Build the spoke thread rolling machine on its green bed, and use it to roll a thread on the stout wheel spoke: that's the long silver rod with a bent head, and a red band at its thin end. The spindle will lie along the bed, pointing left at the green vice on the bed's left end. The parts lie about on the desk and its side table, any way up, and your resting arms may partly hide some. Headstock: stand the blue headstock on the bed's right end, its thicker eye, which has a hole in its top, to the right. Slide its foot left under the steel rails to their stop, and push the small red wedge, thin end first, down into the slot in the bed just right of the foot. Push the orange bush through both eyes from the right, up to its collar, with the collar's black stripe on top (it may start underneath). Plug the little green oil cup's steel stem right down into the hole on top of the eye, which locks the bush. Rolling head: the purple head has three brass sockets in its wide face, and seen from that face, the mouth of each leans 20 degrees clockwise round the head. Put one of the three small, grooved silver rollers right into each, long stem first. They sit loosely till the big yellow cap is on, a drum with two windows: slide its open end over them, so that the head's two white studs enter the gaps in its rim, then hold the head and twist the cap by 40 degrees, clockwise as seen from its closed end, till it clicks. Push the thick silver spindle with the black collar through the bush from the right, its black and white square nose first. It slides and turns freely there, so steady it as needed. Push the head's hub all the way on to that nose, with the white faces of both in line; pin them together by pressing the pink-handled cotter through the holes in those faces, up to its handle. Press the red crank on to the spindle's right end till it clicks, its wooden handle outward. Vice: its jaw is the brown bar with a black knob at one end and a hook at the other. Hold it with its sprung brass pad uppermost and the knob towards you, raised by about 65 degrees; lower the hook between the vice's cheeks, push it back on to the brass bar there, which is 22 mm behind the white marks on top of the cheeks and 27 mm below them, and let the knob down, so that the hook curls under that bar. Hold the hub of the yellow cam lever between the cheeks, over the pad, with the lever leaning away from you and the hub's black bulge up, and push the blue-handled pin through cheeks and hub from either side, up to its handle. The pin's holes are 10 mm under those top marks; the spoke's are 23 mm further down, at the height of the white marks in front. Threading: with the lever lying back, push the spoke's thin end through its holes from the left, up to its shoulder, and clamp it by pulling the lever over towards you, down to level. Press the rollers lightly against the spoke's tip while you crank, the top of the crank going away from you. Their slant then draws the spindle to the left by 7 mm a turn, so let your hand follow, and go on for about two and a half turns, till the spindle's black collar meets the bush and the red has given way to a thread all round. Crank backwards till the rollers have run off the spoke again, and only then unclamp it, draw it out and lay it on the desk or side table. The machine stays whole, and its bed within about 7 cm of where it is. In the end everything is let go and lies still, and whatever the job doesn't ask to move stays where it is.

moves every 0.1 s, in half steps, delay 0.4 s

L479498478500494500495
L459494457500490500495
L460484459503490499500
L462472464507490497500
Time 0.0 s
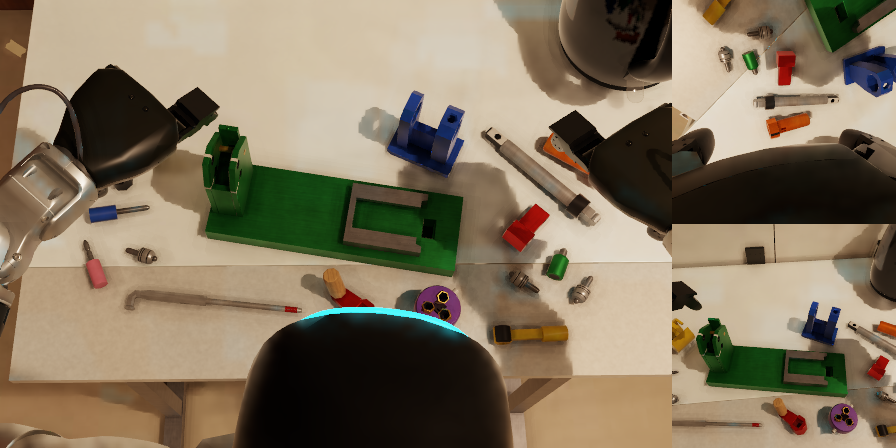C569 R560672325491598519424481562095e582651254 L461673333497596529581486557100e430650265

L456476458507488497500
L460478463506490499500
L462474464508490498500
L456476458506490499500
L457482456503490499500
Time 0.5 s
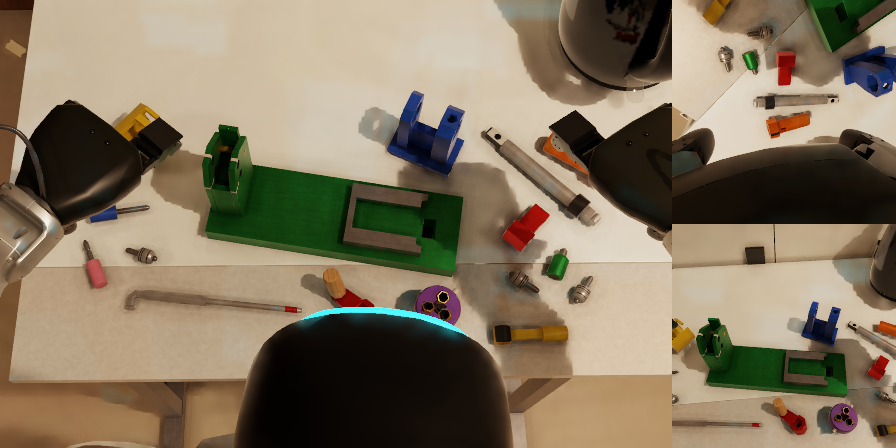C569 R560672325491598519424481562095e582651254 L452674324495597525576488564098e427648256

L456478458506490499500
L453480451506490499500
L450484449504488498500
L450482449504490501500
L445484446503486499500
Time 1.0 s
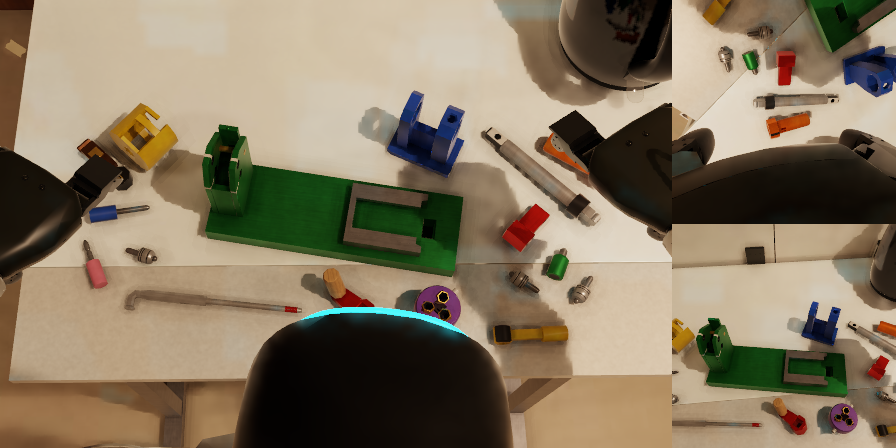C569 R560672325491598519424481562095e582651254 L441671313492596526569486571098e427644242

L447488447501488498500
L445488446501486498500
L445488443501486498500
L446492441498486499500
L445490443498486499500
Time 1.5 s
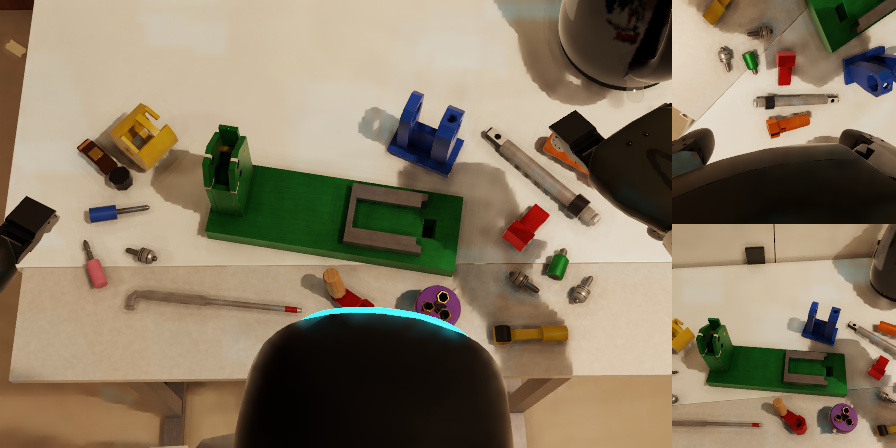C569 R560672325491598519424481562095e582651254 L430669301490596527561484577098e430642231

L444492440498486499500
L447494442498486499500
L463496458498490499500
L470496465498492499500
L472498466498492499500
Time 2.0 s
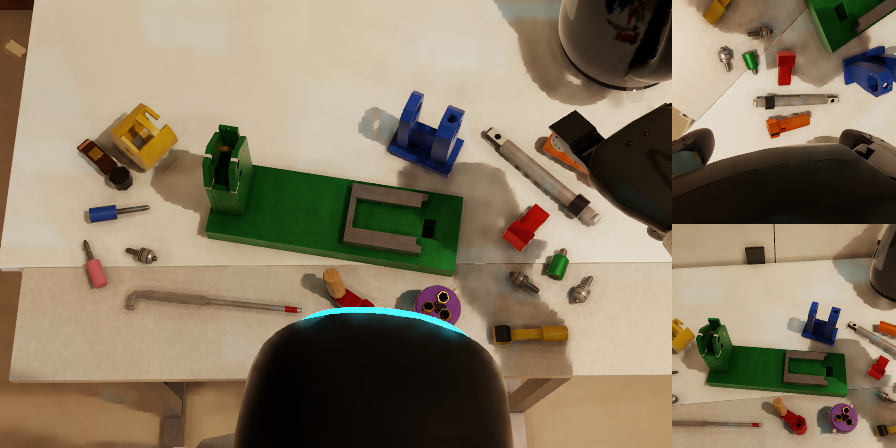C569 R560672325491598519424481562095e582651254 L418667289488596527553483583098e433640225

L472498466497492501500
L475500469497492501500
L479500474496494499500
L482500476497494498500
L484500477496494499500
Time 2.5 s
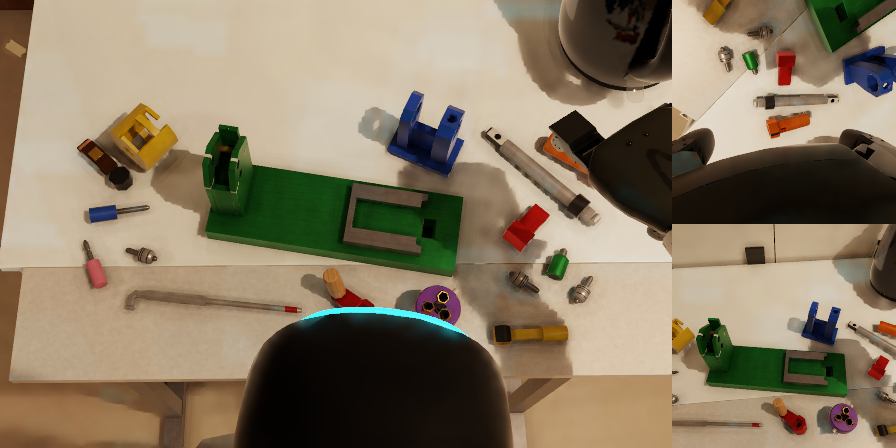C569 R560672325491598519424481562095e582651254 L412666283487595527549482586098e434639223

L486498478
L486498478
L488500482498496499500
L492500487
L497500491
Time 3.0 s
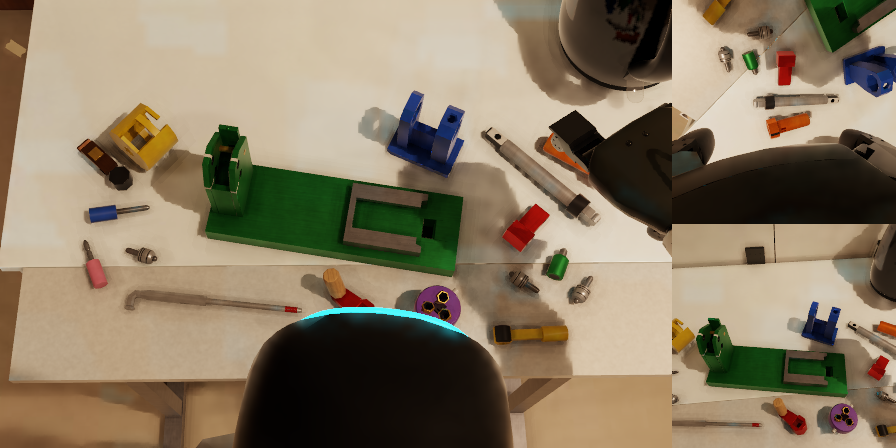C569 R560672325491598519424481562095e582651254 L409666279487595526546482587098e434638223

L498500492
L497500493
L497500493
L499500494
hold
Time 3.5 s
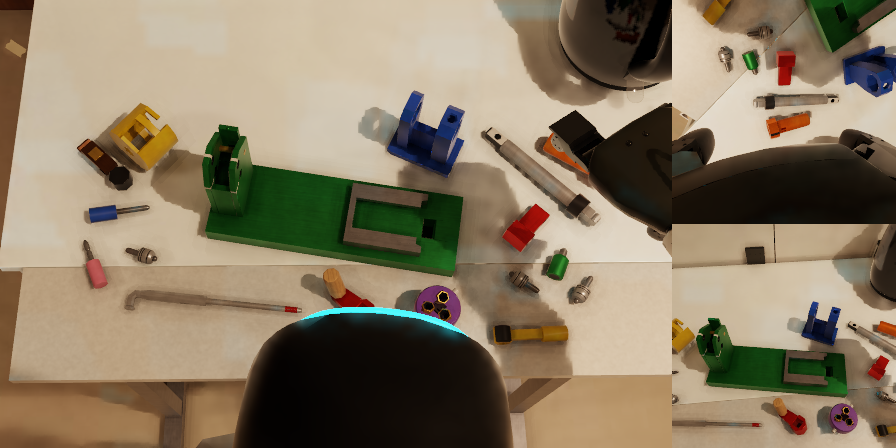C569 R560672325491598519424481562095e582651254 L407666277486595526544482588098e434638223

hold
hold
hold
hold
R513496487498502499500 L527502514501508506479
R527492478497504498500 L551506528503514509479
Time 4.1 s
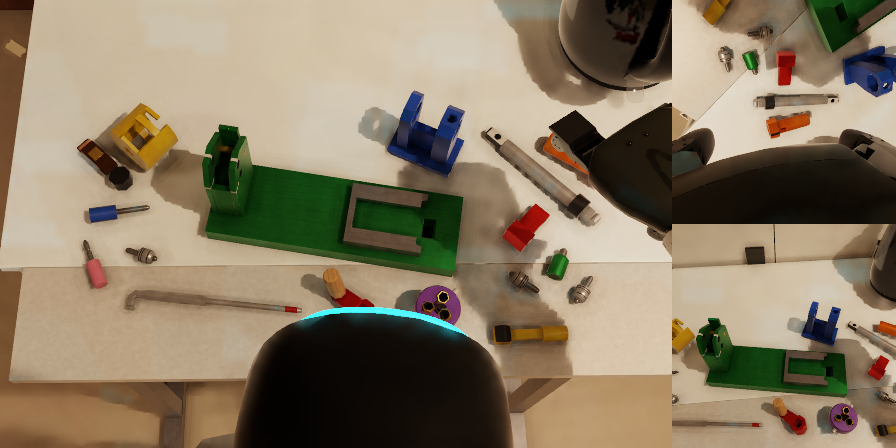C569 R560672325491598519424481562095e582651254 L407666276486596526544483588098e434638223

R533486469 L572506540507520512484
R532482471500504500500 L576508542507522512494
R533480469500504500500 L577510543507522512500
R532478471500504500500 L576510542507520512500
R521482483 L577512540505520511500
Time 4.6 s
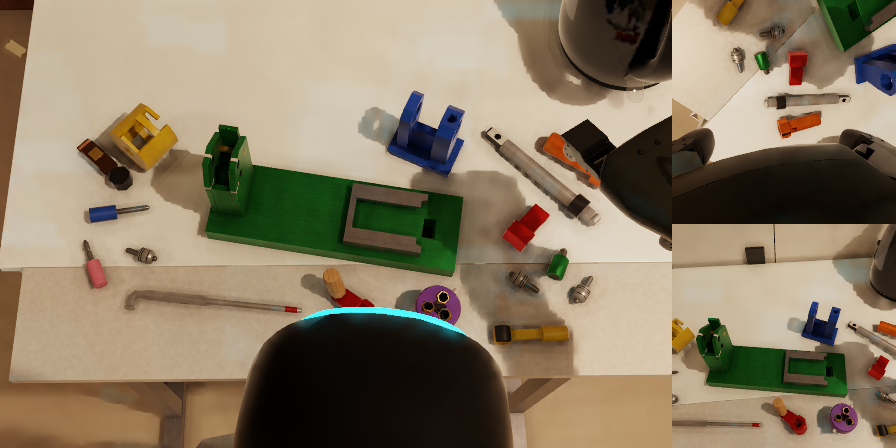C569 R564673322493598517425483564095e583649251 L412666279484595527548484586080e435639221

R508484496 L577514540504520512500
R502492501 L577514540505520513500
R503496499 L578514538505520513500
R503496499 L578514538507522512500
L578514538505522511500
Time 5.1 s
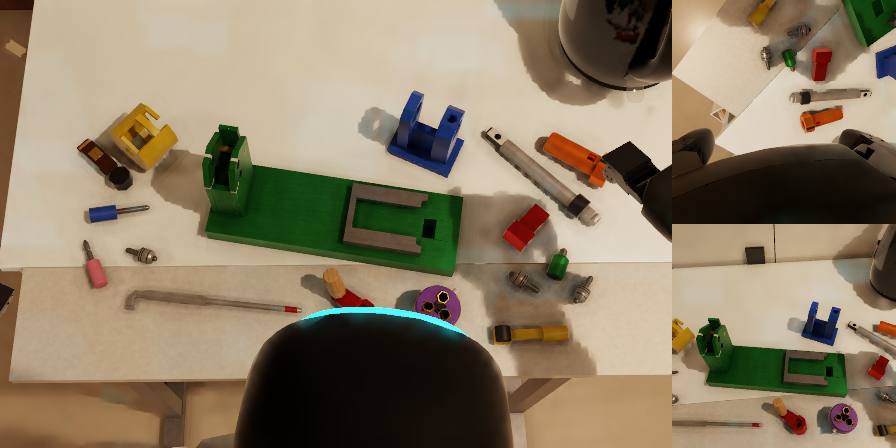C569 R570670316494599516427485567095e585645245 L428667288481592535562484576077e438646221

L578514538505520511500
L581514538504520512500
L579514537505520513500
L581514538505522513500
L581514538505522513500
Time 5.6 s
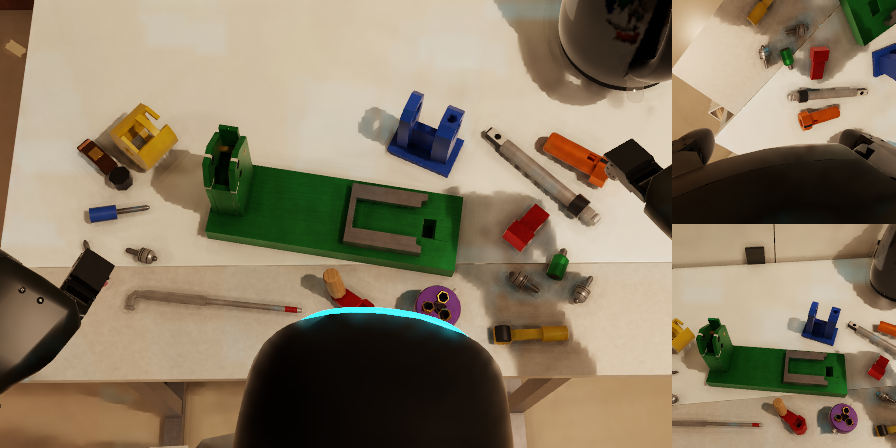C569 R570669316494598517427484566095e585644245 L444669296479588542575487565077e439654225

L582514536505522511500
L583514535504522512500
L583514535505524513500
L583514535505524513500
L583516535505524513500
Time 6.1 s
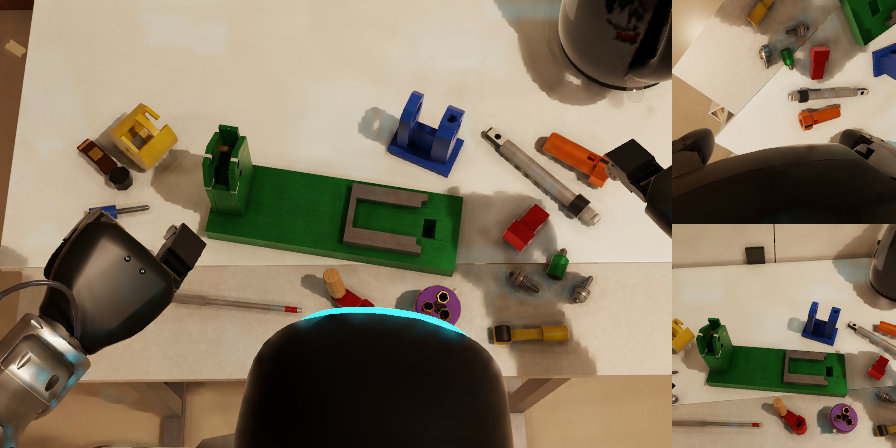C569 R570669316494598517427484567095e585644245 L460671305478584549584491553077e439662236

L583516535505522513500
L583516535505522513500
L583514535505524513500
L585514536506524516500
L584512533506524516500
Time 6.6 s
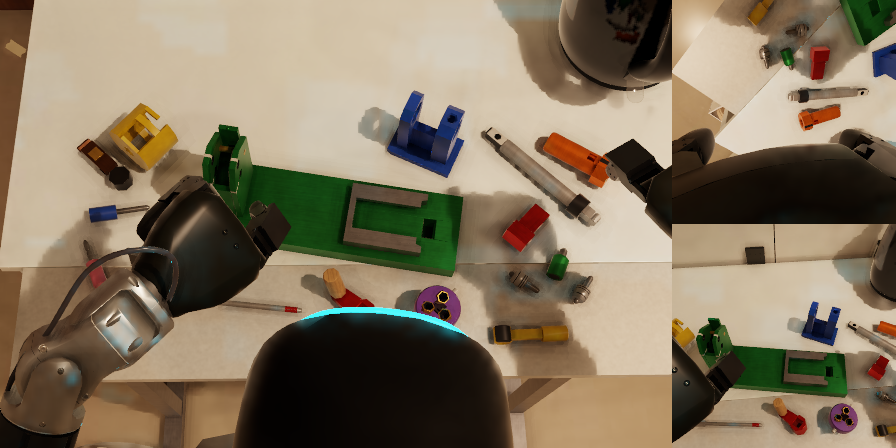C569 R570669316494598517427484567095e585644245 L478674315479580557593497538077e442669252

L585510536509524516500
L585510536509524516500
L583510535509524516500
L585508536509526516500
L585508536510526517500
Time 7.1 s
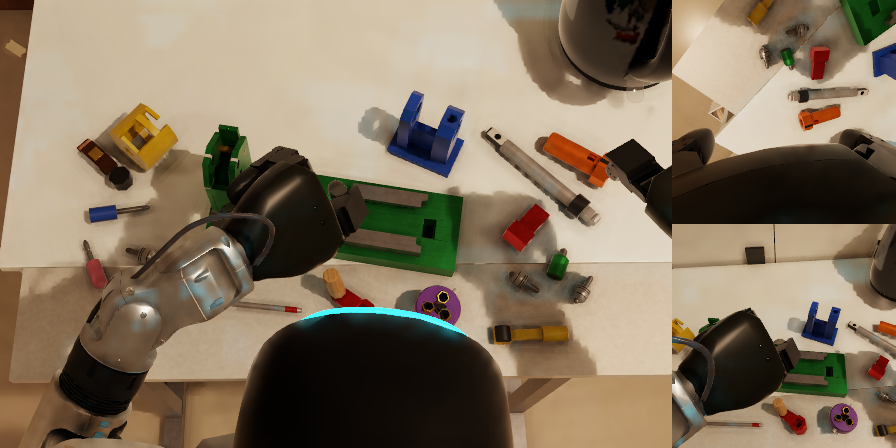C569 R570669316494598517427484567095e585644245 L495676323481576562597505524077e450671267

L585506536512526515500
L585504536512526515500
L582502536513524513500e539456563
L574500533511522512500e534452560
L559498523510516510500
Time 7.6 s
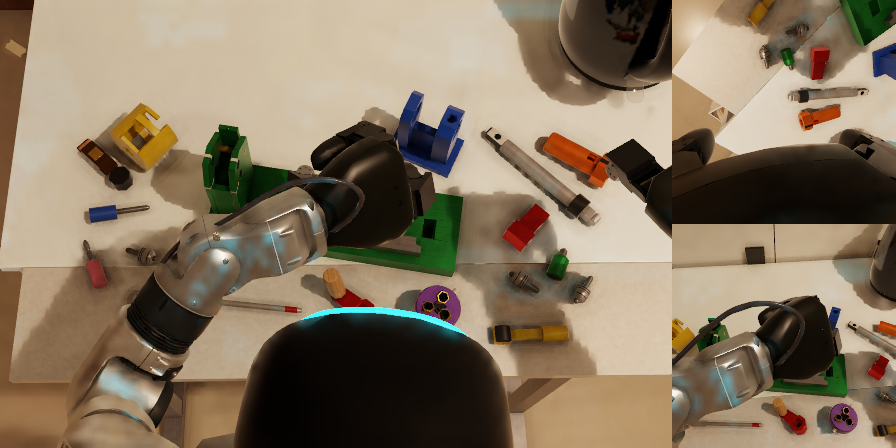C569 R570669316494598517427484567095e585644245 L509679330484573567599512510077e459669279

L549498517507514507500
L548490515511514505500
L544486518513514506500e525462531
L536484518513510506500e517460531
L537484510509512504500
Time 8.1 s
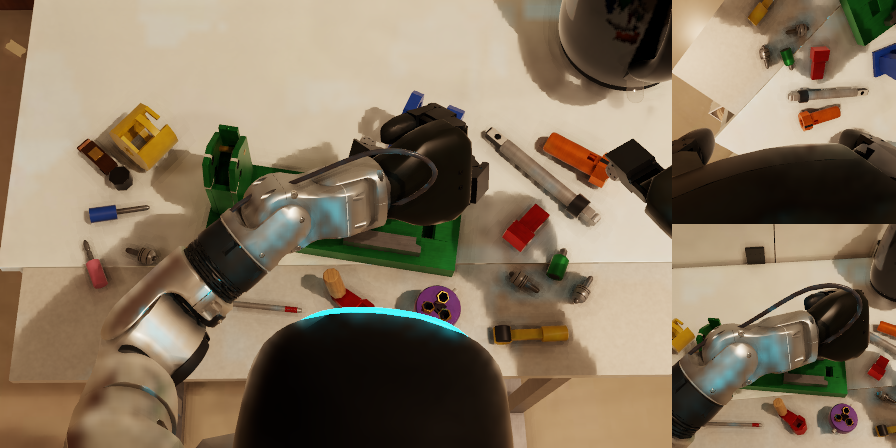C569 R570669316494598517427484567095e585644245 L522682337487570570598520498077e466662289

L529486510508508503500
L528484512511510502500
L531480511511510502500
L530478513512510503500
L527478511512508503500e515470517
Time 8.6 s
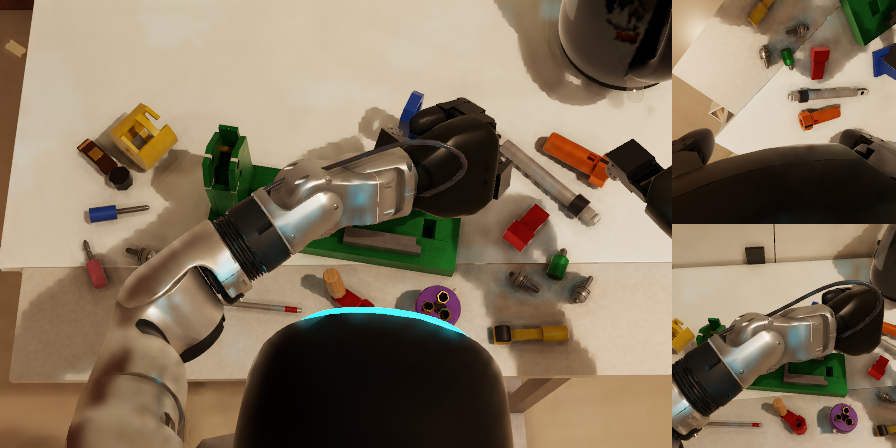C569 R570669316494598517427484567095e585644245 L527683339488568572597524493077e470658293

L522476507511508502500e509472516
L519476504510506500500
L514480505509504501500
L514476505510504500500
L512478503509506501500
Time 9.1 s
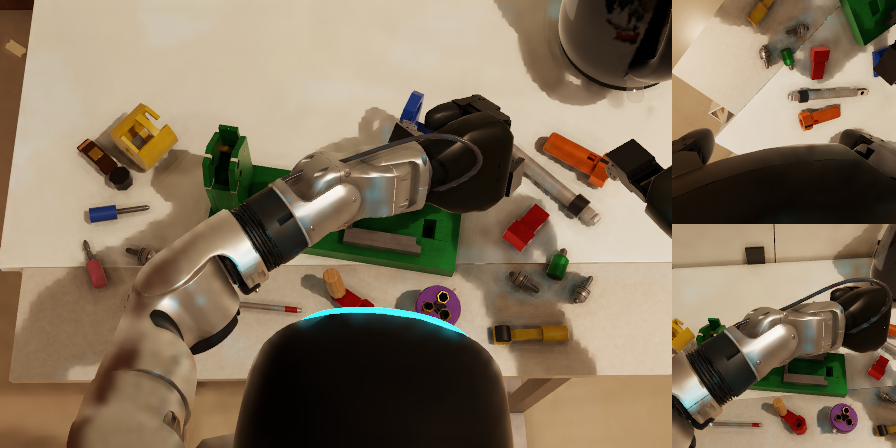C569 R570669316494598517427484567095e585644245 L531684341490567573596525490077e473655295

L511480502507504500500
L509486501506504499500
L504492501
L503496499
hold
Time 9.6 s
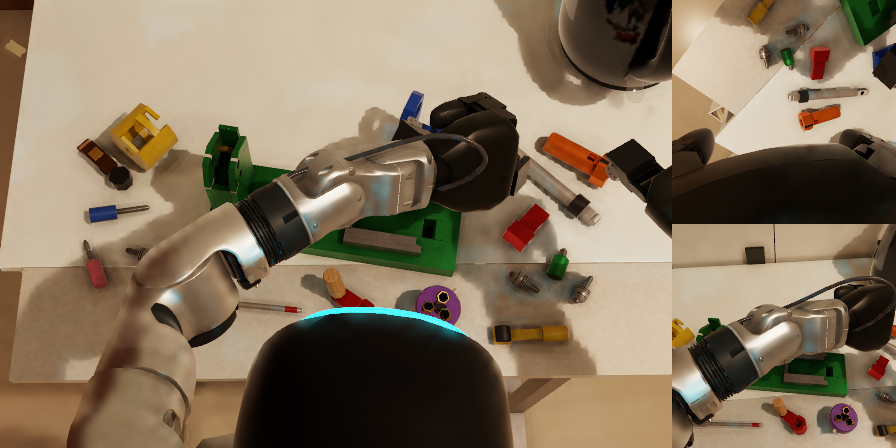C569 R570669316494598517427484567095e585644245 L532682341491566575596526490077e474654296

hold
hold
hold
L497504508
L494510513
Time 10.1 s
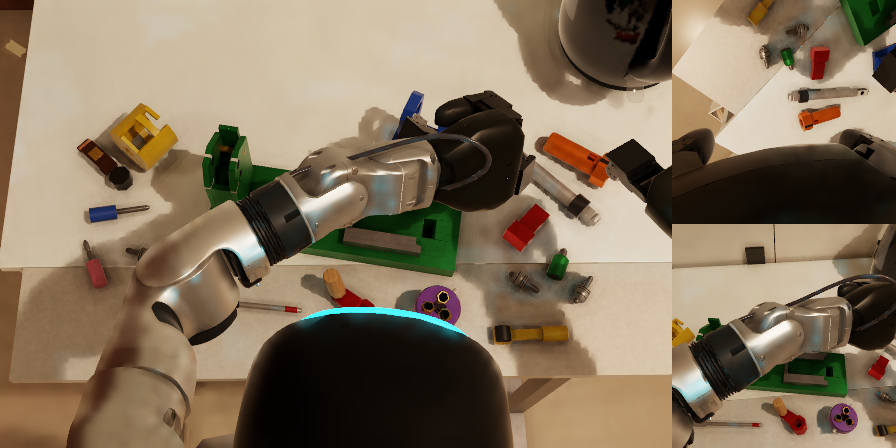C569 R570669316494598517427484567095e585644245 L532681341492565576596525489077e474653296

L489516517
L487518515
L489516517
L489516517
L489518517
L489518517
L489518517e505488506
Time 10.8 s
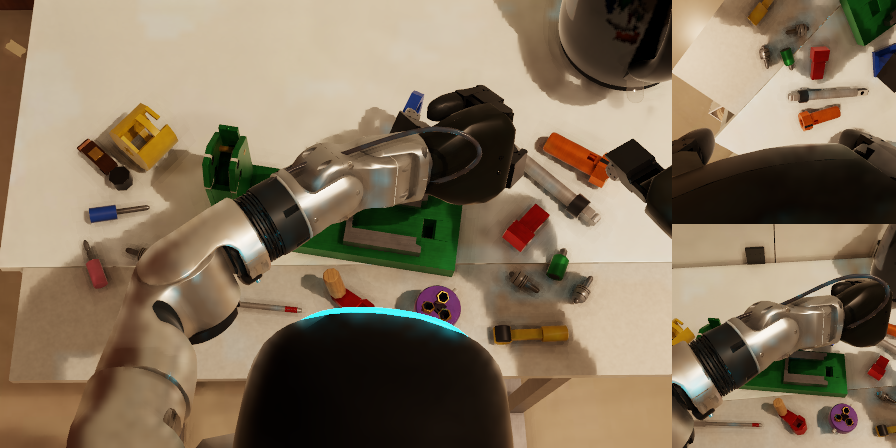C569 R570669316494598517427484567095e585644245 L531683344492565576596525489077e474653296

L487518515e505488506
L489520512
L487520513
L490518510
L495514507
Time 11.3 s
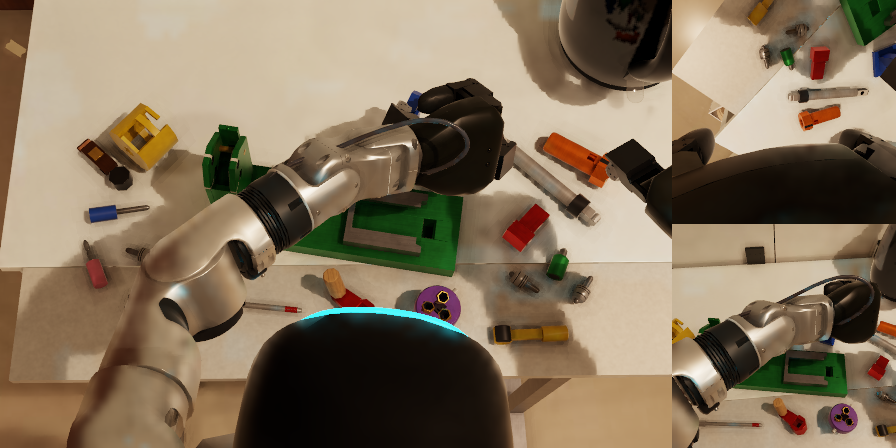C569 R570669316494598517427484567095e585644245 L529686347493564577596525488077e476652297

L493514507
L492514509
L494514508
L492516509
L493514507
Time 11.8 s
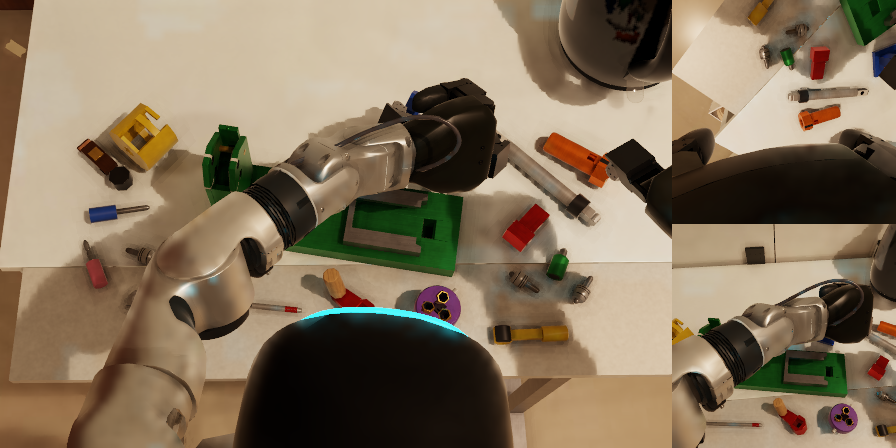C569 R570669316494598517427484567095e585644245 L528689349493565576596524488077e478651297

L492514509
L493512507
L493512507
L495512504
L491512506
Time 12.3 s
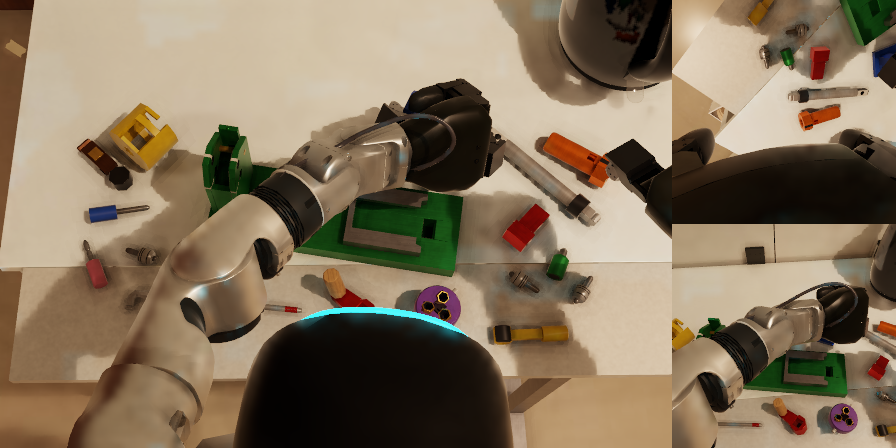C569 R570669316494598517427484567095e585644245 L528691350493565576596524488077e480651296

L493508503501498503487
L492506504501498503487
L496504502501498503490
L492506502501498503495
L496504499
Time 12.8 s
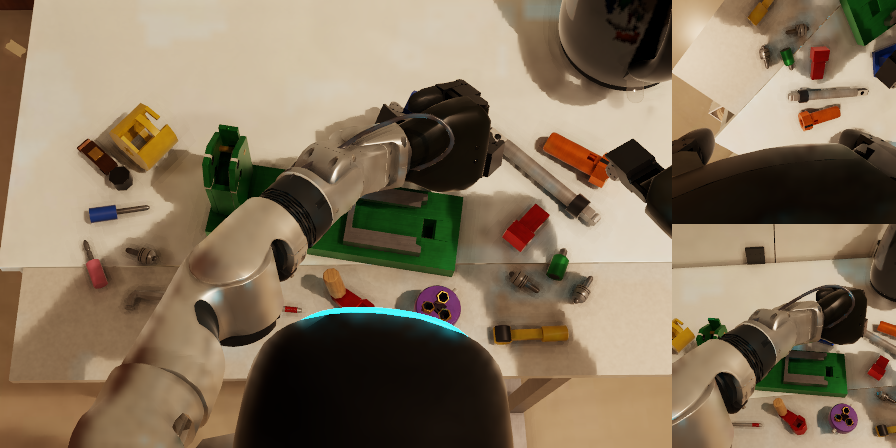C569 R570669316494598517427484567095e585644245 L528693351493565576596524489075e483651295

L499504497
L496506499
L496506499499498502460
L497504501499500502460
L498504499499500502460
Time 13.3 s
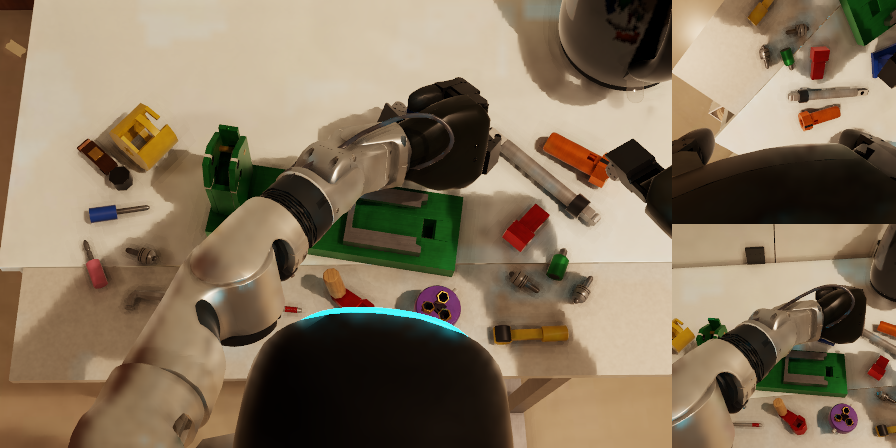C569 R570669316494598517427484567095e585644245 L528693351492564577596525489066e483651295

L496506499498500503460
L497504498499500502460
L497504498497500501460
L499504497
L498504499
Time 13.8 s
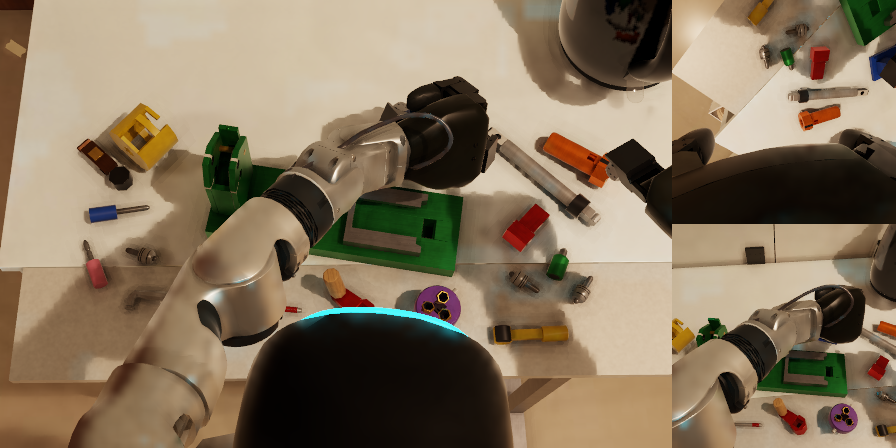C569 R570669316494598517427484567095e585644245 L528693352492563577596525490055e484651295

L498504499
L499504497
L499504497
hold
hold
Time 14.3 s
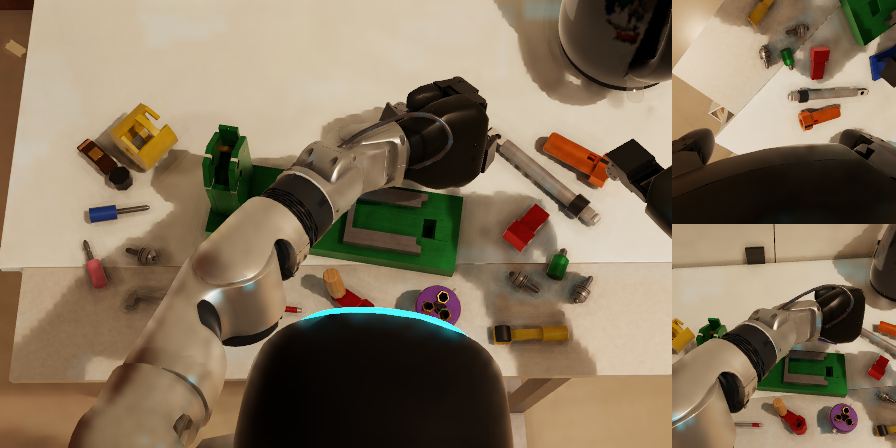C569 R570669316494598517427484567095e585644245 L528693352492563577596525489055e483651296

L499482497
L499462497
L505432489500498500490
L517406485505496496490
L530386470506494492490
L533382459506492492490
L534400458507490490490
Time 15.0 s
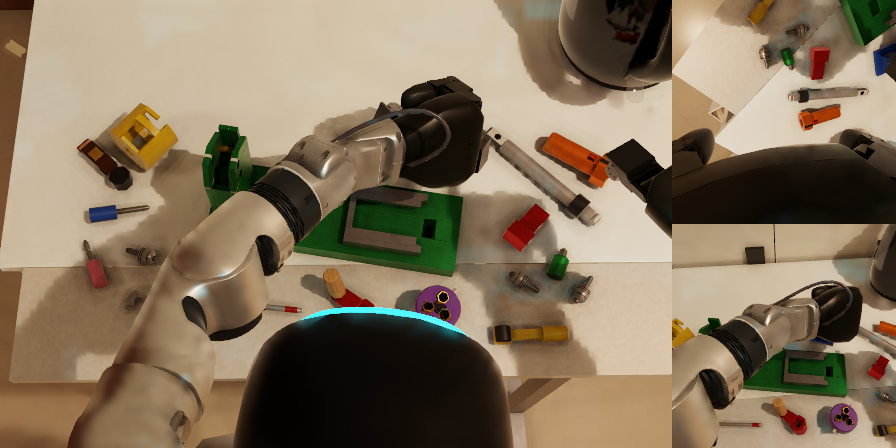C569 R570669316494598517427484567095e585644245 L525691350487566574595529491055e479650297

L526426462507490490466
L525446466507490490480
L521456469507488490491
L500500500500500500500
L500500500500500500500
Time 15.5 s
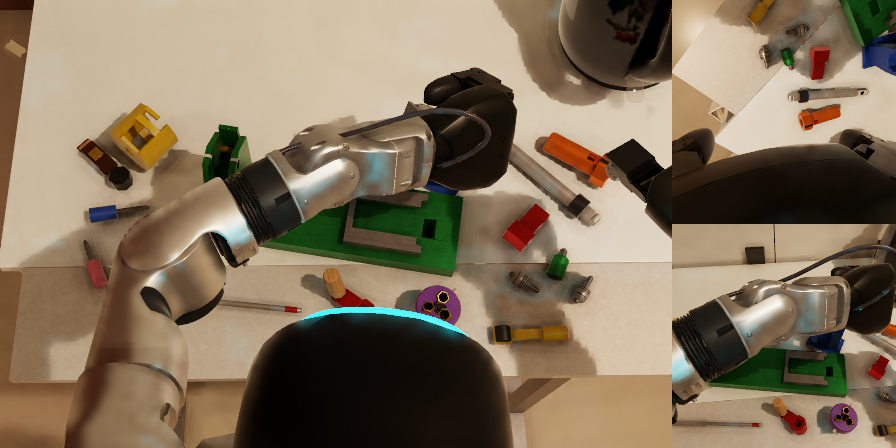C569 R570669316494598517427484567095e585644245 L529675341483565574595530496011e472649298

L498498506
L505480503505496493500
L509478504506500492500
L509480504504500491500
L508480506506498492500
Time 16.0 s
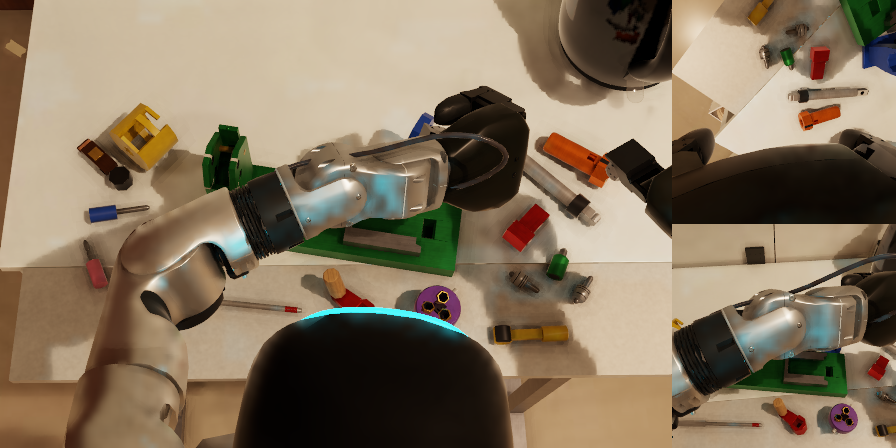C569 R570669316494598517427484567095e585644245 L530675338479566572594533498000e471650298

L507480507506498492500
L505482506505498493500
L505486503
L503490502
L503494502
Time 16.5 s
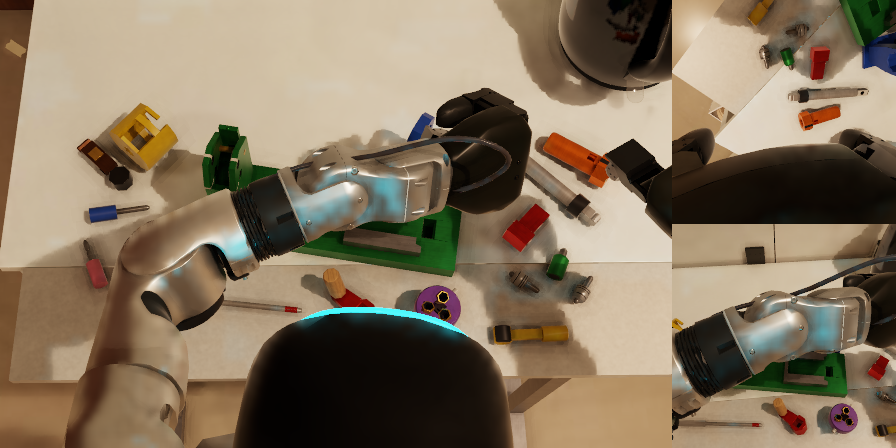C569 R570669316494598517427484567095e585644245 L530675337480566573595531498000e472650298

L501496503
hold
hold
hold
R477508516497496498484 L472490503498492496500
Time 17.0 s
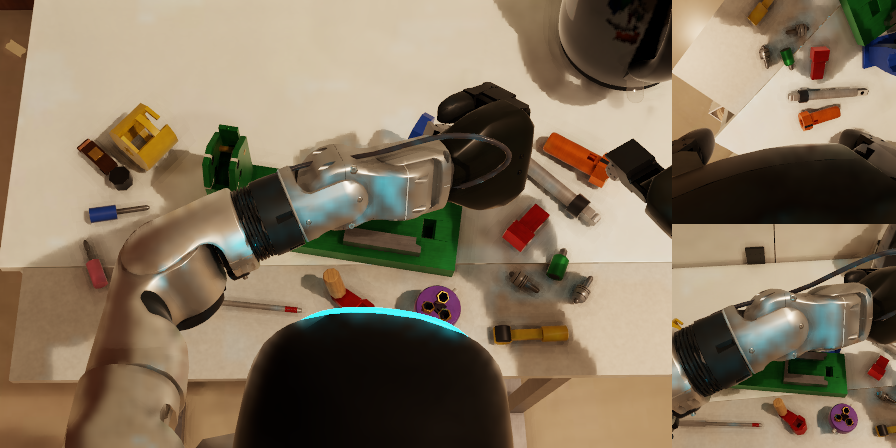C569 R570669316494598517427484567095e585644246 L531673338481565573596530499000e471650298

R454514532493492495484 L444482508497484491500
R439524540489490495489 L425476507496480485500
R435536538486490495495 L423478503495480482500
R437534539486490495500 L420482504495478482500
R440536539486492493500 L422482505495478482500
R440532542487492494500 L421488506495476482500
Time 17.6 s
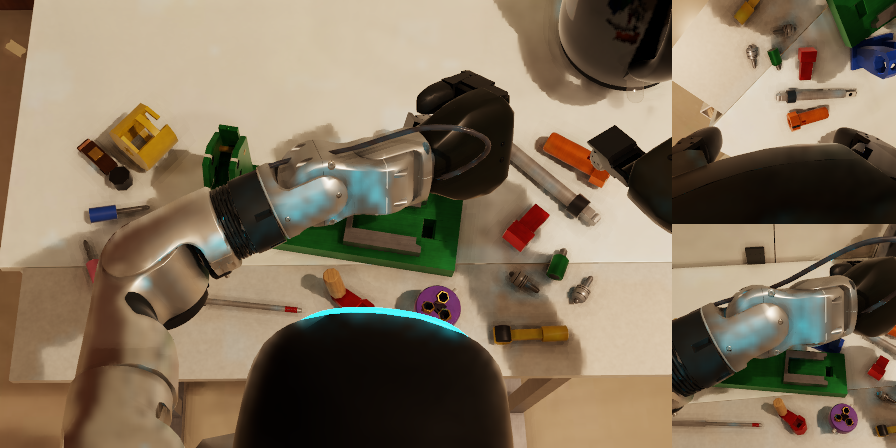C569 R565669320493598517425484564084e584646250 L524671339478565572596527505000e467650297

R439534540487490494500 L418492507494476481500
R439532540488490492500 L418496507494476481500
R439530540488490492500 L418496507496478481500
R440528542488490492500 L421498506496478481500
R441528544490490490500 L419500508496478481500
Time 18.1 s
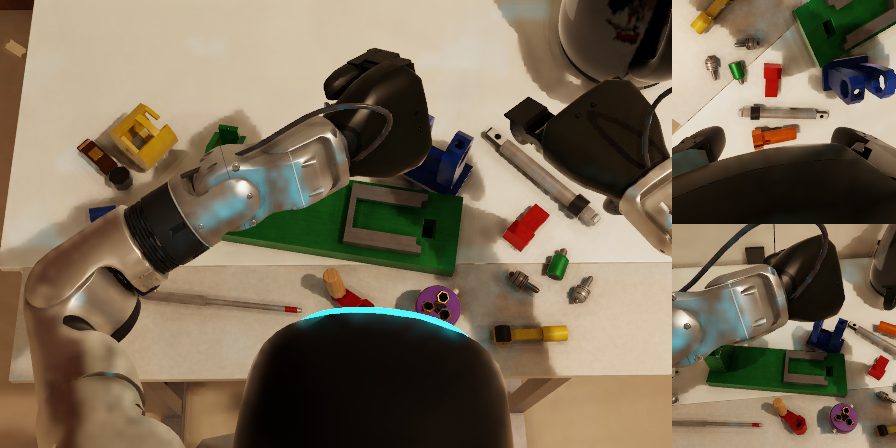C569 R551674330494599509420490559082e579651264 L507667341474570566596516521000e453652293

R437528542490488490500 L417502509495476482500
R436526544491488492500 L416504510495476482500
R438522545493488493500 L417504509495476482500
R459518528495492494500 L413506511495476482500
R485510512497496493500 L412512508495476482500
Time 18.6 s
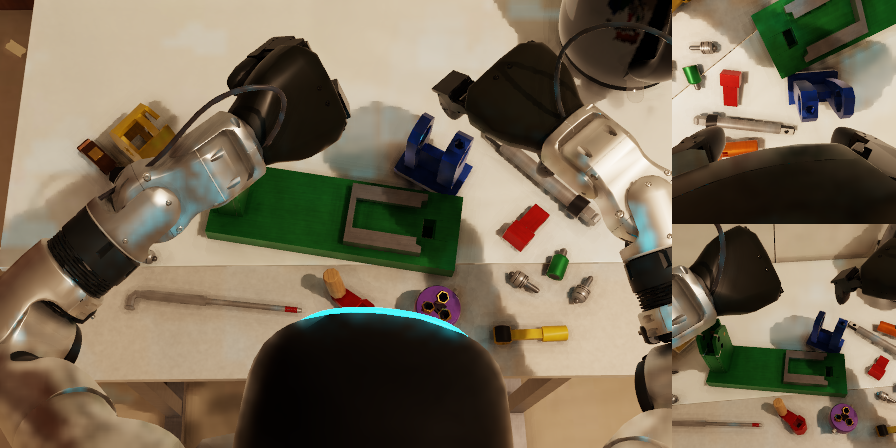C569 R537679339496600501416496554082e569653278 L488668343473576559593504538000e442652285

R496502502 L411512510495474482500
R490496500502494497500 L411518510494474484500
R489494502504494498500 L410520511496474485500
R488492504504494498500 L414522509496476485500
R491494503 L437518503497484491500
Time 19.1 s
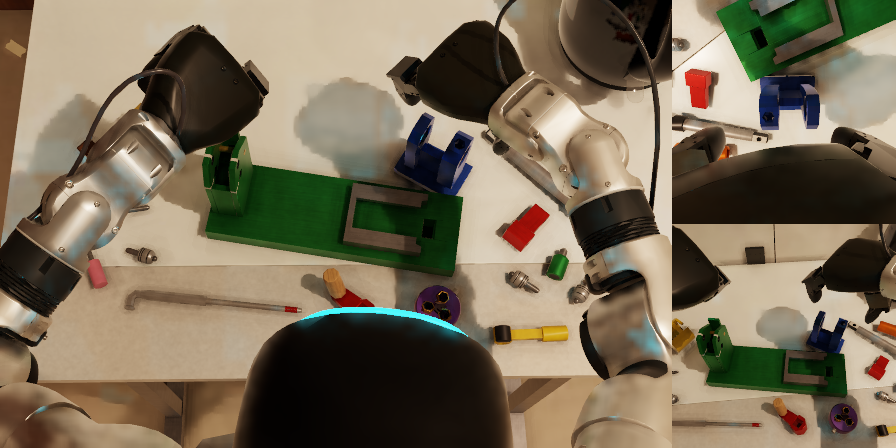C569 R529684345499600495414502551082e560650286 L469669346473582551583493555000e436651278

R494496501 L446518502496486492500
L454520500495488494500
L452522499495486494500
L458518498496488495500
L465516498496492495500
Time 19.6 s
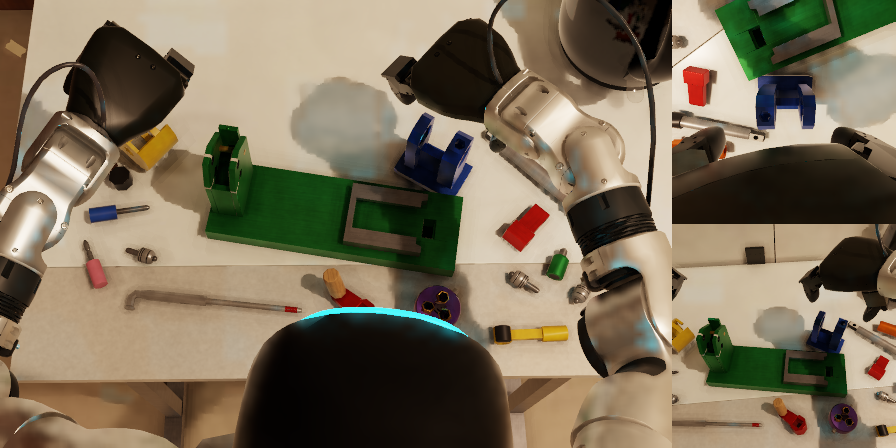C569 R528683346500600496413502549082e559650287 L455672348475585547574486566000e433651274

L471514497497492498500
L473514496497494498500
L473512496497494498500
L473514496497494498500
L476514496497494498500
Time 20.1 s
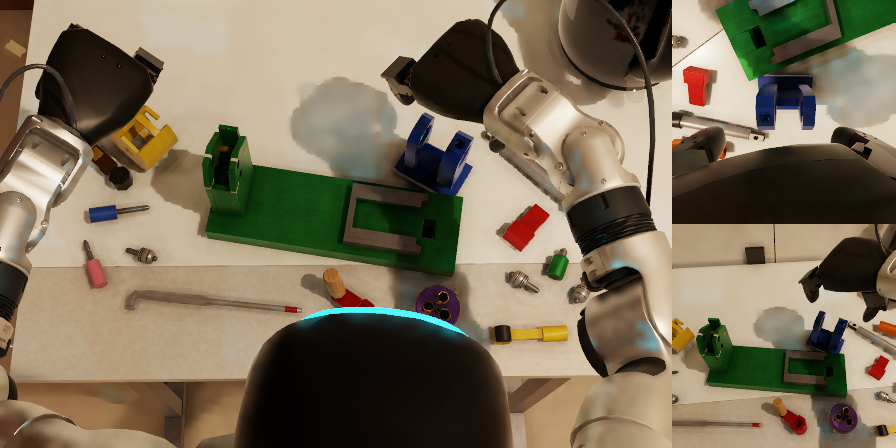C569 R528683345500600496413502548082e559650287 L449675349475586544569484571000e433651273

L482510495497496498500
L487508494
L492508494
L492506494
L492506494
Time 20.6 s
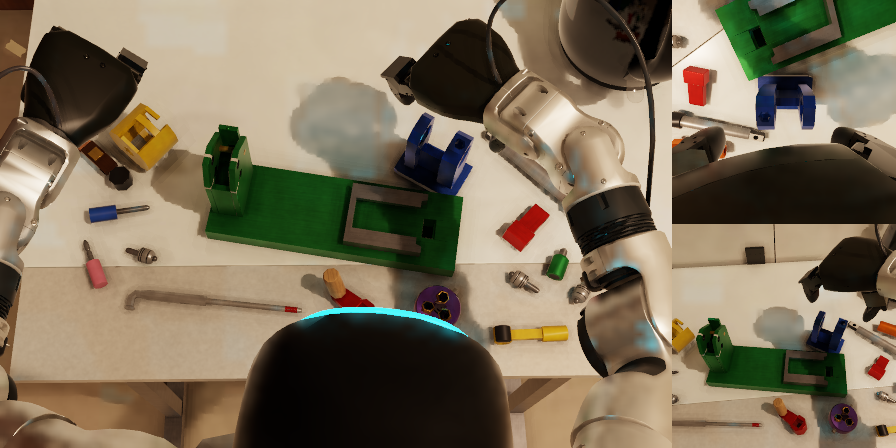C569 R528683345500600496413502548082e559650287 L445676349475587543566482573000e433651273

L493504495
L495502497
L497502498
hold
hold
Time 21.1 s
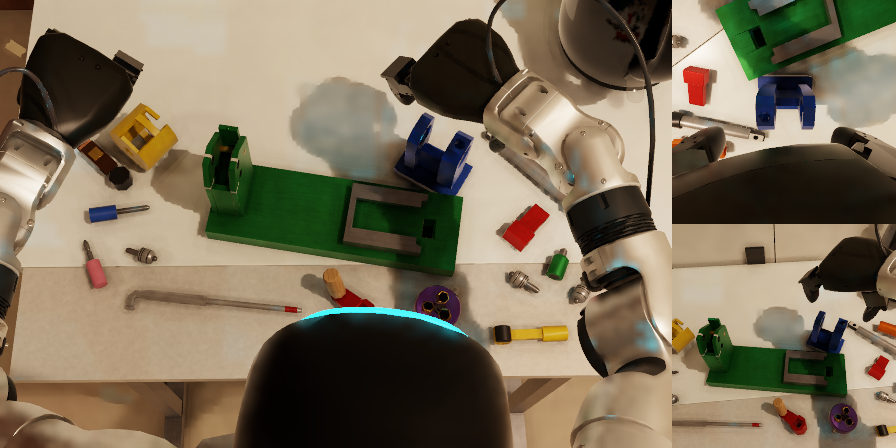C569 R528683345500600496413502548082e559650287 L445677349476588542565483574000e433651273

hold
R498518499
R498534499
R501544498
R507536500
R506530499
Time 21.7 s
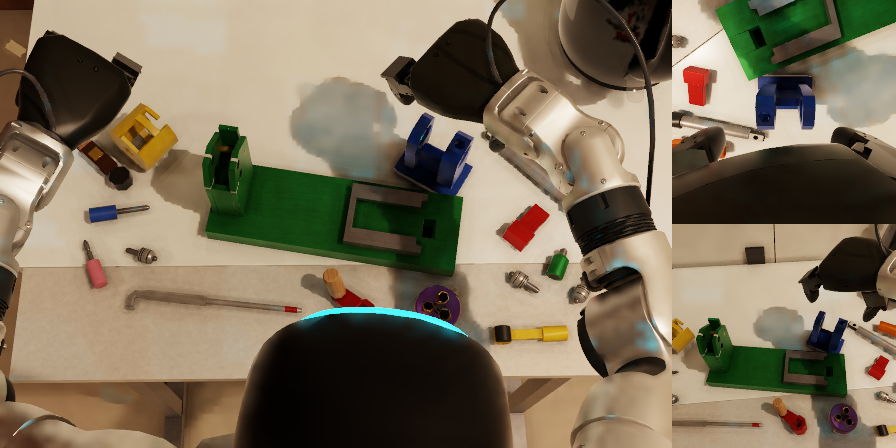C569 R528683345500600496412502548082e559650287 L444677348476588541565483574000e433651273

R504528498
R504528498
R504526498
R507524497
R507524497
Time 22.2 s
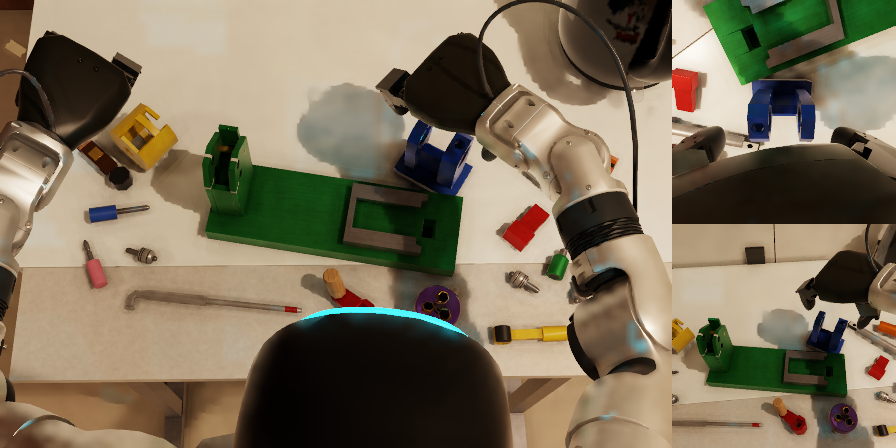C569 R527689346500600497412501548082e558651287 L444677348476588541565483574000e433651273

R505524496
R505520496
R505514496497502501486
R505510496497502501486
R502508497497502501489
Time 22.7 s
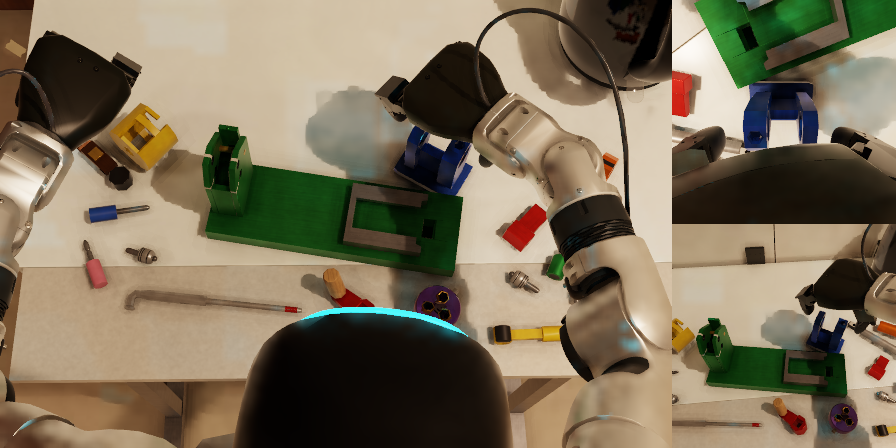C569 R527692346500600497412501548082e556652287 L444677348476588541565483574000e433651273

R502508497
R505508496
R504506498
R503504499
R503502499500502500460
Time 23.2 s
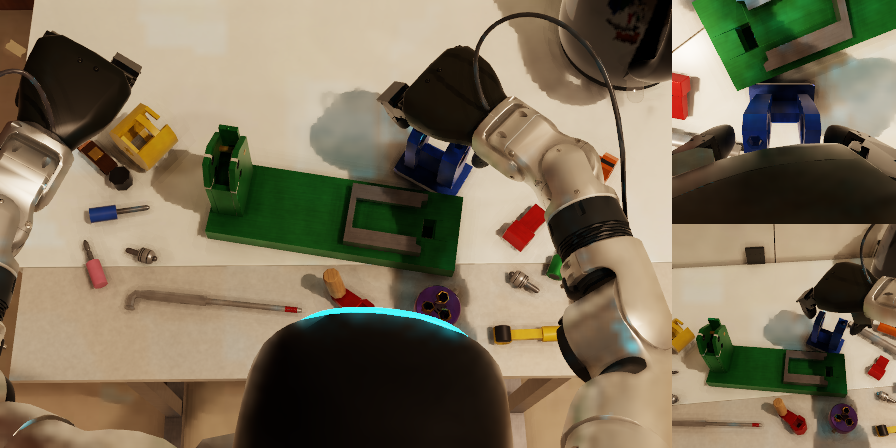C569 R527694346500600497412501548069e556652287 L444677348476588541565483574000e433651273

R500500500500500500460
R500500500500500500460
R500500500500500500460
R500498500501500498460
R500500500501500498460
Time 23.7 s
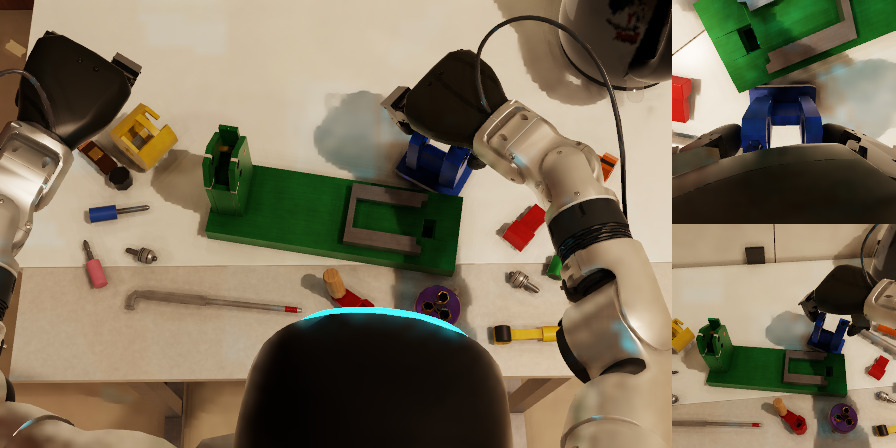C569 R528695345500600496413502549056e556653287 L444677348476588541565483574000e433651273

hold
hold
hold
hold
hold
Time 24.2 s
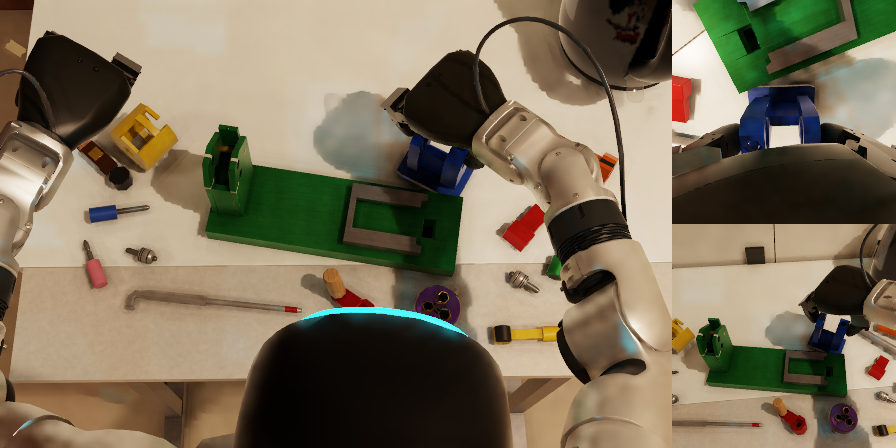C569 R528695345500600496413502549056e557653286 L444677348476588541565483574000e433651273

hold
R500476500
R501454498
R503448492499496502490
R495452487500492507490
R500460483499490504490
R496460481501488506490
R498462482499488504490
R501462481501488506490
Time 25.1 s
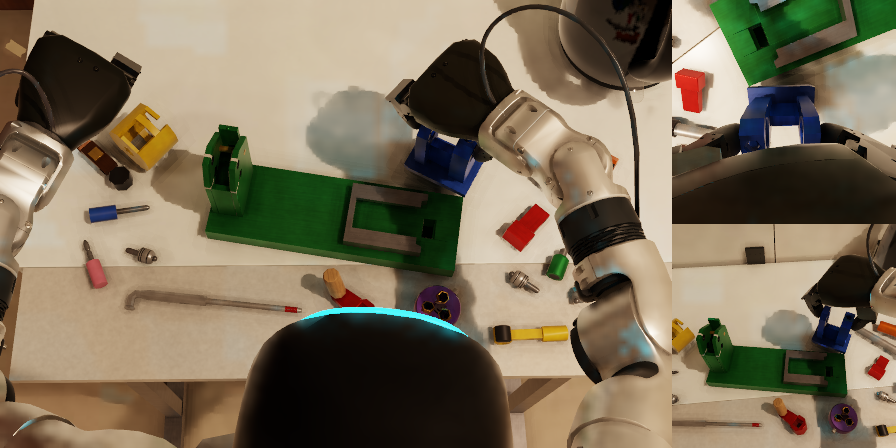C569 R529689345503600496412504548056e559652286 L444677348476588541565483574000e433651273

R501468477499488504490
R504472473501486506490
R503478468501482506490
R505482467501482506490
R504486466501480506490
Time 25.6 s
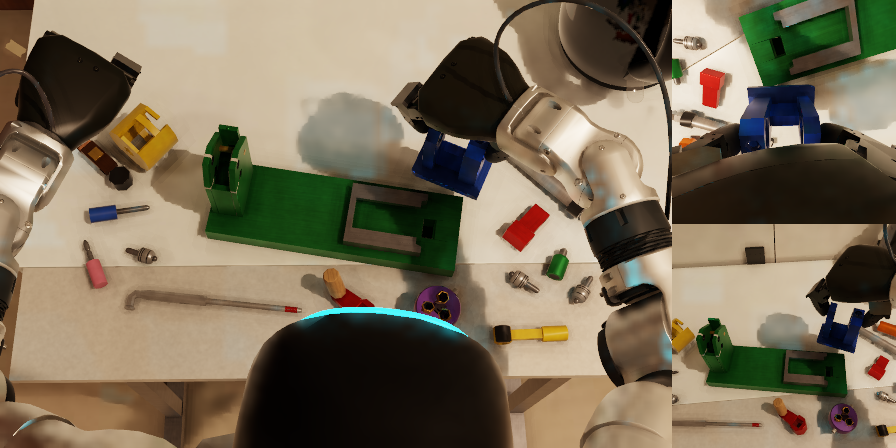C569 R531682340503600496409504540056e564651283 L444677348476588541565483574000e433651273

R505486467501482506490
R505498467501482506490
R503506471501484506490
R502510475501486506490
R503504488502492504490
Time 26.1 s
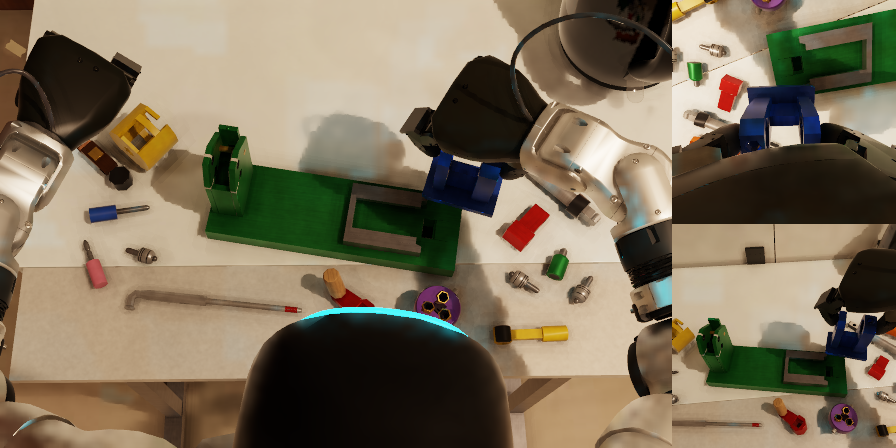C569 R533680332504600496404505528056e569650280 L444677348476588541565483574000e433651273

R504504491503494502490
R503504492502494504490
R505506489501494503490
R505504489501494503490
R507508490502494501490
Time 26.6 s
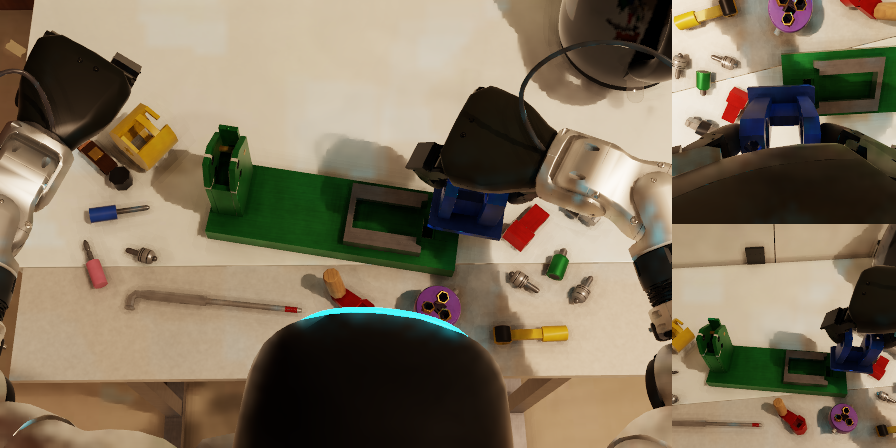C569 R534683327502600496402503519056e571651277 L444677348476588541565483574000e433651273

R505506489502494501490
R503504492
hold
hold
R501496503
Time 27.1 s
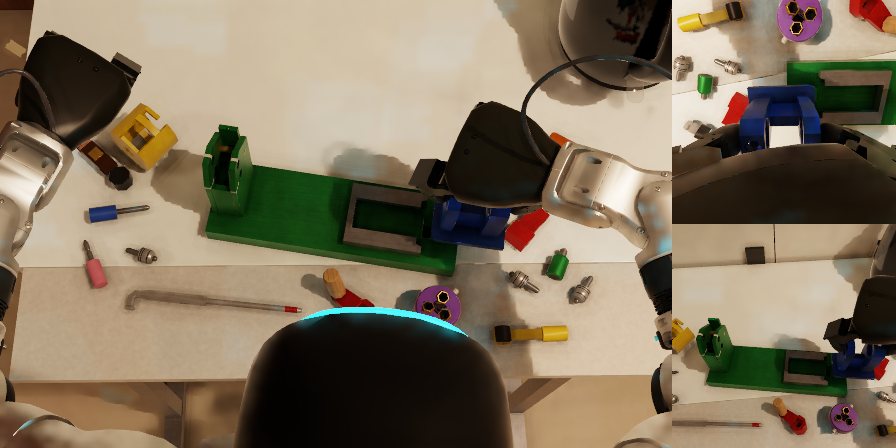C569 R535685324503600497401503514056e572651276 L444677348476588541565483574000e433651273

R501496503
hold
R501496503
hold
hold
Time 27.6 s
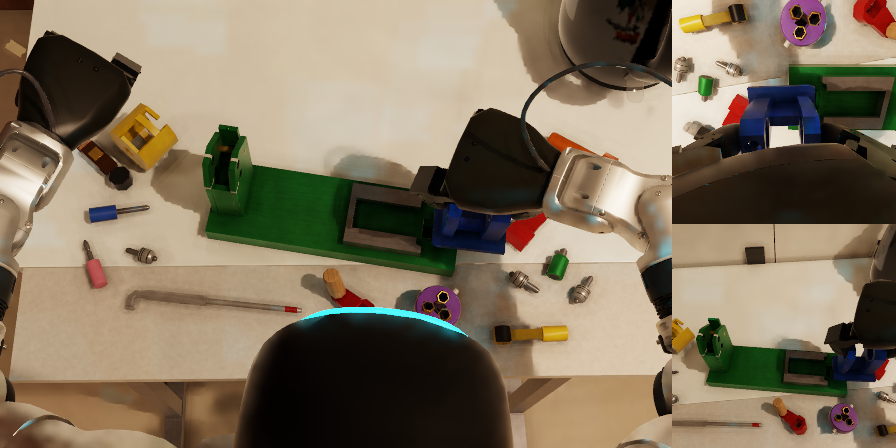C569 R535685324503600497401503513056e573651275 L444677348476588541565483574000e433651273

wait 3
R497508501499506502490
R496518502496514502490
R494522505494518501490
R492522504496516499490
R491518503498510499490
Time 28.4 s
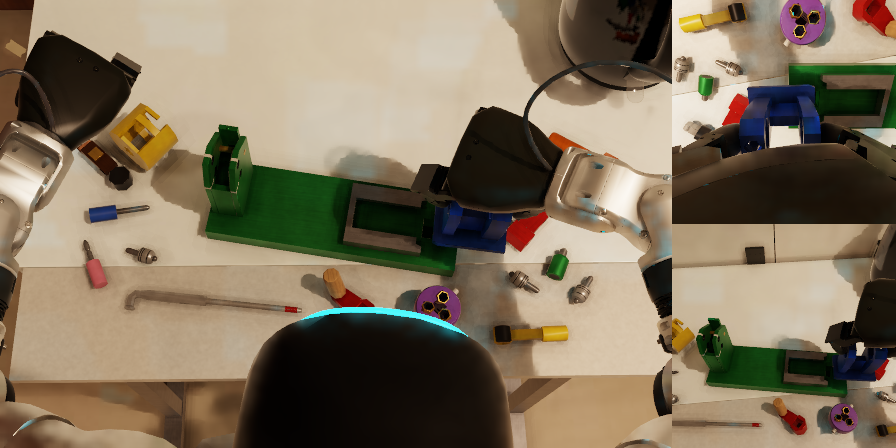C569 R535685324502600497401502514056e572652275 L444677348476588541565483574000e433651273

R492516502
R489510502
R487508501
R486506500
R483506500
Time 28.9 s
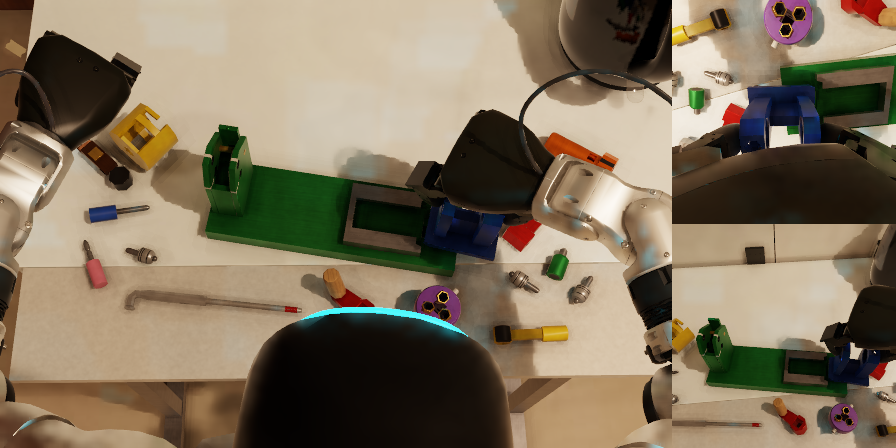C569 R534689325500600494403501524056e571654274 L444677348476588541565483574000e433651273

R478504500
R476504500
R474504499501496503490
R470506499501496506490
R466506496502494508490
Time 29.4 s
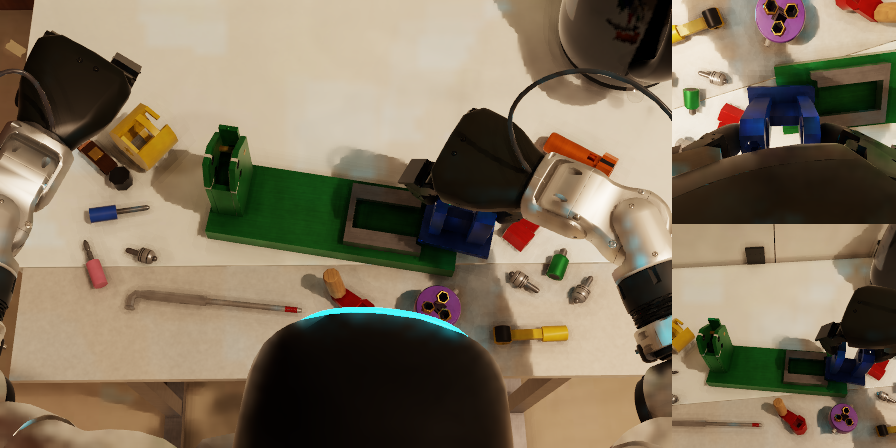C569 R532689326501600494403503525056e570655275 L444677348476588541565483574000e433651273

R463506497500494507490
R465506495501494506490
R465506495499494504490
R475504495
R477506494501494503490
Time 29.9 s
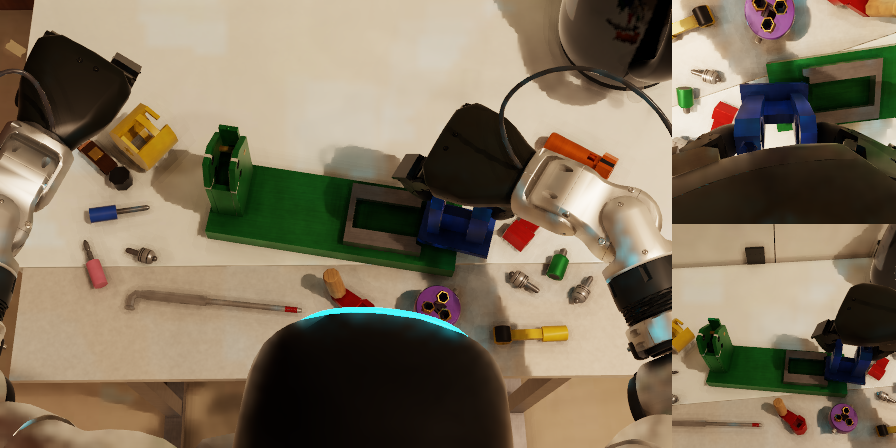C569 R530689327500600495404502527056e569656276 L444677348476588541565483574000e433651273

R478506493501494503490
R478506493501494503490
R478506493501494503490
R478506493499494504490
R478506493499494504490
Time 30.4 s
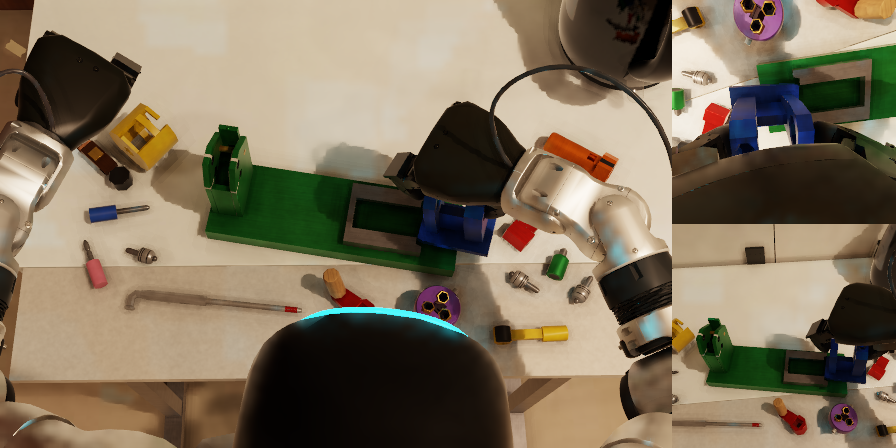C569 R528689327500600495404501527056e568656276 L444677348476588541565483574000e433651273

R478506493499494504490
R478504493499494504490
R478506493499494504490
R478506493499494504490
R478506493499494504490
R478506493499494504490
R485504494501496503490
R489502498
R494502498499498502490
R496502499
R494502498499500502525
R494502498500498500525
R494502498502498501520
R492502497500498500514
R493502495500498500510
R495504497499498497507
R497504498501498498506
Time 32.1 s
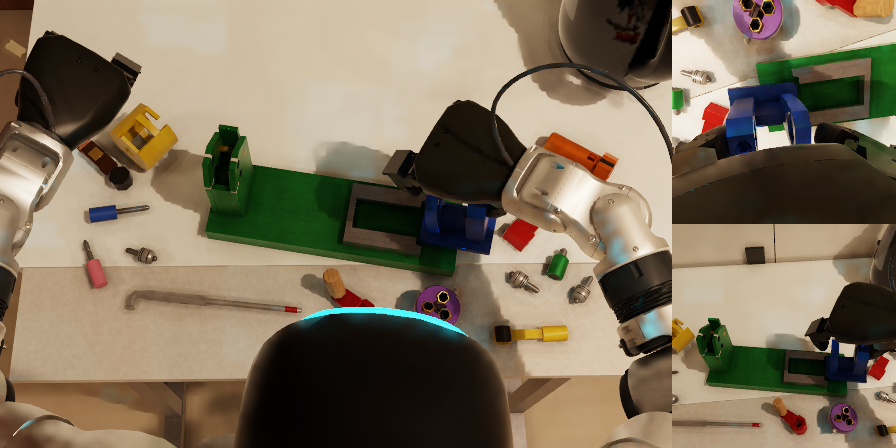C569 R528689328499600495404500527063e568656276 L444677348476588541565483574000e433651273

R499504497499500497505
R501502498501500498505
R500502500500500500505
R500502500500500500505
R500502500500500500505
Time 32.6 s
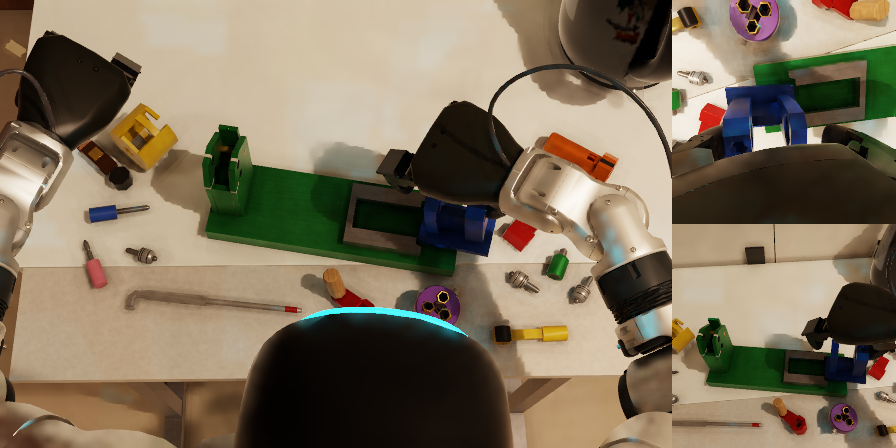C569 R527689327499600495403500526070e568656276 L444677348476588541565483574000e433651273

hold
hold
R500474500500500500460
R503450499499500502460
R506426499494514508460
R511416498492526516460
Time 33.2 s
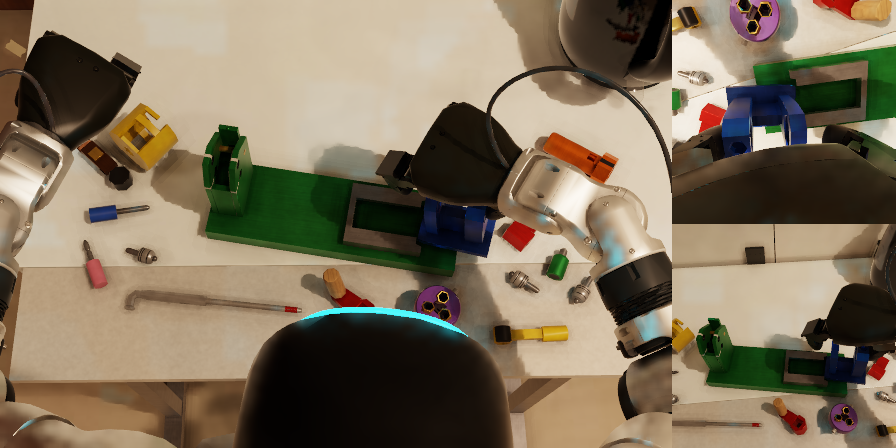C569 R527689327499600495403500526071e568656276 L444677348476588541565483574000e433651273

R513424499490536522460
R517440497489540524460
R518458495488542525490
R519470496489542524490
R521482497489542524490
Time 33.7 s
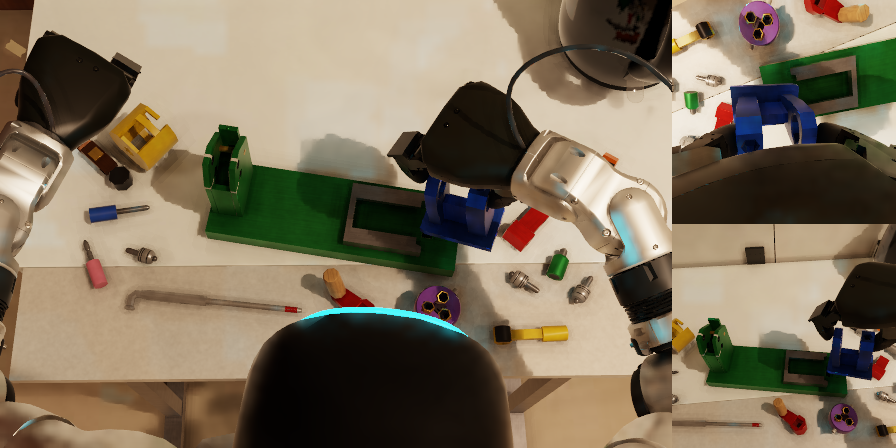C569 R529677327494599491407498537055e570655275 L444677348476588541565483574000e433651273

R523492499488542521490
R521500497488542521490
R518506498490542522490
R519512496490542522490
R523514499489542519490
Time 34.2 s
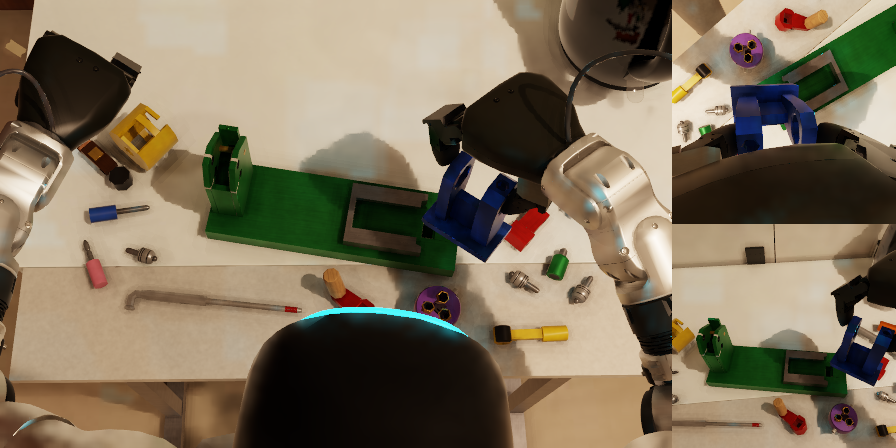C569 R533673326474595486425489565055e572658270 L444677348476588541565483574000e433651273

R524514500490542518490
R523516499490542518490
R523522499489542519490
R524526500490542518490
R524534500490540518490
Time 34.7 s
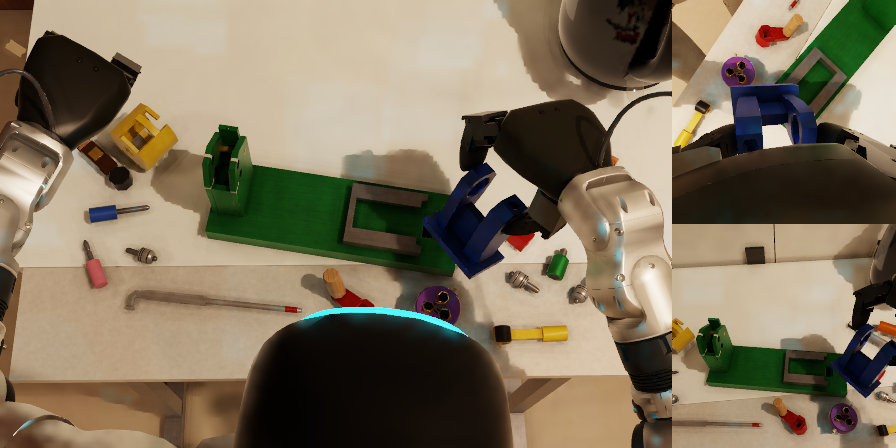C569 R536677325454587486450487586055e570663264 L444677348476588541565483574000e433651273

R524540497490540515490
R521554497490538515490
R524562497490536515490
R518552498492528509490
R513546495491520506490
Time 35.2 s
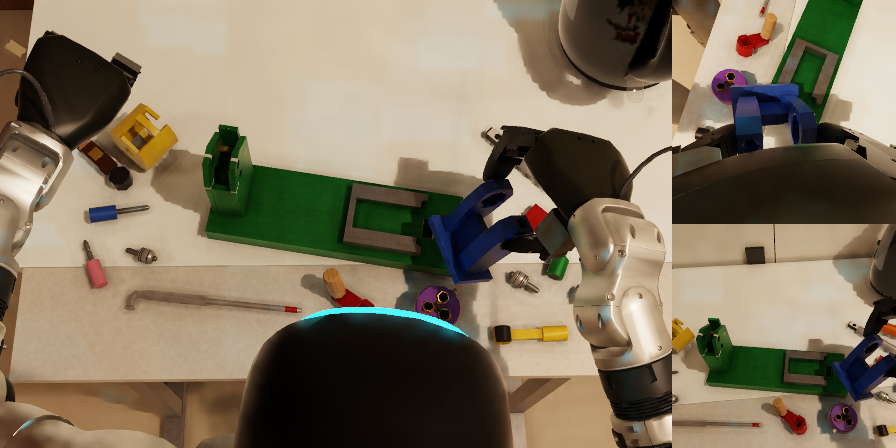C569 R540683324439579494477490597055e567668260 L444677348476588541565483574000e433651273

R507550490488516507490
R503552485487512508490
R493540486488504507490
R488534485489500505490
R484532484491500506490
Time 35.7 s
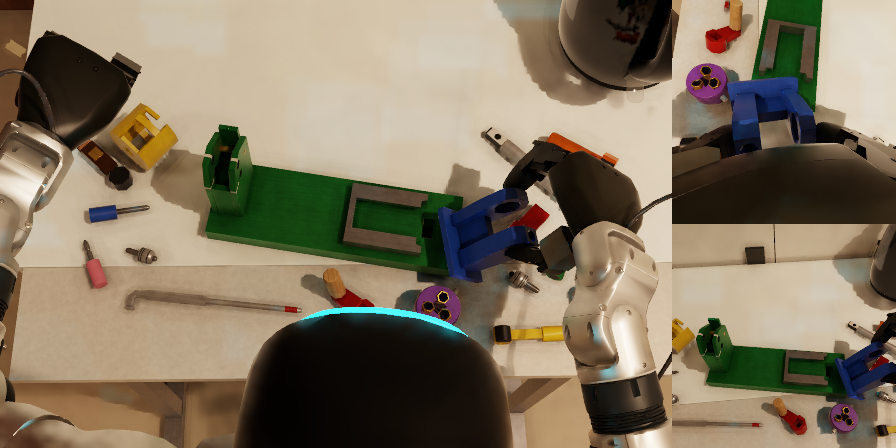C569 R545692326432573508502491600055e563672256 L444677348476588541565483574000e433651273

R484532484490500508490
R483532486490500508490
R483532486490498508490
R481536485490500508490
R480532484491498506490
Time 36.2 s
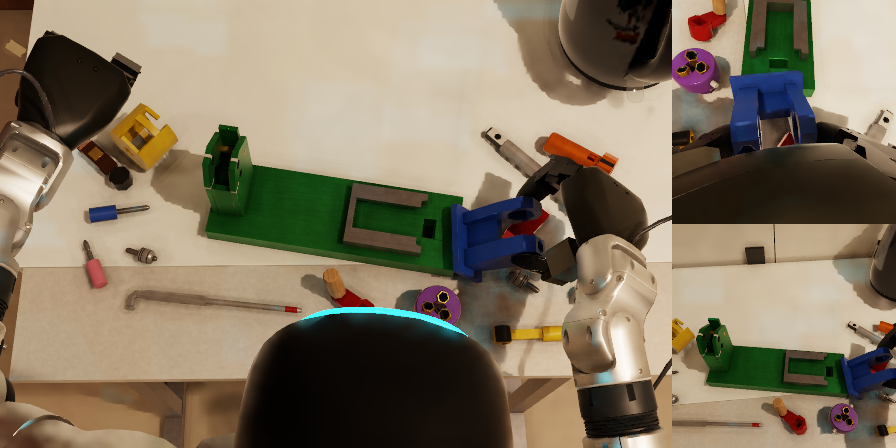C569 R549697326432572513512494599055e562673255 L444677348476588541565483574000e433651273

R481530482489496505490
R480528479488494504490
R479528481489494505490
R479526481491494503490
R480526479489494502490
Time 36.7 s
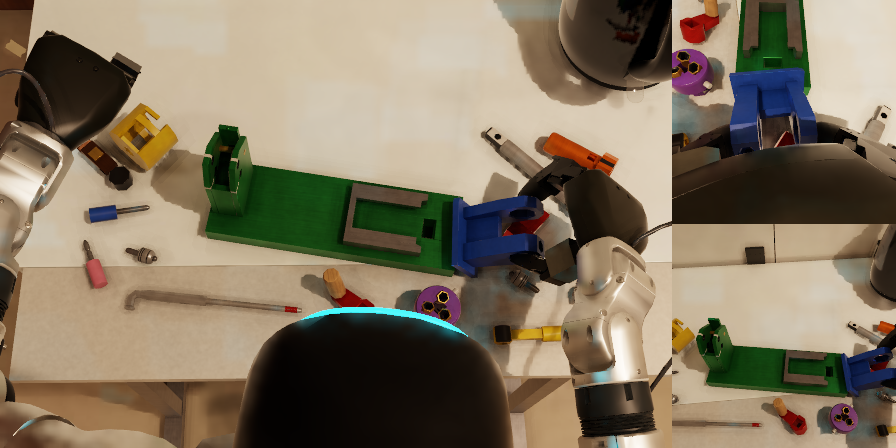C569 R549698326430570516515493599055e561673255 L444677348476588541565483574000e433651273

R480522479491494503490
R482512488493492503460
R483508489496494502460
R486506493496494502460
R486504493496494502490
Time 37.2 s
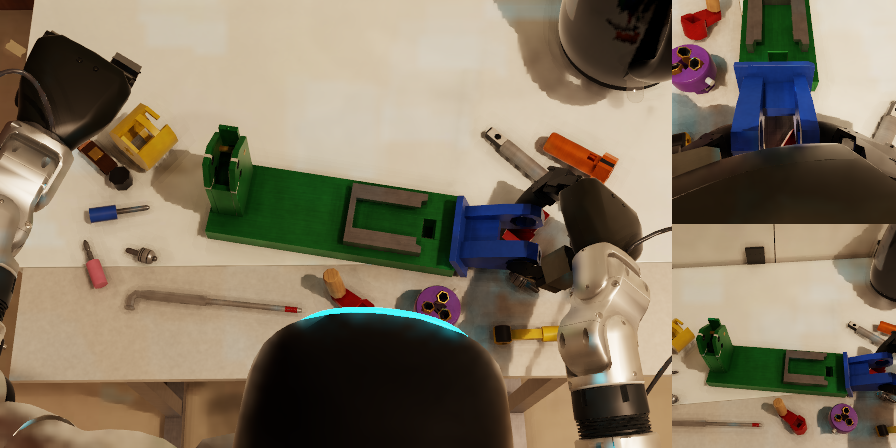C569 R548701325430570514516497599053e560674254 L444677348476588541565483574000e433651273

R487504494496494502490
R485504494496494502490
R485504494497494501490
R485504494499494502490
R486504495499494502490
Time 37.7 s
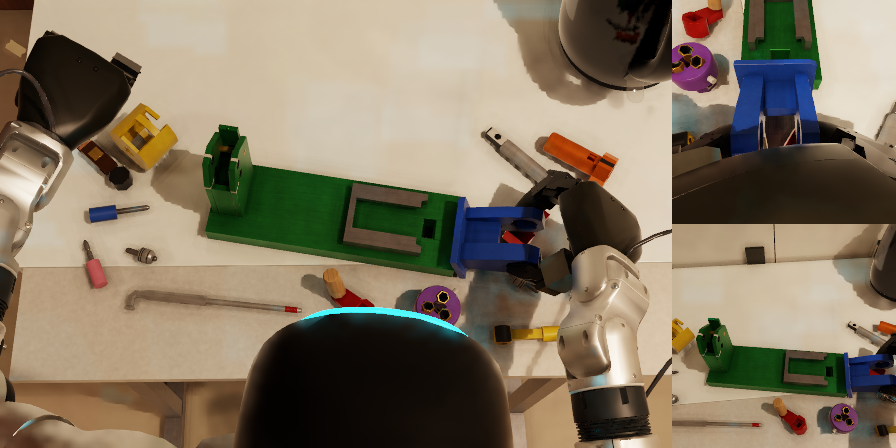C569 R548702324430570513516498599052e560674254 L444677348476588541565483574000e433651273

R486504495499494502490
R487504494497494501490
R487504494499494502490
R486504495498494503490
R482492495496494485490
R479480495494494469490
R476470496492494458490
R473466496495494458490
R474466499496496456490
R474468499497494454490
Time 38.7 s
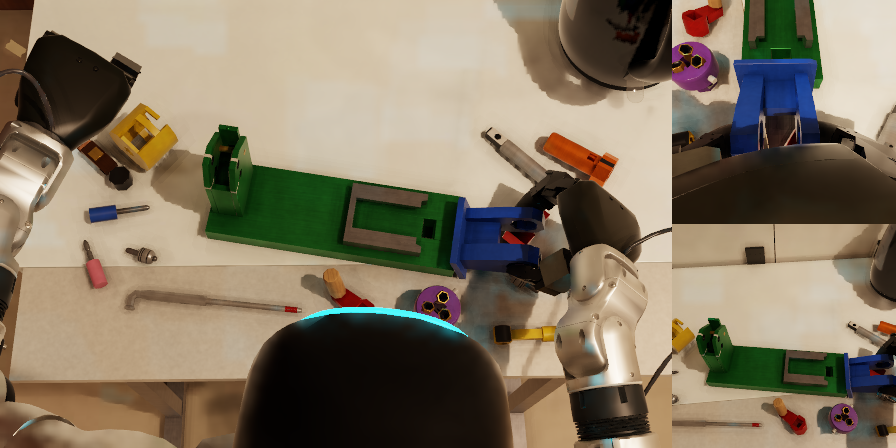C569 R548701324436576511515498599052e560673256 L444677348476588541565483574000e433651273

R474472502499490456490
R476474500500484454490
R478478500502478458490
R483482500501472460490
R487484501503470463490
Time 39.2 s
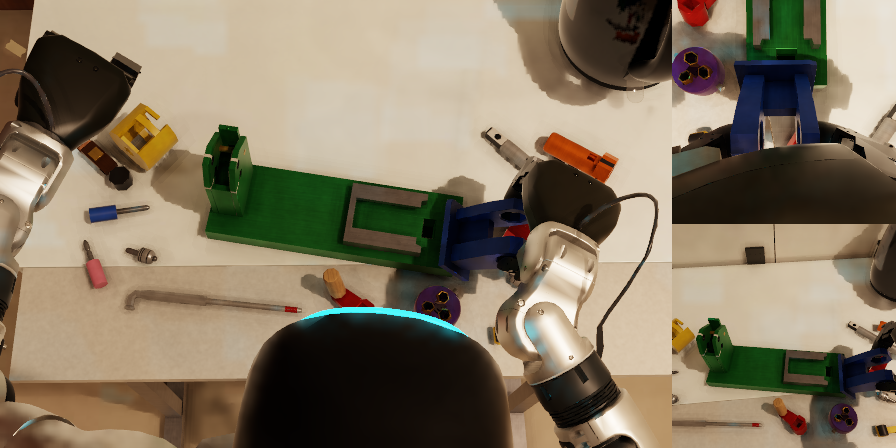C569 R544695324460591506513500599052e561671262 L444677348476588541565483574000e433651273

R487484501505466465490
R488484504507466468490
R487482505509464470490
R488482507511464469490
R488482507513464470490
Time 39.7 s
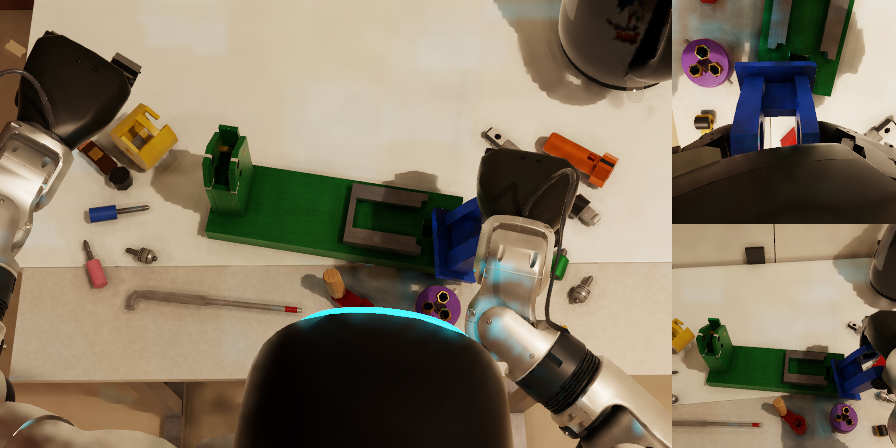C569 R540692324487599500493499600052e562667268 L444677348476588541565483574000e433651273

R490482508517464471490
R493482510518464474490
R492480512521462473490
R489478512521462476490
R490478515525462478490
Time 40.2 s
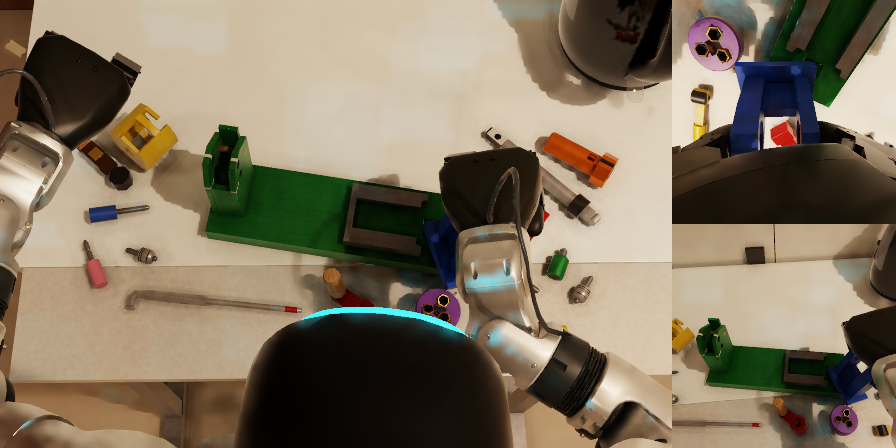C569 R536691323511599503463501593052e565665269 L444677348476588541565483574000e433651273

R492476516526462479490
R492476516528462480490
R490476515527462482490
R490476515527460485490
R490478515526458486490
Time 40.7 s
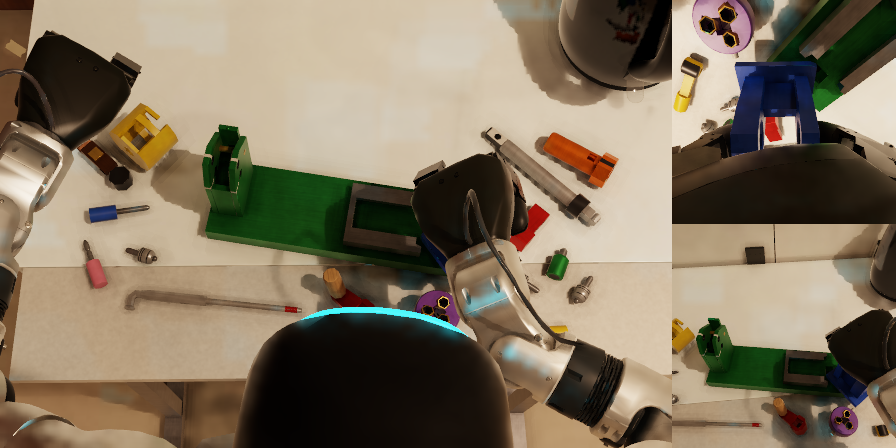C569 R534691323524596516441502580052e569662268 L444677348476588541565483574000e433651273

R494480513522456493490
R498482513516456498490
R504486512509456501490
R504486512506456502490
R505484513508456503490
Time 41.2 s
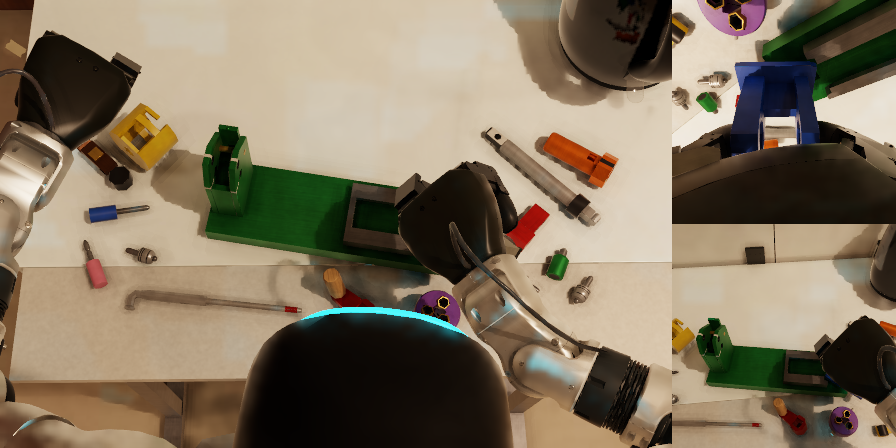C569 R532689323526589538417500556052e574658267 L444677348476588541565483574000e433651273

R508484513507456505490
R508486513505456503490
R507486512505454503490
R506488509503470502490
R504488508503486502490
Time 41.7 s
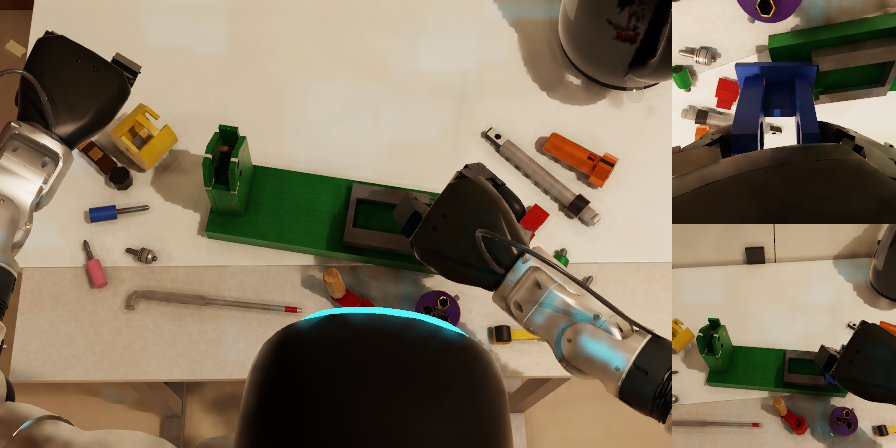C569 R532689323513588546404500527052e578651266 L444677348476588541565483574000e433651273

R507486512
R507482514508504503490
R509480516508504503490
R509480516508504503490
R505482513506502502490
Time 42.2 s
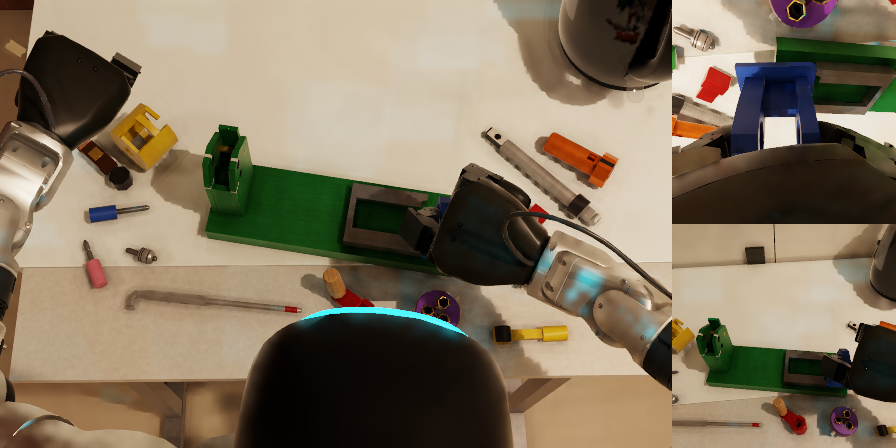C569 R532690323500589547400499503052e579647267 L444677348476588541565483574000e433651273

R503488509
R503494507
R502498504
hold
hold
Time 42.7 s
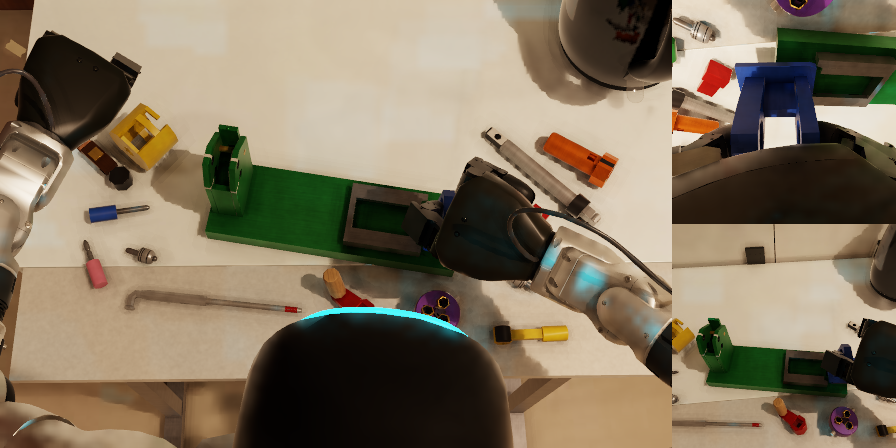C569 R532688324500587549400498504052e580647267 L444677348476588541565483574000e433651273

hold
R502508504493508500490
R505514506486516500490
R505514506487514501490
R504514505488512499490
R502516504488510499490
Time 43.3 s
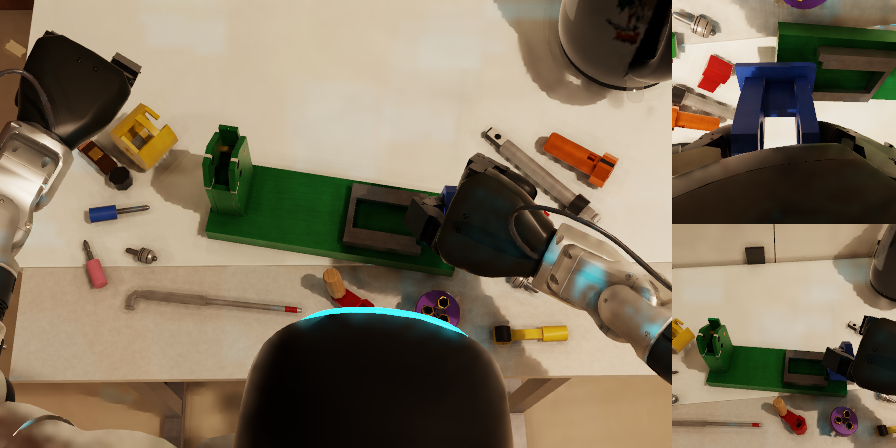C569 R533688325500587549400498505052e580647267 L444677348476588541565483574000e433651273

R501514503490508500490
R500514500493504500490
R498514499
R497514498
R497514498
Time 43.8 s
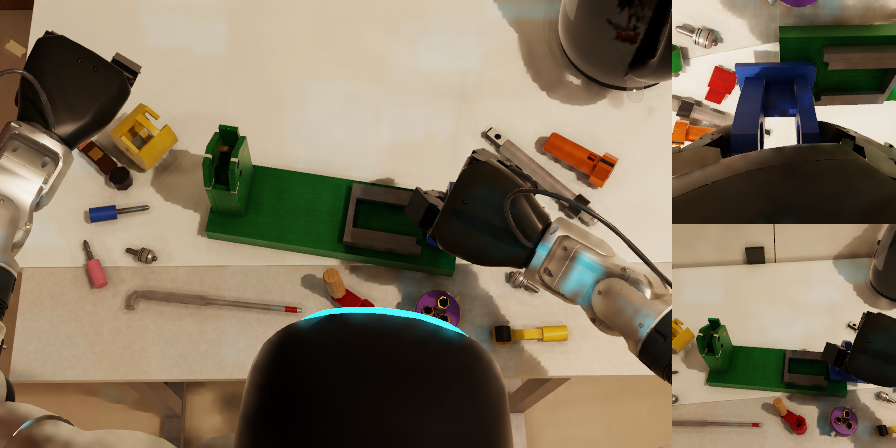C569 R534691326505591541401499515052e578648269 L444677348476588541565483574000e433651273

R498512496
R498510496
R499510494
R499510494
R497510493
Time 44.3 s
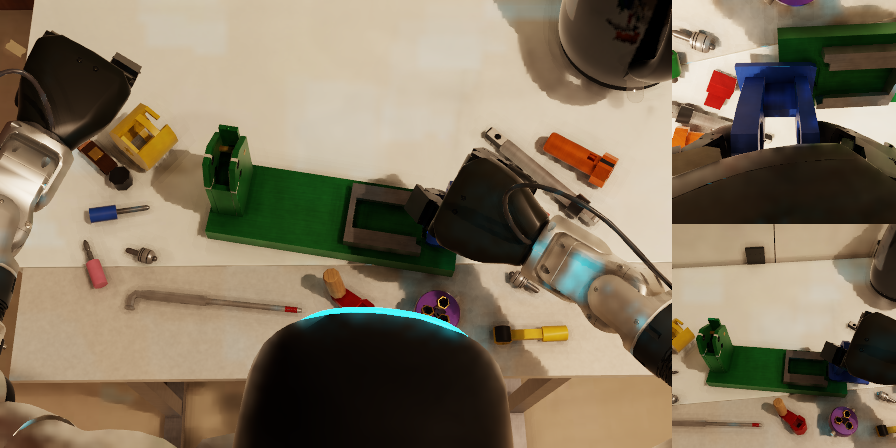C569 R534692327505592540401498517052e578649269 L444677348476588541565483574000e433651273

R498512492
R498510492
R500510493
R500510493
R499508494
R499508494
R500508493
R500508493
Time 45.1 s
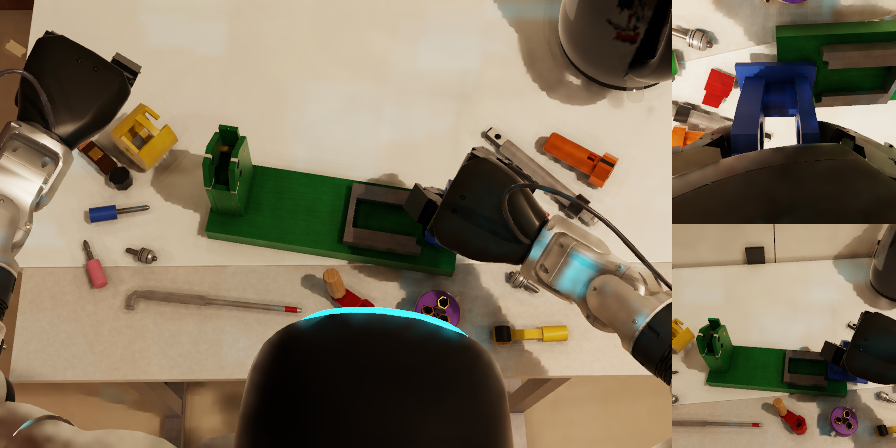C569 R534692327505591541401498516052e578649269 L444677348476588541565483574000e433651273

R499508494
R499508494
R500508493
R500508493
R500508493
R499504494
R498498496497496498490
R497496493495496497490
R497494491497496498490
R494496491498498496490
R492498494
R494498498
R494498498
R496498499
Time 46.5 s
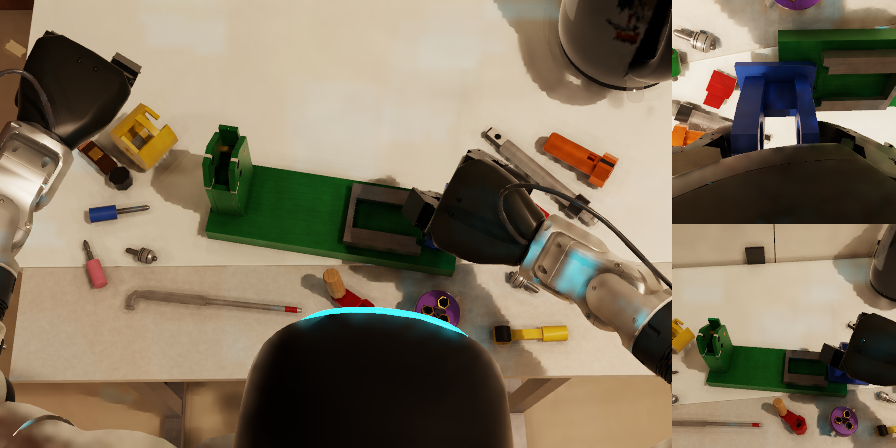C569 R533692326506592539401501515052e578649269 L444677348476588541565483574000e433651273

R496498499
R497498498
R497498498
R497498498
hold
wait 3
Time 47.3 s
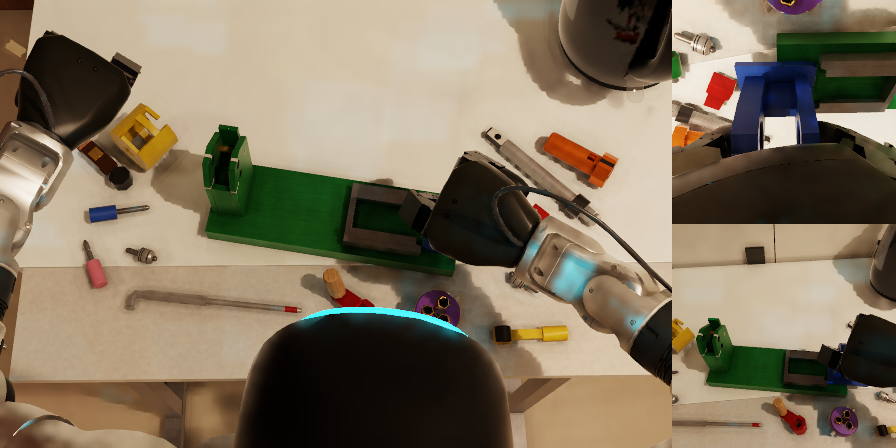C569 R532692326507592539401501515052e578649270 L444677348476588541565483574000e433651273

hold
R498500503
R495500504
R492500504
R489500505498500499490
R488500507
R487502505
R486502503501498503490
R486500503
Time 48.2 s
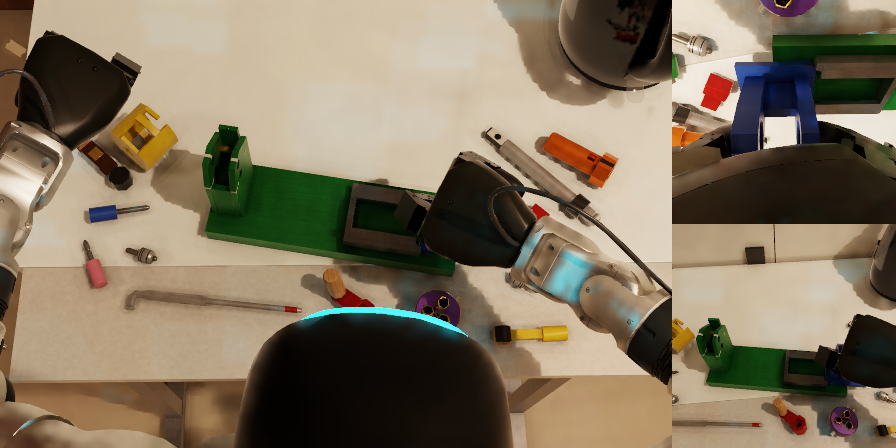C569 R531692326507592538401502514052e577649270 L444677348476588541565483574000e433651273

R484500502
R482500502499500504490
R480500501
R479500503501498506490
R482500502
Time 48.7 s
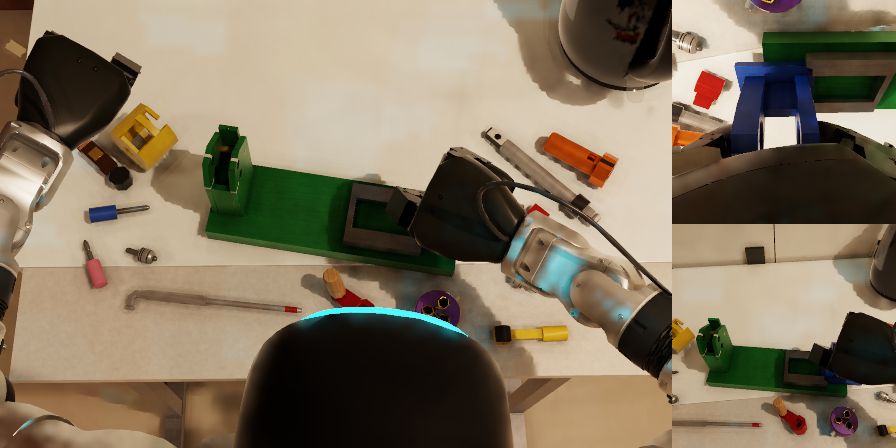C569 R529692327507592538401502514052e576650271 L444677348476588541565483574000e433651273

R479500503
R484500502
R489500502
R492500502
R493500500
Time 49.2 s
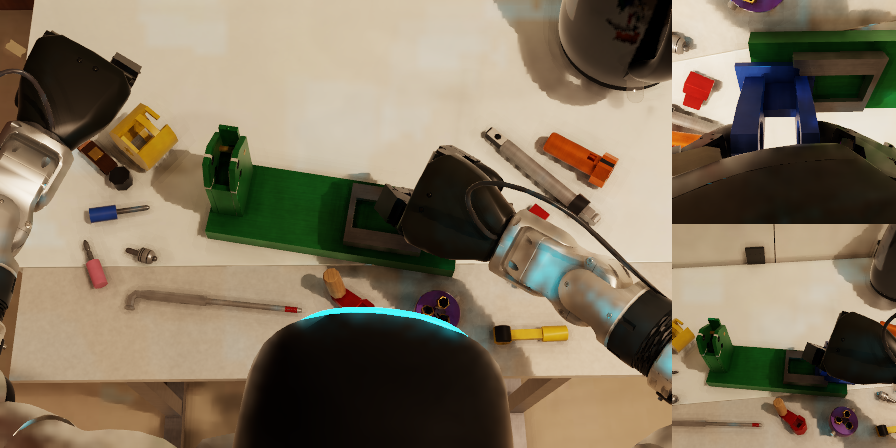C569 R526692327506592539401500514052e575651272 L444677348476588541565483574000e433651273

R493500500
R493500500
R493500500
R496500499
R496500499
R494500501
R494500501
R496500499
R496500499
R496500499
R497500501
R499498502
R497498501500500500540
R497498501500500500540
R497498501502500501535
R501494506503502502521
R501492506503502502514
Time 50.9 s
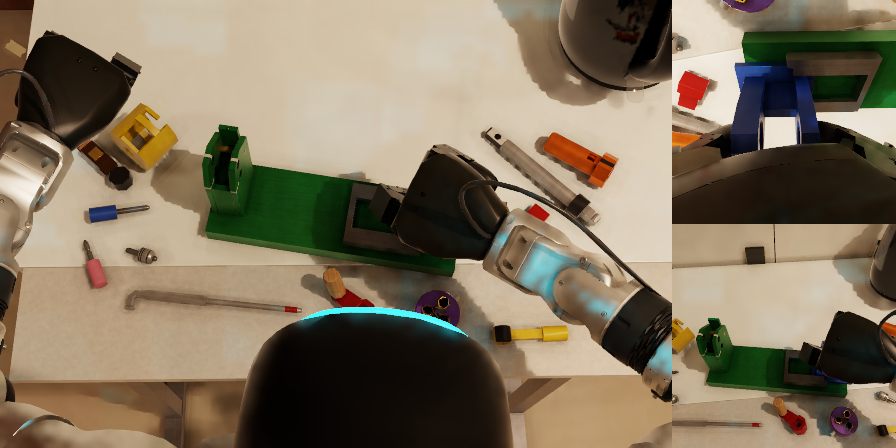C569 R525692327506592539401500514052e574651273 L444677348476588541565483574000e433651273

R501492506503502502510
R501494506502502501508
R502496504502502501506
R503498502500500500505
R502498501500500500505
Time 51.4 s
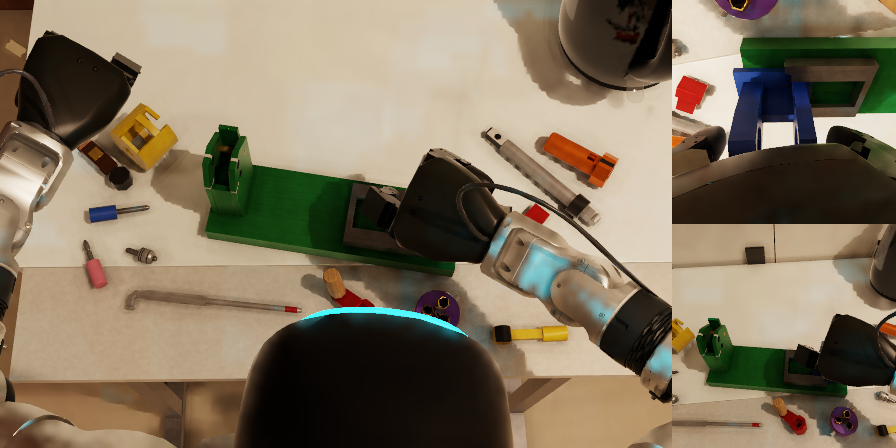C569 R525693327505592538401500513080e574652273 L444677348476588541565483574000e433651273

R502500501500500500505
R502500501500500500505
hold
hold
hold
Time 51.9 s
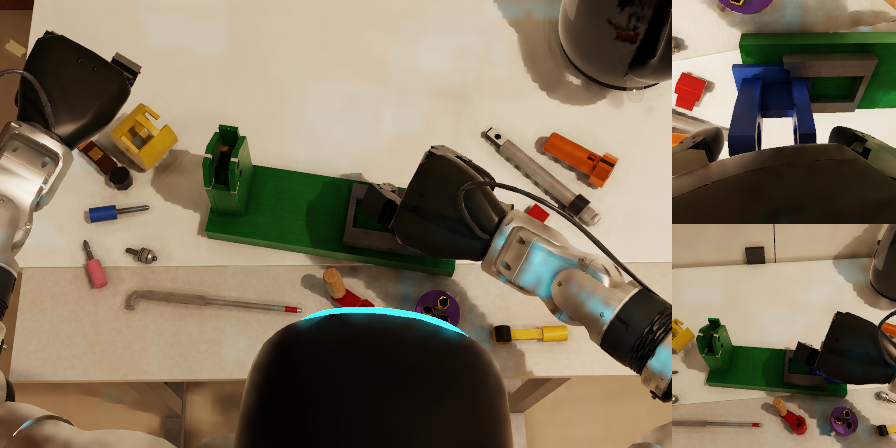C569 R525692327505592539401499514082e574651273 L444677348476588541565483574000e433651273

R499478497
R499456494
R496442492499502504460
R493444493496506509460
R494448498494512515460
R493450503491516520460
R497456508489522527460
R501464513489526531464
R504474512487530533477
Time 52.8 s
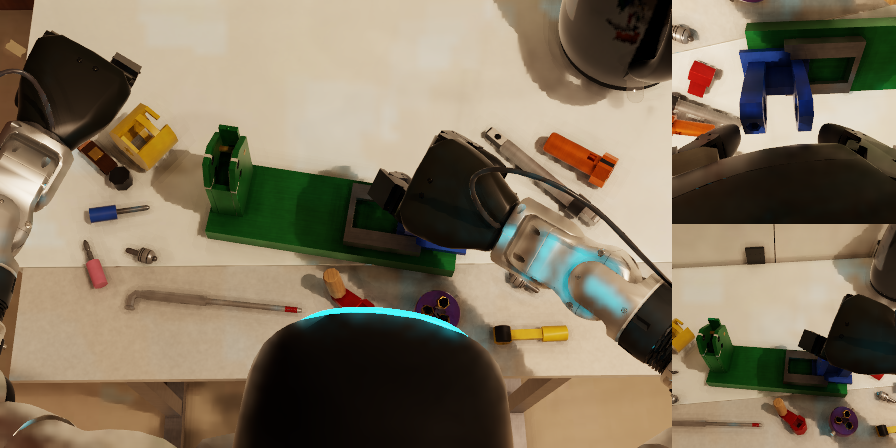C569 R525682327503593537402496518050e577648272 L444677348476588541565483574000e433651273

R507480512486530531490
R508486510486530531500
R509490511484530530500
R512496511484530530500
R513500509483530529500
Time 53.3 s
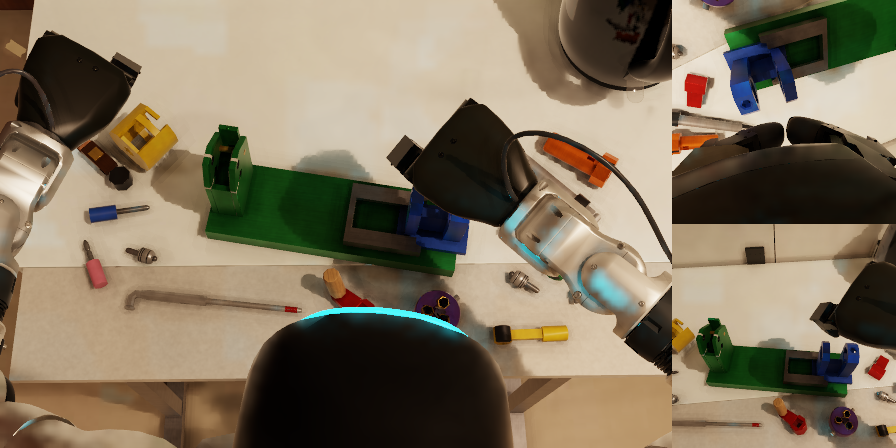C569 R526675329489595529410478537000e577648271 L444677348476588541565483574000e433651273

R515506506484530528500
R517510507482530526500
R519512504482532526500
R519514504481532528500
R523520501479532527500
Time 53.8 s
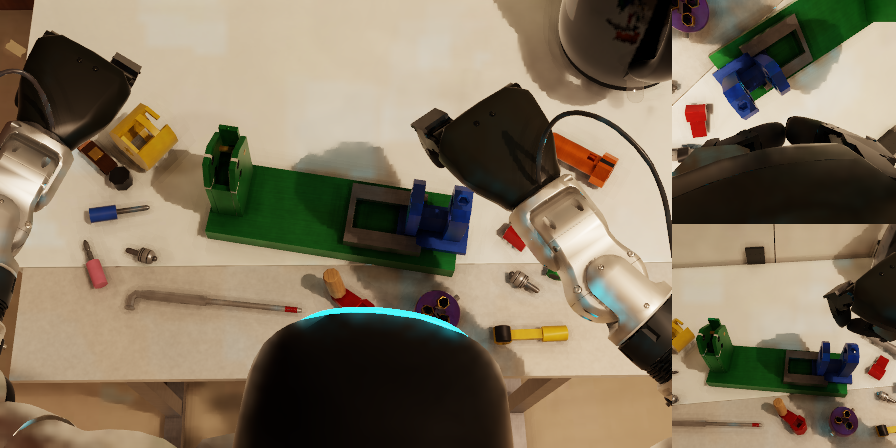C569 R528674331474594522427466560000e576652269 L444677348476588541565483574000e433651273

R520520499480530525500
R522524496479530524500
R523528494479530524500
R523532491478530526500
R523534491476528525500
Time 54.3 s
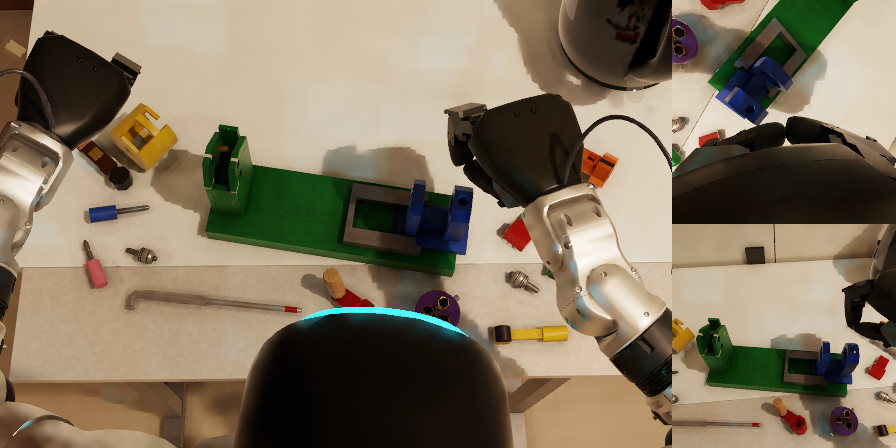C569 R532677332461591516448464578000e575656267 L444677348476588541565483574000e433651273

R522538489477528523500
R522540486477528523500
R518546481475528522500
R517546482478526521500
R515548481479524520500
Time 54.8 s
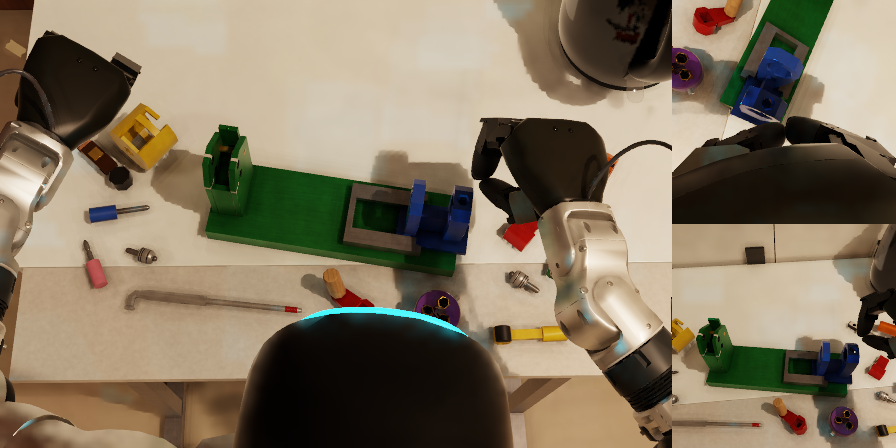C569 R538684331446583511477472593000e573661263 L444677348476588541565483574000e433651273

R514546480480522518500
R511540483484518513500
R505524489490510508500
R502522489491508506500
R502522489491506506500
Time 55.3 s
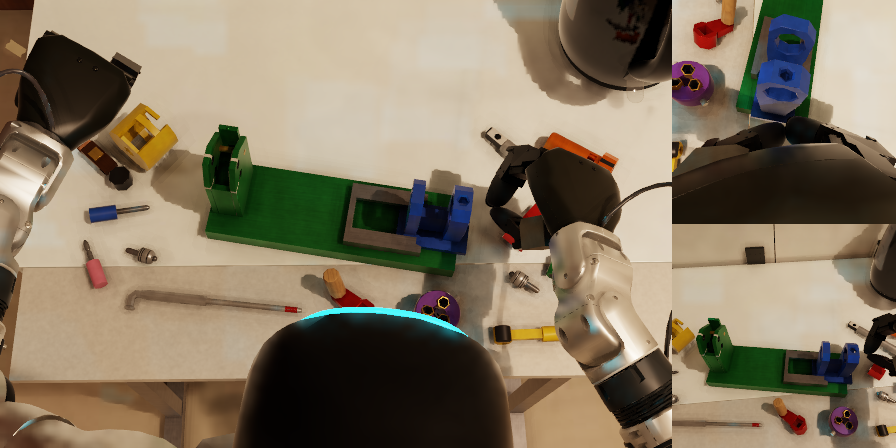C569 R541693327435575510498485599000e571665260 L444677348476588541565483574000e433651273

R502524487491506506500
R501522488492506504500
R498520489494504505500
R500520490492506504500
R501520488492504504500
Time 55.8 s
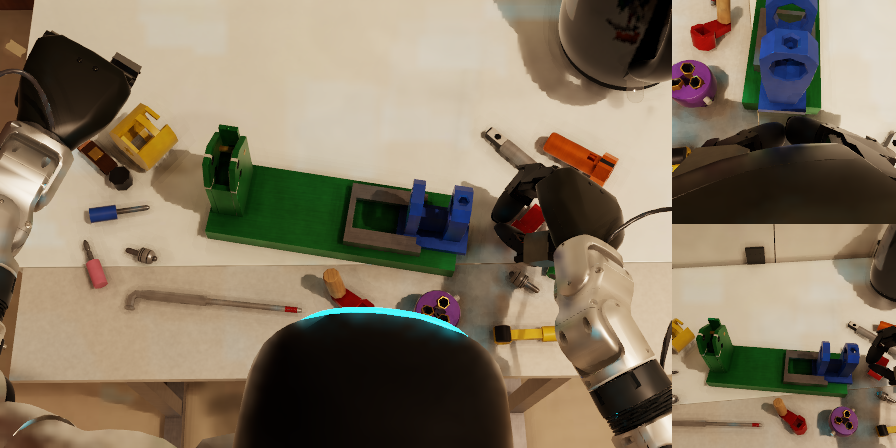C569 R543698325431571510508493599000e569667258 L444677348476588541565483574000e433651273

R497514491495502504500
R498510492
R495504494
R495504494
R495504494
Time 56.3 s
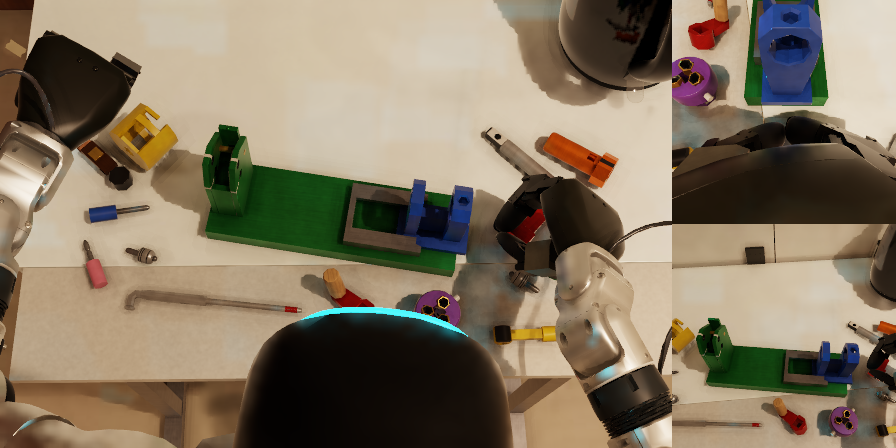C569 R544702324428569510513499599000e569668257 L444677348476588541565483574000e433651273

R495504494
R493504495
R495502497
hold
hold
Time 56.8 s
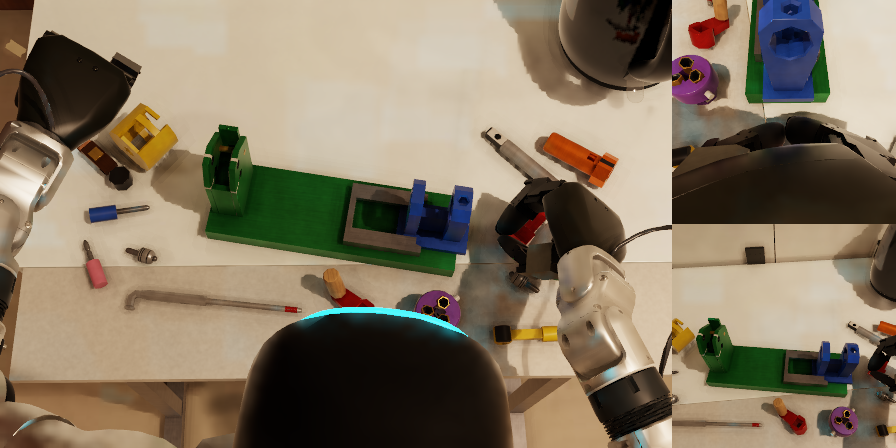C569 R544702324428568511514499599000e569668257 L444677348476588541565483574000e433651273

hold
hold
R486500503
R469500506
R467500506499500497500
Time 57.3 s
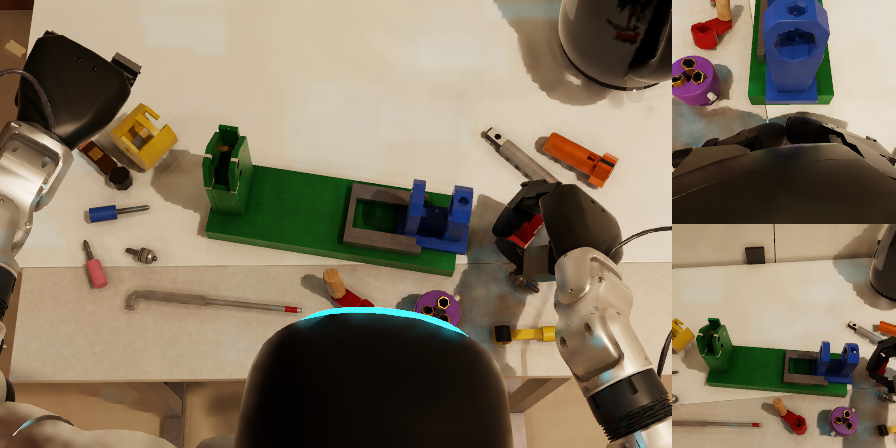C569 R544702323428568510513499599000e568668256 L444677348476588541565483574000e433651273

R471500507
R475500505
R475500505
R477500506
R474500506
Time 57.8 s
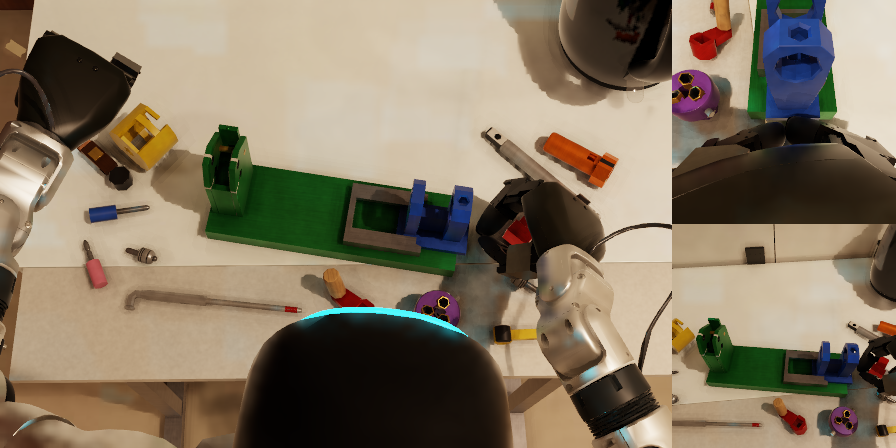C569 R539702324428569509512500599000e566669258 L444677348476588541565483574000e433651273

R467500506
R467500506
R475500505
R481502504
R483502503
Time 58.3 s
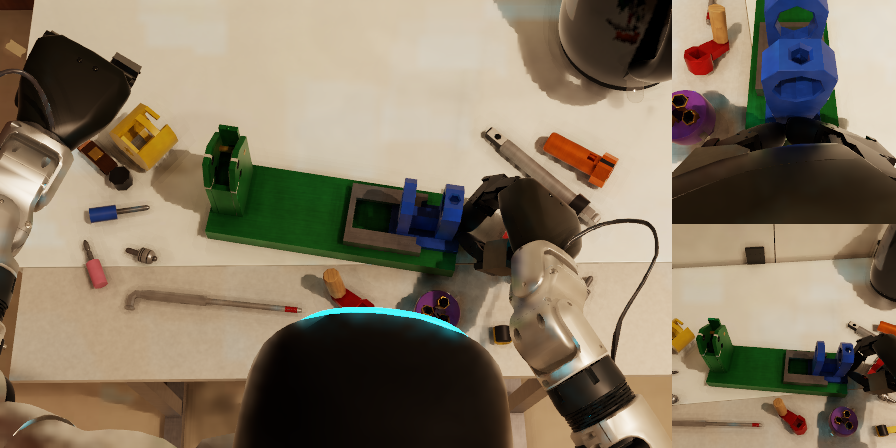C569 R533702325428569509512499599000e563671260 L444677348476588541565483574000e433651273

R481502504
R483502503
R482502502
R483502503
R483502503
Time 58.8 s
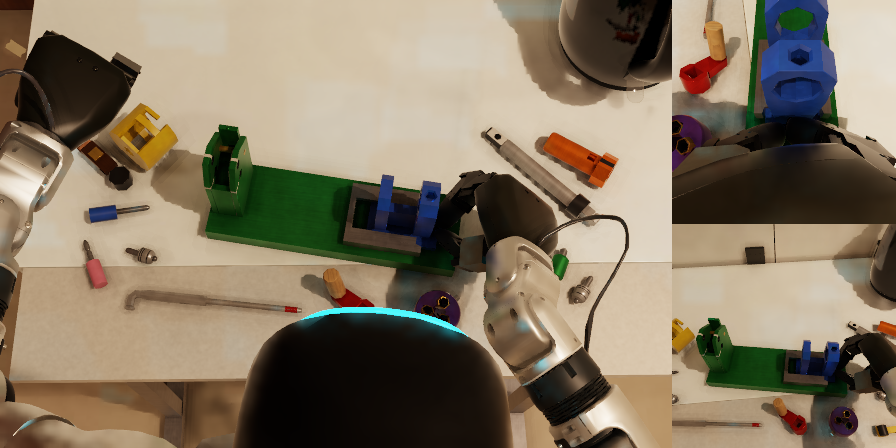C569 R528702326428569509512499599000e560671262 L444677348476588541565483574000e433651273

R489502502
R494502501
hold
hold
R496500502
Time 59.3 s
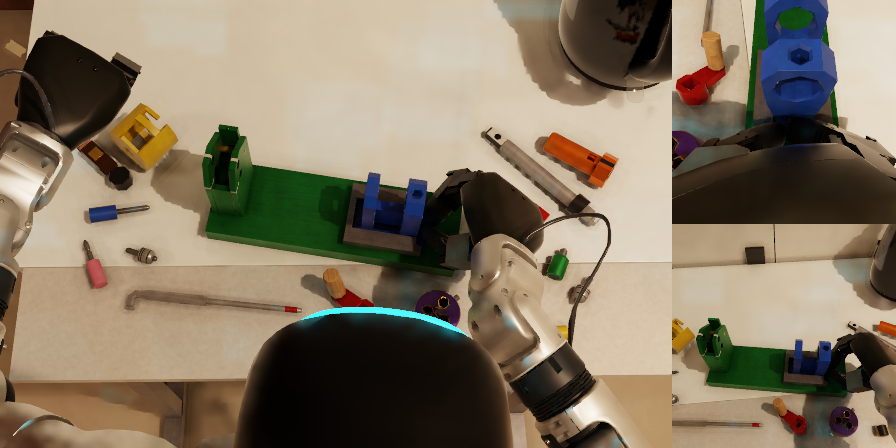C569 R525702326428569509512499599000e558672264 L444677348476588541565483574000e433651273

R496500502
hold
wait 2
R518488498500500500539
R541476494501498498539
R553472500509494487532
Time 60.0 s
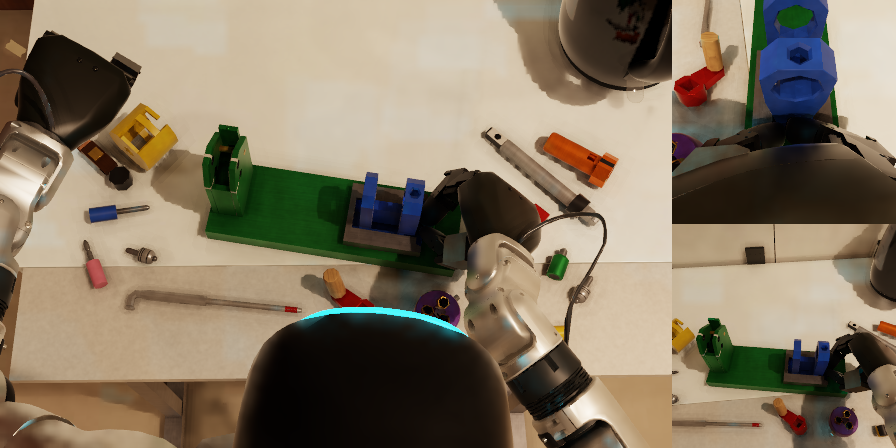C569 R525703326429570509513500599000e558672264 L444677348476588541565483574000e433651273

R550474505515490479521
R542482509519486469514
R537486510521484466510
R534488511521482466508
R534488511521482466507
R531486511519482465506
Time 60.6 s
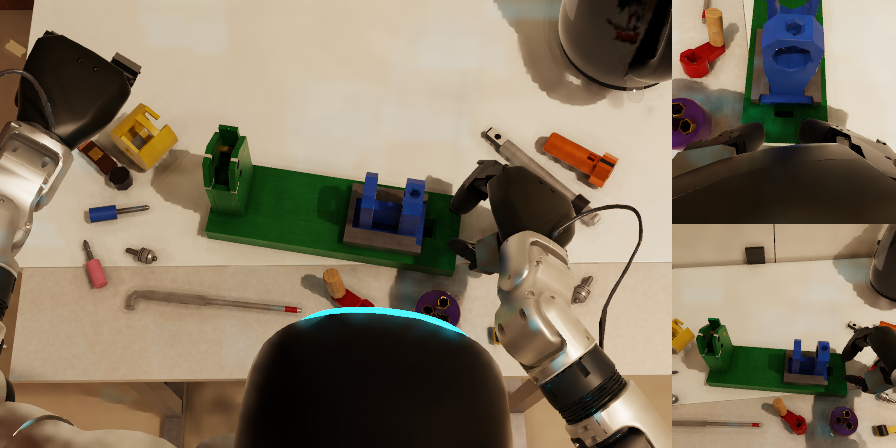C569 R534699327437577511507492599028e564669263 L444677348476588541565483574000e433651273

R530488509518482464505
R533490508516482462505
R532490507516480462505
R530490506516480462505
R529492503514480461505
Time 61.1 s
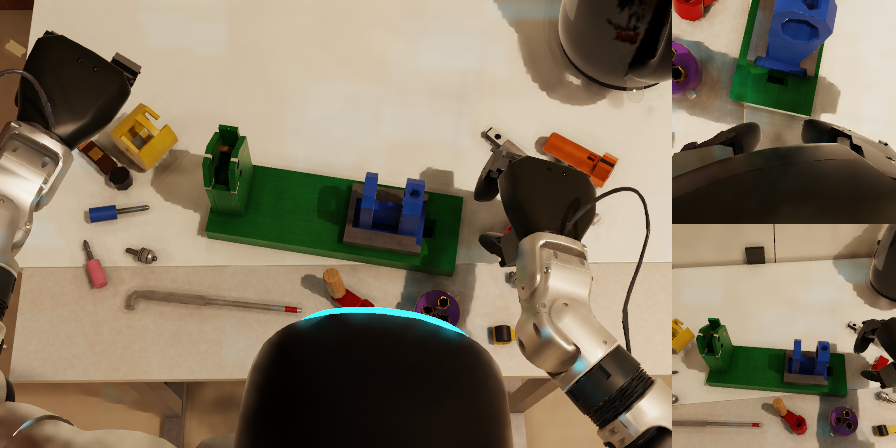C569 R540697328457589514488479597031e570665263 L444677348476588541565483574000e433651273

R529494500511480462505
R529494500511480462505
R530496499510480463505
R530496499509478462505
R531498497507478461505
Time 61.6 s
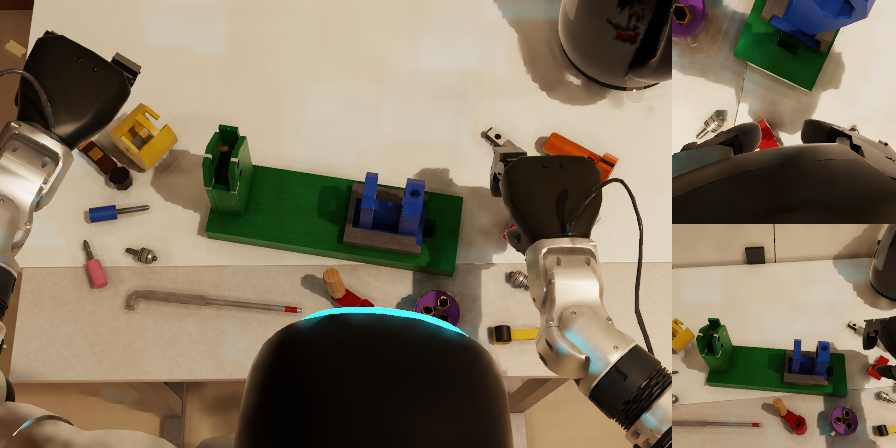C569 R545696329478596518468476592032e574661263 L444677348476588541565483574000e433651273

R529498496507478461505
R526502494505480465505
R528500495503484468505
R527498496502486472505
R527500496501488477500
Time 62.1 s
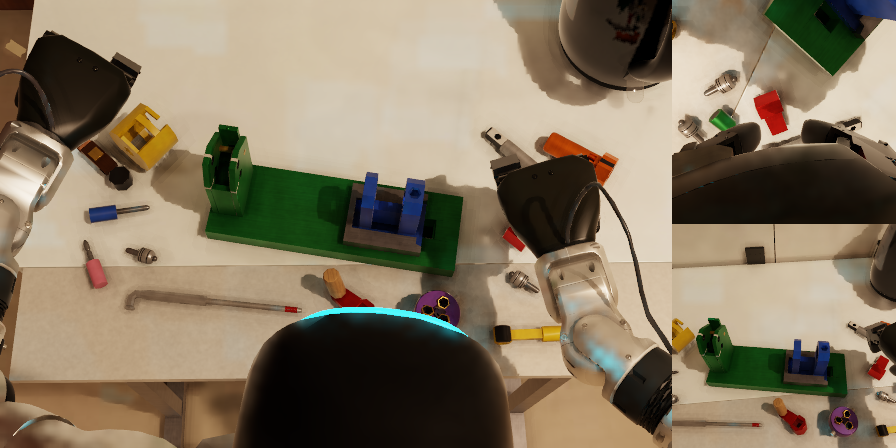C569 R549696327501598521446483582032e577656262 L444677348476588541565483574000e433651273

R527500496501490477500
R527500496501490477500
R523498499504492481500
R517498500501498488500
R514496505502502494500
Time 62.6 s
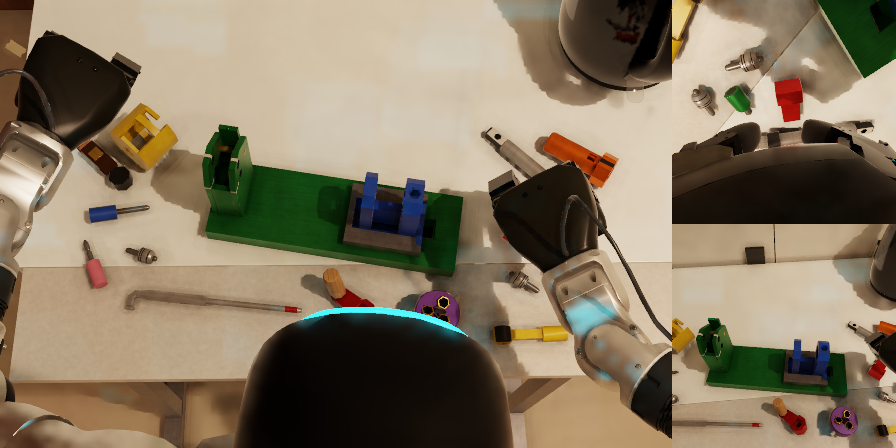C569 R553698325519595523431496573032e579653262 L444677348476588541565483574000e433651273

R514494505
R514494505
R514494505
R511494505
R509496504
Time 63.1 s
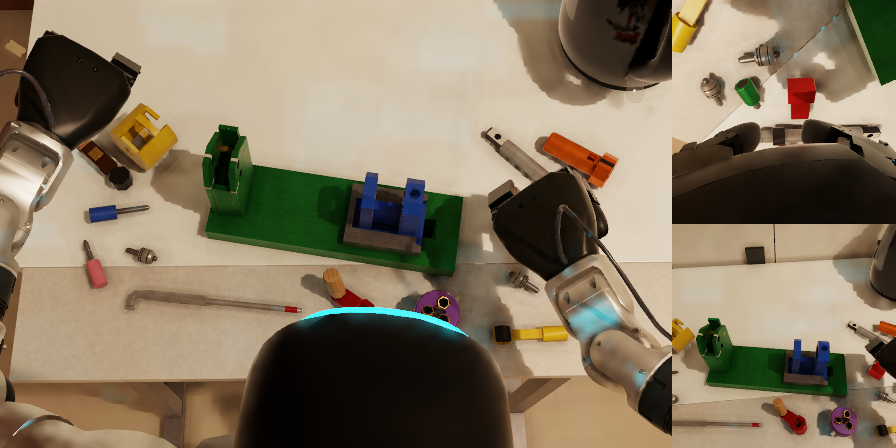C569 R554698324524594525428501569032e580651262 L444677348476588541565483574000e433651273

R506498502
hold
hold
hold
R494510498
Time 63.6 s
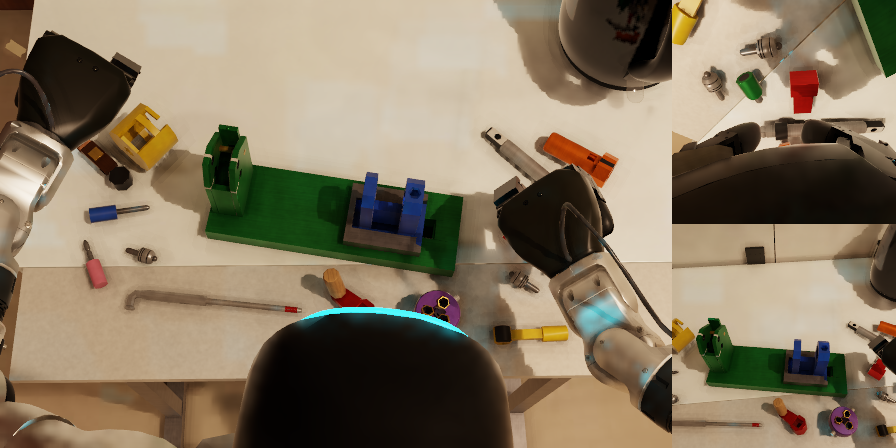C569 R555697325526593525429501570032e580651262 L444677348476588541565483574000e433651273

R486516500
R483522500
R480524501
R480524501
R478524500
R481524499
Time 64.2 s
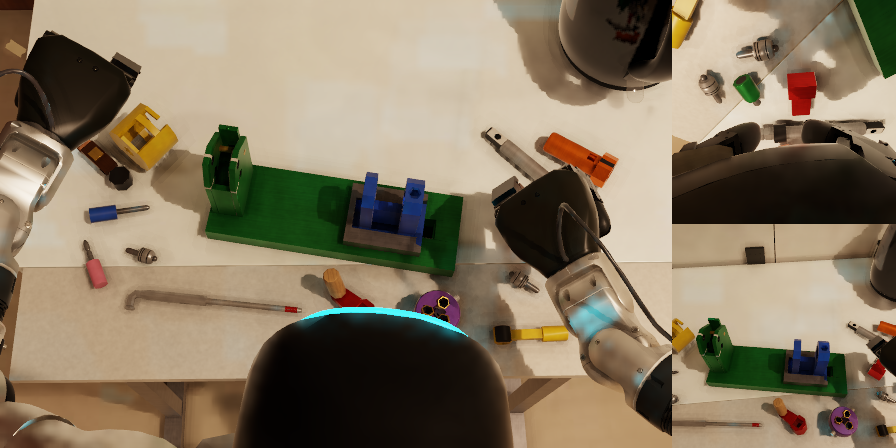C569 R554699325525593525429500571032e579653262 L444677348476588541565483574000e433651273

R481524499
R488526499
R493524500
R497518501
R497514501
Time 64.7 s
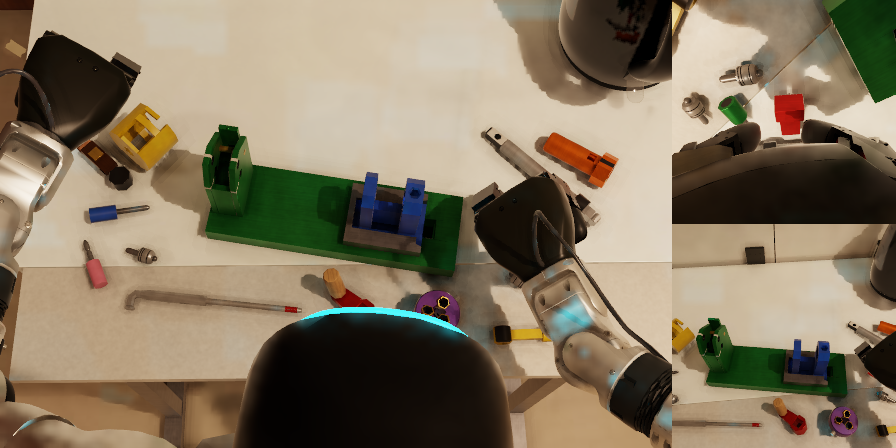C569 R551704325526593525429501571032e576657263 L444677348476588541565483574000e433651273

R496516499
R494518498
R494520498
R494522498
R494518498
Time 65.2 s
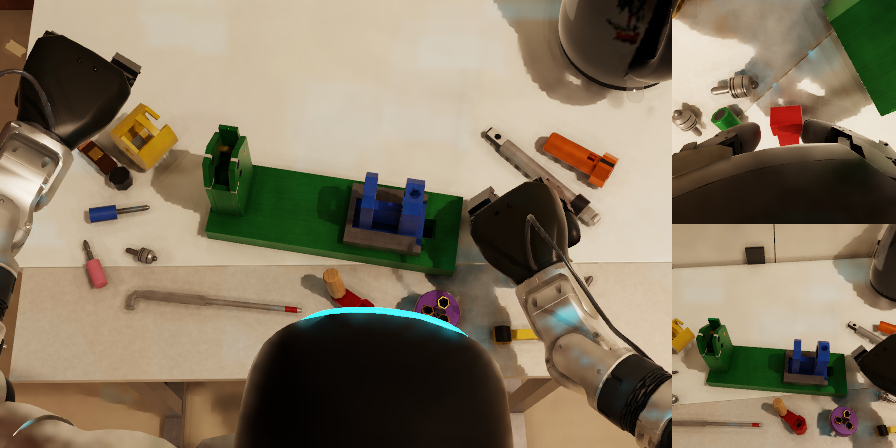C569 R551707326527593525430501571032e574659264 L444677348476588541565483574000e433651273

R495512497497498501496
R493506495
R491506496
R492504497
R492504497
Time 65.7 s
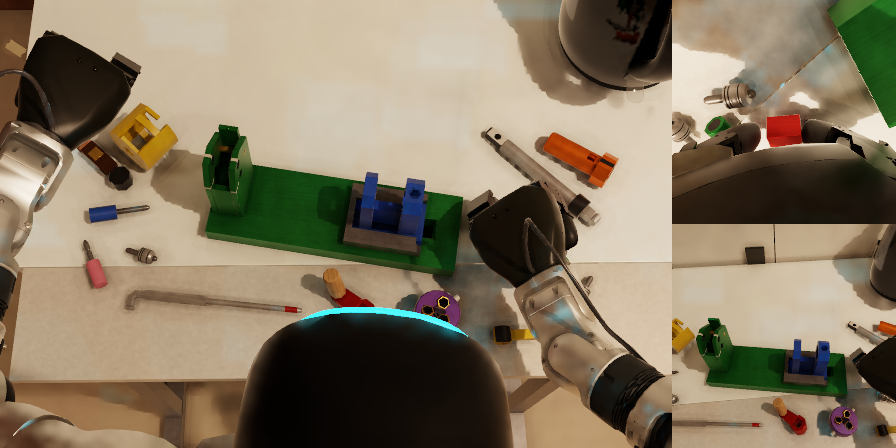C569 R551710326527593526430501571032e573660264 L444677348476588541565483574000e433651273

R494504498
R496502499499498502469
R496502499499498502469
R497502498500498500480
R498502499500498500480
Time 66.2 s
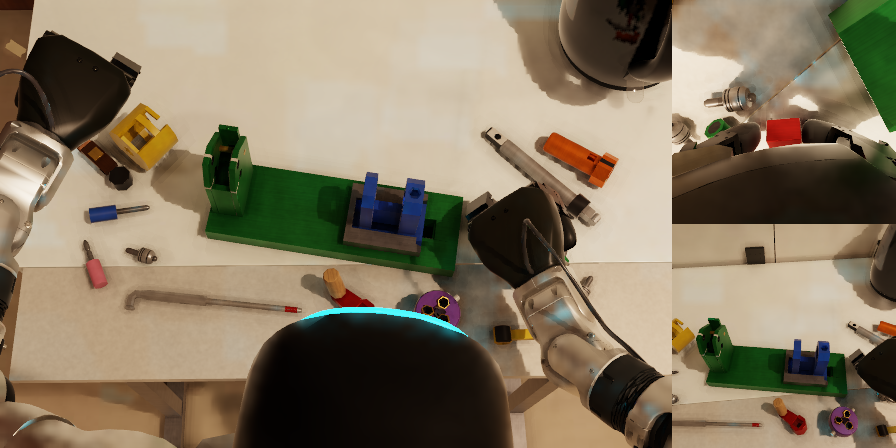C569 R551711326527593525429501571032e573661264 L444677348476588541565483574000e433651273

R498502499500500500480
hold
hold
hold
hold
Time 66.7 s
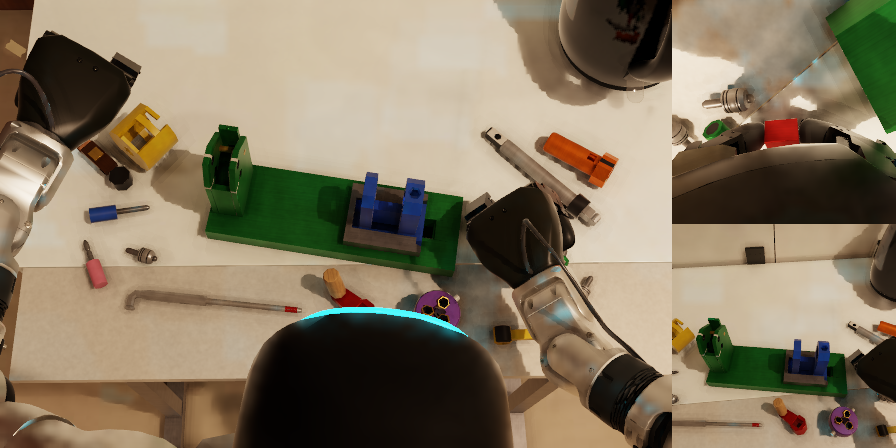C569 R550711326526593526429501570025e573660264 L444677348476588541565483574000e433651273

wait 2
R499476497
R498452499499500502490
R484430509500508517490
R483418522505522528490
R476422528505530535490
R482426526504532537490
R483436525503532538490
R483442522503530538490
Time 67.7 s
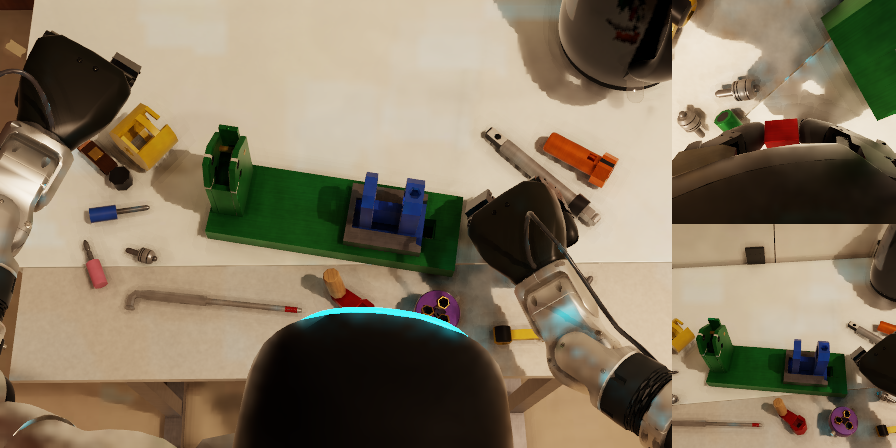C569 R549705325523595521431501572025e575658264 L444677348476588541565483574000e433651273

R484448520502530540490
R488452518500530539490
R489458517497528539490
R489464512497528539490
R490466510496526538490
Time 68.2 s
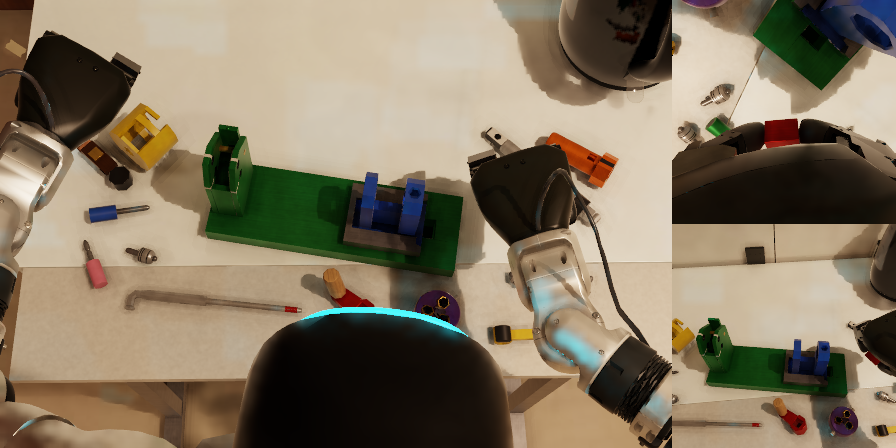C569 R543694328500599516450487585025e574659265 L444677348476588541565483574000e433651273

R490468508495526540490
R491470506495524540490
R489470505494524542490
R492472504492524540490
R492474502492522540490
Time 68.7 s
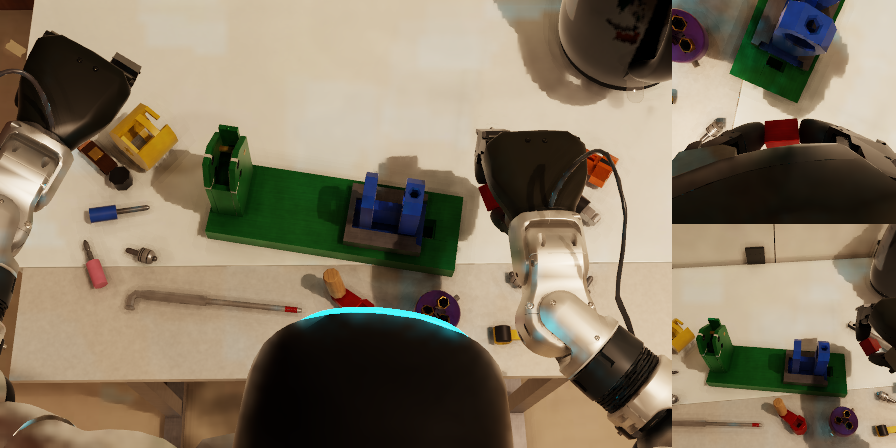C569 R539688330472595511474481595025e570662267 L444677348476588541565483574000e433651273

R491478499492520540490
R491480499492520540490
R491482499491518542490
R489486498491518542490
R492490497493516539490
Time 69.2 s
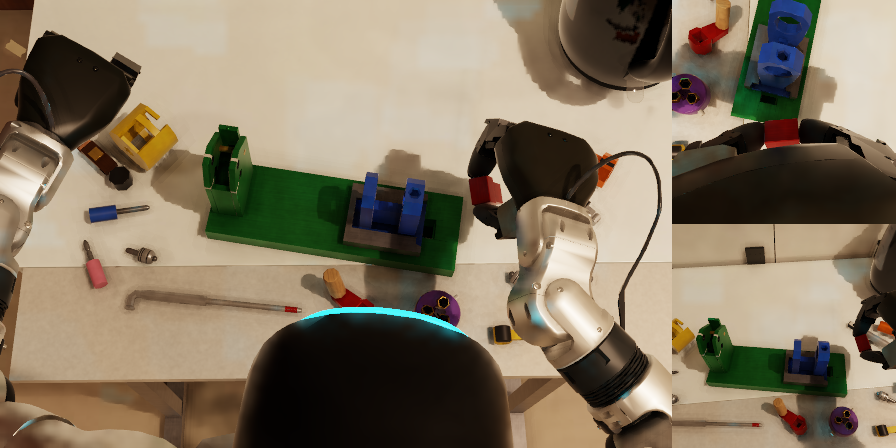C569 R536685329448585509494485599025e567665267 L444677348476588541565483574000e433651273

R491494496492512536490
R498494499496510527490
R498496499495508525490
R495500497494508527490
R492502497494508527490
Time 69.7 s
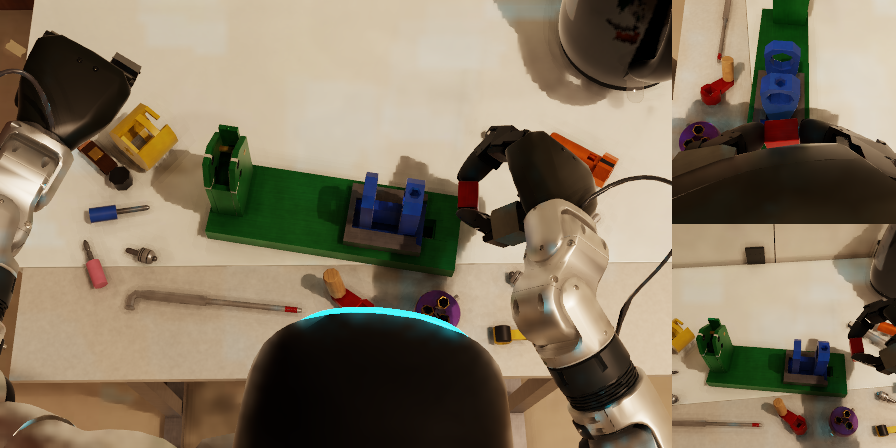C569 R532684328425565509509496600025e562669265 L444677348476588541565483574000e433651273

R496498499499506516490
R501494503501502506490
R502492504
R501494503
R501494503
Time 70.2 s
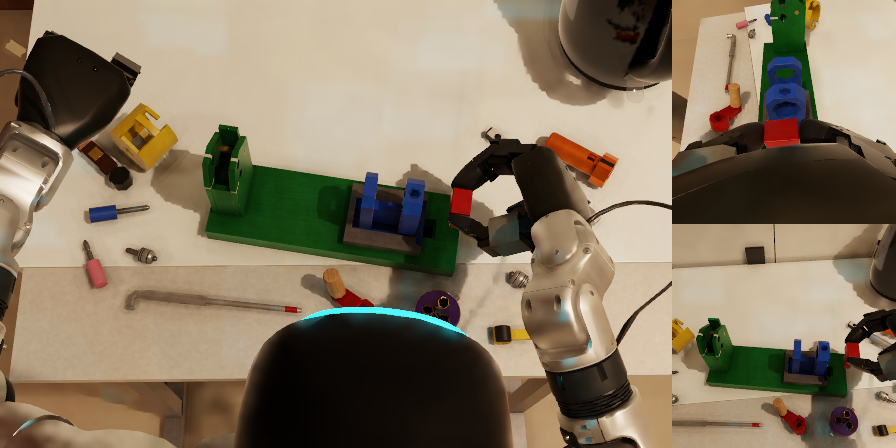C569 R531685327413549511515505599025e559672262 L444677348476588541565483574000e433651273

R501492503
R501494503
R499496502
hold
hold
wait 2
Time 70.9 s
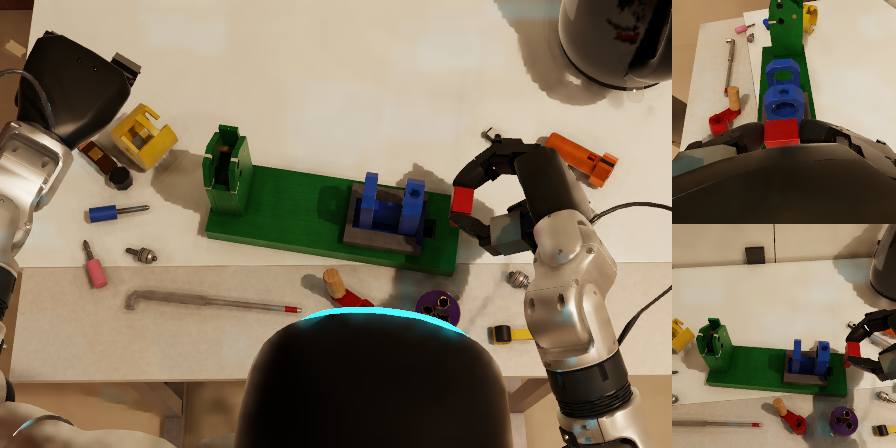C569 R531685327413548512516505599025e559672262 L444677348476588541565483574000e433651273

hold
R491514503495500504490
R479530505490500508490
R476540508486500510490
R478542504487500508490
R486530503492498504490
R490526500
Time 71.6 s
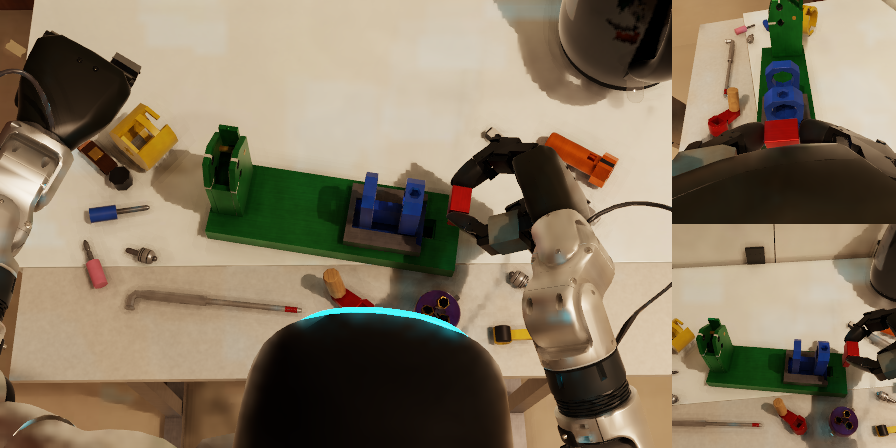C569 R530686327413547512516505599025e558672262 L444677348476588541565483574000e433651273

R494524501
R494518501
R496518499
R495518497
R495520497
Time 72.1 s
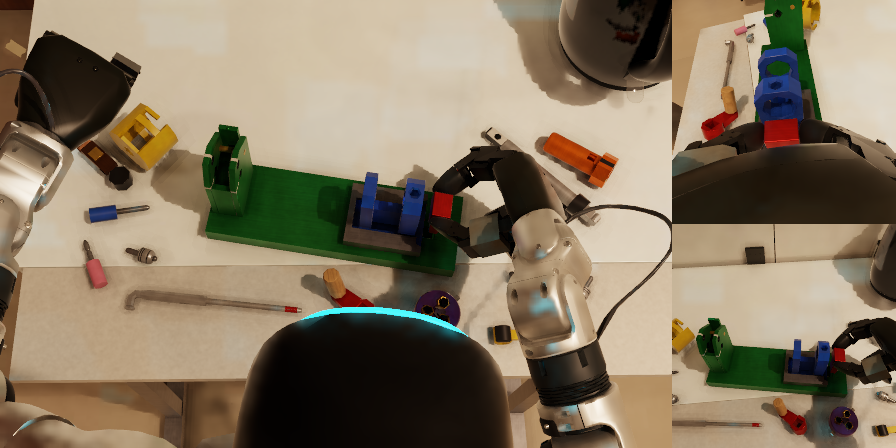C569 R527692329411544509515512598025e555673263 L444677348476588541565483574000e433651273

R497520498
R497520498
R497520498
R499520497
R503518495494504501490
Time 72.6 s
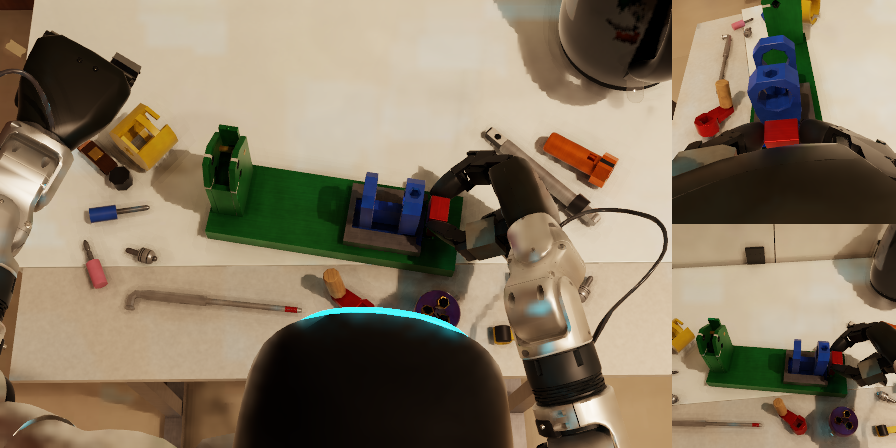C569 R527695329411544508515512598025e554674263 L444677348476588541565483574000e433651273

R503514495496504499490
R503512495
R505510496
R503510495
R503510495
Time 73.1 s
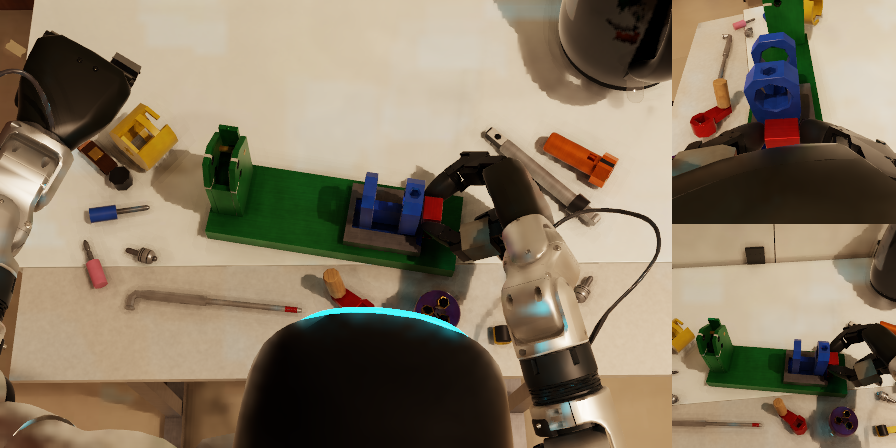C569 R525696329410543508514511599025e554674263 L444677348476588541565483574000e433651273

R503508495
R503506495
R502506497
R502504497
R502504497
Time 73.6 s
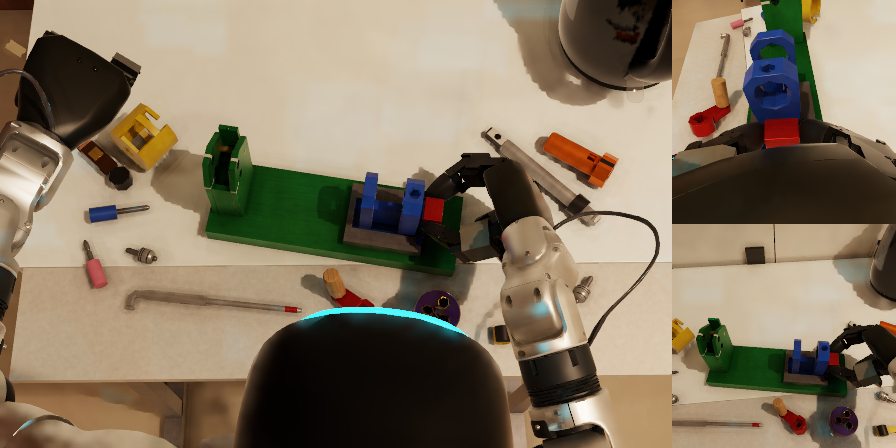C569 R526697329410543509515511598025e553674262 L444677348476588541565483574000e433651273

R501504498
hold
R501508498
R499512497
R499510497
R499506497
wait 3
R500500500
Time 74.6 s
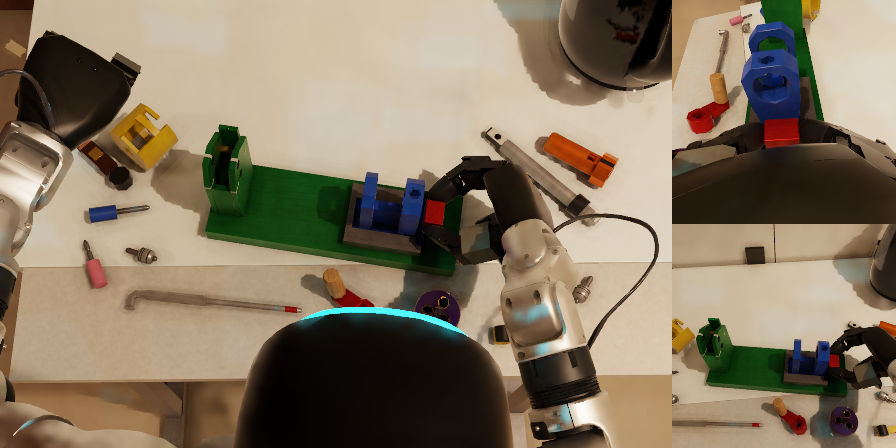C569 R526698329411544509515511598025e553674262 L444677348476588541565483574000e433651273

R500498500500500500490
R500498500500500500519
R500498500500500500519
R500498500500500500515
R495490507507498500510
R495488507507498500508
R495488507507498500507
R497490508504500501506
R498492506504500501505
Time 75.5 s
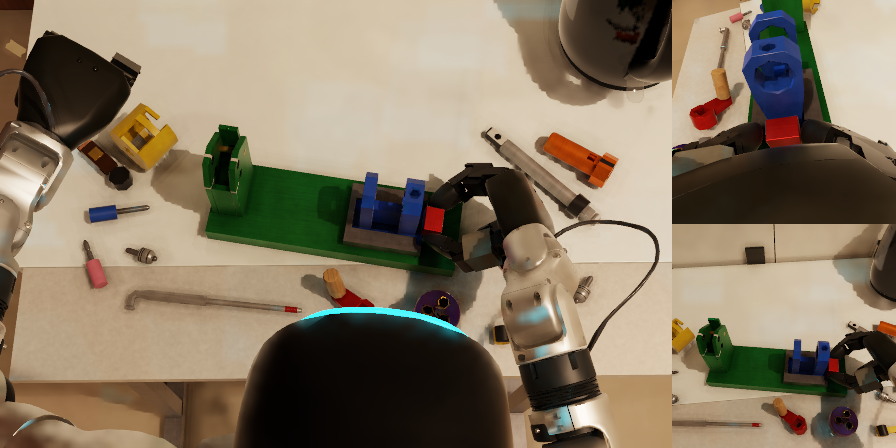C569 R527700328411544508516514598031e553674261 L444677348476588541565483574000e433651273

R498494503503500499505
R498496503502500501505
R499498502500500500505
R500500500500500500505
R500502500500500500505
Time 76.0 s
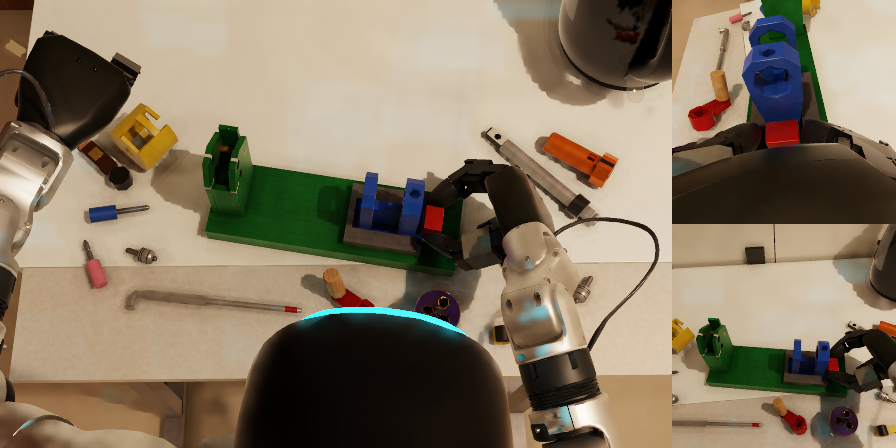C569 R526699328411544509516512598033e553674262 L444677348476588541565483574000e433651273

R500502500500500500505
R500490500500500500505
R500480500
R500470500
R501466498
R501478498498500499465
R501488498498500499465
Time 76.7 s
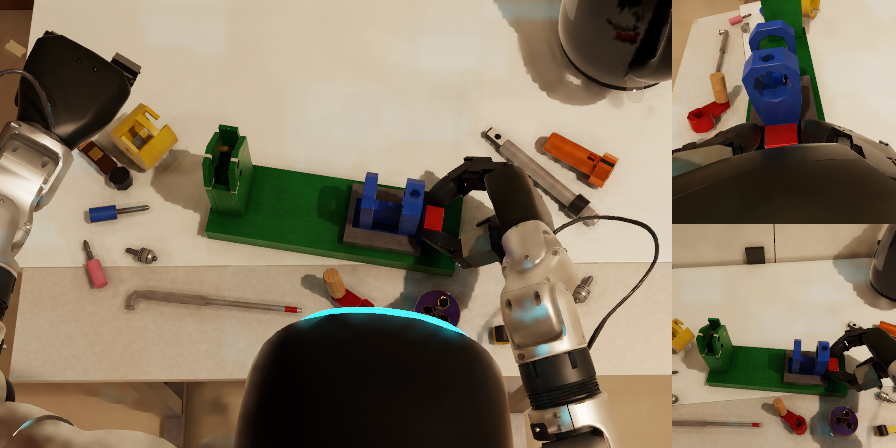C569 R526698329411544509516511598033e553674262 L444677348476588541565483574000e433651273

R500496500500500500476
R500498500500498500493
hold
hold
hold
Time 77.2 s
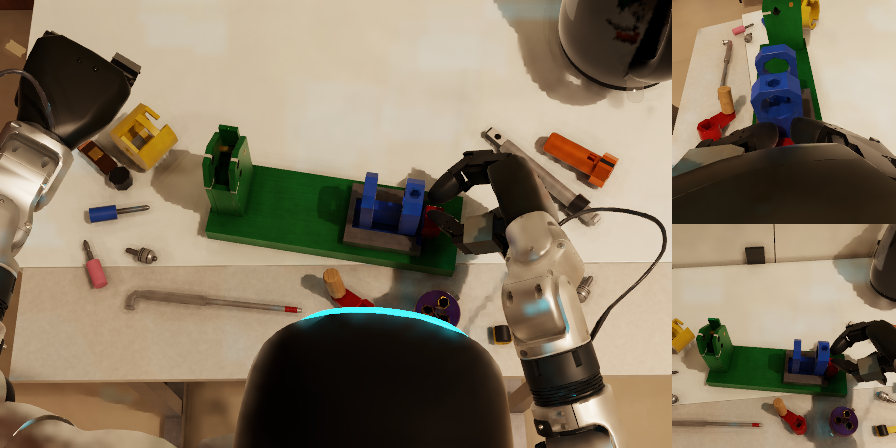C569 R526693329410544509516512598000e554674263 L444677348476588541565483574000e433651273

R503504495
R506506492
R505508493
R501508498
R502510501
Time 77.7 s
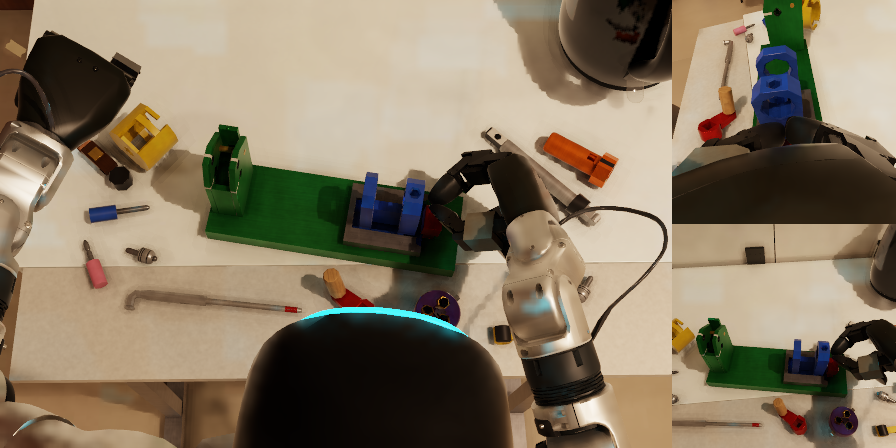C569 R526693329410544509515512598000e554674263 L444677348476588541565483574000e433651273

R502514501
R500516500
R498516499
R499516497
R498514499
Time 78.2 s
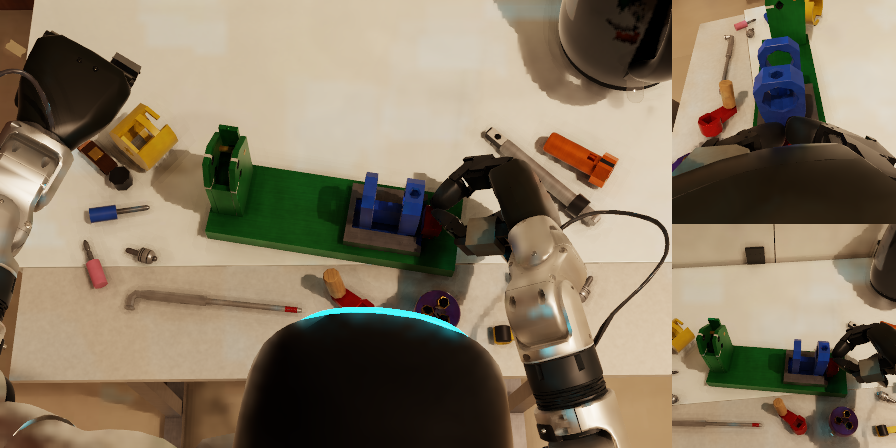C569 R527695328411545508515511598000e554674262 L444677348476588541565483574000e433651273

R500510500
R501510498
R501510496
R501510496
R501510496
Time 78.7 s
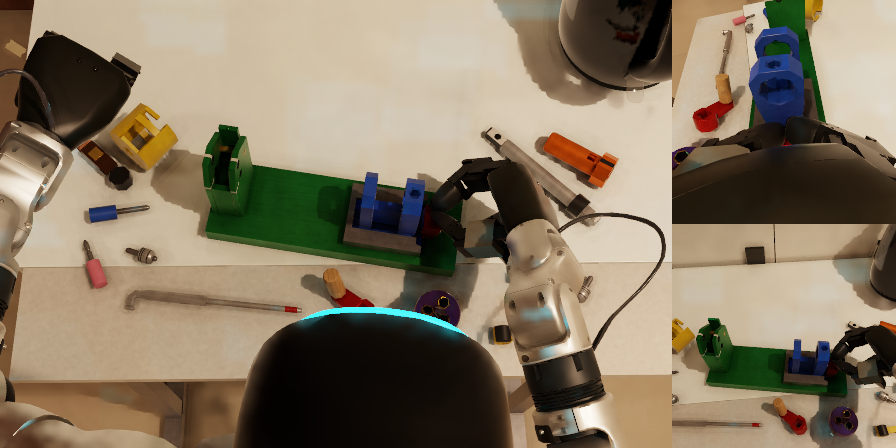C569 R527697328411544508514510599000e554674261 L444677348476588541565483574000e433651273

R501510496
R501510496
R501510496
R501510496
R501510496
R501510496
R501510496
R501510496
R502488497496504499540
R502466497496504499540
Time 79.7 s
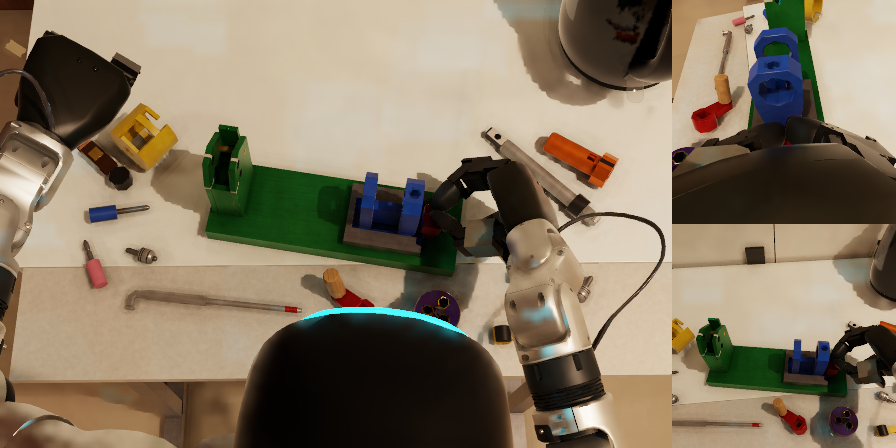C569 R527697328411544508514509599000e554674262 L444677348476588541565483574000e433651273

R527468511496508492538
R552478530501512484527
R558494532500512483518
R566506531497516483512
R571512531498516482509
R572512532498516482507
R571510531501516481506
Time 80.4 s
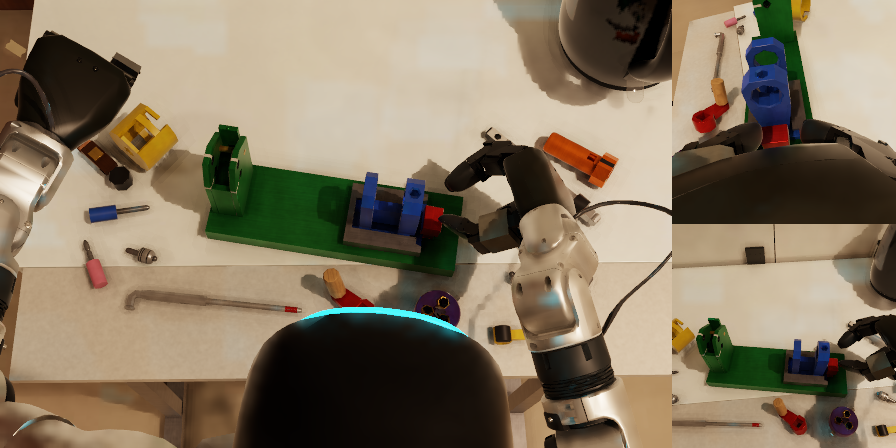C569 R531693331414549512520511597032e556672265 L444677348476588541565483574000e433651273

R569508527501516484506
R566504523501516484505
R565500522500514486505
R563500518500514486505
R561498517501514488505
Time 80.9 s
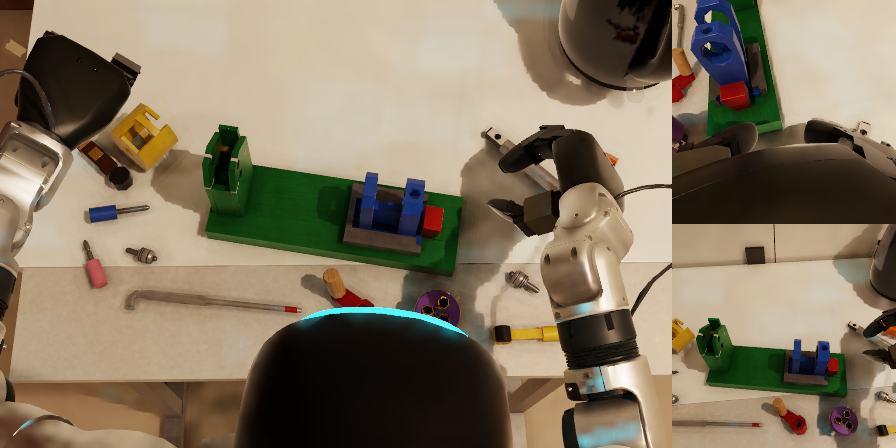C569 R547696337423560520533510594037e559669269 L444677348476588541565483574000e433651273

R558496515501512488505
R558494515501512488505
R556494514501512488500
R555492511502512489500
R555490511502512489500
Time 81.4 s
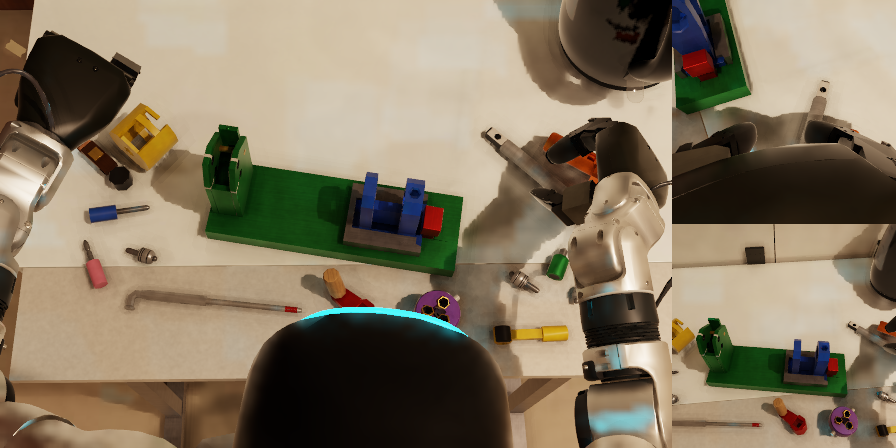C569 R559697341431567527542508590038e561666272 L444677348476588541565483574000e433651273

R538490509503508492500
R533490508503508492500
R533490505503508492500
R536488508503508492500
R527488506502504494500
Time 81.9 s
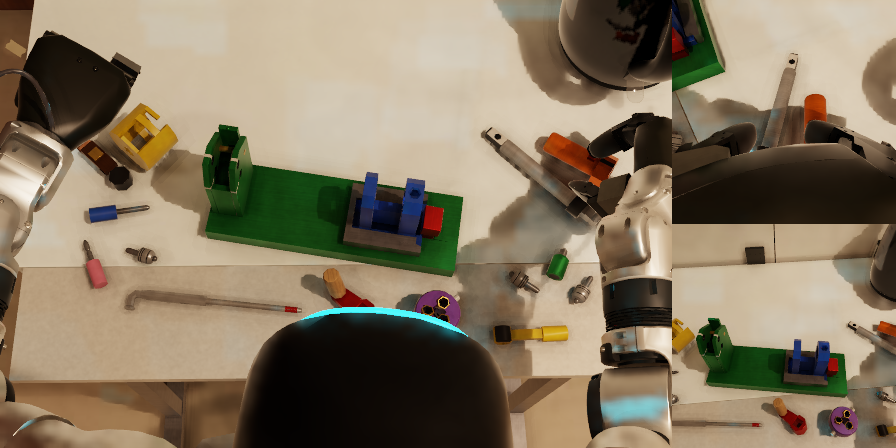C569 R568697342437571531549506587038e563663273 L444677348476588541565483574000e433651273

R523490506501504496500
R523490506502504494500
R524490507503504495500
R525488505503506495500
R525488505503506495500
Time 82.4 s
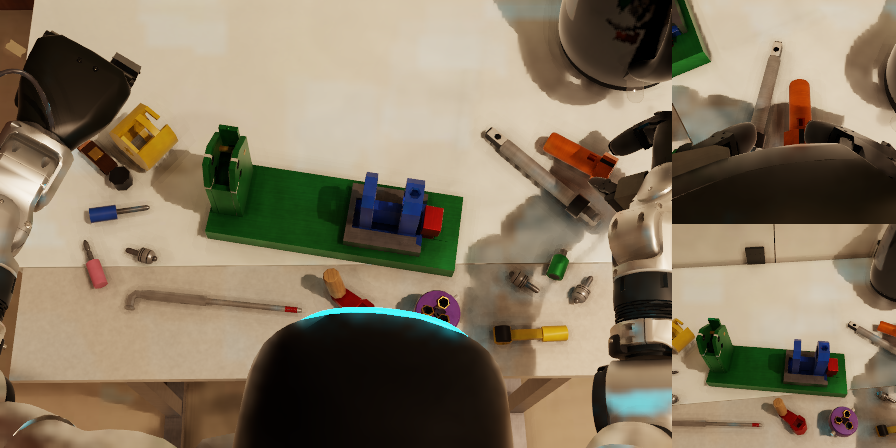C569 R573697343440573533553504585038e564662274 L444677348476588541565483574000e433651273

R520488506503504495500
R515490506
R511490505
R509488504
R509488504
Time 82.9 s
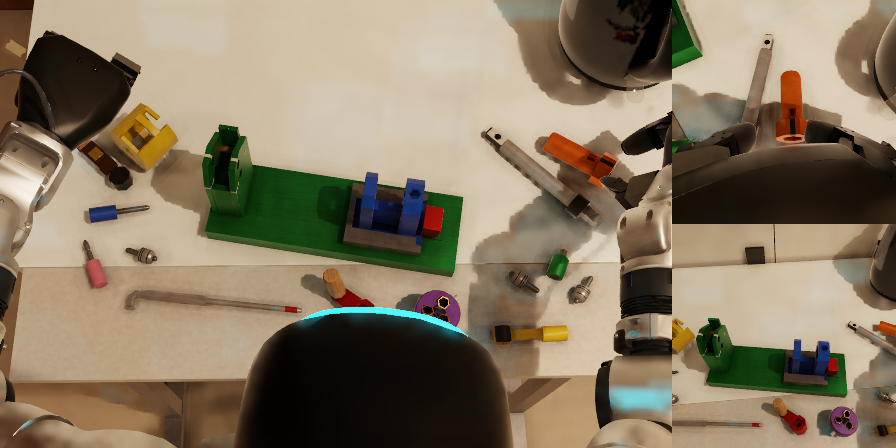C569 R576697343442574535555504583038e564661275 L444677348476588541565483574000e433651273

R508488506
R504490505
R503494502
hold
hold
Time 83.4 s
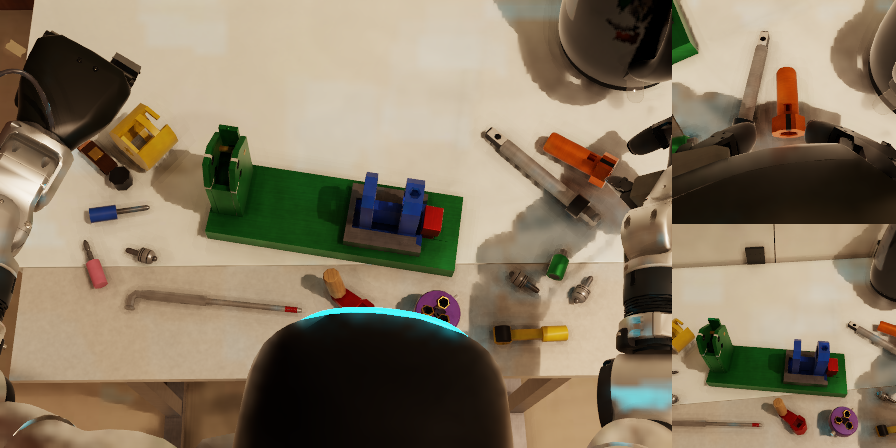C569 R577697343443574536556503583038e564661275 L444677348476588541565483574000e433651273

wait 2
R497506501
R496514502
R495520504
R493524503497500501500
R493522503
R493522503
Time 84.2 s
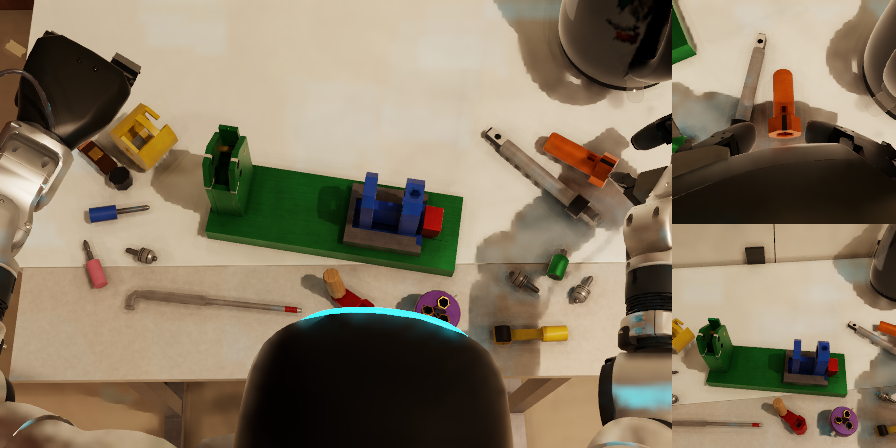C569 R578696344444574537556501583038e564660276 L444677348476588541565483574000e433651273

R493522503
R492522504
R491520503
R491518503
R493516503
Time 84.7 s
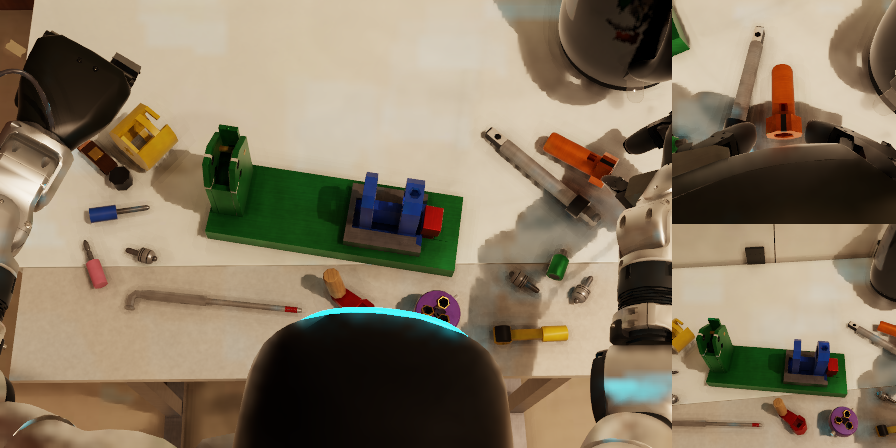C569 R577700345444575536556502583038e563660277 L444677348476588541565483574000e433651273

R493516503
R492516502
R492516502
R492516502
R492516502
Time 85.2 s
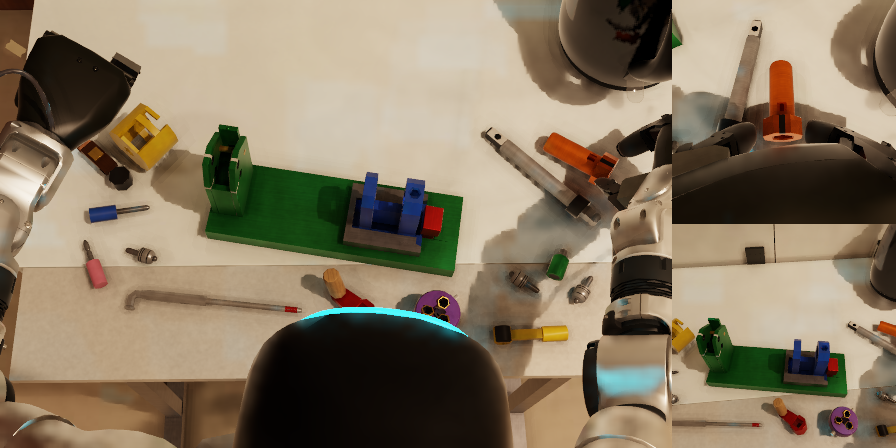C569 R576703345445575536556501583038e561660279 L444677348476588541565483574000e433651273

R492514502
R493512500
R493510500
R492510502
R492508502498500503496
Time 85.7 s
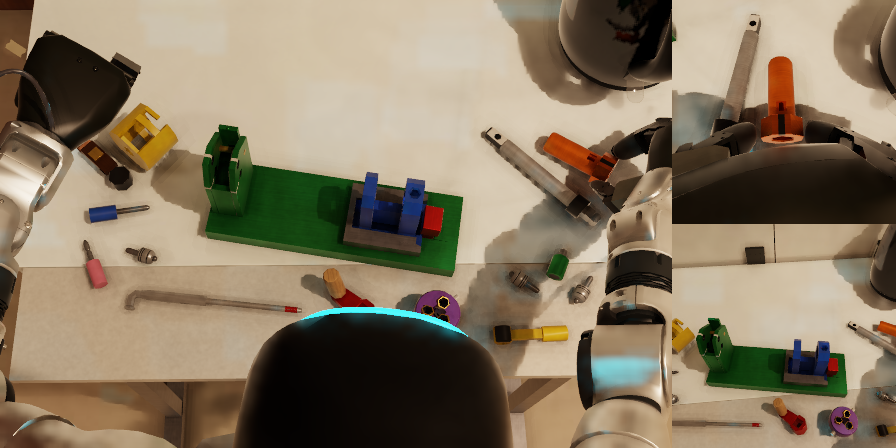C569 R576706346445575536556501583038e560659281 L444677348476588541565483574000e433651273

R493508500
R494506498
R493504500
R493504500
R493504500
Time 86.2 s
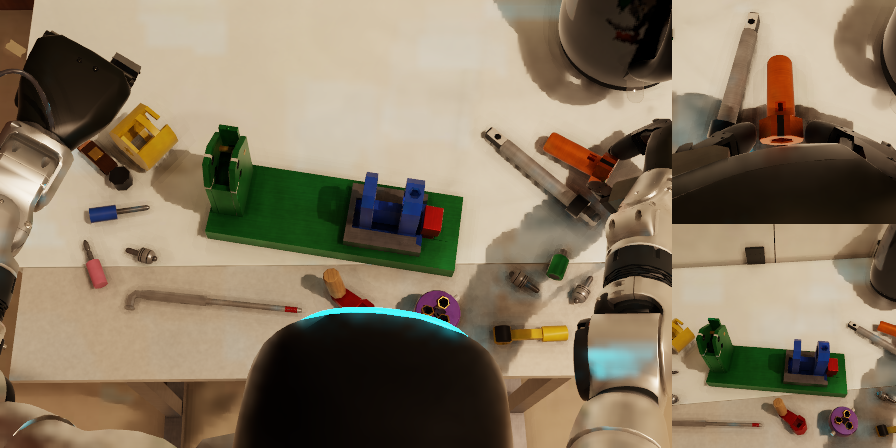C569 R575707346444575536556502583038e559657282 L444677348476588541565483574000e433651273

R494502501500500500463
R497502501500500500463
R498502499500500500472
R498502499500500500472
R498500499500498500472
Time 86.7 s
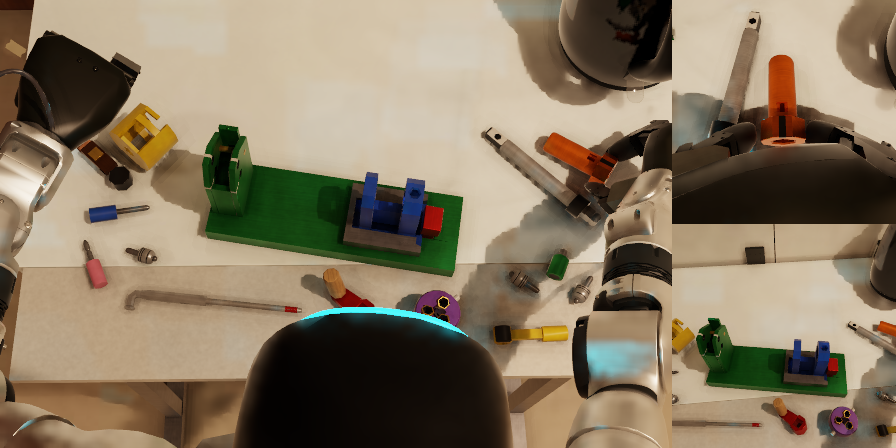C569 R575707346444575536556502583033e559657283 L444677348476588541565483574000e433651273

hold
hold
hold
hold
hold
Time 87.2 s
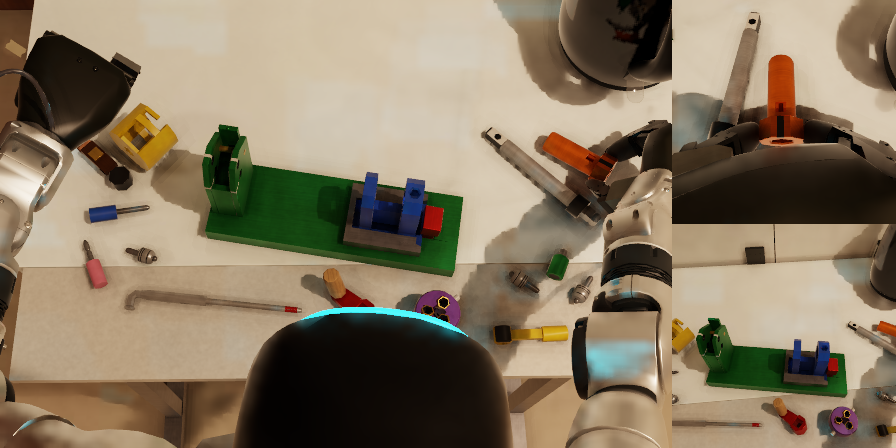C569 R575707346444575536556502583033e559658282 L444677348476588541565483574000e433651273

hold
R501480498
R500460500
R496460499502498501490
R488464507504496501490
R488478504503494499490
R487484501503494499490
R490484500504494498490
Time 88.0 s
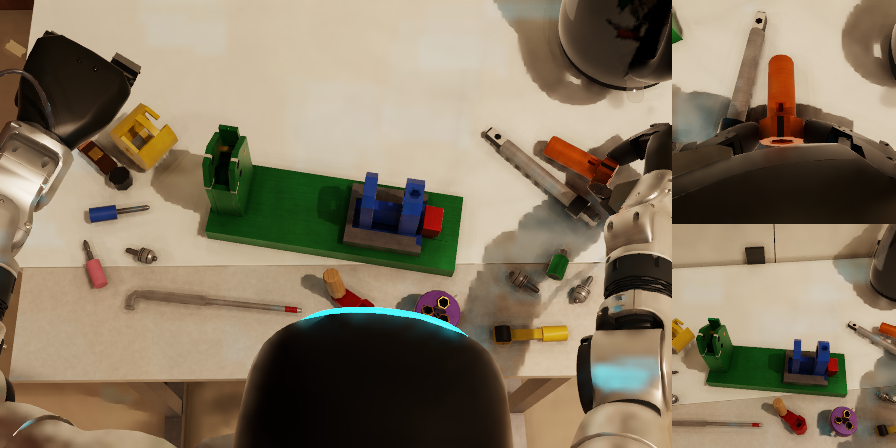C569 R574704345443575534555504583033e560660279 L444677348476588541565483574000e433651273

R491484499504494498490
R491482499504494498490
R491482499504492498490
R491482499502492497490
R491484499502494497490
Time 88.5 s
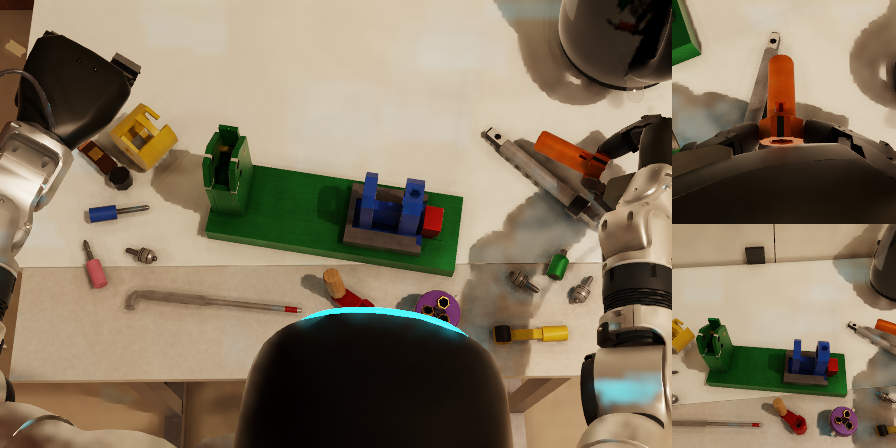C569 R571702344441574532551504586033e562662276 L444677348476588541565483574000e433651273

R486484495502492497490
R481484489504490498490
R475480488504486498490
R473478486504486498490
R473478486506486499490
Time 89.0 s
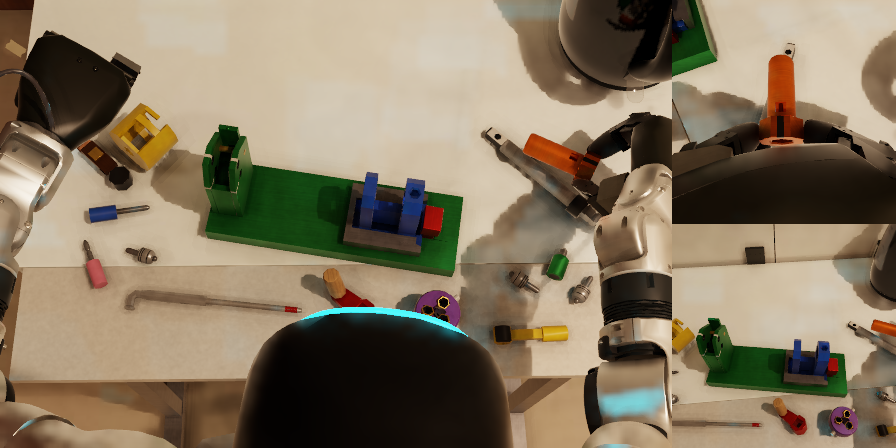C569 R567700343438574528546505589033e563663274 L444677348476588541565483574000e433651273

R474478485506486499490
R470476480504486501490
R468474476504486501490
R465472474506486502490
R466472472506484502490
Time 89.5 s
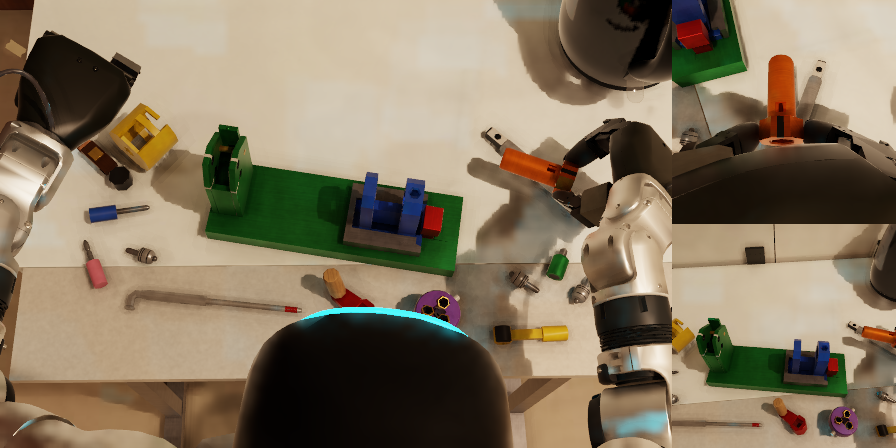C569 R560698338435573521535505594033e564666269 L444677348476588541565483574000e433651273

R469472474506486502490
R475474476507490500490
R482478480507492500490
R494482491506496499490
R497484493
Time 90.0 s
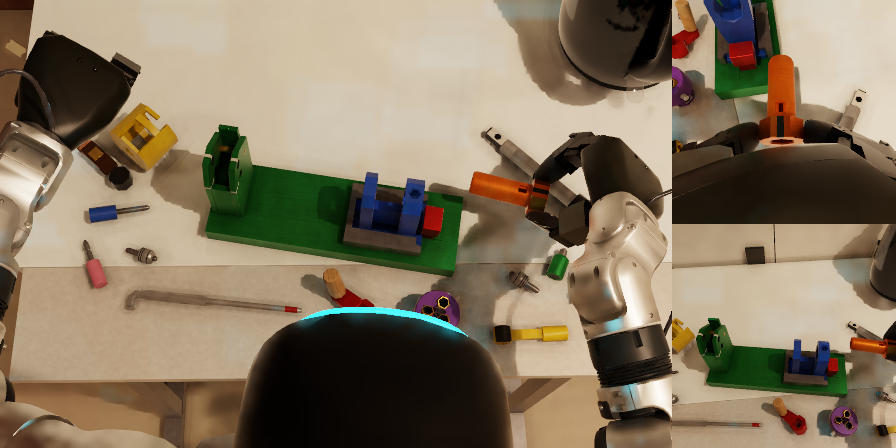C569 R551694331430570512522505597033e565668264 L444677348476588541565483574000e433651273

R497486493503500499490
R497486493506498499490
R500488493
R500488493506498499490
R497486493
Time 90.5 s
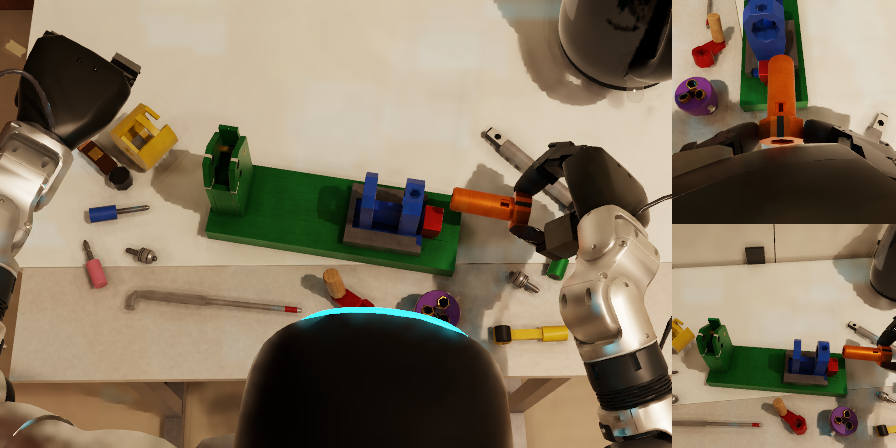C569 R547692328429569509517505598033e566668261 L444677348476588541565483574000e433651273

R501488496503500499490
R504492498
R509494501
R509494504
R509494504
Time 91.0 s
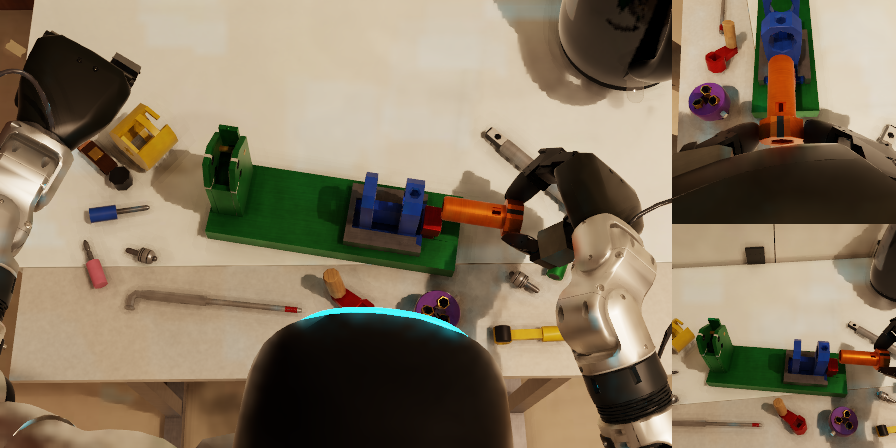C569 R544690325427568507513504599033e566669260 L444677348476588541565483574000e433651273

R511494505504504498490
R511494505504504498490
R509494504
R507496505
R503498502
hold
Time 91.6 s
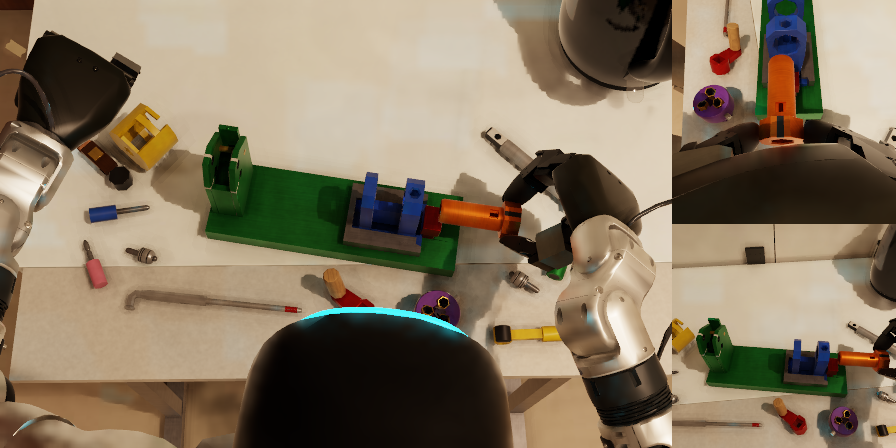C569 R544690324427568507513504599033e566669260 L444677348476588541565483574000e433651273

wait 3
R486502503
R475502505
R474502502501500498490
R477500501
R476498503
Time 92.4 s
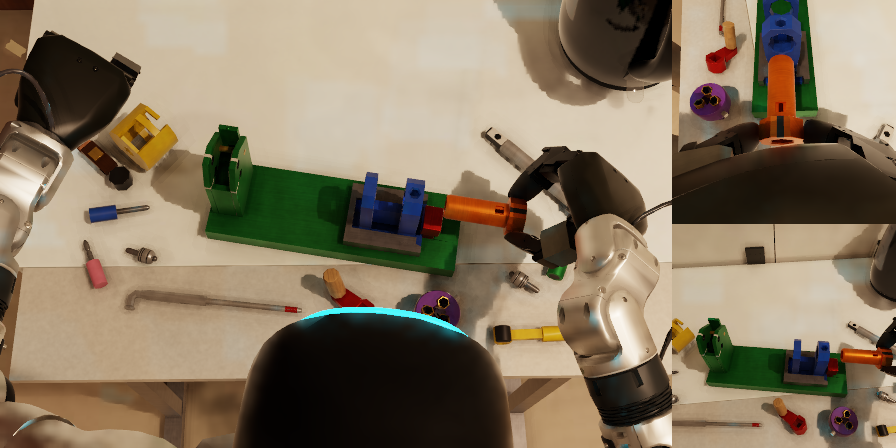C569 R545689325428569509514502599033e566669260 L444677348476588541565483574000e433651273

R479500503
R483500500
R484498502
R483498503
R483498503
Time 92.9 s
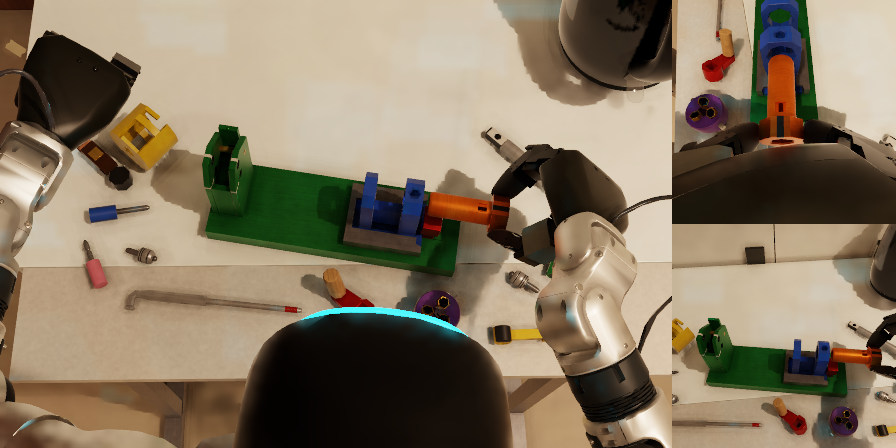C569 R541689326429569509515502599033e564669261 L444677348476588541565483574000e433651273

R483500503
R483500503
R487500501
R493500500
R494500501
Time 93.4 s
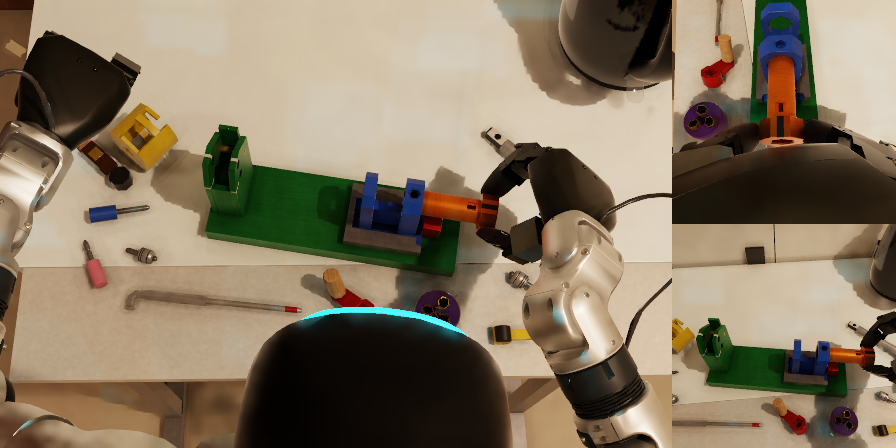C569 R538689326429569510515502599033e563670262 L444677348476588541565483574000e433651273

R494500501
R494500501
hold
hold
hold
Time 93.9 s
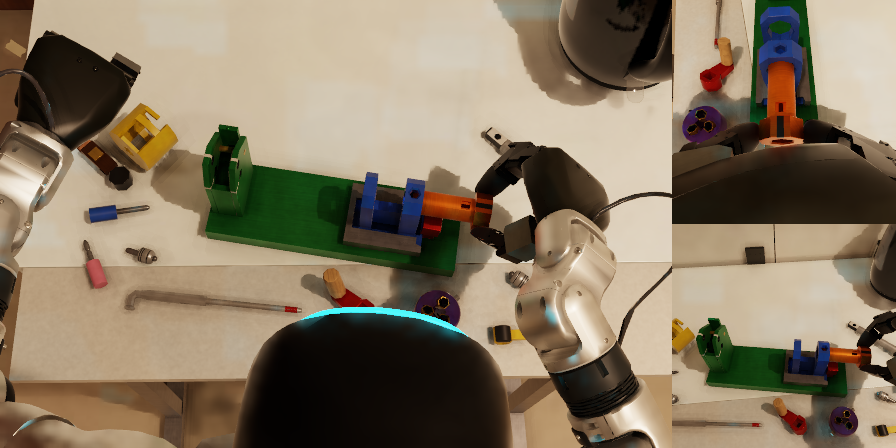C569 R537689326429569509515502599033e562670263 L444677348476588541565483574000e433651273

hold
R490500500
R481498504
R473500504
R473500504
R473500504
R476500503
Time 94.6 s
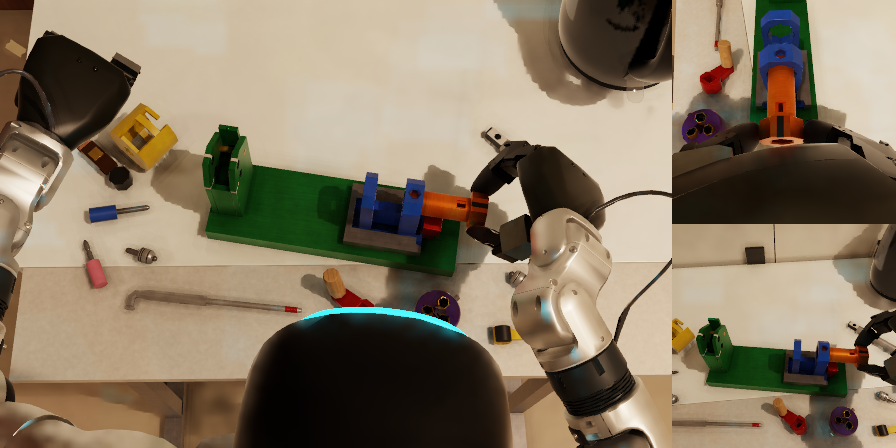C569 R536689327428569509515502599033e561670264 L444677348476588541565483574000e433651273

R482500502
R484500502
R484500502
R482500502
R486500503
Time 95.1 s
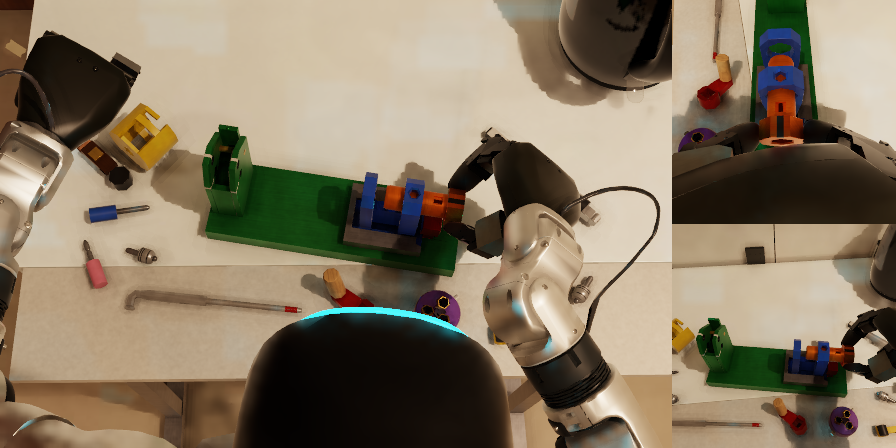C569 R530689328429569509515502599033e558671266 L444677348476588541565483574000e433651273

R487500501
R487500501
R490500500
R493500500
R493498500
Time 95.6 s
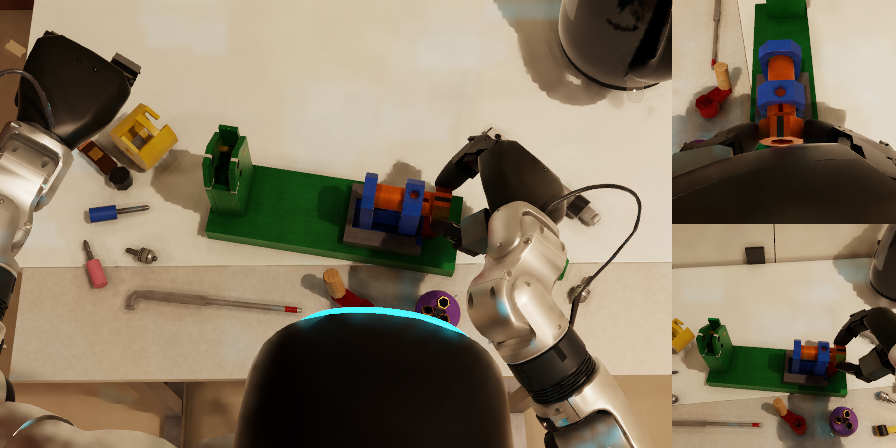C569 R527689328429569509515502599033e556671268 L444677348476588541565483574000e433651273

R493498500
R493498500
R493498500
R493498500
R493500500
R494500498
R496500499
hold
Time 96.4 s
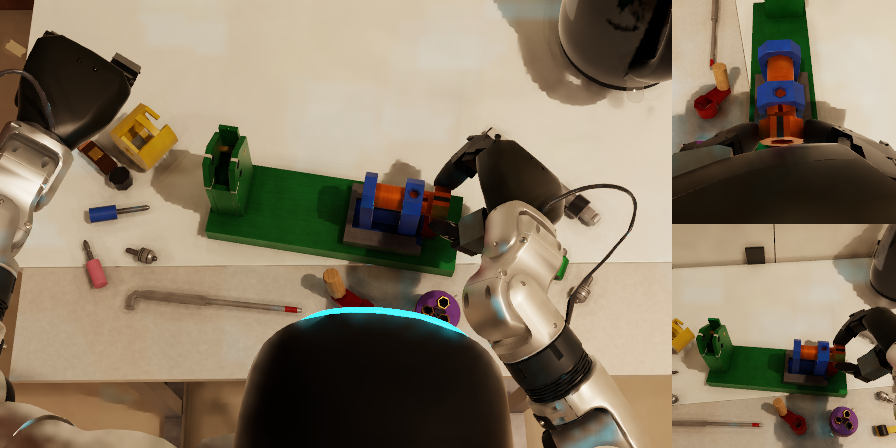C569 R527689328429570510516502599033e556671268 L444677348476588541565483574000e433651273

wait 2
R500500500499500502519
R500498500499500502519
R500500500499500502516
R501502498498502499510
R503502499498502499508
R503502499498502499506
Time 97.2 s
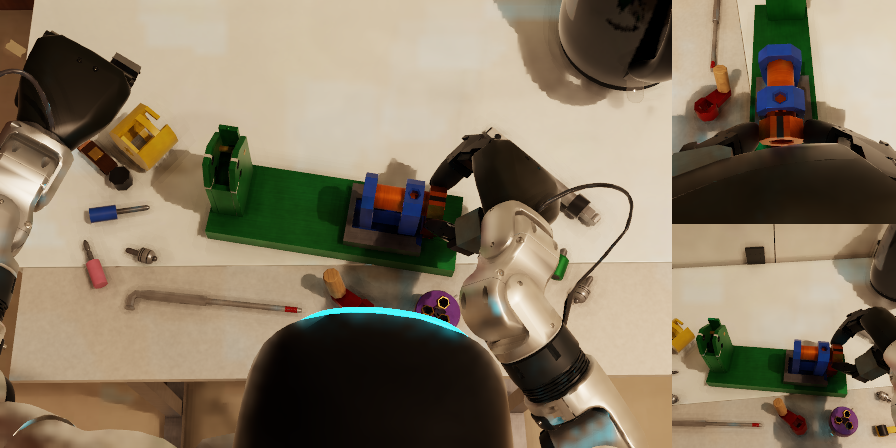C569 R526689328429569509514502599035e555671268 L444677348476588541565483574000e433651273

R501500498500500500506
R501500498500500500505
R500500500500500500505
R503502499498500499505
R503502499498500499505
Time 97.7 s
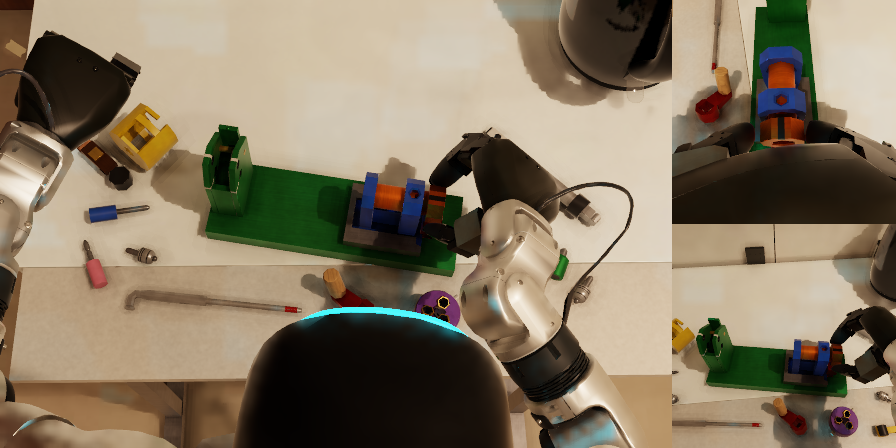C569 R526689328428569509515502599041e555671268 L444677348476588541565483574000e433651273

R500502500500500500505
hold
hold
R511500498
R521500497
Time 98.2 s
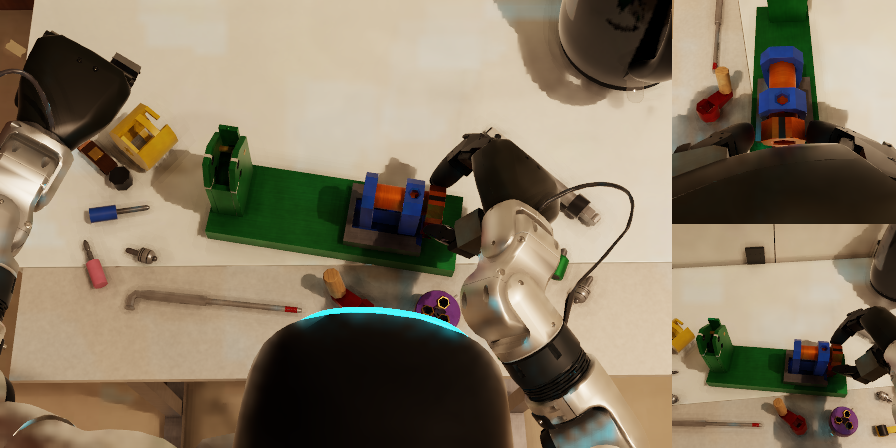C569 R526689328428569509514503599041e556671268 L444677348476588541565483574000e433651273

R528500495
R525498495
R527496496
R527496496
R517496497500500500460
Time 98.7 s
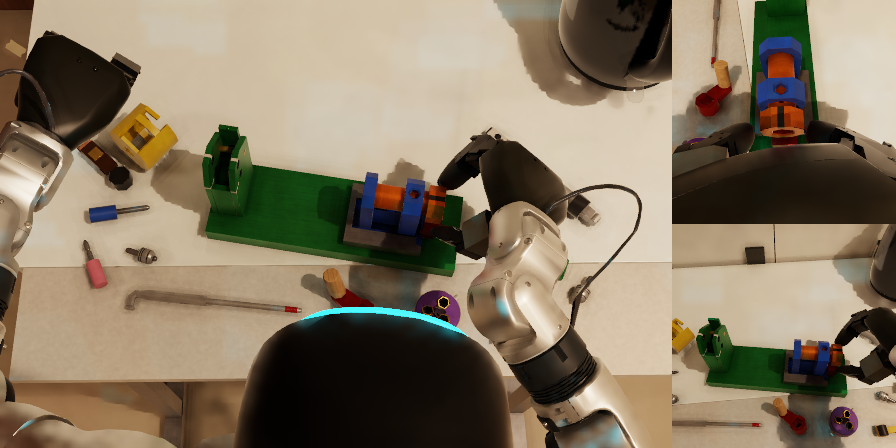C569 R529690328429570509515502599041e557671267 L444677348476588541565483574000e433651273

R507496497500500500460
R500496500502500501470
R502496501502500501486
hold
hold
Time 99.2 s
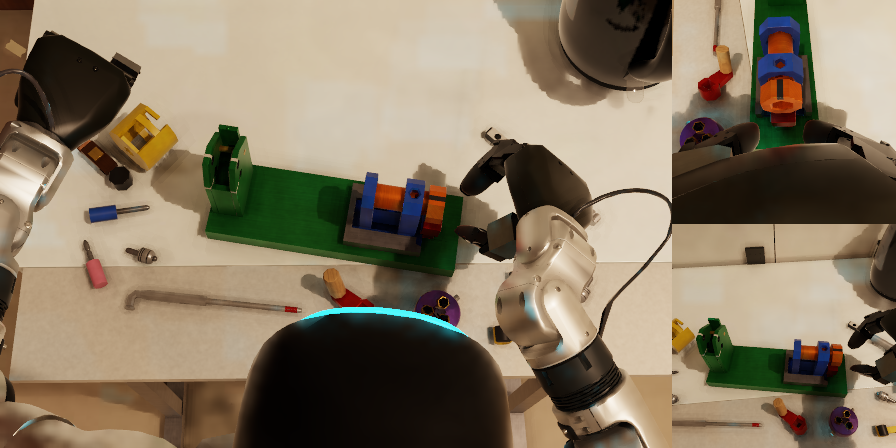C569 R533690327429570509515503599016e560670265 L444677348476588541565483574000e433651273

hold
hold
R498506499
R496512499
R492512502
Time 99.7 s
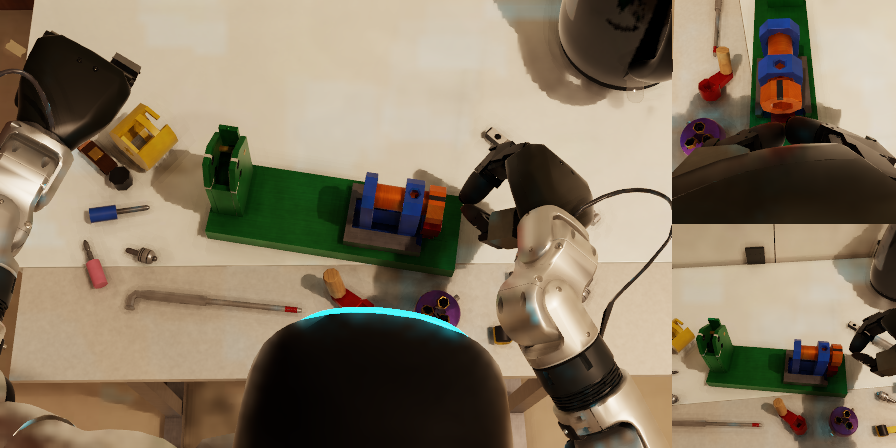C569 R534689327429569509515502599000e560670265 L444677348476588541565483574000e433651273

R489508502
R487504501
R486502503
R488502504
R488502504
R488502504
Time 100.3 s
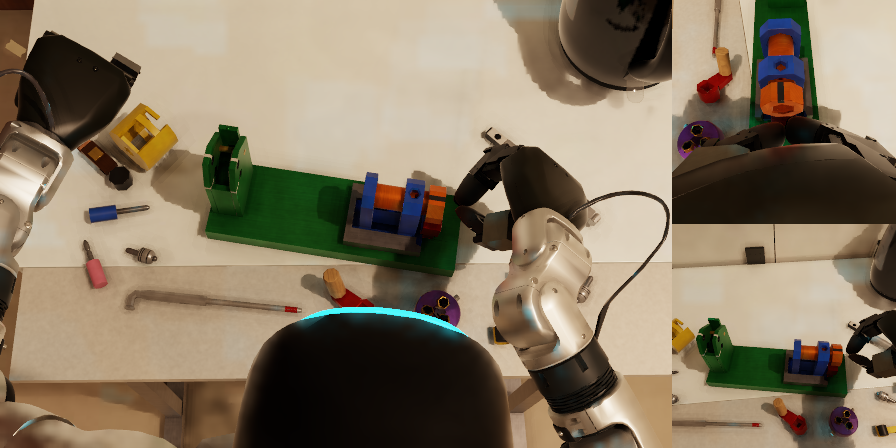C569 R532690327428569509515502599000e559671265 L444677348476588541565483574000e433651273

R488502504
R492502504
R496502502
R496502502
R496500502
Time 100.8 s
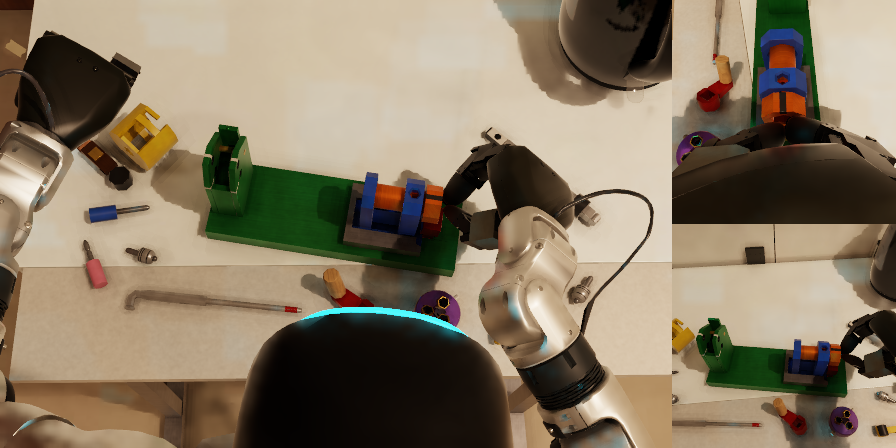C569 R529691327428569509515502599000e557671266 L444677348476588541565483574000e433651273

R497500501
hold
R496500499
hold
hold
hold
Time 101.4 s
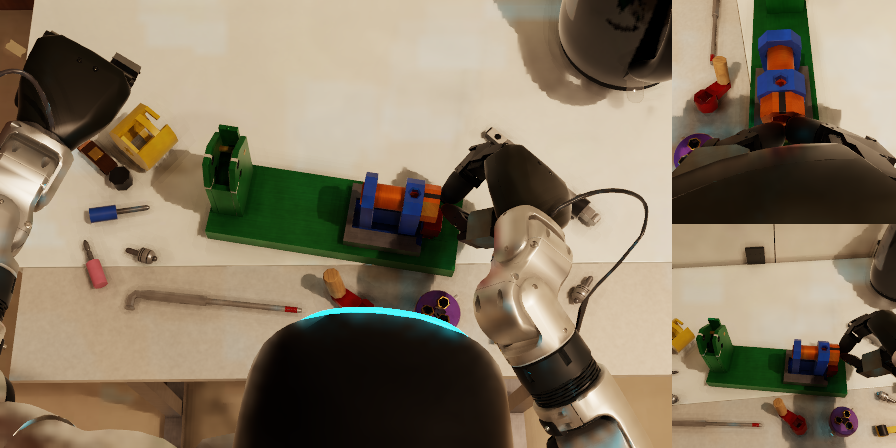C569 R529691328428569510516502599000e557671266 L444677348476588541565483574000e433651273

hold
R517500497500498500529
R538500494500498500529
R551502489498504496525
R559502484497514493517
R552508477493522486512
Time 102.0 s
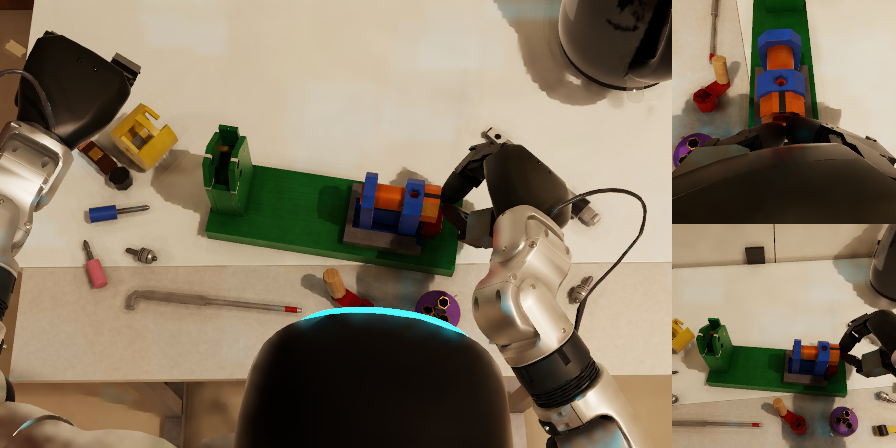C569 R529691328429570510515502599001e557671266 L444677348476588541565483574000e433651273

R550512473493530478509
R546516471492534473507
R546518468490536472506
R545518470491534474505
R540514474492530476505
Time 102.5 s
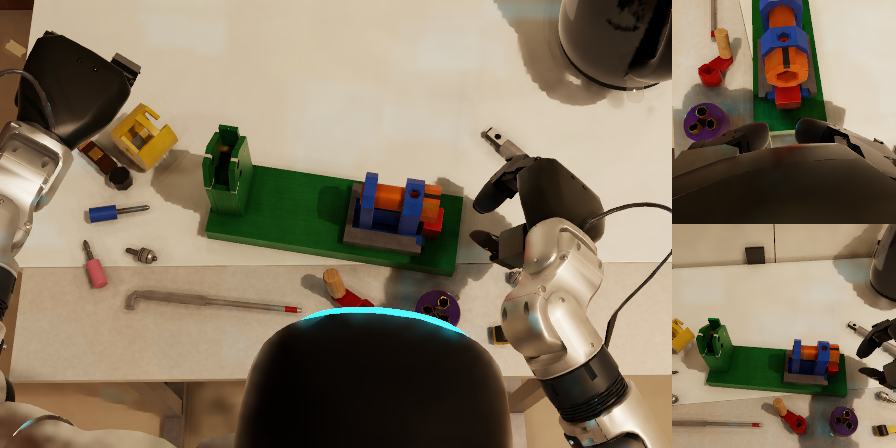C569 R539693324435575512523505597021e561670263 L444677348476588541565483574000e433651273

R533512479494524481505
R530506489497518486505
R526506491499514487505
R524506490496514488505
R524508490497516486505
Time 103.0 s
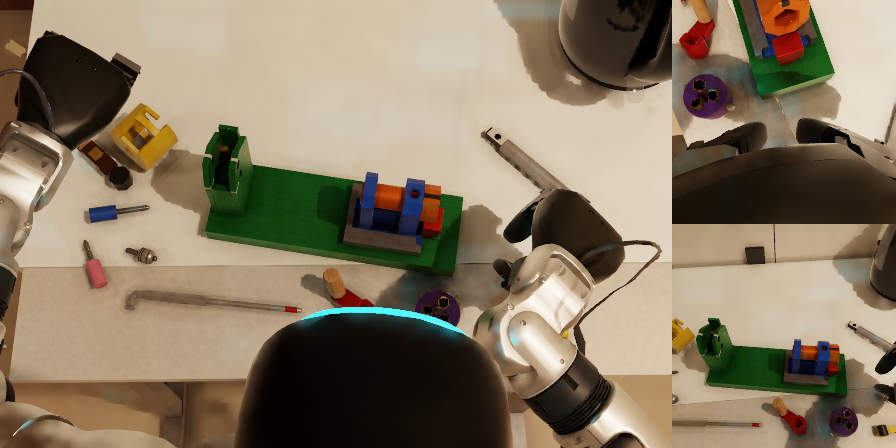C569 R545696318450585517542506591022e561670263 L444677348476588541565483574000e433651273

R527506489498516484505
R525506488497514486505
R525506488498514489505
R520504492498510492505
R515502496501508496505
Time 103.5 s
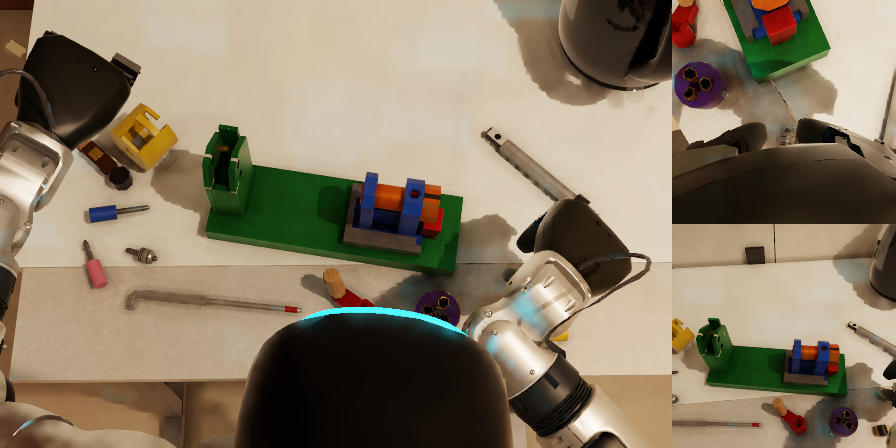C569 R548698316458589519550505587022e559672262 L444677348476588541565483574000e433651273

R511500498501506496505
R511500498499504497505
R511502498499504497505
R511500498501504498505
R508500498501502498505
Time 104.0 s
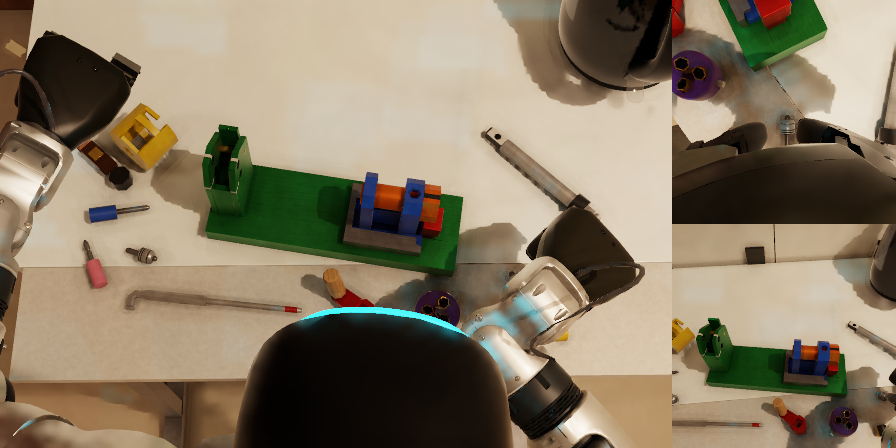C569 R550698315463591520554504584022e557673261 L444677348476588541565483574000e433651273

R504502498500502500505
hold
hold
hold
hold
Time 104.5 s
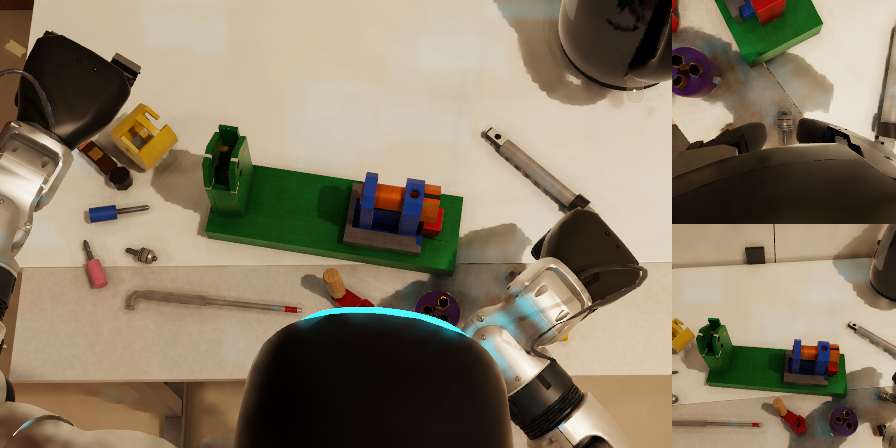C569 R551699315465591520556503583022e557673261 L444677348476588541565483574000e433651273

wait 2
R497508501
R497516501500498500500
R496520502
R498520503
R497520505e464516478
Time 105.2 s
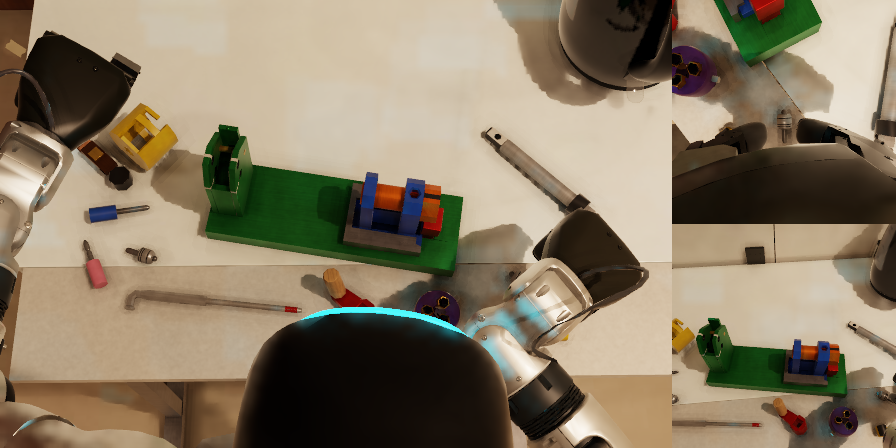C569 R552699315465591521556503583022e556673261 L444677348476588541565483574000e433651273

R499524502498498499500e461516479
R502522504
R510518507503498492500
R499516504
R496516502
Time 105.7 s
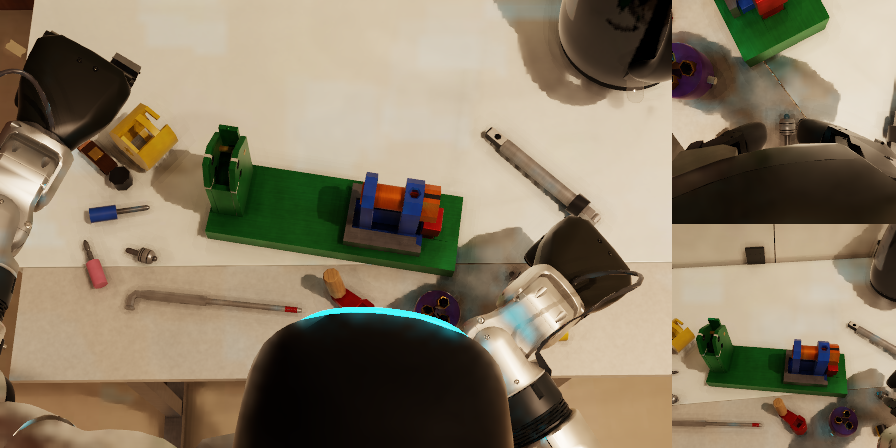C569 R549704315462590519555506583022e552676257 L444677348476588541565483574000e433651273

R496516502
R494518501
R494516501
R494514501
R494516501
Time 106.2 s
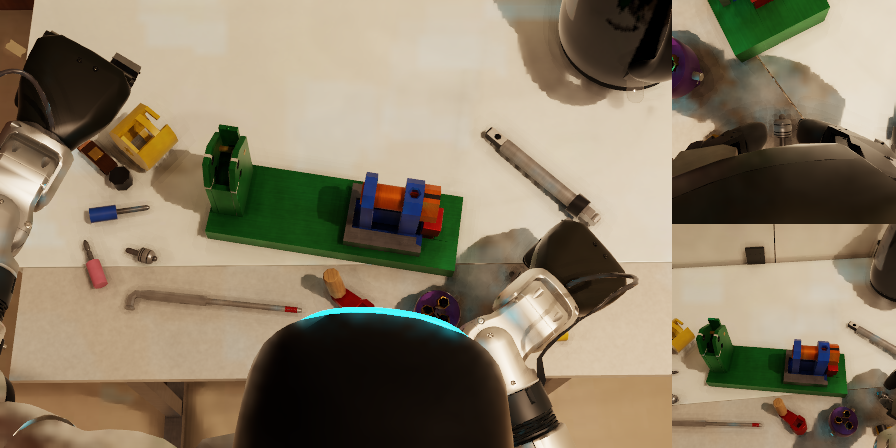C569 R551707316465591521556502583022e548677255 L444677348476588541565483574000e433651273

R494512498497496501496
R494508498
R496504499e492502497
R496504499
hold
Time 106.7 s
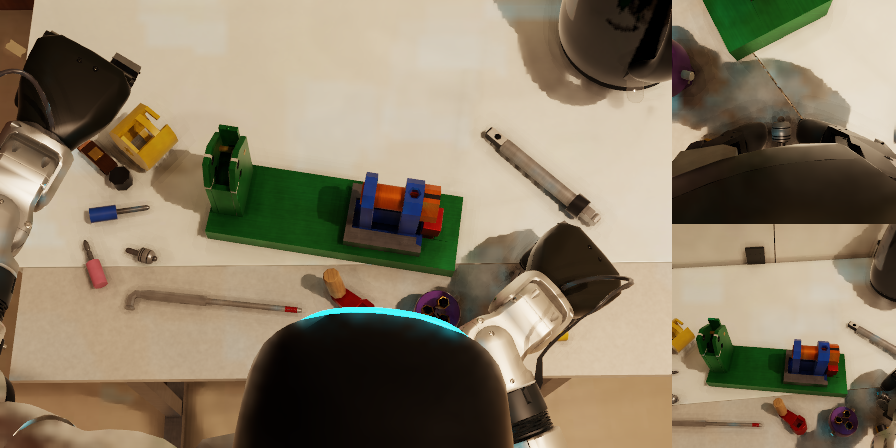C569 R550710316465591521556503583022e546678255 L444677348476588541565483574000e433651273

R497502498
R497502498498498499479
R496502499498498499479
R496502499499498497487
R496502499501498498490
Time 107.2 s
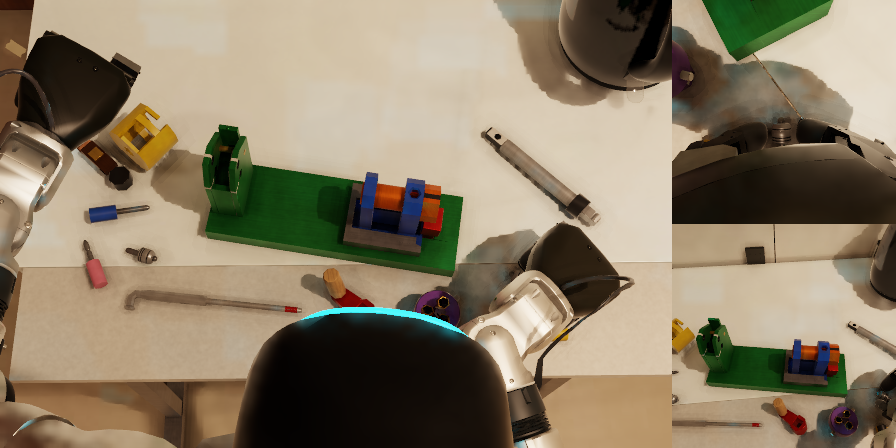C569 R550710316464591521555503583022e545678255 L444677348476588541565483574000e433651273

R498502499500498500490
R498502499500498500490
hold
hold
hold
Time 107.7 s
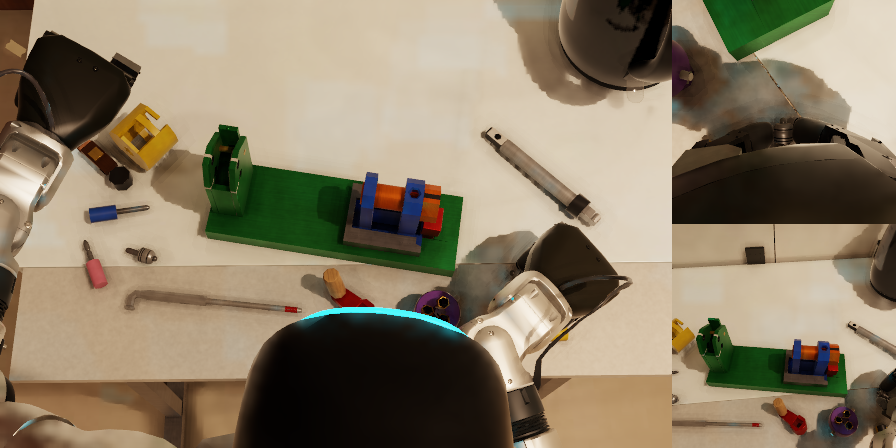C569 R550710316465591521555502583014e545678255 L444677348476588541565483574000e433651273

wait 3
R498478499
R497454498498498503490
R491446496501490513490
R484448499504480522490
R476462496503474531490
R476470496502472536490
R477474494502472536490
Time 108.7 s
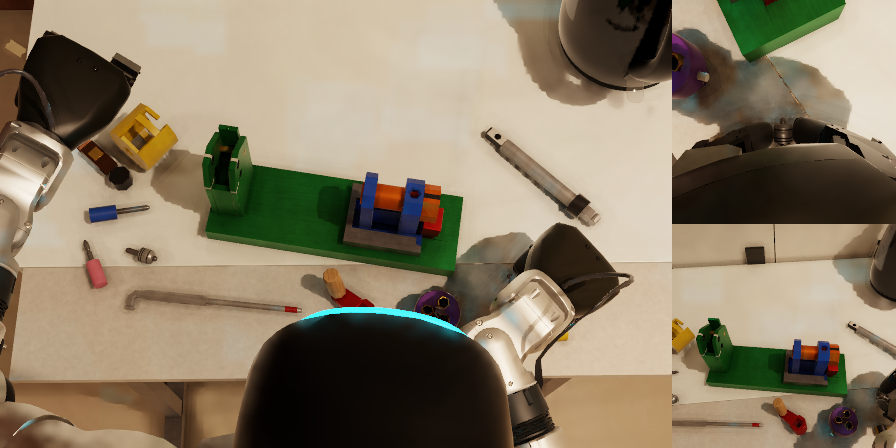C569 R549708315462591516553507585014e547677255 L444677348476588541565483574000e433651273

R479474495502472536490
R479474495504472534490
R479474495505472535490
R479474495504472537490
R479474495502472536490
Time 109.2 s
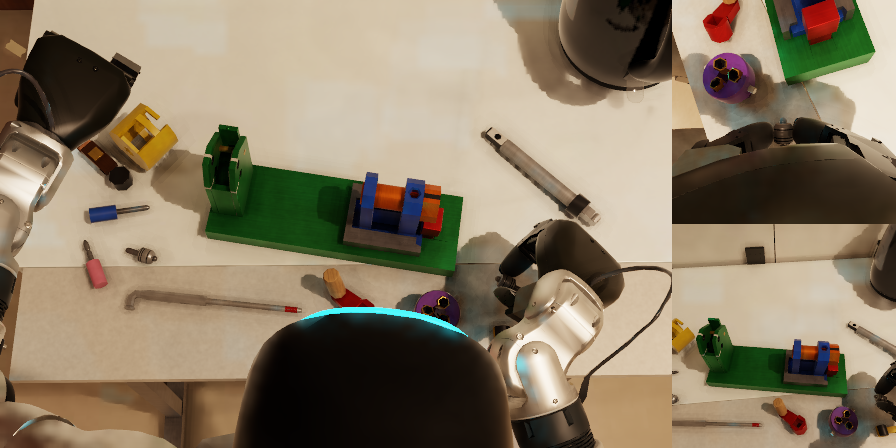C569 R543701311437578504530519593014e554676251 L444677348476588541565483574000e433651273

R482474495502472536490
R481478492501472534490
R483480493502472536490
R482478495502472536490
R482478495502472536490
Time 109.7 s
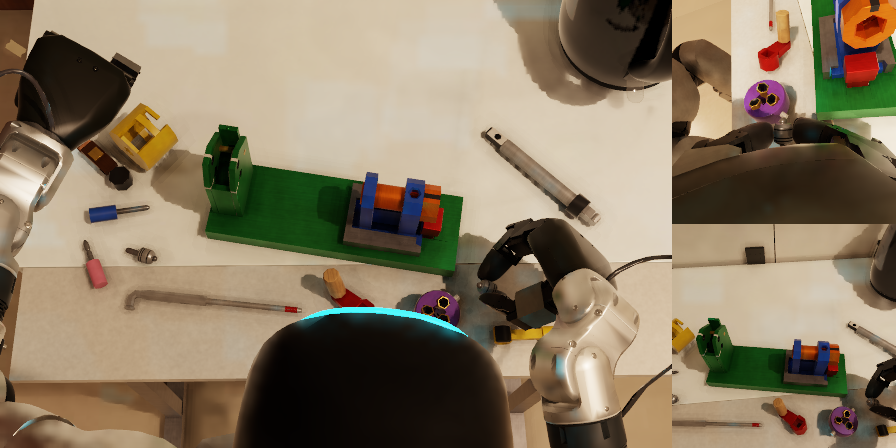C569 R537697309420558488503524597014e557676249 L444677348476588541565483574000e433651273

R482476495502472536490
R483478493502476533490
R486480495501480530490
R488480499502482526490
R495484504503490517490
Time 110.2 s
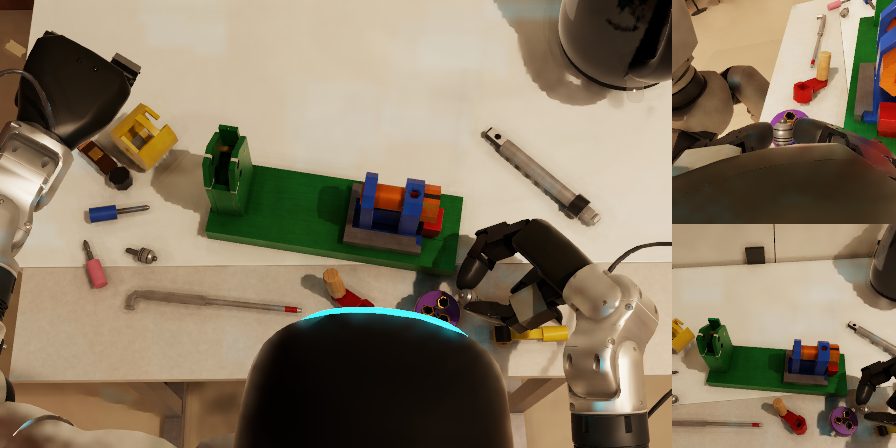C569 R532694305412535468475524594014e558675250 L444677348476588541565483574000e433651273

R495484504504492515490
R493484503503490517490
R491482503503488521490
R492484502504488519490
R495486504505494513490
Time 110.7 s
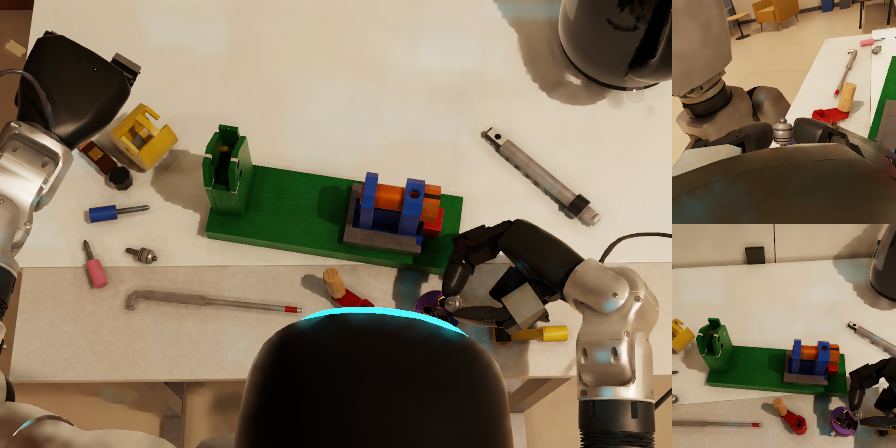C569 R529692303413522456460520589014e558675252 L444677348476588541565483574000e433651273

R500488507504498508490
R500488510504502505490
R503488509
R503488509505502503490
R503488509505502503490
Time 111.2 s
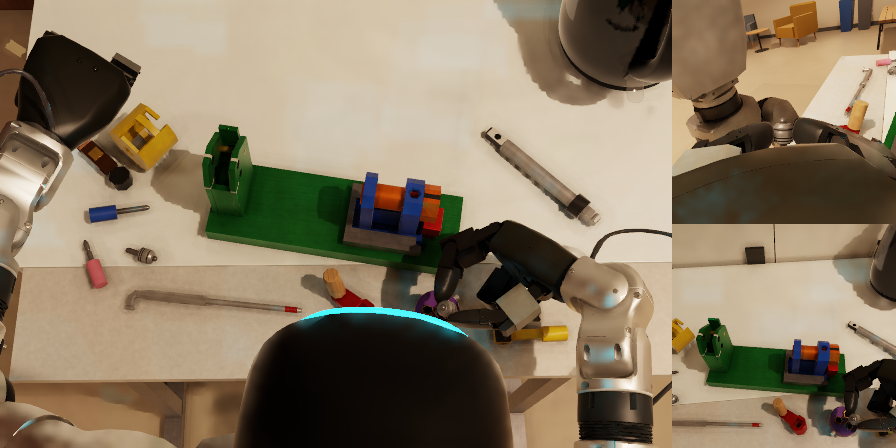C569 R527691302415513449451516586014e558675253 L444677348476588541565483574000e433651273

R503492507
R502496504
hold
hold
hold
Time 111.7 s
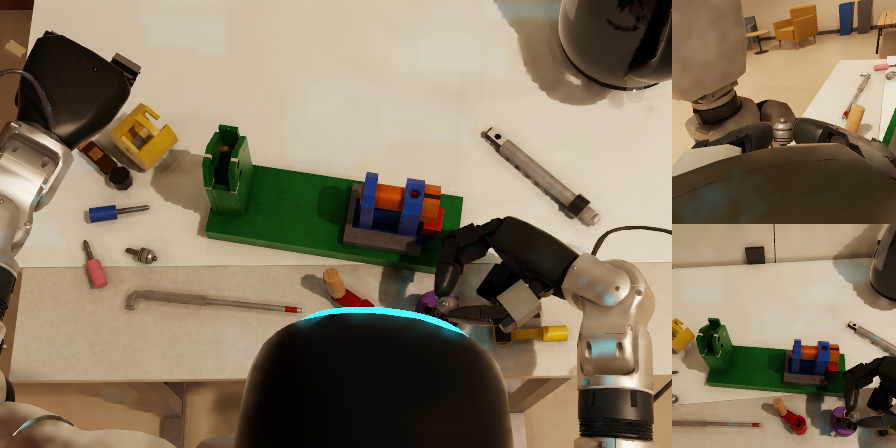C569 R527690302415512449451515586014e558675254 L444677348476588541565483574000e433651273

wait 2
R495510497
R490518490
R489526488501498498490
R491528489
R496522492
R497518493
R499516494
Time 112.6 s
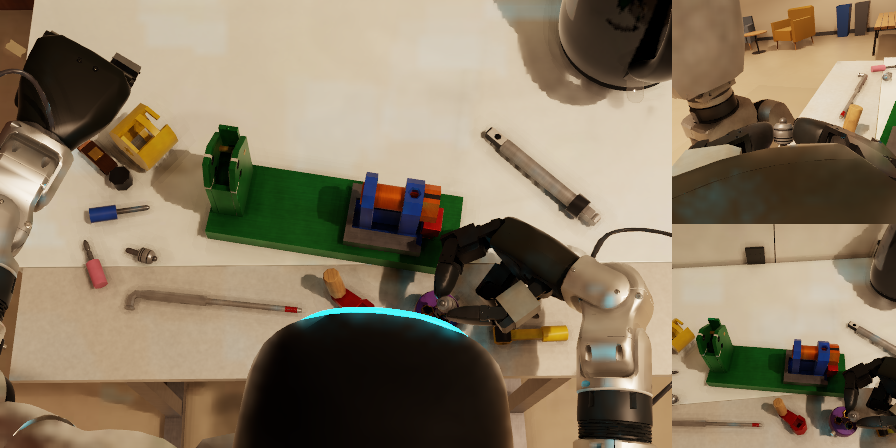C569 R527691302414512450452513587014e558675253 L444677348476588541565483574000e433651273

R499516497
R499516497
R499514497
R501514498
R502516497
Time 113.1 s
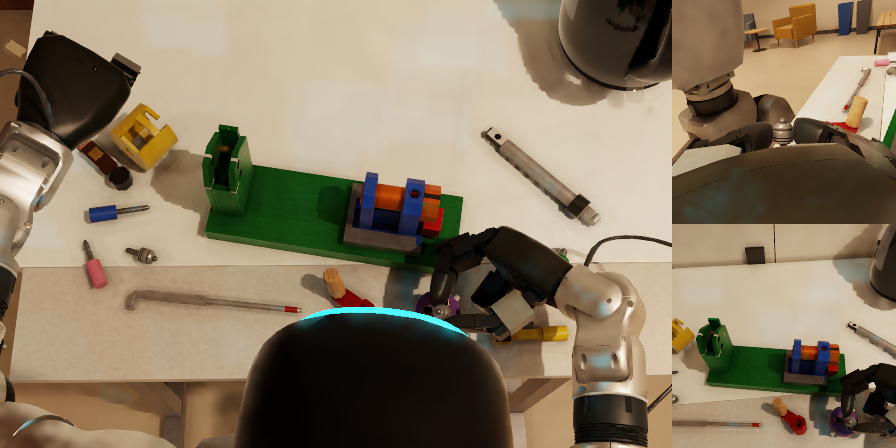C569 R527694301414512450451512586014e557675253 L444677348476588541565483574000e433651273

R501518496
R501512496
R501512496
R499512494494502498490
R500512493494502498490
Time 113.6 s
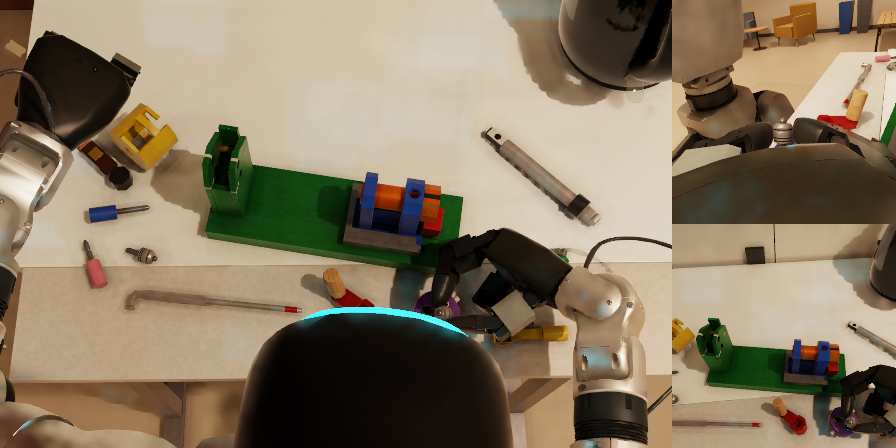C569 R527696302415513449450511586014e557675253 L444677348476588541565483574000e433651273

R500512493495502497490
R500512493494502498490
R500512493
R499510494
R501510496
R502510494
R502510494
R501510496
R499510494
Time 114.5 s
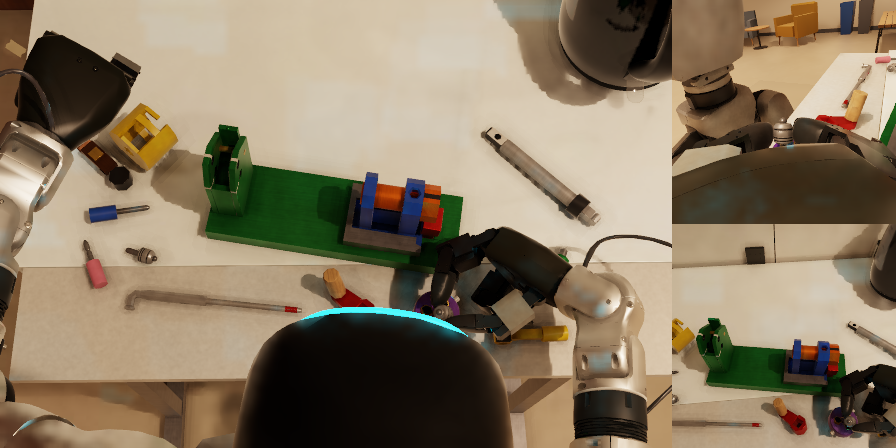C569 R527696302415513449450511586014e557675253 L444677348476588541565483574000e433651273

R497502493
R496492492
R491482492
R487474494
R498466506
R509464511500498500490
R512474511
R505484506
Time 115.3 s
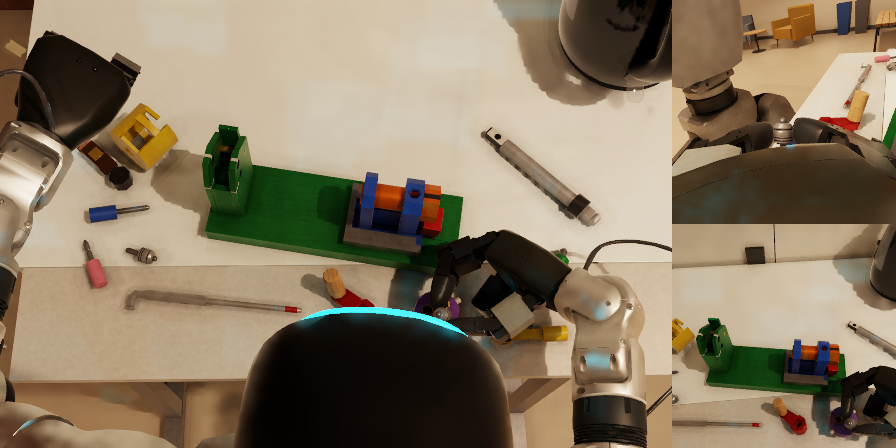C569 R526694301414512450452514587014e557675253 L444677348476588541565483574000e433651273

R499492502
R500494500
R500494500
R499494502
R499496502
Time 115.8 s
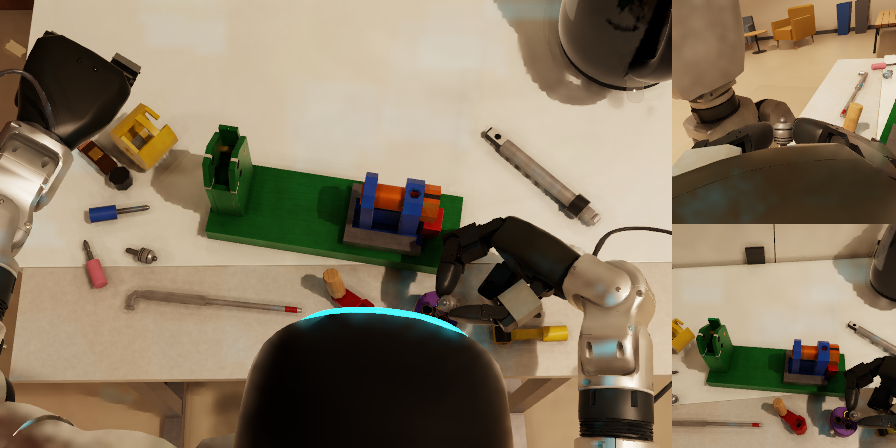C569 R528691303414512450452515586014e558675254 L444677348476588541565483574000e433651273

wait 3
R493508495498508513490
R488516492496514527490
R490526490495518528490
R493526493496514524490
R496520495497508515490
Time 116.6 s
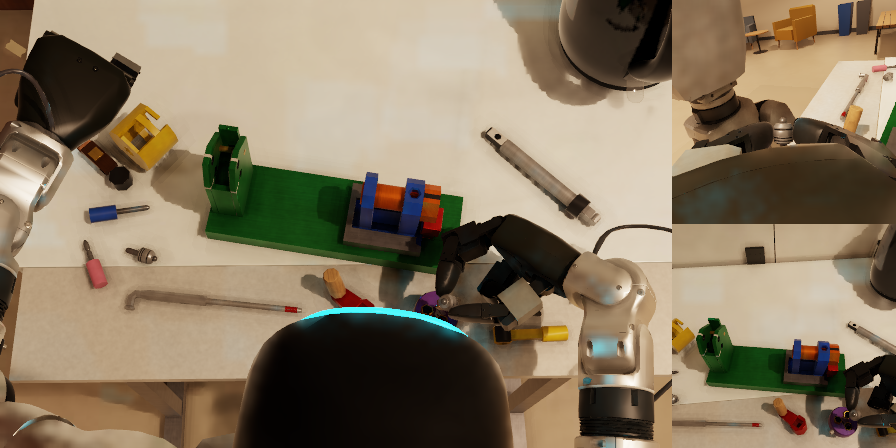C569 R527690303414511450451513586014e557675253 L444677348476588541565483574000e433651273

R498516499499504509490
R501514498
R501514498
R501512498
R502512501
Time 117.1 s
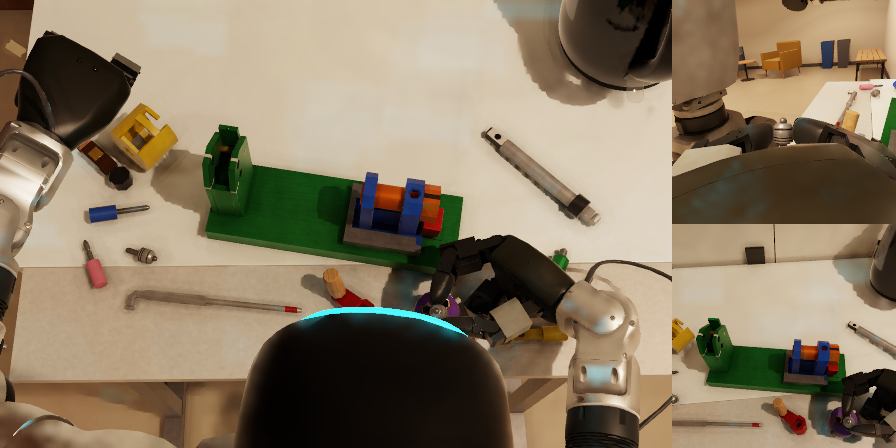C569 R526694301410496457457508590014e554676251 L444677348476588541565483574000e433651273

R503516499
R503514499
R504516498
R503516495494502498490
R502516494492502497490
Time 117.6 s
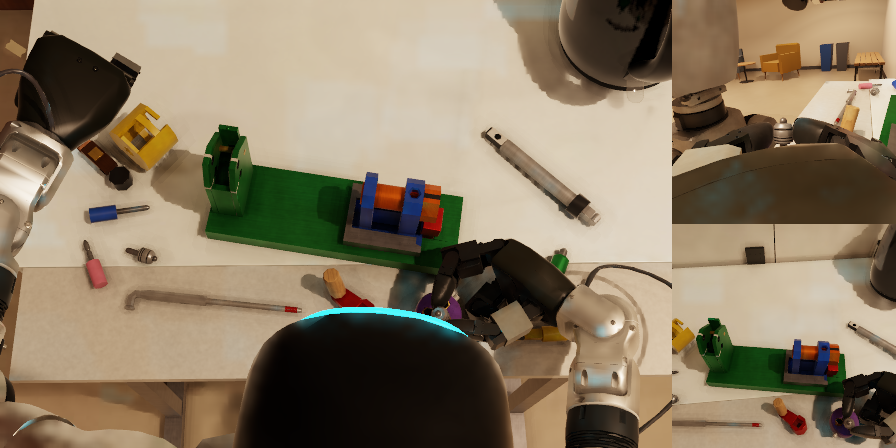C569 R526695302410496457457506590014e554676251 L444677348476588541565483574000e433651273

R502516494492502497490
R502516494492502497490
R502514494492502497490
R502514494492502497490
R502514494492502497490
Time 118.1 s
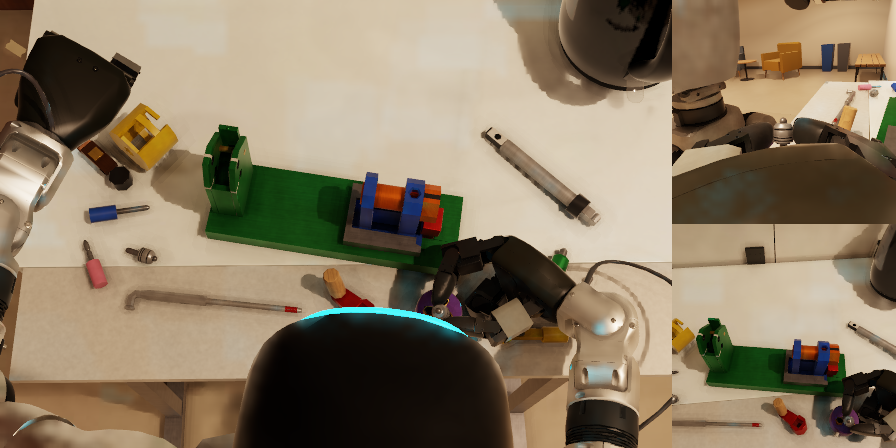C569 R527696302410496457457504590014e554676253 L444677348476588541565483574000e433651273

R502514494493502500490
R502514494493502500490
R502512494494502498490
R502514494492502497490
R502512494492502497490
R503514492492502497490
R498502492492502497490
R494492491492502497490
R495480494496498492490
R494470501502492487490
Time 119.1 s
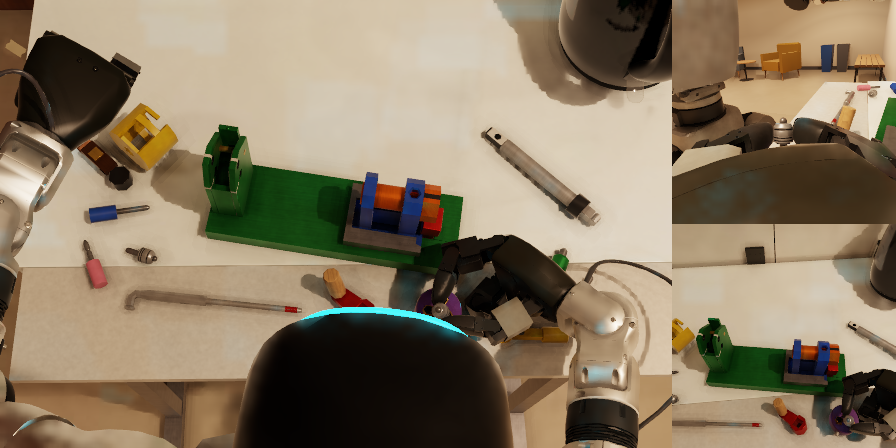C569 R527695302410496457457504590014e554676253 L444677348476588541565483574000e433651273

R503468507504486473490
R510470510504480466490
R509482508502486475490
R502494501501492488490
hold
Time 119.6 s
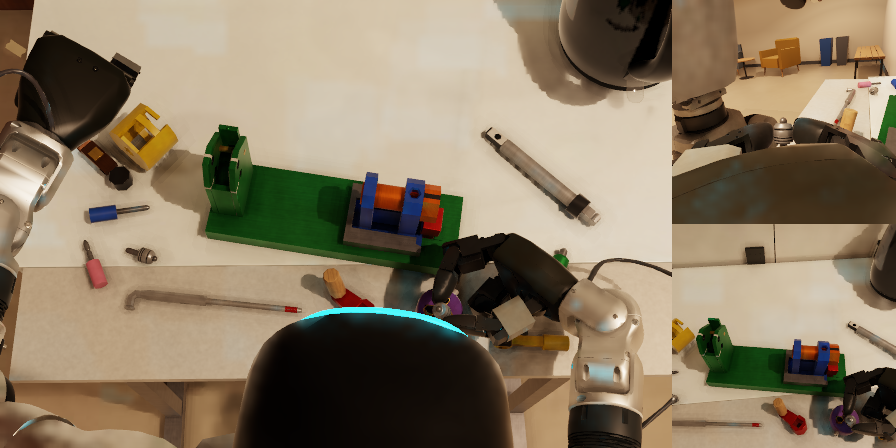C569 R527693302410500457457509590014e555676251 L444677348476588541565483574000e433651273

hold
hold
hold
R508504506511494488490
R519510511520490477490
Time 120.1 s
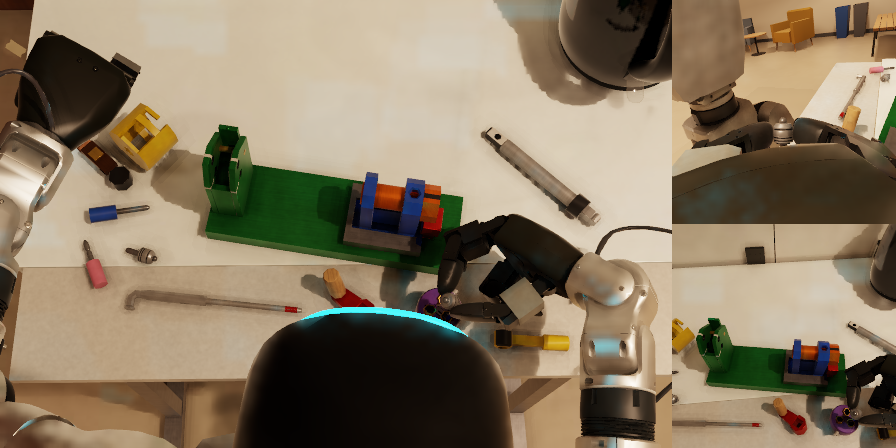C569 R528690303414511451452514587014e558675254 L444677348476588541565483574000e433651273

R526514515527488470490
R528518516530488470490
R529516517530488470490
R529516517530488470490
R529516517529488469490
R528516519529488469490
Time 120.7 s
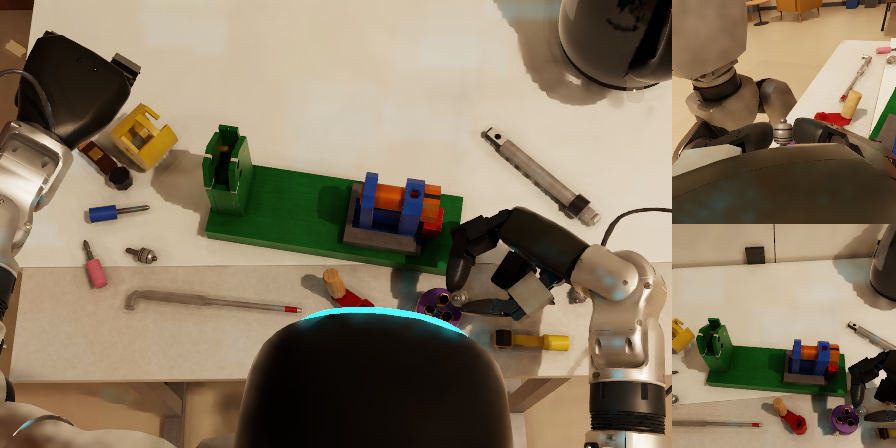C569 R531692305421531448448510585014e561673255 L444677348476588541565483574000e433651273

R530516520530488470490
R531516519530488470490
R531516519530488470490
R529514517530488470490
R531514519530488470490
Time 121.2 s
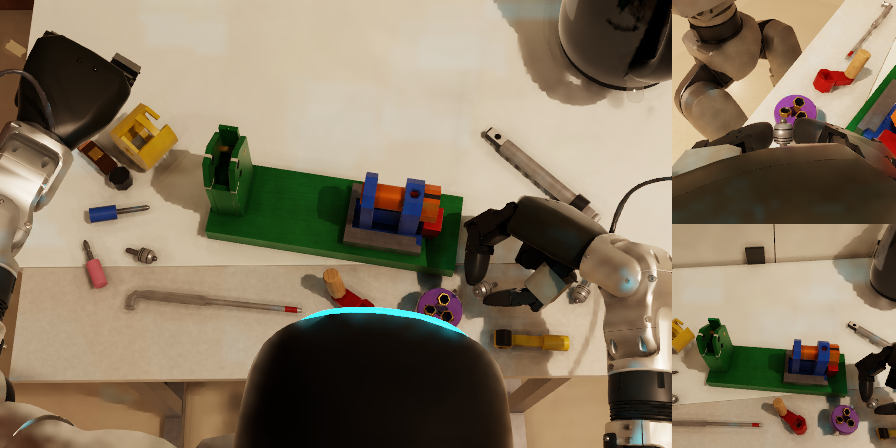C569 R538696308436559451442505581014e564671257 L444677348476588541565483574000e433651273

R531514519530488470490
R531518519529488469490
R530520520530488470490
R523526516522492479490
R513528509512496489490
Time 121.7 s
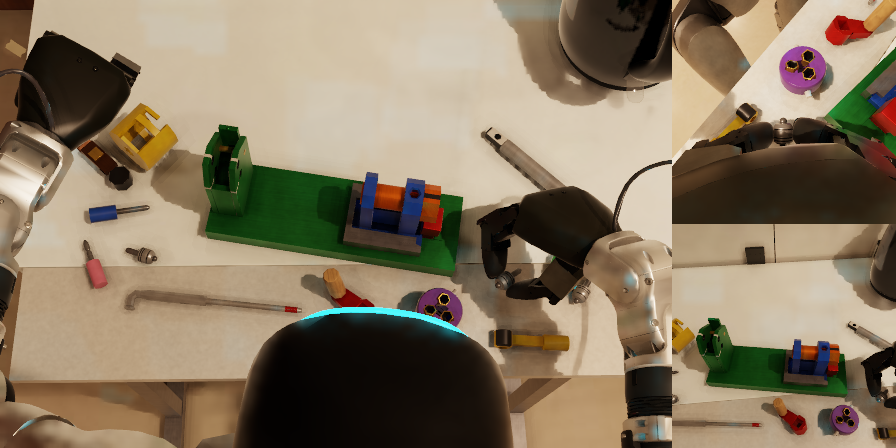C569 R544700311457582461435502576014e567669257 L444677348476588541565483574000e433651273

R508526506505500496490
R504518505
R504514505
R501512506
R502514504
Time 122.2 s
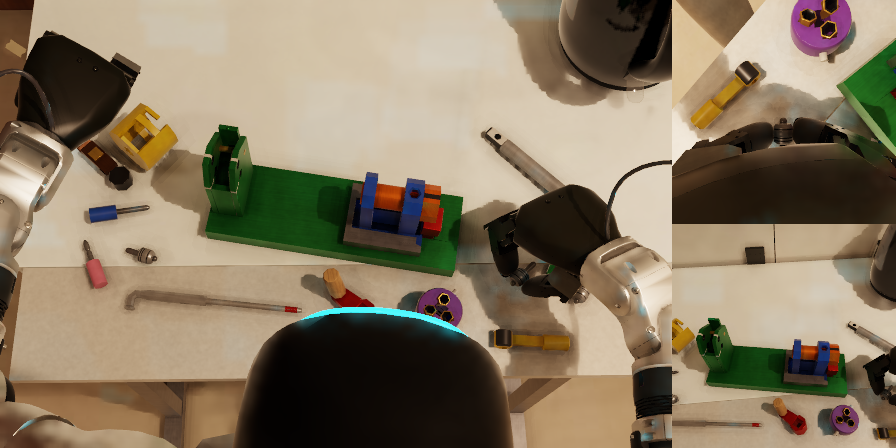C569 R548706313472591470430502572014e568668257 L444677348476588541565483574000e433651273

R501514506
R502514504
R501508503
R501502503
hold
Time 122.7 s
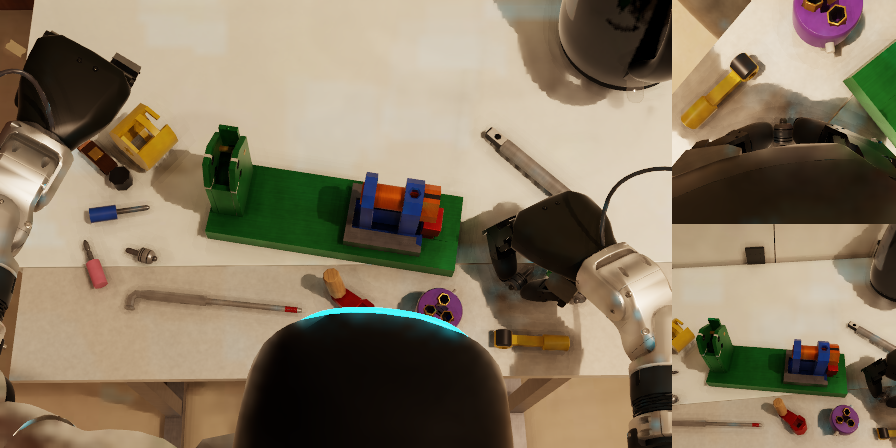C569 R548709313473592471430502572014e568668258 L444677348476588541565483574000e433651273

hold
hold
hold
R502500501500500500519
R502500501500500500519
R502500501500500500515
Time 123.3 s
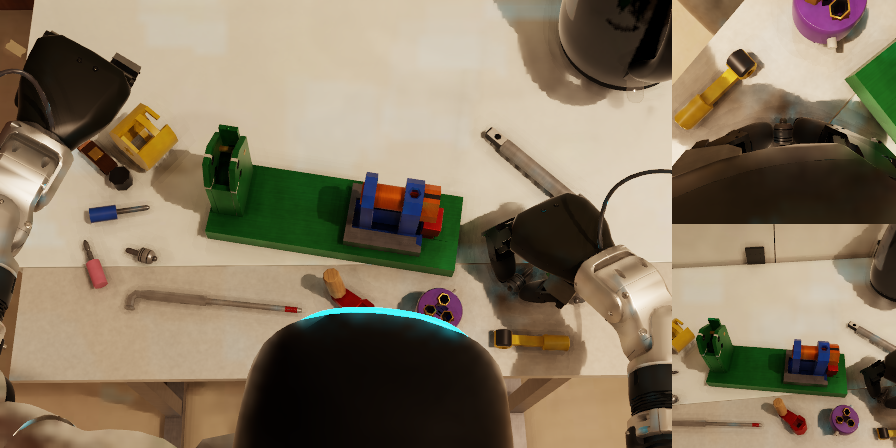C569 R548710313472592471430502572014e567668258 L444677348476588541565483574000e433651273

R502500501500502500510
R502500501498502499508
R503500499498500499507
R501500498498500499506
R501500498500500500506
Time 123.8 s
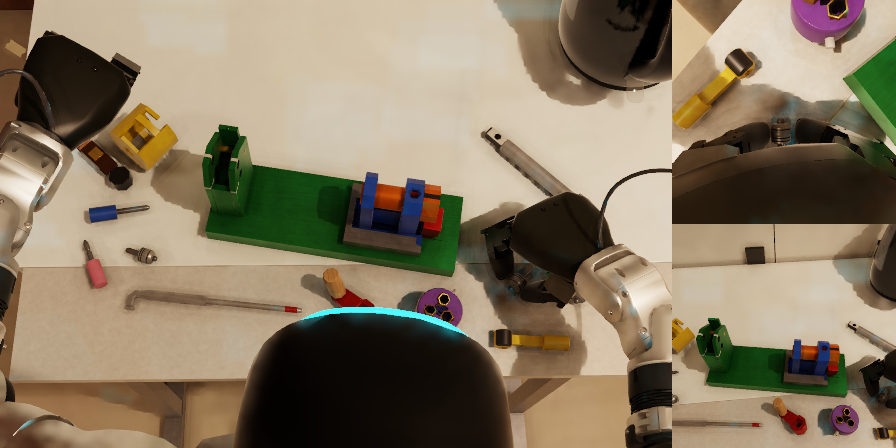C569 R548710314472592471430501572019e567668258 L444677348476588541565483574000e433651273

R503500499500500500506
R501500498500500500506
R500500500500500500506
R500500500500500500505
R500500500500500500505
R497480498500500500506
R495460497500500500506
R499446494508498498505
R506442499518496498505
R521458497528494495505
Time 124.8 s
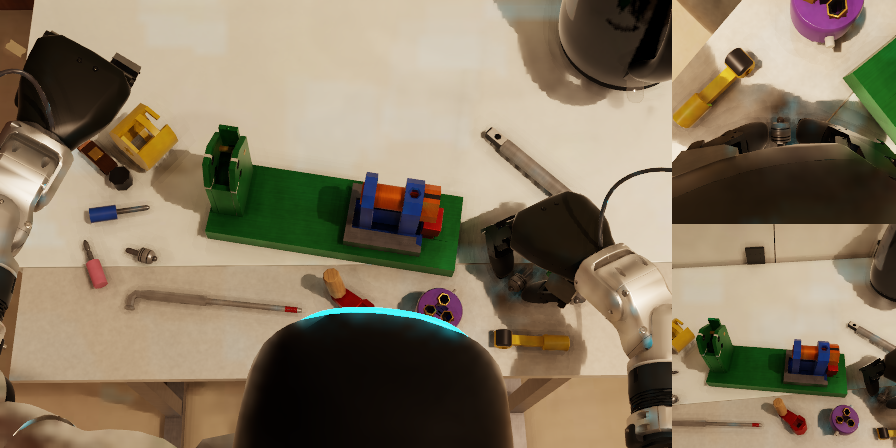C569 R548710314473592471431502572021e568668258 L444677348476588541565483574000e433651273

R532472500536492490505
R540480498539490488505
R543484498540488484505
R526486501528492490505
R523488501526494491505
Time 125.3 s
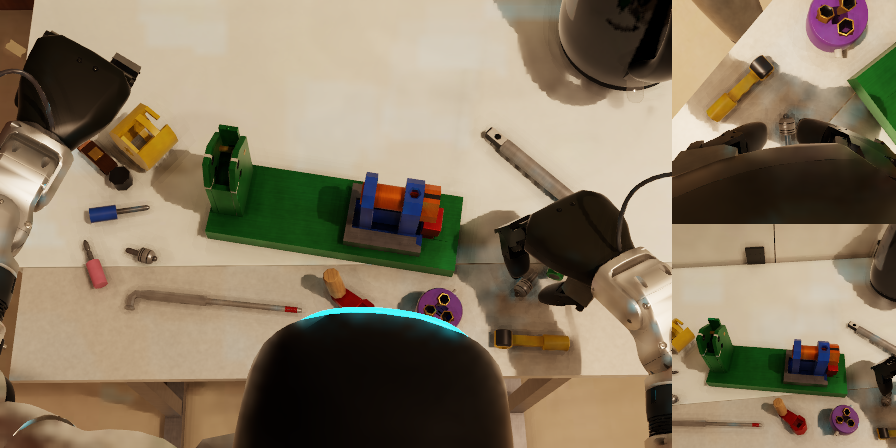C569 R552702311477595480429498571022e571667252 L444677348476588541565483574000e433651273

R523488501524494492505
R528490497524494490505
R517492500517496492505
R514492500516496494505
R513492502515496496500
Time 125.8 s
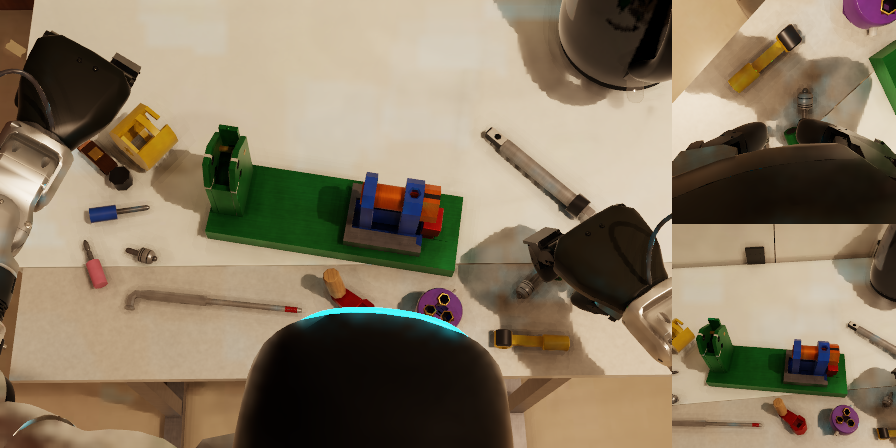C569 R559701310486599498425491566022e573665247 L444677348476588541565483574000e433651273

R517494500516496494500
R517494500515496496500
R520496499513498495500
R517494500512498493500
R513498499508500496500
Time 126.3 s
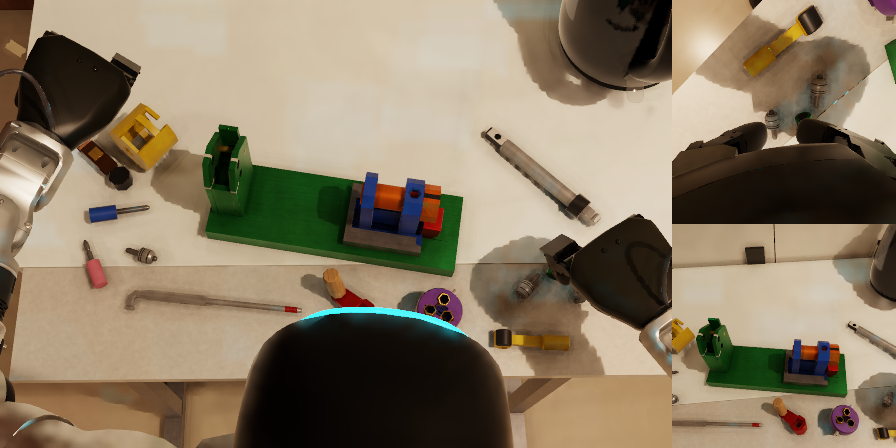C569 R563700309491599510422486561022e575663243 L444677348476588541565483574000e433651273

R507496500
R503496502
R503496502
R503496502
R502496501
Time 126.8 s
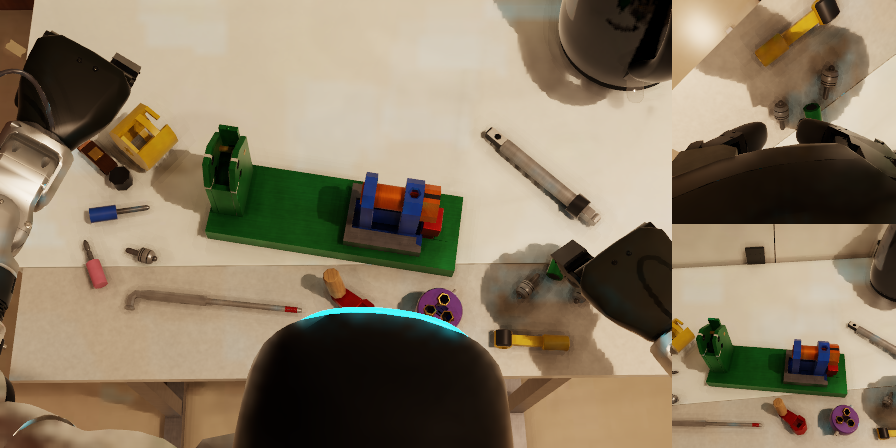C569 R565700309494598516421485559022e575662242 L444677348476588541565483574000e433651273

hold
hold
hold
hold
hold
R499514502
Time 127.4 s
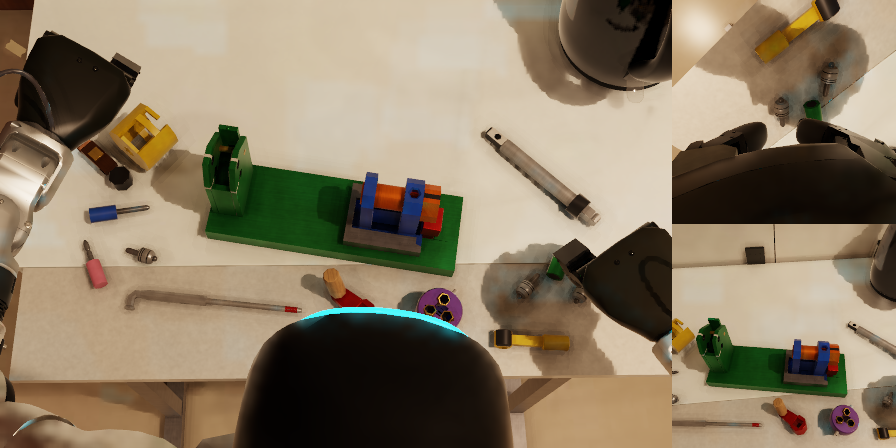C569 R566699309494598517421485559022e575663242 L444677348476588541565483574000e433651273

R501528503499498502500
R501540503
R500542500
R498532499
R498526499
R497524501
R497524501
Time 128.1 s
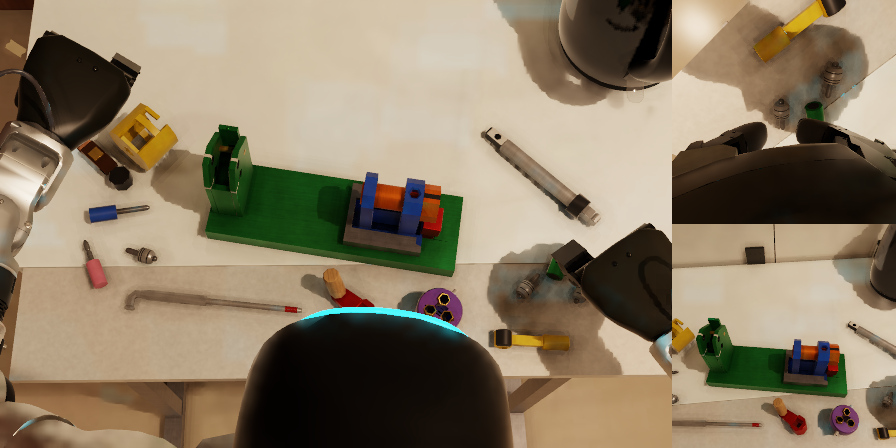C569 R566703310493598518421484559022e575663243 L444677348476588541565483574000e433651273

R499520502
R499518502
R497518501
R497516501500498500496
R497512501
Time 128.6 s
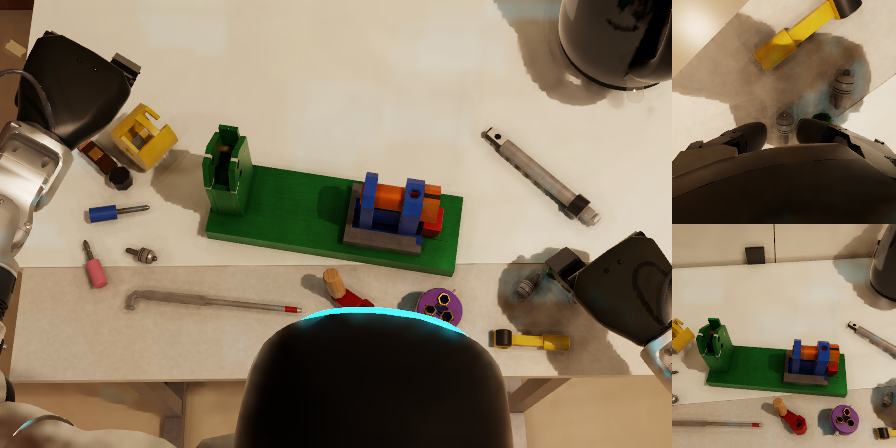C569 R566708310493598518421484559022e574665245 L444677348476588541565483574000e433651273

R497510501500500500477
R497510498497500501478
R496508499497500501487
R497508498497500501490
R498506496497500501490
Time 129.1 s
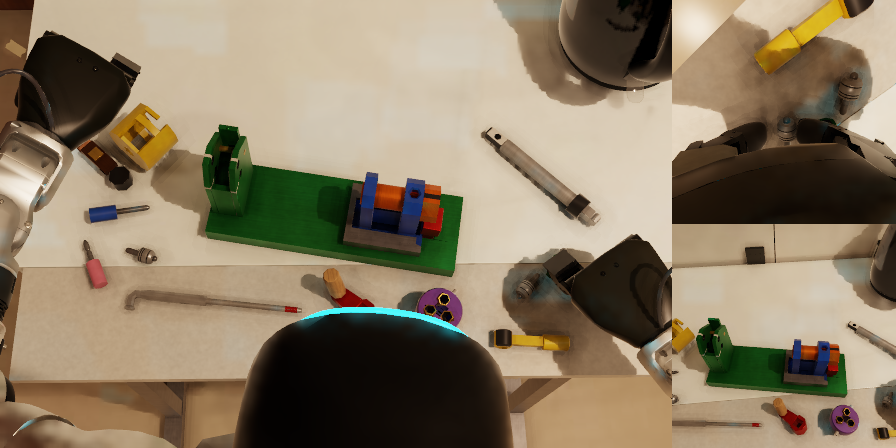C569 R566710310493598518420484558019e573665246 L444677348476588541565483574000e433651273

R498506496497500501490
R497506498
R498506496
R498506496
R498506496
R498506496
R499506497
R499506497
R498506496
R499506494
R499504494
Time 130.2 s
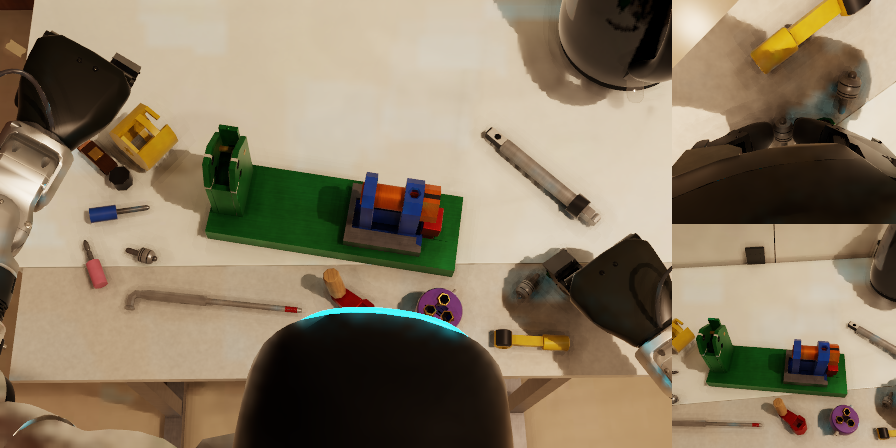C569 R566710311493598519420483558014e573665246 L444677348476588541565483574000e433651273

R499504494
R496482495
R496458495496500502490
R482450495489504512490
R471446504488510521490
R461452507485514529490
R456458504480514533490
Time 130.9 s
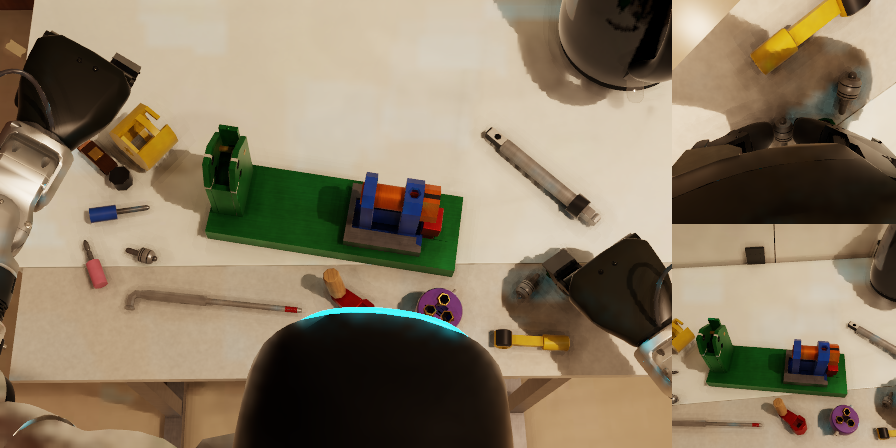C569 R565710310494599516420486559014e573665246 L444677348476588541565483574000e433651273

R454462503479516534490
R454464503477516533490
R454464503479516534490
R456466501477516533490
R454466503476516535490
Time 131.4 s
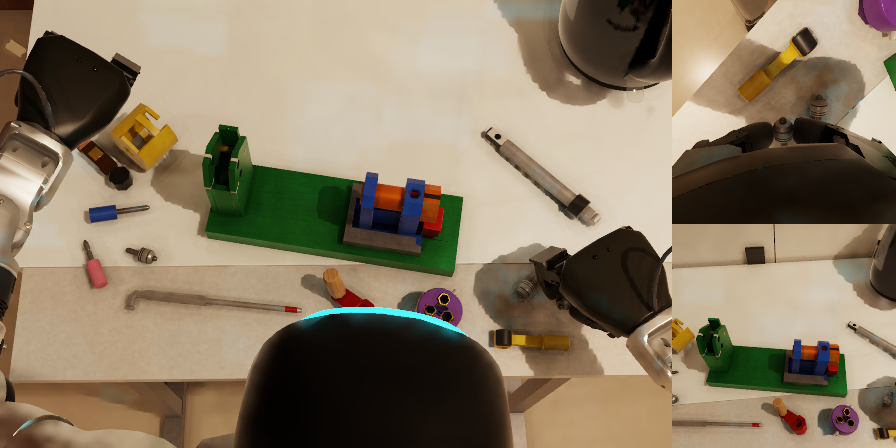C569 R558704307479598499428486568014e572666244 L444677348476588541565483574000e433651273

R454470500476518535490
R452470499475516534490
R453470502476516532490
R454470500476516532490
R454470500476516532490
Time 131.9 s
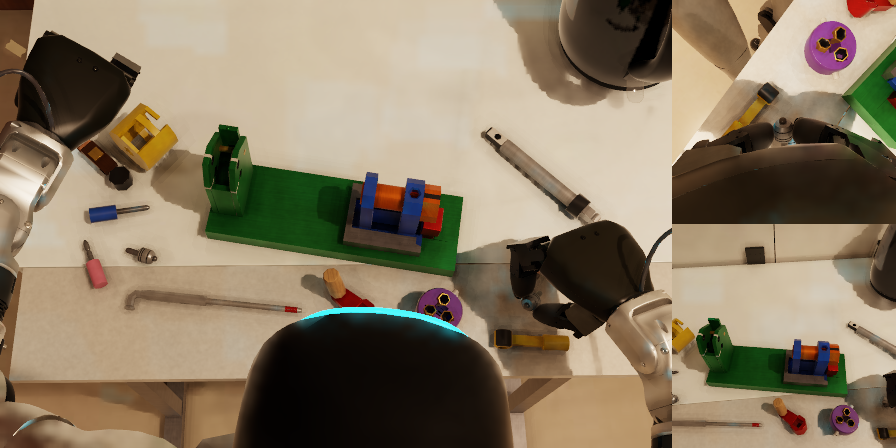C569 R548699306456588482441486579014e569669244 L444677348476588541565483574000e433651273

R457472500479516531490
R461476500482514526490
R470478501486510520490
R481482504492506512490
R483484503495504511490
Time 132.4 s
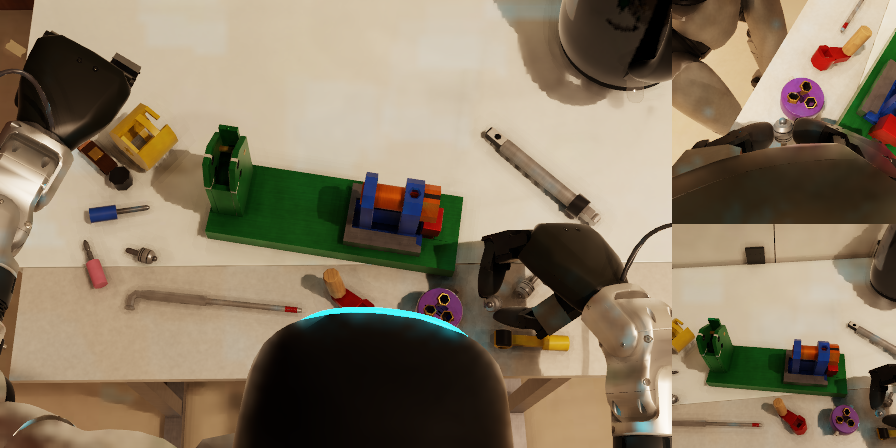C569 R538695304432567471455494589014e563673244 L444677348476588541565483574000e433651273

R482484505497504512490
R481484504497506512490
R481484504495506511490
R481484504495506511490
R483486503496504509490
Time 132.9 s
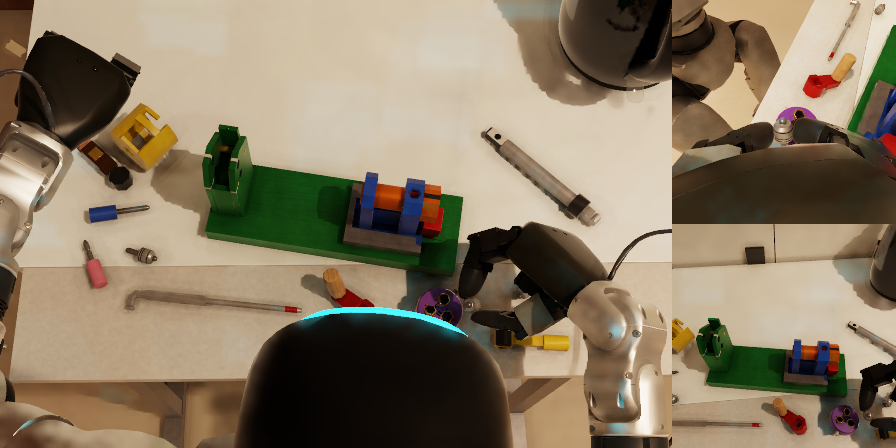C569 R533693303423556468461499592014e560674245 L444677348476588541565483574000e433651273

R488486504501502506490
R492488504
R495488507
R495490507
R495490507
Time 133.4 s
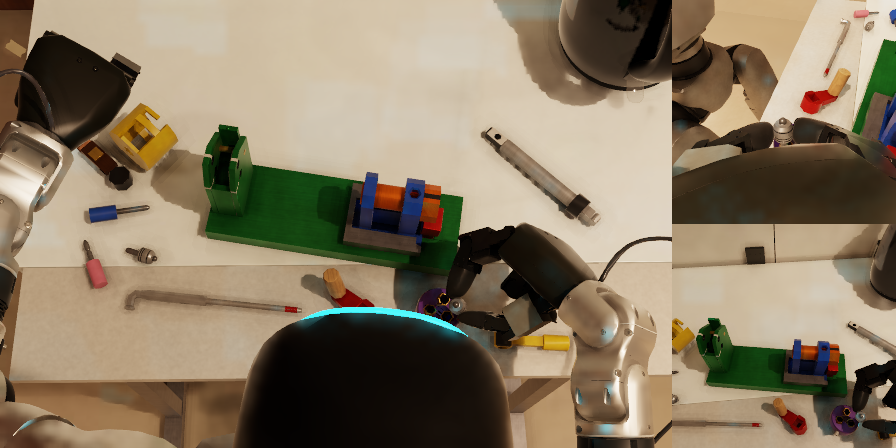C569 R530692303419549468465503594014e558675245 L444677348476588541565483574000e433651273

R495490507
R497492505
R498494503
R499496502
hold
hold
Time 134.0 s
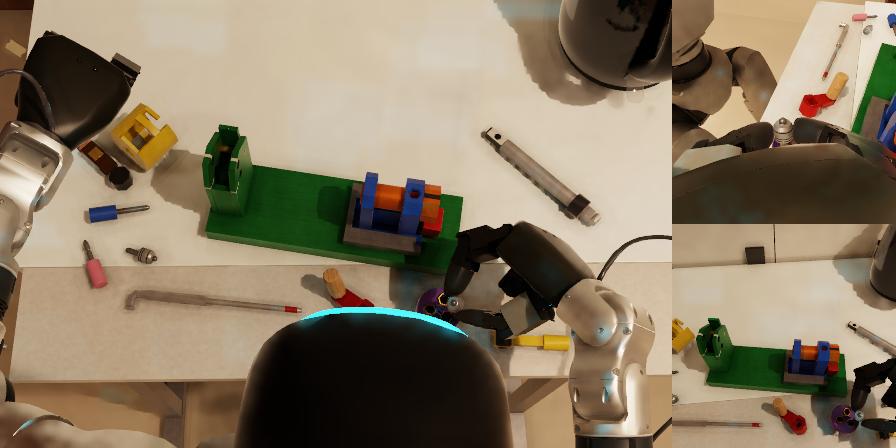C569 R530691303419549468465501594014e558675245 L444677348476588541565483574000e433651273

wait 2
R493510495498500503490
R486518493495500507490
R485526490495500507490
R488530489494500505490
R493522493
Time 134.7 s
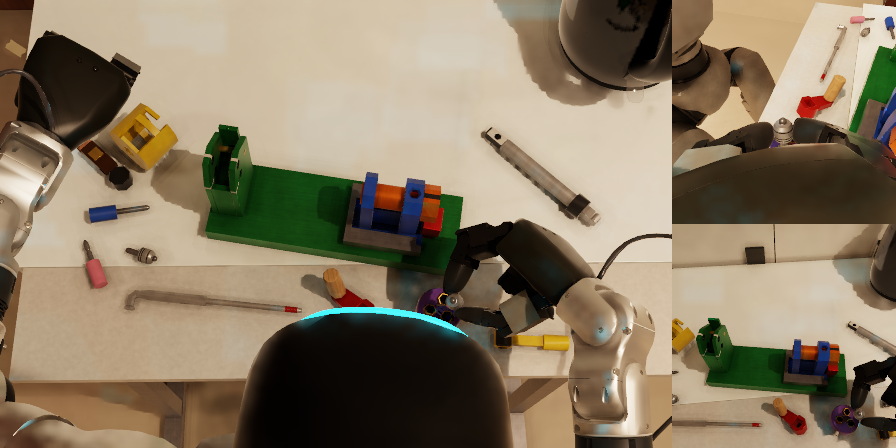C569 R529691303418549469465500594014e558675245 L444677348476588541565483574000e433651273

R498516496
R502514497
R504516498
R504514498
R504514498
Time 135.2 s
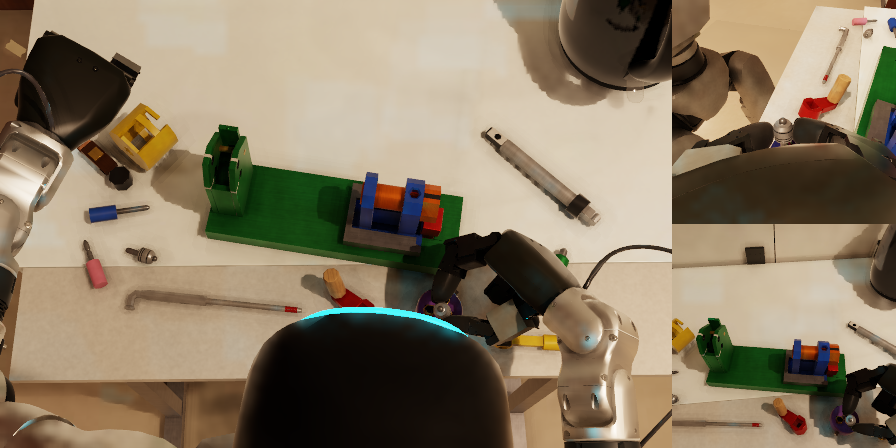C569 R527695302416545468465501594014e556676244 L444677348476588541565483574000e433651273

R506514499
R506514499
R506512499
R504512501
R504512501
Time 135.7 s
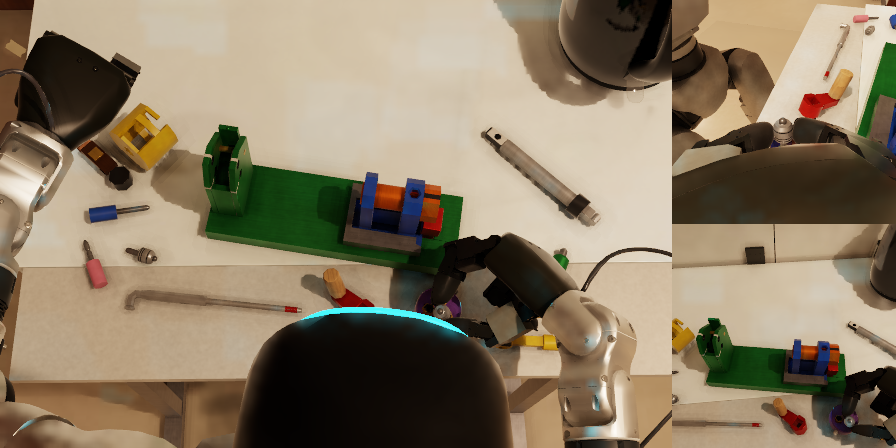C569 R527697302416544468465501594014e556676244 L444677348476588541565483574000e433651273

R506510499
R504506498
R504504498
R503504499
R503504499
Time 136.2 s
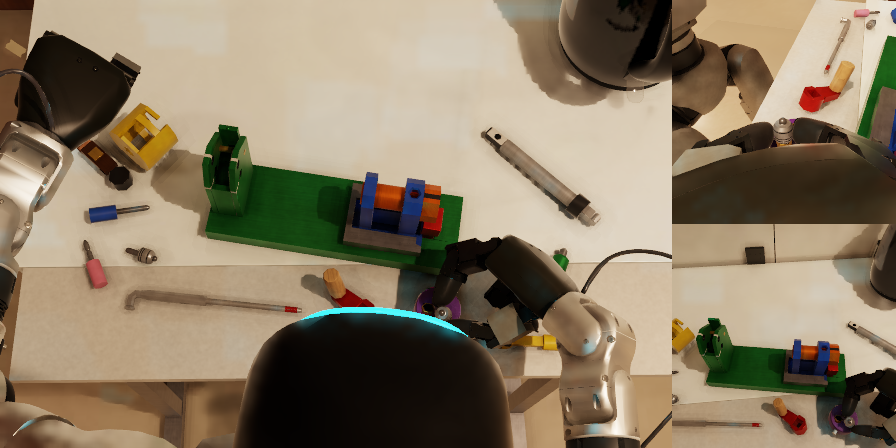C569 R528699303416544468465501594014e556676244 L444677348476588541565483574000e433651273

R502504497
R501502498
hold
hold
hold
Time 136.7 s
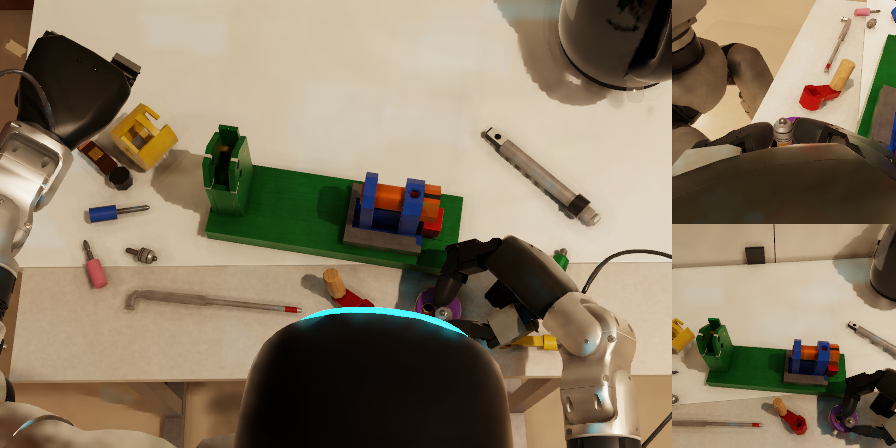C569 R528699303416544468465501594014e557676244 L444677348476588541565483574000e433651273

hold
R502500501
R502500501500500500514
R502500501500500500514
R500500500500500500511
R499498502500500500507
R499498502502500501506
R499498502502500501505
R499498502503500499505
R501498503500502500505
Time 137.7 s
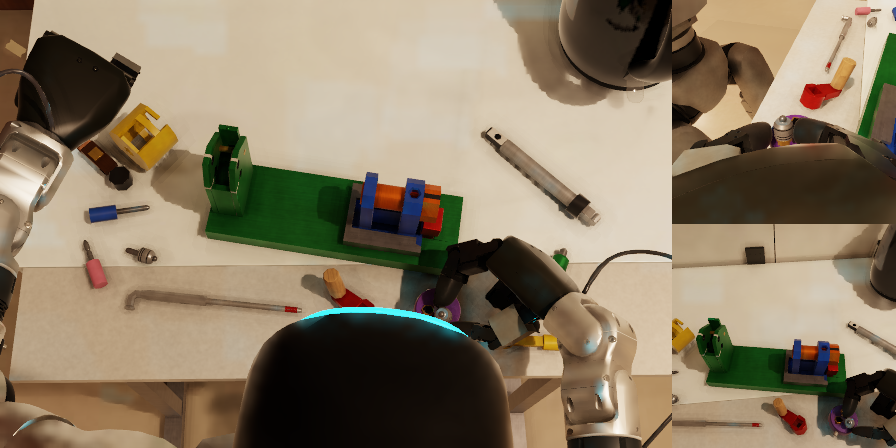C569 R528699302416544468465502594017e557676244 L444677348476588541565483574000e433651273

R499498504500500500505
R501498503500500500505
R499498502500500500505
R500500500500500500505
R500500500500500500505
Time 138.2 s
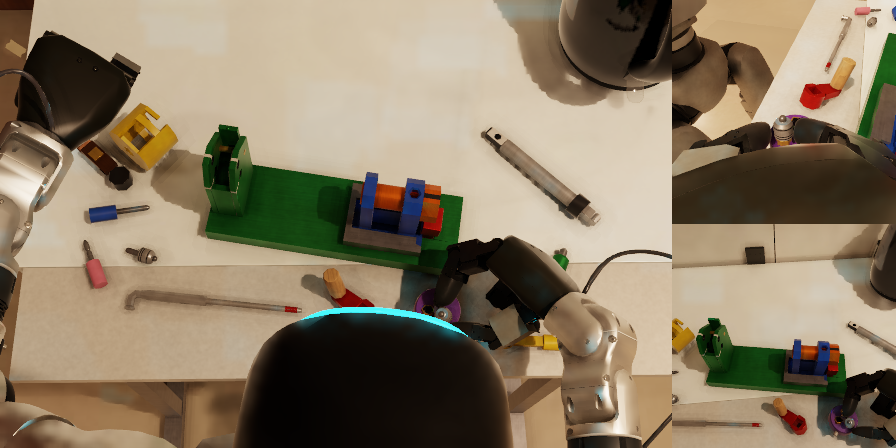C569 R528699303416545468465501594017e557676245 L444677348476588541565483574000e433651273

R520490506500500500510 L507516478493486495528
R541478514501500498510 L514532454485474490528
R547472520511492491509 L522538440481464485523
R546474522520488482507 L526532440482464483515
R534482518525484474506 L526532440484462484511
R525488517527482470505 L522534440484462484509
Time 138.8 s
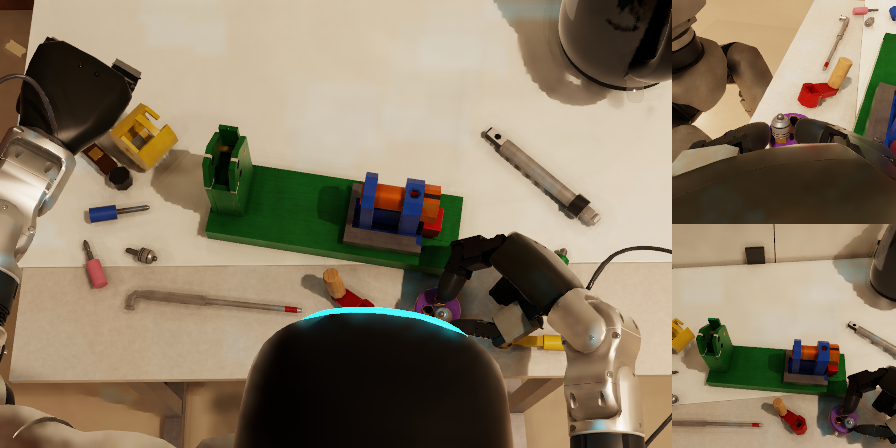C569 R530698304417545468465501594019e558675245 L444680346474589537562486577005e433652271

R520494516530482467505 L522534440485462487507
R519494515530480467505 L523536438483464486506
R519494515530480467505 L524540436483464486506
R520494516530480467505 L523542434482464488506
R520494516530482467505 L516528455488476492505
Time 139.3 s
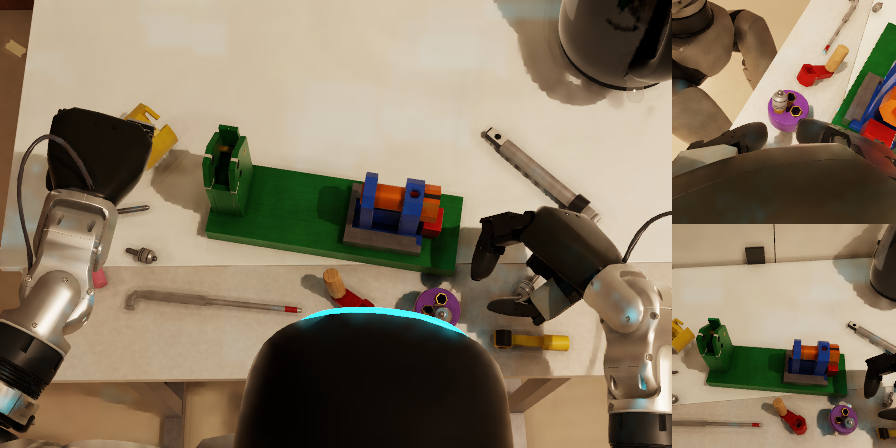C569 R538693308430564469454492588022e564672249 L449690331479597514533494594019e435660262

R520494516528482466505 L509512480496490499505
R520492516530482467505 L503502492499500502505
R521490519531480465505 L506504495499502502505
R520490516531480465505 L506502495500502500505
R519490518531480465505 L505504496500502500505
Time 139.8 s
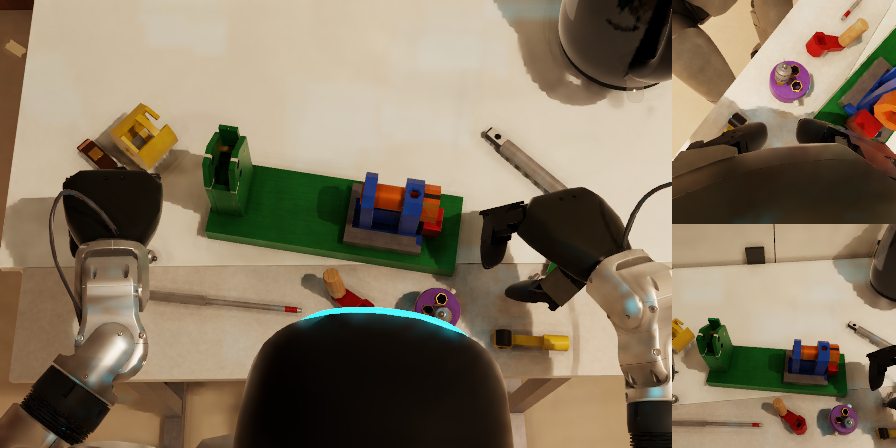C569 R541692310449582475440487579022e567670251 L453696321486599500512502599019e439666257

R520490516531482468505 L505502496500502500505
R521490519531480468505 L504502498500502500505
R522490517531480468500 L501500498500500500505
R522488517531482465500 L501500498500500500505
R520490516529484469500 L500500500500500500505
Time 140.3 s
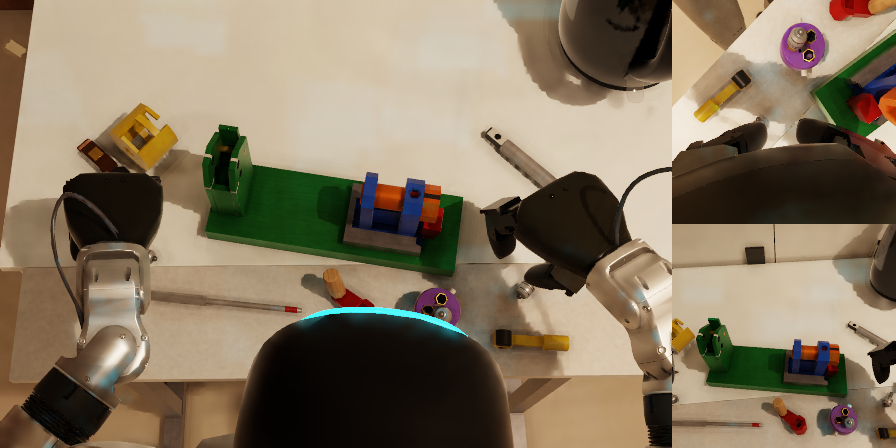C569 R545691313474596489426488566022e571667252 L453696320486599499512502599019e439666257

R518488517526484472500 L500500500500500500505
R517492514521488476500 L500502500500500500505
R517490514522488479500 L500502500500500500505
R517490514523488477500 L500502500500500500505
R518492512520488477500 L500502500500500500505
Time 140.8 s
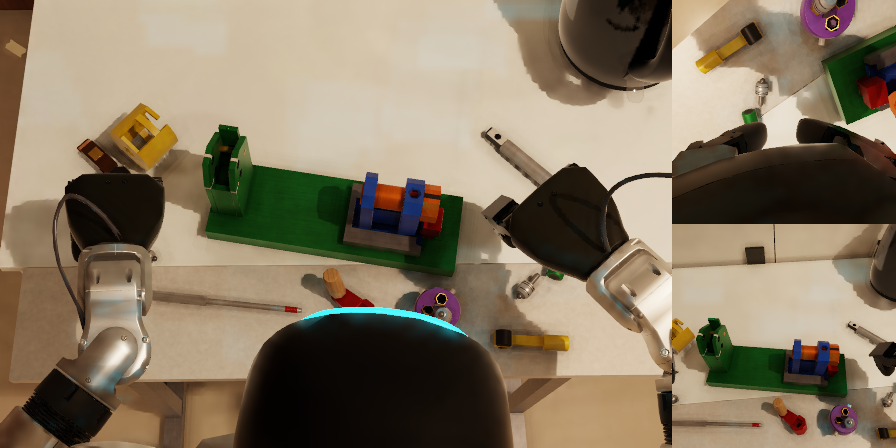C569 R549690316497600508415493552022e573665252 L453696320485599500512502599019e439666257

R513494509513494485500 L498500499498500499505
R511496505507498493500 L498500499499500502505
R508496503 L500500500498500499505
R508496503 L497500501500500500505
R509496504 L497500501500500500505
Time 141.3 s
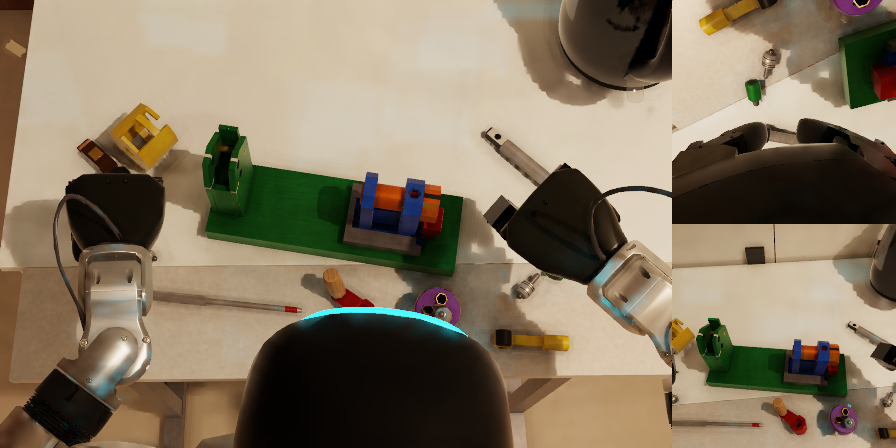C569 R551689319511597522410500543022e574663252 L454696320486599500512502599019e439666257

R509494504 L499498502500500500505
R507496505 L499498502500500500505
R505496503 L499498502500500500505
R503498502 L499498502500500500505
L500498500500500500505
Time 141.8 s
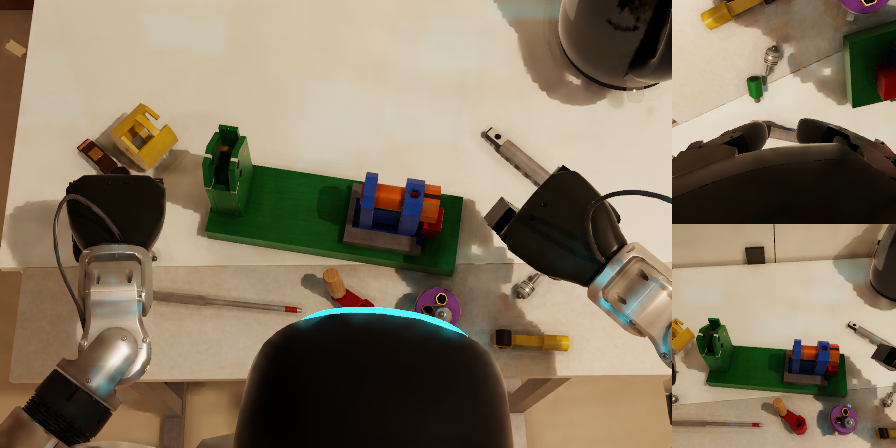C569 R551689319512596524409501542022e575663252 L454697320486599499513502599019e439666256

L500500500502500501505
L502500501502500501505
L501512503502500501505
L501528503500500500505
L501538503500500500505
L503538499500500500505
L503530499500502500505
L503524499498502499505
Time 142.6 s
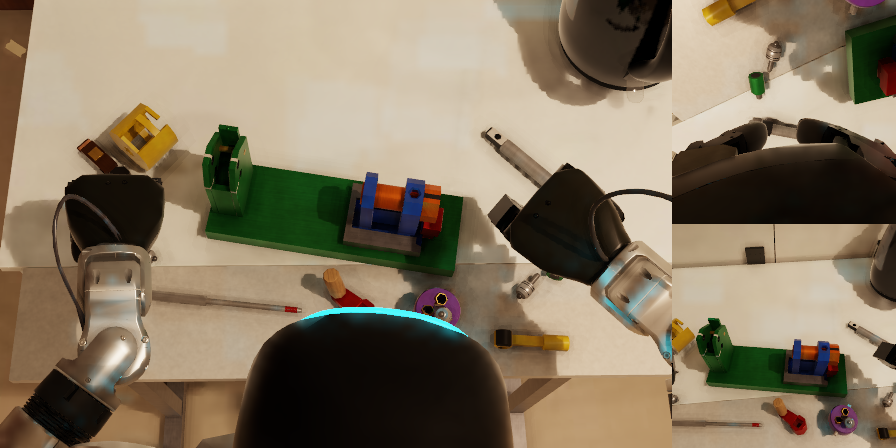C569 R552689319513596525409501542022e575663252 L453697320485599500512502599019e440667256

L504524498498502499505
L507524497499500497505
L506520499499500497505
L504520498498500499505
L504520498498502499505
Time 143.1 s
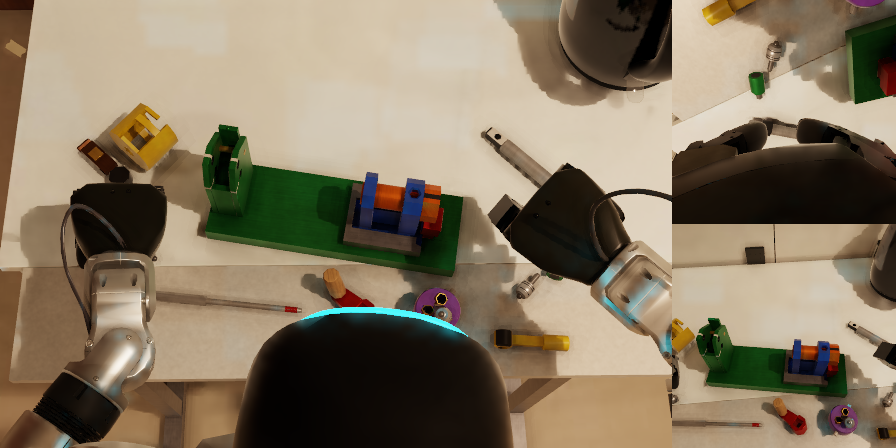C569 R552689319513596525409501542022e575663252 L452703320484599500512502599019e441668256

L506516499499502497496
L507510500
L508506498499500497479
L507504500498500499481
L507504500498502499490
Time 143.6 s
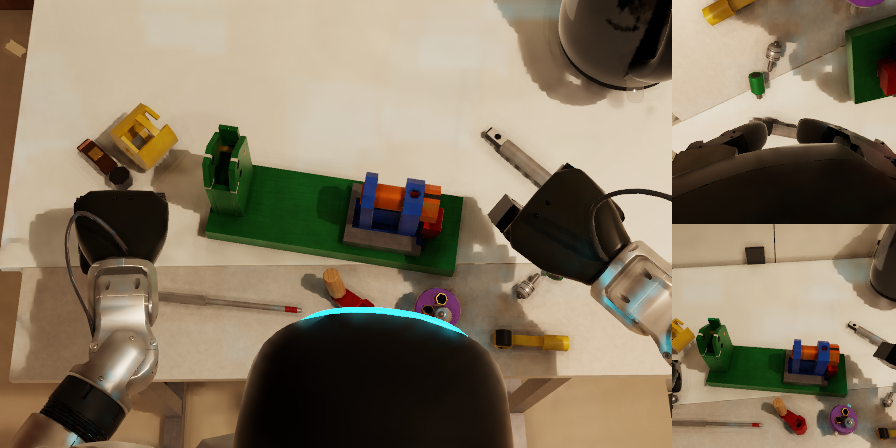C569 R552689319513596525409501542022e575663252 L452707320484599500512502599019e443669256

L506504499498502499490
L504502498500500500490
L504502498
L502502497
L502502497
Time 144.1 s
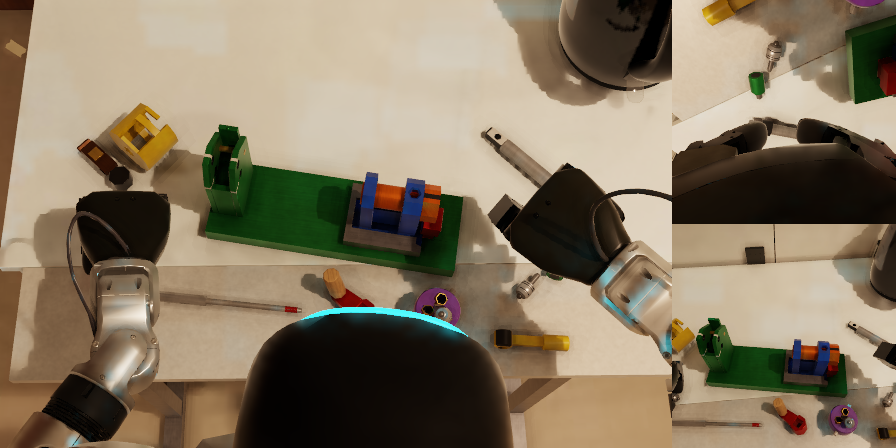C569 R552689319513596525409501542023e575663252 L452708321485599500512502599014e443669256

L502502497
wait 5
L500500500
hold
L499500502502500501517
L499500502502500501517
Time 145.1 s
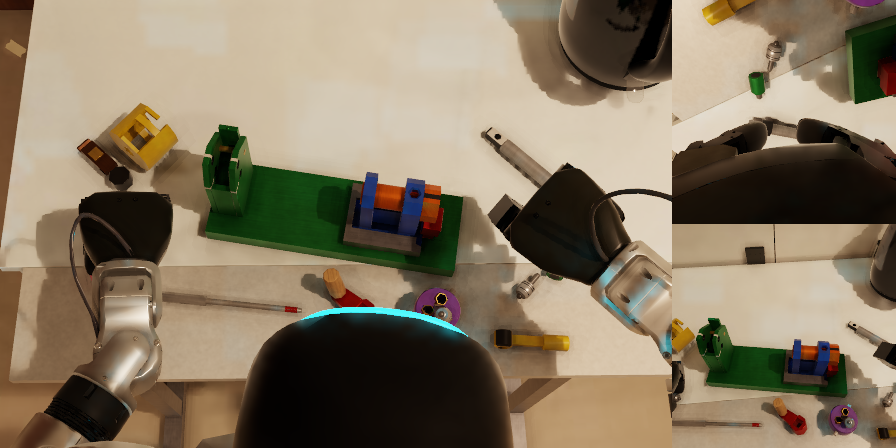C569 R552689319513596525409501542023e575663252 L453708320485599501512501599014e443670256

L499500502500500500513
L498498503502500501509
L497496505502498501507
L497496505502498501507
L496496502502498501506
L496498502502500501506
L498498503502500501506
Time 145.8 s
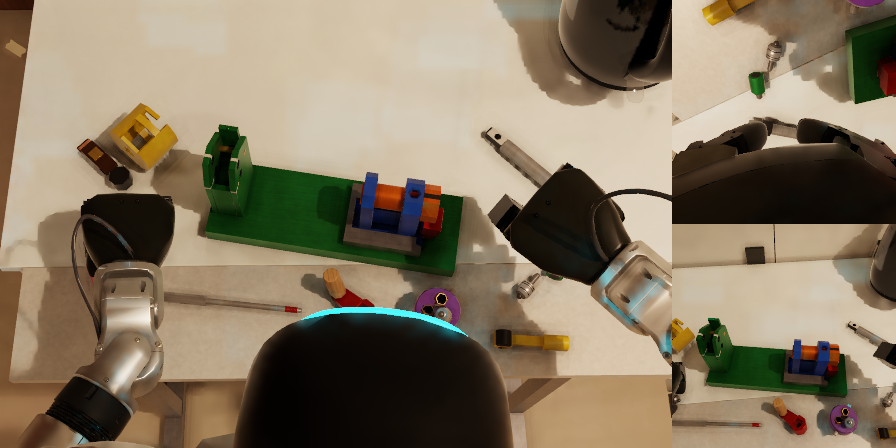C569 R552689319513596525409501542023e575663252 L453708320485599500512502599018e443670256

L498498503502500501506
L499498502502500501505
L499498502500500500505
R498520482500516500500 L500476500500500500505
R496540463500532500500 L503454499500500500505
R495552453499542497500 L486436495504492501505
R495546458503542495500 L467434487509482501505
R495528472503528495500 L469454489506484502505
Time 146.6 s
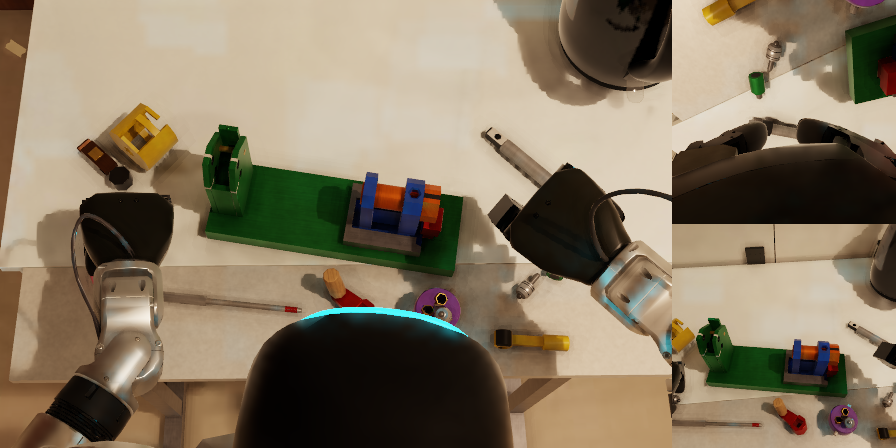C569 R552690318512596524410500544023e573664250 L453708320485599499511502599019e443669256

R496512488502512497500 L459460489509478501505
L446462487511472502505
R493504495 L444466486511474505505
R493504495 L441464487511472505505
R493504495 L436462483511470505505
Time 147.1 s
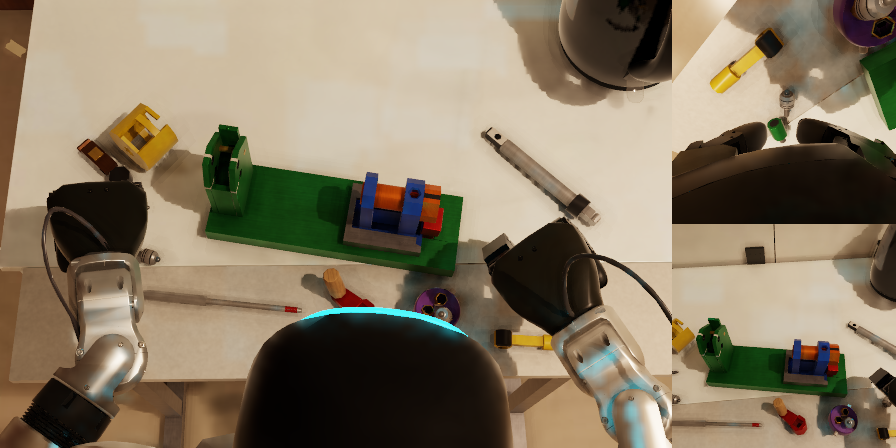C569 R551698311518596520424501565023e567670239 L448697319483599501503499600019e439667254

R495502497 L444464486509474504505
R497502498 L442464485509474504505
L442466485511474505505
L442466485511472505505
L462476491508482503505
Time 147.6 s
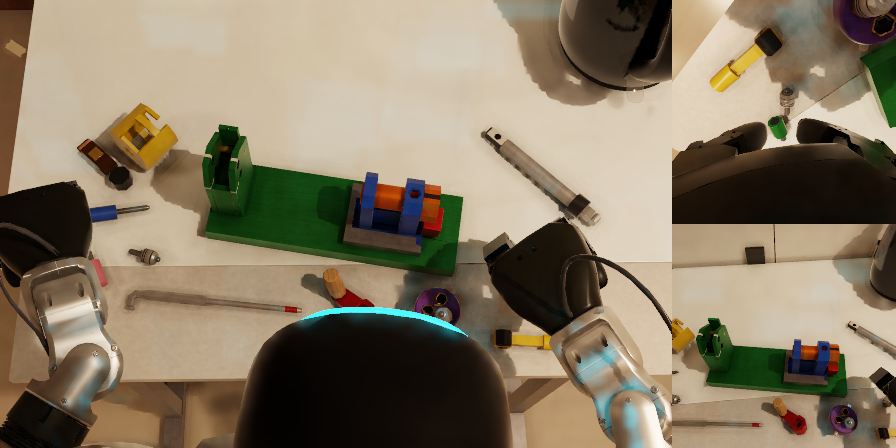C569 R551699311518596520424501565023e567670239 L435690315480598504481492598019e437665251

L468480493506486502505
L471484490503488502505
L471484490503486502505
L474486492503488502505
L478488493503490502505
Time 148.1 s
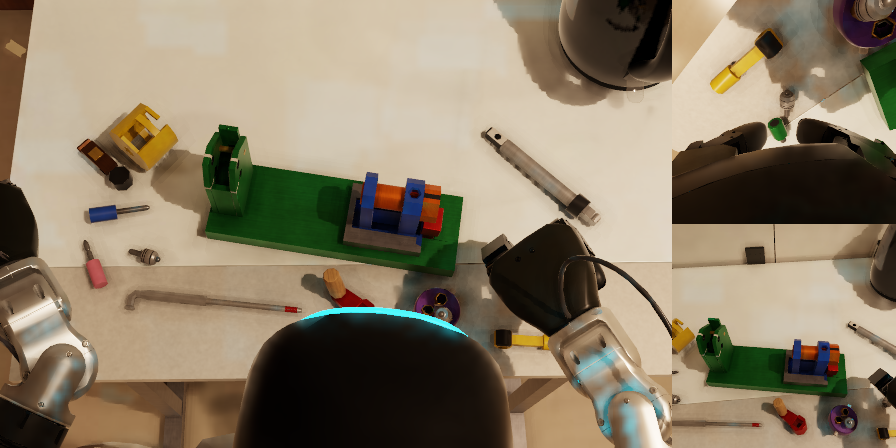C569 R551699310518596520424501565023e567670239 L426684313477597507466485593019e436663249

L478488493502492504505
L478490493501492503505
L478492493501492503505
L481492492502492501505
L486496493500494500505
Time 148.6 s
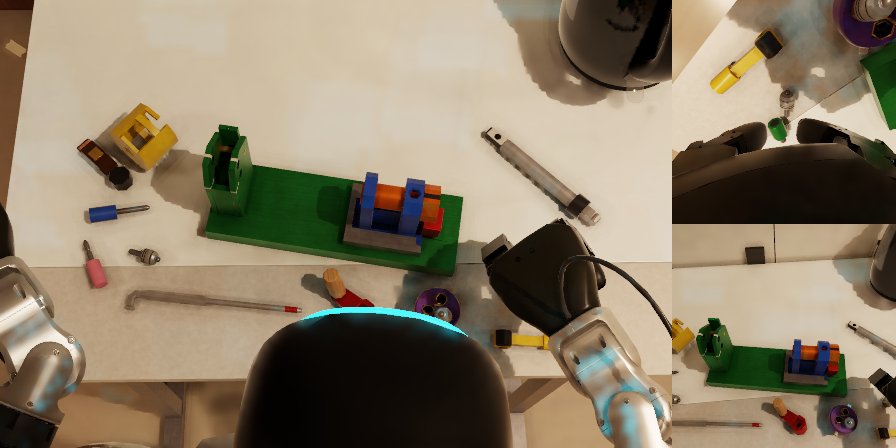C569 R551699310518596520424501565023e567670239 L421682312476597508459482590019e435662249

L492498494500496500505
L495500497499498502505
L495500497499498502505
L495500497499498502505
L497500498499500502505
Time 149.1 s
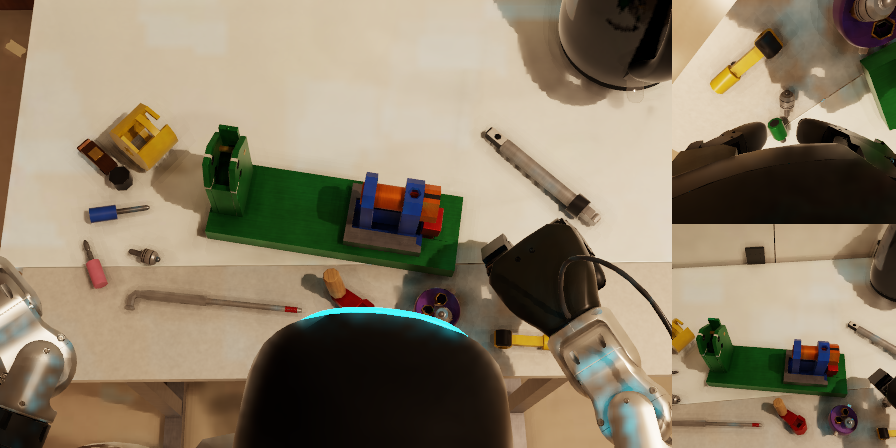C569 R551699310518596520424501565023e567670239 L419680311475596508456481588019e435662248

L497500498499500502505
L498500499499500502505
L498500499499500502505
L498500499500500500505
L500500500500500500505
L500500500500500500505
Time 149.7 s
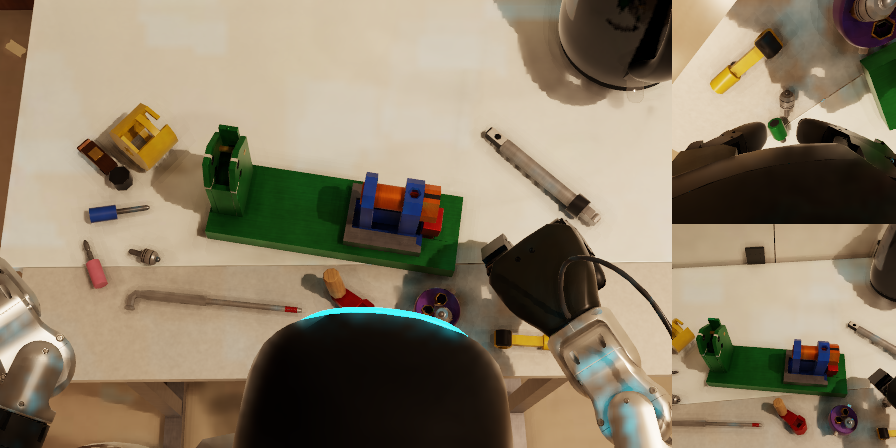C569 R551699310518596520424501565023e566670239 L418681311474596508455481587019e435662248

L500500500500500500505
R500510500 L500500500500500500505
R502522501 L500500500500500500505
R503532502 L502500501500500500505
R505534503 L500500500500500500505
R505532503 L500500500500500500505
R504528505 L500500500500500500505
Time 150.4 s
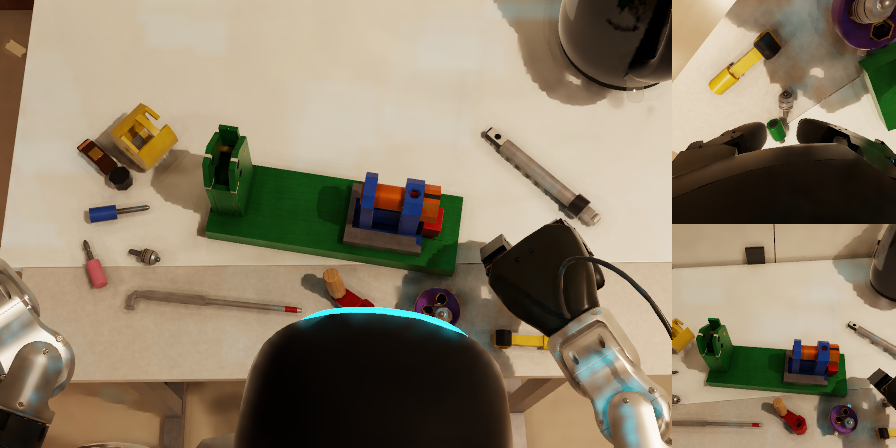C569 R551699310518596520424501565023e566670239 L418680311474596507455481587019e435662248

R505520503 L500500500500500500505
R502516504 L500500500500500500505
R502514504 L502500501500500500505
R504516505 L502500501500500500505
R502510504e510494507 L500500500500500500505
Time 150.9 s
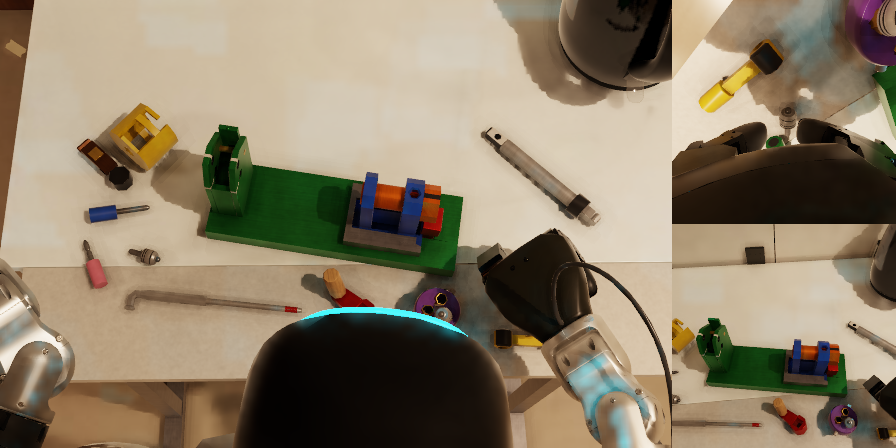C569 R551706311518596519424501565023e565671240 L418680311474596507455481587019e435662248

R502510504e511494505 L500500500500500500505
R501510503 L500498500500500500505
R501508503501502503496 L500500500500500500505
R502504501 L500500500500500500505
L500500500500500500505
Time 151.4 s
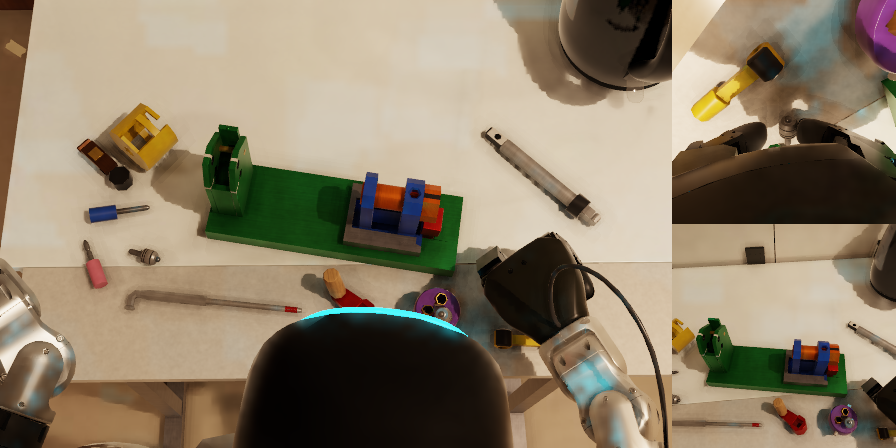C569 R552709311519596520424502565023e565671240 L418681311474596507455481587019e435662248

L500500500500500500505
L500500500500500500505
L500500500500500500505
R501500503500500500479 L500500500500500500505
R501498503500500500479 L500500500500500500505
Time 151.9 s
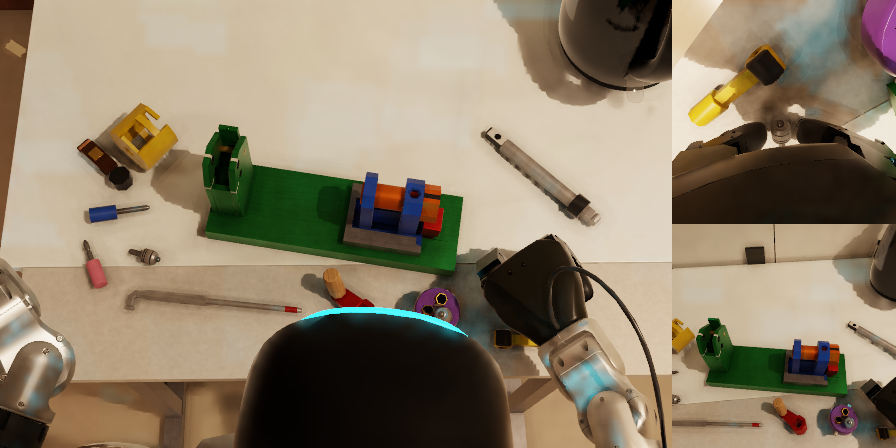C569 R552711311519596520424502565023e566671241 L418681311474596507455481587019e435661248

R499498502500500500487 L500500500500500500505
R500500500500500500490 L500500500500500500505
R500500500500500500490 L500500500500500500505
R500500500500500500490 L500500500500500500505
L500500500500500500505
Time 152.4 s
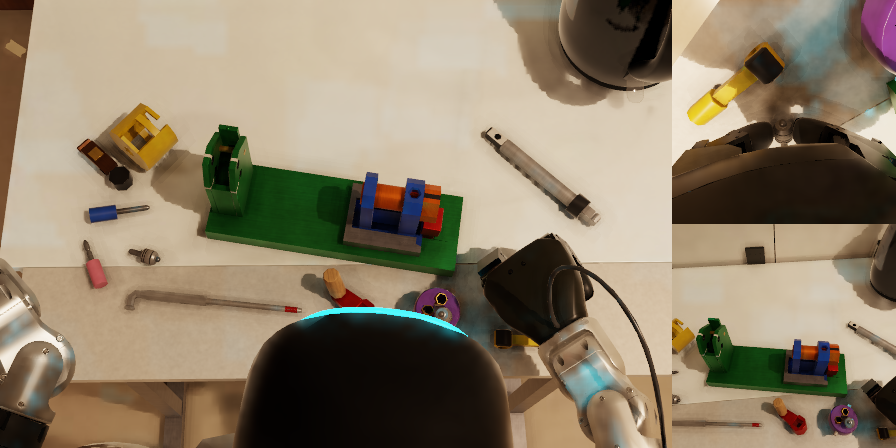C569 R552711311519596520424501565014e566671241 L418681311474596507455481587019e435661248

L500500500500500500505
L500500500500500500505
L500500500500500500505
L500500500500500500505
L500500500500500500505
R500476500 L500500500500500500505
R498452499499502502490 L500500500500500500505
R490438500495510514490 L500500500500500500505
R486440500489520524490 L500500500500500500505
R482450498486526531490 L500500500500500500505
R481458496484526535490 L500500500500500500505
R484462499484528535490 L500500500500500500505
R483468500485528533490 L500500500500500500505
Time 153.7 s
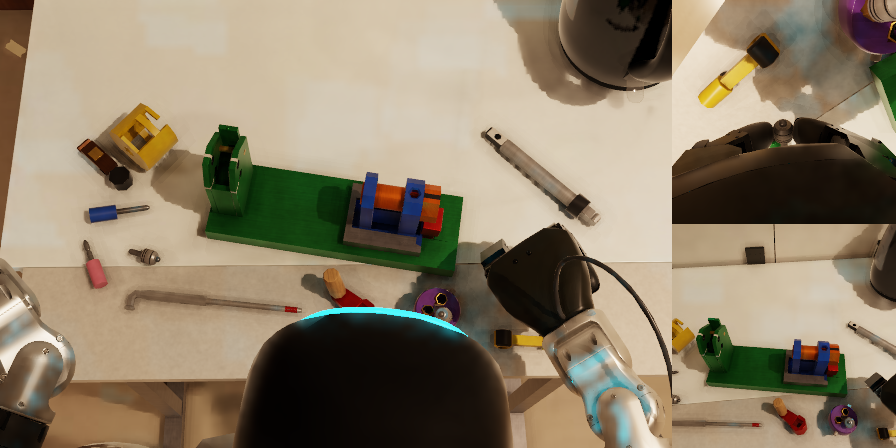C569 R551703311514598515428500570014e566670241 L418681311474596507455481587020e435661248

R482472498483528532490 L500500500500500500505
R482476498483528532490 L500500500500500500505
R484478499483528532490 L500500500500500500505
R484482499485528533490 L500500500500500500505
R482484498485528533490 L500500500500500500505
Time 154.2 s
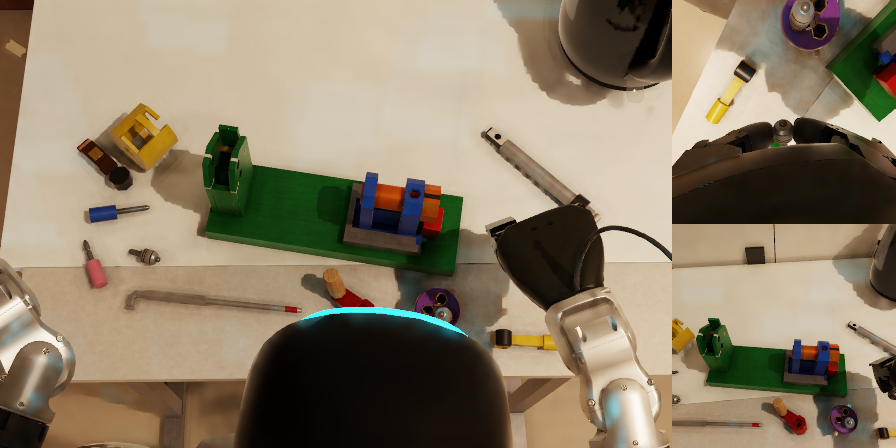C569 R546695311491600502446493584014e562673243 L418681311474596507455481587020e435661248

R482486498483528532490 L500500500500500500505
R482486498483526532490 L500500500500500500505
R482488498484526530490 L500500500500500500505
R482488498484526530490 L500500500500500500505
R481488499484528530490 L500500500500500500505
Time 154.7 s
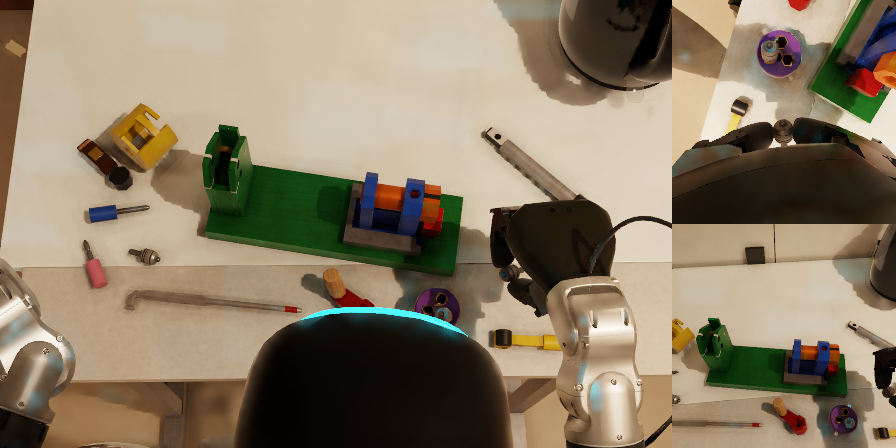C569 R542691311465593494467494594014e556676245 L418681311474596507455481587020e435661248

R484490499484528530490 L500500500500500500505
R484492499483528529490 L500500500500500500505
R484492499483528529490 L500500500500500500505
R484492499483528529490 L500500500500500500505
R482496498483528529490 L500500500500500500505
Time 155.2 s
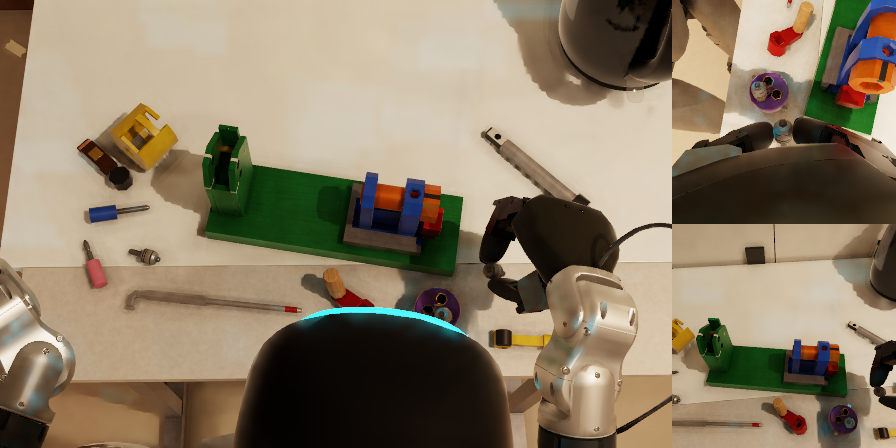C569 R538688310441580492488501599014e549678249 L418681311474596507455481587020e435661248

R482498498485528529490 L500500500500500500505
R488500499490518518490e492500504 L500500500500500500505e500500500
R488502499489516517490 L500500500500500500505
R488502499493508510490e503500502 L500500500500500500505e500500500
R486500500497504508490e503500502 L500500500500500500505e500500500
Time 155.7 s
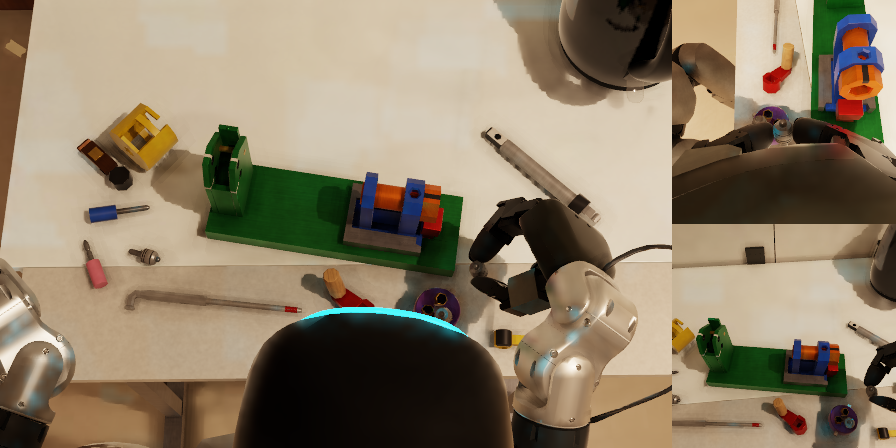C569 R534687310422562498508513599014e543678251 L418680311474596507455481587020e435661248

R486504500492508512490 L500500500500500500505
R486502500495506511490e501500503 L500500500500500500505e500500500
R484506499492512516490 L500500500500500500505
R487506498493506510490e500500500 L500500500500500500505e500500500
R484508499493510514490 L500500500500500500505
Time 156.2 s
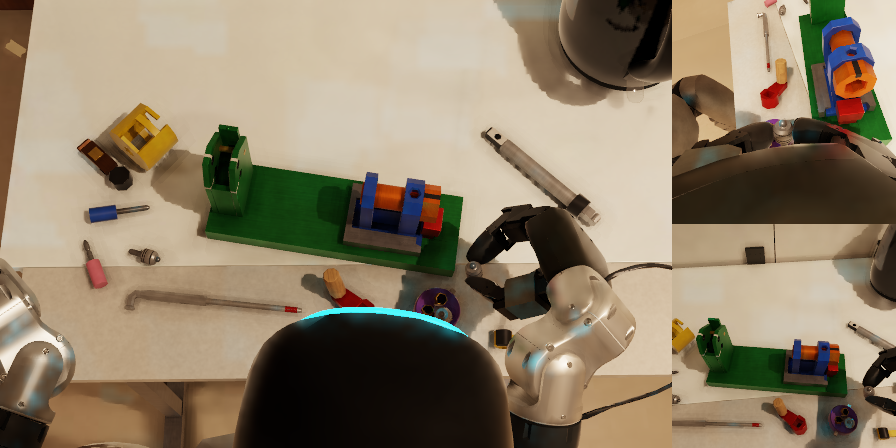C569 R534687310416555504517520597014e541678252 L418680311474596507455481587020e435661248

R488506499494506508490e502500501 L500500500500500500505e500500500
R486506500493506510490 L500500500500500500505
R488506499495502504490e504500501 L500500500500500500505e500500500
R486506500493506510490 L500500500500500500505
R486504500497504508490e500500500 L500500500500500500505e500500500
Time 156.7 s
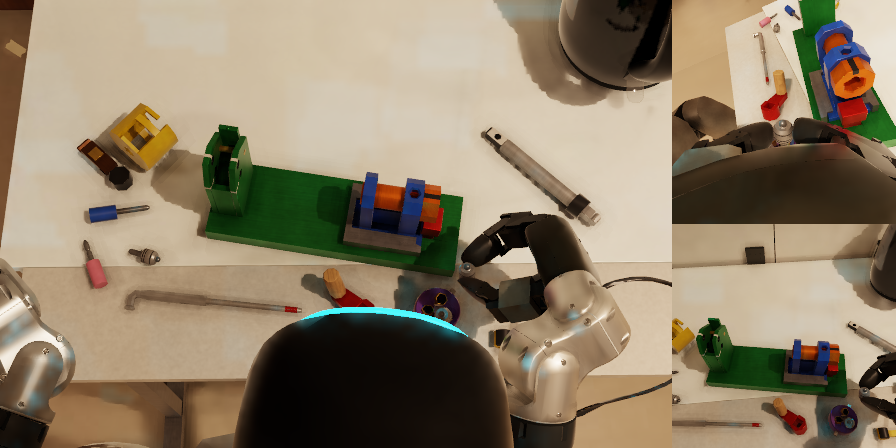C569 R532688310412546508522526594014e541678252 L418680311474596507455481587020e435661248

R490504500e506500499 L500500500501500498505e500500500
R487506498496504509490 L500500500500500500505
R487504498495502507490e502500501 L500500500500500500505e500500500
R487508498492508512490 L502502501500500500505
R488506499495504507490 L500502500500500500505
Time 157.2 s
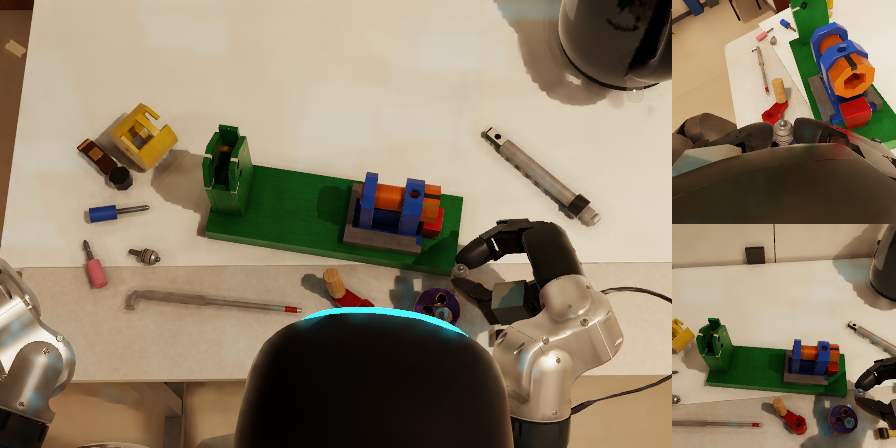C569 R531689310409541512526531591014e541678252 L418680311474596507455481587020e435661248

R488504499 L500502500500500500505
R494502498 L500500500500500500505
R494502498 L501502498498500499505
R494500501 L501502498498500499505
R493500500 L500500500500500500505
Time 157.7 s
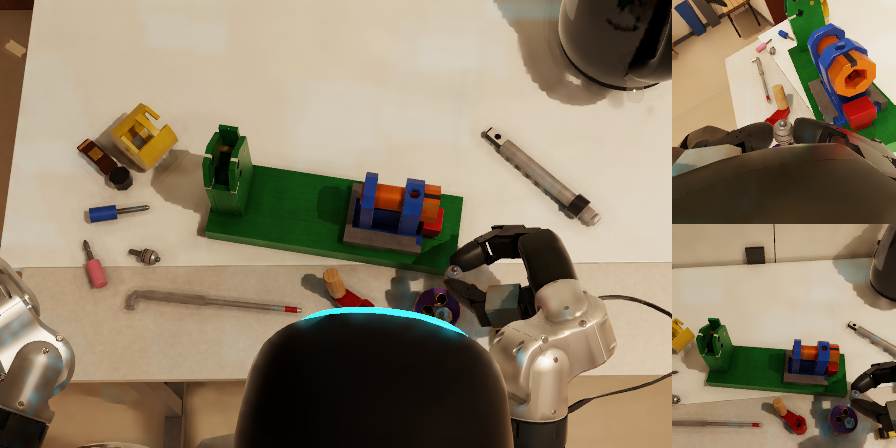C569 R530690310408535515528536589014e541678252 L418680311473596508455481587020e435661248

R496502499 L500500500500500500505
L500500500500500500505
L500500500500500500505
L500500500500500500505
L500500500500500500505
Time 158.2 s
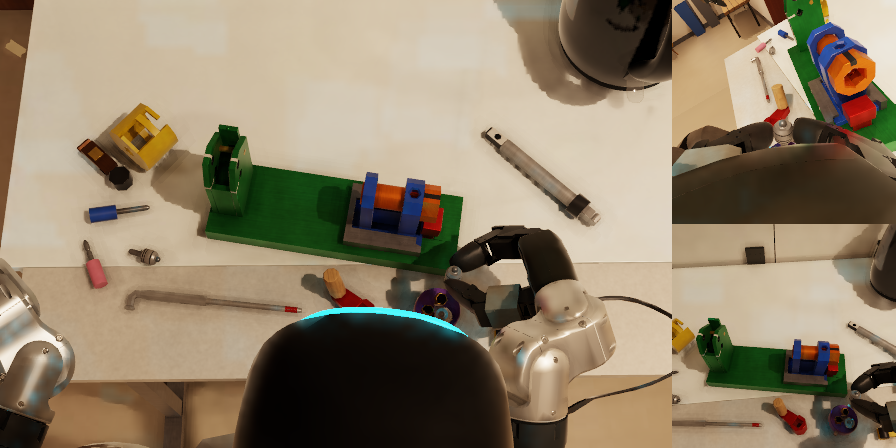C569 R530690310407535515528536589014e541678251 L418680311474596507455481587020e435662248

L500500500500500500505
L500500500500500500505
Re506500502 L500500500500500500505e500500500
Re513500502 L500500500500500500505e500500500
Re516500501 L500500500500500500505e500500500
Re518498502 L500500500500500500505e500500500
R492504494502512497490 L500500500500500500505
R492506494502512497490e492502487 L500500500500500500505e500500500
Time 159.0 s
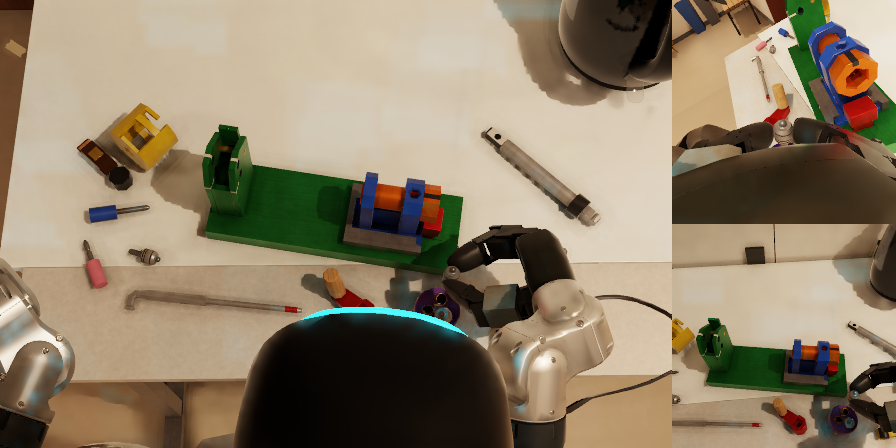C569 R529691310408536514528536589014e541678251 L418680311474596507455481587020e435662248

R495504497502510497490e500500493 L500500500500500500505e500500500
R506500502501504496490e518500502 L500500500500500500505e500500500
Re519498504 L500500500500500500505e500500500
R492508494501512496490 L500500500500500500505
R492508494501512496490e487502487 L500500500500500500505e500500500
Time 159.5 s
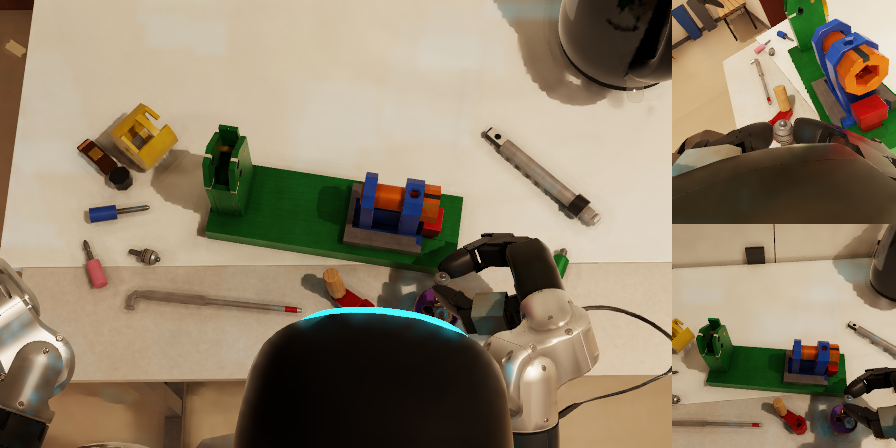C569 R528691309408535518532536588014e541679250 L418680311474596507455481587020e435662248

R495506497501508496490e497500493 L500500500500500500505e500500500
R506500502502504494490e516500501 L500500500500500500505e500500500
Re518500502 L500500500500500500505e500500500
Re518500502 L500500500500500500505e500500500
R495510494499508497490
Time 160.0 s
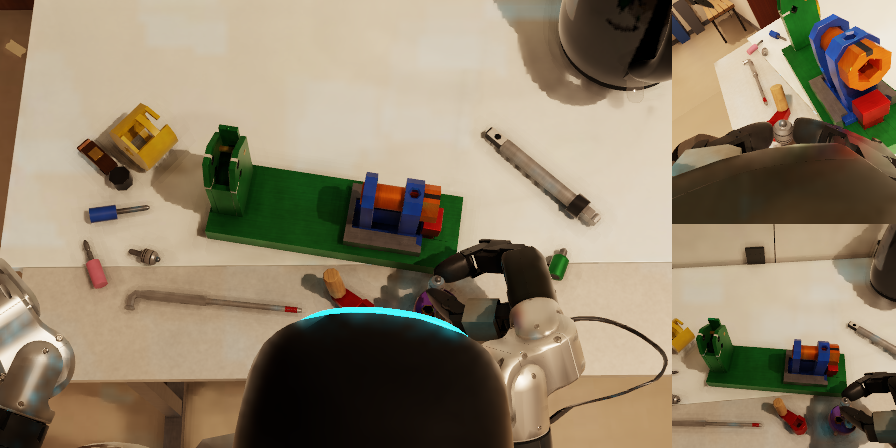C569 R527693309410537524537535586014e541679248 L418680311474596507455481587020e435662248

R495510494499508497490e489500488 Le500500500
R496506495499506497490e494500491 Le500500500
Re510500500 Le500500500
Re516500501 Le500500500
Re516500501 Le500500500
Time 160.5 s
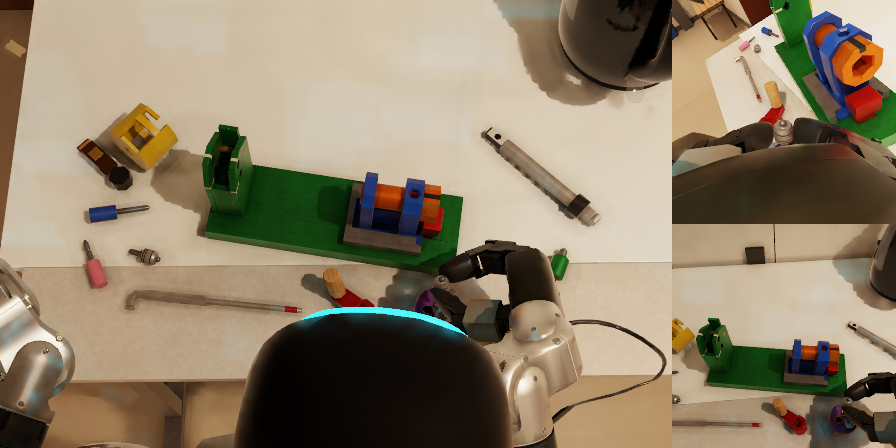C569 R527693308411538526540534585014e543679248 L418680311474596507455481587020e435662248

R493508495501508498490
R493508495501508498490e491500489 Le500500500
R497504498e499500494 Le500500500
Re515500503 Le500500500
R499504497499502497490
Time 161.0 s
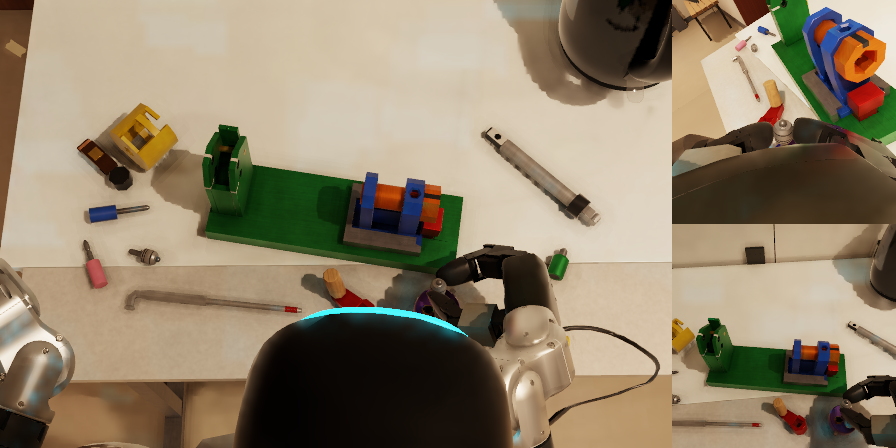C569 R526694308413540529543533584014e543679247 L418680311474596507455481587020e435662248

R499504497e502500497 Le500500500
R499508494
R501508496e502500494 Le500500500
R501510496
R501512496
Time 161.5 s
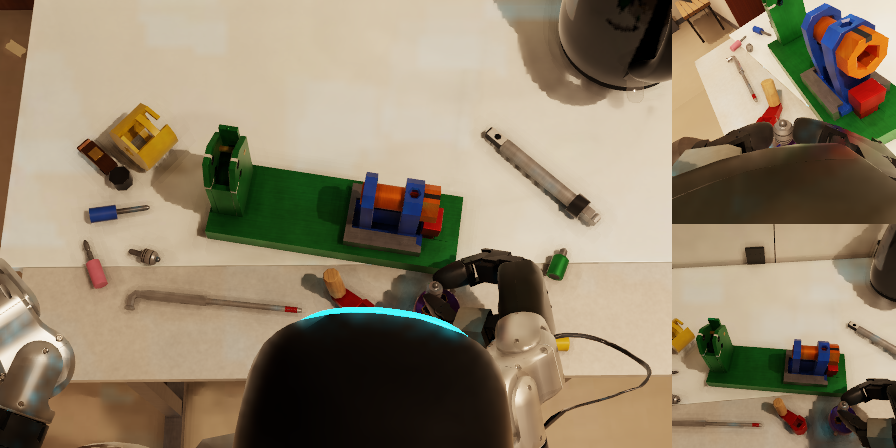C569 R526695308414540532546532583014e542679246 L418680311474596507455481587020e435662248

R502510497e503500492 Le500500500
R502510497
R502508497e505500496 Le500500500
R503510495
R502512494
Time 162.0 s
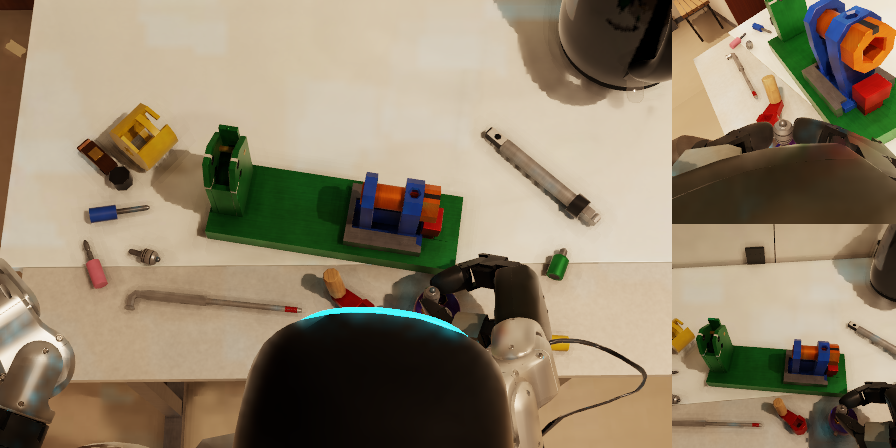C569 R525696307414541532546532583014e541679244 L418680311474596507455481587020e435662248

R503512495e505500493 Le500500500
R502512497
R502508497e507500497 Le500500500
R503512495
R502508497
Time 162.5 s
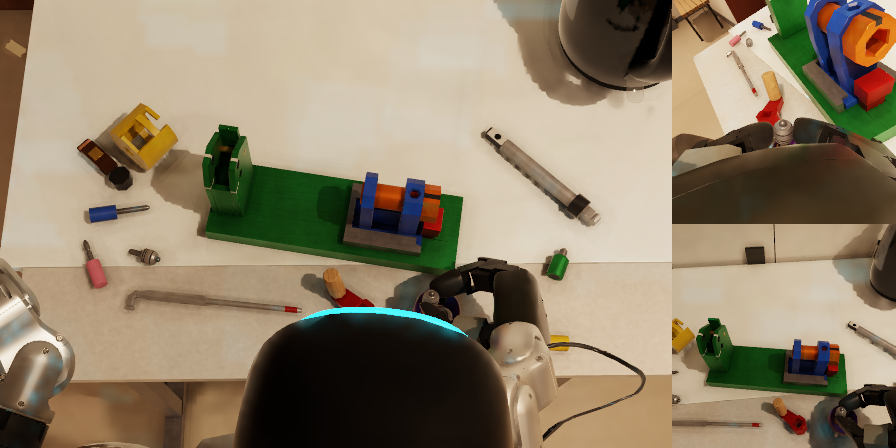C569 R525697306414541532546532583014e541679243 L418680311474596507455481587020e435662248

R504508498
R504506498
R504504498
R504504498
R504504498
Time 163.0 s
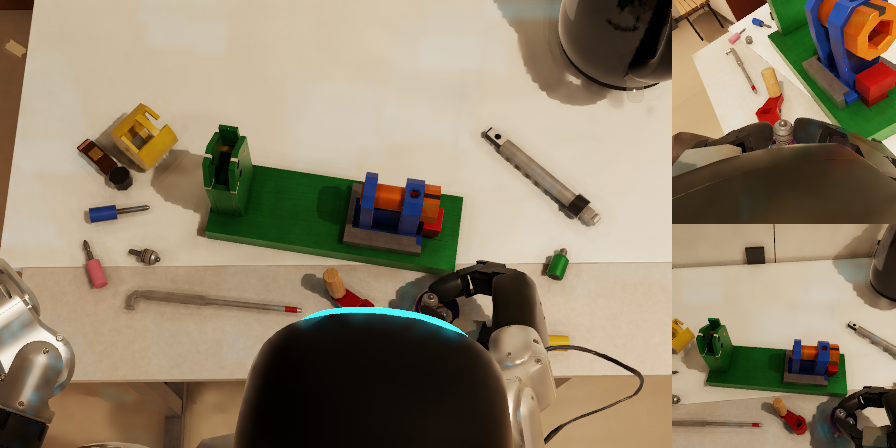C569 R525698306414541532546532583014e541679242 L418680311474596507455481587020e435662248

R501504498
hold
hold
hold
hold
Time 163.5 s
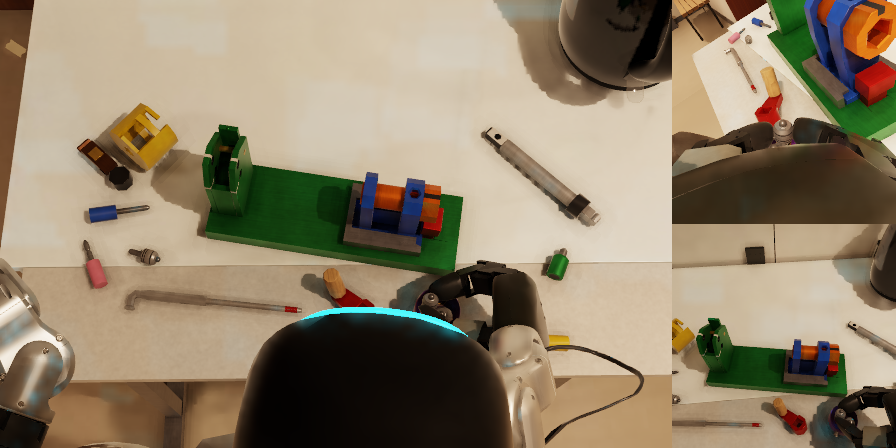C569 R525699306414541532546532583014e541679242 L418680311474596507455481587020e435662248

R500498500
R501498503
R501498503502500501514
R499496502502500501514
R499496502502500501511
R499498502502500501507
R499496502502500501506
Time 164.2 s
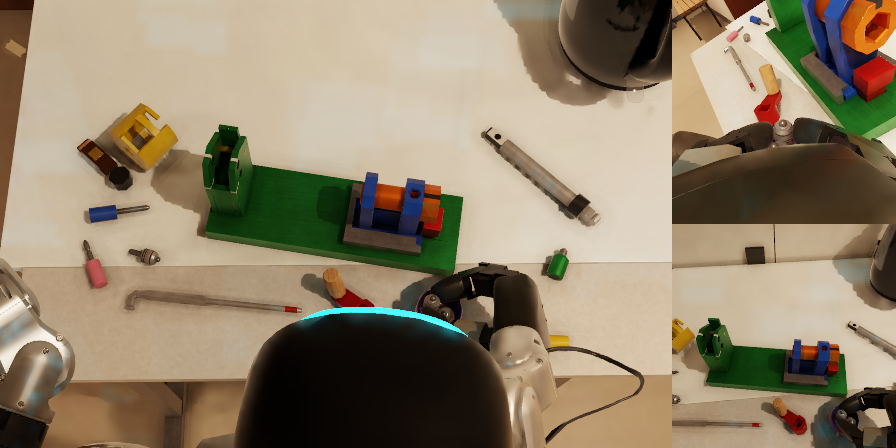C569 R526699306415541532547533582014e541679242 L418680311474596507455481587020e435662248

R499496502503500499506
R499498502502500501505
R501498503500500500505
R501500503500500500505
R502500501500500500505
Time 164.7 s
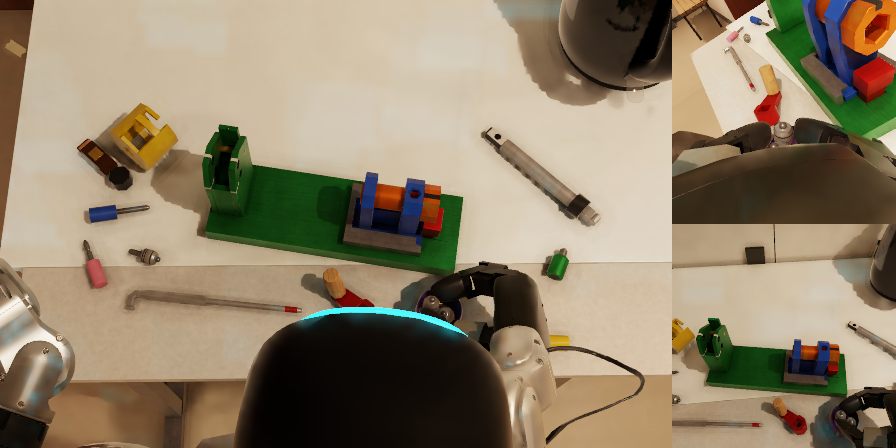C569 R526699306415541532546532583017e541678242 L418680311474596507455481587020e435662248

R501502498500500500505
R501502498500500500505
R501502498500500500505
R502500501500500500505
R500502500500500500505
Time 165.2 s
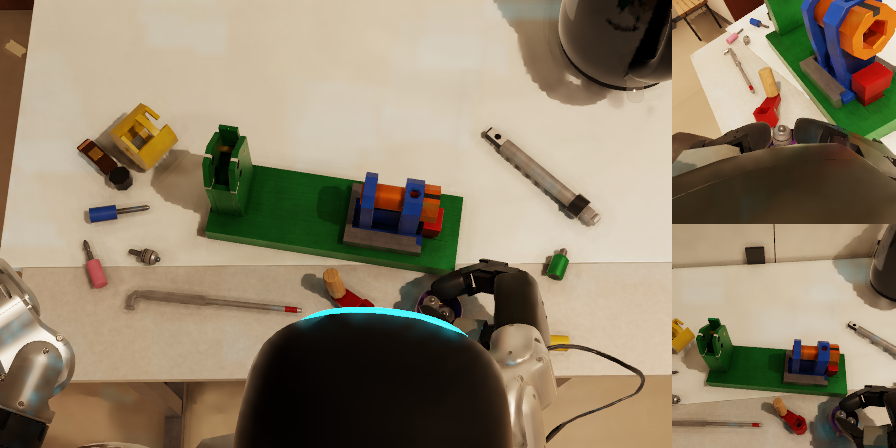C569 R526698306415541532546531583017e541679243 L418680311474596507455481587020e435662248

R513480495500498500510
R526460491499498497510
R531456494504490491509
R527468499508486484507
R524486504513478477506
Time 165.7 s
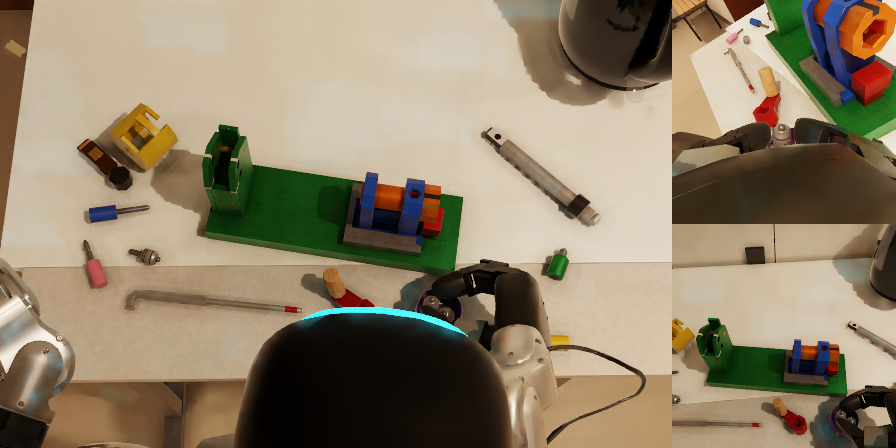C569 R526698306414541532546532583018e542678243 L418680311474596507455481587020e435662248

R520492509515474474506
R520496514517470471506e521494495
R517500514516470470505e518494495
R525502517518472466505
R526502515519472465505
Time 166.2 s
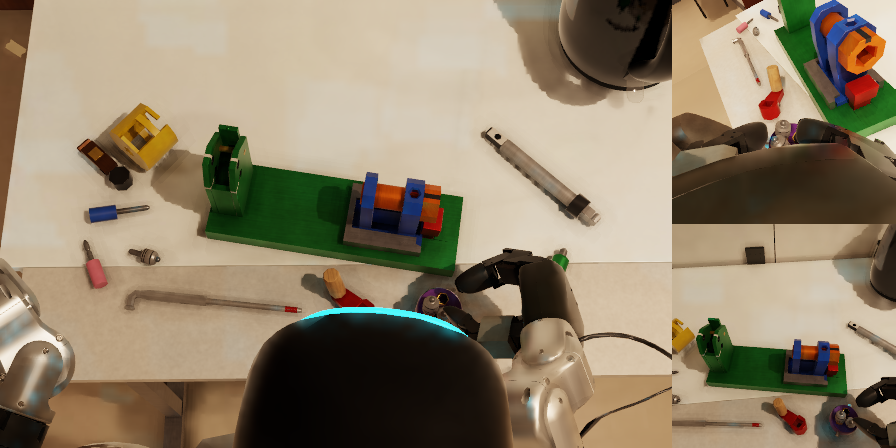C569 R532692306416549524538521590022e552677245 L418680311474596507455481587020e435662248

R525502517518470466505
R525502517518470466505
R523502516517470468505
R522500517519470469505
R521498519519470469505
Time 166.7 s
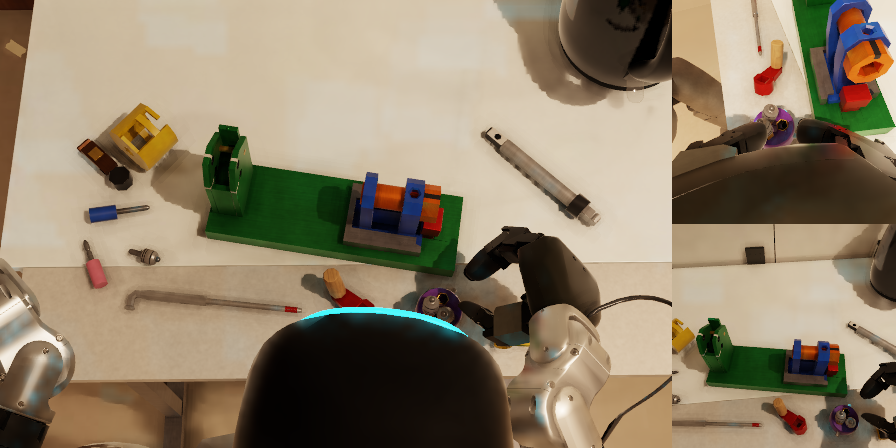C569 R535693308425565511517504598023e558675244 L418680311474596507455481587020e435662248

R524498519519472469505
R524498519519472469505
R524500519519470469505
R523498520519470469505
R522498517519470469505
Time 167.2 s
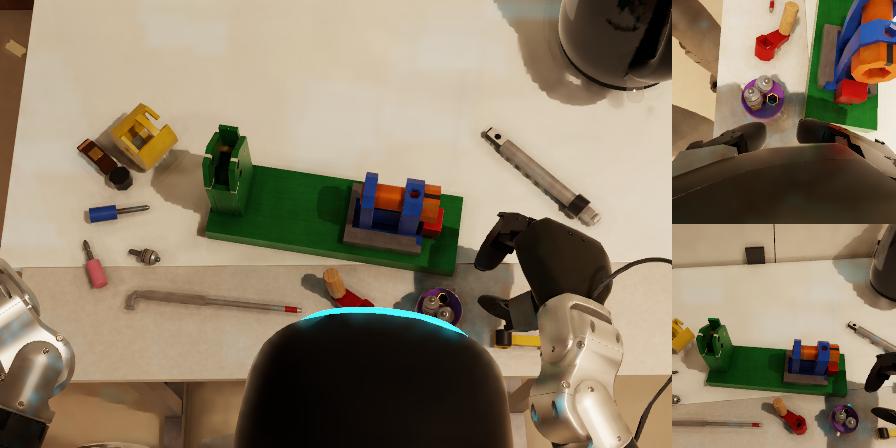C569 R538694310441580503492491599023e565671244 L418680311474596507455481587020e435662248

R524498519519470469505
R525498520521470469505
R527496521523470467500
R527496521521472466500
R529496522521472466500
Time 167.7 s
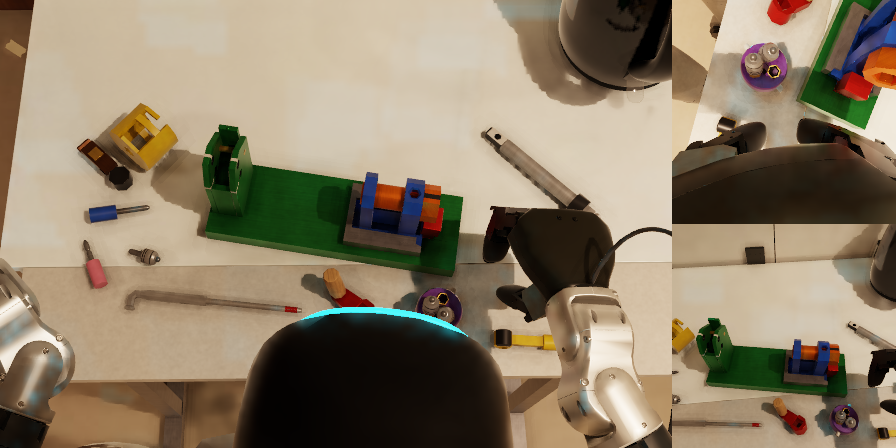C569 R541695312457590500469485594023e571667246 L418680311474596507455481587020e435662248

R529496522521472466500
R528496519520470467500
R529496522521470466500
R529496522520470467500
R529496522521472466500
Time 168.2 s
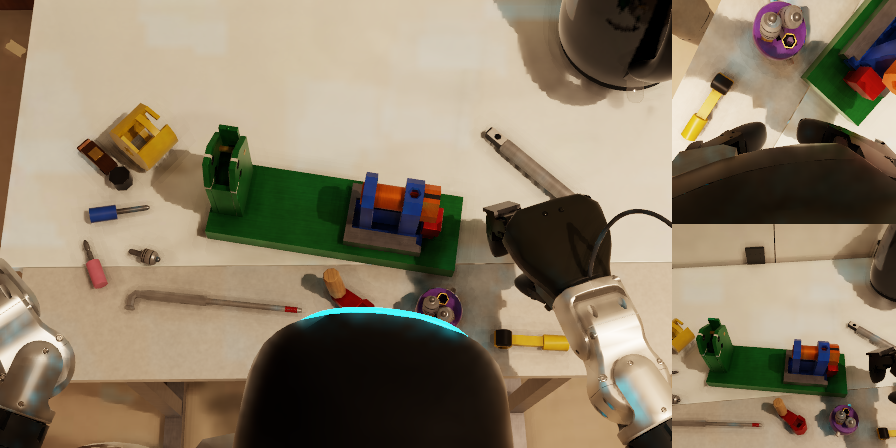C569 R545696315480598505441484579023e576662249 L418680311474596507455481587020e435662248

R530496520519474469500
R527492521519476472500
R526492518516482477500
R525492520516482477500
R527490521517482475500
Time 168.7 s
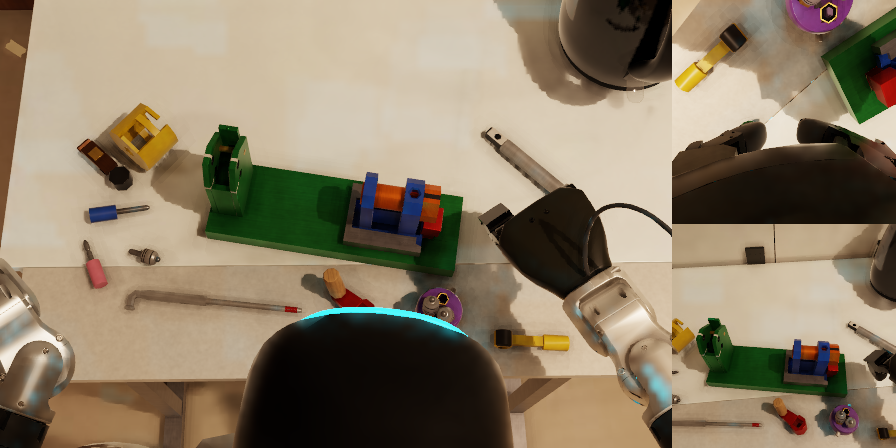C569 R548698317498599514422490562023e579658251 L418680311474596507455481587020e435662248

R527490521516484477500
R522488517513492485500
R517488514508498491500
R515486513508502496500
R514484515507504497500
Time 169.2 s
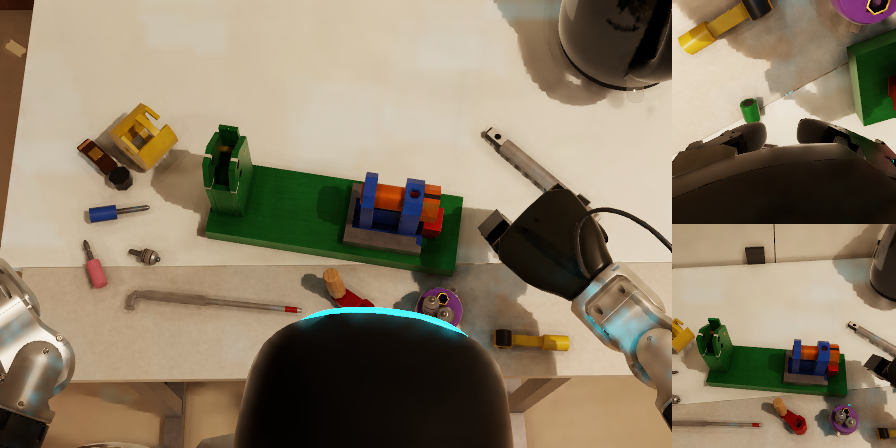C569 R551699318510597523412498547023e580655254 L418680311474596507455481587020e435662248

R516484516507504497500
R516484516507504497500
R513486513506504499500
R509490508
R504494505
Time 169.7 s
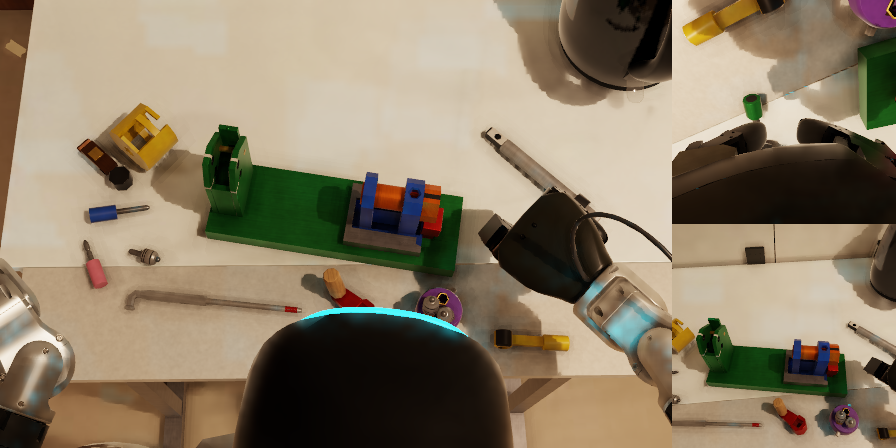C569 R552699319514596526410501543023e580655254 L418680311474596507455481587020e435662248

R502498504
R500500500
hold
hold
hold
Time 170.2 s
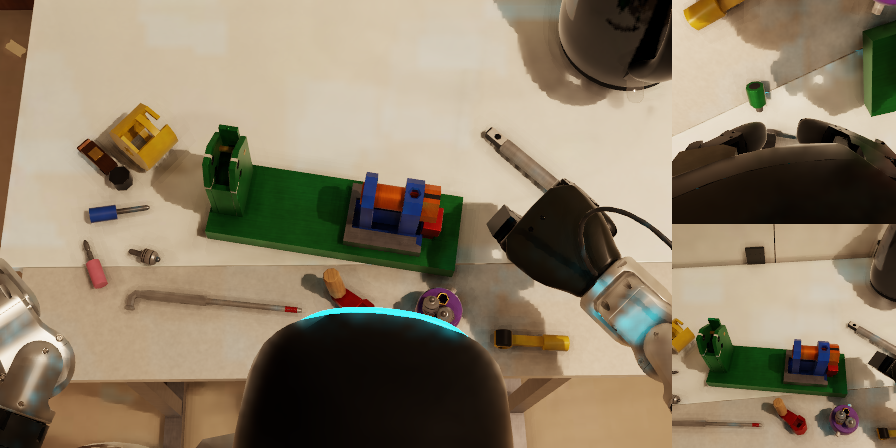C569 R554697320515595528411501545023e580654254 L418680311474596507455481587020e435662248

R508514491
R519526486
R530538481
R530538481
R523530484
R514526490
R509528494
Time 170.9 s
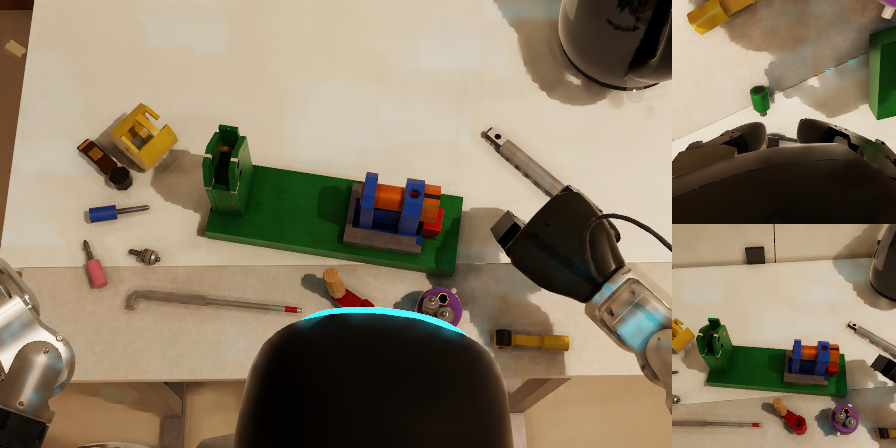C569 R556700319514595528411499545023e580655253 L418680311474596507455481587020e435662248

R506524495
R506522495
R504520498
R503522499
R501516498
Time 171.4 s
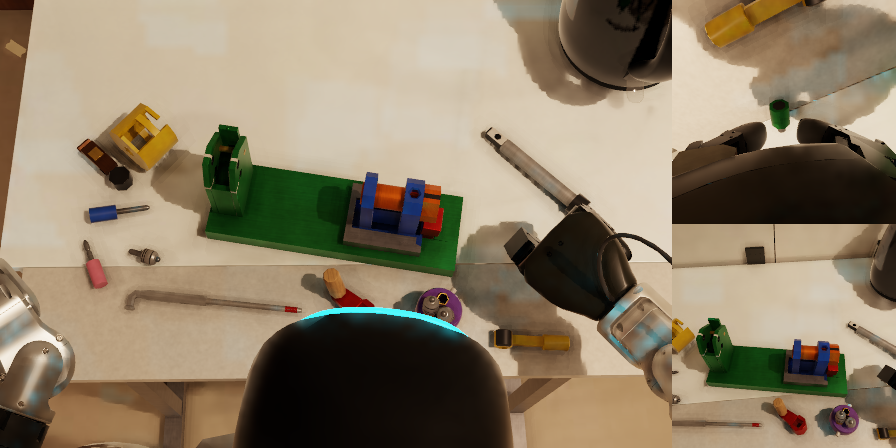C569 R559705317514595528411500545023e580656252 L418680311474596507455481587020e435662248

R501516498
R500518500
R501516498
R502512497498500499496
R501506498
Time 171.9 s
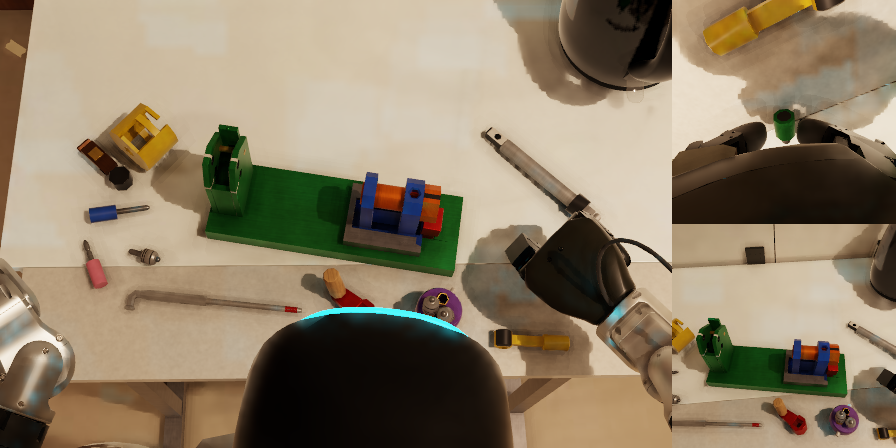C569 R560708317514595528411500545023e579657253 L418680311474596507455481587020e435662248

R501506498
R499506497
R498506496
R497504498
R498502499500500500478
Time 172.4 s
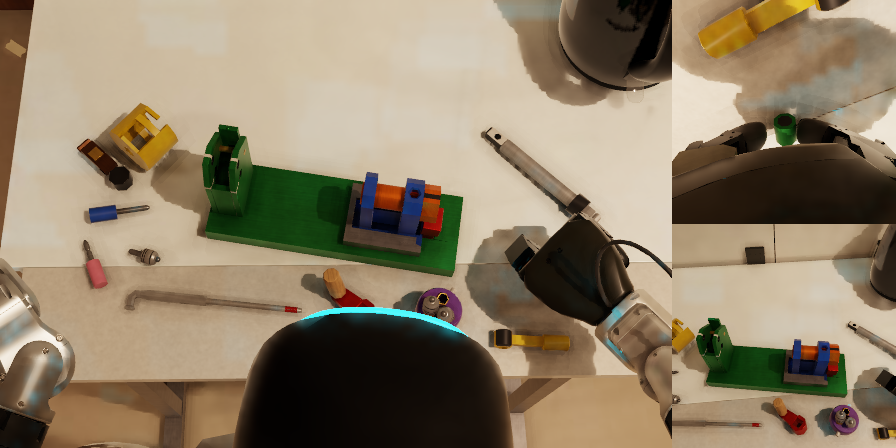C569 R560710317514595528411500545023e578658253 L418680311474596507455481587020e435662248

R500500500500500500478
R500500500500500500486
R501500498500500500488
R500500500500500500488
R500500500500500500488
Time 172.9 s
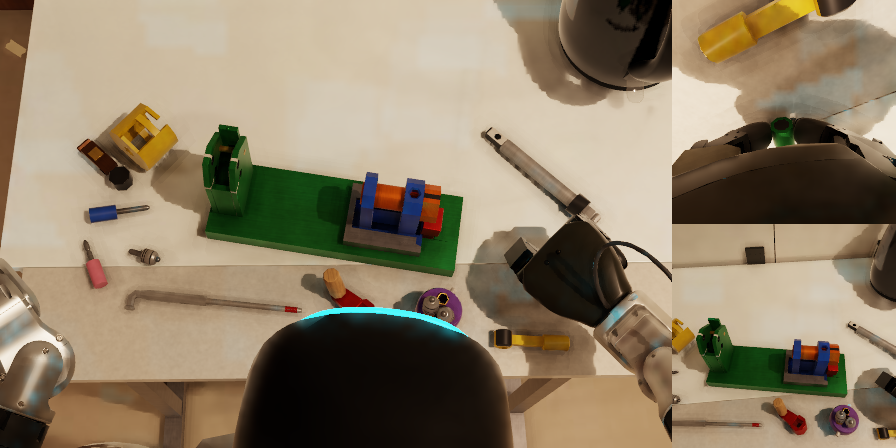C569 R560710317514595528411500545016e578658253 L418680311474596507455481587020e435662248

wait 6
R500476500
R499452502497500501490
R485432504489506512490
R469426510480512525490
R457432510474516535490
R456434511472516537490
R457442510471516536490
R460448509469516535490
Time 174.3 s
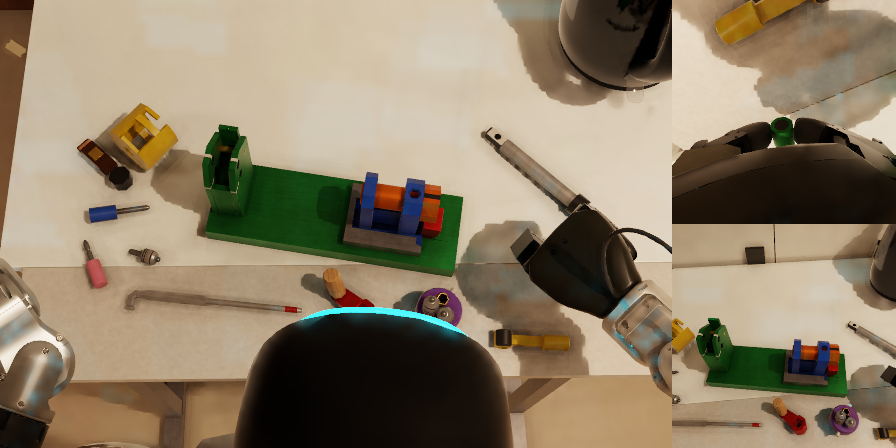C569 R559702317512597522412500547016e580654253 L418680311474596507455481587020e435662248

R461454512471516536490
R459456511471516536490
R461460512471518536490
R463462511471518536490
R461466512471518536490
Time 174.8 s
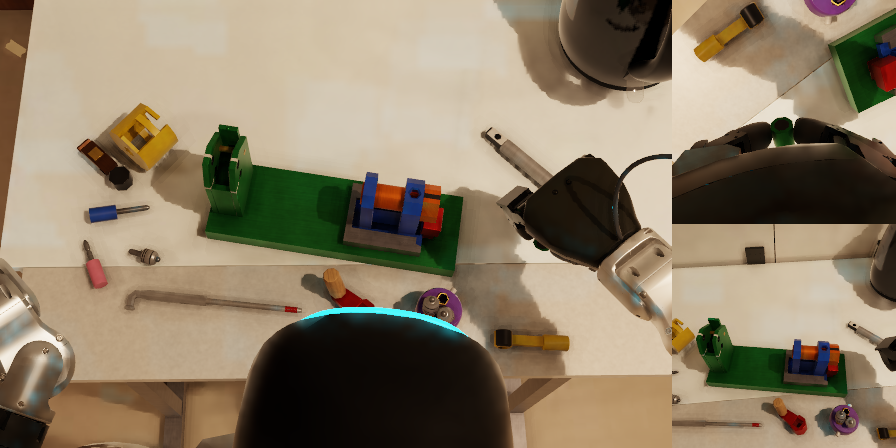C569 R550691319490599500420492559016e581652257 L418680311474596507455481587020e435662248

R463466511471518536490
R465466512471518536490
R465466512471518536490
R464468514469518535490
R464468514469518535490
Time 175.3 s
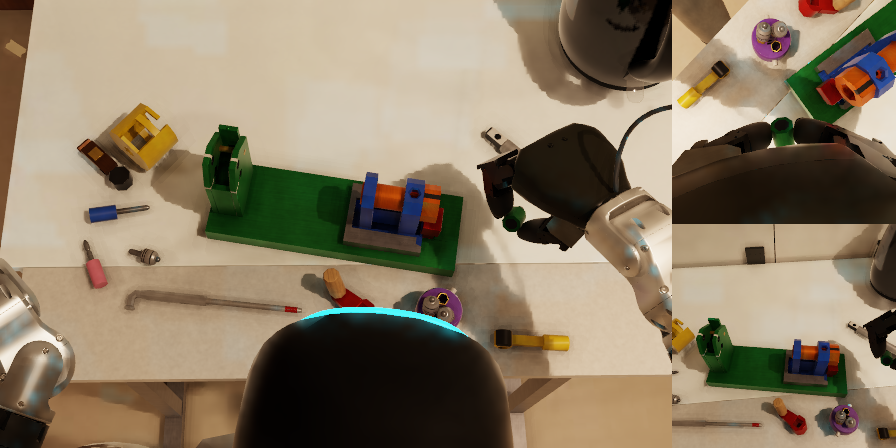C569 R542684321467593483430488570016e578654262 L418680311474596507455481587020e435662248

R465470512470518533490
R465472512472518534490
R463478511472516534490
R462480513472516534490
R477484509483510522490
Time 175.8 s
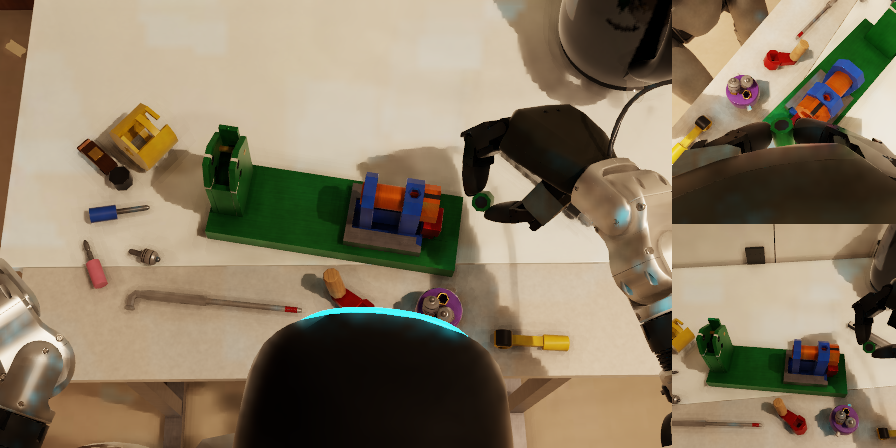C569 R533678324440574469444490583016e574657268 L418680311474596507455481587020e435662248

R478488507484510520490
R478490507484508520490
R476490510483510522490
R484490506490506515490
R487490505491504513490
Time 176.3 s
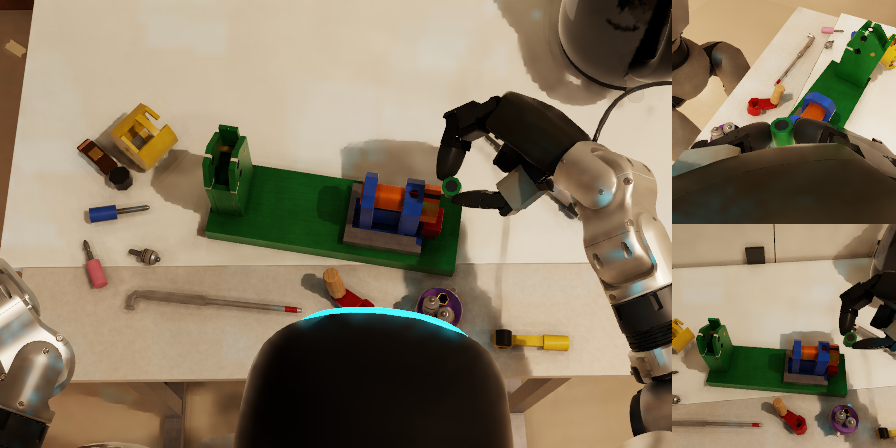C569 R527676326425555464455496589016e570659271 L418680311474596507455481587020e435662248

R484492506493504514490
R478494507489506517490
R480492508489506517490
R484492506491504513490
R489490505497502508490
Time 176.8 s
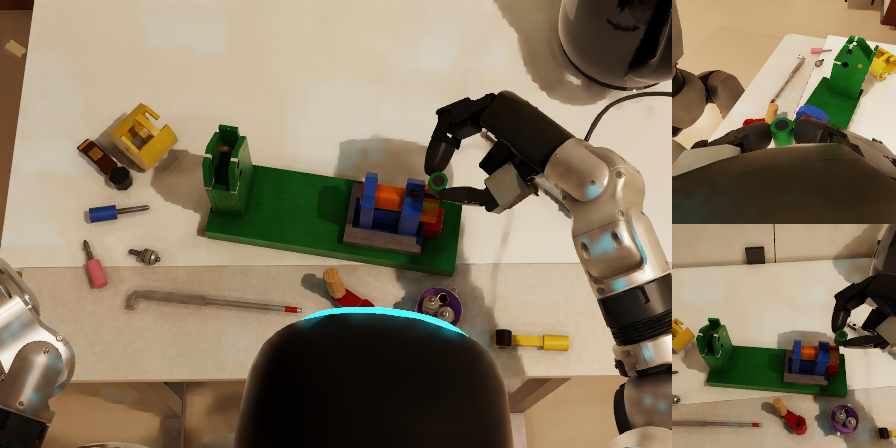C569 R524676327417543464461501592016e567660273 L418680311474596507455481587020e435662248

R493490503
R493488503
R492488502
R492488502
R494490501
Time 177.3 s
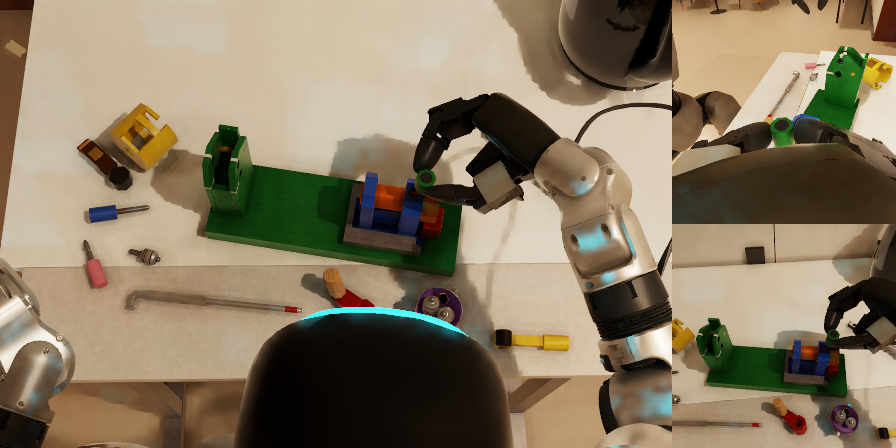C569 R522676328412533465465505593016e565661274 L418680311474596507455481587020e435662248

R497494501
R497496501
hold
hold
hold
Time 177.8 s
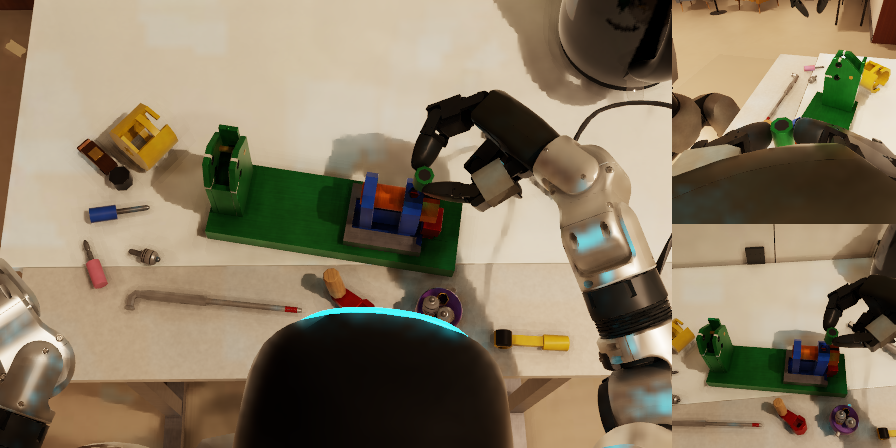C569 R521675328412533465465504593016e565661274 L418680311474596507455481587020e435662248

hold
R498510499498504506490
R498520499497508508490
R500522500497508508490
R503520502498506503490
R503516502
R503516499
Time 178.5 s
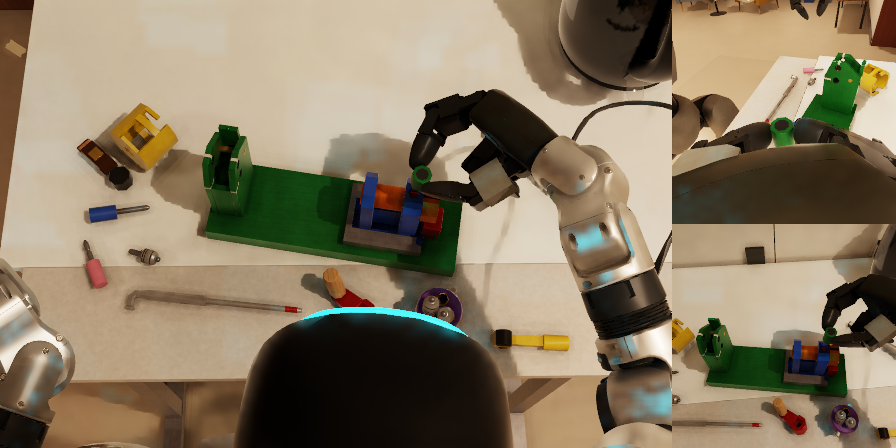C569 R520675328411531466465503594016e565662274 L418680311474596507455481587020e435662248

R503518499
R503518499
R503518499
R501520498
R501520498
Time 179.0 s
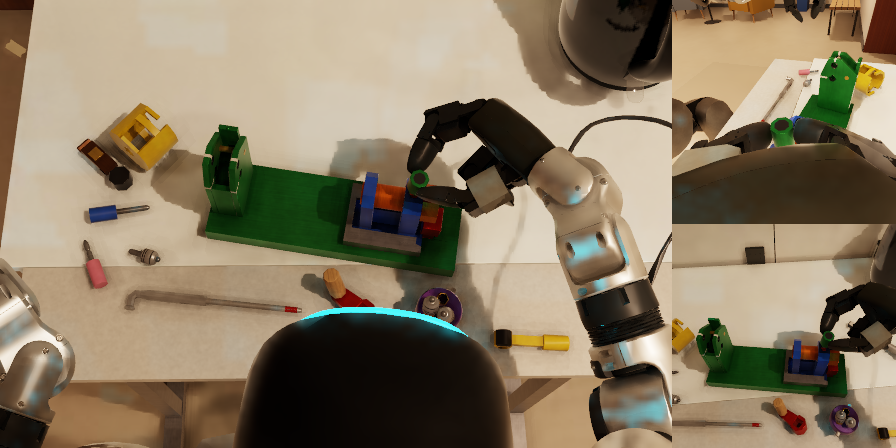C569 R520678329410528468467502594016e564663273 L418680311474596507455481587020e435662248

R501520498
R501520498
R501520498495502497490
R502520497495502497490
R502520497493502495490
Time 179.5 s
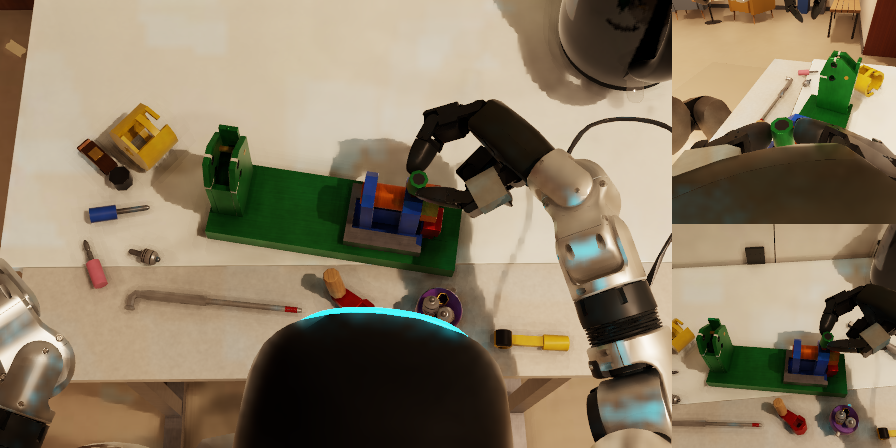C569 R520679329409527468466500594016e563664273 L418680311474596507455481587020e435662248

R502518497493504495490
R502518497493504495490
R502518497495502497490
R502518497495502497490
R502518497495502497490
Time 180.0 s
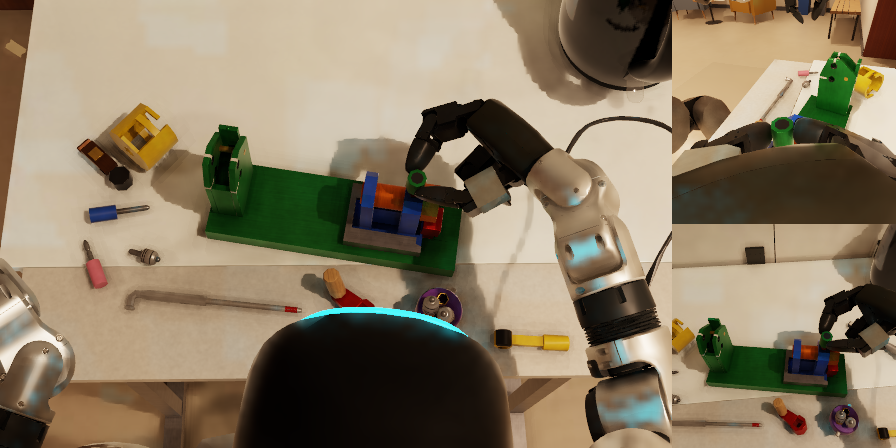C569 R520679329409527468466500594016e563664273 L418680311474596507455481587020e435662248

R505518496495502497490
R505518496495502497490
R505516496495502497490
R506514495493502495490
R509512494493502495490
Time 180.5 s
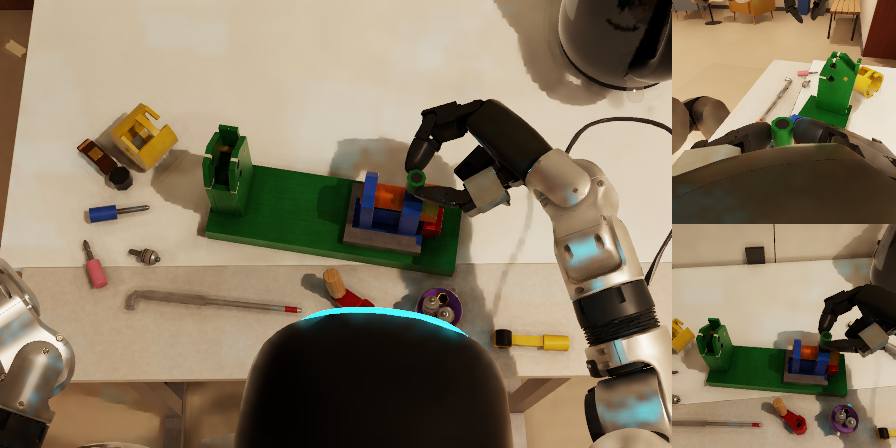C569 R520679329409527468466500594016e563664273 L418680311474596507455481587020e435662248

R510508492493504495490
R512504493
R507500493
R506502492
R502502494
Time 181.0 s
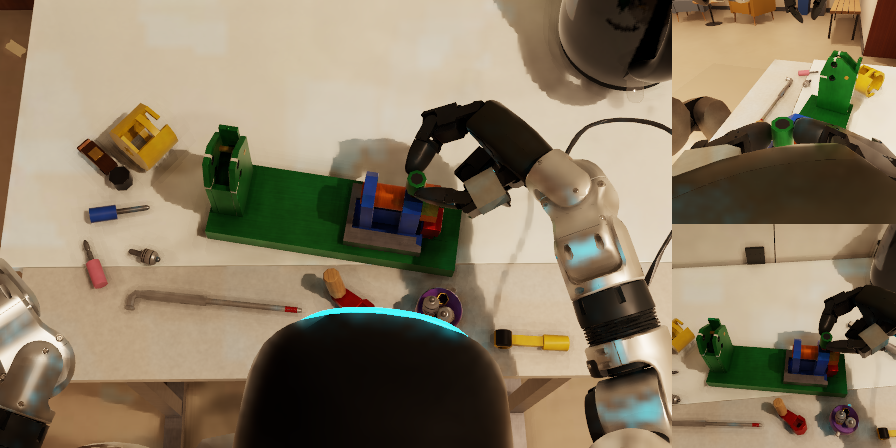C569 R520680329409527468467502594016e563664272 L418680311474596507455481587020e435662248

R499502494
R500504500
R501504503
R505504503
R506502502
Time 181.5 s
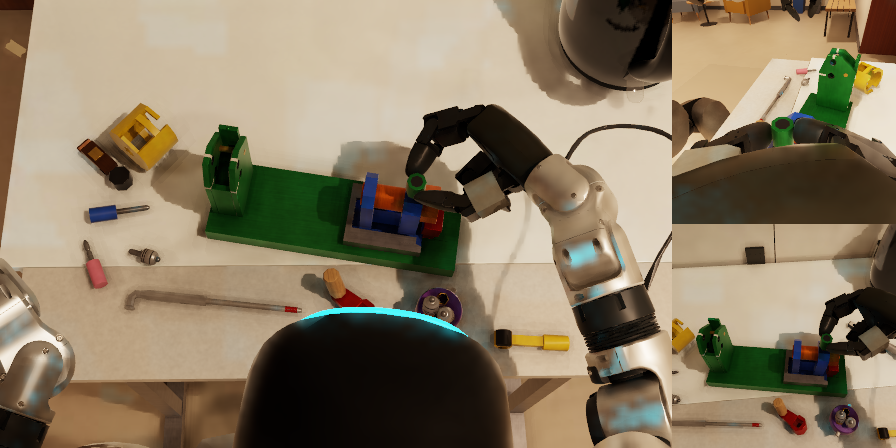C569 R520679328409527470469502595016e563664272 L418680311474596507455481587020e435662248

R507500500
R509500497
R509500494
R508500491
R506502495
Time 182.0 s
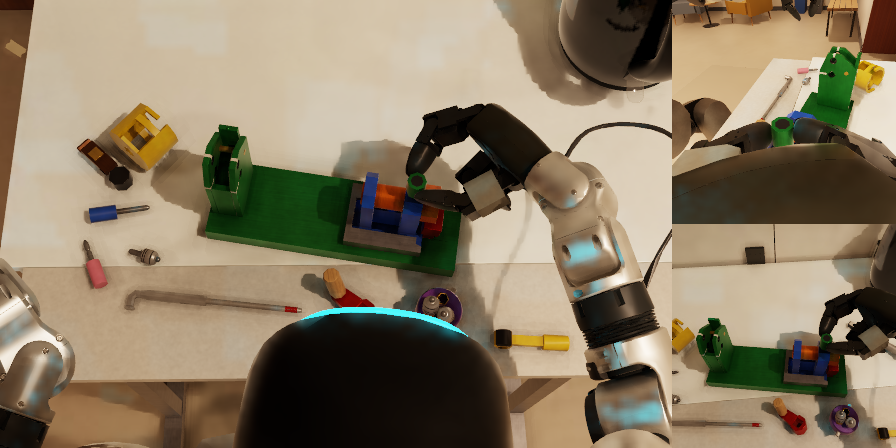C569 R520680329409527469468504595016e563664272 L418680311474596507455481587020e435662248

R504506498
R503508499
R503512502
R502510501
R502506501
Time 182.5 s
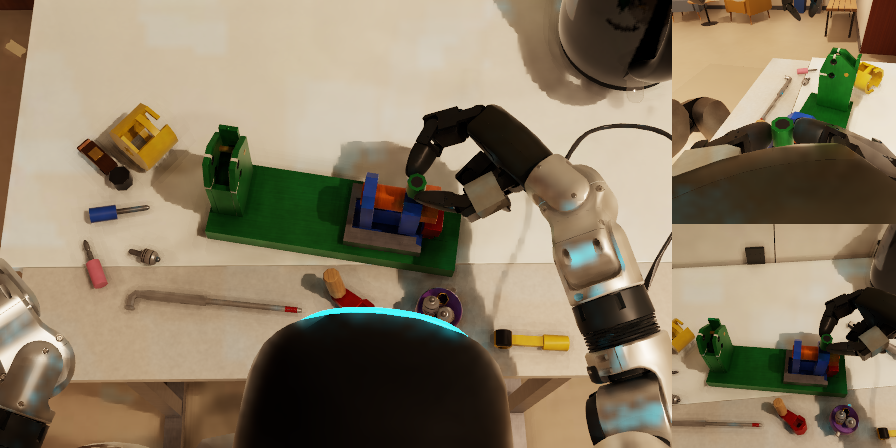C569 R520680328409527469469502595016e563664272 L418680311474596507455481587020e435662248

hold
hold
hold
hold
hold
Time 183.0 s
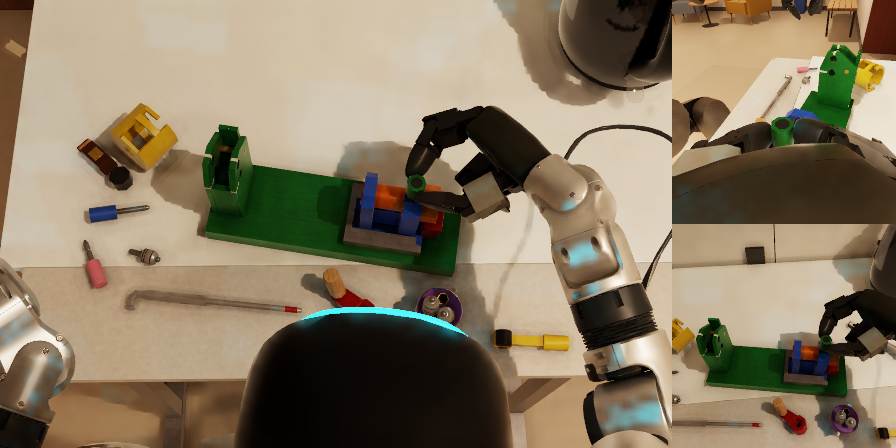C569 R520681329409527469469503595016e563664272 L418680311474596507455481587020e435662248

hold
R503506499
R503508499
R502508501
R502508501
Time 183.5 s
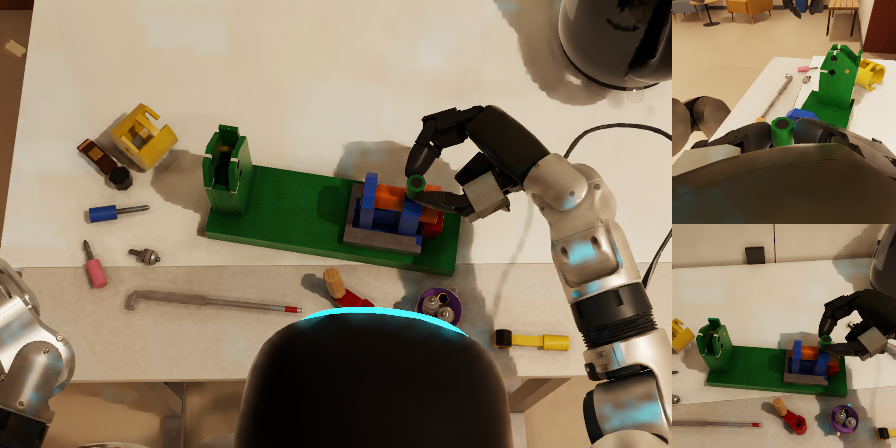C569 R520681329409528468468503595016e563664272 L418680311474596507455481587020e435662248

R503508499
R503508499
R501508498
R501508498
R503508499
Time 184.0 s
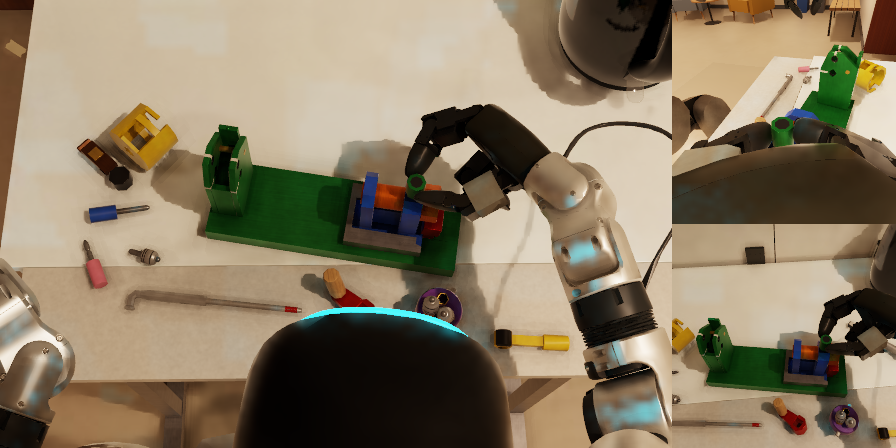C569 R520681329409528468467502594016e563664272 L418680311474596507455481587020e435662248

R501508498
R501506498
R501506498
R501506498
R503506499
R501506498
R501504498500500500490
R500500500
R500500500500502500520
R500500500500502500520
R502500501500502500515
R497492498502498501510
R496490499503496502508
R496490499503496502506
R497492501503498502506
R499494502502498501505
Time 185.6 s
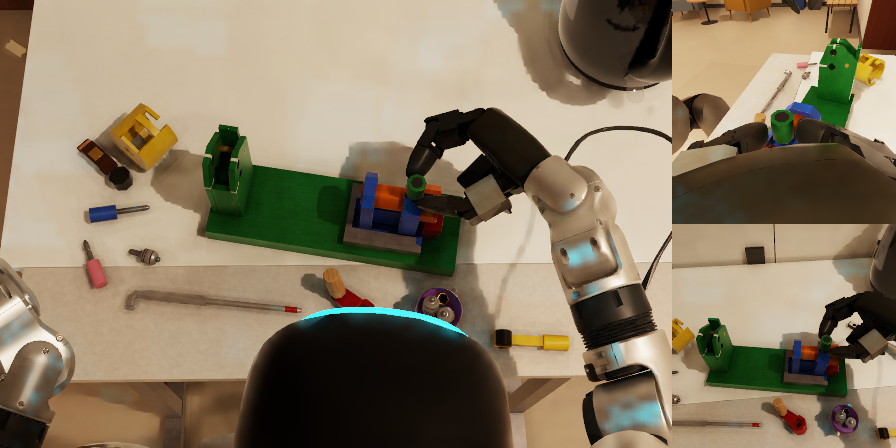C569 R521682329409528469469504595022e563665272 L418680311474596507455481587021e435662248

R499494502502500501505
R500496500502500501505
R500498500500500500505
R502500501500500500505
R502502501499500502505
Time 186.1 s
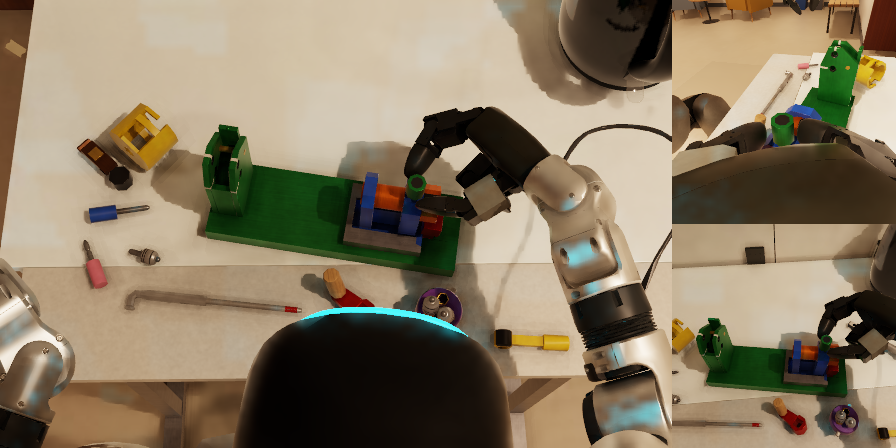C569 R520681329410529468468503595024e563665272 L418680311474596507455481587021e435662248

R500500500499500502505
R500500500500500500505
R498498499500500500505
R498498499500500500505
R500500500500500500505
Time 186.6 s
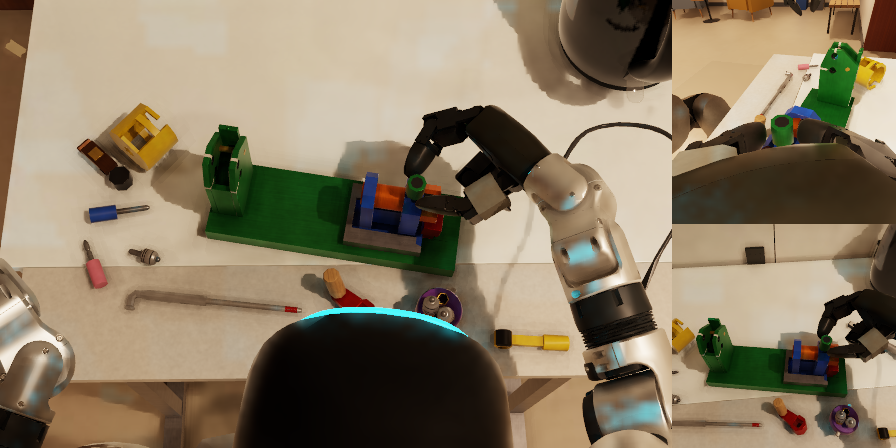C569 R520681329409529468468503595024e563664272 L418680311474596507455481587021e435662248

R500500500500500500505
hold
R511486502500500500514 L524484511496510495540
R520472506499500502514 L546466522493522493540
R524464507499500502511 L557458527491528492533
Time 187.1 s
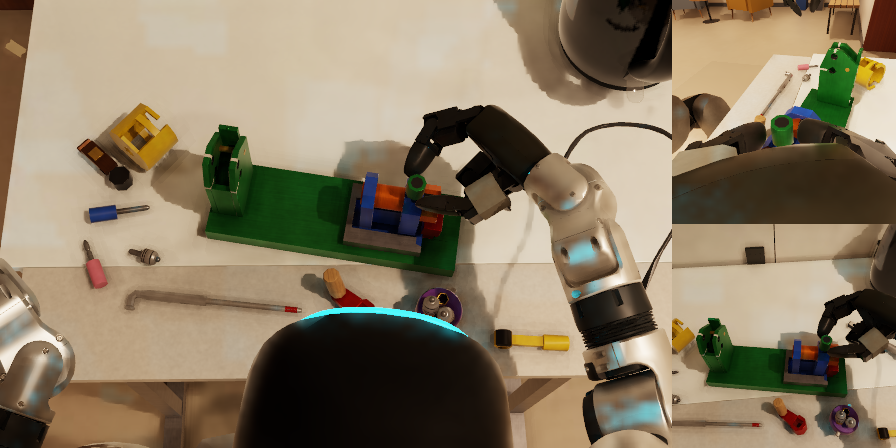C569 R520681329410529468468503595024e563664272 L418680311474596507455481587021e435661248

R527468504498504513509 L562460526490530490522
R532474500495508521507 L567462526488530489515
R532478500496510524506 L562466523490528490511
R531486497494512527505 L565472522490530490508
R531492494493514532505 L570478521488534489507
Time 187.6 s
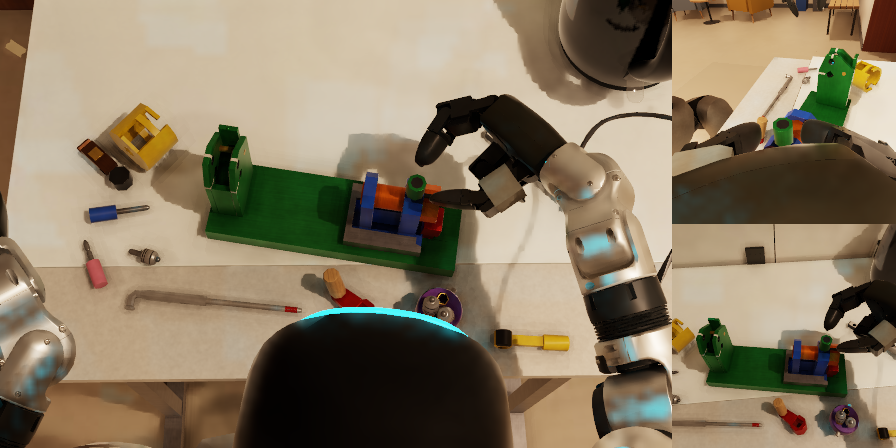C569 R523677330409528468468503595031e564663273 L425675314478597507465486592048e432659252

R524496492495512528505 L561482517490530493506
R523494494497512529505 L565488515490532493506
R524494492496512531505 L572492515490534493505
R522496493494510527505 L563492514492528494505
R523496491494512530505 L565500511490530493505
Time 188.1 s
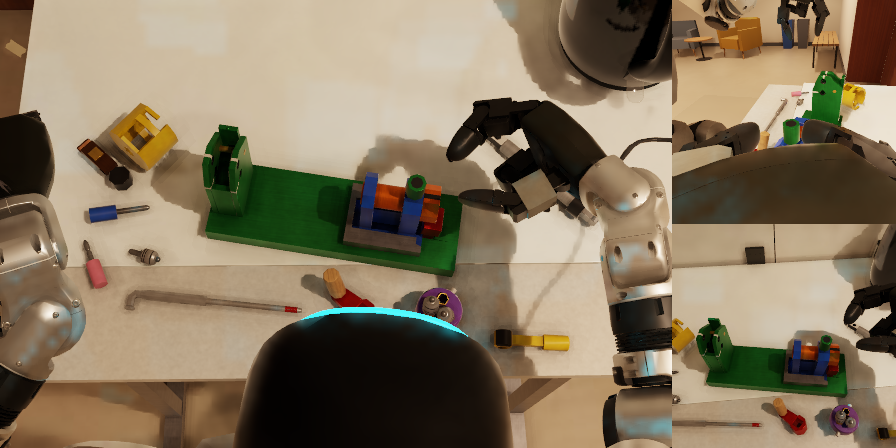C569 R531674329403507477477502597033e566664269 L440667321487599504488494599056e431655261

R526496491493512532505 L573502511490534493505
R522496493495512528505 L562502508493530493505
R523496494495512528505 L564504505492532494505
R526496491495512533505 L573504503492534494505
R523498491494510527505 L563502504495530494505
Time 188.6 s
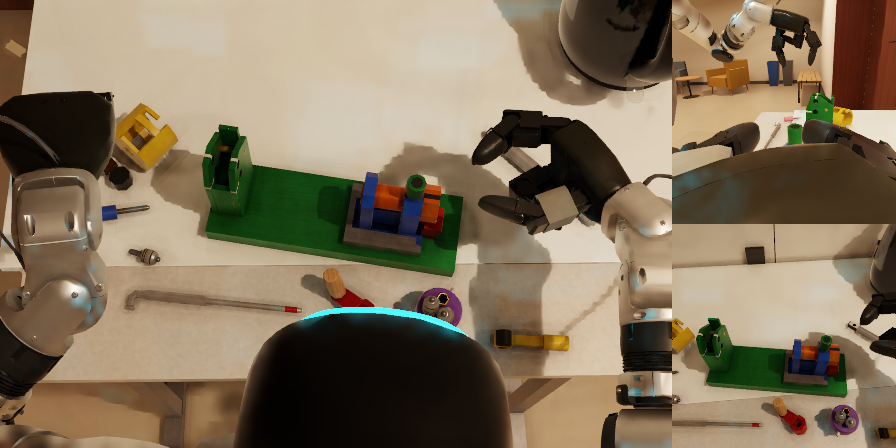C569 R535673328402488485484501599033e566667265 L452665324492600501508499600056e433655268

R523498491494512530500 L563506499493532495505
R526498491493512532500 L570506500493536495505
R520500492494510527500 L562502501496530495505
R523500491493510529500 L563502497498532496505
R525500488491512535500 L571500492498536496505
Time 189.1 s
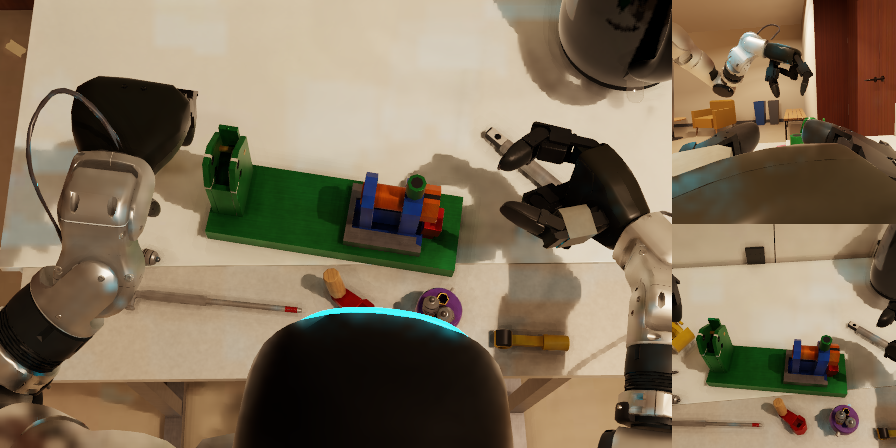C569 R541672326406468494493502600033e564669261 L466665325496600498531503595056e436656274

R521500490493510529500 L559498494498530496505
R521500490493510529500 L562498491497532498505
R525500488492512533500 L568498488497538498505
R520502489494510527500 L556498489498532499505
R521500490494510530500 L556502485498534499505
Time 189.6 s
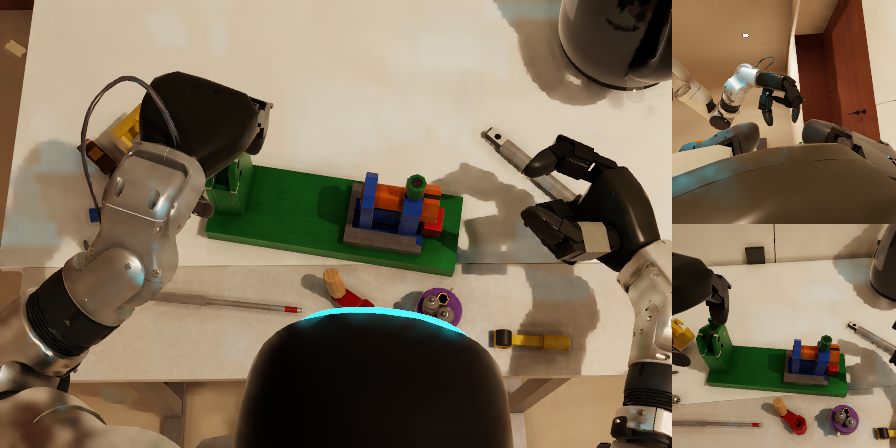C569 R547671325416446506502507600033e563671258 L481666324499600497555503583056e441657279

R525500488492512533500 L564502481499538497505
R532502485489514541500 L578506474499548497505
R533500486490516544500 L576512470498548499505
R532498488491516542500 L574520466500550500505
R532498485490516544500 L572524465500550500505
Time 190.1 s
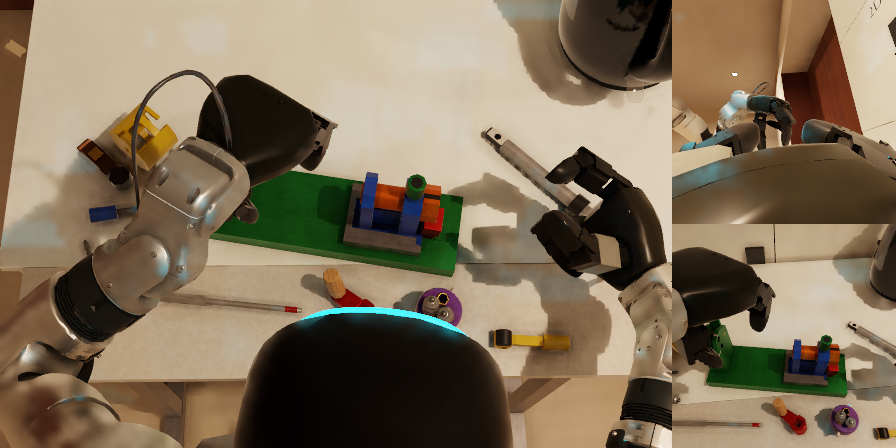C569 R551671323428432514508511599033e561673256 L492666322499600496571504570056e445658283

R521498490494510527500 L566536460502550501505
R507498493497504515500 L563544458502550501505
L542532470502534501505
R497502498 L536538469500532500505
R495504497 L535540470501530498505
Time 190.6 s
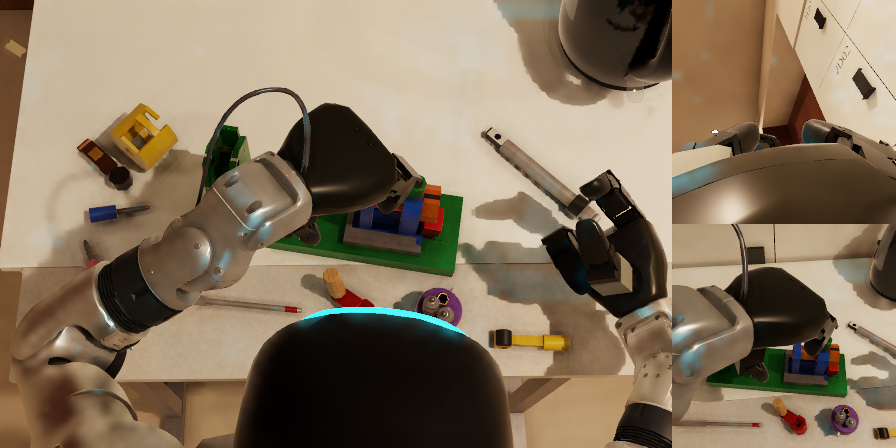C569 R559671321453416527516522596034e558675252 L507670316498600496591503542056e450660286

R495504497 L536546469502532501505
R497504498 L525528478502522501505
R496502499 L520522482500518500505
L520520482501518498505
L520522482500518500505
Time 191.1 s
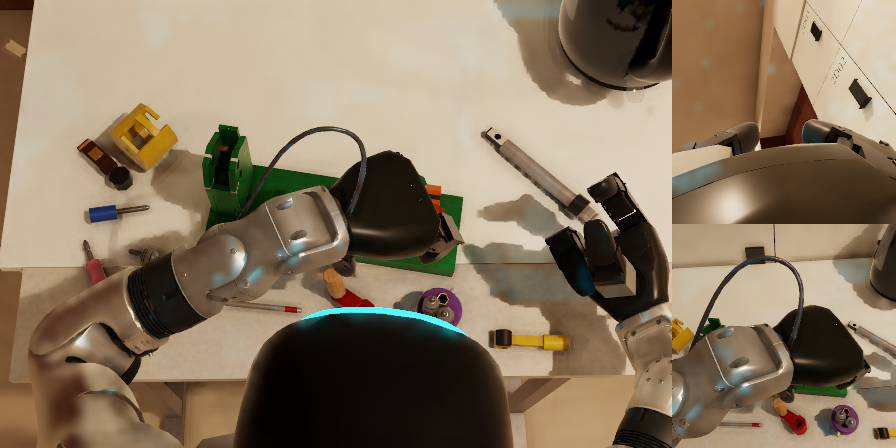C569 R560670320457414528517522596034e558675252 L515680309496600499598504518056e453662285

L518518484501516498505
L516512487499512497505
L517508490499510497505
L516510487498510499505
L516510487498512499505
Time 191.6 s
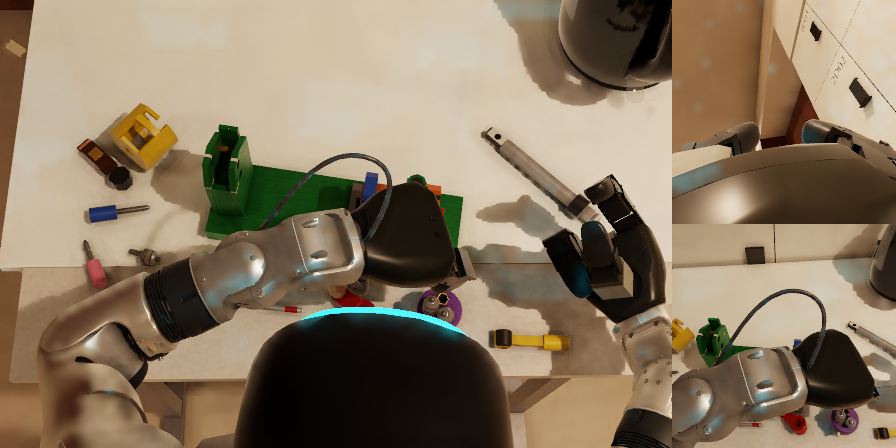C569 R560671320457414528516523596034e558675252 L518686306494600500600506506056e455663285

L515508488499512497505
L513502492499508497505
L513496495501506498505
L512492496499504497505
L509492497499502497505
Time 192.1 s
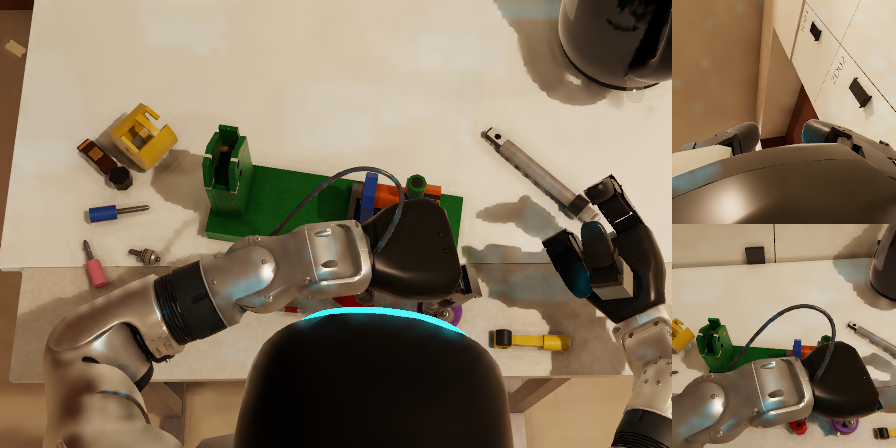C569 R560671320457414528516523596034e558675252 L520690304494600500600506499056e456663285

L508492498499502497505
L508492498499502497505
L507494497501502498505
L504496498501502498505
L503496499501502498505
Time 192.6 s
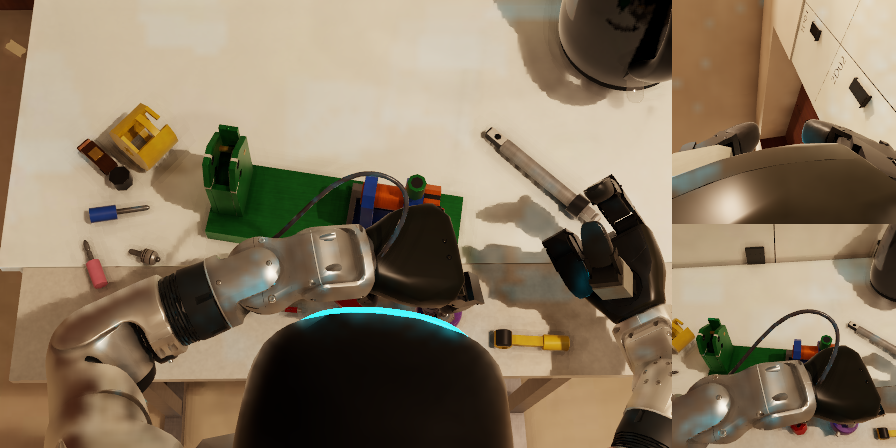C569 R560671320457414528516523596034e558675252 L520690304494600501600506498056e456663285

L501498498500502500505
L501500498498500499505
L501500498498500499505
L501500498500500500505
L500500500500500500505
L510510500500500500505
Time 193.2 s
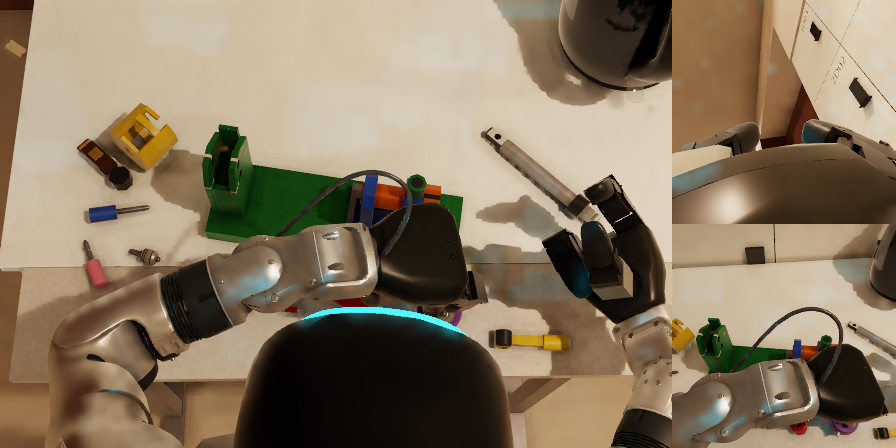C569 R560671320457414528516523596034e558675252 L521689304495600501600506497056e457663286

L519522501500500500505
L525530502500500500505
L525532505502498501505
L524532504502498501505
L520532506501498503505
L513524506501498503505
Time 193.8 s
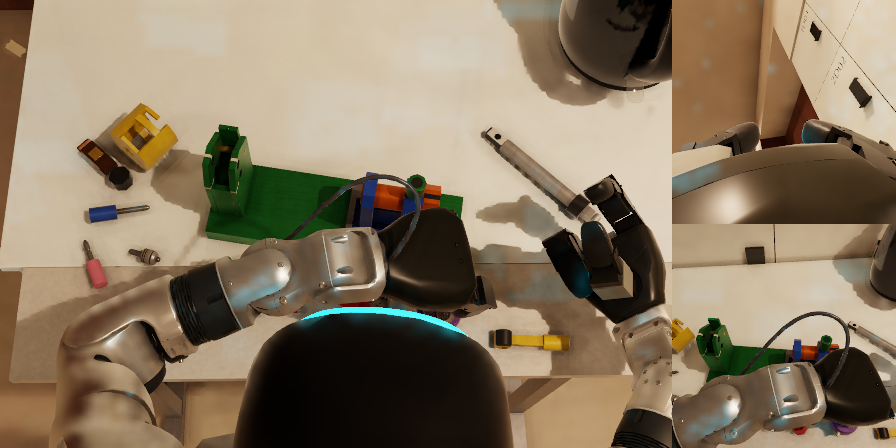C569 R560671320457414528516523596034e558675252 L524692303496600500600504496056e459664286

L507522505502500501505
L502522504502500501505
L502522501502500501505
L500522500502500501505
L500516500502500501505
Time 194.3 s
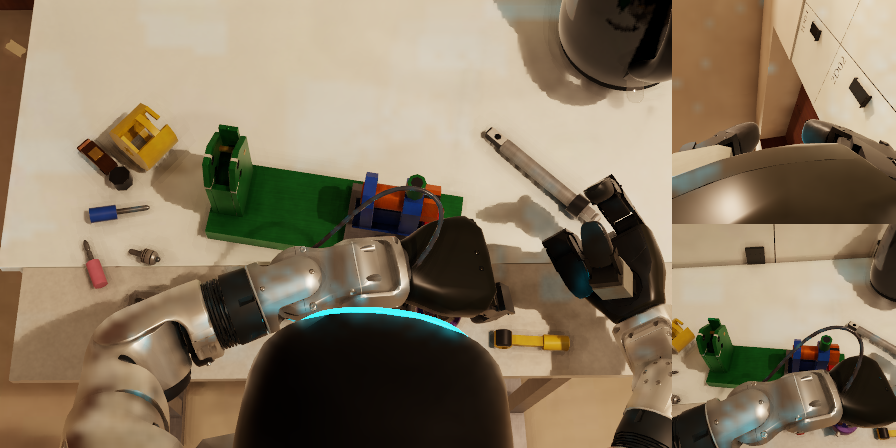C569 R560671320457414528516523596034e558675252 L528697303496600500600504497056e464665286

L498518499499500502505
L499520497499500502505
L498518499499500502505
L499512497499500502492
L499508497500500500492
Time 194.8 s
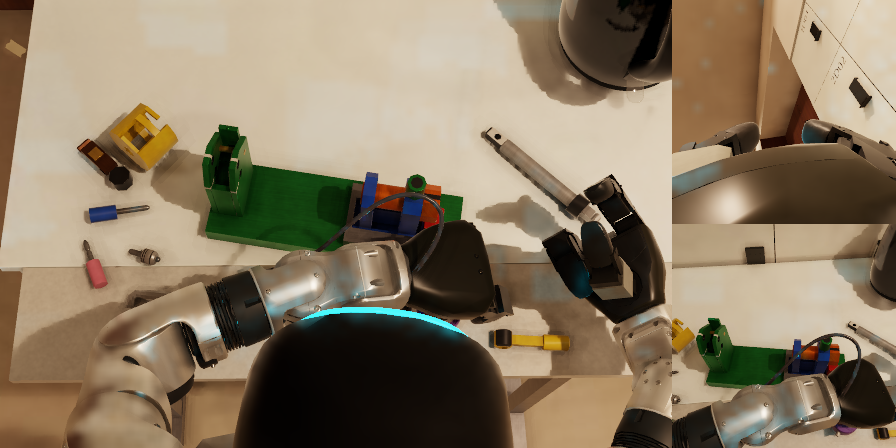C569 R560671320457414528516523596034e558675252 L529700304496600501600504496056e464666285

L499506497500500500495
L498504499
L498504499
L498504499
L498504499499500502460
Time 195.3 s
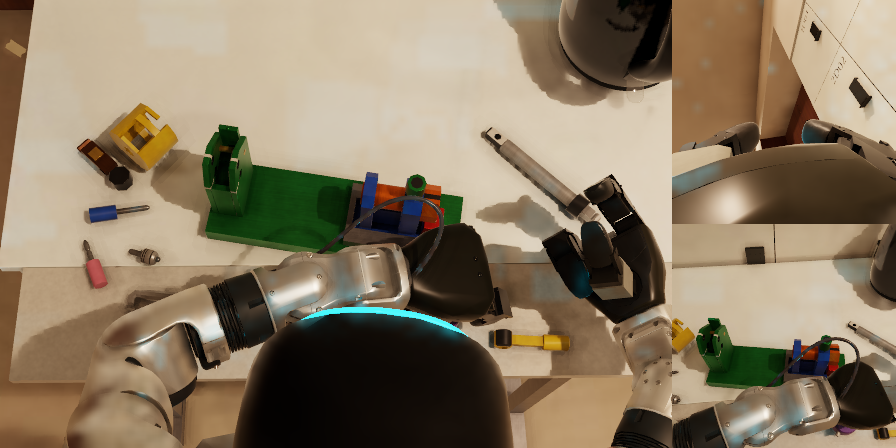C569 R560671320457414528516523596034e558675252 L529702304496600501600504496055e465666285

L499502497500500500460
L501500498500500500460
L501500498500500500461
L500500500500500500461
L500500500500500500461
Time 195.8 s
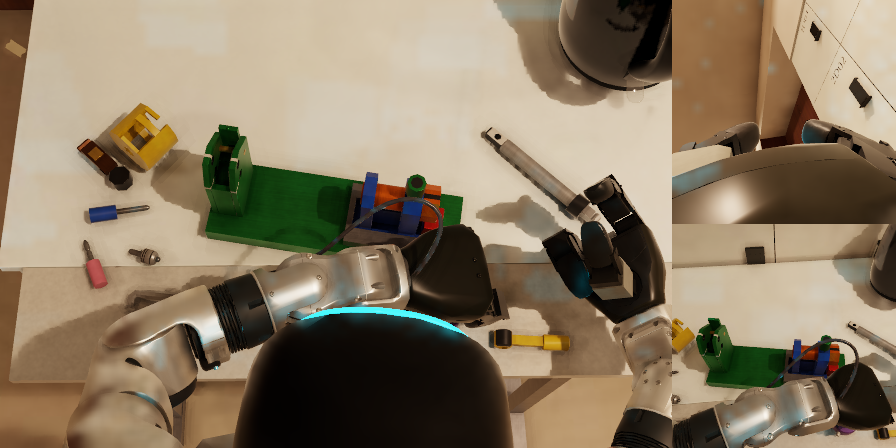C569 R560671320457414528516523596034e558675252 L529703304496600501600504496044e465666285

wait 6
L500476500
L500450500
L499424509496500488490
L497410522496500478490
L496422524496500478490
R477498494500492500500 L497420522495500475490
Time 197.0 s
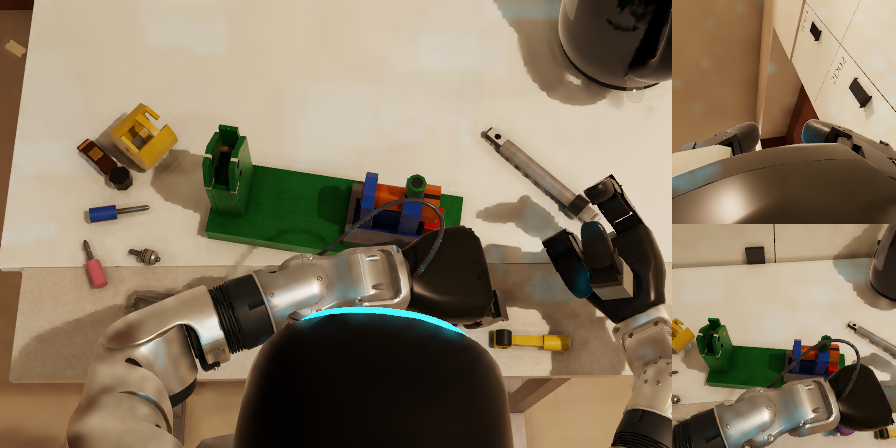C569 R560671320457414528516523596034e558675251 L528700303494600501600506496044e464666285

R456496490499486502500 L496416524493502471490
R437492486501480503500 L493406529493502468490
R457494492500486500500 L495432521494502477490
R454492493500486500500 L498430521495502475490
R448496491498484499500 L496422524495500472490
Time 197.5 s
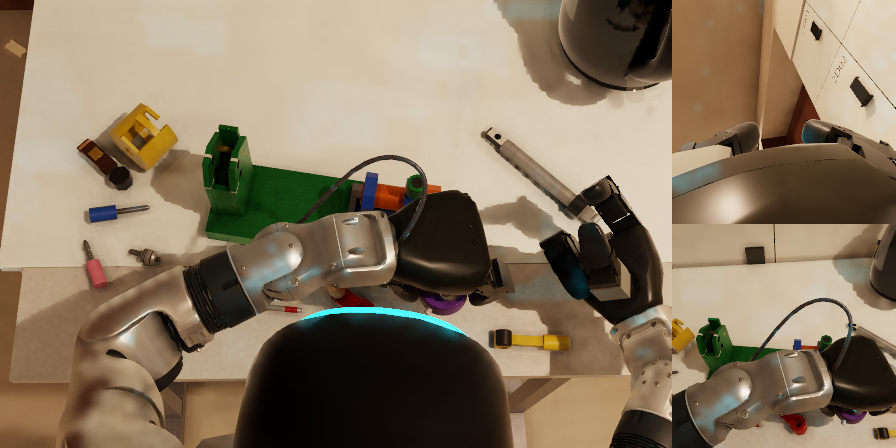C569 R558671320457414527514523596034e557675251 L528687306507600496600493496044e461663287

R440494488500482500500 L491412530494500469490
R455496491498486499500 L493430524495500475490
R461498493498488499500 L495440521496500478490
R464498492498488499500 L494446520496498481490
R464500492498490499500 L494446520498498482490
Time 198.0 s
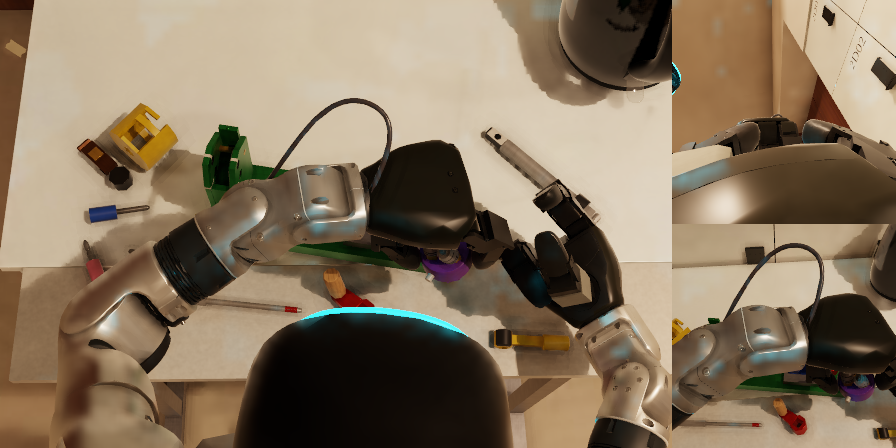C569 R547669317456413522503523597034e554677249 L526673310524597490597475496044e459660289

R470500494499490497500 L495452518498498484490
R473500496499492497500 L496458517500500486490
R478500497498494499500 L494464515499500487490
R481498496500494500500 L495466514501500488490
R482500498 L495468514500498490490
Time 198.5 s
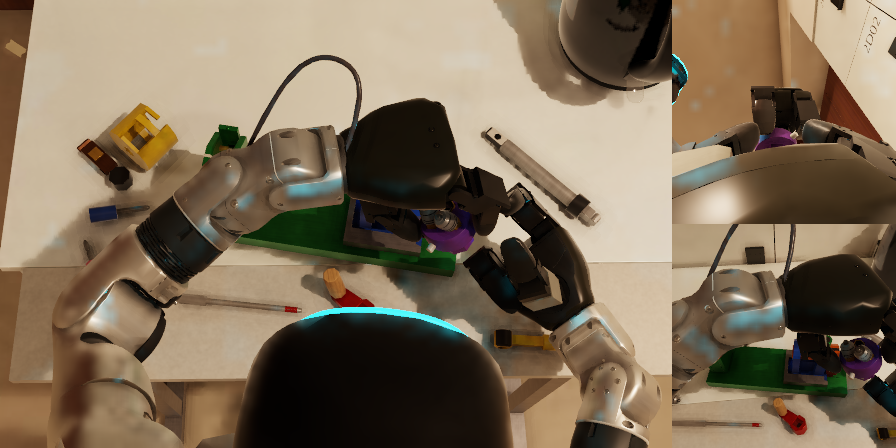C569 R539668316454413518494523597034e551677248 L525662313537592485592462498044e458657291

R482502498498494499500 L495468514501498491490
R482500498 L495468514501498491490
R487502498 L495472511503498492490
R491502499 L496478509502498494490
R494502498 L497482508
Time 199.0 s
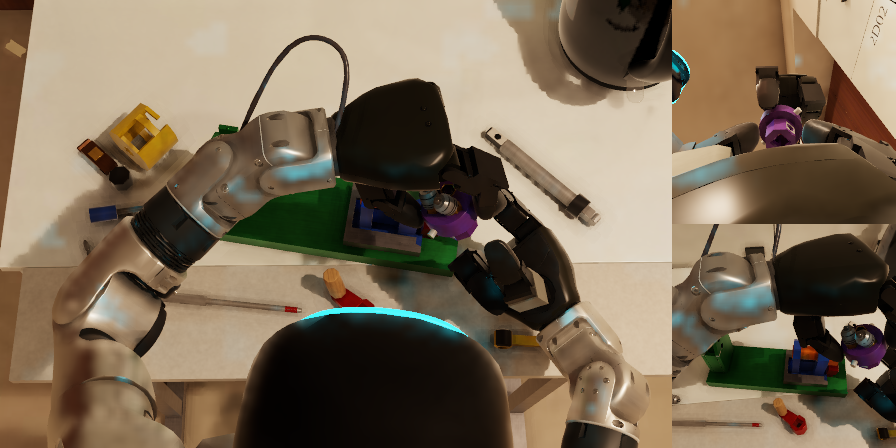C569 R535668315454413516490523597034e550678247 L525658314542589483590457498044e458656292

R496502499 L497484508
R496502499 L497486508
R496502499 L497486508
R496502499 L498488506
L498492503
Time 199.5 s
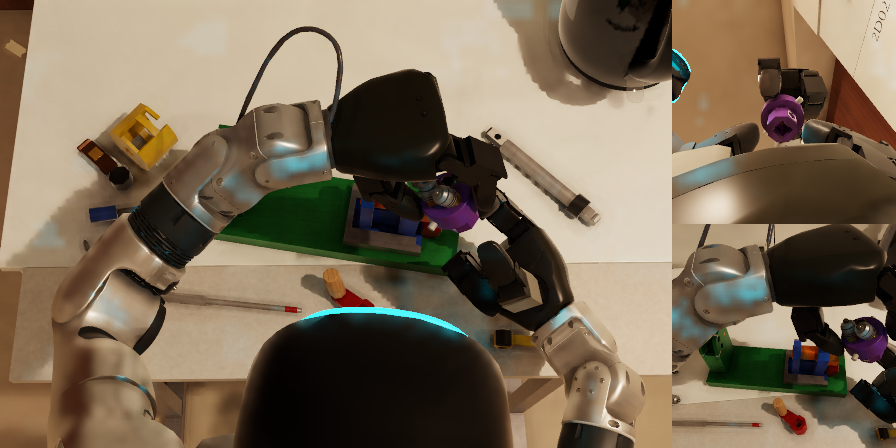C569 R534668315454413516489523597034e550678247 L525657315544588482589455499044e458656292

L499496502
hold
hold
hold
R487488498494502508500
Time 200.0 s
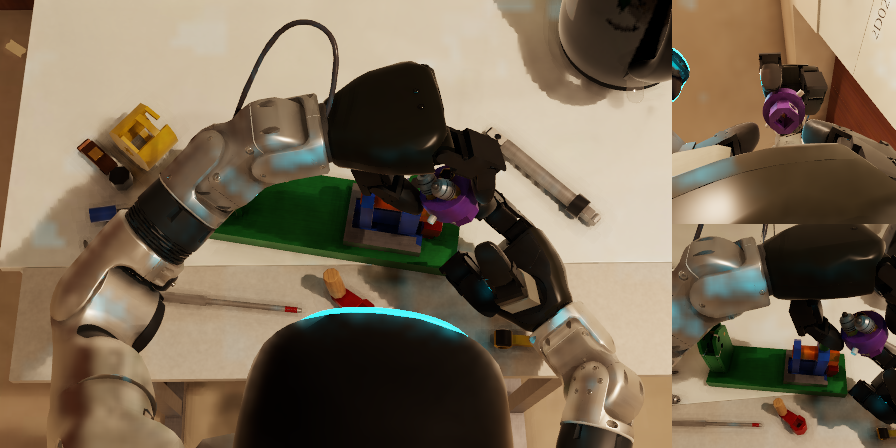C569 R534668315453413516489524597034e549678247 L524655316545588483589454499044e458655293

R474476499489504517500
R473462501490504518500
R481460504496502509500
R488468504
R489472505
R495480504502500504464
R497488501502498504464
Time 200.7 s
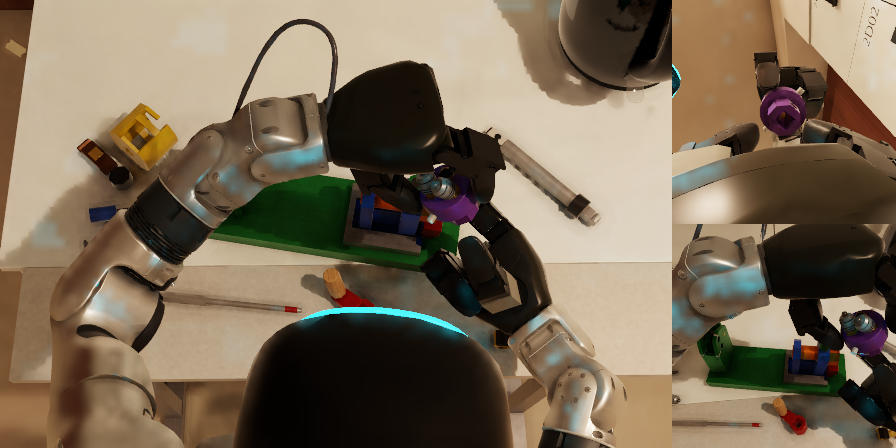C569 R529664315459412522490529595034e545679246 L524655316546588484589454499044e458655293

R501492498502498504478
R501492498502498504478
R500492500502498504478
R501492498
R501492498
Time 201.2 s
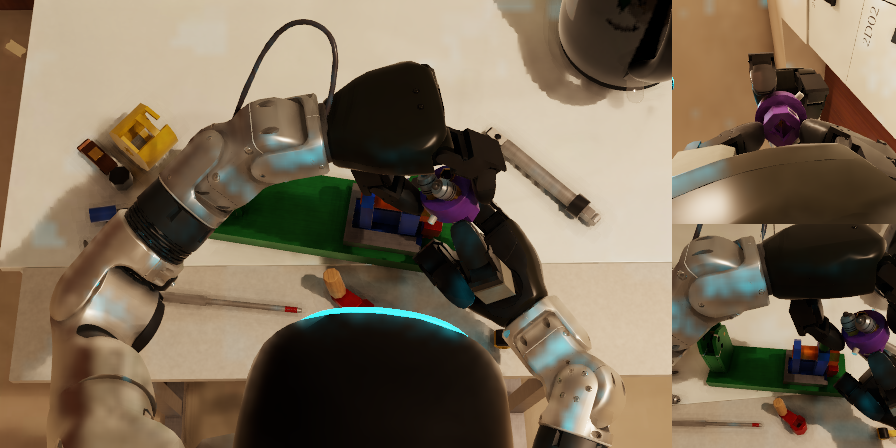C569 R528662316459412523490530595027e544679247 L524655316546587483588453498044e458655293

R499494497
R499494497
R498496499
R498496499
R498496499
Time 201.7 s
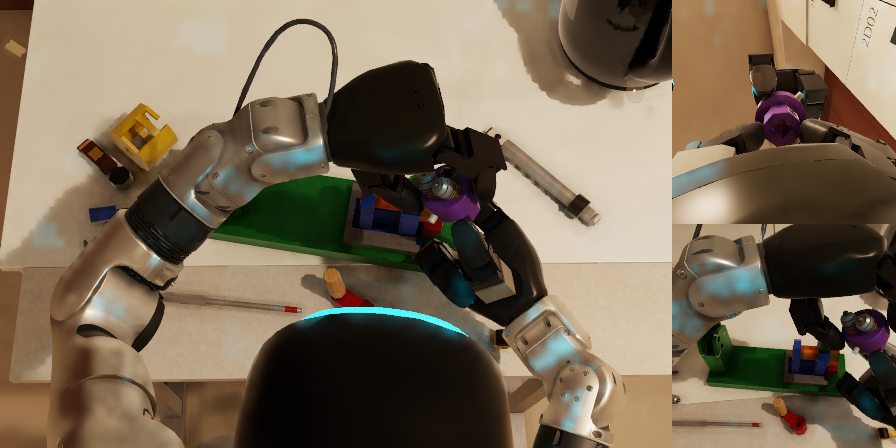C569 R528662316459412524490530595027e544679247 L525655316546587484588453498044e458655293

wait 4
L500502500499500502515
L500502500500500500515
L500502500500500500513
L500502500500500500507
R502504504 L500502500499500502506
R502506504 L500502500499500502506
R502504504 L500502500500500500505
R503504502 L500500500500502500505
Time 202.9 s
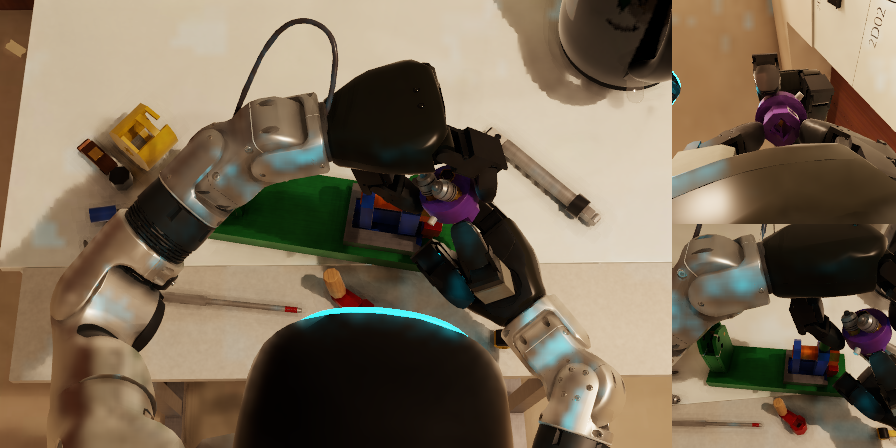C569 R528660315461410521487528595027e544679247 L525654316546587484588453498046e458655293

R502504501 L501500498500502500505
L501500498500500500505
L501500498500500500505
hold
hold
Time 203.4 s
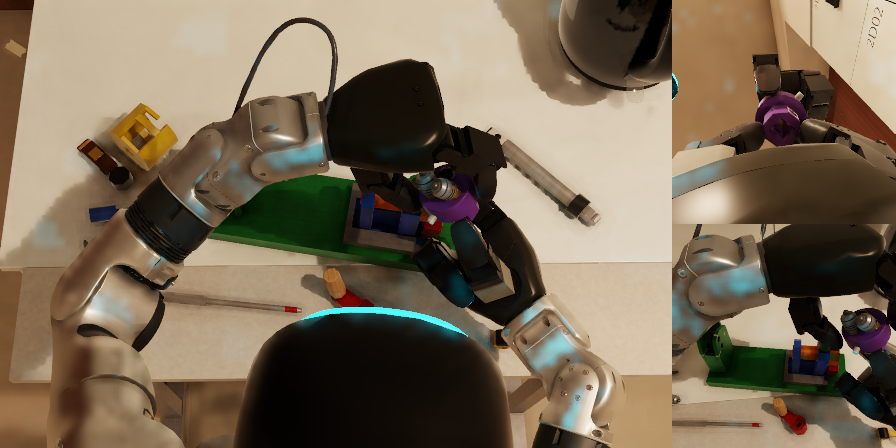C569 R528661316460411522488529595027e544679247 L524655316546587484588453498047e458655293

hold
R495494487500496500490 L489480502
R489484470500490500490 L477462506
R482476459502486501490 L464438514500496500477
R479472457502484504490 L459422521501492498477
R483484472499488502490 L474440514501494496484
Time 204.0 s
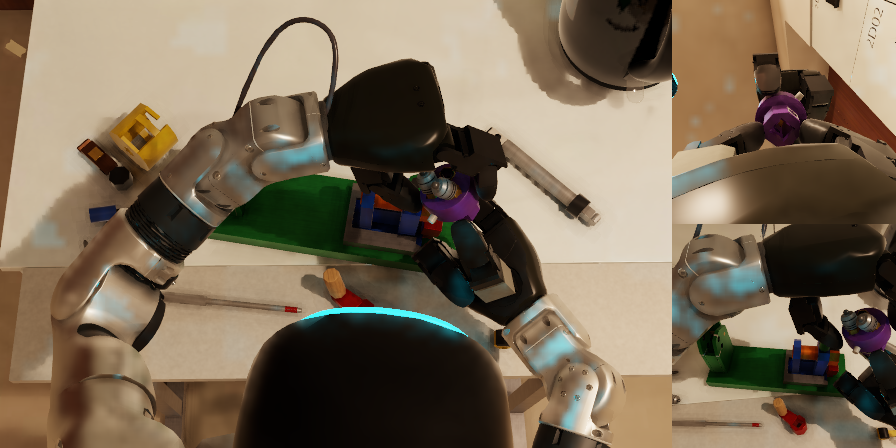C569 R528661315460411522489529595027e544679246 L524655316545588483589454498048e457654293

R479488474500484500490 L475440515499490497493
R471488471500480500490 L472432520499484502500
R468486466499476502490 L466422525499478504500
R460488470501472503490 L463424526499474504500
R455494477501468503490 L459426528497472505500
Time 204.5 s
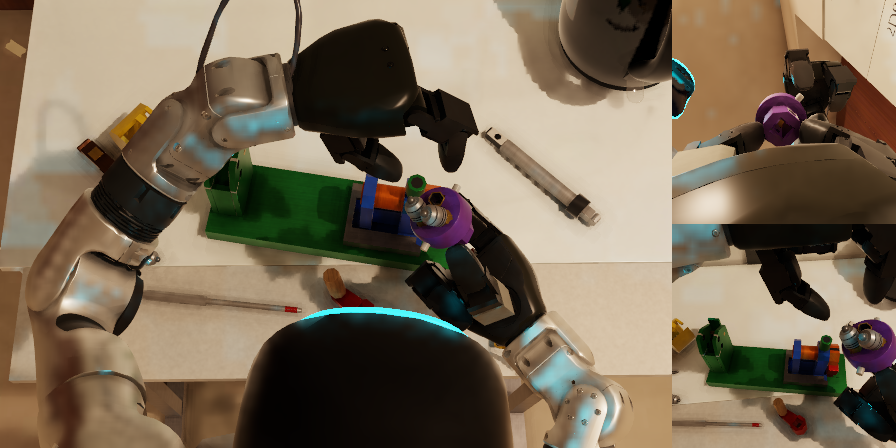C569 R525656308459410517481526595027e543679243 L517645319543589485590457503031e454648295

R461498483499472502490 L463434526498474503500
R456504490499468502490 L458448522498470506500
R451508493500464500490 L448462523496464509500
R451514501498464499490 L440476520498458511500
R457520507497470498490 L440486517499458512500
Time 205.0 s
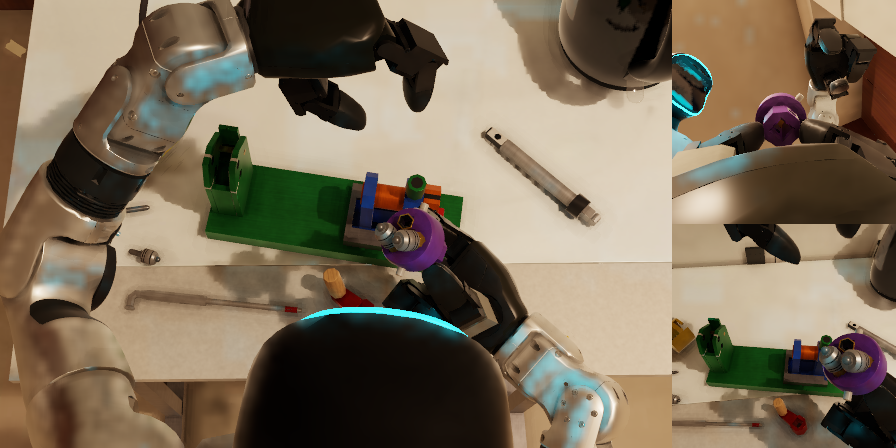C569 R519653303458410507466523591027e544678243 L510632324538592491591464518031e450641296

R462524513496476499490 L441504513501458513500
R467526516497478498490 L441518513498458513500
R473524518497482498490 L441530508498458513500
R476524518497484498490 L438532509501456513500
R480522518497488498490 L439536507503456514500
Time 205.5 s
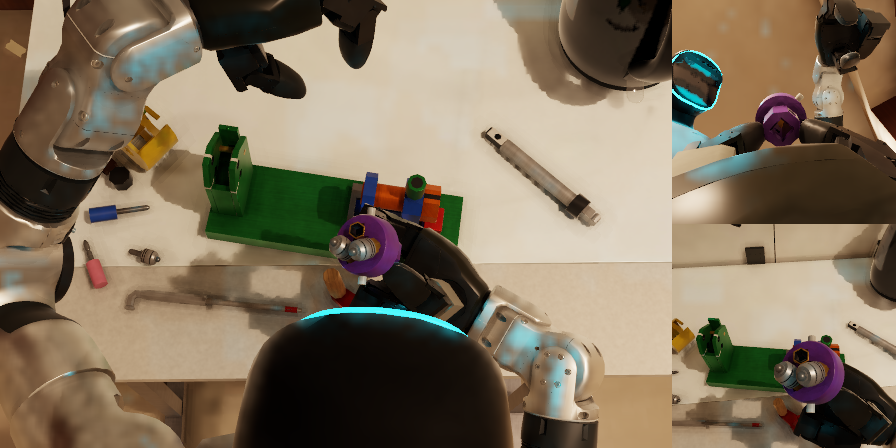C569 R510653303458409495446520582027e545678250 L498628328530595497587474543031e444636293

R485522519497490498490 L438534509503456514500
R486522520497492498490 L439538507503458514500
R488522518497492498490 L439544507503458514500
R491516513497496498490 L458528508506470509500
R492514512497496498490 L462530506506472509500e484496474
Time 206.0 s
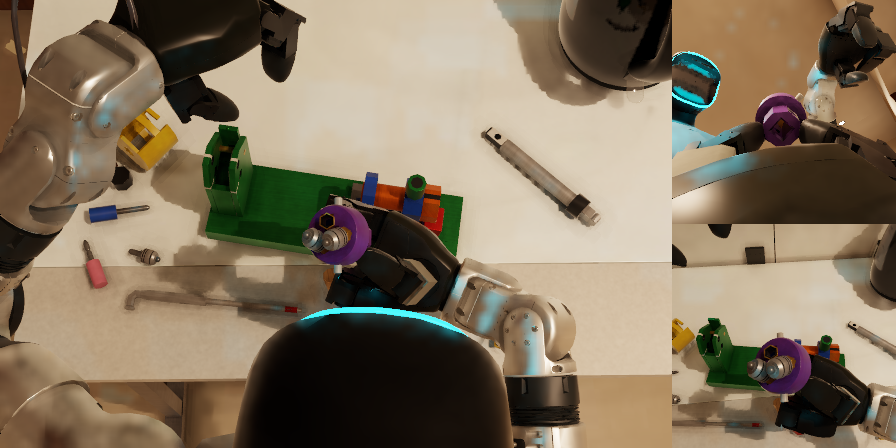C569 R505656307460409489437519575027e546677258 L484637328517599500572487568031e437636286

R491514513497494498490 L459542503505470511500e483498472
R491514513497494498490 L457548502503470509500
R491514513497494498490 L463552501506474509500
R491514513 L458554501506474509500
R491512513499496497490 L461550500505476511500
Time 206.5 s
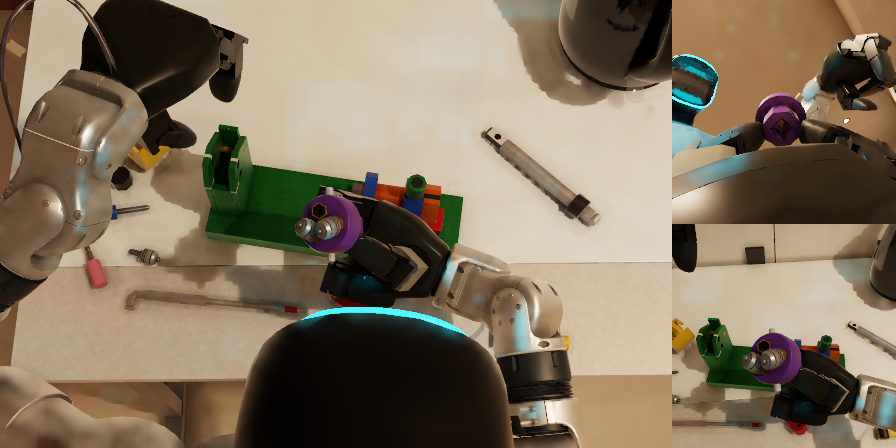C569 R503659310461409487433519572027e546676262 L473648328506600501552496585031e432638279

R492510509 L464550500508476510500
R495506504 L465556498508476510500
R496504502 L470552499506480509500
R496504502 L474554499506484509500
R496504502 L473560496506484509500
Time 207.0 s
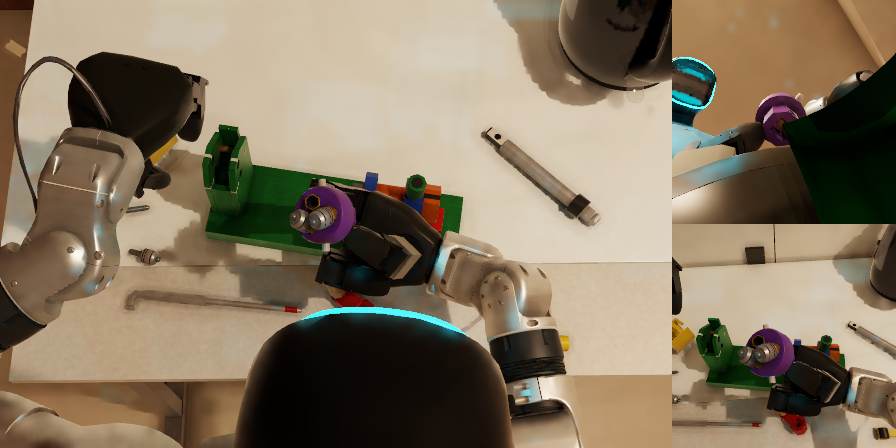C569 R502661313461409486432519570027e546674266 L467660326500600500539500592031e430640274

R496502502 L475558495504484508500
L473558496506484509500
L473562496506484509500
L473564494506484509500
L477538499507490507500
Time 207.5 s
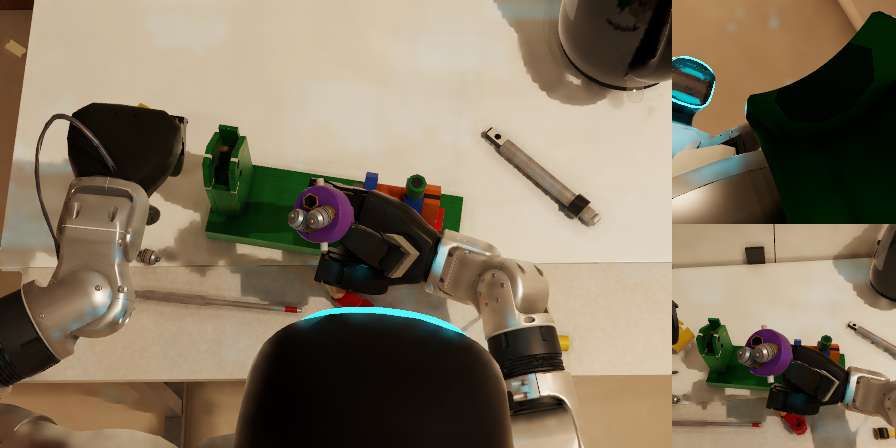C569 R501661313461409486431519570027e545674266 L461676323494600498525503597031e430646271

L481530499507492507500
L483528500505492506500
L484532499504492505500
L484526499503494507500
L487520501504494505500
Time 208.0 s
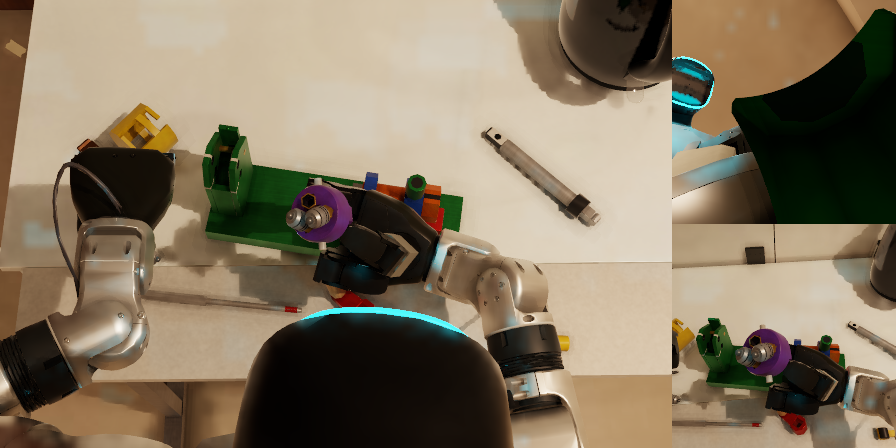C569 R501661313460409487431520570027e545674267 L458687321490600498517503599031e431652268

L490516500505496506500
L490514500504496505500
L488514499504496505500
L488514499504496505500
L491512499505496503500
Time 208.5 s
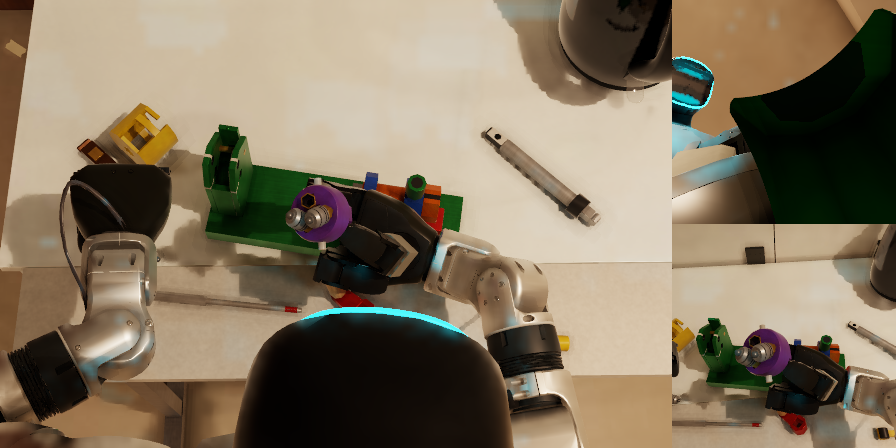C569 R501661313460409487431520570027e545674267 L456693320489599497512504599031e432655267

L492506502505498503500
L493502503
L495498504
L496498502
L496498502
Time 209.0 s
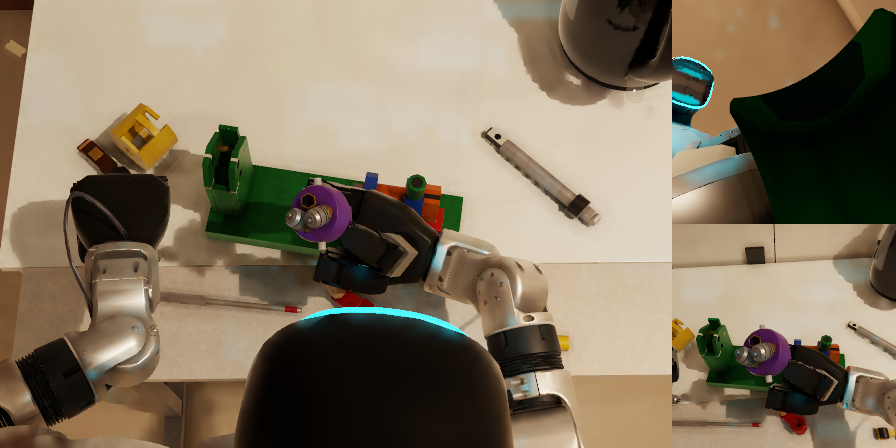C569 R501661313460409487431520570027e545674267 L455697319488599497510504599031e433657266

L496496502
L498496503
L498498503
hold
hold
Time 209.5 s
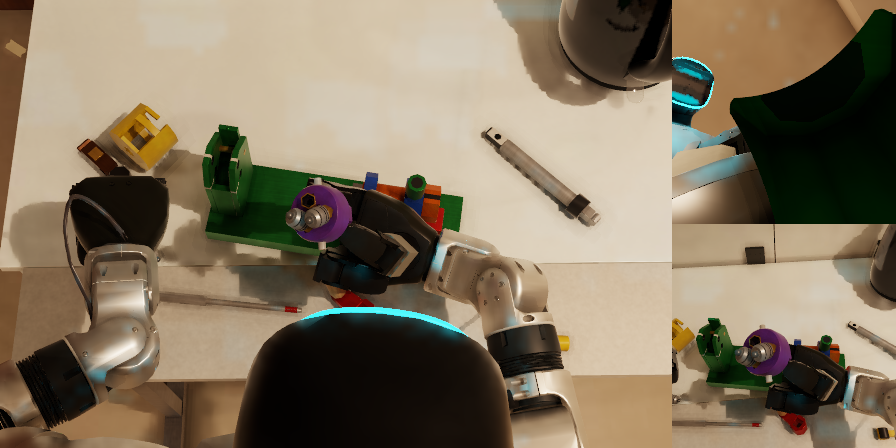C569 R501661313460409487431520570027e545674267 L455697319487599498509504599031e433657266

hold
hold
L500514500
L499528502
L497536501
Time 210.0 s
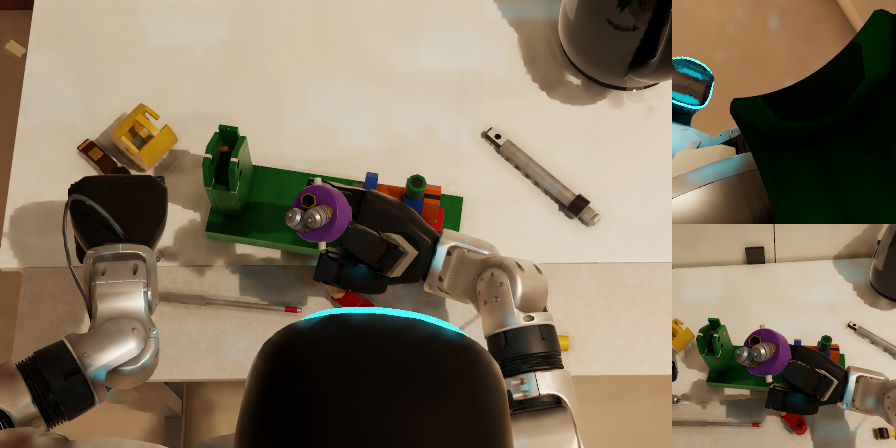C569 R501661313460409487431520570027e545674267 L454697319486599499510502600030e434657266

L497536501499500502500
L497528501
L498524499
L499522497
L499522497
L499520497
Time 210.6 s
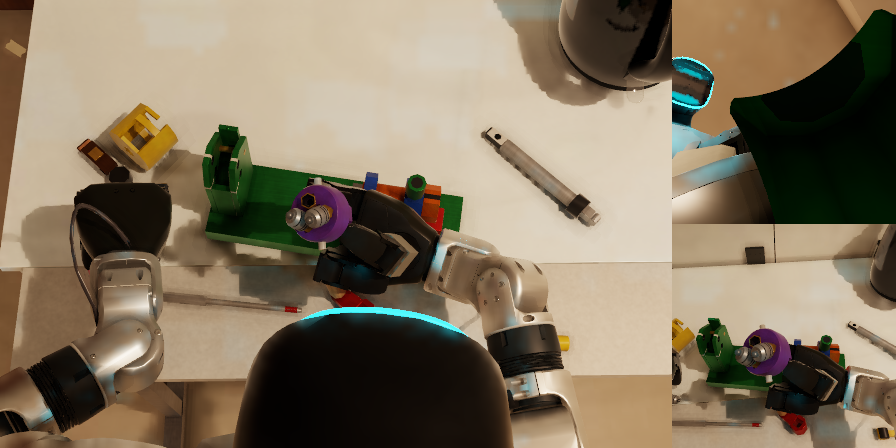C569 R501661313460409487431520570027e545674267 L454702320485599500509501600030e435660265

L501520496
L499520497
L501516498498500499491
L501510498498500499491
L501506498498500499473
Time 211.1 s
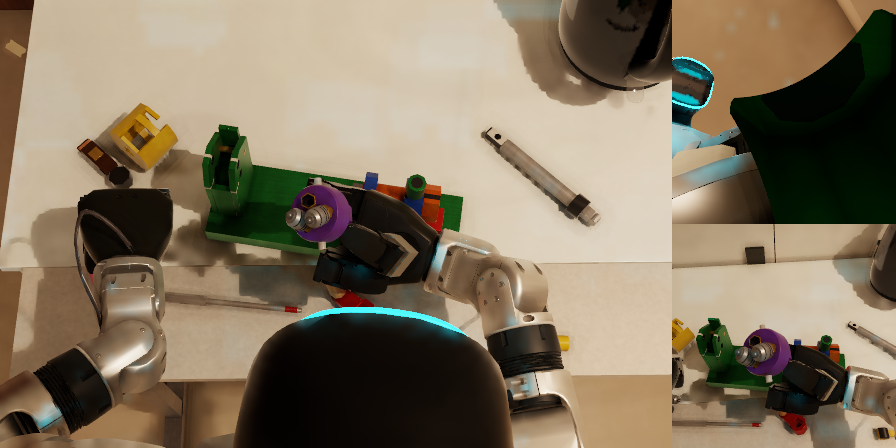C569 R501661313460409487431520570027e545674267 L454706320485599500510502600030e436662264

L502504497498500499478
L502504497498500499487
L502504497498500499491
L502504497498500499491
L502504497498500499491
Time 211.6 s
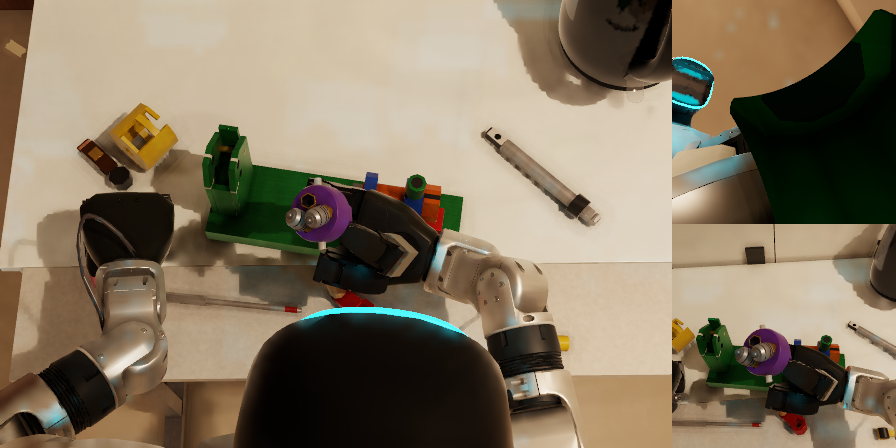C569 R501661313460409487431520570027e545674267 L453708320485599500510502600014e437662264

L502502497
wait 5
L501482498
L501464498
L504436505500502500491
L504416515503502502491
L511406520503506502491
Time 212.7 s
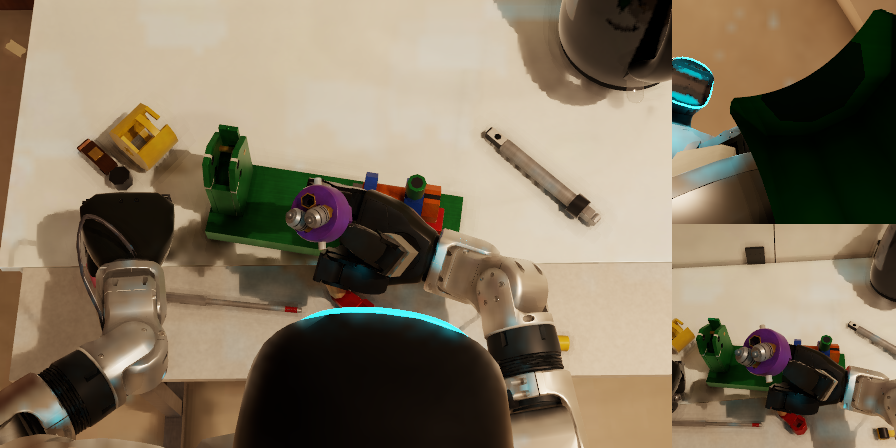C569 R501661313460409487431520570027e545674267 L454708320486599498510503599013e436661265

L512408518502506501491
L513414516500506500491
L513416516502504501491
L514424519501506503491
L514428519501506503491
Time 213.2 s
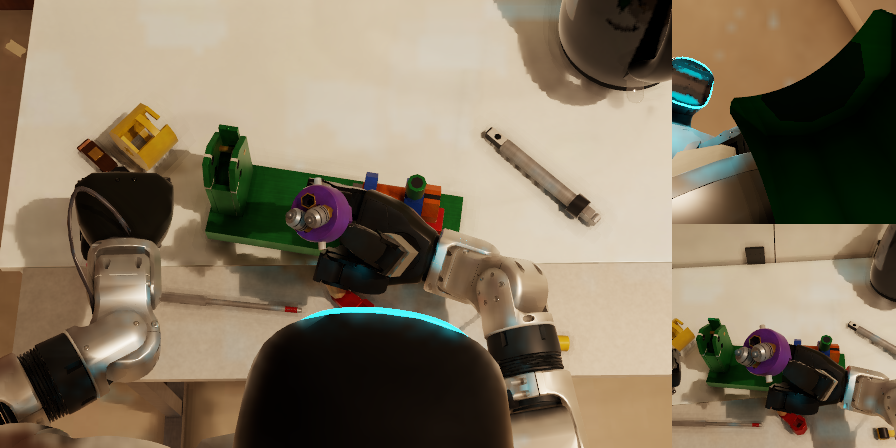C569 R501661313460409487431520570027e545674267 L456695320487599494512508599013e433656268

L515432520497506501491
L518428520497508501491
L529418525491512499491
L537406530488514499491
L546408536484516499491
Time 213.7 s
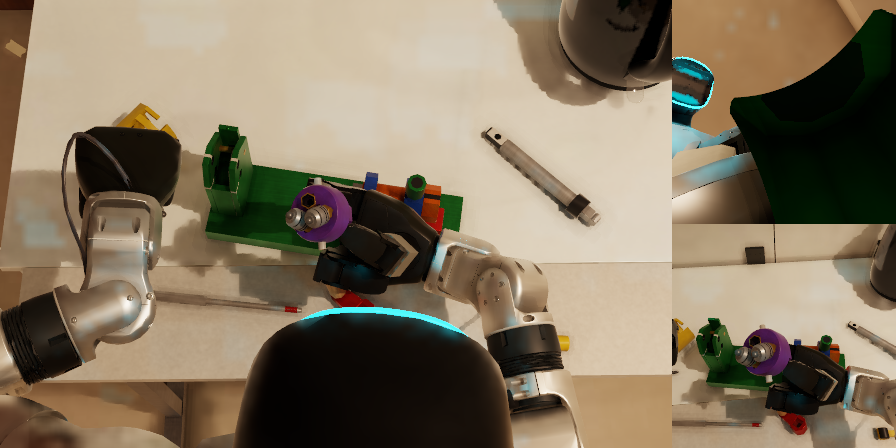C569 R501661313460409487431520570027e545674267 L460680322487599490517512598013e432647275

L550418537482518498491
L539456531485514497491
L524484526491508499491
L514500519496504499491
L513496521499504497491
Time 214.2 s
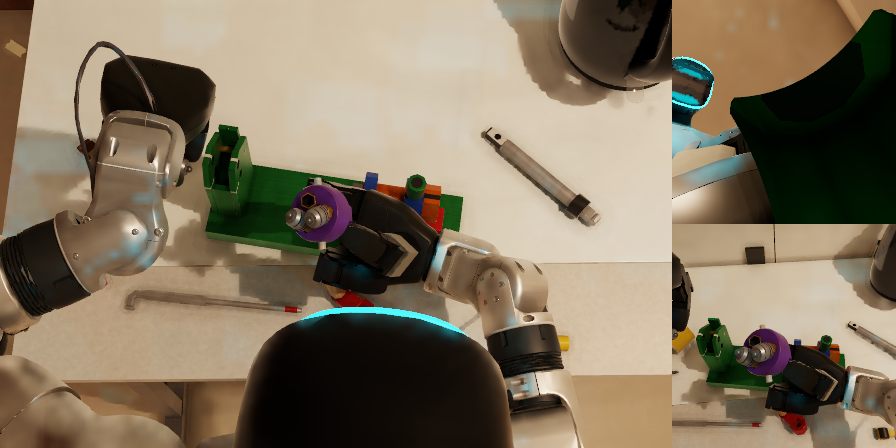C569 R501661313460409487431520570027e545674267 L471662328485597479532525592013e436639285

L511494520
L510492521504502498491
L513490521504502498491
L513490521504504498491
L508486520507502497491
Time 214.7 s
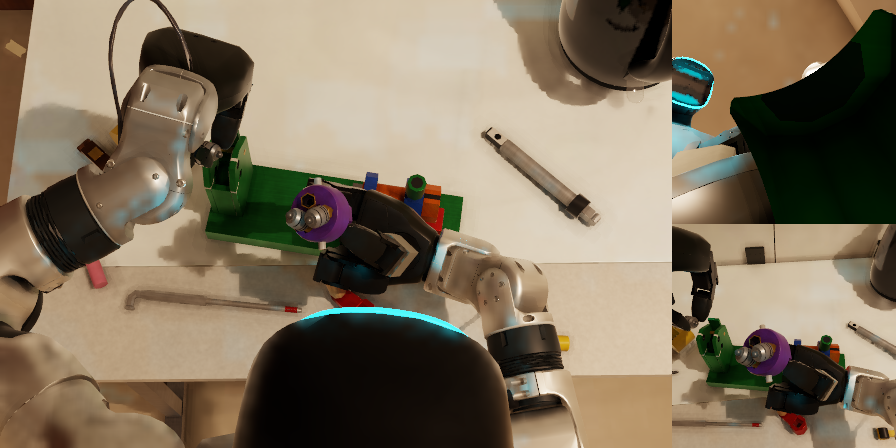C569 R501661313460409487431520570027e545674267 L475664330484594470537533587013e441638290

L503484517508500498491
L502480516508498498491
L502480516509498497491
L502480516509498497491
L500480514509498497491
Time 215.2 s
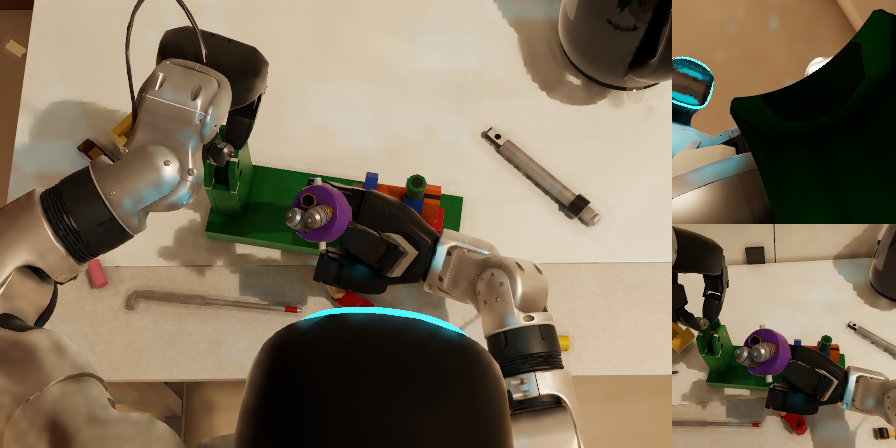C569 R501661313460409487431520570027e545674267 L477666331483593468540536584013e443639291

L499482512508498498491
L500488507
L498494506
L498496503
hold
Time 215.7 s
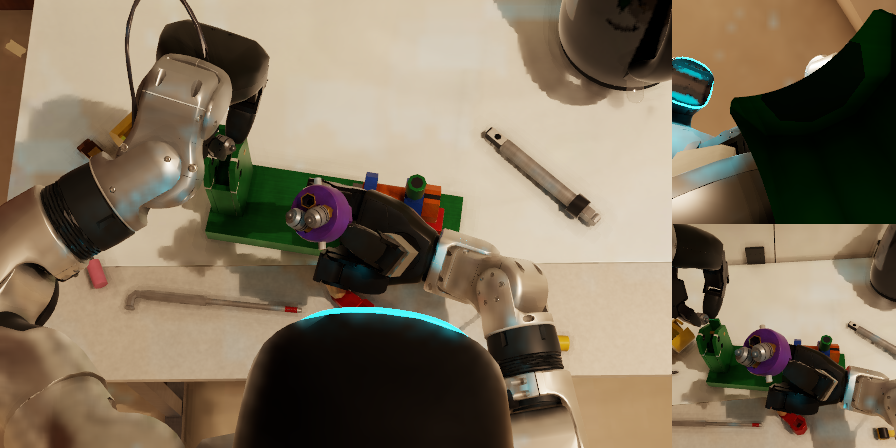C569 R501661313460409487431520570026e545674267 L477664332484594470540534585013e443639292

hold
hold
hold
L507492490491506489491
L514482483481514478491
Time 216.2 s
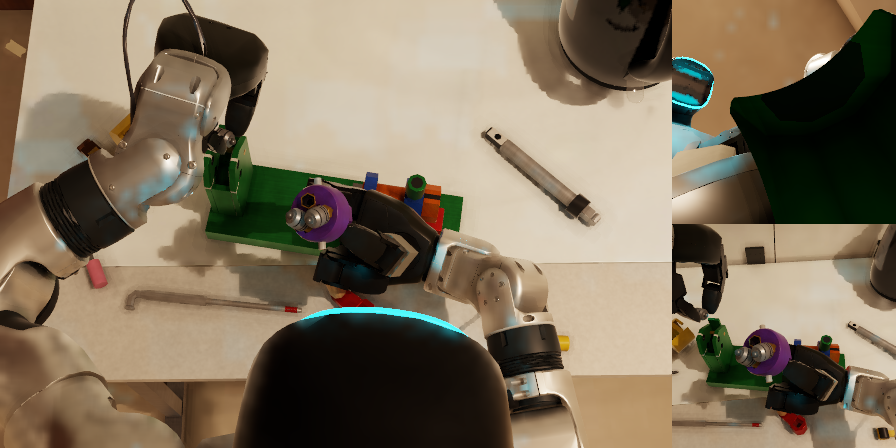C569 R501661313460409487431520570026e545674267 L477663333484595471539532586013e443638292

L520478475474518470491
L522480471471520468491
L522480471471520468491
L522480471471520468491
L522480471471520468491
L523480470469520467491
L523480470470520465491
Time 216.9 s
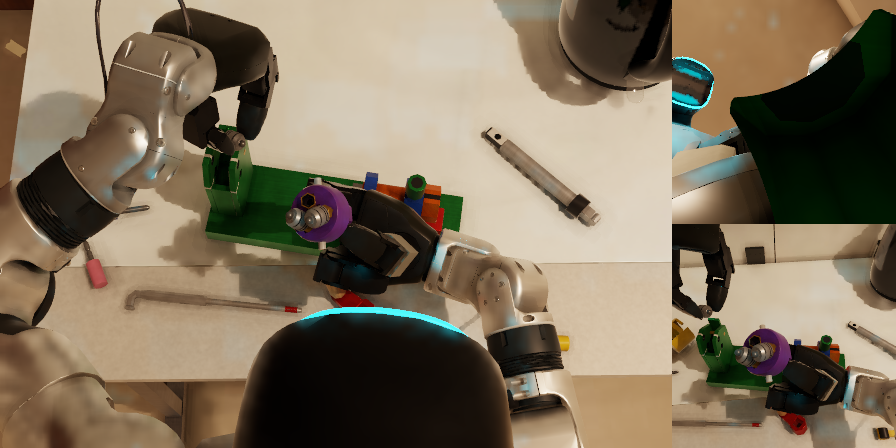C569 R501661313460409487431520570026e545674267 L480659330497592461553535578013e442638291

L524480468470522465491
L526480469470522465491
L526478469470522465491
L523478470469522467491
L523478470471522468491
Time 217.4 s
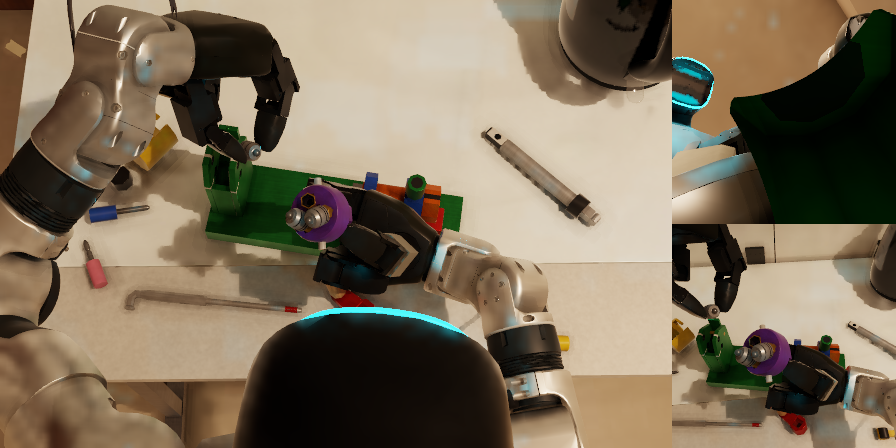C569 R501661313460409487431520570026e545674267 L484654325511582444570534563013e443638291

L523478470472522466491
L523476470472520466491
L523476470470520465491
L523476470470522465491
L522476471470522465491
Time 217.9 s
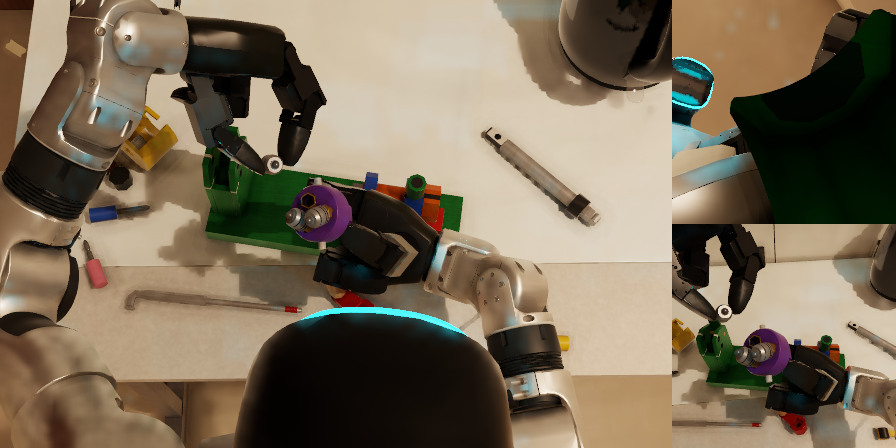C569 R501661313460409487431520570026e545674267 L490648319520564426586525545013e446641293

L521476469470522465491
L516492477478516475491e504508501
L509504487486510485491e499504497
L506516495491508492491
L508518496493508493491
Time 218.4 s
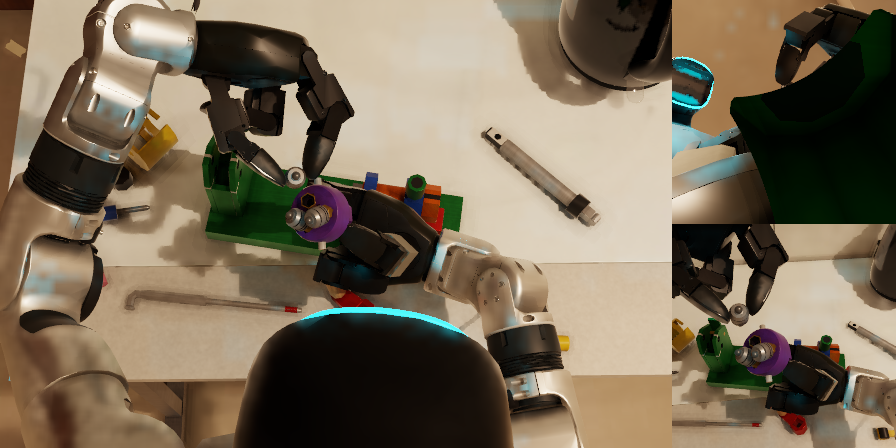C569 R501661313460409487431520570026e545674267 L495643314522544413595510529013e448644294

L508516496493506495491
L506510495495504497491
L505506493495504497491
L503506495495504497491
L502504494497504498491
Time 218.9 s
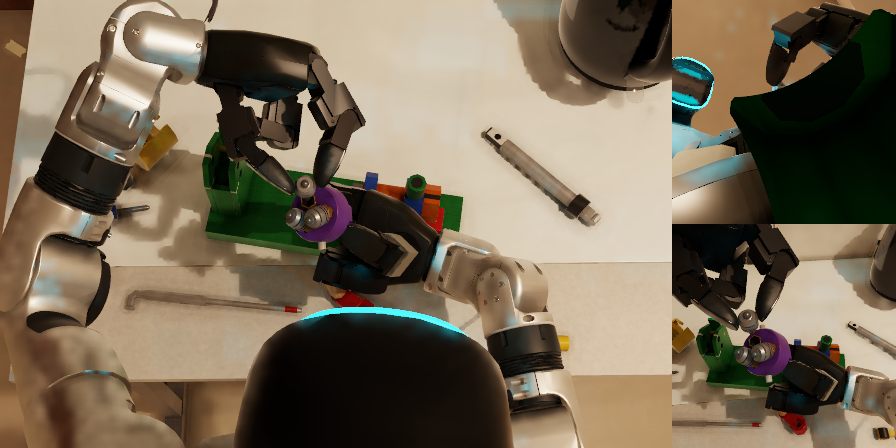C569 R501661313460409487431520570026e545674267 L496644314522538410596506526013e449645294

L502504494497504498491
L502502494
L502500494
L502500497
hold
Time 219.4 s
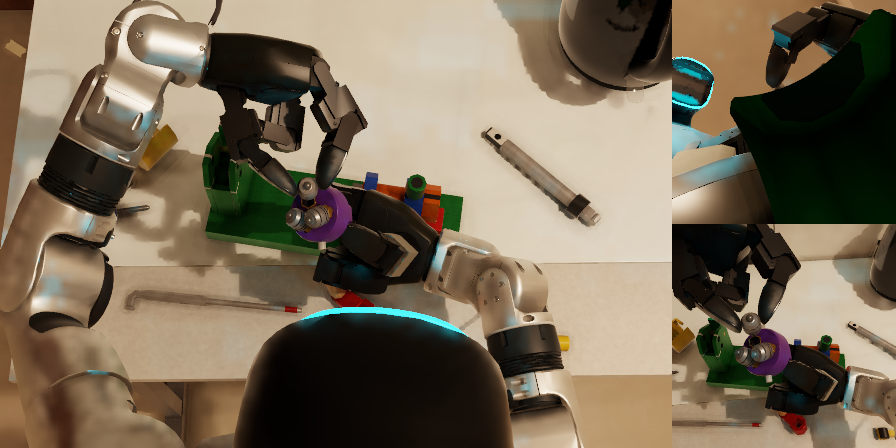C569 R501661313460409487431520570026e545674267 L496645314522537410597506525013e450646294

hold
hold
hold
L499508504
L498514506
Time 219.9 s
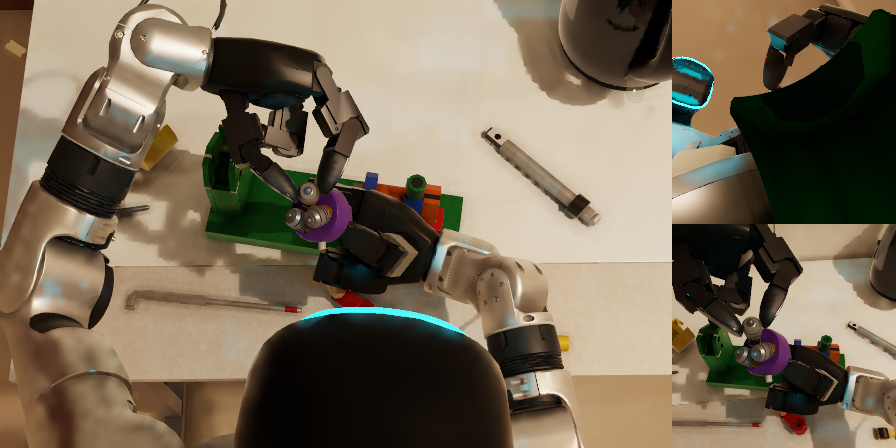C569 R501661313460409487431520570026e545674267 L496646313520536409597505524013e450646294

L498518506
L499518504
L499516504
L501514503
L502516504
L502516504
L502516504
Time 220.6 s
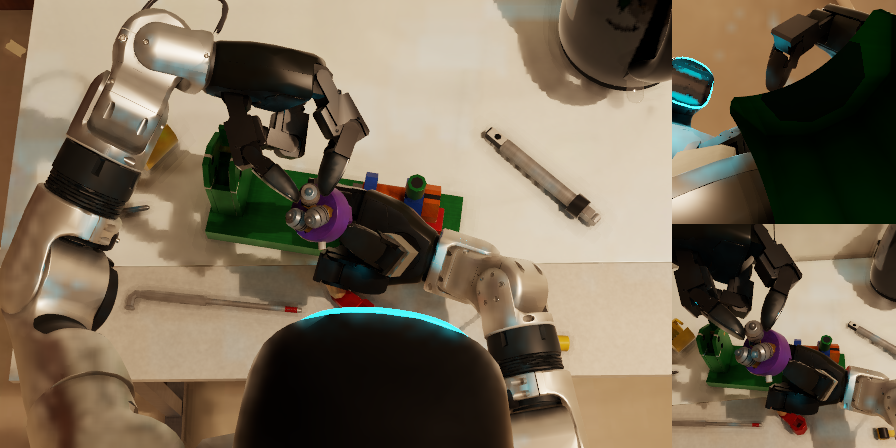C569 R501661313460409487431520570026e545674267 L496648314521536409597504524013e450647294

L502518504
L505518503
L503516502e497496501
L503514502e496496499
R498496499 L504512501
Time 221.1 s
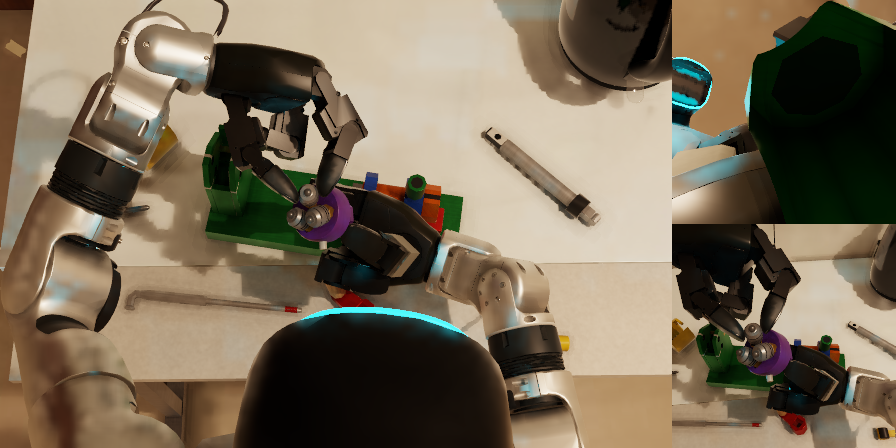C569 R501662313459409488432521570026e545674267 L496649314520536409597504523013e451648294

R498494499 L504508501
R498494499 L503508502
R500494500 L503508502
R500494500 L503508502
R500496500 L503508502
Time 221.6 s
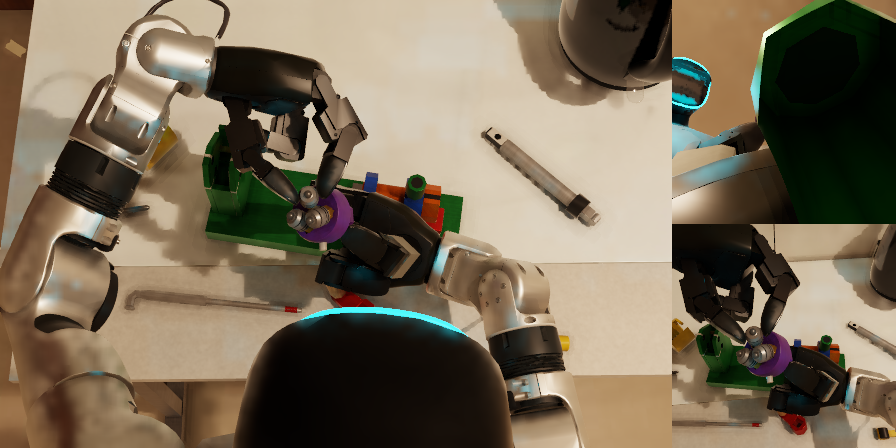C569 R501663313459410488432522570026e545674266 L496651314520536409597504523013e450647294

R498496499 L503510502
L503510502
L504510501
L504510501
L504510501
L503510502
L503502499
L503496499
L502490497
L501488498
R502504501 L506494499
R502508501 L507500500
R502508501 L506506502
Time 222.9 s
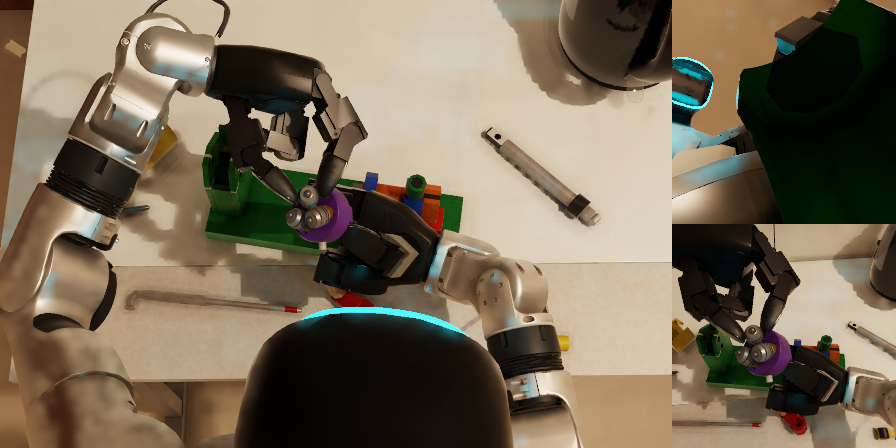C569 R501661313460409487431520570026e545674267 L496649314520536409597504523013e450647294

R502508501 L508510503
R502508501 L507514505
R502508501 L507516505
R500506500 L507518505
L505518503
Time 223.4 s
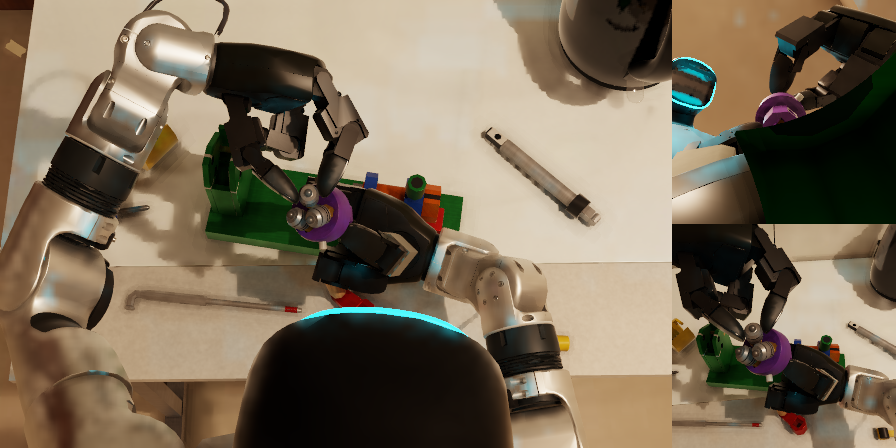C569 R501661313461409486431518570026e545674267 L496649314520536409597505523013e450646294

L506516502
L506514502
L506512502
L506512502
L504512501
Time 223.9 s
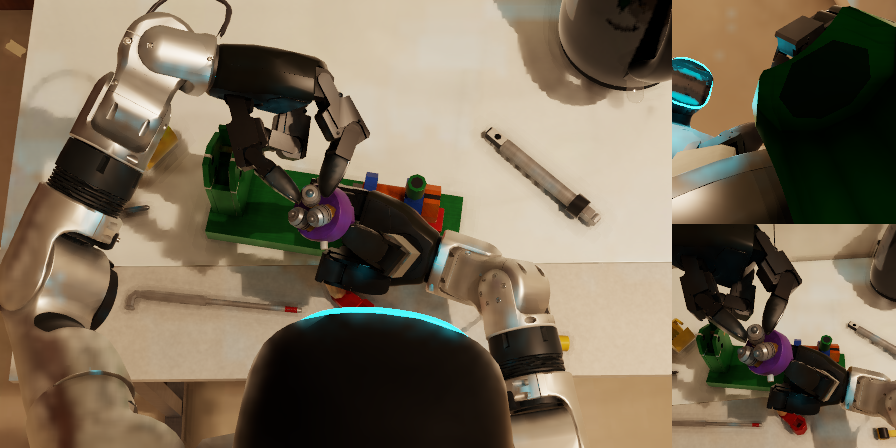C569 R501662313460409488432521570026e545674266 L497650314520536409597504523013e450647294

L504512501
L504510501
L504510501
L504510501
L504510501
L504510501
L504510501
L504510501
L506504499
L504496498
L502488497
L501484496
L501476496496498499491
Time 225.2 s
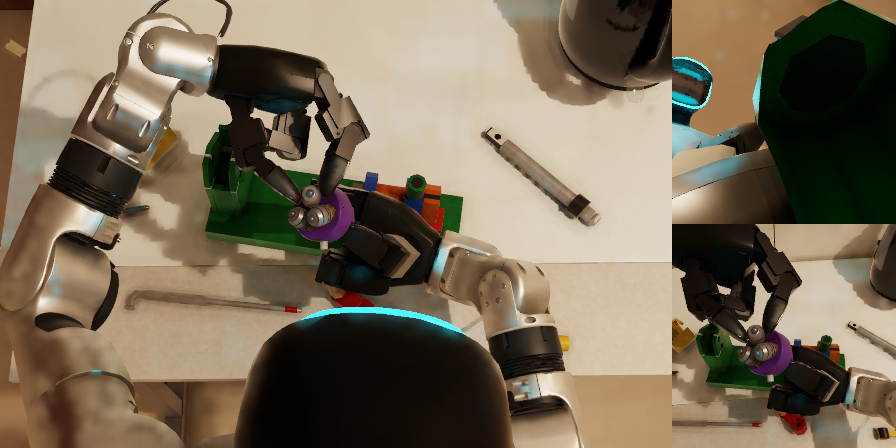C569 R501662313459409488432521570026e545674266 L497650314520536409597504523013e450647294

R501504503 L499468497494498498491
R502508504 L499462502482498495491
R502514504495502494490 L498456503472498491491
R502518504493502493490 L498464511465496488491
R503522502493502493490 L498470513461498486491
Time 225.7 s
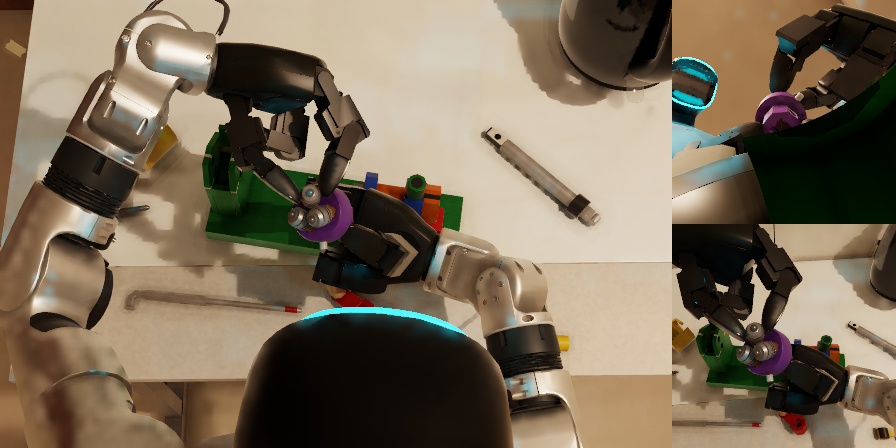C569 R501660313462409485430517570026e545674267 L497648314521535409597506524013e450646294

R503524502491502492490 L499474516461498486491
R503524502491502492490 L499474516461498486491
R504524501490502493490 L499474516463496487491
R504526501490502493490 L498474518461496486491
R506526502490502493490 L498474518461496486491
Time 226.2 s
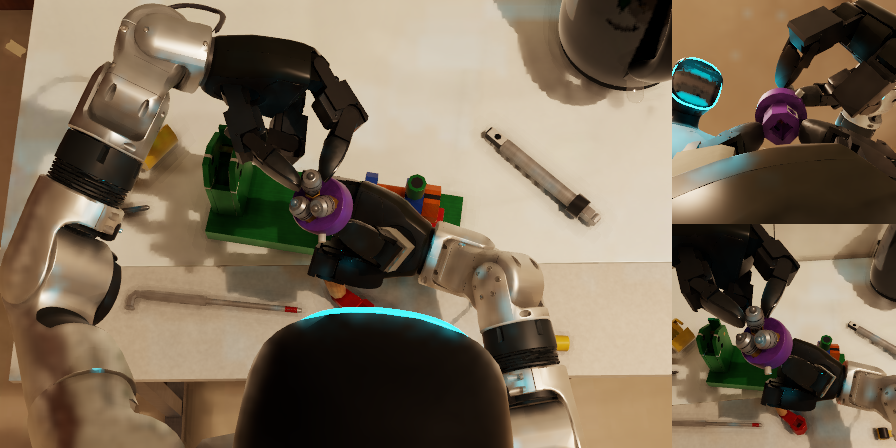C569 R501658313465408482429514569026e544674268 L497645316526508404596508526013e452646295

R504526501490502493490 L498472518461496486491e509486508
R504526501490502493490 L497472512476498489491e503484507
R506524499490502493490 L495474507490500490491
R506520499492502494490 L498484503
R504498501 L497496501
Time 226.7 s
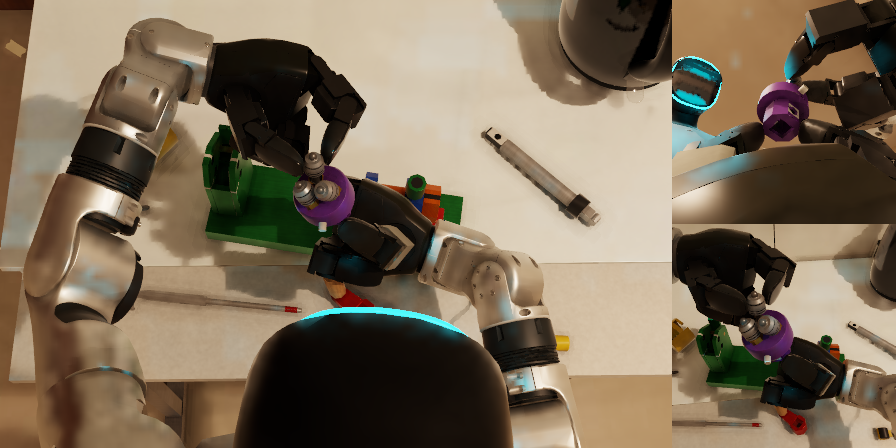C569 R501658313464408482430513570026e545674268 L497646319530477407595511528013e455646296

R503494502 L498494499
R503496499 L498494499
R501496498 L500496500
hold
hold
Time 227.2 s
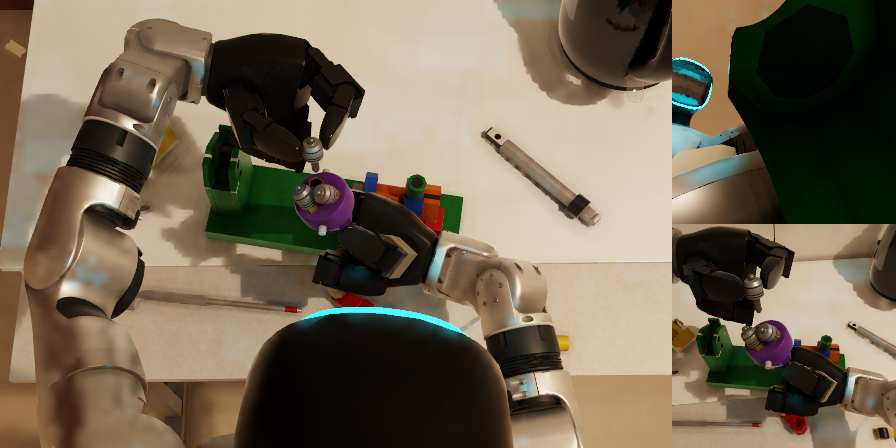C569 R501662313460409488431521569026e545674267 L497643320529472409596508528013e455645297

hold
hold
R500498500503498499490 L498494492514502500491
R501496498507498497490 L497488483528504502491
R498494496513496492490 L497484476539504503491
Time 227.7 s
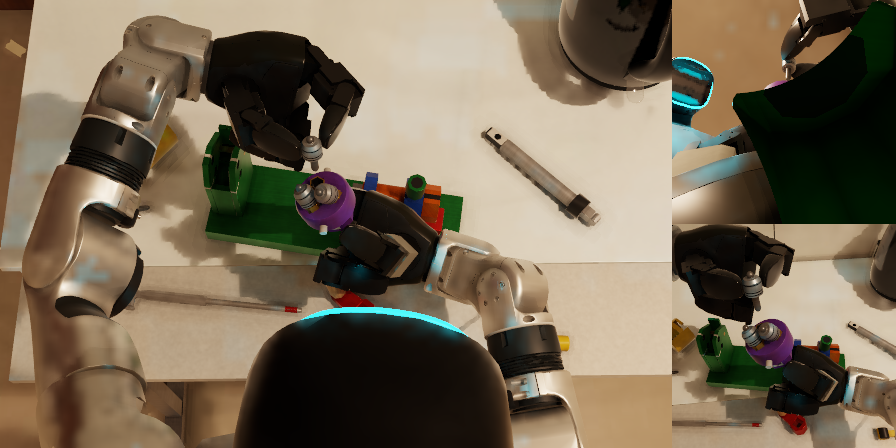C569 R501661313460409487431520570026e545674267 L497642320529472408596508528013e455644297

R497492493519496486490 L498484474540504501491
R496486492525494485490 L496486473540504501491
R496486492526494486490 L498488474538504501491
R495490494520496489490 L498492482526502501491
R497492493520496489490 L500500486524502500491
R497490493521494487490 L499506487526502501491
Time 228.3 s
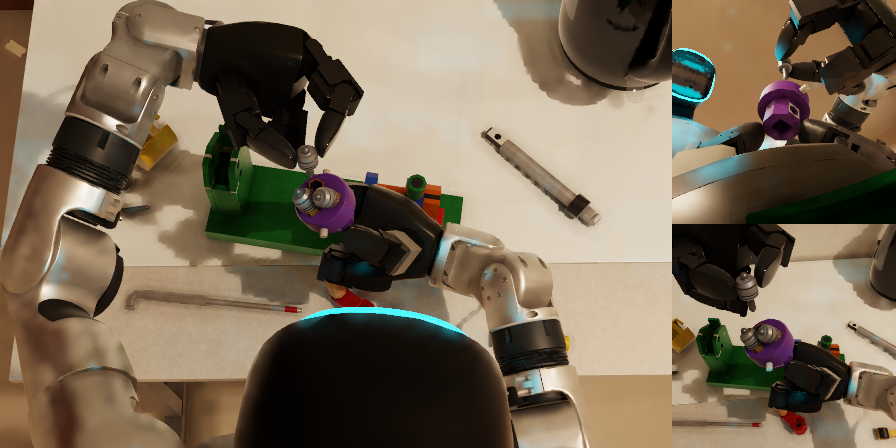C569 R501660312456412480431518570026e547673268 L496639316526493404596504526013e452643296

R498492496516496491490 L498506492519500501491
R497496498511498495490 L498510499510500500491
R498498499508500496490 L501516503
R498496499508500496490 L499520504
R500496500507500497490 L501518503e497502498
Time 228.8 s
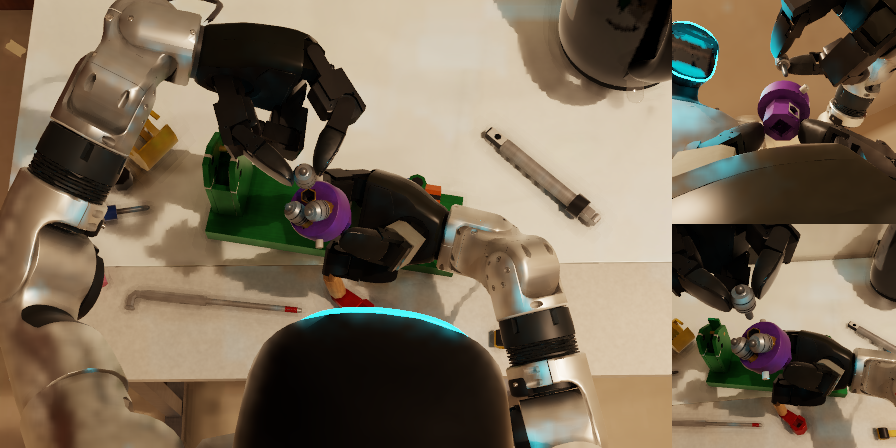C569 R500657311450421464429513569026e549672270 L496637312523515404597500523013e449642295

L501512503e497498498
L502506501
hold
hold
hold
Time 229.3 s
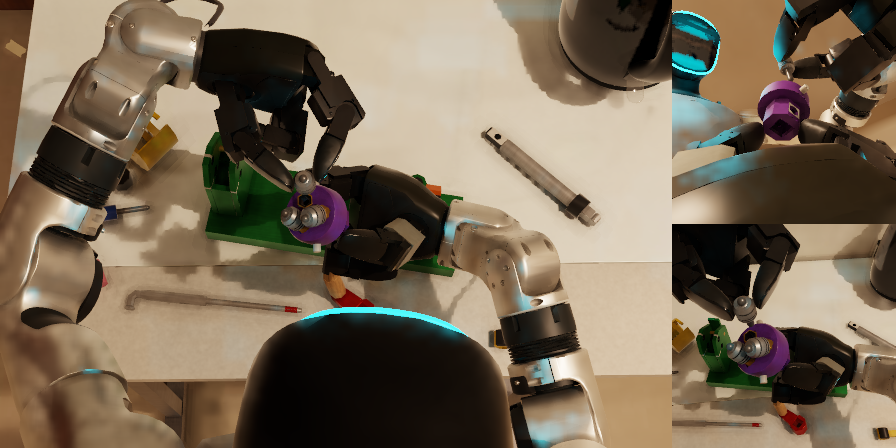C569 R500657310450423461428512569026e549672270 L496640312523516404597500523013e448643294

hold
hold
hold
L497506501507500497491
L496512499512502493491
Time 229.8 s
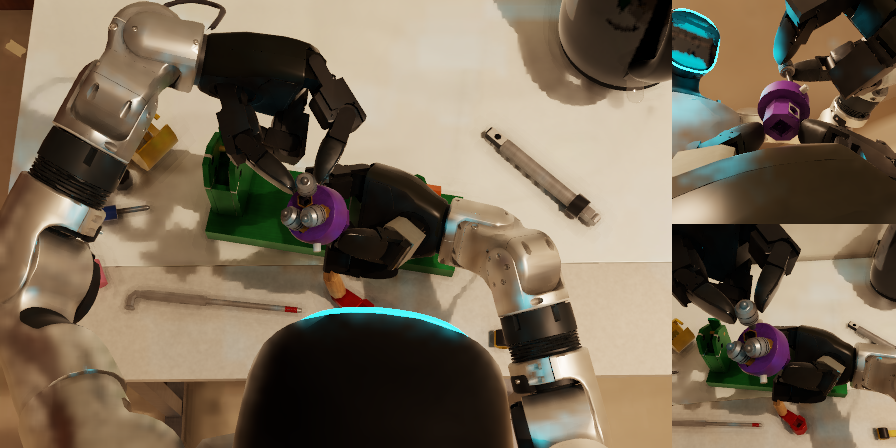C569 R500657310449423461429512569026e549672270 L496640312523516404597499523013e448643294

L496518499511502495491
L499520502506502499491
L502518501
L502516501
L502518501
L502518501
L502520501
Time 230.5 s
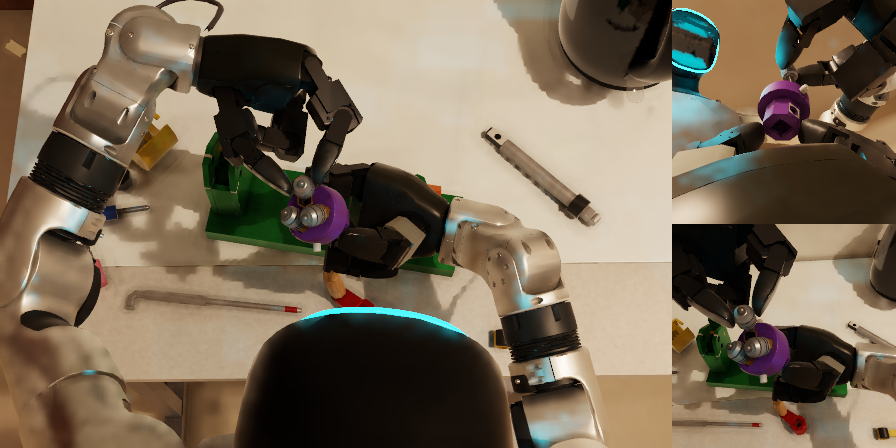C569 R500657310449423461429512569026e549672270 L495642312523521405597494522013e448644294

L502520501
R498496499 L503522499
R499496497 L504524501
R499496497 L504522501
R499494497 L503520499
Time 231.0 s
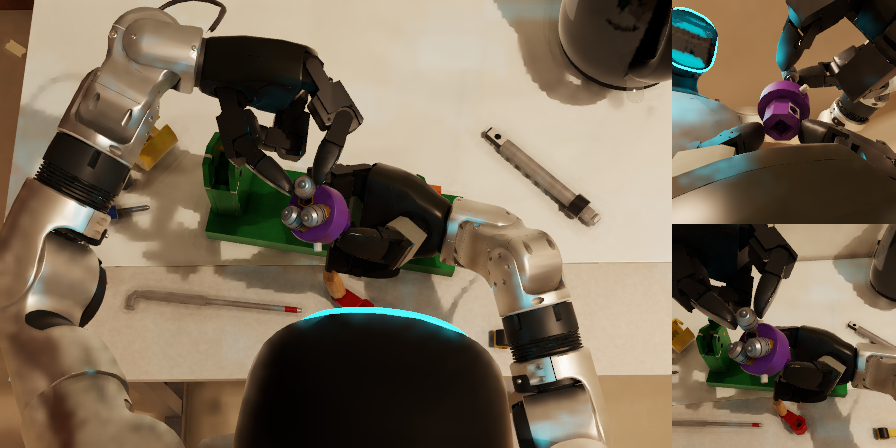C569 R500658311448424461429513570026e549672270 L496643313522521405597493521013e449645294

R498492499 L503518499
R498492499 L503518499
R498494499 L503518499
R498494499 L503518499
R498494499 L503518499
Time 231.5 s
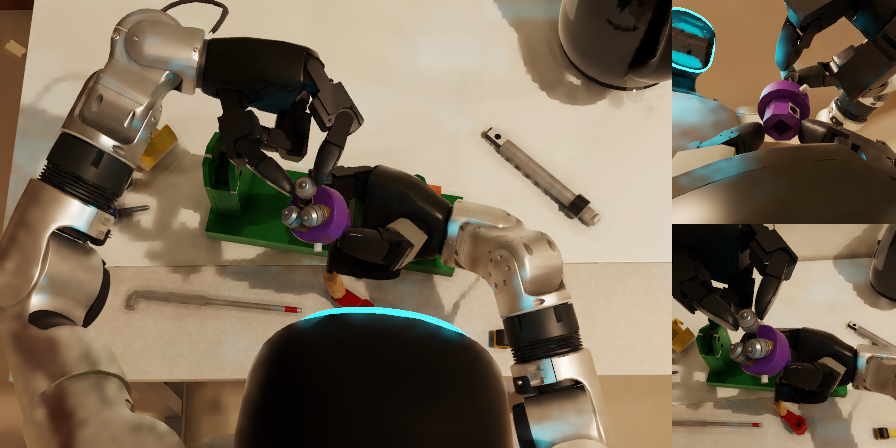C569 R500658311447424462430514570026e549672270 L496644313522522405597492521013e449645294

R498494499 L503518499
R498494499 L503518499
R498494499 L503518499
R501494498 L503518499497498505491
R501496498 L504518498
R500496500 L504518498497498505491
L503520499497498505491
L503520499494498505491
L503520499494500505491
L503522499494500505491
L501516498495498507491
L501510496495498507491
L501506496495500507491
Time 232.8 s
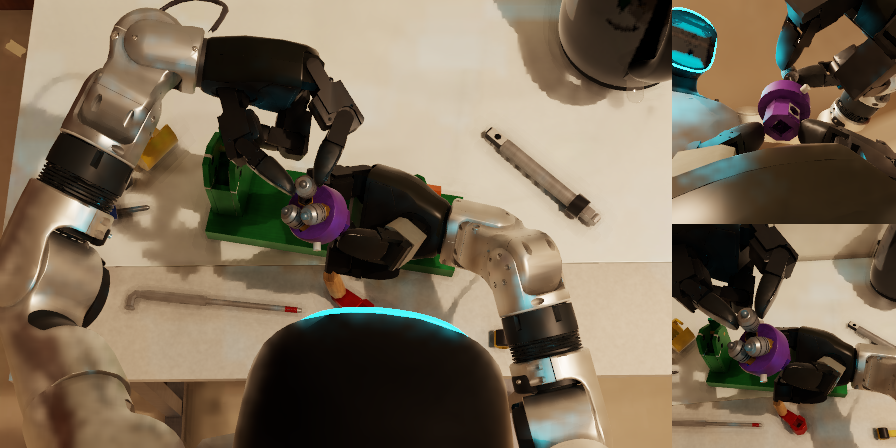C569 R500658310448424461429513569026e549672270 L496643313522522405597491521013e449645294

L499502494495500507491
L498500496497500505491
R502506501 L499498494497500505491
R502506501
R502508501 L499504497
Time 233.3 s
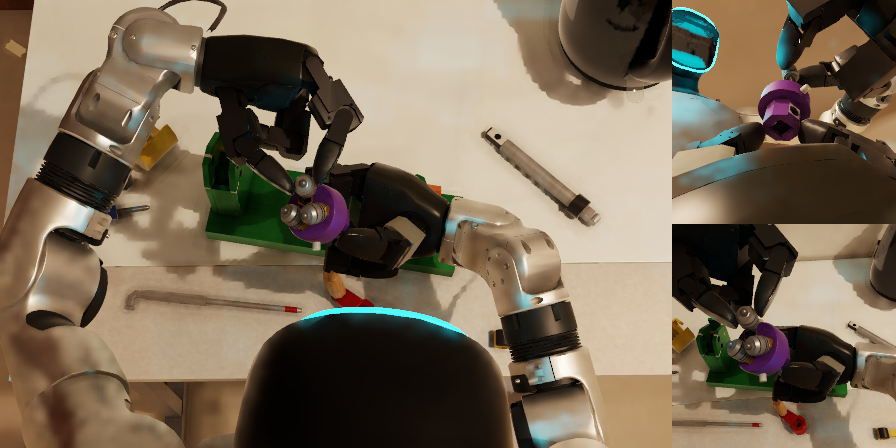C569 R500657310449424460429511569026e549671271 L496642313523521405597492521013e449645294

R502510501 L498504499
R502508501 L500506500
R502508501 L500506500
R500508500 L500506500
R500508500 L500504500
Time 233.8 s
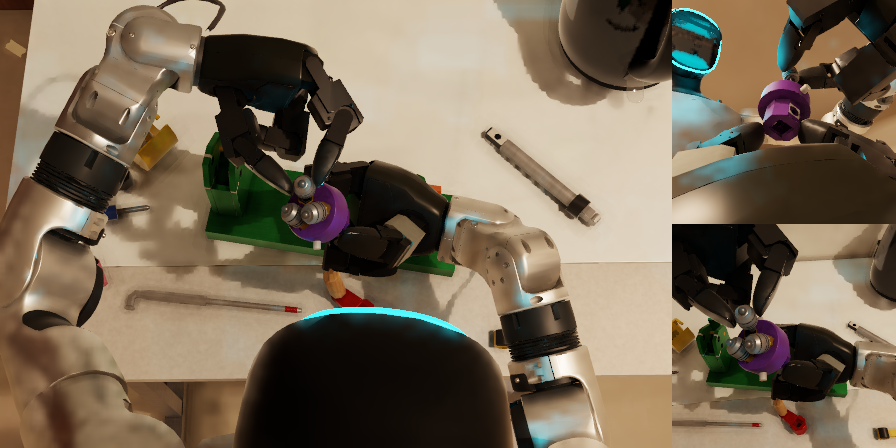C569 R500656310450423460428510569026e549671271 L496642312522521405597494522013e448644294

R500506500
R500504500
R500504500
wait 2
L498498499
L497496498
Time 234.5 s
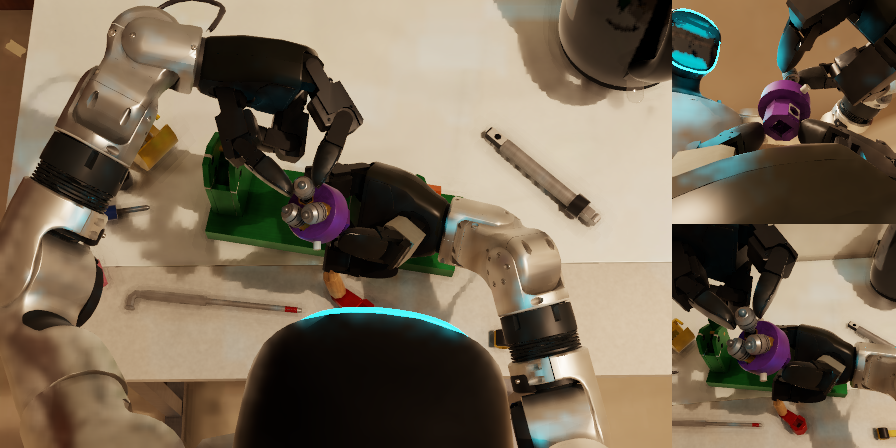C569 R500656310450423460429511569026e549672270 L496642312522521405598495522013e448644294

L497496498
L497496498
L498500499
L500502500
L500504500
L502506501
L502508501
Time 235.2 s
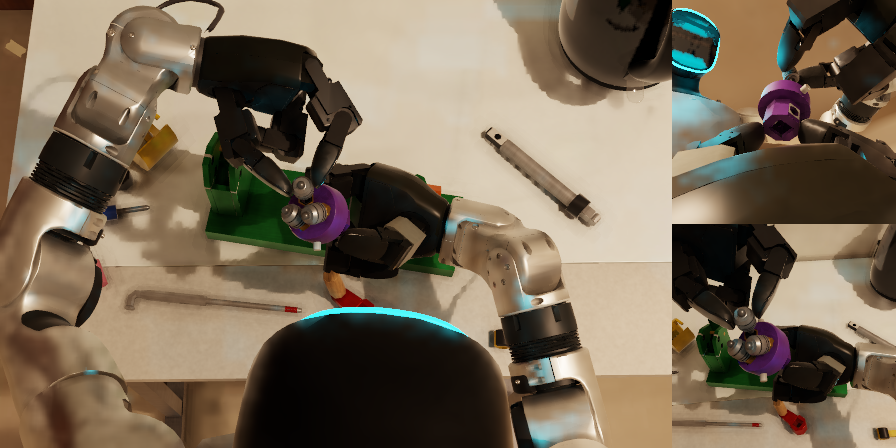C569 R500657310449423460429512569026e549672270 L495642312522521405597495522013e448644294

L503510502
L502512501
L503512502
L502508501
L502506501
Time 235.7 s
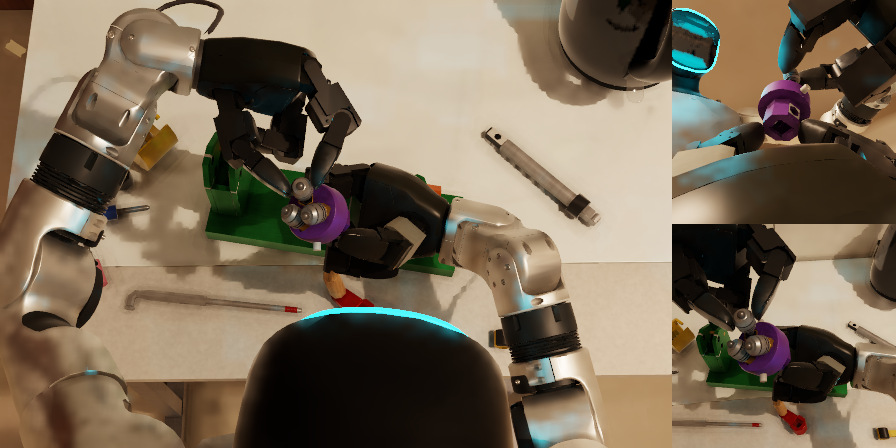C569 R500657310449423461429512569026e549672270 L495643312522521405597495522013e448644294

L502504501
L502504501
L502504501
L502504501
hold
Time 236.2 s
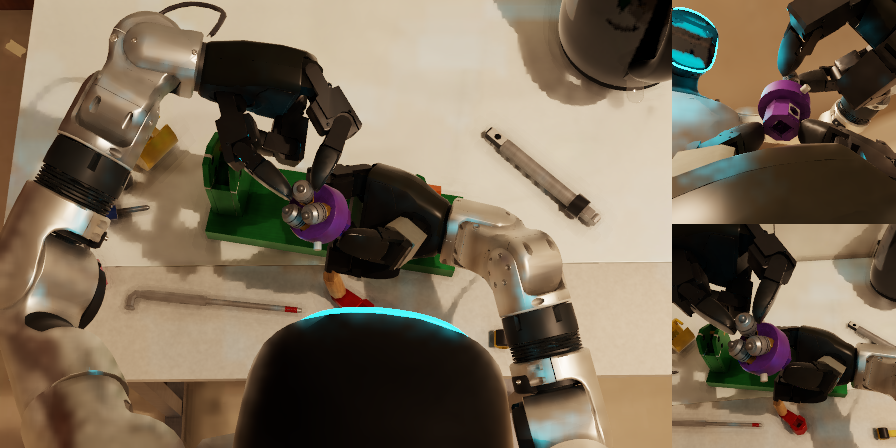C569 R500657310448424461429512569026e549672270 L495644312522520405598495521013e449645294

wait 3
L501500503
L501500503499500497491
L501504503
L501504503
L501506503
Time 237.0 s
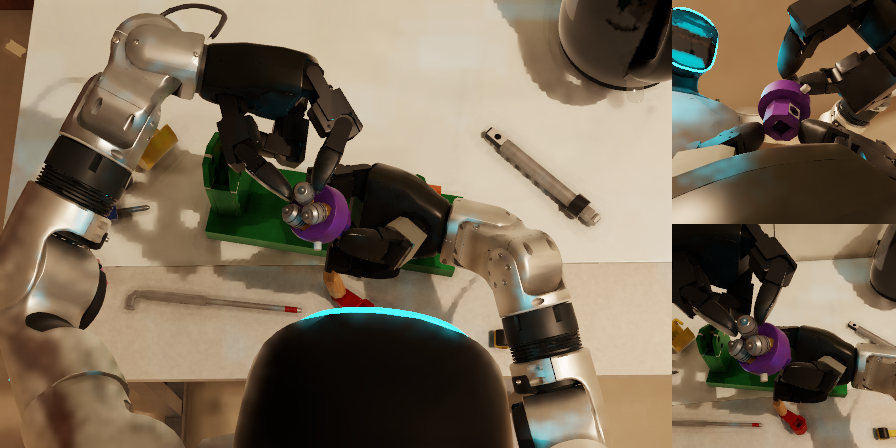C569 R500657310448424461429512570026e549672270 L495645313522521405598495521013e449645293

L501504503
L501504503
hold
hold
hold
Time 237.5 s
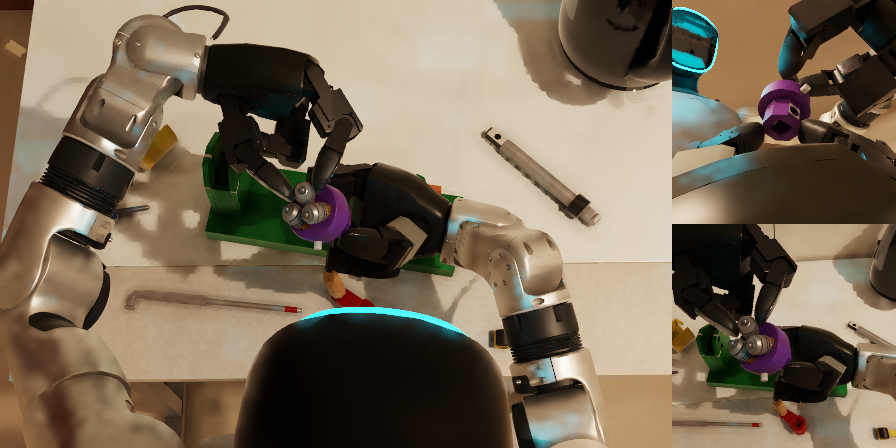C569 R500657310448424461429512570026e549672270 L496645313521520404598494521013e449646294

L499502502502500501514
L499502502502500501512
L500500500500500500508
R499502504 L501498496
R499502504 L501498496
R499502504 L501498496
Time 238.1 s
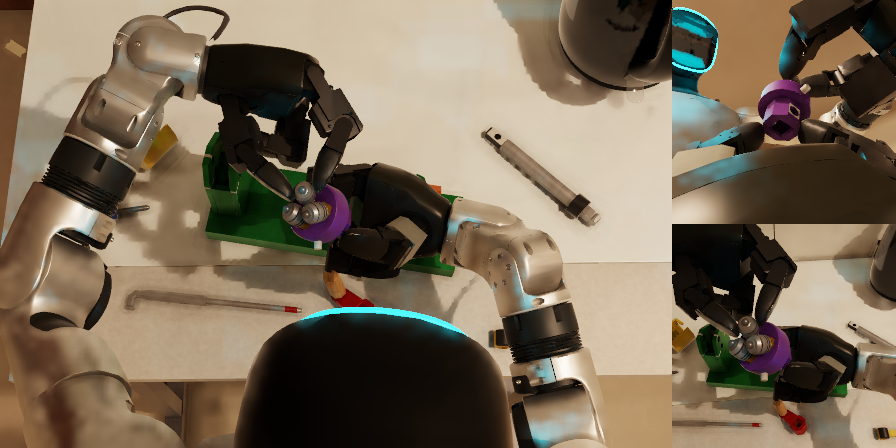C569 R500657310449423460429512569026e549672270 L496646313522520405597494522014e449646294

hold
hold
hold
hold
hold
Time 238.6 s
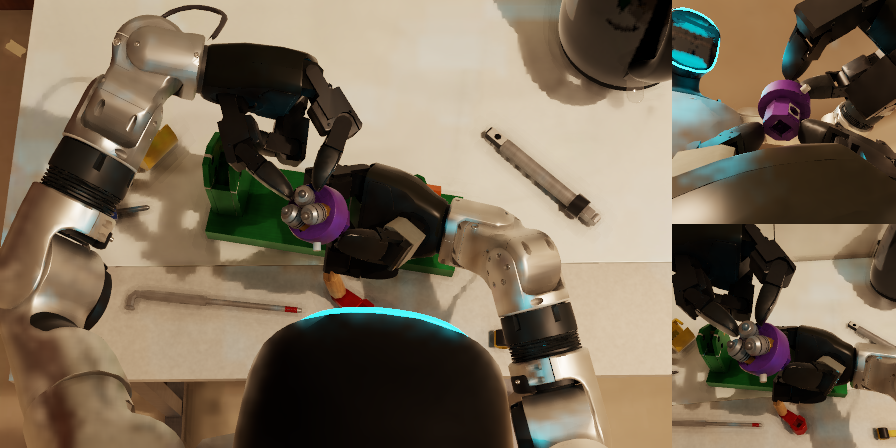C569 R500657310449424460429512569026e549672270 L496646313522521405597494522014e450646294

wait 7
L497494508
L494490513
L489484524
L488482528
L488488525514494497540
L489494519526490494540
L494502505537488489540
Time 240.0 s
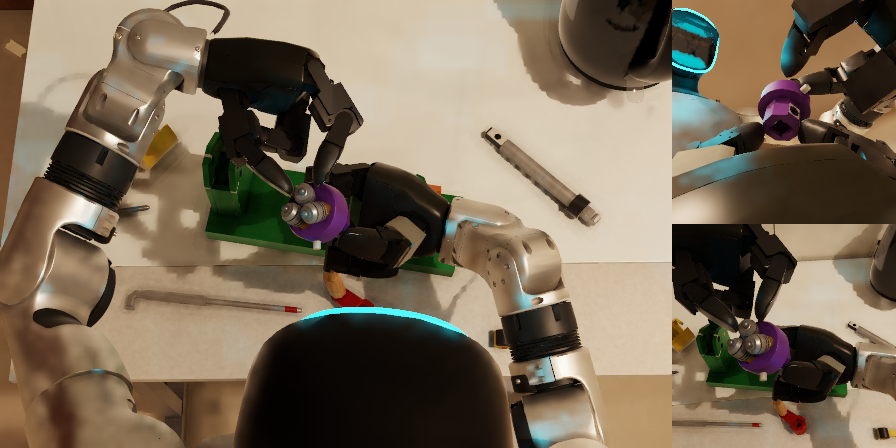C569 R500657310449424461429512569026e549672270 L495645314521520404598494520014e450645294

L496504499541486487529
L497508493542488488520
L500506493543488486514
L500506493542488488510
L498506492543488486508
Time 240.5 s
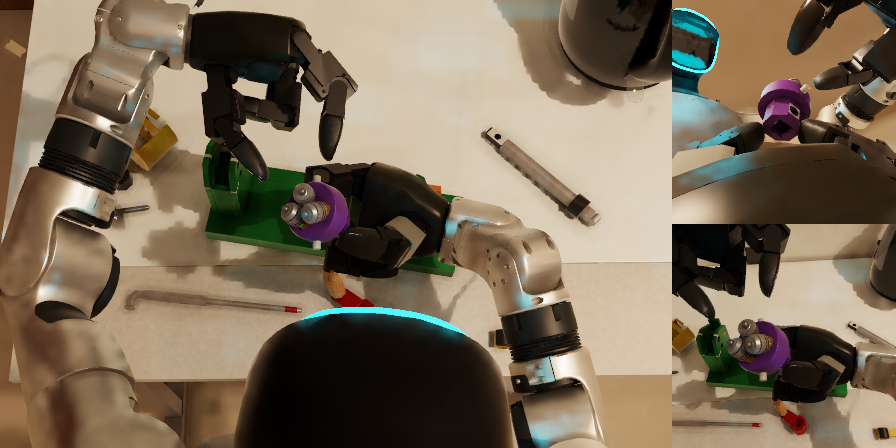C569 R500657310449424461429512569026e549672270 L494643318528534410596484524047e450644295

L498506492545488487507
L501506491545488487506
L502508489541488489505
L506512487538488490505
L507516486526492494505
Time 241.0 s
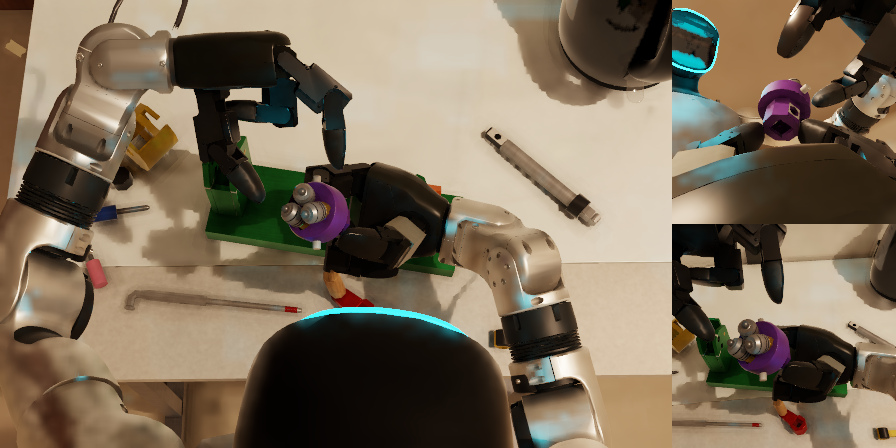C569 R500657310449424461429512569026e549672270 L494645315539555426591467524055e445648290

L508516488514494497505
L507514490506496499505
L506514492504496501505
L505512493502498501505
L503514495501498503505
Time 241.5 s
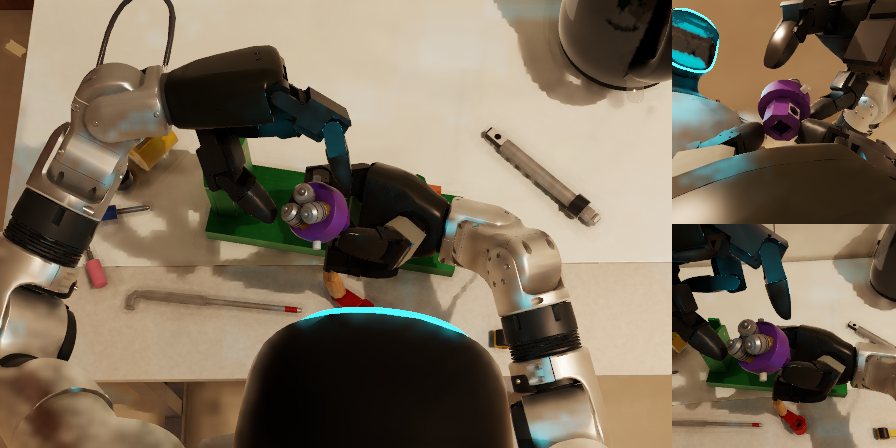C569 R500657310449424461429512569026e549672270 L496647312548566442587456521056e442651285

L506516495499498502505
L505516493499498502505
L502510497499498502460
L500508500499498502460
L499506502499498502460
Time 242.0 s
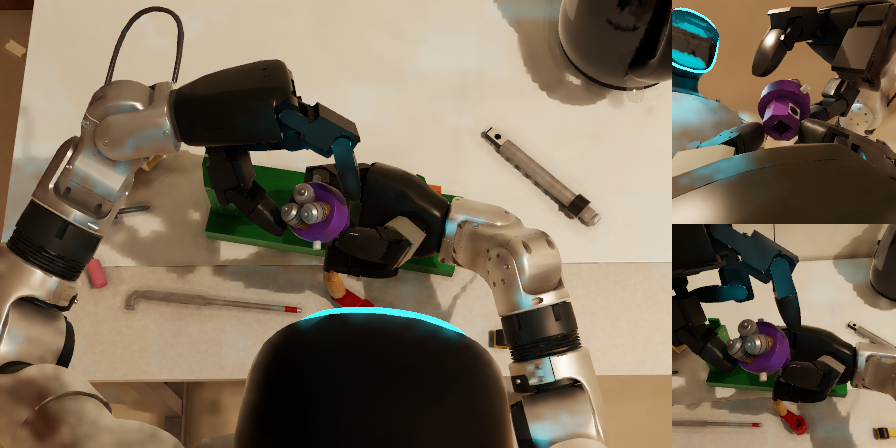C569 R500657310449424461429512569026e549672270 L498648311548567444587455521056e442653284

L499504502500496500460
L499504502500496500460
L499504502500498500460
L501502503
hold
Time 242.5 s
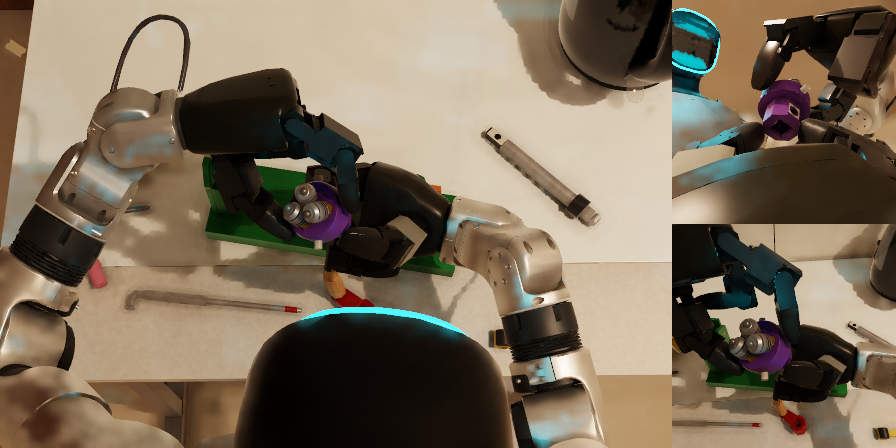C569 R500657310449423461429512569026e549672270 L498650310548567444587455520045e441653284

hold
hold
R500500500500498500520
R501500498500498500520
R501500498500498500517
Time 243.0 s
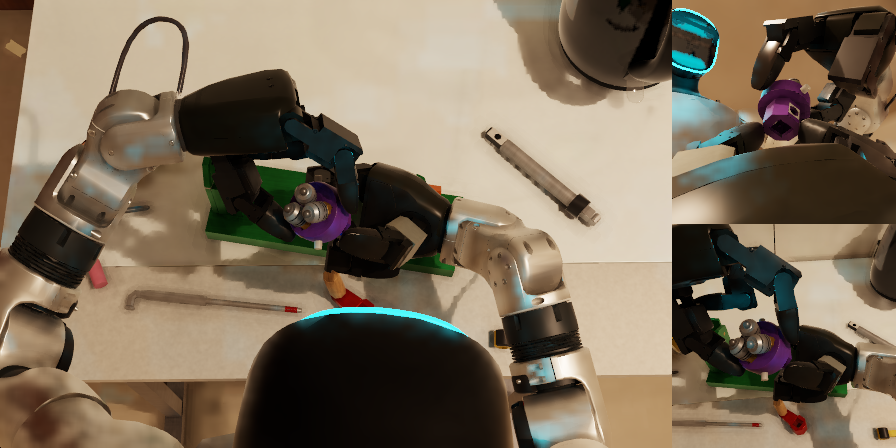C569 R500657310449424461429512569026e549672270 L498650310548568444587455521045e441653283

R504500501500500500511
R503502502500502500508
R503502502500502500506
R503502502498502499506
R502502501498500499505
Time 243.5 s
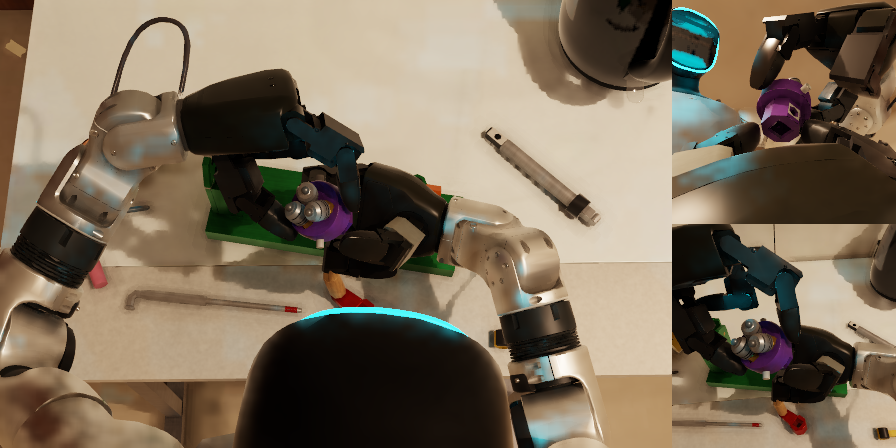C569 R500657310449424460428512569033e549671271 L499650310548567444587456522045e442654283

R500502500498500499505
R502500501492504502505
R503496502484508506505
R505490506478510511505
R504484505474510516505
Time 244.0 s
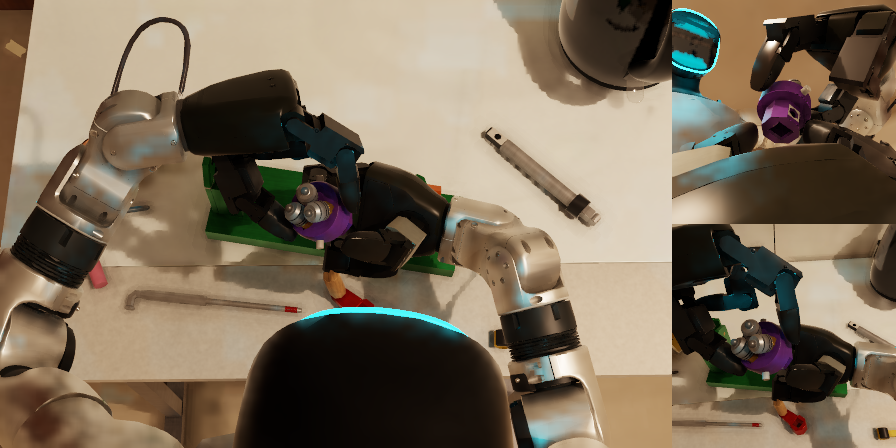C569 R500657310450423460428511569035e549672270 L499650310548567444587455521045e442654283

R504484505474510516505
R503486502475510515500
R503488499484506509500
R501492498494500505500
R499494497
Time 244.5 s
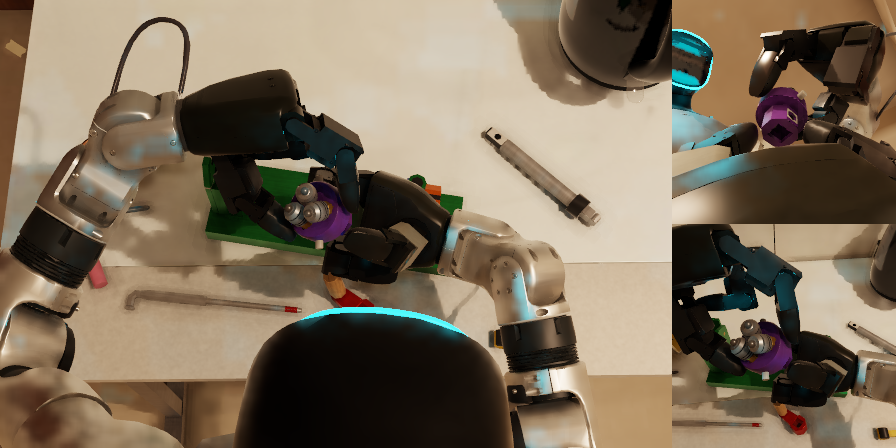C569 R501656312451417475433518572035e547673268 L499650310548567444587456521045e442654283

R498496499
R498498499
hold
hold
hold
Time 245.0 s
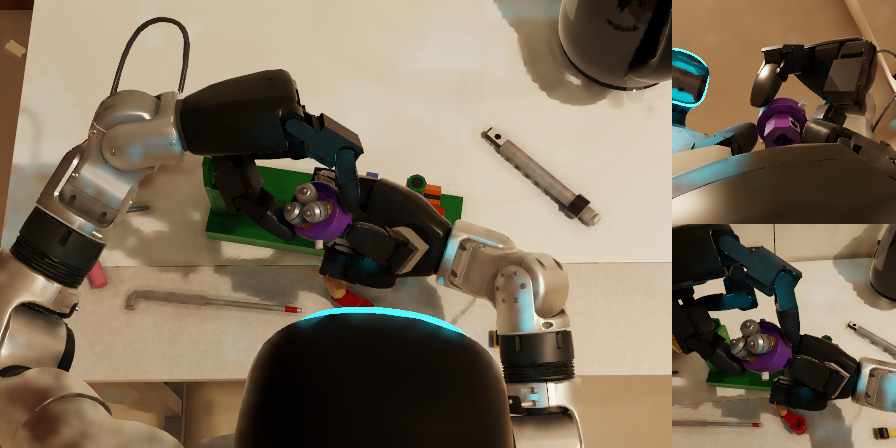C569 R502655312454413483435521573036e545675266 L499650310548567444587456521045e442654283

hold
hold
hold
R500500500500500500462
R500500500500500500462
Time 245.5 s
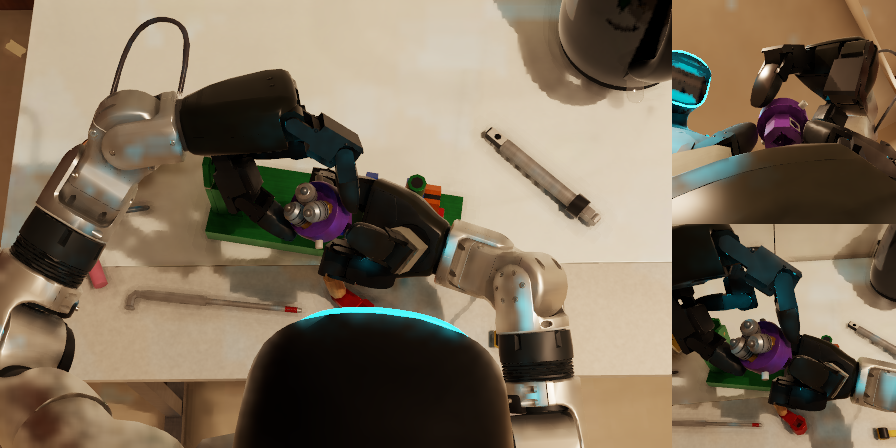C569 R502655312455412483434520572036e545674266 L498650310548567444587456521045e441654283

R500500500500502500475
R500500500500500500478
R500500500500500500478
R500500500500500500478
hold
hold
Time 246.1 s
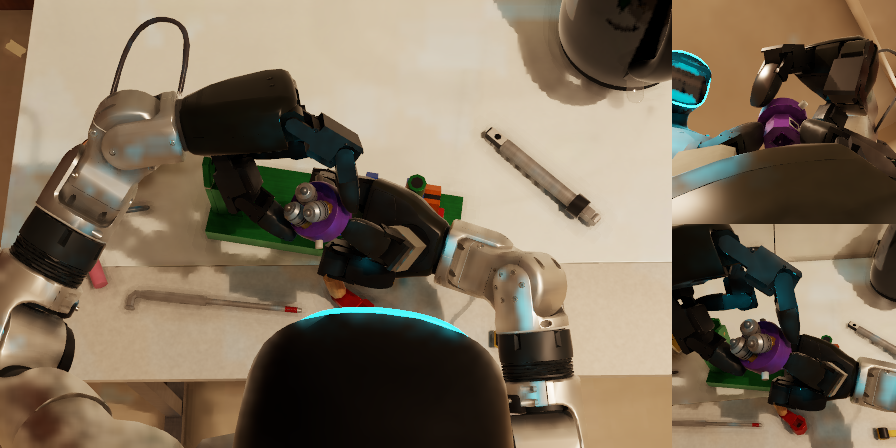C569 R501655312455412483434520572026e545674266 L498650310548567444587455521045e441653283

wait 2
L500500500500500500516
L500500500500500500516
L500500500500500500514
L500500500500500500508
L500502500500500500507
L500502500500500500506
L500502500500500500506
L499502502499500502506
L499502502499500502506
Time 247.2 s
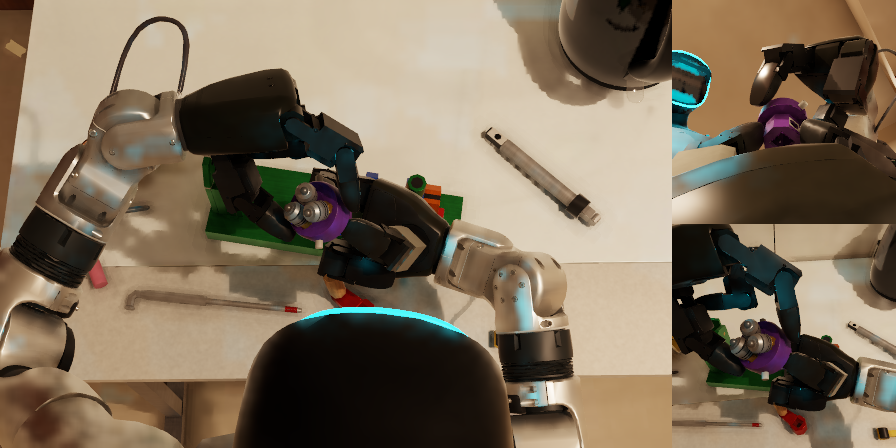C569 R501655312455412483434520572026e545674266 L498650310548567444587455521047e441653283

L500502500500500500505
L500502500500500500505
L500500500500500500505
L487486513500500500522
L476472525498500499522
R505492513508512496490 L470458545495492497518
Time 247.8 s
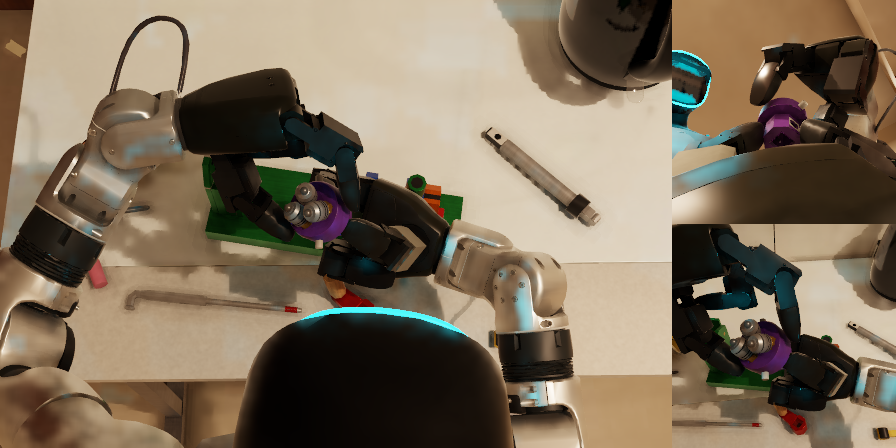C569 R501655312455412483434520572026e545674266 L498650310548568444587455521048e442653284

R510486528517522490490 L469456556492484494512
R515478539525532488490 L483470564484474492509
R516476540526534486490 L497484565479466488507
R520474542526536486490 L507492565476462486506
R521470541526534486490 L509496564476462489505
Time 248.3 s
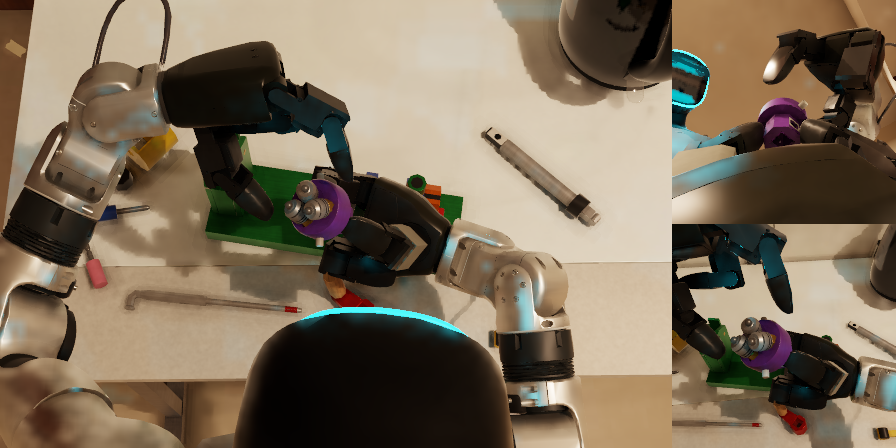C569 R502654314452414483438519576026e545674266 L495644316550566445586455524064e443651286

R523466540527536489490 L507500565478460490505
R526464540526536491490 L505504564477460491505
R527462538526536491490 L502508564478460493505
R530460537526538491490 L501510566478460493505
R532458534526538494490 L497516565479460495505
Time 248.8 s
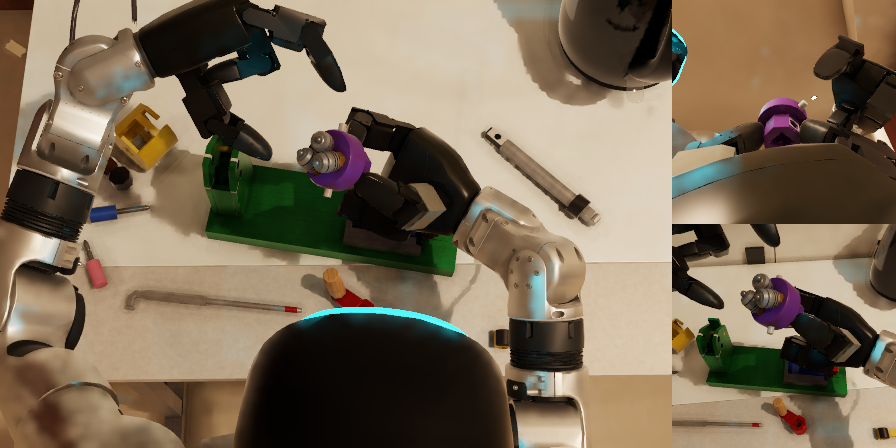C569 R506649322441421481458510590026e545673269 L494642329568554450573454550066e444649289

R535456534526538494490 L495518564479460495505
R523468520518526495490 L492522562479460498500
R510482510509514497490 L488524560479460498500
R503494502504504498490 L485528558480460501500
L483530556481458504500
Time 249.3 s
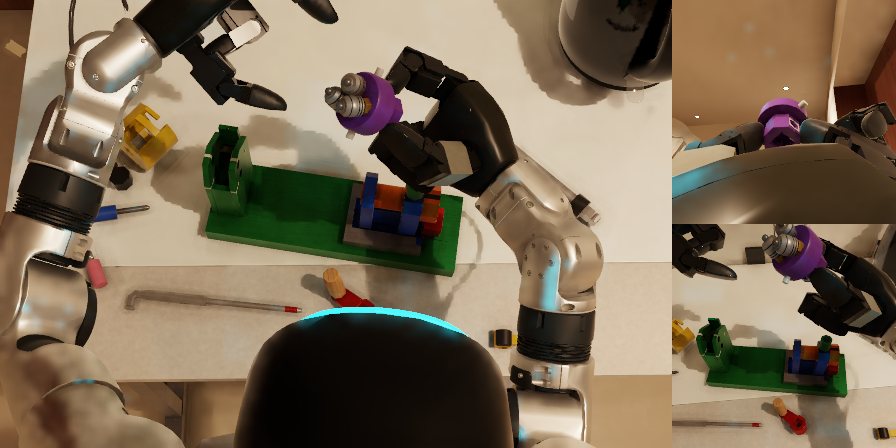C569 R513640330432428486486494599026e545672271 L494645343585541468548462579066e446650290

L480534554481458504500
L478538550479458505500
L474540545481460506500
L472542541482460509500
L470544537480460511500
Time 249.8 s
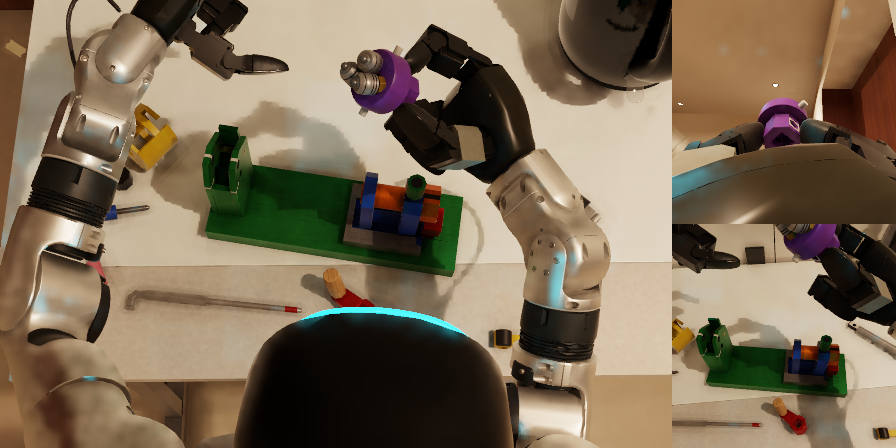C569 R515638331431429487491491599026e545672272 L490651354592537488523474594067e449650291

L469546535479460513500
L468548529480462515500
L466546525482462516500
L463548519480462518500
L463548516479462520500
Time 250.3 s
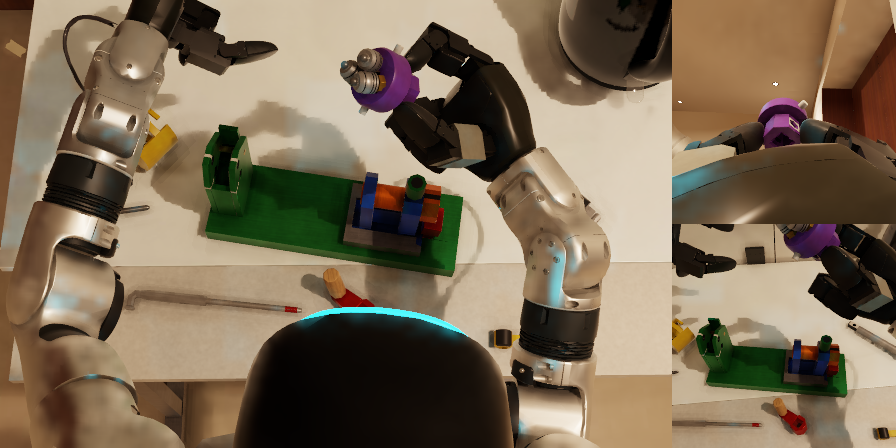C569 R515638331430430487491490599026e545672272 L483661364590541513490491599067e451650293

L460548509480464523500
L458548505480464523500
L455546498480466525500
L457546495479466527500
L456542490479468527500
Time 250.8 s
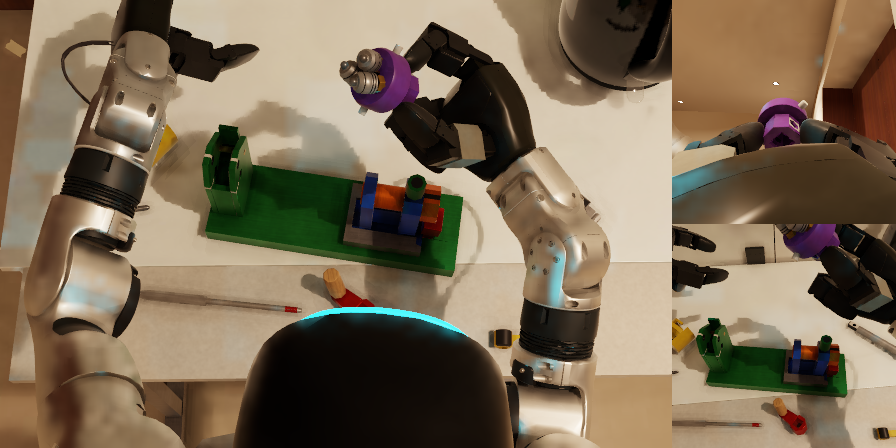C569 R515638331430430487491490599026e545672272 L476671367581552528465503594067e454651294

L457540485478468529500
L459532482480472530500
L465524484484476528500
L470520484488482525500
L481510492492490519500
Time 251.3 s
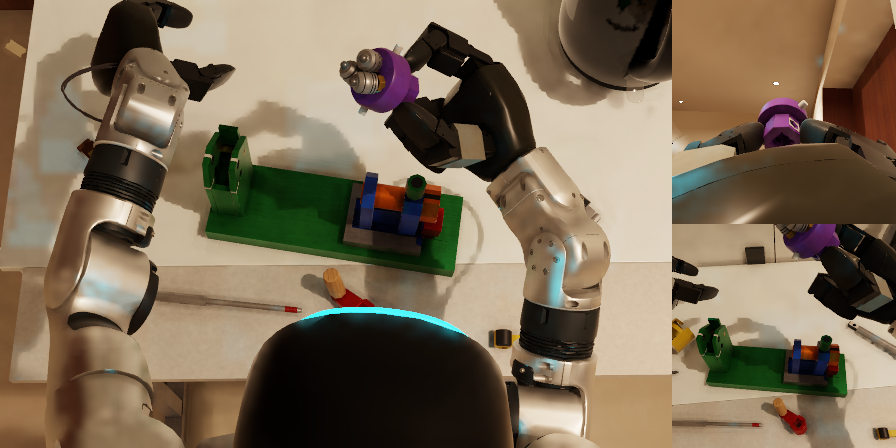C569 R515638331430430486491490599026e545672272 L466682365560571537439510579067e457651295

L485504494494494515500
L486504495494494515500
L487504494494494515500
L489504495494494515500
L486502495495494514500
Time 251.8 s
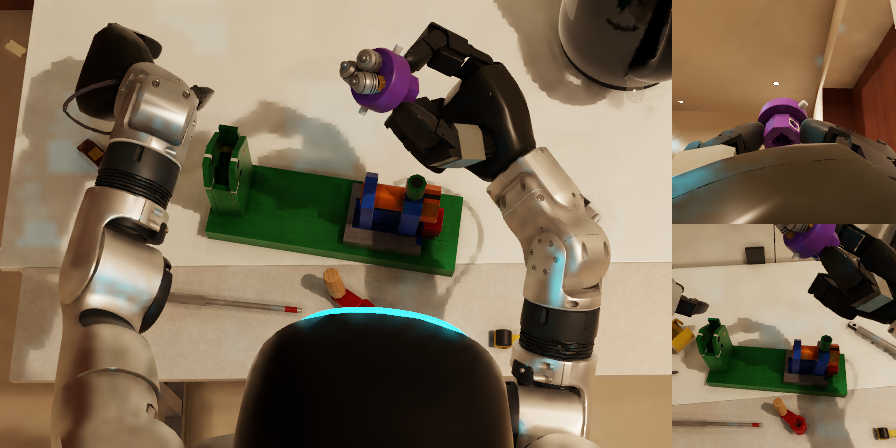C569 R515638331430430487491490599026e545672272 L461687362547580537429510569067e460651296

L488502497497494515500
L488502497497494515500
L493498500498498513500
L496494502500500510500
L498492503502502508500
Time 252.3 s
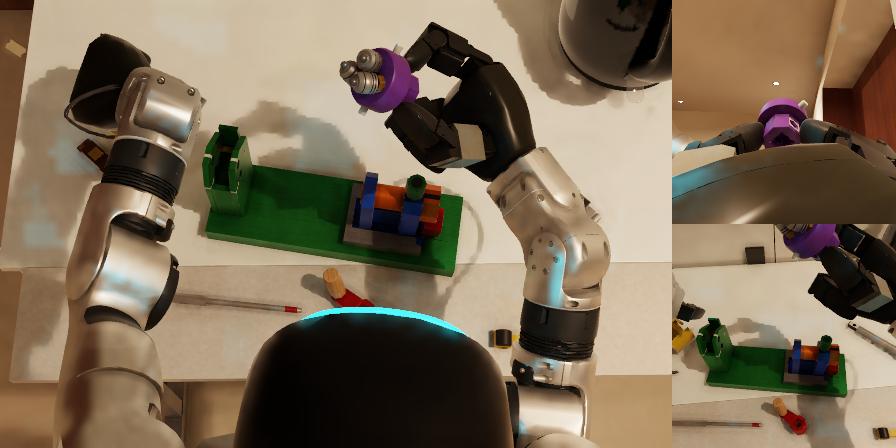C569 R515638331430430487491490599026e545672272 L458689360540585535424509564067e461650296

L499492504502504508500
L502492504502504508500
L501492506502504508500
L499492504501502506500
L501494503
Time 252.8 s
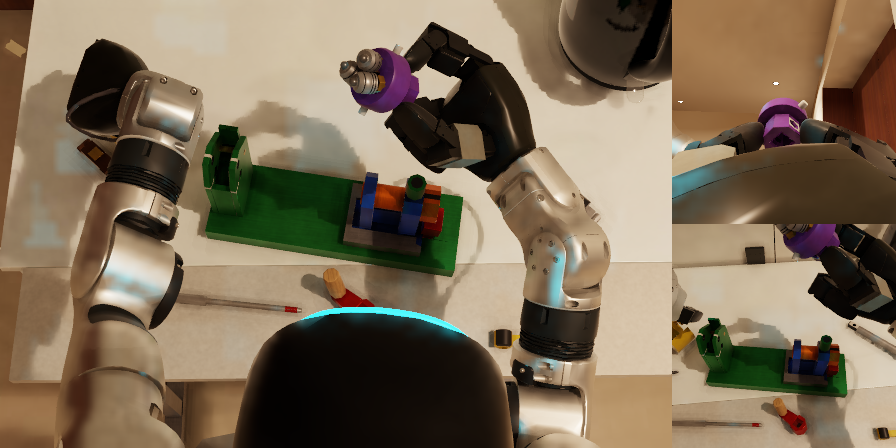C569 R515638331430430487491490599026e545672272 L457690359536587535422508562067e462650297

hold
hold
hold
L495504497
L490508493
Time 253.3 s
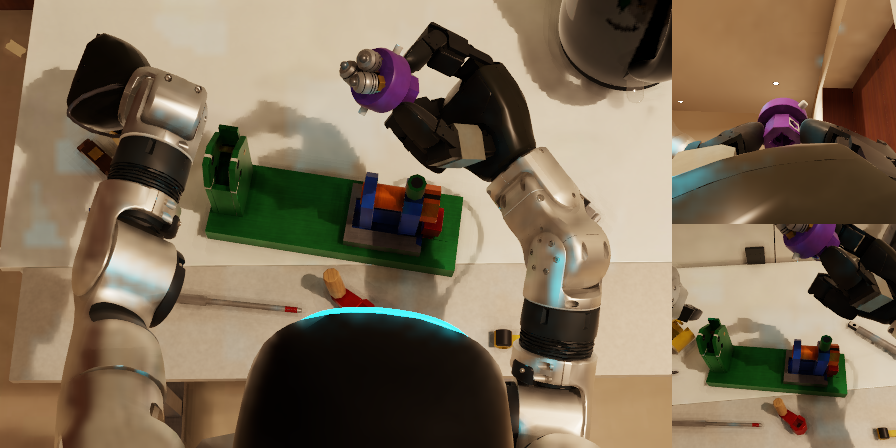C569 R515638331430430487491490599026e545672272 L457689359534588534422505563067e462650297

L485512490503502499500
L481514489
L483512489
L485512490
L483514489
L481514489501498498500
L479514488
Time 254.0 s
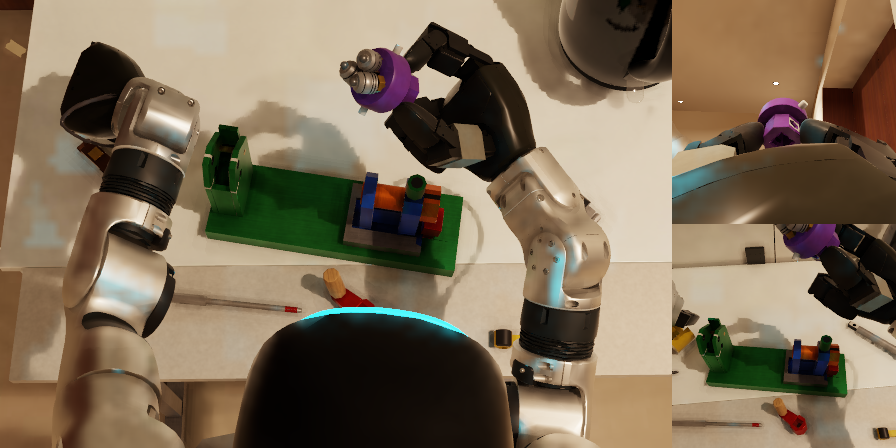C569 R515638331430430487491490599026e545672272 L455690358534587535423504564067e460652295

L482514488
L483514486
L482516483
L482518483498500499500
L484518482
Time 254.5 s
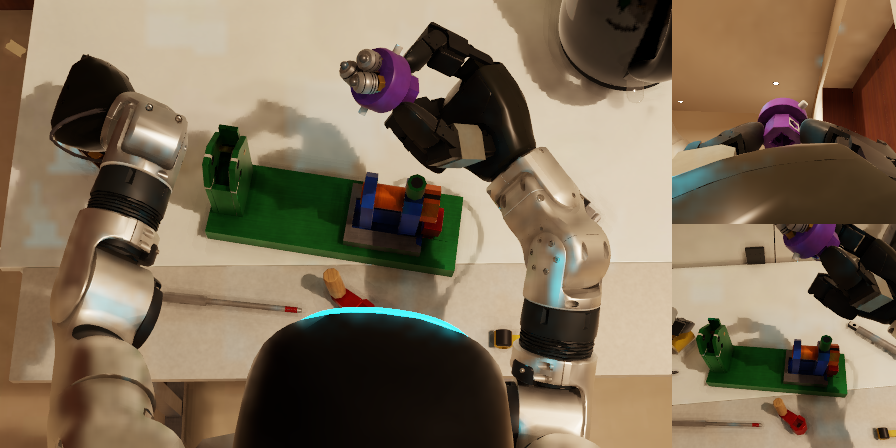C569 R515638331430430487491490599026e545672272 L452693355534587535423504564067e457655292

L484520482
L486520481
L488520489
L490518493
L491516496
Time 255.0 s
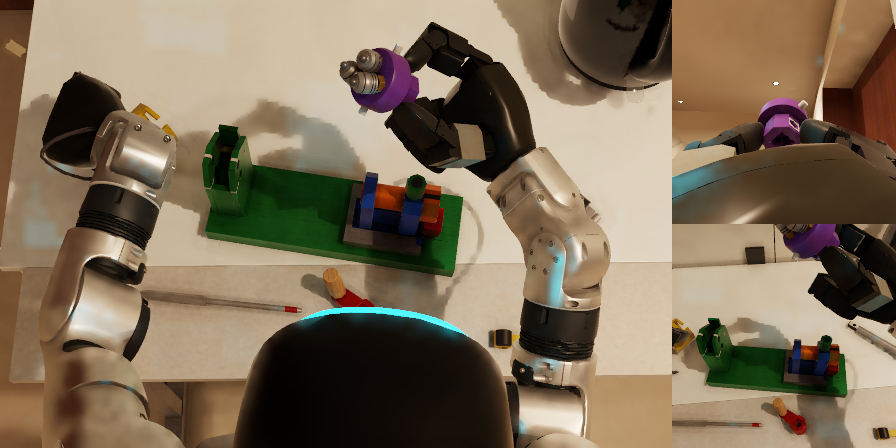C569 R515638331430430487491490599026e545672272 L450697352534588534424505565067e454658290

L493520495
L495522497
L495520497
L497516498
L497516501
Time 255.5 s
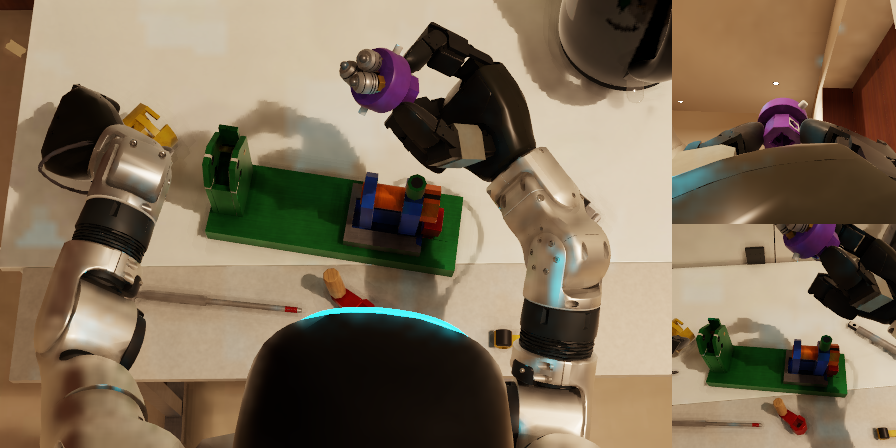C569 R515638331430430487491490599026e545672272 L449700351535587535424504565067e454659288

L497512501498500499492
L496506499498500499492
L497502498498500499494
L494500498
L493500500
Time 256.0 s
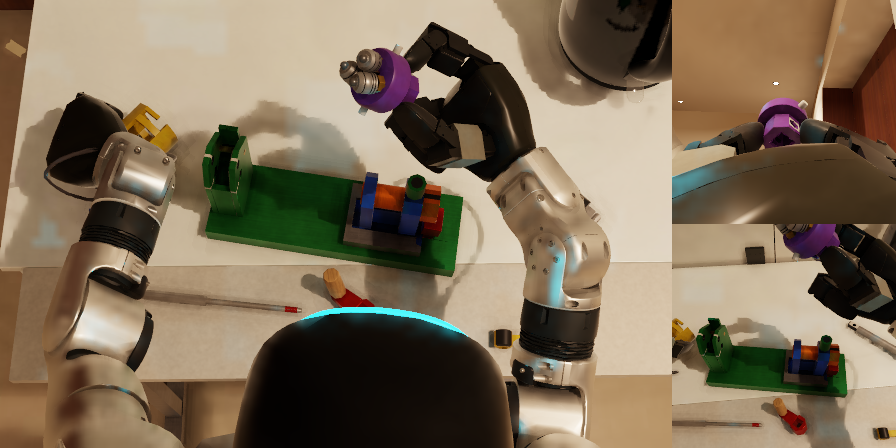C569 R515638331430430487491490599026e545672272 L449703351535587534424505565067e455660288

L493500500
L494502498
L496500499500498500460
L497500501502498501460
L498500499500498500460
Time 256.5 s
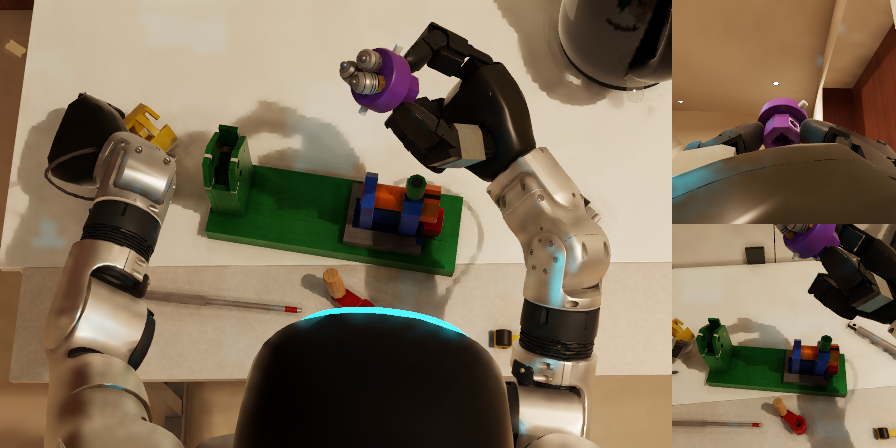C569 R515638331430430487491490599026e545672272 L449703351535588533424506565064e455659289

L498500499500500500460
L501502498500500500460
hold
hold
hold
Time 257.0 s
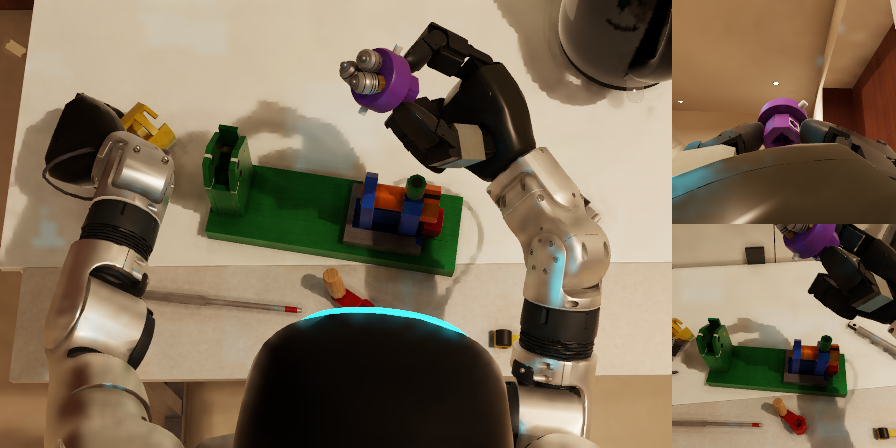C569 R515638331430430487491490599026e545672272 L449703351534588534424505564055e455659289

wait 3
L500478500
L500456500
L502432511511506505490
L504420519520510509490
L506418531531514514490
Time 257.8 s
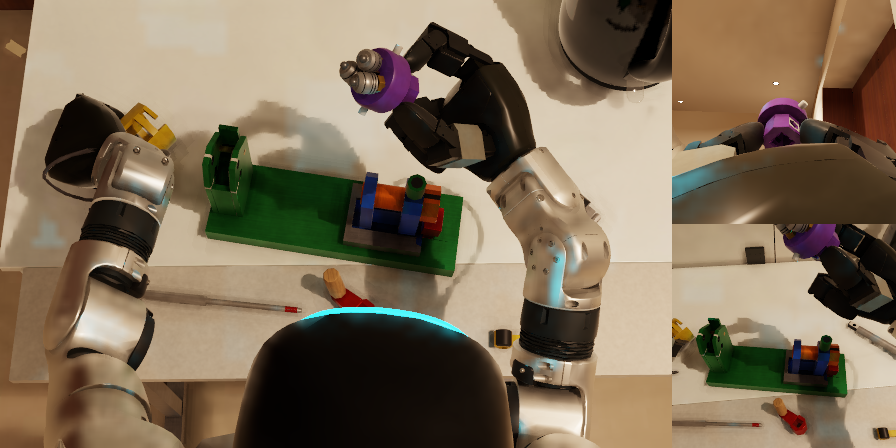C569 R515638331430430487491490599026e545672272 L449703351534588534424505564055e455659288

L508426534536516515490
L505430535540518520490
L507426536541520521490
L512422532541520521490
L515420527541520521490
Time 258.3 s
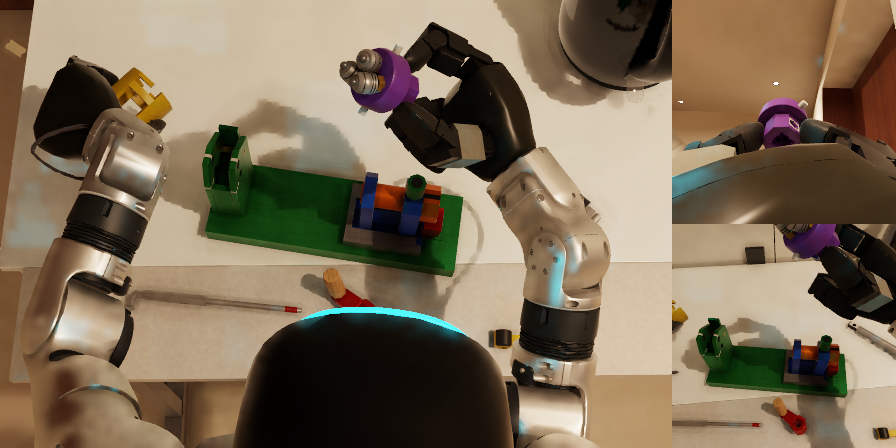C569 R515638331430430487491490599026e545672272 L450689355532585542428493569055e451658288

L518420520541520521490
L520418516541520521490
L524418511540520523490
L524420507540520523490
L529420500539520524490
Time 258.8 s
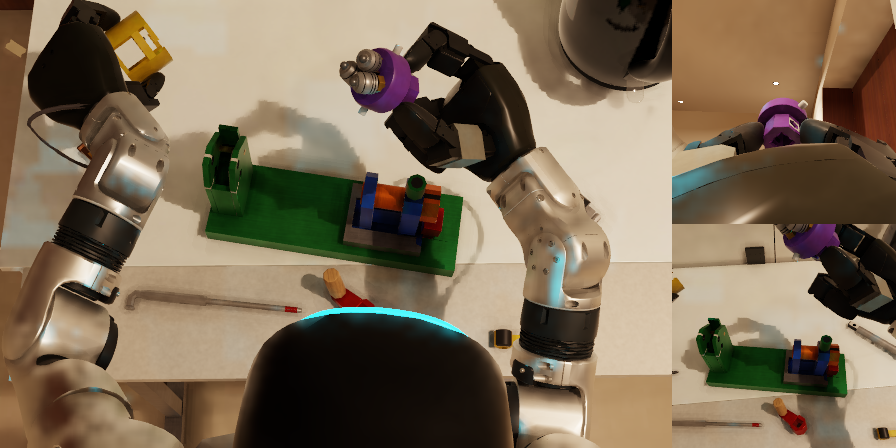C569 R515638331430430487491490599026e545672272 L453673362529573563443460572055e448657286

L532420495539520524490
L534422489539520524490
L535424485539522524490
L537426481538522526490
L537428477537520528490
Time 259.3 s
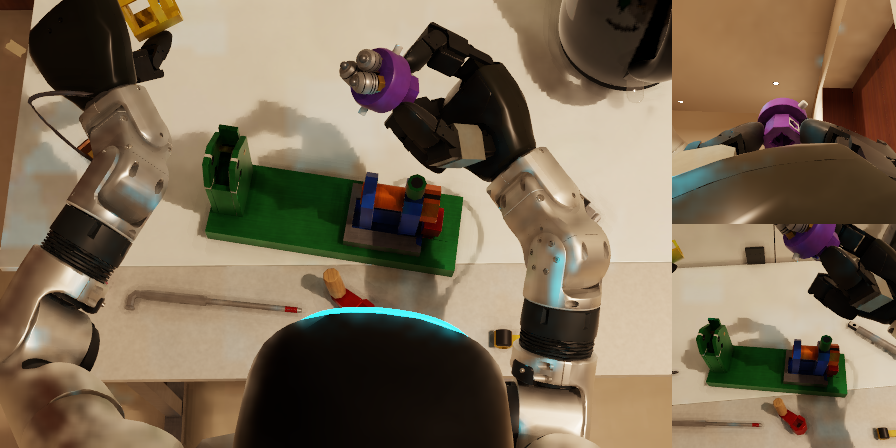C569 R515638331430430487491490599026e545672272 L458659363529559575461435566055e445656285

L539432471537518528490
L541434468537518528490
L544436464536518529490
L543442462533518530490
L528458473524512519490
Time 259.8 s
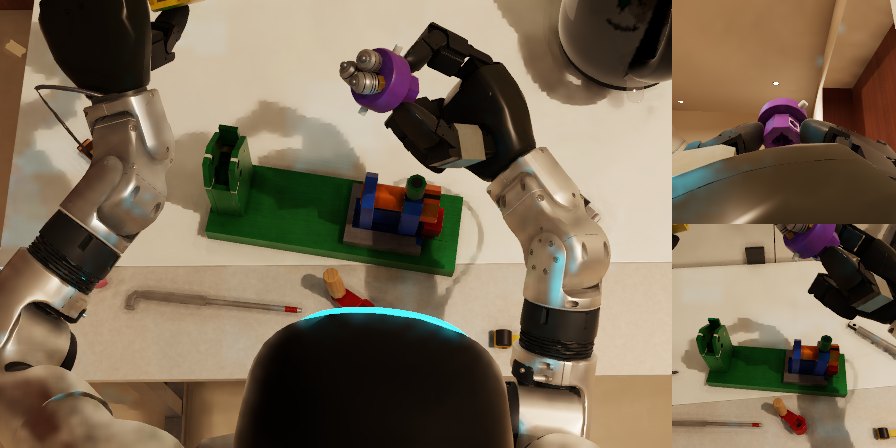C569 R515638331430430487491490599026e545672272 L466645360532544584485415550055e442653284

L511472488514506507490
L498482499506500502490
L494486501
L493486503
L493486503
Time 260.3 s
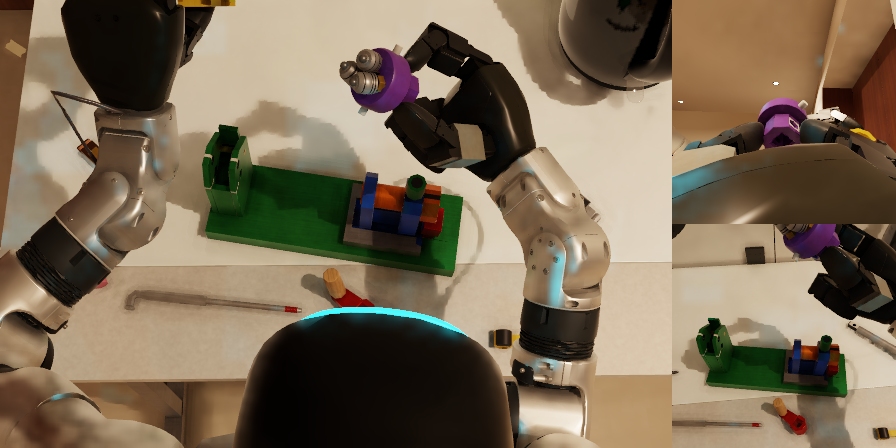C569 R515638331430430487491490599026e545672272 L475635353537533587507406532055e439651283

L493488503
L493494503
L494496501
L497498501
hold
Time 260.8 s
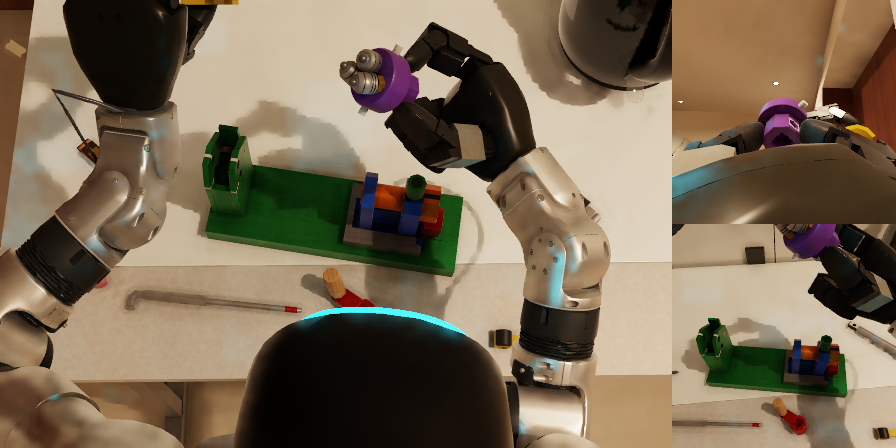C569 R515638331430430487491490599026e545672272 L475634353537531587508405531055e439650283

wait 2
L517496482511506512490
L532490464519510525490
L545488451527512535490
L548494448526512537490
L547496449526512537490
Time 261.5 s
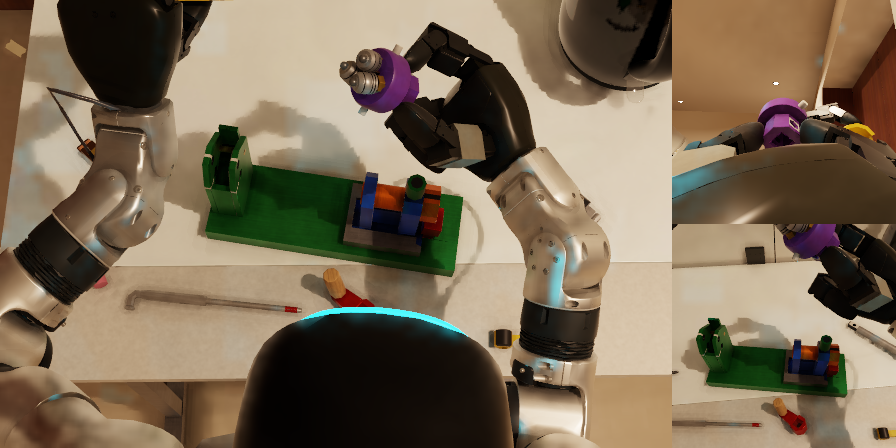C569 R515638331430430487491490599026e545672272 L475633353536530588508405529055e439650283

L548494448525512539490
L548494448526514537490
L548492448526514537490
L544494453522512535490
L538496458520510531490
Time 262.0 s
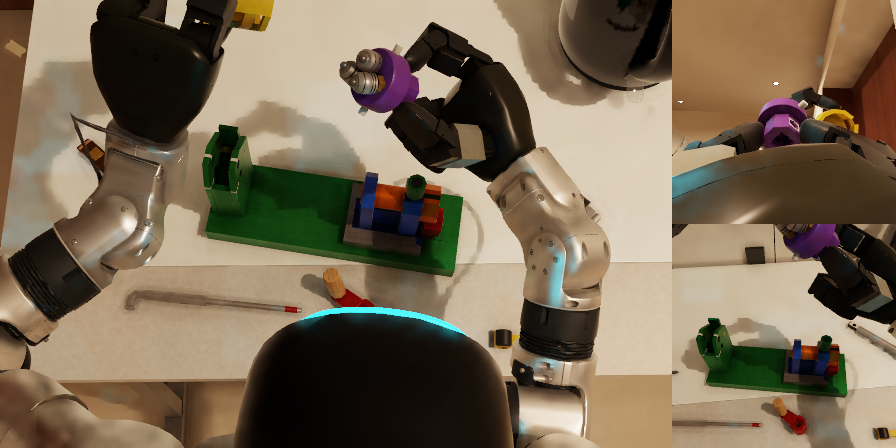C569 R515638331430430487491490599026e545672272 L483629343537522590534406509055e436647281

L531498465515508525490
L518502481507504514490
L516504484507504512490
L513504487505502511490
L515502486507504512490
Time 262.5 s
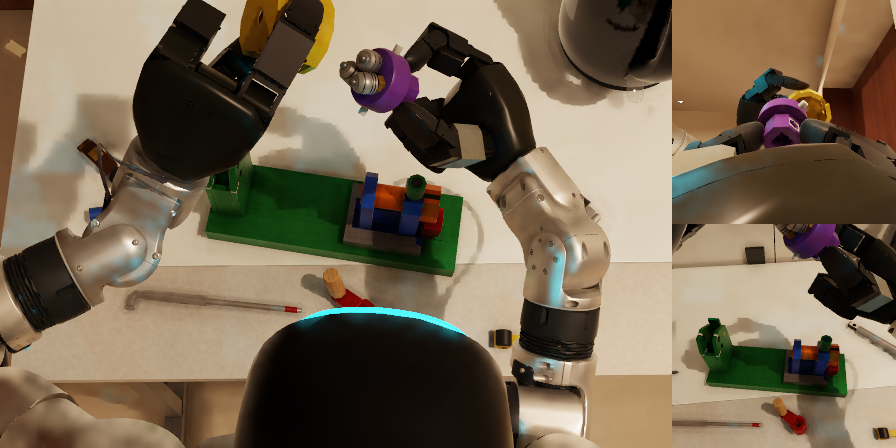C569 R515638331430430487491490599026e545672272 L493626333541514590558420486055e434643281

L512502486505502511490
L511504488503502509490
L512504486503504509490
L511504488503504509490
L507506493503502507490
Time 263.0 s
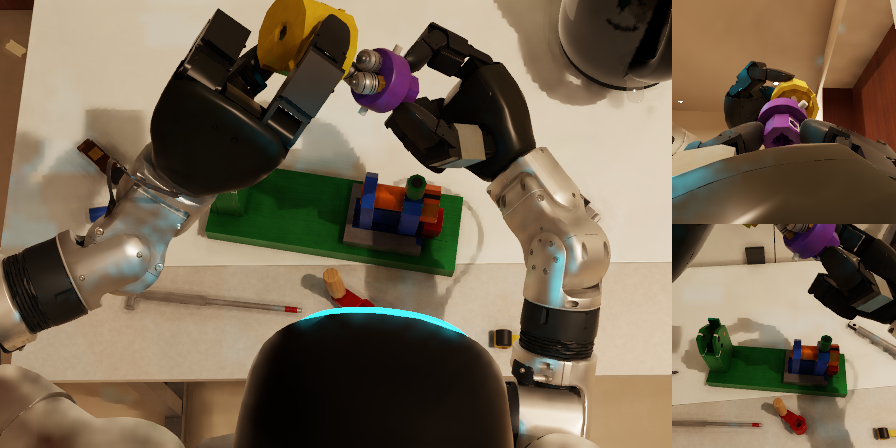C569 R515638331430430487491490599026e545672272 L496625330542512590564425480055e434641281

L505508496
L502508501
L502506501
L501506503
L502506501
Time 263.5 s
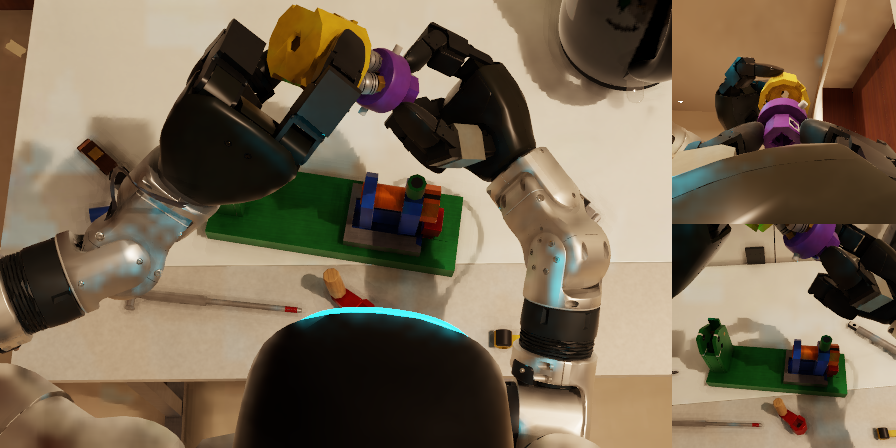C569 R515638331430430487491490599026e545672272 L498624327543510590568431476055e434640281

L499504502
L499504502
hold
hold
L503508502497502501490
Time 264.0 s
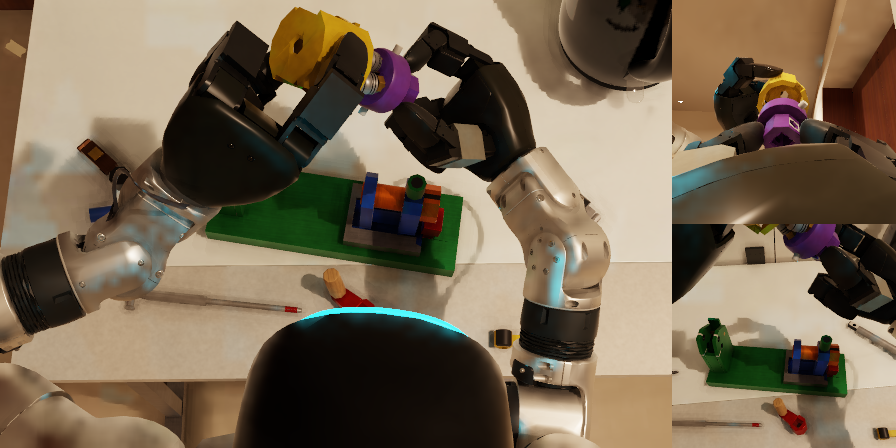C569 R515638331430430487491490599026e545672272 L498625327543511590568431476055e434640281

L508514503496506502490
L511516502496506502490
L513516502
L512510501
L511508502
L511506502
L510506500
L506502499
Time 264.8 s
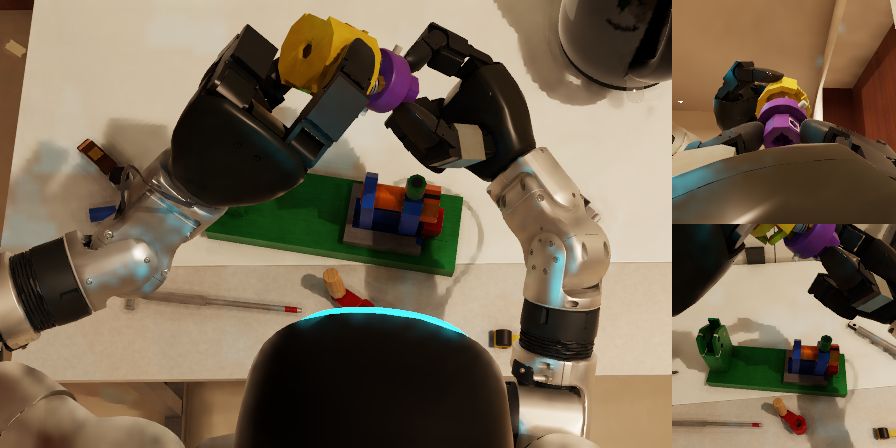C569 R515638331430430487491490599026e545672272 L500628328546514588567430476055e435642282

hold
hold
hold
hold
L504500501
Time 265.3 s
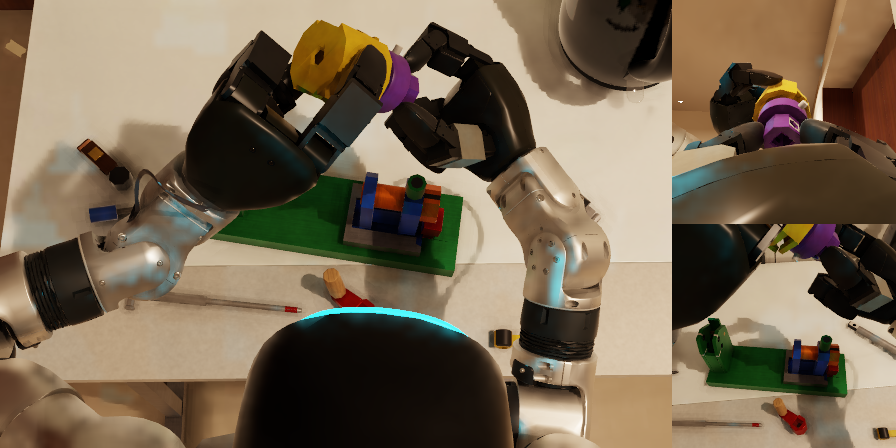C569 R515638331430430487491490599026e545672272 L502629328546514588568430476055e436643283

L506502502503498499490
L509506501
L508506503
L509508501
L509508501
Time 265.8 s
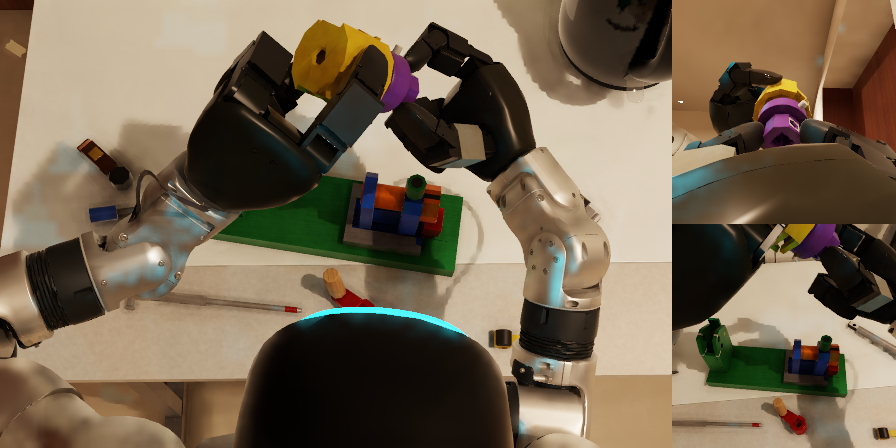C569 R515638331430430487491490599026e545672272 L502629328545513588568431475055e437643284

L509508501
L510508500
L506504499
hold
hold
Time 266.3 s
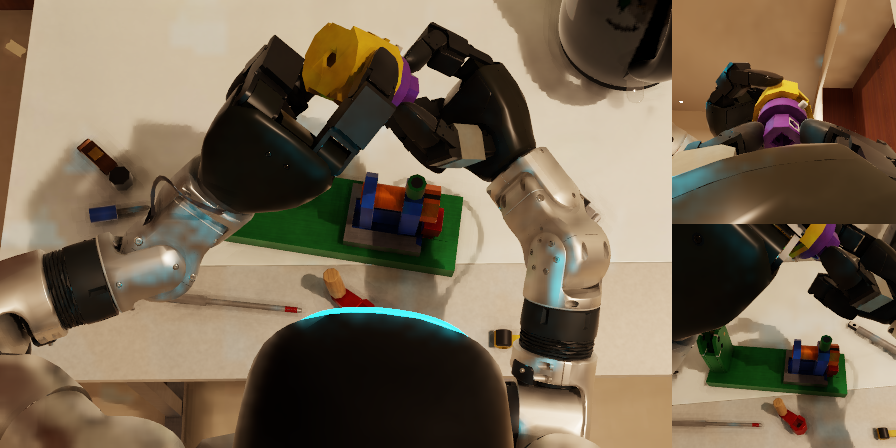C569 R515638331430430486491490599026e545672272 L504631328545512589568431476055e438645285

hold
L504504498
L507506500
L510510500
L510510500
L510510500
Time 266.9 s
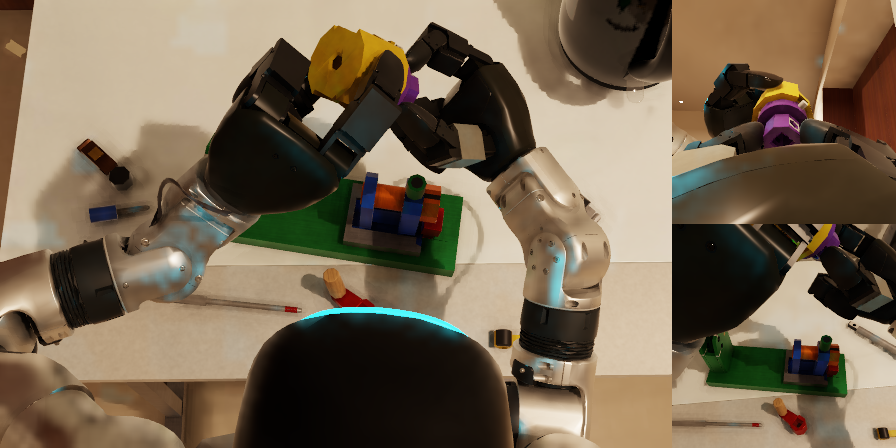C569 R515638331430430486491490599026e545672272 L505632328544512589568431476055e439646285

L510510500
L508508498
L507508497
L507508497
L507506497
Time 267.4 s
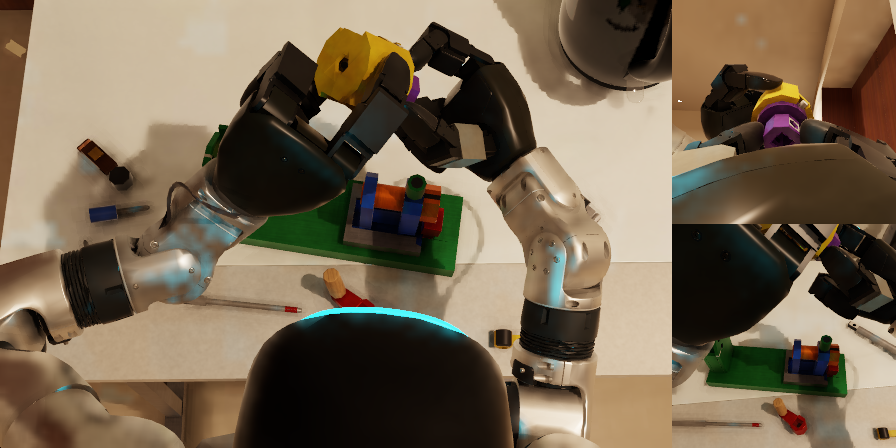C569 R515638332430430487492490599026e545671272 L506633329544511589568430476055e440647286

L505506496496504502490
L505506496496504502490
L504506498
L504504498
L502502497
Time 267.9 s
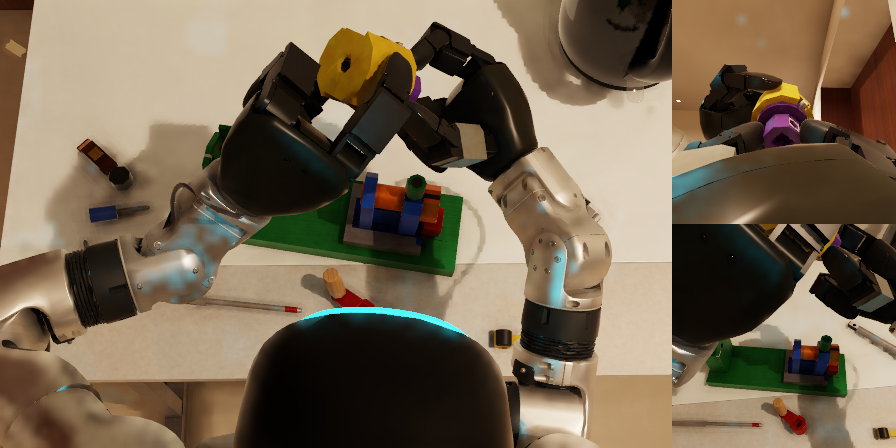C569 R515638332430430487492490599026e545671272 L506633329544511589568431475055e441648286

hold
hold
hold
hold
L503504499
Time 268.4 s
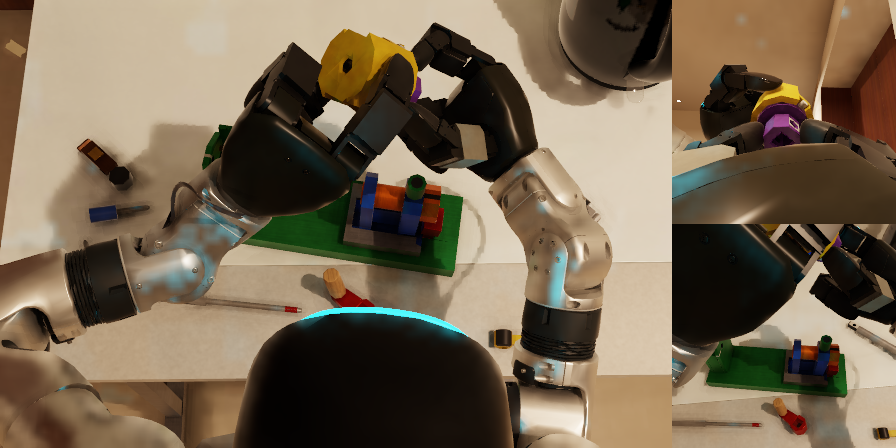C569 R515638331430430487491490599026e545672272 L507633329544512589568431476055e441648286

L504504501
L504504501
L503504499
hold
hold
hold
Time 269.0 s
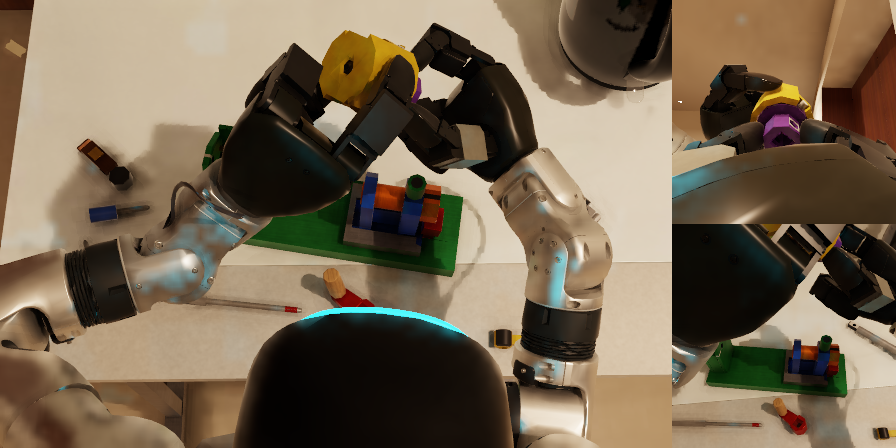C569 R515638331430430487491490599026e545672272 L507634329545512589568431476055e441648286

hold
L504504501
L506506502
L504506501
L503504499
R497498498 L503504499
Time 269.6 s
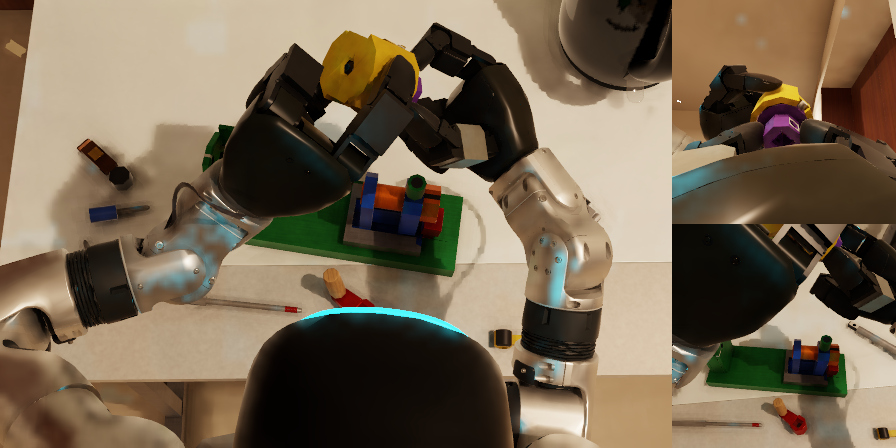C569 R515638331430430487492490599026e545672272 L507634329544512589568431476055e441648286

R497498498 L503504499
L503504499
L503504499
L503504499
L503504499
L503504499
L503504499
L503504499
L503504499
L503504499
R498498499491490499490 L503504499
R498498499482482498490 L503504499
R498500499472474498490 L503504499
R498500499470472501490 L503504499
R498498499469470503490 L501504498
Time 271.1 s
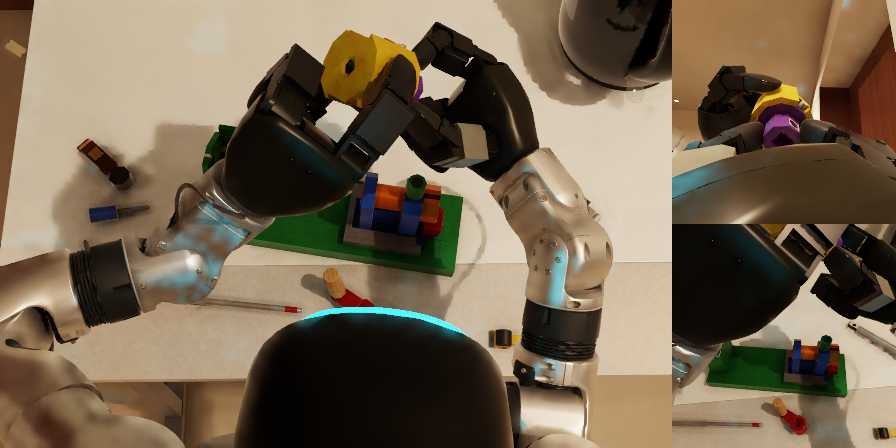C569 R515639332429430488492491599026e546671272 L507634329544511589568431476055e441648286

R498500499467470502490
R499500497467470502490 L504502498
R499500497467472502490 L504502498
R499498497469472503490 L504504498
R499498497469470503490 L504502498
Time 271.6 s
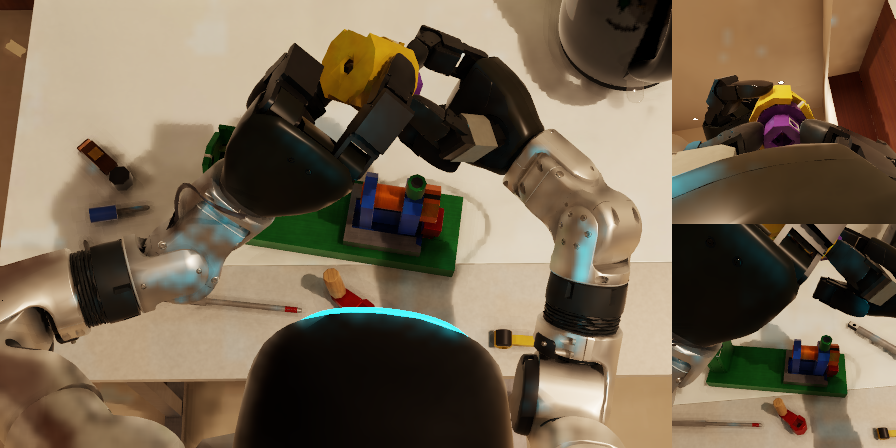C569 R515639333429430489474511596026e549667277 L507634329543511589568430476055e441648286

R499498497467470502490 L504502498
R499498497467470502490 L504502498
R499496497468472505490 L504502498
R499498497468472505490 L504502498
R501498496477480506490e517470511 L502502497
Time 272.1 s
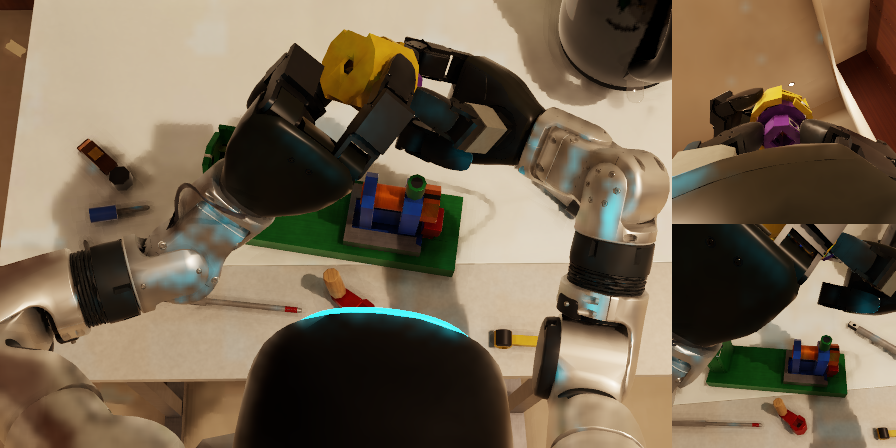C569 R515639333430429491459530586026e552661283 L507634329544511589568431476055e441648286

R502498494485488504490e514484505 L502502497
R500494493497498508490 L502500497
R499492494507506507490
R499490494507506507490
R499490497504502505490
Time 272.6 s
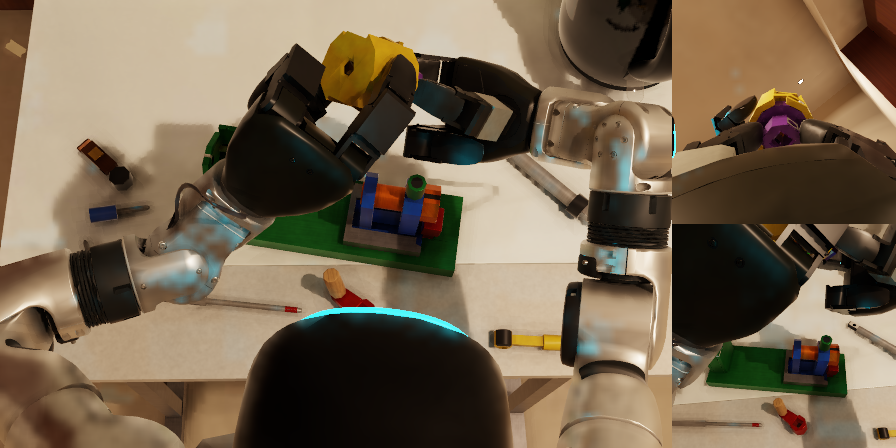C569 R514640333430429493446546571027e555653287 L507635329544513589568431476055e441648286

R499492497
R499492497
R499492497
R499492497
R499492497
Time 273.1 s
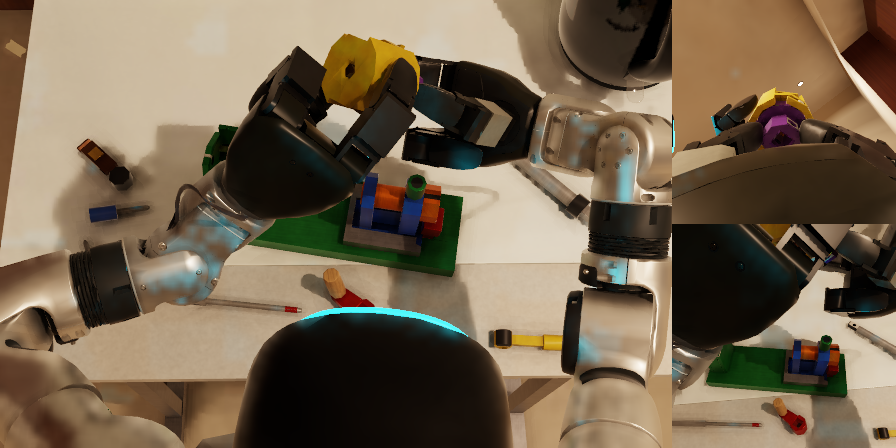C569 R514640333430428493448543574027e556655286 L507635329544512589568431476055e441648286

R499492497
R499492497
R499492497
R499492497
R499492497
R499492497
R499494497501500503490 L498498499
R500498500 L496498499
L496498499500500500515
L497498501500500500515
R503496499 L497498501500500500513
R506498502 L493490503502498497507
R509498504 L491486506503496495506
R509500504 L490488508503494495505
R508500503 L491490506502494497505
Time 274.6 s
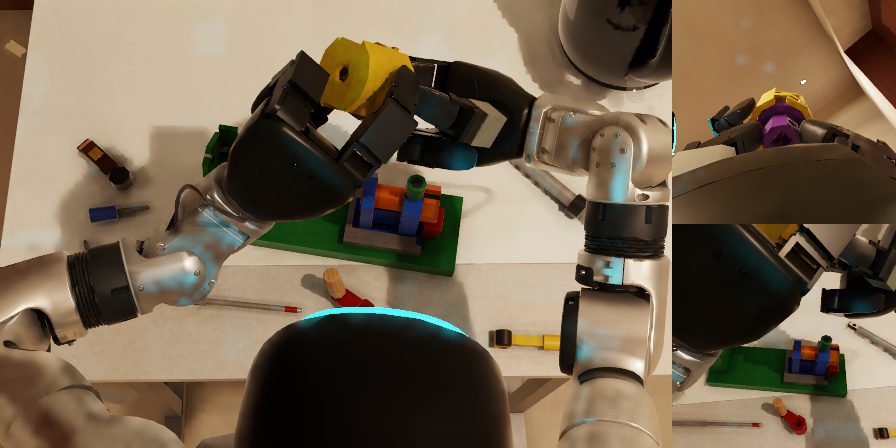C569 R513640332431428491447542574027e555655286 L508636328546515588569432475057e441648286

R504502501 L494494505501496498505
R504502501 L497498505510488492500
L498498506521478487500
L498500506528470483500
L497502505530470484500
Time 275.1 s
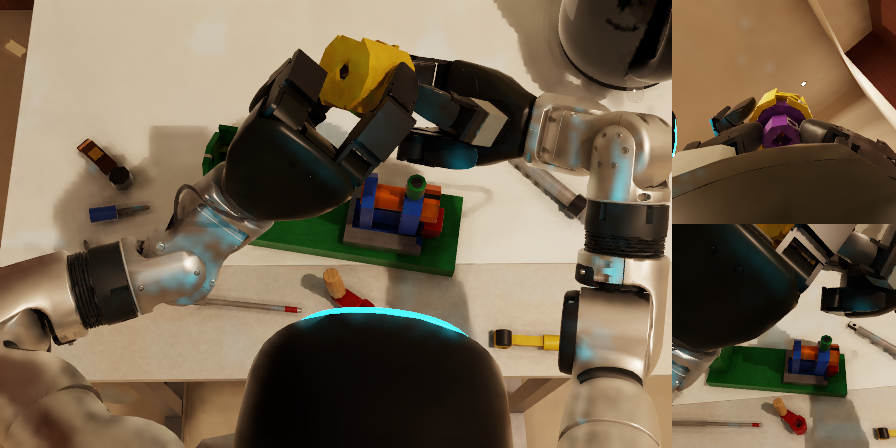C569 R514639332432428492447542574027e555655286 L507635328545513588568431475059e442649286

L497502505530470484500
Re514494497 L499502504530468484500
Re514494497 L499504502520478492500
L498504499511490498500
R494500498 L498506499
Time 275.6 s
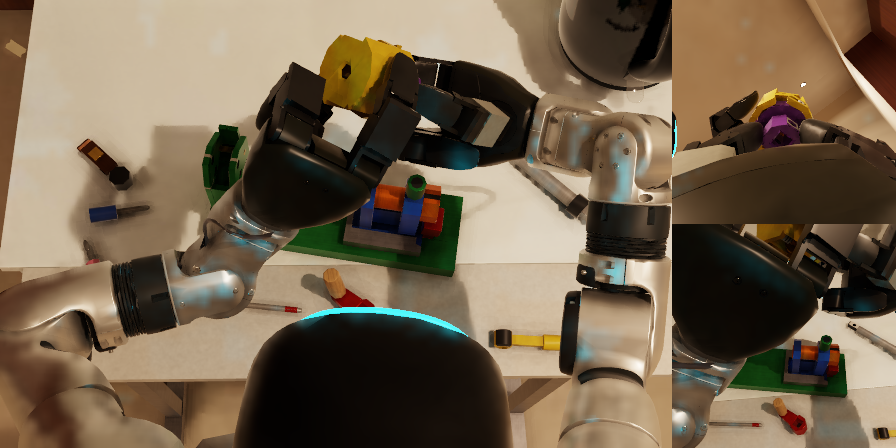C569 R514639332432428492447542574027e556655286 L507634329529492595563427475059e448656287

L502506497
L504506498
L504506498
L504504498
L503502499
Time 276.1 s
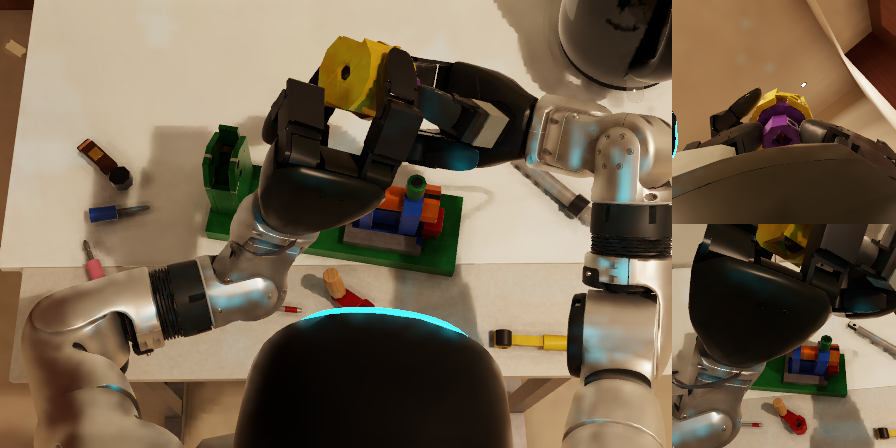C569 R514639332432427492447542574027e557654286 L507634329519481596562426474059e453659287

hold
hold
hold
L501502496497494498500
L500502493493490495500
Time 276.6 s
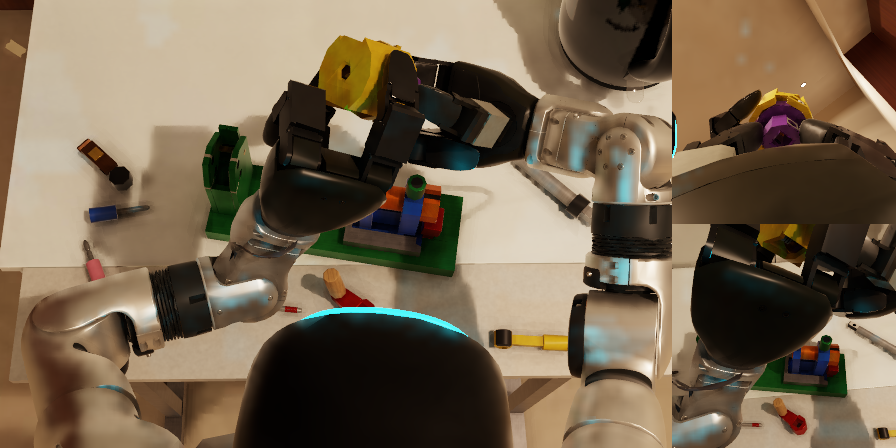C569 R514639332432427492447542574027e557654286 L507634329519482596563427474059e453659287

L498500492496492495460
L497498493499496497460
L498498496499498497460
L499498497501500498460
L498498499501500498460
hold
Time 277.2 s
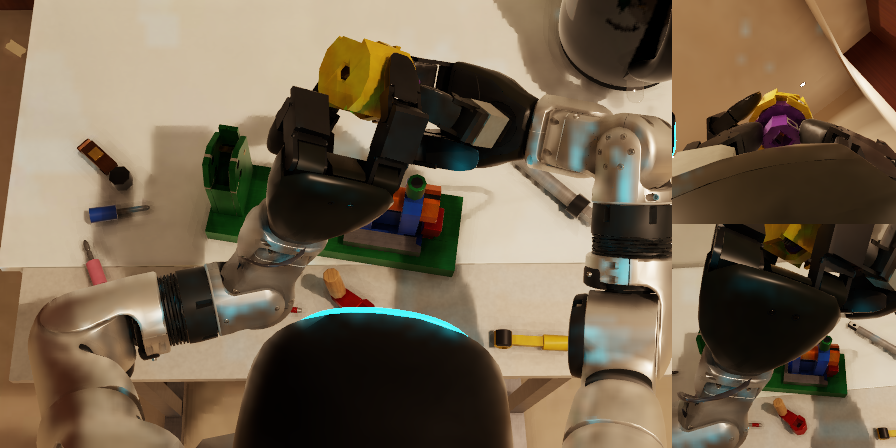C569 R514640332431428492447542574027e557654285 L507635329515484598563425479056e454660287

hold
hold
hold
R503502502
R506504502
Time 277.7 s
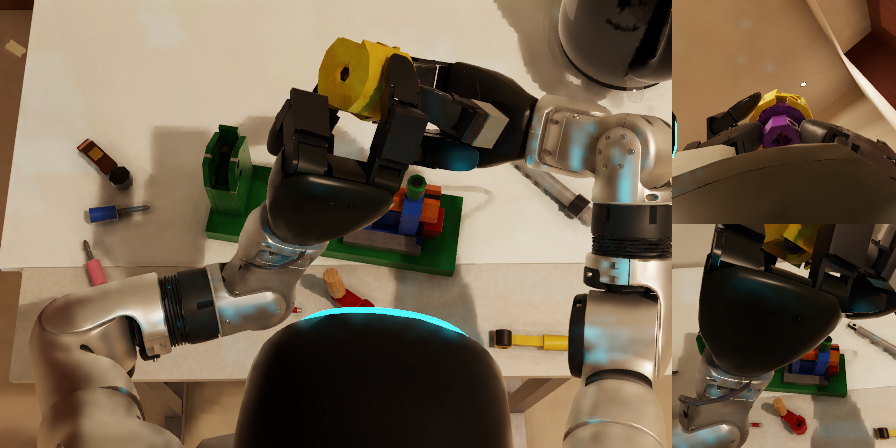C569 R514639332432428492447542573027e557654285 L507635328514484598563425479056e454660287

R508506503
R509508504
R511510505
R511512505
R511510505 L496498502
R509510504 L494496501
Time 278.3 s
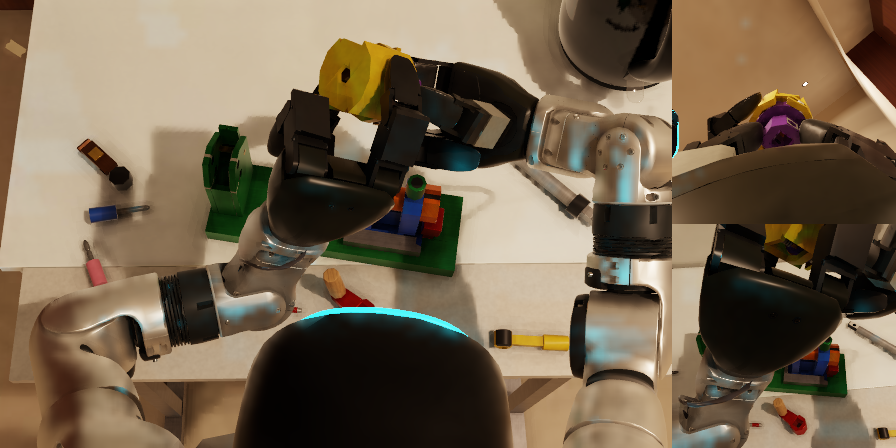C569 R514639332432427491446541573027e558654285 L508635328515484598563425478056e454660287

R508508506499504494490 L494496501
R508508506499504494490 L494496501
R508510506498504496490 L494496501
R508508506 L496498499
R507508505 L496496499
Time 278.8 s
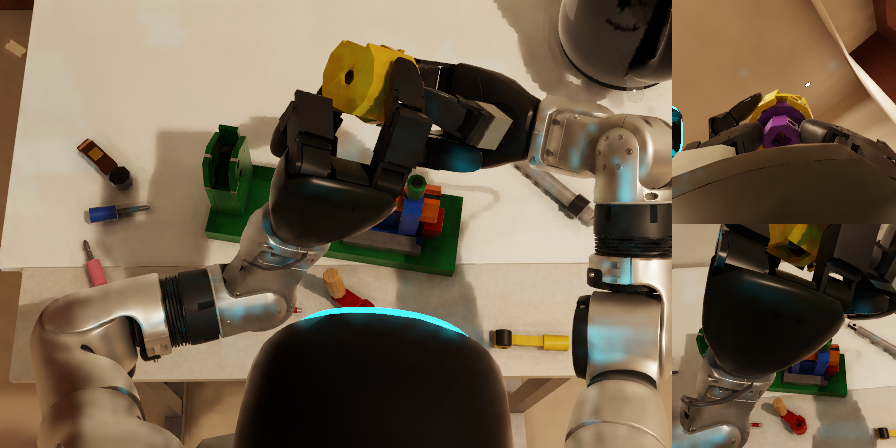C569 R515640332433426490445541573027e558654285 L508635328516484598563425478056e454661287

R507508505 L496498499
R507508505 L496496499
R507508505 L494498501
R507508505 L494498501
R507508505 L494496501
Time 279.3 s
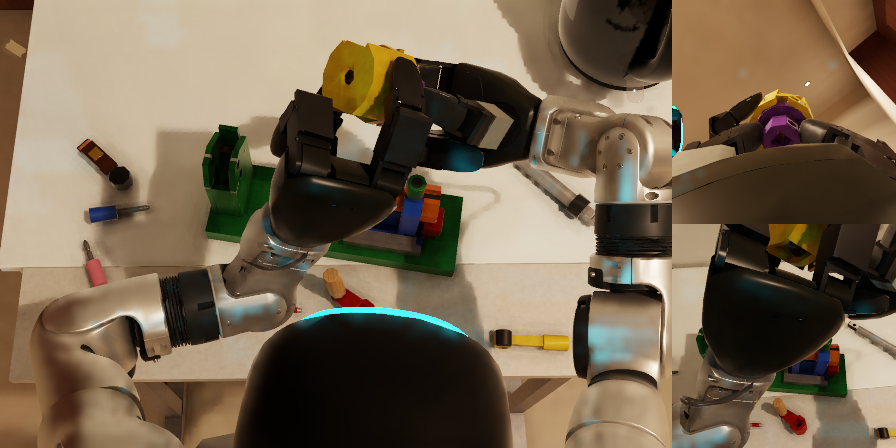C569 R515640332433427490445541573027e558654285 L508635328516485598563425478056e454661287

R507508505 L494498501
R503504502499502497490 L494498501
R500500500500502500490 L496496502
R502500501500502500517 L496498502
R502502501500502500517 L496498502
R502502501498500499514
R500504500498498499509 L506502499
R498506499497498498507 L508504498
R497506498497498498506 L508504498
R497504498498498499505 L507502497
R497504498498498499505 L507502497
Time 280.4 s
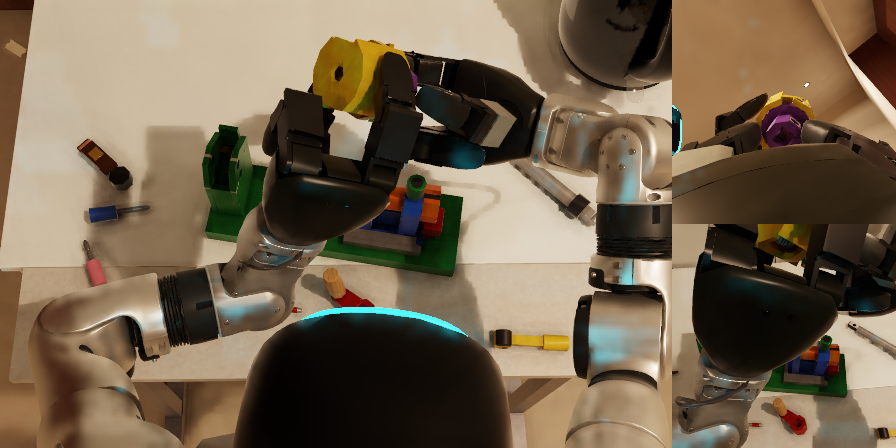C569 R515639332433426490446539574032e558654285 L506634328513483598561424479056e454660287

R496502499498500499505 L504500498
hold
hold
hold
hold
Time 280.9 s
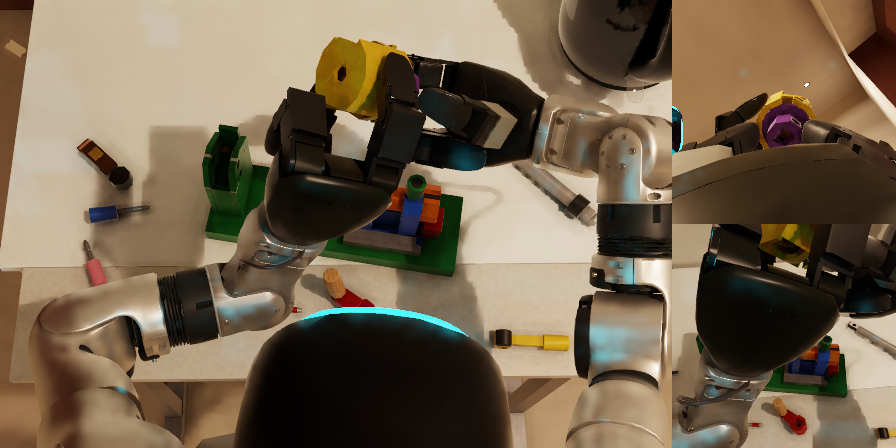C569 R515640332433427491446541573033e558654285 L507635329514484598562425479056e454660287

hold
R514518500 L497496501492504497490
R528538502 L493494500487508494490
R542560506501502491500 L489494502481510492490
R548570508501506481500 L486492503480510491490
R533550505501504484500 L491494503486508493490
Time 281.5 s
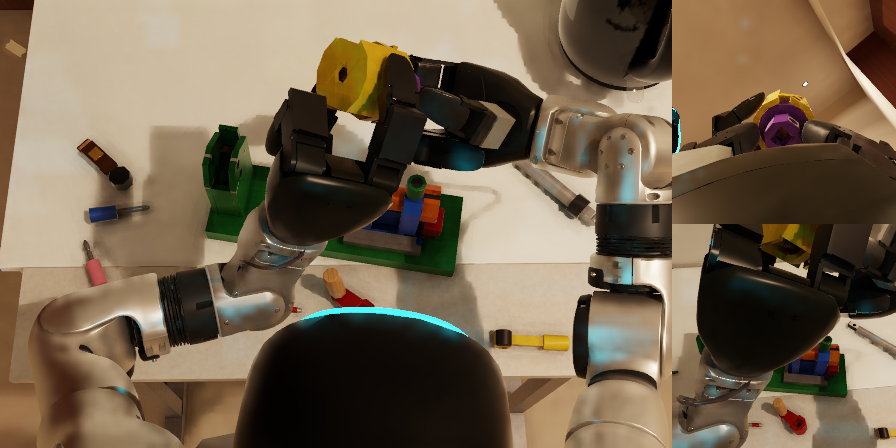C569 R515640332433426491445540573033e559654285 L507634328515484598562425479056e453660287

R531542504502508475500 L491496503486508493490
R534540504504512466500 L488498504481508492490
R542544502503516456500 L483496503477510491490
R540544501503516453500 L482496505475512490490
R540542501504516452500 L482500505476514489490
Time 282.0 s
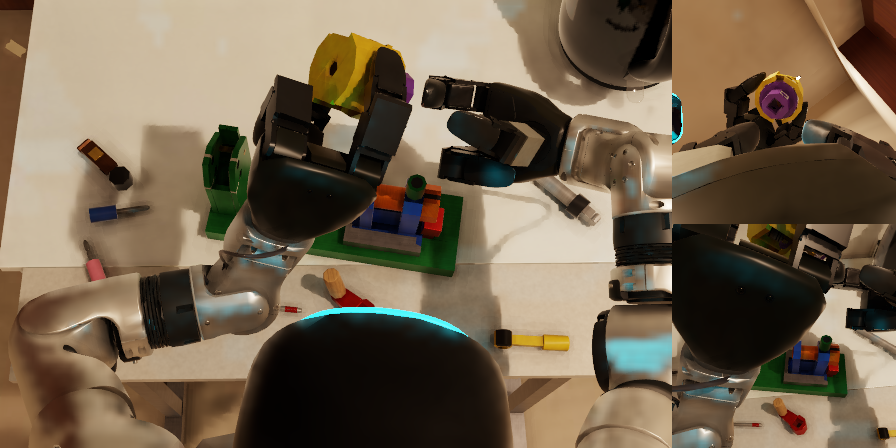C569 R523651333427432492451544575033e563653282 L505633329521495598557420484056e450658286

R542544502504516452500 L482502505475514488490
R542544502504516452500 L482504502475514488490
R542544502503516453500 L482504502475514488490
R544544503503518453500 L482506502473514489490
R545544504504518452500 L482506502473516489490
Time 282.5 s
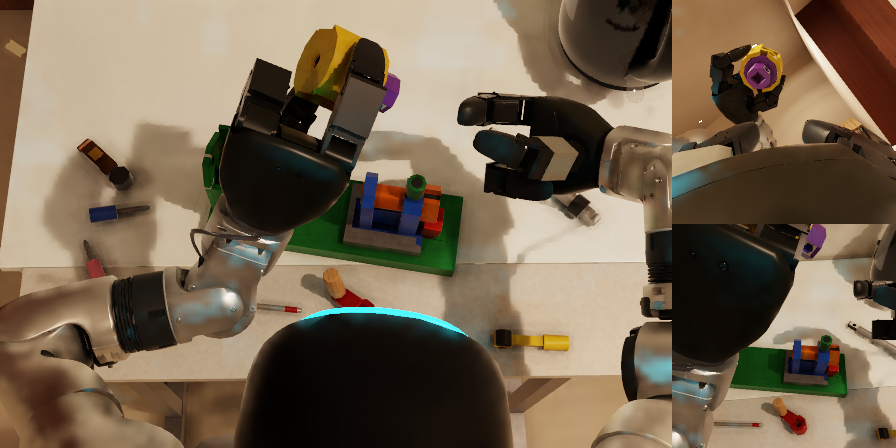C569 R531659333410456499473553580033e568653279 L502633329529509595551415492056e446657285

R547544503504518452500 L482508502473516486490
R548542504504518452500 L481512504471516485490
R548544504504518452500 L479512503470518484490
R550542505505518450500 L476512503467520485490
R551544503505518450500 L477512501465520484490
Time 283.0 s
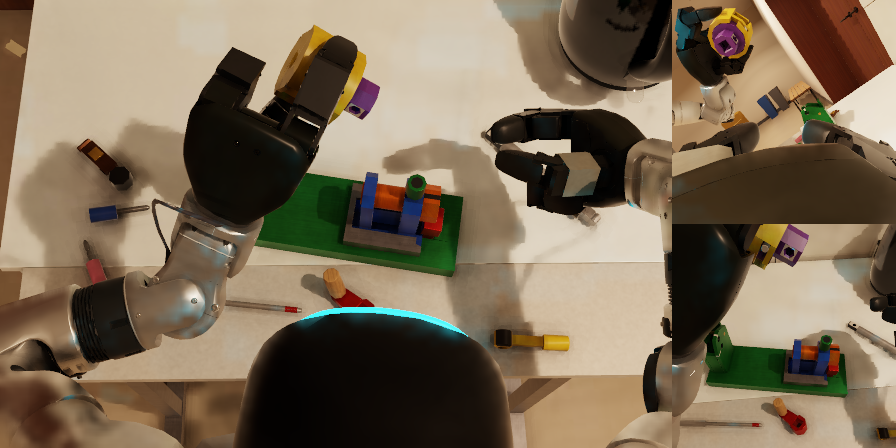C569 R540669333401491510503556583033e572653275 L498635330541526588544410507056e440654281

R551542503505518450500 L479512503466520482490
R554542503505518450500 L479516503466522482490
R554542503503520449500 L474518506465520484490
R554542503503520449500 L472522505465520484490
R555540504505520450500 L473524504465520484490
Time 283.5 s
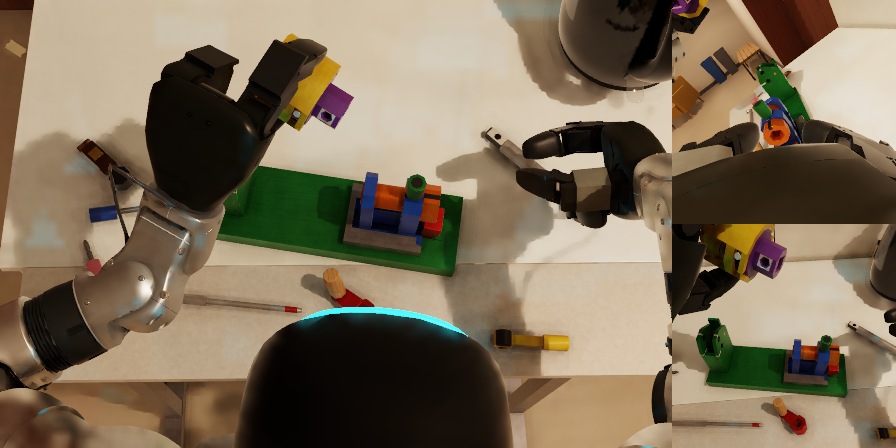C569 R547677333404519520527549583033e573654273 L493639331553541574536410523056e435652276

R554542503505518450500 L473532504465520484490
R554542503505518450500 L472536505466520482490
R552538502504518452500 L474536506468518483490
R545532502504514459500 L475532505473516486490
R542524502503512463500 L479526503479512488490
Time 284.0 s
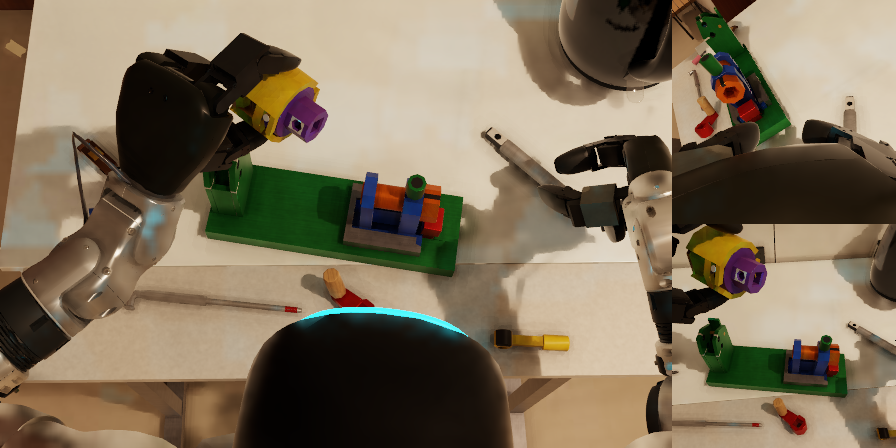C569 R557687334420551532553532579033e572657271 L488647332570552550531416544056e431649272

R533516501502510475500 L486518503487508491490
R529514500500508478500 L492508502492504494490
R529514500502508479500 L496500499
R529516500500508478500 L496494499
R529514500502508479500 L497494501
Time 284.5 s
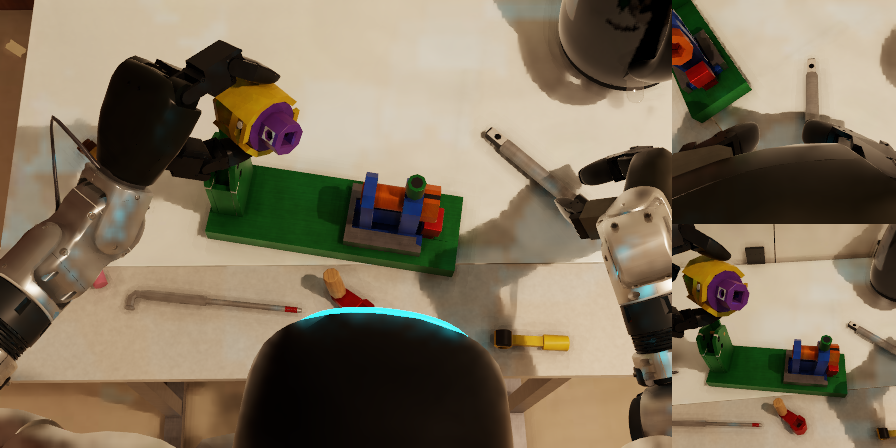C569 R563693334437567539564517575033e570660270 L484654333578553533530422555056e431649271

R527514499500508478500 L497494501
R527512499503508478500 L497494501
R524510500502506482500 L497496501
R520506499502504487500 L497496501
R517502500500502490500
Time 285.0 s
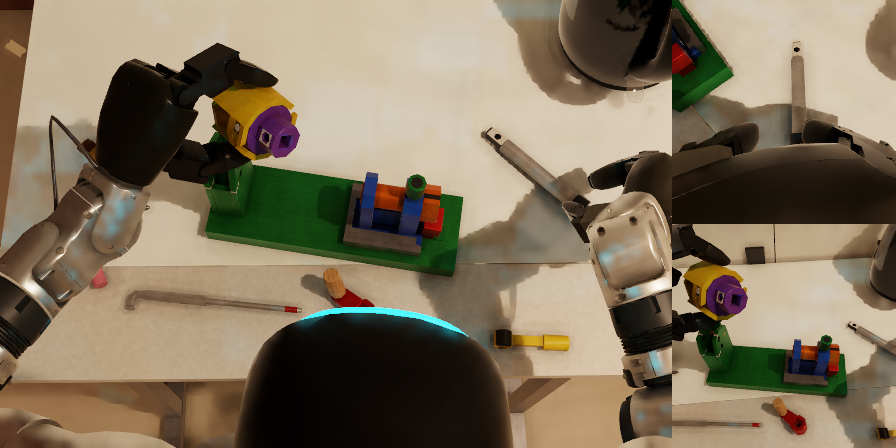C569 R566696334446573541569510572033e569661270 L484655333579553531530423557056e431650271

R516502498500502493500
R516502498500502493500
R514498500500502493500
R513498499499502494500
R508500498
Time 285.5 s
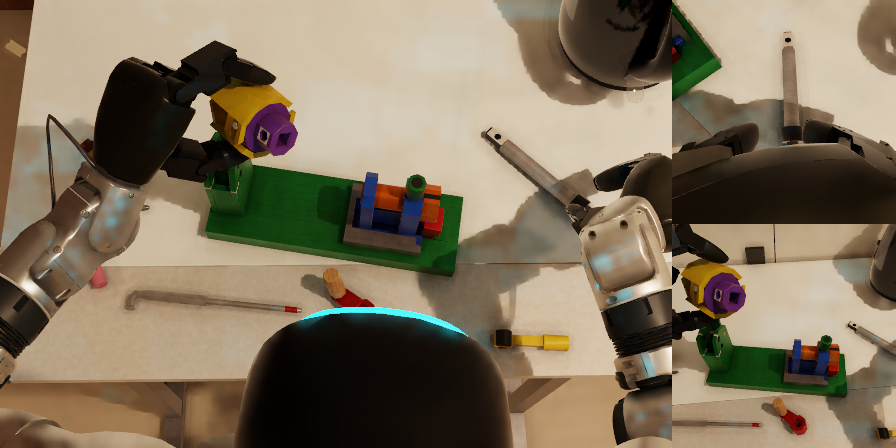C569 R567698334451576543570506571033e568662270 L484654333579553531529423557056e431650271

hold
hold
hold
hold
R499508502
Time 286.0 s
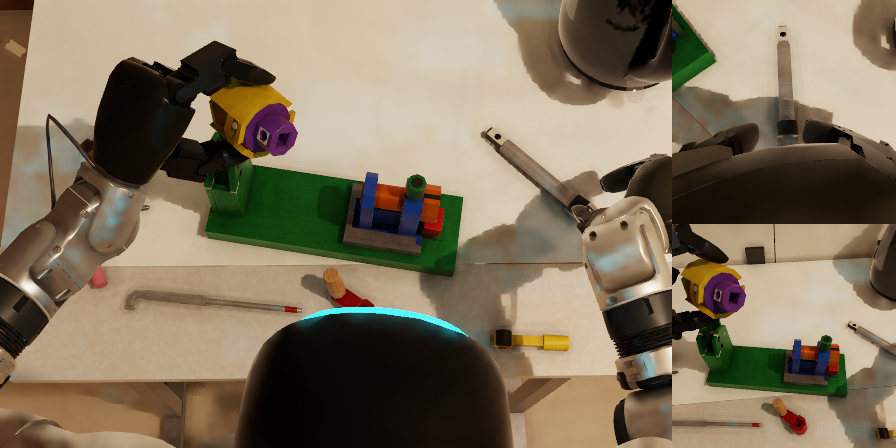C569 R569698334453577543571504570033e568662270 L484654333579553531529423557056e431650271

R497518505
R495524507
R493526507
R494524508
R493526507
R493524507
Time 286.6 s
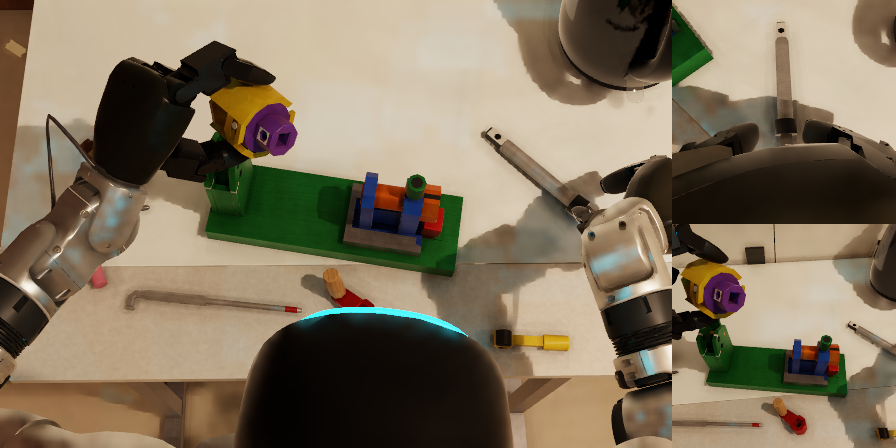C569 R569700334454577543571504570033e567662270 L484654333579553531529423557056e431650271

R491522506
R494514505
R494514505
R494514505
R492514504
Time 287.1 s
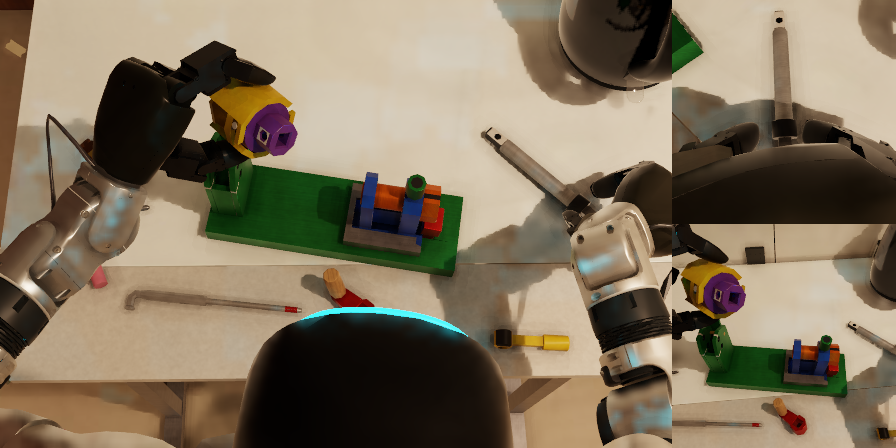C569 R568706336454578543572504570033e565664271 L484654333579553531529423557056e431650271

R492512504
R492512504
R492510504503498499491
R496506502503498499491
R494502501502498501494
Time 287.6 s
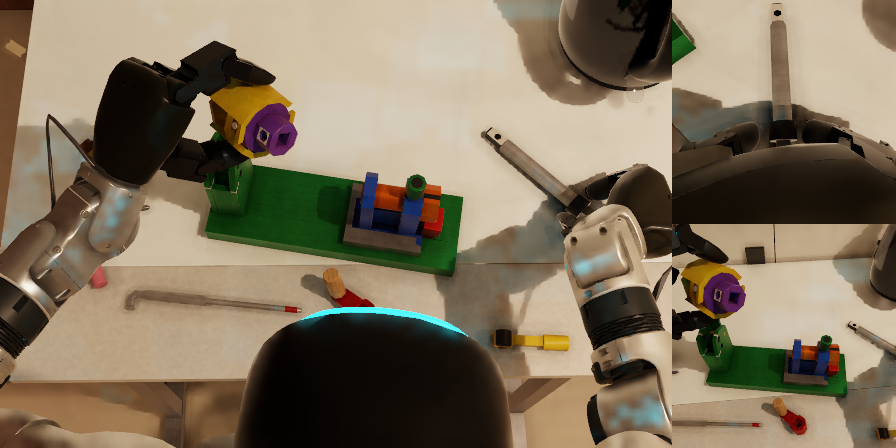C569 R568708336454578543572504570033e564664272 L484654333579553531529423557056e431650271

R494504498
R494504498
R494504498
R496504499
R497502498500500500472
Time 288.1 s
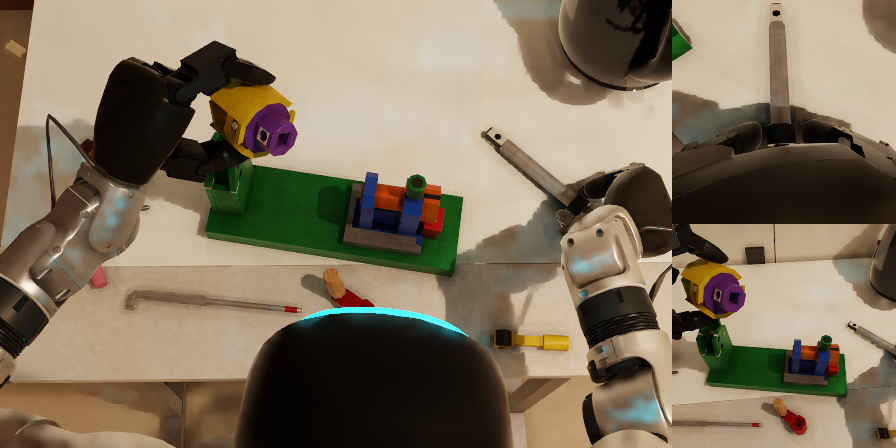C569 R568709337454577544571503570031e563664272 L484654333579553531529423557056e431650271

R498502499500500500472
R497500501500500500483
R497500501500500500485
R497500501500500500485
R497498501500500500485
R499500502
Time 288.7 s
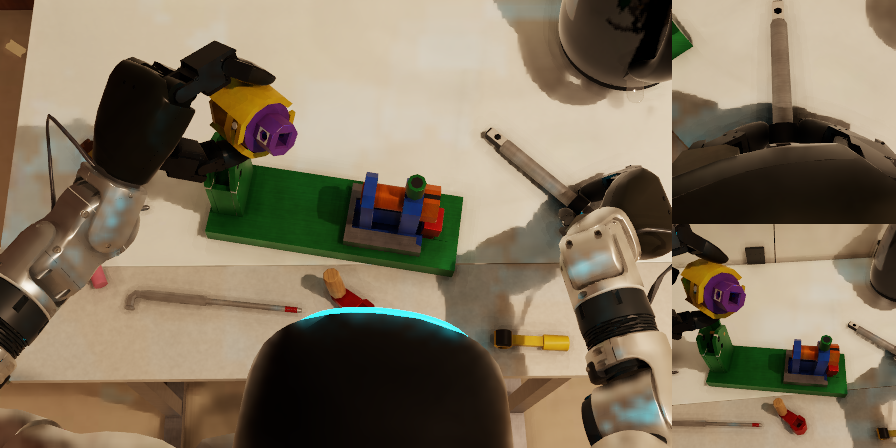C569 R567710337454577544571503570020e563665272 L484654333579553531529423557056e431650271

R500500500
hold
hold
hold
hold
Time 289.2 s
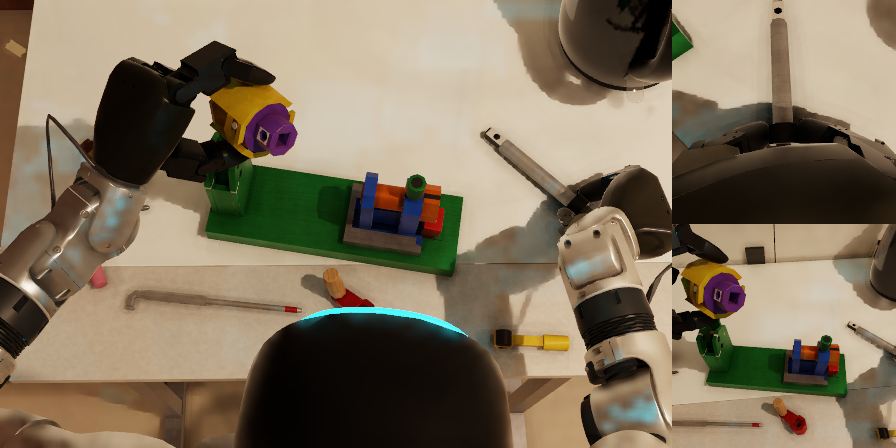C569 R567710337454577544571503570020e563664272 L484654333579553531529423557056e431649269

R500476500 L502504472505488503490
R502454501 L503506446509478504490
R513442509513498495490 L507512437517470507490
R522444517528498488490 L510516446522468507490
R530456523538496483490 L508528467523466509490
R535462526545496477490 L507544478519468508490
R535464524546494475490 L506550492516470508490
R534464518545492473490 L505552496513474509490
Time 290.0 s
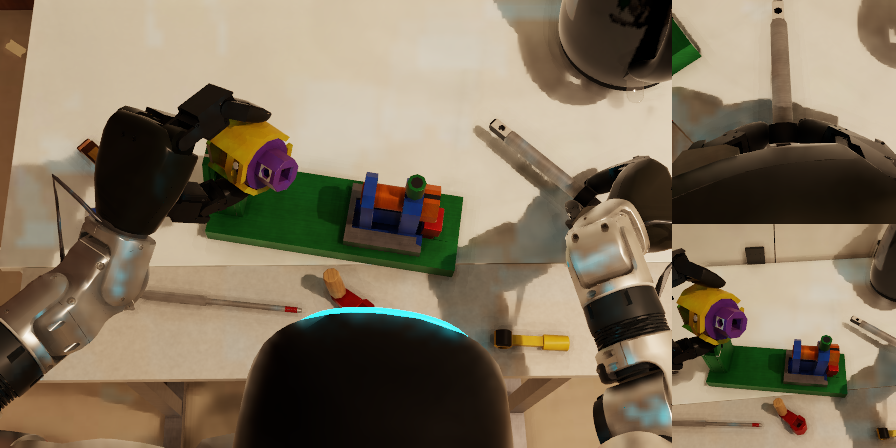C569 R568704337455577545571500571020e565664271 L483657325573553543523422558056e429649264

R531462511544490472490 L504548501510478510490
R525462505544488472490 L504546501509480508490
R517464497541486472490 L504542501509484508490
R510464492541482472490 L506540502509486508490
R501466484538480473490 L508534503508490506490
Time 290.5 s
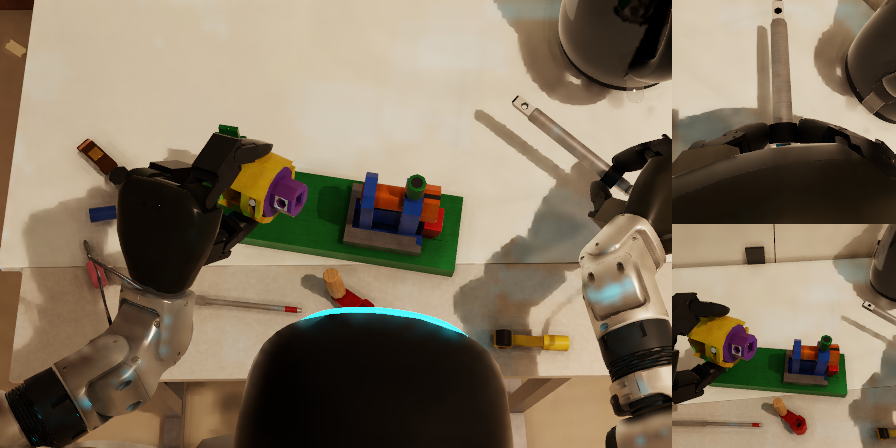C569 R575697341464566566563465569020e567666264 L484666322556550566514416552056e434659260

R493468478537476474490 L508528506507492505490
R481472470534474475490 L510524507505494503490
R476476464534470475490 L511522505505496503490
R468482454532466478490 L511524505505496503490
R463486448528464480490 L511524505505496503490
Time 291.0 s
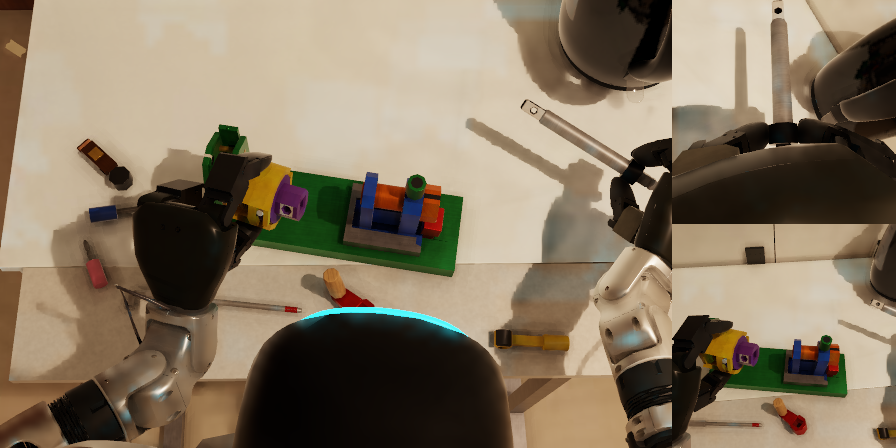C569 R576691338465552578545436563020e570666257 L484674323546548575511414549056e439665260

R457492439525462485490 L513524506505496503490
R454498440521464487490 L514520505
R467498453516472491490 L514516500503500502490
R485498473508486496490 L514514500504500501490
R499500487 L515516503
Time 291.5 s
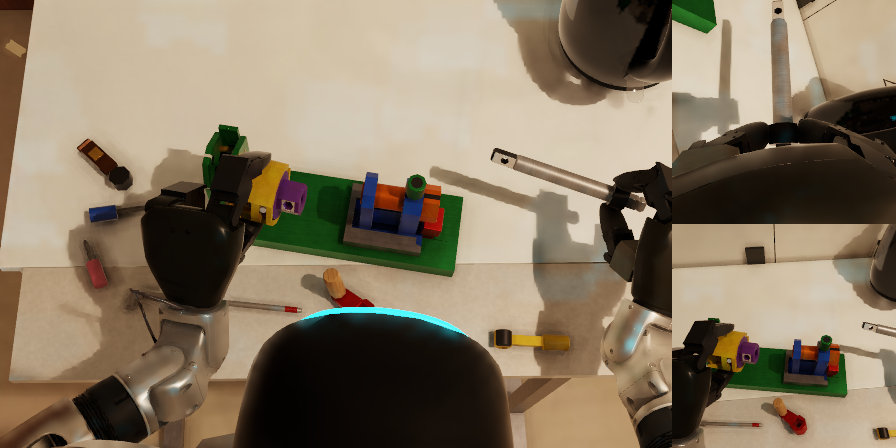C569 R569688329454542578522420556020e572666251 L484678326540547578510413548056e442668261

R506500495 L515518506503500502490
R507500497 L515518506
R507500497 L517518507503500502490
R507500497 L515518506
R506500499 L515518506503500499490
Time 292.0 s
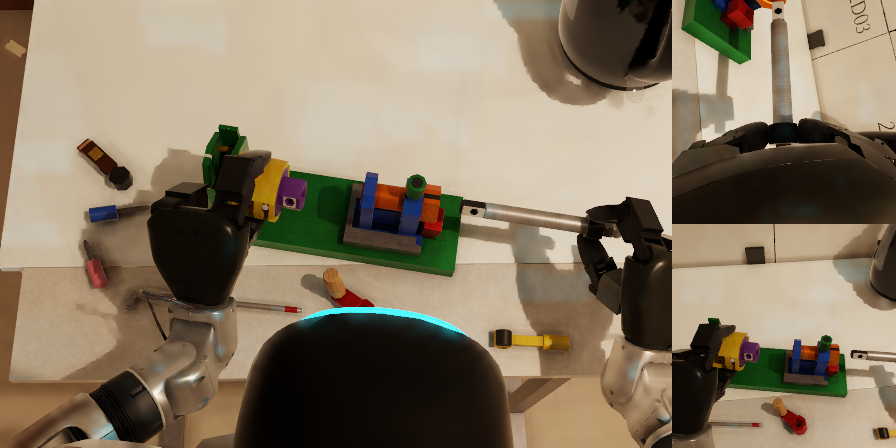C569 R563687322444538574510415551020e573665248 L483682328536546581509412546056e445670262

R506498499 L515518506e527514499
R503498499 L517516507503500499490e527514499
L514512507
L513512502
L516510501503502502490
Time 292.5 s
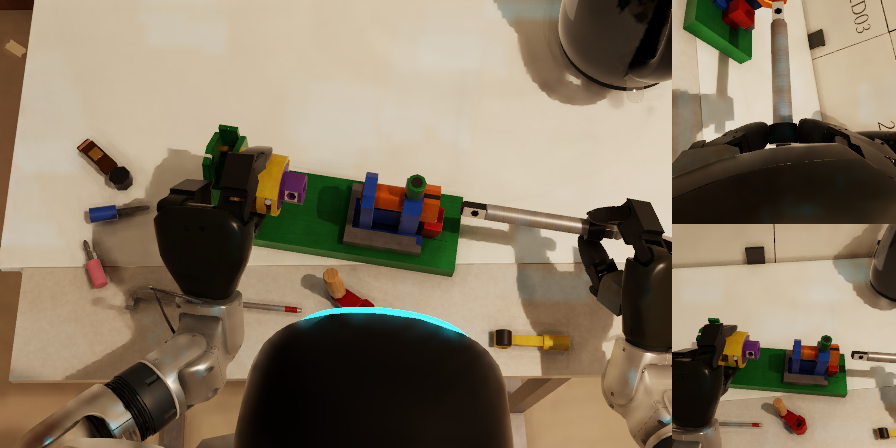C569 R563687322445538574510415551020e573665247 L484686331533546583507411546056e449672264

L517510504
L517510504
L514506500
L516504498e513506495
L516504498e512506493
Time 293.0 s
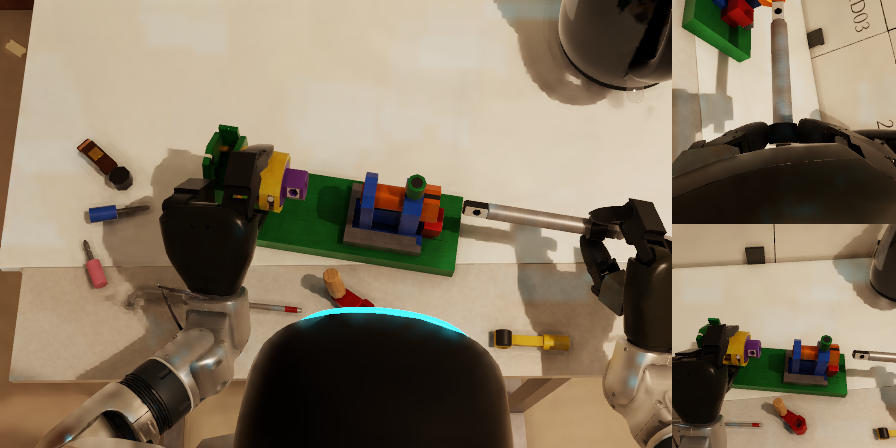C569 R563687322445538574510415551020e573665247 L484688333531545584507411545056e452673265

L517504497
L514504497
L516504498
L516504498
L516504498
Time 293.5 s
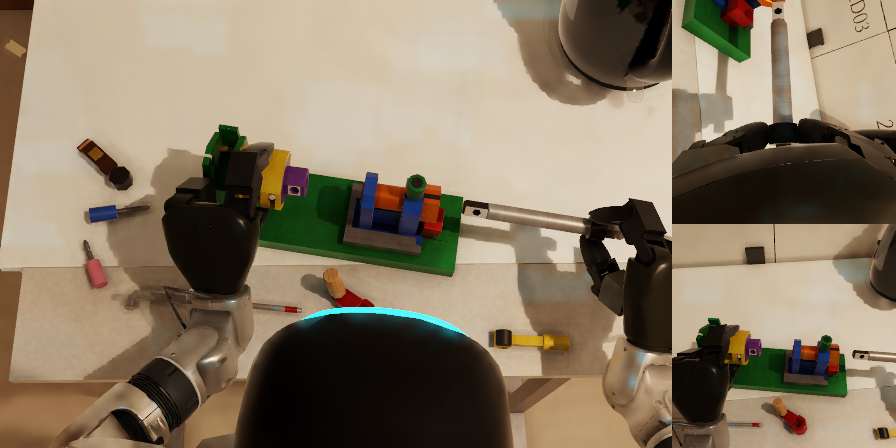C569 R563687322445538574510415551020e573665247 L484689333530543585507410543056e454674265

L516504498
L516504498
L516504498
L516504498
L516504498
R489508502 L516504498
R478516504 L516504498
R481516504 L516504498
R481512504 L516504498
R481506504 L516504498
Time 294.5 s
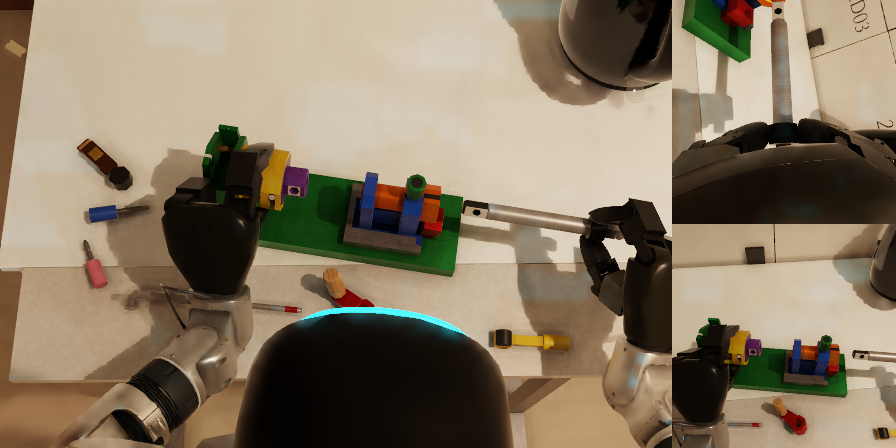C569 R563687322445538574510415551020e573665247 L484689333530543585507410543056e454674264

R481502504 L516504498
R481500504 L516504498
R481500504 L516504498
R479502503 L516504498
R481500504 L516504498
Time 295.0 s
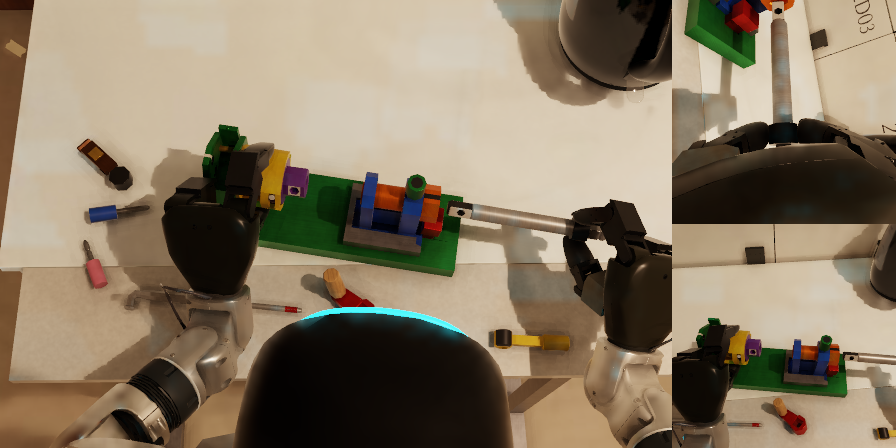C569 R560689322445538574510415551020e571667248 L484689333530543585507410543056e454674264

R481502504 L516504498
R479502505 L516504498
R483502503 L516504498
R489500502 L516504498
R492500502 L516504498
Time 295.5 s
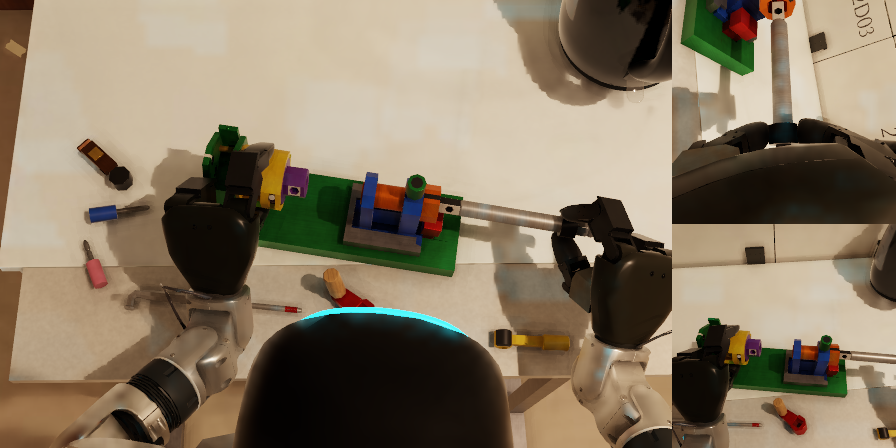C569 R557689323446538575510414551020e570667248 L484689333530543585507410543056e454674264

R492500502 L516504498
R492500502 L516504498
R492500502 L516504498
R494500501 L516504498
L516504498
L516504498
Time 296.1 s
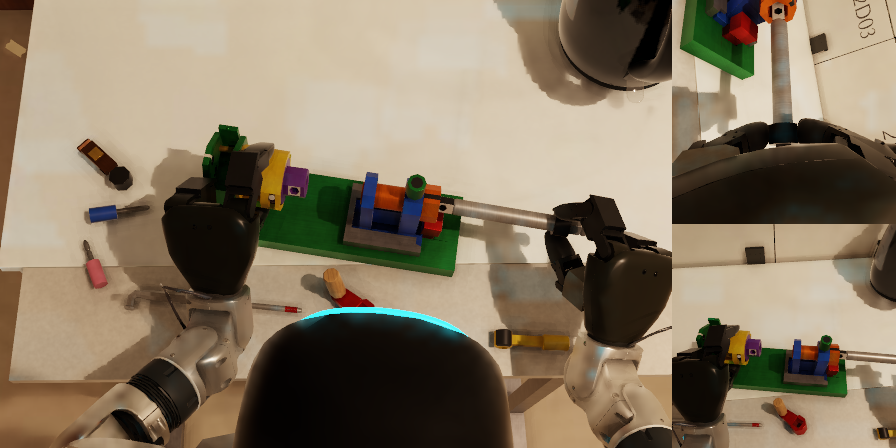C569 R555689323446538575510415551020e570668248 L484689333530543585507410543056e454674264

L516504498
L516504498
L516504498
L516504498
R492500502 L516504498
R483500503 L516504498
R476500503 L516504498
R476500503 L516504498
R469500506499500497490 L516504498
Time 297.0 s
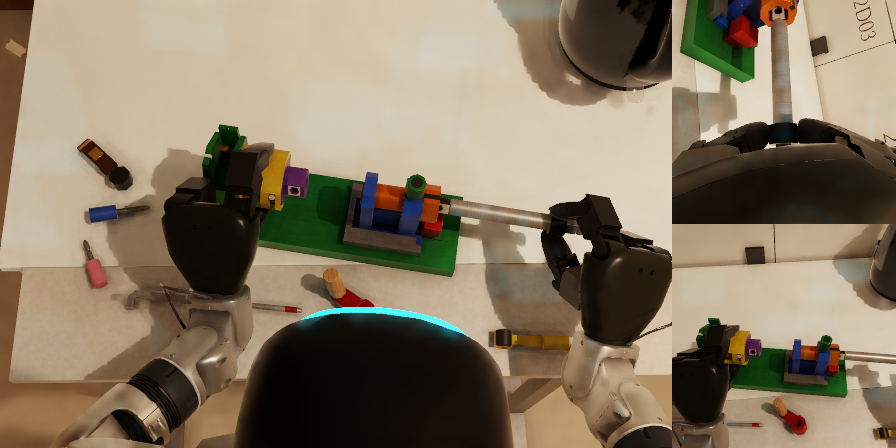C569 R554689324445538574510415551020e569668248 L484689333530543585507410543056e454674264

R464500507 L516504498
R454500507 L516504498
R449500507 L516504498
R447500507 L516504498
R452502506 L516504498
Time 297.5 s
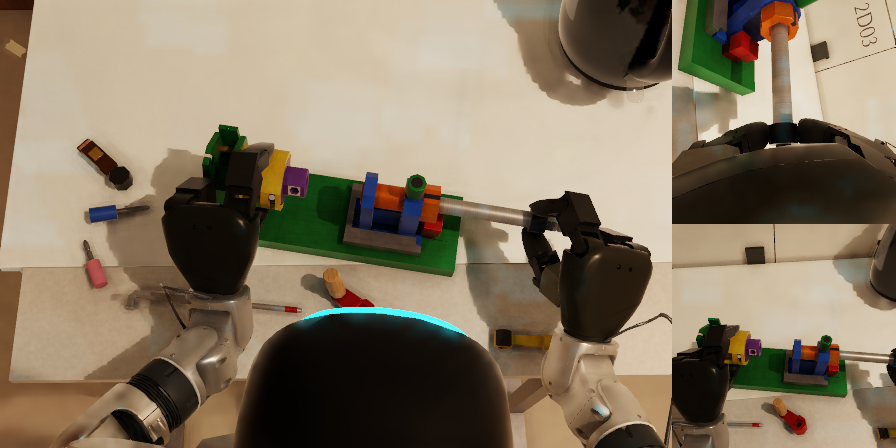C569 R548689325445538574510415551020e567670249 L484689333530543585507410543056e454674264

R466502504 L516504498
R472502503 L516504498
R474500502 L516504498
R473500501 L516504498
R476502500 L516504498
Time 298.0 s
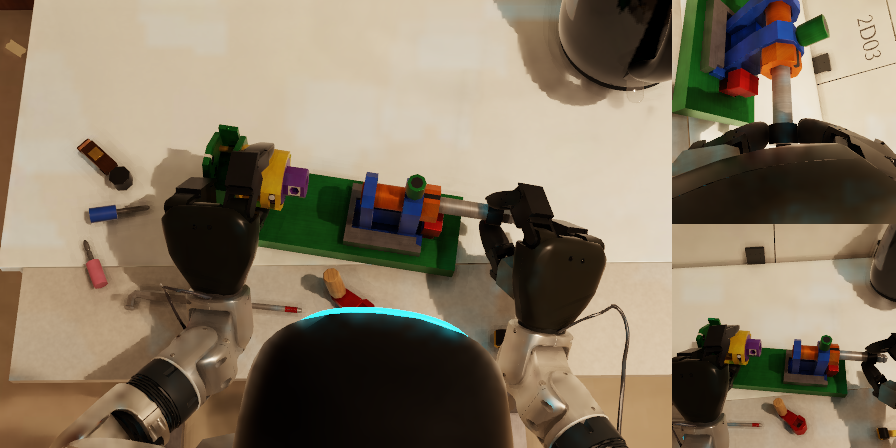C569 R538689326445538574510415551020e563673250 L484689333530543585507410543056e454674264

R480502501 L516504498
R480502501 L514504497
R480502501 L516504498
R480502501 L516504498
R486502500 L514504497
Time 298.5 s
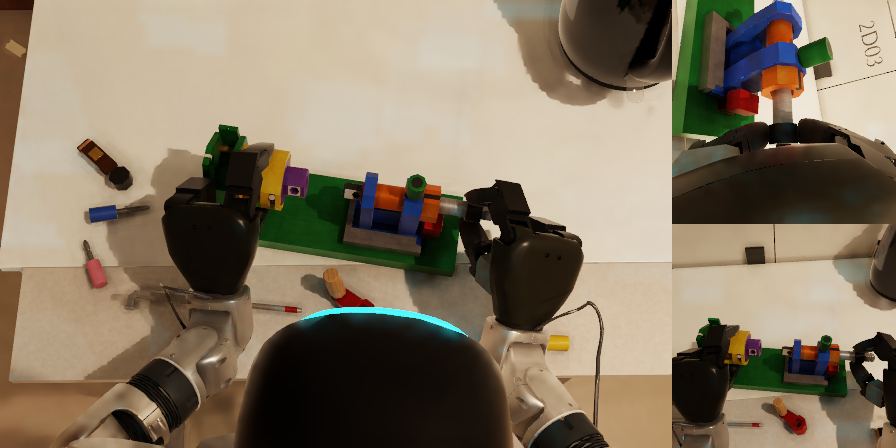C569 R534689327445539574509415551020e560674251 L484689333530543585507410543056e454674264

R491502499 L516504498
R494502498 L516504498
R494502498 L516504498
R494502498 L516504498
R496502499 L516504498
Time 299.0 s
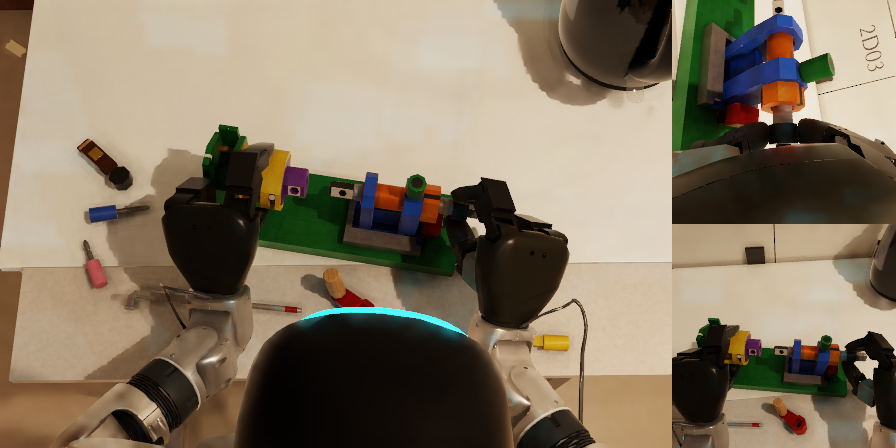C569 R531689327445539574509415551020e558675252 L484689333530543585507410543056e454674264

R496502499 L514504497
L516504498
L516504498
L516504498
L516504498
L516504498
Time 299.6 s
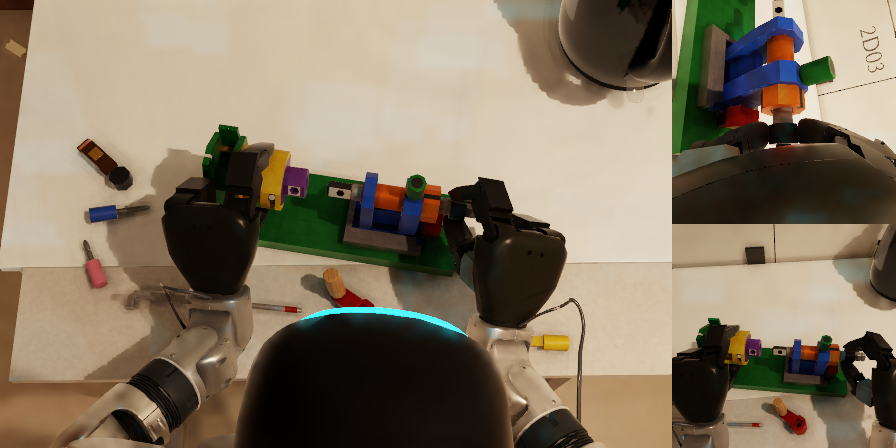C569 R531689328445539574509415551020e558675252 L484689333530543585507410543056e454674265

L516504498
L516504498
L519504496
L522506496
L526506498500506500490
L529508496498506499490
L528508495498508499490
L527506496496508499490
L525506495496508499490
L528506495496510499490
L528506495496510499490
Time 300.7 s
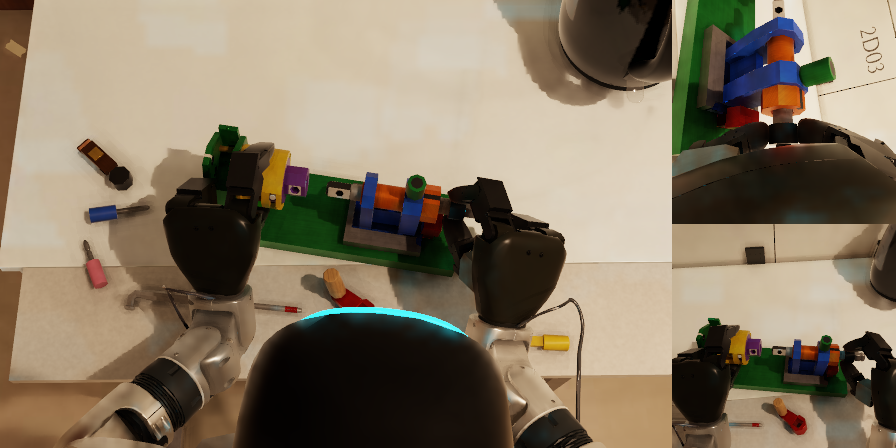C569 R531689328445539574509414551020e558675252 L484689334529541586506409541056e455674265

L528506495496508499490
L528506495496508499490
L527506496496510499490
L525506495496510499490
L528506495496510499490
L528506495496508499490
L528506495496508499490
L528506495496510499490
L519504496497506501490
L515504496497504501490
L515504496
L509502497500502500490
L504502498500498500490
L504502498
L507502497499498502490
L508502496498496503490e515508486
L509502494497496505490e517510482
L510500492499496504490
L508500491
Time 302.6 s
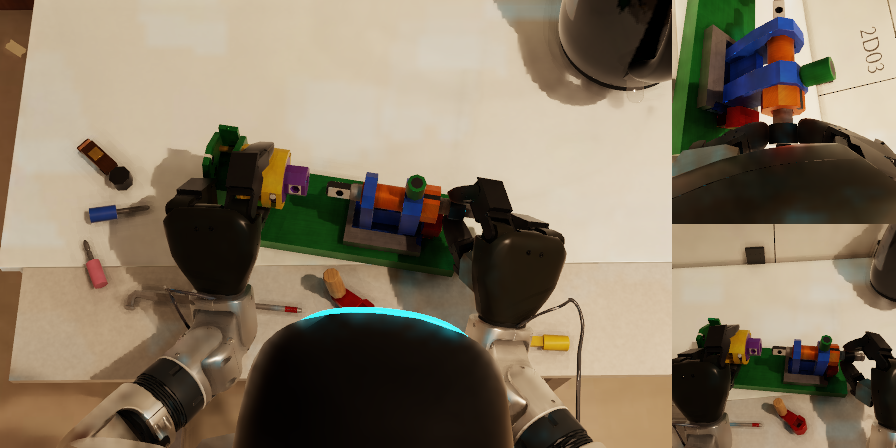C569 R531689328445539574509414551020e558675252 L484689334529541587505409541056e456675264

L508500491
L509500494
L509500494
L509500494
L509500494
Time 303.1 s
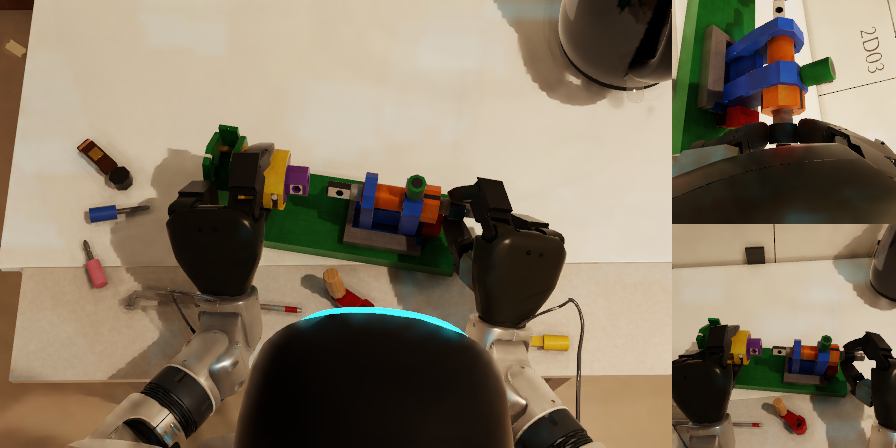C569 R531689328445539574509414551020e558675252 L484689333526543587504410543056e457676262

L508500496
L508500496
L507500497
L507500497
L507500497
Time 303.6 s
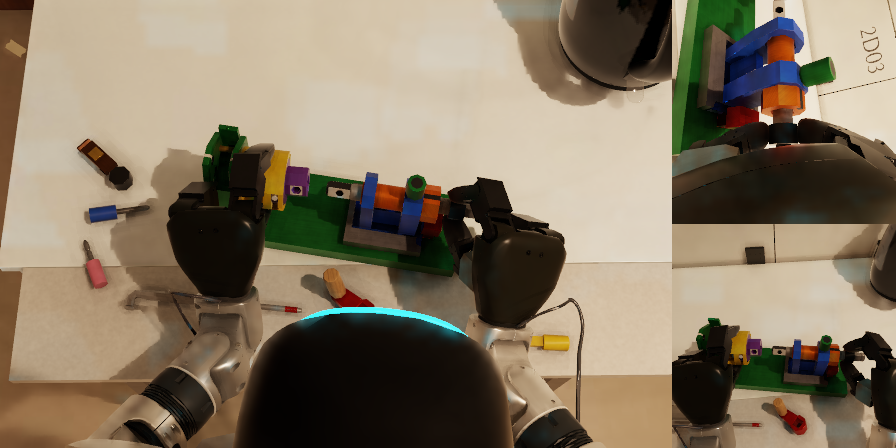C569 R531689328445539574509414551020e558675252 L484689333525543587505410543056e458676262

L506500499
L506500499
L504500501
hold
hold
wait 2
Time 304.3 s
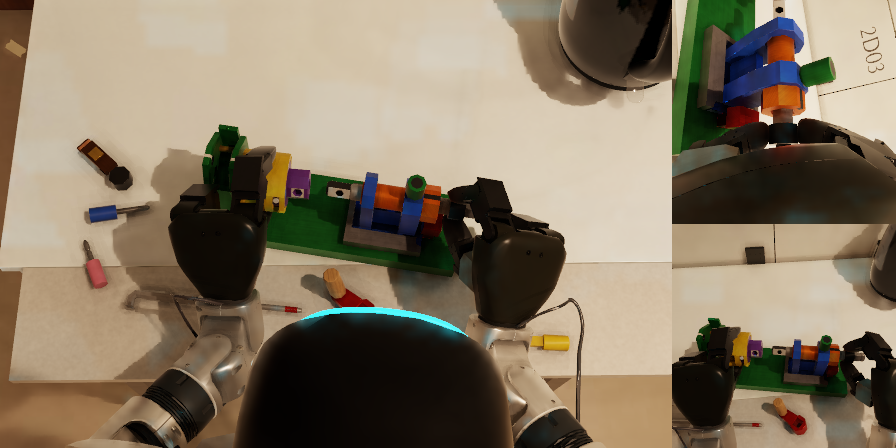C569 R531689328445539574509414551020e558675252 L484689333525543587506410543056e458676262

L507500500
L516500498
L517500500
L517498500502502501490
L514498500
L513498499
L513500499
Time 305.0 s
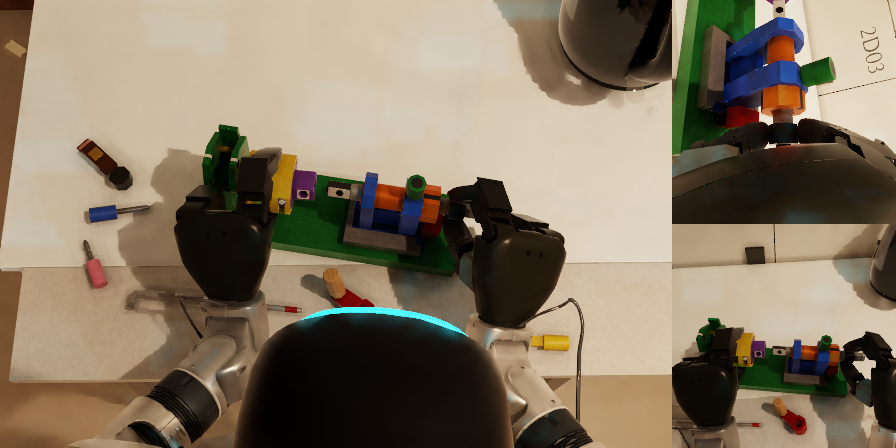C569 R531689328445539574509414551020e558675252 L487689332526543587505410543056e459676262

L513500499
L513500499
L513500499e517504492
L510500500e514504493
L506500499
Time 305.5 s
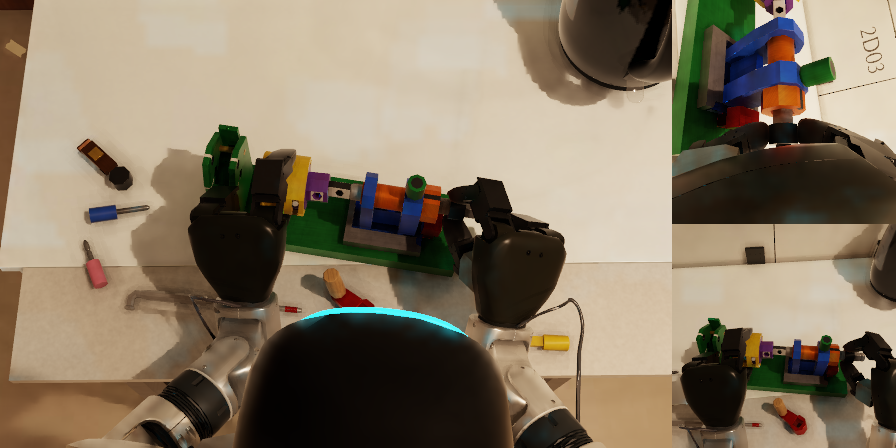C569 R531689328445539574509414551020e558675252 L490689332526542587506410543056e461677262

hold
hold
hold
hold
hold
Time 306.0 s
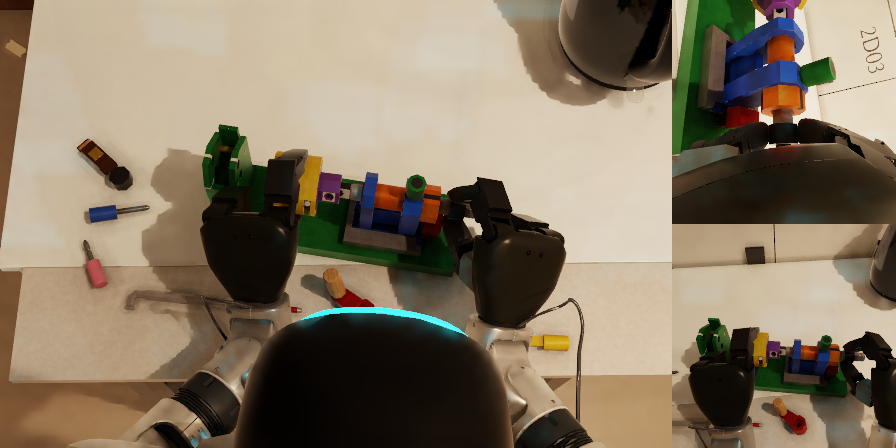C569 R531689328445539574509415551020e558675252 L492689332527542587506409542056e463677262

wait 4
L504500501
L510500500
L513502499
L517502500498498499490
L522502500
L523502499
L526500498
L530500499498506499490
L528500497498508499490
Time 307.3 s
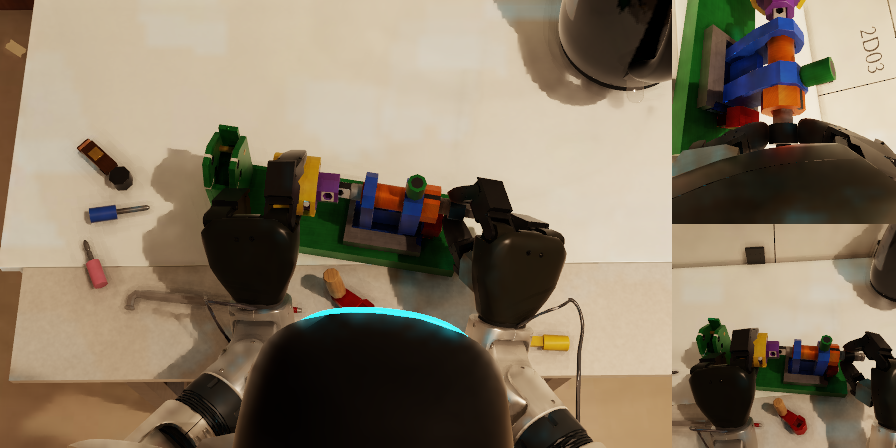C569 R531689328445539574509414551020e558675252 L492689332523542588504409542056e464677262

L528500497499510497490
L527498496499510497490
L527498496499510497490
L527498496498510496490
L527498496498510496490
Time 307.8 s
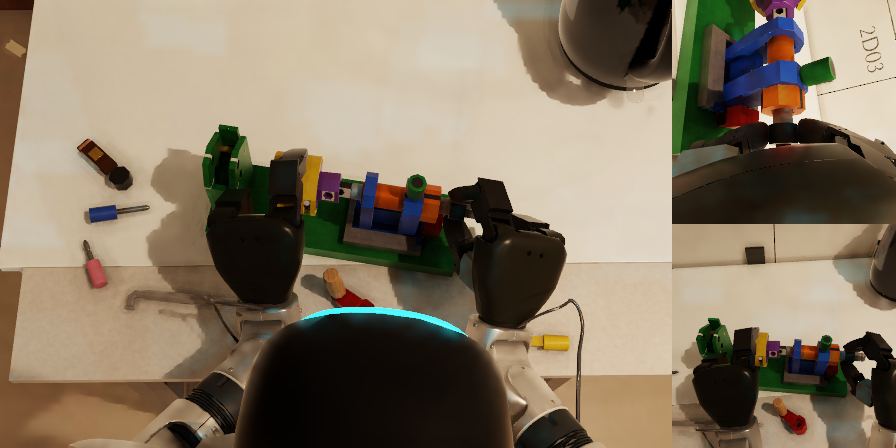C569 R531689327446539575509414551020e558675252 L492689332520542588505409542056e466677262

L524498497499508497490
L524498497499508497490
L522498496499508497490
L522498496499508497490
L522498496499508497490
L522498496499508497490
L522498496498508496490
L522498496498508496490
L522498496499508497490
L522498496501508496490
L522498496501508496490
L514498497499504497490
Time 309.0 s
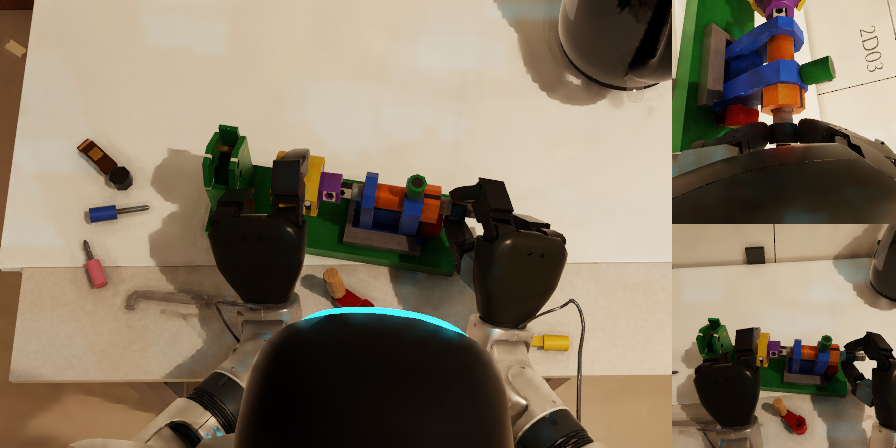C569 R531689327446539575509414551020e558675252 L492689332520542588505409542056e466677262

L506498499500500500490
L508496498501502506490
L512492496502502508490
L513494495
L506496495500500500490
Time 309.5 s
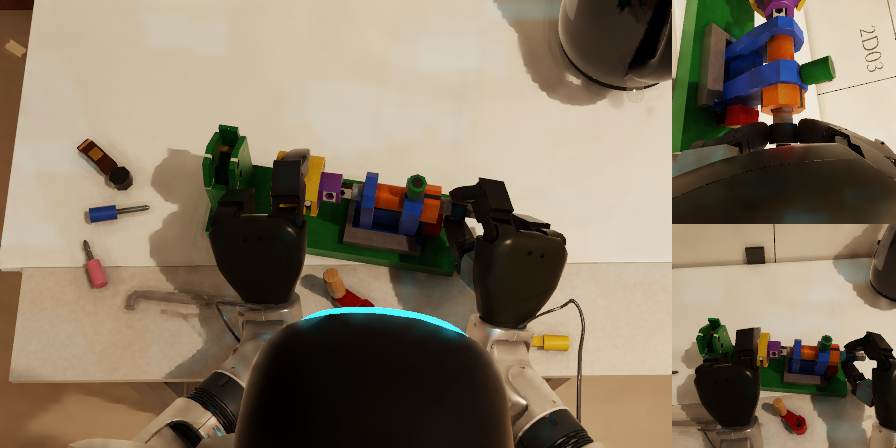C569 R531689327446539575509414551020e558675252 L493689332520542589506409542056e466677262

L502500497500498493490
L502502497500498490490
L503504499501498488490
L504504501500500490490
L505504503498500496490
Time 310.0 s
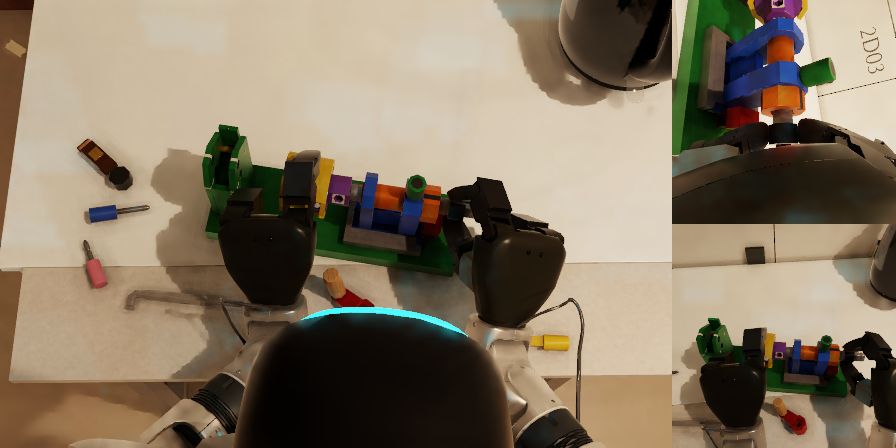C569 R530689328445539574509415551020e558675252 L495689332520543588509410542056e467677262

L508502503498502499490
L508498503499502504490e511502495
L509496501502502508490e510502492
L507494497500502510490
L508494496502502508490
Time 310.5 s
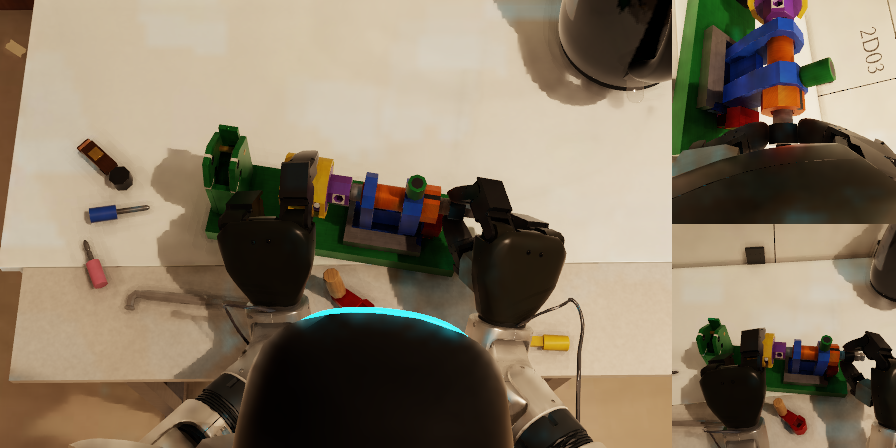C569 R531689328445539574509414551020e558675252 L495689332520542588504409542056e468678262

L511496495500502500490
Re500500500 L509498497e502500501
L509500497502502494490
L509500497502502494490
L511498498
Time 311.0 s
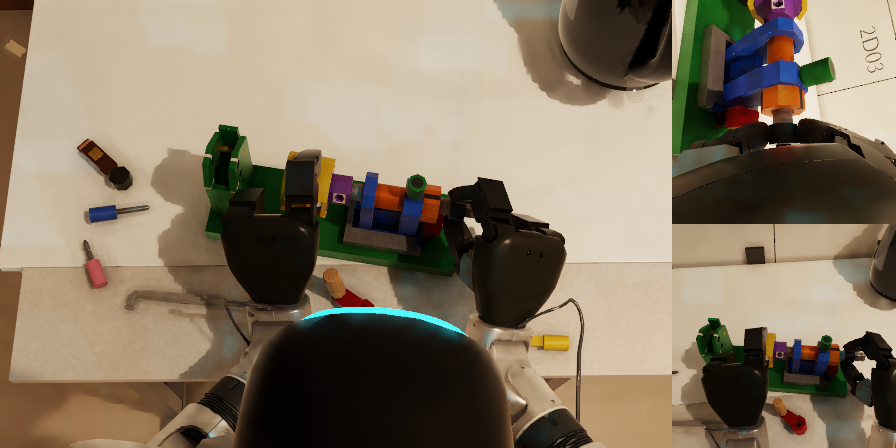C569 R531689328445539574509414551020e558675252 L495689332518543588509410542056e469678261

L511498498
L511498498
L509498497
L508498498
L508498498
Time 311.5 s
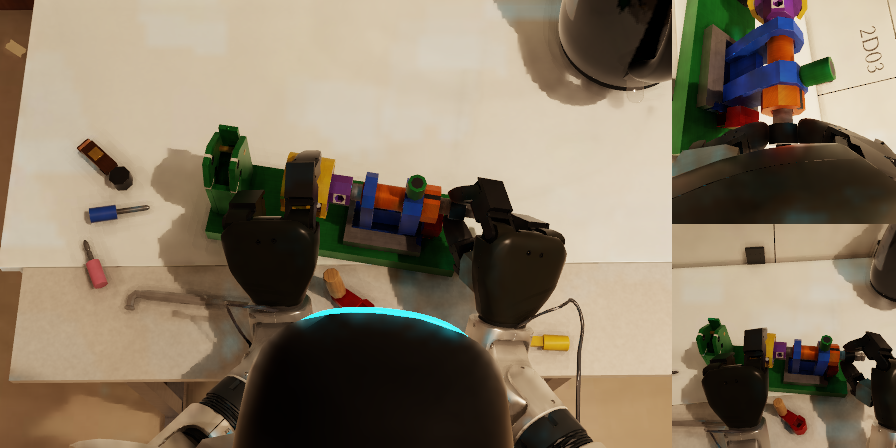C569 R531689328446539574509414551020e558675252 L495689332518542589508409542056e469678261

L508498498
L508498498
L508498498
L507498497
L506498499
L508498498
L508498498
L506498499
L506500499
L506500499
L503500499
L500500500500500500490
L500500500500500500518
L502500501500500500518
L502500501500500500515
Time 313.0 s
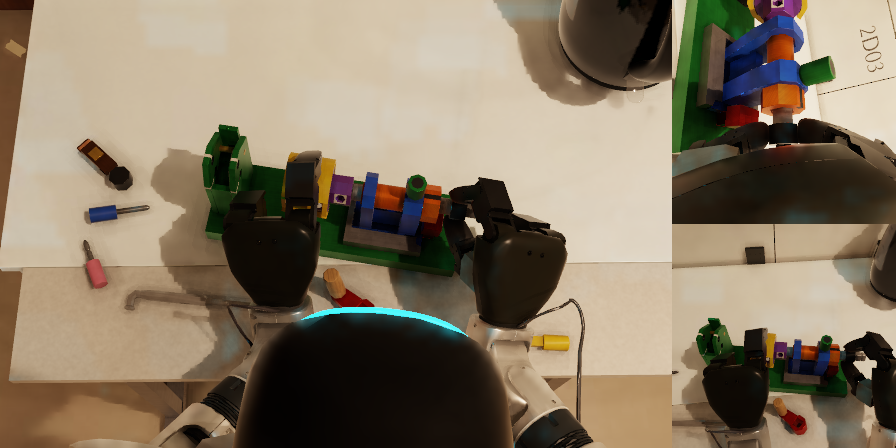C569 R531689328446539575509414551020e558675252 L495689332518542589507409542056e469678261

L491502503501496503509
L481504504499494504507
L483504503499494504506
L488502504501496503505
L494500501499498502505
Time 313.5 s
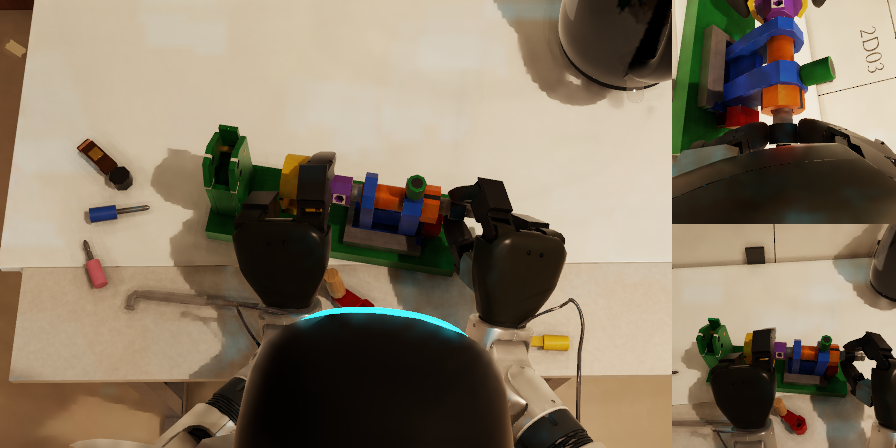C569 R531689328445539574509414551020e558675252 L498689331523542588507409541061e470678261

L497500501500500500505
L497500501500500500505
L500502500500500500505
hold
hold
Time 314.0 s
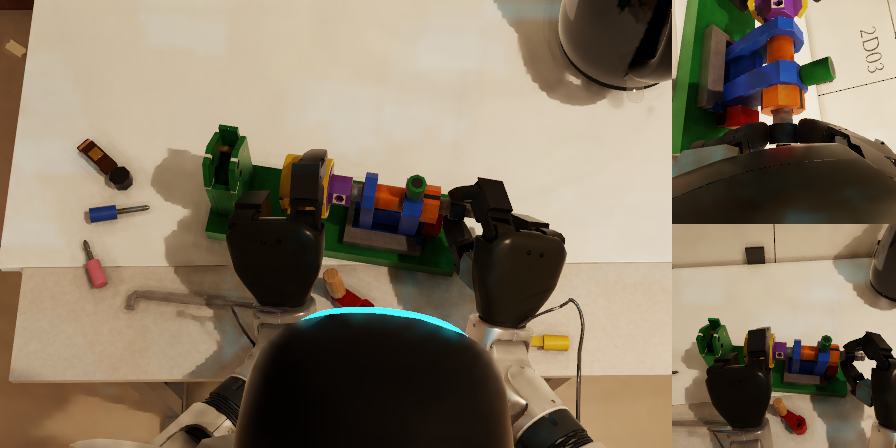C569 R531689328445539574509414551020e558675252 L496689331520542588508409542062e469678261

hold
hold
L495484482
L492468466
L488452453
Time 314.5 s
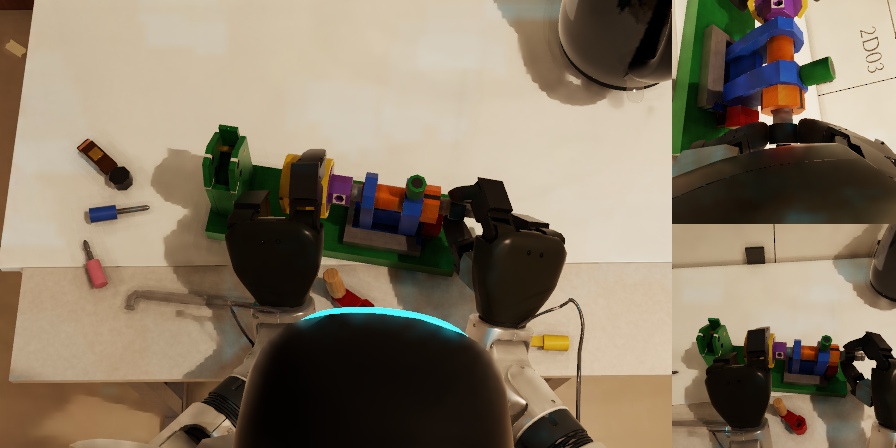C569 R531689328445539574509414551020e558675252 L496689331520542588508409542063e468678260

L485446454
L471446461503502499460
L455444470502502501460
L445462477492508509472
L437482482480512518486
L440504486473514525495
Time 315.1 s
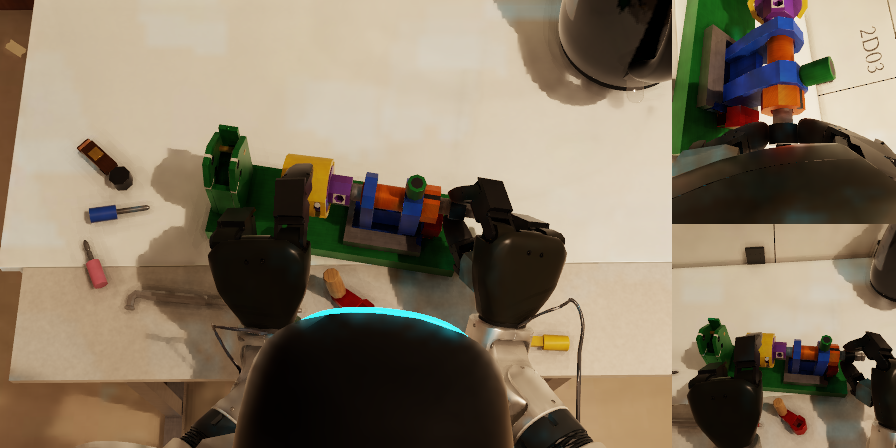C569 R531689328445539574509414551020e558675252 L493683324519543588507410543060e463678253

L450514488470516523500
L451520491469516525500
L451522491468516526500
L448522491468516526500
L448522491468516526500
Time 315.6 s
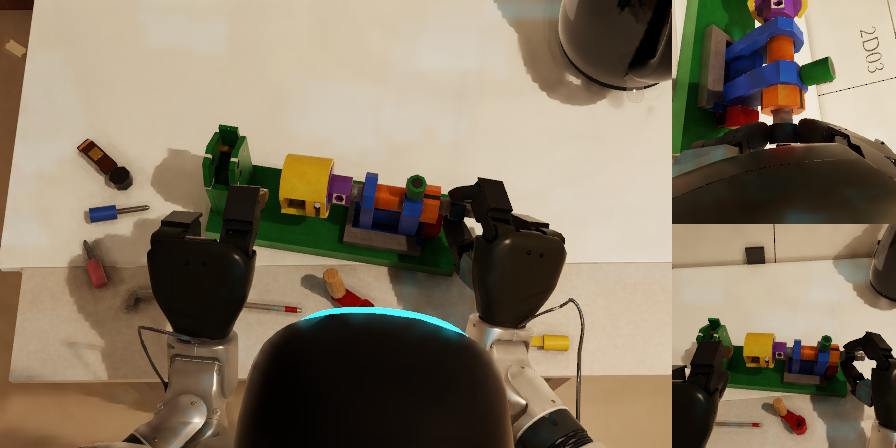C569 R531689328445539574509414551020e558675252 L480679319520558579524419553028e447671247

L446522490468516526500
L448522491469516525500
L448520491469516525500
L444522493469516527500
L442522492468514529500
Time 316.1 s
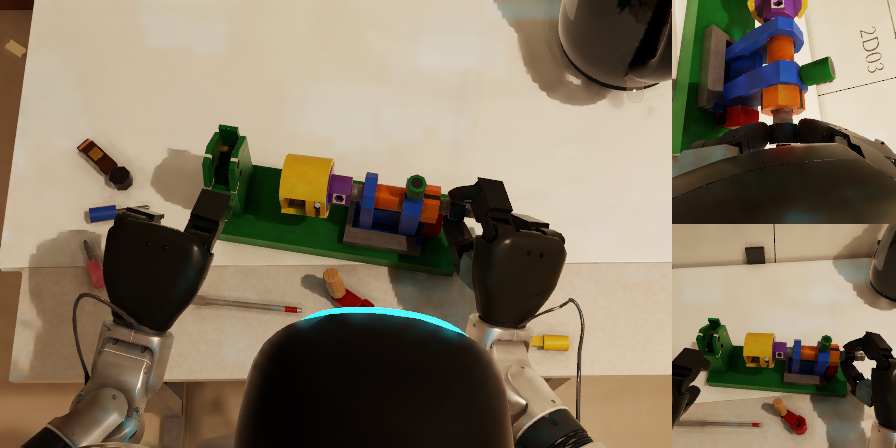C569 R531689328445539574509414551020e558675252 L471685317517577561546439565028e435661247

L444522493468514529500
L460512499480508518500
L463510501484508516500
L463510501483506518500
L457508502482508519500
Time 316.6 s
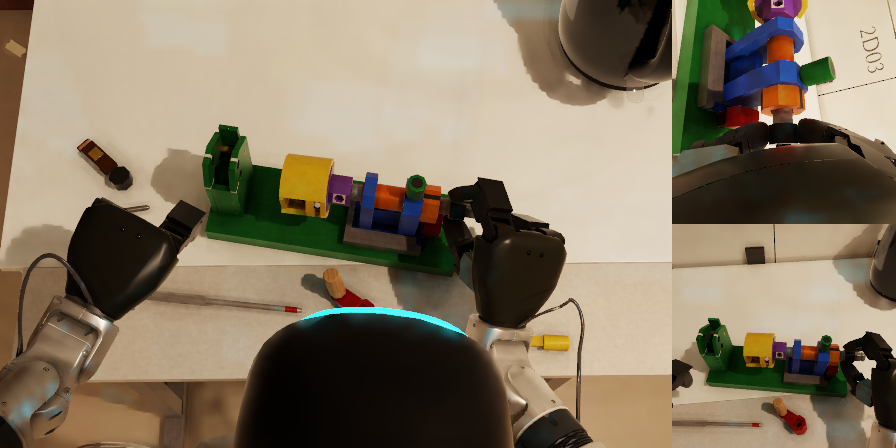C569 R531689328445539574509414551020e558675252 L460690314505593536567470568028e427649251

L470506501488504514500
L473504501490502510500
L473502504492502512500
L471502504491502513500
L471502504492502512500
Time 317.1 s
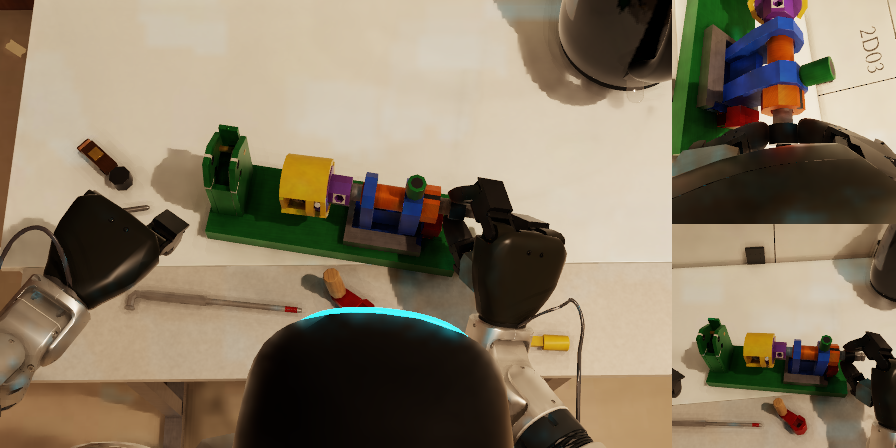C569 R531689328445539574509414551020e558675252 L455693313497597524575487565028e426643254

L471502504492502512500
L472500505492502512500
L477498506494500508500
L481496506498498506500
L484494509
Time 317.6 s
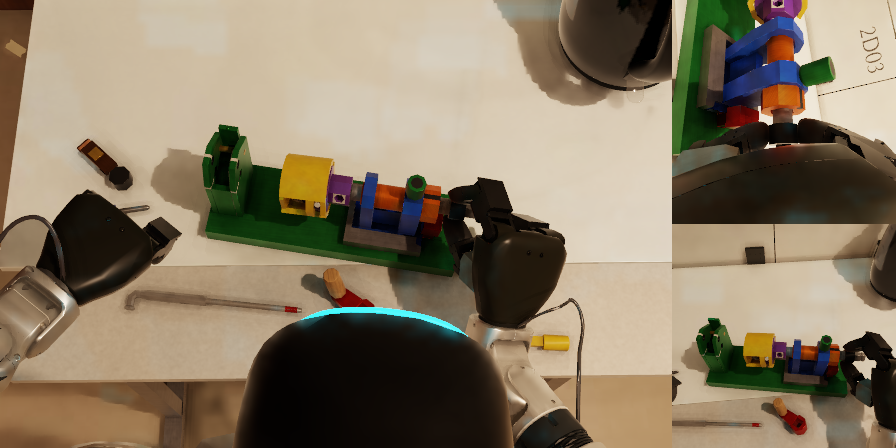C569 R531689328445539574509414551020e558675252 L452695313492598517578496562028e425642256

L486490510
L486490510
L486490510
L489492509
L491494506
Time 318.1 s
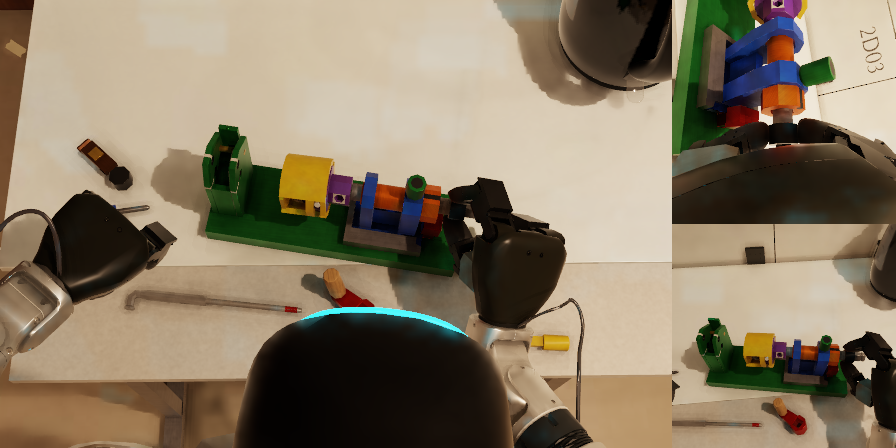C569 R531689328445539574509414551020e558675252 L451696312490599514579500561028e425641257

L496498502
hold
hold
hold
hold
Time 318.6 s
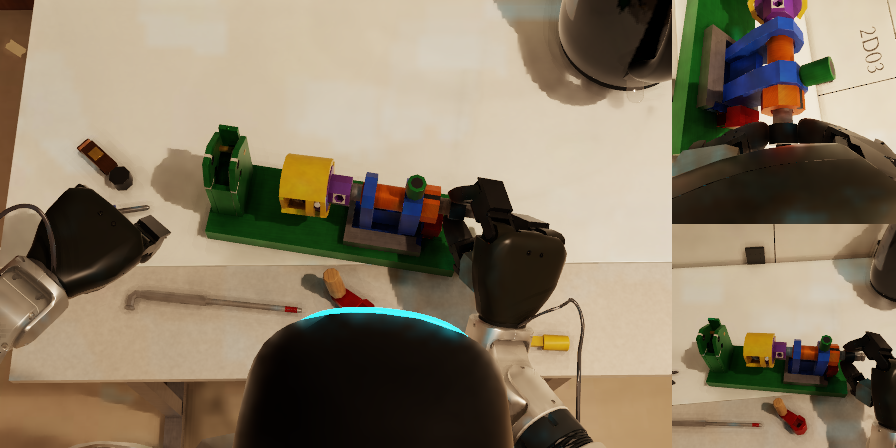C569 R531689328445539574509414551020e558675252 L449695313488598515579500562028e425641257

L496504499
L488510499
L483516500
L486518500
L487518498498504499500
L486518500
L486518500
L487518498
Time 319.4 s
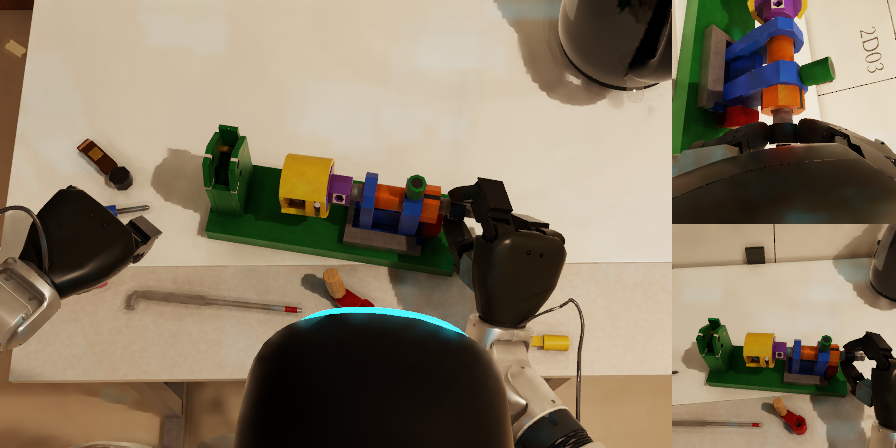C569 R531689328445539574509414551020e558675252 L446697313488598515578501563028e425641257

L487518498
L487518498
L490520500
L494524501
L498518499
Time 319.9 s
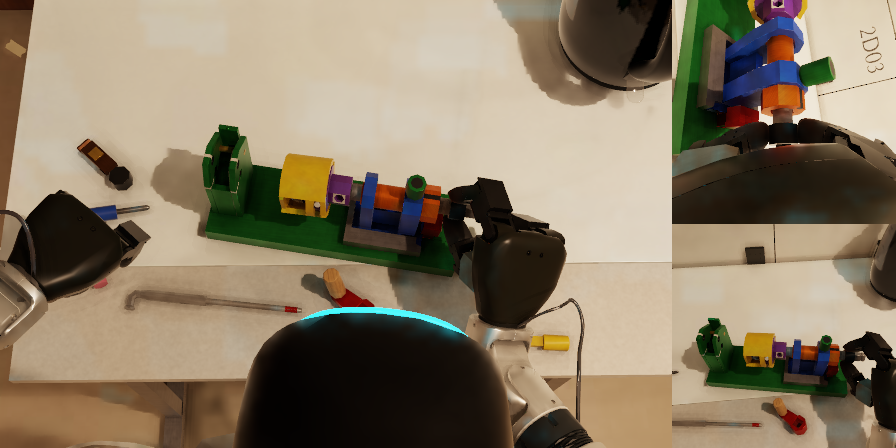C569 R531689328445539574509414551020e558675252 L443700313488598514579501562028e426643258

L498518499
L500516500
L500518500
L500518500
L503520499
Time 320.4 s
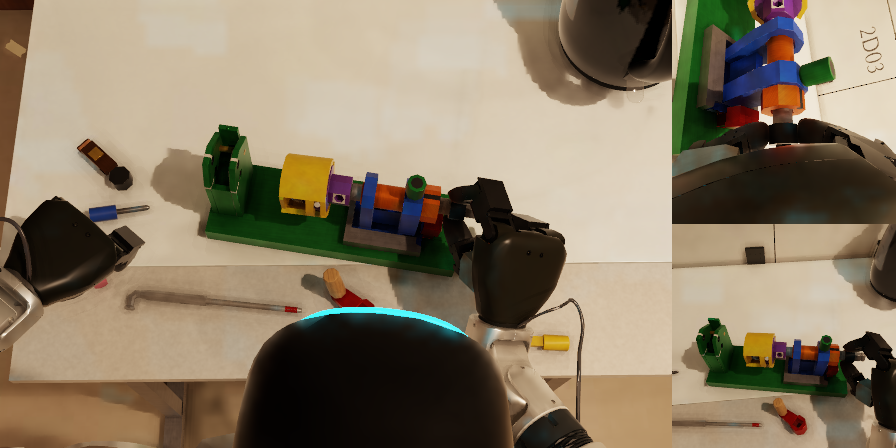C569 R531689328445539574509414551020e558675252 L441704314488598514579501562028e427646259

L503514499
L503508499500502500491
L503506499500502500491
L504506501500502500476
L504506501500502500480
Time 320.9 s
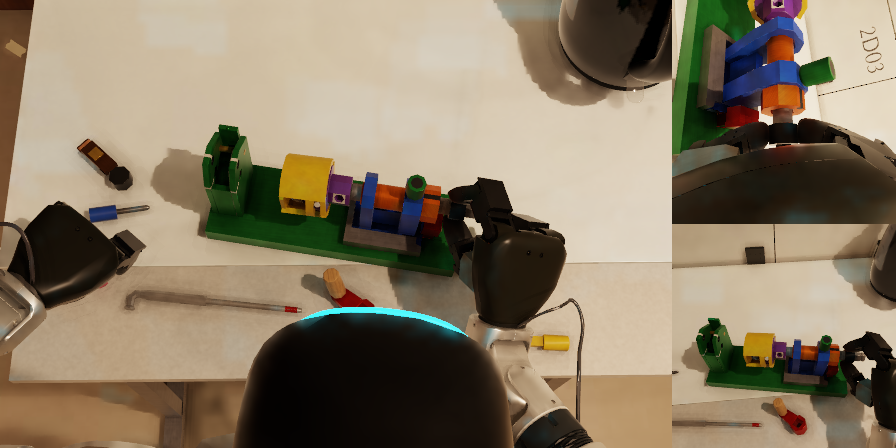C569 R531689328445539574509414551020e558675252 L441707314488598514579501562028e428648260

L504504501498502499489
L504504501498502499492
L506504499498502499492
L504504498498502499492
L504502498
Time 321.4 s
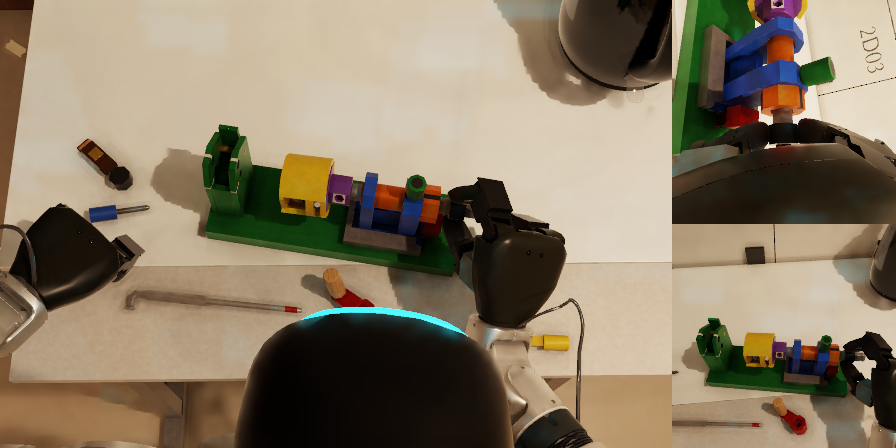C569 R531689327445539574509414551020e558675252 L441708314487598515579501561012e428649260

L504502498
L502502497
hold
L501482498
L503462499
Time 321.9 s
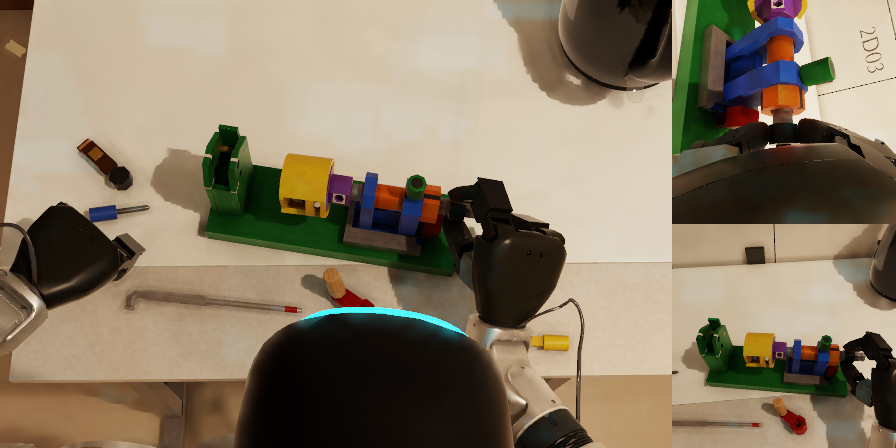C569 R531689328445539574509414551020e558675252 L441708314488598515579501561012e428649260

L523436501497504493492
L538418511497506491492
L564416509491512484492
L578420507486516481492
L583426506485518483492
L585430507484520482492
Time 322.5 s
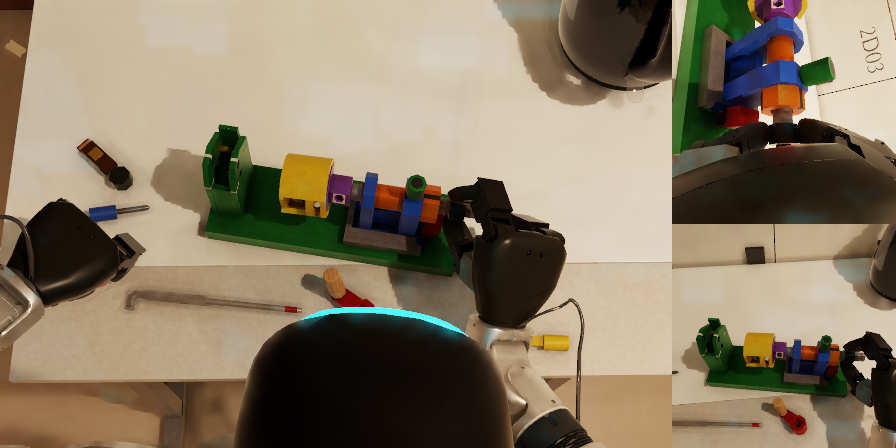C569 R531689328445539574509414551020e558675252 L443700313489599511581503559012e426644260

L583440503484520482492
L580448504484518482492
L552470499489510488492
L549472499489510488492
L555470501488512489492
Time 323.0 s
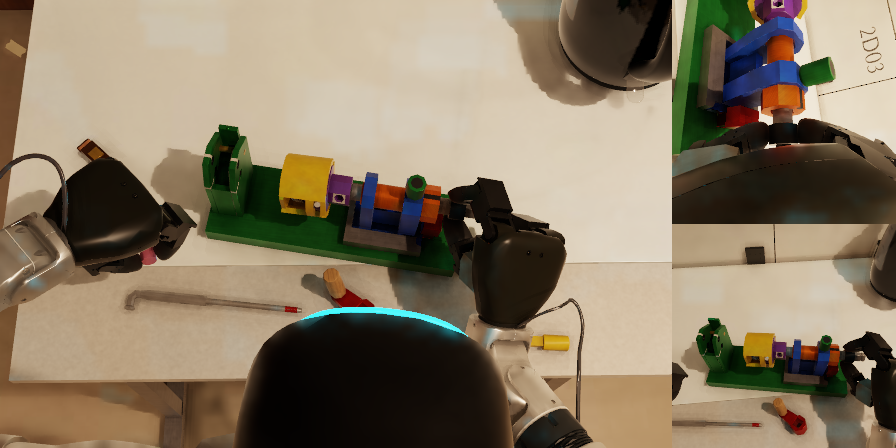C569 R531689328445539574509414551020e558675252 L459687315501600500588499548012e426639263

L570462504487516484492
L569464501484514484492
L565470501484514484492
L561474503485512487492
L558478503486510488492
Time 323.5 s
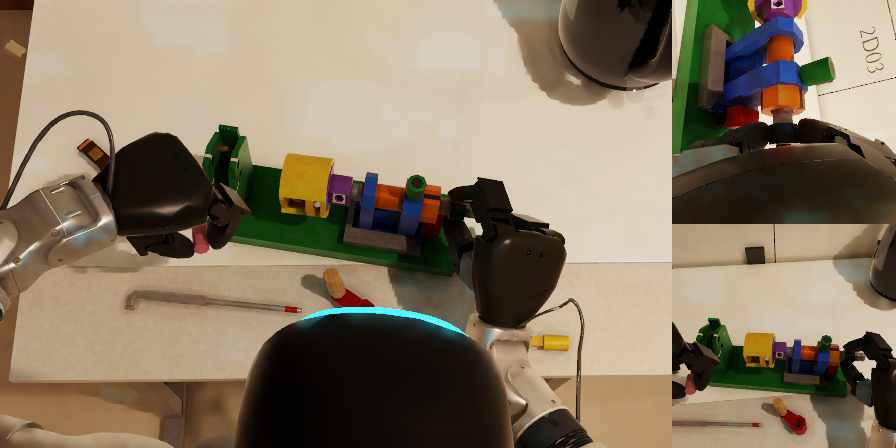C569 R531689327445539574509414551020e558675252 L474680315510599488593495537012e429643270

L555480504486510488492
L549486507489508488492
L542490506491508489492
L527492506494504491492
L524492504495504494492
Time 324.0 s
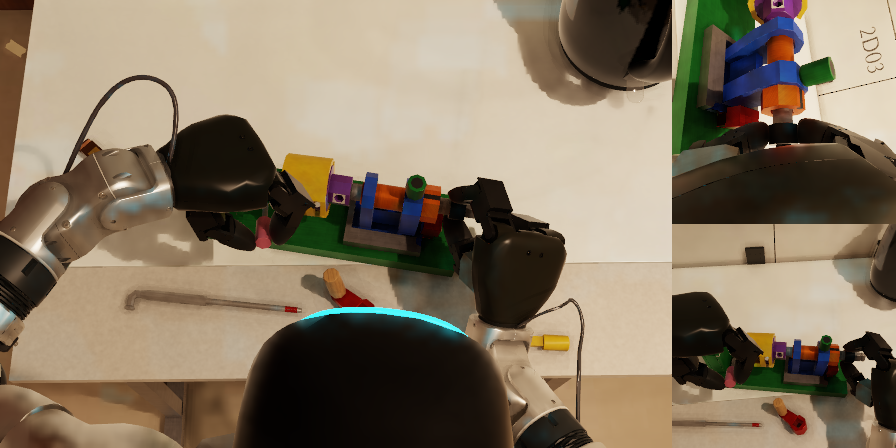C569 R531689327445539574509414551020e558675252 L487676315516596476596490528012e433647277

L524490504497504493492
L528490505497506493492
L517490507499502494492
L515490506499502494492
L515488506499502494492
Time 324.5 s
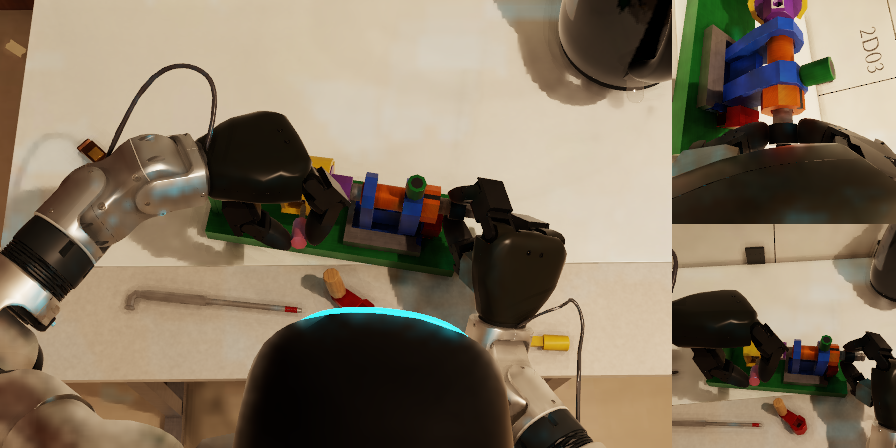C569 R531689327445539574509414551020e558675252 L494676315520593468596487523012e438650282

L521488505498504492492
L523488506498504492492
L520488506500502493492
L513488506
L507488505
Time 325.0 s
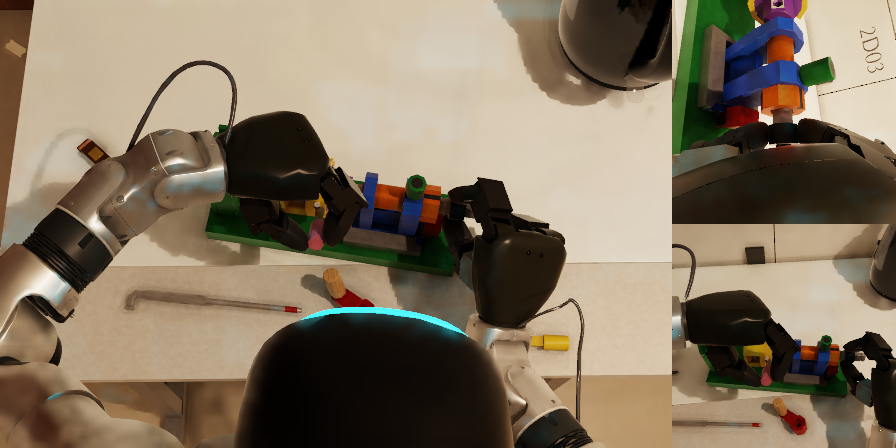C569 R531689327445539574509414551020e558675252 L498676315521591465597486521012e441651284

L505488506
L505488506
L505488506
L504488505
L502490504
L503494502
L502496501
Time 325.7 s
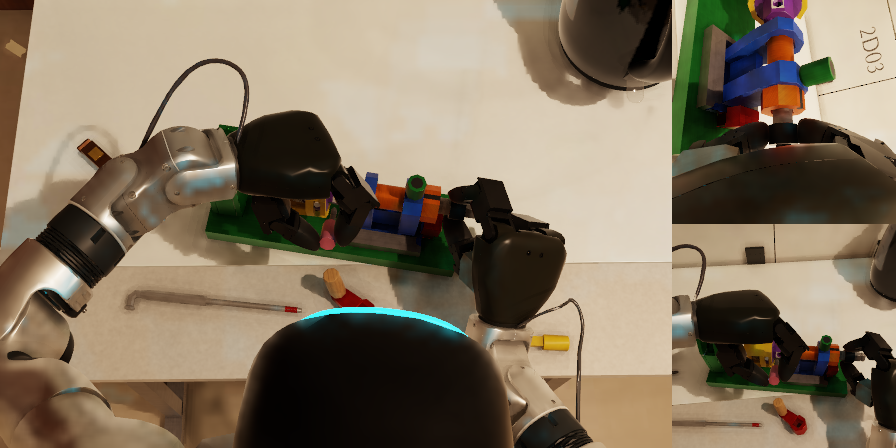C569 R531689327445539574509414551020e558675252 L500676315522590463597485519012e442652285

hold
hold
hold
hold
L499484509496500492492
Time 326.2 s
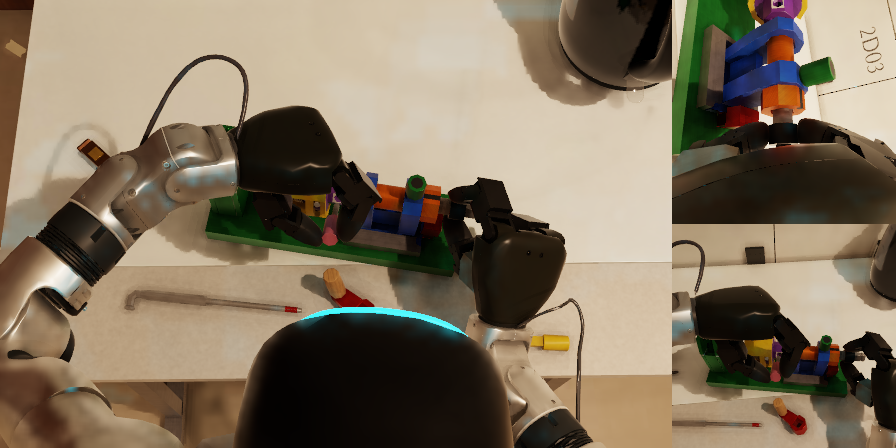C569 R531689327445539574509414551020e558675252 L500675315523590464597483520012e442651286

L498470518492500483492
L496460524490500476492
L495458525489498473492
L495456525489498473492
L495456525489498473492
L497472515492500483492
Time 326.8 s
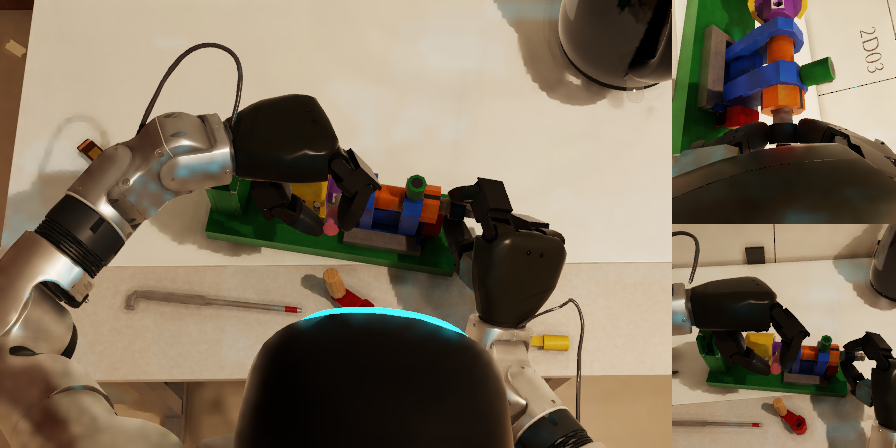C569 R531689327445539574509414551020e558675252 L500672317529588462595478520012e443651287

L497488508497500491492
hold
hold
hold
hold
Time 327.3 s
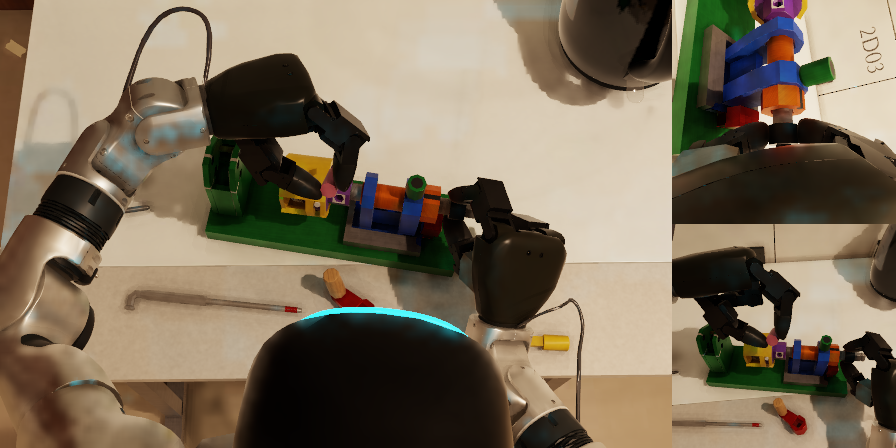C569 R531689327445539574509414551020e558675252 L500664322544579457590463524012e446650289

L501522488505502511492
L500544478513502521492
L499562473519502530492
L497570472519500532492
L500566476519500530492
L499560480517500528492
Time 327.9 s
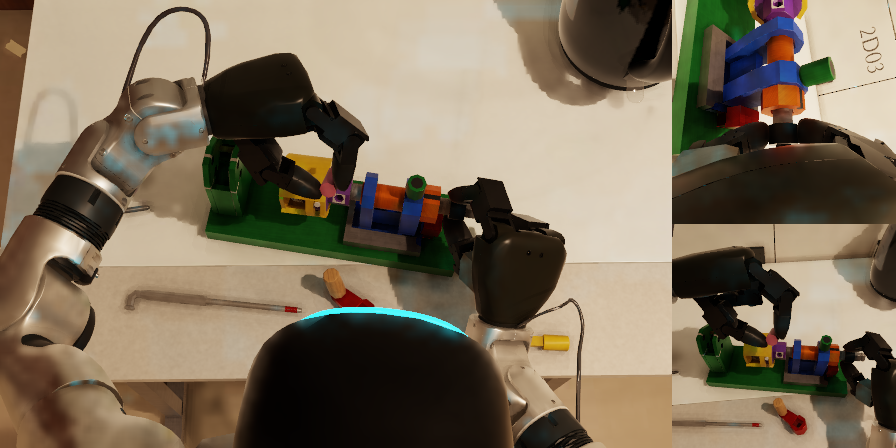C569 R531689327445539574509414551020e558675252 L500665322542580458591464522012e446651289

L499544487511500520492
L498532503507498512492
L498526513501498506492
L498520513
L497514512
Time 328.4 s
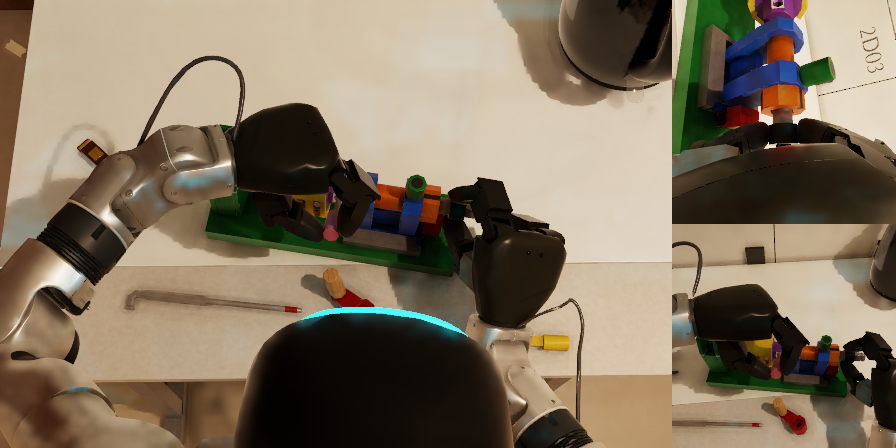C569 R531689327445539574509414551020e558675252 L501677316524592470597481517012e443653286

L498512511
L500512510
L500512510
L499514512
L499514516
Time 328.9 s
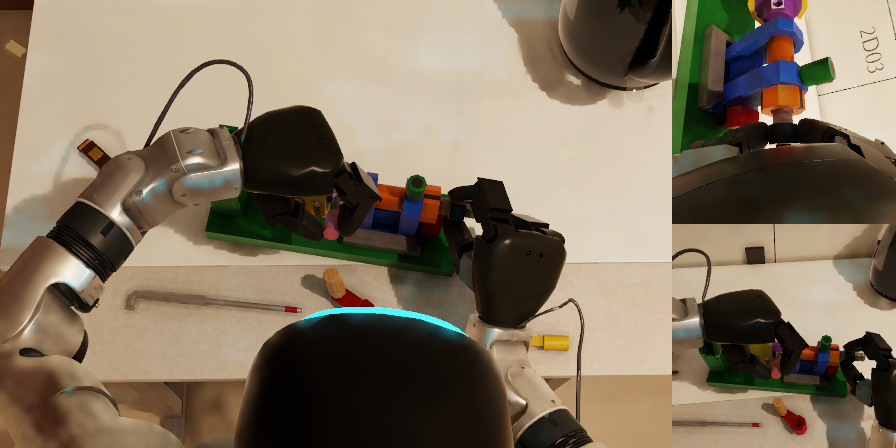C569 R531689327445539574509414551020e558675252 L501680319522593471597482518012e445653287

L498516518
L498516521502494504492
L495514518501492506492
L490512518500490507492
L488510518500488507492
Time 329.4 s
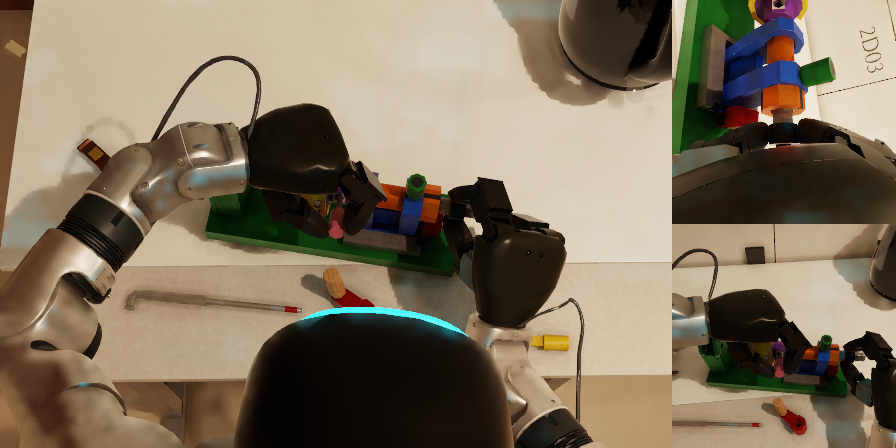C569 R531689328445539574509414551020e558675252 L502681319523593470597480513012e447653288

L488510518500488507492
L488510518500488507492
L488510518500490507492
L488510518500490507492
L488510518500488507492
L488510518500488507492
L488510518500488507492
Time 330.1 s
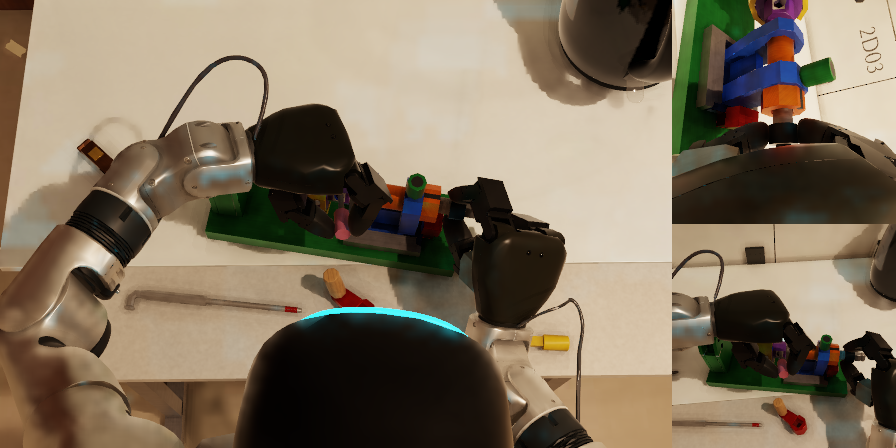C569 R531689328445539574509414551020e558675252 L503681319523593470597480511012e448654289

L488510518500488507492
L488510518500488507492
L488510518500488507492
L486504507500488507492
L484500499500488507492
L485496490499488504492
L488490482501492503492
L493478478495498497492
L492468480493500493492
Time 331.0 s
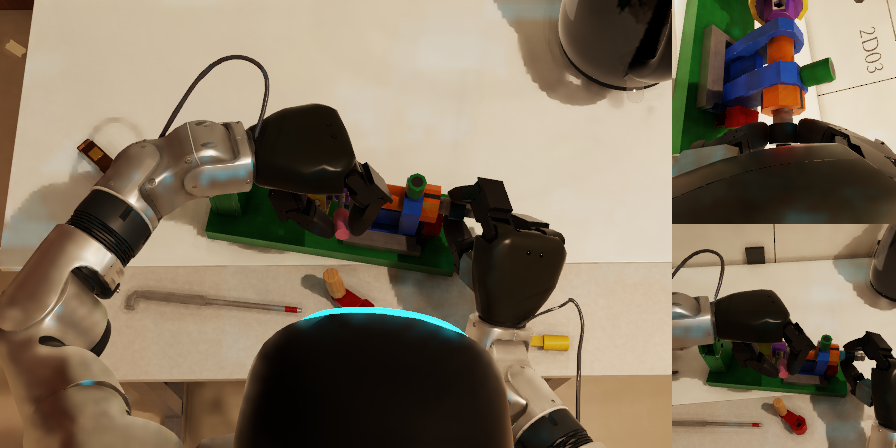C569 R531689328445539574509414551020e558675252 L503681319522593470597481512011e448653289

L496460495488498485492
L494454508485498480492
L495454518484498477492
L496450524482498476492
L497450522482498476492
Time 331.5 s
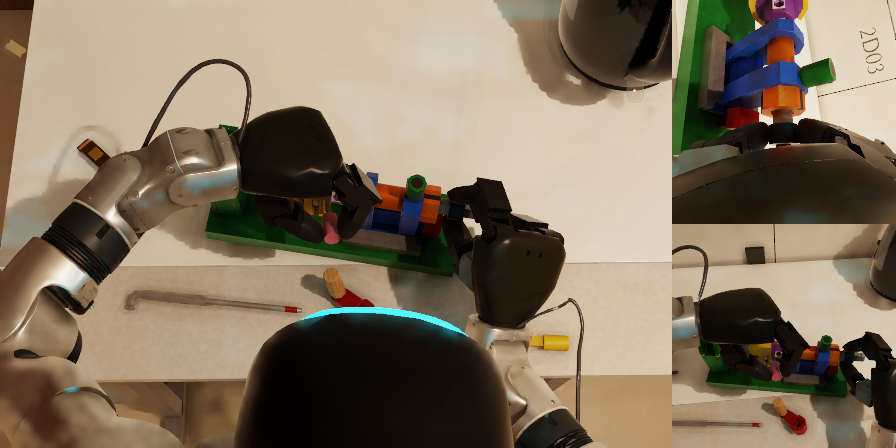C569 R530689327445539574509414551020e558675252 L501677317524592469597480517011e444652286

L497450522482498476492
L497468515490498483492
L497486508494498491492
hold
hold
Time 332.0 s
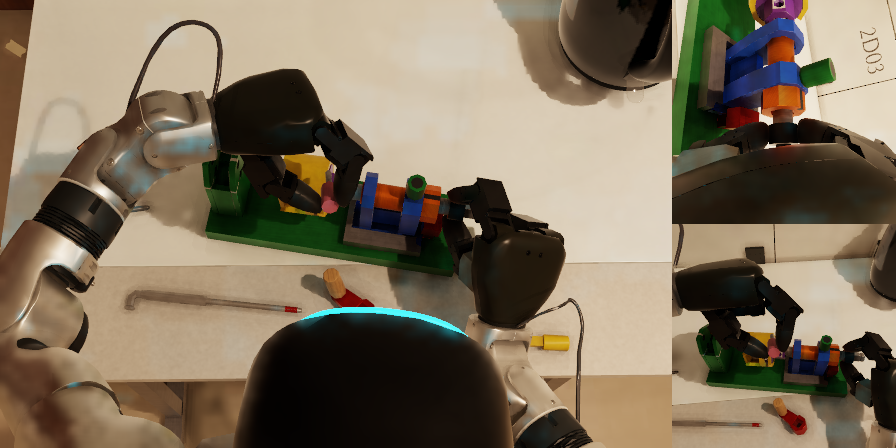C569 R530689327445539574509414551020e558675252 L500667321539582459592467521011e445651288

hold
hold
R500500500506500499490 L500520490509508504492
R500500500508500498490 L500540483518514510492
R500500500514500497490 L499556477526518515492
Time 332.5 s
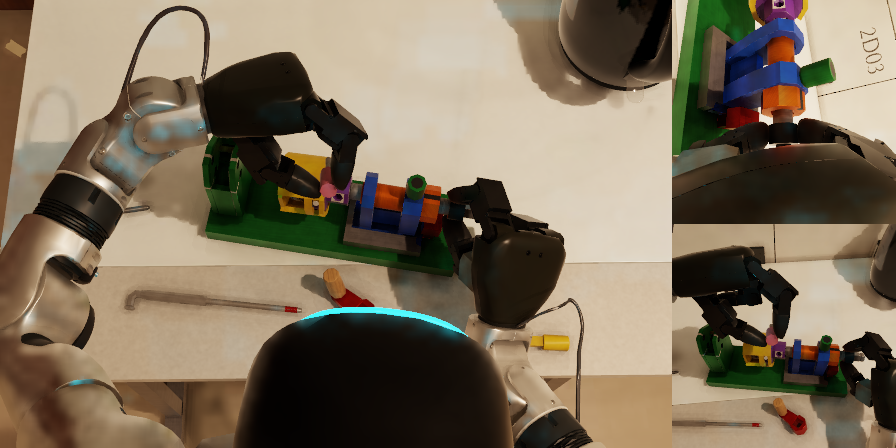C569 R530689327445539574509414551020e558675252 L500664322544579457590463524011e446650289

R500500500514500497490 L497562476526518515492
R501500498514500497490 L496562473526518515492
R500500500512500496490 L497556476523518513492
R500500500509500497490 L496544481518514512492
R500500500508500498490 L500534486514512507492
R500500500508500498490 L498532489512508508492
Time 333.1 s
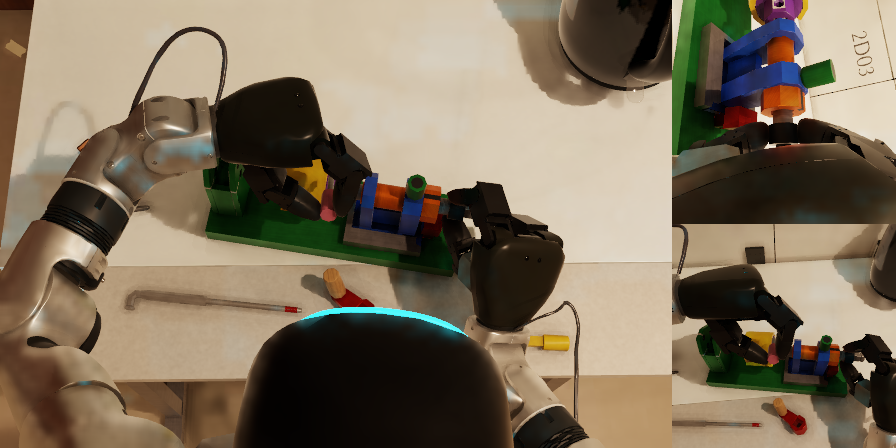C569 R530689327446533577508411544020e557675254 L500672318534588466594466507011e447652289

R500500500507498497490 L500528490510508507492
R500500500507498497490 L497526493508506506492
Re487506494 L500522493507506505492
Re486506493 L500518500
L500514507
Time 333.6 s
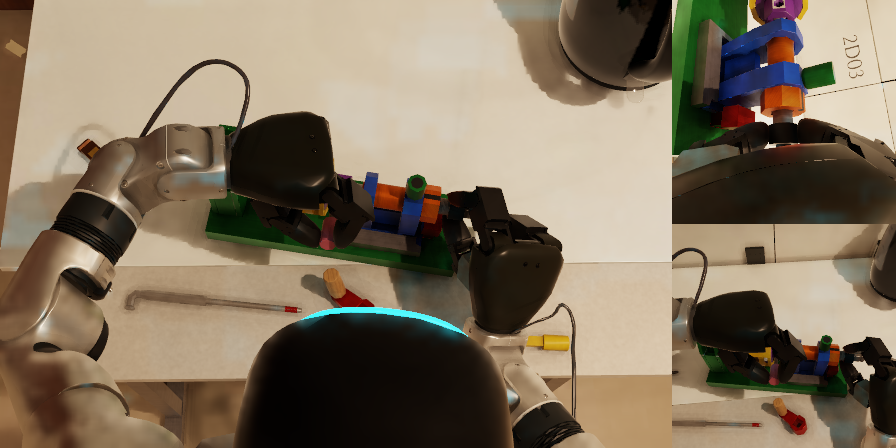C569 R530689327446529579507408539020e556675255 L500679316526593474596472496011e448654288

L500512510
L500508507
L499506502
hold
hold
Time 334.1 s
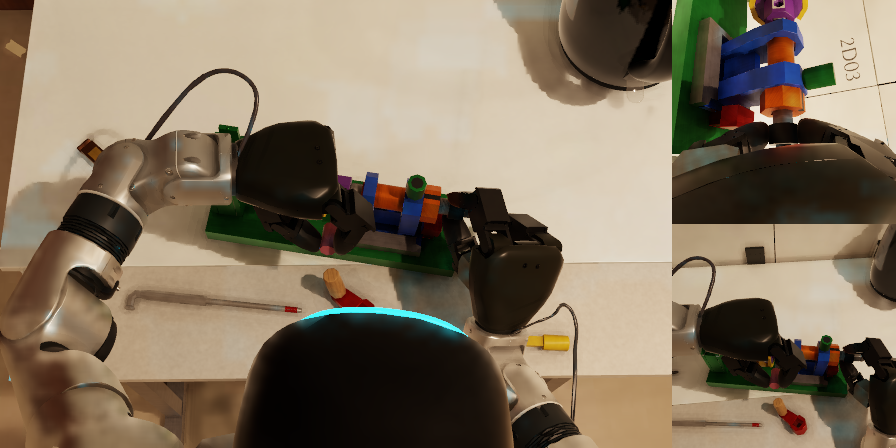C569 R530689327446528579506407537020e555676254 L500682316524594477596474492011e449655288

hold
hold
hold
hold
hold
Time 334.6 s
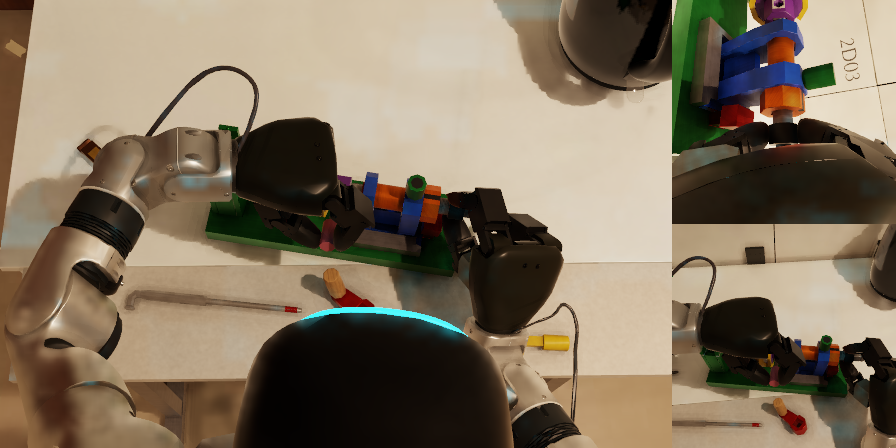C569 R530689327446528579506407537020e555676254 L500682317524594476596474492011e450655289

hold
L499502502
L498502506
L499504509
L499504509
L498506506
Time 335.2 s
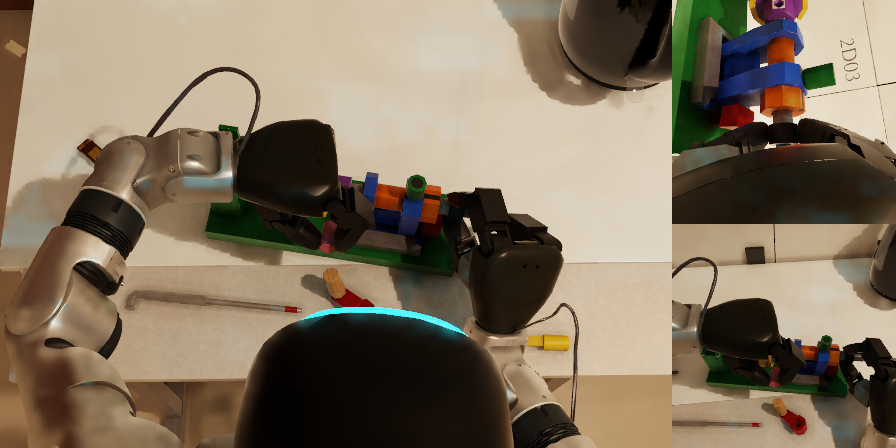C569 R530689327446528579506407537020e555676254 L500683317523594476596474492011e450655289

L498506506
L498506506
L500504507
L499504509
L500502510
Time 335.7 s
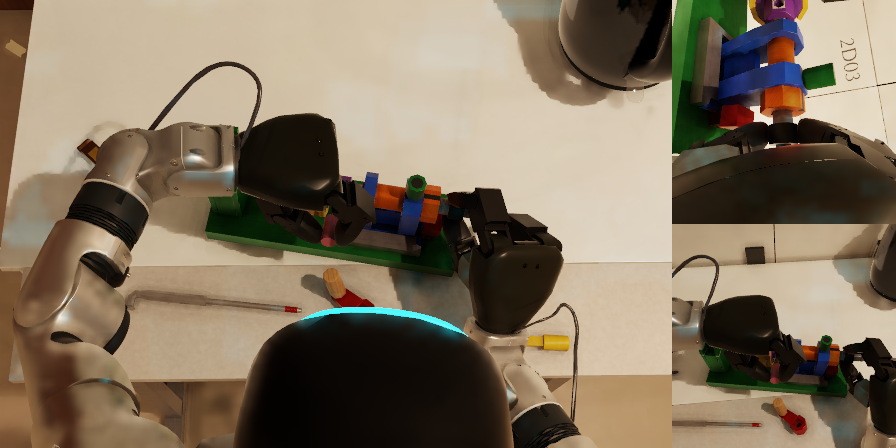C569 R530689327446528579506407537020e555676254 L500683318523594477596474492011e452654291

L500500507
L498500506
L498500503
hold
hold
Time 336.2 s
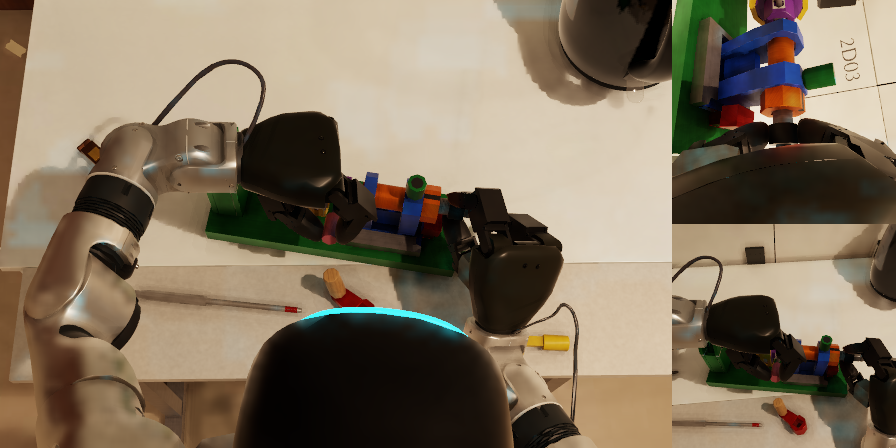C569 R530689327446528579506407537020e555676254 L501684319522594476596475491011e454654292

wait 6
L499500504
L500500507
L500502510
L500502510
L502502508
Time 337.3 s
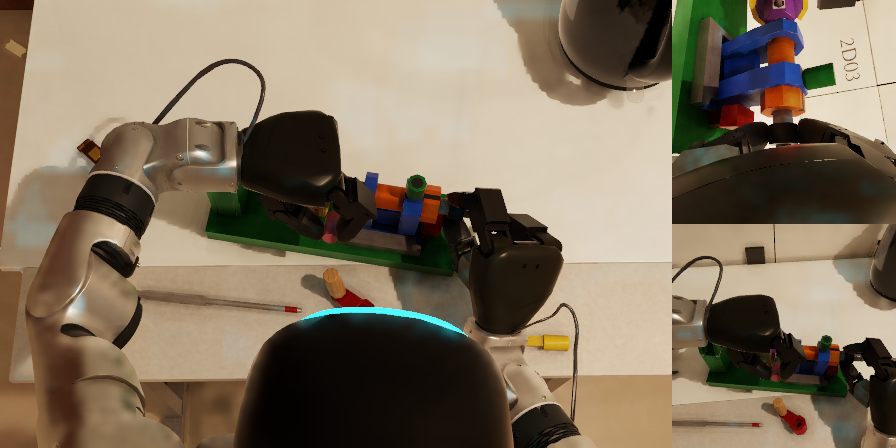C569 R530689327446528579506407537020e555676254 L501684320523594476596474491011e454653292

L502502508
L503502507
L502504504
hold
hold
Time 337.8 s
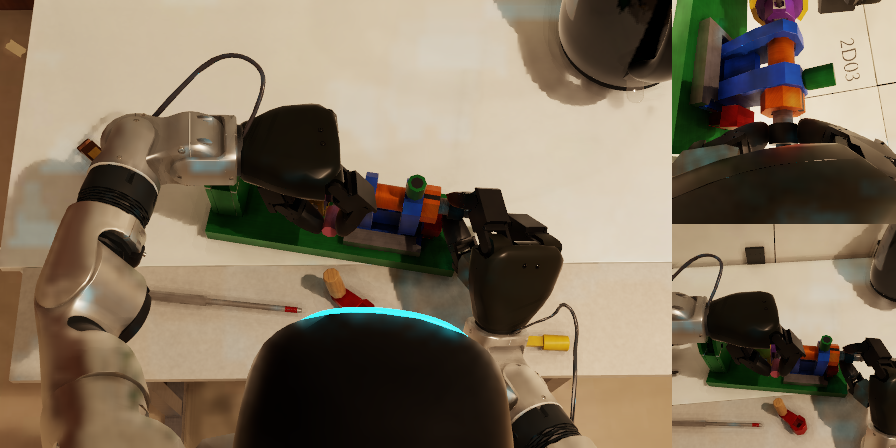C569 R530689327446528579506407537020e555676254 L501684321523594476596474491011e456652294

hold
L502502501
L503502502
L504504505
L504504505
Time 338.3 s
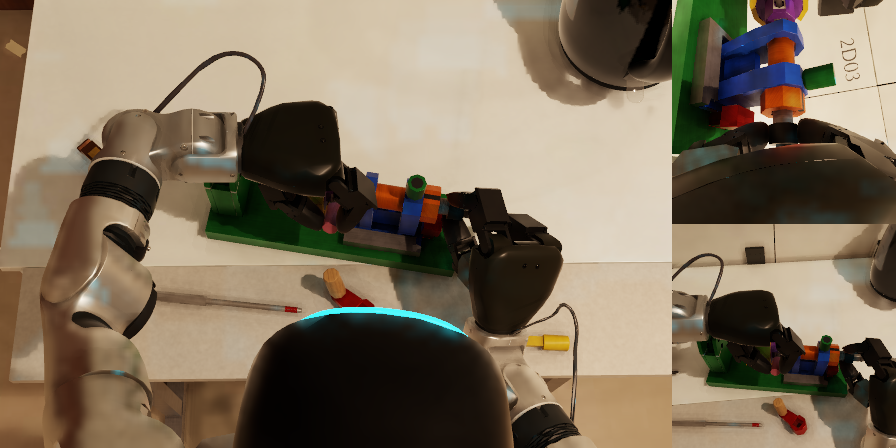C569 R530689327446528579506407537020e555676254 L501685322523594477596474492011e457651295

L502504501
hold
hold
hold
hold
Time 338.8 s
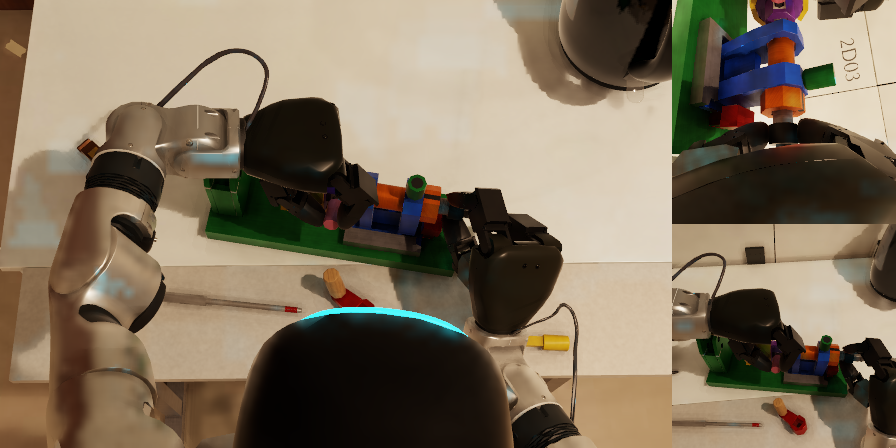C569 R530689327446528579506407537020e555676254 L501685323523594477596474492011e459650296

L500500500
hold
L498500499500500500515
L498500499500500500515
L500500500500500500511
L498500499498500499507
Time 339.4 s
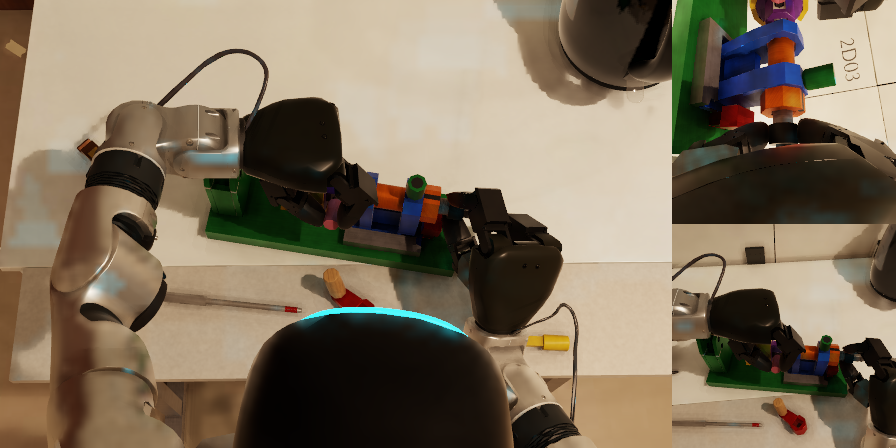C569 R530689327446528579506407537020e555676254 L501685323523594476596474491011e459650296

L498502499498500499506
L497502501499500502506
L497502501501500503506
L498502499501500503506
L500502500500500500506
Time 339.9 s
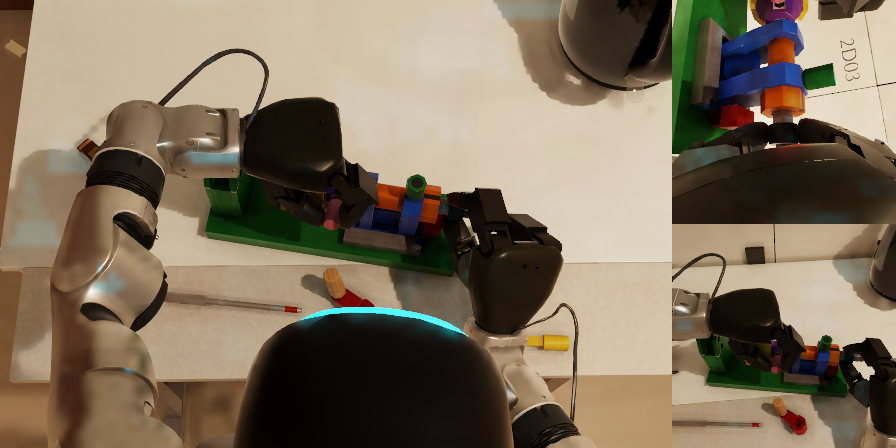C569 R530689327446528579506407537020e555676254 L501685323524594476596474491013e459650296

L500500500498498499506
L498500499498498499506
L500500500500500500505
L500500500500500500505
L498502499500500500506
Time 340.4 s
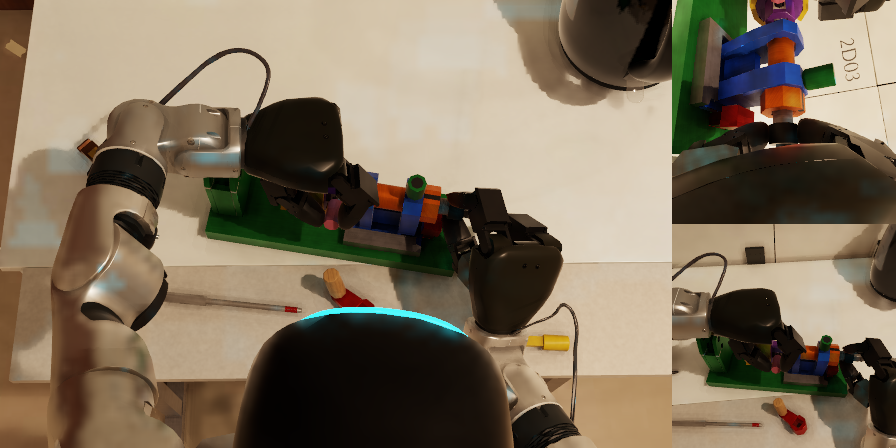C569 R530689327446528579506407537020e555676254 L501685323523594476596474491014e459650296

L500500500502500501506
L500500500500500500505
L500500500500500500505
L500500500498500499505
L500500500500500500505
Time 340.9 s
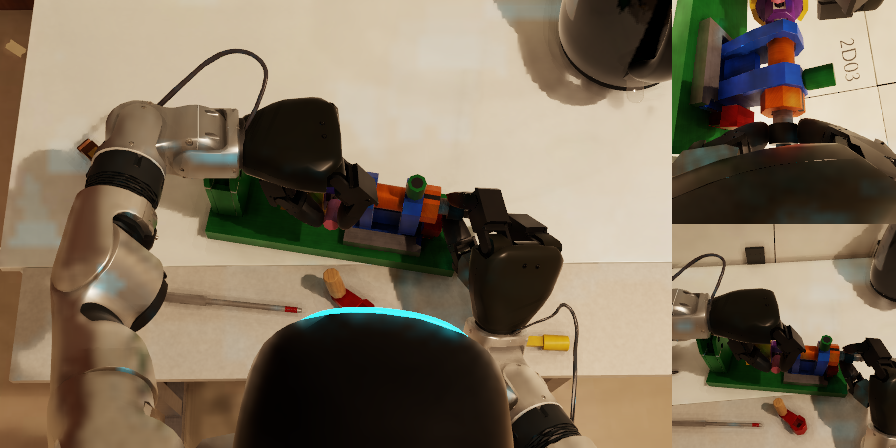C569 R530689327446528579506407537020e555676254 L501685323523594476596474491014e459650296

L500500500500500500505
L500500500502502501505
L500500500500500500505
L500500500500500500505
L500500500500500500505
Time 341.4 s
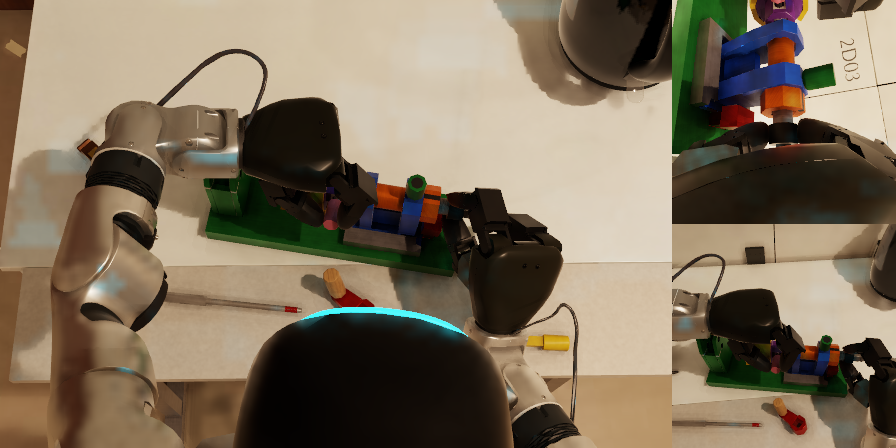C569 R530689327446528579506407537020e555676254 L501685323523594476596474491014e459650296

L500500500500500500505
L500496490500500500505
L496494481500500500505
L498486474499500497505
L499482470502504497505
L502484479502502497482
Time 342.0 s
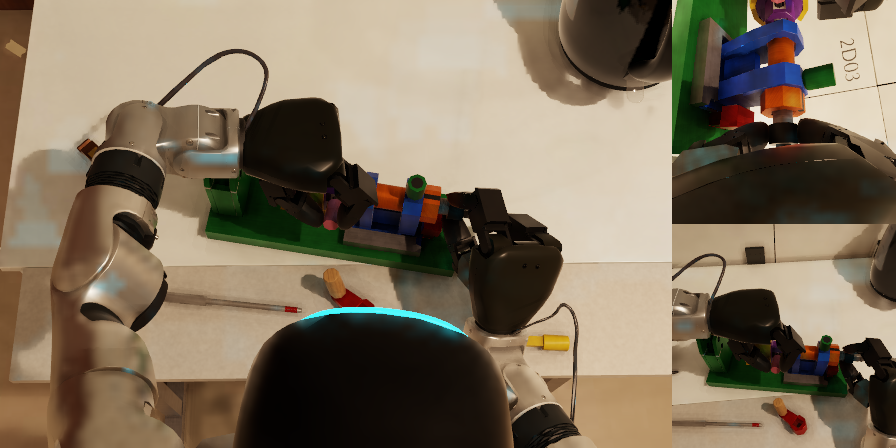C569 R530689327446528579506407537020e555676254 L501685323522595476597475492014e458651295

L507486490502502494482
L508490498502502494490
L503494499
L503494499
L504494498
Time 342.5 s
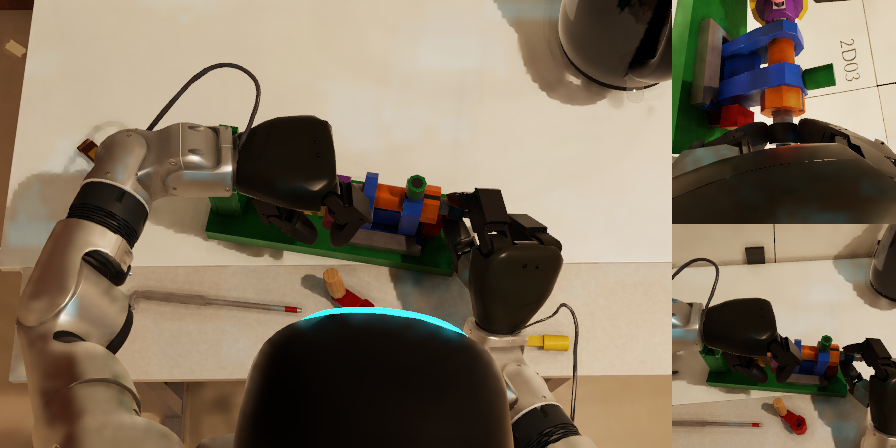C569 R530689327446528579506407537020e555676254 L500684318521595476597476492006e452654291

L508502496
L512510493
L509510494
L504508501
L504506505
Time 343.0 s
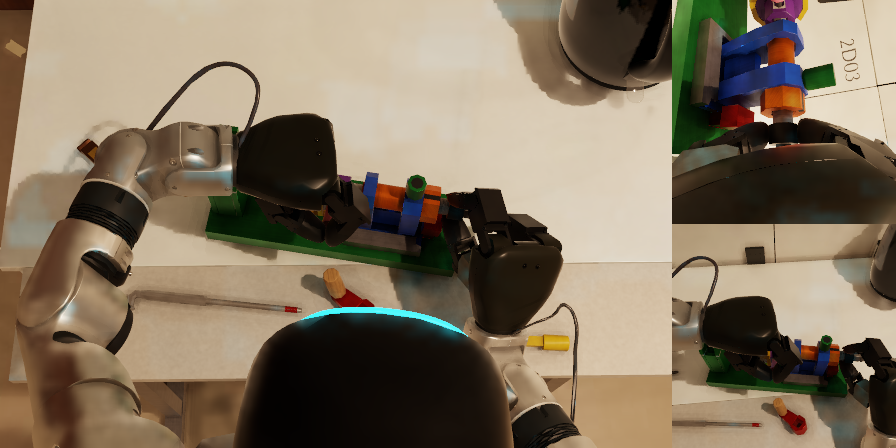C569 R530689327446528579506407537020e555676254 L500684318523594476596475492000e452654291

L502508508
L502504511
L503506514
L503506514
L499506512
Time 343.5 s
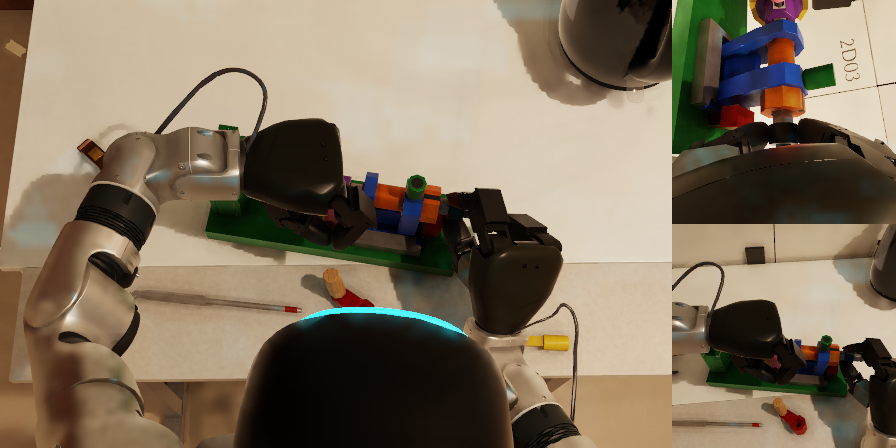C569 R530689327446528579506407537020e555676254 L502685318523594476596474491000e454655291

L500506514
L500506514
L501506513499494504500
L499506512499494504500
L499506512502492504500
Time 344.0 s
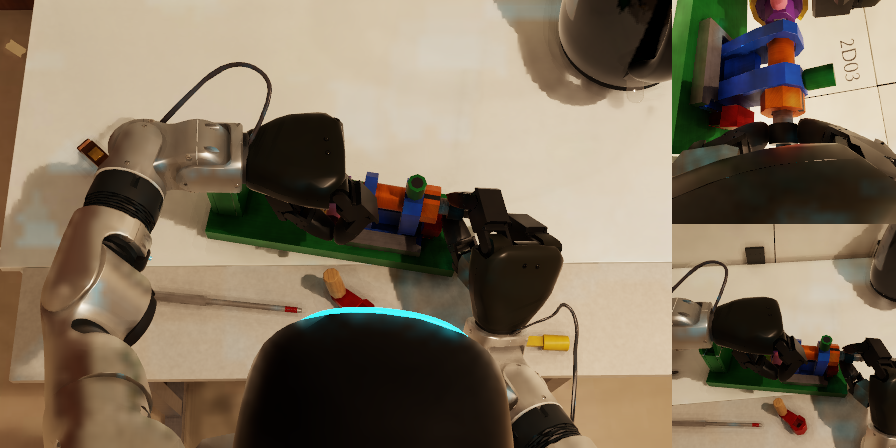C569 R530689327446528579506407536020e555676254 L502686320524594476596473489000e457653293

L499506512502492504500
L501506513502492504500
L501504513501492503500
L499504512501492503500
L501504513501492503500
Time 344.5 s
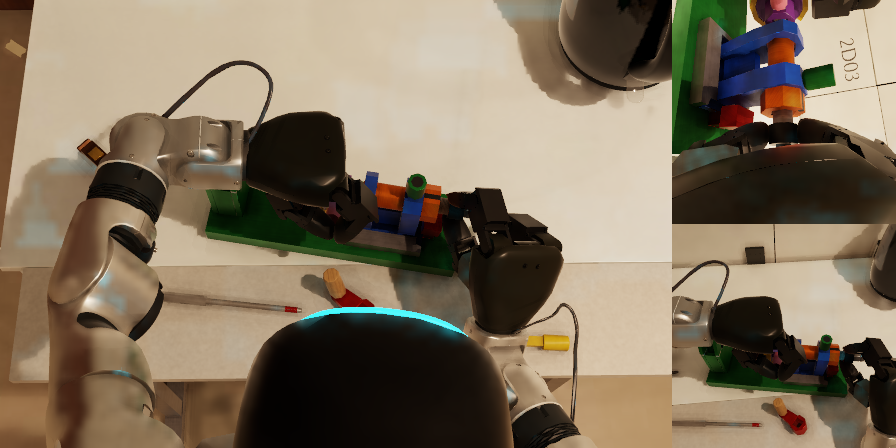C569 R530689327446527579506407536020e555676254 L502686320524594475595473488000e458652294

L501504513501492503500
L499504512501492503500
L501504513501492503500
L501504513501492503500
L497498493501492503500
L494492474501492503500
L487470477504490501532
L476458486507490505532
L473452501508484503528
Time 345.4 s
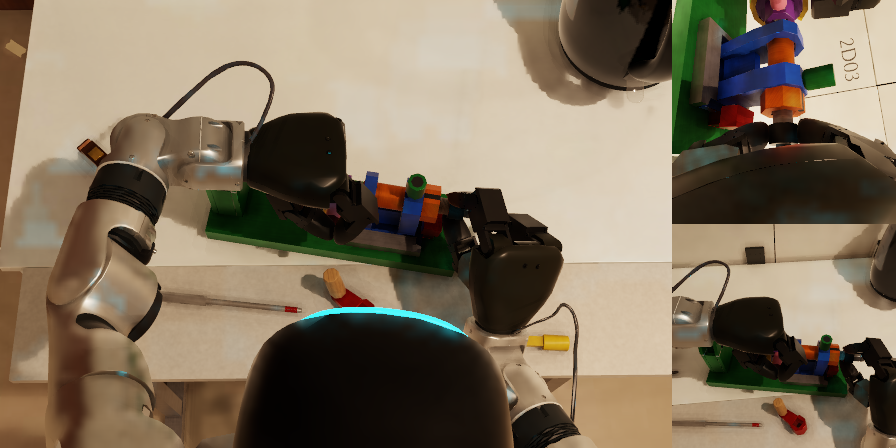C569 R530689327446527579506407536020e555676254 L502686320523594476596474489000e456653293

L471452504509482504518
L457450514512476508513
L442448528514470512510
L436462534515466513508
L435474535515464513506
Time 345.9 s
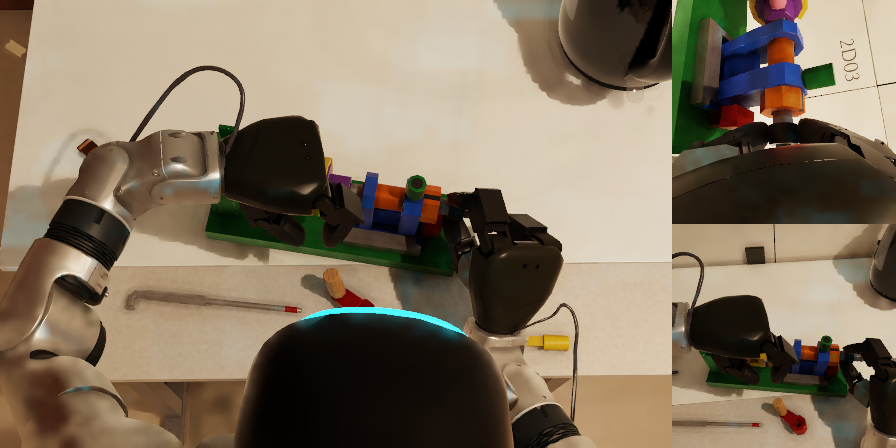C569 R530689327446527579506407536020e555676254 L496680317520596482598479499019e445654286

L429492536517464514506
L428500538519464515505
L427508540519462515505
L424510540518462517505
L424516540519462518505
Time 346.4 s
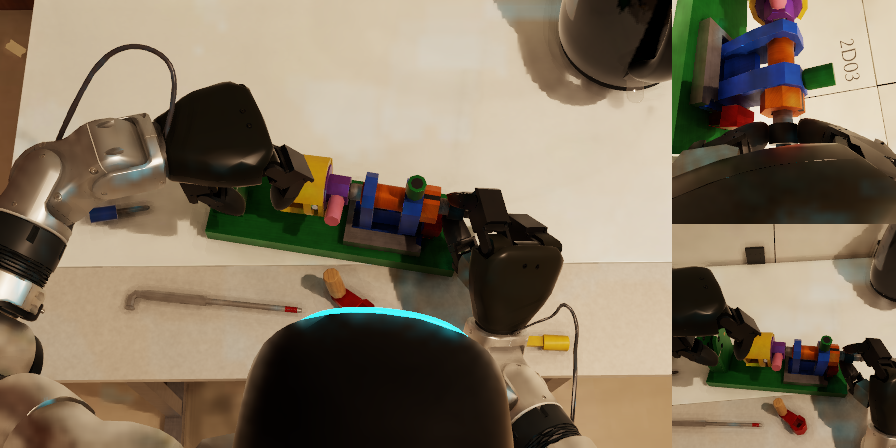C569 R530689327446527579506407536020e555676254 L483673323514599495598488518024e437650280

L421518541519462518505
L423528539519464518505
L423532539519464518505
L439526529513472513505
L444534525511474512505
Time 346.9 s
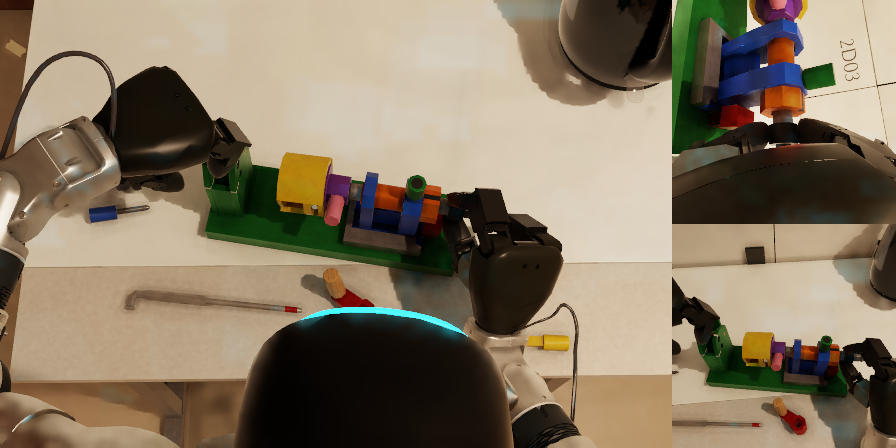C569 R530689327446527579506407536020e555676254 L467676331500599510589495545024e432648275

L448544523511476512505
L447552522511476512505
L462536513507484512505
L466532508503486509505
L471532507504488508505
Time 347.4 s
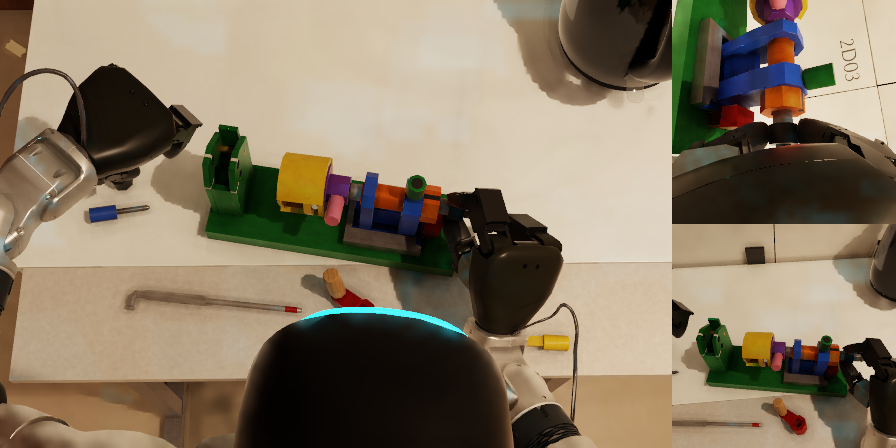C569 R530689327446527579506407536020e555676254 L455683337489597519579497561024e432650272

L471536507503488507505
L472532505503490507505
L476526503503492507505
L481520504503494507505
L483518503501494506505
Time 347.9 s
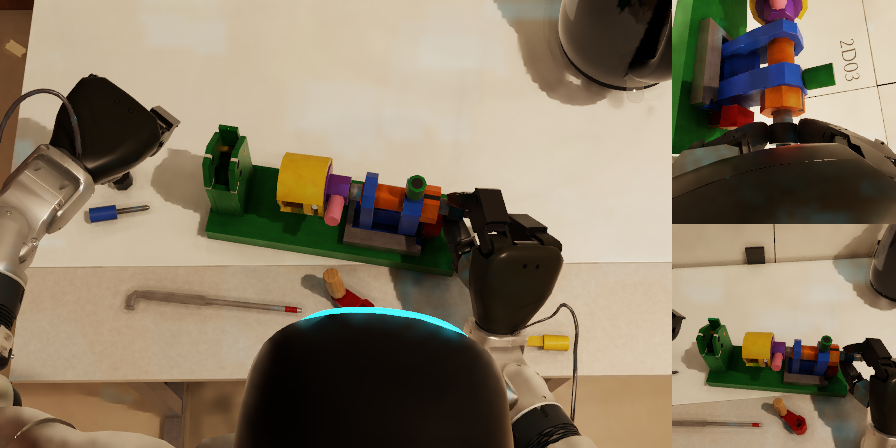C569 R530689327446527579506407536020e555676254 L450690340483596522573497568024e433653272

L482518502501494506505
L483516503501494506505
L485512504501496506505
L489508502502496504505
L492504502502498504505
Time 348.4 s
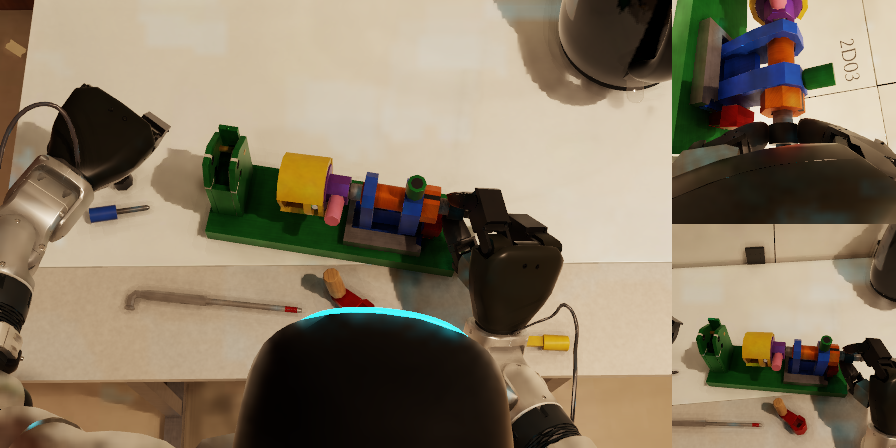C569 R530689327446527579506407536020e555676254 L447694340479595523570498572024e435655272

L494502501501500503505
L495504497499500504505
L495502497499500502505
L497502498501500503505
L497502498499500502505
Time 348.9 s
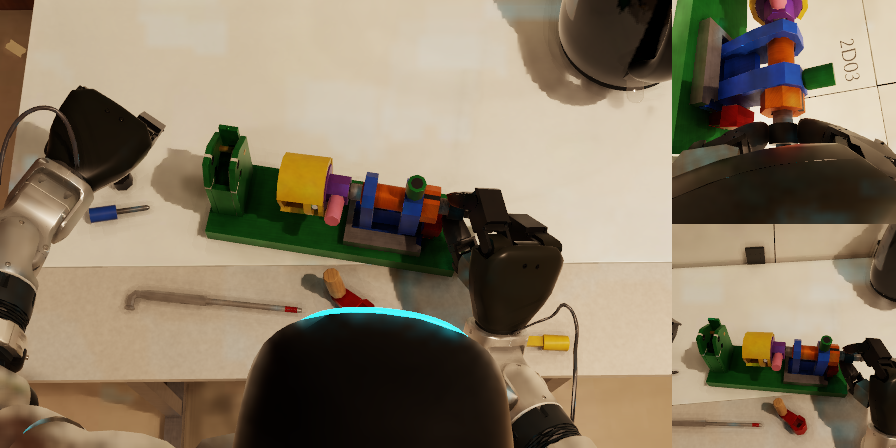C569 R530689327446527579506407536020e555676254 L446696341477595523568498573024e435656273

L497502498499500502505
L497502498499500502505
L497500498500500500505
R500500500500500500519 L498500499500500500505
R500500500500500500519 L497500501500500500505
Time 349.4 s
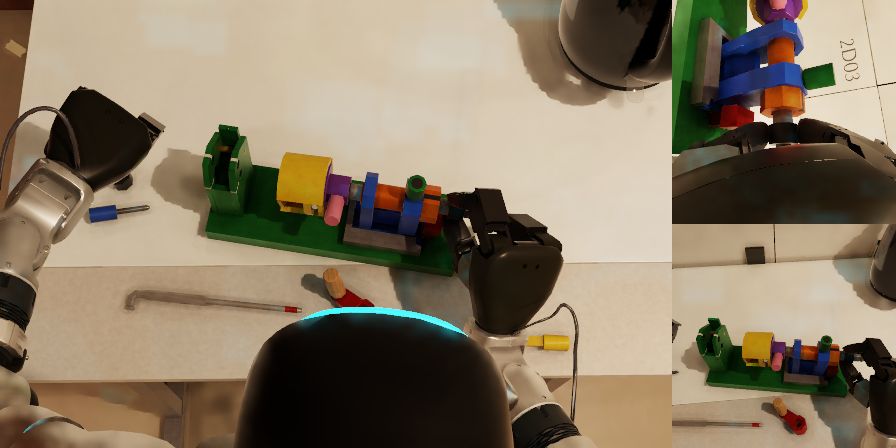C569 R530689327446527579506407536020e555676254 L446696341477594523568499573024e435656273

R500500500500500500515 L499498502500500500505
R500500500502500501509 L499498502500500500505
R500498500502500501507 L499496502502500501505
R502498501502502501506 L499498502502500501505
R500498500500502500505 L501498503500500500505
R502498501500500500505 L501498503500500500505
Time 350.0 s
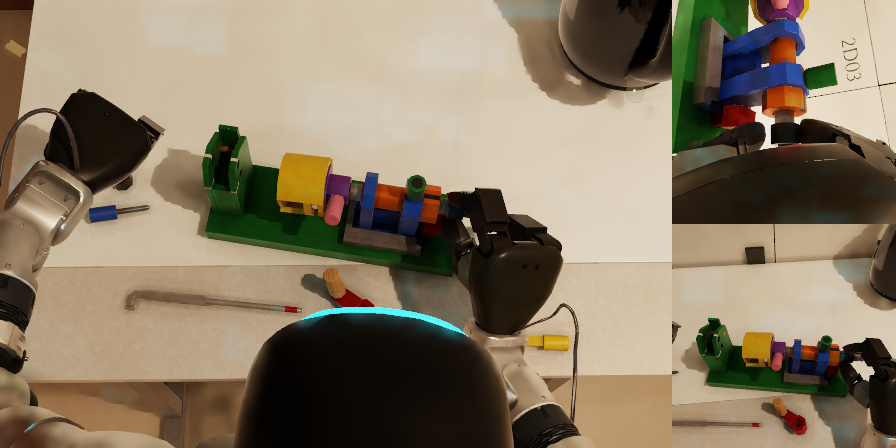C569 R530689327446528579506407537026e555676254 L445697341477595523568499573024e435656273

R500498500500500500505 L500500500500500500505
R500498500500500500505 L501502498500500500505
R500498500502500501505 L501502498500500500505
R500498500502500501505 L501502498500500500505
R500484483500500500505 L501502498500500500505
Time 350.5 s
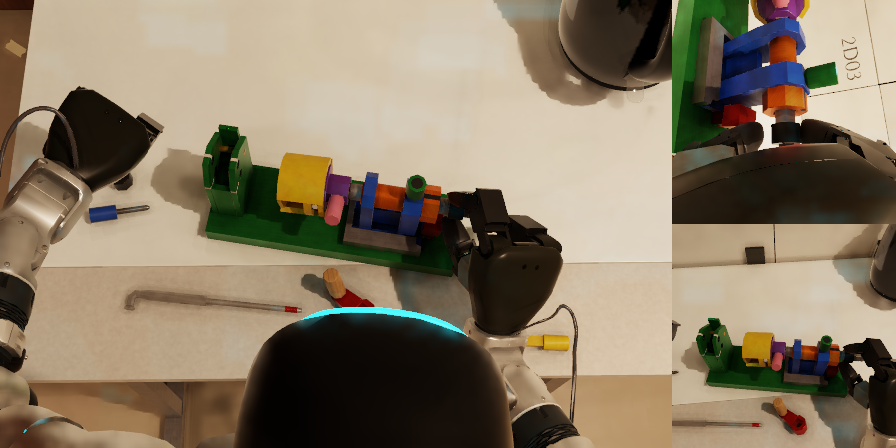C569 R530690327446528579506407537027e555676254 L445696341476594523568499573024e435656273

R498468464 L498502499500500500505
R491464463503492492508 L498502499500500500505
R486472474506484485508 L500502500500500500505
R482482480505478479507 L498502499500500500505
R480490479503476478506 L498502499498498499505
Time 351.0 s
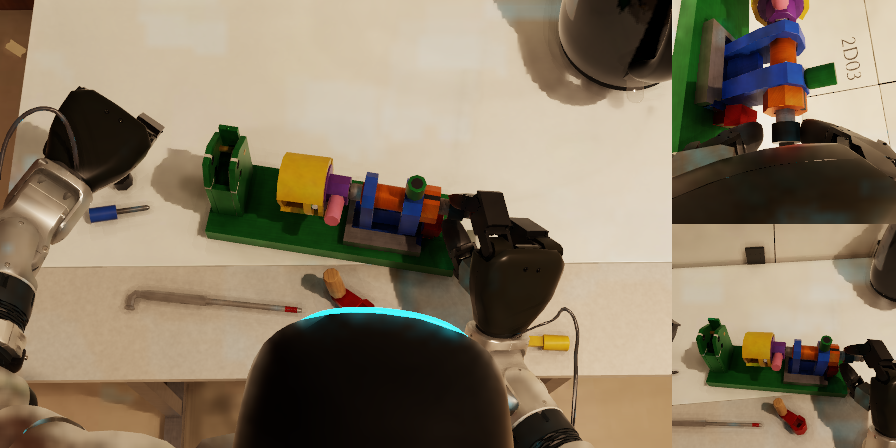C569 R531688324446529579507408539028e556675252 L445696341476594523568499573024e435656273

R481496482504472473506 L500500500498500499505
R479500485503468471505 L500500500500500500505
R479504488503468468505 L502500501500500500505
R479504488503468468505 L502498501500500500505
R480504486503468468505 L502498501500500500505
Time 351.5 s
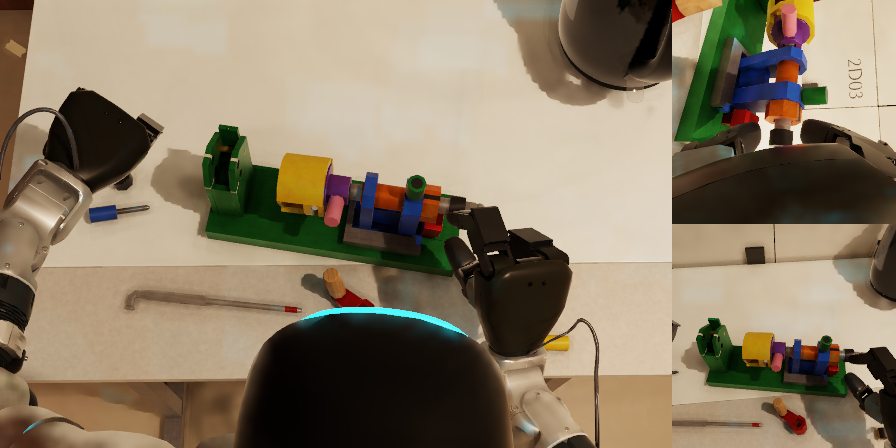C569 R529685320442536573490408537031e561674247 L445696341476594524568499573024e435656273

R482504488503468468505 L502498501500500500505
R480504486503468468505 L503498502501500498505
R482504488503468468505 L502498501500500500505
R482504488503468468505 L502498501500500500505
R483504489503468468505 L502498501500500500505
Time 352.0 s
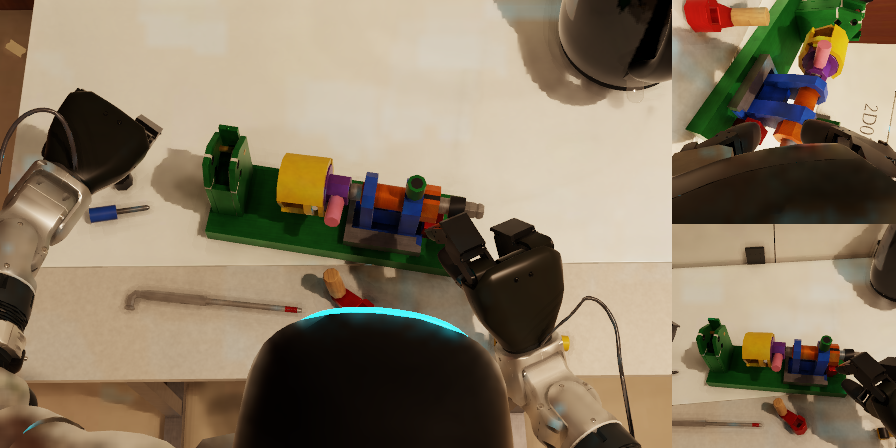C569 R526687317437550559461414531031e568669250 L445697341476594523568500573024e435656273

R483506489503468468505 L502498501500500500505
R483506489503470468505 L502500501500500500505
R486506488503470468500 L500500500500500500505
R488504489503470468500 L500500500500500500505
R488504489503470468500 L500500500500500500505
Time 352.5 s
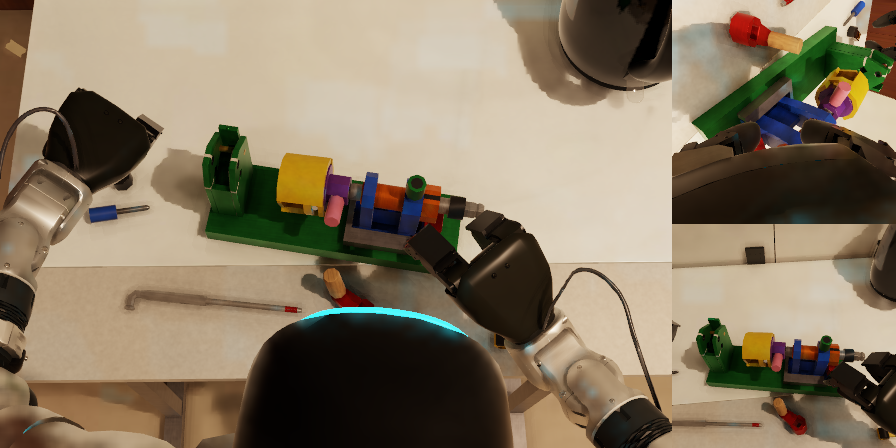C569 R522689314438565544435426518031e572665254 L445696341476594523568500573024e435656273

R487504491501470470500 L500500500500500500505
R488506489500470468500 L500500500500500500505
R488506489501470467500 L500500500500500500505
R490506490501470467500 L500500500500500500505
R488504492503470468500 L500500500500500500505
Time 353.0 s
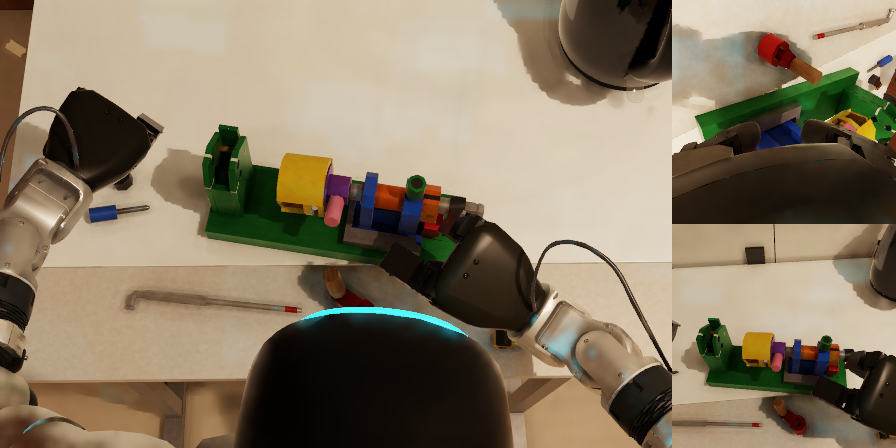C569 R519691311447579532417444500031e575660260 L445696341476594523568500573024e435656273

R490506490503470468500 L500500500500500500505
R490506490503470468500 L500500500500500500505
R488504492503470468500 L500500500500500500505
R487504491500470468500 L500500500500500500505
R487504494500472468500 L500500500500500500505
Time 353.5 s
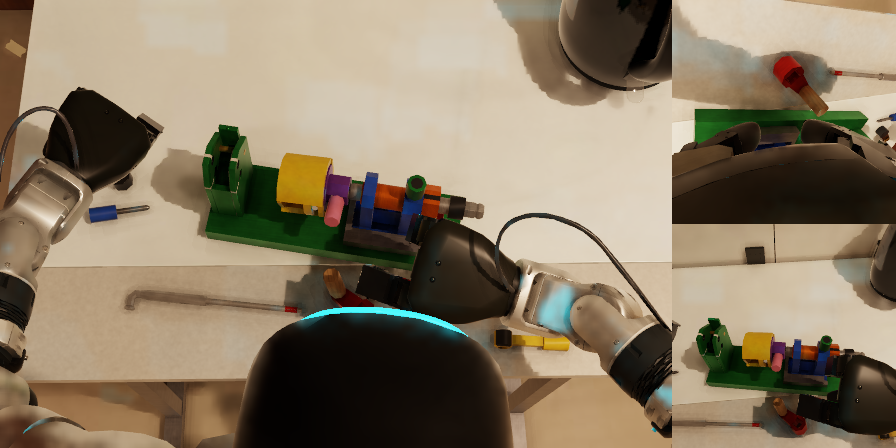C569 R516693308462590521408466479031e575656267 L445696341476594523568500573024e435656273

R489506495501472470500 L500500500500500500505
R492506494503472468500 L500500500500500500505
R491504496503472468500 L500500500500500500505
R493502500500484478500 L500500500500500500505
R496502499499484480500 L500500500500500500505
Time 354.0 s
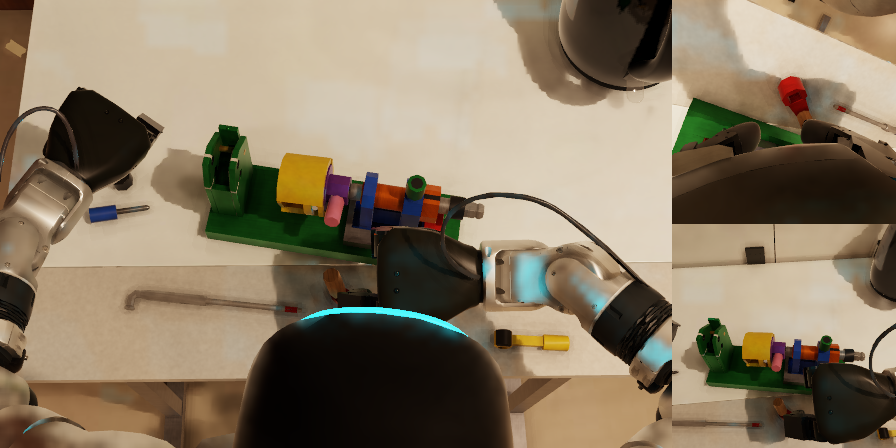C569 R513695305483597515411491455031e571653275 L445696341476594523568500573024e435656273

R494500501500484478500 L500500500500500500505
R492496502502484482500 L500500500500500500505
R491498499501484481500 L500500500500500500505
R490498500500482478500 L500500500500500500505
R490496500500484483500 L500500500500500500505
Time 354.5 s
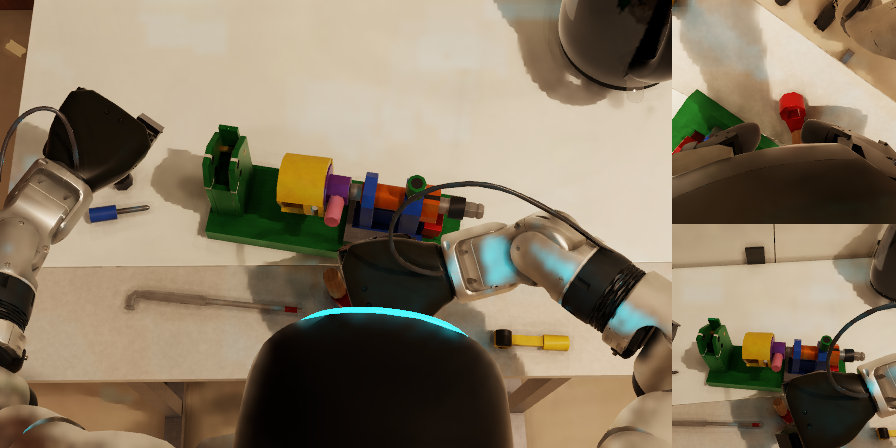C569 R511697303500599514421509439031e566650282 L445696341476594523568500573024e435656273

R496496502498494492500 L500500500500500500505
R498494506 L500500500500500500505
R494490508 L500500500500500500505
R494490508 L500500500500500500505
R494488508 L500500500500500500505
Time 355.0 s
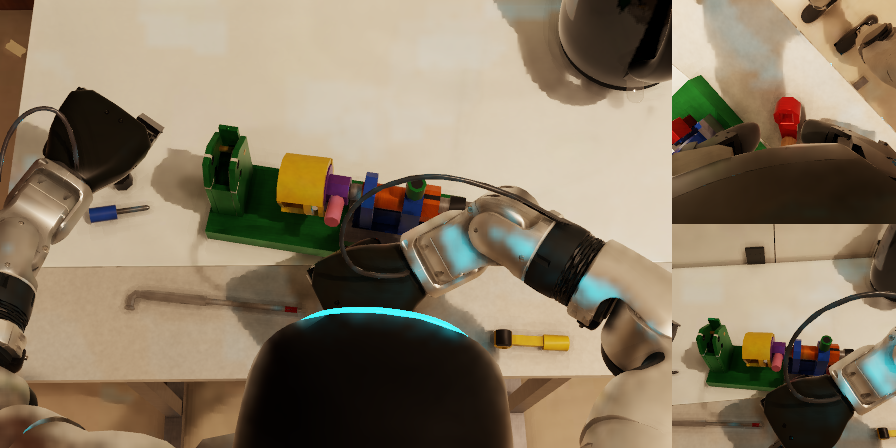C569 R510699301513598515431520430032e561648286 L445696341476594523568500573024e435656273

R495490507 L500500500500500500505
R497492505 L500500500500500500505
R498496503 L500500500500500500505
L500500500500500500505
L500500500500500500505
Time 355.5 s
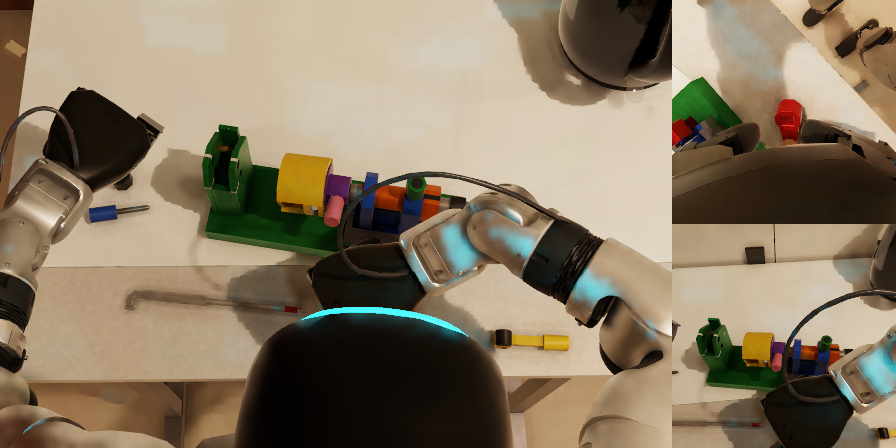C569 R510698302512598515431519430032e561648287 L445696341476594523568500573024e435656273

L500500500500500500505
L500500500500500500505
R500506500500498507510 L500500500500500500505
R502510501498498513510 L500500500500500500505
R505516503500498517509 L500500500500500500505
R507518505500500517507 L500500500500500500505
R505522503499498519506 L500500500500500500505
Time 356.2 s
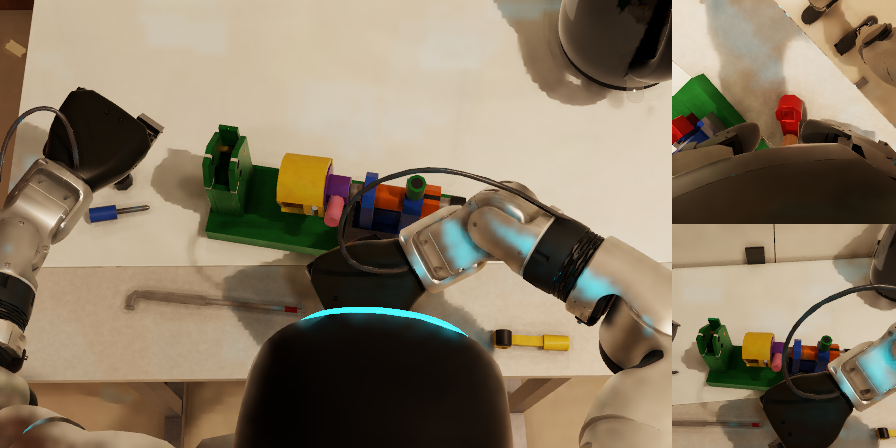C569 R509697302511598514430517430033e561648286 L445696341476594523568500573024e435656273

R505526503499498516506 L500500500500500500505
R505532503500498514505 L500500500500500500505
R504534501498498513505 L500500500500500500505
R504534501500498507505 L500500500500500500505
R504530501502498501505 L500500500500500500505
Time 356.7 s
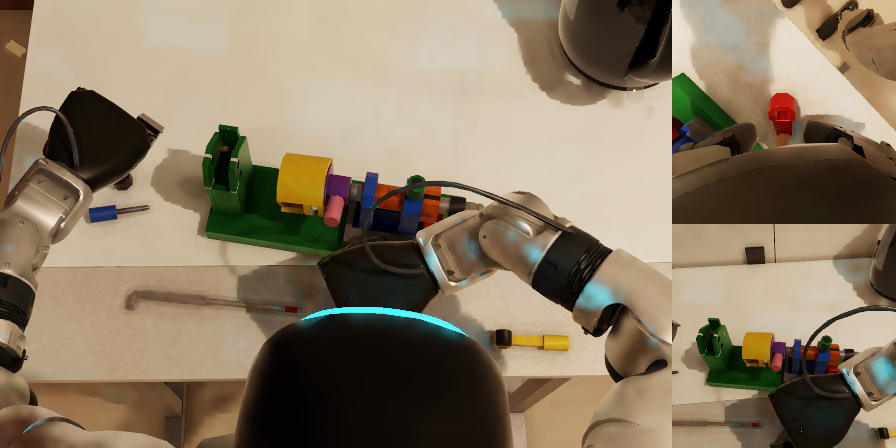C569 R509700302497599513429507430037e562650285 L445696341476594523568500573024e435656273

R503528499501498498505 L500500500500500500505
R504526498501498498505 L500500500500500500505
R504520498 L500500500500500500505
R505518496 L500500500500500500505
R502520497 L500500500500500500505
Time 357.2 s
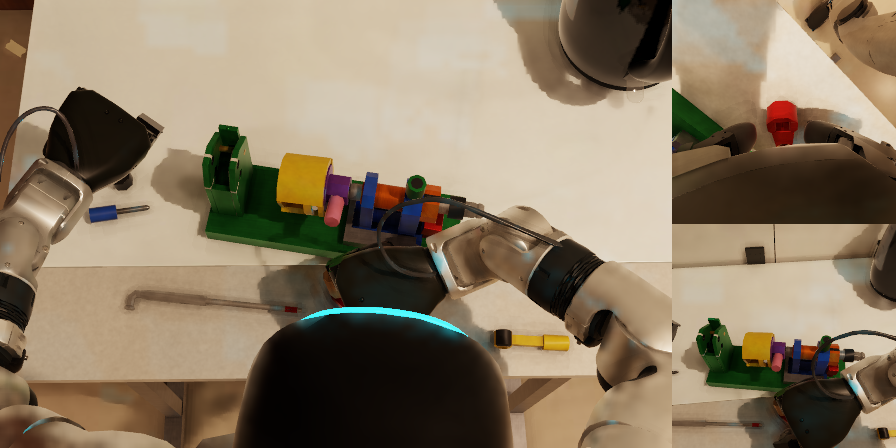C569 R509705303489599512429501429037e561653284 L445696341476594523568500573024e435656273

R501520496 L500500500500500500505
R503516495499498497493 L500500500500500500505
R506510495499498497493e499494504 L500500500500500500505
R505508493499498497495 L500500500500500500505
R502506494 L500500500500500500505
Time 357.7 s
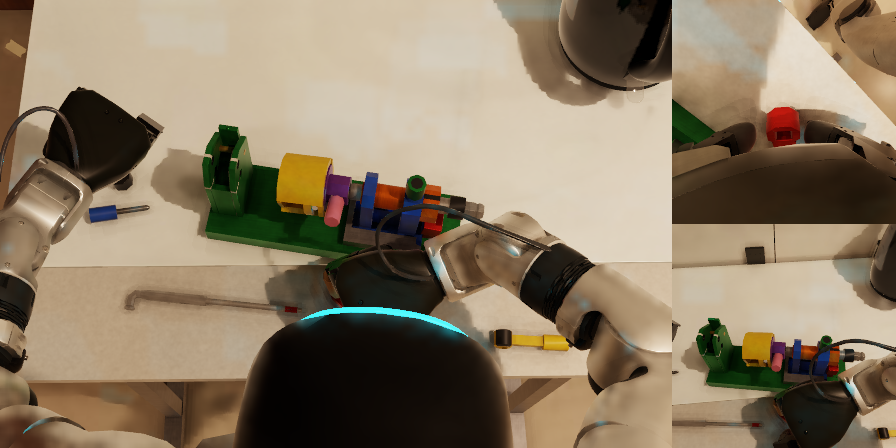C569 R509709303489599512429501429038e560654284 L445696341476594523568500573024e435656273

R502506494 L500500500500500500505
R502504497 L500500500500500500505
R502504497500500500466 L500500500500500500505
R501502498500500500466 L500500500500500500505
R500500500500500500478 L500500500500500500505
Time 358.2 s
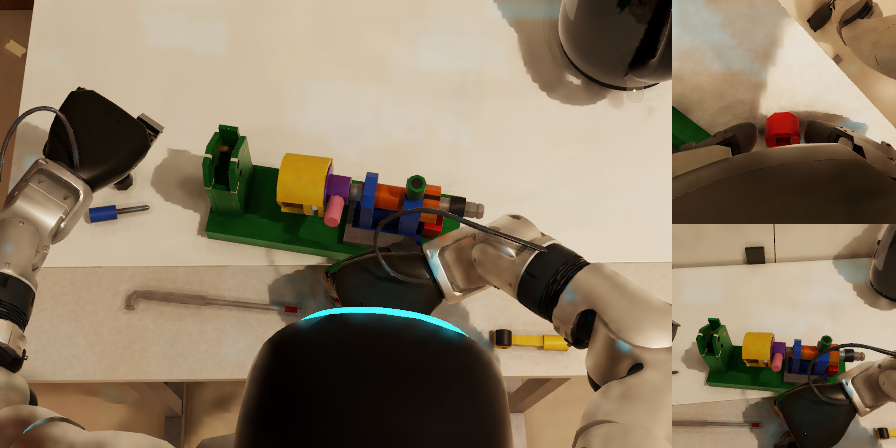C569 R509710303490599512430501429036e559654284 L445696341476594523568500573024e435656273

R501500498500500500481 L500500500500500500505
R501500498500500500481 L500500500500500500505
R500500500500500500481 L500500500500500500505
L500500500500500500505
L500500500500500500505
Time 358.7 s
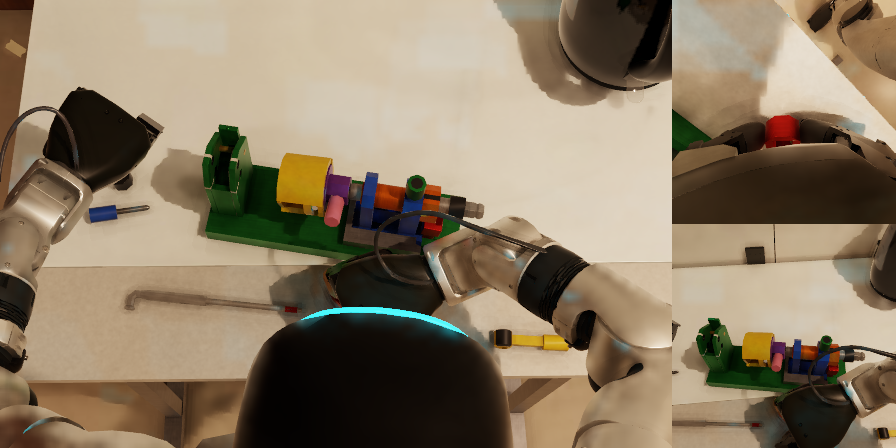C569 R509710303490599512430502429024e559654284 L445696341476594523568500573024e435656273

L500500500500500500505
L500500500500500500505
L500500500500500500505
L500500500500500500505
R500476500 L500500500500500500505
R499450502 L500500500500500500505
R492434504503508507490 L500500500500500500505
R481430506505516513490 L500500500500500500505
R480432508506522516490 L500500500500500500505
R476430510509522518490 L500500500500500500505
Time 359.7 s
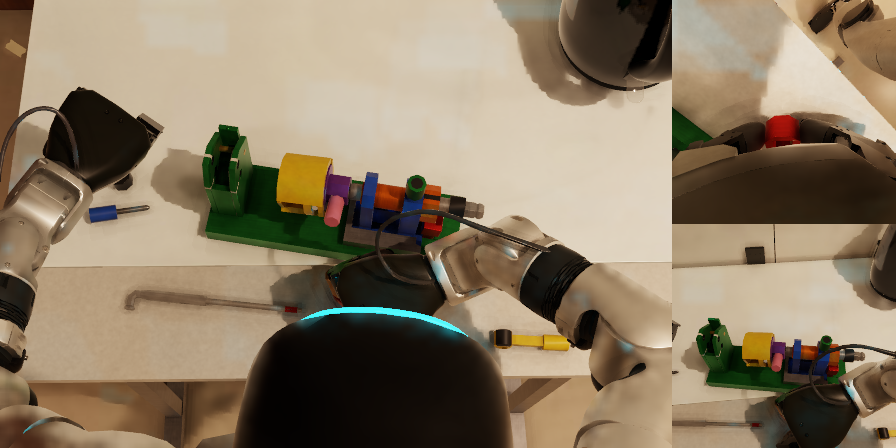C569 R510709303491599512429502429024e560654284 L445696341476594523568500573024e435656273

R478434514510524517490 L500500500500500500505
R478434514510524517490 L500500500500500500505
R482450512507516514490 L500500500500500500505
R490472508504508508490 L500500500500500500505
R495488504 L500500500500500500505
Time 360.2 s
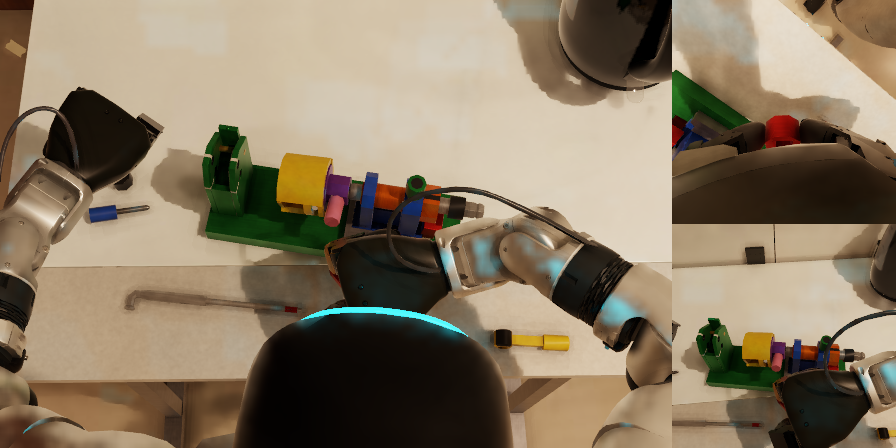C569 R508696304486598517421500439024e566650282 L445696341476594523568500573024e435656273

R499492502 L500500500500500500505
R498492503 L500500500500500500505
R498492503 L500500500500500500505
R499496502 L500500500500500500505
L500500500500500500505
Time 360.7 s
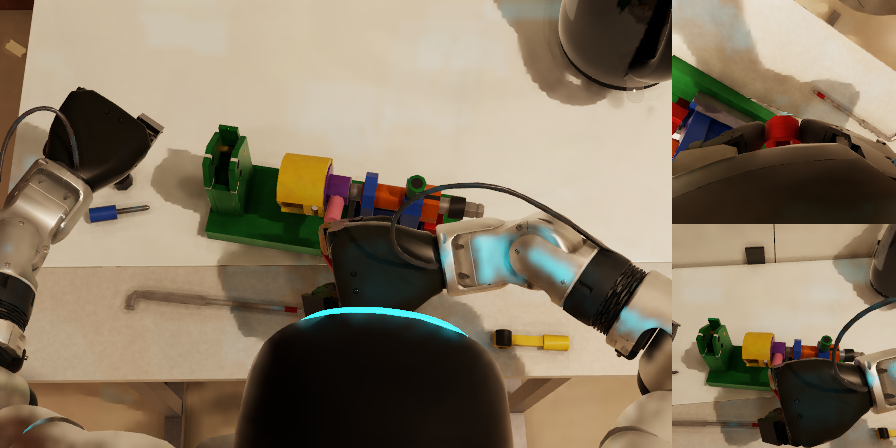C569 R505690306483596522416497446024e568650281 L445696341476594523568500573024e435656273

L500500500500500500505
L500500500500500500505
L500500500500500500505
R500478514501512506490 L500500500500500500505
R499458530500522510490 L500500500500500500505
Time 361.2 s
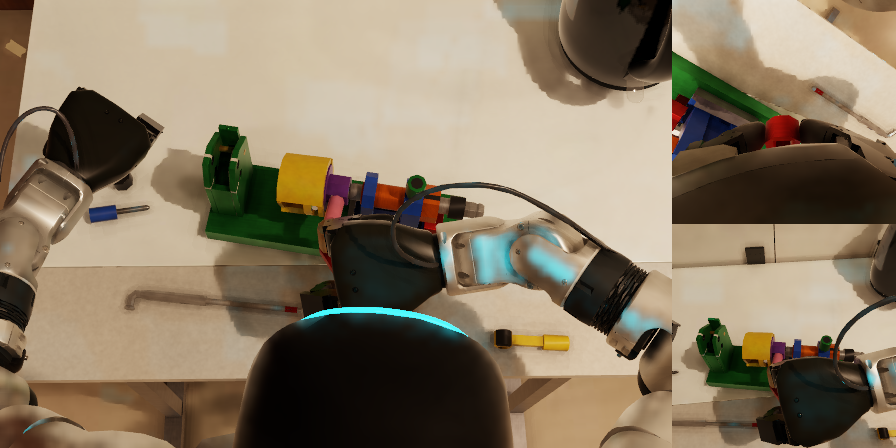C569 R505689306482596522416496446024e568650280 L445696341476594523568500573024e435656273

R497438544502532516490 L500500500500500500505
R495430550502536518490 L500500500500500500505
R497426554502538518490 L500500500500500500505
R499424555501540520490 L500500500500500500505
R504428554499542519490 L500500500500500500505
R510432553499542519490 L500500500500500500505
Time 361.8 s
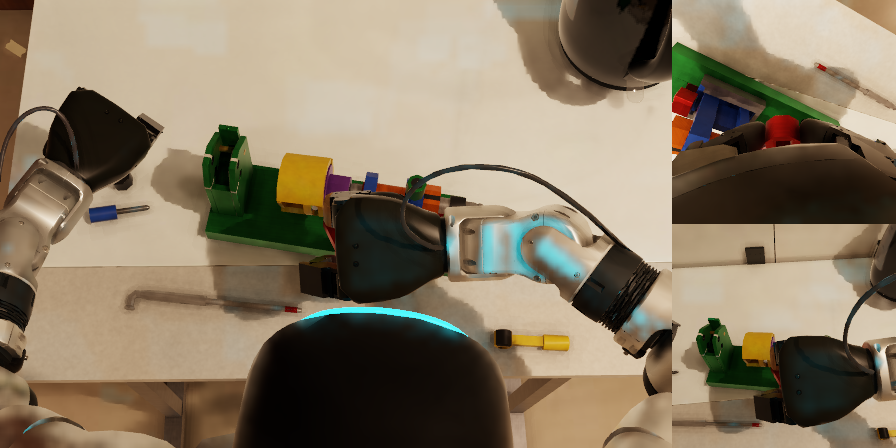C569 R504680312479594526408491461024e569649280 L445696341476594523568500573024e435656273

R516440552496542519490 L500500500500500500505
R519446550495542518490 L500500500500500500505
R523456547493542517490 L500500500500500500505
R527462545492540519490 L500500500500500500505
R530466542490540518490 L500500500500500500505
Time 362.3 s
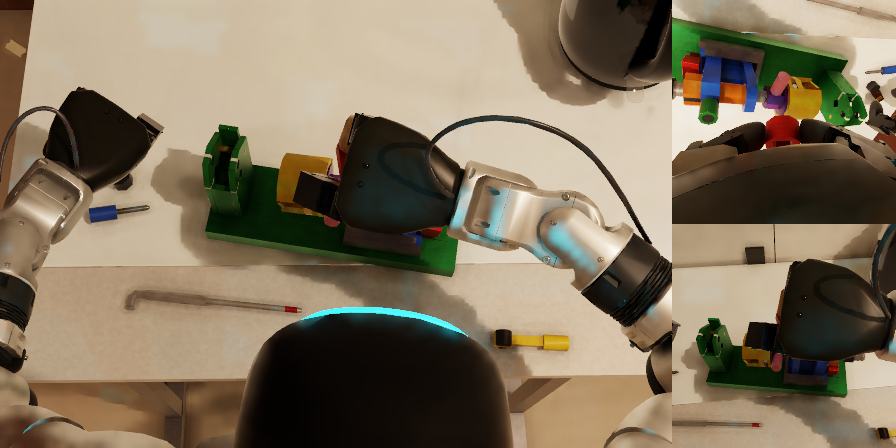C569 R505668323476592531403479487024e570648280 L445696341476594523568500573024e435656273

R533470540488540518490 L500500500500500500505
R534476535488540518490 L500500500500500500505
R535482534486540517490 L500500500500500500505
R536488529486538517490 L500500500500500500505
R538490526483538518490 L500500500500500500505
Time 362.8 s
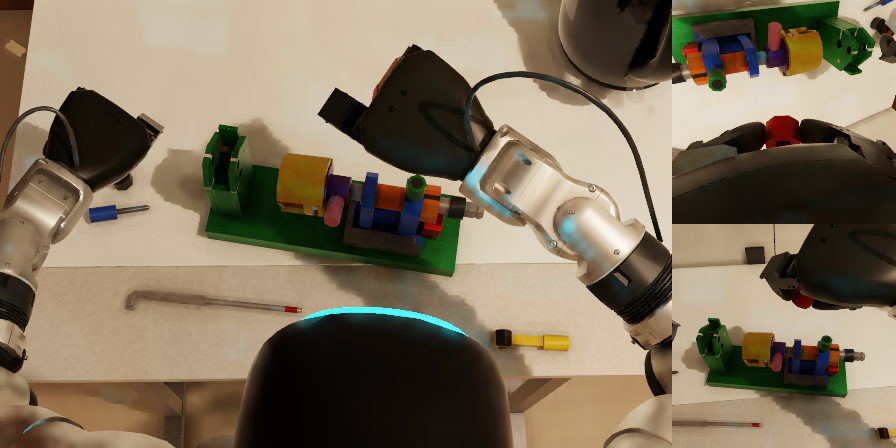C569 R510660332475591532407467519024e570648280 L445696341476594523568500573024e435656273

R540494523482536519490 L500500500500500500505
R541496521482536519490 L500500500500500500505
R541500518480536518490 L500500500500500500505
R540502515479536517490 L500500500500500500505
R539504510479532517490 L500500500500500500505
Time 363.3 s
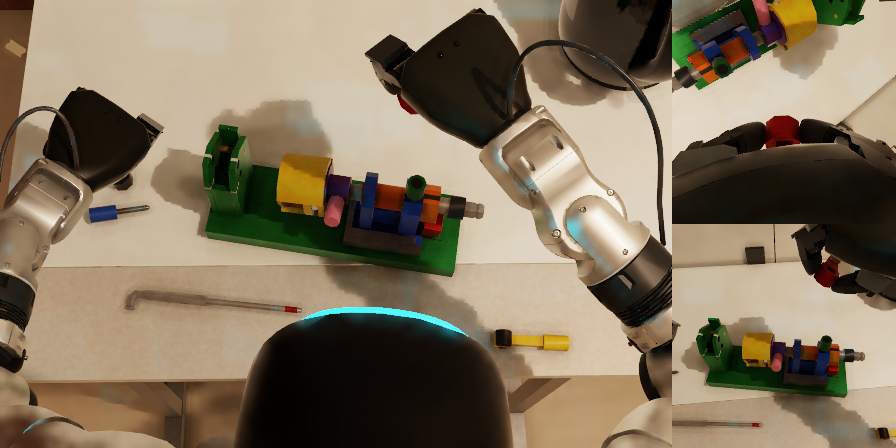C569 R518657339471592528422461549024e570650279 L445696341476594523568500573024e435656273

R539506507478532519490 L500500500500500500505
R537510503478532519490e493516495 L500500500500500500505
R535512502477530520490 L500500500500500500505
R534512499478530519490 L500500500500500500505
R537512499479530517490 L500500500500500500505
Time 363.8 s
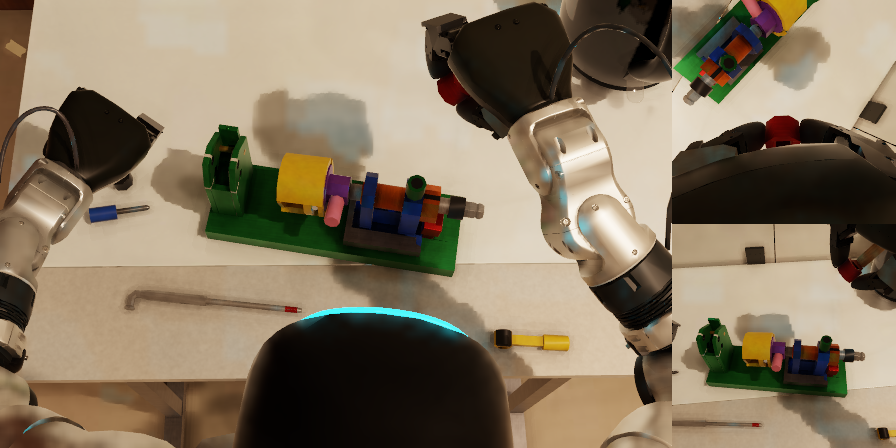C569 R527659342465591520444462574024e569651278 L445696341476594523568500573024e435656273

R533520494475528519490 L500500500500500500505
R528522490474526521490 L500500500500500500505
R525524488475526522490 L500500500500500500505
R525526488473526522490 L500500500500500500505
R523530484473524522490 L500500500500500500505
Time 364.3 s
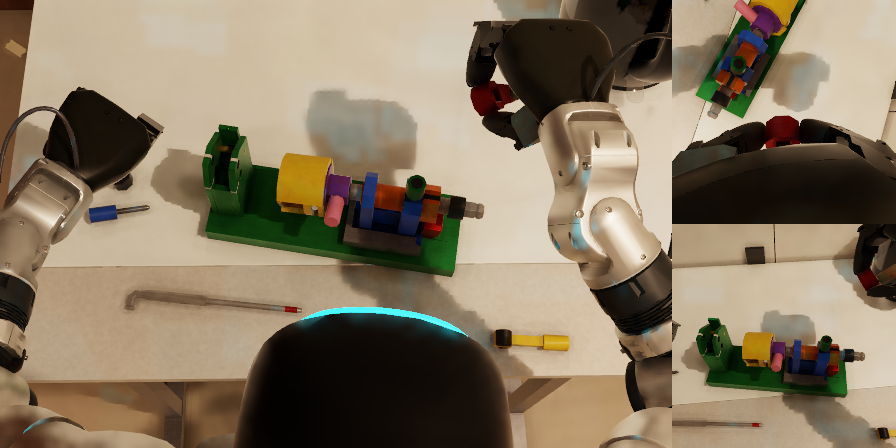C569 R535663341452587509470474592024e569654277 L445696341476594523568500573024e435656273

R521530483473524522490 L500500500500500500505
R518536481473524522490 L500500500500500500505
R515536481474522524490 L500500500500500500505
R512538479473520525490 L500500500500500500505
R512538479473520525490 L500500500500500500505
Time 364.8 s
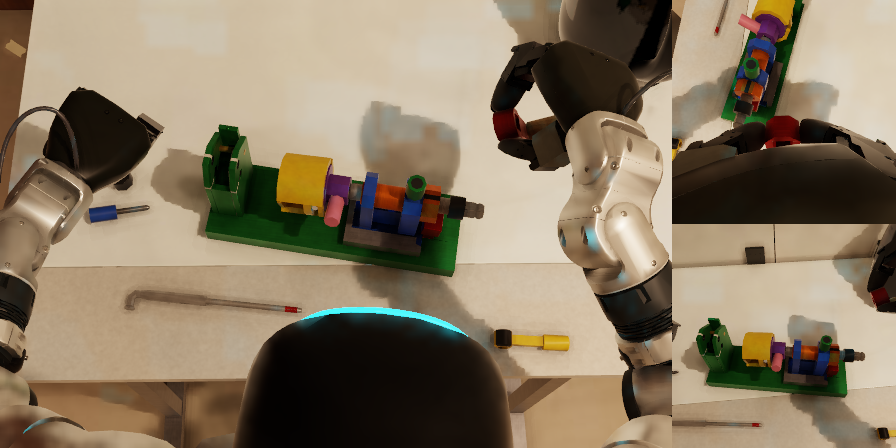C569 R540670337437578501492492599024e568657275 L445696341476594523568500573024e435656273

R509542477473518525490 L500500500500500500505
R507544476473518525490 L500500500500500500505
R503542478474516524490 L500500500500500500505
R501536481478514521490 L500500500500500500505
R501530484482512516490 L500500500500500500505
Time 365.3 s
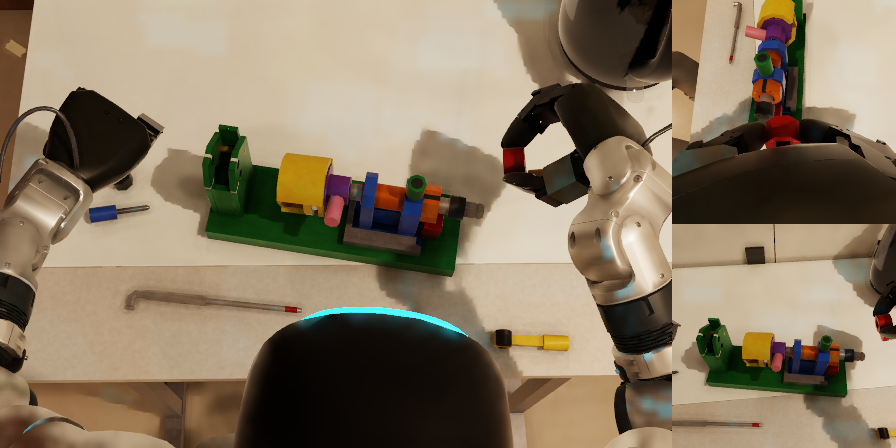C569 R542678332422563497507514599024e567661272 L445696341476594523568500573024e435656273

R502518489490506508490 L500500500500500500505
R500516493491504506490 L500500500500500500505
R498516492493504507490 L500500500500500500505
R500518490491504506490 L500500500500500500505
R501518491491504506490 L500500500500500500505
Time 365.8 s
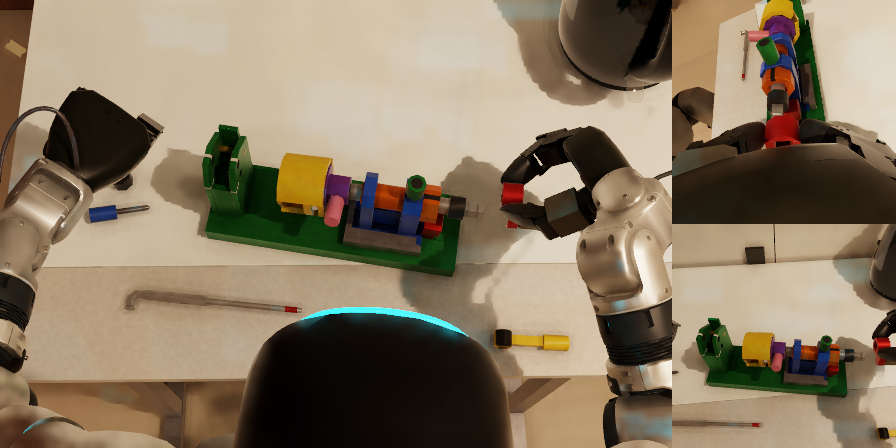C569 R543685328413549497514530594024e566664269 L445696341476594523568500573024e435656273

R500518493491502506490 L500500500500500500505
R500518490491504506490 L500500500500500500505
R497514493495502504490 L500500500500500500505
R498508496 L500500500500500500505
R498504499 L500500500500500500505
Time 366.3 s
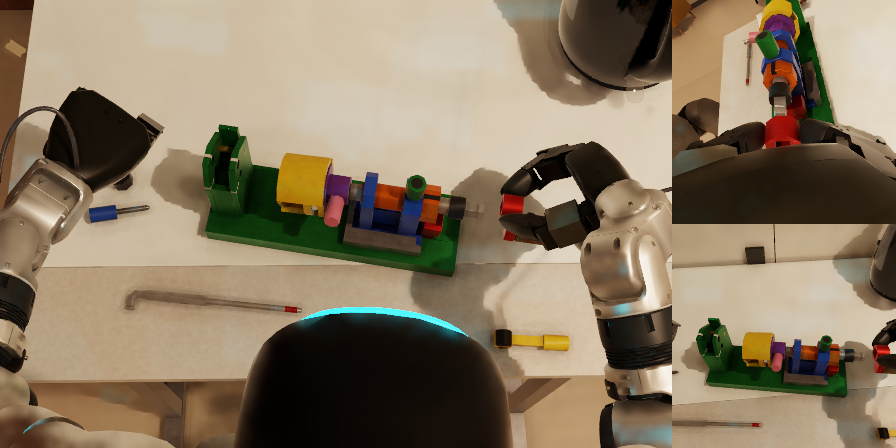C569 R543688326410543498515537592024e565665268 L445696341476594523568500573024e435656273

R498504499 L500500500500500500505
R498504499 L500500500500500500505
R498504499 L500500500500500500505
R498504499 L500500500500500500505
L500500500500500500505
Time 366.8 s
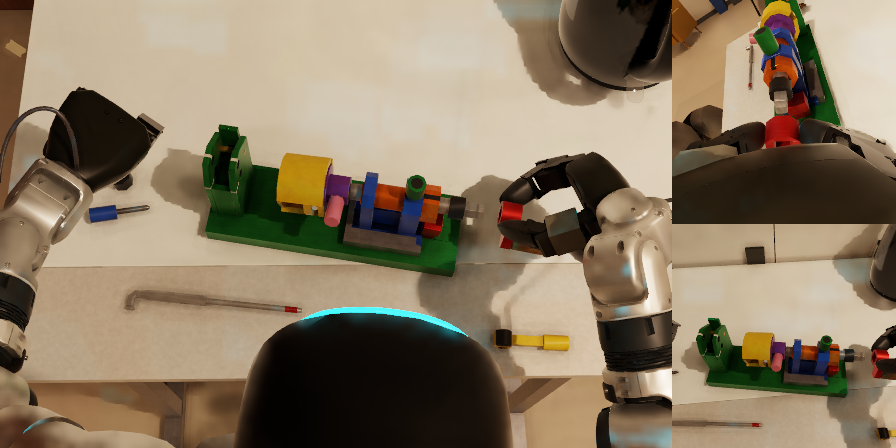C569 R543690325408539499516541590024e565666267 L445696341476594523568500573024e435656273

L500500500500500500505
L500500500500500500505
L500500500500500500505
L500500500500500500505
L500500500500500500505
L500500500500500500505
R491500503504498498490 L500500500500500500505
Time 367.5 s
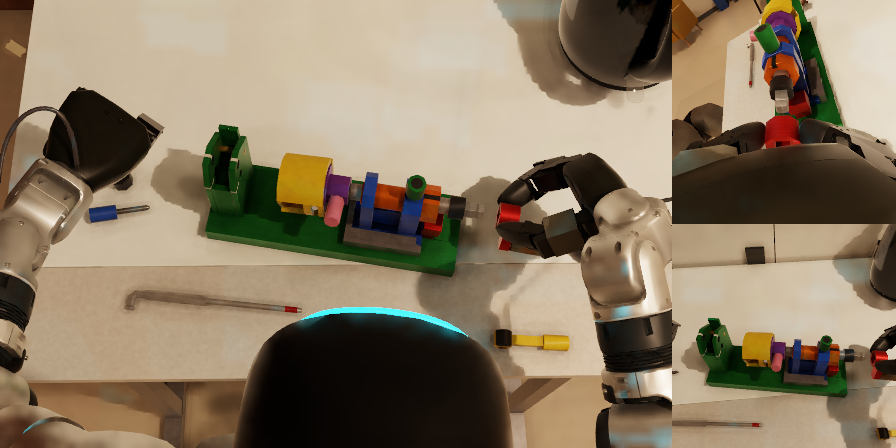C569 R543690325408539498515540590024e565666267 L445696341476594523568500573024e435656273

R482498505508496498490 L500500500500500500505
R477498506508496498490 L500500500500500500505
R479496505507496497490 L500500500500500500505
R483498503 L500500500500500500505
R486498503 L500500500500500500505
R485496504 L500500500500500500505
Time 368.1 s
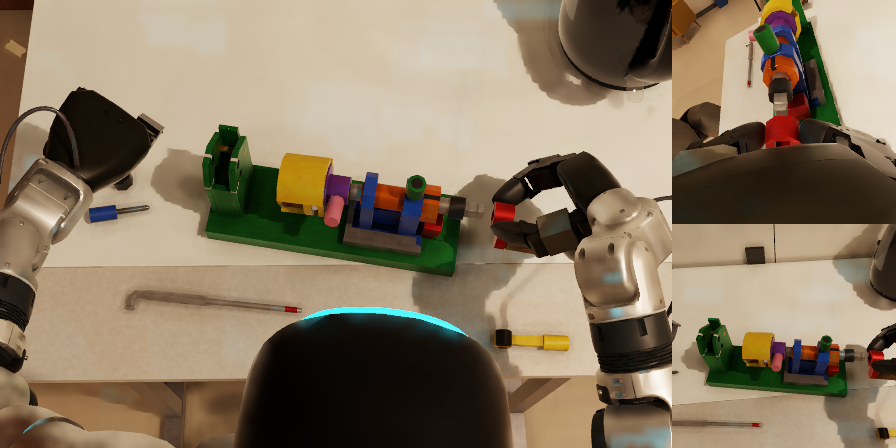C569 R541690326408540498514538591024e564667267 L445696341476594523568500573024e435656273

R481496504 L500500500500500500505
R481496504 L500500500500500500505
R481496504 L500500500500500500505
R481496504 L500500500500500500505
R481496504 L500500500500500500505
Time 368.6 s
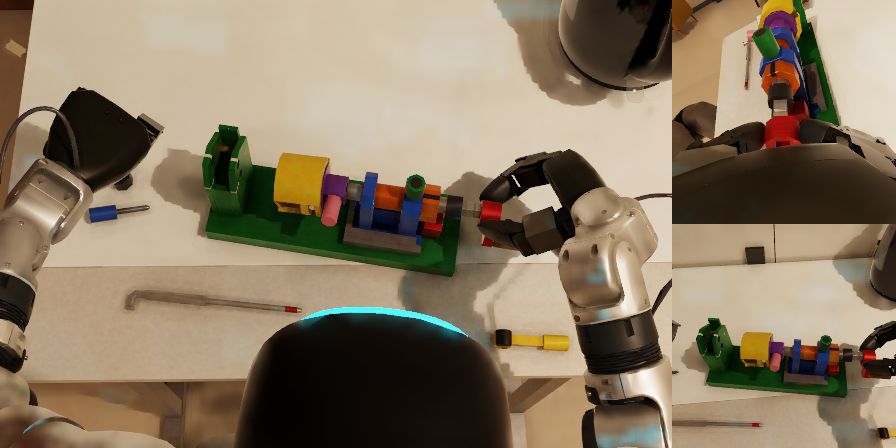C569 R538691326409542498515537592024e562668268 L445696341476594523568500573024e435656273

R481494504 L500500500500500500505
R482494502502496504490 L500500500500500500505
R483494500502494504490 L500500500500500500505
R483492500502494504490 L500500500500500500505
R483492500501494506490 L500500500500500500505
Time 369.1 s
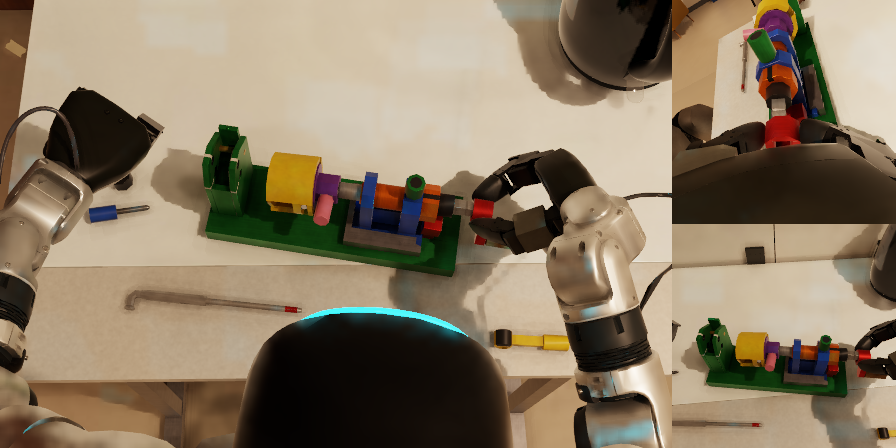C569 R537691327410543499517537592024e561668269 L445696341476594523568500573024e435656273

R483492500502494504490 L500500500500500500505
R484494502502494504490 L500500500500500500505
R486494500502494504490 L500500500500500500505
R486494500502494504490 L500500500500500500505
R487494501502494504490 L500500500500500500505
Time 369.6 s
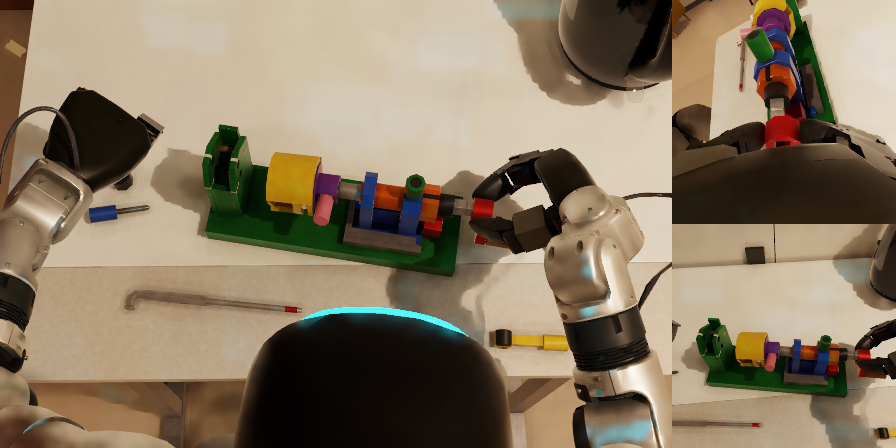C569 R537691327410544500518536591024e561668269 L445696341476594523568500573025e435656273

R487494501502494504490
R487494501502494504490
R487494501502496504490
R487494501502496504490
R487494501502496504490
R487494501502494504490
R491494499502494504490
R496494499504496505490
R501494498505496503490
R504496498504496505490
R505496496504498505490
R509496497
R511492495
R508490496
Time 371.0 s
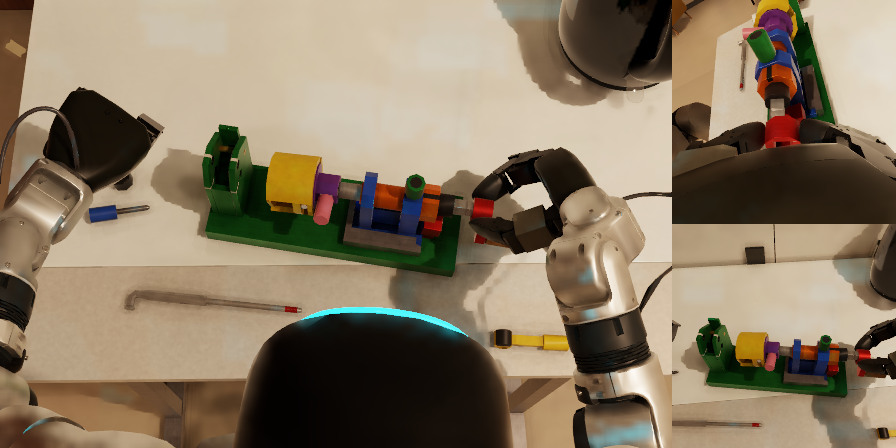C569 R537691327410543499516535592024e561668268 L445696341476594523568500573025e435656273

R508494496
R511498498
R511500498
R511502498
R511502498
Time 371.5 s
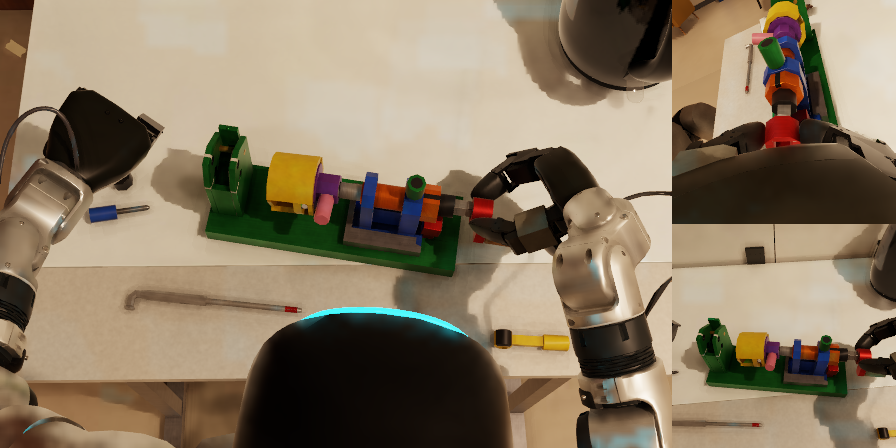C569 R536689326409541498513533594024e562668267 L445696341476594523568500573025e435656273

R511502498
R508502498
R506502499
hold
hold
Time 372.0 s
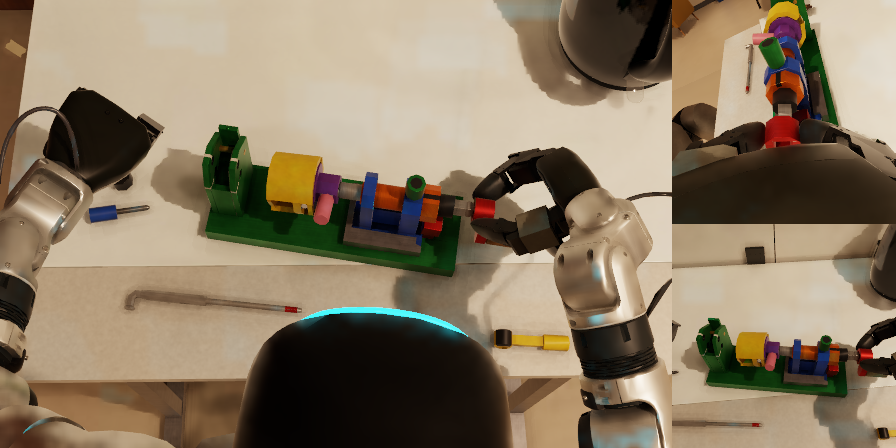C569 R537689326409541498513533593024e562668267 L445696341476594523568500573025e435656273

hold
R499500502501500498490
R493500503
R491500503504500498490
R486500503
R486498503
R488500504
R486500503
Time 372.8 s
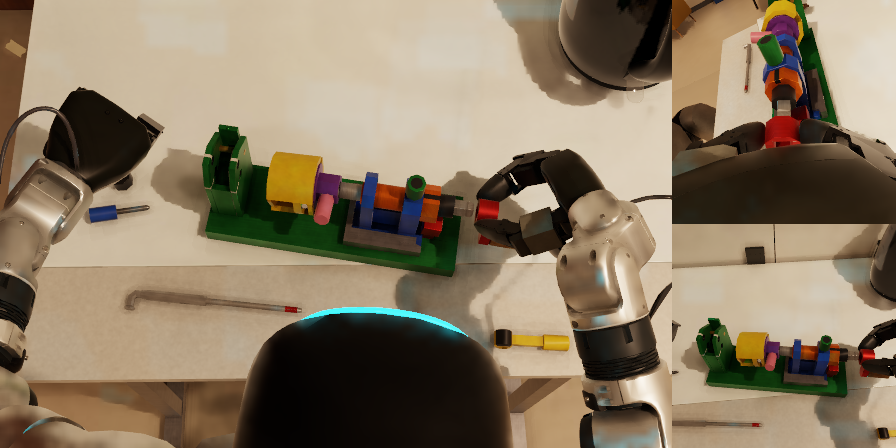C569 R537689326409541499515533593024e562668267 L445696341476594523568500573025e435656273

R485500504
R487500501
R490500500
R493500500
R494500501
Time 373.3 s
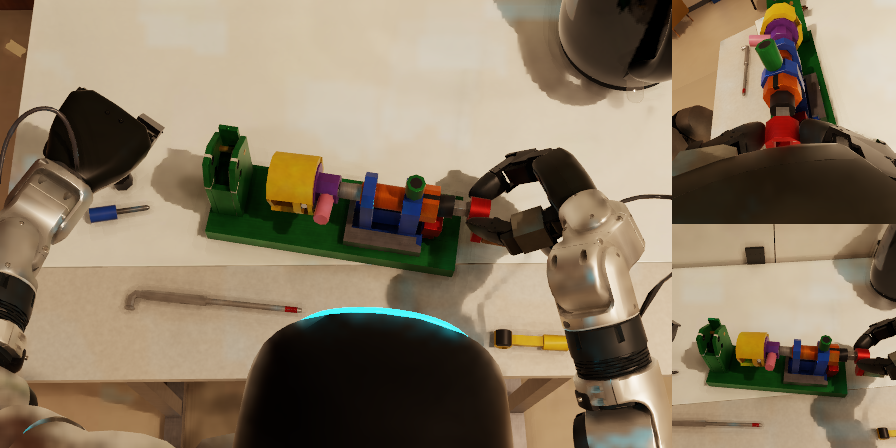C569 R535689326409542500515532593024e561669267 L445696341476594523568500573025e435656273

R494500501
hold
hold
hold
hold
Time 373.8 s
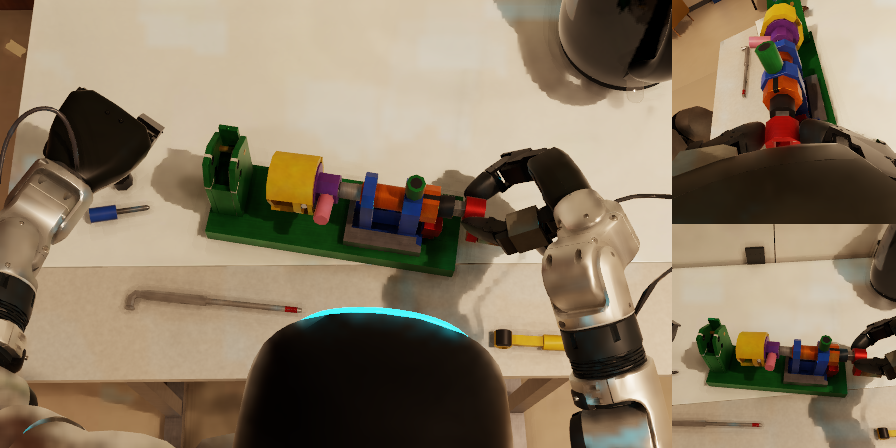C569 R534689327409542500515532593024e560669268 L445696341476594523568500573025e435656273

hold
R494500501
R492500502
R487500501
R487500501
R484500502
R486500500
R486498500
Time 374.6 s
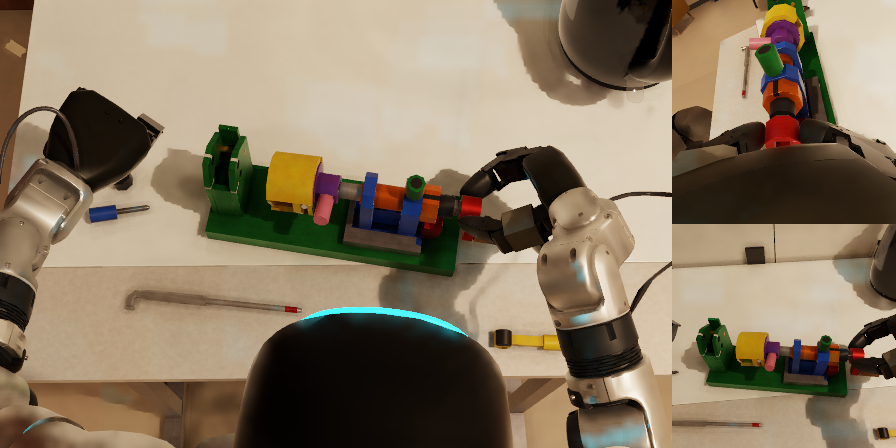C569 R533689327409542500514532594024e560669268 L445696341476594523568500573025e435656273

R481496499
R484498499
R485496497
R485496497
R485496497
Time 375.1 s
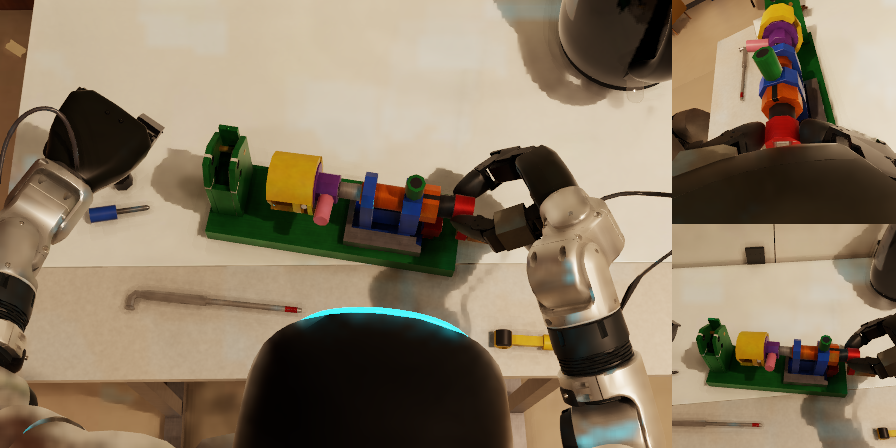C569 R532690327410543501516532593024e559669269 L445696341476594523568500573025e435656273

R485498497
R485498497
R485498497
R485498497
R487498498
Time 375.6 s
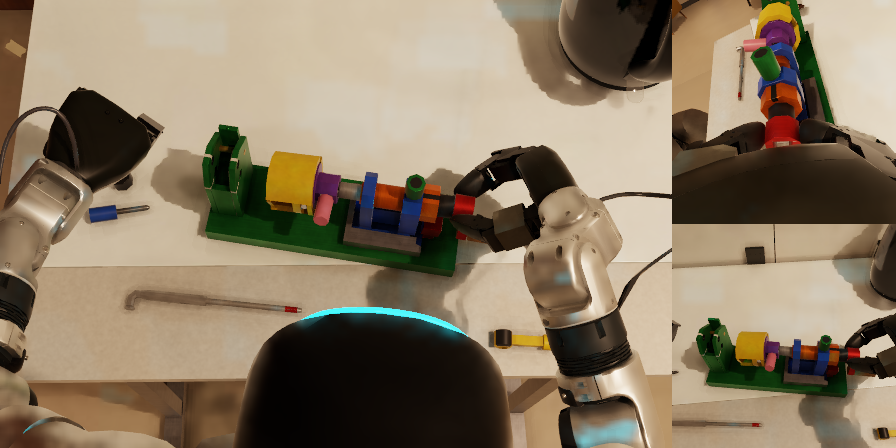C569 R532690327410544502517532593024e558669269 L445696341476594523568500573025e435656273

R488496499
R488498499
R487498498
R487496498
R487498498
R488496499
R488496499
R487498498
R488498499
R494498498
R498498499
R504498498
R508500498
R512500496
R517500497
R521500497
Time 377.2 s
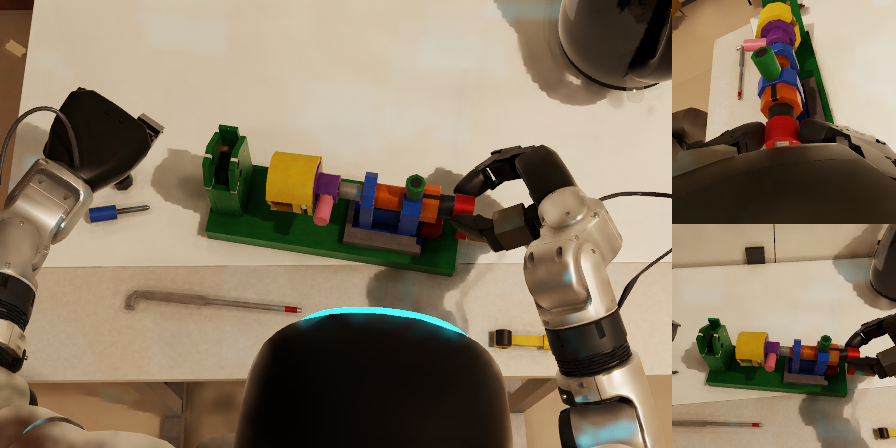C569 R532690327410544501517531594024e559669269 L445696341476594523568500573025e435656273

R526500498
R531500497
R534500496
R528500497
R523500499
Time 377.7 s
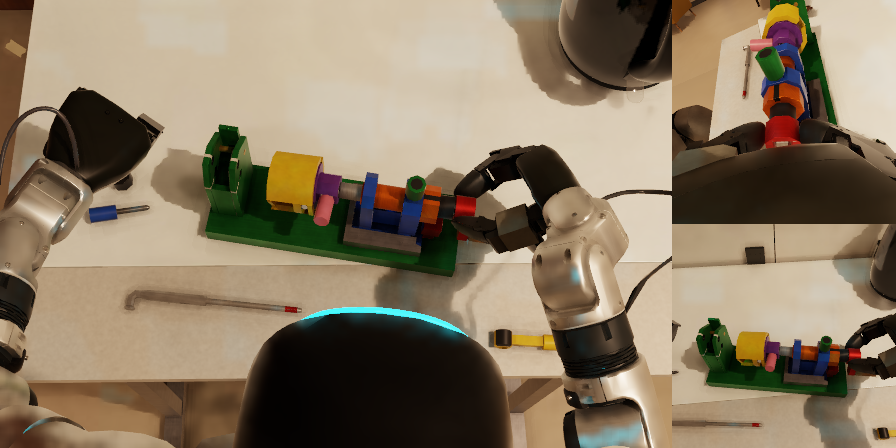C569 R532690327409542498512531594024e560669268 L445696341476594523568500573025e435656273

R517500500
R517500500
R517500500
R516500498
R514500500
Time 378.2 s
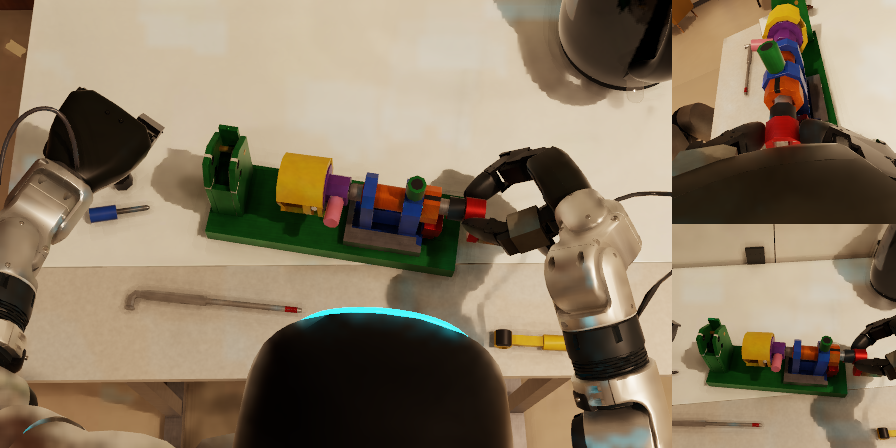C569 R535690326409542498512531594024e561669267 L445696341476594523568500573025e435656273

R512500501
R512500501
R512500501
R512500501
R510500500
R507500500
hold
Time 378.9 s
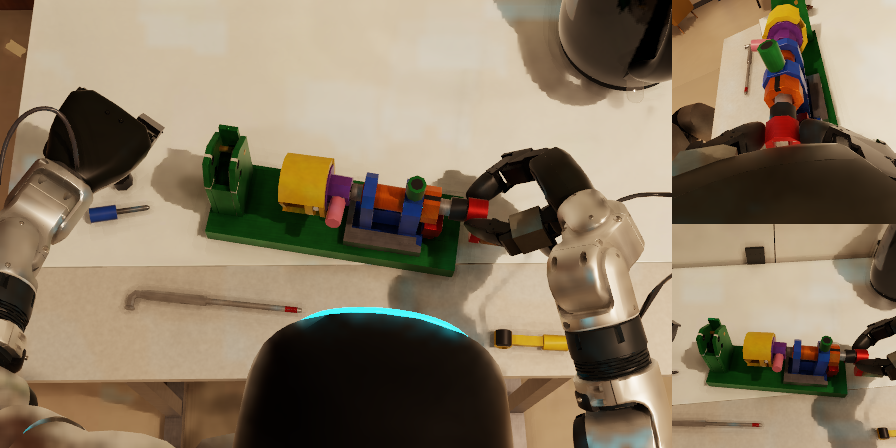C569 R535690326409541498513532594024e561669267 L445696341476594523568500573025e435656273

hold
hold
hold
R503500499501498498490
R508500498
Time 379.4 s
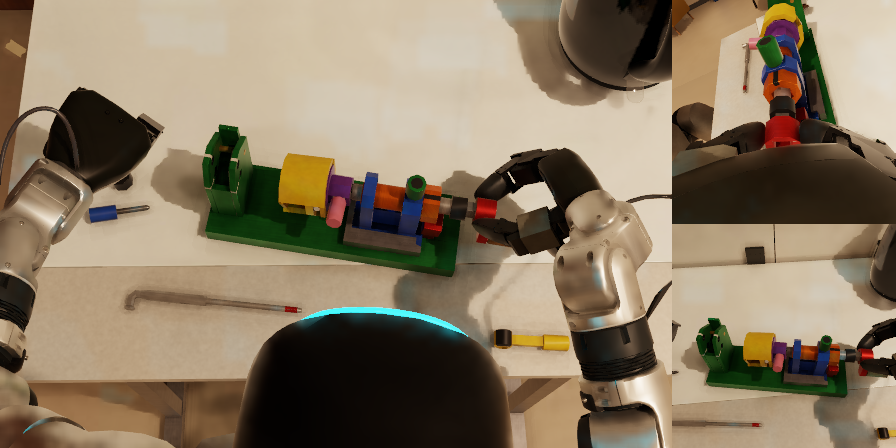C569 R537689326409542500515532594024e562668267 L445696341476594523568500573025e435656273

R514500497503500499490
R514500497
R516498498503500499490
R516498498
R511498498
R506500499
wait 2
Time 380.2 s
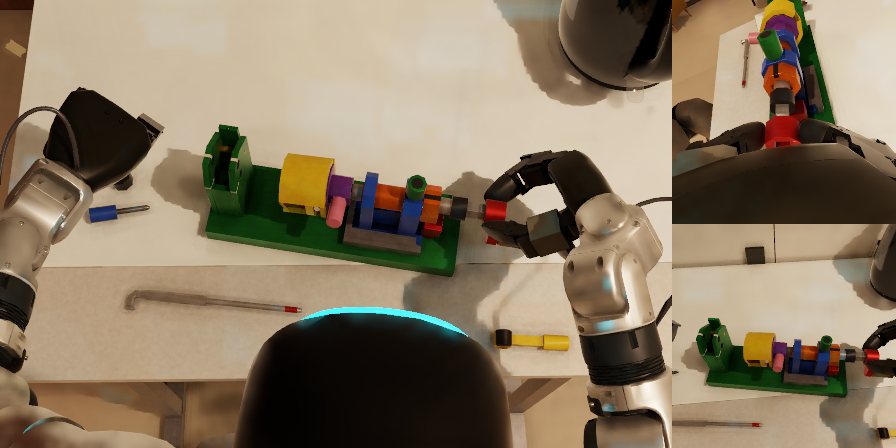C569 R540689326410543500515530594024e563668266 L445696341476594523568500573025e435656273

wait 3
R497502501502502501490
R493500500
R487500501
R483498503503502499490
R481500504
R482500505
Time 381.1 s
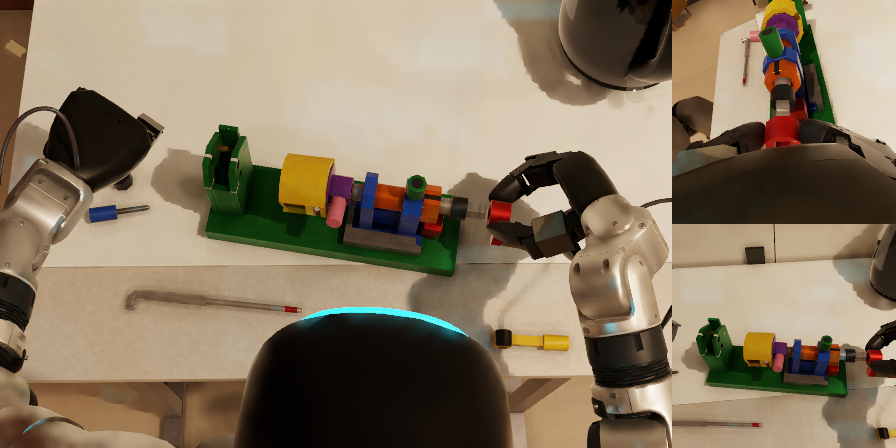C569 R540690326410543500515530594024e563668265 L445696341476594523568500573025e435656273

R481498504
R479498503
R479498503
R479498503
R483498503
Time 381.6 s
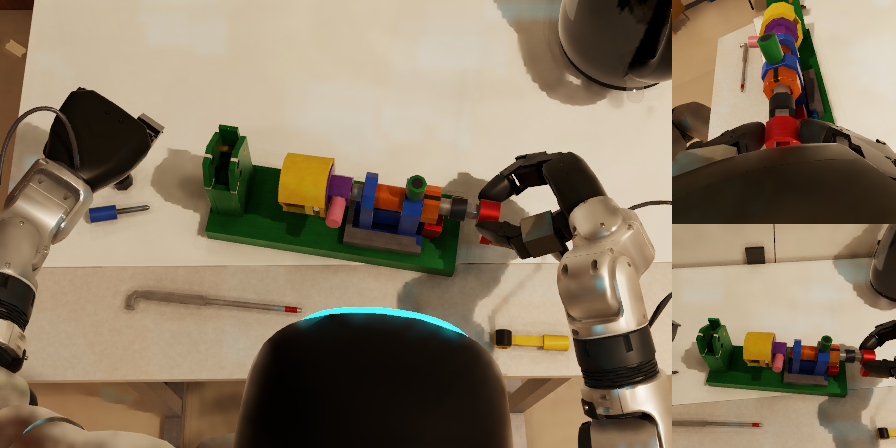C569 R538690326409542502516530594024e562669265 L445696341476594523568500573025e435656273

R487500501
R490498500
R492498502
R493498500
R493498500
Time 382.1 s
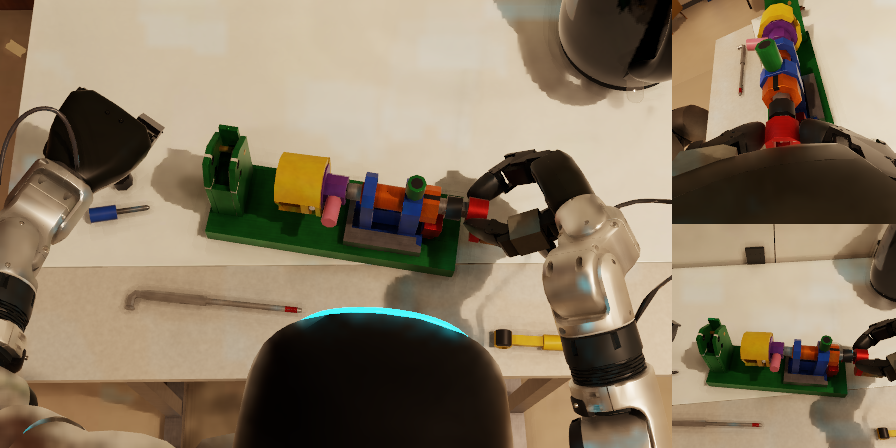C569 R535690326409542503517530594024e560670266 L445696341476594523568500573025e435656273

R494498501
R496500499
hold
hold
hold
R494500501
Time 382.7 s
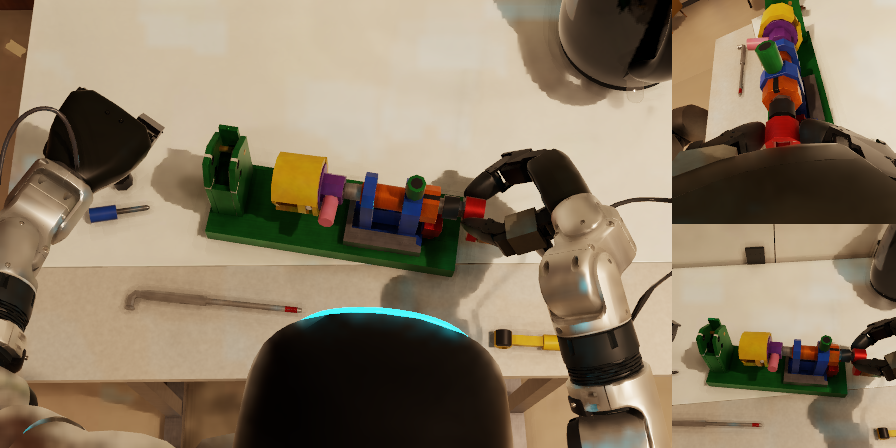C569 R534690327410543502516529594024e560670267 L445696341476594523568500573025e435656273

R492500502
R487500501
R489500502
R487500501
R487500501
R487498501
R484498499
R481498499
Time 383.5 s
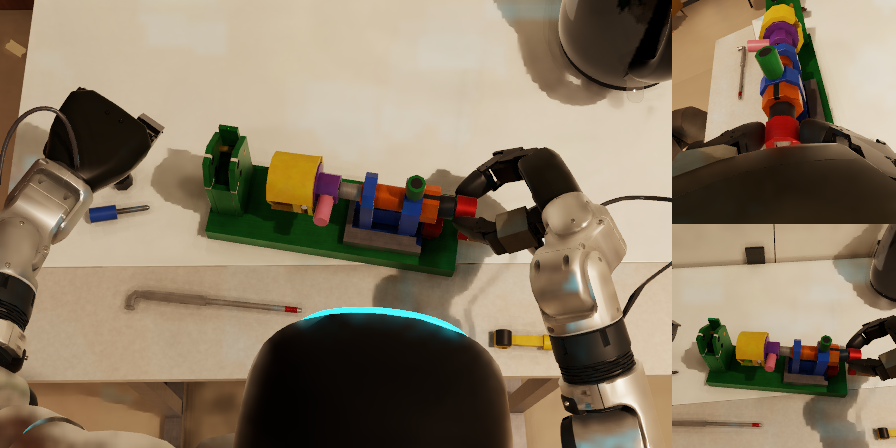C569 R532690327410543502516529594024e559670267 L445696341476594523568500573025e435656273

R478496500
R478496500
R479496498
R481496499502494501490
R481496499501494503490
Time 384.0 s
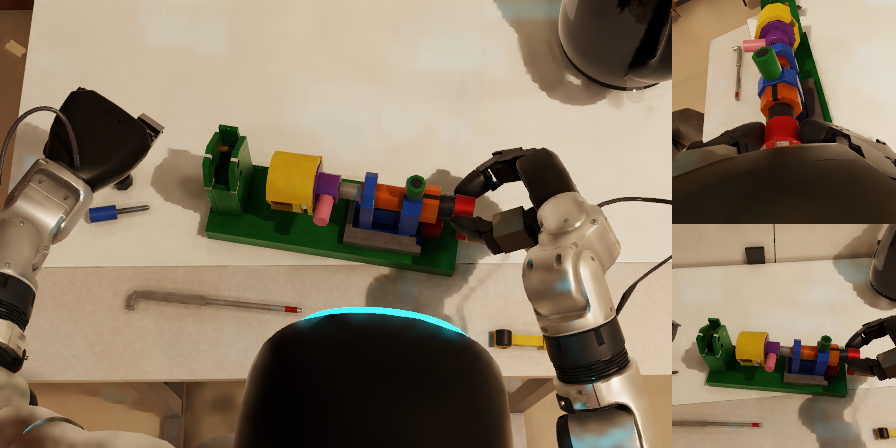C569 R532690327411544504519529594024e558670268 L445696341476594523568500573025e435656273

R481496499502494504490
R481496499502494504490
R481496499502494504490
R482496498501494506490
R482496498501494506490
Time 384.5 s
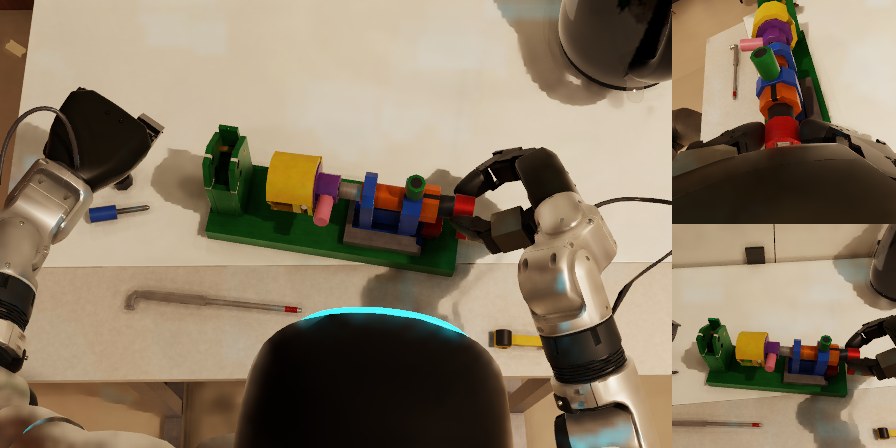C569 R532690327411546505521529594024e558670268 L445696341476594523568500573025e435656273

R481496499501494506490
R481496499501492506490
R482496498501492506490
R482496498501492506490
R487496498501494506490
R491498499501494506490
R496500499499494504490
R501500498499494504490
R502500497499494504490
R507500497
R509500497
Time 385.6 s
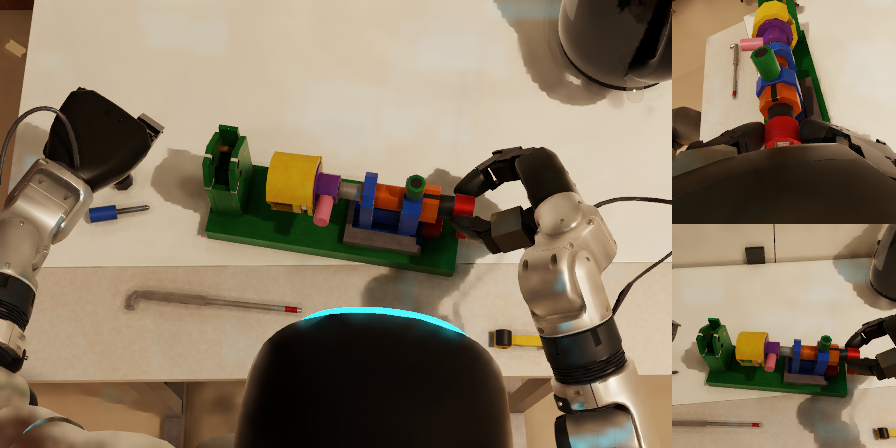C569 R532690327411546505520528594024e558670268 L445696341476594523568500573025e435656273

R512502496
R516502498
R518502498
R521500497
R521500497
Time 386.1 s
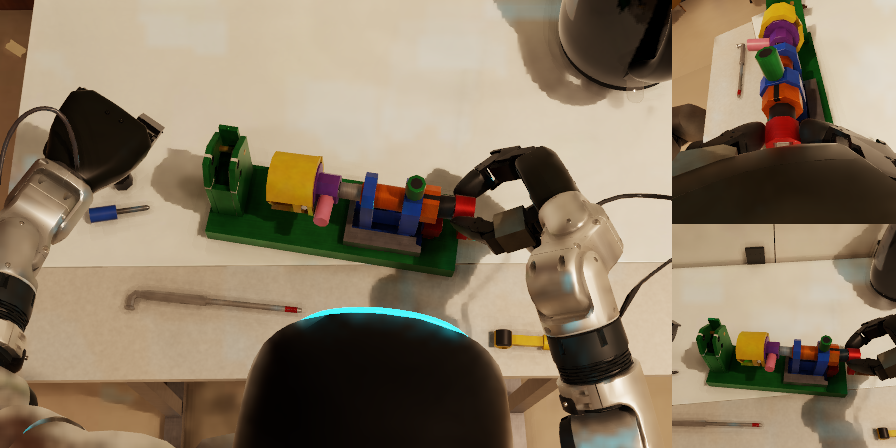C569 R532690327410544502515527595024e559670267 L445696341476594523568500573025e435656273

R523500499
R523500499
R520500499
R516502498
R513502499
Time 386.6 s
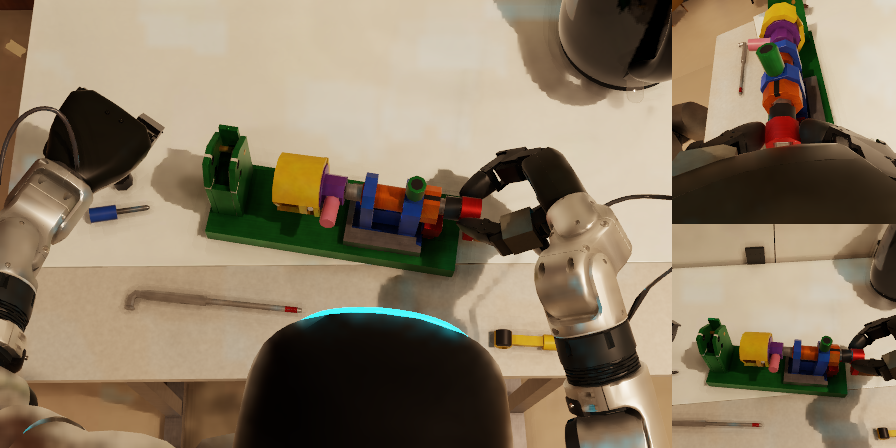C569 R534690327410544501515528595024e560670267 L445696341476594523568500573025e435656273

R513500499
R513500499
R512502501
R510500500
R510502500
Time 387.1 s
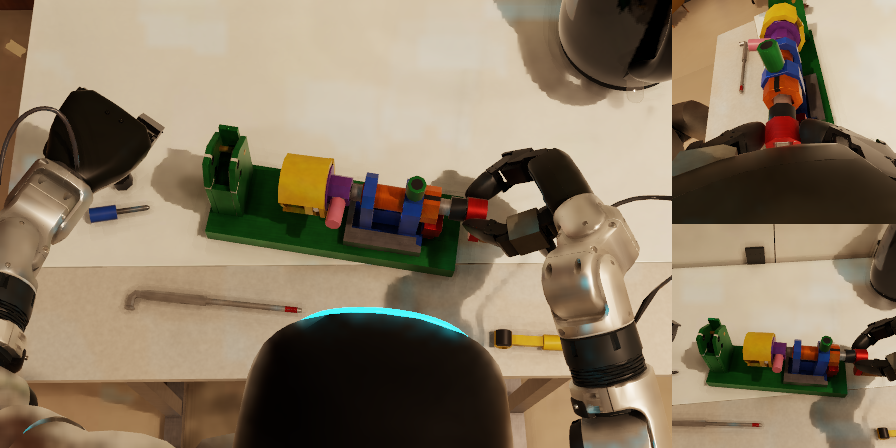C569 R535689326410544501514528595024e560670266 L445696341476594523568500573025e435656273

R507500500
R504500501
hold
hold
R506500499
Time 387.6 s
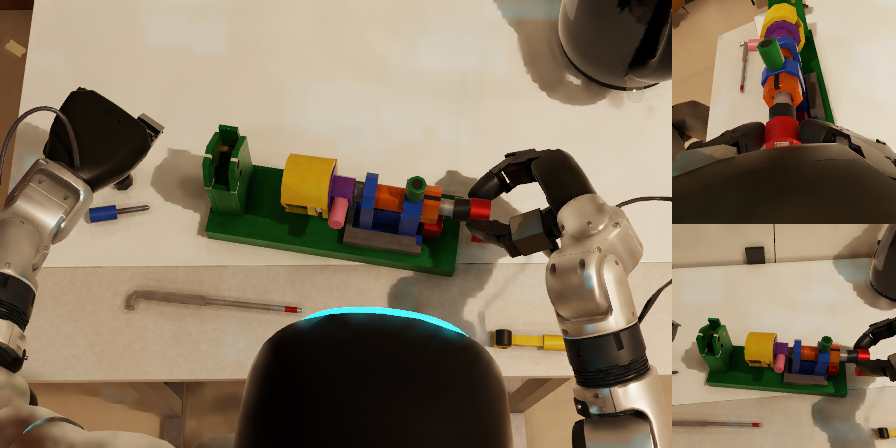C569 R536689326410543501515528595024e561669266 L445696341476594523568500573025e435656273

R510500500
R508500498
hold
R493500500
R490500500
R490500500
R493500500
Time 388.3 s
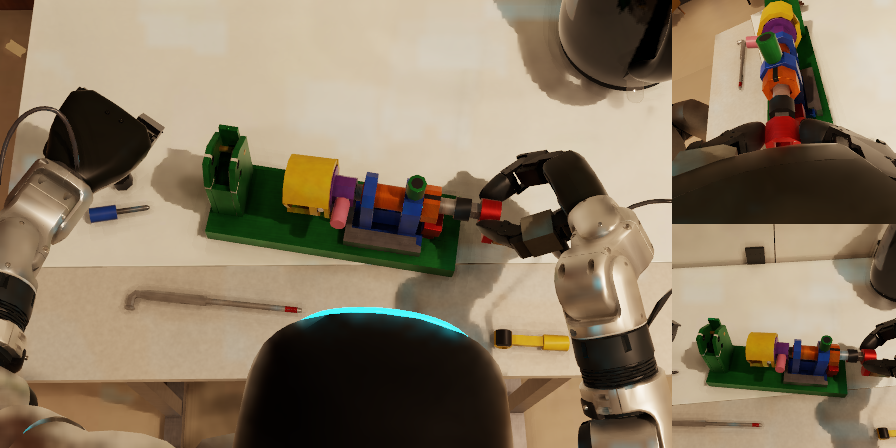C569 R538690326410544503517529594024e562669266 L445696341476594523568500573025e435656273

R493500500
R494500501
hold
hold
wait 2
R493500500
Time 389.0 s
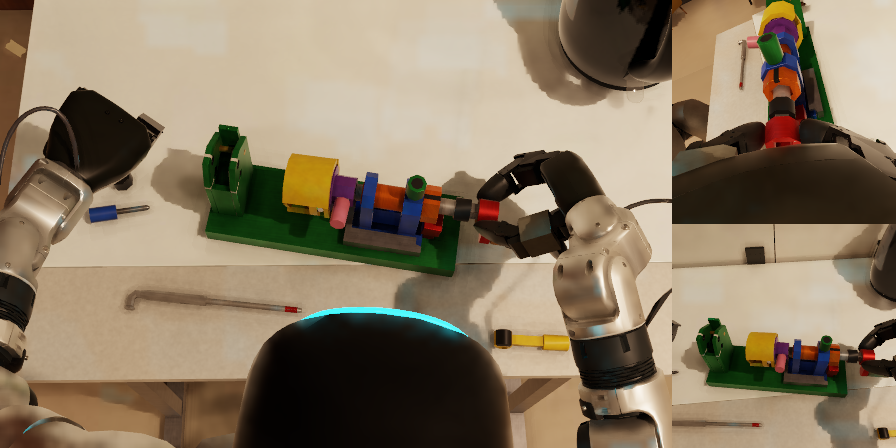C569 R537690326410544502516529595024e561669266 L445696341476594523568500573025e435656273

R487500501
R482500502
R479498503502500501490
R479500503
R482500502
R482498502
R483498500
R484498499
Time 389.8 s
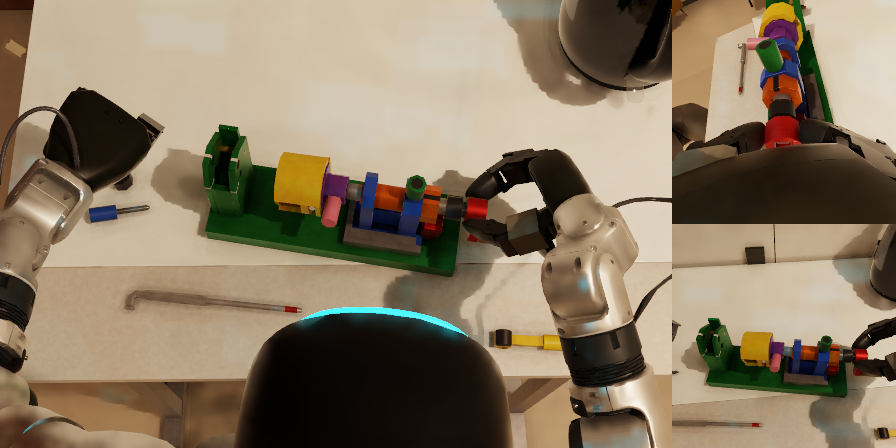C569 R534690327410543502516529595024e560670267 L445696341476594523568500573025e435656273

R484498499
R481498499
R478498500
R479498498
R479496498
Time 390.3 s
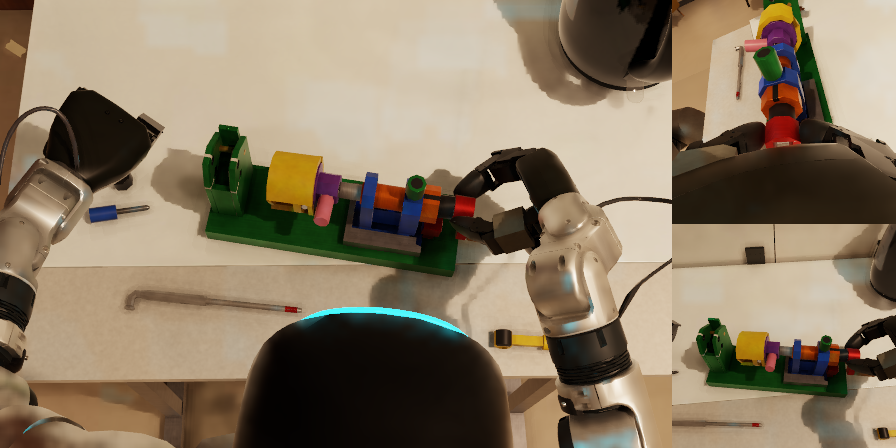C569 R532690327410544503517528594024e558670267 L445696341476594523568500573025e435656273

R479496498502494504490
R481496496502494504490
R481496496502494504490
R479496498502494504490
R481496499502494504490
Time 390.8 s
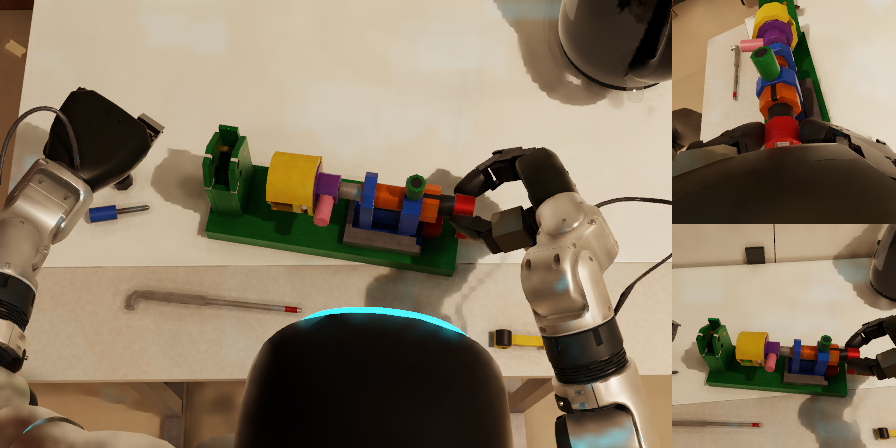C569 R532690327411545505520528594024e558670268 L445696341476594523568500573025e435656273

R482496498502494504490
R482496498502494504490
R481496499502494504490
R482496498502494504490
R482496498502494504490
R481496496502494504490
R487498498501494503490
R492498497501494503490
R499500497502494501490
R499500497502494501490
R497500498501496503518
R497500498499498504518
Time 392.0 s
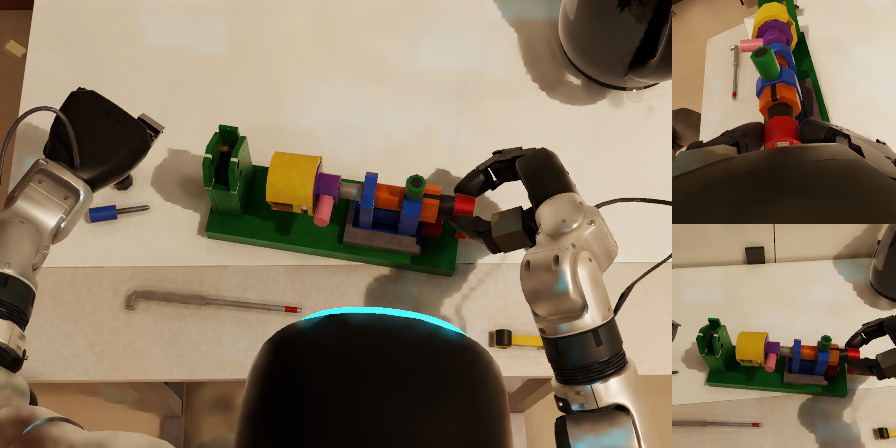C569 R532690327411545505520528594024e558670268 L445696341476594523568500573025e435656273

R497500498501498503514
R501502498499500502509
R503502499500500500507
R503502499500500500506
R501500498500500500505
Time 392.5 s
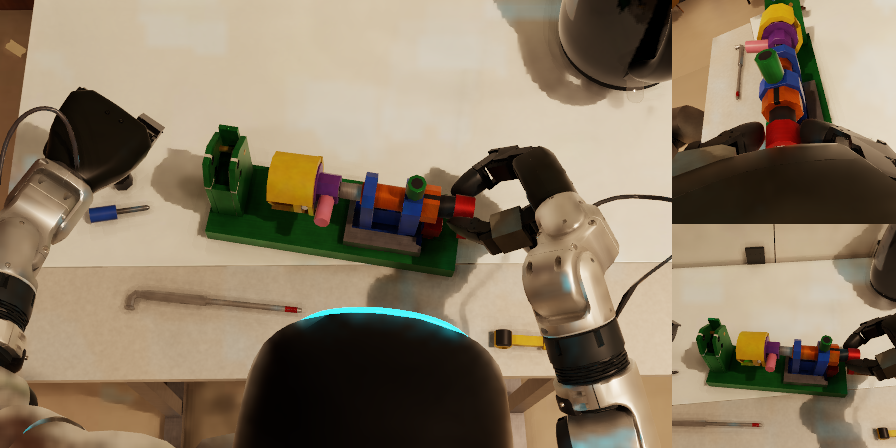C569 R531690327410544503516527595027e558670267 L445696341476594523568500573025e435656273

R501500498500500500505
R501500498500500500505
R500500500500500500505
R502498501500500500505
R500498500500500500505
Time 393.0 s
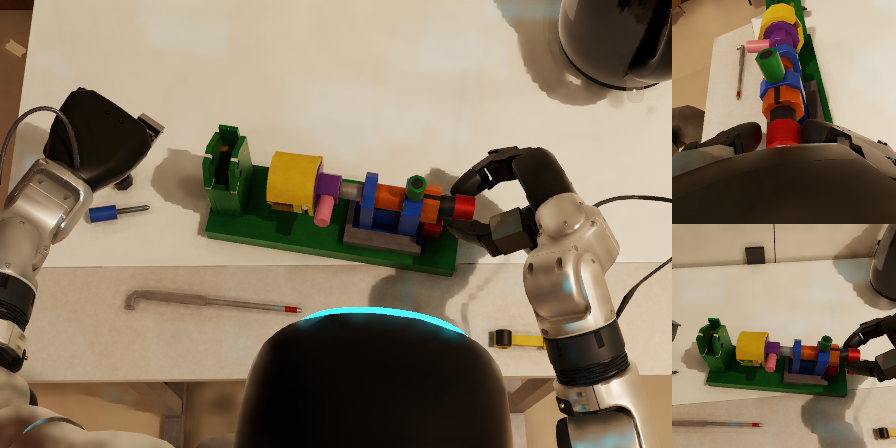C569 R531690327410544502516527595030e558670267 L445696341476594523568500573025e435656273

R500498500500500500505 L497510501500500500505
R499498502500500500505 L497518501500500500505
R499498502500500500505 L496524502500500500505
R500500500500500500505 L499528502500502500505
R500502500500500500505 L497530501500502500505
R500500500500500500505 L497530501499502502505
R500500500500500500505 L496528499499500502505
R500502500500500500505 L499526502499500502505
R500502500500500500505 L498518499497500501505
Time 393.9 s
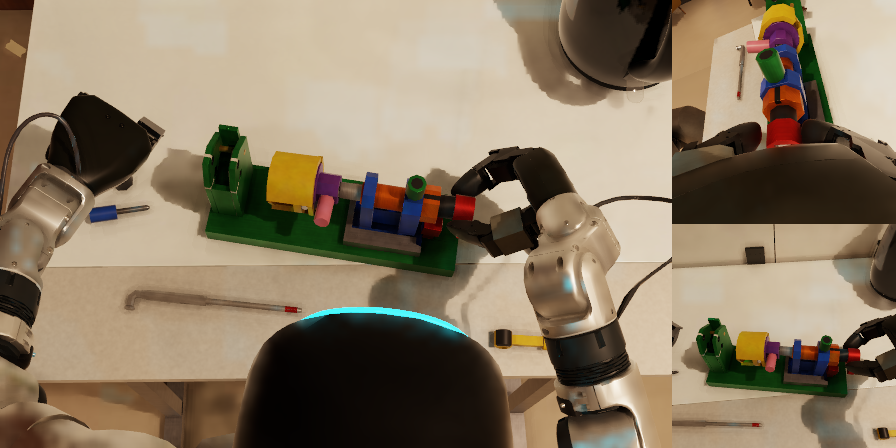C569 R531690327410543502516527595030e558670267 L445700342477594524568498573025e437657274

R500500500500500500505 L498518499497502501505
R500502500500500500505 L500518500500502500505
R500502500500500500505 L500516500500502500505
R500502500500502500505 L499516497499500502505
R500500500500502500505 L501516498499500502505
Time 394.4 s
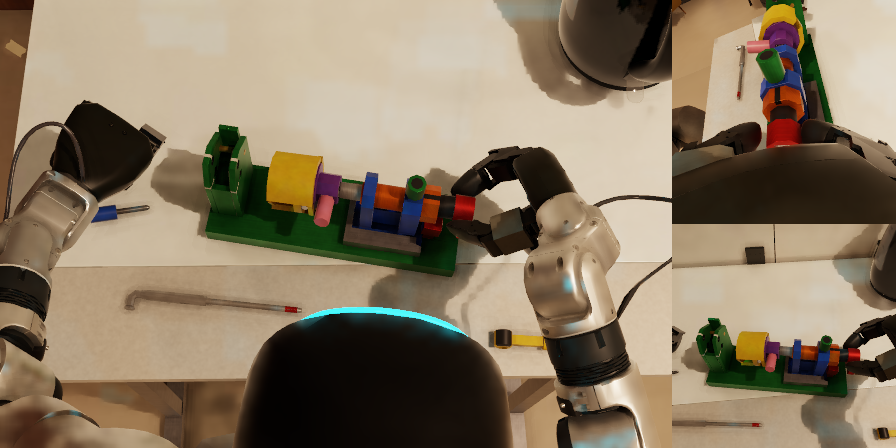C569 R531690327410543502516527595030e558670267 L444704342476594524568499573025e439658276

L503512499499502502496
L500510500
L500506500497502501473
L502506497497502501474
L504506498498502499484
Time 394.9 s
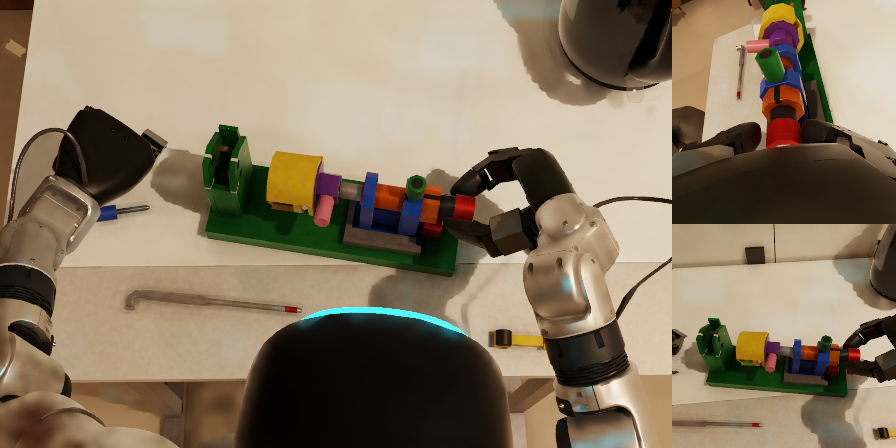C569 R531690327410543503516528595030e558670267 L444707342476594524568499573025e440659277

L504506498500502500484
L502506497498500499484
L502504497
L502504497
L502504497
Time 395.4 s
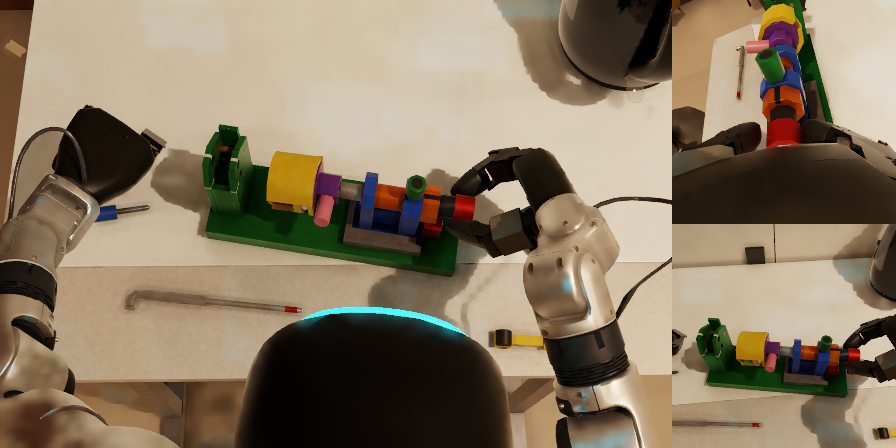C569 R531690327410543503516527595030e558670267 L444707343476594524568498573020e441658278

L502504497
L502504497
L502504497
L502504497
L501504498
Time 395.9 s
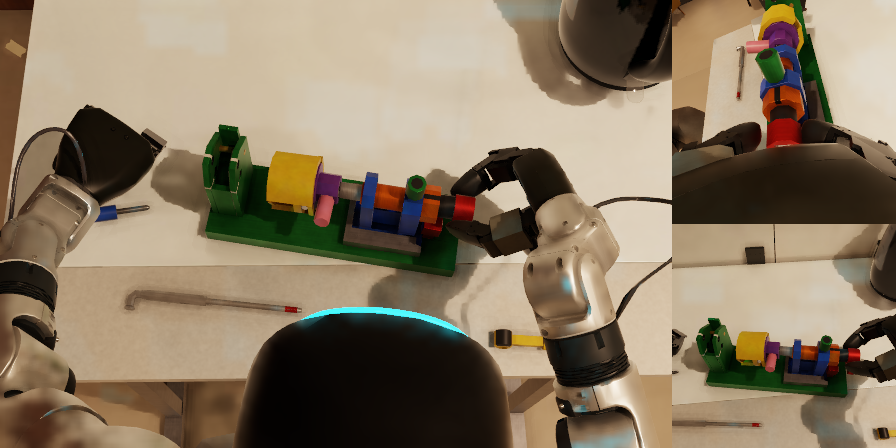C569 R531690327410543503516527595030e558670267 L444707343476594524568498573020e441659278

L501504498
L501504496
L499502497
hold
L499482497
L502460497
L511448498503504502490
L512440508511506502490
L510436514515504503490
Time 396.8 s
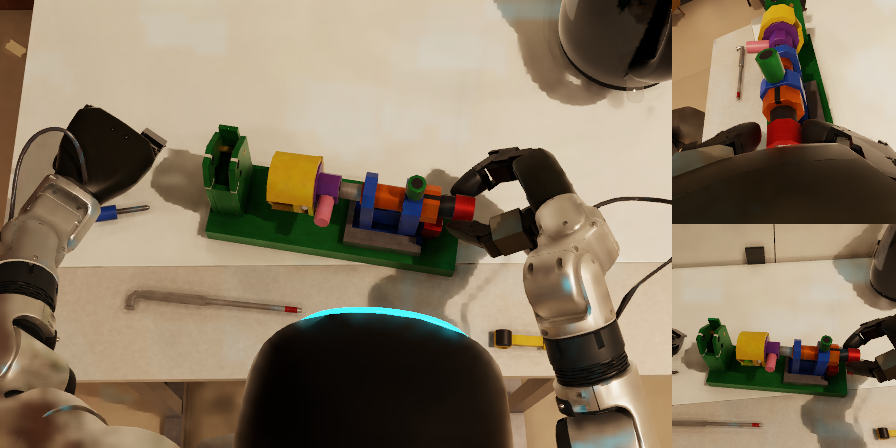C569 R531690327410543503516527595030e558670267 L444707342476594523568499573020e440658277

L507438512513504502490
L507438512515504503490
L509440511515506503490
L510440510514506505490
L513438506514506505490
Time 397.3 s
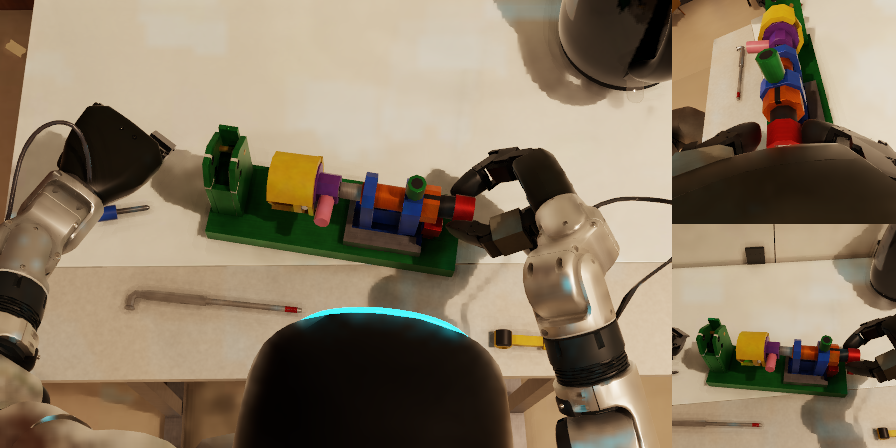C569 R531690327410543503516527595030e558670267 L448701339476595522572502570020e436657273

R508478503500498500496 L513438506514506505490
R517454507 L515438506515506503490
R508430513507488497500 L515440506515508503490
R499422519516480494500 L515440506517508504490
R494450513513482495500 L509452508515504503490
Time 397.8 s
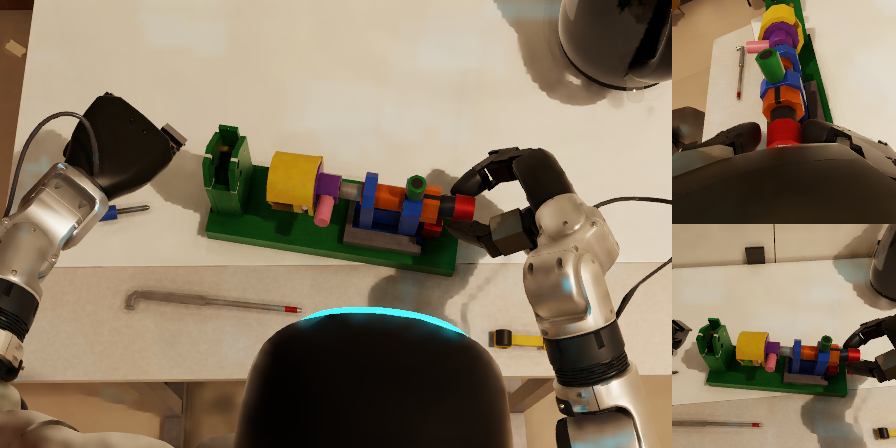C569 R531689327410543503516527595030e558670268 L451694338476593526576501565020e434655271

R488456511514478493500 L510452507515504503490
R480450515518472491500 L514448505514506505490
R477440520525464488500 L521440502515510506490
R476446518525464488500 L523440501515512506490
R478454514525464488500 L530438499520514506490
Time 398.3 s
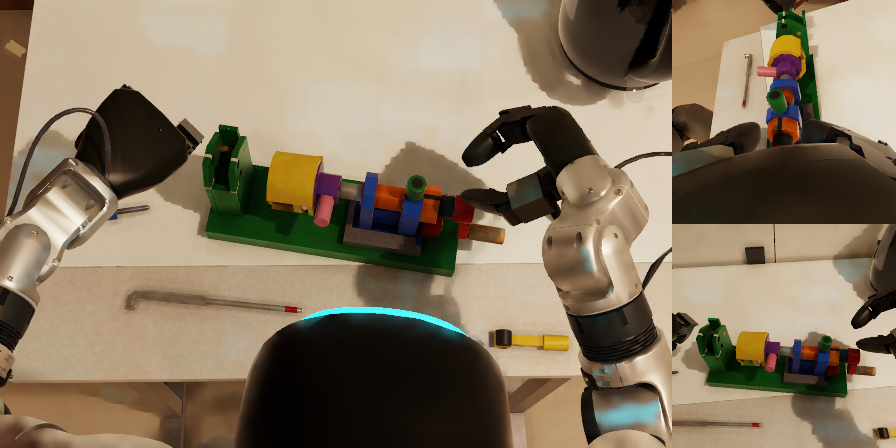C569 R532677330411546498508520598030e562664273 L456687337476592532580500559020e432652269

R478454514525464488500 L537436496522516507490
R478456511526464486500 L546432493523520509490
R480458511526464486500 L549432492524522511490
R484464506523466487500 L556430489525526512490
R485466504522468489500 L561430488527528514490
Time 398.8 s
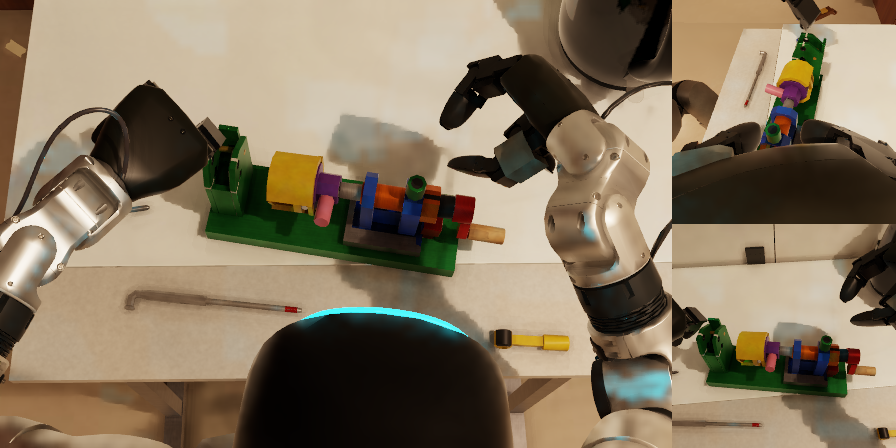C569 R526665333417554485483501599030e563659278 L463679335476589539586500551020e431650269

R488474504518476491500 L548446489521524512490
R489476502518476491500 L549450488521524512490
R489474502520474489500 L556450485521526512490
R492476502516478491500 L549454488520522509490
R493474500517476490500 L553460486520522509490
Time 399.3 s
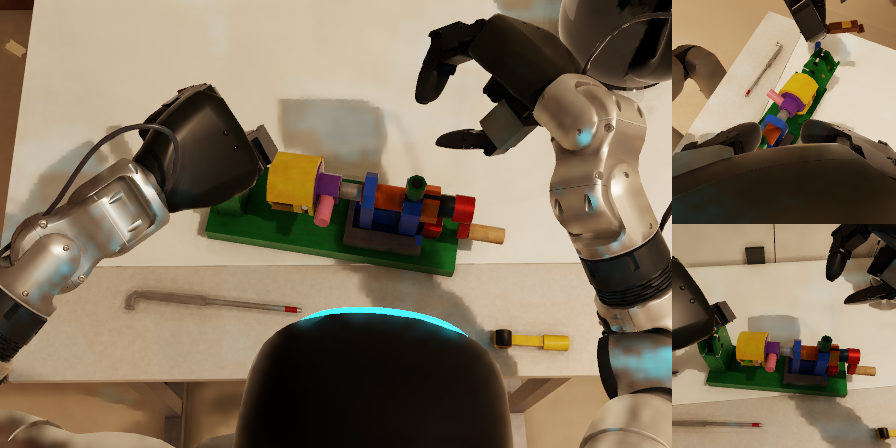C569 R521657334429566475456486589030e564654282 L477667330480581555595502532020e431648271

R491472499520472489500 L557460483522524510490
R496476499516478491500 L547462488520520506490
R494478498518476491500 L545472487517520507490
R493476495520472489500 L551476486518522510490
R492472494525466485500 L563480482522528510490
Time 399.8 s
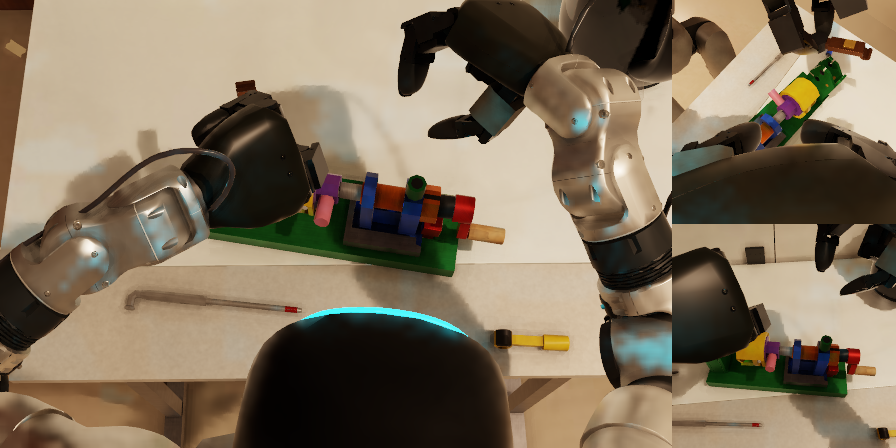C569 R518652334439575472439479576030e563651284 L489660326485573567599508513020e433648277

R494476491525466485500 L558492482521526512490
R499484494517478490500 L536496490514516507490
R500486493516478491500 L531498494514514505490
R499486494517478490500 L529500496514512505490
R501488496516478491500 L531496497515512503490
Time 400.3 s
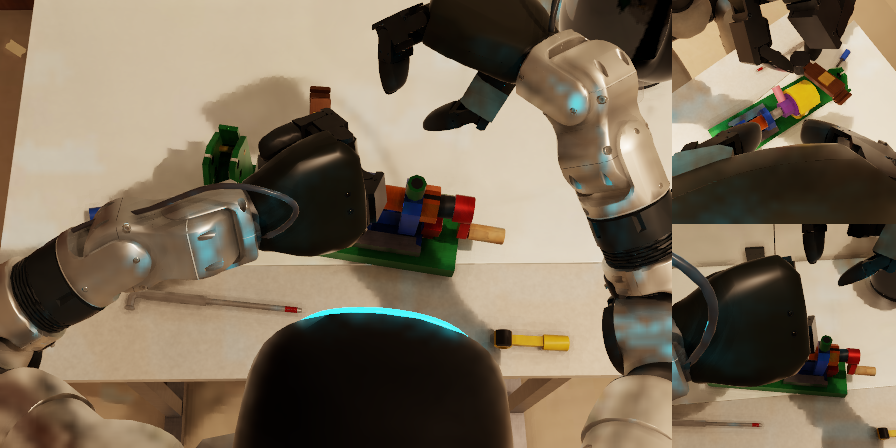C569 R516649332451583472424475559030e563647286 L500658322493566575599513497020e438649283

R503492495514482493500 L526496498513510502490
R505494496512484493500 L519496501513508502490
R502492497512486493500 L519494501512508501490
R502492497511488495500 L517494504510506500490
R504492498509490497500 L517492504510506500490
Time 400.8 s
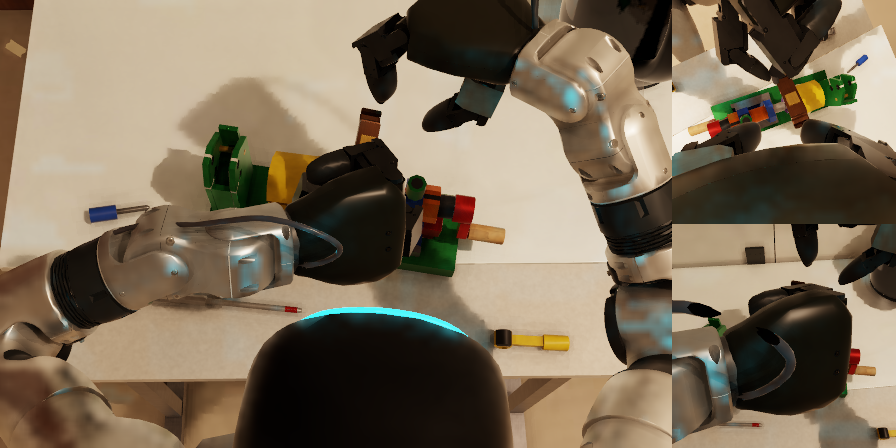C569 R515648330464590475412476541030e563645287 L508661318499561580597520486020e443651286

R504492501507494497500 L511490505508504498490
R504494498512486493500 L505486506508502498490
R503496495518478491500 L502486508507500497490
R505496496517480492500 L502484508508498496490
R504496501509490497500 L502484508506498495490
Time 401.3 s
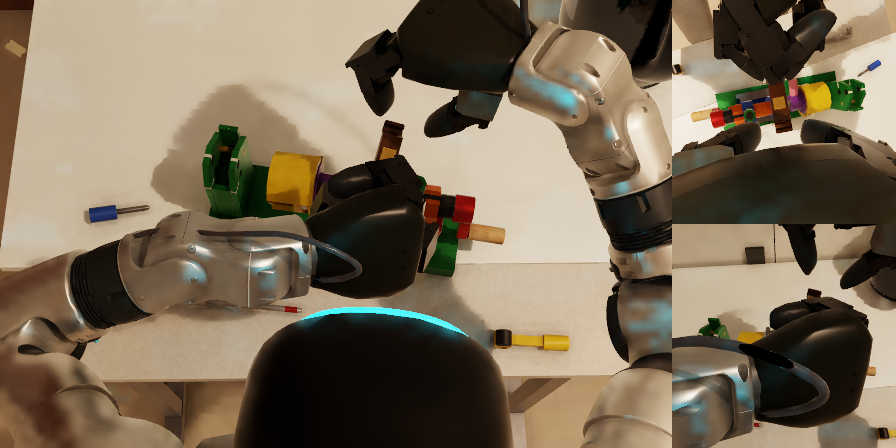C569 R515648328471593478407478530030e563644287 L511663317502558581595523481020e445652287

R507492505 L502484508506498495490
R505490506 L502486508505500496490
R504490505 L501488506
R504490505 L499492504
R502492504 L498498503
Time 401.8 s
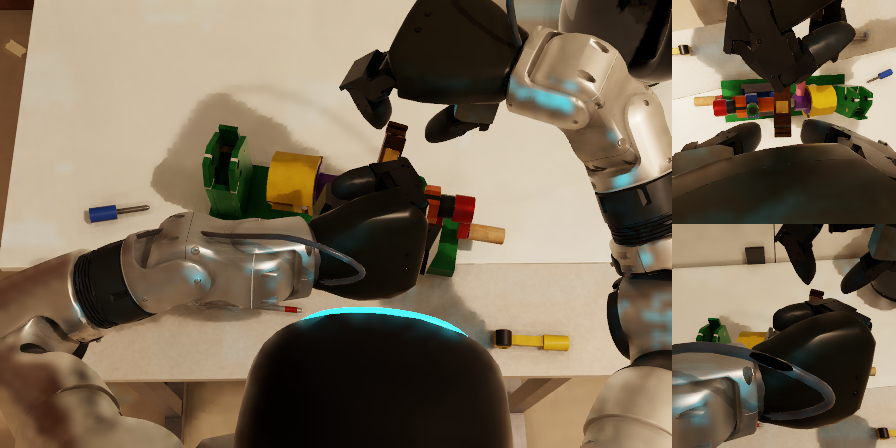C569 R515649327478596482403481517030e563643288 L511663317502557582595523481020e445652287

R503494502
R502496501
hold
hold
hold
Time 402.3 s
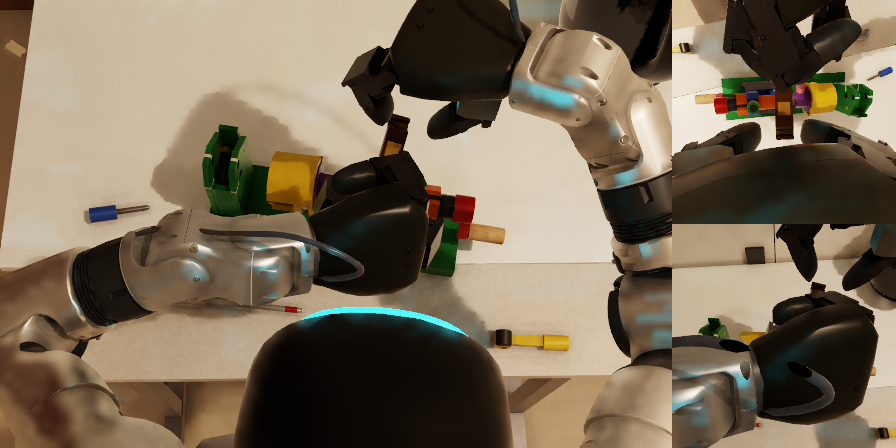C569 R515649327478596483403481518030e563643288 L512661317503556583596522481020e445652288

R497514498
R495528497499498502500
R495534494
R496526495
R493522495
R493522495
R493524495
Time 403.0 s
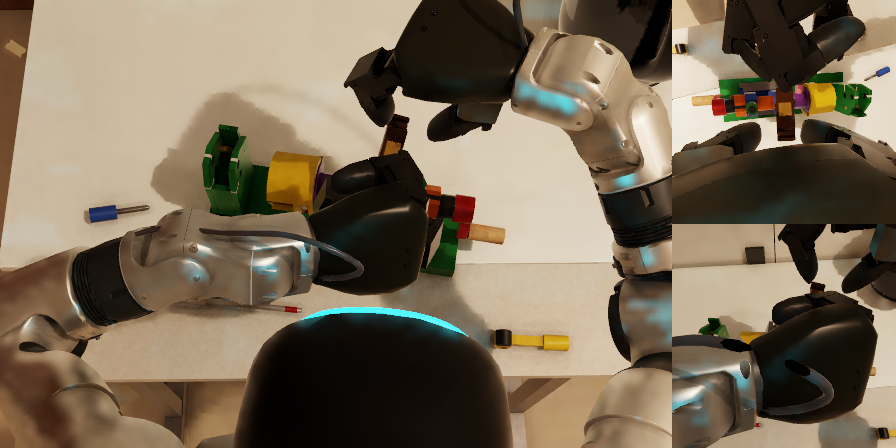C569 R515651327476595482404479518030e563644287 L511661318503556583596522481020e445652288

R495522497
R493522495
R493522495
R493520495
R495514497499498497471
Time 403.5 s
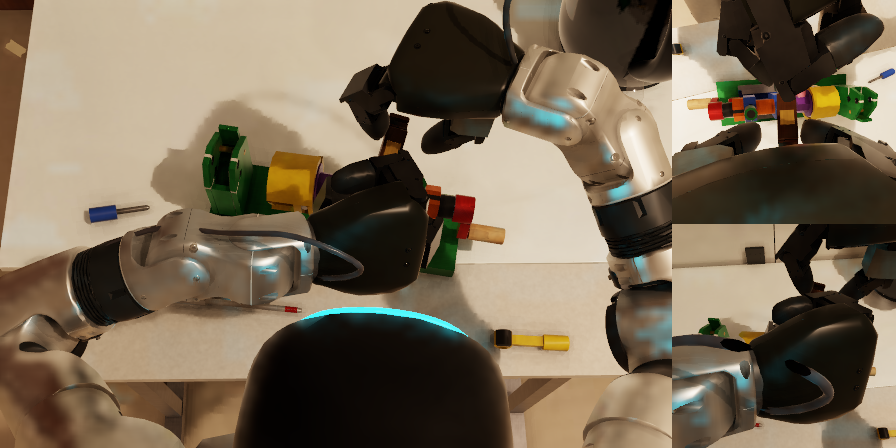C569 R514654327476596483404479518030e563646286 L511661318503556583596522481020e445652288

R497510498499498497471
R498508499498498499481
R501508498499500497489
R501508498499500497489
R501508498498500496489
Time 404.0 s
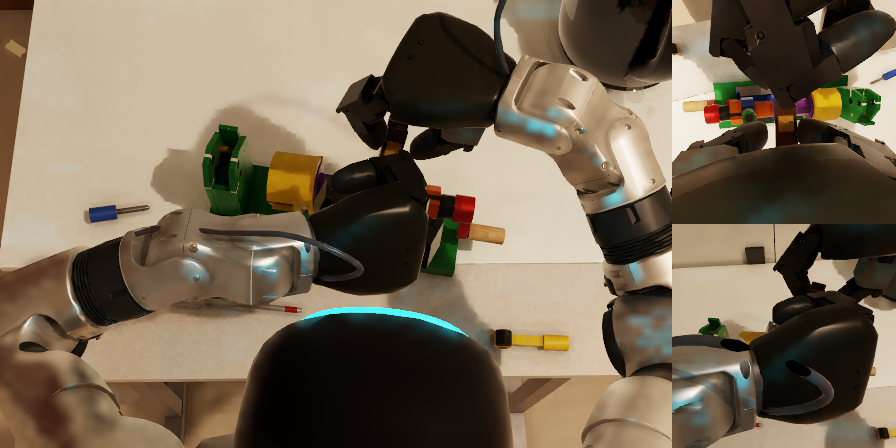C569 R513657326476596483404479517015e563648286 L512661317504556583596522480020e445652288

R501508498
R501508498
R501506498
R501504498
hold
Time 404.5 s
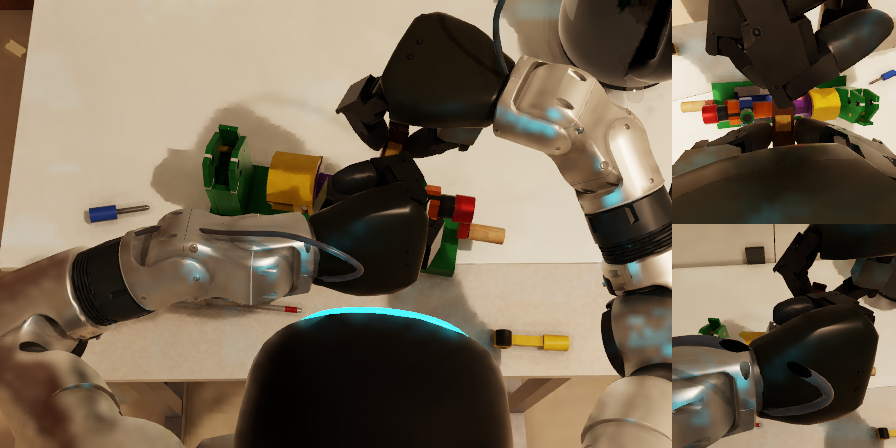C569 R513657326476595483404479517015e563648286 L512661317504556583596522481020e445652288

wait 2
L498500499
L498500499500500500516
L500500500500500500516
L500498500500500500513
L500498500500500500507
L500498500500502500506
L500500500500502500506
L500500500500502500505
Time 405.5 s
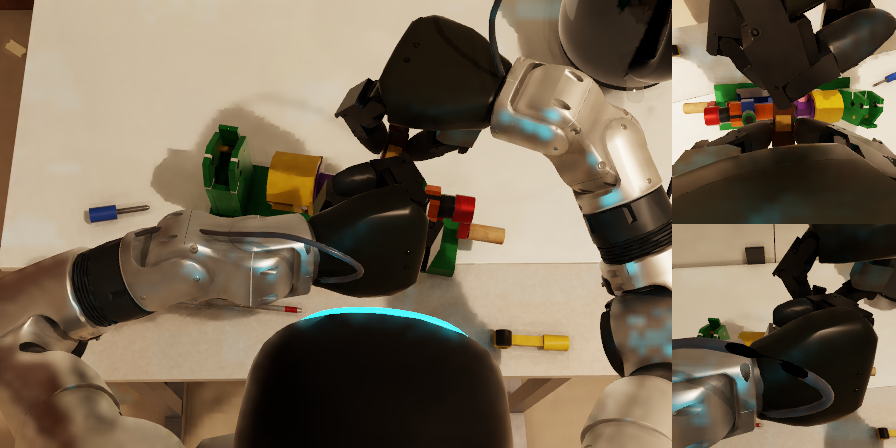C569 R513658326478596481403481517015e563648286 L512661317504556583596522481022e445652287

L500500500500500500505
L500500500500500500505
L501500498500500500505
L501500498500500500505
R500502500490502510490 L499480487
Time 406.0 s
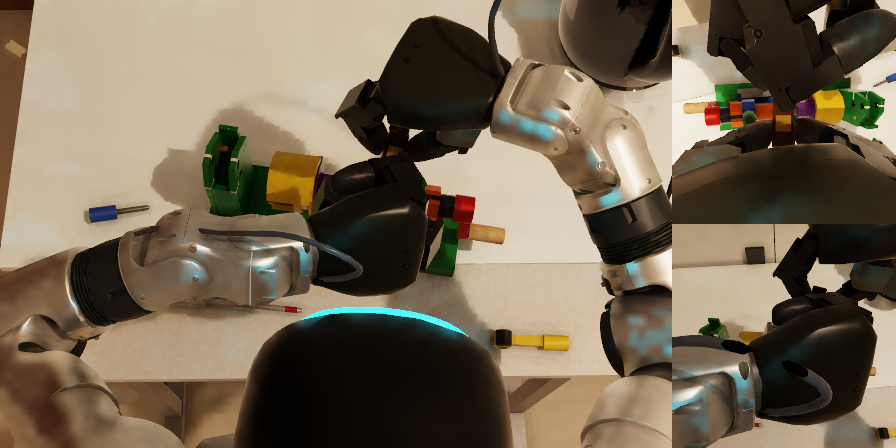C569 R513658326478596481403481517015e563648286 L511661317504556583596522481024e445651288

R500504500478504521490 L499458477
R500506500468506526490 L497446472488500492500
R498504499465506530490 L496452473474500485500
R496498499466506532490 L495474482461498479500
R496500499466506532490 L496486492458496476500
R494498501468506534490 L496496502456494475500
R496498499468506534490 L495500504456494475500
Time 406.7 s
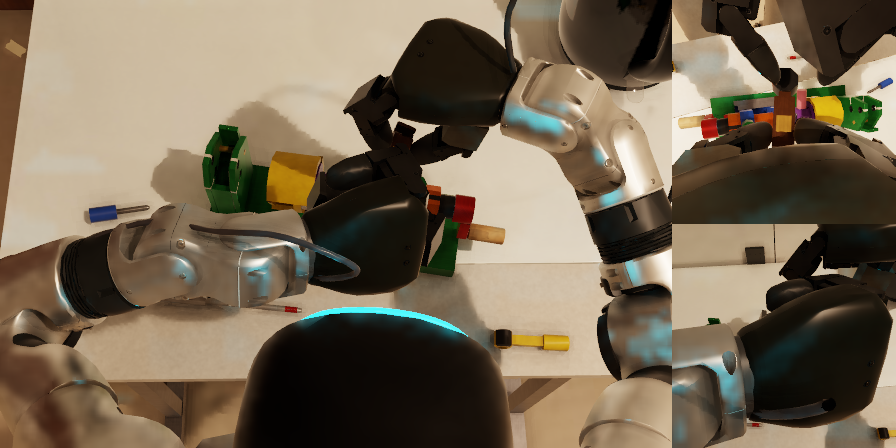C569 R514660326468590471406474523015e563649285 L510654315503557582596520483025e444649289

R496498499468506534490 L495500504455494474500
R497498501466506532490 L493498503455494474500
R496498502466506532490 L493498503455494474500
R496498502466506532490 L493498503456496475500
R496498502466506532490 L495498504456496475500
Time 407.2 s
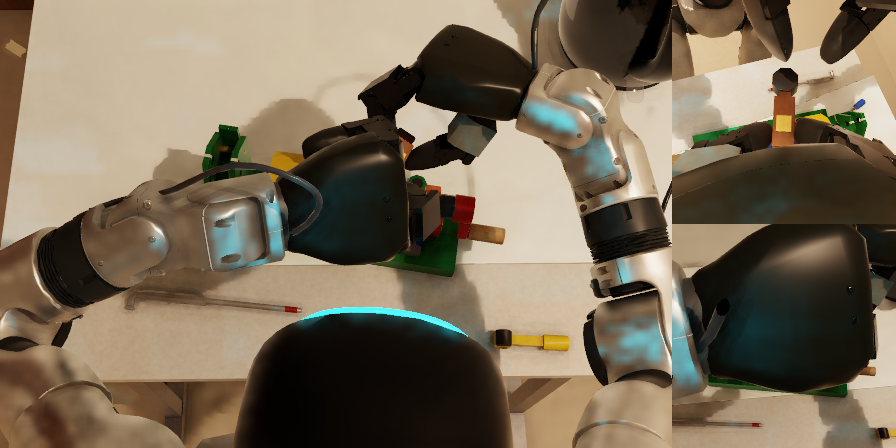C569 R514661326448571453415462537015e561652285 L509650315511577563599499485025e442647288

R496498499467506531490 L495496504455494474500
R497498501469506532490 L495496504455494474500
R497498501469506532490 L495496504456494472500
R496498502466506532490 L495496504456494472500
R496500502467506531490 L496496502456494472500
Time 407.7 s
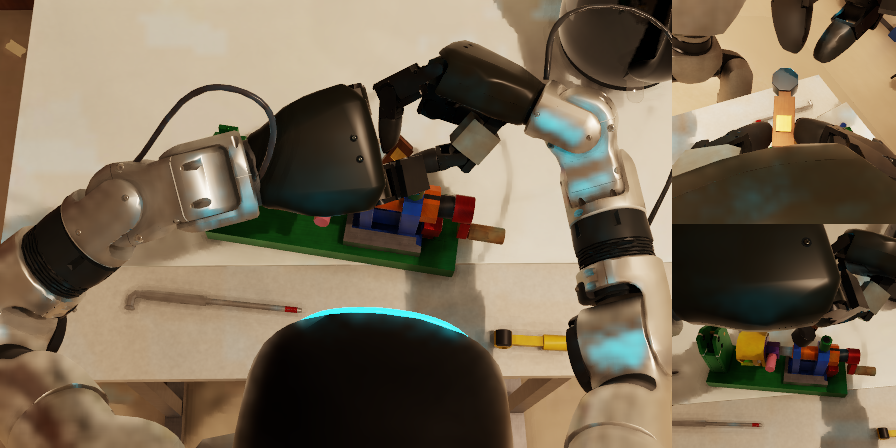C569 R514662326431541440428456554015e558656284 L507649318524590536597476495025e441648287

R494496501478502521490 L496494502456496472500
R494494501490500510490 L496496502456496472500
R496494499 L496494502456494472500
R494494498 L496494502458494474500
R494494498 L498496499472498481500
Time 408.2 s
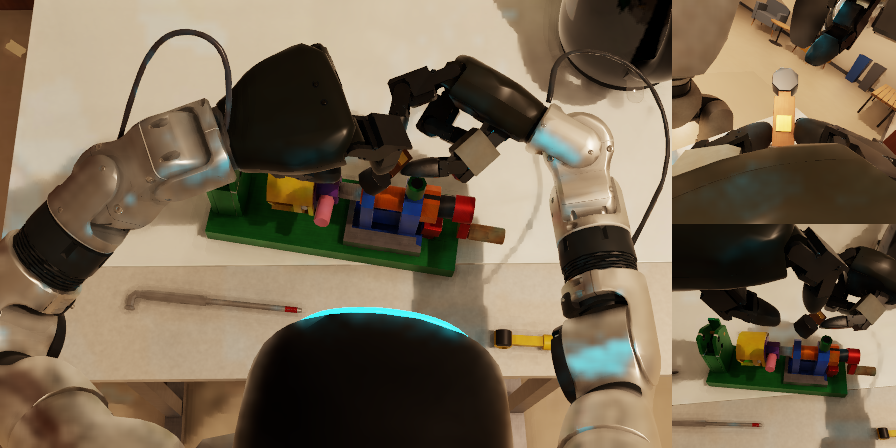C569 R515663327422512438440457567015e556658283 L505648319539591509591460511025e441649286

R494492498 L499498497485500490500
R494494498 L502500497495502494500
R494496498 L503500495
L503502495
L502502494
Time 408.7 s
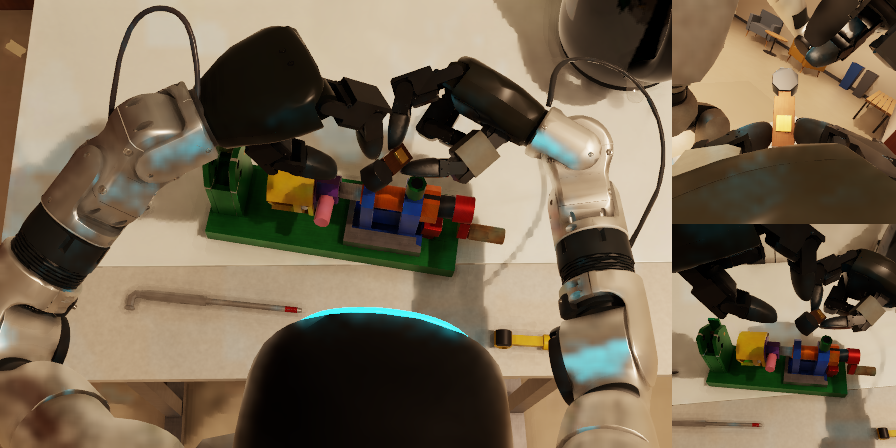C569 R515662327422510438441457568015e555659283 L504647321552585490584452526025e441651285

L503500495
L502500497
hold
hold
hold
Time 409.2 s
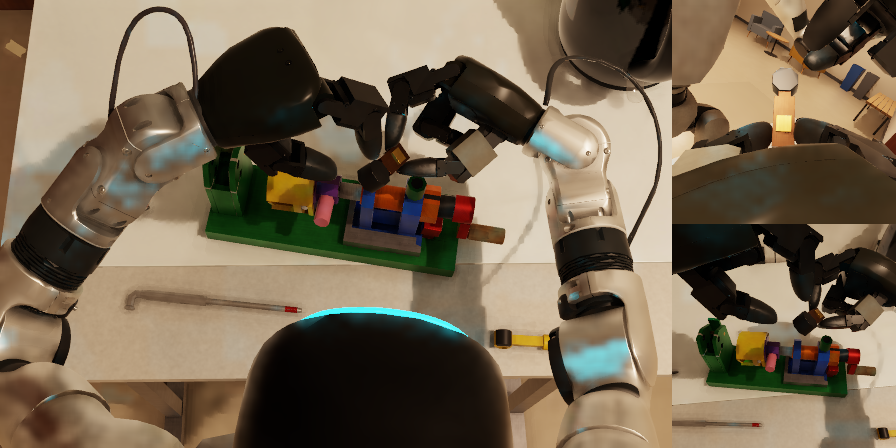C569 R514662327422510438440457568015e555659283 L504648321553584489583451527025e441652285

L510514500497504498500
L517524500493508495500
L519532501491510496500
L508526503496506499500
L509520501
L510516500
L511518498
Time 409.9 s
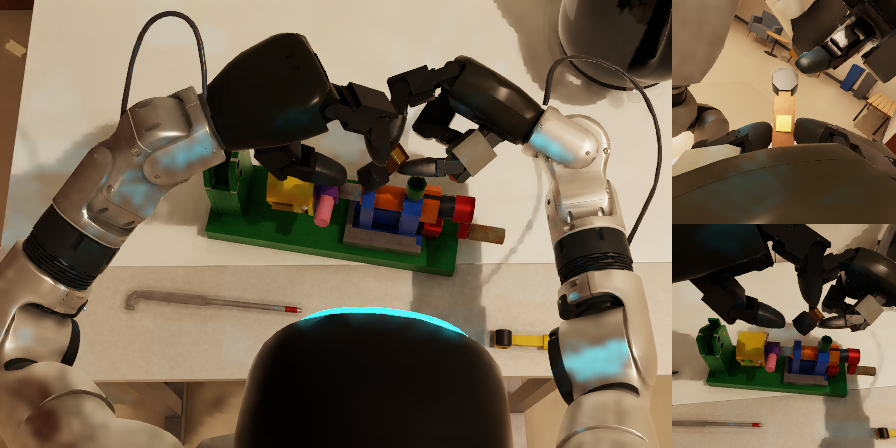C569 R514662327422510438440457567015e555659283 L506650320556581484582449525025e443653285

L508518498
L508518498
L511518498
L508514498
L506510499499500502472
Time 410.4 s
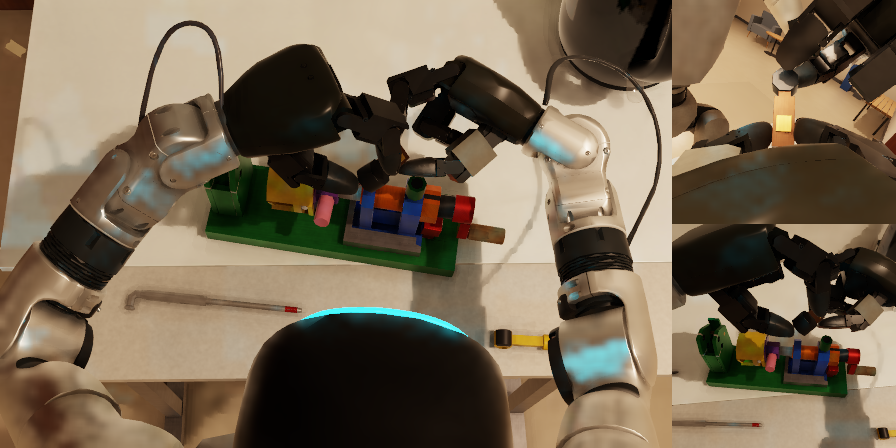C569 R514662327422510438440457567015e555659283 L508653320556581483582448524025e445655285

L502506501499500502472
L502506501499500502482
L502504501499500502489
L502504501499500502489
L502504501499500502489
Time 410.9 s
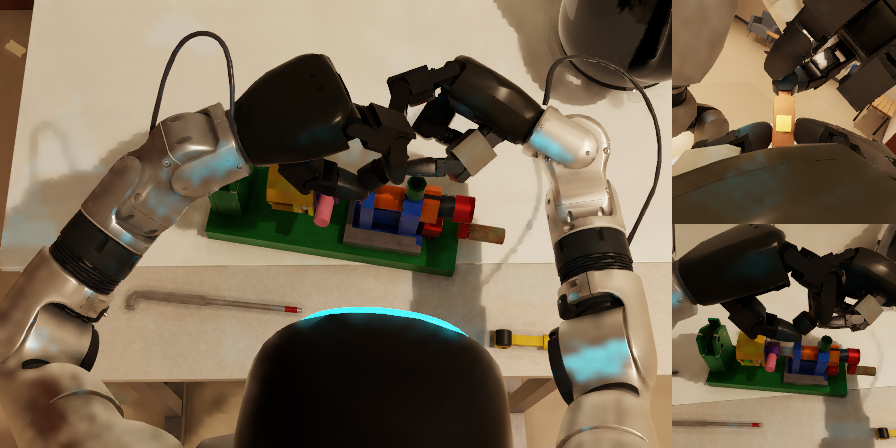C569 R514662327422510438441457568015e555659283 L510656319556581483583449524015e445656285

hold
hold
hold
hold
R498500499502500501519
R500500500502500501519
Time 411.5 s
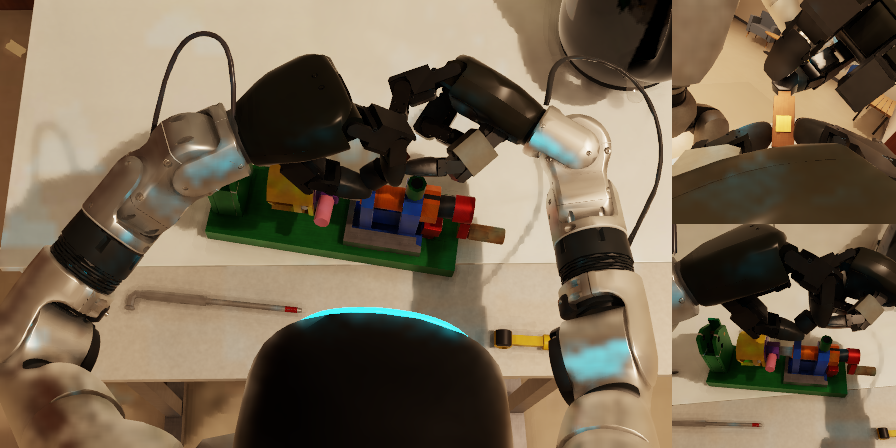C569 R514662327422510438441457568015e555659283 L510656319556581482582449523015e446656285

R500498500502500501515
R503500502498502499509 L499492497
R505502503497502501507 L499492497
R503502502497502501506 L499492497
R503504502498502499506 L499496502
R503502499500500500506 L499498502
R503502499500500500505
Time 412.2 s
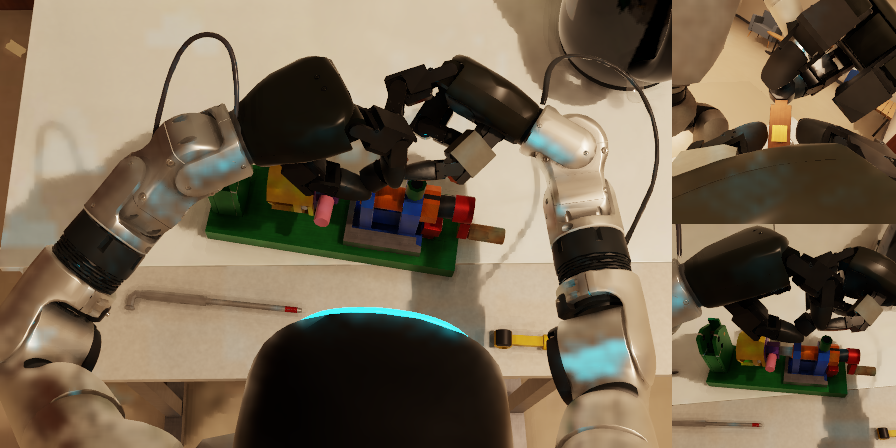C569 R513662327423510437440456567022e555659283 L510657319554582482583450524015e446656285

R501502498500500500505
R500500500500500500505
R500500500500500500505
R500500500500500500505
R500500500500500500505
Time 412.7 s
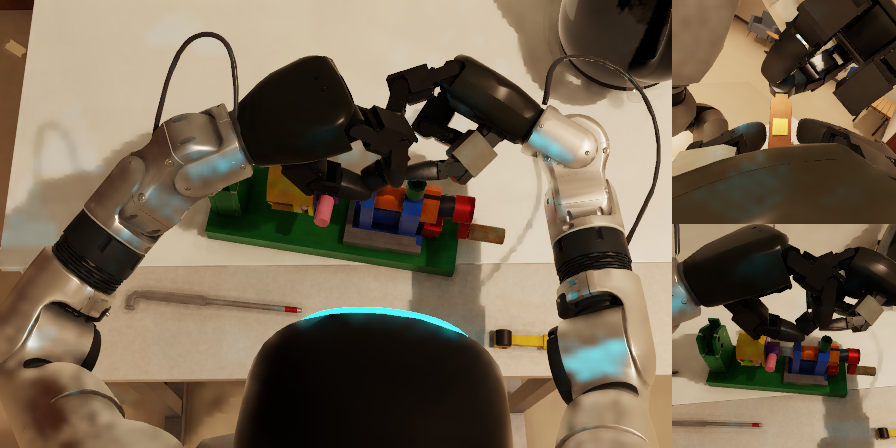C569 R514662327422510438441456567023e555658283 L510656319555581482583449524015e446656285

R512482511
R525464520
R541462518498506492500 L487496515492486497490
R549474509498512484500 L473494530483474496490
R546500493499518473500 L463492540477464494490
R533518479501522467500 L461492539476464493490
R529534471503524461500 L458496537474464492490
R526532469505522460500 L455496537474464492490
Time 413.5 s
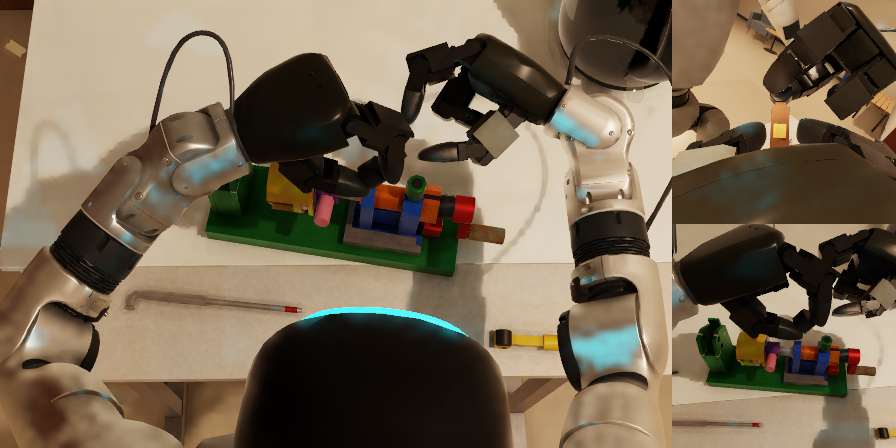C569 R519657329421513439441458569023e558656284 L509656321556581482581449528015e445656285

R526532472505524460500 L453498533474464492490
R526534472504524459500 L451500529476464493490
R527536470504524459500 L449502526474464492490
R532536474505526457500 L447502524474466492490
R534536475506526458500 L447504522472466491490
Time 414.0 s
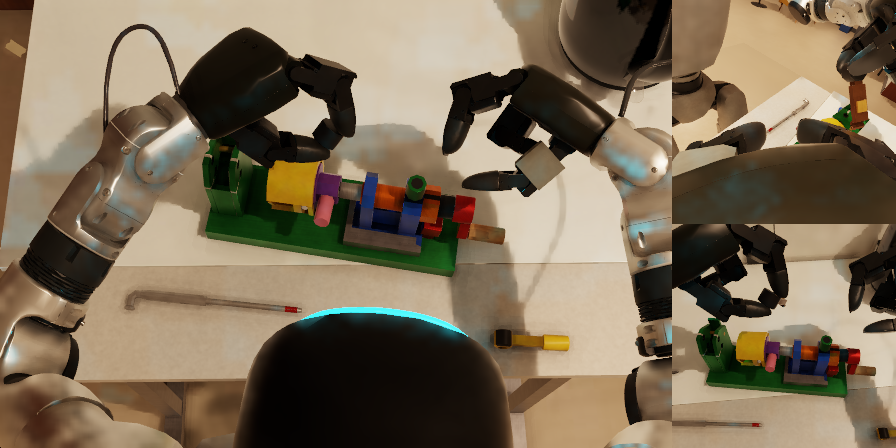C569 R528663324418533453444473578023e570657273 L499655329565575484567454558015e441656282

R536536476506528458500 L444506518472466491490
R539536475506528458500 L443510512471466493490
R540536477506528458500 L443508509471466493490
R541536475505528457500 L443510505472468491490
R543538476506530456500 L443510505471468490490
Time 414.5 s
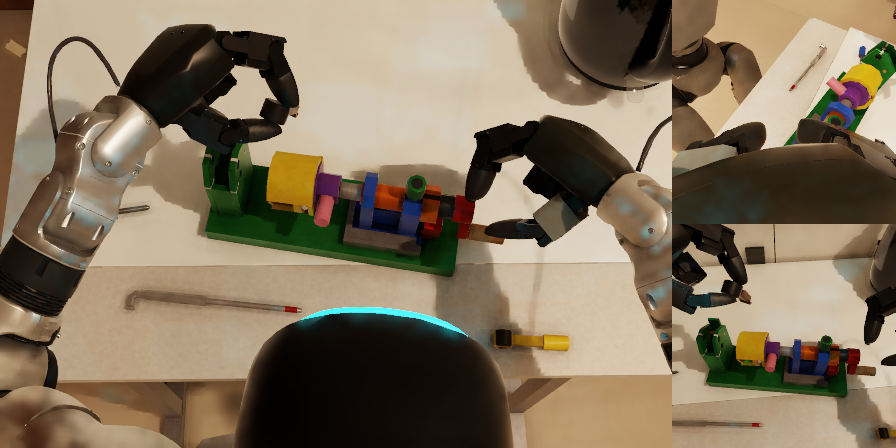C569 R535673317426560469454489588023e578655261 L487657335574567488544466583015e438655277

R543538476506530456500 L462506503480478494490
R545538477508530457500 L483502500491490499490
R546538475508528457500 L494502498
R547538474507528454500 L496504499
R547538474507528454500 L496504499
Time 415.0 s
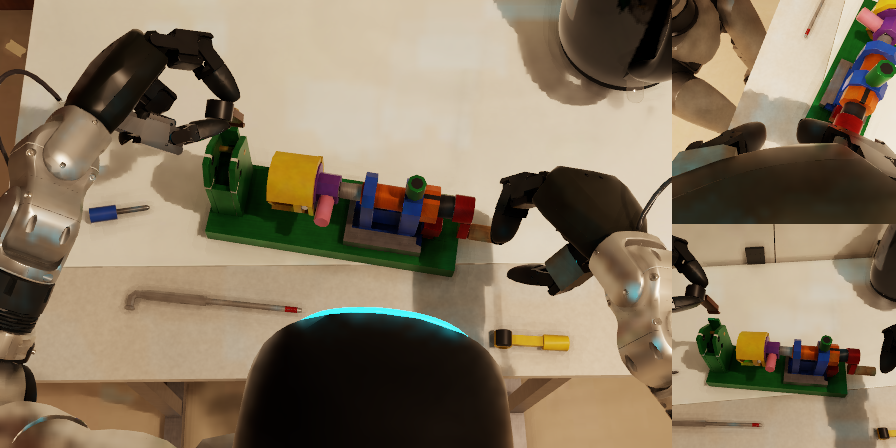C569 R541681311441578480467499594023e581653254 L476659336580560492523482596015e435654274

R545538473506530456500 L496504499
R535524485507520468500 L498504499
R530522484505518472500
R528520483505516472500
R527520485506518473500
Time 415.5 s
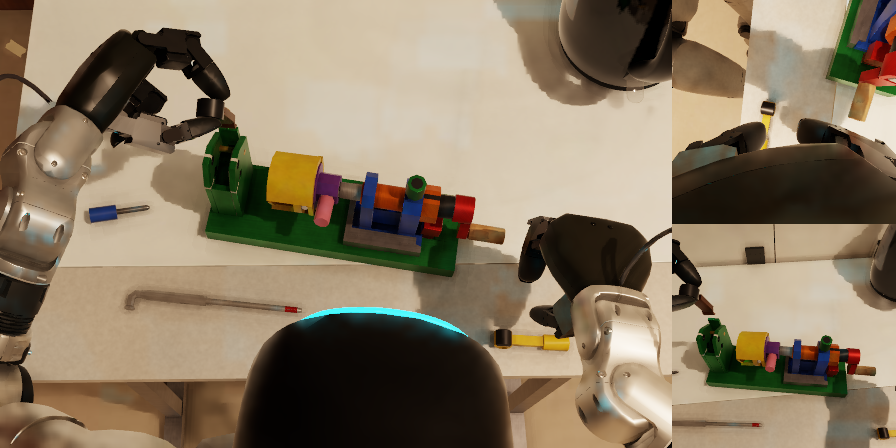C569 R549690305465593491486504599023e581653252 L475659336581559493520484597015e435654273

R522518486504512481500e490520493
R521514490504512483500e489522488
R520510492504510483500
R519506496507508483500
R518510491504508483500
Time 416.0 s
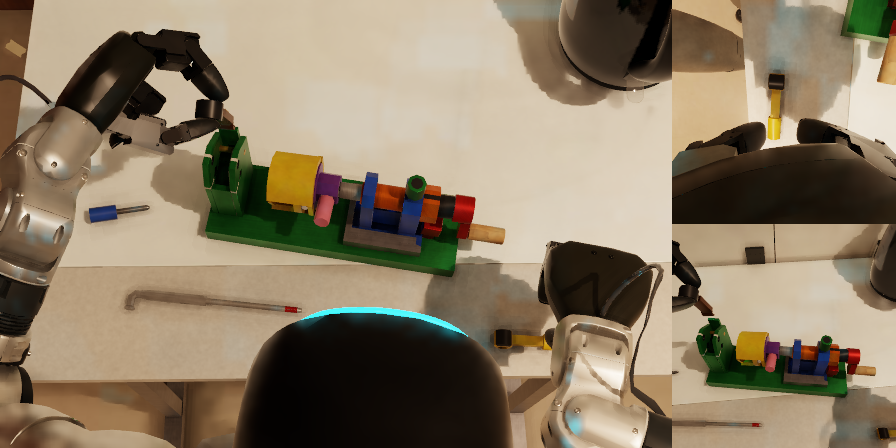C569 R554696301483598495499505600023e580655255 L475659336580559493520484597015e435654273

R516510491503508485500
R516510491505508486500e490518490
R513508495505506489500
R511502498504504491500
R508496503505502493500
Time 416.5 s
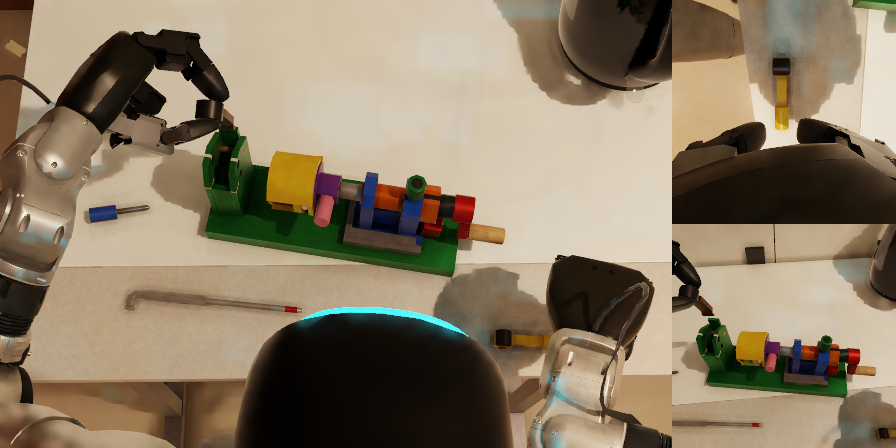C569 R556698299492600496505504600023e578658255 L475659336580559493520484597015e435654273

R504498501
hold
hold
hold
hold
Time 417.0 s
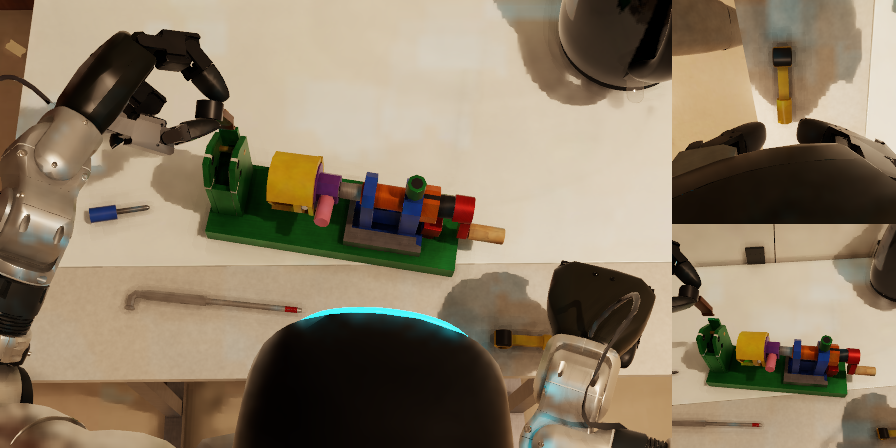C569 R558699298496600497508504600023e577660255 L475659336580559493520484597015e435654273

hold
hold
L500500500498502513490
L500498500496506527490
L502498501494508537490
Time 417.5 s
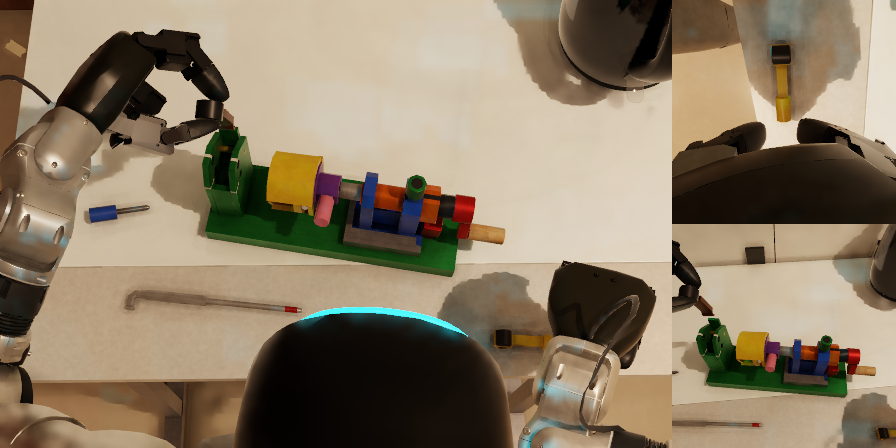C569 R558699298497600498508502600023e577660255 L475659336580559493520484597015e435654273

L501500503495508540490
L499504502493506539490
L497506501493506539490
L499506502493506539490
L499504502494506542490
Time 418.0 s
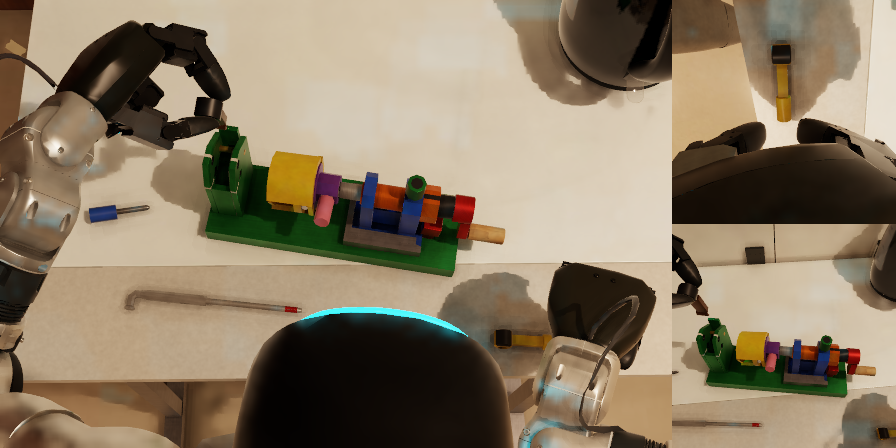C569 R558699298497600498508502600023e577660255 L475658336570571489526489596015e434649276

L496502502495504543490
L494504501494504542490
L495504504495504540490
L495504504495504540490
L493504507495504540490
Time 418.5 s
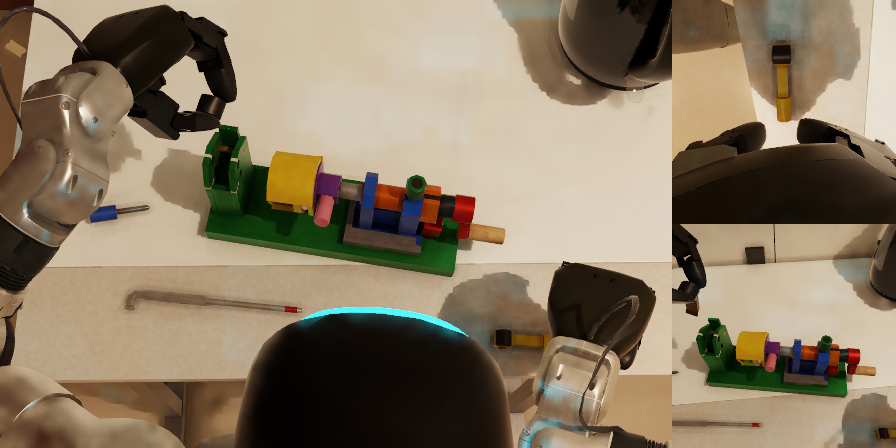C569 R558699298497600498508502600023e577660255 L476658336545588482534502594015e435641282

L495504507494504542490
L497504505496502527490
L495502504498498513490
L497500505
L498496506
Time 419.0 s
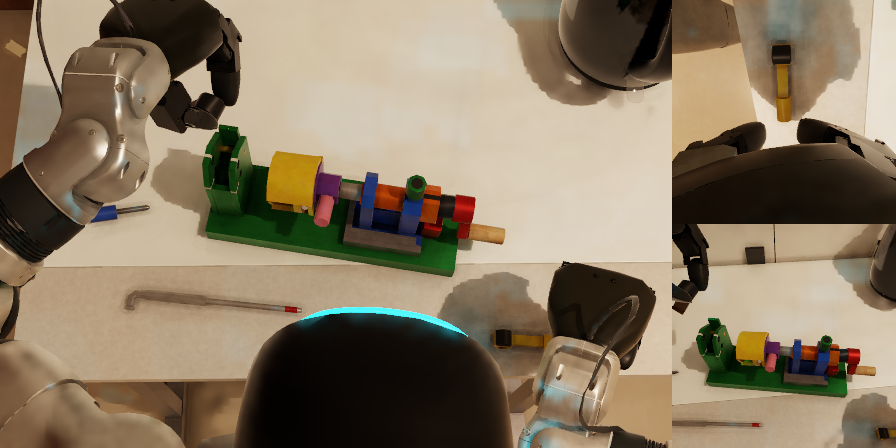C569 R558699298497600498508502600023e577660255 L476657336515596476538516591015e438635287

L500494507
L500494507
L501494506
L502496504
L501496503
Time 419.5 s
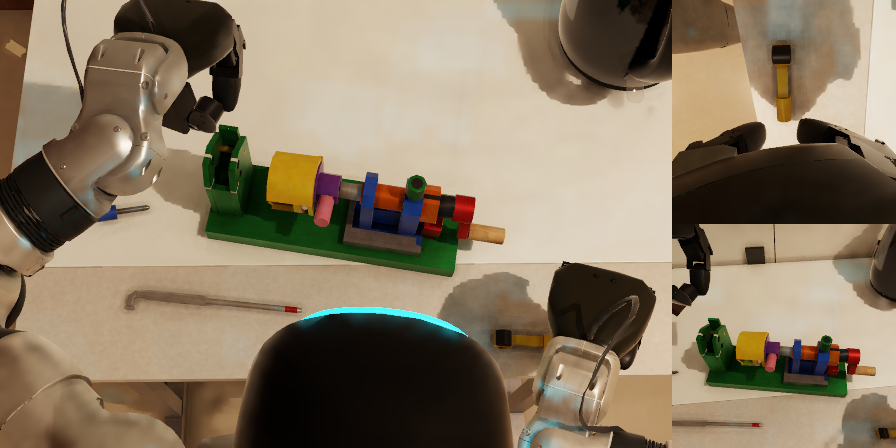C569 R558699298497600498508502600023e577660255 L475658336506596474537522590015e439633289

hold
hold
hold
hold
L499502497504502483490
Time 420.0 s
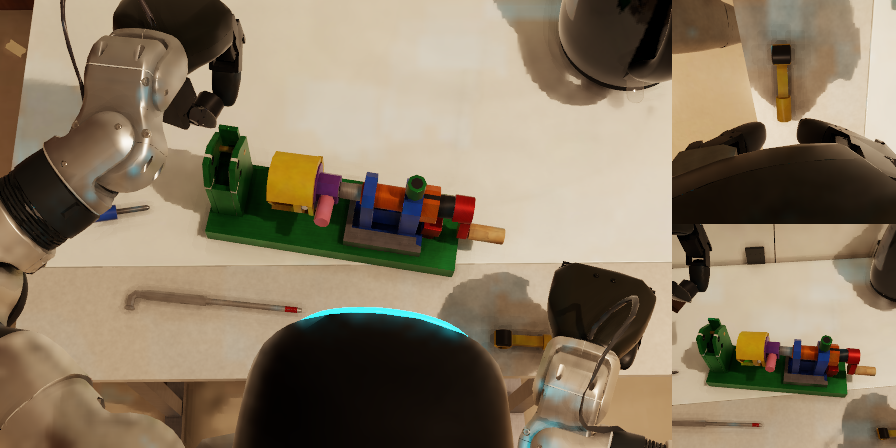C569 R558699298497600498508502600023e577660255 L475658336506597475536521591015e439633289

L499504494507504468490
L501504491510504456490
L506496492513506453490
L507496493513506453490
L505494493513506453490
L503494495513504453490
L501494496513504453490
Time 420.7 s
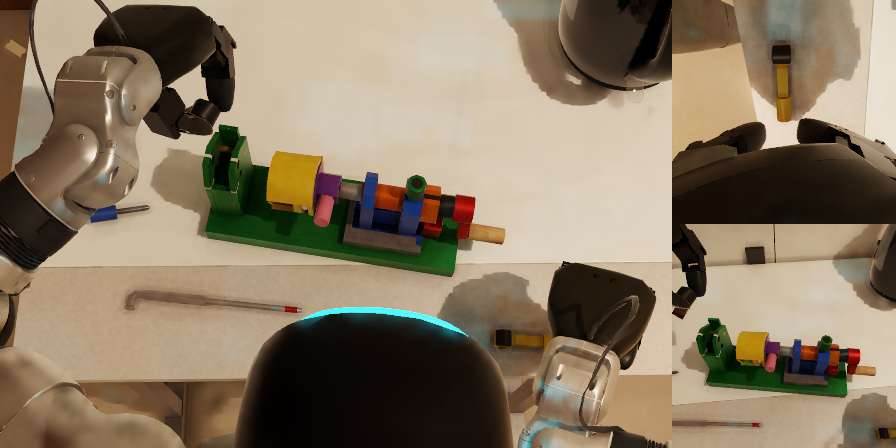C569 R558699298497600498508502600023e577660255 L474660335526594478539510591015e435638284

L502492494514504451490
L505494493514504451490
L503496492511504452490
L503496492513504453490
L501498491513504453490
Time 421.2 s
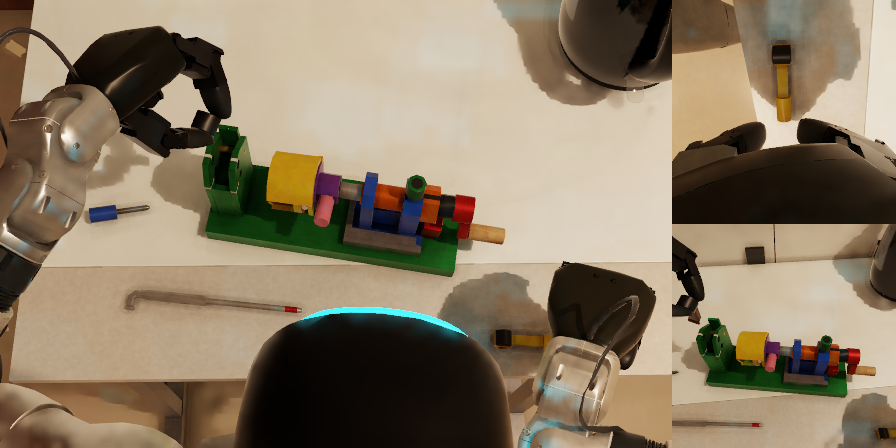C569 R558699298497600498508502600023e577660255 L474662334556582484541490591015e432646276

L500498490513504453490
L500496493508504467490
L499496494504502483490
L501496496502502494490
L502498494
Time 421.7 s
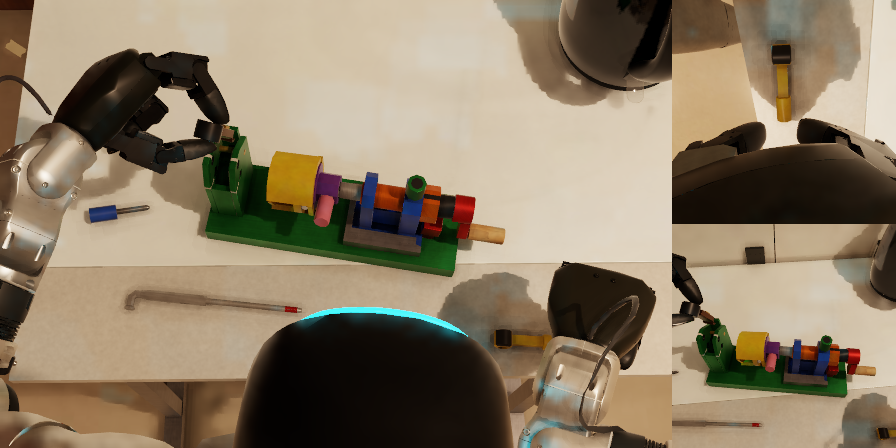C569 R558699298497600498508502600023e577660255 L474664333578562489536471589015e433653271

L502498494
L505498493
L503498495
L502500497
hold
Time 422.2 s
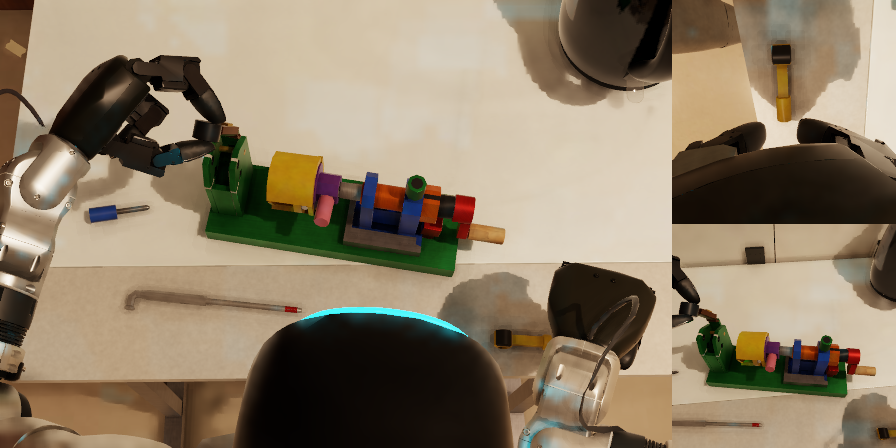C569 R558699298497600498508502600023e577660255 L474663333583555490533465588015e434656270

hold
hold
hold
L499502497495494514490
L499504494491490528490
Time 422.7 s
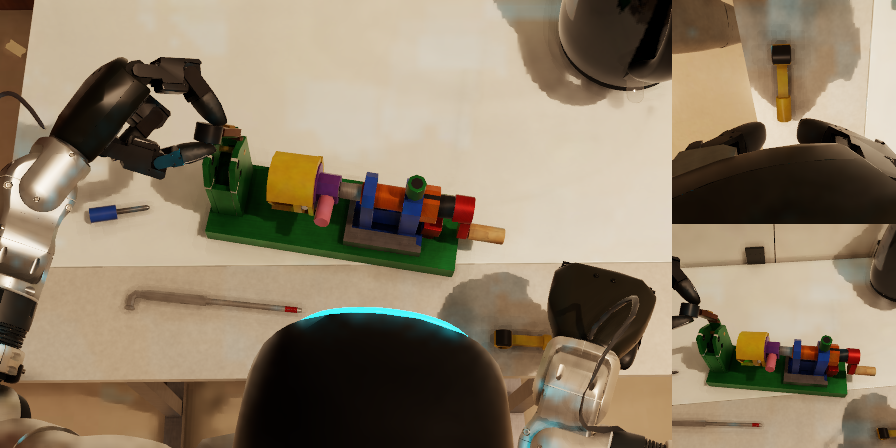C569 R558699298497600498508502600023e577660255 L474663332584553490533465588015e434656269

L499512494491490530490
L498520496492490526490
L497522501494494515490
L497520501496496509490
L496520502
L495520504
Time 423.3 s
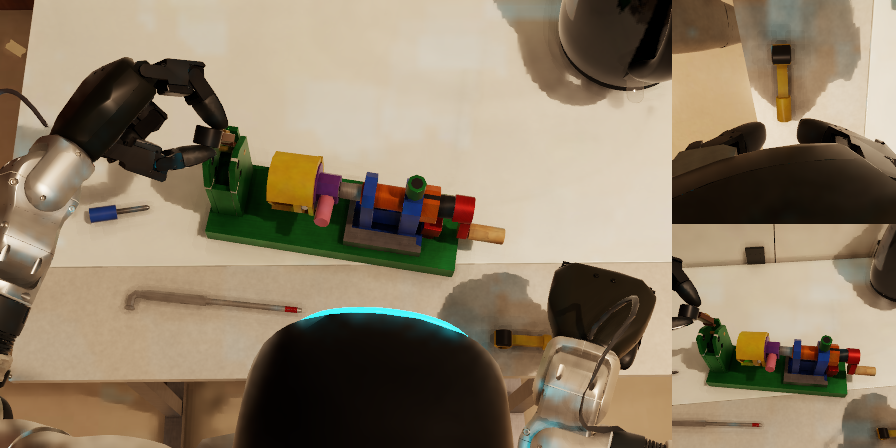C569 R558699298497600498508502600023e577660255 L474663331578562491533472590015e432653268

L496522502
L497526501
L497518501
L498508503
L499506502
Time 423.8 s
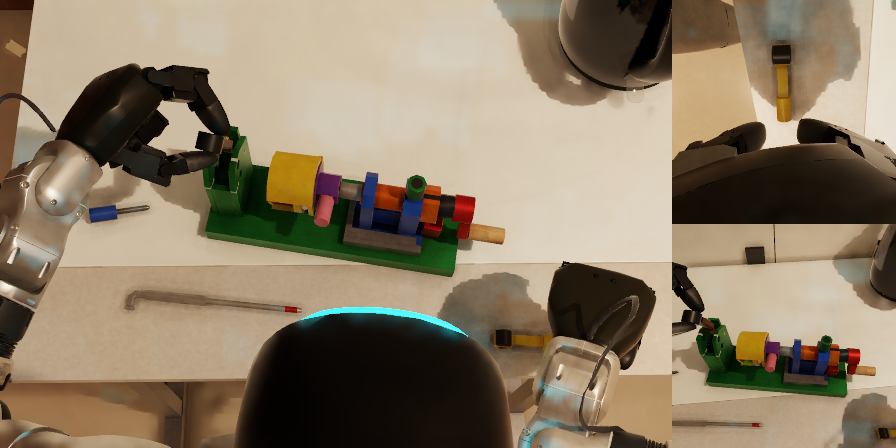C569 R558699298497600498508502600023e577660255 L474666331575566492533474591015e432653268

L499506502
L499504502
L499504502
hold
hold
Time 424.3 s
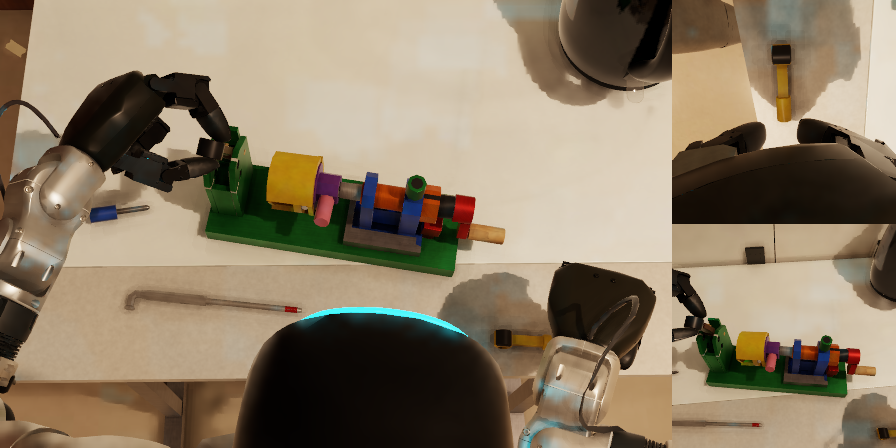C569 R558699298497600498508502600024e577660255 L474668331575566491533475591015e432654268

hold
hold
L499508502
L499514502
L499520502
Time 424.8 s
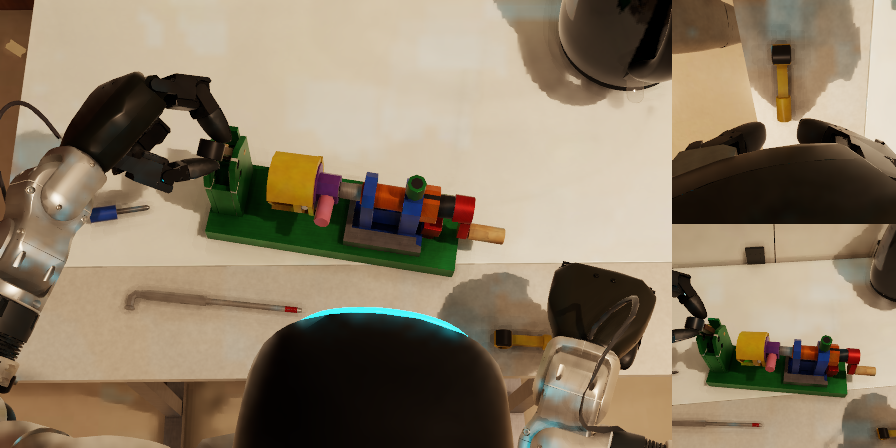C569 R558699298497600498508502600024e577660255 L474669331574566491533476591015e433654268

L497524501502500501490
L497524501
L497522501
L498522503493498503490
L498520506492498504490
L499518509493498503490
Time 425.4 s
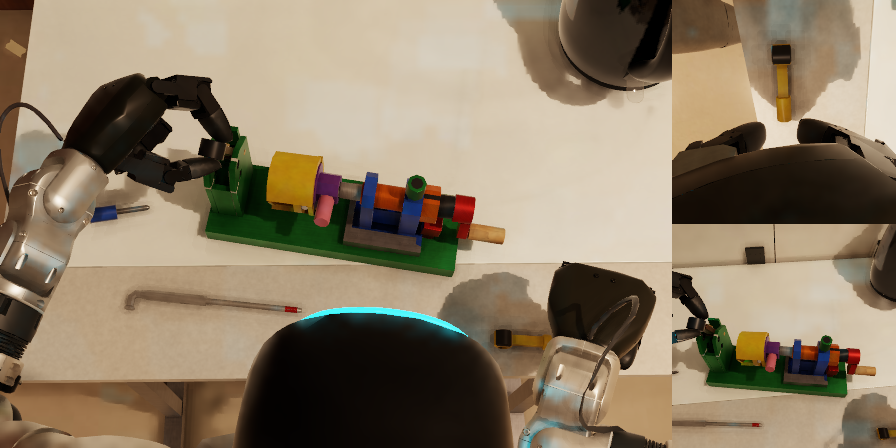C569 R558699298497600498508502600024e577660255 L474670332575566493533471590015e433655268

L499516512493498503490
L499514512
L501504513
L502500508
hold
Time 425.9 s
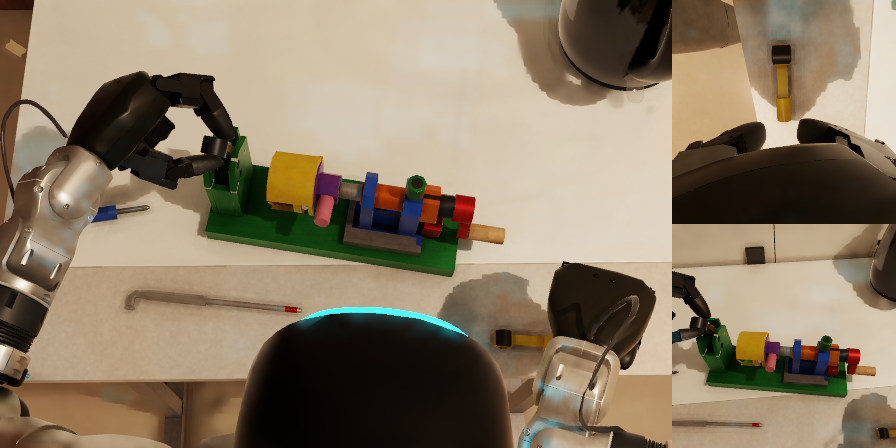C569 R558699298497600498508502600024e577660255 L474672334574567492533473590015e434656270

hold
hold
L500504493511500498490
L499508487523500494490
L498512482533500494490
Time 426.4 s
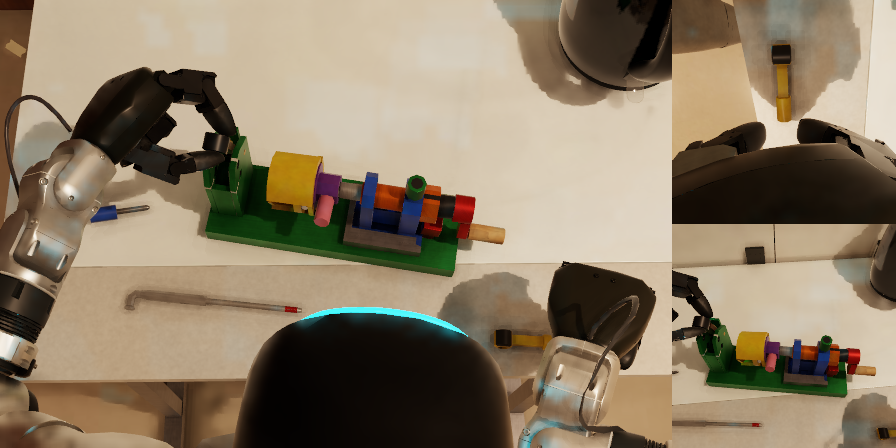C569 R558699298497600498508502600024e577660255 L474673335574567492533475591015e435657270

L496514481538500494490
L496516481539500495490
L496518481539502495490
L496520481539500495490
L496524481538500494490
L498526482538500494490
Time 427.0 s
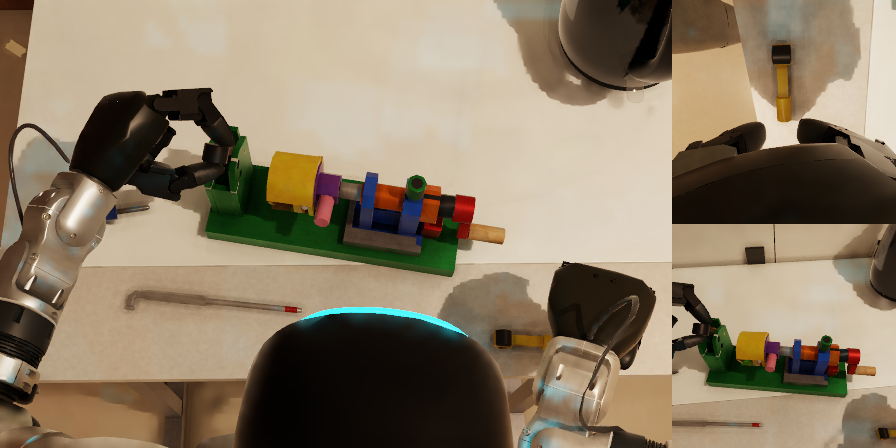C569 R558699298497600498508502600024e577660255 L474675333577564506531455584015e436660267

L497528483538500494490
L497530483534500496490
L496528488530500499490
L500526490522502500490
L498526492520500499490
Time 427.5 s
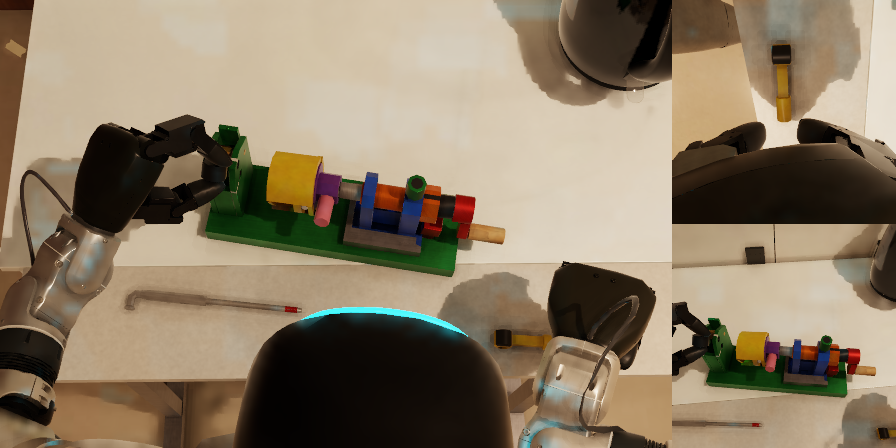C569 R558699298497600498508502600024e577660255 L474678329580553528527427563015e440665265

L500526493523500499490
L499526494521498497490
L501524496511500502490
L502520497
L501516498497500505490
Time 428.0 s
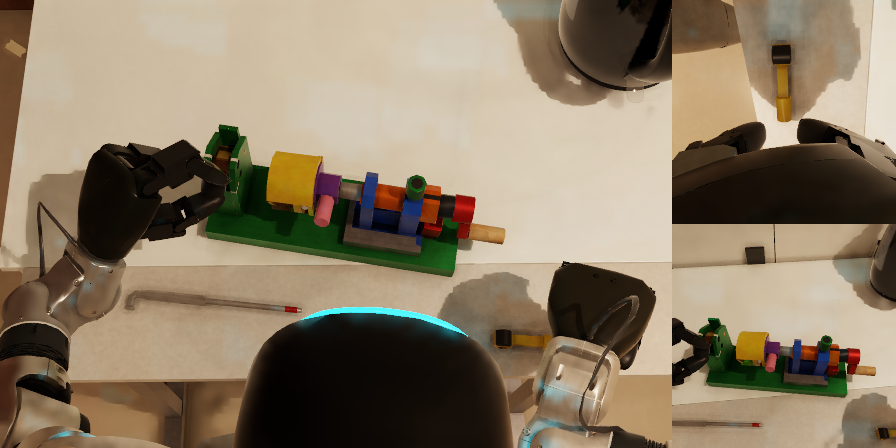C569 R558699298497600498508502600024e577660255 L473681327582542538524413543014e443666269

L501514498495498504490
L500514500495498504490
L502514501497498505490
L501514498497498505490
L500512500497500505490
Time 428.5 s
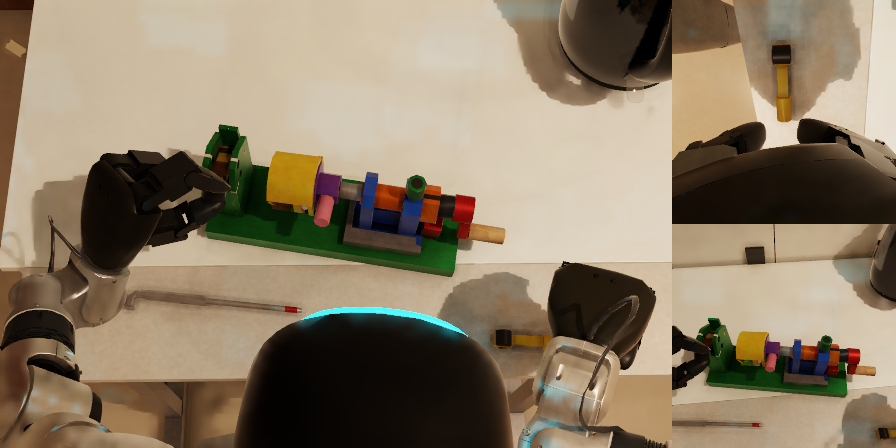C569 R558699298497600498508502600024e577660255 L473682327583538541523410537014e445666272

L502510501
L500512500
L500510500
L500510500
L502510501
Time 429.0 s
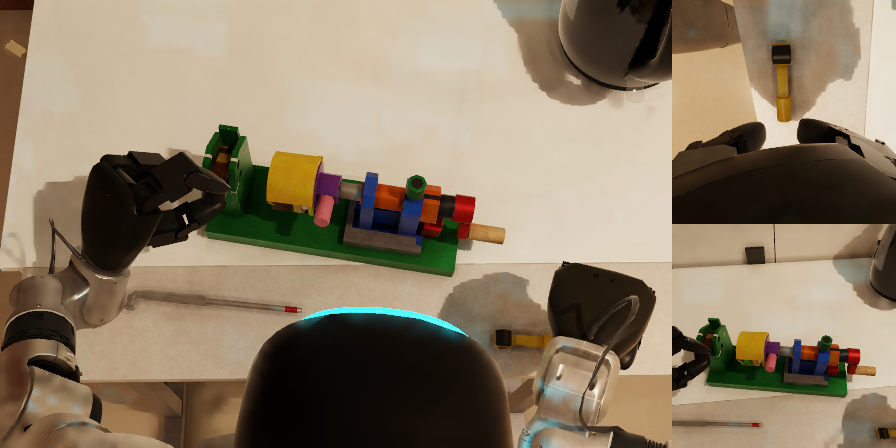C569 R558699298497600498508502600024e577660255 L473682327583538541523410538014e445666272

L502510501
L500510500
L500510500
L502508501
L502508501
L500504500499500502490
L500502500
L501502498499500502518
L500502500499500502518
L500502500499500502514
L499494497501502496509
L502494497502502494507
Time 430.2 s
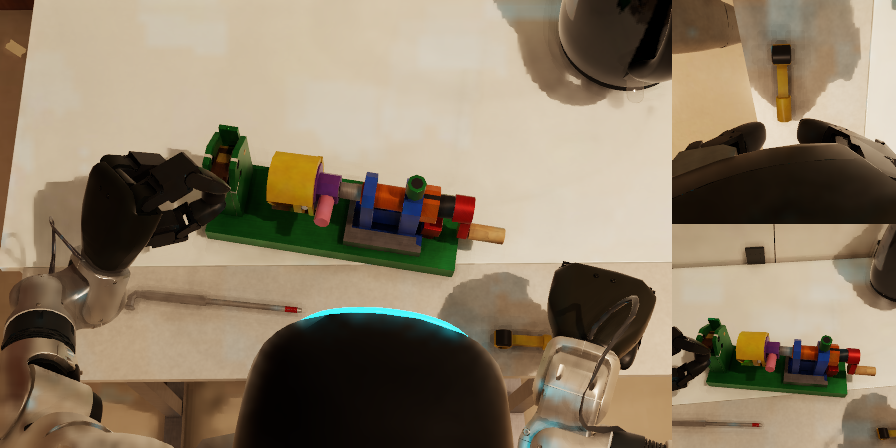C569 R558699298497600498508502600024e577660255 L473682327583538541523410538014e445666272

L502494497503502495506
L501492498502502497506
L501496498501502498505
L500496500501502498505
L499496502501500498505
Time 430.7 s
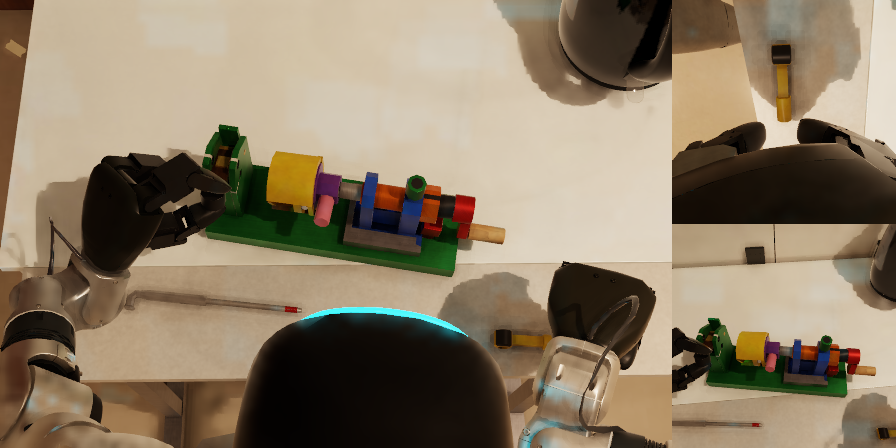C569 R558699298497600498508502600024e577660255 L473683327582540541524411539020e445666272

L500500500500500500505
L498500499499500502505
L498500499500500500505
L497500501500498500505
L497502501500498500505
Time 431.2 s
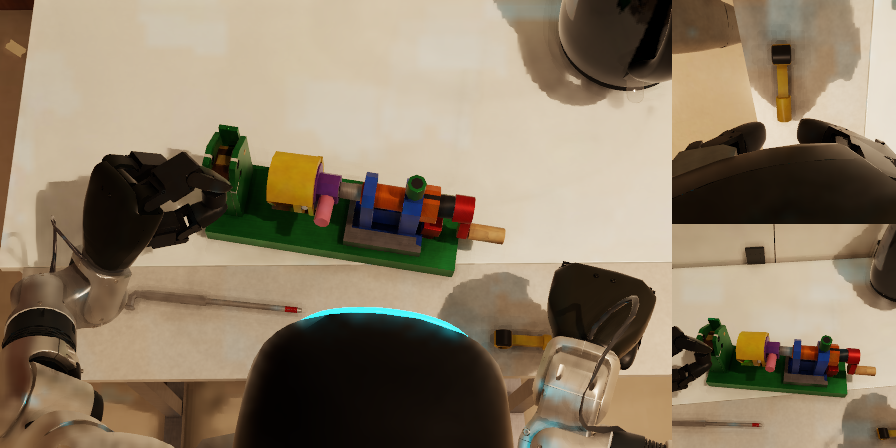C569 R558699298497600498508502600024e577660255 L474683327583539540524411538020e445666273

L500502500500500500505
L500500500500500500505
L500500500500500500505
L502500501500500500505
L502498501500500500505
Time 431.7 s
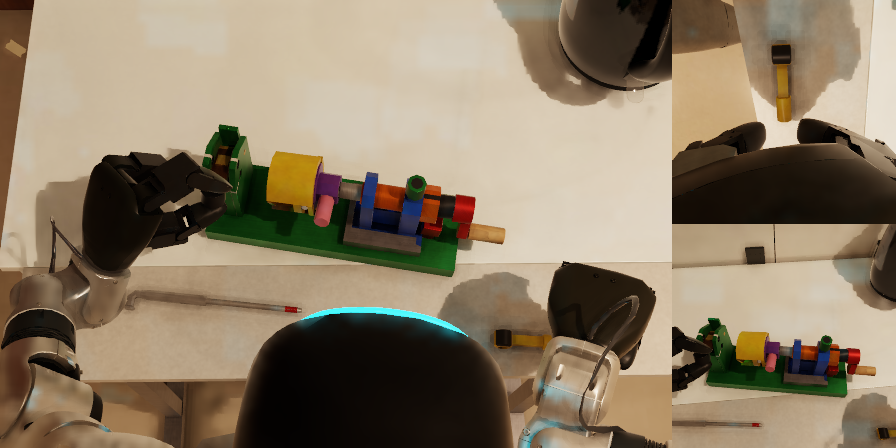C569 R558699298497600498508502600024e577660255 L473683327583539540524411538020e445666273

L500498500500500500505
L500498500501500498505
L500500500500500500505
L500502500500500500505
L501502498499500502505
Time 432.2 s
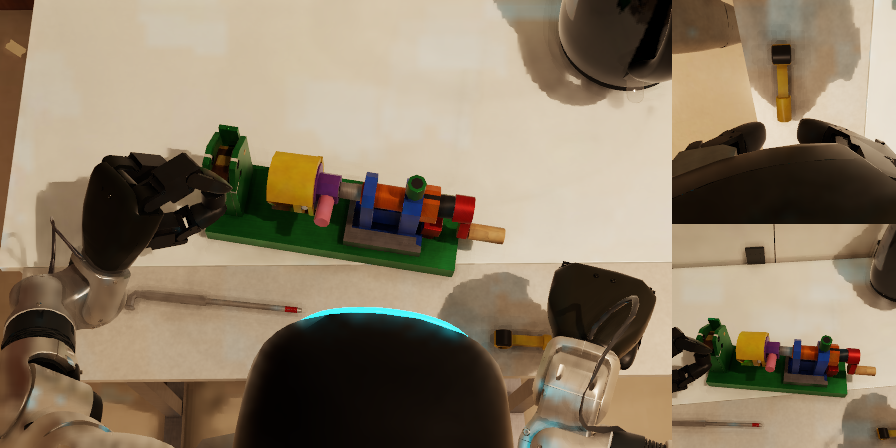C569 R558699298497600498508502600024e577660255 L473683327583540540524411539021e445666273

L501502498500500500505
L500500500500500500505
L499498502501500498505
L500500500500500500505
L502500501500500500505
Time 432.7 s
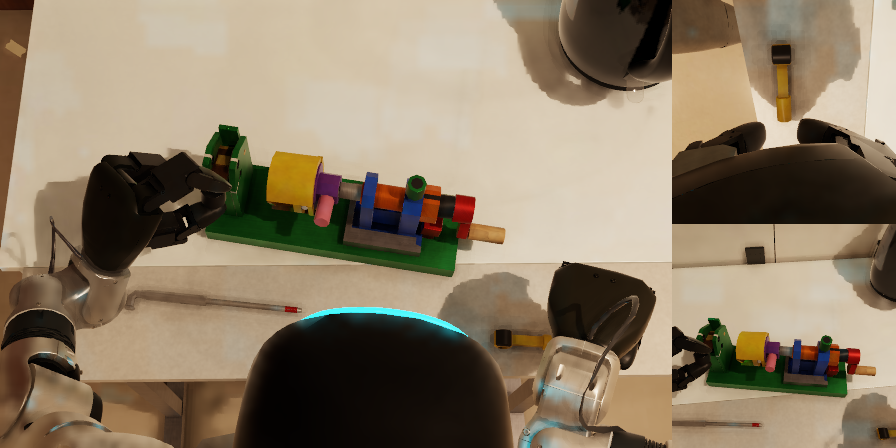C569 R558699298497600498508502600024e577660255 L473683327583540540524411538021e445666272

hold
hold
hold
L500508500494500501500
L501516498487500501500
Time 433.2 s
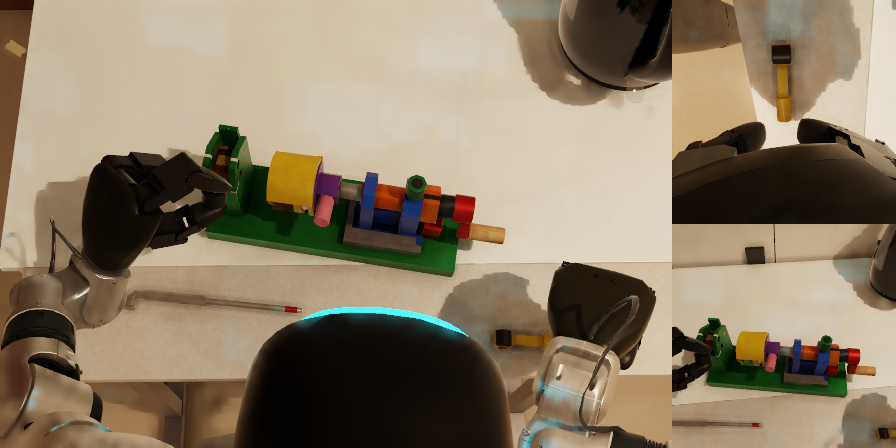C569 R558699298497600498508502600024e577660255 L473683327583539540524411538021e445666272

L499522497482500502500
L501524496482500502500
L492512487477500494500
L489502478471500485500
L483484469468500476540
L480478465466500472540
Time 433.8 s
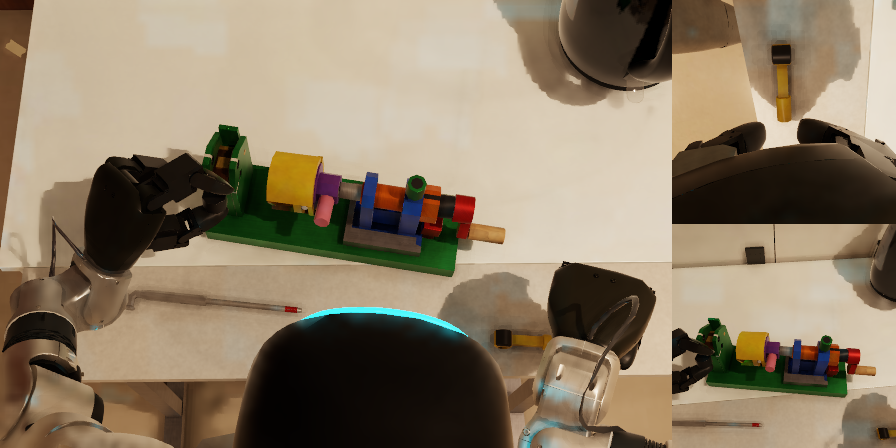C569 R558699298497600498508502600024e577660255 L474686327582544537525415545021e445667270

L491466489473488486539
L507462512479476505527
L519462525482470519519
L520460531481468524513
L520468528484468528509
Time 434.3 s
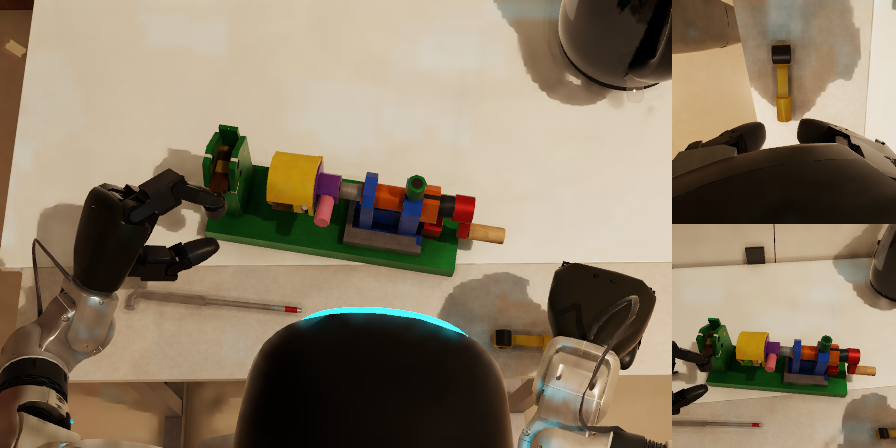C569 R558699298497600498508502600024e577660255 L470686320587541528513426566048e442668261

L524478521484468530507
L530492516488468535506
L538504511490472539505
L542510509494474542505
L543514508495476543505
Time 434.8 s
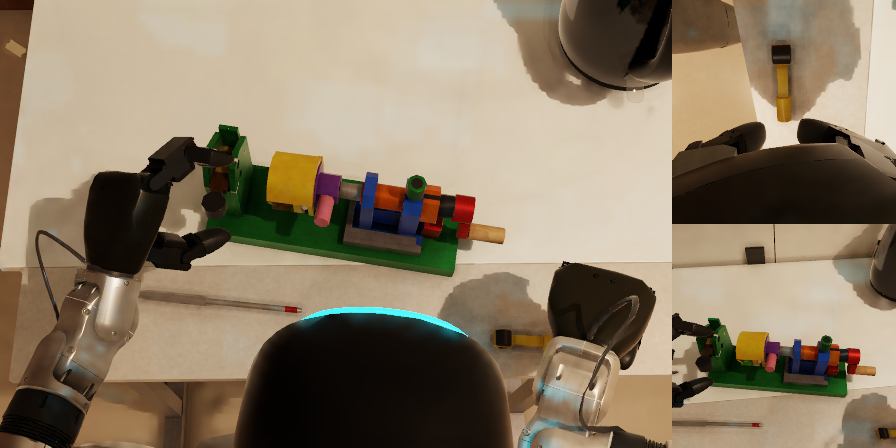C569 R558699298497600498508502600024e577660255 L475679325572558538508438578062e441668253

L528510502499482530505
L521508502500484529500
L523508501498486528500
L528504505499486526500
L516504501501490520500
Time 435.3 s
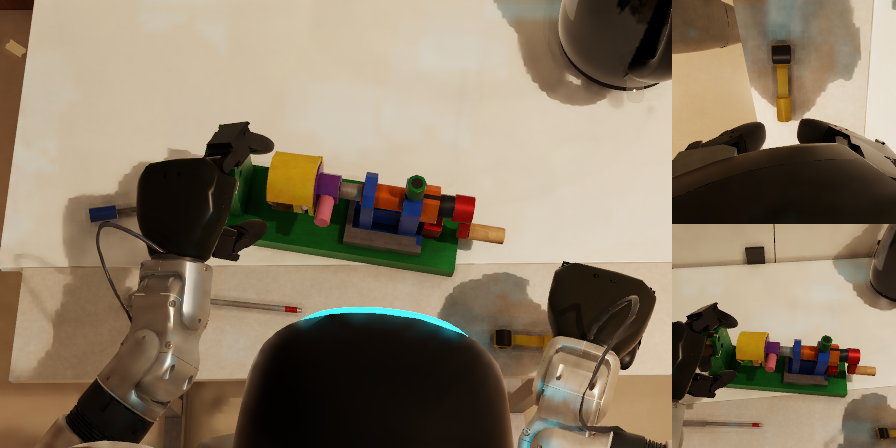C569 R558699298497600498508502600024e577660255 L484680327549576543509446584063e447672256

L512506501500490517500
L512502501502492516500
L515500503503492517500
L513500502503492517500
L516500501502492516500
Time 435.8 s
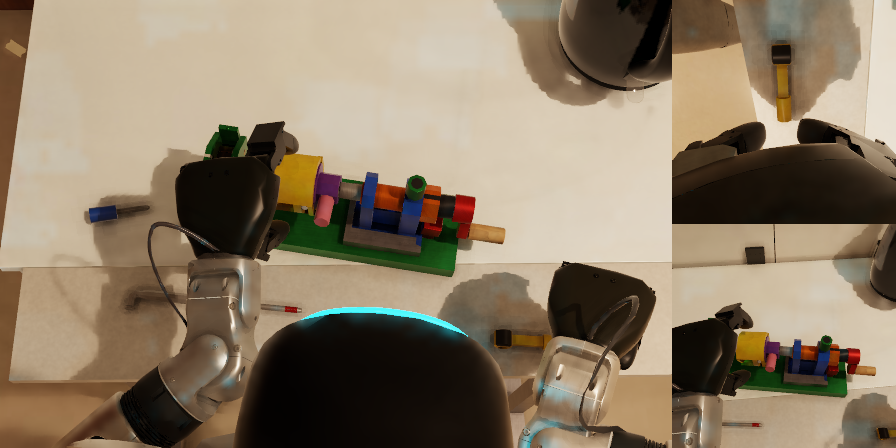C569 R558699298497600498508502600024e577660255 L490682328531584544511451586063e453674263

L514500500503492514500
L509498501505494511500
L503496499504496508500
L502492501505500503500
L502490501
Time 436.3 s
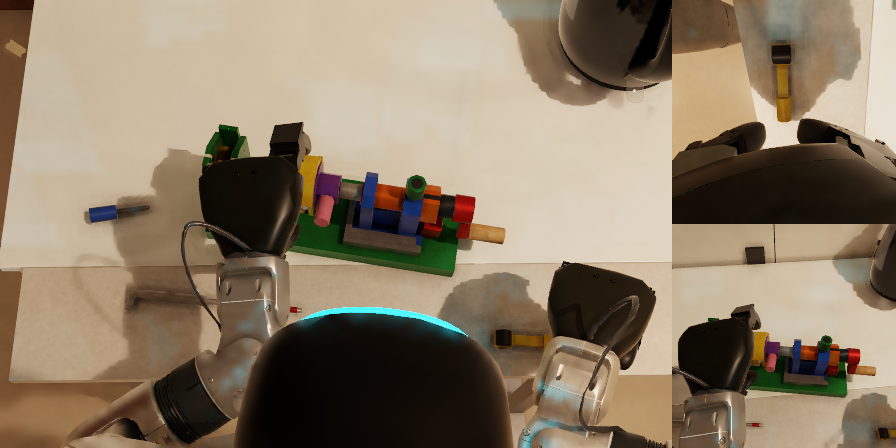C569 R558699298497600498508502600024e577660255 L493683328521587544511453588063e457675266

L503490502
L504490501
L502492501
L502494501
L503496499
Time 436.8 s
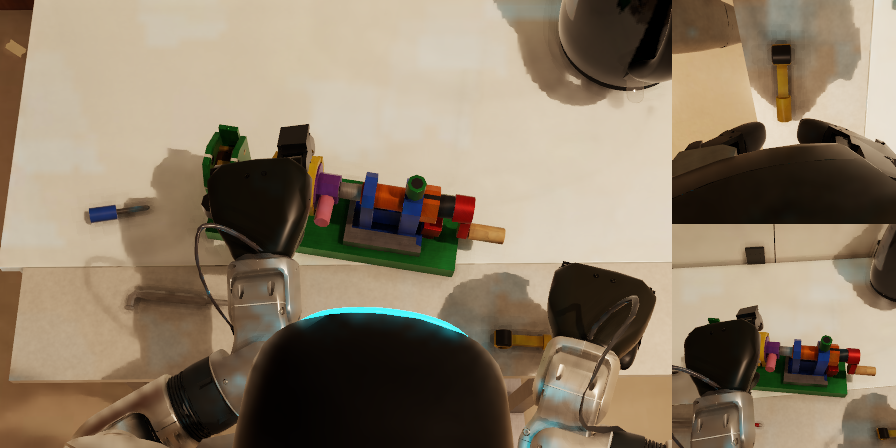C569 R558699298497600498508502600024e577660255 L493684328518588544511454588063e459675267

hold
hold
hold
hold
L504512505499496504500
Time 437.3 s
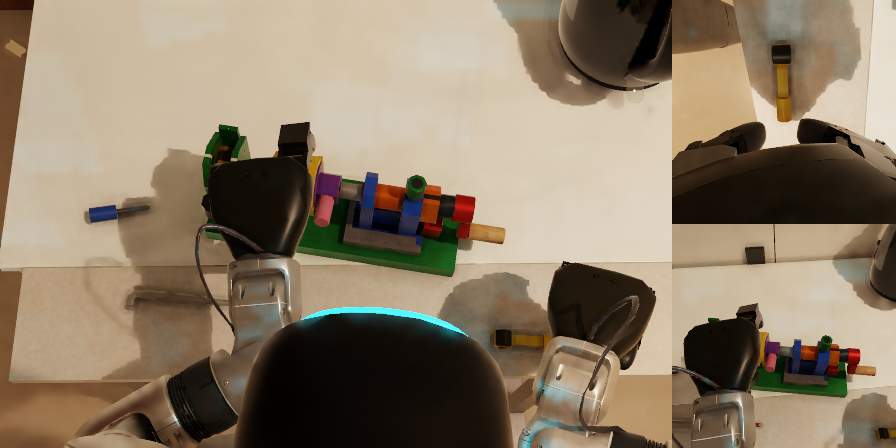C569 R558699298497600498508502600024e577660255 L493683328517587546511452587063e459675267

L508522513500494510500
L506530519502490516500
L502532518500490517500
L502526516499494512500
L499522512501496506500
L497514508499498502474
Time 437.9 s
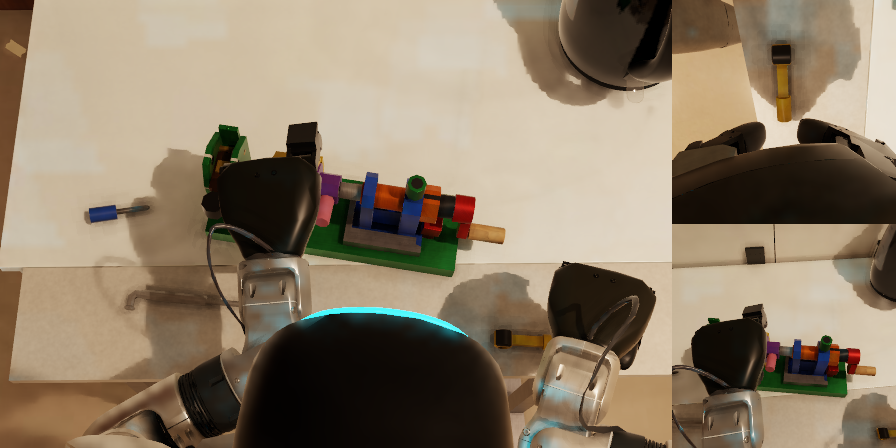C569 R558699298497600498508502600024e577660255 L495685330513587547511452587063e462675268

L498508503499500502474
L497506501499500502483
L497504501500500500488
L497504501500500500488
L497504501499500502488
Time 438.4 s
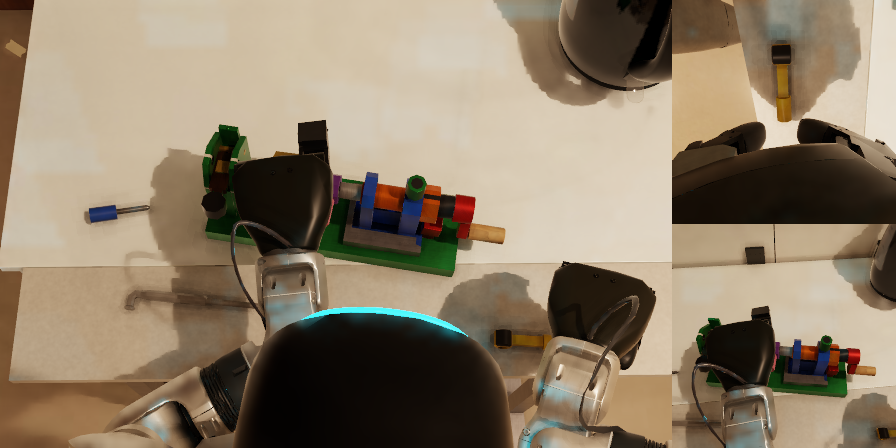C569 R558699298497600498508502600024e577660255 L496688332508587548511452587059e465675269

L504504501
L511502498
L516502498
L522502496
L522502496
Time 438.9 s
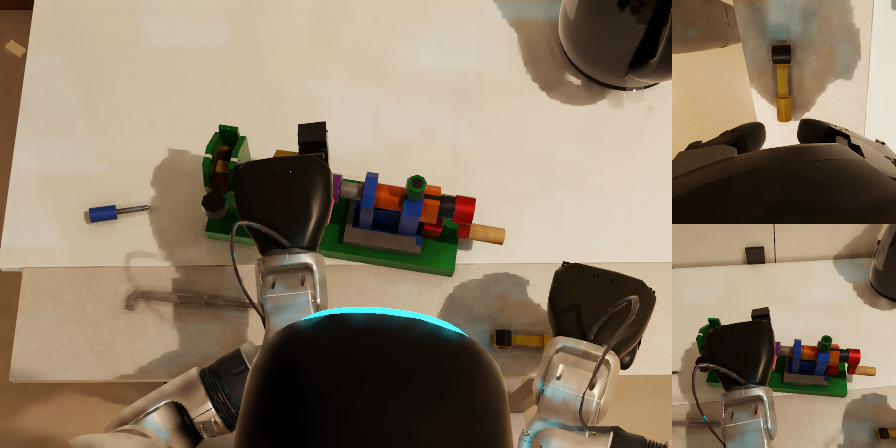C569 R558699298497600498508502600024e577660255 L496688332508587548511451587057e465676269

L525502495
L529502496498506499490
L529500496497506498490
L529500496498508496490
L529500496498510496490
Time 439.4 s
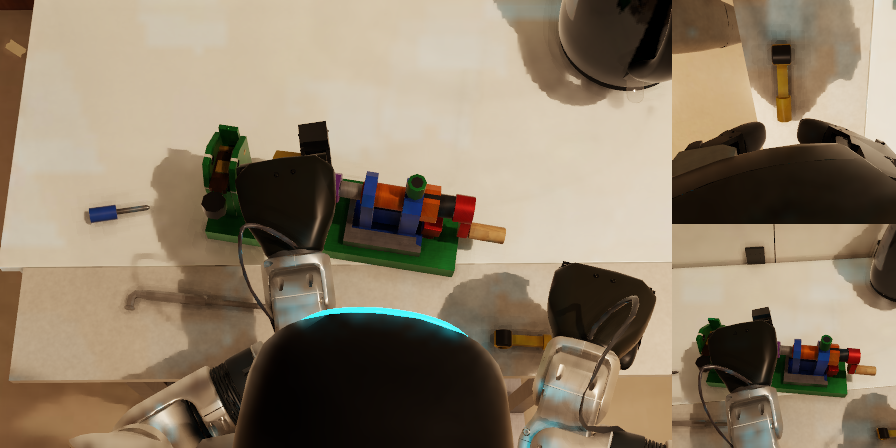C569 R558699298497600498508502600024e577660255 L496688332505587549508451587057e467676269

L529500496498510496490
L529500496498510496490
L529500496498510496490
L528500495496510495490
L528500495496512495490
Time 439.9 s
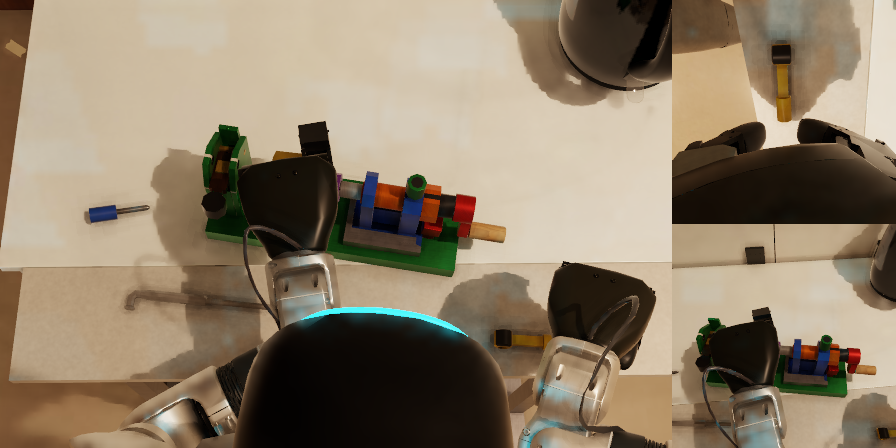C569 R558699298497600498508502600024e577660255 L496689332503587549507451587057e468676269

L529500496496512495490
L529500496495512497490
L528500495498510496490
L528500495498510496490
L528500495498512496490
L529500496498512496490
L529500496491512496490
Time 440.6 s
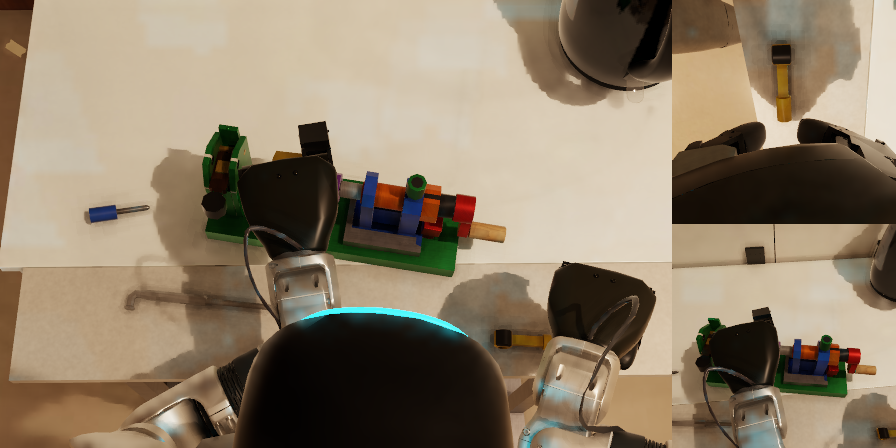C569 R558699298497600498508502600024e577660255 L496689332503587549506451587057e468676270

L529498496484510499490
L529498496478510500490
L531498494476512500490
L529498496476512500490
L529498496476510500490
L528500495481510499490
L528500495488510499490
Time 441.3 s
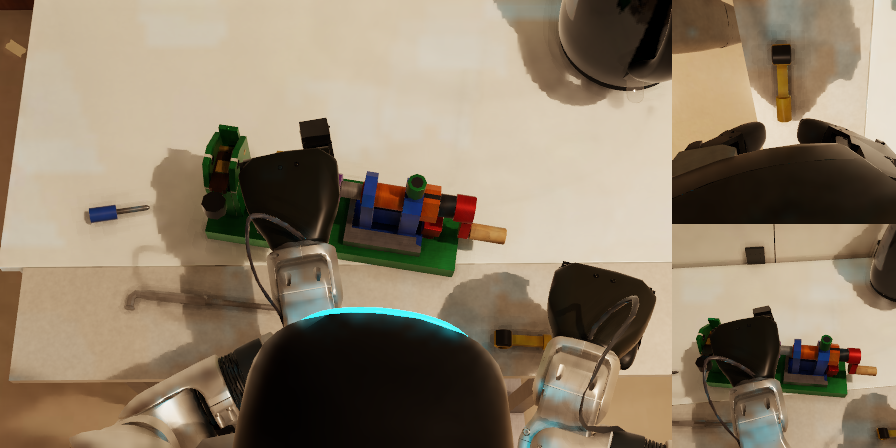C569 R558699298497600498508502600024e577660255 L497688332503591542506458590057e468674272

L525500495494510498490e512502496
L525500495494510498490e512504493
L525498495497510498490
L515500496497506498490
L512500496
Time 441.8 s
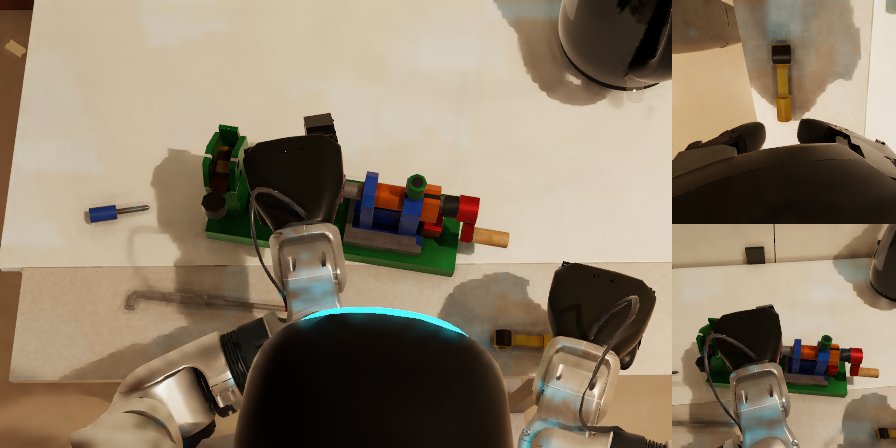C569 R558699298497600498508502600024e577660255 L497688333502595531507469595057e468672276

L509500497
L507500497
L504500498
hold
hold
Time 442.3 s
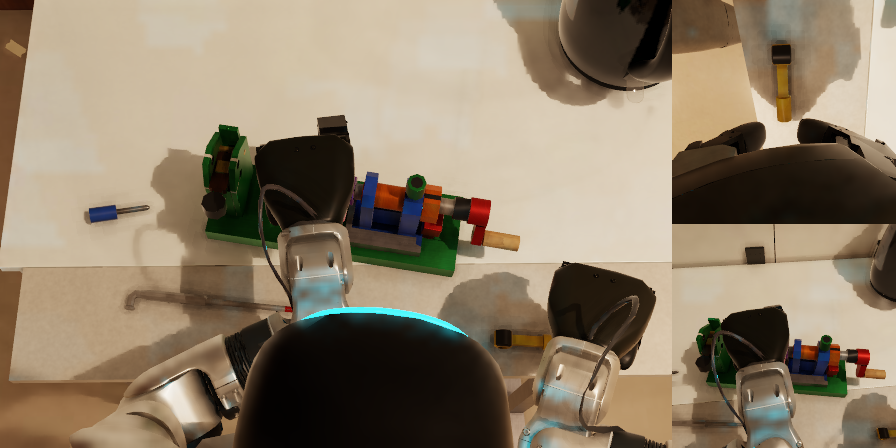C569 R558699298497600498508502600024e577660255 L500688332504596529511471595057e469673276

hold
hold
L496500502
hold
hold
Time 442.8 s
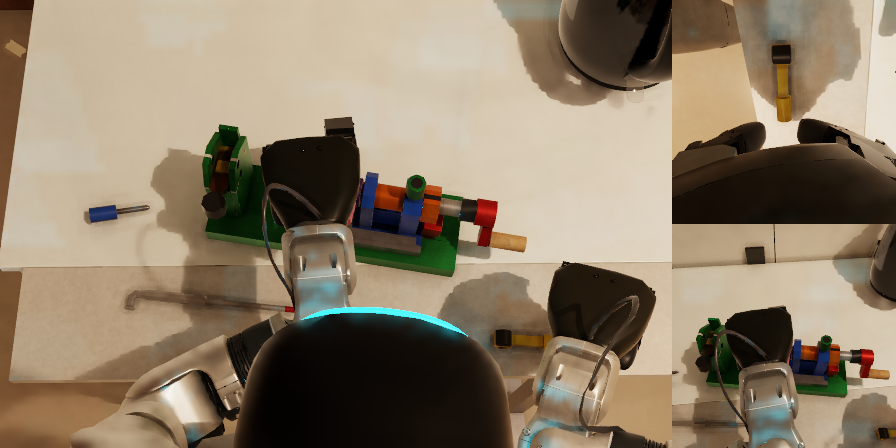C569 R558699298497600498508502600024e577660255 L502688332505596528513471595057e469673276

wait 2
L497500501502500501519
L500500500500500500519
L500500500500500500513
L500500500500500500509
L500500500500500500507
L500500500500500500506
L500500500500500500505
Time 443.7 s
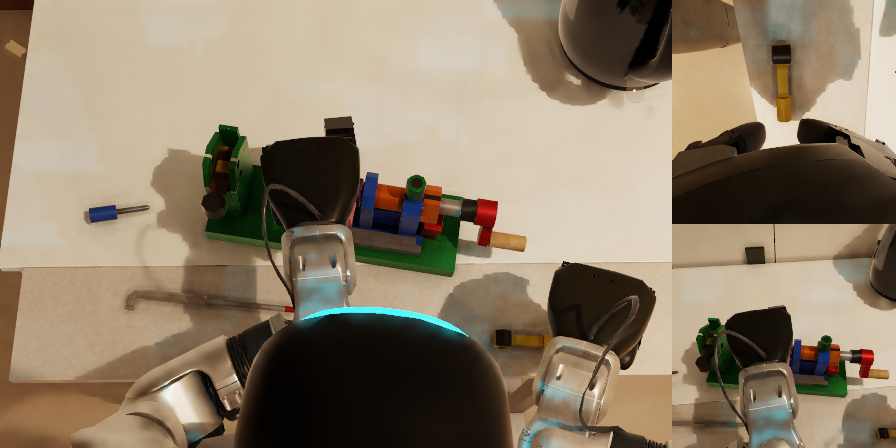C569 R558699298497600498508502600024e577660255 L502688332505596528513471595062e469673276

L500500500500500500505
L491480496500500500505
L478460493500500500505
L469444489503502499505
L466442486503500499505
L459454482503500499460
L456460480504500498460
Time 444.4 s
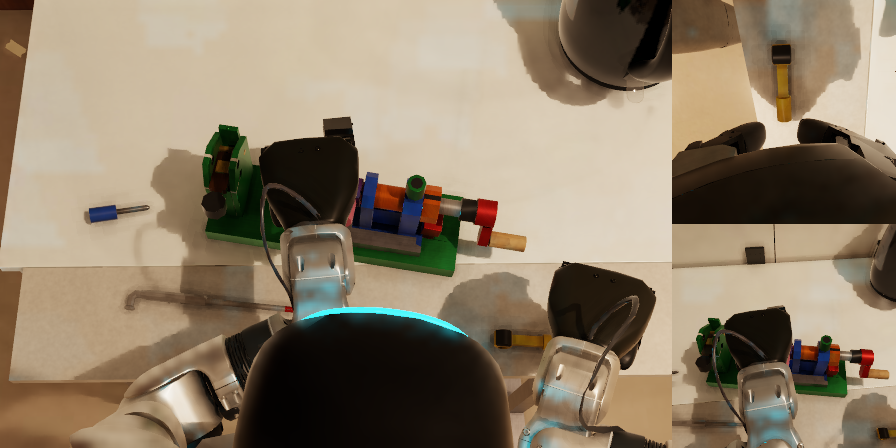C569 R558699298497600498508502600024e577660255 L501687331506596526513473595064e468673276

L443460481501498496469
L435456485498494492485
L427452494498488489494e450484488
L428454499496486485500e453482487
L433458503494486484500
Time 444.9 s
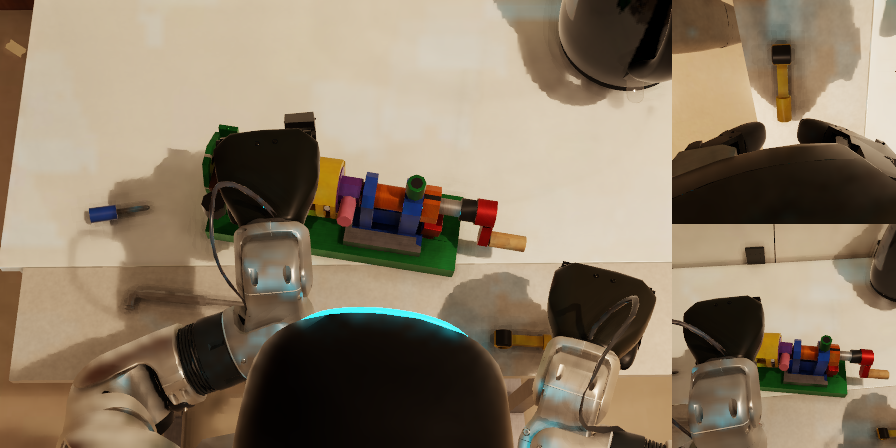C569 R558699298497600498508502600024e577660255 L492678327506596527513473595039e458670278

L426468505494486484500
L421480506494484481500
L421484506492482480500
L421492506492482480500
L417500509494482481500
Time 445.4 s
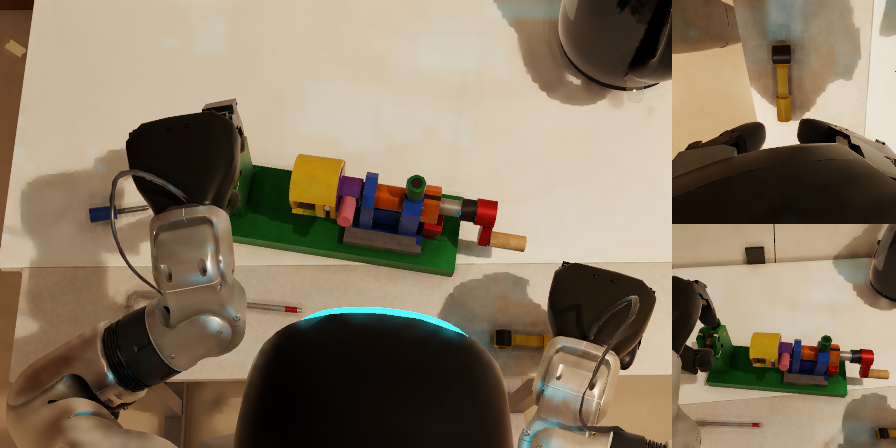C569 R558699298497600498508502600024e577660255 L477669326512596524503475597029e448666275

L417506509494482481500
L414508512495482482500
L412512512494482484500
L413514511496482485500
L417522509494482484500
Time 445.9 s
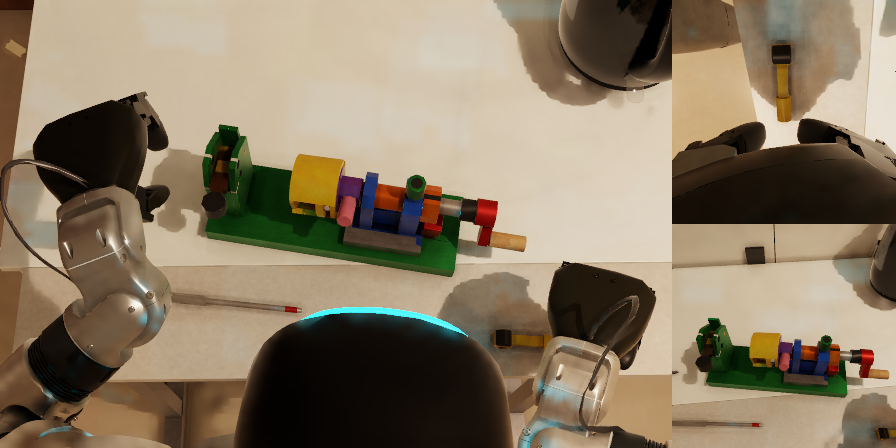C569 R558699298497600498508502600024e577660255 L460669327523596519488484598029e440663269

L418530507494482484500
L421534506494484484500
L426542505496484485500
L432548504496486488500
L438550502496486488500
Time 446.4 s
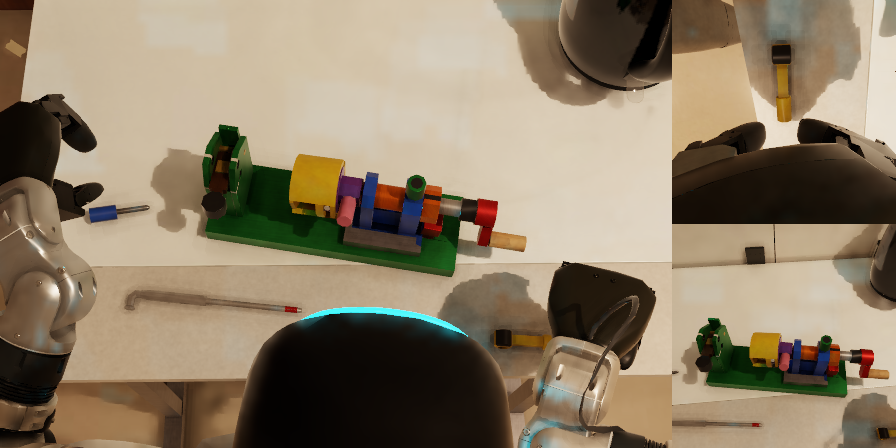C569 R558699298497600498508502600024e577660255 L443674329532593517474492596029e438664263

L456534501497490493500
L464528500497492493500
L469524503499494494500
L472522503499494494500
L476518503501496496500
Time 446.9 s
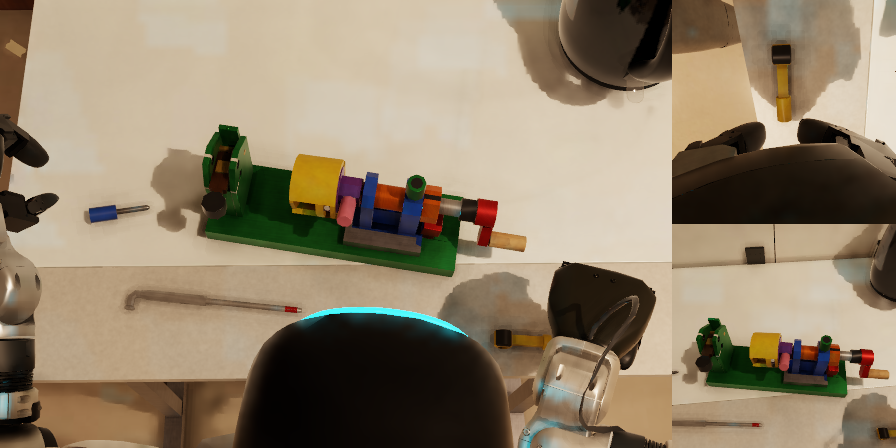C569 R558699298497600498508502600024e577660255 L430685330540590516463499593029e439665261

L479512503
L481508504502496497500
L483506503
L483506503
L483506503501498498500
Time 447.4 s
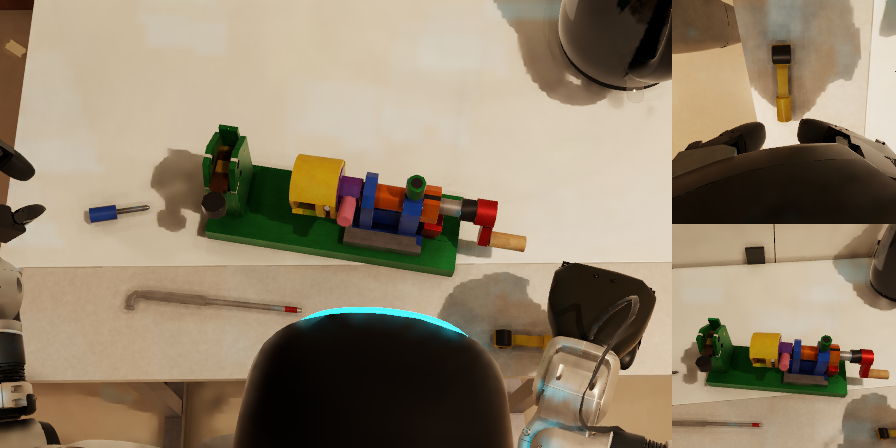C569 R558699298497600498508502600024e577660255 L425691330543589515460503592029e439665262

L485504504
L489498502
L491492503
L493490503
L492490502
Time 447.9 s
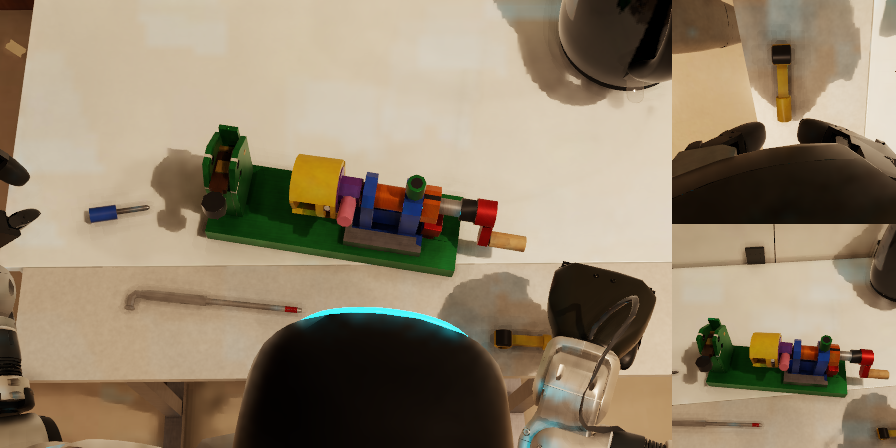C569 R558699298497600498508502600024e577660255 L423695330544589515459504591029e439665263

L493490503
L493492503
L494494501
L497496501
hold
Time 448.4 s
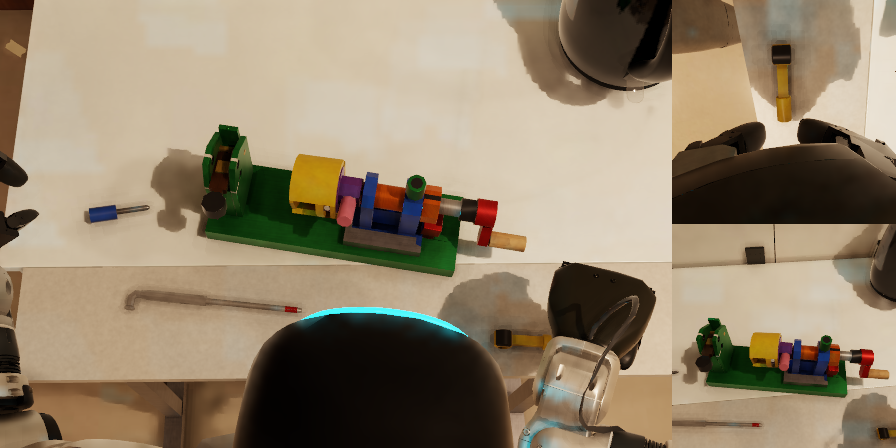C569 R558699298497600498508502600024e577660255 L422695330544588516459504591029e439665263

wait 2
L516510501
L532520503501498498500
R500512500 L547528503
R501522498e486522467 L552534499
R501530498e481528460 L550536498
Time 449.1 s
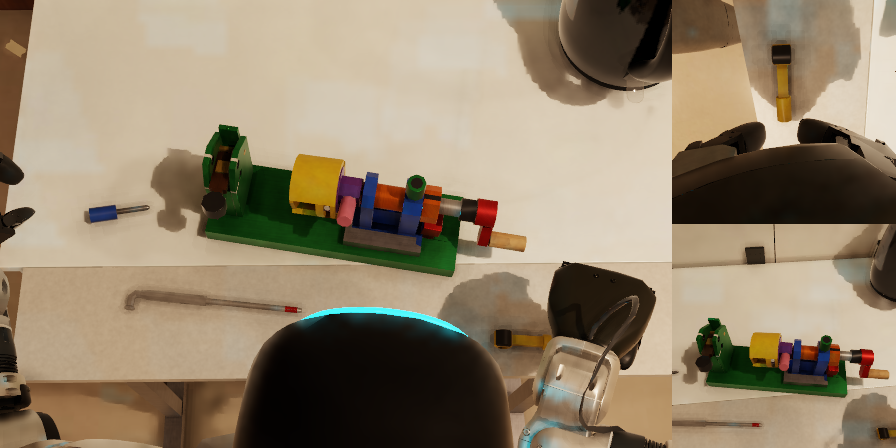C569 R558699298497600498508502600024e576660254 L422694330544588517458503591029e440665263

R502526504 L550536498
R505510513507500497500 L532526500
R504516505 L530526499
R502518501 L528526497
R500520500e484516477 L530528499
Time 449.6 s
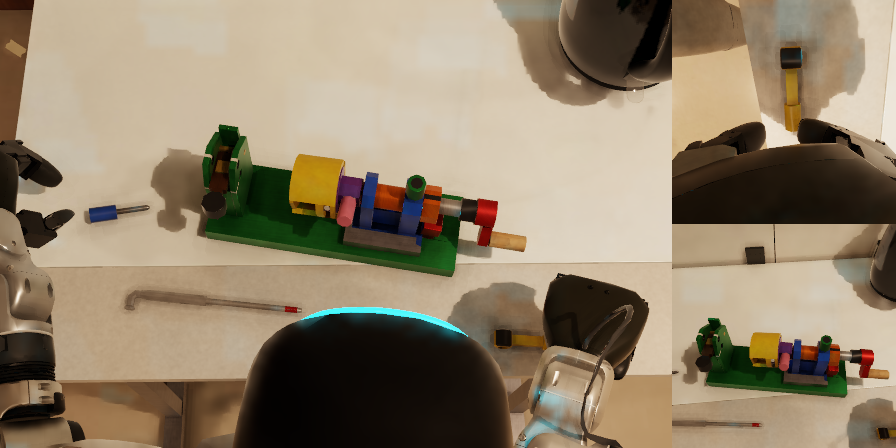C569 R558704297497600498508503600024e574664249 L432700331545587519457503590029e444669263

R500518500e484516477 L522526500
R504514505 L516526501
R504510508 L514526500
R502512504 L514522500
R499516497 L513520502
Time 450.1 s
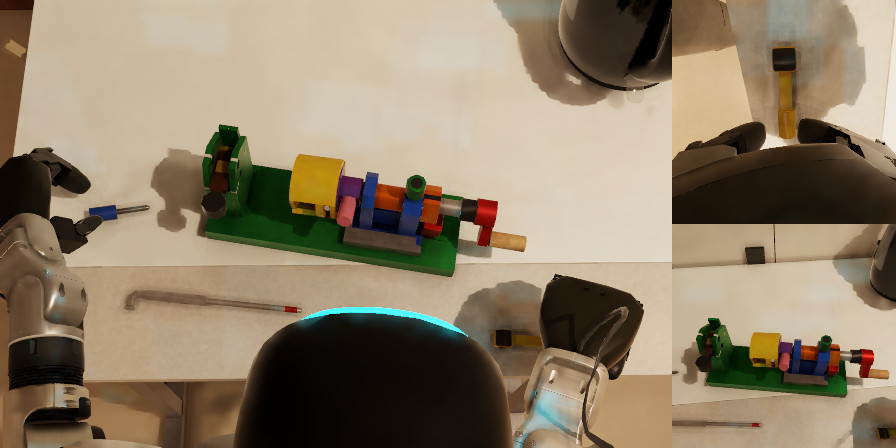C569 R558708297496600497509503600024e572666246 L437704331544588519457503590029e447671263

R498516499 L513520502
R498512499 L513518502
R498508499497500501493 L513512499497504501491
R499506497497500501493 L513508499497504501491
R499506497497500501476 L512506501498504499475
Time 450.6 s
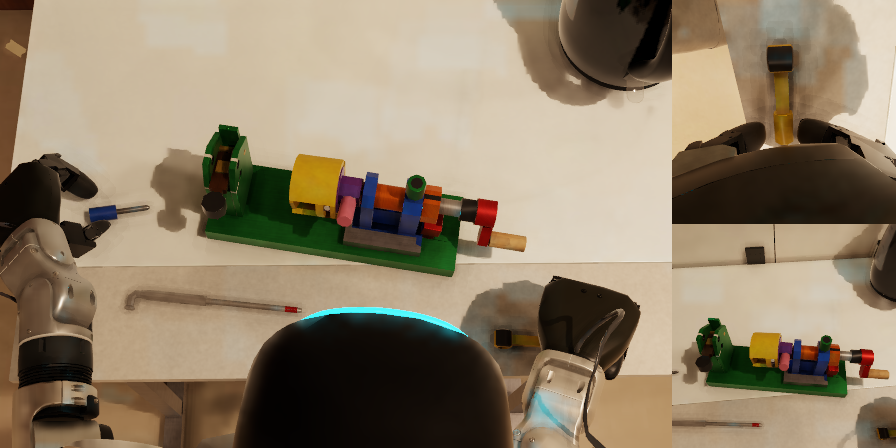C569 R558710298498600499508501600024e570668244 L438707332544588518457503590029e448672263

R499506497499500502479 L510506500498502499479
R499506497499500502482 L510506500498502499489
R499506497497500501485 L508506498498502499489
R501506498497500501487 L506504499498502499489
R499506497497500501487 L504504498
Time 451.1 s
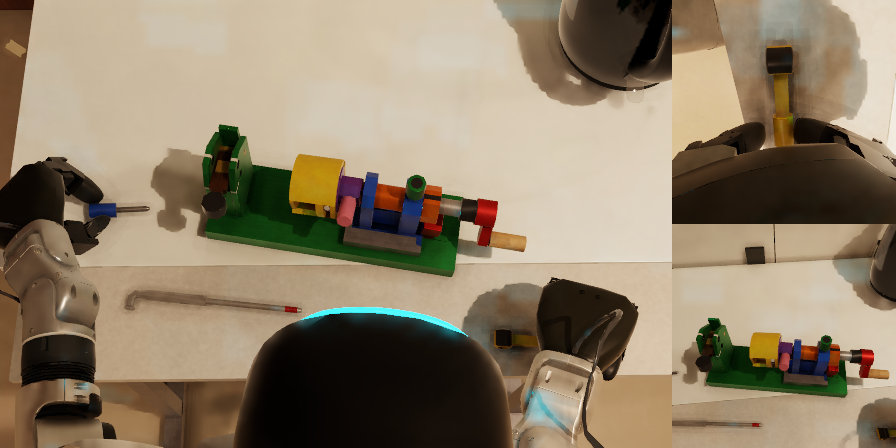C569 R558711298498600499508501600020e570668244 L438708332544588518457503590015e448672264

R499506497497500501488 L504504498
R499506497 L502504497
R499506497 L501504498
R499506497 L501504498
R499506497 L499504497
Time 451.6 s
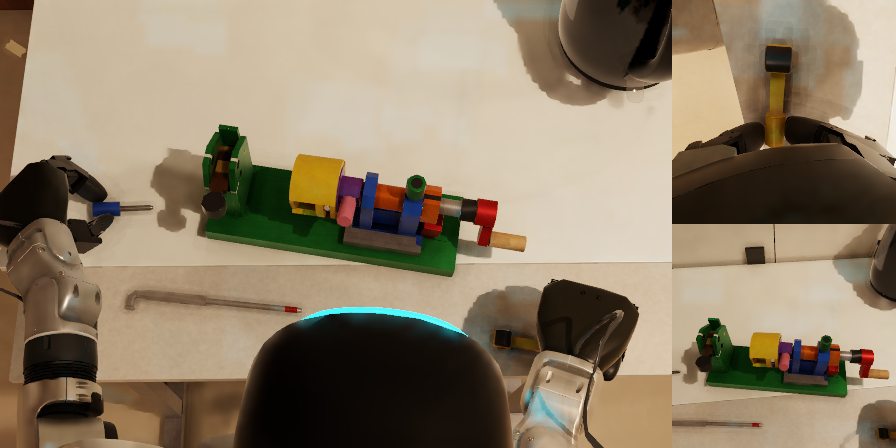C569 R558711298497600500509501600017e570668244 L439708332544588518458503591015e449672264

R499506497
R499506497
R499506497
R499506497
R499506497
R499506497
R499498497 L501478498
R499490497 L500456500
R498482499 L507430512511512505490
R496476502 L509414526522522507490
R494470505 L514414529528532509490
R491464506 L520418531529536507490
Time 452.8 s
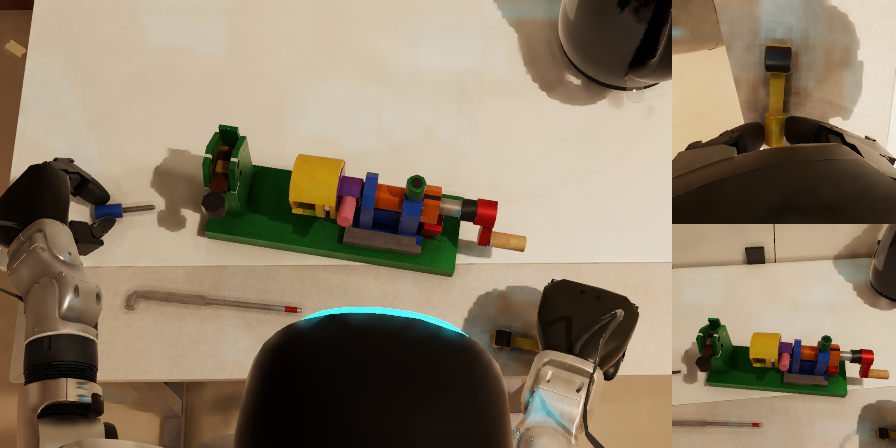C569 R559711298497600499509502600017e570668245 L440708331546588515459506591014e448672264

R490460510e502498508 L519418532532536507490
R489462509e498502503 L520420531530536506490
R494472508 L521414533533538505490
R498484506 L520414535533538505490
R498494503 L521416533531536504490
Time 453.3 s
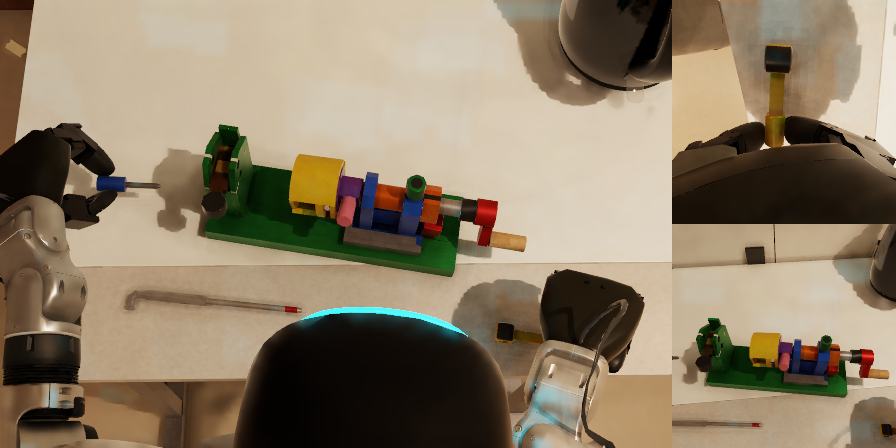C569 R558705299497600497509503600017e572666247 L443695335546587517476494597014e445669263

R498496503 L519418532531536504490
R498496503 L510440521522522503490
R498496503 L508444520521520502490
R499496502e492506490 L508446520521520502490
Re492506487 L509440523523522501490
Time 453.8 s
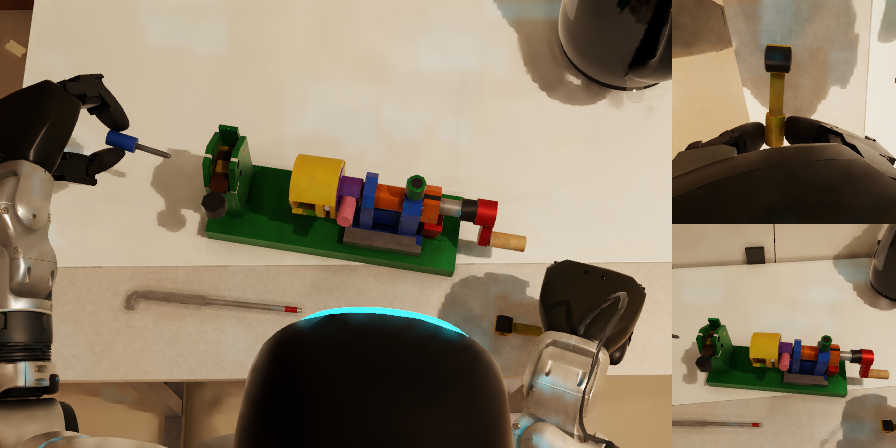C569 R557702300497600497509503600017e571667247 L448681341549585519505476597014e441665267

L504456515516514501490
L504460512514512500490
L503458514514510500490
L503456514516512501490
L501460513514510500490
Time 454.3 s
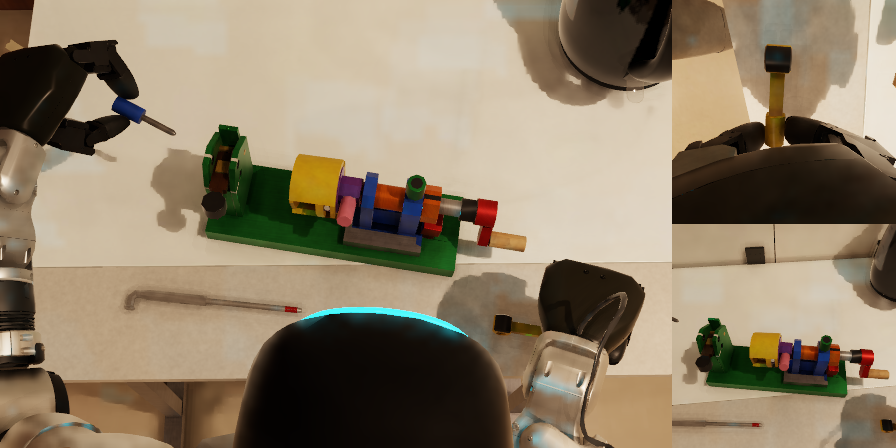C569 R557701300497600498509502600017e571667246 L451673344551584520521466591014e440662272

L502462511514508500490
L502462511514508500490
L502460511514508500490
L499462512513506499490
L499468509510502500490
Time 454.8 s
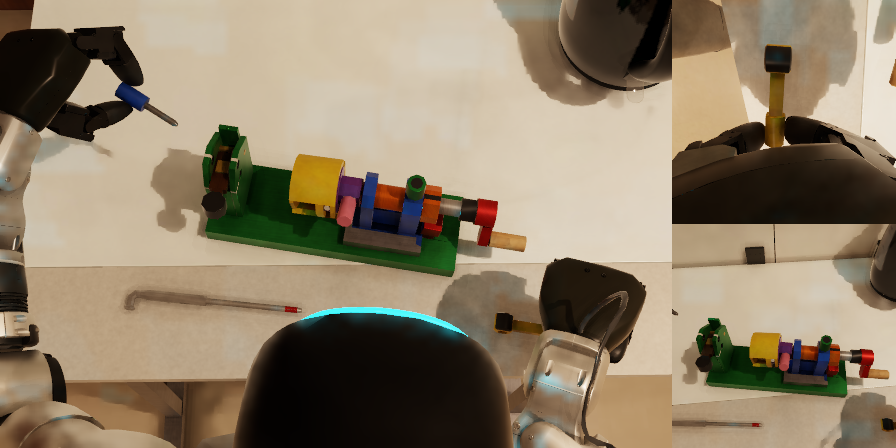C569 R557701300497600498508502600017e571667246 L453669346552583519530461587014e439659275

L497472508510500500490
L495472507510500500490
L495472507510500500490
L495472507508500498490
L494472508508498498490
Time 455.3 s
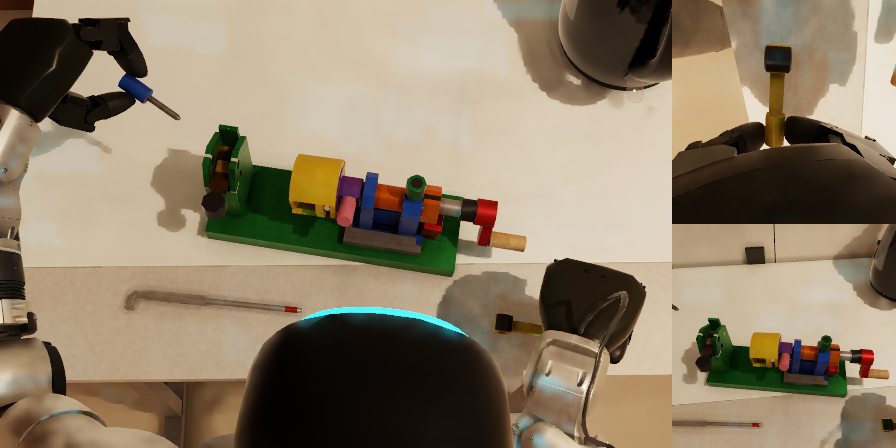C569 R557701300497600498508502600017e570667246 L454667347552583519533459585014e440658277

L495478507507498497490
L498486503
L499492502
L499494502
hold
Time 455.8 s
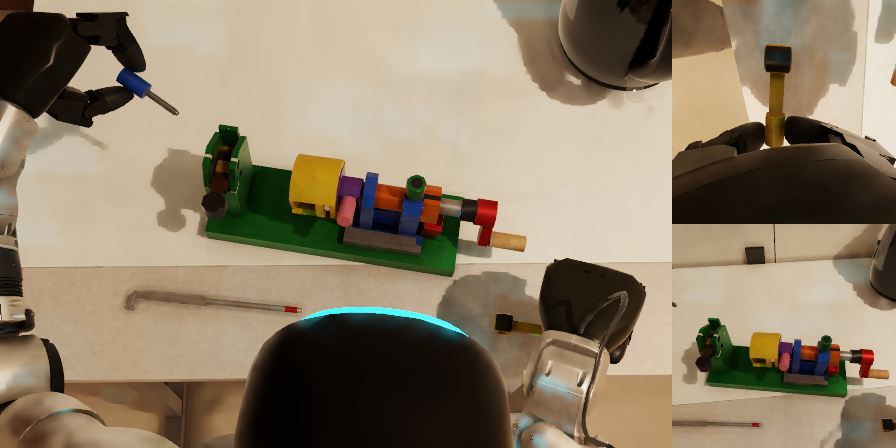C569 R557701300497600498508502600017e570667246 L454665347552583521534458584014e439658277

hold
hold
hold
L496518492510494490490
L492534487518488481490
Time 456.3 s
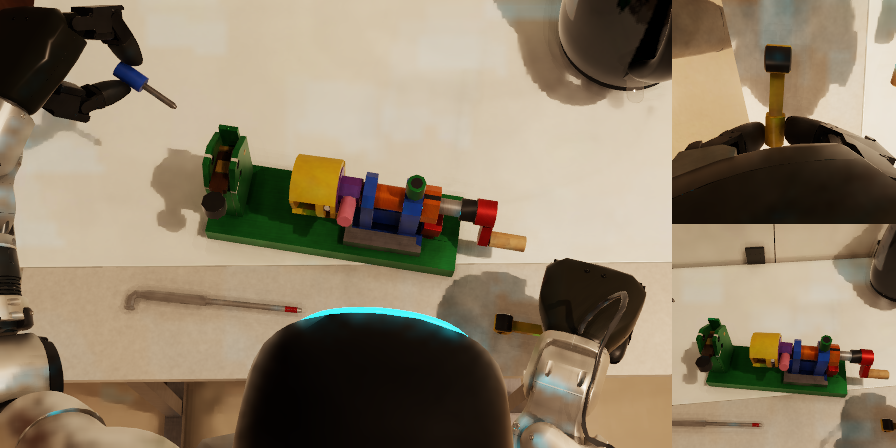C569 R557701300497600498508502600017e570667246 L453664348553582523533456583014e439658277

L491546482524486472490
L492544483525486474490
L489548480524484472490
L489550480524484472490
L495536487515490481490
L497536486513492485490
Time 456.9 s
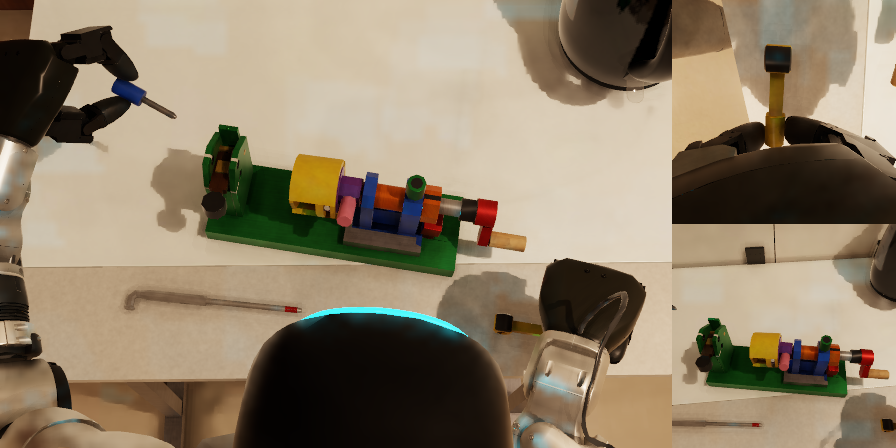C569 R557701300497600498508502600017e570667246 L452670345561570537519442579014e441663272

L498536484513492485490
L500542483512492482490
L502530487508496488490
L505522489506498492490
L507524490506498492490
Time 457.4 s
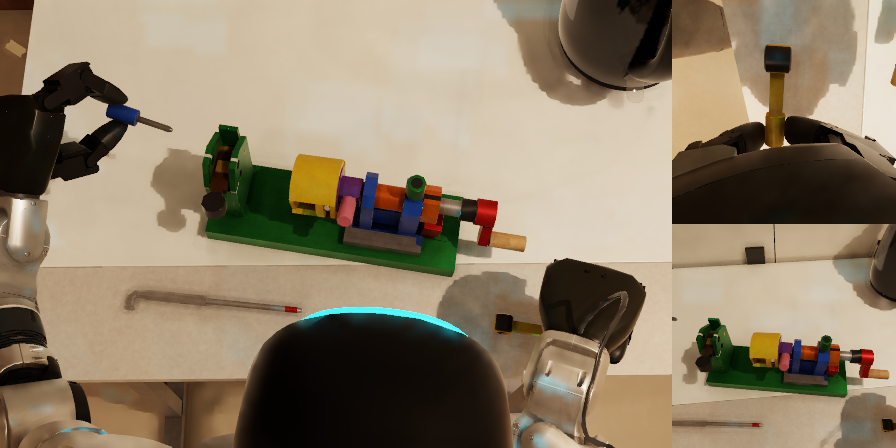C569 R557701300497600498508502600017e570667246 L449676343566555552502430571014e444666270

L507526490505498489490
L508530488504498491490
L507530486503498492490
L505530486503500492490
L506524487
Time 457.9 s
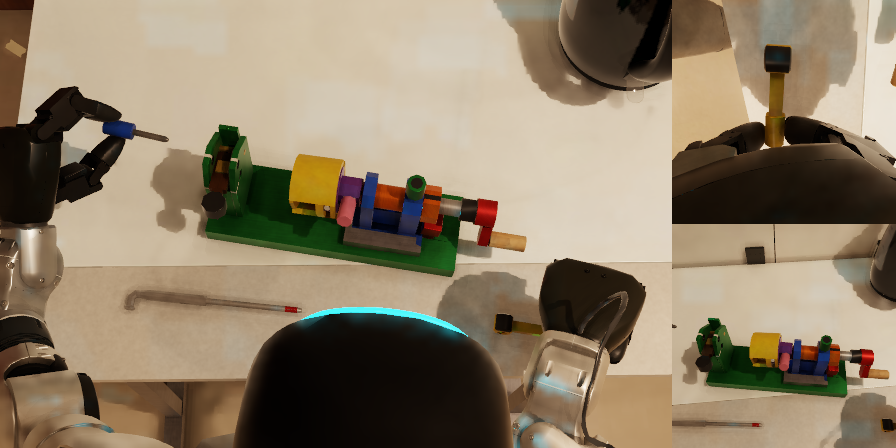C569 R557701300497600498508502600017e570667246 L448680342566544561491424565014e445666272

L507520490
L507516493497506501490
L505512496499506502490
L504510498
L501506498
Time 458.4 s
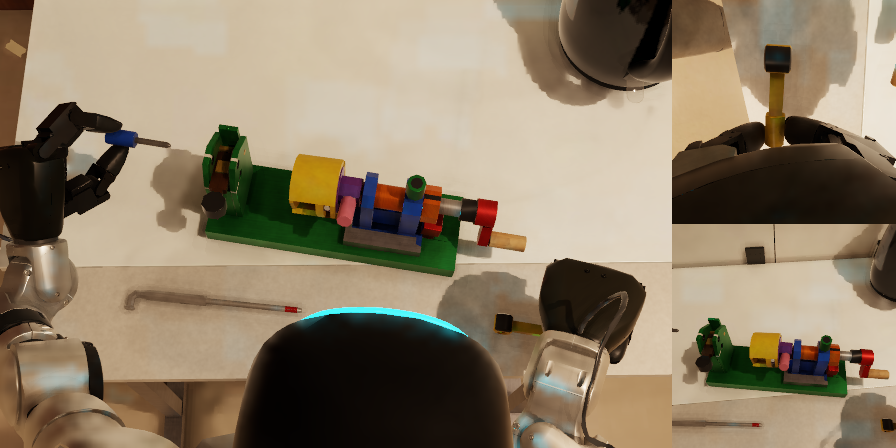C569 R557701300497600498508502600017e570667246 L448683340566537565483423561014e446664278

L500506500
L500504500
hold
L497504501
hold
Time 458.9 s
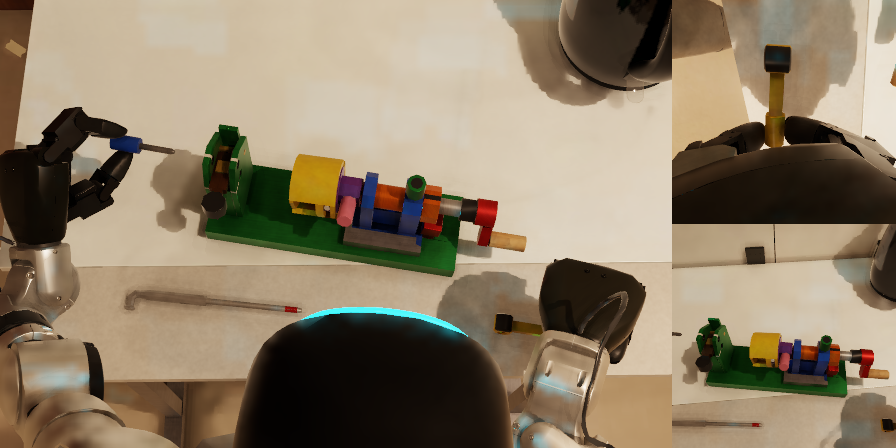C569 R557701300497600498508502600017e571667247 L449684340567538564485423562014e446664278

hold
R490478518502494497490 L500500500500500500490
R484454535505486493490
R479444541507484490490
R479444539507482490490
R476442542507482490490
R477444540506484492490
R478446543504484491490
R476446546505482489490
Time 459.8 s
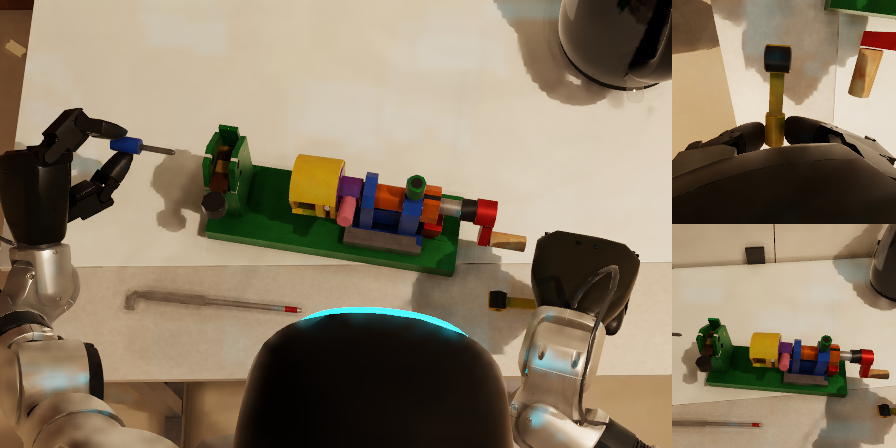C569 R554694306500600501502499600017e571666252 L449684339567538563485423562014e446664278

R473448547507482490490
R468456546504480491490
R465460548504480491490
R475472536500486493490
R472476537500484493490
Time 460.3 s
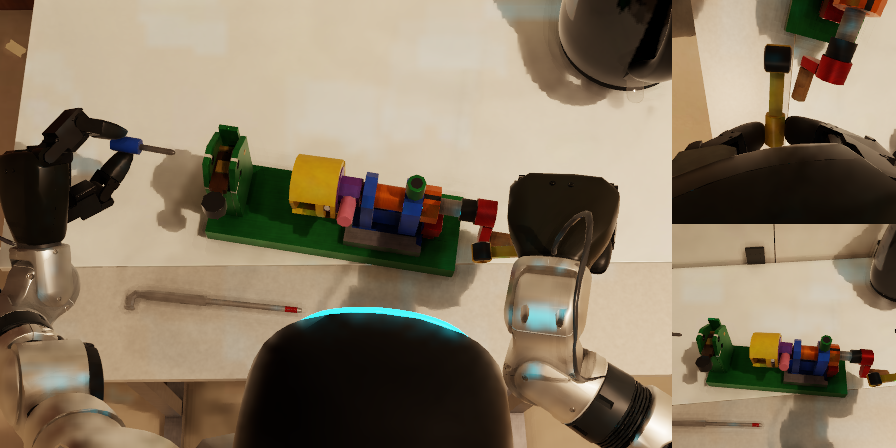C569 R548679317508599509486492599017e570663264 L449684339567538563485423562014e446664278

R465470544503480492490
R471476539503484492490
R469478539503482492490
R460474545504478491490
R464476538505482493490
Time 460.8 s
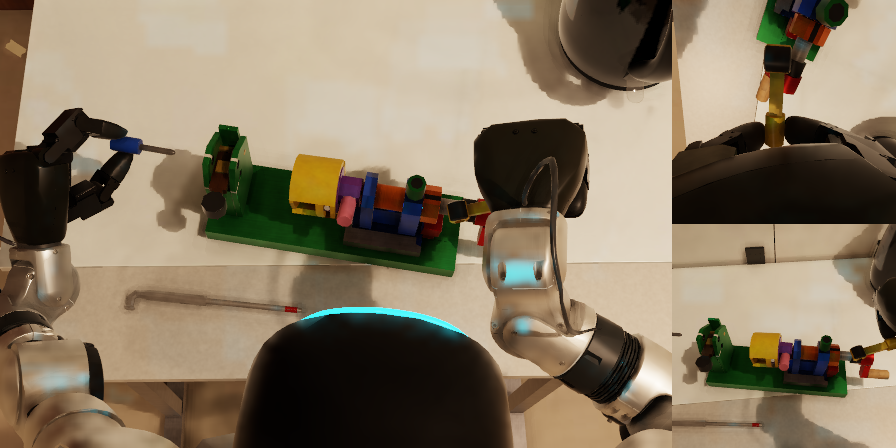C569 R540672326512598514471490595017e568660273 L449684339567538563485423562014e446664278

R461478539503480492490
R454476543504476491490
R452474545506476492490
R450478541504476491490
R445474542505474489490
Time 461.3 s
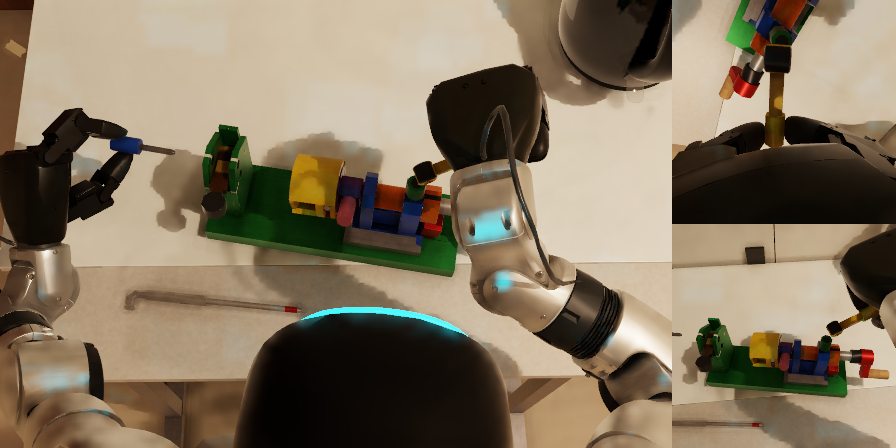C569 R533667333515597519458489590017e563656280 L449684339567538563485423562014e446664278

R448474537506476492490
R449476533504476491490
R441470533504472491490
R446470529505476493490
R444476525503474492490
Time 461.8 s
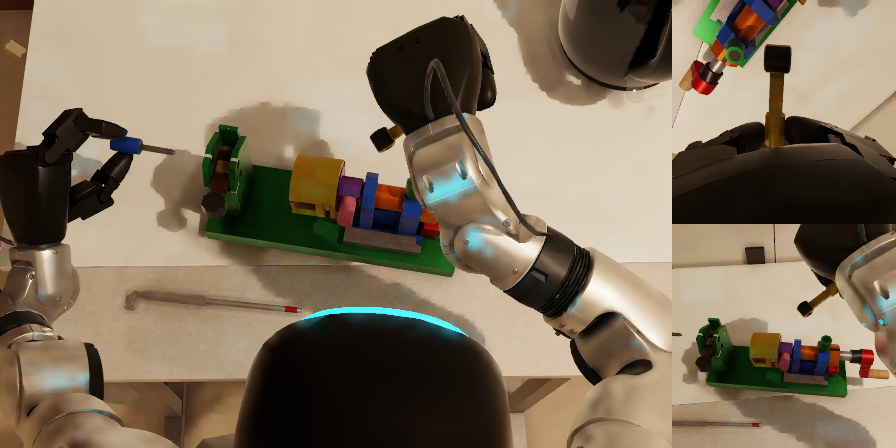C569 R520662342518594527439489579017e557651287 L449684339567538563485423562014e446664278

R437474525504472491490
R449476521503476492490
R447484517502476489490
R435486517502470489490
R446488512503476492490
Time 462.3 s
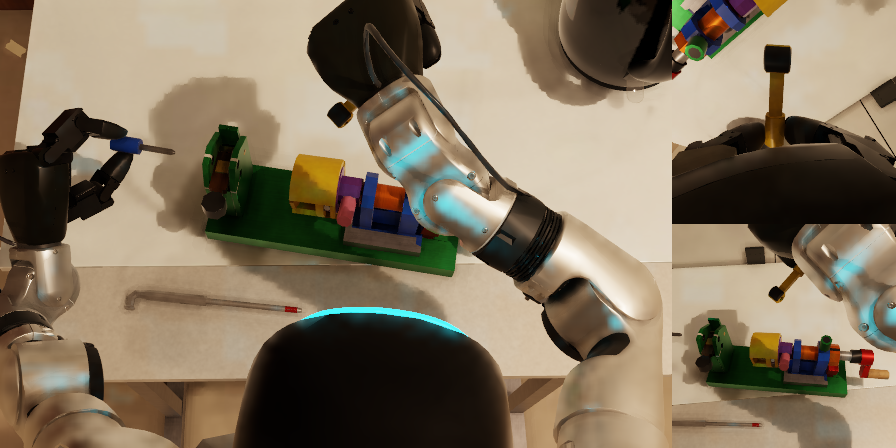C569 R507657348519592535424492564017e550646292 L449684339567538563485423562014e446664278

R453500509501478491490
R442504507502472489490
R431512502503468488490
R441526498501470488490
R449530497501476491490 L507500497
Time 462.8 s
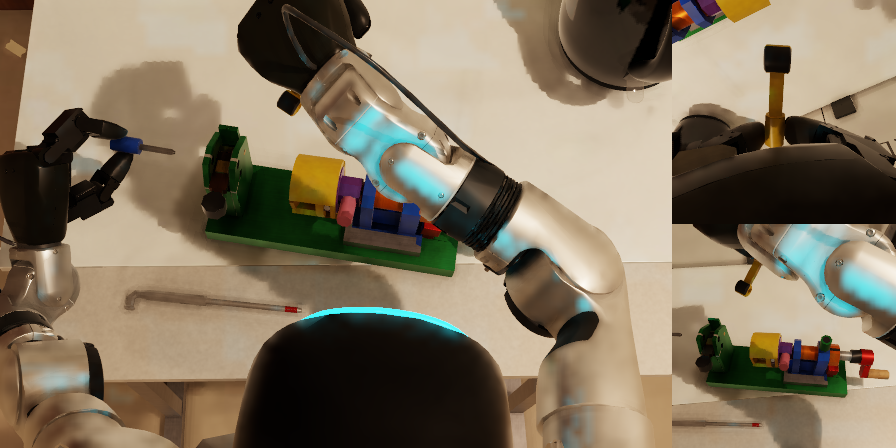C569 R496656350520589540413497549017e542642294 L449684339567538563485423562014e446664278

R452524496501478491490 L515500496
R470514499502486494490 L515498496
R479510503503488495490 L513484502504496498490
R482510502503490495490 L508480506506496499490
R478508500502490497490 L513490502
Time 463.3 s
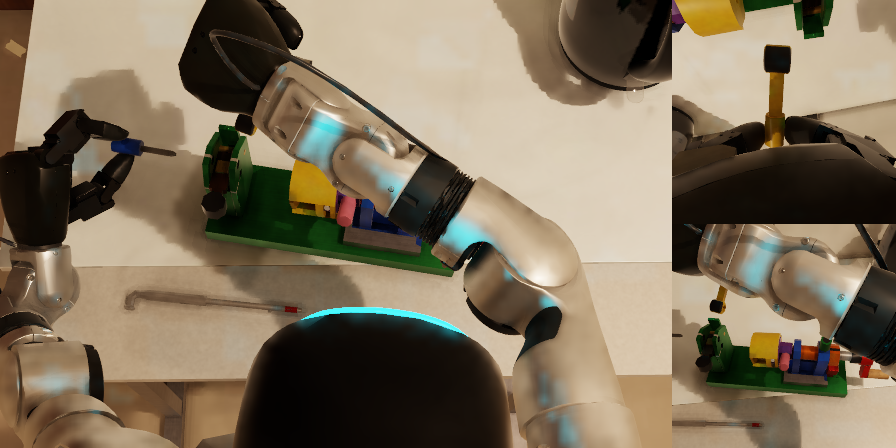C569 R483662348518587545404504529017e535641294 L449685339567539562486424563014e446664276

R484500502502494497490 L509494501
R489498505503496499490 L506494502
R489498502503496499490 L506496499
R487500501503494499490 L508498498
R487502501501494498490 L508496498
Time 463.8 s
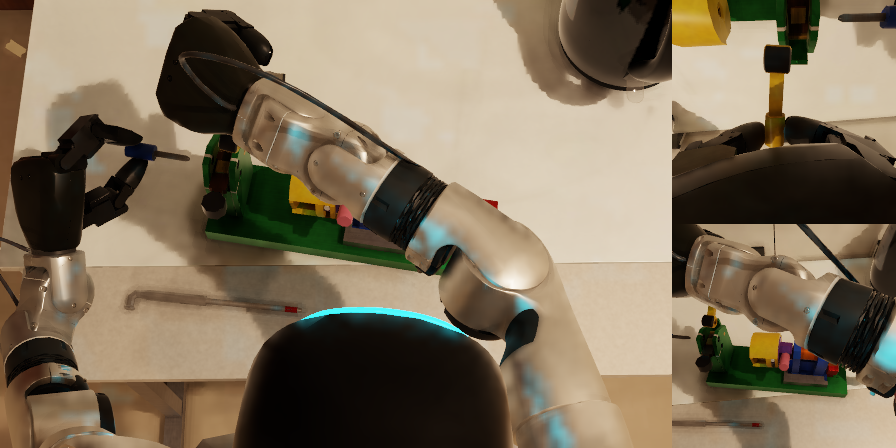C569 R478667347517587547402509520017e531641294 L452685338567539563485424563014e448670268

R489502502502496497490 L507496500
R489498502501496498490 L506496499
R494494505
R498490506
R498490506
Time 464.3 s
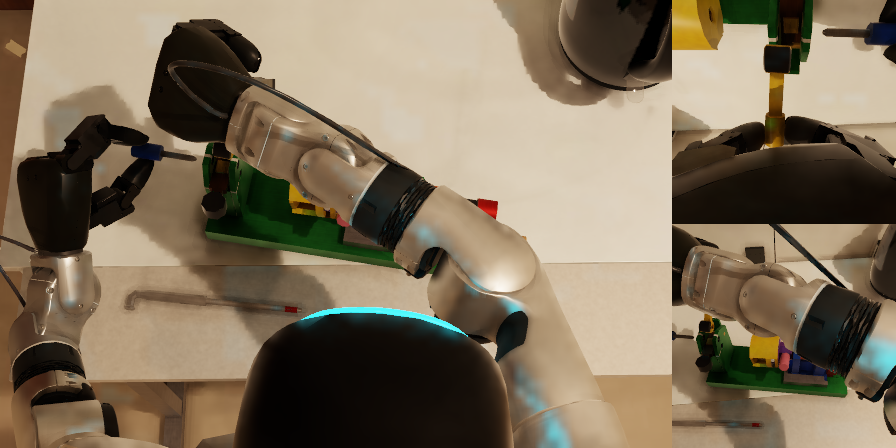C569 R476670346517586548402511515017e528641293 L454684338567539563485423563014e449671267

R498488503
R499488504
R499488504
R499490504
R501494503
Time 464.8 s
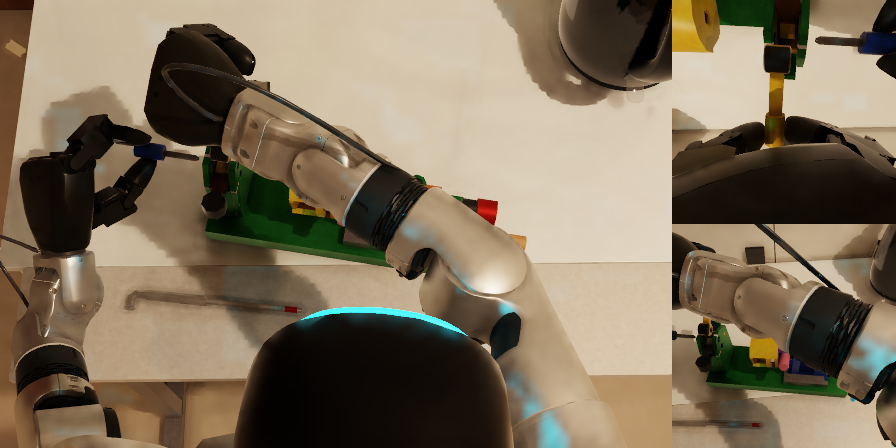C569 R475671346517586548402511514017e527641293 L455684338567538564485423562014e449672266

hold
hold
hold
L503500499
L508500498
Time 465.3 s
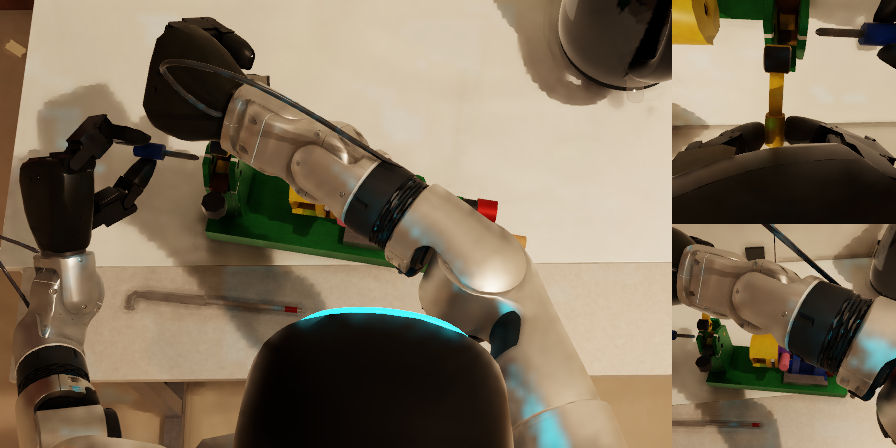C569 R475669347517585549402511514017e527640293 L455684338567538564484423562014e449672266

L509500497
L508500498
L507500500
L508500498
L508500498
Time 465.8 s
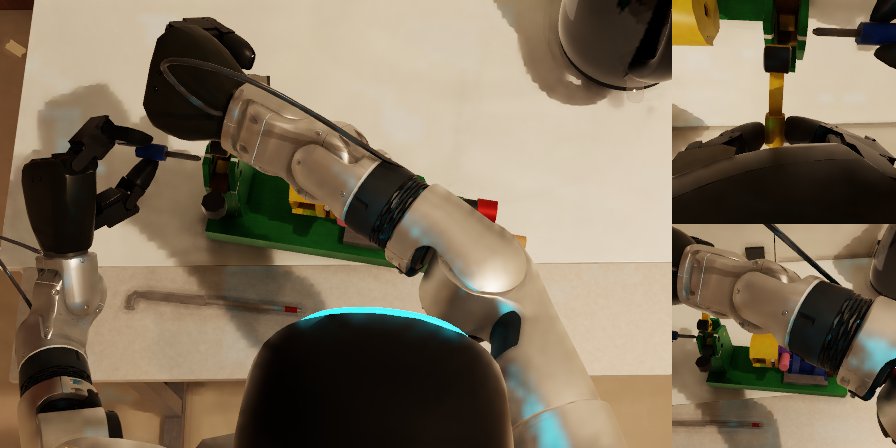C569 R475669347517586549402511514017e527640293 L456684337567538564484423562014e450672265

L510500500
L510500500
L508500498
L507500500
L507500500
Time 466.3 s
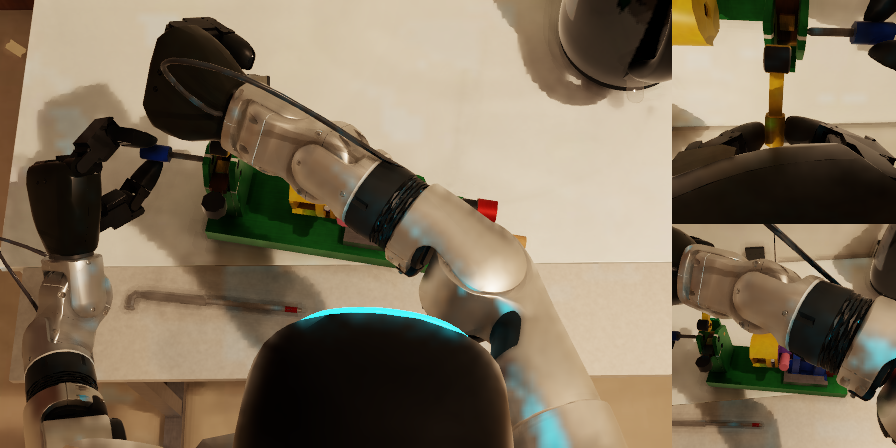C569 R475669347517586549402511514017e527640293 L456684337566538565483424562014e451673264

L506500499
L506498499
L506498499
L504498501
L504498501
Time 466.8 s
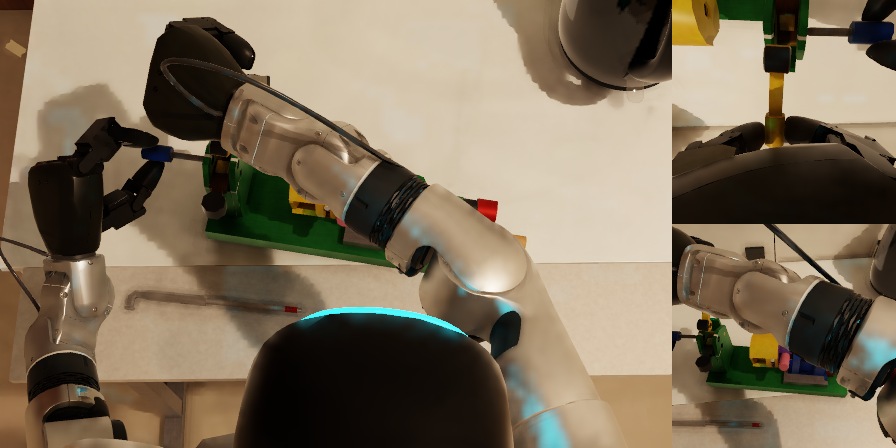C569 R475669347517586549402511514017e527640293 L456684337566538565483424562014e451673264

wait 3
R497508501501498506490
R496516499500494510490
R496514499502494508490
R500512500
R502514501502498501490
R502516501
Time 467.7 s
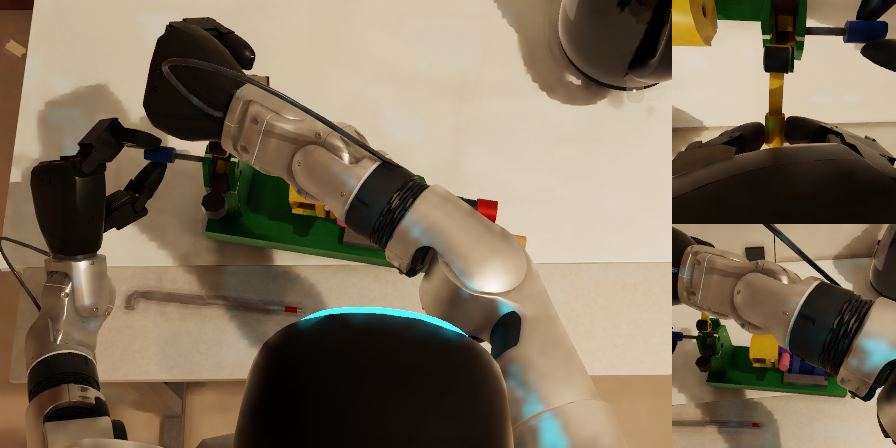C569 R475670347514586549401509513017e527640293 L457684337567539564484424563014e451673264

R503516502
R500514500
R501516498
R501516498
R500516500
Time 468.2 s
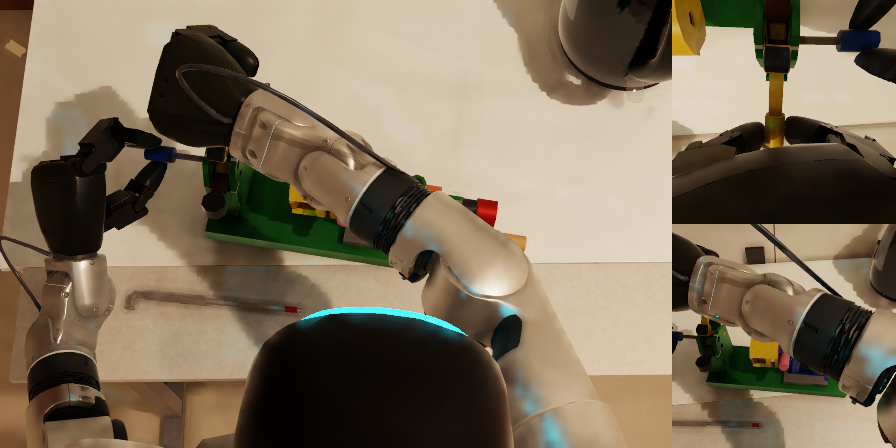C569 R474672347509586549401504511017e527642292 L457684337567539564484424563014e451673264

R500512500
R500508500
R499506497
R499506497
R499506497
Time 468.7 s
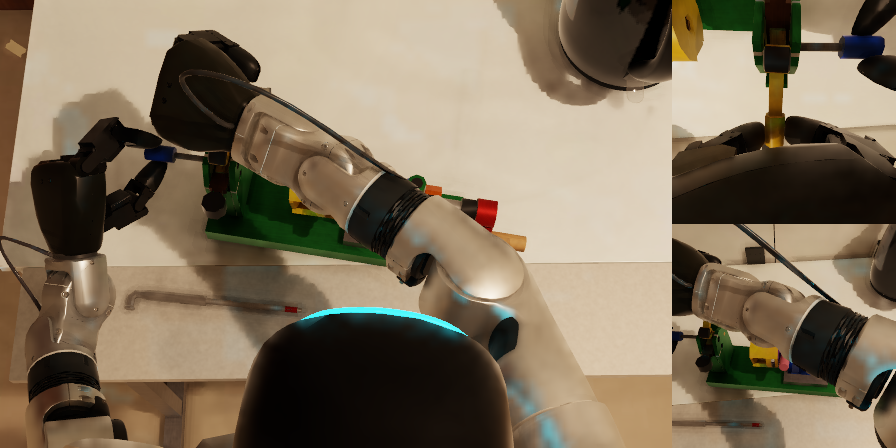C569 R474674347509586549401504512017e527643292 L457684337567539564484424563014e451673264

R499506497
R499504497
hold
hold
hold
hold
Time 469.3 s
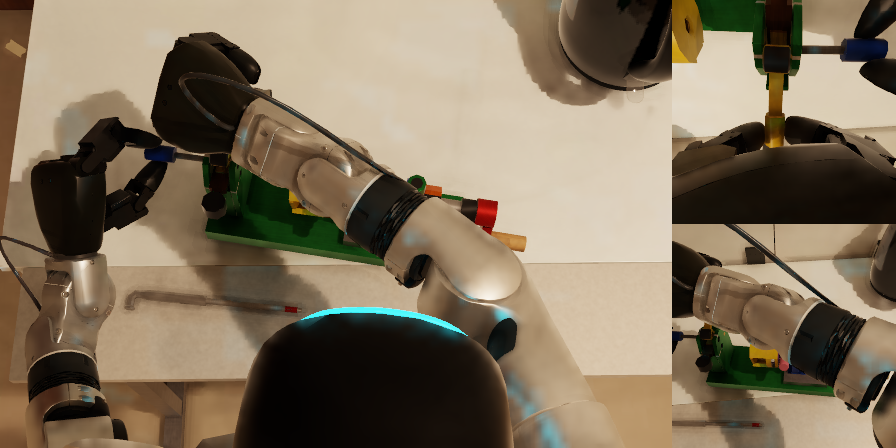C569 R474675347510586550401505511017e527644292 L457684337567539564484424563014e451673264

R500504500
R499508502
R499512502
R501512503500498500490
R500510500
R500508500
R500506500
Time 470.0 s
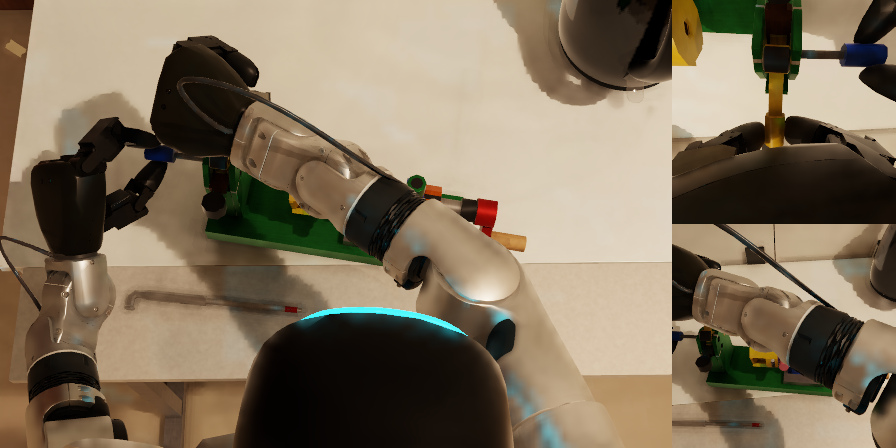C569 R474676347510586550401506511017e526644292 L457684337567539564484424563014e451673264

hold
hold
hold
hold
L503500499
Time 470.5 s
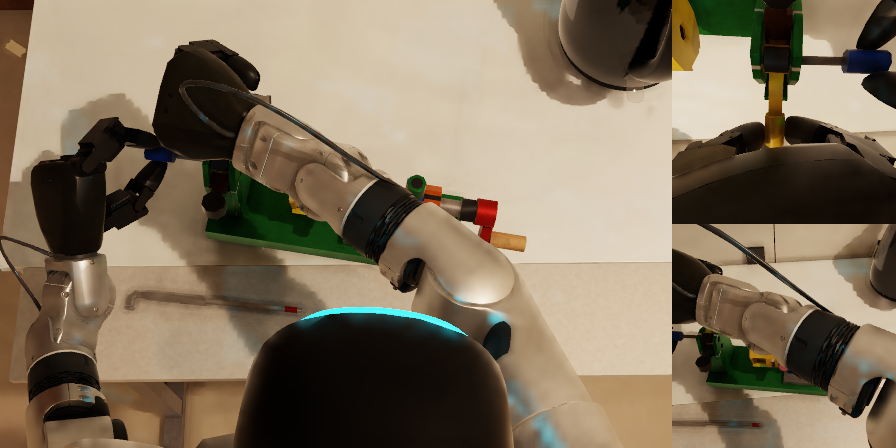C569 R474677347510586550401505510017e526644291 L457684337567539564484424563014e451673264

L506500499
L508500498
L513500499
L516500498
L516498498
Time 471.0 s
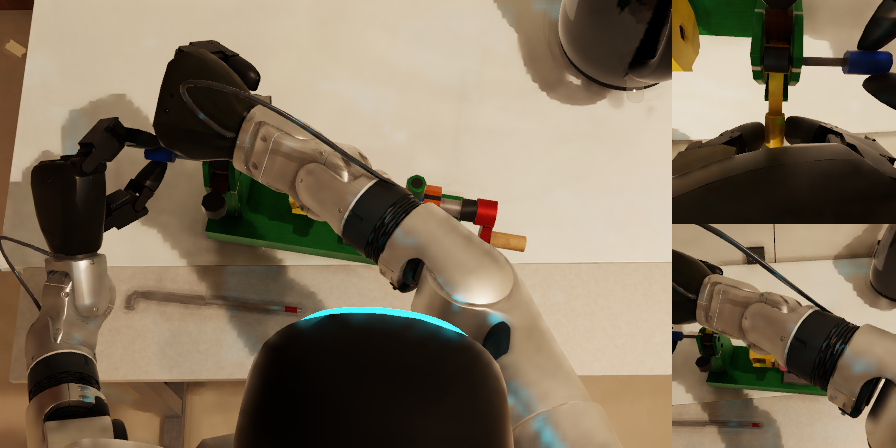C569 R474677347510586550401505510017e526644291 L457684337567539564484424563014e451673264

L511500498
L513500499
L510500500
L506500499
hold
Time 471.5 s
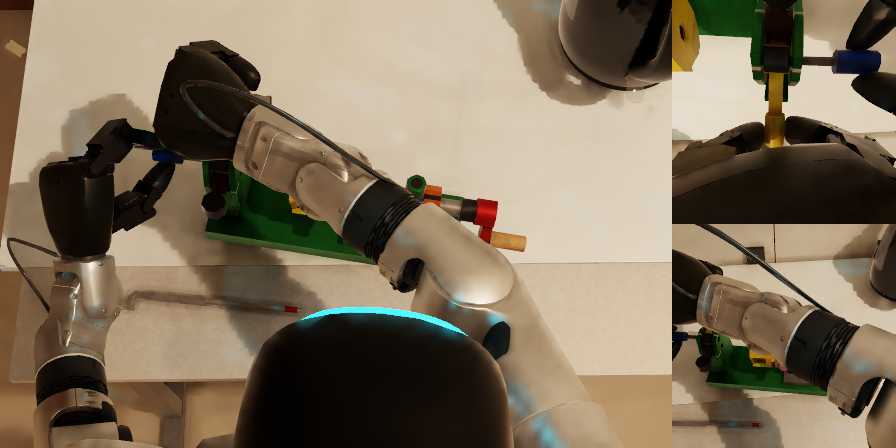C569 R474677347510586550401505510017e526644291 L459684337567538564484424563014e452674263

hold
L506500499
L510500500
L513500499
L513500499
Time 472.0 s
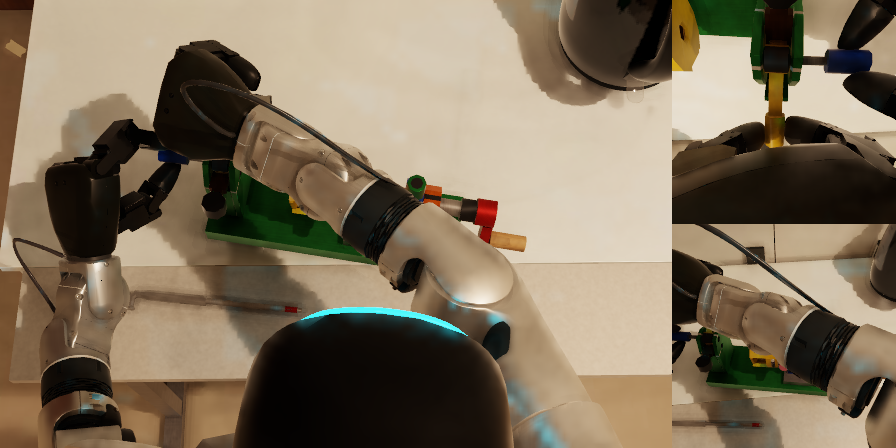C569 R474677347510586550401505510017e526644291 L461684337567538564484424563014e453674262

L511500498
L511500498
L513500499
L516500498
L510500500
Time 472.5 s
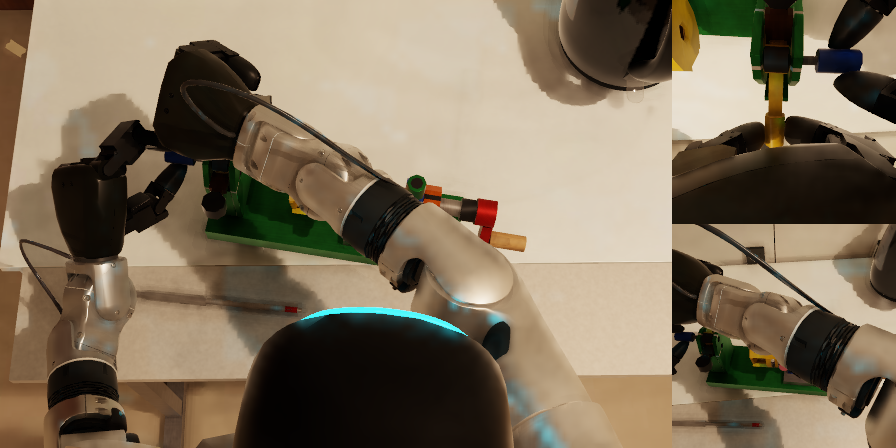C569 R474677347510586550401505510017e526644291 L462684336567538564484424563014e454675261

L508500498
L507500500
L507500500
L507500500
L507500500
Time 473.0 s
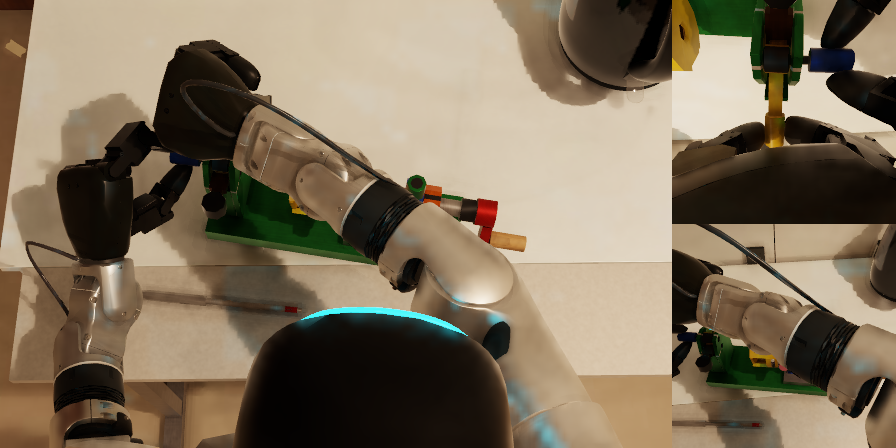C569 R474677347510586550401505510017e526644291 L463684336566538564484424562014e455675261

L507500500
L506500499
L504500501
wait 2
L506500499
L510500500
L511498498
L514500497
L518498498
L520498499
L518498498
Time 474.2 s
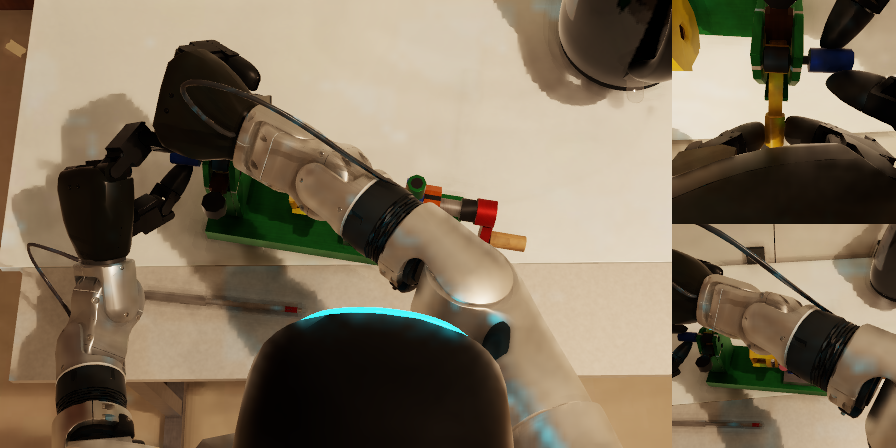C569 R474677347510586550401505510017e526644291 L463684336565538565483424562014e455675260

L517498497
L517498497
L511500498
L511500498
L510500500
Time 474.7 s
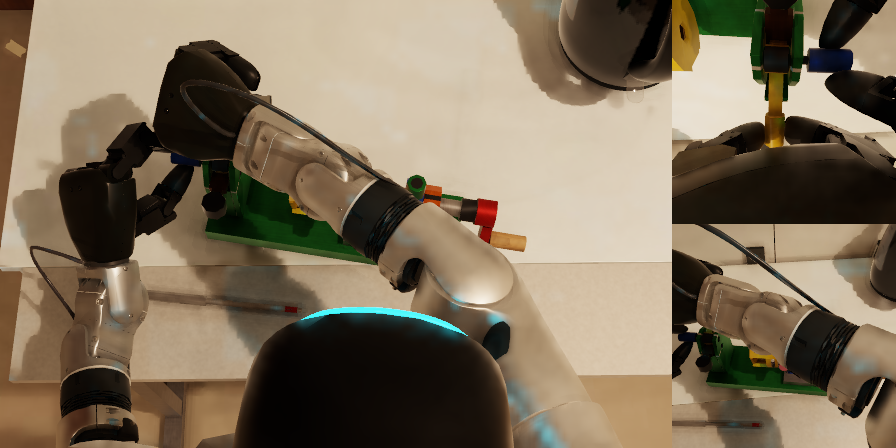C569 R474677347510586550401505510017e526644291 L464684336564539566482424562014e456676259

L510500500
L508500498
L508500498
L508500498
L510500500
L508500498
L508500498
L511500498
L514500497
L518500498498502499490
L519500496
L518498498
L517498497500506500490
L517498497500508500490
L517498497502508501490
L517498497500508500490
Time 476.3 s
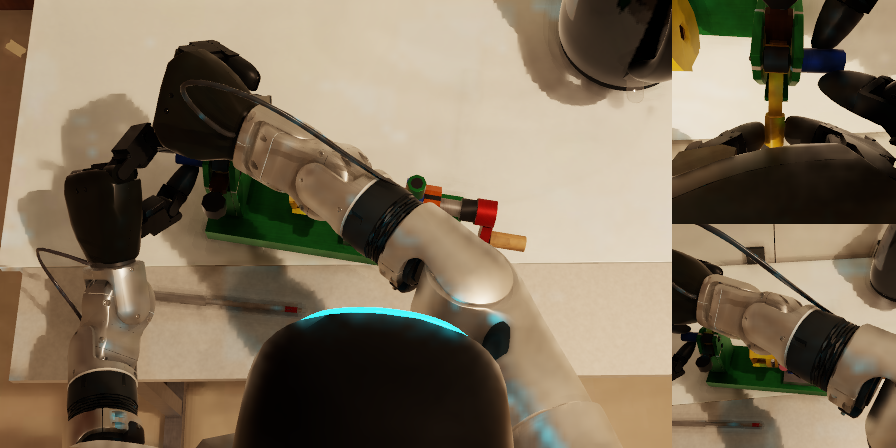C569 R474677347510586550401505510017e526644291 L465684336563539567480424562014e457676259

L517498497500508500490
L517498497500508500490
L517498497502508501490
L517498497502508501490
L517498497500508500490
L518500498501508498490
L517498497501508498490
L517498497500508500490
L518498498500508500490
L518498498502508501490
L511500498502508501490
L506498499500508500490
L501498498500508500490
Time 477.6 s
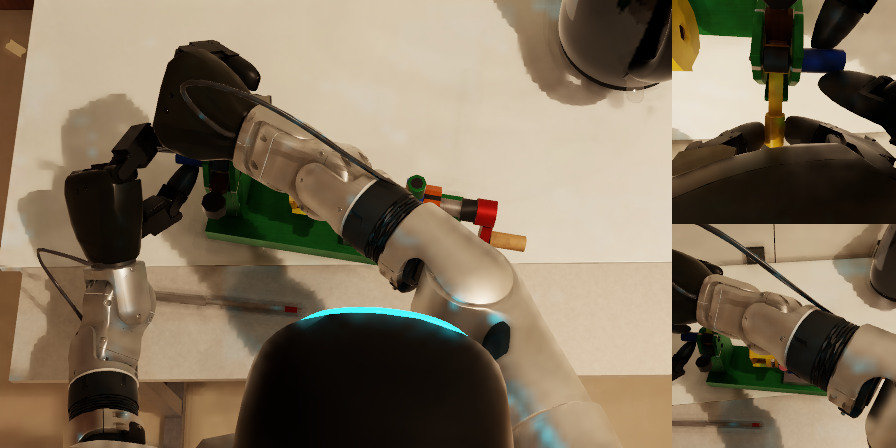C569 R474677347510586550401505510017e526644291 L465684336563538567480424562014e457676259

L498500499500506500490
R500500500500500500515 L498500499500504500514
R500500500500500500515 L499500497500504500513
R500500500500500500511 L499500497500502500510
R500500500500500500506 L498500499500502500505
R498502499498500499505 L492504502499498502505
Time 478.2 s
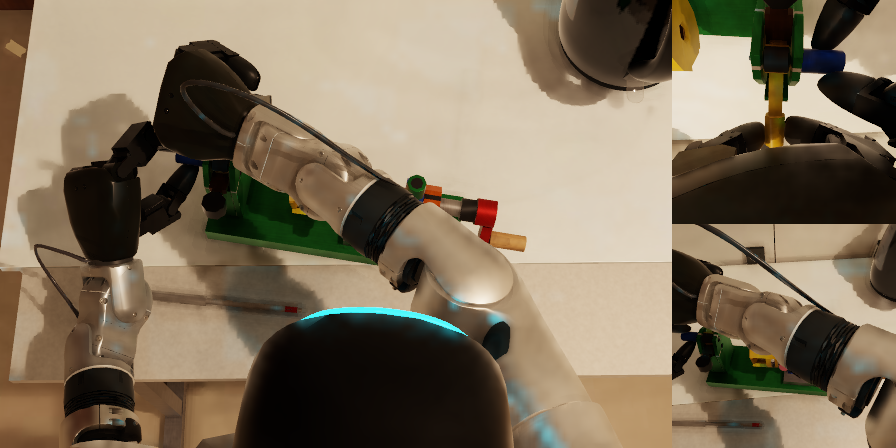C569 R474677347510586550401505510017e526644291 L465684336565538566482424562014e456676260

L492504502
L492504502
L492504502
L494504501
L496504499
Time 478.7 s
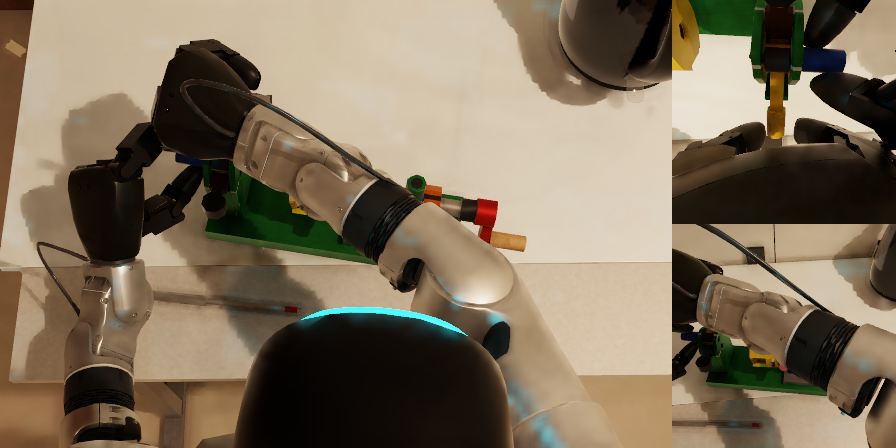C569 R474677347510586550401505510022e526644291 L466684336567537564483423562017e456676260

L497504501
L497504501
L497504501
L497502501
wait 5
R500476493 L484486484
R499454487 L469470471497498501500
R513436477497506512512 L458476469489498505500
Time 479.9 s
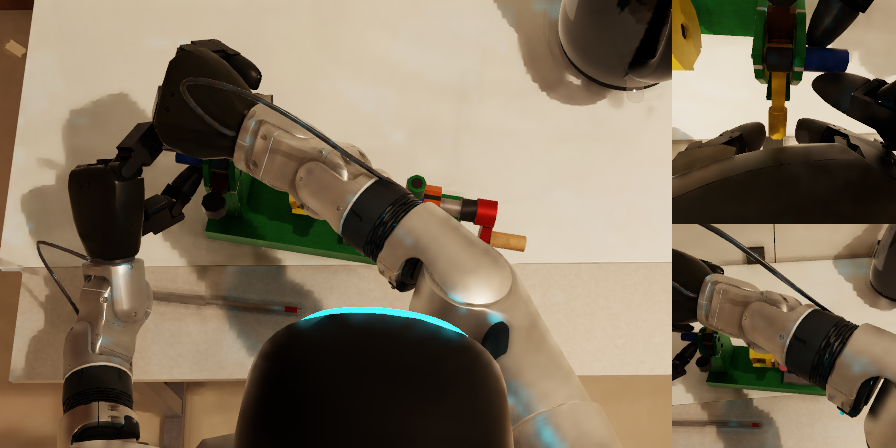C569 R474678347511586550401506511023e526644291 L466684336567538564484423562017e455676259

R530434474491514523512 L458492476479498513500
R552442477489524531510 L458514484470498519500
R551444474486524534508 L457526485465496522500
R557456476484526538506 L454532483463496523500
R560462480486528539506 L453534480460496523500
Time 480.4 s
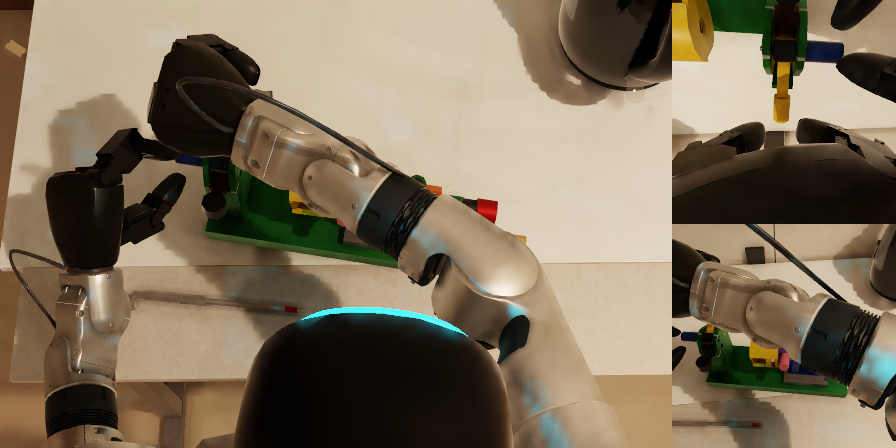C569 R476671345510587548401505512025e531644293 L461681332566544562487426566017e453675255

R561470481486528539505 L451532476458494522500
R563474482489528538505 L449530472458492520500
R566482482487528537505 L448528467458490520500
R564490481487528537505 L447526464456490518500
R566494482487530537505 L448520460456490518500
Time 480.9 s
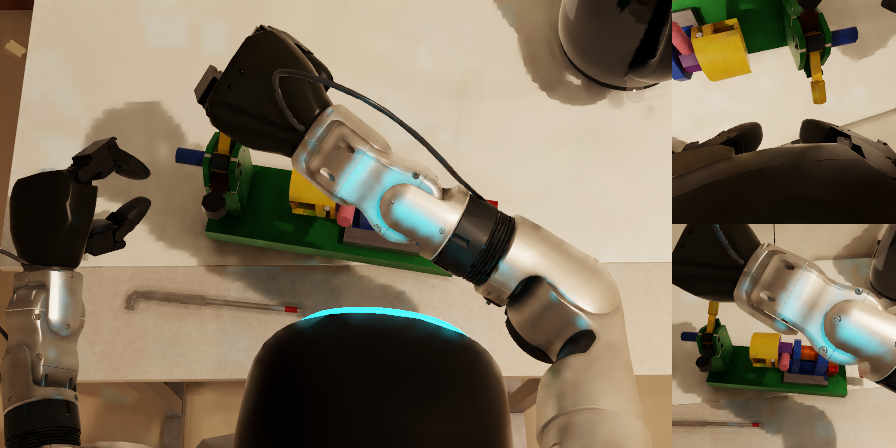C569 R488664339497593538406485530029e546650291 L453687328556569546498445584017e448673251

R566496482489530538505 L446516456454488517500
R567502483488528535505 L449512451455488516500
R567504483488528535505 L448508448455486513500
R567506483488528535505 L451502445455484513500
R568506481490528537505 L452498443453482512500
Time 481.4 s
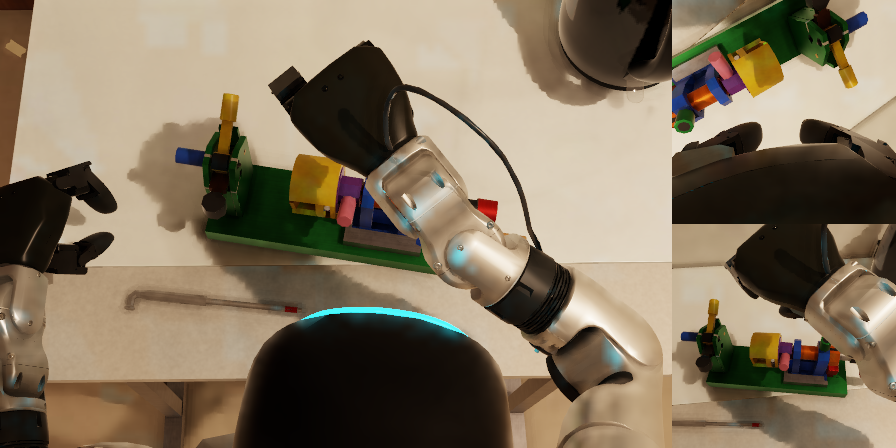C569 R501663334480594529420467550029e555658283 L444692321543587522500476597017e443669248

R567508480489528534505 L467498460471486507500
R568508481489528534505 L477496480488492504500
R568512481489528534505 L485500490498496503500
R568516481489528534505 L487500494
R563518482490526532500 L487500494
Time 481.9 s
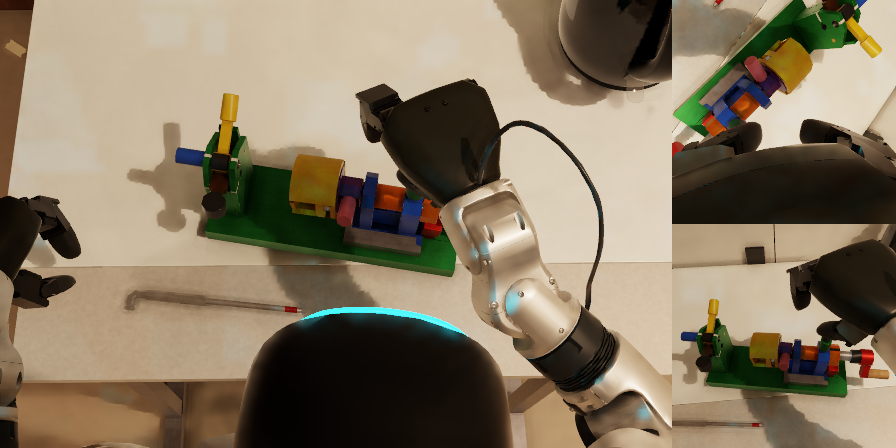C569 R514667330461589524442456569029e562665271 L436693311535593493494509599017e438665245

R560520483490524529500 L486498495
R555524484490522525500 L489498498
R550524483491520523500 L494500498
R546526485493518522500 L497502498
R543528486492516519500
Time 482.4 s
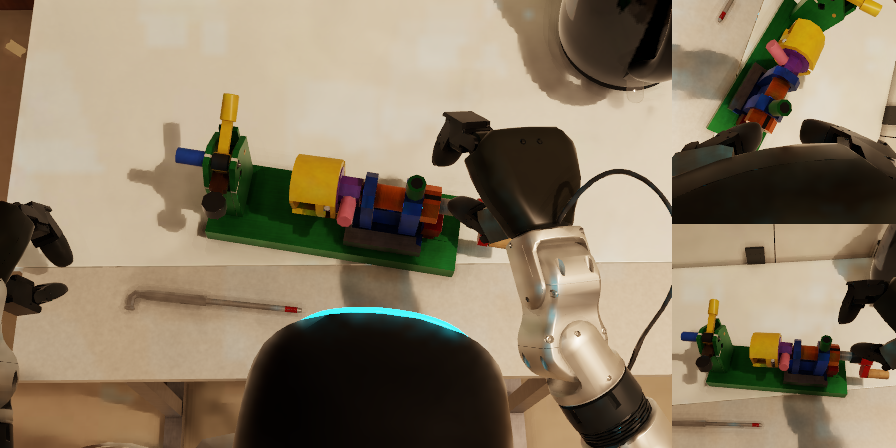C569 R529672325444579525472453584029e565670257 L434693309534593491492512599017e438664245

R542534485490516518500
R542538485490516518500
R542542485492516519500
R540542484492514519500
R528530488494510513500
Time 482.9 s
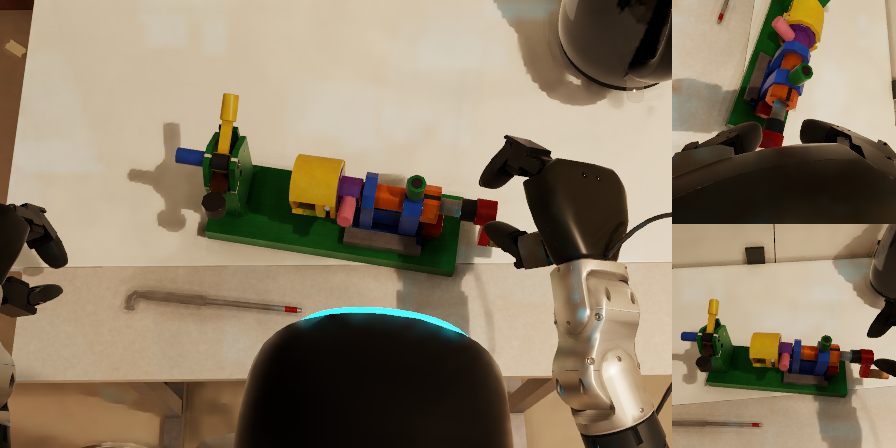C569 R537677323436571528489455589029e565671249 L434693309534594491492512599017e437664244

R524526490493508510500
R522528489493508510500
R523532487493508510500
R517522490495506507500
R514518490495506504500
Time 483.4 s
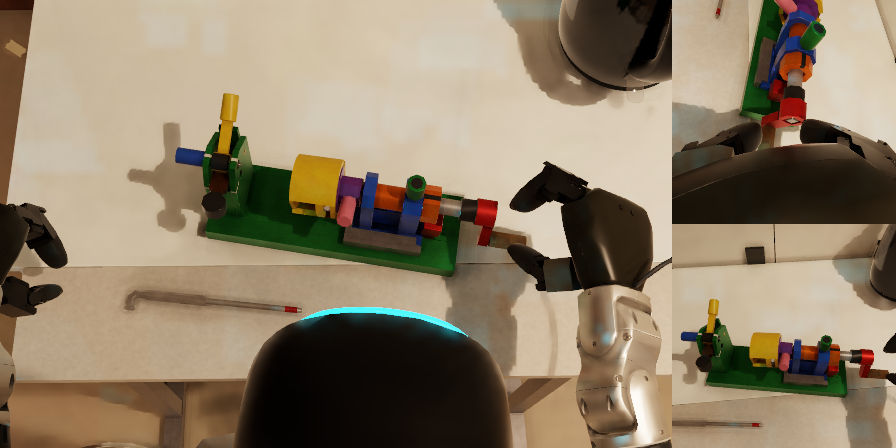C569 R545684321429564531504459591029e564672243 L434693309534594491491512599017e437664244

R515516488495506504500
R515518488494506505500
R515518488494504505500
R515520488494504505500
R515520488495504504500
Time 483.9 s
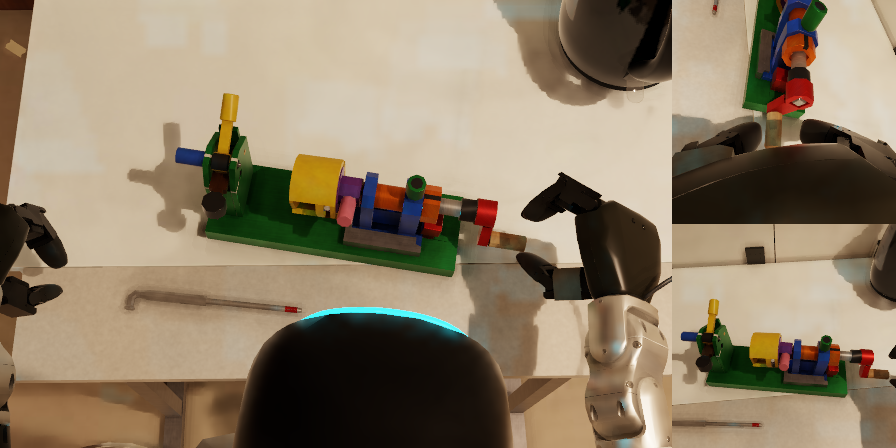C569 R548689320427560533510462592030e564672241 L434693309534594491491512599017e437664244

R512514489
R507510490
R504506491
R503506492
R503506492
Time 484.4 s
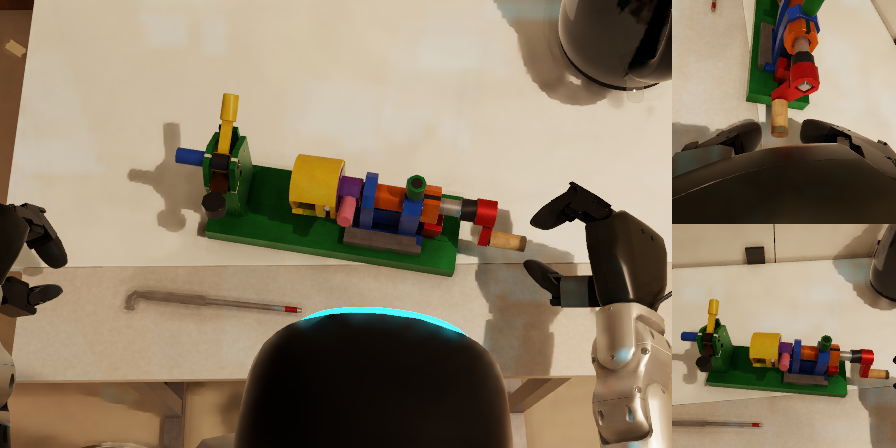C569 R550691319426558534514464592030e564672240 L434693309534594491491512599017e437664244

R503506492
R503504495
hold
hold
hold
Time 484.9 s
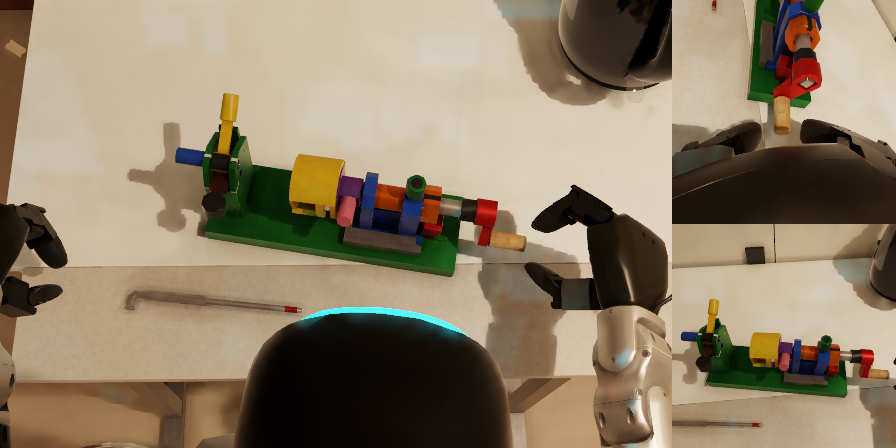C569 R551692318426558534514465592030e564672240 L434693309534594491491512599017e438664244

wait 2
L517512500498498499500
L533524498
L547534498496500499500
L550532500
L552526502
L551520503
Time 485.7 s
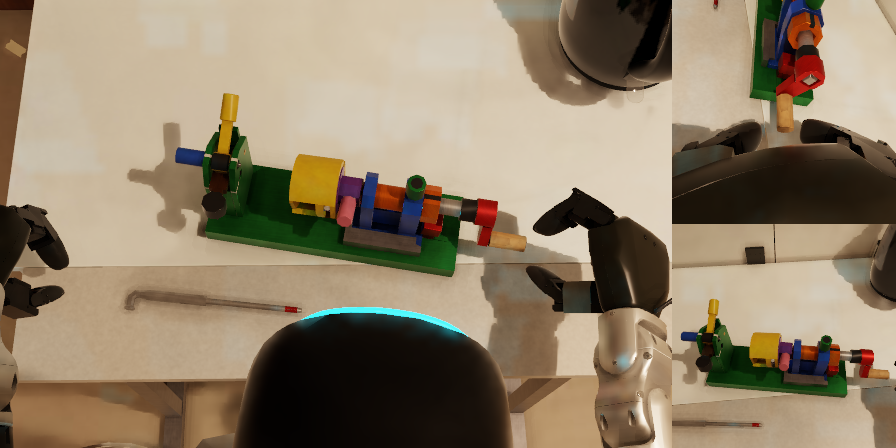C569 R551692318426559533514465593030e564672240 L436695309534593491490513599017e439665244

L549512507
L550512508
L550512508504502501500
L550514508
L535508505
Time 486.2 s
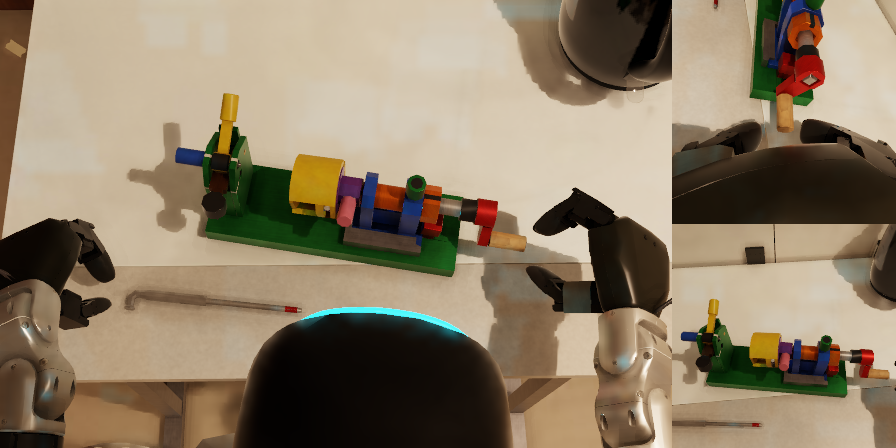C569 R551692318426559533514465593030e564672240 L445701308534593489490515598017e444669244

L530510506
L527512506504504501500
L529514507
L525514505
L521510505
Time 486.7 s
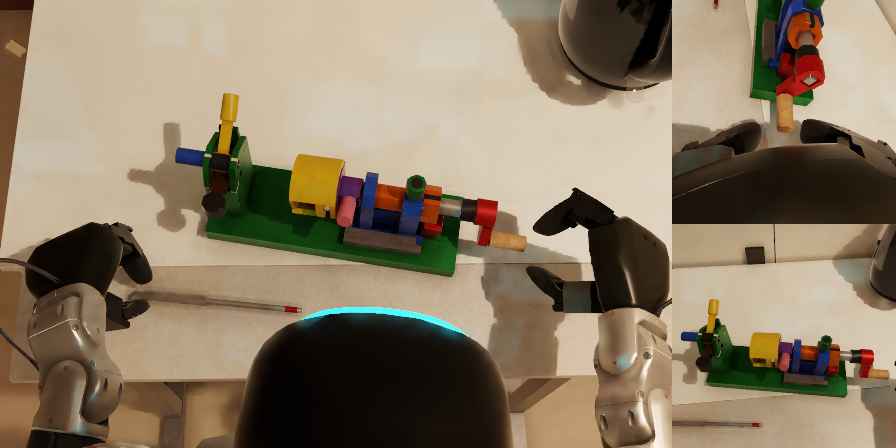C569 R551692318426559533514465593030e564672240 L452704309534594490489514598017e447672244

L515510503
L512512503
L512512503
L515510503502504497494
L514506505502504497494
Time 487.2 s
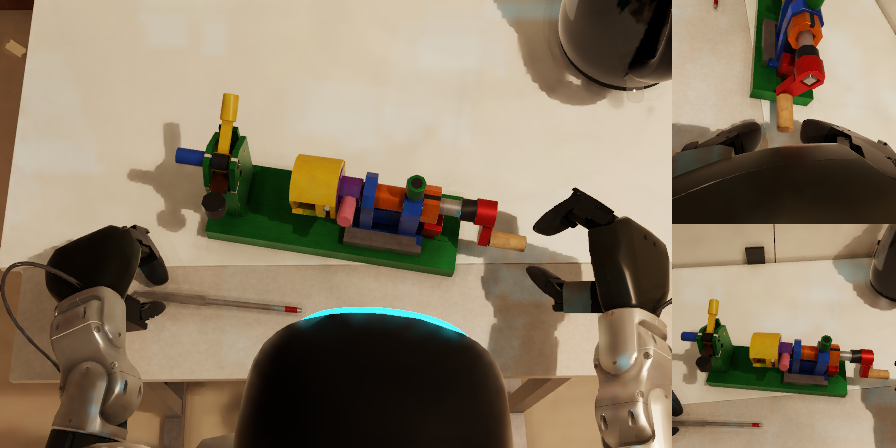C569 R551692318426559533514465593030e564672240 L456707309533594491490513599017e450673245

L514504505502504497482
L512504503501504498484
L513502502502504497491
L513500502499504497495
L513500502499502497495
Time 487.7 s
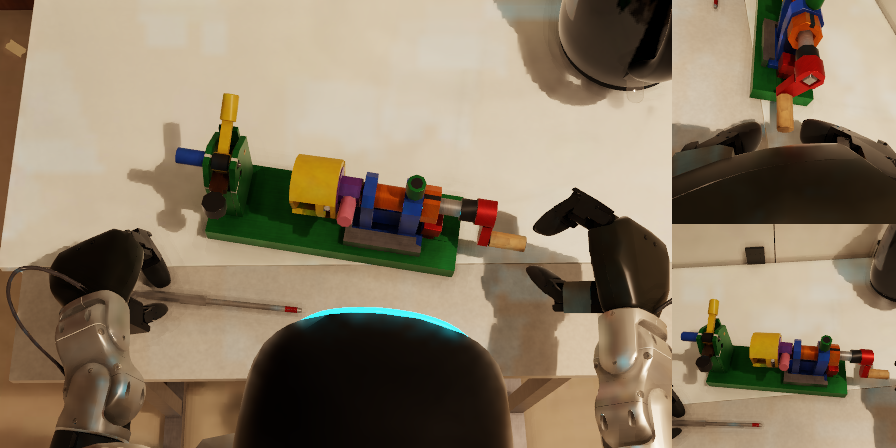C569 R551692318426559533514465593030e564672240 L456709309533594492490513599014e450673245

L512500501499502497495
L512500501
L512500501
L510500500
L506500499
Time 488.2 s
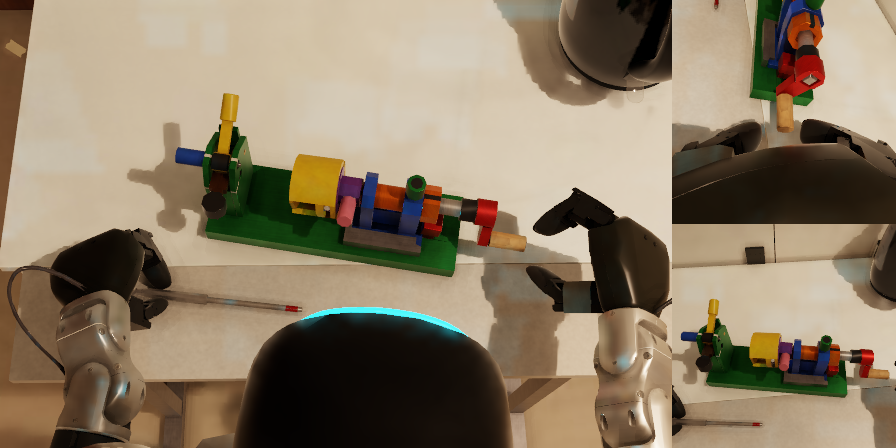C569 R551692318426559533514465593030e564672240 L456709310533594492490512599009e450673245

hold
hold
hold
L500484500
L500468500
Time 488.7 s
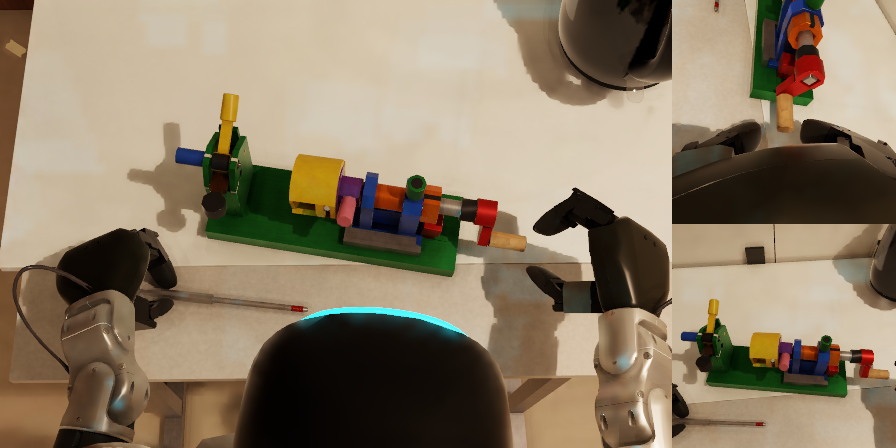C569 R551692318426559533514465593030e564672240 L457709310534594492491512599009e450673245

L488456518502508504495
L472452534502516508495
L467468541503516507495
L468486536502512504495
L470500530502508501495
L466500532504508501495
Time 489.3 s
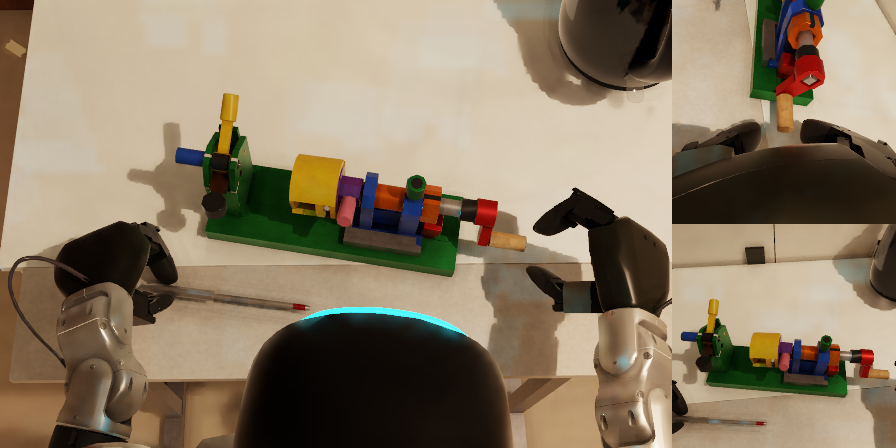C569 R551692318426559533514465593030e564672240 L457703312532594490496512599009e448672247

L465498534504506501495
L464498536506506502495
L466494532507504500495
L468492529508502498495
L469488527509500497495
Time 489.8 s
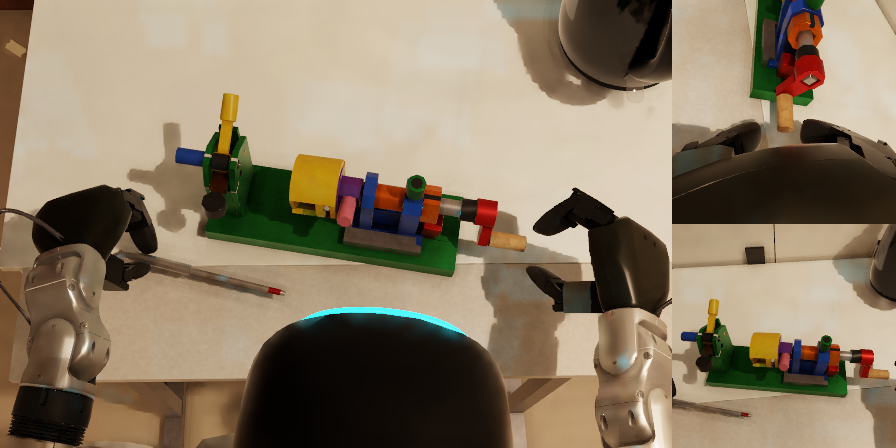C569 R551692318426559533514465593030e564672240 L451703318529595487505512599009e444670254

L469486527511498498495
L468486526511496498495
L468484526511496498495
L468484526511498498495
L469482527511498498495
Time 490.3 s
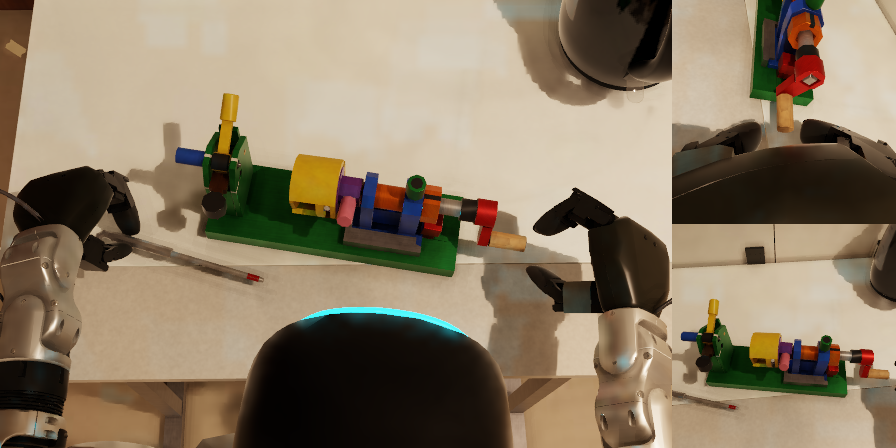C569 R551692318426559533514465593030e564672240 L446703323530595489508509599009e441668258

L468482526512496496495
L468482526512496496495
L469480525512494496495
L469478525515494496495
L470478523515494496495
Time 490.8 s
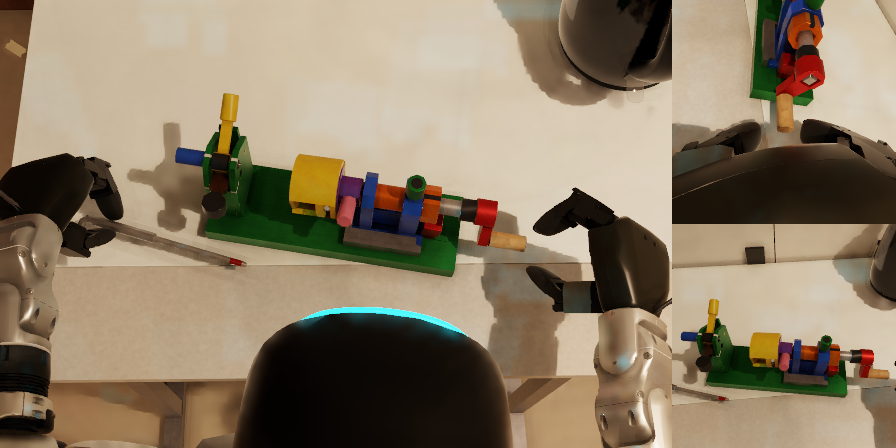C569 R551692318426559533514465593030e564672240 L442702327531595493508505600009e440667261

L467476524515494496495
L467476524515494496495
L469474525515492496495
L470476523515492496495
L467474524515492496495
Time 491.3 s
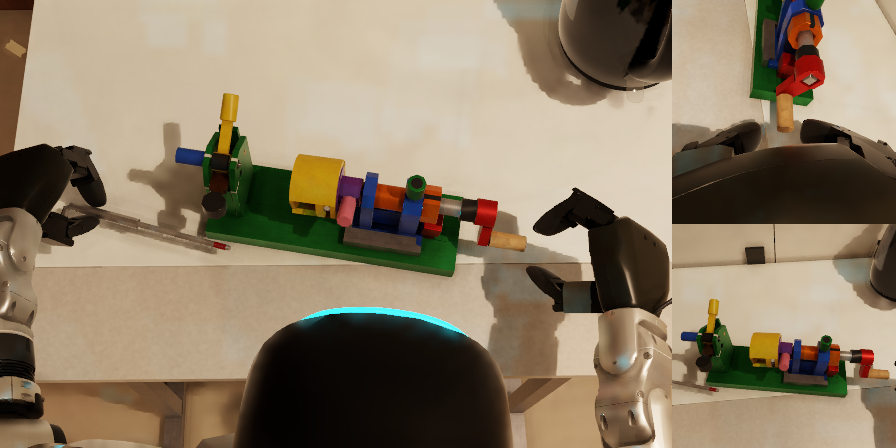C569 R551692318426559533514465593030e564672240 L438702330534594499506499600009e439665263

L465476522515492496495
L465476522518492495495
L467476521518492495495
L469476520515492496495
L472476517514492497495
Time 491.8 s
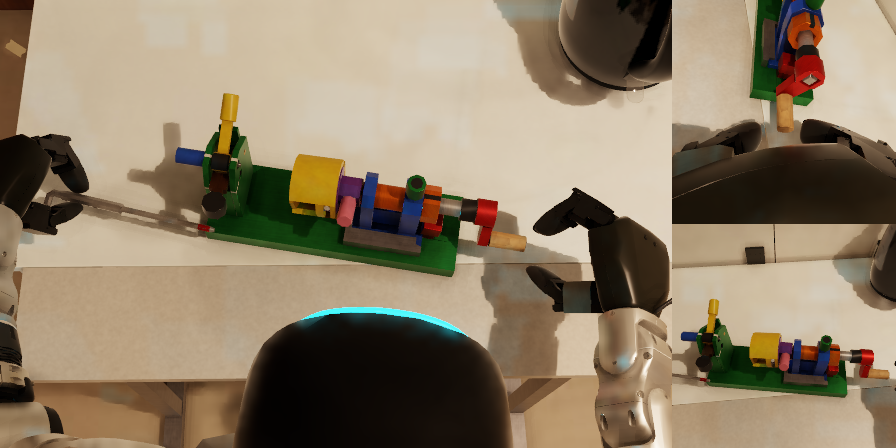C569 R551692318426559533514465593030e564672240 L433700333536593506503492600009e439664266

L473478518514492497495
L473478518515492496495
L473476518515492496495
L477480513511494498495
L482480509510494500495
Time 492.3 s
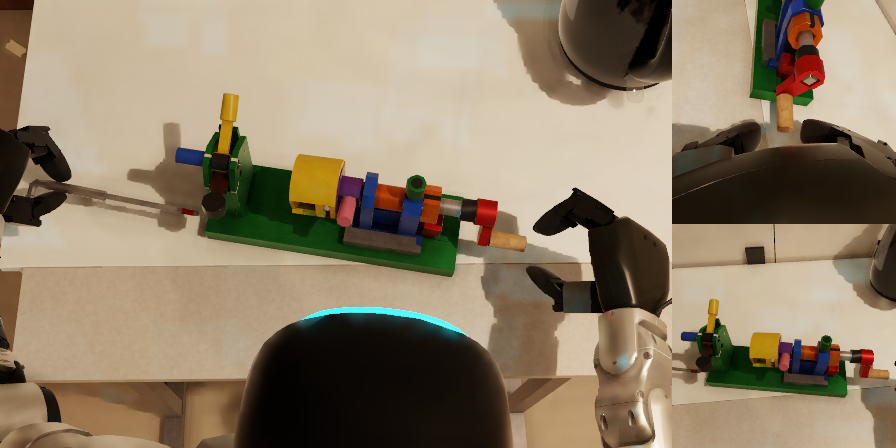C569 R551692318426559533514465593030e564672240 L429699335538592513500486599009e438662269

L484480509507496500495
L487480508507496500495
L487482508507496500495
L489480509507496500495
L492484509506498499495
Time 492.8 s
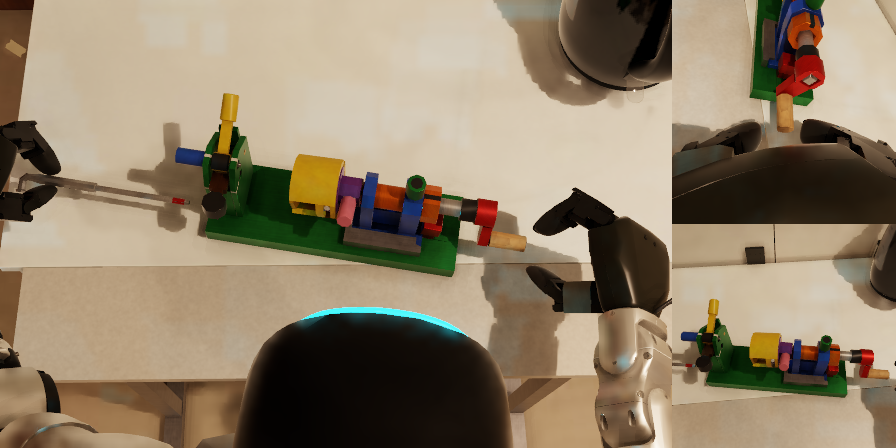C569 R551692318426559533514465593030e564672240 L427699337539590518497481598009e438661271

L495490507
L498494503
hold
hold
hold
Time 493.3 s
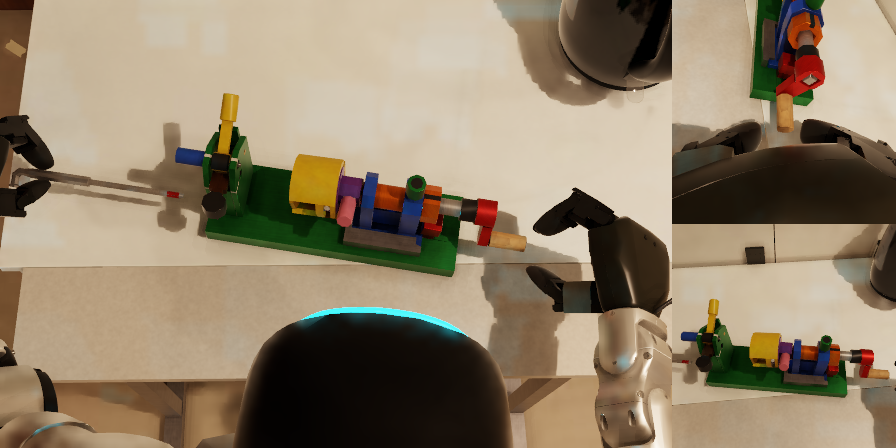C569 R551692318426559533514465593030e564672240 L426697338539590521496479598009e438660272

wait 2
L499492497
L501482498501498503495
L502472501
L502468504
L505470503502500501495
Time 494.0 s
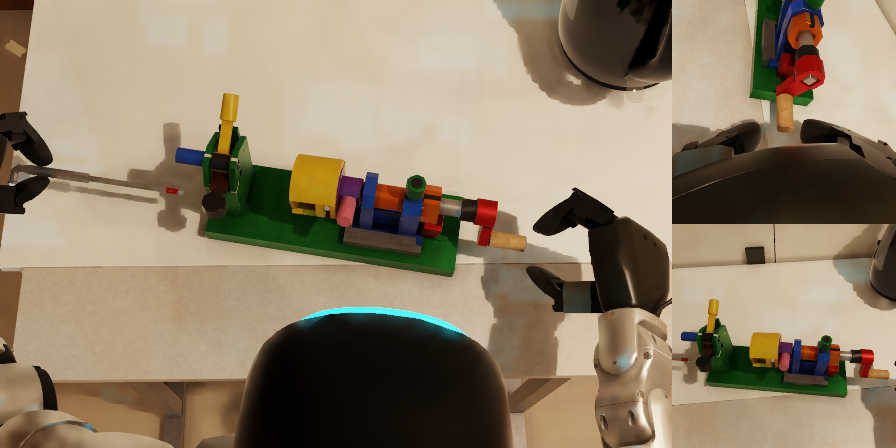C569 R551692318426559533514465593030e564672240 L425696338539589521496478598009e438660272

L502468504
L501478503
L499488502
hold
hold
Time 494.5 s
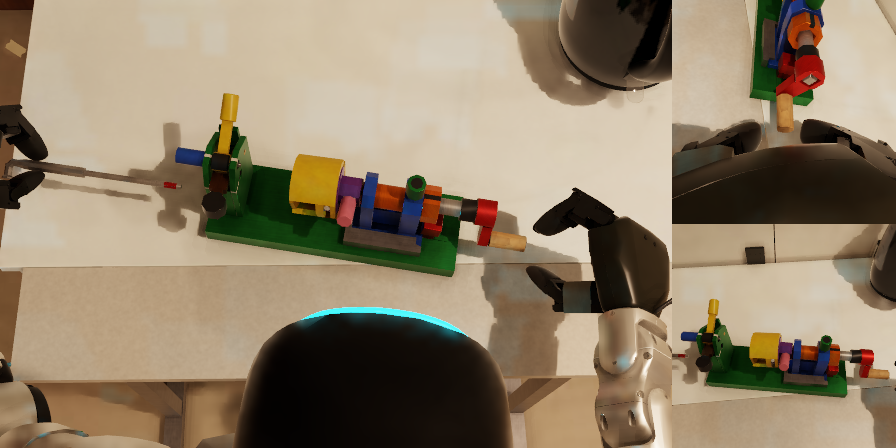C569 R551692318426559533514465593030e564672240 L426691338538590522496478597009e437661268

hold
L507500505
L512500511
L517500514
L521502515
L521502512
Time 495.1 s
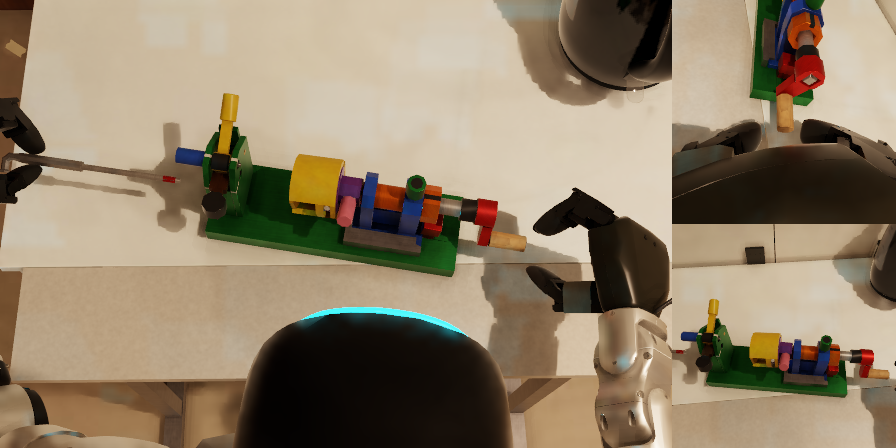C569 R551692318426559533514465593030e564672240 L426689338538590522495478597009e437661268

L521502512
L522502510
L519500508
L519500508
L520502506
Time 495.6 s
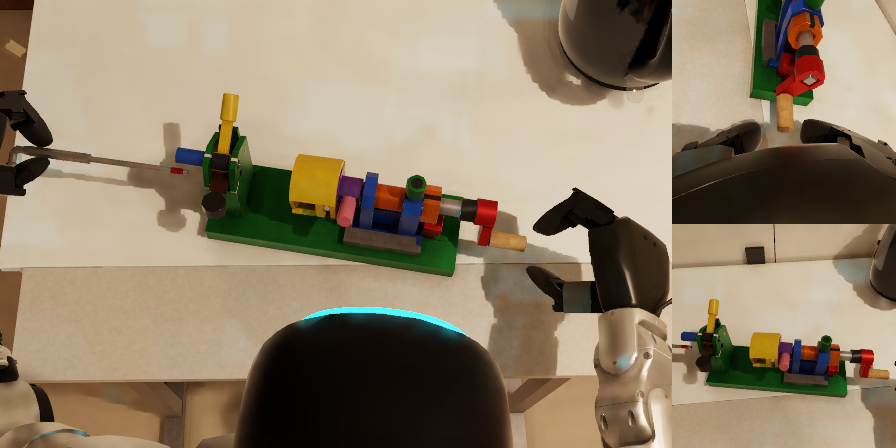C569 R551692318426559533514465593030e564672240 L428689340537590523495478597009e438661269

L517504504
L512502503
L506504502
L506504502
L506504502
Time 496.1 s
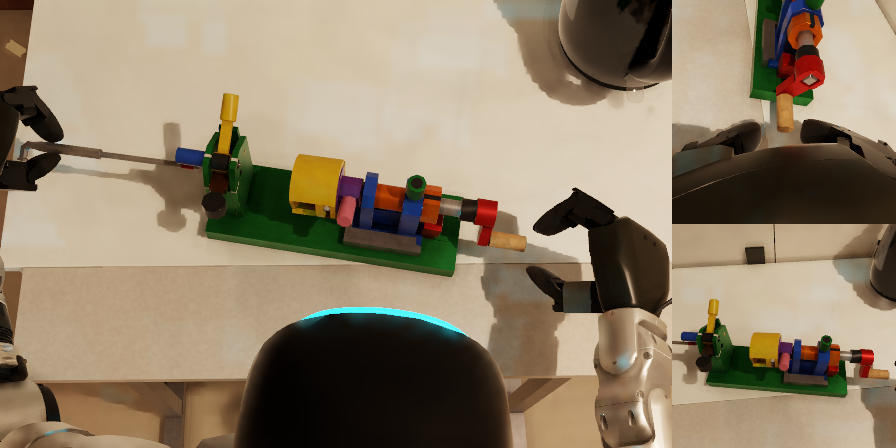C569 R551692318426559533514465593030e564672240 L431688341538590523494477597009e438662269

L506502502
L504500501
hold
hold
hold
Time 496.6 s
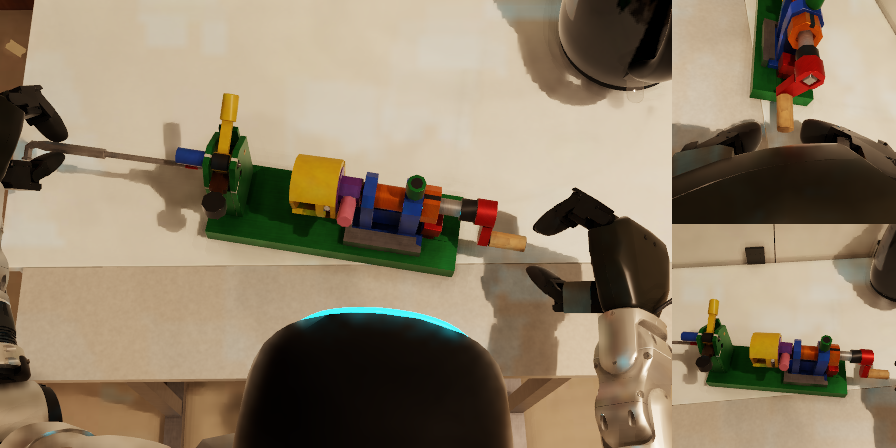C569 R551692318426559533514465593030e564672240 L431689341538590523495478597009e439662269

hold
L504500501
L507500500
L508502498
L508502498
L506504495
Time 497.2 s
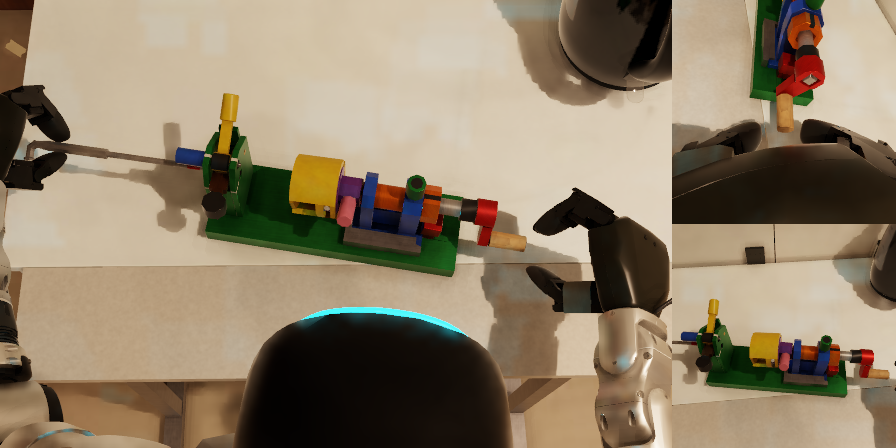C569 R551692318426559533514465593030e564672240 L432689341538590523495478597009e439663269

L509504494
L511504495
L513506495
L512506496
L512504496
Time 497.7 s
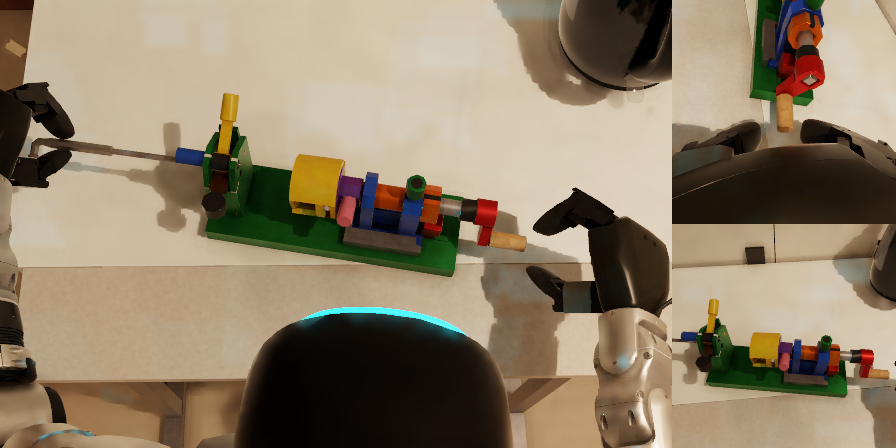C569 R551692318426559533514465593030e564672240 L433688341537590524494477597009e439663268

L512504496498506499495
L511504498498506499495
L511504498499506497495
L512506496498506499495
L511504498
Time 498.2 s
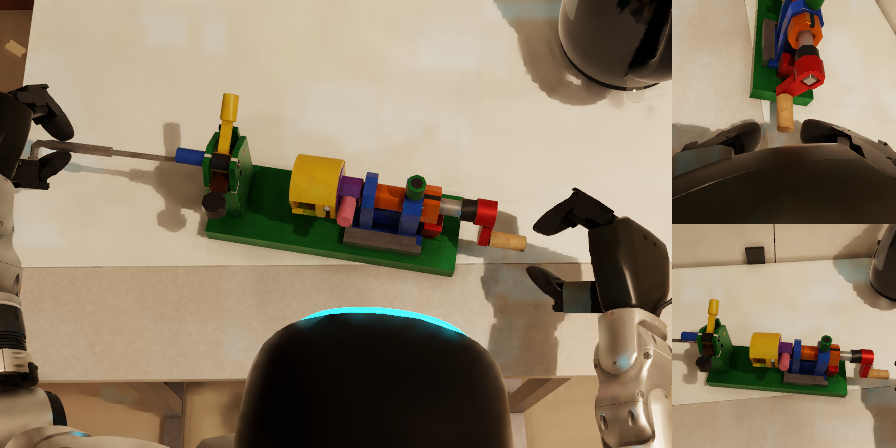C569 R551692318426559533514465593030e564672240 L433688341536590524493477597009e439664268

L511502498
L511502498
L510502500
L510502500
L510502500
L510502500
L510502500
L510502500
L510502500
L510502500
L504502501
L500502500
L494502501
L491498503
L485496504
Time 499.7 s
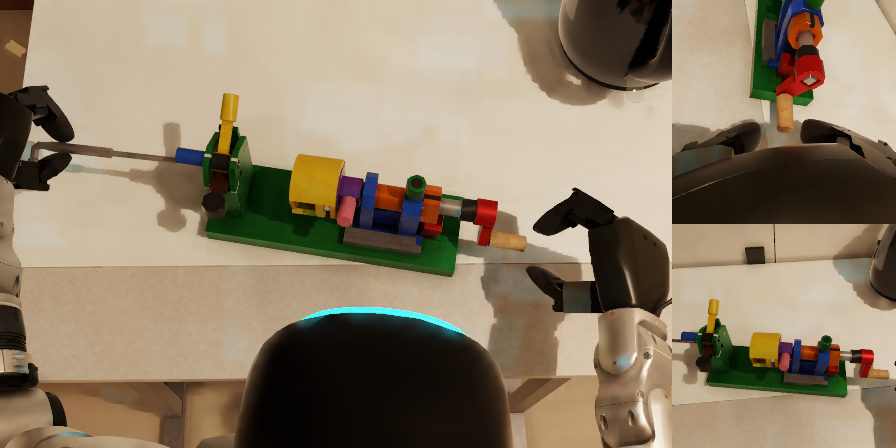C569 R551692318426559533514465593030e564672240 L433689341536590523494478597009e439664268

L481496504
L482496502
L482494502
L482494502502494501495
L482494502502492501495
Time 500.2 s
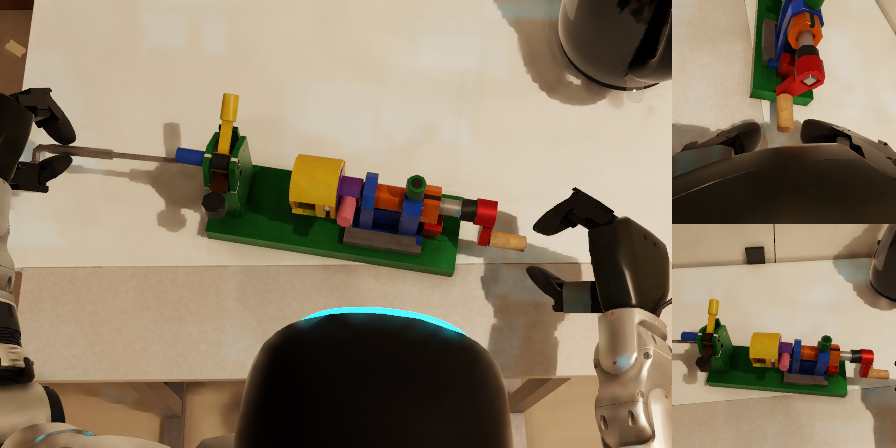C569 R551692318426559533514465593030e564672240 L433690341538590521498478598009e439663269

L482492502502492501495
L483492503502492501495
L486492503
L492494502
L494498501
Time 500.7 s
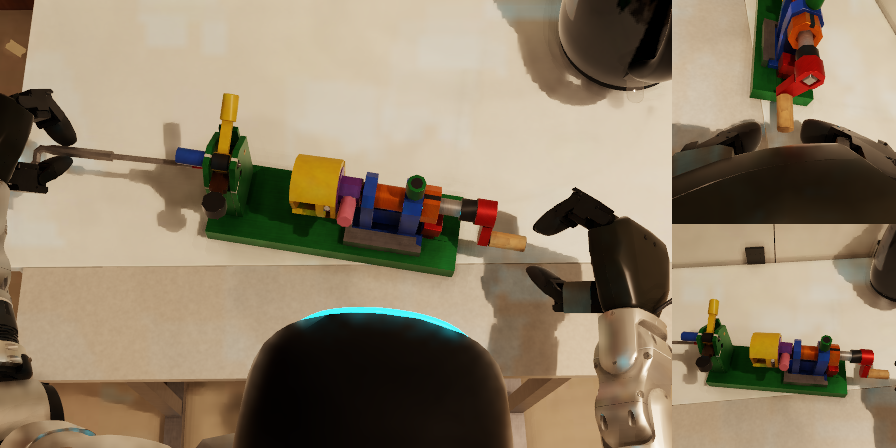C569 R551692318426559533514465593030e564672240 L433690341539590520498479598009e439662269

hold
hold
hold
L492500494501504503495
L487500491502506504495
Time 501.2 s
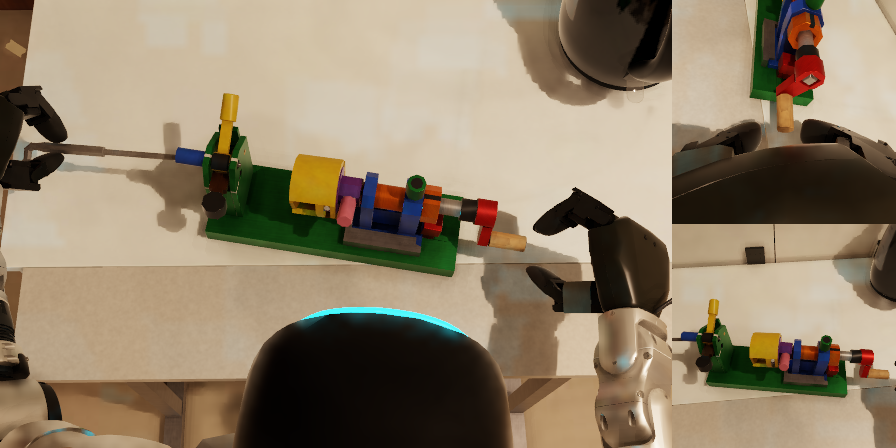C569 R551692318426559533514465593030e564672240 L431689341538590522496478597009e438662269

L485500490503506502495
L491502492
L490504490500504500495
L488504489501504503495
L485506487501506503495
L489504488
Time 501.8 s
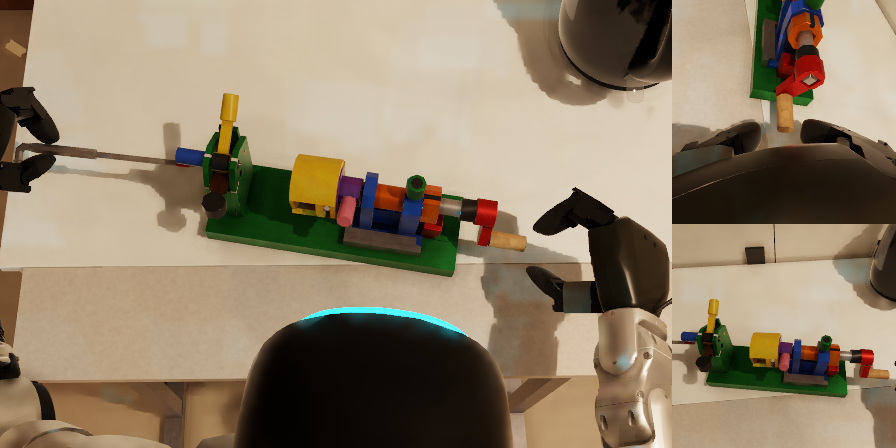C569 R551692318426559533514465593030e564672240 L429688340537590523499476597009e438661269

L492506490
L498502496
L498504496
L498502496
hold
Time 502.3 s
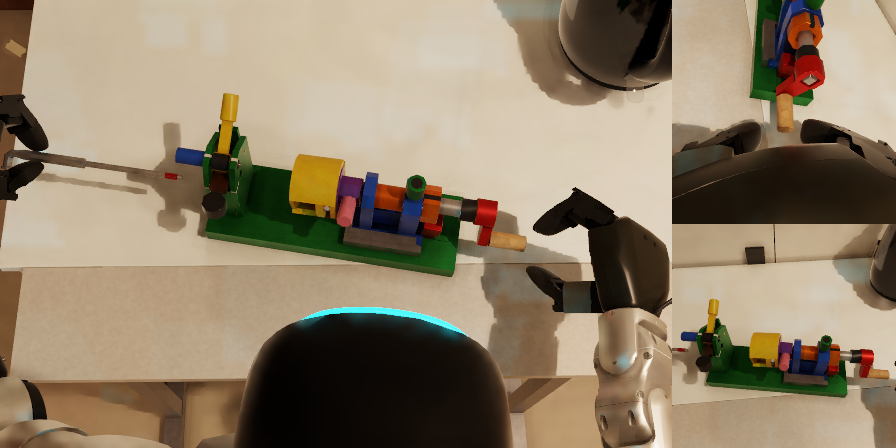C569 R551692318426559533514465593030e564672240 L427689339536591522502475597009e436659269

hold
hold
hold
hold
hold
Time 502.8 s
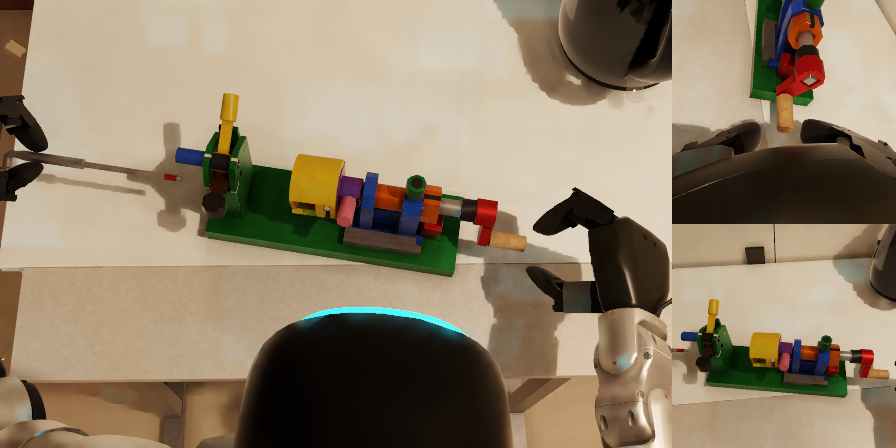C569 R551692318426559533514465593030e564672240 L426689338536590522502475597009e436659269

L505500503
L510500510
L515500513
L520502514
L519504511
L518502510
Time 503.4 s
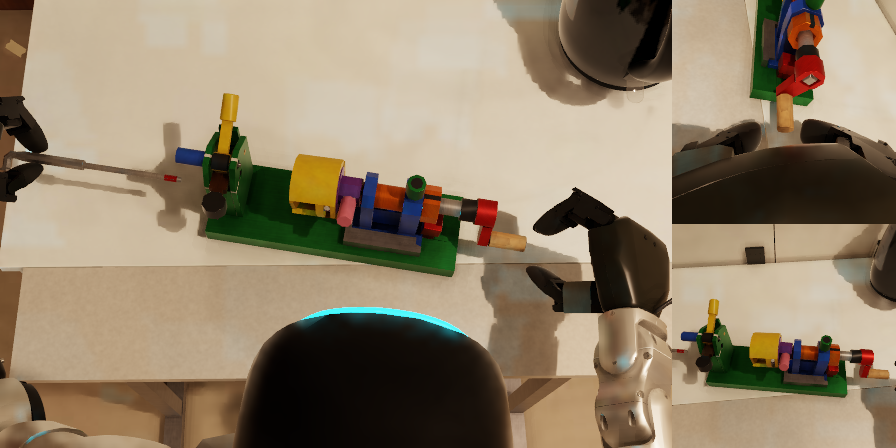C569 R551692318426559533514465593030e564672240 L426689338536591522502475597009e436660269

L518502510
L519502508
L519502508
L518502505
L517504504
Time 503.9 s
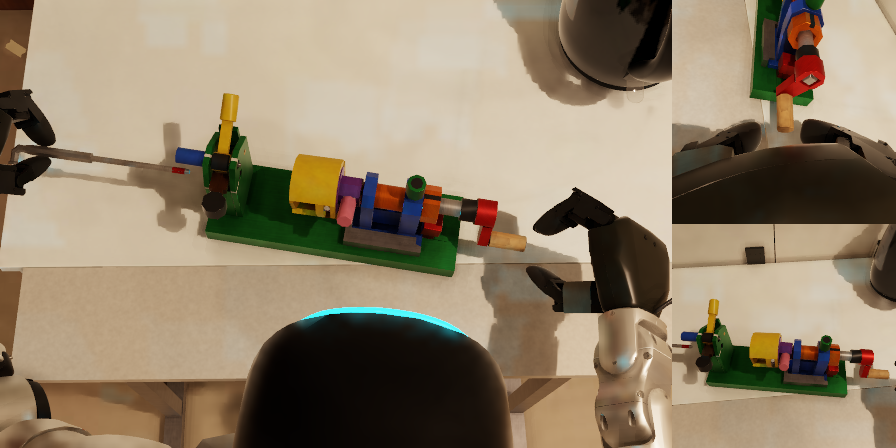C569 R551692318426559533514465593030e564672240 L429688340536591522501476597009e437660269

L513504502
L509506501
L507506500
L507508500
L507506500
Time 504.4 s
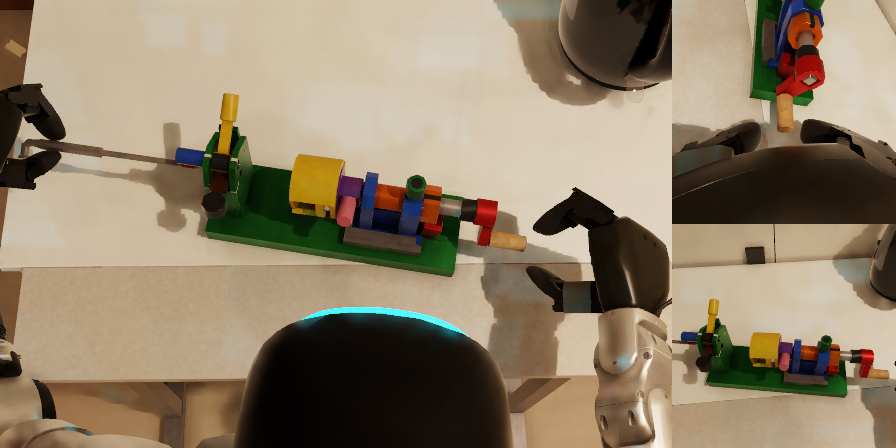C569 R551692318426559533514465593030e564672240 L431688341536590523502475597009e438661270

L507506500
L504504501
hold
hold
hold
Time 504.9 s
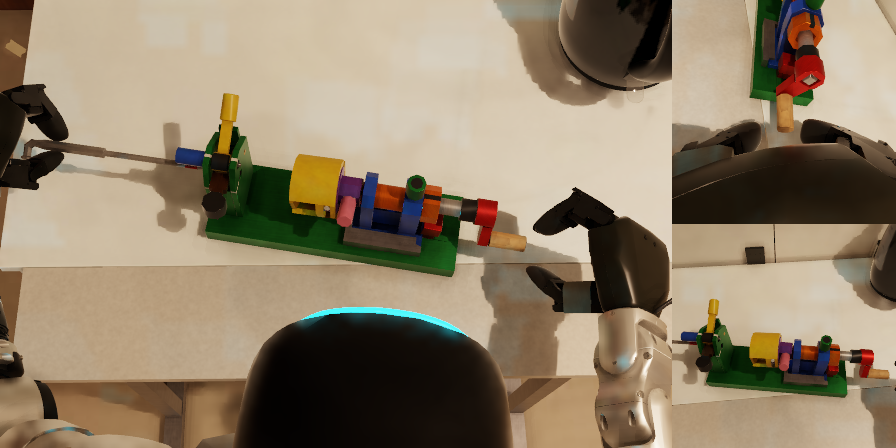C569 R551692318426559533514465593030e564672240 L431688341536590522502475597009e438661270

hold
L502500501
L504500501
L507500500
L507498500
L506498499
L507500497
L507502497
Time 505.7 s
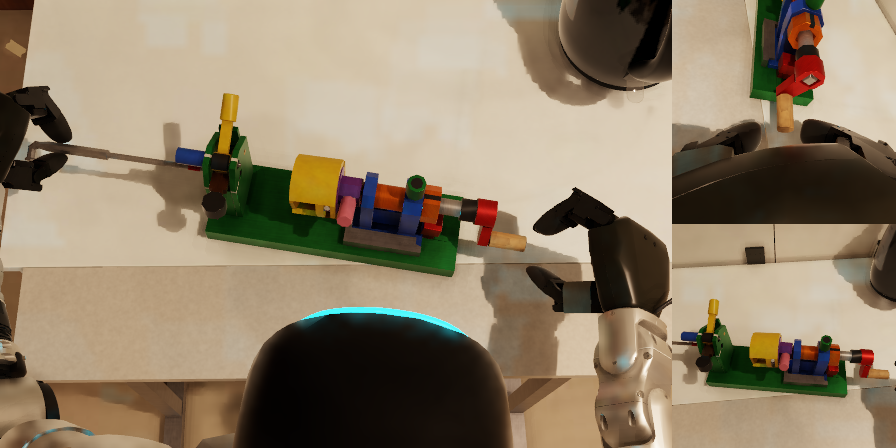C569 R551692318426559533514465593030e564672240 L432689341536591522502476597009e438662269

L507502497
L504500498
L504500498
L504500498
L503500499
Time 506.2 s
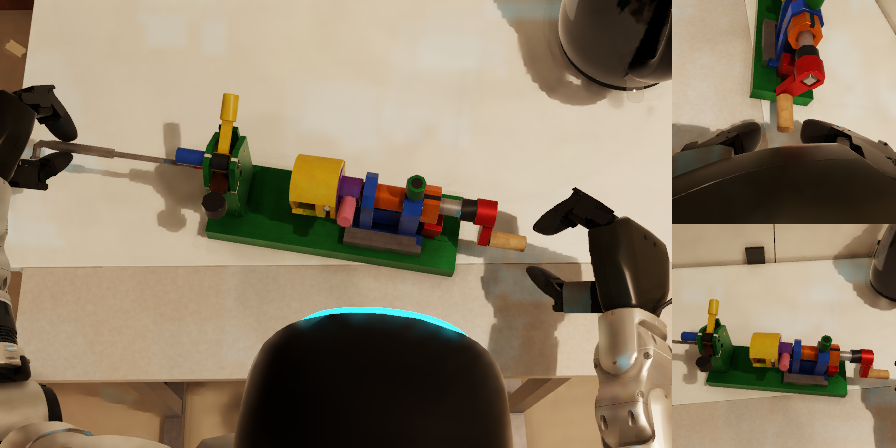C569 R551692318426559533514465593030e564672240 L433689341536591522502476597009e439662269

hold
hold
hold
hold
L503500499
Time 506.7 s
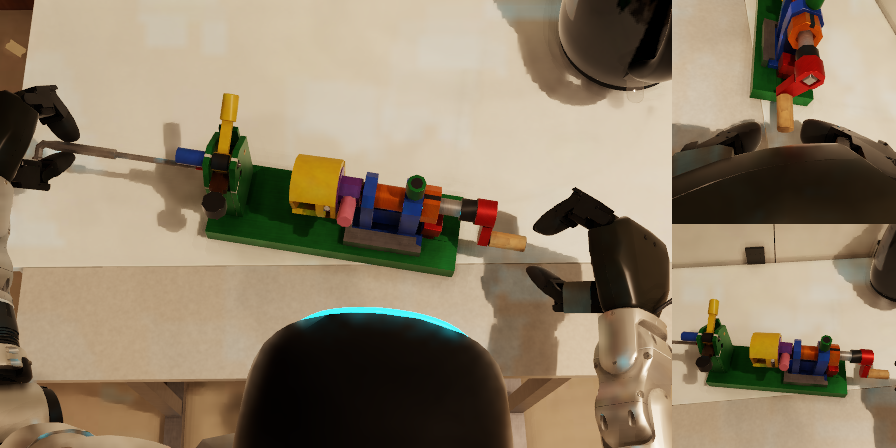C569 R551692318426559533514465593030e564672240 L434688341536591522502476597009e439663269

L507500497
L511500498
L513498499
L513500499
L513500499
L513498499
L513498499
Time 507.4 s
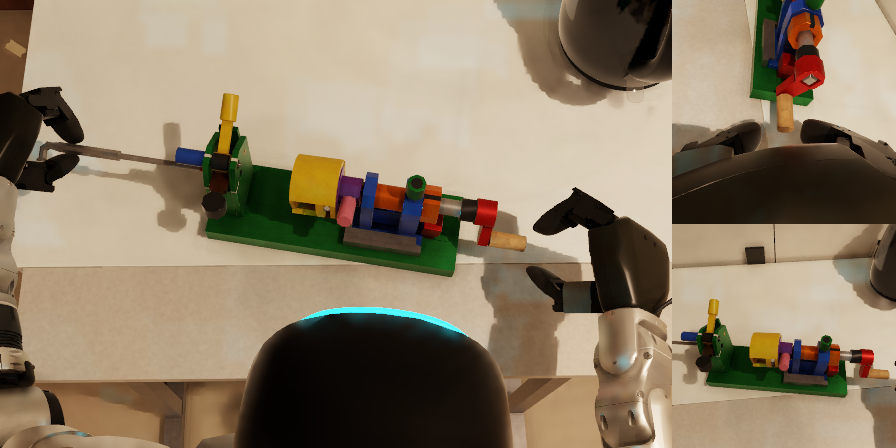C569 R551692318426559533514465593030e564672240 L435689341537590522502476597009e439663268

L513500499
L513500499
L514498497
L516498498
L516498498
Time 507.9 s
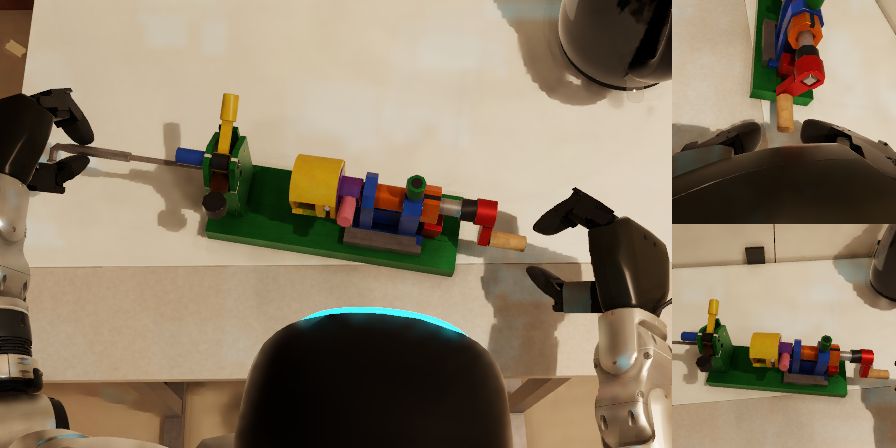C569 R551692318426559533514465593030e564672240 L438689340537590522502476597009e440665267

L516500498
L510500500
L509500501
L509500501
L507500500
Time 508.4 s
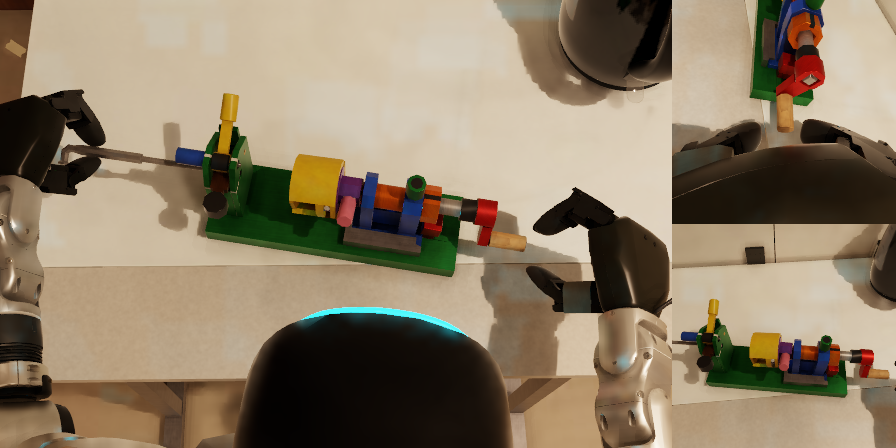C569 R551692318426559533514465593030e564672240 L441688340537590522502476597009e441666266

L509500501
L509500501
L504498501
hold
hold
hold
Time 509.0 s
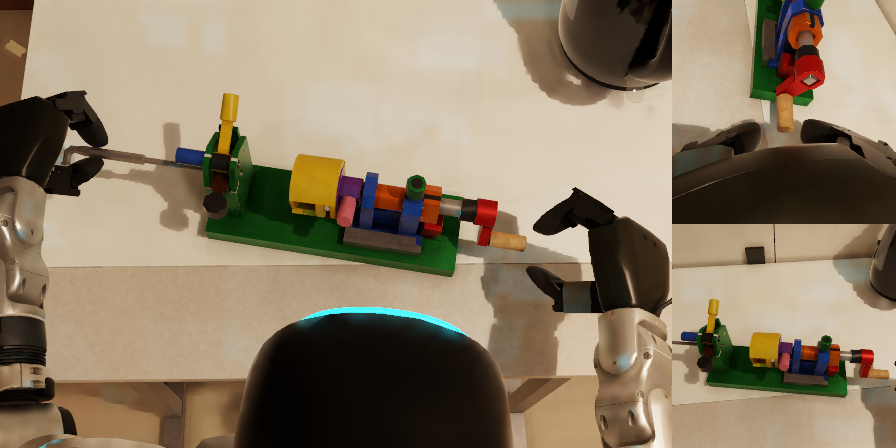C569 R551692318426559533514465593030e564672240 L442689340537590522502476597009e441666266

hold
L508498498
L518498498
L527500496
L528504495
L529504493
L526504494
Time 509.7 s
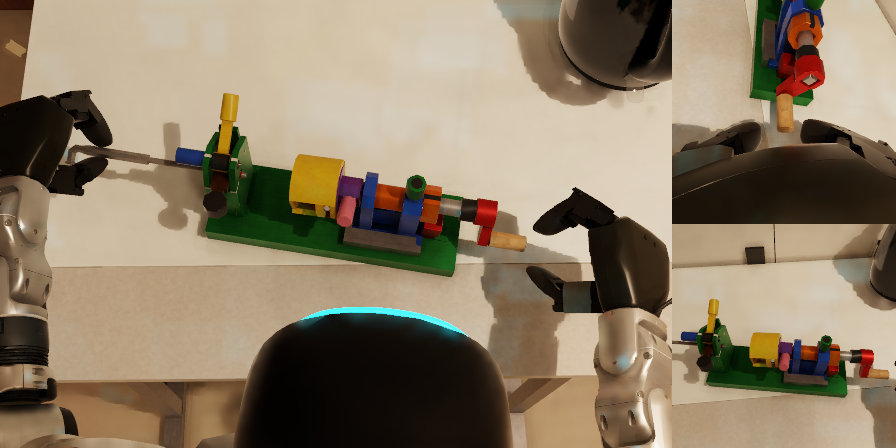C569 R551692318426559533514465593030e564672240 L443688340537590522502475597009e442666266

L518504495
L515504496
L513504495
L515504496
L515504496
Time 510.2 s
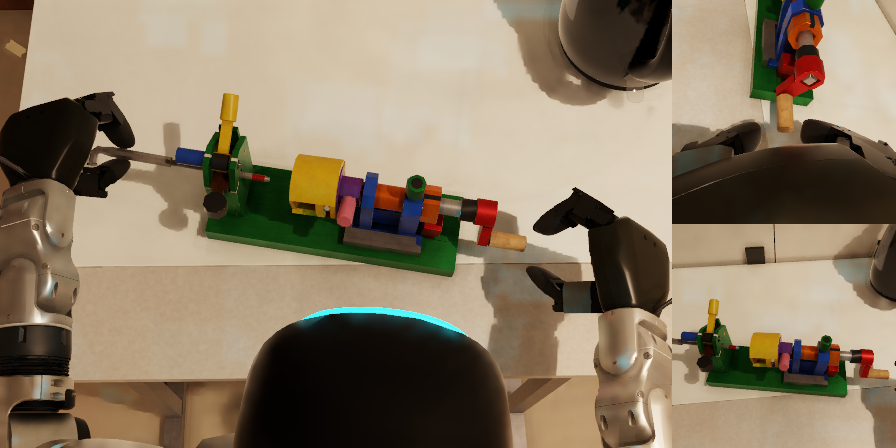C569 R551692318426559533514465593030e564672240 L449688339537590523502475597009e444669264

L515504496
L515504496
L509504497
L507504497
L504504498
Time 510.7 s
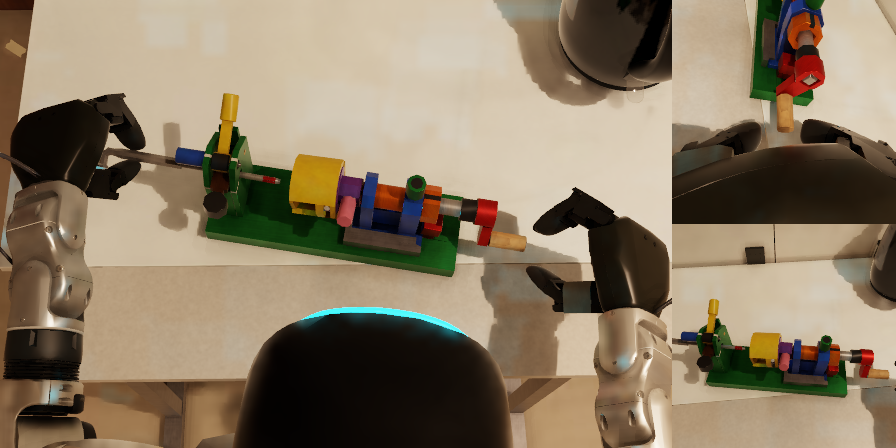C569 R551692318426559533514465593030e564672240 L451688339536590522502475597009e445669264

L504504498
L504506498
L504506498
L501504498
hold
hold
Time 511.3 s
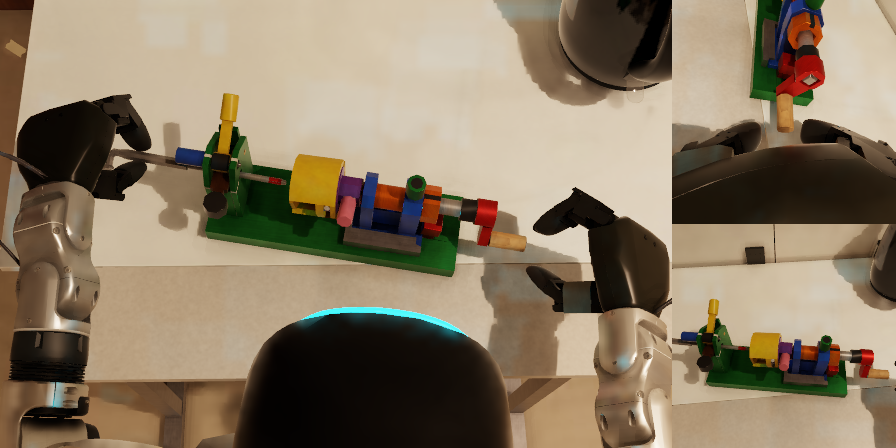C569 R551692318426559533514465593030e564672240 L453688338537590522502475597009e445670264

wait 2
L507502497
L512502496
L517502497
L518500498
L517500497
L516500498
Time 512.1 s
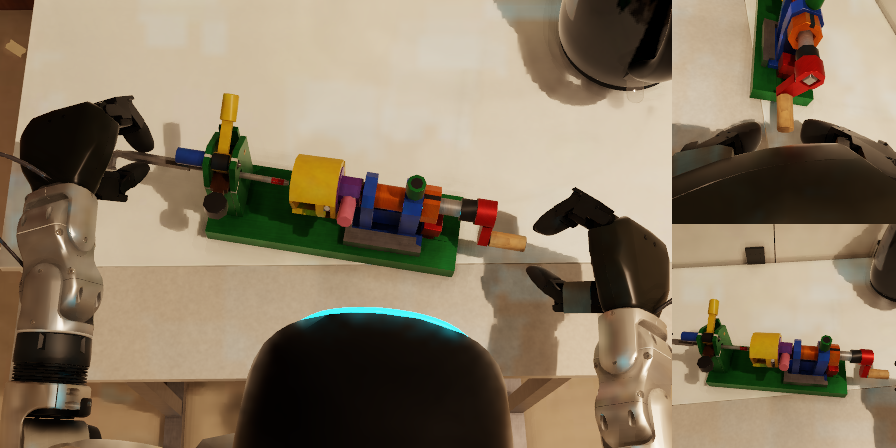C569 R551692318426559533514465593030e564672240 L453688338537590523502475597009e446670263

L514498497
L514498497
L514498497
L516498498
L513498499
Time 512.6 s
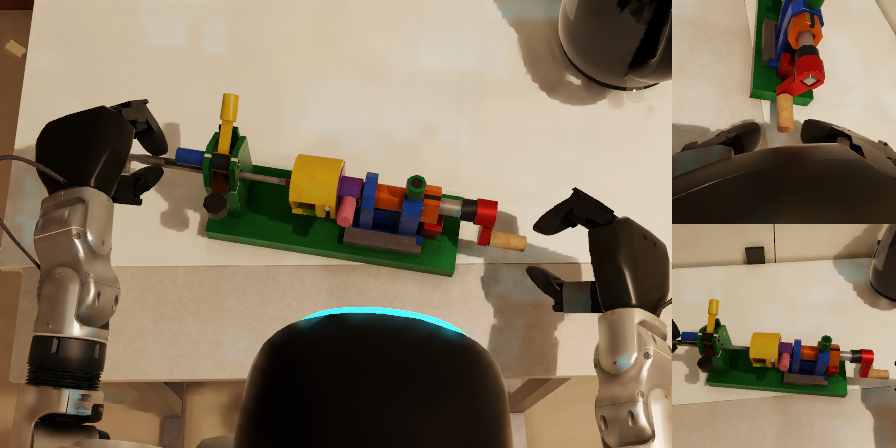C569 R551692318426559533514465593030e564672240 L457689338536590522502475597009e447671263

L512498501
L512498501
L512498501
L512498501
L513500499
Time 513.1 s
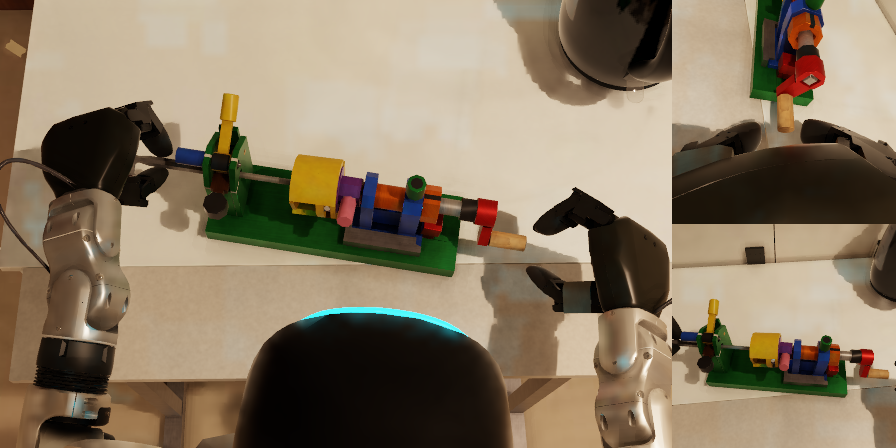C569 R551692318426559533514465593030e564672240 L458689337535591523500475597009e448672263

L512498501
L510498500
L507498500
L507498500
L507498500
L504498501
L504498501
L504498501
L504498501
L504498501
L504498501
L504498501
L504498501
L499498502
L494498501
L496498502500504500520
L497500501500502500520
L499500502500502500515
L483500503499494502510
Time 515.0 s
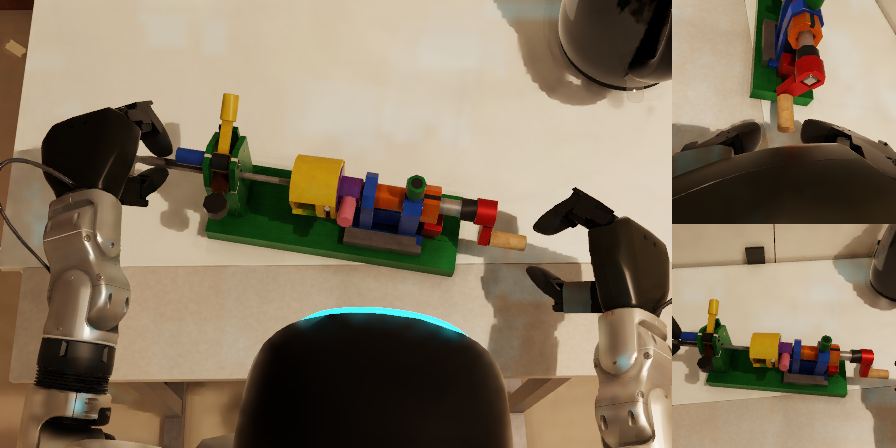C569 R551692318426559533514465593030e564672240 L458689337535591523500475597009e448672263

L479500503501492503508
L477502501499492504506
L480502501501492503506
L486502500499494502505
L490502500499496502505
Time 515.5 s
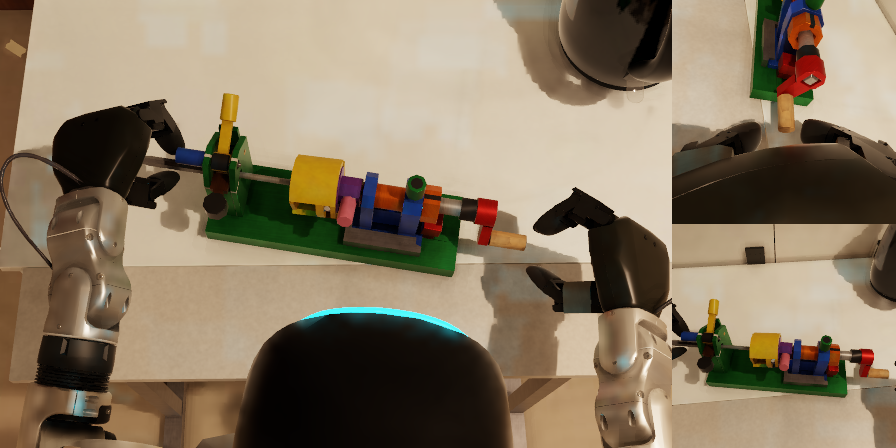C569 R551692318426559533514465593030e564672240 L460688337538590521506475597016e448672263

L496502499499498502505
L497502498499500502505
L498500499500500500505
L500500500500500500505
L502500501500500500505
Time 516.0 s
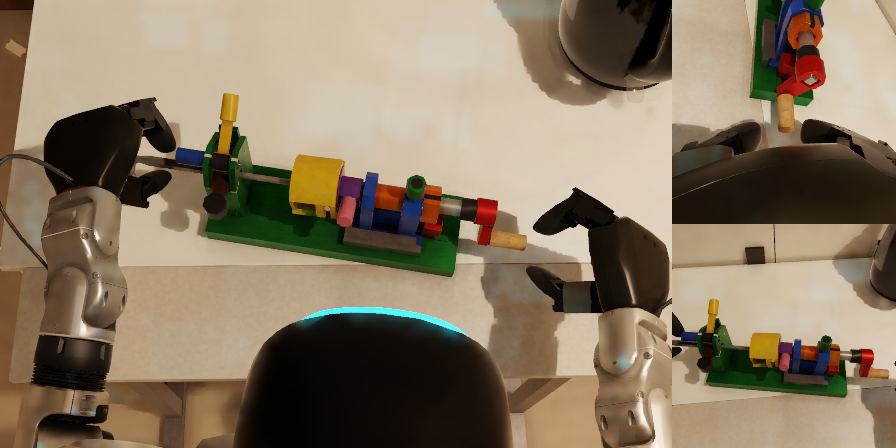C569 R551692318426559533514465593030e564672240 L458688338537590522503475597016e448671263

L503500499500500500505
L503500499500500500505
L498476496500500500507
L495452494500502500507
L495438504510508510507
L499438516518512520506
L508448527525518527505
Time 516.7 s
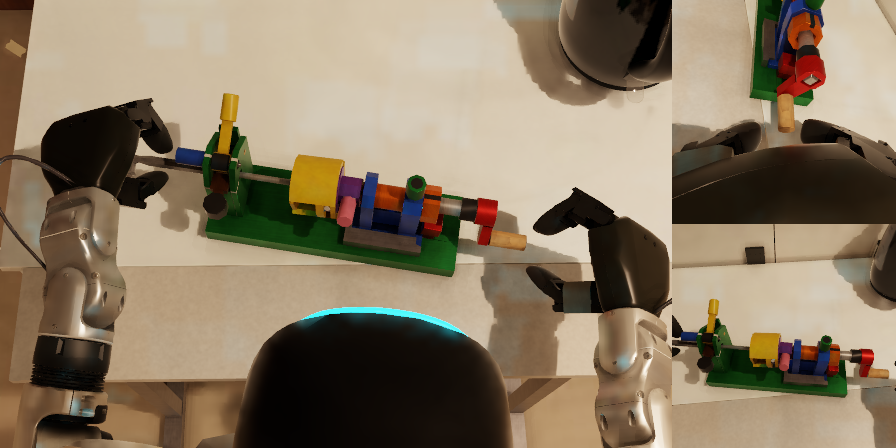C569 R551692318426559533514465593031e564672240 L458688337536591521502476597017e447671263

L513460531527520531505
L519470530529522532505
L518476527526522532505
L519474525526522532505
L522474525525524531505
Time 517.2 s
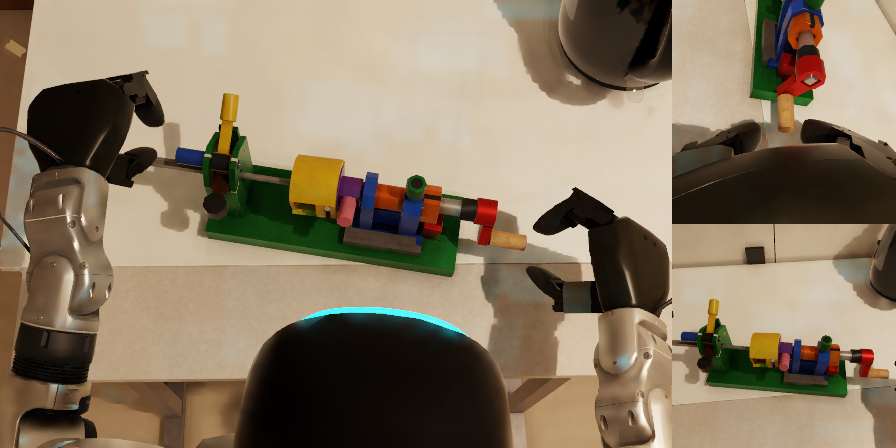C569 R551692318426559533514465593031e564672240 L458676340526592530515465592018e444668266

L524476521525526531505
L523478520525526531505
L528482516523528530505
L526484515521528529505
L527486511520530528505
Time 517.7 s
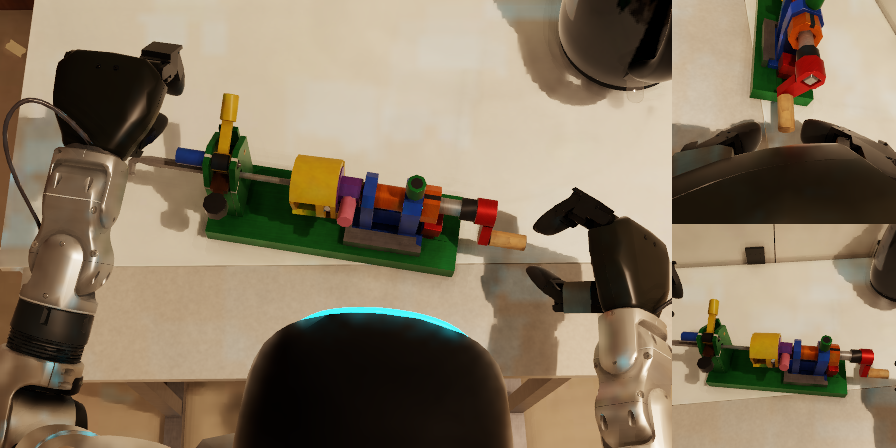C569 R551692318426559533514465593031e564672240 L462671346511589545540455580018e442665269

L526488508520530528505
L528492505518532527505
L527494504517532528505
L523496501515532527505
L523502499512534528505
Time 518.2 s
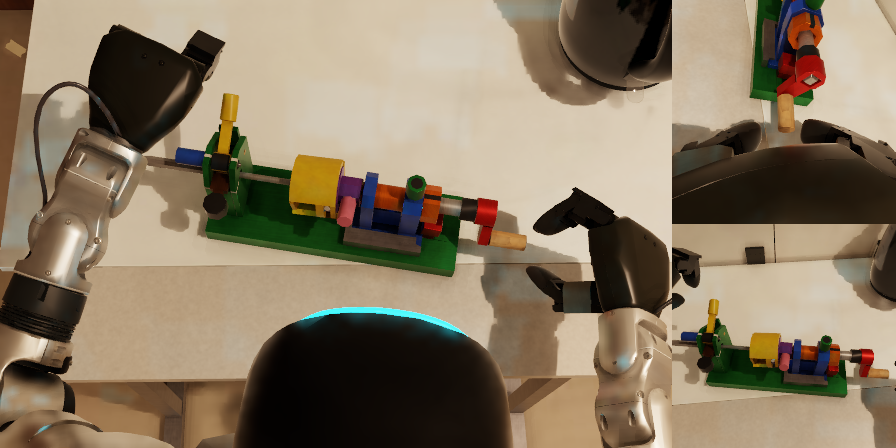C569 R551692318426559533514465593031e564672240 L469668348503582557567456560018e440661273

L518504495511534527505
L516510491508536527505
L510510490505534525505
L505510489503530521505
L501510491499522516505
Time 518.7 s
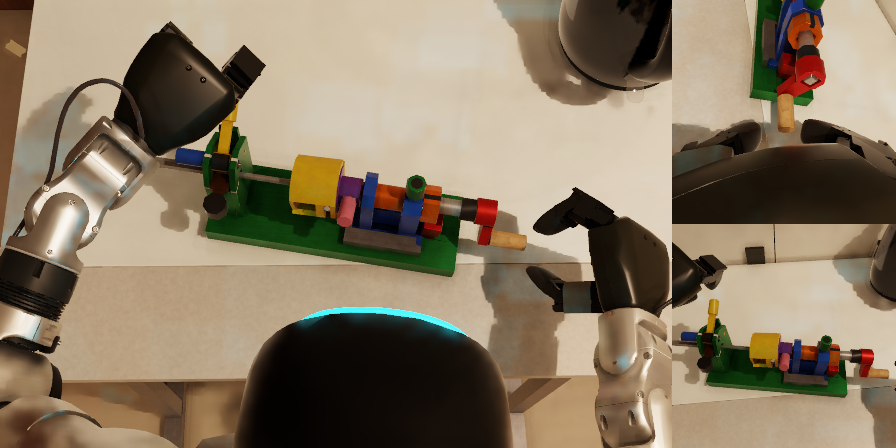C569 R551692318426559533514465593031e564672240 L475668348502576565588467535018e438657277

L498508492498518513505
L497504493499516512505
L495504494499516512505
L496504495500516510505
L494500498500510507505
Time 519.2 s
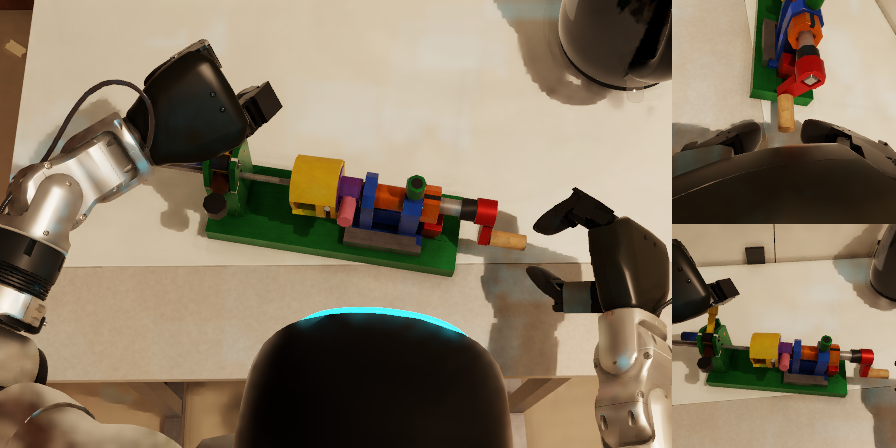C569 R551692318426559533514465593031e564672240 L477672345504576565598483514018e437652279

L494496501501504503505
L495490507501498498505
L497488508502498497505
L497486508502498497505
L497486508502498497505
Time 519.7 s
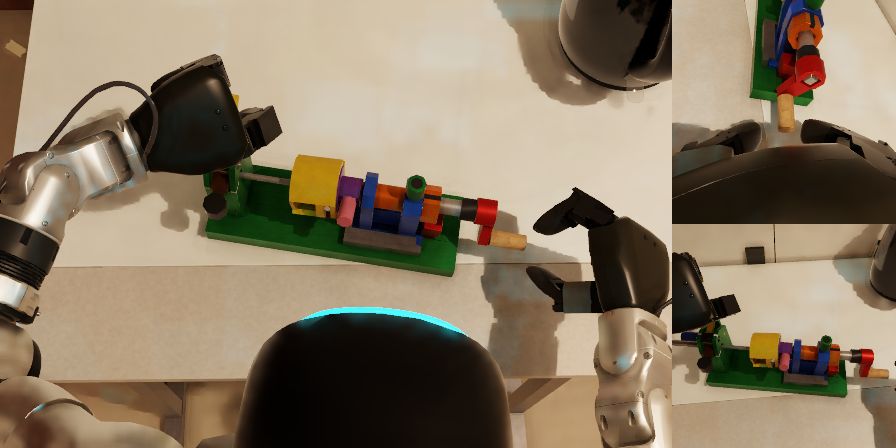C569 R551692318426559533514465593031e564672240 L476674342505577563600491503018e437650280

L498488506502498497505
L497490505502498497505
L498494503501498498505
L499496502501498498505
L501498503500500500505
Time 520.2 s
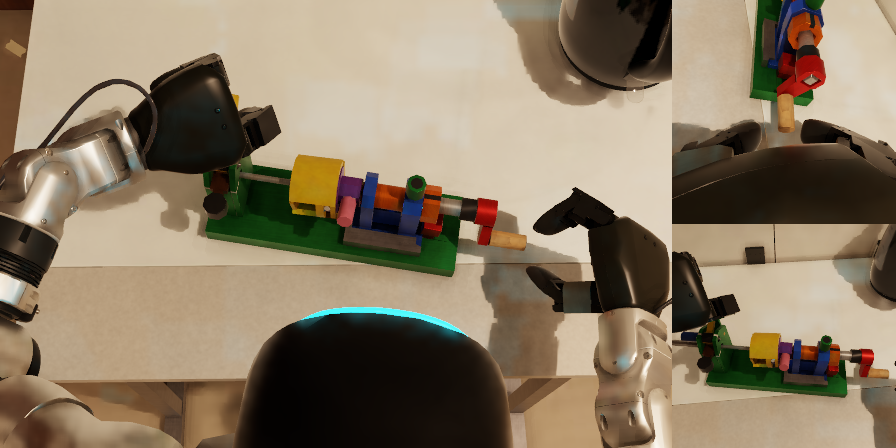C569 R551692318426559533514465593031e564672240 L476674343505577564600491503018e437650280

L499498502500500500505
L500502500500500500505
L501504496500500500505
L502504497500500500505
L501502498500500500505
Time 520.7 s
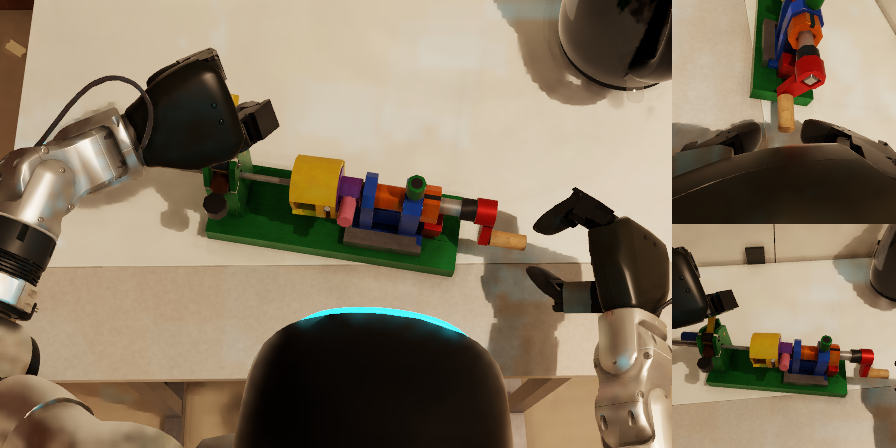C569 R551692318426559533514465593031e564672240 L476672344505576564599490504018e437650280

L499502502499500502505
L500502500499500502505
L502516511500500500505
L504530522500502500505
L504540529500500500505
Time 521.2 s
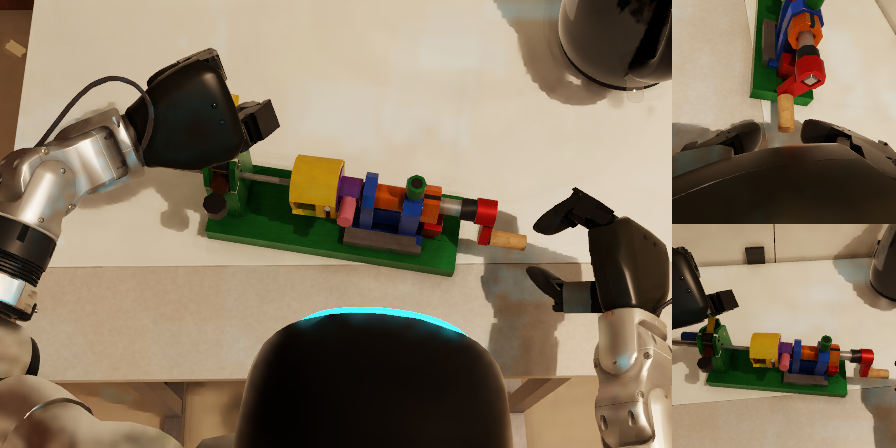C569 R551692318426559533514465593031e564672240 L476672343505576565599490504018e437650281

L500538529501500503505
L499534523499500502505
L498528521501500503505
L499526516499500502505
L500524517502502501505
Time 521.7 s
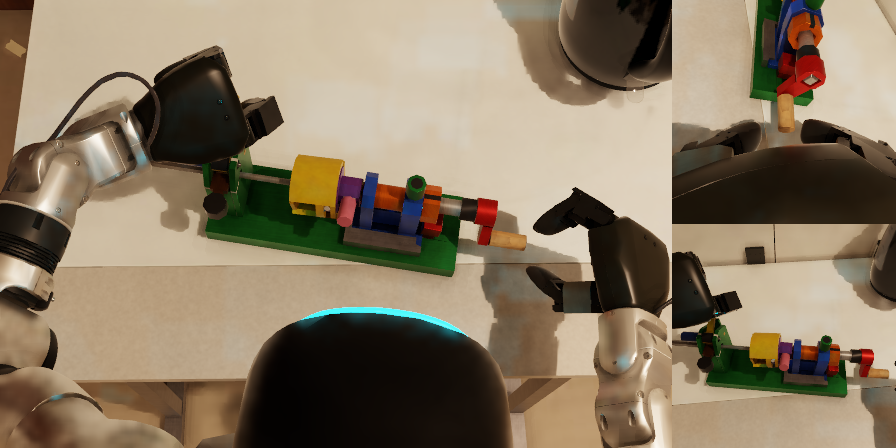C569 R551692318426559533514465593031e564672240 L477677347506576564599489504018e440651283

L499516512500502500478
L501506506501500503478
L503502499501502503487
L507498500
L504500501
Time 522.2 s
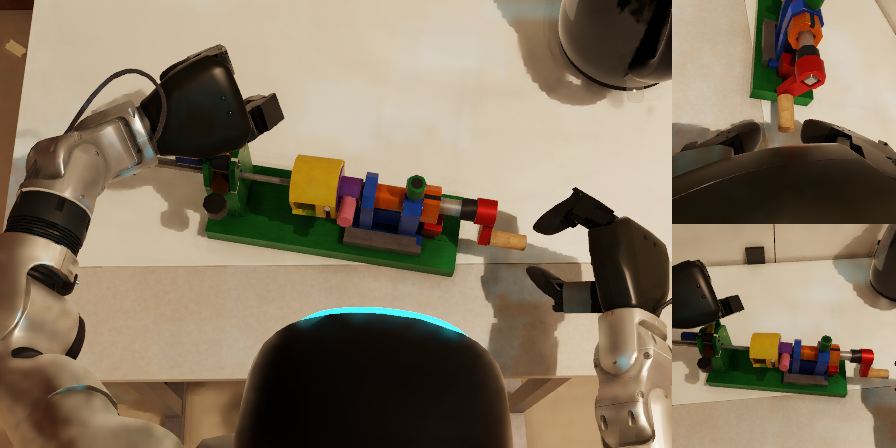C569 R551692318426559533514465593031e564672240 L476683351505576564599490504015e444652287

hold
L503490499
L502480497
L501466491
L500456486
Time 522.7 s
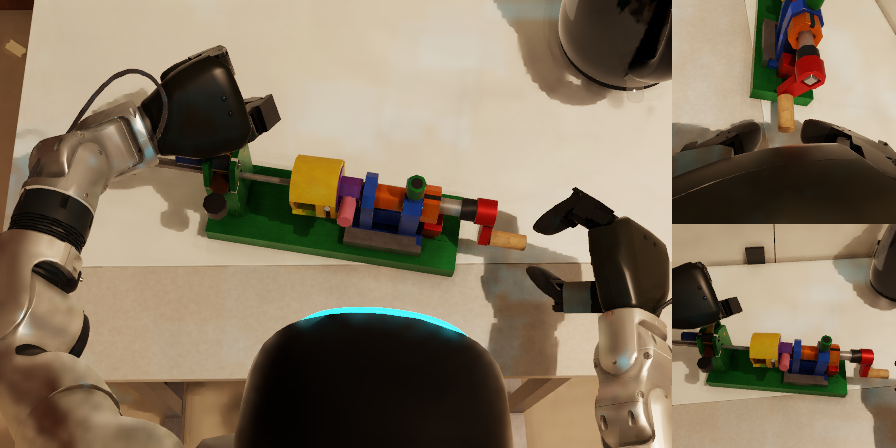C569 R551692318426559533514465593031e564672240 L476683351505577564599491504000e444652287

L497456479
L499460473
L500464468
L498468464
L498470464
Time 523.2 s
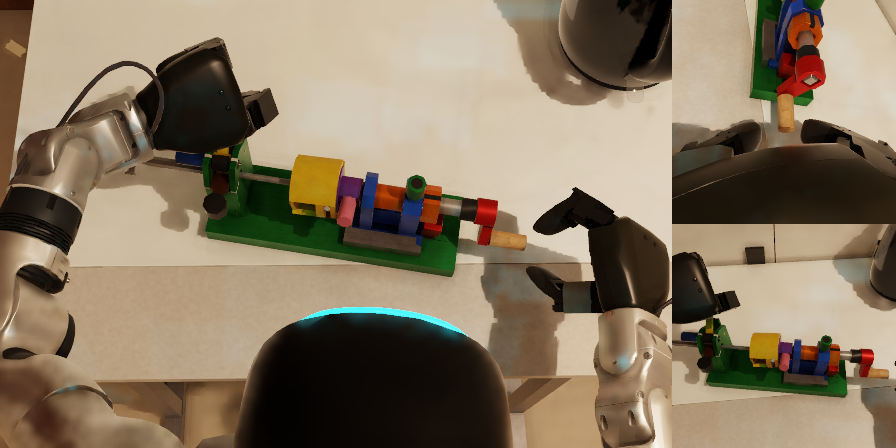C569 R551692318426559533514465593031e564672240 L476677349504576565600492504000e441650285

L497474462
L495480461
L495482461
L495488461
L495494458
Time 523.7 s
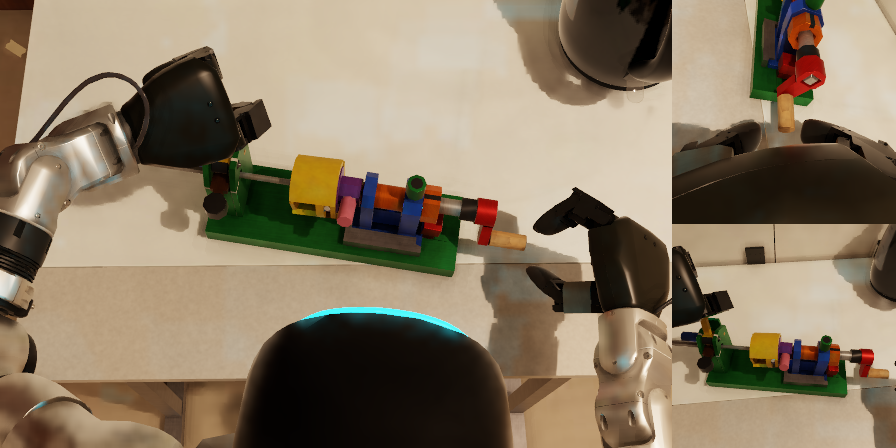C569 R551692318426559533514465593031e564672240 L475672342504577564600492503000e435648279

L494498459
L494502459
L493512464
L494520467
L494528469
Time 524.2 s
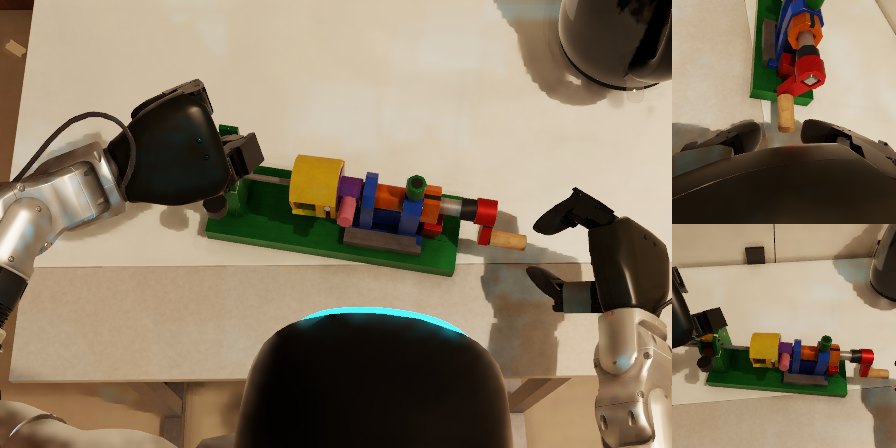C569 R551692318426559533514465593031e564672240 L474671333505576564599490503000e431648271

L493532471
L493526478
L495526482
L496528485
L496530485
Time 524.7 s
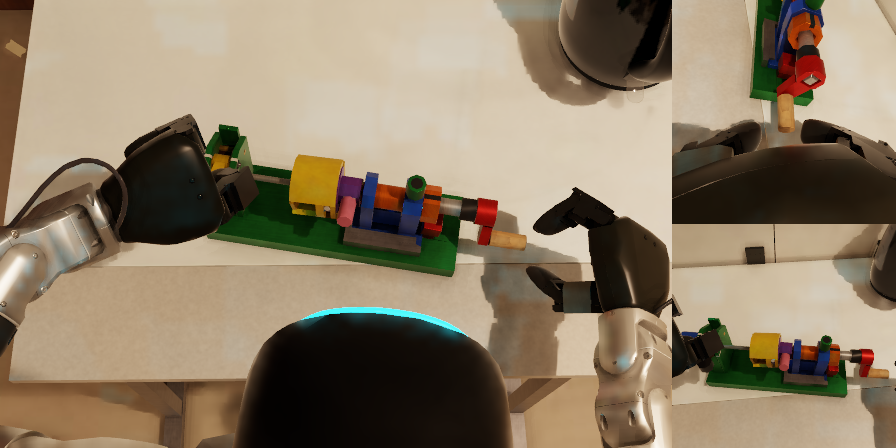C569 R551692318426559533514465593031e564672240 L473674326506575566599489504000e429648265

L494532484494498501500
L495528487494498501500
L495528487493500503500
L495530487493500503500
L496530488493500503500
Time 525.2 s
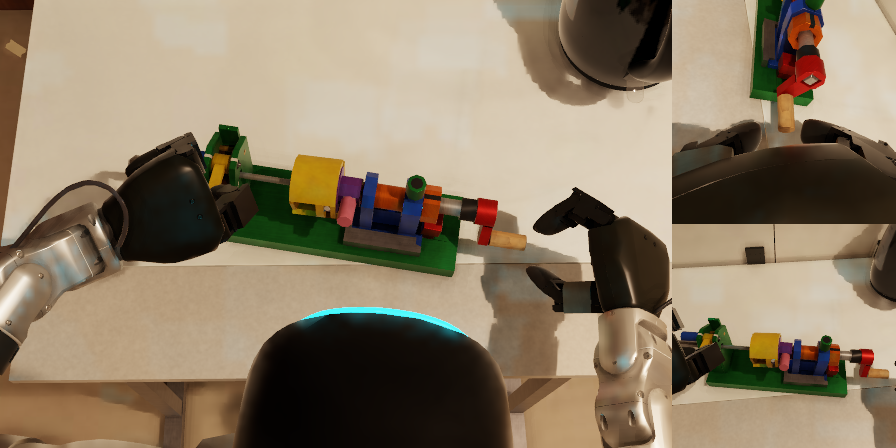C569 R551692318426559533514465593031e564672240 L473677325506574567599489503000e429649263

L495526489493498503500
L495520489493498503500
L494516491493500503500
L494516491493500503500
L495516489493500503500
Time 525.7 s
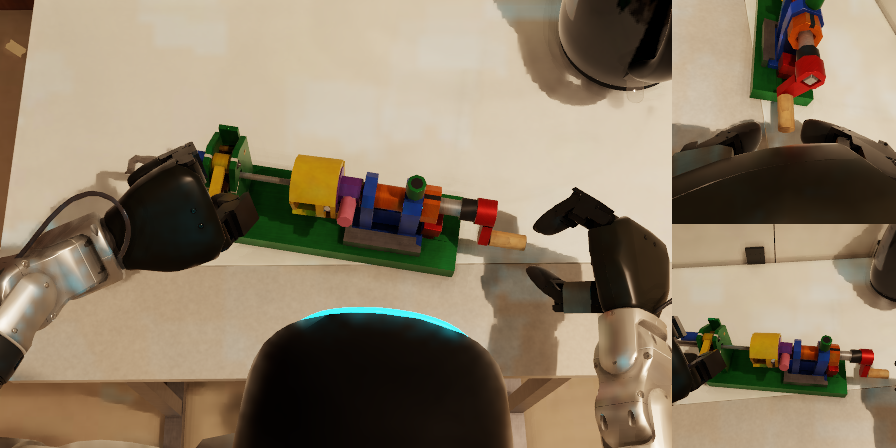C569 R551692318426559533514465593031e564672240 L473679324506574567599488503000e429650262

L496514492493500503500
L497512493
L497512493
L497510493
L499508494
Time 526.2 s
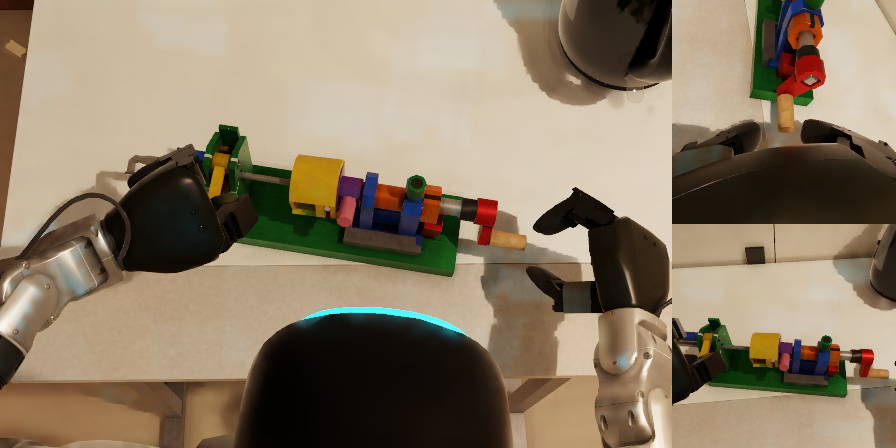C569 R551692318426559533514465593031e564672240 L472680324506574567599488504000e429651262

L499508494
L498506496
L498506496
L499506497
L499506494
L499506494
L499506497
L499506497
L498506496
L498506496
L498492489498498499500
L497480483
L499488480499498502527
L503494485502500501527
R489508505 L504502501506500499523
R479516510 L508504510508500498515
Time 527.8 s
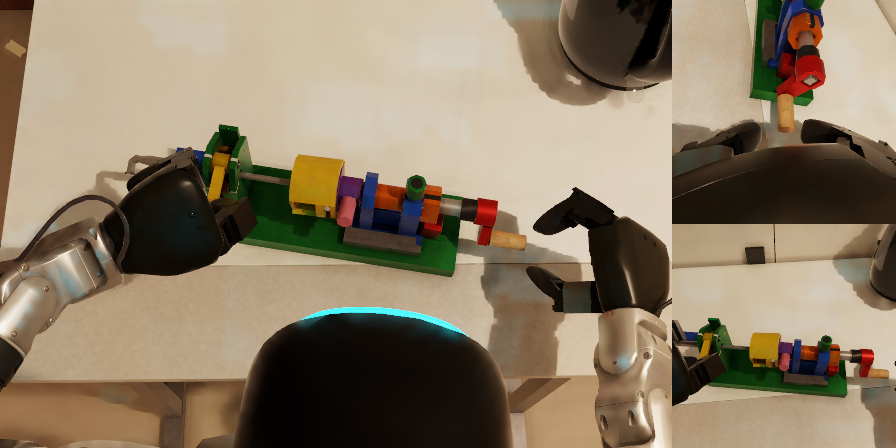C569 R551692318426559533514465593031e564672240 L472681321506577564599489504000e429650261

R479518510 L508500517509500497511
R483518508 L507492522511500495508
R486516507 L505488525511500495507
R486514507 L506488523512500493506
R487514508 L507488522511500495506
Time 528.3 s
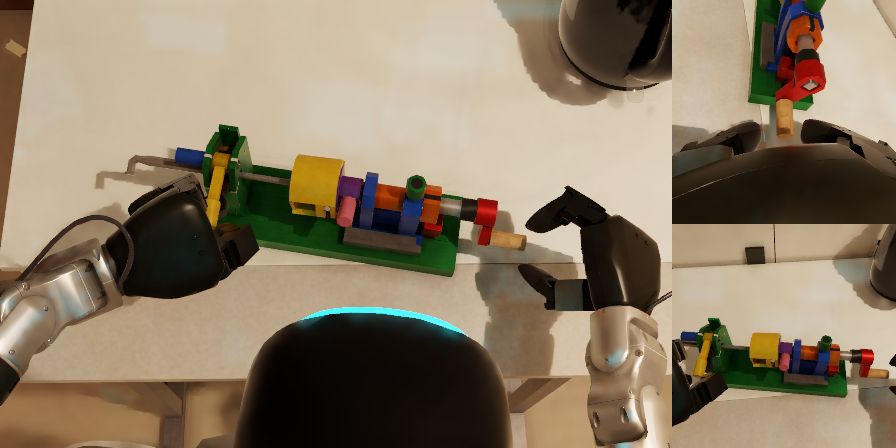C569 R549693319425558533515465593031e563672241 L472685318504580560600492504016e428650259

R488510507 L508484520511500495505
R488510507 L508480520511500495505
R487510505 L508478517511500495505
R489510505 L506478516512500493505
R493506503500500500467 L506476516512500493479
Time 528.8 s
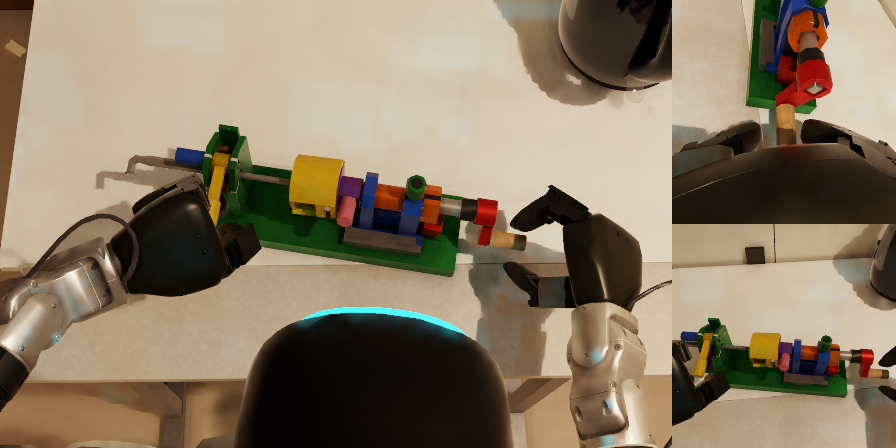C569 R546696320426558533515466593031e561674242 L472687319503580560600492504018e429652260

R496504502500500500467 L506476516512500493479
R494502501500500500478 L505480513509498497487
R494500501500500500490 L504482512508498496495
R494500501500500500490 L504484512508498496500
R494500501500498500490 L503484509508500496500
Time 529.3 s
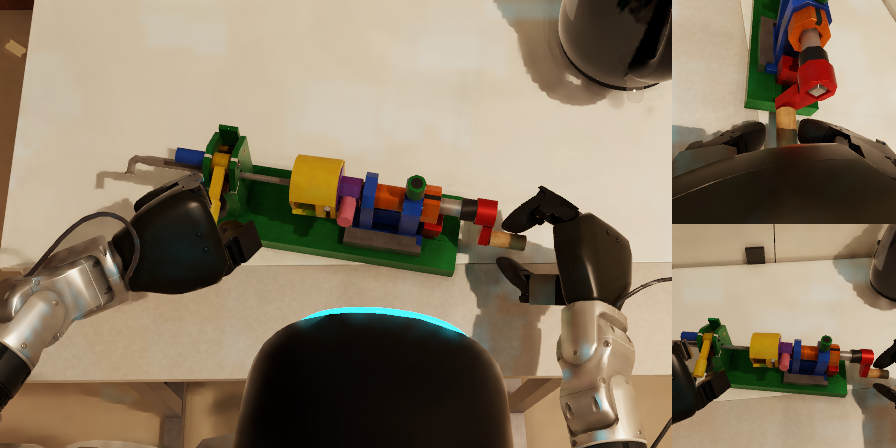C569 R545698321426558534515466593019e560674243 L472687320504579561600492504012e429652261

R496500499 L503486509507500497496
L503486509507500497496
L502488508506498499496
L502488508507498497496
L502488508507498497496
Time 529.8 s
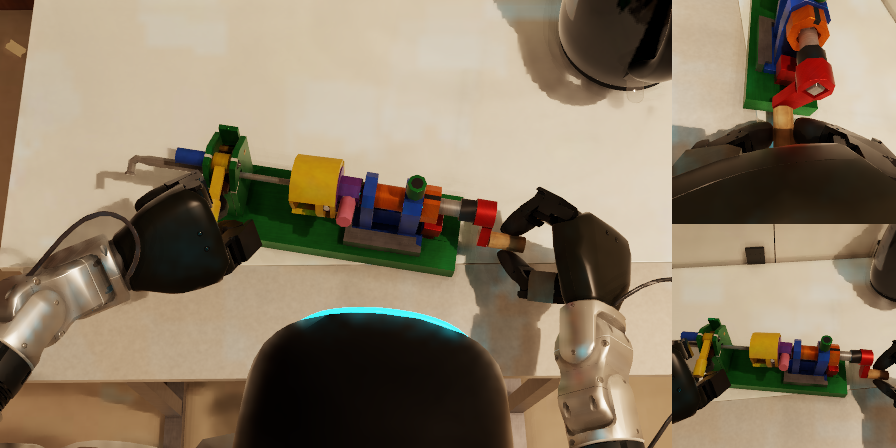C569 R545698321426558534516466593014e560674243 L472687320504579562600492504008e429652261

L502488508
L500488510
L500488510
L500490510
L500490510
L500490510
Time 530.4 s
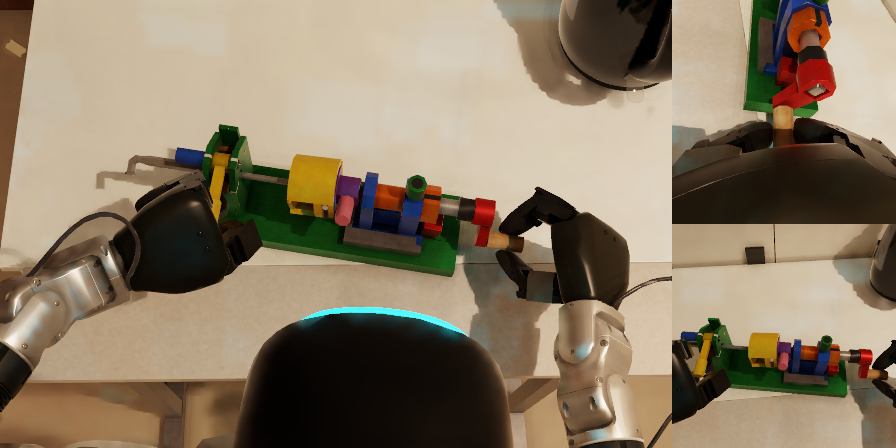C569 R544698321426558534515466593014e560674243 L473687320505578562600491504008e429652261

L500488510
L500490510
L501494506503498499496
L501498503500498500496
L501496503500498500522
L501496503501498498522
L501496503501500498515
L501504496497502501510
L500512490493502503508
L498514489493502503507
L498512492493502503506
L498510492494500501506
L498502496497500501505
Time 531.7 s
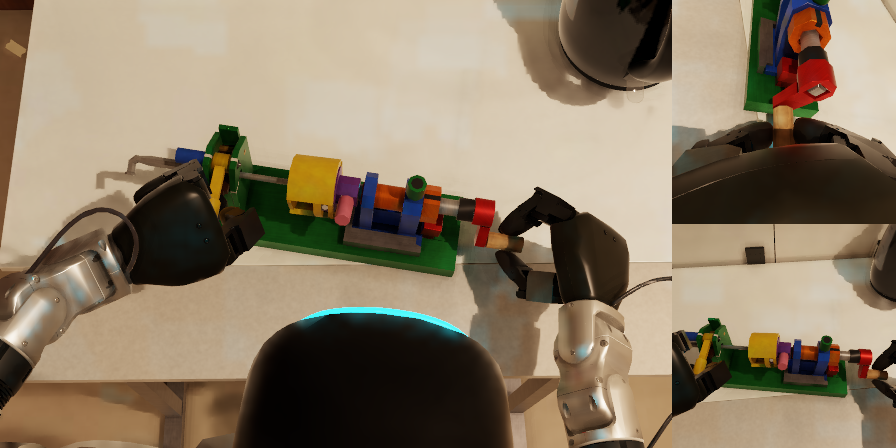C569 R544698321426558533515466593014e560674243 L473684322505576565599489505016e429652261

L498492503502500501505
L499486504502500501505
L500484507504500501505
L501486506503500499505
L501490506503500499505
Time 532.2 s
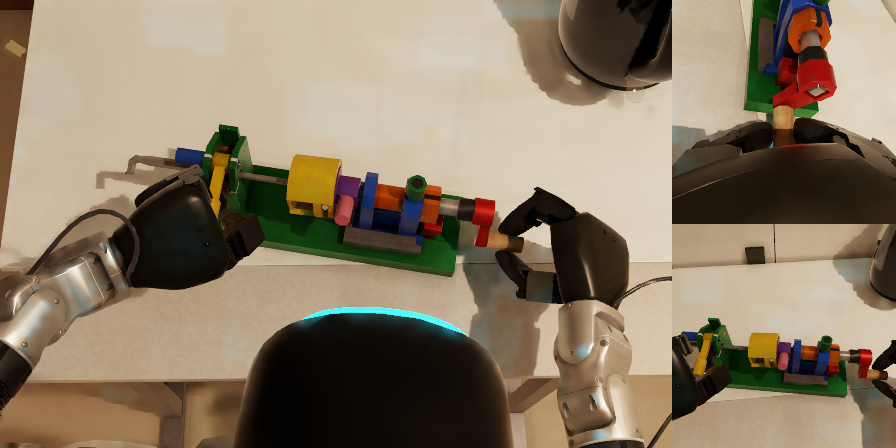C569 R544698321426558533515466593014e560674243 L473685321505577563599490505017e429652261

L501492503503500499479
L501494503503500499479
L501494503503502499488
L501494503503502499490
L501494503503502499490
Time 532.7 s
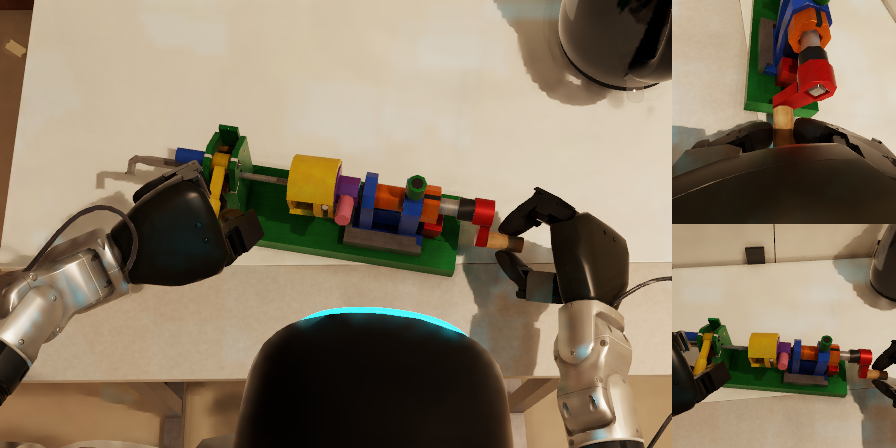C569 R544698321426558533515466593014e560674243 L473684322505577563599490505015e429652261

L501496503503500499490
L501496503
L501496503
hold
hold
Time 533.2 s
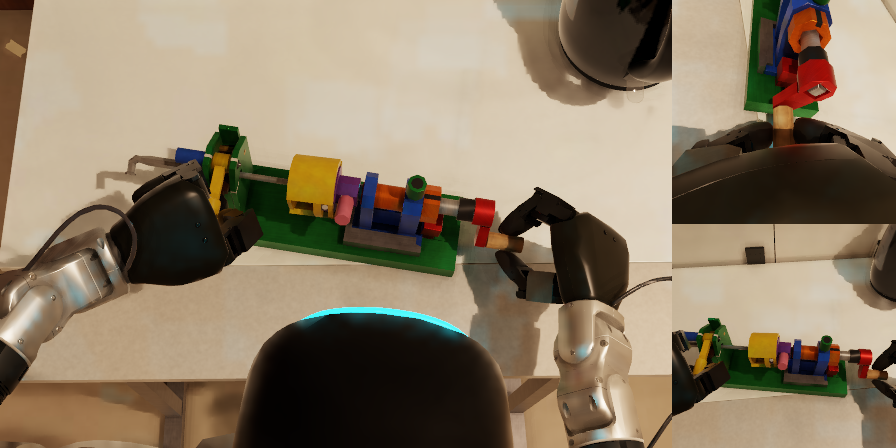C569 R544698321426558533515466593014e560674243 L473684322505577563599490505014e429651261

hold
R497500501
R494500498
R491500499
R486498500
R483490489
R484480477
R485468475
R487460479
R489456488
R489452495
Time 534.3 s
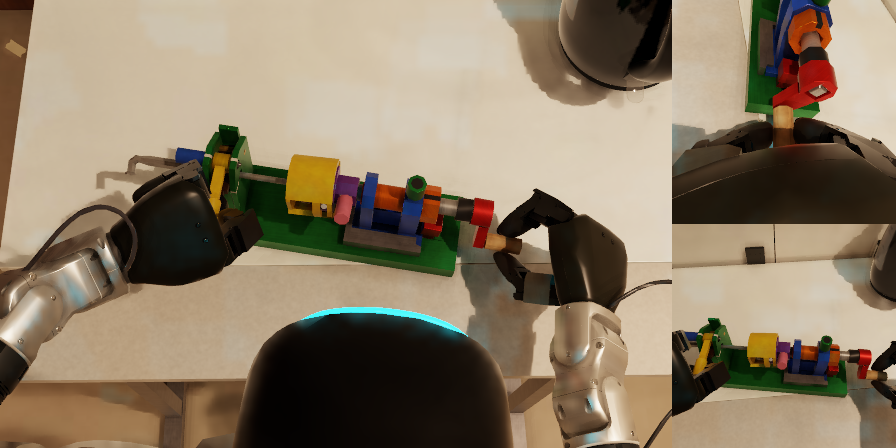C569 R543697320426558535516466593014e559674242 L473684322505577564599490504014e429651261

R491452506
R494450513
R494454523506496499490
R496456531506498499490
R496466538507498500490
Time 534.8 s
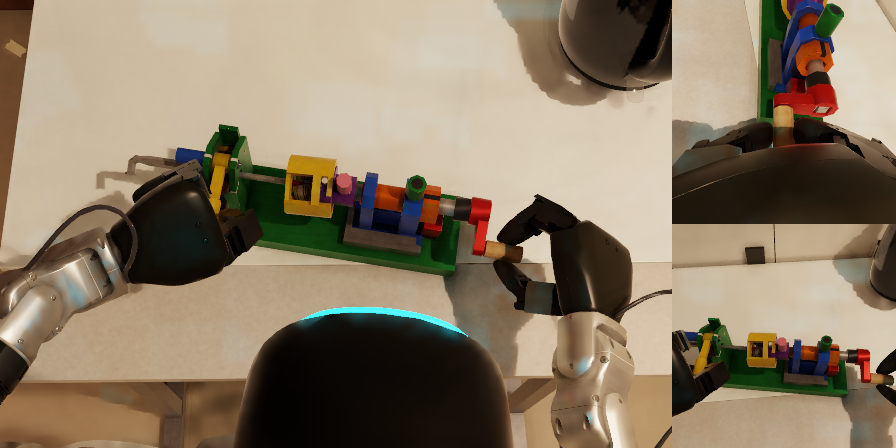C569 R542690317426559534517468593014e560674239 L473684322505577564599490504014e429651261

R496470545507498500490
R497490544
R496502541
R497516537
R497526532
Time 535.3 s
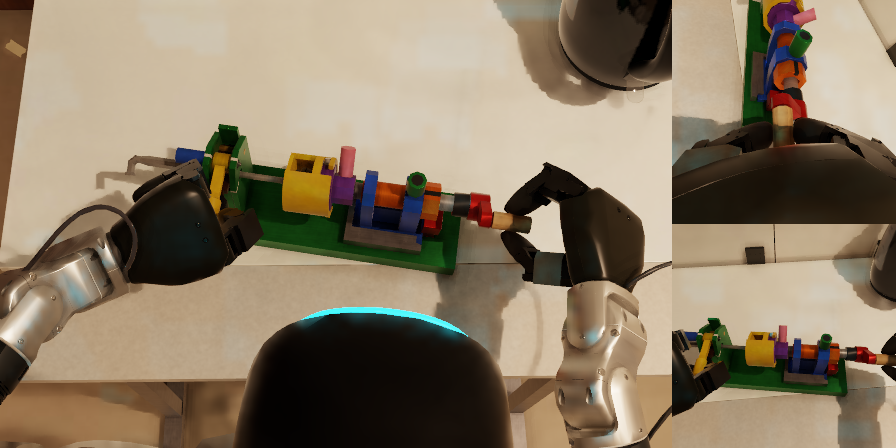C569 R543683322427559535516466592014e561674245 L473683322505577564599490504014e429651261

R496534527
R495540521
R493544510
R492548504
R488548492
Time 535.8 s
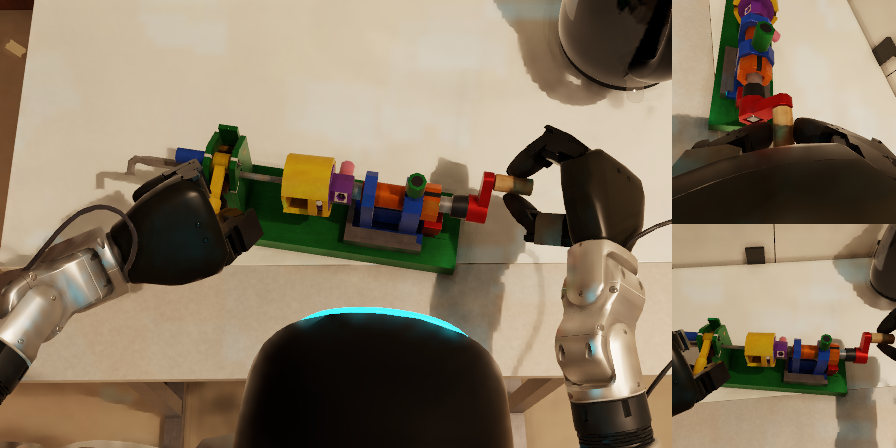C569 R544683331428559536516464592014e561674253 L473683322505577564599490504014e429651261

R488550482495496504490
R486540474
R485538465496496502490
R481522463
R484504467
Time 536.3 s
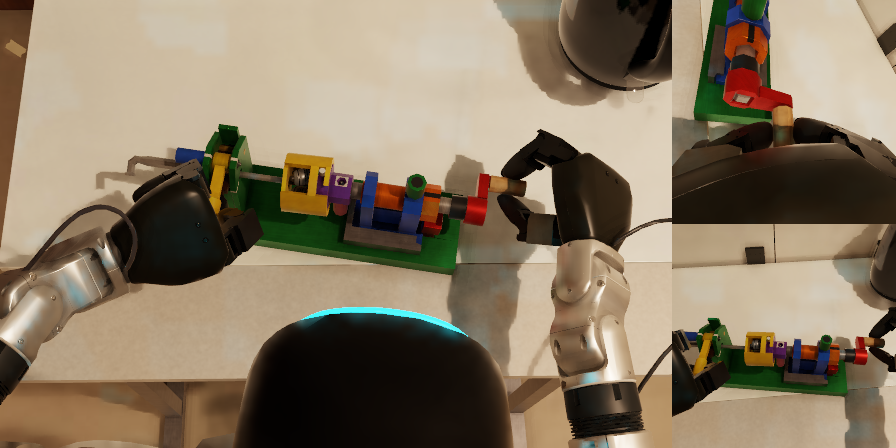C569 R544692333428559537517463591014e559674253 L473683322505577564599490504014e429651261

R485498465
R486492464
R488482465
R488476465
R489468473
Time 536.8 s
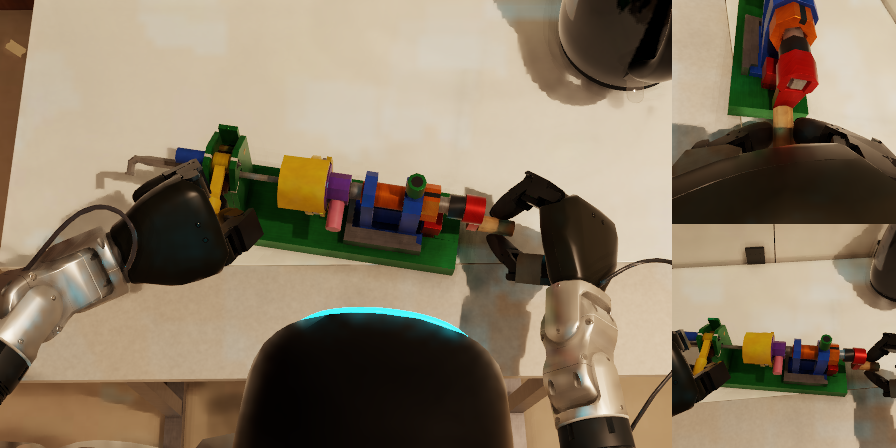C569 R542699325427559534516466593014e558675247 L473683322505577564599490504014e429651261

R489464478
R490460486
R490454493
R492454504
R494452513
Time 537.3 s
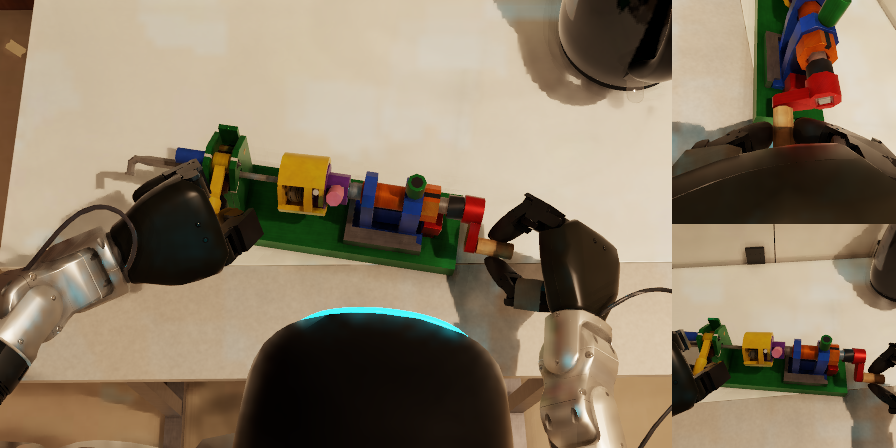C569 R541694318427559535517465592014e558675240 L473683322505577564599490504014e429651261

R494456523
R495460528
R496470534
R496480531
R495490525
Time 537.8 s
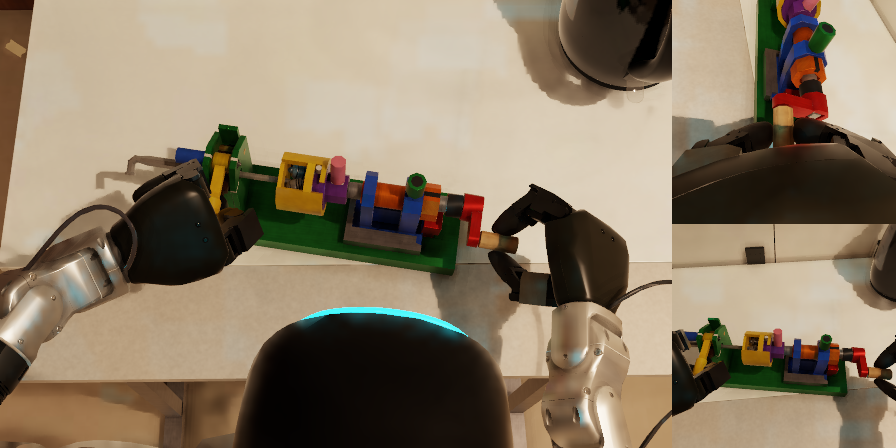C569 R541686319427559534516467593014e559675242 L473683322505577564599490504014e429651261

R494496515
R494500513
R494502513
R494504515
R494506515
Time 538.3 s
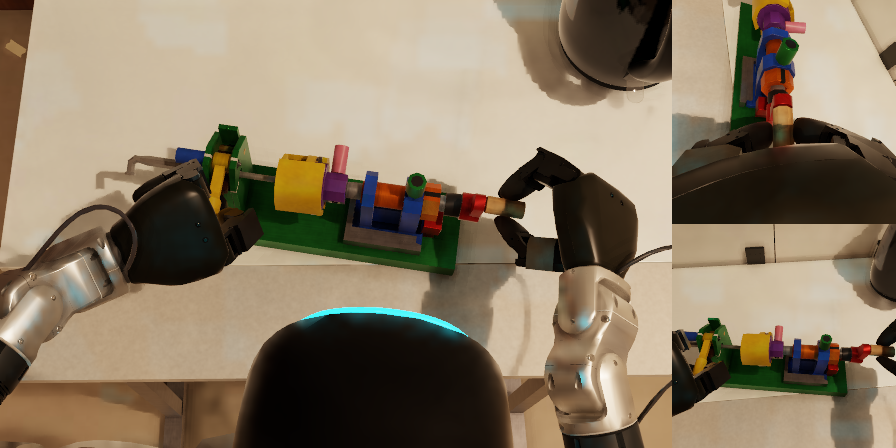C569 R541681325428559536516464592014e560674248 L473683322505577564599490504014e429651261

R494508515
R493506510
R493504503497496505490
R493504500
R491502499
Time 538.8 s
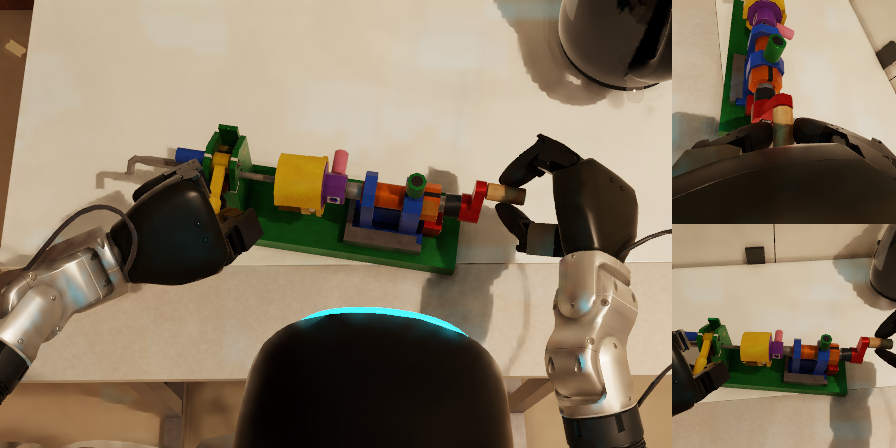C569 R542682328428559536516464592014e560674251 L473683322505577564599490504014e429651261

R491502499
R491502499
R494502498
R494502498
R494500498
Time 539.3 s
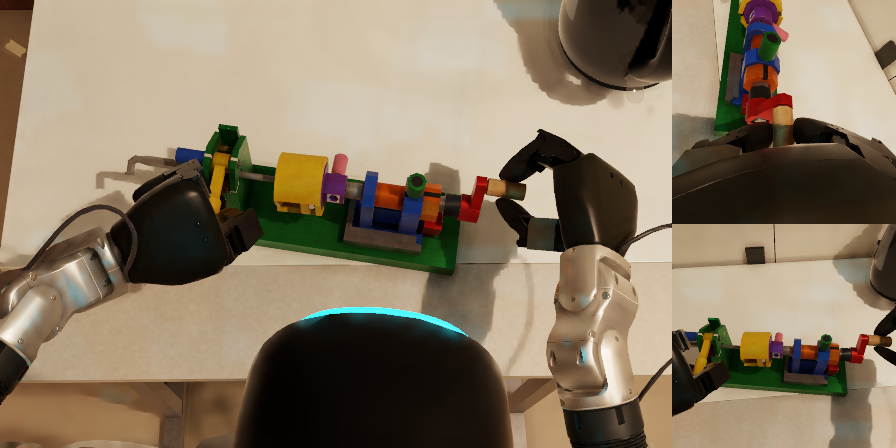C569 R542682329427559535516464592014e560674252 L473683322505577564599490504014e429651261

R496500499
R496502499
R496502499
R496500499
R496500499
R496502499
R496502499
R496500499
R497510512
R495520525
R496532527
R497536522
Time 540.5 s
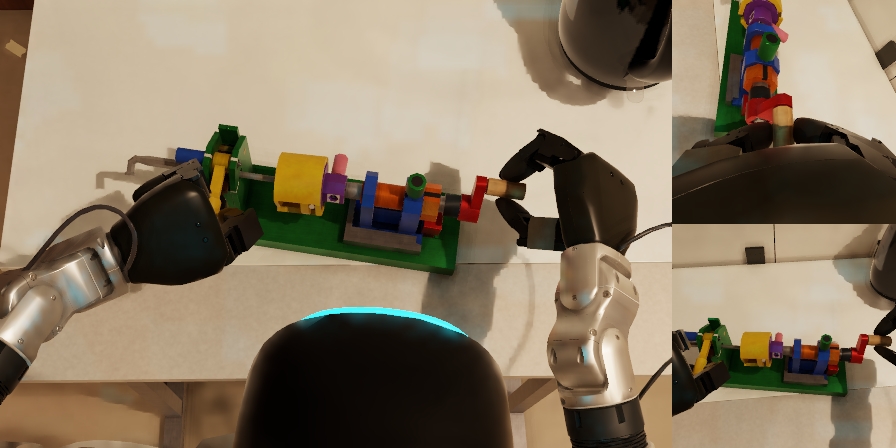C569 R542682329427559535516465592014e559674253 L473683322505577564599490504014e429651261

R495540511
R494544505
R492542494
R490540486
R489530478
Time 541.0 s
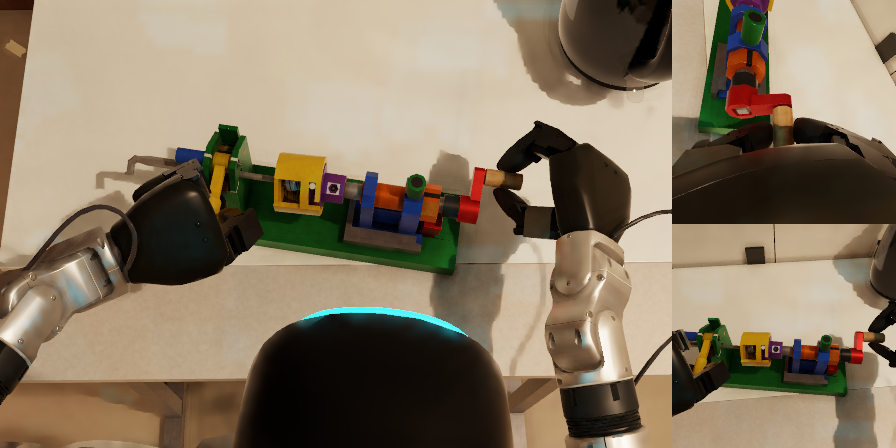C569 R542688334427559535516466592014e559674255 L473683322505577564599490504014e429651261

R489518478508498498490
R489508473508500498490
R490504469507498497490
R489496463
R489490463
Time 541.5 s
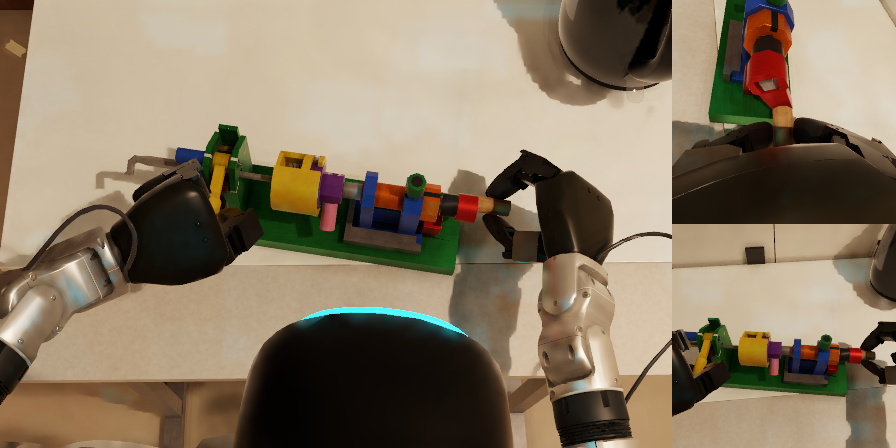C569 R541698330426559533516468593014e557675252 L473683322505577564599490504014e429651261

R489482463
R489474466
R492466473
R491462477
R495456487
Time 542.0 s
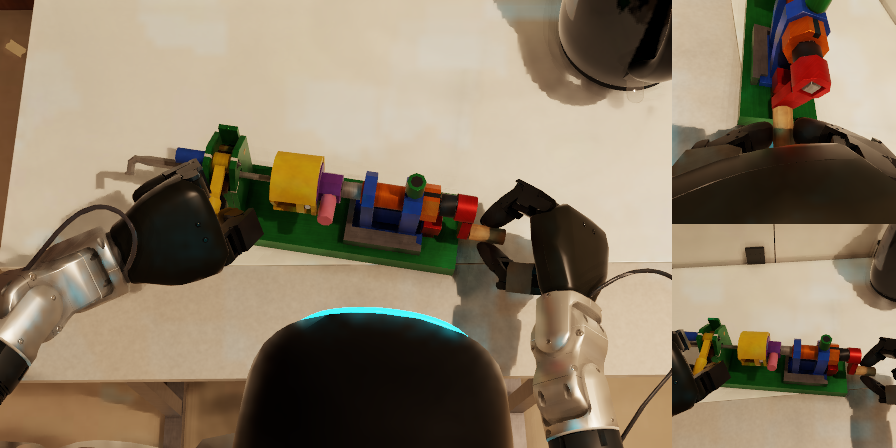C569 R540698323426558535517466592014e557676245 L473683322505577564599490504014e429651261

R495452494
R499450504
R499450512
R502452526507500497490
R503454531507500497490
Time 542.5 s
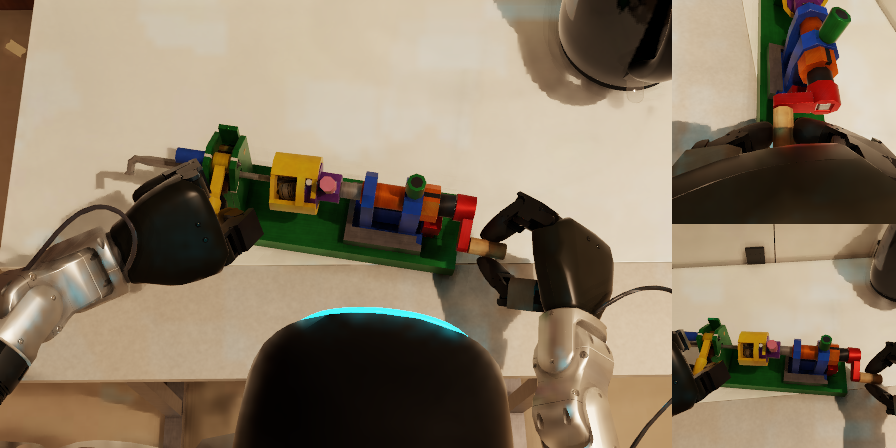C569 R538691318426558533516468593014e557675241 L473683322505577564599490504014e429651261

R504462537509500497490
R505464539512500496490
R504476537509500497490
R503490521
R503498514
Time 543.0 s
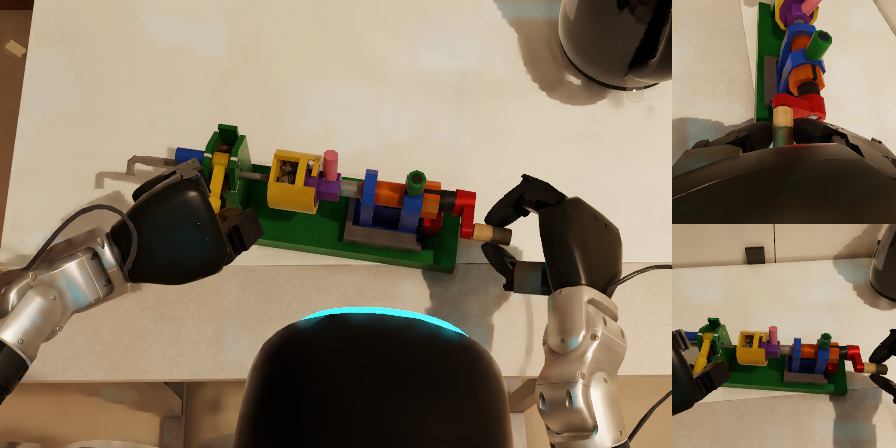C569 R539685321426559531515470594014e558675245 L473683322505577564599490505014e429651261

R501502513
R502504518
R502506518
R503506517
R502506508
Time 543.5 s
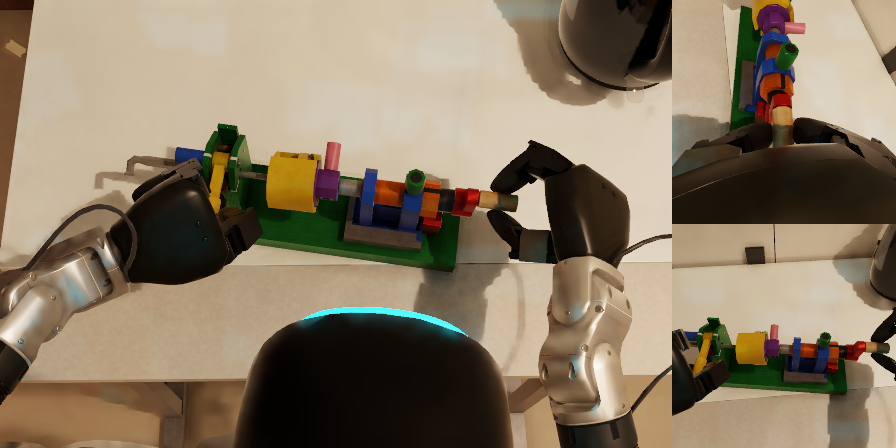C569 R540682326427559534515465593014e559675250 L473683322505577564599490505014e429651261

R501506503
R501506498
R501506498
R501504498
R501504498
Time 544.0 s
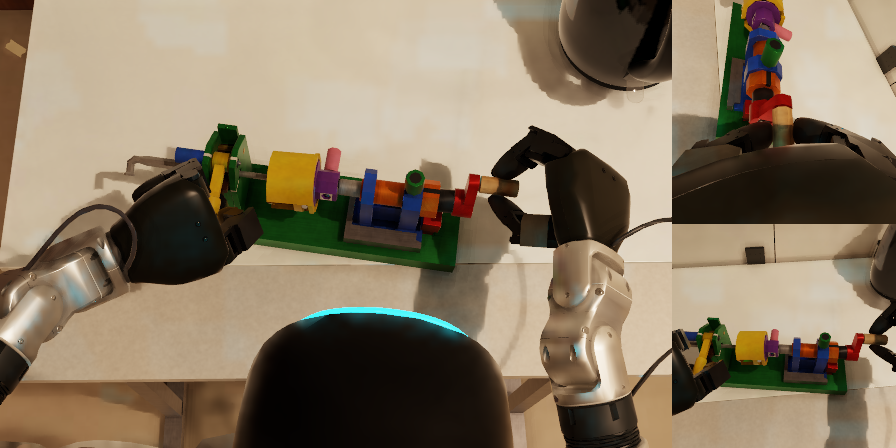C569 R540682330427559534514464592014e559674253 L473683322505577564599490505014e429651261

R501504498
R500506500
R500506500
R501504498
R501504498
R501504498
R499504497
R497502491
R495498482499498502490
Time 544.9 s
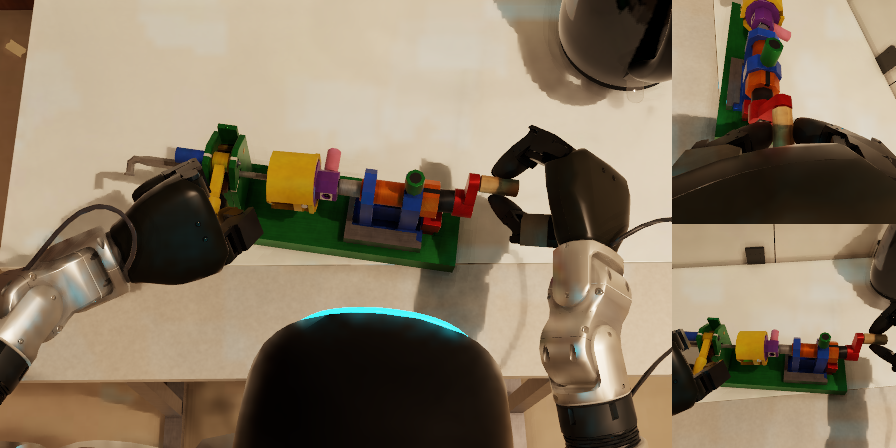C569 R540682330427559535515464592014e559675252 L473683322505577564599490505014e429651261

R494502469
R493506461
R493516461
R493524464
R495532472
R496538478
R498538492
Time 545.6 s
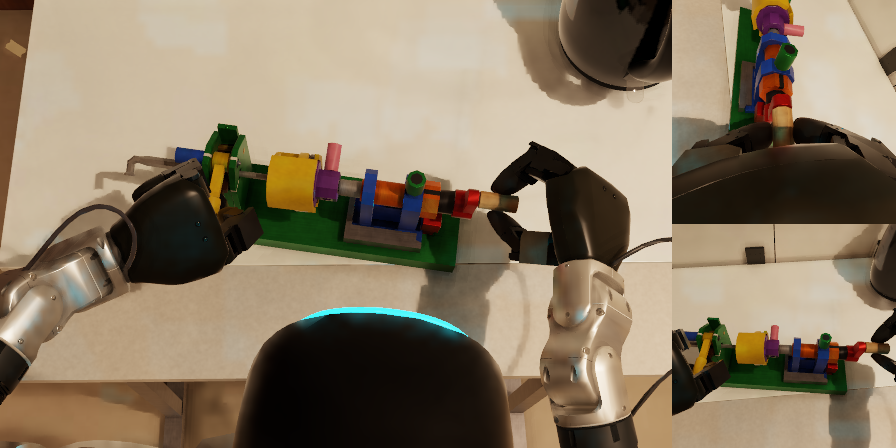C569 R539682325426558535515464592014e558675248 L473683322505577564599490505014e429651261

R501532503507498497490
R502532511506498499490
R503532517
R504528527
R505524532
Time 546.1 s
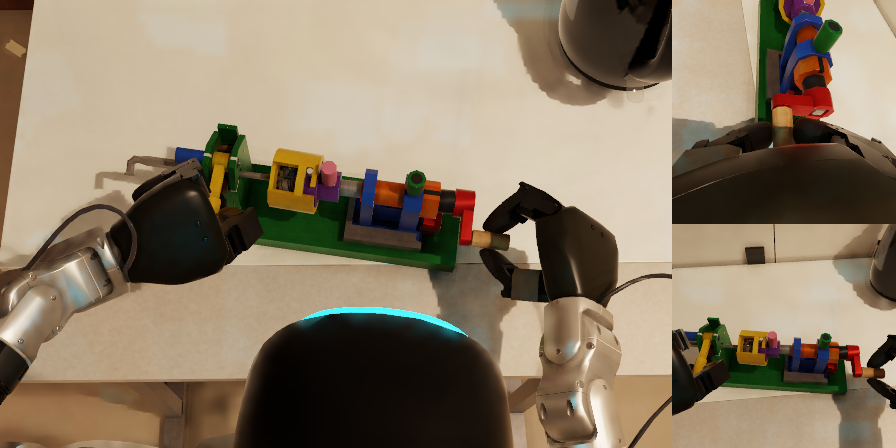C569 R539691319426559532514467593014e557675242 L473683322505577564599490505014e429651261

R506516538
R506508541
R506498541
R506490541
R506480538
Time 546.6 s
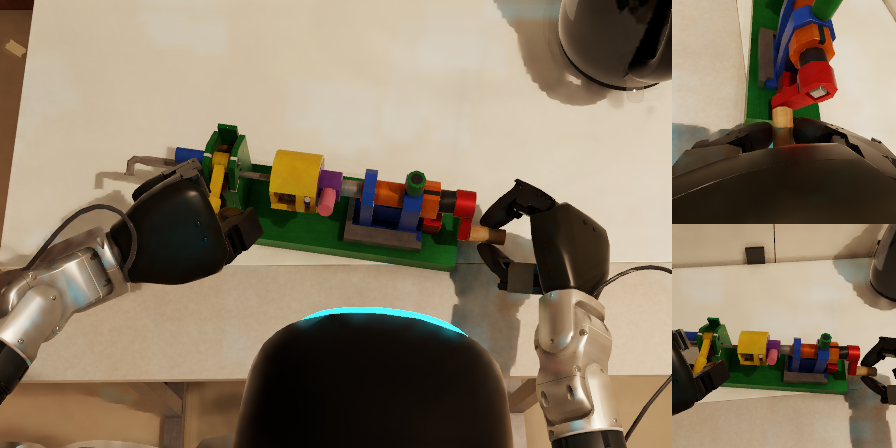C569 R540698324426559532514466593014e557675246 L473683322505577564599490505014e429651261

R505470535
R505462528
R503452524
R502444516507500500490
R500436510510500500490
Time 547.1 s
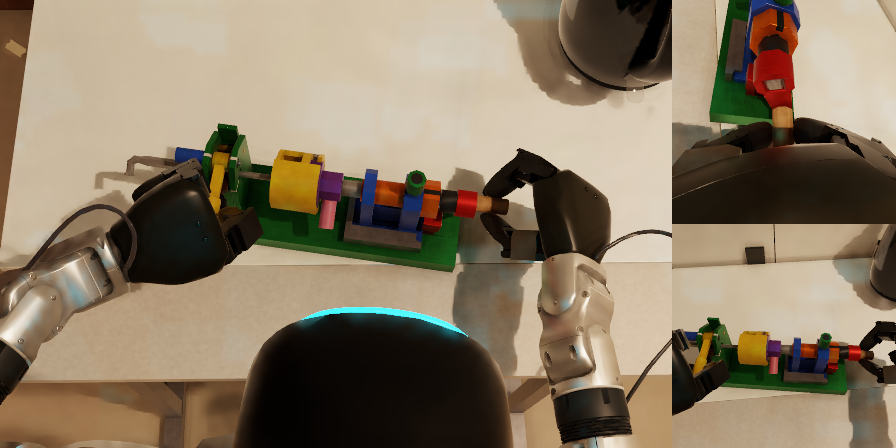C569 R541697333426559531513467594014e558675254 L473683322505577564599490505014e429651261

R498436499511498498490
R496432492512498496490
R494448477507496497490
R494462469
R494474462
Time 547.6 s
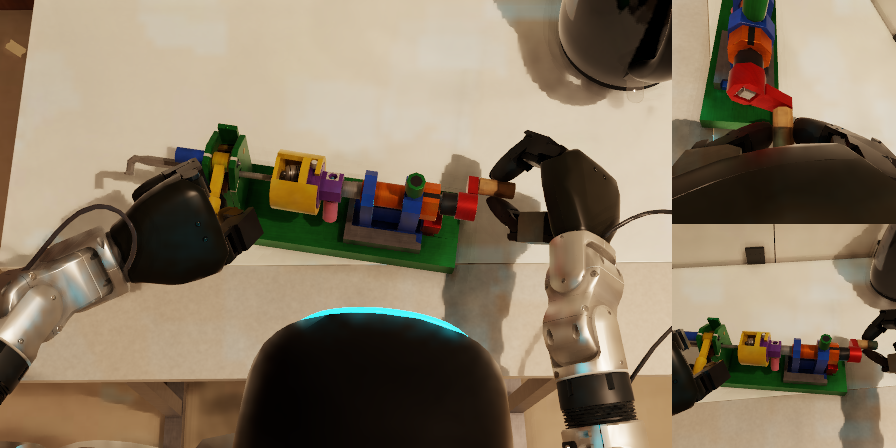C569 R542691334426559531515470594014e558674256 L473683322505577564599490505014e429651261

R494486459
R493500457
R495510458
R495522461
R496532466
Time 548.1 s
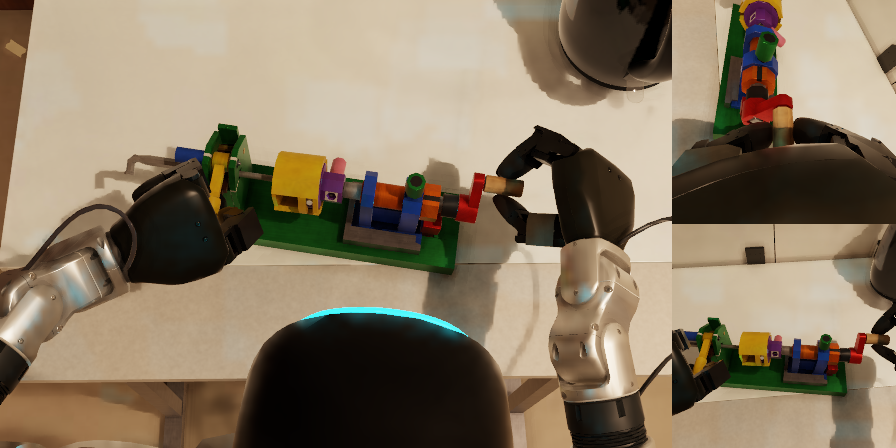C569 R541682329425557533515465593014e559674252 L473683322505577564599490505014e429651261

R496540473
R499548480
R501552491
R502546504
R502530518508500498490
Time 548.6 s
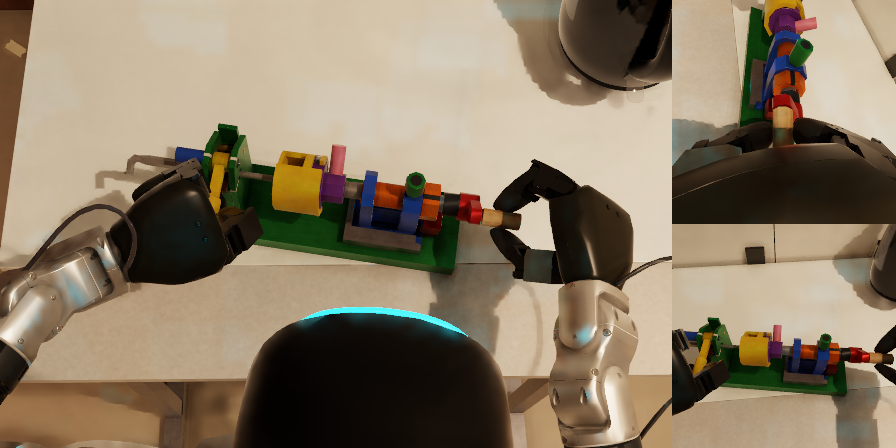C569 R540685321425557533513464592014e559675244 L473683322505577564599490505014e429651261

R505528525507500497490
R506522533507500497490
R509518537
R508510542
R508502542
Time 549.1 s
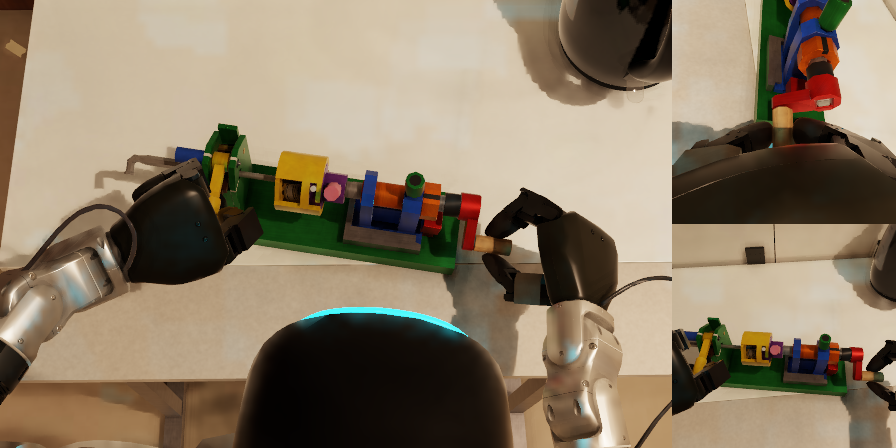C569 R540696321425559531514467594014e558675244 L473683322505577564599490505014e429651261

R505498528
R506492523
R506488523
R506486526
R505488518
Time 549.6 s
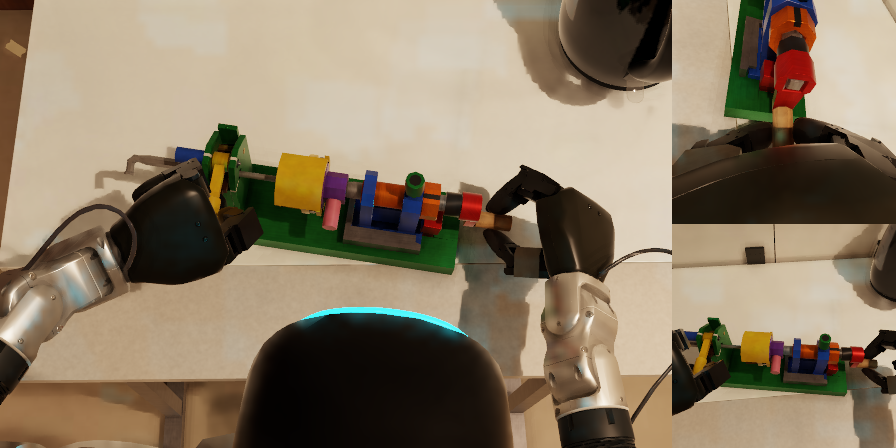C569 R542698329426559532513466593014e558675251 L473683322505577564599490505014e429651261

R504480519
R505470525
R504472522
R504478515
R502482511506502499490
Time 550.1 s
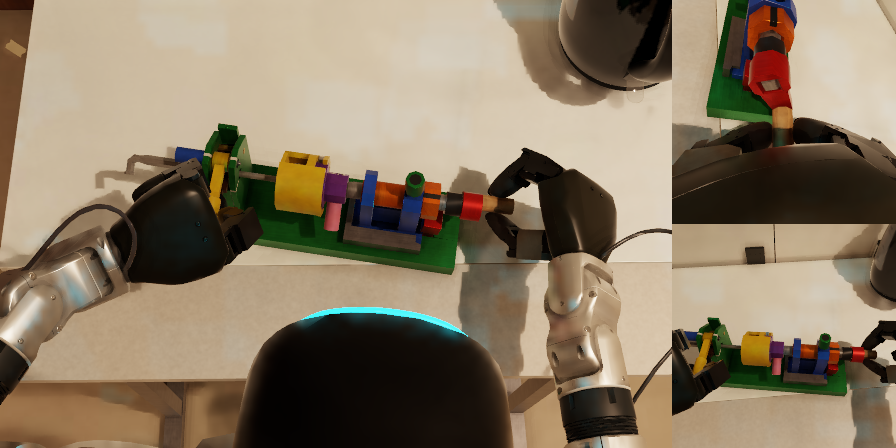C569 R542697332425559531513467593014e558674254 L473683322505577564599490505014e429651261

R502482511507502500490
R502482511508502498490
R502482511508502498490
R502484508508502498490
R501488506
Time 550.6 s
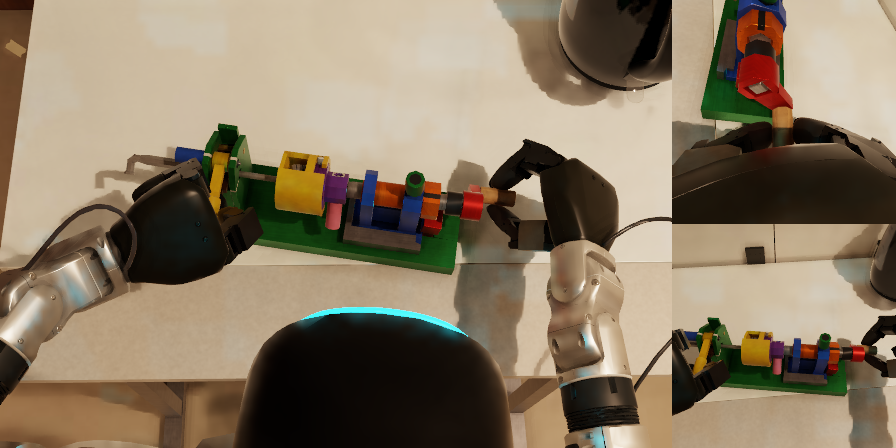C569 R542696333425559530513469594014e558674256 L473683322505577564599490505014e429651261

R501494503
hold
hold
hold
hold
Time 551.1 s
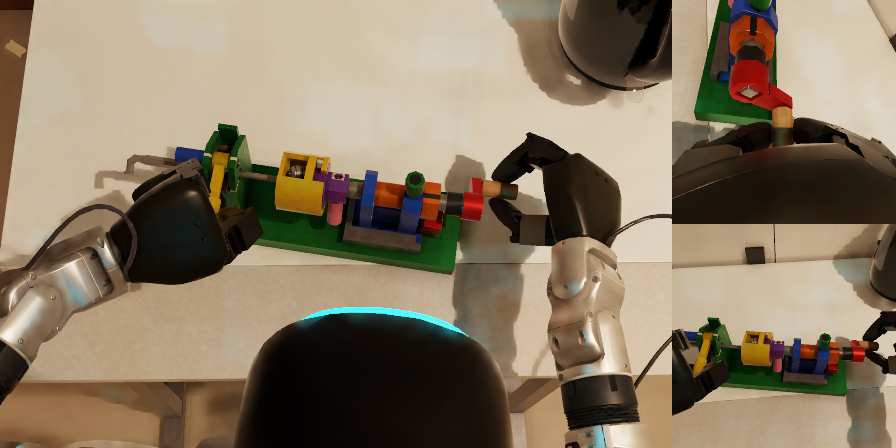C569 R543694334426559532514466593014e558674256 L473683322505577564599490505014e429651261

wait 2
R501486498
R501470498499502502490
R502460494
R501460488
R499462480
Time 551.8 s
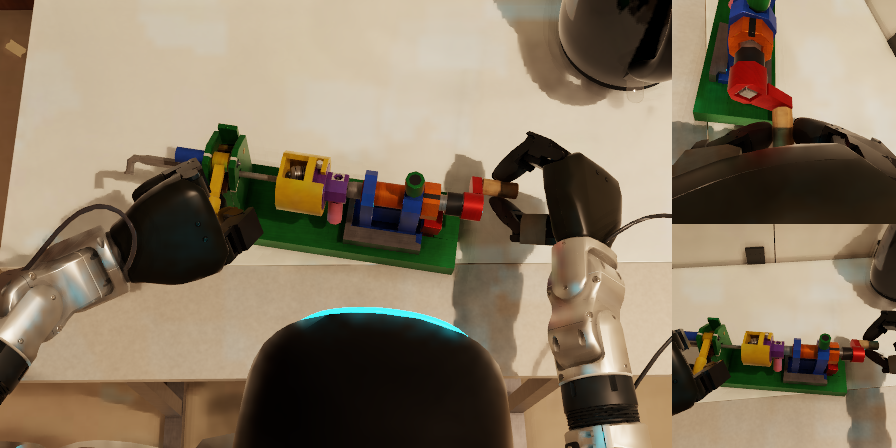C569 R543694334426558533514465593014e559674256 L473683322505577564599490505014e429651261

R497468472
R496476463
R495482461
R493492457
R494502455
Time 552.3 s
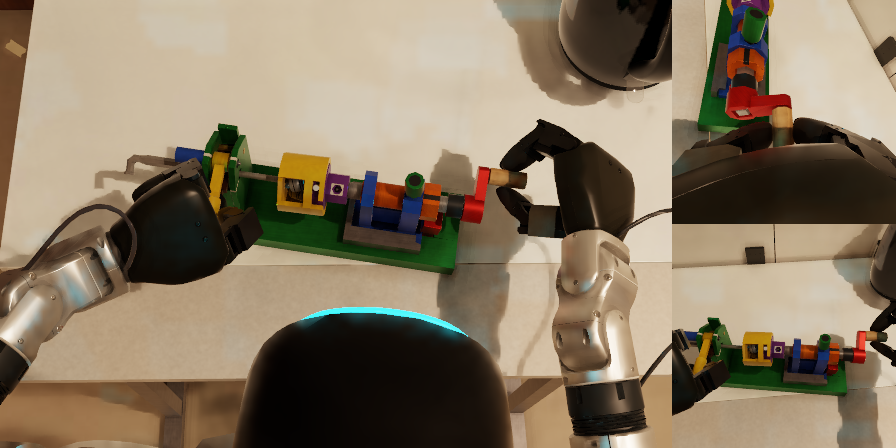C569 R543685333426557535515464592014e559674255 L473683322505577564599490505014e429651261

R494512455
R495520458
R496532463
R497538469
R499544477
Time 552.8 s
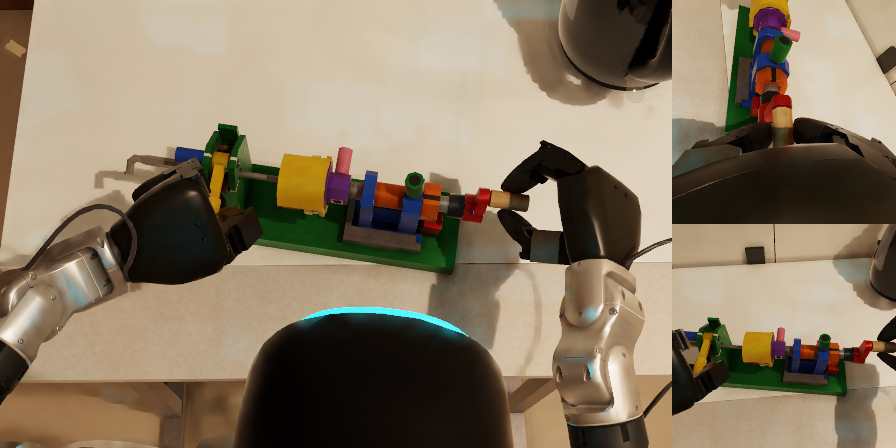C569 R542682324426557535516464592014e559674247 L473683322505577564599490505014e429651261

R500550483
R502554494
R504556501494500498490
R507550512
R505542521
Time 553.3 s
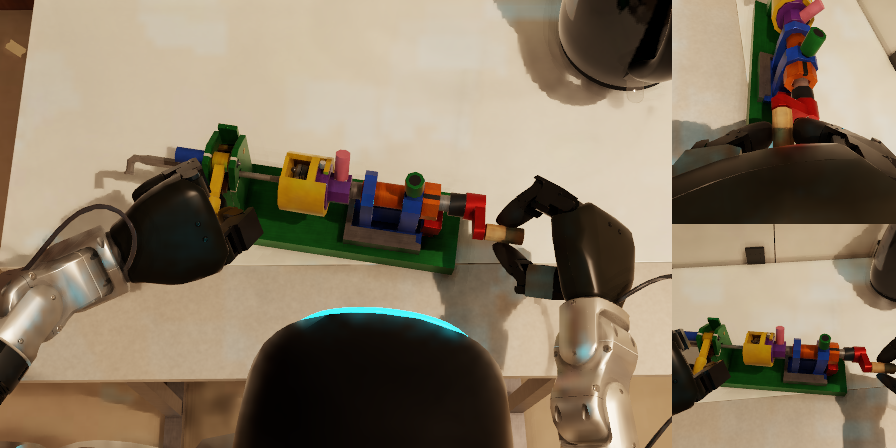C569 R541687319426557535515462592014e558675241 L473683322505577564599490505014e429651261

R505534528
R507526532
R508516534
R507506536
R508496534
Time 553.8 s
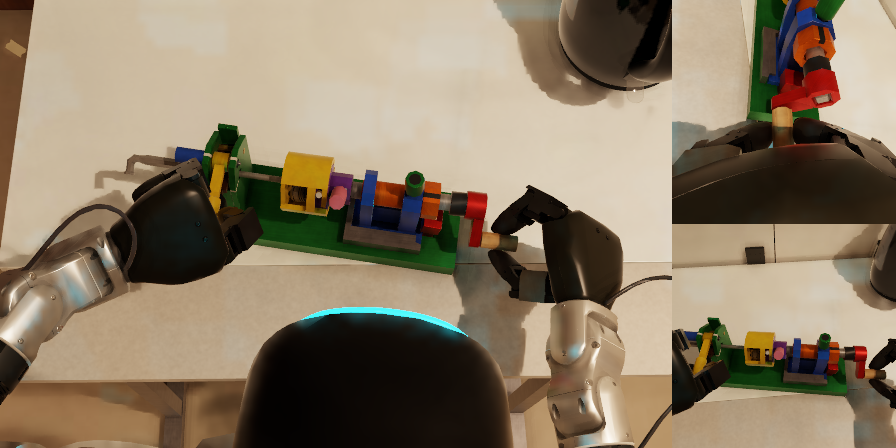C569 R542697322427559534514465592014e558675244 L473683322505577564599490505014e429651261

R507488532
R506480526
R505474521
R505468511
R502462504
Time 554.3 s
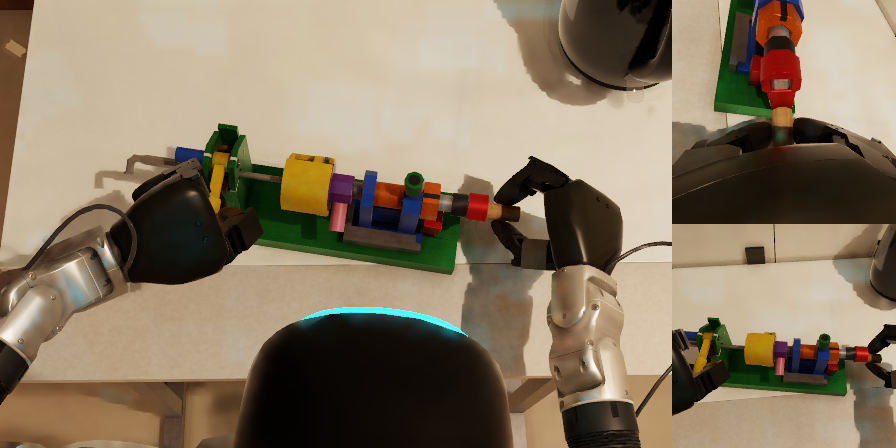C569 R544696331427559534514464592014e559675252 L473683322505577564599490505014e429651261

R502460494
R500462486
R500466476
R498472467
R497480462
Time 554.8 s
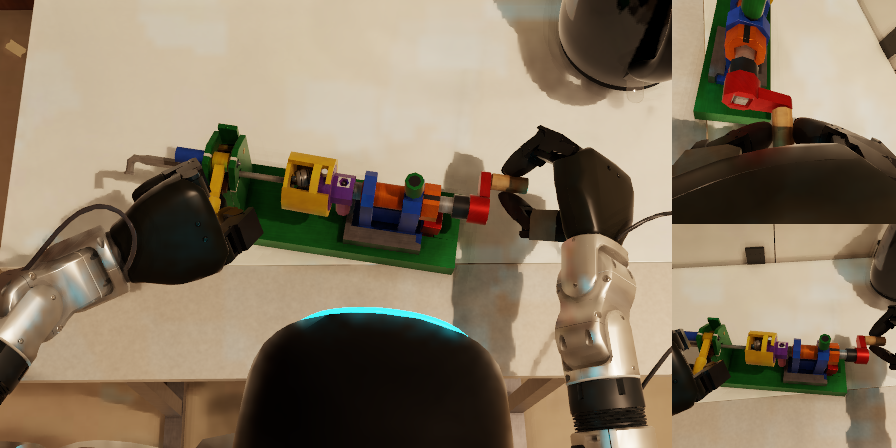C569 R544689334427559534514464592014e560674255 L473683322505577564599490505014e429651261

R496488456
R497498454
R497508454
R498518457
R498526460
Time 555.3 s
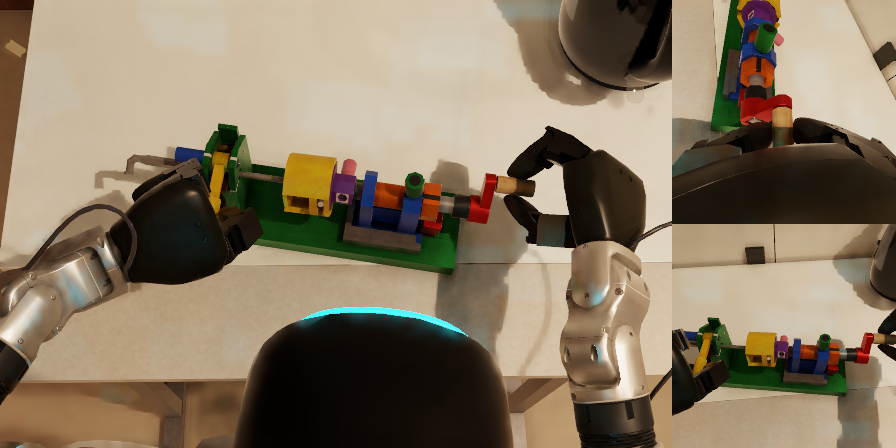C569 R544682329426557535515463592014e560674251 L473683322505577564599490505014e429651261

R501536467
R502540472
R504546483
R507552490
R508552498493502500490
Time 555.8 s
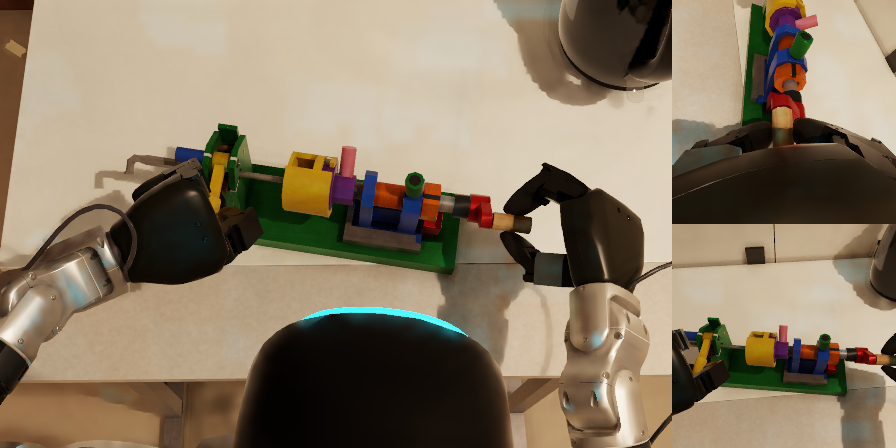C569 R542684320425557534514464592014e560674243 L473683322505577564599490505014e429651261

R511548502493502500490
R509540504494504501490
R509526501
R511520502
R511518505
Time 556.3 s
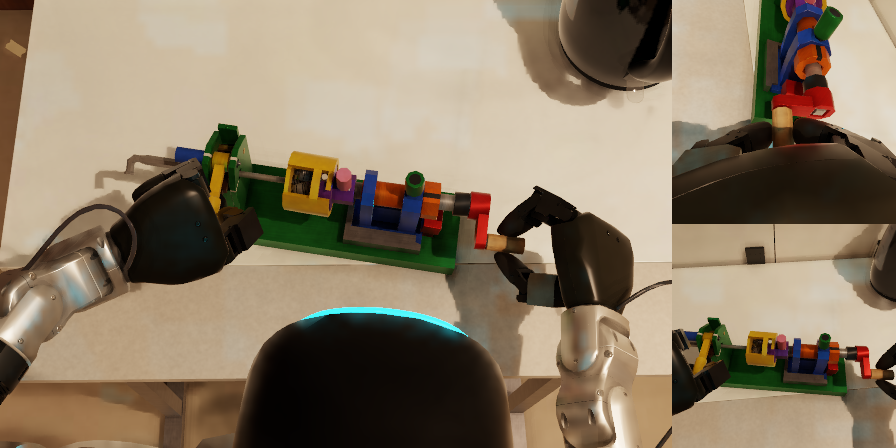C569 R542691319426558533513464592014e559674240 L473683322505577564599490505014e429651261

R512520508
R513520509
R512520511
R511516505
R512512501
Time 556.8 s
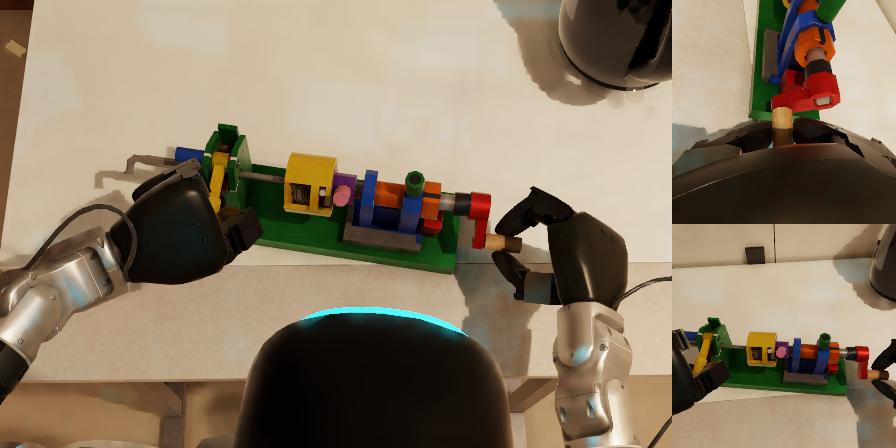C569 R543695320425558533513464592014e559675242 L473683322505577564599490505014e429651261

R509508497
R509508497
R509508497
R509508497
R509508497
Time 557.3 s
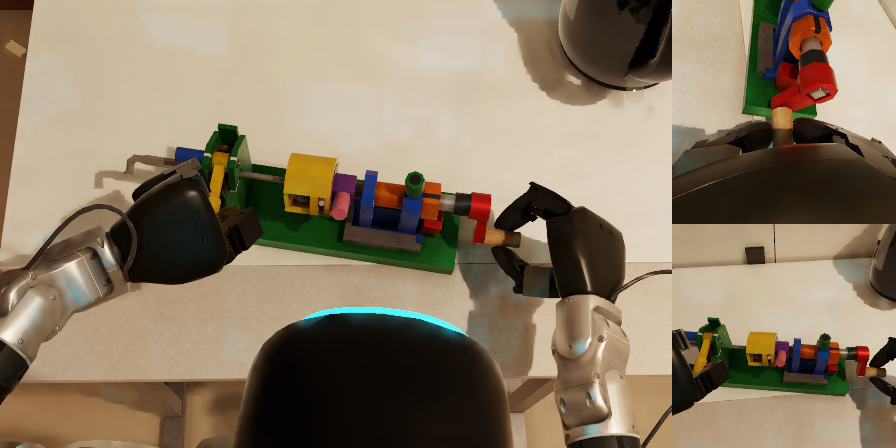C569 R543697322425558533513464592014e559675244 L473683322505577564599490505014e429651261

R509506497
R507506497
R507504497
R504504498
R504504498
hold
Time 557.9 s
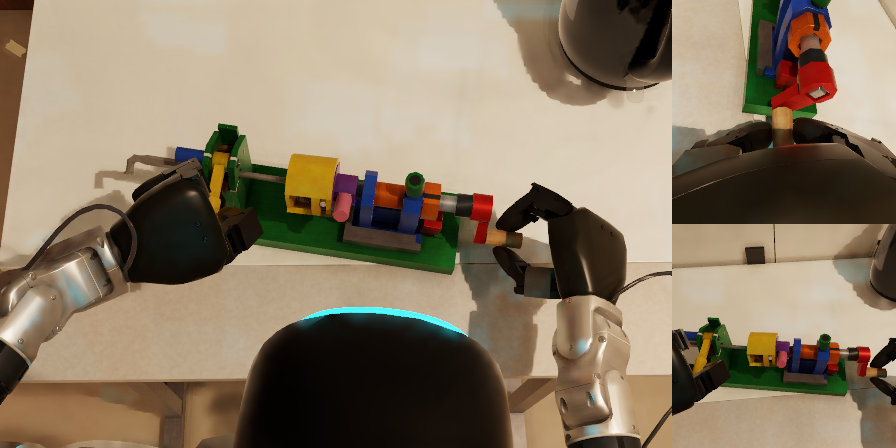C569 R544697322425558533514465593014e559675244 L473683322505577564599490505014e429651261

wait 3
R502504511
R503506524
R505504532
R503500528
R500496524
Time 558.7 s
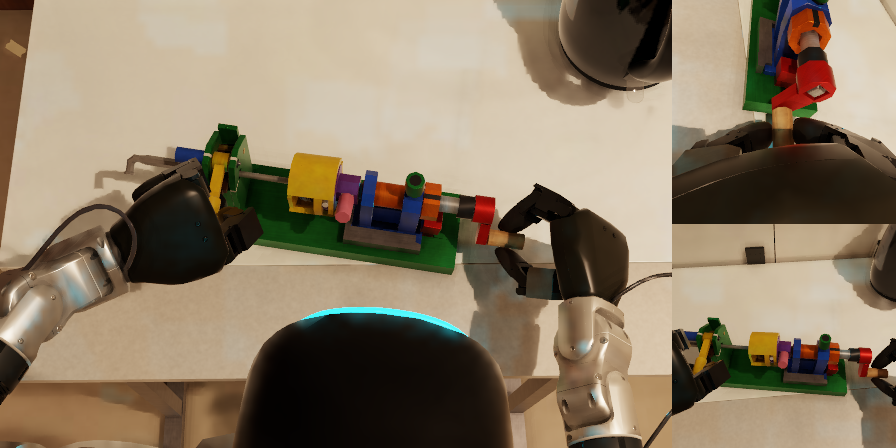C569 R544698323426558534514465593014e559675245 L473683322505577564599490505014e429651261

R497496515
R499490519
R500482524
R500484522
R499488512
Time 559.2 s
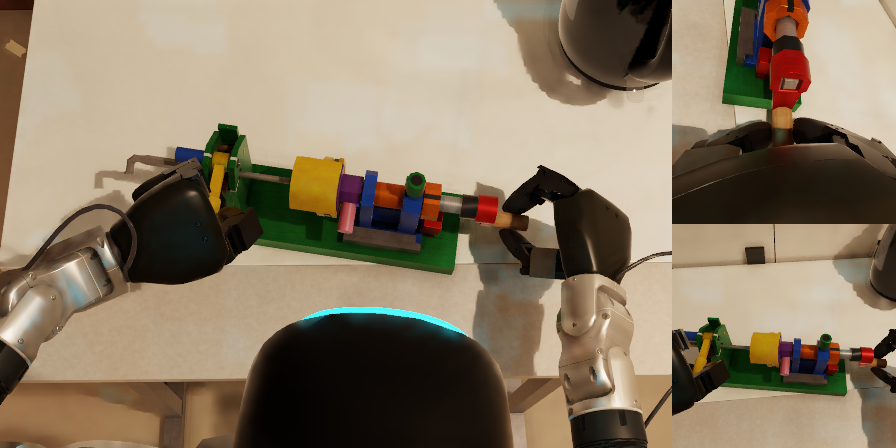C569 R546698328426559534515466593014e559675250 L473683322505577564599490505014e429651261

R498492506
R498492506
R497490508
R498490506
R497492505
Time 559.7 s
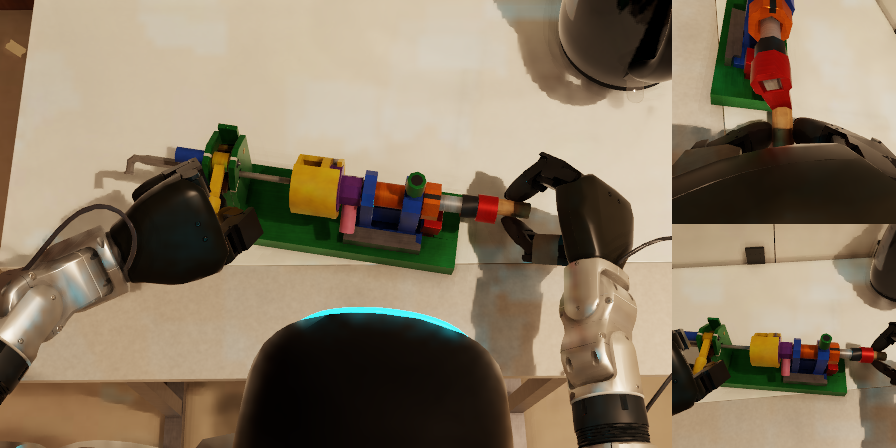C569 R546697330426559533515467593014e560674253 L473683322505577564599490505014e429651261

R498494503
R498496503
R497496501
hold
hold
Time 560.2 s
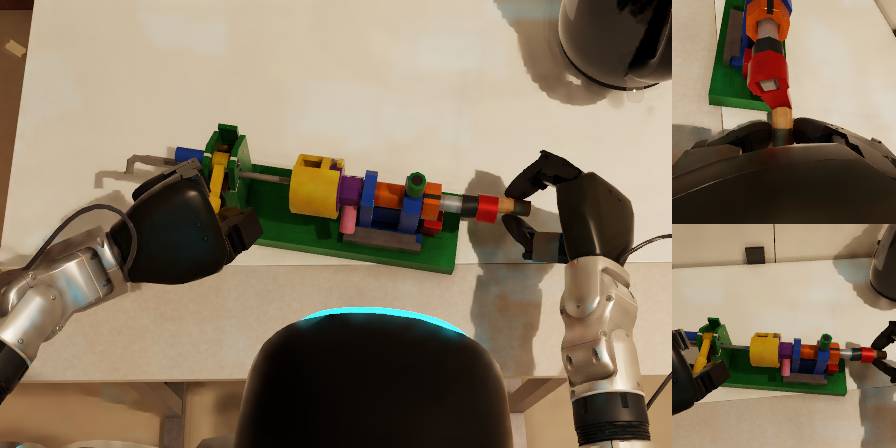C569 R546697331426559533515466593014e560674253 L473683322505577564599490505014e429651261

hold
hold
hold
hold
hold
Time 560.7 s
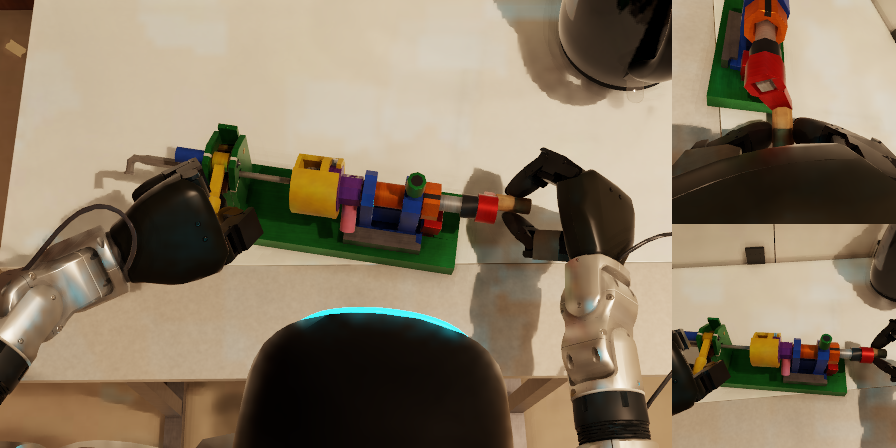C569 R546696331426558533515466593014e560674253 L473683322505577564599490505014e429651261

hold
R500500500500498500526
R500500500500500500526
R500502500500500500520
R500502500498500499514
R500502500498500499510
R500502500498500499508
R500502500500500500506
R499500502500500500506
R499500502500500500505
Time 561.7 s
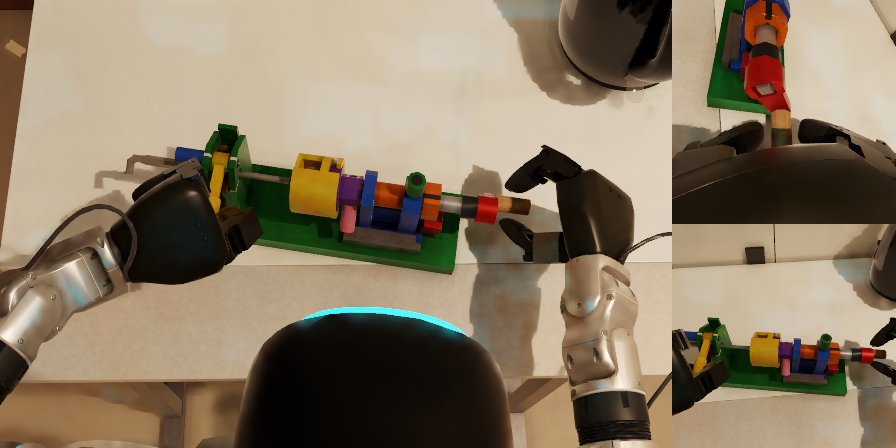C569 R546696331426558533514465593027e560674253 L473683322505577564599490505014e429651261

R508494496500500500505
R518488491500500500505 L499498502
R537470481500500500505 L501486503
R552456477502502501505 L501476503
R560446473502502501505 L502464508
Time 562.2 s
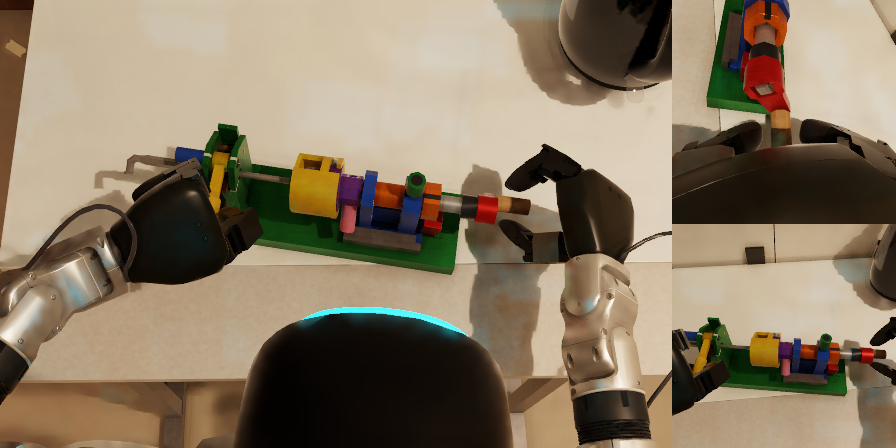C569 R546696331426558533514465593029e560674253 L473683322505577564599490505014e429651261

R562444472502502501505 L501456513
R543458483503500502505 L502466511504500498515
R522478493503502502505 L502474511505500496515
R506492499502500501505 L502482508507500497511
R506496499500502500505 L501492503503500499506
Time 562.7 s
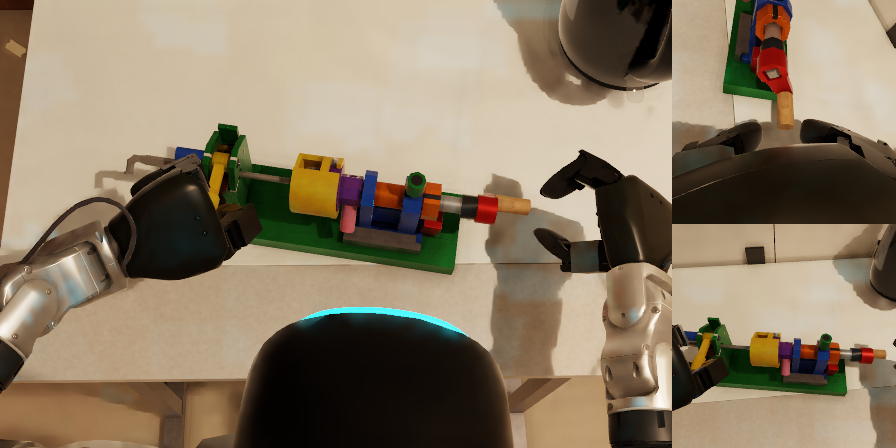C569 R556689326426559532514466593029e565672249 L473681322504578562600491505014e429650262

R506496499500502500505 L499502497499500502506
R506496499 L499502497499500502505
R506498499 L497518491497500501505
L494532484497502501505
L494538484499500502505
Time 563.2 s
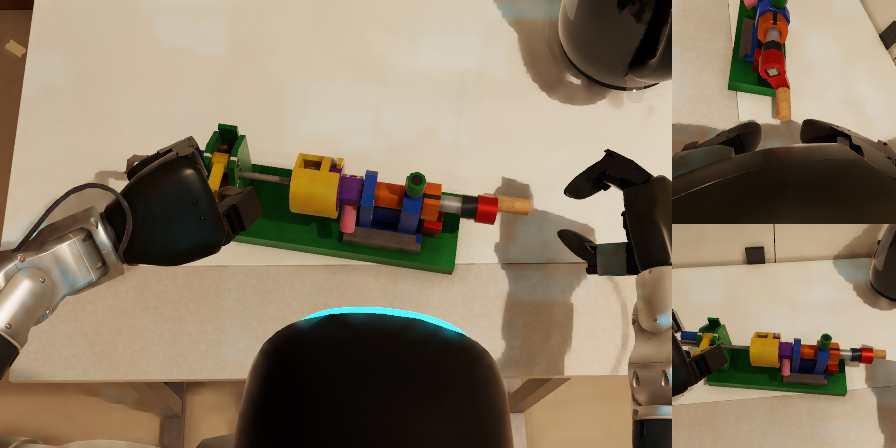C569 R558686325426558533514466593029e567670247 L473677324505576565599489505016e428649263

L493538486499500502505
L497526491
L499514494
L502508497
L501506496
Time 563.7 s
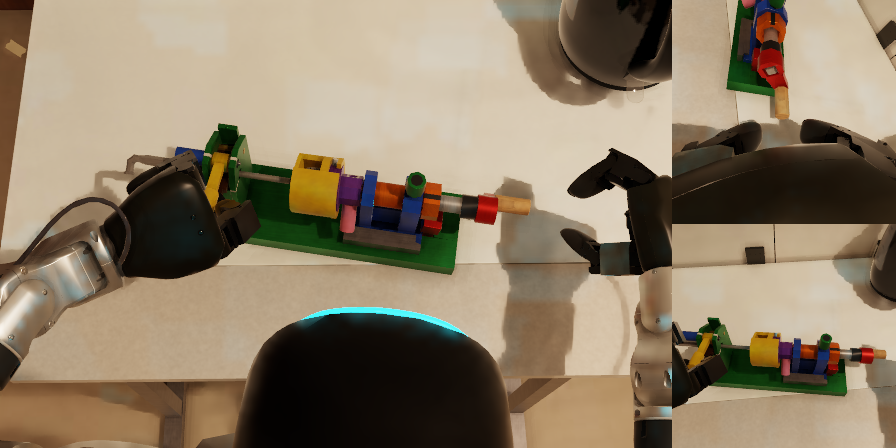C569 R558686325426558533515465593029e567670247 L472681322504576564599490505017e428650261

L501506496
L499506497498500499480
L501504498500500500480
L501504498500500500488
hold
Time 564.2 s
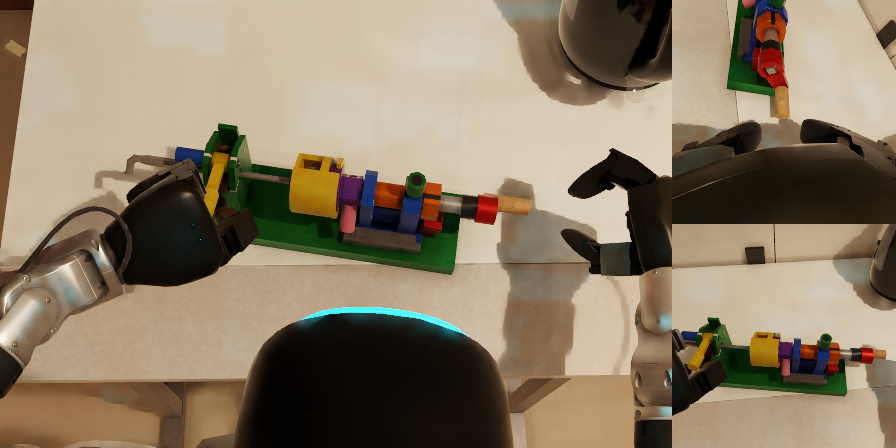C569 R558686325426558533515465593029e567670247 L472683321504576565599490505017e428650260

hold
hold
L501490503
L502480508
L502466511
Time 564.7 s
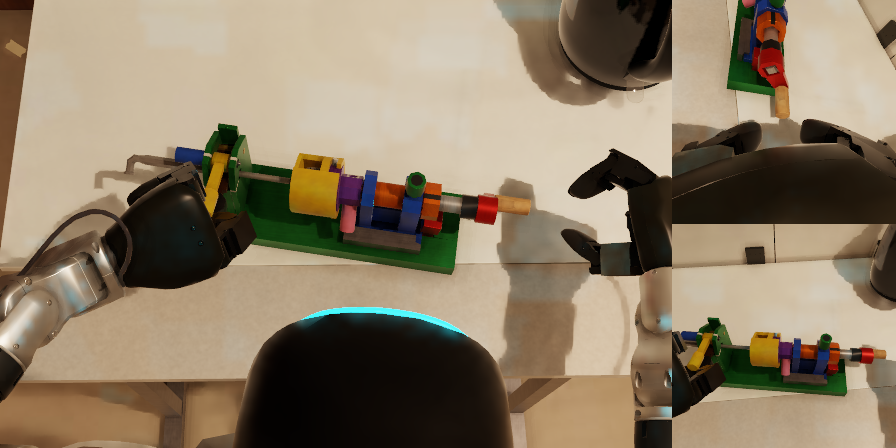C569 R559686325426558533515465593030e567670247 L472683321504576565599490505000e428650260

L502452516
L503448521
L502448526
L503454531
L503458531
L504466534
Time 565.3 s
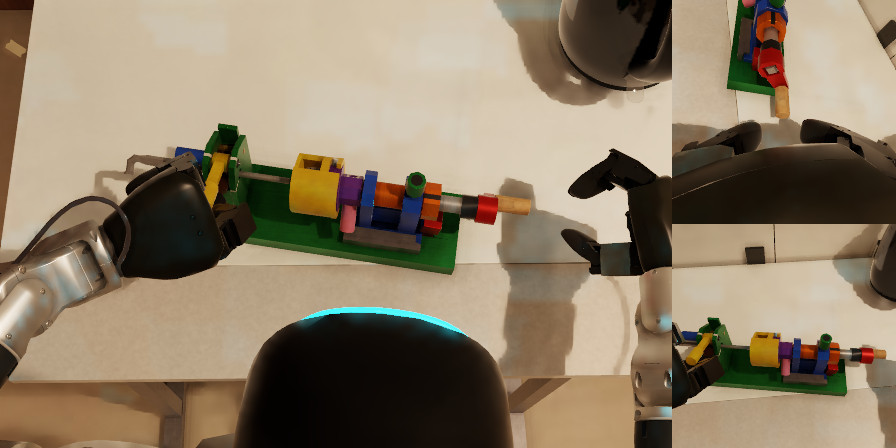C569 R559686325426558533515465593030e567670247 L472679322504577563599491505000e428648262

L504474534
L501480537
L502488533
L500494524
L501496520
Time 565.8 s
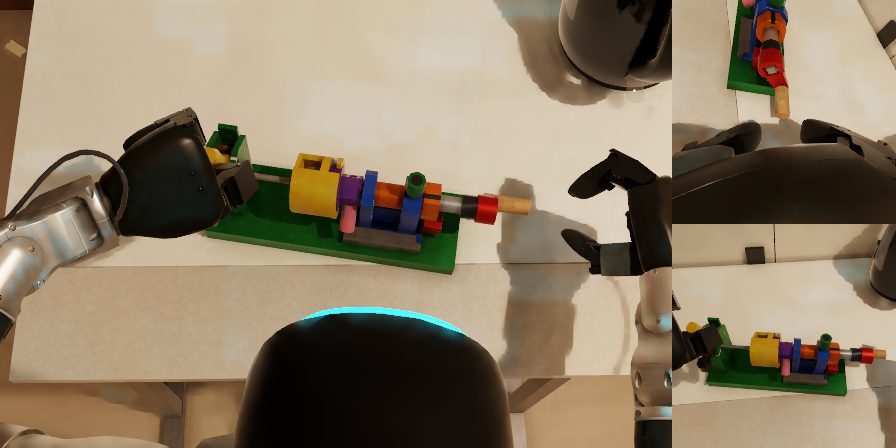C569 R559686325426558533515465593030e567670247 L473670330504576565599490505000e429646268

L501496520
L501494523
L500496522
L500496514
L500496514
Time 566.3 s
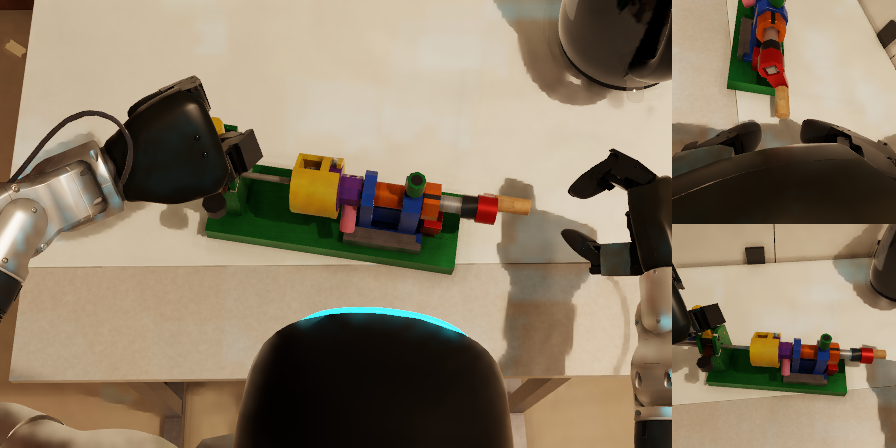C569 R559686325426558533515465593030e567670247 L474669335505577564599490505000e431646273

L503494517
L503494517
L500494510
L500492507
L501490506
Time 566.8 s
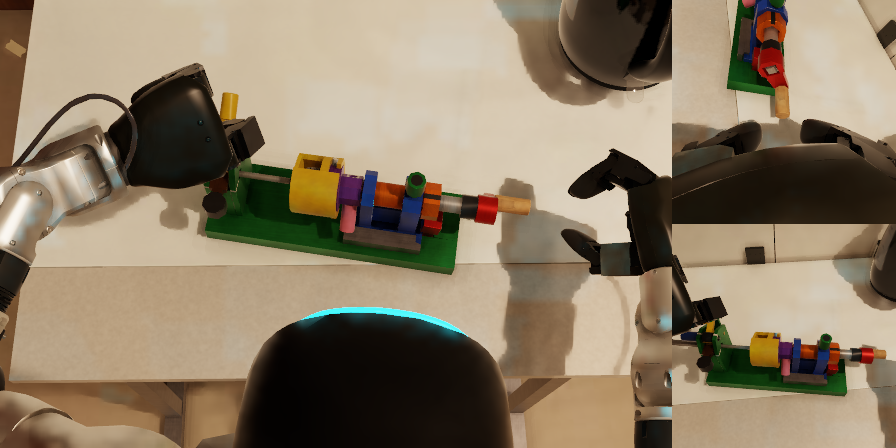C569 R559686325426558533515465593030e567670247 L474669338504577564599491505000e432647275

L501490506
L502490504
L502490504
L501492503
L501494503
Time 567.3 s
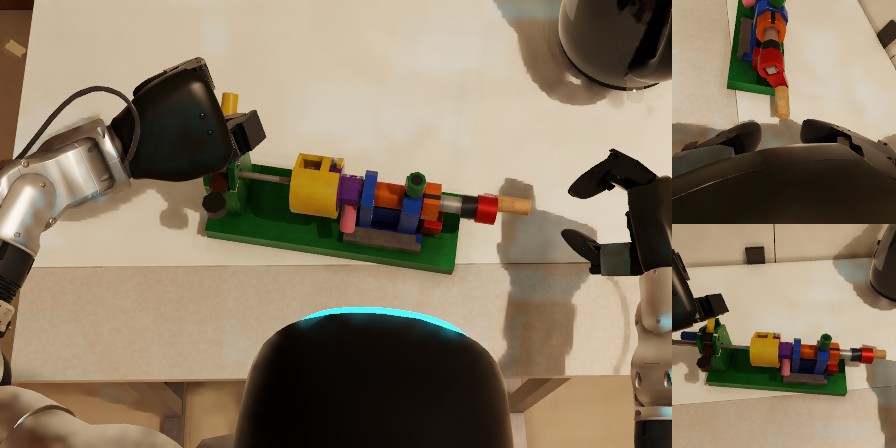C569 R559686325426558533515466593030e567670247 L474670339504577563599491505000e433647277

L501496503
hold
hold
hold
hold
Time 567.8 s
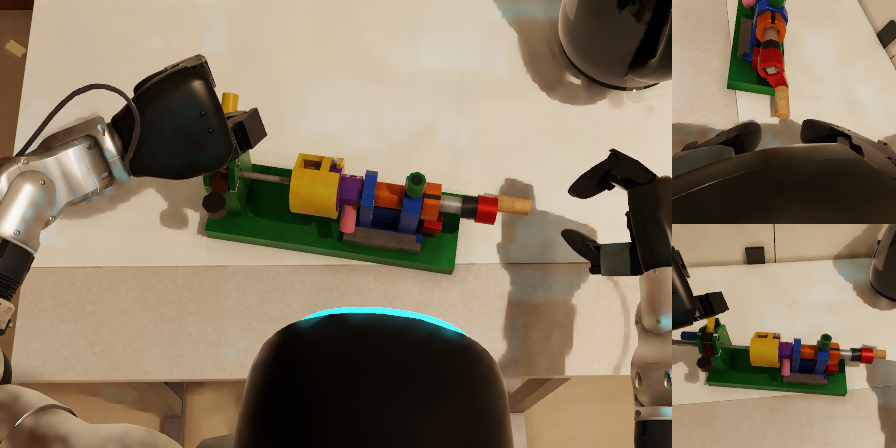C569 R559686325426558533515466593030e567670247 L474669339504577564599491505000e433646277

L500478490500500500528
L498456482500500500528
L504450483499492487525
L507460493499482477517
L507474507498474467512
L507484514499470466509
L500494517496468466507
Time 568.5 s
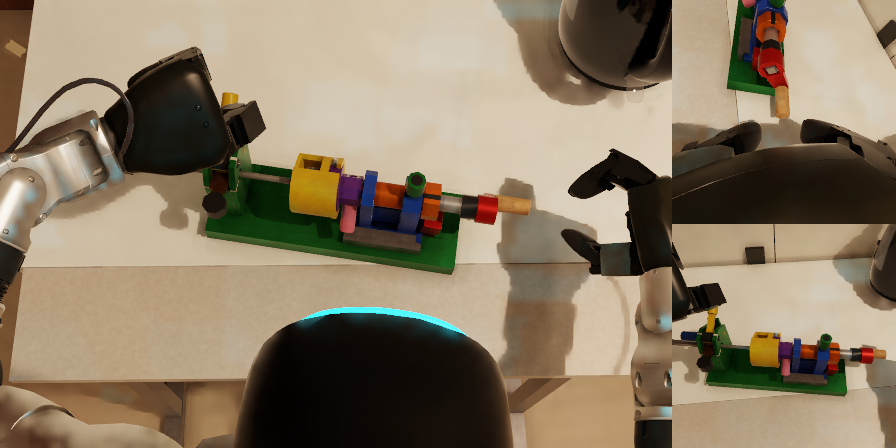C569 R559686325426558533515466593030e567670247 L474663338505576565599489506014e432646276

L495498518496468466506
L490500515494468467506
L487504513491468467505
L482506509489466470505
L478512507489468470505
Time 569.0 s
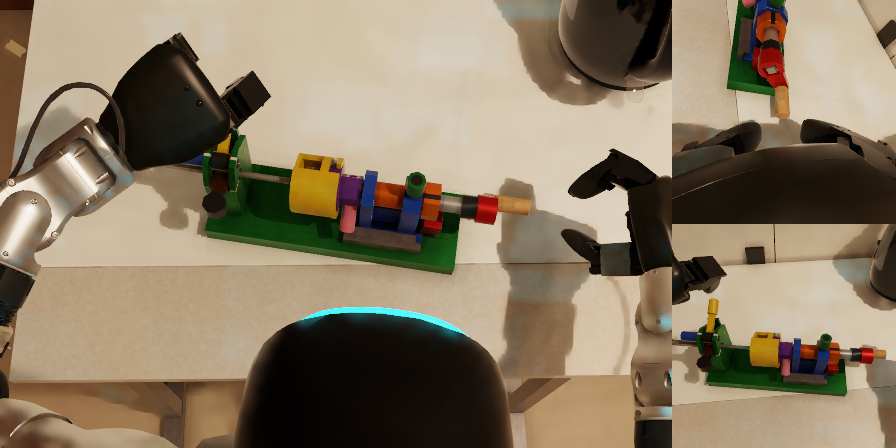C569 R559686325426558533515466593030e567670247 L475660340509576565592468524020e432650273

L475514505486468471505
L476518503484468470505
L477520499483470472505
L475524495482470473505
L472528491481470475505
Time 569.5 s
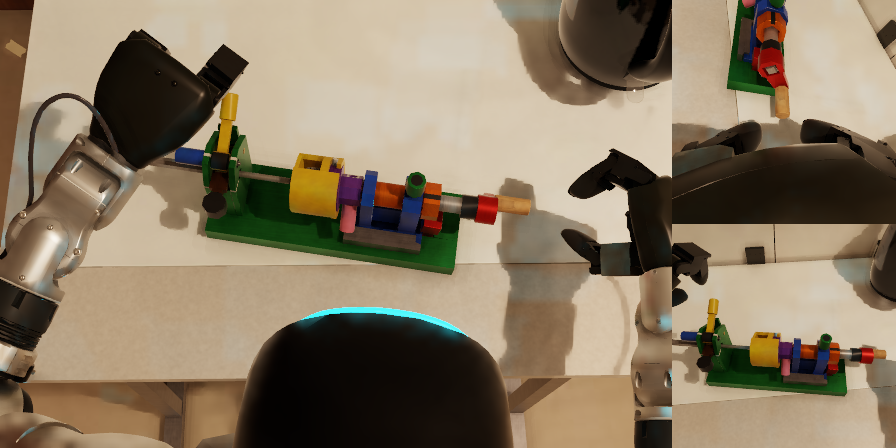C569 R559686325426558533515466593030e567670247 L471662343513578561570450550020e435657270

L472530491482470473505
L473532489480470472505
L474534485479472474505
L475536480476472474505
L476538479476474474505
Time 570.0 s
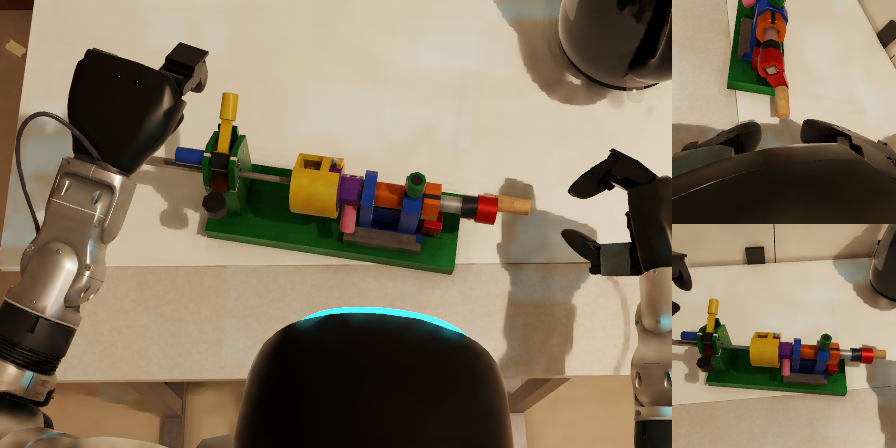C569 R559686325426558533515466593030e567670247 L466667342517583554544445571020e438662266

L479536478478476475505
L483534479482480480505
L487530479484482484505
L496518485490490490505
L497516486490494493505
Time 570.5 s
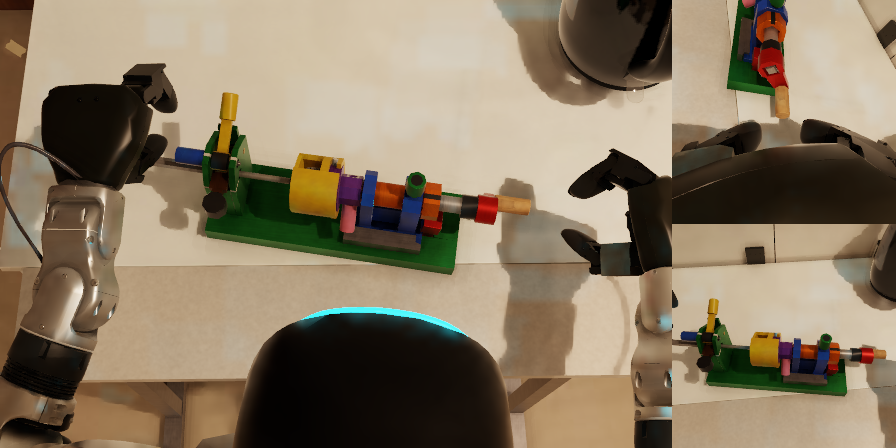C569 R559686325426558533515466593030e567670247 L460674340524586545518450585020e441666263

L497516486492494494505
L497520486490494493505
L497518486491494492505
L497518486490494493505
L498520484490492493505
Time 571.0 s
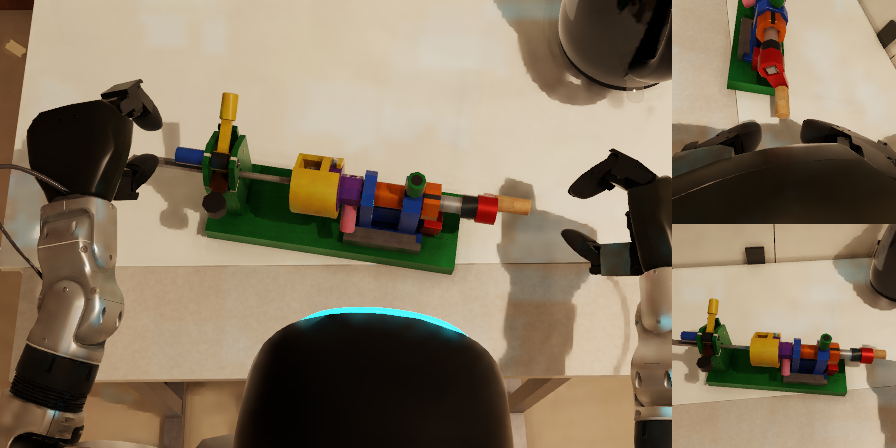C569 R559686325426558533515466593030e567670247 L457678337529587540502458591020e443669260

L502514487493496495505
L504510491496500499505
L505506493499502502505
L506506492498502503505
L506506492498502503505
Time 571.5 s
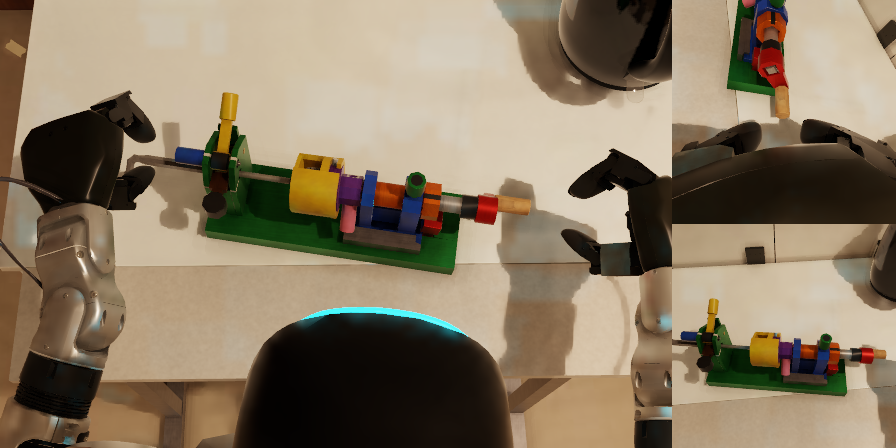C569 R559686325426558533515466593030e567670247 L455681335532587537494463593020e443669259

L505506493498502503505
L506504495499504502505
L505504496499502502505
L504502498499502502505
L500500500500500500505
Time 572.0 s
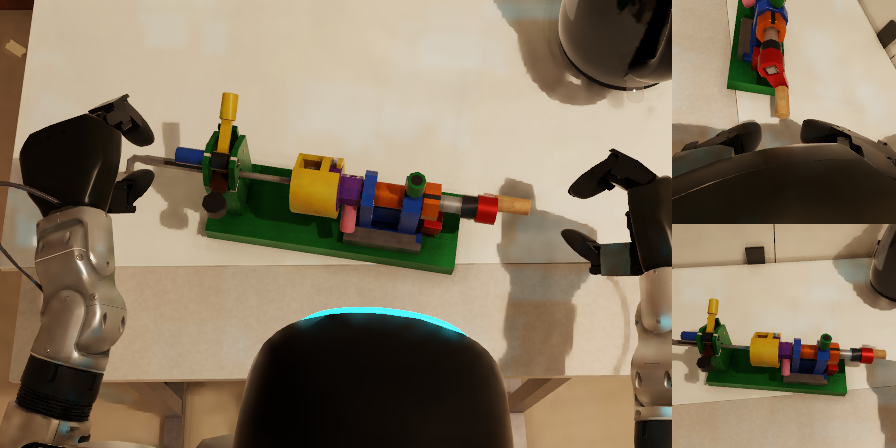C569 R559686325426558533515466593030e567670247 L455681335532587537493463593020e444670258

L500500500500500500505
L499500502500500500505
L499500502500500500505
L503512507500500500505
L507522512502500501505
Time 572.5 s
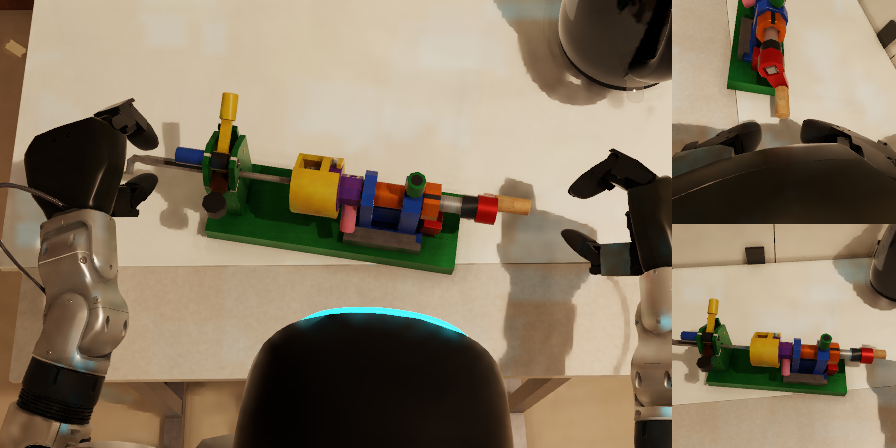C569 R559686325426558533515466593030e567670247 L456682334532588536494464593020e444670258

L509522511502500501505
L509518511502502501505
L509516511500502500505
L509516511500502500505
L510516510501500498505
L507512507501500498505
L507510507502500501505
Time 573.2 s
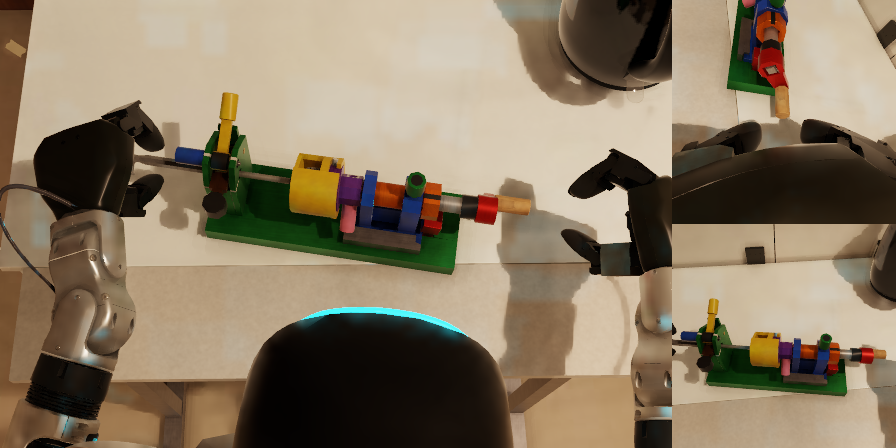C569 R559686325426558533515466593030e567670247 L457686336531588536494464593020e445671259

L508510510502502501505
L509508508502502501505
L507506505500502500476
L506502502501502498476
L505498503501500498485
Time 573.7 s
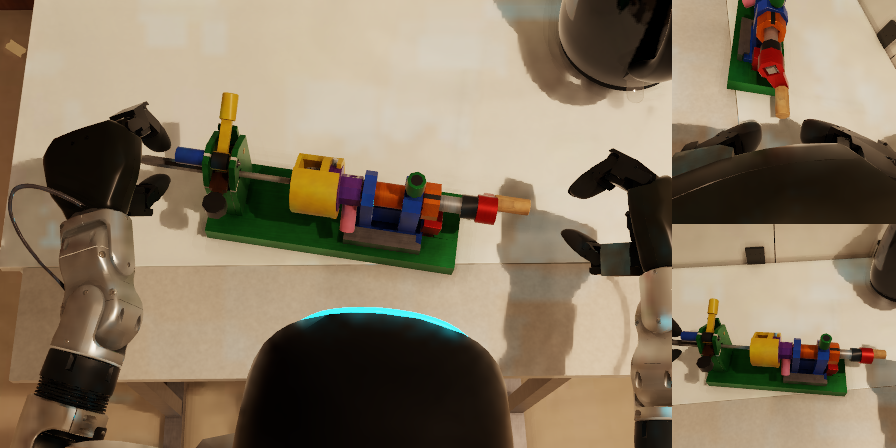C569 R559686325426558533515466593030e567670247 L458689337531588536494464593020e446671260

L505498503501500498495
L505498503500500500495
L503498502500502500495
L503498502
hold
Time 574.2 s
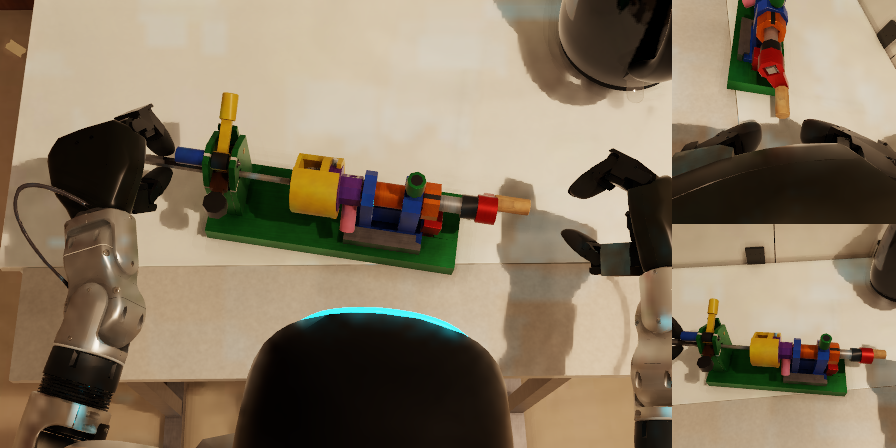C569 R559686325426558533515466593030e567670247 L458690338531588536494463593009e447671261

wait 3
L497498501
L494500501
L489500502
L484500502
L480498501
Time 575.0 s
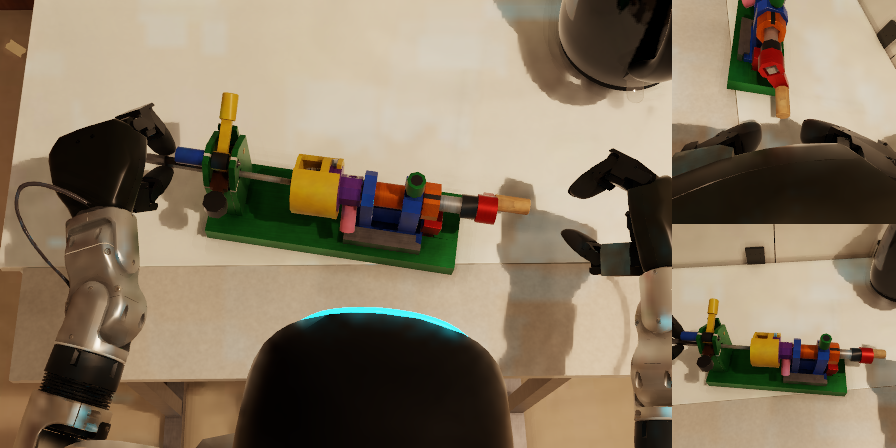C569 R559686325426558533515466593030e567670247 L458690338531588536495464593009e447671261

L476498503
L472498503
L469500503
L466498504499494502495
L469500503
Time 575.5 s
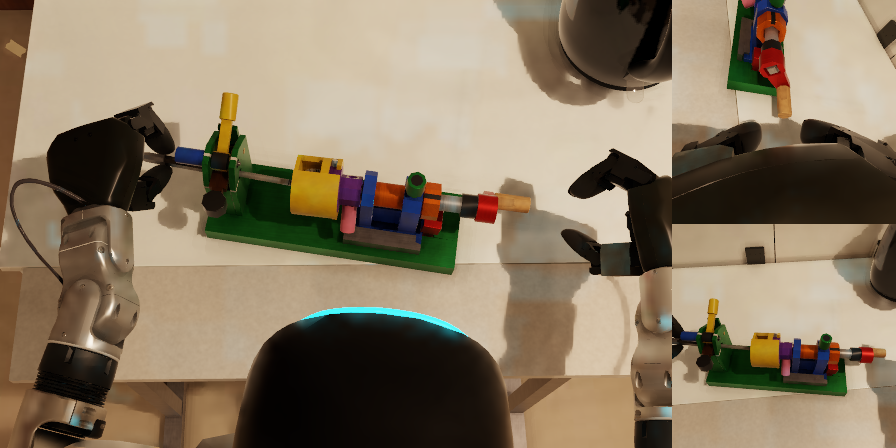C569 R559686325426558533515466593030e567670247 L458690338533588535496464593009e446671261

L474498502
L474500502
L473498501
L474498502
L480498501
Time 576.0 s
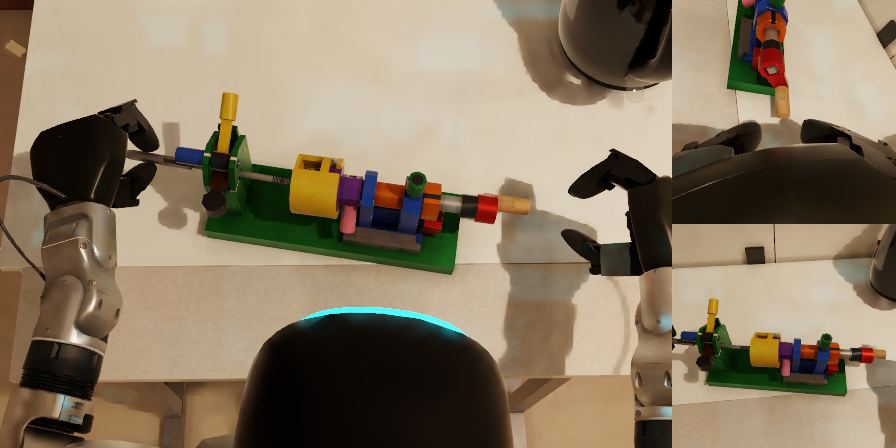C569 R559686325426558533515466593030e567670247 L454690339533588535496464593009e444670262

L486498500
L486498500
L486498500
L490500500
L493500500
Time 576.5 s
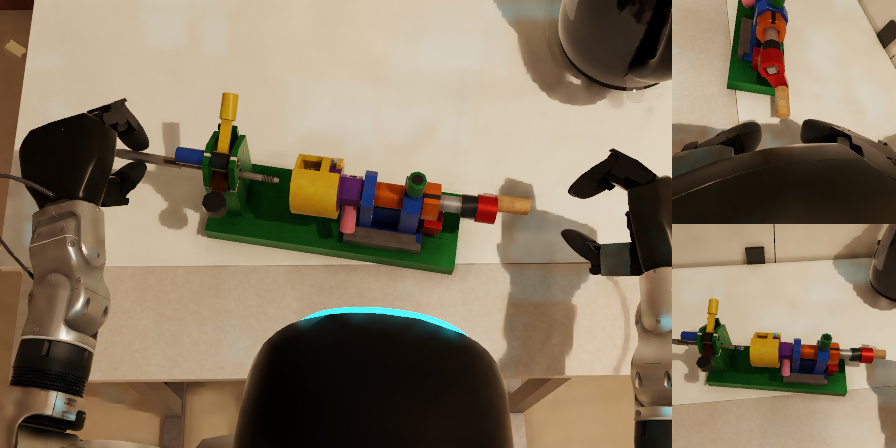C569 R559686325426558533515466593030e567670247 L451690339533588535496464593009e444669262

L496500499
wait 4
L484500502
L473500504
L465502505
L467502506
L461500507
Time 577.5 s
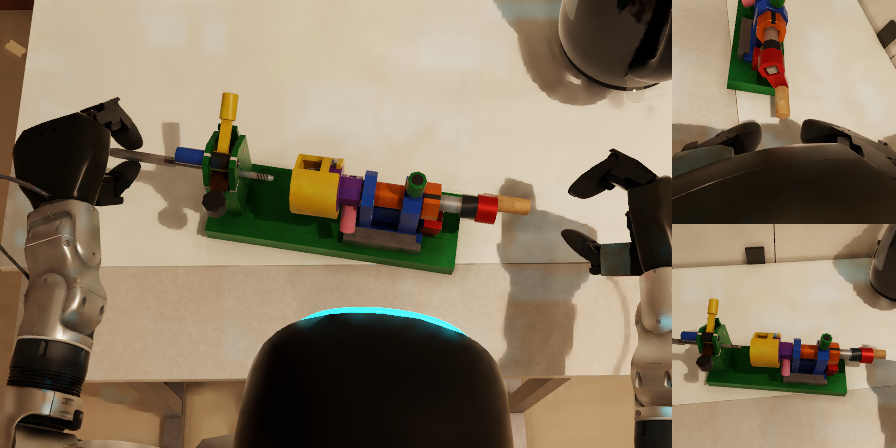C569 R559686325426558533515466593030e567670247 L450690339531588536495464593009e443669262

L458498508
L454498507
L453500509
L448502508499500497495
L448504506497500498495
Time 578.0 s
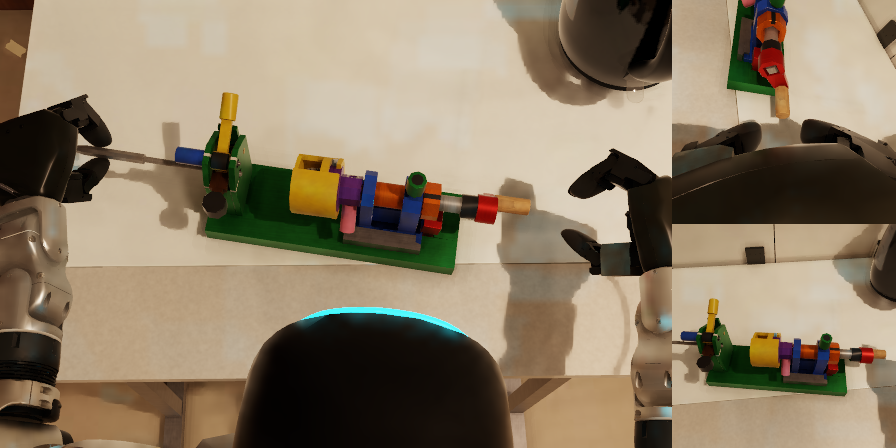C569 R559686325426558533515466593030e567670247 L441690340530588536494464593009e440666263

L465522495482492498495
L483536486468486497495
L496548481461480497495
L505550482458480498495
L506552480457480500495
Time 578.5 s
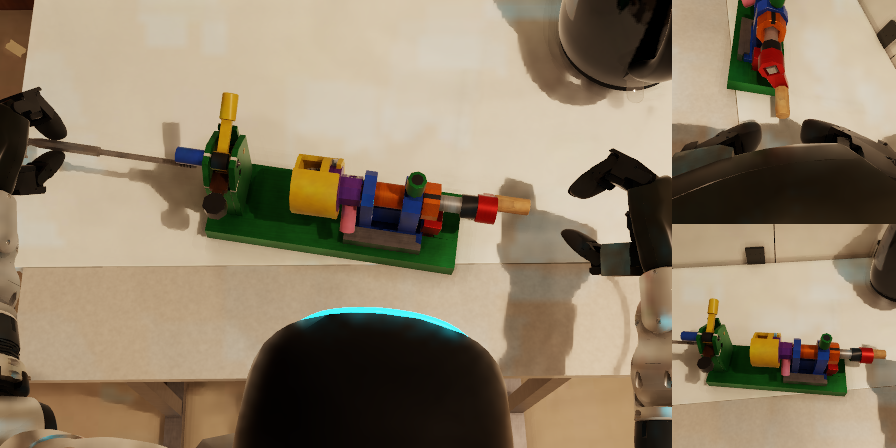C569 R559686325426558533515466593030e567670247 L429691342529589534493467594009e438662267

L504548481458482501495
L506536485471488500495
L505532489476492500495
L505532489478494500495
L505532489480494501495
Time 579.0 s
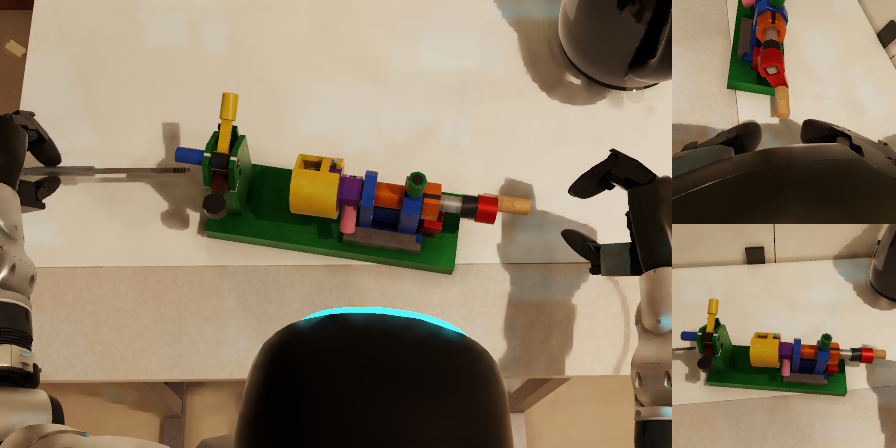C569 R559686325426558533515466593030e567670247 L428700338527596512476495597009e439663269

L505528489483494500495
L506524495488498499495
L507522497493500500495
L508518498
L509516501
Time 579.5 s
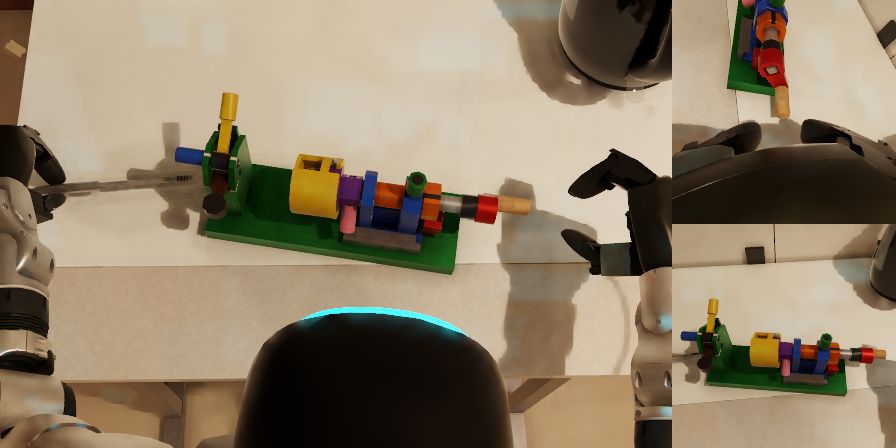C569 R559686325426558533515466593030e567670247 L427704336526597501470507595009e441663272

L511516502
L511514502
L509510501
L509506501
L511504502
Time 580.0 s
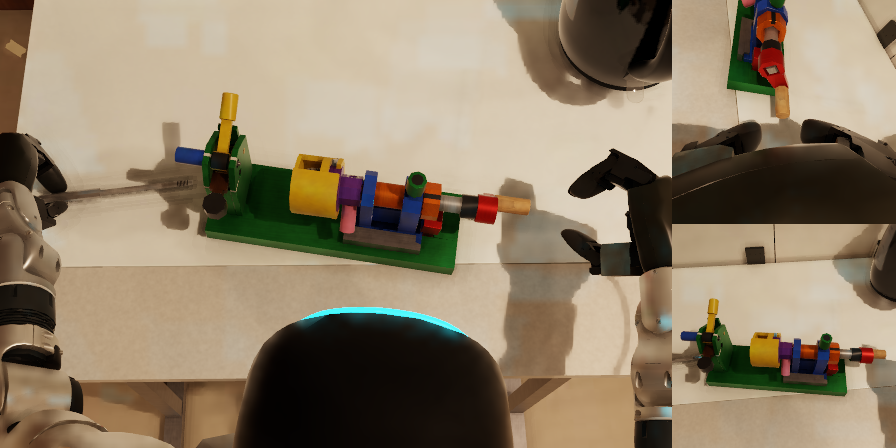C569 R559686325426558533515466593030e567670247 L427708335526597499468510594009e442663273

L511504502
L511504502
L507504500
L506502499
hold
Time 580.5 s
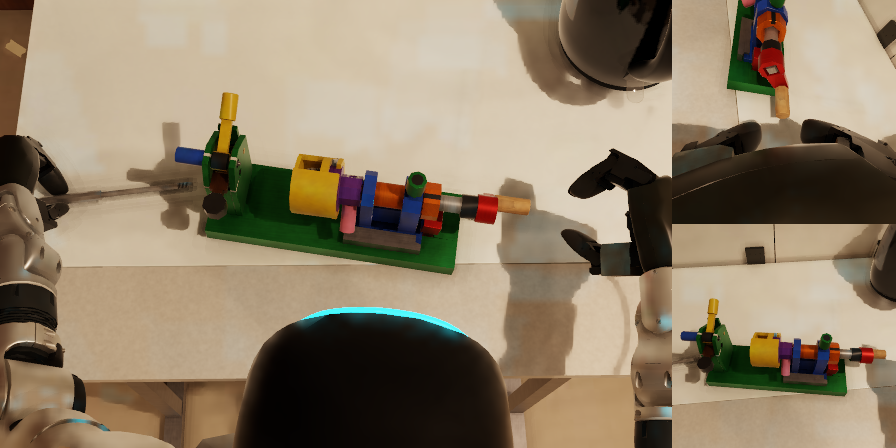C569 R559686325426558533515466593030e567670247 L427709335526597499468510594009e442663273

hold
hold
hold
L502502501
L500504500
L500504500500500500522
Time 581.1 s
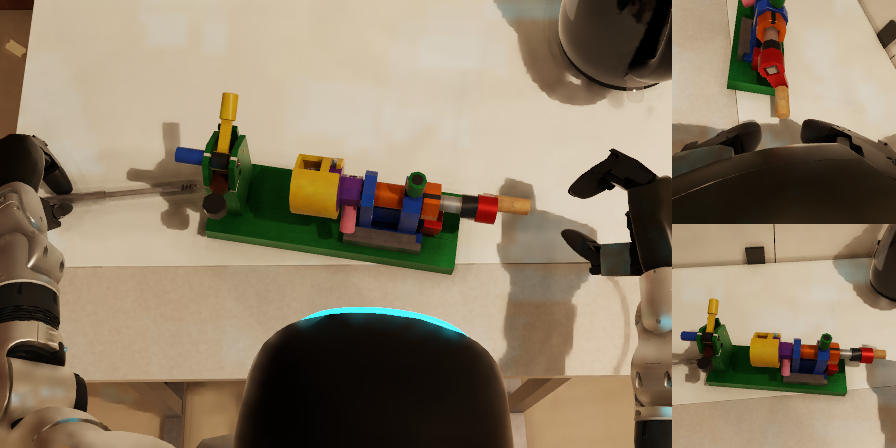C569 R559686325426558533515466593030e567670247 L428709335526597498469510595009e443663274

L500504500500500500522
L500504500500500500516
L499504497498500499511
L501506496498500499508
L501506496498500499507
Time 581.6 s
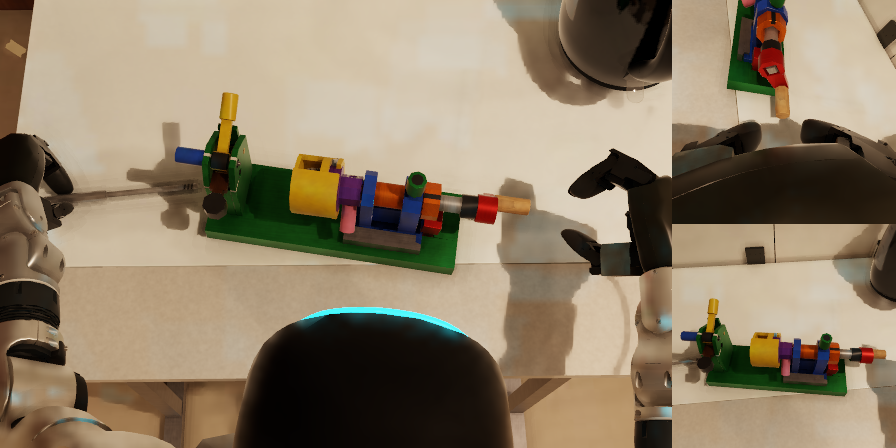C569 R559686325426558533515466593030e567670247 L428709336525597498469510595013e443663274

L501506496497500498507
L501506496497500498507
L502506494498500499507
L502504494498500499506
L502504494498500499506
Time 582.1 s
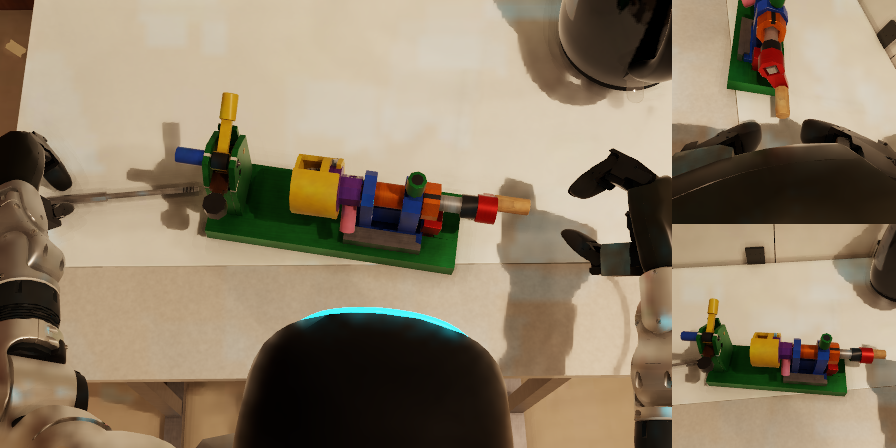C569 R559686325426558533515466593030e567670247 L428709336525597499470509595017e443663274

L501506496498500499506
L501504496498500499506
L501504496498500499506
L499504497498500499506
L499504497498500499506
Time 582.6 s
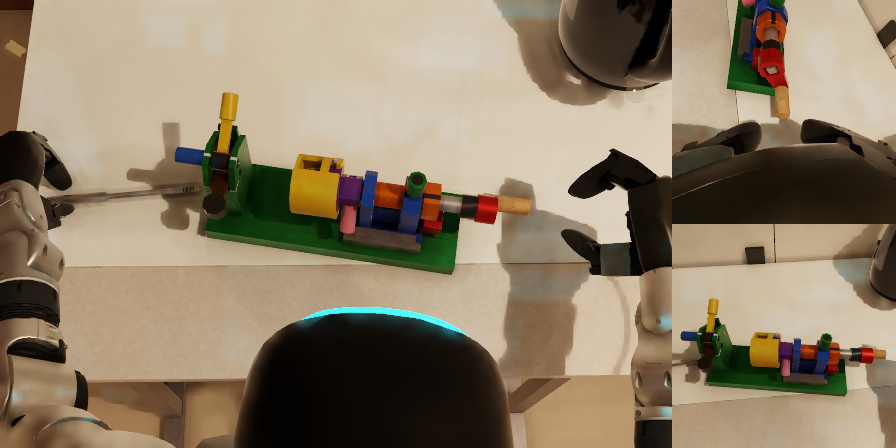C569 R559686325426558533515466593030e567670247 L428709336525597499470509595017e443663274

L499504497497500501506
L499504497497498501506
L499504497497498501506
L499504497498498499506
L499504497498498499506
L499504497498500499506
L498484496499498502506
L495464497499498502506
L489446488500498500506
L480430486506500502506
L472426474511500505505
L475434459512500503505
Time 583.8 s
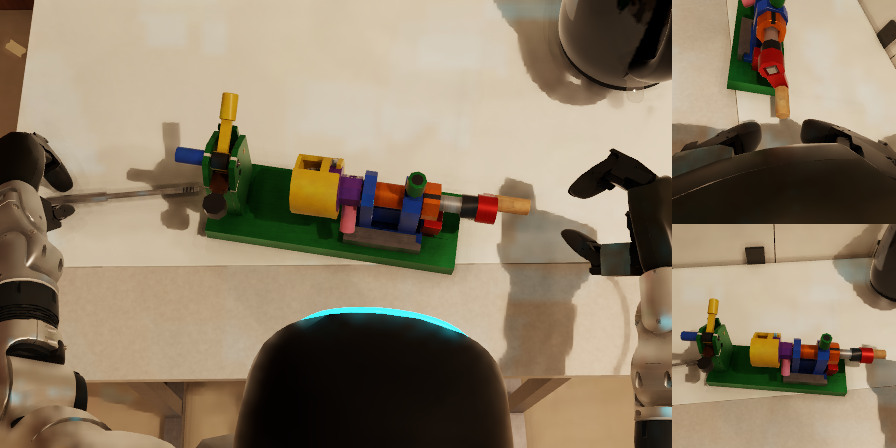C569 R559686325426558533515466593030e567670247 L429709334527596495470514595018e441663272

L481448475514498505505
L478448475514498505505
L473448465514498505505
L473454472511500505505
L479448481514500505505
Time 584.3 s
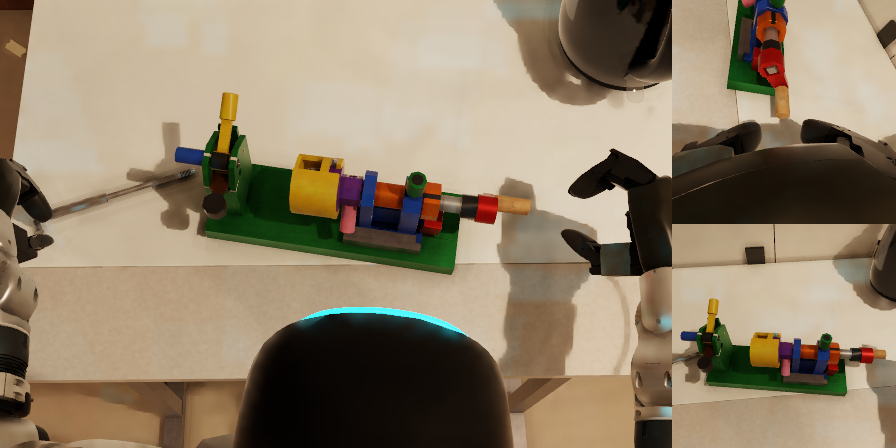C569 R559686325426558533515466593030e567670247 L425702323529596492470517594018e436662261

L479452478513500506505
L474454470513500506505
L480458491513500506505
L482460498513500506505
L483466496510500507505
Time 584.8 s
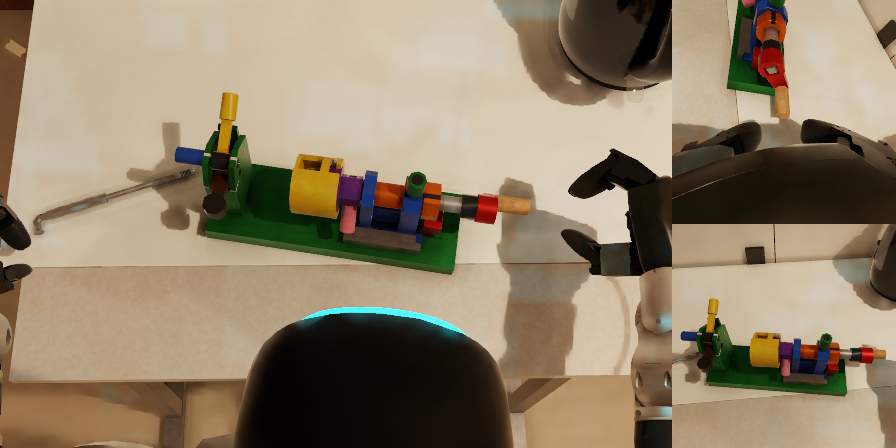C569 R559686325426558533515466593030e567670247 L422698312530595493469517594018e434660251

L482468490509500508505
L485470494510500507505
L484470499510500507505
L484470499510500507505
L485474497508500506505
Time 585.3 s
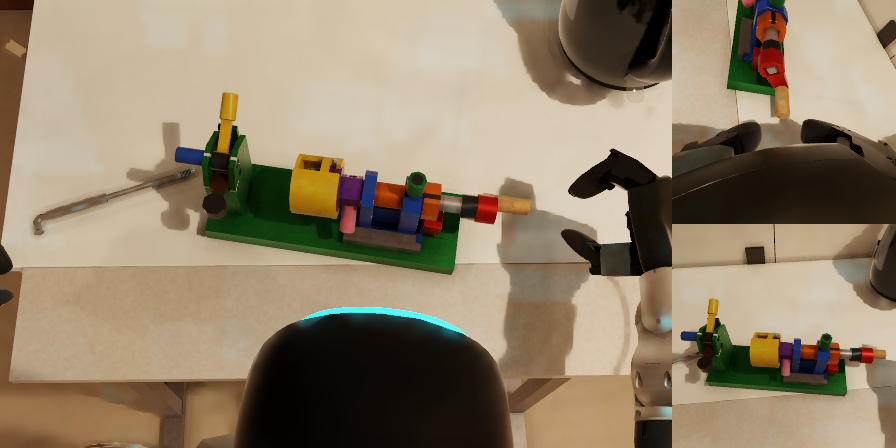C569 R559686325426558533515466593030e567670247 L420695307530595494469515594018e433658245

L485474497508500506505
L487476501508500506505
L490478508508500506505
L490480510508500506505
L490482510508500506505
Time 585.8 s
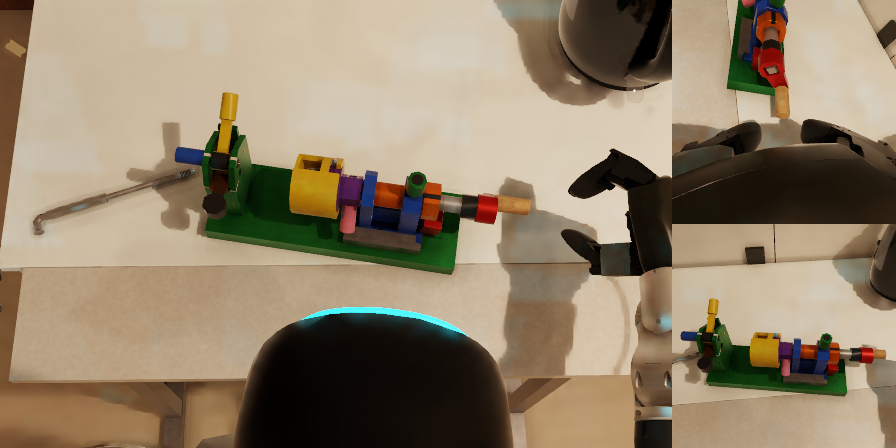C569 R559686325426558533515466593030e567670247 L419693304529596495469515594018e433657241

L490482510508500506505
L490482510508500506505
L492486509507500505505
L494490505505500503505
L498494503503500502505
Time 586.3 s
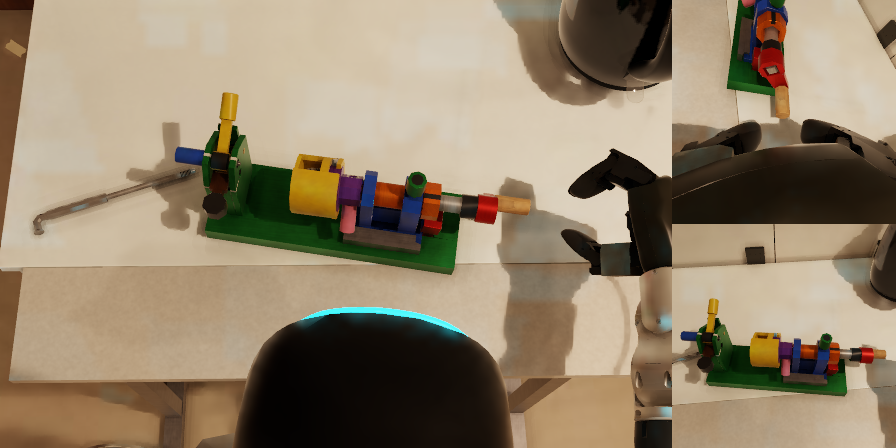C569 R559686325426558533515466593030e567670247 L419692303529596495470514594018e433657240

L499496502501500503505
L500500500499500502505
L498500499499500502505
L498502499500500500505
L498502499500500500505
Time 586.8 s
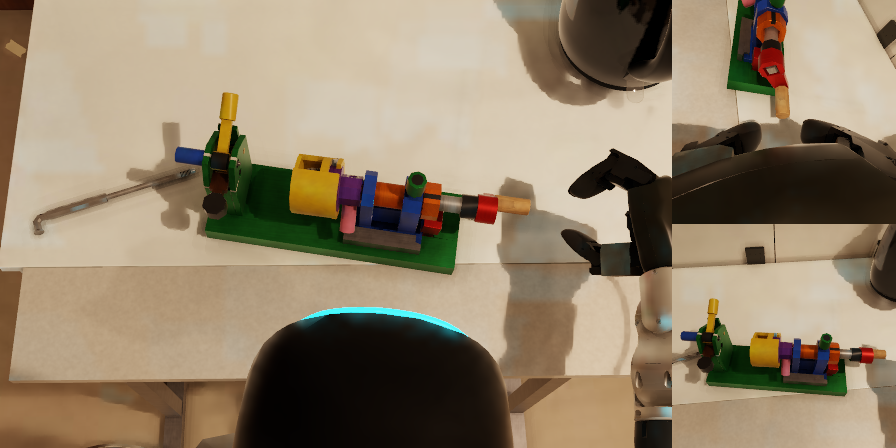C569 R559686325426558533515466593030e567670247 L418690304527596499469510595018e433657240

L498502499500500500505
L498502499498498499505
L500500500500500500505
L500500500500500500505
L500500500500500500505
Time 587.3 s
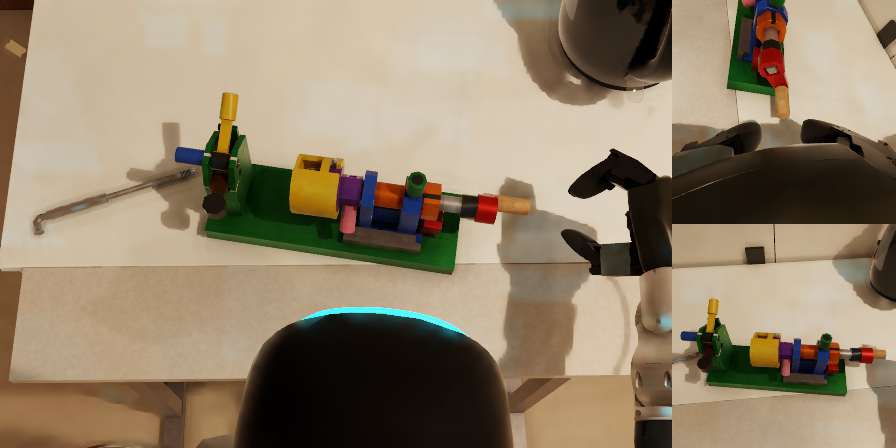C569 R559686325426558533515466593030e567670247 L418690305527596499469510595018e433656241

L500500500500500500505
L500500500500500500505
L500500500500500500505
L500500500500500500505
L500500500500500500505
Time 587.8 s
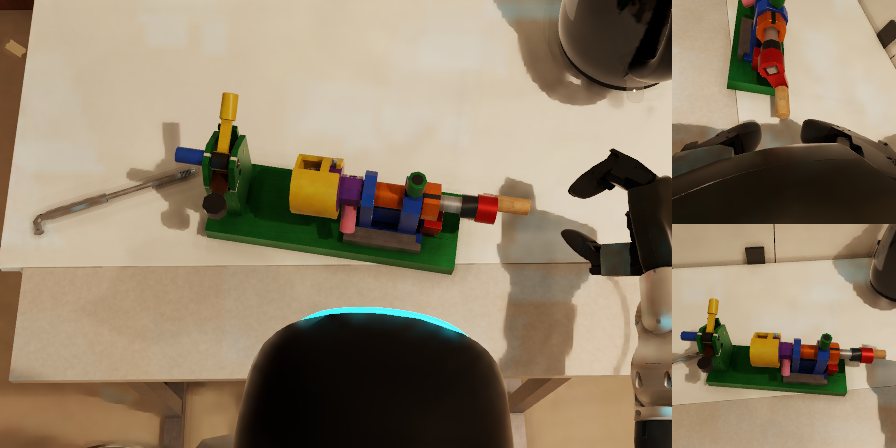C569 R559686325426558533515466593030e567670247 L418690304527596498469510595018e433656241

done
